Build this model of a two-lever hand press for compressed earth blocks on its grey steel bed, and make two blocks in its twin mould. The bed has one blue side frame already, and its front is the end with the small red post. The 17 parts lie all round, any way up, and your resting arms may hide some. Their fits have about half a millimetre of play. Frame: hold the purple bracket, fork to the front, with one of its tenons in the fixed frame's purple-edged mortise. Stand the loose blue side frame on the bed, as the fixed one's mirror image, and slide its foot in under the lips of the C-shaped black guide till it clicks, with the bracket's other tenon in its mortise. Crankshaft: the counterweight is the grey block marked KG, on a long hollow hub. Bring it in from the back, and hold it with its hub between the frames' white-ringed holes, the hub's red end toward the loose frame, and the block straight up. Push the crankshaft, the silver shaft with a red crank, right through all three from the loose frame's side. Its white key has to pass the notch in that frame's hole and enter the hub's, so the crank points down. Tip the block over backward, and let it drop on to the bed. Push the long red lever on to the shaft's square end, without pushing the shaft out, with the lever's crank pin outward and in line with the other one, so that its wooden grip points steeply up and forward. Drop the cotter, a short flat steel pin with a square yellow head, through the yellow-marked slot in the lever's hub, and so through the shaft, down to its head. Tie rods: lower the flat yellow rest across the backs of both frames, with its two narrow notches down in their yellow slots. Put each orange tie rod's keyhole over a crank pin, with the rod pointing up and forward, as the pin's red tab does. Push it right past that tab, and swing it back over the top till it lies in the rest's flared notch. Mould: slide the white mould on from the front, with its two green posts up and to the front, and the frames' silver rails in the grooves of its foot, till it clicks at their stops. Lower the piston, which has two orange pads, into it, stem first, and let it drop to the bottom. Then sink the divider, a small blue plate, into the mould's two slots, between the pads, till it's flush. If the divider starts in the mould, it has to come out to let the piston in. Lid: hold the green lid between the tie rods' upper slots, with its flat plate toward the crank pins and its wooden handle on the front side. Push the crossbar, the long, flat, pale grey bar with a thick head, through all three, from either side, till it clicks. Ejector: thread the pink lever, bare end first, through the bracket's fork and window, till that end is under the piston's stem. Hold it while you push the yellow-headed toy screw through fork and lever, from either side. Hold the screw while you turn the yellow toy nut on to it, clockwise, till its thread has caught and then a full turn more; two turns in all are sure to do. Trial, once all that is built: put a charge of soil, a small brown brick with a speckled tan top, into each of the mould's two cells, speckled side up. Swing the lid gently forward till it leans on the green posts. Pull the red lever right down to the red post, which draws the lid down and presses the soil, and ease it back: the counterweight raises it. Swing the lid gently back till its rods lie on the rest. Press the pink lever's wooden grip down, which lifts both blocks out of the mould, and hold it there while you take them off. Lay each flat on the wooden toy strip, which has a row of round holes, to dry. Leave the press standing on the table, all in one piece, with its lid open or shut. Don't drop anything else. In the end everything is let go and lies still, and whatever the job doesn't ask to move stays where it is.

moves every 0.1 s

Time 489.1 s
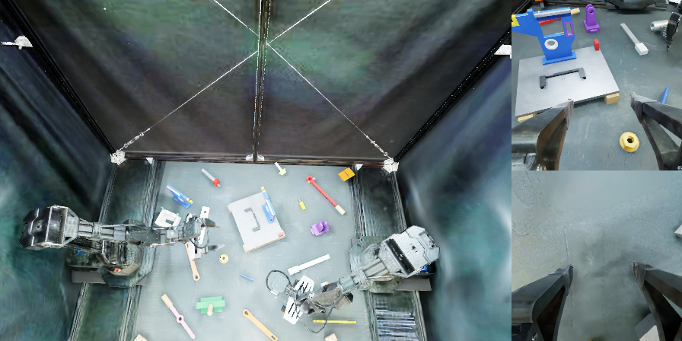C564 R534805274473595513553503585060 L476774325593536511513498401059

R500493500
R500485500
R502471506500501499500
R502460512499502498500
R505462522498505495500
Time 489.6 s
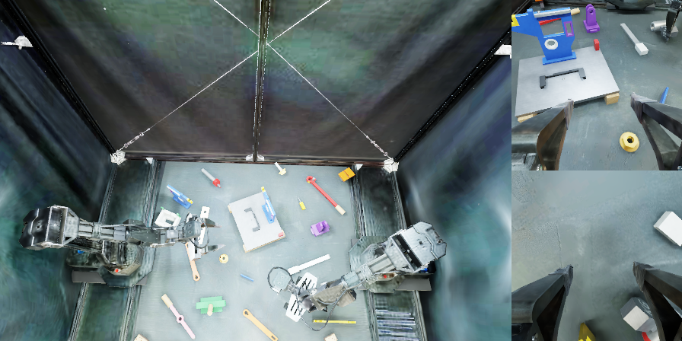C564 R537798278478596515554499584060 L476774325593536511513498401059

R508469530498507493500
R509475530498508493500
R511478530497508493500
R513482531496509492500
R512484530496509492500
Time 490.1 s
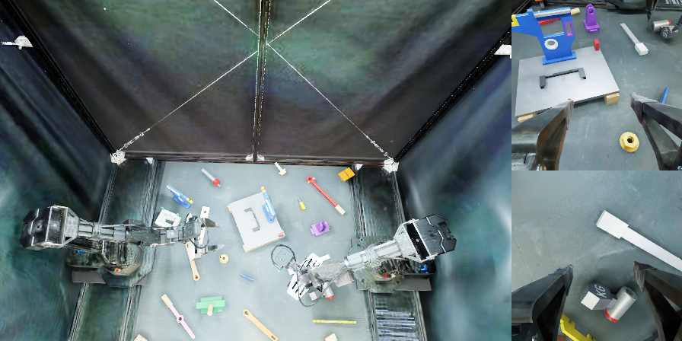C564 R545791292494599514563493577060 L476774325593536511513498401059

R513483530495510492500
R514481530494511493500
R512482527494510495500
R514476530492512495500
R517470534490514496500
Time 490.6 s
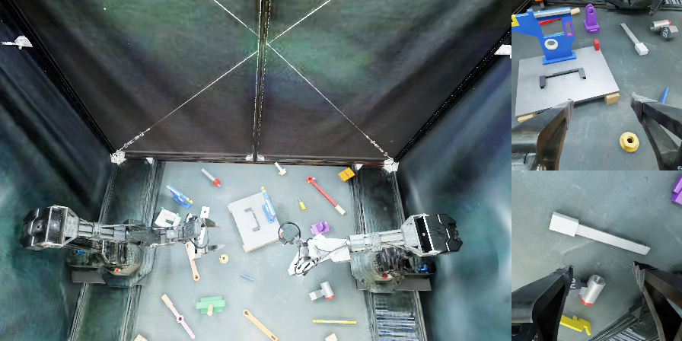C564 R553785305509599505574490567060 L476774325593536511513498401059

R518461537491517499494
R517457537492517501494
R514454535495516506495
R513453535499516509500
R508468537504514511500
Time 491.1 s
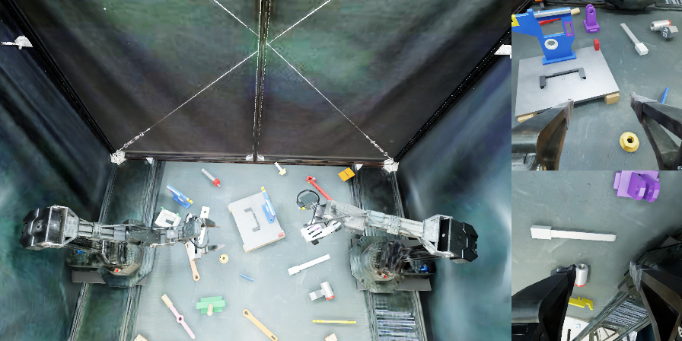C564 R562769322505600495589497546053 L476774325593536511513498401059

R504485540508512511500
R500494529507507508500
R502511521505503504500
R503526517504501502500
R503531518504502501500
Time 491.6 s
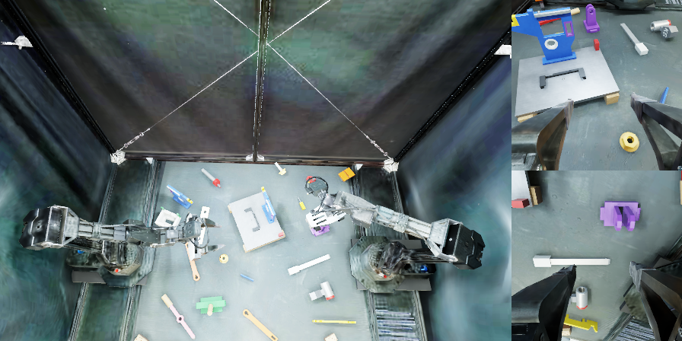C564 R564771333497600504593502538053 L476774325593536511513498401059

R505533516
R507532512500501499500
R508529509
R505518505
R505515504499501498500
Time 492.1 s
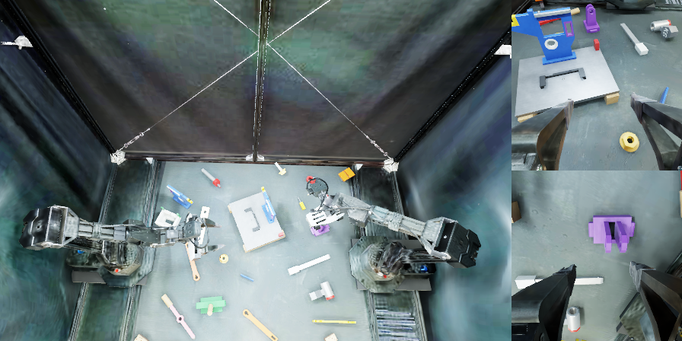C564 R567783337498600504593500536053 L476774325593536511513498401059

R505514503
R506514503499501499500
R505512503499501499500
R504510502
R503508501
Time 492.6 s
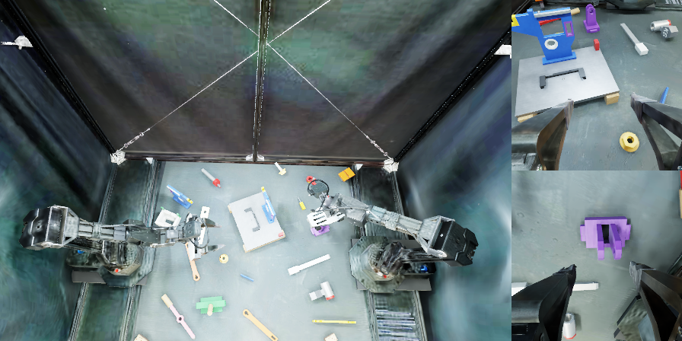C564 R570788337500600503594499535053 L476774325593536511513498401059

R504507501498500499500
R504507501
R504507501
R503506501499501500500
R501504501
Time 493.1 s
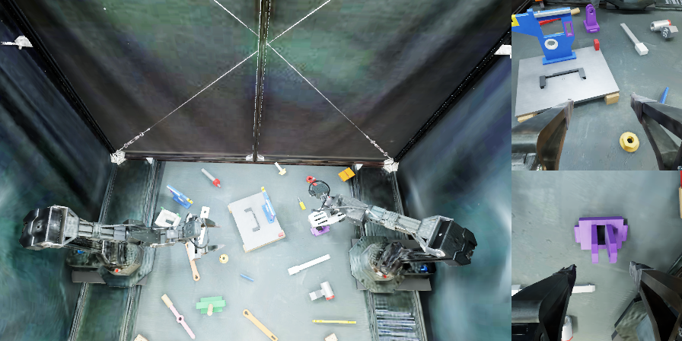C564 R571790337501600502594498535053 L476774325593536511513498401059

R500502501
hold
hold
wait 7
R499507503
R499514505
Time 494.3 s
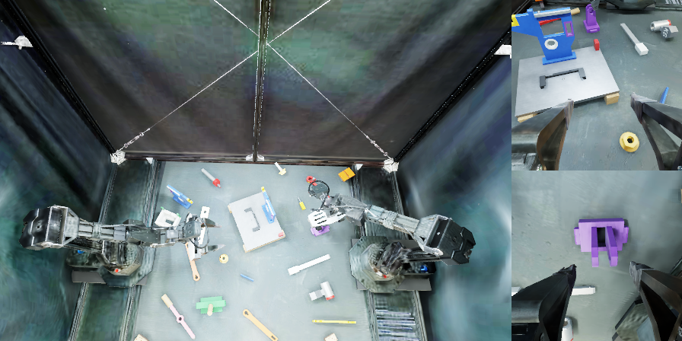C564 R571792338501600501594499535053 L476774325593536511513498401059

R499519505
R499519503500501501500
R500515501
R500512500
R500511499
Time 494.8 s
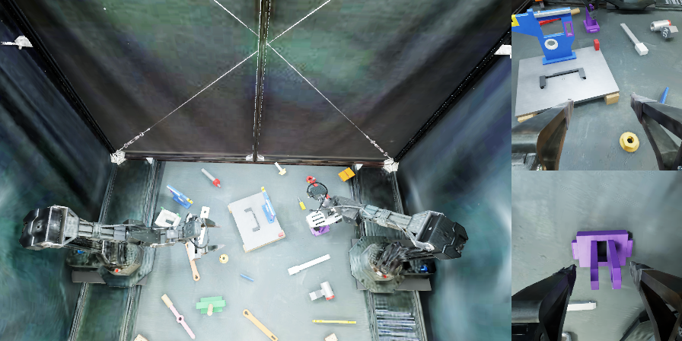C564 R571799339500600502594500534053 L476774325593536511513498401059

R501510499
R500508499
R501506499
R500506499
R501507499
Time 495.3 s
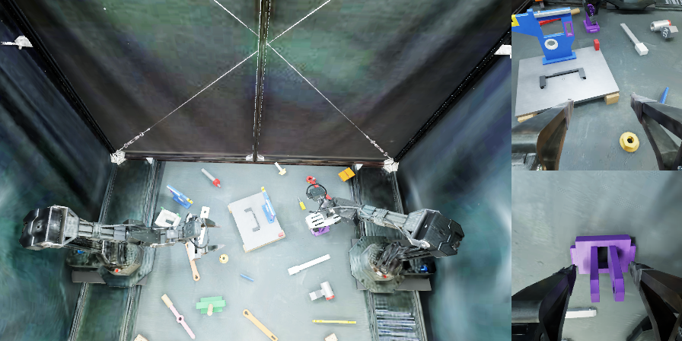C564 R571802339500600502594500534053 L476774325593536511513498401059

R500506499
R501504499
R501502499
hold
hold
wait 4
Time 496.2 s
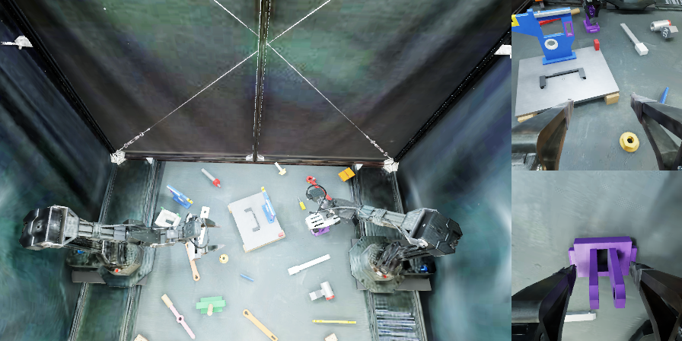C564 R571804339500600501594499534053 L476774325593536511513498401059

R500500500500500500460
R499499500500500500460
R500499500500500500461
R499499500500500500475
R500499500500499500475
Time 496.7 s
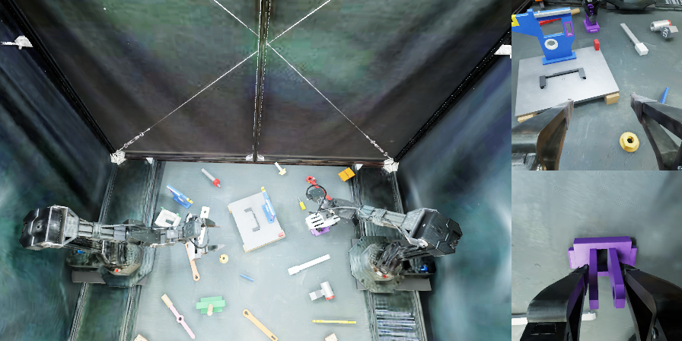C564 R571804339500600501594499534026 L476774325593536511513498401059

R500500500500500500475
hold
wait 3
R500493500 L501502502502501503500
R500488500 L503503504504501506500
R498482501 L505500508507502511494
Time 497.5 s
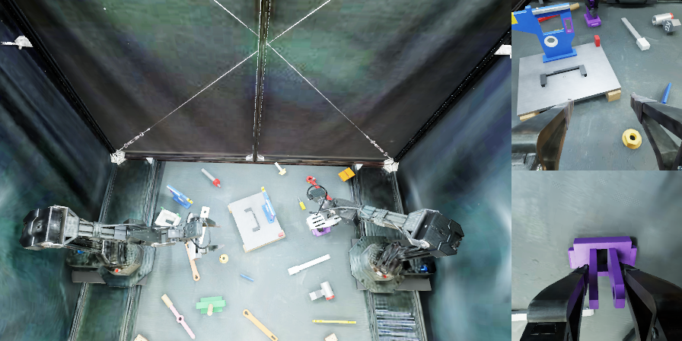C564 R572802338501600501594499534026 L477775325591540511511502401058

R496479502 L506497510508502515494
R495483504 L503490514509502517494
R496490504 L501483515507503516500
R495494503 L500486510505500510500
R495494504 L495482512508498511500
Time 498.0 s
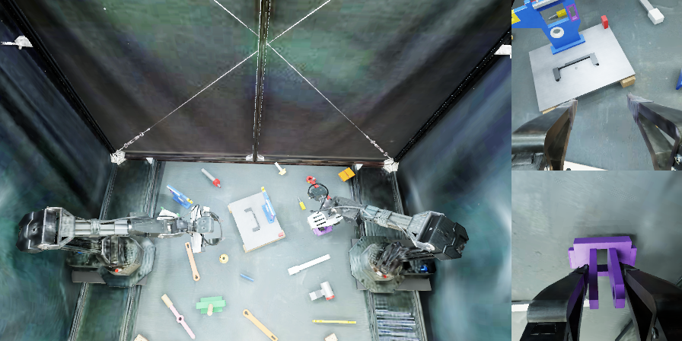C564 R572799338502600500594498534026 L477772330580559513507513401051

R495495503 L491477515512499514500
R495495504 L484469520516500517495
R495495503 L480467519514500518495
R495495503 L476467517511500517494
R495495503 L473469516509499516500
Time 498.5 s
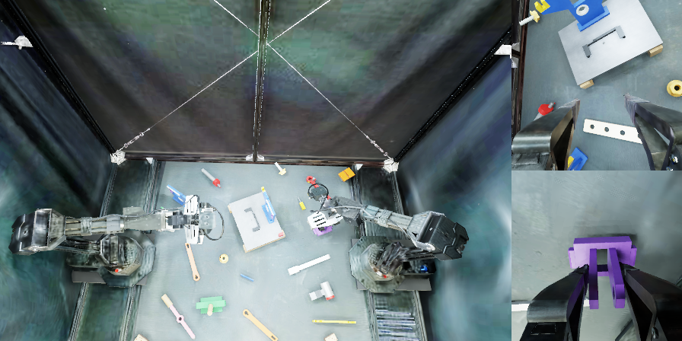C564 R572799338502600500594498534026 L469761338562574526501532405044

R494495503 L479475512506498511500
R495495504 L477477511506498510500
R495495504 L473475512507498512500
R495495503 L474476511506498511500
R495495503 L472476510505498512495
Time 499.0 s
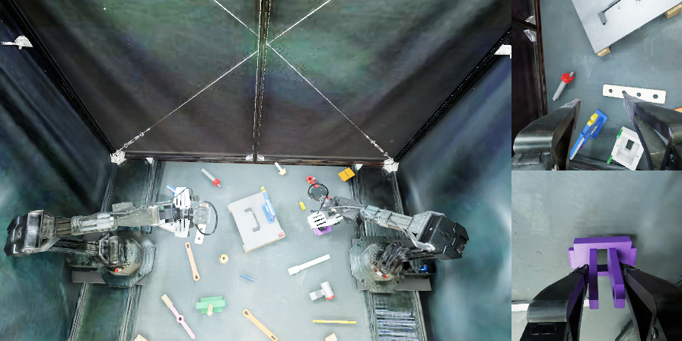C564 R572799338502600500594498534026 L458753343546582535497540409043

R495495503 L469476510505497513495
R495495503 L470477510505497512500
R495495503 L468477509505497512500
R496497503 L465478508504497514500
R498498502 L468480507504498512500
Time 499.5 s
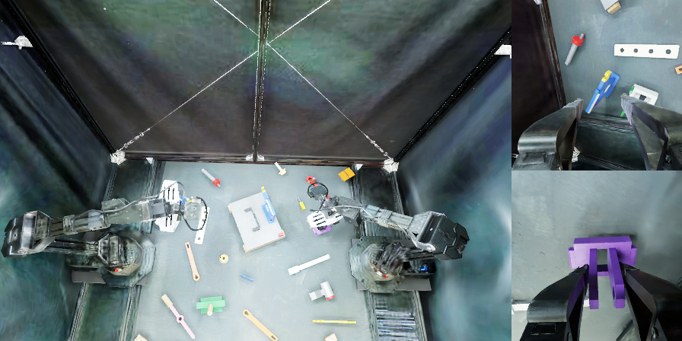C564 R571798338501600501594499534026 L445744346527587541490545411039

R498498502 L466481505503498514494
R497498502 L463480505502498516494
R498498502 L471484504501498513500
L472487504501498514500
L470488503500499517500
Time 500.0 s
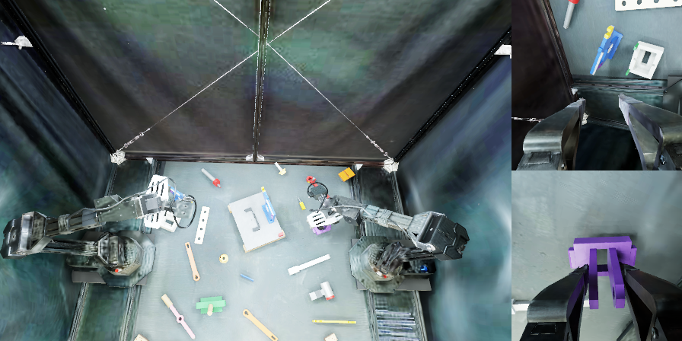C564 R571798339500600501594499534026 L432739348506590543481544412034

L474492504499500520500
L480496505498502520500
L493507508497504520500
L503516510496506519500
L512525512495506516500
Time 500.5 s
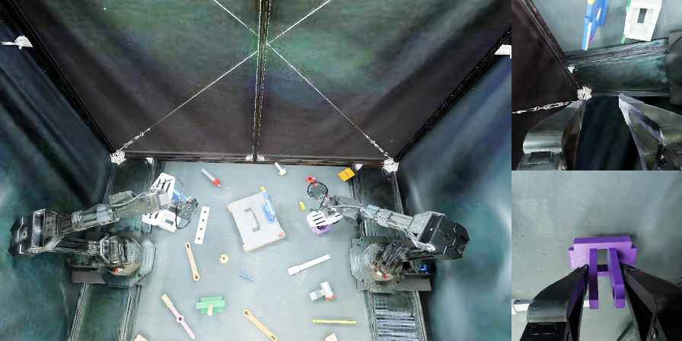C564 R571797339500600501594499534026 L428742350482590540463531412034

L517529512495506512500
L518530511496506510500
L517532510496506508500
L516535509495505507500
L514535509495504506500
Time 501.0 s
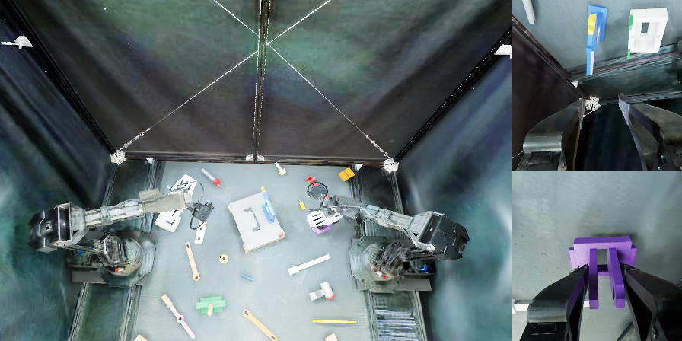C564 R571797339500600501594499534026 L438756355475590536452521415034

L512536508495504506500
L512538508495504506500
L510537507496504505500
L507535506496503505500
L504531505496503505500
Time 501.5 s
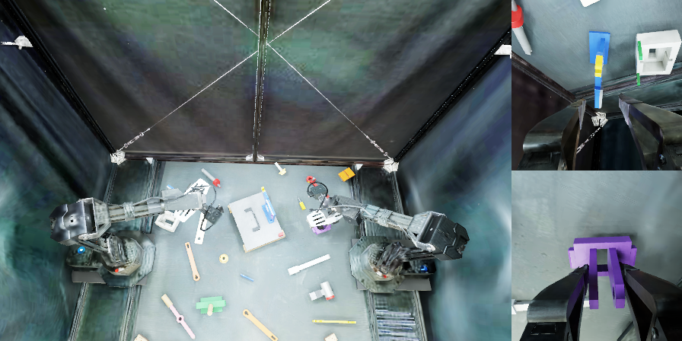C564 R571797339500600501594499534026 L444771358471590532446512417034

L502526504496502505500
L500521504497501504500
L498514502498501503500
L496510502498501504500
L494510501498501505500
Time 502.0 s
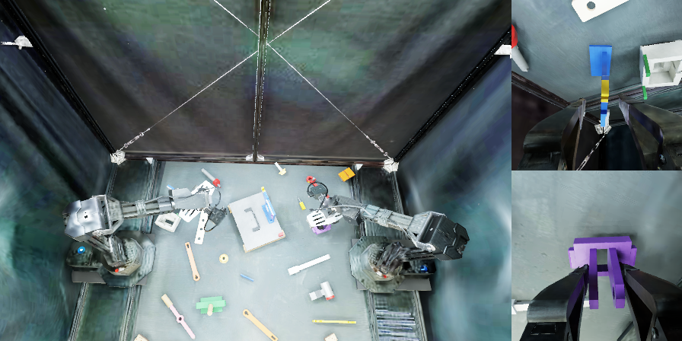C564 R571797339500600501594499534026 L446779360468590529444506418034

L494509502498500505500
L494507502498500504500
L495506502498501504500
L495505502499501504500
L494503502499500505500
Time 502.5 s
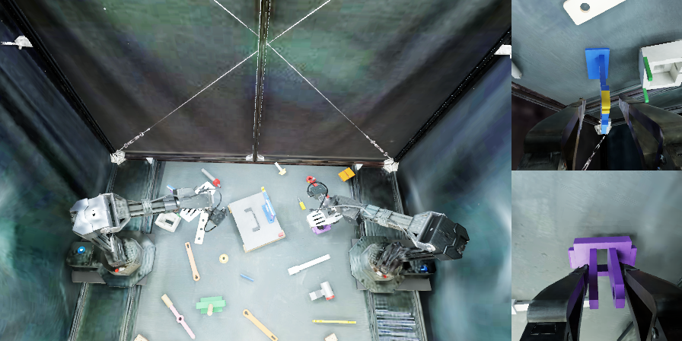C564 R571797339500600501594499534026 L445783361463589527442501418034

L493500503499500506500
L494498502499500504500
L497496502
L499496502
L499495502
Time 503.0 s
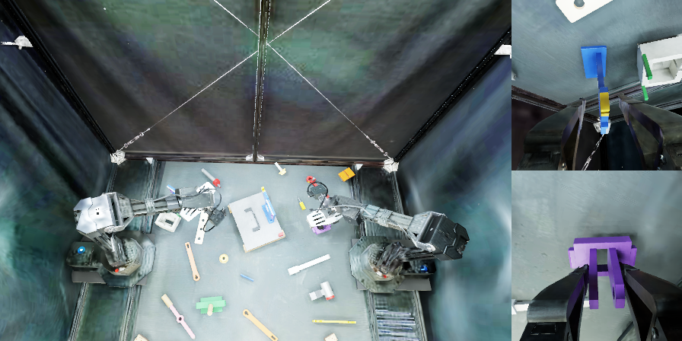C564 R571797339500600501594500534026 L444784361460588526442498418034

L498496502
L499496501
L499496501
L499496501
L499496501
L499496501
L499496501
L499496501
L499497501
L500497501
L500497501
L500497501
L500497500
L500497501
L500497501
L500497500
L500497500
L500497501
L500498500
L500497500
L500497501
L495503502
L489510505
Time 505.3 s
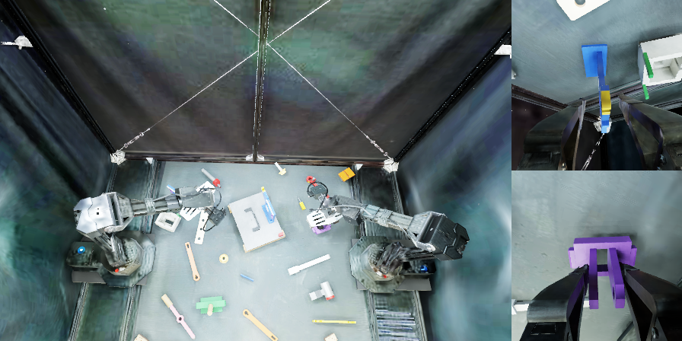C564 R571797339500600501594499534026 L443785362460588526442498418034

L485516506
L484517505
L487513503
L489512502
L490511501
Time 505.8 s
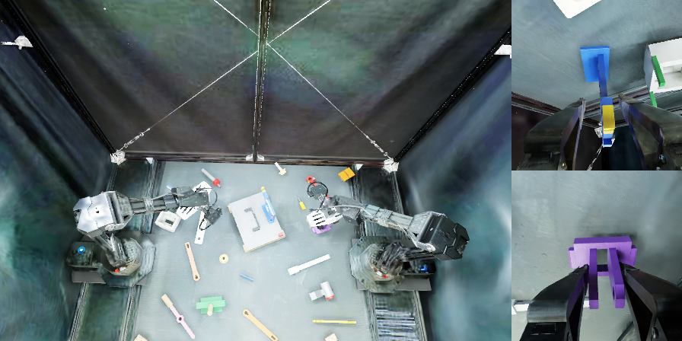C564 R571797339500600501594499534026 L440790364461588527442499419034

L490511501
L490510501
L491509500
L491509500
L491509500
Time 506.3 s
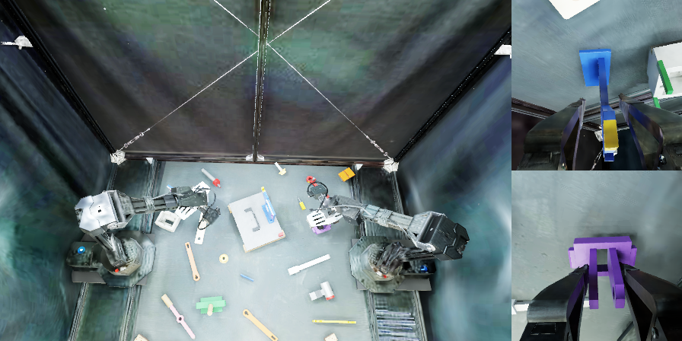C564 R571797339500600501594499534026 L438793365461588527442499419034

L491508500
L493506499
L494503498
L494502498
L495502498
L494502498
L494502498
L494502498
L494502498
L494502498
L494502498
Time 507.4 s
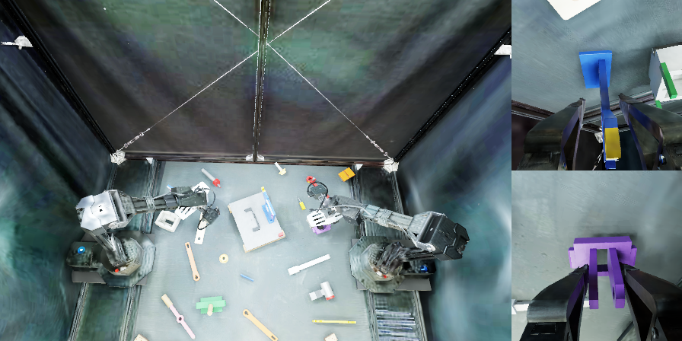C564 R571797339500600501594499534026 L437794366461588527442499419034

L494502498
L496502498
L498501499
hold
hold
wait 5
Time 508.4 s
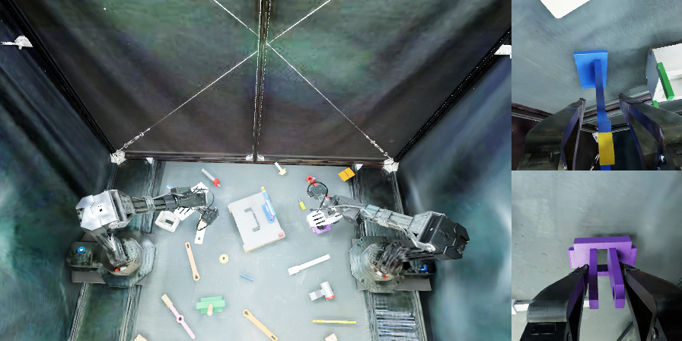C564 R571797339500600501594499534026 L436795365460588526442498418034

L500500500500499499466
L500500500500499499466
L500500500500499500481
L500500500500500500493
L501499500500500500493
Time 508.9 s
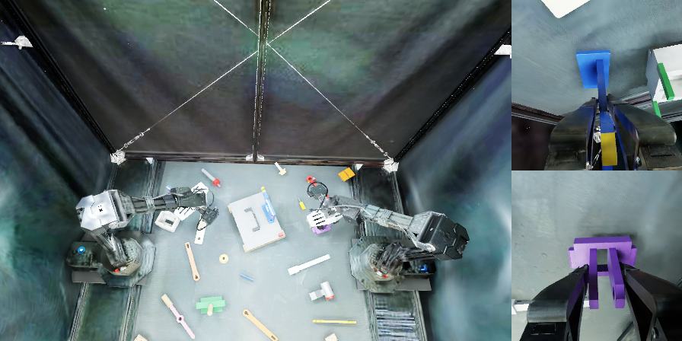C564 R571797339500600501594499534026 L436795365460588526443498418008

L500499500500500500493
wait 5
R500490501502500497490 L500493500
R501480502505500495490 L499486500
R500467501508500494490 L501482500
R499460499510500495490 L502480500500499498493
R499461498509500496490 L504481501
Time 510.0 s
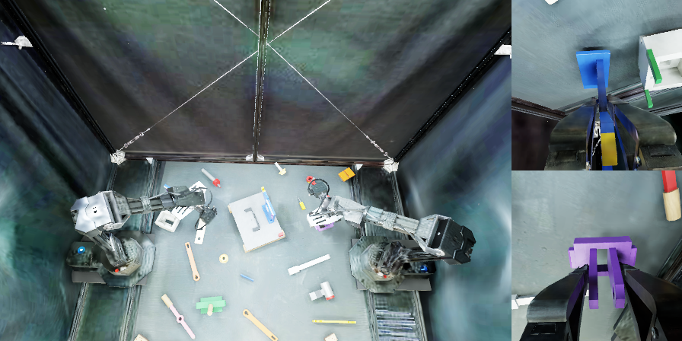C564 R572787339508599510594489532026 L435790364458588525444496417008

R500460497510500497490 L506480501502495496493
R502458496511501498490 L506478500503492495493
R502458495511501499490 L507478500504490494493
R502458493511502502490 L507478498504488494493
R503458492512503504490 L508478497504487493493
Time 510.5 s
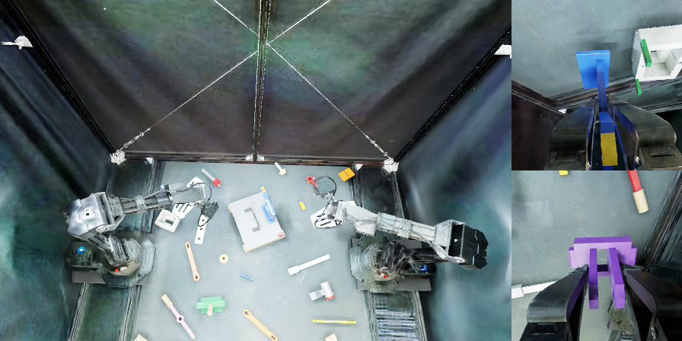C564 R573769337510596525595484527026 L435783363460589522455502411008

R502459491512503505490 L509479497503487493493
R502460489513504507490 L510476495504485492493
R500458487514505510490 L511474492504483492493
R494466487515506514490 L512472489504481492493
R489476488514506515490 L512472488503480493493
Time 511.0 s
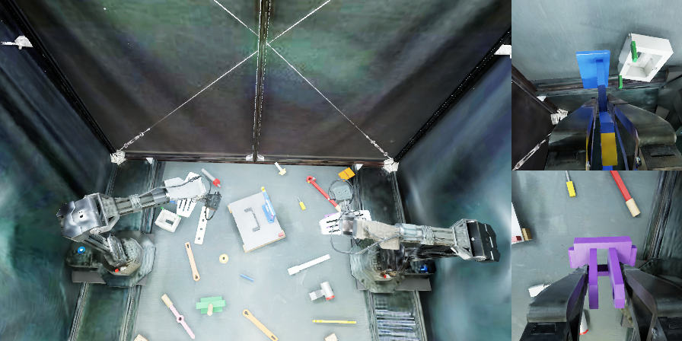C564 R572753331498590543599495515026 L437774360462591515482509402008

R479492491515505514490 L513472485503480493493
R472504492515505513490 L514472483503481493493
R469518494516504508490 L515473481502483494493
R469527497517503504490 L515474481501485494493
R476524499515501502490 L512480485501488495493
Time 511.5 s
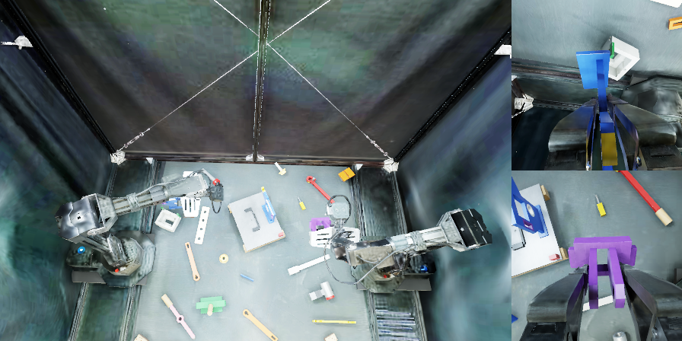C564 R560757327488578562599510507026 L439764353464593507512511401008

R478526501516500500490 L513479483501487496493
R477529504519500500490 L515477479500485496493
R482523503515499499490 L513481482500489497493
R483521504517498498490 L515482480499488498493
R482522506520498498490 L518480476499484498493
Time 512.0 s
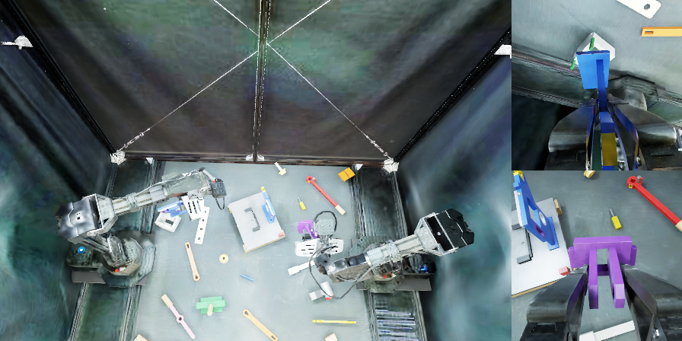C564 R551767328488562578599509508026 L442757345466594498534511407008

R480523507523497498490 L521480471498482499493
R479521507524495498490 L523483469497482500493
R479518507524494498490 L526488470496482501493
R478515507523493499490 L528492473496482501493
R476511505523493500490 L531499478496481500493
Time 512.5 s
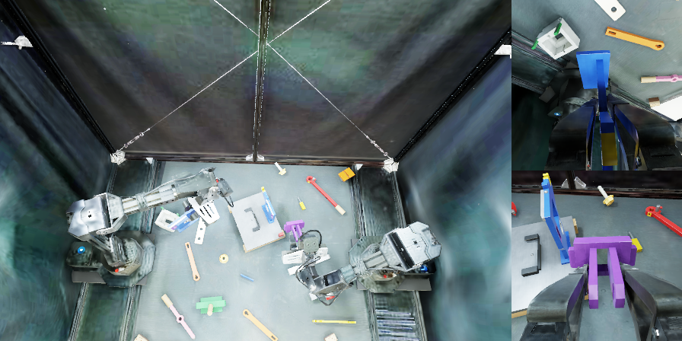C564 R541775330482535592598505517026 L451752333466593483562509422008

R475509504523492500490 L533505481496481500493
R470506502522491501490 L534511487496481499493
R464504500520490503490 L536514492496481498493
R461502500518490504490 L535518498497481497493
R460501501515491504490 L535519502498480496493
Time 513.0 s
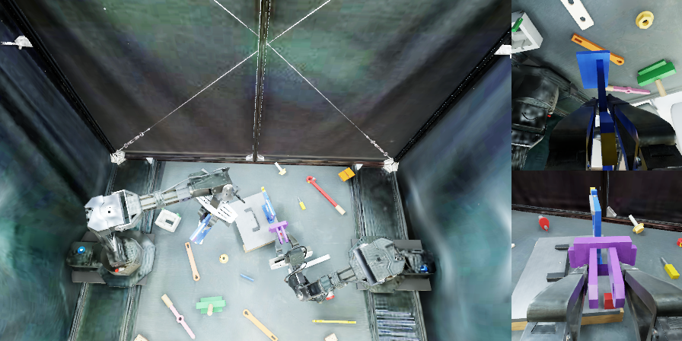C564 R526780330468508595595499532026 L463759328473591470582506444008

R466498505511495504490 L533520508498479496493
R471497507507497503490 L533520511498479495493
R477496508504499502490 L531519514498479495493
R481496508503500502490 L530518515499479496493
R484496508 L529517516499479496493
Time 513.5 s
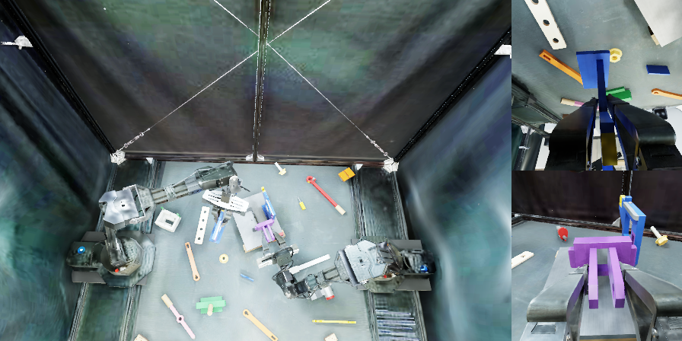C564 R515780332465500594594500535026 L474769333487591461596502473008

R485496509 L528517518499479495493
R485496508 L526516519499479495493
R486495508 L525515520498478496493
R491495506 L523513519498479497493
R496495504 L520510516498482498493
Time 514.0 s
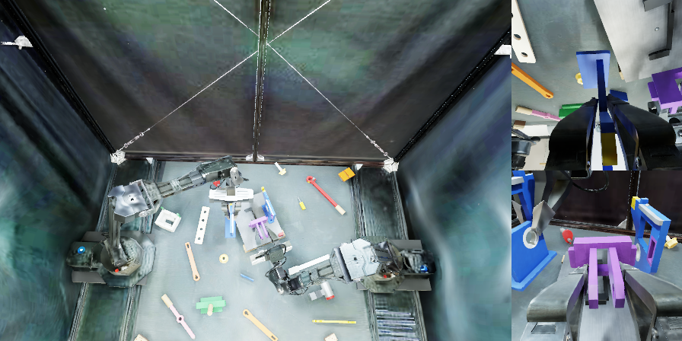C564 R510780335465500594594500535026 L483778340503590457600499505008

R498495501 L516506512499486498493
R499495501 L515503510499488498493
R499495502 L514502508498489498493
R499495502 L512501508498490498493
R499495501 L511499508499492498493
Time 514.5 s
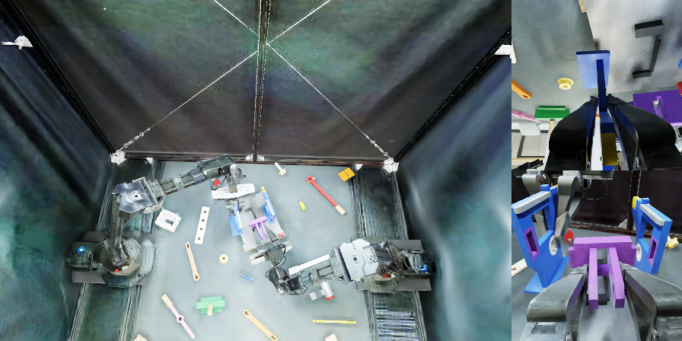C564 R510780335465500594594500535026 L487781343510589456597500522008

R499496501 L511498506499493498493
R499495502 L511498505499493498493
R500496502 L512498505499492498493
R500496502 L510496503499495498493
R500496502 L509496503499495498493
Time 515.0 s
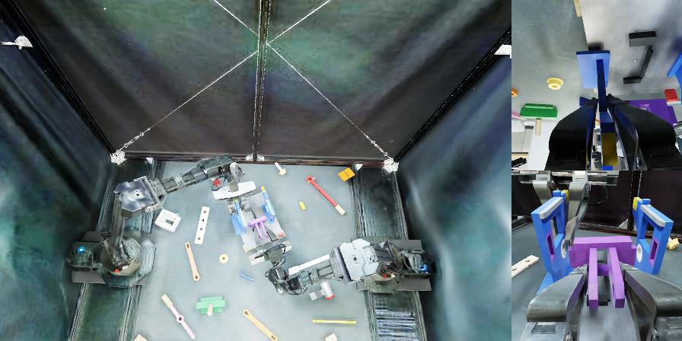C564 R509780335465500593593500535026 L489783344514588455595501531008

R500496502 L509496503499495499493
R500496501 L508495502499496499493
R500496501 L507495502
R501497501 L506494502
R501496501 L506494502
R500497502 L505495502
R500497501 L505494502
R501496501 L505495501
R501497501 L505494502
R500497501 L505495502
R501497501 L505494502
R501497501 L505494502
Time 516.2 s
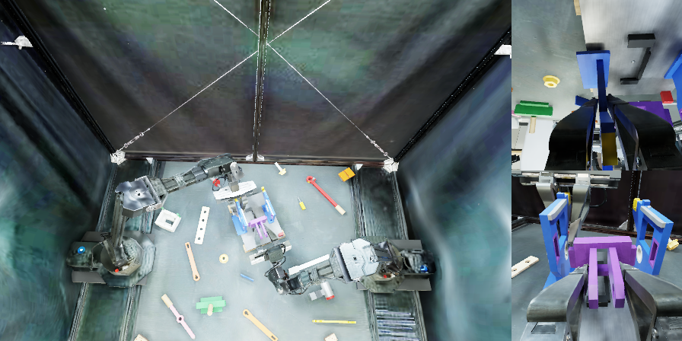C564 R509780335464499593593500536026 L490783344515588454594502534008

R500497501 L505494502
R501497501 L504496501
R500497501 L503496501
R501497500 L502498501
R501497501 L501498500
R500497501 L501498499
R501497501
R501497501
R500497501
R500497501
R500497501
R501497501
R501497501
R500497501
R503496501500500501490
R505496501
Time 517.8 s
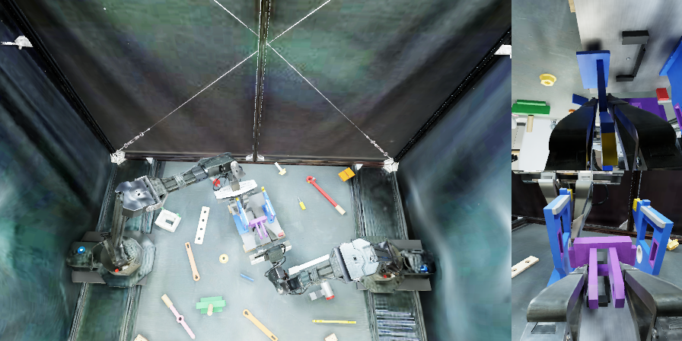C564 R510780335465499593593500535026 L491782345516588454594501535008

R506495500499500502490
R508495501
R509495502
R507495501
R506495501
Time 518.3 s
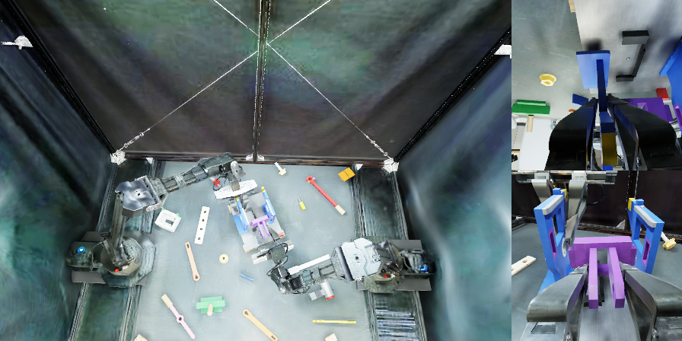C564 R511780336464500593593500536026 L491782345516588454594501535008

R506494501
R507495502
R507496502
R508496502
R508495503
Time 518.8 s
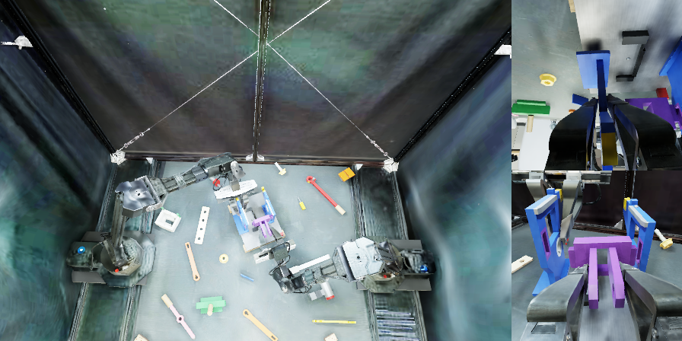C564 R513780336464500593593500536026 L491782345516588454594501535008

R509495503
R509495503
R508495503
R510496504
R512496505
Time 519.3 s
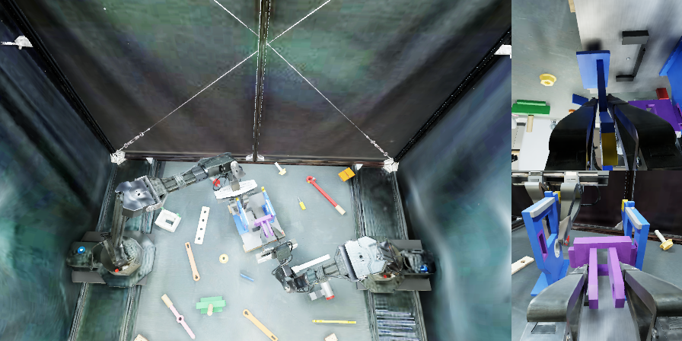C564 R514779336462500593593501538026 L491782345516588454594501535008

R512497506
R500500500500500500490
R500500500
hold
hold
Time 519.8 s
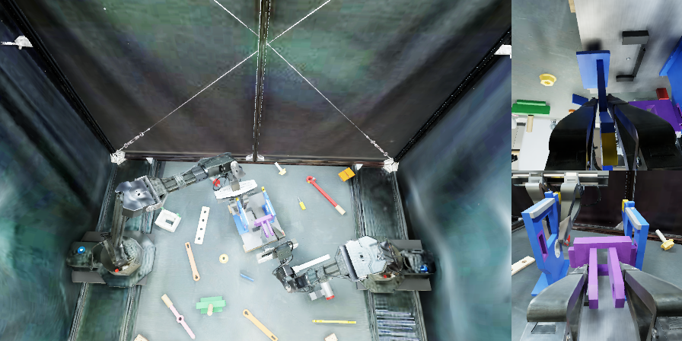C564 R515779336462500592592502538026 L491782345516588454594501535008

hold
R500500501500502500490
R498499502501503499490
R498498502
R500499502
R501498503
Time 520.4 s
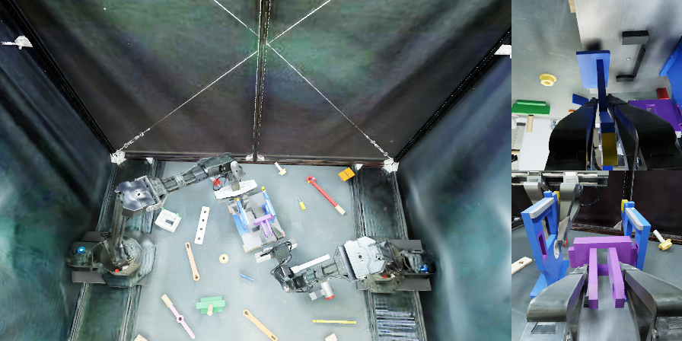C564 R514779337464500593593501536026 L491782345516588454594501535008

R502498503
R502497503
R503498503
R505498505
R507498506
R507498505
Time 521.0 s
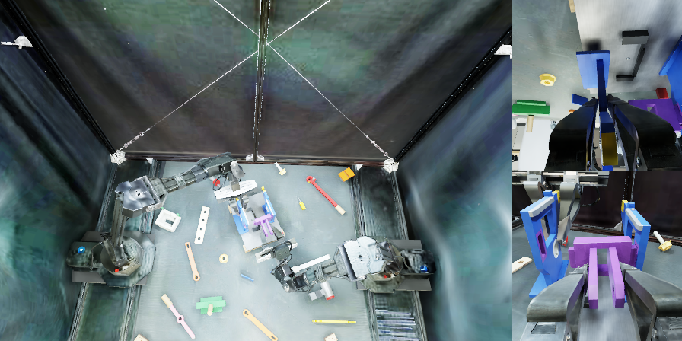C564 R514779337463499593593500537026 L491782345516588454594501535008

R509498505
R511497505
R513498506
R511498506
R507499504
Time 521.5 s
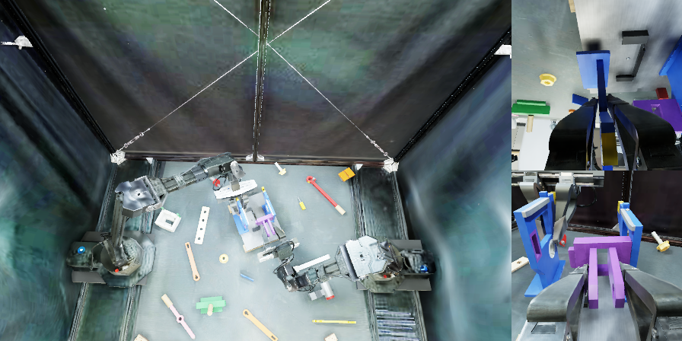C564 R516779337463499593593500537026 L491782345516588454594501535008

R507499504
R507499504
R507499504
R506499504
R507499504
R507499504
R507499504
R507499504
R506498504
R506499504
R506499504
R507499504
R507499504
R507499504
R507499504
R506499504
R507499504
R506498504
R507499504
R507499504
R506499504
R507499504
R507498504
R504499502 L501502502500500499493
R502499501 L502504503
R501499500 L502507502500499498493
R501500500 L501507503
L500508503
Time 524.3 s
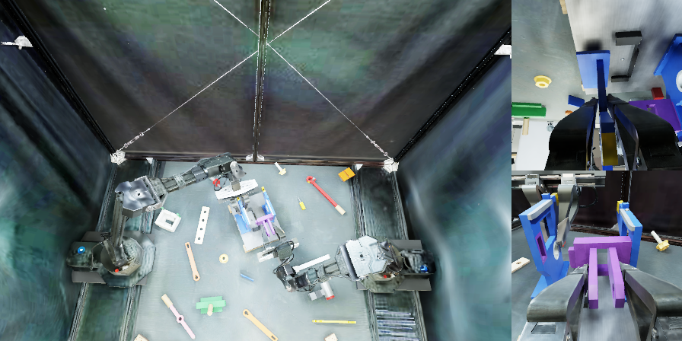C564 R516779337464499593593501536026 L492782345519587455593498536008

L499509503
L499510503499499500493
L498510502
L498509502
L497508500
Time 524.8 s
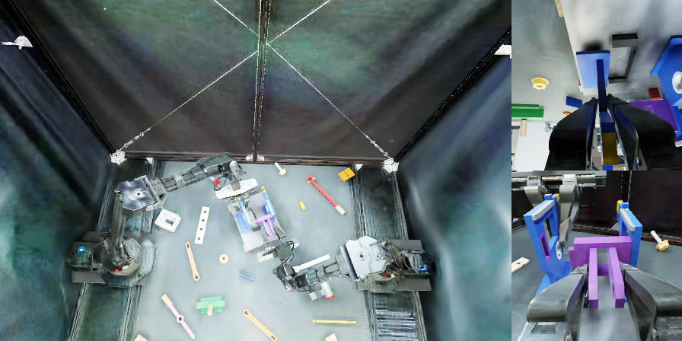C564 R516779337464499593593501536026 L493783346521587456593496537008

L497508500
L497508501
L497508501
L497507500
L497508501
L497507501
L497507500
L497508500
L497508501
L497507500
L497508501
L497507501
L497507501
L498507500
L497508501
L497507500
L498506500
L498506500
L498505500
L498506500
L498506500
L498506500
L497506500500500502493
L496507499499500504493
L496509499499500504493
L498510499
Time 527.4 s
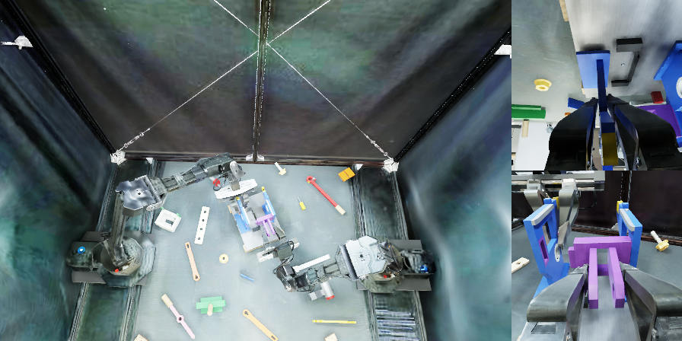C564 R516779337464499593593501536026 L492784346519587455593498536008

L499511499
L499512499
L499513498
L499514498
L499511498
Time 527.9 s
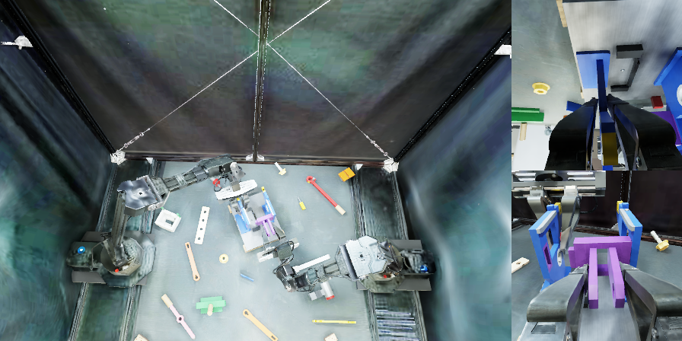C564 R516779337464499593593501536026 L492786346519588456593498537008

L498510499
L498509499
L500500500500500500493
L500500500
L500500500
hold
L501499499
L501500498501502500493
L503499500
L505499501
L508499503
L510500502
L508499501
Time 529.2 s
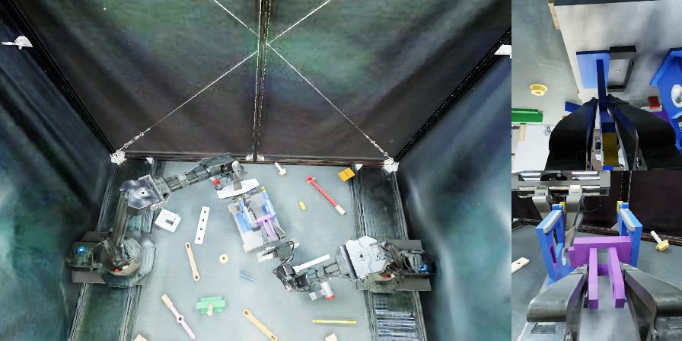C564 R516779337464499593593501536026 L494786347519588456593498536008

L509500501
L511500502
L508500502
L508499503
L509499503
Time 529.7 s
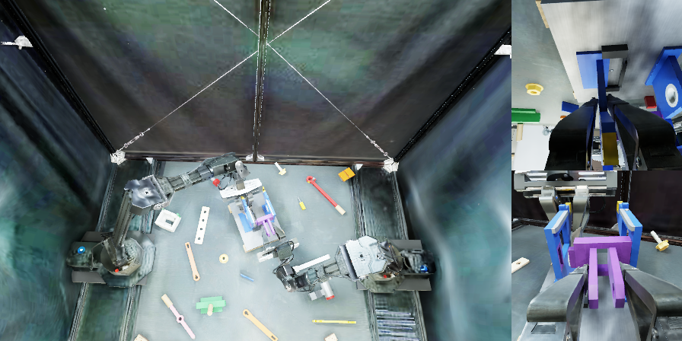C564 R516779337464499593593501536026 L496786348519587455593498536008

L508499503
L509499504
L511499505
L510499504
L509500504
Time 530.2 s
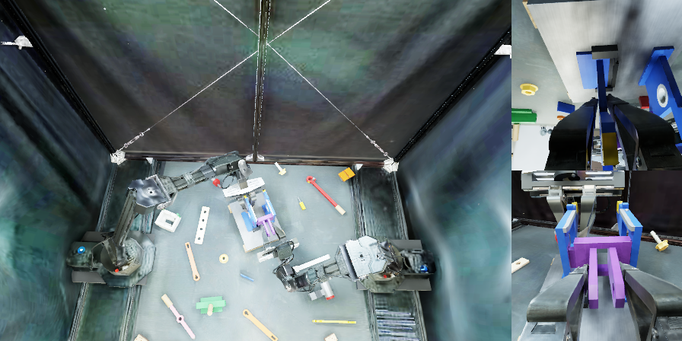C564 R516779337464499593593501536026 L499786349519587455593498536008

L509499503
L507499503
L505499502
L504498502
L504499502
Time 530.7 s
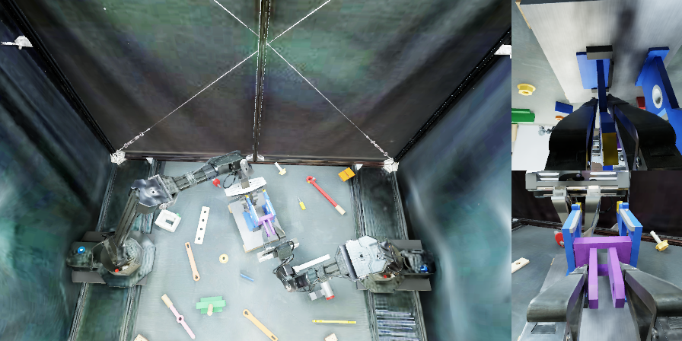C564 R516779337464499593593501536026 L500786349518587455593499536008

L504499502
L504499501
L504499501
L504499501
L504499501
L504499502
L504498502
L503499502
L504499502
L504499502
L504498501
L503499502
L504499502
L504499502
L503499502
L503499502
L503499502
L504499502
L504499501
L504499501
L504499502
L503499502
R499501500 L502499500
R498501500 L501497501
R498500499500500500514 L501497500501500499514
R498501499499500500510 L501497500501500499510
R497500500499500501508 L501497500500500499507
R495500499 L500497499
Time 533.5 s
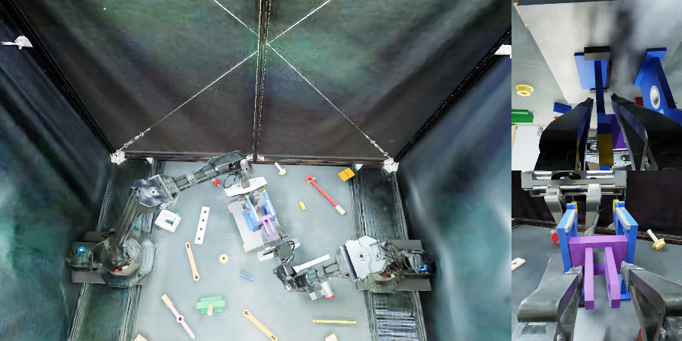C564 R517780338466500594594501534035 L501786349519588456593498536018

R495499498 L499497499
R494499498 L499497499
R496499494 L499493502
R499499489 L497489504
R501499482 L497482507
R503499477 L497477511
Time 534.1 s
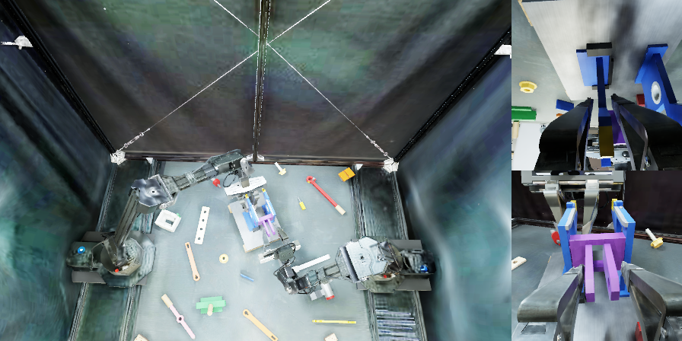C564 R518779335467500594594501533035 L500784350518587454594499535018

R503498475 L495471516504498500505
R503499476 L494465521508495500505
R503499478 L491460524511492499508
R502499478 L490457528512489498506
R501499483 L492466523509491498500
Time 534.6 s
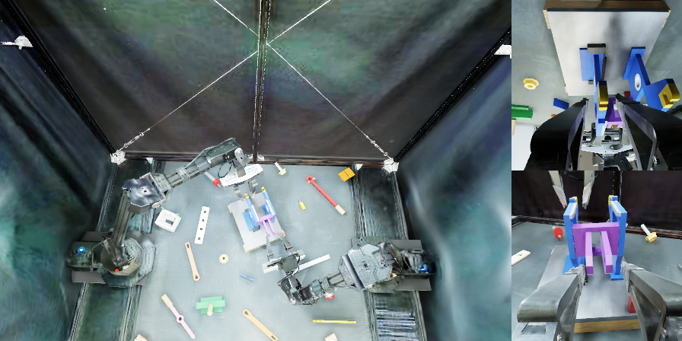C564 R521779327467500594594501533035 L497773358520592466590496543027

R503499479500497499500 L492476522509488499506
R506498473 L490483523509485500506
R514495467499497494500 L486493522510484502509
R520491465498497489500 L482505520508485504506
R518490472497498490500 L484508514506489504500
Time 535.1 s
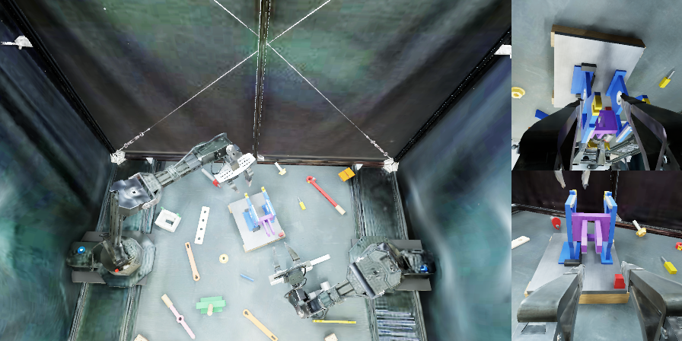C564 R527778317467504594594492533035 L493771366523596481580493560038

R518490479496497489500 L480515511507490506506
R519489485496497486500 L475522509508490508506
R515491487496497488500 L477520508507492508500
R513493489496497489500 L475521506507495509506
R513493492495496488500 L472523506508497510506
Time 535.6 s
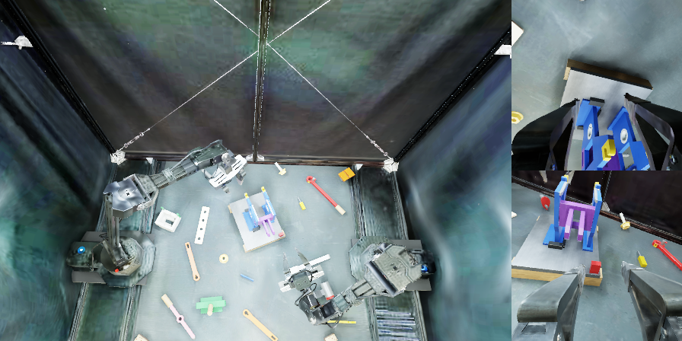C564 R536775312469515594591475534035 L484780370513599493572495569047

R511493492495496488500 L473521506507498510500
R512493492494495487500 L471520509507499510500
R513493493493495486500 L469519512508500510500
R510494493494495489500 L474515512506500509500
R511494494494495488500 L477510516505501507500
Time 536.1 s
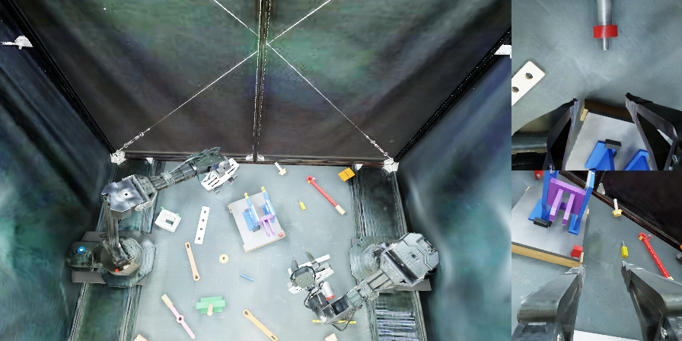C564 R542772311472529591583459538035 L473789374499600503573498569049

R514495494493494485500 L477507522504501506500
R515493493491493484500 L478506524503500505500
R516494493490493483500 L481506523501499504500
R515494493490492483500 L487504518
R515494493490492484500 L492502516
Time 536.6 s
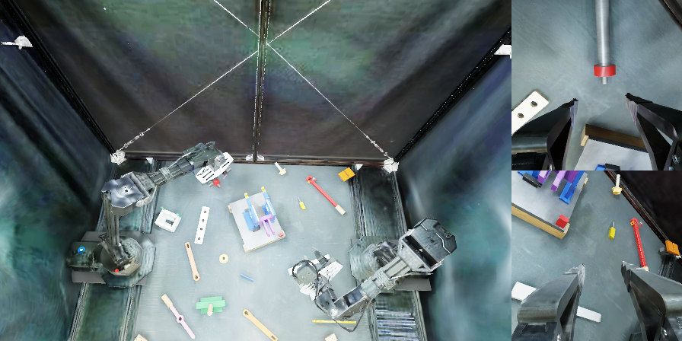C564 R551770309477549584566444550035 L467791382495600506573500569049

R514494492489491485505 L496500511
R513495491488491485505 L498500507
R513495491488492486500 L499500504
R512493490488492486500 L499499504
R510492489487492487500 L499500503
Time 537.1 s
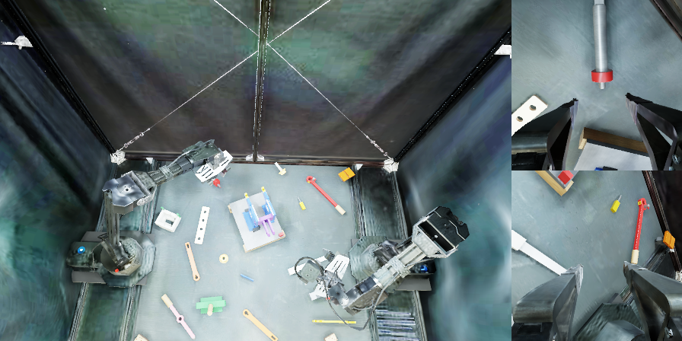C564 R560769306485568572543439567040 L466791383495600506572500569049

R509490487486492488500 L498500503
R507489485486493488500 L499501503
R506488483486493488500 L499501502
R504487481485493489500
R503487480485493489500
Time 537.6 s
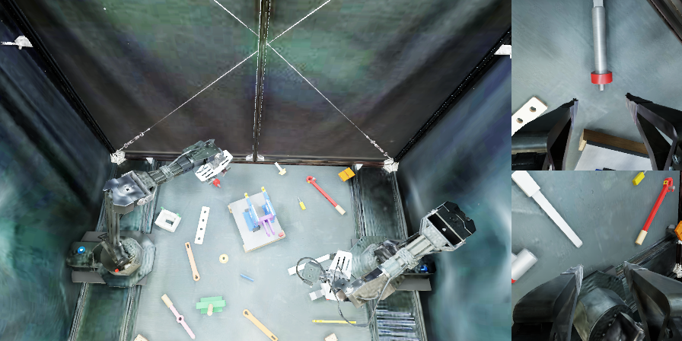C564 R566765300497584554522448583040 L466791384495600506573500569049

R501488478485494488500 L499499502
R498488477486494488500
R494490476487495487505
R491494475487495486505
R484502475488495485500
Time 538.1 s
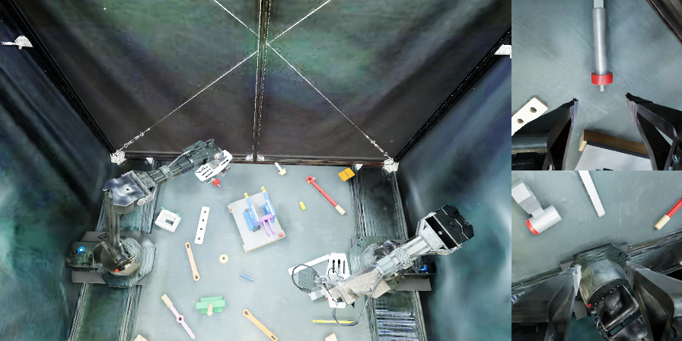C564 R568763290515592535504464593044 L466791384494600506573500569049

R479509475489495485500
R476521479492495486500
R475529483494495488500
R476530487495495491500
R478533489495493493500
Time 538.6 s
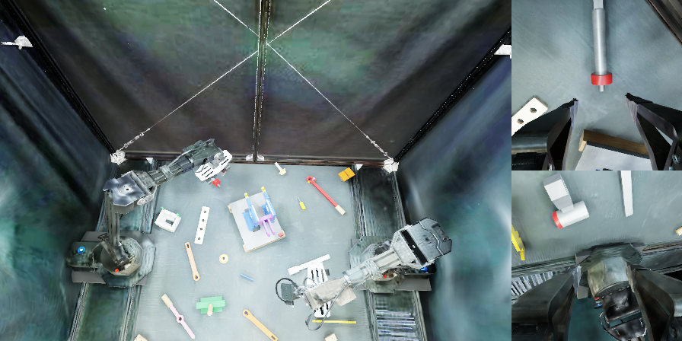C564 R562773283535590527490475596044 L466791384494600506573500569049

R481537491495491494500
R483538492494491496500
R487525495496494498500
R491522495496494499500
R494522494495494499500
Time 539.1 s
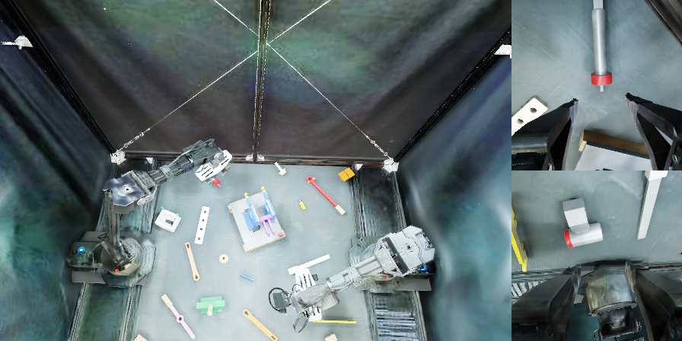C564 R558785280539589523478484596044 L466791384494600506573500569049

R495523494495493498500
R496519495495494499500
R496516495495495499500
R497513495496496500500
R497512496496496500500
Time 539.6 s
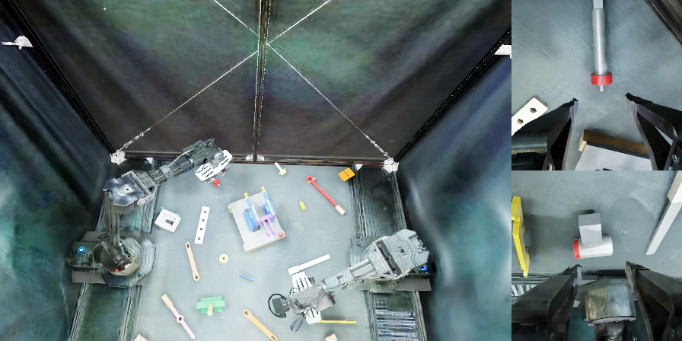C564 R558791278541589519471492595044 L466791384494600506573500569049

R497510496496496500500
R497509497497497500500
R498509497497497500500
R498508496497497500500
R497507496497497500500
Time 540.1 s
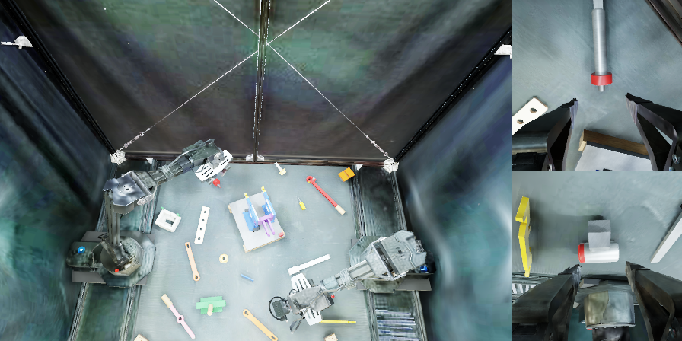C564 R559794276542589516468498595044 L466791384494600506573500569049

R497506498498498501500
R496504499
R496503500
R497503500
R496503500
R496502500
R496503500
R496503500
R496503500
R496502500
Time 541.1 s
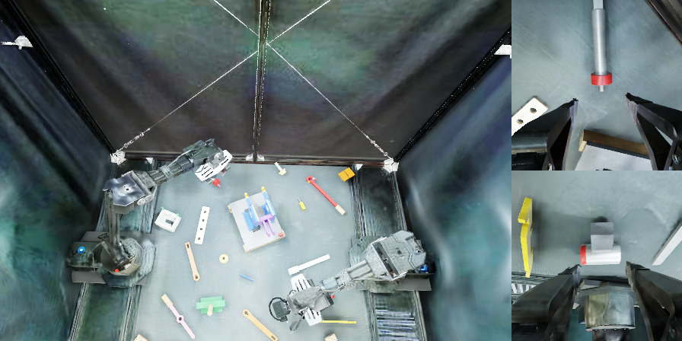C564 R559795275542589515467499594044 L466791384494600506573500569049

R496502500
R497502500
R497502500
R497502500
R497502500
R497502500
R498502500
R497502500
R498501500
R498501500
R498501501
R498501501
R498501500
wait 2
R501508501
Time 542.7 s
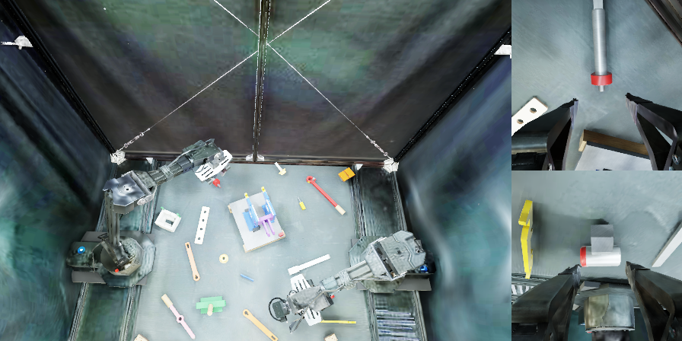C564 R559795275541590515467499594044 L466791384494600506573500569049

R505514501500501502500
R509518501
R509518500
R507514500
R506512500
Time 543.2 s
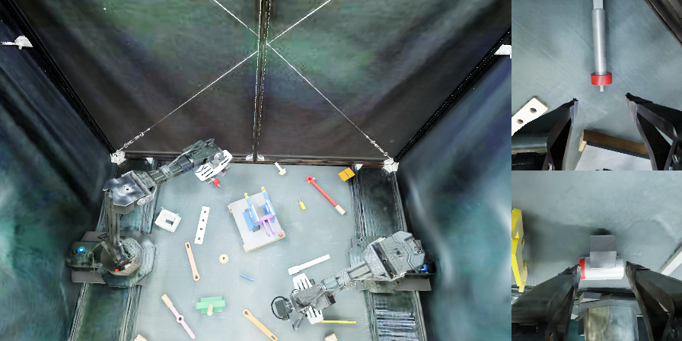C564 R561802276540590515468499595044 L466791384494600506573500569049

R506511500
R505510499
R504509499
R504507499
R504507499
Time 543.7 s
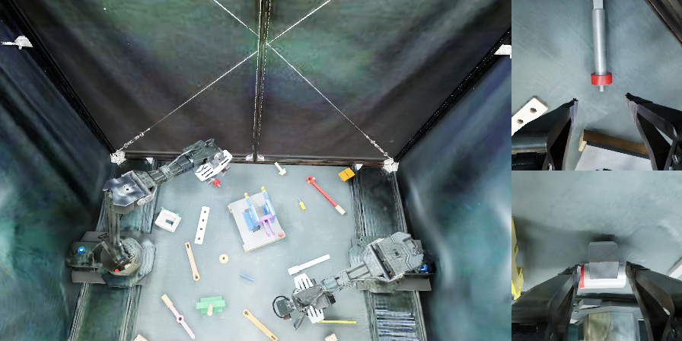C564 R563805277540590515468499595044 L466791384494600506573500569049

R504507499
R504507499
R503505499
R502502498
R502501498
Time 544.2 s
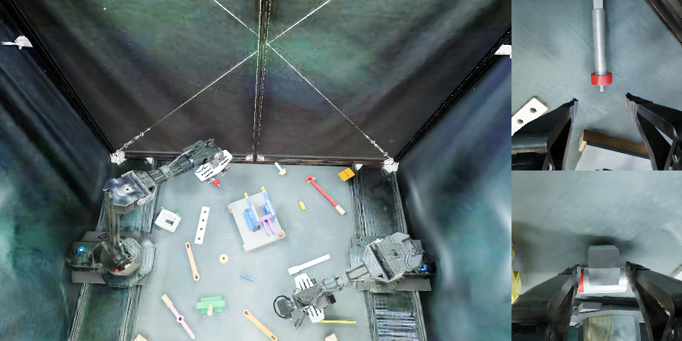C564 R563807277540590515468499595044 L466791384494600506573500569049

R502501498
R502501498
R502501498
R501501498
R501501497
R501501497
R501501498
R501501498
R502501498
R502501498
R501501498
R501501498
R501501497
R501501497
R501501498
R501501498
R502501498
R502501498
R501501498
R501501498
R502501498
R502501498
R501501498500500501460
R501500499500500501460
R500500499500501501470
R499499500500500501478
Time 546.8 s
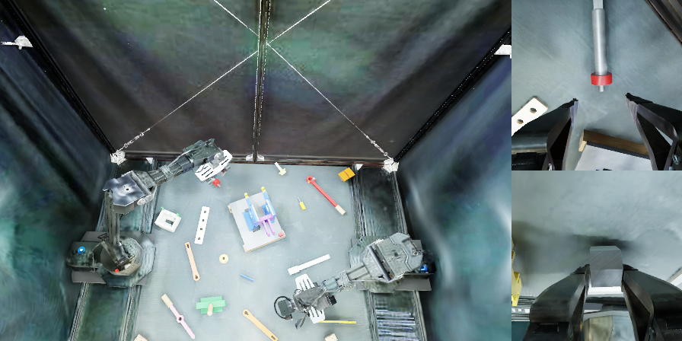C564 R564807277540590515468499595024 L466791384494600506573500569049

R500500499500500500477
R500500500500500500477
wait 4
R500493500
R499487500
R499481499
R498476499
R496470499499505503490
R495466500498509503490
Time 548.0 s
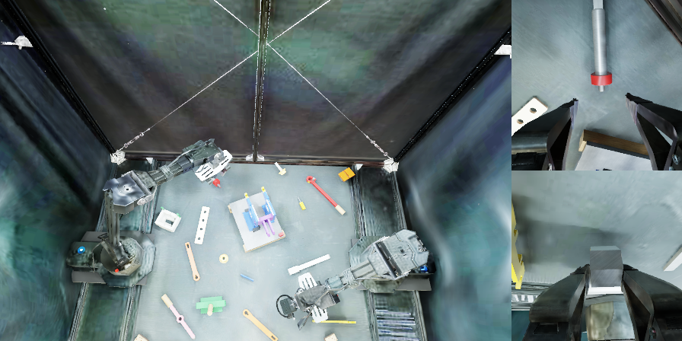C564 R566800277542590515470498595024 L466791384494600506573500569049

R495472503498515503490
R494478506498519503490
R494485506499521503490
R496489507499521502490
R497492507499520502490
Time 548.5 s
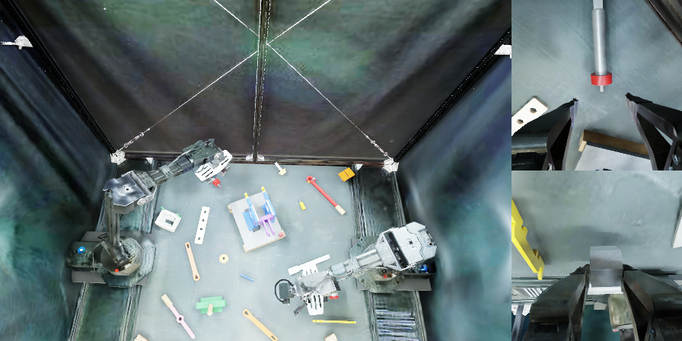C564 R565794279543590503498498600024 L466791384494600506573500569049

R498494507499521501490
R497495507499521501490
R496496506499521501490
R496497506499521501490
R496498506499521501490
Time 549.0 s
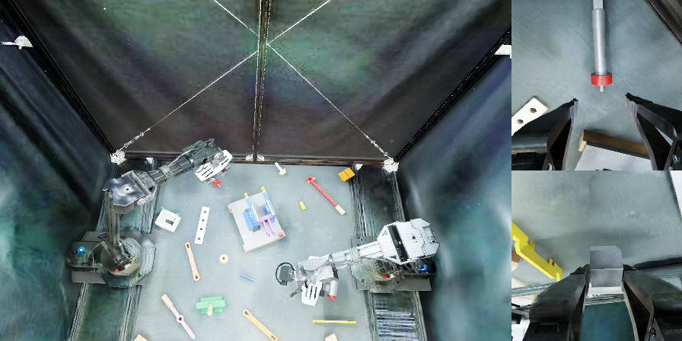C564 R565794282542590489529498596024 L466791384494600506573500569049

R496500506499519501490
R496502505499518501490
R496508503499515501490
R495512503499511501490
R496511503499508500490
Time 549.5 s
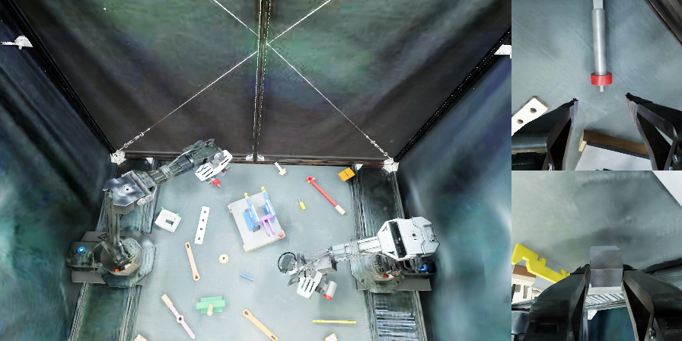C564 R564797283538590480549498587024 L466791384494600506573500569049

R497511502499504500490
R498510501
R498509501
R498507502
R498506502
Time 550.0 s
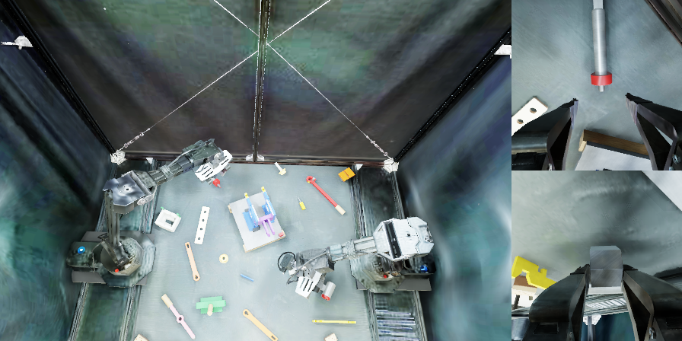C564 R564801283537590479552498586024 L466791384494600506573500569049

R499507501
R499507502
R499506502
R499504501
R498502502
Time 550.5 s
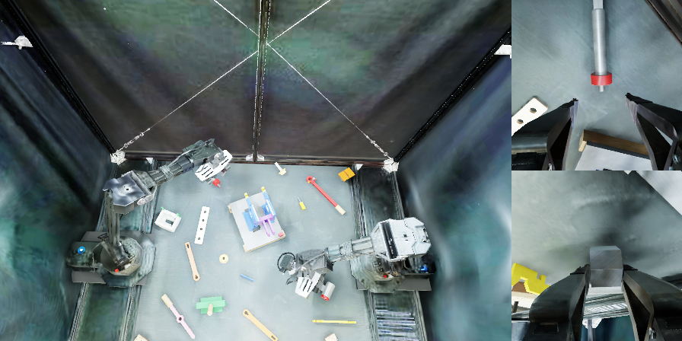C564 R564804283537590479552498586024 L466791384494600506573500569049

R499500502
hold
R499500502
R499500502
R498500501
R498500502
R498500502
R498499502
R498499502
R498499502
R498499502
R499500501
R498499501
hold
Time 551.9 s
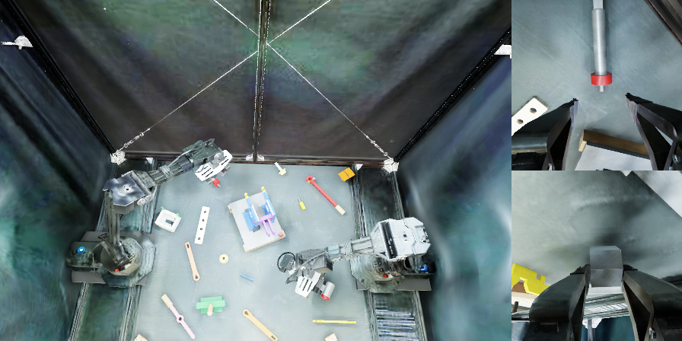C564 R564804284538590479552499586024 L466791384494600506573500569049

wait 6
R498502500
R499504500
R499506500
R499506500
R500507500
R500507500501501500490
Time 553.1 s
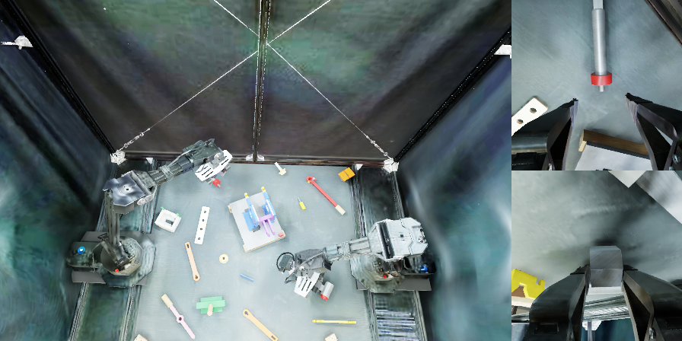C564 R564806284537590478552499586024 L466791384494600506573500569049

R500507500
R502507500
R501507499
R502508500
R500500500500500500490
R500500500
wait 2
R500501500500500500514
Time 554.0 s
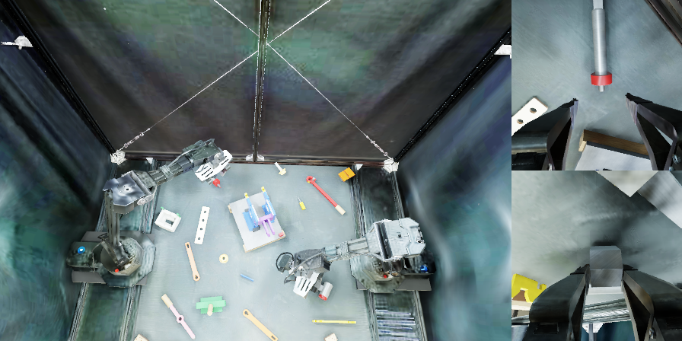C564 R563807284537590478552499585024 L466791384494600506573500569049

R501502500500500500512
R500501500500500500510
hold
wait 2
R497495501
R496489503
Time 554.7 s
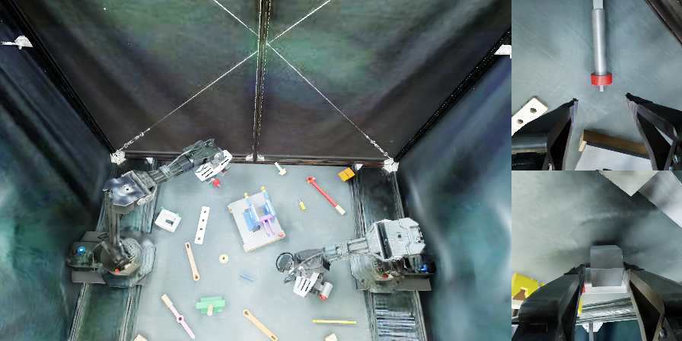C564 R563807284537590478552499585034 L466791384494600506573500569049

R492481505
R488475507
R487474507
R488474506
R492482505
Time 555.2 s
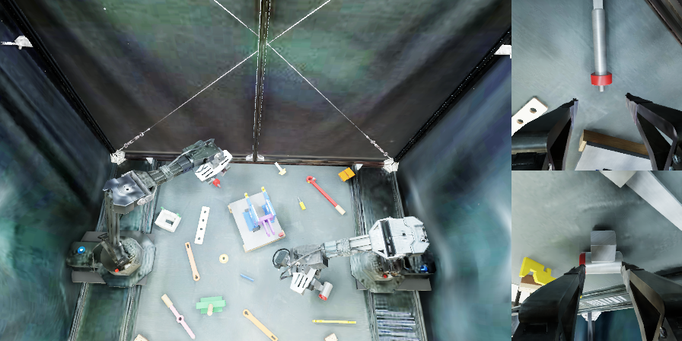C564 R560798286538590478551499586034 L466791384494600506573500569049

R495490503
R496495501
R496495501
R496496501
R496496501
R497496501
R497496501
R497496501
R497496500
R497496501
R497496501
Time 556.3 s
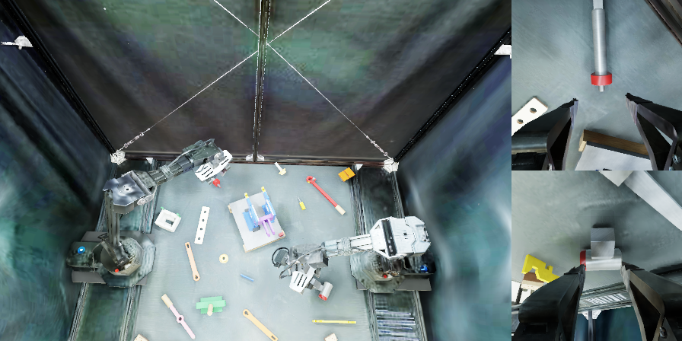C564 R559797286538590478552499586034 L466791384494600506573500569049

R497497501
R498498501
R498497501
R498497501
R499498501
R498498501
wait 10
L499508503
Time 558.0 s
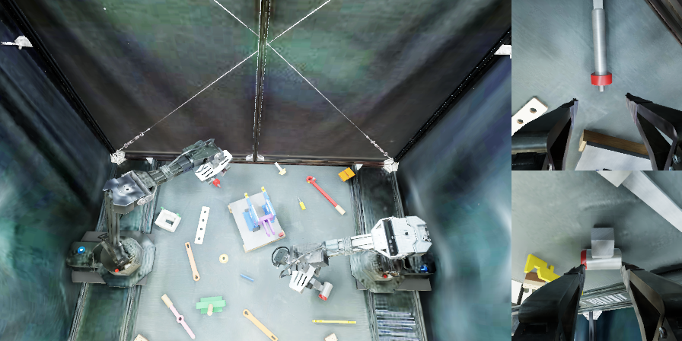C564 R558796287537590478552499585034 L466791384494600506573500569049

L499515505
L498521506
L496523505
L495519502
L495518501
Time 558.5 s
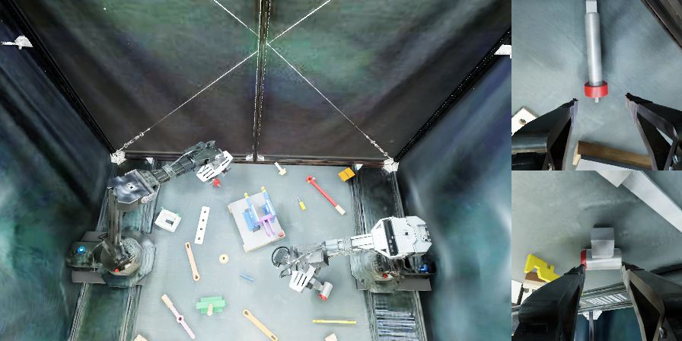C564 R558796287537590478552499585034 L466797386495600507572499569049

L495516500
L495515501
L496514500
L496512500
L496511500
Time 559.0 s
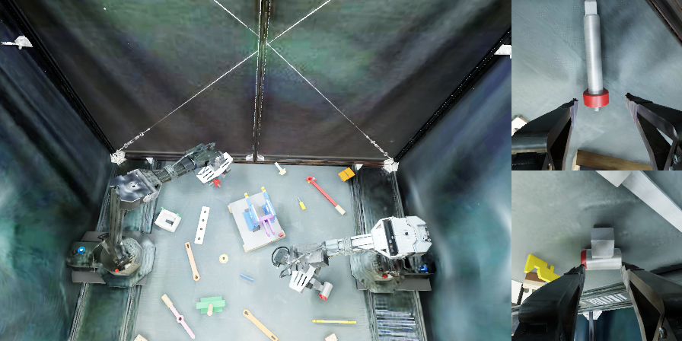C564 R558796287537590478552499585034 L466800387495600507572499569049

L495512500
L496511499
L495508499
L496506499
L496506498
L495506499
L496505499
L496505499
L496505500
L496505499
L496504500
L496505500
L496505500
L496505500
L496504500
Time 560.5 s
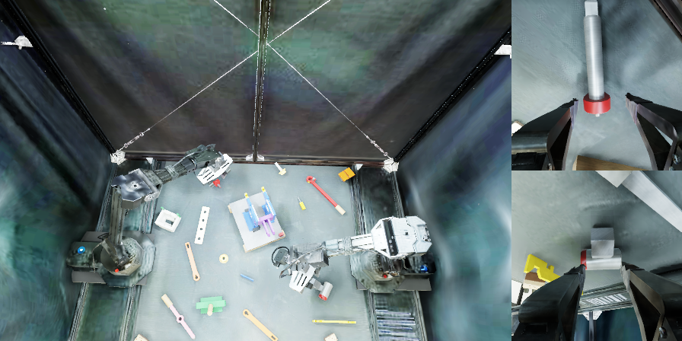C564 R558796287537590478552499585034 L466803387495600507573499569049

L496503500
L498502499
hold
hold
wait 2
L502499499501500499500
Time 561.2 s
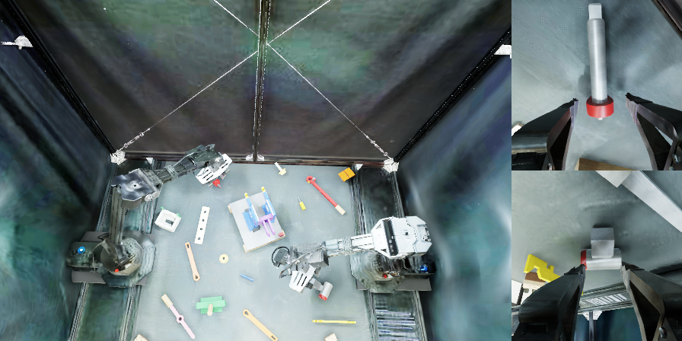C564 R558796287537590478552499585034 L465803387494600506573500569049

L503499499
L503498499
L502498499
L501498501
hold
L502498500501500499460
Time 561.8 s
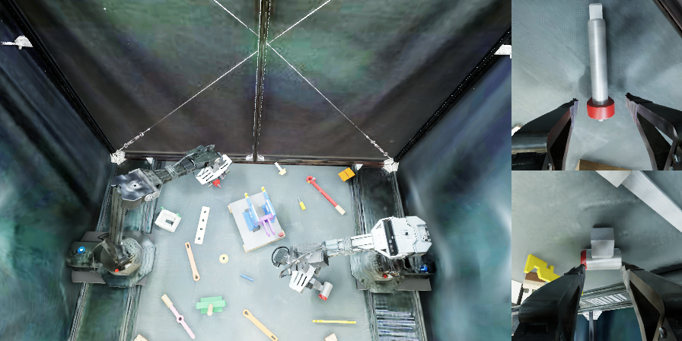C564 R558796287537590478552499585034 L465804387494600506573500569042

L502497500501500499460
L502498500500500500465
L502497499500500499473
L503496500501500499473
L503497500501500499473
L502498499
L503497500
L502497500
L502497500
L501497500
L502497500
L502497500
L502497500
L501497500
L502497500
L502497500
L502497500
L502497499
L502496500
L502497500
L502497500
L501497500
L502497500
L502497500
L502497500
L501497500
L501497500
L502497499
L502497500
L501497500
L502491500
L502484500
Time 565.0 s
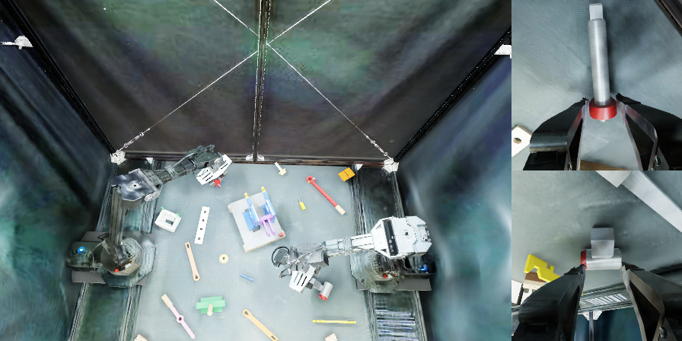C564 R558796287537590478552499585034 L464804386494600506573500569028

L503479500
L505474501
L509479497
L512484491502500498490
L515488483
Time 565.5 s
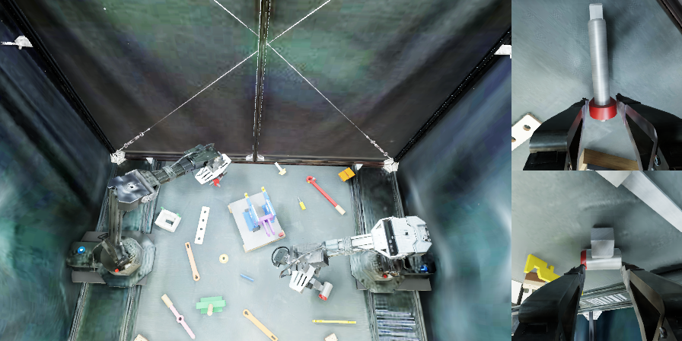C564 R558796287537590478552499585034 L465799384493600506572501570028

L515491477501502498490
L513491472501508498490
L511490470501514498490
L508488476500518498490
L505487482500520498490
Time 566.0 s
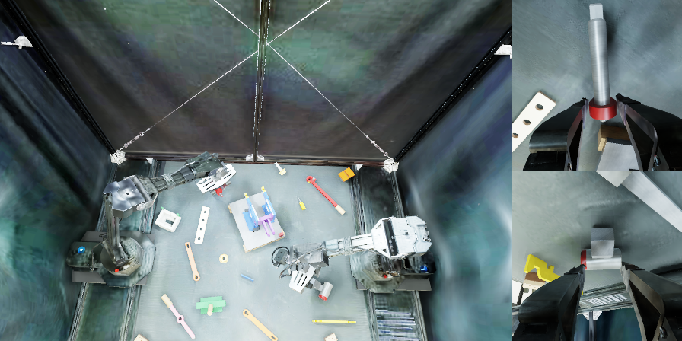C564 R558796287537590478552499585034 L468797374495600506583501556028

L501486490500520498490
L501485492500521498490
L500484494500521498490
L499485494500520499490
L500487494500520499490
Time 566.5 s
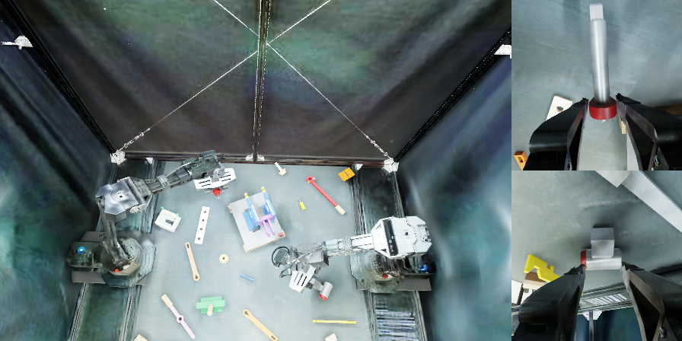C564 R558796287537590478552499585034 L466793372498600506596500527028

L500488494501520499490
L500493494501519498490
L502496493501518498490
L503505493501515498490
L504510494500511498490
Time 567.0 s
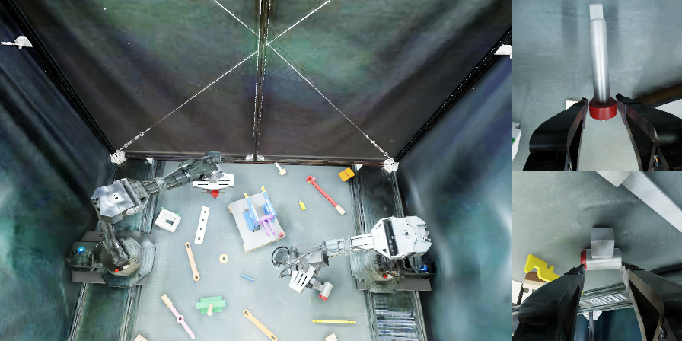C564 R558796287537590478552499585034 L465793371500600507600500501028

L504509495500507498490
L504509497500504499490
L504510497
L504511497
L503510497
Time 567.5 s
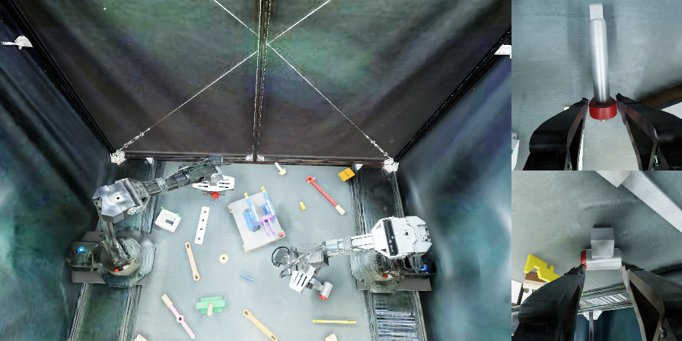C564 R558796287537590478552499585034 L465797370502600507600498497028

L503510497
L503510497
L503511497
L503508497
L503506497
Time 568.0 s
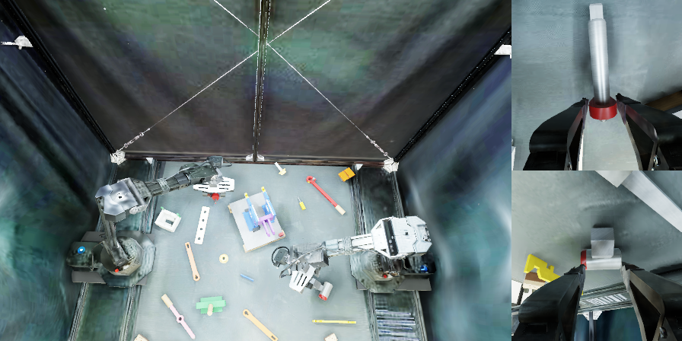C564 R558796287537590478552499585034 L465800370502600507600498497028

L503504497
L503503497
L503502497
L503502497
L503503497
L503502498
L503502497
L504502498
L503502497
L503502498
L503502498
L503502497
L503502498
L504501498
L503502498
L503502498
L503502498
L503502497
L503502498
L503502498
L503501498
L503501498
L504501498
L503502498
L503503497
L503505498
L502506498
L502507498
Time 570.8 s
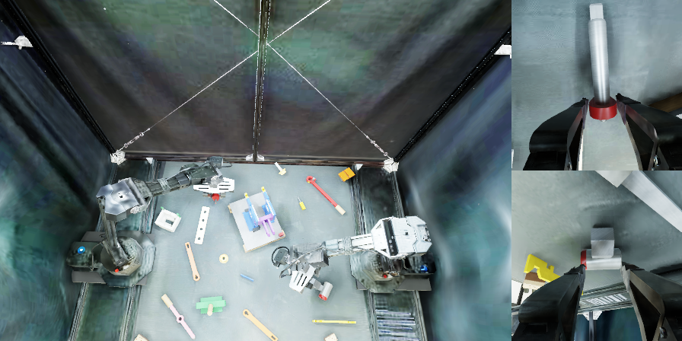C564 R558796287537590478552499585034 L465801370502600507600498497028

L502507498
L503508498
L503508497
L503508497
L503508497
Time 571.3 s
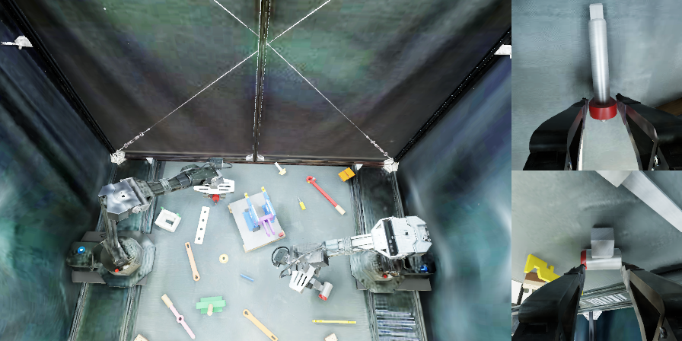C564 R558796287537590478552499585034 L465803370502600507600498497028

L503508497
L503508497
L503509496500502500490
L503508496
L500500500500500500490
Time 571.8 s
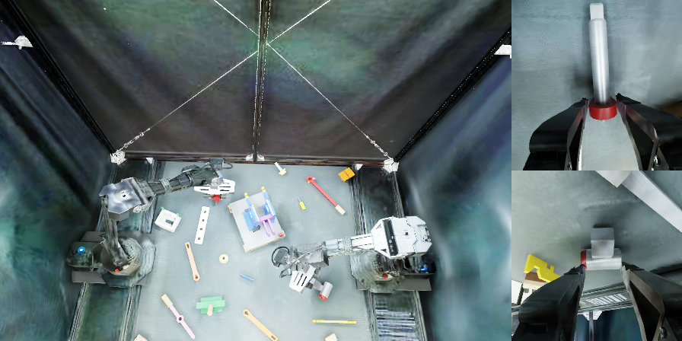C564 R558796287537590478552499585034 L466804371503600508600498496028

L500500500
L500500499
hold
L501500499500500500514
L500500499500500500512
L500500499500500500510
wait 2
L502499500
L501493499
L502485499
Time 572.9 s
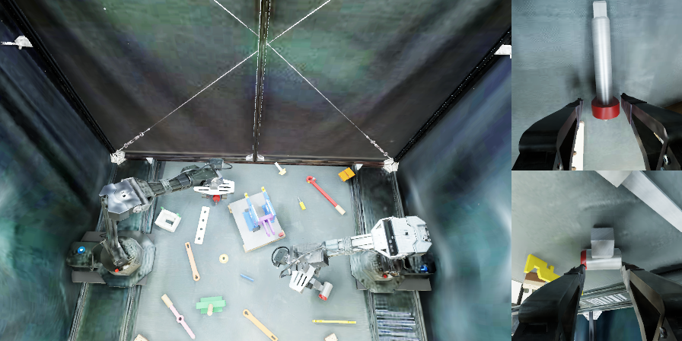C564 R558796287537590478552499585034 L465804370501600507600499496038

L502477499
L504470500
L506468501
L507467501
L507477500
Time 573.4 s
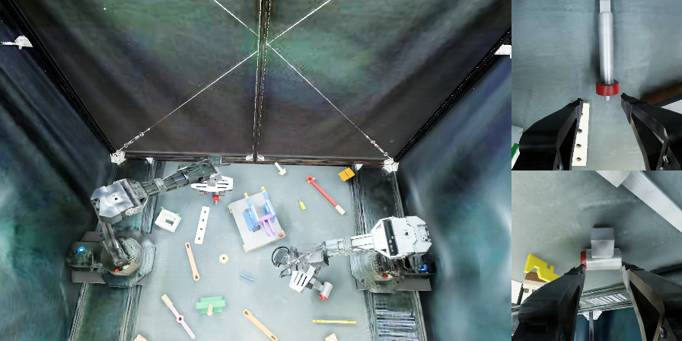C564 R558796287537590478552499585034 L463794369500600506600500497038

L507485501
L508492500
L508492501
L508493501
L508493501
L508493501
L508492501
L508492501501501497500
L508492501501501497500
L508493502
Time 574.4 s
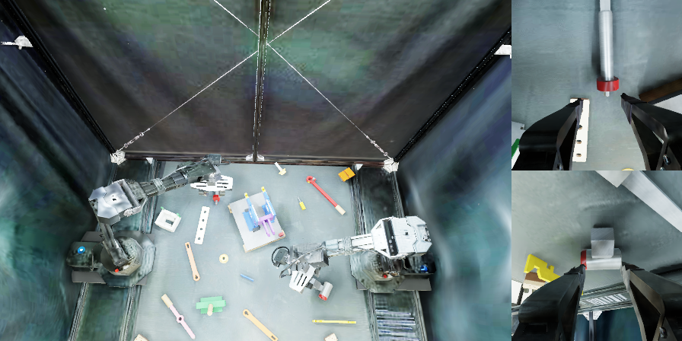C564 R558796287537590478552499585034 L463793369500600506600500497038

L507493502
L507493503
L508493502
L507493502
L507493502
L508492503
L507493502
L508493502
L507493502
L507493502
L508493502
L508493502
L508493502
L508493502
R499499500499497500500 L507493502
R499498500497494501500 L506495501
R497495499494488502500 L505496500
R496492499491485502500 L504496500
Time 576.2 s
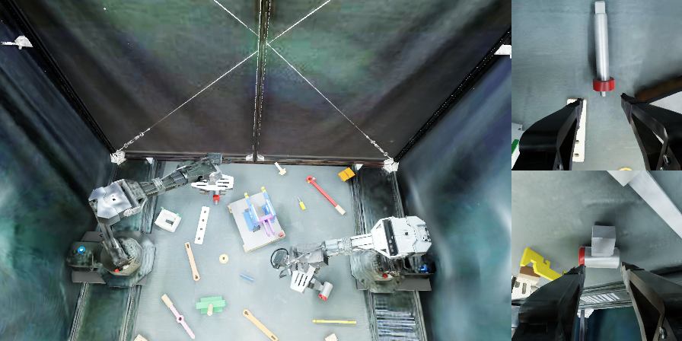C564 R558795287538590478543504590034 L464792370502600507600498497038

R494488499490484503500 L503497500
R494486500489483503500 L503497500
R493484499488483504500 L503497500
R493483498487484504500 L503497500
R494482497487484504500 L502498499
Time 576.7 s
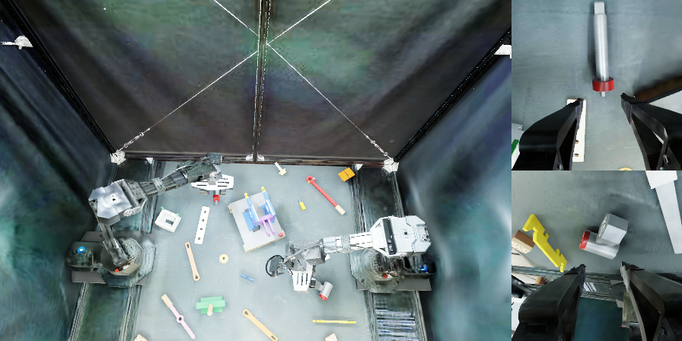C564 R557789286540587472517522596034 L465792370502600507600498497038

R494482497487484504500 L503498500
R494482497487484505505 L503497500
R494482497487484505505 L503497500
R495482497487484505500 L502498499
R495483497487484505500 L502498500
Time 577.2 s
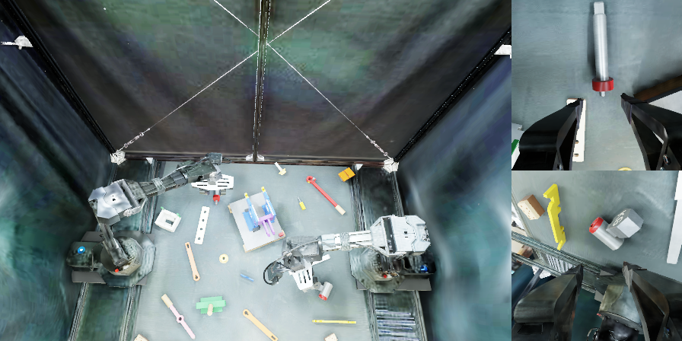C564 R555782284543584467491541591039 L465792370502600507600498496038

R495485497486484505500 L503497500
R494486496486484505500 L502498500
R495488497486483505500 L501498500
R495490497487483505500 L502498500
R495492497487484505500
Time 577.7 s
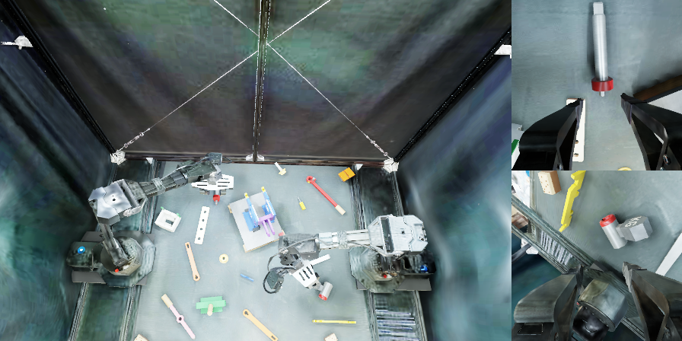C564 R554777283546580462465556575039 L465792370502600507600498496038

R494493496486484505500 L502499499
R495494496486484505500
R494495497486484505500
R494497497486484505505
R494499496486484505505 L502498500
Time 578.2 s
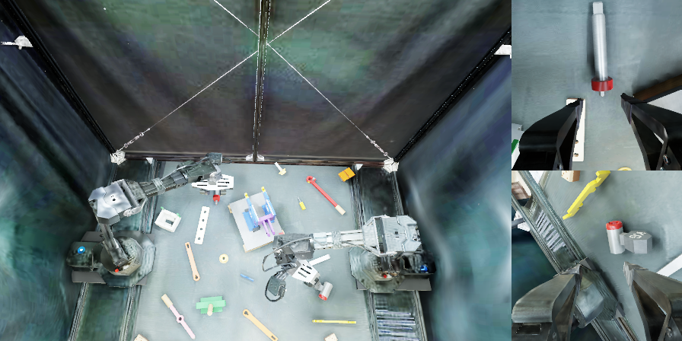C564 R553776281551576459444566551042 L465792370502600507600498496038

R493500497486484505500
R493500496486484505500
R493502496486484505500
R494503496486484505500
R494504496485484506500
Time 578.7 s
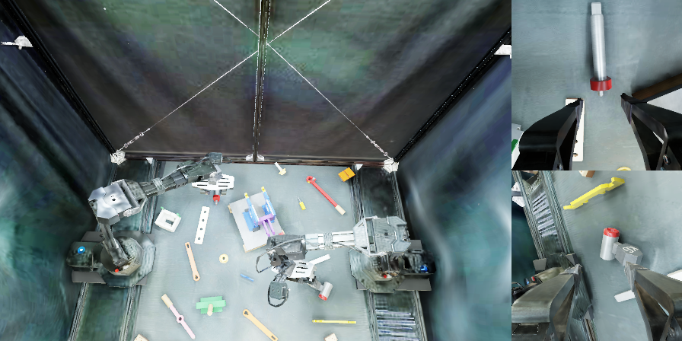C564 R551777281556571457430568521043 L465792370503600507600498496038

R494505496485484506500
R494506496485484506500
R494506496485484505500
R494507496485484505500
R495508495485484505500
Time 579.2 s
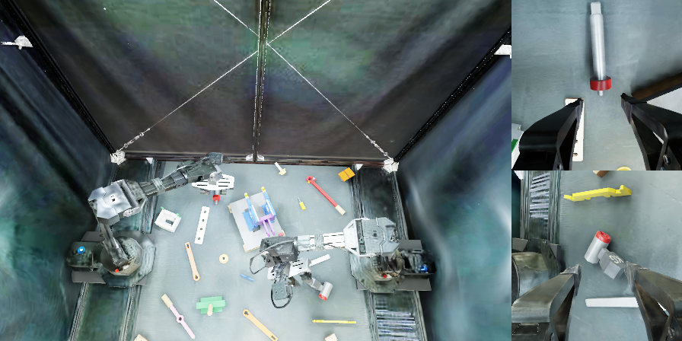C564 R549781280561566456423563488043 L465792370503600507600497496038

R495509495485485505500
R495509495485485506500
R496509496484485506500
R496510496484485506500
R496511497484485506500
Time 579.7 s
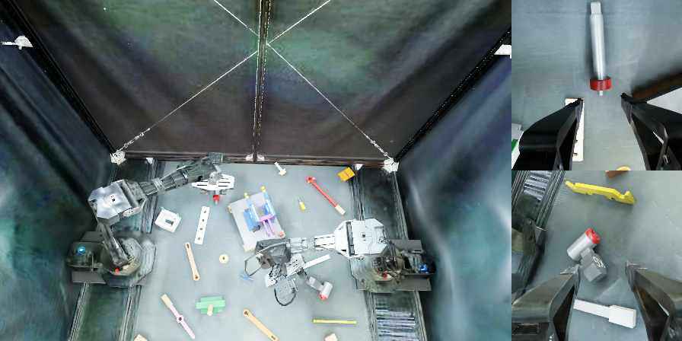C564 R548786280565562456424549457043 L465792370503600507600498496038

R496510498484485506500
R496511499484485506500
R497511500485486505500
R498511502485486505500
R498511503484487506500
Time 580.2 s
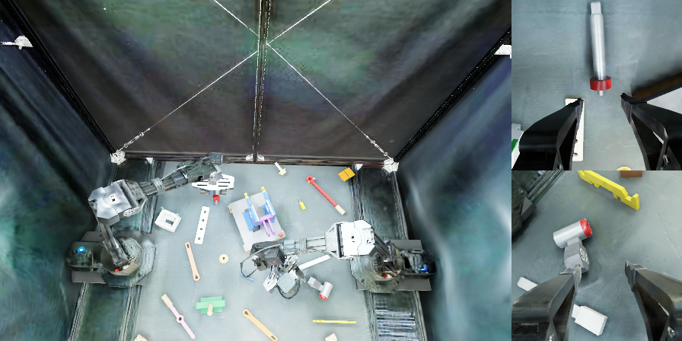C564 R547792280570558457434529431043 L465792370503600507600498496038

R498510506484487506500
R499510509484488506500
R500508512486490505500
R502507514488492505500
R503504515491494503500
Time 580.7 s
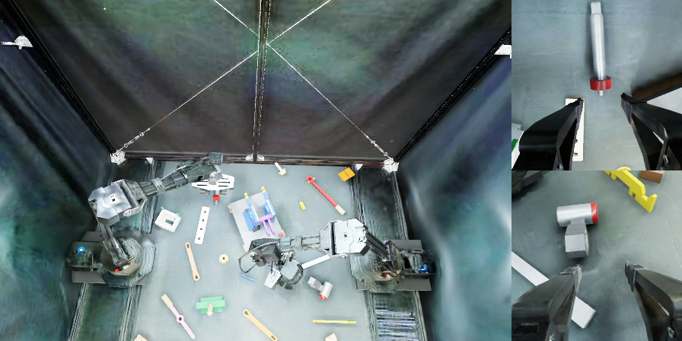C564 R547797285572555457445506417043 L465792370503600507600498496038

R504501513495497502500
R506500511497498500500
R506499509
R504499506
R505498505
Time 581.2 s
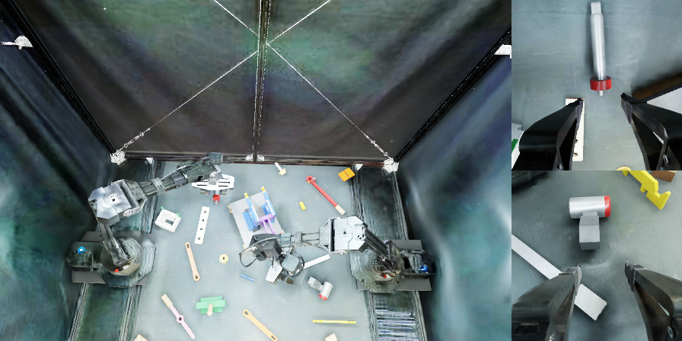C564 R548798289572555457447503415043 L465792370503600507600498496038

R505498506
R506498507
R506497508
R504496504
R503496502
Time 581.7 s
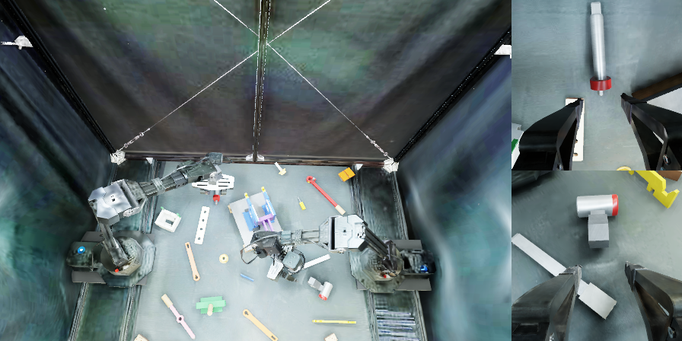C564 R549798291572554457447503415043 L465792370503600507600498496038

R503496500
R503496500
R503496500
R502496500
R502496500
R502496500
R502496500
R502496500
R502496501
R501496501
R501497501
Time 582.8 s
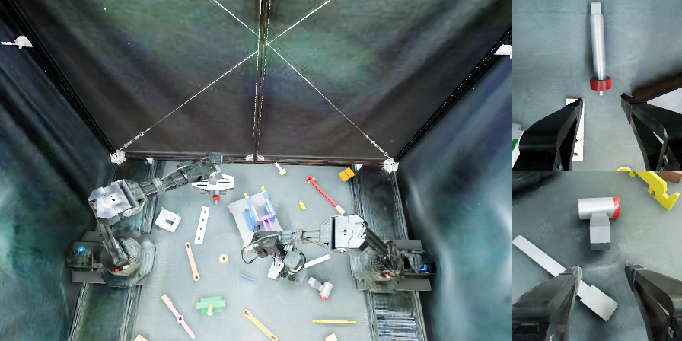C564 R550798291572554457447503415043 L465792370503600507600498496038

R501498500
hold
hold
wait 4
R505504497499500502500
R510508495498500503500
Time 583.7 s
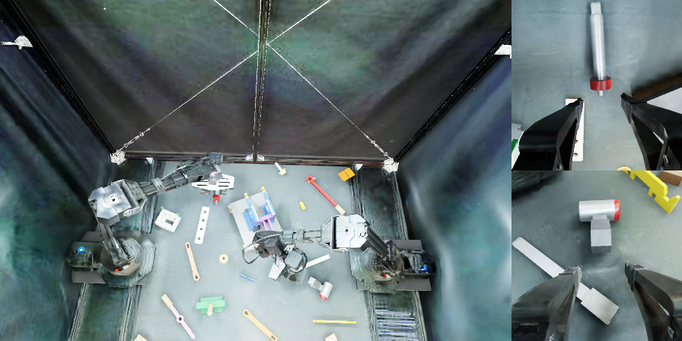C564 R551798291572554456447501415043 L465792370503600507600498496038

R512511494499501503500
R511512493
R509509493
R507508494
R507507494
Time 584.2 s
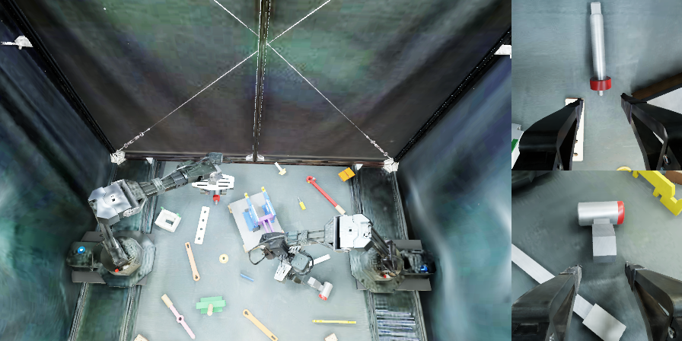C564 R556801289570555455446500416043 L465792370503600507600498496038

R507507494
R506505493
R505505495
R504505495
R504505495
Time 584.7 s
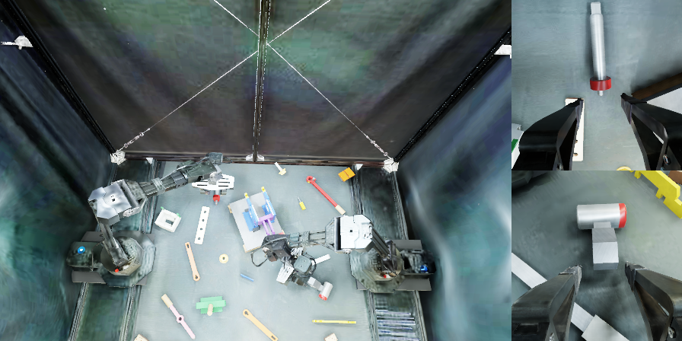C564 R558803288570555455446500416043 L465792370503600507600498496038

R504505495
R503504496
R501502497
R501501498
R501502498
R501502498
R500502498
R500502498
R500501498
R500502498
R500502497
R500502498
R500502498
R500502498
R500502498
R500501498
R500502497
R501502498
R500502498
R500502498
R501502498
R500502498
R501502498
R500501498
R500502498
R500502498
R501502498
R501503497501498500500
R501503498
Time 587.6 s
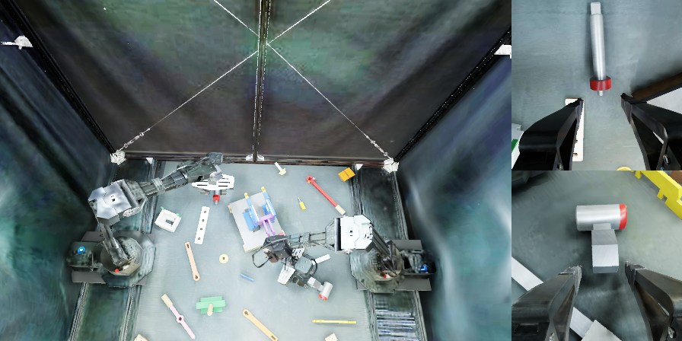C564 R559804287570555455446500416043 L465792370503600507600497496038

R500503498
R500502499
R500502498
R501502498500499500460
R500502498500499500460
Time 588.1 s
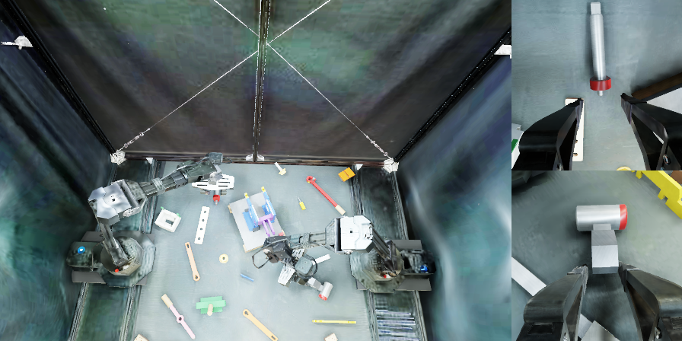C564 R559804287570556455447500415027 L465792370503600507600497496038

R500502498500499500471
R500502498500499500477
R500502498500499500477
R500502498500499500477
R501502499
hold
R500502498
R500502499
R500502498
R500502498
R500501498
R500502498
R500502499
R500501498
R501502499
R500502499
R500502499
R500502498
R500502499
R500502499
R500502499
R500502499
R500502498
R500502498
R500502498
R500502499
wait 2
R501502499
R500496499 L507496497500502498500
R500490499 L514492496500503495500
R500484499 L524481496502506489500
R499480500 L530472496504508486500
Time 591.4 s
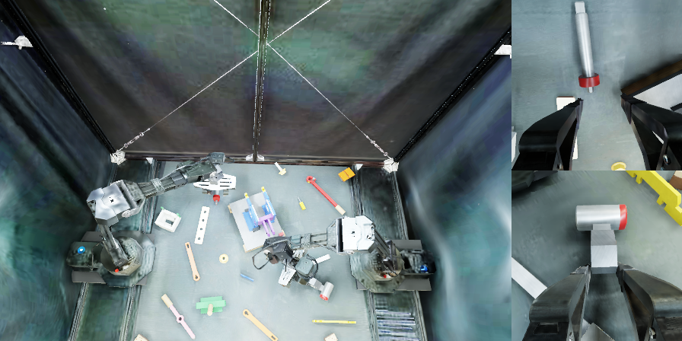C564 R559801286571555456448499415024 L470788369510599508599490492038

R500484500 L525475498504507489500
R497485501503503502490 L524472499505507489500
R494484501506506504490 L524468500506507488500
R494484501506506504490 L523468501506507488500
R494479501508509507490 L524461501508508486500
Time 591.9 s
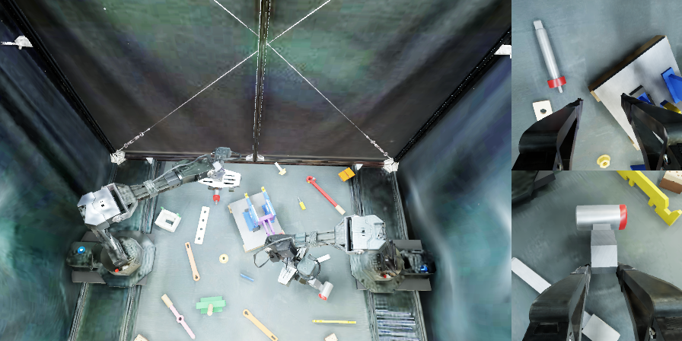C564 R557795287566561457444502417024 L479777369527595513595475481038

R493474501511511509490 L525455502509509485500
R492469502512514510490 L526447502511509483500
R493468502512516510490 L525444500512509483500
R494469502511516511490 L523443498513510484500
R495468502510517511490 L521442497513510484500
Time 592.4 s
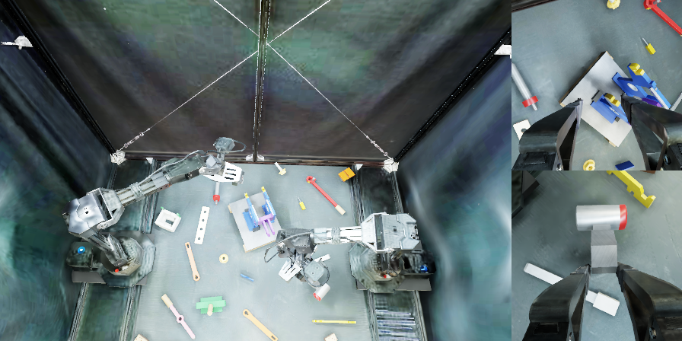C564 R553783287546578458427506432024 L488756370551583523583459463038

R496468502509517512490 L518441496513509483500
R497468502508518512490 L517440495513508483500
R498468502507518512490 L515439492513508483500
R499468501506518511490 L514440491513508483500
R500469501505519511490 L513440488513508483500
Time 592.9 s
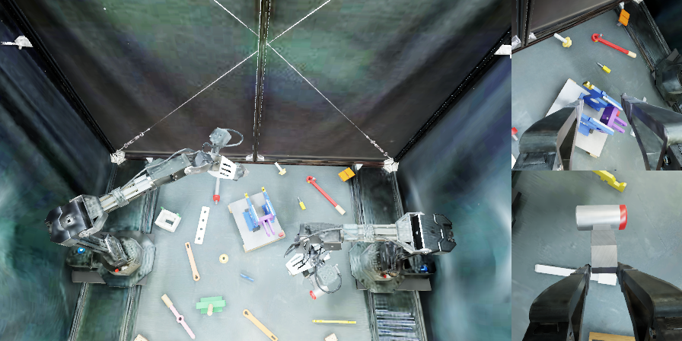C564 R552769287520590460412499453024 L493731367572563529567450445038

R500469501504519512490 L512441487513507482500
R502469501502519512490 L511442483513507482500
R503469500501519512490 L509443481512506482500
R504470500500519512490 L509446479510506481500
R505470500500519512490 L508448477510506481500
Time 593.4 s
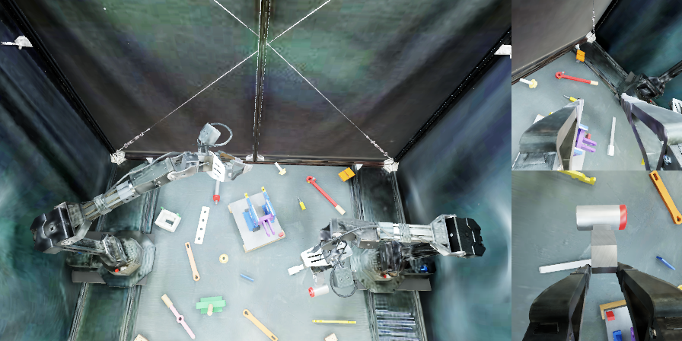C564 R554755287492593463404484479024 L496706360589535531546445431038

R506470500498519512490 L508454476508506481500
R506471500497519512490 L507460474506505481500
R506473499496518511490 L508468473502504480500
R506475499495517511490 L509474474501503480500
R505479499495514510490 L510485477497502481500
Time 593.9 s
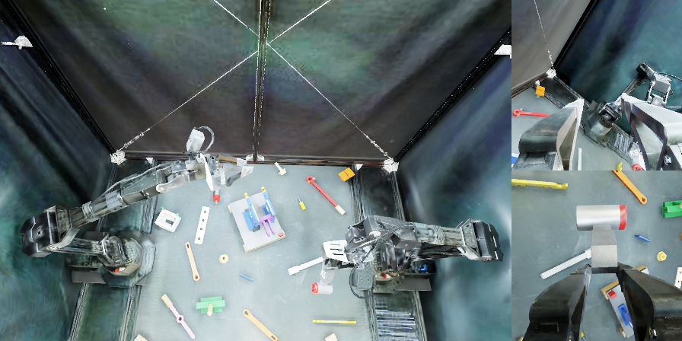C564 R559742287466588466406466504024 L498687349596503527523438425038

R504482499495512508490 L511494480494500482500
R502487499496510506490 L511510487490499484500
R498493499497506503490 L509514494493499491500
R495497500498503501490 L507514499497499497500
R494500500 L506511502
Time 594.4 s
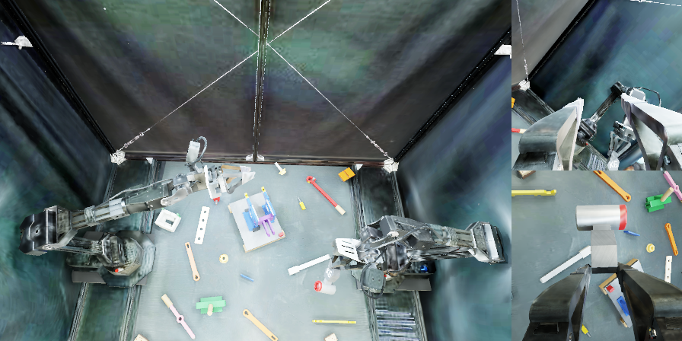C564 R561738287457584467410459513024 L500687344595487528511428431038

R494501500498502499490 L506510501
R494500500 L506511501
R494500500 L506511500
R494501500 L506510500
R494501500 L506510500
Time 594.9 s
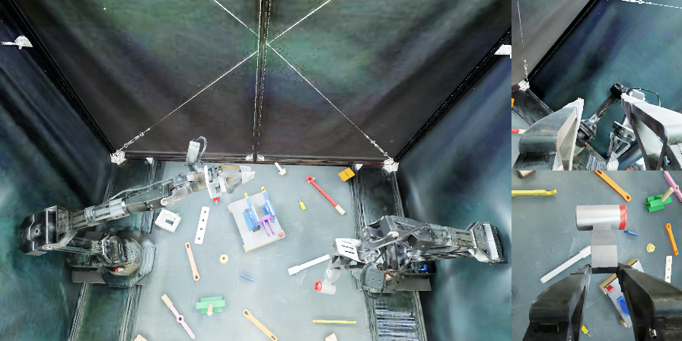C564 R561738287457584467410459513024 L500687345595487529511428432038

R494500500 L506510500
R494500500 L506510500
R494500500 L506510499
R494501501 L506510500
R495501500 L506511500
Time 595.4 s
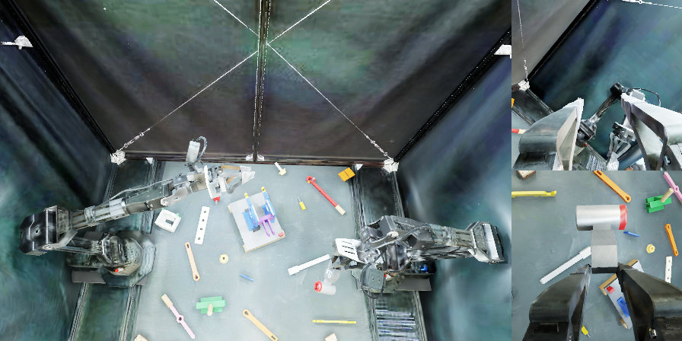C564 R561738287457584467410459513024 L500687345595487529511428432038

R494500500 L506510500
R495500501 L506510500
R495499500 L506509499
R495499500 L506509500
R495500500 L506510500
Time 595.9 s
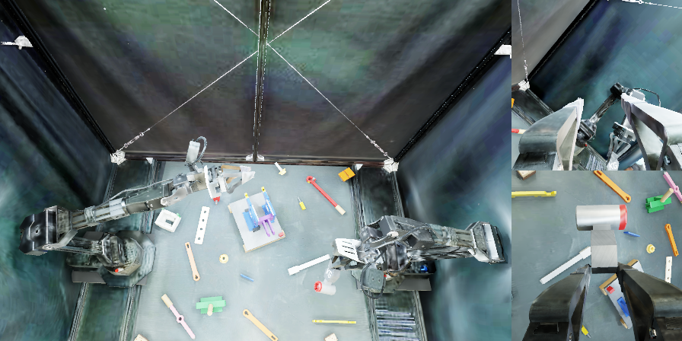C564 R561738287457584467410459513024 L500687345595487529511428432038

R494500500 L506510500
R495499501 L506510499
R496500500 L506511500
R496499500 L506510499
R496499501 L506510500
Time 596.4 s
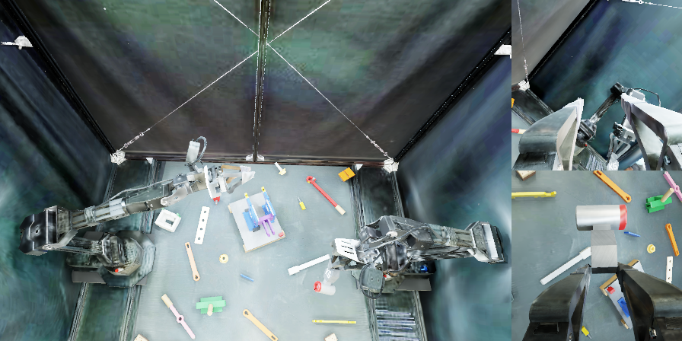C564 R560738287457584467410459514024 L500687345595487529511428432038

R496499500 L506510500
R496499501 L506510500
R496499501 L506510500
R496499501 L508523502496497501500
R496499500 L510529502493494500500
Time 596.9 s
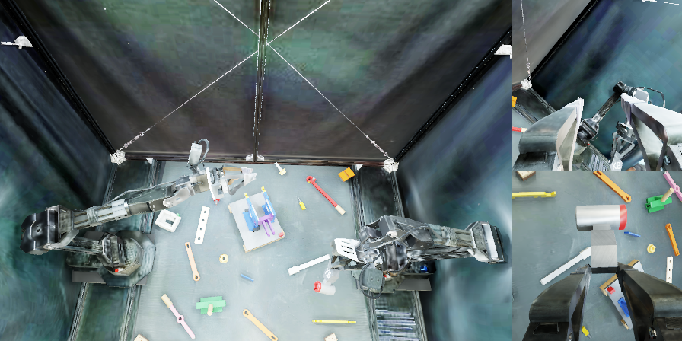C564 R560738287457584466410460514024 L502691345595488530512428432038

R496499500 L507526502492493500500
R497499501 L507529503488492499500
R497499501 L508536505486490498500
R497498501 L505542508488489500500
R497499501 L501543509490488502500
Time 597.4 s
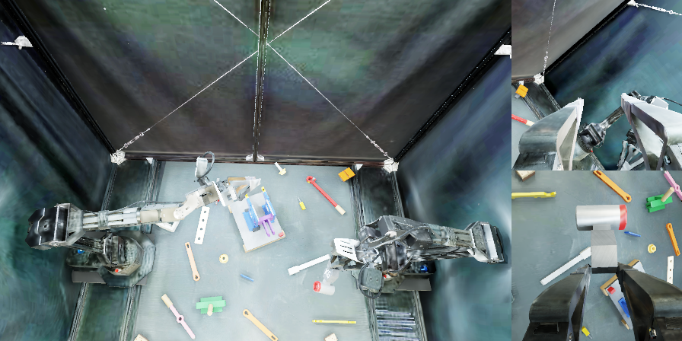C564 R560738287457584466410460514024 L504705346589492545520419446038

R497499500 L499541511492489503500
R498499501 L497540511494489504500
R497498501 L496543511495489506500
R497498500 L495540510495489506500
R498498500 L493541509496489508500
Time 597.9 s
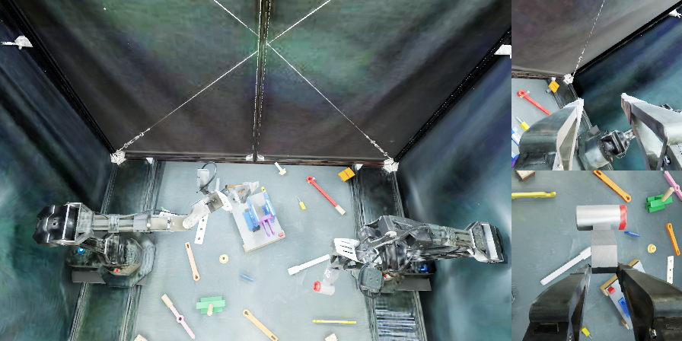C564 R560738287457584466410460515024 L502722350580503560534416458038

R497499501 L491540511497489509500
R497499501 L491540509498490509500
R498498500 L490540509498490510500
R498499500 L489541509499490511500
R497499500 L489539508499491511500
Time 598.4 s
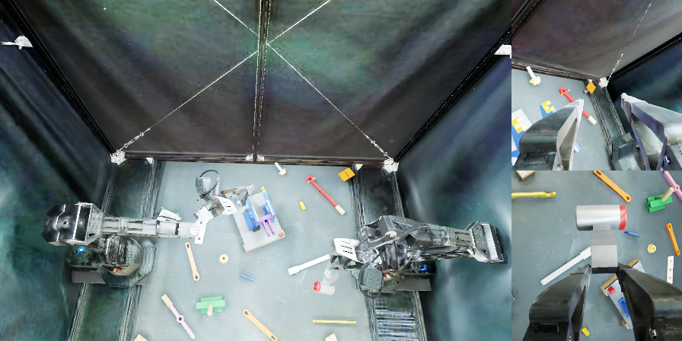C564 R560738287457584466410460515024 L497739354568516572552421468038

R497499500 L488538507500491511500
R498498500 L486539507500491512500
R498499501 L488534505500492512500
R497499500 L486534505500493513500
R497499500 L484537506501492514500
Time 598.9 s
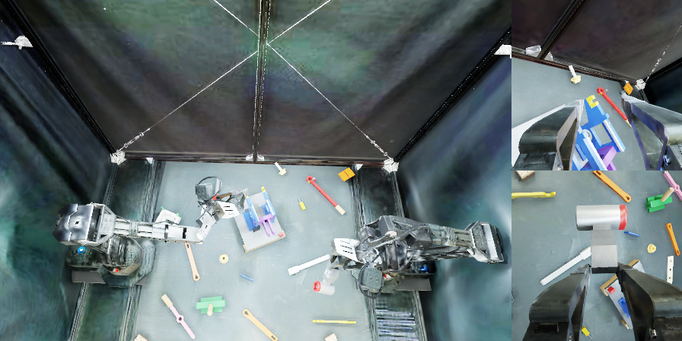C564 R560738287457584466410460515024 L491754357554527580569432476038

R498499500 L486532505501494512500
R498498500 L485532504501494513500
R497498500 L483535504501493515500
R497499500 L486530502501494512500
R498499500 L485531502501495513500
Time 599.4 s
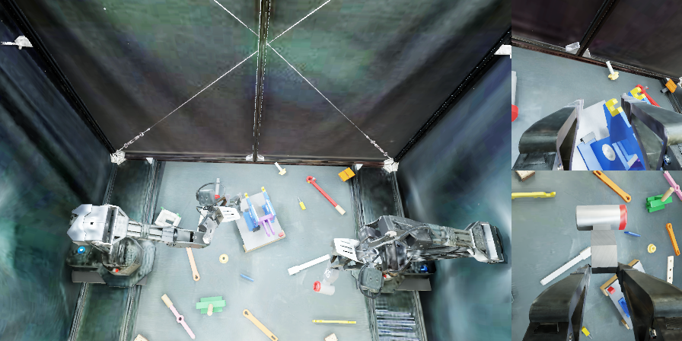C564 R560738287457584466410460515024 L485767359539535585583447483038

R498499500 L483533501501495515500
R497499500 L485527501501496513500
R498499500 L484529501501496514500
R498498500 L481533501502496516500
R497499500 L483527501501496513500
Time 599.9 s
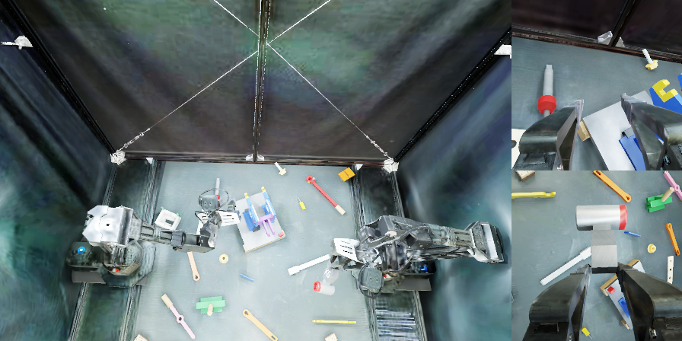C564 R560738287457584466410460515024 L478780359525540588594467489038

R497499500 L483527499501497513500
R497499500 L481528499501497514500
R498498500 L483525498501497513500
R498499500 L485522499501498511500
R497499500 L486520499501498510500
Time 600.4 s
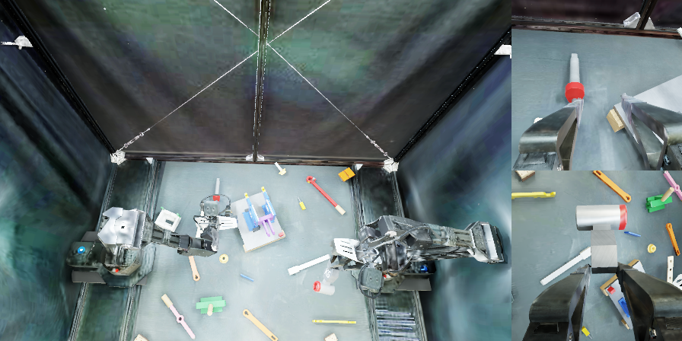C564 R560738287457584466410460515024 L472790359513543589599485493038

R498499500 L486517499501498509500
R498498500 L489512499501499507500
R498499500 L491510499501499506500
R498499501 L491509499501499505500
R497499501 L492508499500499504500
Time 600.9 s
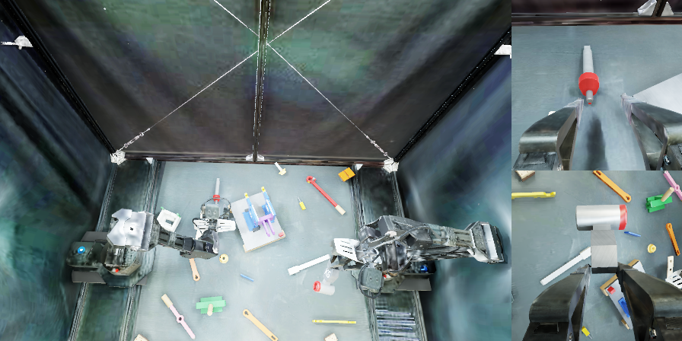C564 R560738287457584466410460515024 L468795358507543590600494495038

R497499500 L493507499500500504500
R498499500 L493506499500500504500
R498498500 L493506499501500504500
R497499501 L493505500501499503500
R498499500 L493505500501499503500
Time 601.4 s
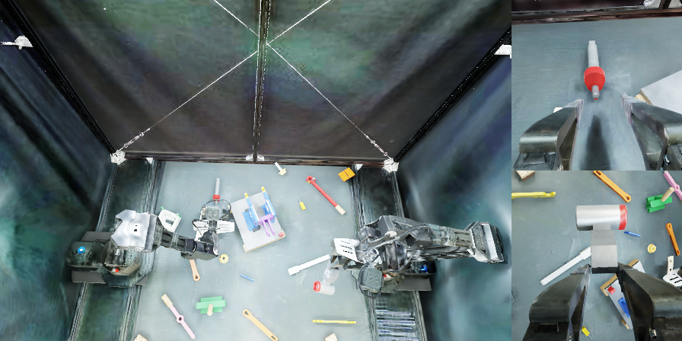C564 R560738287457584466410460515024 L467797358505543590600499495038

R498499501 L495504500
R498499500 L496502500
R497499500 L497501500
R497499501 L497500500
R498499500 L497501500
R497498500 L496500500
R497499500 L497500500
R498498500 L497500500
R498499500 L497500501
R498499500 L498500500
R497499500 L497500500
R497499500 L497500500
R497499500 L497500501
R498499500 L497500500
R498498500 L498500500
R498498500
R498499500 L498500500
R498498500 L497500501
R498498500 L498500500
R498498500 L498500500
R498498500 L497501500
R498498500 L497500500
R498498500 L498500500
R499498500 L498500500
R499498500 L497500501
R499498500 L497502507
L497503514500500499500
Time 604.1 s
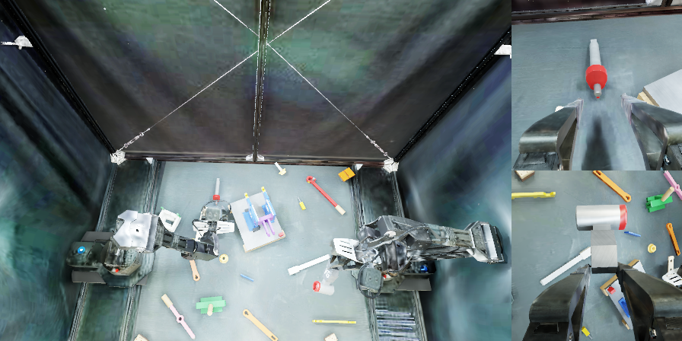C564 R560738287457584466410460515024 L467798358505542591600500495038

L497505519
R499498500 L495507521
R499498500 L495507518
L496506514
L496505512
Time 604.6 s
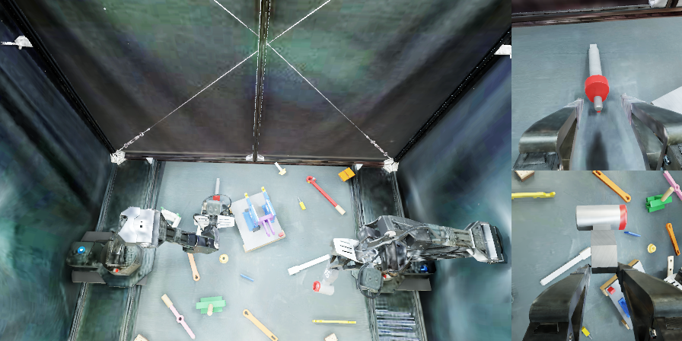C564 R560738287457584466410460515024 L467800364505542590600500494038

L496504512
R499498500 L496504512
L496503509
L497503508
L497503509
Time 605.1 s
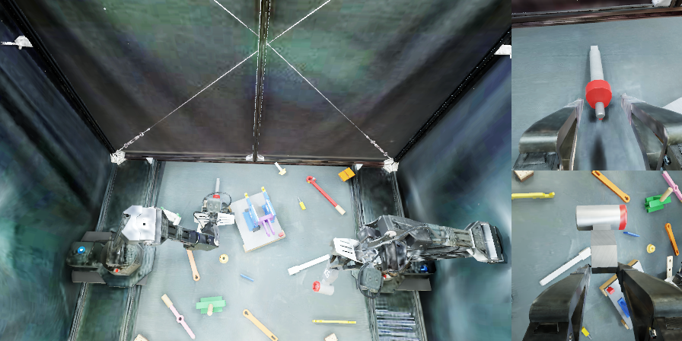C564 R560738287457584466410460515024 L466802367505542590600501494038

L497503508
L497501507
L498500504
L498499504
L498500504
L498499504
L498499504
L498499504
L497500504
L498499504
L498499504
L498499504
L498500504
L498499504
L498499504
L499499504
L498500504
L498499504
L498499504
L498499504
L498499504
L498499504
L499499503
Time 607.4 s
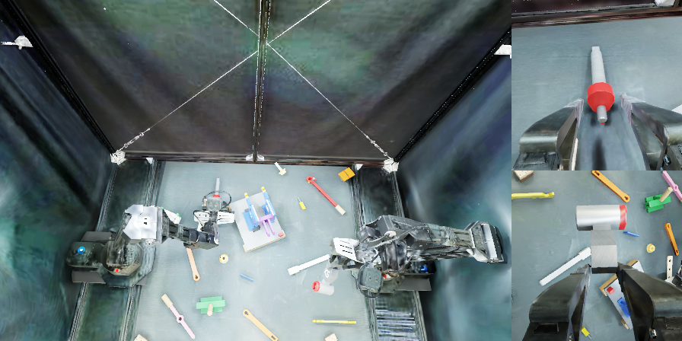C564 R559738287457584466410460515024 L466803368505542590600501495038

L498500502
L499500502
L500497502499498498500
L501495502499498497500
L501495502499498497500
L502494502500499497500
L501495503
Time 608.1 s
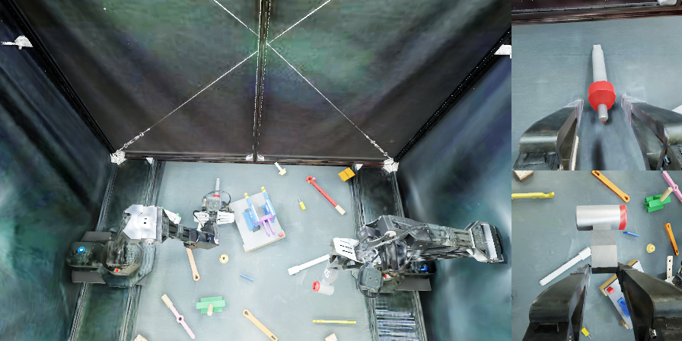C564 R559738287457584466410460515024 L466803368504543590600500496038

L501496503501500498500
L501496503501500499461
L500497503500499499461
L499497503500499498473
L499497503500499498473
L500497503500499498473
L499497503
L499497503
L499497503
L499497503
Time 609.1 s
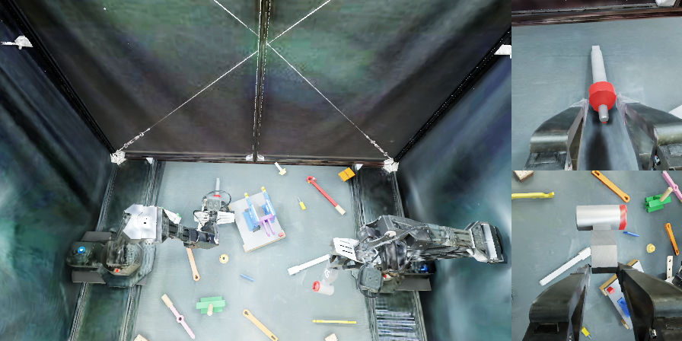C564 R559738287457584466410460515024 L466803369504543590600500495027

L500496502
L500497501
L500497500
L501498500
L501498500
L501498500
L501498500
L501498500
L500498500
L501498500
L500498500
hold
L500498500
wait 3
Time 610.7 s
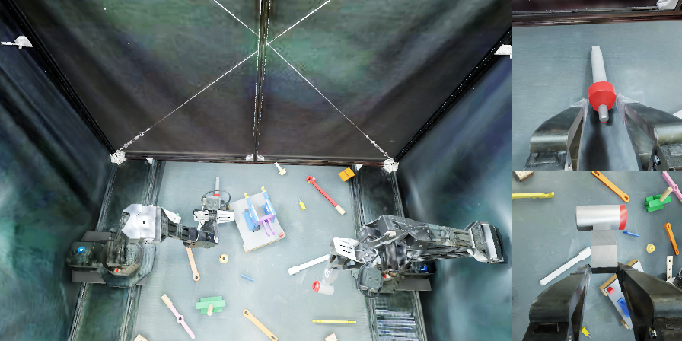C564 R559738287457584466410460515024 L466802369504543590600498496027

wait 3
R492500507503501500490 L500494500
R484501514506502499490 L500487500
R475500522508504498490 L499484500
R470500527509506497490 L499483500
R472500526509506497490 L499486500
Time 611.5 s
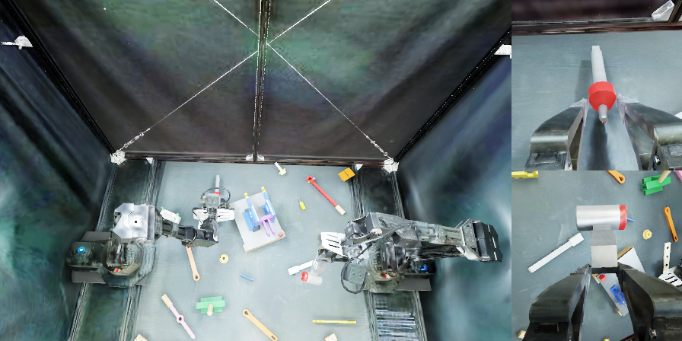C564 R551739294459588476409462516024 L466796369505543590600497496027

R472498527509506497490 L499484498502503501490
R471497528510505497490 L500482497503506502490
R472497529510505497490 L500480495504507502490
R473496530510503498490 L500485496505510503490
R472495531511502498490 L501489494506514503490
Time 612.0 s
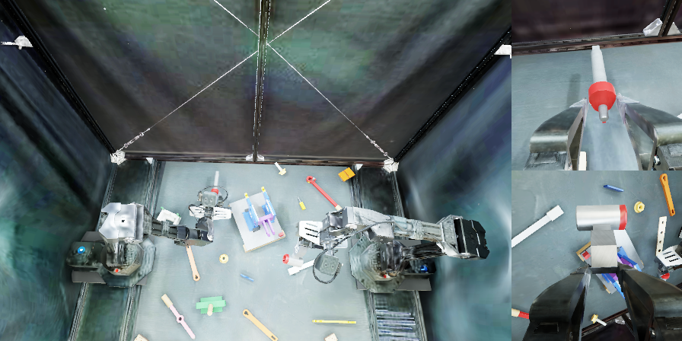C564 R538739306463592491408464517024 L465789370511538592599499488027

R473493530511500498490 L502492494506515503490
R475494531511498498490 L502494494505515503490
R475493533512496498490 L502495494504516503490
R476492534512496499490 L502496493504516503490
R477494534512495498490 L500496493504515503490
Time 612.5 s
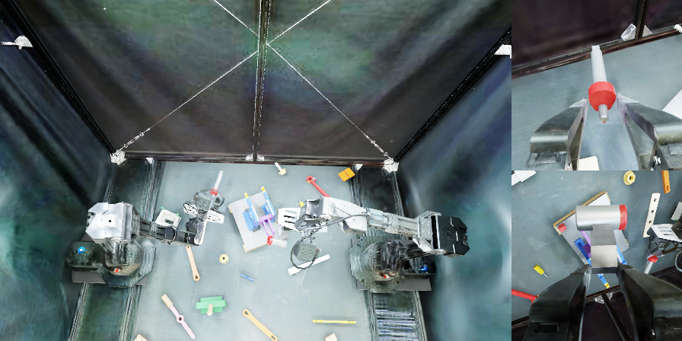C564 R526738319467594504406466507024 L465785368531532590594504466027

R478494535512494498490 L499498492503515504490
R479493535511495498490 L498498493503514503490
R480494536511495498490 L497500492503514503490
R481495537512494498490 L496501491503514504490
R483496537511494497490 L497502490503514504490
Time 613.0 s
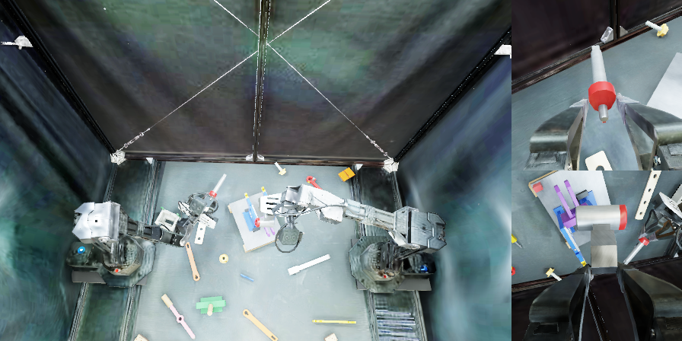C564 R516738334470594514405471494024 L464783365548529582584509447027

R484497538511494497490 L496504489502514504490
R484498538511493497490 L496505487502514504490
R486498538511494497490 L495506487501513505490
R487499538511494497490 L495507484501514505490
R488500540512494497490 L494508484501514505490
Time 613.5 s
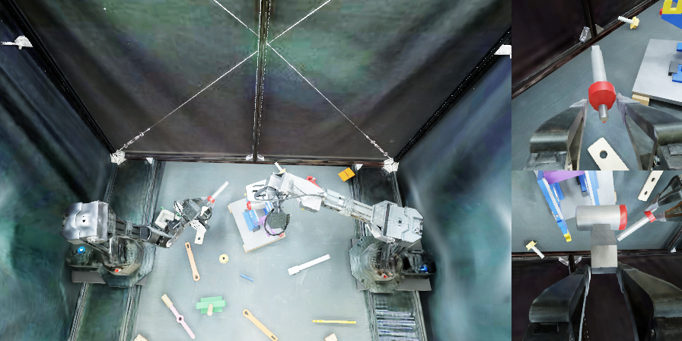C564 R508742350475594524404479480024 L462784360564530571571514431027

R489499539512494497490 L494509483501513504490
R490501538511495496490 L494511481500513504490
R490503539511495496490 L495511480500514504490
R491504537511495496490 L496511480500514504490
R493508536511495496490 L500512479499514503490
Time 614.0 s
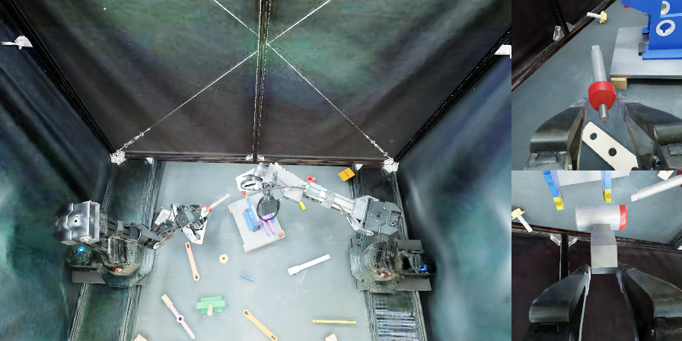C564 R502749366480592533405490470024 L460786352576531556554516418027

R493512534512496496490 L505512477499514501490
R495510530511496497490 L507511478499513500490
R498513521510497497490 L518509482497511496490
R501519513509497497490 L529509484495509492490
R503514507507498497490 L523507491497505494490
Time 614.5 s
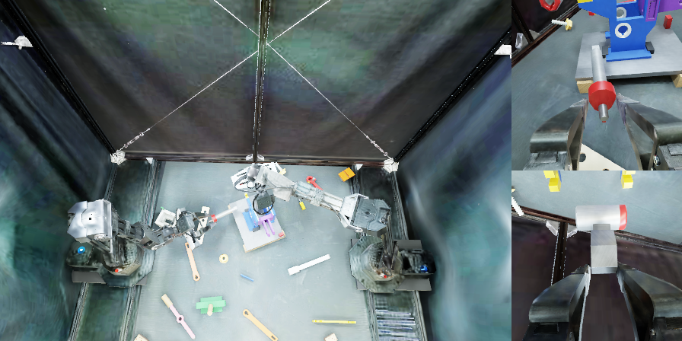C564 R499760375483589542406499465024 L467788344587527542541508409027

R505510498505498498490 L522506491497505495490
R508507492504499499490 L521507488496506495490
R508505487503499500490 L516508486496507497490
R507498486504498501490 L509508486497506499490
R508491486504498502490 L504507491499504500490
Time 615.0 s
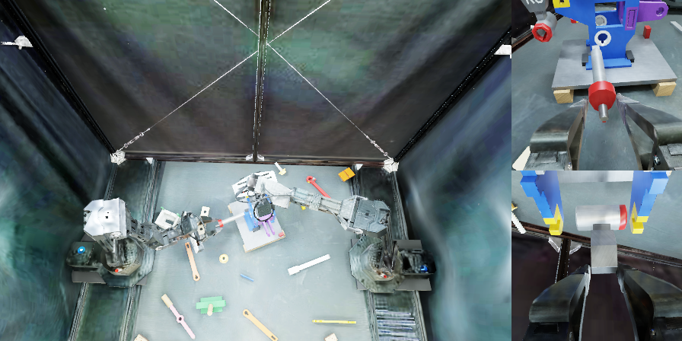C564 R501771372486589543406502465024 L472790340591524533534501406027

R508490487504498502490 L503506495
R509490488504498502490 L502506497
R508491488504498502490 L501506499
R509492489503499502490 L501505498
R508492488503499502490 L501505499
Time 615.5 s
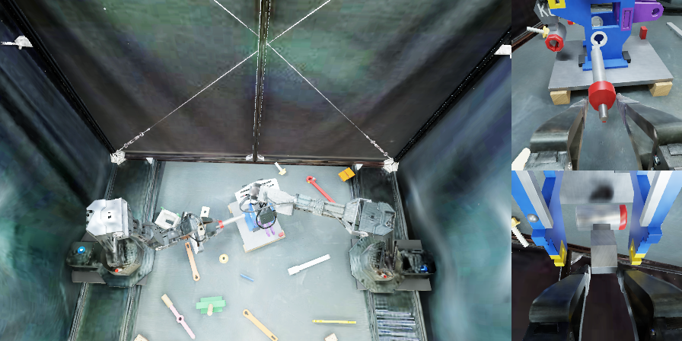C564 R503775367486589543406502465024 L473790339592523532533501405027

R506487492504498502490 L501506499
R506488493504498501490 L500506499
R506487493503498502490 L501505499
R506488493503498502490 L501506499
R505490492503498501490 L501505499
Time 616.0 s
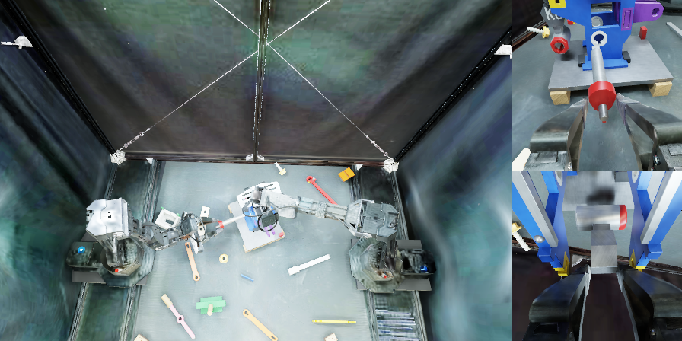C564 R504776366484588544406500466024 L473790339592523532532501405027

R505491491503498500490 L501506498
R506492489502498500490 L501505499
R505493487502497500490 L501505499
R505491491502498501490 L501506499
R503489493503497501490 L501505499
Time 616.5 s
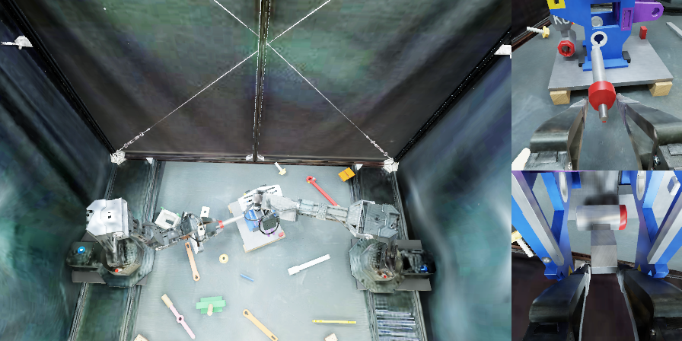C564 R505778364485589544406501466024 L473790339592523532532501405027

R502488493503497501490 L501505499
R503487494502497501490 L500506499
R502487493502497501490 L501505499
R502488493502498500490 L501506499
R502488493502497500490 L500506499
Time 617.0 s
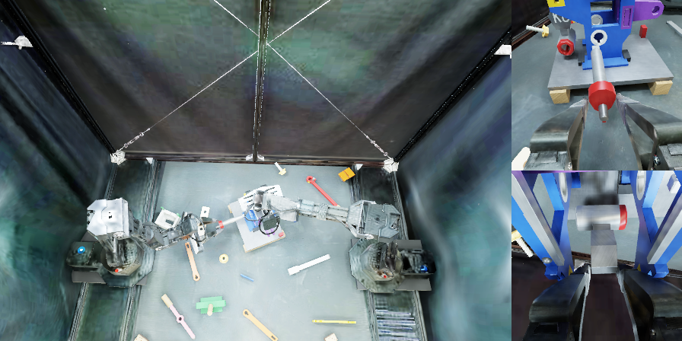C564 R505778364485588544406501466024 L473790339592524532532501405027

R502487493502497501490 L501504499
R501487494502497501490 L502503499
R501488493502497501490 L501503499
R502488493502497501490 L501503499
R502487494502498501490 L501503498
R502487493502498500490 L502503498
R502487493502497500490 L501503498
R501486493502497501490 L501503498
R501488494503497501490 L501503498
R501488494502497501490 L501503498
R502488494502497501490 L502503498
R502487494502498501490 L501502499
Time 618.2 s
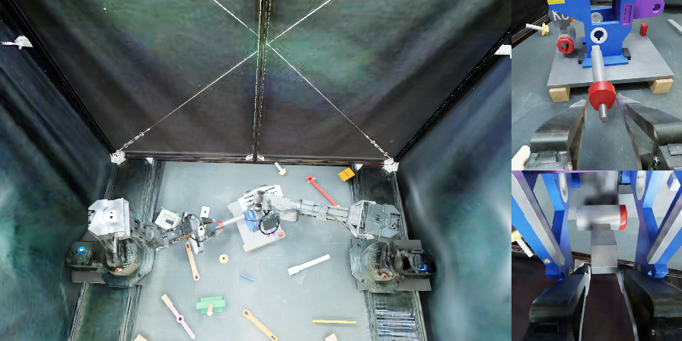C564 R505778364485588544406501466024 L472791339592524532533501405027

R501488493502497500490
R501488493502497500490 L502500499
R501487494502497501490
R501487494502497501490
R501487493502497501490
R502487494502498500490
R502487494502498500490
R502487494502497501490
R501487494503497501490
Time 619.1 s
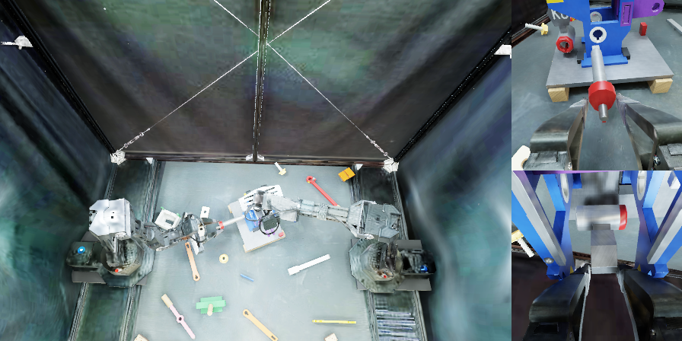C564 R506778364485588544406501466024 L473791338592524532532501405027

R501488493502497501490
R501488493502497501490
R502488494502497500490
R502488494502498500490
R502487494502498501490
R502484491503497501490
R502481488503496501490
R503478484503495502490
R504477483503495502490
R504477485503495502490
R505477488503496502490
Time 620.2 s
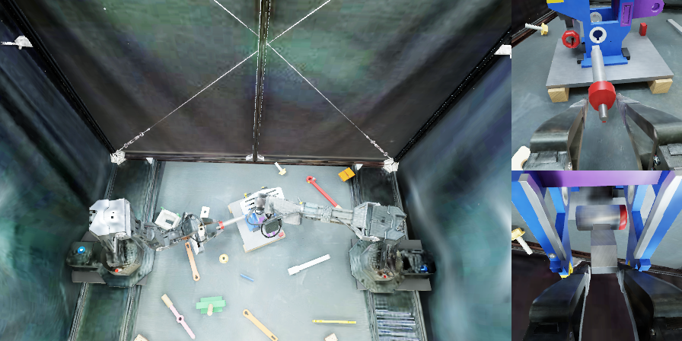C564 R506775360483588544407500464024 L473791338592524532532501405027

R504480491502497501490
R504483495502497501490
R503484496503497501490
R503485497503497501490
R503485496503498501490
R504485497503498501490
R503485496503497501490
R504485497503498501490
R503485496503498501490
R504486497503498501490
R503485497503498501490
R503486497502498501490
R503485497503498501490
R502485496503497501490
R503485497503498501490
R503485497503498501490
R503486497502497501490
R503486497502497501490
R503485497503498501490
R504487497503498501490
R503486497502498501490
R504486497502498501490
R503486497503498501490
R502485497503498502490
R503486497502498501490
R503488498503498501490
R503491498502499500490
R503493500
R503495500
R502498500502500500490
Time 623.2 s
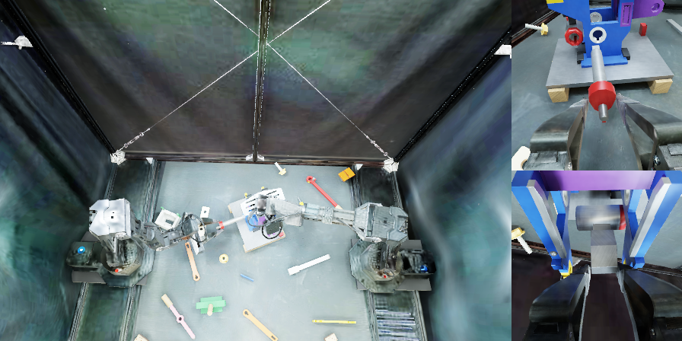C564 R506774359482588544407500463024 L473791338592524532532501405027

R503500501
R503499501503500498490
R504498500502499498490
R504497499
R503496498
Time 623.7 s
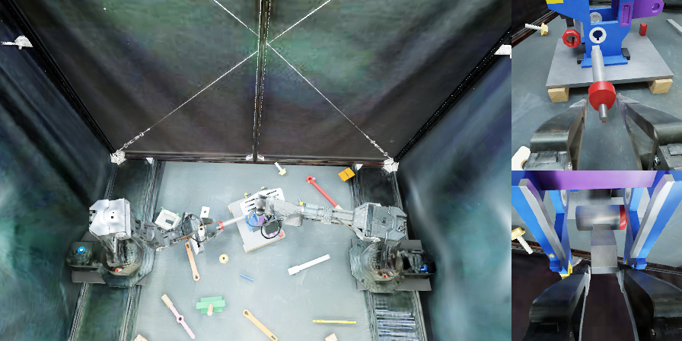C564 R506775360483587545407500464024 L473791338592524532532501405027

R503497498
R504497498
R503496498
R503497497
R504497498
R503496498
R503496498
R503496498
R504497498
R503497497
R503496498
R504496498
R503496498
R503497498
R503496498
R503496498
R503496498
R503496498
R503497497
R503497497
R503496498
R505495498
R506493499501498500490
R507492499
R508492498
R507493497
R506492496
R505492497
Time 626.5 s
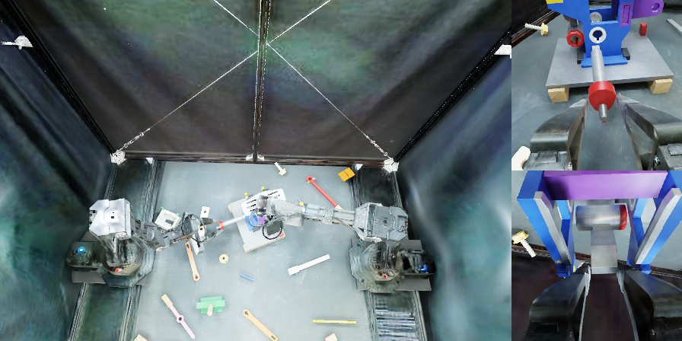C564 R507776359484588544407501464024 L473791338592524532532501405027

R500500500500500500490
R500500500
R501498501
R501495501
R500495500
R501493501
R502490501502499501490
R502488501
R503486502502498502490
R503483502503498503490
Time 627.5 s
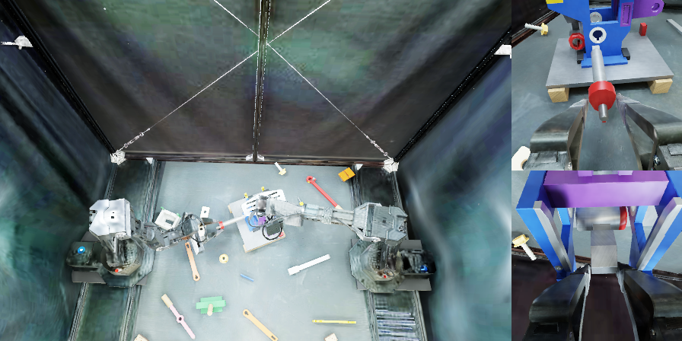C564 R507777359484589543407501464024 L473791338592524532532501405027

R504482502503498502490
R503481501503498502490
R504480501503499502490
R504480501502499502490
R503481500502499502490
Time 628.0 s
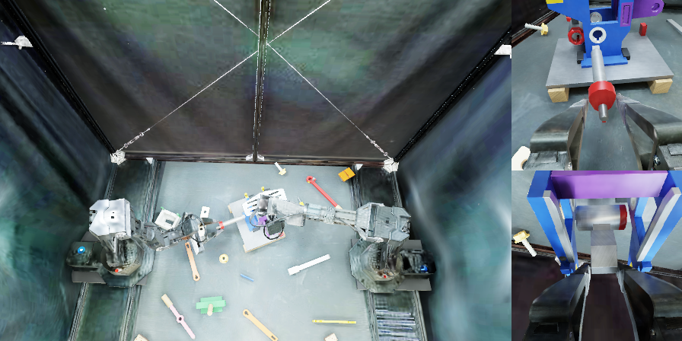C564 R508775359483588544407500464024 L473791338592524532532501405027

R503484499502499502490
R503484499502499502490
R503483499502499502490
R504485496502499502490
R505486494
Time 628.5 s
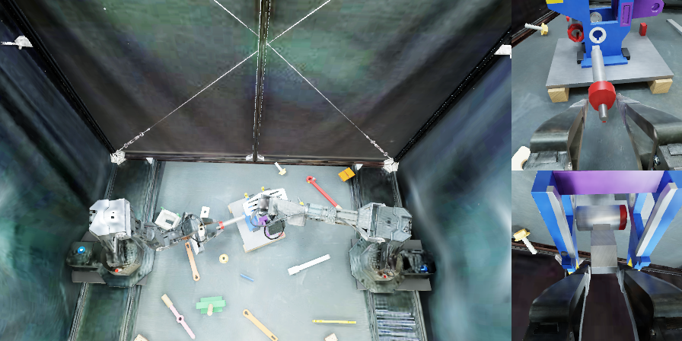C564 R508773358482588544407499463024 L473791338592524532532501405027

R505487495
R505489494
R505490495
R505491494
R505490494
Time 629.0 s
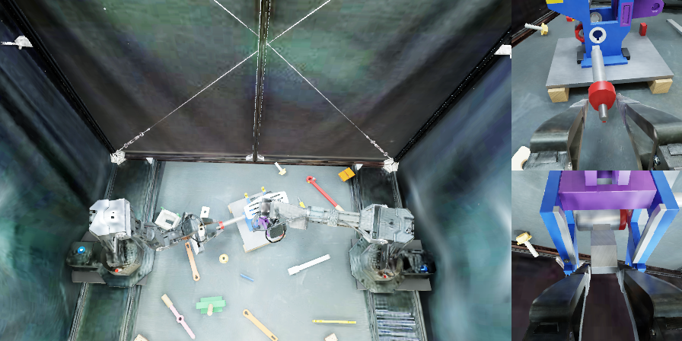C564 R509774355483588544407500463024 L473791338592524532532501405027

R506490494
R506489494
R505488494
R506489495
R505490494
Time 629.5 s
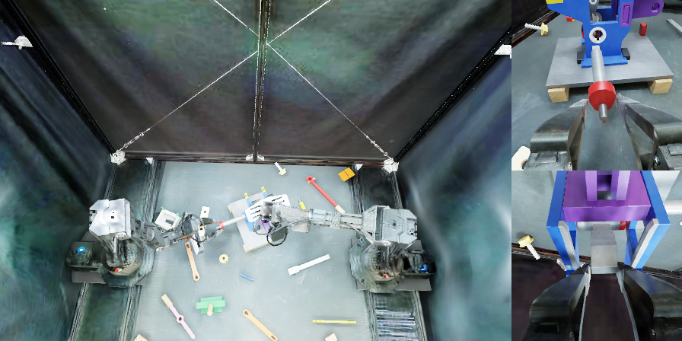C564 R510774353482588544407500463024 L473791338592524532532501405027

R505489494
R505489494
R505489495
R504489496
R503489498
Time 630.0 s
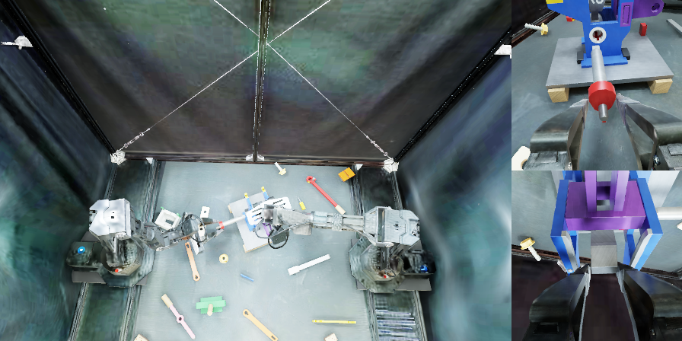C564 R511774351482588544407500463024 L473791338592524532532501405027

R503489499
R503489500
R503489500
R502492500
R502497501
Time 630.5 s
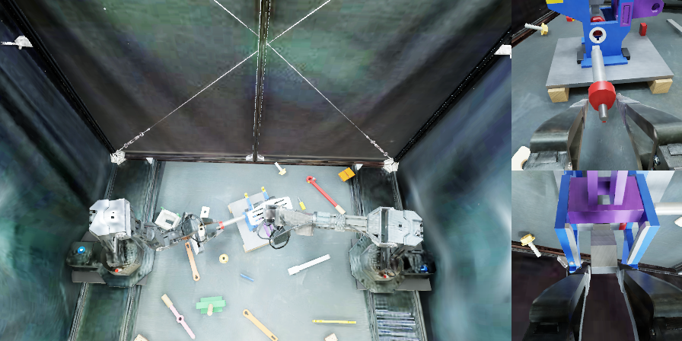C564 R511771350481587545407499462024 L473791338592524532532501405027

R502499502
R501500502
R501499502
R501499501
R501499502
R502499502
R501499502
R501500502
R501499502
R501499501
R502499501
R501499502
R501500502
R501500502
R502500502
R502500502
R501500502
R501500502
R500502501 L503498501
R499504501 L505497501
R499506501 L507496501
R498506501 L507494500
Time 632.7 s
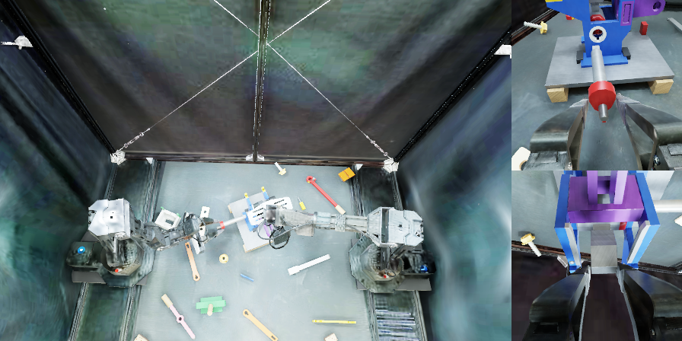C564 R511771350480587545407498463024 L474791339591525532533501406027

R499506500 L508493500
R499507500 L508493500
R499506500 L509493499
R499506501 L506494500
R499507500 L505495499
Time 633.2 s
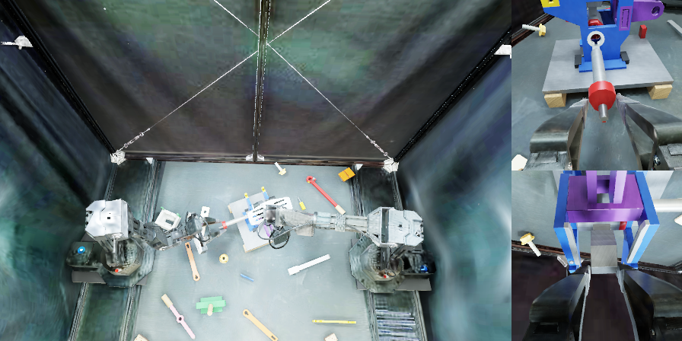C564 R511771350480587546407498463024 L476790338591525532533501406027

R500507500 L503496500
R499506500 L503496500
R499506500 L503496500
R499506500 L503495500
R499506500 L503496499
R499506500 L503496500
R500507500 L503495500
R500506501 L503496500
R499505500 L503496500
R499506500 L503496499
R499506500 L503496500
R500506501 L503496500
R499506500 L503496500
R499506500 L503496500
R499506500 L503496500
R499506500 L503496500
R499506500 L503496500
R499505500 L503496501
R499504500 L501497500
L501497500
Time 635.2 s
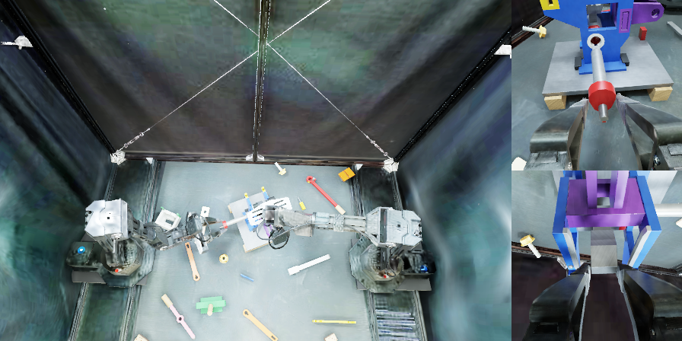C564 R511773350481587545407499463024 L476790339591525532533501405027

L502497499
L501498500
L501498500
L501498500
R501500499 L502497500500501498490
R500500497 L503497501
R500500497 L503497503500500497490
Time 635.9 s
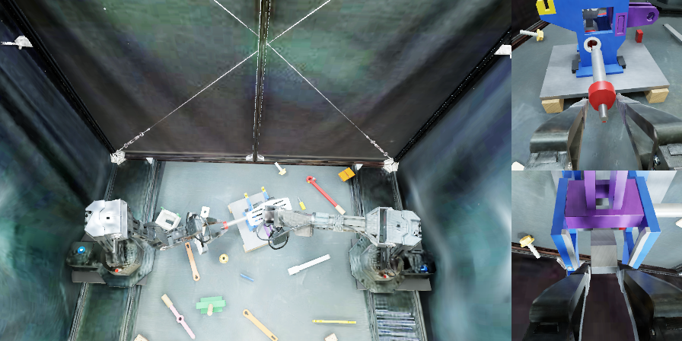C564 R511773350481587546407499463024 L477789338592523530531501405027

R501501498 L502498504
R501500498 L501499505
L500501504
L500501504
R500500498 L500502503
L500502503
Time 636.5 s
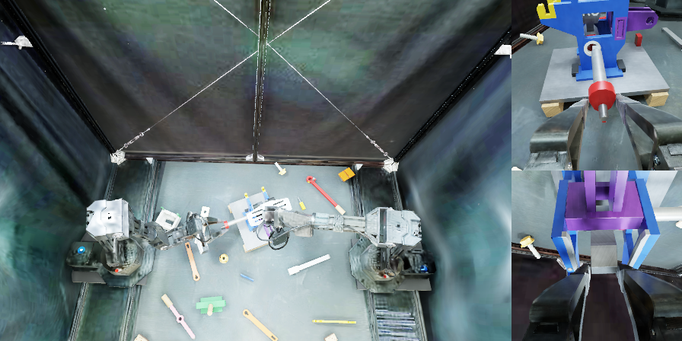C564 R511773350481587546407499463024 L478788338593522530531501405027

L500501503
L499501503
L500501503
L500501503
L500501503
L499501503
L499501503
L500501503
L500501503
L499502503
L499501503
L499502503
L499501503
L499501503
L500501503
L499501503
L499501503
L499502503
L499501503
L499502503
L499503505499498501490
L498505508499497502490
L499504507499498502490
L499503506
L501502506
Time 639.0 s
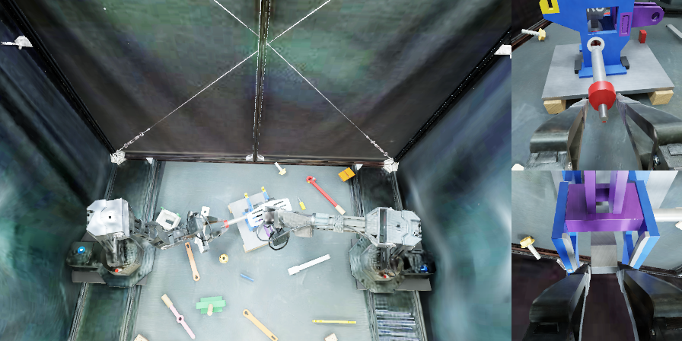C564 R511773350481587545407499463024 L477789339592524531532501405027

L505501506
L506501507
L508501507
L500500500500500500490
L500500500
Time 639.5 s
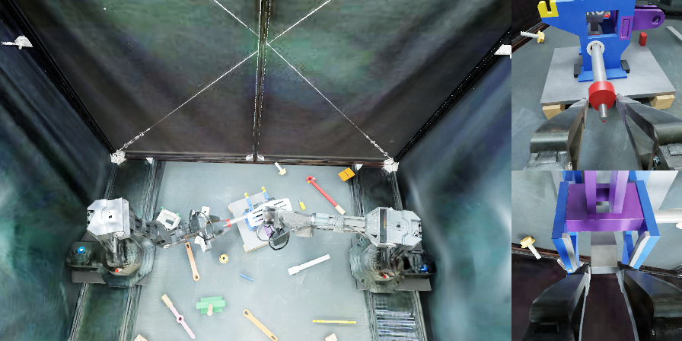C564 R511773350481587545407499463024 L479789340592523531532501405027

hold
L498501501
L498501501
R500499501 L499501501
R501499502500500499490 L501501502
R501499502 L503501503
R500498502 L506500503
R500498502 L507500504
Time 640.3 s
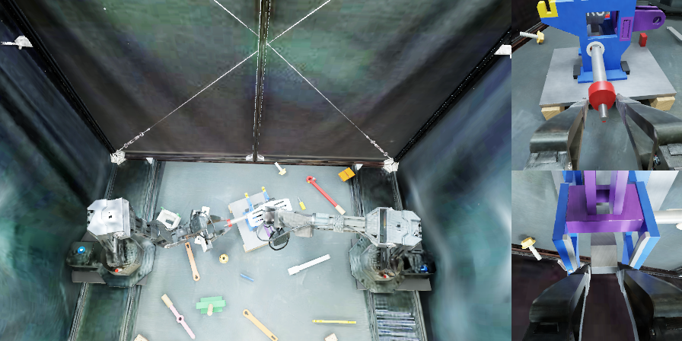C564 R511773350482587545407500463024 L480789340592523531532501405027

R500499503 L507501505
R500499503 L507501505
R500499502 L508501505
R499498502 L507502505
R500499502 L507501504
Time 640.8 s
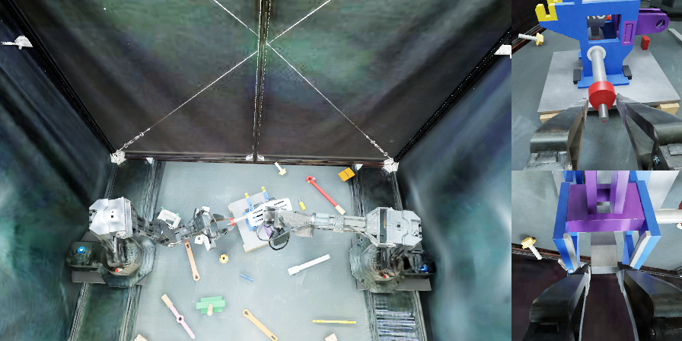C564 R511773350482587545407500463024 L483789341592523531532501405027

R500499502 L507501505
R499499502 L508501505
L508502505
L508501505
L507501505
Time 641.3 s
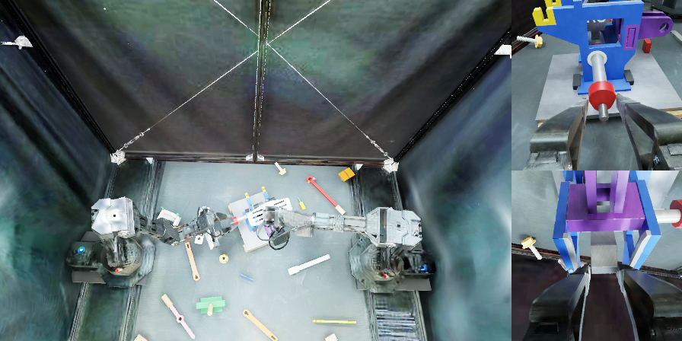C564 R511773350482587545407500463024 L486789342592523531532501405027

L507501504
L507501504
L507502505
L508501504
R500500500 L500500500
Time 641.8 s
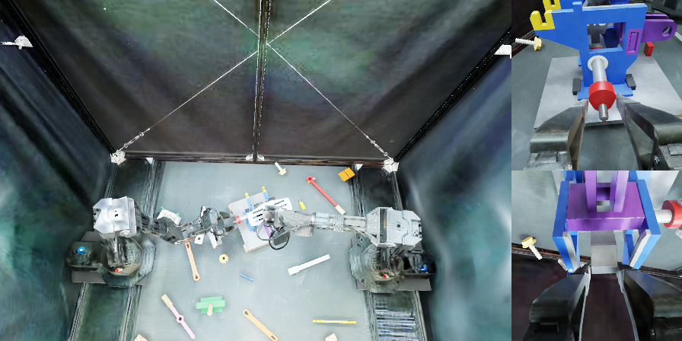C564 R512773350482587545407500463024 L489789343592523531532501405027

R500500500 L500500500
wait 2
L500499501500500502490
L501496501499500503490
L503497502
L505498503
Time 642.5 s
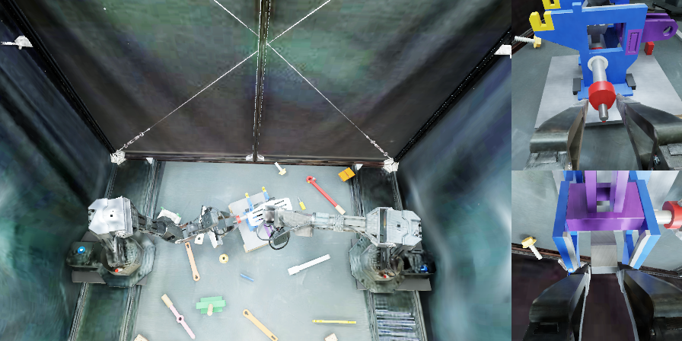C564 R512773350482587545407500463024 L489788343591526531532501405027

L500500500
R500500500 L500500500
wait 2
L501500501
L503500502
L505500503
L507500503
L509500503
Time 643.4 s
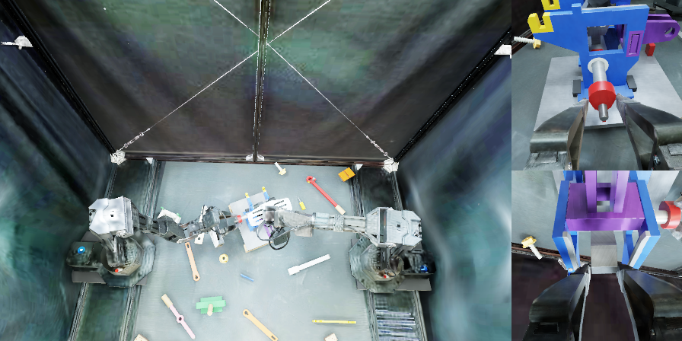C564 R512773350482587545407500463024 L490788344591527531532501405027

L509500504
L509499504
L508500504
L509499504
L509499504
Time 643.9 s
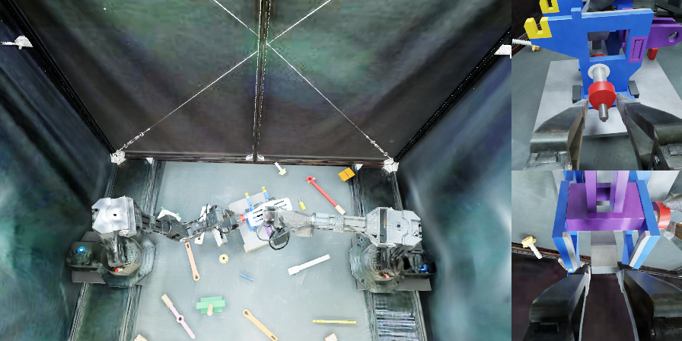C564 R512773350482587545407500463024 L493788345591527531532501405027

L509499504
L509500504
L509499504
L508499504
L509499503
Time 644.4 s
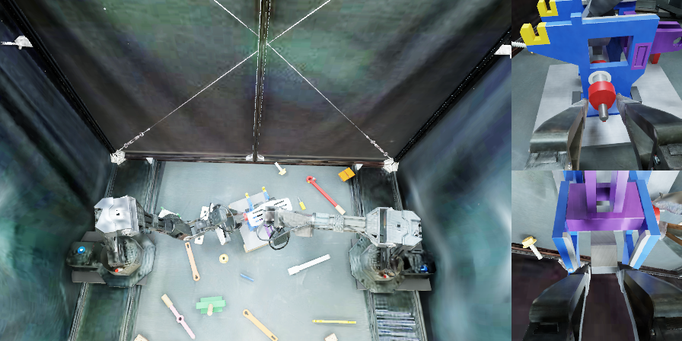C564 R512773350482587545407500463024 L496788346591527531532501405027

L509500504
L509499504
L508500503
L508499503
L509500505
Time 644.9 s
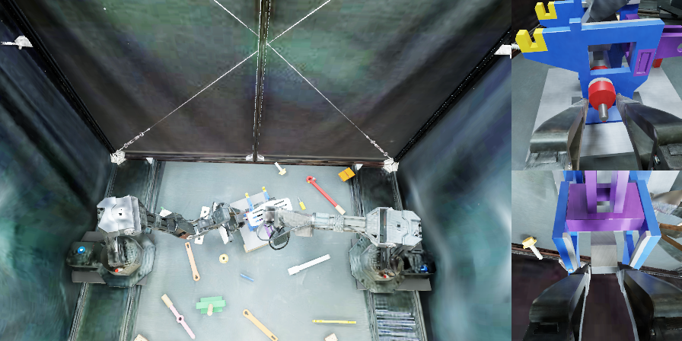C564 R512773350482587545407500463024 L498789347591527531532500405027

L500500500
R500500500 L500500500
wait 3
L500499500500500500514
L500500500500500500510
L500500500500500500508
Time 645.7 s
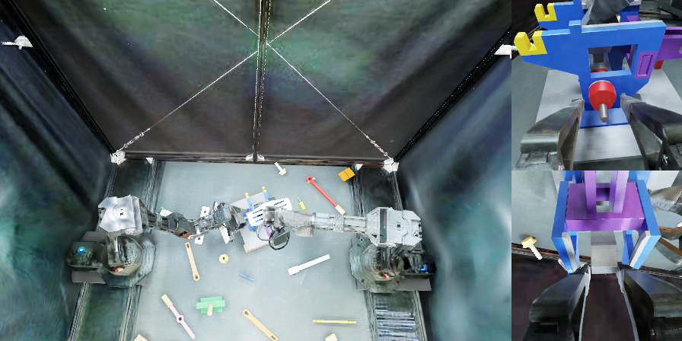C564 R512773350482587545407500463024 L499788347591526531532501405037

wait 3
L496498498
L492497497
L492497496
L491497496
L491497495
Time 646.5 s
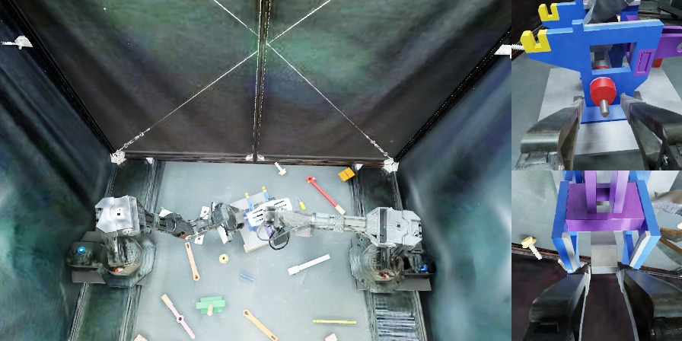C564 R512773350482587545407500463024 L497788347591526531532501405037

L491497494
L491497494
L491497495
L492498495
L495499496
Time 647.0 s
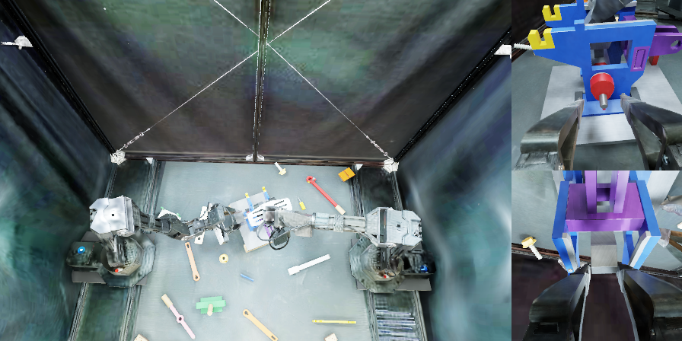C564 R512773350482587545407500463024 L494787346591526531532501405037

L496500497
L497500497
L498501497
L497501498
L497501498
L498501497
L498501497
L498501497
L498501497
L498501498
L498501498
L498501497
L498502497
L498501498
L498501497
L498502497
L497502498
L498501497
L498501497
L498501497
L498501498
L498501497
L498501498
L498501498
R500500501498500499490 L498501497
R499500502497500499490 L498501497
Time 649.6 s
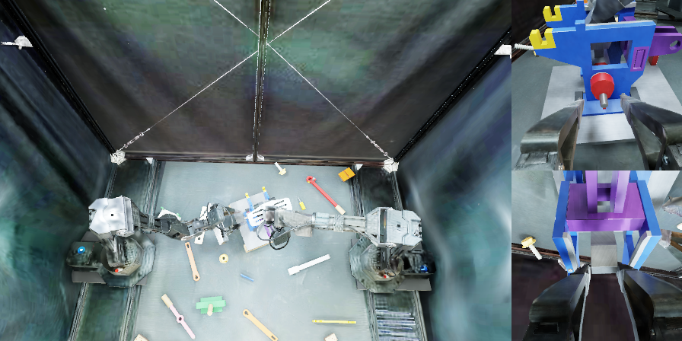C564 R512773350482588545407500462024 L494786346591526531532501405037

R498500503493501498490 L498501498
R497501504490500496490 L498501498
R496502506488500495490 L497502498
R495503507487500494490 L498501497
R495502507487501494490 L498501497
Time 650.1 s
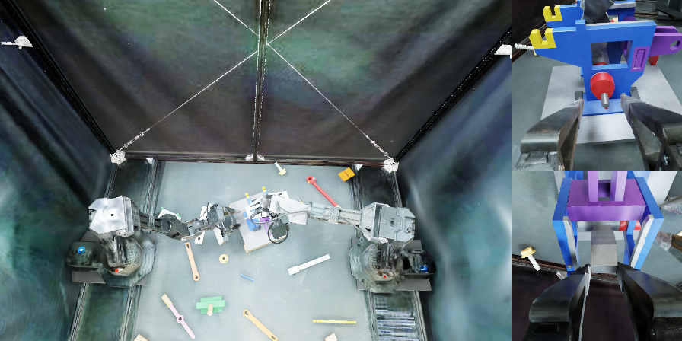C564 R511773352487594531408500462024 L494786346591526531532501405037

R496503507487501494490 L498501498
R497503505491501496490 L498501498
R496503505491501497490 L497502497
R496504506490500496490 L498501497
R497503505492501497490 L498501497
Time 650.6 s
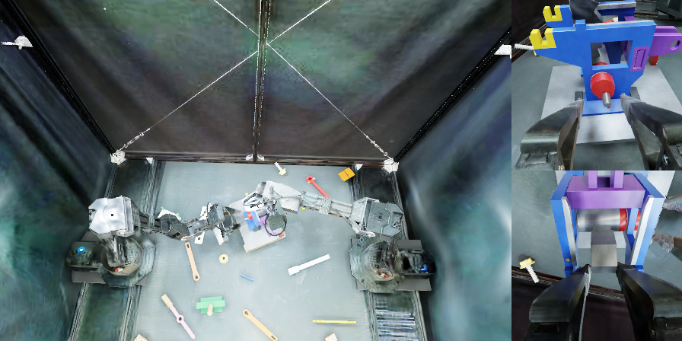C564 R510774353493598517407500462024 L494786346591526531532501405037

R497503504493501497490 L498501497
R497504504493501497490 L498501497
R498503504494501498490 L498501497
R498503504495501498490 L498501497
R498503502497501499490 L498501498
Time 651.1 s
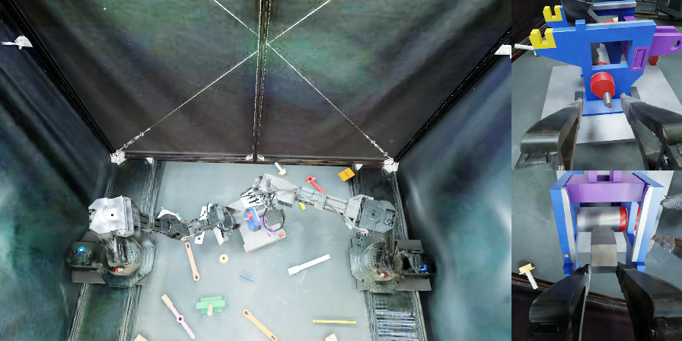C564 R510774354496599510407500463024 L494786346591526531532501405037

R499502503 L498501498
R498502502 L497501498
R498502502 L498500498
R498502501 L498502497
R499502502 L498501498
R498502502 L498501497
R499502502 L498500498
R499502502 L498501498
R499502502 L498501498
R499502502 L498501497
R498502502 L498501498
R499502502 L498501498
R498502502 L498501497
R498502502 L498501498
R499502502 L498501498
R498503502 L498501497
R498502502 L498501498
R499502502 L498501498
R499502502 L498501498
R498502501 L497502498
R499503502 L498501497
R499503502 L498501498
R499502502 L498501498
R498503501 L498501497
R499504501 L498501497
R499506500 L498501498
R499506500499500500514 L498501497
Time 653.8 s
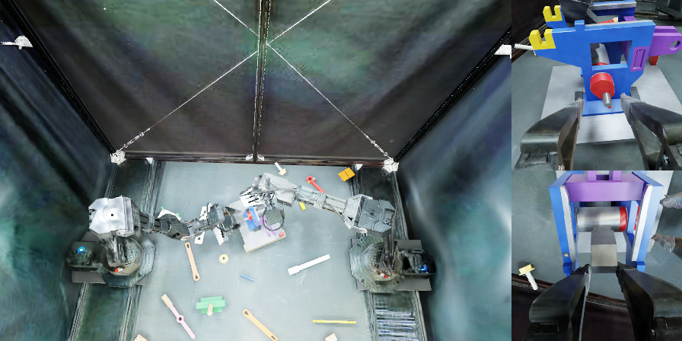C564 R510774355496599509407500463024 L494786346591526531532501405037

R499506500499500500507 L498500497
R500506500499500499505 L498501497
R501506500 L498501498
R502506499 L497503498
R501506500 L497503499
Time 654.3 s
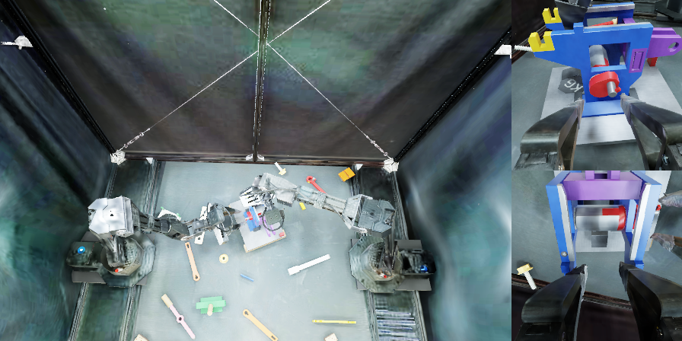C564 R509774355495599510407499463031 L494786345592526531532501405037

R501499499 L497502499
R501493497 L497503499
R501485498 L497504499
R501479497 L497503499
R502483500499505501500 L497503499
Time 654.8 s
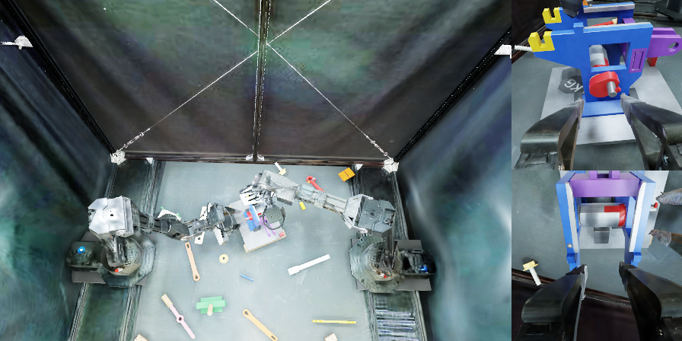C564 R510770354497600509407501463031 L494786345592526531532501405037

R503489504499510502500 L497503499
R505492508499515504500 L497503499
R506492511499519504500 L497503498
R507489511498521505500 L497503499
R508489508498521504500 L497503499
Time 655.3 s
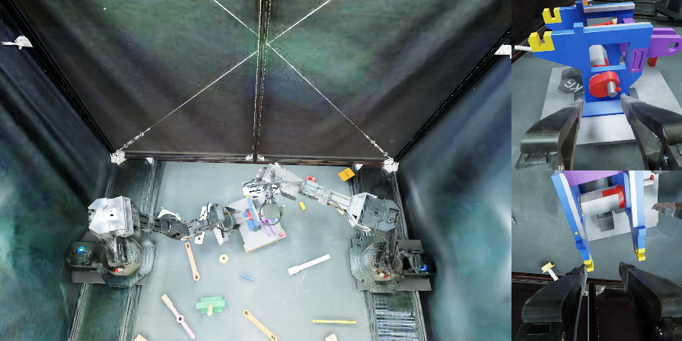C564 R512765358494599510401495487031 L494786345592526531532501405037

R508486507498521504500 L497503499
R507485506498521505500 L497503499
R506484507498521505500 L497503499
R506484507498522505500 L497503499
R507484506498522505500 L497503499
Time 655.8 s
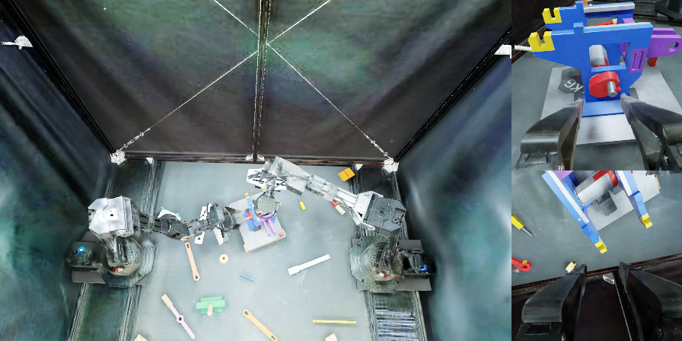C564 R515759361492599511403490520031 L494786345592526531532501405037

R507485506497521505500 L497502499
R508485506497521505500 L497503499
R509485507497522505500 L497503498
R510485507497521505500 L497503499
R511485507497521505500 L497503498
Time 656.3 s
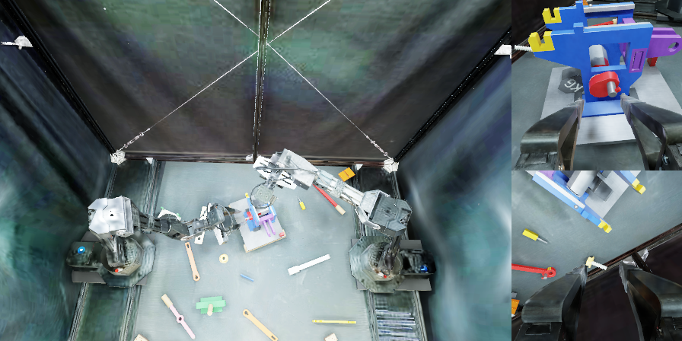C564 R519753364489599511415485550031 L494786345592526531532501405037

R512485507497522505500 L497503499
R513486507497522505500 L498502499
R514487507497521505500 L497504499
R516488508497521505500 L497503499
R518492507496521504500 L497503499
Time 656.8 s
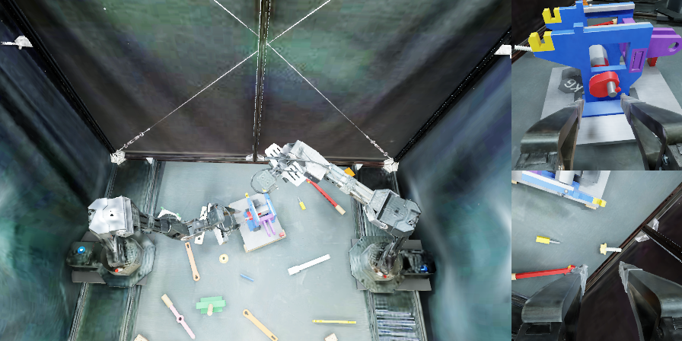C564 R526746369485598513437481575031 L494786345592526531532501405037

R520495507496522504500 L497503499
R522499508495522504500 L497504499
R523501508495521503500 L497503499
R523505510496521504500 L497503499
R523509510496522504500 L497503499
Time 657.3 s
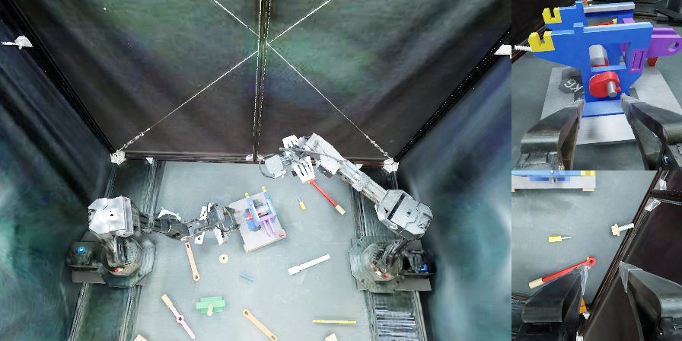C564 R536744373484598514466481592031 L494786345592526531532501405037

R524513510496522504500 L497503499
R525516511496521504500 L497503498
R525522511496521504500 L497503498
R524527511496522504500 L498501498
R524533511495522504500 L498501499
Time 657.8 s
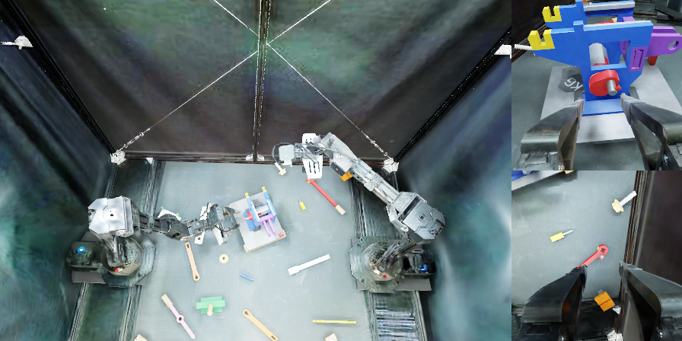C564 R548751379483597516499483599031 L494786345591526531532501405037

R523536510495521504500 L498501499
R515527506496514502500 L498502499
R514528505497514503500 L499502499
R515534504497516503500
R513530504497514503500 L499501498
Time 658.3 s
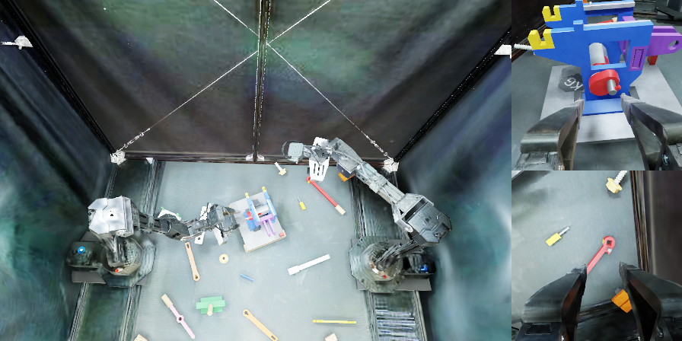C564 R556762382483597517522486597031 L494786345591526531532501405037

R513533504497515503500 L499501498
R514537503496517503500
R512532502496514503500
R513534501496515503500
R515540500496518503500
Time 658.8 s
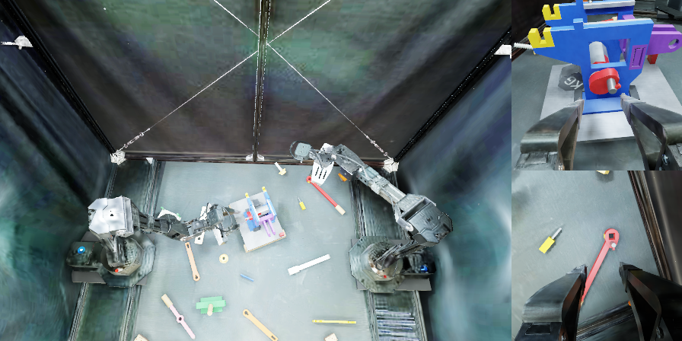C564 R562774384483597519543490590031 L493787345591526531532501405037

R511532500497514502500
R512532499496515502500
R512534497496516502500
R512531498496514502500
R511529497496513502500
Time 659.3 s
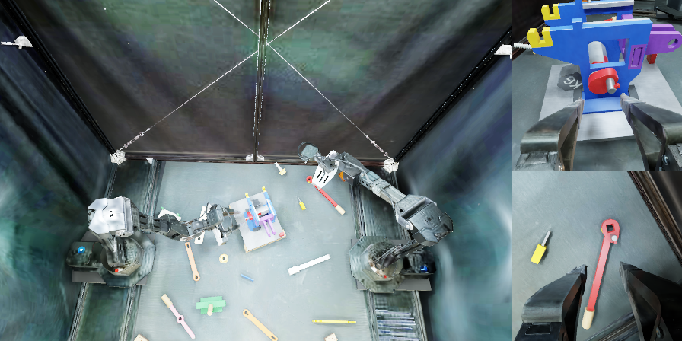C564 R567784384483596521561494579031 L493787345591526531532501405037

R510528496495513502500
R510527495495512501500
R507521496496509500500
R506519496496507500500
R506518496496507500500
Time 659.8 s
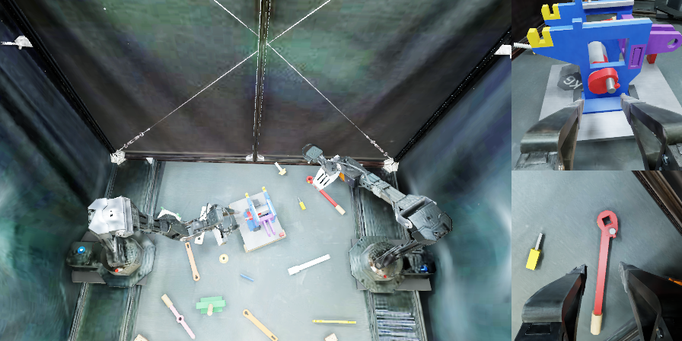C564 R570789383483596521570497571031 L493787345591526531532501405037

R507518496496507500500
R506518496496507500500
R504515496497506500500
R505516496496505500500
R505516496496505500500
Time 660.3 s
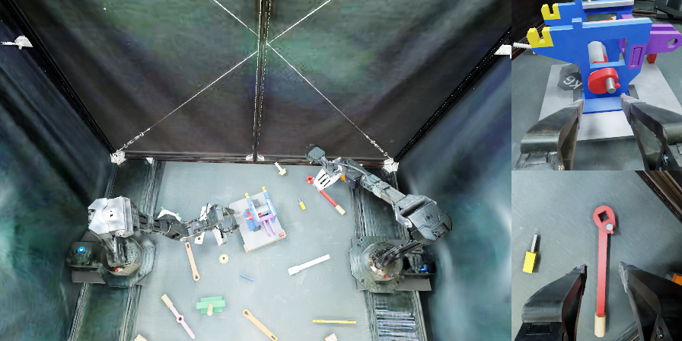C564 R572792383484596521575498566031 L493787345591526531532501405037

R506515497497506500500
R504514495497504500500
R502512496497503500500
R502511496497502499500
R502510497497502499500
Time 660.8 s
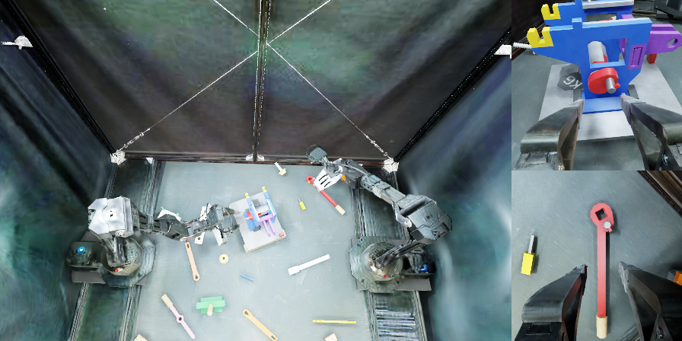C564 R573793383484596521577499564031 L493787345591527531532501405037

R502510497497502499500
R502510496497501499500
R502510497497501500500
R501510497497501500500
R502511496497502499500
R502510496497501499500
R501510497497501499500
R501510497497501499500
R501510497497501499500
R501510497497501499500
R501510497
R502510497497501499500
R501509497
R501509498
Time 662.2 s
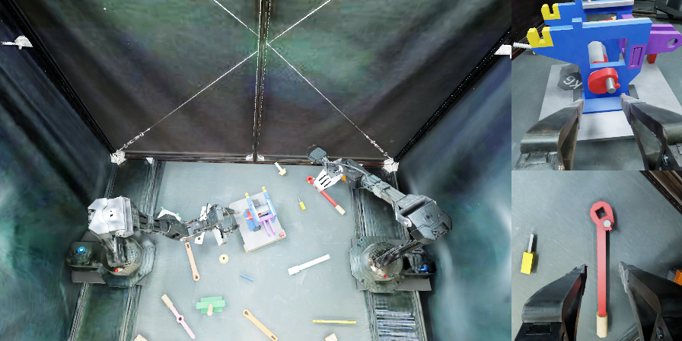C564 R573793383484597520577499564031 L493787345591527531532501405037

R501509498
R501509498
R501510497
R501510497
R500509498
R501510498
R500509498
R500511499
R499514499
R498515500
R498515500
R498516500
R497515500497502499500
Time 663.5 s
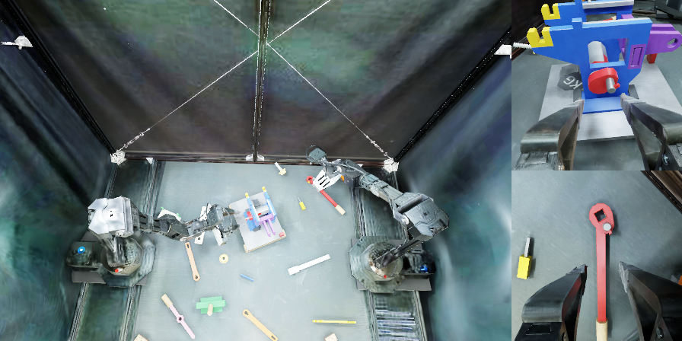C564 R573796383484597520577500564031 L493787345591527531532501405037

R498513499497502499500
R497513499
R496513500
R496513501
R496514500
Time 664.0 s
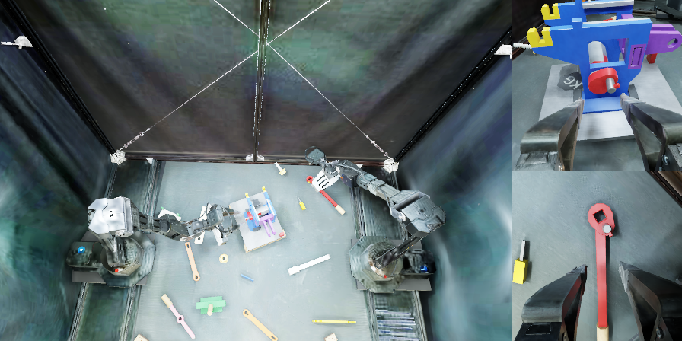C564 R573799384485597519578500563031 L493787345591527531532501405037

R496514500
R495514500
R495513500
R495514499
R495513499
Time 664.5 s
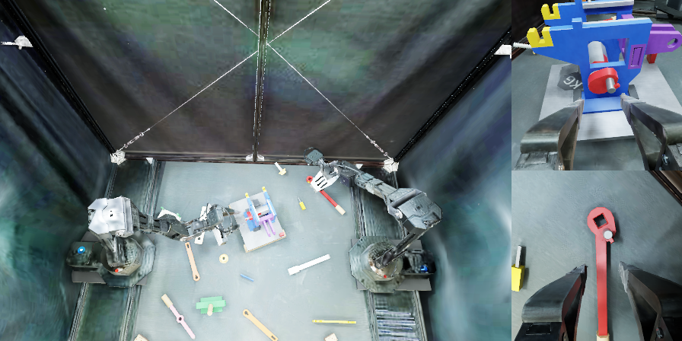C564 R572801385485597519578500563031 L493787345591527531532501405037

R496514499
R497514499
R496515499
R496515499
R496513499
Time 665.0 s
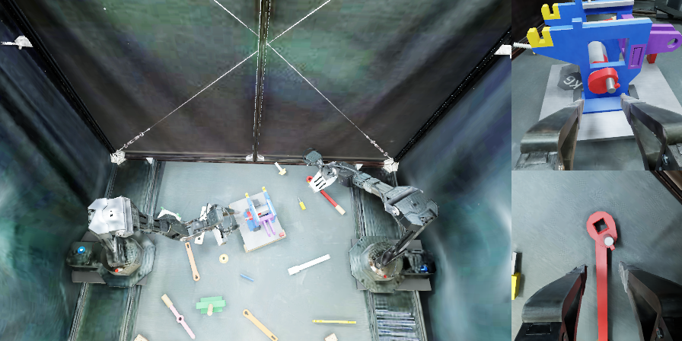C564 R571804385485597519578499563031 L493787345591527531532501405037

R496514498
R496514498
R496515498
R497512498
R497510497
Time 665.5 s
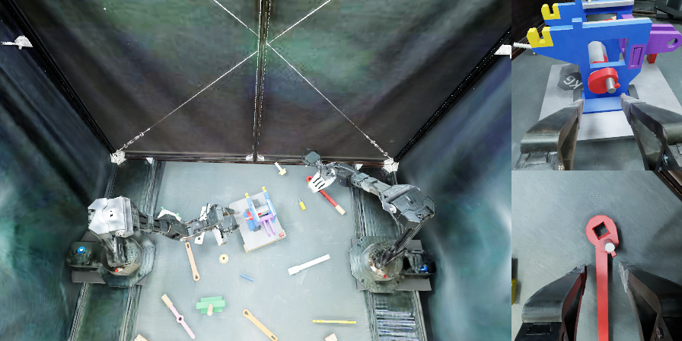C564 R571807386485597520578499563031 L493787345591527531532501405037

R497509496
R497508497
R497508496
R498508496
R498508496
R497507497
R498507497
R498508496
R497508496
R497507497
R498508496
R498508496
R498508496
R498508496
R498508496
R498508496
R498508496
R498508497
R498508496
R498507497
R498508496
R498508496
R498508496
R498508496
R497508497498501500469
R498508496498501500469
R499505497498501500483
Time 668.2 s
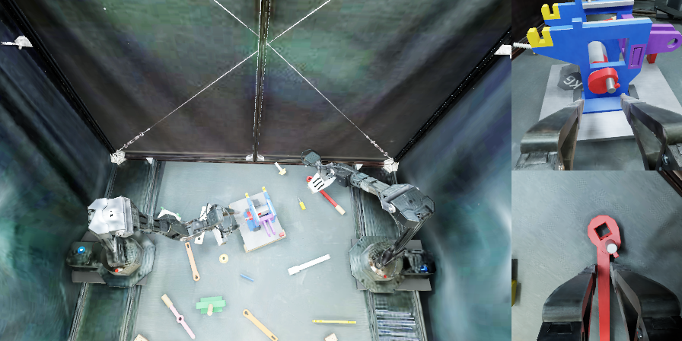C564 R571807386485597519578500563011 L493787345591527531532501405037

R499505497498501500490
R498505498499501500490
R499505498499500500490
R499505498
R499505498
R499505498
R499505498
R499505498
R499505498
R499505498
R499505498
R499505498
R499506497
R499505498
R499506497
R499505498
R499505498
R499505498
R499506497
R500505498
R499506497
R499499498 L498500495
R500492498 L495500489
R498485498 L493500481
R497479500 L491498478
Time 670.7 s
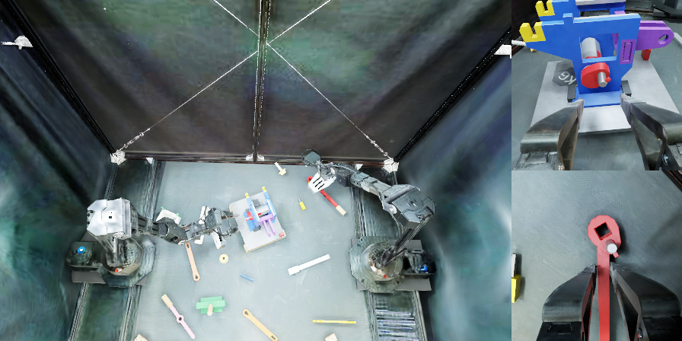C564 R571805385485597517578501563012 L492787341591527531532501405037

R495474494496504502490 L488499480506501499500
R491470487493507505490 L486501484512501499500
R487473480489509508490 L488502495517501498490
R485477475487510509490 L490505502518501498490
R484483474486510510490 L490506508519502498489
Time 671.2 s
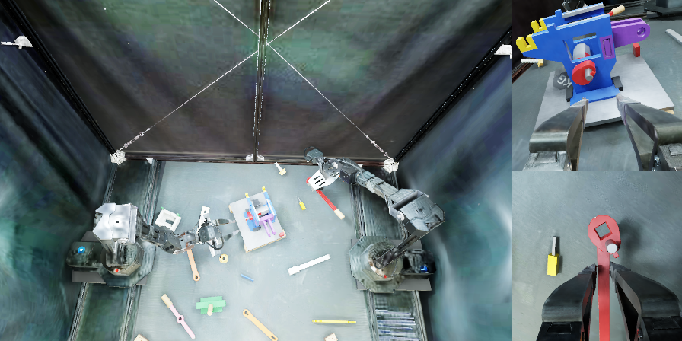C564 R567796377479598505584515553012 L488786337593516533530520407027

R483485474486510510490 L488506510520502498493
R481488475486511511490 L489505511519501498490
R482491474485511511490 L489504512518500497493
R482493474484511510490 L495504510516501498490
R482494474483511510490 L500504510514500498493
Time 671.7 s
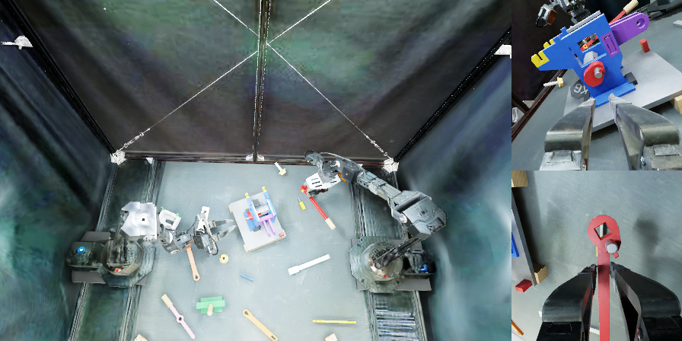C564 R558791367463592489586538534012 L485786340595502532528545415011

R483495475483511510490 L509504511509500499494
R483496477483511509490 L517503511505499499500
R484496478482512509490 L518502511502499500494
R484497479482512509490 L516502510
R484498481481512508490 L514503511
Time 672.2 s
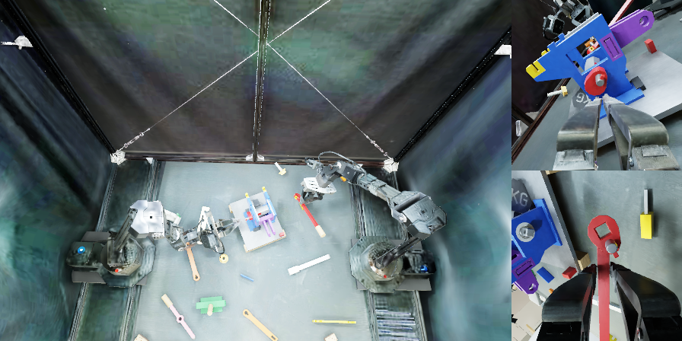C564 R550788358447582476582556509012 L491787342595499532528550418000

R485498482481512508490 L513503510
R485498483481512508490 L509502508
R486498485481512508490 L504502506
R486498487481512507490 L501502504
R487498489481513507490 L500502505
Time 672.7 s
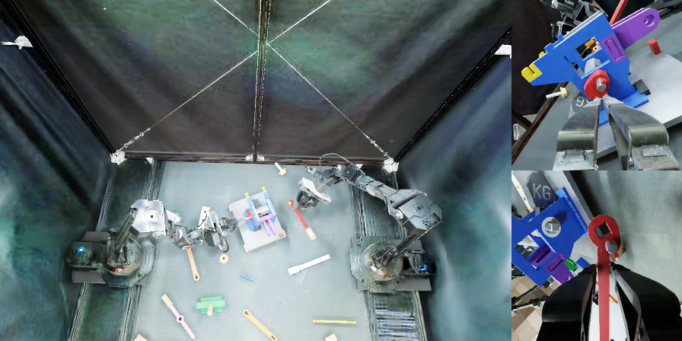C564 R542786352433567468574564480012 L494787344595499532528550418000

R488498491481513506490 L500503504
R488498492480512506490 L501501504
R489498494480512506490 L500501505
R490498495480512506490 L500501504
R490498498481512507490 L501500504
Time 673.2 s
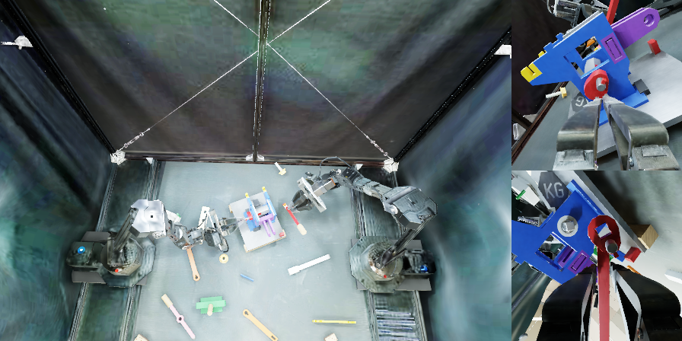C564 R536784349422551465562562452012 L494787344595499532528550418000

R490498498481512507490 L500501505
R492497500480512506490 L500501503
R492496502480512506490 L500501504
R493496503482511506490 L500501504
R495497504485510506490 L500501503
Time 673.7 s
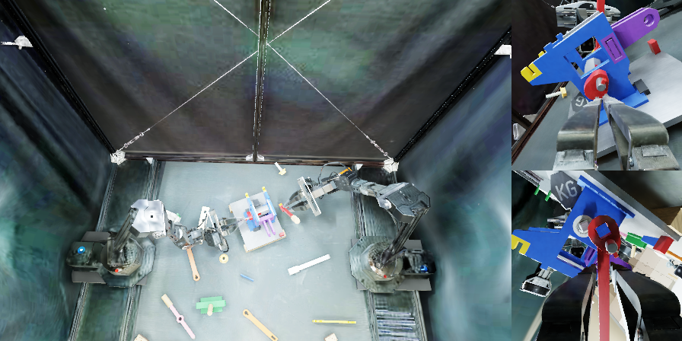C564 R532782350412535469546553429012 L494787344595499532528550418000

R497498504488508505490 L500501504
R498498504490507504490 L500501504
R499498504490506504490 L500501504
R500499502491505503490 L500502504
R501499502492505503490 L500501504
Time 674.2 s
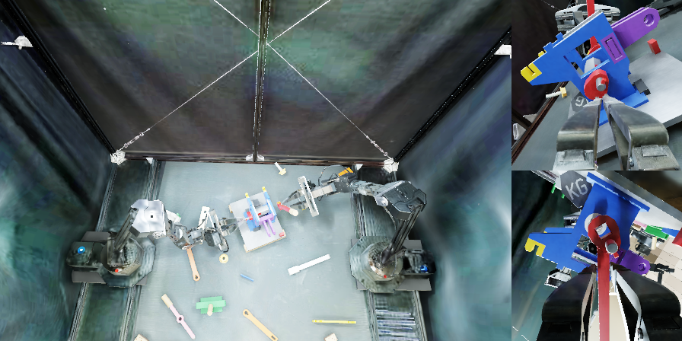C564 R530780352407526473537547420012 L494787344595499532528550418000

R501499502493504502490 L501501504
R501501501494503501490 L501500504
R502502500496502501490 L500501503
R502503500497501501490 L500501503
R502503498497501500490 L500501504
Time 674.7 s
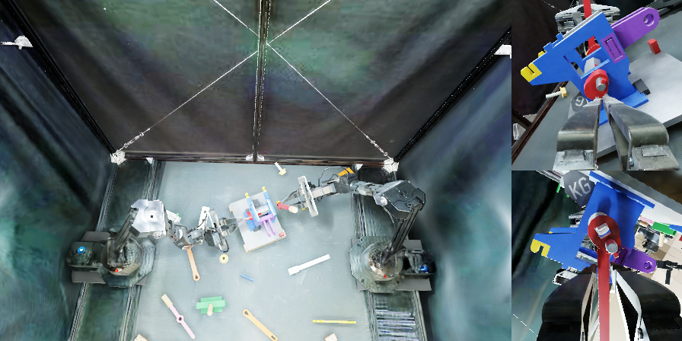C564 R529780352406524474534544417012 L494787344595499532528550418000

R503502499 L500501504
R503501499 L500501503
R503502499 L500501503
R502502498 L501500504
R503502499 L500502504
R503501499 L500501504
R503502499 L500501504
R502502499 L501500504
R503502499 L500501504
R503501499 L500501503
R503502499 L501500504
R502501499 L500501504
R503502499 L500501504
R502501499 L500501504
R503502499 L500501504
R503502499 L500501503
R503502499 L500501504
R502501498 L500501504
R502501500 L500501504
R502501499 L500501504
R502501499 L500501505
L502501504
R502501499 L503501506
R502501499 L504501507
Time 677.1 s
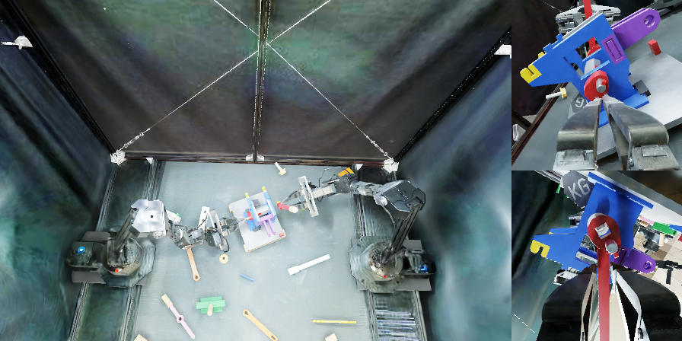C564 R530780352406524475534544417012 L495787344595499532528550418000

R502501499 L504502507
L503502509
R502501499 L504502509500498500500
L505502509
L505502508
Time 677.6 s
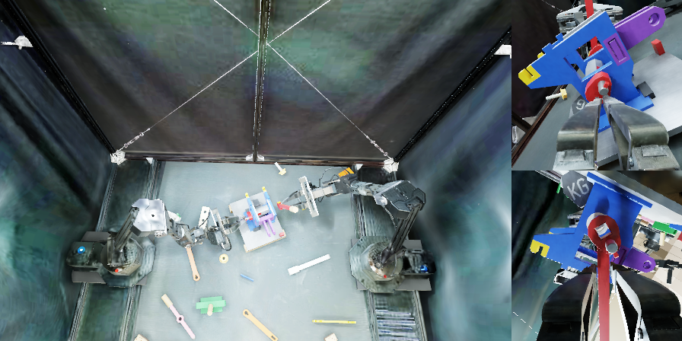C564 R530780352406524475533543416012 L496787345595499532528550418000

L506501508
L506502507
L506501507
L506501507
L500500500500500500500
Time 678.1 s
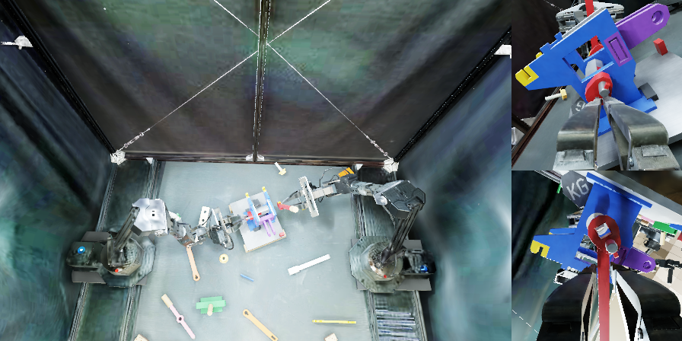C564 R530780352406524475533543416012 L498787346595499533528550418000

L500500500
L499500499
hold
hold
hold
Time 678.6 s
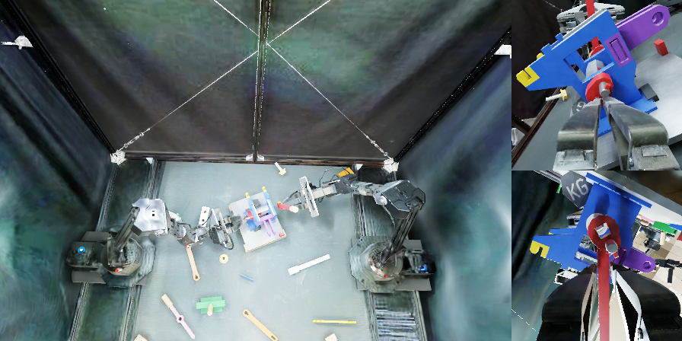C564 R530780352406524475533543416012 L498787346595499533529550419000

hold
R497500500
R495500500
R492501499 L499502500
R492500499
R491499499501500501490
R491499500
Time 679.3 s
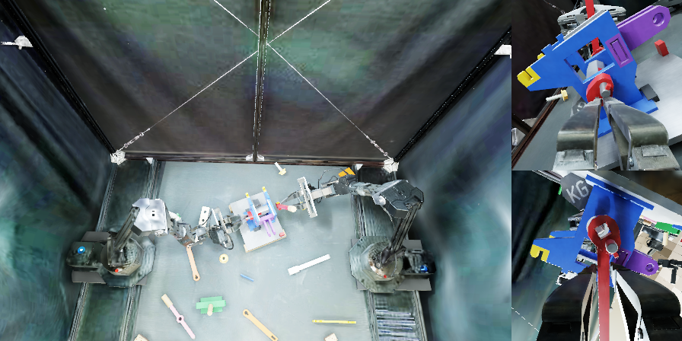C564 R529781352406523476532541415012 L498787346594498533529550419000

R491499500
R493498500
R495498501
R496498501
R496499500
R496497500
R496498500
R496498500
R496498500
R496497500
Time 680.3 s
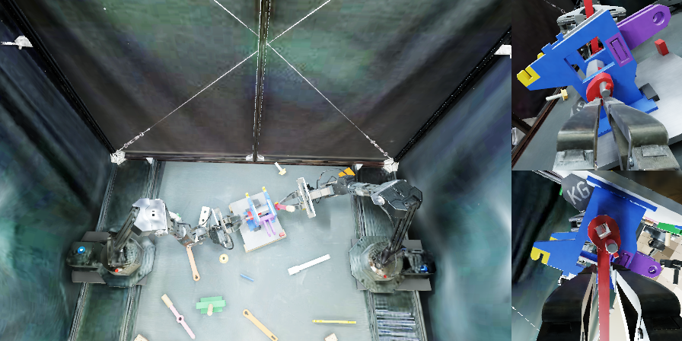C564 R527781352406523476531541414012 L498787346594499533529550419000

R496498500
R497498500
R498498500
R498498500
R498498500
R498499500
R498499500
R499498500
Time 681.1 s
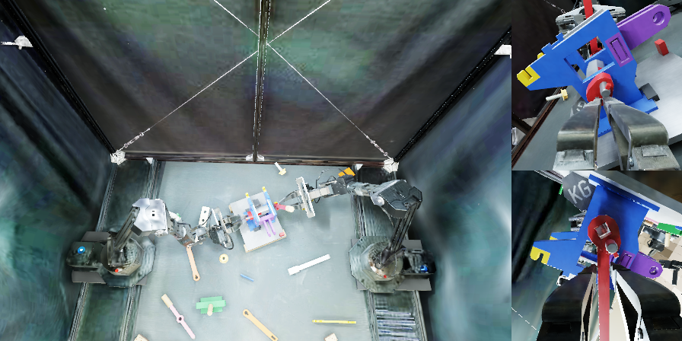C564 R527781352406523476532542415012 L498787346594499533529550419000

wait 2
R499498500501499501490
R499498499501498501490
R498498499
R498499499
R497500499
R496500498
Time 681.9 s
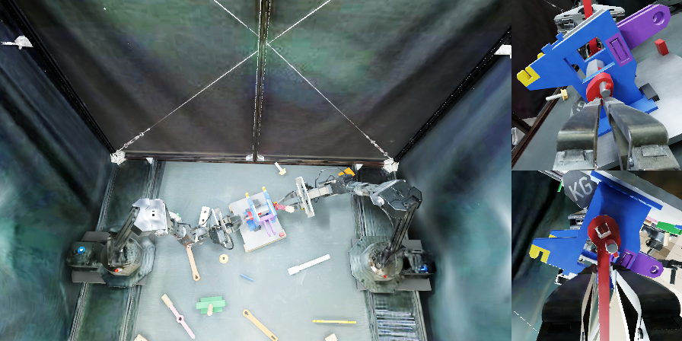C564 R526780352406522475533543416012 L498787346594499533529550419000

R496500498
R494500498
R494500498
R493500498
R494500499
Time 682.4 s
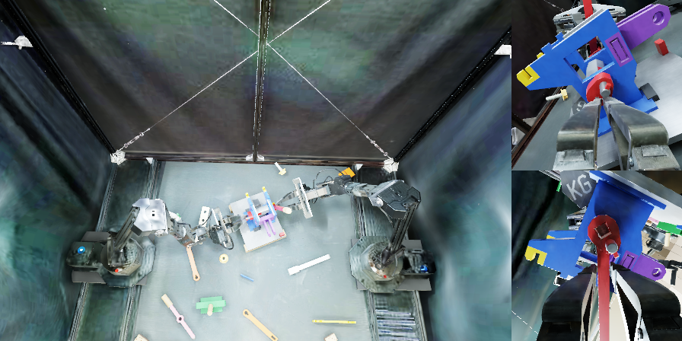C564 R524780351406522475533543416012 L498787346594499533529550419000

R494500498
R494500498
R495500499
R494500498
R493500498
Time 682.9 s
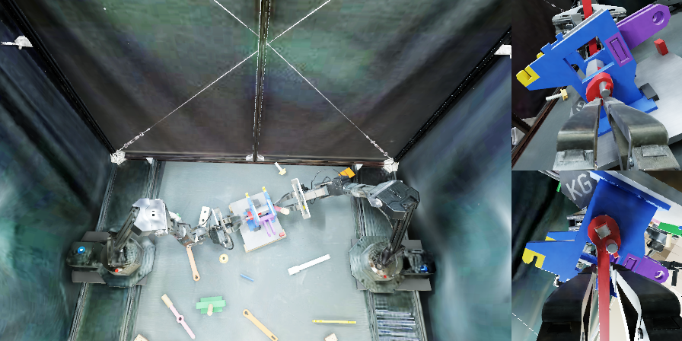C564 R522780350406523475533543416012 L498787346594499533529551419000

R493500497
R500500500
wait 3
L495500498
R500499500 L491500497
R501499500500500500514 L484500493
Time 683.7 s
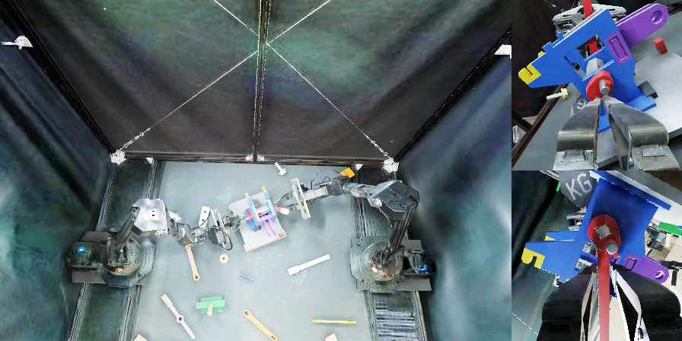C564 R522780350406522475533543416012 L496787345594499533529551419000

R500499500500500500508 L479499491
R505499502500501500505 L478498491
R509498503 L479497492
R516497505 L487497495
R522495507 L494495497
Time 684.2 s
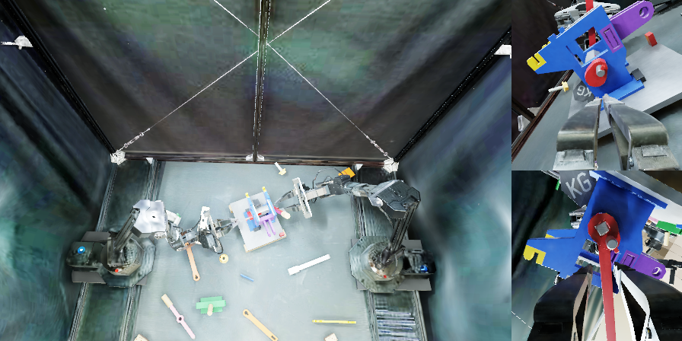C564 R525780351406522474533544416020 L489788343595499533528551419000

R519489500504498498500 L497496499
R513484494507496497500 L498497499
R513474491510495495500 L498496500
R516467494512496494500 L498496500
R515469497512497494500 L498496499
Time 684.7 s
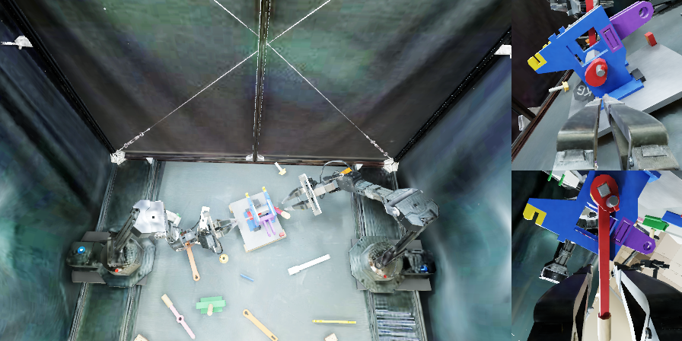C564 R531770349410531471542551425020 L488788342595499533528551419000

R517467504511501494504 L499496500
R518465506511503494500 L498497500
R519464508510504495500 L499497499
R519464507510505495500 L499496500
R520464506508506494500 L499497500
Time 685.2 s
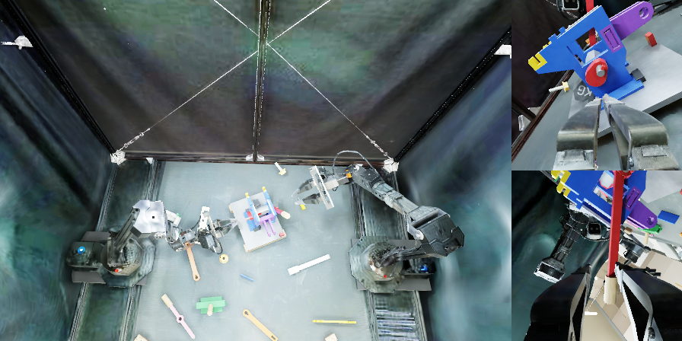C564 R538756350412542478545556430023 L488788342595499533528551419000

R519464506508507494500 L499496500
R518464501508506494500 L499497500
R517463497507506494500 L499497500
R517464496506506494500 L499497500
R513472488507500490505 L499496500
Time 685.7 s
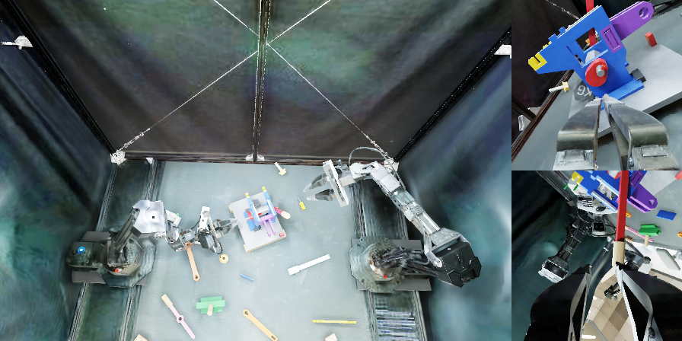C564 R546740348416553488546557432024 L488788342595499533528551419000

R509478482508496487505 L499497500
R502495481509491485505 L499497500
R497508484509488486500 L499497499
R496521492509487486500 L499496500
R496527498509488486500 L499497500
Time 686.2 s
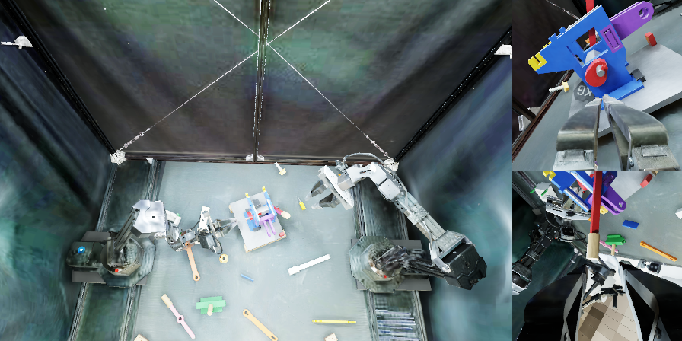C564 R547742340432571483568552448029 L488788342595499533528551419000

R497531501511487487500 L499497500
R498533503512487487500 L498497500
R499535508513488487505 L499497499
R500535510513488488505 L499497499
R501535512513488488500 L499497500
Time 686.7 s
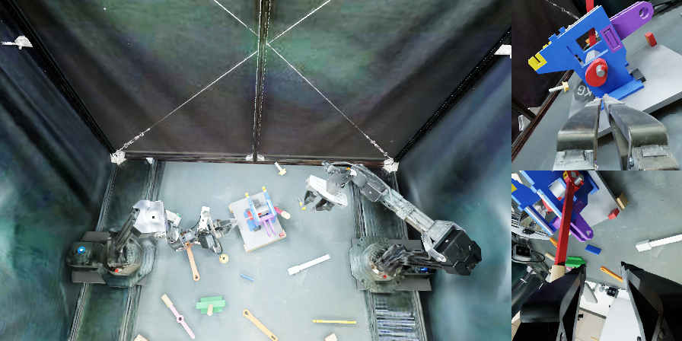C564 R548756341452586484586543472033 L488788342595499533528551419000

R503535512513488489500 L498497500
R504535513514488489500 L499496500
R506537514514488488500 L499497499
R508536515514488488500 L499496500
R509535516514488489500 L499496500
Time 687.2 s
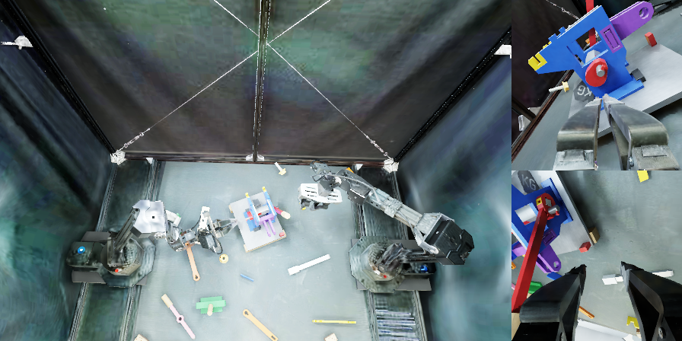C564 R551770346469595495595531497033 L488788342595499533528551419000

R510534518515488489500 L498498499
R510534518515488489500 L499497500
R510533518514487490500 L499497500
R509533518514486490500 L499496500
R507523513510491493500 L498497500
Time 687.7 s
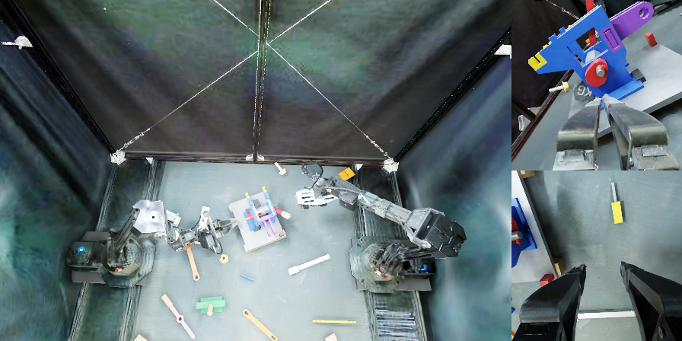C564 R554782354483598510597514520033 L488788342595499533528551419000

R505520511509492494500 L499497500
R505521511508492494500 L499496499
R504520510508492495500 L499497500
R504518508507493496500 L499497500
R503516506506494497500 L499497500
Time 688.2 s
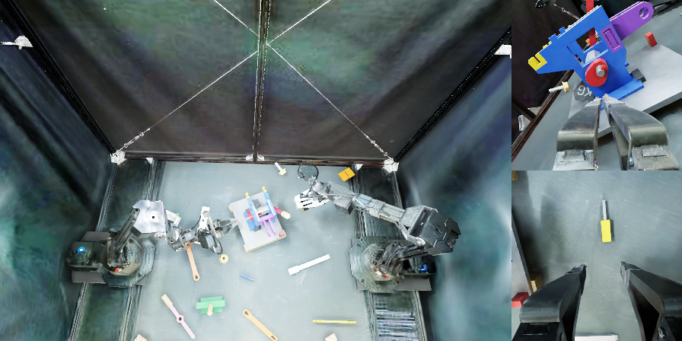C564 R556789358489597519595505531033 L488788342595499533528551419000

R503514506505495497500 L499496500
R502512504504496498500 L499496500
R502509502502497499500 L498498500
R501509502502498499500
R502510502502498498500 L499498499
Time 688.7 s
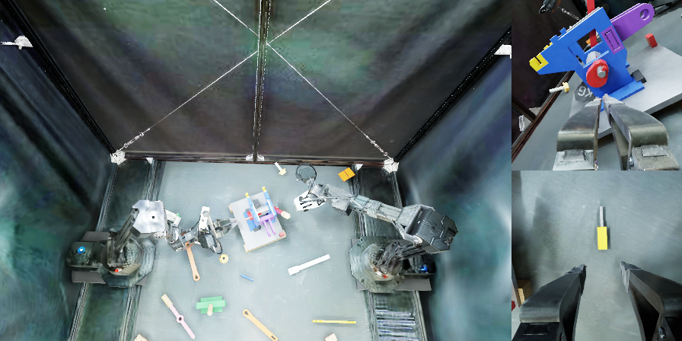C564 R557792359490597523593501536033 L488788342595499533529551419000

R502510502503497498500
R501510502503497499500
R501508501
R501506500
R501504500
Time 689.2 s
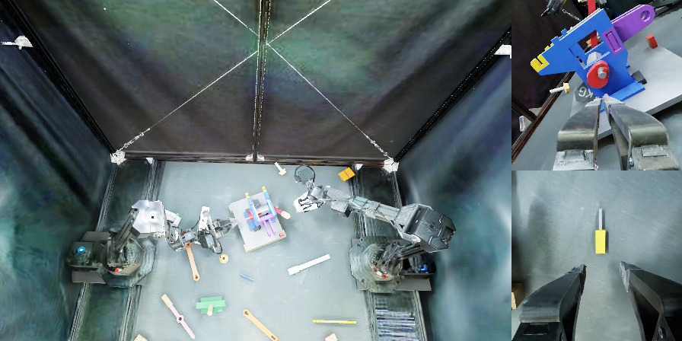C564 R557794360491596525592499539033 L488787342594499533529551419000

R501504500
R501504499
R501504500
R501504499
R500503500
R500503500
R501503500
R501503500
R501504500
R501503499
R500503499
R501503500
R501503500
R501503500
R501503500
R501503500
R501503500
R500503500
R500502499
R501502500
R501502500
R501502500
R501502500
R500504501
R500507501
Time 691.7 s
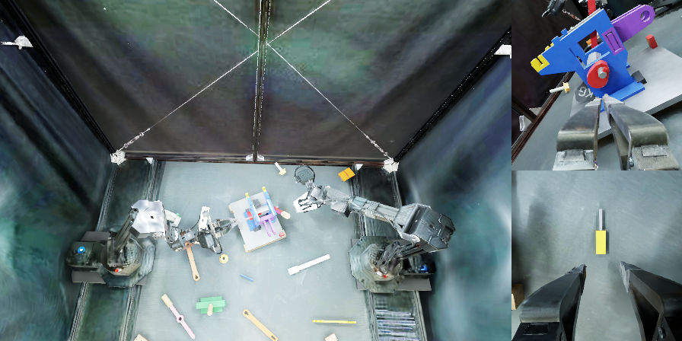C564 R557795360490596525592499539033 L488787342594499533529551419000

R500509502500501500500
R500509502
R500509502
R500508502500502500500
R500506502
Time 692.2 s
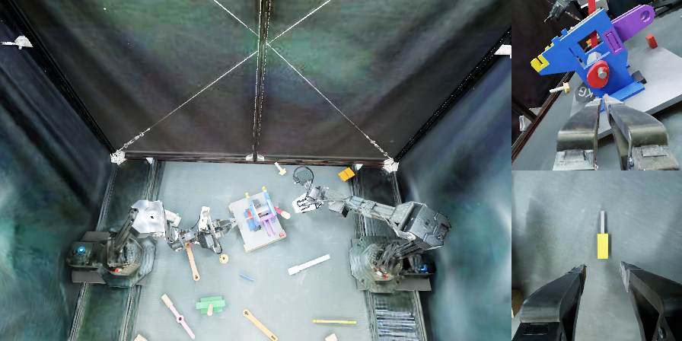C564 R556797360491596525592499538033 L488787342594499533529551419000

R501507502
R501507502
R501509502
R501509503
R502509503
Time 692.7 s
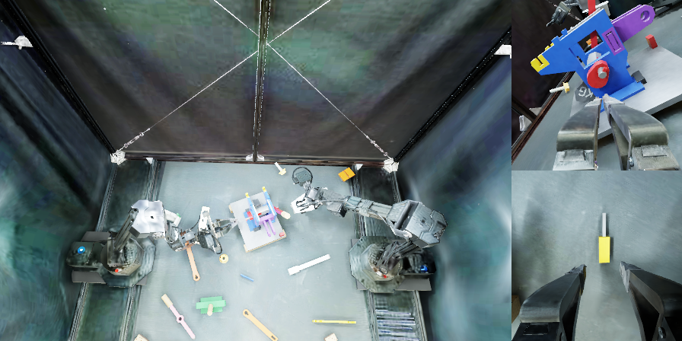C564 R555800361491596525592499538033 L488787342594499533529551419000

R502509503
R502508503
R503508503
R503509503
R502509504
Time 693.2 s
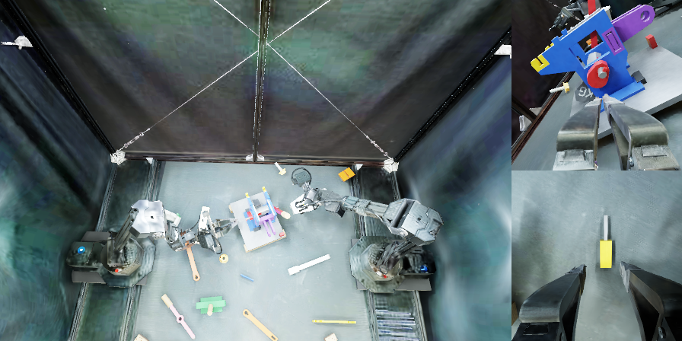C564 R555803361491596525592499539033 L488787342594499533529551419000

R502509504
R503509503
R503509504
R503507503
R503507503
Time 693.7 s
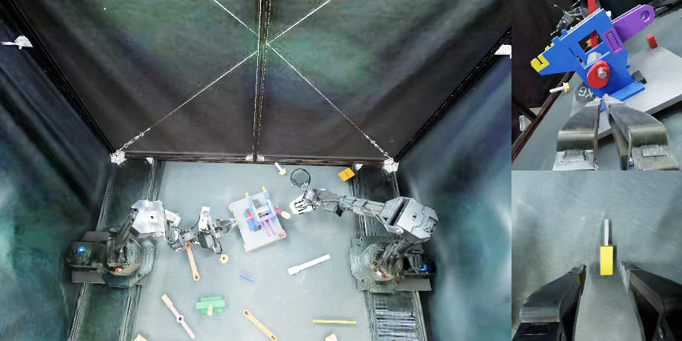C564 R555806362491596525592499539033 L488787342594499533529551419000

R502507503
R503509503
R503506503
R502503502
R503502501
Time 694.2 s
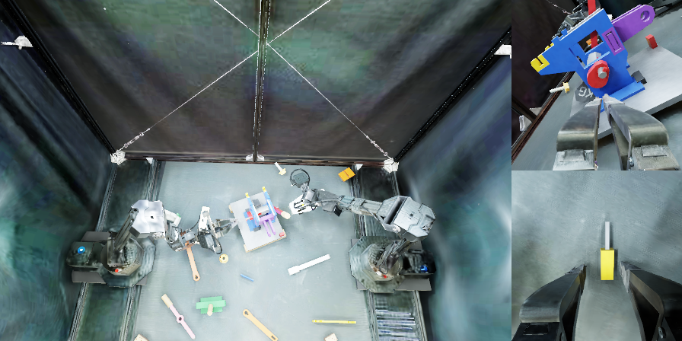C564 R554807362491596525592499538033 L488787342594499533529551419000

R503502502
R503502502
R503502501
R504502502
R504502502
R503502501
R504502502
R504502502
R503502501
R503502501
R503502501
R502501502
R503502501
R502501502
R503502501
R503502501
R503501502
R503502501
R503502501
R502501502
R503501502
R503502501
R502501501501502501467
R502501502501502500467
R503502501500501500481
R502501500500501500489
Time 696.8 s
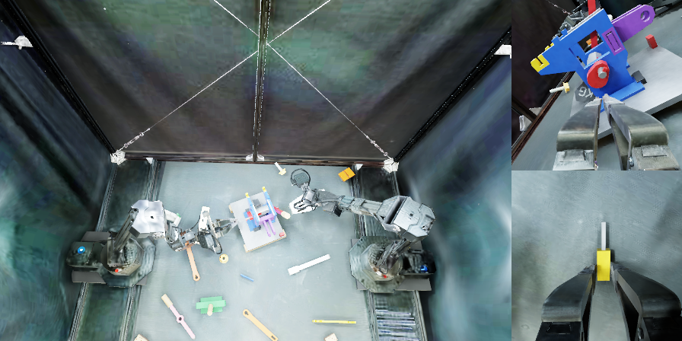C564 R555808363491596525593499537012 L488787342594499533529551419000

R502501501500501500489
R502501501500500500489
R502501501
R502501501
R502501502
R502501501
R502501501
R502501502
R502501501
R502501502
R502501501
R502501501
R502501501
R502501501
R502501501
R503501501
R502501501
R503501501
R502501501
R503501501
R502501501
R502501501
R502501502
R502501501
R502501501
R502501501
R502501500
R502494501
R502488501
R502481502
R498475504
R497469503499506504490
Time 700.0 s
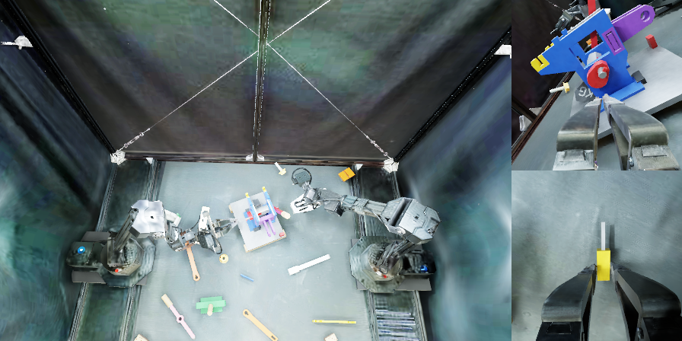C564 R556803361493597523593498536012 L488787342594499533529551419000

R497464500496510505490
R497464498493515506490
R496468495491516506490
R494473494490517507490
R492475493489517507490
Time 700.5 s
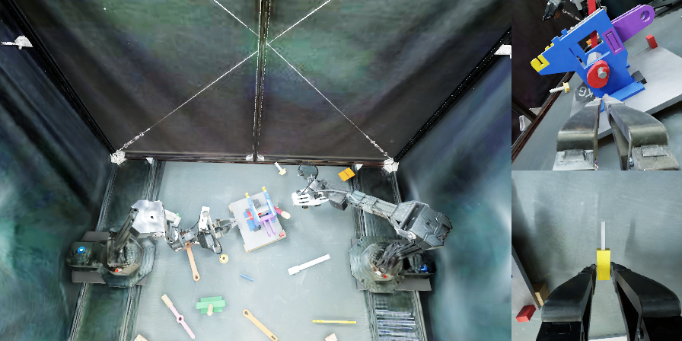C564 R555792358491599512598507516012 L488787342594499533529551419000

R492478494488517507490
R491479494488517507490
R491481494488517507490
R490482494488517507490
R490482494488516507490
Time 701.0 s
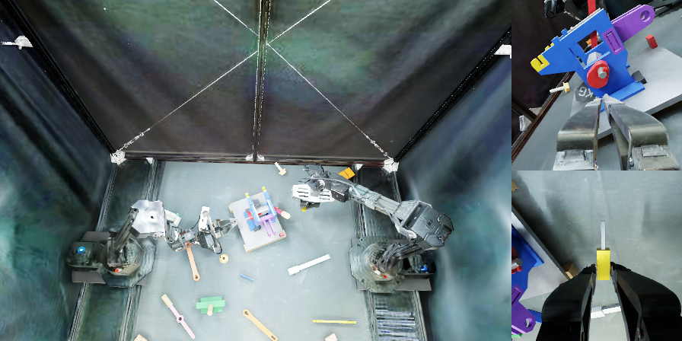C564 R552786353484599495598515489012 L488787342594499533529551419000

R490482496487516506490
R489484497487516506490
R489487497486516506490
R488488497485515505490
R488489498485515505490
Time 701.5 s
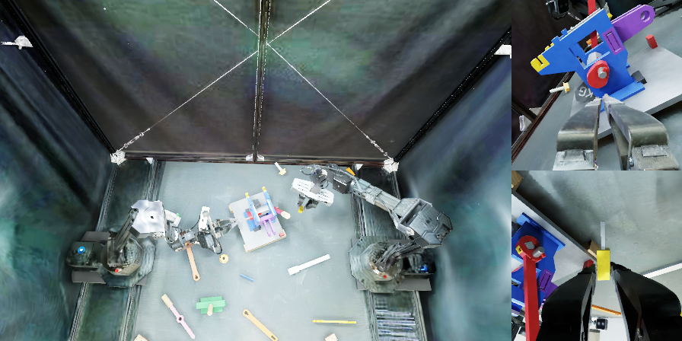C564 R548781349474594478591517463012 L488787342594499533529551419000

R488489499485515505490
R488491500485515504490
R488490502484515504490
R488490503484514504490
R488491504484514505490
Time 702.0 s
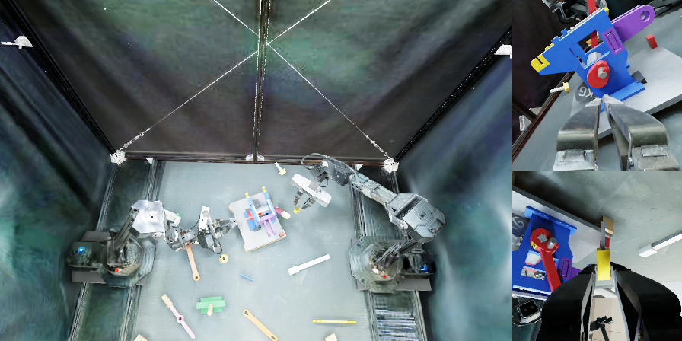C564 R543778347463585463580509441012 L488787342594499533529551419000

R488491505484514504490
R488492507483514504490
R488491508483514504490
R488492510484514504490
R489492512483514504490
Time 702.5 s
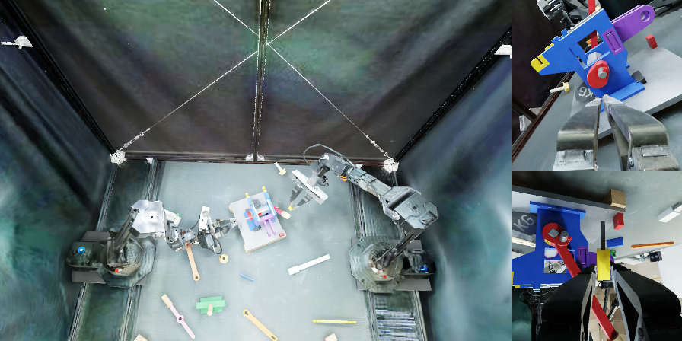C564 R539776348451572451567496426012 L488787342594499533529551419000

R490492513483513504490
R491492514483513504490
R490492516483514505490
R490493516483514505490
R491494518483513504490
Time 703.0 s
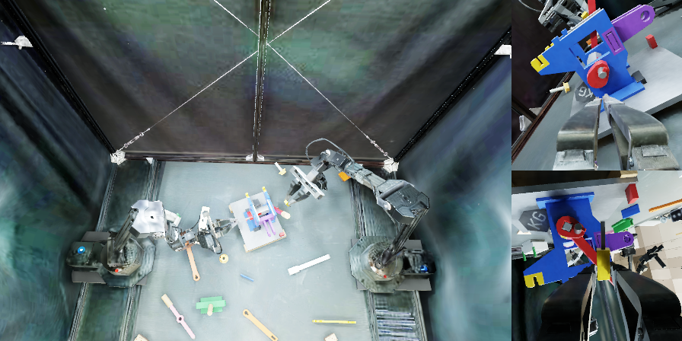C564 R535774352437555445553478418012 L488787342594499533529551419000

R491493520483513504490
R491493521482513505490
R491494521482513505490
R491494523483513505490
R490494523483513506490
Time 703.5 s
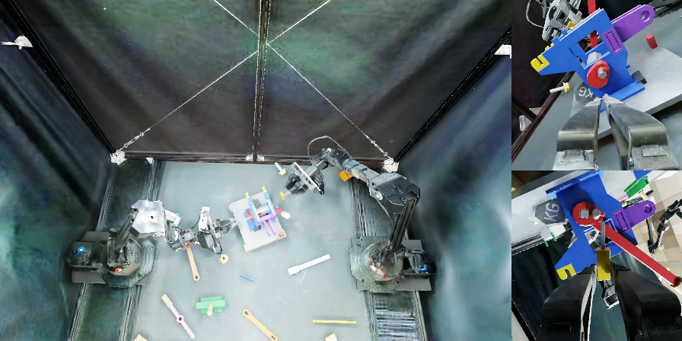C564 R530773359425537445539459418012 L488787342594499533529551419000

R489494521485512506490
R488495518486510505490
R484494513490508504490
R482494509493506503490
R485494505496504502490
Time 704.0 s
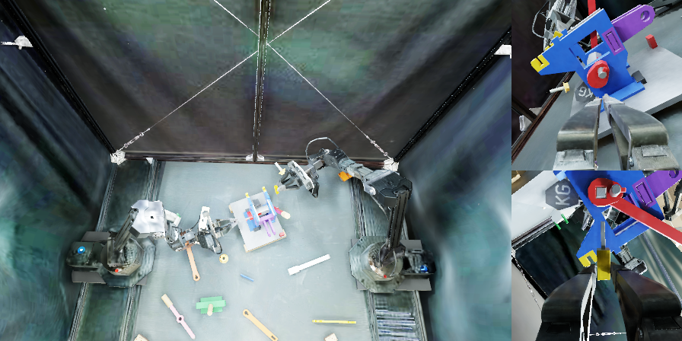C564 R525773364417524450532448421012 L488787342594499533529551419000

R486495500498502502490
R488495499
R490496499
R492496499
R493495499
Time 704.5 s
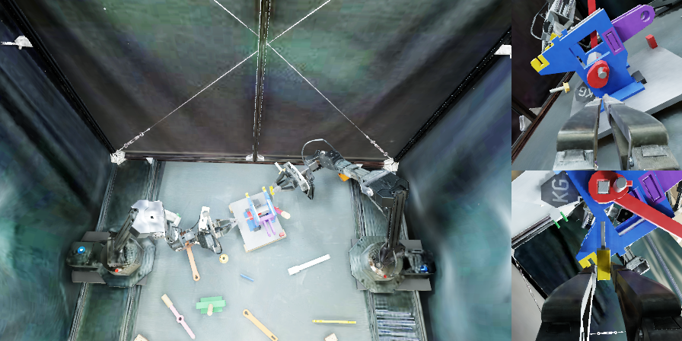C564 R521773363416523451532447421012 L488787342594499533529551419000

R492495500
R492496499
R492495499
R494496500
R496495501
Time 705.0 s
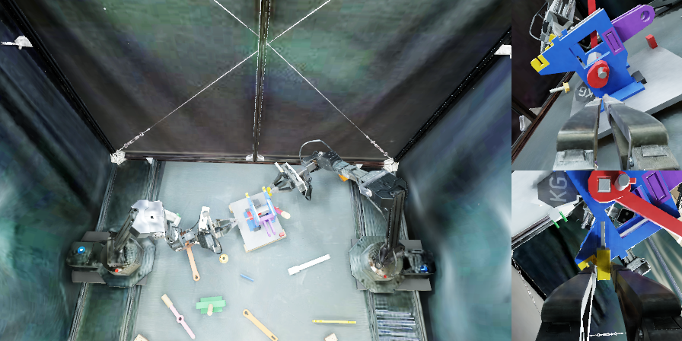C564 R518773362416523451532447421012 L488787342594499533529551419000

R497495501
R498495502
R498496502
R498496502
R498496502
R498496502
R499495502
R498495501
R498496502
R499495502
R499496502
R498495502
R498495501
R498495501
R498495502
R499495502
R498495501
R498495501
R498496502
R499495502
R498495501
R498495501
R499495502
R498495501
R498496500
R497498498499501500490
R498498497
R499500497
R500502496
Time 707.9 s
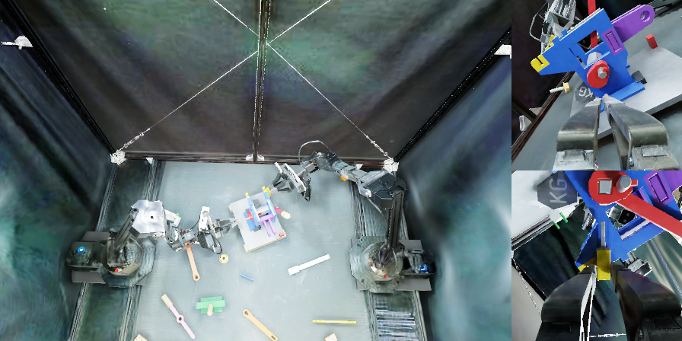C564 R518773362416524451531447421012 L488787342594499533529551419000

R501502497
R501502496
R501502496
R500501498
R500503496
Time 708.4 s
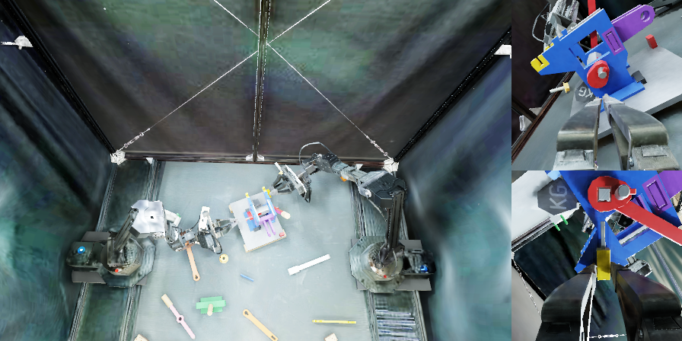C564 R518775361416524451531447421012 L488787342594499533529551419000

R501504496
R501505495
R501505496
R501504496
R501505495
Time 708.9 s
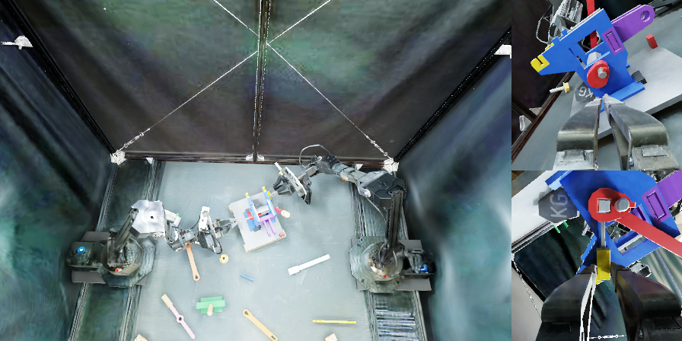C564 R518777360416523451531447421012 L488787342594499533529551419000

R501506495
R501506495
R501505496
R501505496
R501505495
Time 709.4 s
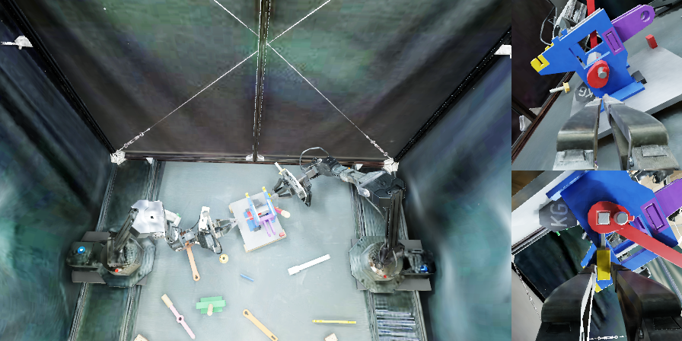C564 R519779358416523451531447421012 L488787342594499533529551419000

R501507495
R501506495
R501506496
R501505495
R501506495
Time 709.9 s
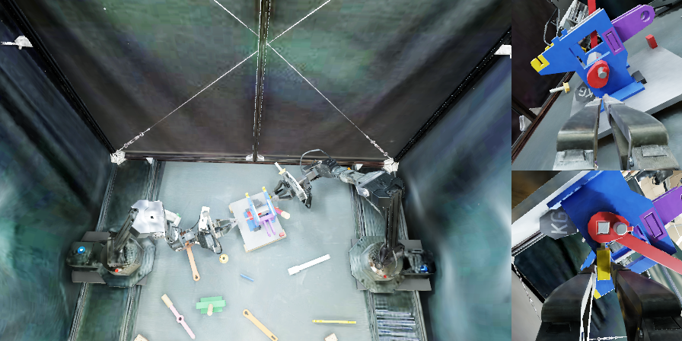C564 R519780357416523451532447421012 L488787342594499533529551419000

R502507494
R500500500500500500490
R500500500
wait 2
R501500502
R502501502501501499490
R502502501
R502505499
R502506497
R500500500500500500490
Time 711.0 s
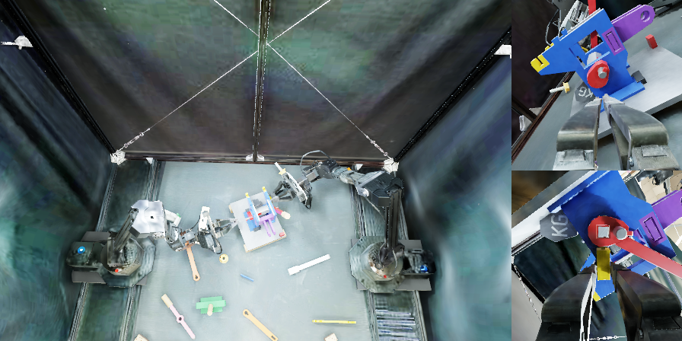C564 R520781357416522451532448421012 L488787342594499533529551419000

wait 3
R502501501
R504502501
R504504499
R503506497
R504508497
R504509496
R504510496
R504509496
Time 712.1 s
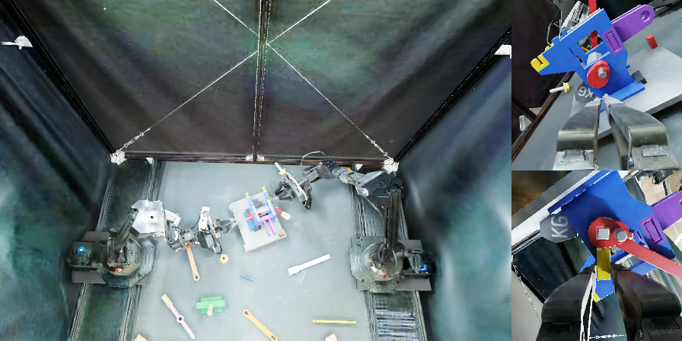C564 R520781357415521451532448421012 L488787342594499533529551419000

R500500500500500500490
R500500500
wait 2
R501500500
R501499500
R501498500500500500514
R501499499500500500510
R500499499500500500507
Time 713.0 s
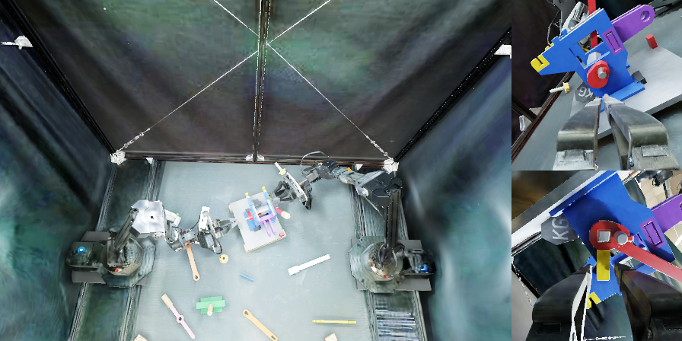C564 R520782357416522451532448421021 L488787342594499533529551419000

R500498500
R500498500
R500498499
R505497502
R508494505
R514493508
R519491512
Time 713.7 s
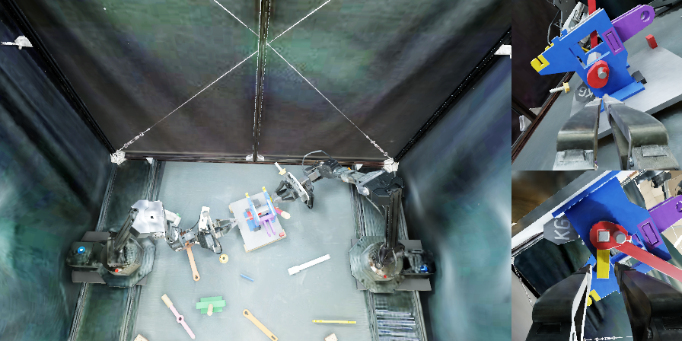C564 R523782358416523451532448421021 L488787342594499533529551419000

R513482505503499503500
R505473496506496504500
R501460487511493507500
R500451483514491509500
R505443483516490511500
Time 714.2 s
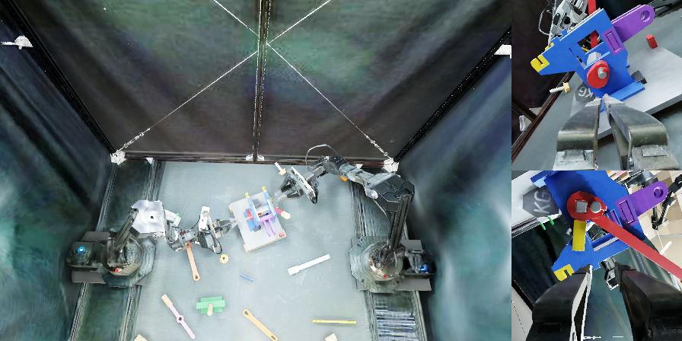C564 R526771355418523447541459418021 L488787342594499533529551419000

R510439484517490512500
R517438487518491513500
R522439489518492513500
R529441490517492512500
R533442491517493511500
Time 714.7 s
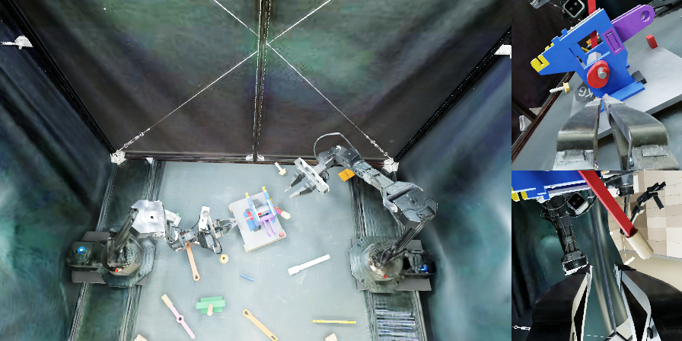C564 R534748350423524441557487419021 L488787342594499533529551419000

R536445489517492511500
R538447487517492511500
R540452483517491509500
R542454479518490508500
R540460475518488507500
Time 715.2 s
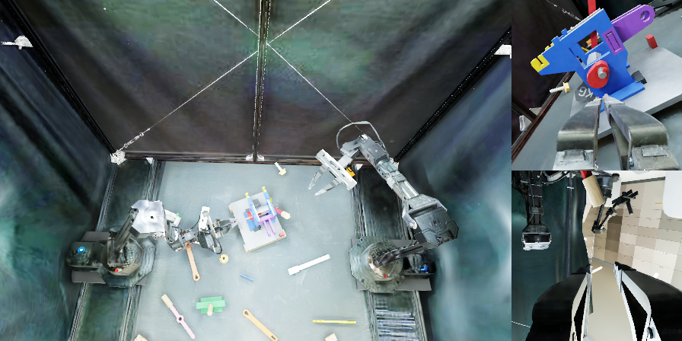C564 R550728343428530437568513428021 L488787342594499533529551419000

R538465473518487507500
R532473470517485505500
R527478469516485504500
R519484469514483504500
R514488469513482503500
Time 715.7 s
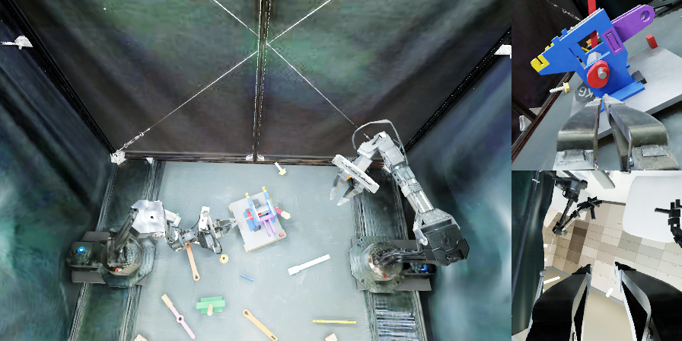C564 R562719331441541430581530450021 L488787342594499533529551419000

R506494469512480503500
R502497470512480503500
R497501471510480503500
R494504470509479503500
R490507470508479503500
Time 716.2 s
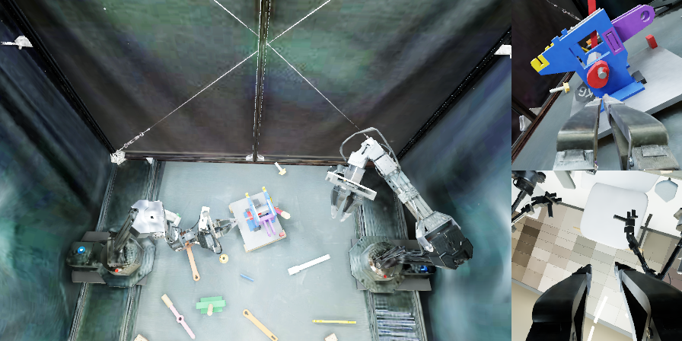C564 R562720317463551422591537481021 L488787342594499533529551419000

R487510470508479503500
R485513470507479503500
R484516469506478502500
R484518468506479502500
R484519467506480502500
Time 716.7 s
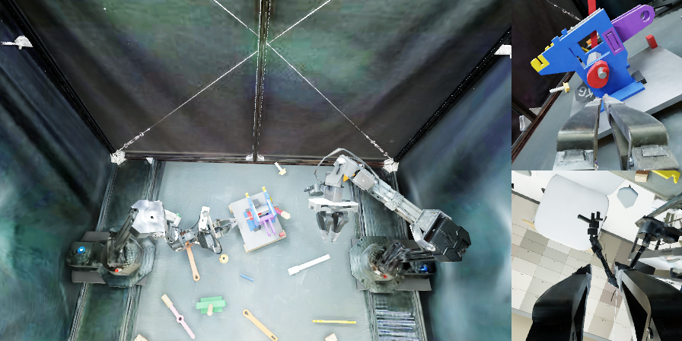C564 R556727303488559420591538515021 L488787342594499533529551419000

R488513477504486502500
R490514476504487502500
R490518475504486502500
R490516475504487502500
R493518473504486501500
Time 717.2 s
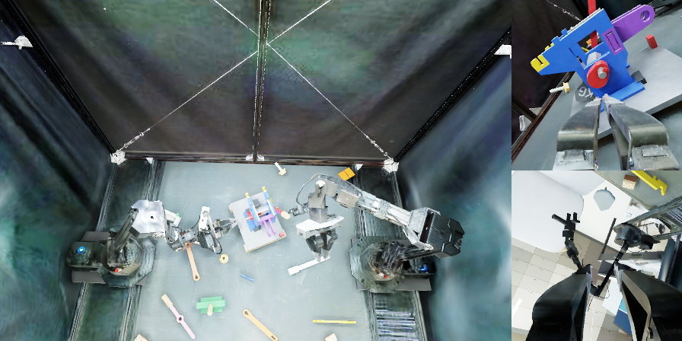C564 R552735292504565424586537536021 L488787342594499533529551419000

R494521471504485500500
R495520472504486500500
R496522471504486500500
R498525470505486501500
R499524472504486501500
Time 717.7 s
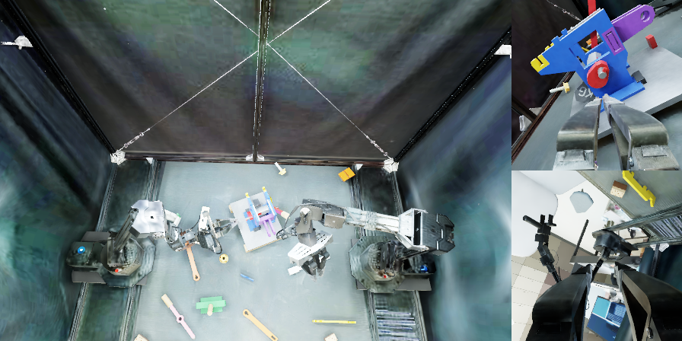C564 R550745280519570432576533556021 L488787342594499533529551419000

R502526471504486500500
R504528472505486500500
R504527474505487500500
R506528474506486500500
R508530474506486500500
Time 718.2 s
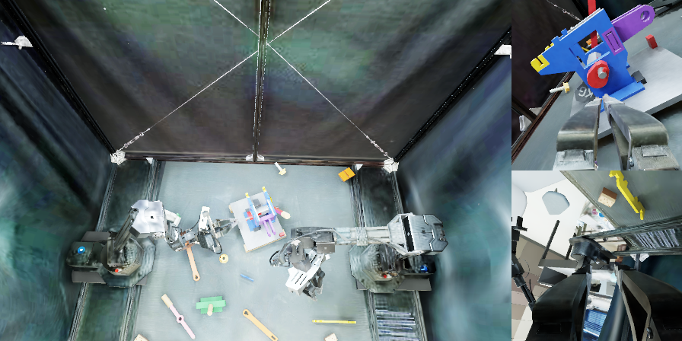C564 R551756269532576444563527573021 L488787342594499533529551419000

R508527477506487500500
R510529479506486500500
R512532480507485500500
R512529482506487500500
R514530484507487500500
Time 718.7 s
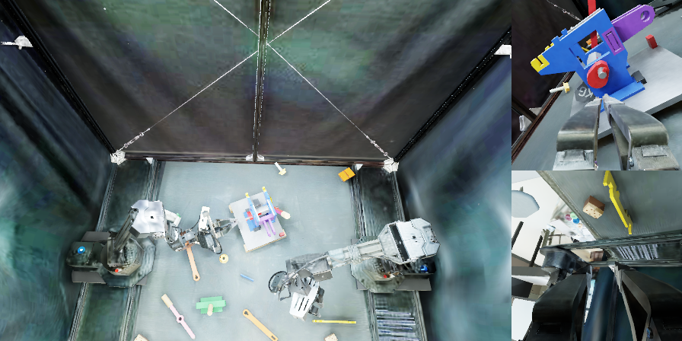C564 R555769260542581460547519586021 L488787342594499533529551419000

R515533486508486500500
R513528488506487500500
R515529490507486500500
R516531493508486500500
R515526494506488500500
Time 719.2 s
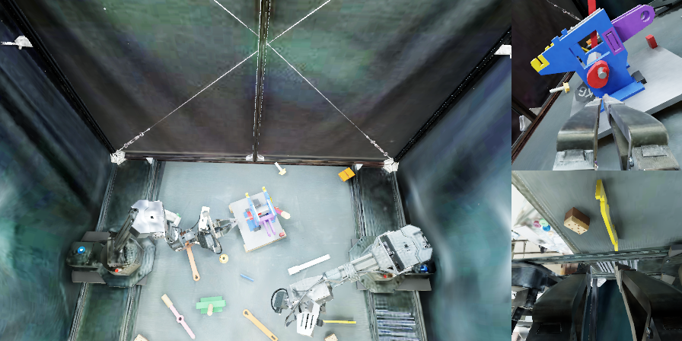C564 R561782256548585478529508595021 L488787342594499533529551419000

R514522496505489500500
R511520499505490500500
R511519498505490500500
R509514499503492500500
R508511499502493501500
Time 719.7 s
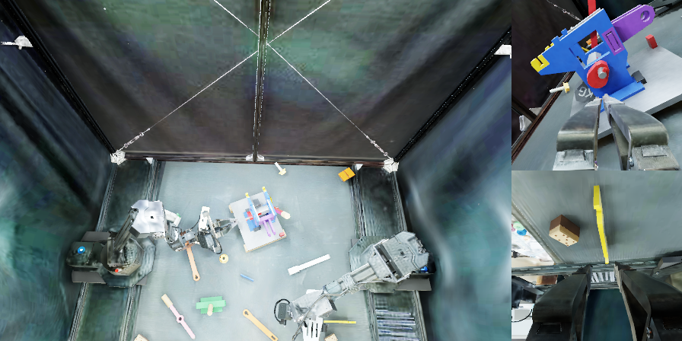C564 R565790255549586491516501599021 L488787342594499533529551419000

R508509500502494500500
R508509499502494500500
R507508500501495500500
R506506500501495500500
R506506500501496499500
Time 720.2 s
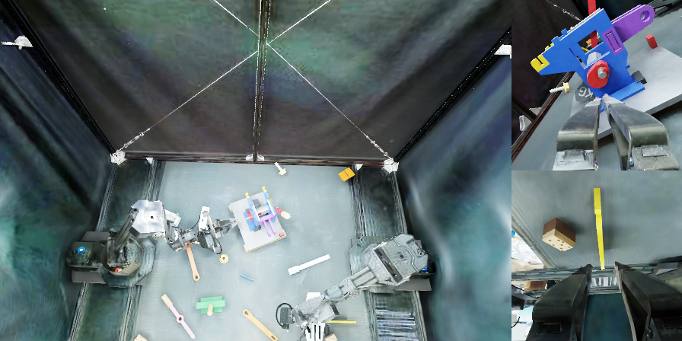C564 R566793255549587496510499600021 L488787342594499533529551419000

R507507499501495500500
R506506500501495500500
R505504500501497500500
R504502500
R503501500
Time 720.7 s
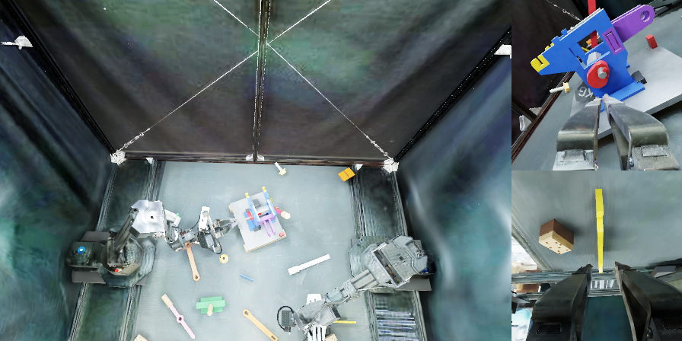C564 R567795255549587499506498600021 L488787342594499533529551419000

R503501500
R503501500
R503501500
R503500500
R503500500
R502500500
R503500500
R502500500
R502500500
R503500499
R502501500
R503500499
R503501500
R503500500
R503500500
R503500499
R503500500
R503500500
R502500500
R503500500
R503500500
R503500500
R507506498499499499500
R512511497499498498500
R514515496
R514516497
R511513498
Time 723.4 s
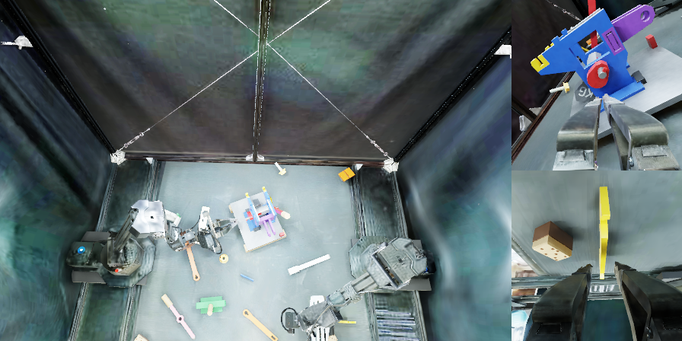C564 R571800254550587499505498600021 L488787342594499533529551419000

R508511498
R508509499
R507509500
R507508500
R506506499
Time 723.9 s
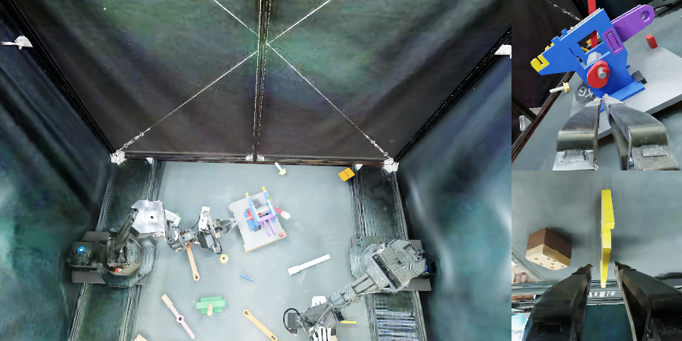C564 R574803254550587499505498600021 L488787342594499533529551419000

R506505499
R506506499
R505506500
R504504500
R504502500
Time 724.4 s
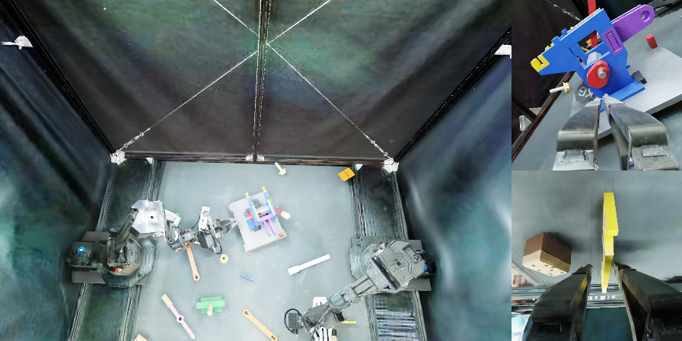C564 R574805254550587499505499600021 L488787342594499533529551419000

R503500500
R503501500
R503500500
R503500500
R503500500
R503500500
R503500500
R503500500
R502500499
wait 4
R500500501
R500499502
R498499502
R498500502
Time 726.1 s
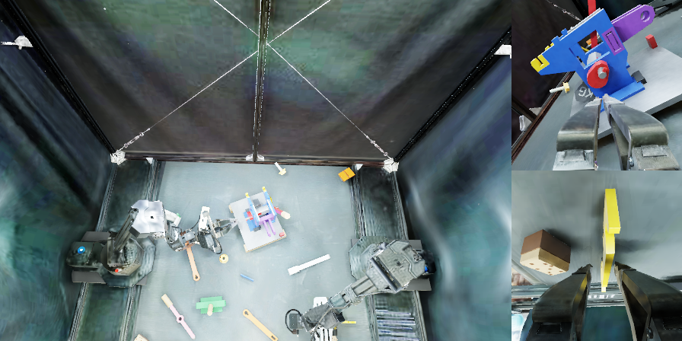C564 R575805254550586499504499600021 L488787342594499533529551419000

R499500501
hold
R499500501500500500479
R499500501500500500479
R499499501500500500492
R499500500
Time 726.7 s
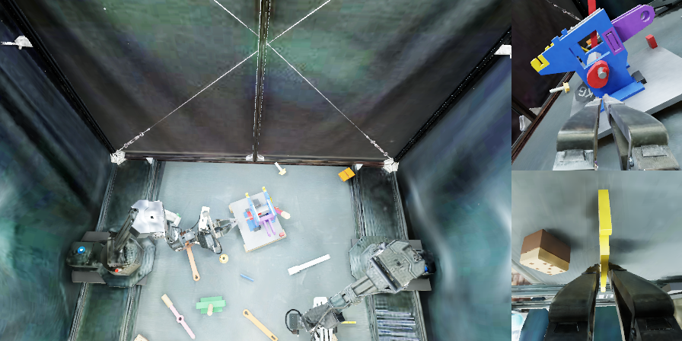C564 R575805254550586499503499600005 L488787342594499533529551419000

hold
hold
hold
R498500500
hold
R498499500
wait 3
R498500500
hold
R499493500
R499487500
R498479499
R496475498
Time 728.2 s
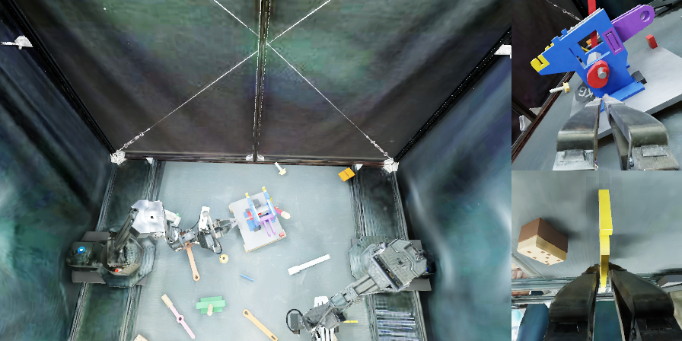C564 R576802254552585500502498600005 L488787342594499533529551419000

R492464499499504503496
R489455500499507504496
R482446505499512506496
R477444510499516507496
R473445514498520508496
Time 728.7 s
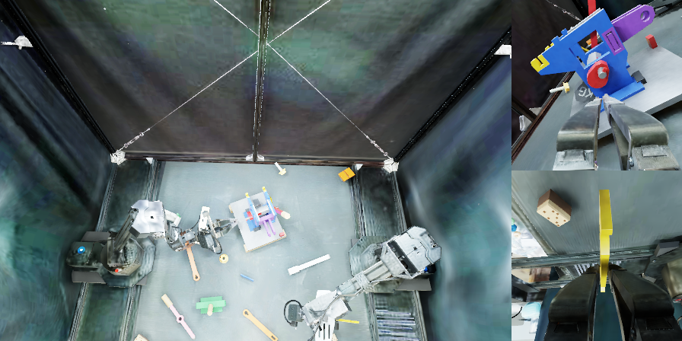C564 R570783256547588493517499599005 L488787342594499533529551419000

R472448516498521508496
R473452517498522508496
R474455518498522508496
R474458520499522508496
R475459520499522508496
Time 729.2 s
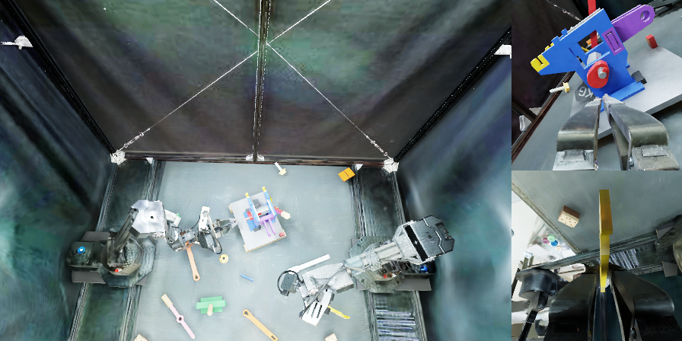C564 R560765265534592480548502588005 L488787342594499533529551419000

R476462522499521507496
R476463522499521507496
R477465524499522507496
R478466525500522507496
R478467525500522506496
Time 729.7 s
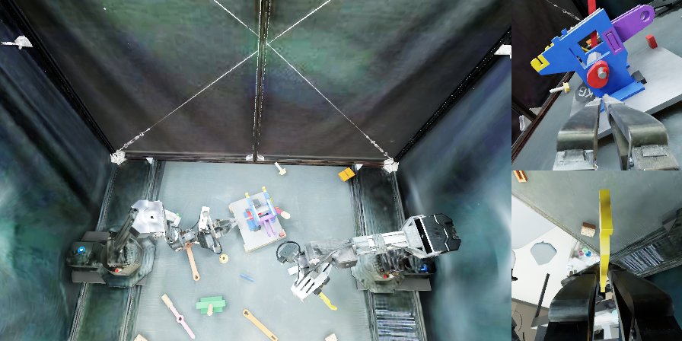C564 R550751276518594472573506568005 L488787342594499533529551419000

R477468526499522506496
R478470527499522506496
R478472528500523506496
R478475528500522505496
R478476528499522505496
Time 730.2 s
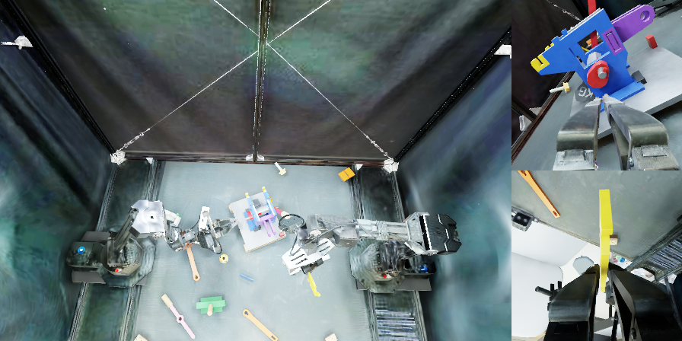C564 R542741288503595468591511541005 L488787342594499533529551419000

R478478529499522504496
R476482530499522504496
R475487531498522503496
R474489532498522502496
R472492532498522502496
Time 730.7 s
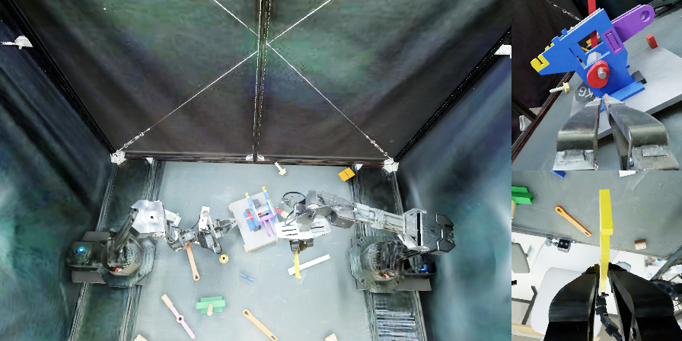C564 R533735301490594468599513509005 L488787342594499533529551419000

R472495533498523503496
R471498533497522503496
R470500535497522503496
R470503534496522502496
R471506535496522502496
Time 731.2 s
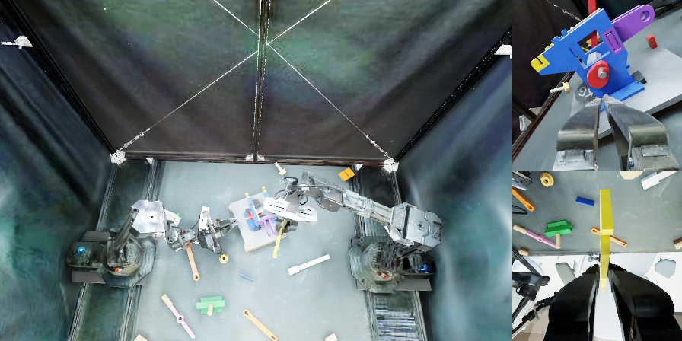C564 R522737315479593469596514476005 L488787342594499533529551419000

R480503524498515502496
R481505524497514502496
R478508528497516502496
R482507525497514502496
R482508527497515502496
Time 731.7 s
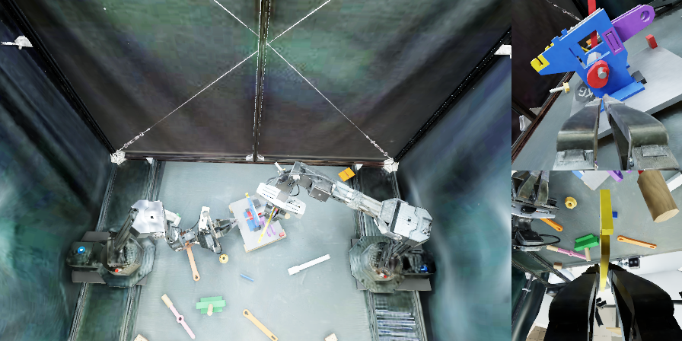C564 R514742325472591470589513455005 L488787342594499533529551419000

R480510528496517502496
R484508524497514502496
R485509527497514502496
R484513530496517502496
R487510526497514502496
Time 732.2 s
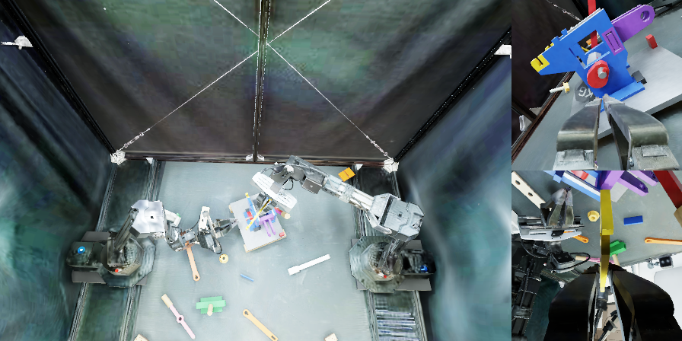C564 R508748336465590473577510436005 L488787342594499533529551419000

R489512528497515502496
R490517530496517501496
R493515526496514501496
R495516528496515501496
R496518529495517500496
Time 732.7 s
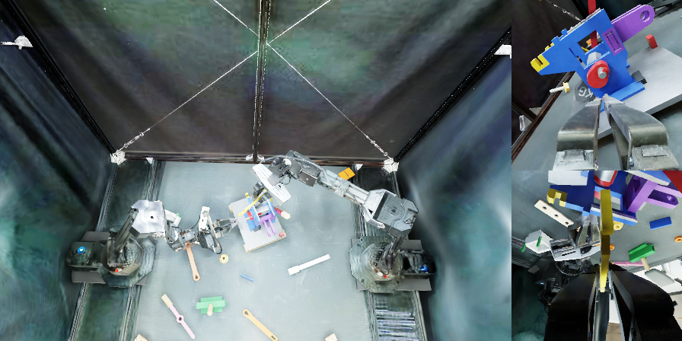C564 R505756347459588476561507421005 L488787342594499533529551419000

R498514525496514500496
R500512523497512500496
R501510522497512500496
R501510522497512500496
R501506515498509501496
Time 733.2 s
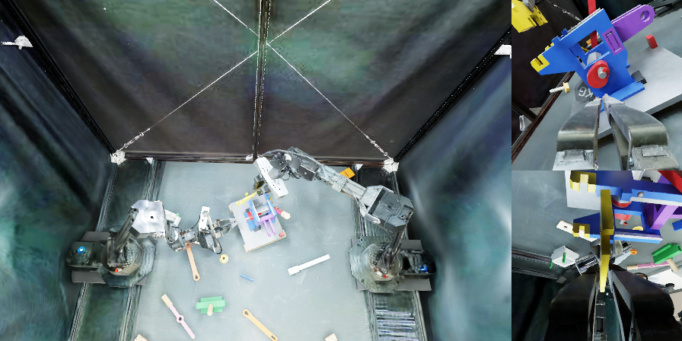C564 R505761356456587480547503412005 L488787342594499533529551419000

R502504513498507501496
R502503511498507501496
R503504512498507500496
R503503512499506500496
R502502509499505500496
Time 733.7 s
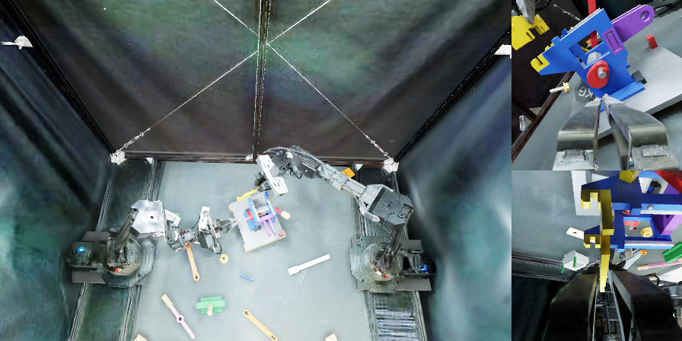C564 R506763359454587481541502409005 L488787342594499533529551419000

R502502509499505500496
R503502509499505500496
R503502509499505500496
R502501508499505501496
R502500506499504501496
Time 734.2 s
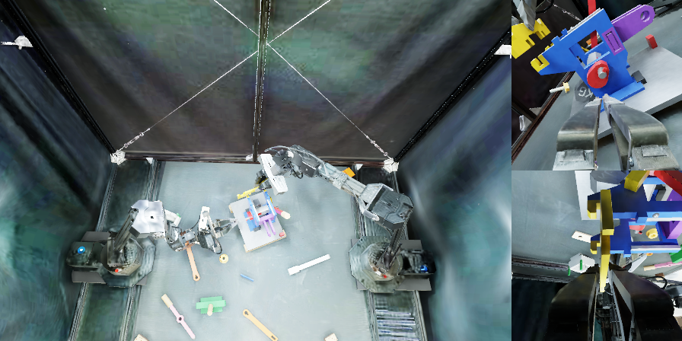C564 R507765361454587482536501407005 L488787342594499533529551419000

R501499504
R501498503
R501498503
R501498503
R501498503
R501497503
R501497504
R501497503
R501498503
R501498503
R501498503
R501497503
R501498504
R501498502
R500498502
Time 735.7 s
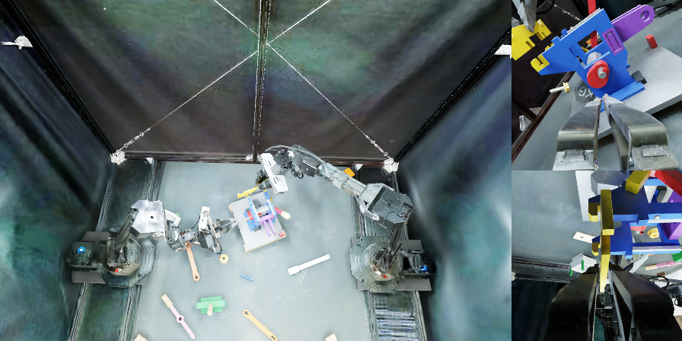C564 R507765362453587482535500406005 L488787342594499533529551419000

R500497501
R500497502
R500497501
R500498502
R500498502
R500498501
R500497502
R501498502
R500498502
R500500502
R499502502
R499503501
R499505501
R500505501
R500506501
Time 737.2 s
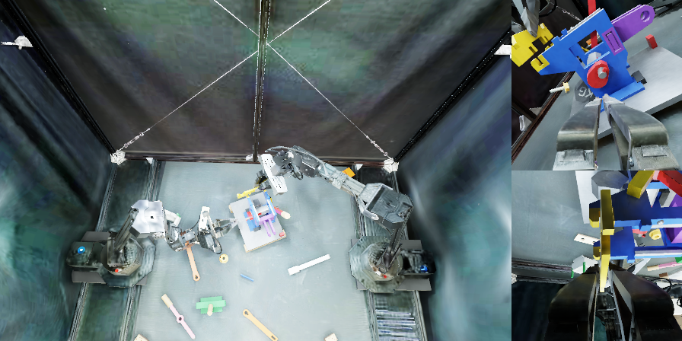C564 R506767362453586483534500406005 L488787342594499533529551419000

R500506501
R500506501
R500506500
R499506500
R499505500
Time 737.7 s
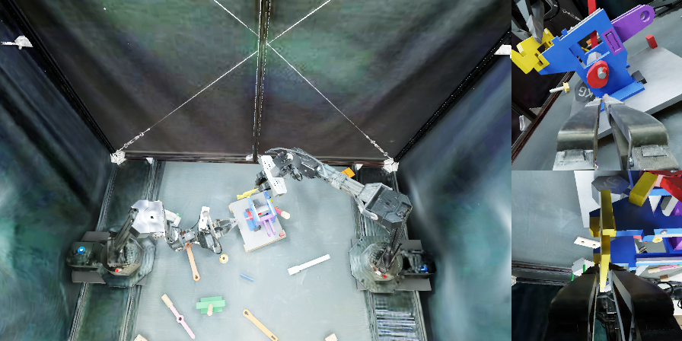C564 R506770362453586483534500406005 L488787342594499533529551419000

R500505500
R500505500
R500506500
R500506500
R500508500
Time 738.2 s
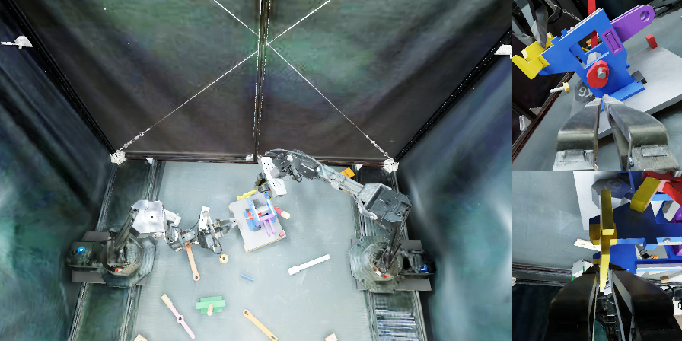C564 R506772362452586483534500406005 L488787342594499533529551419000

R500507500
R500507500
R500507500
R500506500
R500504499
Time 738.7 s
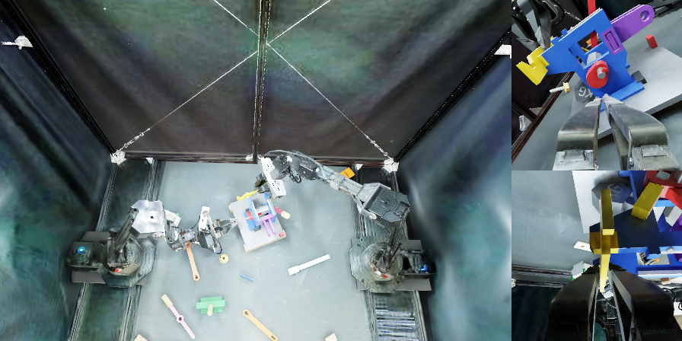C564 R506774362452586483534500406005 L488787342594499533529551419000

R500500500
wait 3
R500498500
R500496500
R500497500500500500514
R500498501500500500510
R499497501500500501506
R499496501
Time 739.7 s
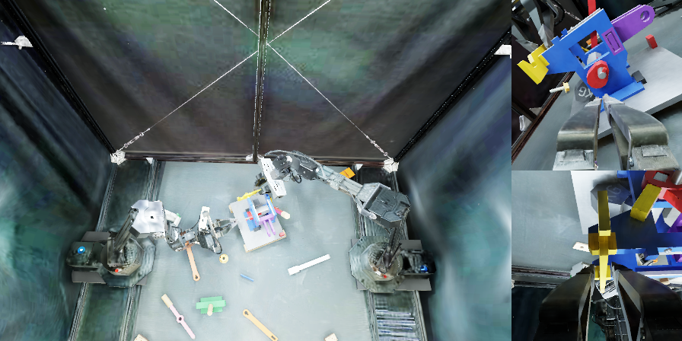C564 R506774362453586482535499406015 L488787342594499533529551419000

R499497502
R499497501
R501493502
R504489503
R508481505
R510475507
R506468506
R502466503502501502500
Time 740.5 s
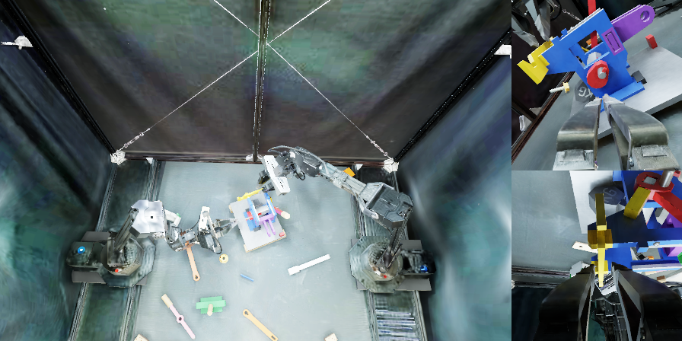C564 R510770363454587481535497406015 L488787342594499533529551419000

R495459493504496502500
R491454484506491502500
R487455471508485502500
R484459462509482502500
R484466460509480502500
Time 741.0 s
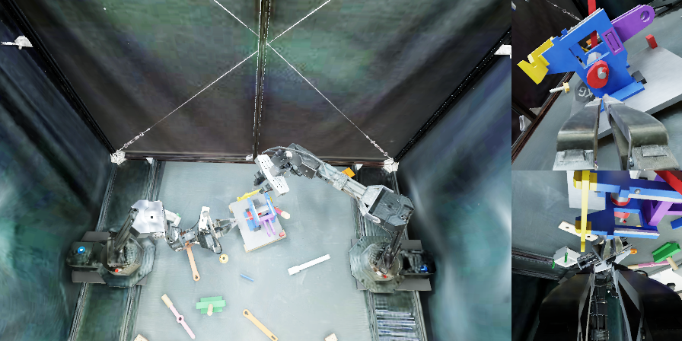C564 R505757354458588479550503413015 L488787342594499533529551419000

R485471461510480502500
R487478462510480502500
R488482463510480501500
R488487464510480501506
R487492464510480501506
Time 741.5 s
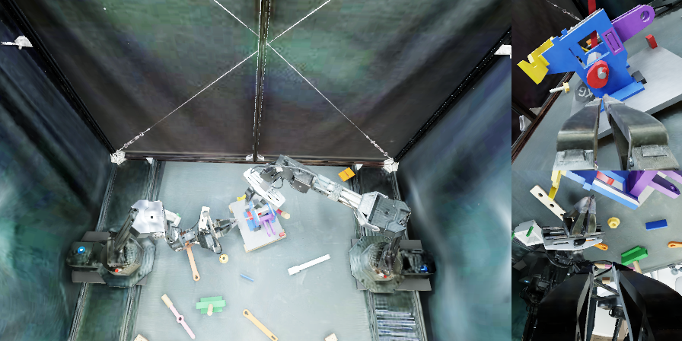C564 R500751339465591480573513433018 L488787342594499533529551419000

R487499465510481500505
R487504466510481500500
R488508465510480500500
R488510466509480500500
R489513466509480500505
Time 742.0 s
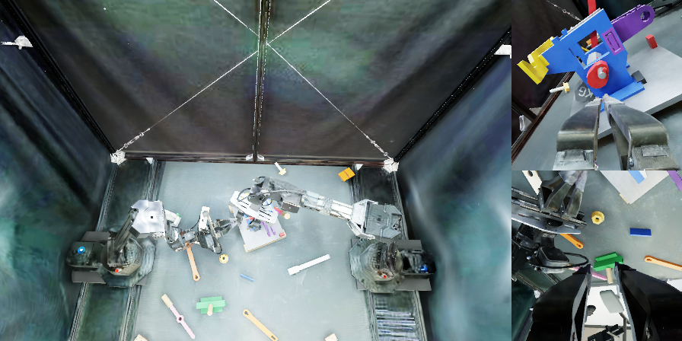C564 R495756324473595483590518460022 L488787342594499533529551419000

R489516466509480500505
R491518466509481499500
R492520465508481499500
R494513475505487500500
R496514476505487500500
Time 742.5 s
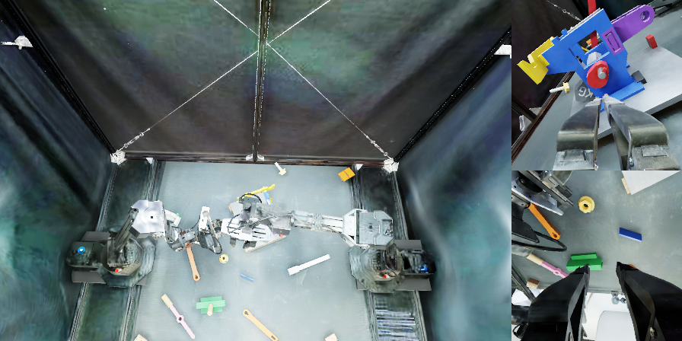C564 R492764311480597486597519487025 L488787342594499533529551419000

R498518473506485499500
R499515477505487499500
R500517470504486498506
R502520470505485498506
R502517475504487499500
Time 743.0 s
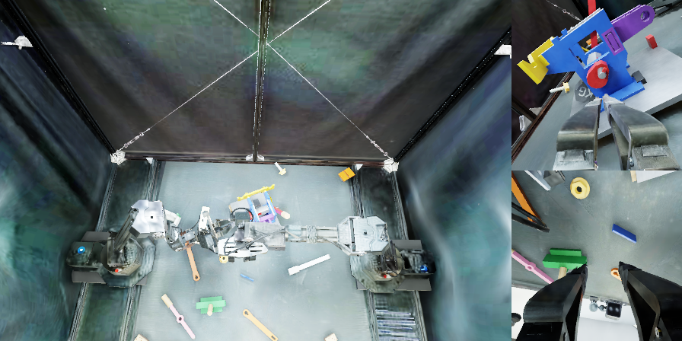C564 R491772300485598489598516508030 L488787342594499533529551419000

R503516471504486499500
R504517469504485499500
R504515474504487499500
R506515470504486498500
R507516468504484498500
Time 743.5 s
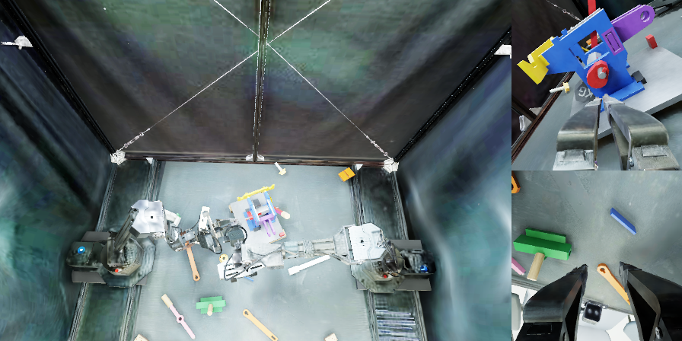C564 R493780289490599491595512528030 L488787342594499533529551419000

R506513473504486499500
R508514470503486499506
R510515469504485498506
R509513473504487498500
R510513470504485499500
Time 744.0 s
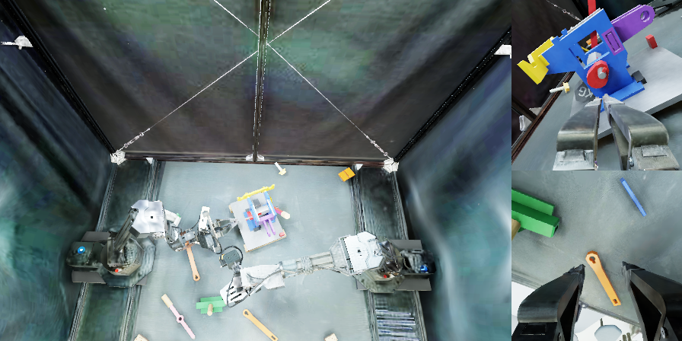C564 R496787276495600495588507548035 L488787342594499533529551419000

R512514469504484499500
R510511474503487499500
R509509475502488499500
R510509479503488499500
R508507481503489500500
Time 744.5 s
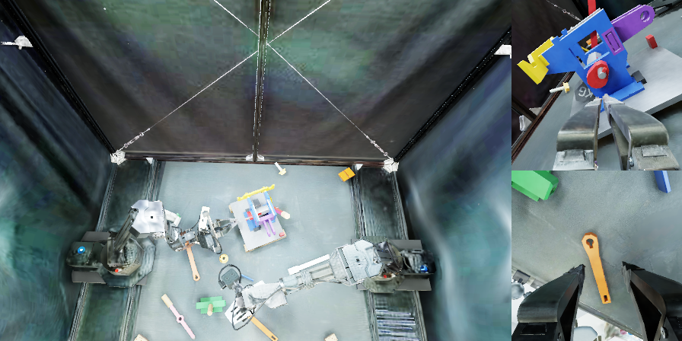C564 R500792266499600498577502564035 L488787342594499533529551419000

R506504485502492500500
R505504488502493500500
R504503491502494500500
R505503490501494500500
R505502489501494500500
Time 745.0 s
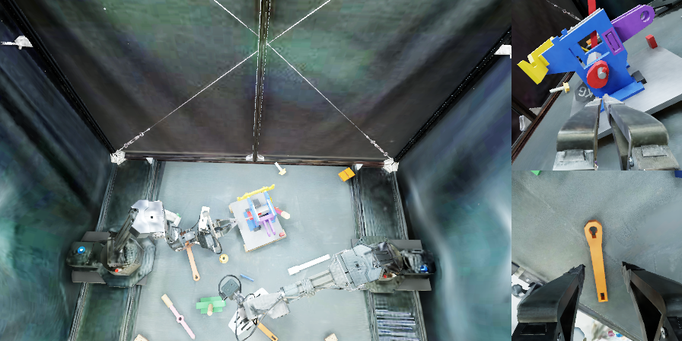C564 R502795261500600501571499570035 L488787342594499533529551419000

R504501491501495501500
R503501492501496501500
R503502492501496501500
R503502493501496500500
R503500493501496500500
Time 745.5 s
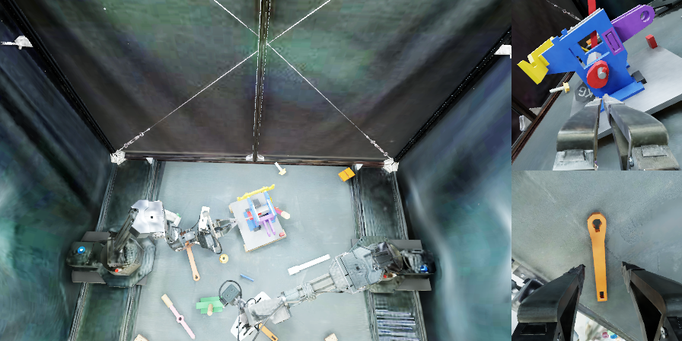C564 R504797259501600502568498573035 L488787342594499533529551419000

R502499495501497501500
R500497497
R501497497
R500496497
R500496497
R501496497
R501497498
R501497498
R500496498
R500495498
R500495497
R500496498
R499495497
R500496498
R500496498
R500495497
R499495498
R500496498
R500495497
R500495498
R500496498
R500496498
R500495497
R500496498
R500496498
R500498496
R501500495500498501500
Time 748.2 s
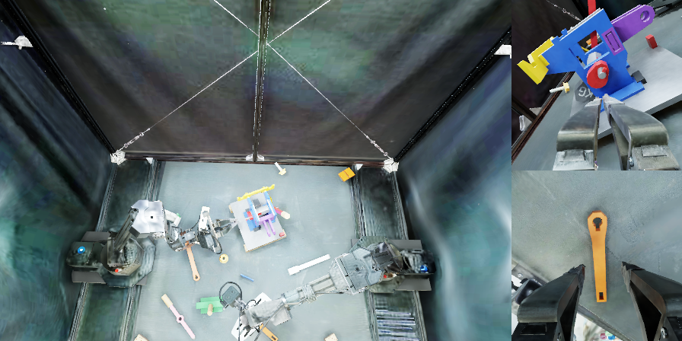C564 R504797258501600502567498574035 L488787342594499533529551419000

R501502494
R502504494499497500500
R502505494499497500500
R502504495
R501502496
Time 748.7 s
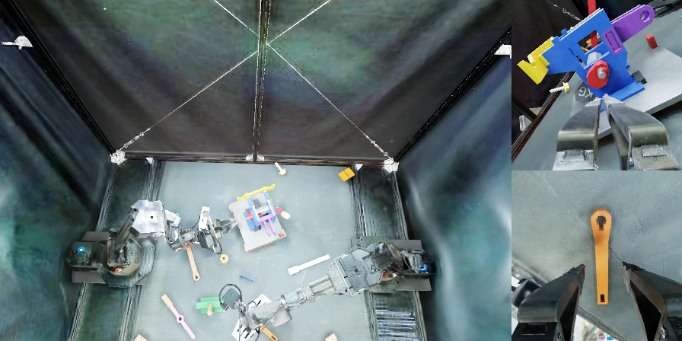C564 R504800257501600502566498575035 L488787342594499533529551419000

R502503495
R501503495
R501505496
R501505496
R501505496
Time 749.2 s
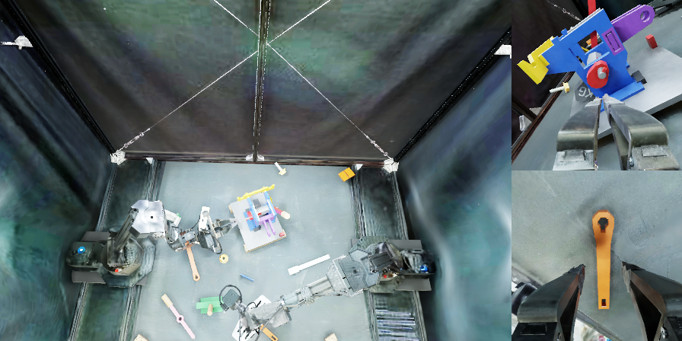C564 R504802257501600502565498576035 L488787342594499533529551419000

R502505496
R501503496
R501503496
R501504496
R501505496
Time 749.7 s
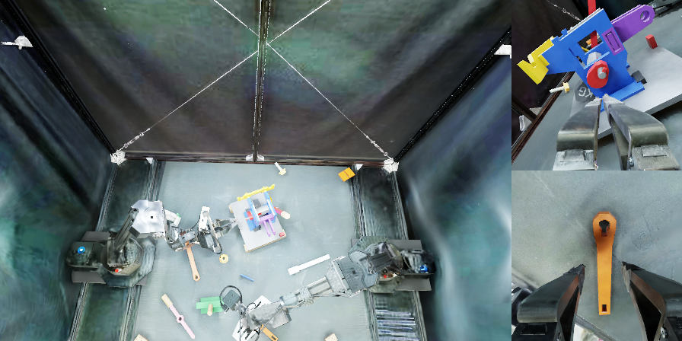C564 R504805256501600502565498576035 L488787342594499533529551419000

R501505497
R501505497
R501502497
R500502497
R500503497
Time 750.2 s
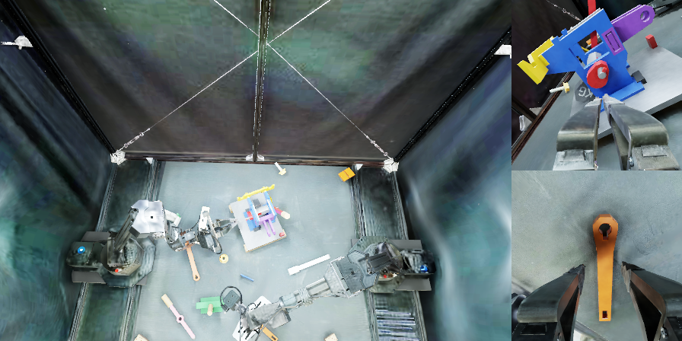C564 R504807256501600502565498576035 L488787342594499533529551419000

R501503497
R501500497
R501499497
R501498497
R501498496
R500498497
R500497497
R500498498
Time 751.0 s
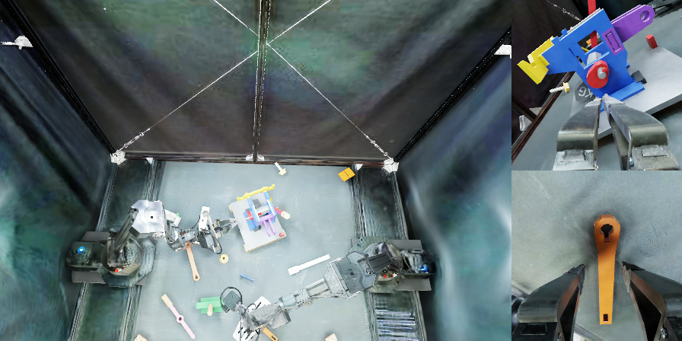C564 R505809256501600502565498576035 L488787342594499533529551419000

R500498499
R500498499
R500498499
R500498499
R500498499
R500497500
R500498500
hold
R499497500
R500497499
R500497501
R500497501
R499497500
R499497500
R499498500
R500498500
R499498500
R499498500
R498497502
R497496504
R498496504
R497496503
R498496501
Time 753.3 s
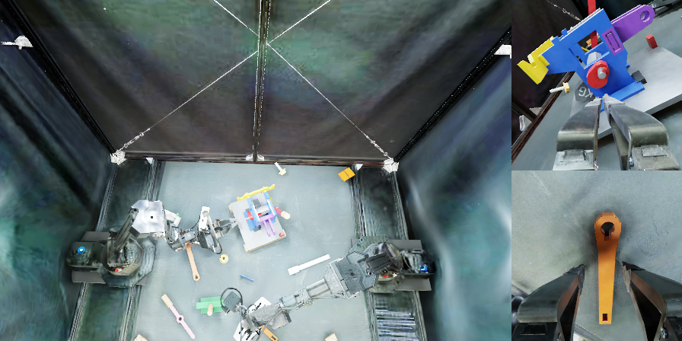C564 R505809256501600502564498577035 L488787342594499533529551419000

R498497501
R498497501499500501465
R498497501499500501465
R499497501500500501479
R499496500500500501486
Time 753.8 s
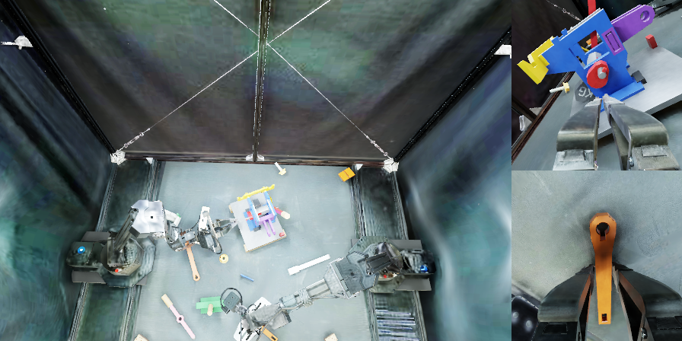C564 R505809255501600501564498577015 L488787342594499533529551419000

R500497501500500501486
R499497502500501501486
R499496502
R499497502
R499497501
R499497502
R499497502
R499497502
R499497502
R499497502
R499496501
R499497500
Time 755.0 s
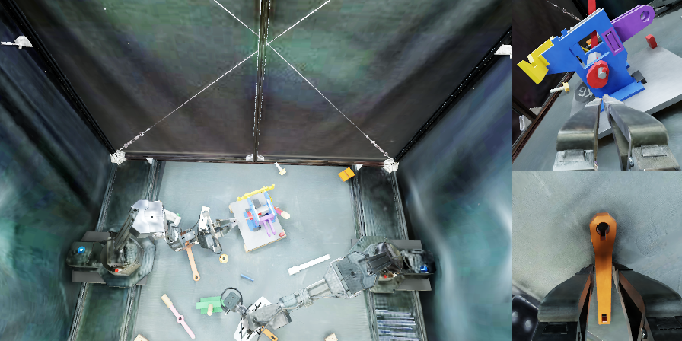C564 R505809256500600502564498577015 L488787342594499533529551419000

R499497500
R499498500
R499498500
R499498500
R499498500
hold
R499498500
R499498500
R499498500
R500498500
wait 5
R500494500
R500488500
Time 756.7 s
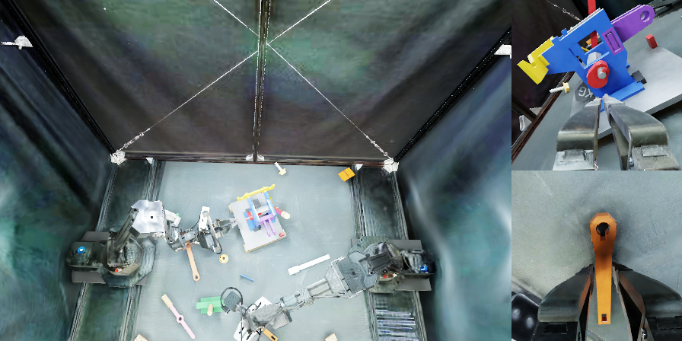C564 R505807256500600502564499577015 L488787342594499533529551419000

R500480499
R498476499
R496464501498501501490
R497456502497502500490
R496447508495505500490
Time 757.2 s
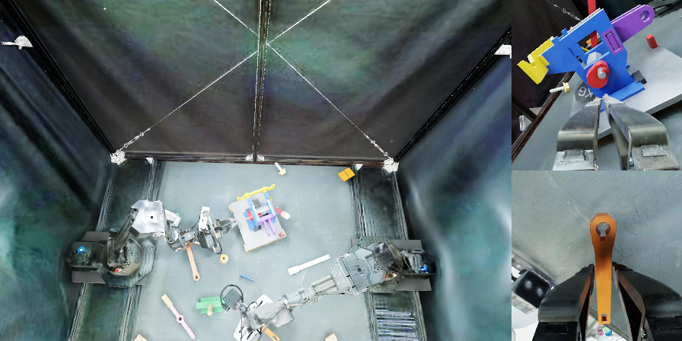C564 R506795256502600500565499576015 L488787342594499533529551419000

R496443513494507500490
R497441517492509500490
R497441520491510500490
R500442522490510500490
R501443523489510500490
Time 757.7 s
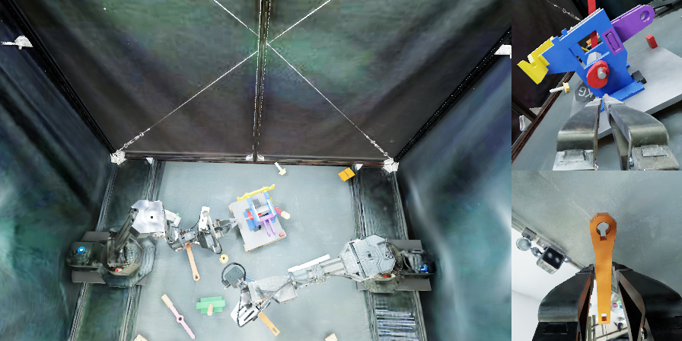C564 R506770265502599488576507565015 L488787342594499533529551419000

R504444525489510500490
R505444527489510501490
R508448529489509501490
R510448530488509502490
R513450530489510503490
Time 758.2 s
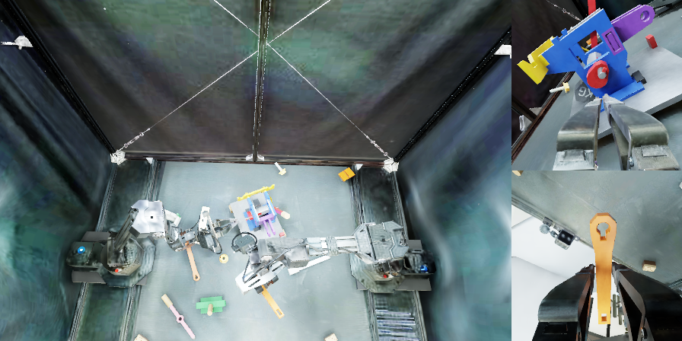C564 R510747278498596472585517550015 L488787342594499533529551419000

R514452531489510503490
R517454531489509503490
R519457532489509502490
R522457532490510503490
R524460532490510503490
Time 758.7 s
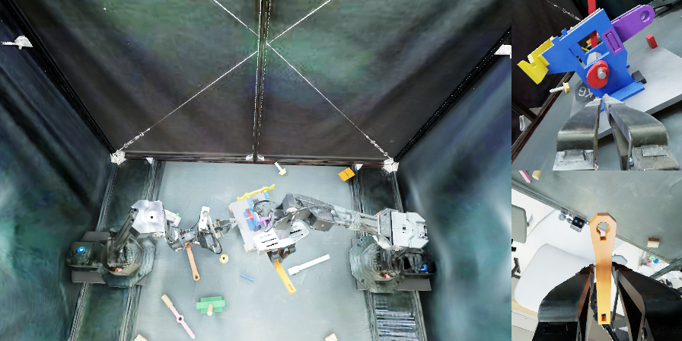C564 R519727292487590459591528532015 L488787342594499533529551419000

R528462530490510504490
R530466529490510503490
R533468529491511503490
R535470527490511503490
R534476522491510504490
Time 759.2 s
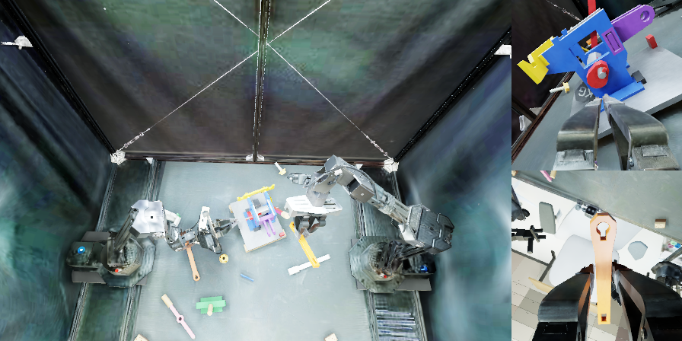C564 R535709305471583452592538511015 L488787342594499533529551419000

R530481518492510504490
R525485515493508503490
R526488514492509503490
R528490514492511504490
R526491513492510504490
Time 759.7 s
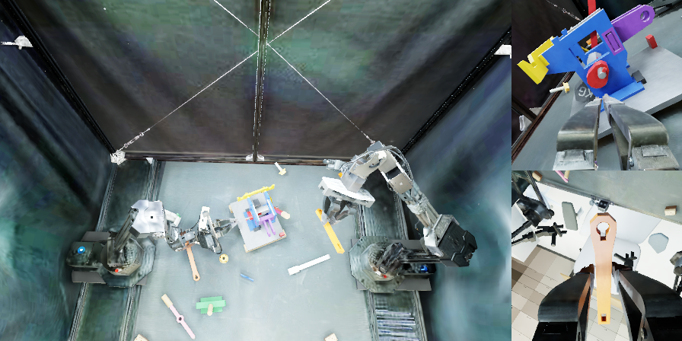C564 R550700311456576452589546492015 L488787342594499533529551419000

R527495510492512506490
R529497509492513507490
R526503509492515509490
R522508508492516510490
R514516510492515511490
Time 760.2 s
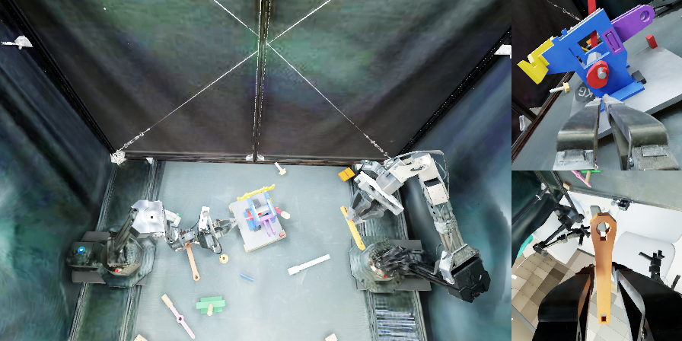C564 R565700312436565460576556468015 L488787342594499533529551419000

R508521513492515512490
R501529520493514514490
R498534523494513516490
R494536528495509516490
R491536529496506515490
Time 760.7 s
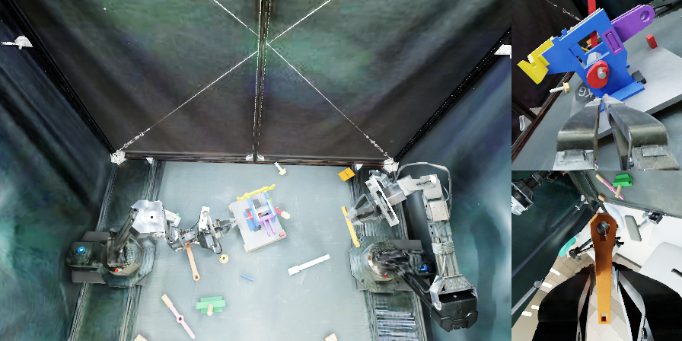C564 R566713318417548473555569453015 L488787342594499533529551419000

R491533528497503514490
R489532528498500514490
R487533529499498514490
R488528526498498511490
R484528523498495511490
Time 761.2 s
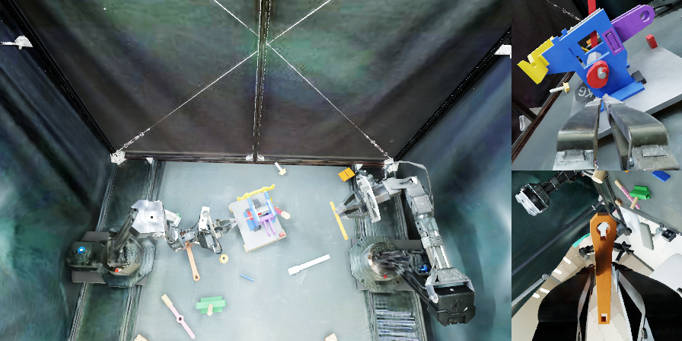C564 R562726326410534475542580457015 L488787342594499533529551419000

R480530522499493512490
R482525518498493510490
R480525517498493510490
R477527516498492510490
R476527515498492509490
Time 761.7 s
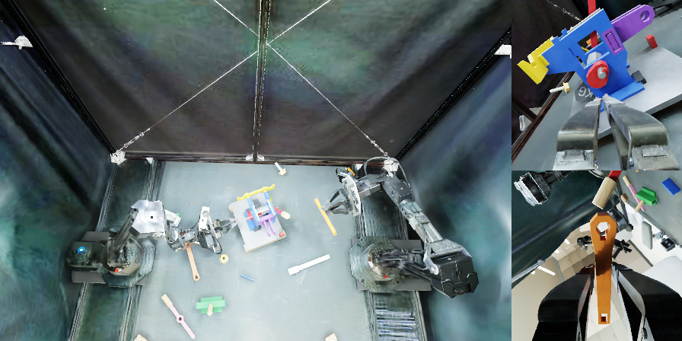C564 R554737332409523466535587465015 L488787342594499533529551419000

R475528514497493508490
R474531513497494508490
R473531512496494508490
R474534511495495507490
R475536511495496506490
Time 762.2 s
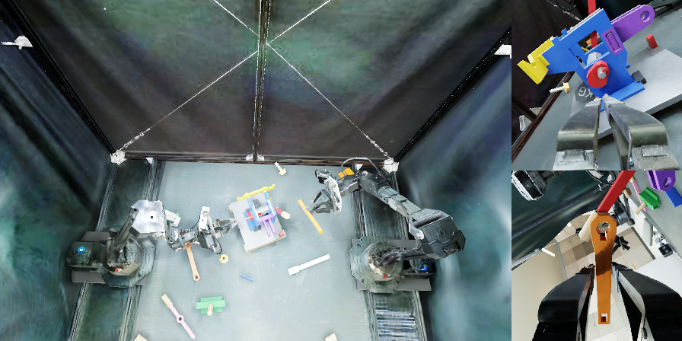C564 R544750336411513457529590467015 L488787342594499533529551419000

R475535512495497505490
R477535512494499505490
R479537514494500504490
R482537513494501503490
R486536514493503503490
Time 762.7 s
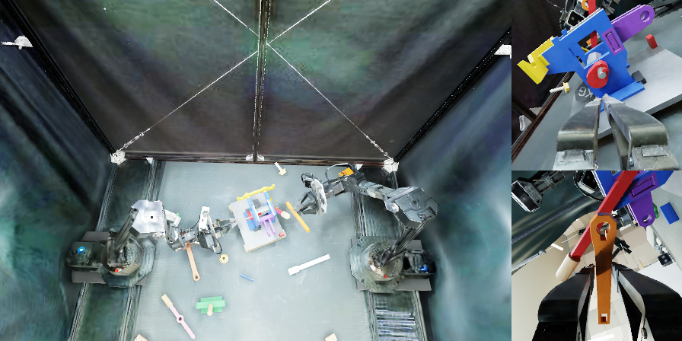C564 R537764340411506456525589462015 L488787342594499533529551419000

R489535513493504502490
R491530511493503502490
R493521508495502502490
R496517506495502501490
R497516506496503501490
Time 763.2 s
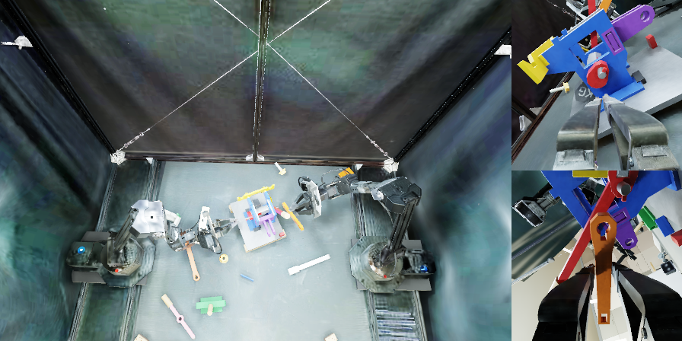C564 R535773344409502459523586454015 L488787342594499533529551419000

R498516506496503501490
R499515506496503501490
R499513505497502501490
R499510504497502501490
R500509504497502501490
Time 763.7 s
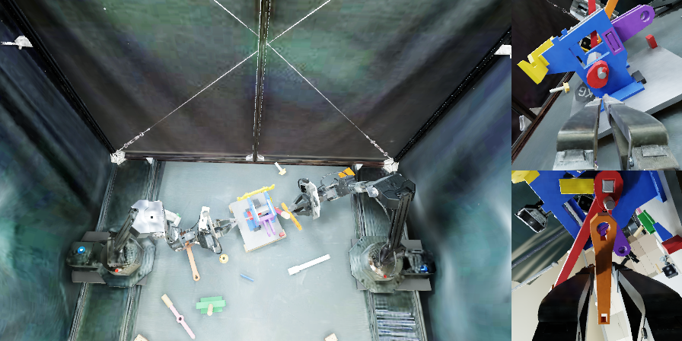C564 R534777345408501462522584451015 L488787342594499533529551419000

R501510505497502501490
R501512505497502501490
R501511506497503501490
R501508504498502501490
R500507503
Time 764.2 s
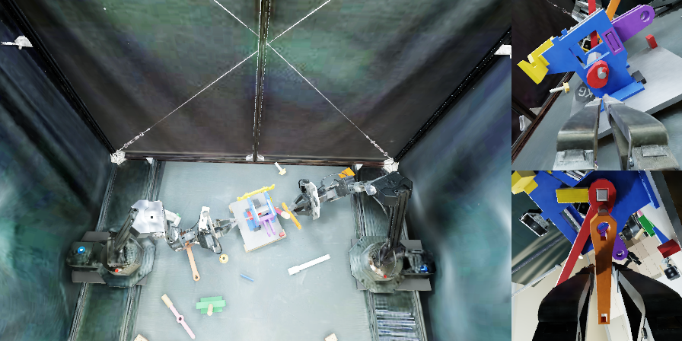C564 R535779346407501463521583449015 L488787342594499533529551419000

R500506502
R500505502
R500505502
R500505502
R500505502
R500505502
R500505502
R500505502
R500504502
R500505502
R500505502
R500505502
R500505502
R500505502
R500505502
R500505501
R500505502
R500505502
R500505502
R500505502
R500505501
R500505501
R500505502
R498505501
R495506501
R493507501500501501490
R494507499
R493507499
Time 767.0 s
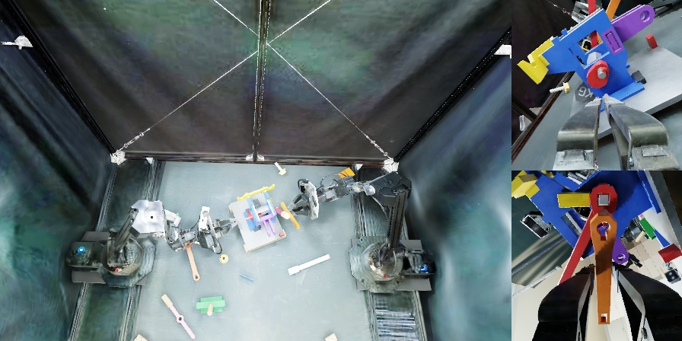C564 R533780346406501465520584449015 L488787342594499533529551419000

R492507499
R493507499
R495507498
R497506499
R498506500
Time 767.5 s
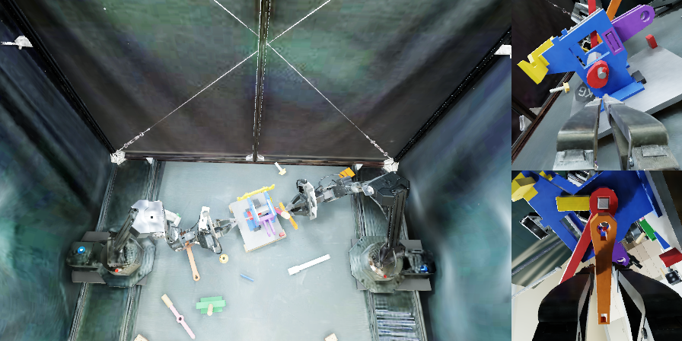C564 R532780346406501465520584449015 L488787342594499533529551419000

R498506499
R498506499
R498506500
R499506500
R498506499
R498506500
R498506499
R498505499
R498506499
R498506499
R498506500
R498506499
R498506500
R498505500
R499504499
R499503500
R499503499
R499504500
R499503500
R499503499
R499503499
R499503499
R499502498501499501490
R499500497
R498500497
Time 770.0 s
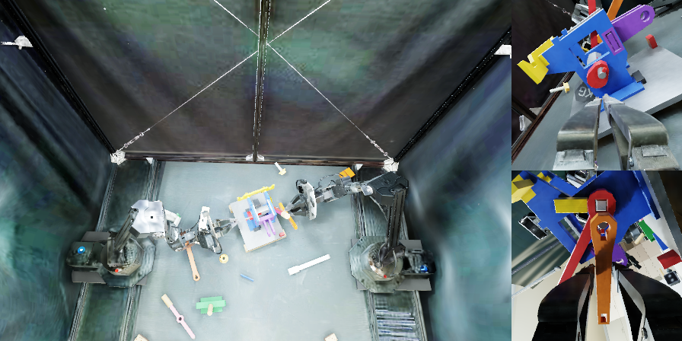C564 R532781346407501464520584450016 L488787342594499533529551419000

R497500497
R496500496
R496500497
R494500498
R493500497
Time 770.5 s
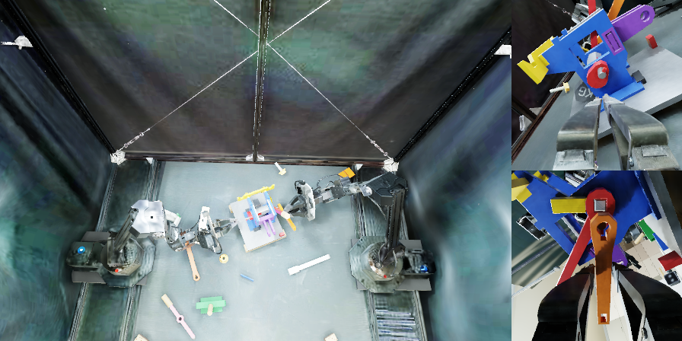C564 R530781345407501464520584450016 L488787342594499533529551419000

R495500497
R494500498
R492500496
R491500495
R500500500500500500490
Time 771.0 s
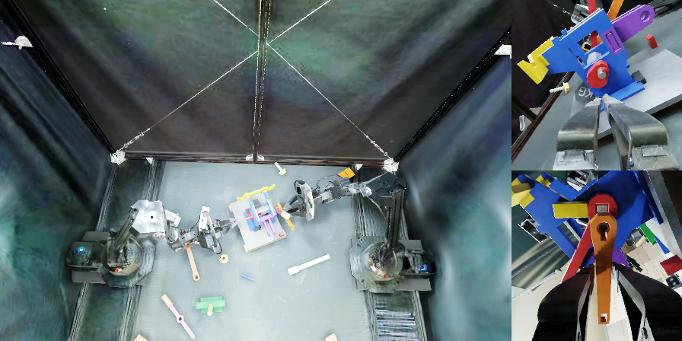C564 R530781346406501466519584449016 L488787342594499533529551419000

R500500500
hold
hold
R502499499
R504499497500498501490
R504499498
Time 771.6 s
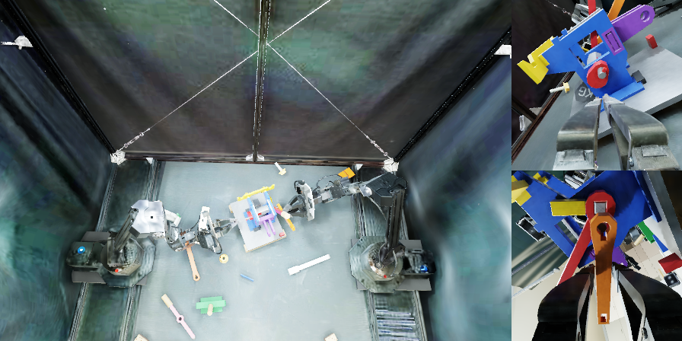C564 R530781345407501464520584450016 L488787342594499533529551419000

R503498498
R502498499
R501497498
R500498497
R500499497
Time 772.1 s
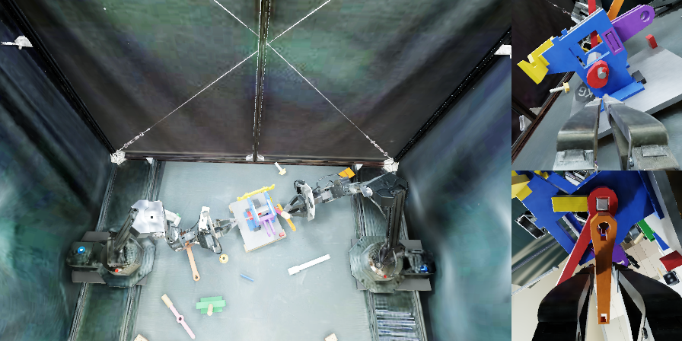C564 R530780345407501464520585451016 L488787342594499533529551419000

R500500496
R497500496
R496500495
R494501495
R493501495
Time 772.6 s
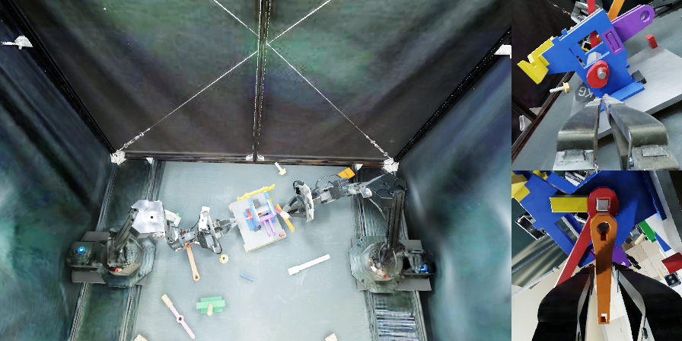C564 R529780344407501464520584450016 L488787342594499533529551419000

R494501497
R493501497
R493501497
R494501497
R494501497
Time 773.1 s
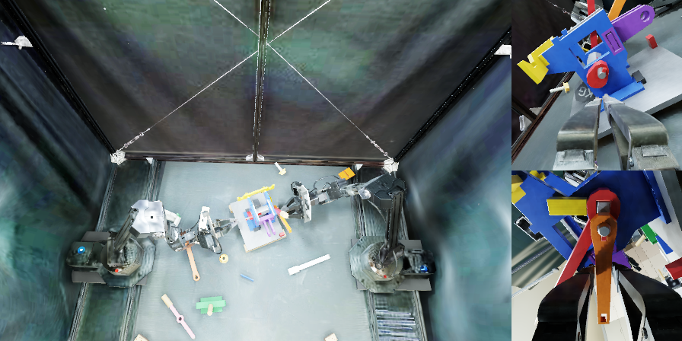C564 R527780343407501464520585450016 L488787342594499533529551419000

R493501497
R493500497
R494500496
R500500500500500500490
hold
R501500499
hold
R500500501498500500490
R500498501497500499490
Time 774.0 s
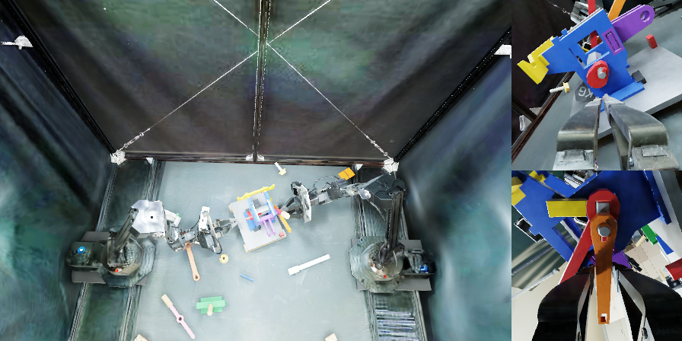C564 R526780344407501465521584449016 L488787342594499533529551419000

R500497501492500497490
R500496503489500496490
R500495504486500495490
R499494505483499494490
R499494505481499493490
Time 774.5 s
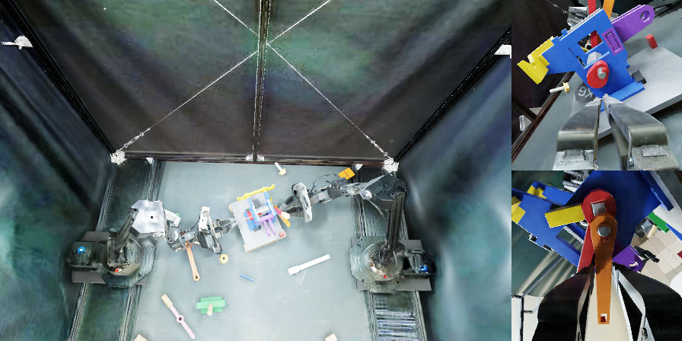C564 R526778345407502464527569433016 L488787342594499533529551419000

R499494505481499493490
R499494506482500493490
R499494506482500493490
R498496506481499492490
R498496507481499492490
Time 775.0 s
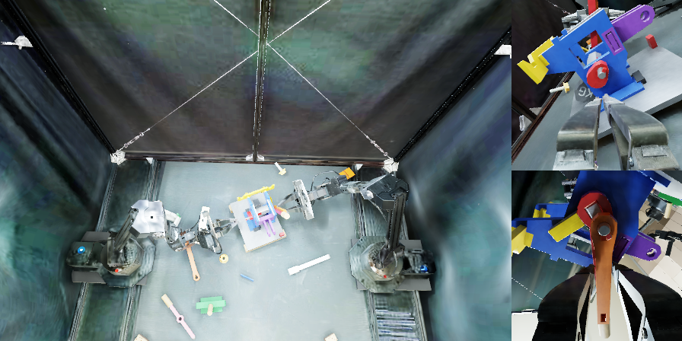C564 R525777347407502464534541415016 L488787342594499533529551419000

R498496508481500493490
R498497507481500493490
R498498507481499493490
R497498507481499493490
R497499507480499492490
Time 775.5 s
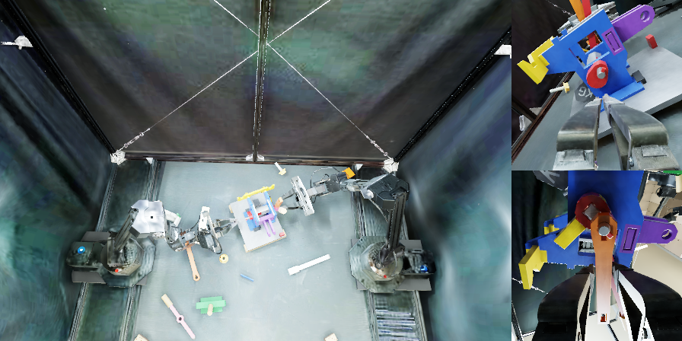C564 R524775350407502463537511408016 L488787342594499533529551419000

R497500507479499492490
R498500507479499493490
R498501507480499493490
R497502507479500493490
R497502507479499493490
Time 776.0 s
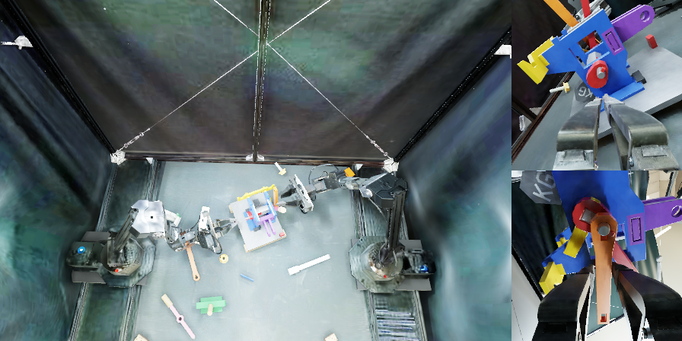C564 R523775353407503463536478409016 L488787342594499533529551419000

R497503507479499493490
R498504506479499493490
R498504506480500493490
R498504506480499494490
R499503504486499496490
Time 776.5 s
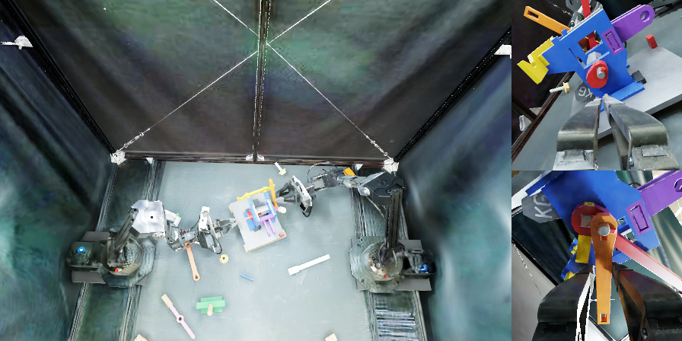C564 R522776356407502462532450419016 L488787342594499533529551419000

R499503503488499497490
R499503503487500496490
R499503503488500496490
R499503502489500497490
R499502502492499498490
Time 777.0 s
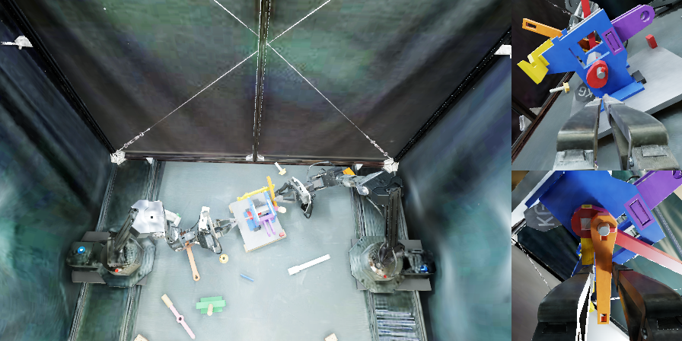C564 R522777357407502462529438427016 L488787342594499533529551419000

R500502501493500499490
R500501500495500500490
R500501500496500500490
R500501500496500500490
R500501500496500500490
R500501500496500500490
R500501500496500500490
R500502501497500500490 L503494494501503500514
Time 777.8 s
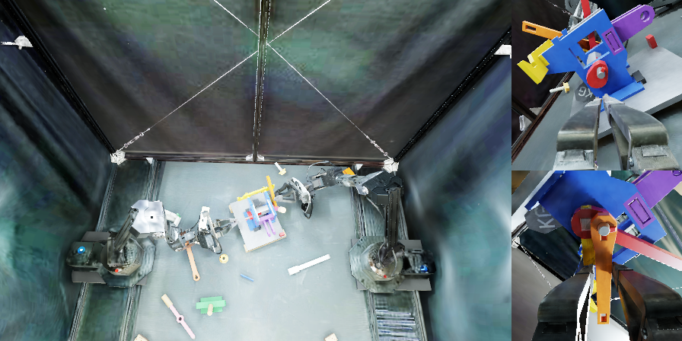C564 R522777357408502462528436428016 L488787342595499532529551419001

R499503502497499500490 L506488488503507500506
R499504503497500500514 L509477480505511498500
R500503502497500501510 L509470476507513498500
R500502503497501500507 L506474480506511498500
R505503505 L504473480507511498506
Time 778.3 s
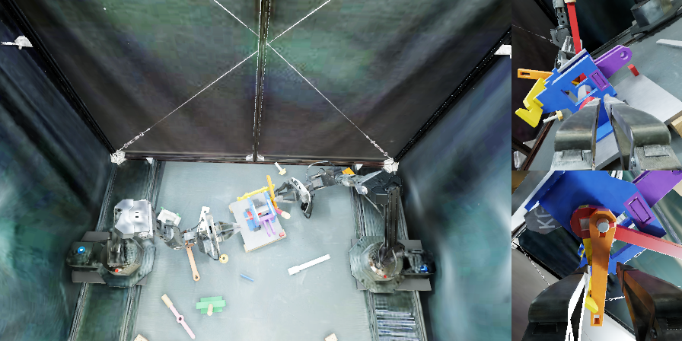C564 R522777357408501461529436429025 L492778333599495516516556419003

R510503506 L503470477509512498506
R511503506 L502473481508510498500
R516503509 L500472481509510498500
R520503510 L498470479511511497500
R518503508497501500500 L498476485510509497500
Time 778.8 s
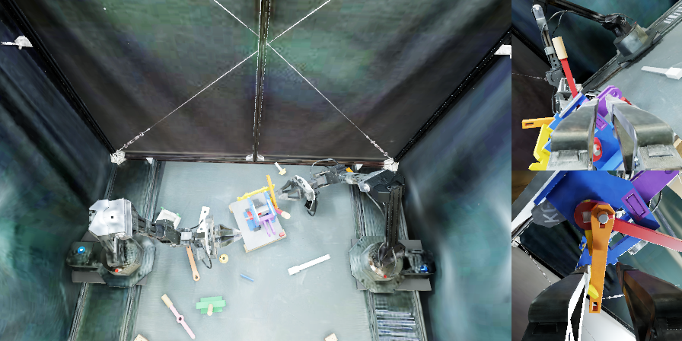C564 R527777360408501461529436429025 L493765323599490497505567426006

R512503505 L496475484511509497500
R506504501 L494473481513510497500
R503504499 L495479487510507497500
R503504499 L494481487511507497506
R503503500 L493479483514508496506
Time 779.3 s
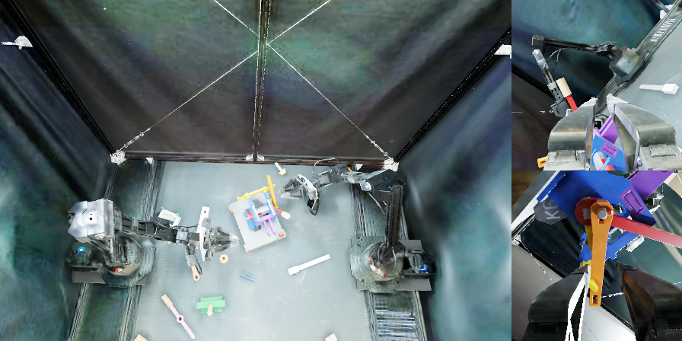C564 R528777360408501461529435429025 L490755314597487481499579439010

R502503501 L490475480517509495506
R502503501 L489476479517510495500
R501503501 L488479481518509495500
R502503501 L488481482518509495500
R502503501 L488484482519508494500
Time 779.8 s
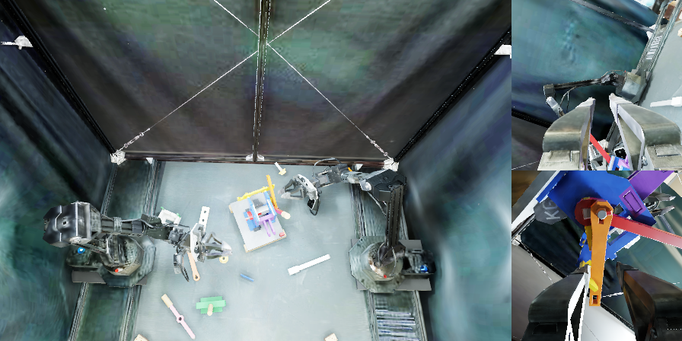C564 R528777360408501461529435429025 L485745304591486461498593463014

R502503501 L488486482519508494500
R501503501 L488488482518508494507
R502503501 L488489483518508494507
R502503501 L489491485518508494506
R502503501 L489493485519508494500
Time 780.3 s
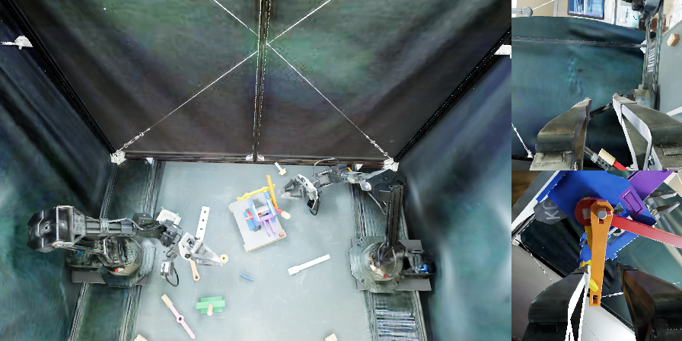C564 R528777360408501461529435429025 L478741294583491445504599490022

R502503501 L490493486519508494500
R502503500 L491493487518508493500
R502504500 L491495487518508493500
R502503501 L491497488518508493500
R502503501 L491499488518508493507
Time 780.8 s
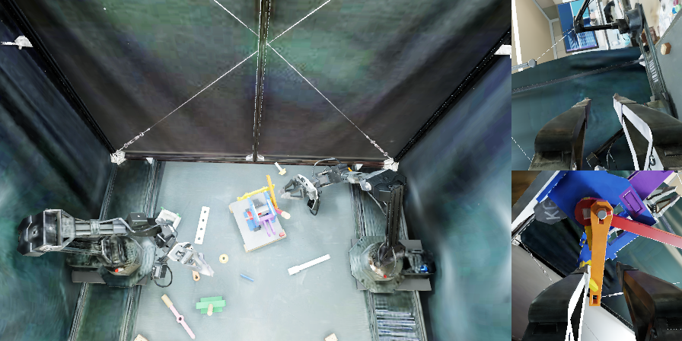C564 R528777360408501461529435429025 L470740285573501432514597517024

R501503501 L492501490518508494507
R502502501 L492503491518509495506
R502504500 L492505491518510495500
R501503500 L492508492517510495500
R501503501 L492510493517510495500
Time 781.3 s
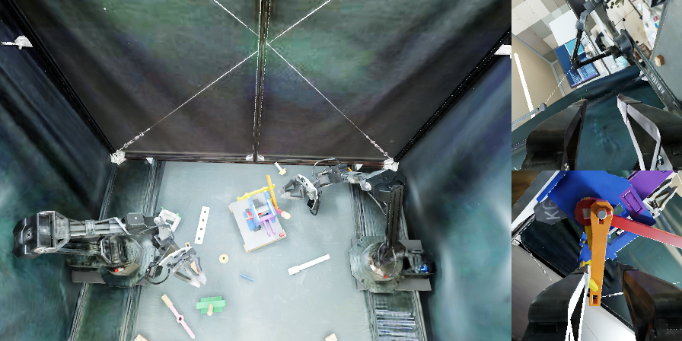C564 R528777360408501461529435429025 L464745279561517423527588540031

R502503501 L492511494517511496500
R502503501 L492512495517511496500
R502503501 L492515496516512497507
R502503501 L492517497516512497507
R501503501 L493519498516512498500
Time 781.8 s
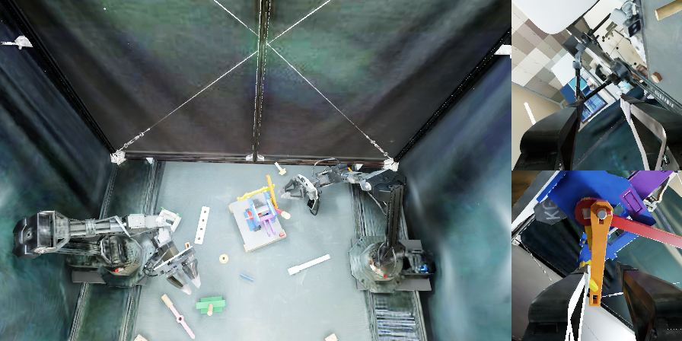C564 R528777360408501461529435429025 L457753276547535419540573555037

R502503501 L493520500516513499500
R502503501 L492522500516514500500
R502503501 L492524501516514500500
R501503501 L493526503516514500500
R502503501 L493527505516514500500
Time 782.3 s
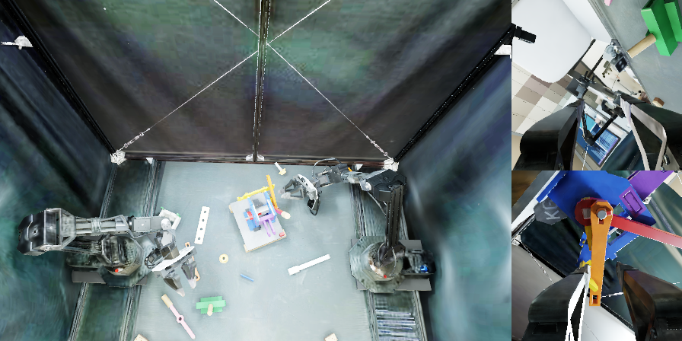C564 R528777360408501461529435429025 L451764276530555422553559561037

R502503501 L495528508516514500500
R501504500 L495529510516514500500
R502503501 L496530512517514500500
R501503501 L497529513517514499500
R502503501 L498529515517514498500
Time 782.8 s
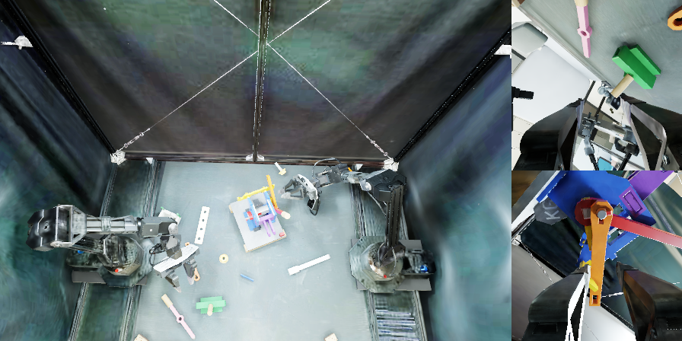C564 R528777360408501461529435429025 L446777281513574433566543561037

R502503501 L498529517516514498500
R502503501 L500526519516513497500
R501503501 L502525521517513496500
R501503501 L503522522517514495500
R501503501 L505519523516514494500
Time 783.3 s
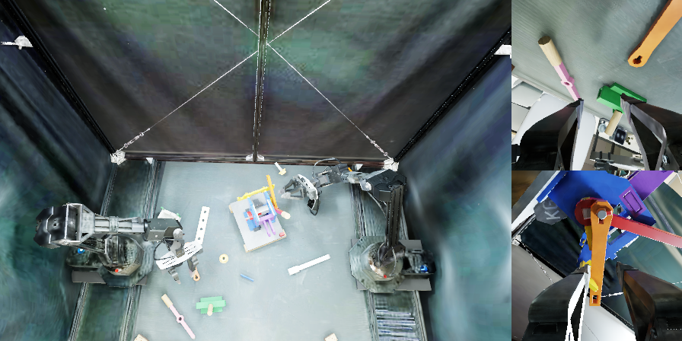C564 R529777360408501461529435430025 L444789289504588452580526554037

R501503501 L507515524516514493500
R501503500 L508512523514512493500
R501503500 L507507516510509494500
R501503501 L508504514509508495500
R501502501 L509502513508507495500
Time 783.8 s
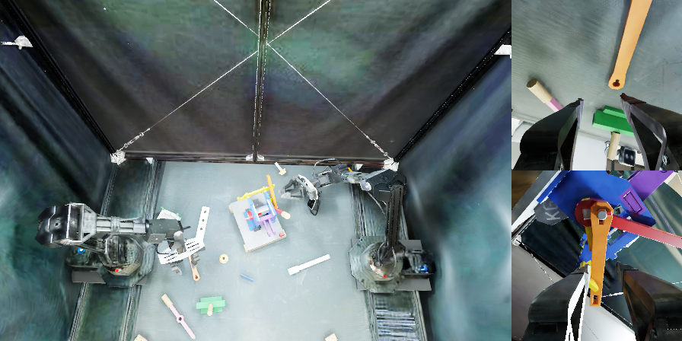C564 R529777360408501461529435430025 L444794297504594467589511543037

R501502500 L509501512508507495500
R501503501 L509499508505505496500
R501502501 L509498507504505496500
R501502501 L509497507504505495500
R501502501 L509497508505505495500
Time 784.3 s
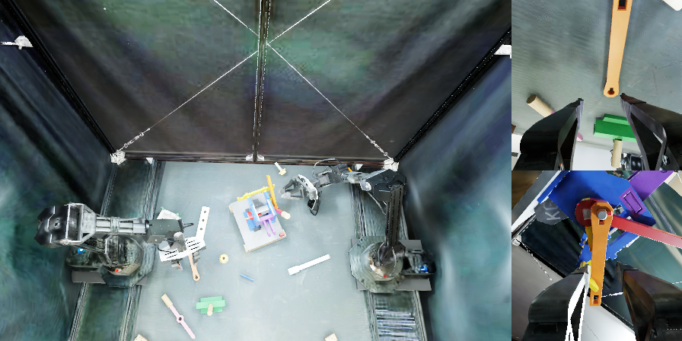C564 R529777360408501461529435430025 L444794300505596473593505537037

R501503501 L509497507505504496500
R501502501 L509497506504503496500
R501502500 L509497506504504496500
R501502501 L508497505503503497500
R501502501 L508497503502502497500
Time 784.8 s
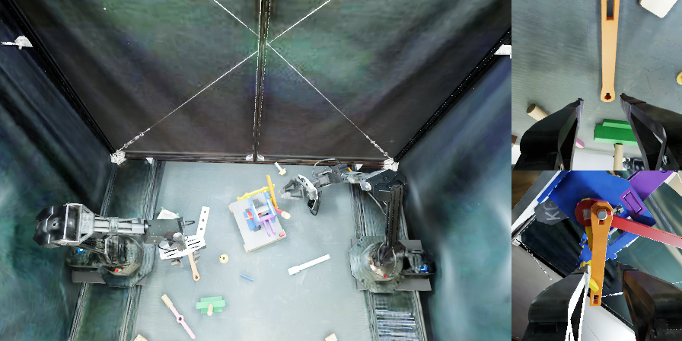C564 R529777360408501461529435430025 L444794303506597478594502533037

R501502501 L509496501501501497500
R501502501 L509497501
R501502500 L508497500
R501502500 L508497501
L508497501
L508497501
L509497501
L509497501
L508498501
L507498501
L508498501
L508498501
L508497500
L508498501
L507498501
L507498501
L508497501
L508497501
L507498501
L508497501
L508497501
L507498501
L507498501
L509500500
L511502499
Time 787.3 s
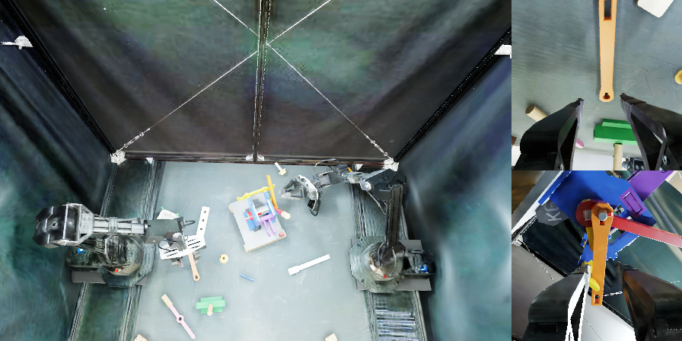C564 R529778360408500462529434430025 L445795303507597478594501533037

L512504498
L512506498500500497500
L512506498
L509504499
L506506498
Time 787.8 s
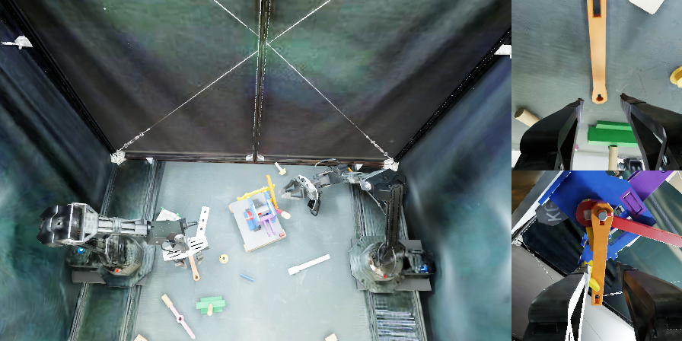C564 R529778360408500462529434430025 L447797302510597478594498534037

L505507498
L506508497
L506509497
L504511497
L504509497
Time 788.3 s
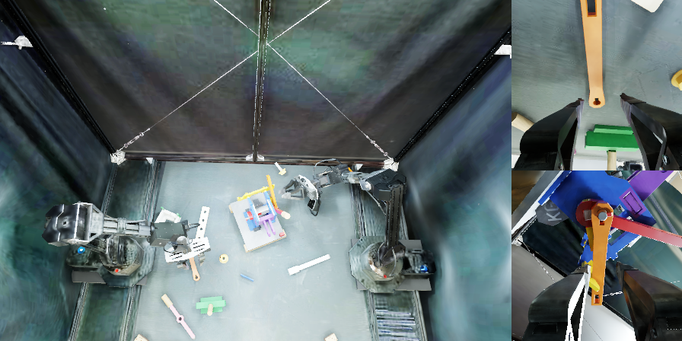C564 R529778360408500462529434430025 L449799301510597478594498534037

L503509498
L502510497
L502510497
L503510497
L503510497
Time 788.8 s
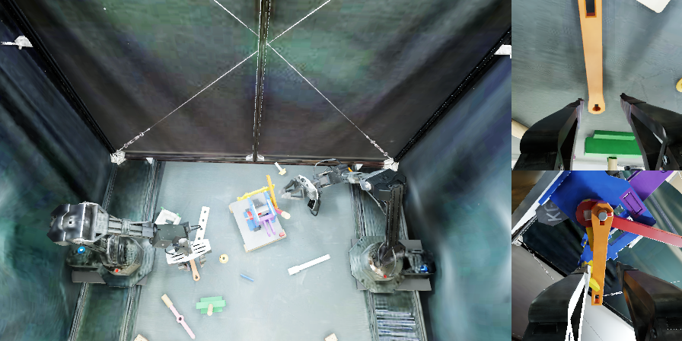C564 R529778360408500462529434430025 L449803300510597478594498534037

L502509498
L502508498
L502509497
L502508498
L501506498
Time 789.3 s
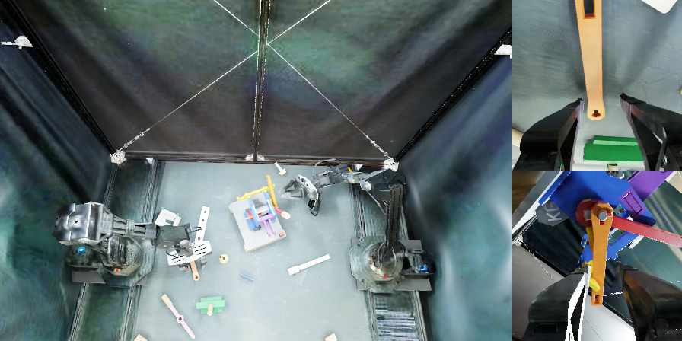C564 R529778360408500462529434430025 L450805300510597478594498534037

L501503499
L500503499
L501502499
L501502499
L501502499
L501502499
L501502499
L501502499
L501502499
L502502499
L502502500
hold
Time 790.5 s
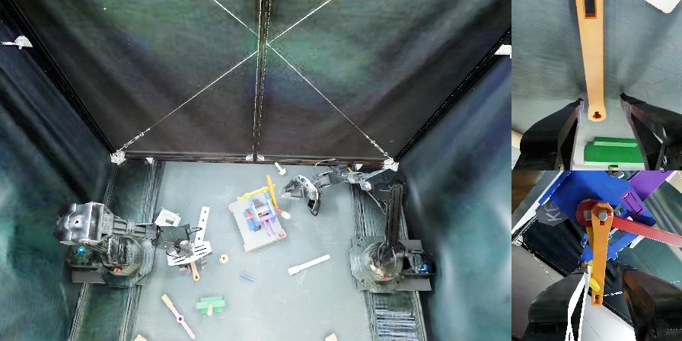C564 R529778360408500462529434430025 L450806300510597478594498533037

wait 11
L500500500
hold
hold
hold
L498499500
L495499500500499501500
L495499500
L496499500
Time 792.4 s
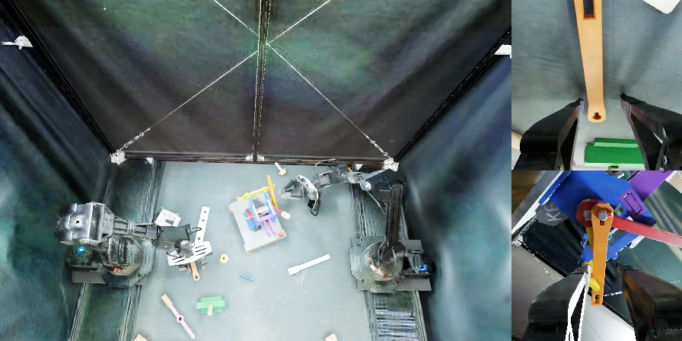C564 R529778360408500462529434430025 L450806300510597478594498533037

L497500500
L498500500
L498499500500500500462
L498500500500500500462
L498500500500500500477
L497500500500499501485
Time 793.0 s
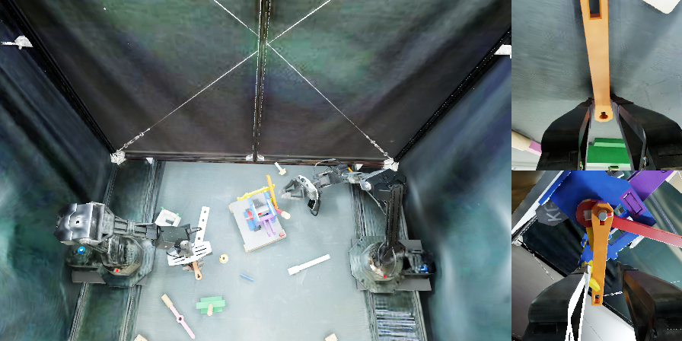C564 R529778360408500462529434430025 L450806300510597478594498533016

L498500500499499501485
L497500500500500501485
L498500500
L498500500
hold
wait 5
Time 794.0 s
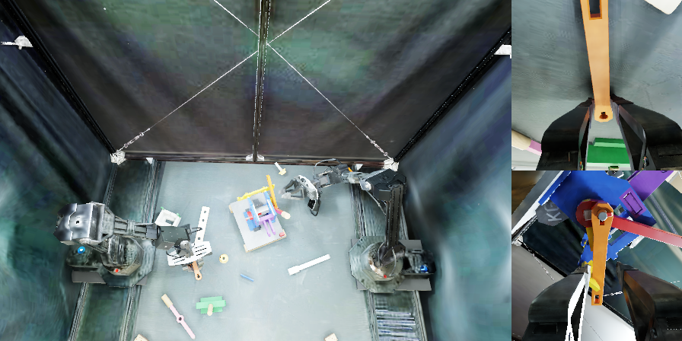C564 R529778360408500462529434430025 L450806300509597478594499533016

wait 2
L500493500
L500486500
L502480499499499499490
L506476499499498498490
L509477494495494498490
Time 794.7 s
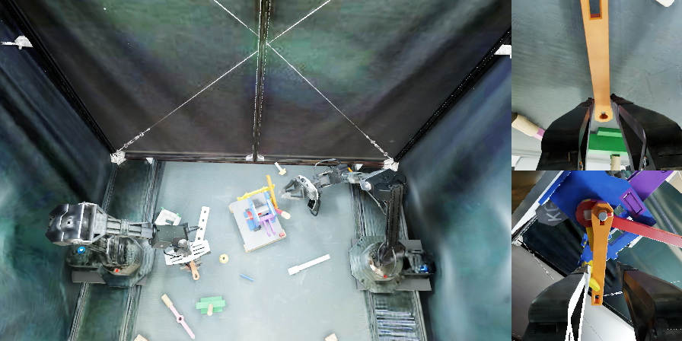C564 R529778360408500462529434430025 L448800299508597477594501534016

L512477487491491498490
L515478483488487498490
L518479481486484498490
L520480481485483498490
L520480480484483498490
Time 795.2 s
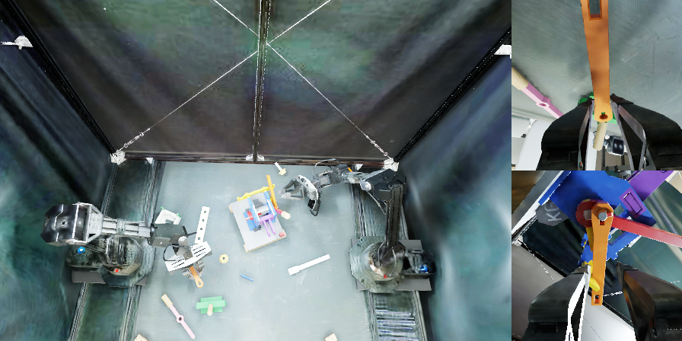C564 R529778360408500462529434430025 L453793290513592462586509550015

L521480482484483498490
L522480482483484498490
L523479484483484498490
L523480485483484498490
L524481486483483499490
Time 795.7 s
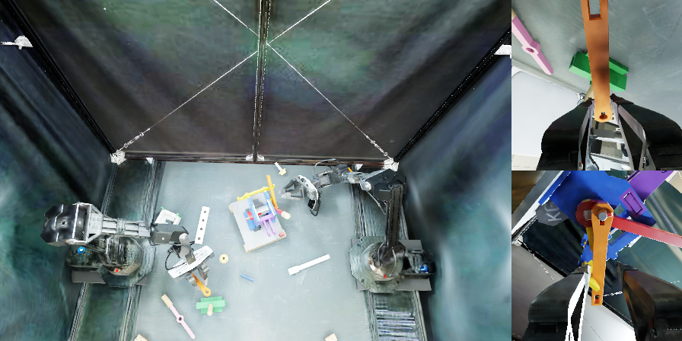C564 R529778360408500462529434430025 L460786281524580445574522564015

L524481486482483499490
L524481488482484499490
L522482489482485499490
L520483491482485500490
L520482492482484500490
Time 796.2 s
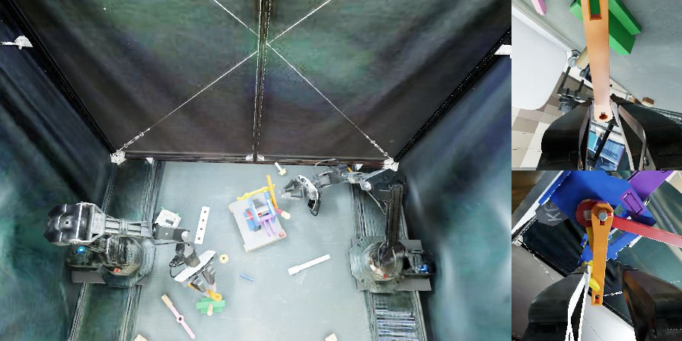C564 R529778360408500462529434430025 L469777275538564433560539570015

L520482493482484499490
L520482494482484499490
L518483495482485499490
L518483496482485500490
L518482499482485499490
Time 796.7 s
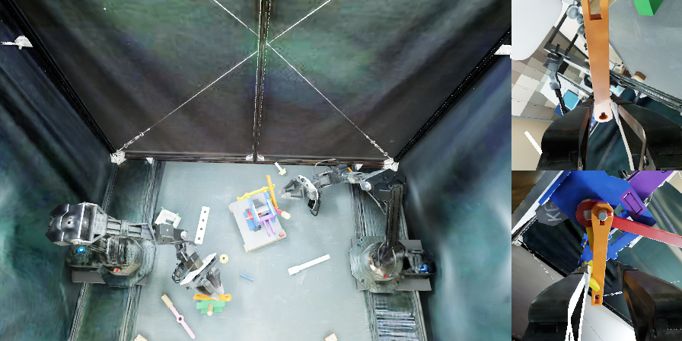C564 R529778360408500462529434430025 L477769272554545429546555570015

L517481500482485499490
L516481503482485500490
L516481504482485500490
L516482508483485500490
L516482509482485500490
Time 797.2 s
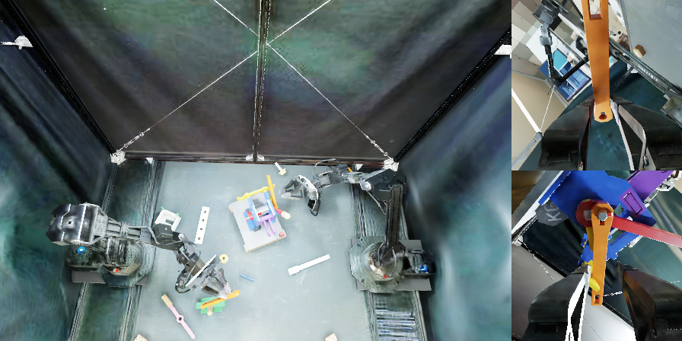C564 R529778360408500462529434430025 L484761273569527433533571562015

L515483512482485501490
L514483513482485501490
L514484515482485501490
L513485516482485501490
L513487519481485501490
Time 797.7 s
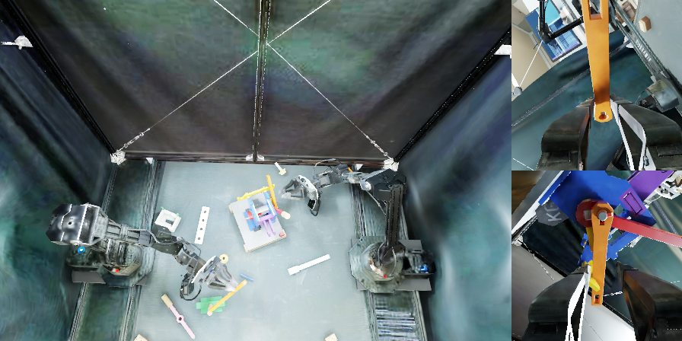C564 R529778360408500462529434430025 L490754278582512444520586547015

L512488519482486501490
L512489521482486502490
L511490522481486502490
L510493523481486502490
L510495524481486502490
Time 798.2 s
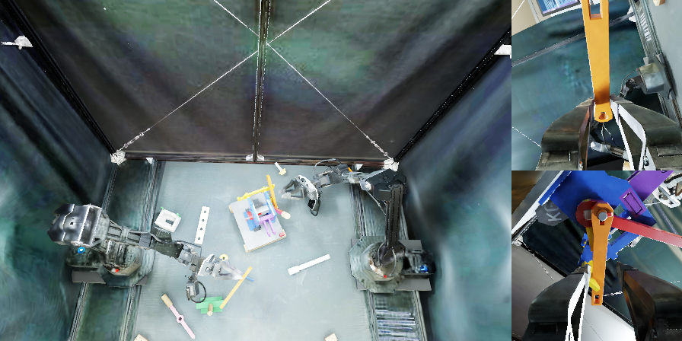C564 R529778360408500462529434430025 L495749285591501459511596527015

L509497525481486503490
L508499527481486503490
L507501527481486502490
L507501527481486501490
L506504527481486502490
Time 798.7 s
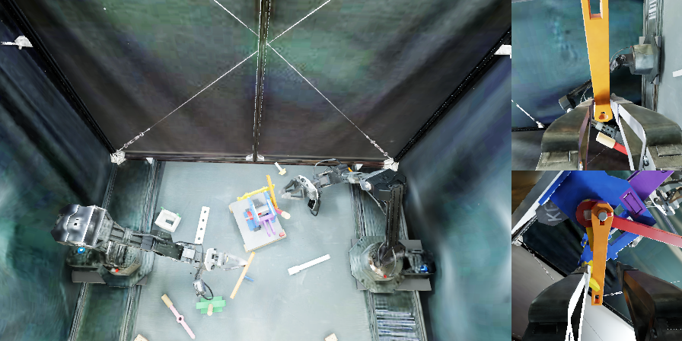C564 R529778360408500462529434430025 L499748296598496479505600502015

L505505528481486502490
L504506529482485501490
L503507529482485501490
L503508530482485500490
L502510530483485500490
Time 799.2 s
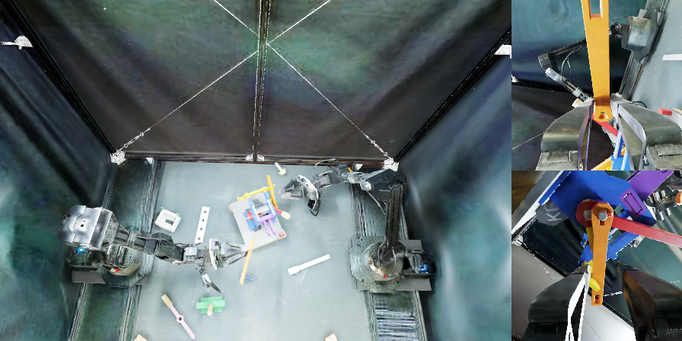C564 R529778360408500462529434430025 L500753307600497501503597477015

L501512531484484500490
L500514530484484500490
L499517530484483500490
L498519530485483500490
L495522530486483500490
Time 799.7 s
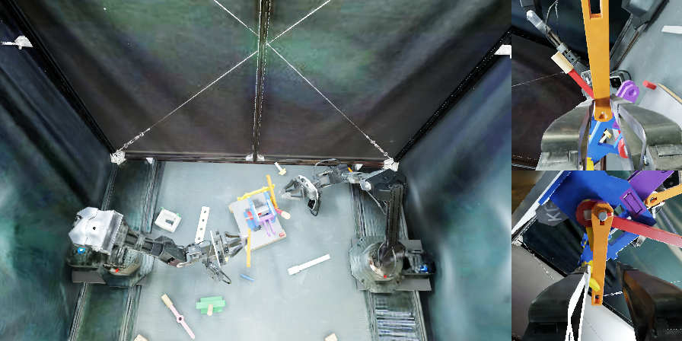C564 R529778360408500462529434430025 L499762320597503525508590457015

L493525530488482501490
L496516521492488500490
L495515518494489500490
L494516516495490501490
L494515516495490501490
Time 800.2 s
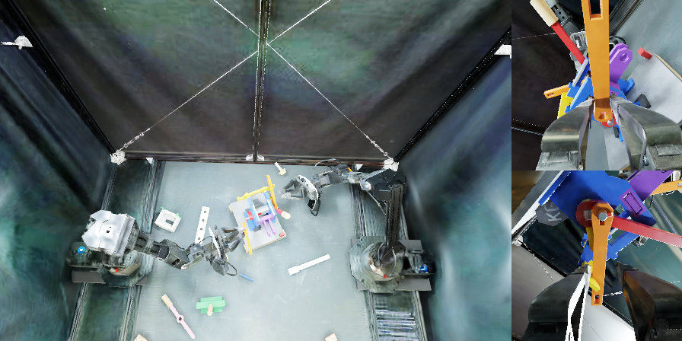C564 R529778360408500462529434430025 L496772328591510541513585450015

L494513514497491501490
L496510511498492500490
L497507509498494499490
L498505507498495499490
L497503507499496499490
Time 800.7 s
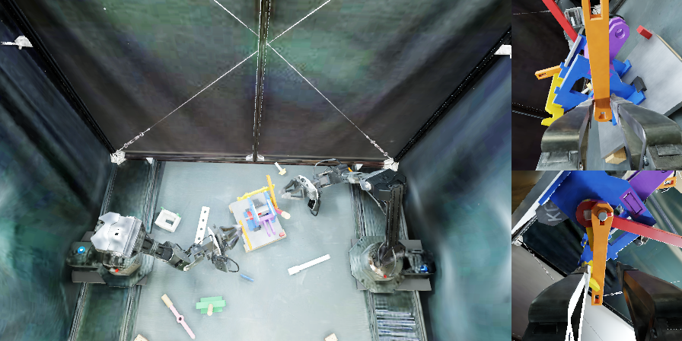C564 R529778360408500462529434430025 L493778332586514549515585449015

L498503506499496499490
L498503505499497499490
L498503506499496499490
L499502504
L499500503
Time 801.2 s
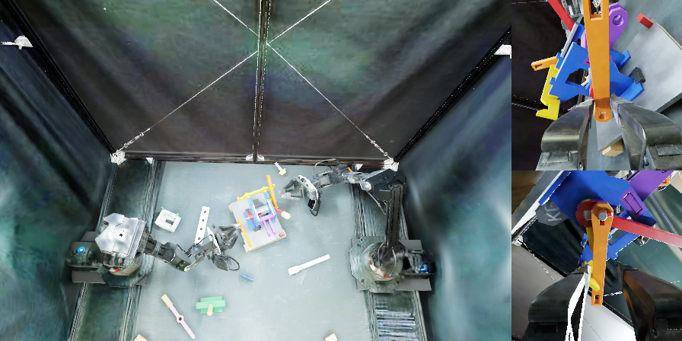C564 R529778360408500462529434430025 L492780334584515552516585449015

L501497502
L501497502
L501496502
L501497502
L501497502
L501496502
L501496502
L501496502
L501497502
L501497502
L501497502
L501496502
L501496502
L501496502
L501496502
L501496502
L501496502
L501496502
L500498502
L500498501
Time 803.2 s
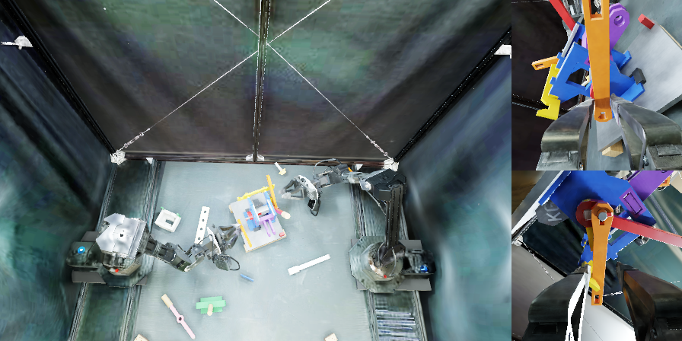C564 R529778360408500462529434430025 L492780334584514552518584449015

L500498501
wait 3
L503498503
L505497505499501499490
L505498506
L505499507
L507498506
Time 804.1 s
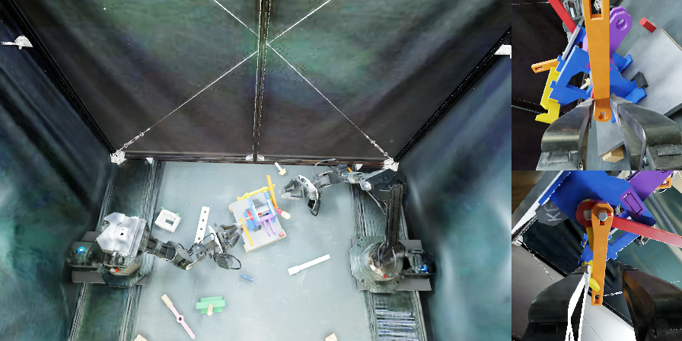C564 R529778360408500462529434430025 L494780334585514551518584448015

L506499504
L505500505
L505501506
L506502506
L507502507
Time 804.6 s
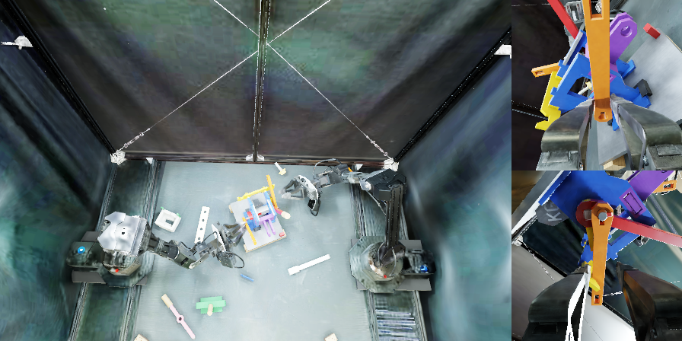C564 R529778360408500462529434430025 L497779335585513551519583447015

L505503506
L505502507
L508501507
L500500500500500500490
L500500500
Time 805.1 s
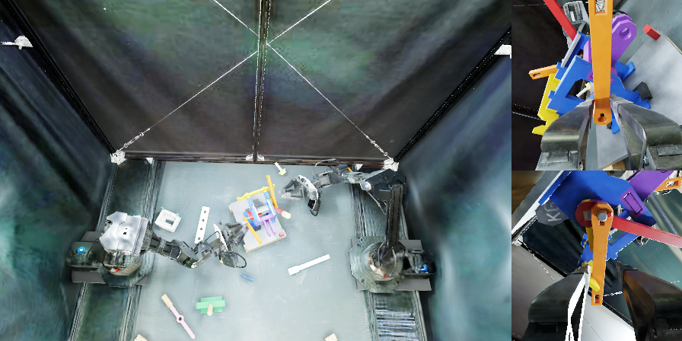C564 R529778360408500462529434430025 L498779336585514551518583447016

hold
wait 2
L498501501500501499490
L496502502500502499490
L495503501501504498490
L493504503501505497490
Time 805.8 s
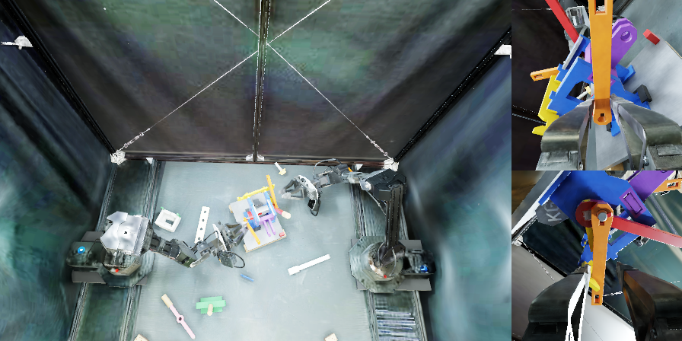C564 R529778360408500462529434430025 L498779335587511548520582446016

L493504503500504498490
L493505503500503500490
L494505503500502500490
L494506502
L494505504
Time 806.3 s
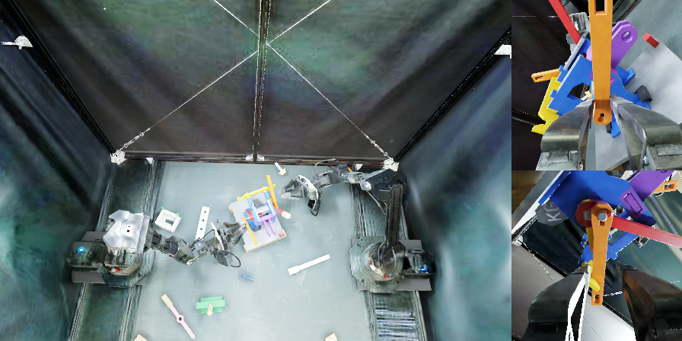C564 R529778360408500462529434430025 L497779335589508544520581445016

L495505503
L495506503
L495505503
L495505504
L495506503
L496505503
L496504503
L495506503
L496505503
L496505503
L495506503
L496504503
L496505503
L496505503
L496504503
L496504503
L495505503
L495505503
L496505503
L496504503
L496505503
L496504503
L496505503
L496504503
L495506505
L495508508501499503490
L498508508
L500507508
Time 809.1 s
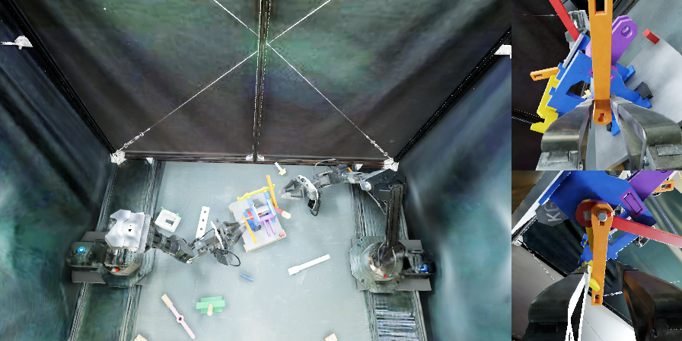C564 R529778360408500462529434430025 L497780337589508544519581445015

L503505506
L506503505
L505502506
L500500500
L500500500
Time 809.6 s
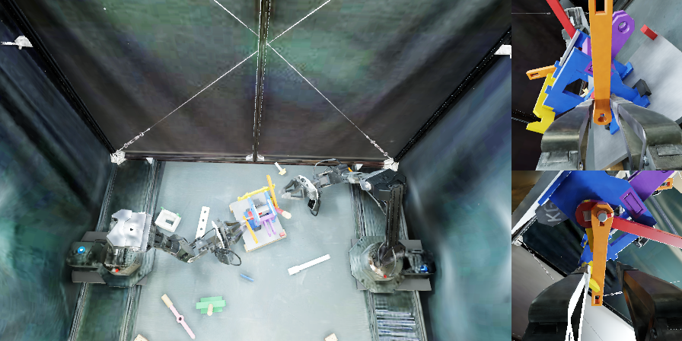C564 R529778360408500462529434430025 L497781337589510544518582445015

hold
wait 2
L500499499500501499490
L499497499500501498490
L499497499
L500497498
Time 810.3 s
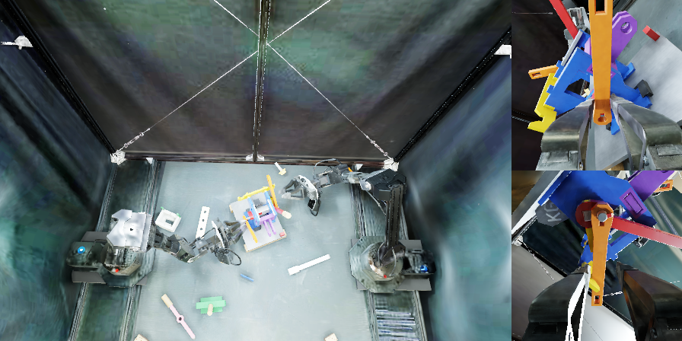C564 R529778360408500462529434430025 L497781337589509545519581445015

L500500500
L500500500
hold
L501500498
L500498497
L501496494
L501495492
L501494490
L501493492
L501496495
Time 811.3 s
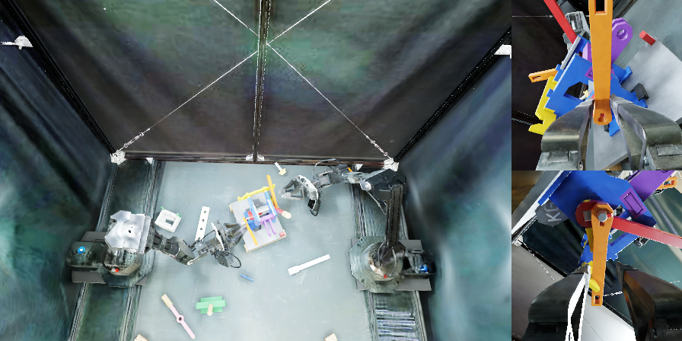C564 R529778360408500462529434430025 L497780335589509544519582445015

L502499497
L501501498
L500502499
L500503501
L499503502
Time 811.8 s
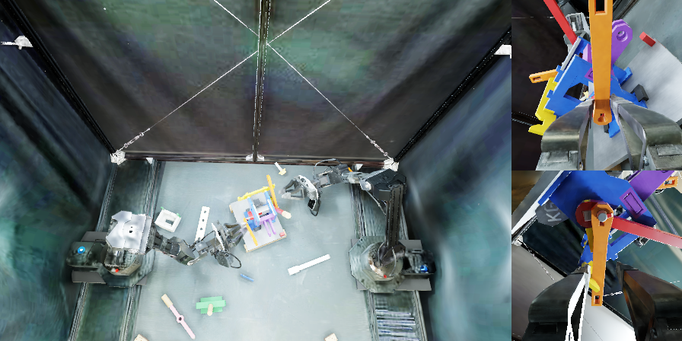C564 R529778360408500462529434430025 L498780335590508544519582446015

L498503504
L497501506
L497500507
L496499506
L497497503
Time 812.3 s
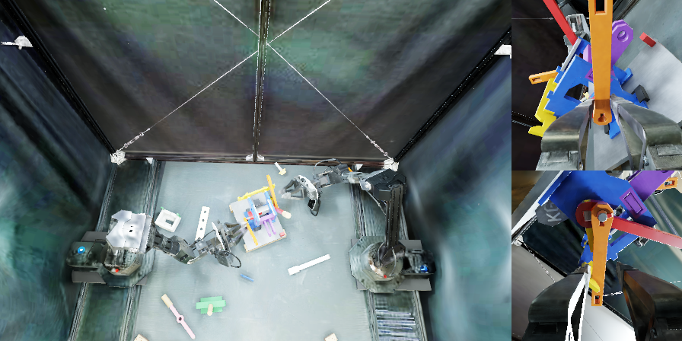C564 R529778360408500462529434430025 L498780335590508543519582445015

L500500500
L500500500
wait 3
L497500500
L494497500
L494498499
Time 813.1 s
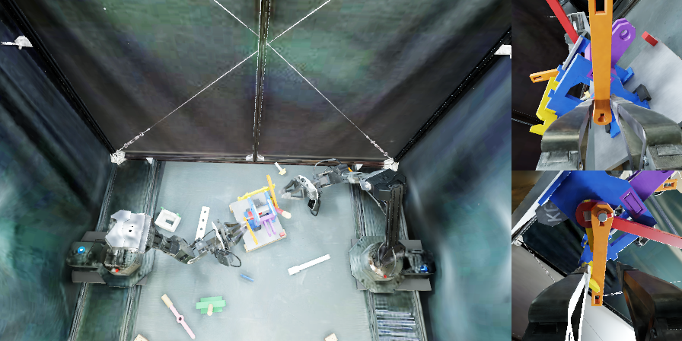C564 R529778360408500462529434430025 L498779336589508544520581445015

L494499499
L495500499
L497499498
L497499499
L496500499
L497499498
L497500498
L497500499
L497499498
L496500499
L497499498
L497499498
L497499498
L496500499
L497500498
L497499498
L496500499
L497499498
L497499498
L497499499
L497499498
L497499499
L497499498
L497499499
L497500498
L498500498
L498500499
L500501500
L502500502
L505500503
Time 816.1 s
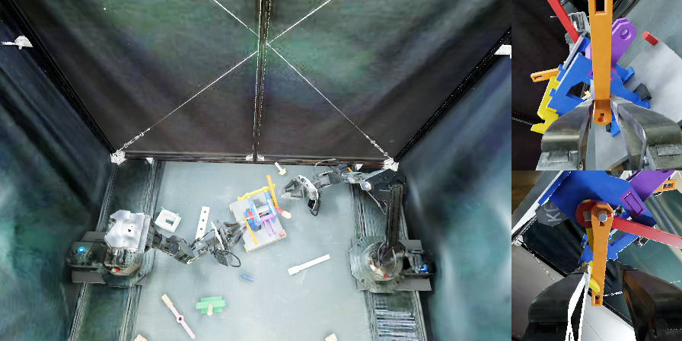C564 R529778360408500462529434430025 L498779336590508544519581445015

L507500503
L505501504
L500500500
L500500500
hold
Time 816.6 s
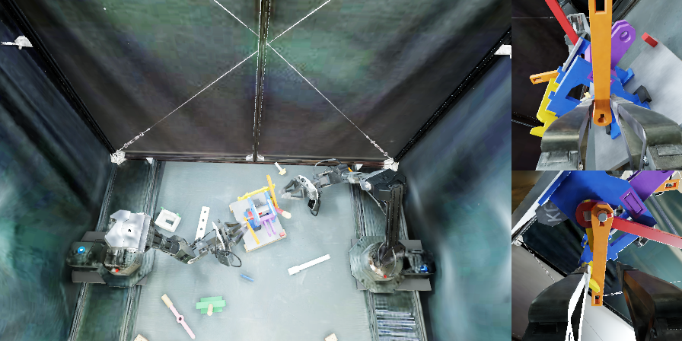C564 R529778360408500462529434430025 L498779336590508544519582445016

hold
hold
L499500501501501499490
L497501501501502498490
L497502502
L498502503
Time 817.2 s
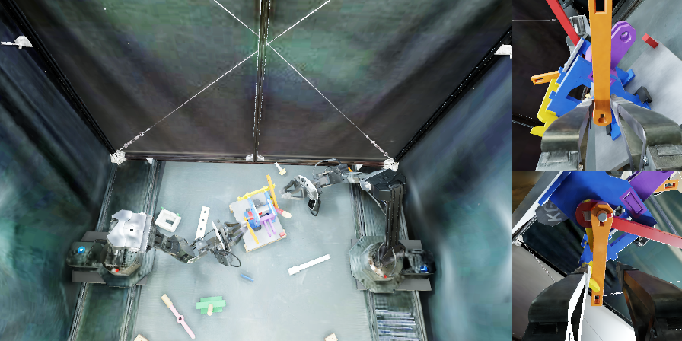C564 R529778360408500462529434430025 L498779336590506543520582446016

L500500500
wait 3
L497501501
L494503502
L493503502
L494503503
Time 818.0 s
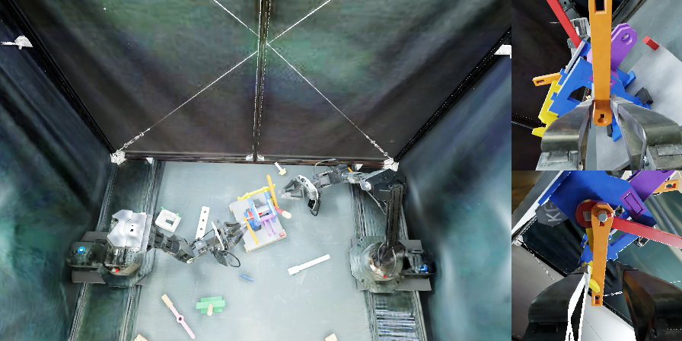C564 R529778360408500462529434430025 L498779335591505542521582446016

L495504504
L496505505
L496506506
L496506506
L497506507
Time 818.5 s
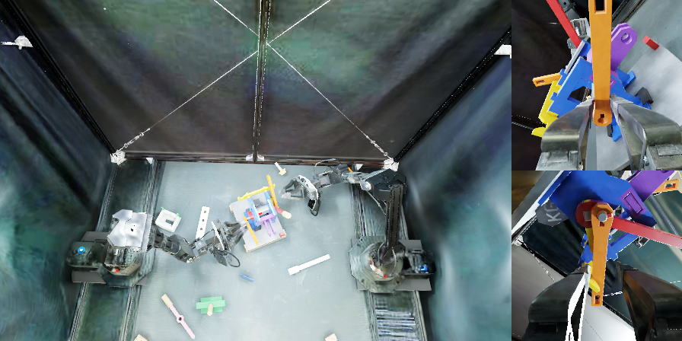C564 R529778360408500462529434430025 L498779336591505541520582446016

L499506507
L501506508
L504504507
L506502506
L506501504
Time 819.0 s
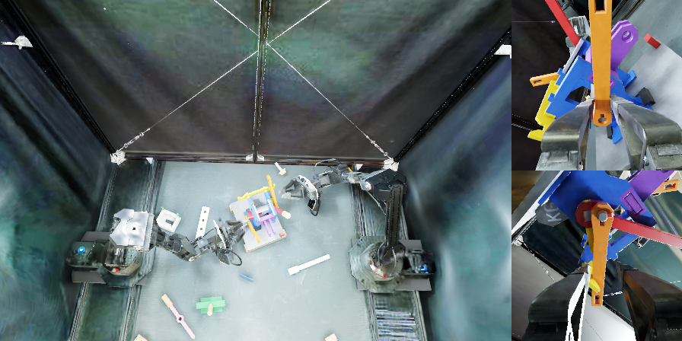C564 R529778360408500462529434430025 L500780337591506542520582446016

L505502505
L505502505
L504502504
L505502504
L506502504
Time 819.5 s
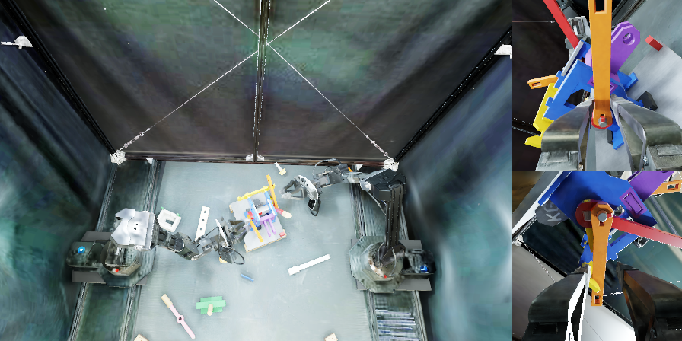C564 R529778360408500462529434430025 L502780338591506542520582446016

L506501505
L500500500
L500500500
L499499499
hold
L499499501498500499490
L499499501497500499490
L499498502493500497490
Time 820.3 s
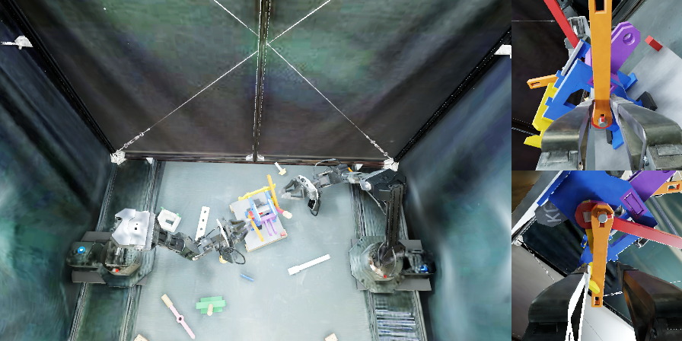C564 R529778360408500462529434430025 L502780338590506542521580444016

L498498501489500496490
L497496502485501494490
L497497503482501493490
L496496504481501493490
L496497504481501493490
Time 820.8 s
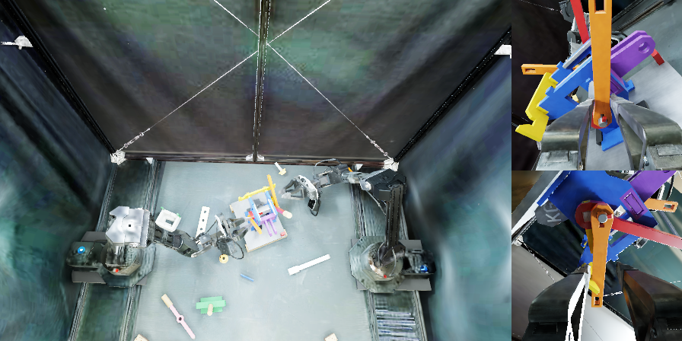C564 R529778360408500462529434430025 L501778339591507541528562426016

L496497504481501493490
L496497505481501493490
L496498505481501493490
L496498505481501493490
L496499505481500493490
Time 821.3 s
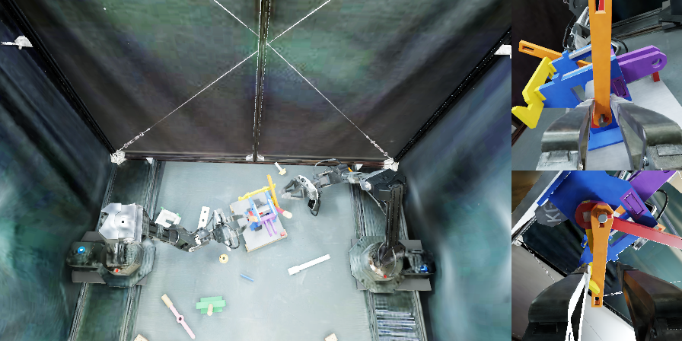C564 R529778360408500462529434430025 L501778342592508538534533412016

L496499505481500493490
L496499505481500493490
L495501506481501493490
L495501506482501493490
L496501505482501493490
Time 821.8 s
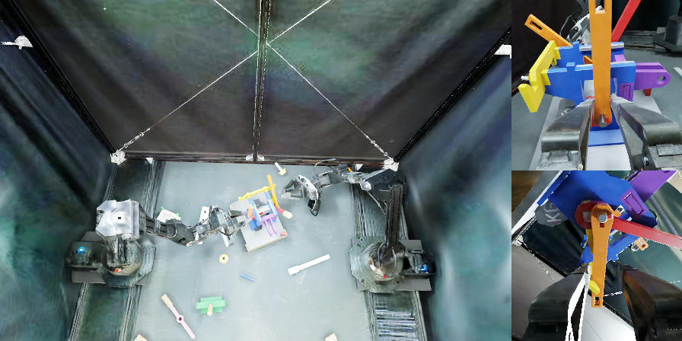C564 R529778360408500462529434430025 L500778344593508535535500407016

L496502506482500493490
L496502505481500493490
L495503506482500494490
L496503505482501494490
L496504505482501494490
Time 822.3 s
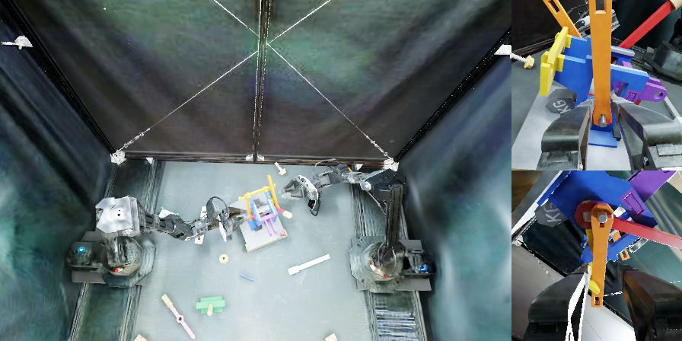C564 R529778360408500462529434430025 L499779346594508533534468412016

L496504505482501493490
L496504505483500493490
L496505504484500494490
L496505504486500495490
L497505503488500496490
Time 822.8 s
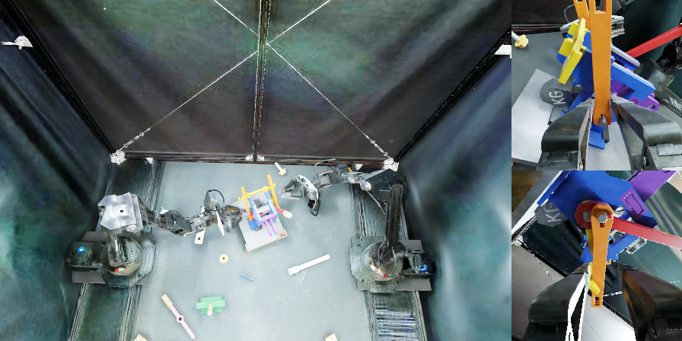C564 R529778360408500462529434430025 L498780348595506531529442424016

L497504503491500497490
L497504502492500497490
L497504502495500498490
L498503501497500499490
L498503501
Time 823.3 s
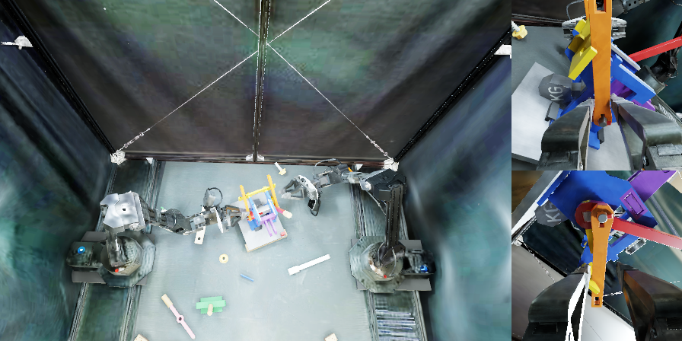C564 R529778360408500462529434430025 L498781349595505531526434430016

L498503502
L498503501
L498503501
L498503501
L498503501
L498503500
L498502501
L498503501
L498503500
L498504500
L498503501
L498503501
L498503501
L498502500
L498503500
L498504500
L498504500
L498503501
L498503500
L498503501
L498503500
L498503501
L498503500
L498503500
L496502501
L494502500
L494502499500500501514
L494502499500500501510
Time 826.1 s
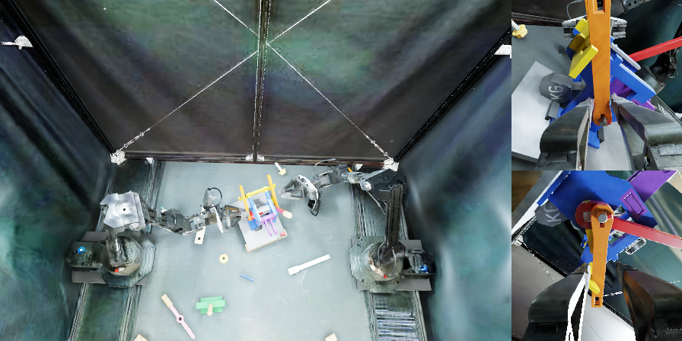C564 R529778360408500462529434430025 L498781348595505530526434430021

L495502501500500501507
L495502501
L495501501
L495500501
L491500500
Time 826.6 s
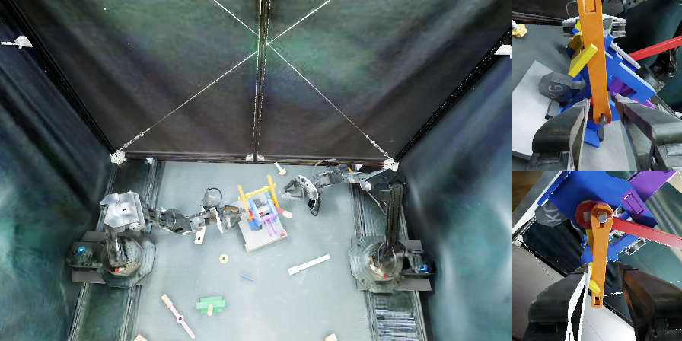C564 R529778360408500462529434430025 L497781348595506530526434430025

L486500499
L480499496
L476499495
L483500496502500504500
L491504498503501510500
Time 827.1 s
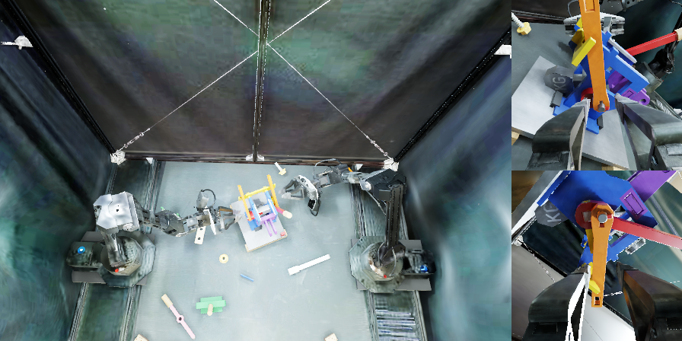C564 R529778360408500462529434430025 L492781346595508530527435429025

L494504500506502515500
L492504501508502519500
L489499504509501520500
L488496504508501520500
L483494503508501520500
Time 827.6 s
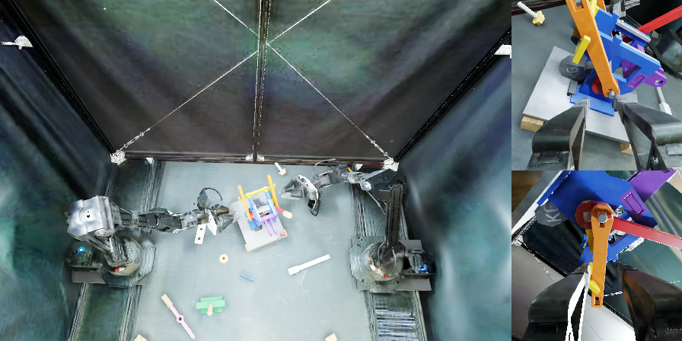C564 R529778360408500462529434430025 L488781347591531529541453422025

L479493502507502520500
L474494500507503520500
L471494499506503520500
L467496499505503520500
L465496498504503520500
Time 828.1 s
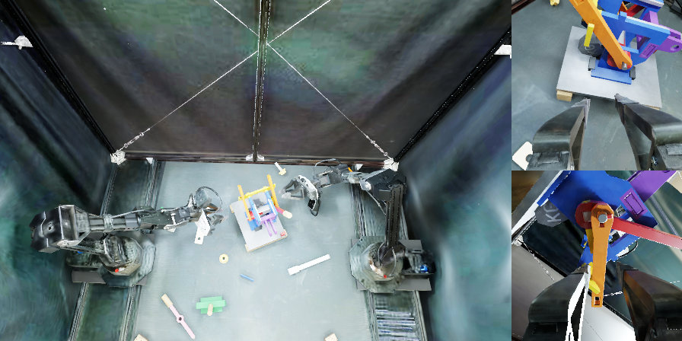C564 R529778360408500462529434430025 L476778346579554528547475415025

L463498496504504521500
L462498495505504521500
L460500496506506522505
L460500494505507522505
L462500492502507521500
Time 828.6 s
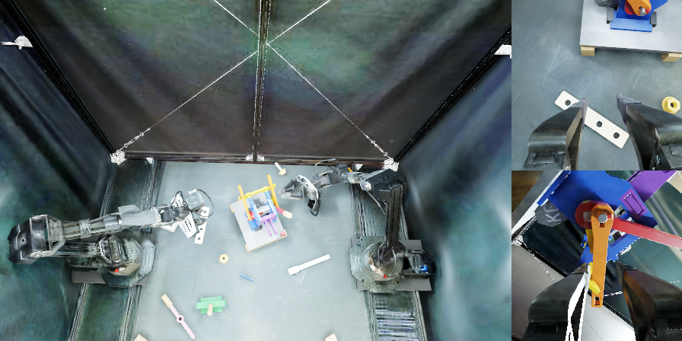C564 R529778360408500462529434430025 L458777344560575527545496411029

L463500492502507521500
L465500493501507521500
L467500494502507521500
L469499496502508521500
L471499498502509521500
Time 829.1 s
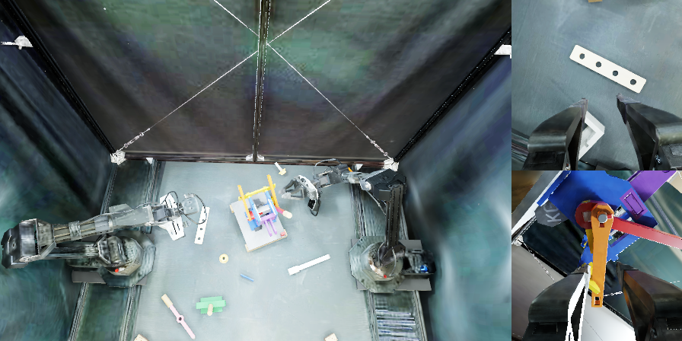C564 R529778360408500462529434430025 L443776341537590524534511407029

L475498501501508521500
L478499502501508521500
L483499505502508521500
L486499506502508522500
L490500508502509522500
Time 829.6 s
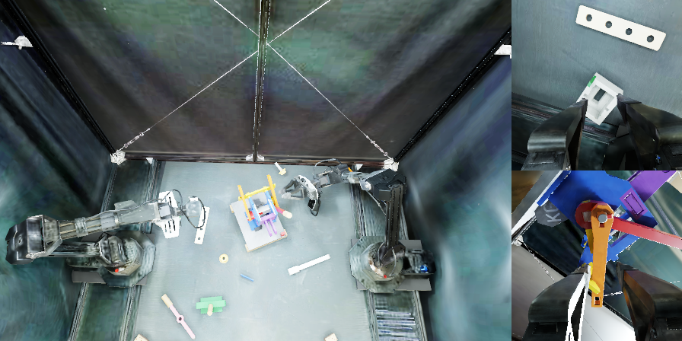C564 R529778360408500462529434430025 L435775343511596524518522404029

L494501510502509522500
L498503511501510521500
L501504511501509521500
L502507512501510521500
L504509510500510521500
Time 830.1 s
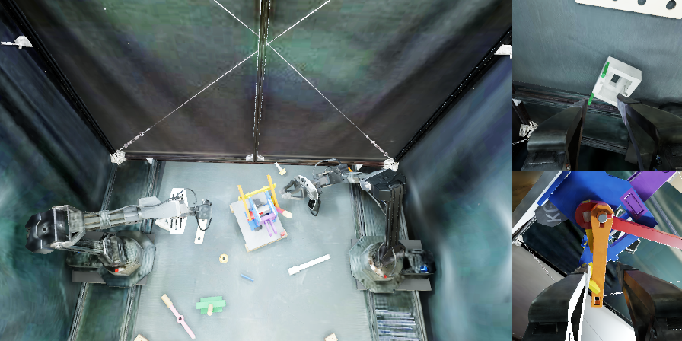C564 R529778360408500462529434430025 L435777348485595526497525403029

L502511509499510521500
L502512509499510521500
L499514507498510521500
L497515506497509521500
L494515504496509521500
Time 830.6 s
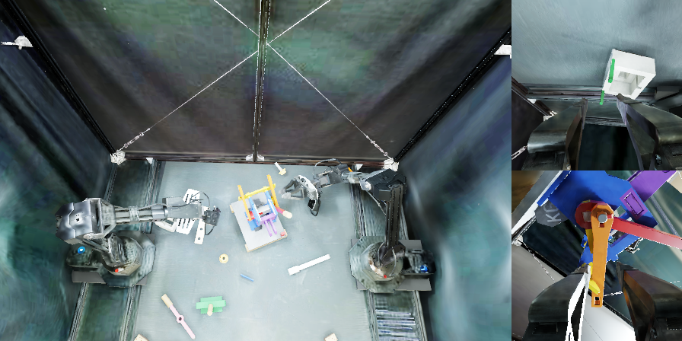C564 R529778360408500462529434430025 L435784351461588526477518404029

L492515503496508521500
L493509501497505515500
L493507500498504512500
L492506500498504511500
L492507500497504512500
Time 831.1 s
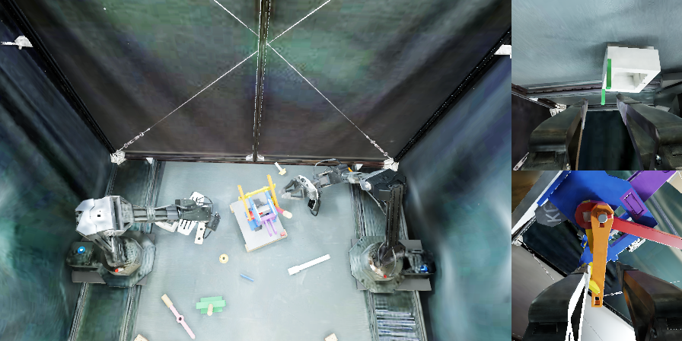C564 R529778360408500462529434430025 L433788352446580525467508406029

L494503500498503508500
L494503499498503507500
L494503499498503508500
L492503499498503509500
L492503499498502508500
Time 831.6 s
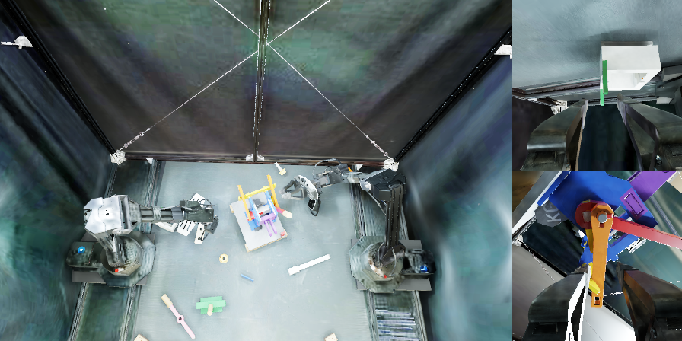C564 R529778360408500462529434430025 L431790352439576525464502407029

L493503499498502508500
L494501499499502506500
L496500499500501504500
L497499499
L497499499
L497499499
L497499499
L497499499
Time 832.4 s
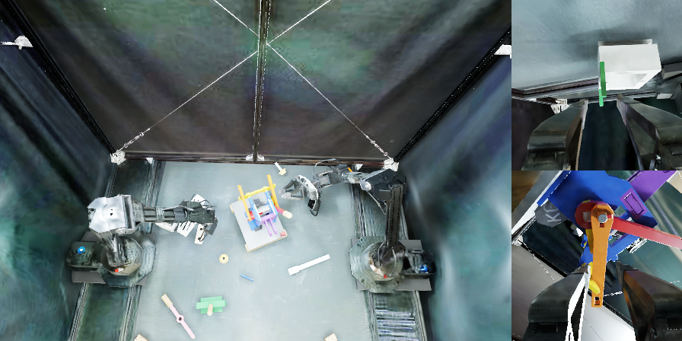C564 R529778360408500462529434430025 L430791352437573525463499407029

L497499499
L498499499
hold
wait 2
L493506500
L488511501
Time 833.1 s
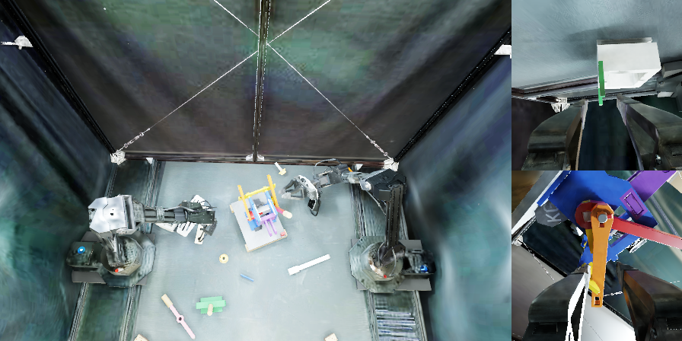C564 R529778360408500462529434430025 L429792351436573525462499408029

L483515502
L482515504
L485512503499499500500
L487510504
L487509504
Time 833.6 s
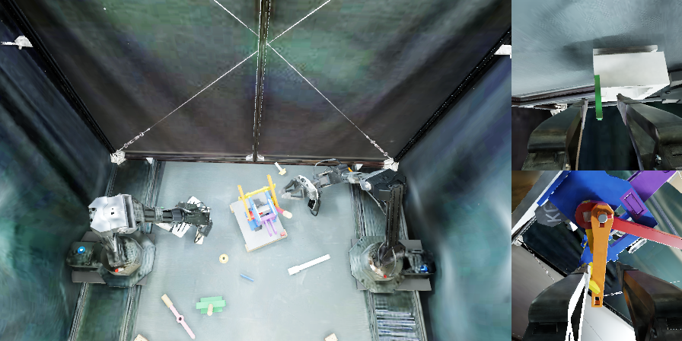C564 R529778360408500462529434430025 L425797352437573526460498408029

L487509503
L489508503
L490507502
L490506502
L490506502
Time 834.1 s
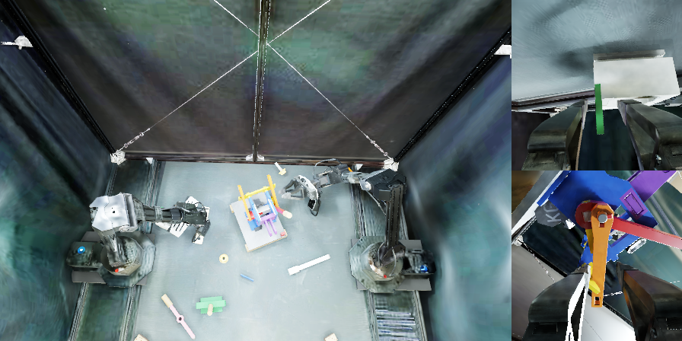C564 R529778360408500462529434430025 L422800353437573526460498408029

L490506502
L492504502
L493502501
L493501500
L494501500
L494501500
L494501500
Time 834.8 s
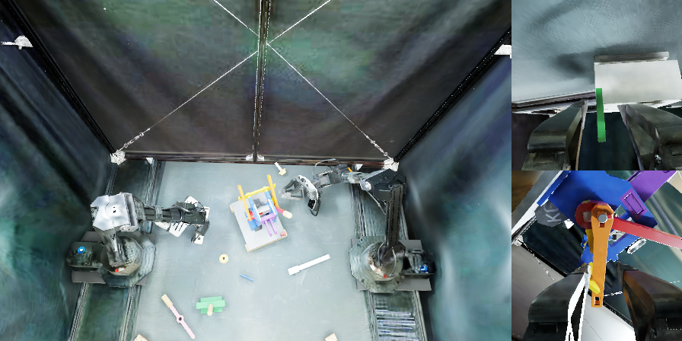C564 R529778360408500462529434430025 L422800354437573526460498408029

L494501500
L496501500
L497501500
hold
hold
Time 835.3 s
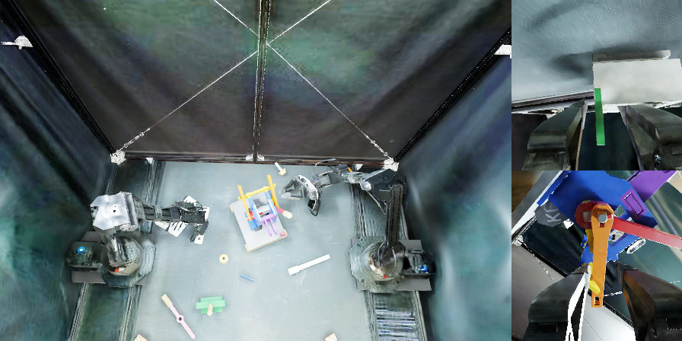C564 R529778360408500462529434430025 L420801354436573525461498408029

hold
hold
L500500500500500500470
L500500500500500501470
L500500500500500500484
L499501499500500500490
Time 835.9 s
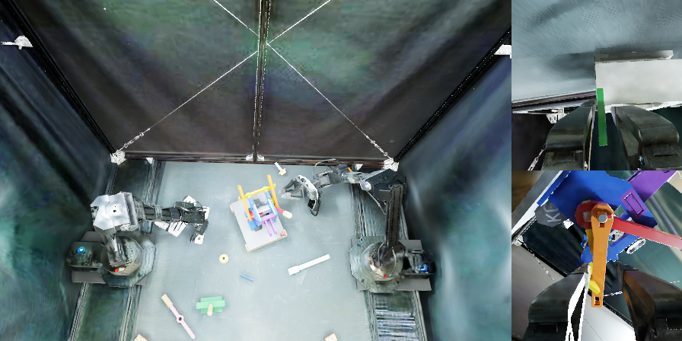C564 R529778360408500462529434430025 L420801354436573525462498408011

L500500499500500500490
L500500500500500500490
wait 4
L501493499
L500487499
L500479499
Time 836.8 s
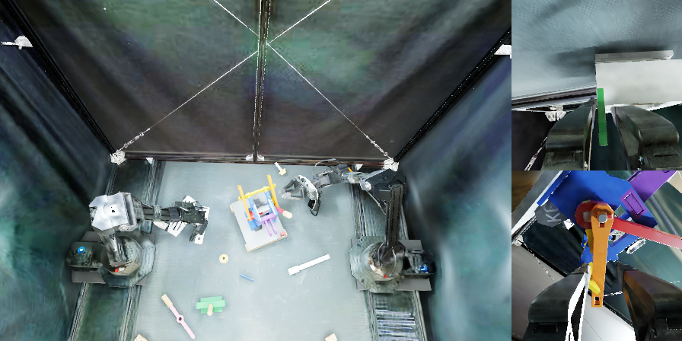C564 R529778360408500462529434430025 L419799354435572525462498407011

L501475500
L501464500499504499490
L502455501499508498490
L503447501500513496490
L505445501500519494490
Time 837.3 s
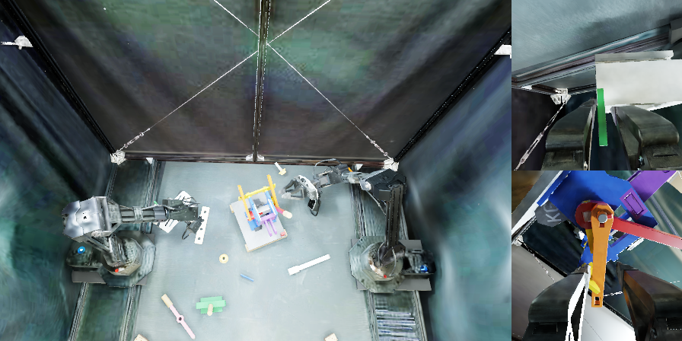C564 R529778360408500462529434430025 L418782354438573530453496412011

L510451500500522493490
L513458499499522492490
L518466498499522492490
L521470498499521491490
L527473497499521491490
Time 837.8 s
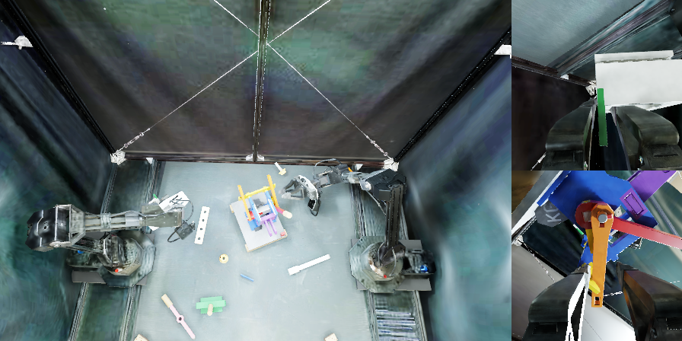C564 R529778360408500462529434430025 L422767352458579544428499431011

L530475496499521490490
L534477495499522490490
L536476494499522490490
L539477493499522490490
L540476491499522489490
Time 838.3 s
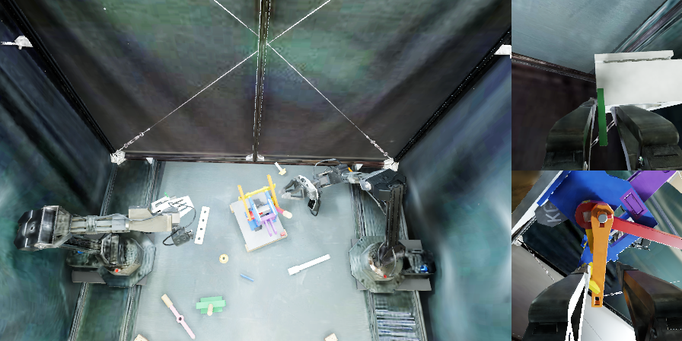C564 R529778360408500462529434430025 L434759350482584551410507456011

L542477489499522489490
L544477487499522489490
L545476485500521489490
L545476484500521490490
L533481488500515492490
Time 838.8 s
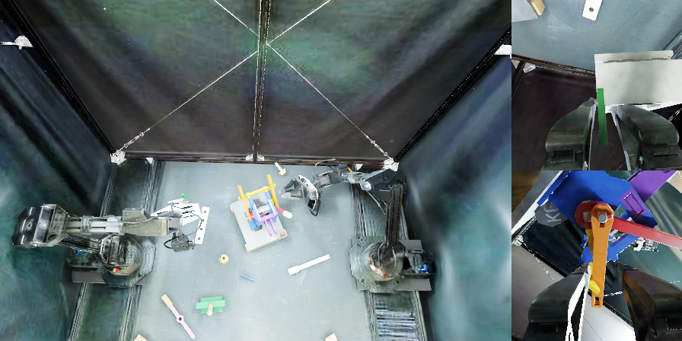C564 R529778360408500462529434430025 L449752344507586551403517484011

L533481487500515492490
L538480484500517492490
L534481485500515492490
L536481484500515492490
L539480482500516492490
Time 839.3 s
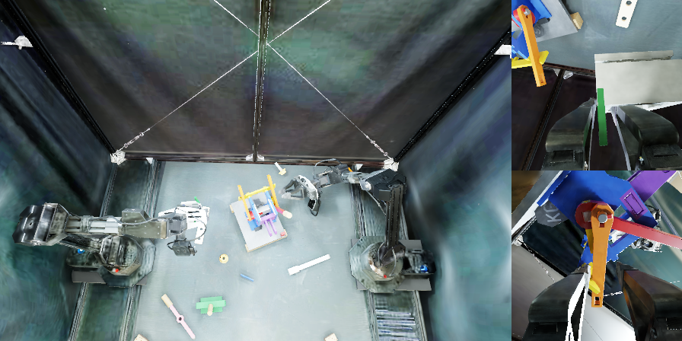C564 R529778360408500462529434430025 L460747339524585548403525504011

L536481483500514493490
L538481481501515493490
L540481480501516493490
L538482480501515493490
L539482479501515493490
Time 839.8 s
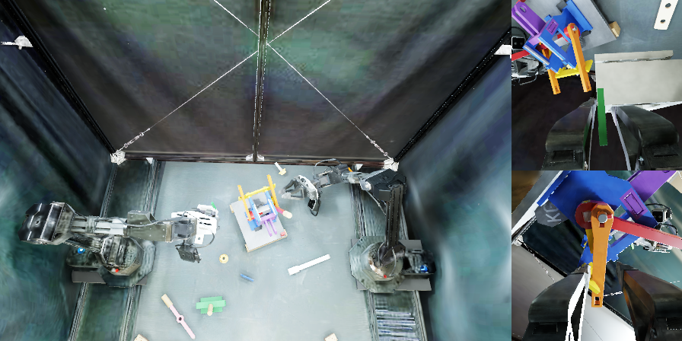C564 R529778360408500462529434430025 L474743333538582542408531524011

L541482478501516493490
L540482478501516492490
L541483478502515492490
L544484477503516492490
L543485477502515493490
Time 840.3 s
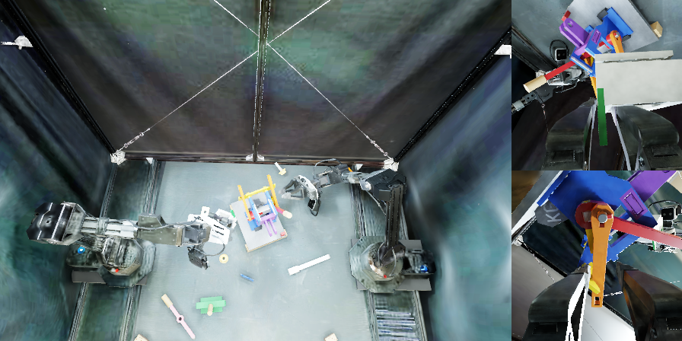C564 R529778360408500462529434430025 L488740325552578535417535544011

L543488478503515494490
L545492479504515495490
L544494479504515495490
L544498482505515495490
L543503485506514496490
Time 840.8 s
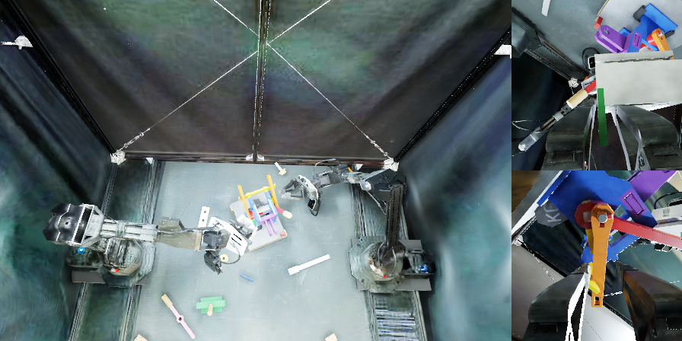C564 R529778360408500462529434430025 L505744319559575529429533562011

L542505487506513497490
L538509493507512499490
L536512499508511500490
L533514502508511500490
L529517507509510501490
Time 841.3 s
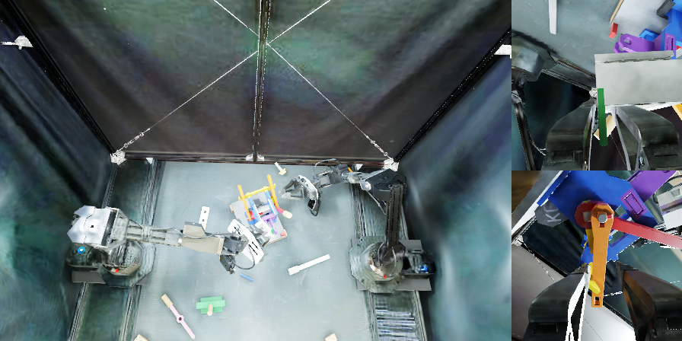C564 R529778360408500462529434430025 L518756317560575527440521577011

L525516509509509501490
L522513508508508501490
L517504506505506499490
L517499503505507498490
L516498503506507498490
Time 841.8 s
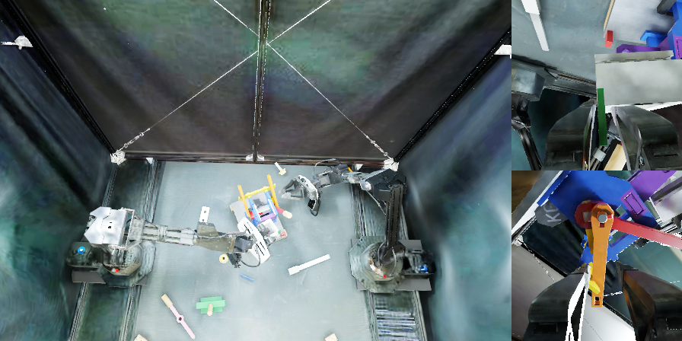C564 R529778360408500462529434430025 L523766320558576528448509585011

L516498503506507499490
L514496502505506499490
L515491499504506497490
L514490498504507497490
L514490497504507497490
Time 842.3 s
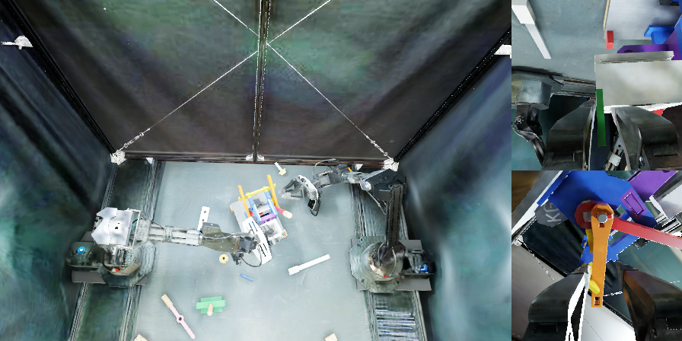C564 R529778360408500462529434430025 L526770320559576528456501590011

L514489496504507496490
L516485494503506495490
L512486496502504495490
L509486497501503496490
L507486497501502496490
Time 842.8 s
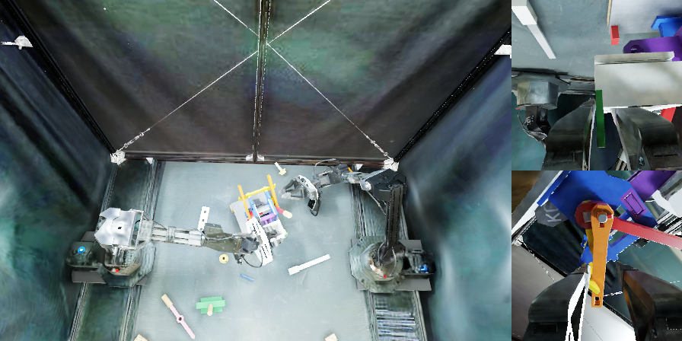C564 R529778360408500462529434430025 L528770319561574527461498592011

L507486498500501496490
L506486498500501496490
L506486498500501496490
L506485498500501496490
L506485498500501497490
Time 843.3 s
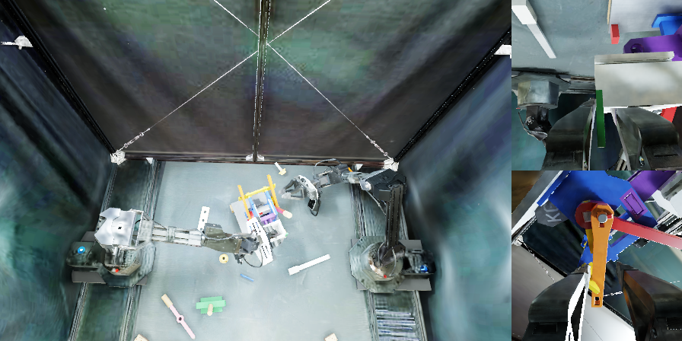C564 R529778360408500462529434430025 L528770319562574527462498592011

L506485498500501497490
L506487497500501497490
L507485498500501496490
L507485498500501496490
L507485498499500496490
L507485497499501496490
L507485498500501496490
L506486497500501496490
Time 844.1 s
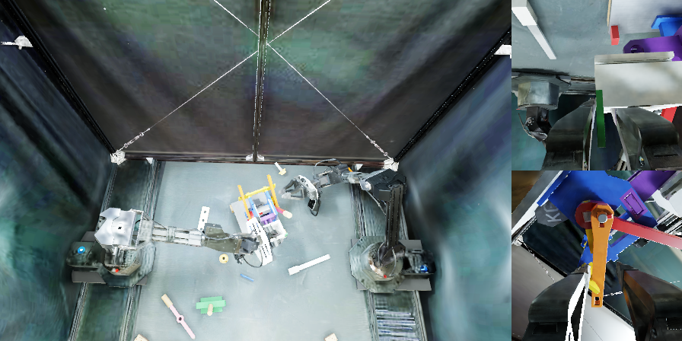C564 R529778360408500462529434430025 L528770319561574527462497592011

L507485497500501496490
L507485498500501496490
L506485497500501496490
L506486497500501496490
L506485498499500496490
L506485497499501496490
L506486497500501496490
L506485498500500496490
L506486498500500496490
L506485498500501496490
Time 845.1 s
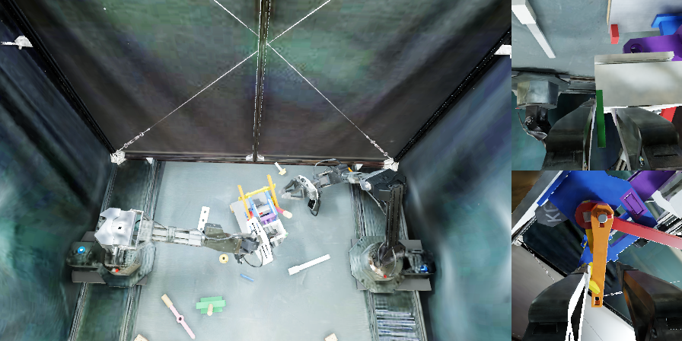C564 R529778360408500462529434430025 L528770319562574528462498592011

L506485497500501496490
L506486497499501497490
L505483500499501496490
L504481505499501495490
L505481506500501495490
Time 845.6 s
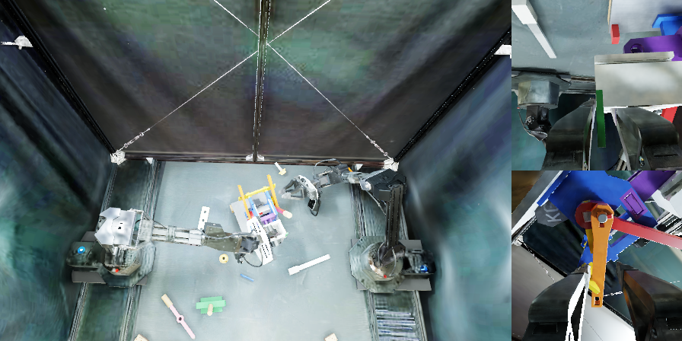C564 R529778360408500462529434430025 L528770320562574527462498593011

L504481508500501495490
L503480506500501494490
L502479505499501494490
L502478504499501494490
L502478505500501495490
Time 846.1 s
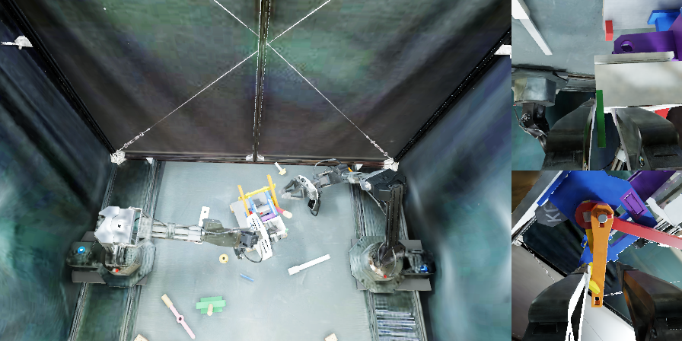C564 R529778360408500462529434430025 L528769323563573526462500593011

L502476505500501494490
L503477503500501494490
L502477501500501495490
L503479499500501495490
L502480499500501496490
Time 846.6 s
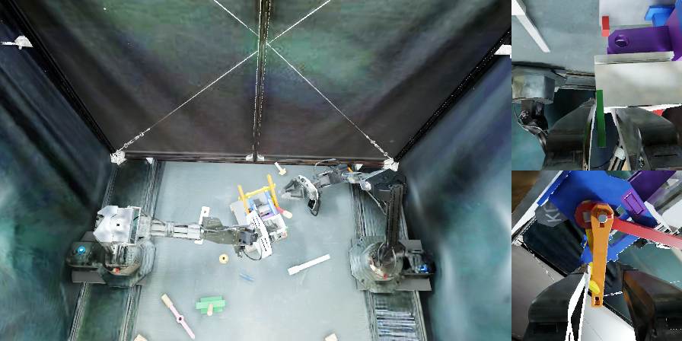C564 R529778360408500462529434430025 L528768324564572526463500593011

L503479499500501495490
L503479499500501495490
L502481499500501496490
L502479500500500495490
L502480499500500495490
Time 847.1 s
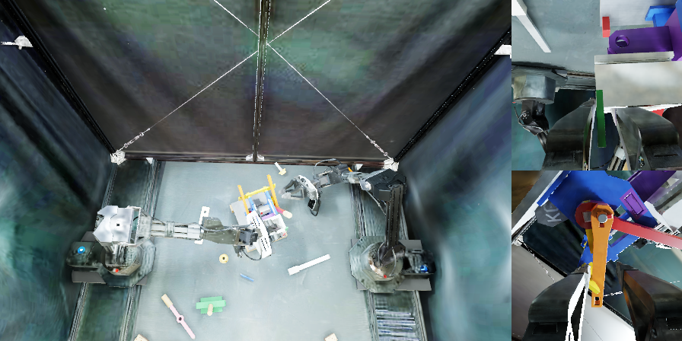C564 R529778360408500462529434430025 L528768324564572525463500593011

L502479500500500495490
L503480499500501496490
L503480499500501496490
L503479499500501495490
L504478500501500495490
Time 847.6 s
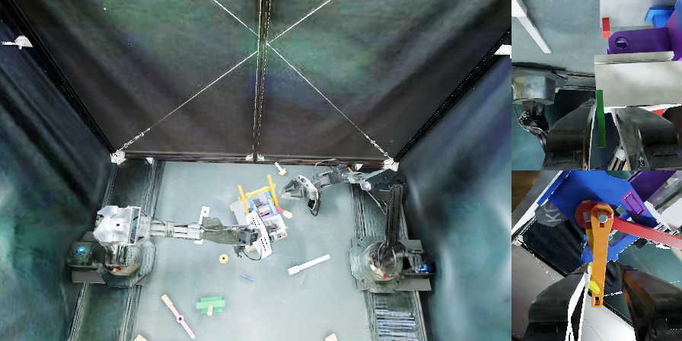C564 R529778360408500462529434430025 L528769324564573525463500593011

L503479499501500495490
L503479499500500495490
L504479497500501495490
L503480497500501495490
L503480498500501495490
L504479497500501495490
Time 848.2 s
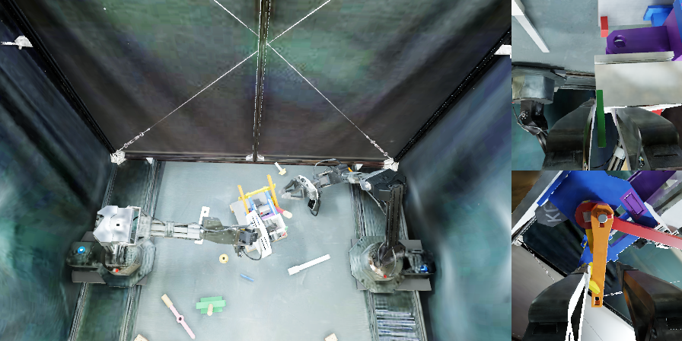C564 R529778360408500462529434430025 L528768324564572526463500593011

L503479498500501496490
L503479498500501496490
L503479498500501495490
L504478498500501495490
L504478498500501495490
L504478498500501495490
L503479499500501495490
L503476500500500494490
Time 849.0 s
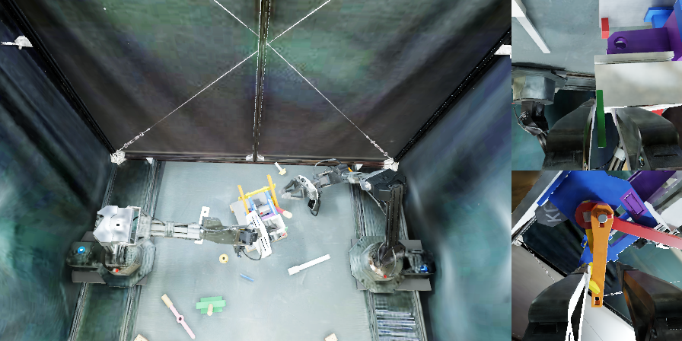C564 R529778360408500462529434430025 L528769324564573525463500593011

L502473501501500494490
L501474501501500494490
L501474501501500494490
L501477501500501495490
L502478500500501495490
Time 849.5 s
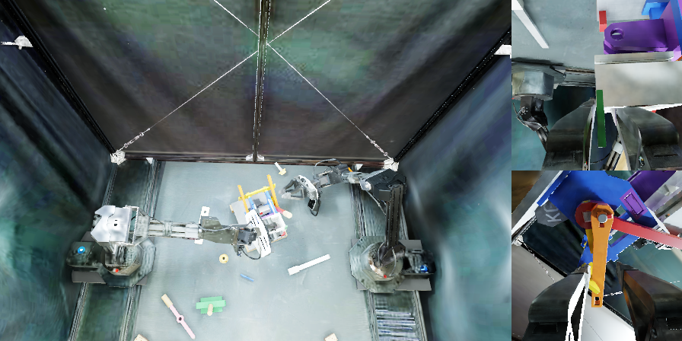C564 R529778360408500462529434430025 L528766325565571526463500593011

L502480500500501495490
L502480500500500495490
L502480499500500495490
L502480499500500496490
L502480498500501496490
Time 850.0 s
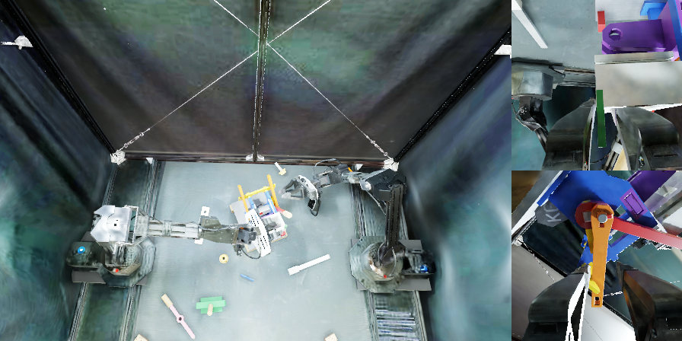C564 R529778360408500462529434430025 L528766325565571526462500593011

L502480498500501496490
L503480498500501495490
L503479499500501495490
L503479498500501495490
L503479499500501495490
L503479499500501495490
L503479499500501495490
L503479499501500495490
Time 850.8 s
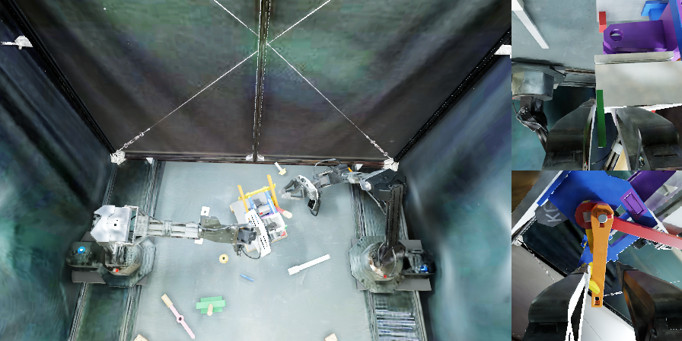C564 R529778360408500462529434430025 L528766325565571526463500593011

L503479500501500495490
L502480499500501496490
L502480498500501496490
L503481498500501496490
L503479499500501495490
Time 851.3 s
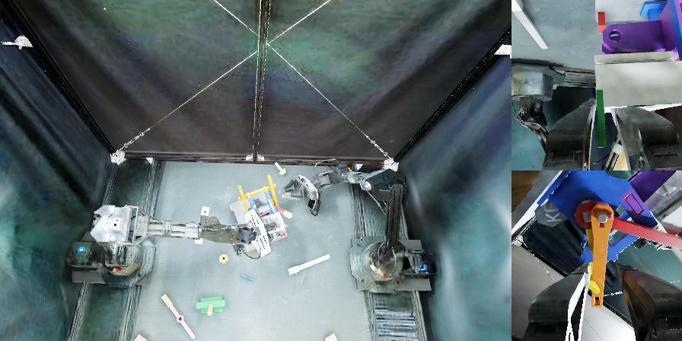C564 R529778360408500462529434430025 L528767325565571526463500593011

L503479499500501495490
L503479498501501495490
L503479499501500495490
L503479499500500495490
L503480498500501495490
L503480497500501496490
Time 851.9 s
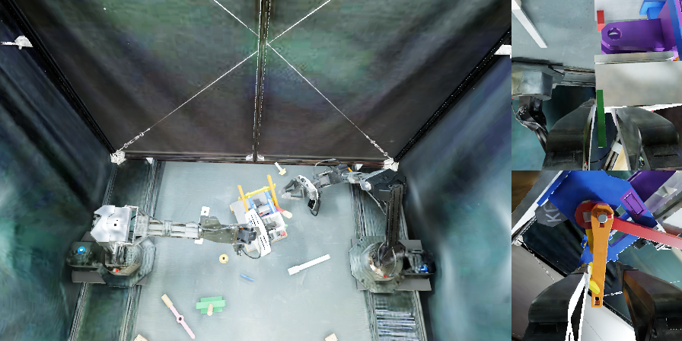C564 R529778360408500462529434430025 L528766325565571527462500593011

L502481498500501496490
L501481498499501496490
L500482500499501496490
L499482504500501496490
L500479507500501495490
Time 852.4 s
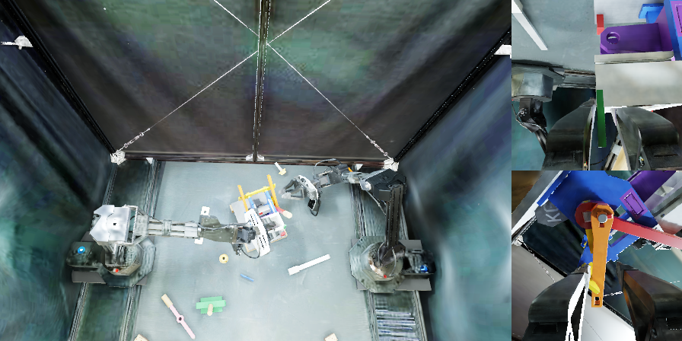C564 R529778360408500462529434430025 L527767325565572526463500593011

L500480508500501495490
L500480507500500495490
L499481509501500496490
L498481513501499496490
L499481513501499496490
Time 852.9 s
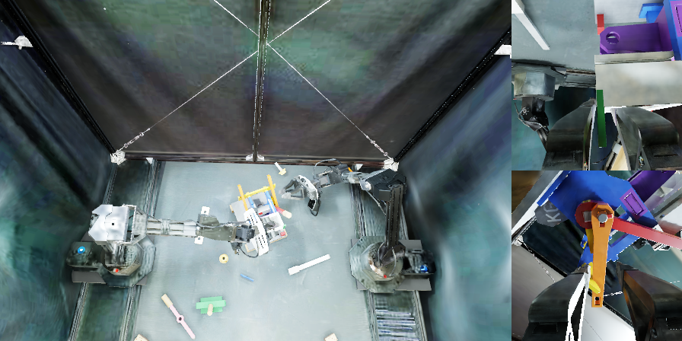C564 R529778360408500462529434430025 L526767325565572524464501593011

L498481516501499496490
L497482518501499496490
L497481519501498496490
L496482522501497496490
L495482524501497497490
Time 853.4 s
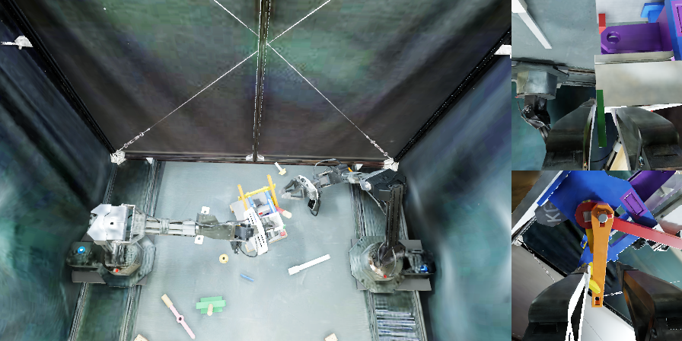C564 R529778360408500462529434430025 L526766325567571522466502594011

L495481525502497497490
L494482528502497497490
L494483531502496497490
L500500500500500500490
hold
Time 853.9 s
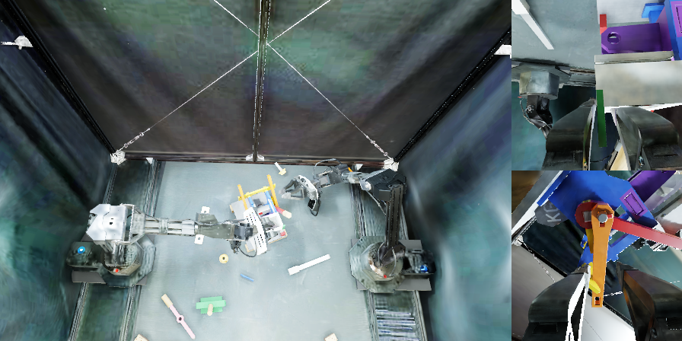C564 R529778360408500462529434430025 L526767325566572521467502594011

L500498502
L501495502
L501494503
L501494503
L503490502
L504488502501499498490
L505485502502498498490
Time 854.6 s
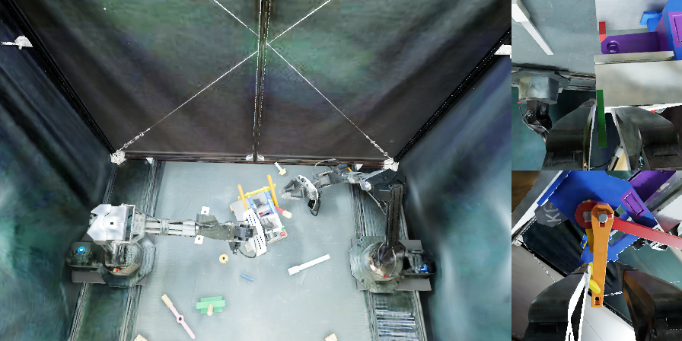C564 R529778360408500462529434430025 L525768325565573522466501594011

L507482501502498498490
L509478501503498497490
L509479501503499496490
L509478501502500496490
L509480502501500496490
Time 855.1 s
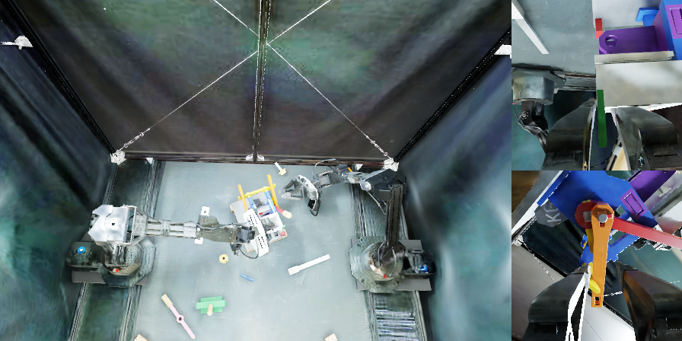C564 R529778360408500462529434430025 L526767325563573526464499593011

L508481503500500496490
L507481502501501496490
L507482503501500496490
L507481505501500496490
L505483507500500496490
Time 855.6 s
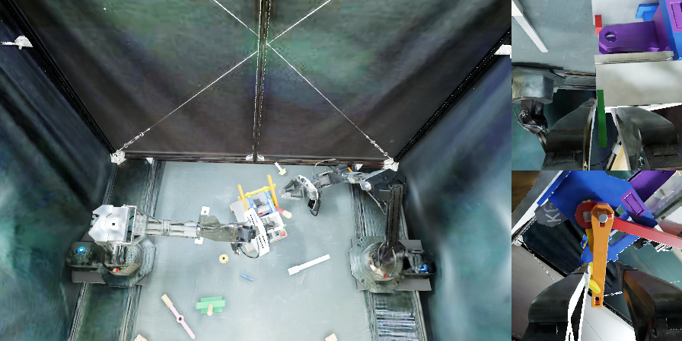C564 R529778360408500462529434430025 L526766325563573526464499593011

L504483509500500496490
L503484510500500496490
L501485513501500496490
L500485513501499496490
L499484516501499496490
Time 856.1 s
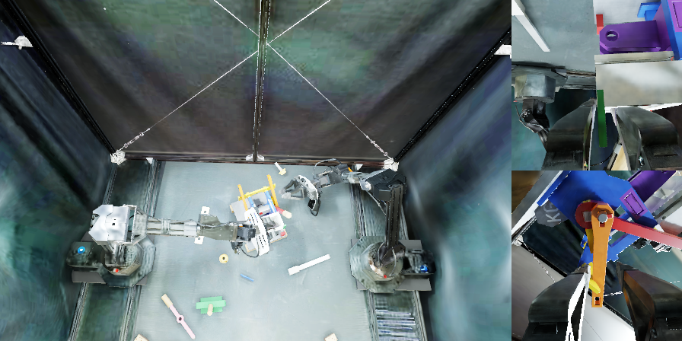C564 R529778360408500462529434430025 L526766325564573524465500594011

L497485519501499496490
L498484519501498496490
L497485522501498497490
L496484524502497497490
L496484524502497497490
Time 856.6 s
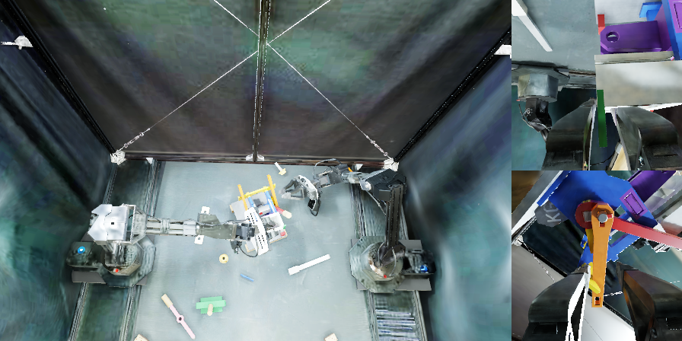C564 R529778360408500462529434430025 L526766325565573522467500594011

L495484528502497497490
L494484531502496497490
L494485532502496497490
L500500500500500500490
L500500500
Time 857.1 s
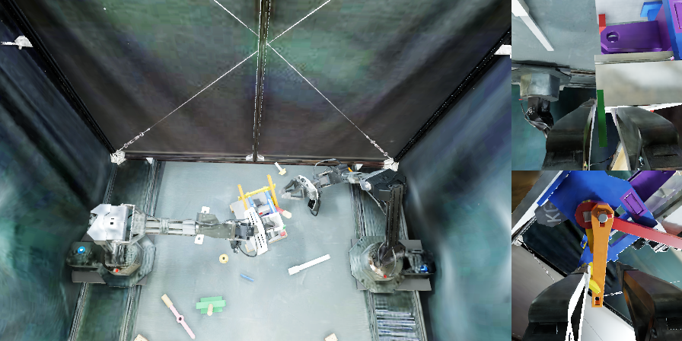C564 R529778360408500462529434430025 L526766325565573522468501595011

L500498502
L500497503
L500497504
L503493503501498498490
L504491504501497498490
L506489502502496498490
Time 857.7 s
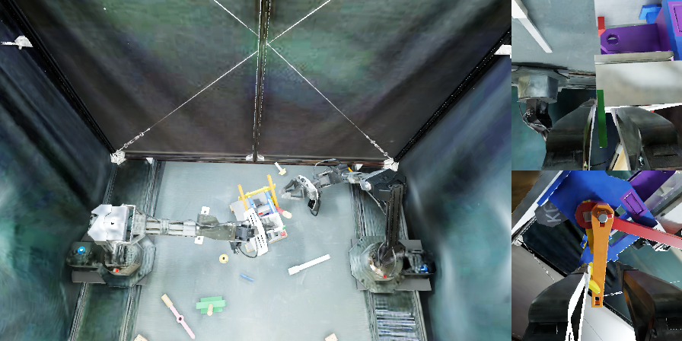C564 R529778360408500462529434430025 L526767325564573524466500594011

L507487501502496497490
L508485503501498497490
L508483502501500496490
L507483504501500496490
L507483504501500496490
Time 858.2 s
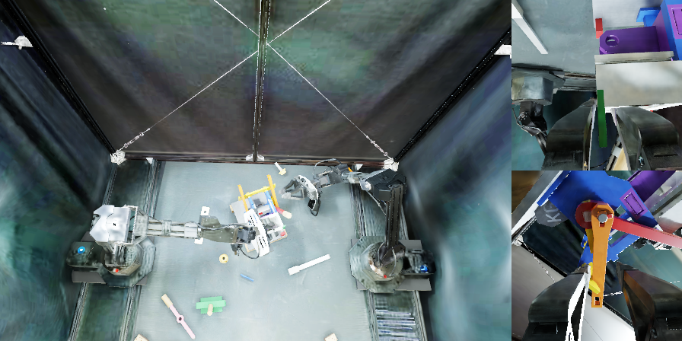C564 R529778360408500462529434430025 L526767325563573526463499593011

L507483505501500496490
L507483506501500496490
L506483508501500496490
L504484510500500496490
L502485512500500496490
L500484514500499496490
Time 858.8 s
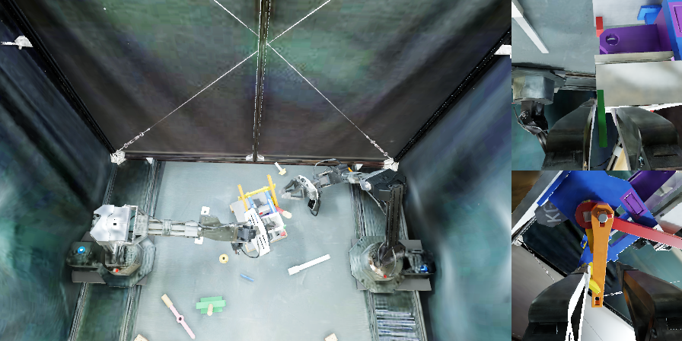C564 R529778360408500462529434430025 L527767325564573525464499593011

L499485514501499496490
L498485516501499497490
L497484519501498497490
L497483520501498497490
L496483522501498496490
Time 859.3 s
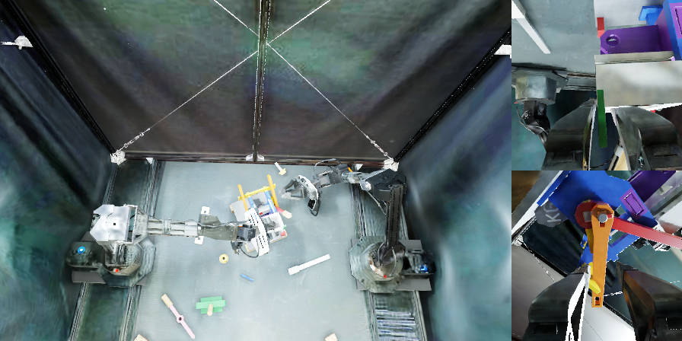C564 R529778360408500462529434430025 L527767325564573523466500594011

L495483526501497496490
L495484526502497497490
L495485528502496498490
L500500500500500500490
L500500500
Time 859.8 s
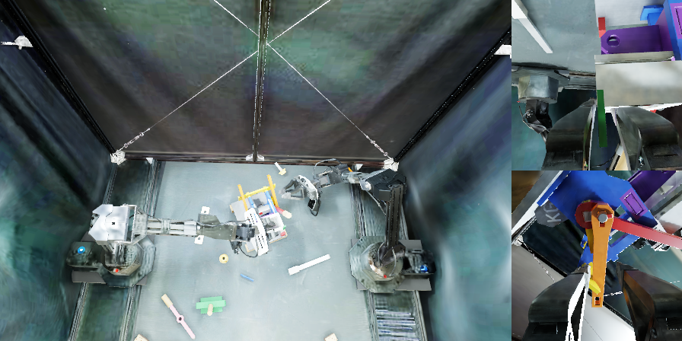C564 R529778360408500462529434430025 L526768325565573522467500594011

hold
L501495502
L501494503
L501493503
L502490502
L503488504
L505484504501499498490
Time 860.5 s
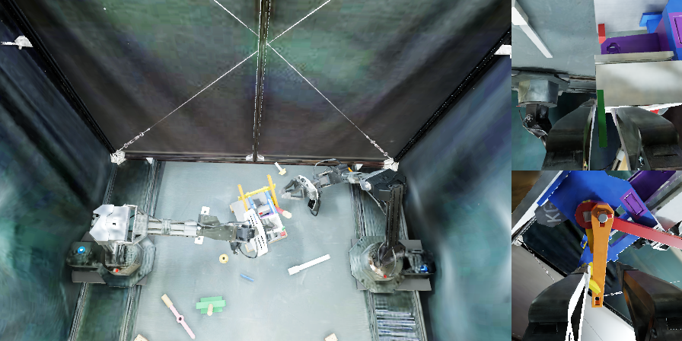C564 R529778360408500462529434430025 L526769325563574522467500594011

L506482504501498497490
L507480504501498496490
L509477504502498495490
L509475505502499495490
L509475504502499496490
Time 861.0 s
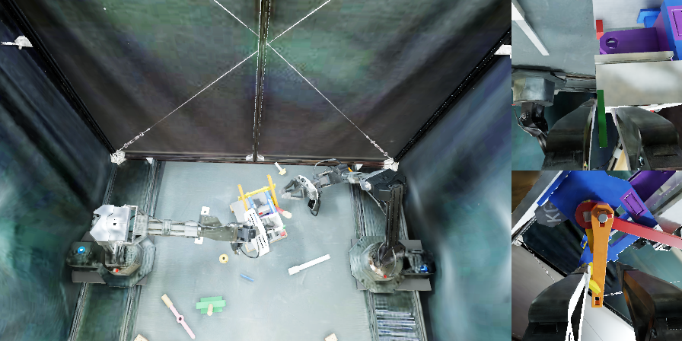C564 R529778360408500462529434430025 L526767325563574525464499593011

L509475504501499496490
L509476504501499495490
L509482504501500495490
L509485504501500496490
L509487503501500496490
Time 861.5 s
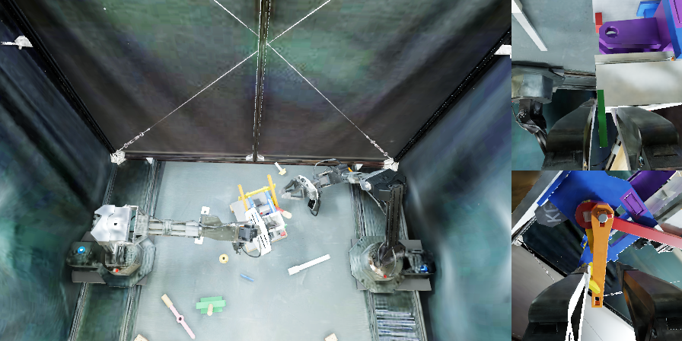C564 R529778360408500462529434430025 L527766326563574526463499593011

L508488504501500496490
L505488503501500496490
L504488502500500496490
L502489501501500496490
L501488500501501496490
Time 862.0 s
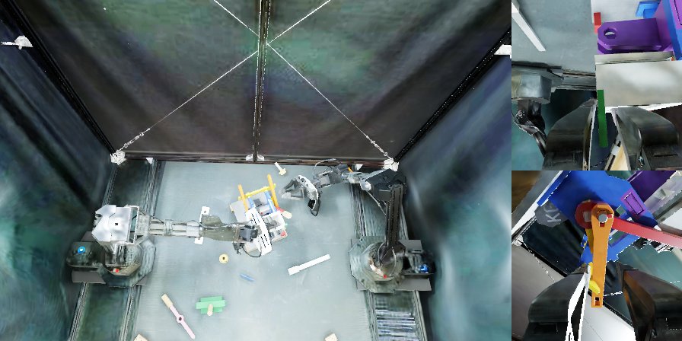C564 R529778360408500462529434430025 L528766326563573527462498593011

L500486499501501496490
L499484499500501496490
L499482499500500497490
L500481499500500497490
L502480500500500497490
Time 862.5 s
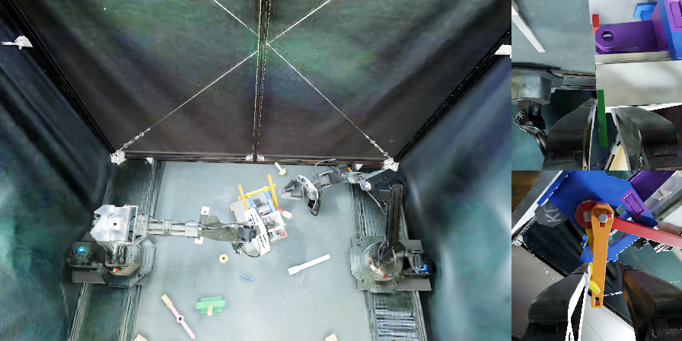C564 R529778360408500462529434430025 L527766326563573527463498593011

L505478499499500496490
L506478501499500496490
L508479501500500495490
L510480502501501495490
L510482502501501495490
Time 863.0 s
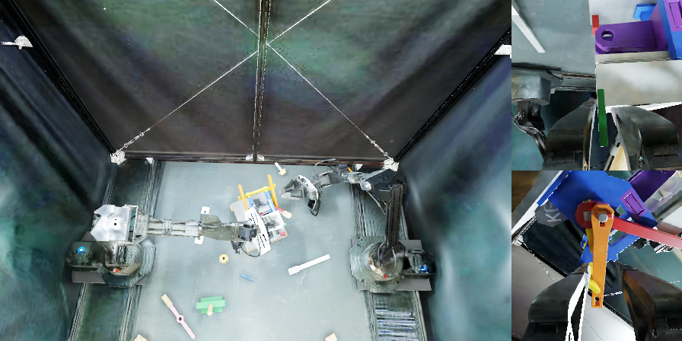C564 R529778360408500462529434430025 L527766326562574526462498593011

L509482504501501495490
L507481507501501495490
L504482508501500496490
L501483507500500496490
L500483506500500495490
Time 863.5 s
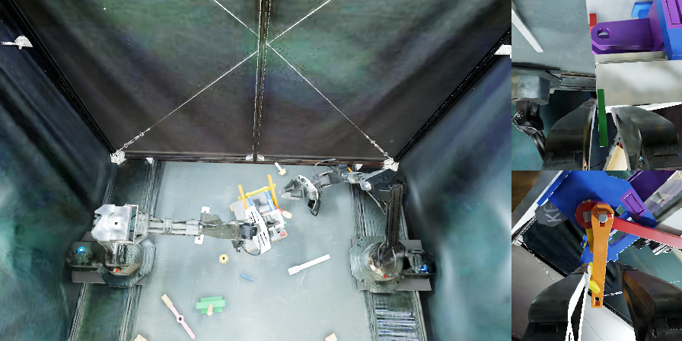C564 R529778360408500462529434430025 L527766328562574526463499593011

L499483509500500495490
L499484511501500496490
L500483511501500496490
L498483514501499496490
L498483516500499496490
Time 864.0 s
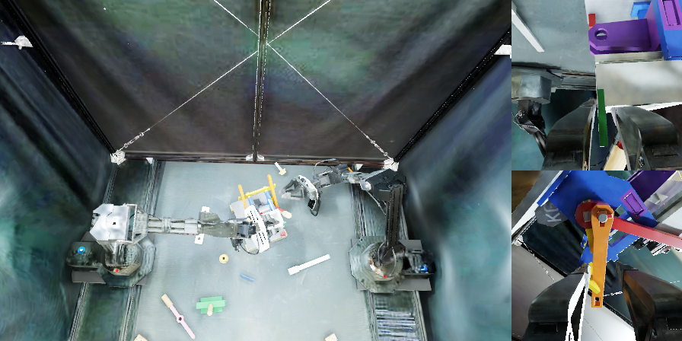C564 R529778360408500462529434430025 L526766328563573525464499593011

L498483516501499496490
L498483518501498496490
L497484521501498497490
L497484520501498497490
L496483523501497497490
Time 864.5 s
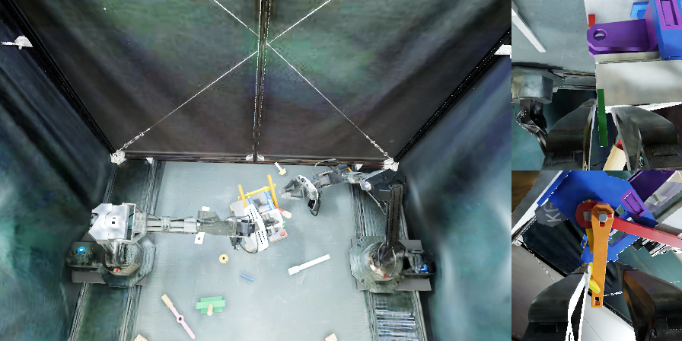C564 R529778360408500462529434430025 L526766328564573524466500594011

L495484526501497497490
L496483526502497496490
L495483528502496496490
L494483531502496497490
L495483527501496497490
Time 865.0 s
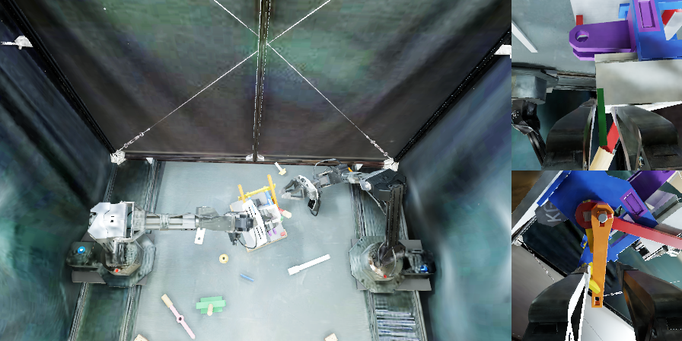C564 R529778360408500462529434430025 L524766333563573525464499593011

L500500500500500500490
L500500500500500500490
hold
L500498501
L499496501500500499490
L499493501500499498490
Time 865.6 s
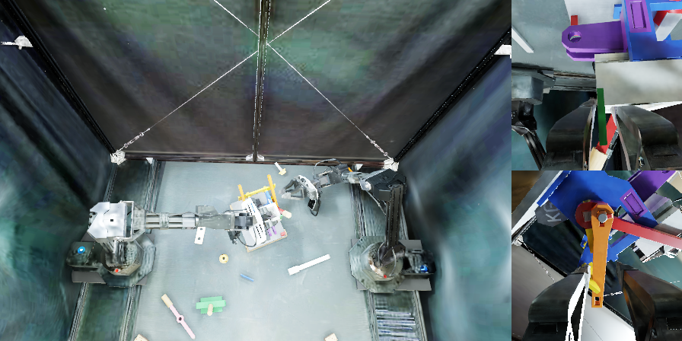C564 R529778360408500462529434430025 L524766334563573525464499593011

L499491501500499497490
L498493503
L497492505
L497492508
L497492510
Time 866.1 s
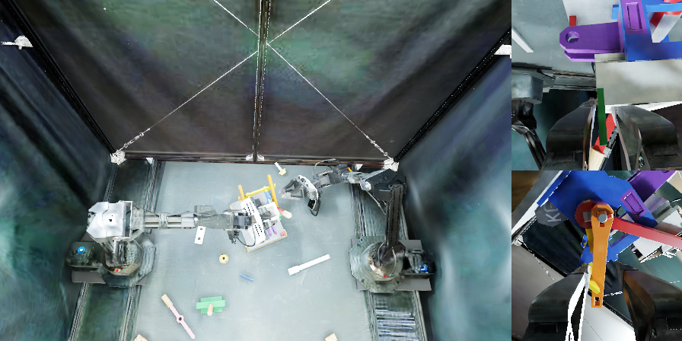C564 R529778360408500462529434430025 L523766335564573525464499593011

L497493511
L496492511
L496492512
L497492510
L497492511
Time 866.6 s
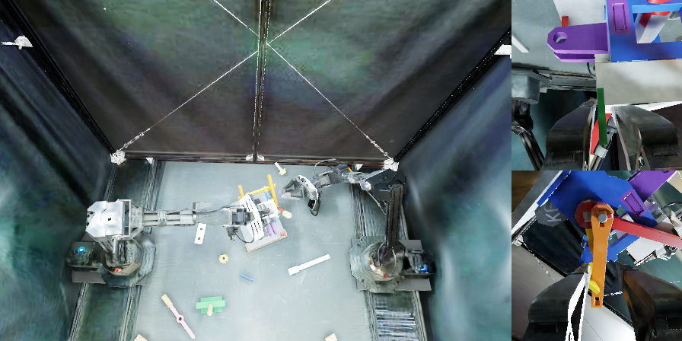C564 R529778360408500462529434430025 L522766337563573525464499593011

L497492511
L496493510
L497492511
L496492512
L496493513
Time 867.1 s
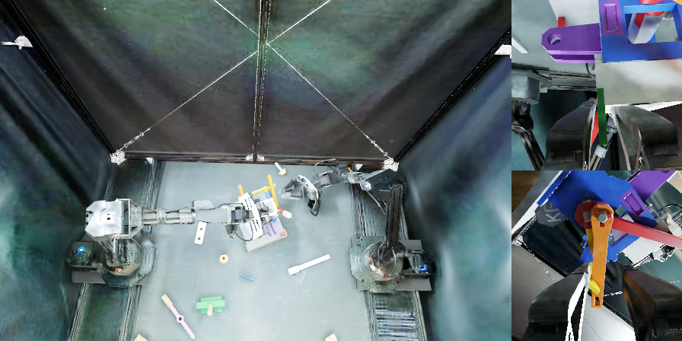C564 R529778360408500462529434430025 L522766338564573524465499594011

L495492516500497498490
L495492518500497498490
L494492518500497499490
L494493518500497499490
L495492518500496498490
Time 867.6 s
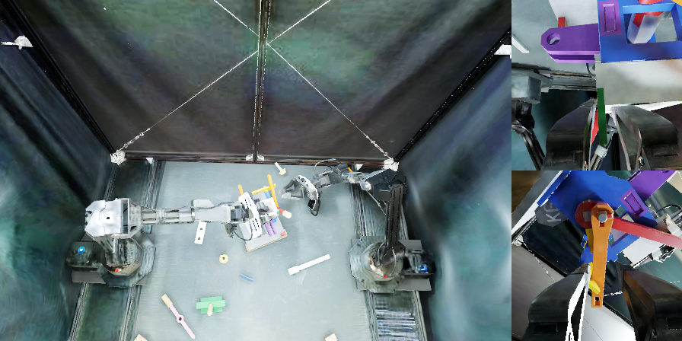C564 R529778360408500462529434430025 L522766338564573524466500594011

L495493518500496499490
L495492517500497499490
L495492517500496499490
L495493517500496499490
L495493517500496499490
L495492517500496498490
L495493517500496499490
L495492517500496498490
L495492517500496499490
L495495518500496499490
L494498518501496500490
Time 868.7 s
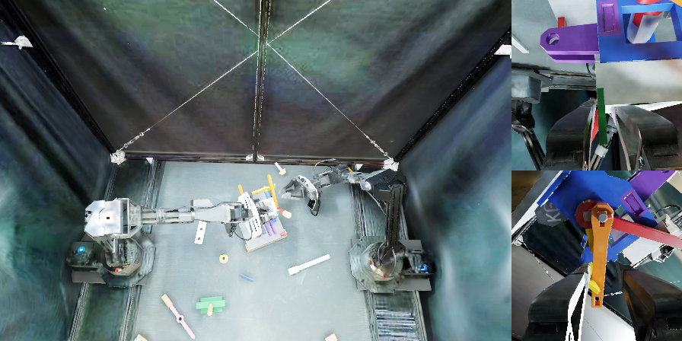C564 R529778360408500462529434430025 L521766339564573524466499594011

L493498520501496500490
L493497522500496500490
L492497523500496500490
L492495525500496499490
L493498521500497500490
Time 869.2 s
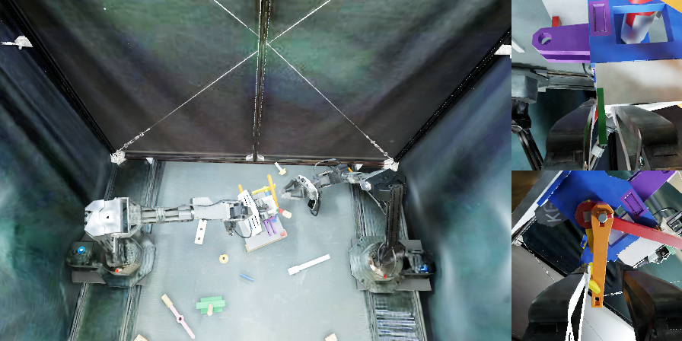C564 R529778360408500462529434430025 L521766341564573524465500594011

L492497523501497500490
L490497526501496500490
L491496526501496500490
L491497525501496500490
L491496525501496500490
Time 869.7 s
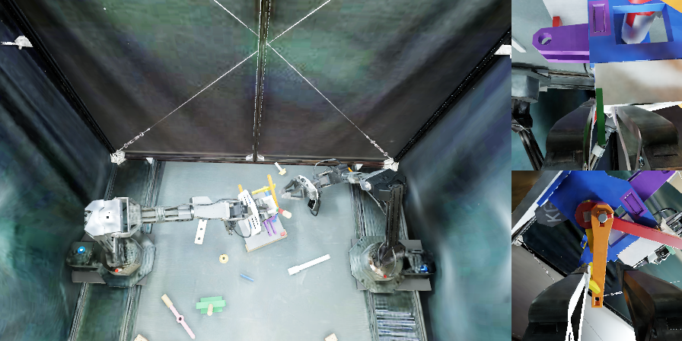C564 R529778360408500462529434430025 L521766341565573523466500594011

L491496525501496500490
L491496526501495500490
L491496525501495500490
L490497525501495500490
L500500500500500500490
hold
L499499502
hold
L499499502
L500500503
L500498503
L500500502500499500490
L499500503
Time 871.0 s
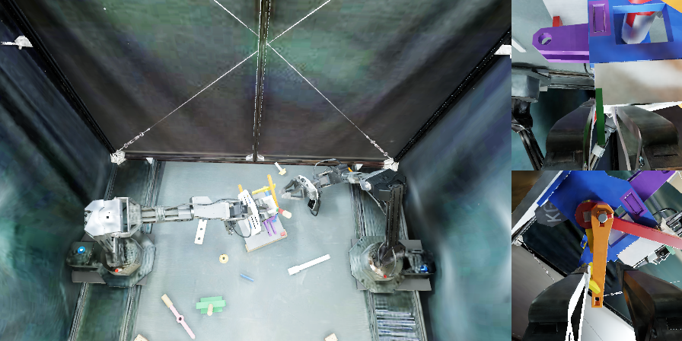C564 R529778360408500462529434430025 L521766341565572523466501594011

L500499503
L500500502500498500490
L500500503
L500499502
L500499503500498500490
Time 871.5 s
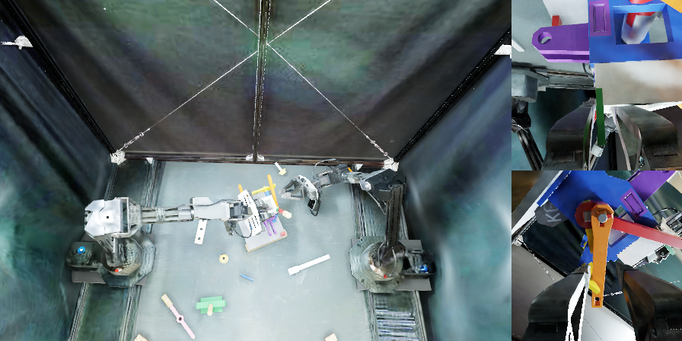C564 R529778360408500462529434430025 L521766341565572524465500594011

L500501504
L501499503500497500490
L501499504500497500490
L501499505499497500490
L501498506
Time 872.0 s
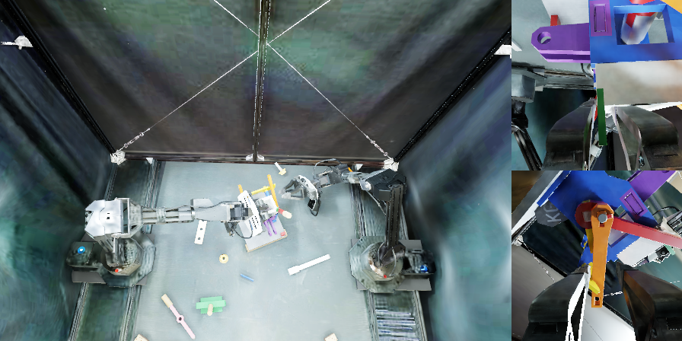C564 R529778360408500462529434430025 L521766341564572526463500593011

L500499506
L500498507
L499498508
L500498507
L500499508
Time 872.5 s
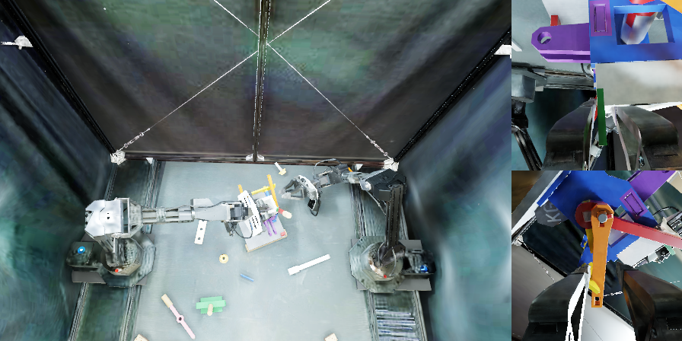C564 R529778360408500462529434430025 L521766341564572525463500593011

L499499508
L500499508
L499499507
L500498508
L500498507
L500499508
L500498507
L500498508
L500499507
L500499508
L500499507
R500501499503499500500 L500496507
R501500498506498501500 L500494506
R503501496512496502500 L500495507500497500514
R504500496517496502500 L500495506500497500510
R505498495521495503505 L497490505500498499507
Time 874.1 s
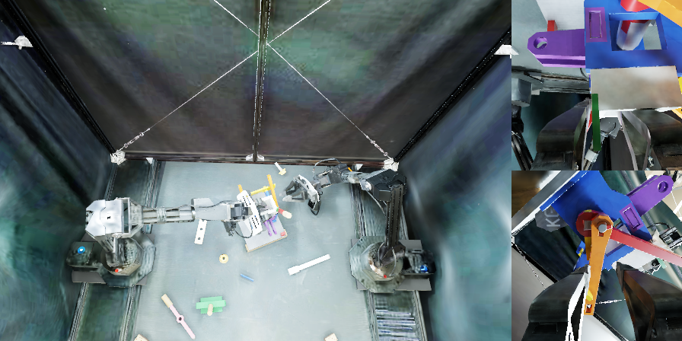C564 R530779358410505457533445424025 L520767342562574526461500592021

R507495495523495503505 L497484500
R508496495524495504505 L492478498
R508495496524494504500 L487473497
R508497496522494503500 L491475497
R508498496522493503500 L496481500
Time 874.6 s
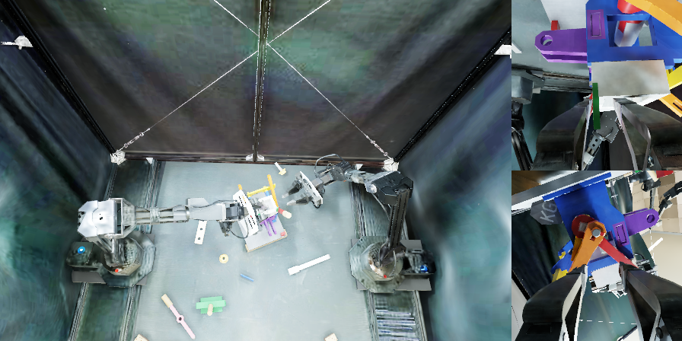C564 R533779355414516452543474414030 L517764340562574526461500592021

R509499497522493504505 L500485502
R508499498522493505505 L501486501
R508499500521493505500 L501486501
R508499500521492504500 L501487502
R509499500522492504500 L500486502
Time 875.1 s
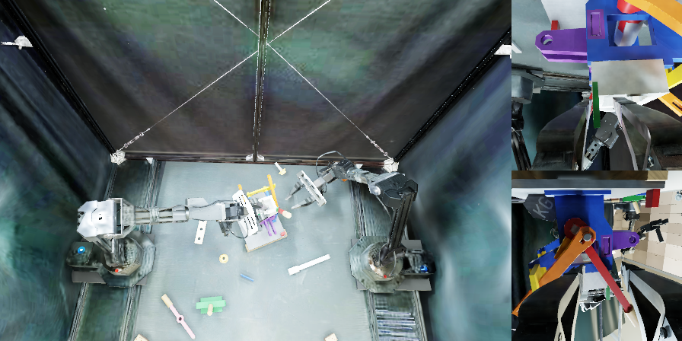C564 R537781353419526447555502417035 L517764340561574526461500592021

R509499500522492505500 L501486502
R509499501522492505506 L501487501
R510500501521491505506 L501486502
R510500502521491505505 L501487501
R510500502521490505500 L501486501
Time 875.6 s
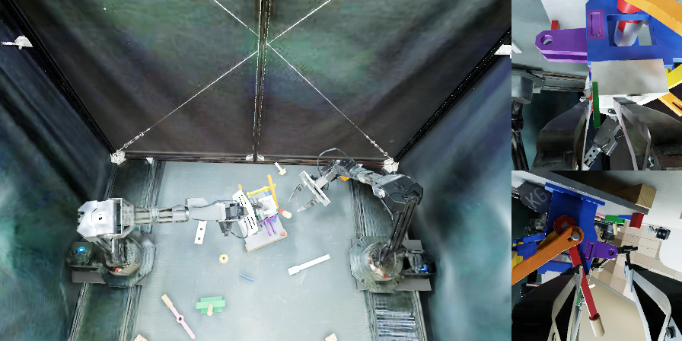C564 R541782351425537445565529430041 L517764340561574526461500592021

R510500503521490505500 L501486501
R510500503521490505500 L501485501
R511502503521489505500 L501487501
R511501504521489505500 L501491502
R511501505520489505506 L501493502
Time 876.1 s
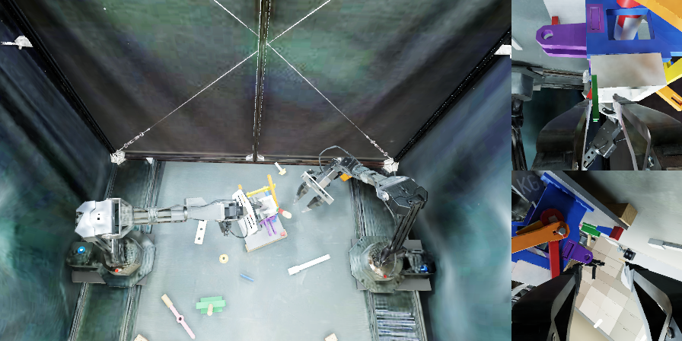C564 R546784351432547444573550454042 L516762340562574526461500592021

R511501505520489505506 L501493501
R512501506520488504505 L501493502
R512501507520488504500 L501493502
R512501507520488505500 L501493502
R512501507520487505500 L501495501
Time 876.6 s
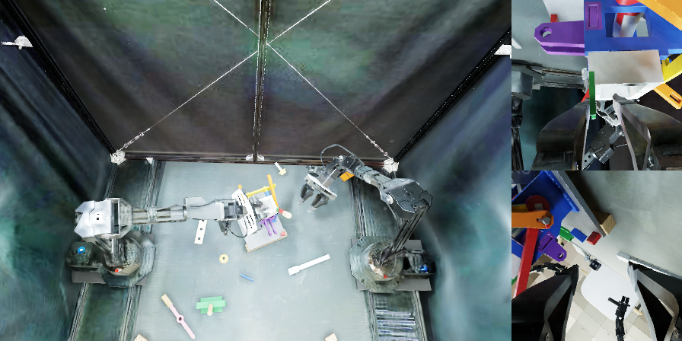C564 R551786351439558446576563483048 L516762341563573527461500592021

R513501507519486504505 L502496500
R513501508519486504505 L502497499
R512501509519486504500 L502497499
R512501509519486504500 L502497498
R513501510518486504500 L502497498
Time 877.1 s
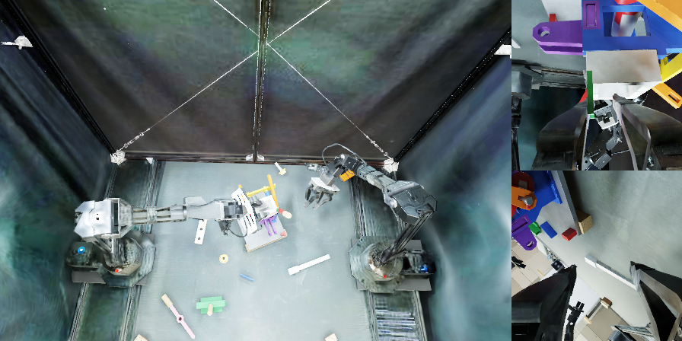C564 R557787352448569449572567516052 L516762341563573527460500592021

R513501510518485504500 L502496498
R513501511518485504506 L502497498
R514501511517485503506 L503497498
R514500512517485503505 L503497498
R514500513517484503500 L502498498
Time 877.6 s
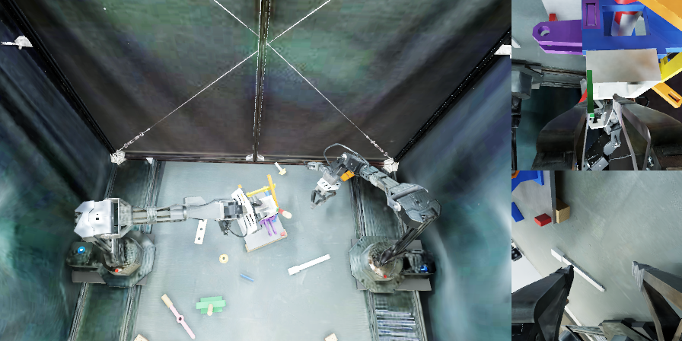C564 R563789354457578454562563548058 L516761341563573527461500592021

R514501513517484502500 L502497499
R513499514516484503500 L502498498
R514499515516484502500 L502498498
R514499515516483502500 L502498498
R514498516516483502500 L503497498
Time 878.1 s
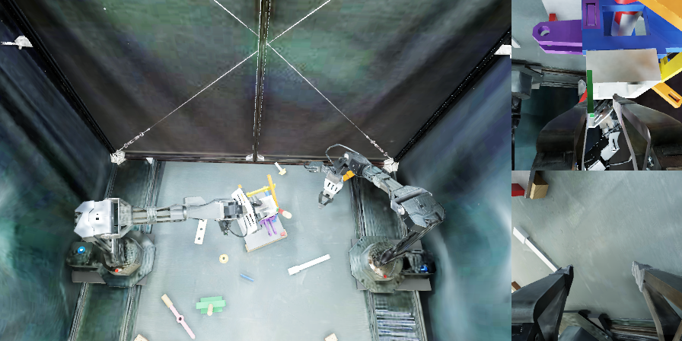C564 R570790358466585461544551574058 L516761341563573527461500592021

R514498516515483501500 L502497498
R515498517515483501500 L502498499
R515498517515482501500 L502498498
R514496518514482500500 L502497499
R514496518514482500500 L502497498
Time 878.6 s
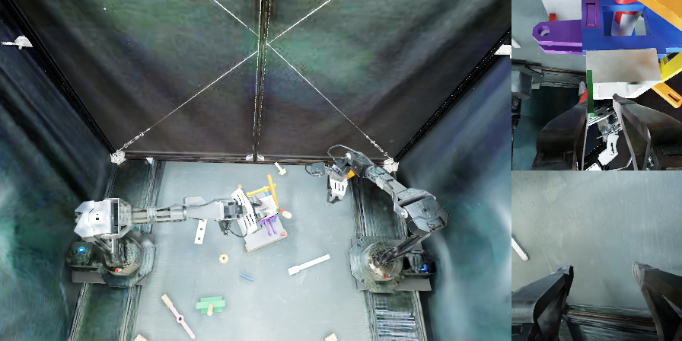C564 R576790362475592469520536591058 L516761341563573527461500592021

R514496519514482500500 L502497499
R514495519514482500500 L503497498
R516495520513482499500 L503497498
R516494520513482498500 L502498498
R515494521512482498500 L502497498
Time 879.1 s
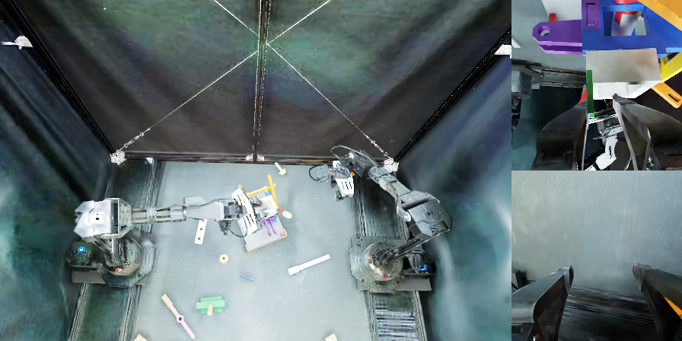C564 R583789367485597479493520598058 L516761341563573527461500592021

R515493523512481498500 L502497498
R515493523511481497500 L502497498
R516493524511482497500 L502496498
R516492525511482497500 L502497499
R517491526511482497500 L502497499
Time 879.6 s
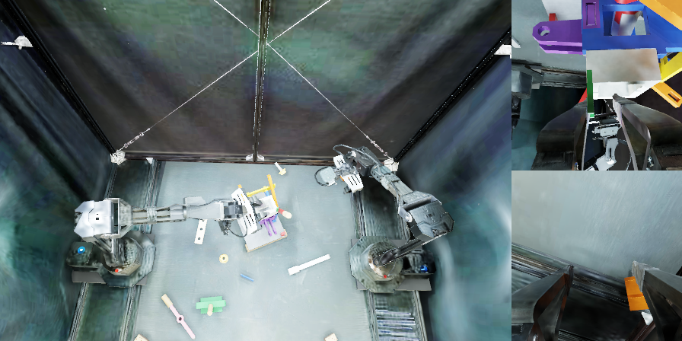C564 R591788375494599489465508593058 L516761341563573527461500592021

R516491526510484497500 L502497499
R513491525508487497500 L502497499
R509493519506492498500 L502498499
R507494517504495498500 L502497499
R506497516503496499500 L502498498
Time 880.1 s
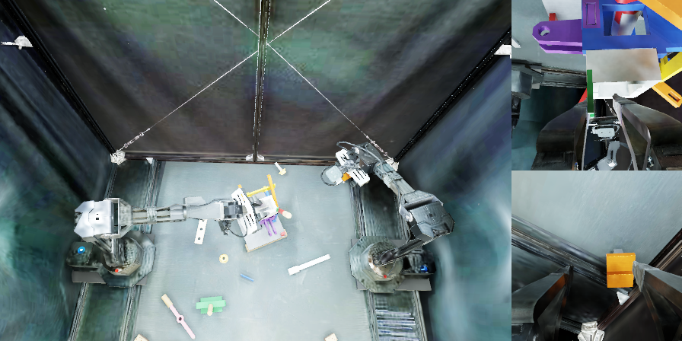C564 R596785381499600496451503587058 L516761341563573527461500592021

R505497516503496499500 L502497498
R505498514502497499500 L502498499
R503499511 L502499498
R503499510 L502498499
R503499510 L502498499
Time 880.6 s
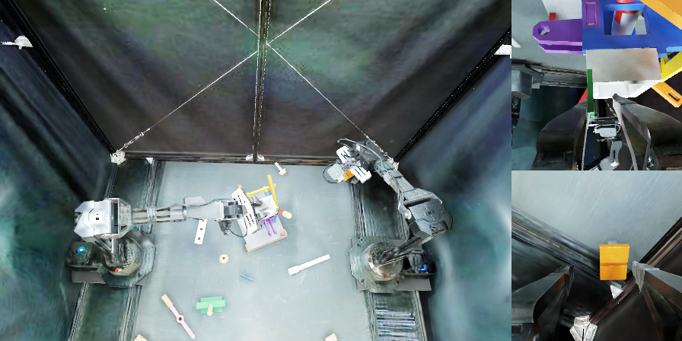C564 R597785384500600497448502586058 L516761341563573527461500592021

R503500511 L502498499
R503500511 L502498499
R503500509 L502498499
R502499507 L502498499
R501499506 L502498499
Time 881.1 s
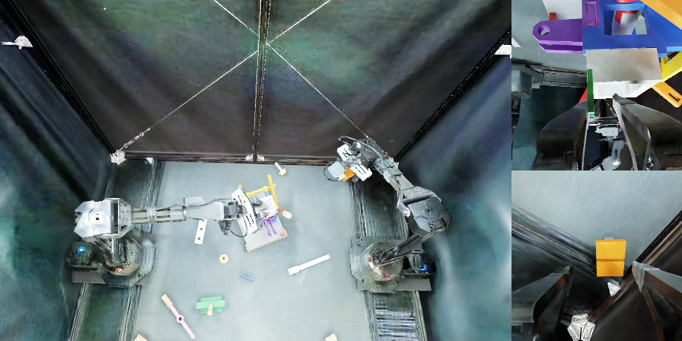C564 R598785386500600497448502586058 L516761341563573527461500592021

R501499505 L502498499
R500499505 L502498499
R501499505 L502498499
R501499505 L501498499
R501500505 L502498499
R501499506 L501499499
R501500504 L502499499
R500499505 L501498499
R500500504 L502498499
R501500503 L502498500
R500500503 L502498499
R500500503 L502498499
R500500503 L501499499
R500500503 L502498499
R501499503 L502498499
R501500503 L502498499
R500499503
R501499503
R500500503 L501499499
R501499503 L502498500
R500500503 L501499499
R500499503 L501498499
R501506507502500500500 L501498499
R501514510503500500500 L502498499
R502520509 L502498499
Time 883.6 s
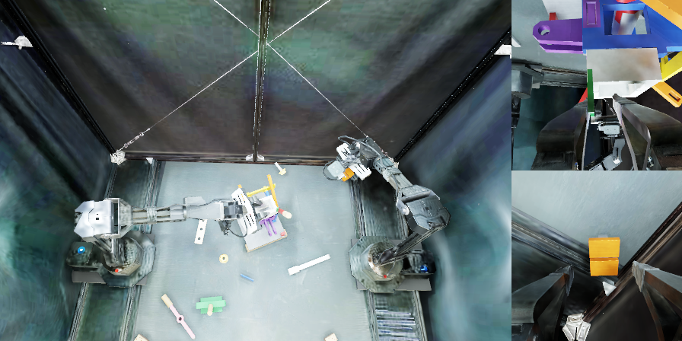C564 R598787389499600500448500586058 L516761341563573527461500592021

R502521505 L501498499
R503518501 L501498499
R502516501 L502498499
R502514500 L502499499
R502513499 L501498499
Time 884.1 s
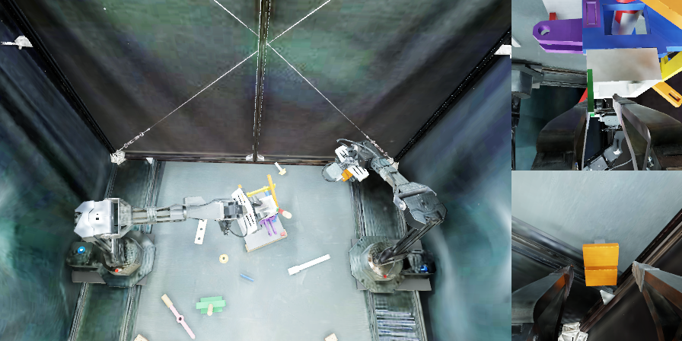C564 R598793390499600501449499586058 L516761341563573527461500592021

R502511499 L502498500
R502510499 L502498499
R502510499 L502498499
R502510499 L502498499
R502510499 L502498499
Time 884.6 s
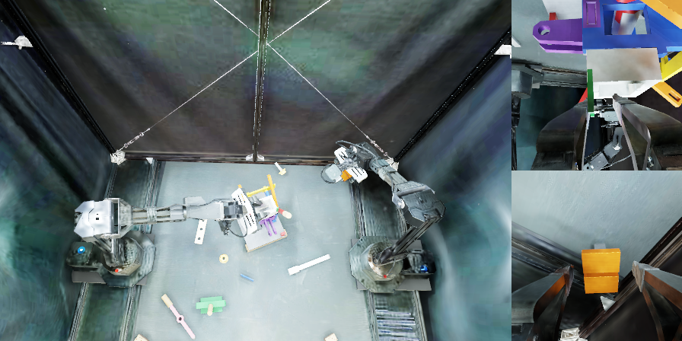C564 R598796390499600501449499586058 L516761341563573527461500592021

R502507498 L502498499
R502505498
R502504498
R502503499
R501503499
R502504498
R502503499
R502503499
R502503499
R502503498
R502503499
R502503499
R501503499
R501503499
R501503499
R502502499
R502503498
R501502499
R501502499
R501502499
R501503498
hold
R501502499
R501502499
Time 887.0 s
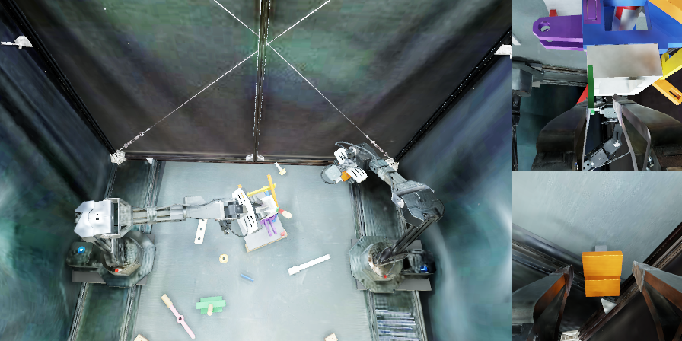C564 R598797390500600500448499586058 L517760341563573527461500592021

R501502499
R501502497500500499500
R501502496
R499501497
hold
R499499499
R499498500
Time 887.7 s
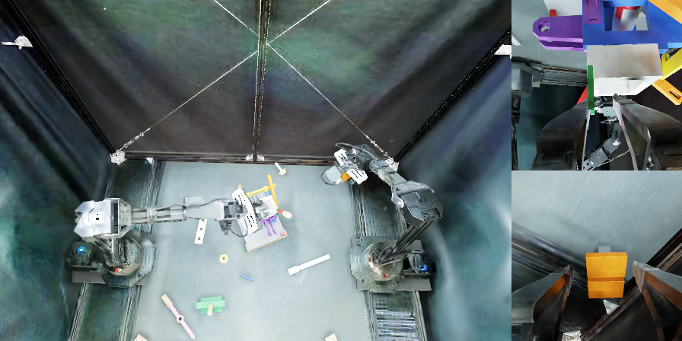C564 R599798390500600500448500585058 L517760341563573527461500592021

R499498500500501500460
R499499501501501500460
R499499501501500500460
R499498501501500500462
R499498500500500500462
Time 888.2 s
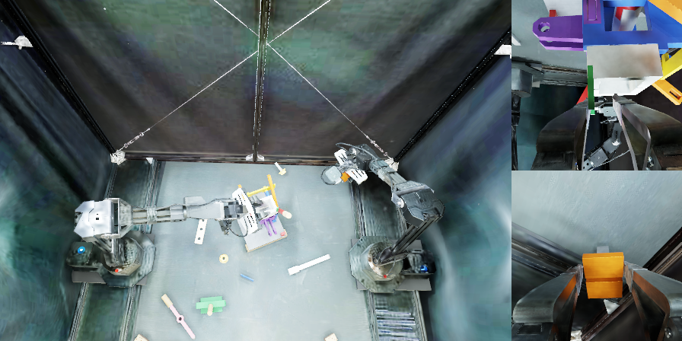C564 R599798390501600500449500586039 L517760341563573527461500592021

R499499500500500500462
R498498500
R498498500
R498498500
R498499501
R499498501
hold
hold
hold
hold
hold
hold
R498498500
R499498501
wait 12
R500494501 L499493500
R500487501 L500487499
R500483500 L500480500
R499482500 L501475500
R496488494 L499471499
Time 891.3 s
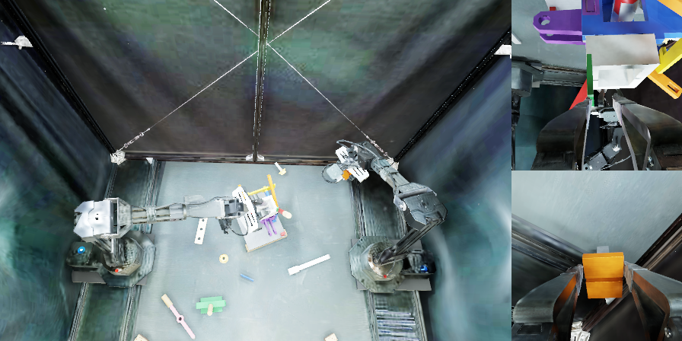C564 R599792389501600501449500586039 L517757341562574527461500592021

R495494488 L498467499499499498500
R491498482 L487464498496495498500
R489501477 L477462497493491498500
R491502482 L480470496494493498500
R483496484499500500490 L478476496493492498500
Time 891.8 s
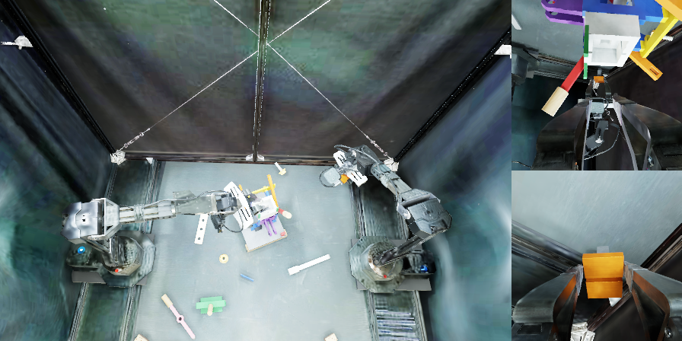C564 R595789384500600502449498586039 L511746341560575527453506588021

R476489484500501501490 L474479494492490498500
R475488484 L474483494493491498500
R472484489500500501490 L472489494493491499500
R471480494500502501490 L471494493492490500500
R469478498 L472495493492490500500
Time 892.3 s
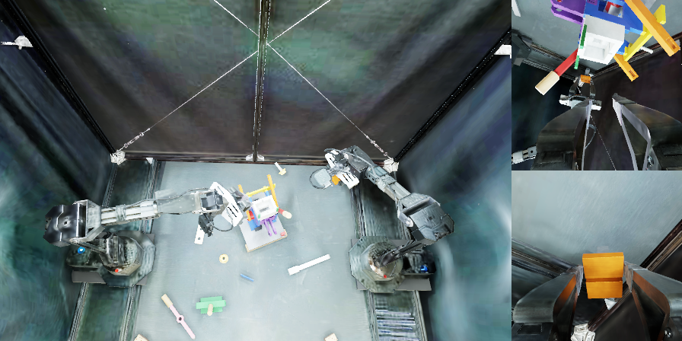C564 R583782380499600503451497587039 L500738340558577528440517578021

R468476498500502502490 L471496493492490501500
R467475499500503502490 L470498494492490501500
R469477500500503502490 L472498495492490500500
R468478499500503502490 L472500494492489500500
R467478499500503502490 L470502495492488501500
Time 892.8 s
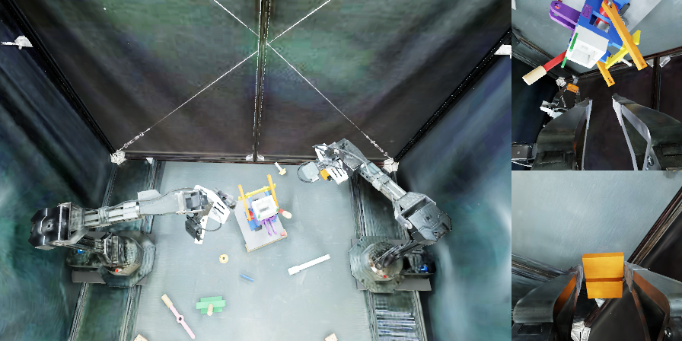C564 R570770380496600505456494589039 L488735340554579528427527563021

R468480499499503502490 L472502495493489501500
R468480498499503502490 L472503495493489501500
R467478497499504502490 L471504495493489501500
R468479497499504501490 L472504495493489500500
R467480495499503501490 L472505495494489501500
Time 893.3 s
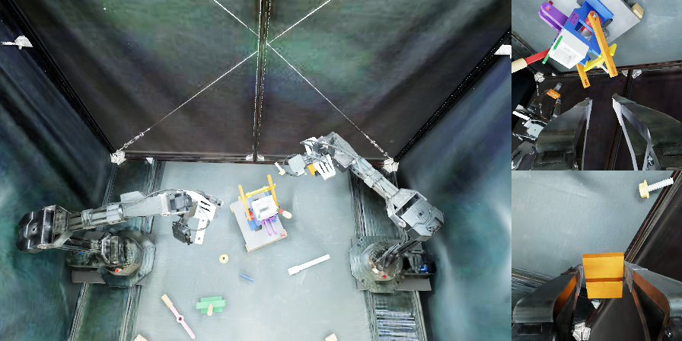C564 R557760379494600506462492592039 L476734339550582530418533546021

R467479494499503502490 L471506495493488501500
R468480494499504502490 L473507495493489501500
R467480492499504502490 L473507495493489501500
R466480491499504502490 L472508495493488501500
R467481491498504502490 L473508495494489501500
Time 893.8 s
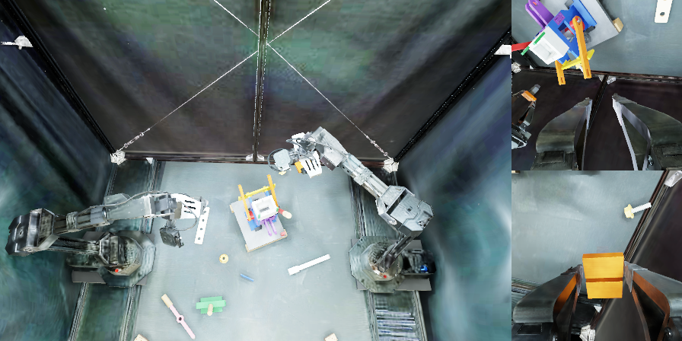C564 R543749376491599506468491595039 L464733339545584530411538526021

R467483488498504502490 L473508495494489501500
R466483486498504501490 L472508495494488501500
R466484486498503501490 L474508495494488501500
R466488483498503501490 L475508495494489501500
R465491480498503501490 L476509495494490502500
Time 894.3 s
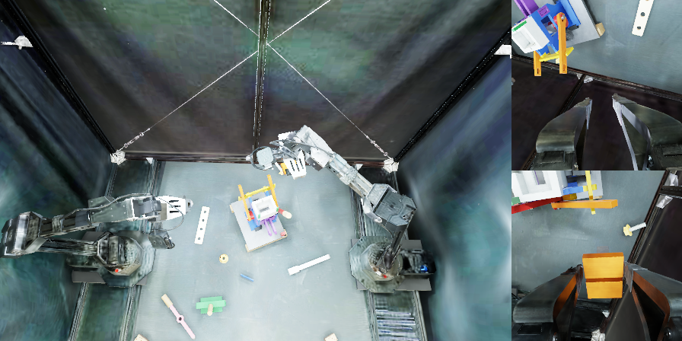C564 R529741371489599505475493597039 L453733338542585531409542506021

R466492480498502501490 L478509495495490502500
R468499476497500499490 L481509496496491502500
R469506474497498497490 L483509495496493502500
R472510475497497497490 L485509496496494502500
R476515473498496496490 L488509496497495502500
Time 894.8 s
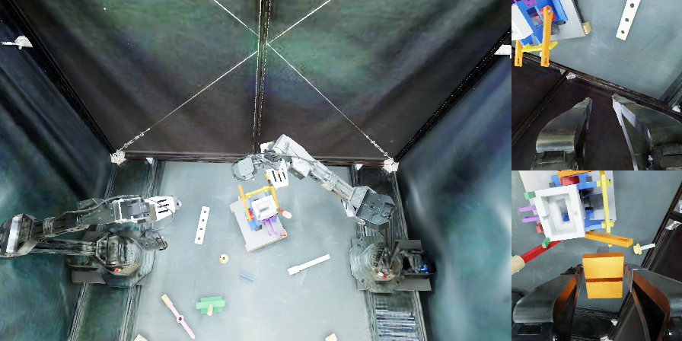C564 R517742360492600501474497597039 L444733337539587531410543492021

R482516474498495496490 L491508497497495502500
R486517477498495496490 L493509497497496502500
R491512485499497497490 L496509498498498503500
R494510487499498497490 L499508498499499503500
R495510487499499497490 L500509499499500503500
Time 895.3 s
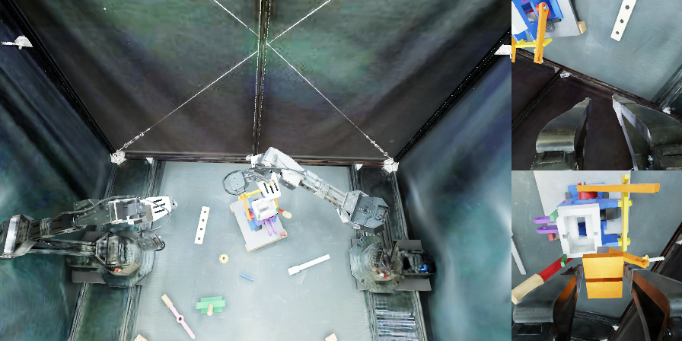C564 R512746353495600499469499595039 L442734336538587531411543488021

R495510486 L501508499
R496510486499498497490 L501508499
R497509489 L501508499
R498507492 L501507499
R498507493 L501507500
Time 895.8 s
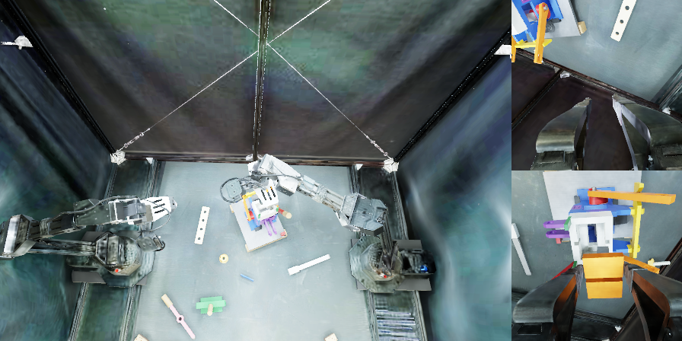C564 R511748348497600499467500594039 L442734336538587531411543488021

R498506492 L501507500
R497505492 L501508500500500503500
R497504492499500499490 L501508499
R499503494 L501508499499500503500
R499503496 L501508499
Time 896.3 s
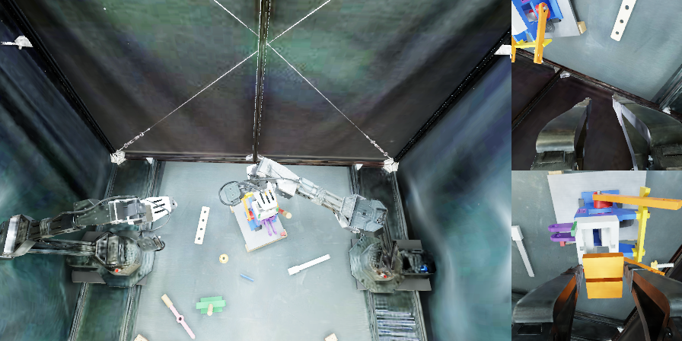C564 R510748346498600498468501595039 L442734336538587531411543488021

R499503497 L501508499499500503500
R499503498 L501508499
R499503498 L501508500
R499503498 L501507500
R499503498 L501508500
R499503498 L501508499
R499503498 L501507499
R499503497 L501507499
R499503498 L501508499
R499503498 L501508500
R499503498 L501507500
R499503498 L501508500
R499503498 L501508499
R499503498 L501508499
R499503498 L501508499
R499503498 L501508500
R499503498 L502508499
R499503498 L501508500
R499503498 L501507499
R499503498 L501507499
R499503498 L501508500
R498503498 L501508500
R499503498 L501508500
R499507497 L502507499
R499509496 L501508499
R499512496 L501507499
R499511495 L501506500
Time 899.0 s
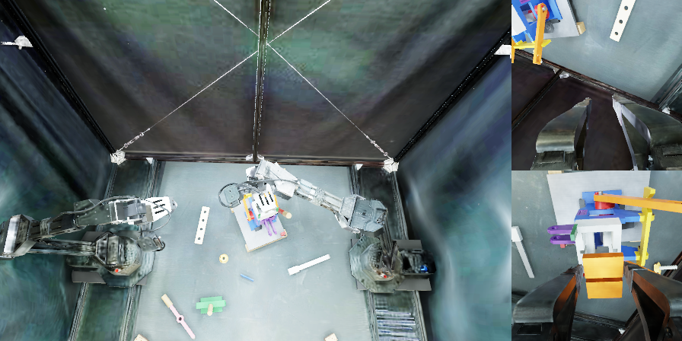C564 R510752345499600498468502595039 L442734336538587531410543488021

R500509495500500499490 L501506499
R501507496 L501505500
R501504496 L501505499
R501504496 L501505500
R501504497 L501505500
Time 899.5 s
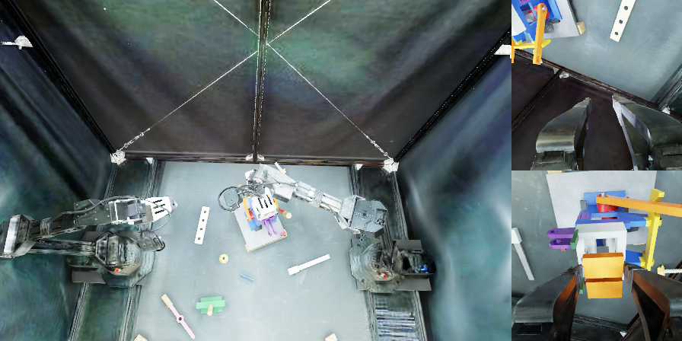C564 R510756345501600497468503595039 L442734336538587531410543488021

R500504497 L501505500
R500501497 L501505499
R501501497500500500490 L501505499
R501502496 L501505500
R501502497 L501505499
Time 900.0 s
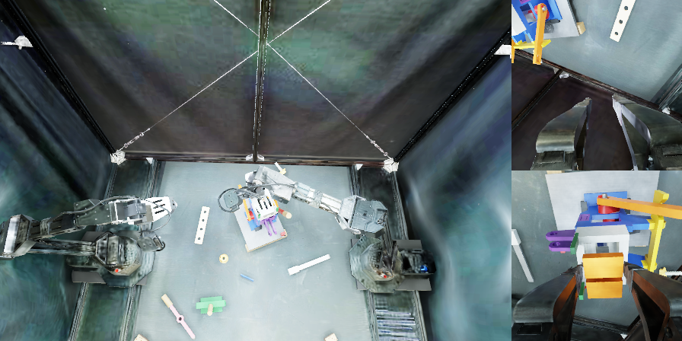C564 R510759344501600497468503595039 L442734336538587531410543488021

R500500497 L501505500
R501498497 L501505500
R501498497 L501506500
R501497498 L501505499
R501497498 L502506499
R500497497 L501505500
R500497497 L501505500
R500497497 L501505499
R501497498 L501505499
R500497498 L501506500
R501498498 L501505500
R500496498 L501506500
R501497498 L501505499
R501496498 L501505499
R501496498 L501505500
R501496498 L501505500
R501496497 L501505500
R501497498 L501505499
R501496498 L501505499
R501496498 L501505500
R501496498 L501506500
R501496498 L501505500
R501497498 L501506500
R500498498 L501505499
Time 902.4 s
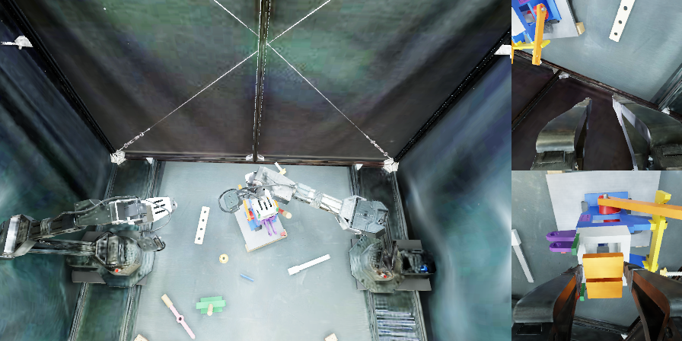C564 R510759344501600497468503595039 L442735336537588531410542488021

L501504499
L501503500
hold
L500502499
hold
R500500501
R501501502
R501504502
R501505502
R501504502
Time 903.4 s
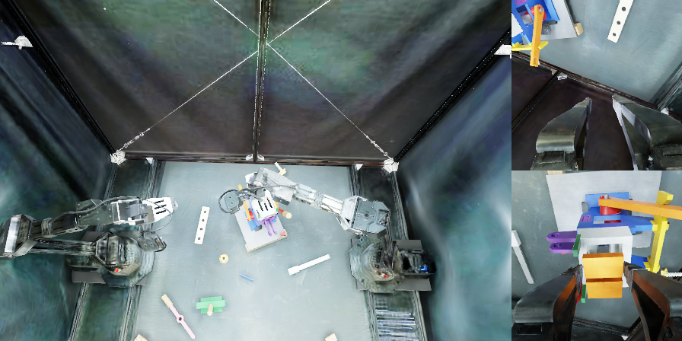C564 R510760344501600497468503595039 L442735336536588531410541488021

R500505502
R500506502
R500506502
R501507502
R501506502
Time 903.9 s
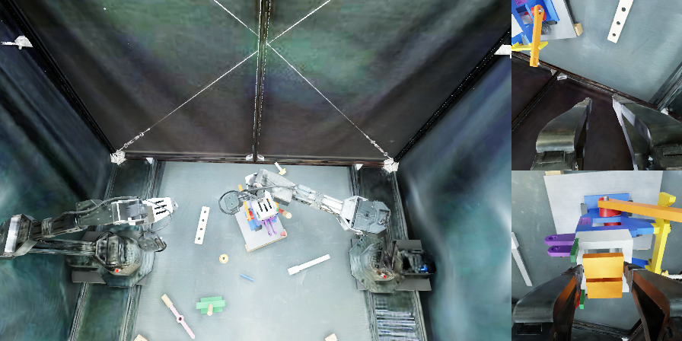C564 R510762344501600498468502595039 L442736336536588531410541488021

R501507502
R500505501
R501503501
hold
R501500502
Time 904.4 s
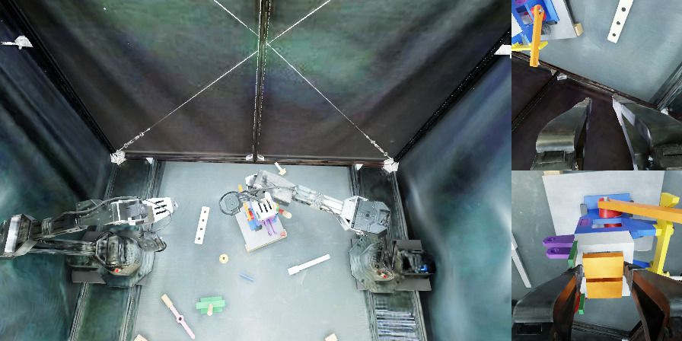C564 R510763344501600498468502595039 L442736336536588531410541488021

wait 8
R500501501500500501514
R500501500500500500507
R501501501500500500505
hold
hold
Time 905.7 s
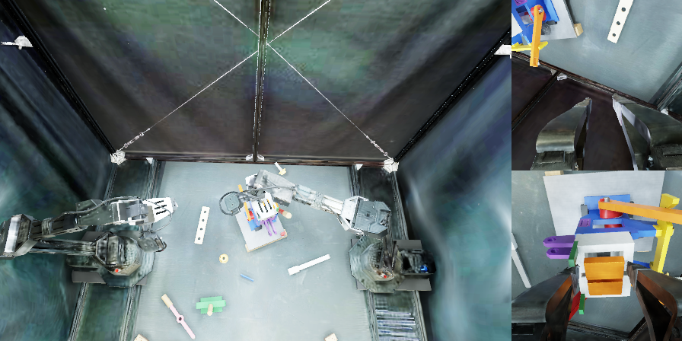C564 R510763344500600497467503594047 L442736336536588531410541488021

hold
hold
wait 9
R500500499500500500460
R499500500500500500460
R499500500500500500462
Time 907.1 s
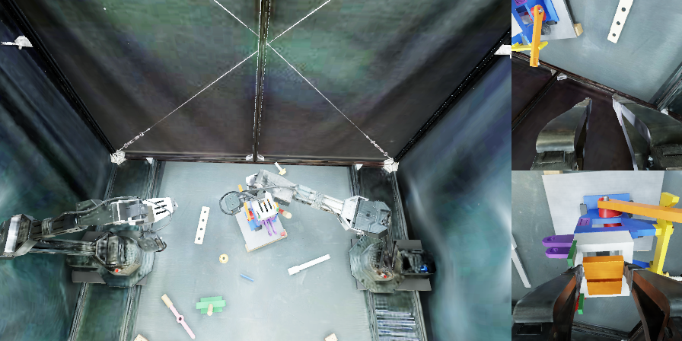C564 R510763344500600498467502594039 L442736336536588531410541488020

R500500499500500500462
R500500499500500500462
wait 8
R499500499500500500514
R500500500500500500510
R500500501500500500508
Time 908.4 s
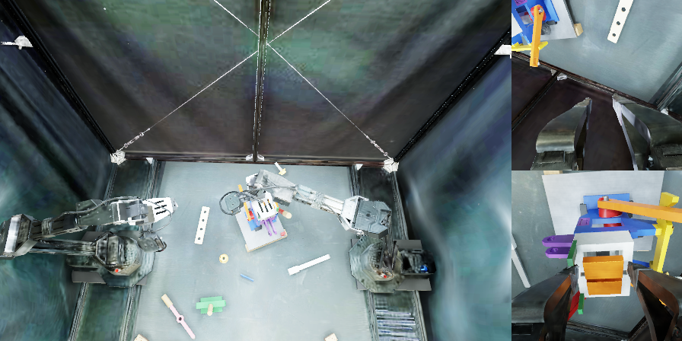C564 R510763344500600498467502594048 L442736336536588531410541488020

hold
hold
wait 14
R499500500500500500460
R500500500500500500460
R500500500500500500462
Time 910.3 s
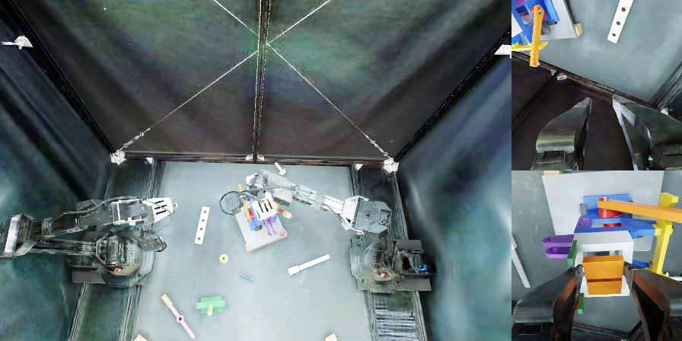C564 R510763344500600498467502594039 L442736336536588531410541488020

R500500500500500500462
R500500500500500500462
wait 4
R500500500500500500514
R500500500500500500510
R500500500500500500508
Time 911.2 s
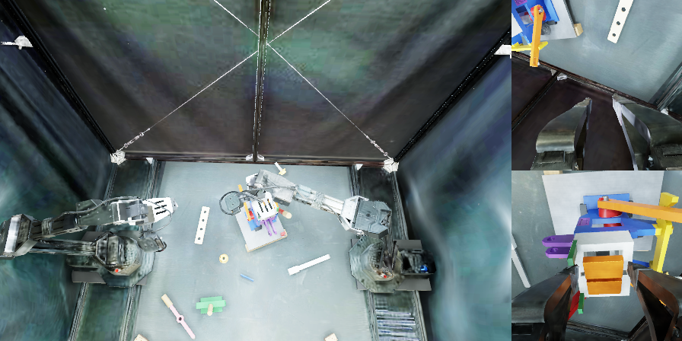C564 R510763344500600498467502594048 L442736336536588531410541488020

hold
hold
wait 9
R500501500500500500460
R500500500500500500460
R500500500500500500462
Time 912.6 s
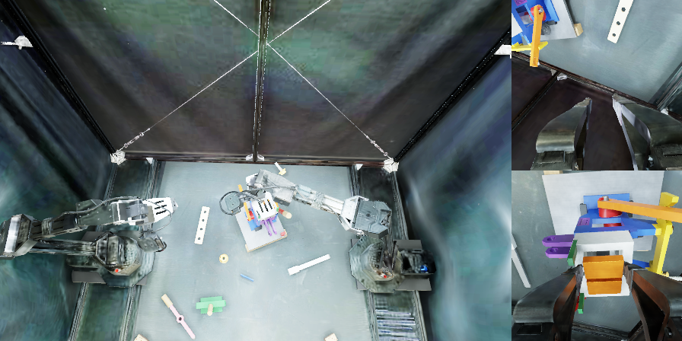C564 R510763344500600498467502594039 L442736336536588531410541488020

R500500500500500500462
R500500500500500500462
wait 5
R500500500500500500514
R499500500500500500510
R499500500500500500508
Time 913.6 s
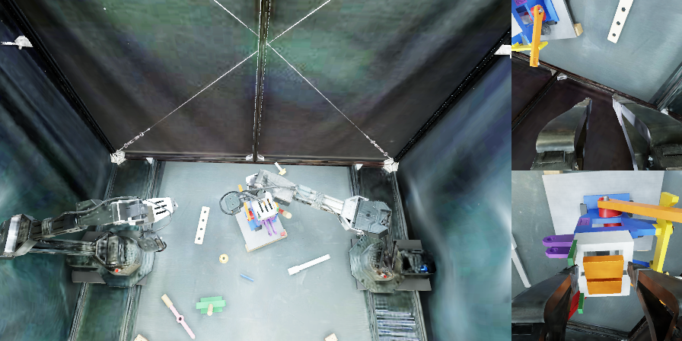C564 R510763344500600498467502594048 L442736336536588531410541488020

hold
hold
hold
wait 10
R500500500500500500460
R500500500500500500460
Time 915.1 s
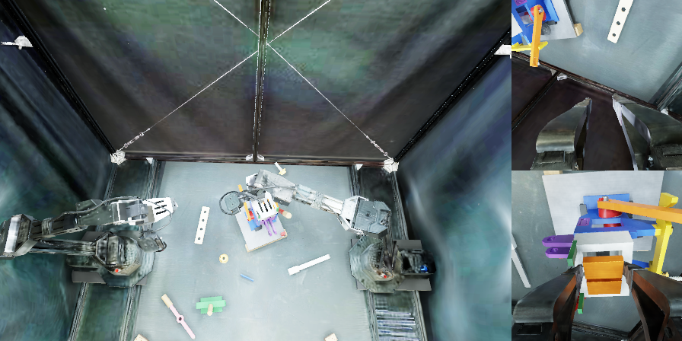C564 R510763344500600498467502594039 L442736336536588531410541488020

R501501501500500500462
R500500500500500500462
R500500500500500500462
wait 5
R500500500500500500514
R500501500500500500512
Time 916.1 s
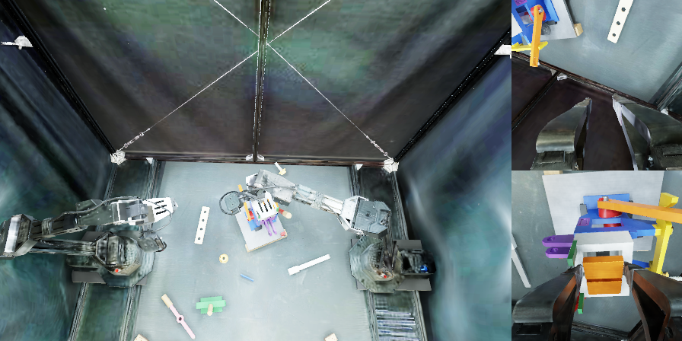C564 R510763344500600498467502594044 L442736336536588531410541488020

R500500500500500500510
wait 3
R501499499500500501500
R502499501500500502500
R504499502499501504500
R506495503499501506500
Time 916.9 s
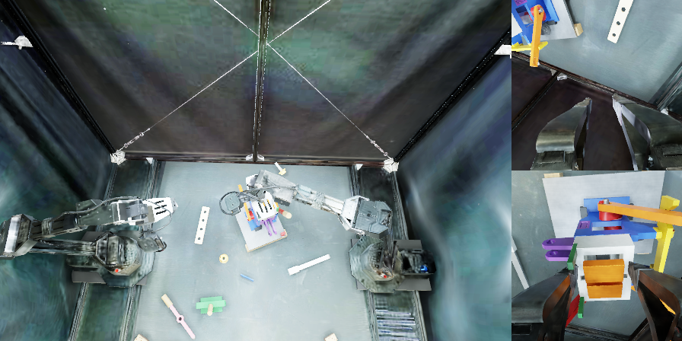C564 R510764344498600497467502595049 L442736336536588531410541488020

R508493503498500508500
R509494503499500508500
R509496503499501508500
R508497502499501508500
R508498502499500507500
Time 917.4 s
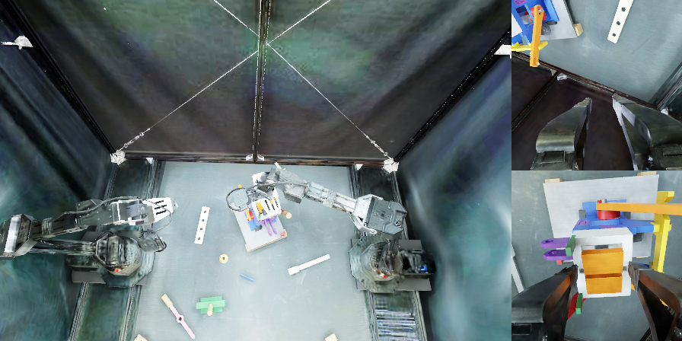C564 R512763345487599495468501595049 L442736336536588531410541488020

R508497502499500506500
R506498501499500505500
R506499501499501504500
R504498501
R504497500
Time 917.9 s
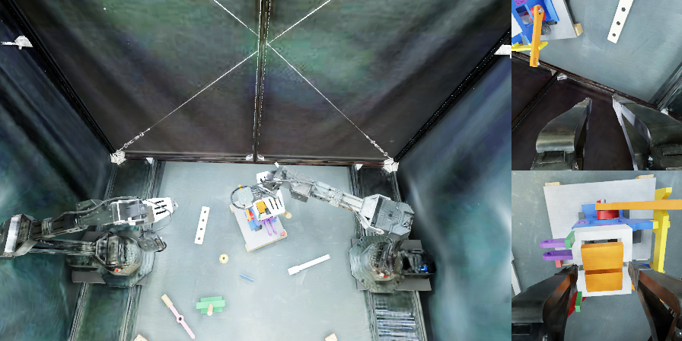C564 R513763345481598493468500595049 L442736336536588531410541488020

R504498500
R504498501
R504498500
R503498501
R503498501
R503498501
R503498500
R504498501
R503498500
R502499500
hold
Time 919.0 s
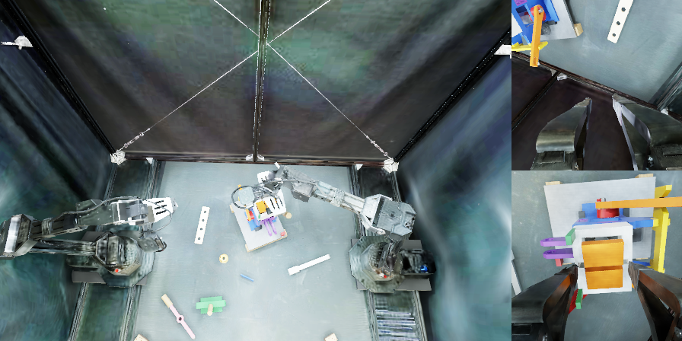C564 R513763345481598493468500595049 L442736336536588531410541488020

hold
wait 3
R501499500500500500460
R501500500500500500460
R500501500500500500462
R501499500500500500462
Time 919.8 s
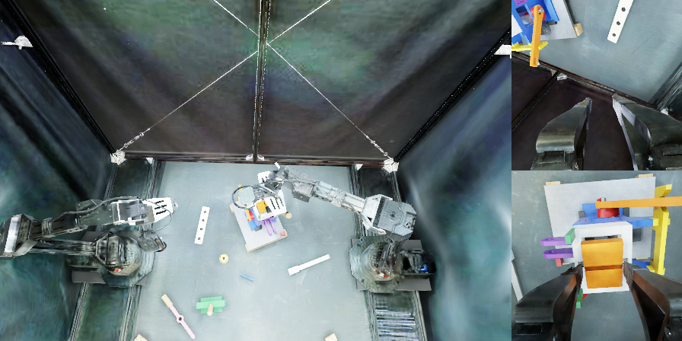C564 R513763345480598493468500595039 L442736336536588531410541488020

R501500500500500500462
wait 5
R500499499500500499490
R500499499500500498490
R500497500501500497490
R500497500502500496490
R499499499502500494490
R497500500502501494490
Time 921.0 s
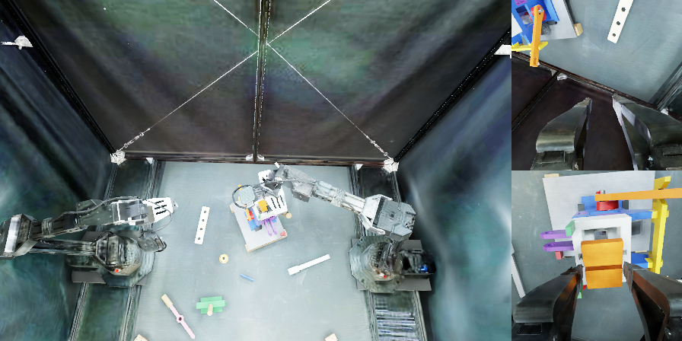C564 R515761346485599495469500595039 L442736336536588531410541488020

R494501498502500494490
R494501498502500494490
R494502498502500493490
R495502498502500494490
R495502499502500494490
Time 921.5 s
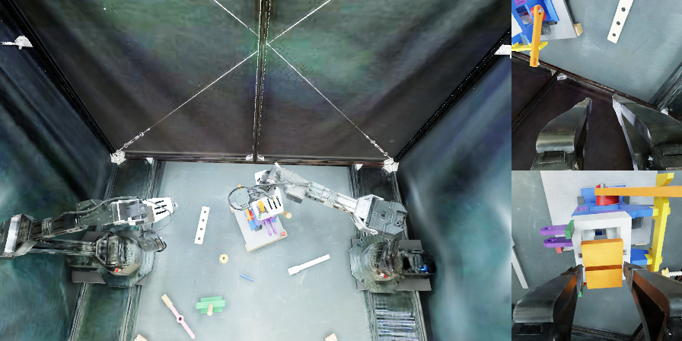C564 R515761346494600498469500595039 L442736336536588531410541488020

R495502498502500494490
R495501498502501496490
R495502498501501497490
R495502498
R495502498
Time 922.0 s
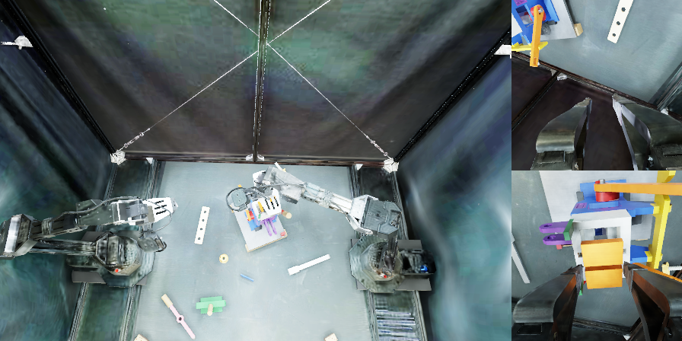C564 R515761346499600499470500595039 L442736336536588531410541488020

R495502498
R495503498
R495503498
R494502497
R495502498
R495502497
R494502498
R495502498
R495503498
R495502498
R495503498
R495502498
R495502498
R495502498
R495502498
R495502498
R495503498
R495502498
R495502498
R495502498
R495502498
R495502498
R495503498
R493503497
R491504495501499499490
R491504494
R492503496
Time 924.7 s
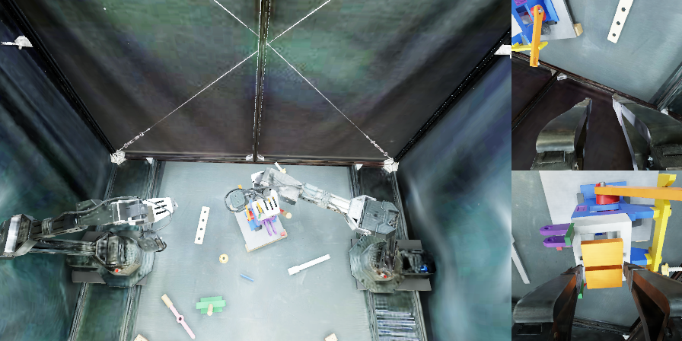C564 R514761346500600500469500595039 L442736336536588531410541488020

R494502496
R495502497
R495502497
R495502496
R494502496
R495502497
R495503497
R495502497
R494502496
R495502497
R495502497
R495502497
R495502497
R495503497
R496502497
R497500498
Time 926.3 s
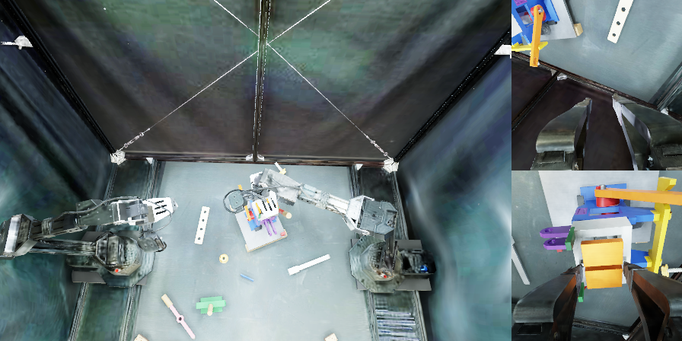C564 R513762345500600500469500595039 L442736336536588531410541488020

R498501498
R498501498
R498501499
R498501498
R497501498
R498500498
R498501499
R498501498
R499501499
R501502500499500501490
R501503500
R502505500
R502505500
R502507500
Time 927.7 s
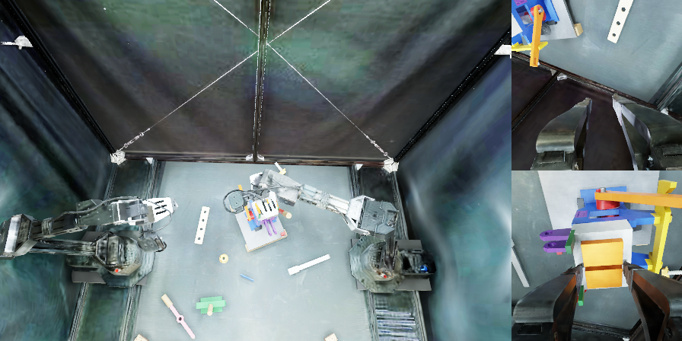C564 R512762345498600500469500595039 L442736336536588531410541488020

R500500500
R500500500
hold
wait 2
R501501501
R501498501501500498490
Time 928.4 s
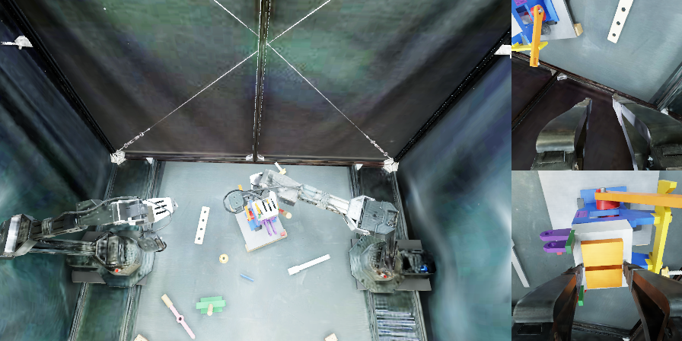C564 R513762345499600500469500595039 L442736336536588531410541488020

R502499502
R502500502
R501502501
R501503502
R502503501
R503504501
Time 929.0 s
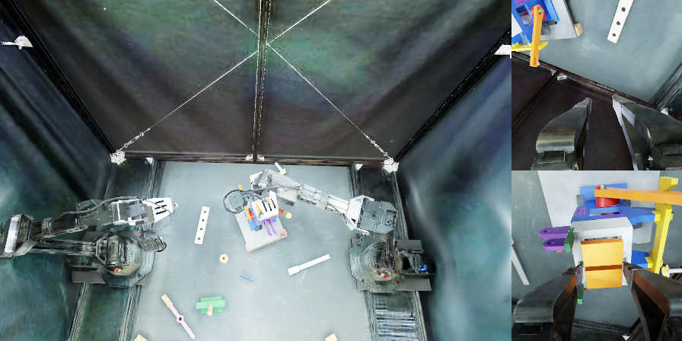C564 R513763345500600500469500595039 L442736336536588531410541488020

R502505501
R500505501
R500505500
R501503500
R501504500
R501504500
R500503499
R501503500
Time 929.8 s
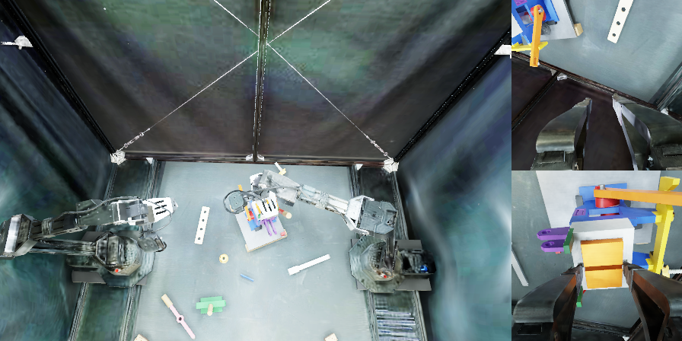C564 R513764346500600500469500595039 L442736336536588531410541488020

R501503500
R501503500
R500503499
R501503500
R501502500
R501503500
R501503500
hold
R501503500
R500502500
R500502499
hold
R500502499
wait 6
R500500500499500500514
R500500500500500500510
R501500500500500500508
hold
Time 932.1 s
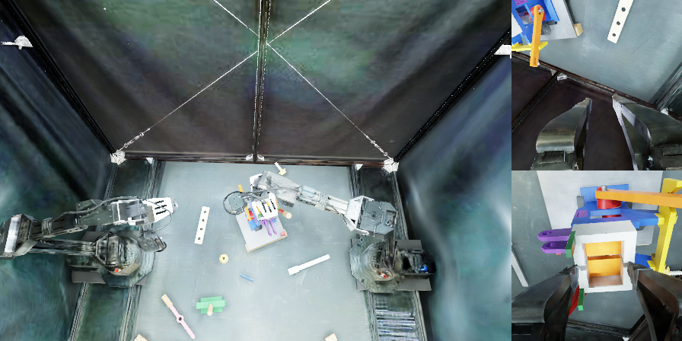C564 R513764345500600500469500595048 L442736336536588531410541488020

hold
R501499502
R501498501
R501496501
R501495502
R501493502
R500494502
R499494502
R499495503
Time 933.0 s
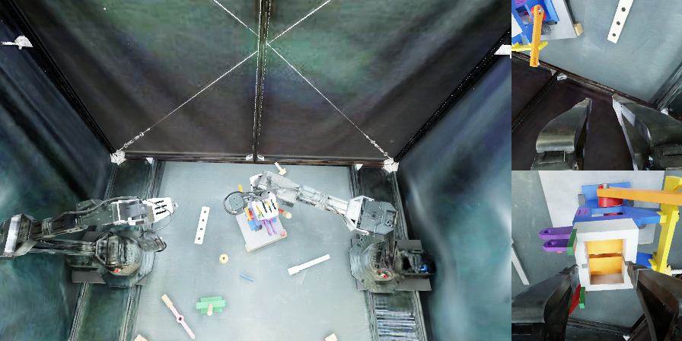C564 R513764345501600500469501595048 L442736336536588531410541488020

R499495502
R498494503
R498495503
R499495503
R499495502
R499495502
R499496503
R499496502
R499496503
R499495502
R499495503
R499495502
R499495502
R499496502
R499495502
R499496502
R499496502
R499495502
R499496503
R499496503
R499496502
R499496502
R499492502
R499487502
R499481502
R500477502
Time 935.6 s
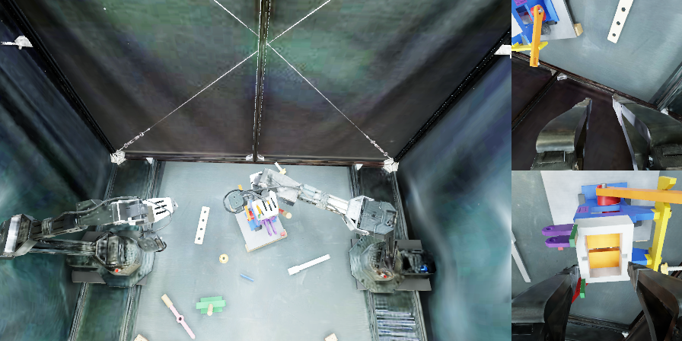C564 R513759345501600500469500595048 L442736336536588531410541488020

R494473500500502502500
R489470497501503503500
R481472489501507502494
R476475482500510501494
R475492475499512498493
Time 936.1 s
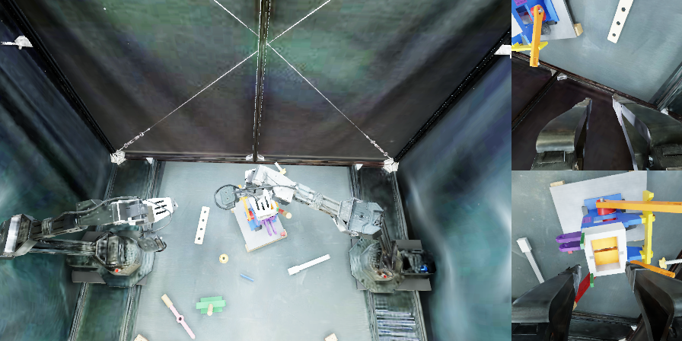C564 R506749341499600501479499598043 L442736336536588531410541488020

R477507472499512496495
R481514474499511496500
R482514472499511498500
R483514471500511500500
R484513472500511501500
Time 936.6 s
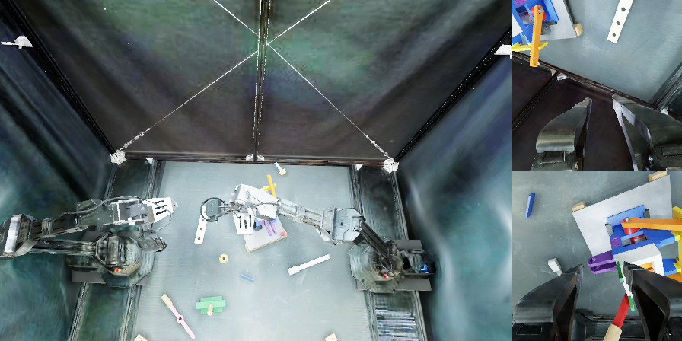C564 R498755328503600499498501600039 L442736336536588531410541488020

R483508468500511505493
R484506466500512507493
R487503468500510507500
R492499466499510509500
R494498465499512510500
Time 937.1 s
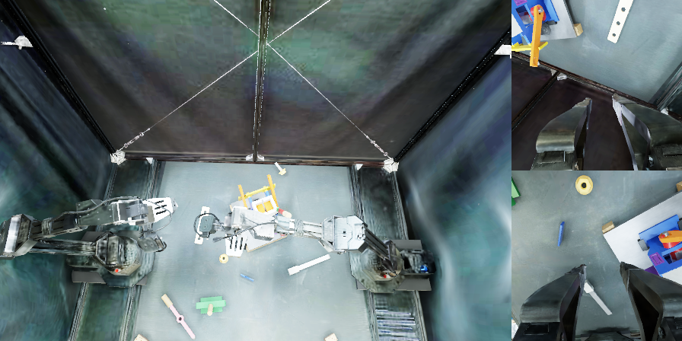C564 R491761313495600499516502599033 L442736336536588531410541488020

R496496470499510509500
R500507474499508506494
R505517477500508503494
R506519480500508502500
R507523483500507500500
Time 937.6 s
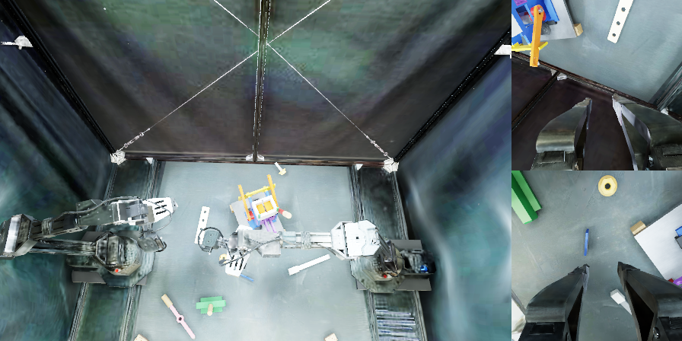C564 R492769301491600499530504595028 L442736336536588531410541488020

R509526487501506499500
R509527490501505498500
R510527491501504497500
R509525492501504497500
R508522493501503498500
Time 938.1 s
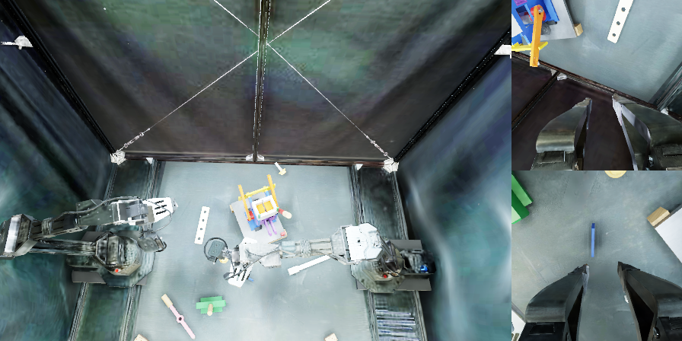C564 R496782296496600500537502593028 L442736336536588531410541488020

R506515497
R505514498502502498500
R504513498502502498500
R504514497501502498500
R503514497
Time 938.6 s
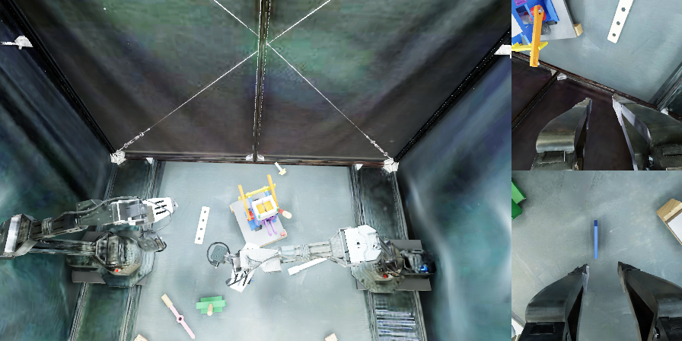C564 R498788294498600501539500592028 L442736336536588531410541488020

R503511498501501498500
R503510499
R503509499501501499500
R503509499501502499500
R502509499
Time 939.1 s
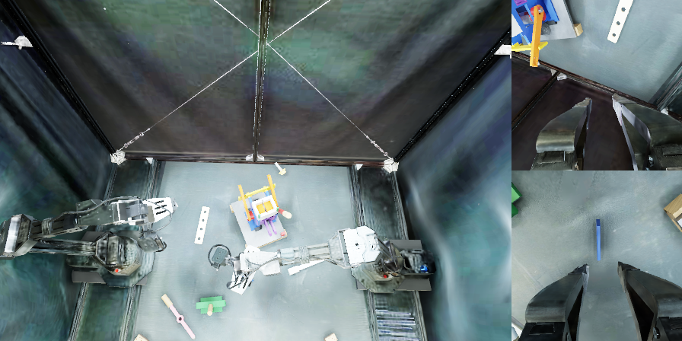C564 R498792293499600501541499591028 L442736336536588531410541488020

R502508500
R502506500
R502504501
R501503502
R501502502
R501502503
R501502503
R500501503
R501502503
hold
R501501503
R501502503
R501502502
R500502502
R501502503
R501502503
R501501502
R500501502
R500501502
hold
R501501502
R501501502
R501501502
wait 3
R499508500
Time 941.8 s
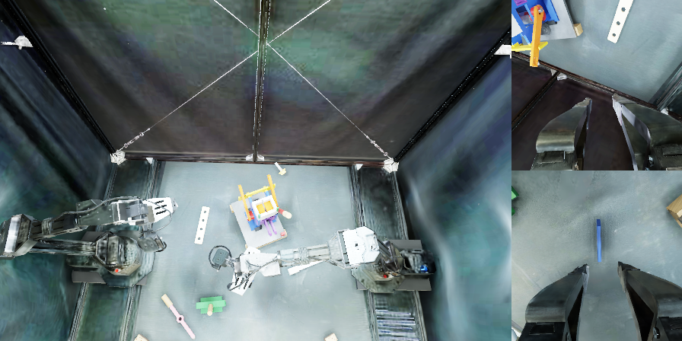C564 R499793292500600502542499591028 L442736336536588531410541488020

R498515498501500499500
R497521497
R498519497
R499515498
R500513499
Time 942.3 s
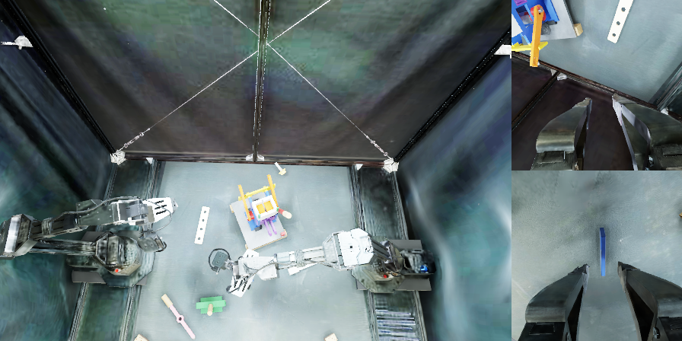C564 R498800292500600503542498591028 L442736336536588531410541488020

R500512499
R500510498
R500509499
R500507500
R501507499
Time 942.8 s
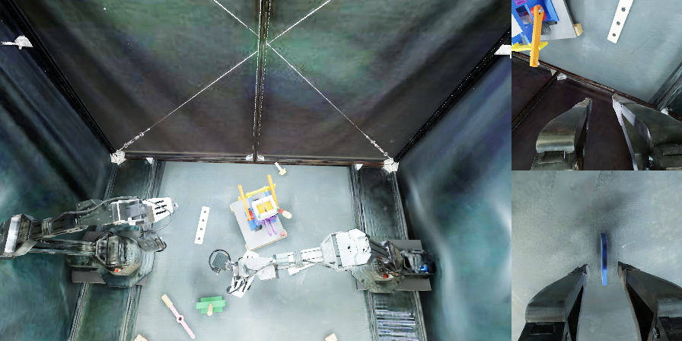C564 R498804292500600503542498591028 L442736336536588531410541488020

R501507499
R500506499
R500504499
R500502499
hold
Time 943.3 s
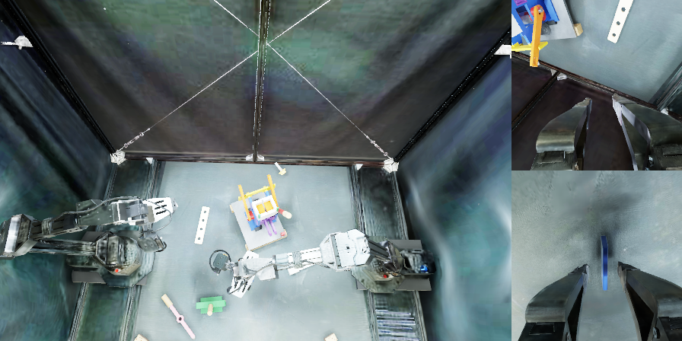C564 R498806292500600503542498591028 L442736336536588531410541488020

hold
R500501499500499500473
R500501499500499500473
R500500499500499500486
hold
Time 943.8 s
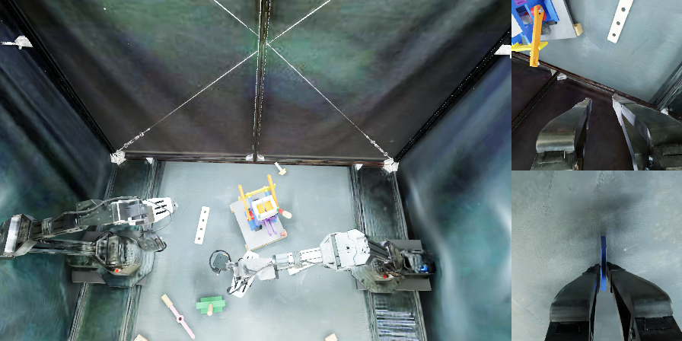C564 R498806292500600503541498591004 L442736336536588531410541488020

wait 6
R500494500
R500488500
R498481500
R496476500
R494471499
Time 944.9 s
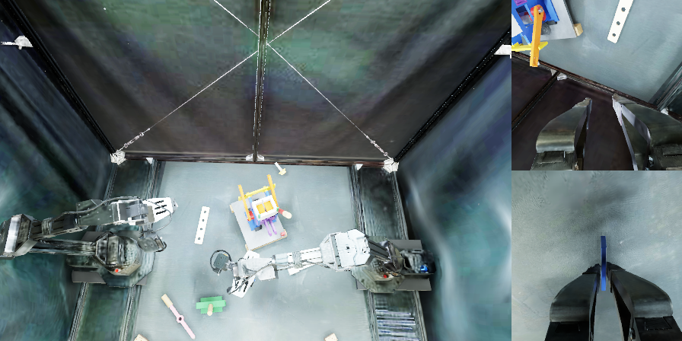C564 R500804292504600503541495591004 L442736336536588531410541488020

R494467499499500504497
R492457502500501504497
R493450505499502504497
R493441514499505505497
R492435523499508507497
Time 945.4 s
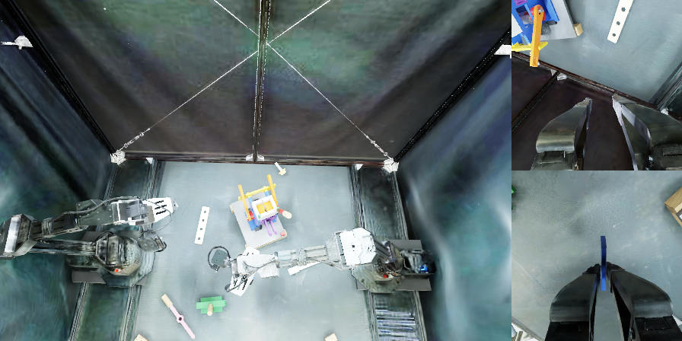C564 R499790293504600503542496591004 L442736336536588531410541488020

R494435535499511506497
R495437541499512506497
R499441544500512505497
R502443546500513505497
R505446548500513504497
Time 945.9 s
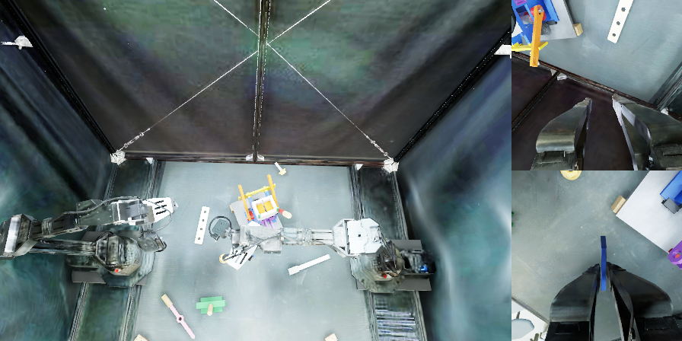C564 R499769309502600502555497583004 L442736336536588531410541488020

R508448549500513504497
R512451550500512503497
R515453551500512503497
R516457546500511503497
R517462541500510503497
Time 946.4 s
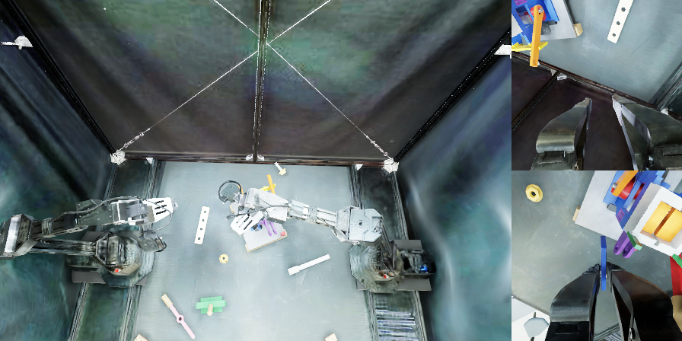C564 R505755329504600501568497573004 L442736336536588531410541488020

R515467535500508503497
R517469533500508503497
R519469534500509502497
R519471534500509502497
R522472534500509502497
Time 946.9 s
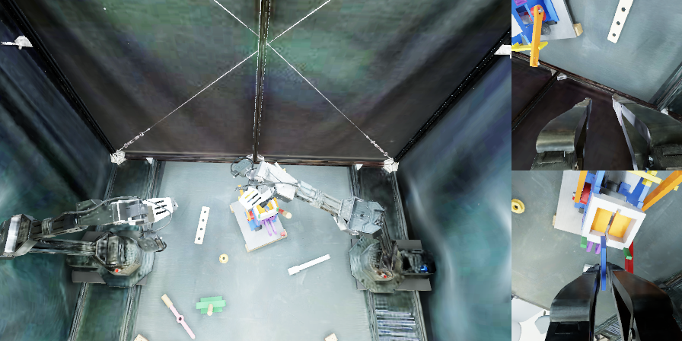C564 R513746343505600499577497564004 L442736336536588531410541488020

R522476535500510501497
R522477533500510501497
R512488525501513503497
R502502518501516504497
R492512501501514505497
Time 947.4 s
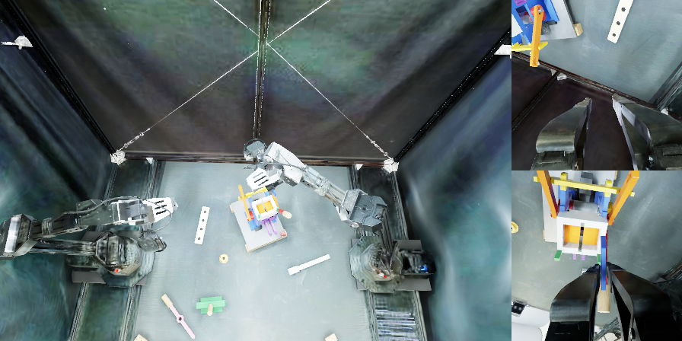C564 R518744353504600499587497550004 L442736336536588531410541488020

R487513490502509506497
R487510484502506506497
R491503486502503505497
R495501489501503504497
R498502493501504504497
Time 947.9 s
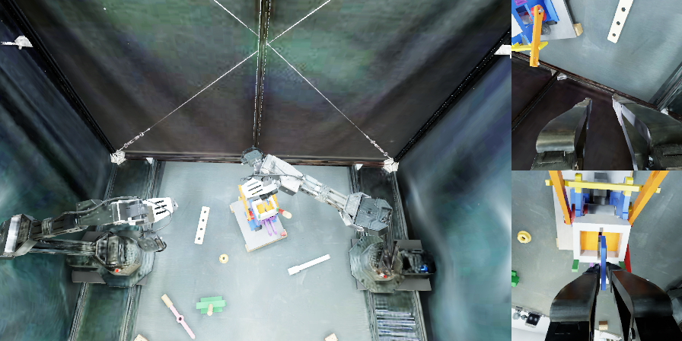C564 R513751349500600500590500543004 L442736336536588531410541488020

R498503493501504504497
R498501494501503503497
R499500494501503503497
R501498497501503503497
R503497499501503502497
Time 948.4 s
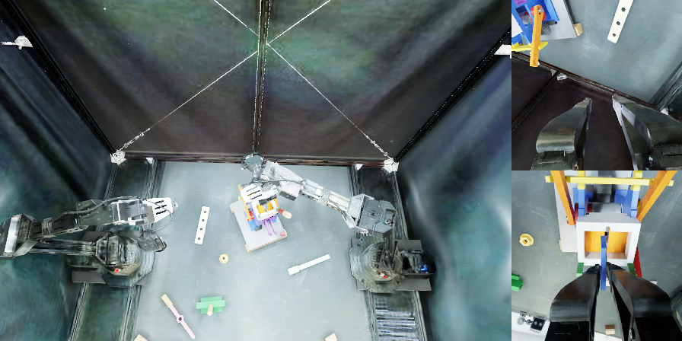C564 R513755346499600500591501541004 L442736336536588531410541488020

R504497502500504502497
R505498502500504502497
R504498502500503502497
R503494503501503502497
R502492503501503502497
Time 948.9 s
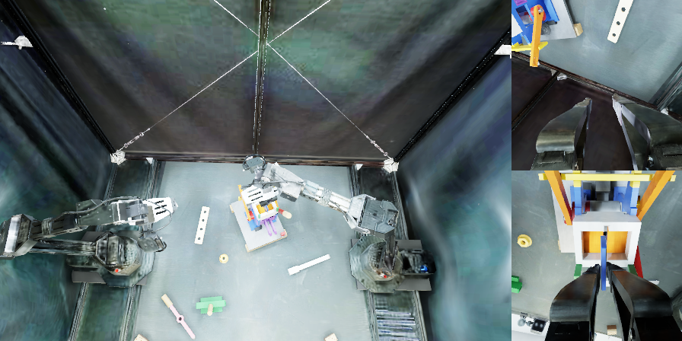C564 R513757346499600500592501539004 L442736336536588531410541488020

R503491503501502502497
R503492503
R503492503
R503492503
R502491503501502502497
R502491504501502502497
R502491504501502502497
R502491504501502502497
R502492503501502502497
R501491503501502503497
R502491504501502502497
R502491504501502502497
R502491504501502502497
R502491504501502502497
R502491504501502503497
R501491503501502503497
R502492503501502502497
R502492503
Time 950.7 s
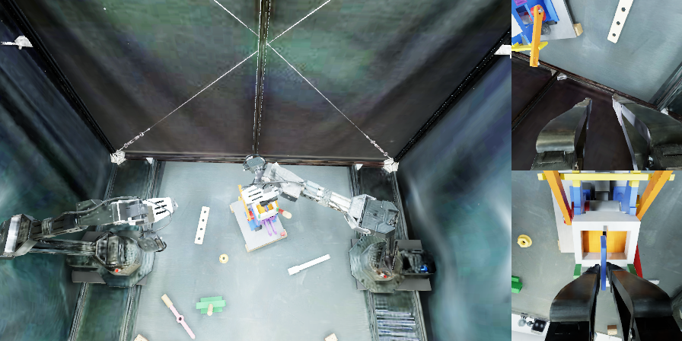C564 R514757346499600500592501539004 L442736336536588531410541488020

R502492503
R502492503
R502492504
R502492503501502502497
R502492503
R502495505501502503497
R502496506501502503497
R503497507501503503497
R502495507501503503497
R503495508502503503497
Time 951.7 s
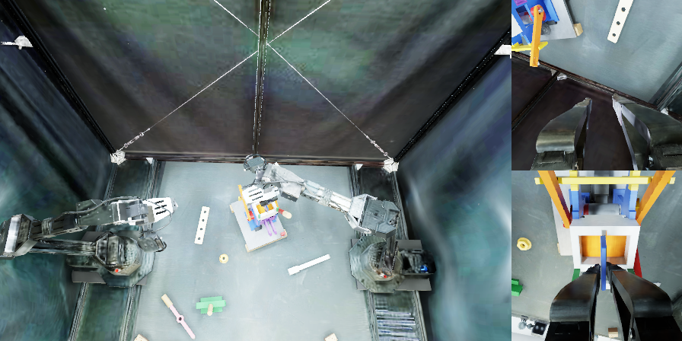C564 R514758347498600500593501538004 L442736336536588531410541488020

R503496507502503503497
R503495506501503503497
R503494506501503503497
R503492505501502502497
R502492504501502502497
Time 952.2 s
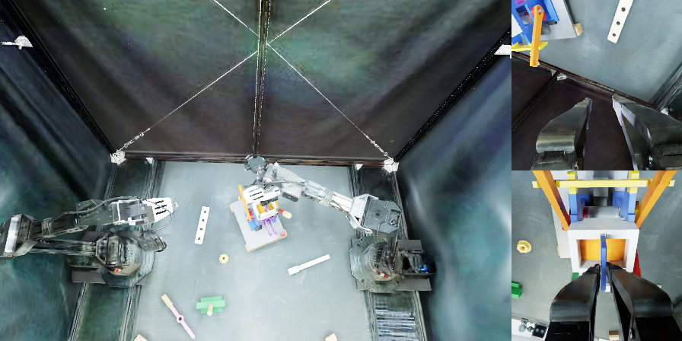C564 R514759347498600501593502537004 L442736336536588531410541488020

R502492504501502502497
R502491504501502502497
R502492504501502502497
R502492505501502502497
R501492504501502502497
R502492504501502502497
R502492504501502502497
R502492505501502502497
R502491504501502502497
R502492504501502502497
R502491505501502502497
R502492505501502502497
R501492504501502502497
R501492504501502502497
R502492504501502502497
R501492504501502502497
R502492505501502502497
R502492505501502502497
R501492504501502502497
R501492504501502502497
R501493504501502502497
R502492505501502502497
R502492504500502502497
R501492502498502502497
R501495503499502502497
R501498505500502502497
R500498506
R501500505
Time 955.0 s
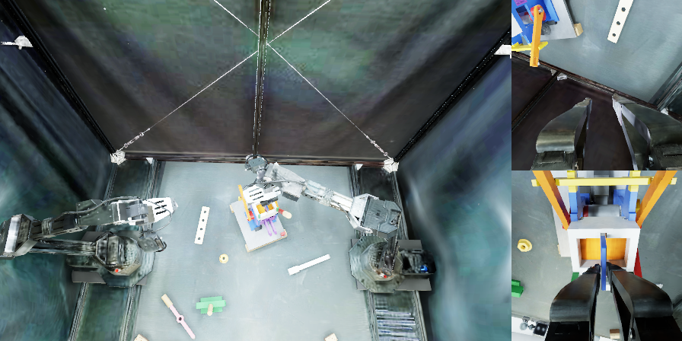C564 R514760347497600499593503537004 L442736336536588531410541488020

R501502504
R501502504
R502501504
R502503504
R502502504
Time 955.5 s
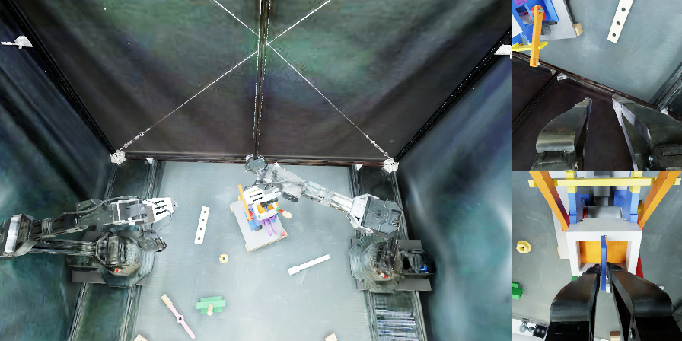C564 R514762347497600500593503537004 L442736336536588531410541488020

R500500500500500500497
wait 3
R499498501
R500498501
R499500501
R499502501
R499504501
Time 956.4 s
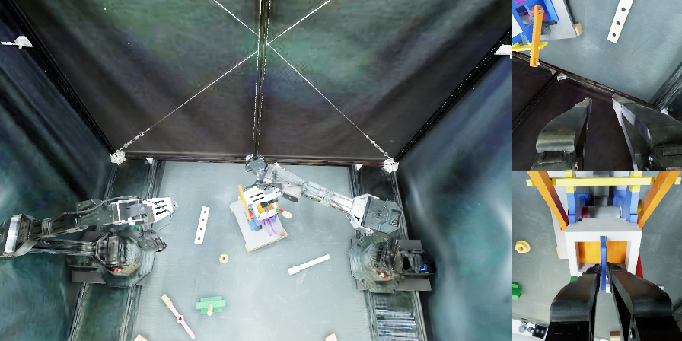C564 R514762347497600499593503537004 L442736336536588531410541488020

R500506500
R500505502
R499506500
R500506501
R500505501
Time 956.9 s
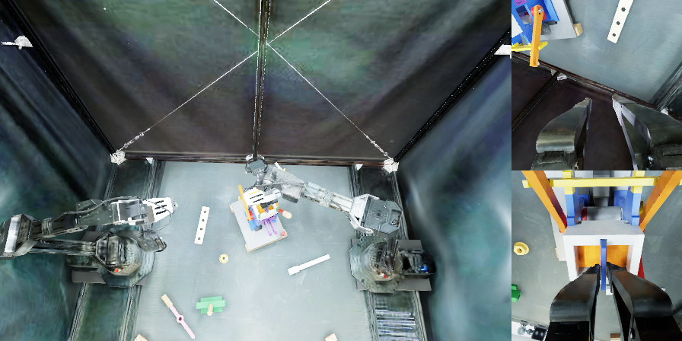C564 R514764347497600499593503537004 L442736336536588531410541488020

R499505501
R500506501
R499505500
R499506500
R500507501
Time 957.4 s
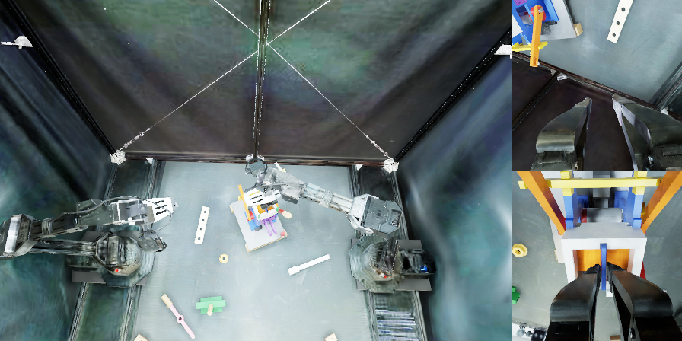C564 R514766347497600499593503537004 L442736336536588531410541488020

R499505501
R500506501
R499507501
R499505501
R499503501
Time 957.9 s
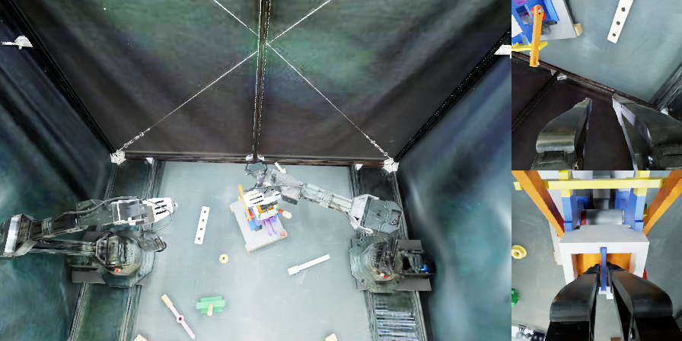C564 R514768347497600499593503537004 L442736336536588531410541488020

R500503501
R499503500
R499503500
R499502500
R500503501
R499502501
R499502501
R499502500
R499502500
R500503501
R499502501
R500502501
R500500500
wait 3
L507492498500501502500
R501499499 L514486496501503504500
R501499499500500500514 L524479492501506507500
R501498500500500500508 L531476488501509509500
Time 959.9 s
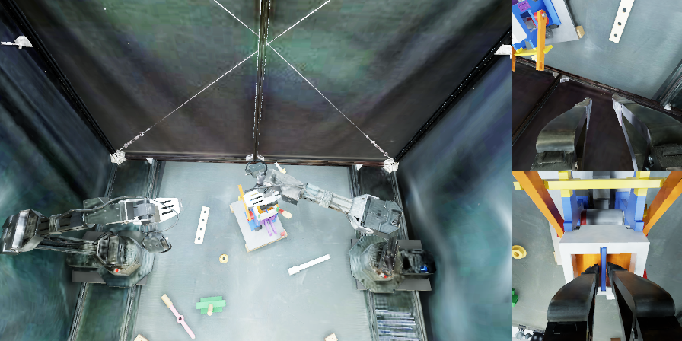C564 R514768347497600499593503537010 L447732334531590530407535492020

R501498499500500500505 L525480490501508508500
R501493500 L525483488502509510505
R501486500 L527483486502512512505
R501476500 L529487481502514513505
R500470501 L528490479502514514500
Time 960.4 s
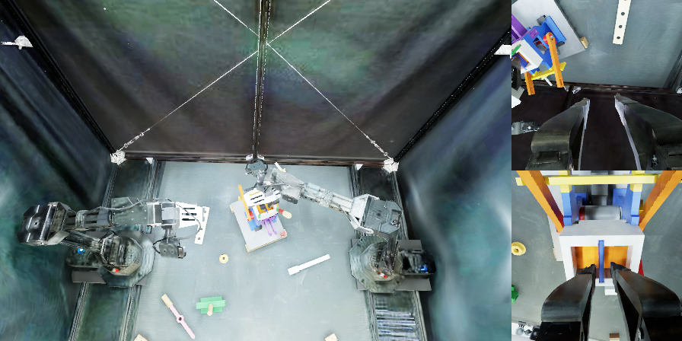C564 R515764346498600499593502537012 L460727328518594528402516509026

R500477501 L526493474504514513500
R499486502 L523495470505514514500
R499491502 L516496464506513511500
R499493502 L510497461507511508500
R499494502 L506496465506509505500
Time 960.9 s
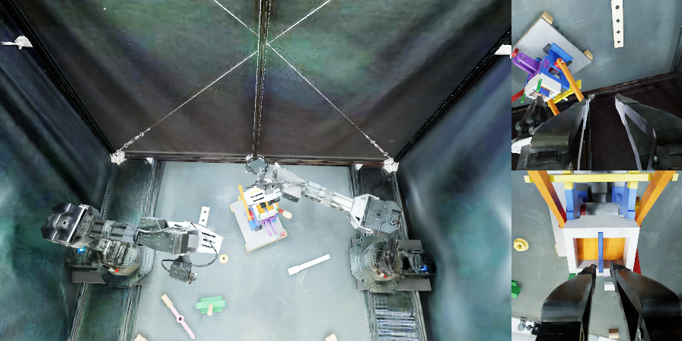C564 R515761346498600499593502537012 L468728313506594534404495528026

R499494502 L501498465508507502505
R500494502 L496500464509504498505
R499494502 L493501463509504497500
R499494502 L492507464509504496500
R499495502 L492511466510503495500
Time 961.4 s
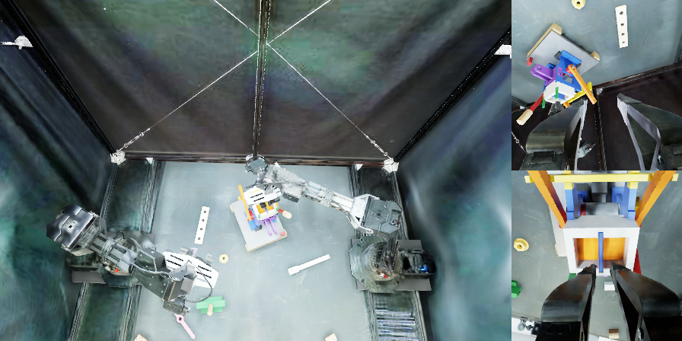C564 R515761346498600499593502537012 L467730296510588546406494533031

R499494501 L493513469510502495500
R499494502 L496517469510503497505
R499494502 L498520471509504498500
R499494502 L499521472508504498500
R499495502 L499523474509505499500
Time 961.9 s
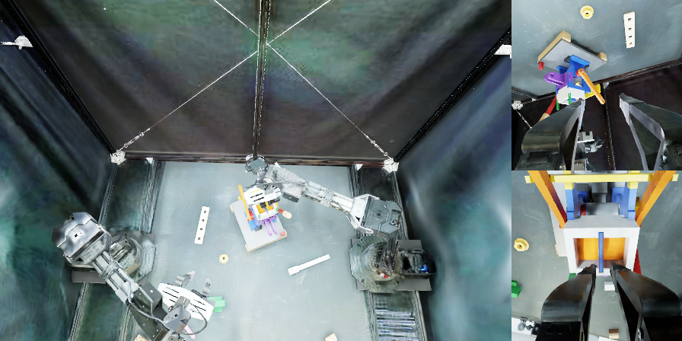C564 R515761346498600499593502537012 L467739282516581557407493537035

R500495501 L499526475509505500500
R500495501 L500525477508505501500
R500496501 L500526479508505501500
R500496502 L500528479509505502500
R500496502 L500527479508506502500
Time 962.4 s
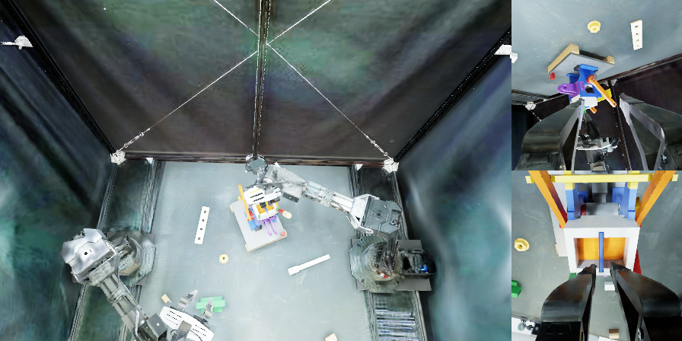C564 R515761346498600499593502537012 L467753271519574565411485543035

R499495502 L499528481508506502500
R500495501 L499530483508506502500
R500496501 L498529484508506502500
R500496501 L497530485508506503500
R499495502 L497531486508506503500
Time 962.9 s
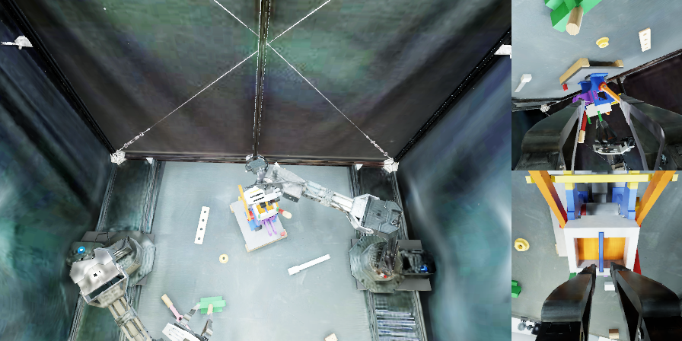C564 R515761346498600499593502537012 L467769262522566572416475548035

R500496501 L497529488507506503500
R500496501 L496527490507505503500
R500496501 L496523493506505502500
R500496501 L496520494506504502500
R500496501 L497511496504503501500
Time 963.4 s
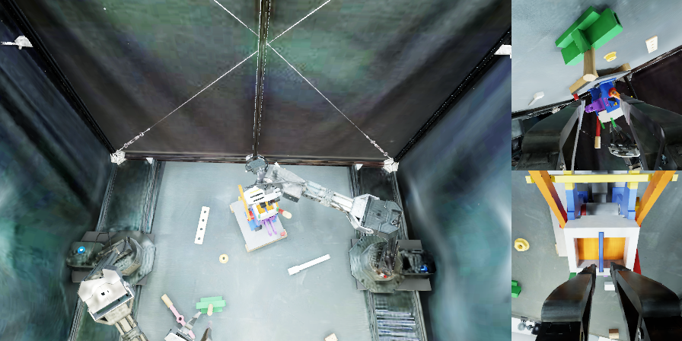C564 R515761346498600499593502537012 L466782258524560576421466551035

R500496501 L497507498502503500500
R500496501 L498505498502503500500
R500496502 L498506499502502500500
R499496501 L497504499502502500500
R500496501 L498501499
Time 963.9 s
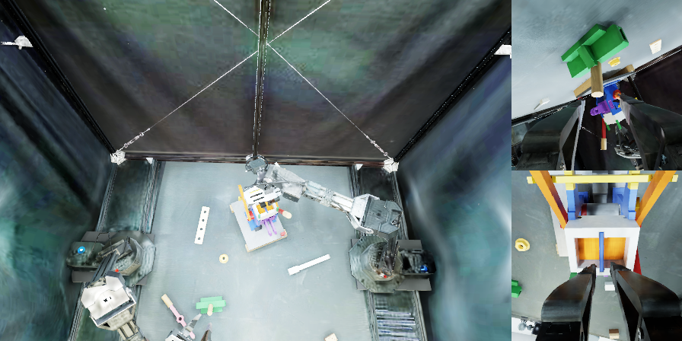C564 R515761346498600499593502537012 L465788256525558577423464552035

R500497500 L498498500
R500497501 L498498500501501500500
R500497500 L498499501502501500500
R500497501 L498499500
R500497501 L498499499501502500500
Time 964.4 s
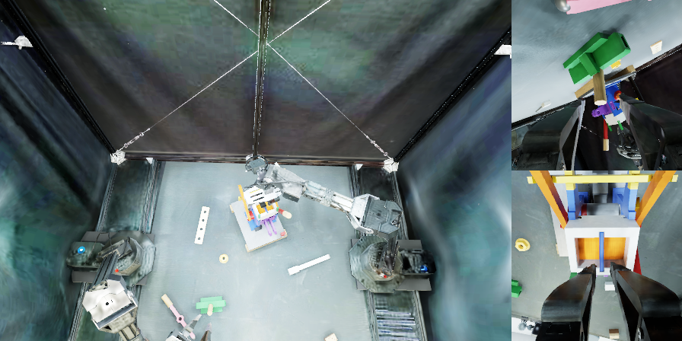C564 R515761346498600499593502537012 L465790256525557578424462552035

R500497501 L499497499
R500498500 L499494500
R500497501 L499493501
L499494501
R500498500 L499493501
R500498500 L499493501
R500498500 L499492501
R500498500 L499493501
R500498500 L499493501
R501498500 L498493502
L499493501
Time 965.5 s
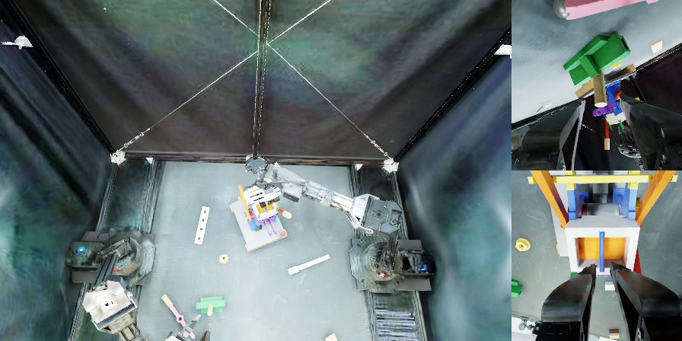C564 R515760346498600499593503537012 L465791256526556579424461553035

L499494500
L500495500
L500495500
L500496499
L500498499
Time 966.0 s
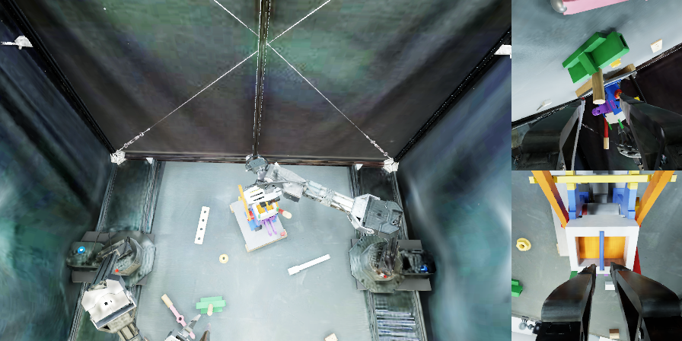C564 R515760346497600499593503537012 L465789256526556578424462553035

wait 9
L503503506
L506507512500499499500
L508510518
L509511519
L508509518
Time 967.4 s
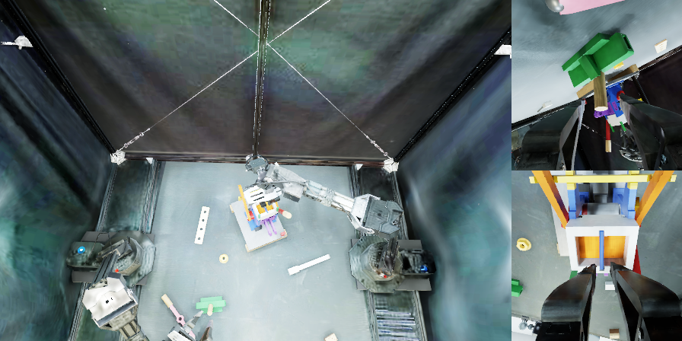C564 R515760346497600499593503537012 L466792259527557578425462554035

L506508515
L504507513
L504507513
L504507513
L503505511
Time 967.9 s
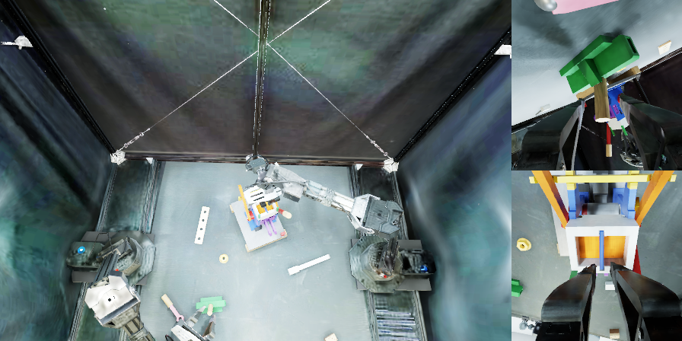C564 R515760346497600499593503537012 L468794263527557578425462554035

L503505511
L503506511
L503505510
L502504508
L501502506
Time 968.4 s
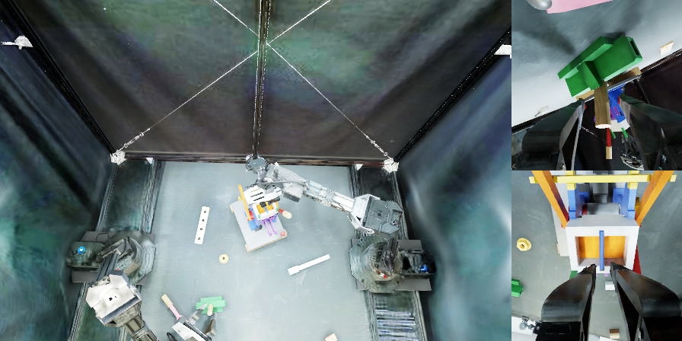C564 R515760346497600499593503537012 L469795265527557578425462554035

L501502506
L501502506
L501502506
L501502505
L501502506
L501502506
L501502506
L501502506
L501502506
L501502506
L502501505
L501502506
L501502506
L501502505
L501502506
L501502506
L501502506
L501502506
L501502505
L501502505
L500501503
hold
L500502502
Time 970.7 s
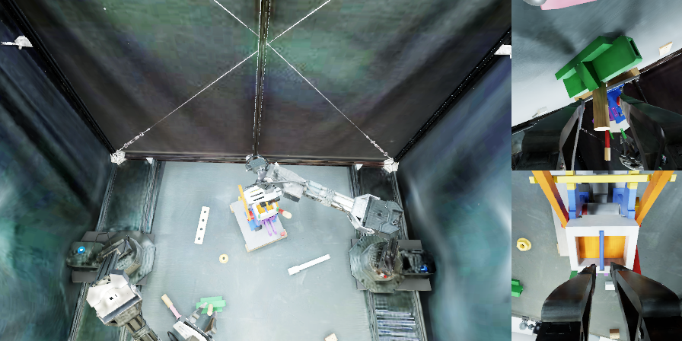C564 R515760346497600499593503537012 L469795266527556578424462553035

L500501501499499500464
L500502500499500500464
L500501501500499500479
L500501502500499500486
L500501501500499500486
L500501502500499500486
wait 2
L501501502
L500501502
hold
R500491499501496500500 L500495501
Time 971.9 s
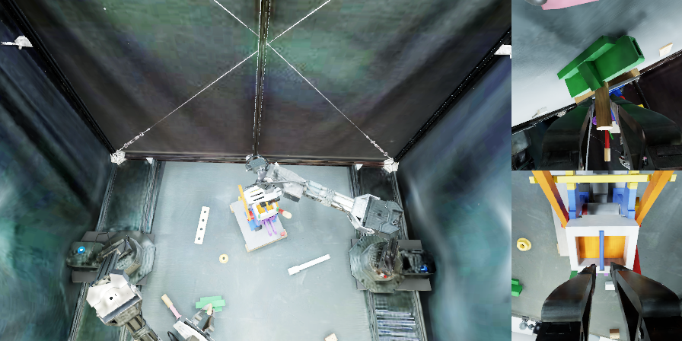C564 R515760346497600499593503537012 L469796266526557578424463553015

R500481497502493500500 L500490502
R504468500503492499506 L500486502
R508461501503492499506 L500484501
R509462502503492499500 L500486500
R512461502503493499500 L501484501497499499490
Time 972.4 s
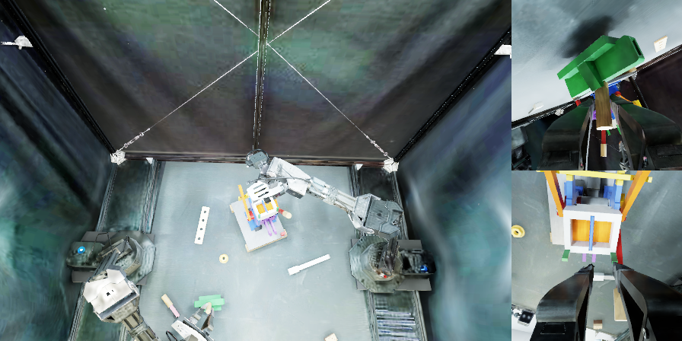C564 R518747347500600502588499547017 L468790266526557578423463553015

R515460502502494500500 L502481502494498498490
R516460502502495500500 L502480504493498498490
R521454499501494502507 L500472508489497496490
R524450493500491503507 L499465511486495495490
R521451480499487507507 L497459513483494493490
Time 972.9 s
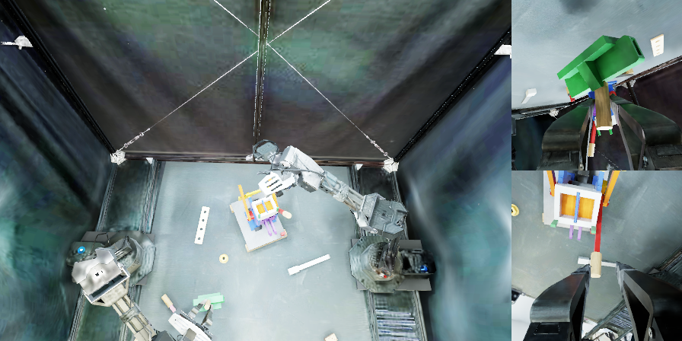C564 R526730345499600502583499556024 L469777269526567569419477553015

R515457471498484509500 L496458514483494493490
R504470464497481510506 L494460514483495493490
R496481461497480510500 L494464514483496493490
R494491470497486507500 L496477509489497495490
R491500469497486506500 L495478510489497495490
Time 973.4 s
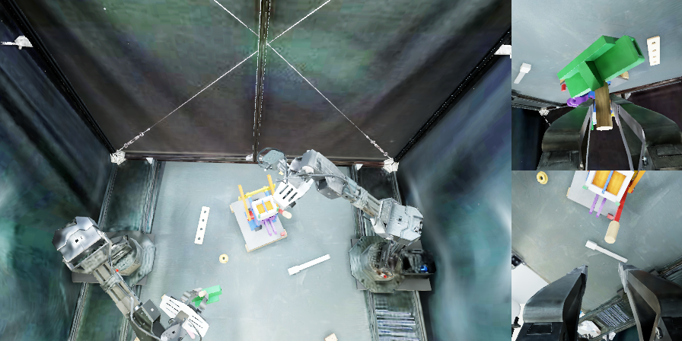C564 R528719333486599497567512573030 L466760275529579553413498550015

R489505465496484506500 L493476511487497494490
R490505470497486505500 L495480509490498495490
R489509469497486504507 L496482510490498495490
R488515467497485504507 L494483510490498495490
R489516467497486504500 L494482510490498495490
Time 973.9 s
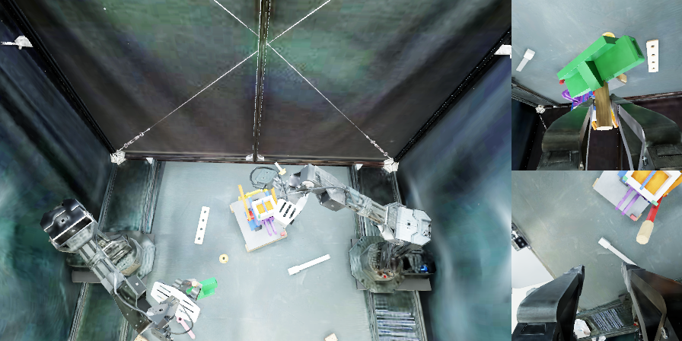C564 R523723320480597489550519584036 L463750281535585540412514546015

R489520466497486503500 L493484510490498495490
R490524466498486502500 L492485510489498494490
R491528467498486501500 L491485510489498494490
R493531468499486500507 L491485511489498494490
R495534471500486499507 L490487511489498494490
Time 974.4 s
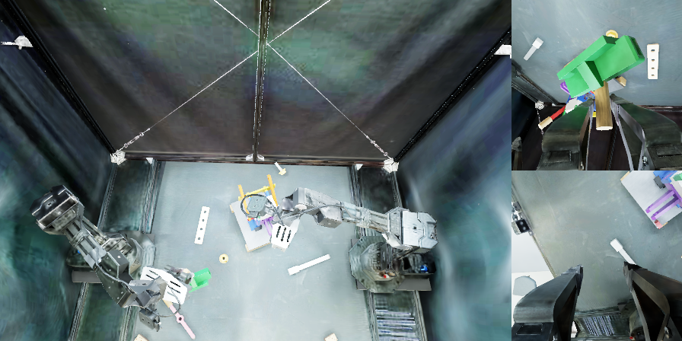C564 R520733307481597483533522592041 L457741287542587526413530539015

R496534474501487499500 L490488510489498494490
R499537477502487498500 L490491509490499494490
R502539480503487497500 L490493508491499494490
R503538483503488496500 L491494507492499495490
R505540486504488495500 L493495505493498495490
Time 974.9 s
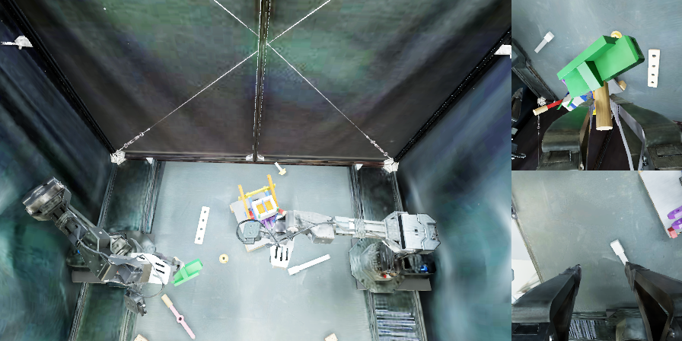C564 R520749299488598484516518597043 L451734293551585514416545532015

R507542488505488494500 L495497504494498496490
R507544490506488493500 L496498502494499497490
R509544492506487492500 L498499501495499498490
R512546495506486491500 L499501500497500498490
R511543497506488492500 L500501498498500498490
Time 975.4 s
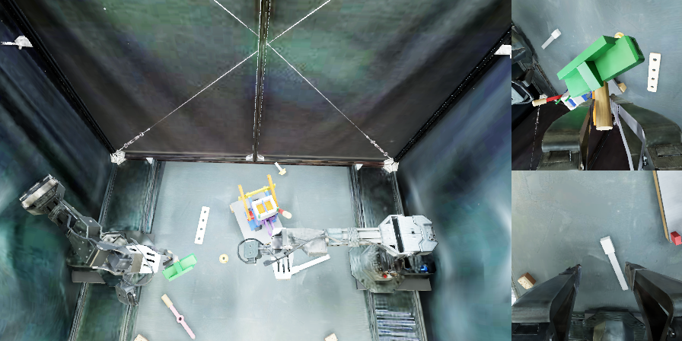C564 R525766297499600492500508600043 L447732296556582507419553527015

R513543498506488491500 L502503497
R515543499507487490500 L505504495
R513538499506488491500 L506504494
R514537499505488491500 L506504494
R514535500505488491500 L506504494
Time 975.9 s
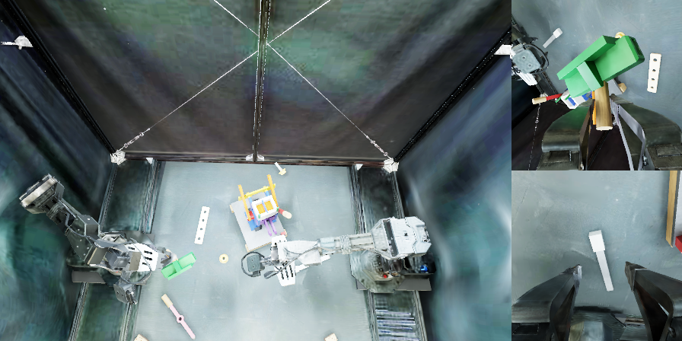C564 R531780298511599501484501599043 L446731297557582507420554526015

R513532499504489492500 L506505493
R512528499503490493500 L506504493
R511524498502492494500 L506505494
R509521497502493495500 L506504493
R507518497501494495500 L506504493
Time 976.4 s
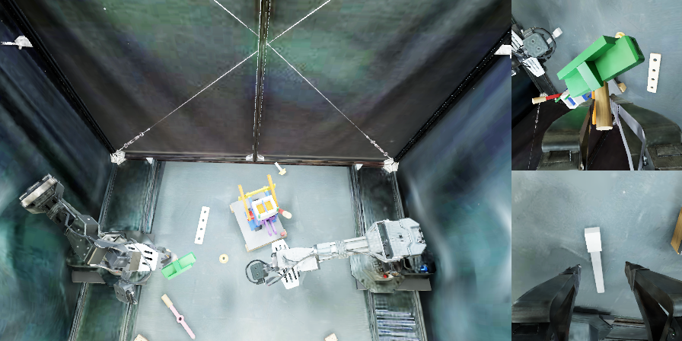C564 R535789298517598507473498596043 L446731297557582507420554525015

R506515497501495496500 L506504494
R506513497501496496500 L506504493
R506512496500496496500 L506504494
R506513496500496496500 L506504494
R505512496500496497500 L506503494
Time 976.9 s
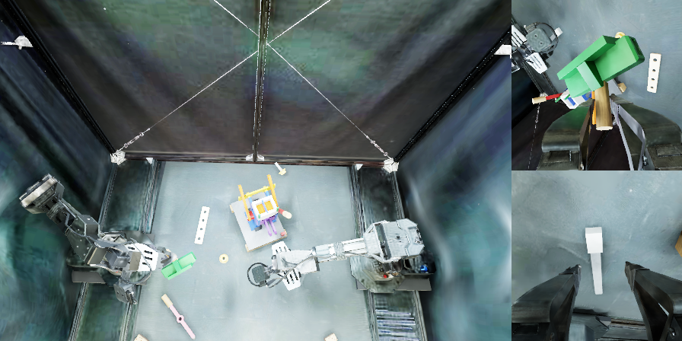C564 R537792298519598508469498595043 L446731297557582507420554525015

R505512496500496497500 L506504494
R504510496500497497500 L506504494
R504508496500498497500 L506504494
R503507497 L506504494
R503507497 L506504493
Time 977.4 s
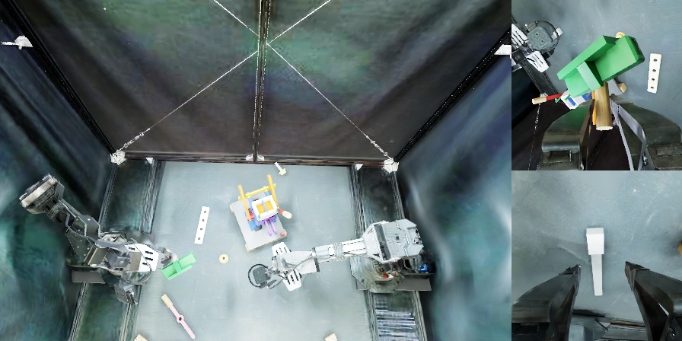C564 R537793298519598508468499595043 L447732297557582507419553526015

R503506497 L505503495
R503506497 L503501496
R503506497500498497500 L503500497
R503506497 L503501496
R503506496 L502500496
R502506496 L502500497
R503506497 L502500497
R502506497 L502500497
R502506497 L502501497
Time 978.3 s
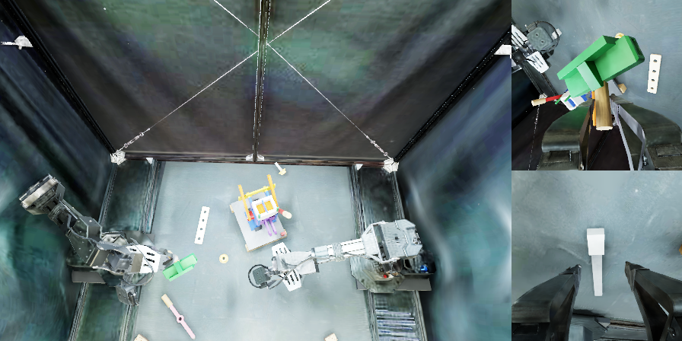C564 R538794298520598508467499594043 L447732296556582507419553526015

R502503497 L502500497
R501503497 L502500498
R502503497 L502500497
R501503498 L502500497
R501503497 L503500497
R502503498 L502500497
R501503498 L502500497
R501503498 L502499497
R501503498 L502500497
R501503498 L502500497
R501503497 L502500497
R501502498 L502500498
L502500497
L502500497
L502500497
R501503499 L502500496
R502505499 L502500497
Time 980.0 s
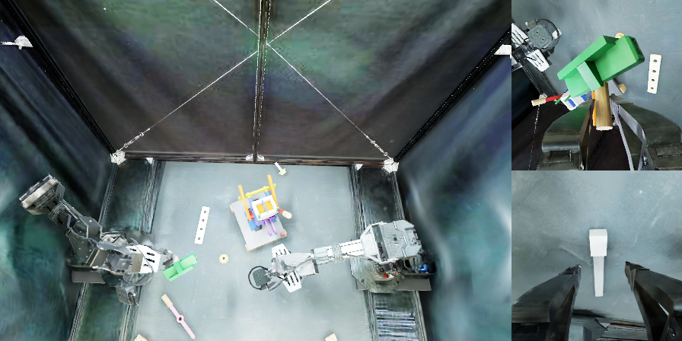C564 R538795297521597508466499594043 L447732296556582507419553526015

R503507498 L502500497
R502508498 L502500497
R502508498 L502500498
R503508499 L502500497
R502508499 L502500497
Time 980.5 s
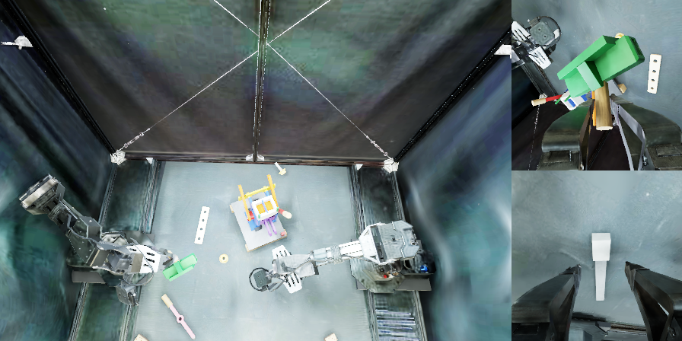C564 R539798297521597508465499594043 L447732296556582507419553526015

R503508500 L503500497
R502508500 L502500497
R503508500 L502500497
R503508499 L502500497
R503508499 L502500497
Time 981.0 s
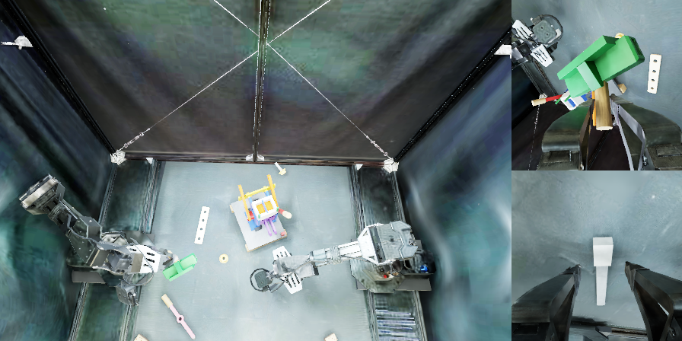C564 R540801297521597508465500594043 L447732296556582507419553526015

R502507499 L502501497
R502507501 L502500497
R503508501 L502500497
R502508501 L502500497
R503509501 L502501497
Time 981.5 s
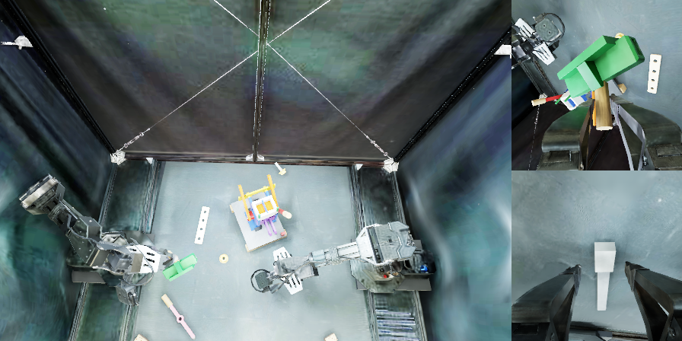C564 R540804297521597508464500593043 L447732296556582507419553526015

R503508501 L502500497
R503508500 L502500497
R503508501 L502500497
R503508501 L502500498
R502507501 L502500497
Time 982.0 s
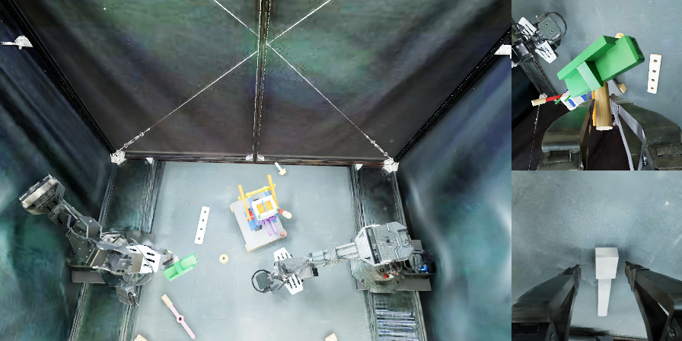C564 R541807297521597508464500593043 L447732296556582507419553526015

R502505501 L502500497
R502503501 L502500497
R502502501 L502501497
R501501501 L502500497
R502501501 L502499497
R501501501 L502500497
L502500497
R501501501 L502500497
R501502501 L502500498
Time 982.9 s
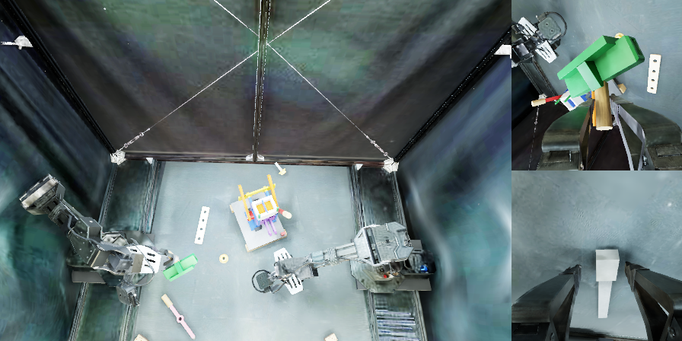C564 R541807297521597508465500594043 L448733296556583508419553526015

R501501501 L501500498
R501501501 L501499498
R501501501 L501499498
L501499498
L501498498
L501499498
L501498498
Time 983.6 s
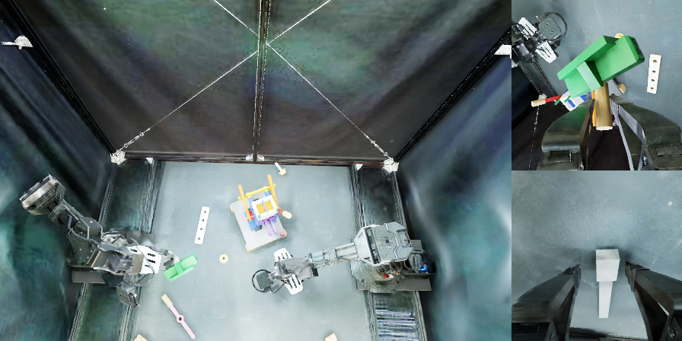C564 R541808297522597508465500594043 L448733296556583508419552526015

L501499499
L501499498
L501499498
L501499498
L501498498
L501498498
L501498498
L501498498
L501498498
R500500500501500500460 L501498498
R500500500501500500460 L501498498
R500500500500500500472 L501498498
R500500500500500500480 L501498498
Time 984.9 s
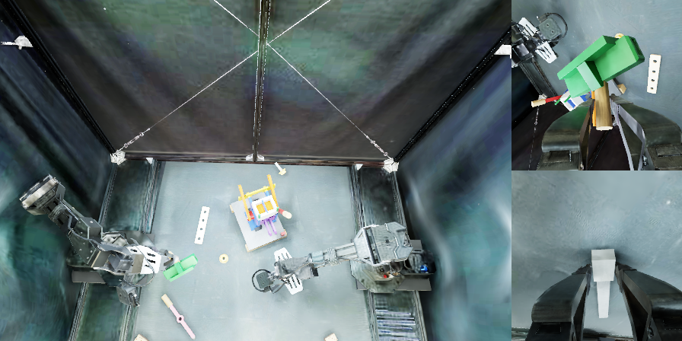C564 R541808297521597509466499594022 L448733296556583508419552526015

R500500500500500500480 L501499498
R500500500500500500480 L501498498
L501499498
L501498498
L501499499
L501498498
L501498498
L501499499
L501498498
L501498498
L501499499
L501498498
L501498499
L501499498
L501499499
L501498498
L501498498
L501499499
L501498498
L501499498
L501499499
L501499499
L501499498
L501498498
L501498498
L501498499
L501498498
R500494500 L511496501501500502490
R500487500 L521492502503500504490
R500482500 L532489509504499505490
R497478499 L538488513504499505490
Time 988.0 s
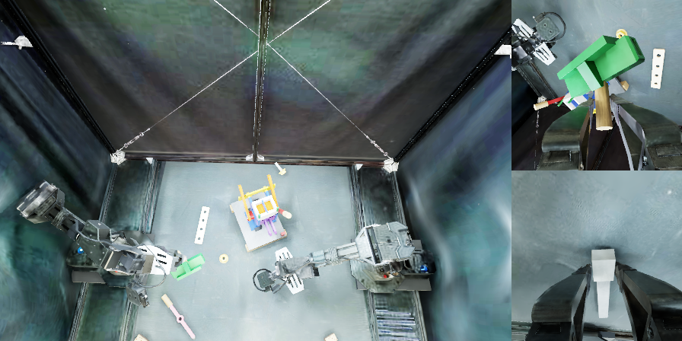C564 R543805297523597509466499594022 L455732297551585511416546530015

R495478499 L536488513503499504490
R495472499499501503490 L535490516503499504490
R495466499499503504490 L536490517503500503490
R495463500499504504490 L535492520502499503490
R497458500498508505490 L534493523502499503490
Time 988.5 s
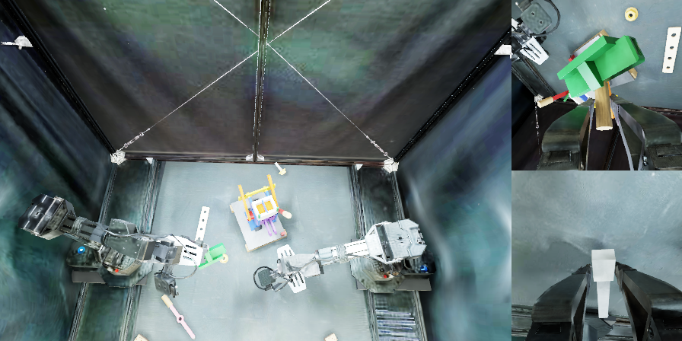C564 R543794297522597508469499595022 L471730304544588517413537532015

R498454502497511506490 L533494525502499503490
R499454504496512506490 L531494526501499503490
R500457504496513506490 L530496528501500503490
R501460503496514506490 L528497531500500502490
R501461504496513507490 L526497531500500502490
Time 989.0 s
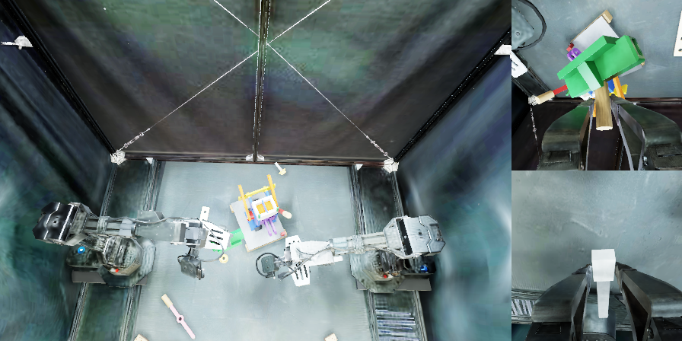C564 R544778298516599500487502599022 L484731315537591519410529533015

R500463504496513507490 L525498533500499502490
R500465504495514506490 L524499533501500501490
R501467504496514506490 L522498533501500501490
R502469504496514506490 L520499534
R502469504495514506490 L518499537500500500490
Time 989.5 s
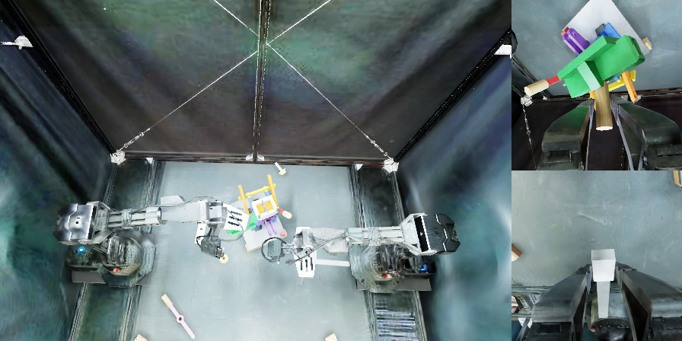C564 R546766299509599492508507599022 L494735329532592520409524534015

R502470505495513506490 L517499536500500500490
R501470506496513506490 L516501537500500500490
R501471506496513506490 L515502538500500500490
R502473506496513505490 L514501537500500500490
R501472506495514506490 L512501538
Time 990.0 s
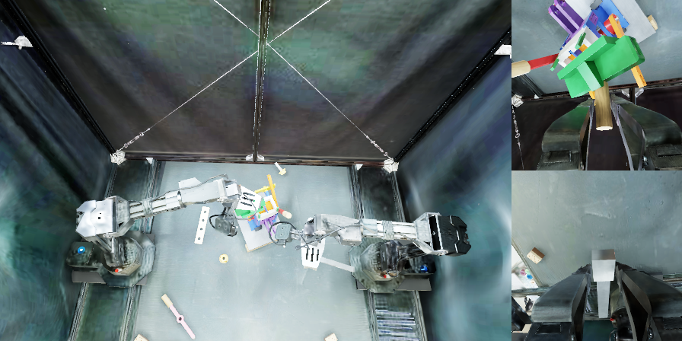C564 R548756302501599485527514595022 L502740345528594520408520535015

R502472506495514506490 L511502538500500499490
R501474507496513506490 L509501534
R502472508495515506490 L508502534500500498490
R502469509494518507490 L509502534500501498490
R502467511494520507490 L507502530
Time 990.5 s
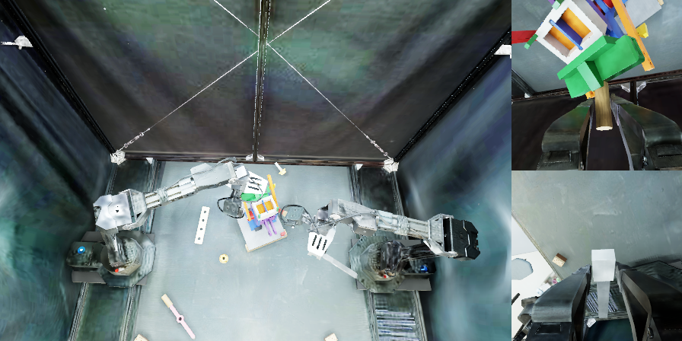C564 R550746305490597479548523585022 L506746360526594520408518535015

R503468512494520507490 L506500525
R502469513494519507490 L505498518
R501469514495519508490 L506495513
R500471514495519508490 L503491508
R500472516495520507490 L501488505
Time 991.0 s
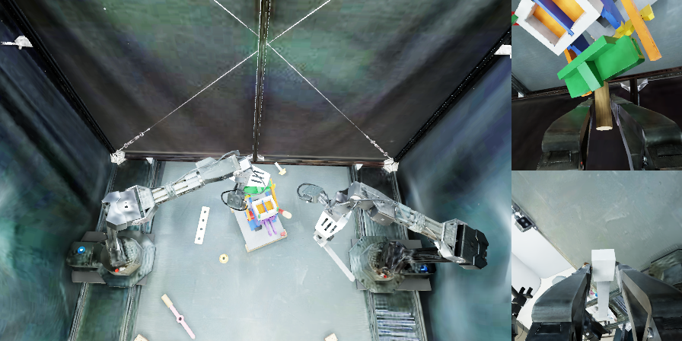C564 R552734311474594477568535564022 L508750366526595519408518535015

R499474518495520507490 L500487503
R498475519495520507490 L500487503
R496476521495519508490 L500487502
R495477522496519508490 L500486502
R494479526497520508490 L500486502
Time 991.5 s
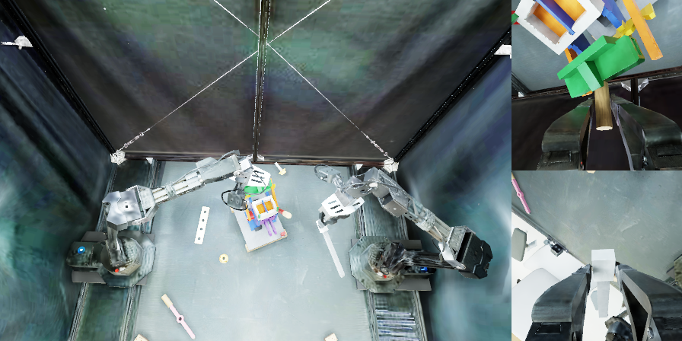C564 R553726319460589480581545538022 L508750366526595519408518535015

R493482527497519508490 L499486502
R492484530497520508490 L499487502
R491485532498520508490 L499488502
R490488535499520509490 L499487502
R489490537499520509490 L499487502
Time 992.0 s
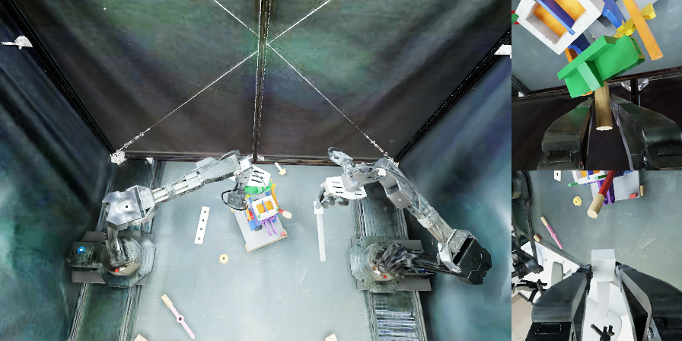C564 R550721333446584492583555510022 L508750366526595519408518535015

R489495540499520508490 L499487501
R489499542499520508490 L499487502
R490505544498520507490 L499488502
R490509545498520507490 L499487501
R493507531499513505490 L499486502
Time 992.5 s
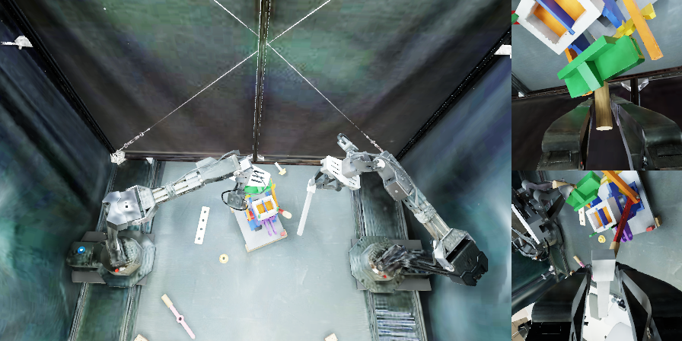C564 R547722350437577509576563485022 L508750366526595519408518535015

R494510531499512505490 L499487501
R493513535499515505490 L499487501
R495513532499513504490 L499486501
R496515531500513504490 L498487502
R497519535499515505490 L499486502
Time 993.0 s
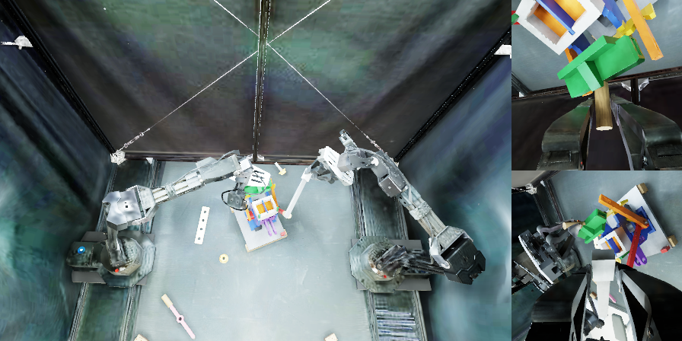C564 R546727362435573521567568471022 L508750366526595519408519535015

R498517532499513504490 L499488502
R500520532499513504490 L499487501
R501524533499515504490 L499488502
R501522530499514504490 L499488502
R504525529499514503490 L499488502
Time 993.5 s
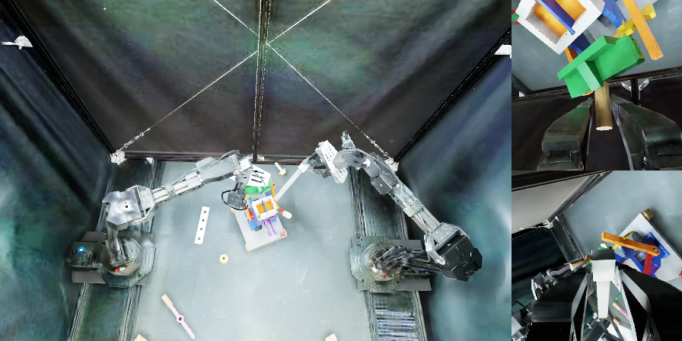C564 R547736374436569533555571457022 L508750366527594519408519535015

R506529529499514503490 L499488501
R507527527499513503490 L499487502
R510528525498514503490 L498489501
R513531524498515503490 L498489501
R512530522498514502490 L498489501
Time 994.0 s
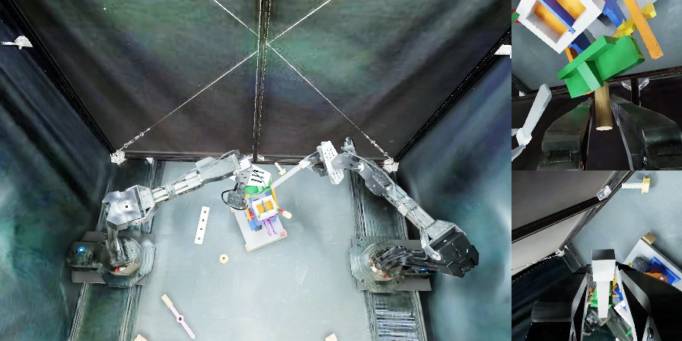C564 R551749383441568544542572445022 L508750366527594519408519535015

R514529520498513502490 L498489501
R515527517497512501490 L498489501
R514524516498511501490 L499489501
R510516511499507500490 L499490501
R509514509499505500490 L501492498
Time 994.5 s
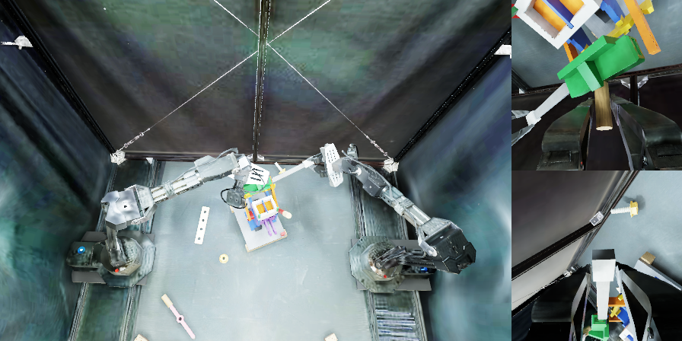C564 R556759388447568550532571437022 L508748367528594519408520535015

R509513508498505500490 L501494498
R509513508498506500490 L501494498
R507510507499505500490 L501495498
R506509506500504500490 L501494498
R505506506 L501496498
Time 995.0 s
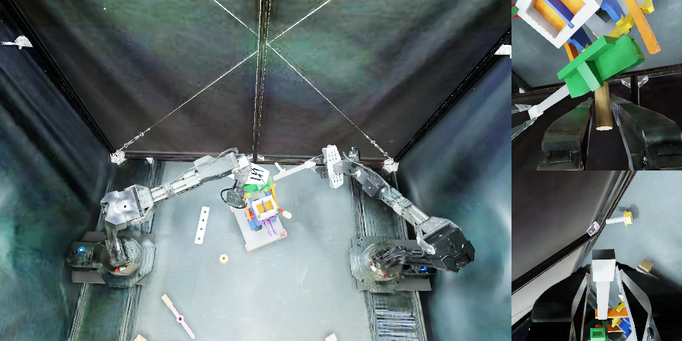C564 R559763389449569552527570434022 L508748367528594520408520535015

R504506505 L500495498
R505505505499502500490 L501496498
R506507505499503500490 L501496498
R506507506 L501496498
R504506505 L501496498
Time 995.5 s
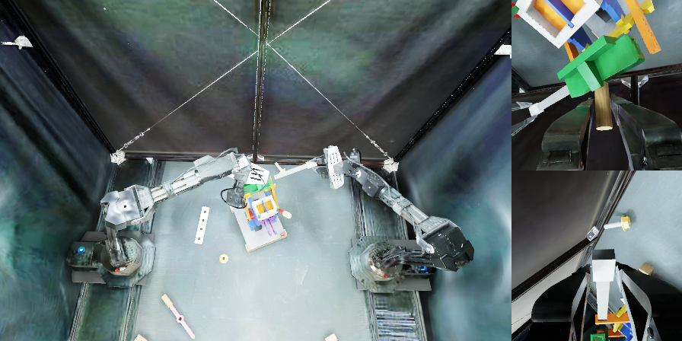C564 R560765390450569553525569432022 L508748367528594520408520535015

R503504504 L501496498
R503503504 L501496498
R502502503 L500497499
R502502504 L500498498
R501501503
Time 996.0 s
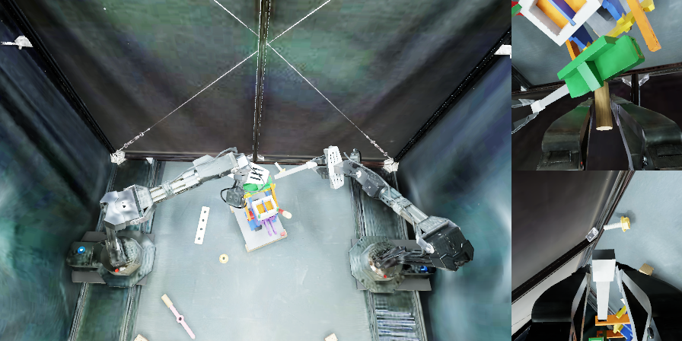C564 R560765390450569553524569432022 L508747367529594520409521535015

R501502503
R501501503
R501501503
R501501503
R501501503
R501501503
R501501503
R501500503 L500503500
R501500503
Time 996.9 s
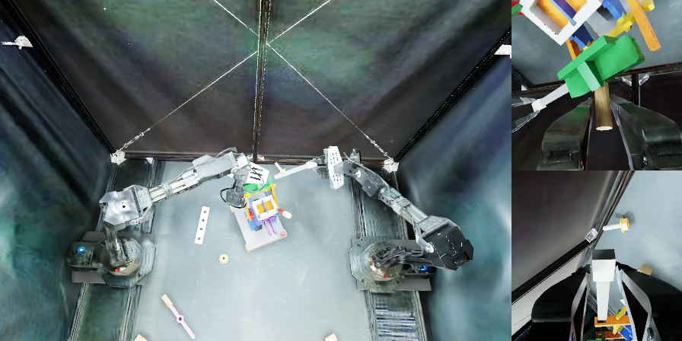C564 R561766390451569553525569432022 L508746367529594520409521535015

R501499502
R501499502
R501499502
R501499502
R501499502
hold
R501499502
R501499502
R500499502
hold
R501499502
R500499502 L501505500500500501490
R501499502 L501508499
L500510499501501502490
R501499502 L500509500
R500499502 L500508501
R501499502 L500510500500501501490
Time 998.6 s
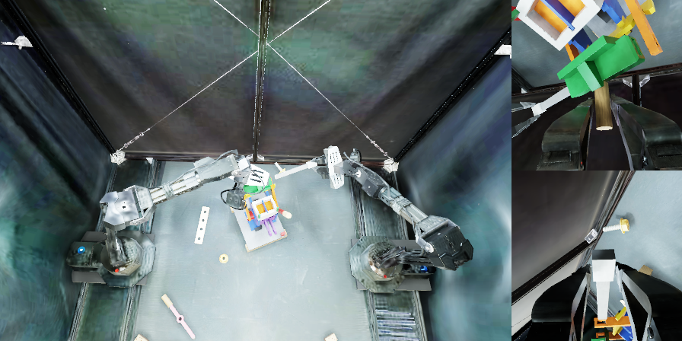C564 R561766390451569553525569432022 L508749367528594520409520537015

L500510501
L500506500
R500499502 L500504500
R500499502 L500503500
R500498501 L499503501
R500498501 L499502501
L499502501
L500503500
R500498501 L500502501
hold
R499498501 L500502501
L500502500
hold
hold
R499498501
L500502501
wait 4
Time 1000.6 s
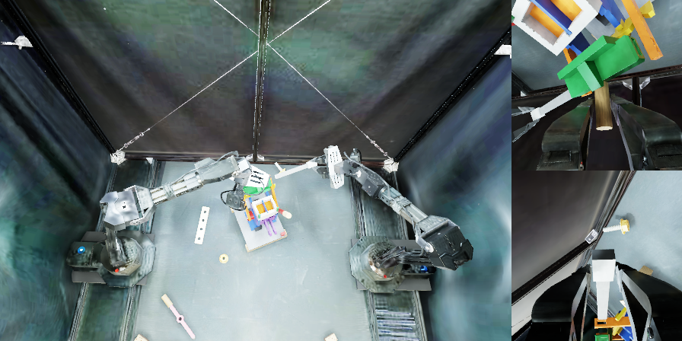C564 R561766390451569553525569432022 L508751367528594520409519537015

hold
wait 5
L499498502
L499497503501499499490
L498497504
L498498505
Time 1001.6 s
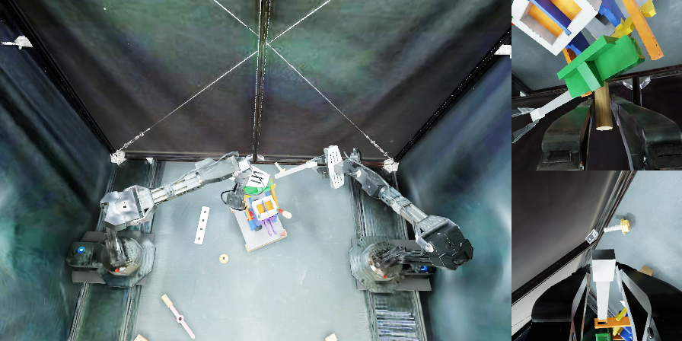C564 R561766390451569553525569432022 L508751367528594521409519537015

L498499504
L497500503
L496502504
L495503505
L495505506
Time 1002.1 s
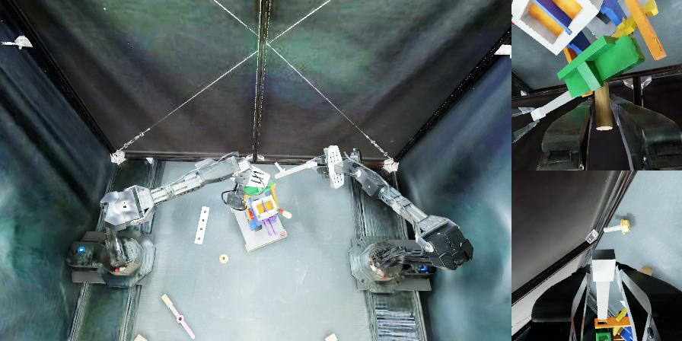C564 R561766391451569553525569432022 L509752367529594521409519538015

L493505508
L493505509
L493506508
L493506509
L493506509
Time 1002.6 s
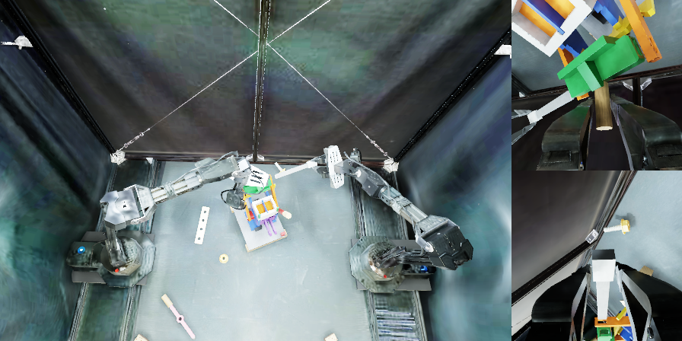C564 R561766391451569553525569432022 L508754368529594520410519538015

L493504509
L500500500500500500490
hold
L499501502
L499501502
L498501503
L497499504
L494496505500497500490
L493496505500496501490
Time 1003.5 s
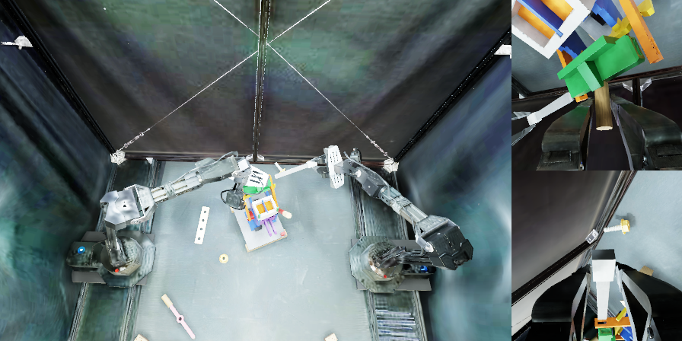C564 R561766391451569553525569432022 L508754368528594520410519538015

L493496507500497500490
L495499509
L495500510
L494502511
L495502508
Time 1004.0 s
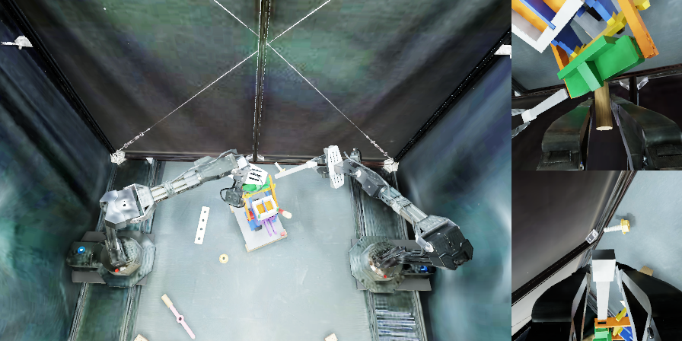C564 R561766391451569553525569432022 L507754371528594521409519537015

L495503505
L495503503
L496502503
L496503502
L495503503
L495503503
L496501502
L496501503
L496501502
L496501502
L495502503
L496501502
L496501503
L496501503
L496501503
L496501503
L495501503
L495502503
L496501502
L497501501
L497500502
L496500502
L497500502
L497500502
L497499501
R499498498501501500490 L497500501
R498497497502501499490 L497500501
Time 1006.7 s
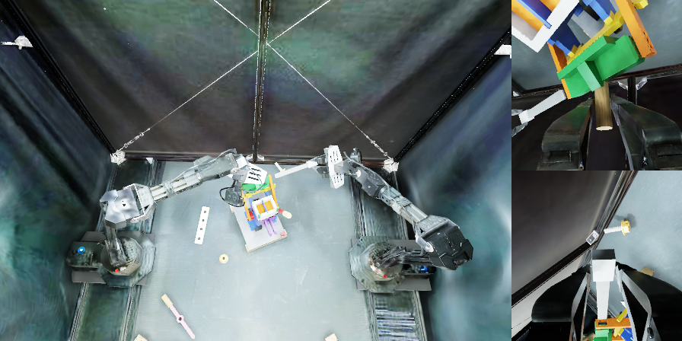C564 R561766391452569554524570432022 L506755371528594521409519537015

R496495495503500499490 L496501501
R496495495503499499490 L496500501
R496497495 L496499501
R496500495 L497498501
R495499495 L497497501
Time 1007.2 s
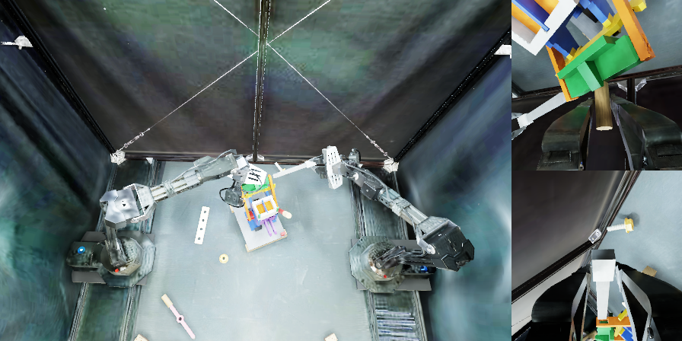C564 R559764390452568556525571434022 L506756371527594520409519537015

R496500495 L497497502
R497501496 L497497501
R496500496 L497496502
R494500495 L497496502
R494500495 L498497501
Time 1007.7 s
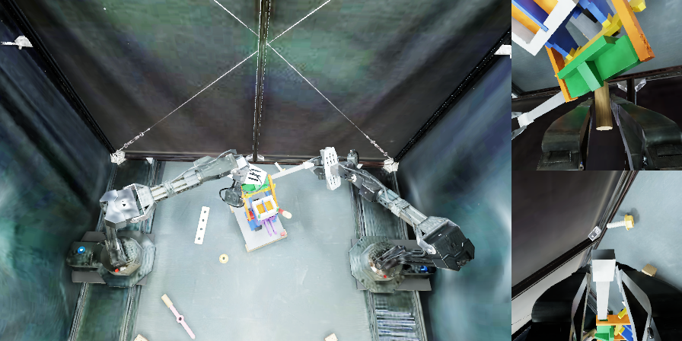C564 R557764389452568556525571434022 L506756371527594520409519537015

R493500495 L498496502
R493500496 L498496501
R493500496 L497496501
R493499496 L497496502
R493500497 L498496502
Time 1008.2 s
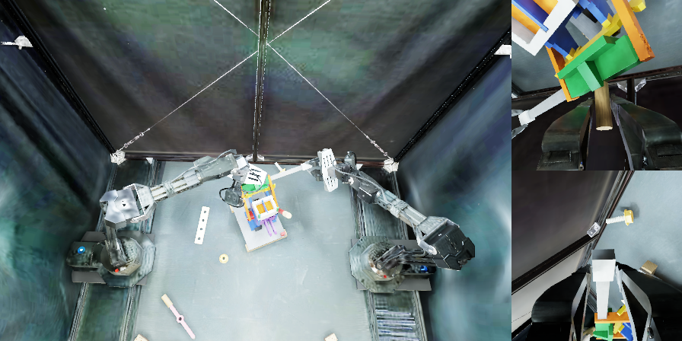C564 R555765387453568556525571434022 L506756371527594520409519537015

R492499497 L498497501
R492498498 L498497501
R490498496 L498496501
R489499495 L498496501
R488499495 L498496501
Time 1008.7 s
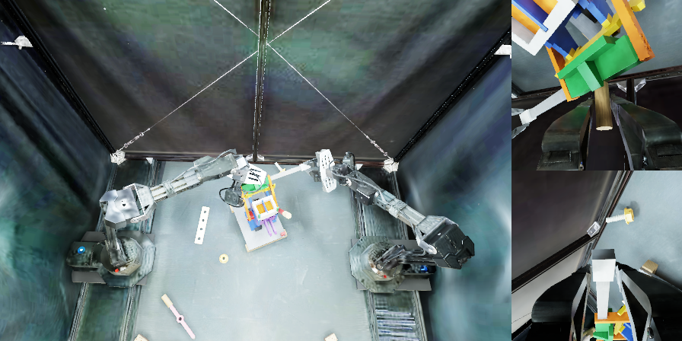C564 R554765387453568556525571434022 L506756371527594520409519537015

R488498495 L498496501
R488498495 L498497501
R489497495 L498498501
R489498495 L498498502
R490498495 L498498502
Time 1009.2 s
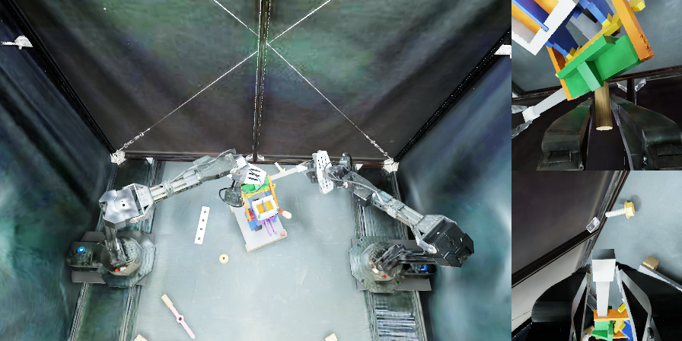C564 R551765386453569556525571434022 L506756371528594520409519537015

R489497496 L498498502
R489498496 L498498502
R489497496 L498498502
R490497496 L499498501
R490498495 L499498501
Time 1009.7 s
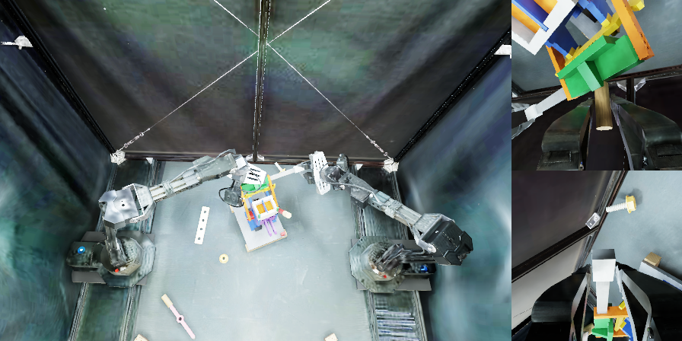C564 R548765385453568556525571434022 L506756371528594520409519537015

R490498495 L499498501
R490498495
R489497496
R491498496 L500498501
R490498496
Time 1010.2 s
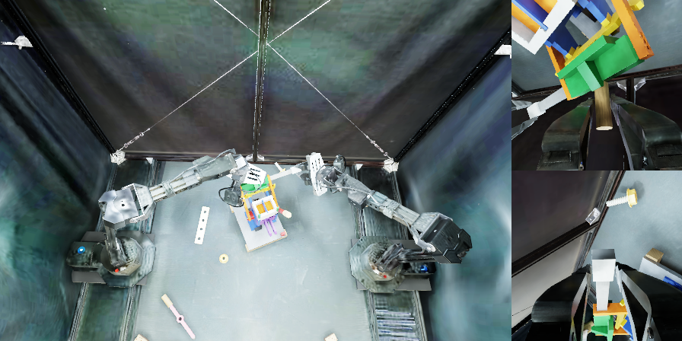C564 R545765384453568556525571434021 L506756371528594521409519536015

R490498495
R490499495
R490498495
R490498495
R489498494
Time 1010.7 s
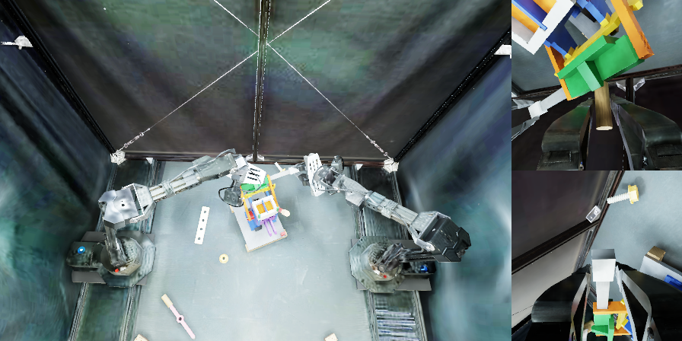C564 R543765383454568556525571434022 L505756371527594521409519536015

R488498494
R488498493
R489498494
R489499494
R489498494
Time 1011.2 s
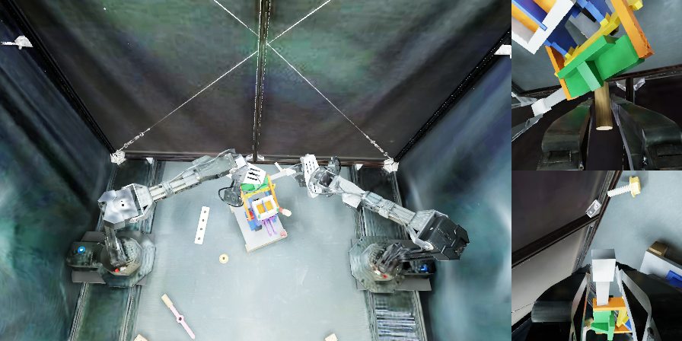C564 R540765382453568556525571434022 L505755371527594521409519536015

R490499494
R489498493
R489498494
R490498494
R490498494
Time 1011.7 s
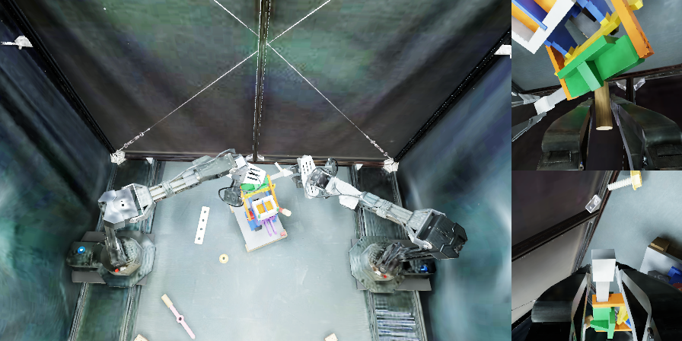C564 R537765381453568556525571434022 L505755371528594521409519536015

R489498494
R490498494
R490498494
R490497494
R490498493
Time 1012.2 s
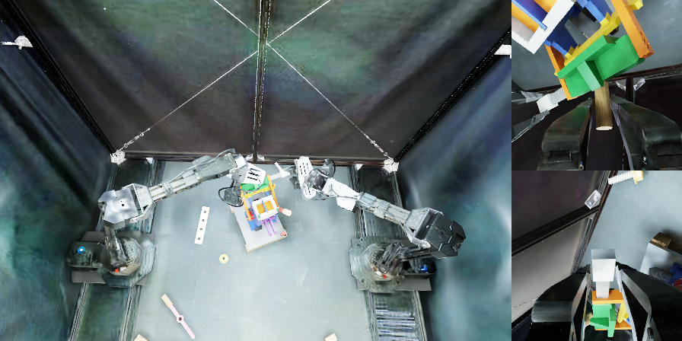C564 R535765380453568556525571434022 L505755371528594521409519536015

R489498494
R488499493
R489498493
R490498494
R490497494
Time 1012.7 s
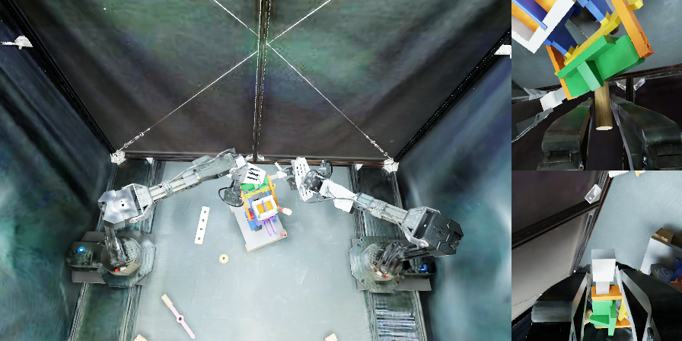C564 R532764379453568556525571434022 L505755371528594521409519536015

R490497493
R490498493
R489498493
R490498493
R491499494
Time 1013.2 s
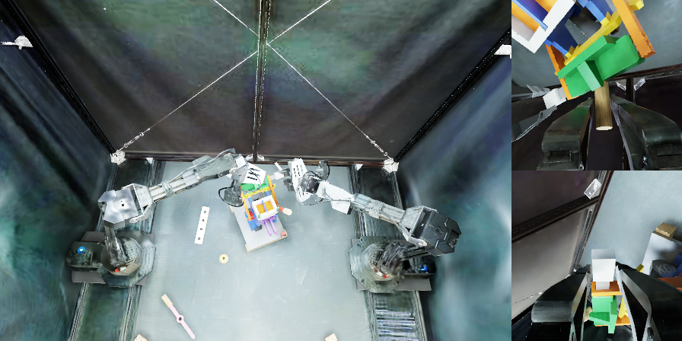C564 R529764378453568556525571434022 L505755371528594521409519536015

R489498493
R489498493
R486497491
R488498492
R489497492
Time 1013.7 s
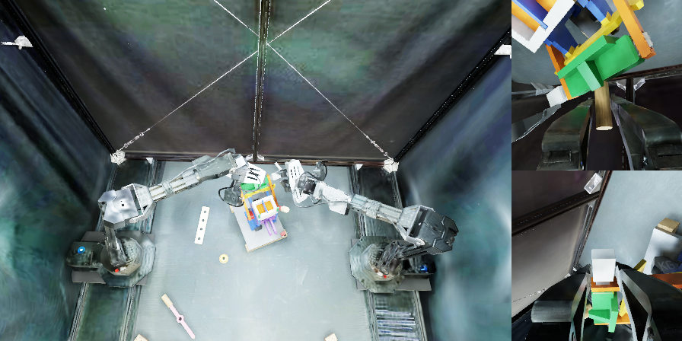C564 R527764377454568557525571435022 L505755371528594521409519536015

R489497492
R489497492
R490498493
R492497494
R494499494
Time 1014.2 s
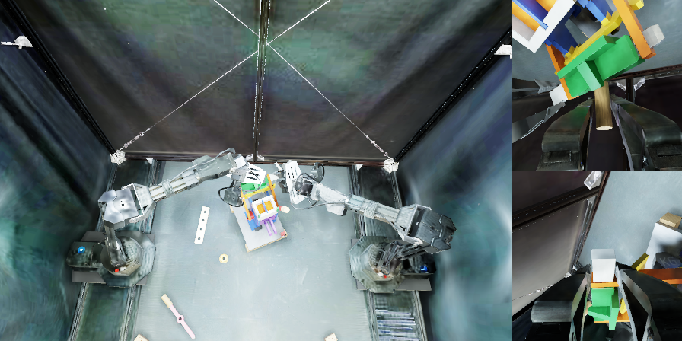C564 R525764376454568556525571435022 L506755371528594521409519536015

R495498495
R495498495
R494498494
R495498494
R495497496
R495498495
R495498495
R495499495
R495499494
R495498495
R495498495
R494498494
R494498494
R495498495
R494497495
R494497494 L501501500
R493498494 L502501501
R492497493 L502501501
R491498493 L503500501
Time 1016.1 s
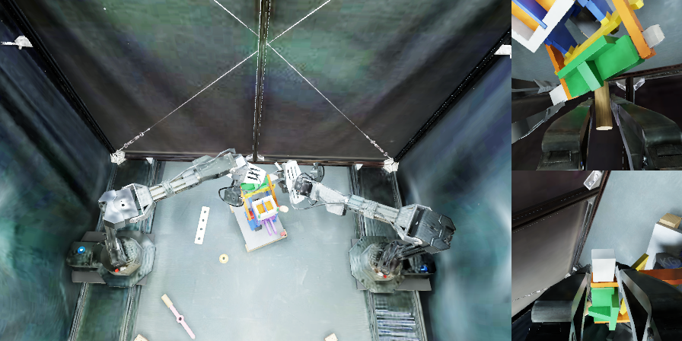C564 R525764377454568557525571434022 L506755372528594521409519536015

R490498492 L504501501
R489497492 L504500502
R488498491 L504500502
R487497490 L505500502
R486498490501497501490 L506500502
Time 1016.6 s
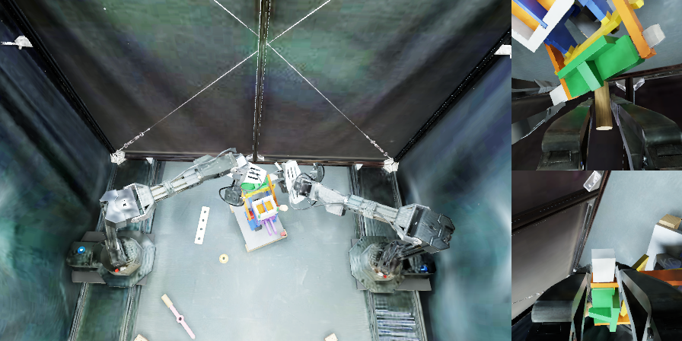C564 R525765377455569557524571434021 L506755372527594520408518536015

R486497490501497501490 L507499503
R486498490500496501490 L506501503
R486497489500496502490 L506499502
R486496489501496502490 L506500502
R486496489501496502490 L505500503
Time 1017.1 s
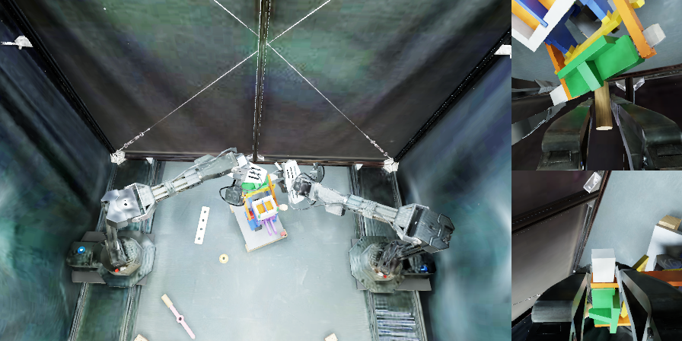C564 R525765377456569558524571434021 L506755372526594520408518536015

R486497489500496502490 L505501503
R485497489500496502490 L506501502
R485496489500496502490 L506500502
R485496489501496502490 L506501502
R486497489501496502490 L505501503
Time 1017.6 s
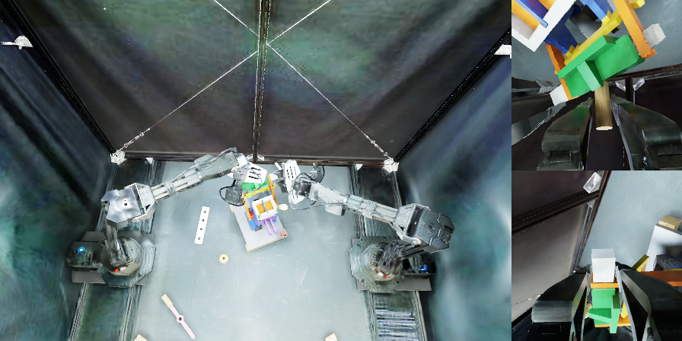C564 R525765377456569558524571434021 L506755372526594520408518536015

R486496489501496502490 L506501502
R486496489500496502490 L506499502
R486497488500496502490 L506500502
R491495487500496502490 L502499500
R496492486501496502490 L498500497
R496493486500496502514 L498499498501500499514
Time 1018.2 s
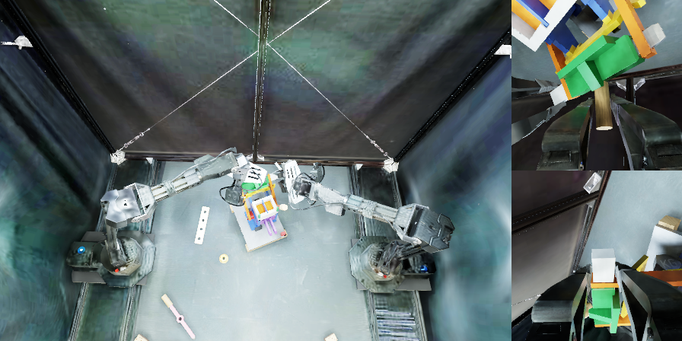C564 R525765377456569557524571434022 L506755372527594520409519536015

R495493487500496502510 L498498499501500499510
R495494489501496502508 L498499499501500500507
R500497495 L496501498
R503498497 L496502497
R503498497 L496502496
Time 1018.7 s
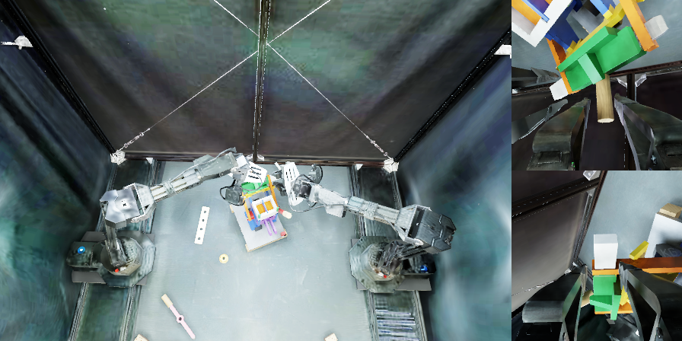C564 R522763374452568556525571434030 L507754373528593522409519536024

R506494494 L495498495
R509491491 L493493494
R513486486 L492487492
R515484482 L491481491
R516483482 L492484487
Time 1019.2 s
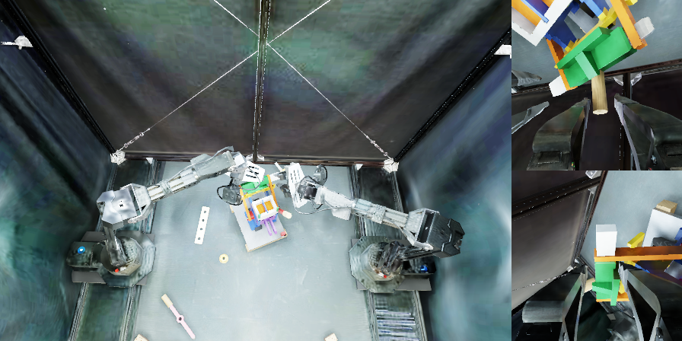C564 R526758370452567556524572435030 L504751371527594522408518536024

R515484481 L492490481
R512490487 L492496477
R507497492 L491502475
R505501497 L491504472
R504503498 L490505469498500501500
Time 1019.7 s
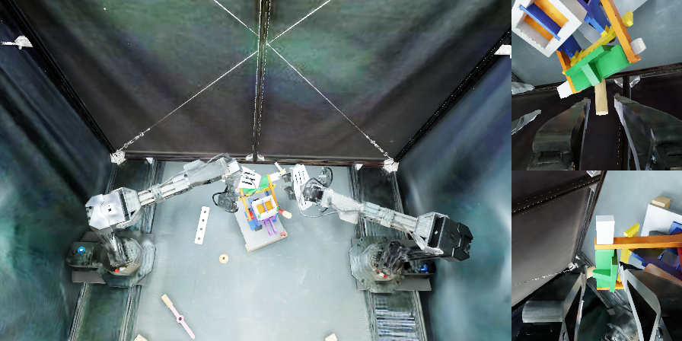C564 R528754367452567556524572435030 L501748363529593522409520536024

R504503497 L491506461496498500500
R503503497 L493507456495496499500
R504502498 L494508460495497500500
R503502497 L494509459494496500500
R503502498 L493510458493495500500
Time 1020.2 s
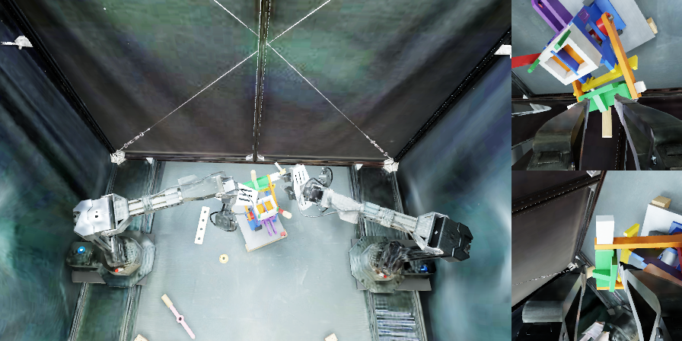C564 R528754367452567556524572435030 L499748348530594518407525528024

R503502497 L494510460493495500500
R503502497 L493511457492495500500
R503502497 L492511456492494499500
R504502497 L492511456492494499500
R503502498 L490512455492494500500
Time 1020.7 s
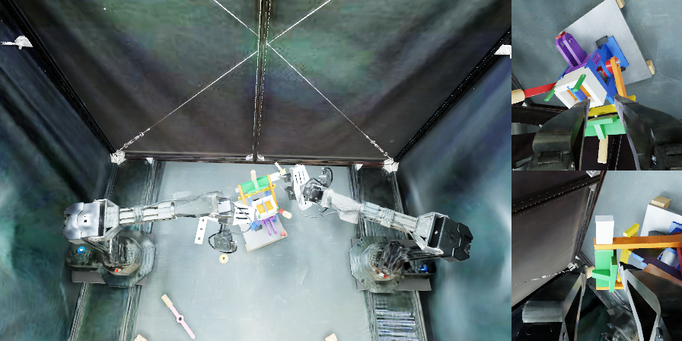C564 R528754367452567556524572435030 L497750331533594511406531515024

R503502498 L488513456492494501500
R504502498 L488512457492494500500
R504503498 L486514456491493501500
R503502497 L484515458491493502500
R503502498 L484516459492493502500
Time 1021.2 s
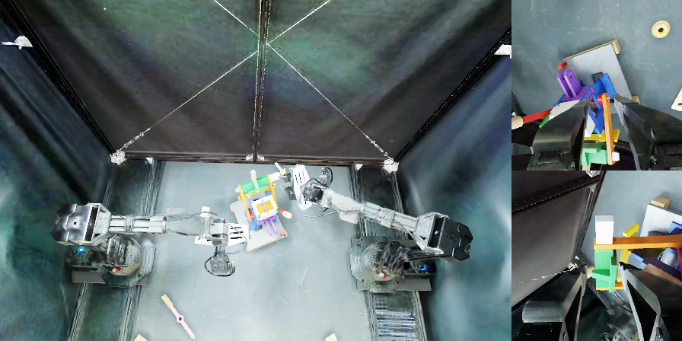C564 R528754367452567556524572435030 L493752314534594504406534500024

R503502498 L482517459492493502504
R503502497 L480518459491493503500
R503502498 L479518461491494503500
R503502498 L477520463492493504500
R504502498 L475522463492493504500
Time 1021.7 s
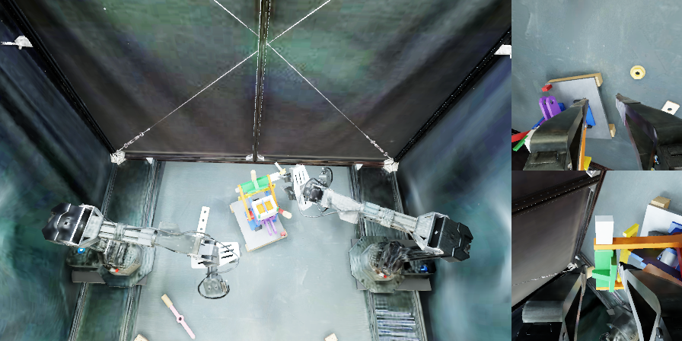C564 R528754367452567556524572435030 L486757299533594496407532484027

R504502498 L475521464492493504500
R503502498 L473523467493493505500
R503502498 L472525468493493505500
R503501498 L471526469493493506500
R503502498 L470526471493493506500
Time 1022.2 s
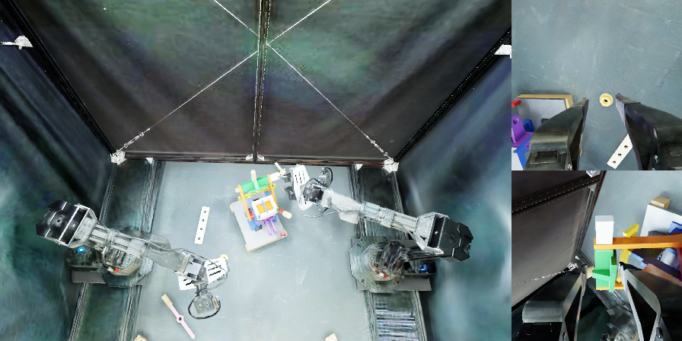C564 R528754367452567556524572435030 L476763285531594489409526469027

R503501498 L468528473494493507500
R503501498 L468529475495493507500
R503502497 L466530477495493507500
R503502498 L465530479495492507500
R503501498 L465530481496493507500
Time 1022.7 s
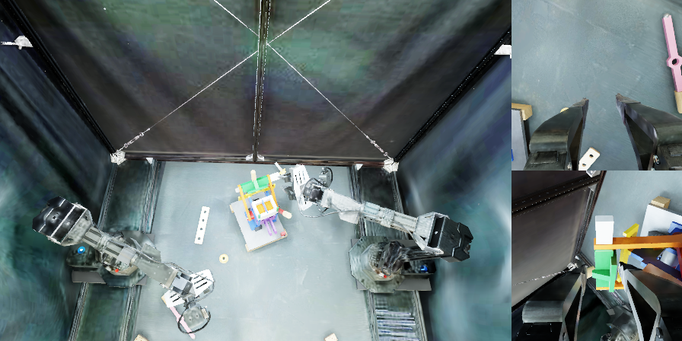C564 R528754367452567556524572435030 L464772276527595484413517455027

R503502498 L464531483496493508505
R503501498 L462532484497493508505
R503502497 L463530486497493508500
R503501498 L461531489498493508500
R503501498 L463530492498493508500
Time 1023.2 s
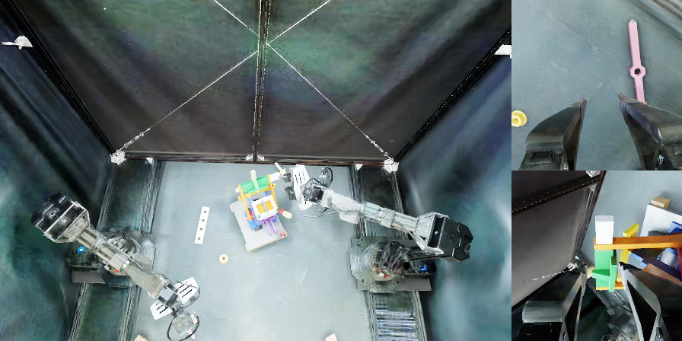C564 R528754367452567556524572435030 L451782269522595480418507443032

R503502497 L466527494499494507500
R503501498 L476520498500497506500
R504502498 L479518500501498505500
R503502498 L479518500501497505500
R503501498 L479518500501497505500
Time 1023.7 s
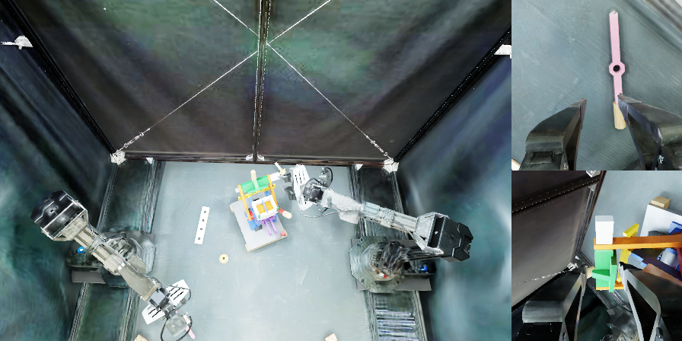C564 R528754367452567556524572435030 L443787267520596479422502437032

R503502498 L481516501501498505500
R503502498 L484515502501498504500
R503502498 L485513502501498504500
R503502498 L485513503502499504500
R503501498 L485513503502499504500
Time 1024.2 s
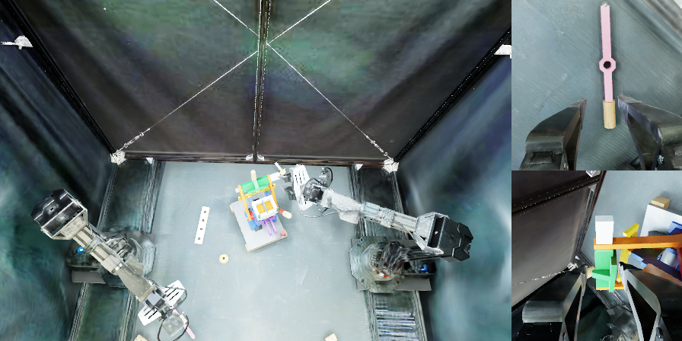C564 R528754367452567556524572435030 L439789267519596478424500435032

R503501498 L486512503502499504500
R503501498 L486513503502499504500
R503502498 L488512504502499504500
R503502498 L490511504502500504500
R503502498 L491510504502500503500
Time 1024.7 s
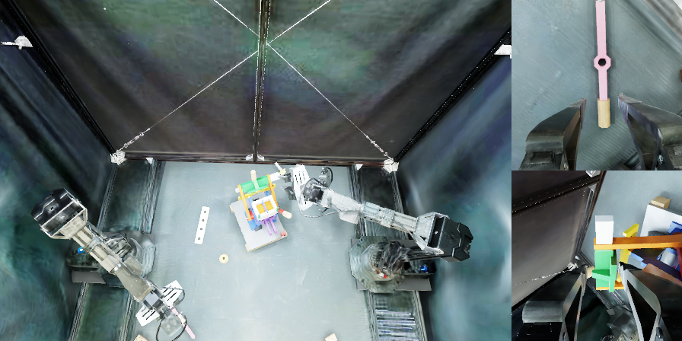C564 R528754367452567556524572435030 L437790266518596478425499433032

R503502497 L492510504503500503500
R503502498 L492510505503501503500
R503501499 L492510505503501503500
R502502498 L492510505503501503500
R503502499 L492509505503501503500
R503501499 L493509504503501503500
R502501499 L492510504503501503500
R502501499 L492510504503501503500
R502501499 L492510504503501503500
R502502499 L492510505503500503500
R502502499 L492510505502500503500
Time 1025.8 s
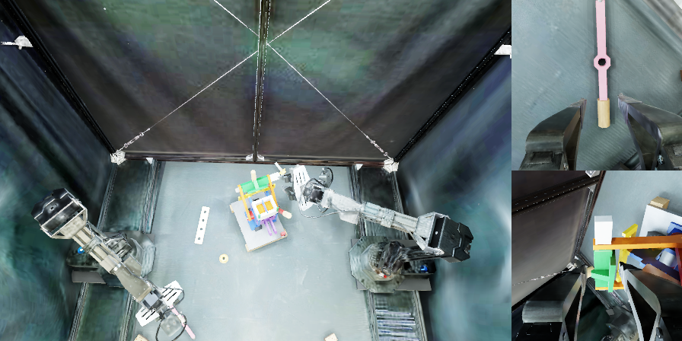C564 R528754367452568556525572435030 L437790266518596478425499433032

R503501499 L492509504502501503500
R502501499 L493509504502501503500
R502502498 L493509505503501503500
R502501499 L493509505503501503500
R502502499 L493510505503500504500
R502501499 L493509505503500503500
R502502499 L493509505503501503500
R502501499 L493509505503501503500
R502502499 L493509504503501503500
R502502499 L493509504503500503500
R502502498 L493509504503500503500
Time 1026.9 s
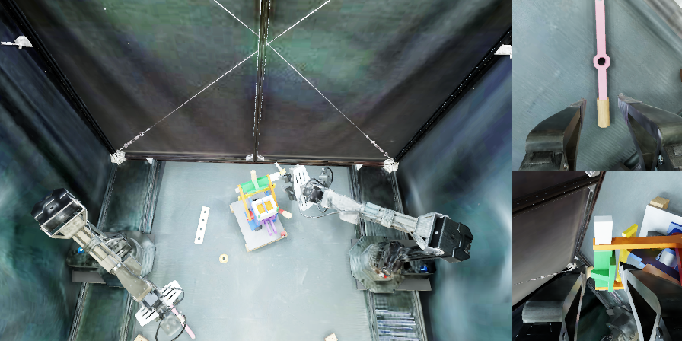C564 R528754367452568556525572435030 L437790266518596478425499433032

R502501498 L493509504502501503500
R502502499 L493512503503501504500
R502502499 L493515502503501504500
R502500499 L493518502503501504500
R502502499 L493518501503501504500
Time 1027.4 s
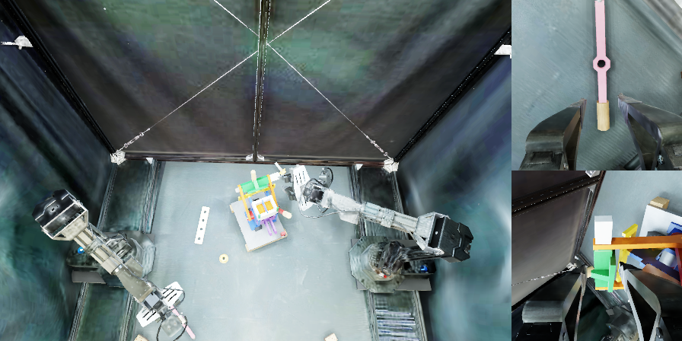C564 R528754367452568556525572435030 L437792266518596478426498433032

R502501499 L491516502503502504500
R502502499 L490517503503502504500
R502502499 L490518503503502504500
R502502499 L490520503503501504500
R502501499 L491519502503501504500
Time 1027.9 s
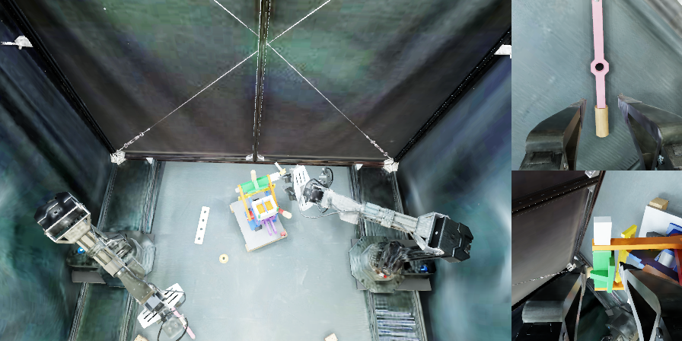C564 R529754367452568556525572435030 L437795265517596478425498434032

L490518503503502504500
L491519503504501505500
L491519504504501504500
L491519504503501504500
L491519503503501504500
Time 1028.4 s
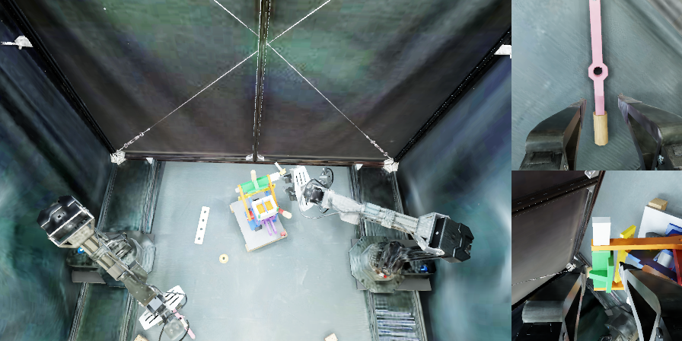C564 R529754366452568556525572435030 L437798264516596478425497434032

L491519504503501504500
L492519505503501503500
L491519504503501503500
L492519504503501503500
L491519504504501504500
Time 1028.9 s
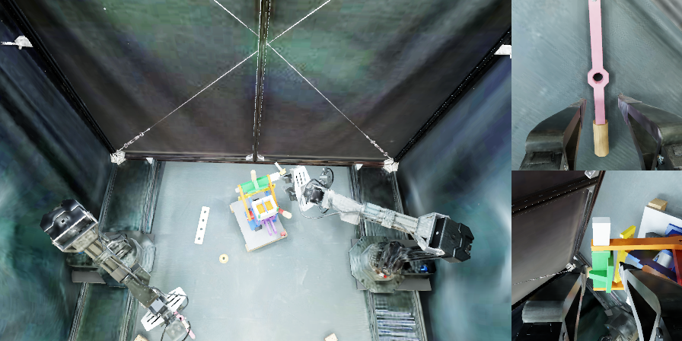C564 R529754366452568556525572435030 L438802263516596478425497434032

L490517506504501504500
L491516505503501503500
L492517505503501503500
L491516506503501504500
L490513507503501504500
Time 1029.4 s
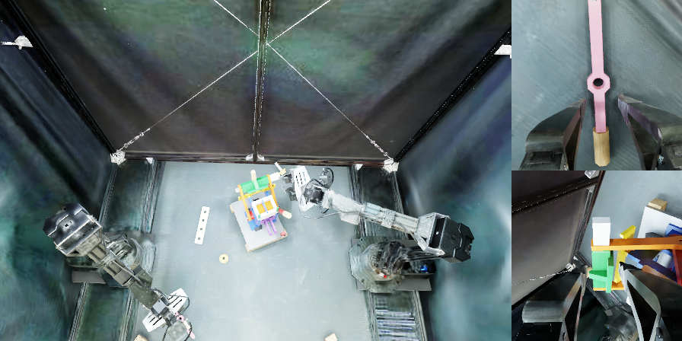C564 R529754366452568556525572435030 L438805262516596478425497434032

L489511507503501504500
L490511507504501503500
L490510507503501503500
L490511507503501504500
L489510507503500504500
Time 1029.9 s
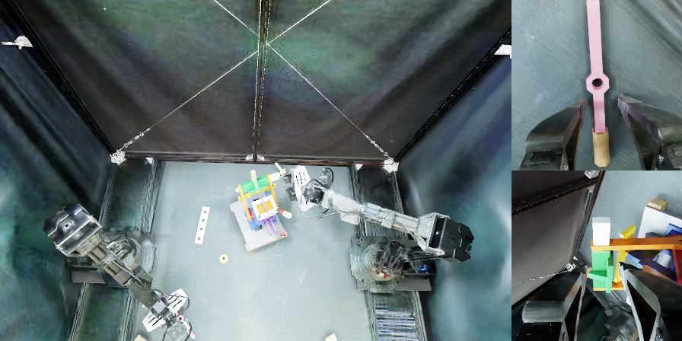C564 R529754366452568556525572435030 L438805262516596478424497435032

L490510507503500503500
L491510508504501503500
L490510508503501503500
L490510506503501503500
L490510507503500504500
L490510507503500504500
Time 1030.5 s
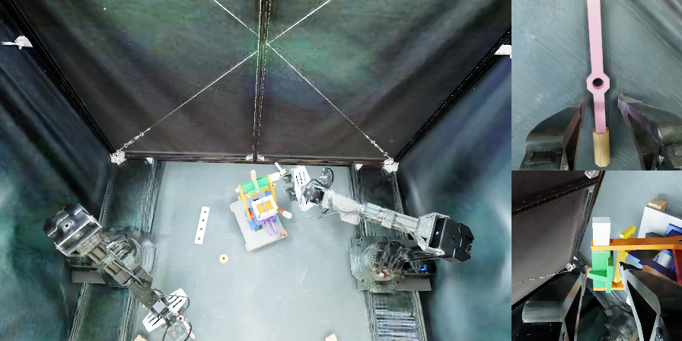C564 R529754366452568556525572435030 L438805262516596478424497435032

L491509507503500503500
L491509507503501503500
L491509507503501503500
L491509506503500503500
L491510507503501503500
L490510507503501504500
L491510507503500504500
L491509507503501503500
L491510507503501503500
L491509507503501503500
L491510507503501503500
L491510507503501503500
L490511510504500504500
L488511512505500504500
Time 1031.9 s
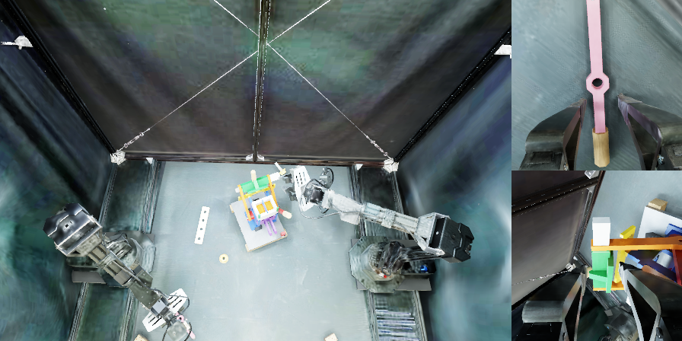C564 R529754366453568556525572435030 L438805262516596478424497435032

L488511513505500504500
L489510510504500504500
L490509508503500503500
L492508506503501503500
L492509506503500503468
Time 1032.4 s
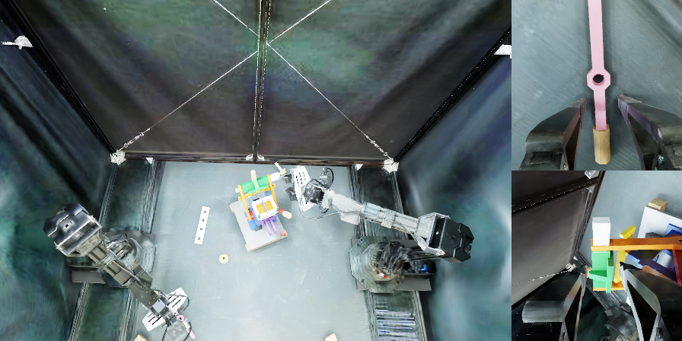C564 R529754366453568556525572435030 L438805263515597479425498434025

L491508506502500503468
L492508506503500503482
L491509506503501503489
L492508506503501503489
L492508506502500503489
L491509506503501503490
L492508506503501503490
L492508506503501503490
L492508506503501503490
L491509506503501503490
L492508505502501503490
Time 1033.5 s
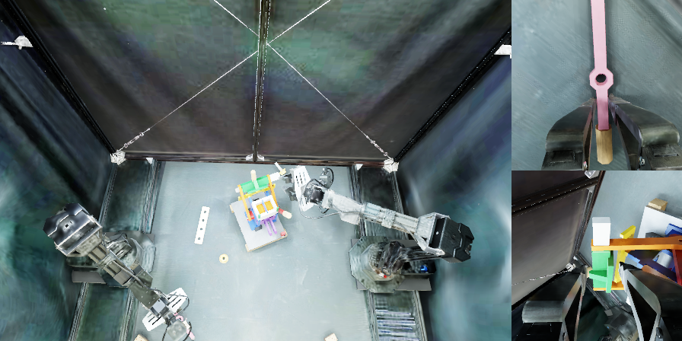C564 R529754366452568556525572435030 L438805263515597479425498434011

L491508506503501503490
L492508506503501503490
L492508506503500503490
L492509506503500503490
L492508506502500503490
L492508505502500503490
L492508506503500503490
L492508506503501503490
L492508506503501503490
L491509506503501503490
L492508506503500503490
L492509506503500503490
L492508505502501503490
L492508506503501503490
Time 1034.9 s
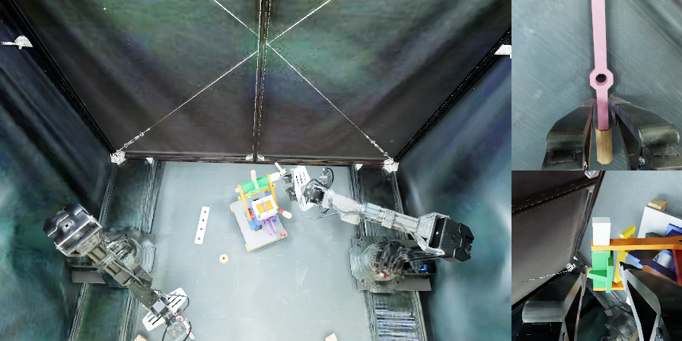C564 R529754366452568556525572435031 L438805263515597479425498434011

L492508506503500503490
L492508506503500503490
L492508506502500503490
L492508505502500503490
L492509506503501503490
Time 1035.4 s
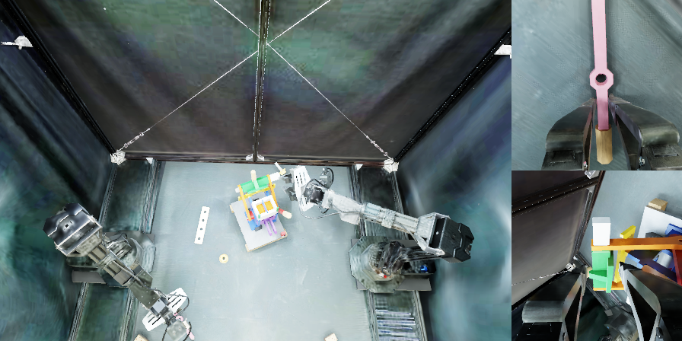C564 R529754366452568556525572435031 L438805263515597479425497434011

L492508506503501503490
L493508506503500503490
R499496504502498498500 L492503506503501503490
R497491506505495497500 L492497506503501503490
R498485514509493495500 L493491505502501502490
R500480521511492493500 L496486503
R504481527512492491505 L499479501501500501490
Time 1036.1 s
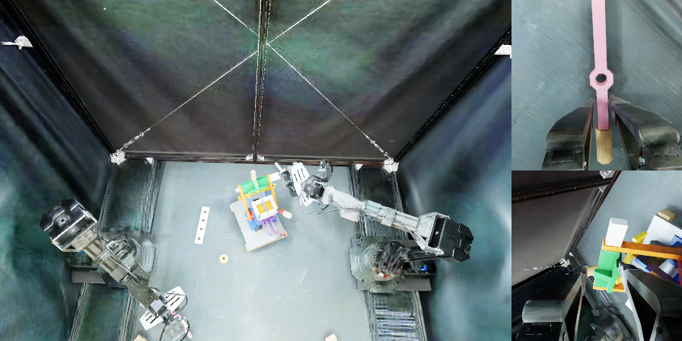C564 R528750370452566558540575448031 L437801264514597480424497435011

R507483530512493489505 L502474500500499500490
R509489528510494489500 L505468500499499499490
R509492524509495490500 L505465501498498499490
R509494520507496492500 L505467502498498499490
R508494516507495492500 L505466503498498498490
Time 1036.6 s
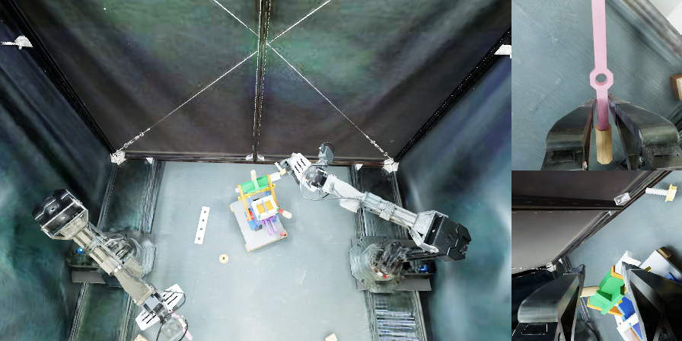C564 R532746379456565562558574464035 L439785263518595476425498434011

R508495513507495492500 L504465504498498498490
R508494511508494493500 L504463503498498498490
R506496509505496496500 L503477503
R507495508505496496505 L501477505499498499490
R509497508506495494505 L500472506499498498490
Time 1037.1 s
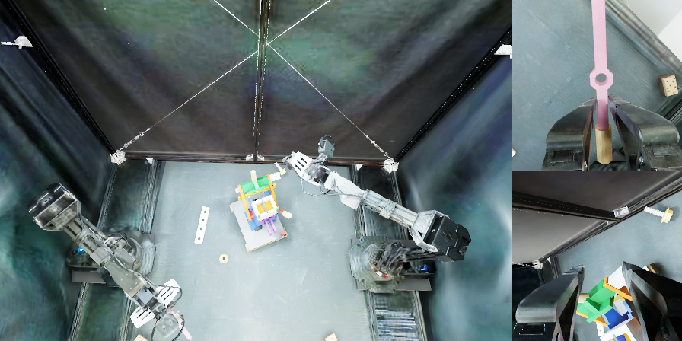C564 R534746382457564563569569477038 L440770264523593472426498433011

R510498508507494493500 L500466507498498498490
R511500508508493493500 L498465509498498498490
R511503506508492493500 L495466511499498499490
R511503506507493493500 L493470510499499499490
R511506506508492493500 L491470512499499499490
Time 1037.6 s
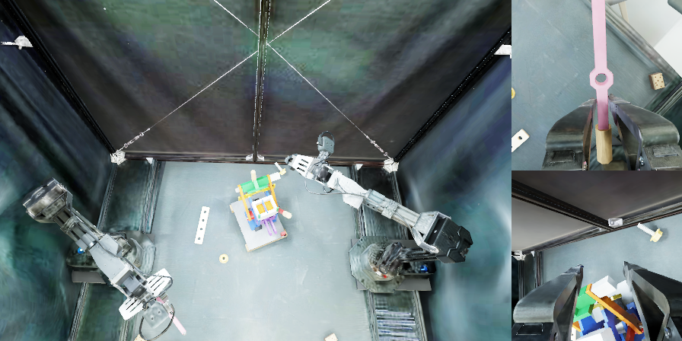C564 R537747384456562565579561495039 L438753268528591469427499431011

R510509506509490492500 L490469514499498499490
R509507505507492494500 L492478511
R508510505507492494505 L493482509500499500490
R508514504508490492505 L492482510
R508520506510488491500 L492484509500499500490
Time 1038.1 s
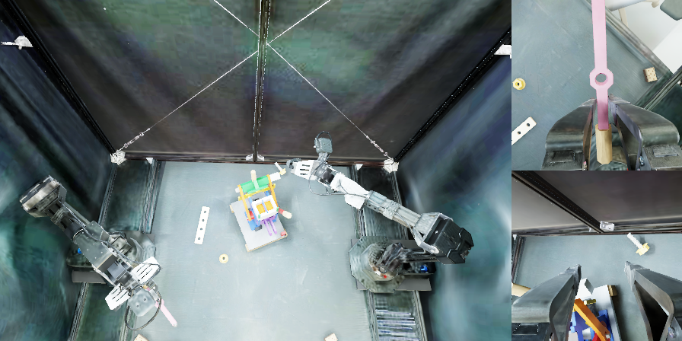C564 R540753385453560565586549517043 L434741273532589466428500430011

R507524506510487491500 L493488508
R505529506510486491500 L497495504
R504534506509486491500
R503538507509487491500 L502504500502499502490
R503541508508487492500 L502505499502499502490
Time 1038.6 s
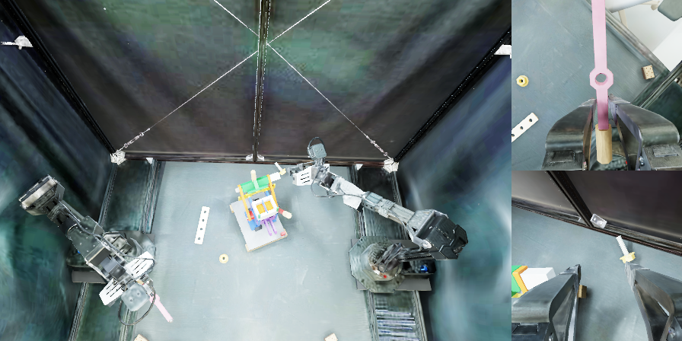C564 R540766387447557562584530544043 L432738275533588466429500430011

R503529506506492495500 L502505499
R505529507505493495500 L502506499502500502490
R504535507506492494500 L502506498502500503490
R505535507506492494500 L502506498502500503490
R506535508505495496500 L502506498502500503490
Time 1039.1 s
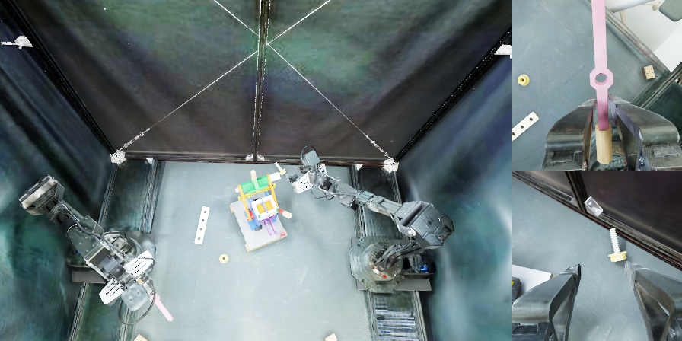C564 R540779389443557559578515561043 L432738275534588466429500430011

R507534508504496496500 L502506497
R508532508504497496500 L502506498
R506520506502499498500 L502506498
R507518504501499498500 L502506498502500502490
R507517503502499498500 L502506498
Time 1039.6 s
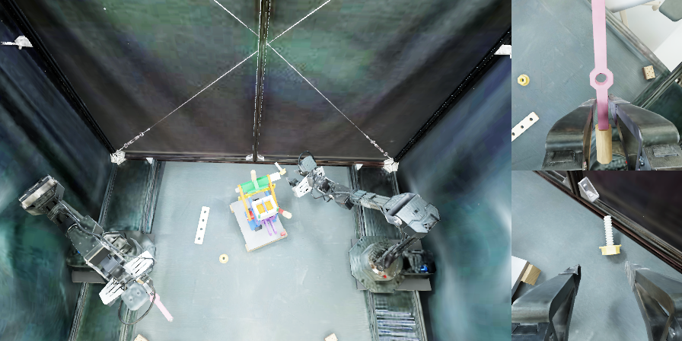C564 R542790391442557558574507567043 L432737275534588466429500430011

R508517504502499498500 L502506498502500503490
R507515503501500498500 L502506497501500503490
R507511503501500499500 L502506498502500503490
R507507503 L502506498502500503490
R507507502 L502506498502500502490
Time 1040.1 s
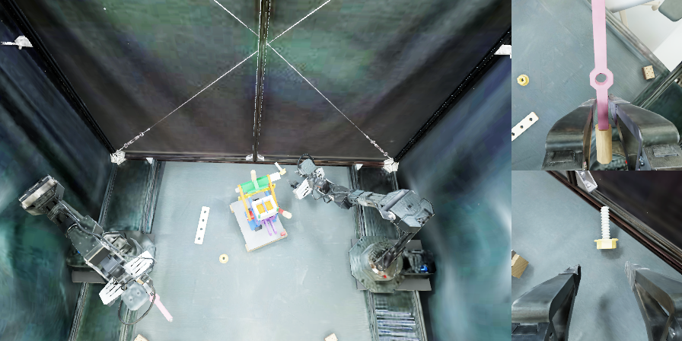C564 R543794391441556558572502570043 L432737275534588466429500430011

R506507502500501499500 L502506498502500502490
R506509501 L503506498502500502490
R507509502500500499500 L502506498502500503490
R506507502 L502506498502500503490
R506505502 L503507498502500503490
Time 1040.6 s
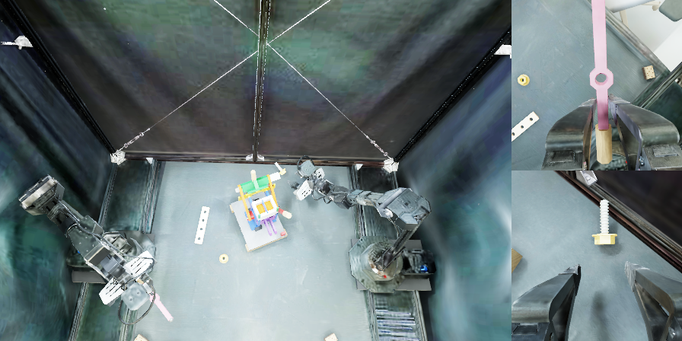C564 R543797391441557558570500571043 L432737275534588466429500430011

R505503501 L502507498502500503490
R505502501 L502506498
R505503501 L502507498502500502490
R505502501 L502506498
R506503501 L502506498502500503490
R505502501 L502506498502500503490
R505502501 L502507498502500503490
R505502501 L502507498502500503490
R505502501 L502506498
R505502502 L502507498502500503490
R504502501 L502507497502500502490
R504502501 L502507497502500502490
R504502501 L502506498502500503490
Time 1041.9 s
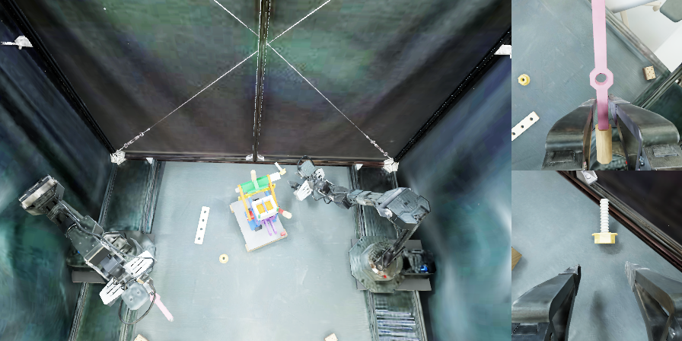C564 R543797391441557558570500571043 L432737275534588466429500429011

R504501501 L502506498502500503490
R505502501 L502506497502501503490
R504502501 L502506497
R504502501 L501506497
R504501501 L502507498502500502490
R504501501 L502507498502500503490
R505502501 L502507498502500503490
R504502501 L502507498502500503490
R504502501 L502506497
R505502501 L502507498502501503490
R505502501 L502507498502501503490
R504502501 L502507498502500502490
R505501502 L503506498
R504501501 L502506498502500503490
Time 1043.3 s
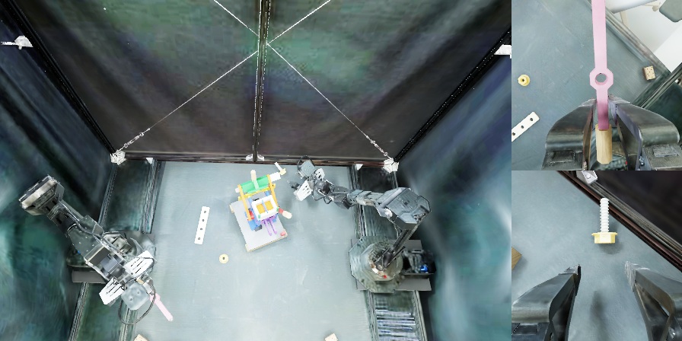C564 R544797391441557558570500571043 L432737275534588466429500429011

R505501502 L502507498502500503490
R504501501 L502507498502500503490
R503502503500502500500 L501507498502500503490
R501503505500503500500 L502507497502500503490
R499505504499503501500 L502506498502500503490
R497503506499503501500 L502506498
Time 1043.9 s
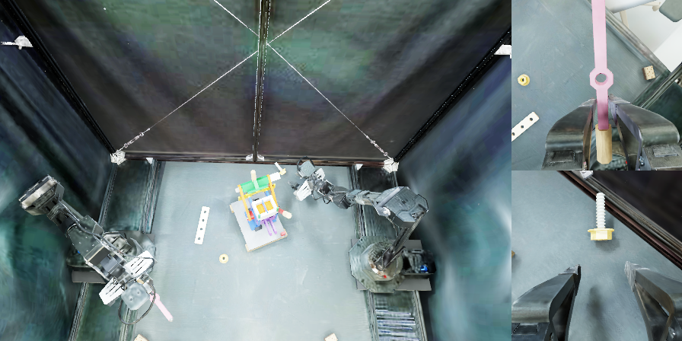C564 R544799392443558559571499570043 L432737275534588466429500429011

R494500506 L502506498
R494501506 L502507497502500503490
R495501504 L502507498502500503490
R495500506 L502506498
R495501505 L502507498502500502490
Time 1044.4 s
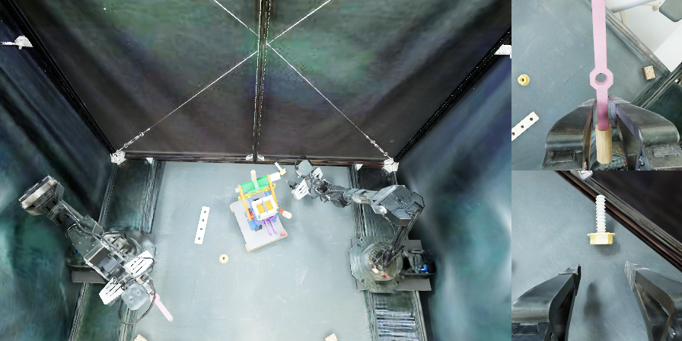C564 R543800394444558559571499570043 L432737275534588466429500429011

R494500506 L502507497502500503490
R494501507 L502507498502500503490
R494500507 L501507497502501503490
R493501506 L501506498502501503490
R493500505 L501506498502500503490
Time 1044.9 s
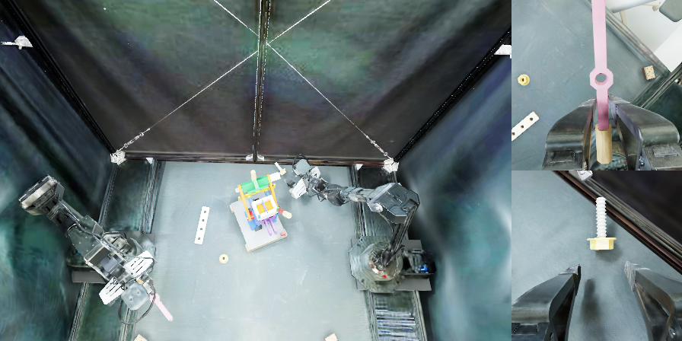C564 R541802396444558559572499570043 L432737275534588466429500429011

R494500505 L502506498
R494500507 L502506497
R494501507 L502506498
R494500507 L502506498
R494501506 L502506498
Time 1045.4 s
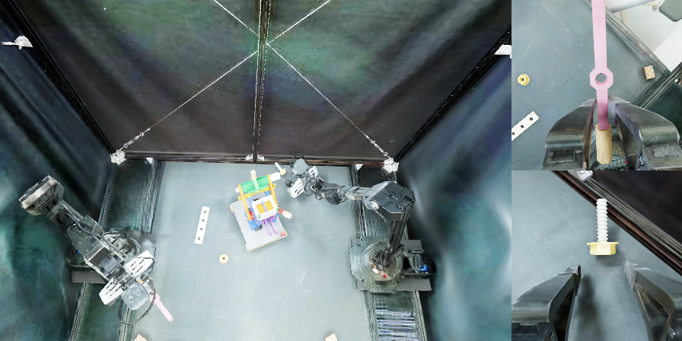C564 R539804397444558559572499570043 L432737275534588466429500429011

R494500507 L502506498
R495498505 L502506498
R496499505 L502506498
R495499506 L502506498
R495500506 L502506497
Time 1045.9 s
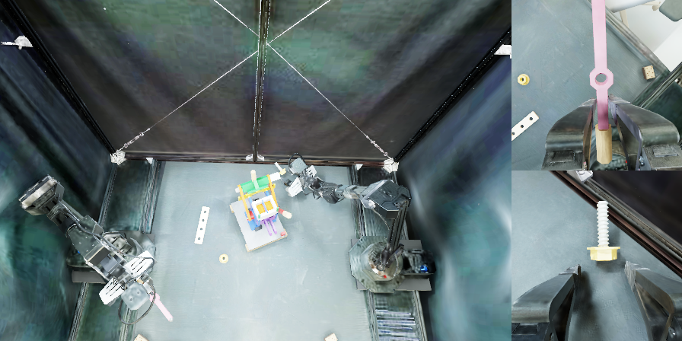C564 R538805399444558559571499570043 L432737275534588466429500429011

R496499505 L502506497
R497497504 L502506498
R497496503500502502500 L502507498502500502490
R498496503 L502506498
R498496502 L502507498502501502490
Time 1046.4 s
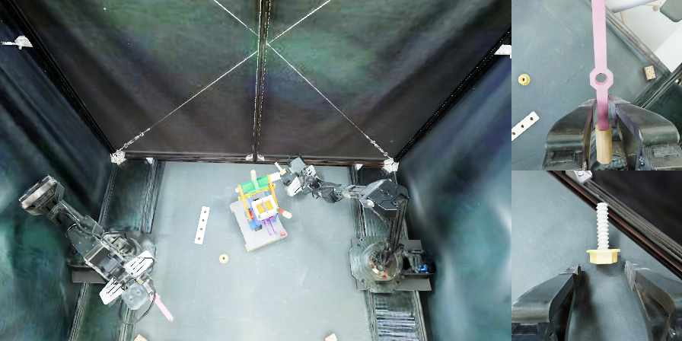C564 R537806399444558559572499569043 L432737275534588466429500429011

R498497502 L502507497502501503490
R498497502 L502507498502500503490
R499497502 L502507497502500503490
R499497502 L501507498502500503490
R498496502 L502507498502500502490
R499497502 L502507498502501503490
R499497502 L502507498502501503490
R498496502 L502506497502500503490
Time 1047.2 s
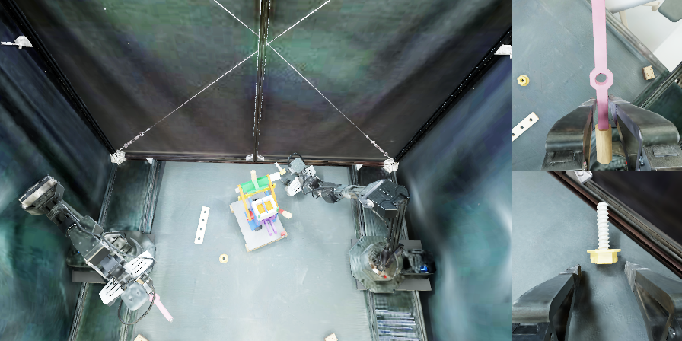C564 R537806399444558559572499569043 L432737275534588466429500430011

R499496502 L502507498502500502490
R499497502 L502507498502500502490
R498496502 L502506498502500503490
R498496503 L502508498502500503490
R500497502 L502507498502500503490
R499497502 L502507498502500503490
R498496503 L501507498502500503490
R499496503 L502507498502500503490
R499497502 L502507498502500503490
R499496502 L502507498502500503490
R499496502 L501507498502500503490
R499496503 L502507498502500503490
R498496503501501502500 L502508498502500503490
R497493504501502503500 L502508498502500503490
R498494504501502503500 L502508498502500503490
R498495503 L502507498502500503490
R498495502 L502507498502500503490
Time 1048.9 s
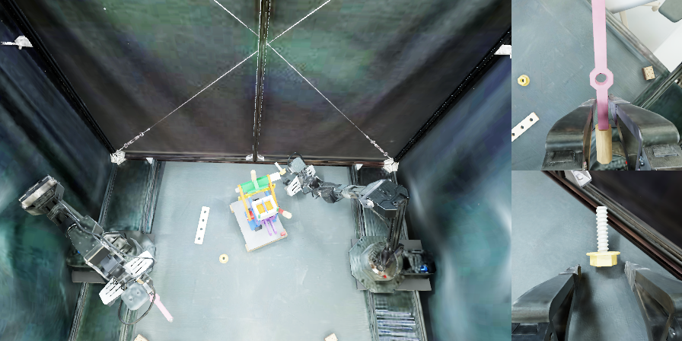C564 R537805400444557560572499569043 L432737275534588466429500430011

R499497502 L502507498502500503490
R499497501500501501460 L502507498502500503490
R499498501499501501460 L502507498502500503490
R499497502499501501471 L502507498502500503490
R499497502500501501475 L501506499
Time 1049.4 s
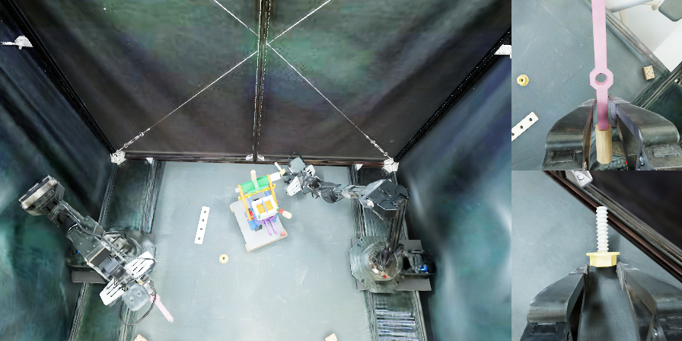C564 R537805400444557560572499569026 L432738275533588466429500430011

R500498501500501502475 L501505499
R499497501499501502475 L501505499
R501498502 L501505499
R501498501 L501505499
R501497503 L501505499
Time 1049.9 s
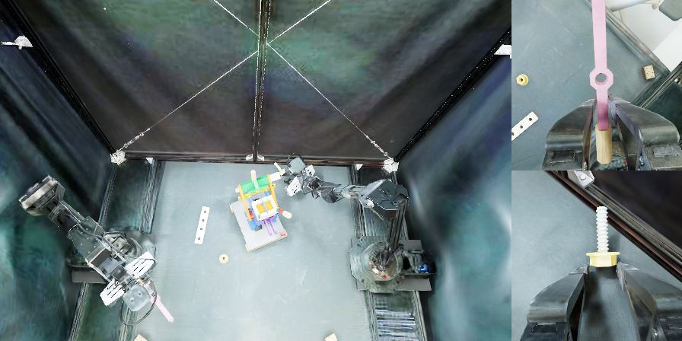C564 R536805399443557559571499570026 L432738275533588467429500430011

R500497502 L501503499
R500497502500502502490 L500503500
R501497503 L501503499
R501497502 L501503500
R501498502 L501503500
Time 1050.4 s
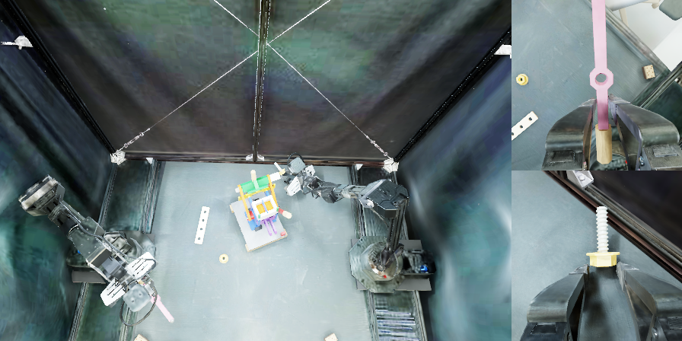C564 R536805400443557559572499570026 L432738275532589467429500430011

R500497502 L500503499
R501498502 L501503500
R500498502 L500503499
R500498502 L500503499
R501498502 L500503499
R500498501 L501503500
R501498502 L501503500
R500497502 L500502500
R501498502 L500502500
R501498502 L500503500
R501498502
R500498501 L501502499
R500498501 L500502500
R501498502
R500498501
R500498501 L501502499
R500498501 L501502499
R501498501
R501498501
R500498501
R501498501
R501498501
R501498501499502501514
R500498501499501501510
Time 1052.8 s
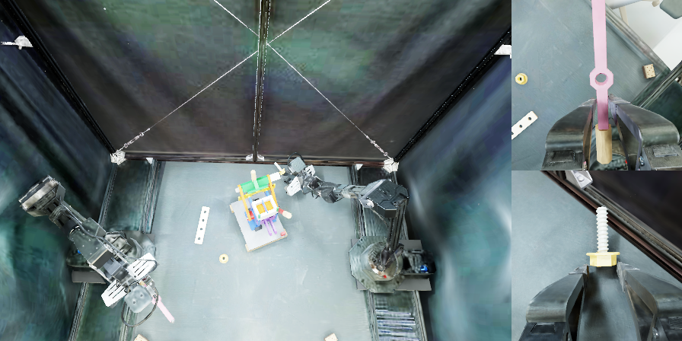C564 R536805400443557560572499569031 L432739275532589467429500430011

R500498501500501501508
R500497501
R500498501
R500497502
R499498501
R499496503
R498497503
R497496504
R497497502
R497498501
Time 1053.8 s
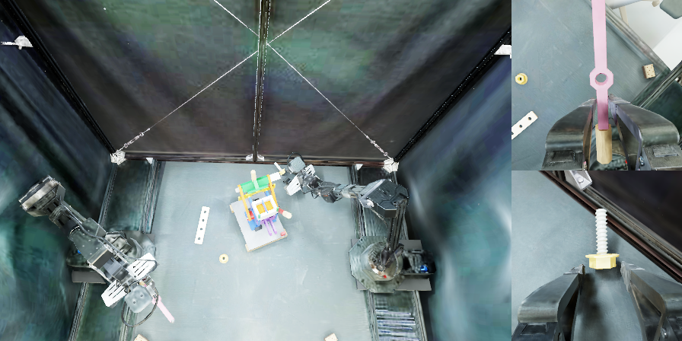C564 R536805400443557560572499569035 L432739275532589467429500430011

R498497502
R497497502
R498497502
R498497502
R499498501
R498497501
R498497501
R499498501
R498498502
R498497502
R499497501
R498497502
R498497502
R498497502
R498497502
R499497501
R498497501
R498497502
R499497501
R498496502
R499497501
R498497502
R498496502
R498497502
R498497502
R499497501500500500465
R498497502500500500465
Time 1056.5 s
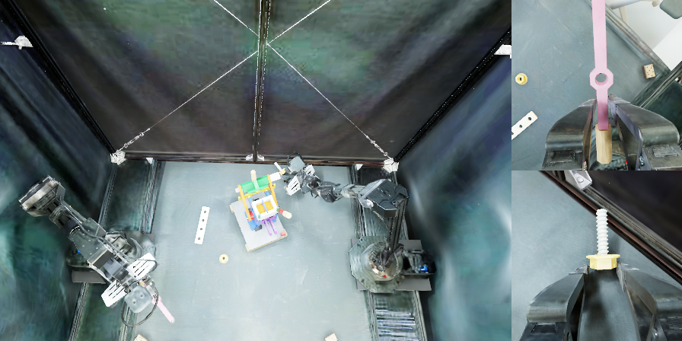C564 R536805400444557560572499569026 L432739275532589467429499430011

R499497501500500501475
R499497501500500501475
R499497501500500501475
R500497502
R500497501
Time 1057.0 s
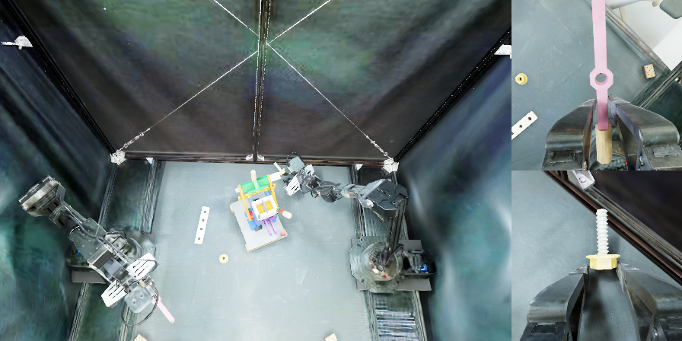C564 R536805400443557559571499570026 L432739274532589467429499430011

R500496502
R500497502
R501498502
R500496502
R501498502
R500497502
R500497502
R500497502
R500497502
R500497502
R500497502
R500496502
R500498501
R500497502
R499496502
R500497502
R500497502
R500497502
R500497502
R500498501
R501497503
R499496502
R500497501
R500490502 L505499503503502499490
R500484502 L510498505506503497490
R500477502 L517493511511505497490
R500471503 L521486515515507496490
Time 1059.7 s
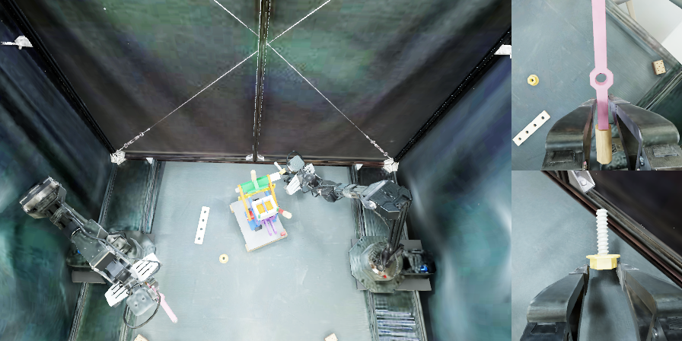C564 R536802400444558558571499570026 L436737276533591474425508434011

R501461500500502501490 L523476520518508497490
R503453495500502499490 L523469522518508499490
R511453482498501495490 L521464525519508501490
R517458470496501492490 L518461527518509502490
R523474464494501490490 L514465524516509503490
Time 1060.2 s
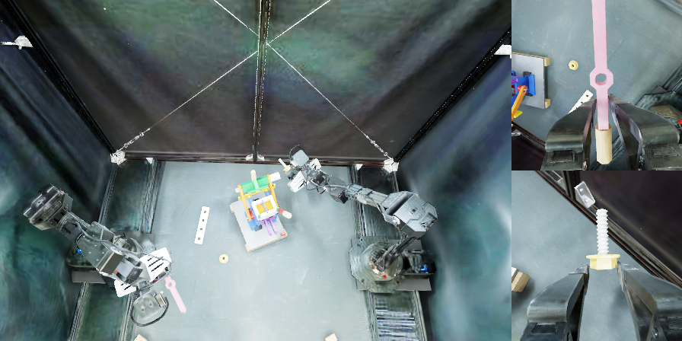C564 R540786394449564557572495569026 L446723285530595494416524452011

R526486463494501490490 L510470521514507504490
R525494466494501490490 L508474519512506504490
R526499466495500490490 L507478517512506504490
R528502466495500490490 L509480517511506505490
R527502468496500491490 L508482516511506505490
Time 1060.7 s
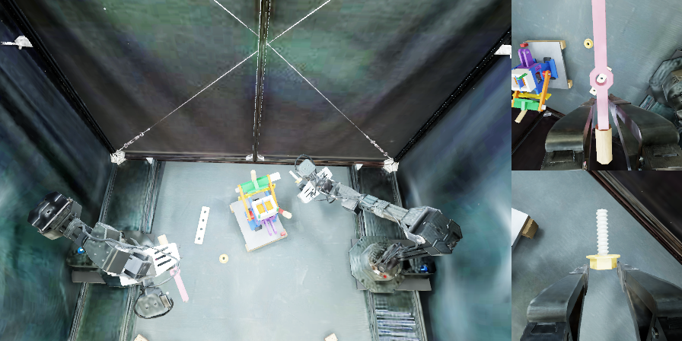C564 R550783379460576552570489570026 L451713291524597509409526467011

R528505468496499490490 L509485516510507505490
R529507467496498490490 L510487516511507505490
R528508469496497490490 L510489515510506505490
R529508469496496491490 L511492514510507505490
R529510468497495490490 L512494513510507505490
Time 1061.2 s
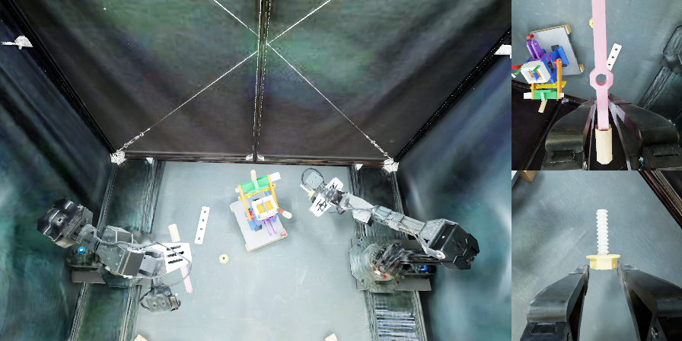C564 R562785366469583547565482574026 L457709296519596521404522484011

R529511470497495491490 L513495513510507504490
R528512470498492491490 L514497513511507504490
R530514470499490491490 L516499513511508504490
R528513472499491491490 L515500511511507504490
R527515472500488492490 L519503512512508505490
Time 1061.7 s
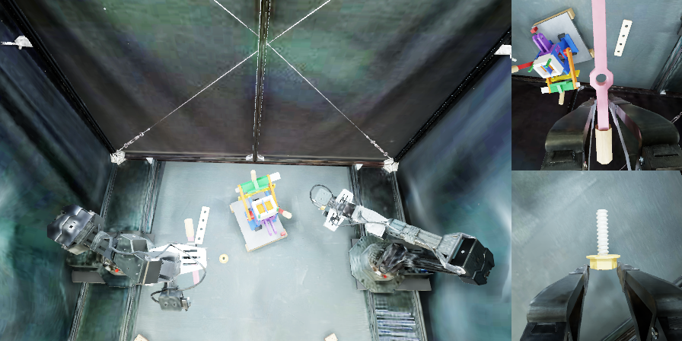C564 R573789353473587542550475583026 L464709299516592535401516501011

R527516471502485492490 L523505514514509505490
R522516474504483494490 L526507515516510505490
R517516477504482495490 L526507515516511504490
R509513482506482497490 L526508514517511505490
R504511486507482499490 L526510514517511505490
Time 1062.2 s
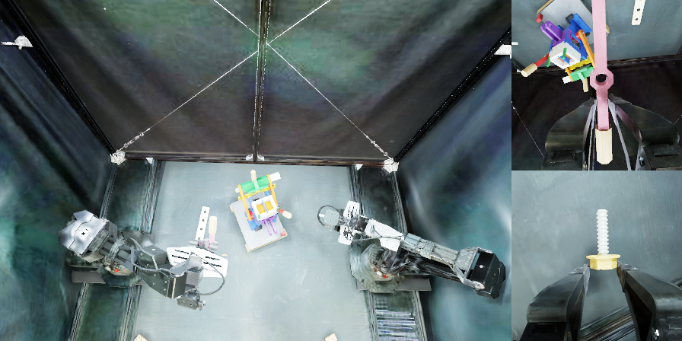C564 R580793344467585542524464590026 L477713303517584552403506522011

R498508489507482501490 L526512513518511505490
R496506491508483502490 L525512513518512505490
R492503493508485504490 L523510512518512505490
R489500494509485504490 L523510511518512505490
R485497495510485505490 L522509509518512505490
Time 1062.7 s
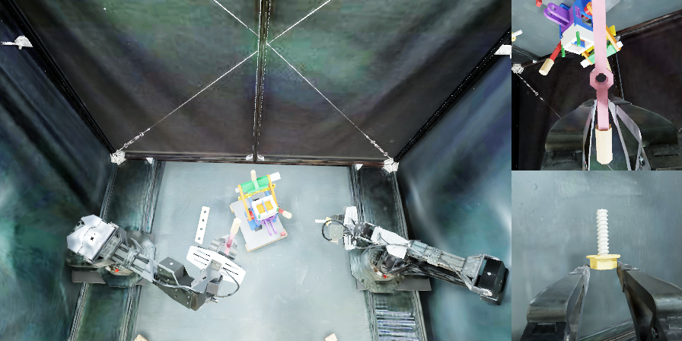C564 R575792341451575544501450587026 L490719306524569568409491540011

R483496495510485505490 L522509507518513504490
R481493496510486506490 L521508506518513504490
R480490497511487507490 L521508505518513504490
R477486498512488508490 L520507502518513505490
R475484499512488508490 L520507501518514505490
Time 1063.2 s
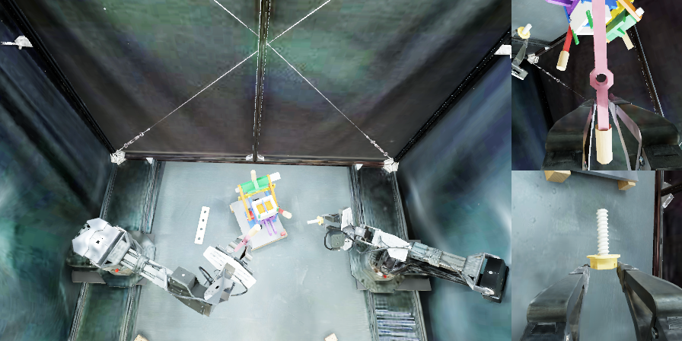C564 R565784340433559545490433573026 L500725308534553578419474553011

R472482500513489508490 L518507499517514504490
R470480501513491508490 L518507497517514504490
R478486501507496507490 L511504497512510503490
R476485503504500508490 L509503496511509503490
R471483505505501508490 L510503495513510504490
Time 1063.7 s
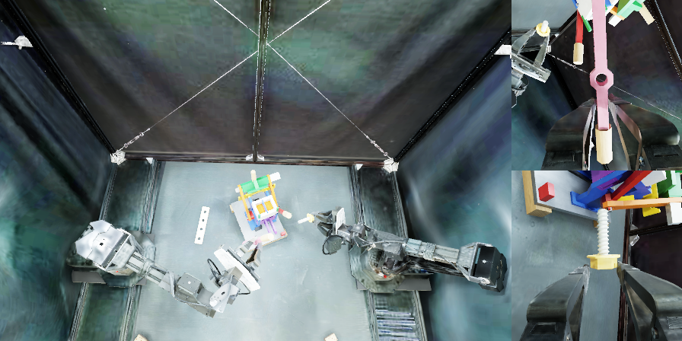C564 R554776340421543544488419557026 L508730307545540580431459559011

R471483506505501508490 L509503495512509503490
R470491505504503505490 L510505494514511504490
R468498505505504502490 L513507493516513504490
R469507499503504498490 L515511489517514505490
R475516496502504495490 L515511489518514506490
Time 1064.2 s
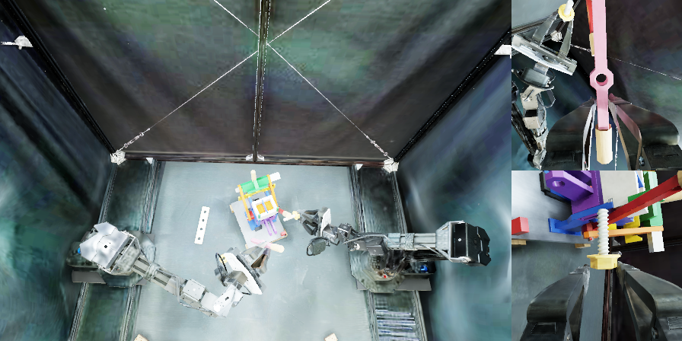C564 R541774341421536550491413549026 L515735304556528578444443560011

R485519492501504493490 L515513488518514506490
R492520490502503492490 L515514488518514506490
R498514491502501493490 L515516489519513506490
R503510493502500495490 L514518490520512507490
R502505496 L515522492520511507490
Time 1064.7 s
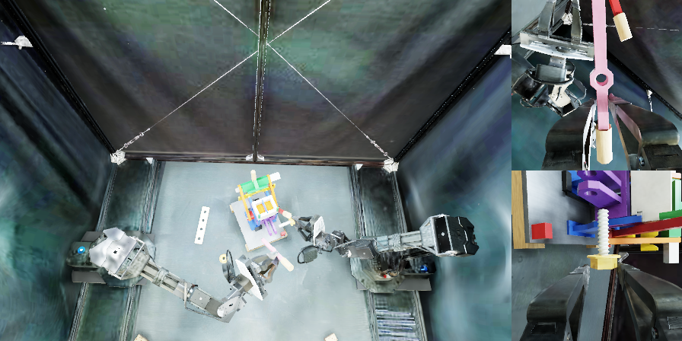C564 R539779338425541552483412544026 L523746299569515571462424553011

R502505499 L515524494521510508490
R502505500 L515527496521508508490
R502504501 L513529499520506508490
R502505500 L508519501514503506490
R502504500 L507519501514503506490
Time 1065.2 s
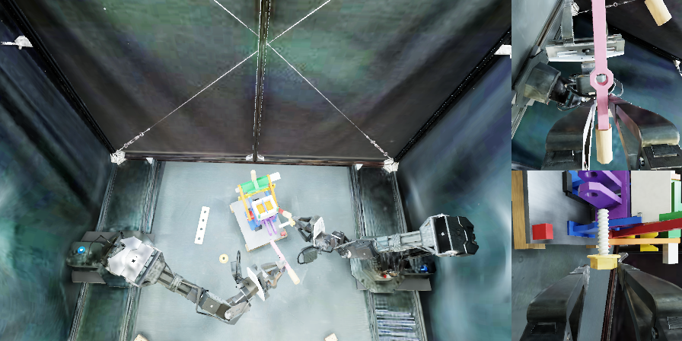C564 R539779337425541552483412544026 L529760296575507565477409536011

R501504500 L508523500515503506490
R502505500 L507519501513502505490
R502505500 L505515502512502505490
R502505500 L504511502511501504490
R502505500 L504510502510501503490
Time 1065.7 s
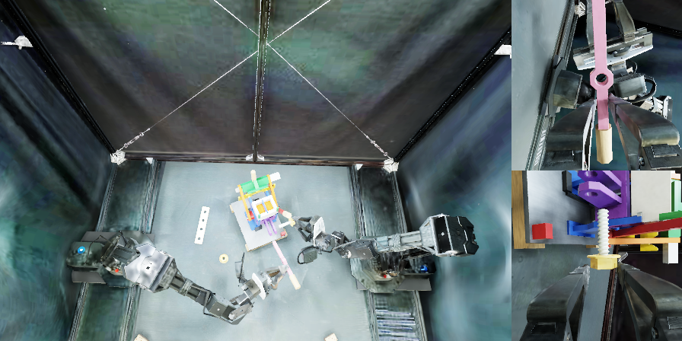C564 R539779337425541553483412544026 L532774295577505563489403521011

R501504500 L503501502507501501490
R502505500 L502497502506501500490
R501503500 L502496502506500500490
R501503500 L501497503506500500490
R501503500 L501496503505500500490
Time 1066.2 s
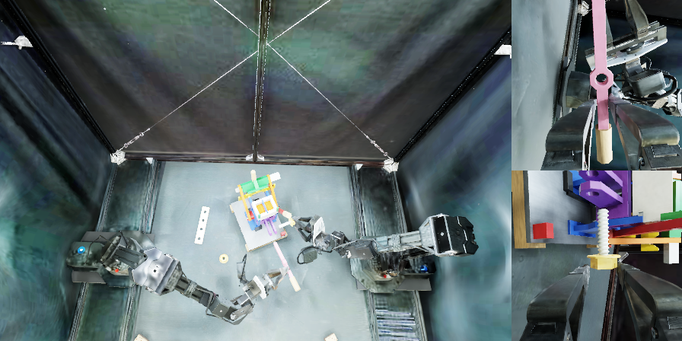C564 R539779337426541552482412544026 L533780295578504562493401515011

R501503500 L501493502505500500490
R501503500 L501491503504500499490
R502504500 L500490503503500499490
R502504500 L500492503503500499490
R501503500 L501493503504500499490
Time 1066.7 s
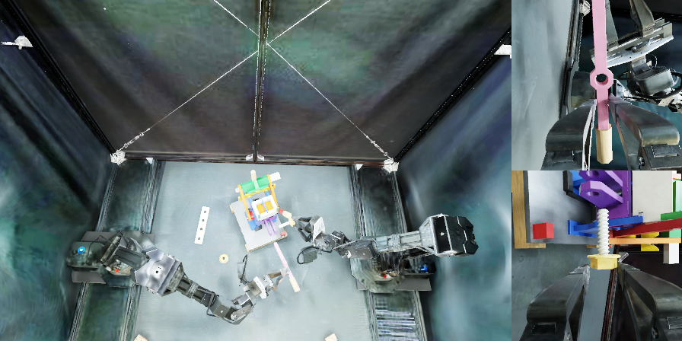C564 R539779337426541553482412544026 L533782295579504561496401512011

R501503499 L500492503504500499490
R501503499 L500489503503499499490
R502504500 L500486503502499498490
R501503500 L500486503502499498490
R501503500 L499486503502500498490
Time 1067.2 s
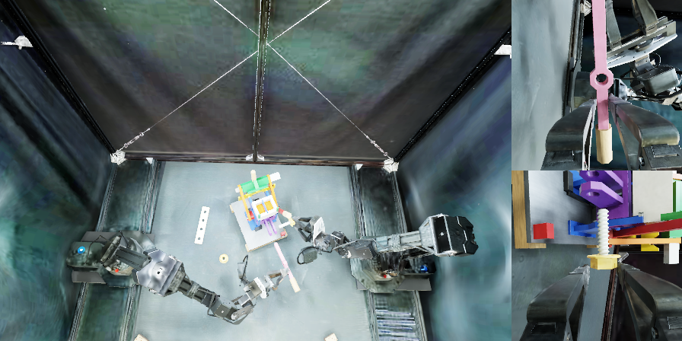C564 R539779337425541552482412544026 L533783295579504561497401511011

R501503500 L499487503
R501503500 L499485503502499497490
R502504500 L499486503502499498490
R501503500 L499487503
R501503500 L500487503
R502503500 L500485502
R501503500 L499486502
R501503500 L499487503
R502503500 L499486502
R501503500 L499486502
R501503500 L499486502
R501503500 L499486502
R501503500 L499486502
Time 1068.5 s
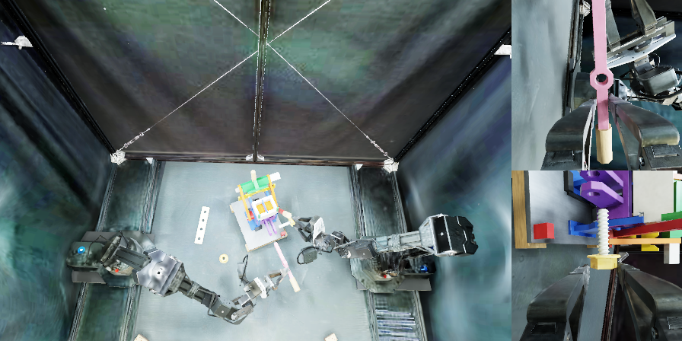C564 R539780337426541552482412544026 L533783295578503562497401510011

R501503500 L499487503
R502503500 L500488501
R501502500 L500491501
R501503500 L499492502
R501503500 L500492501
R501502500 L500491501
R501503500 L499492502
R502503501 L499493501
R502503500 L498491505499501498490
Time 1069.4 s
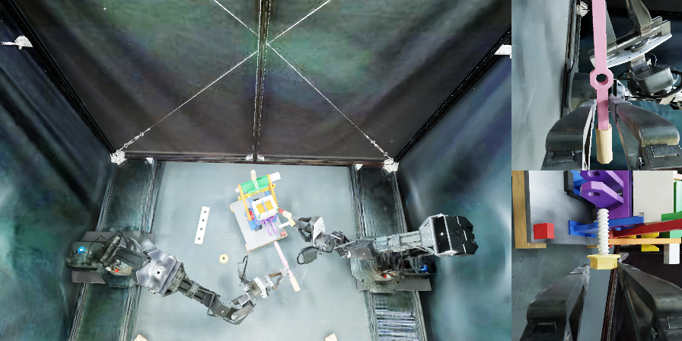C564 R539780337425541552482412544026 L533782295579502562496400509011

R502503500 L497491508
R502503501 L496492507
R501502500 L496494507
R501503500 L495494507
R501503500 L496494506
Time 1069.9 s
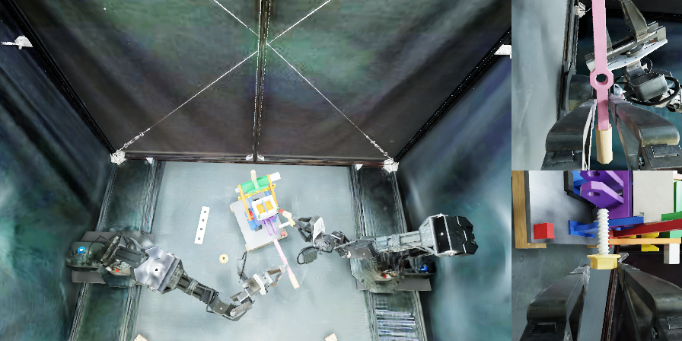C564 R539780337426541552482412544026 L532780298579502561495401509011

R501502500 L496494507
R502503500 L496494507499500498490
R501502500 L496494505
R502503500 L497495504
R501502500 L497494502
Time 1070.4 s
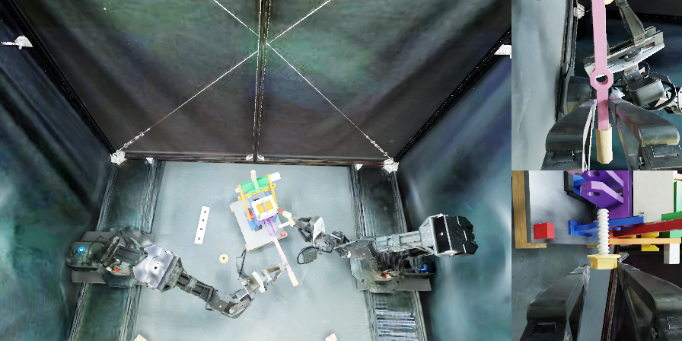C564 R539780337426541552482412544026 L532780299579501561494401510011

R501503500 L498495502
R501503500 L498495501
R501503500 L498495501
R502503500 L498496501
R501503500 L498496502
R502502500 L498496502
R501502500 L498496501
R501502500 L499497501
R501502500 L498497501
R501502500 L499497501
R501502500 L498497501
R501502500 L499497501
L498497501
R501502500 L498497501
R501502500 L499497501
R501502500 L499497501
R501502500 L499497501
R502503500 L498498501
R502502500 L499497502
R501502500 L499498501
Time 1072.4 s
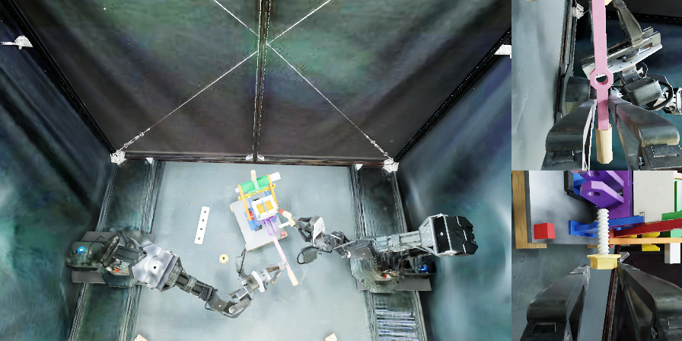C564 R539780337426541552482412545026 L532779300579501561494401510011

R501502500 L499498501
R501502500 L499498500
R501502500 L498501500499500501490
R501502500 L497504498
R501502500 L497504498
R501502500 L498503498
R502501501 L498502497
R501501500 L498502498
R501501500 L498502498
L498502498
R502502500 L498502497
L498502498
L498502498
L498502498
L498502498
L498502498
L499502498
L498502498
L499501498
L499501499
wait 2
L499501498
hold
L499501498
L499501498
hold
L500500499
L499500500
L499500501
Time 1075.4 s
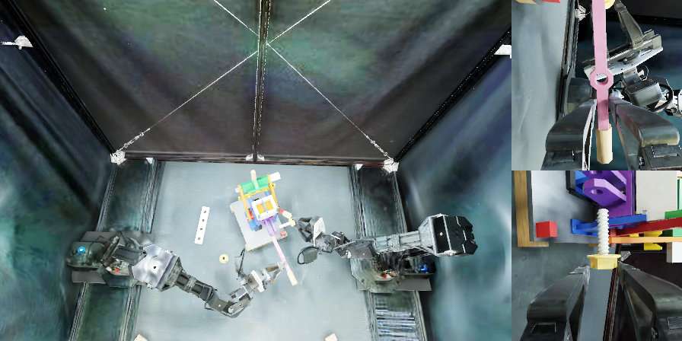C564 R539780337426542552482412545026 L531780300579502562494401511011

L498500505
L497501506
L496500509
L497500509
L497501512
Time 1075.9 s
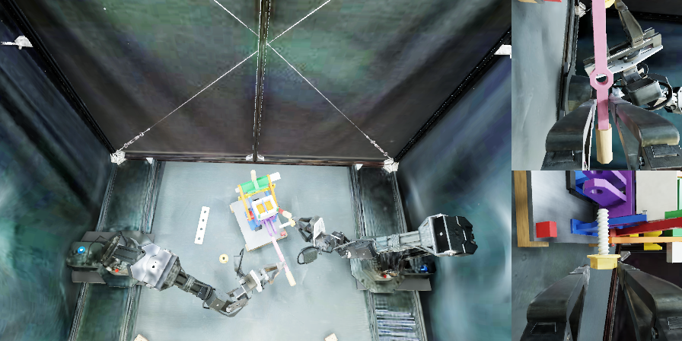C564 R539780337426542552482412545026 L530780300580502560494401510011

L496501515
L496502517
L497501520500497501490
L496501522500497501490
L497500522500496501490
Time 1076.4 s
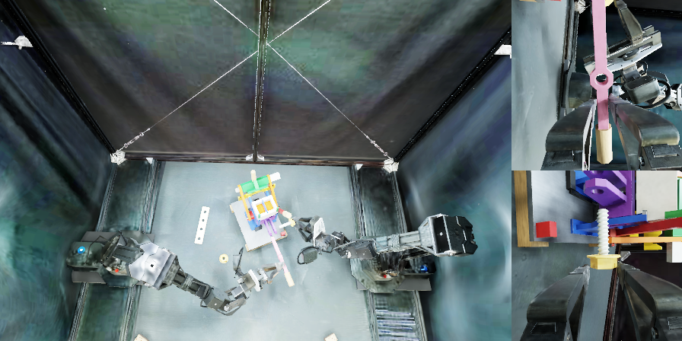C564 R539780337426542552482412545026 L529780299582502558495401510011

L496502526500496501490
L500500500500500500490
L500500500
L499501502
L500501502
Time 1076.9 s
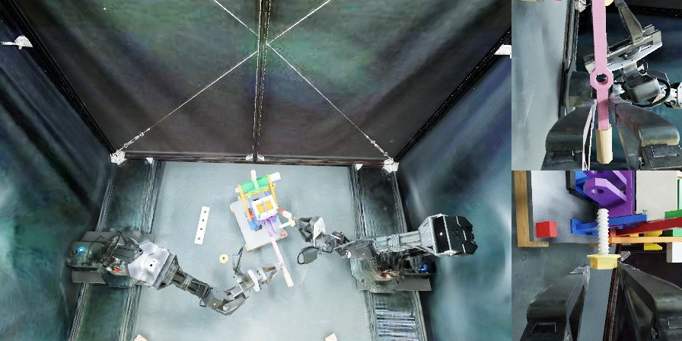C564 R539780337426542552482412545026 L529780299582502557495401510011

L500500503
L503499503500497500490
L506500503500495500490
L508499502500494500490
L506502503501495501490
L504503503
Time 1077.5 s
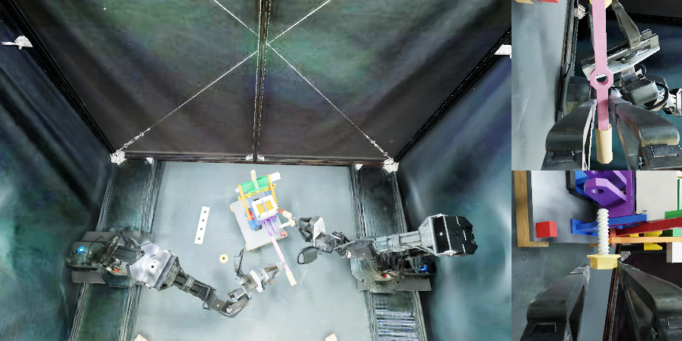C564 R539780337426542552482412545026 L530779300579502561494401511011

L503504503
L503504505
L502504505
L503504505
L501504508
L500504510
L498506512
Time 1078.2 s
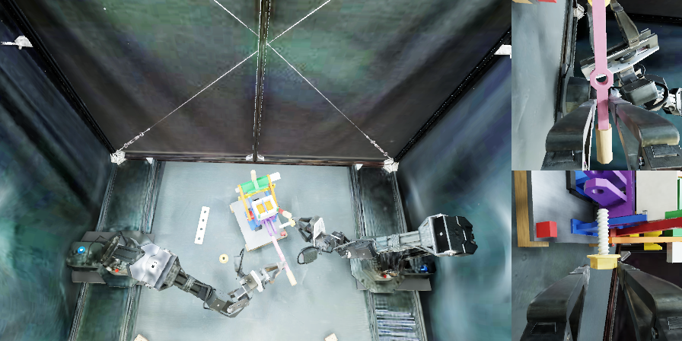C564 R539780337426542552482412545026 L530779300579502561494401510011

L496507514
L496506514
L496505518
L496503521499497500490
L496503521499497500490
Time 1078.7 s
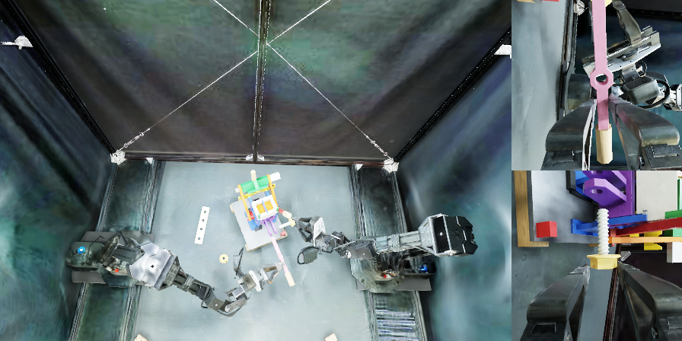C564 R539780337426542552482412545026 L529780299581501559494401510011

L496503525499496501490
L496504526500495501490
L496503528500495501490
L496503530500494501490
L495504533499494501490
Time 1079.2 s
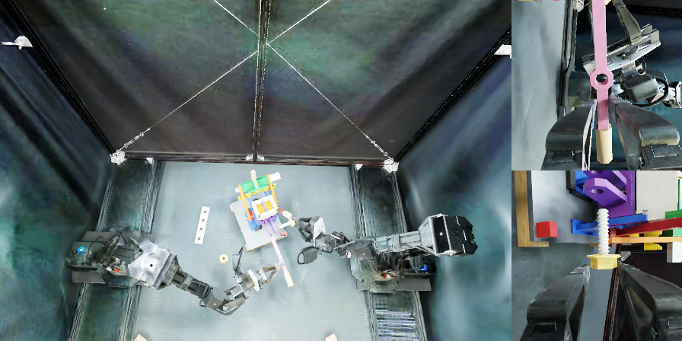C564 R539780337426542552482412545026 L529780299582501557494401510011

L500500500500500500490
L500500500
L499502503
L499502503
L503502503500498501490
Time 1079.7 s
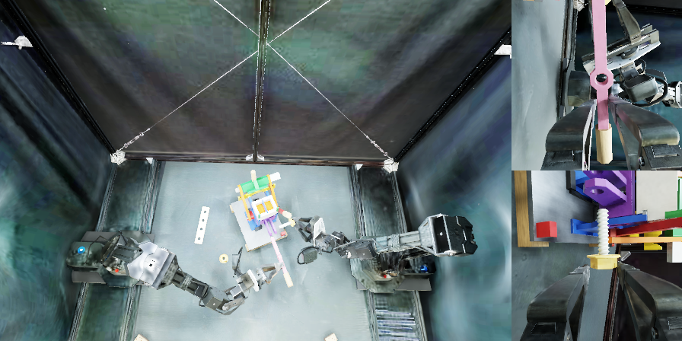C564 R539780337426542552482412545026 L528780299582501557494401510011

L506503504500496501490
L508503504499494501490
L508505503499494502490
L506505503500496501490
L505505502
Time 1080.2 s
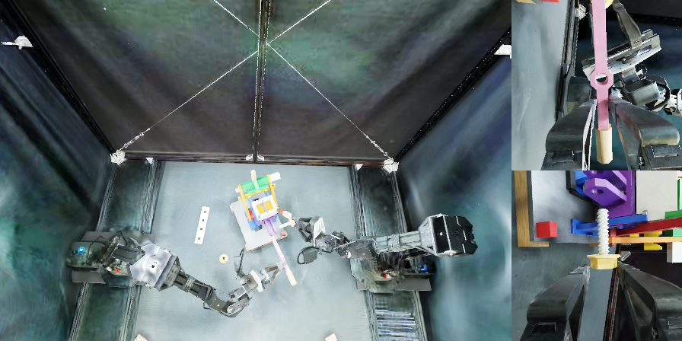C564 R539780337426542552482412545026 L530780300579502561494401511011

L503507504
L503506504
L503505505
L503506505
L502506507
L501506511
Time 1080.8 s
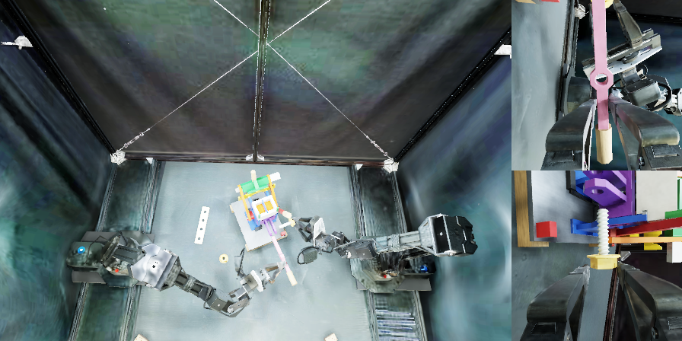C564 R539780337426542552482412545026 L531780300579502561494401511011

L499506512
L496506514
L496506513
L496504517
L495503519
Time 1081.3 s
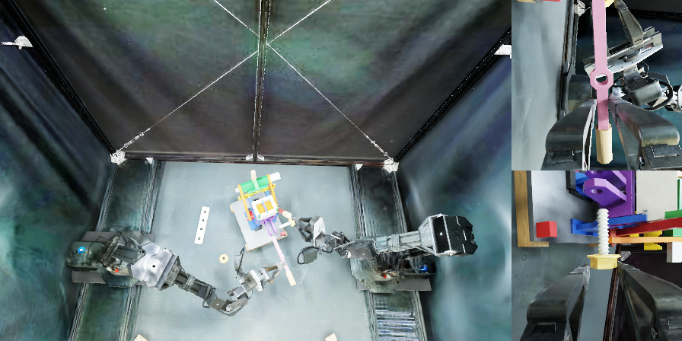C564 R539780337426542552482412545026 L530780300581501559494401510011

L496504520499497501490
L496504523499496501490
L495504525499496501490
L495504527499495501490
L495504529499494501490
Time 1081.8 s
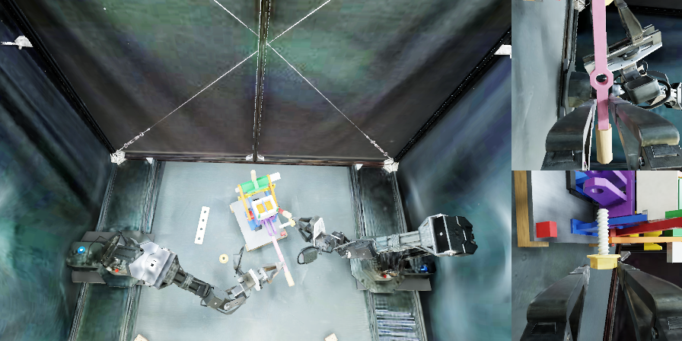C564 R539780337426542552482412545026 L529780300582501557495401510011

L494506533499493501490
L500500500500500500490
L500500500
L499501503
L500500502
L502502504500496501490
L504501506499492501490
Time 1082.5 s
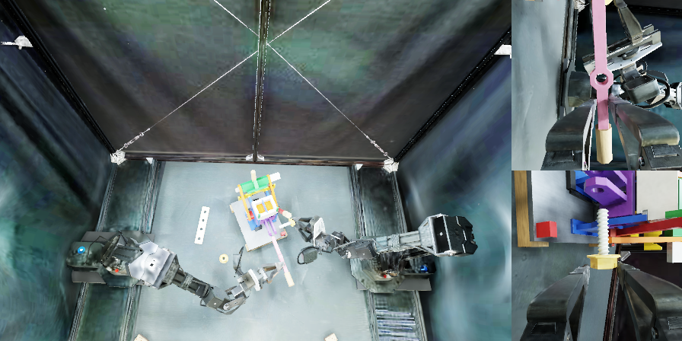C564 R539780337426542552482412545026 L529780300582502558494401511011

L504503505500493501490
L501505507500496501490
L499505510
L498506511
L497507515
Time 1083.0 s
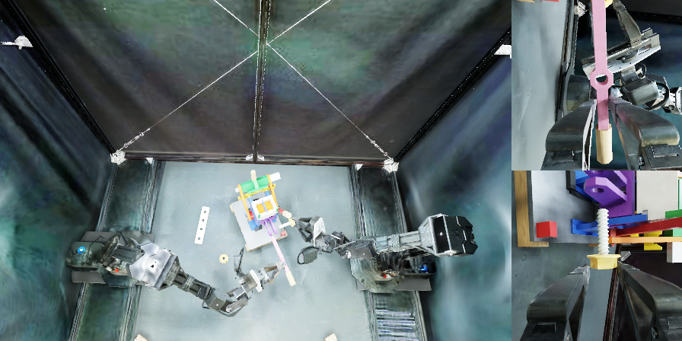C564 R539780337426542552482412545026 L530780300580502560494401511011

L497506515501497501490
L497505518500497501490
L496505520500497501490
L497504521500497501490
L496503523500496501490
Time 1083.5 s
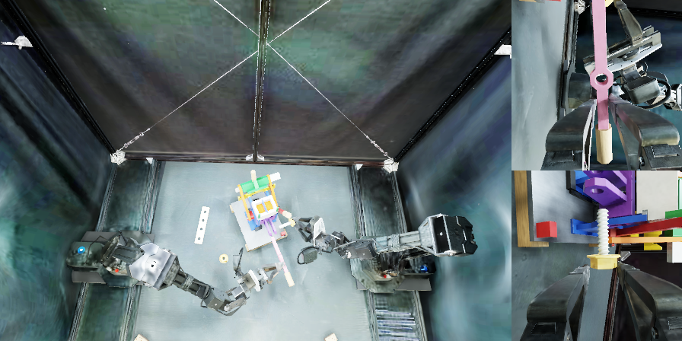C564 R539780337426542552482412545026 L529780299582501558494401510011

L496503526500495501490
L496504528499494501490
L495504530499494501490
L495504533499494501490
L500500500500500500490
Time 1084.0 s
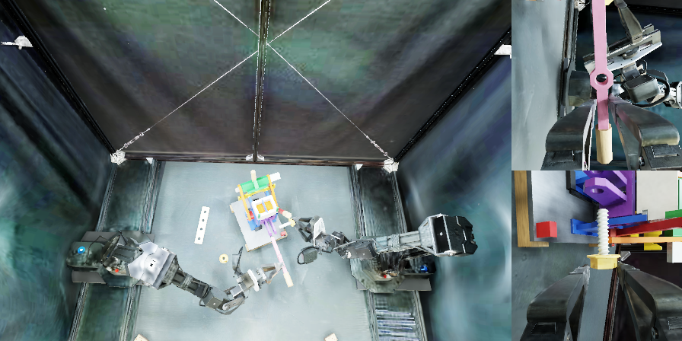C564 R539780337426542552482412545026 L529780299583501556495401510011

L500500500
L499502503
L500501503
L502500503500498501490
L504501502500496501490
L506500502500495501490
L507502502500495501490
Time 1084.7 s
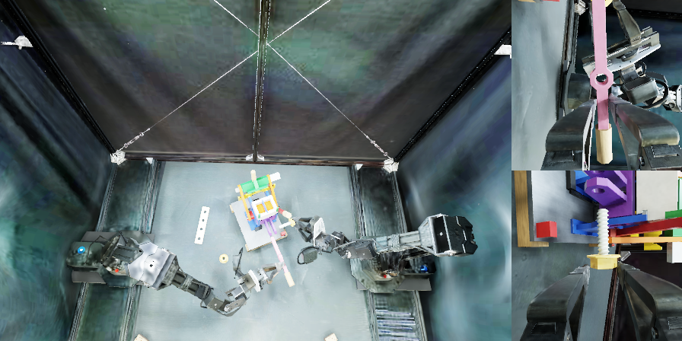C564 R539780337426542552482412545026 L529779299581502559495401511011

L507503501500496501490
L506504499500497501490
L504504500
L502504499
L502505499
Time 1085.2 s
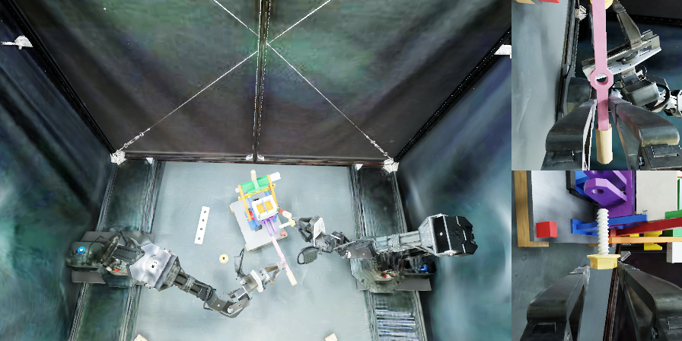C564 R539780337426542552482412545026 L530779300579503562495401511011

L502504499
L502505499
L502504499
L502504498
L502505499
L502504500
L502505499
L502504499
L501504499
L502504499
L502505499
L502504499
L502504499
L502504499
L501503499
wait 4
L502498501501500499490
L504496501
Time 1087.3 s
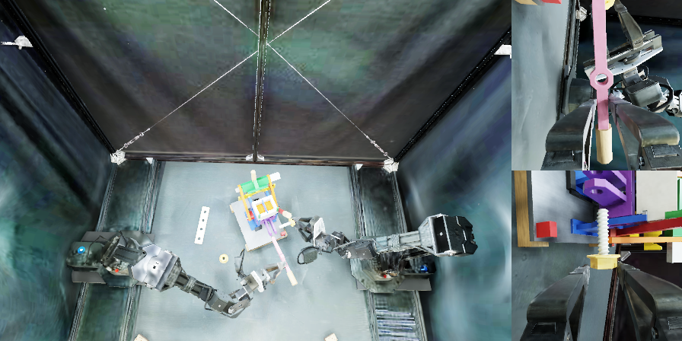C564 R539780337426542552482412545026 L531780300578503562495401510011

L505494503
L504495503501500499490
L501497505
L500498508
L498499511
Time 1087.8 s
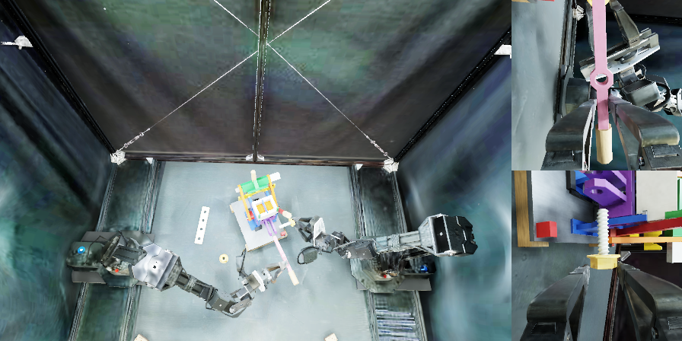C564 R539780337426542552482412545026 L532779301578501562494401509011

L497500510
L496500509
L496498510
L495498511
L496496509
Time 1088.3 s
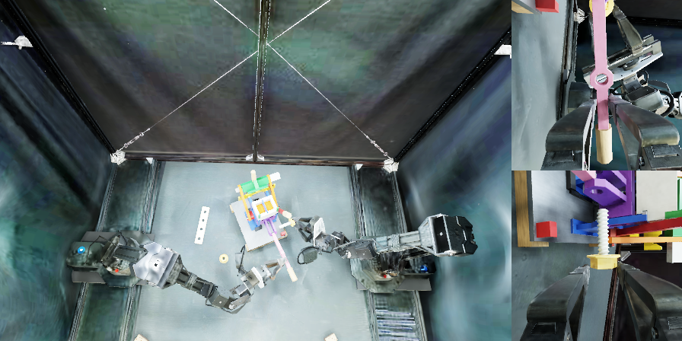C564 R539780337426542552482412545026 L531780304578501562495401509011

L495496509
L495494509
L496494508
L496494510
L495495511
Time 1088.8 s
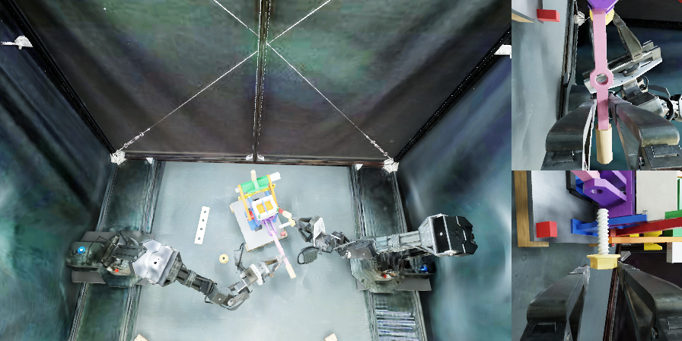C564 R539780337426542552482412545026 L530781306578501562495401509011

L496496509
L495496510
L495495510
L496494509
L495495510
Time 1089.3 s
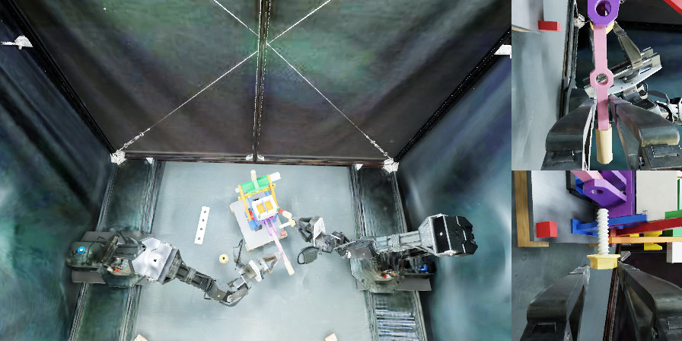C564 R539780337426542552482412545026 L529781309578501562495401509011

L495495510
L495496510
L495496510
L495496511
L495496509
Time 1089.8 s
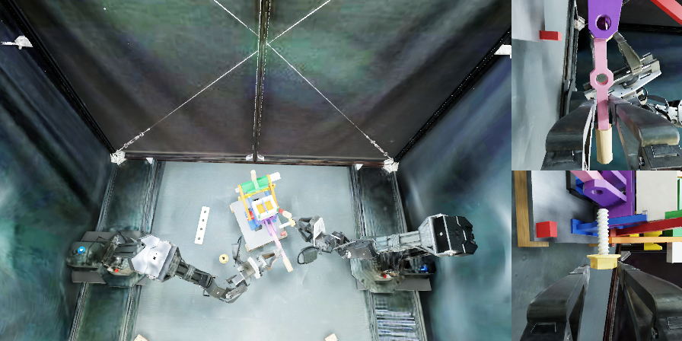C564 R539780337426542552482412545026 L528781311578501562495401509011

L495495510
L495496510
L495496510
L495497510
L494496511
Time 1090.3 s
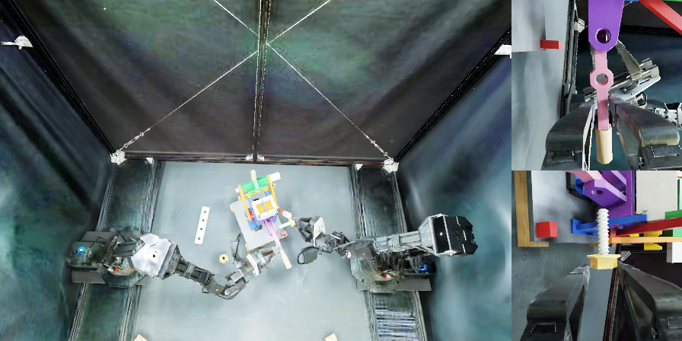C564 R539780337426542552482412545026 L527781314579501562495401509011

L495495510
L495496510
L495497511
L495496510
L495496511
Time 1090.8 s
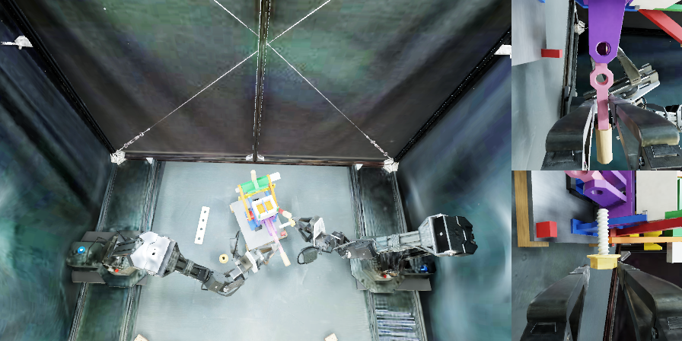C564 R539780337426542552482412545026 L526781316579501562495401509011

L494496512
L495497511
L494497512
L494497511
L495497511
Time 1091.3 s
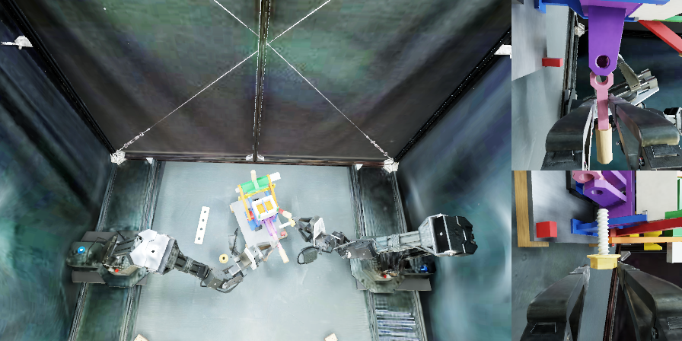C564 R539780337426542552482412545026 L525782319579501562494401509011

L495497512
L494498512
L494498512
L495497510
L496497507
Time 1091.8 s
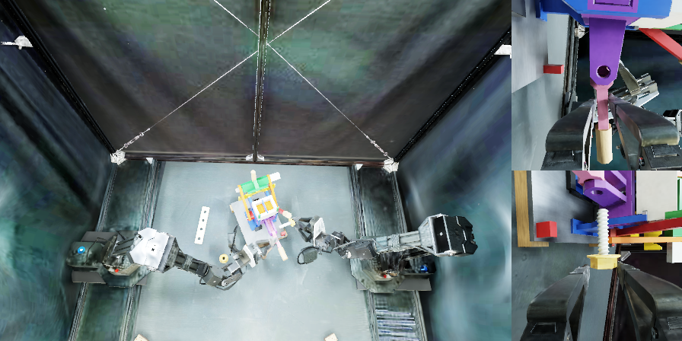C564 R539780337426542552482412545026 L524782321579501562495401509011

L497495507
L497496506
L497496506
L497496506
L497496507
L497496507
L497496507
L497497504
L498498502
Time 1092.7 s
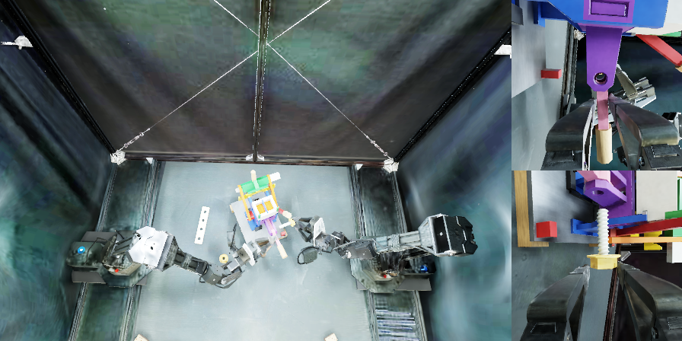C564 R539780337426542552482412545026 L524781322578501562494401509011

hold
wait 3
R498500499 L500500501
R496501497 L499503503
R494501496 L499504504
R493501496500501500490 L499503503
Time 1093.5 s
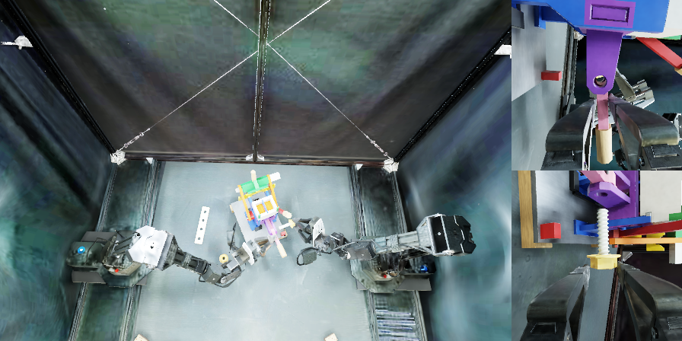C564 R539781337426543553482413545026 L523781323579501562494401510011

R492500496 L500503502
R493499498 L500503502
R495498499 L500503502
R497498499 L500503502
R497498500 L500503501
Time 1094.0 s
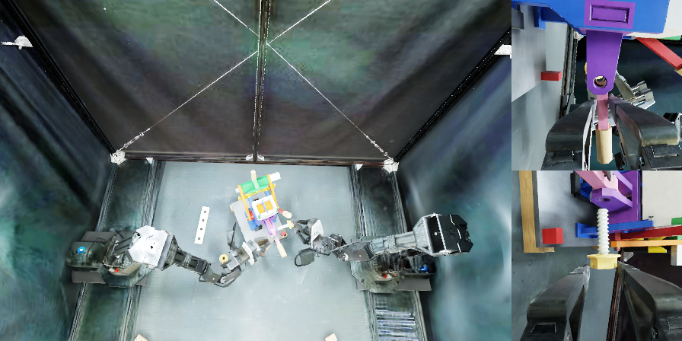C564 R538782336427543553482413546026 L523781323579501562493401510011

R497498499 L500503502
R496497500 L500503502
R497498500 L500503502
R497498500 L500503502
R497498500 L500502502
R497498499 L500502502
R497498500 L500503502
R497498500 L500502502
R497498500 L500503502
R497498499 L500503502
R497498500 L500503501
R497497500 L500504502
R497498500 L499504502
R497498500 L499503502
R497498499 L500503502
R496497499 L500504501
R496497499 L500502502
R497498500 L500503501
R497498500 L500504502
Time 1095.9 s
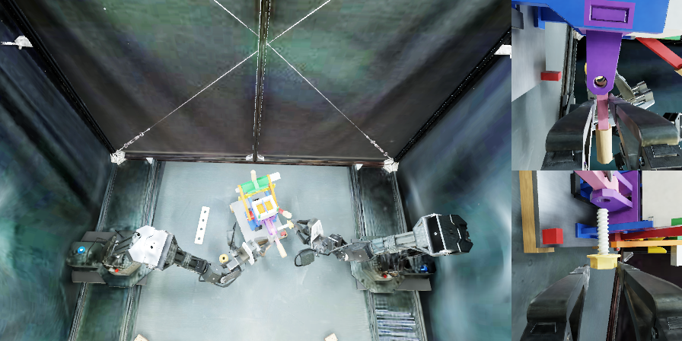C564 R538782336427543553482413545026 L523781323579501562493401510011

R497497500 L499503502
R497498500 L499503502
R497498500 L499503502
R498498500 L500503501
R497498500 L500503501
R497497501 L500504501
R495496501501500502490 L499505501499499501490
R495497501 L499505501
R494497500 L500504501
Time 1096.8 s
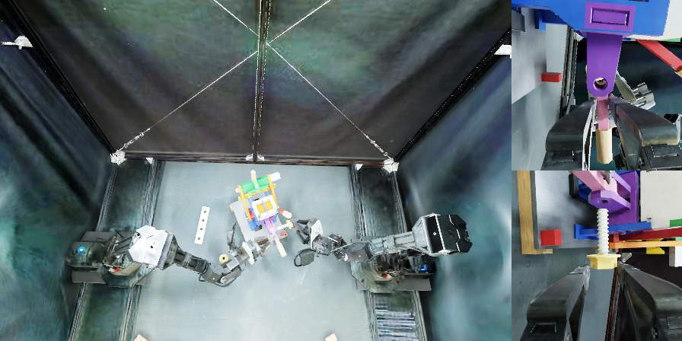C564 R537781336427542554483412545026 L523781324578501562493401510011

R493497499 L500504500
R493497498 L500505500
R492498497 L500504500
R492498497 L500504500
R493498497 L500503500
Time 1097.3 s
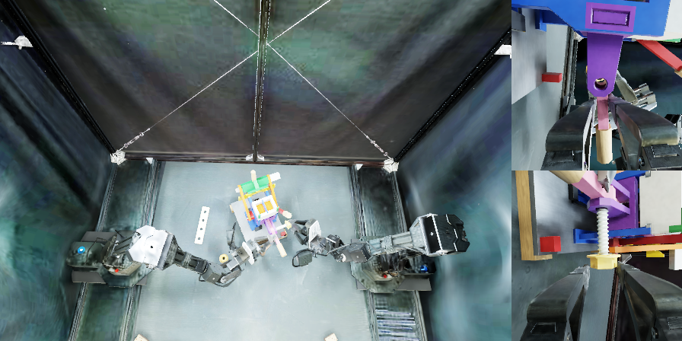C564 R536781336427542554483412545026 L523781324578501562493401510011

R492498497 L500503500
R490498496 L500503500
R500500500500500500490 L500500500
R500500500 L500500500
hold
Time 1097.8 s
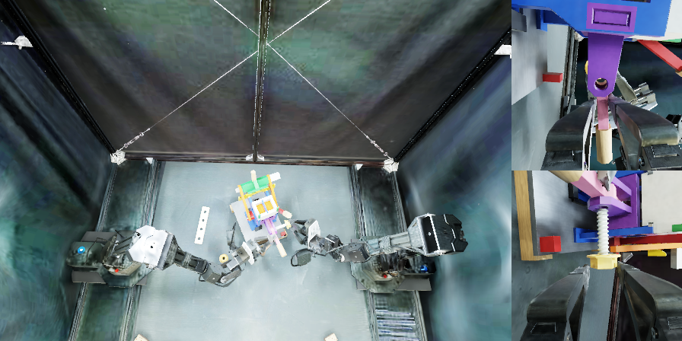C564 R535782336428542555484412545026 L523781324578502562494401510011

hold
hold
hold
R502498499 L500499498500500499490
R503496499500498501490 L500500495
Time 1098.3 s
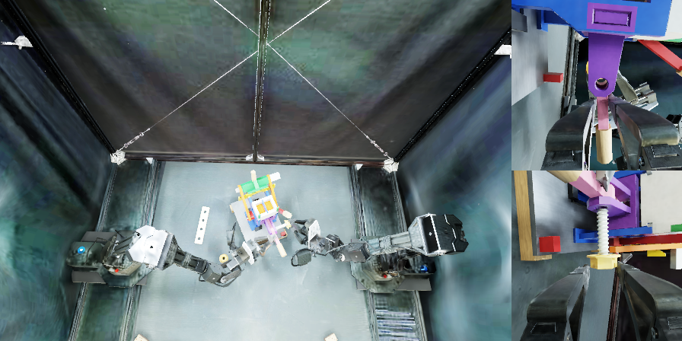C564 R535782336427542554483412545026 L523782324578502562494401510011

R503497499 L501499495
R503499499 L501499495
R503500499 L501499496
R502499499 L501500497
R501500498 L501499496
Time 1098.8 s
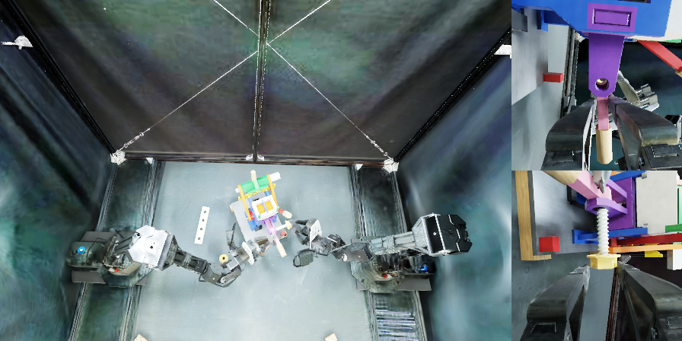C564 R536781335426541553484412545026 L523782324578502563494401511011

R500501498 L501500496
R499500498 L501501497
R497499498 L501499496
R494498497 L501500497
R494499498 L501500497
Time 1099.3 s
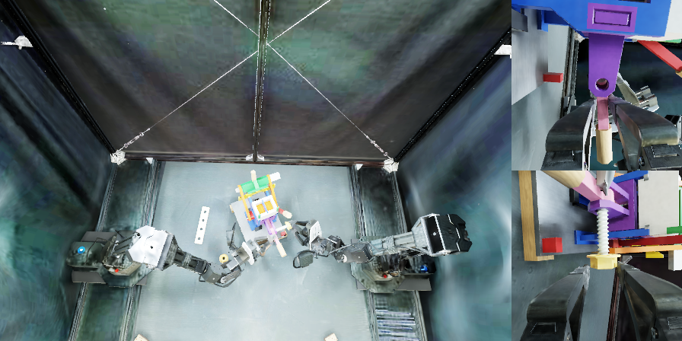C564 R536781334426542553483413546026 L523782324578502563494401511011

R492499499 L501500497
R490499499 L501500497
R490499499 L501500497
R490499498 L501499497
R490498498 L501499497
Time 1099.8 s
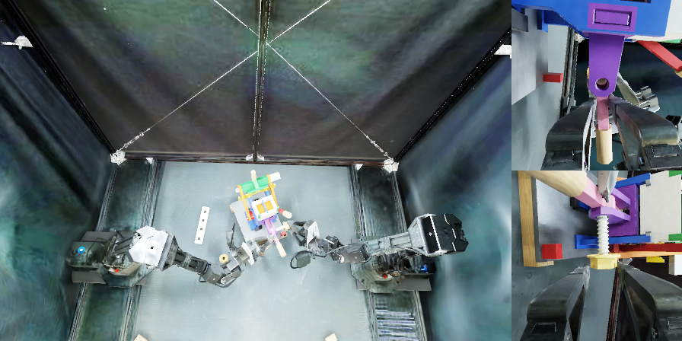C564 R534781334427542553483413545026 L523782323578501563493401510011

R500500500 L500500500
R500500500 L500500500
hold
hold
hold
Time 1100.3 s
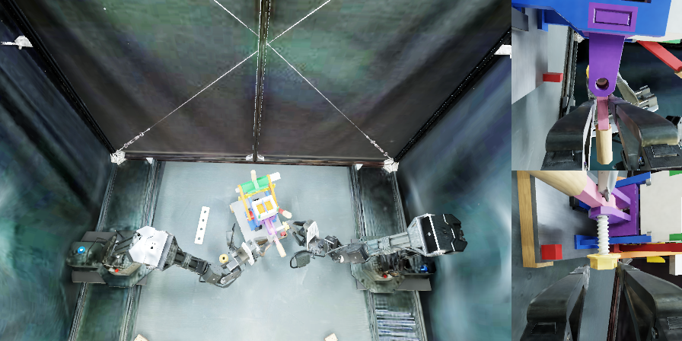C564 R534781334426542553483412545026 L523782323578501563493401511011

hold
R501499500501502498490 L501501497
R502500499502504497490 L501502494501500501490
R501499499501503498490 L501501497
L501501497
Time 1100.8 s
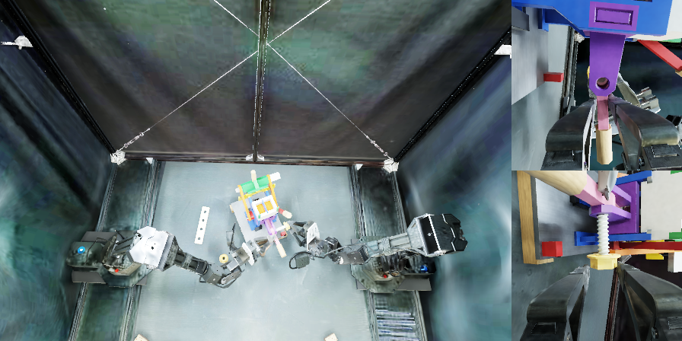C564 R534781334429542556482412544026 L523782323577501563493401510011

R500500500 L500500500
R500500500
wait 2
R498500500 L501500499
R497500499 L501499496
R495500498 L501501497
R493501497 L501500496
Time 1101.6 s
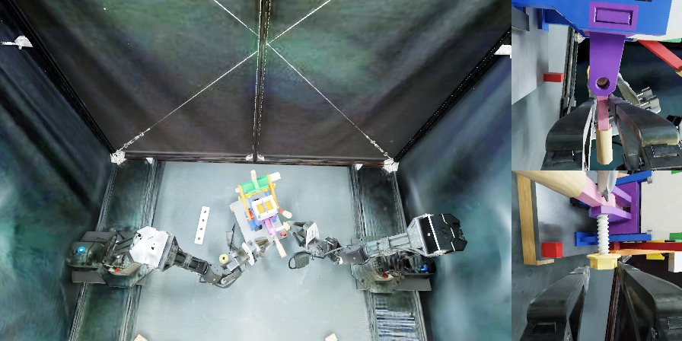C564 R534781334429543556483412545026 L523782323577501563493401510011

R491499497 L501500496
R491501496 L501500497
R500500500 L500500500
R500500500500500500490 L500500500
hold
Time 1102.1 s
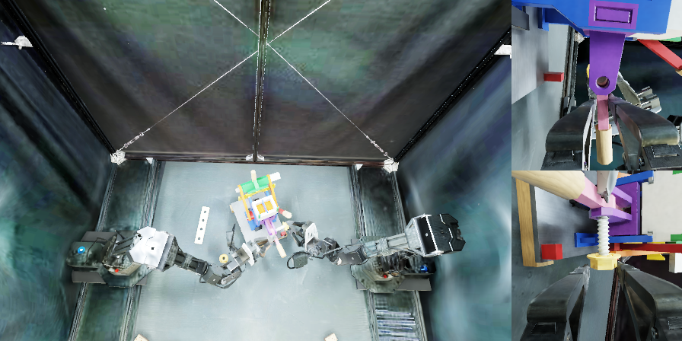C564 R534782334430543557483412545026 L523782323577501563493401510011

hold
hold
R499499499499497500490 L500501498
R499499499497494501490 L500500497
R499498499498494501490 L500500498
R500499499499496500490
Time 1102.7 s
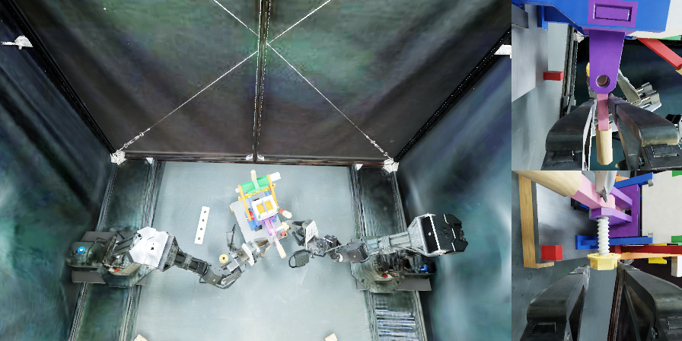C564 R533782335427544553481413546026 L523782323577501563493401510011

R501499498
R500500500500500500490 L500500500
L500500500
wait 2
R500499498
R501499496501501500490 L500500499
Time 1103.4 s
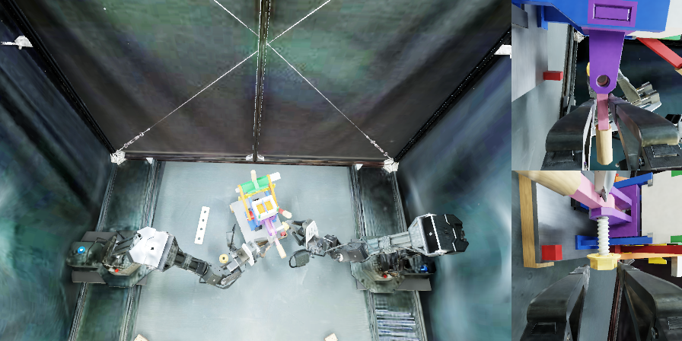C564 R533781335427544553482413547026 L523782323578501563493401510011

R500500497 L500500501
R500500497 L499501503
R499501497 L499503502
R499500497 L499505501
R499501497 L500504499
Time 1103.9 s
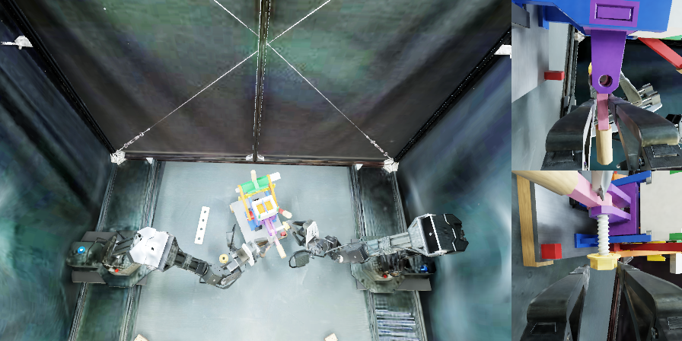C564 R534781335428543554483413546026 L523782323578501563493401510011

R499501497 L501503498
R498500497 L502501497
R498500496 L501500496
R499500497 L501498497
R498500497 L501496497
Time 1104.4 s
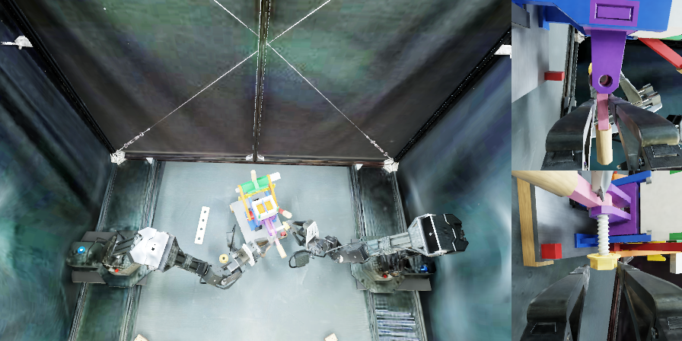C564 R534781335428543554483413546026 L523782323577501564494401509011

R499501497 L500495498
R499500498 L500494500
R498500497 L499496502
R499501497 L498497504
R498500497 L498500504
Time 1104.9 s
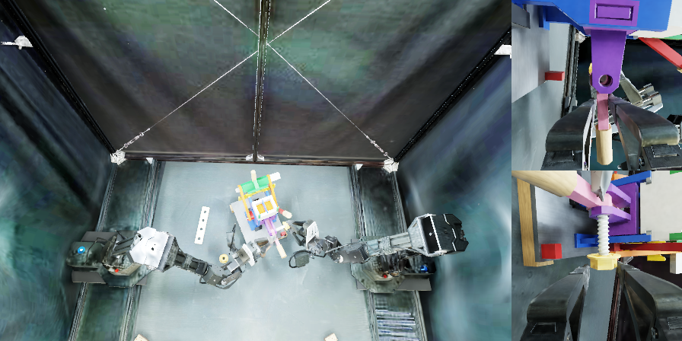C564 R534781335428543554483413546026 L523782323577502563494401510011

R499501497 L498500504
R498500497 L499501501
R499501497 L500501500
R496500495 L499501499
R494501496 L499500501
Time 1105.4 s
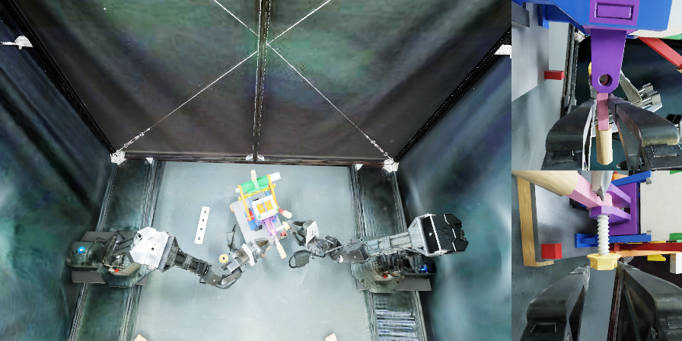C564 R534781334428543554483413546026 L523782323577501563494401510011

R492500495
R490499494
R490498494
R500500500500500500490 L500500500
R500500500 L500500500
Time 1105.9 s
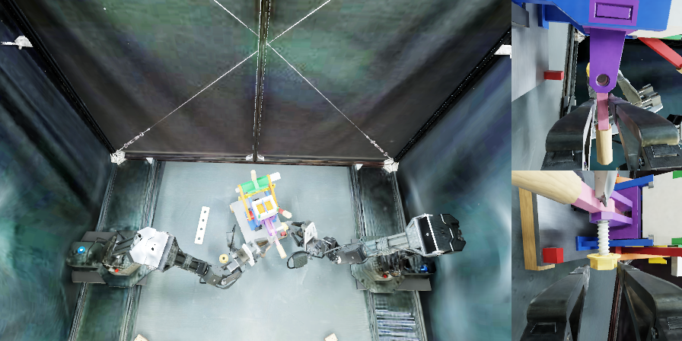C564 R533782334429544555482413546026 L523782323577501563493401510011

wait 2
R499498498500498501490 L500499501
R499497497500497500490 L500499501
R496497496500497500490
R494497496
R500500500500500500490 L500500500
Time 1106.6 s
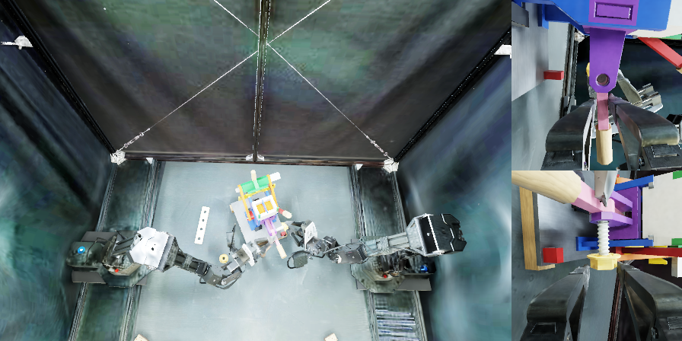C564 R533782334428544554482413546026 L523782323577501563493401510011

L500500500
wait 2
R499498498500499500490 L500498501
R499498497501498500490 L500497502
R498498496 L500498502
R495498495 L499498502
R495498495 L500498501
R493497494 L499498501
R491498493 L500497502
R489498493
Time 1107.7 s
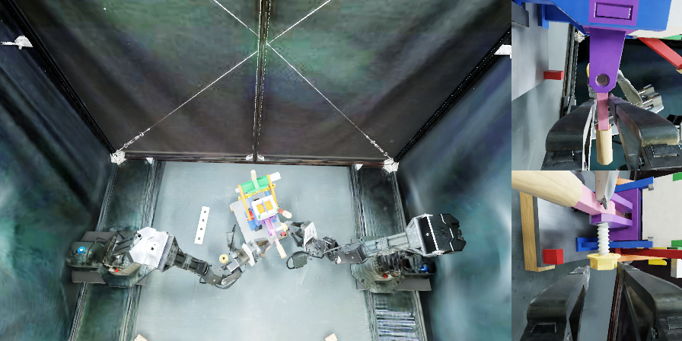C564 R532782334429544554482413546026 L523782323577501563493401510011

R488498493 L499499502
R489498493
R489498493
R500500500500500500490 L500500500
R500500500 L500500500
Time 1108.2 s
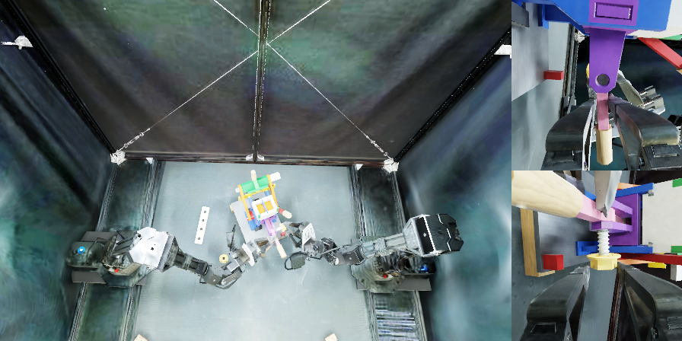C564 R531782333429544555482413546026 L523782323577501563493401510011

R500500499
R501499500
hold
R503498499
R505498499500497500490 L499499501
R500500500500500500490 L500500500
R500500500500500500490 L500500500
hold
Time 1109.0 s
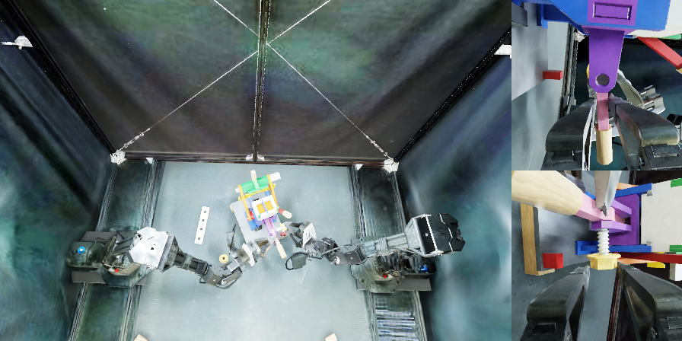C564 R531781333428544554482413546026 L523782323578501563493401510011

hold
hold
R501500500500501499490
R502500500501501498490
R500499500
R498499499
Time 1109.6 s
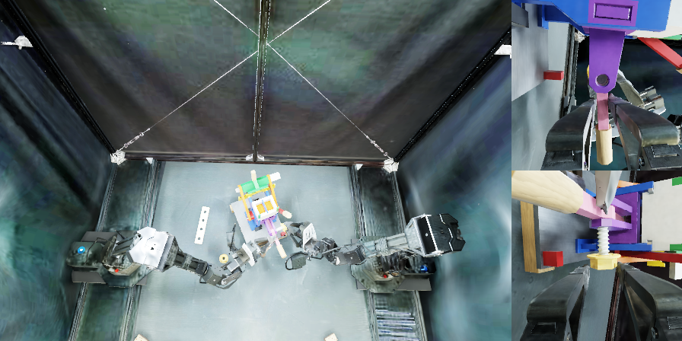C564 R532781333429544555481413545026 L523782323577501563494401510011

R497500499
R497501499
R496501499
R496501500
R494501499 L501498499
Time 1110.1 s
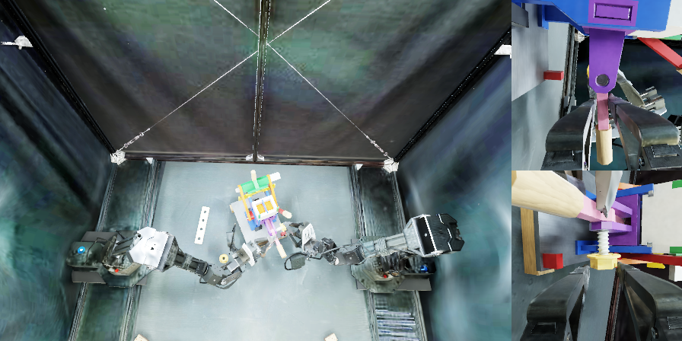C564 R531781333429544555481413545026 L523782323577501563494401510011

R493501499
R493501498
R500500500 L500498499
R500500500
hold
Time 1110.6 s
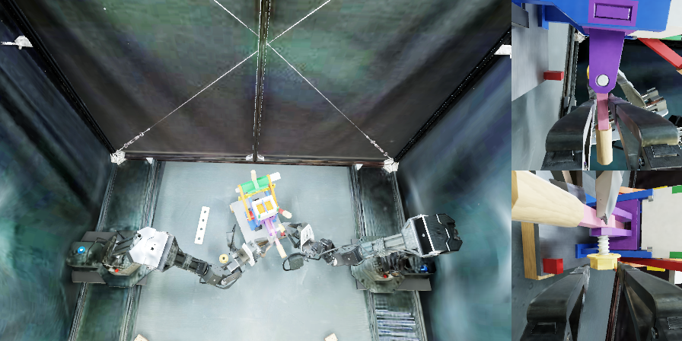C564 R530781333429544555481413545026 L523782323577501564494401510011

hold
R500502501
R499503503
R500503501
R501503500
R502504499
R502504497
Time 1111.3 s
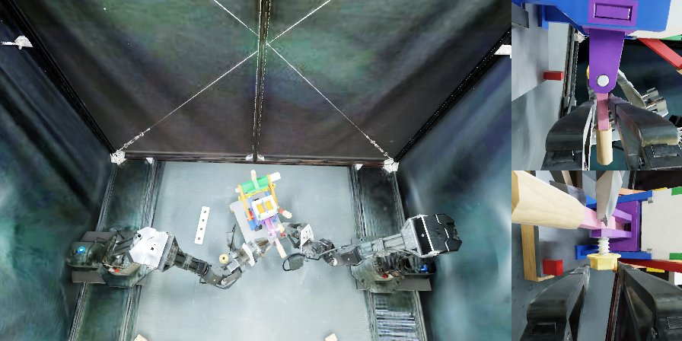C564 R529781333429544555481413545026 L523782323577501564494401510011

R503503497
R503501496
R502499497
R501498497
R500500500500500500490
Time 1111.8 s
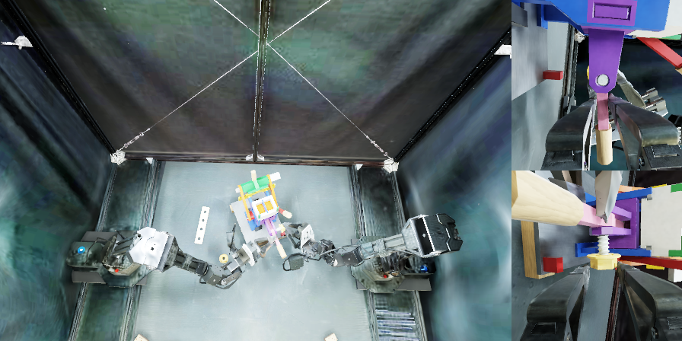C564 R530781333430544556482413545026 L523782323577501563493401510011

R500500500
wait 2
R500501500
R500502501500499499490
R500502501
R500502501
R499502502
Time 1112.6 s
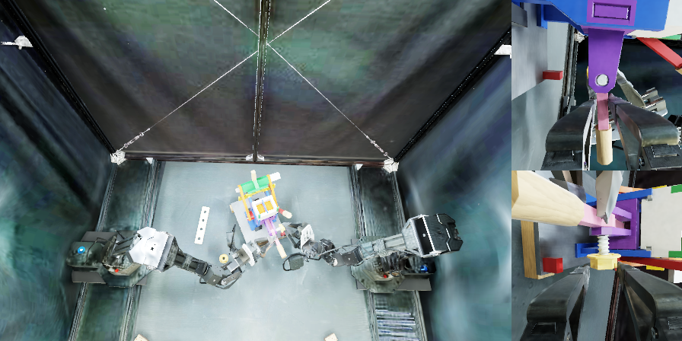C564 R530781333430544556481413545026 L523781323577501563493401510011

R498503501
R498503501
R500500500
R500500500
hold
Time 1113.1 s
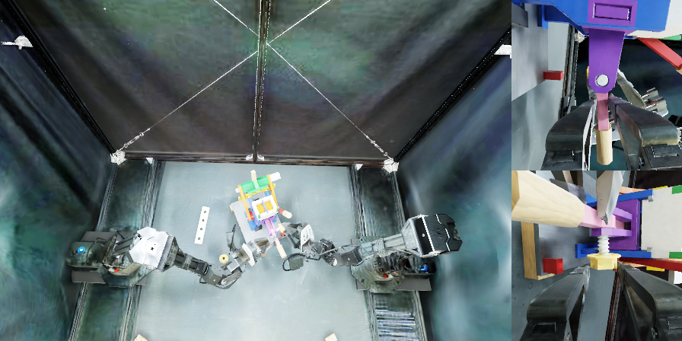C564 R530781333430544556481413545026 L523782323577501563494401510011

hold
R498501501500498501490
R497502501499497502490
R498503502499496502490
R499503503500495502490
R500500500500500500490
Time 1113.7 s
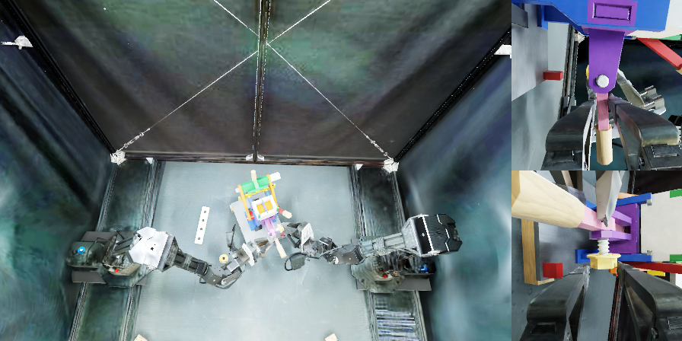C564 R529781332426542552482413545026 L523782323577501564494401510011

R500500500500500500490
hold
hold
hold
R503501502501502499490
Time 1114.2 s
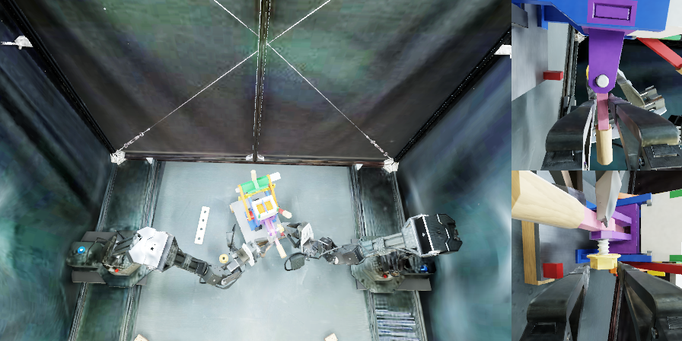C564 R529781332426543552482413546026 L523782323577501563494401510011

R505501502501504497490
R505501502501504497490
R500500500500500500490
R500500500500500500490
hold
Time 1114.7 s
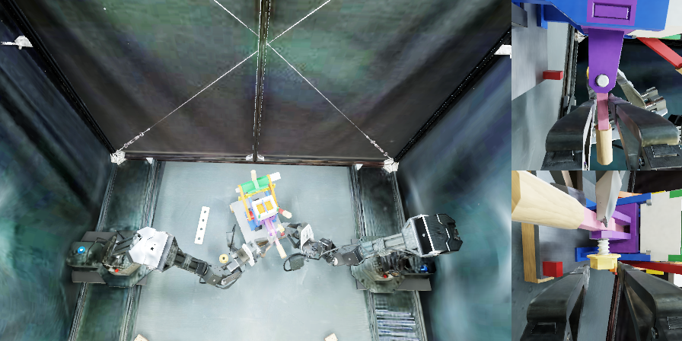C564 R529781332427543554481413545026 L523782323577501563494401510011

R502501501
hold
hold
R502501501500502499490
R502503501500503498490
R501502502
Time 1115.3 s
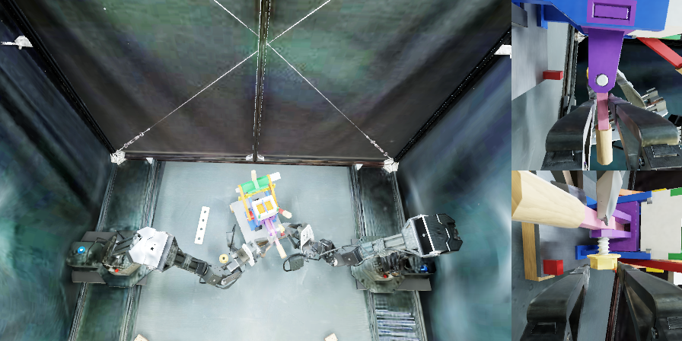C564 R529781332429544555481413545026 L523782323577501563494401510011

R500503502
R499503502
R497504502
R500500500
R500500500
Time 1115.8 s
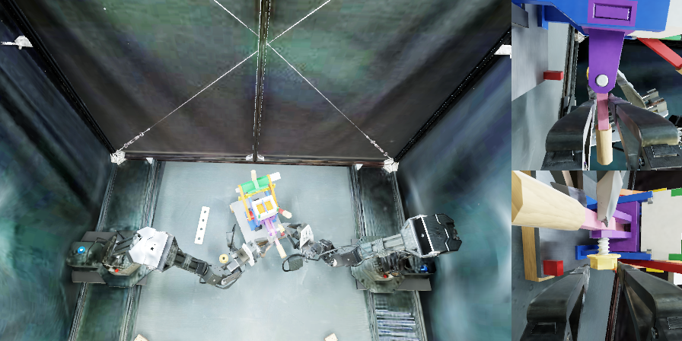C564 R529781332429544556481413545026 L523782323577501563494401510011

hold
hold
hold
R498501501500498501490
R495501501499496502490
R496502501499495502490
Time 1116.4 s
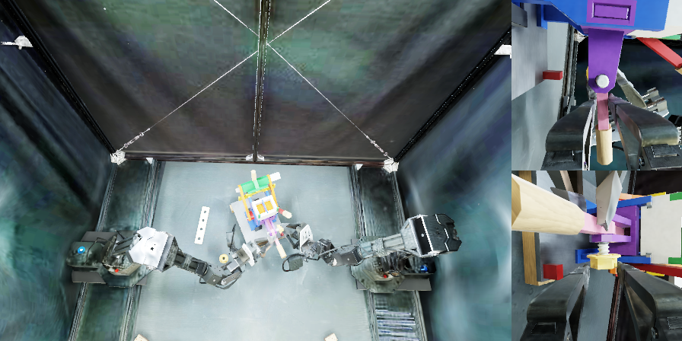C564 R528781332427543553481413545026 L523781323577501563493401510011

R499503502499495502490
R501503502500497501490
R500500500500500500490
R500500500500500500490
hold
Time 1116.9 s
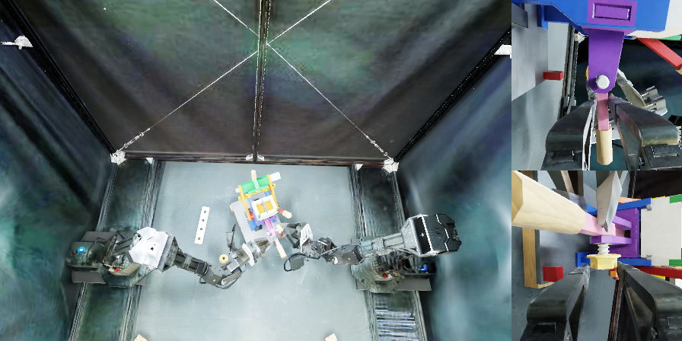C564 R528781332425542551481413545026 L523782323577501564493401510011

hold
hold
R500500501501504498490
R500500500502508496490
R498501500501508497490
R496501499500505499490
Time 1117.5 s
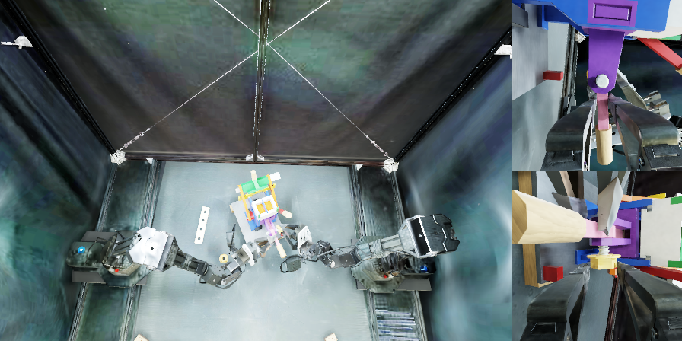C564 R527781331429543556481412544026 L523782323577501564494401510011

R494502500
R500500500500500500490
R500500500
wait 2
R500502502500502499490
R500503503500504499490
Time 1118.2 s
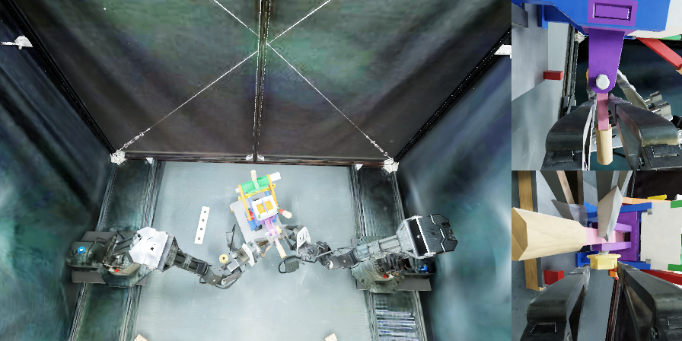C564 R526781331430544557482412545026 L523782323577501563494401510011

R497502501500503499490
R500500500500500500490
R500500500
R501502501
hold
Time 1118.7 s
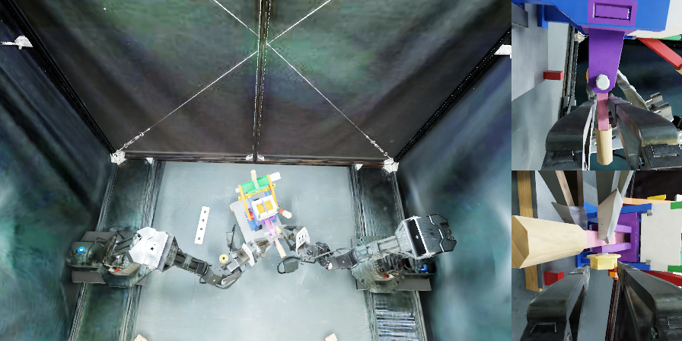C564 R526781331431543557482412544026 L523782323577501563494401510011

R501501501
R500502502500503499490
R500503502499504498490
R498503501499503498490
R500500500500500500490
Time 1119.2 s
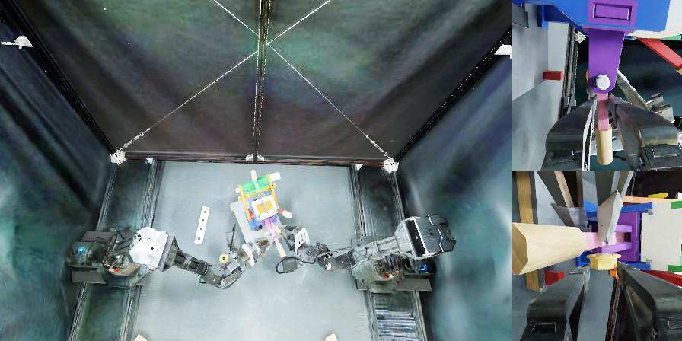C564 R526781331432544559482413545026 L523782323577501563494401510011

R500500500500500500490
hold
R501502500
R501502500500500499514 L500501500
R501502500500500499510 L500502501
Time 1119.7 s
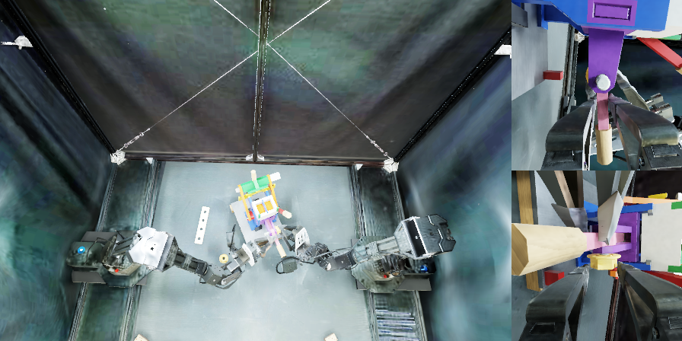C564 R526781331432544558482413545031 L523781323577501563493401510011

R504499498500500500508 L500502500500501500514
R507496495 L500502501500500500510
R512492491 L494503498500500500507
R514489488 L488504494
R516491493 L481505489
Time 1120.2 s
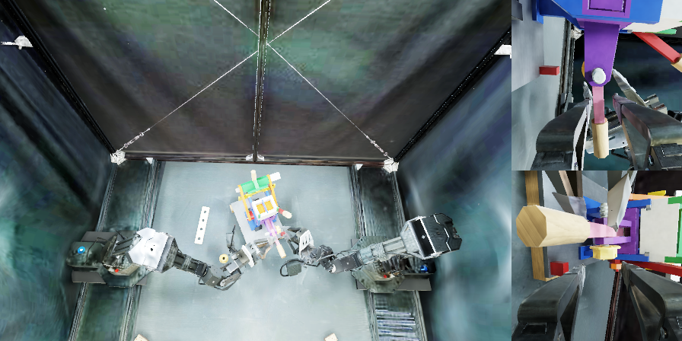C564 R530780328432545558481413545035 L522781320578499562492401509021

R517495500 L476505487
R519497506 L479497495495497499500
R519498507 L484492505491494498500
R521498510 L484488510487492496500
R523498512 L483485509484491494500
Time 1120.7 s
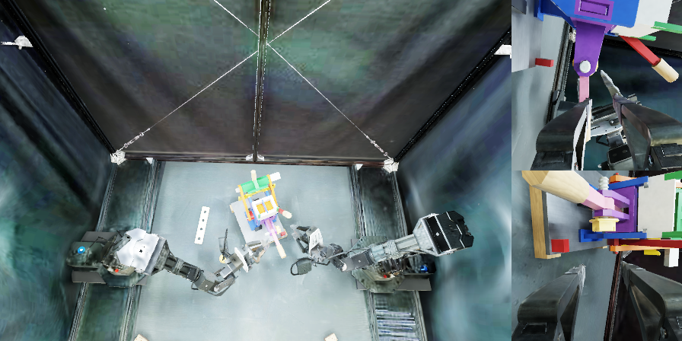C564 R538779330432545558482413545035 L517775318575501566485403519021

R520488519504500503500 L482486502483492493500
R517479526507500505500 L482488496483494494500
R513480524507500505500 L484493497486495496500
R509479525509500505500 L485495496487495497505
R506475527511501505500 L484497494486495497505
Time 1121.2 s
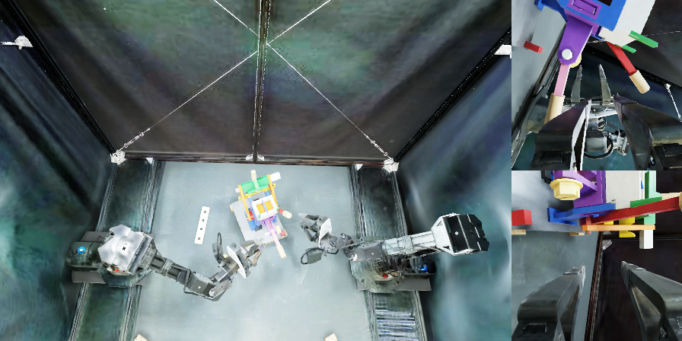C564 R544770339429534561487408536035 L512768315570509571473411537024

R505473529511502505500 L484496493486496497500
R505473530513503503500 L483496490486496497500
R506474531514504502500 L482497489485496497500
R505474530513504502500 L483498490486496497500
R506473531514504502500 L481497489485496497500
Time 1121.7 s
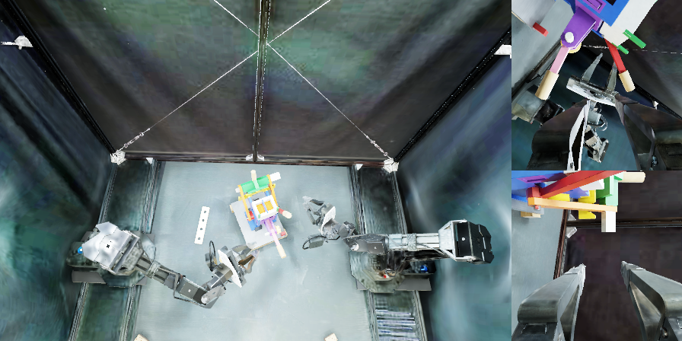C564 R547760352431520569491402519035 L506763309567518572465423553025

R506470532515505501500 L480496487484496497500
R505473528514505501500 L482498487486497498500
R506472529515505500500 L480498487485497498506
R508473531516506499500 L478496487484496498506
R508478527513505499500 L481498489487497499500
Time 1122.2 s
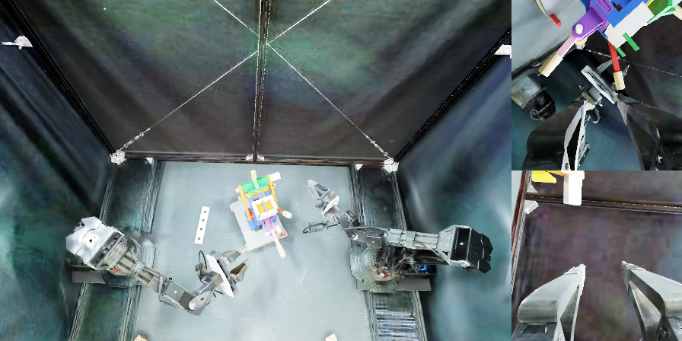C564 R551750364436505577490401498035 L499757303566530569459438566030

R509478528514505498500 L479497488485496499500
R510477530516506497500 L475495487482495498500
R509481525512505499500 L480496490486496499500
R511481526513505497500 L478494489485496499500
R513479530516505495500 L473492489482495499500
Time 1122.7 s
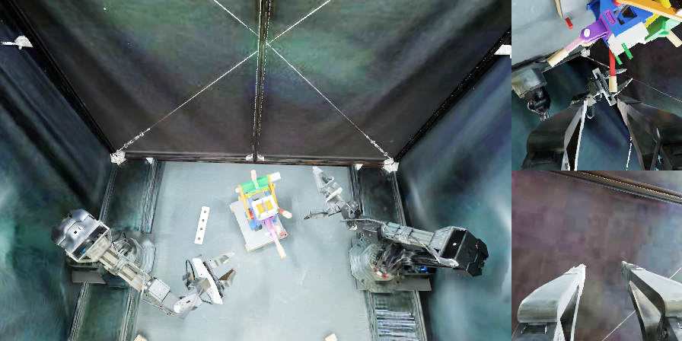C564 R555744375441494580482404480035 L489752297563542565453454576031

R512484525512505497500 L480493491486497499500
R512486524512504496500 L478492493486496500505
R512486526514502494500 L474489495483494501505
R513488523512503496500 L479492496486495501500
R514493523512502495500 L479490500487495501500
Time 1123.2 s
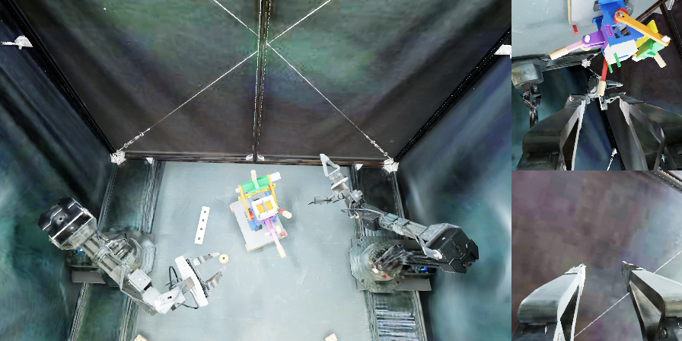C564 R562741386444485581472411464035 L479745295560554559447472580035

R511496522513499493500 L474488505486493502500
R513495522511500495500 L477488506488494501500
R511501518509498495505 L478489511489492501500
R508507514508494495505 L478489515489491502500
R509507513507494495500 L479489517489490502500
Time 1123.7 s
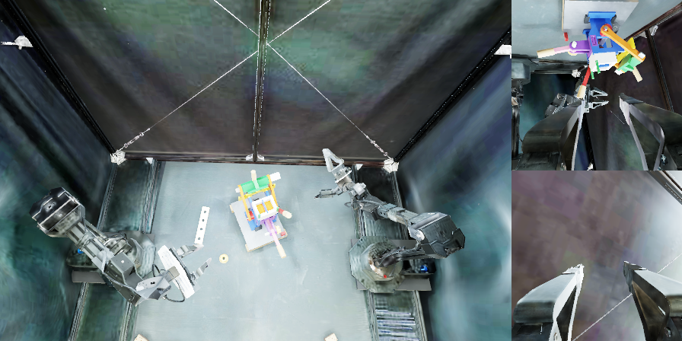C564 R566743393438481576465420452039 L468737300554564555438486577035

R507512509505492497500 L480490523490488502505
R502517503503488498500 L481491528491486501505
R500515500501489499500 L485494525493487501500
R496516494499486501500 L486496526493485501500
R490519488497483502500 L486497528492482501500
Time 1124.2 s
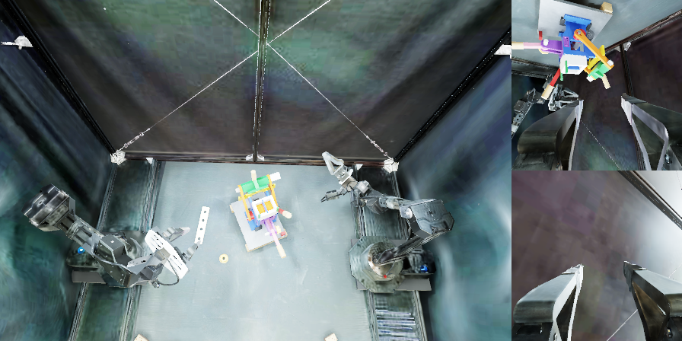C564 R566752392425483564472421446039 L460730312543570556425494565040

R486519483494481503500 L488499531492479500500
R483517480493481504500 L491503530492478500500
R480515476492481504500 L496508525492479500505
R479514474492482504500 L500512521492479499505
R477512472491481503500 L505518517491479499500
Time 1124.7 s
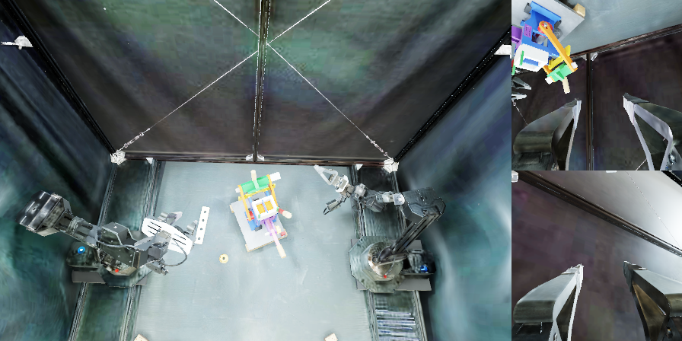C564 R558761381411486542491413452039 L456730325527576559408502539044

R474511470491481503500 L508522515491479499500
R473510467491481502500 L512526511490480498500
R474510466490481502500 L514529508489481498500
R482505476494487501500 L512523504492487499500
R483505477494488501500 L514525503492487499500
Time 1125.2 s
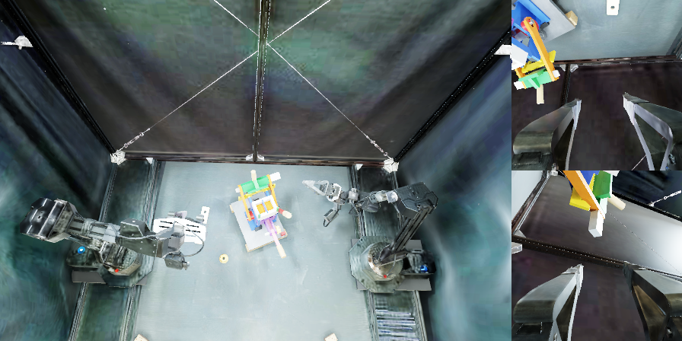C564 R549765368403489521503407463039 L459737330515582555401509514044

R481506473493486500500 L517530501491485498500
R484505476494488500500 L514526501492488499500
R484504474494488500505 L515529499491488498500
R483506471492486499505 L518534496489486497500
R486505475493488499500 L515530498491488498500
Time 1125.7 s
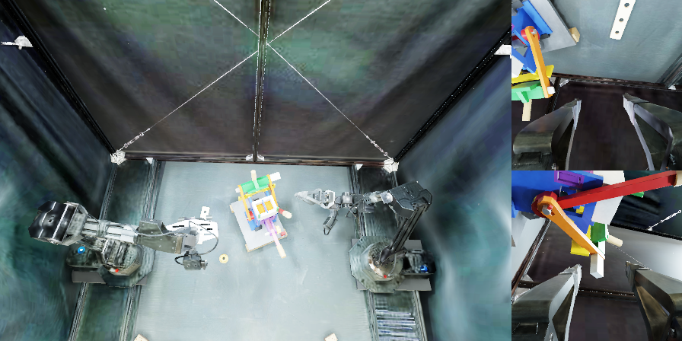C564 R542769356400492502507404474044 L464747329509588547401514494044

R486507473493488498500 L514532497491487498500
R485509469493486497500 L516536493489485497500
R488507475494489498500 L513531494490487498500
R490508473493488497500 L514534492489487499500
R491511470492486495500 L515539490488485498500
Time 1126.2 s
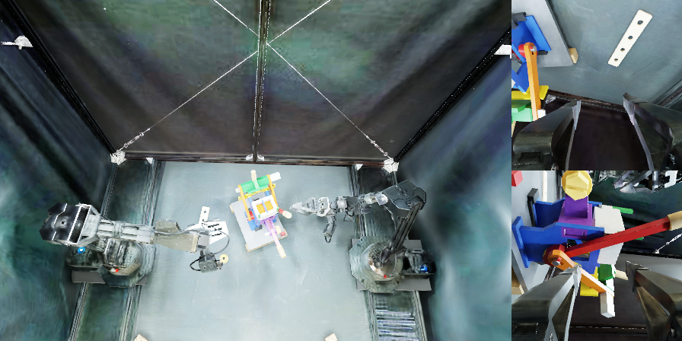C564 R537772345401496485506401485044 L469758327505593537404515476044

R493508476494489496500 L512531492491488498500
R496509478494490497500 L511532490490487499500
R498511477493489496500 L511538487488484499500
R499508483494491497500 L509532490490487499500
R501507486495492497500 L510532489490487499500
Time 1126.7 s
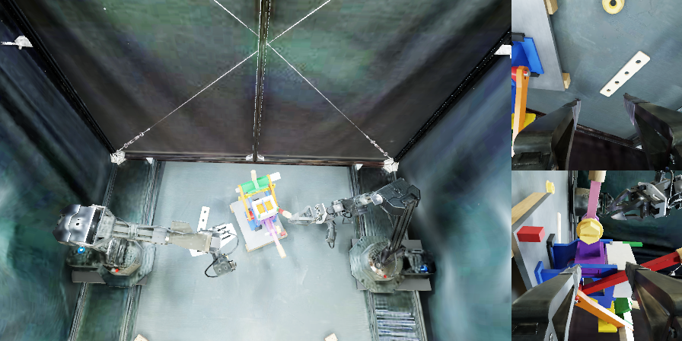C564 R536777335405500470502400494044 L474769323503596526410514458044

R504509488494492497500 L509538485488484499500
R503506491495495498500 L507531488490487499500
R504504494496496499500 L505533488490486500500
R504503496496497500500 L503535486489484501500
R504502498497498500500 L502532489490486501500
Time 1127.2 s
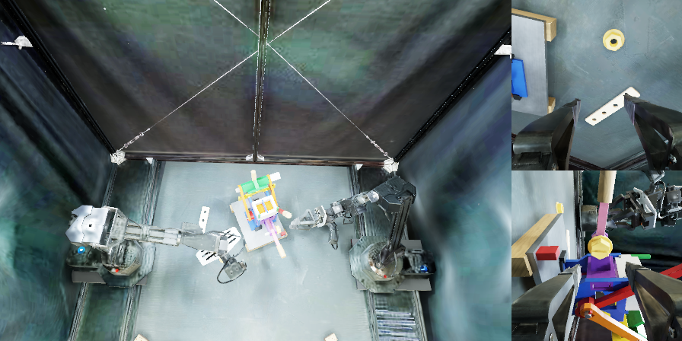C564 R538780331408501462499400500044 L477780317502599514420510441044

R503500501 L500528489491488501500
R502499501 L499527490492488501500
R501498502 L499526490492488501500
R500498502 L499521493493490501500
R500498501 L498519494494491502500
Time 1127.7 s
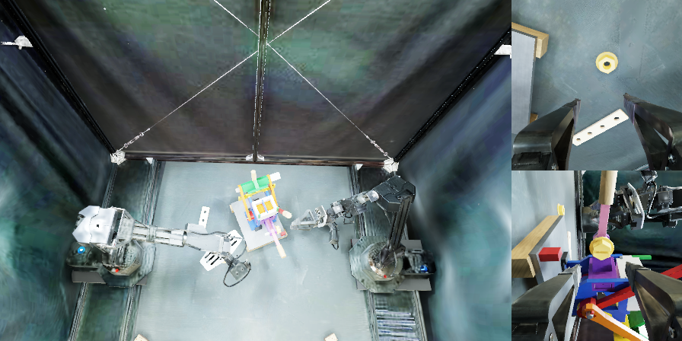C564 R538781331408501461498400500044 L478786313502600505427505432044

R500498502 L497518496495492502500
R500497502 L497518496495492502500
R500498501 L496517496495492502500
R501498501 L496515497495493502500
R500498501 L497515497495493501500
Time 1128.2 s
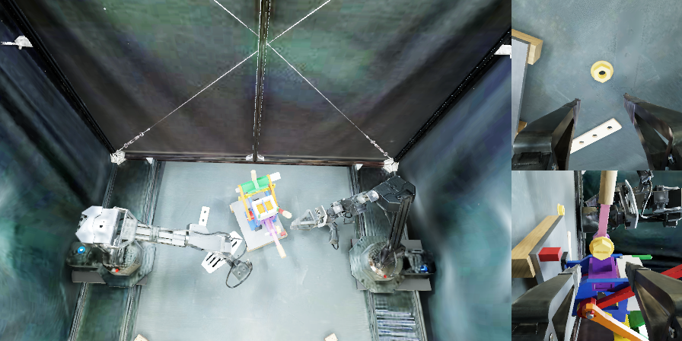C564 R538781331408501461498400500044 L478789311502600501431502428044

R500498502 L497515497496493501500
R500498502 L496514497496493502500
R500498502 L497512499497494502500
R500498502 L497511499497495502500
R500498501 L497510501498495502500
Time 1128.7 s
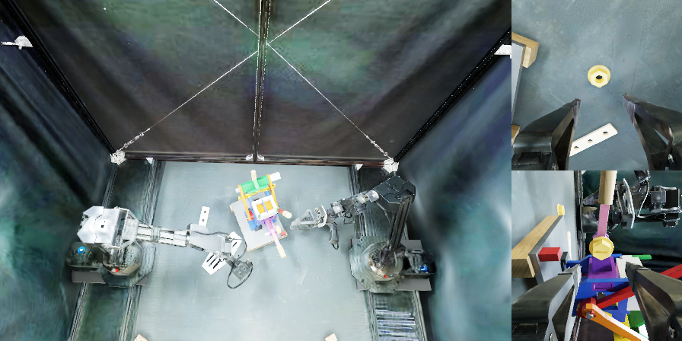C564 R538780331408501461499400500044 L478790310501600499433500425044

R500498502 L496510501498496502500
R500498502 L497509501498496501500
L497509501498496501500
R500498502 L497509501498496502500
R501498501 L497509501498496502500
L497508501498496502500
L497508501498496501500
R500498501 L498508501498496501500
L497508501498496501500
L497508501498496501500
L497508501498496501500
L497508501498496502500
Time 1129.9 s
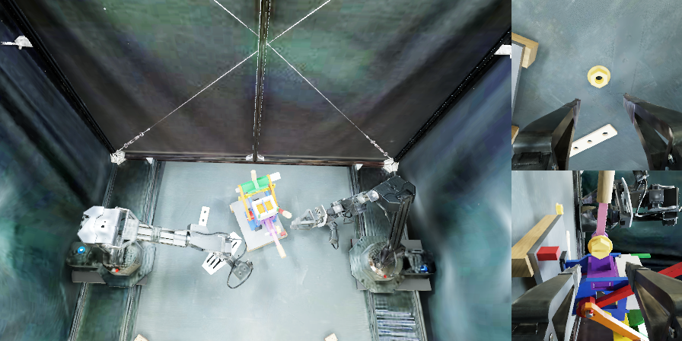C564 R538780331408501462499400501044 L478791310501600499433500425044

L497508501498496502500
L497508502498496501500
L498508501498496501500
L498507501498496501500
L497508501498496501500
L497508501498496501500
L498508501498496501500
L496508501498496502500
L497508501498496501500
L497508501498496502500
L497511501498496501500
L496514502498496501500
L496517502497496502500
L496518502497496502500
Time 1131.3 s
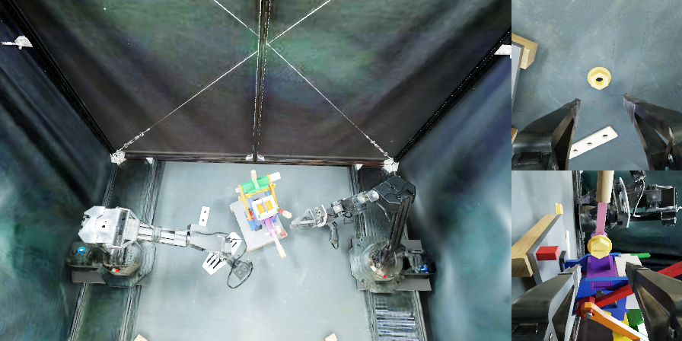C564 R538780331408500462499400501044 L478792310502600499434500425044

L496518502497496502500
L496515501497497502500
L496515501497497502500
L496516502498497502500
L496518502498496502500
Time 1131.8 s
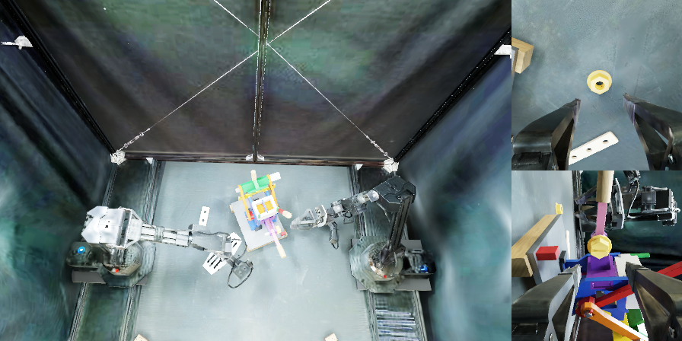C564 R538780331408500462499400501044 L478795310501600498434499425044

L495518501497496502500
L495518502497496502500
L496516502498497501500
L495517502498497502500
L495517501498497502500
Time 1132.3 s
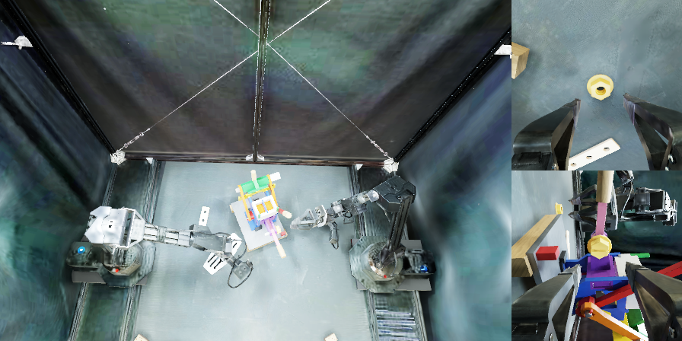C564 R538780331408500462499400501044 L478799310501600497434498425044

L495518501498497502500
L495518501498496502500
L495519501498496502500
L495516501498496502500
L495516501498496501500
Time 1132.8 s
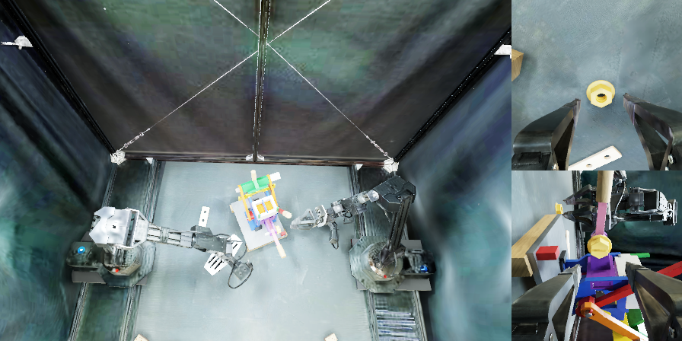C564 R538780331408500462499400501044 L478803310501600497434498425044

L495517501498496502500
L496516501498496502500
L494513501498496502500
L494511502498496502500
L495509501498496501500
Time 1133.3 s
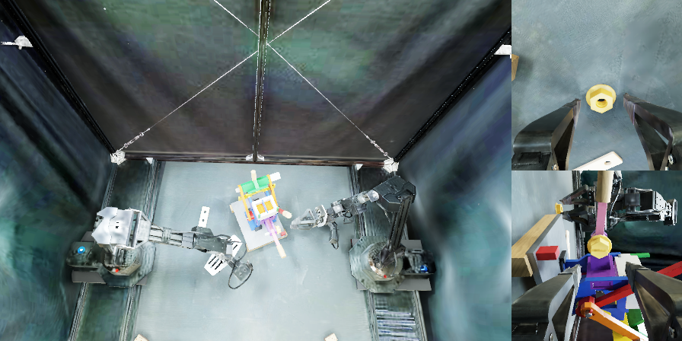C564 R538780331408500462499400501044 L478805310501600497434498425044

L495509501498496502500
L495509502498496502500
L495509501498497502500
L495508502498496502500
L495508501498496501500
L496508501498496501500
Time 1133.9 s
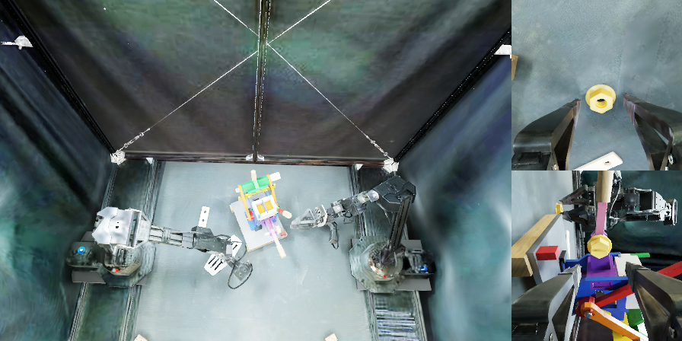C564 R538780331408500462499400501044 L478805310501600496434498425044

L496508501498496501500
L495509501498496502500
L495509501498496502500
L495508501498496502500
L495508501498496502500
L496508502498496501500
L496507502498496501500
L496508502498496501500
L496508501498497501500
L495508501498497502500
L495508501498496502500
L495508501498496502500
L496508502499496501500
L496508501498496501500
L495508501498496502500
L495508501498496502500
L495507501498496502460
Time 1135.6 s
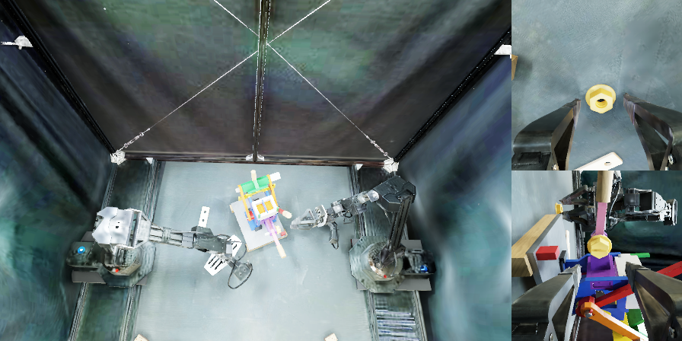C564 R538780331408500462499400501044 L478805310501600496434498425037

L496508502499496501460
L496508502499496501470
L496508501498496501478
L495508501498496502478
L495508500498496502478
L495508501498496502490
L496508501498496501490
L496508501498496501490
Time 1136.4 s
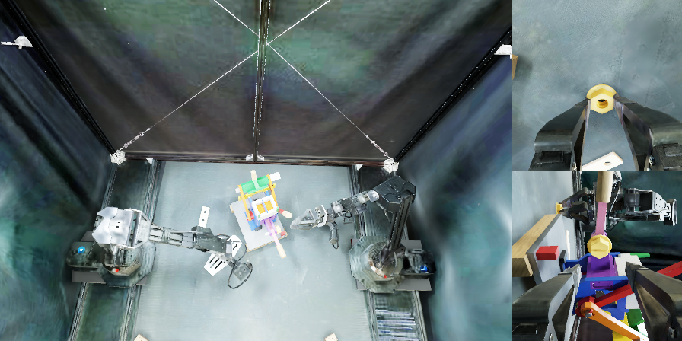C564 R538780331408500462499400501044 L478805310501600496434498425022

L496508501498496501490
L495508501498496502490
L495508501498496502490
L495508501498496502490
L495508501498496502490
L496508501498496501490
L496508501498496501490
L496508501498496501490
L495508501498496502490
L495507501498496502490
L495509501498496502490
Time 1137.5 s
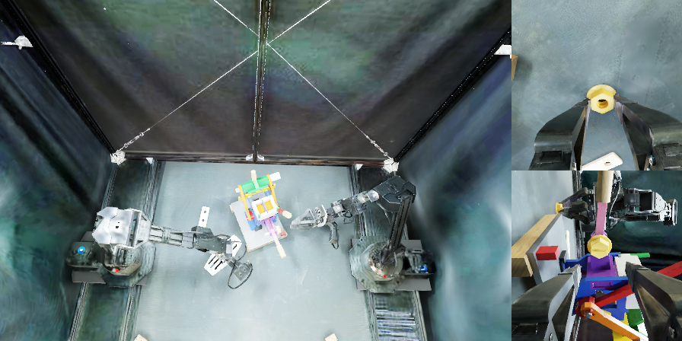C564 R538780331408500462499400501044 L478805310501600496434498425023

L496508502499496501490
L495508502499496502490
L496508501498496501490
L495508501498496502490
L495508501498496502490
L495508501498496502490
L496508501498496501490
L495509501498496502490
L495508501498496502490
L495508501498496502490
L496508501498496501490
L495509501498496502490
R493503499 L496503501499496501490
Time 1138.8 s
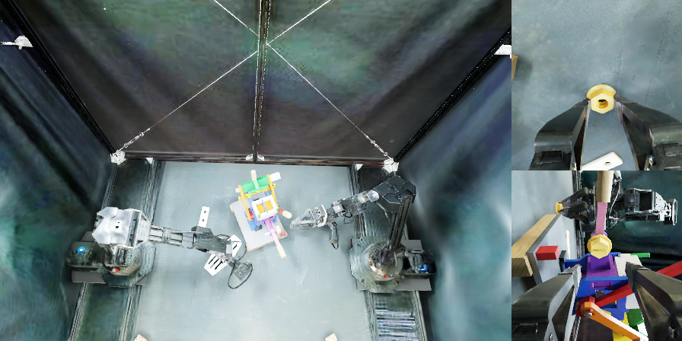C564 R538780332407500462499400501044 L478805310501600496434498425023

R486504499500500501500 L496497502499496501490
R481505496 L496491501498497501490
R481504495 L498487500498496500490
R485503496 L501488501498496499490
R487503496 L503493501498496499490
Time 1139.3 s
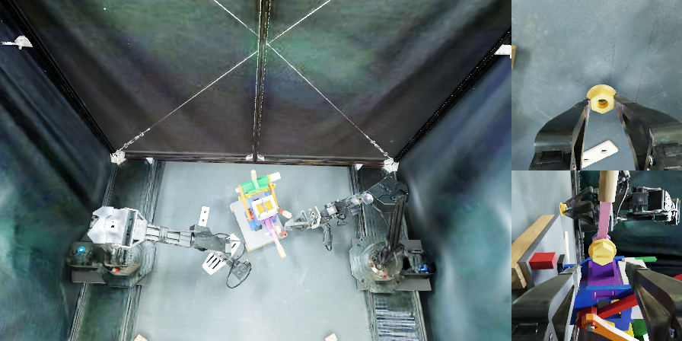C564 R532781330407500463500400502044 L476801311498600497434496425023

R488502497 L502497500498496499490
R489502496 L503499500498496499490
R491502497 L502500501498496499490
R492502498 L503500500498496498490
R492502498 L503501500498496498490
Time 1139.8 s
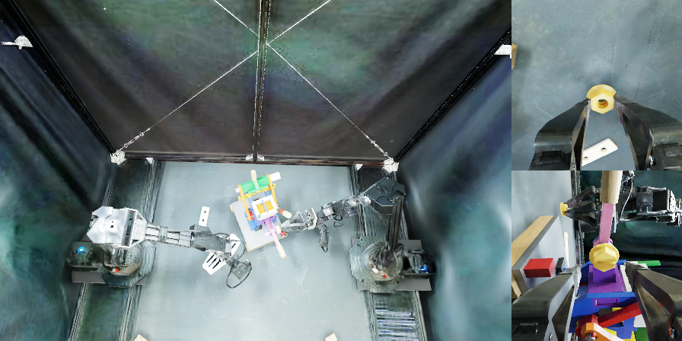C564 R528781329407500463500400501044 L476801310498600497434496425023

R492502497 L503501500498496499490
R493502497 L501501501498496499490
R495501498 L502501501498496499490
R496501499 L501502501498496499490
R497502499 L502501501498496499490
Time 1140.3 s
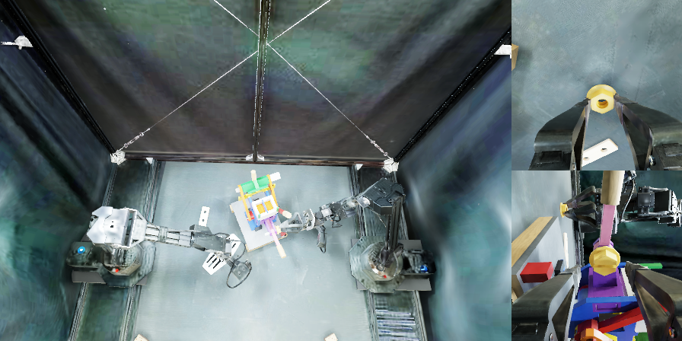C564 R527781329407500463500400501044 L476801310499600496434496425023

R497501499 L502501501498496499490
R498501500 L502501501498496499490
R498502500 L502501500498497499490
R498501499 L502501500498497499490
R498501499 L502501501499497499490
R498502500 L501501501499497499490
R498501499 L502501501
R498501499
R498501499
R498501499 L501501501499497499490
R498502499
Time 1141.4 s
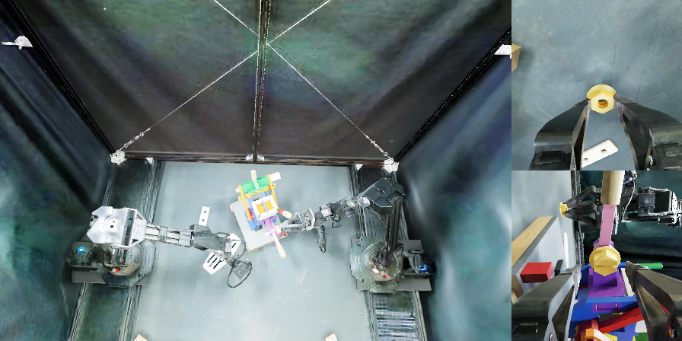C564 R527781329407500463500400501044 L477801311499600496435496424023

R498501499
R498501499
R498501499
R498501499 L499501501
R498501499
R498501498
R498501499
R498501500
R498501500
R498501500
R499501499
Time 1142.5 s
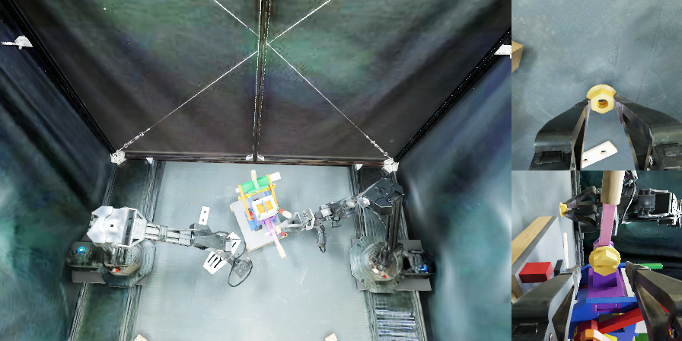C564 R527781329407500463500400501044 L477801311500600495436496423023

R499501499500500500460
R499502499500500500460
R499501499500500500470
R499502499501500500478
R500502498500500500478
R499502499501500500478
R500503498
R500502499
R499502498
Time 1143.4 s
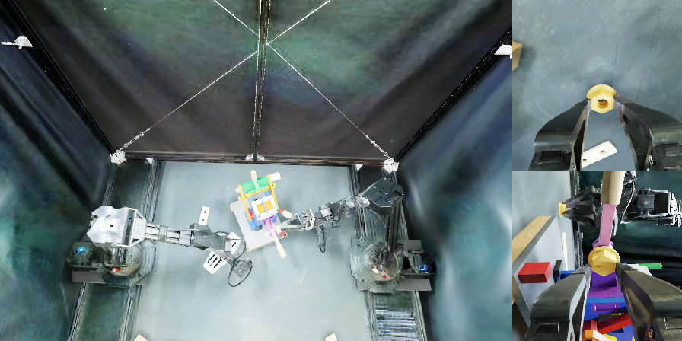C564 R526781329407499463501400501023 L477801311500600495436496423023

R499502499
hold
R500503499
R500502499
R499502498
hold
L504498499499497498490
R499502499 L507495498499495497490
R500502499 L512490495498490494490
L517485492497486491490
L521476488495485489490
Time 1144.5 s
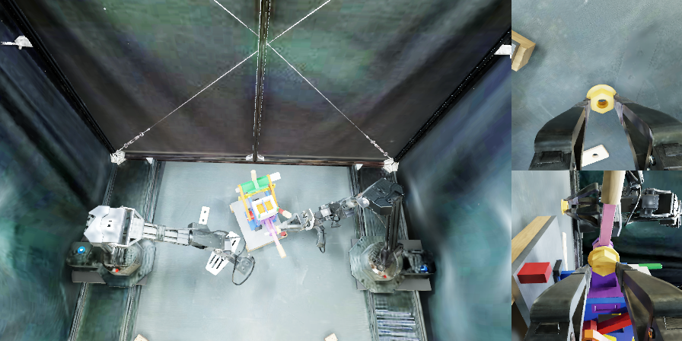C564 R526781329407499463501400501023 L480798310507600493448498415023

L523470485494486488490
R500502499 L523466484493486488490
L523465483493486488490
L522464481491486489490
L519464479490486489490
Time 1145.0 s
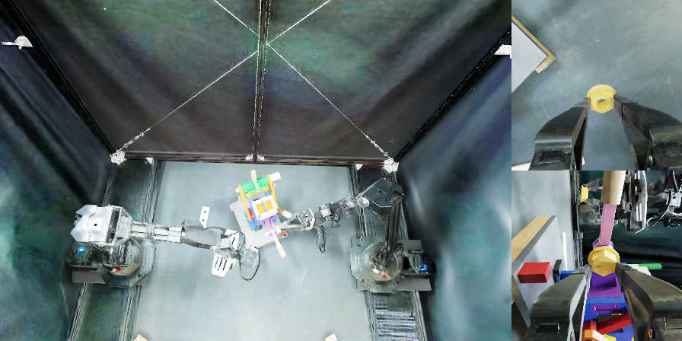C564 R526781329407499463501400500023 L486786305524596486471493405023

L517464481489486490490
L516464480489486490490
L515462480488486490490
L514461480488487490490
L512462481488487490490
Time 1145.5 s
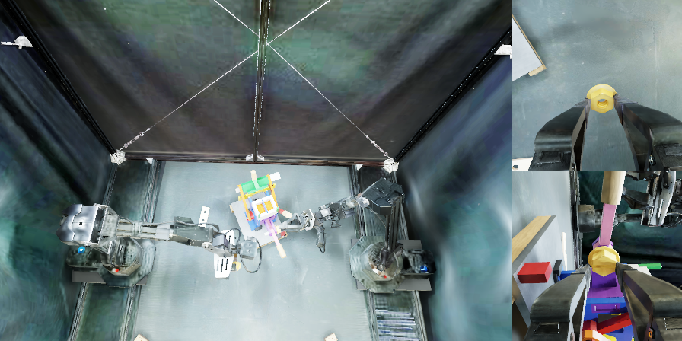C564 R526781329407499463501400500023 L489772299539589478494479402023

L511461482487487490490
L509462482487487491490
L507463483486487491490
R500501498 L506465484486487491490
L505467485486487492490
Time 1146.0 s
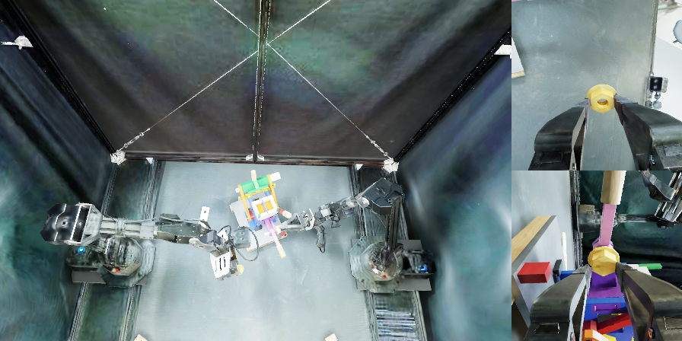C564 R526781329407499463501400500023 L491757294556578472513458410023

L503472486487487493490
L502474488487487493490
L501477490487488493490
L501478492487488493490
L501480493486488493490
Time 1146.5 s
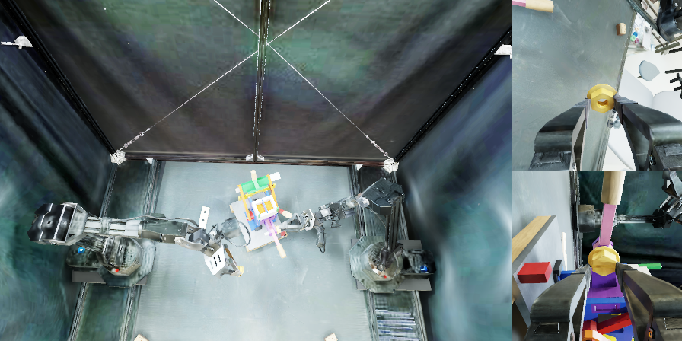C564 R526781329407499463501400500023 L491746292570565471527438426023

L503482495487487493490
L504485497487487494490
L504488498487488494490
L504491501488488493490
L505492502487487493490
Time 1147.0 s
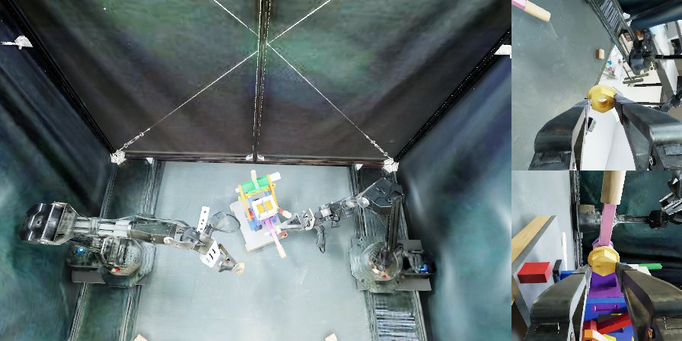C564 R526781329407499463501400500023 L491739293582552476535421449023

L506495503488487493490
L507497504488487493490
L508499506488488493490
L509502507488488493490
L510504509488487493490
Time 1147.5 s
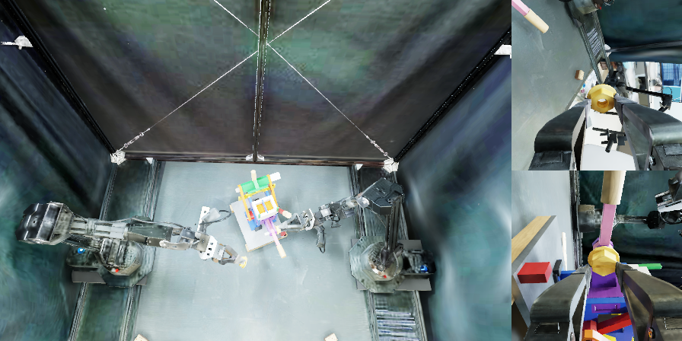C564 R526781329407499463501400500023 L494738296591538486535409477023

L511506510488487493490
L512509509489488492490
L513513510489488493490
L515517510489488493490
L515520512488488493490
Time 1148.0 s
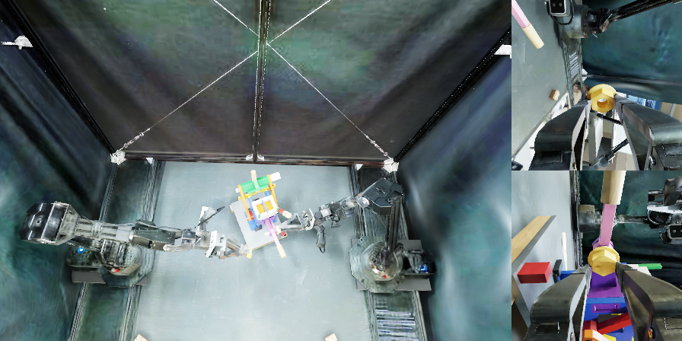C564 R526781329407499463501400500023 L498741303597525500525403505023

L516524512487488493490
L516526512488489493490
L516528512489489493490
L516532513489490493490
L515536513488490493490
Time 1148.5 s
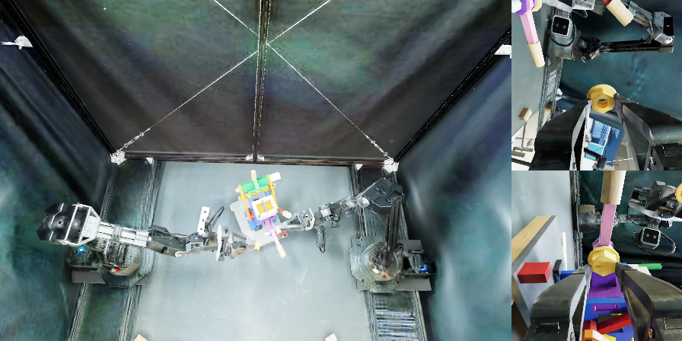C564 R526781329407499463501400500023 L505750310598514515509405531023

L514539514488490492490
L512541514489490493490
L509543514490490493490
L506534510493493495490
L503534509494494496490
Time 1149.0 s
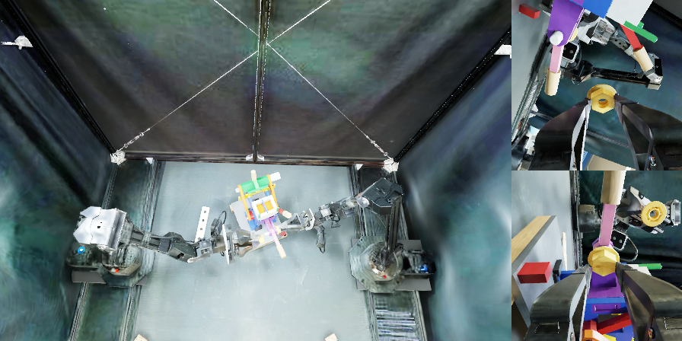C564 R526781329407499463501400500023 L509765317596507529491413549023

L502534508494494496490
R500502499 L500534509495494496490
L499529506497496497490
L498524502498497497490
L498520502498498498490
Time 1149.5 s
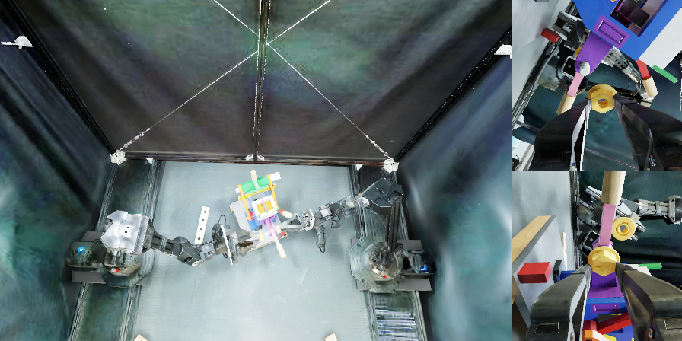C564 R526781329407499463501400500023 L509775321593503537481419555023

L498518501499499498490
L498514500499499499490
L499513500500499499490
L498513499500499499490
L498513498500500499490
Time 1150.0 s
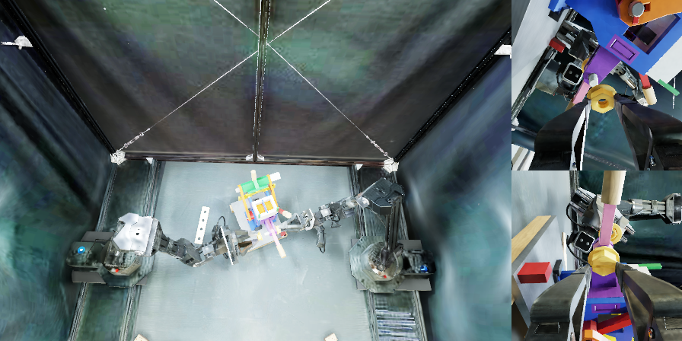C564 R526781329407499463501400500023 L508779323592501539477421556023

L498512498499500499490
L499510497
L499508497
L500505496
L500505496
L500505497
L500505496
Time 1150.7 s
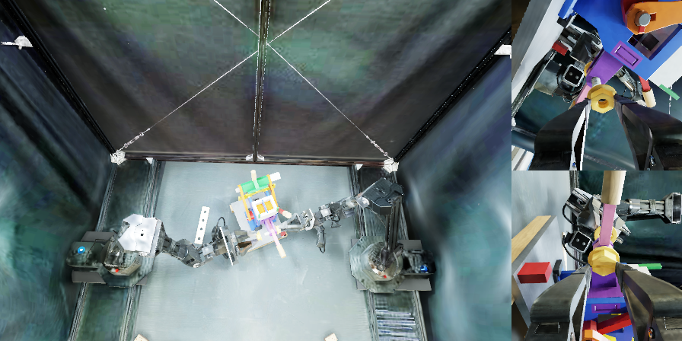C564 R526781329407499463501400500023 L508781323592500540475422557023

L500505497
L500504497
L500504497
L500504497
L500503497
R500501498 L500504497
L500504496
L500502496
L500503497
L500503496
L501503496
L500503496
L500503497
L500503497
L500503496
R500501499 L500503496
L500503497
L500504496
L500503497
L500502497
L500502497
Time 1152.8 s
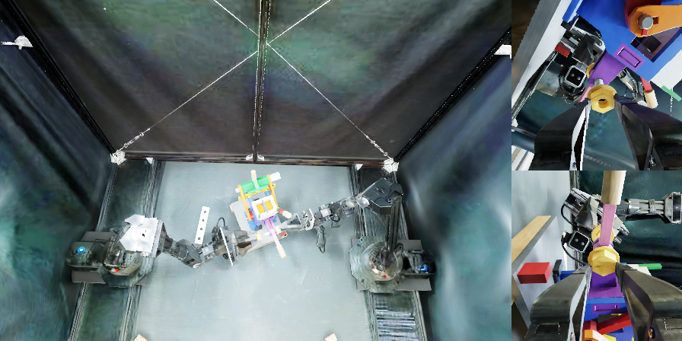C564 R526781329407499463501400500023 L508782323592500540476422557023

L500501497
hold
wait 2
L502502500
L505502499502500499490
L507500500
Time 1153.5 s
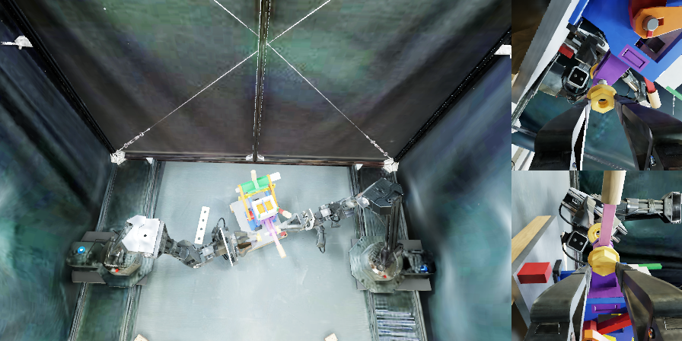C564 R526781329407499463501400500023 L508783323592501539476421556023

L509497502
L509497502
L508496503
L508498504
L507498504
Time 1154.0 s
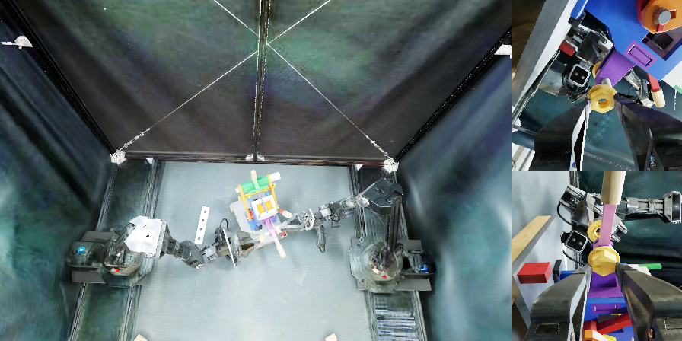C564 R526781329407499463501400500023 L510783322592500538476421556023

L507497506
L507496507
L507497509
L508498509
L508497508
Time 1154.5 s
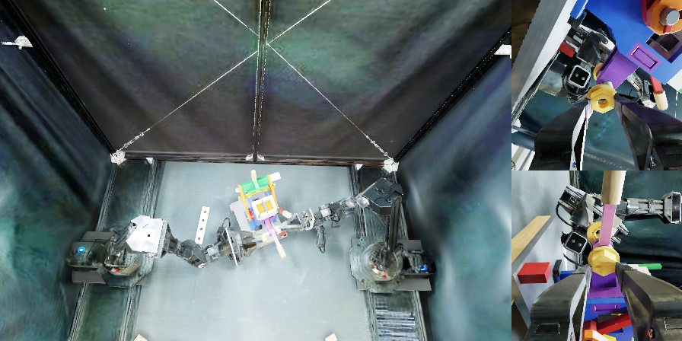C564 R526781329407499463501400500023 L512783322592500538477421556023

L508497508
L500500500500500500490
L500500500
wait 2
L497500503499499500490
L495498505499498500490
L494498506498497500490
L495496506
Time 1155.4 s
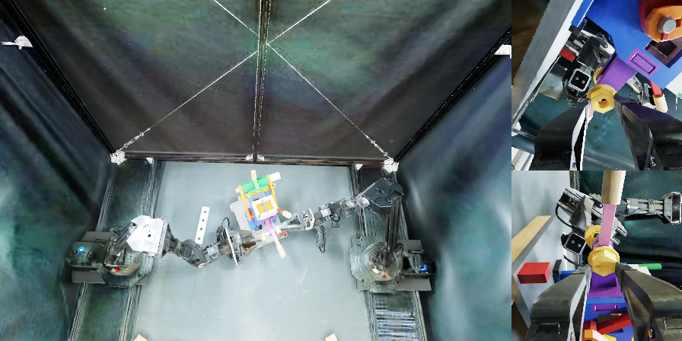C564 R526781329407499463501400500023 L512784323592501540476421556023

L497494506
L500492505
L501493506
R500501499 L501493506
L501492507
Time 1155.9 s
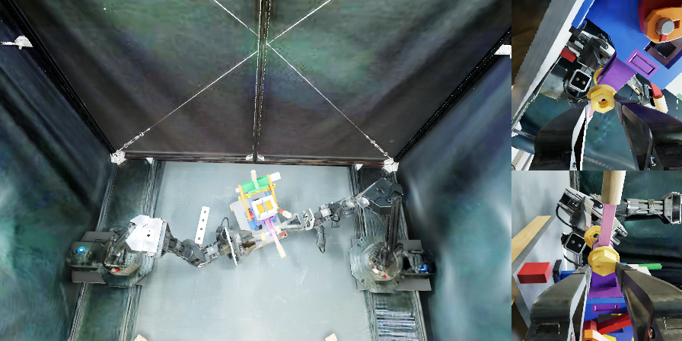C564 R526781329407499463501400500023 L511784324592502540477421557023

L502493508
L504493508
L507493507
L510492506
L509494506
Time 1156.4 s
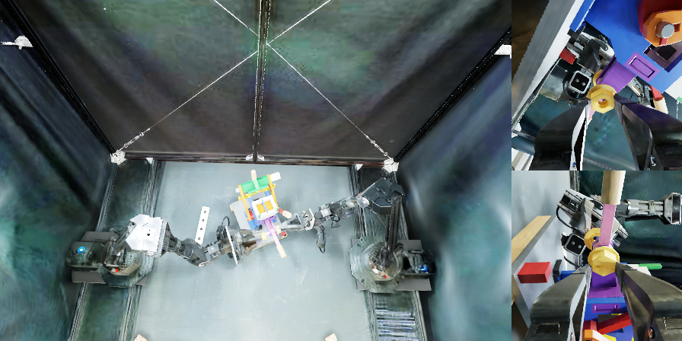C564 R526781329407499463501400500023 L512784324592502540477421557023

L500500500500500500490
L500500500
R499501498 L500499499
L499499501
hold
L498496500
L497494499500500498490
L497491499
L497488498500500497490
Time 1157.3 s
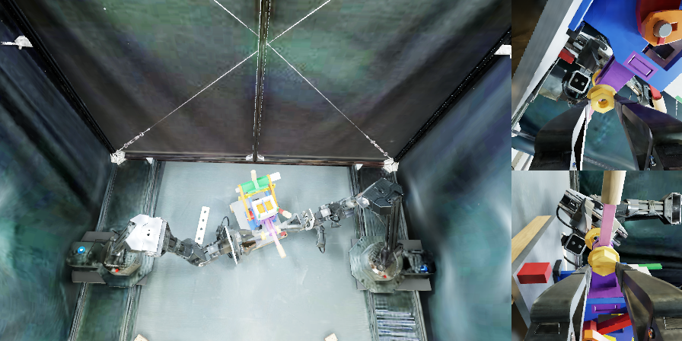C564 R526781329407499463501400500023 L512784324592502540477421556023

L499489499
L500489500
L501490500
L501492501
L502492501
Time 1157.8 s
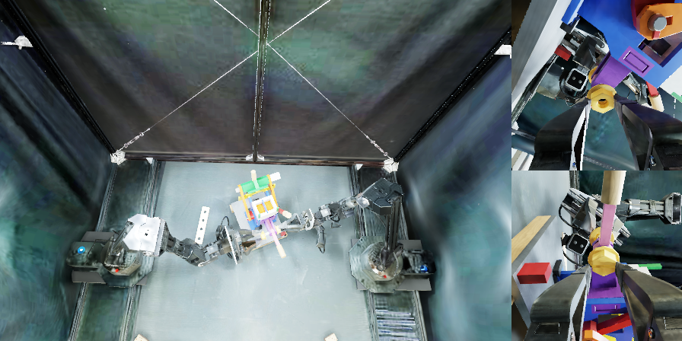C564 R526781329407499463501400500023 L512782324592501540476421557023

L502491501
L503491503
L505491503
L507492505
L510492504
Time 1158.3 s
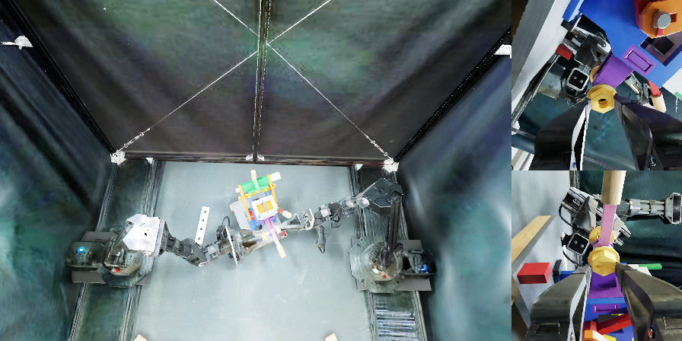C564 R526781329407499463501400500023 L512782324592502539477421557023

L508494505
L507494504
L500500500500500500490
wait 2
L500500502
R501501499479499491490 L501500501520500508490
R501500500460499484490 L500499501540500516490
R501500501449500480490 L500500501551500521490
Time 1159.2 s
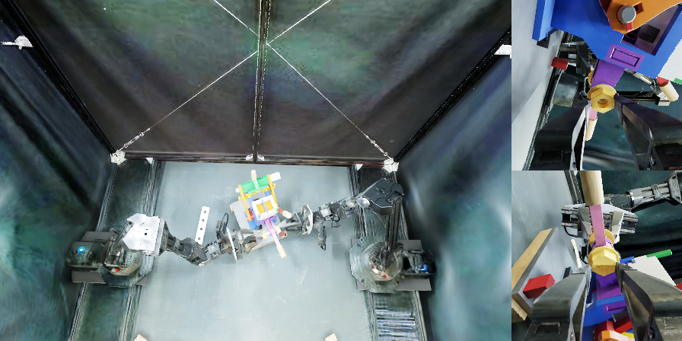C564 R526781329407498463489406532023 L512782325592500540488405528023

R502501501448500479490 L500498500553500522490
R502500501448500479490 L500499499553501522490
R502500501448499479490 L500500499552501522490
R502500501448499479490 L502500499552500522490
R502500501448499479490 L502501499553500523490
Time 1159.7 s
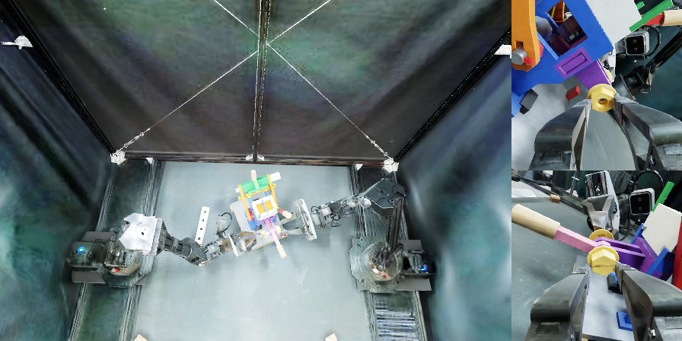C564 R526780330407498464466471590023 L512782327592498538521420444023

R501500502448500479490 L502499499552500522490
R501499502449500479490 L502499499551500522490
R501499502449500479490 L503498499552500521490
R501500503449500480490 L505496499552501520490
R501500503449500480490 L507495500552501520490
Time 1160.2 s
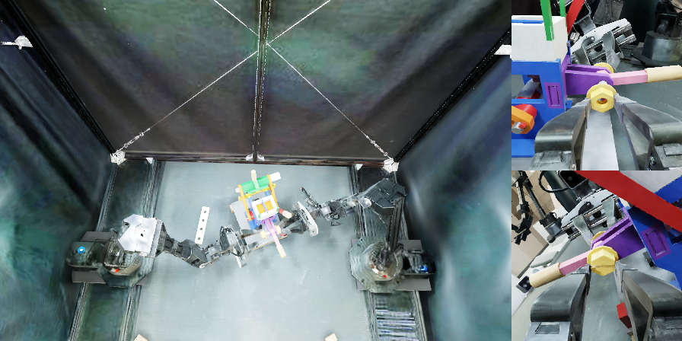C564 R526780330406499465471560575023 L511781327594500535535502407023

R502501503449500480490 L506495501552500520490
R501500503449500480490 L506496501552500520490
R500500503449500480490 L507496502551500520490
R500500504469500487490 L508497503552500520490
R501501503489500495490 L506496502552500520490
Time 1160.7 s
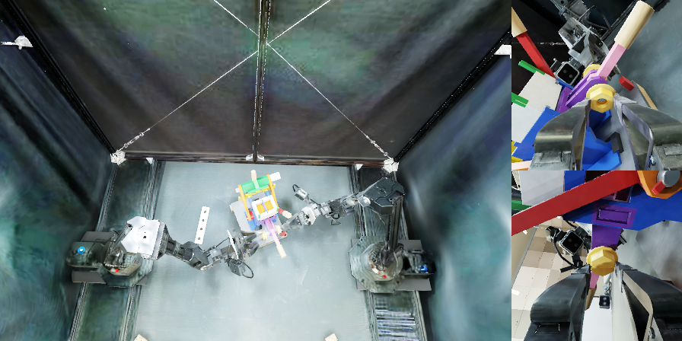C564 R526781331406500466494599515023 L513780326594503534517583447023

R501501504 L504495501551500519490
R502501504 L502494500551500519490
R502501504 L500495500551500519490
R502501504 L501495500551500519490
R501500504 L503497501552500520490
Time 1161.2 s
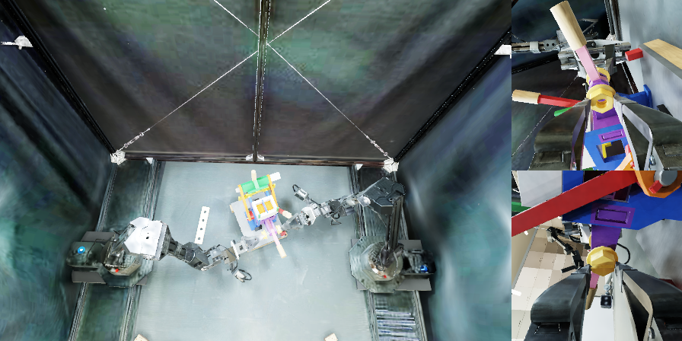C564 R527781331406500465494599514023 L513780324594504535484594531022

R501501503 L504498502552500520490
R502502503 L503498504531500512490
R501500503 L504498506511499503490
R501501503 L505497507
R501501503 L505497508
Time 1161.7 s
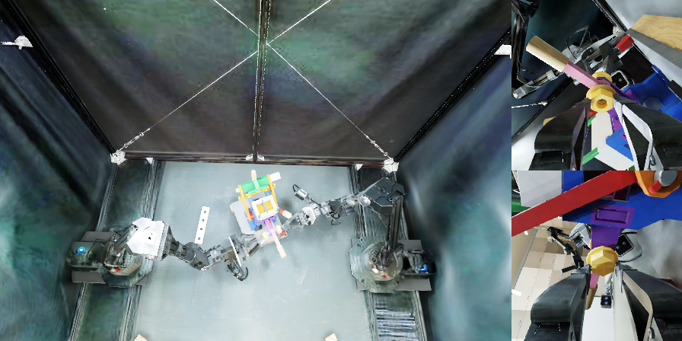C564 R527781331406500465494599514023 L514781322594505535473573563022

R500500500500500500490 L500500500500500500490
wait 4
L500500502
hold
hold
L498499500
L496499500
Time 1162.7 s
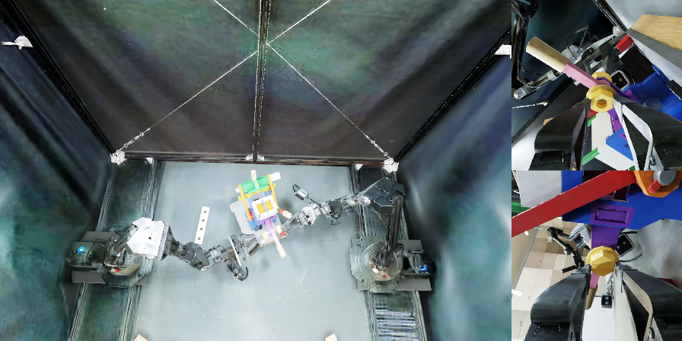C564 R527781331406500465495599514023 L514781322594505535473572563022

L495499499
L494498498
L493498497
L494496496
L496495496
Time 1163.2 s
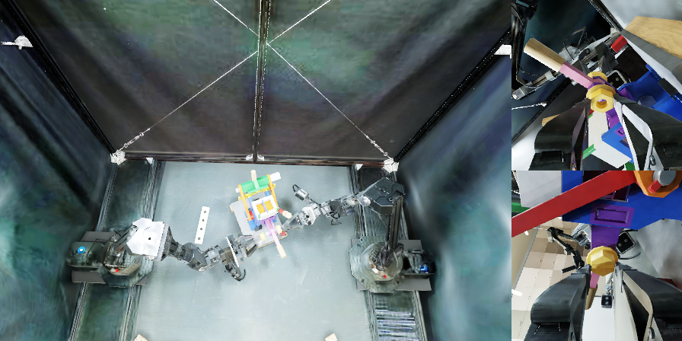C564 R527781331406500465495599514023 L512782322593506535472572563022

L498494497
L498494499
L499493498
L499493498
L499492498
L499493499
L499493499
L499493499
L500493499
L500494499
L500494499
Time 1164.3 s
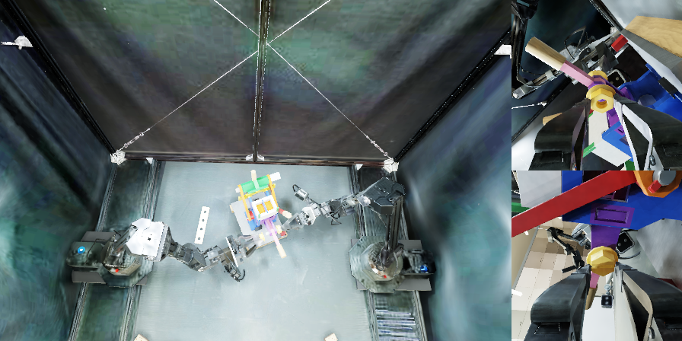C564 R527781331406500465495599514023 L511782322593505535472572563022

L500494499
L500495498
L500496499
L499496499
L500496498
L499498499
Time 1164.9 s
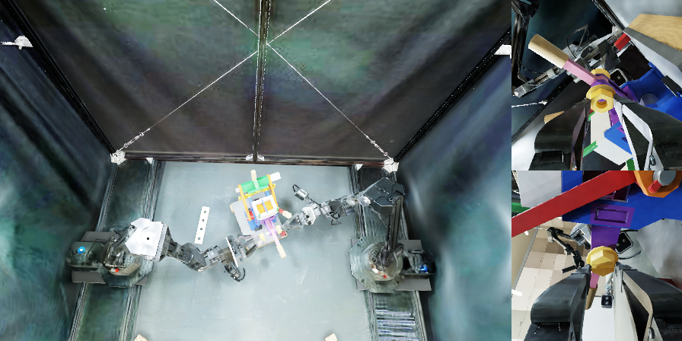C564 R527781331406500465495599514023 L511781322593505535473573563023

hold
L500498499
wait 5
R500500500520500508490 L497500500
R500501500540500515490 L496500498
R501500500532500512490 L496500499
R501500501534500513490 L498500498480500492490
R501500501544501517490 L499499500460500484490
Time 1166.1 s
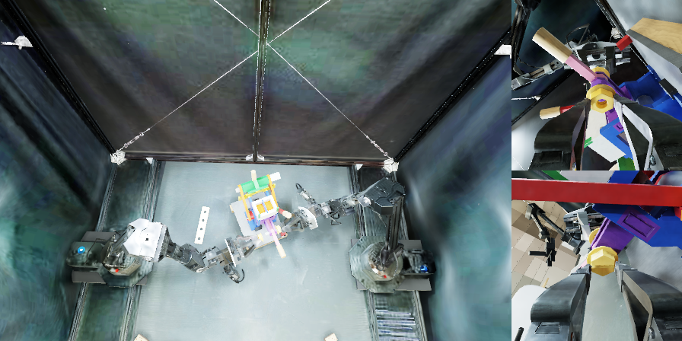C564 R526780331406499465477578558023 L510780321594504535478584550023

R501499501553501521490 L500500500449500480490
R501499501553501521490 L501499500447500479490
R502499500553500521490 L500500500447500479490
R502499500553501521490 L501500499447499479490
R502499500553501521490 L501501500447499480490
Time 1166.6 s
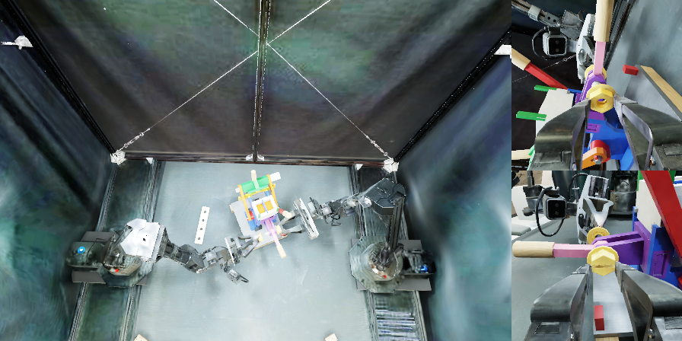C564 R527780330407498464464496593023 L509780323594502533510594466023

R502498500553501521490 L501500500447500479490
R502499499552500520490 L501499500447500479490
R502499500552500520490 L501500501448500480490
R502499499552500521490 L501500501448500480490
R503499499552500521490 L500501503447499480490
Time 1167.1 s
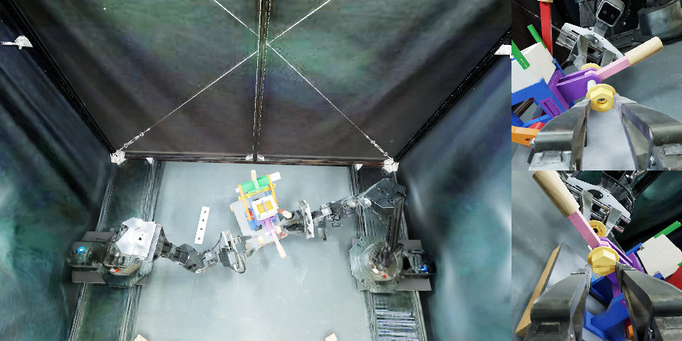C564 R527780329407499463481416551023 L509780322594499533532526409023

R502500499551500520490 L500501503448499480490
R502500499550501520490 L500501506448499480490
R503500498531500512490 L500501506448499480490
R503501498511500505490 L499501507449499480490
R502501499 L499501506449499480490
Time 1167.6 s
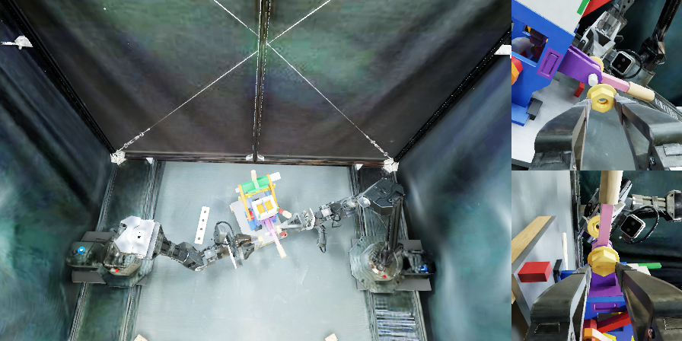C564 R527781329407499463500400501023 L509782322593498535526436428023

R502500498 L499501505449499480490
R502501499 L499503505449499481490
R502501499 L500503505449499481490
R502500499 L500504506449499481490
R503500498 L499506506449499481490
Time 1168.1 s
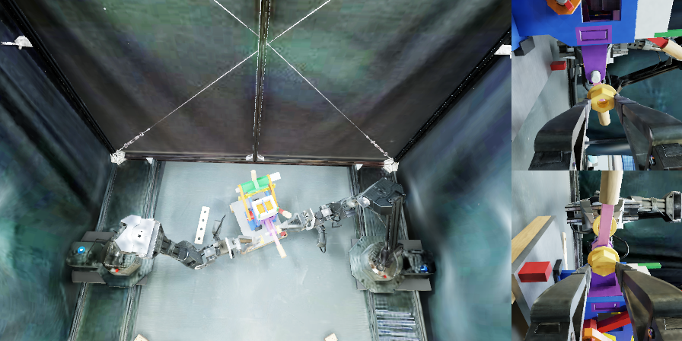C564 R527781329407499463501400501023 L510781321593499538496400507023

R502501499 L499508506450499482490
R502501498 L499508505450499482490
R502501499 L500509505469500490490
R502500499 L499510505489499498490
R502501499 L499509505
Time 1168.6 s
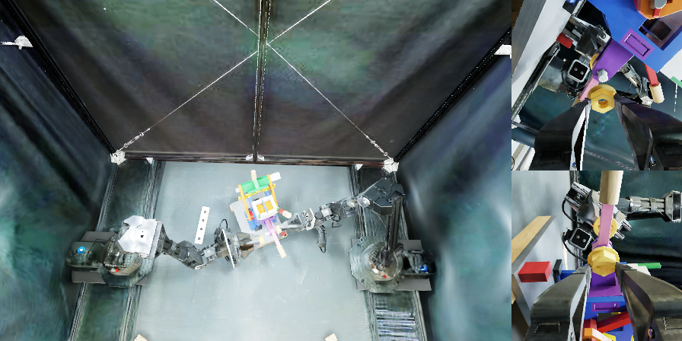C564 R527781329407499463501400501023 L510781320593501538477421557023

R502500498 L499509506
R503501498 L499509505
R502501499 L499508505
R503501498 L499508505
R503500498 L499508505
R502501498 L500508505
R502500498 L499508504
R502501499 L500504502
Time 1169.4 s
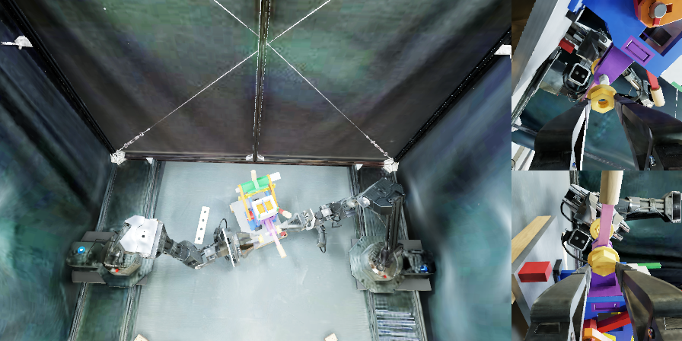C564 R527781329407499463501400501023 L510782321592502538478421557023

R502501499 L500504502
R503500498 L500503502
R502500499 L500503502
R503501498 L500503502
R502501499 L500503501
R502500499 L500503502
R503500498 L500503502
R502501498 L500503502
R502500499 L500503501
R502500498 L500503502
R502500499 L500503502
R502500499 L500503501
R502501499 L500503502
R502501498 L500503502
R503501498 L501502505501500500490
R502500499 L502502508501500499490
R502501499 L502501509
R502501498 L503500508501499498490
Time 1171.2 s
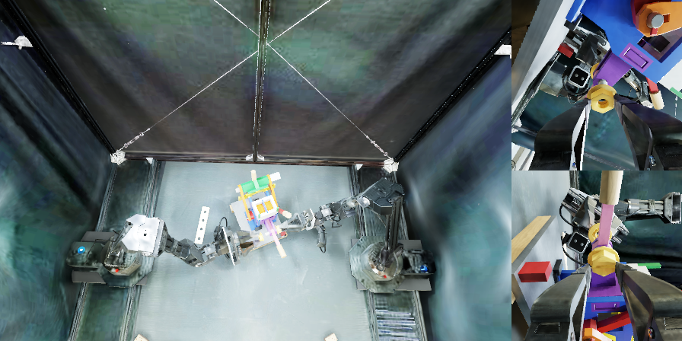C564 R527781329407499463501400501023 L510783323592501538477421557023

R502501498 L504499507
R502500498 L504499505
R502501499 L504498504
R502500499 L503499502
R502500499 L504498501
R502501498 L504498501
R502501498 L504498501
R502501498 L503498501
R502500499 L503498501
R502501499 L504498501
R502501499 L503498501
R502501499 L503499501
R502501498 L504498501
R502500498 L503499501
R502500499 L503499501
R502500498 L504498501
R502500499 L504498501
R502501499 L503499501
R502501499 L503499502
R502500498 L503499501
R502501498 L503499501
R502501499 L504498500
R502501499 L503499501
R502500499 L503498501
R502500498 L503498501
R502500499 L503499501
R502500499 L504498500500500498490
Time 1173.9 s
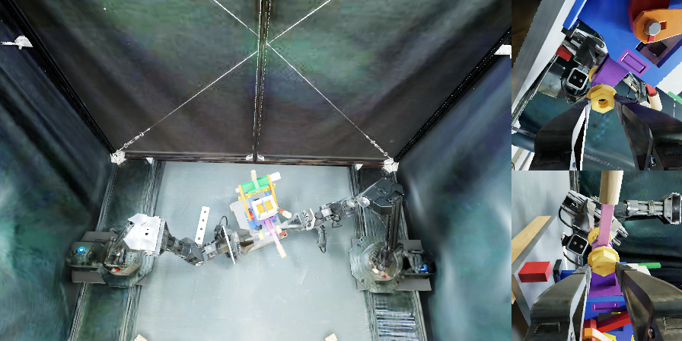C564 R527781329407499463501400501023 L510783324592500539477421556023

R502500498 L505496499
R502500498 L506496499
R502500498 L507497500
R502500499 L508498501
R502501499 L508498502
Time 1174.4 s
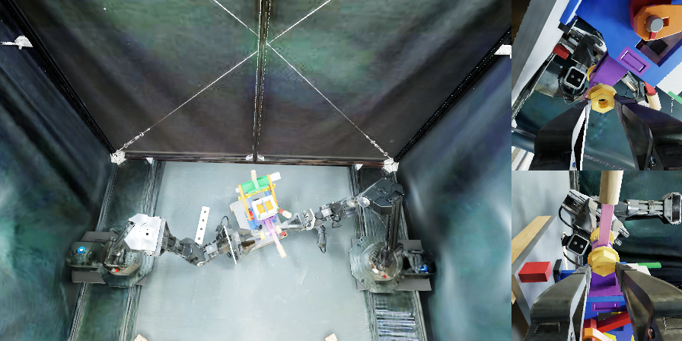C564 R527781329407499463501400501023 L511782324592499539475422557023

R502501498 L507499502
R502500499 L508499502
R502501498 L509498503
R502501498 L509499504
R502501499 L509499504
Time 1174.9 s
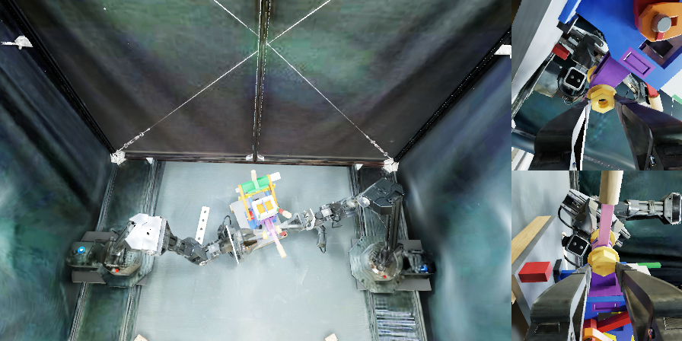C564 R527781329407499463501400501023 L513782325592499539475422557023

R502501498 L510499504
R502500498 L508498503
R501501498 L500500500500500500490
L500500500
hold
R501500497
R501500498478499491490 L501500500520500508490
R501500498457499483490 L501500500540499516490
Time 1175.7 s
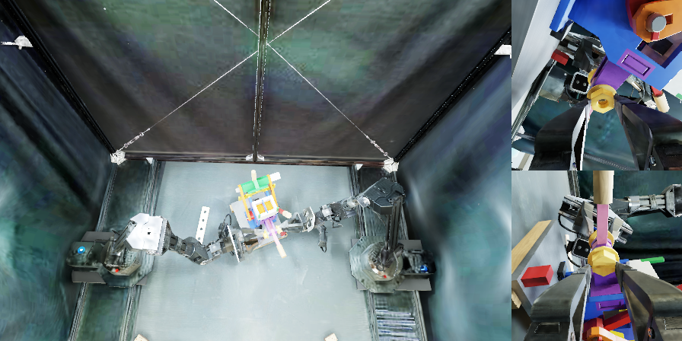C564 R527781329407499464494402519023 L514783325592499539480413545023

R500500498446499478490 L502499500552499521490
R501500498445499478490 L504498500553499521490
R501500498444499478490 L504498500554499521490
R501499499444499478490 L503499498554500522490
R501499499444499478490 L503499499554500522490
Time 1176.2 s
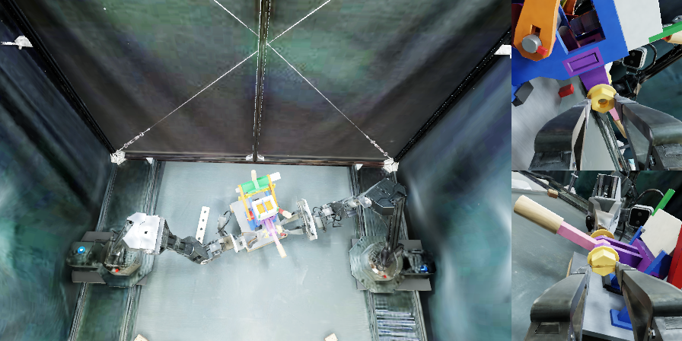C564 R528780330406498465468463587023 L513782327592496538513409460023

R500499499444498478490 L503499500553499522490
R500498499445498478490 L503499499553499521490
R500499499445498478490 L503498500554499521490
R499499499446498478490 L506498499554499521490
R499499500446499478490 L506497500553499521490
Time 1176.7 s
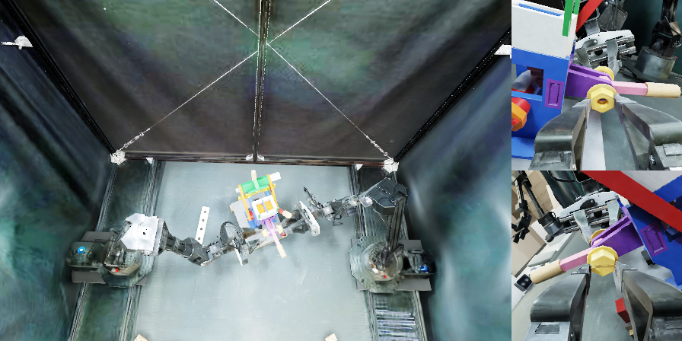C564 R528780331406499466472559576023 L513781328594497535534481408023

R499499499446499479490 L505498499553499521490
R500499500446499479490 L503499498553499520490
R500500500467499487490 L504499500553499520490
R499500500488499496490 L504499499553499520490
L504499499553499520490
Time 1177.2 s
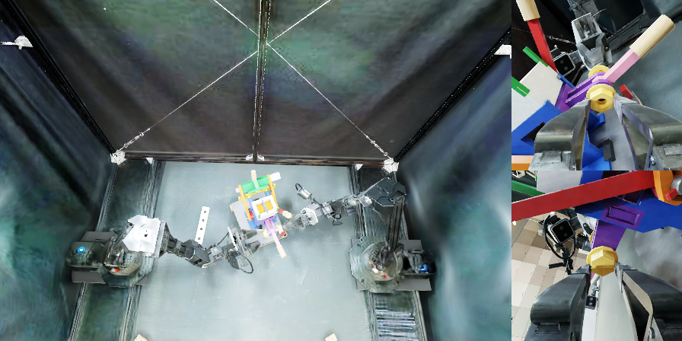C564 R528781331406499467489595529023 L513779327594499533524569432023

L504499500553499520490
L506498501553499520490
L505499500553499520490
L504499500552499520490
R498499500 L505499500552499520490
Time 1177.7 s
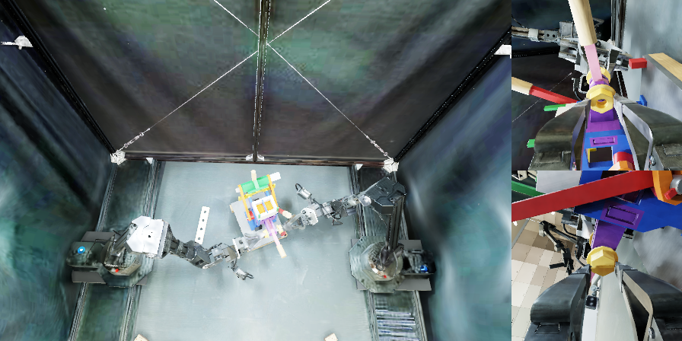C564 R528781331406499467489595529023 L515779325594502533493599513023

R496499499 L507497502552498519490
R496500499 L508497503552499519490
R496500499 L506498502532499511490
R497500499 L505499502512500504490
R497500499 L504499502
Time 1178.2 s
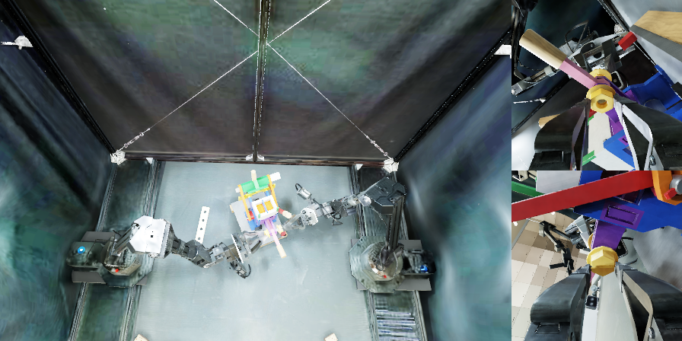C564 R528781331406499467489595529023 L516780325594503535475575561023

R498500500 L504498501
R500500500500500500490 L500500500
R500500500 L500500500
hold
hold
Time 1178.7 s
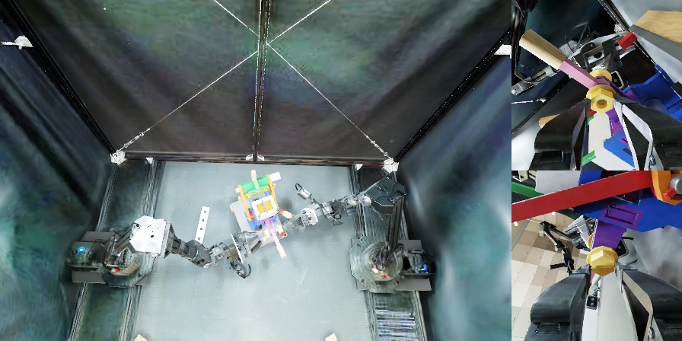C564 R528781331406499467489595528023 L516780325594502535475575562023

hold
hold
hold
hold
L498501500
L497500499
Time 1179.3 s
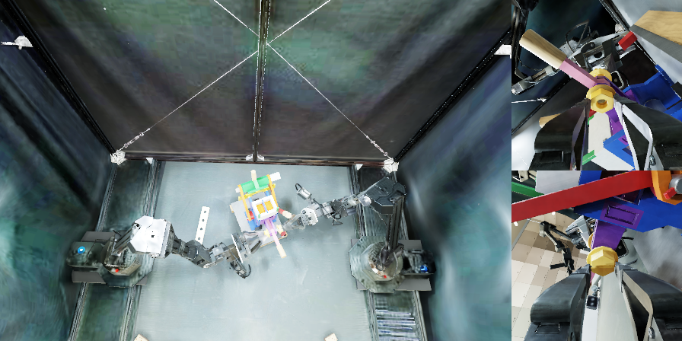C564 R528781331406499467489595528023 L516780325594502535475575562023

L496500498
L495500497
L500500500
L500500500
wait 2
R500500500501500500524 L499501500500500501524
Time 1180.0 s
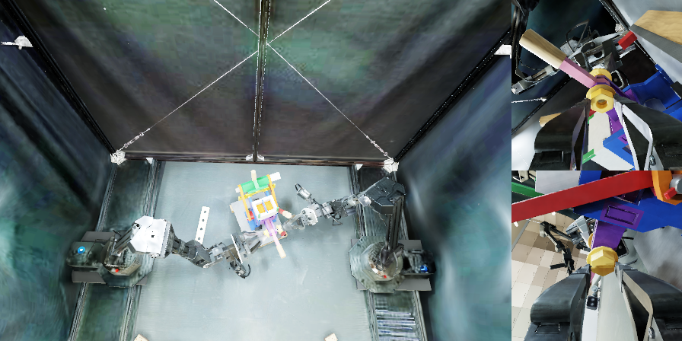C564 R528781331406499467489595528024 L515780325594502535476575562024

R500500501501500500524 L499501500500500501524
R500499501501500500520 L500500500500500500519
R499496503
R499496503
R499495503
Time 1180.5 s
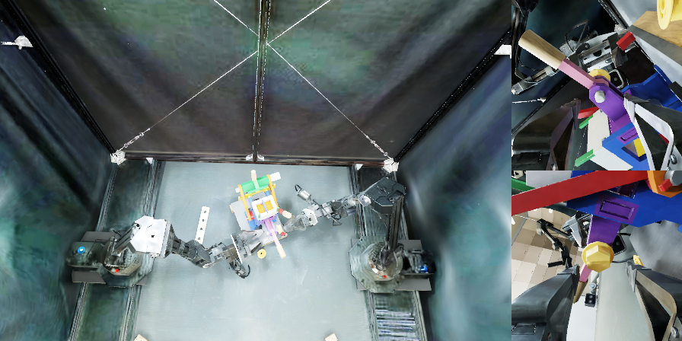C564 R528782330406501466491595528046 L515780325594502535475575562045

R499495503
R499495503
R499495503
R505496506 L495500497
R512496508 L489500496
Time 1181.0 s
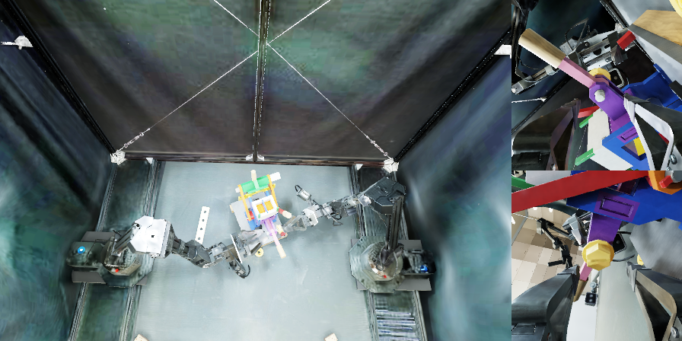C564 R529782330406501465491596528046 L514780325594502535475575562045

R510495509520501510500 L490500496480500493500
R505495508538502517500 L495498495460501484500
R501495504548501520500 L499495496449501479500
R501495503550501521500 L499495496447502478500
R500495503551501521500 L500494497446502478500
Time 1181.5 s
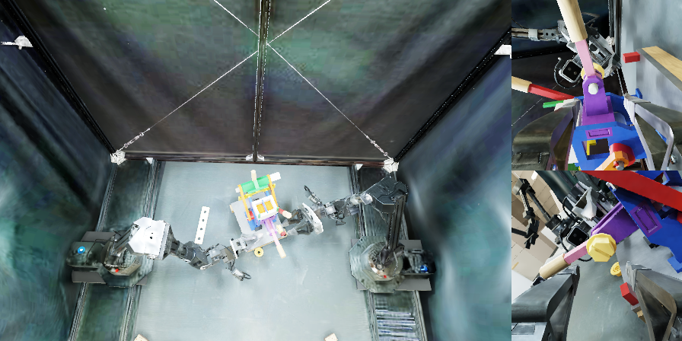C564 R531782331406500465471556577046 L512781326594502534498600500045

R500494503551501521500 L500494496446501478500
R500494504550501521500 L500494497446501478500
R499493504550501521500 L500494496446501478500
R499494503550501521500 L500494496447501478500
R500494502550501521500 L500495497447502478500
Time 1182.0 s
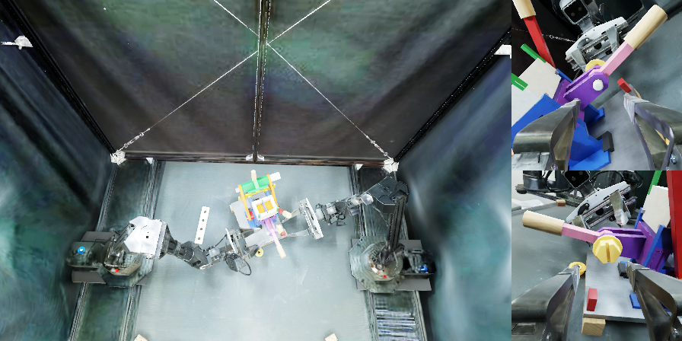C564 R532781330407499464465472590046 L511781326594499534528557423045

R500494503549502521500 L500495497447502478500
R500494502549502520500 L500495499447501479500
R496495501530501513500 L499495500447501479500
R493495499511500506500 L499495502447500479500
R490496498 L499495503448500479500
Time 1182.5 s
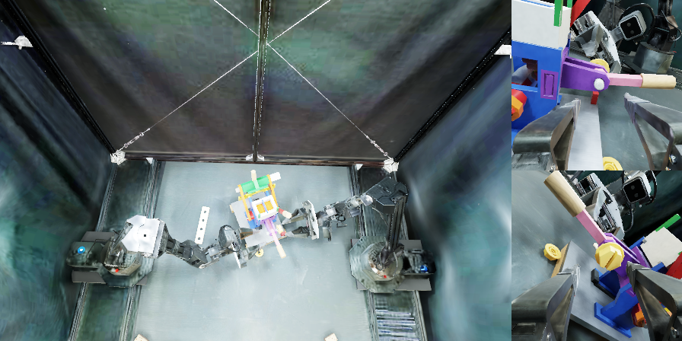C564 R531781329407499463476426563046 L512783326594497535532466412045

R489496499 L499494502448500479500
R492497501 L499494502448500479500
R495497504 L499495502448501479500
R497497505 L499496502448501479500
R497497505 L499496503448500479500
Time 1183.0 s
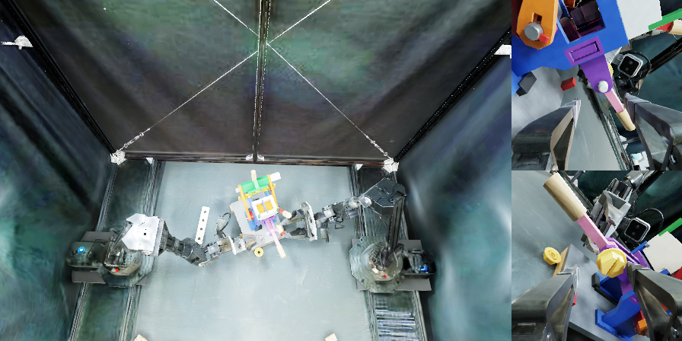C564 R529781328407499463476426563046 L512783325593498537508403476045

R497497504 L498498502448500479500
R497497504 L498500502449500480500
R498497504 L501502503469500488500
R497497504 L504502504489500496500
R498497505 L505502504
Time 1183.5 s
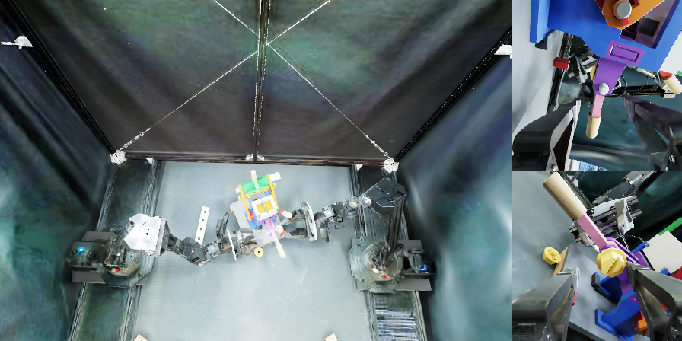C564 R529781328407499463476426563046 L512783324592499538487405530045

R497497504 L506501506
R497497504 L508499505
R498497504 L509498505
R498497504 L507499503
R497497504 L504499502
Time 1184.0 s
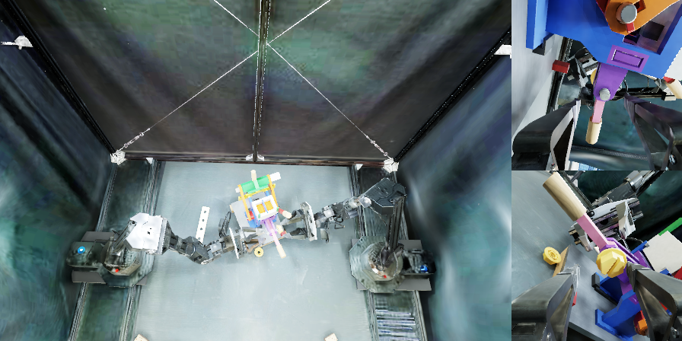C564 R529781328407499463476426563046 L514783325592499538487406530045

R497497504 L503499502
R498497505 L502499501
R498497504 L502499502
R497497504 L503498502
R498497504 L503498501
R497496504 L503498501
R498496505 L502499502
R498497505 L503498501
R498497504 L503498502
R497496504 L502499501
R497497504 L503498502
R497497504 L502498502
R498497504 L502498501
R498497505 L502497502
R498497504 L502499501
R497497504 L503498501
R497497504 L502498502
R498497504 L502499502
R498496505 L502499502
R498497504 L501499501
R497496504 L501499502
R498496505 L502499502
R498497504 L502499501
R497495506 L503498503502499500500
R496493508501502501500 L503496504503499500500
R496494508 L503497504
R497493507 L502498503
R497494505 L501500502
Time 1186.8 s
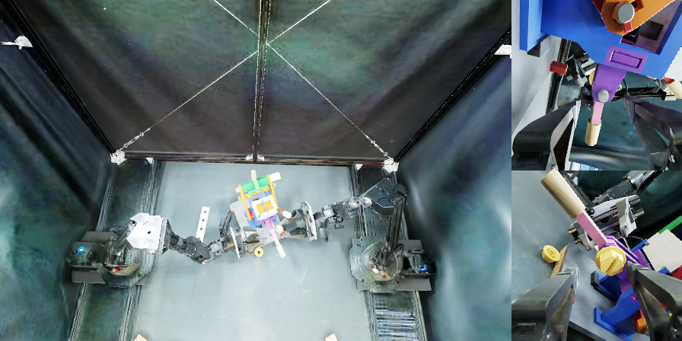C564 R529781328407500464476426563046 L515783326592499538487405529045

R498495504
R498494504 L501499502501500500460
R498495503 L501499501501500500460
R498495504 L500500502501500501469
R498495503 L501499502501500500489
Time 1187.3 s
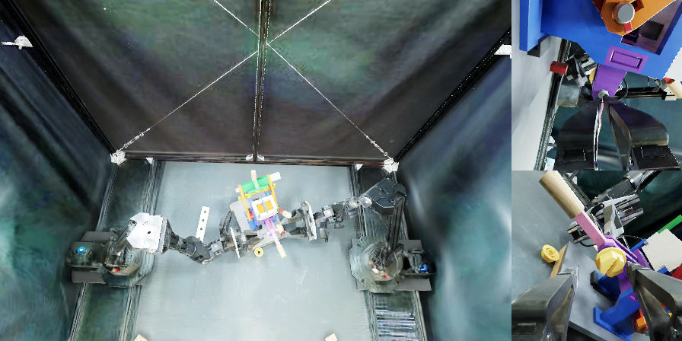C564 R529781328407500464476426563046 L515783326592499538487405529000

R498495504 L501499502
R498495503 L501499502
R498495504 L501499502
R498495504500500502460 L500499502
R498495503500500502460
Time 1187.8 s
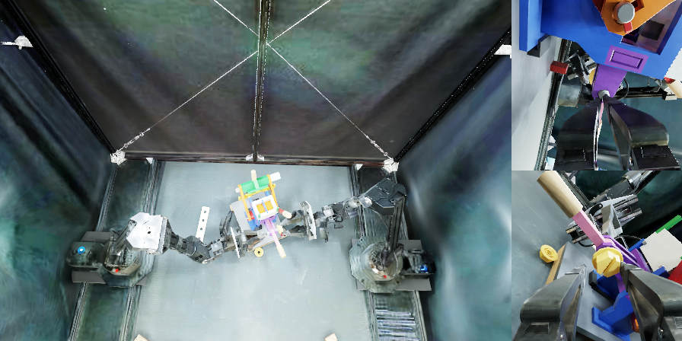C564 R528781329406499465478426563028 L515783326593499538487405529000

R498496502500500501468
R499499500500500500478 L501499502
R499498500500500500478 L500499502
R499498500500500500478
L501499502
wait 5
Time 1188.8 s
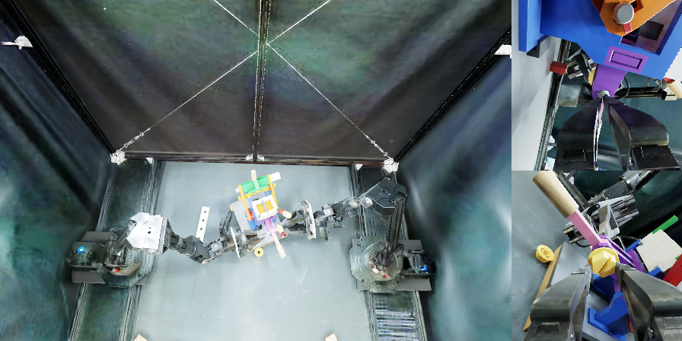C564 R528780330406499465478425563023 L515783326593499538487405529000

hold
hold
hold
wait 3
L494500498500499500514
L487499496500499500506
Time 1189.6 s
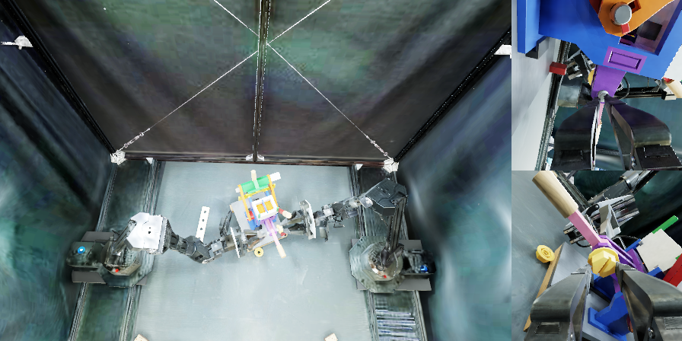C564 R528780330406499465478426563023 L515783326592498539486405528005

R498499499 L482499493500500500521
R497500499 L480499489500501500517
R496500499 L483498487499502500511
R496500499 L485498484499502500523
R496500499 L486499487499502500522
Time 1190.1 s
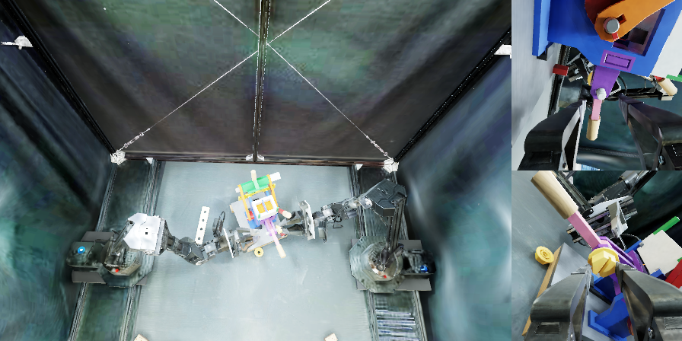C564 R527780329406499466478426563023 L509783326592498540486405527038

R496500499 L488498488499502500512
R497500499 L489499489
R496500498 L489498489
R497500499 L492499488
R495500499 L494500489
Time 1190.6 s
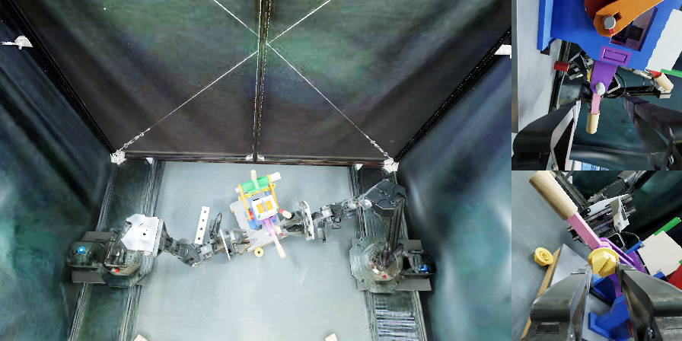C564 R526780329406499466478426564023 L506783325592498540486405527045

R494500498 L495499491
R495501498 L495499492
R496500498 L496499491
R498501500 L496499492
R498501499 L496500492
L496500491
R498501500 L496499492
R498501500 L496499492
L496498492
L496500492
L496499492
L496499492
L496499492
L496499492
L496500492
L496499492
L496499492
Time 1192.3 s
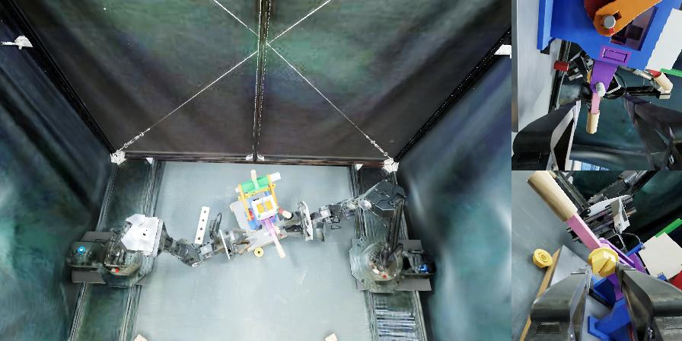C564 R525780328406499466478426563023 L506783324592498540486405527045

L496500492
L497500493
L498500496
L499500497
L499500497
L498500498
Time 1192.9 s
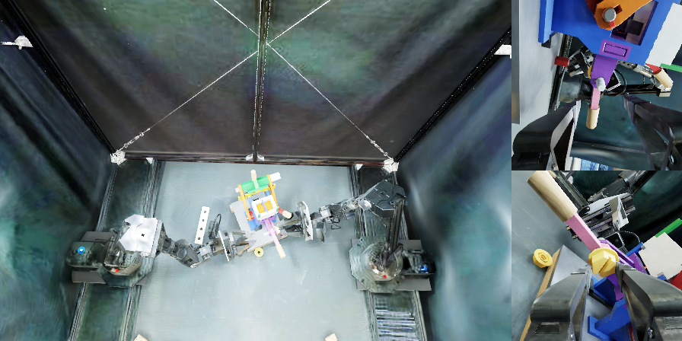C564 R525780328406499466478426563023 L505783323592498539486405528045

L499500497
L499501498
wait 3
R501500500 L504499497498501502500
R503500501 L507498495496502505500
R503500501500499500520 L511496491493504509500
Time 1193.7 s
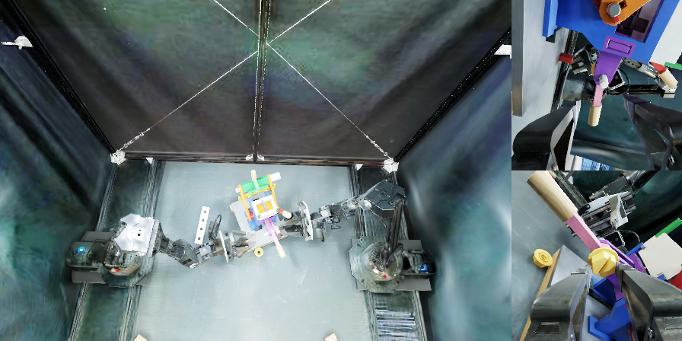C564 R525780328406499465478426563024 L506783322593504537492405532045

R502500501500499500520 L515493487491506511500
R508500503500499501516 L517487481490508512500
R513499508 L515485478490509512500
R520499513 L511482475491510512500
R525501515 L507481473491511513500
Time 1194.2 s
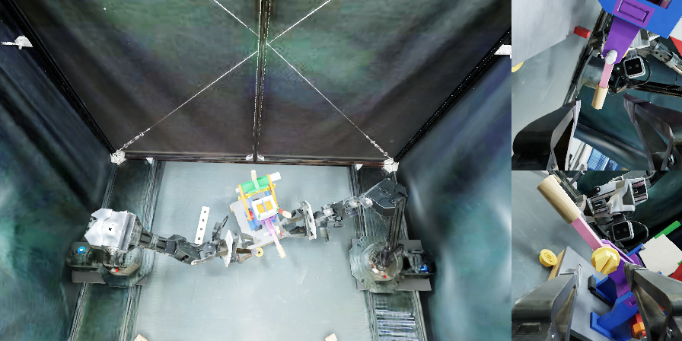C564 R529780329407498462476426563041 L509779313593528524515412545045

R525497509 L502477471492512513500
R522492503 L499475471492513512500
R522482495500503500500 L494472469493514512500
R524474492500505501500 L490470468494514512500
R521465486499511502500 L484468469495515511500
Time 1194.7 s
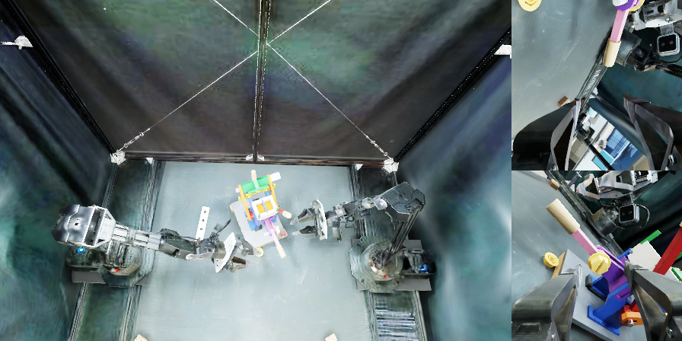C564 R538772327406497466479425563041 L504769301587548502542423549045

R517458481497516503500 L479466468494515511500
R508456483496518506500 L473466469495516511500
R502458487495518508500 L469466473498516511500
R498464496495516509500 L469469477499515510500
R497469502494514509500 L470472481499513509500
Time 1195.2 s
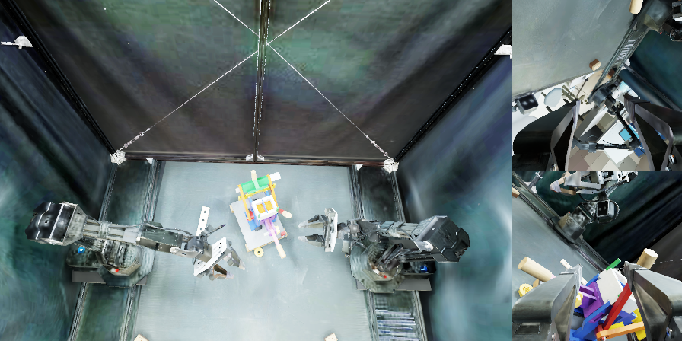C564 R540753319402486488502427568041 L489756289575562479565436542045

R497476507494512508500 L474476485500511507500
R495477508493511508500 L473477487500511506500
R494475510493510508500 L471478488501511506500
R493476509493509508500 L472479489501510506500
R491475511492509508500 L472479491501510506500
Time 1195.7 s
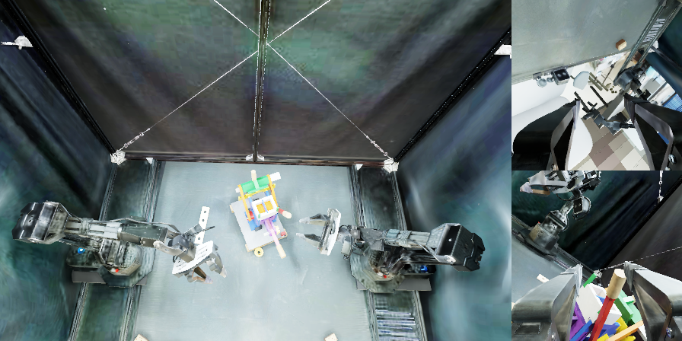C564 R537742320404474502520435574041 L474748283564570468577444530045

R488471511492508509500 L469480490501511506500
R487472511493508509500 L471481492501510505500
R485472510492508509500 L470482494502509505500
R482472509491508508500 L468483494502509505500
R482473508491507507500 L469484495502509505500
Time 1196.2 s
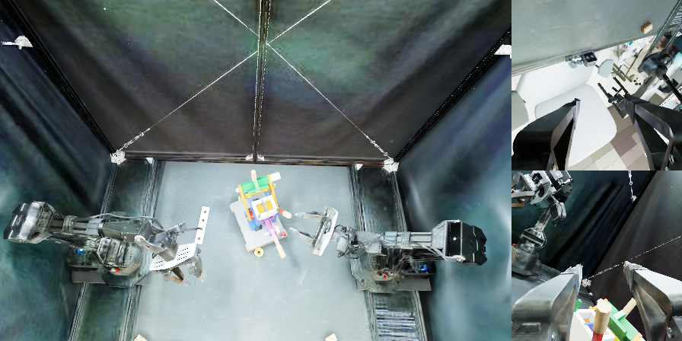C564 R532731322408463515534449579041 L459741281553575461585450517045

R479473507488507507500 L468485495502509506500
R475470505486507508500 L466486497503510506500
R478477503489506506500 L475488497502508504500
R475481500488506505500 L479490498502506504500
R470480499485507505500 L479490499502506504500
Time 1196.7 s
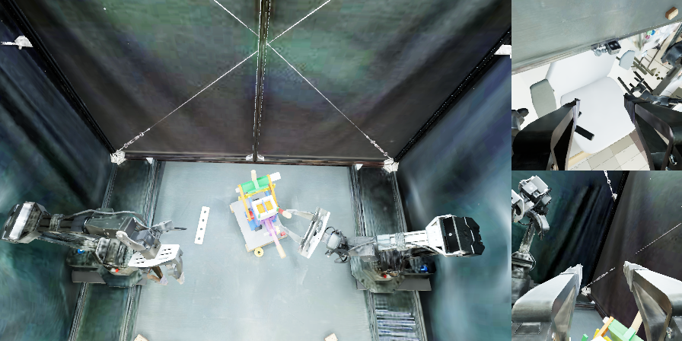C564 R523720322414458530544469584041 L445736280543580458589455506045

R476484498489505503500 L486492499501505503500
R474487495487505502500 L490494500501503503500
R470487494484507502500 L491495499501503503500
R466490488481508502500 L495495500501502502500
R466494486481509501500 L501496499
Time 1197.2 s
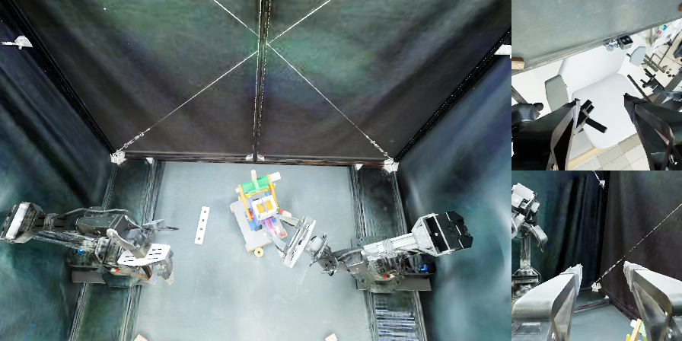C564 R511715318419465546552492585041 L438735280539582457590457501045

R469498489481510500500 L504497499
R472503491481511499500 L505497499
R476508494482512498500 L504497499
R480511497482513498500 L505498499
R484515501483514497500 L505498500
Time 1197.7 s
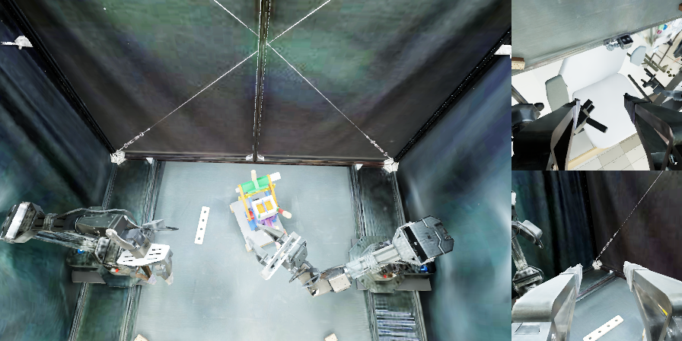C564 R501720314427483567565514575041 L438735280539582457590457501045

R487518504484514497500 L505498500
R491522507485515496500 L505497500
R493524509486515496500 L505497500
R497527511486516495500 L505498499
R499530512487516495500 L506497500
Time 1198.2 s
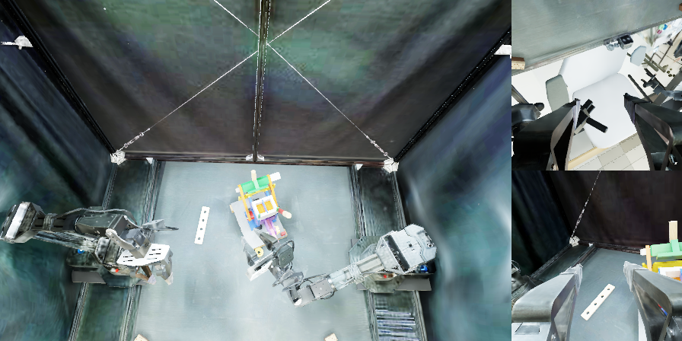C564 R499732316444506582581526553041 L438735280539582457590457501045

R502532514487516494500 L506497500
R504534516488517494500 L506497500
R502522514493512495500 L505498499
R503523514493511495500 L505498500
R504528512492511494500 L504499500
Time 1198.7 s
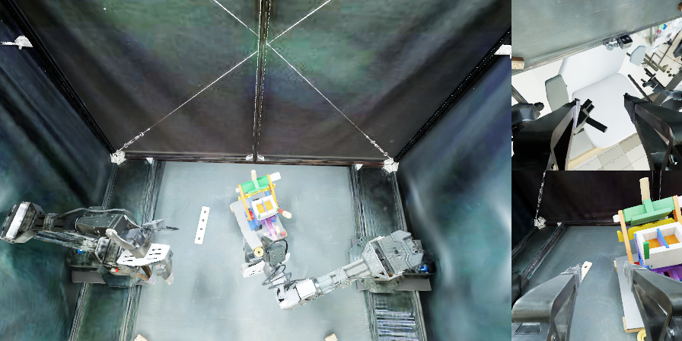C564 R501747318461524589591526533041 L438734280539582457590457501045

R504526513493510495500 L504499500
R504528510493510495500 L505498500
R505532508493510494500 L504498500
R505534507493510493500 L504499500
R505534505493508493500 L504498500
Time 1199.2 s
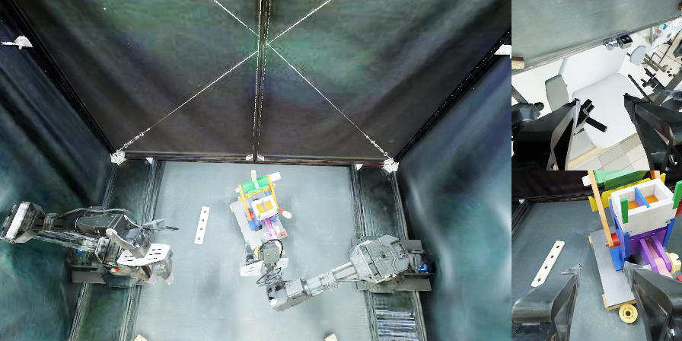C564 R505764318476539589597519518041 L438734280539582457590457501045

R505534502493507494500 L504499500
R504534501493506494500 L504499500
R503534498493505494500 L504499500
R504535497494504493500 L504499500
R503532495495503494500 L504499500
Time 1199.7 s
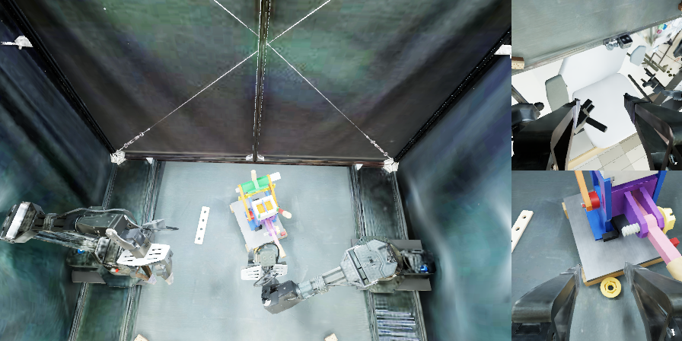C564 R509781315488550586599509509041 L438734280539582457590457500045

R502529494495502494500 L504499500
R500525493496501495500 L504499500
R500520494496500496500 L504499500
R498512497498500498500 L504499500
R497509498498500498500 L504499500
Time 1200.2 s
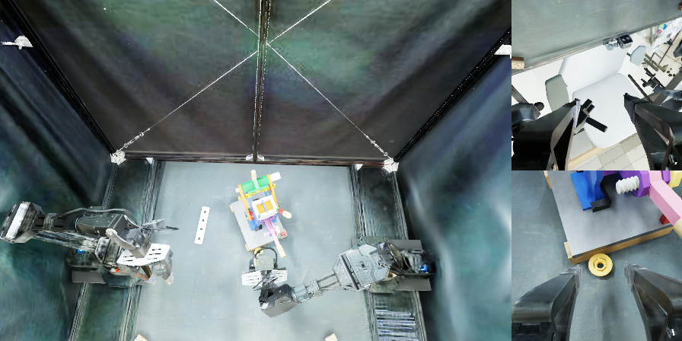C564 R511792312493556582600502507041 L438734280539582457590457500045

R498508498 L504499500
R497507498499500499500 L504500500
R496506500499500499500 L504499500
R496504500 L504499500
R496501502 L504499500
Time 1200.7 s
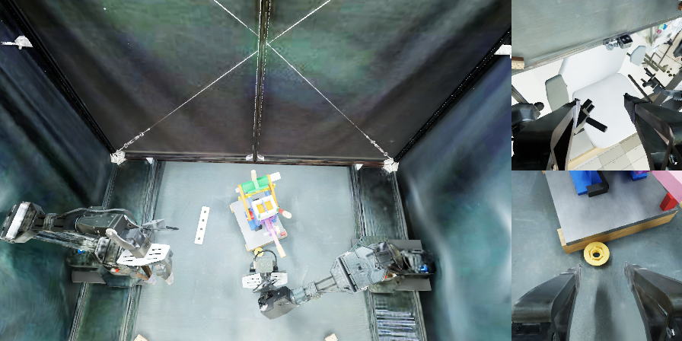C564 R512796310495558581600500507041 L438734280539582457590457500045

R496501502500499500500 L504499500
R496502501499499500500 L504499500
R497503501 L504499500
R497502503500500499500 L505499500
R497500504 L504498500
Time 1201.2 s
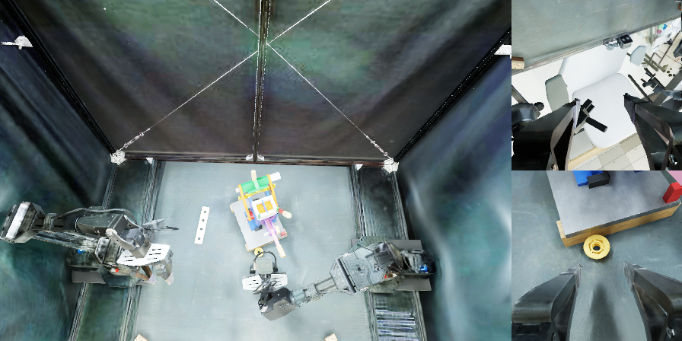C564 R512798308494560580600499507041 L438734280539582457590457500045

R497498505 L504499500
R496497505 L504499500
R496497505 L504499500
R496497505 L504499500
R496496505 L504499500
R496496505 L504499500
R496497505 L503499500
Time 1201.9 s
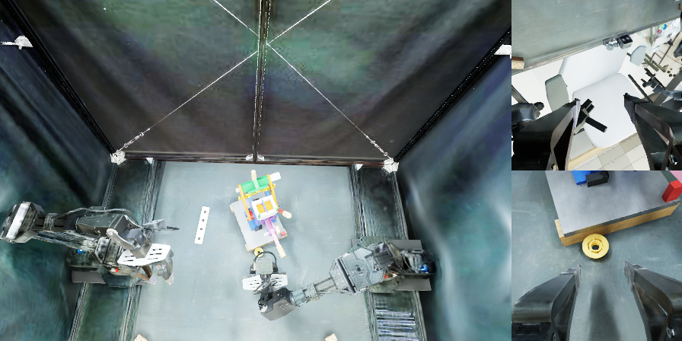C564 R513798308495560580600499507041 L439734280539582457590457500045

R496497505 L503500500
R496497505 L503500500
R496497505 L503500500
R495496504 L503500500
R496496505 L503499500
R496497505 L503499500
R497497505 L503499500
R497497506 L503499500
R497497506 L502499500
R497497505
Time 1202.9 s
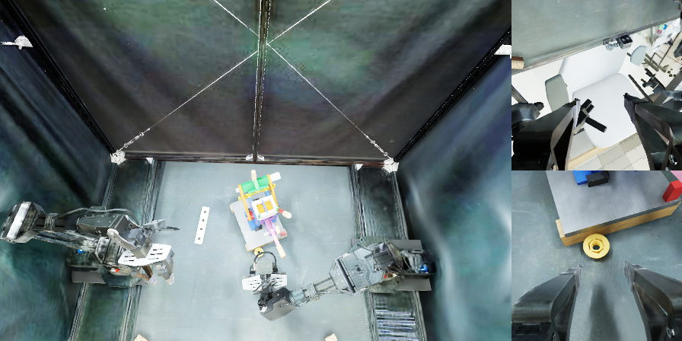C564 R512798308495559580600499507041 L439734280538582457591458500045

R497497505
R497497504
R497498504
R498498504
R498498503
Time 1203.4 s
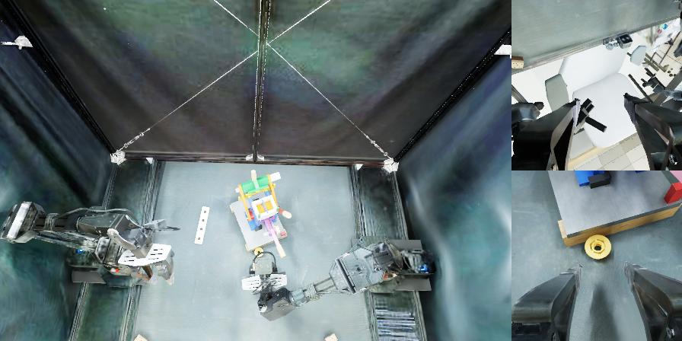C564 R512798308494559580600499508041 L439734280538582457591458500045

R498498504
R498498504
R498501506
R497502507
R496503508
R495504509
R495504508
R496504508
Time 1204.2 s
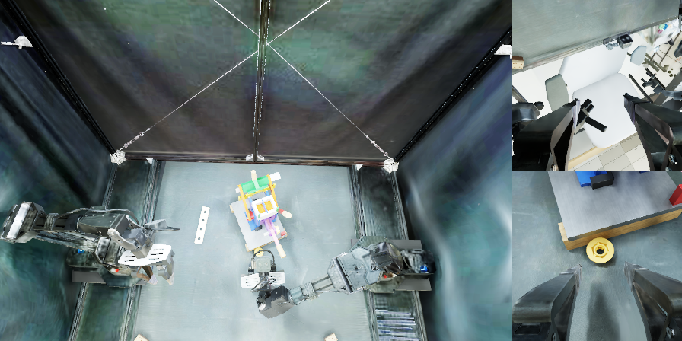C564 R511799310495559580600499508041 L439734280538582457591458500045

R496504508
R497503508
R497504509
R498504509
R498504509
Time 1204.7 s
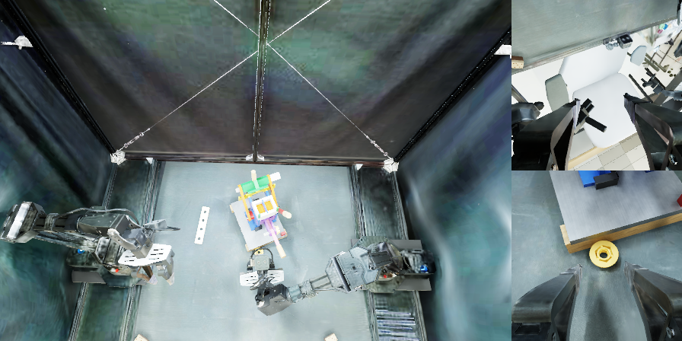C564 R510801312494559580600499508041 L439734280538582457591458500045

R499505510
R500505509
R501505509
R501505509
R501505510
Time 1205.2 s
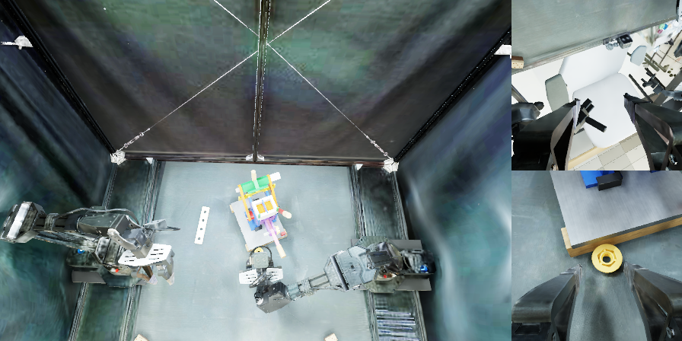C564 R509802314494559580600499509041 L439734280538582457591458500045

R501506511
R502506511
R502505510
R502505509
R502507510
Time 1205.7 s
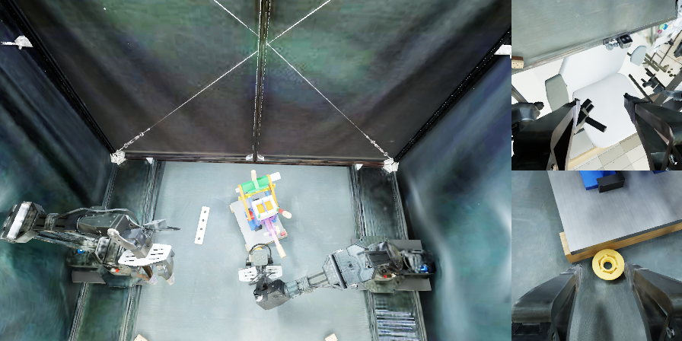C564 R509804316494559580600499509041 L439734280538582457591458500045

R502505508
R502505508
R503504508
R500500500500500500500
R500500500
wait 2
R502501502
R504501504499501499500
R505499505
R505499504
R504500504
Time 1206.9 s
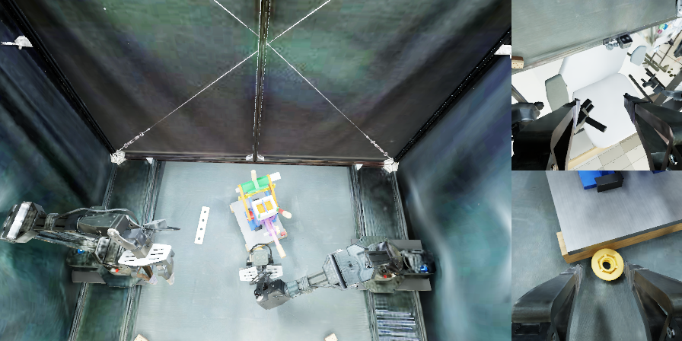C564 R509805316494559580600499509041 L439734280538582457591458500045

R502499503
R500498502
R499497503500501500460
R500498503500501500460
R499498503500501501468
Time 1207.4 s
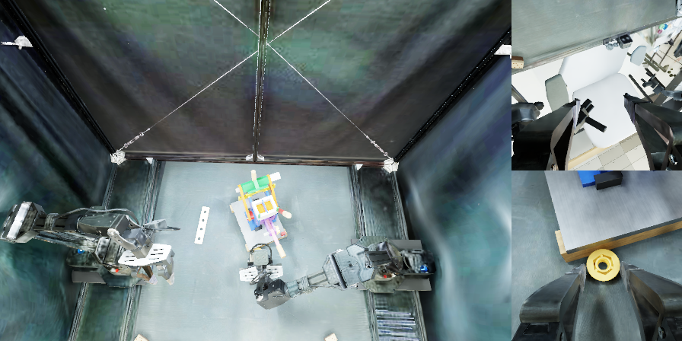C564 R510805316494560580600498509033 L439734280538582457591458500045

R499498503500501500468
R499497502500501501468
R499498502
R499498502
R499498503
R499497503
R499498502
R499498502
R500498503
R500498503
R499498503
R499498502
R499498503
R499497503
R499498503
R500498503
R500498503
R499498502
R499498502
R499498502
R499498502
R499497503
R499498502
R499498503
R499498502
R499497502
R500498503
R499498502500500500514
R499498503500501500509
R499498502500501501507
R500498503
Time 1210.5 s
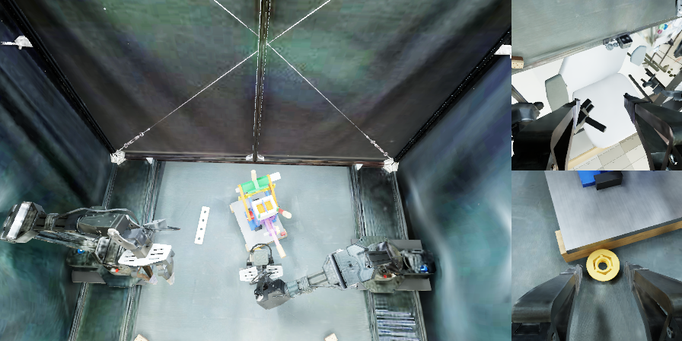C564 R510805316494560580600499509041 L439734280538582457591458500045

R499498502
R500498503
R499498504
R499498505
R499498507
R499498509
R499498508
R500498506
R500498504
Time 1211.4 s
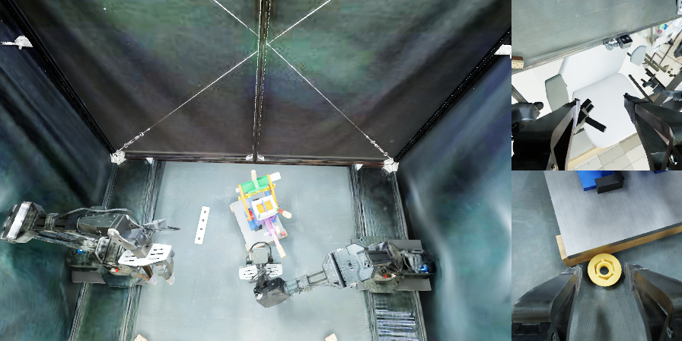C564 R509805317494560580600499508041 L439734280538582457591458500045

R501498504
R501498504
R501498504
R501498504
R501498504
R501498504
R500498502
hold
R499498500
R499498500
R499498500
R499497500
R499497500
hold
R499498500
R499498500
hold
R499498500
R499498500
R500498500
R499497500
R499498500
R499498499
R499498500
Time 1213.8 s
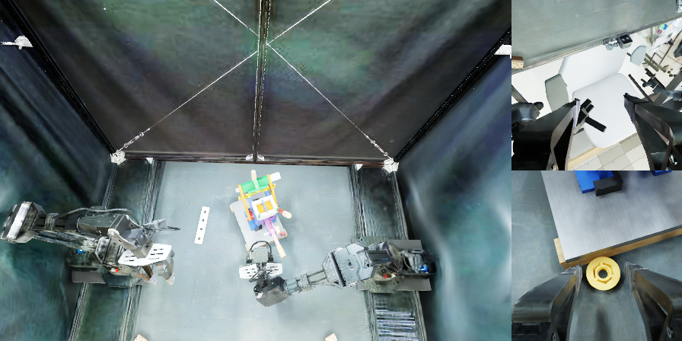C564 R509805318494560580600499508041 L439734280538582457591458500045

R499497500500499500460
R500498500500499500460
R499498499500500500468
R500497500500500500468
R499497499500500500468
R499498500
R500498499
R499498499
R499498499
R499498500
R499498499
R499498499
R499498499
R499498499
R498498499
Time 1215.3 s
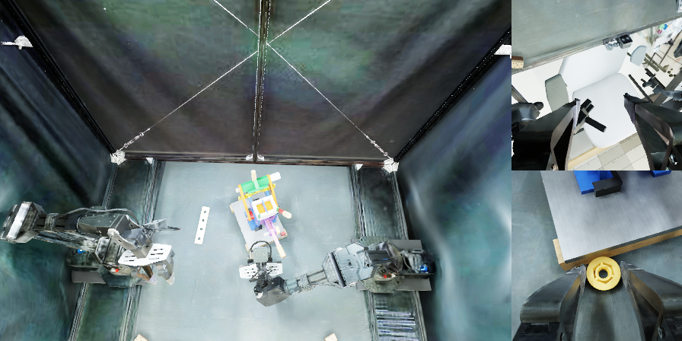C564 R510805319495559580600498508033 L439734280538582457591458500045

R499498499
R499498499
R498498499
R499498499
R499498499
hold
R499498499
R499499499
R499499499
R499499499
R499498499
R499499499
R499498499
R499499500
R499494495
R501489491
R500485489
R499482486
R500482486
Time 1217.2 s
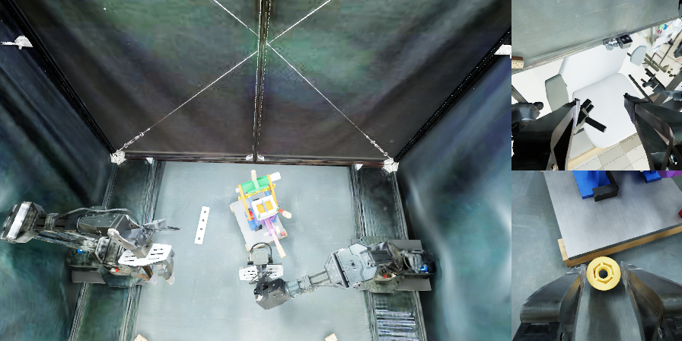C564 R510800316496559580600498507033 L439734280538582457591458500045

R501481487
R499471491503499504490 L507494498499500498500
R498462495505498507490 L514488496498499496500
R498470497505498506490 L513488497498499497500
R497468503508498509490 L524480495496497494500
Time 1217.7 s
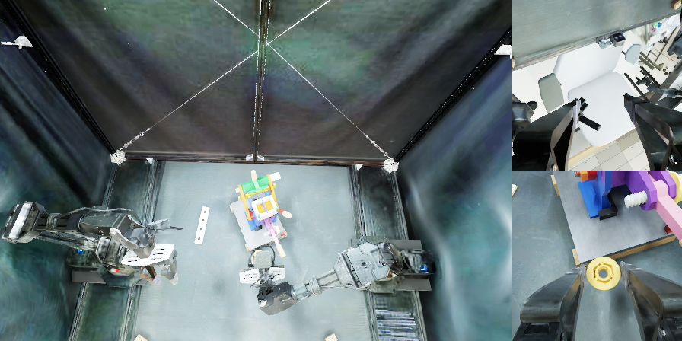C564 R509787313490555583600504509033 L443731279541580456589455502045

R497463509511498512490 L535471492494495491500
R496458512513497515490 L546465490492493488500
R496457513514496516490 L550463488491493488500
R495464511512495514490 L546468488491493488500
R496469509510495512490 L541474488492494488500
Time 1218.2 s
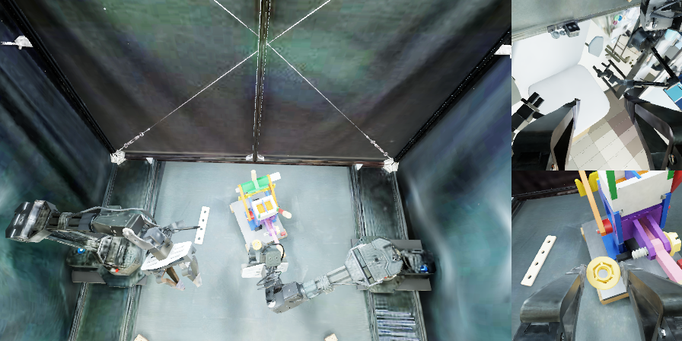C564 R506770318477536590596524515033 L463719275557567453581444518045

R496475507509495511490 L535477490493494489500
R495473507510493512490 L526486486495494486500
R494471507511492514490 L519494483496494482500
R494471505511491514490 L498507481500498481500
R494473504510491513490 L480518484504502482500
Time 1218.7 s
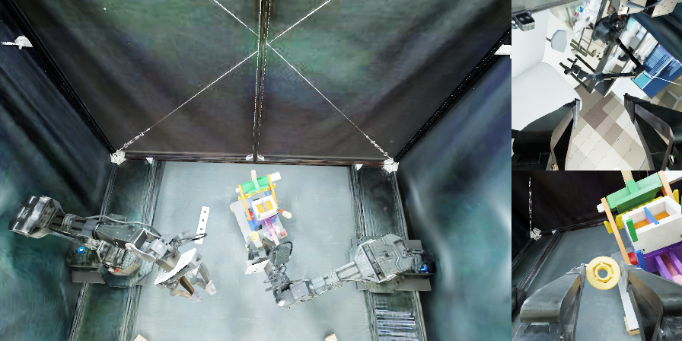C564 R504756321462516591587540529033 L471718269574550455564428527045

R495481502508492509490 L476516489505503485500
R496482501507492509490 L474519489504504486500
R496483499508491509490 L471522489504506485500
R496485499507492508490 L474519490503506486500
R495485497507490508490 L475518488500506485500
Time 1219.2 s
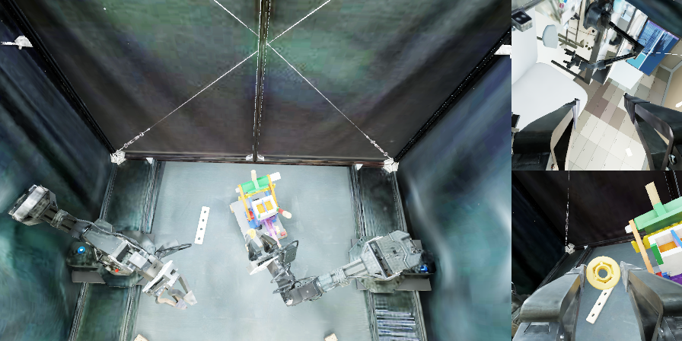C564 R502746321450500586575550544033 L460726264580535451549415521045

R495483496508488510490 L476517485497507483500
R495483492509485510490 L481513483492506483500
R496485490510484510490 L488507484487504485500
R496489486509483509490 L501499489484500488495
R497492483509483508490 L509494493481498491495
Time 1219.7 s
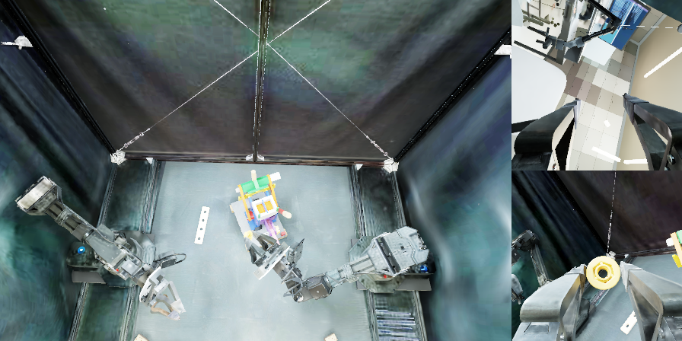C564 R499737316433480572553555565033 L455728258583507445531412536042

R498496480509482506490 L519494498482495493500
R499499478509481505490 L524494503483493494500
R502503476508481505490 L529495509484490495500
R503504475507481504490 L532495514483488496500
R505507474507482503490 L535498520484486496500
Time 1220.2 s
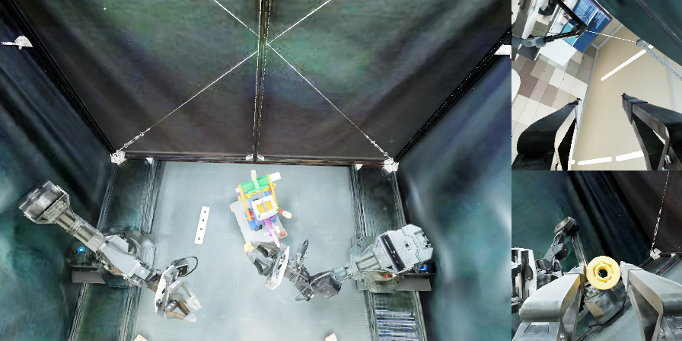C564 R499735305419466547525552582033 L467726259589488457520424562040

R506507475506483503490 L536498523485485496500
R507508478505485501490 L535499527486483496500
R506508482503487500490 L534500528487483495500
R504509489502492499490 L523498520491488496500
R503509493502495499490 L521500522492488495500
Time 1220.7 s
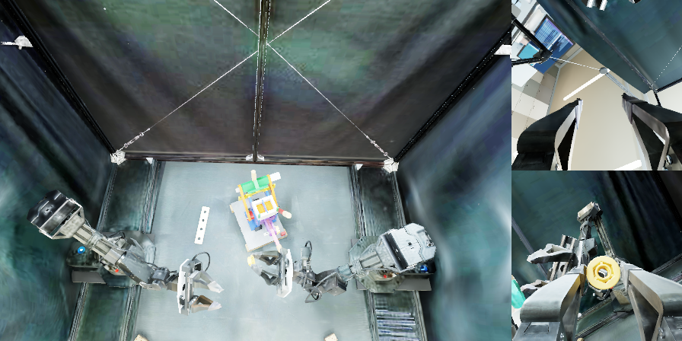C564 R501734296413460529506549587033 L481728268596479480502436577040

R503509494501496499490 L523504526492486495500
R503509496501496499490 L519503523494488495500
R502509499 L517506525495487495500
R501509501 L518511527495485494500
R500508502 L515509524496487494500
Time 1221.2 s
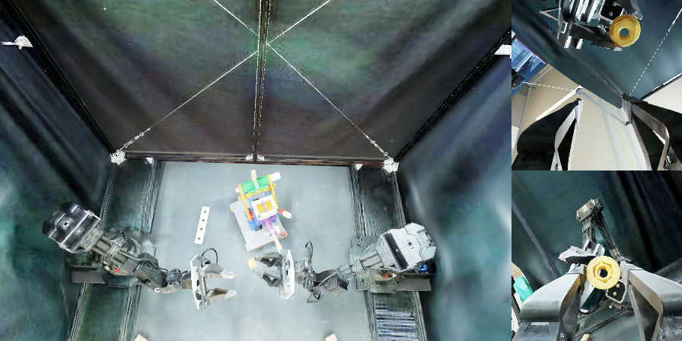C564 R502734294412459525502548588033 L491734278597474502483443581040

R500510502 L511510523498487494500
R500510502 L508512522499488494500
R500509502 L506512521499488494500
R500509502 L503505514500493496500
R500509502 L500503510501494496500
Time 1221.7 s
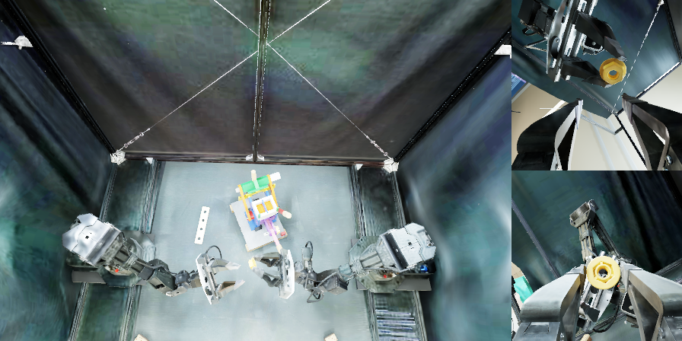C564 R502734294412459525502548588033 L494741285594469517468445577040

R500509501 L499505509501495496500
R500510502 L498505508501495495500
R500509502 L498504507501496496500
R501508502 L498502505501497497500
R500509502 L499499504501498497500
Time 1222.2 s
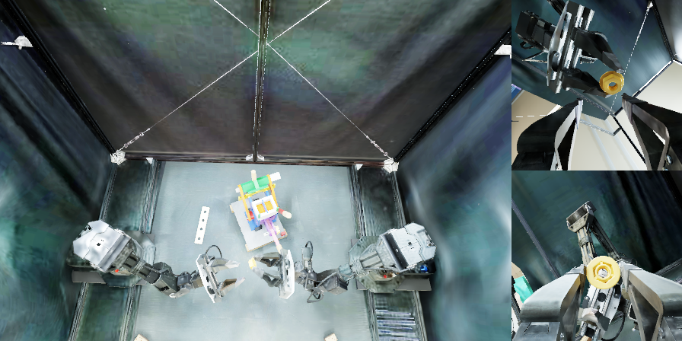C564 R502734294412459525502548588033 L494746287592466522462445574040

R500509501 L498499503501499497500
R500509501 L497499503501499497500
R500509501 L497500503501498497500
R500509502 L496501503501498497500
R500509502 L497499502
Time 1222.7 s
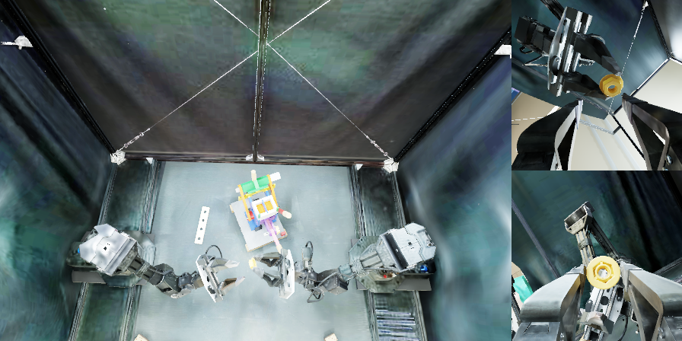C564 R502735294412459525502548588033 L494748288590464524459444572040

R500508502 L497497501
R500505502 L498496500
R499506501 L498495500
R499504500 L498495501
R499505501 L498494500
R499504500 L498494500
R499504500 L498494500
R499505500 L498494500
R499505500 L498494500
R499505500 L498494500
R499505500 L498494500
R499505500 L498495501
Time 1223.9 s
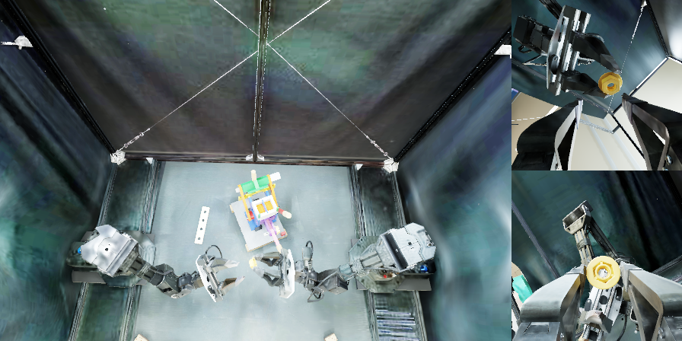C564 R502735295412459525503548588033 L494748288590463524458444572040

R499505499 L498496500
R499505500 L499498500
R499504500
R499505500
R499504500
R499504500
R499504500
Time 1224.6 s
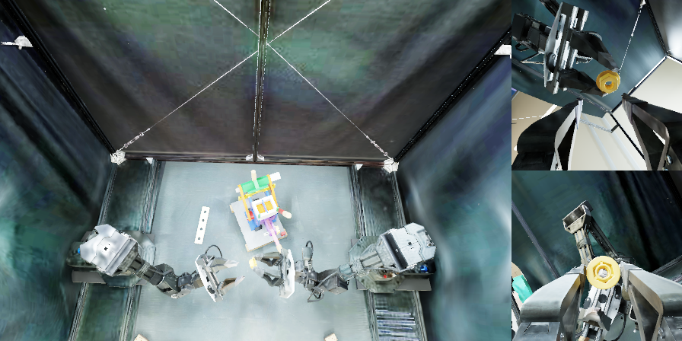C564 R502735295412459525503548588033 L494747289590463524458445572040

R499505500
R499505500
R499504500
R499504500
R499504500
R499503500 L500502501
R499503500
R500503500
R500503500 L501497503501501501500
R500503500 L503493506502502501500
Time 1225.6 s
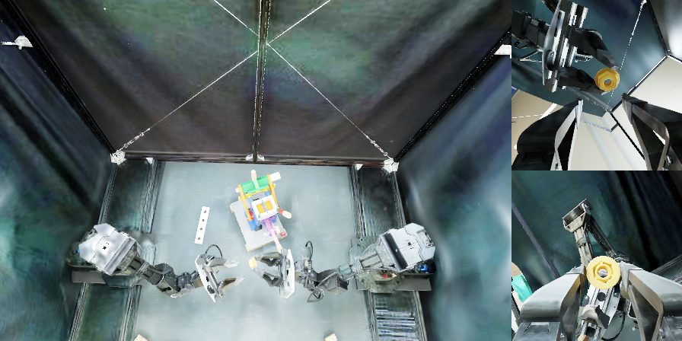C564 R502736295412460525503548588033 L494746289590462522459445573040

R499502500 L506491510
R499503500 L508491510
R499502500 L510493507
L512494504
R499503500 L511494501
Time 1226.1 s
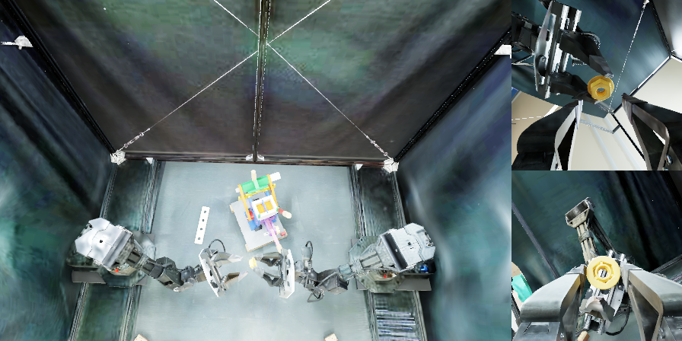C564 R502736295412460525503548588033 L497744292591464521460444572040

R499503499 L510494501
L510493502
L511493502
L509494502
L509494502
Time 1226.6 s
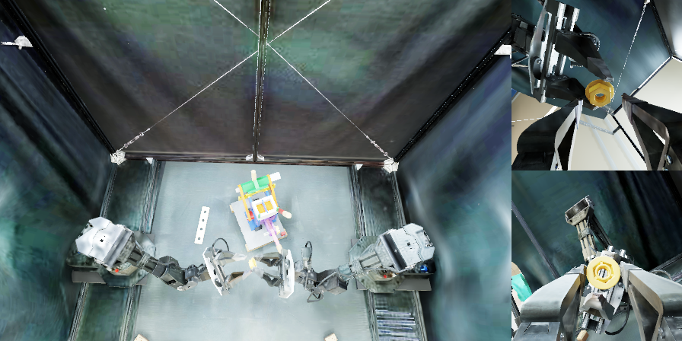C564 R502737295412460525503548588033 L500742292591464521460444573040

L510494501
L508495501
L505497502
L504498501
L503498500
L503498500
L503498500
L503498500
L503498500
L503498500
L503498500
L503498500
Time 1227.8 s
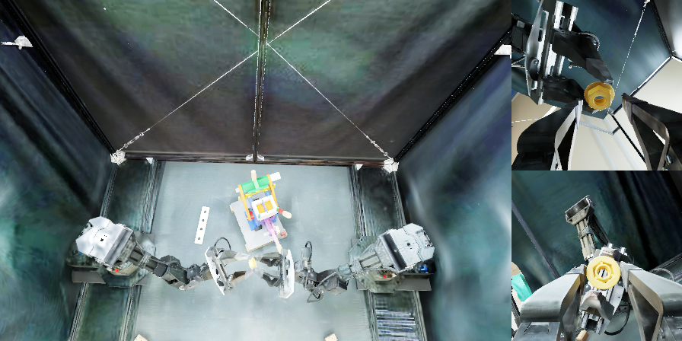C564 R502737295412460525503548588033 L501741292591463521460444573040

L503498500
L503499500
L503499500
L502500501
L502500501
L502500501
L502500500
L502500501
L502499500
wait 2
L501502500
L501502500
L502502499
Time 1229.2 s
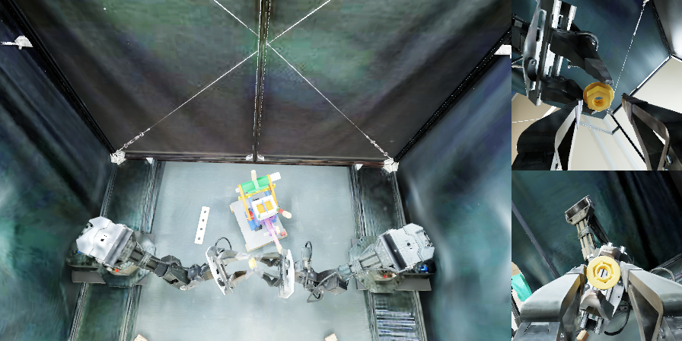C564 R502737295412460525503548588033 L502741292590463522460444572040

L503503498
L502502498
L501501499
L500500499500500500460
L500500499500500500460
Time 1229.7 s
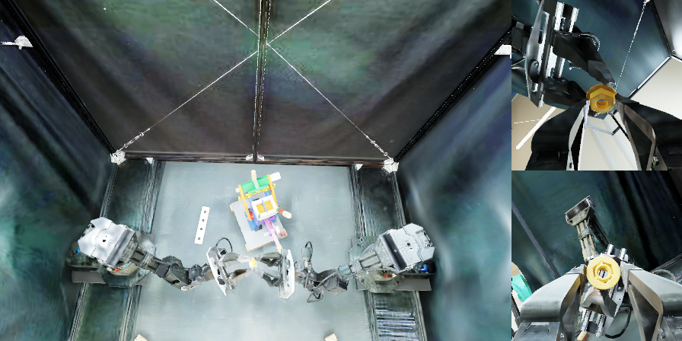C564 R502736295412460525503548588033 L503741292590463522460444572024

L500500498500500500474
L500500498500501500478
L500501499500501500478
L500500498500501500478
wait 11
R502500500 L498501499
R504499500 L495501500
R504499500500500500514 L496500499
R504500500500501499512 L496501499
R504500501500501499510 L496501499
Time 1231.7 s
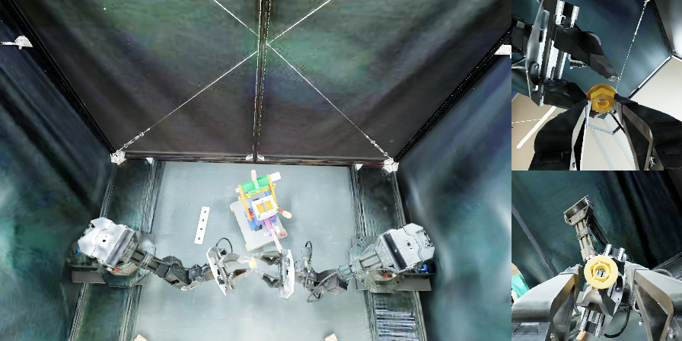C564 R502737295412461526504548587043 L502741292590463521460444572023

R504498500 L496501500
R504499499 L496501499
R503498498 L497501500
R508500497 L497500500
R514503496 L497502500
R518504494 L497500500
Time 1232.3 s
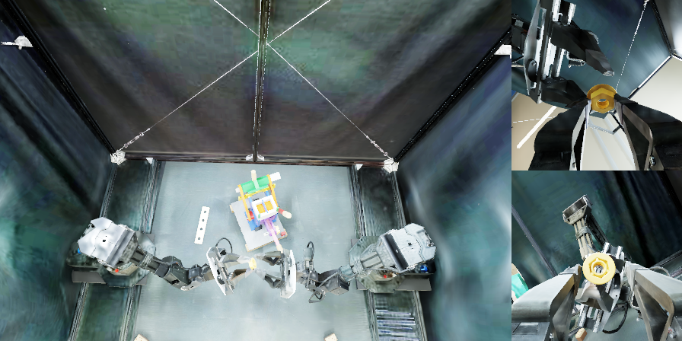C564 R504738295411461526505548587043 L502741292590463521460444572023

R519504495 L497502500
R517503495 L497501499
R513503496 L497502500
R512502497 L496501500
R511503497 L497501500
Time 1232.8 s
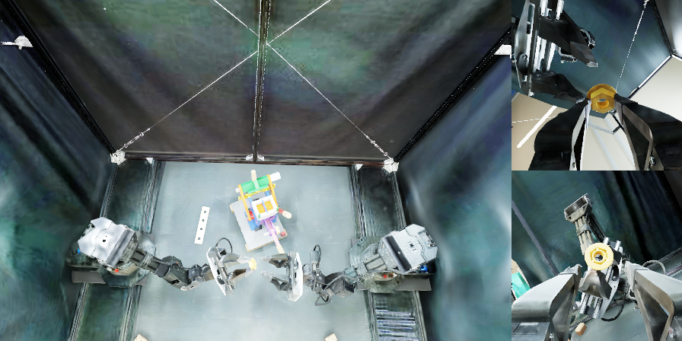C564 R509740293412461526505548588043 L502741292590463521460444572023

R510501497 L497502500
R510502497 L496501500
R510501497 L497501500
R510502497 L497501500
R508500498 L497501500
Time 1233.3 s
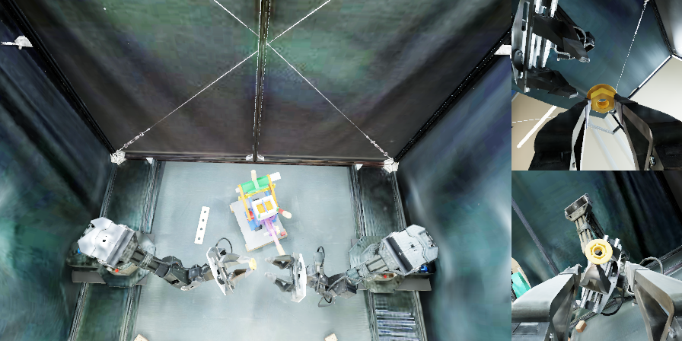C564 R512741292412461526505548588043 L502741292590463521460444572023

R506500498 L497501500
R505499499 L497501500
R504499499 L497501500
R504499499 L498499500
R504500498
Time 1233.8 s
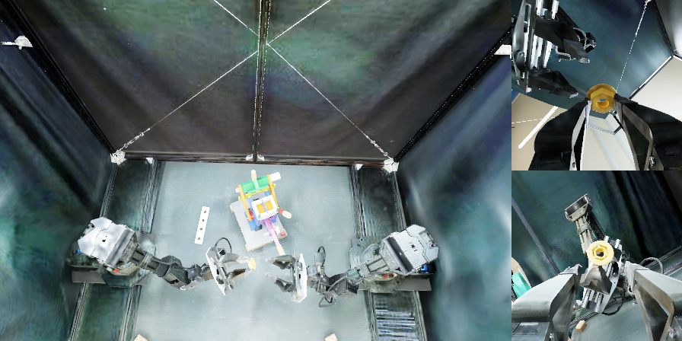C564 R512741292412461526505548588043 L502742292591463521460443572023

R504500498 L498499500
R504500499
R503500500
R504499499
R503499499 L499498499
R502499499
R502499500
R502499500
R502499500
R502499499
R502500499
hold
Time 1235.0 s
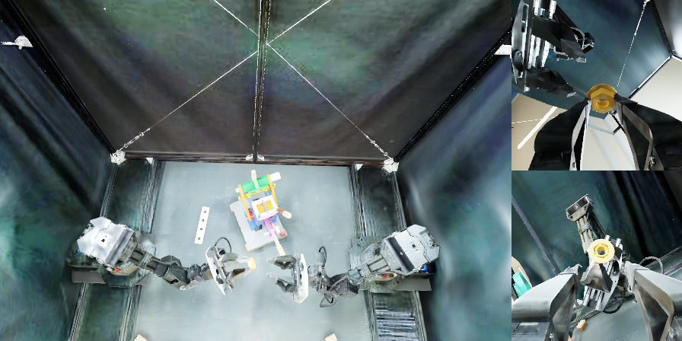C564 R513741292412461526504548588043 L502741293590463521460443572023

hold
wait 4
R499490502502499502500
R498480504504499503500
R499469507507500504500
R499462508509501505500
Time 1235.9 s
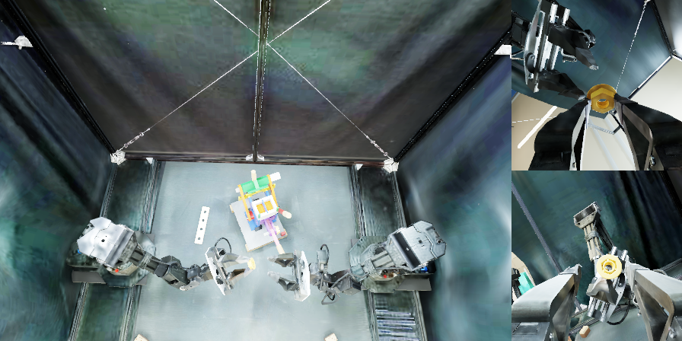C564 R513733293413456522501543590043 L502741292590463521460443572023

R499463506509500505500
R501462505509500506500
R502459505511500507500
R503458505510500507500
R506459504511501507500 L502506504500499502490
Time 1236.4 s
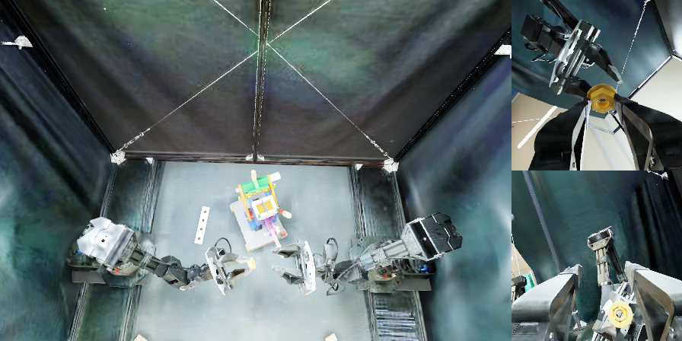C564 R515717294416447514497530595043 L502741292590463521460443572023

R509458503512501508500 L505512509501498504490
R509460503512501508500 L506516511502497505490
R513460503512501508500 L509526517503496508490
R516461502513502508500 L510533523504495510490
R515465502512502508500 L510533524504494510490
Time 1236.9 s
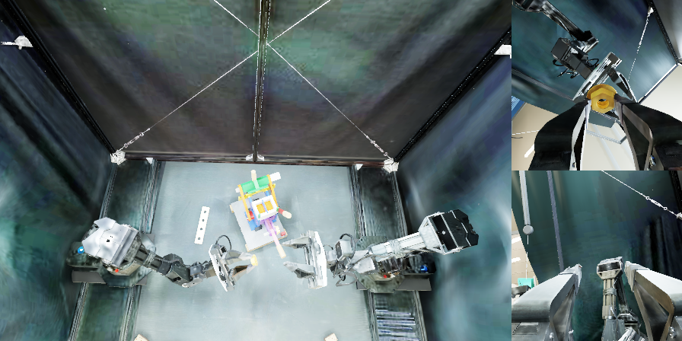C564 R522701293423436503494511599043 L504748297592469524462439570023

R516470502513503507500 L510534525505494511490
R517472501514503507500 L510537525505494512490
R517475500513503506500 L509536526504494512490
R517479501513504506500 L507537527504494512490
R518482500513505505500 L507538528504494512490
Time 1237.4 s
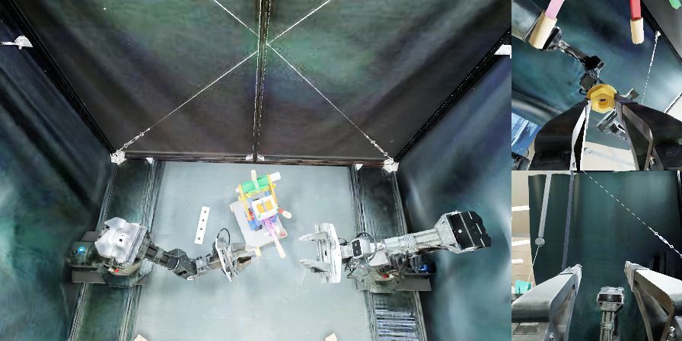C564 R532688292431428492497492600043 L507762306594482529467430564023

R516487499512504504500 L506535527504495511490
R519488498514505505500 L504535528504494512490
R521489498516506505500 L502536529503494512490
R514493500512505503500 L501529522502495509490
R513496499513506503500 L499526520502496508490
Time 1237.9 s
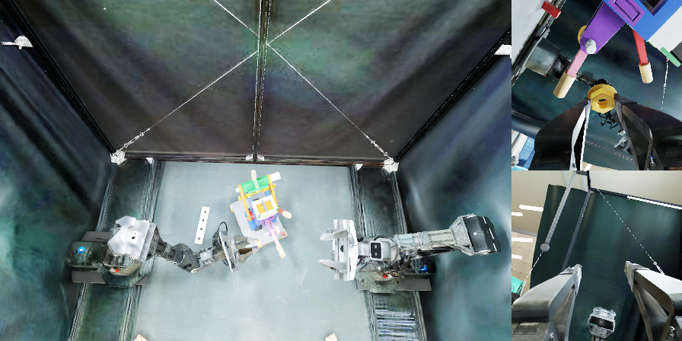C564 R543682290438425480504471596043 L508774315594494535473424560023

R516498496516507503500 L498526521502496509490
R519501495518508504500 L498526521502496509490
R519504495519509503500 L497524519502496508490
R515510494519509502500 L498516513502497505490
R513512494519509502500 L498511508502499504490
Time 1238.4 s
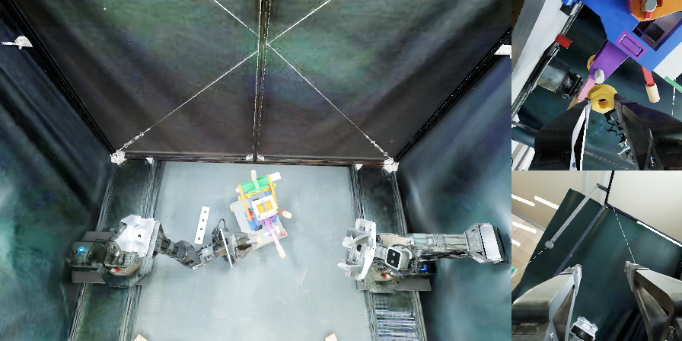C564 R554682285441427465517447583043 L508780320593501538477422558023

R510518494519509501500 L498509505501499503490
R507521495519510500500 L498506506
R504526495519510498500 L498506505
R502529496519510497500 L498506505
R498533498518510496500 L498506506
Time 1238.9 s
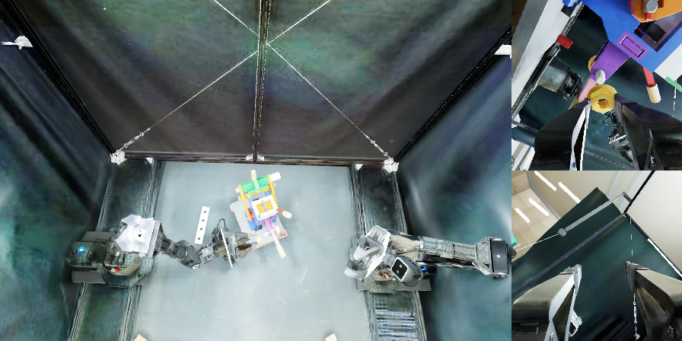C564 R560691281437439452527425560043 L508781320593501538478422558023

R496535499518510496500 L498506505
R493539501518510495500 L498506505
R491543503518510494500 L498507505
R489543506516509493500 L498506505
R488544508515508492500 L498506505
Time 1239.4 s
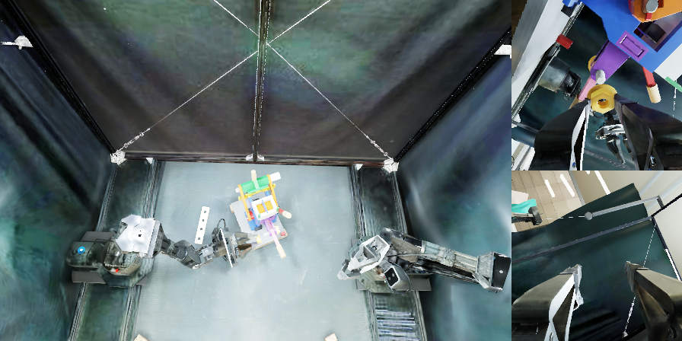C564 R560709279428458445528409532043 L508781320593501538478422558023

R489533508510507493500 L498506505
R488533510509506492500 L499505505
R487536513509506492500 L498507505
R486536515508507492500 L498506506
R484537519507506491500 L498506506
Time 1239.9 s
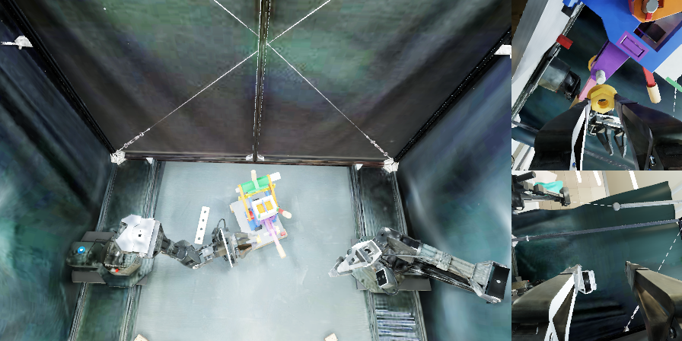C564 R557724281421475445522403512043 L508781320593501538478422558023

R484537521507505491500 L498506505
R483537524507506491500 L498506505
R482532528506506493500 L498506506
R480530532505506495500 L498506505
R480526534504506496500 L498506505
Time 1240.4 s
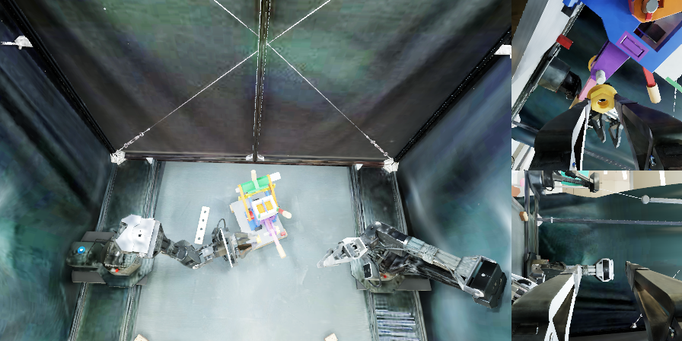C564 R551739290416489447514401497043 L508781320593501538478422558023

R479522537503506498500 L499506505
R478518539503505500500 L499506505
R478515540503506501500 L498506505
R479516540503506501500 L498507505
R480517540503506502500 L498506505
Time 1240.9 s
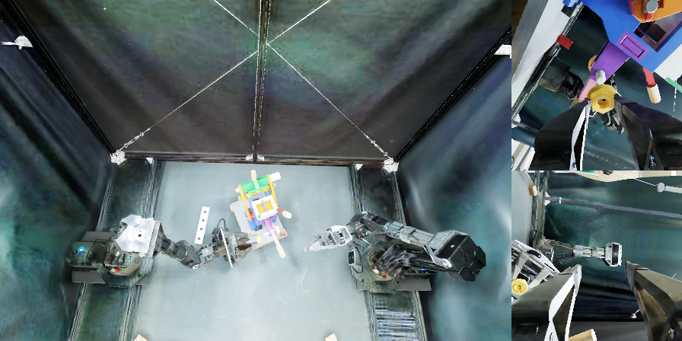C564 R544747303413492452515402488043 L508781320593501538478422558023

R481518540503506502500 L498505505
R482520539503506502500 L498506505
R483522538504506502500 L498506505
R485523537504507502500 L498506505
R487526536504506501500 L498506505
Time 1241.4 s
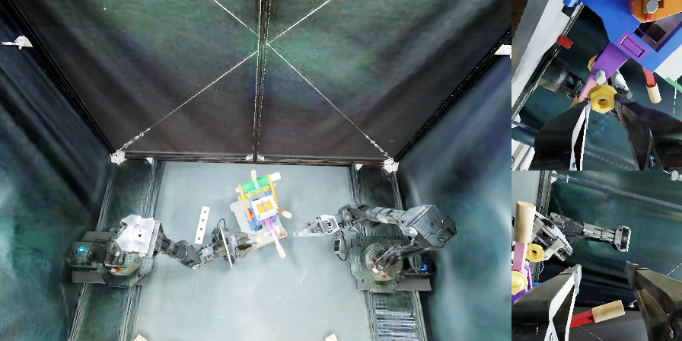C564 R538757317410493457517404480043 L508781320593501538478422558023

R489529535503506500500 L498506505
R490529533503505500500 L499506505
R494531529503504500500 L498505505
R497531525503504499500 L499503503
R499528522502503499500 L499502502
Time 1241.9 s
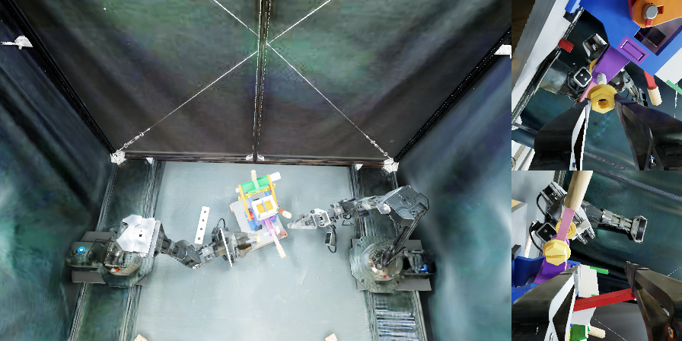C564 R535769327408495461516405473043 L508782321592502538478421557023

R499518515 L499502503
R500515513 L499502502
R501515510
R502516511500502499500 L499502502
R502514510 L500502501
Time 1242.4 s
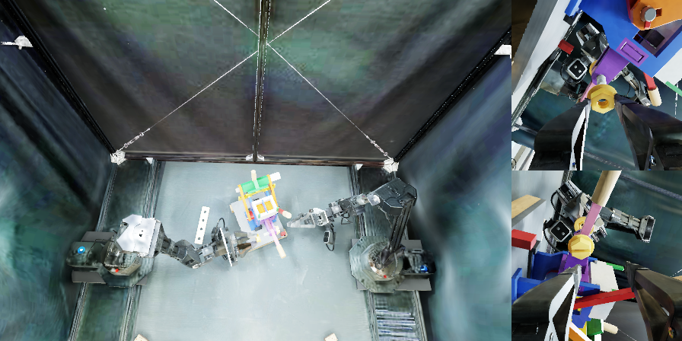C564 R535776330408496461516405471043 L508782322592502538478421557023

R502511509
R502510508
R503509507499501499500
R503509506
R503509507
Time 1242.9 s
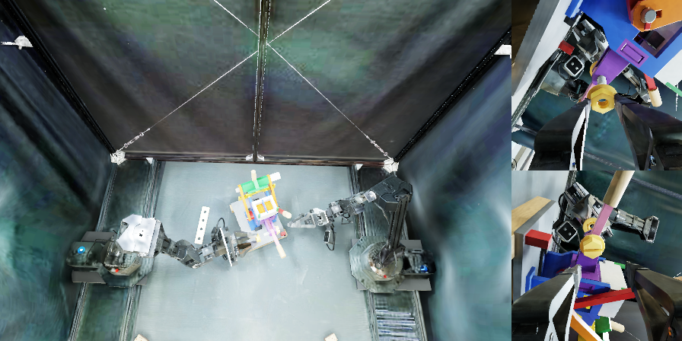C564 R536779331408497461515405472043 L508782322592503539478421557023

R502507506
R501505506
R501503506
R501502505
R500502505
R500503506
R500502505
R500502505
R501502505
R501502505
R500502504
R500502506
R501502505
R501502505
R500502504
R500502505
R500502504
R500502504
R501502505
R501502504
R501502505
R500502505
R500502505
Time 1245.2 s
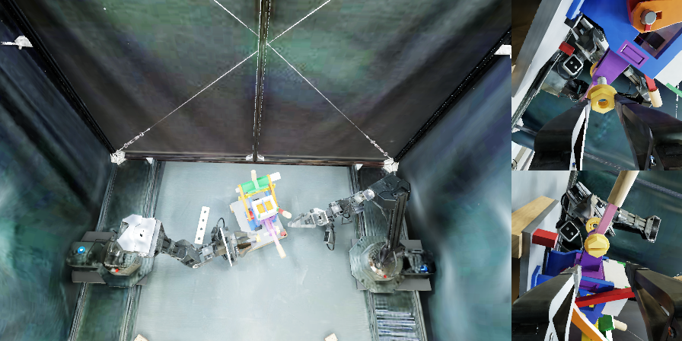C564 R537780331408497461515405472043 L507782322592503539478421557023

R500502504
R500501504
R500501504
R494503502
R487506501
R481505497
R481505494
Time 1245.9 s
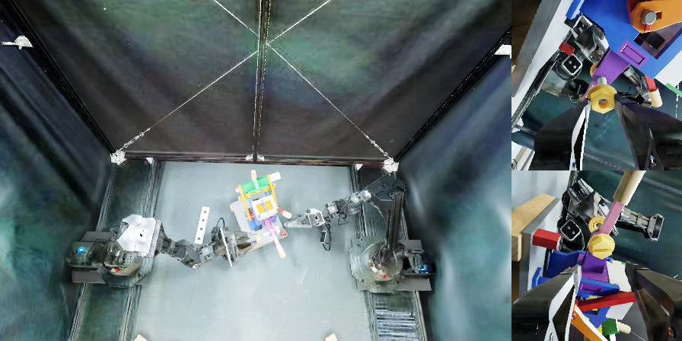C564 R533781331407497462515405472043 L507782322592503539478421557023

R485503496
R488502498501501500500
R489502498
R490502498
R491502498
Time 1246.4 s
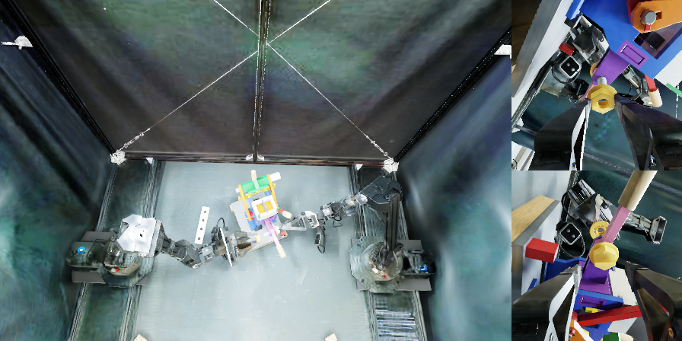C564 R528782329407497462514405471043 L507782322592503539479421557023

R493501500
R493502499
R492502498
R493502499
R495502500
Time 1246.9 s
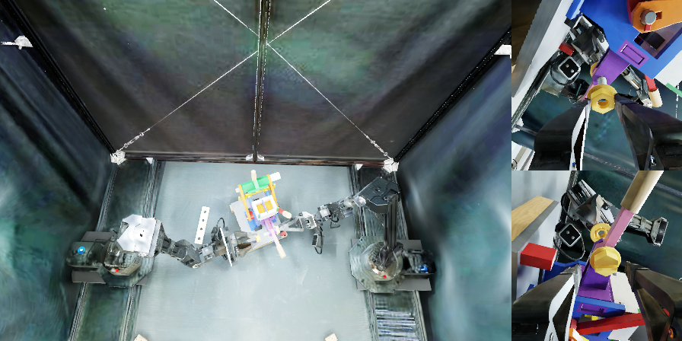C564 R526782329407498462515406470043 L507782322592503539479421557023

R497502501
R498502501
R499502500
R498502500
R498502500
R498502500
hold
hold
R499502501
R499502501
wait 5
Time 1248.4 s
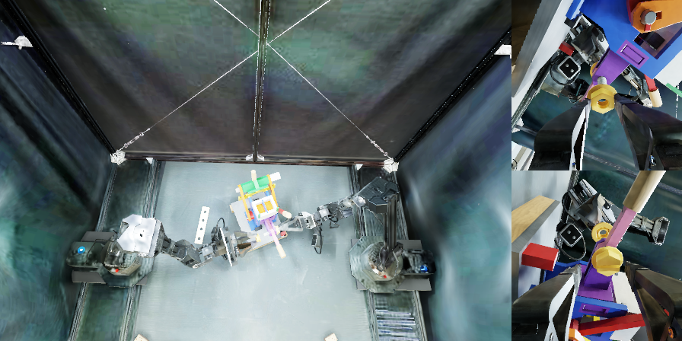C564 R525782329407498463514405471043 L507782322592503539478421557023

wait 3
R500499498
R500498497500499501500
R500499498
R501498498
R501499500
R500499500
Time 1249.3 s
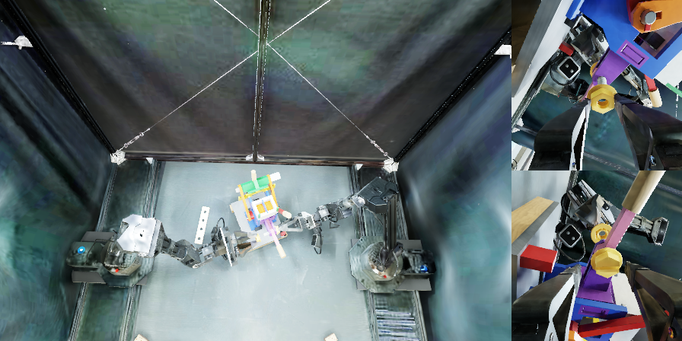C564 R525782329407497462515405471043 L507782322592503539478421557023

R501500500500500500460
R501499501500500500460
R501500500500500500471
R501502501500501499478
R500501501500501500478
R500502501500501499478
R500502500
R501502501
R501502501
R500502501
hold
R501502501
hold
R500502501
hold
L503500502
R499502500 L505501503
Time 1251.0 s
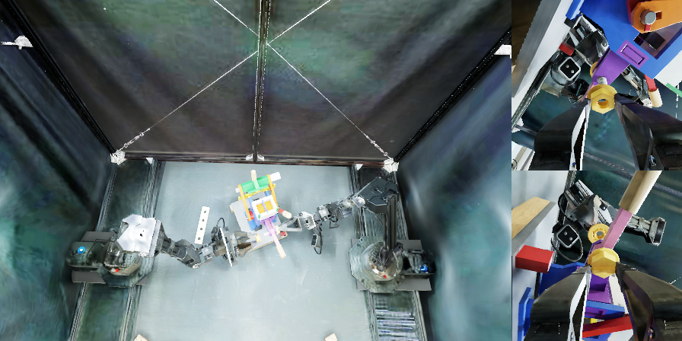C564 R525781328408496462516406471023 L508782322592503539479421557023

R498502500 L507500505
R498502500 L508500504501500499490
R499502500 L508501504
L509501503
R498502500 L509500503
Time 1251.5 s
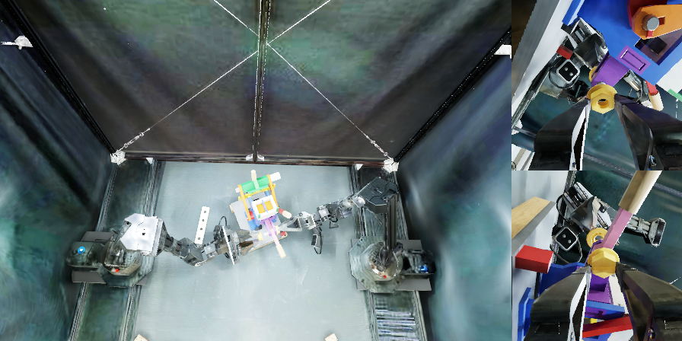C564 R525781328408496462516405471023 L510783324592502539478420557023

R499502500 L507501502
R498502500 L506500502
R498502500 L504500501
R498502500 L504500500
R498502500 L504500500
R499502500 L504499500
R498502500 L503500500
R499502500 L503500500
R498502500 L502500499
R498502500 L502499500
R499502500 L503499500
L502499500
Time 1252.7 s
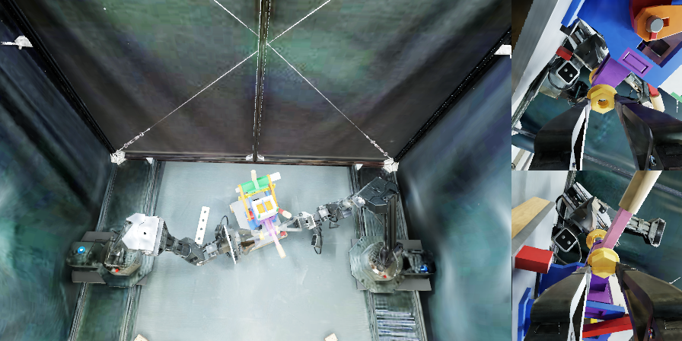C564 R525781328408496462516405471023 L511783324592502539478420556023

R498502500 L502500500
hold
L502499500
R499502499
R499502500 L502499501
R498502500 L502499500
R498502500
R499502501
R499502500
R498502500
R498502500
R499502500
R498502500
R498502500 L501499500
R499502500 L502500499
R499502500 L503499499
R499502501 L504499500
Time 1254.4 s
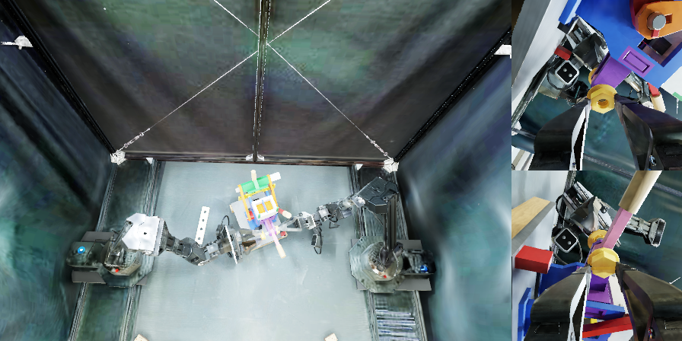C564 R525781328408496462516405472023 L512782324592502539478420556023

R499502500 L506499501
R498502500 L506500502
R499502500 L507501502
R499502500 L500500500
R498502500 L500500500
R498501500 L500500500
R498502500 L499500500
R498501500 L498499500
L497500499
R498502500 L496500499
R498502500 L495498499
R499502501 L495500499
R499502500 L496501499
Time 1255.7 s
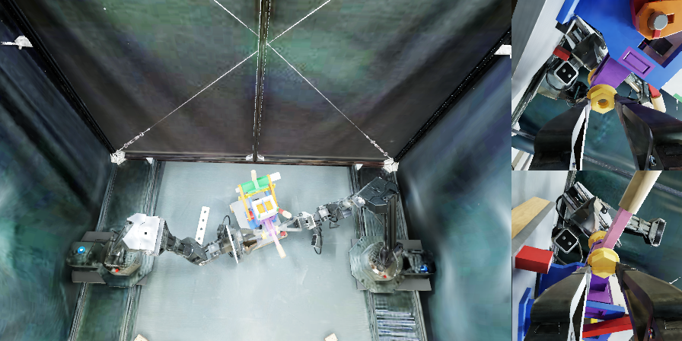C564 R525781328408496462516405472023 L513782324592501539477420556023

R498502500 L497503497
R499502500 L497503498
R499502501 L496504500
R499502500 L496502502
R499502500 L495501503
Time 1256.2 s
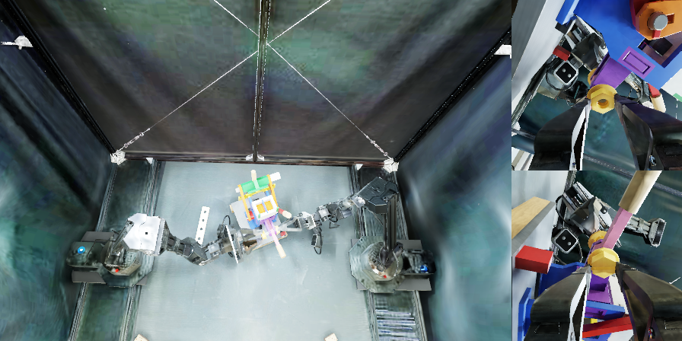C564 R525781328408496462516405472023 L513782324592501539477420556023

R499502500 L495500503
R499502500 L495498503
L496496502
R498502500 L497495501
L497496499
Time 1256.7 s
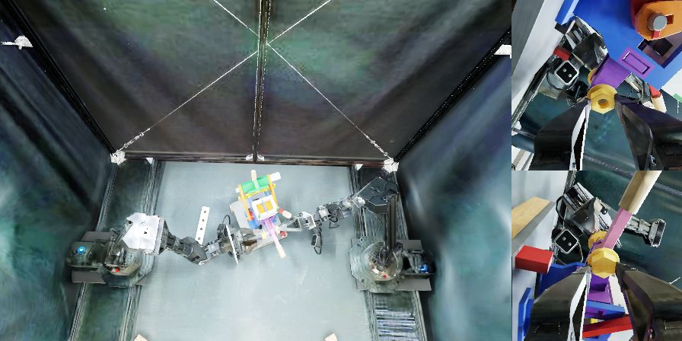C564 R525781328408496462516405472023 L513782324592502538478420556023

R499502500 L497497498
R499502500 L498497496
L498498496
R499502500 L498500497
L499501497
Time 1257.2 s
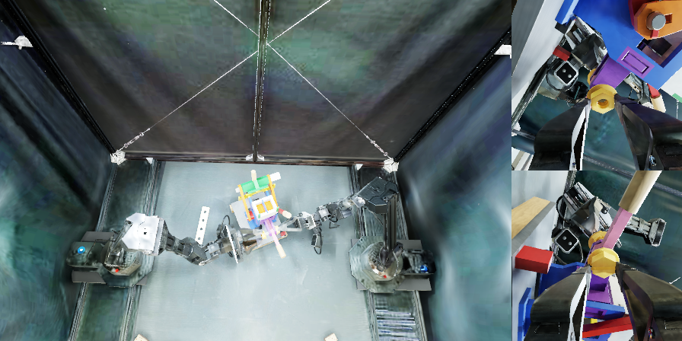C564 R525781328408496462516405472023 L512782324592502539478420556023

R499502500 L499503498
R499502501 L498504498
R499502501 L498504500
L498503501
R499502500 L499502501
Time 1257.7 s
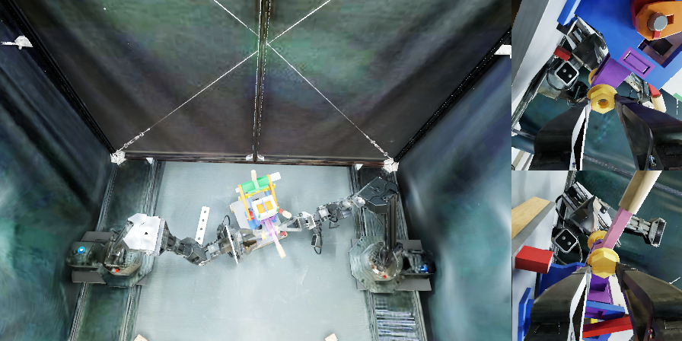C564 R525781328408496462516405472023 L512782324592501539478420556023

R499502500 L500503502
R499502500 L502501502
R499502500 L500500500
hold
R498502501 L499499500
R499502500
R499502500 L499497499
L499494499
R499502500 L500500500
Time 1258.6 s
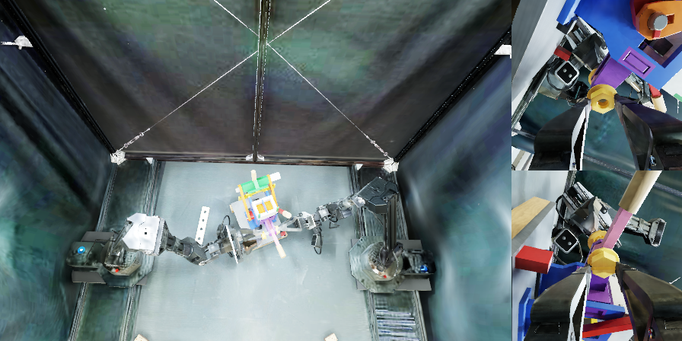C564 R525781328408496462516405472023 L513782324592502539478420556023

R499502500 L500500500
R499502500
R499502500
R499502500 L499497501
R499502500 L499494500
R499502500 L500495498
L501496497
R499502499 L501498496
R499502499 L501501496
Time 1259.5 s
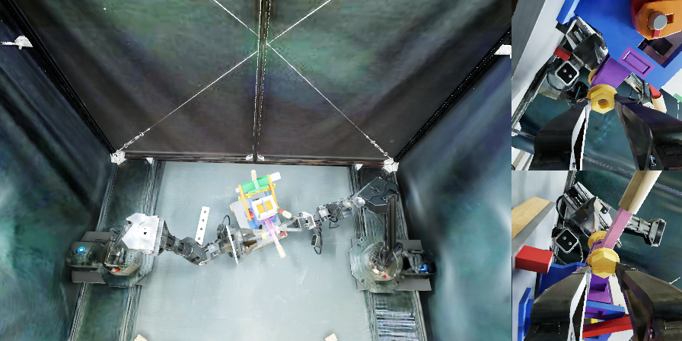C564 R525781328408496462516405472023 L513782324592502539478420556023

L501502498
R499502501 L500503498
R499502500 L500503500
R499502500 L499505501
R499502500 L498503502
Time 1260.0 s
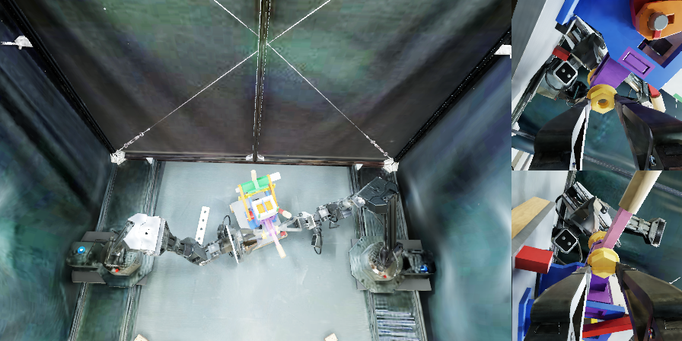C564 R525781328408496462516405472023 L513782324592500539477420556023

R499502500 L500500500500500500490
R499502500 L500500500
R499502500
R499502500
R498501501 L500500500520500508490
R499502500 L500499500540500516490
R499502500 L500500501551499521490
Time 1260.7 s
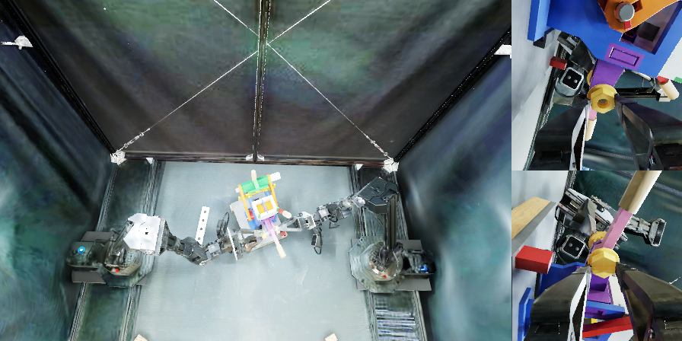C564 R525781328408496462516405472023 L513782325592499539488404526023

L500499500552500521490
R499502500 L499500500553499522490
R498502500 L498500499553499522490
R499502500 L498500499553499522490
R499502499 L499499499552500521490
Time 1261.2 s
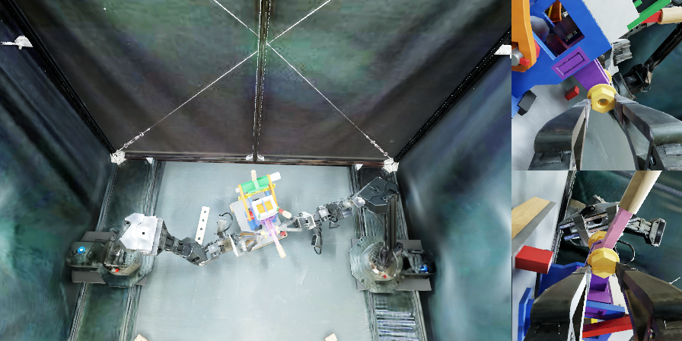C564 R525781328408496462516405472023 L512782326593497537520421442023

R498502500 L501500499552500522490
R499502500 L501499500552499522490
R498502500 L502499501552499521490
R499502499 L501499500552499521490
L502500499552499521490
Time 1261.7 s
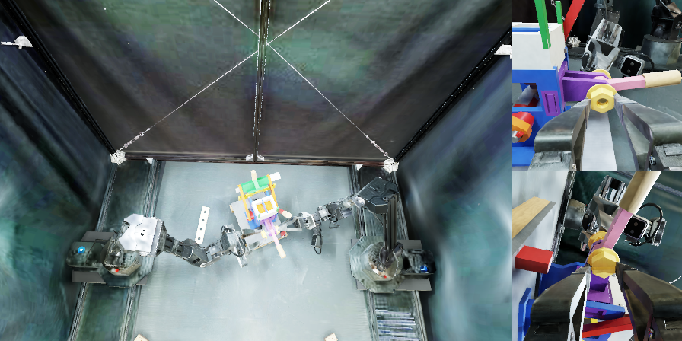C564 R525781328408496462516405472023 L512780327594498534534503406023

R499502500 L503500501552499521490
R499502500 L503500501552499521490
R499502500 L503500500552500521490
R499502500 L501500500552499521490
R499502500 L500500500552499521490
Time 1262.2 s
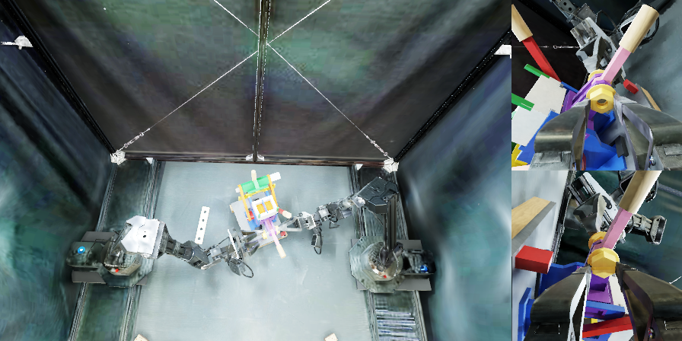C564 R525781328408496462516405472023 L513779326594500533518584448023

R499502500 L500500499552499520490
R499502500 L500501500551499520490
R499502500 L500500500551500520490
R499502500 L502499500551500520490
R499502500 L503500501552499521490
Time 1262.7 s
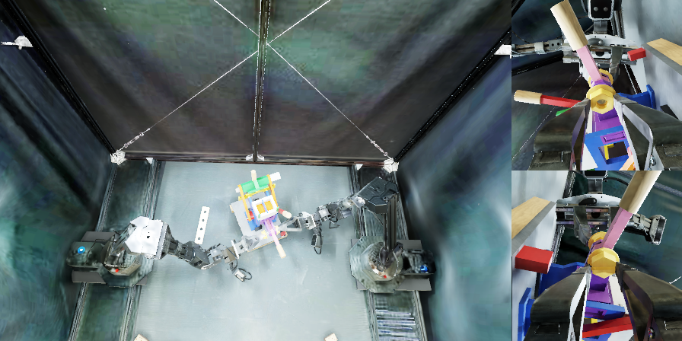C564 R525781328408496462516405472023 L514779324594503534485594532023

R499502500 L502500501552499521490
R499502499 L502500502531500512490
R498502500 L500500501511500504490
R499502500 L498500500
R499502500 L497500499
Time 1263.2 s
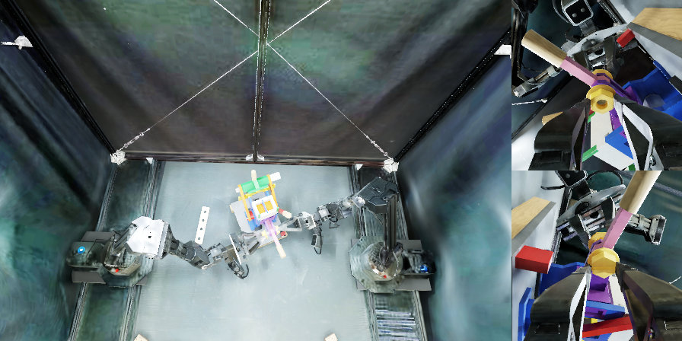C564 R525781328408496462516405472023 L514780324593503536473573563023

R499502500 L500500500
R499502500
R499502500
R499502500
R499502500
R499502500
R499502500
R499502500
R499502500
R499502500
R499502500
R499502500
R499502500
R499502500
R499502500480500491490
R499502500459499483490
R498501500447498478490
R499502500445498477490
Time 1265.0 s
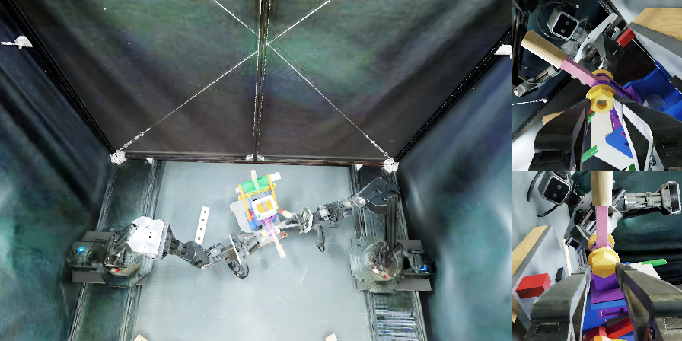C564 R525780328408495462496403523023 L514779324593503536474573563023

R499502500445498477490
R499502500446498477490
R499501500446498477490
R499501500446498477490
R499501501446498477490
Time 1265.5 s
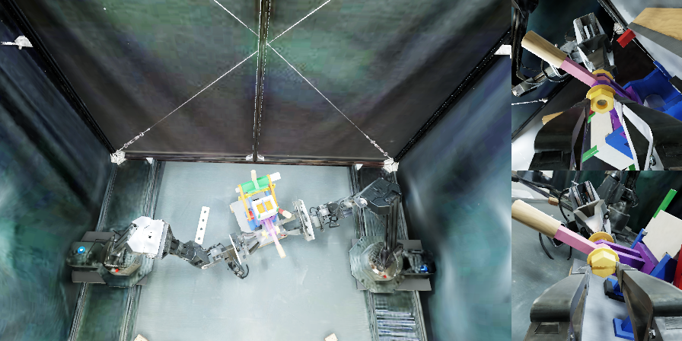C564 R525780329407494463467466588023 L514780324593503536474573563023

R499501501446498477490
R499501501447498478490
R499500500447498478490
R499501501447498478490
R499501501447498478490
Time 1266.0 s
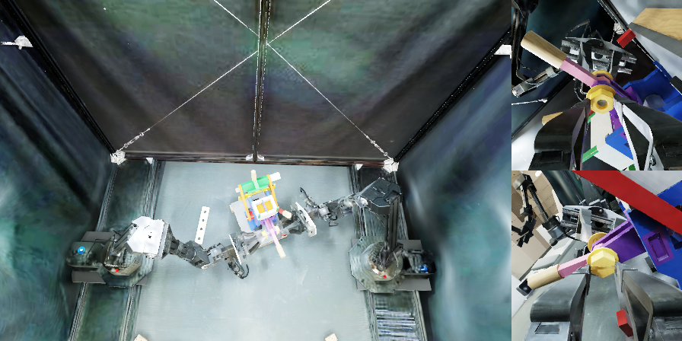C564 R524780330407495465469560574023 L514780324593503536474573563023

R499501501447498478490
R499501502447498478490
R499501501447498479490
R499502502447498479490
R499502502447498478490
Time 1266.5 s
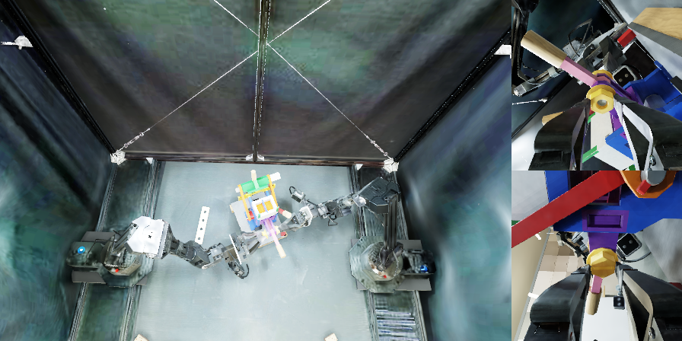C564 R524781330406496465499600493023 L514779324593503536474573563023

R499502501447498478490
R499502502468499487490
R499502502489500495490
R499503501
R499502502
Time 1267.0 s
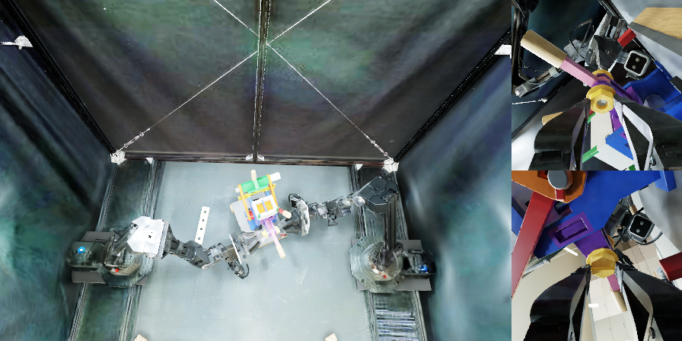C564 R524781330407497464514589456023 L514779324593503536474573563023

R498502502
R499502502
R499502502
R499503501
R499502502
R498502502 L499499501501500500524
R499502502 L500499500501500500523
R498502501 L500499501501500500519
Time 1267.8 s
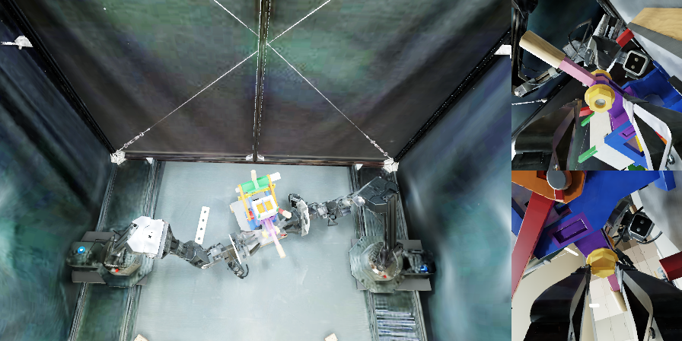C564 R524781330407497464514589456023 L514780324593503536473573563044

R499503502
R499502502
R499502502
R499503501
R499503501
R499502502
R499502502 L496499497
R499502502 L492499496
R499502502 L489500496499500500500
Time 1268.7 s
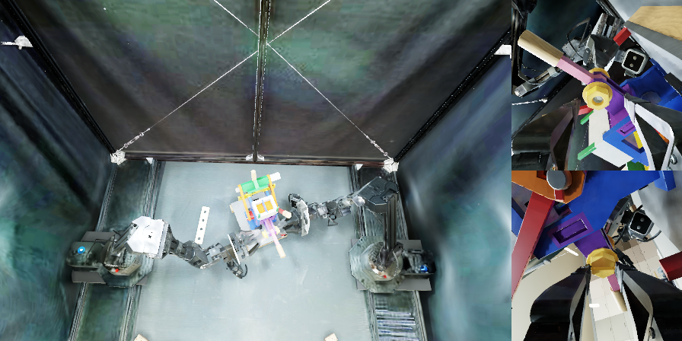C564 R524781330407497464514589456023 L512780324593503536473572564045

R499502502 L493498494
R499502502 L497496495478501490500
R499502502 L499497496458501482500
R499502501 L499497497448500478500
R499502502 L499497497447501478500
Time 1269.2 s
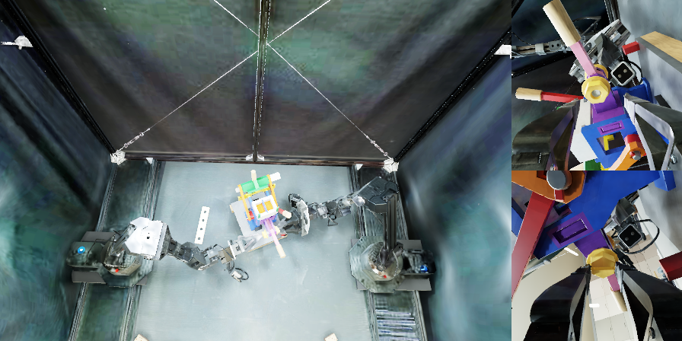C564 R524781330407497464514589456023 L510780324594502535490598519045

R499502502 L501496496446501478500
R499502502 L501497497446501478500
R498502502 L500498496446501478500
R499502502 L500497497446501477500
R499502502 L500498497445501478500
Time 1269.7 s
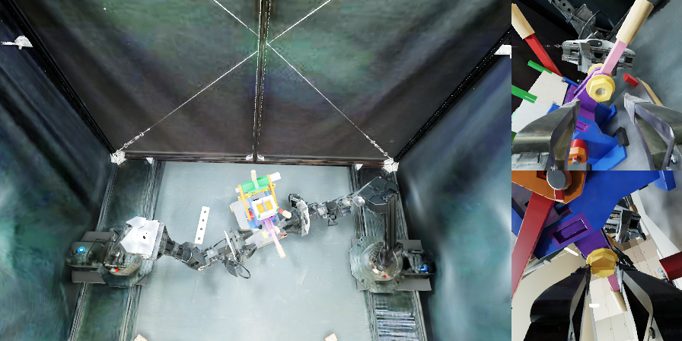C564 R524781330407497464514589456023 L510779326594499534523574437045

R499503501 L500498497446501478500
R499502502 L500499497446501478500
R499503501 L500498499447501478500
R499502501 L499499500446501479500
R499502502 L500498500447501479500
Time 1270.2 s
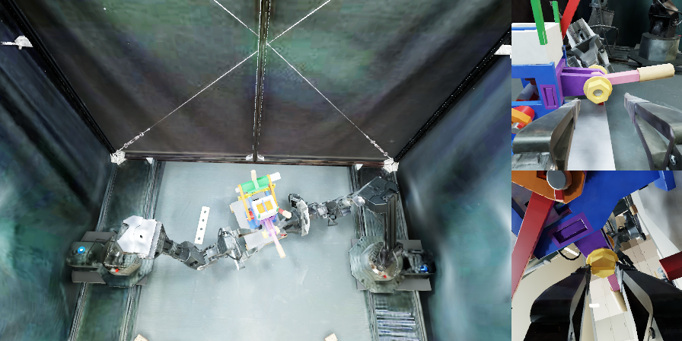C564 R524781330407497464514589456023 L510781325594497535534487407045

R499502502 L499499503447500479500
R498502502 L499498503447500478500
R499502501 L499499503447500479500
R499502502 L499499502448500479500
R499502502 L499499503447500479500
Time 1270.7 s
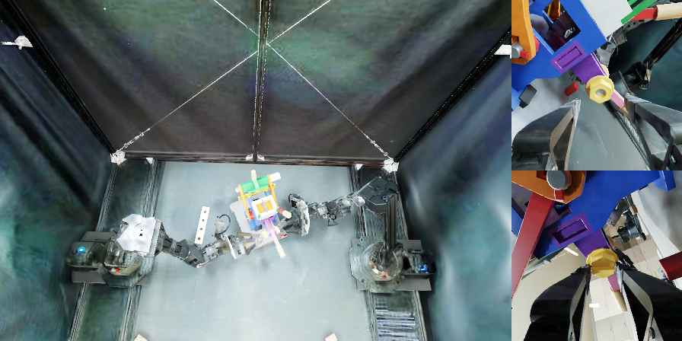C564 R524781330407497464514589456023 L510782324593497538515411457045

R499502502 L499500502448500479500
R499502502 L499501503448500479500
R499502502 L499503503448500479500
R498502502 L502505503468501488500
R499502501 L504505504489500497500
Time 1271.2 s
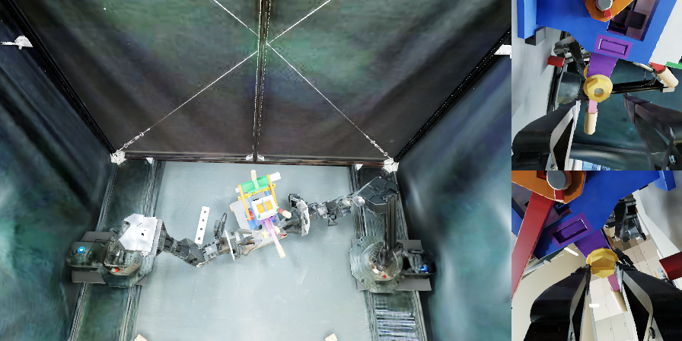C564 R524781330407497464514589456023 L511781324592498539487404527045

R499502502 L504506505
R499502502 L507505504
R499502502 L509503505
R499502502 L508502505
R498502502 L505502503
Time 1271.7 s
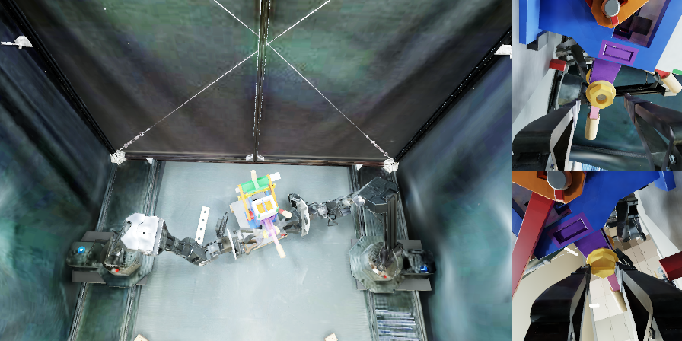C564 R524781330407497464514589456023 L512782325592499539488405528045

R498502502 L504501502
R499502502 L503501502
R499502502 L503501502
R499502502 L502503502
R499503502 L503502502
R499503501 L503502502
R499502502 L503501502
R499502502 L503502502
R499502501 L503502502
R499502501 L503500501
R499503501 L503501501
R499502502 L502501502
R498502502 L502501501
R498502502 L502500501
R499502502 L501501502
R498501502 L501501502
R499502501 L502501501
R499502502 L502501502
R499502502 L502501501
R499503501 L502501501
R499502503 L501502501
R499502502 L501501502
R499502502 L501501501
R498502502 L501502501
R498502502 L502501502
R499502501 L504502503
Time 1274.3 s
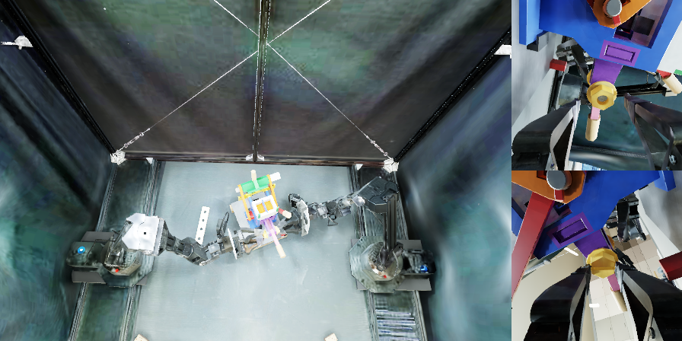C564 R524781330407497464514589456023 L513782325592499539488405528045

R498502502 L503502503
R499502502 L502502502
R499502502
R499502502
R499502503 L501501501501500500460
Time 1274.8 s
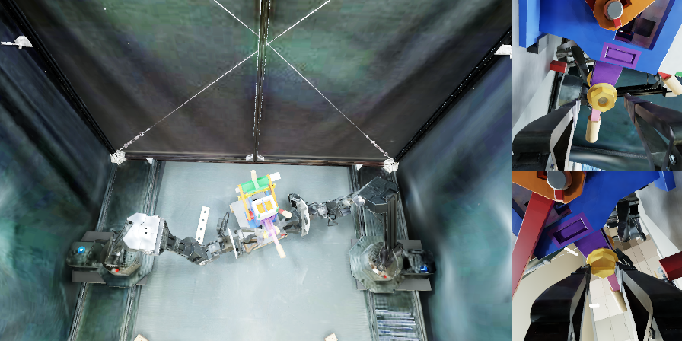C564 R524781330407497464514589456023 L513782325592499539488405527038

R499502502 L501500500500500500460
R499502502 L501501501501500500469
R499503502 L501501500500500500478
R499502502 L501501500500500501478
R499503501 L501501501500500500478
R498502501
R499502501
R498502502
R499502502
R499502502
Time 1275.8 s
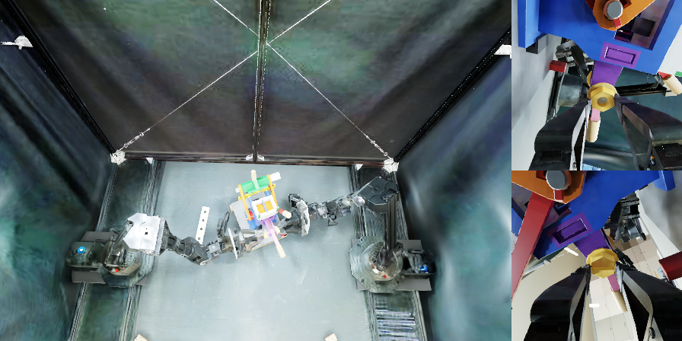C564 R524781330407497464514589456023 L513782325592499539487405527022

R498502502
R499502502
R499503502
R498502502
R498502502 L500500501520500509490
R498502501 L500500500541499517490
R498502502 L499500499552499521490
R498501502 L497499499553499522490
R498502501 L497499498553499522490
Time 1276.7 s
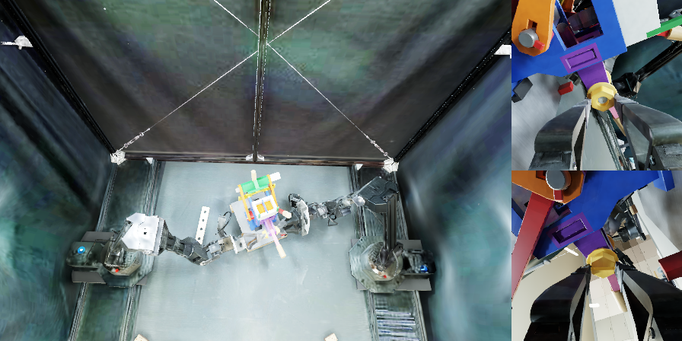C564 R524781330407497464514589456023 L513782326593497538513409460022

R498502502 L499499500553499522490
R498502501 L500500501553499522490
R498501502 L501499501553499522490
R498501502 L503499500553499522490
R498502501 L502500501553499522490
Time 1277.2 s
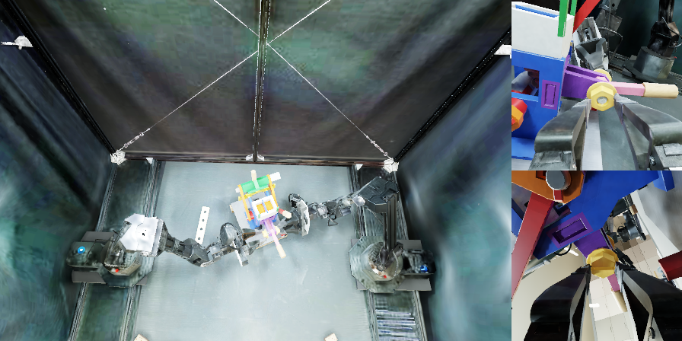C564 R524781330407497464514589456023 L513780327594497535534482408022

R499502502 L500500500553499522490
R499502502 L499499499553499522490
R498502501 L498499499553499521490
R498502501 L499499499553499521490
R498502502 L500500499552499521490
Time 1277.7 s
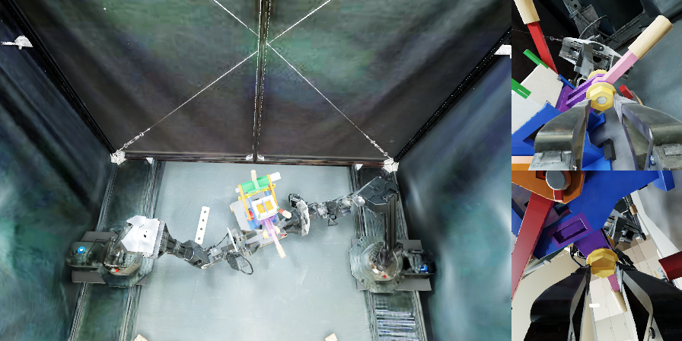C564 R524781330407497464514589456023 L513779326594499533524570433022

R498502502 L502499500552499521490
R499502502 L503499501552499521490
R499502502 L503500500552499521490
R498502502 L501500499553500521490
R498502502 L499500500552500521490
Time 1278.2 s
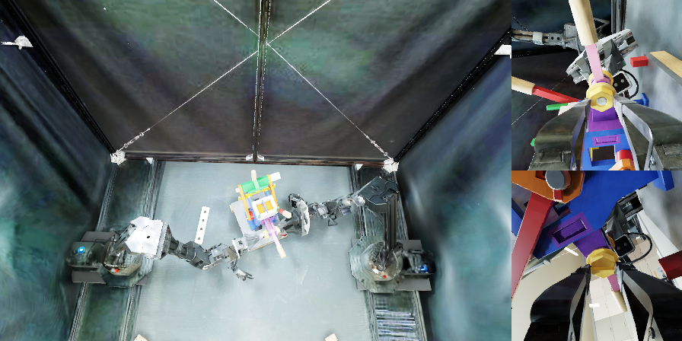C564 R524781330407497464514589456023 L514779325594502534493599515023

R498502502 L498500499552500521490
R498502502 L496500498552499521490
R498502502 L497501498533500513490
R498502502 L497500498513500505490
R498502502 L497500499
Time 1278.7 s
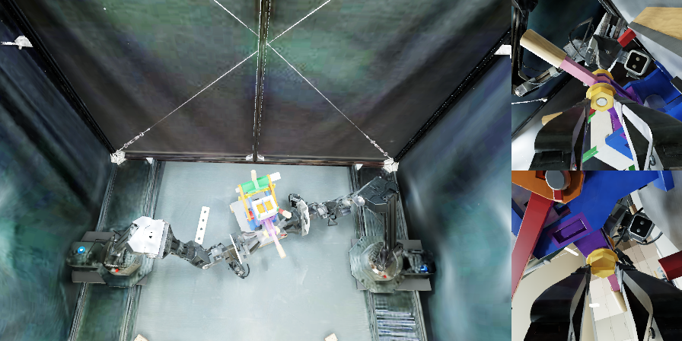C564 R524781330407497464514589456023 L514779324593502536474573563022

R498501502 L498500500
R498502502 L500500500
R498502502 L500500500
R498502501
R498502501
R498502502
R498502501
R498502502
R498502502
R498502502
R499502502
R498502502
R498502502
R498502501
R498502502
R498501502
R498502502
R498502502
R498502501
R501501500 L498498500
R504500499 L497497500
R503500499502501500514 L498498500500500500520
R503500499502501500507 L498498500500500500520
R502500499 L497498500500500499516
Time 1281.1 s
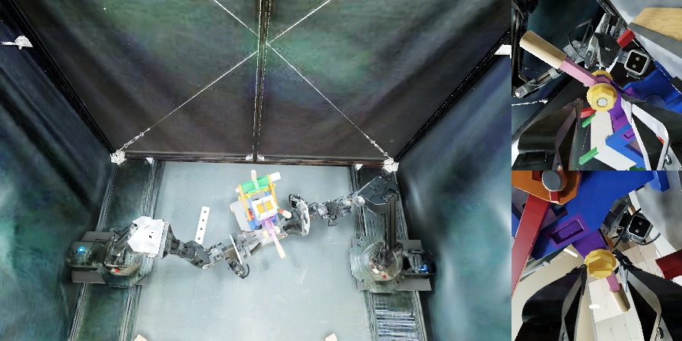C564 R524782330407498465515588456030 L515780324593503536473573563040

R503498500 L497497500
R502498499503500501500 L497498500
R502498500503500501500 L497499501
R502498499503500501500 L497499501
R508498502 L492498498
R513498504503500501500 L487499496
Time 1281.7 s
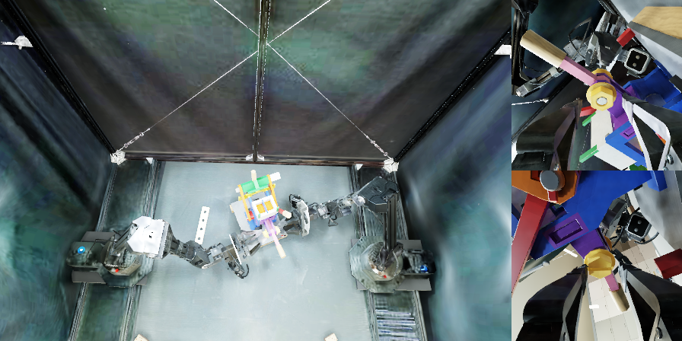C564 R525782330407498464515588456030 L513780324593503536473572564041

R521499507503501501500 L480498492
R526498510503501502500 L476496489
R528498510502500502500 L474495485
R528498510503500502500 L473496485
R515497507507502500500 L483495490
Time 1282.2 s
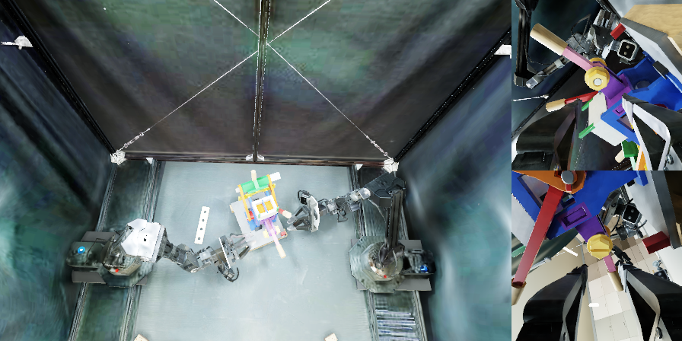C564 R535782335406498465515589456030 L504780321593503536473572564041

R503495505511503499500 L491497494
R495492509516506498500 L496496497
R493491516518509498500 L497497497
R495491523518512497500 L498497496
R497491528517513496500 L498497496
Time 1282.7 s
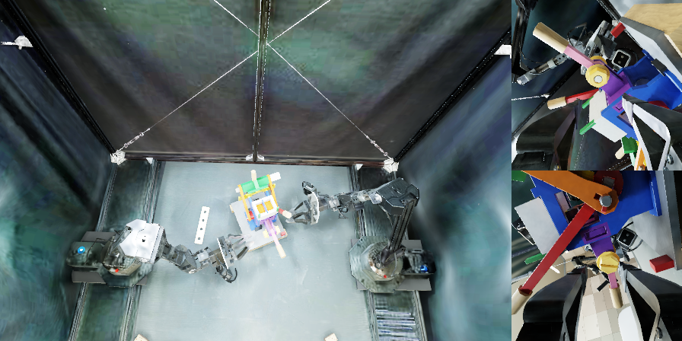C564 R533780342403509477516595473030 L503780321593502537473572564041

R501491532517514496504 L498497496
R505491536517515496500 L498497497
R511489539517516496500 L498497496
R514489539516516495500 L498497496
R517489539516516495500 L498497497
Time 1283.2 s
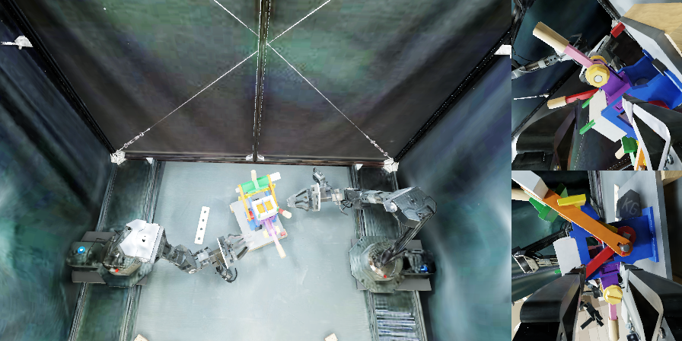C564 R535776357402519501519598490033 L503779321593502537473572564041

R519488540516516494500 L498497496
R523488539516517494505 L498499497
R524487538515517494505 L498499497
R518491526511511496500 L499499497
R520491525510511495500 L499499498
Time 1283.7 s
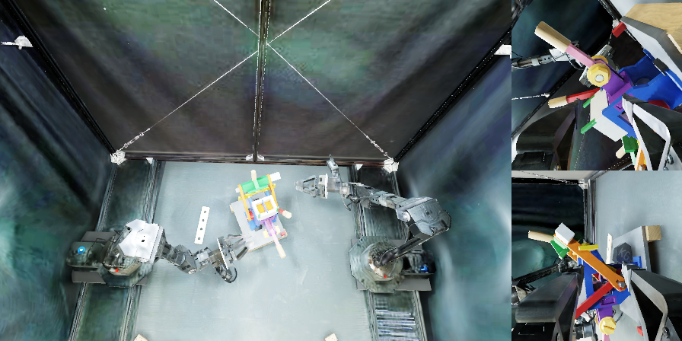C564 R543772372407525525526596502037 L503779320593502536474573564041

R524489528512513494500 L499499498
R520490523510511495500 L498499498
R522490523510511495500 L499499497
R526489525511512493500 L498499498
R523490522510511494500 L499499498
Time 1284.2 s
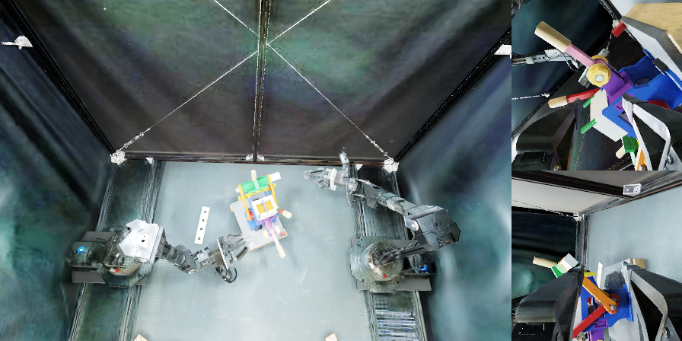C564 R552768382414528544535593509037 L503779320593502536474573564041

R526488522510511494500 L499499498
R529486523510512493500 L498499498
R526489520509511494500 L498499498
R528487520509512493505 L499499498
R530486520510513492505 L499498498
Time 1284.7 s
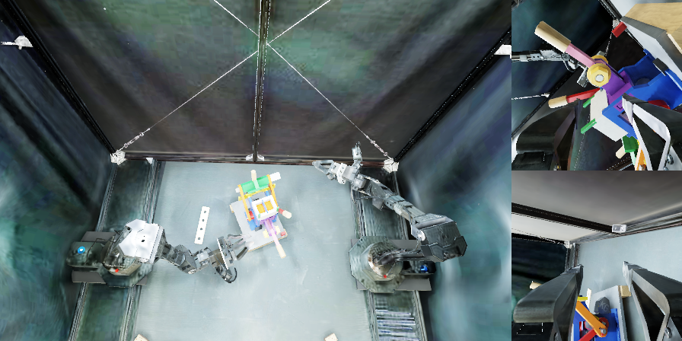C564 R563763391426529560544589513040 L503779320593502536474573564041

R527487517509511493500 L498499498
R529486517509511493500 L498499498
R533484517509512492500 L499499498
R530485515508511493500 L499499498
R531483514508511492500 L499499498
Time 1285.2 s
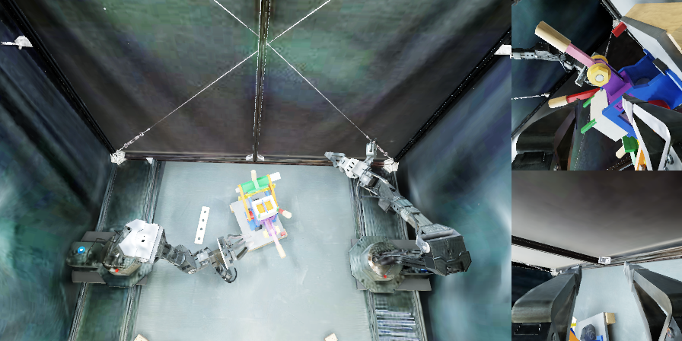C564 R575757397440528575555583513041 L503779320593502536474573564041

R534481513509512491500 L499500498
R530483512508511491500 L499499498
R531480511508511491500 L498499498
R534478510508512490500 L498499497
R531478510508511491500 L499499498
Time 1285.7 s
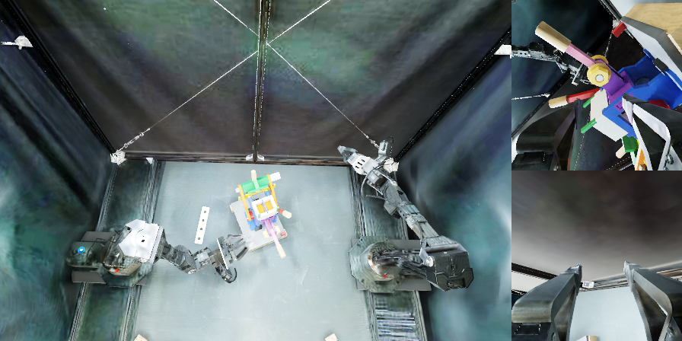C564 R588750400456527586566575510041 L503779320593502536474573564041

R532475508508511491506 L499499498
R534473507508512490506 L499499498
R530475506508511490500 L499499498
R530473503508511490500 L499499498
R531470501507512489500 L499499498
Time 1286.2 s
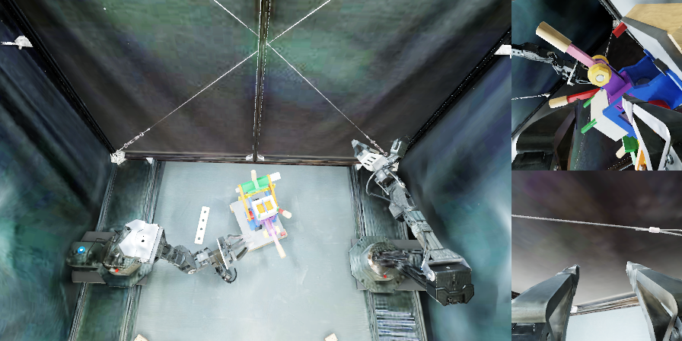C564 R600741401474523594576565505047 L503779320593502536474573564041

R528472500507510490500
R527470497507510489500
R528466495507511489500
R525466495506510489500
R520465491506508489500
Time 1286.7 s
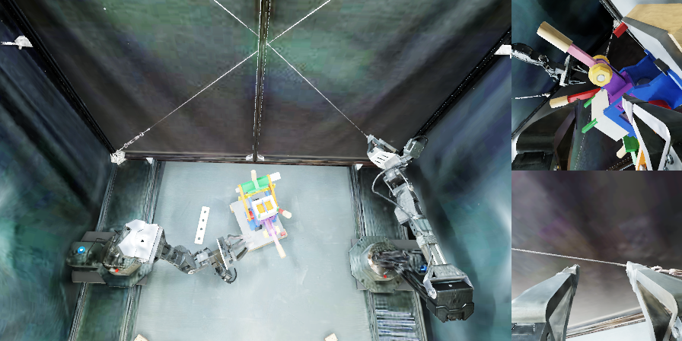C564 R611729399491518598584554498047 L503779320593502536474573564041

R517463488506508488500
R513463487505506488500
R507473492504504491500
R502477493503501494505
R498479493502500494505
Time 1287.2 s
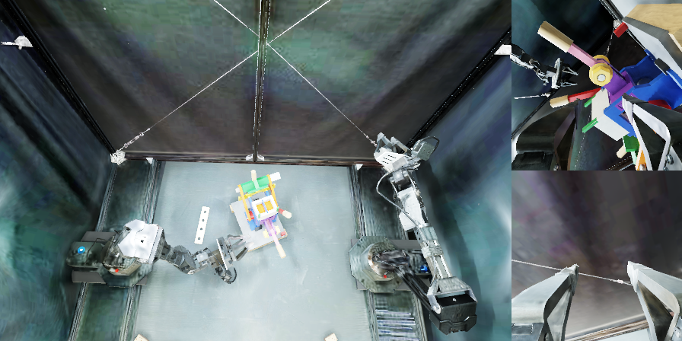C564 R615718393500513599590544494050 L502779320593502536474573564041

R497480493502500495500
R496483494501500496500
R497484495502500495500
R498487497501500495500
R498488498501500496500
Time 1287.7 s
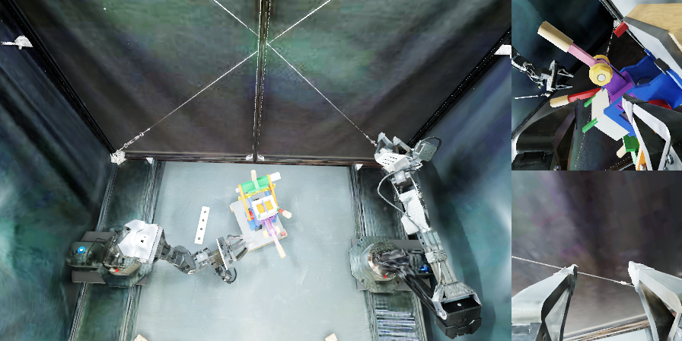C564 R613713390500512599591541495051 L502779320593502536474573564041

R499489498501500496500
R499488499502499496500
R499489499502499496500
R499490500501500497500
R499492501501500497500
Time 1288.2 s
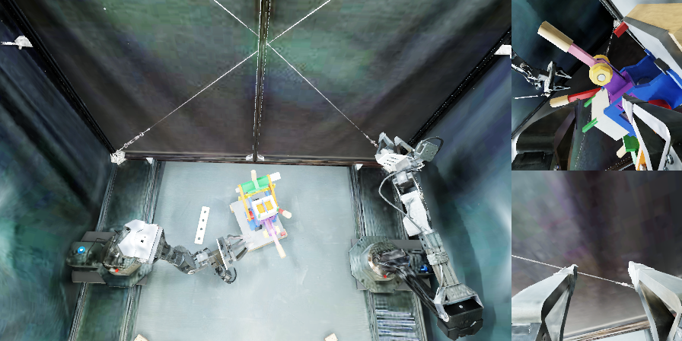C564 R613710389500511599592539496051 L502779320593502536474573564041

R500495502
R500494502
R501494502
R500495502
R501495502
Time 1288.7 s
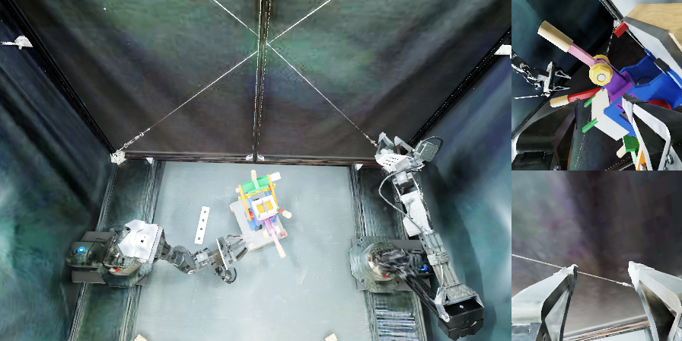C564 R612710389499511599592539496051 L502779320593502536474573564041

R500495503
R501495502
R501495502
R500495503
R501495503
R501495503
R501495502
R501495502
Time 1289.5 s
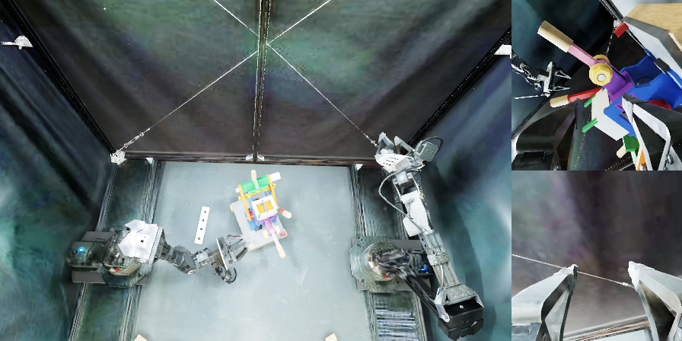C564 R612710389499511599592539496051 L502779320593502536474573564041

R500494502
R501495503
R501496503
R501495502
R501494502
R501495502
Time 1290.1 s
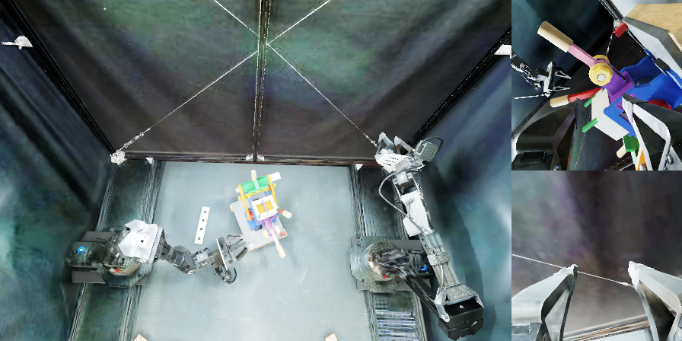C564 R612710389499512599592539496051 L502779320593502536474573563041

R501494502
R501494502
R501495503
R501495503
R501495502
R486484492501495496500
R471472482501491494500
R461471479500487495500
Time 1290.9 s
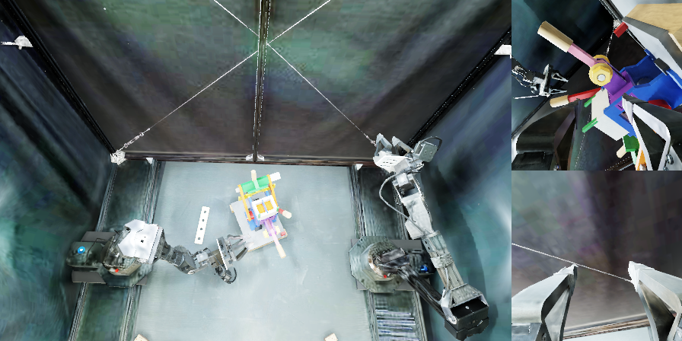C564 R606705385493512599593537503051 L502779320593502536474573563041

R461477481499486496500
R466484486499488496500
R465488486498487497500
R463490485498486498500
R464492486497487498500
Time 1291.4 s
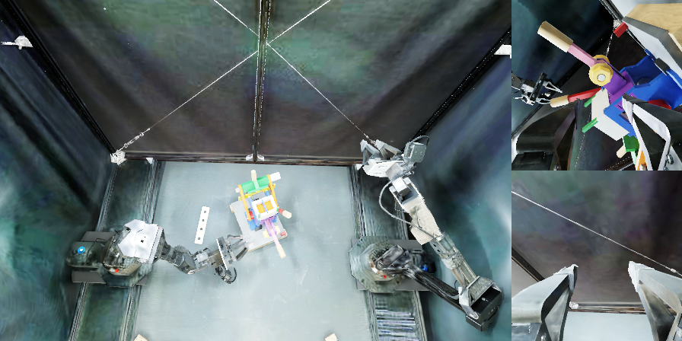C564 R589700377472515595591537521051 L502779320593502536474573563041

R463494486497487498506
R462498485496486498506
R464499485496487498500
R464500484496487498500
R463503483495487498500
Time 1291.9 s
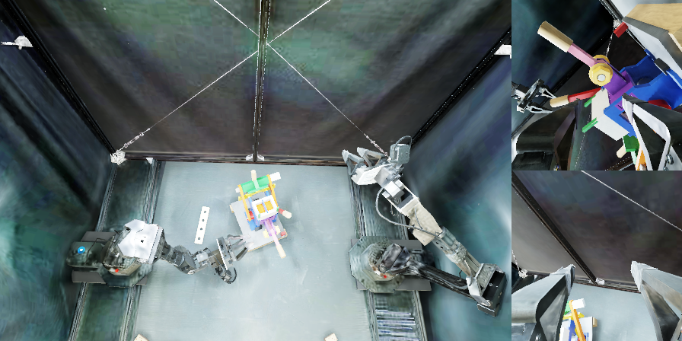C564 R573701369454522586585540536056 L502779320593502536474573563041

R464502482496488498500
R465504480495488497500
R465505479495488498500
R467505480495488498500
R468507478494489498500
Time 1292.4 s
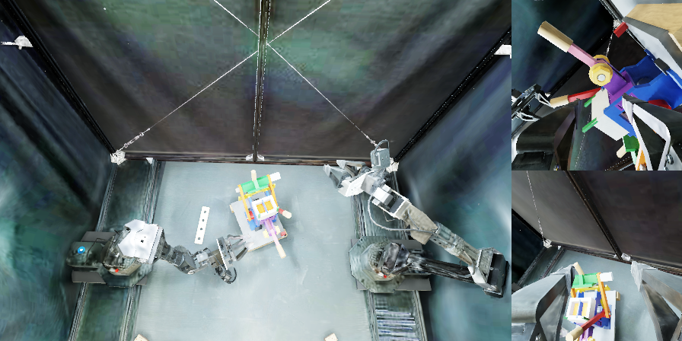C564 R558704359439530573577543547056 L502779320593502536474573563041

R468509477494489498500
R468508476495489498500
R471508475494489498500
R472509473494490497500
R473510474494490497500
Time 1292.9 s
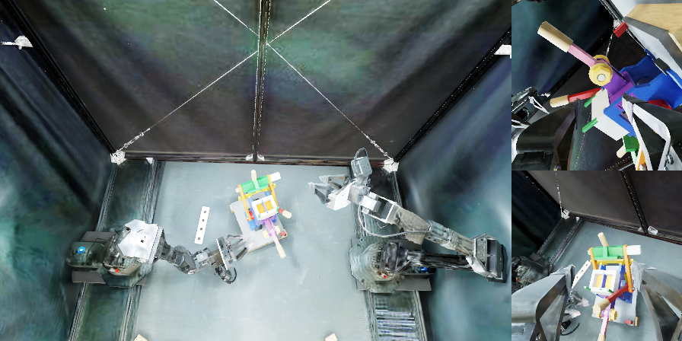C564 R545710347429540558570548553056 L502779320593502536474573563041

R473512472494490497500
R475512472494491497500
R477510471494491497500
R478512470494491496500
R479513470493491496500
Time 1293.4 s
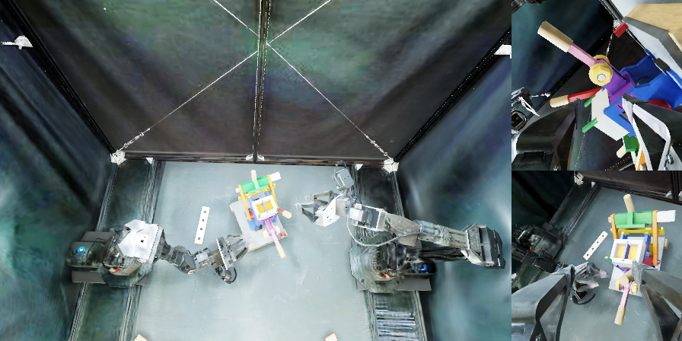C564 R535717333424549542565552556056 L502779320593502536474573563041

R480513470494492496500
R482514469494492496500
R484515468494492496500
R485515469494493496500
R487516468493493495500
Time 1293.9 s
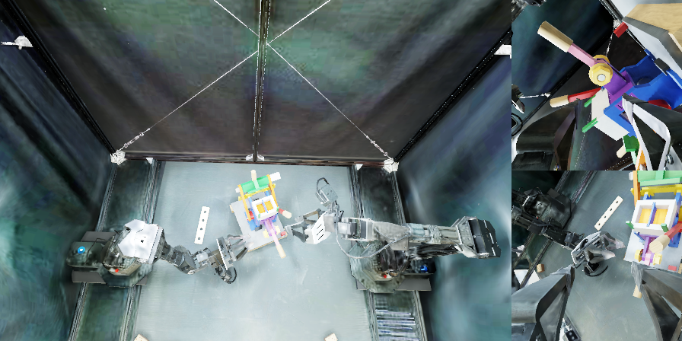C564 R528726319424559527562555556056 L502779320593502536474573563041

R488519467493493494500
R489518469494494494500
R491518468494494494500
R492520466494494493500
R494518468494494494500
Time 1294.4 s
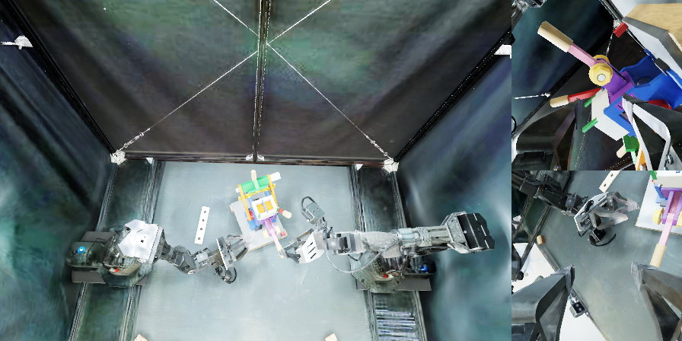C564 R525736304428568513563556554056 L502779320593502536474573563041

R496519468494495493500
R498521468494495492500
R499523469494495492500
R501523469494496492500
R503525469495496491500
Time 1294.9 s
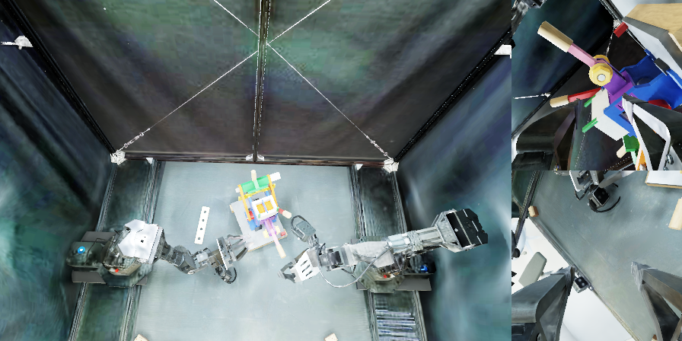C564 R525746289436577500566555550056 L502779320593502536474573563041

R504526470495496491500
R507528470496496490500
R509528472496497489500
R510527472496497489500
R512528473496498489500
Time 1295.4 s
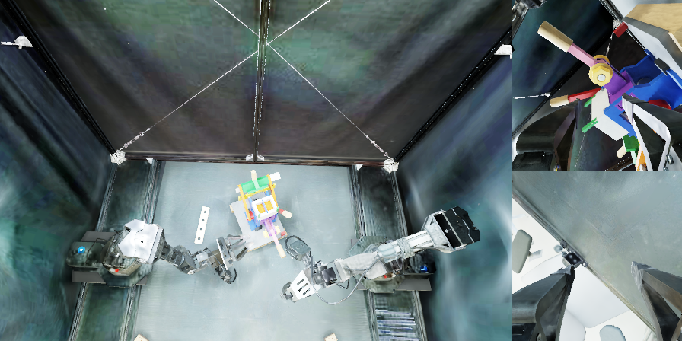C564 R528757275449585490573549547056 L502779320593502536474573564041

R514529472496498489500
R515528475496498488500
R517528476497498488500
R520529477497499487500
R520528477497499488500
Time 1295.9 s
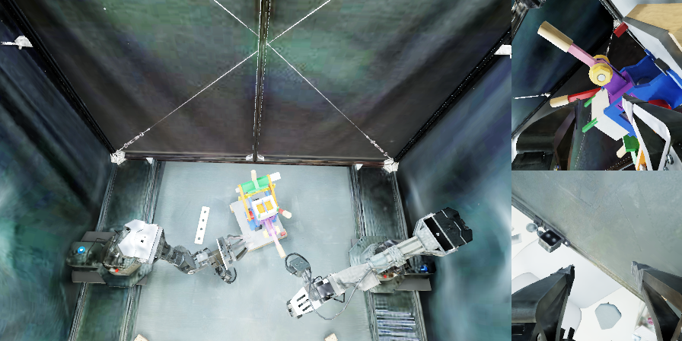C564 R536769264465592483581539544056 L502779320593502536474573564041

R522528479498499487500
R524528479498499487500
R524527481499499487500
R526526482499500487500
R529526484500499486500
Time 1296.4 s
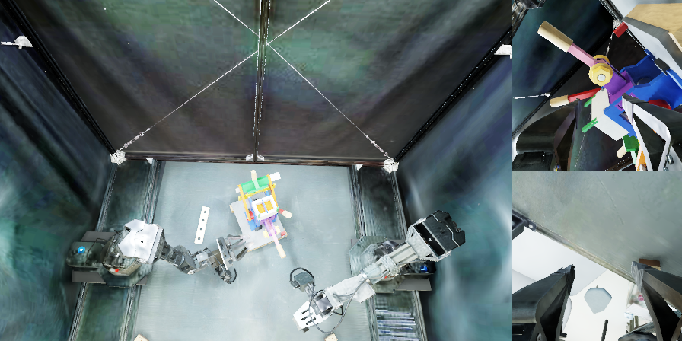C564 R546780254483596479588524541056 L502779320593502536474573564041

R529525484500499486500
R530523485500499487500
R529520488500499488500
R527518491501498489500
R518512495501498493500
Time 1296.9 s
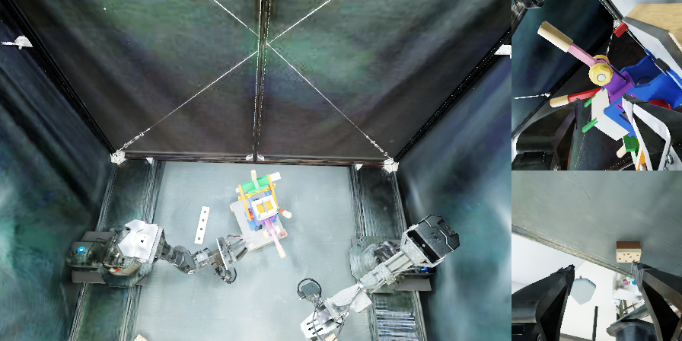C564 R558789248500598478591509541056 L502779320593502536474573564041

R515509497501498494500
R514508498501498495500
R514507498501497495500
R513507498501497496500
R511506499501498496500
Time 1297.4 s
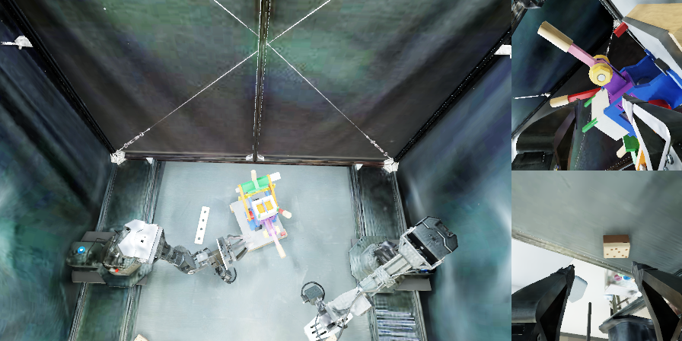C564 R563791246507597478591503542056 L502779320593502536474573564041

R508504500501498497500
R507504500501498498500
R507504501501498498500
R508504500501497498500
R508504500501497497500
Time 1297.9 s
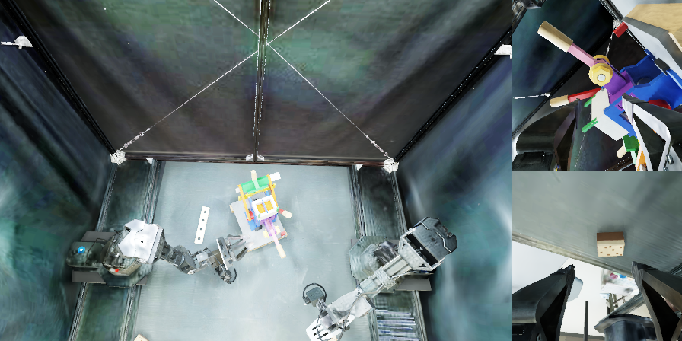C564 R565792245510597478590500543056 L502779320593502536474573564041

R508504501501497498500
R505503502
R504503502
R502501502
R502501501
R502501502
R502502502
R502501502
R502501501
R502501502
R502501501
R502501501
R502501503
R502501502
R502501502
R501501502
R501501502
R501501502
R501501502
R501501502
R501501502
R501501502
R501501501
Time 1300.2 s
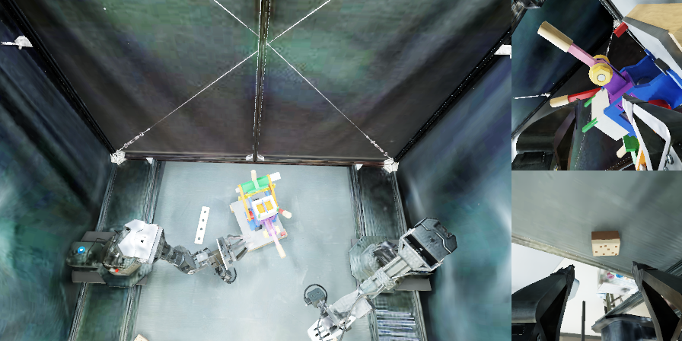C564 R567793245511597479590499544056 L502779320593502536474573564041

hold
hold
R501501502
R504508499
R506514496
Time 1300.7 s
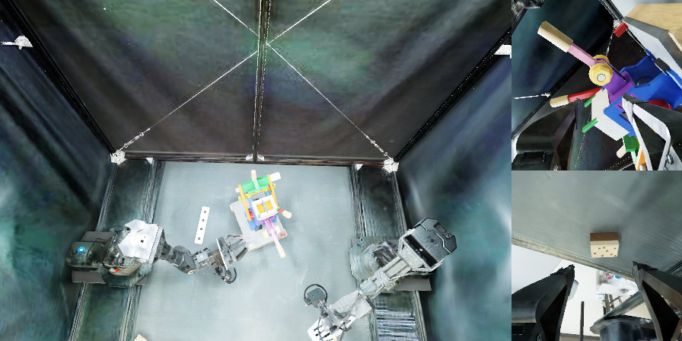C564 R567794245512597479590499544056 L502779320593502536474573564041

R508519493
R507519494
R504514496
R502512497
R502511498
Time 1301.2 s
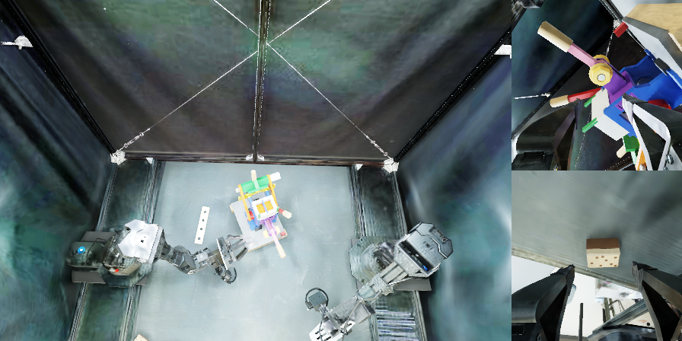C564 R569801242512597479590499545056 L502779320593502536474573564041

R503511498
R502509498
R502507499
R502507499
R502508499
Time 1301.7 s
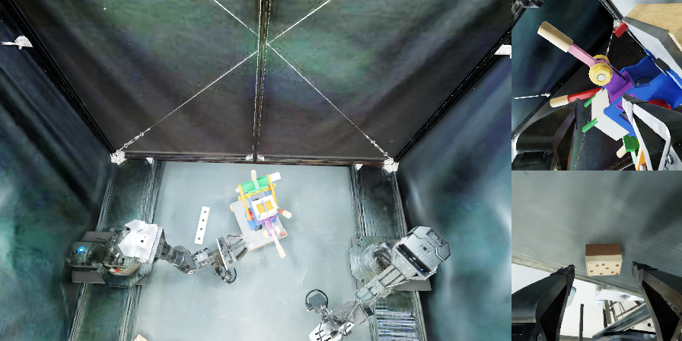C564 R570804242512597479590499544056 L502779320593502536474573564041

R502507499
R502505500
R502503501
hold
hold
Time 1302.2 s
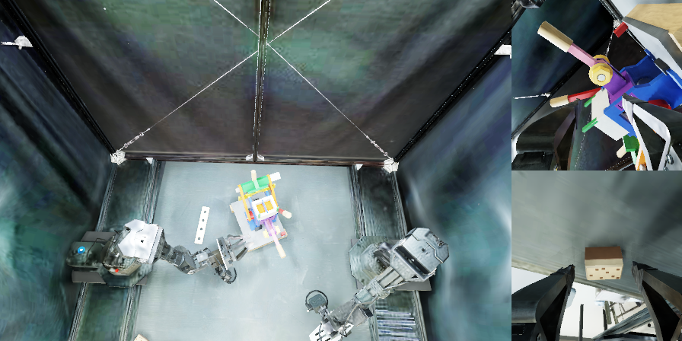C564 R570806241512597479590499544056 L502779320593502536474573564041

R500500500501499500460
R501500501501499500460
R500500500500499500460
R500499499500500500464
R500499499500500500464
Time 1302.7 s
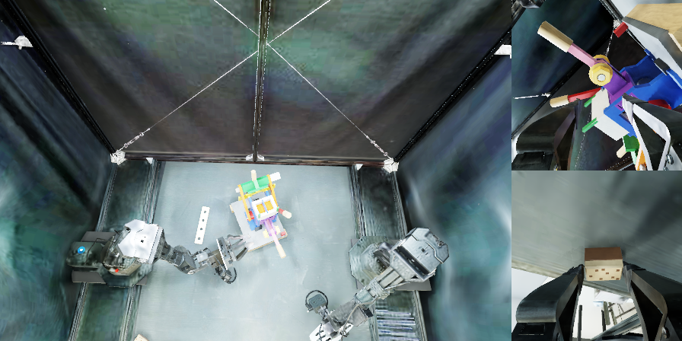C564 R570806242512597480589499545037 L502779320593502536474573564041

R500500499500500500464
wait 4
R500493499
R499486499
R499479499
R496474498
R494464502500502500490
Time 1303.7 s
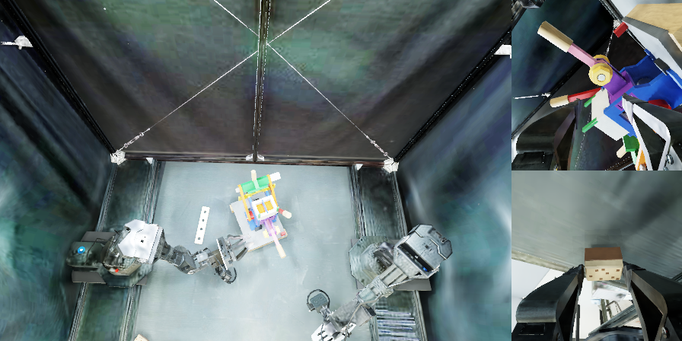C564 R571800242514597481589496546037 L502779320593502536474573564041

R492454506501503500490
R487446516503507499490
R483443524505510498490
R476444530506513497490
R472445532506514497490
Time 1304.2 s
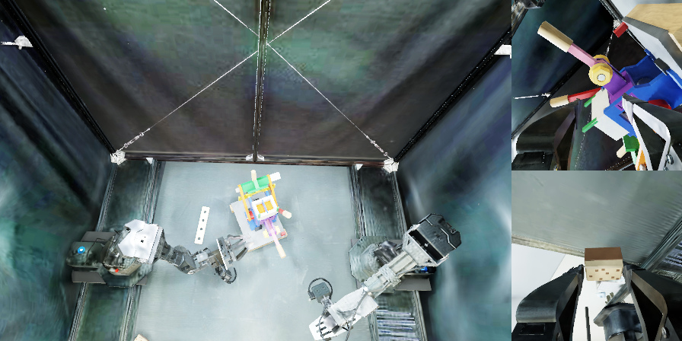C564 R567780250517598487593488535037 L502779320593502536474573564041

R469449533505516498490
R466451533503517500490
R463454533502518501490
R461455534501519502490
R459459535500519503490
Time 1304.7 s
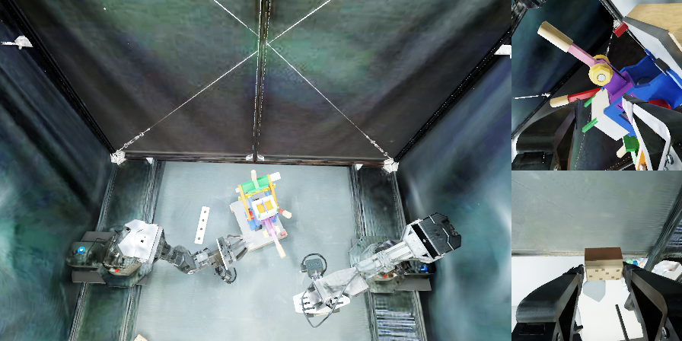C564 R553761264516598487598485510037 L502779320593502536474573564041

R458463537500519503490
R462469535499518503490
R467474532499516504490
R470477529499514504490
R471480529499514504490
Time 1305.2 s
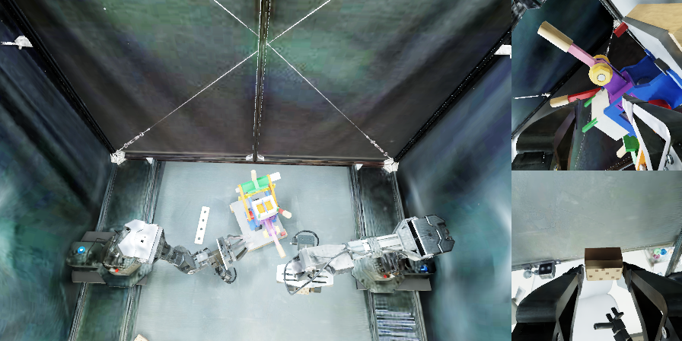C564 R539750277509598483599489488037 L502779320593502536474573564041

R471481532499514505490
R472482532499514505490
R474483533498514505490
R474484535498514506490
R475486536499513506490
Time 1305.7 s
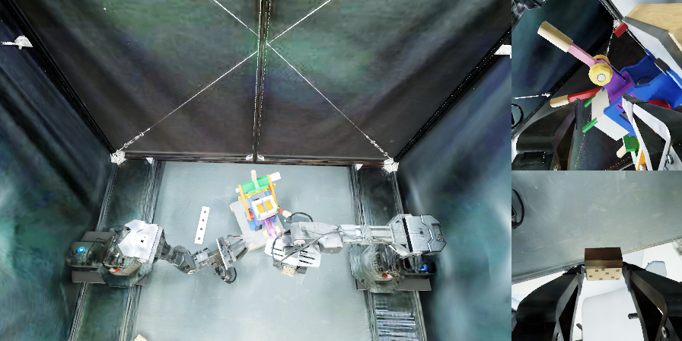C564 R529745290500598481595494469037 L502779320593502536474573564041

R476487537499514506490
R477487538499514506490
R478488539499514506490
R479490541499514506490
R481491542499514505490
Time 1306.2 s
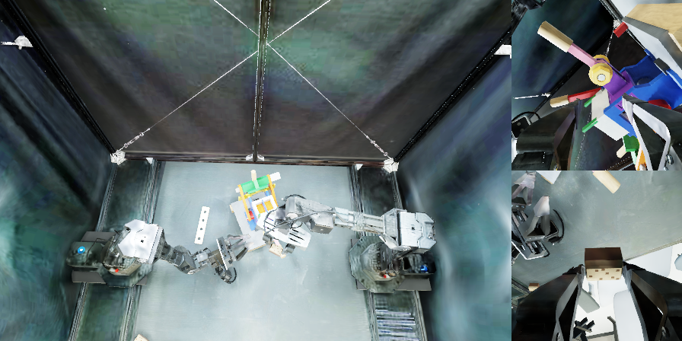C564 R520743306491598480588499453037 L502779320593502536474573564041

R482492542499514506490
R485493543499514506490
R486495544499514505490
R488495543499514505490
R490497545500515505490
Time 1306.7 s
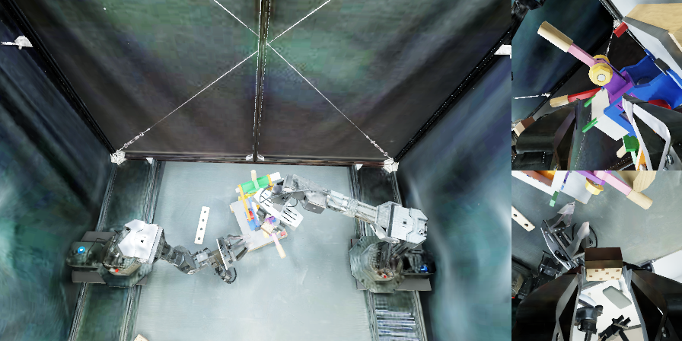C564 R515743323482597481577502437037 L502779320593502536474573564041

R492499545500515505490
R493499544500514505490
R495501545500515504490
R497504545500516503490
R499504544500515503490
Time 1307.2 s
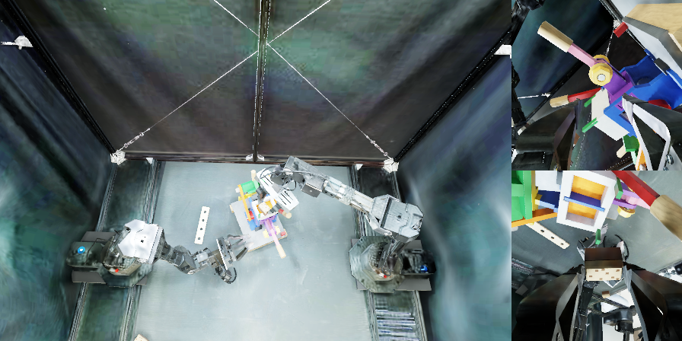C564 R513747340476596485563503422037 L502779320593502536474573564041

R502508542499516503490
R504512541498517502490
R506513534498515501490
R505516524498514499490
R505518517498515498490
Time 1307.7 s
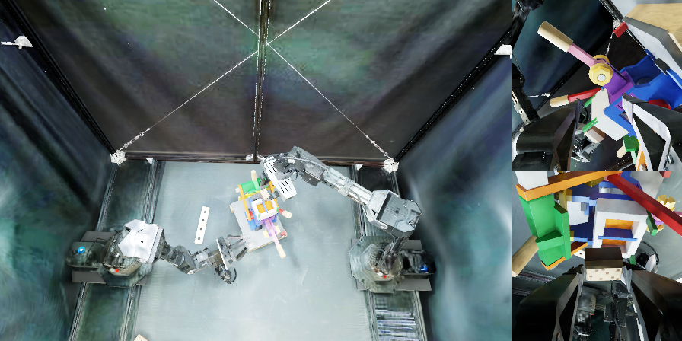C564 R515754352473596488545501410037 L502779320593502536474573564041

R500514503499512499490
R499508496499508499490
R498502493500505500490
R497498490
R496495491
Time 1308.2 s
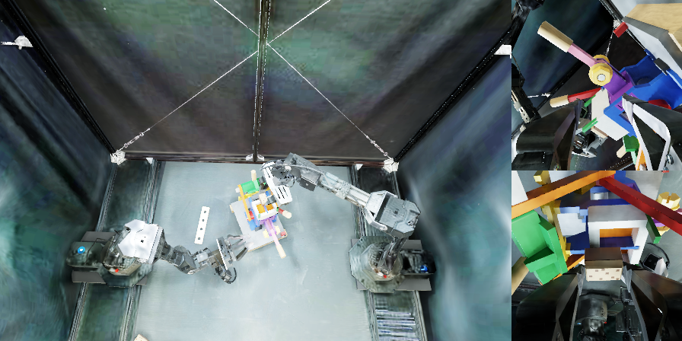C564 R514759350475596488536498407037 L502779320593502536474573564041

R498493492
R499492495
R499491495
R499490497
R499490495
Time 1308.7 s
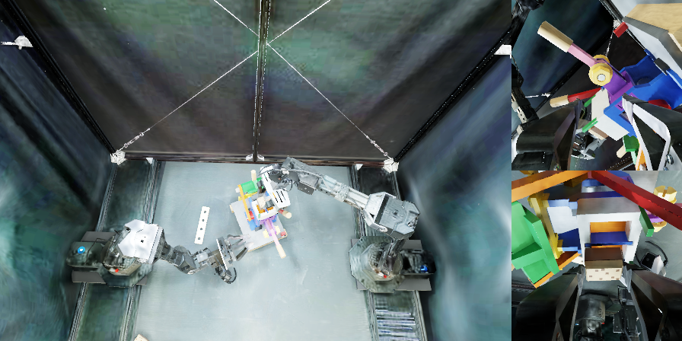C564 R512760347475596488536498407037 L502779320593502536474573564041

R499490495
R500491496
R501490499
R501490501
R501489501
R502489502
R502489502
R502490501
R502490501
R502490502
R501489502
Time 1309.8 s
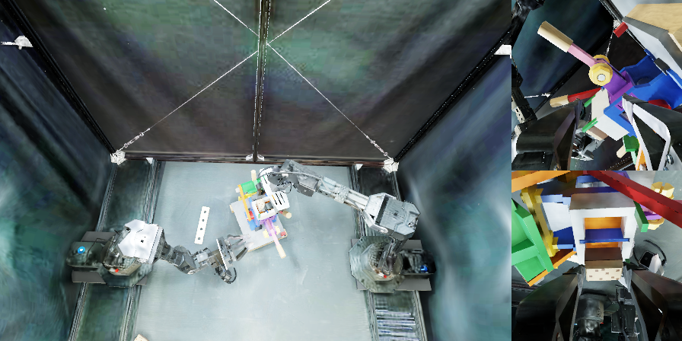C564 R512760345475596489536498407037 L502779320593502536474573564041

R501489502
R501492501
R501493501
R501493501
R501494502
R501494502
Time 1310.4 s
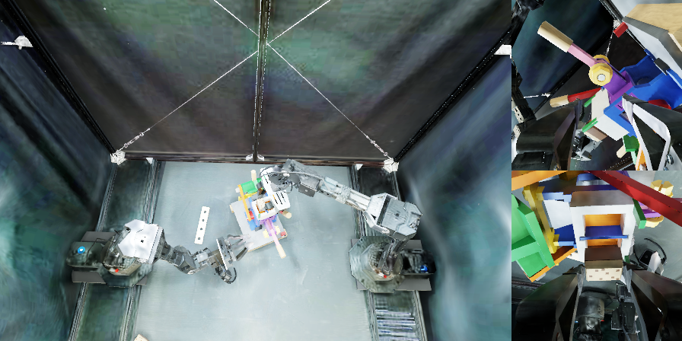C564 R512758345474596489536499407037 L502779320593502536474573564041

R501495502
R500496502
R501498502
R501498502
R501497502
R500498502
R501498502
R501498501
R500497501
R500498502
R500500500499500502490
R499502499498499504490
R499502500498499504490
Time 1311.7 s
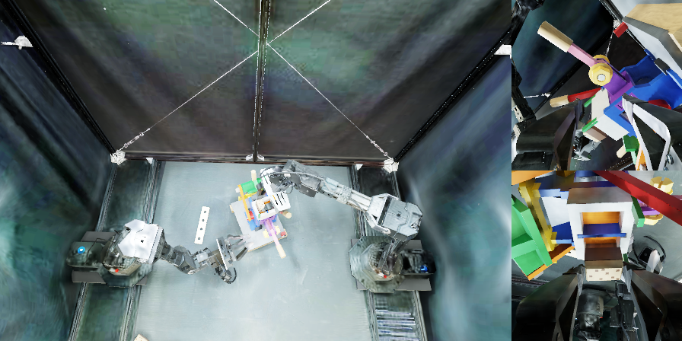C564 R511759345472595488536499407037 L502779320593502536474573564041

R500502502
R501502504
R502503504
R501502503
R501503504
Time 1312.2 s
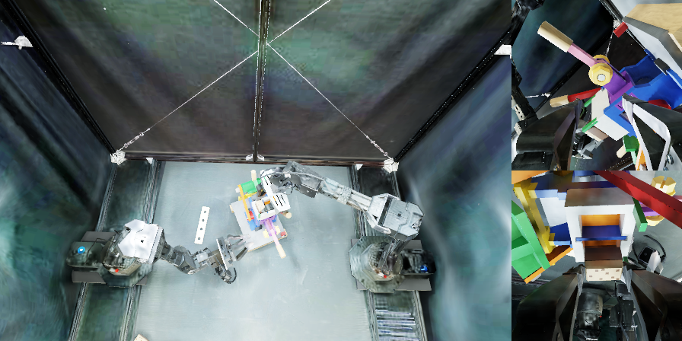C564 R511760344470595487536499407037 L502779320593502536474573564041

R502503504
R501504504
R501506503
R501503503
R502505503
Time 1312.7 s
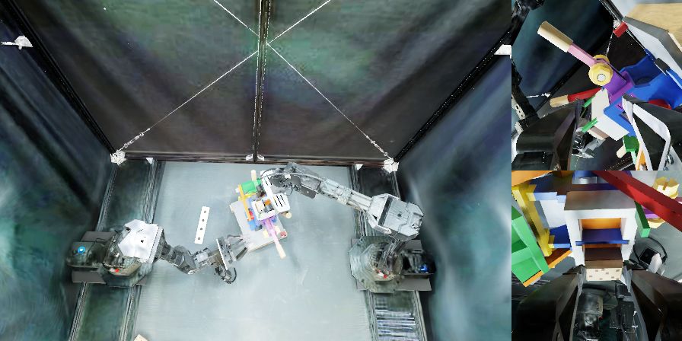C564 R511762344470594488536499407037 L502779320593502536474573564041

R501507503
R501507503
R500500500
R500500500500500500490
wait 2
R501499502501500497490
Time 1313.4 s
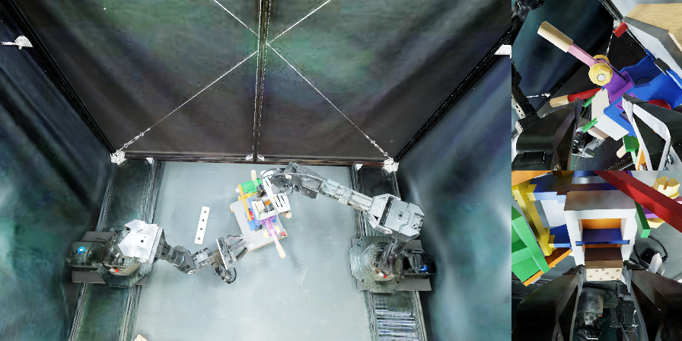C564 R511762344469594488536500407037 L502779320593502536474573564041

R502497502502500495490
R502499502501499495490
hold
R499503501
R498503503
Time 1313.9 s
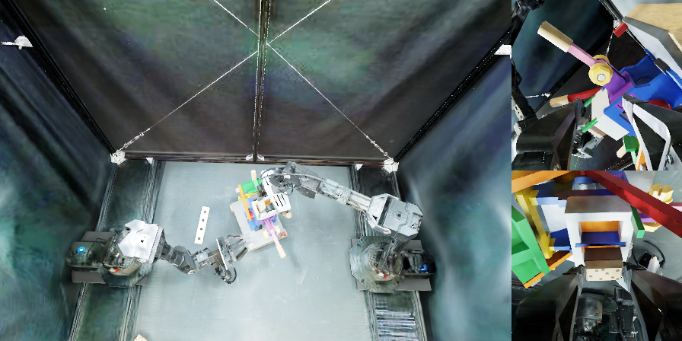C564 R512761345473596489536499407037 L502779320593502536474573564041

R499504503
R500505503
R500506502
R500508502
R499510501
R498511500
R498510500
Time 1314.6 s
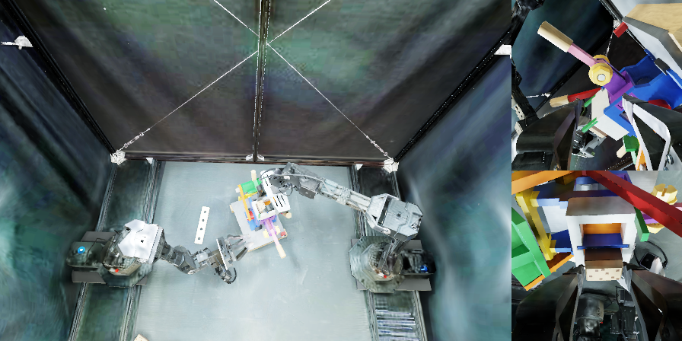C564 R512762345473596489536500407037 L502779320593502536474573564041

R499508500
R500508500
R499507499
R500506500
R500506499
R500505499
R500505500
R500506499
R500505500
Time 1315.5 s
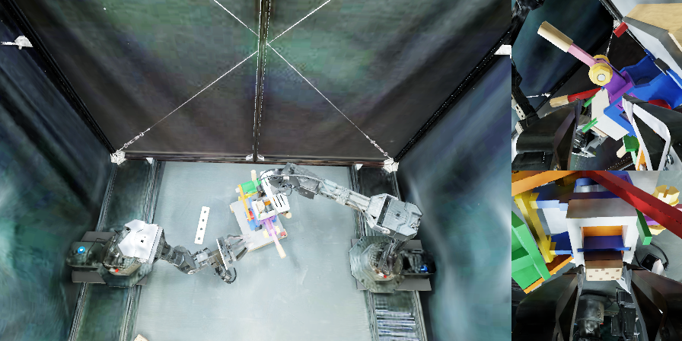C564 R512763345473596489536500407037 L502779320593502536474573564041

R500504499
R500504499
R500504499
R500504499
R500504499
R500504499
R500503499
R500502500
R499502500
hold
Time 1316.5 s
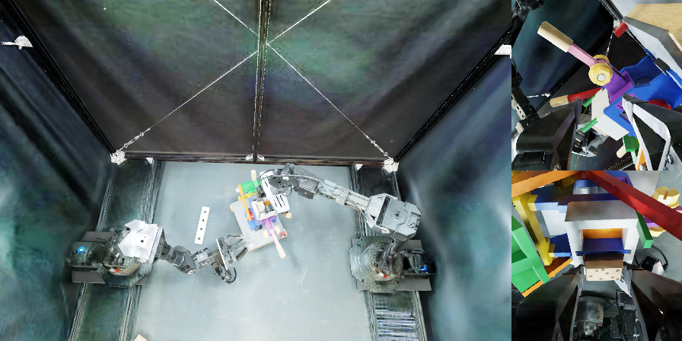C564 R512764345474596489536499407037 L502779320593502536474573564041

hold
hold
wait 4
R500499501501501501514 L500493500
R500499500501500501510 L500486500
R502494500500500500507 L502479491495503502500
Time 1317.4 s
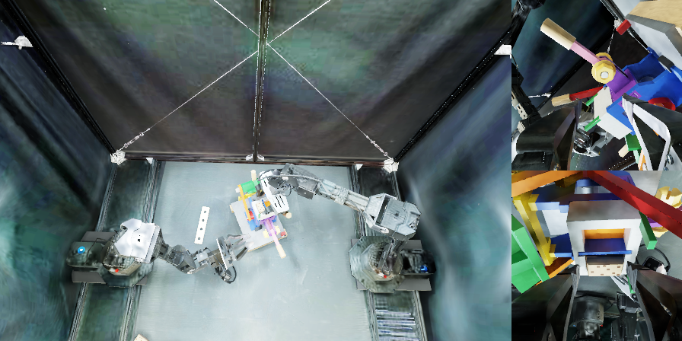C564 R511764345473596489536499407046 L503777320593503536474573563041

R504489501 L503478483491506504500
R507480501 L503485472487509506500
R509473503 L503493467486511508500
R509468505 L502500463485511509500
R510466508501502502500 L501502462484511509500
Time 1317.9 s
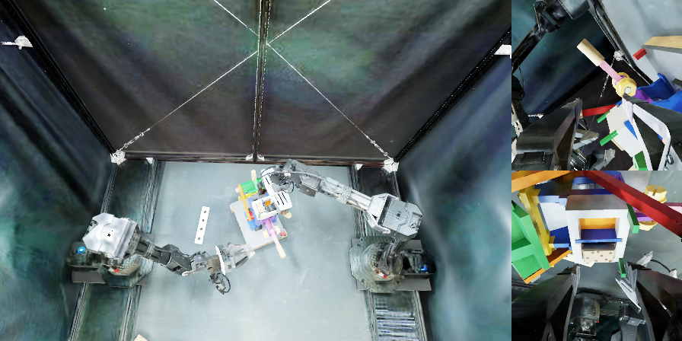C564 R513757345475596488538498408046 L503773308596519521472581551041

R508476506 L499503459484512509500
R505485505 L498502458485512509500
R503491503 L495502457486512509500
R502492503 L494502457486511510500
R502492503 L496500470491508506500
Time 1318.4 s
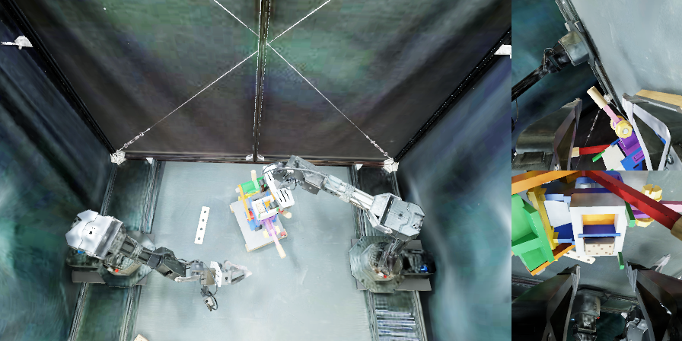C564 R514754345475596488538498407046 L500776291593537499466586538041

R502492502 L496498470491508506505
R502493503 L493499466490508508505
R503493503 L495498470492507506500
R502493503 L493497468492507507500
R502493503 L491498466491508509500
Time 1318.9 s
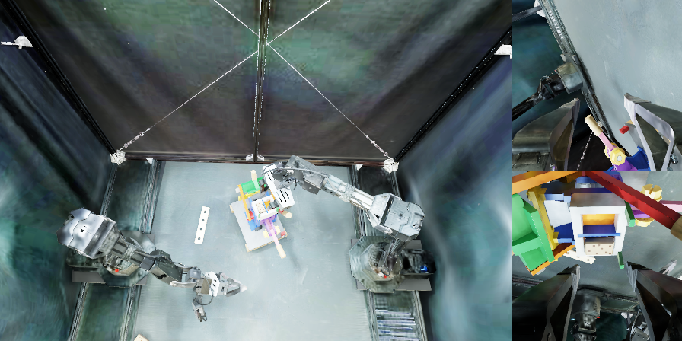C564 R514754345475596488538498407046 L495778280586548485459585533046

R502494503 L492497469492507507500
R502492503 L490498468492507508500
R502494503 L487498466492508510500
R502492503 L488497469493507508500
R503493503 L485498469494507509505
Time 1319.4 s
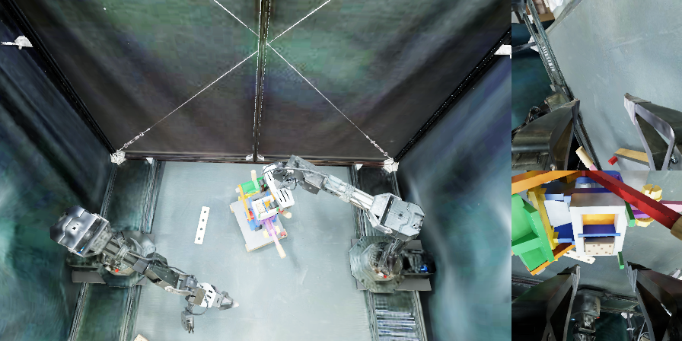C564 R514754345475596488538498407046 L488780268576558471449581529047

R502493502 L482499467494507510505
R502492503 L483499469494506510500
R502493503 L481499470495506510500
R502493503 L478498470496507512500
R502494503 L479499472496506511500
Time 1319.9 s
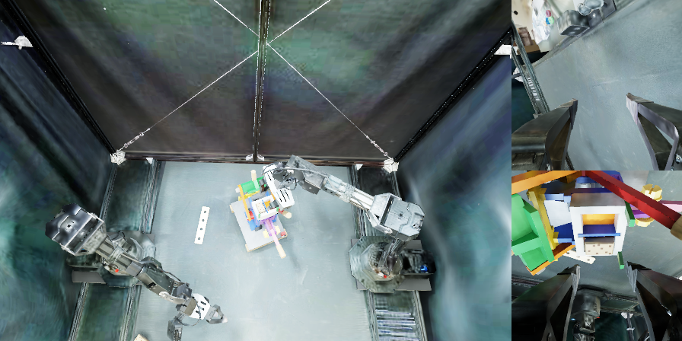C564 R514754345475596488538498407046 L478783256561568459438573530050

R502494503 L481498474497506510500
R502494503 L486496480500503507500
R502493503 L482497479502505508500
R502492503 L481497478503507507500
R502493503 L474499477502507509500
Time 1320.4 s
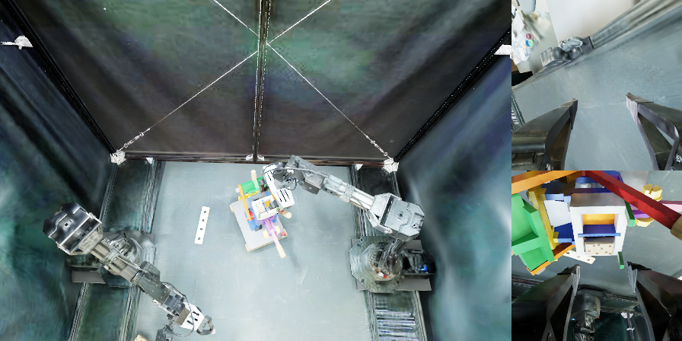C564 R514754345475596488538498407046 L468785249546577456429562534050

R502494503 L470500477501506511500
R502493503 L471499478500505511500
R502494502 L469500479501505512505
R501495502 L467500481502505512505
R501496501 L467501483502504512500
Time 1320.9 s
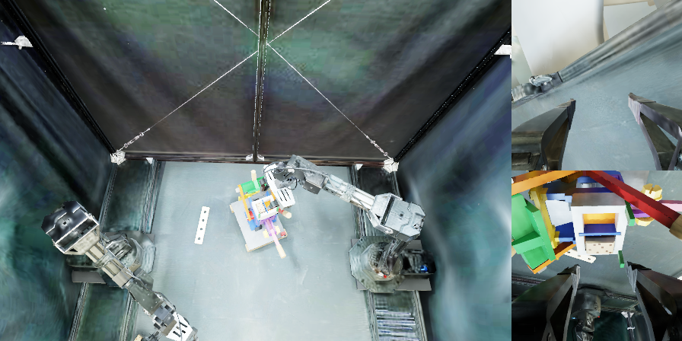C564 R515754346474596488538499407046 L453788242527586457422546542055

R502496502 L465501485502504512500
R501496502 L465500488503504512500
R501496502 L465500490503504512500
R502496502 L464499493503503512500
R501497502 L462499495504503512500
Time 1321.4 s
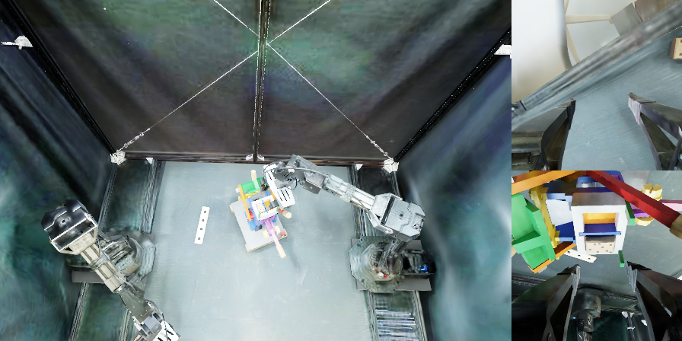C564 R515753346474596488538499407046 L436790240508592462417527548055

R501497502 L463499496504503511500
R502496502 L464500499505503511500
R501497502 L467500503505502511500
R501496501 L470500504505502510500
R501497502 L480499503503501507500
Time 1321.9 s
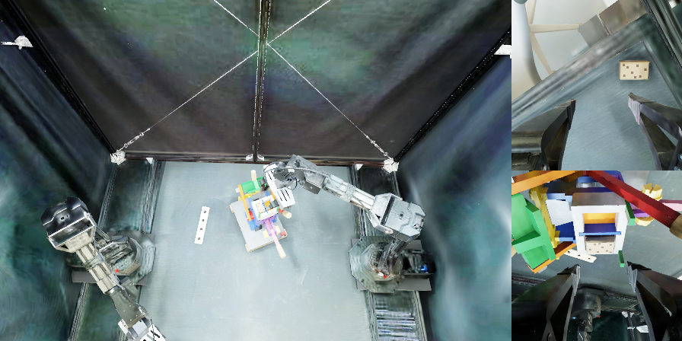C564 R515753346474596488537499407046 L422791241493595469415511552055

R501496501 L483499502503501505500
R502496502 L484500503504501505500
R502496501 L484500504504502505500
R501496502 L487500504503502504500
R501496502 L490499503502501503500
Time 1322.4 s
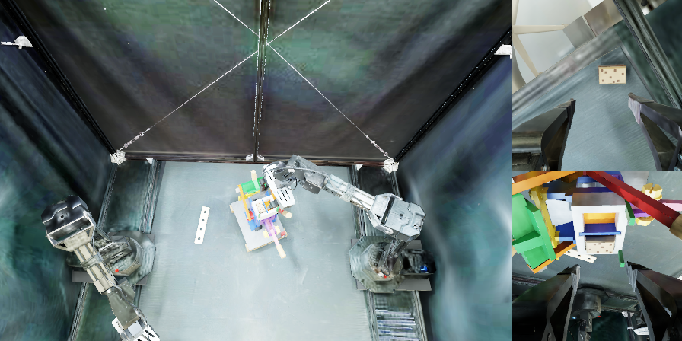C564 R515753346474596488537499407046 L417791243488596474416504554055

R501497502 L490500502502501503500
R501496501 L491500502503501503500
R501497502 L491500503503501503500
R502496502 L491500503502501503500
R501497502 L493499501
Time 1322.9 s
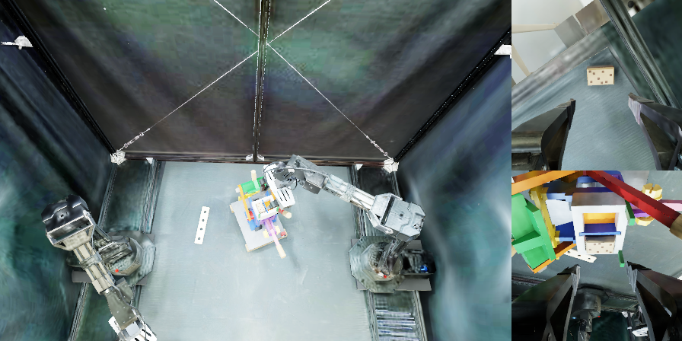C564 R515753346474596488537499407046 L414791244485596477416500554055

R501497502 L496499500
R502497501 L497500499
R502496502 L498500499
R502496501 L497501500
R501496502 L498499498
R501496501 L498500499
R502496502 L498500499
R502496502 L498499498
R501497502 L499499498
R502496502 L498499498
R502496502 L498500499
R502497501 L498500499
R501497502 L498499499
R502497502 L499499498
R502496502 L498500499
R501497502 L498500499
R501497502 L498500499
R501496501 L498499498
R501497502 L498500499
R502496501 L498500499
R501497502 L498500499
R502497502 L498500499
R501496501 L498500499
R501496502 L498500499
R502497502
R501496501 L496506496502501501500
R501497502 L493513492
R501496501 L492518491
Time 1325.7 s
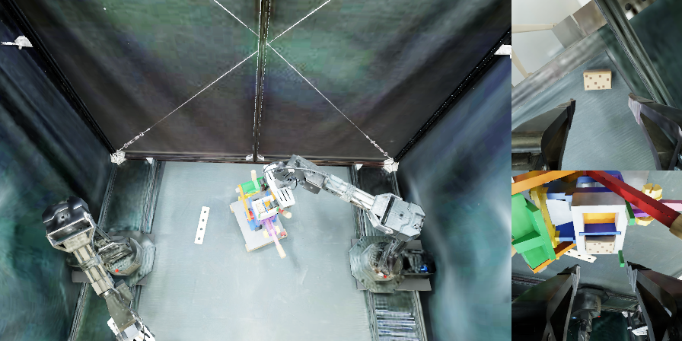C564 R515753346474596488537499407046 L412793243484596478416499555055

R501497502 L494519492
R501497502 L495516495
R502497501 L496514496
R501497502 L496512497
R501497502 L496512497
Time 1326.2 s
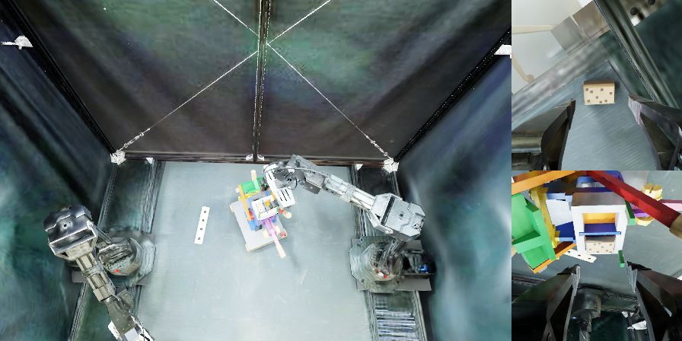C564 R515753346474596488537499407046 L411799241484596478416499554055

R501497502 L496511498
R501496501 L497509498
R502496502 L497508498
R501497502 L497509499
R501497501 L497508499
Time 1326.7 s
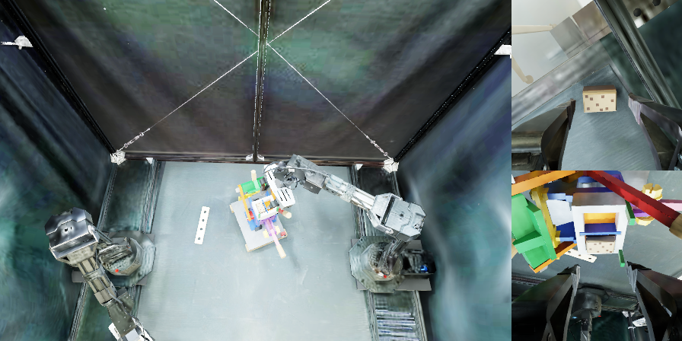C564 R515753346474596488537499407046 L411802241484596478416499554055

R501497501 L497506499
R501497501 L497504500
R501497501 L498503500
R501497501 L498503500
L497503500
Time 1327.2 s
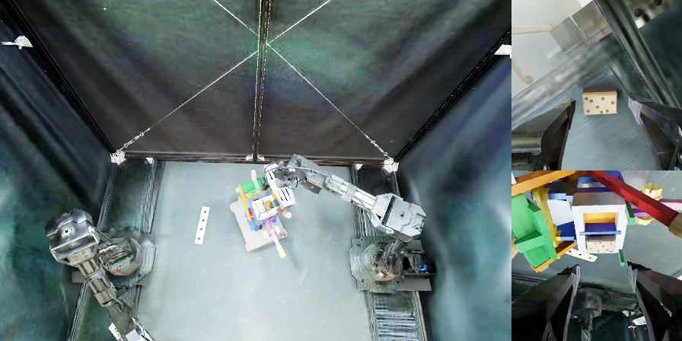C564 R515753346473596489537499407046 L411802240484596478416499554055

L497502500
L498502500
L498502499
L497502500
L497502500
L498502500
L498502500
L498502500
L498502500
L498502500
L498502500
L498502500
L498502500
L498502500
L498502500
L498501500
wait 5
L500500499501500500460
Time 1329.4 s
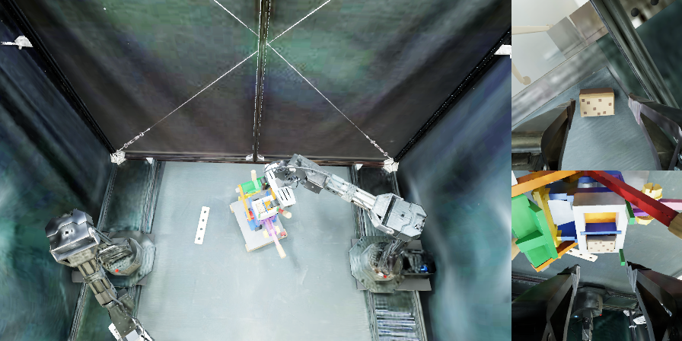C564 R515752346473596489536499407046 L410803241483596479416497555048

L501500499501500500460
L501499498500500500460
L502498497499499500464
L501499498500499500464
L501499498500499500464
L502499498
L502498498
L501499499
L502499498
L502499498
L502499498
L502499498
L501499498
L502499498
L502499498
L502499498
L501499498
L502499498
L501499499
L501499499
L502499498
L501499498
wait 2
L502499499
L502499498
L501499499
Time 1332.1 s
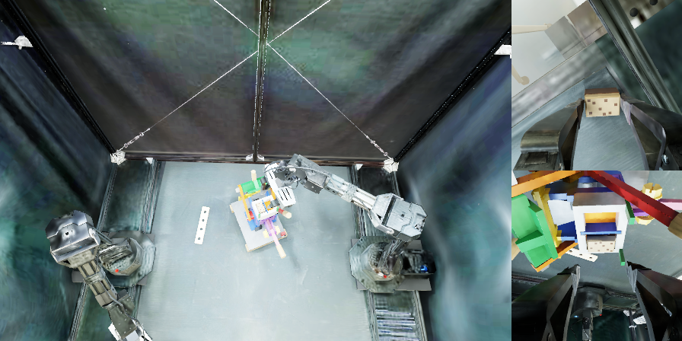C564 R515752346473596489536499407046 L410803241483596480417496555037

L502499498
L502498499
hold
R503490499501498501500 L501493499
R506479497503496503500 L501486499
R509466497504494504500 L501481499
R511457497505492506500 L502479497
R511459498505493506500 L502482498
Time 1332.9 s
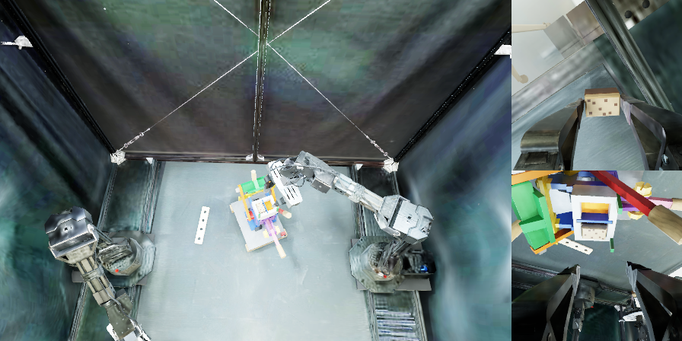C564 R518743344471595490543504410046 L409799241482597481417495555037

R517454498507490506500 L509472498499496499490
R524447499508488505500 L515461498499492500490
R529455495508486504500 L523458499499487500490
R530468492507486503500 L530459501499485499490
R528479491506487502500 L529464502500485499490
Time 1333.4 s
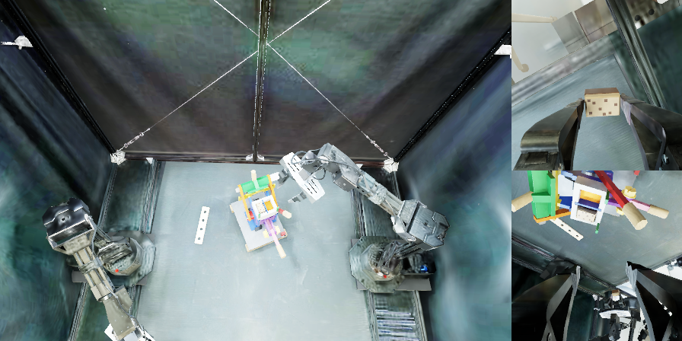C564 R528725342467594494559516421046 L416785241484597480410494543037

R529493487506489502500 L529467503500485500490
R531505482505489502500 L530469503499485499490
R531509480505489503500 L531470504499485499490
R529514480505491504500 L531471505499485499490
R529518480505492504500 L532471506499484499490
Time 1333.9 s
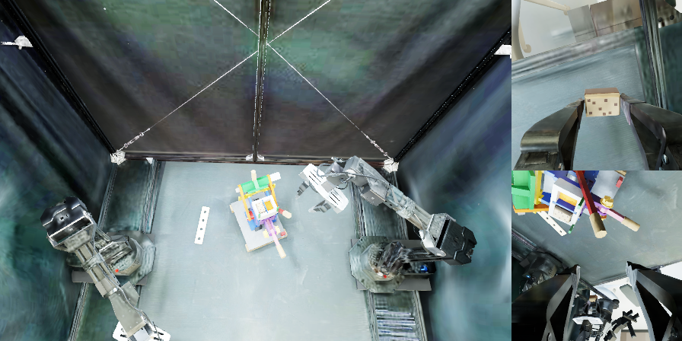C564 R542726333463593496570525433046 L427774243488597478403493523037

R527519481505493504500 L532472506499485499490
R527522480505493504500 L534472508498484499490
R526523479505492504500 L535473510499483499490
R521521484504494504500 L533476509499485499490
R518520487504494503500 L532476510499485498490
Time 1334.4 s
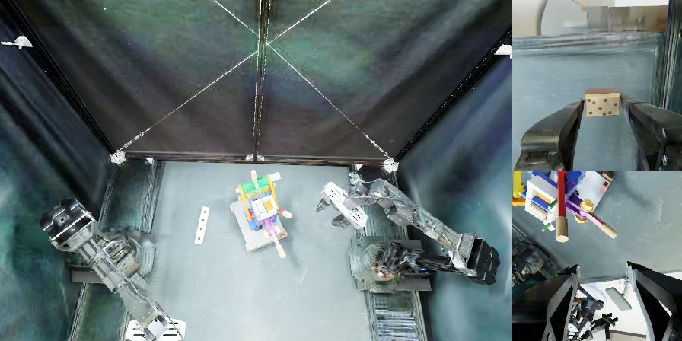C564 R555733325456590500573536442046 L440763247493597476400493501037

R517520489504495502500 L535475512499484498490
R514517491504495502500 L533477513499485498490
R510515493503495501500 L534478515499485498490
R508513494502495500500 L535477516499485498490
R506511495502496500500 L533478515499485498490
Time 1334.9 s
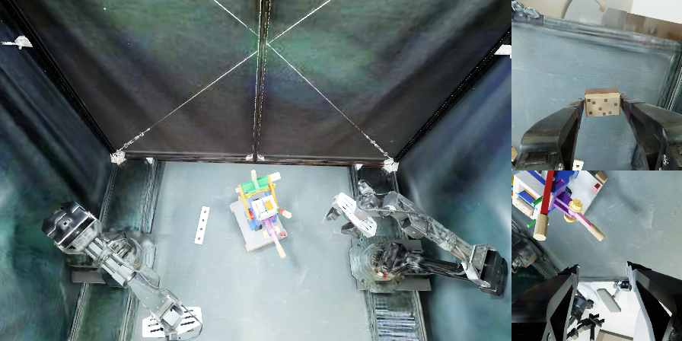C564 R562738321452588502574542448046 L453755252500597475402494479037

R502508498 L534479518499485498490
R499506500 L535478520499485497490
R497505501 L533480520499485497490
R496505501499498498500 L533480522499484497490
R496506501499498497500 L533480524499484497490
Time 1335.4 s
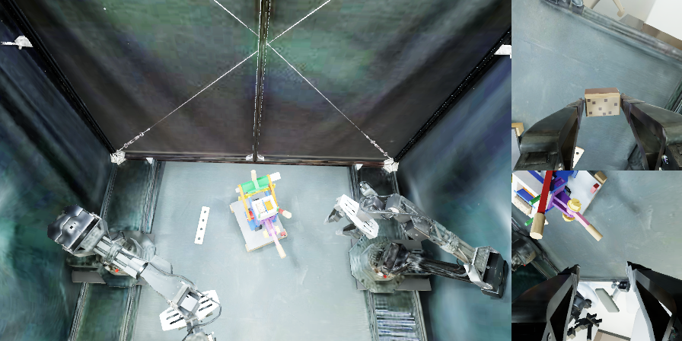C564 R562738320451587502575543449046 L466748259507597475409496459037

R497504502 L532480524499485497490
R497504501 L532481526499485497490
R497503501 L531481528499484497490
R497502501 L529483527499485496490
R498503501 L529484530499485496490
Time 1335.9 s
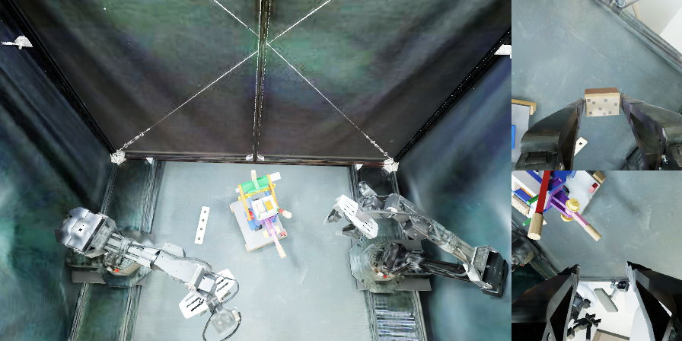C564 R562739320452587502575543450046 L479743270515596477420498440037

R497502501 L530483531499484496490
R497503502 L528484531499485496490
R498503501 L527485534499484496490
R497502502 L526485535499484496490
R497503502 L524486534499485497490
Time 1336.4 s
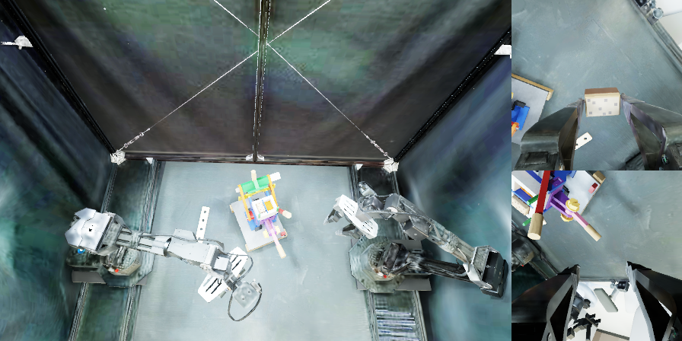C564 R562739320452588502575543450046 L490739282522596480434499424037

R497503502 L523487536500485497490
R497502502 L524488538500484496490
R497502501 L521489536500485496490
R497502501 L520489539500484496490
R498503501 L519490541500483496490
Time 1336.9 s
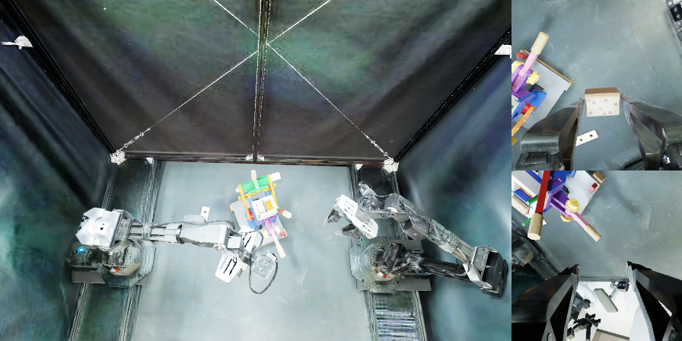C564 R562739320452588502575542450046 L499737296528595485452500412037

R498502501 L517490539500485497490
R497502501 L516491540500485497490
R498503501 L516492543500483497490
R498503502 L513493540500484497490
R497502502 L511494542500484497490
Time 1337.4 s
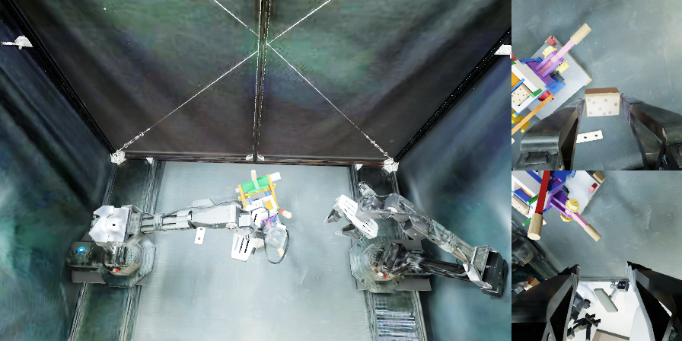C564 R562739320452588502575542450046 L505737312531595492473500404037

R498502501 L511495543500484497490
R498502501 L510495540500485496490
R497502502 L508496541500484496490
R497503502 L508497543500483497490
R498503501 L506496538500486497490
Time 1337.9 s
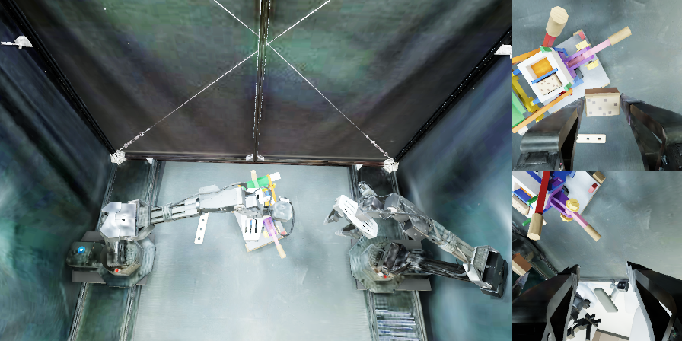C564 R562739320452588502575542450046 L509740327532595498494499400037

R497502502 L505499541500485498490
R498503501 L504501543500483498490
R497502501 L503500537501485498490
R497502501 L504502537501484498490
R497502501 L505503537501484498490
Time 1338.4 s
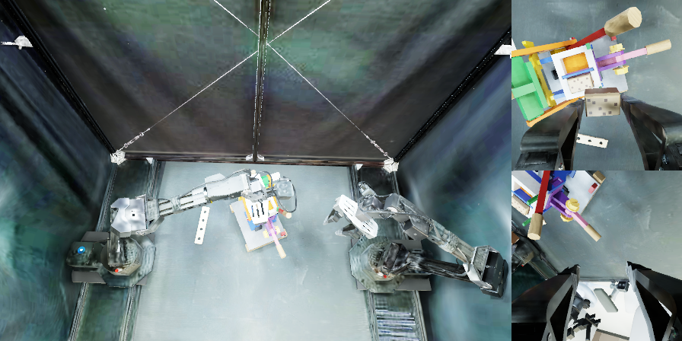C564 R562739320452588502575542450046 L511745341530595504516498401037

R498502501 L503502531500487498490
R497502501 L503502528501488498490
R497502502 L505502524501489497490
R497502501 L507503521501490497490
R498503502 L504497516501494497490
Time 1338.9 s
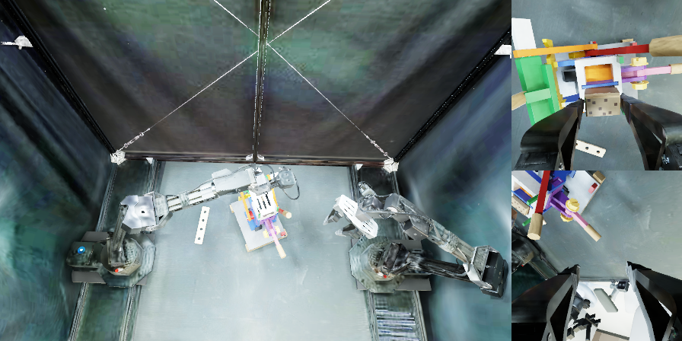C564 R562739320452588502575542450046 L513751349528596507531498405037

R498503501 L505494513501495497490
R498503502 L506495510501496497490
R498502501 L506495508501496497490
R497503501 L506494507502497497490
R497502501 L504491506502498497490
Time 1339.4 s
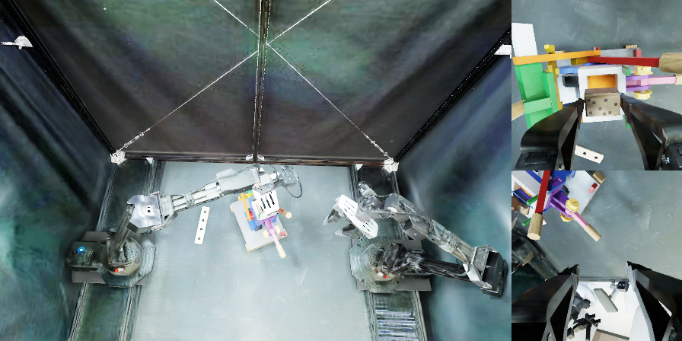C564 R562739320452588502575542450046 L515754350528596508534498406037

R497502502 L504491505502498497490
R497502502 L504491504501498497490
R497503501 L505491503501498497490
R498503501 L505491502502499497490
R497502502 L503491501502499497490
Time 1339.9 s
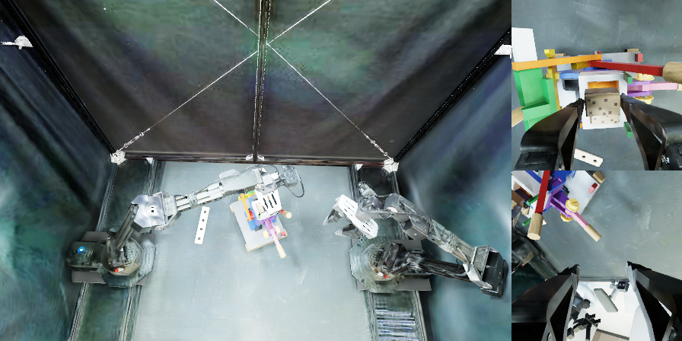C564 R562739320452588502575542450046 L517755351528596508535498407037

R497502502 L502488501502500497490
R497502501 L502487501501500497490
R497502502 L501488502501499497490
R497502501 L500487502501499497490
R497502502 L500488502502499497490
R498502501 L500487502502499497490
R498502501 L500487502501500497490
R497502501 L500487501501500497490
R498502501 L500487502501500497490
R498502501 L500487502502499497490
R498503502 L500487502502499497490
R497502502 L501487502502500496490
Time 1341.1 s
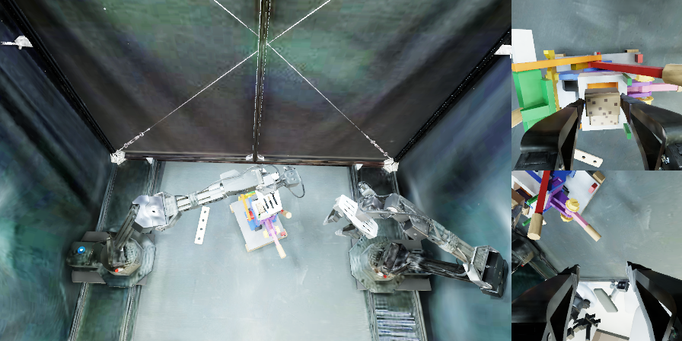C564 R562739320452588502575542450046 L517755351528596509536498407037

R497502502 L501487502501500496490
R497502502 L500487501501500497490
R497502502 L499487501
R498503501 L498488502
R497502501 L499487502501500497490
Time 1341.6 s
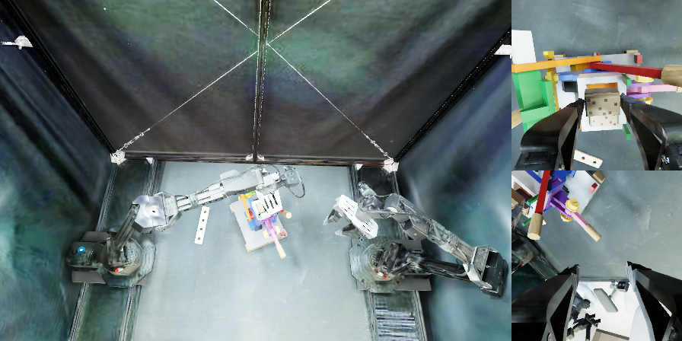C564 R562739320452588502575542450046 L518755350528596508535498407037

R497502502 L499488502501500497490
R497502501 L499488502502499497490
R497502502 L499487503502499497490
R498502501 L499488502
R497502501 L498487502
R497502502 L499488501
R498503502 L499487501
R497502501 L499490500501499499490
R497502501 L500492498500499501490
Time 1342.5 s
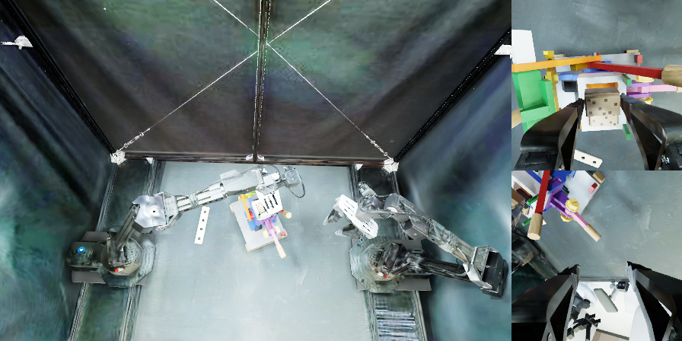C564 R562739320452588502575542450046 L517756350527596508536498407037

R497502502 L501492498
R497502502 L501491499
R497502502 L502490501501499496490
R497502501 L501491501502499497490
R497502501 L500492501501499497490
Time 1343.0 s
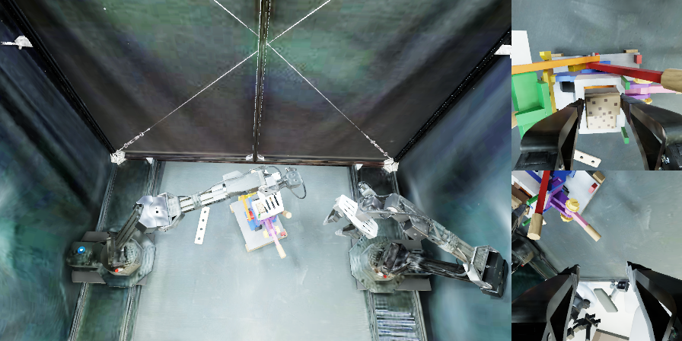C564 R562739320452588502575542450046 L518757350526596508536498407037

R497502501 L499493501
R497502502 L499495500
R497502502 L498495501
R497502501 L498495501
R498502501 L498494501502500497490
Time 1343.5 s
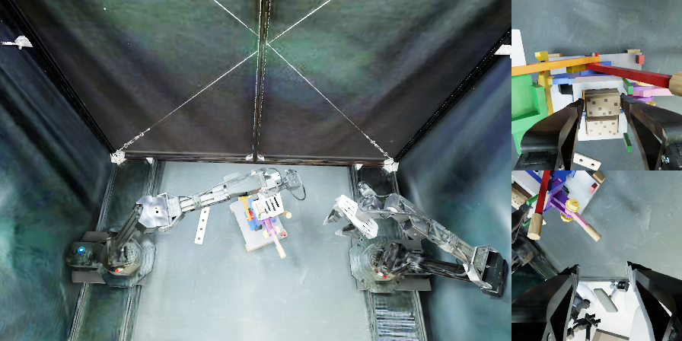C564 R562739320452588502575542450046 L518761350525596508536498407037

R497502501 L498490502502500497490
R498502501 L498486501502500497490
R497502502 L498484501501500497490
R498502501 L498484501501499497490
R498502501 L499484501502499497490
R497502501 L498483501502500496490
R497502501 L498484501502500497490
R497502502 L498485501501500497490
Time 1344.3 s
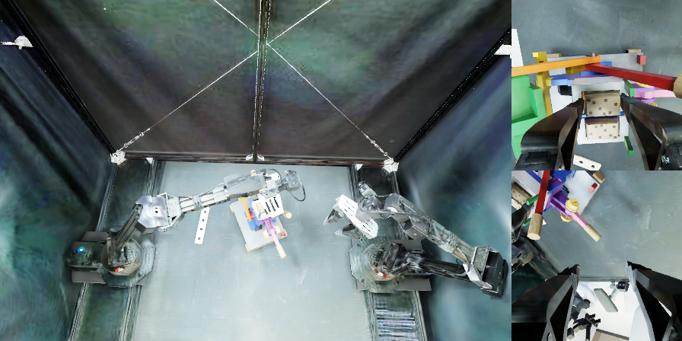C564 R562739320452588502575542450046 L518762350525596508536498407037

R497502502 L498484501501500497490
R497502501 L498484501501499497490
R498502501 L499483502501499497490
R497502502 L498484502501500497490
R497502501 L499484502502500496490
R497502502 L500484503502499496490
R497502502 L499485502501499497490
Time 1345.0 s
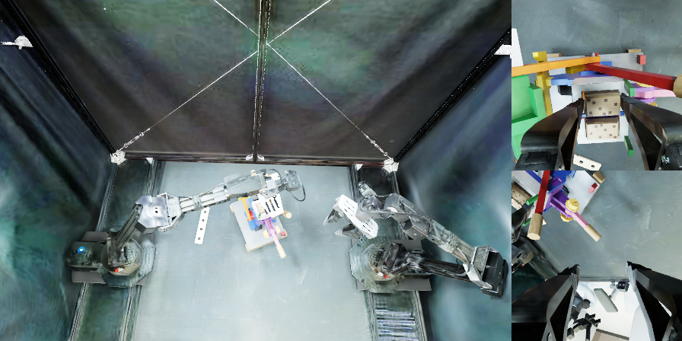C564 R562739320452588502575542450046 L518762350525597508536498407037

R497503501 L499484501501500497490
R498503501 L499484502502500496490
R498502501 L499483502502499496490
R497502501 L499483502502499496490
R498503502 L498484502502500497490
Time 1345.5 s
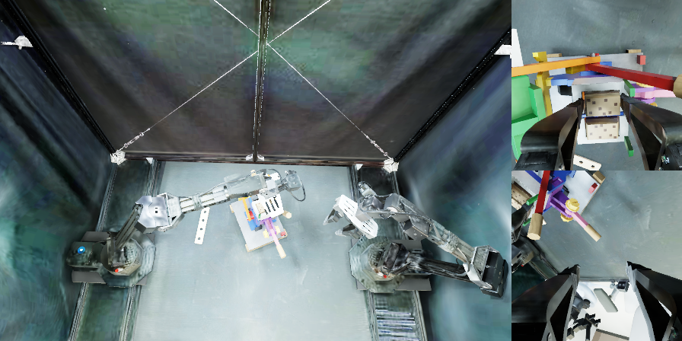C564 R562739320452588502575542450046 L518762350525596508536498407037

R497502502 L498484501501500497490
R497502502 L498484501501500497490
R497502502 L498484501501499497490
R497502502 L498484501501499497490
R497502502 L498484501501500497490
R497502502 L498484501501500497490
R498502501 L499484502501499497490
R498501501 L499484502501499497514
L499483502502500496510
L500483502502500496508
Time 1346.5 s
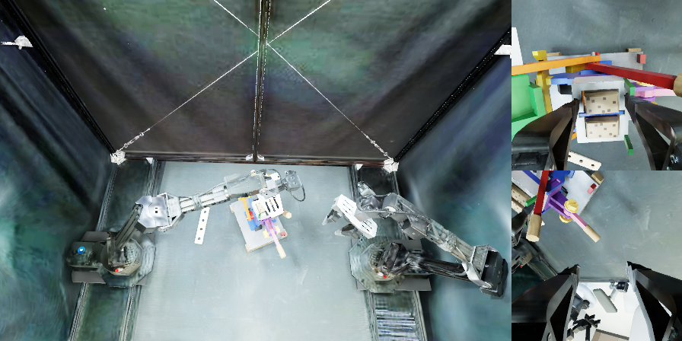C564 R562739320453588501576541449046 L518762350525597508536498407046

L499483502502500496500
L499483502501499497500
L499482501501499496500
L498479501502500497500
L498476502502500496500
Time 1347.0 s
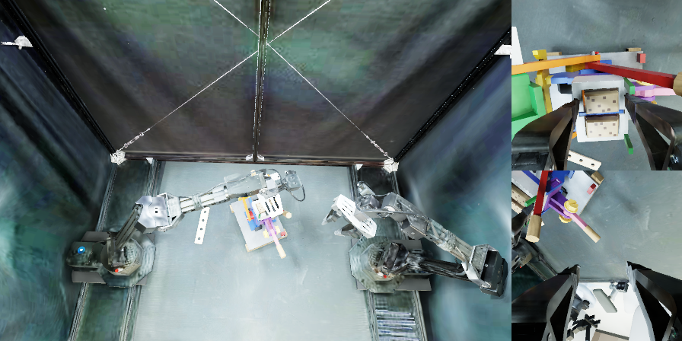C564 R562740320453588501576541449046 L518761350524597508536498407046

L496469500502500496500
L496463500502499496500
L495459500502499496500
L495458499502500495500
L495459504501495494500
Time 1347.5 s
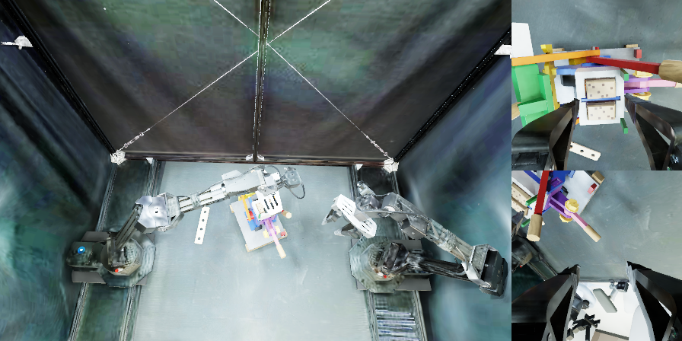C564 R562739320453588501576541450046 L516754349524597508537498407046

L495457510501490492500
L492450513499485491500
L488444516498482491500
L484449518496480491494
L481460517494480493494
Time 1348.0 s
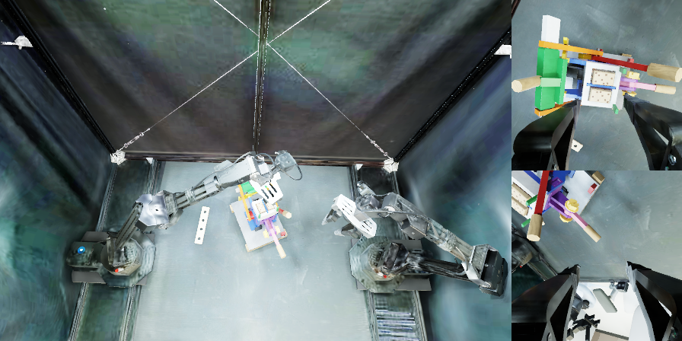C564 R562739320453588501576541450046 L513739352529595509557490418042

L481472518494479493494
L481477519495479493500
L481484523498479493500
L480491527500478493500
L482498527502480494500
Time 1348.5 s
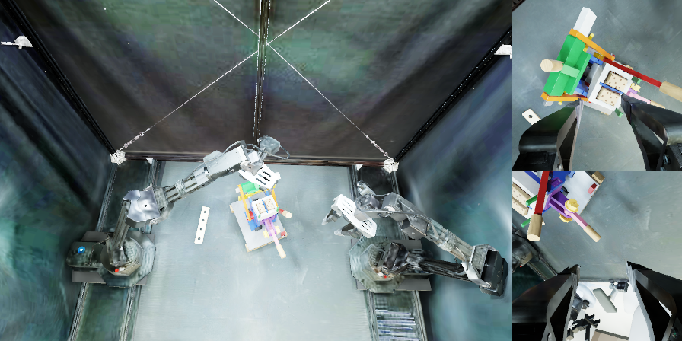C564 R562739320453588501576541450046 L507739359531594512578481441038

L483501526503483495500
L485500521503487496500
L486498518503489497500
L487496516503491497500
L488495514503492497500
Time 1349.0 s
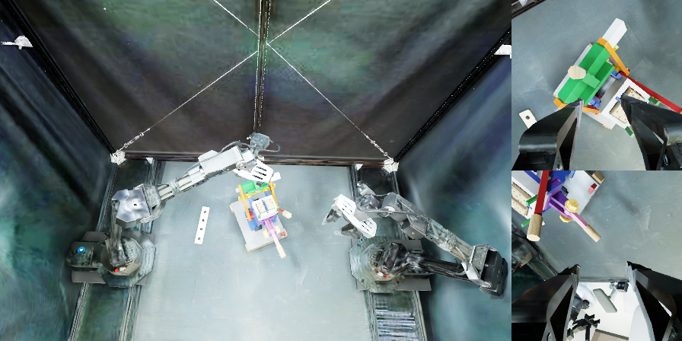C564 R562739320453588501576541450046 L504745365530594518587481454038

L488493512503493497500
L489492512503494497500
L489492511502495497500
L489491510502495497500
L489491510502495497500
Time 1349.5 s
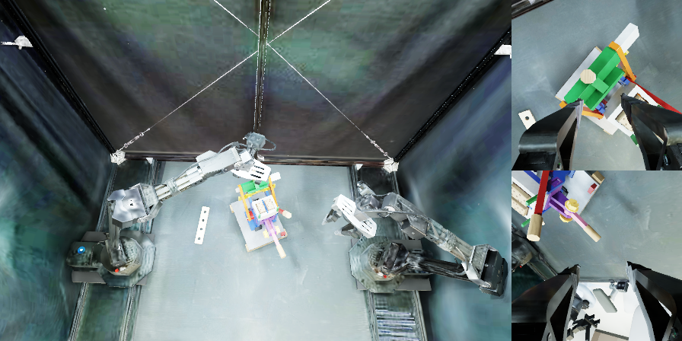C564 R562739320453588501576541450046 L502747367529594520589481459038

L490490509502495497500
L491488508502496497500
L492487507502497497500
L493486506502498497500
L493485506503498497500
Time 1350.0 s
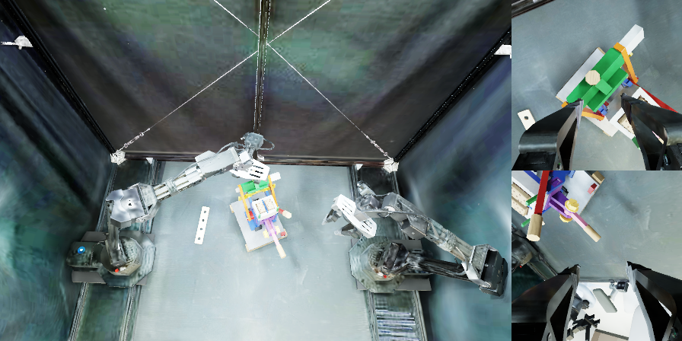C564 R562739320453588501576541450046 L501748368529593520590480461038

L493486506503498497500
L493485506502498497500
L494486505502498498500
L494486505502499498500
L494485505502499497500
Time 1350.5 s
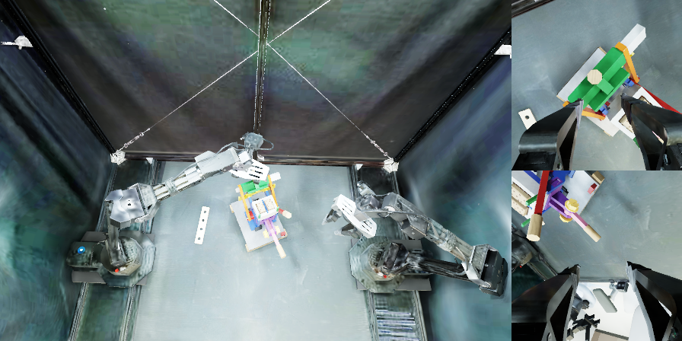C564 R562739320453588501576541450046 L501748368529594521590481462038

L494486506502498497500
L495485506502498497500
L495485506502499497500
L494485506502499497500
L495484506503498497500
L494485506503498497500
L494485506503499497500
L495485505502499497500
L494486505502499498500
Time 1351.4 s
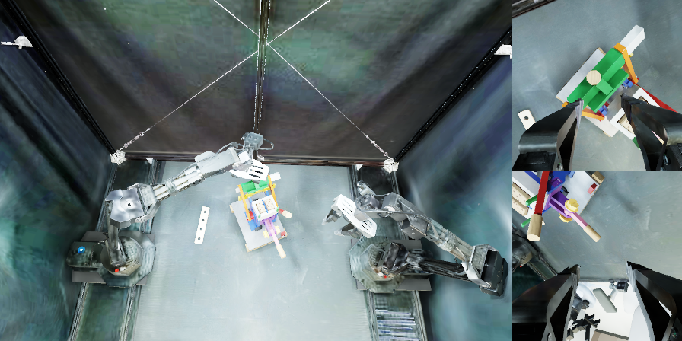C564 R562739320453588501576541450046 L501748368529593521590480462038

L494486505502498498500
L494485506502498497500
L495485506503499497500
L495486506502499497500
L495486506502499497500
L495485506502499497500
L494485506503498497500
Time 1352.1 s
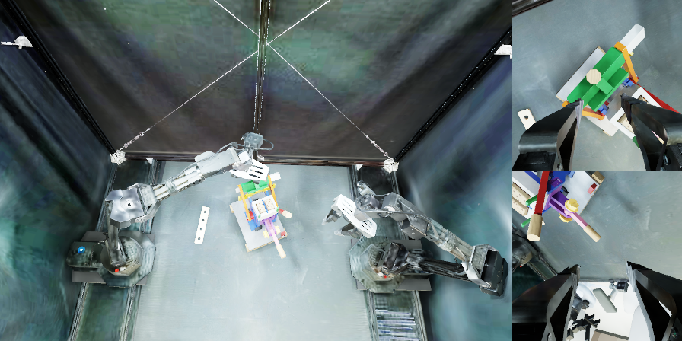C564 R562739320453588501576541450046 L501748367529593520590480462038

L494487506503498498500
L495488512504498496500
L496491517505497495500
L497497518505497495500
L497499517504497496500
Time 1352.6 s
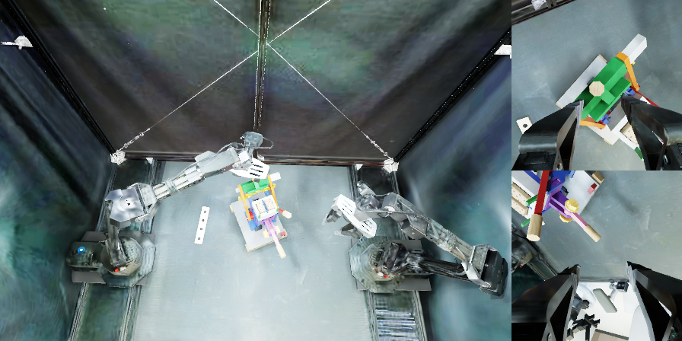C564 R562739320453588501576541450046 L502750371531592523590479462038

L497498513503498497500
L497498510502498498500
L497498509502498498500
L497501509
L497503509
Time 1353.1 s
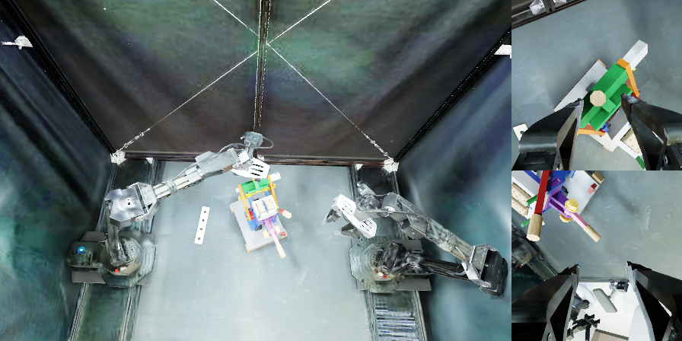C564 R562739320453588501576541450046 L503752372533591524590478462038

L497503510
L497502510
L496500509
L495497508
L495496507
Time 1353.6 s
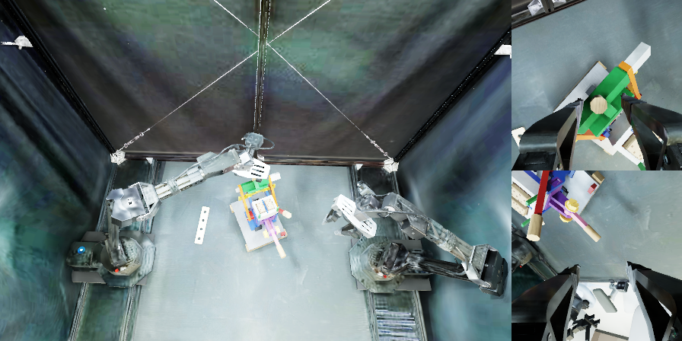C564 R562739320453588501576541450046 L504755373533591524590478462038

L495495507
L495496507
L495495507
L495495507
L495495507
L495494508
L495494507
L495494507
L495494507
L495495507
L495495507
L495494507
L495494507
L495494507
L495494507
L495494508
L495494507
L496495506
L496494505
L496495504
L496495504
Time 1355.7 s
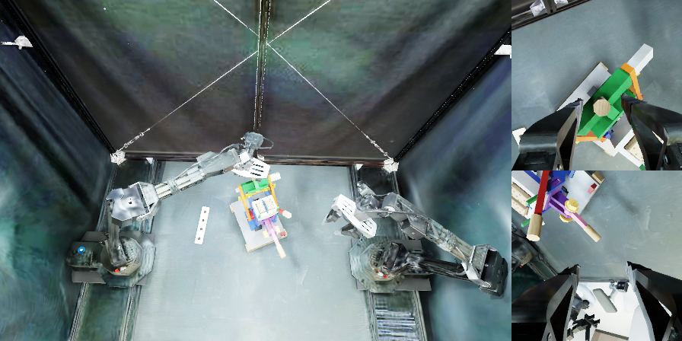C564 R562739320453588501576541450046 L503755373532591525590478463038

L497494504
L497493504
L497496503
L499497501500500499500
L498497500
L498495501
L498494503
L497495504
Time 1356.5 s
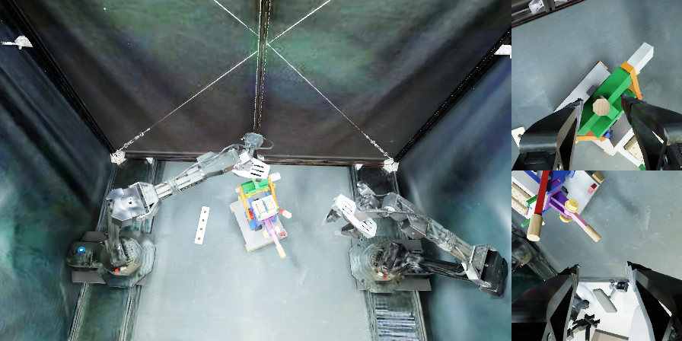C564 R562739320453588501576541450046 L503755373532591524590478463038

L497494504502500499461
L497495504501499499461
L497494504502500499476
L498495503501500500486
L498494503501500499486
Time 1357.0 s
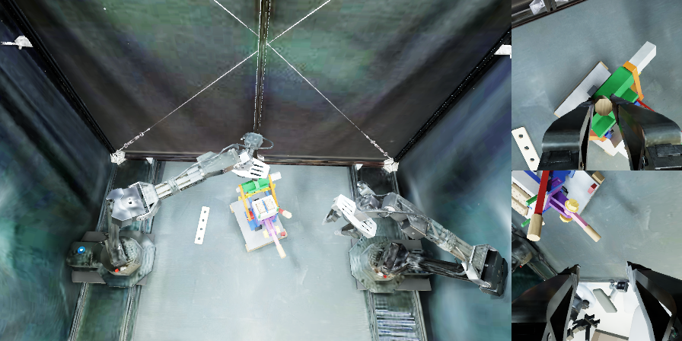C564 R562739320453588501576541450046 L503756373532592524590478463015

L498493503501500499486
L499493503
L498493503
L498495503
L498494503
L498494504
L498494503
L498493503
L498493503
L498493503
L499493503
L499493503
L498494503
L498493503
L499494503
L499494503
L498494503
L498494504
L499494503
L499494503
L498493503
L498493503
L498494503
L499494503
L498493503
L498494504
L499492501503500500490
L500490499505500500490
L502486495510499502490
L503482490513499504490
L505478485516500505490
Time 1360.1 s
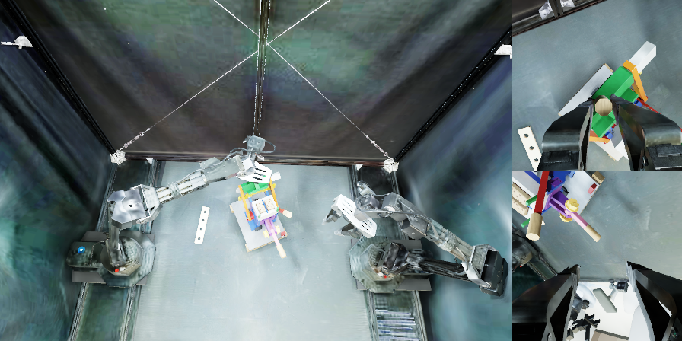C564 R562739320453588501576541450046 L503754371527590534592487463015

L507475482518501504490
L509477480518501505490
L509479479518501505490
L510479480519500505490
L511481479519500505490
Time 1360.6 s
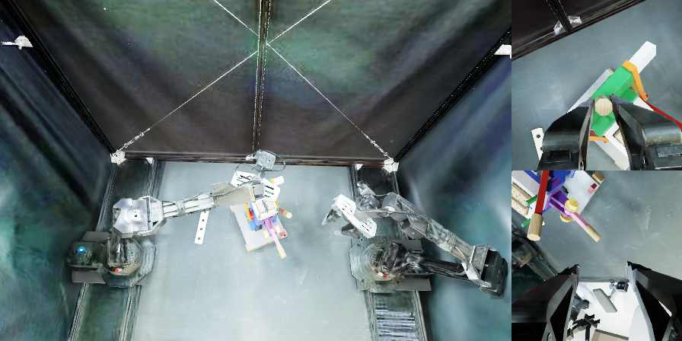C564 R562739320453588501576541450046 L507748362518581556592506461015

L510483478518500505490
L510484479518500505490
L510485479518500504490
L509487480517500504490
L507489485512500502490
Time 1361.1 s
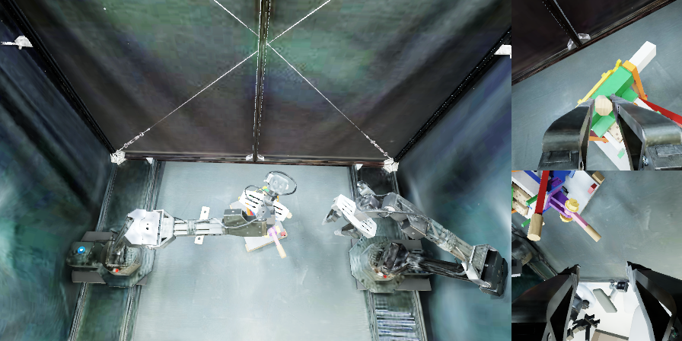C564 R562739320453588501576541450046 L511746352512567574590524464015

L506491487510500502490
L504492490509499501490
L504491490509500501490
L503491493507500500490
L503492493506500500490
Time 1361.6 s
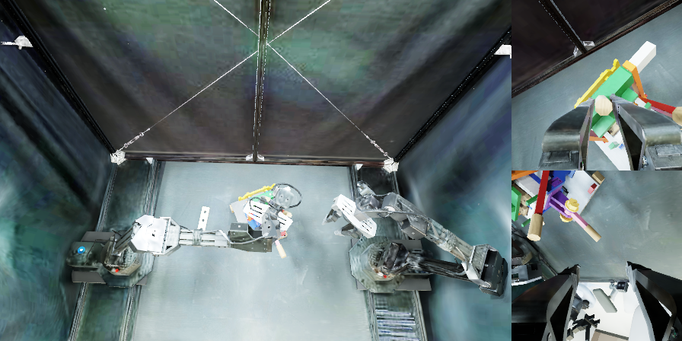C564 R562739320453588501576541450046 L513745348509559581589532467015

L503492493506499499490
L503492494506499499490
L503492494505500499490
L502492495505499499490
L501492496503499499490
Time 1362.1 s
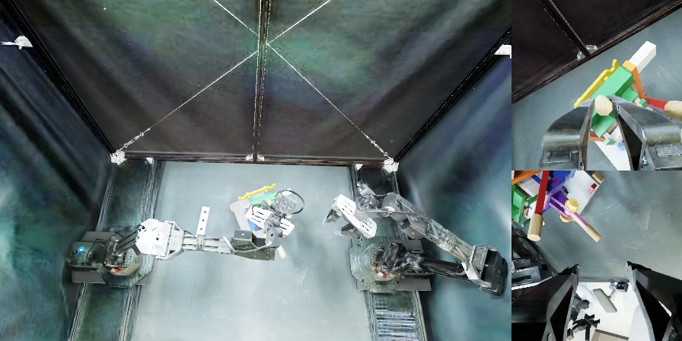C564 R562739320453588501576541450046 L514745346508554584588536469015

L501492498502499498490
L500492500
L500492500
L500492500
L500493500
L500491500
L500492500
L500492500
L500493500
L499493501
L500491500
L500492500
L499492500
L500493500
L500493500
L500492500
L500492500
L499493500
L500493500
L500493500
L500492500
L500493500
L500493500
L500492500
L500493500
L500493500
L500493500
L500492500
L501493498503500499490
L501492496504500499490
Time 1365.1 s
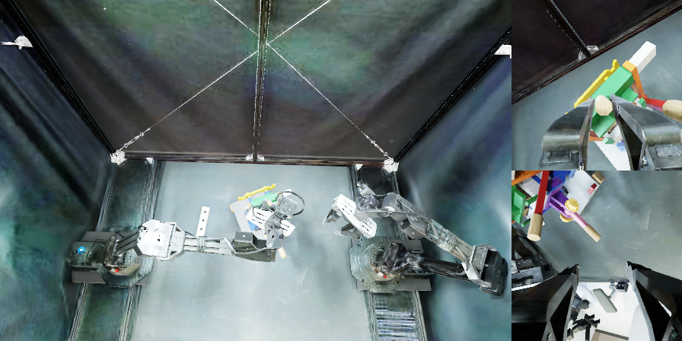C564 R562739320453588501576541450046 L514745345507552585588537470015

L502493494505500500490
L503493493506500500490
L503493494505500500490
L502493495505500499490
L501493497503500499490
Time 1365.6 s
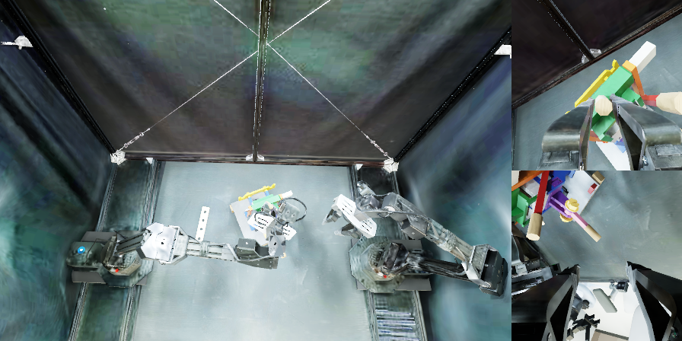C564 R562739320453588501576541450046 L515746343506547588587540473015

L501493497
L501493498
L501493498
L501492498
L501493498
L501493498
L500492498
L500492498
L501493498
L501492498
L501493498
L501492498
L500493498
L500493498
L500493498
L500493498
L500493498
L500493498
L500493499
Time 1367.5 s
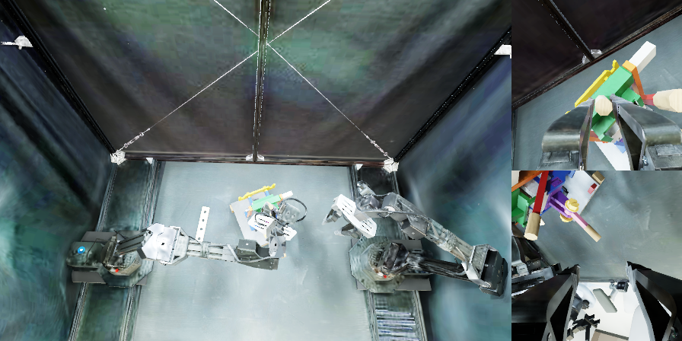C564 R562739320453588501576541450046 L515746343505547588587540473015

L500494498
L500494499
L500495499
L500494498
L500495498
L500497499
L500499500
L500499500501501499514
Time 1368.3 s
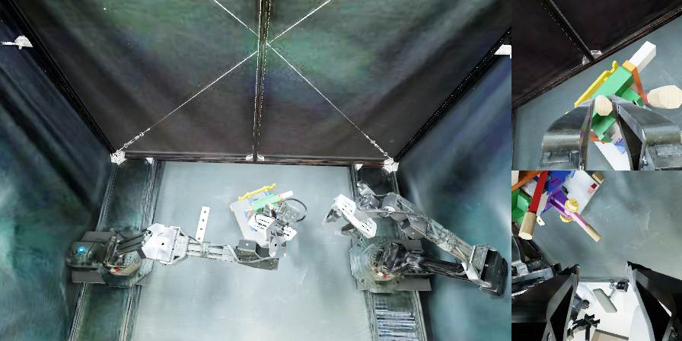C564 R562739320453588501576541450046 L515746343506546589588540474015

L499499500500501499510
L499498499500501500507
L497497501
L497496503
L497496503
L497494500
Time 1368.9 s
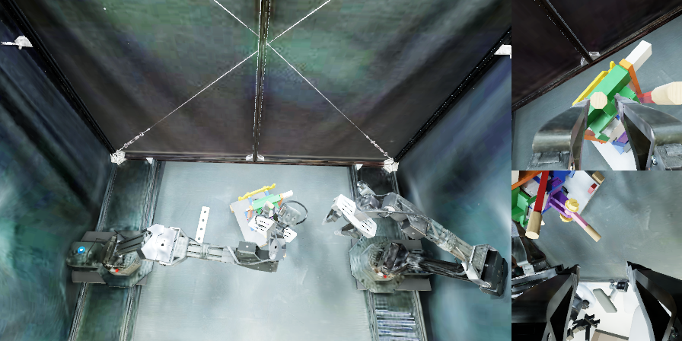C564 R562739320453588501576541450046 L516746342507545589587540473024

L497493495
L497488488
L498485484
L495490483
L494497483
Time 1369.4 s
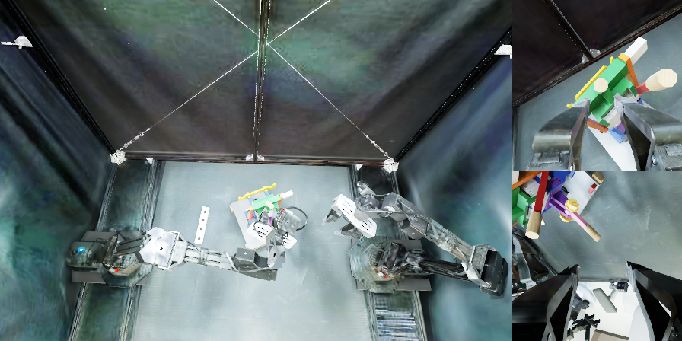C564 R562739320453588501576541450046 L514742335507545589588540473024

R497499502501497499500 L490497483
R494496504503494497500 L486496482498499500500
R490493506504491495500 L477488484494501499500
R488491508505489494500 L469481487491503498500
R489492507505490494500 L469480492491503497500
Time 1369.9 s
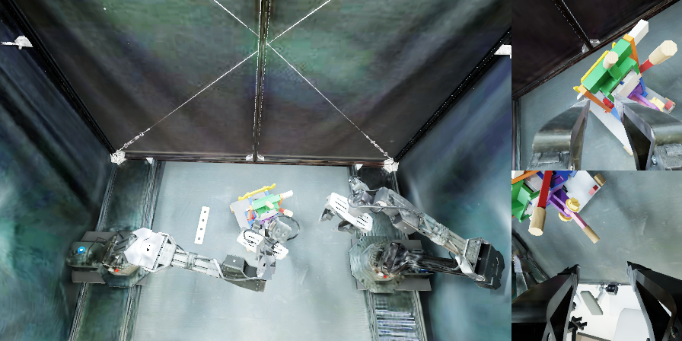C564 R559738322459591500584538460046 L507738327510550586587537468024

R489492507504490494500 L467481498490503497500
R488492507504490494500 L465484501489504498500
R488491508505490495500 L463483502488504497500
R488492508505489495500 L461486504488504497500
R488492508505489495500 L460490504487505497500
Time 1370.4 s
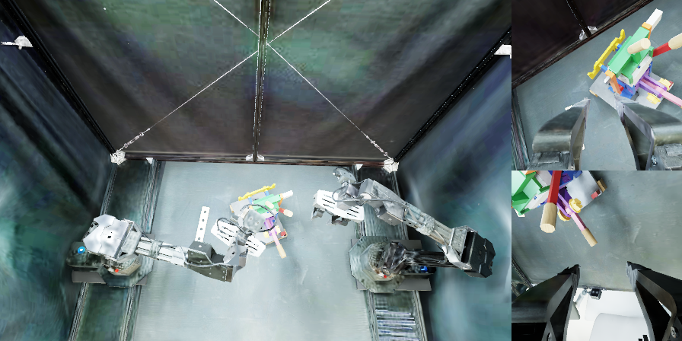C564 R553736325468595499592531477046 L492729326520562576587525457024

R488493508504489495500 L461493505487505497500
R487493508504489494495 L460496505488505496500
R486495508504489494495 L458499506488504497500
R485494507504489494500 L460502505488504497500
R485496508504488494500 L459506503489505497500
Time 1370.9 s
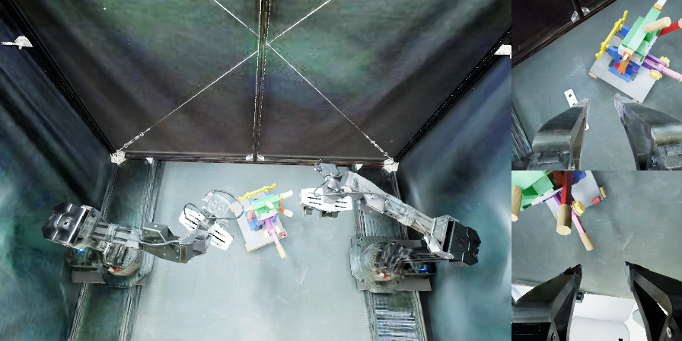C564 R547735329478598498598522495041 L474725327532573561584508446024

R485496508504488494500 L460510501489505496500
R485497507504489495500 L461512499489505496500
R485497507504488494500 L463515497489505496500
R484498507504488494500 L464518496490505497500
R486498507503489495500 L470519495491504498500
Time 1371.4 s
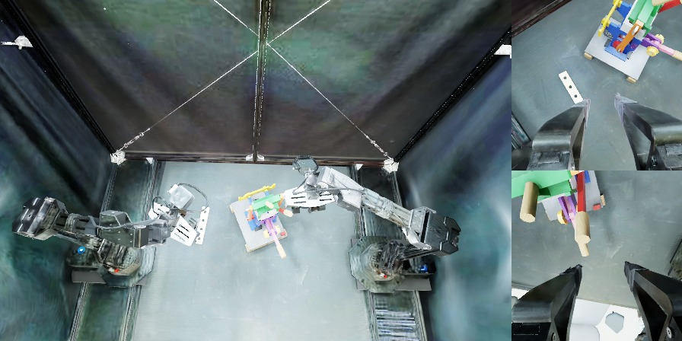C564 R540736332489599499598511515041 L456727325545577546579490439024

R487498506502490495500 L475519495492503499500
R488498505502491496500 L480519496494502500500
R490497504502493497500 L485519496495502501500
R493497503502494498500 L490517497496502502500
R494496503502495498500 L493516497497501502500
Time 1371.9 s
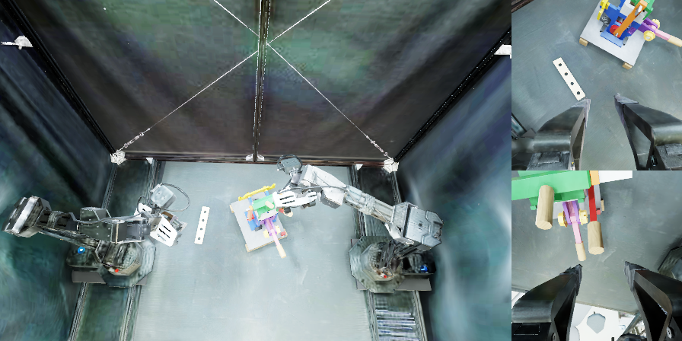C564 R535738334497600499596503527041 L448730324551578537576480438024

R494496502502495499500 L494516498498501503500
R495496502502496499500 L496515498498501503500
R496496502502496499500 L497514497498500503500
R497495501502497500500 L498513498498500503500
R496495501502497500500 L501513498499500504500
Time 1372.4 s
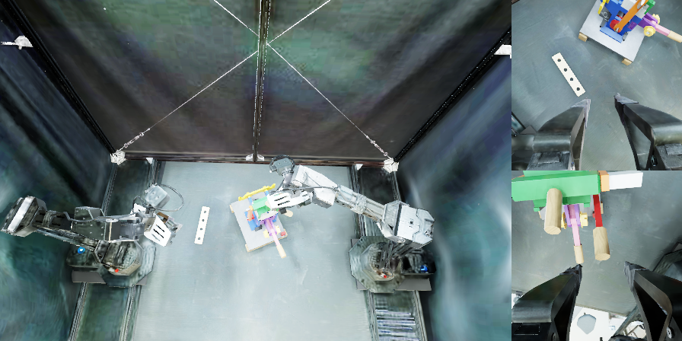C564 R532739335501600500595499533041 L444731323553578534575477437024

R496496501501496499500 L503512499499500504500
R496495501501497500500 L503511499500500504500
R499494501 L503511500500500505500
R500493500 L503511500500500505500
R501493500 L504511500500500505500
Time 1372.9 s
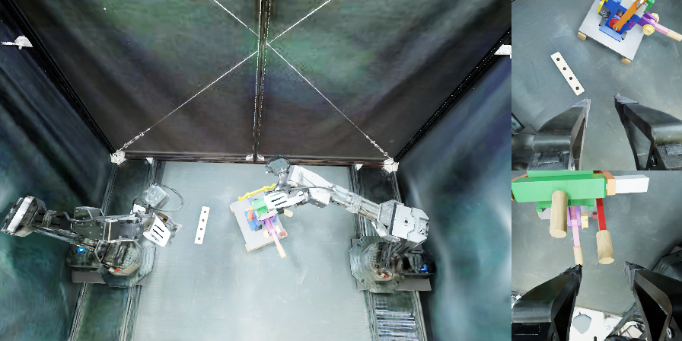C564 R531740335503600500593497536041 L444732323553578534574476437024

R501493500 L503510500500500504500
R501493500 L503510500500500504500
R501492500 L503510500500500504500
R501493500 L503511501500500505500
R502493501 L504511500500500505500
R502493501 L504511500500500505500
R501493500 L503510501500500504500
R502493501 L503510501501499504500
R501493500 L503510501501499504500
R501493500 L503511501500499505500
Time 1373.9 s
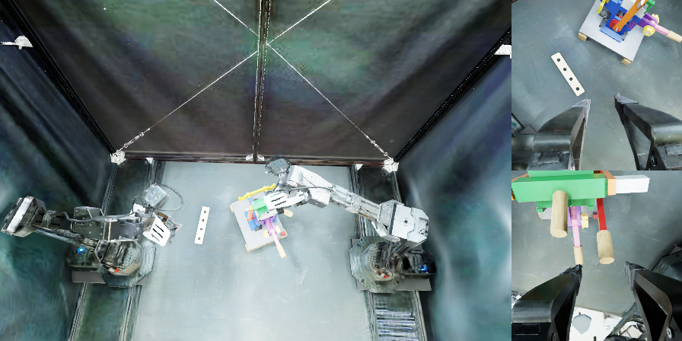C564 R531740335503600500593497536041 L444732323553577534574476438024

R502493500 L504511499500500505500
R501493500 L503511499500500505500
R502493500 L503510499500500505500
R501493500 L503511500500500505500
R501493500 L504510500500500504500
R502493500 L504510500500500504500
R502494499 L504511499500500505500
R501495500 L504510499500500504500
R501497500 L503510500500500504500
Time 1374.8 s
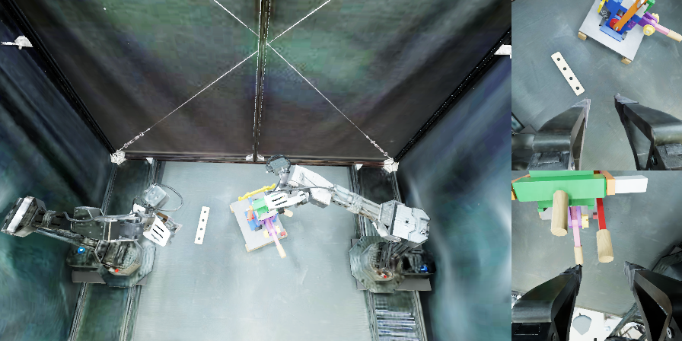C564 R531739335502600501593498536041 L444732323553578534574476438024

R500497500 L503511500500500505500
R501497500 L504511500500500505500
R501498500 L504511500500500505500
R501504498 L504510500501500505500
R500511496500499502500 L503510500500500504500
R501517495 L504510500500500504500
R501519496 L504510500500500504500
R501516497 L504511500501500505500
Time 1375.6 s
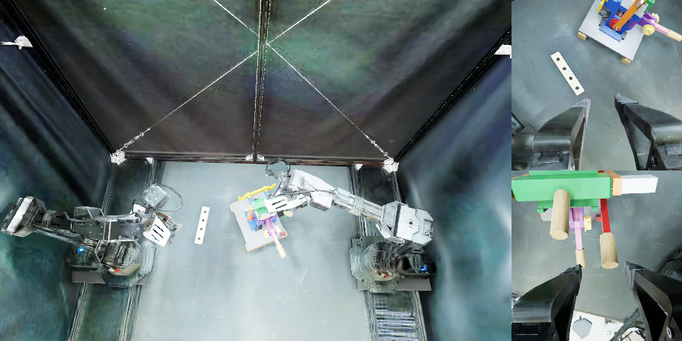C564 R530744335500600501593500537041 L444732323553578534574476438024

R502513498 L504511500500500505500
R502512498 L504511500500500505500
R502511498 L503510500500500505500
R502510498 L503510500500500505500
R502508499 L503510500501500504500
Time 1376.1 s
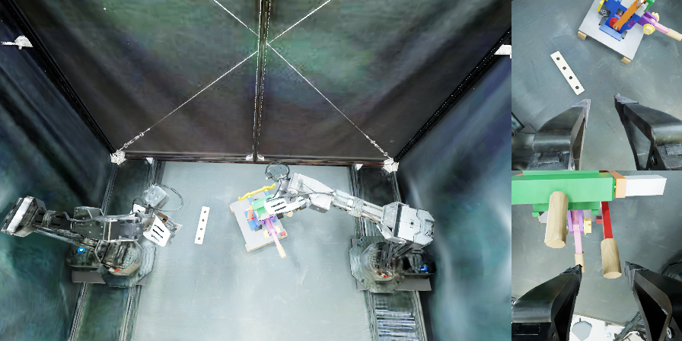C564 R530748334500600501593500537041 L444732323553578534574476437024

R502508499 L503510500501500504500
R502508499 L504510500501500505500
R502507498 L504511499500500505500
R502505498 L504510499500500504500
R503503499 L503510499500500504500
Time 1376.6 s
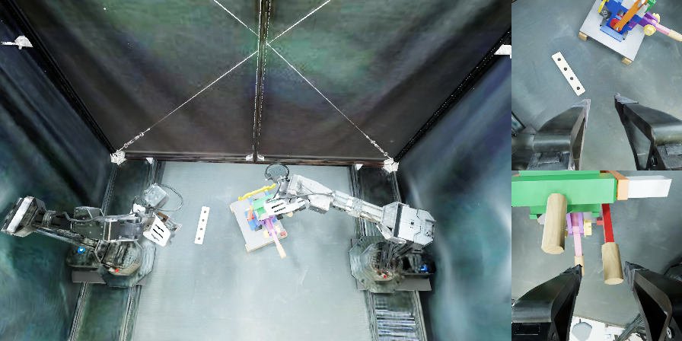C564 R530750334500600501593500537041 L444732323553578534574477437024

R503503498 L504510499500500504500
R502502498 L504510499500500504500
R502502499 L504510499500500504500
R502502498 L504511499500500505500
R502502499 L504510499500500504500
R503502498 L504510499500500504500
R502502499 L504510499500500504500
R502502499 L504511499500500505500
R502501499 L504511500500500505500
R502502499 L504510500500500504500
R502502499 L504510499500500504500
R502502499 L504510499500500504500
R502502499 L504510500500500504500
R502502499 L503510500500500504500
R502501499 L503510500500500505500
R502502498 L504511499500500505500
R502502499 L503510500500500504500
R502502499 L503510500500500504500
R502502499 L504511499500500505500
R502501499 L504511500500500505500
R502502499 L503510500500500504500
R502502499 L503510500500500504500
R502502499 L504510500500500505500
R504504498 L504511500500500505500
R505505498 L503510500501500505500
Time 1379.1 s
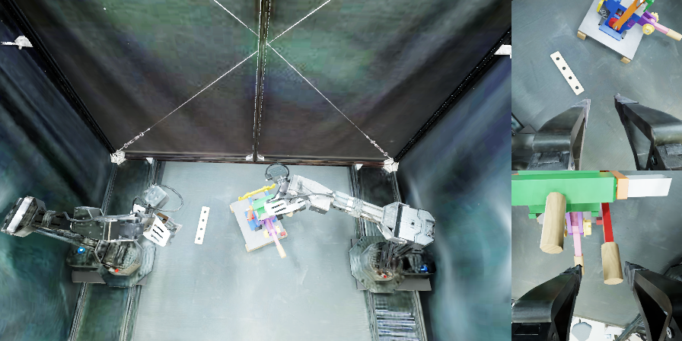C564 R531750334500600501593500537041 L444732323553578533574476437024

R504505498 L503510500501499505500
R503503499 L504510501500499504500
R502502500 L504510500500500504500
R501501500 L505510499500500504500
R501501499500500500460 L504510499500500504500
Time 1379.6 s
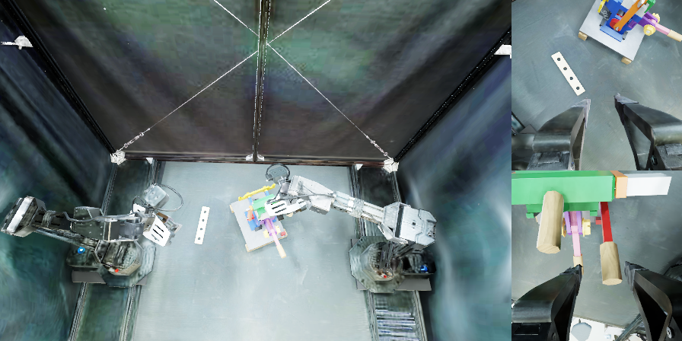C564 R531751334500600501593500537034 L444732323553578534574477438024

R501502500500500500460 L504511500500500505500
R502502500500500499474 L504510499500500505500
R501501499500500500484 L504510499500500504500
R502502500500500499484 L504510499500500504500
R501501500500500500484 L504510500500500504500
L504510500500500504500
L504510500500500504500
L503510500500500505500
R502502500 L503511499500500505500
L503510500500500505500
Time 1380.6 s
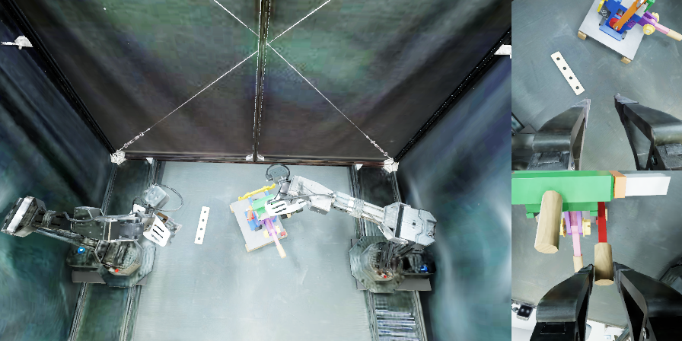C564 R531751334500600501593500537017 L444732323553578534574476437024

L504510500501500505500
L504510500500500504500
L503509500500500504500
L504509500500500504500
L504510500501500505500
L504510500500500505500
L504510500500500504500
L504510500500500504500
L504510500500500504500
L504510500500500504500
L503510500501499505500
L503510500500500505500
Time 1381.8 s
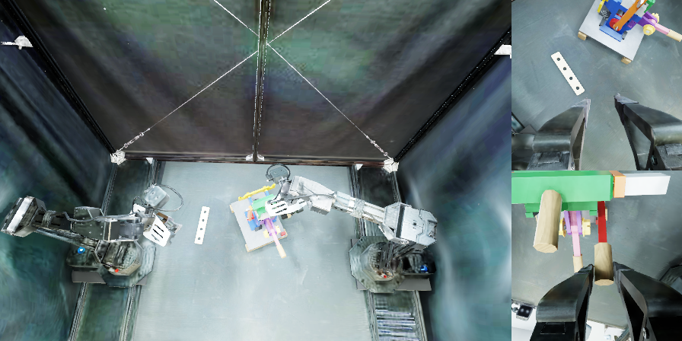C564 R531751334499600502593500537017 L444732323553578534574477437024

L503510500500500504500
L504510500500500504500
L504510500500500504500
L504510500500500504500
L504510500500500505500
L503510500500500505500
L504510500501500504500
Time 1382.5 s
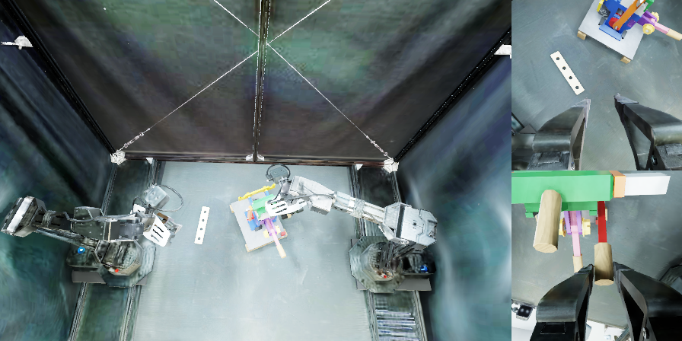C564 R531751334499600501593500537017 L444732323553578533574476437024

L504510501501500504500
L503510500500500504500
L504511500500499505500
L504510500500500505500
R501502497501501500490 L503510500500500505500
R502504495503501501490 L503510500500500504500
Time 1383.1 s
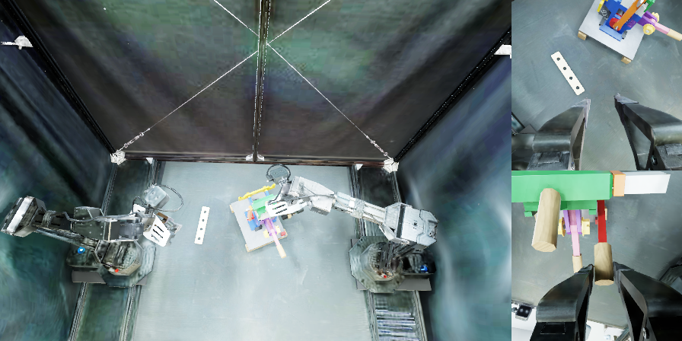C564 R531751334499600502593500537017 L444732323553578534574477437024

R504508490508501503490 L504509500500499504500
R505511486512500505490 L504510500500500504500
R506515483515500507490 L504510500500500504500
R507518481518500508490 L504510500500500504500
R507520481519500508490 L504510500500500505500
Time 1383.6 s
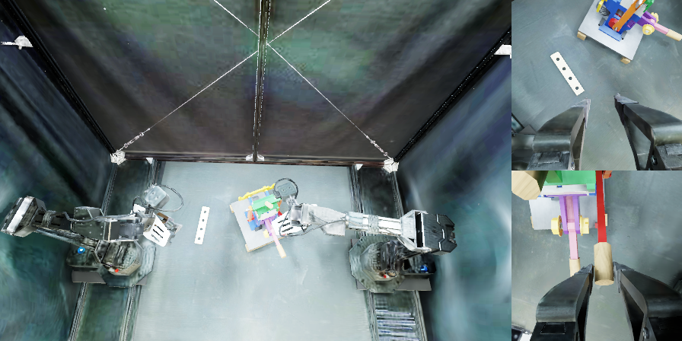C564 R534757326492597522593499536017 L444732323553578533574476437024

R507522482519500508490 L503511500500499505500
R506523484519499508490 L503510500500500505500
R506524486520499508490 L504510500500500504500
R505524487520499509490 L504510500500499504500
R504524488519499509490 L504510501501499504500
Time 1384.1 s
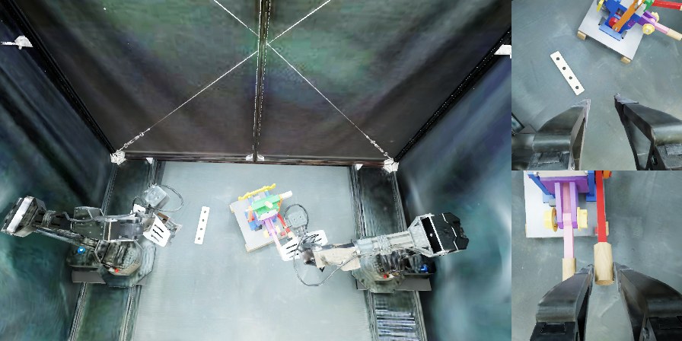C564 R537768319481585549593500536018 L444732323553578534574476437024

R502524490519499508490 L504510500501500504500
R501525491519499508490 L503510500500500505500
R501527493520498507490 L503511500500500505500
R500527493520498507490 L503510500500500504500
R499526495519498507490 L503510499500500505500
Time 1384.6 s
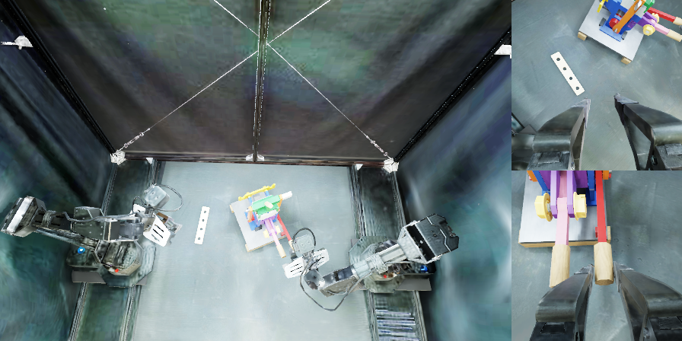C564 R539779315472566570593501536018 L444732323553578534574476437024

R499524496517498506490 L504511499500500505500
R498517498513498504490 L504510500500500504500
R498513500511498503490 L504510500500500504500
R498511499510498503490 L504509499500500504500
R498511499509498503490 L503510499500500505500
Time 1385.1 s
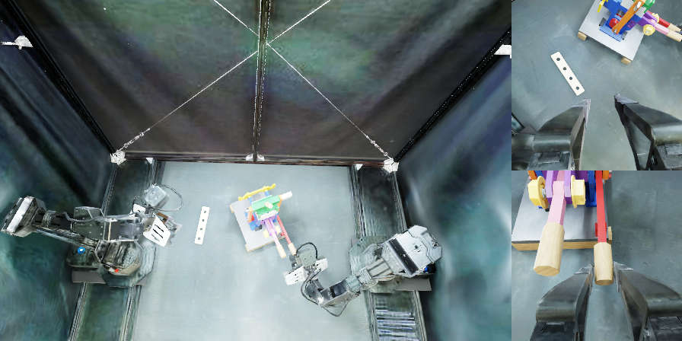C564 R539787315468551580593500536017 L444732323553578534574476437024

R498507500507499503490 L503510500500500505500
R498506500506499502490 L504510500500500504500
R497505500506499502490 L504510500500500504500
R497506500506499502490 L504509500500500504500
R498505500505498502490 L504510500500500505500
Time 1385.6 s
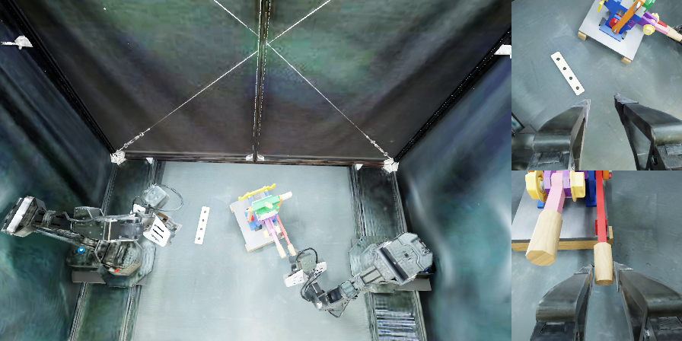C564 R539790315467545583593500536017 L444732323553578534574476437024

R498504501505499502490 L504510500500500505500
R498503500505498501490 L504510500500500504500
R498502500504499501490 L504510500500500504500
L504510500500500504500
R497499500 L503510500500500505500
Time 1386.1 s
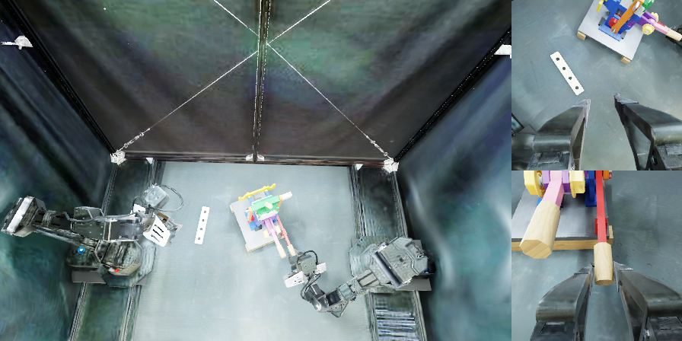C564 R539791315467541585593500537017 L444732323553578533574476437024

R498498499 L503510501501499505500
R498498500 L503510501501500505500
R498498499 L504510500500500504500
R498498500 L504510500500499504500
R498498499 L504510500500500504500
R498498499 L503510500500500505500
R498498500 L503510500500499504500
R498498499 L504510500500500504500
R498498500 L504510500500500504500
R498498500 L503510500500500505500
R498498500 L503510500500500505500
R498498499 L503510501501500505500
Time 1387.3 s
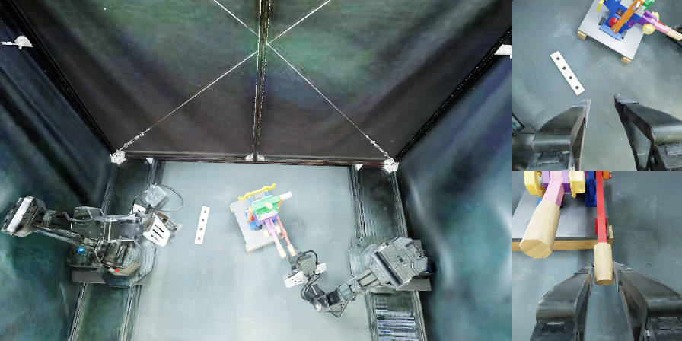C564 R539791315467541585593500537017 L444732323553578533574476437024

R498499500 L504510501501499504500
R498498500 L504510500500500504500
R498499500 L503510500500499505500
R498498499 L503510500500500505500
R498498500 L503510500500500505500
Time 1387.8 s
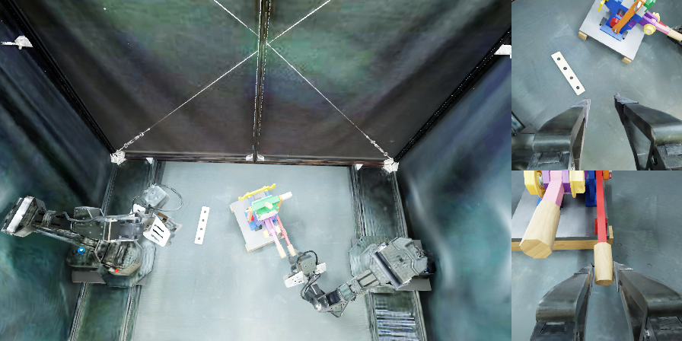C564 R539791315467541585593500537017 L444732323553578534574477437024

R498498500 L504510500500500504500
R498498499 L504510500500500504500
R498498500 L504509500500500504500
R498498500 L504510500500500505500
R498498500 L504509500500500504500
R498499500 L504510500500500504500
R498500501502499501490 L504509500500500504500
R497502501504498502490 L504510500500499504500
R497504502506498503490 L503510501500499504500
R496504501506498503490 L503510500501500505500
R497504502506498502490 L504510500501500504500
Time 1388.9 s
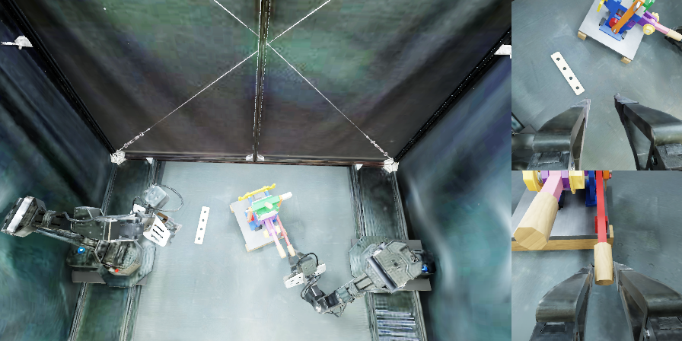C564 R539793315465537586593501537018 L444732323553578534574477437024

R496502501505498502490 L504510500500500505500
R497503502505498502490 L504510500500500504500
R497502502505499502490 L503510500500499504500
R497501501505498501490 L504510500500500504500
R500500500500500500490 L504510500500500505500
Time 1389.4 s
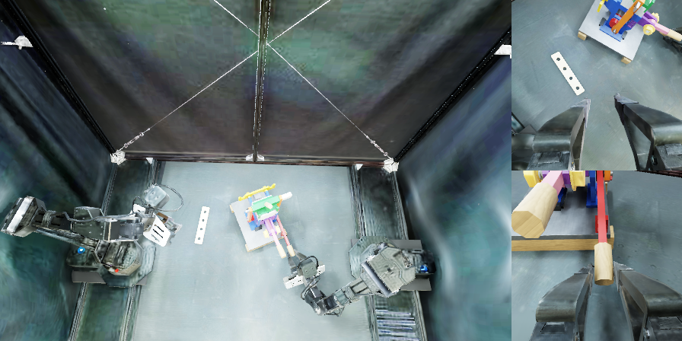C564 R539795315464532588593500538018 L444732323553578534574476437024

R500500500500500500490 L504510500500500505500
L503510500500500504500
L504509500500500504500
L504509500500500504500
R499496499498500500490 L503510500500499505500
R499492499496500499490 L504510500500499504500
R499484498491500497490 L504510501501499504500
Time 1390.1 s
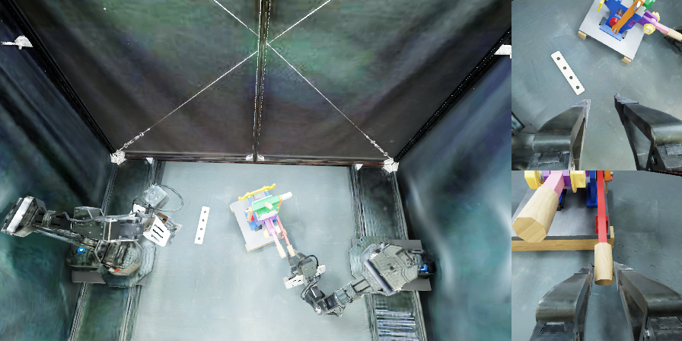C564 R539793315465535587593500538018 L444732323553578534574477437024

R499477498487500495490 L504509501501500504500
R499471499483500495490 L504510500500500504500
R498468499481500494490 L504510499500500504500
R497467501480501495490 L504511500500500505500
R496466502480501495490 L504510500500500505500
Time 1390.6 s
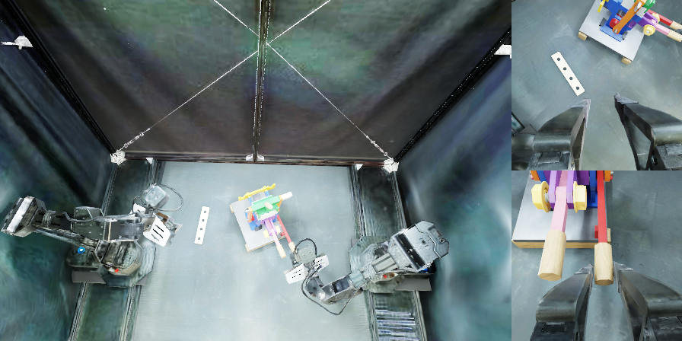C564 R539782315470559575592498539017 L444732323553578534574476438024

R496467504480501495490 L503510500500500504500
R495468505480501495490 L503510500500500505500
R493468507480501495490 L504510500500500505500
R493468509480502495490 L504510500500500504500
R492469511480502495490 L504509500501500504500
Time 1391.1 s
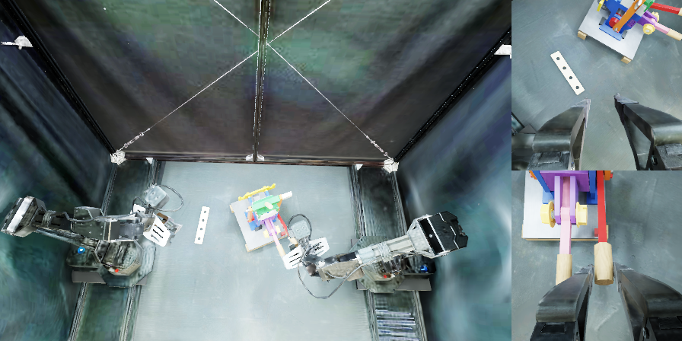C564 R538770318478581554592498539017 L444732323553578534574476437024

R491468513480502494490 L504510500501500504500
R490469515480502494490 L504509500500500504500
R490470517480502494490 L503510500500500505500
R489472518480502494490 L503510500500499504500
R489474519481502494490 L504509500500500504500
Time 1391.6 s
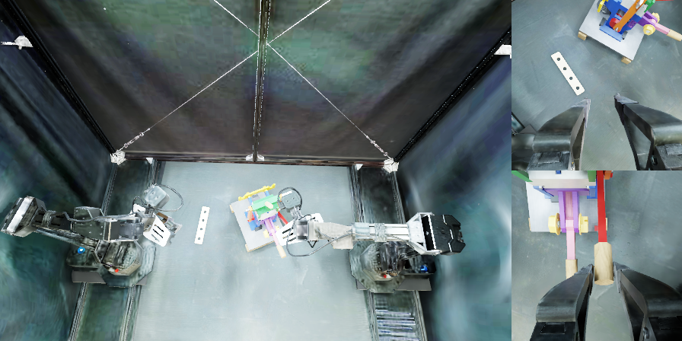C564 R535758325489596527592499539017 L444732323553578534574476437024

R490478519483502495490 L504509500500500504500
R491481518485502495490 L504510500500500504500
R491485516488502495490 L504510499500500504500
R492488514490501496490 L504510499500500505500
R494491511492501498490 L503511500500500505500
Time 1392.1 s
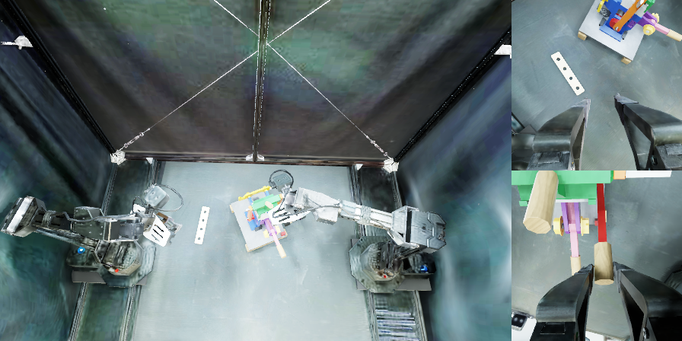C564 R532752331497600508593499538017 L444732323553578534574476437024

R495494509494501499490 L503510500500500505500
R496496505497501500490 L504509500500500504500
R497498503 L504509500500500504500
R497498503 L504510500500500504500
R497499502 L504509500500500504500
R498499503 L504509500500500504500
R498499502 L504510500500500505500
R498498502 L504510500500500504500
R498499503 L504510500500500504500
R498498503 L503510500500500505500
R497498503 L503510501501499505500
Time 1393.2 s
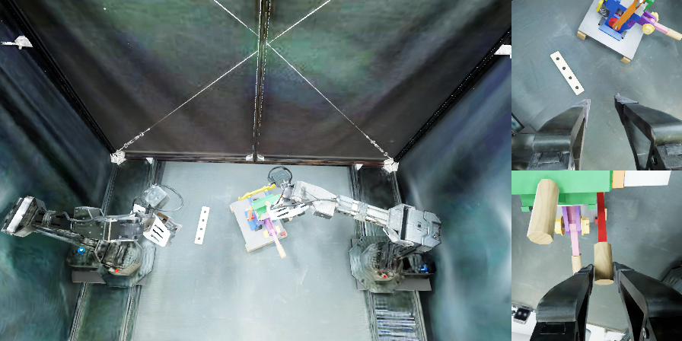C564 R532752332498600504593500537017 L444732323553578533574476437024

R498499503 L503510501501499505500
R498499503 L504509500500500504500
R497498502 L504510500500500504500
R498498502 L504509500500500504500
R498499503 L504510499500500504500
R498498503 L504510500500500504500
R498498503 L504509500500500504500
R497499502 L504510500500500504500
R498498503 L504511499500500505500
R498498502 L504510500500500505500
R498498502 L504510500500500504500
R497498502 L503510500500500504500
R497498502 L503509500500499504500
R497499503 L504511500500500505500
R497499503 L504510500501500505500
R498497503 L504509501500499504500
R498497502 L503510500500500504500
R497497502500500501514 L503510500500500504500
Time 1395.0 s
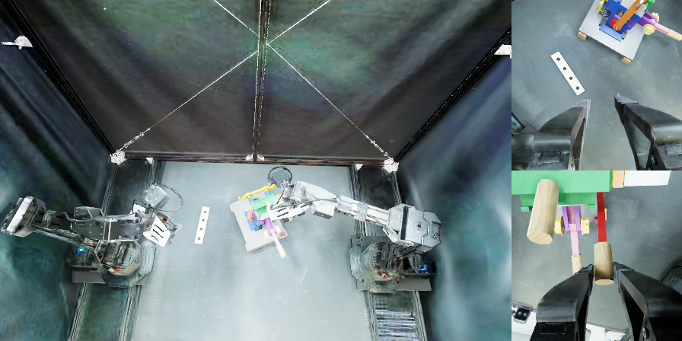C564 R532752332499600504593500537018 L444732323553578534574476437024

R497497503500500501510 L504510500500500504500
R497496502500500501507 L504510500500500505500
R497495502 L504510500500500505500
R497495502 L504510500500500504500
R496495503 L503510500501499504500
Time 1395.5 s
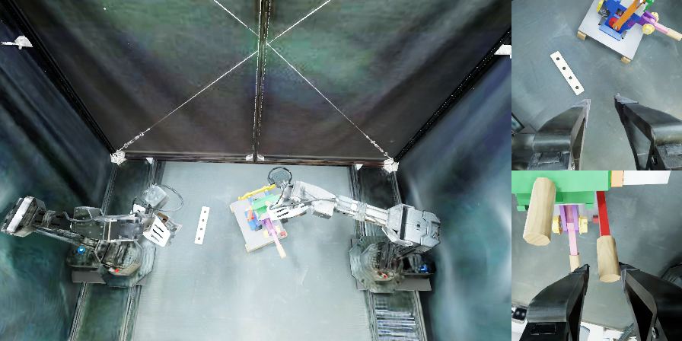C564 R533752332500600504593499537027 L444732323553578534574476437024

R496490502 L504510500501499504500
R497486502 L503510501500500505500
R497479502 L513508502503502506500
R497475502 L522505505507504506500
R497476502 L534502507510506506504
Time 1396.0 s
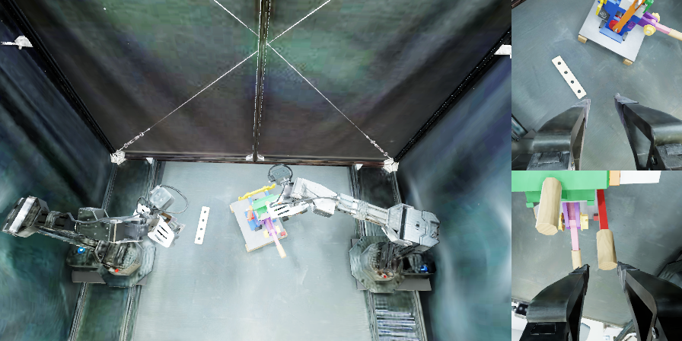C564 R532746332500600504593499537027 L448732324552577536572482434025

R497479502 L541498510513507506500
R497484502 L537500509511505506500
R497484502 L538501509511505506500
R497483502 L541501511512506506500
R497483502 L538502510511506506500
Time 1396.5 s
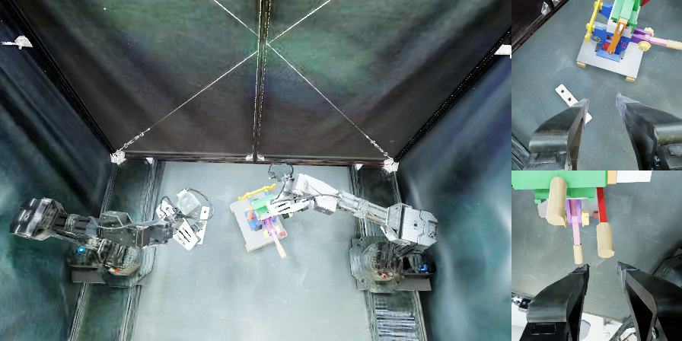C564 R532741332500600504593499537027 L463730326552573544565499424027

R498482502 L538504511511506506506
R498480502 L541506511512507507506
R498481502 L537506511511506506500
R507479499501500505500 L538507511511506506500
R515476496502500508500 L541508512512507507500
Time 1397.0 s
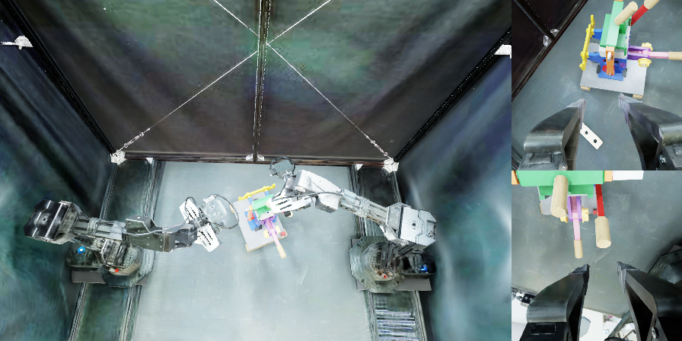C564 R533734332499600504593500537027 L479730329553568551556517419033

R518475496503500509500 L536509511510506507500
R524485494503500510500 L537512511510506507500
R531495491504500512500 L540513512511507507500
R528498492503500511500 L535511512510506506500
R529504492504500512500 L534513511510506506500
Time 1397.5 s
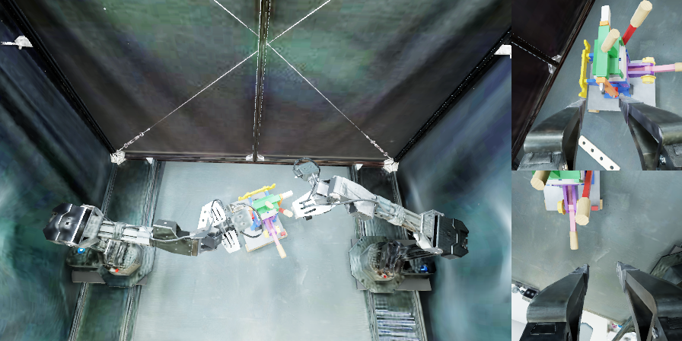C564 R545730328484598509592512537027 L494732331554564555544535417033

R530511491504500512500 L536514512510506507500
R523510493503500510500 L529513510508505506500
R521511494503500509500 L525512511506503505500
R520514494502500508500 L521512511506503504500
R518512495502500508500 L520511510505503504500
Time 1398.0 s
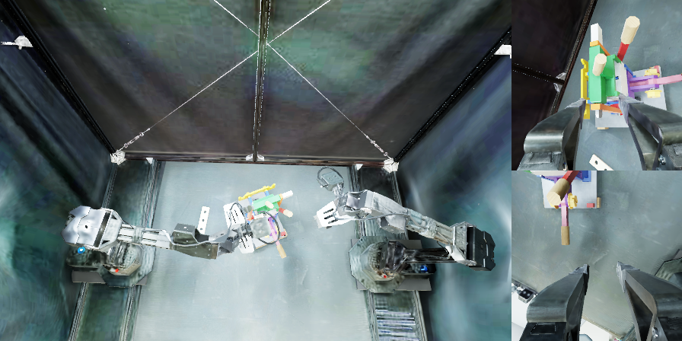C564 R556735324471595513589523538027 L505736333555560558534547419033

R514511496502500507500 L516509509504502503500
R510510498502500506500 L512508509503501503500
R508508498502500505500 L509508508502500503500
R507507498501500504500 L508507508501500502500
R504505499 L506507508
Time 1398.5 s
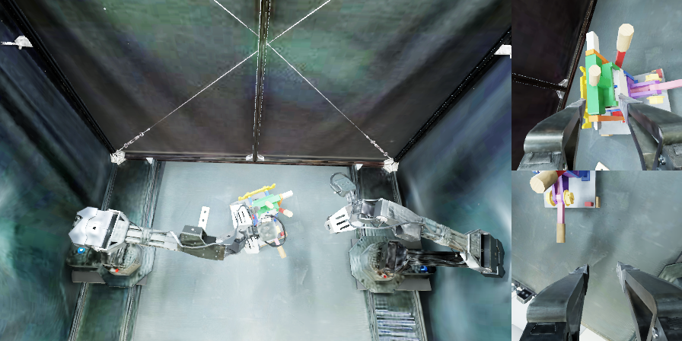C564 R562739323463592516587529539027 L509737333555559559530551420033

R502504499500500502500 L504506508
R502504499 L503505508
R502504500501500502500 L503504508
R502504500501500503500 L503505507
R502504501 L501503506
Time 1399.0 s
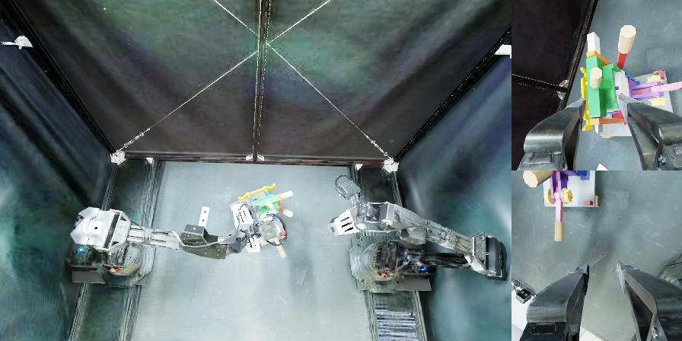C564 R564740322460590516586531540027 L510738334555559559530552420033

R500503500 L501504504
R498501501 L501504503
R497500502 L500503504
R496501502 L501503503
R497500502 L501503504
R497501501 L501504504
R497501501 L501504504
R497500501 L501504504
R497500502 L500503504
R497501502 L501503503
R497501501 L500503504
R497500502 L500503504
R497501501 L501504504
R496500501 L501504503
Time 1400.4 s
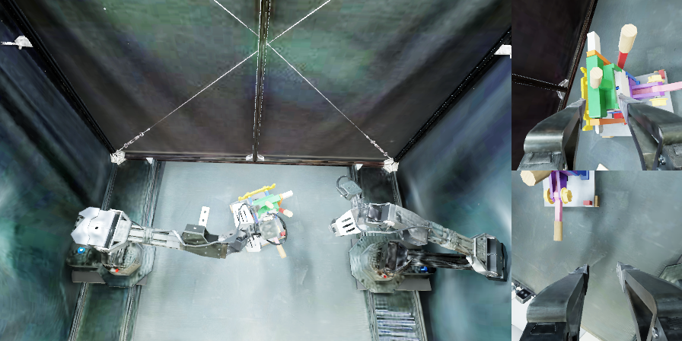C564 R564741322460590516586531540027 L510738334554560559530552420033

R497501501 L501501502
R497500502
R497501502
R497500501
R497501501
R496500502
R497501501
R496500501
R496500501
R497501502
R497500501
R497500502 L503504506501500500500
R497500502 L506508513
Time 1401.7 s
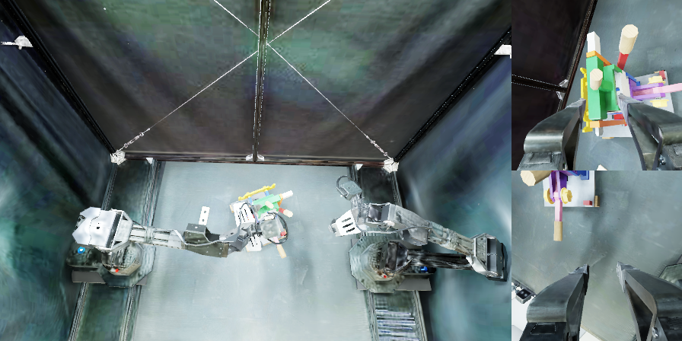C564 R564741322460590516586532540027 L511739336554560559530552420033

R497500501 L509511517
R497500502 L508511517
R497501501 L507508511
R497501501 L506506509
R496500501 L506506506
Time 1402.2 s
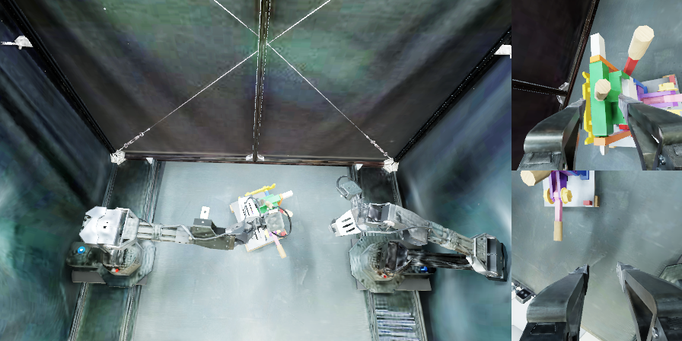C564 R564741322460590516586531540027 L514744341554560560531552420033

R497500501 L506505506
R497500501 L505504507
R497500502 L504502505
R497501501 L504503504
R497501501 L504504505
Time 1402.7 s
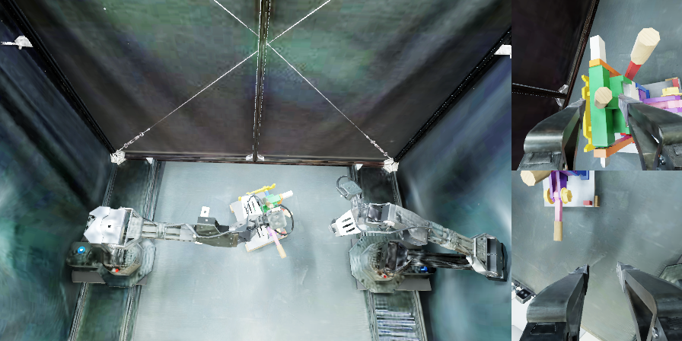C564 R565741322460590516586532540027 L516746343554560560530552420033

R496500501 L504502505
R497500501 L502500503
R497500502 L501498501
R497501501
R497500501
R497500501
R497501501
R497501502
R497500502
R497501502
R497500501
R497500501
R497501501
R497500501
R497500502
R497500501
R497500502
R497500501
R496500501
R497500501
R497500501
R497500501
R497501501
R497500501
R497500502
R497499501
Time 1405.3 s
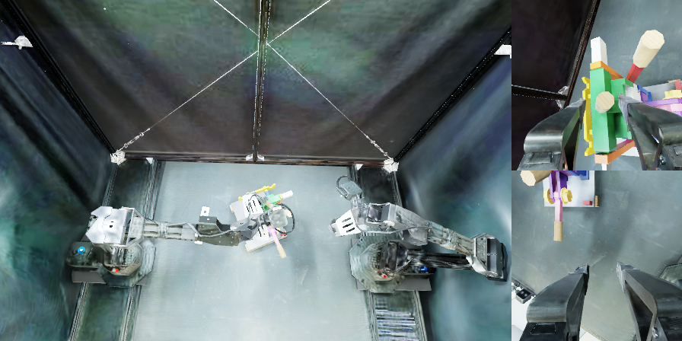C564 R564741322460590516586532540027 L517746344554559560531552420033

R497500501 L500500499501501499466
R497500501 L500500500501500499466
R497499501 L499501500500500500481
R497500502 L498502500500500501486
R497500502 L498502499500500501486
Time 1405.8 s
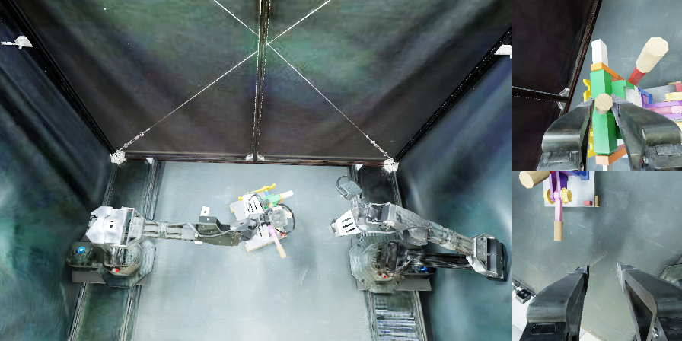C564 R564741322460590516586532540027 L517746345555558560531553421015

R497499502 L498501500500500500486
R497499501 L498502499
R497500501 L498502500
R497499501 L498502499
R497500501 L498502500
R497500501 L498502500
R497500501 L498503500
R497499501 L498502500
R497499501 L498502500
R497500501 L497502500
R498499501 L498502499
R498499501 L498502500
R498500501 L498502500
R498499501 L498502500
R498499501 L498502500
R498499501 L498501500
R498499501 L498502499
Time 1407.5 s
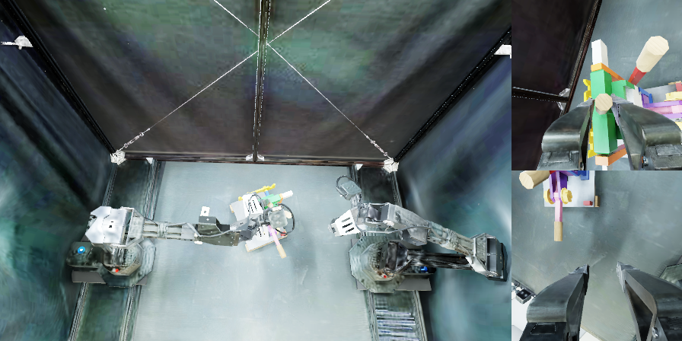C564 R564741322460590516586531540027 L517746345555558560531553421015

R498499501 L498502500
R498500501 L499502500
L499502500
R498499501
R498499501 L499502500
R498499501 L499502500
R498499501 L499502500
R498499501
R498499501
R498499501 L498502503498500500490
R498499501 L497501506495500499490
R498499501 L494501513491500497490
R498499501 L492500519487500495490
R498500501 L490502525484499494490
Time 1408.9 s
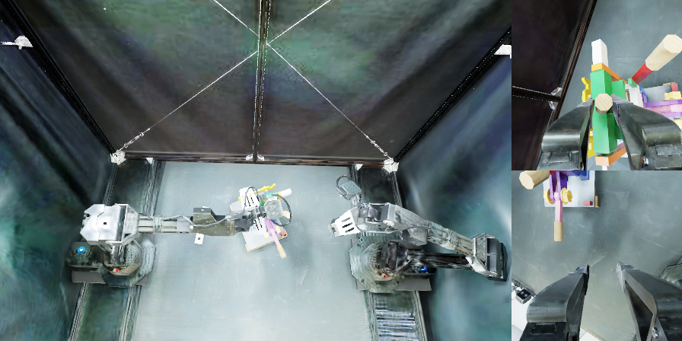C564 R564741322460590516586532540027 L515746349558562552532541415015

R498499501 L490503526483499494490
R498499501 L490505525482500493490
R498499501 L491506523482500493490
R498499501 L492507521482500492490
R498500501 L492508520482500492490
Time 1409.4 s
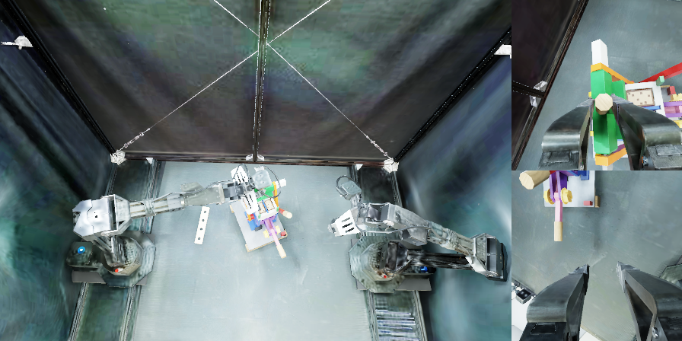C564 R564741322460590516586532540027 L510748360564568536536515408015

R498499501 L493509519482500493490
R498499501 L493511518482500493490
L494511518483500493490
R498499501 L496512517484500493490
R498500501 L499510511489500495490
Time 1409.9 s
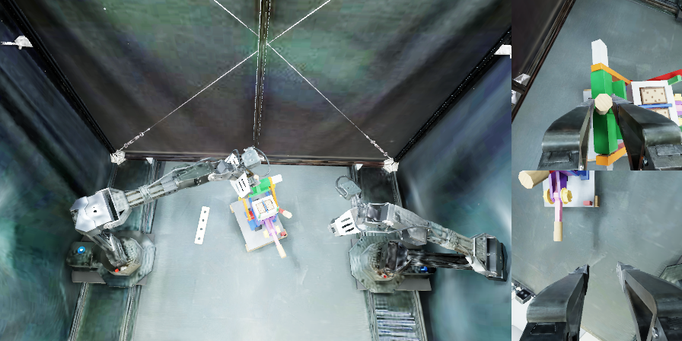C564 R564741322460590516586531540027 L506752369570569519536489407015

R498499501 L499509510490499495490
R498499500 L500509509491500496490
R499498501 L499511510491500497490
R499498501 L499509508494500498490
R499498500 L501508505495500498490
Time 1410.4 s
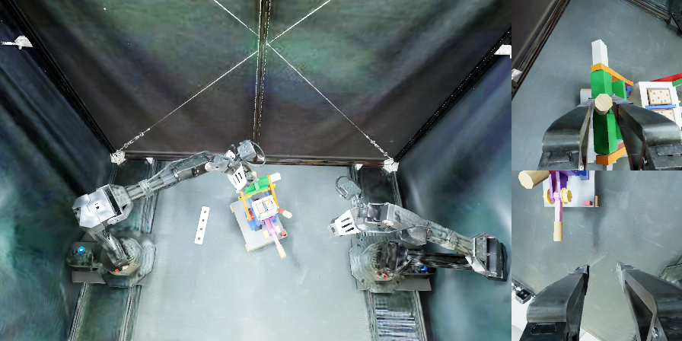C564 R564741322460590516586531540027 L505754372574567512535477409015

R499499501 L501507505494500498490
L499510507494500498490
R498498500 L500508505496500498490
L501506504496500498490
L502505504496500498490
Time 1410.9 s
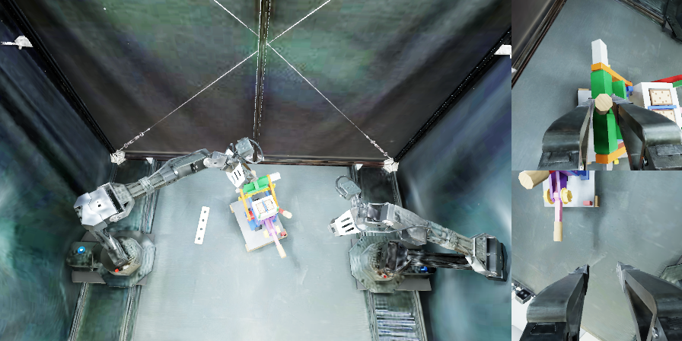C564 R564741322460590516586531540027 L505756373575565508535470411015

L501506505
L501506503
L501505504
R499498501 L502505503
R499498501 L502505503
L501505503
L501506503
L502505503
L501505503
L502505503
L501505503
L501505503
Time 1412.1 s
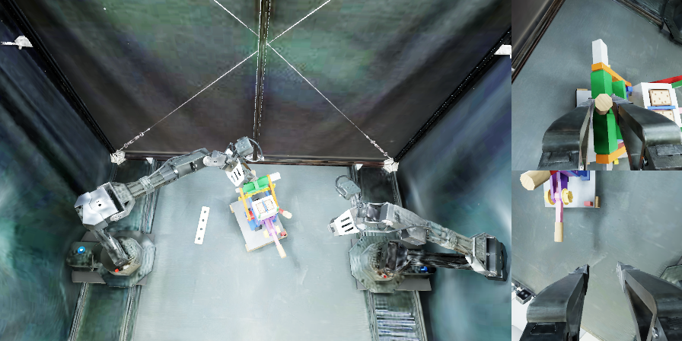C564 R564741322460590516586531540027 L505756374576565506534468412015

L501505503
L501506503
L501505503
L501505502
L501505502
L501505503
L501504503
L501505502
L501505502
L501505503
L501505502
L501505503
L501505502
L501505503
L501505502
L501505503
L501505503
R494493499 L501502502
R487485500 L500499502
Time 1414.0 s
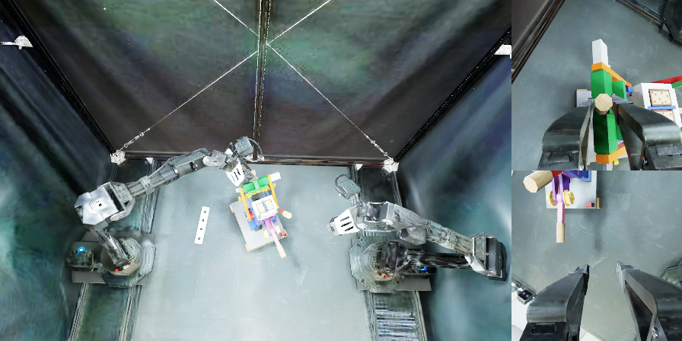C564 R563739322459590517586532539027 L505756374576565506534468412015

R477480497501499500505 L500499502500500501514
R470477494502497500505 L501499502500500500510
R472480493502496500500 L502498502501500500507
R472482489502496500500 L499495503
R470481486502496501500 L497492502
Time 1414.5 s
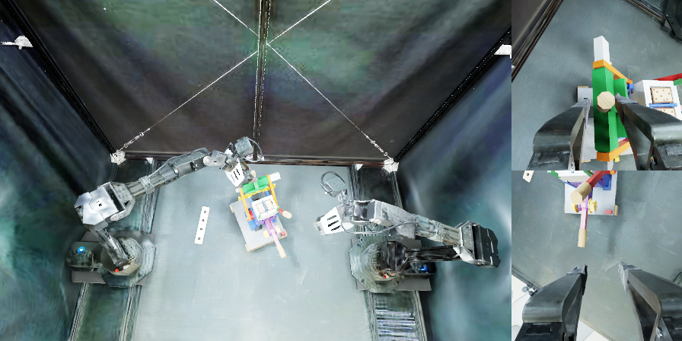C564 R550731320459590517585530543031 L504756374575566506535469412024

R471483483502495501500 L496491502
R485492478503499496505 L491486501
R497502473504503490505 L486481500
R508517481505507487505 L483485498
R513528492506510487500 L483492496
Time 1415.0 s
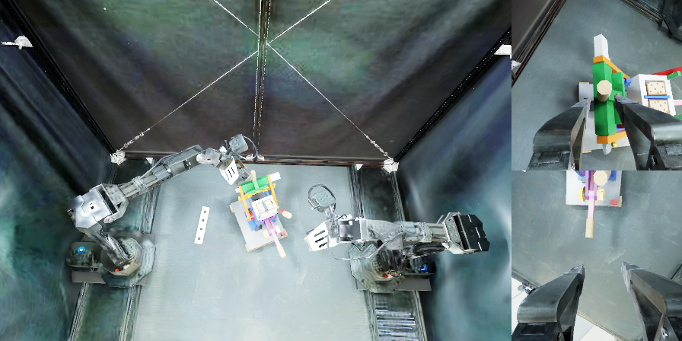C564 R546732312470593522589519541036 L499752373575566506535469412024

R512524501504508491500 L488497496
R503529502504506493500 L489496494
R495535501505505494500 L487497494500502499500
R493537499505505494500 L486495495
R488536497505503495500 L491484499503504500500
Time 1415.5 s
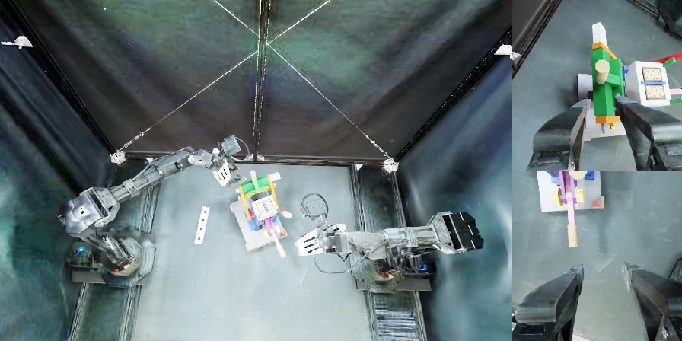C564 R545745312482593530594508533037 L494751371575566505534469411024

R484536495505501496500 L498474501506507502500
R484533493504500497500 L502468502507509502500
R484533492504499497500 L512464500506509503506
R483532491504499498500 L521464496504509504506
R486526492503498498500 L523473494503508504500
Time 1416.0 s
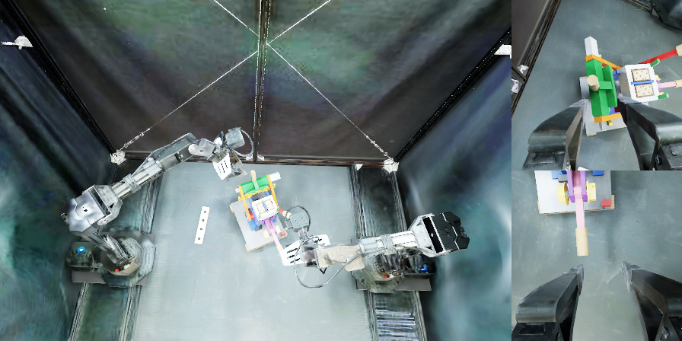C564 R536759310485592535594502533037 L496738372571570502525477406029

R489523491503498498500 L529480484501507507505
R490521492503498499500 L532483478500506508505
R493518492503499499500 L529487478499506508500
R496514493 L528492474499504509505
R498511493502499499500 L529496472499501511505
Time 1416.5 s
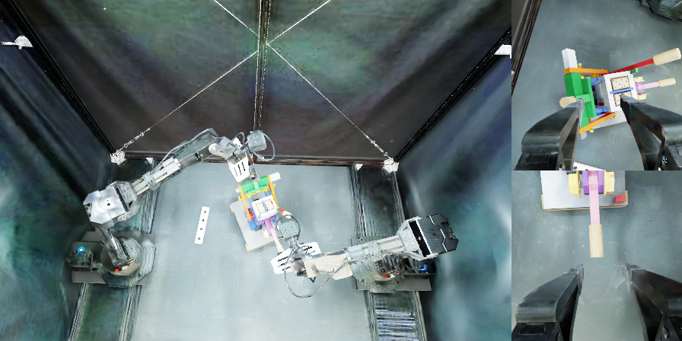C564 R531766307486592537594500535037 L506733364561579497524478405037

R498509495502499499500 L528498470499501511500
R501506496 L526505467501500512505
R502502498 L522510468502499514505
R503500498 L517509474502499511500
R503499499 L511512480503499511505
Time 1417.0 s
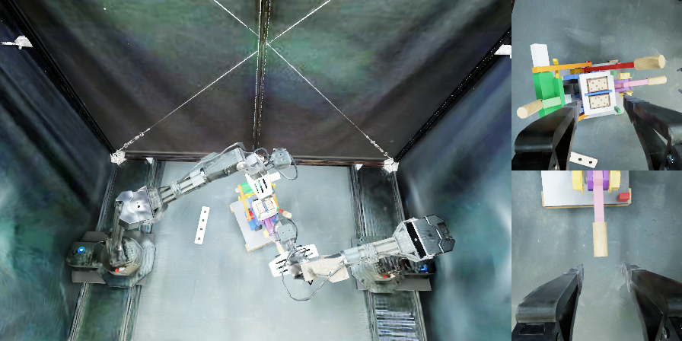C564 R531768306487592538593498536037 L515737352544590499530484406044

R503499500 L505515487505498511500
R503499499 L503514491504498509500
R503499499 L502511491504500506500
R503499499 L501509494503500505500
R503499499 L501510496503499504500
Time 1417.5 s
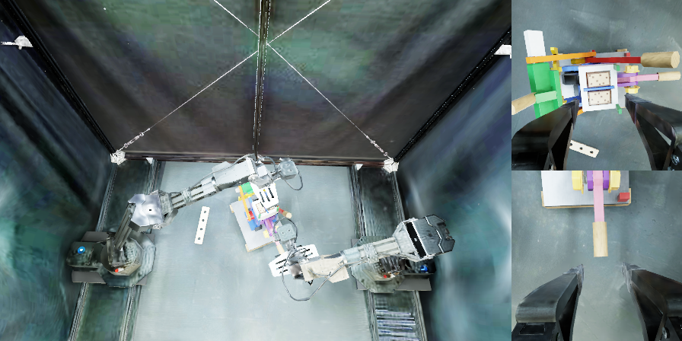C564 R531768306487592538593498536037 L515743350532595505535493407047

R503499500 L501510495502500504500
R503499499 L502506494
R503499499 L501508493501500503500
R503499499 L500507494
R503499499 L500509494501500503500
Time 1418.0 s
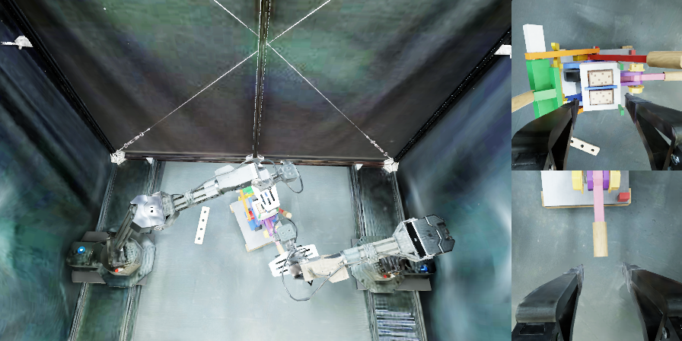C564 R531768306487592538593498536037 L514745350528596508537497407047

R503499499 L500508493
R503499499 L501507493501501502500
R503498500 L501504495
R503498500 L501502495
R503499500 L501501495
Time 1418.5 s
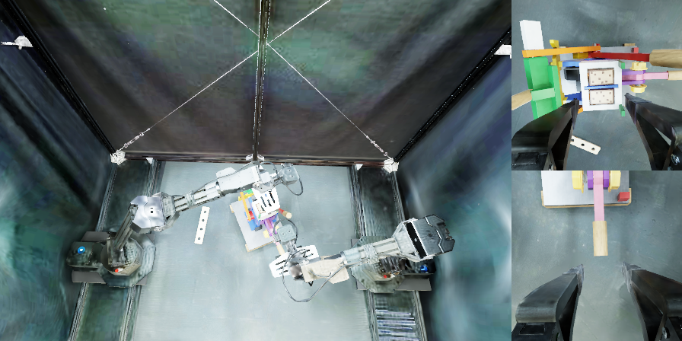C564 R531769306487591539593498536037 L514747349526596509537499407047

R502498500 L502502494
R502498500 L502500495
R503499500 L502501494
R502498500 L501501495
R502498501 L502500495
R502498500 L502501495
R502498501 L502501494
R502498501 L502500494
R502498500 L502500495
R502498500 L502499495
R502498500 L502500494
R502498500 L502499495
R502498500 L502500495
R502498501 L502500495
R502498500 L502500494
R502498500 L502499496
R501498500 L502499495
L502500496
L502501495
R501498501 L502499496
L502499495
L502500495
L502499495
R498505502 L502500495
R496513503499500501500 L502499495
R496519506 L502500495
R496520508 L502499495
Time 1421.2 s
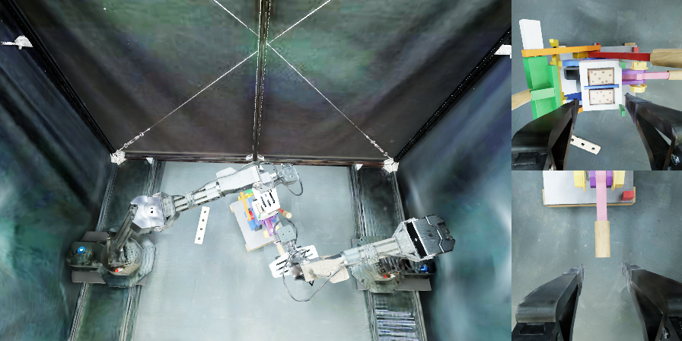C564 R530772306485591538593500537037 L514748349526596509537499407047

R497518508 L502500495
R497516507 L502499495
R498514506 L502500495
R499512507 L502501495
R499512506 L502499495
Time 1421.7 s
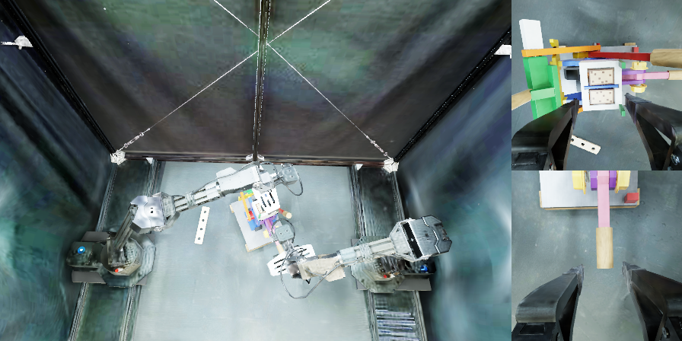C564 R529776308485591538593500537037 L514748349526596509537499407047

R499510505 L502500495
R500510505 L502500495
R500510505 L502499495
R500509506 L502499495
R500507505 L502500495
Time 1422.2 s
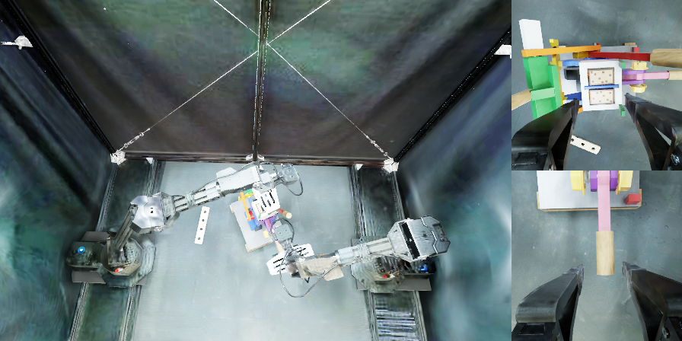C564 R529779308485591538593500537037 L514748349526596509537499407047

R500506504 L502501495
R500505503 L502501495
R501505503 L502500495
R501505504 L502500495
R500504503 L502499495
R500504503 L502499495
R501504503 L502500495
R500504503 L502499495
R500503503 L502500495
R500504503 L502500495
R501504503 L502499495
R500504503 L502500495
R500503503 L502499495
R500504504 L502500495
R500504503 L502499495
R500504503 L502500495
R500504503 L502500495
R500504503 L502500495
R500504503 L502500495
R500504503 L502500495
R500503503 L502499495
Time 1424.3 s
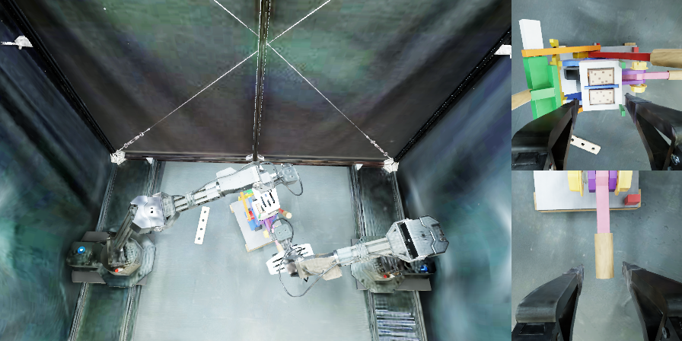C564 R529780309486591538593499536037 L514748349526596509537499407047

R500500501 L502500495
L502500495
L502501495
L502500495
R500500500500500500463 L502499495
R500500500500500500463 L502500495
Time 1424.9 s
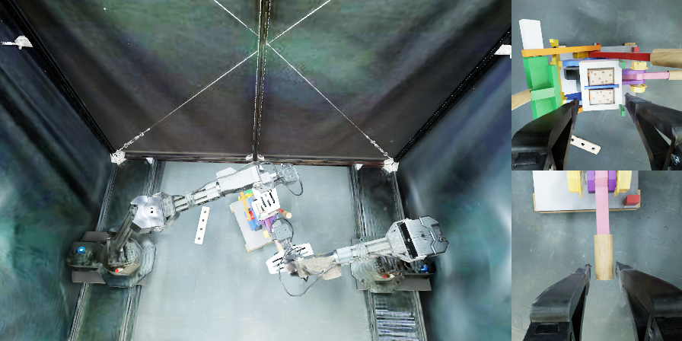C564 R529780309486591538593499536020 L514748349526596509537499407047

R500500500500500500477 L503500495
R500501500500500500484 L502500495
R500500500500500500484 L502501495
R500500500500500500484 L502501496
L502499495
L502501495
L502500496
L502500495
L502500495
L502500495
L502499496
L502501495
L502500495
L502500495
L502499496
L502500495
L502500495
L502500495
L502499495
L502500495
L502500496
L501500497
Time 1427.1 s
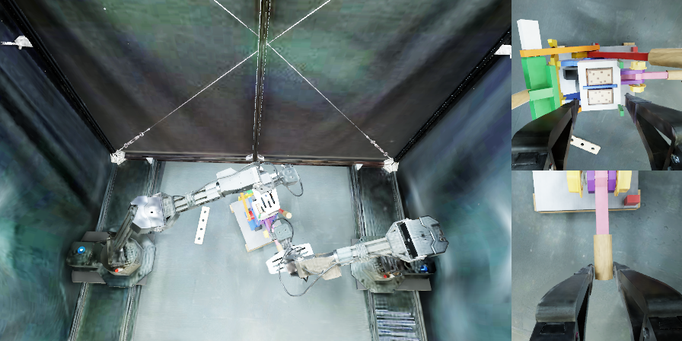C564 R529780309486591538593500536018 L514748349526596509537499407047

L501499497
L501500498
L501500497
L501499497
L501500497
L501501498
L501501498
R500502500501500501490 L501500498
R500503500503500501490 L501499498
R500505500506500502490 L501499497
R501507500508500503490 L501500497
R501506500507499502490 L501499498
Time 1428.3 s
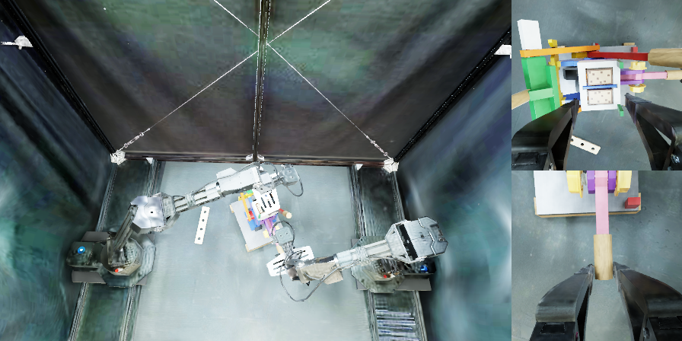C564 R529781309483588544594500535018 L514748349526596509537499407047

R501505501507499502490 L501499497
R500506501507499503490 L502500497
R500505501507499503490 L501499498
R500505502507500502490 L501500497
R500505501507499502490 L501499498
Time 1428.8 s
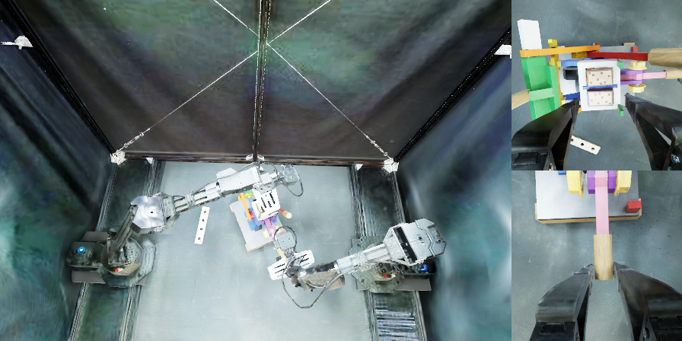C564 R529783309480583552594501535018 L514748349526596509537499407047

R500504501506499502490 L501500497
R500503501504499501490 L502499497
L502499497
L501500497
L502500497
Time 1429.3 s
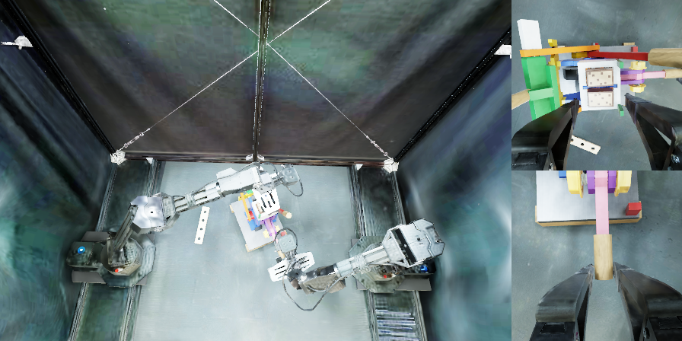C564 R529784310479581555594501535018 L514748349526596509537499407047

L502500497
L501500497
L501501497
L502499497
L502500497
L501499498
L501499497
L502499497
L502499498
L502499497
L501499498
L501499497
L502500497
L502500497
L502499497
L501499498
L501499497
L502500497
L502500498
L502500497
L501499498
L502499497
R500501500502500501490 L502500497
R500502499503500501490 L501499498
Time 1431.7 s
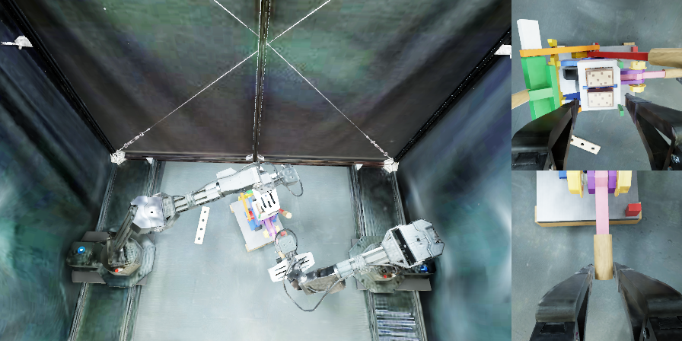C564 R529784310478580556593500536018 L514748349526596509537499407047

R500504500505500501490 L502500497
R499504501505500502490 L501499498
R500505502506500503490 L502499498
R500505501506500503490 L501499498
R500504501506500503490 L501499497
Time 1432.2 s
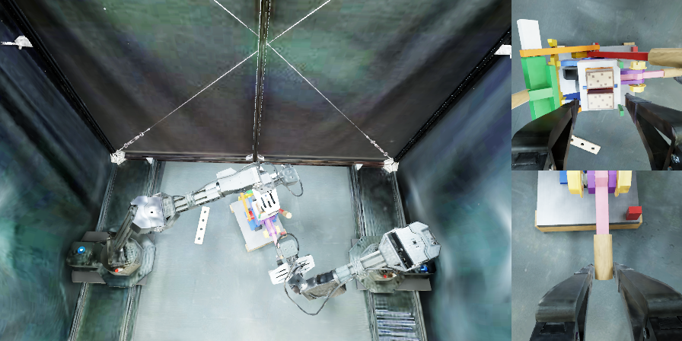C564 R528786310475574563593501536018 L514748349526596509537499407047

R500504501506500502490 L501499497
R500504501505500501490 L502499497
R500500500500500500490 L501500497
R500500500500500500490 L501499498
R501500499 L501499497
R501499499 L501499498
L502500498
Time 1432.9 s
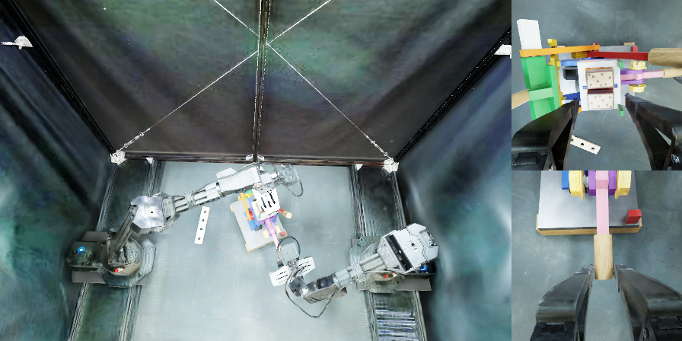C564 R528786310474570566593500536017 L514748349526596509537499407047

R502499499 L501500496500501500511
R503498499 L500500495500500500511
R503498499 L501500495500500500506
R503499499 L501498496
R502498499 L501497496
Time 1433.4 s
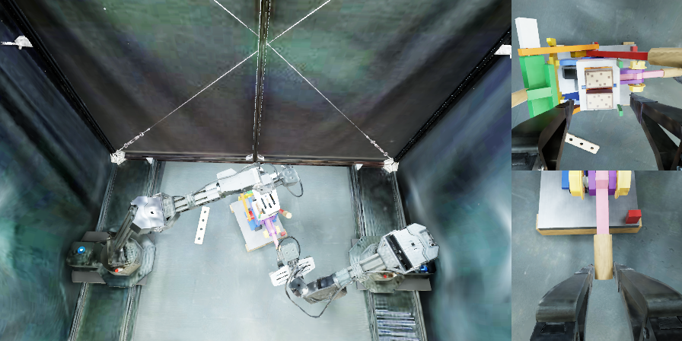C564 R528786310474570566593500537017 L514748348525596509537499407057

R502498499 L500498497
R502498499 L500499497
R503499500 L501498497
R502498498 L501497497
R502498499 L501496496
R502499499 L501497497
R502499499 L501498497
R502498499 L501497497
R502499499 L501497497
R501498499 L501497497
R502499499 L501497497
R502499499 L501496497
R502499499 L500497498
R502498500 L501497498
R502499499 L501497499
R502499499 L500497499
R502499499 L500497499
R502499500 L500496498
R502499499 L500497499
R502499499 L501497498
R502499499 L500497498
R502499499 L500497499
R502499499 L503504500500501498500
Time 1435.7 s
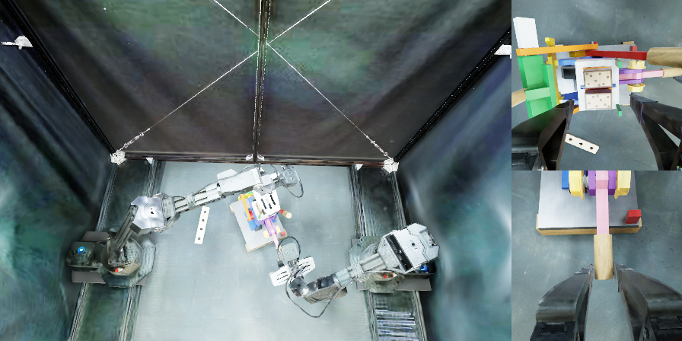C564 R529786310474570566593500537017 L514749348525596509537499407057

R502499499 L505511502
R502499499 L506514503
R502499499 L505512502
R502499499 L503510503
R502499500 L502510502
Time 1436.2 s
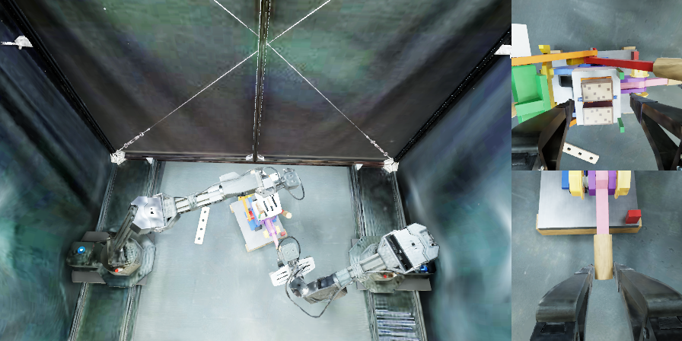C564 R529786310474570566593500537017 L517755348527596509537498407057

R502499499 L502508503
R501499499 L502508503
R502499500 L502508503
L501507502
L501508502
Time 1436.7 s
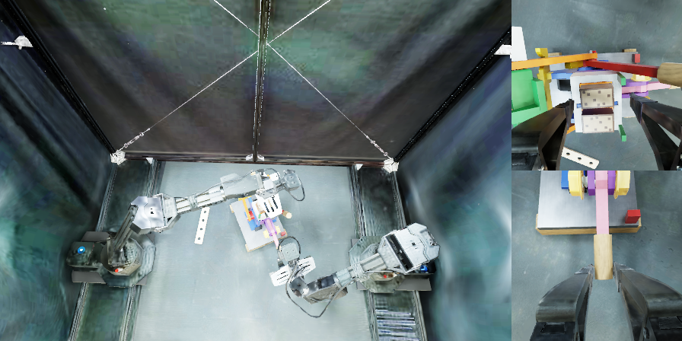C564 R529786310474570566593500537018 L517757348527596509537498407057

L501509502
L501506502
L500504503
L500504503
L500505502
L500504502
L500504502
L500504502
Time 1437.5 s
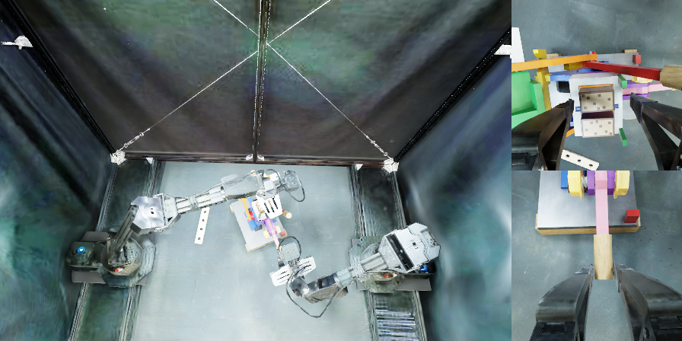C564 R529786310474571566593501537018 L518759348527596509537498407057

L500502501
L500503502
L500502502
L500502501
L500502502
L500501502
hold
L500501502
L500501502
L500502502
L500502502
L500500502
L500501502
hold
L500500502
L500502501
L500501502
L500501502
L499501502
L500501501500500499460
L499501502500500500460
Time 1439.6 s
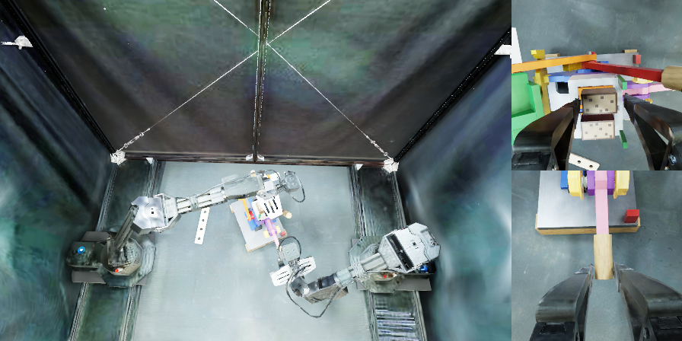C564 R529786310474571566593500536018 L518760348527596508536498407040

L499499503500500499460
L499497502500500499463
L499498502500500500463
L499498501501500500463
L499497501
L499499502
L499498502
L499498502
L499498502
L499498502
L499498502
L499497502
L499498502
L499499502
L499498502
L499497502
L499498501
L499498502
L499498502
L499497502
L500497502
L499498502
L499498501
hold
L500498501
L499498501
L499498501
L499498501
L499498501
L499491501
L499485501
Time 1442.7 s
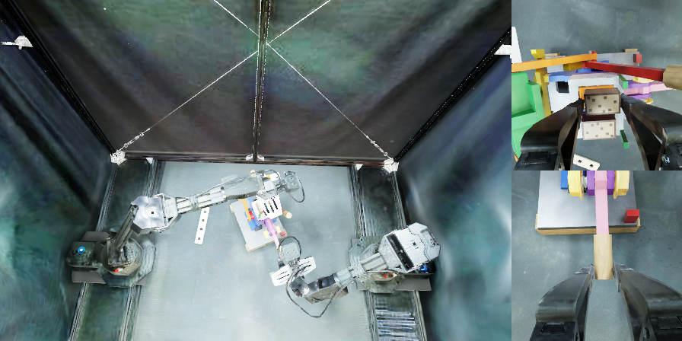C564 R529786310474570566593501536018 L518759348527596508536498407037

L500479502
L501477503
L500480507
L498482511
L494481515
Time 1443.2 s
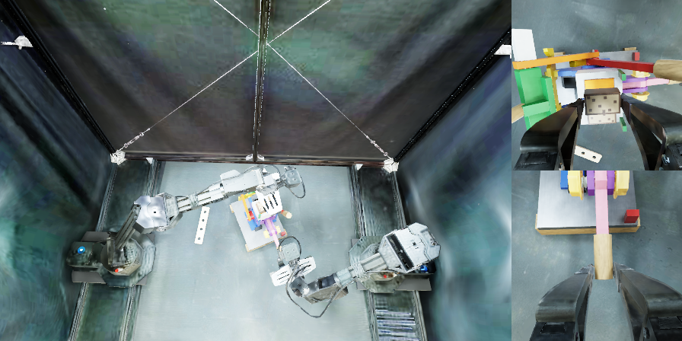C564 R529786310474570566593501536018 L517752350527596509535499406037

L491481519500501499490
L479483512499506500490
L468483504498510501490
L468483499498509501490
L466486494498507500490
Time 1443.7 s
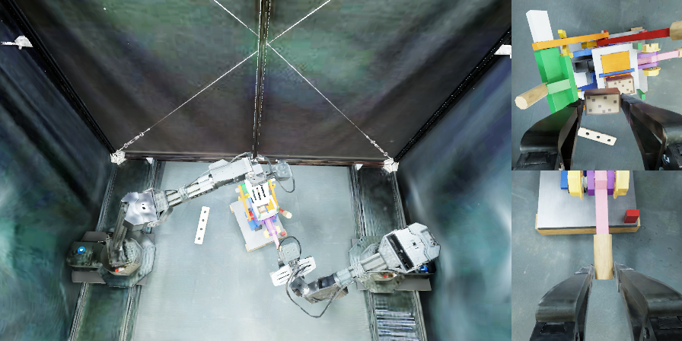C564 R529786310474570566593501536018 L507748353524597504525497403037

L463493491498507501490
L462495490498507500490
L461499493498506500490
L460503494498505500490
L463506494498505500490
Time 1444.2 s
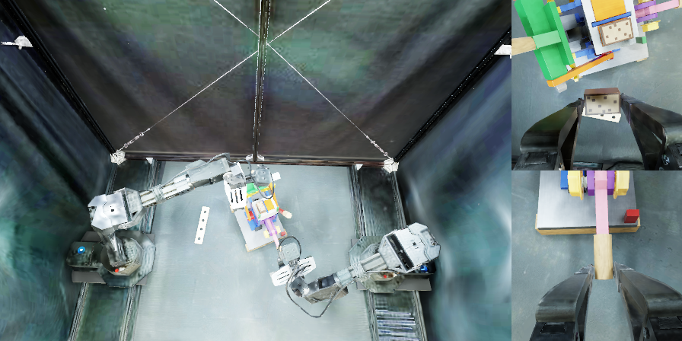C564 R529786310474570566593501536018 L490749350522598498514495401037

L464510497498505499490
L464516499498505499490
L466517500499504499490
L468521501499504499490
L470525502500505498490
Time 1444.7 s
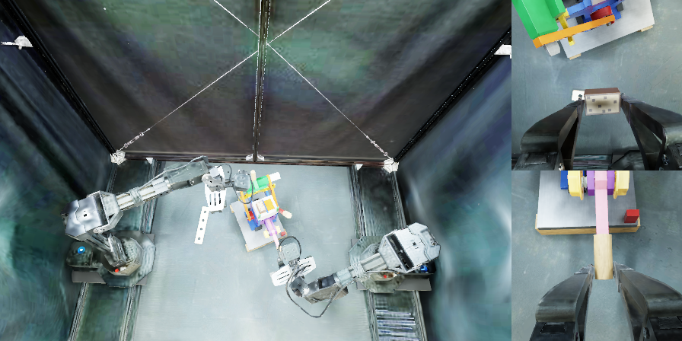C564 R529786310474570566593501536018 L476756350522597495505493400037

L473526503500504498490
L475529504500505498490
L476532504500506498490
L479532505501505498490
L480534504501505499490
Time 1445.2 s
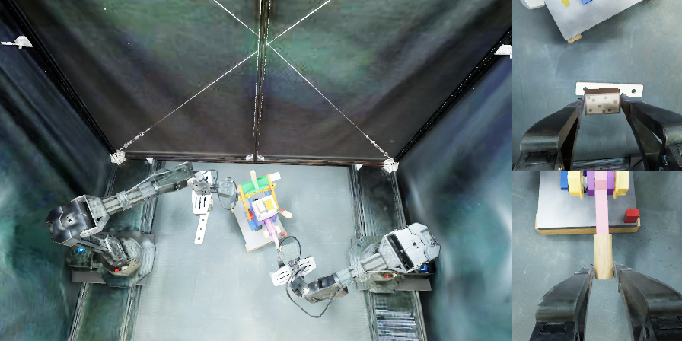C564 R529786310474570566593501536018 L465769352524597494495495400037

L481536504501505499490
L483535503501505499490
L484536503501504499490
L486536502501504498490
L489531502
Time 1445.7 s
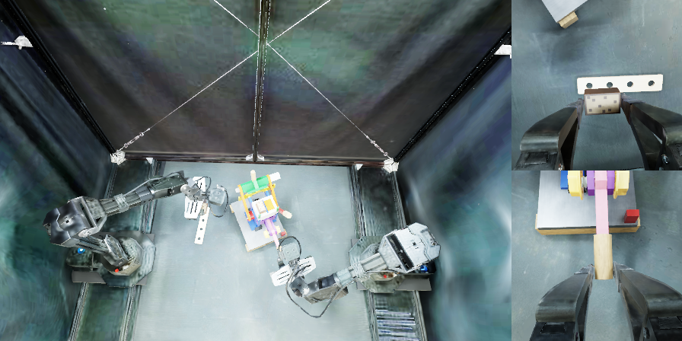C564 R529786310474570566593501536018 L458783353526596495486498401037

L492527501500501499490
L494527499
L495526499499501501490
L496518499
L496517498
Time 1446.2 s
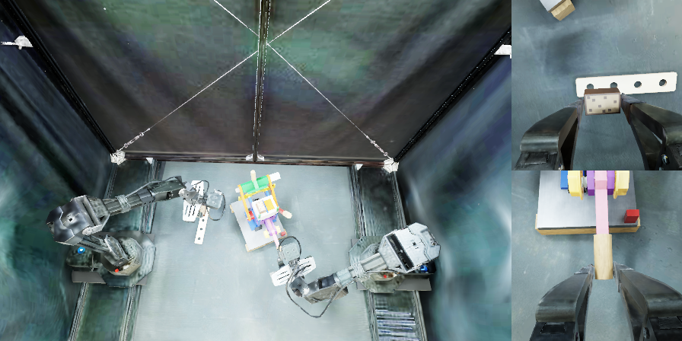C564 R529786310474570566593501536018 L456791354528596496484500401037

L497516498
L497517498498499502490
L498514499
L498513498
L497514498
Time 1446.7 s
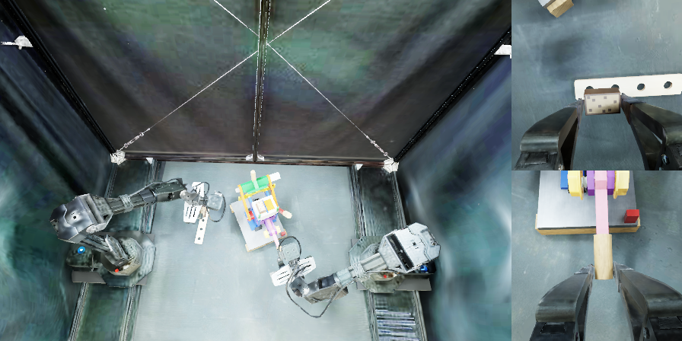C564 R529786310474570566593501536018 L456795354527596496484500401037

L497515498
L497512498
L498509499
L498507499
L498506498
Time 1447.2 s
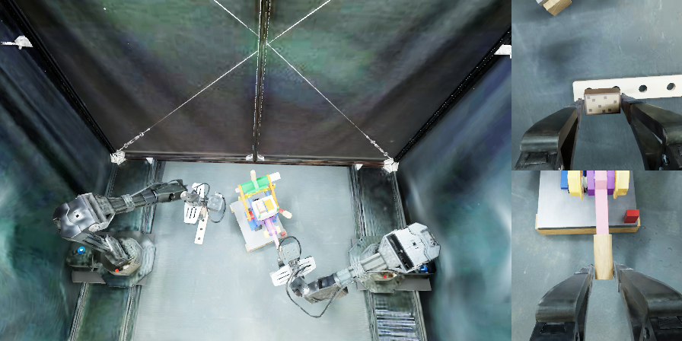C564 R529786310474570566593501536018 L456797354527596496484500401037

L497507498
L498506499
L498506498
L497506498
L497506498
L497506498
L498505499
L498505499
L498505499
L498505499
L498506498
L499504499
L498504498
L498504498
L498504499
L498504499
L499503499
L499504499
L499503499
L498504499
L498504498
L498504499
L499506499
L500508499
L500510499499500502490
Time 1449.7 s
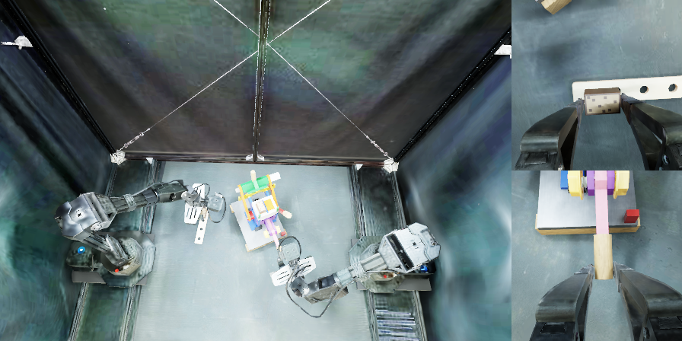C564 R529786310474570566593501536018 L456799354527596495484499401037

L500510499
L500510499499499503490
L500510499499499503490
L501509499
L502510498
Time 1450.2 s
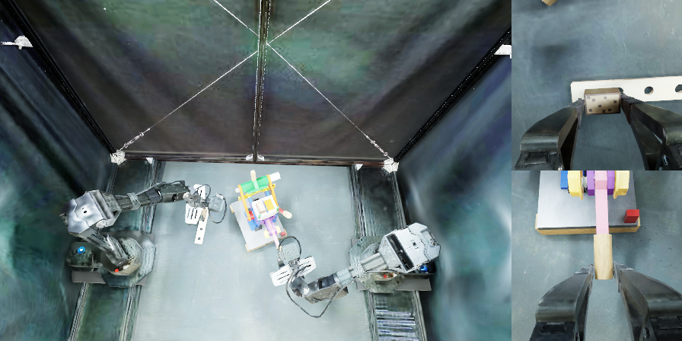C564 R529786310474570566593501536018 L456802354524597495485498401037

L502510498
L501510497
L501510496
L499511495
L500500500500500500490
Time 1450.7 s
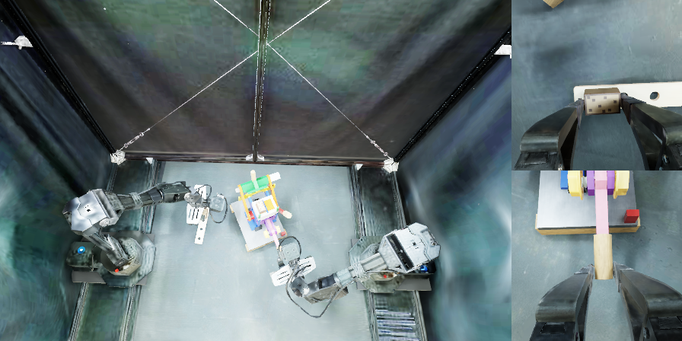C564 R529786310474570566593501536018 L457804355525597496486499401037

hold
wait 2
L501500499500500500514
L500501499500500500510
L500501500500500500508
hold
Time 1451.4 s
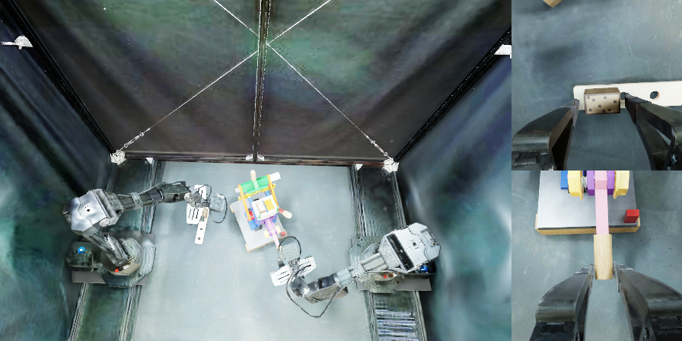C564 R529786310474570566593501536018 L456804355525597496486499401047

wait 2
L500496499
L498491500
L496484500
L496478501
L506472503499501498500
L516467507499502496500
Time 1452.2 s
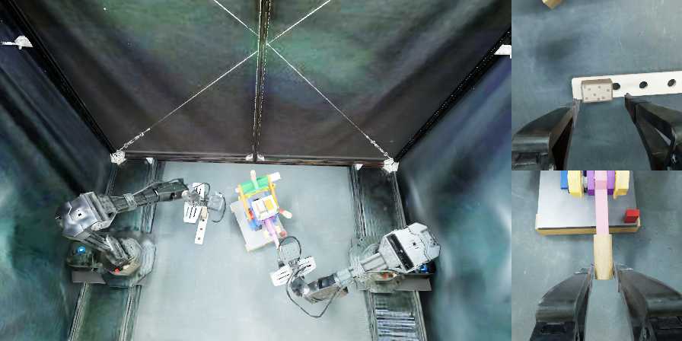C564 R529786310474570566593501536018 L456797354524597494484498401047

L525458508499504494500
L529450506498506493500
L529443505498507492500
L528440503498508492500
L526439500498509492500
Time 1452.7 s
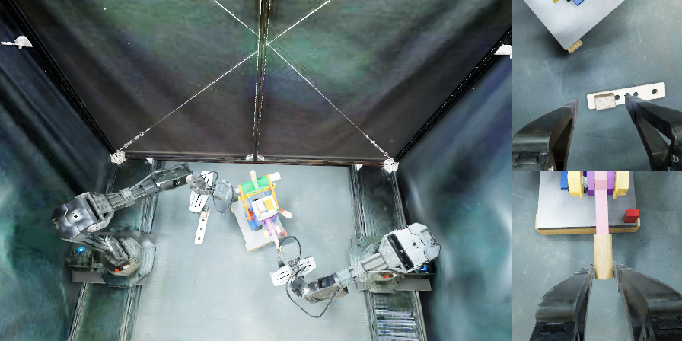C564 R529786310474570566593501536018 L467776356532594487474496404047

L525437499498509492500
L524436498499510491500
L524437496499511491500
L524437495499512491500
L524438495498513491500
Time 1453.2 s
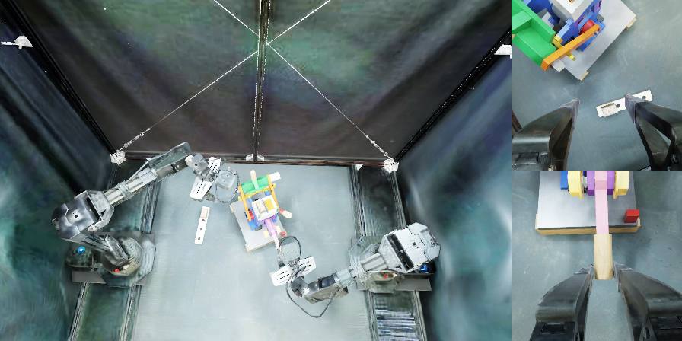C564 R529786310474570566593501536018 L476750355540589479459497409047

L526440494498514491500
L527441494499515490500
L529446496499518490500
L531449496499520489500
L534462499499520490500
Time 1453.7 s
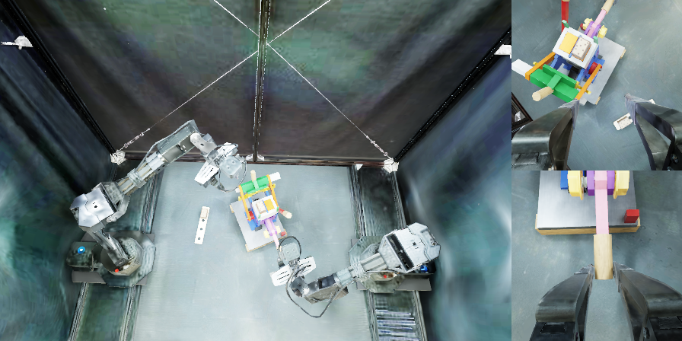C564 R529786310474570566593501536018 L488727354545583467437503422047

L535471501499520490500
L536490504498520491500
L536503505498520492500
L526506504498514495500
L520514502497511497500
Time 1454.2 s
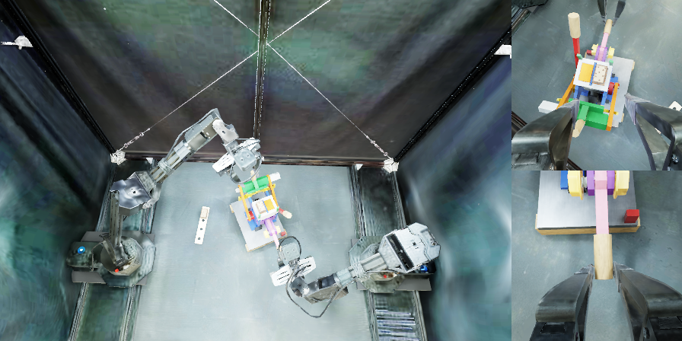C564 R529786310474570566593501536018 L502727356542578453420507441047

L519521501497511497500
L520526501496511497500
L516529498495511499500
L510526495495510500500
L507522494495508500500
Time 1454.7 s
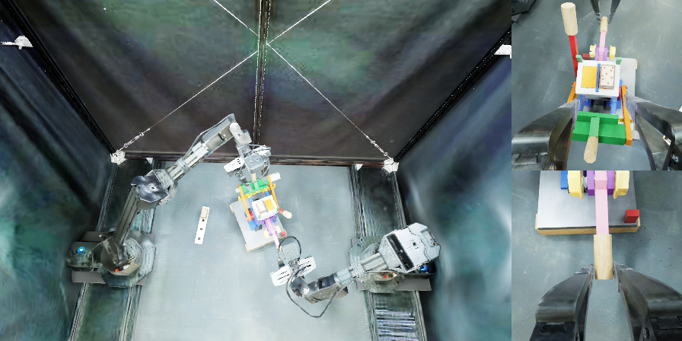C564 R529786310474570566593501536018 L509741357534575443412503453047

L505514494496506499500
L503510491496506500500
L501509491496505500500
L500509490496505500500
L501507489497505500500
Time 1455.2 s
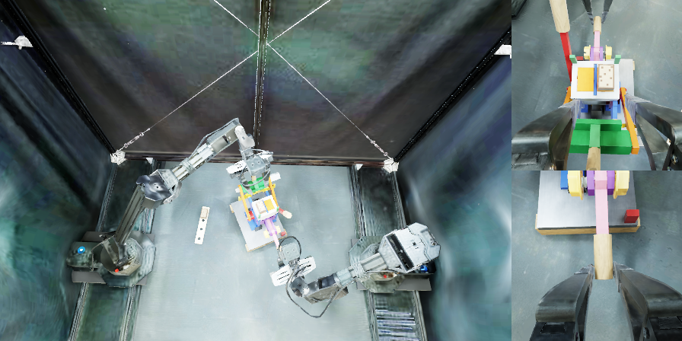C564 R529786310474570566593501536018 L509747356530572437409501458047

L501506490497504500500
L501504490497504500500
L500504490497504500500
L500503489496505500500
L499503489496505500500
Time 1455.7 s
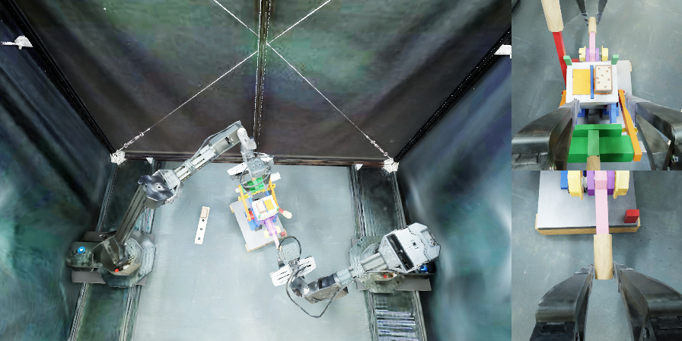C564 R529786310474570566593501536018 L509750354526570434408498461047

L500500490497504499500
L501498492498503499500
L501497493
L501497493
L501495493
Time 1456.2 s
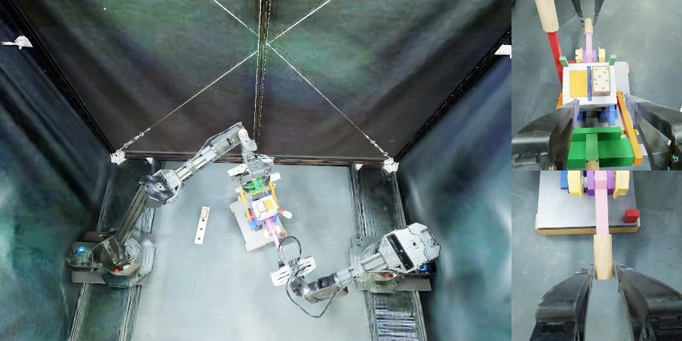C564 R529786310474570566593501536018 L509752353525569432407497463047

L501494494
L501494494
L502494494
L501495494
L501495494
L501494494
L501494495
L501494494
L501494494
L502494494
L501494494
L501494494
L501494494
L501494493
L501494493
L501494495
L500495497
L500495499
L499496500
L499495500
L501500496501500498500
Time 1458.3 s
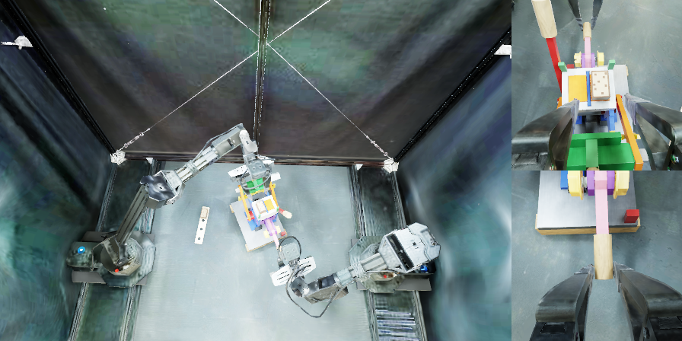C564 R529786310474570566593501536018 L510752352524568431407497464047

L501503492
L503506487502500498500
L503505486503501498500
L503503488502500498500
L502502491
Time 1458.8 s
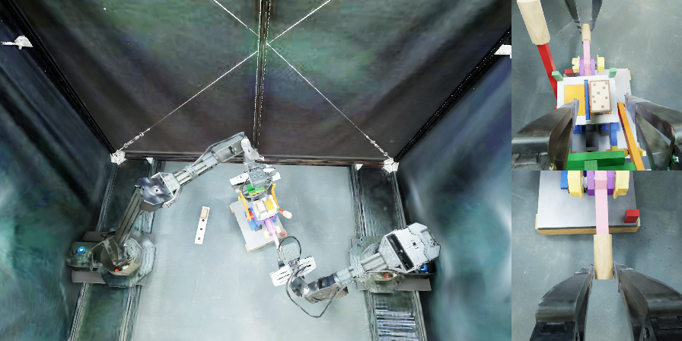C564 R529786310474570566593501536018 L511756347525569431407498465047

L501502493
L501501495
L502500495
L501499495
L501498496
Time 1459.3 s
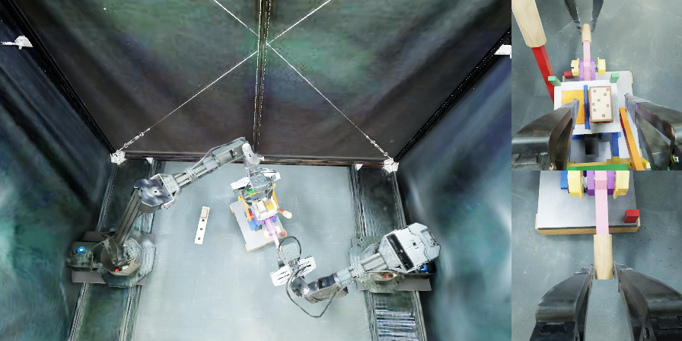C564 R529786310474570566593501536018 L512759345525568432407498464047

L501498495
L501498496
L500496497
L499495499
L499494500
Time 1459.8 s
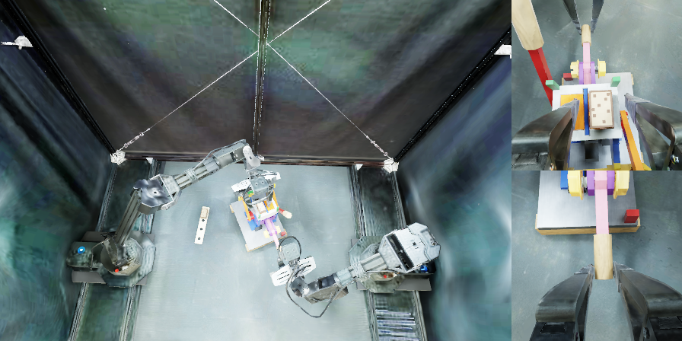C564 R529786310474570566593501536018 L512760343525569432407498464047

L499494500
L499494500
L499493501
L499494501
L500494500
L499494500
L499493501
L499493501
L500493501
L499493501
L499494500
L500493501
L499493500
L499493500
L500494501
L500494500
L499493501
L499494501
L499494501
L499494500
L499493501
L499493500
L499491502
L498489502502501499500
L499490502
L500490503502500498500
L501493502
L501493502
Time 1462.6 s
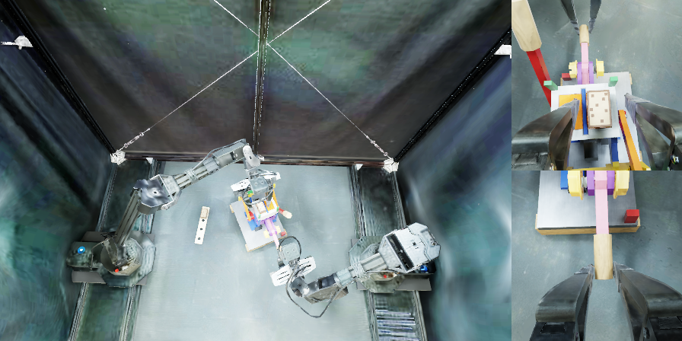C564 R529786310474570566593501536018 L512760343524569432406498465047

L501494502502499498460
L500493501501500498460
L500494501501500499468
L500494500501500499477
L500493501501500499477
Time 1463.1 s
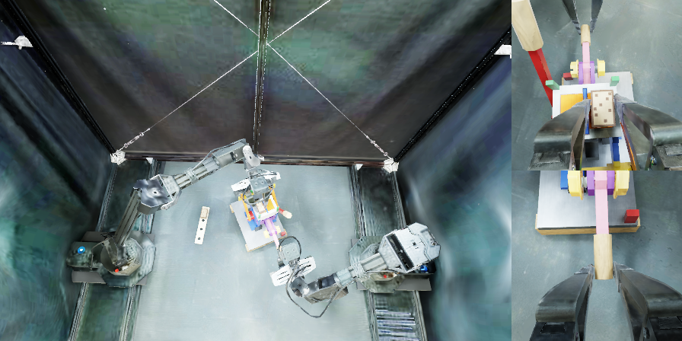C564 R529786310474570566593501536018 L512760343525569432406499465023

L500493501501500499477
L500493501
L500493502
L500494501
L501494502
L501494500
L501494501
L500494501
L501494501
L501494501
L500494501
L500494501
L501494501
L500494501
L500495501
L500494501
L501494501
L501494500
L500494501
L500494501
L500494501
L500494501
L500494501
L500494500
L501494501
L501494501
L500488501
L500482501
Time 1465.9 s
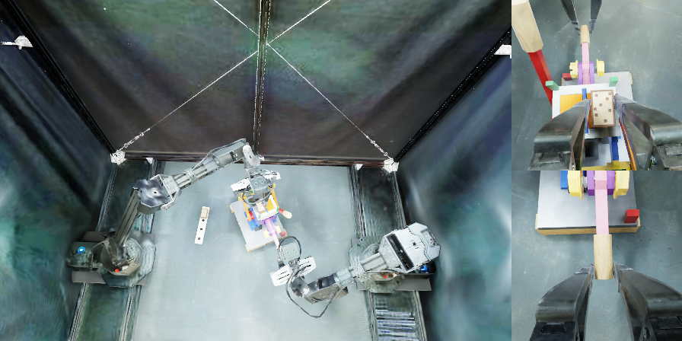C564 R529786310474570566593501536018 L512759343524569432406498465023

L500476501
L501474501
L494470502503503497490
L486470503504506497490
L474481502505509497490
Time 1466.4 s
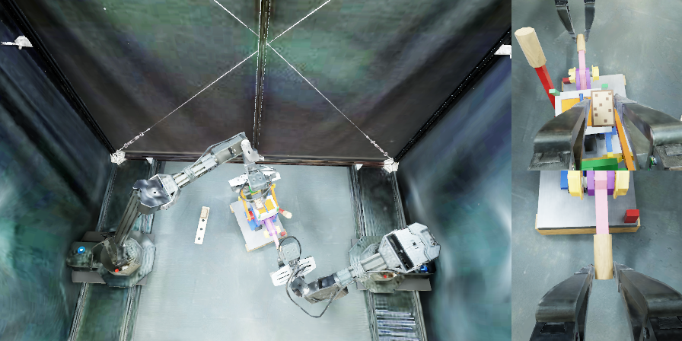C564 R529786310474570566593501536018 L509750343521570432405500470023

L464493502506511496490
L464502502504510498490
L463509502503508499490
L461514500502507500490
L462515498501507501490
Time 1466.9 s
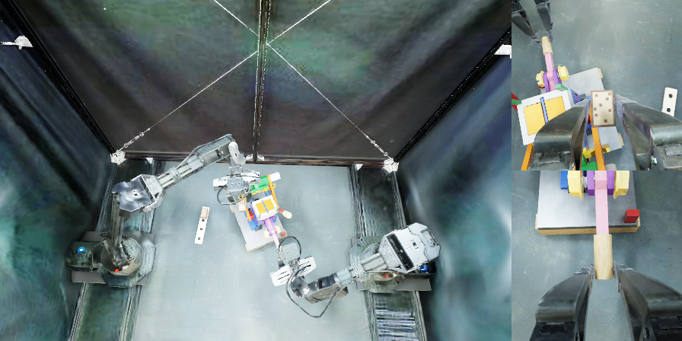C564 R529786310474570566593501536018 L494752341512573433401505488023

L462517497500506501490
L462520496500506502490
L464519496500505502490
L465521496500505502490
L465523494500505502490
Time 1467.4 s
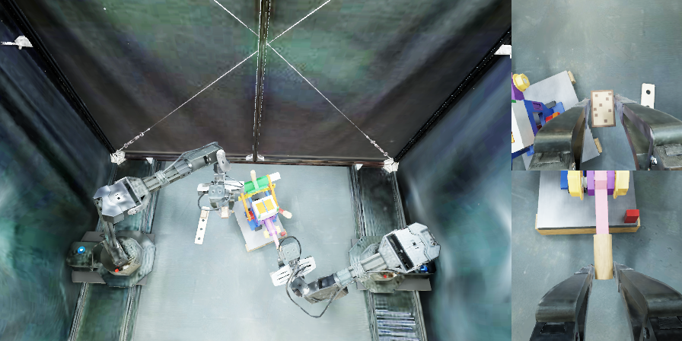C564 R529786310474570566593501536018 L480760337504573432400505499023

L467523495499504502490
L468526495499504503490
L468529495499504503490
L470528495499504503490
L472531495499504503490
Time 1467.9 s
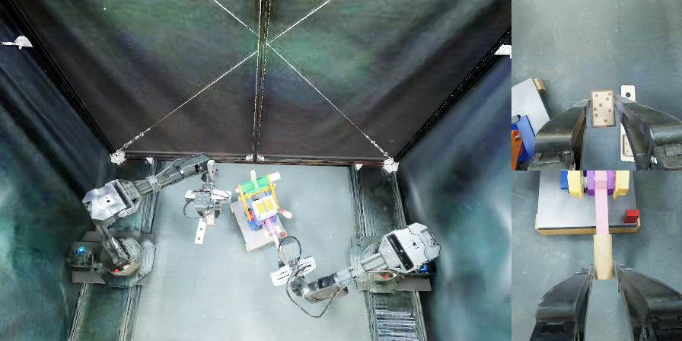C564 R529786310474570566593501536018 L467771333497573432400503507023

L472534495498504504490
L473533496498503504490
L476535497498503504490
L478537497498502504490
L482533497498501504490
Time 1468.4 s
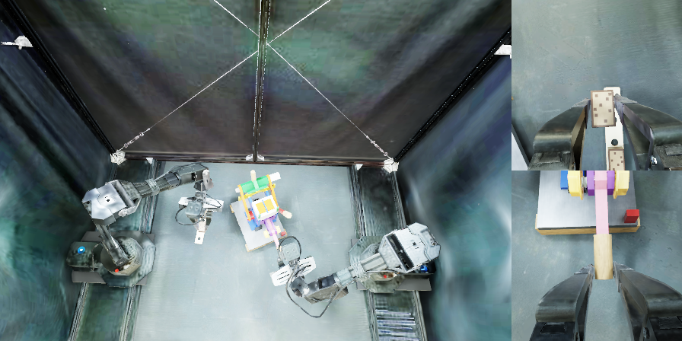C564 R529786310474570566593501536018 L459783331492572431401501513023

L486530498498501503490
L488528499498501503490
L488526499498500504490
L490519500498500504490
L491517500498500503490
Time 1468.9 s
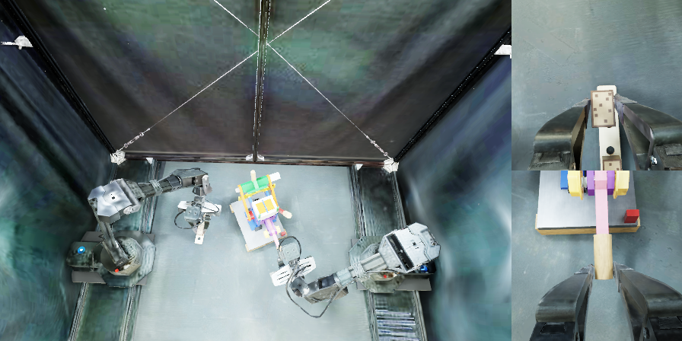C564 R529786310474570566593501536018 L456791330490572432401501514023

L493517500498500503490
L493516500498500503490
L493514500498499503490
L493514500498499503490
L493514499498499503490
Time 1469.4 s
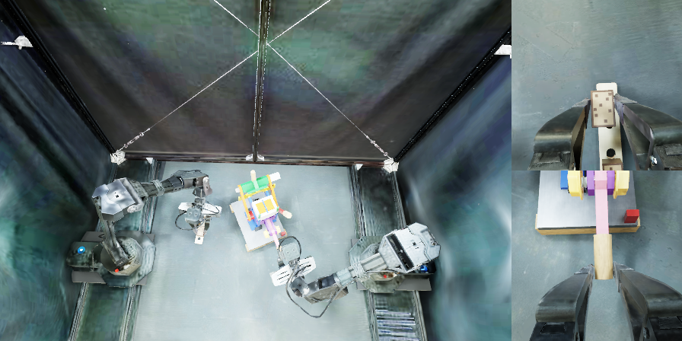C564 R529786310474570566593501536018 L456795331490572432401500514023

L493515499498500503490
L493512499498500503490
L493509500498500503490
L493507499497500503490
L493506500498499503490
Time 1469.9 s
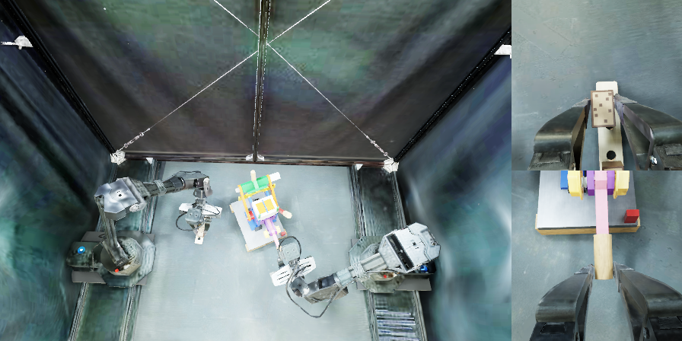C564 R529786310474570566593501536018 L456797331490572431401500515023

L494506499498499502490
L494505500498500502490
L494505500
L493505499498499503490
L493505500498499503490
L493505499498499503490
L494505500498499503490
L494505500498499503490
L493505500498499503490
L493505500498499503490
L493505499498499503490
L493505499498499503490
L494505500498499503490
L494504500498499503490
L493505499498499503490
L493505500498499503490
L494505500498499503490
L493505500498499503490
L494504500498499503490
L494505500498499503490
L494505499498500502490
L493505500498499503490
L493507500498499503490
L492510501498499503490
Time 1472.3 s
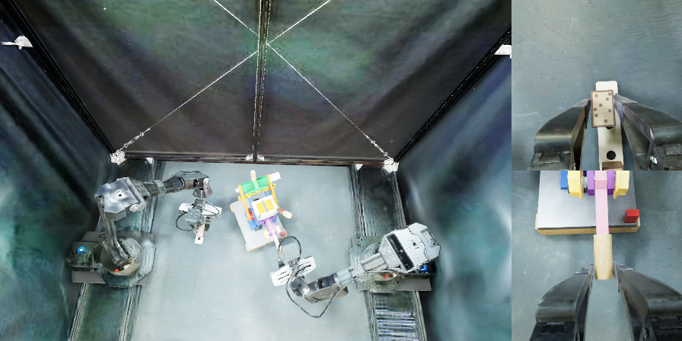C564 R529786310474570566593501536018 L456798331490572431401501515023

L491512501498499504490
L489514501498499504490
L489514500498499504490
L488513500498499504490
L489514500497500504490
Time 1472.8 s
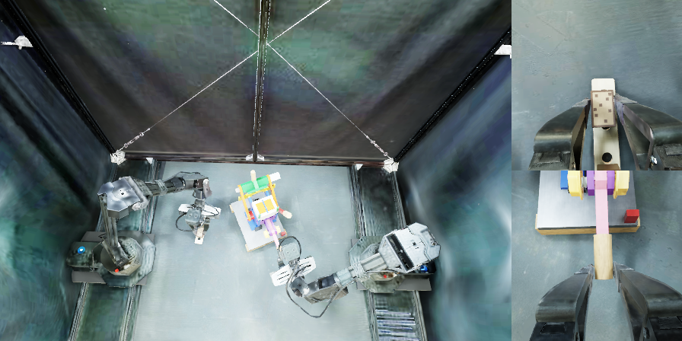C564 R529786310474570566593501536018 L455801331489572431401499514023

L490514500498500503490
L492514500498499503490
L492514499498499503490
L493514499498500503490
L500500500500500500490
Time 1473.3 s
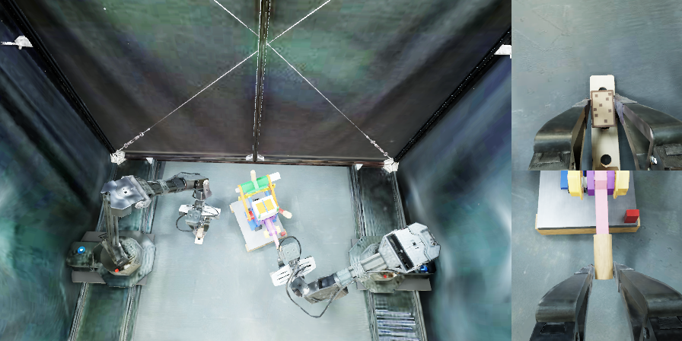C564 R529786310474570566593501536018 L455803331490572431401499514023

hold
hold
hold
hold
R500498499499500499490 L498501500499500501514
R500498500498500499490 L498501500499500501510
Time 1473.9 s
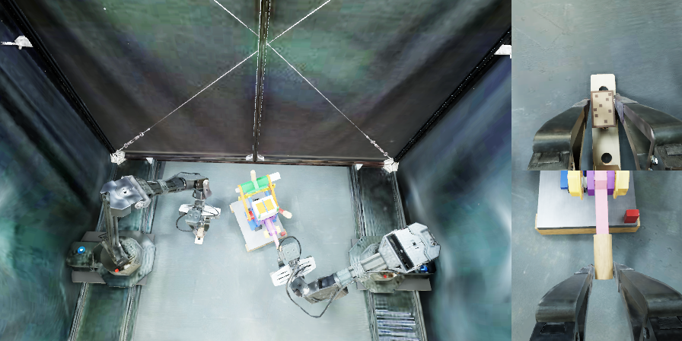C564 R529786310474571566593500537018 L455803332490572432401499514029

R500495499495500498490 L499498503500500500508
R499493498492500498490 L499494506
R499493498491501498490 L501490510
R499494498492501498490 L501490511
R499495498494501498490 L500491512
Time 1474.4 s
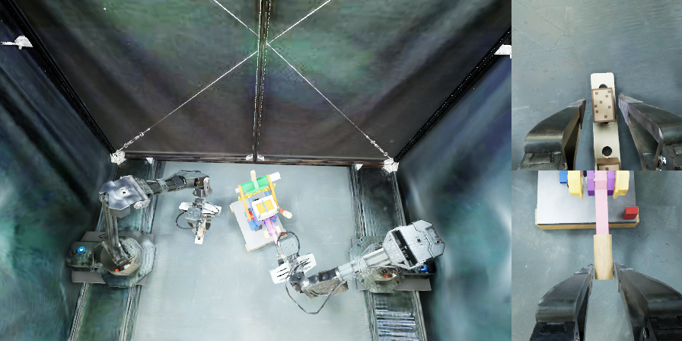C564 R529784310477577559593500537018 L455800333489572431401500515033

R499496498495501499490 L500493511
R499497498496500500490 L500494509
R499495499494500499490 L499497507
R499494499492501498490 L499499506
R499495499494501498490 L499499505
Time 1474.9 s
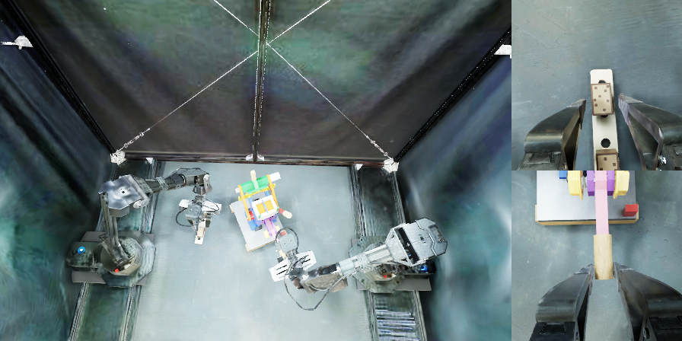C564 R529782310479582554593500537018 L455799335489572431401500515033

R499496499495501498490 L500499505
R499495499495501498490 L500499504
R499496499495501499490 L499499504
R499497499495501499490 L499499504
R499497499497500500490 L499500504
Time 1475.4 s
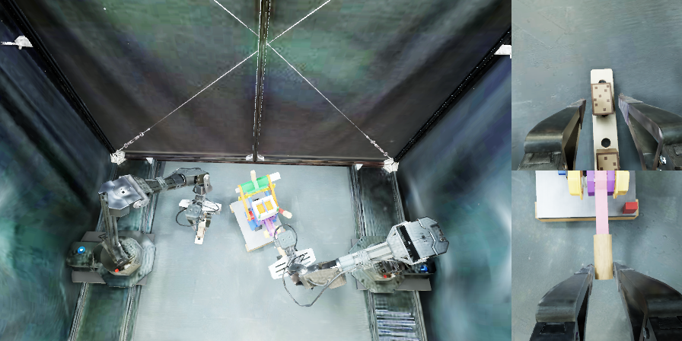C564 R529781309481585549593500537018 L455799335489572431401500515033

R499498500 L499499504
L499500504
L499500504
L499500503
L499500504
L499500504
L499500504
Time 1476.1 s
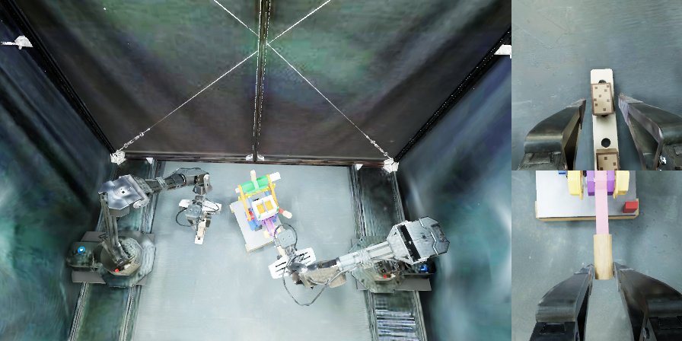C564 R529781309481586548593500537018 L455799335489572431401500515033

L499499504
L499500503
L499499503
L499500503
L499500503
L500500503
L500500503
L500500503
L499500503
L499500502
L499500502
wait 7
R500500499500500500514 L501493501
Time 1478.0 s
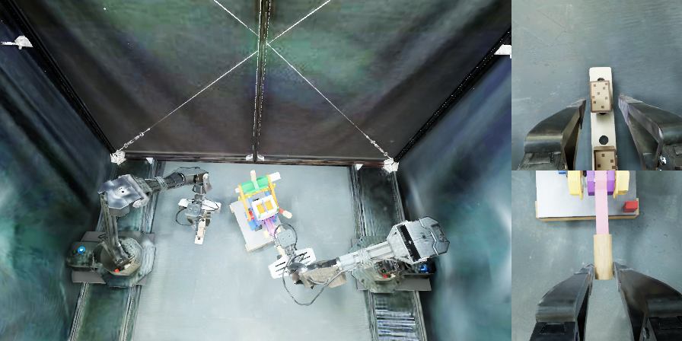C564 R529781309481586548593500536018 L455799336490572431401499514033

R500500499500500500510 L501487500
R501496497500500500508 L500481500
R501492496 L501478501
R502485493 L502470500503498500500
R502481490 L503464500506495500500
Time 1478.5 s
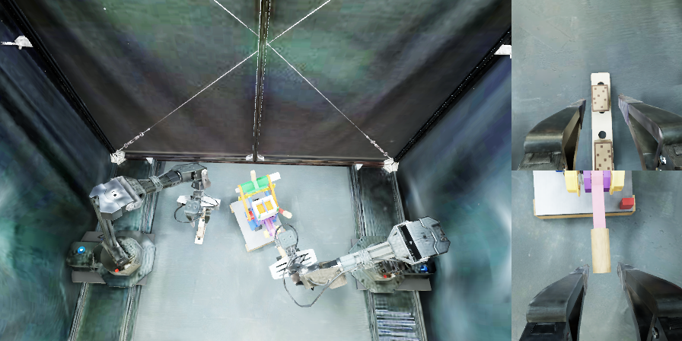C564 R531779308483586548594499535027 L455789336491573433401498511033

R501483492 L503470500506496499500
R501483493 L503470497507494498500
R502482492 L504466496510491498500
R501483493 L504471495509493498500
R505476492499499503500 L503473492509493497500
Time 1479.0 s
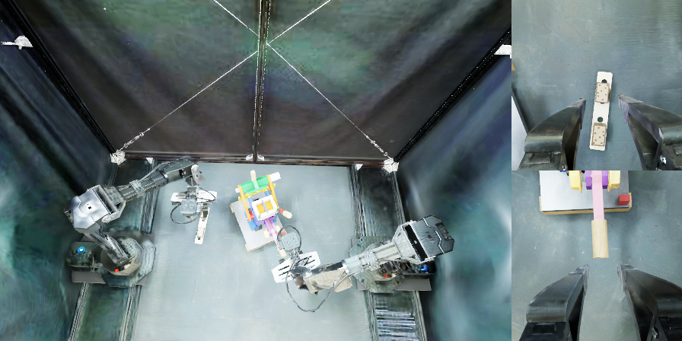C564 R532773305482586548594500535027 L456774337501582443400500498033

R509465491498499504500 L502472492510490496500
R517453494496499507500 L501468490510487495500
R522447499494498510500 L500469489510486495500
R528448507492498514500 L499471488509486494500
R533452512492499515500 L499472487508486493500
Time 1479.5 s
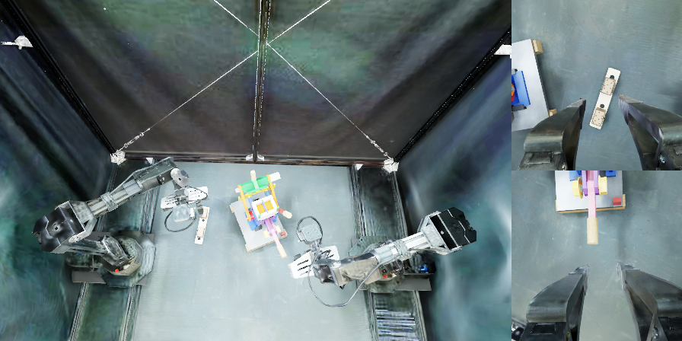C564 R540752304469587539592517535027 L456758334520589459404511476033

R536461515493499515500 L497472487507485492500
R536467517494499514500 L497472487506485492500
R531474514495499512500 L495474486504486491500
R527480510496499509500 L494474485504486491500
R520488507498499505500 L494477486502487491500
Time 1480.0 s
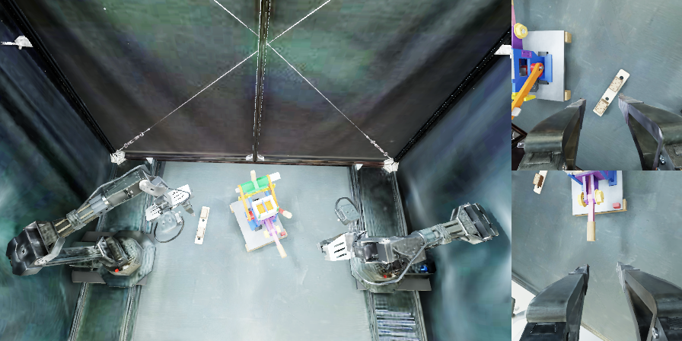C564 R554736308451582530586539534027 L452743329542587476415528455033

R514494505499499503500 L495482488501491493500
R509499504 L497488491501493495500
R504502503 L498493493500494496500
R501505503 L499496492499496497500
R499506502 L500499495499497498500
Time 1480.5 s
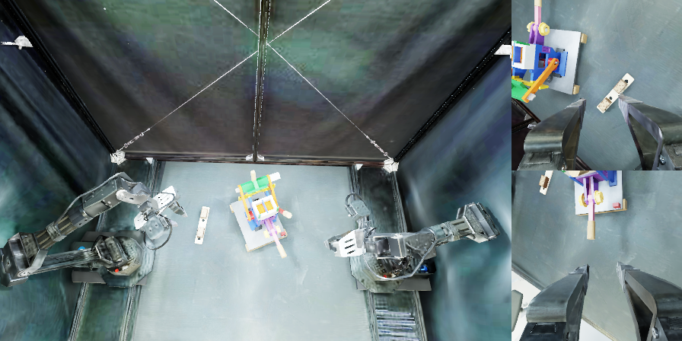C564 R558734309448581528584543533027 L449735326553583483424537446033

R499506502 L501500495499498499500
R498506502 L502502497499498500500
R498506502 L503503497498498500500
R498506502 L503503497498499500500
R498505501 L503503497498499499500
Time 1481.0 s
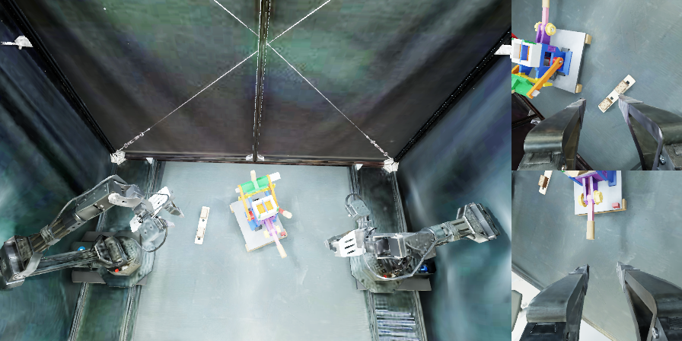C564 R558734309448581528584543533027 L447732325556581486428540444033

R498506502 L502504497
R498506502 L504505498
R498505502 L505507499
R498505501 L506507499
R498505502 L506507499
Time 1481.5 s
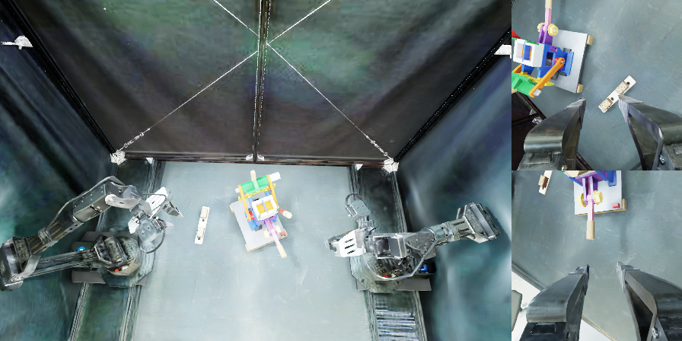C564 R558734309448581528584543533027 L447732324558581486429541443033

R498505502 L505508499
R497505501 L505508500
R498505502 L506507500
R498505501 L506508500
R498506502 L505508499
R498505502 L505508500
R498506502 L505507500
R498506501 L505507500
R498506501 L506508499
R498505502 L506508500
R498506501 L506507500
R498505502 L506507500
R498506502 L506507500
R498506501 L506507500
R498506501 L506507500
R498506502 L506507500
R498505502 L505507500
R498506502 L506507500
R498506501 L506507500
R498506502 L506507500
R498506502 L506507500
R498506501 L505506500
R498506501 L506507500
R498505502 L506507500
R498505502 L506507500
R498505502 L506507500
R498506502 L506507500
R498506502 L506507500
R498506501 L504506499
R498506502 L504505499
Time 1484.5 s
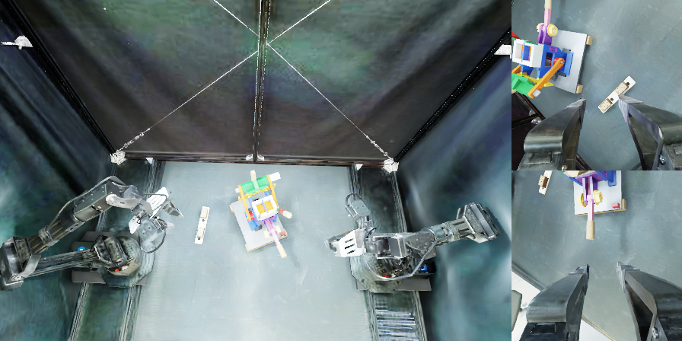C564 R558734309448581528584543533027 L447732324557581486429541443033

R498505502 L504506499
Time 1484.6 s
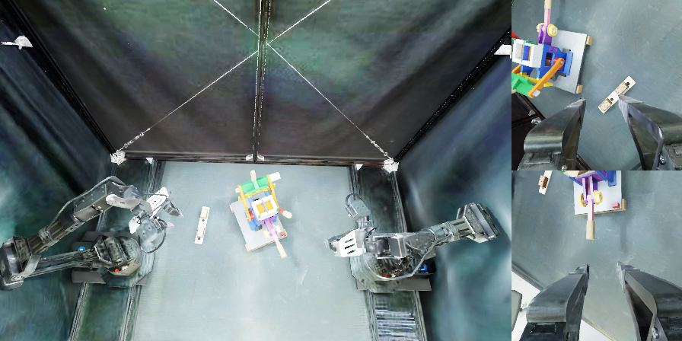C564 R558734309448581528584543533027 L447732324557581486429541443033

done
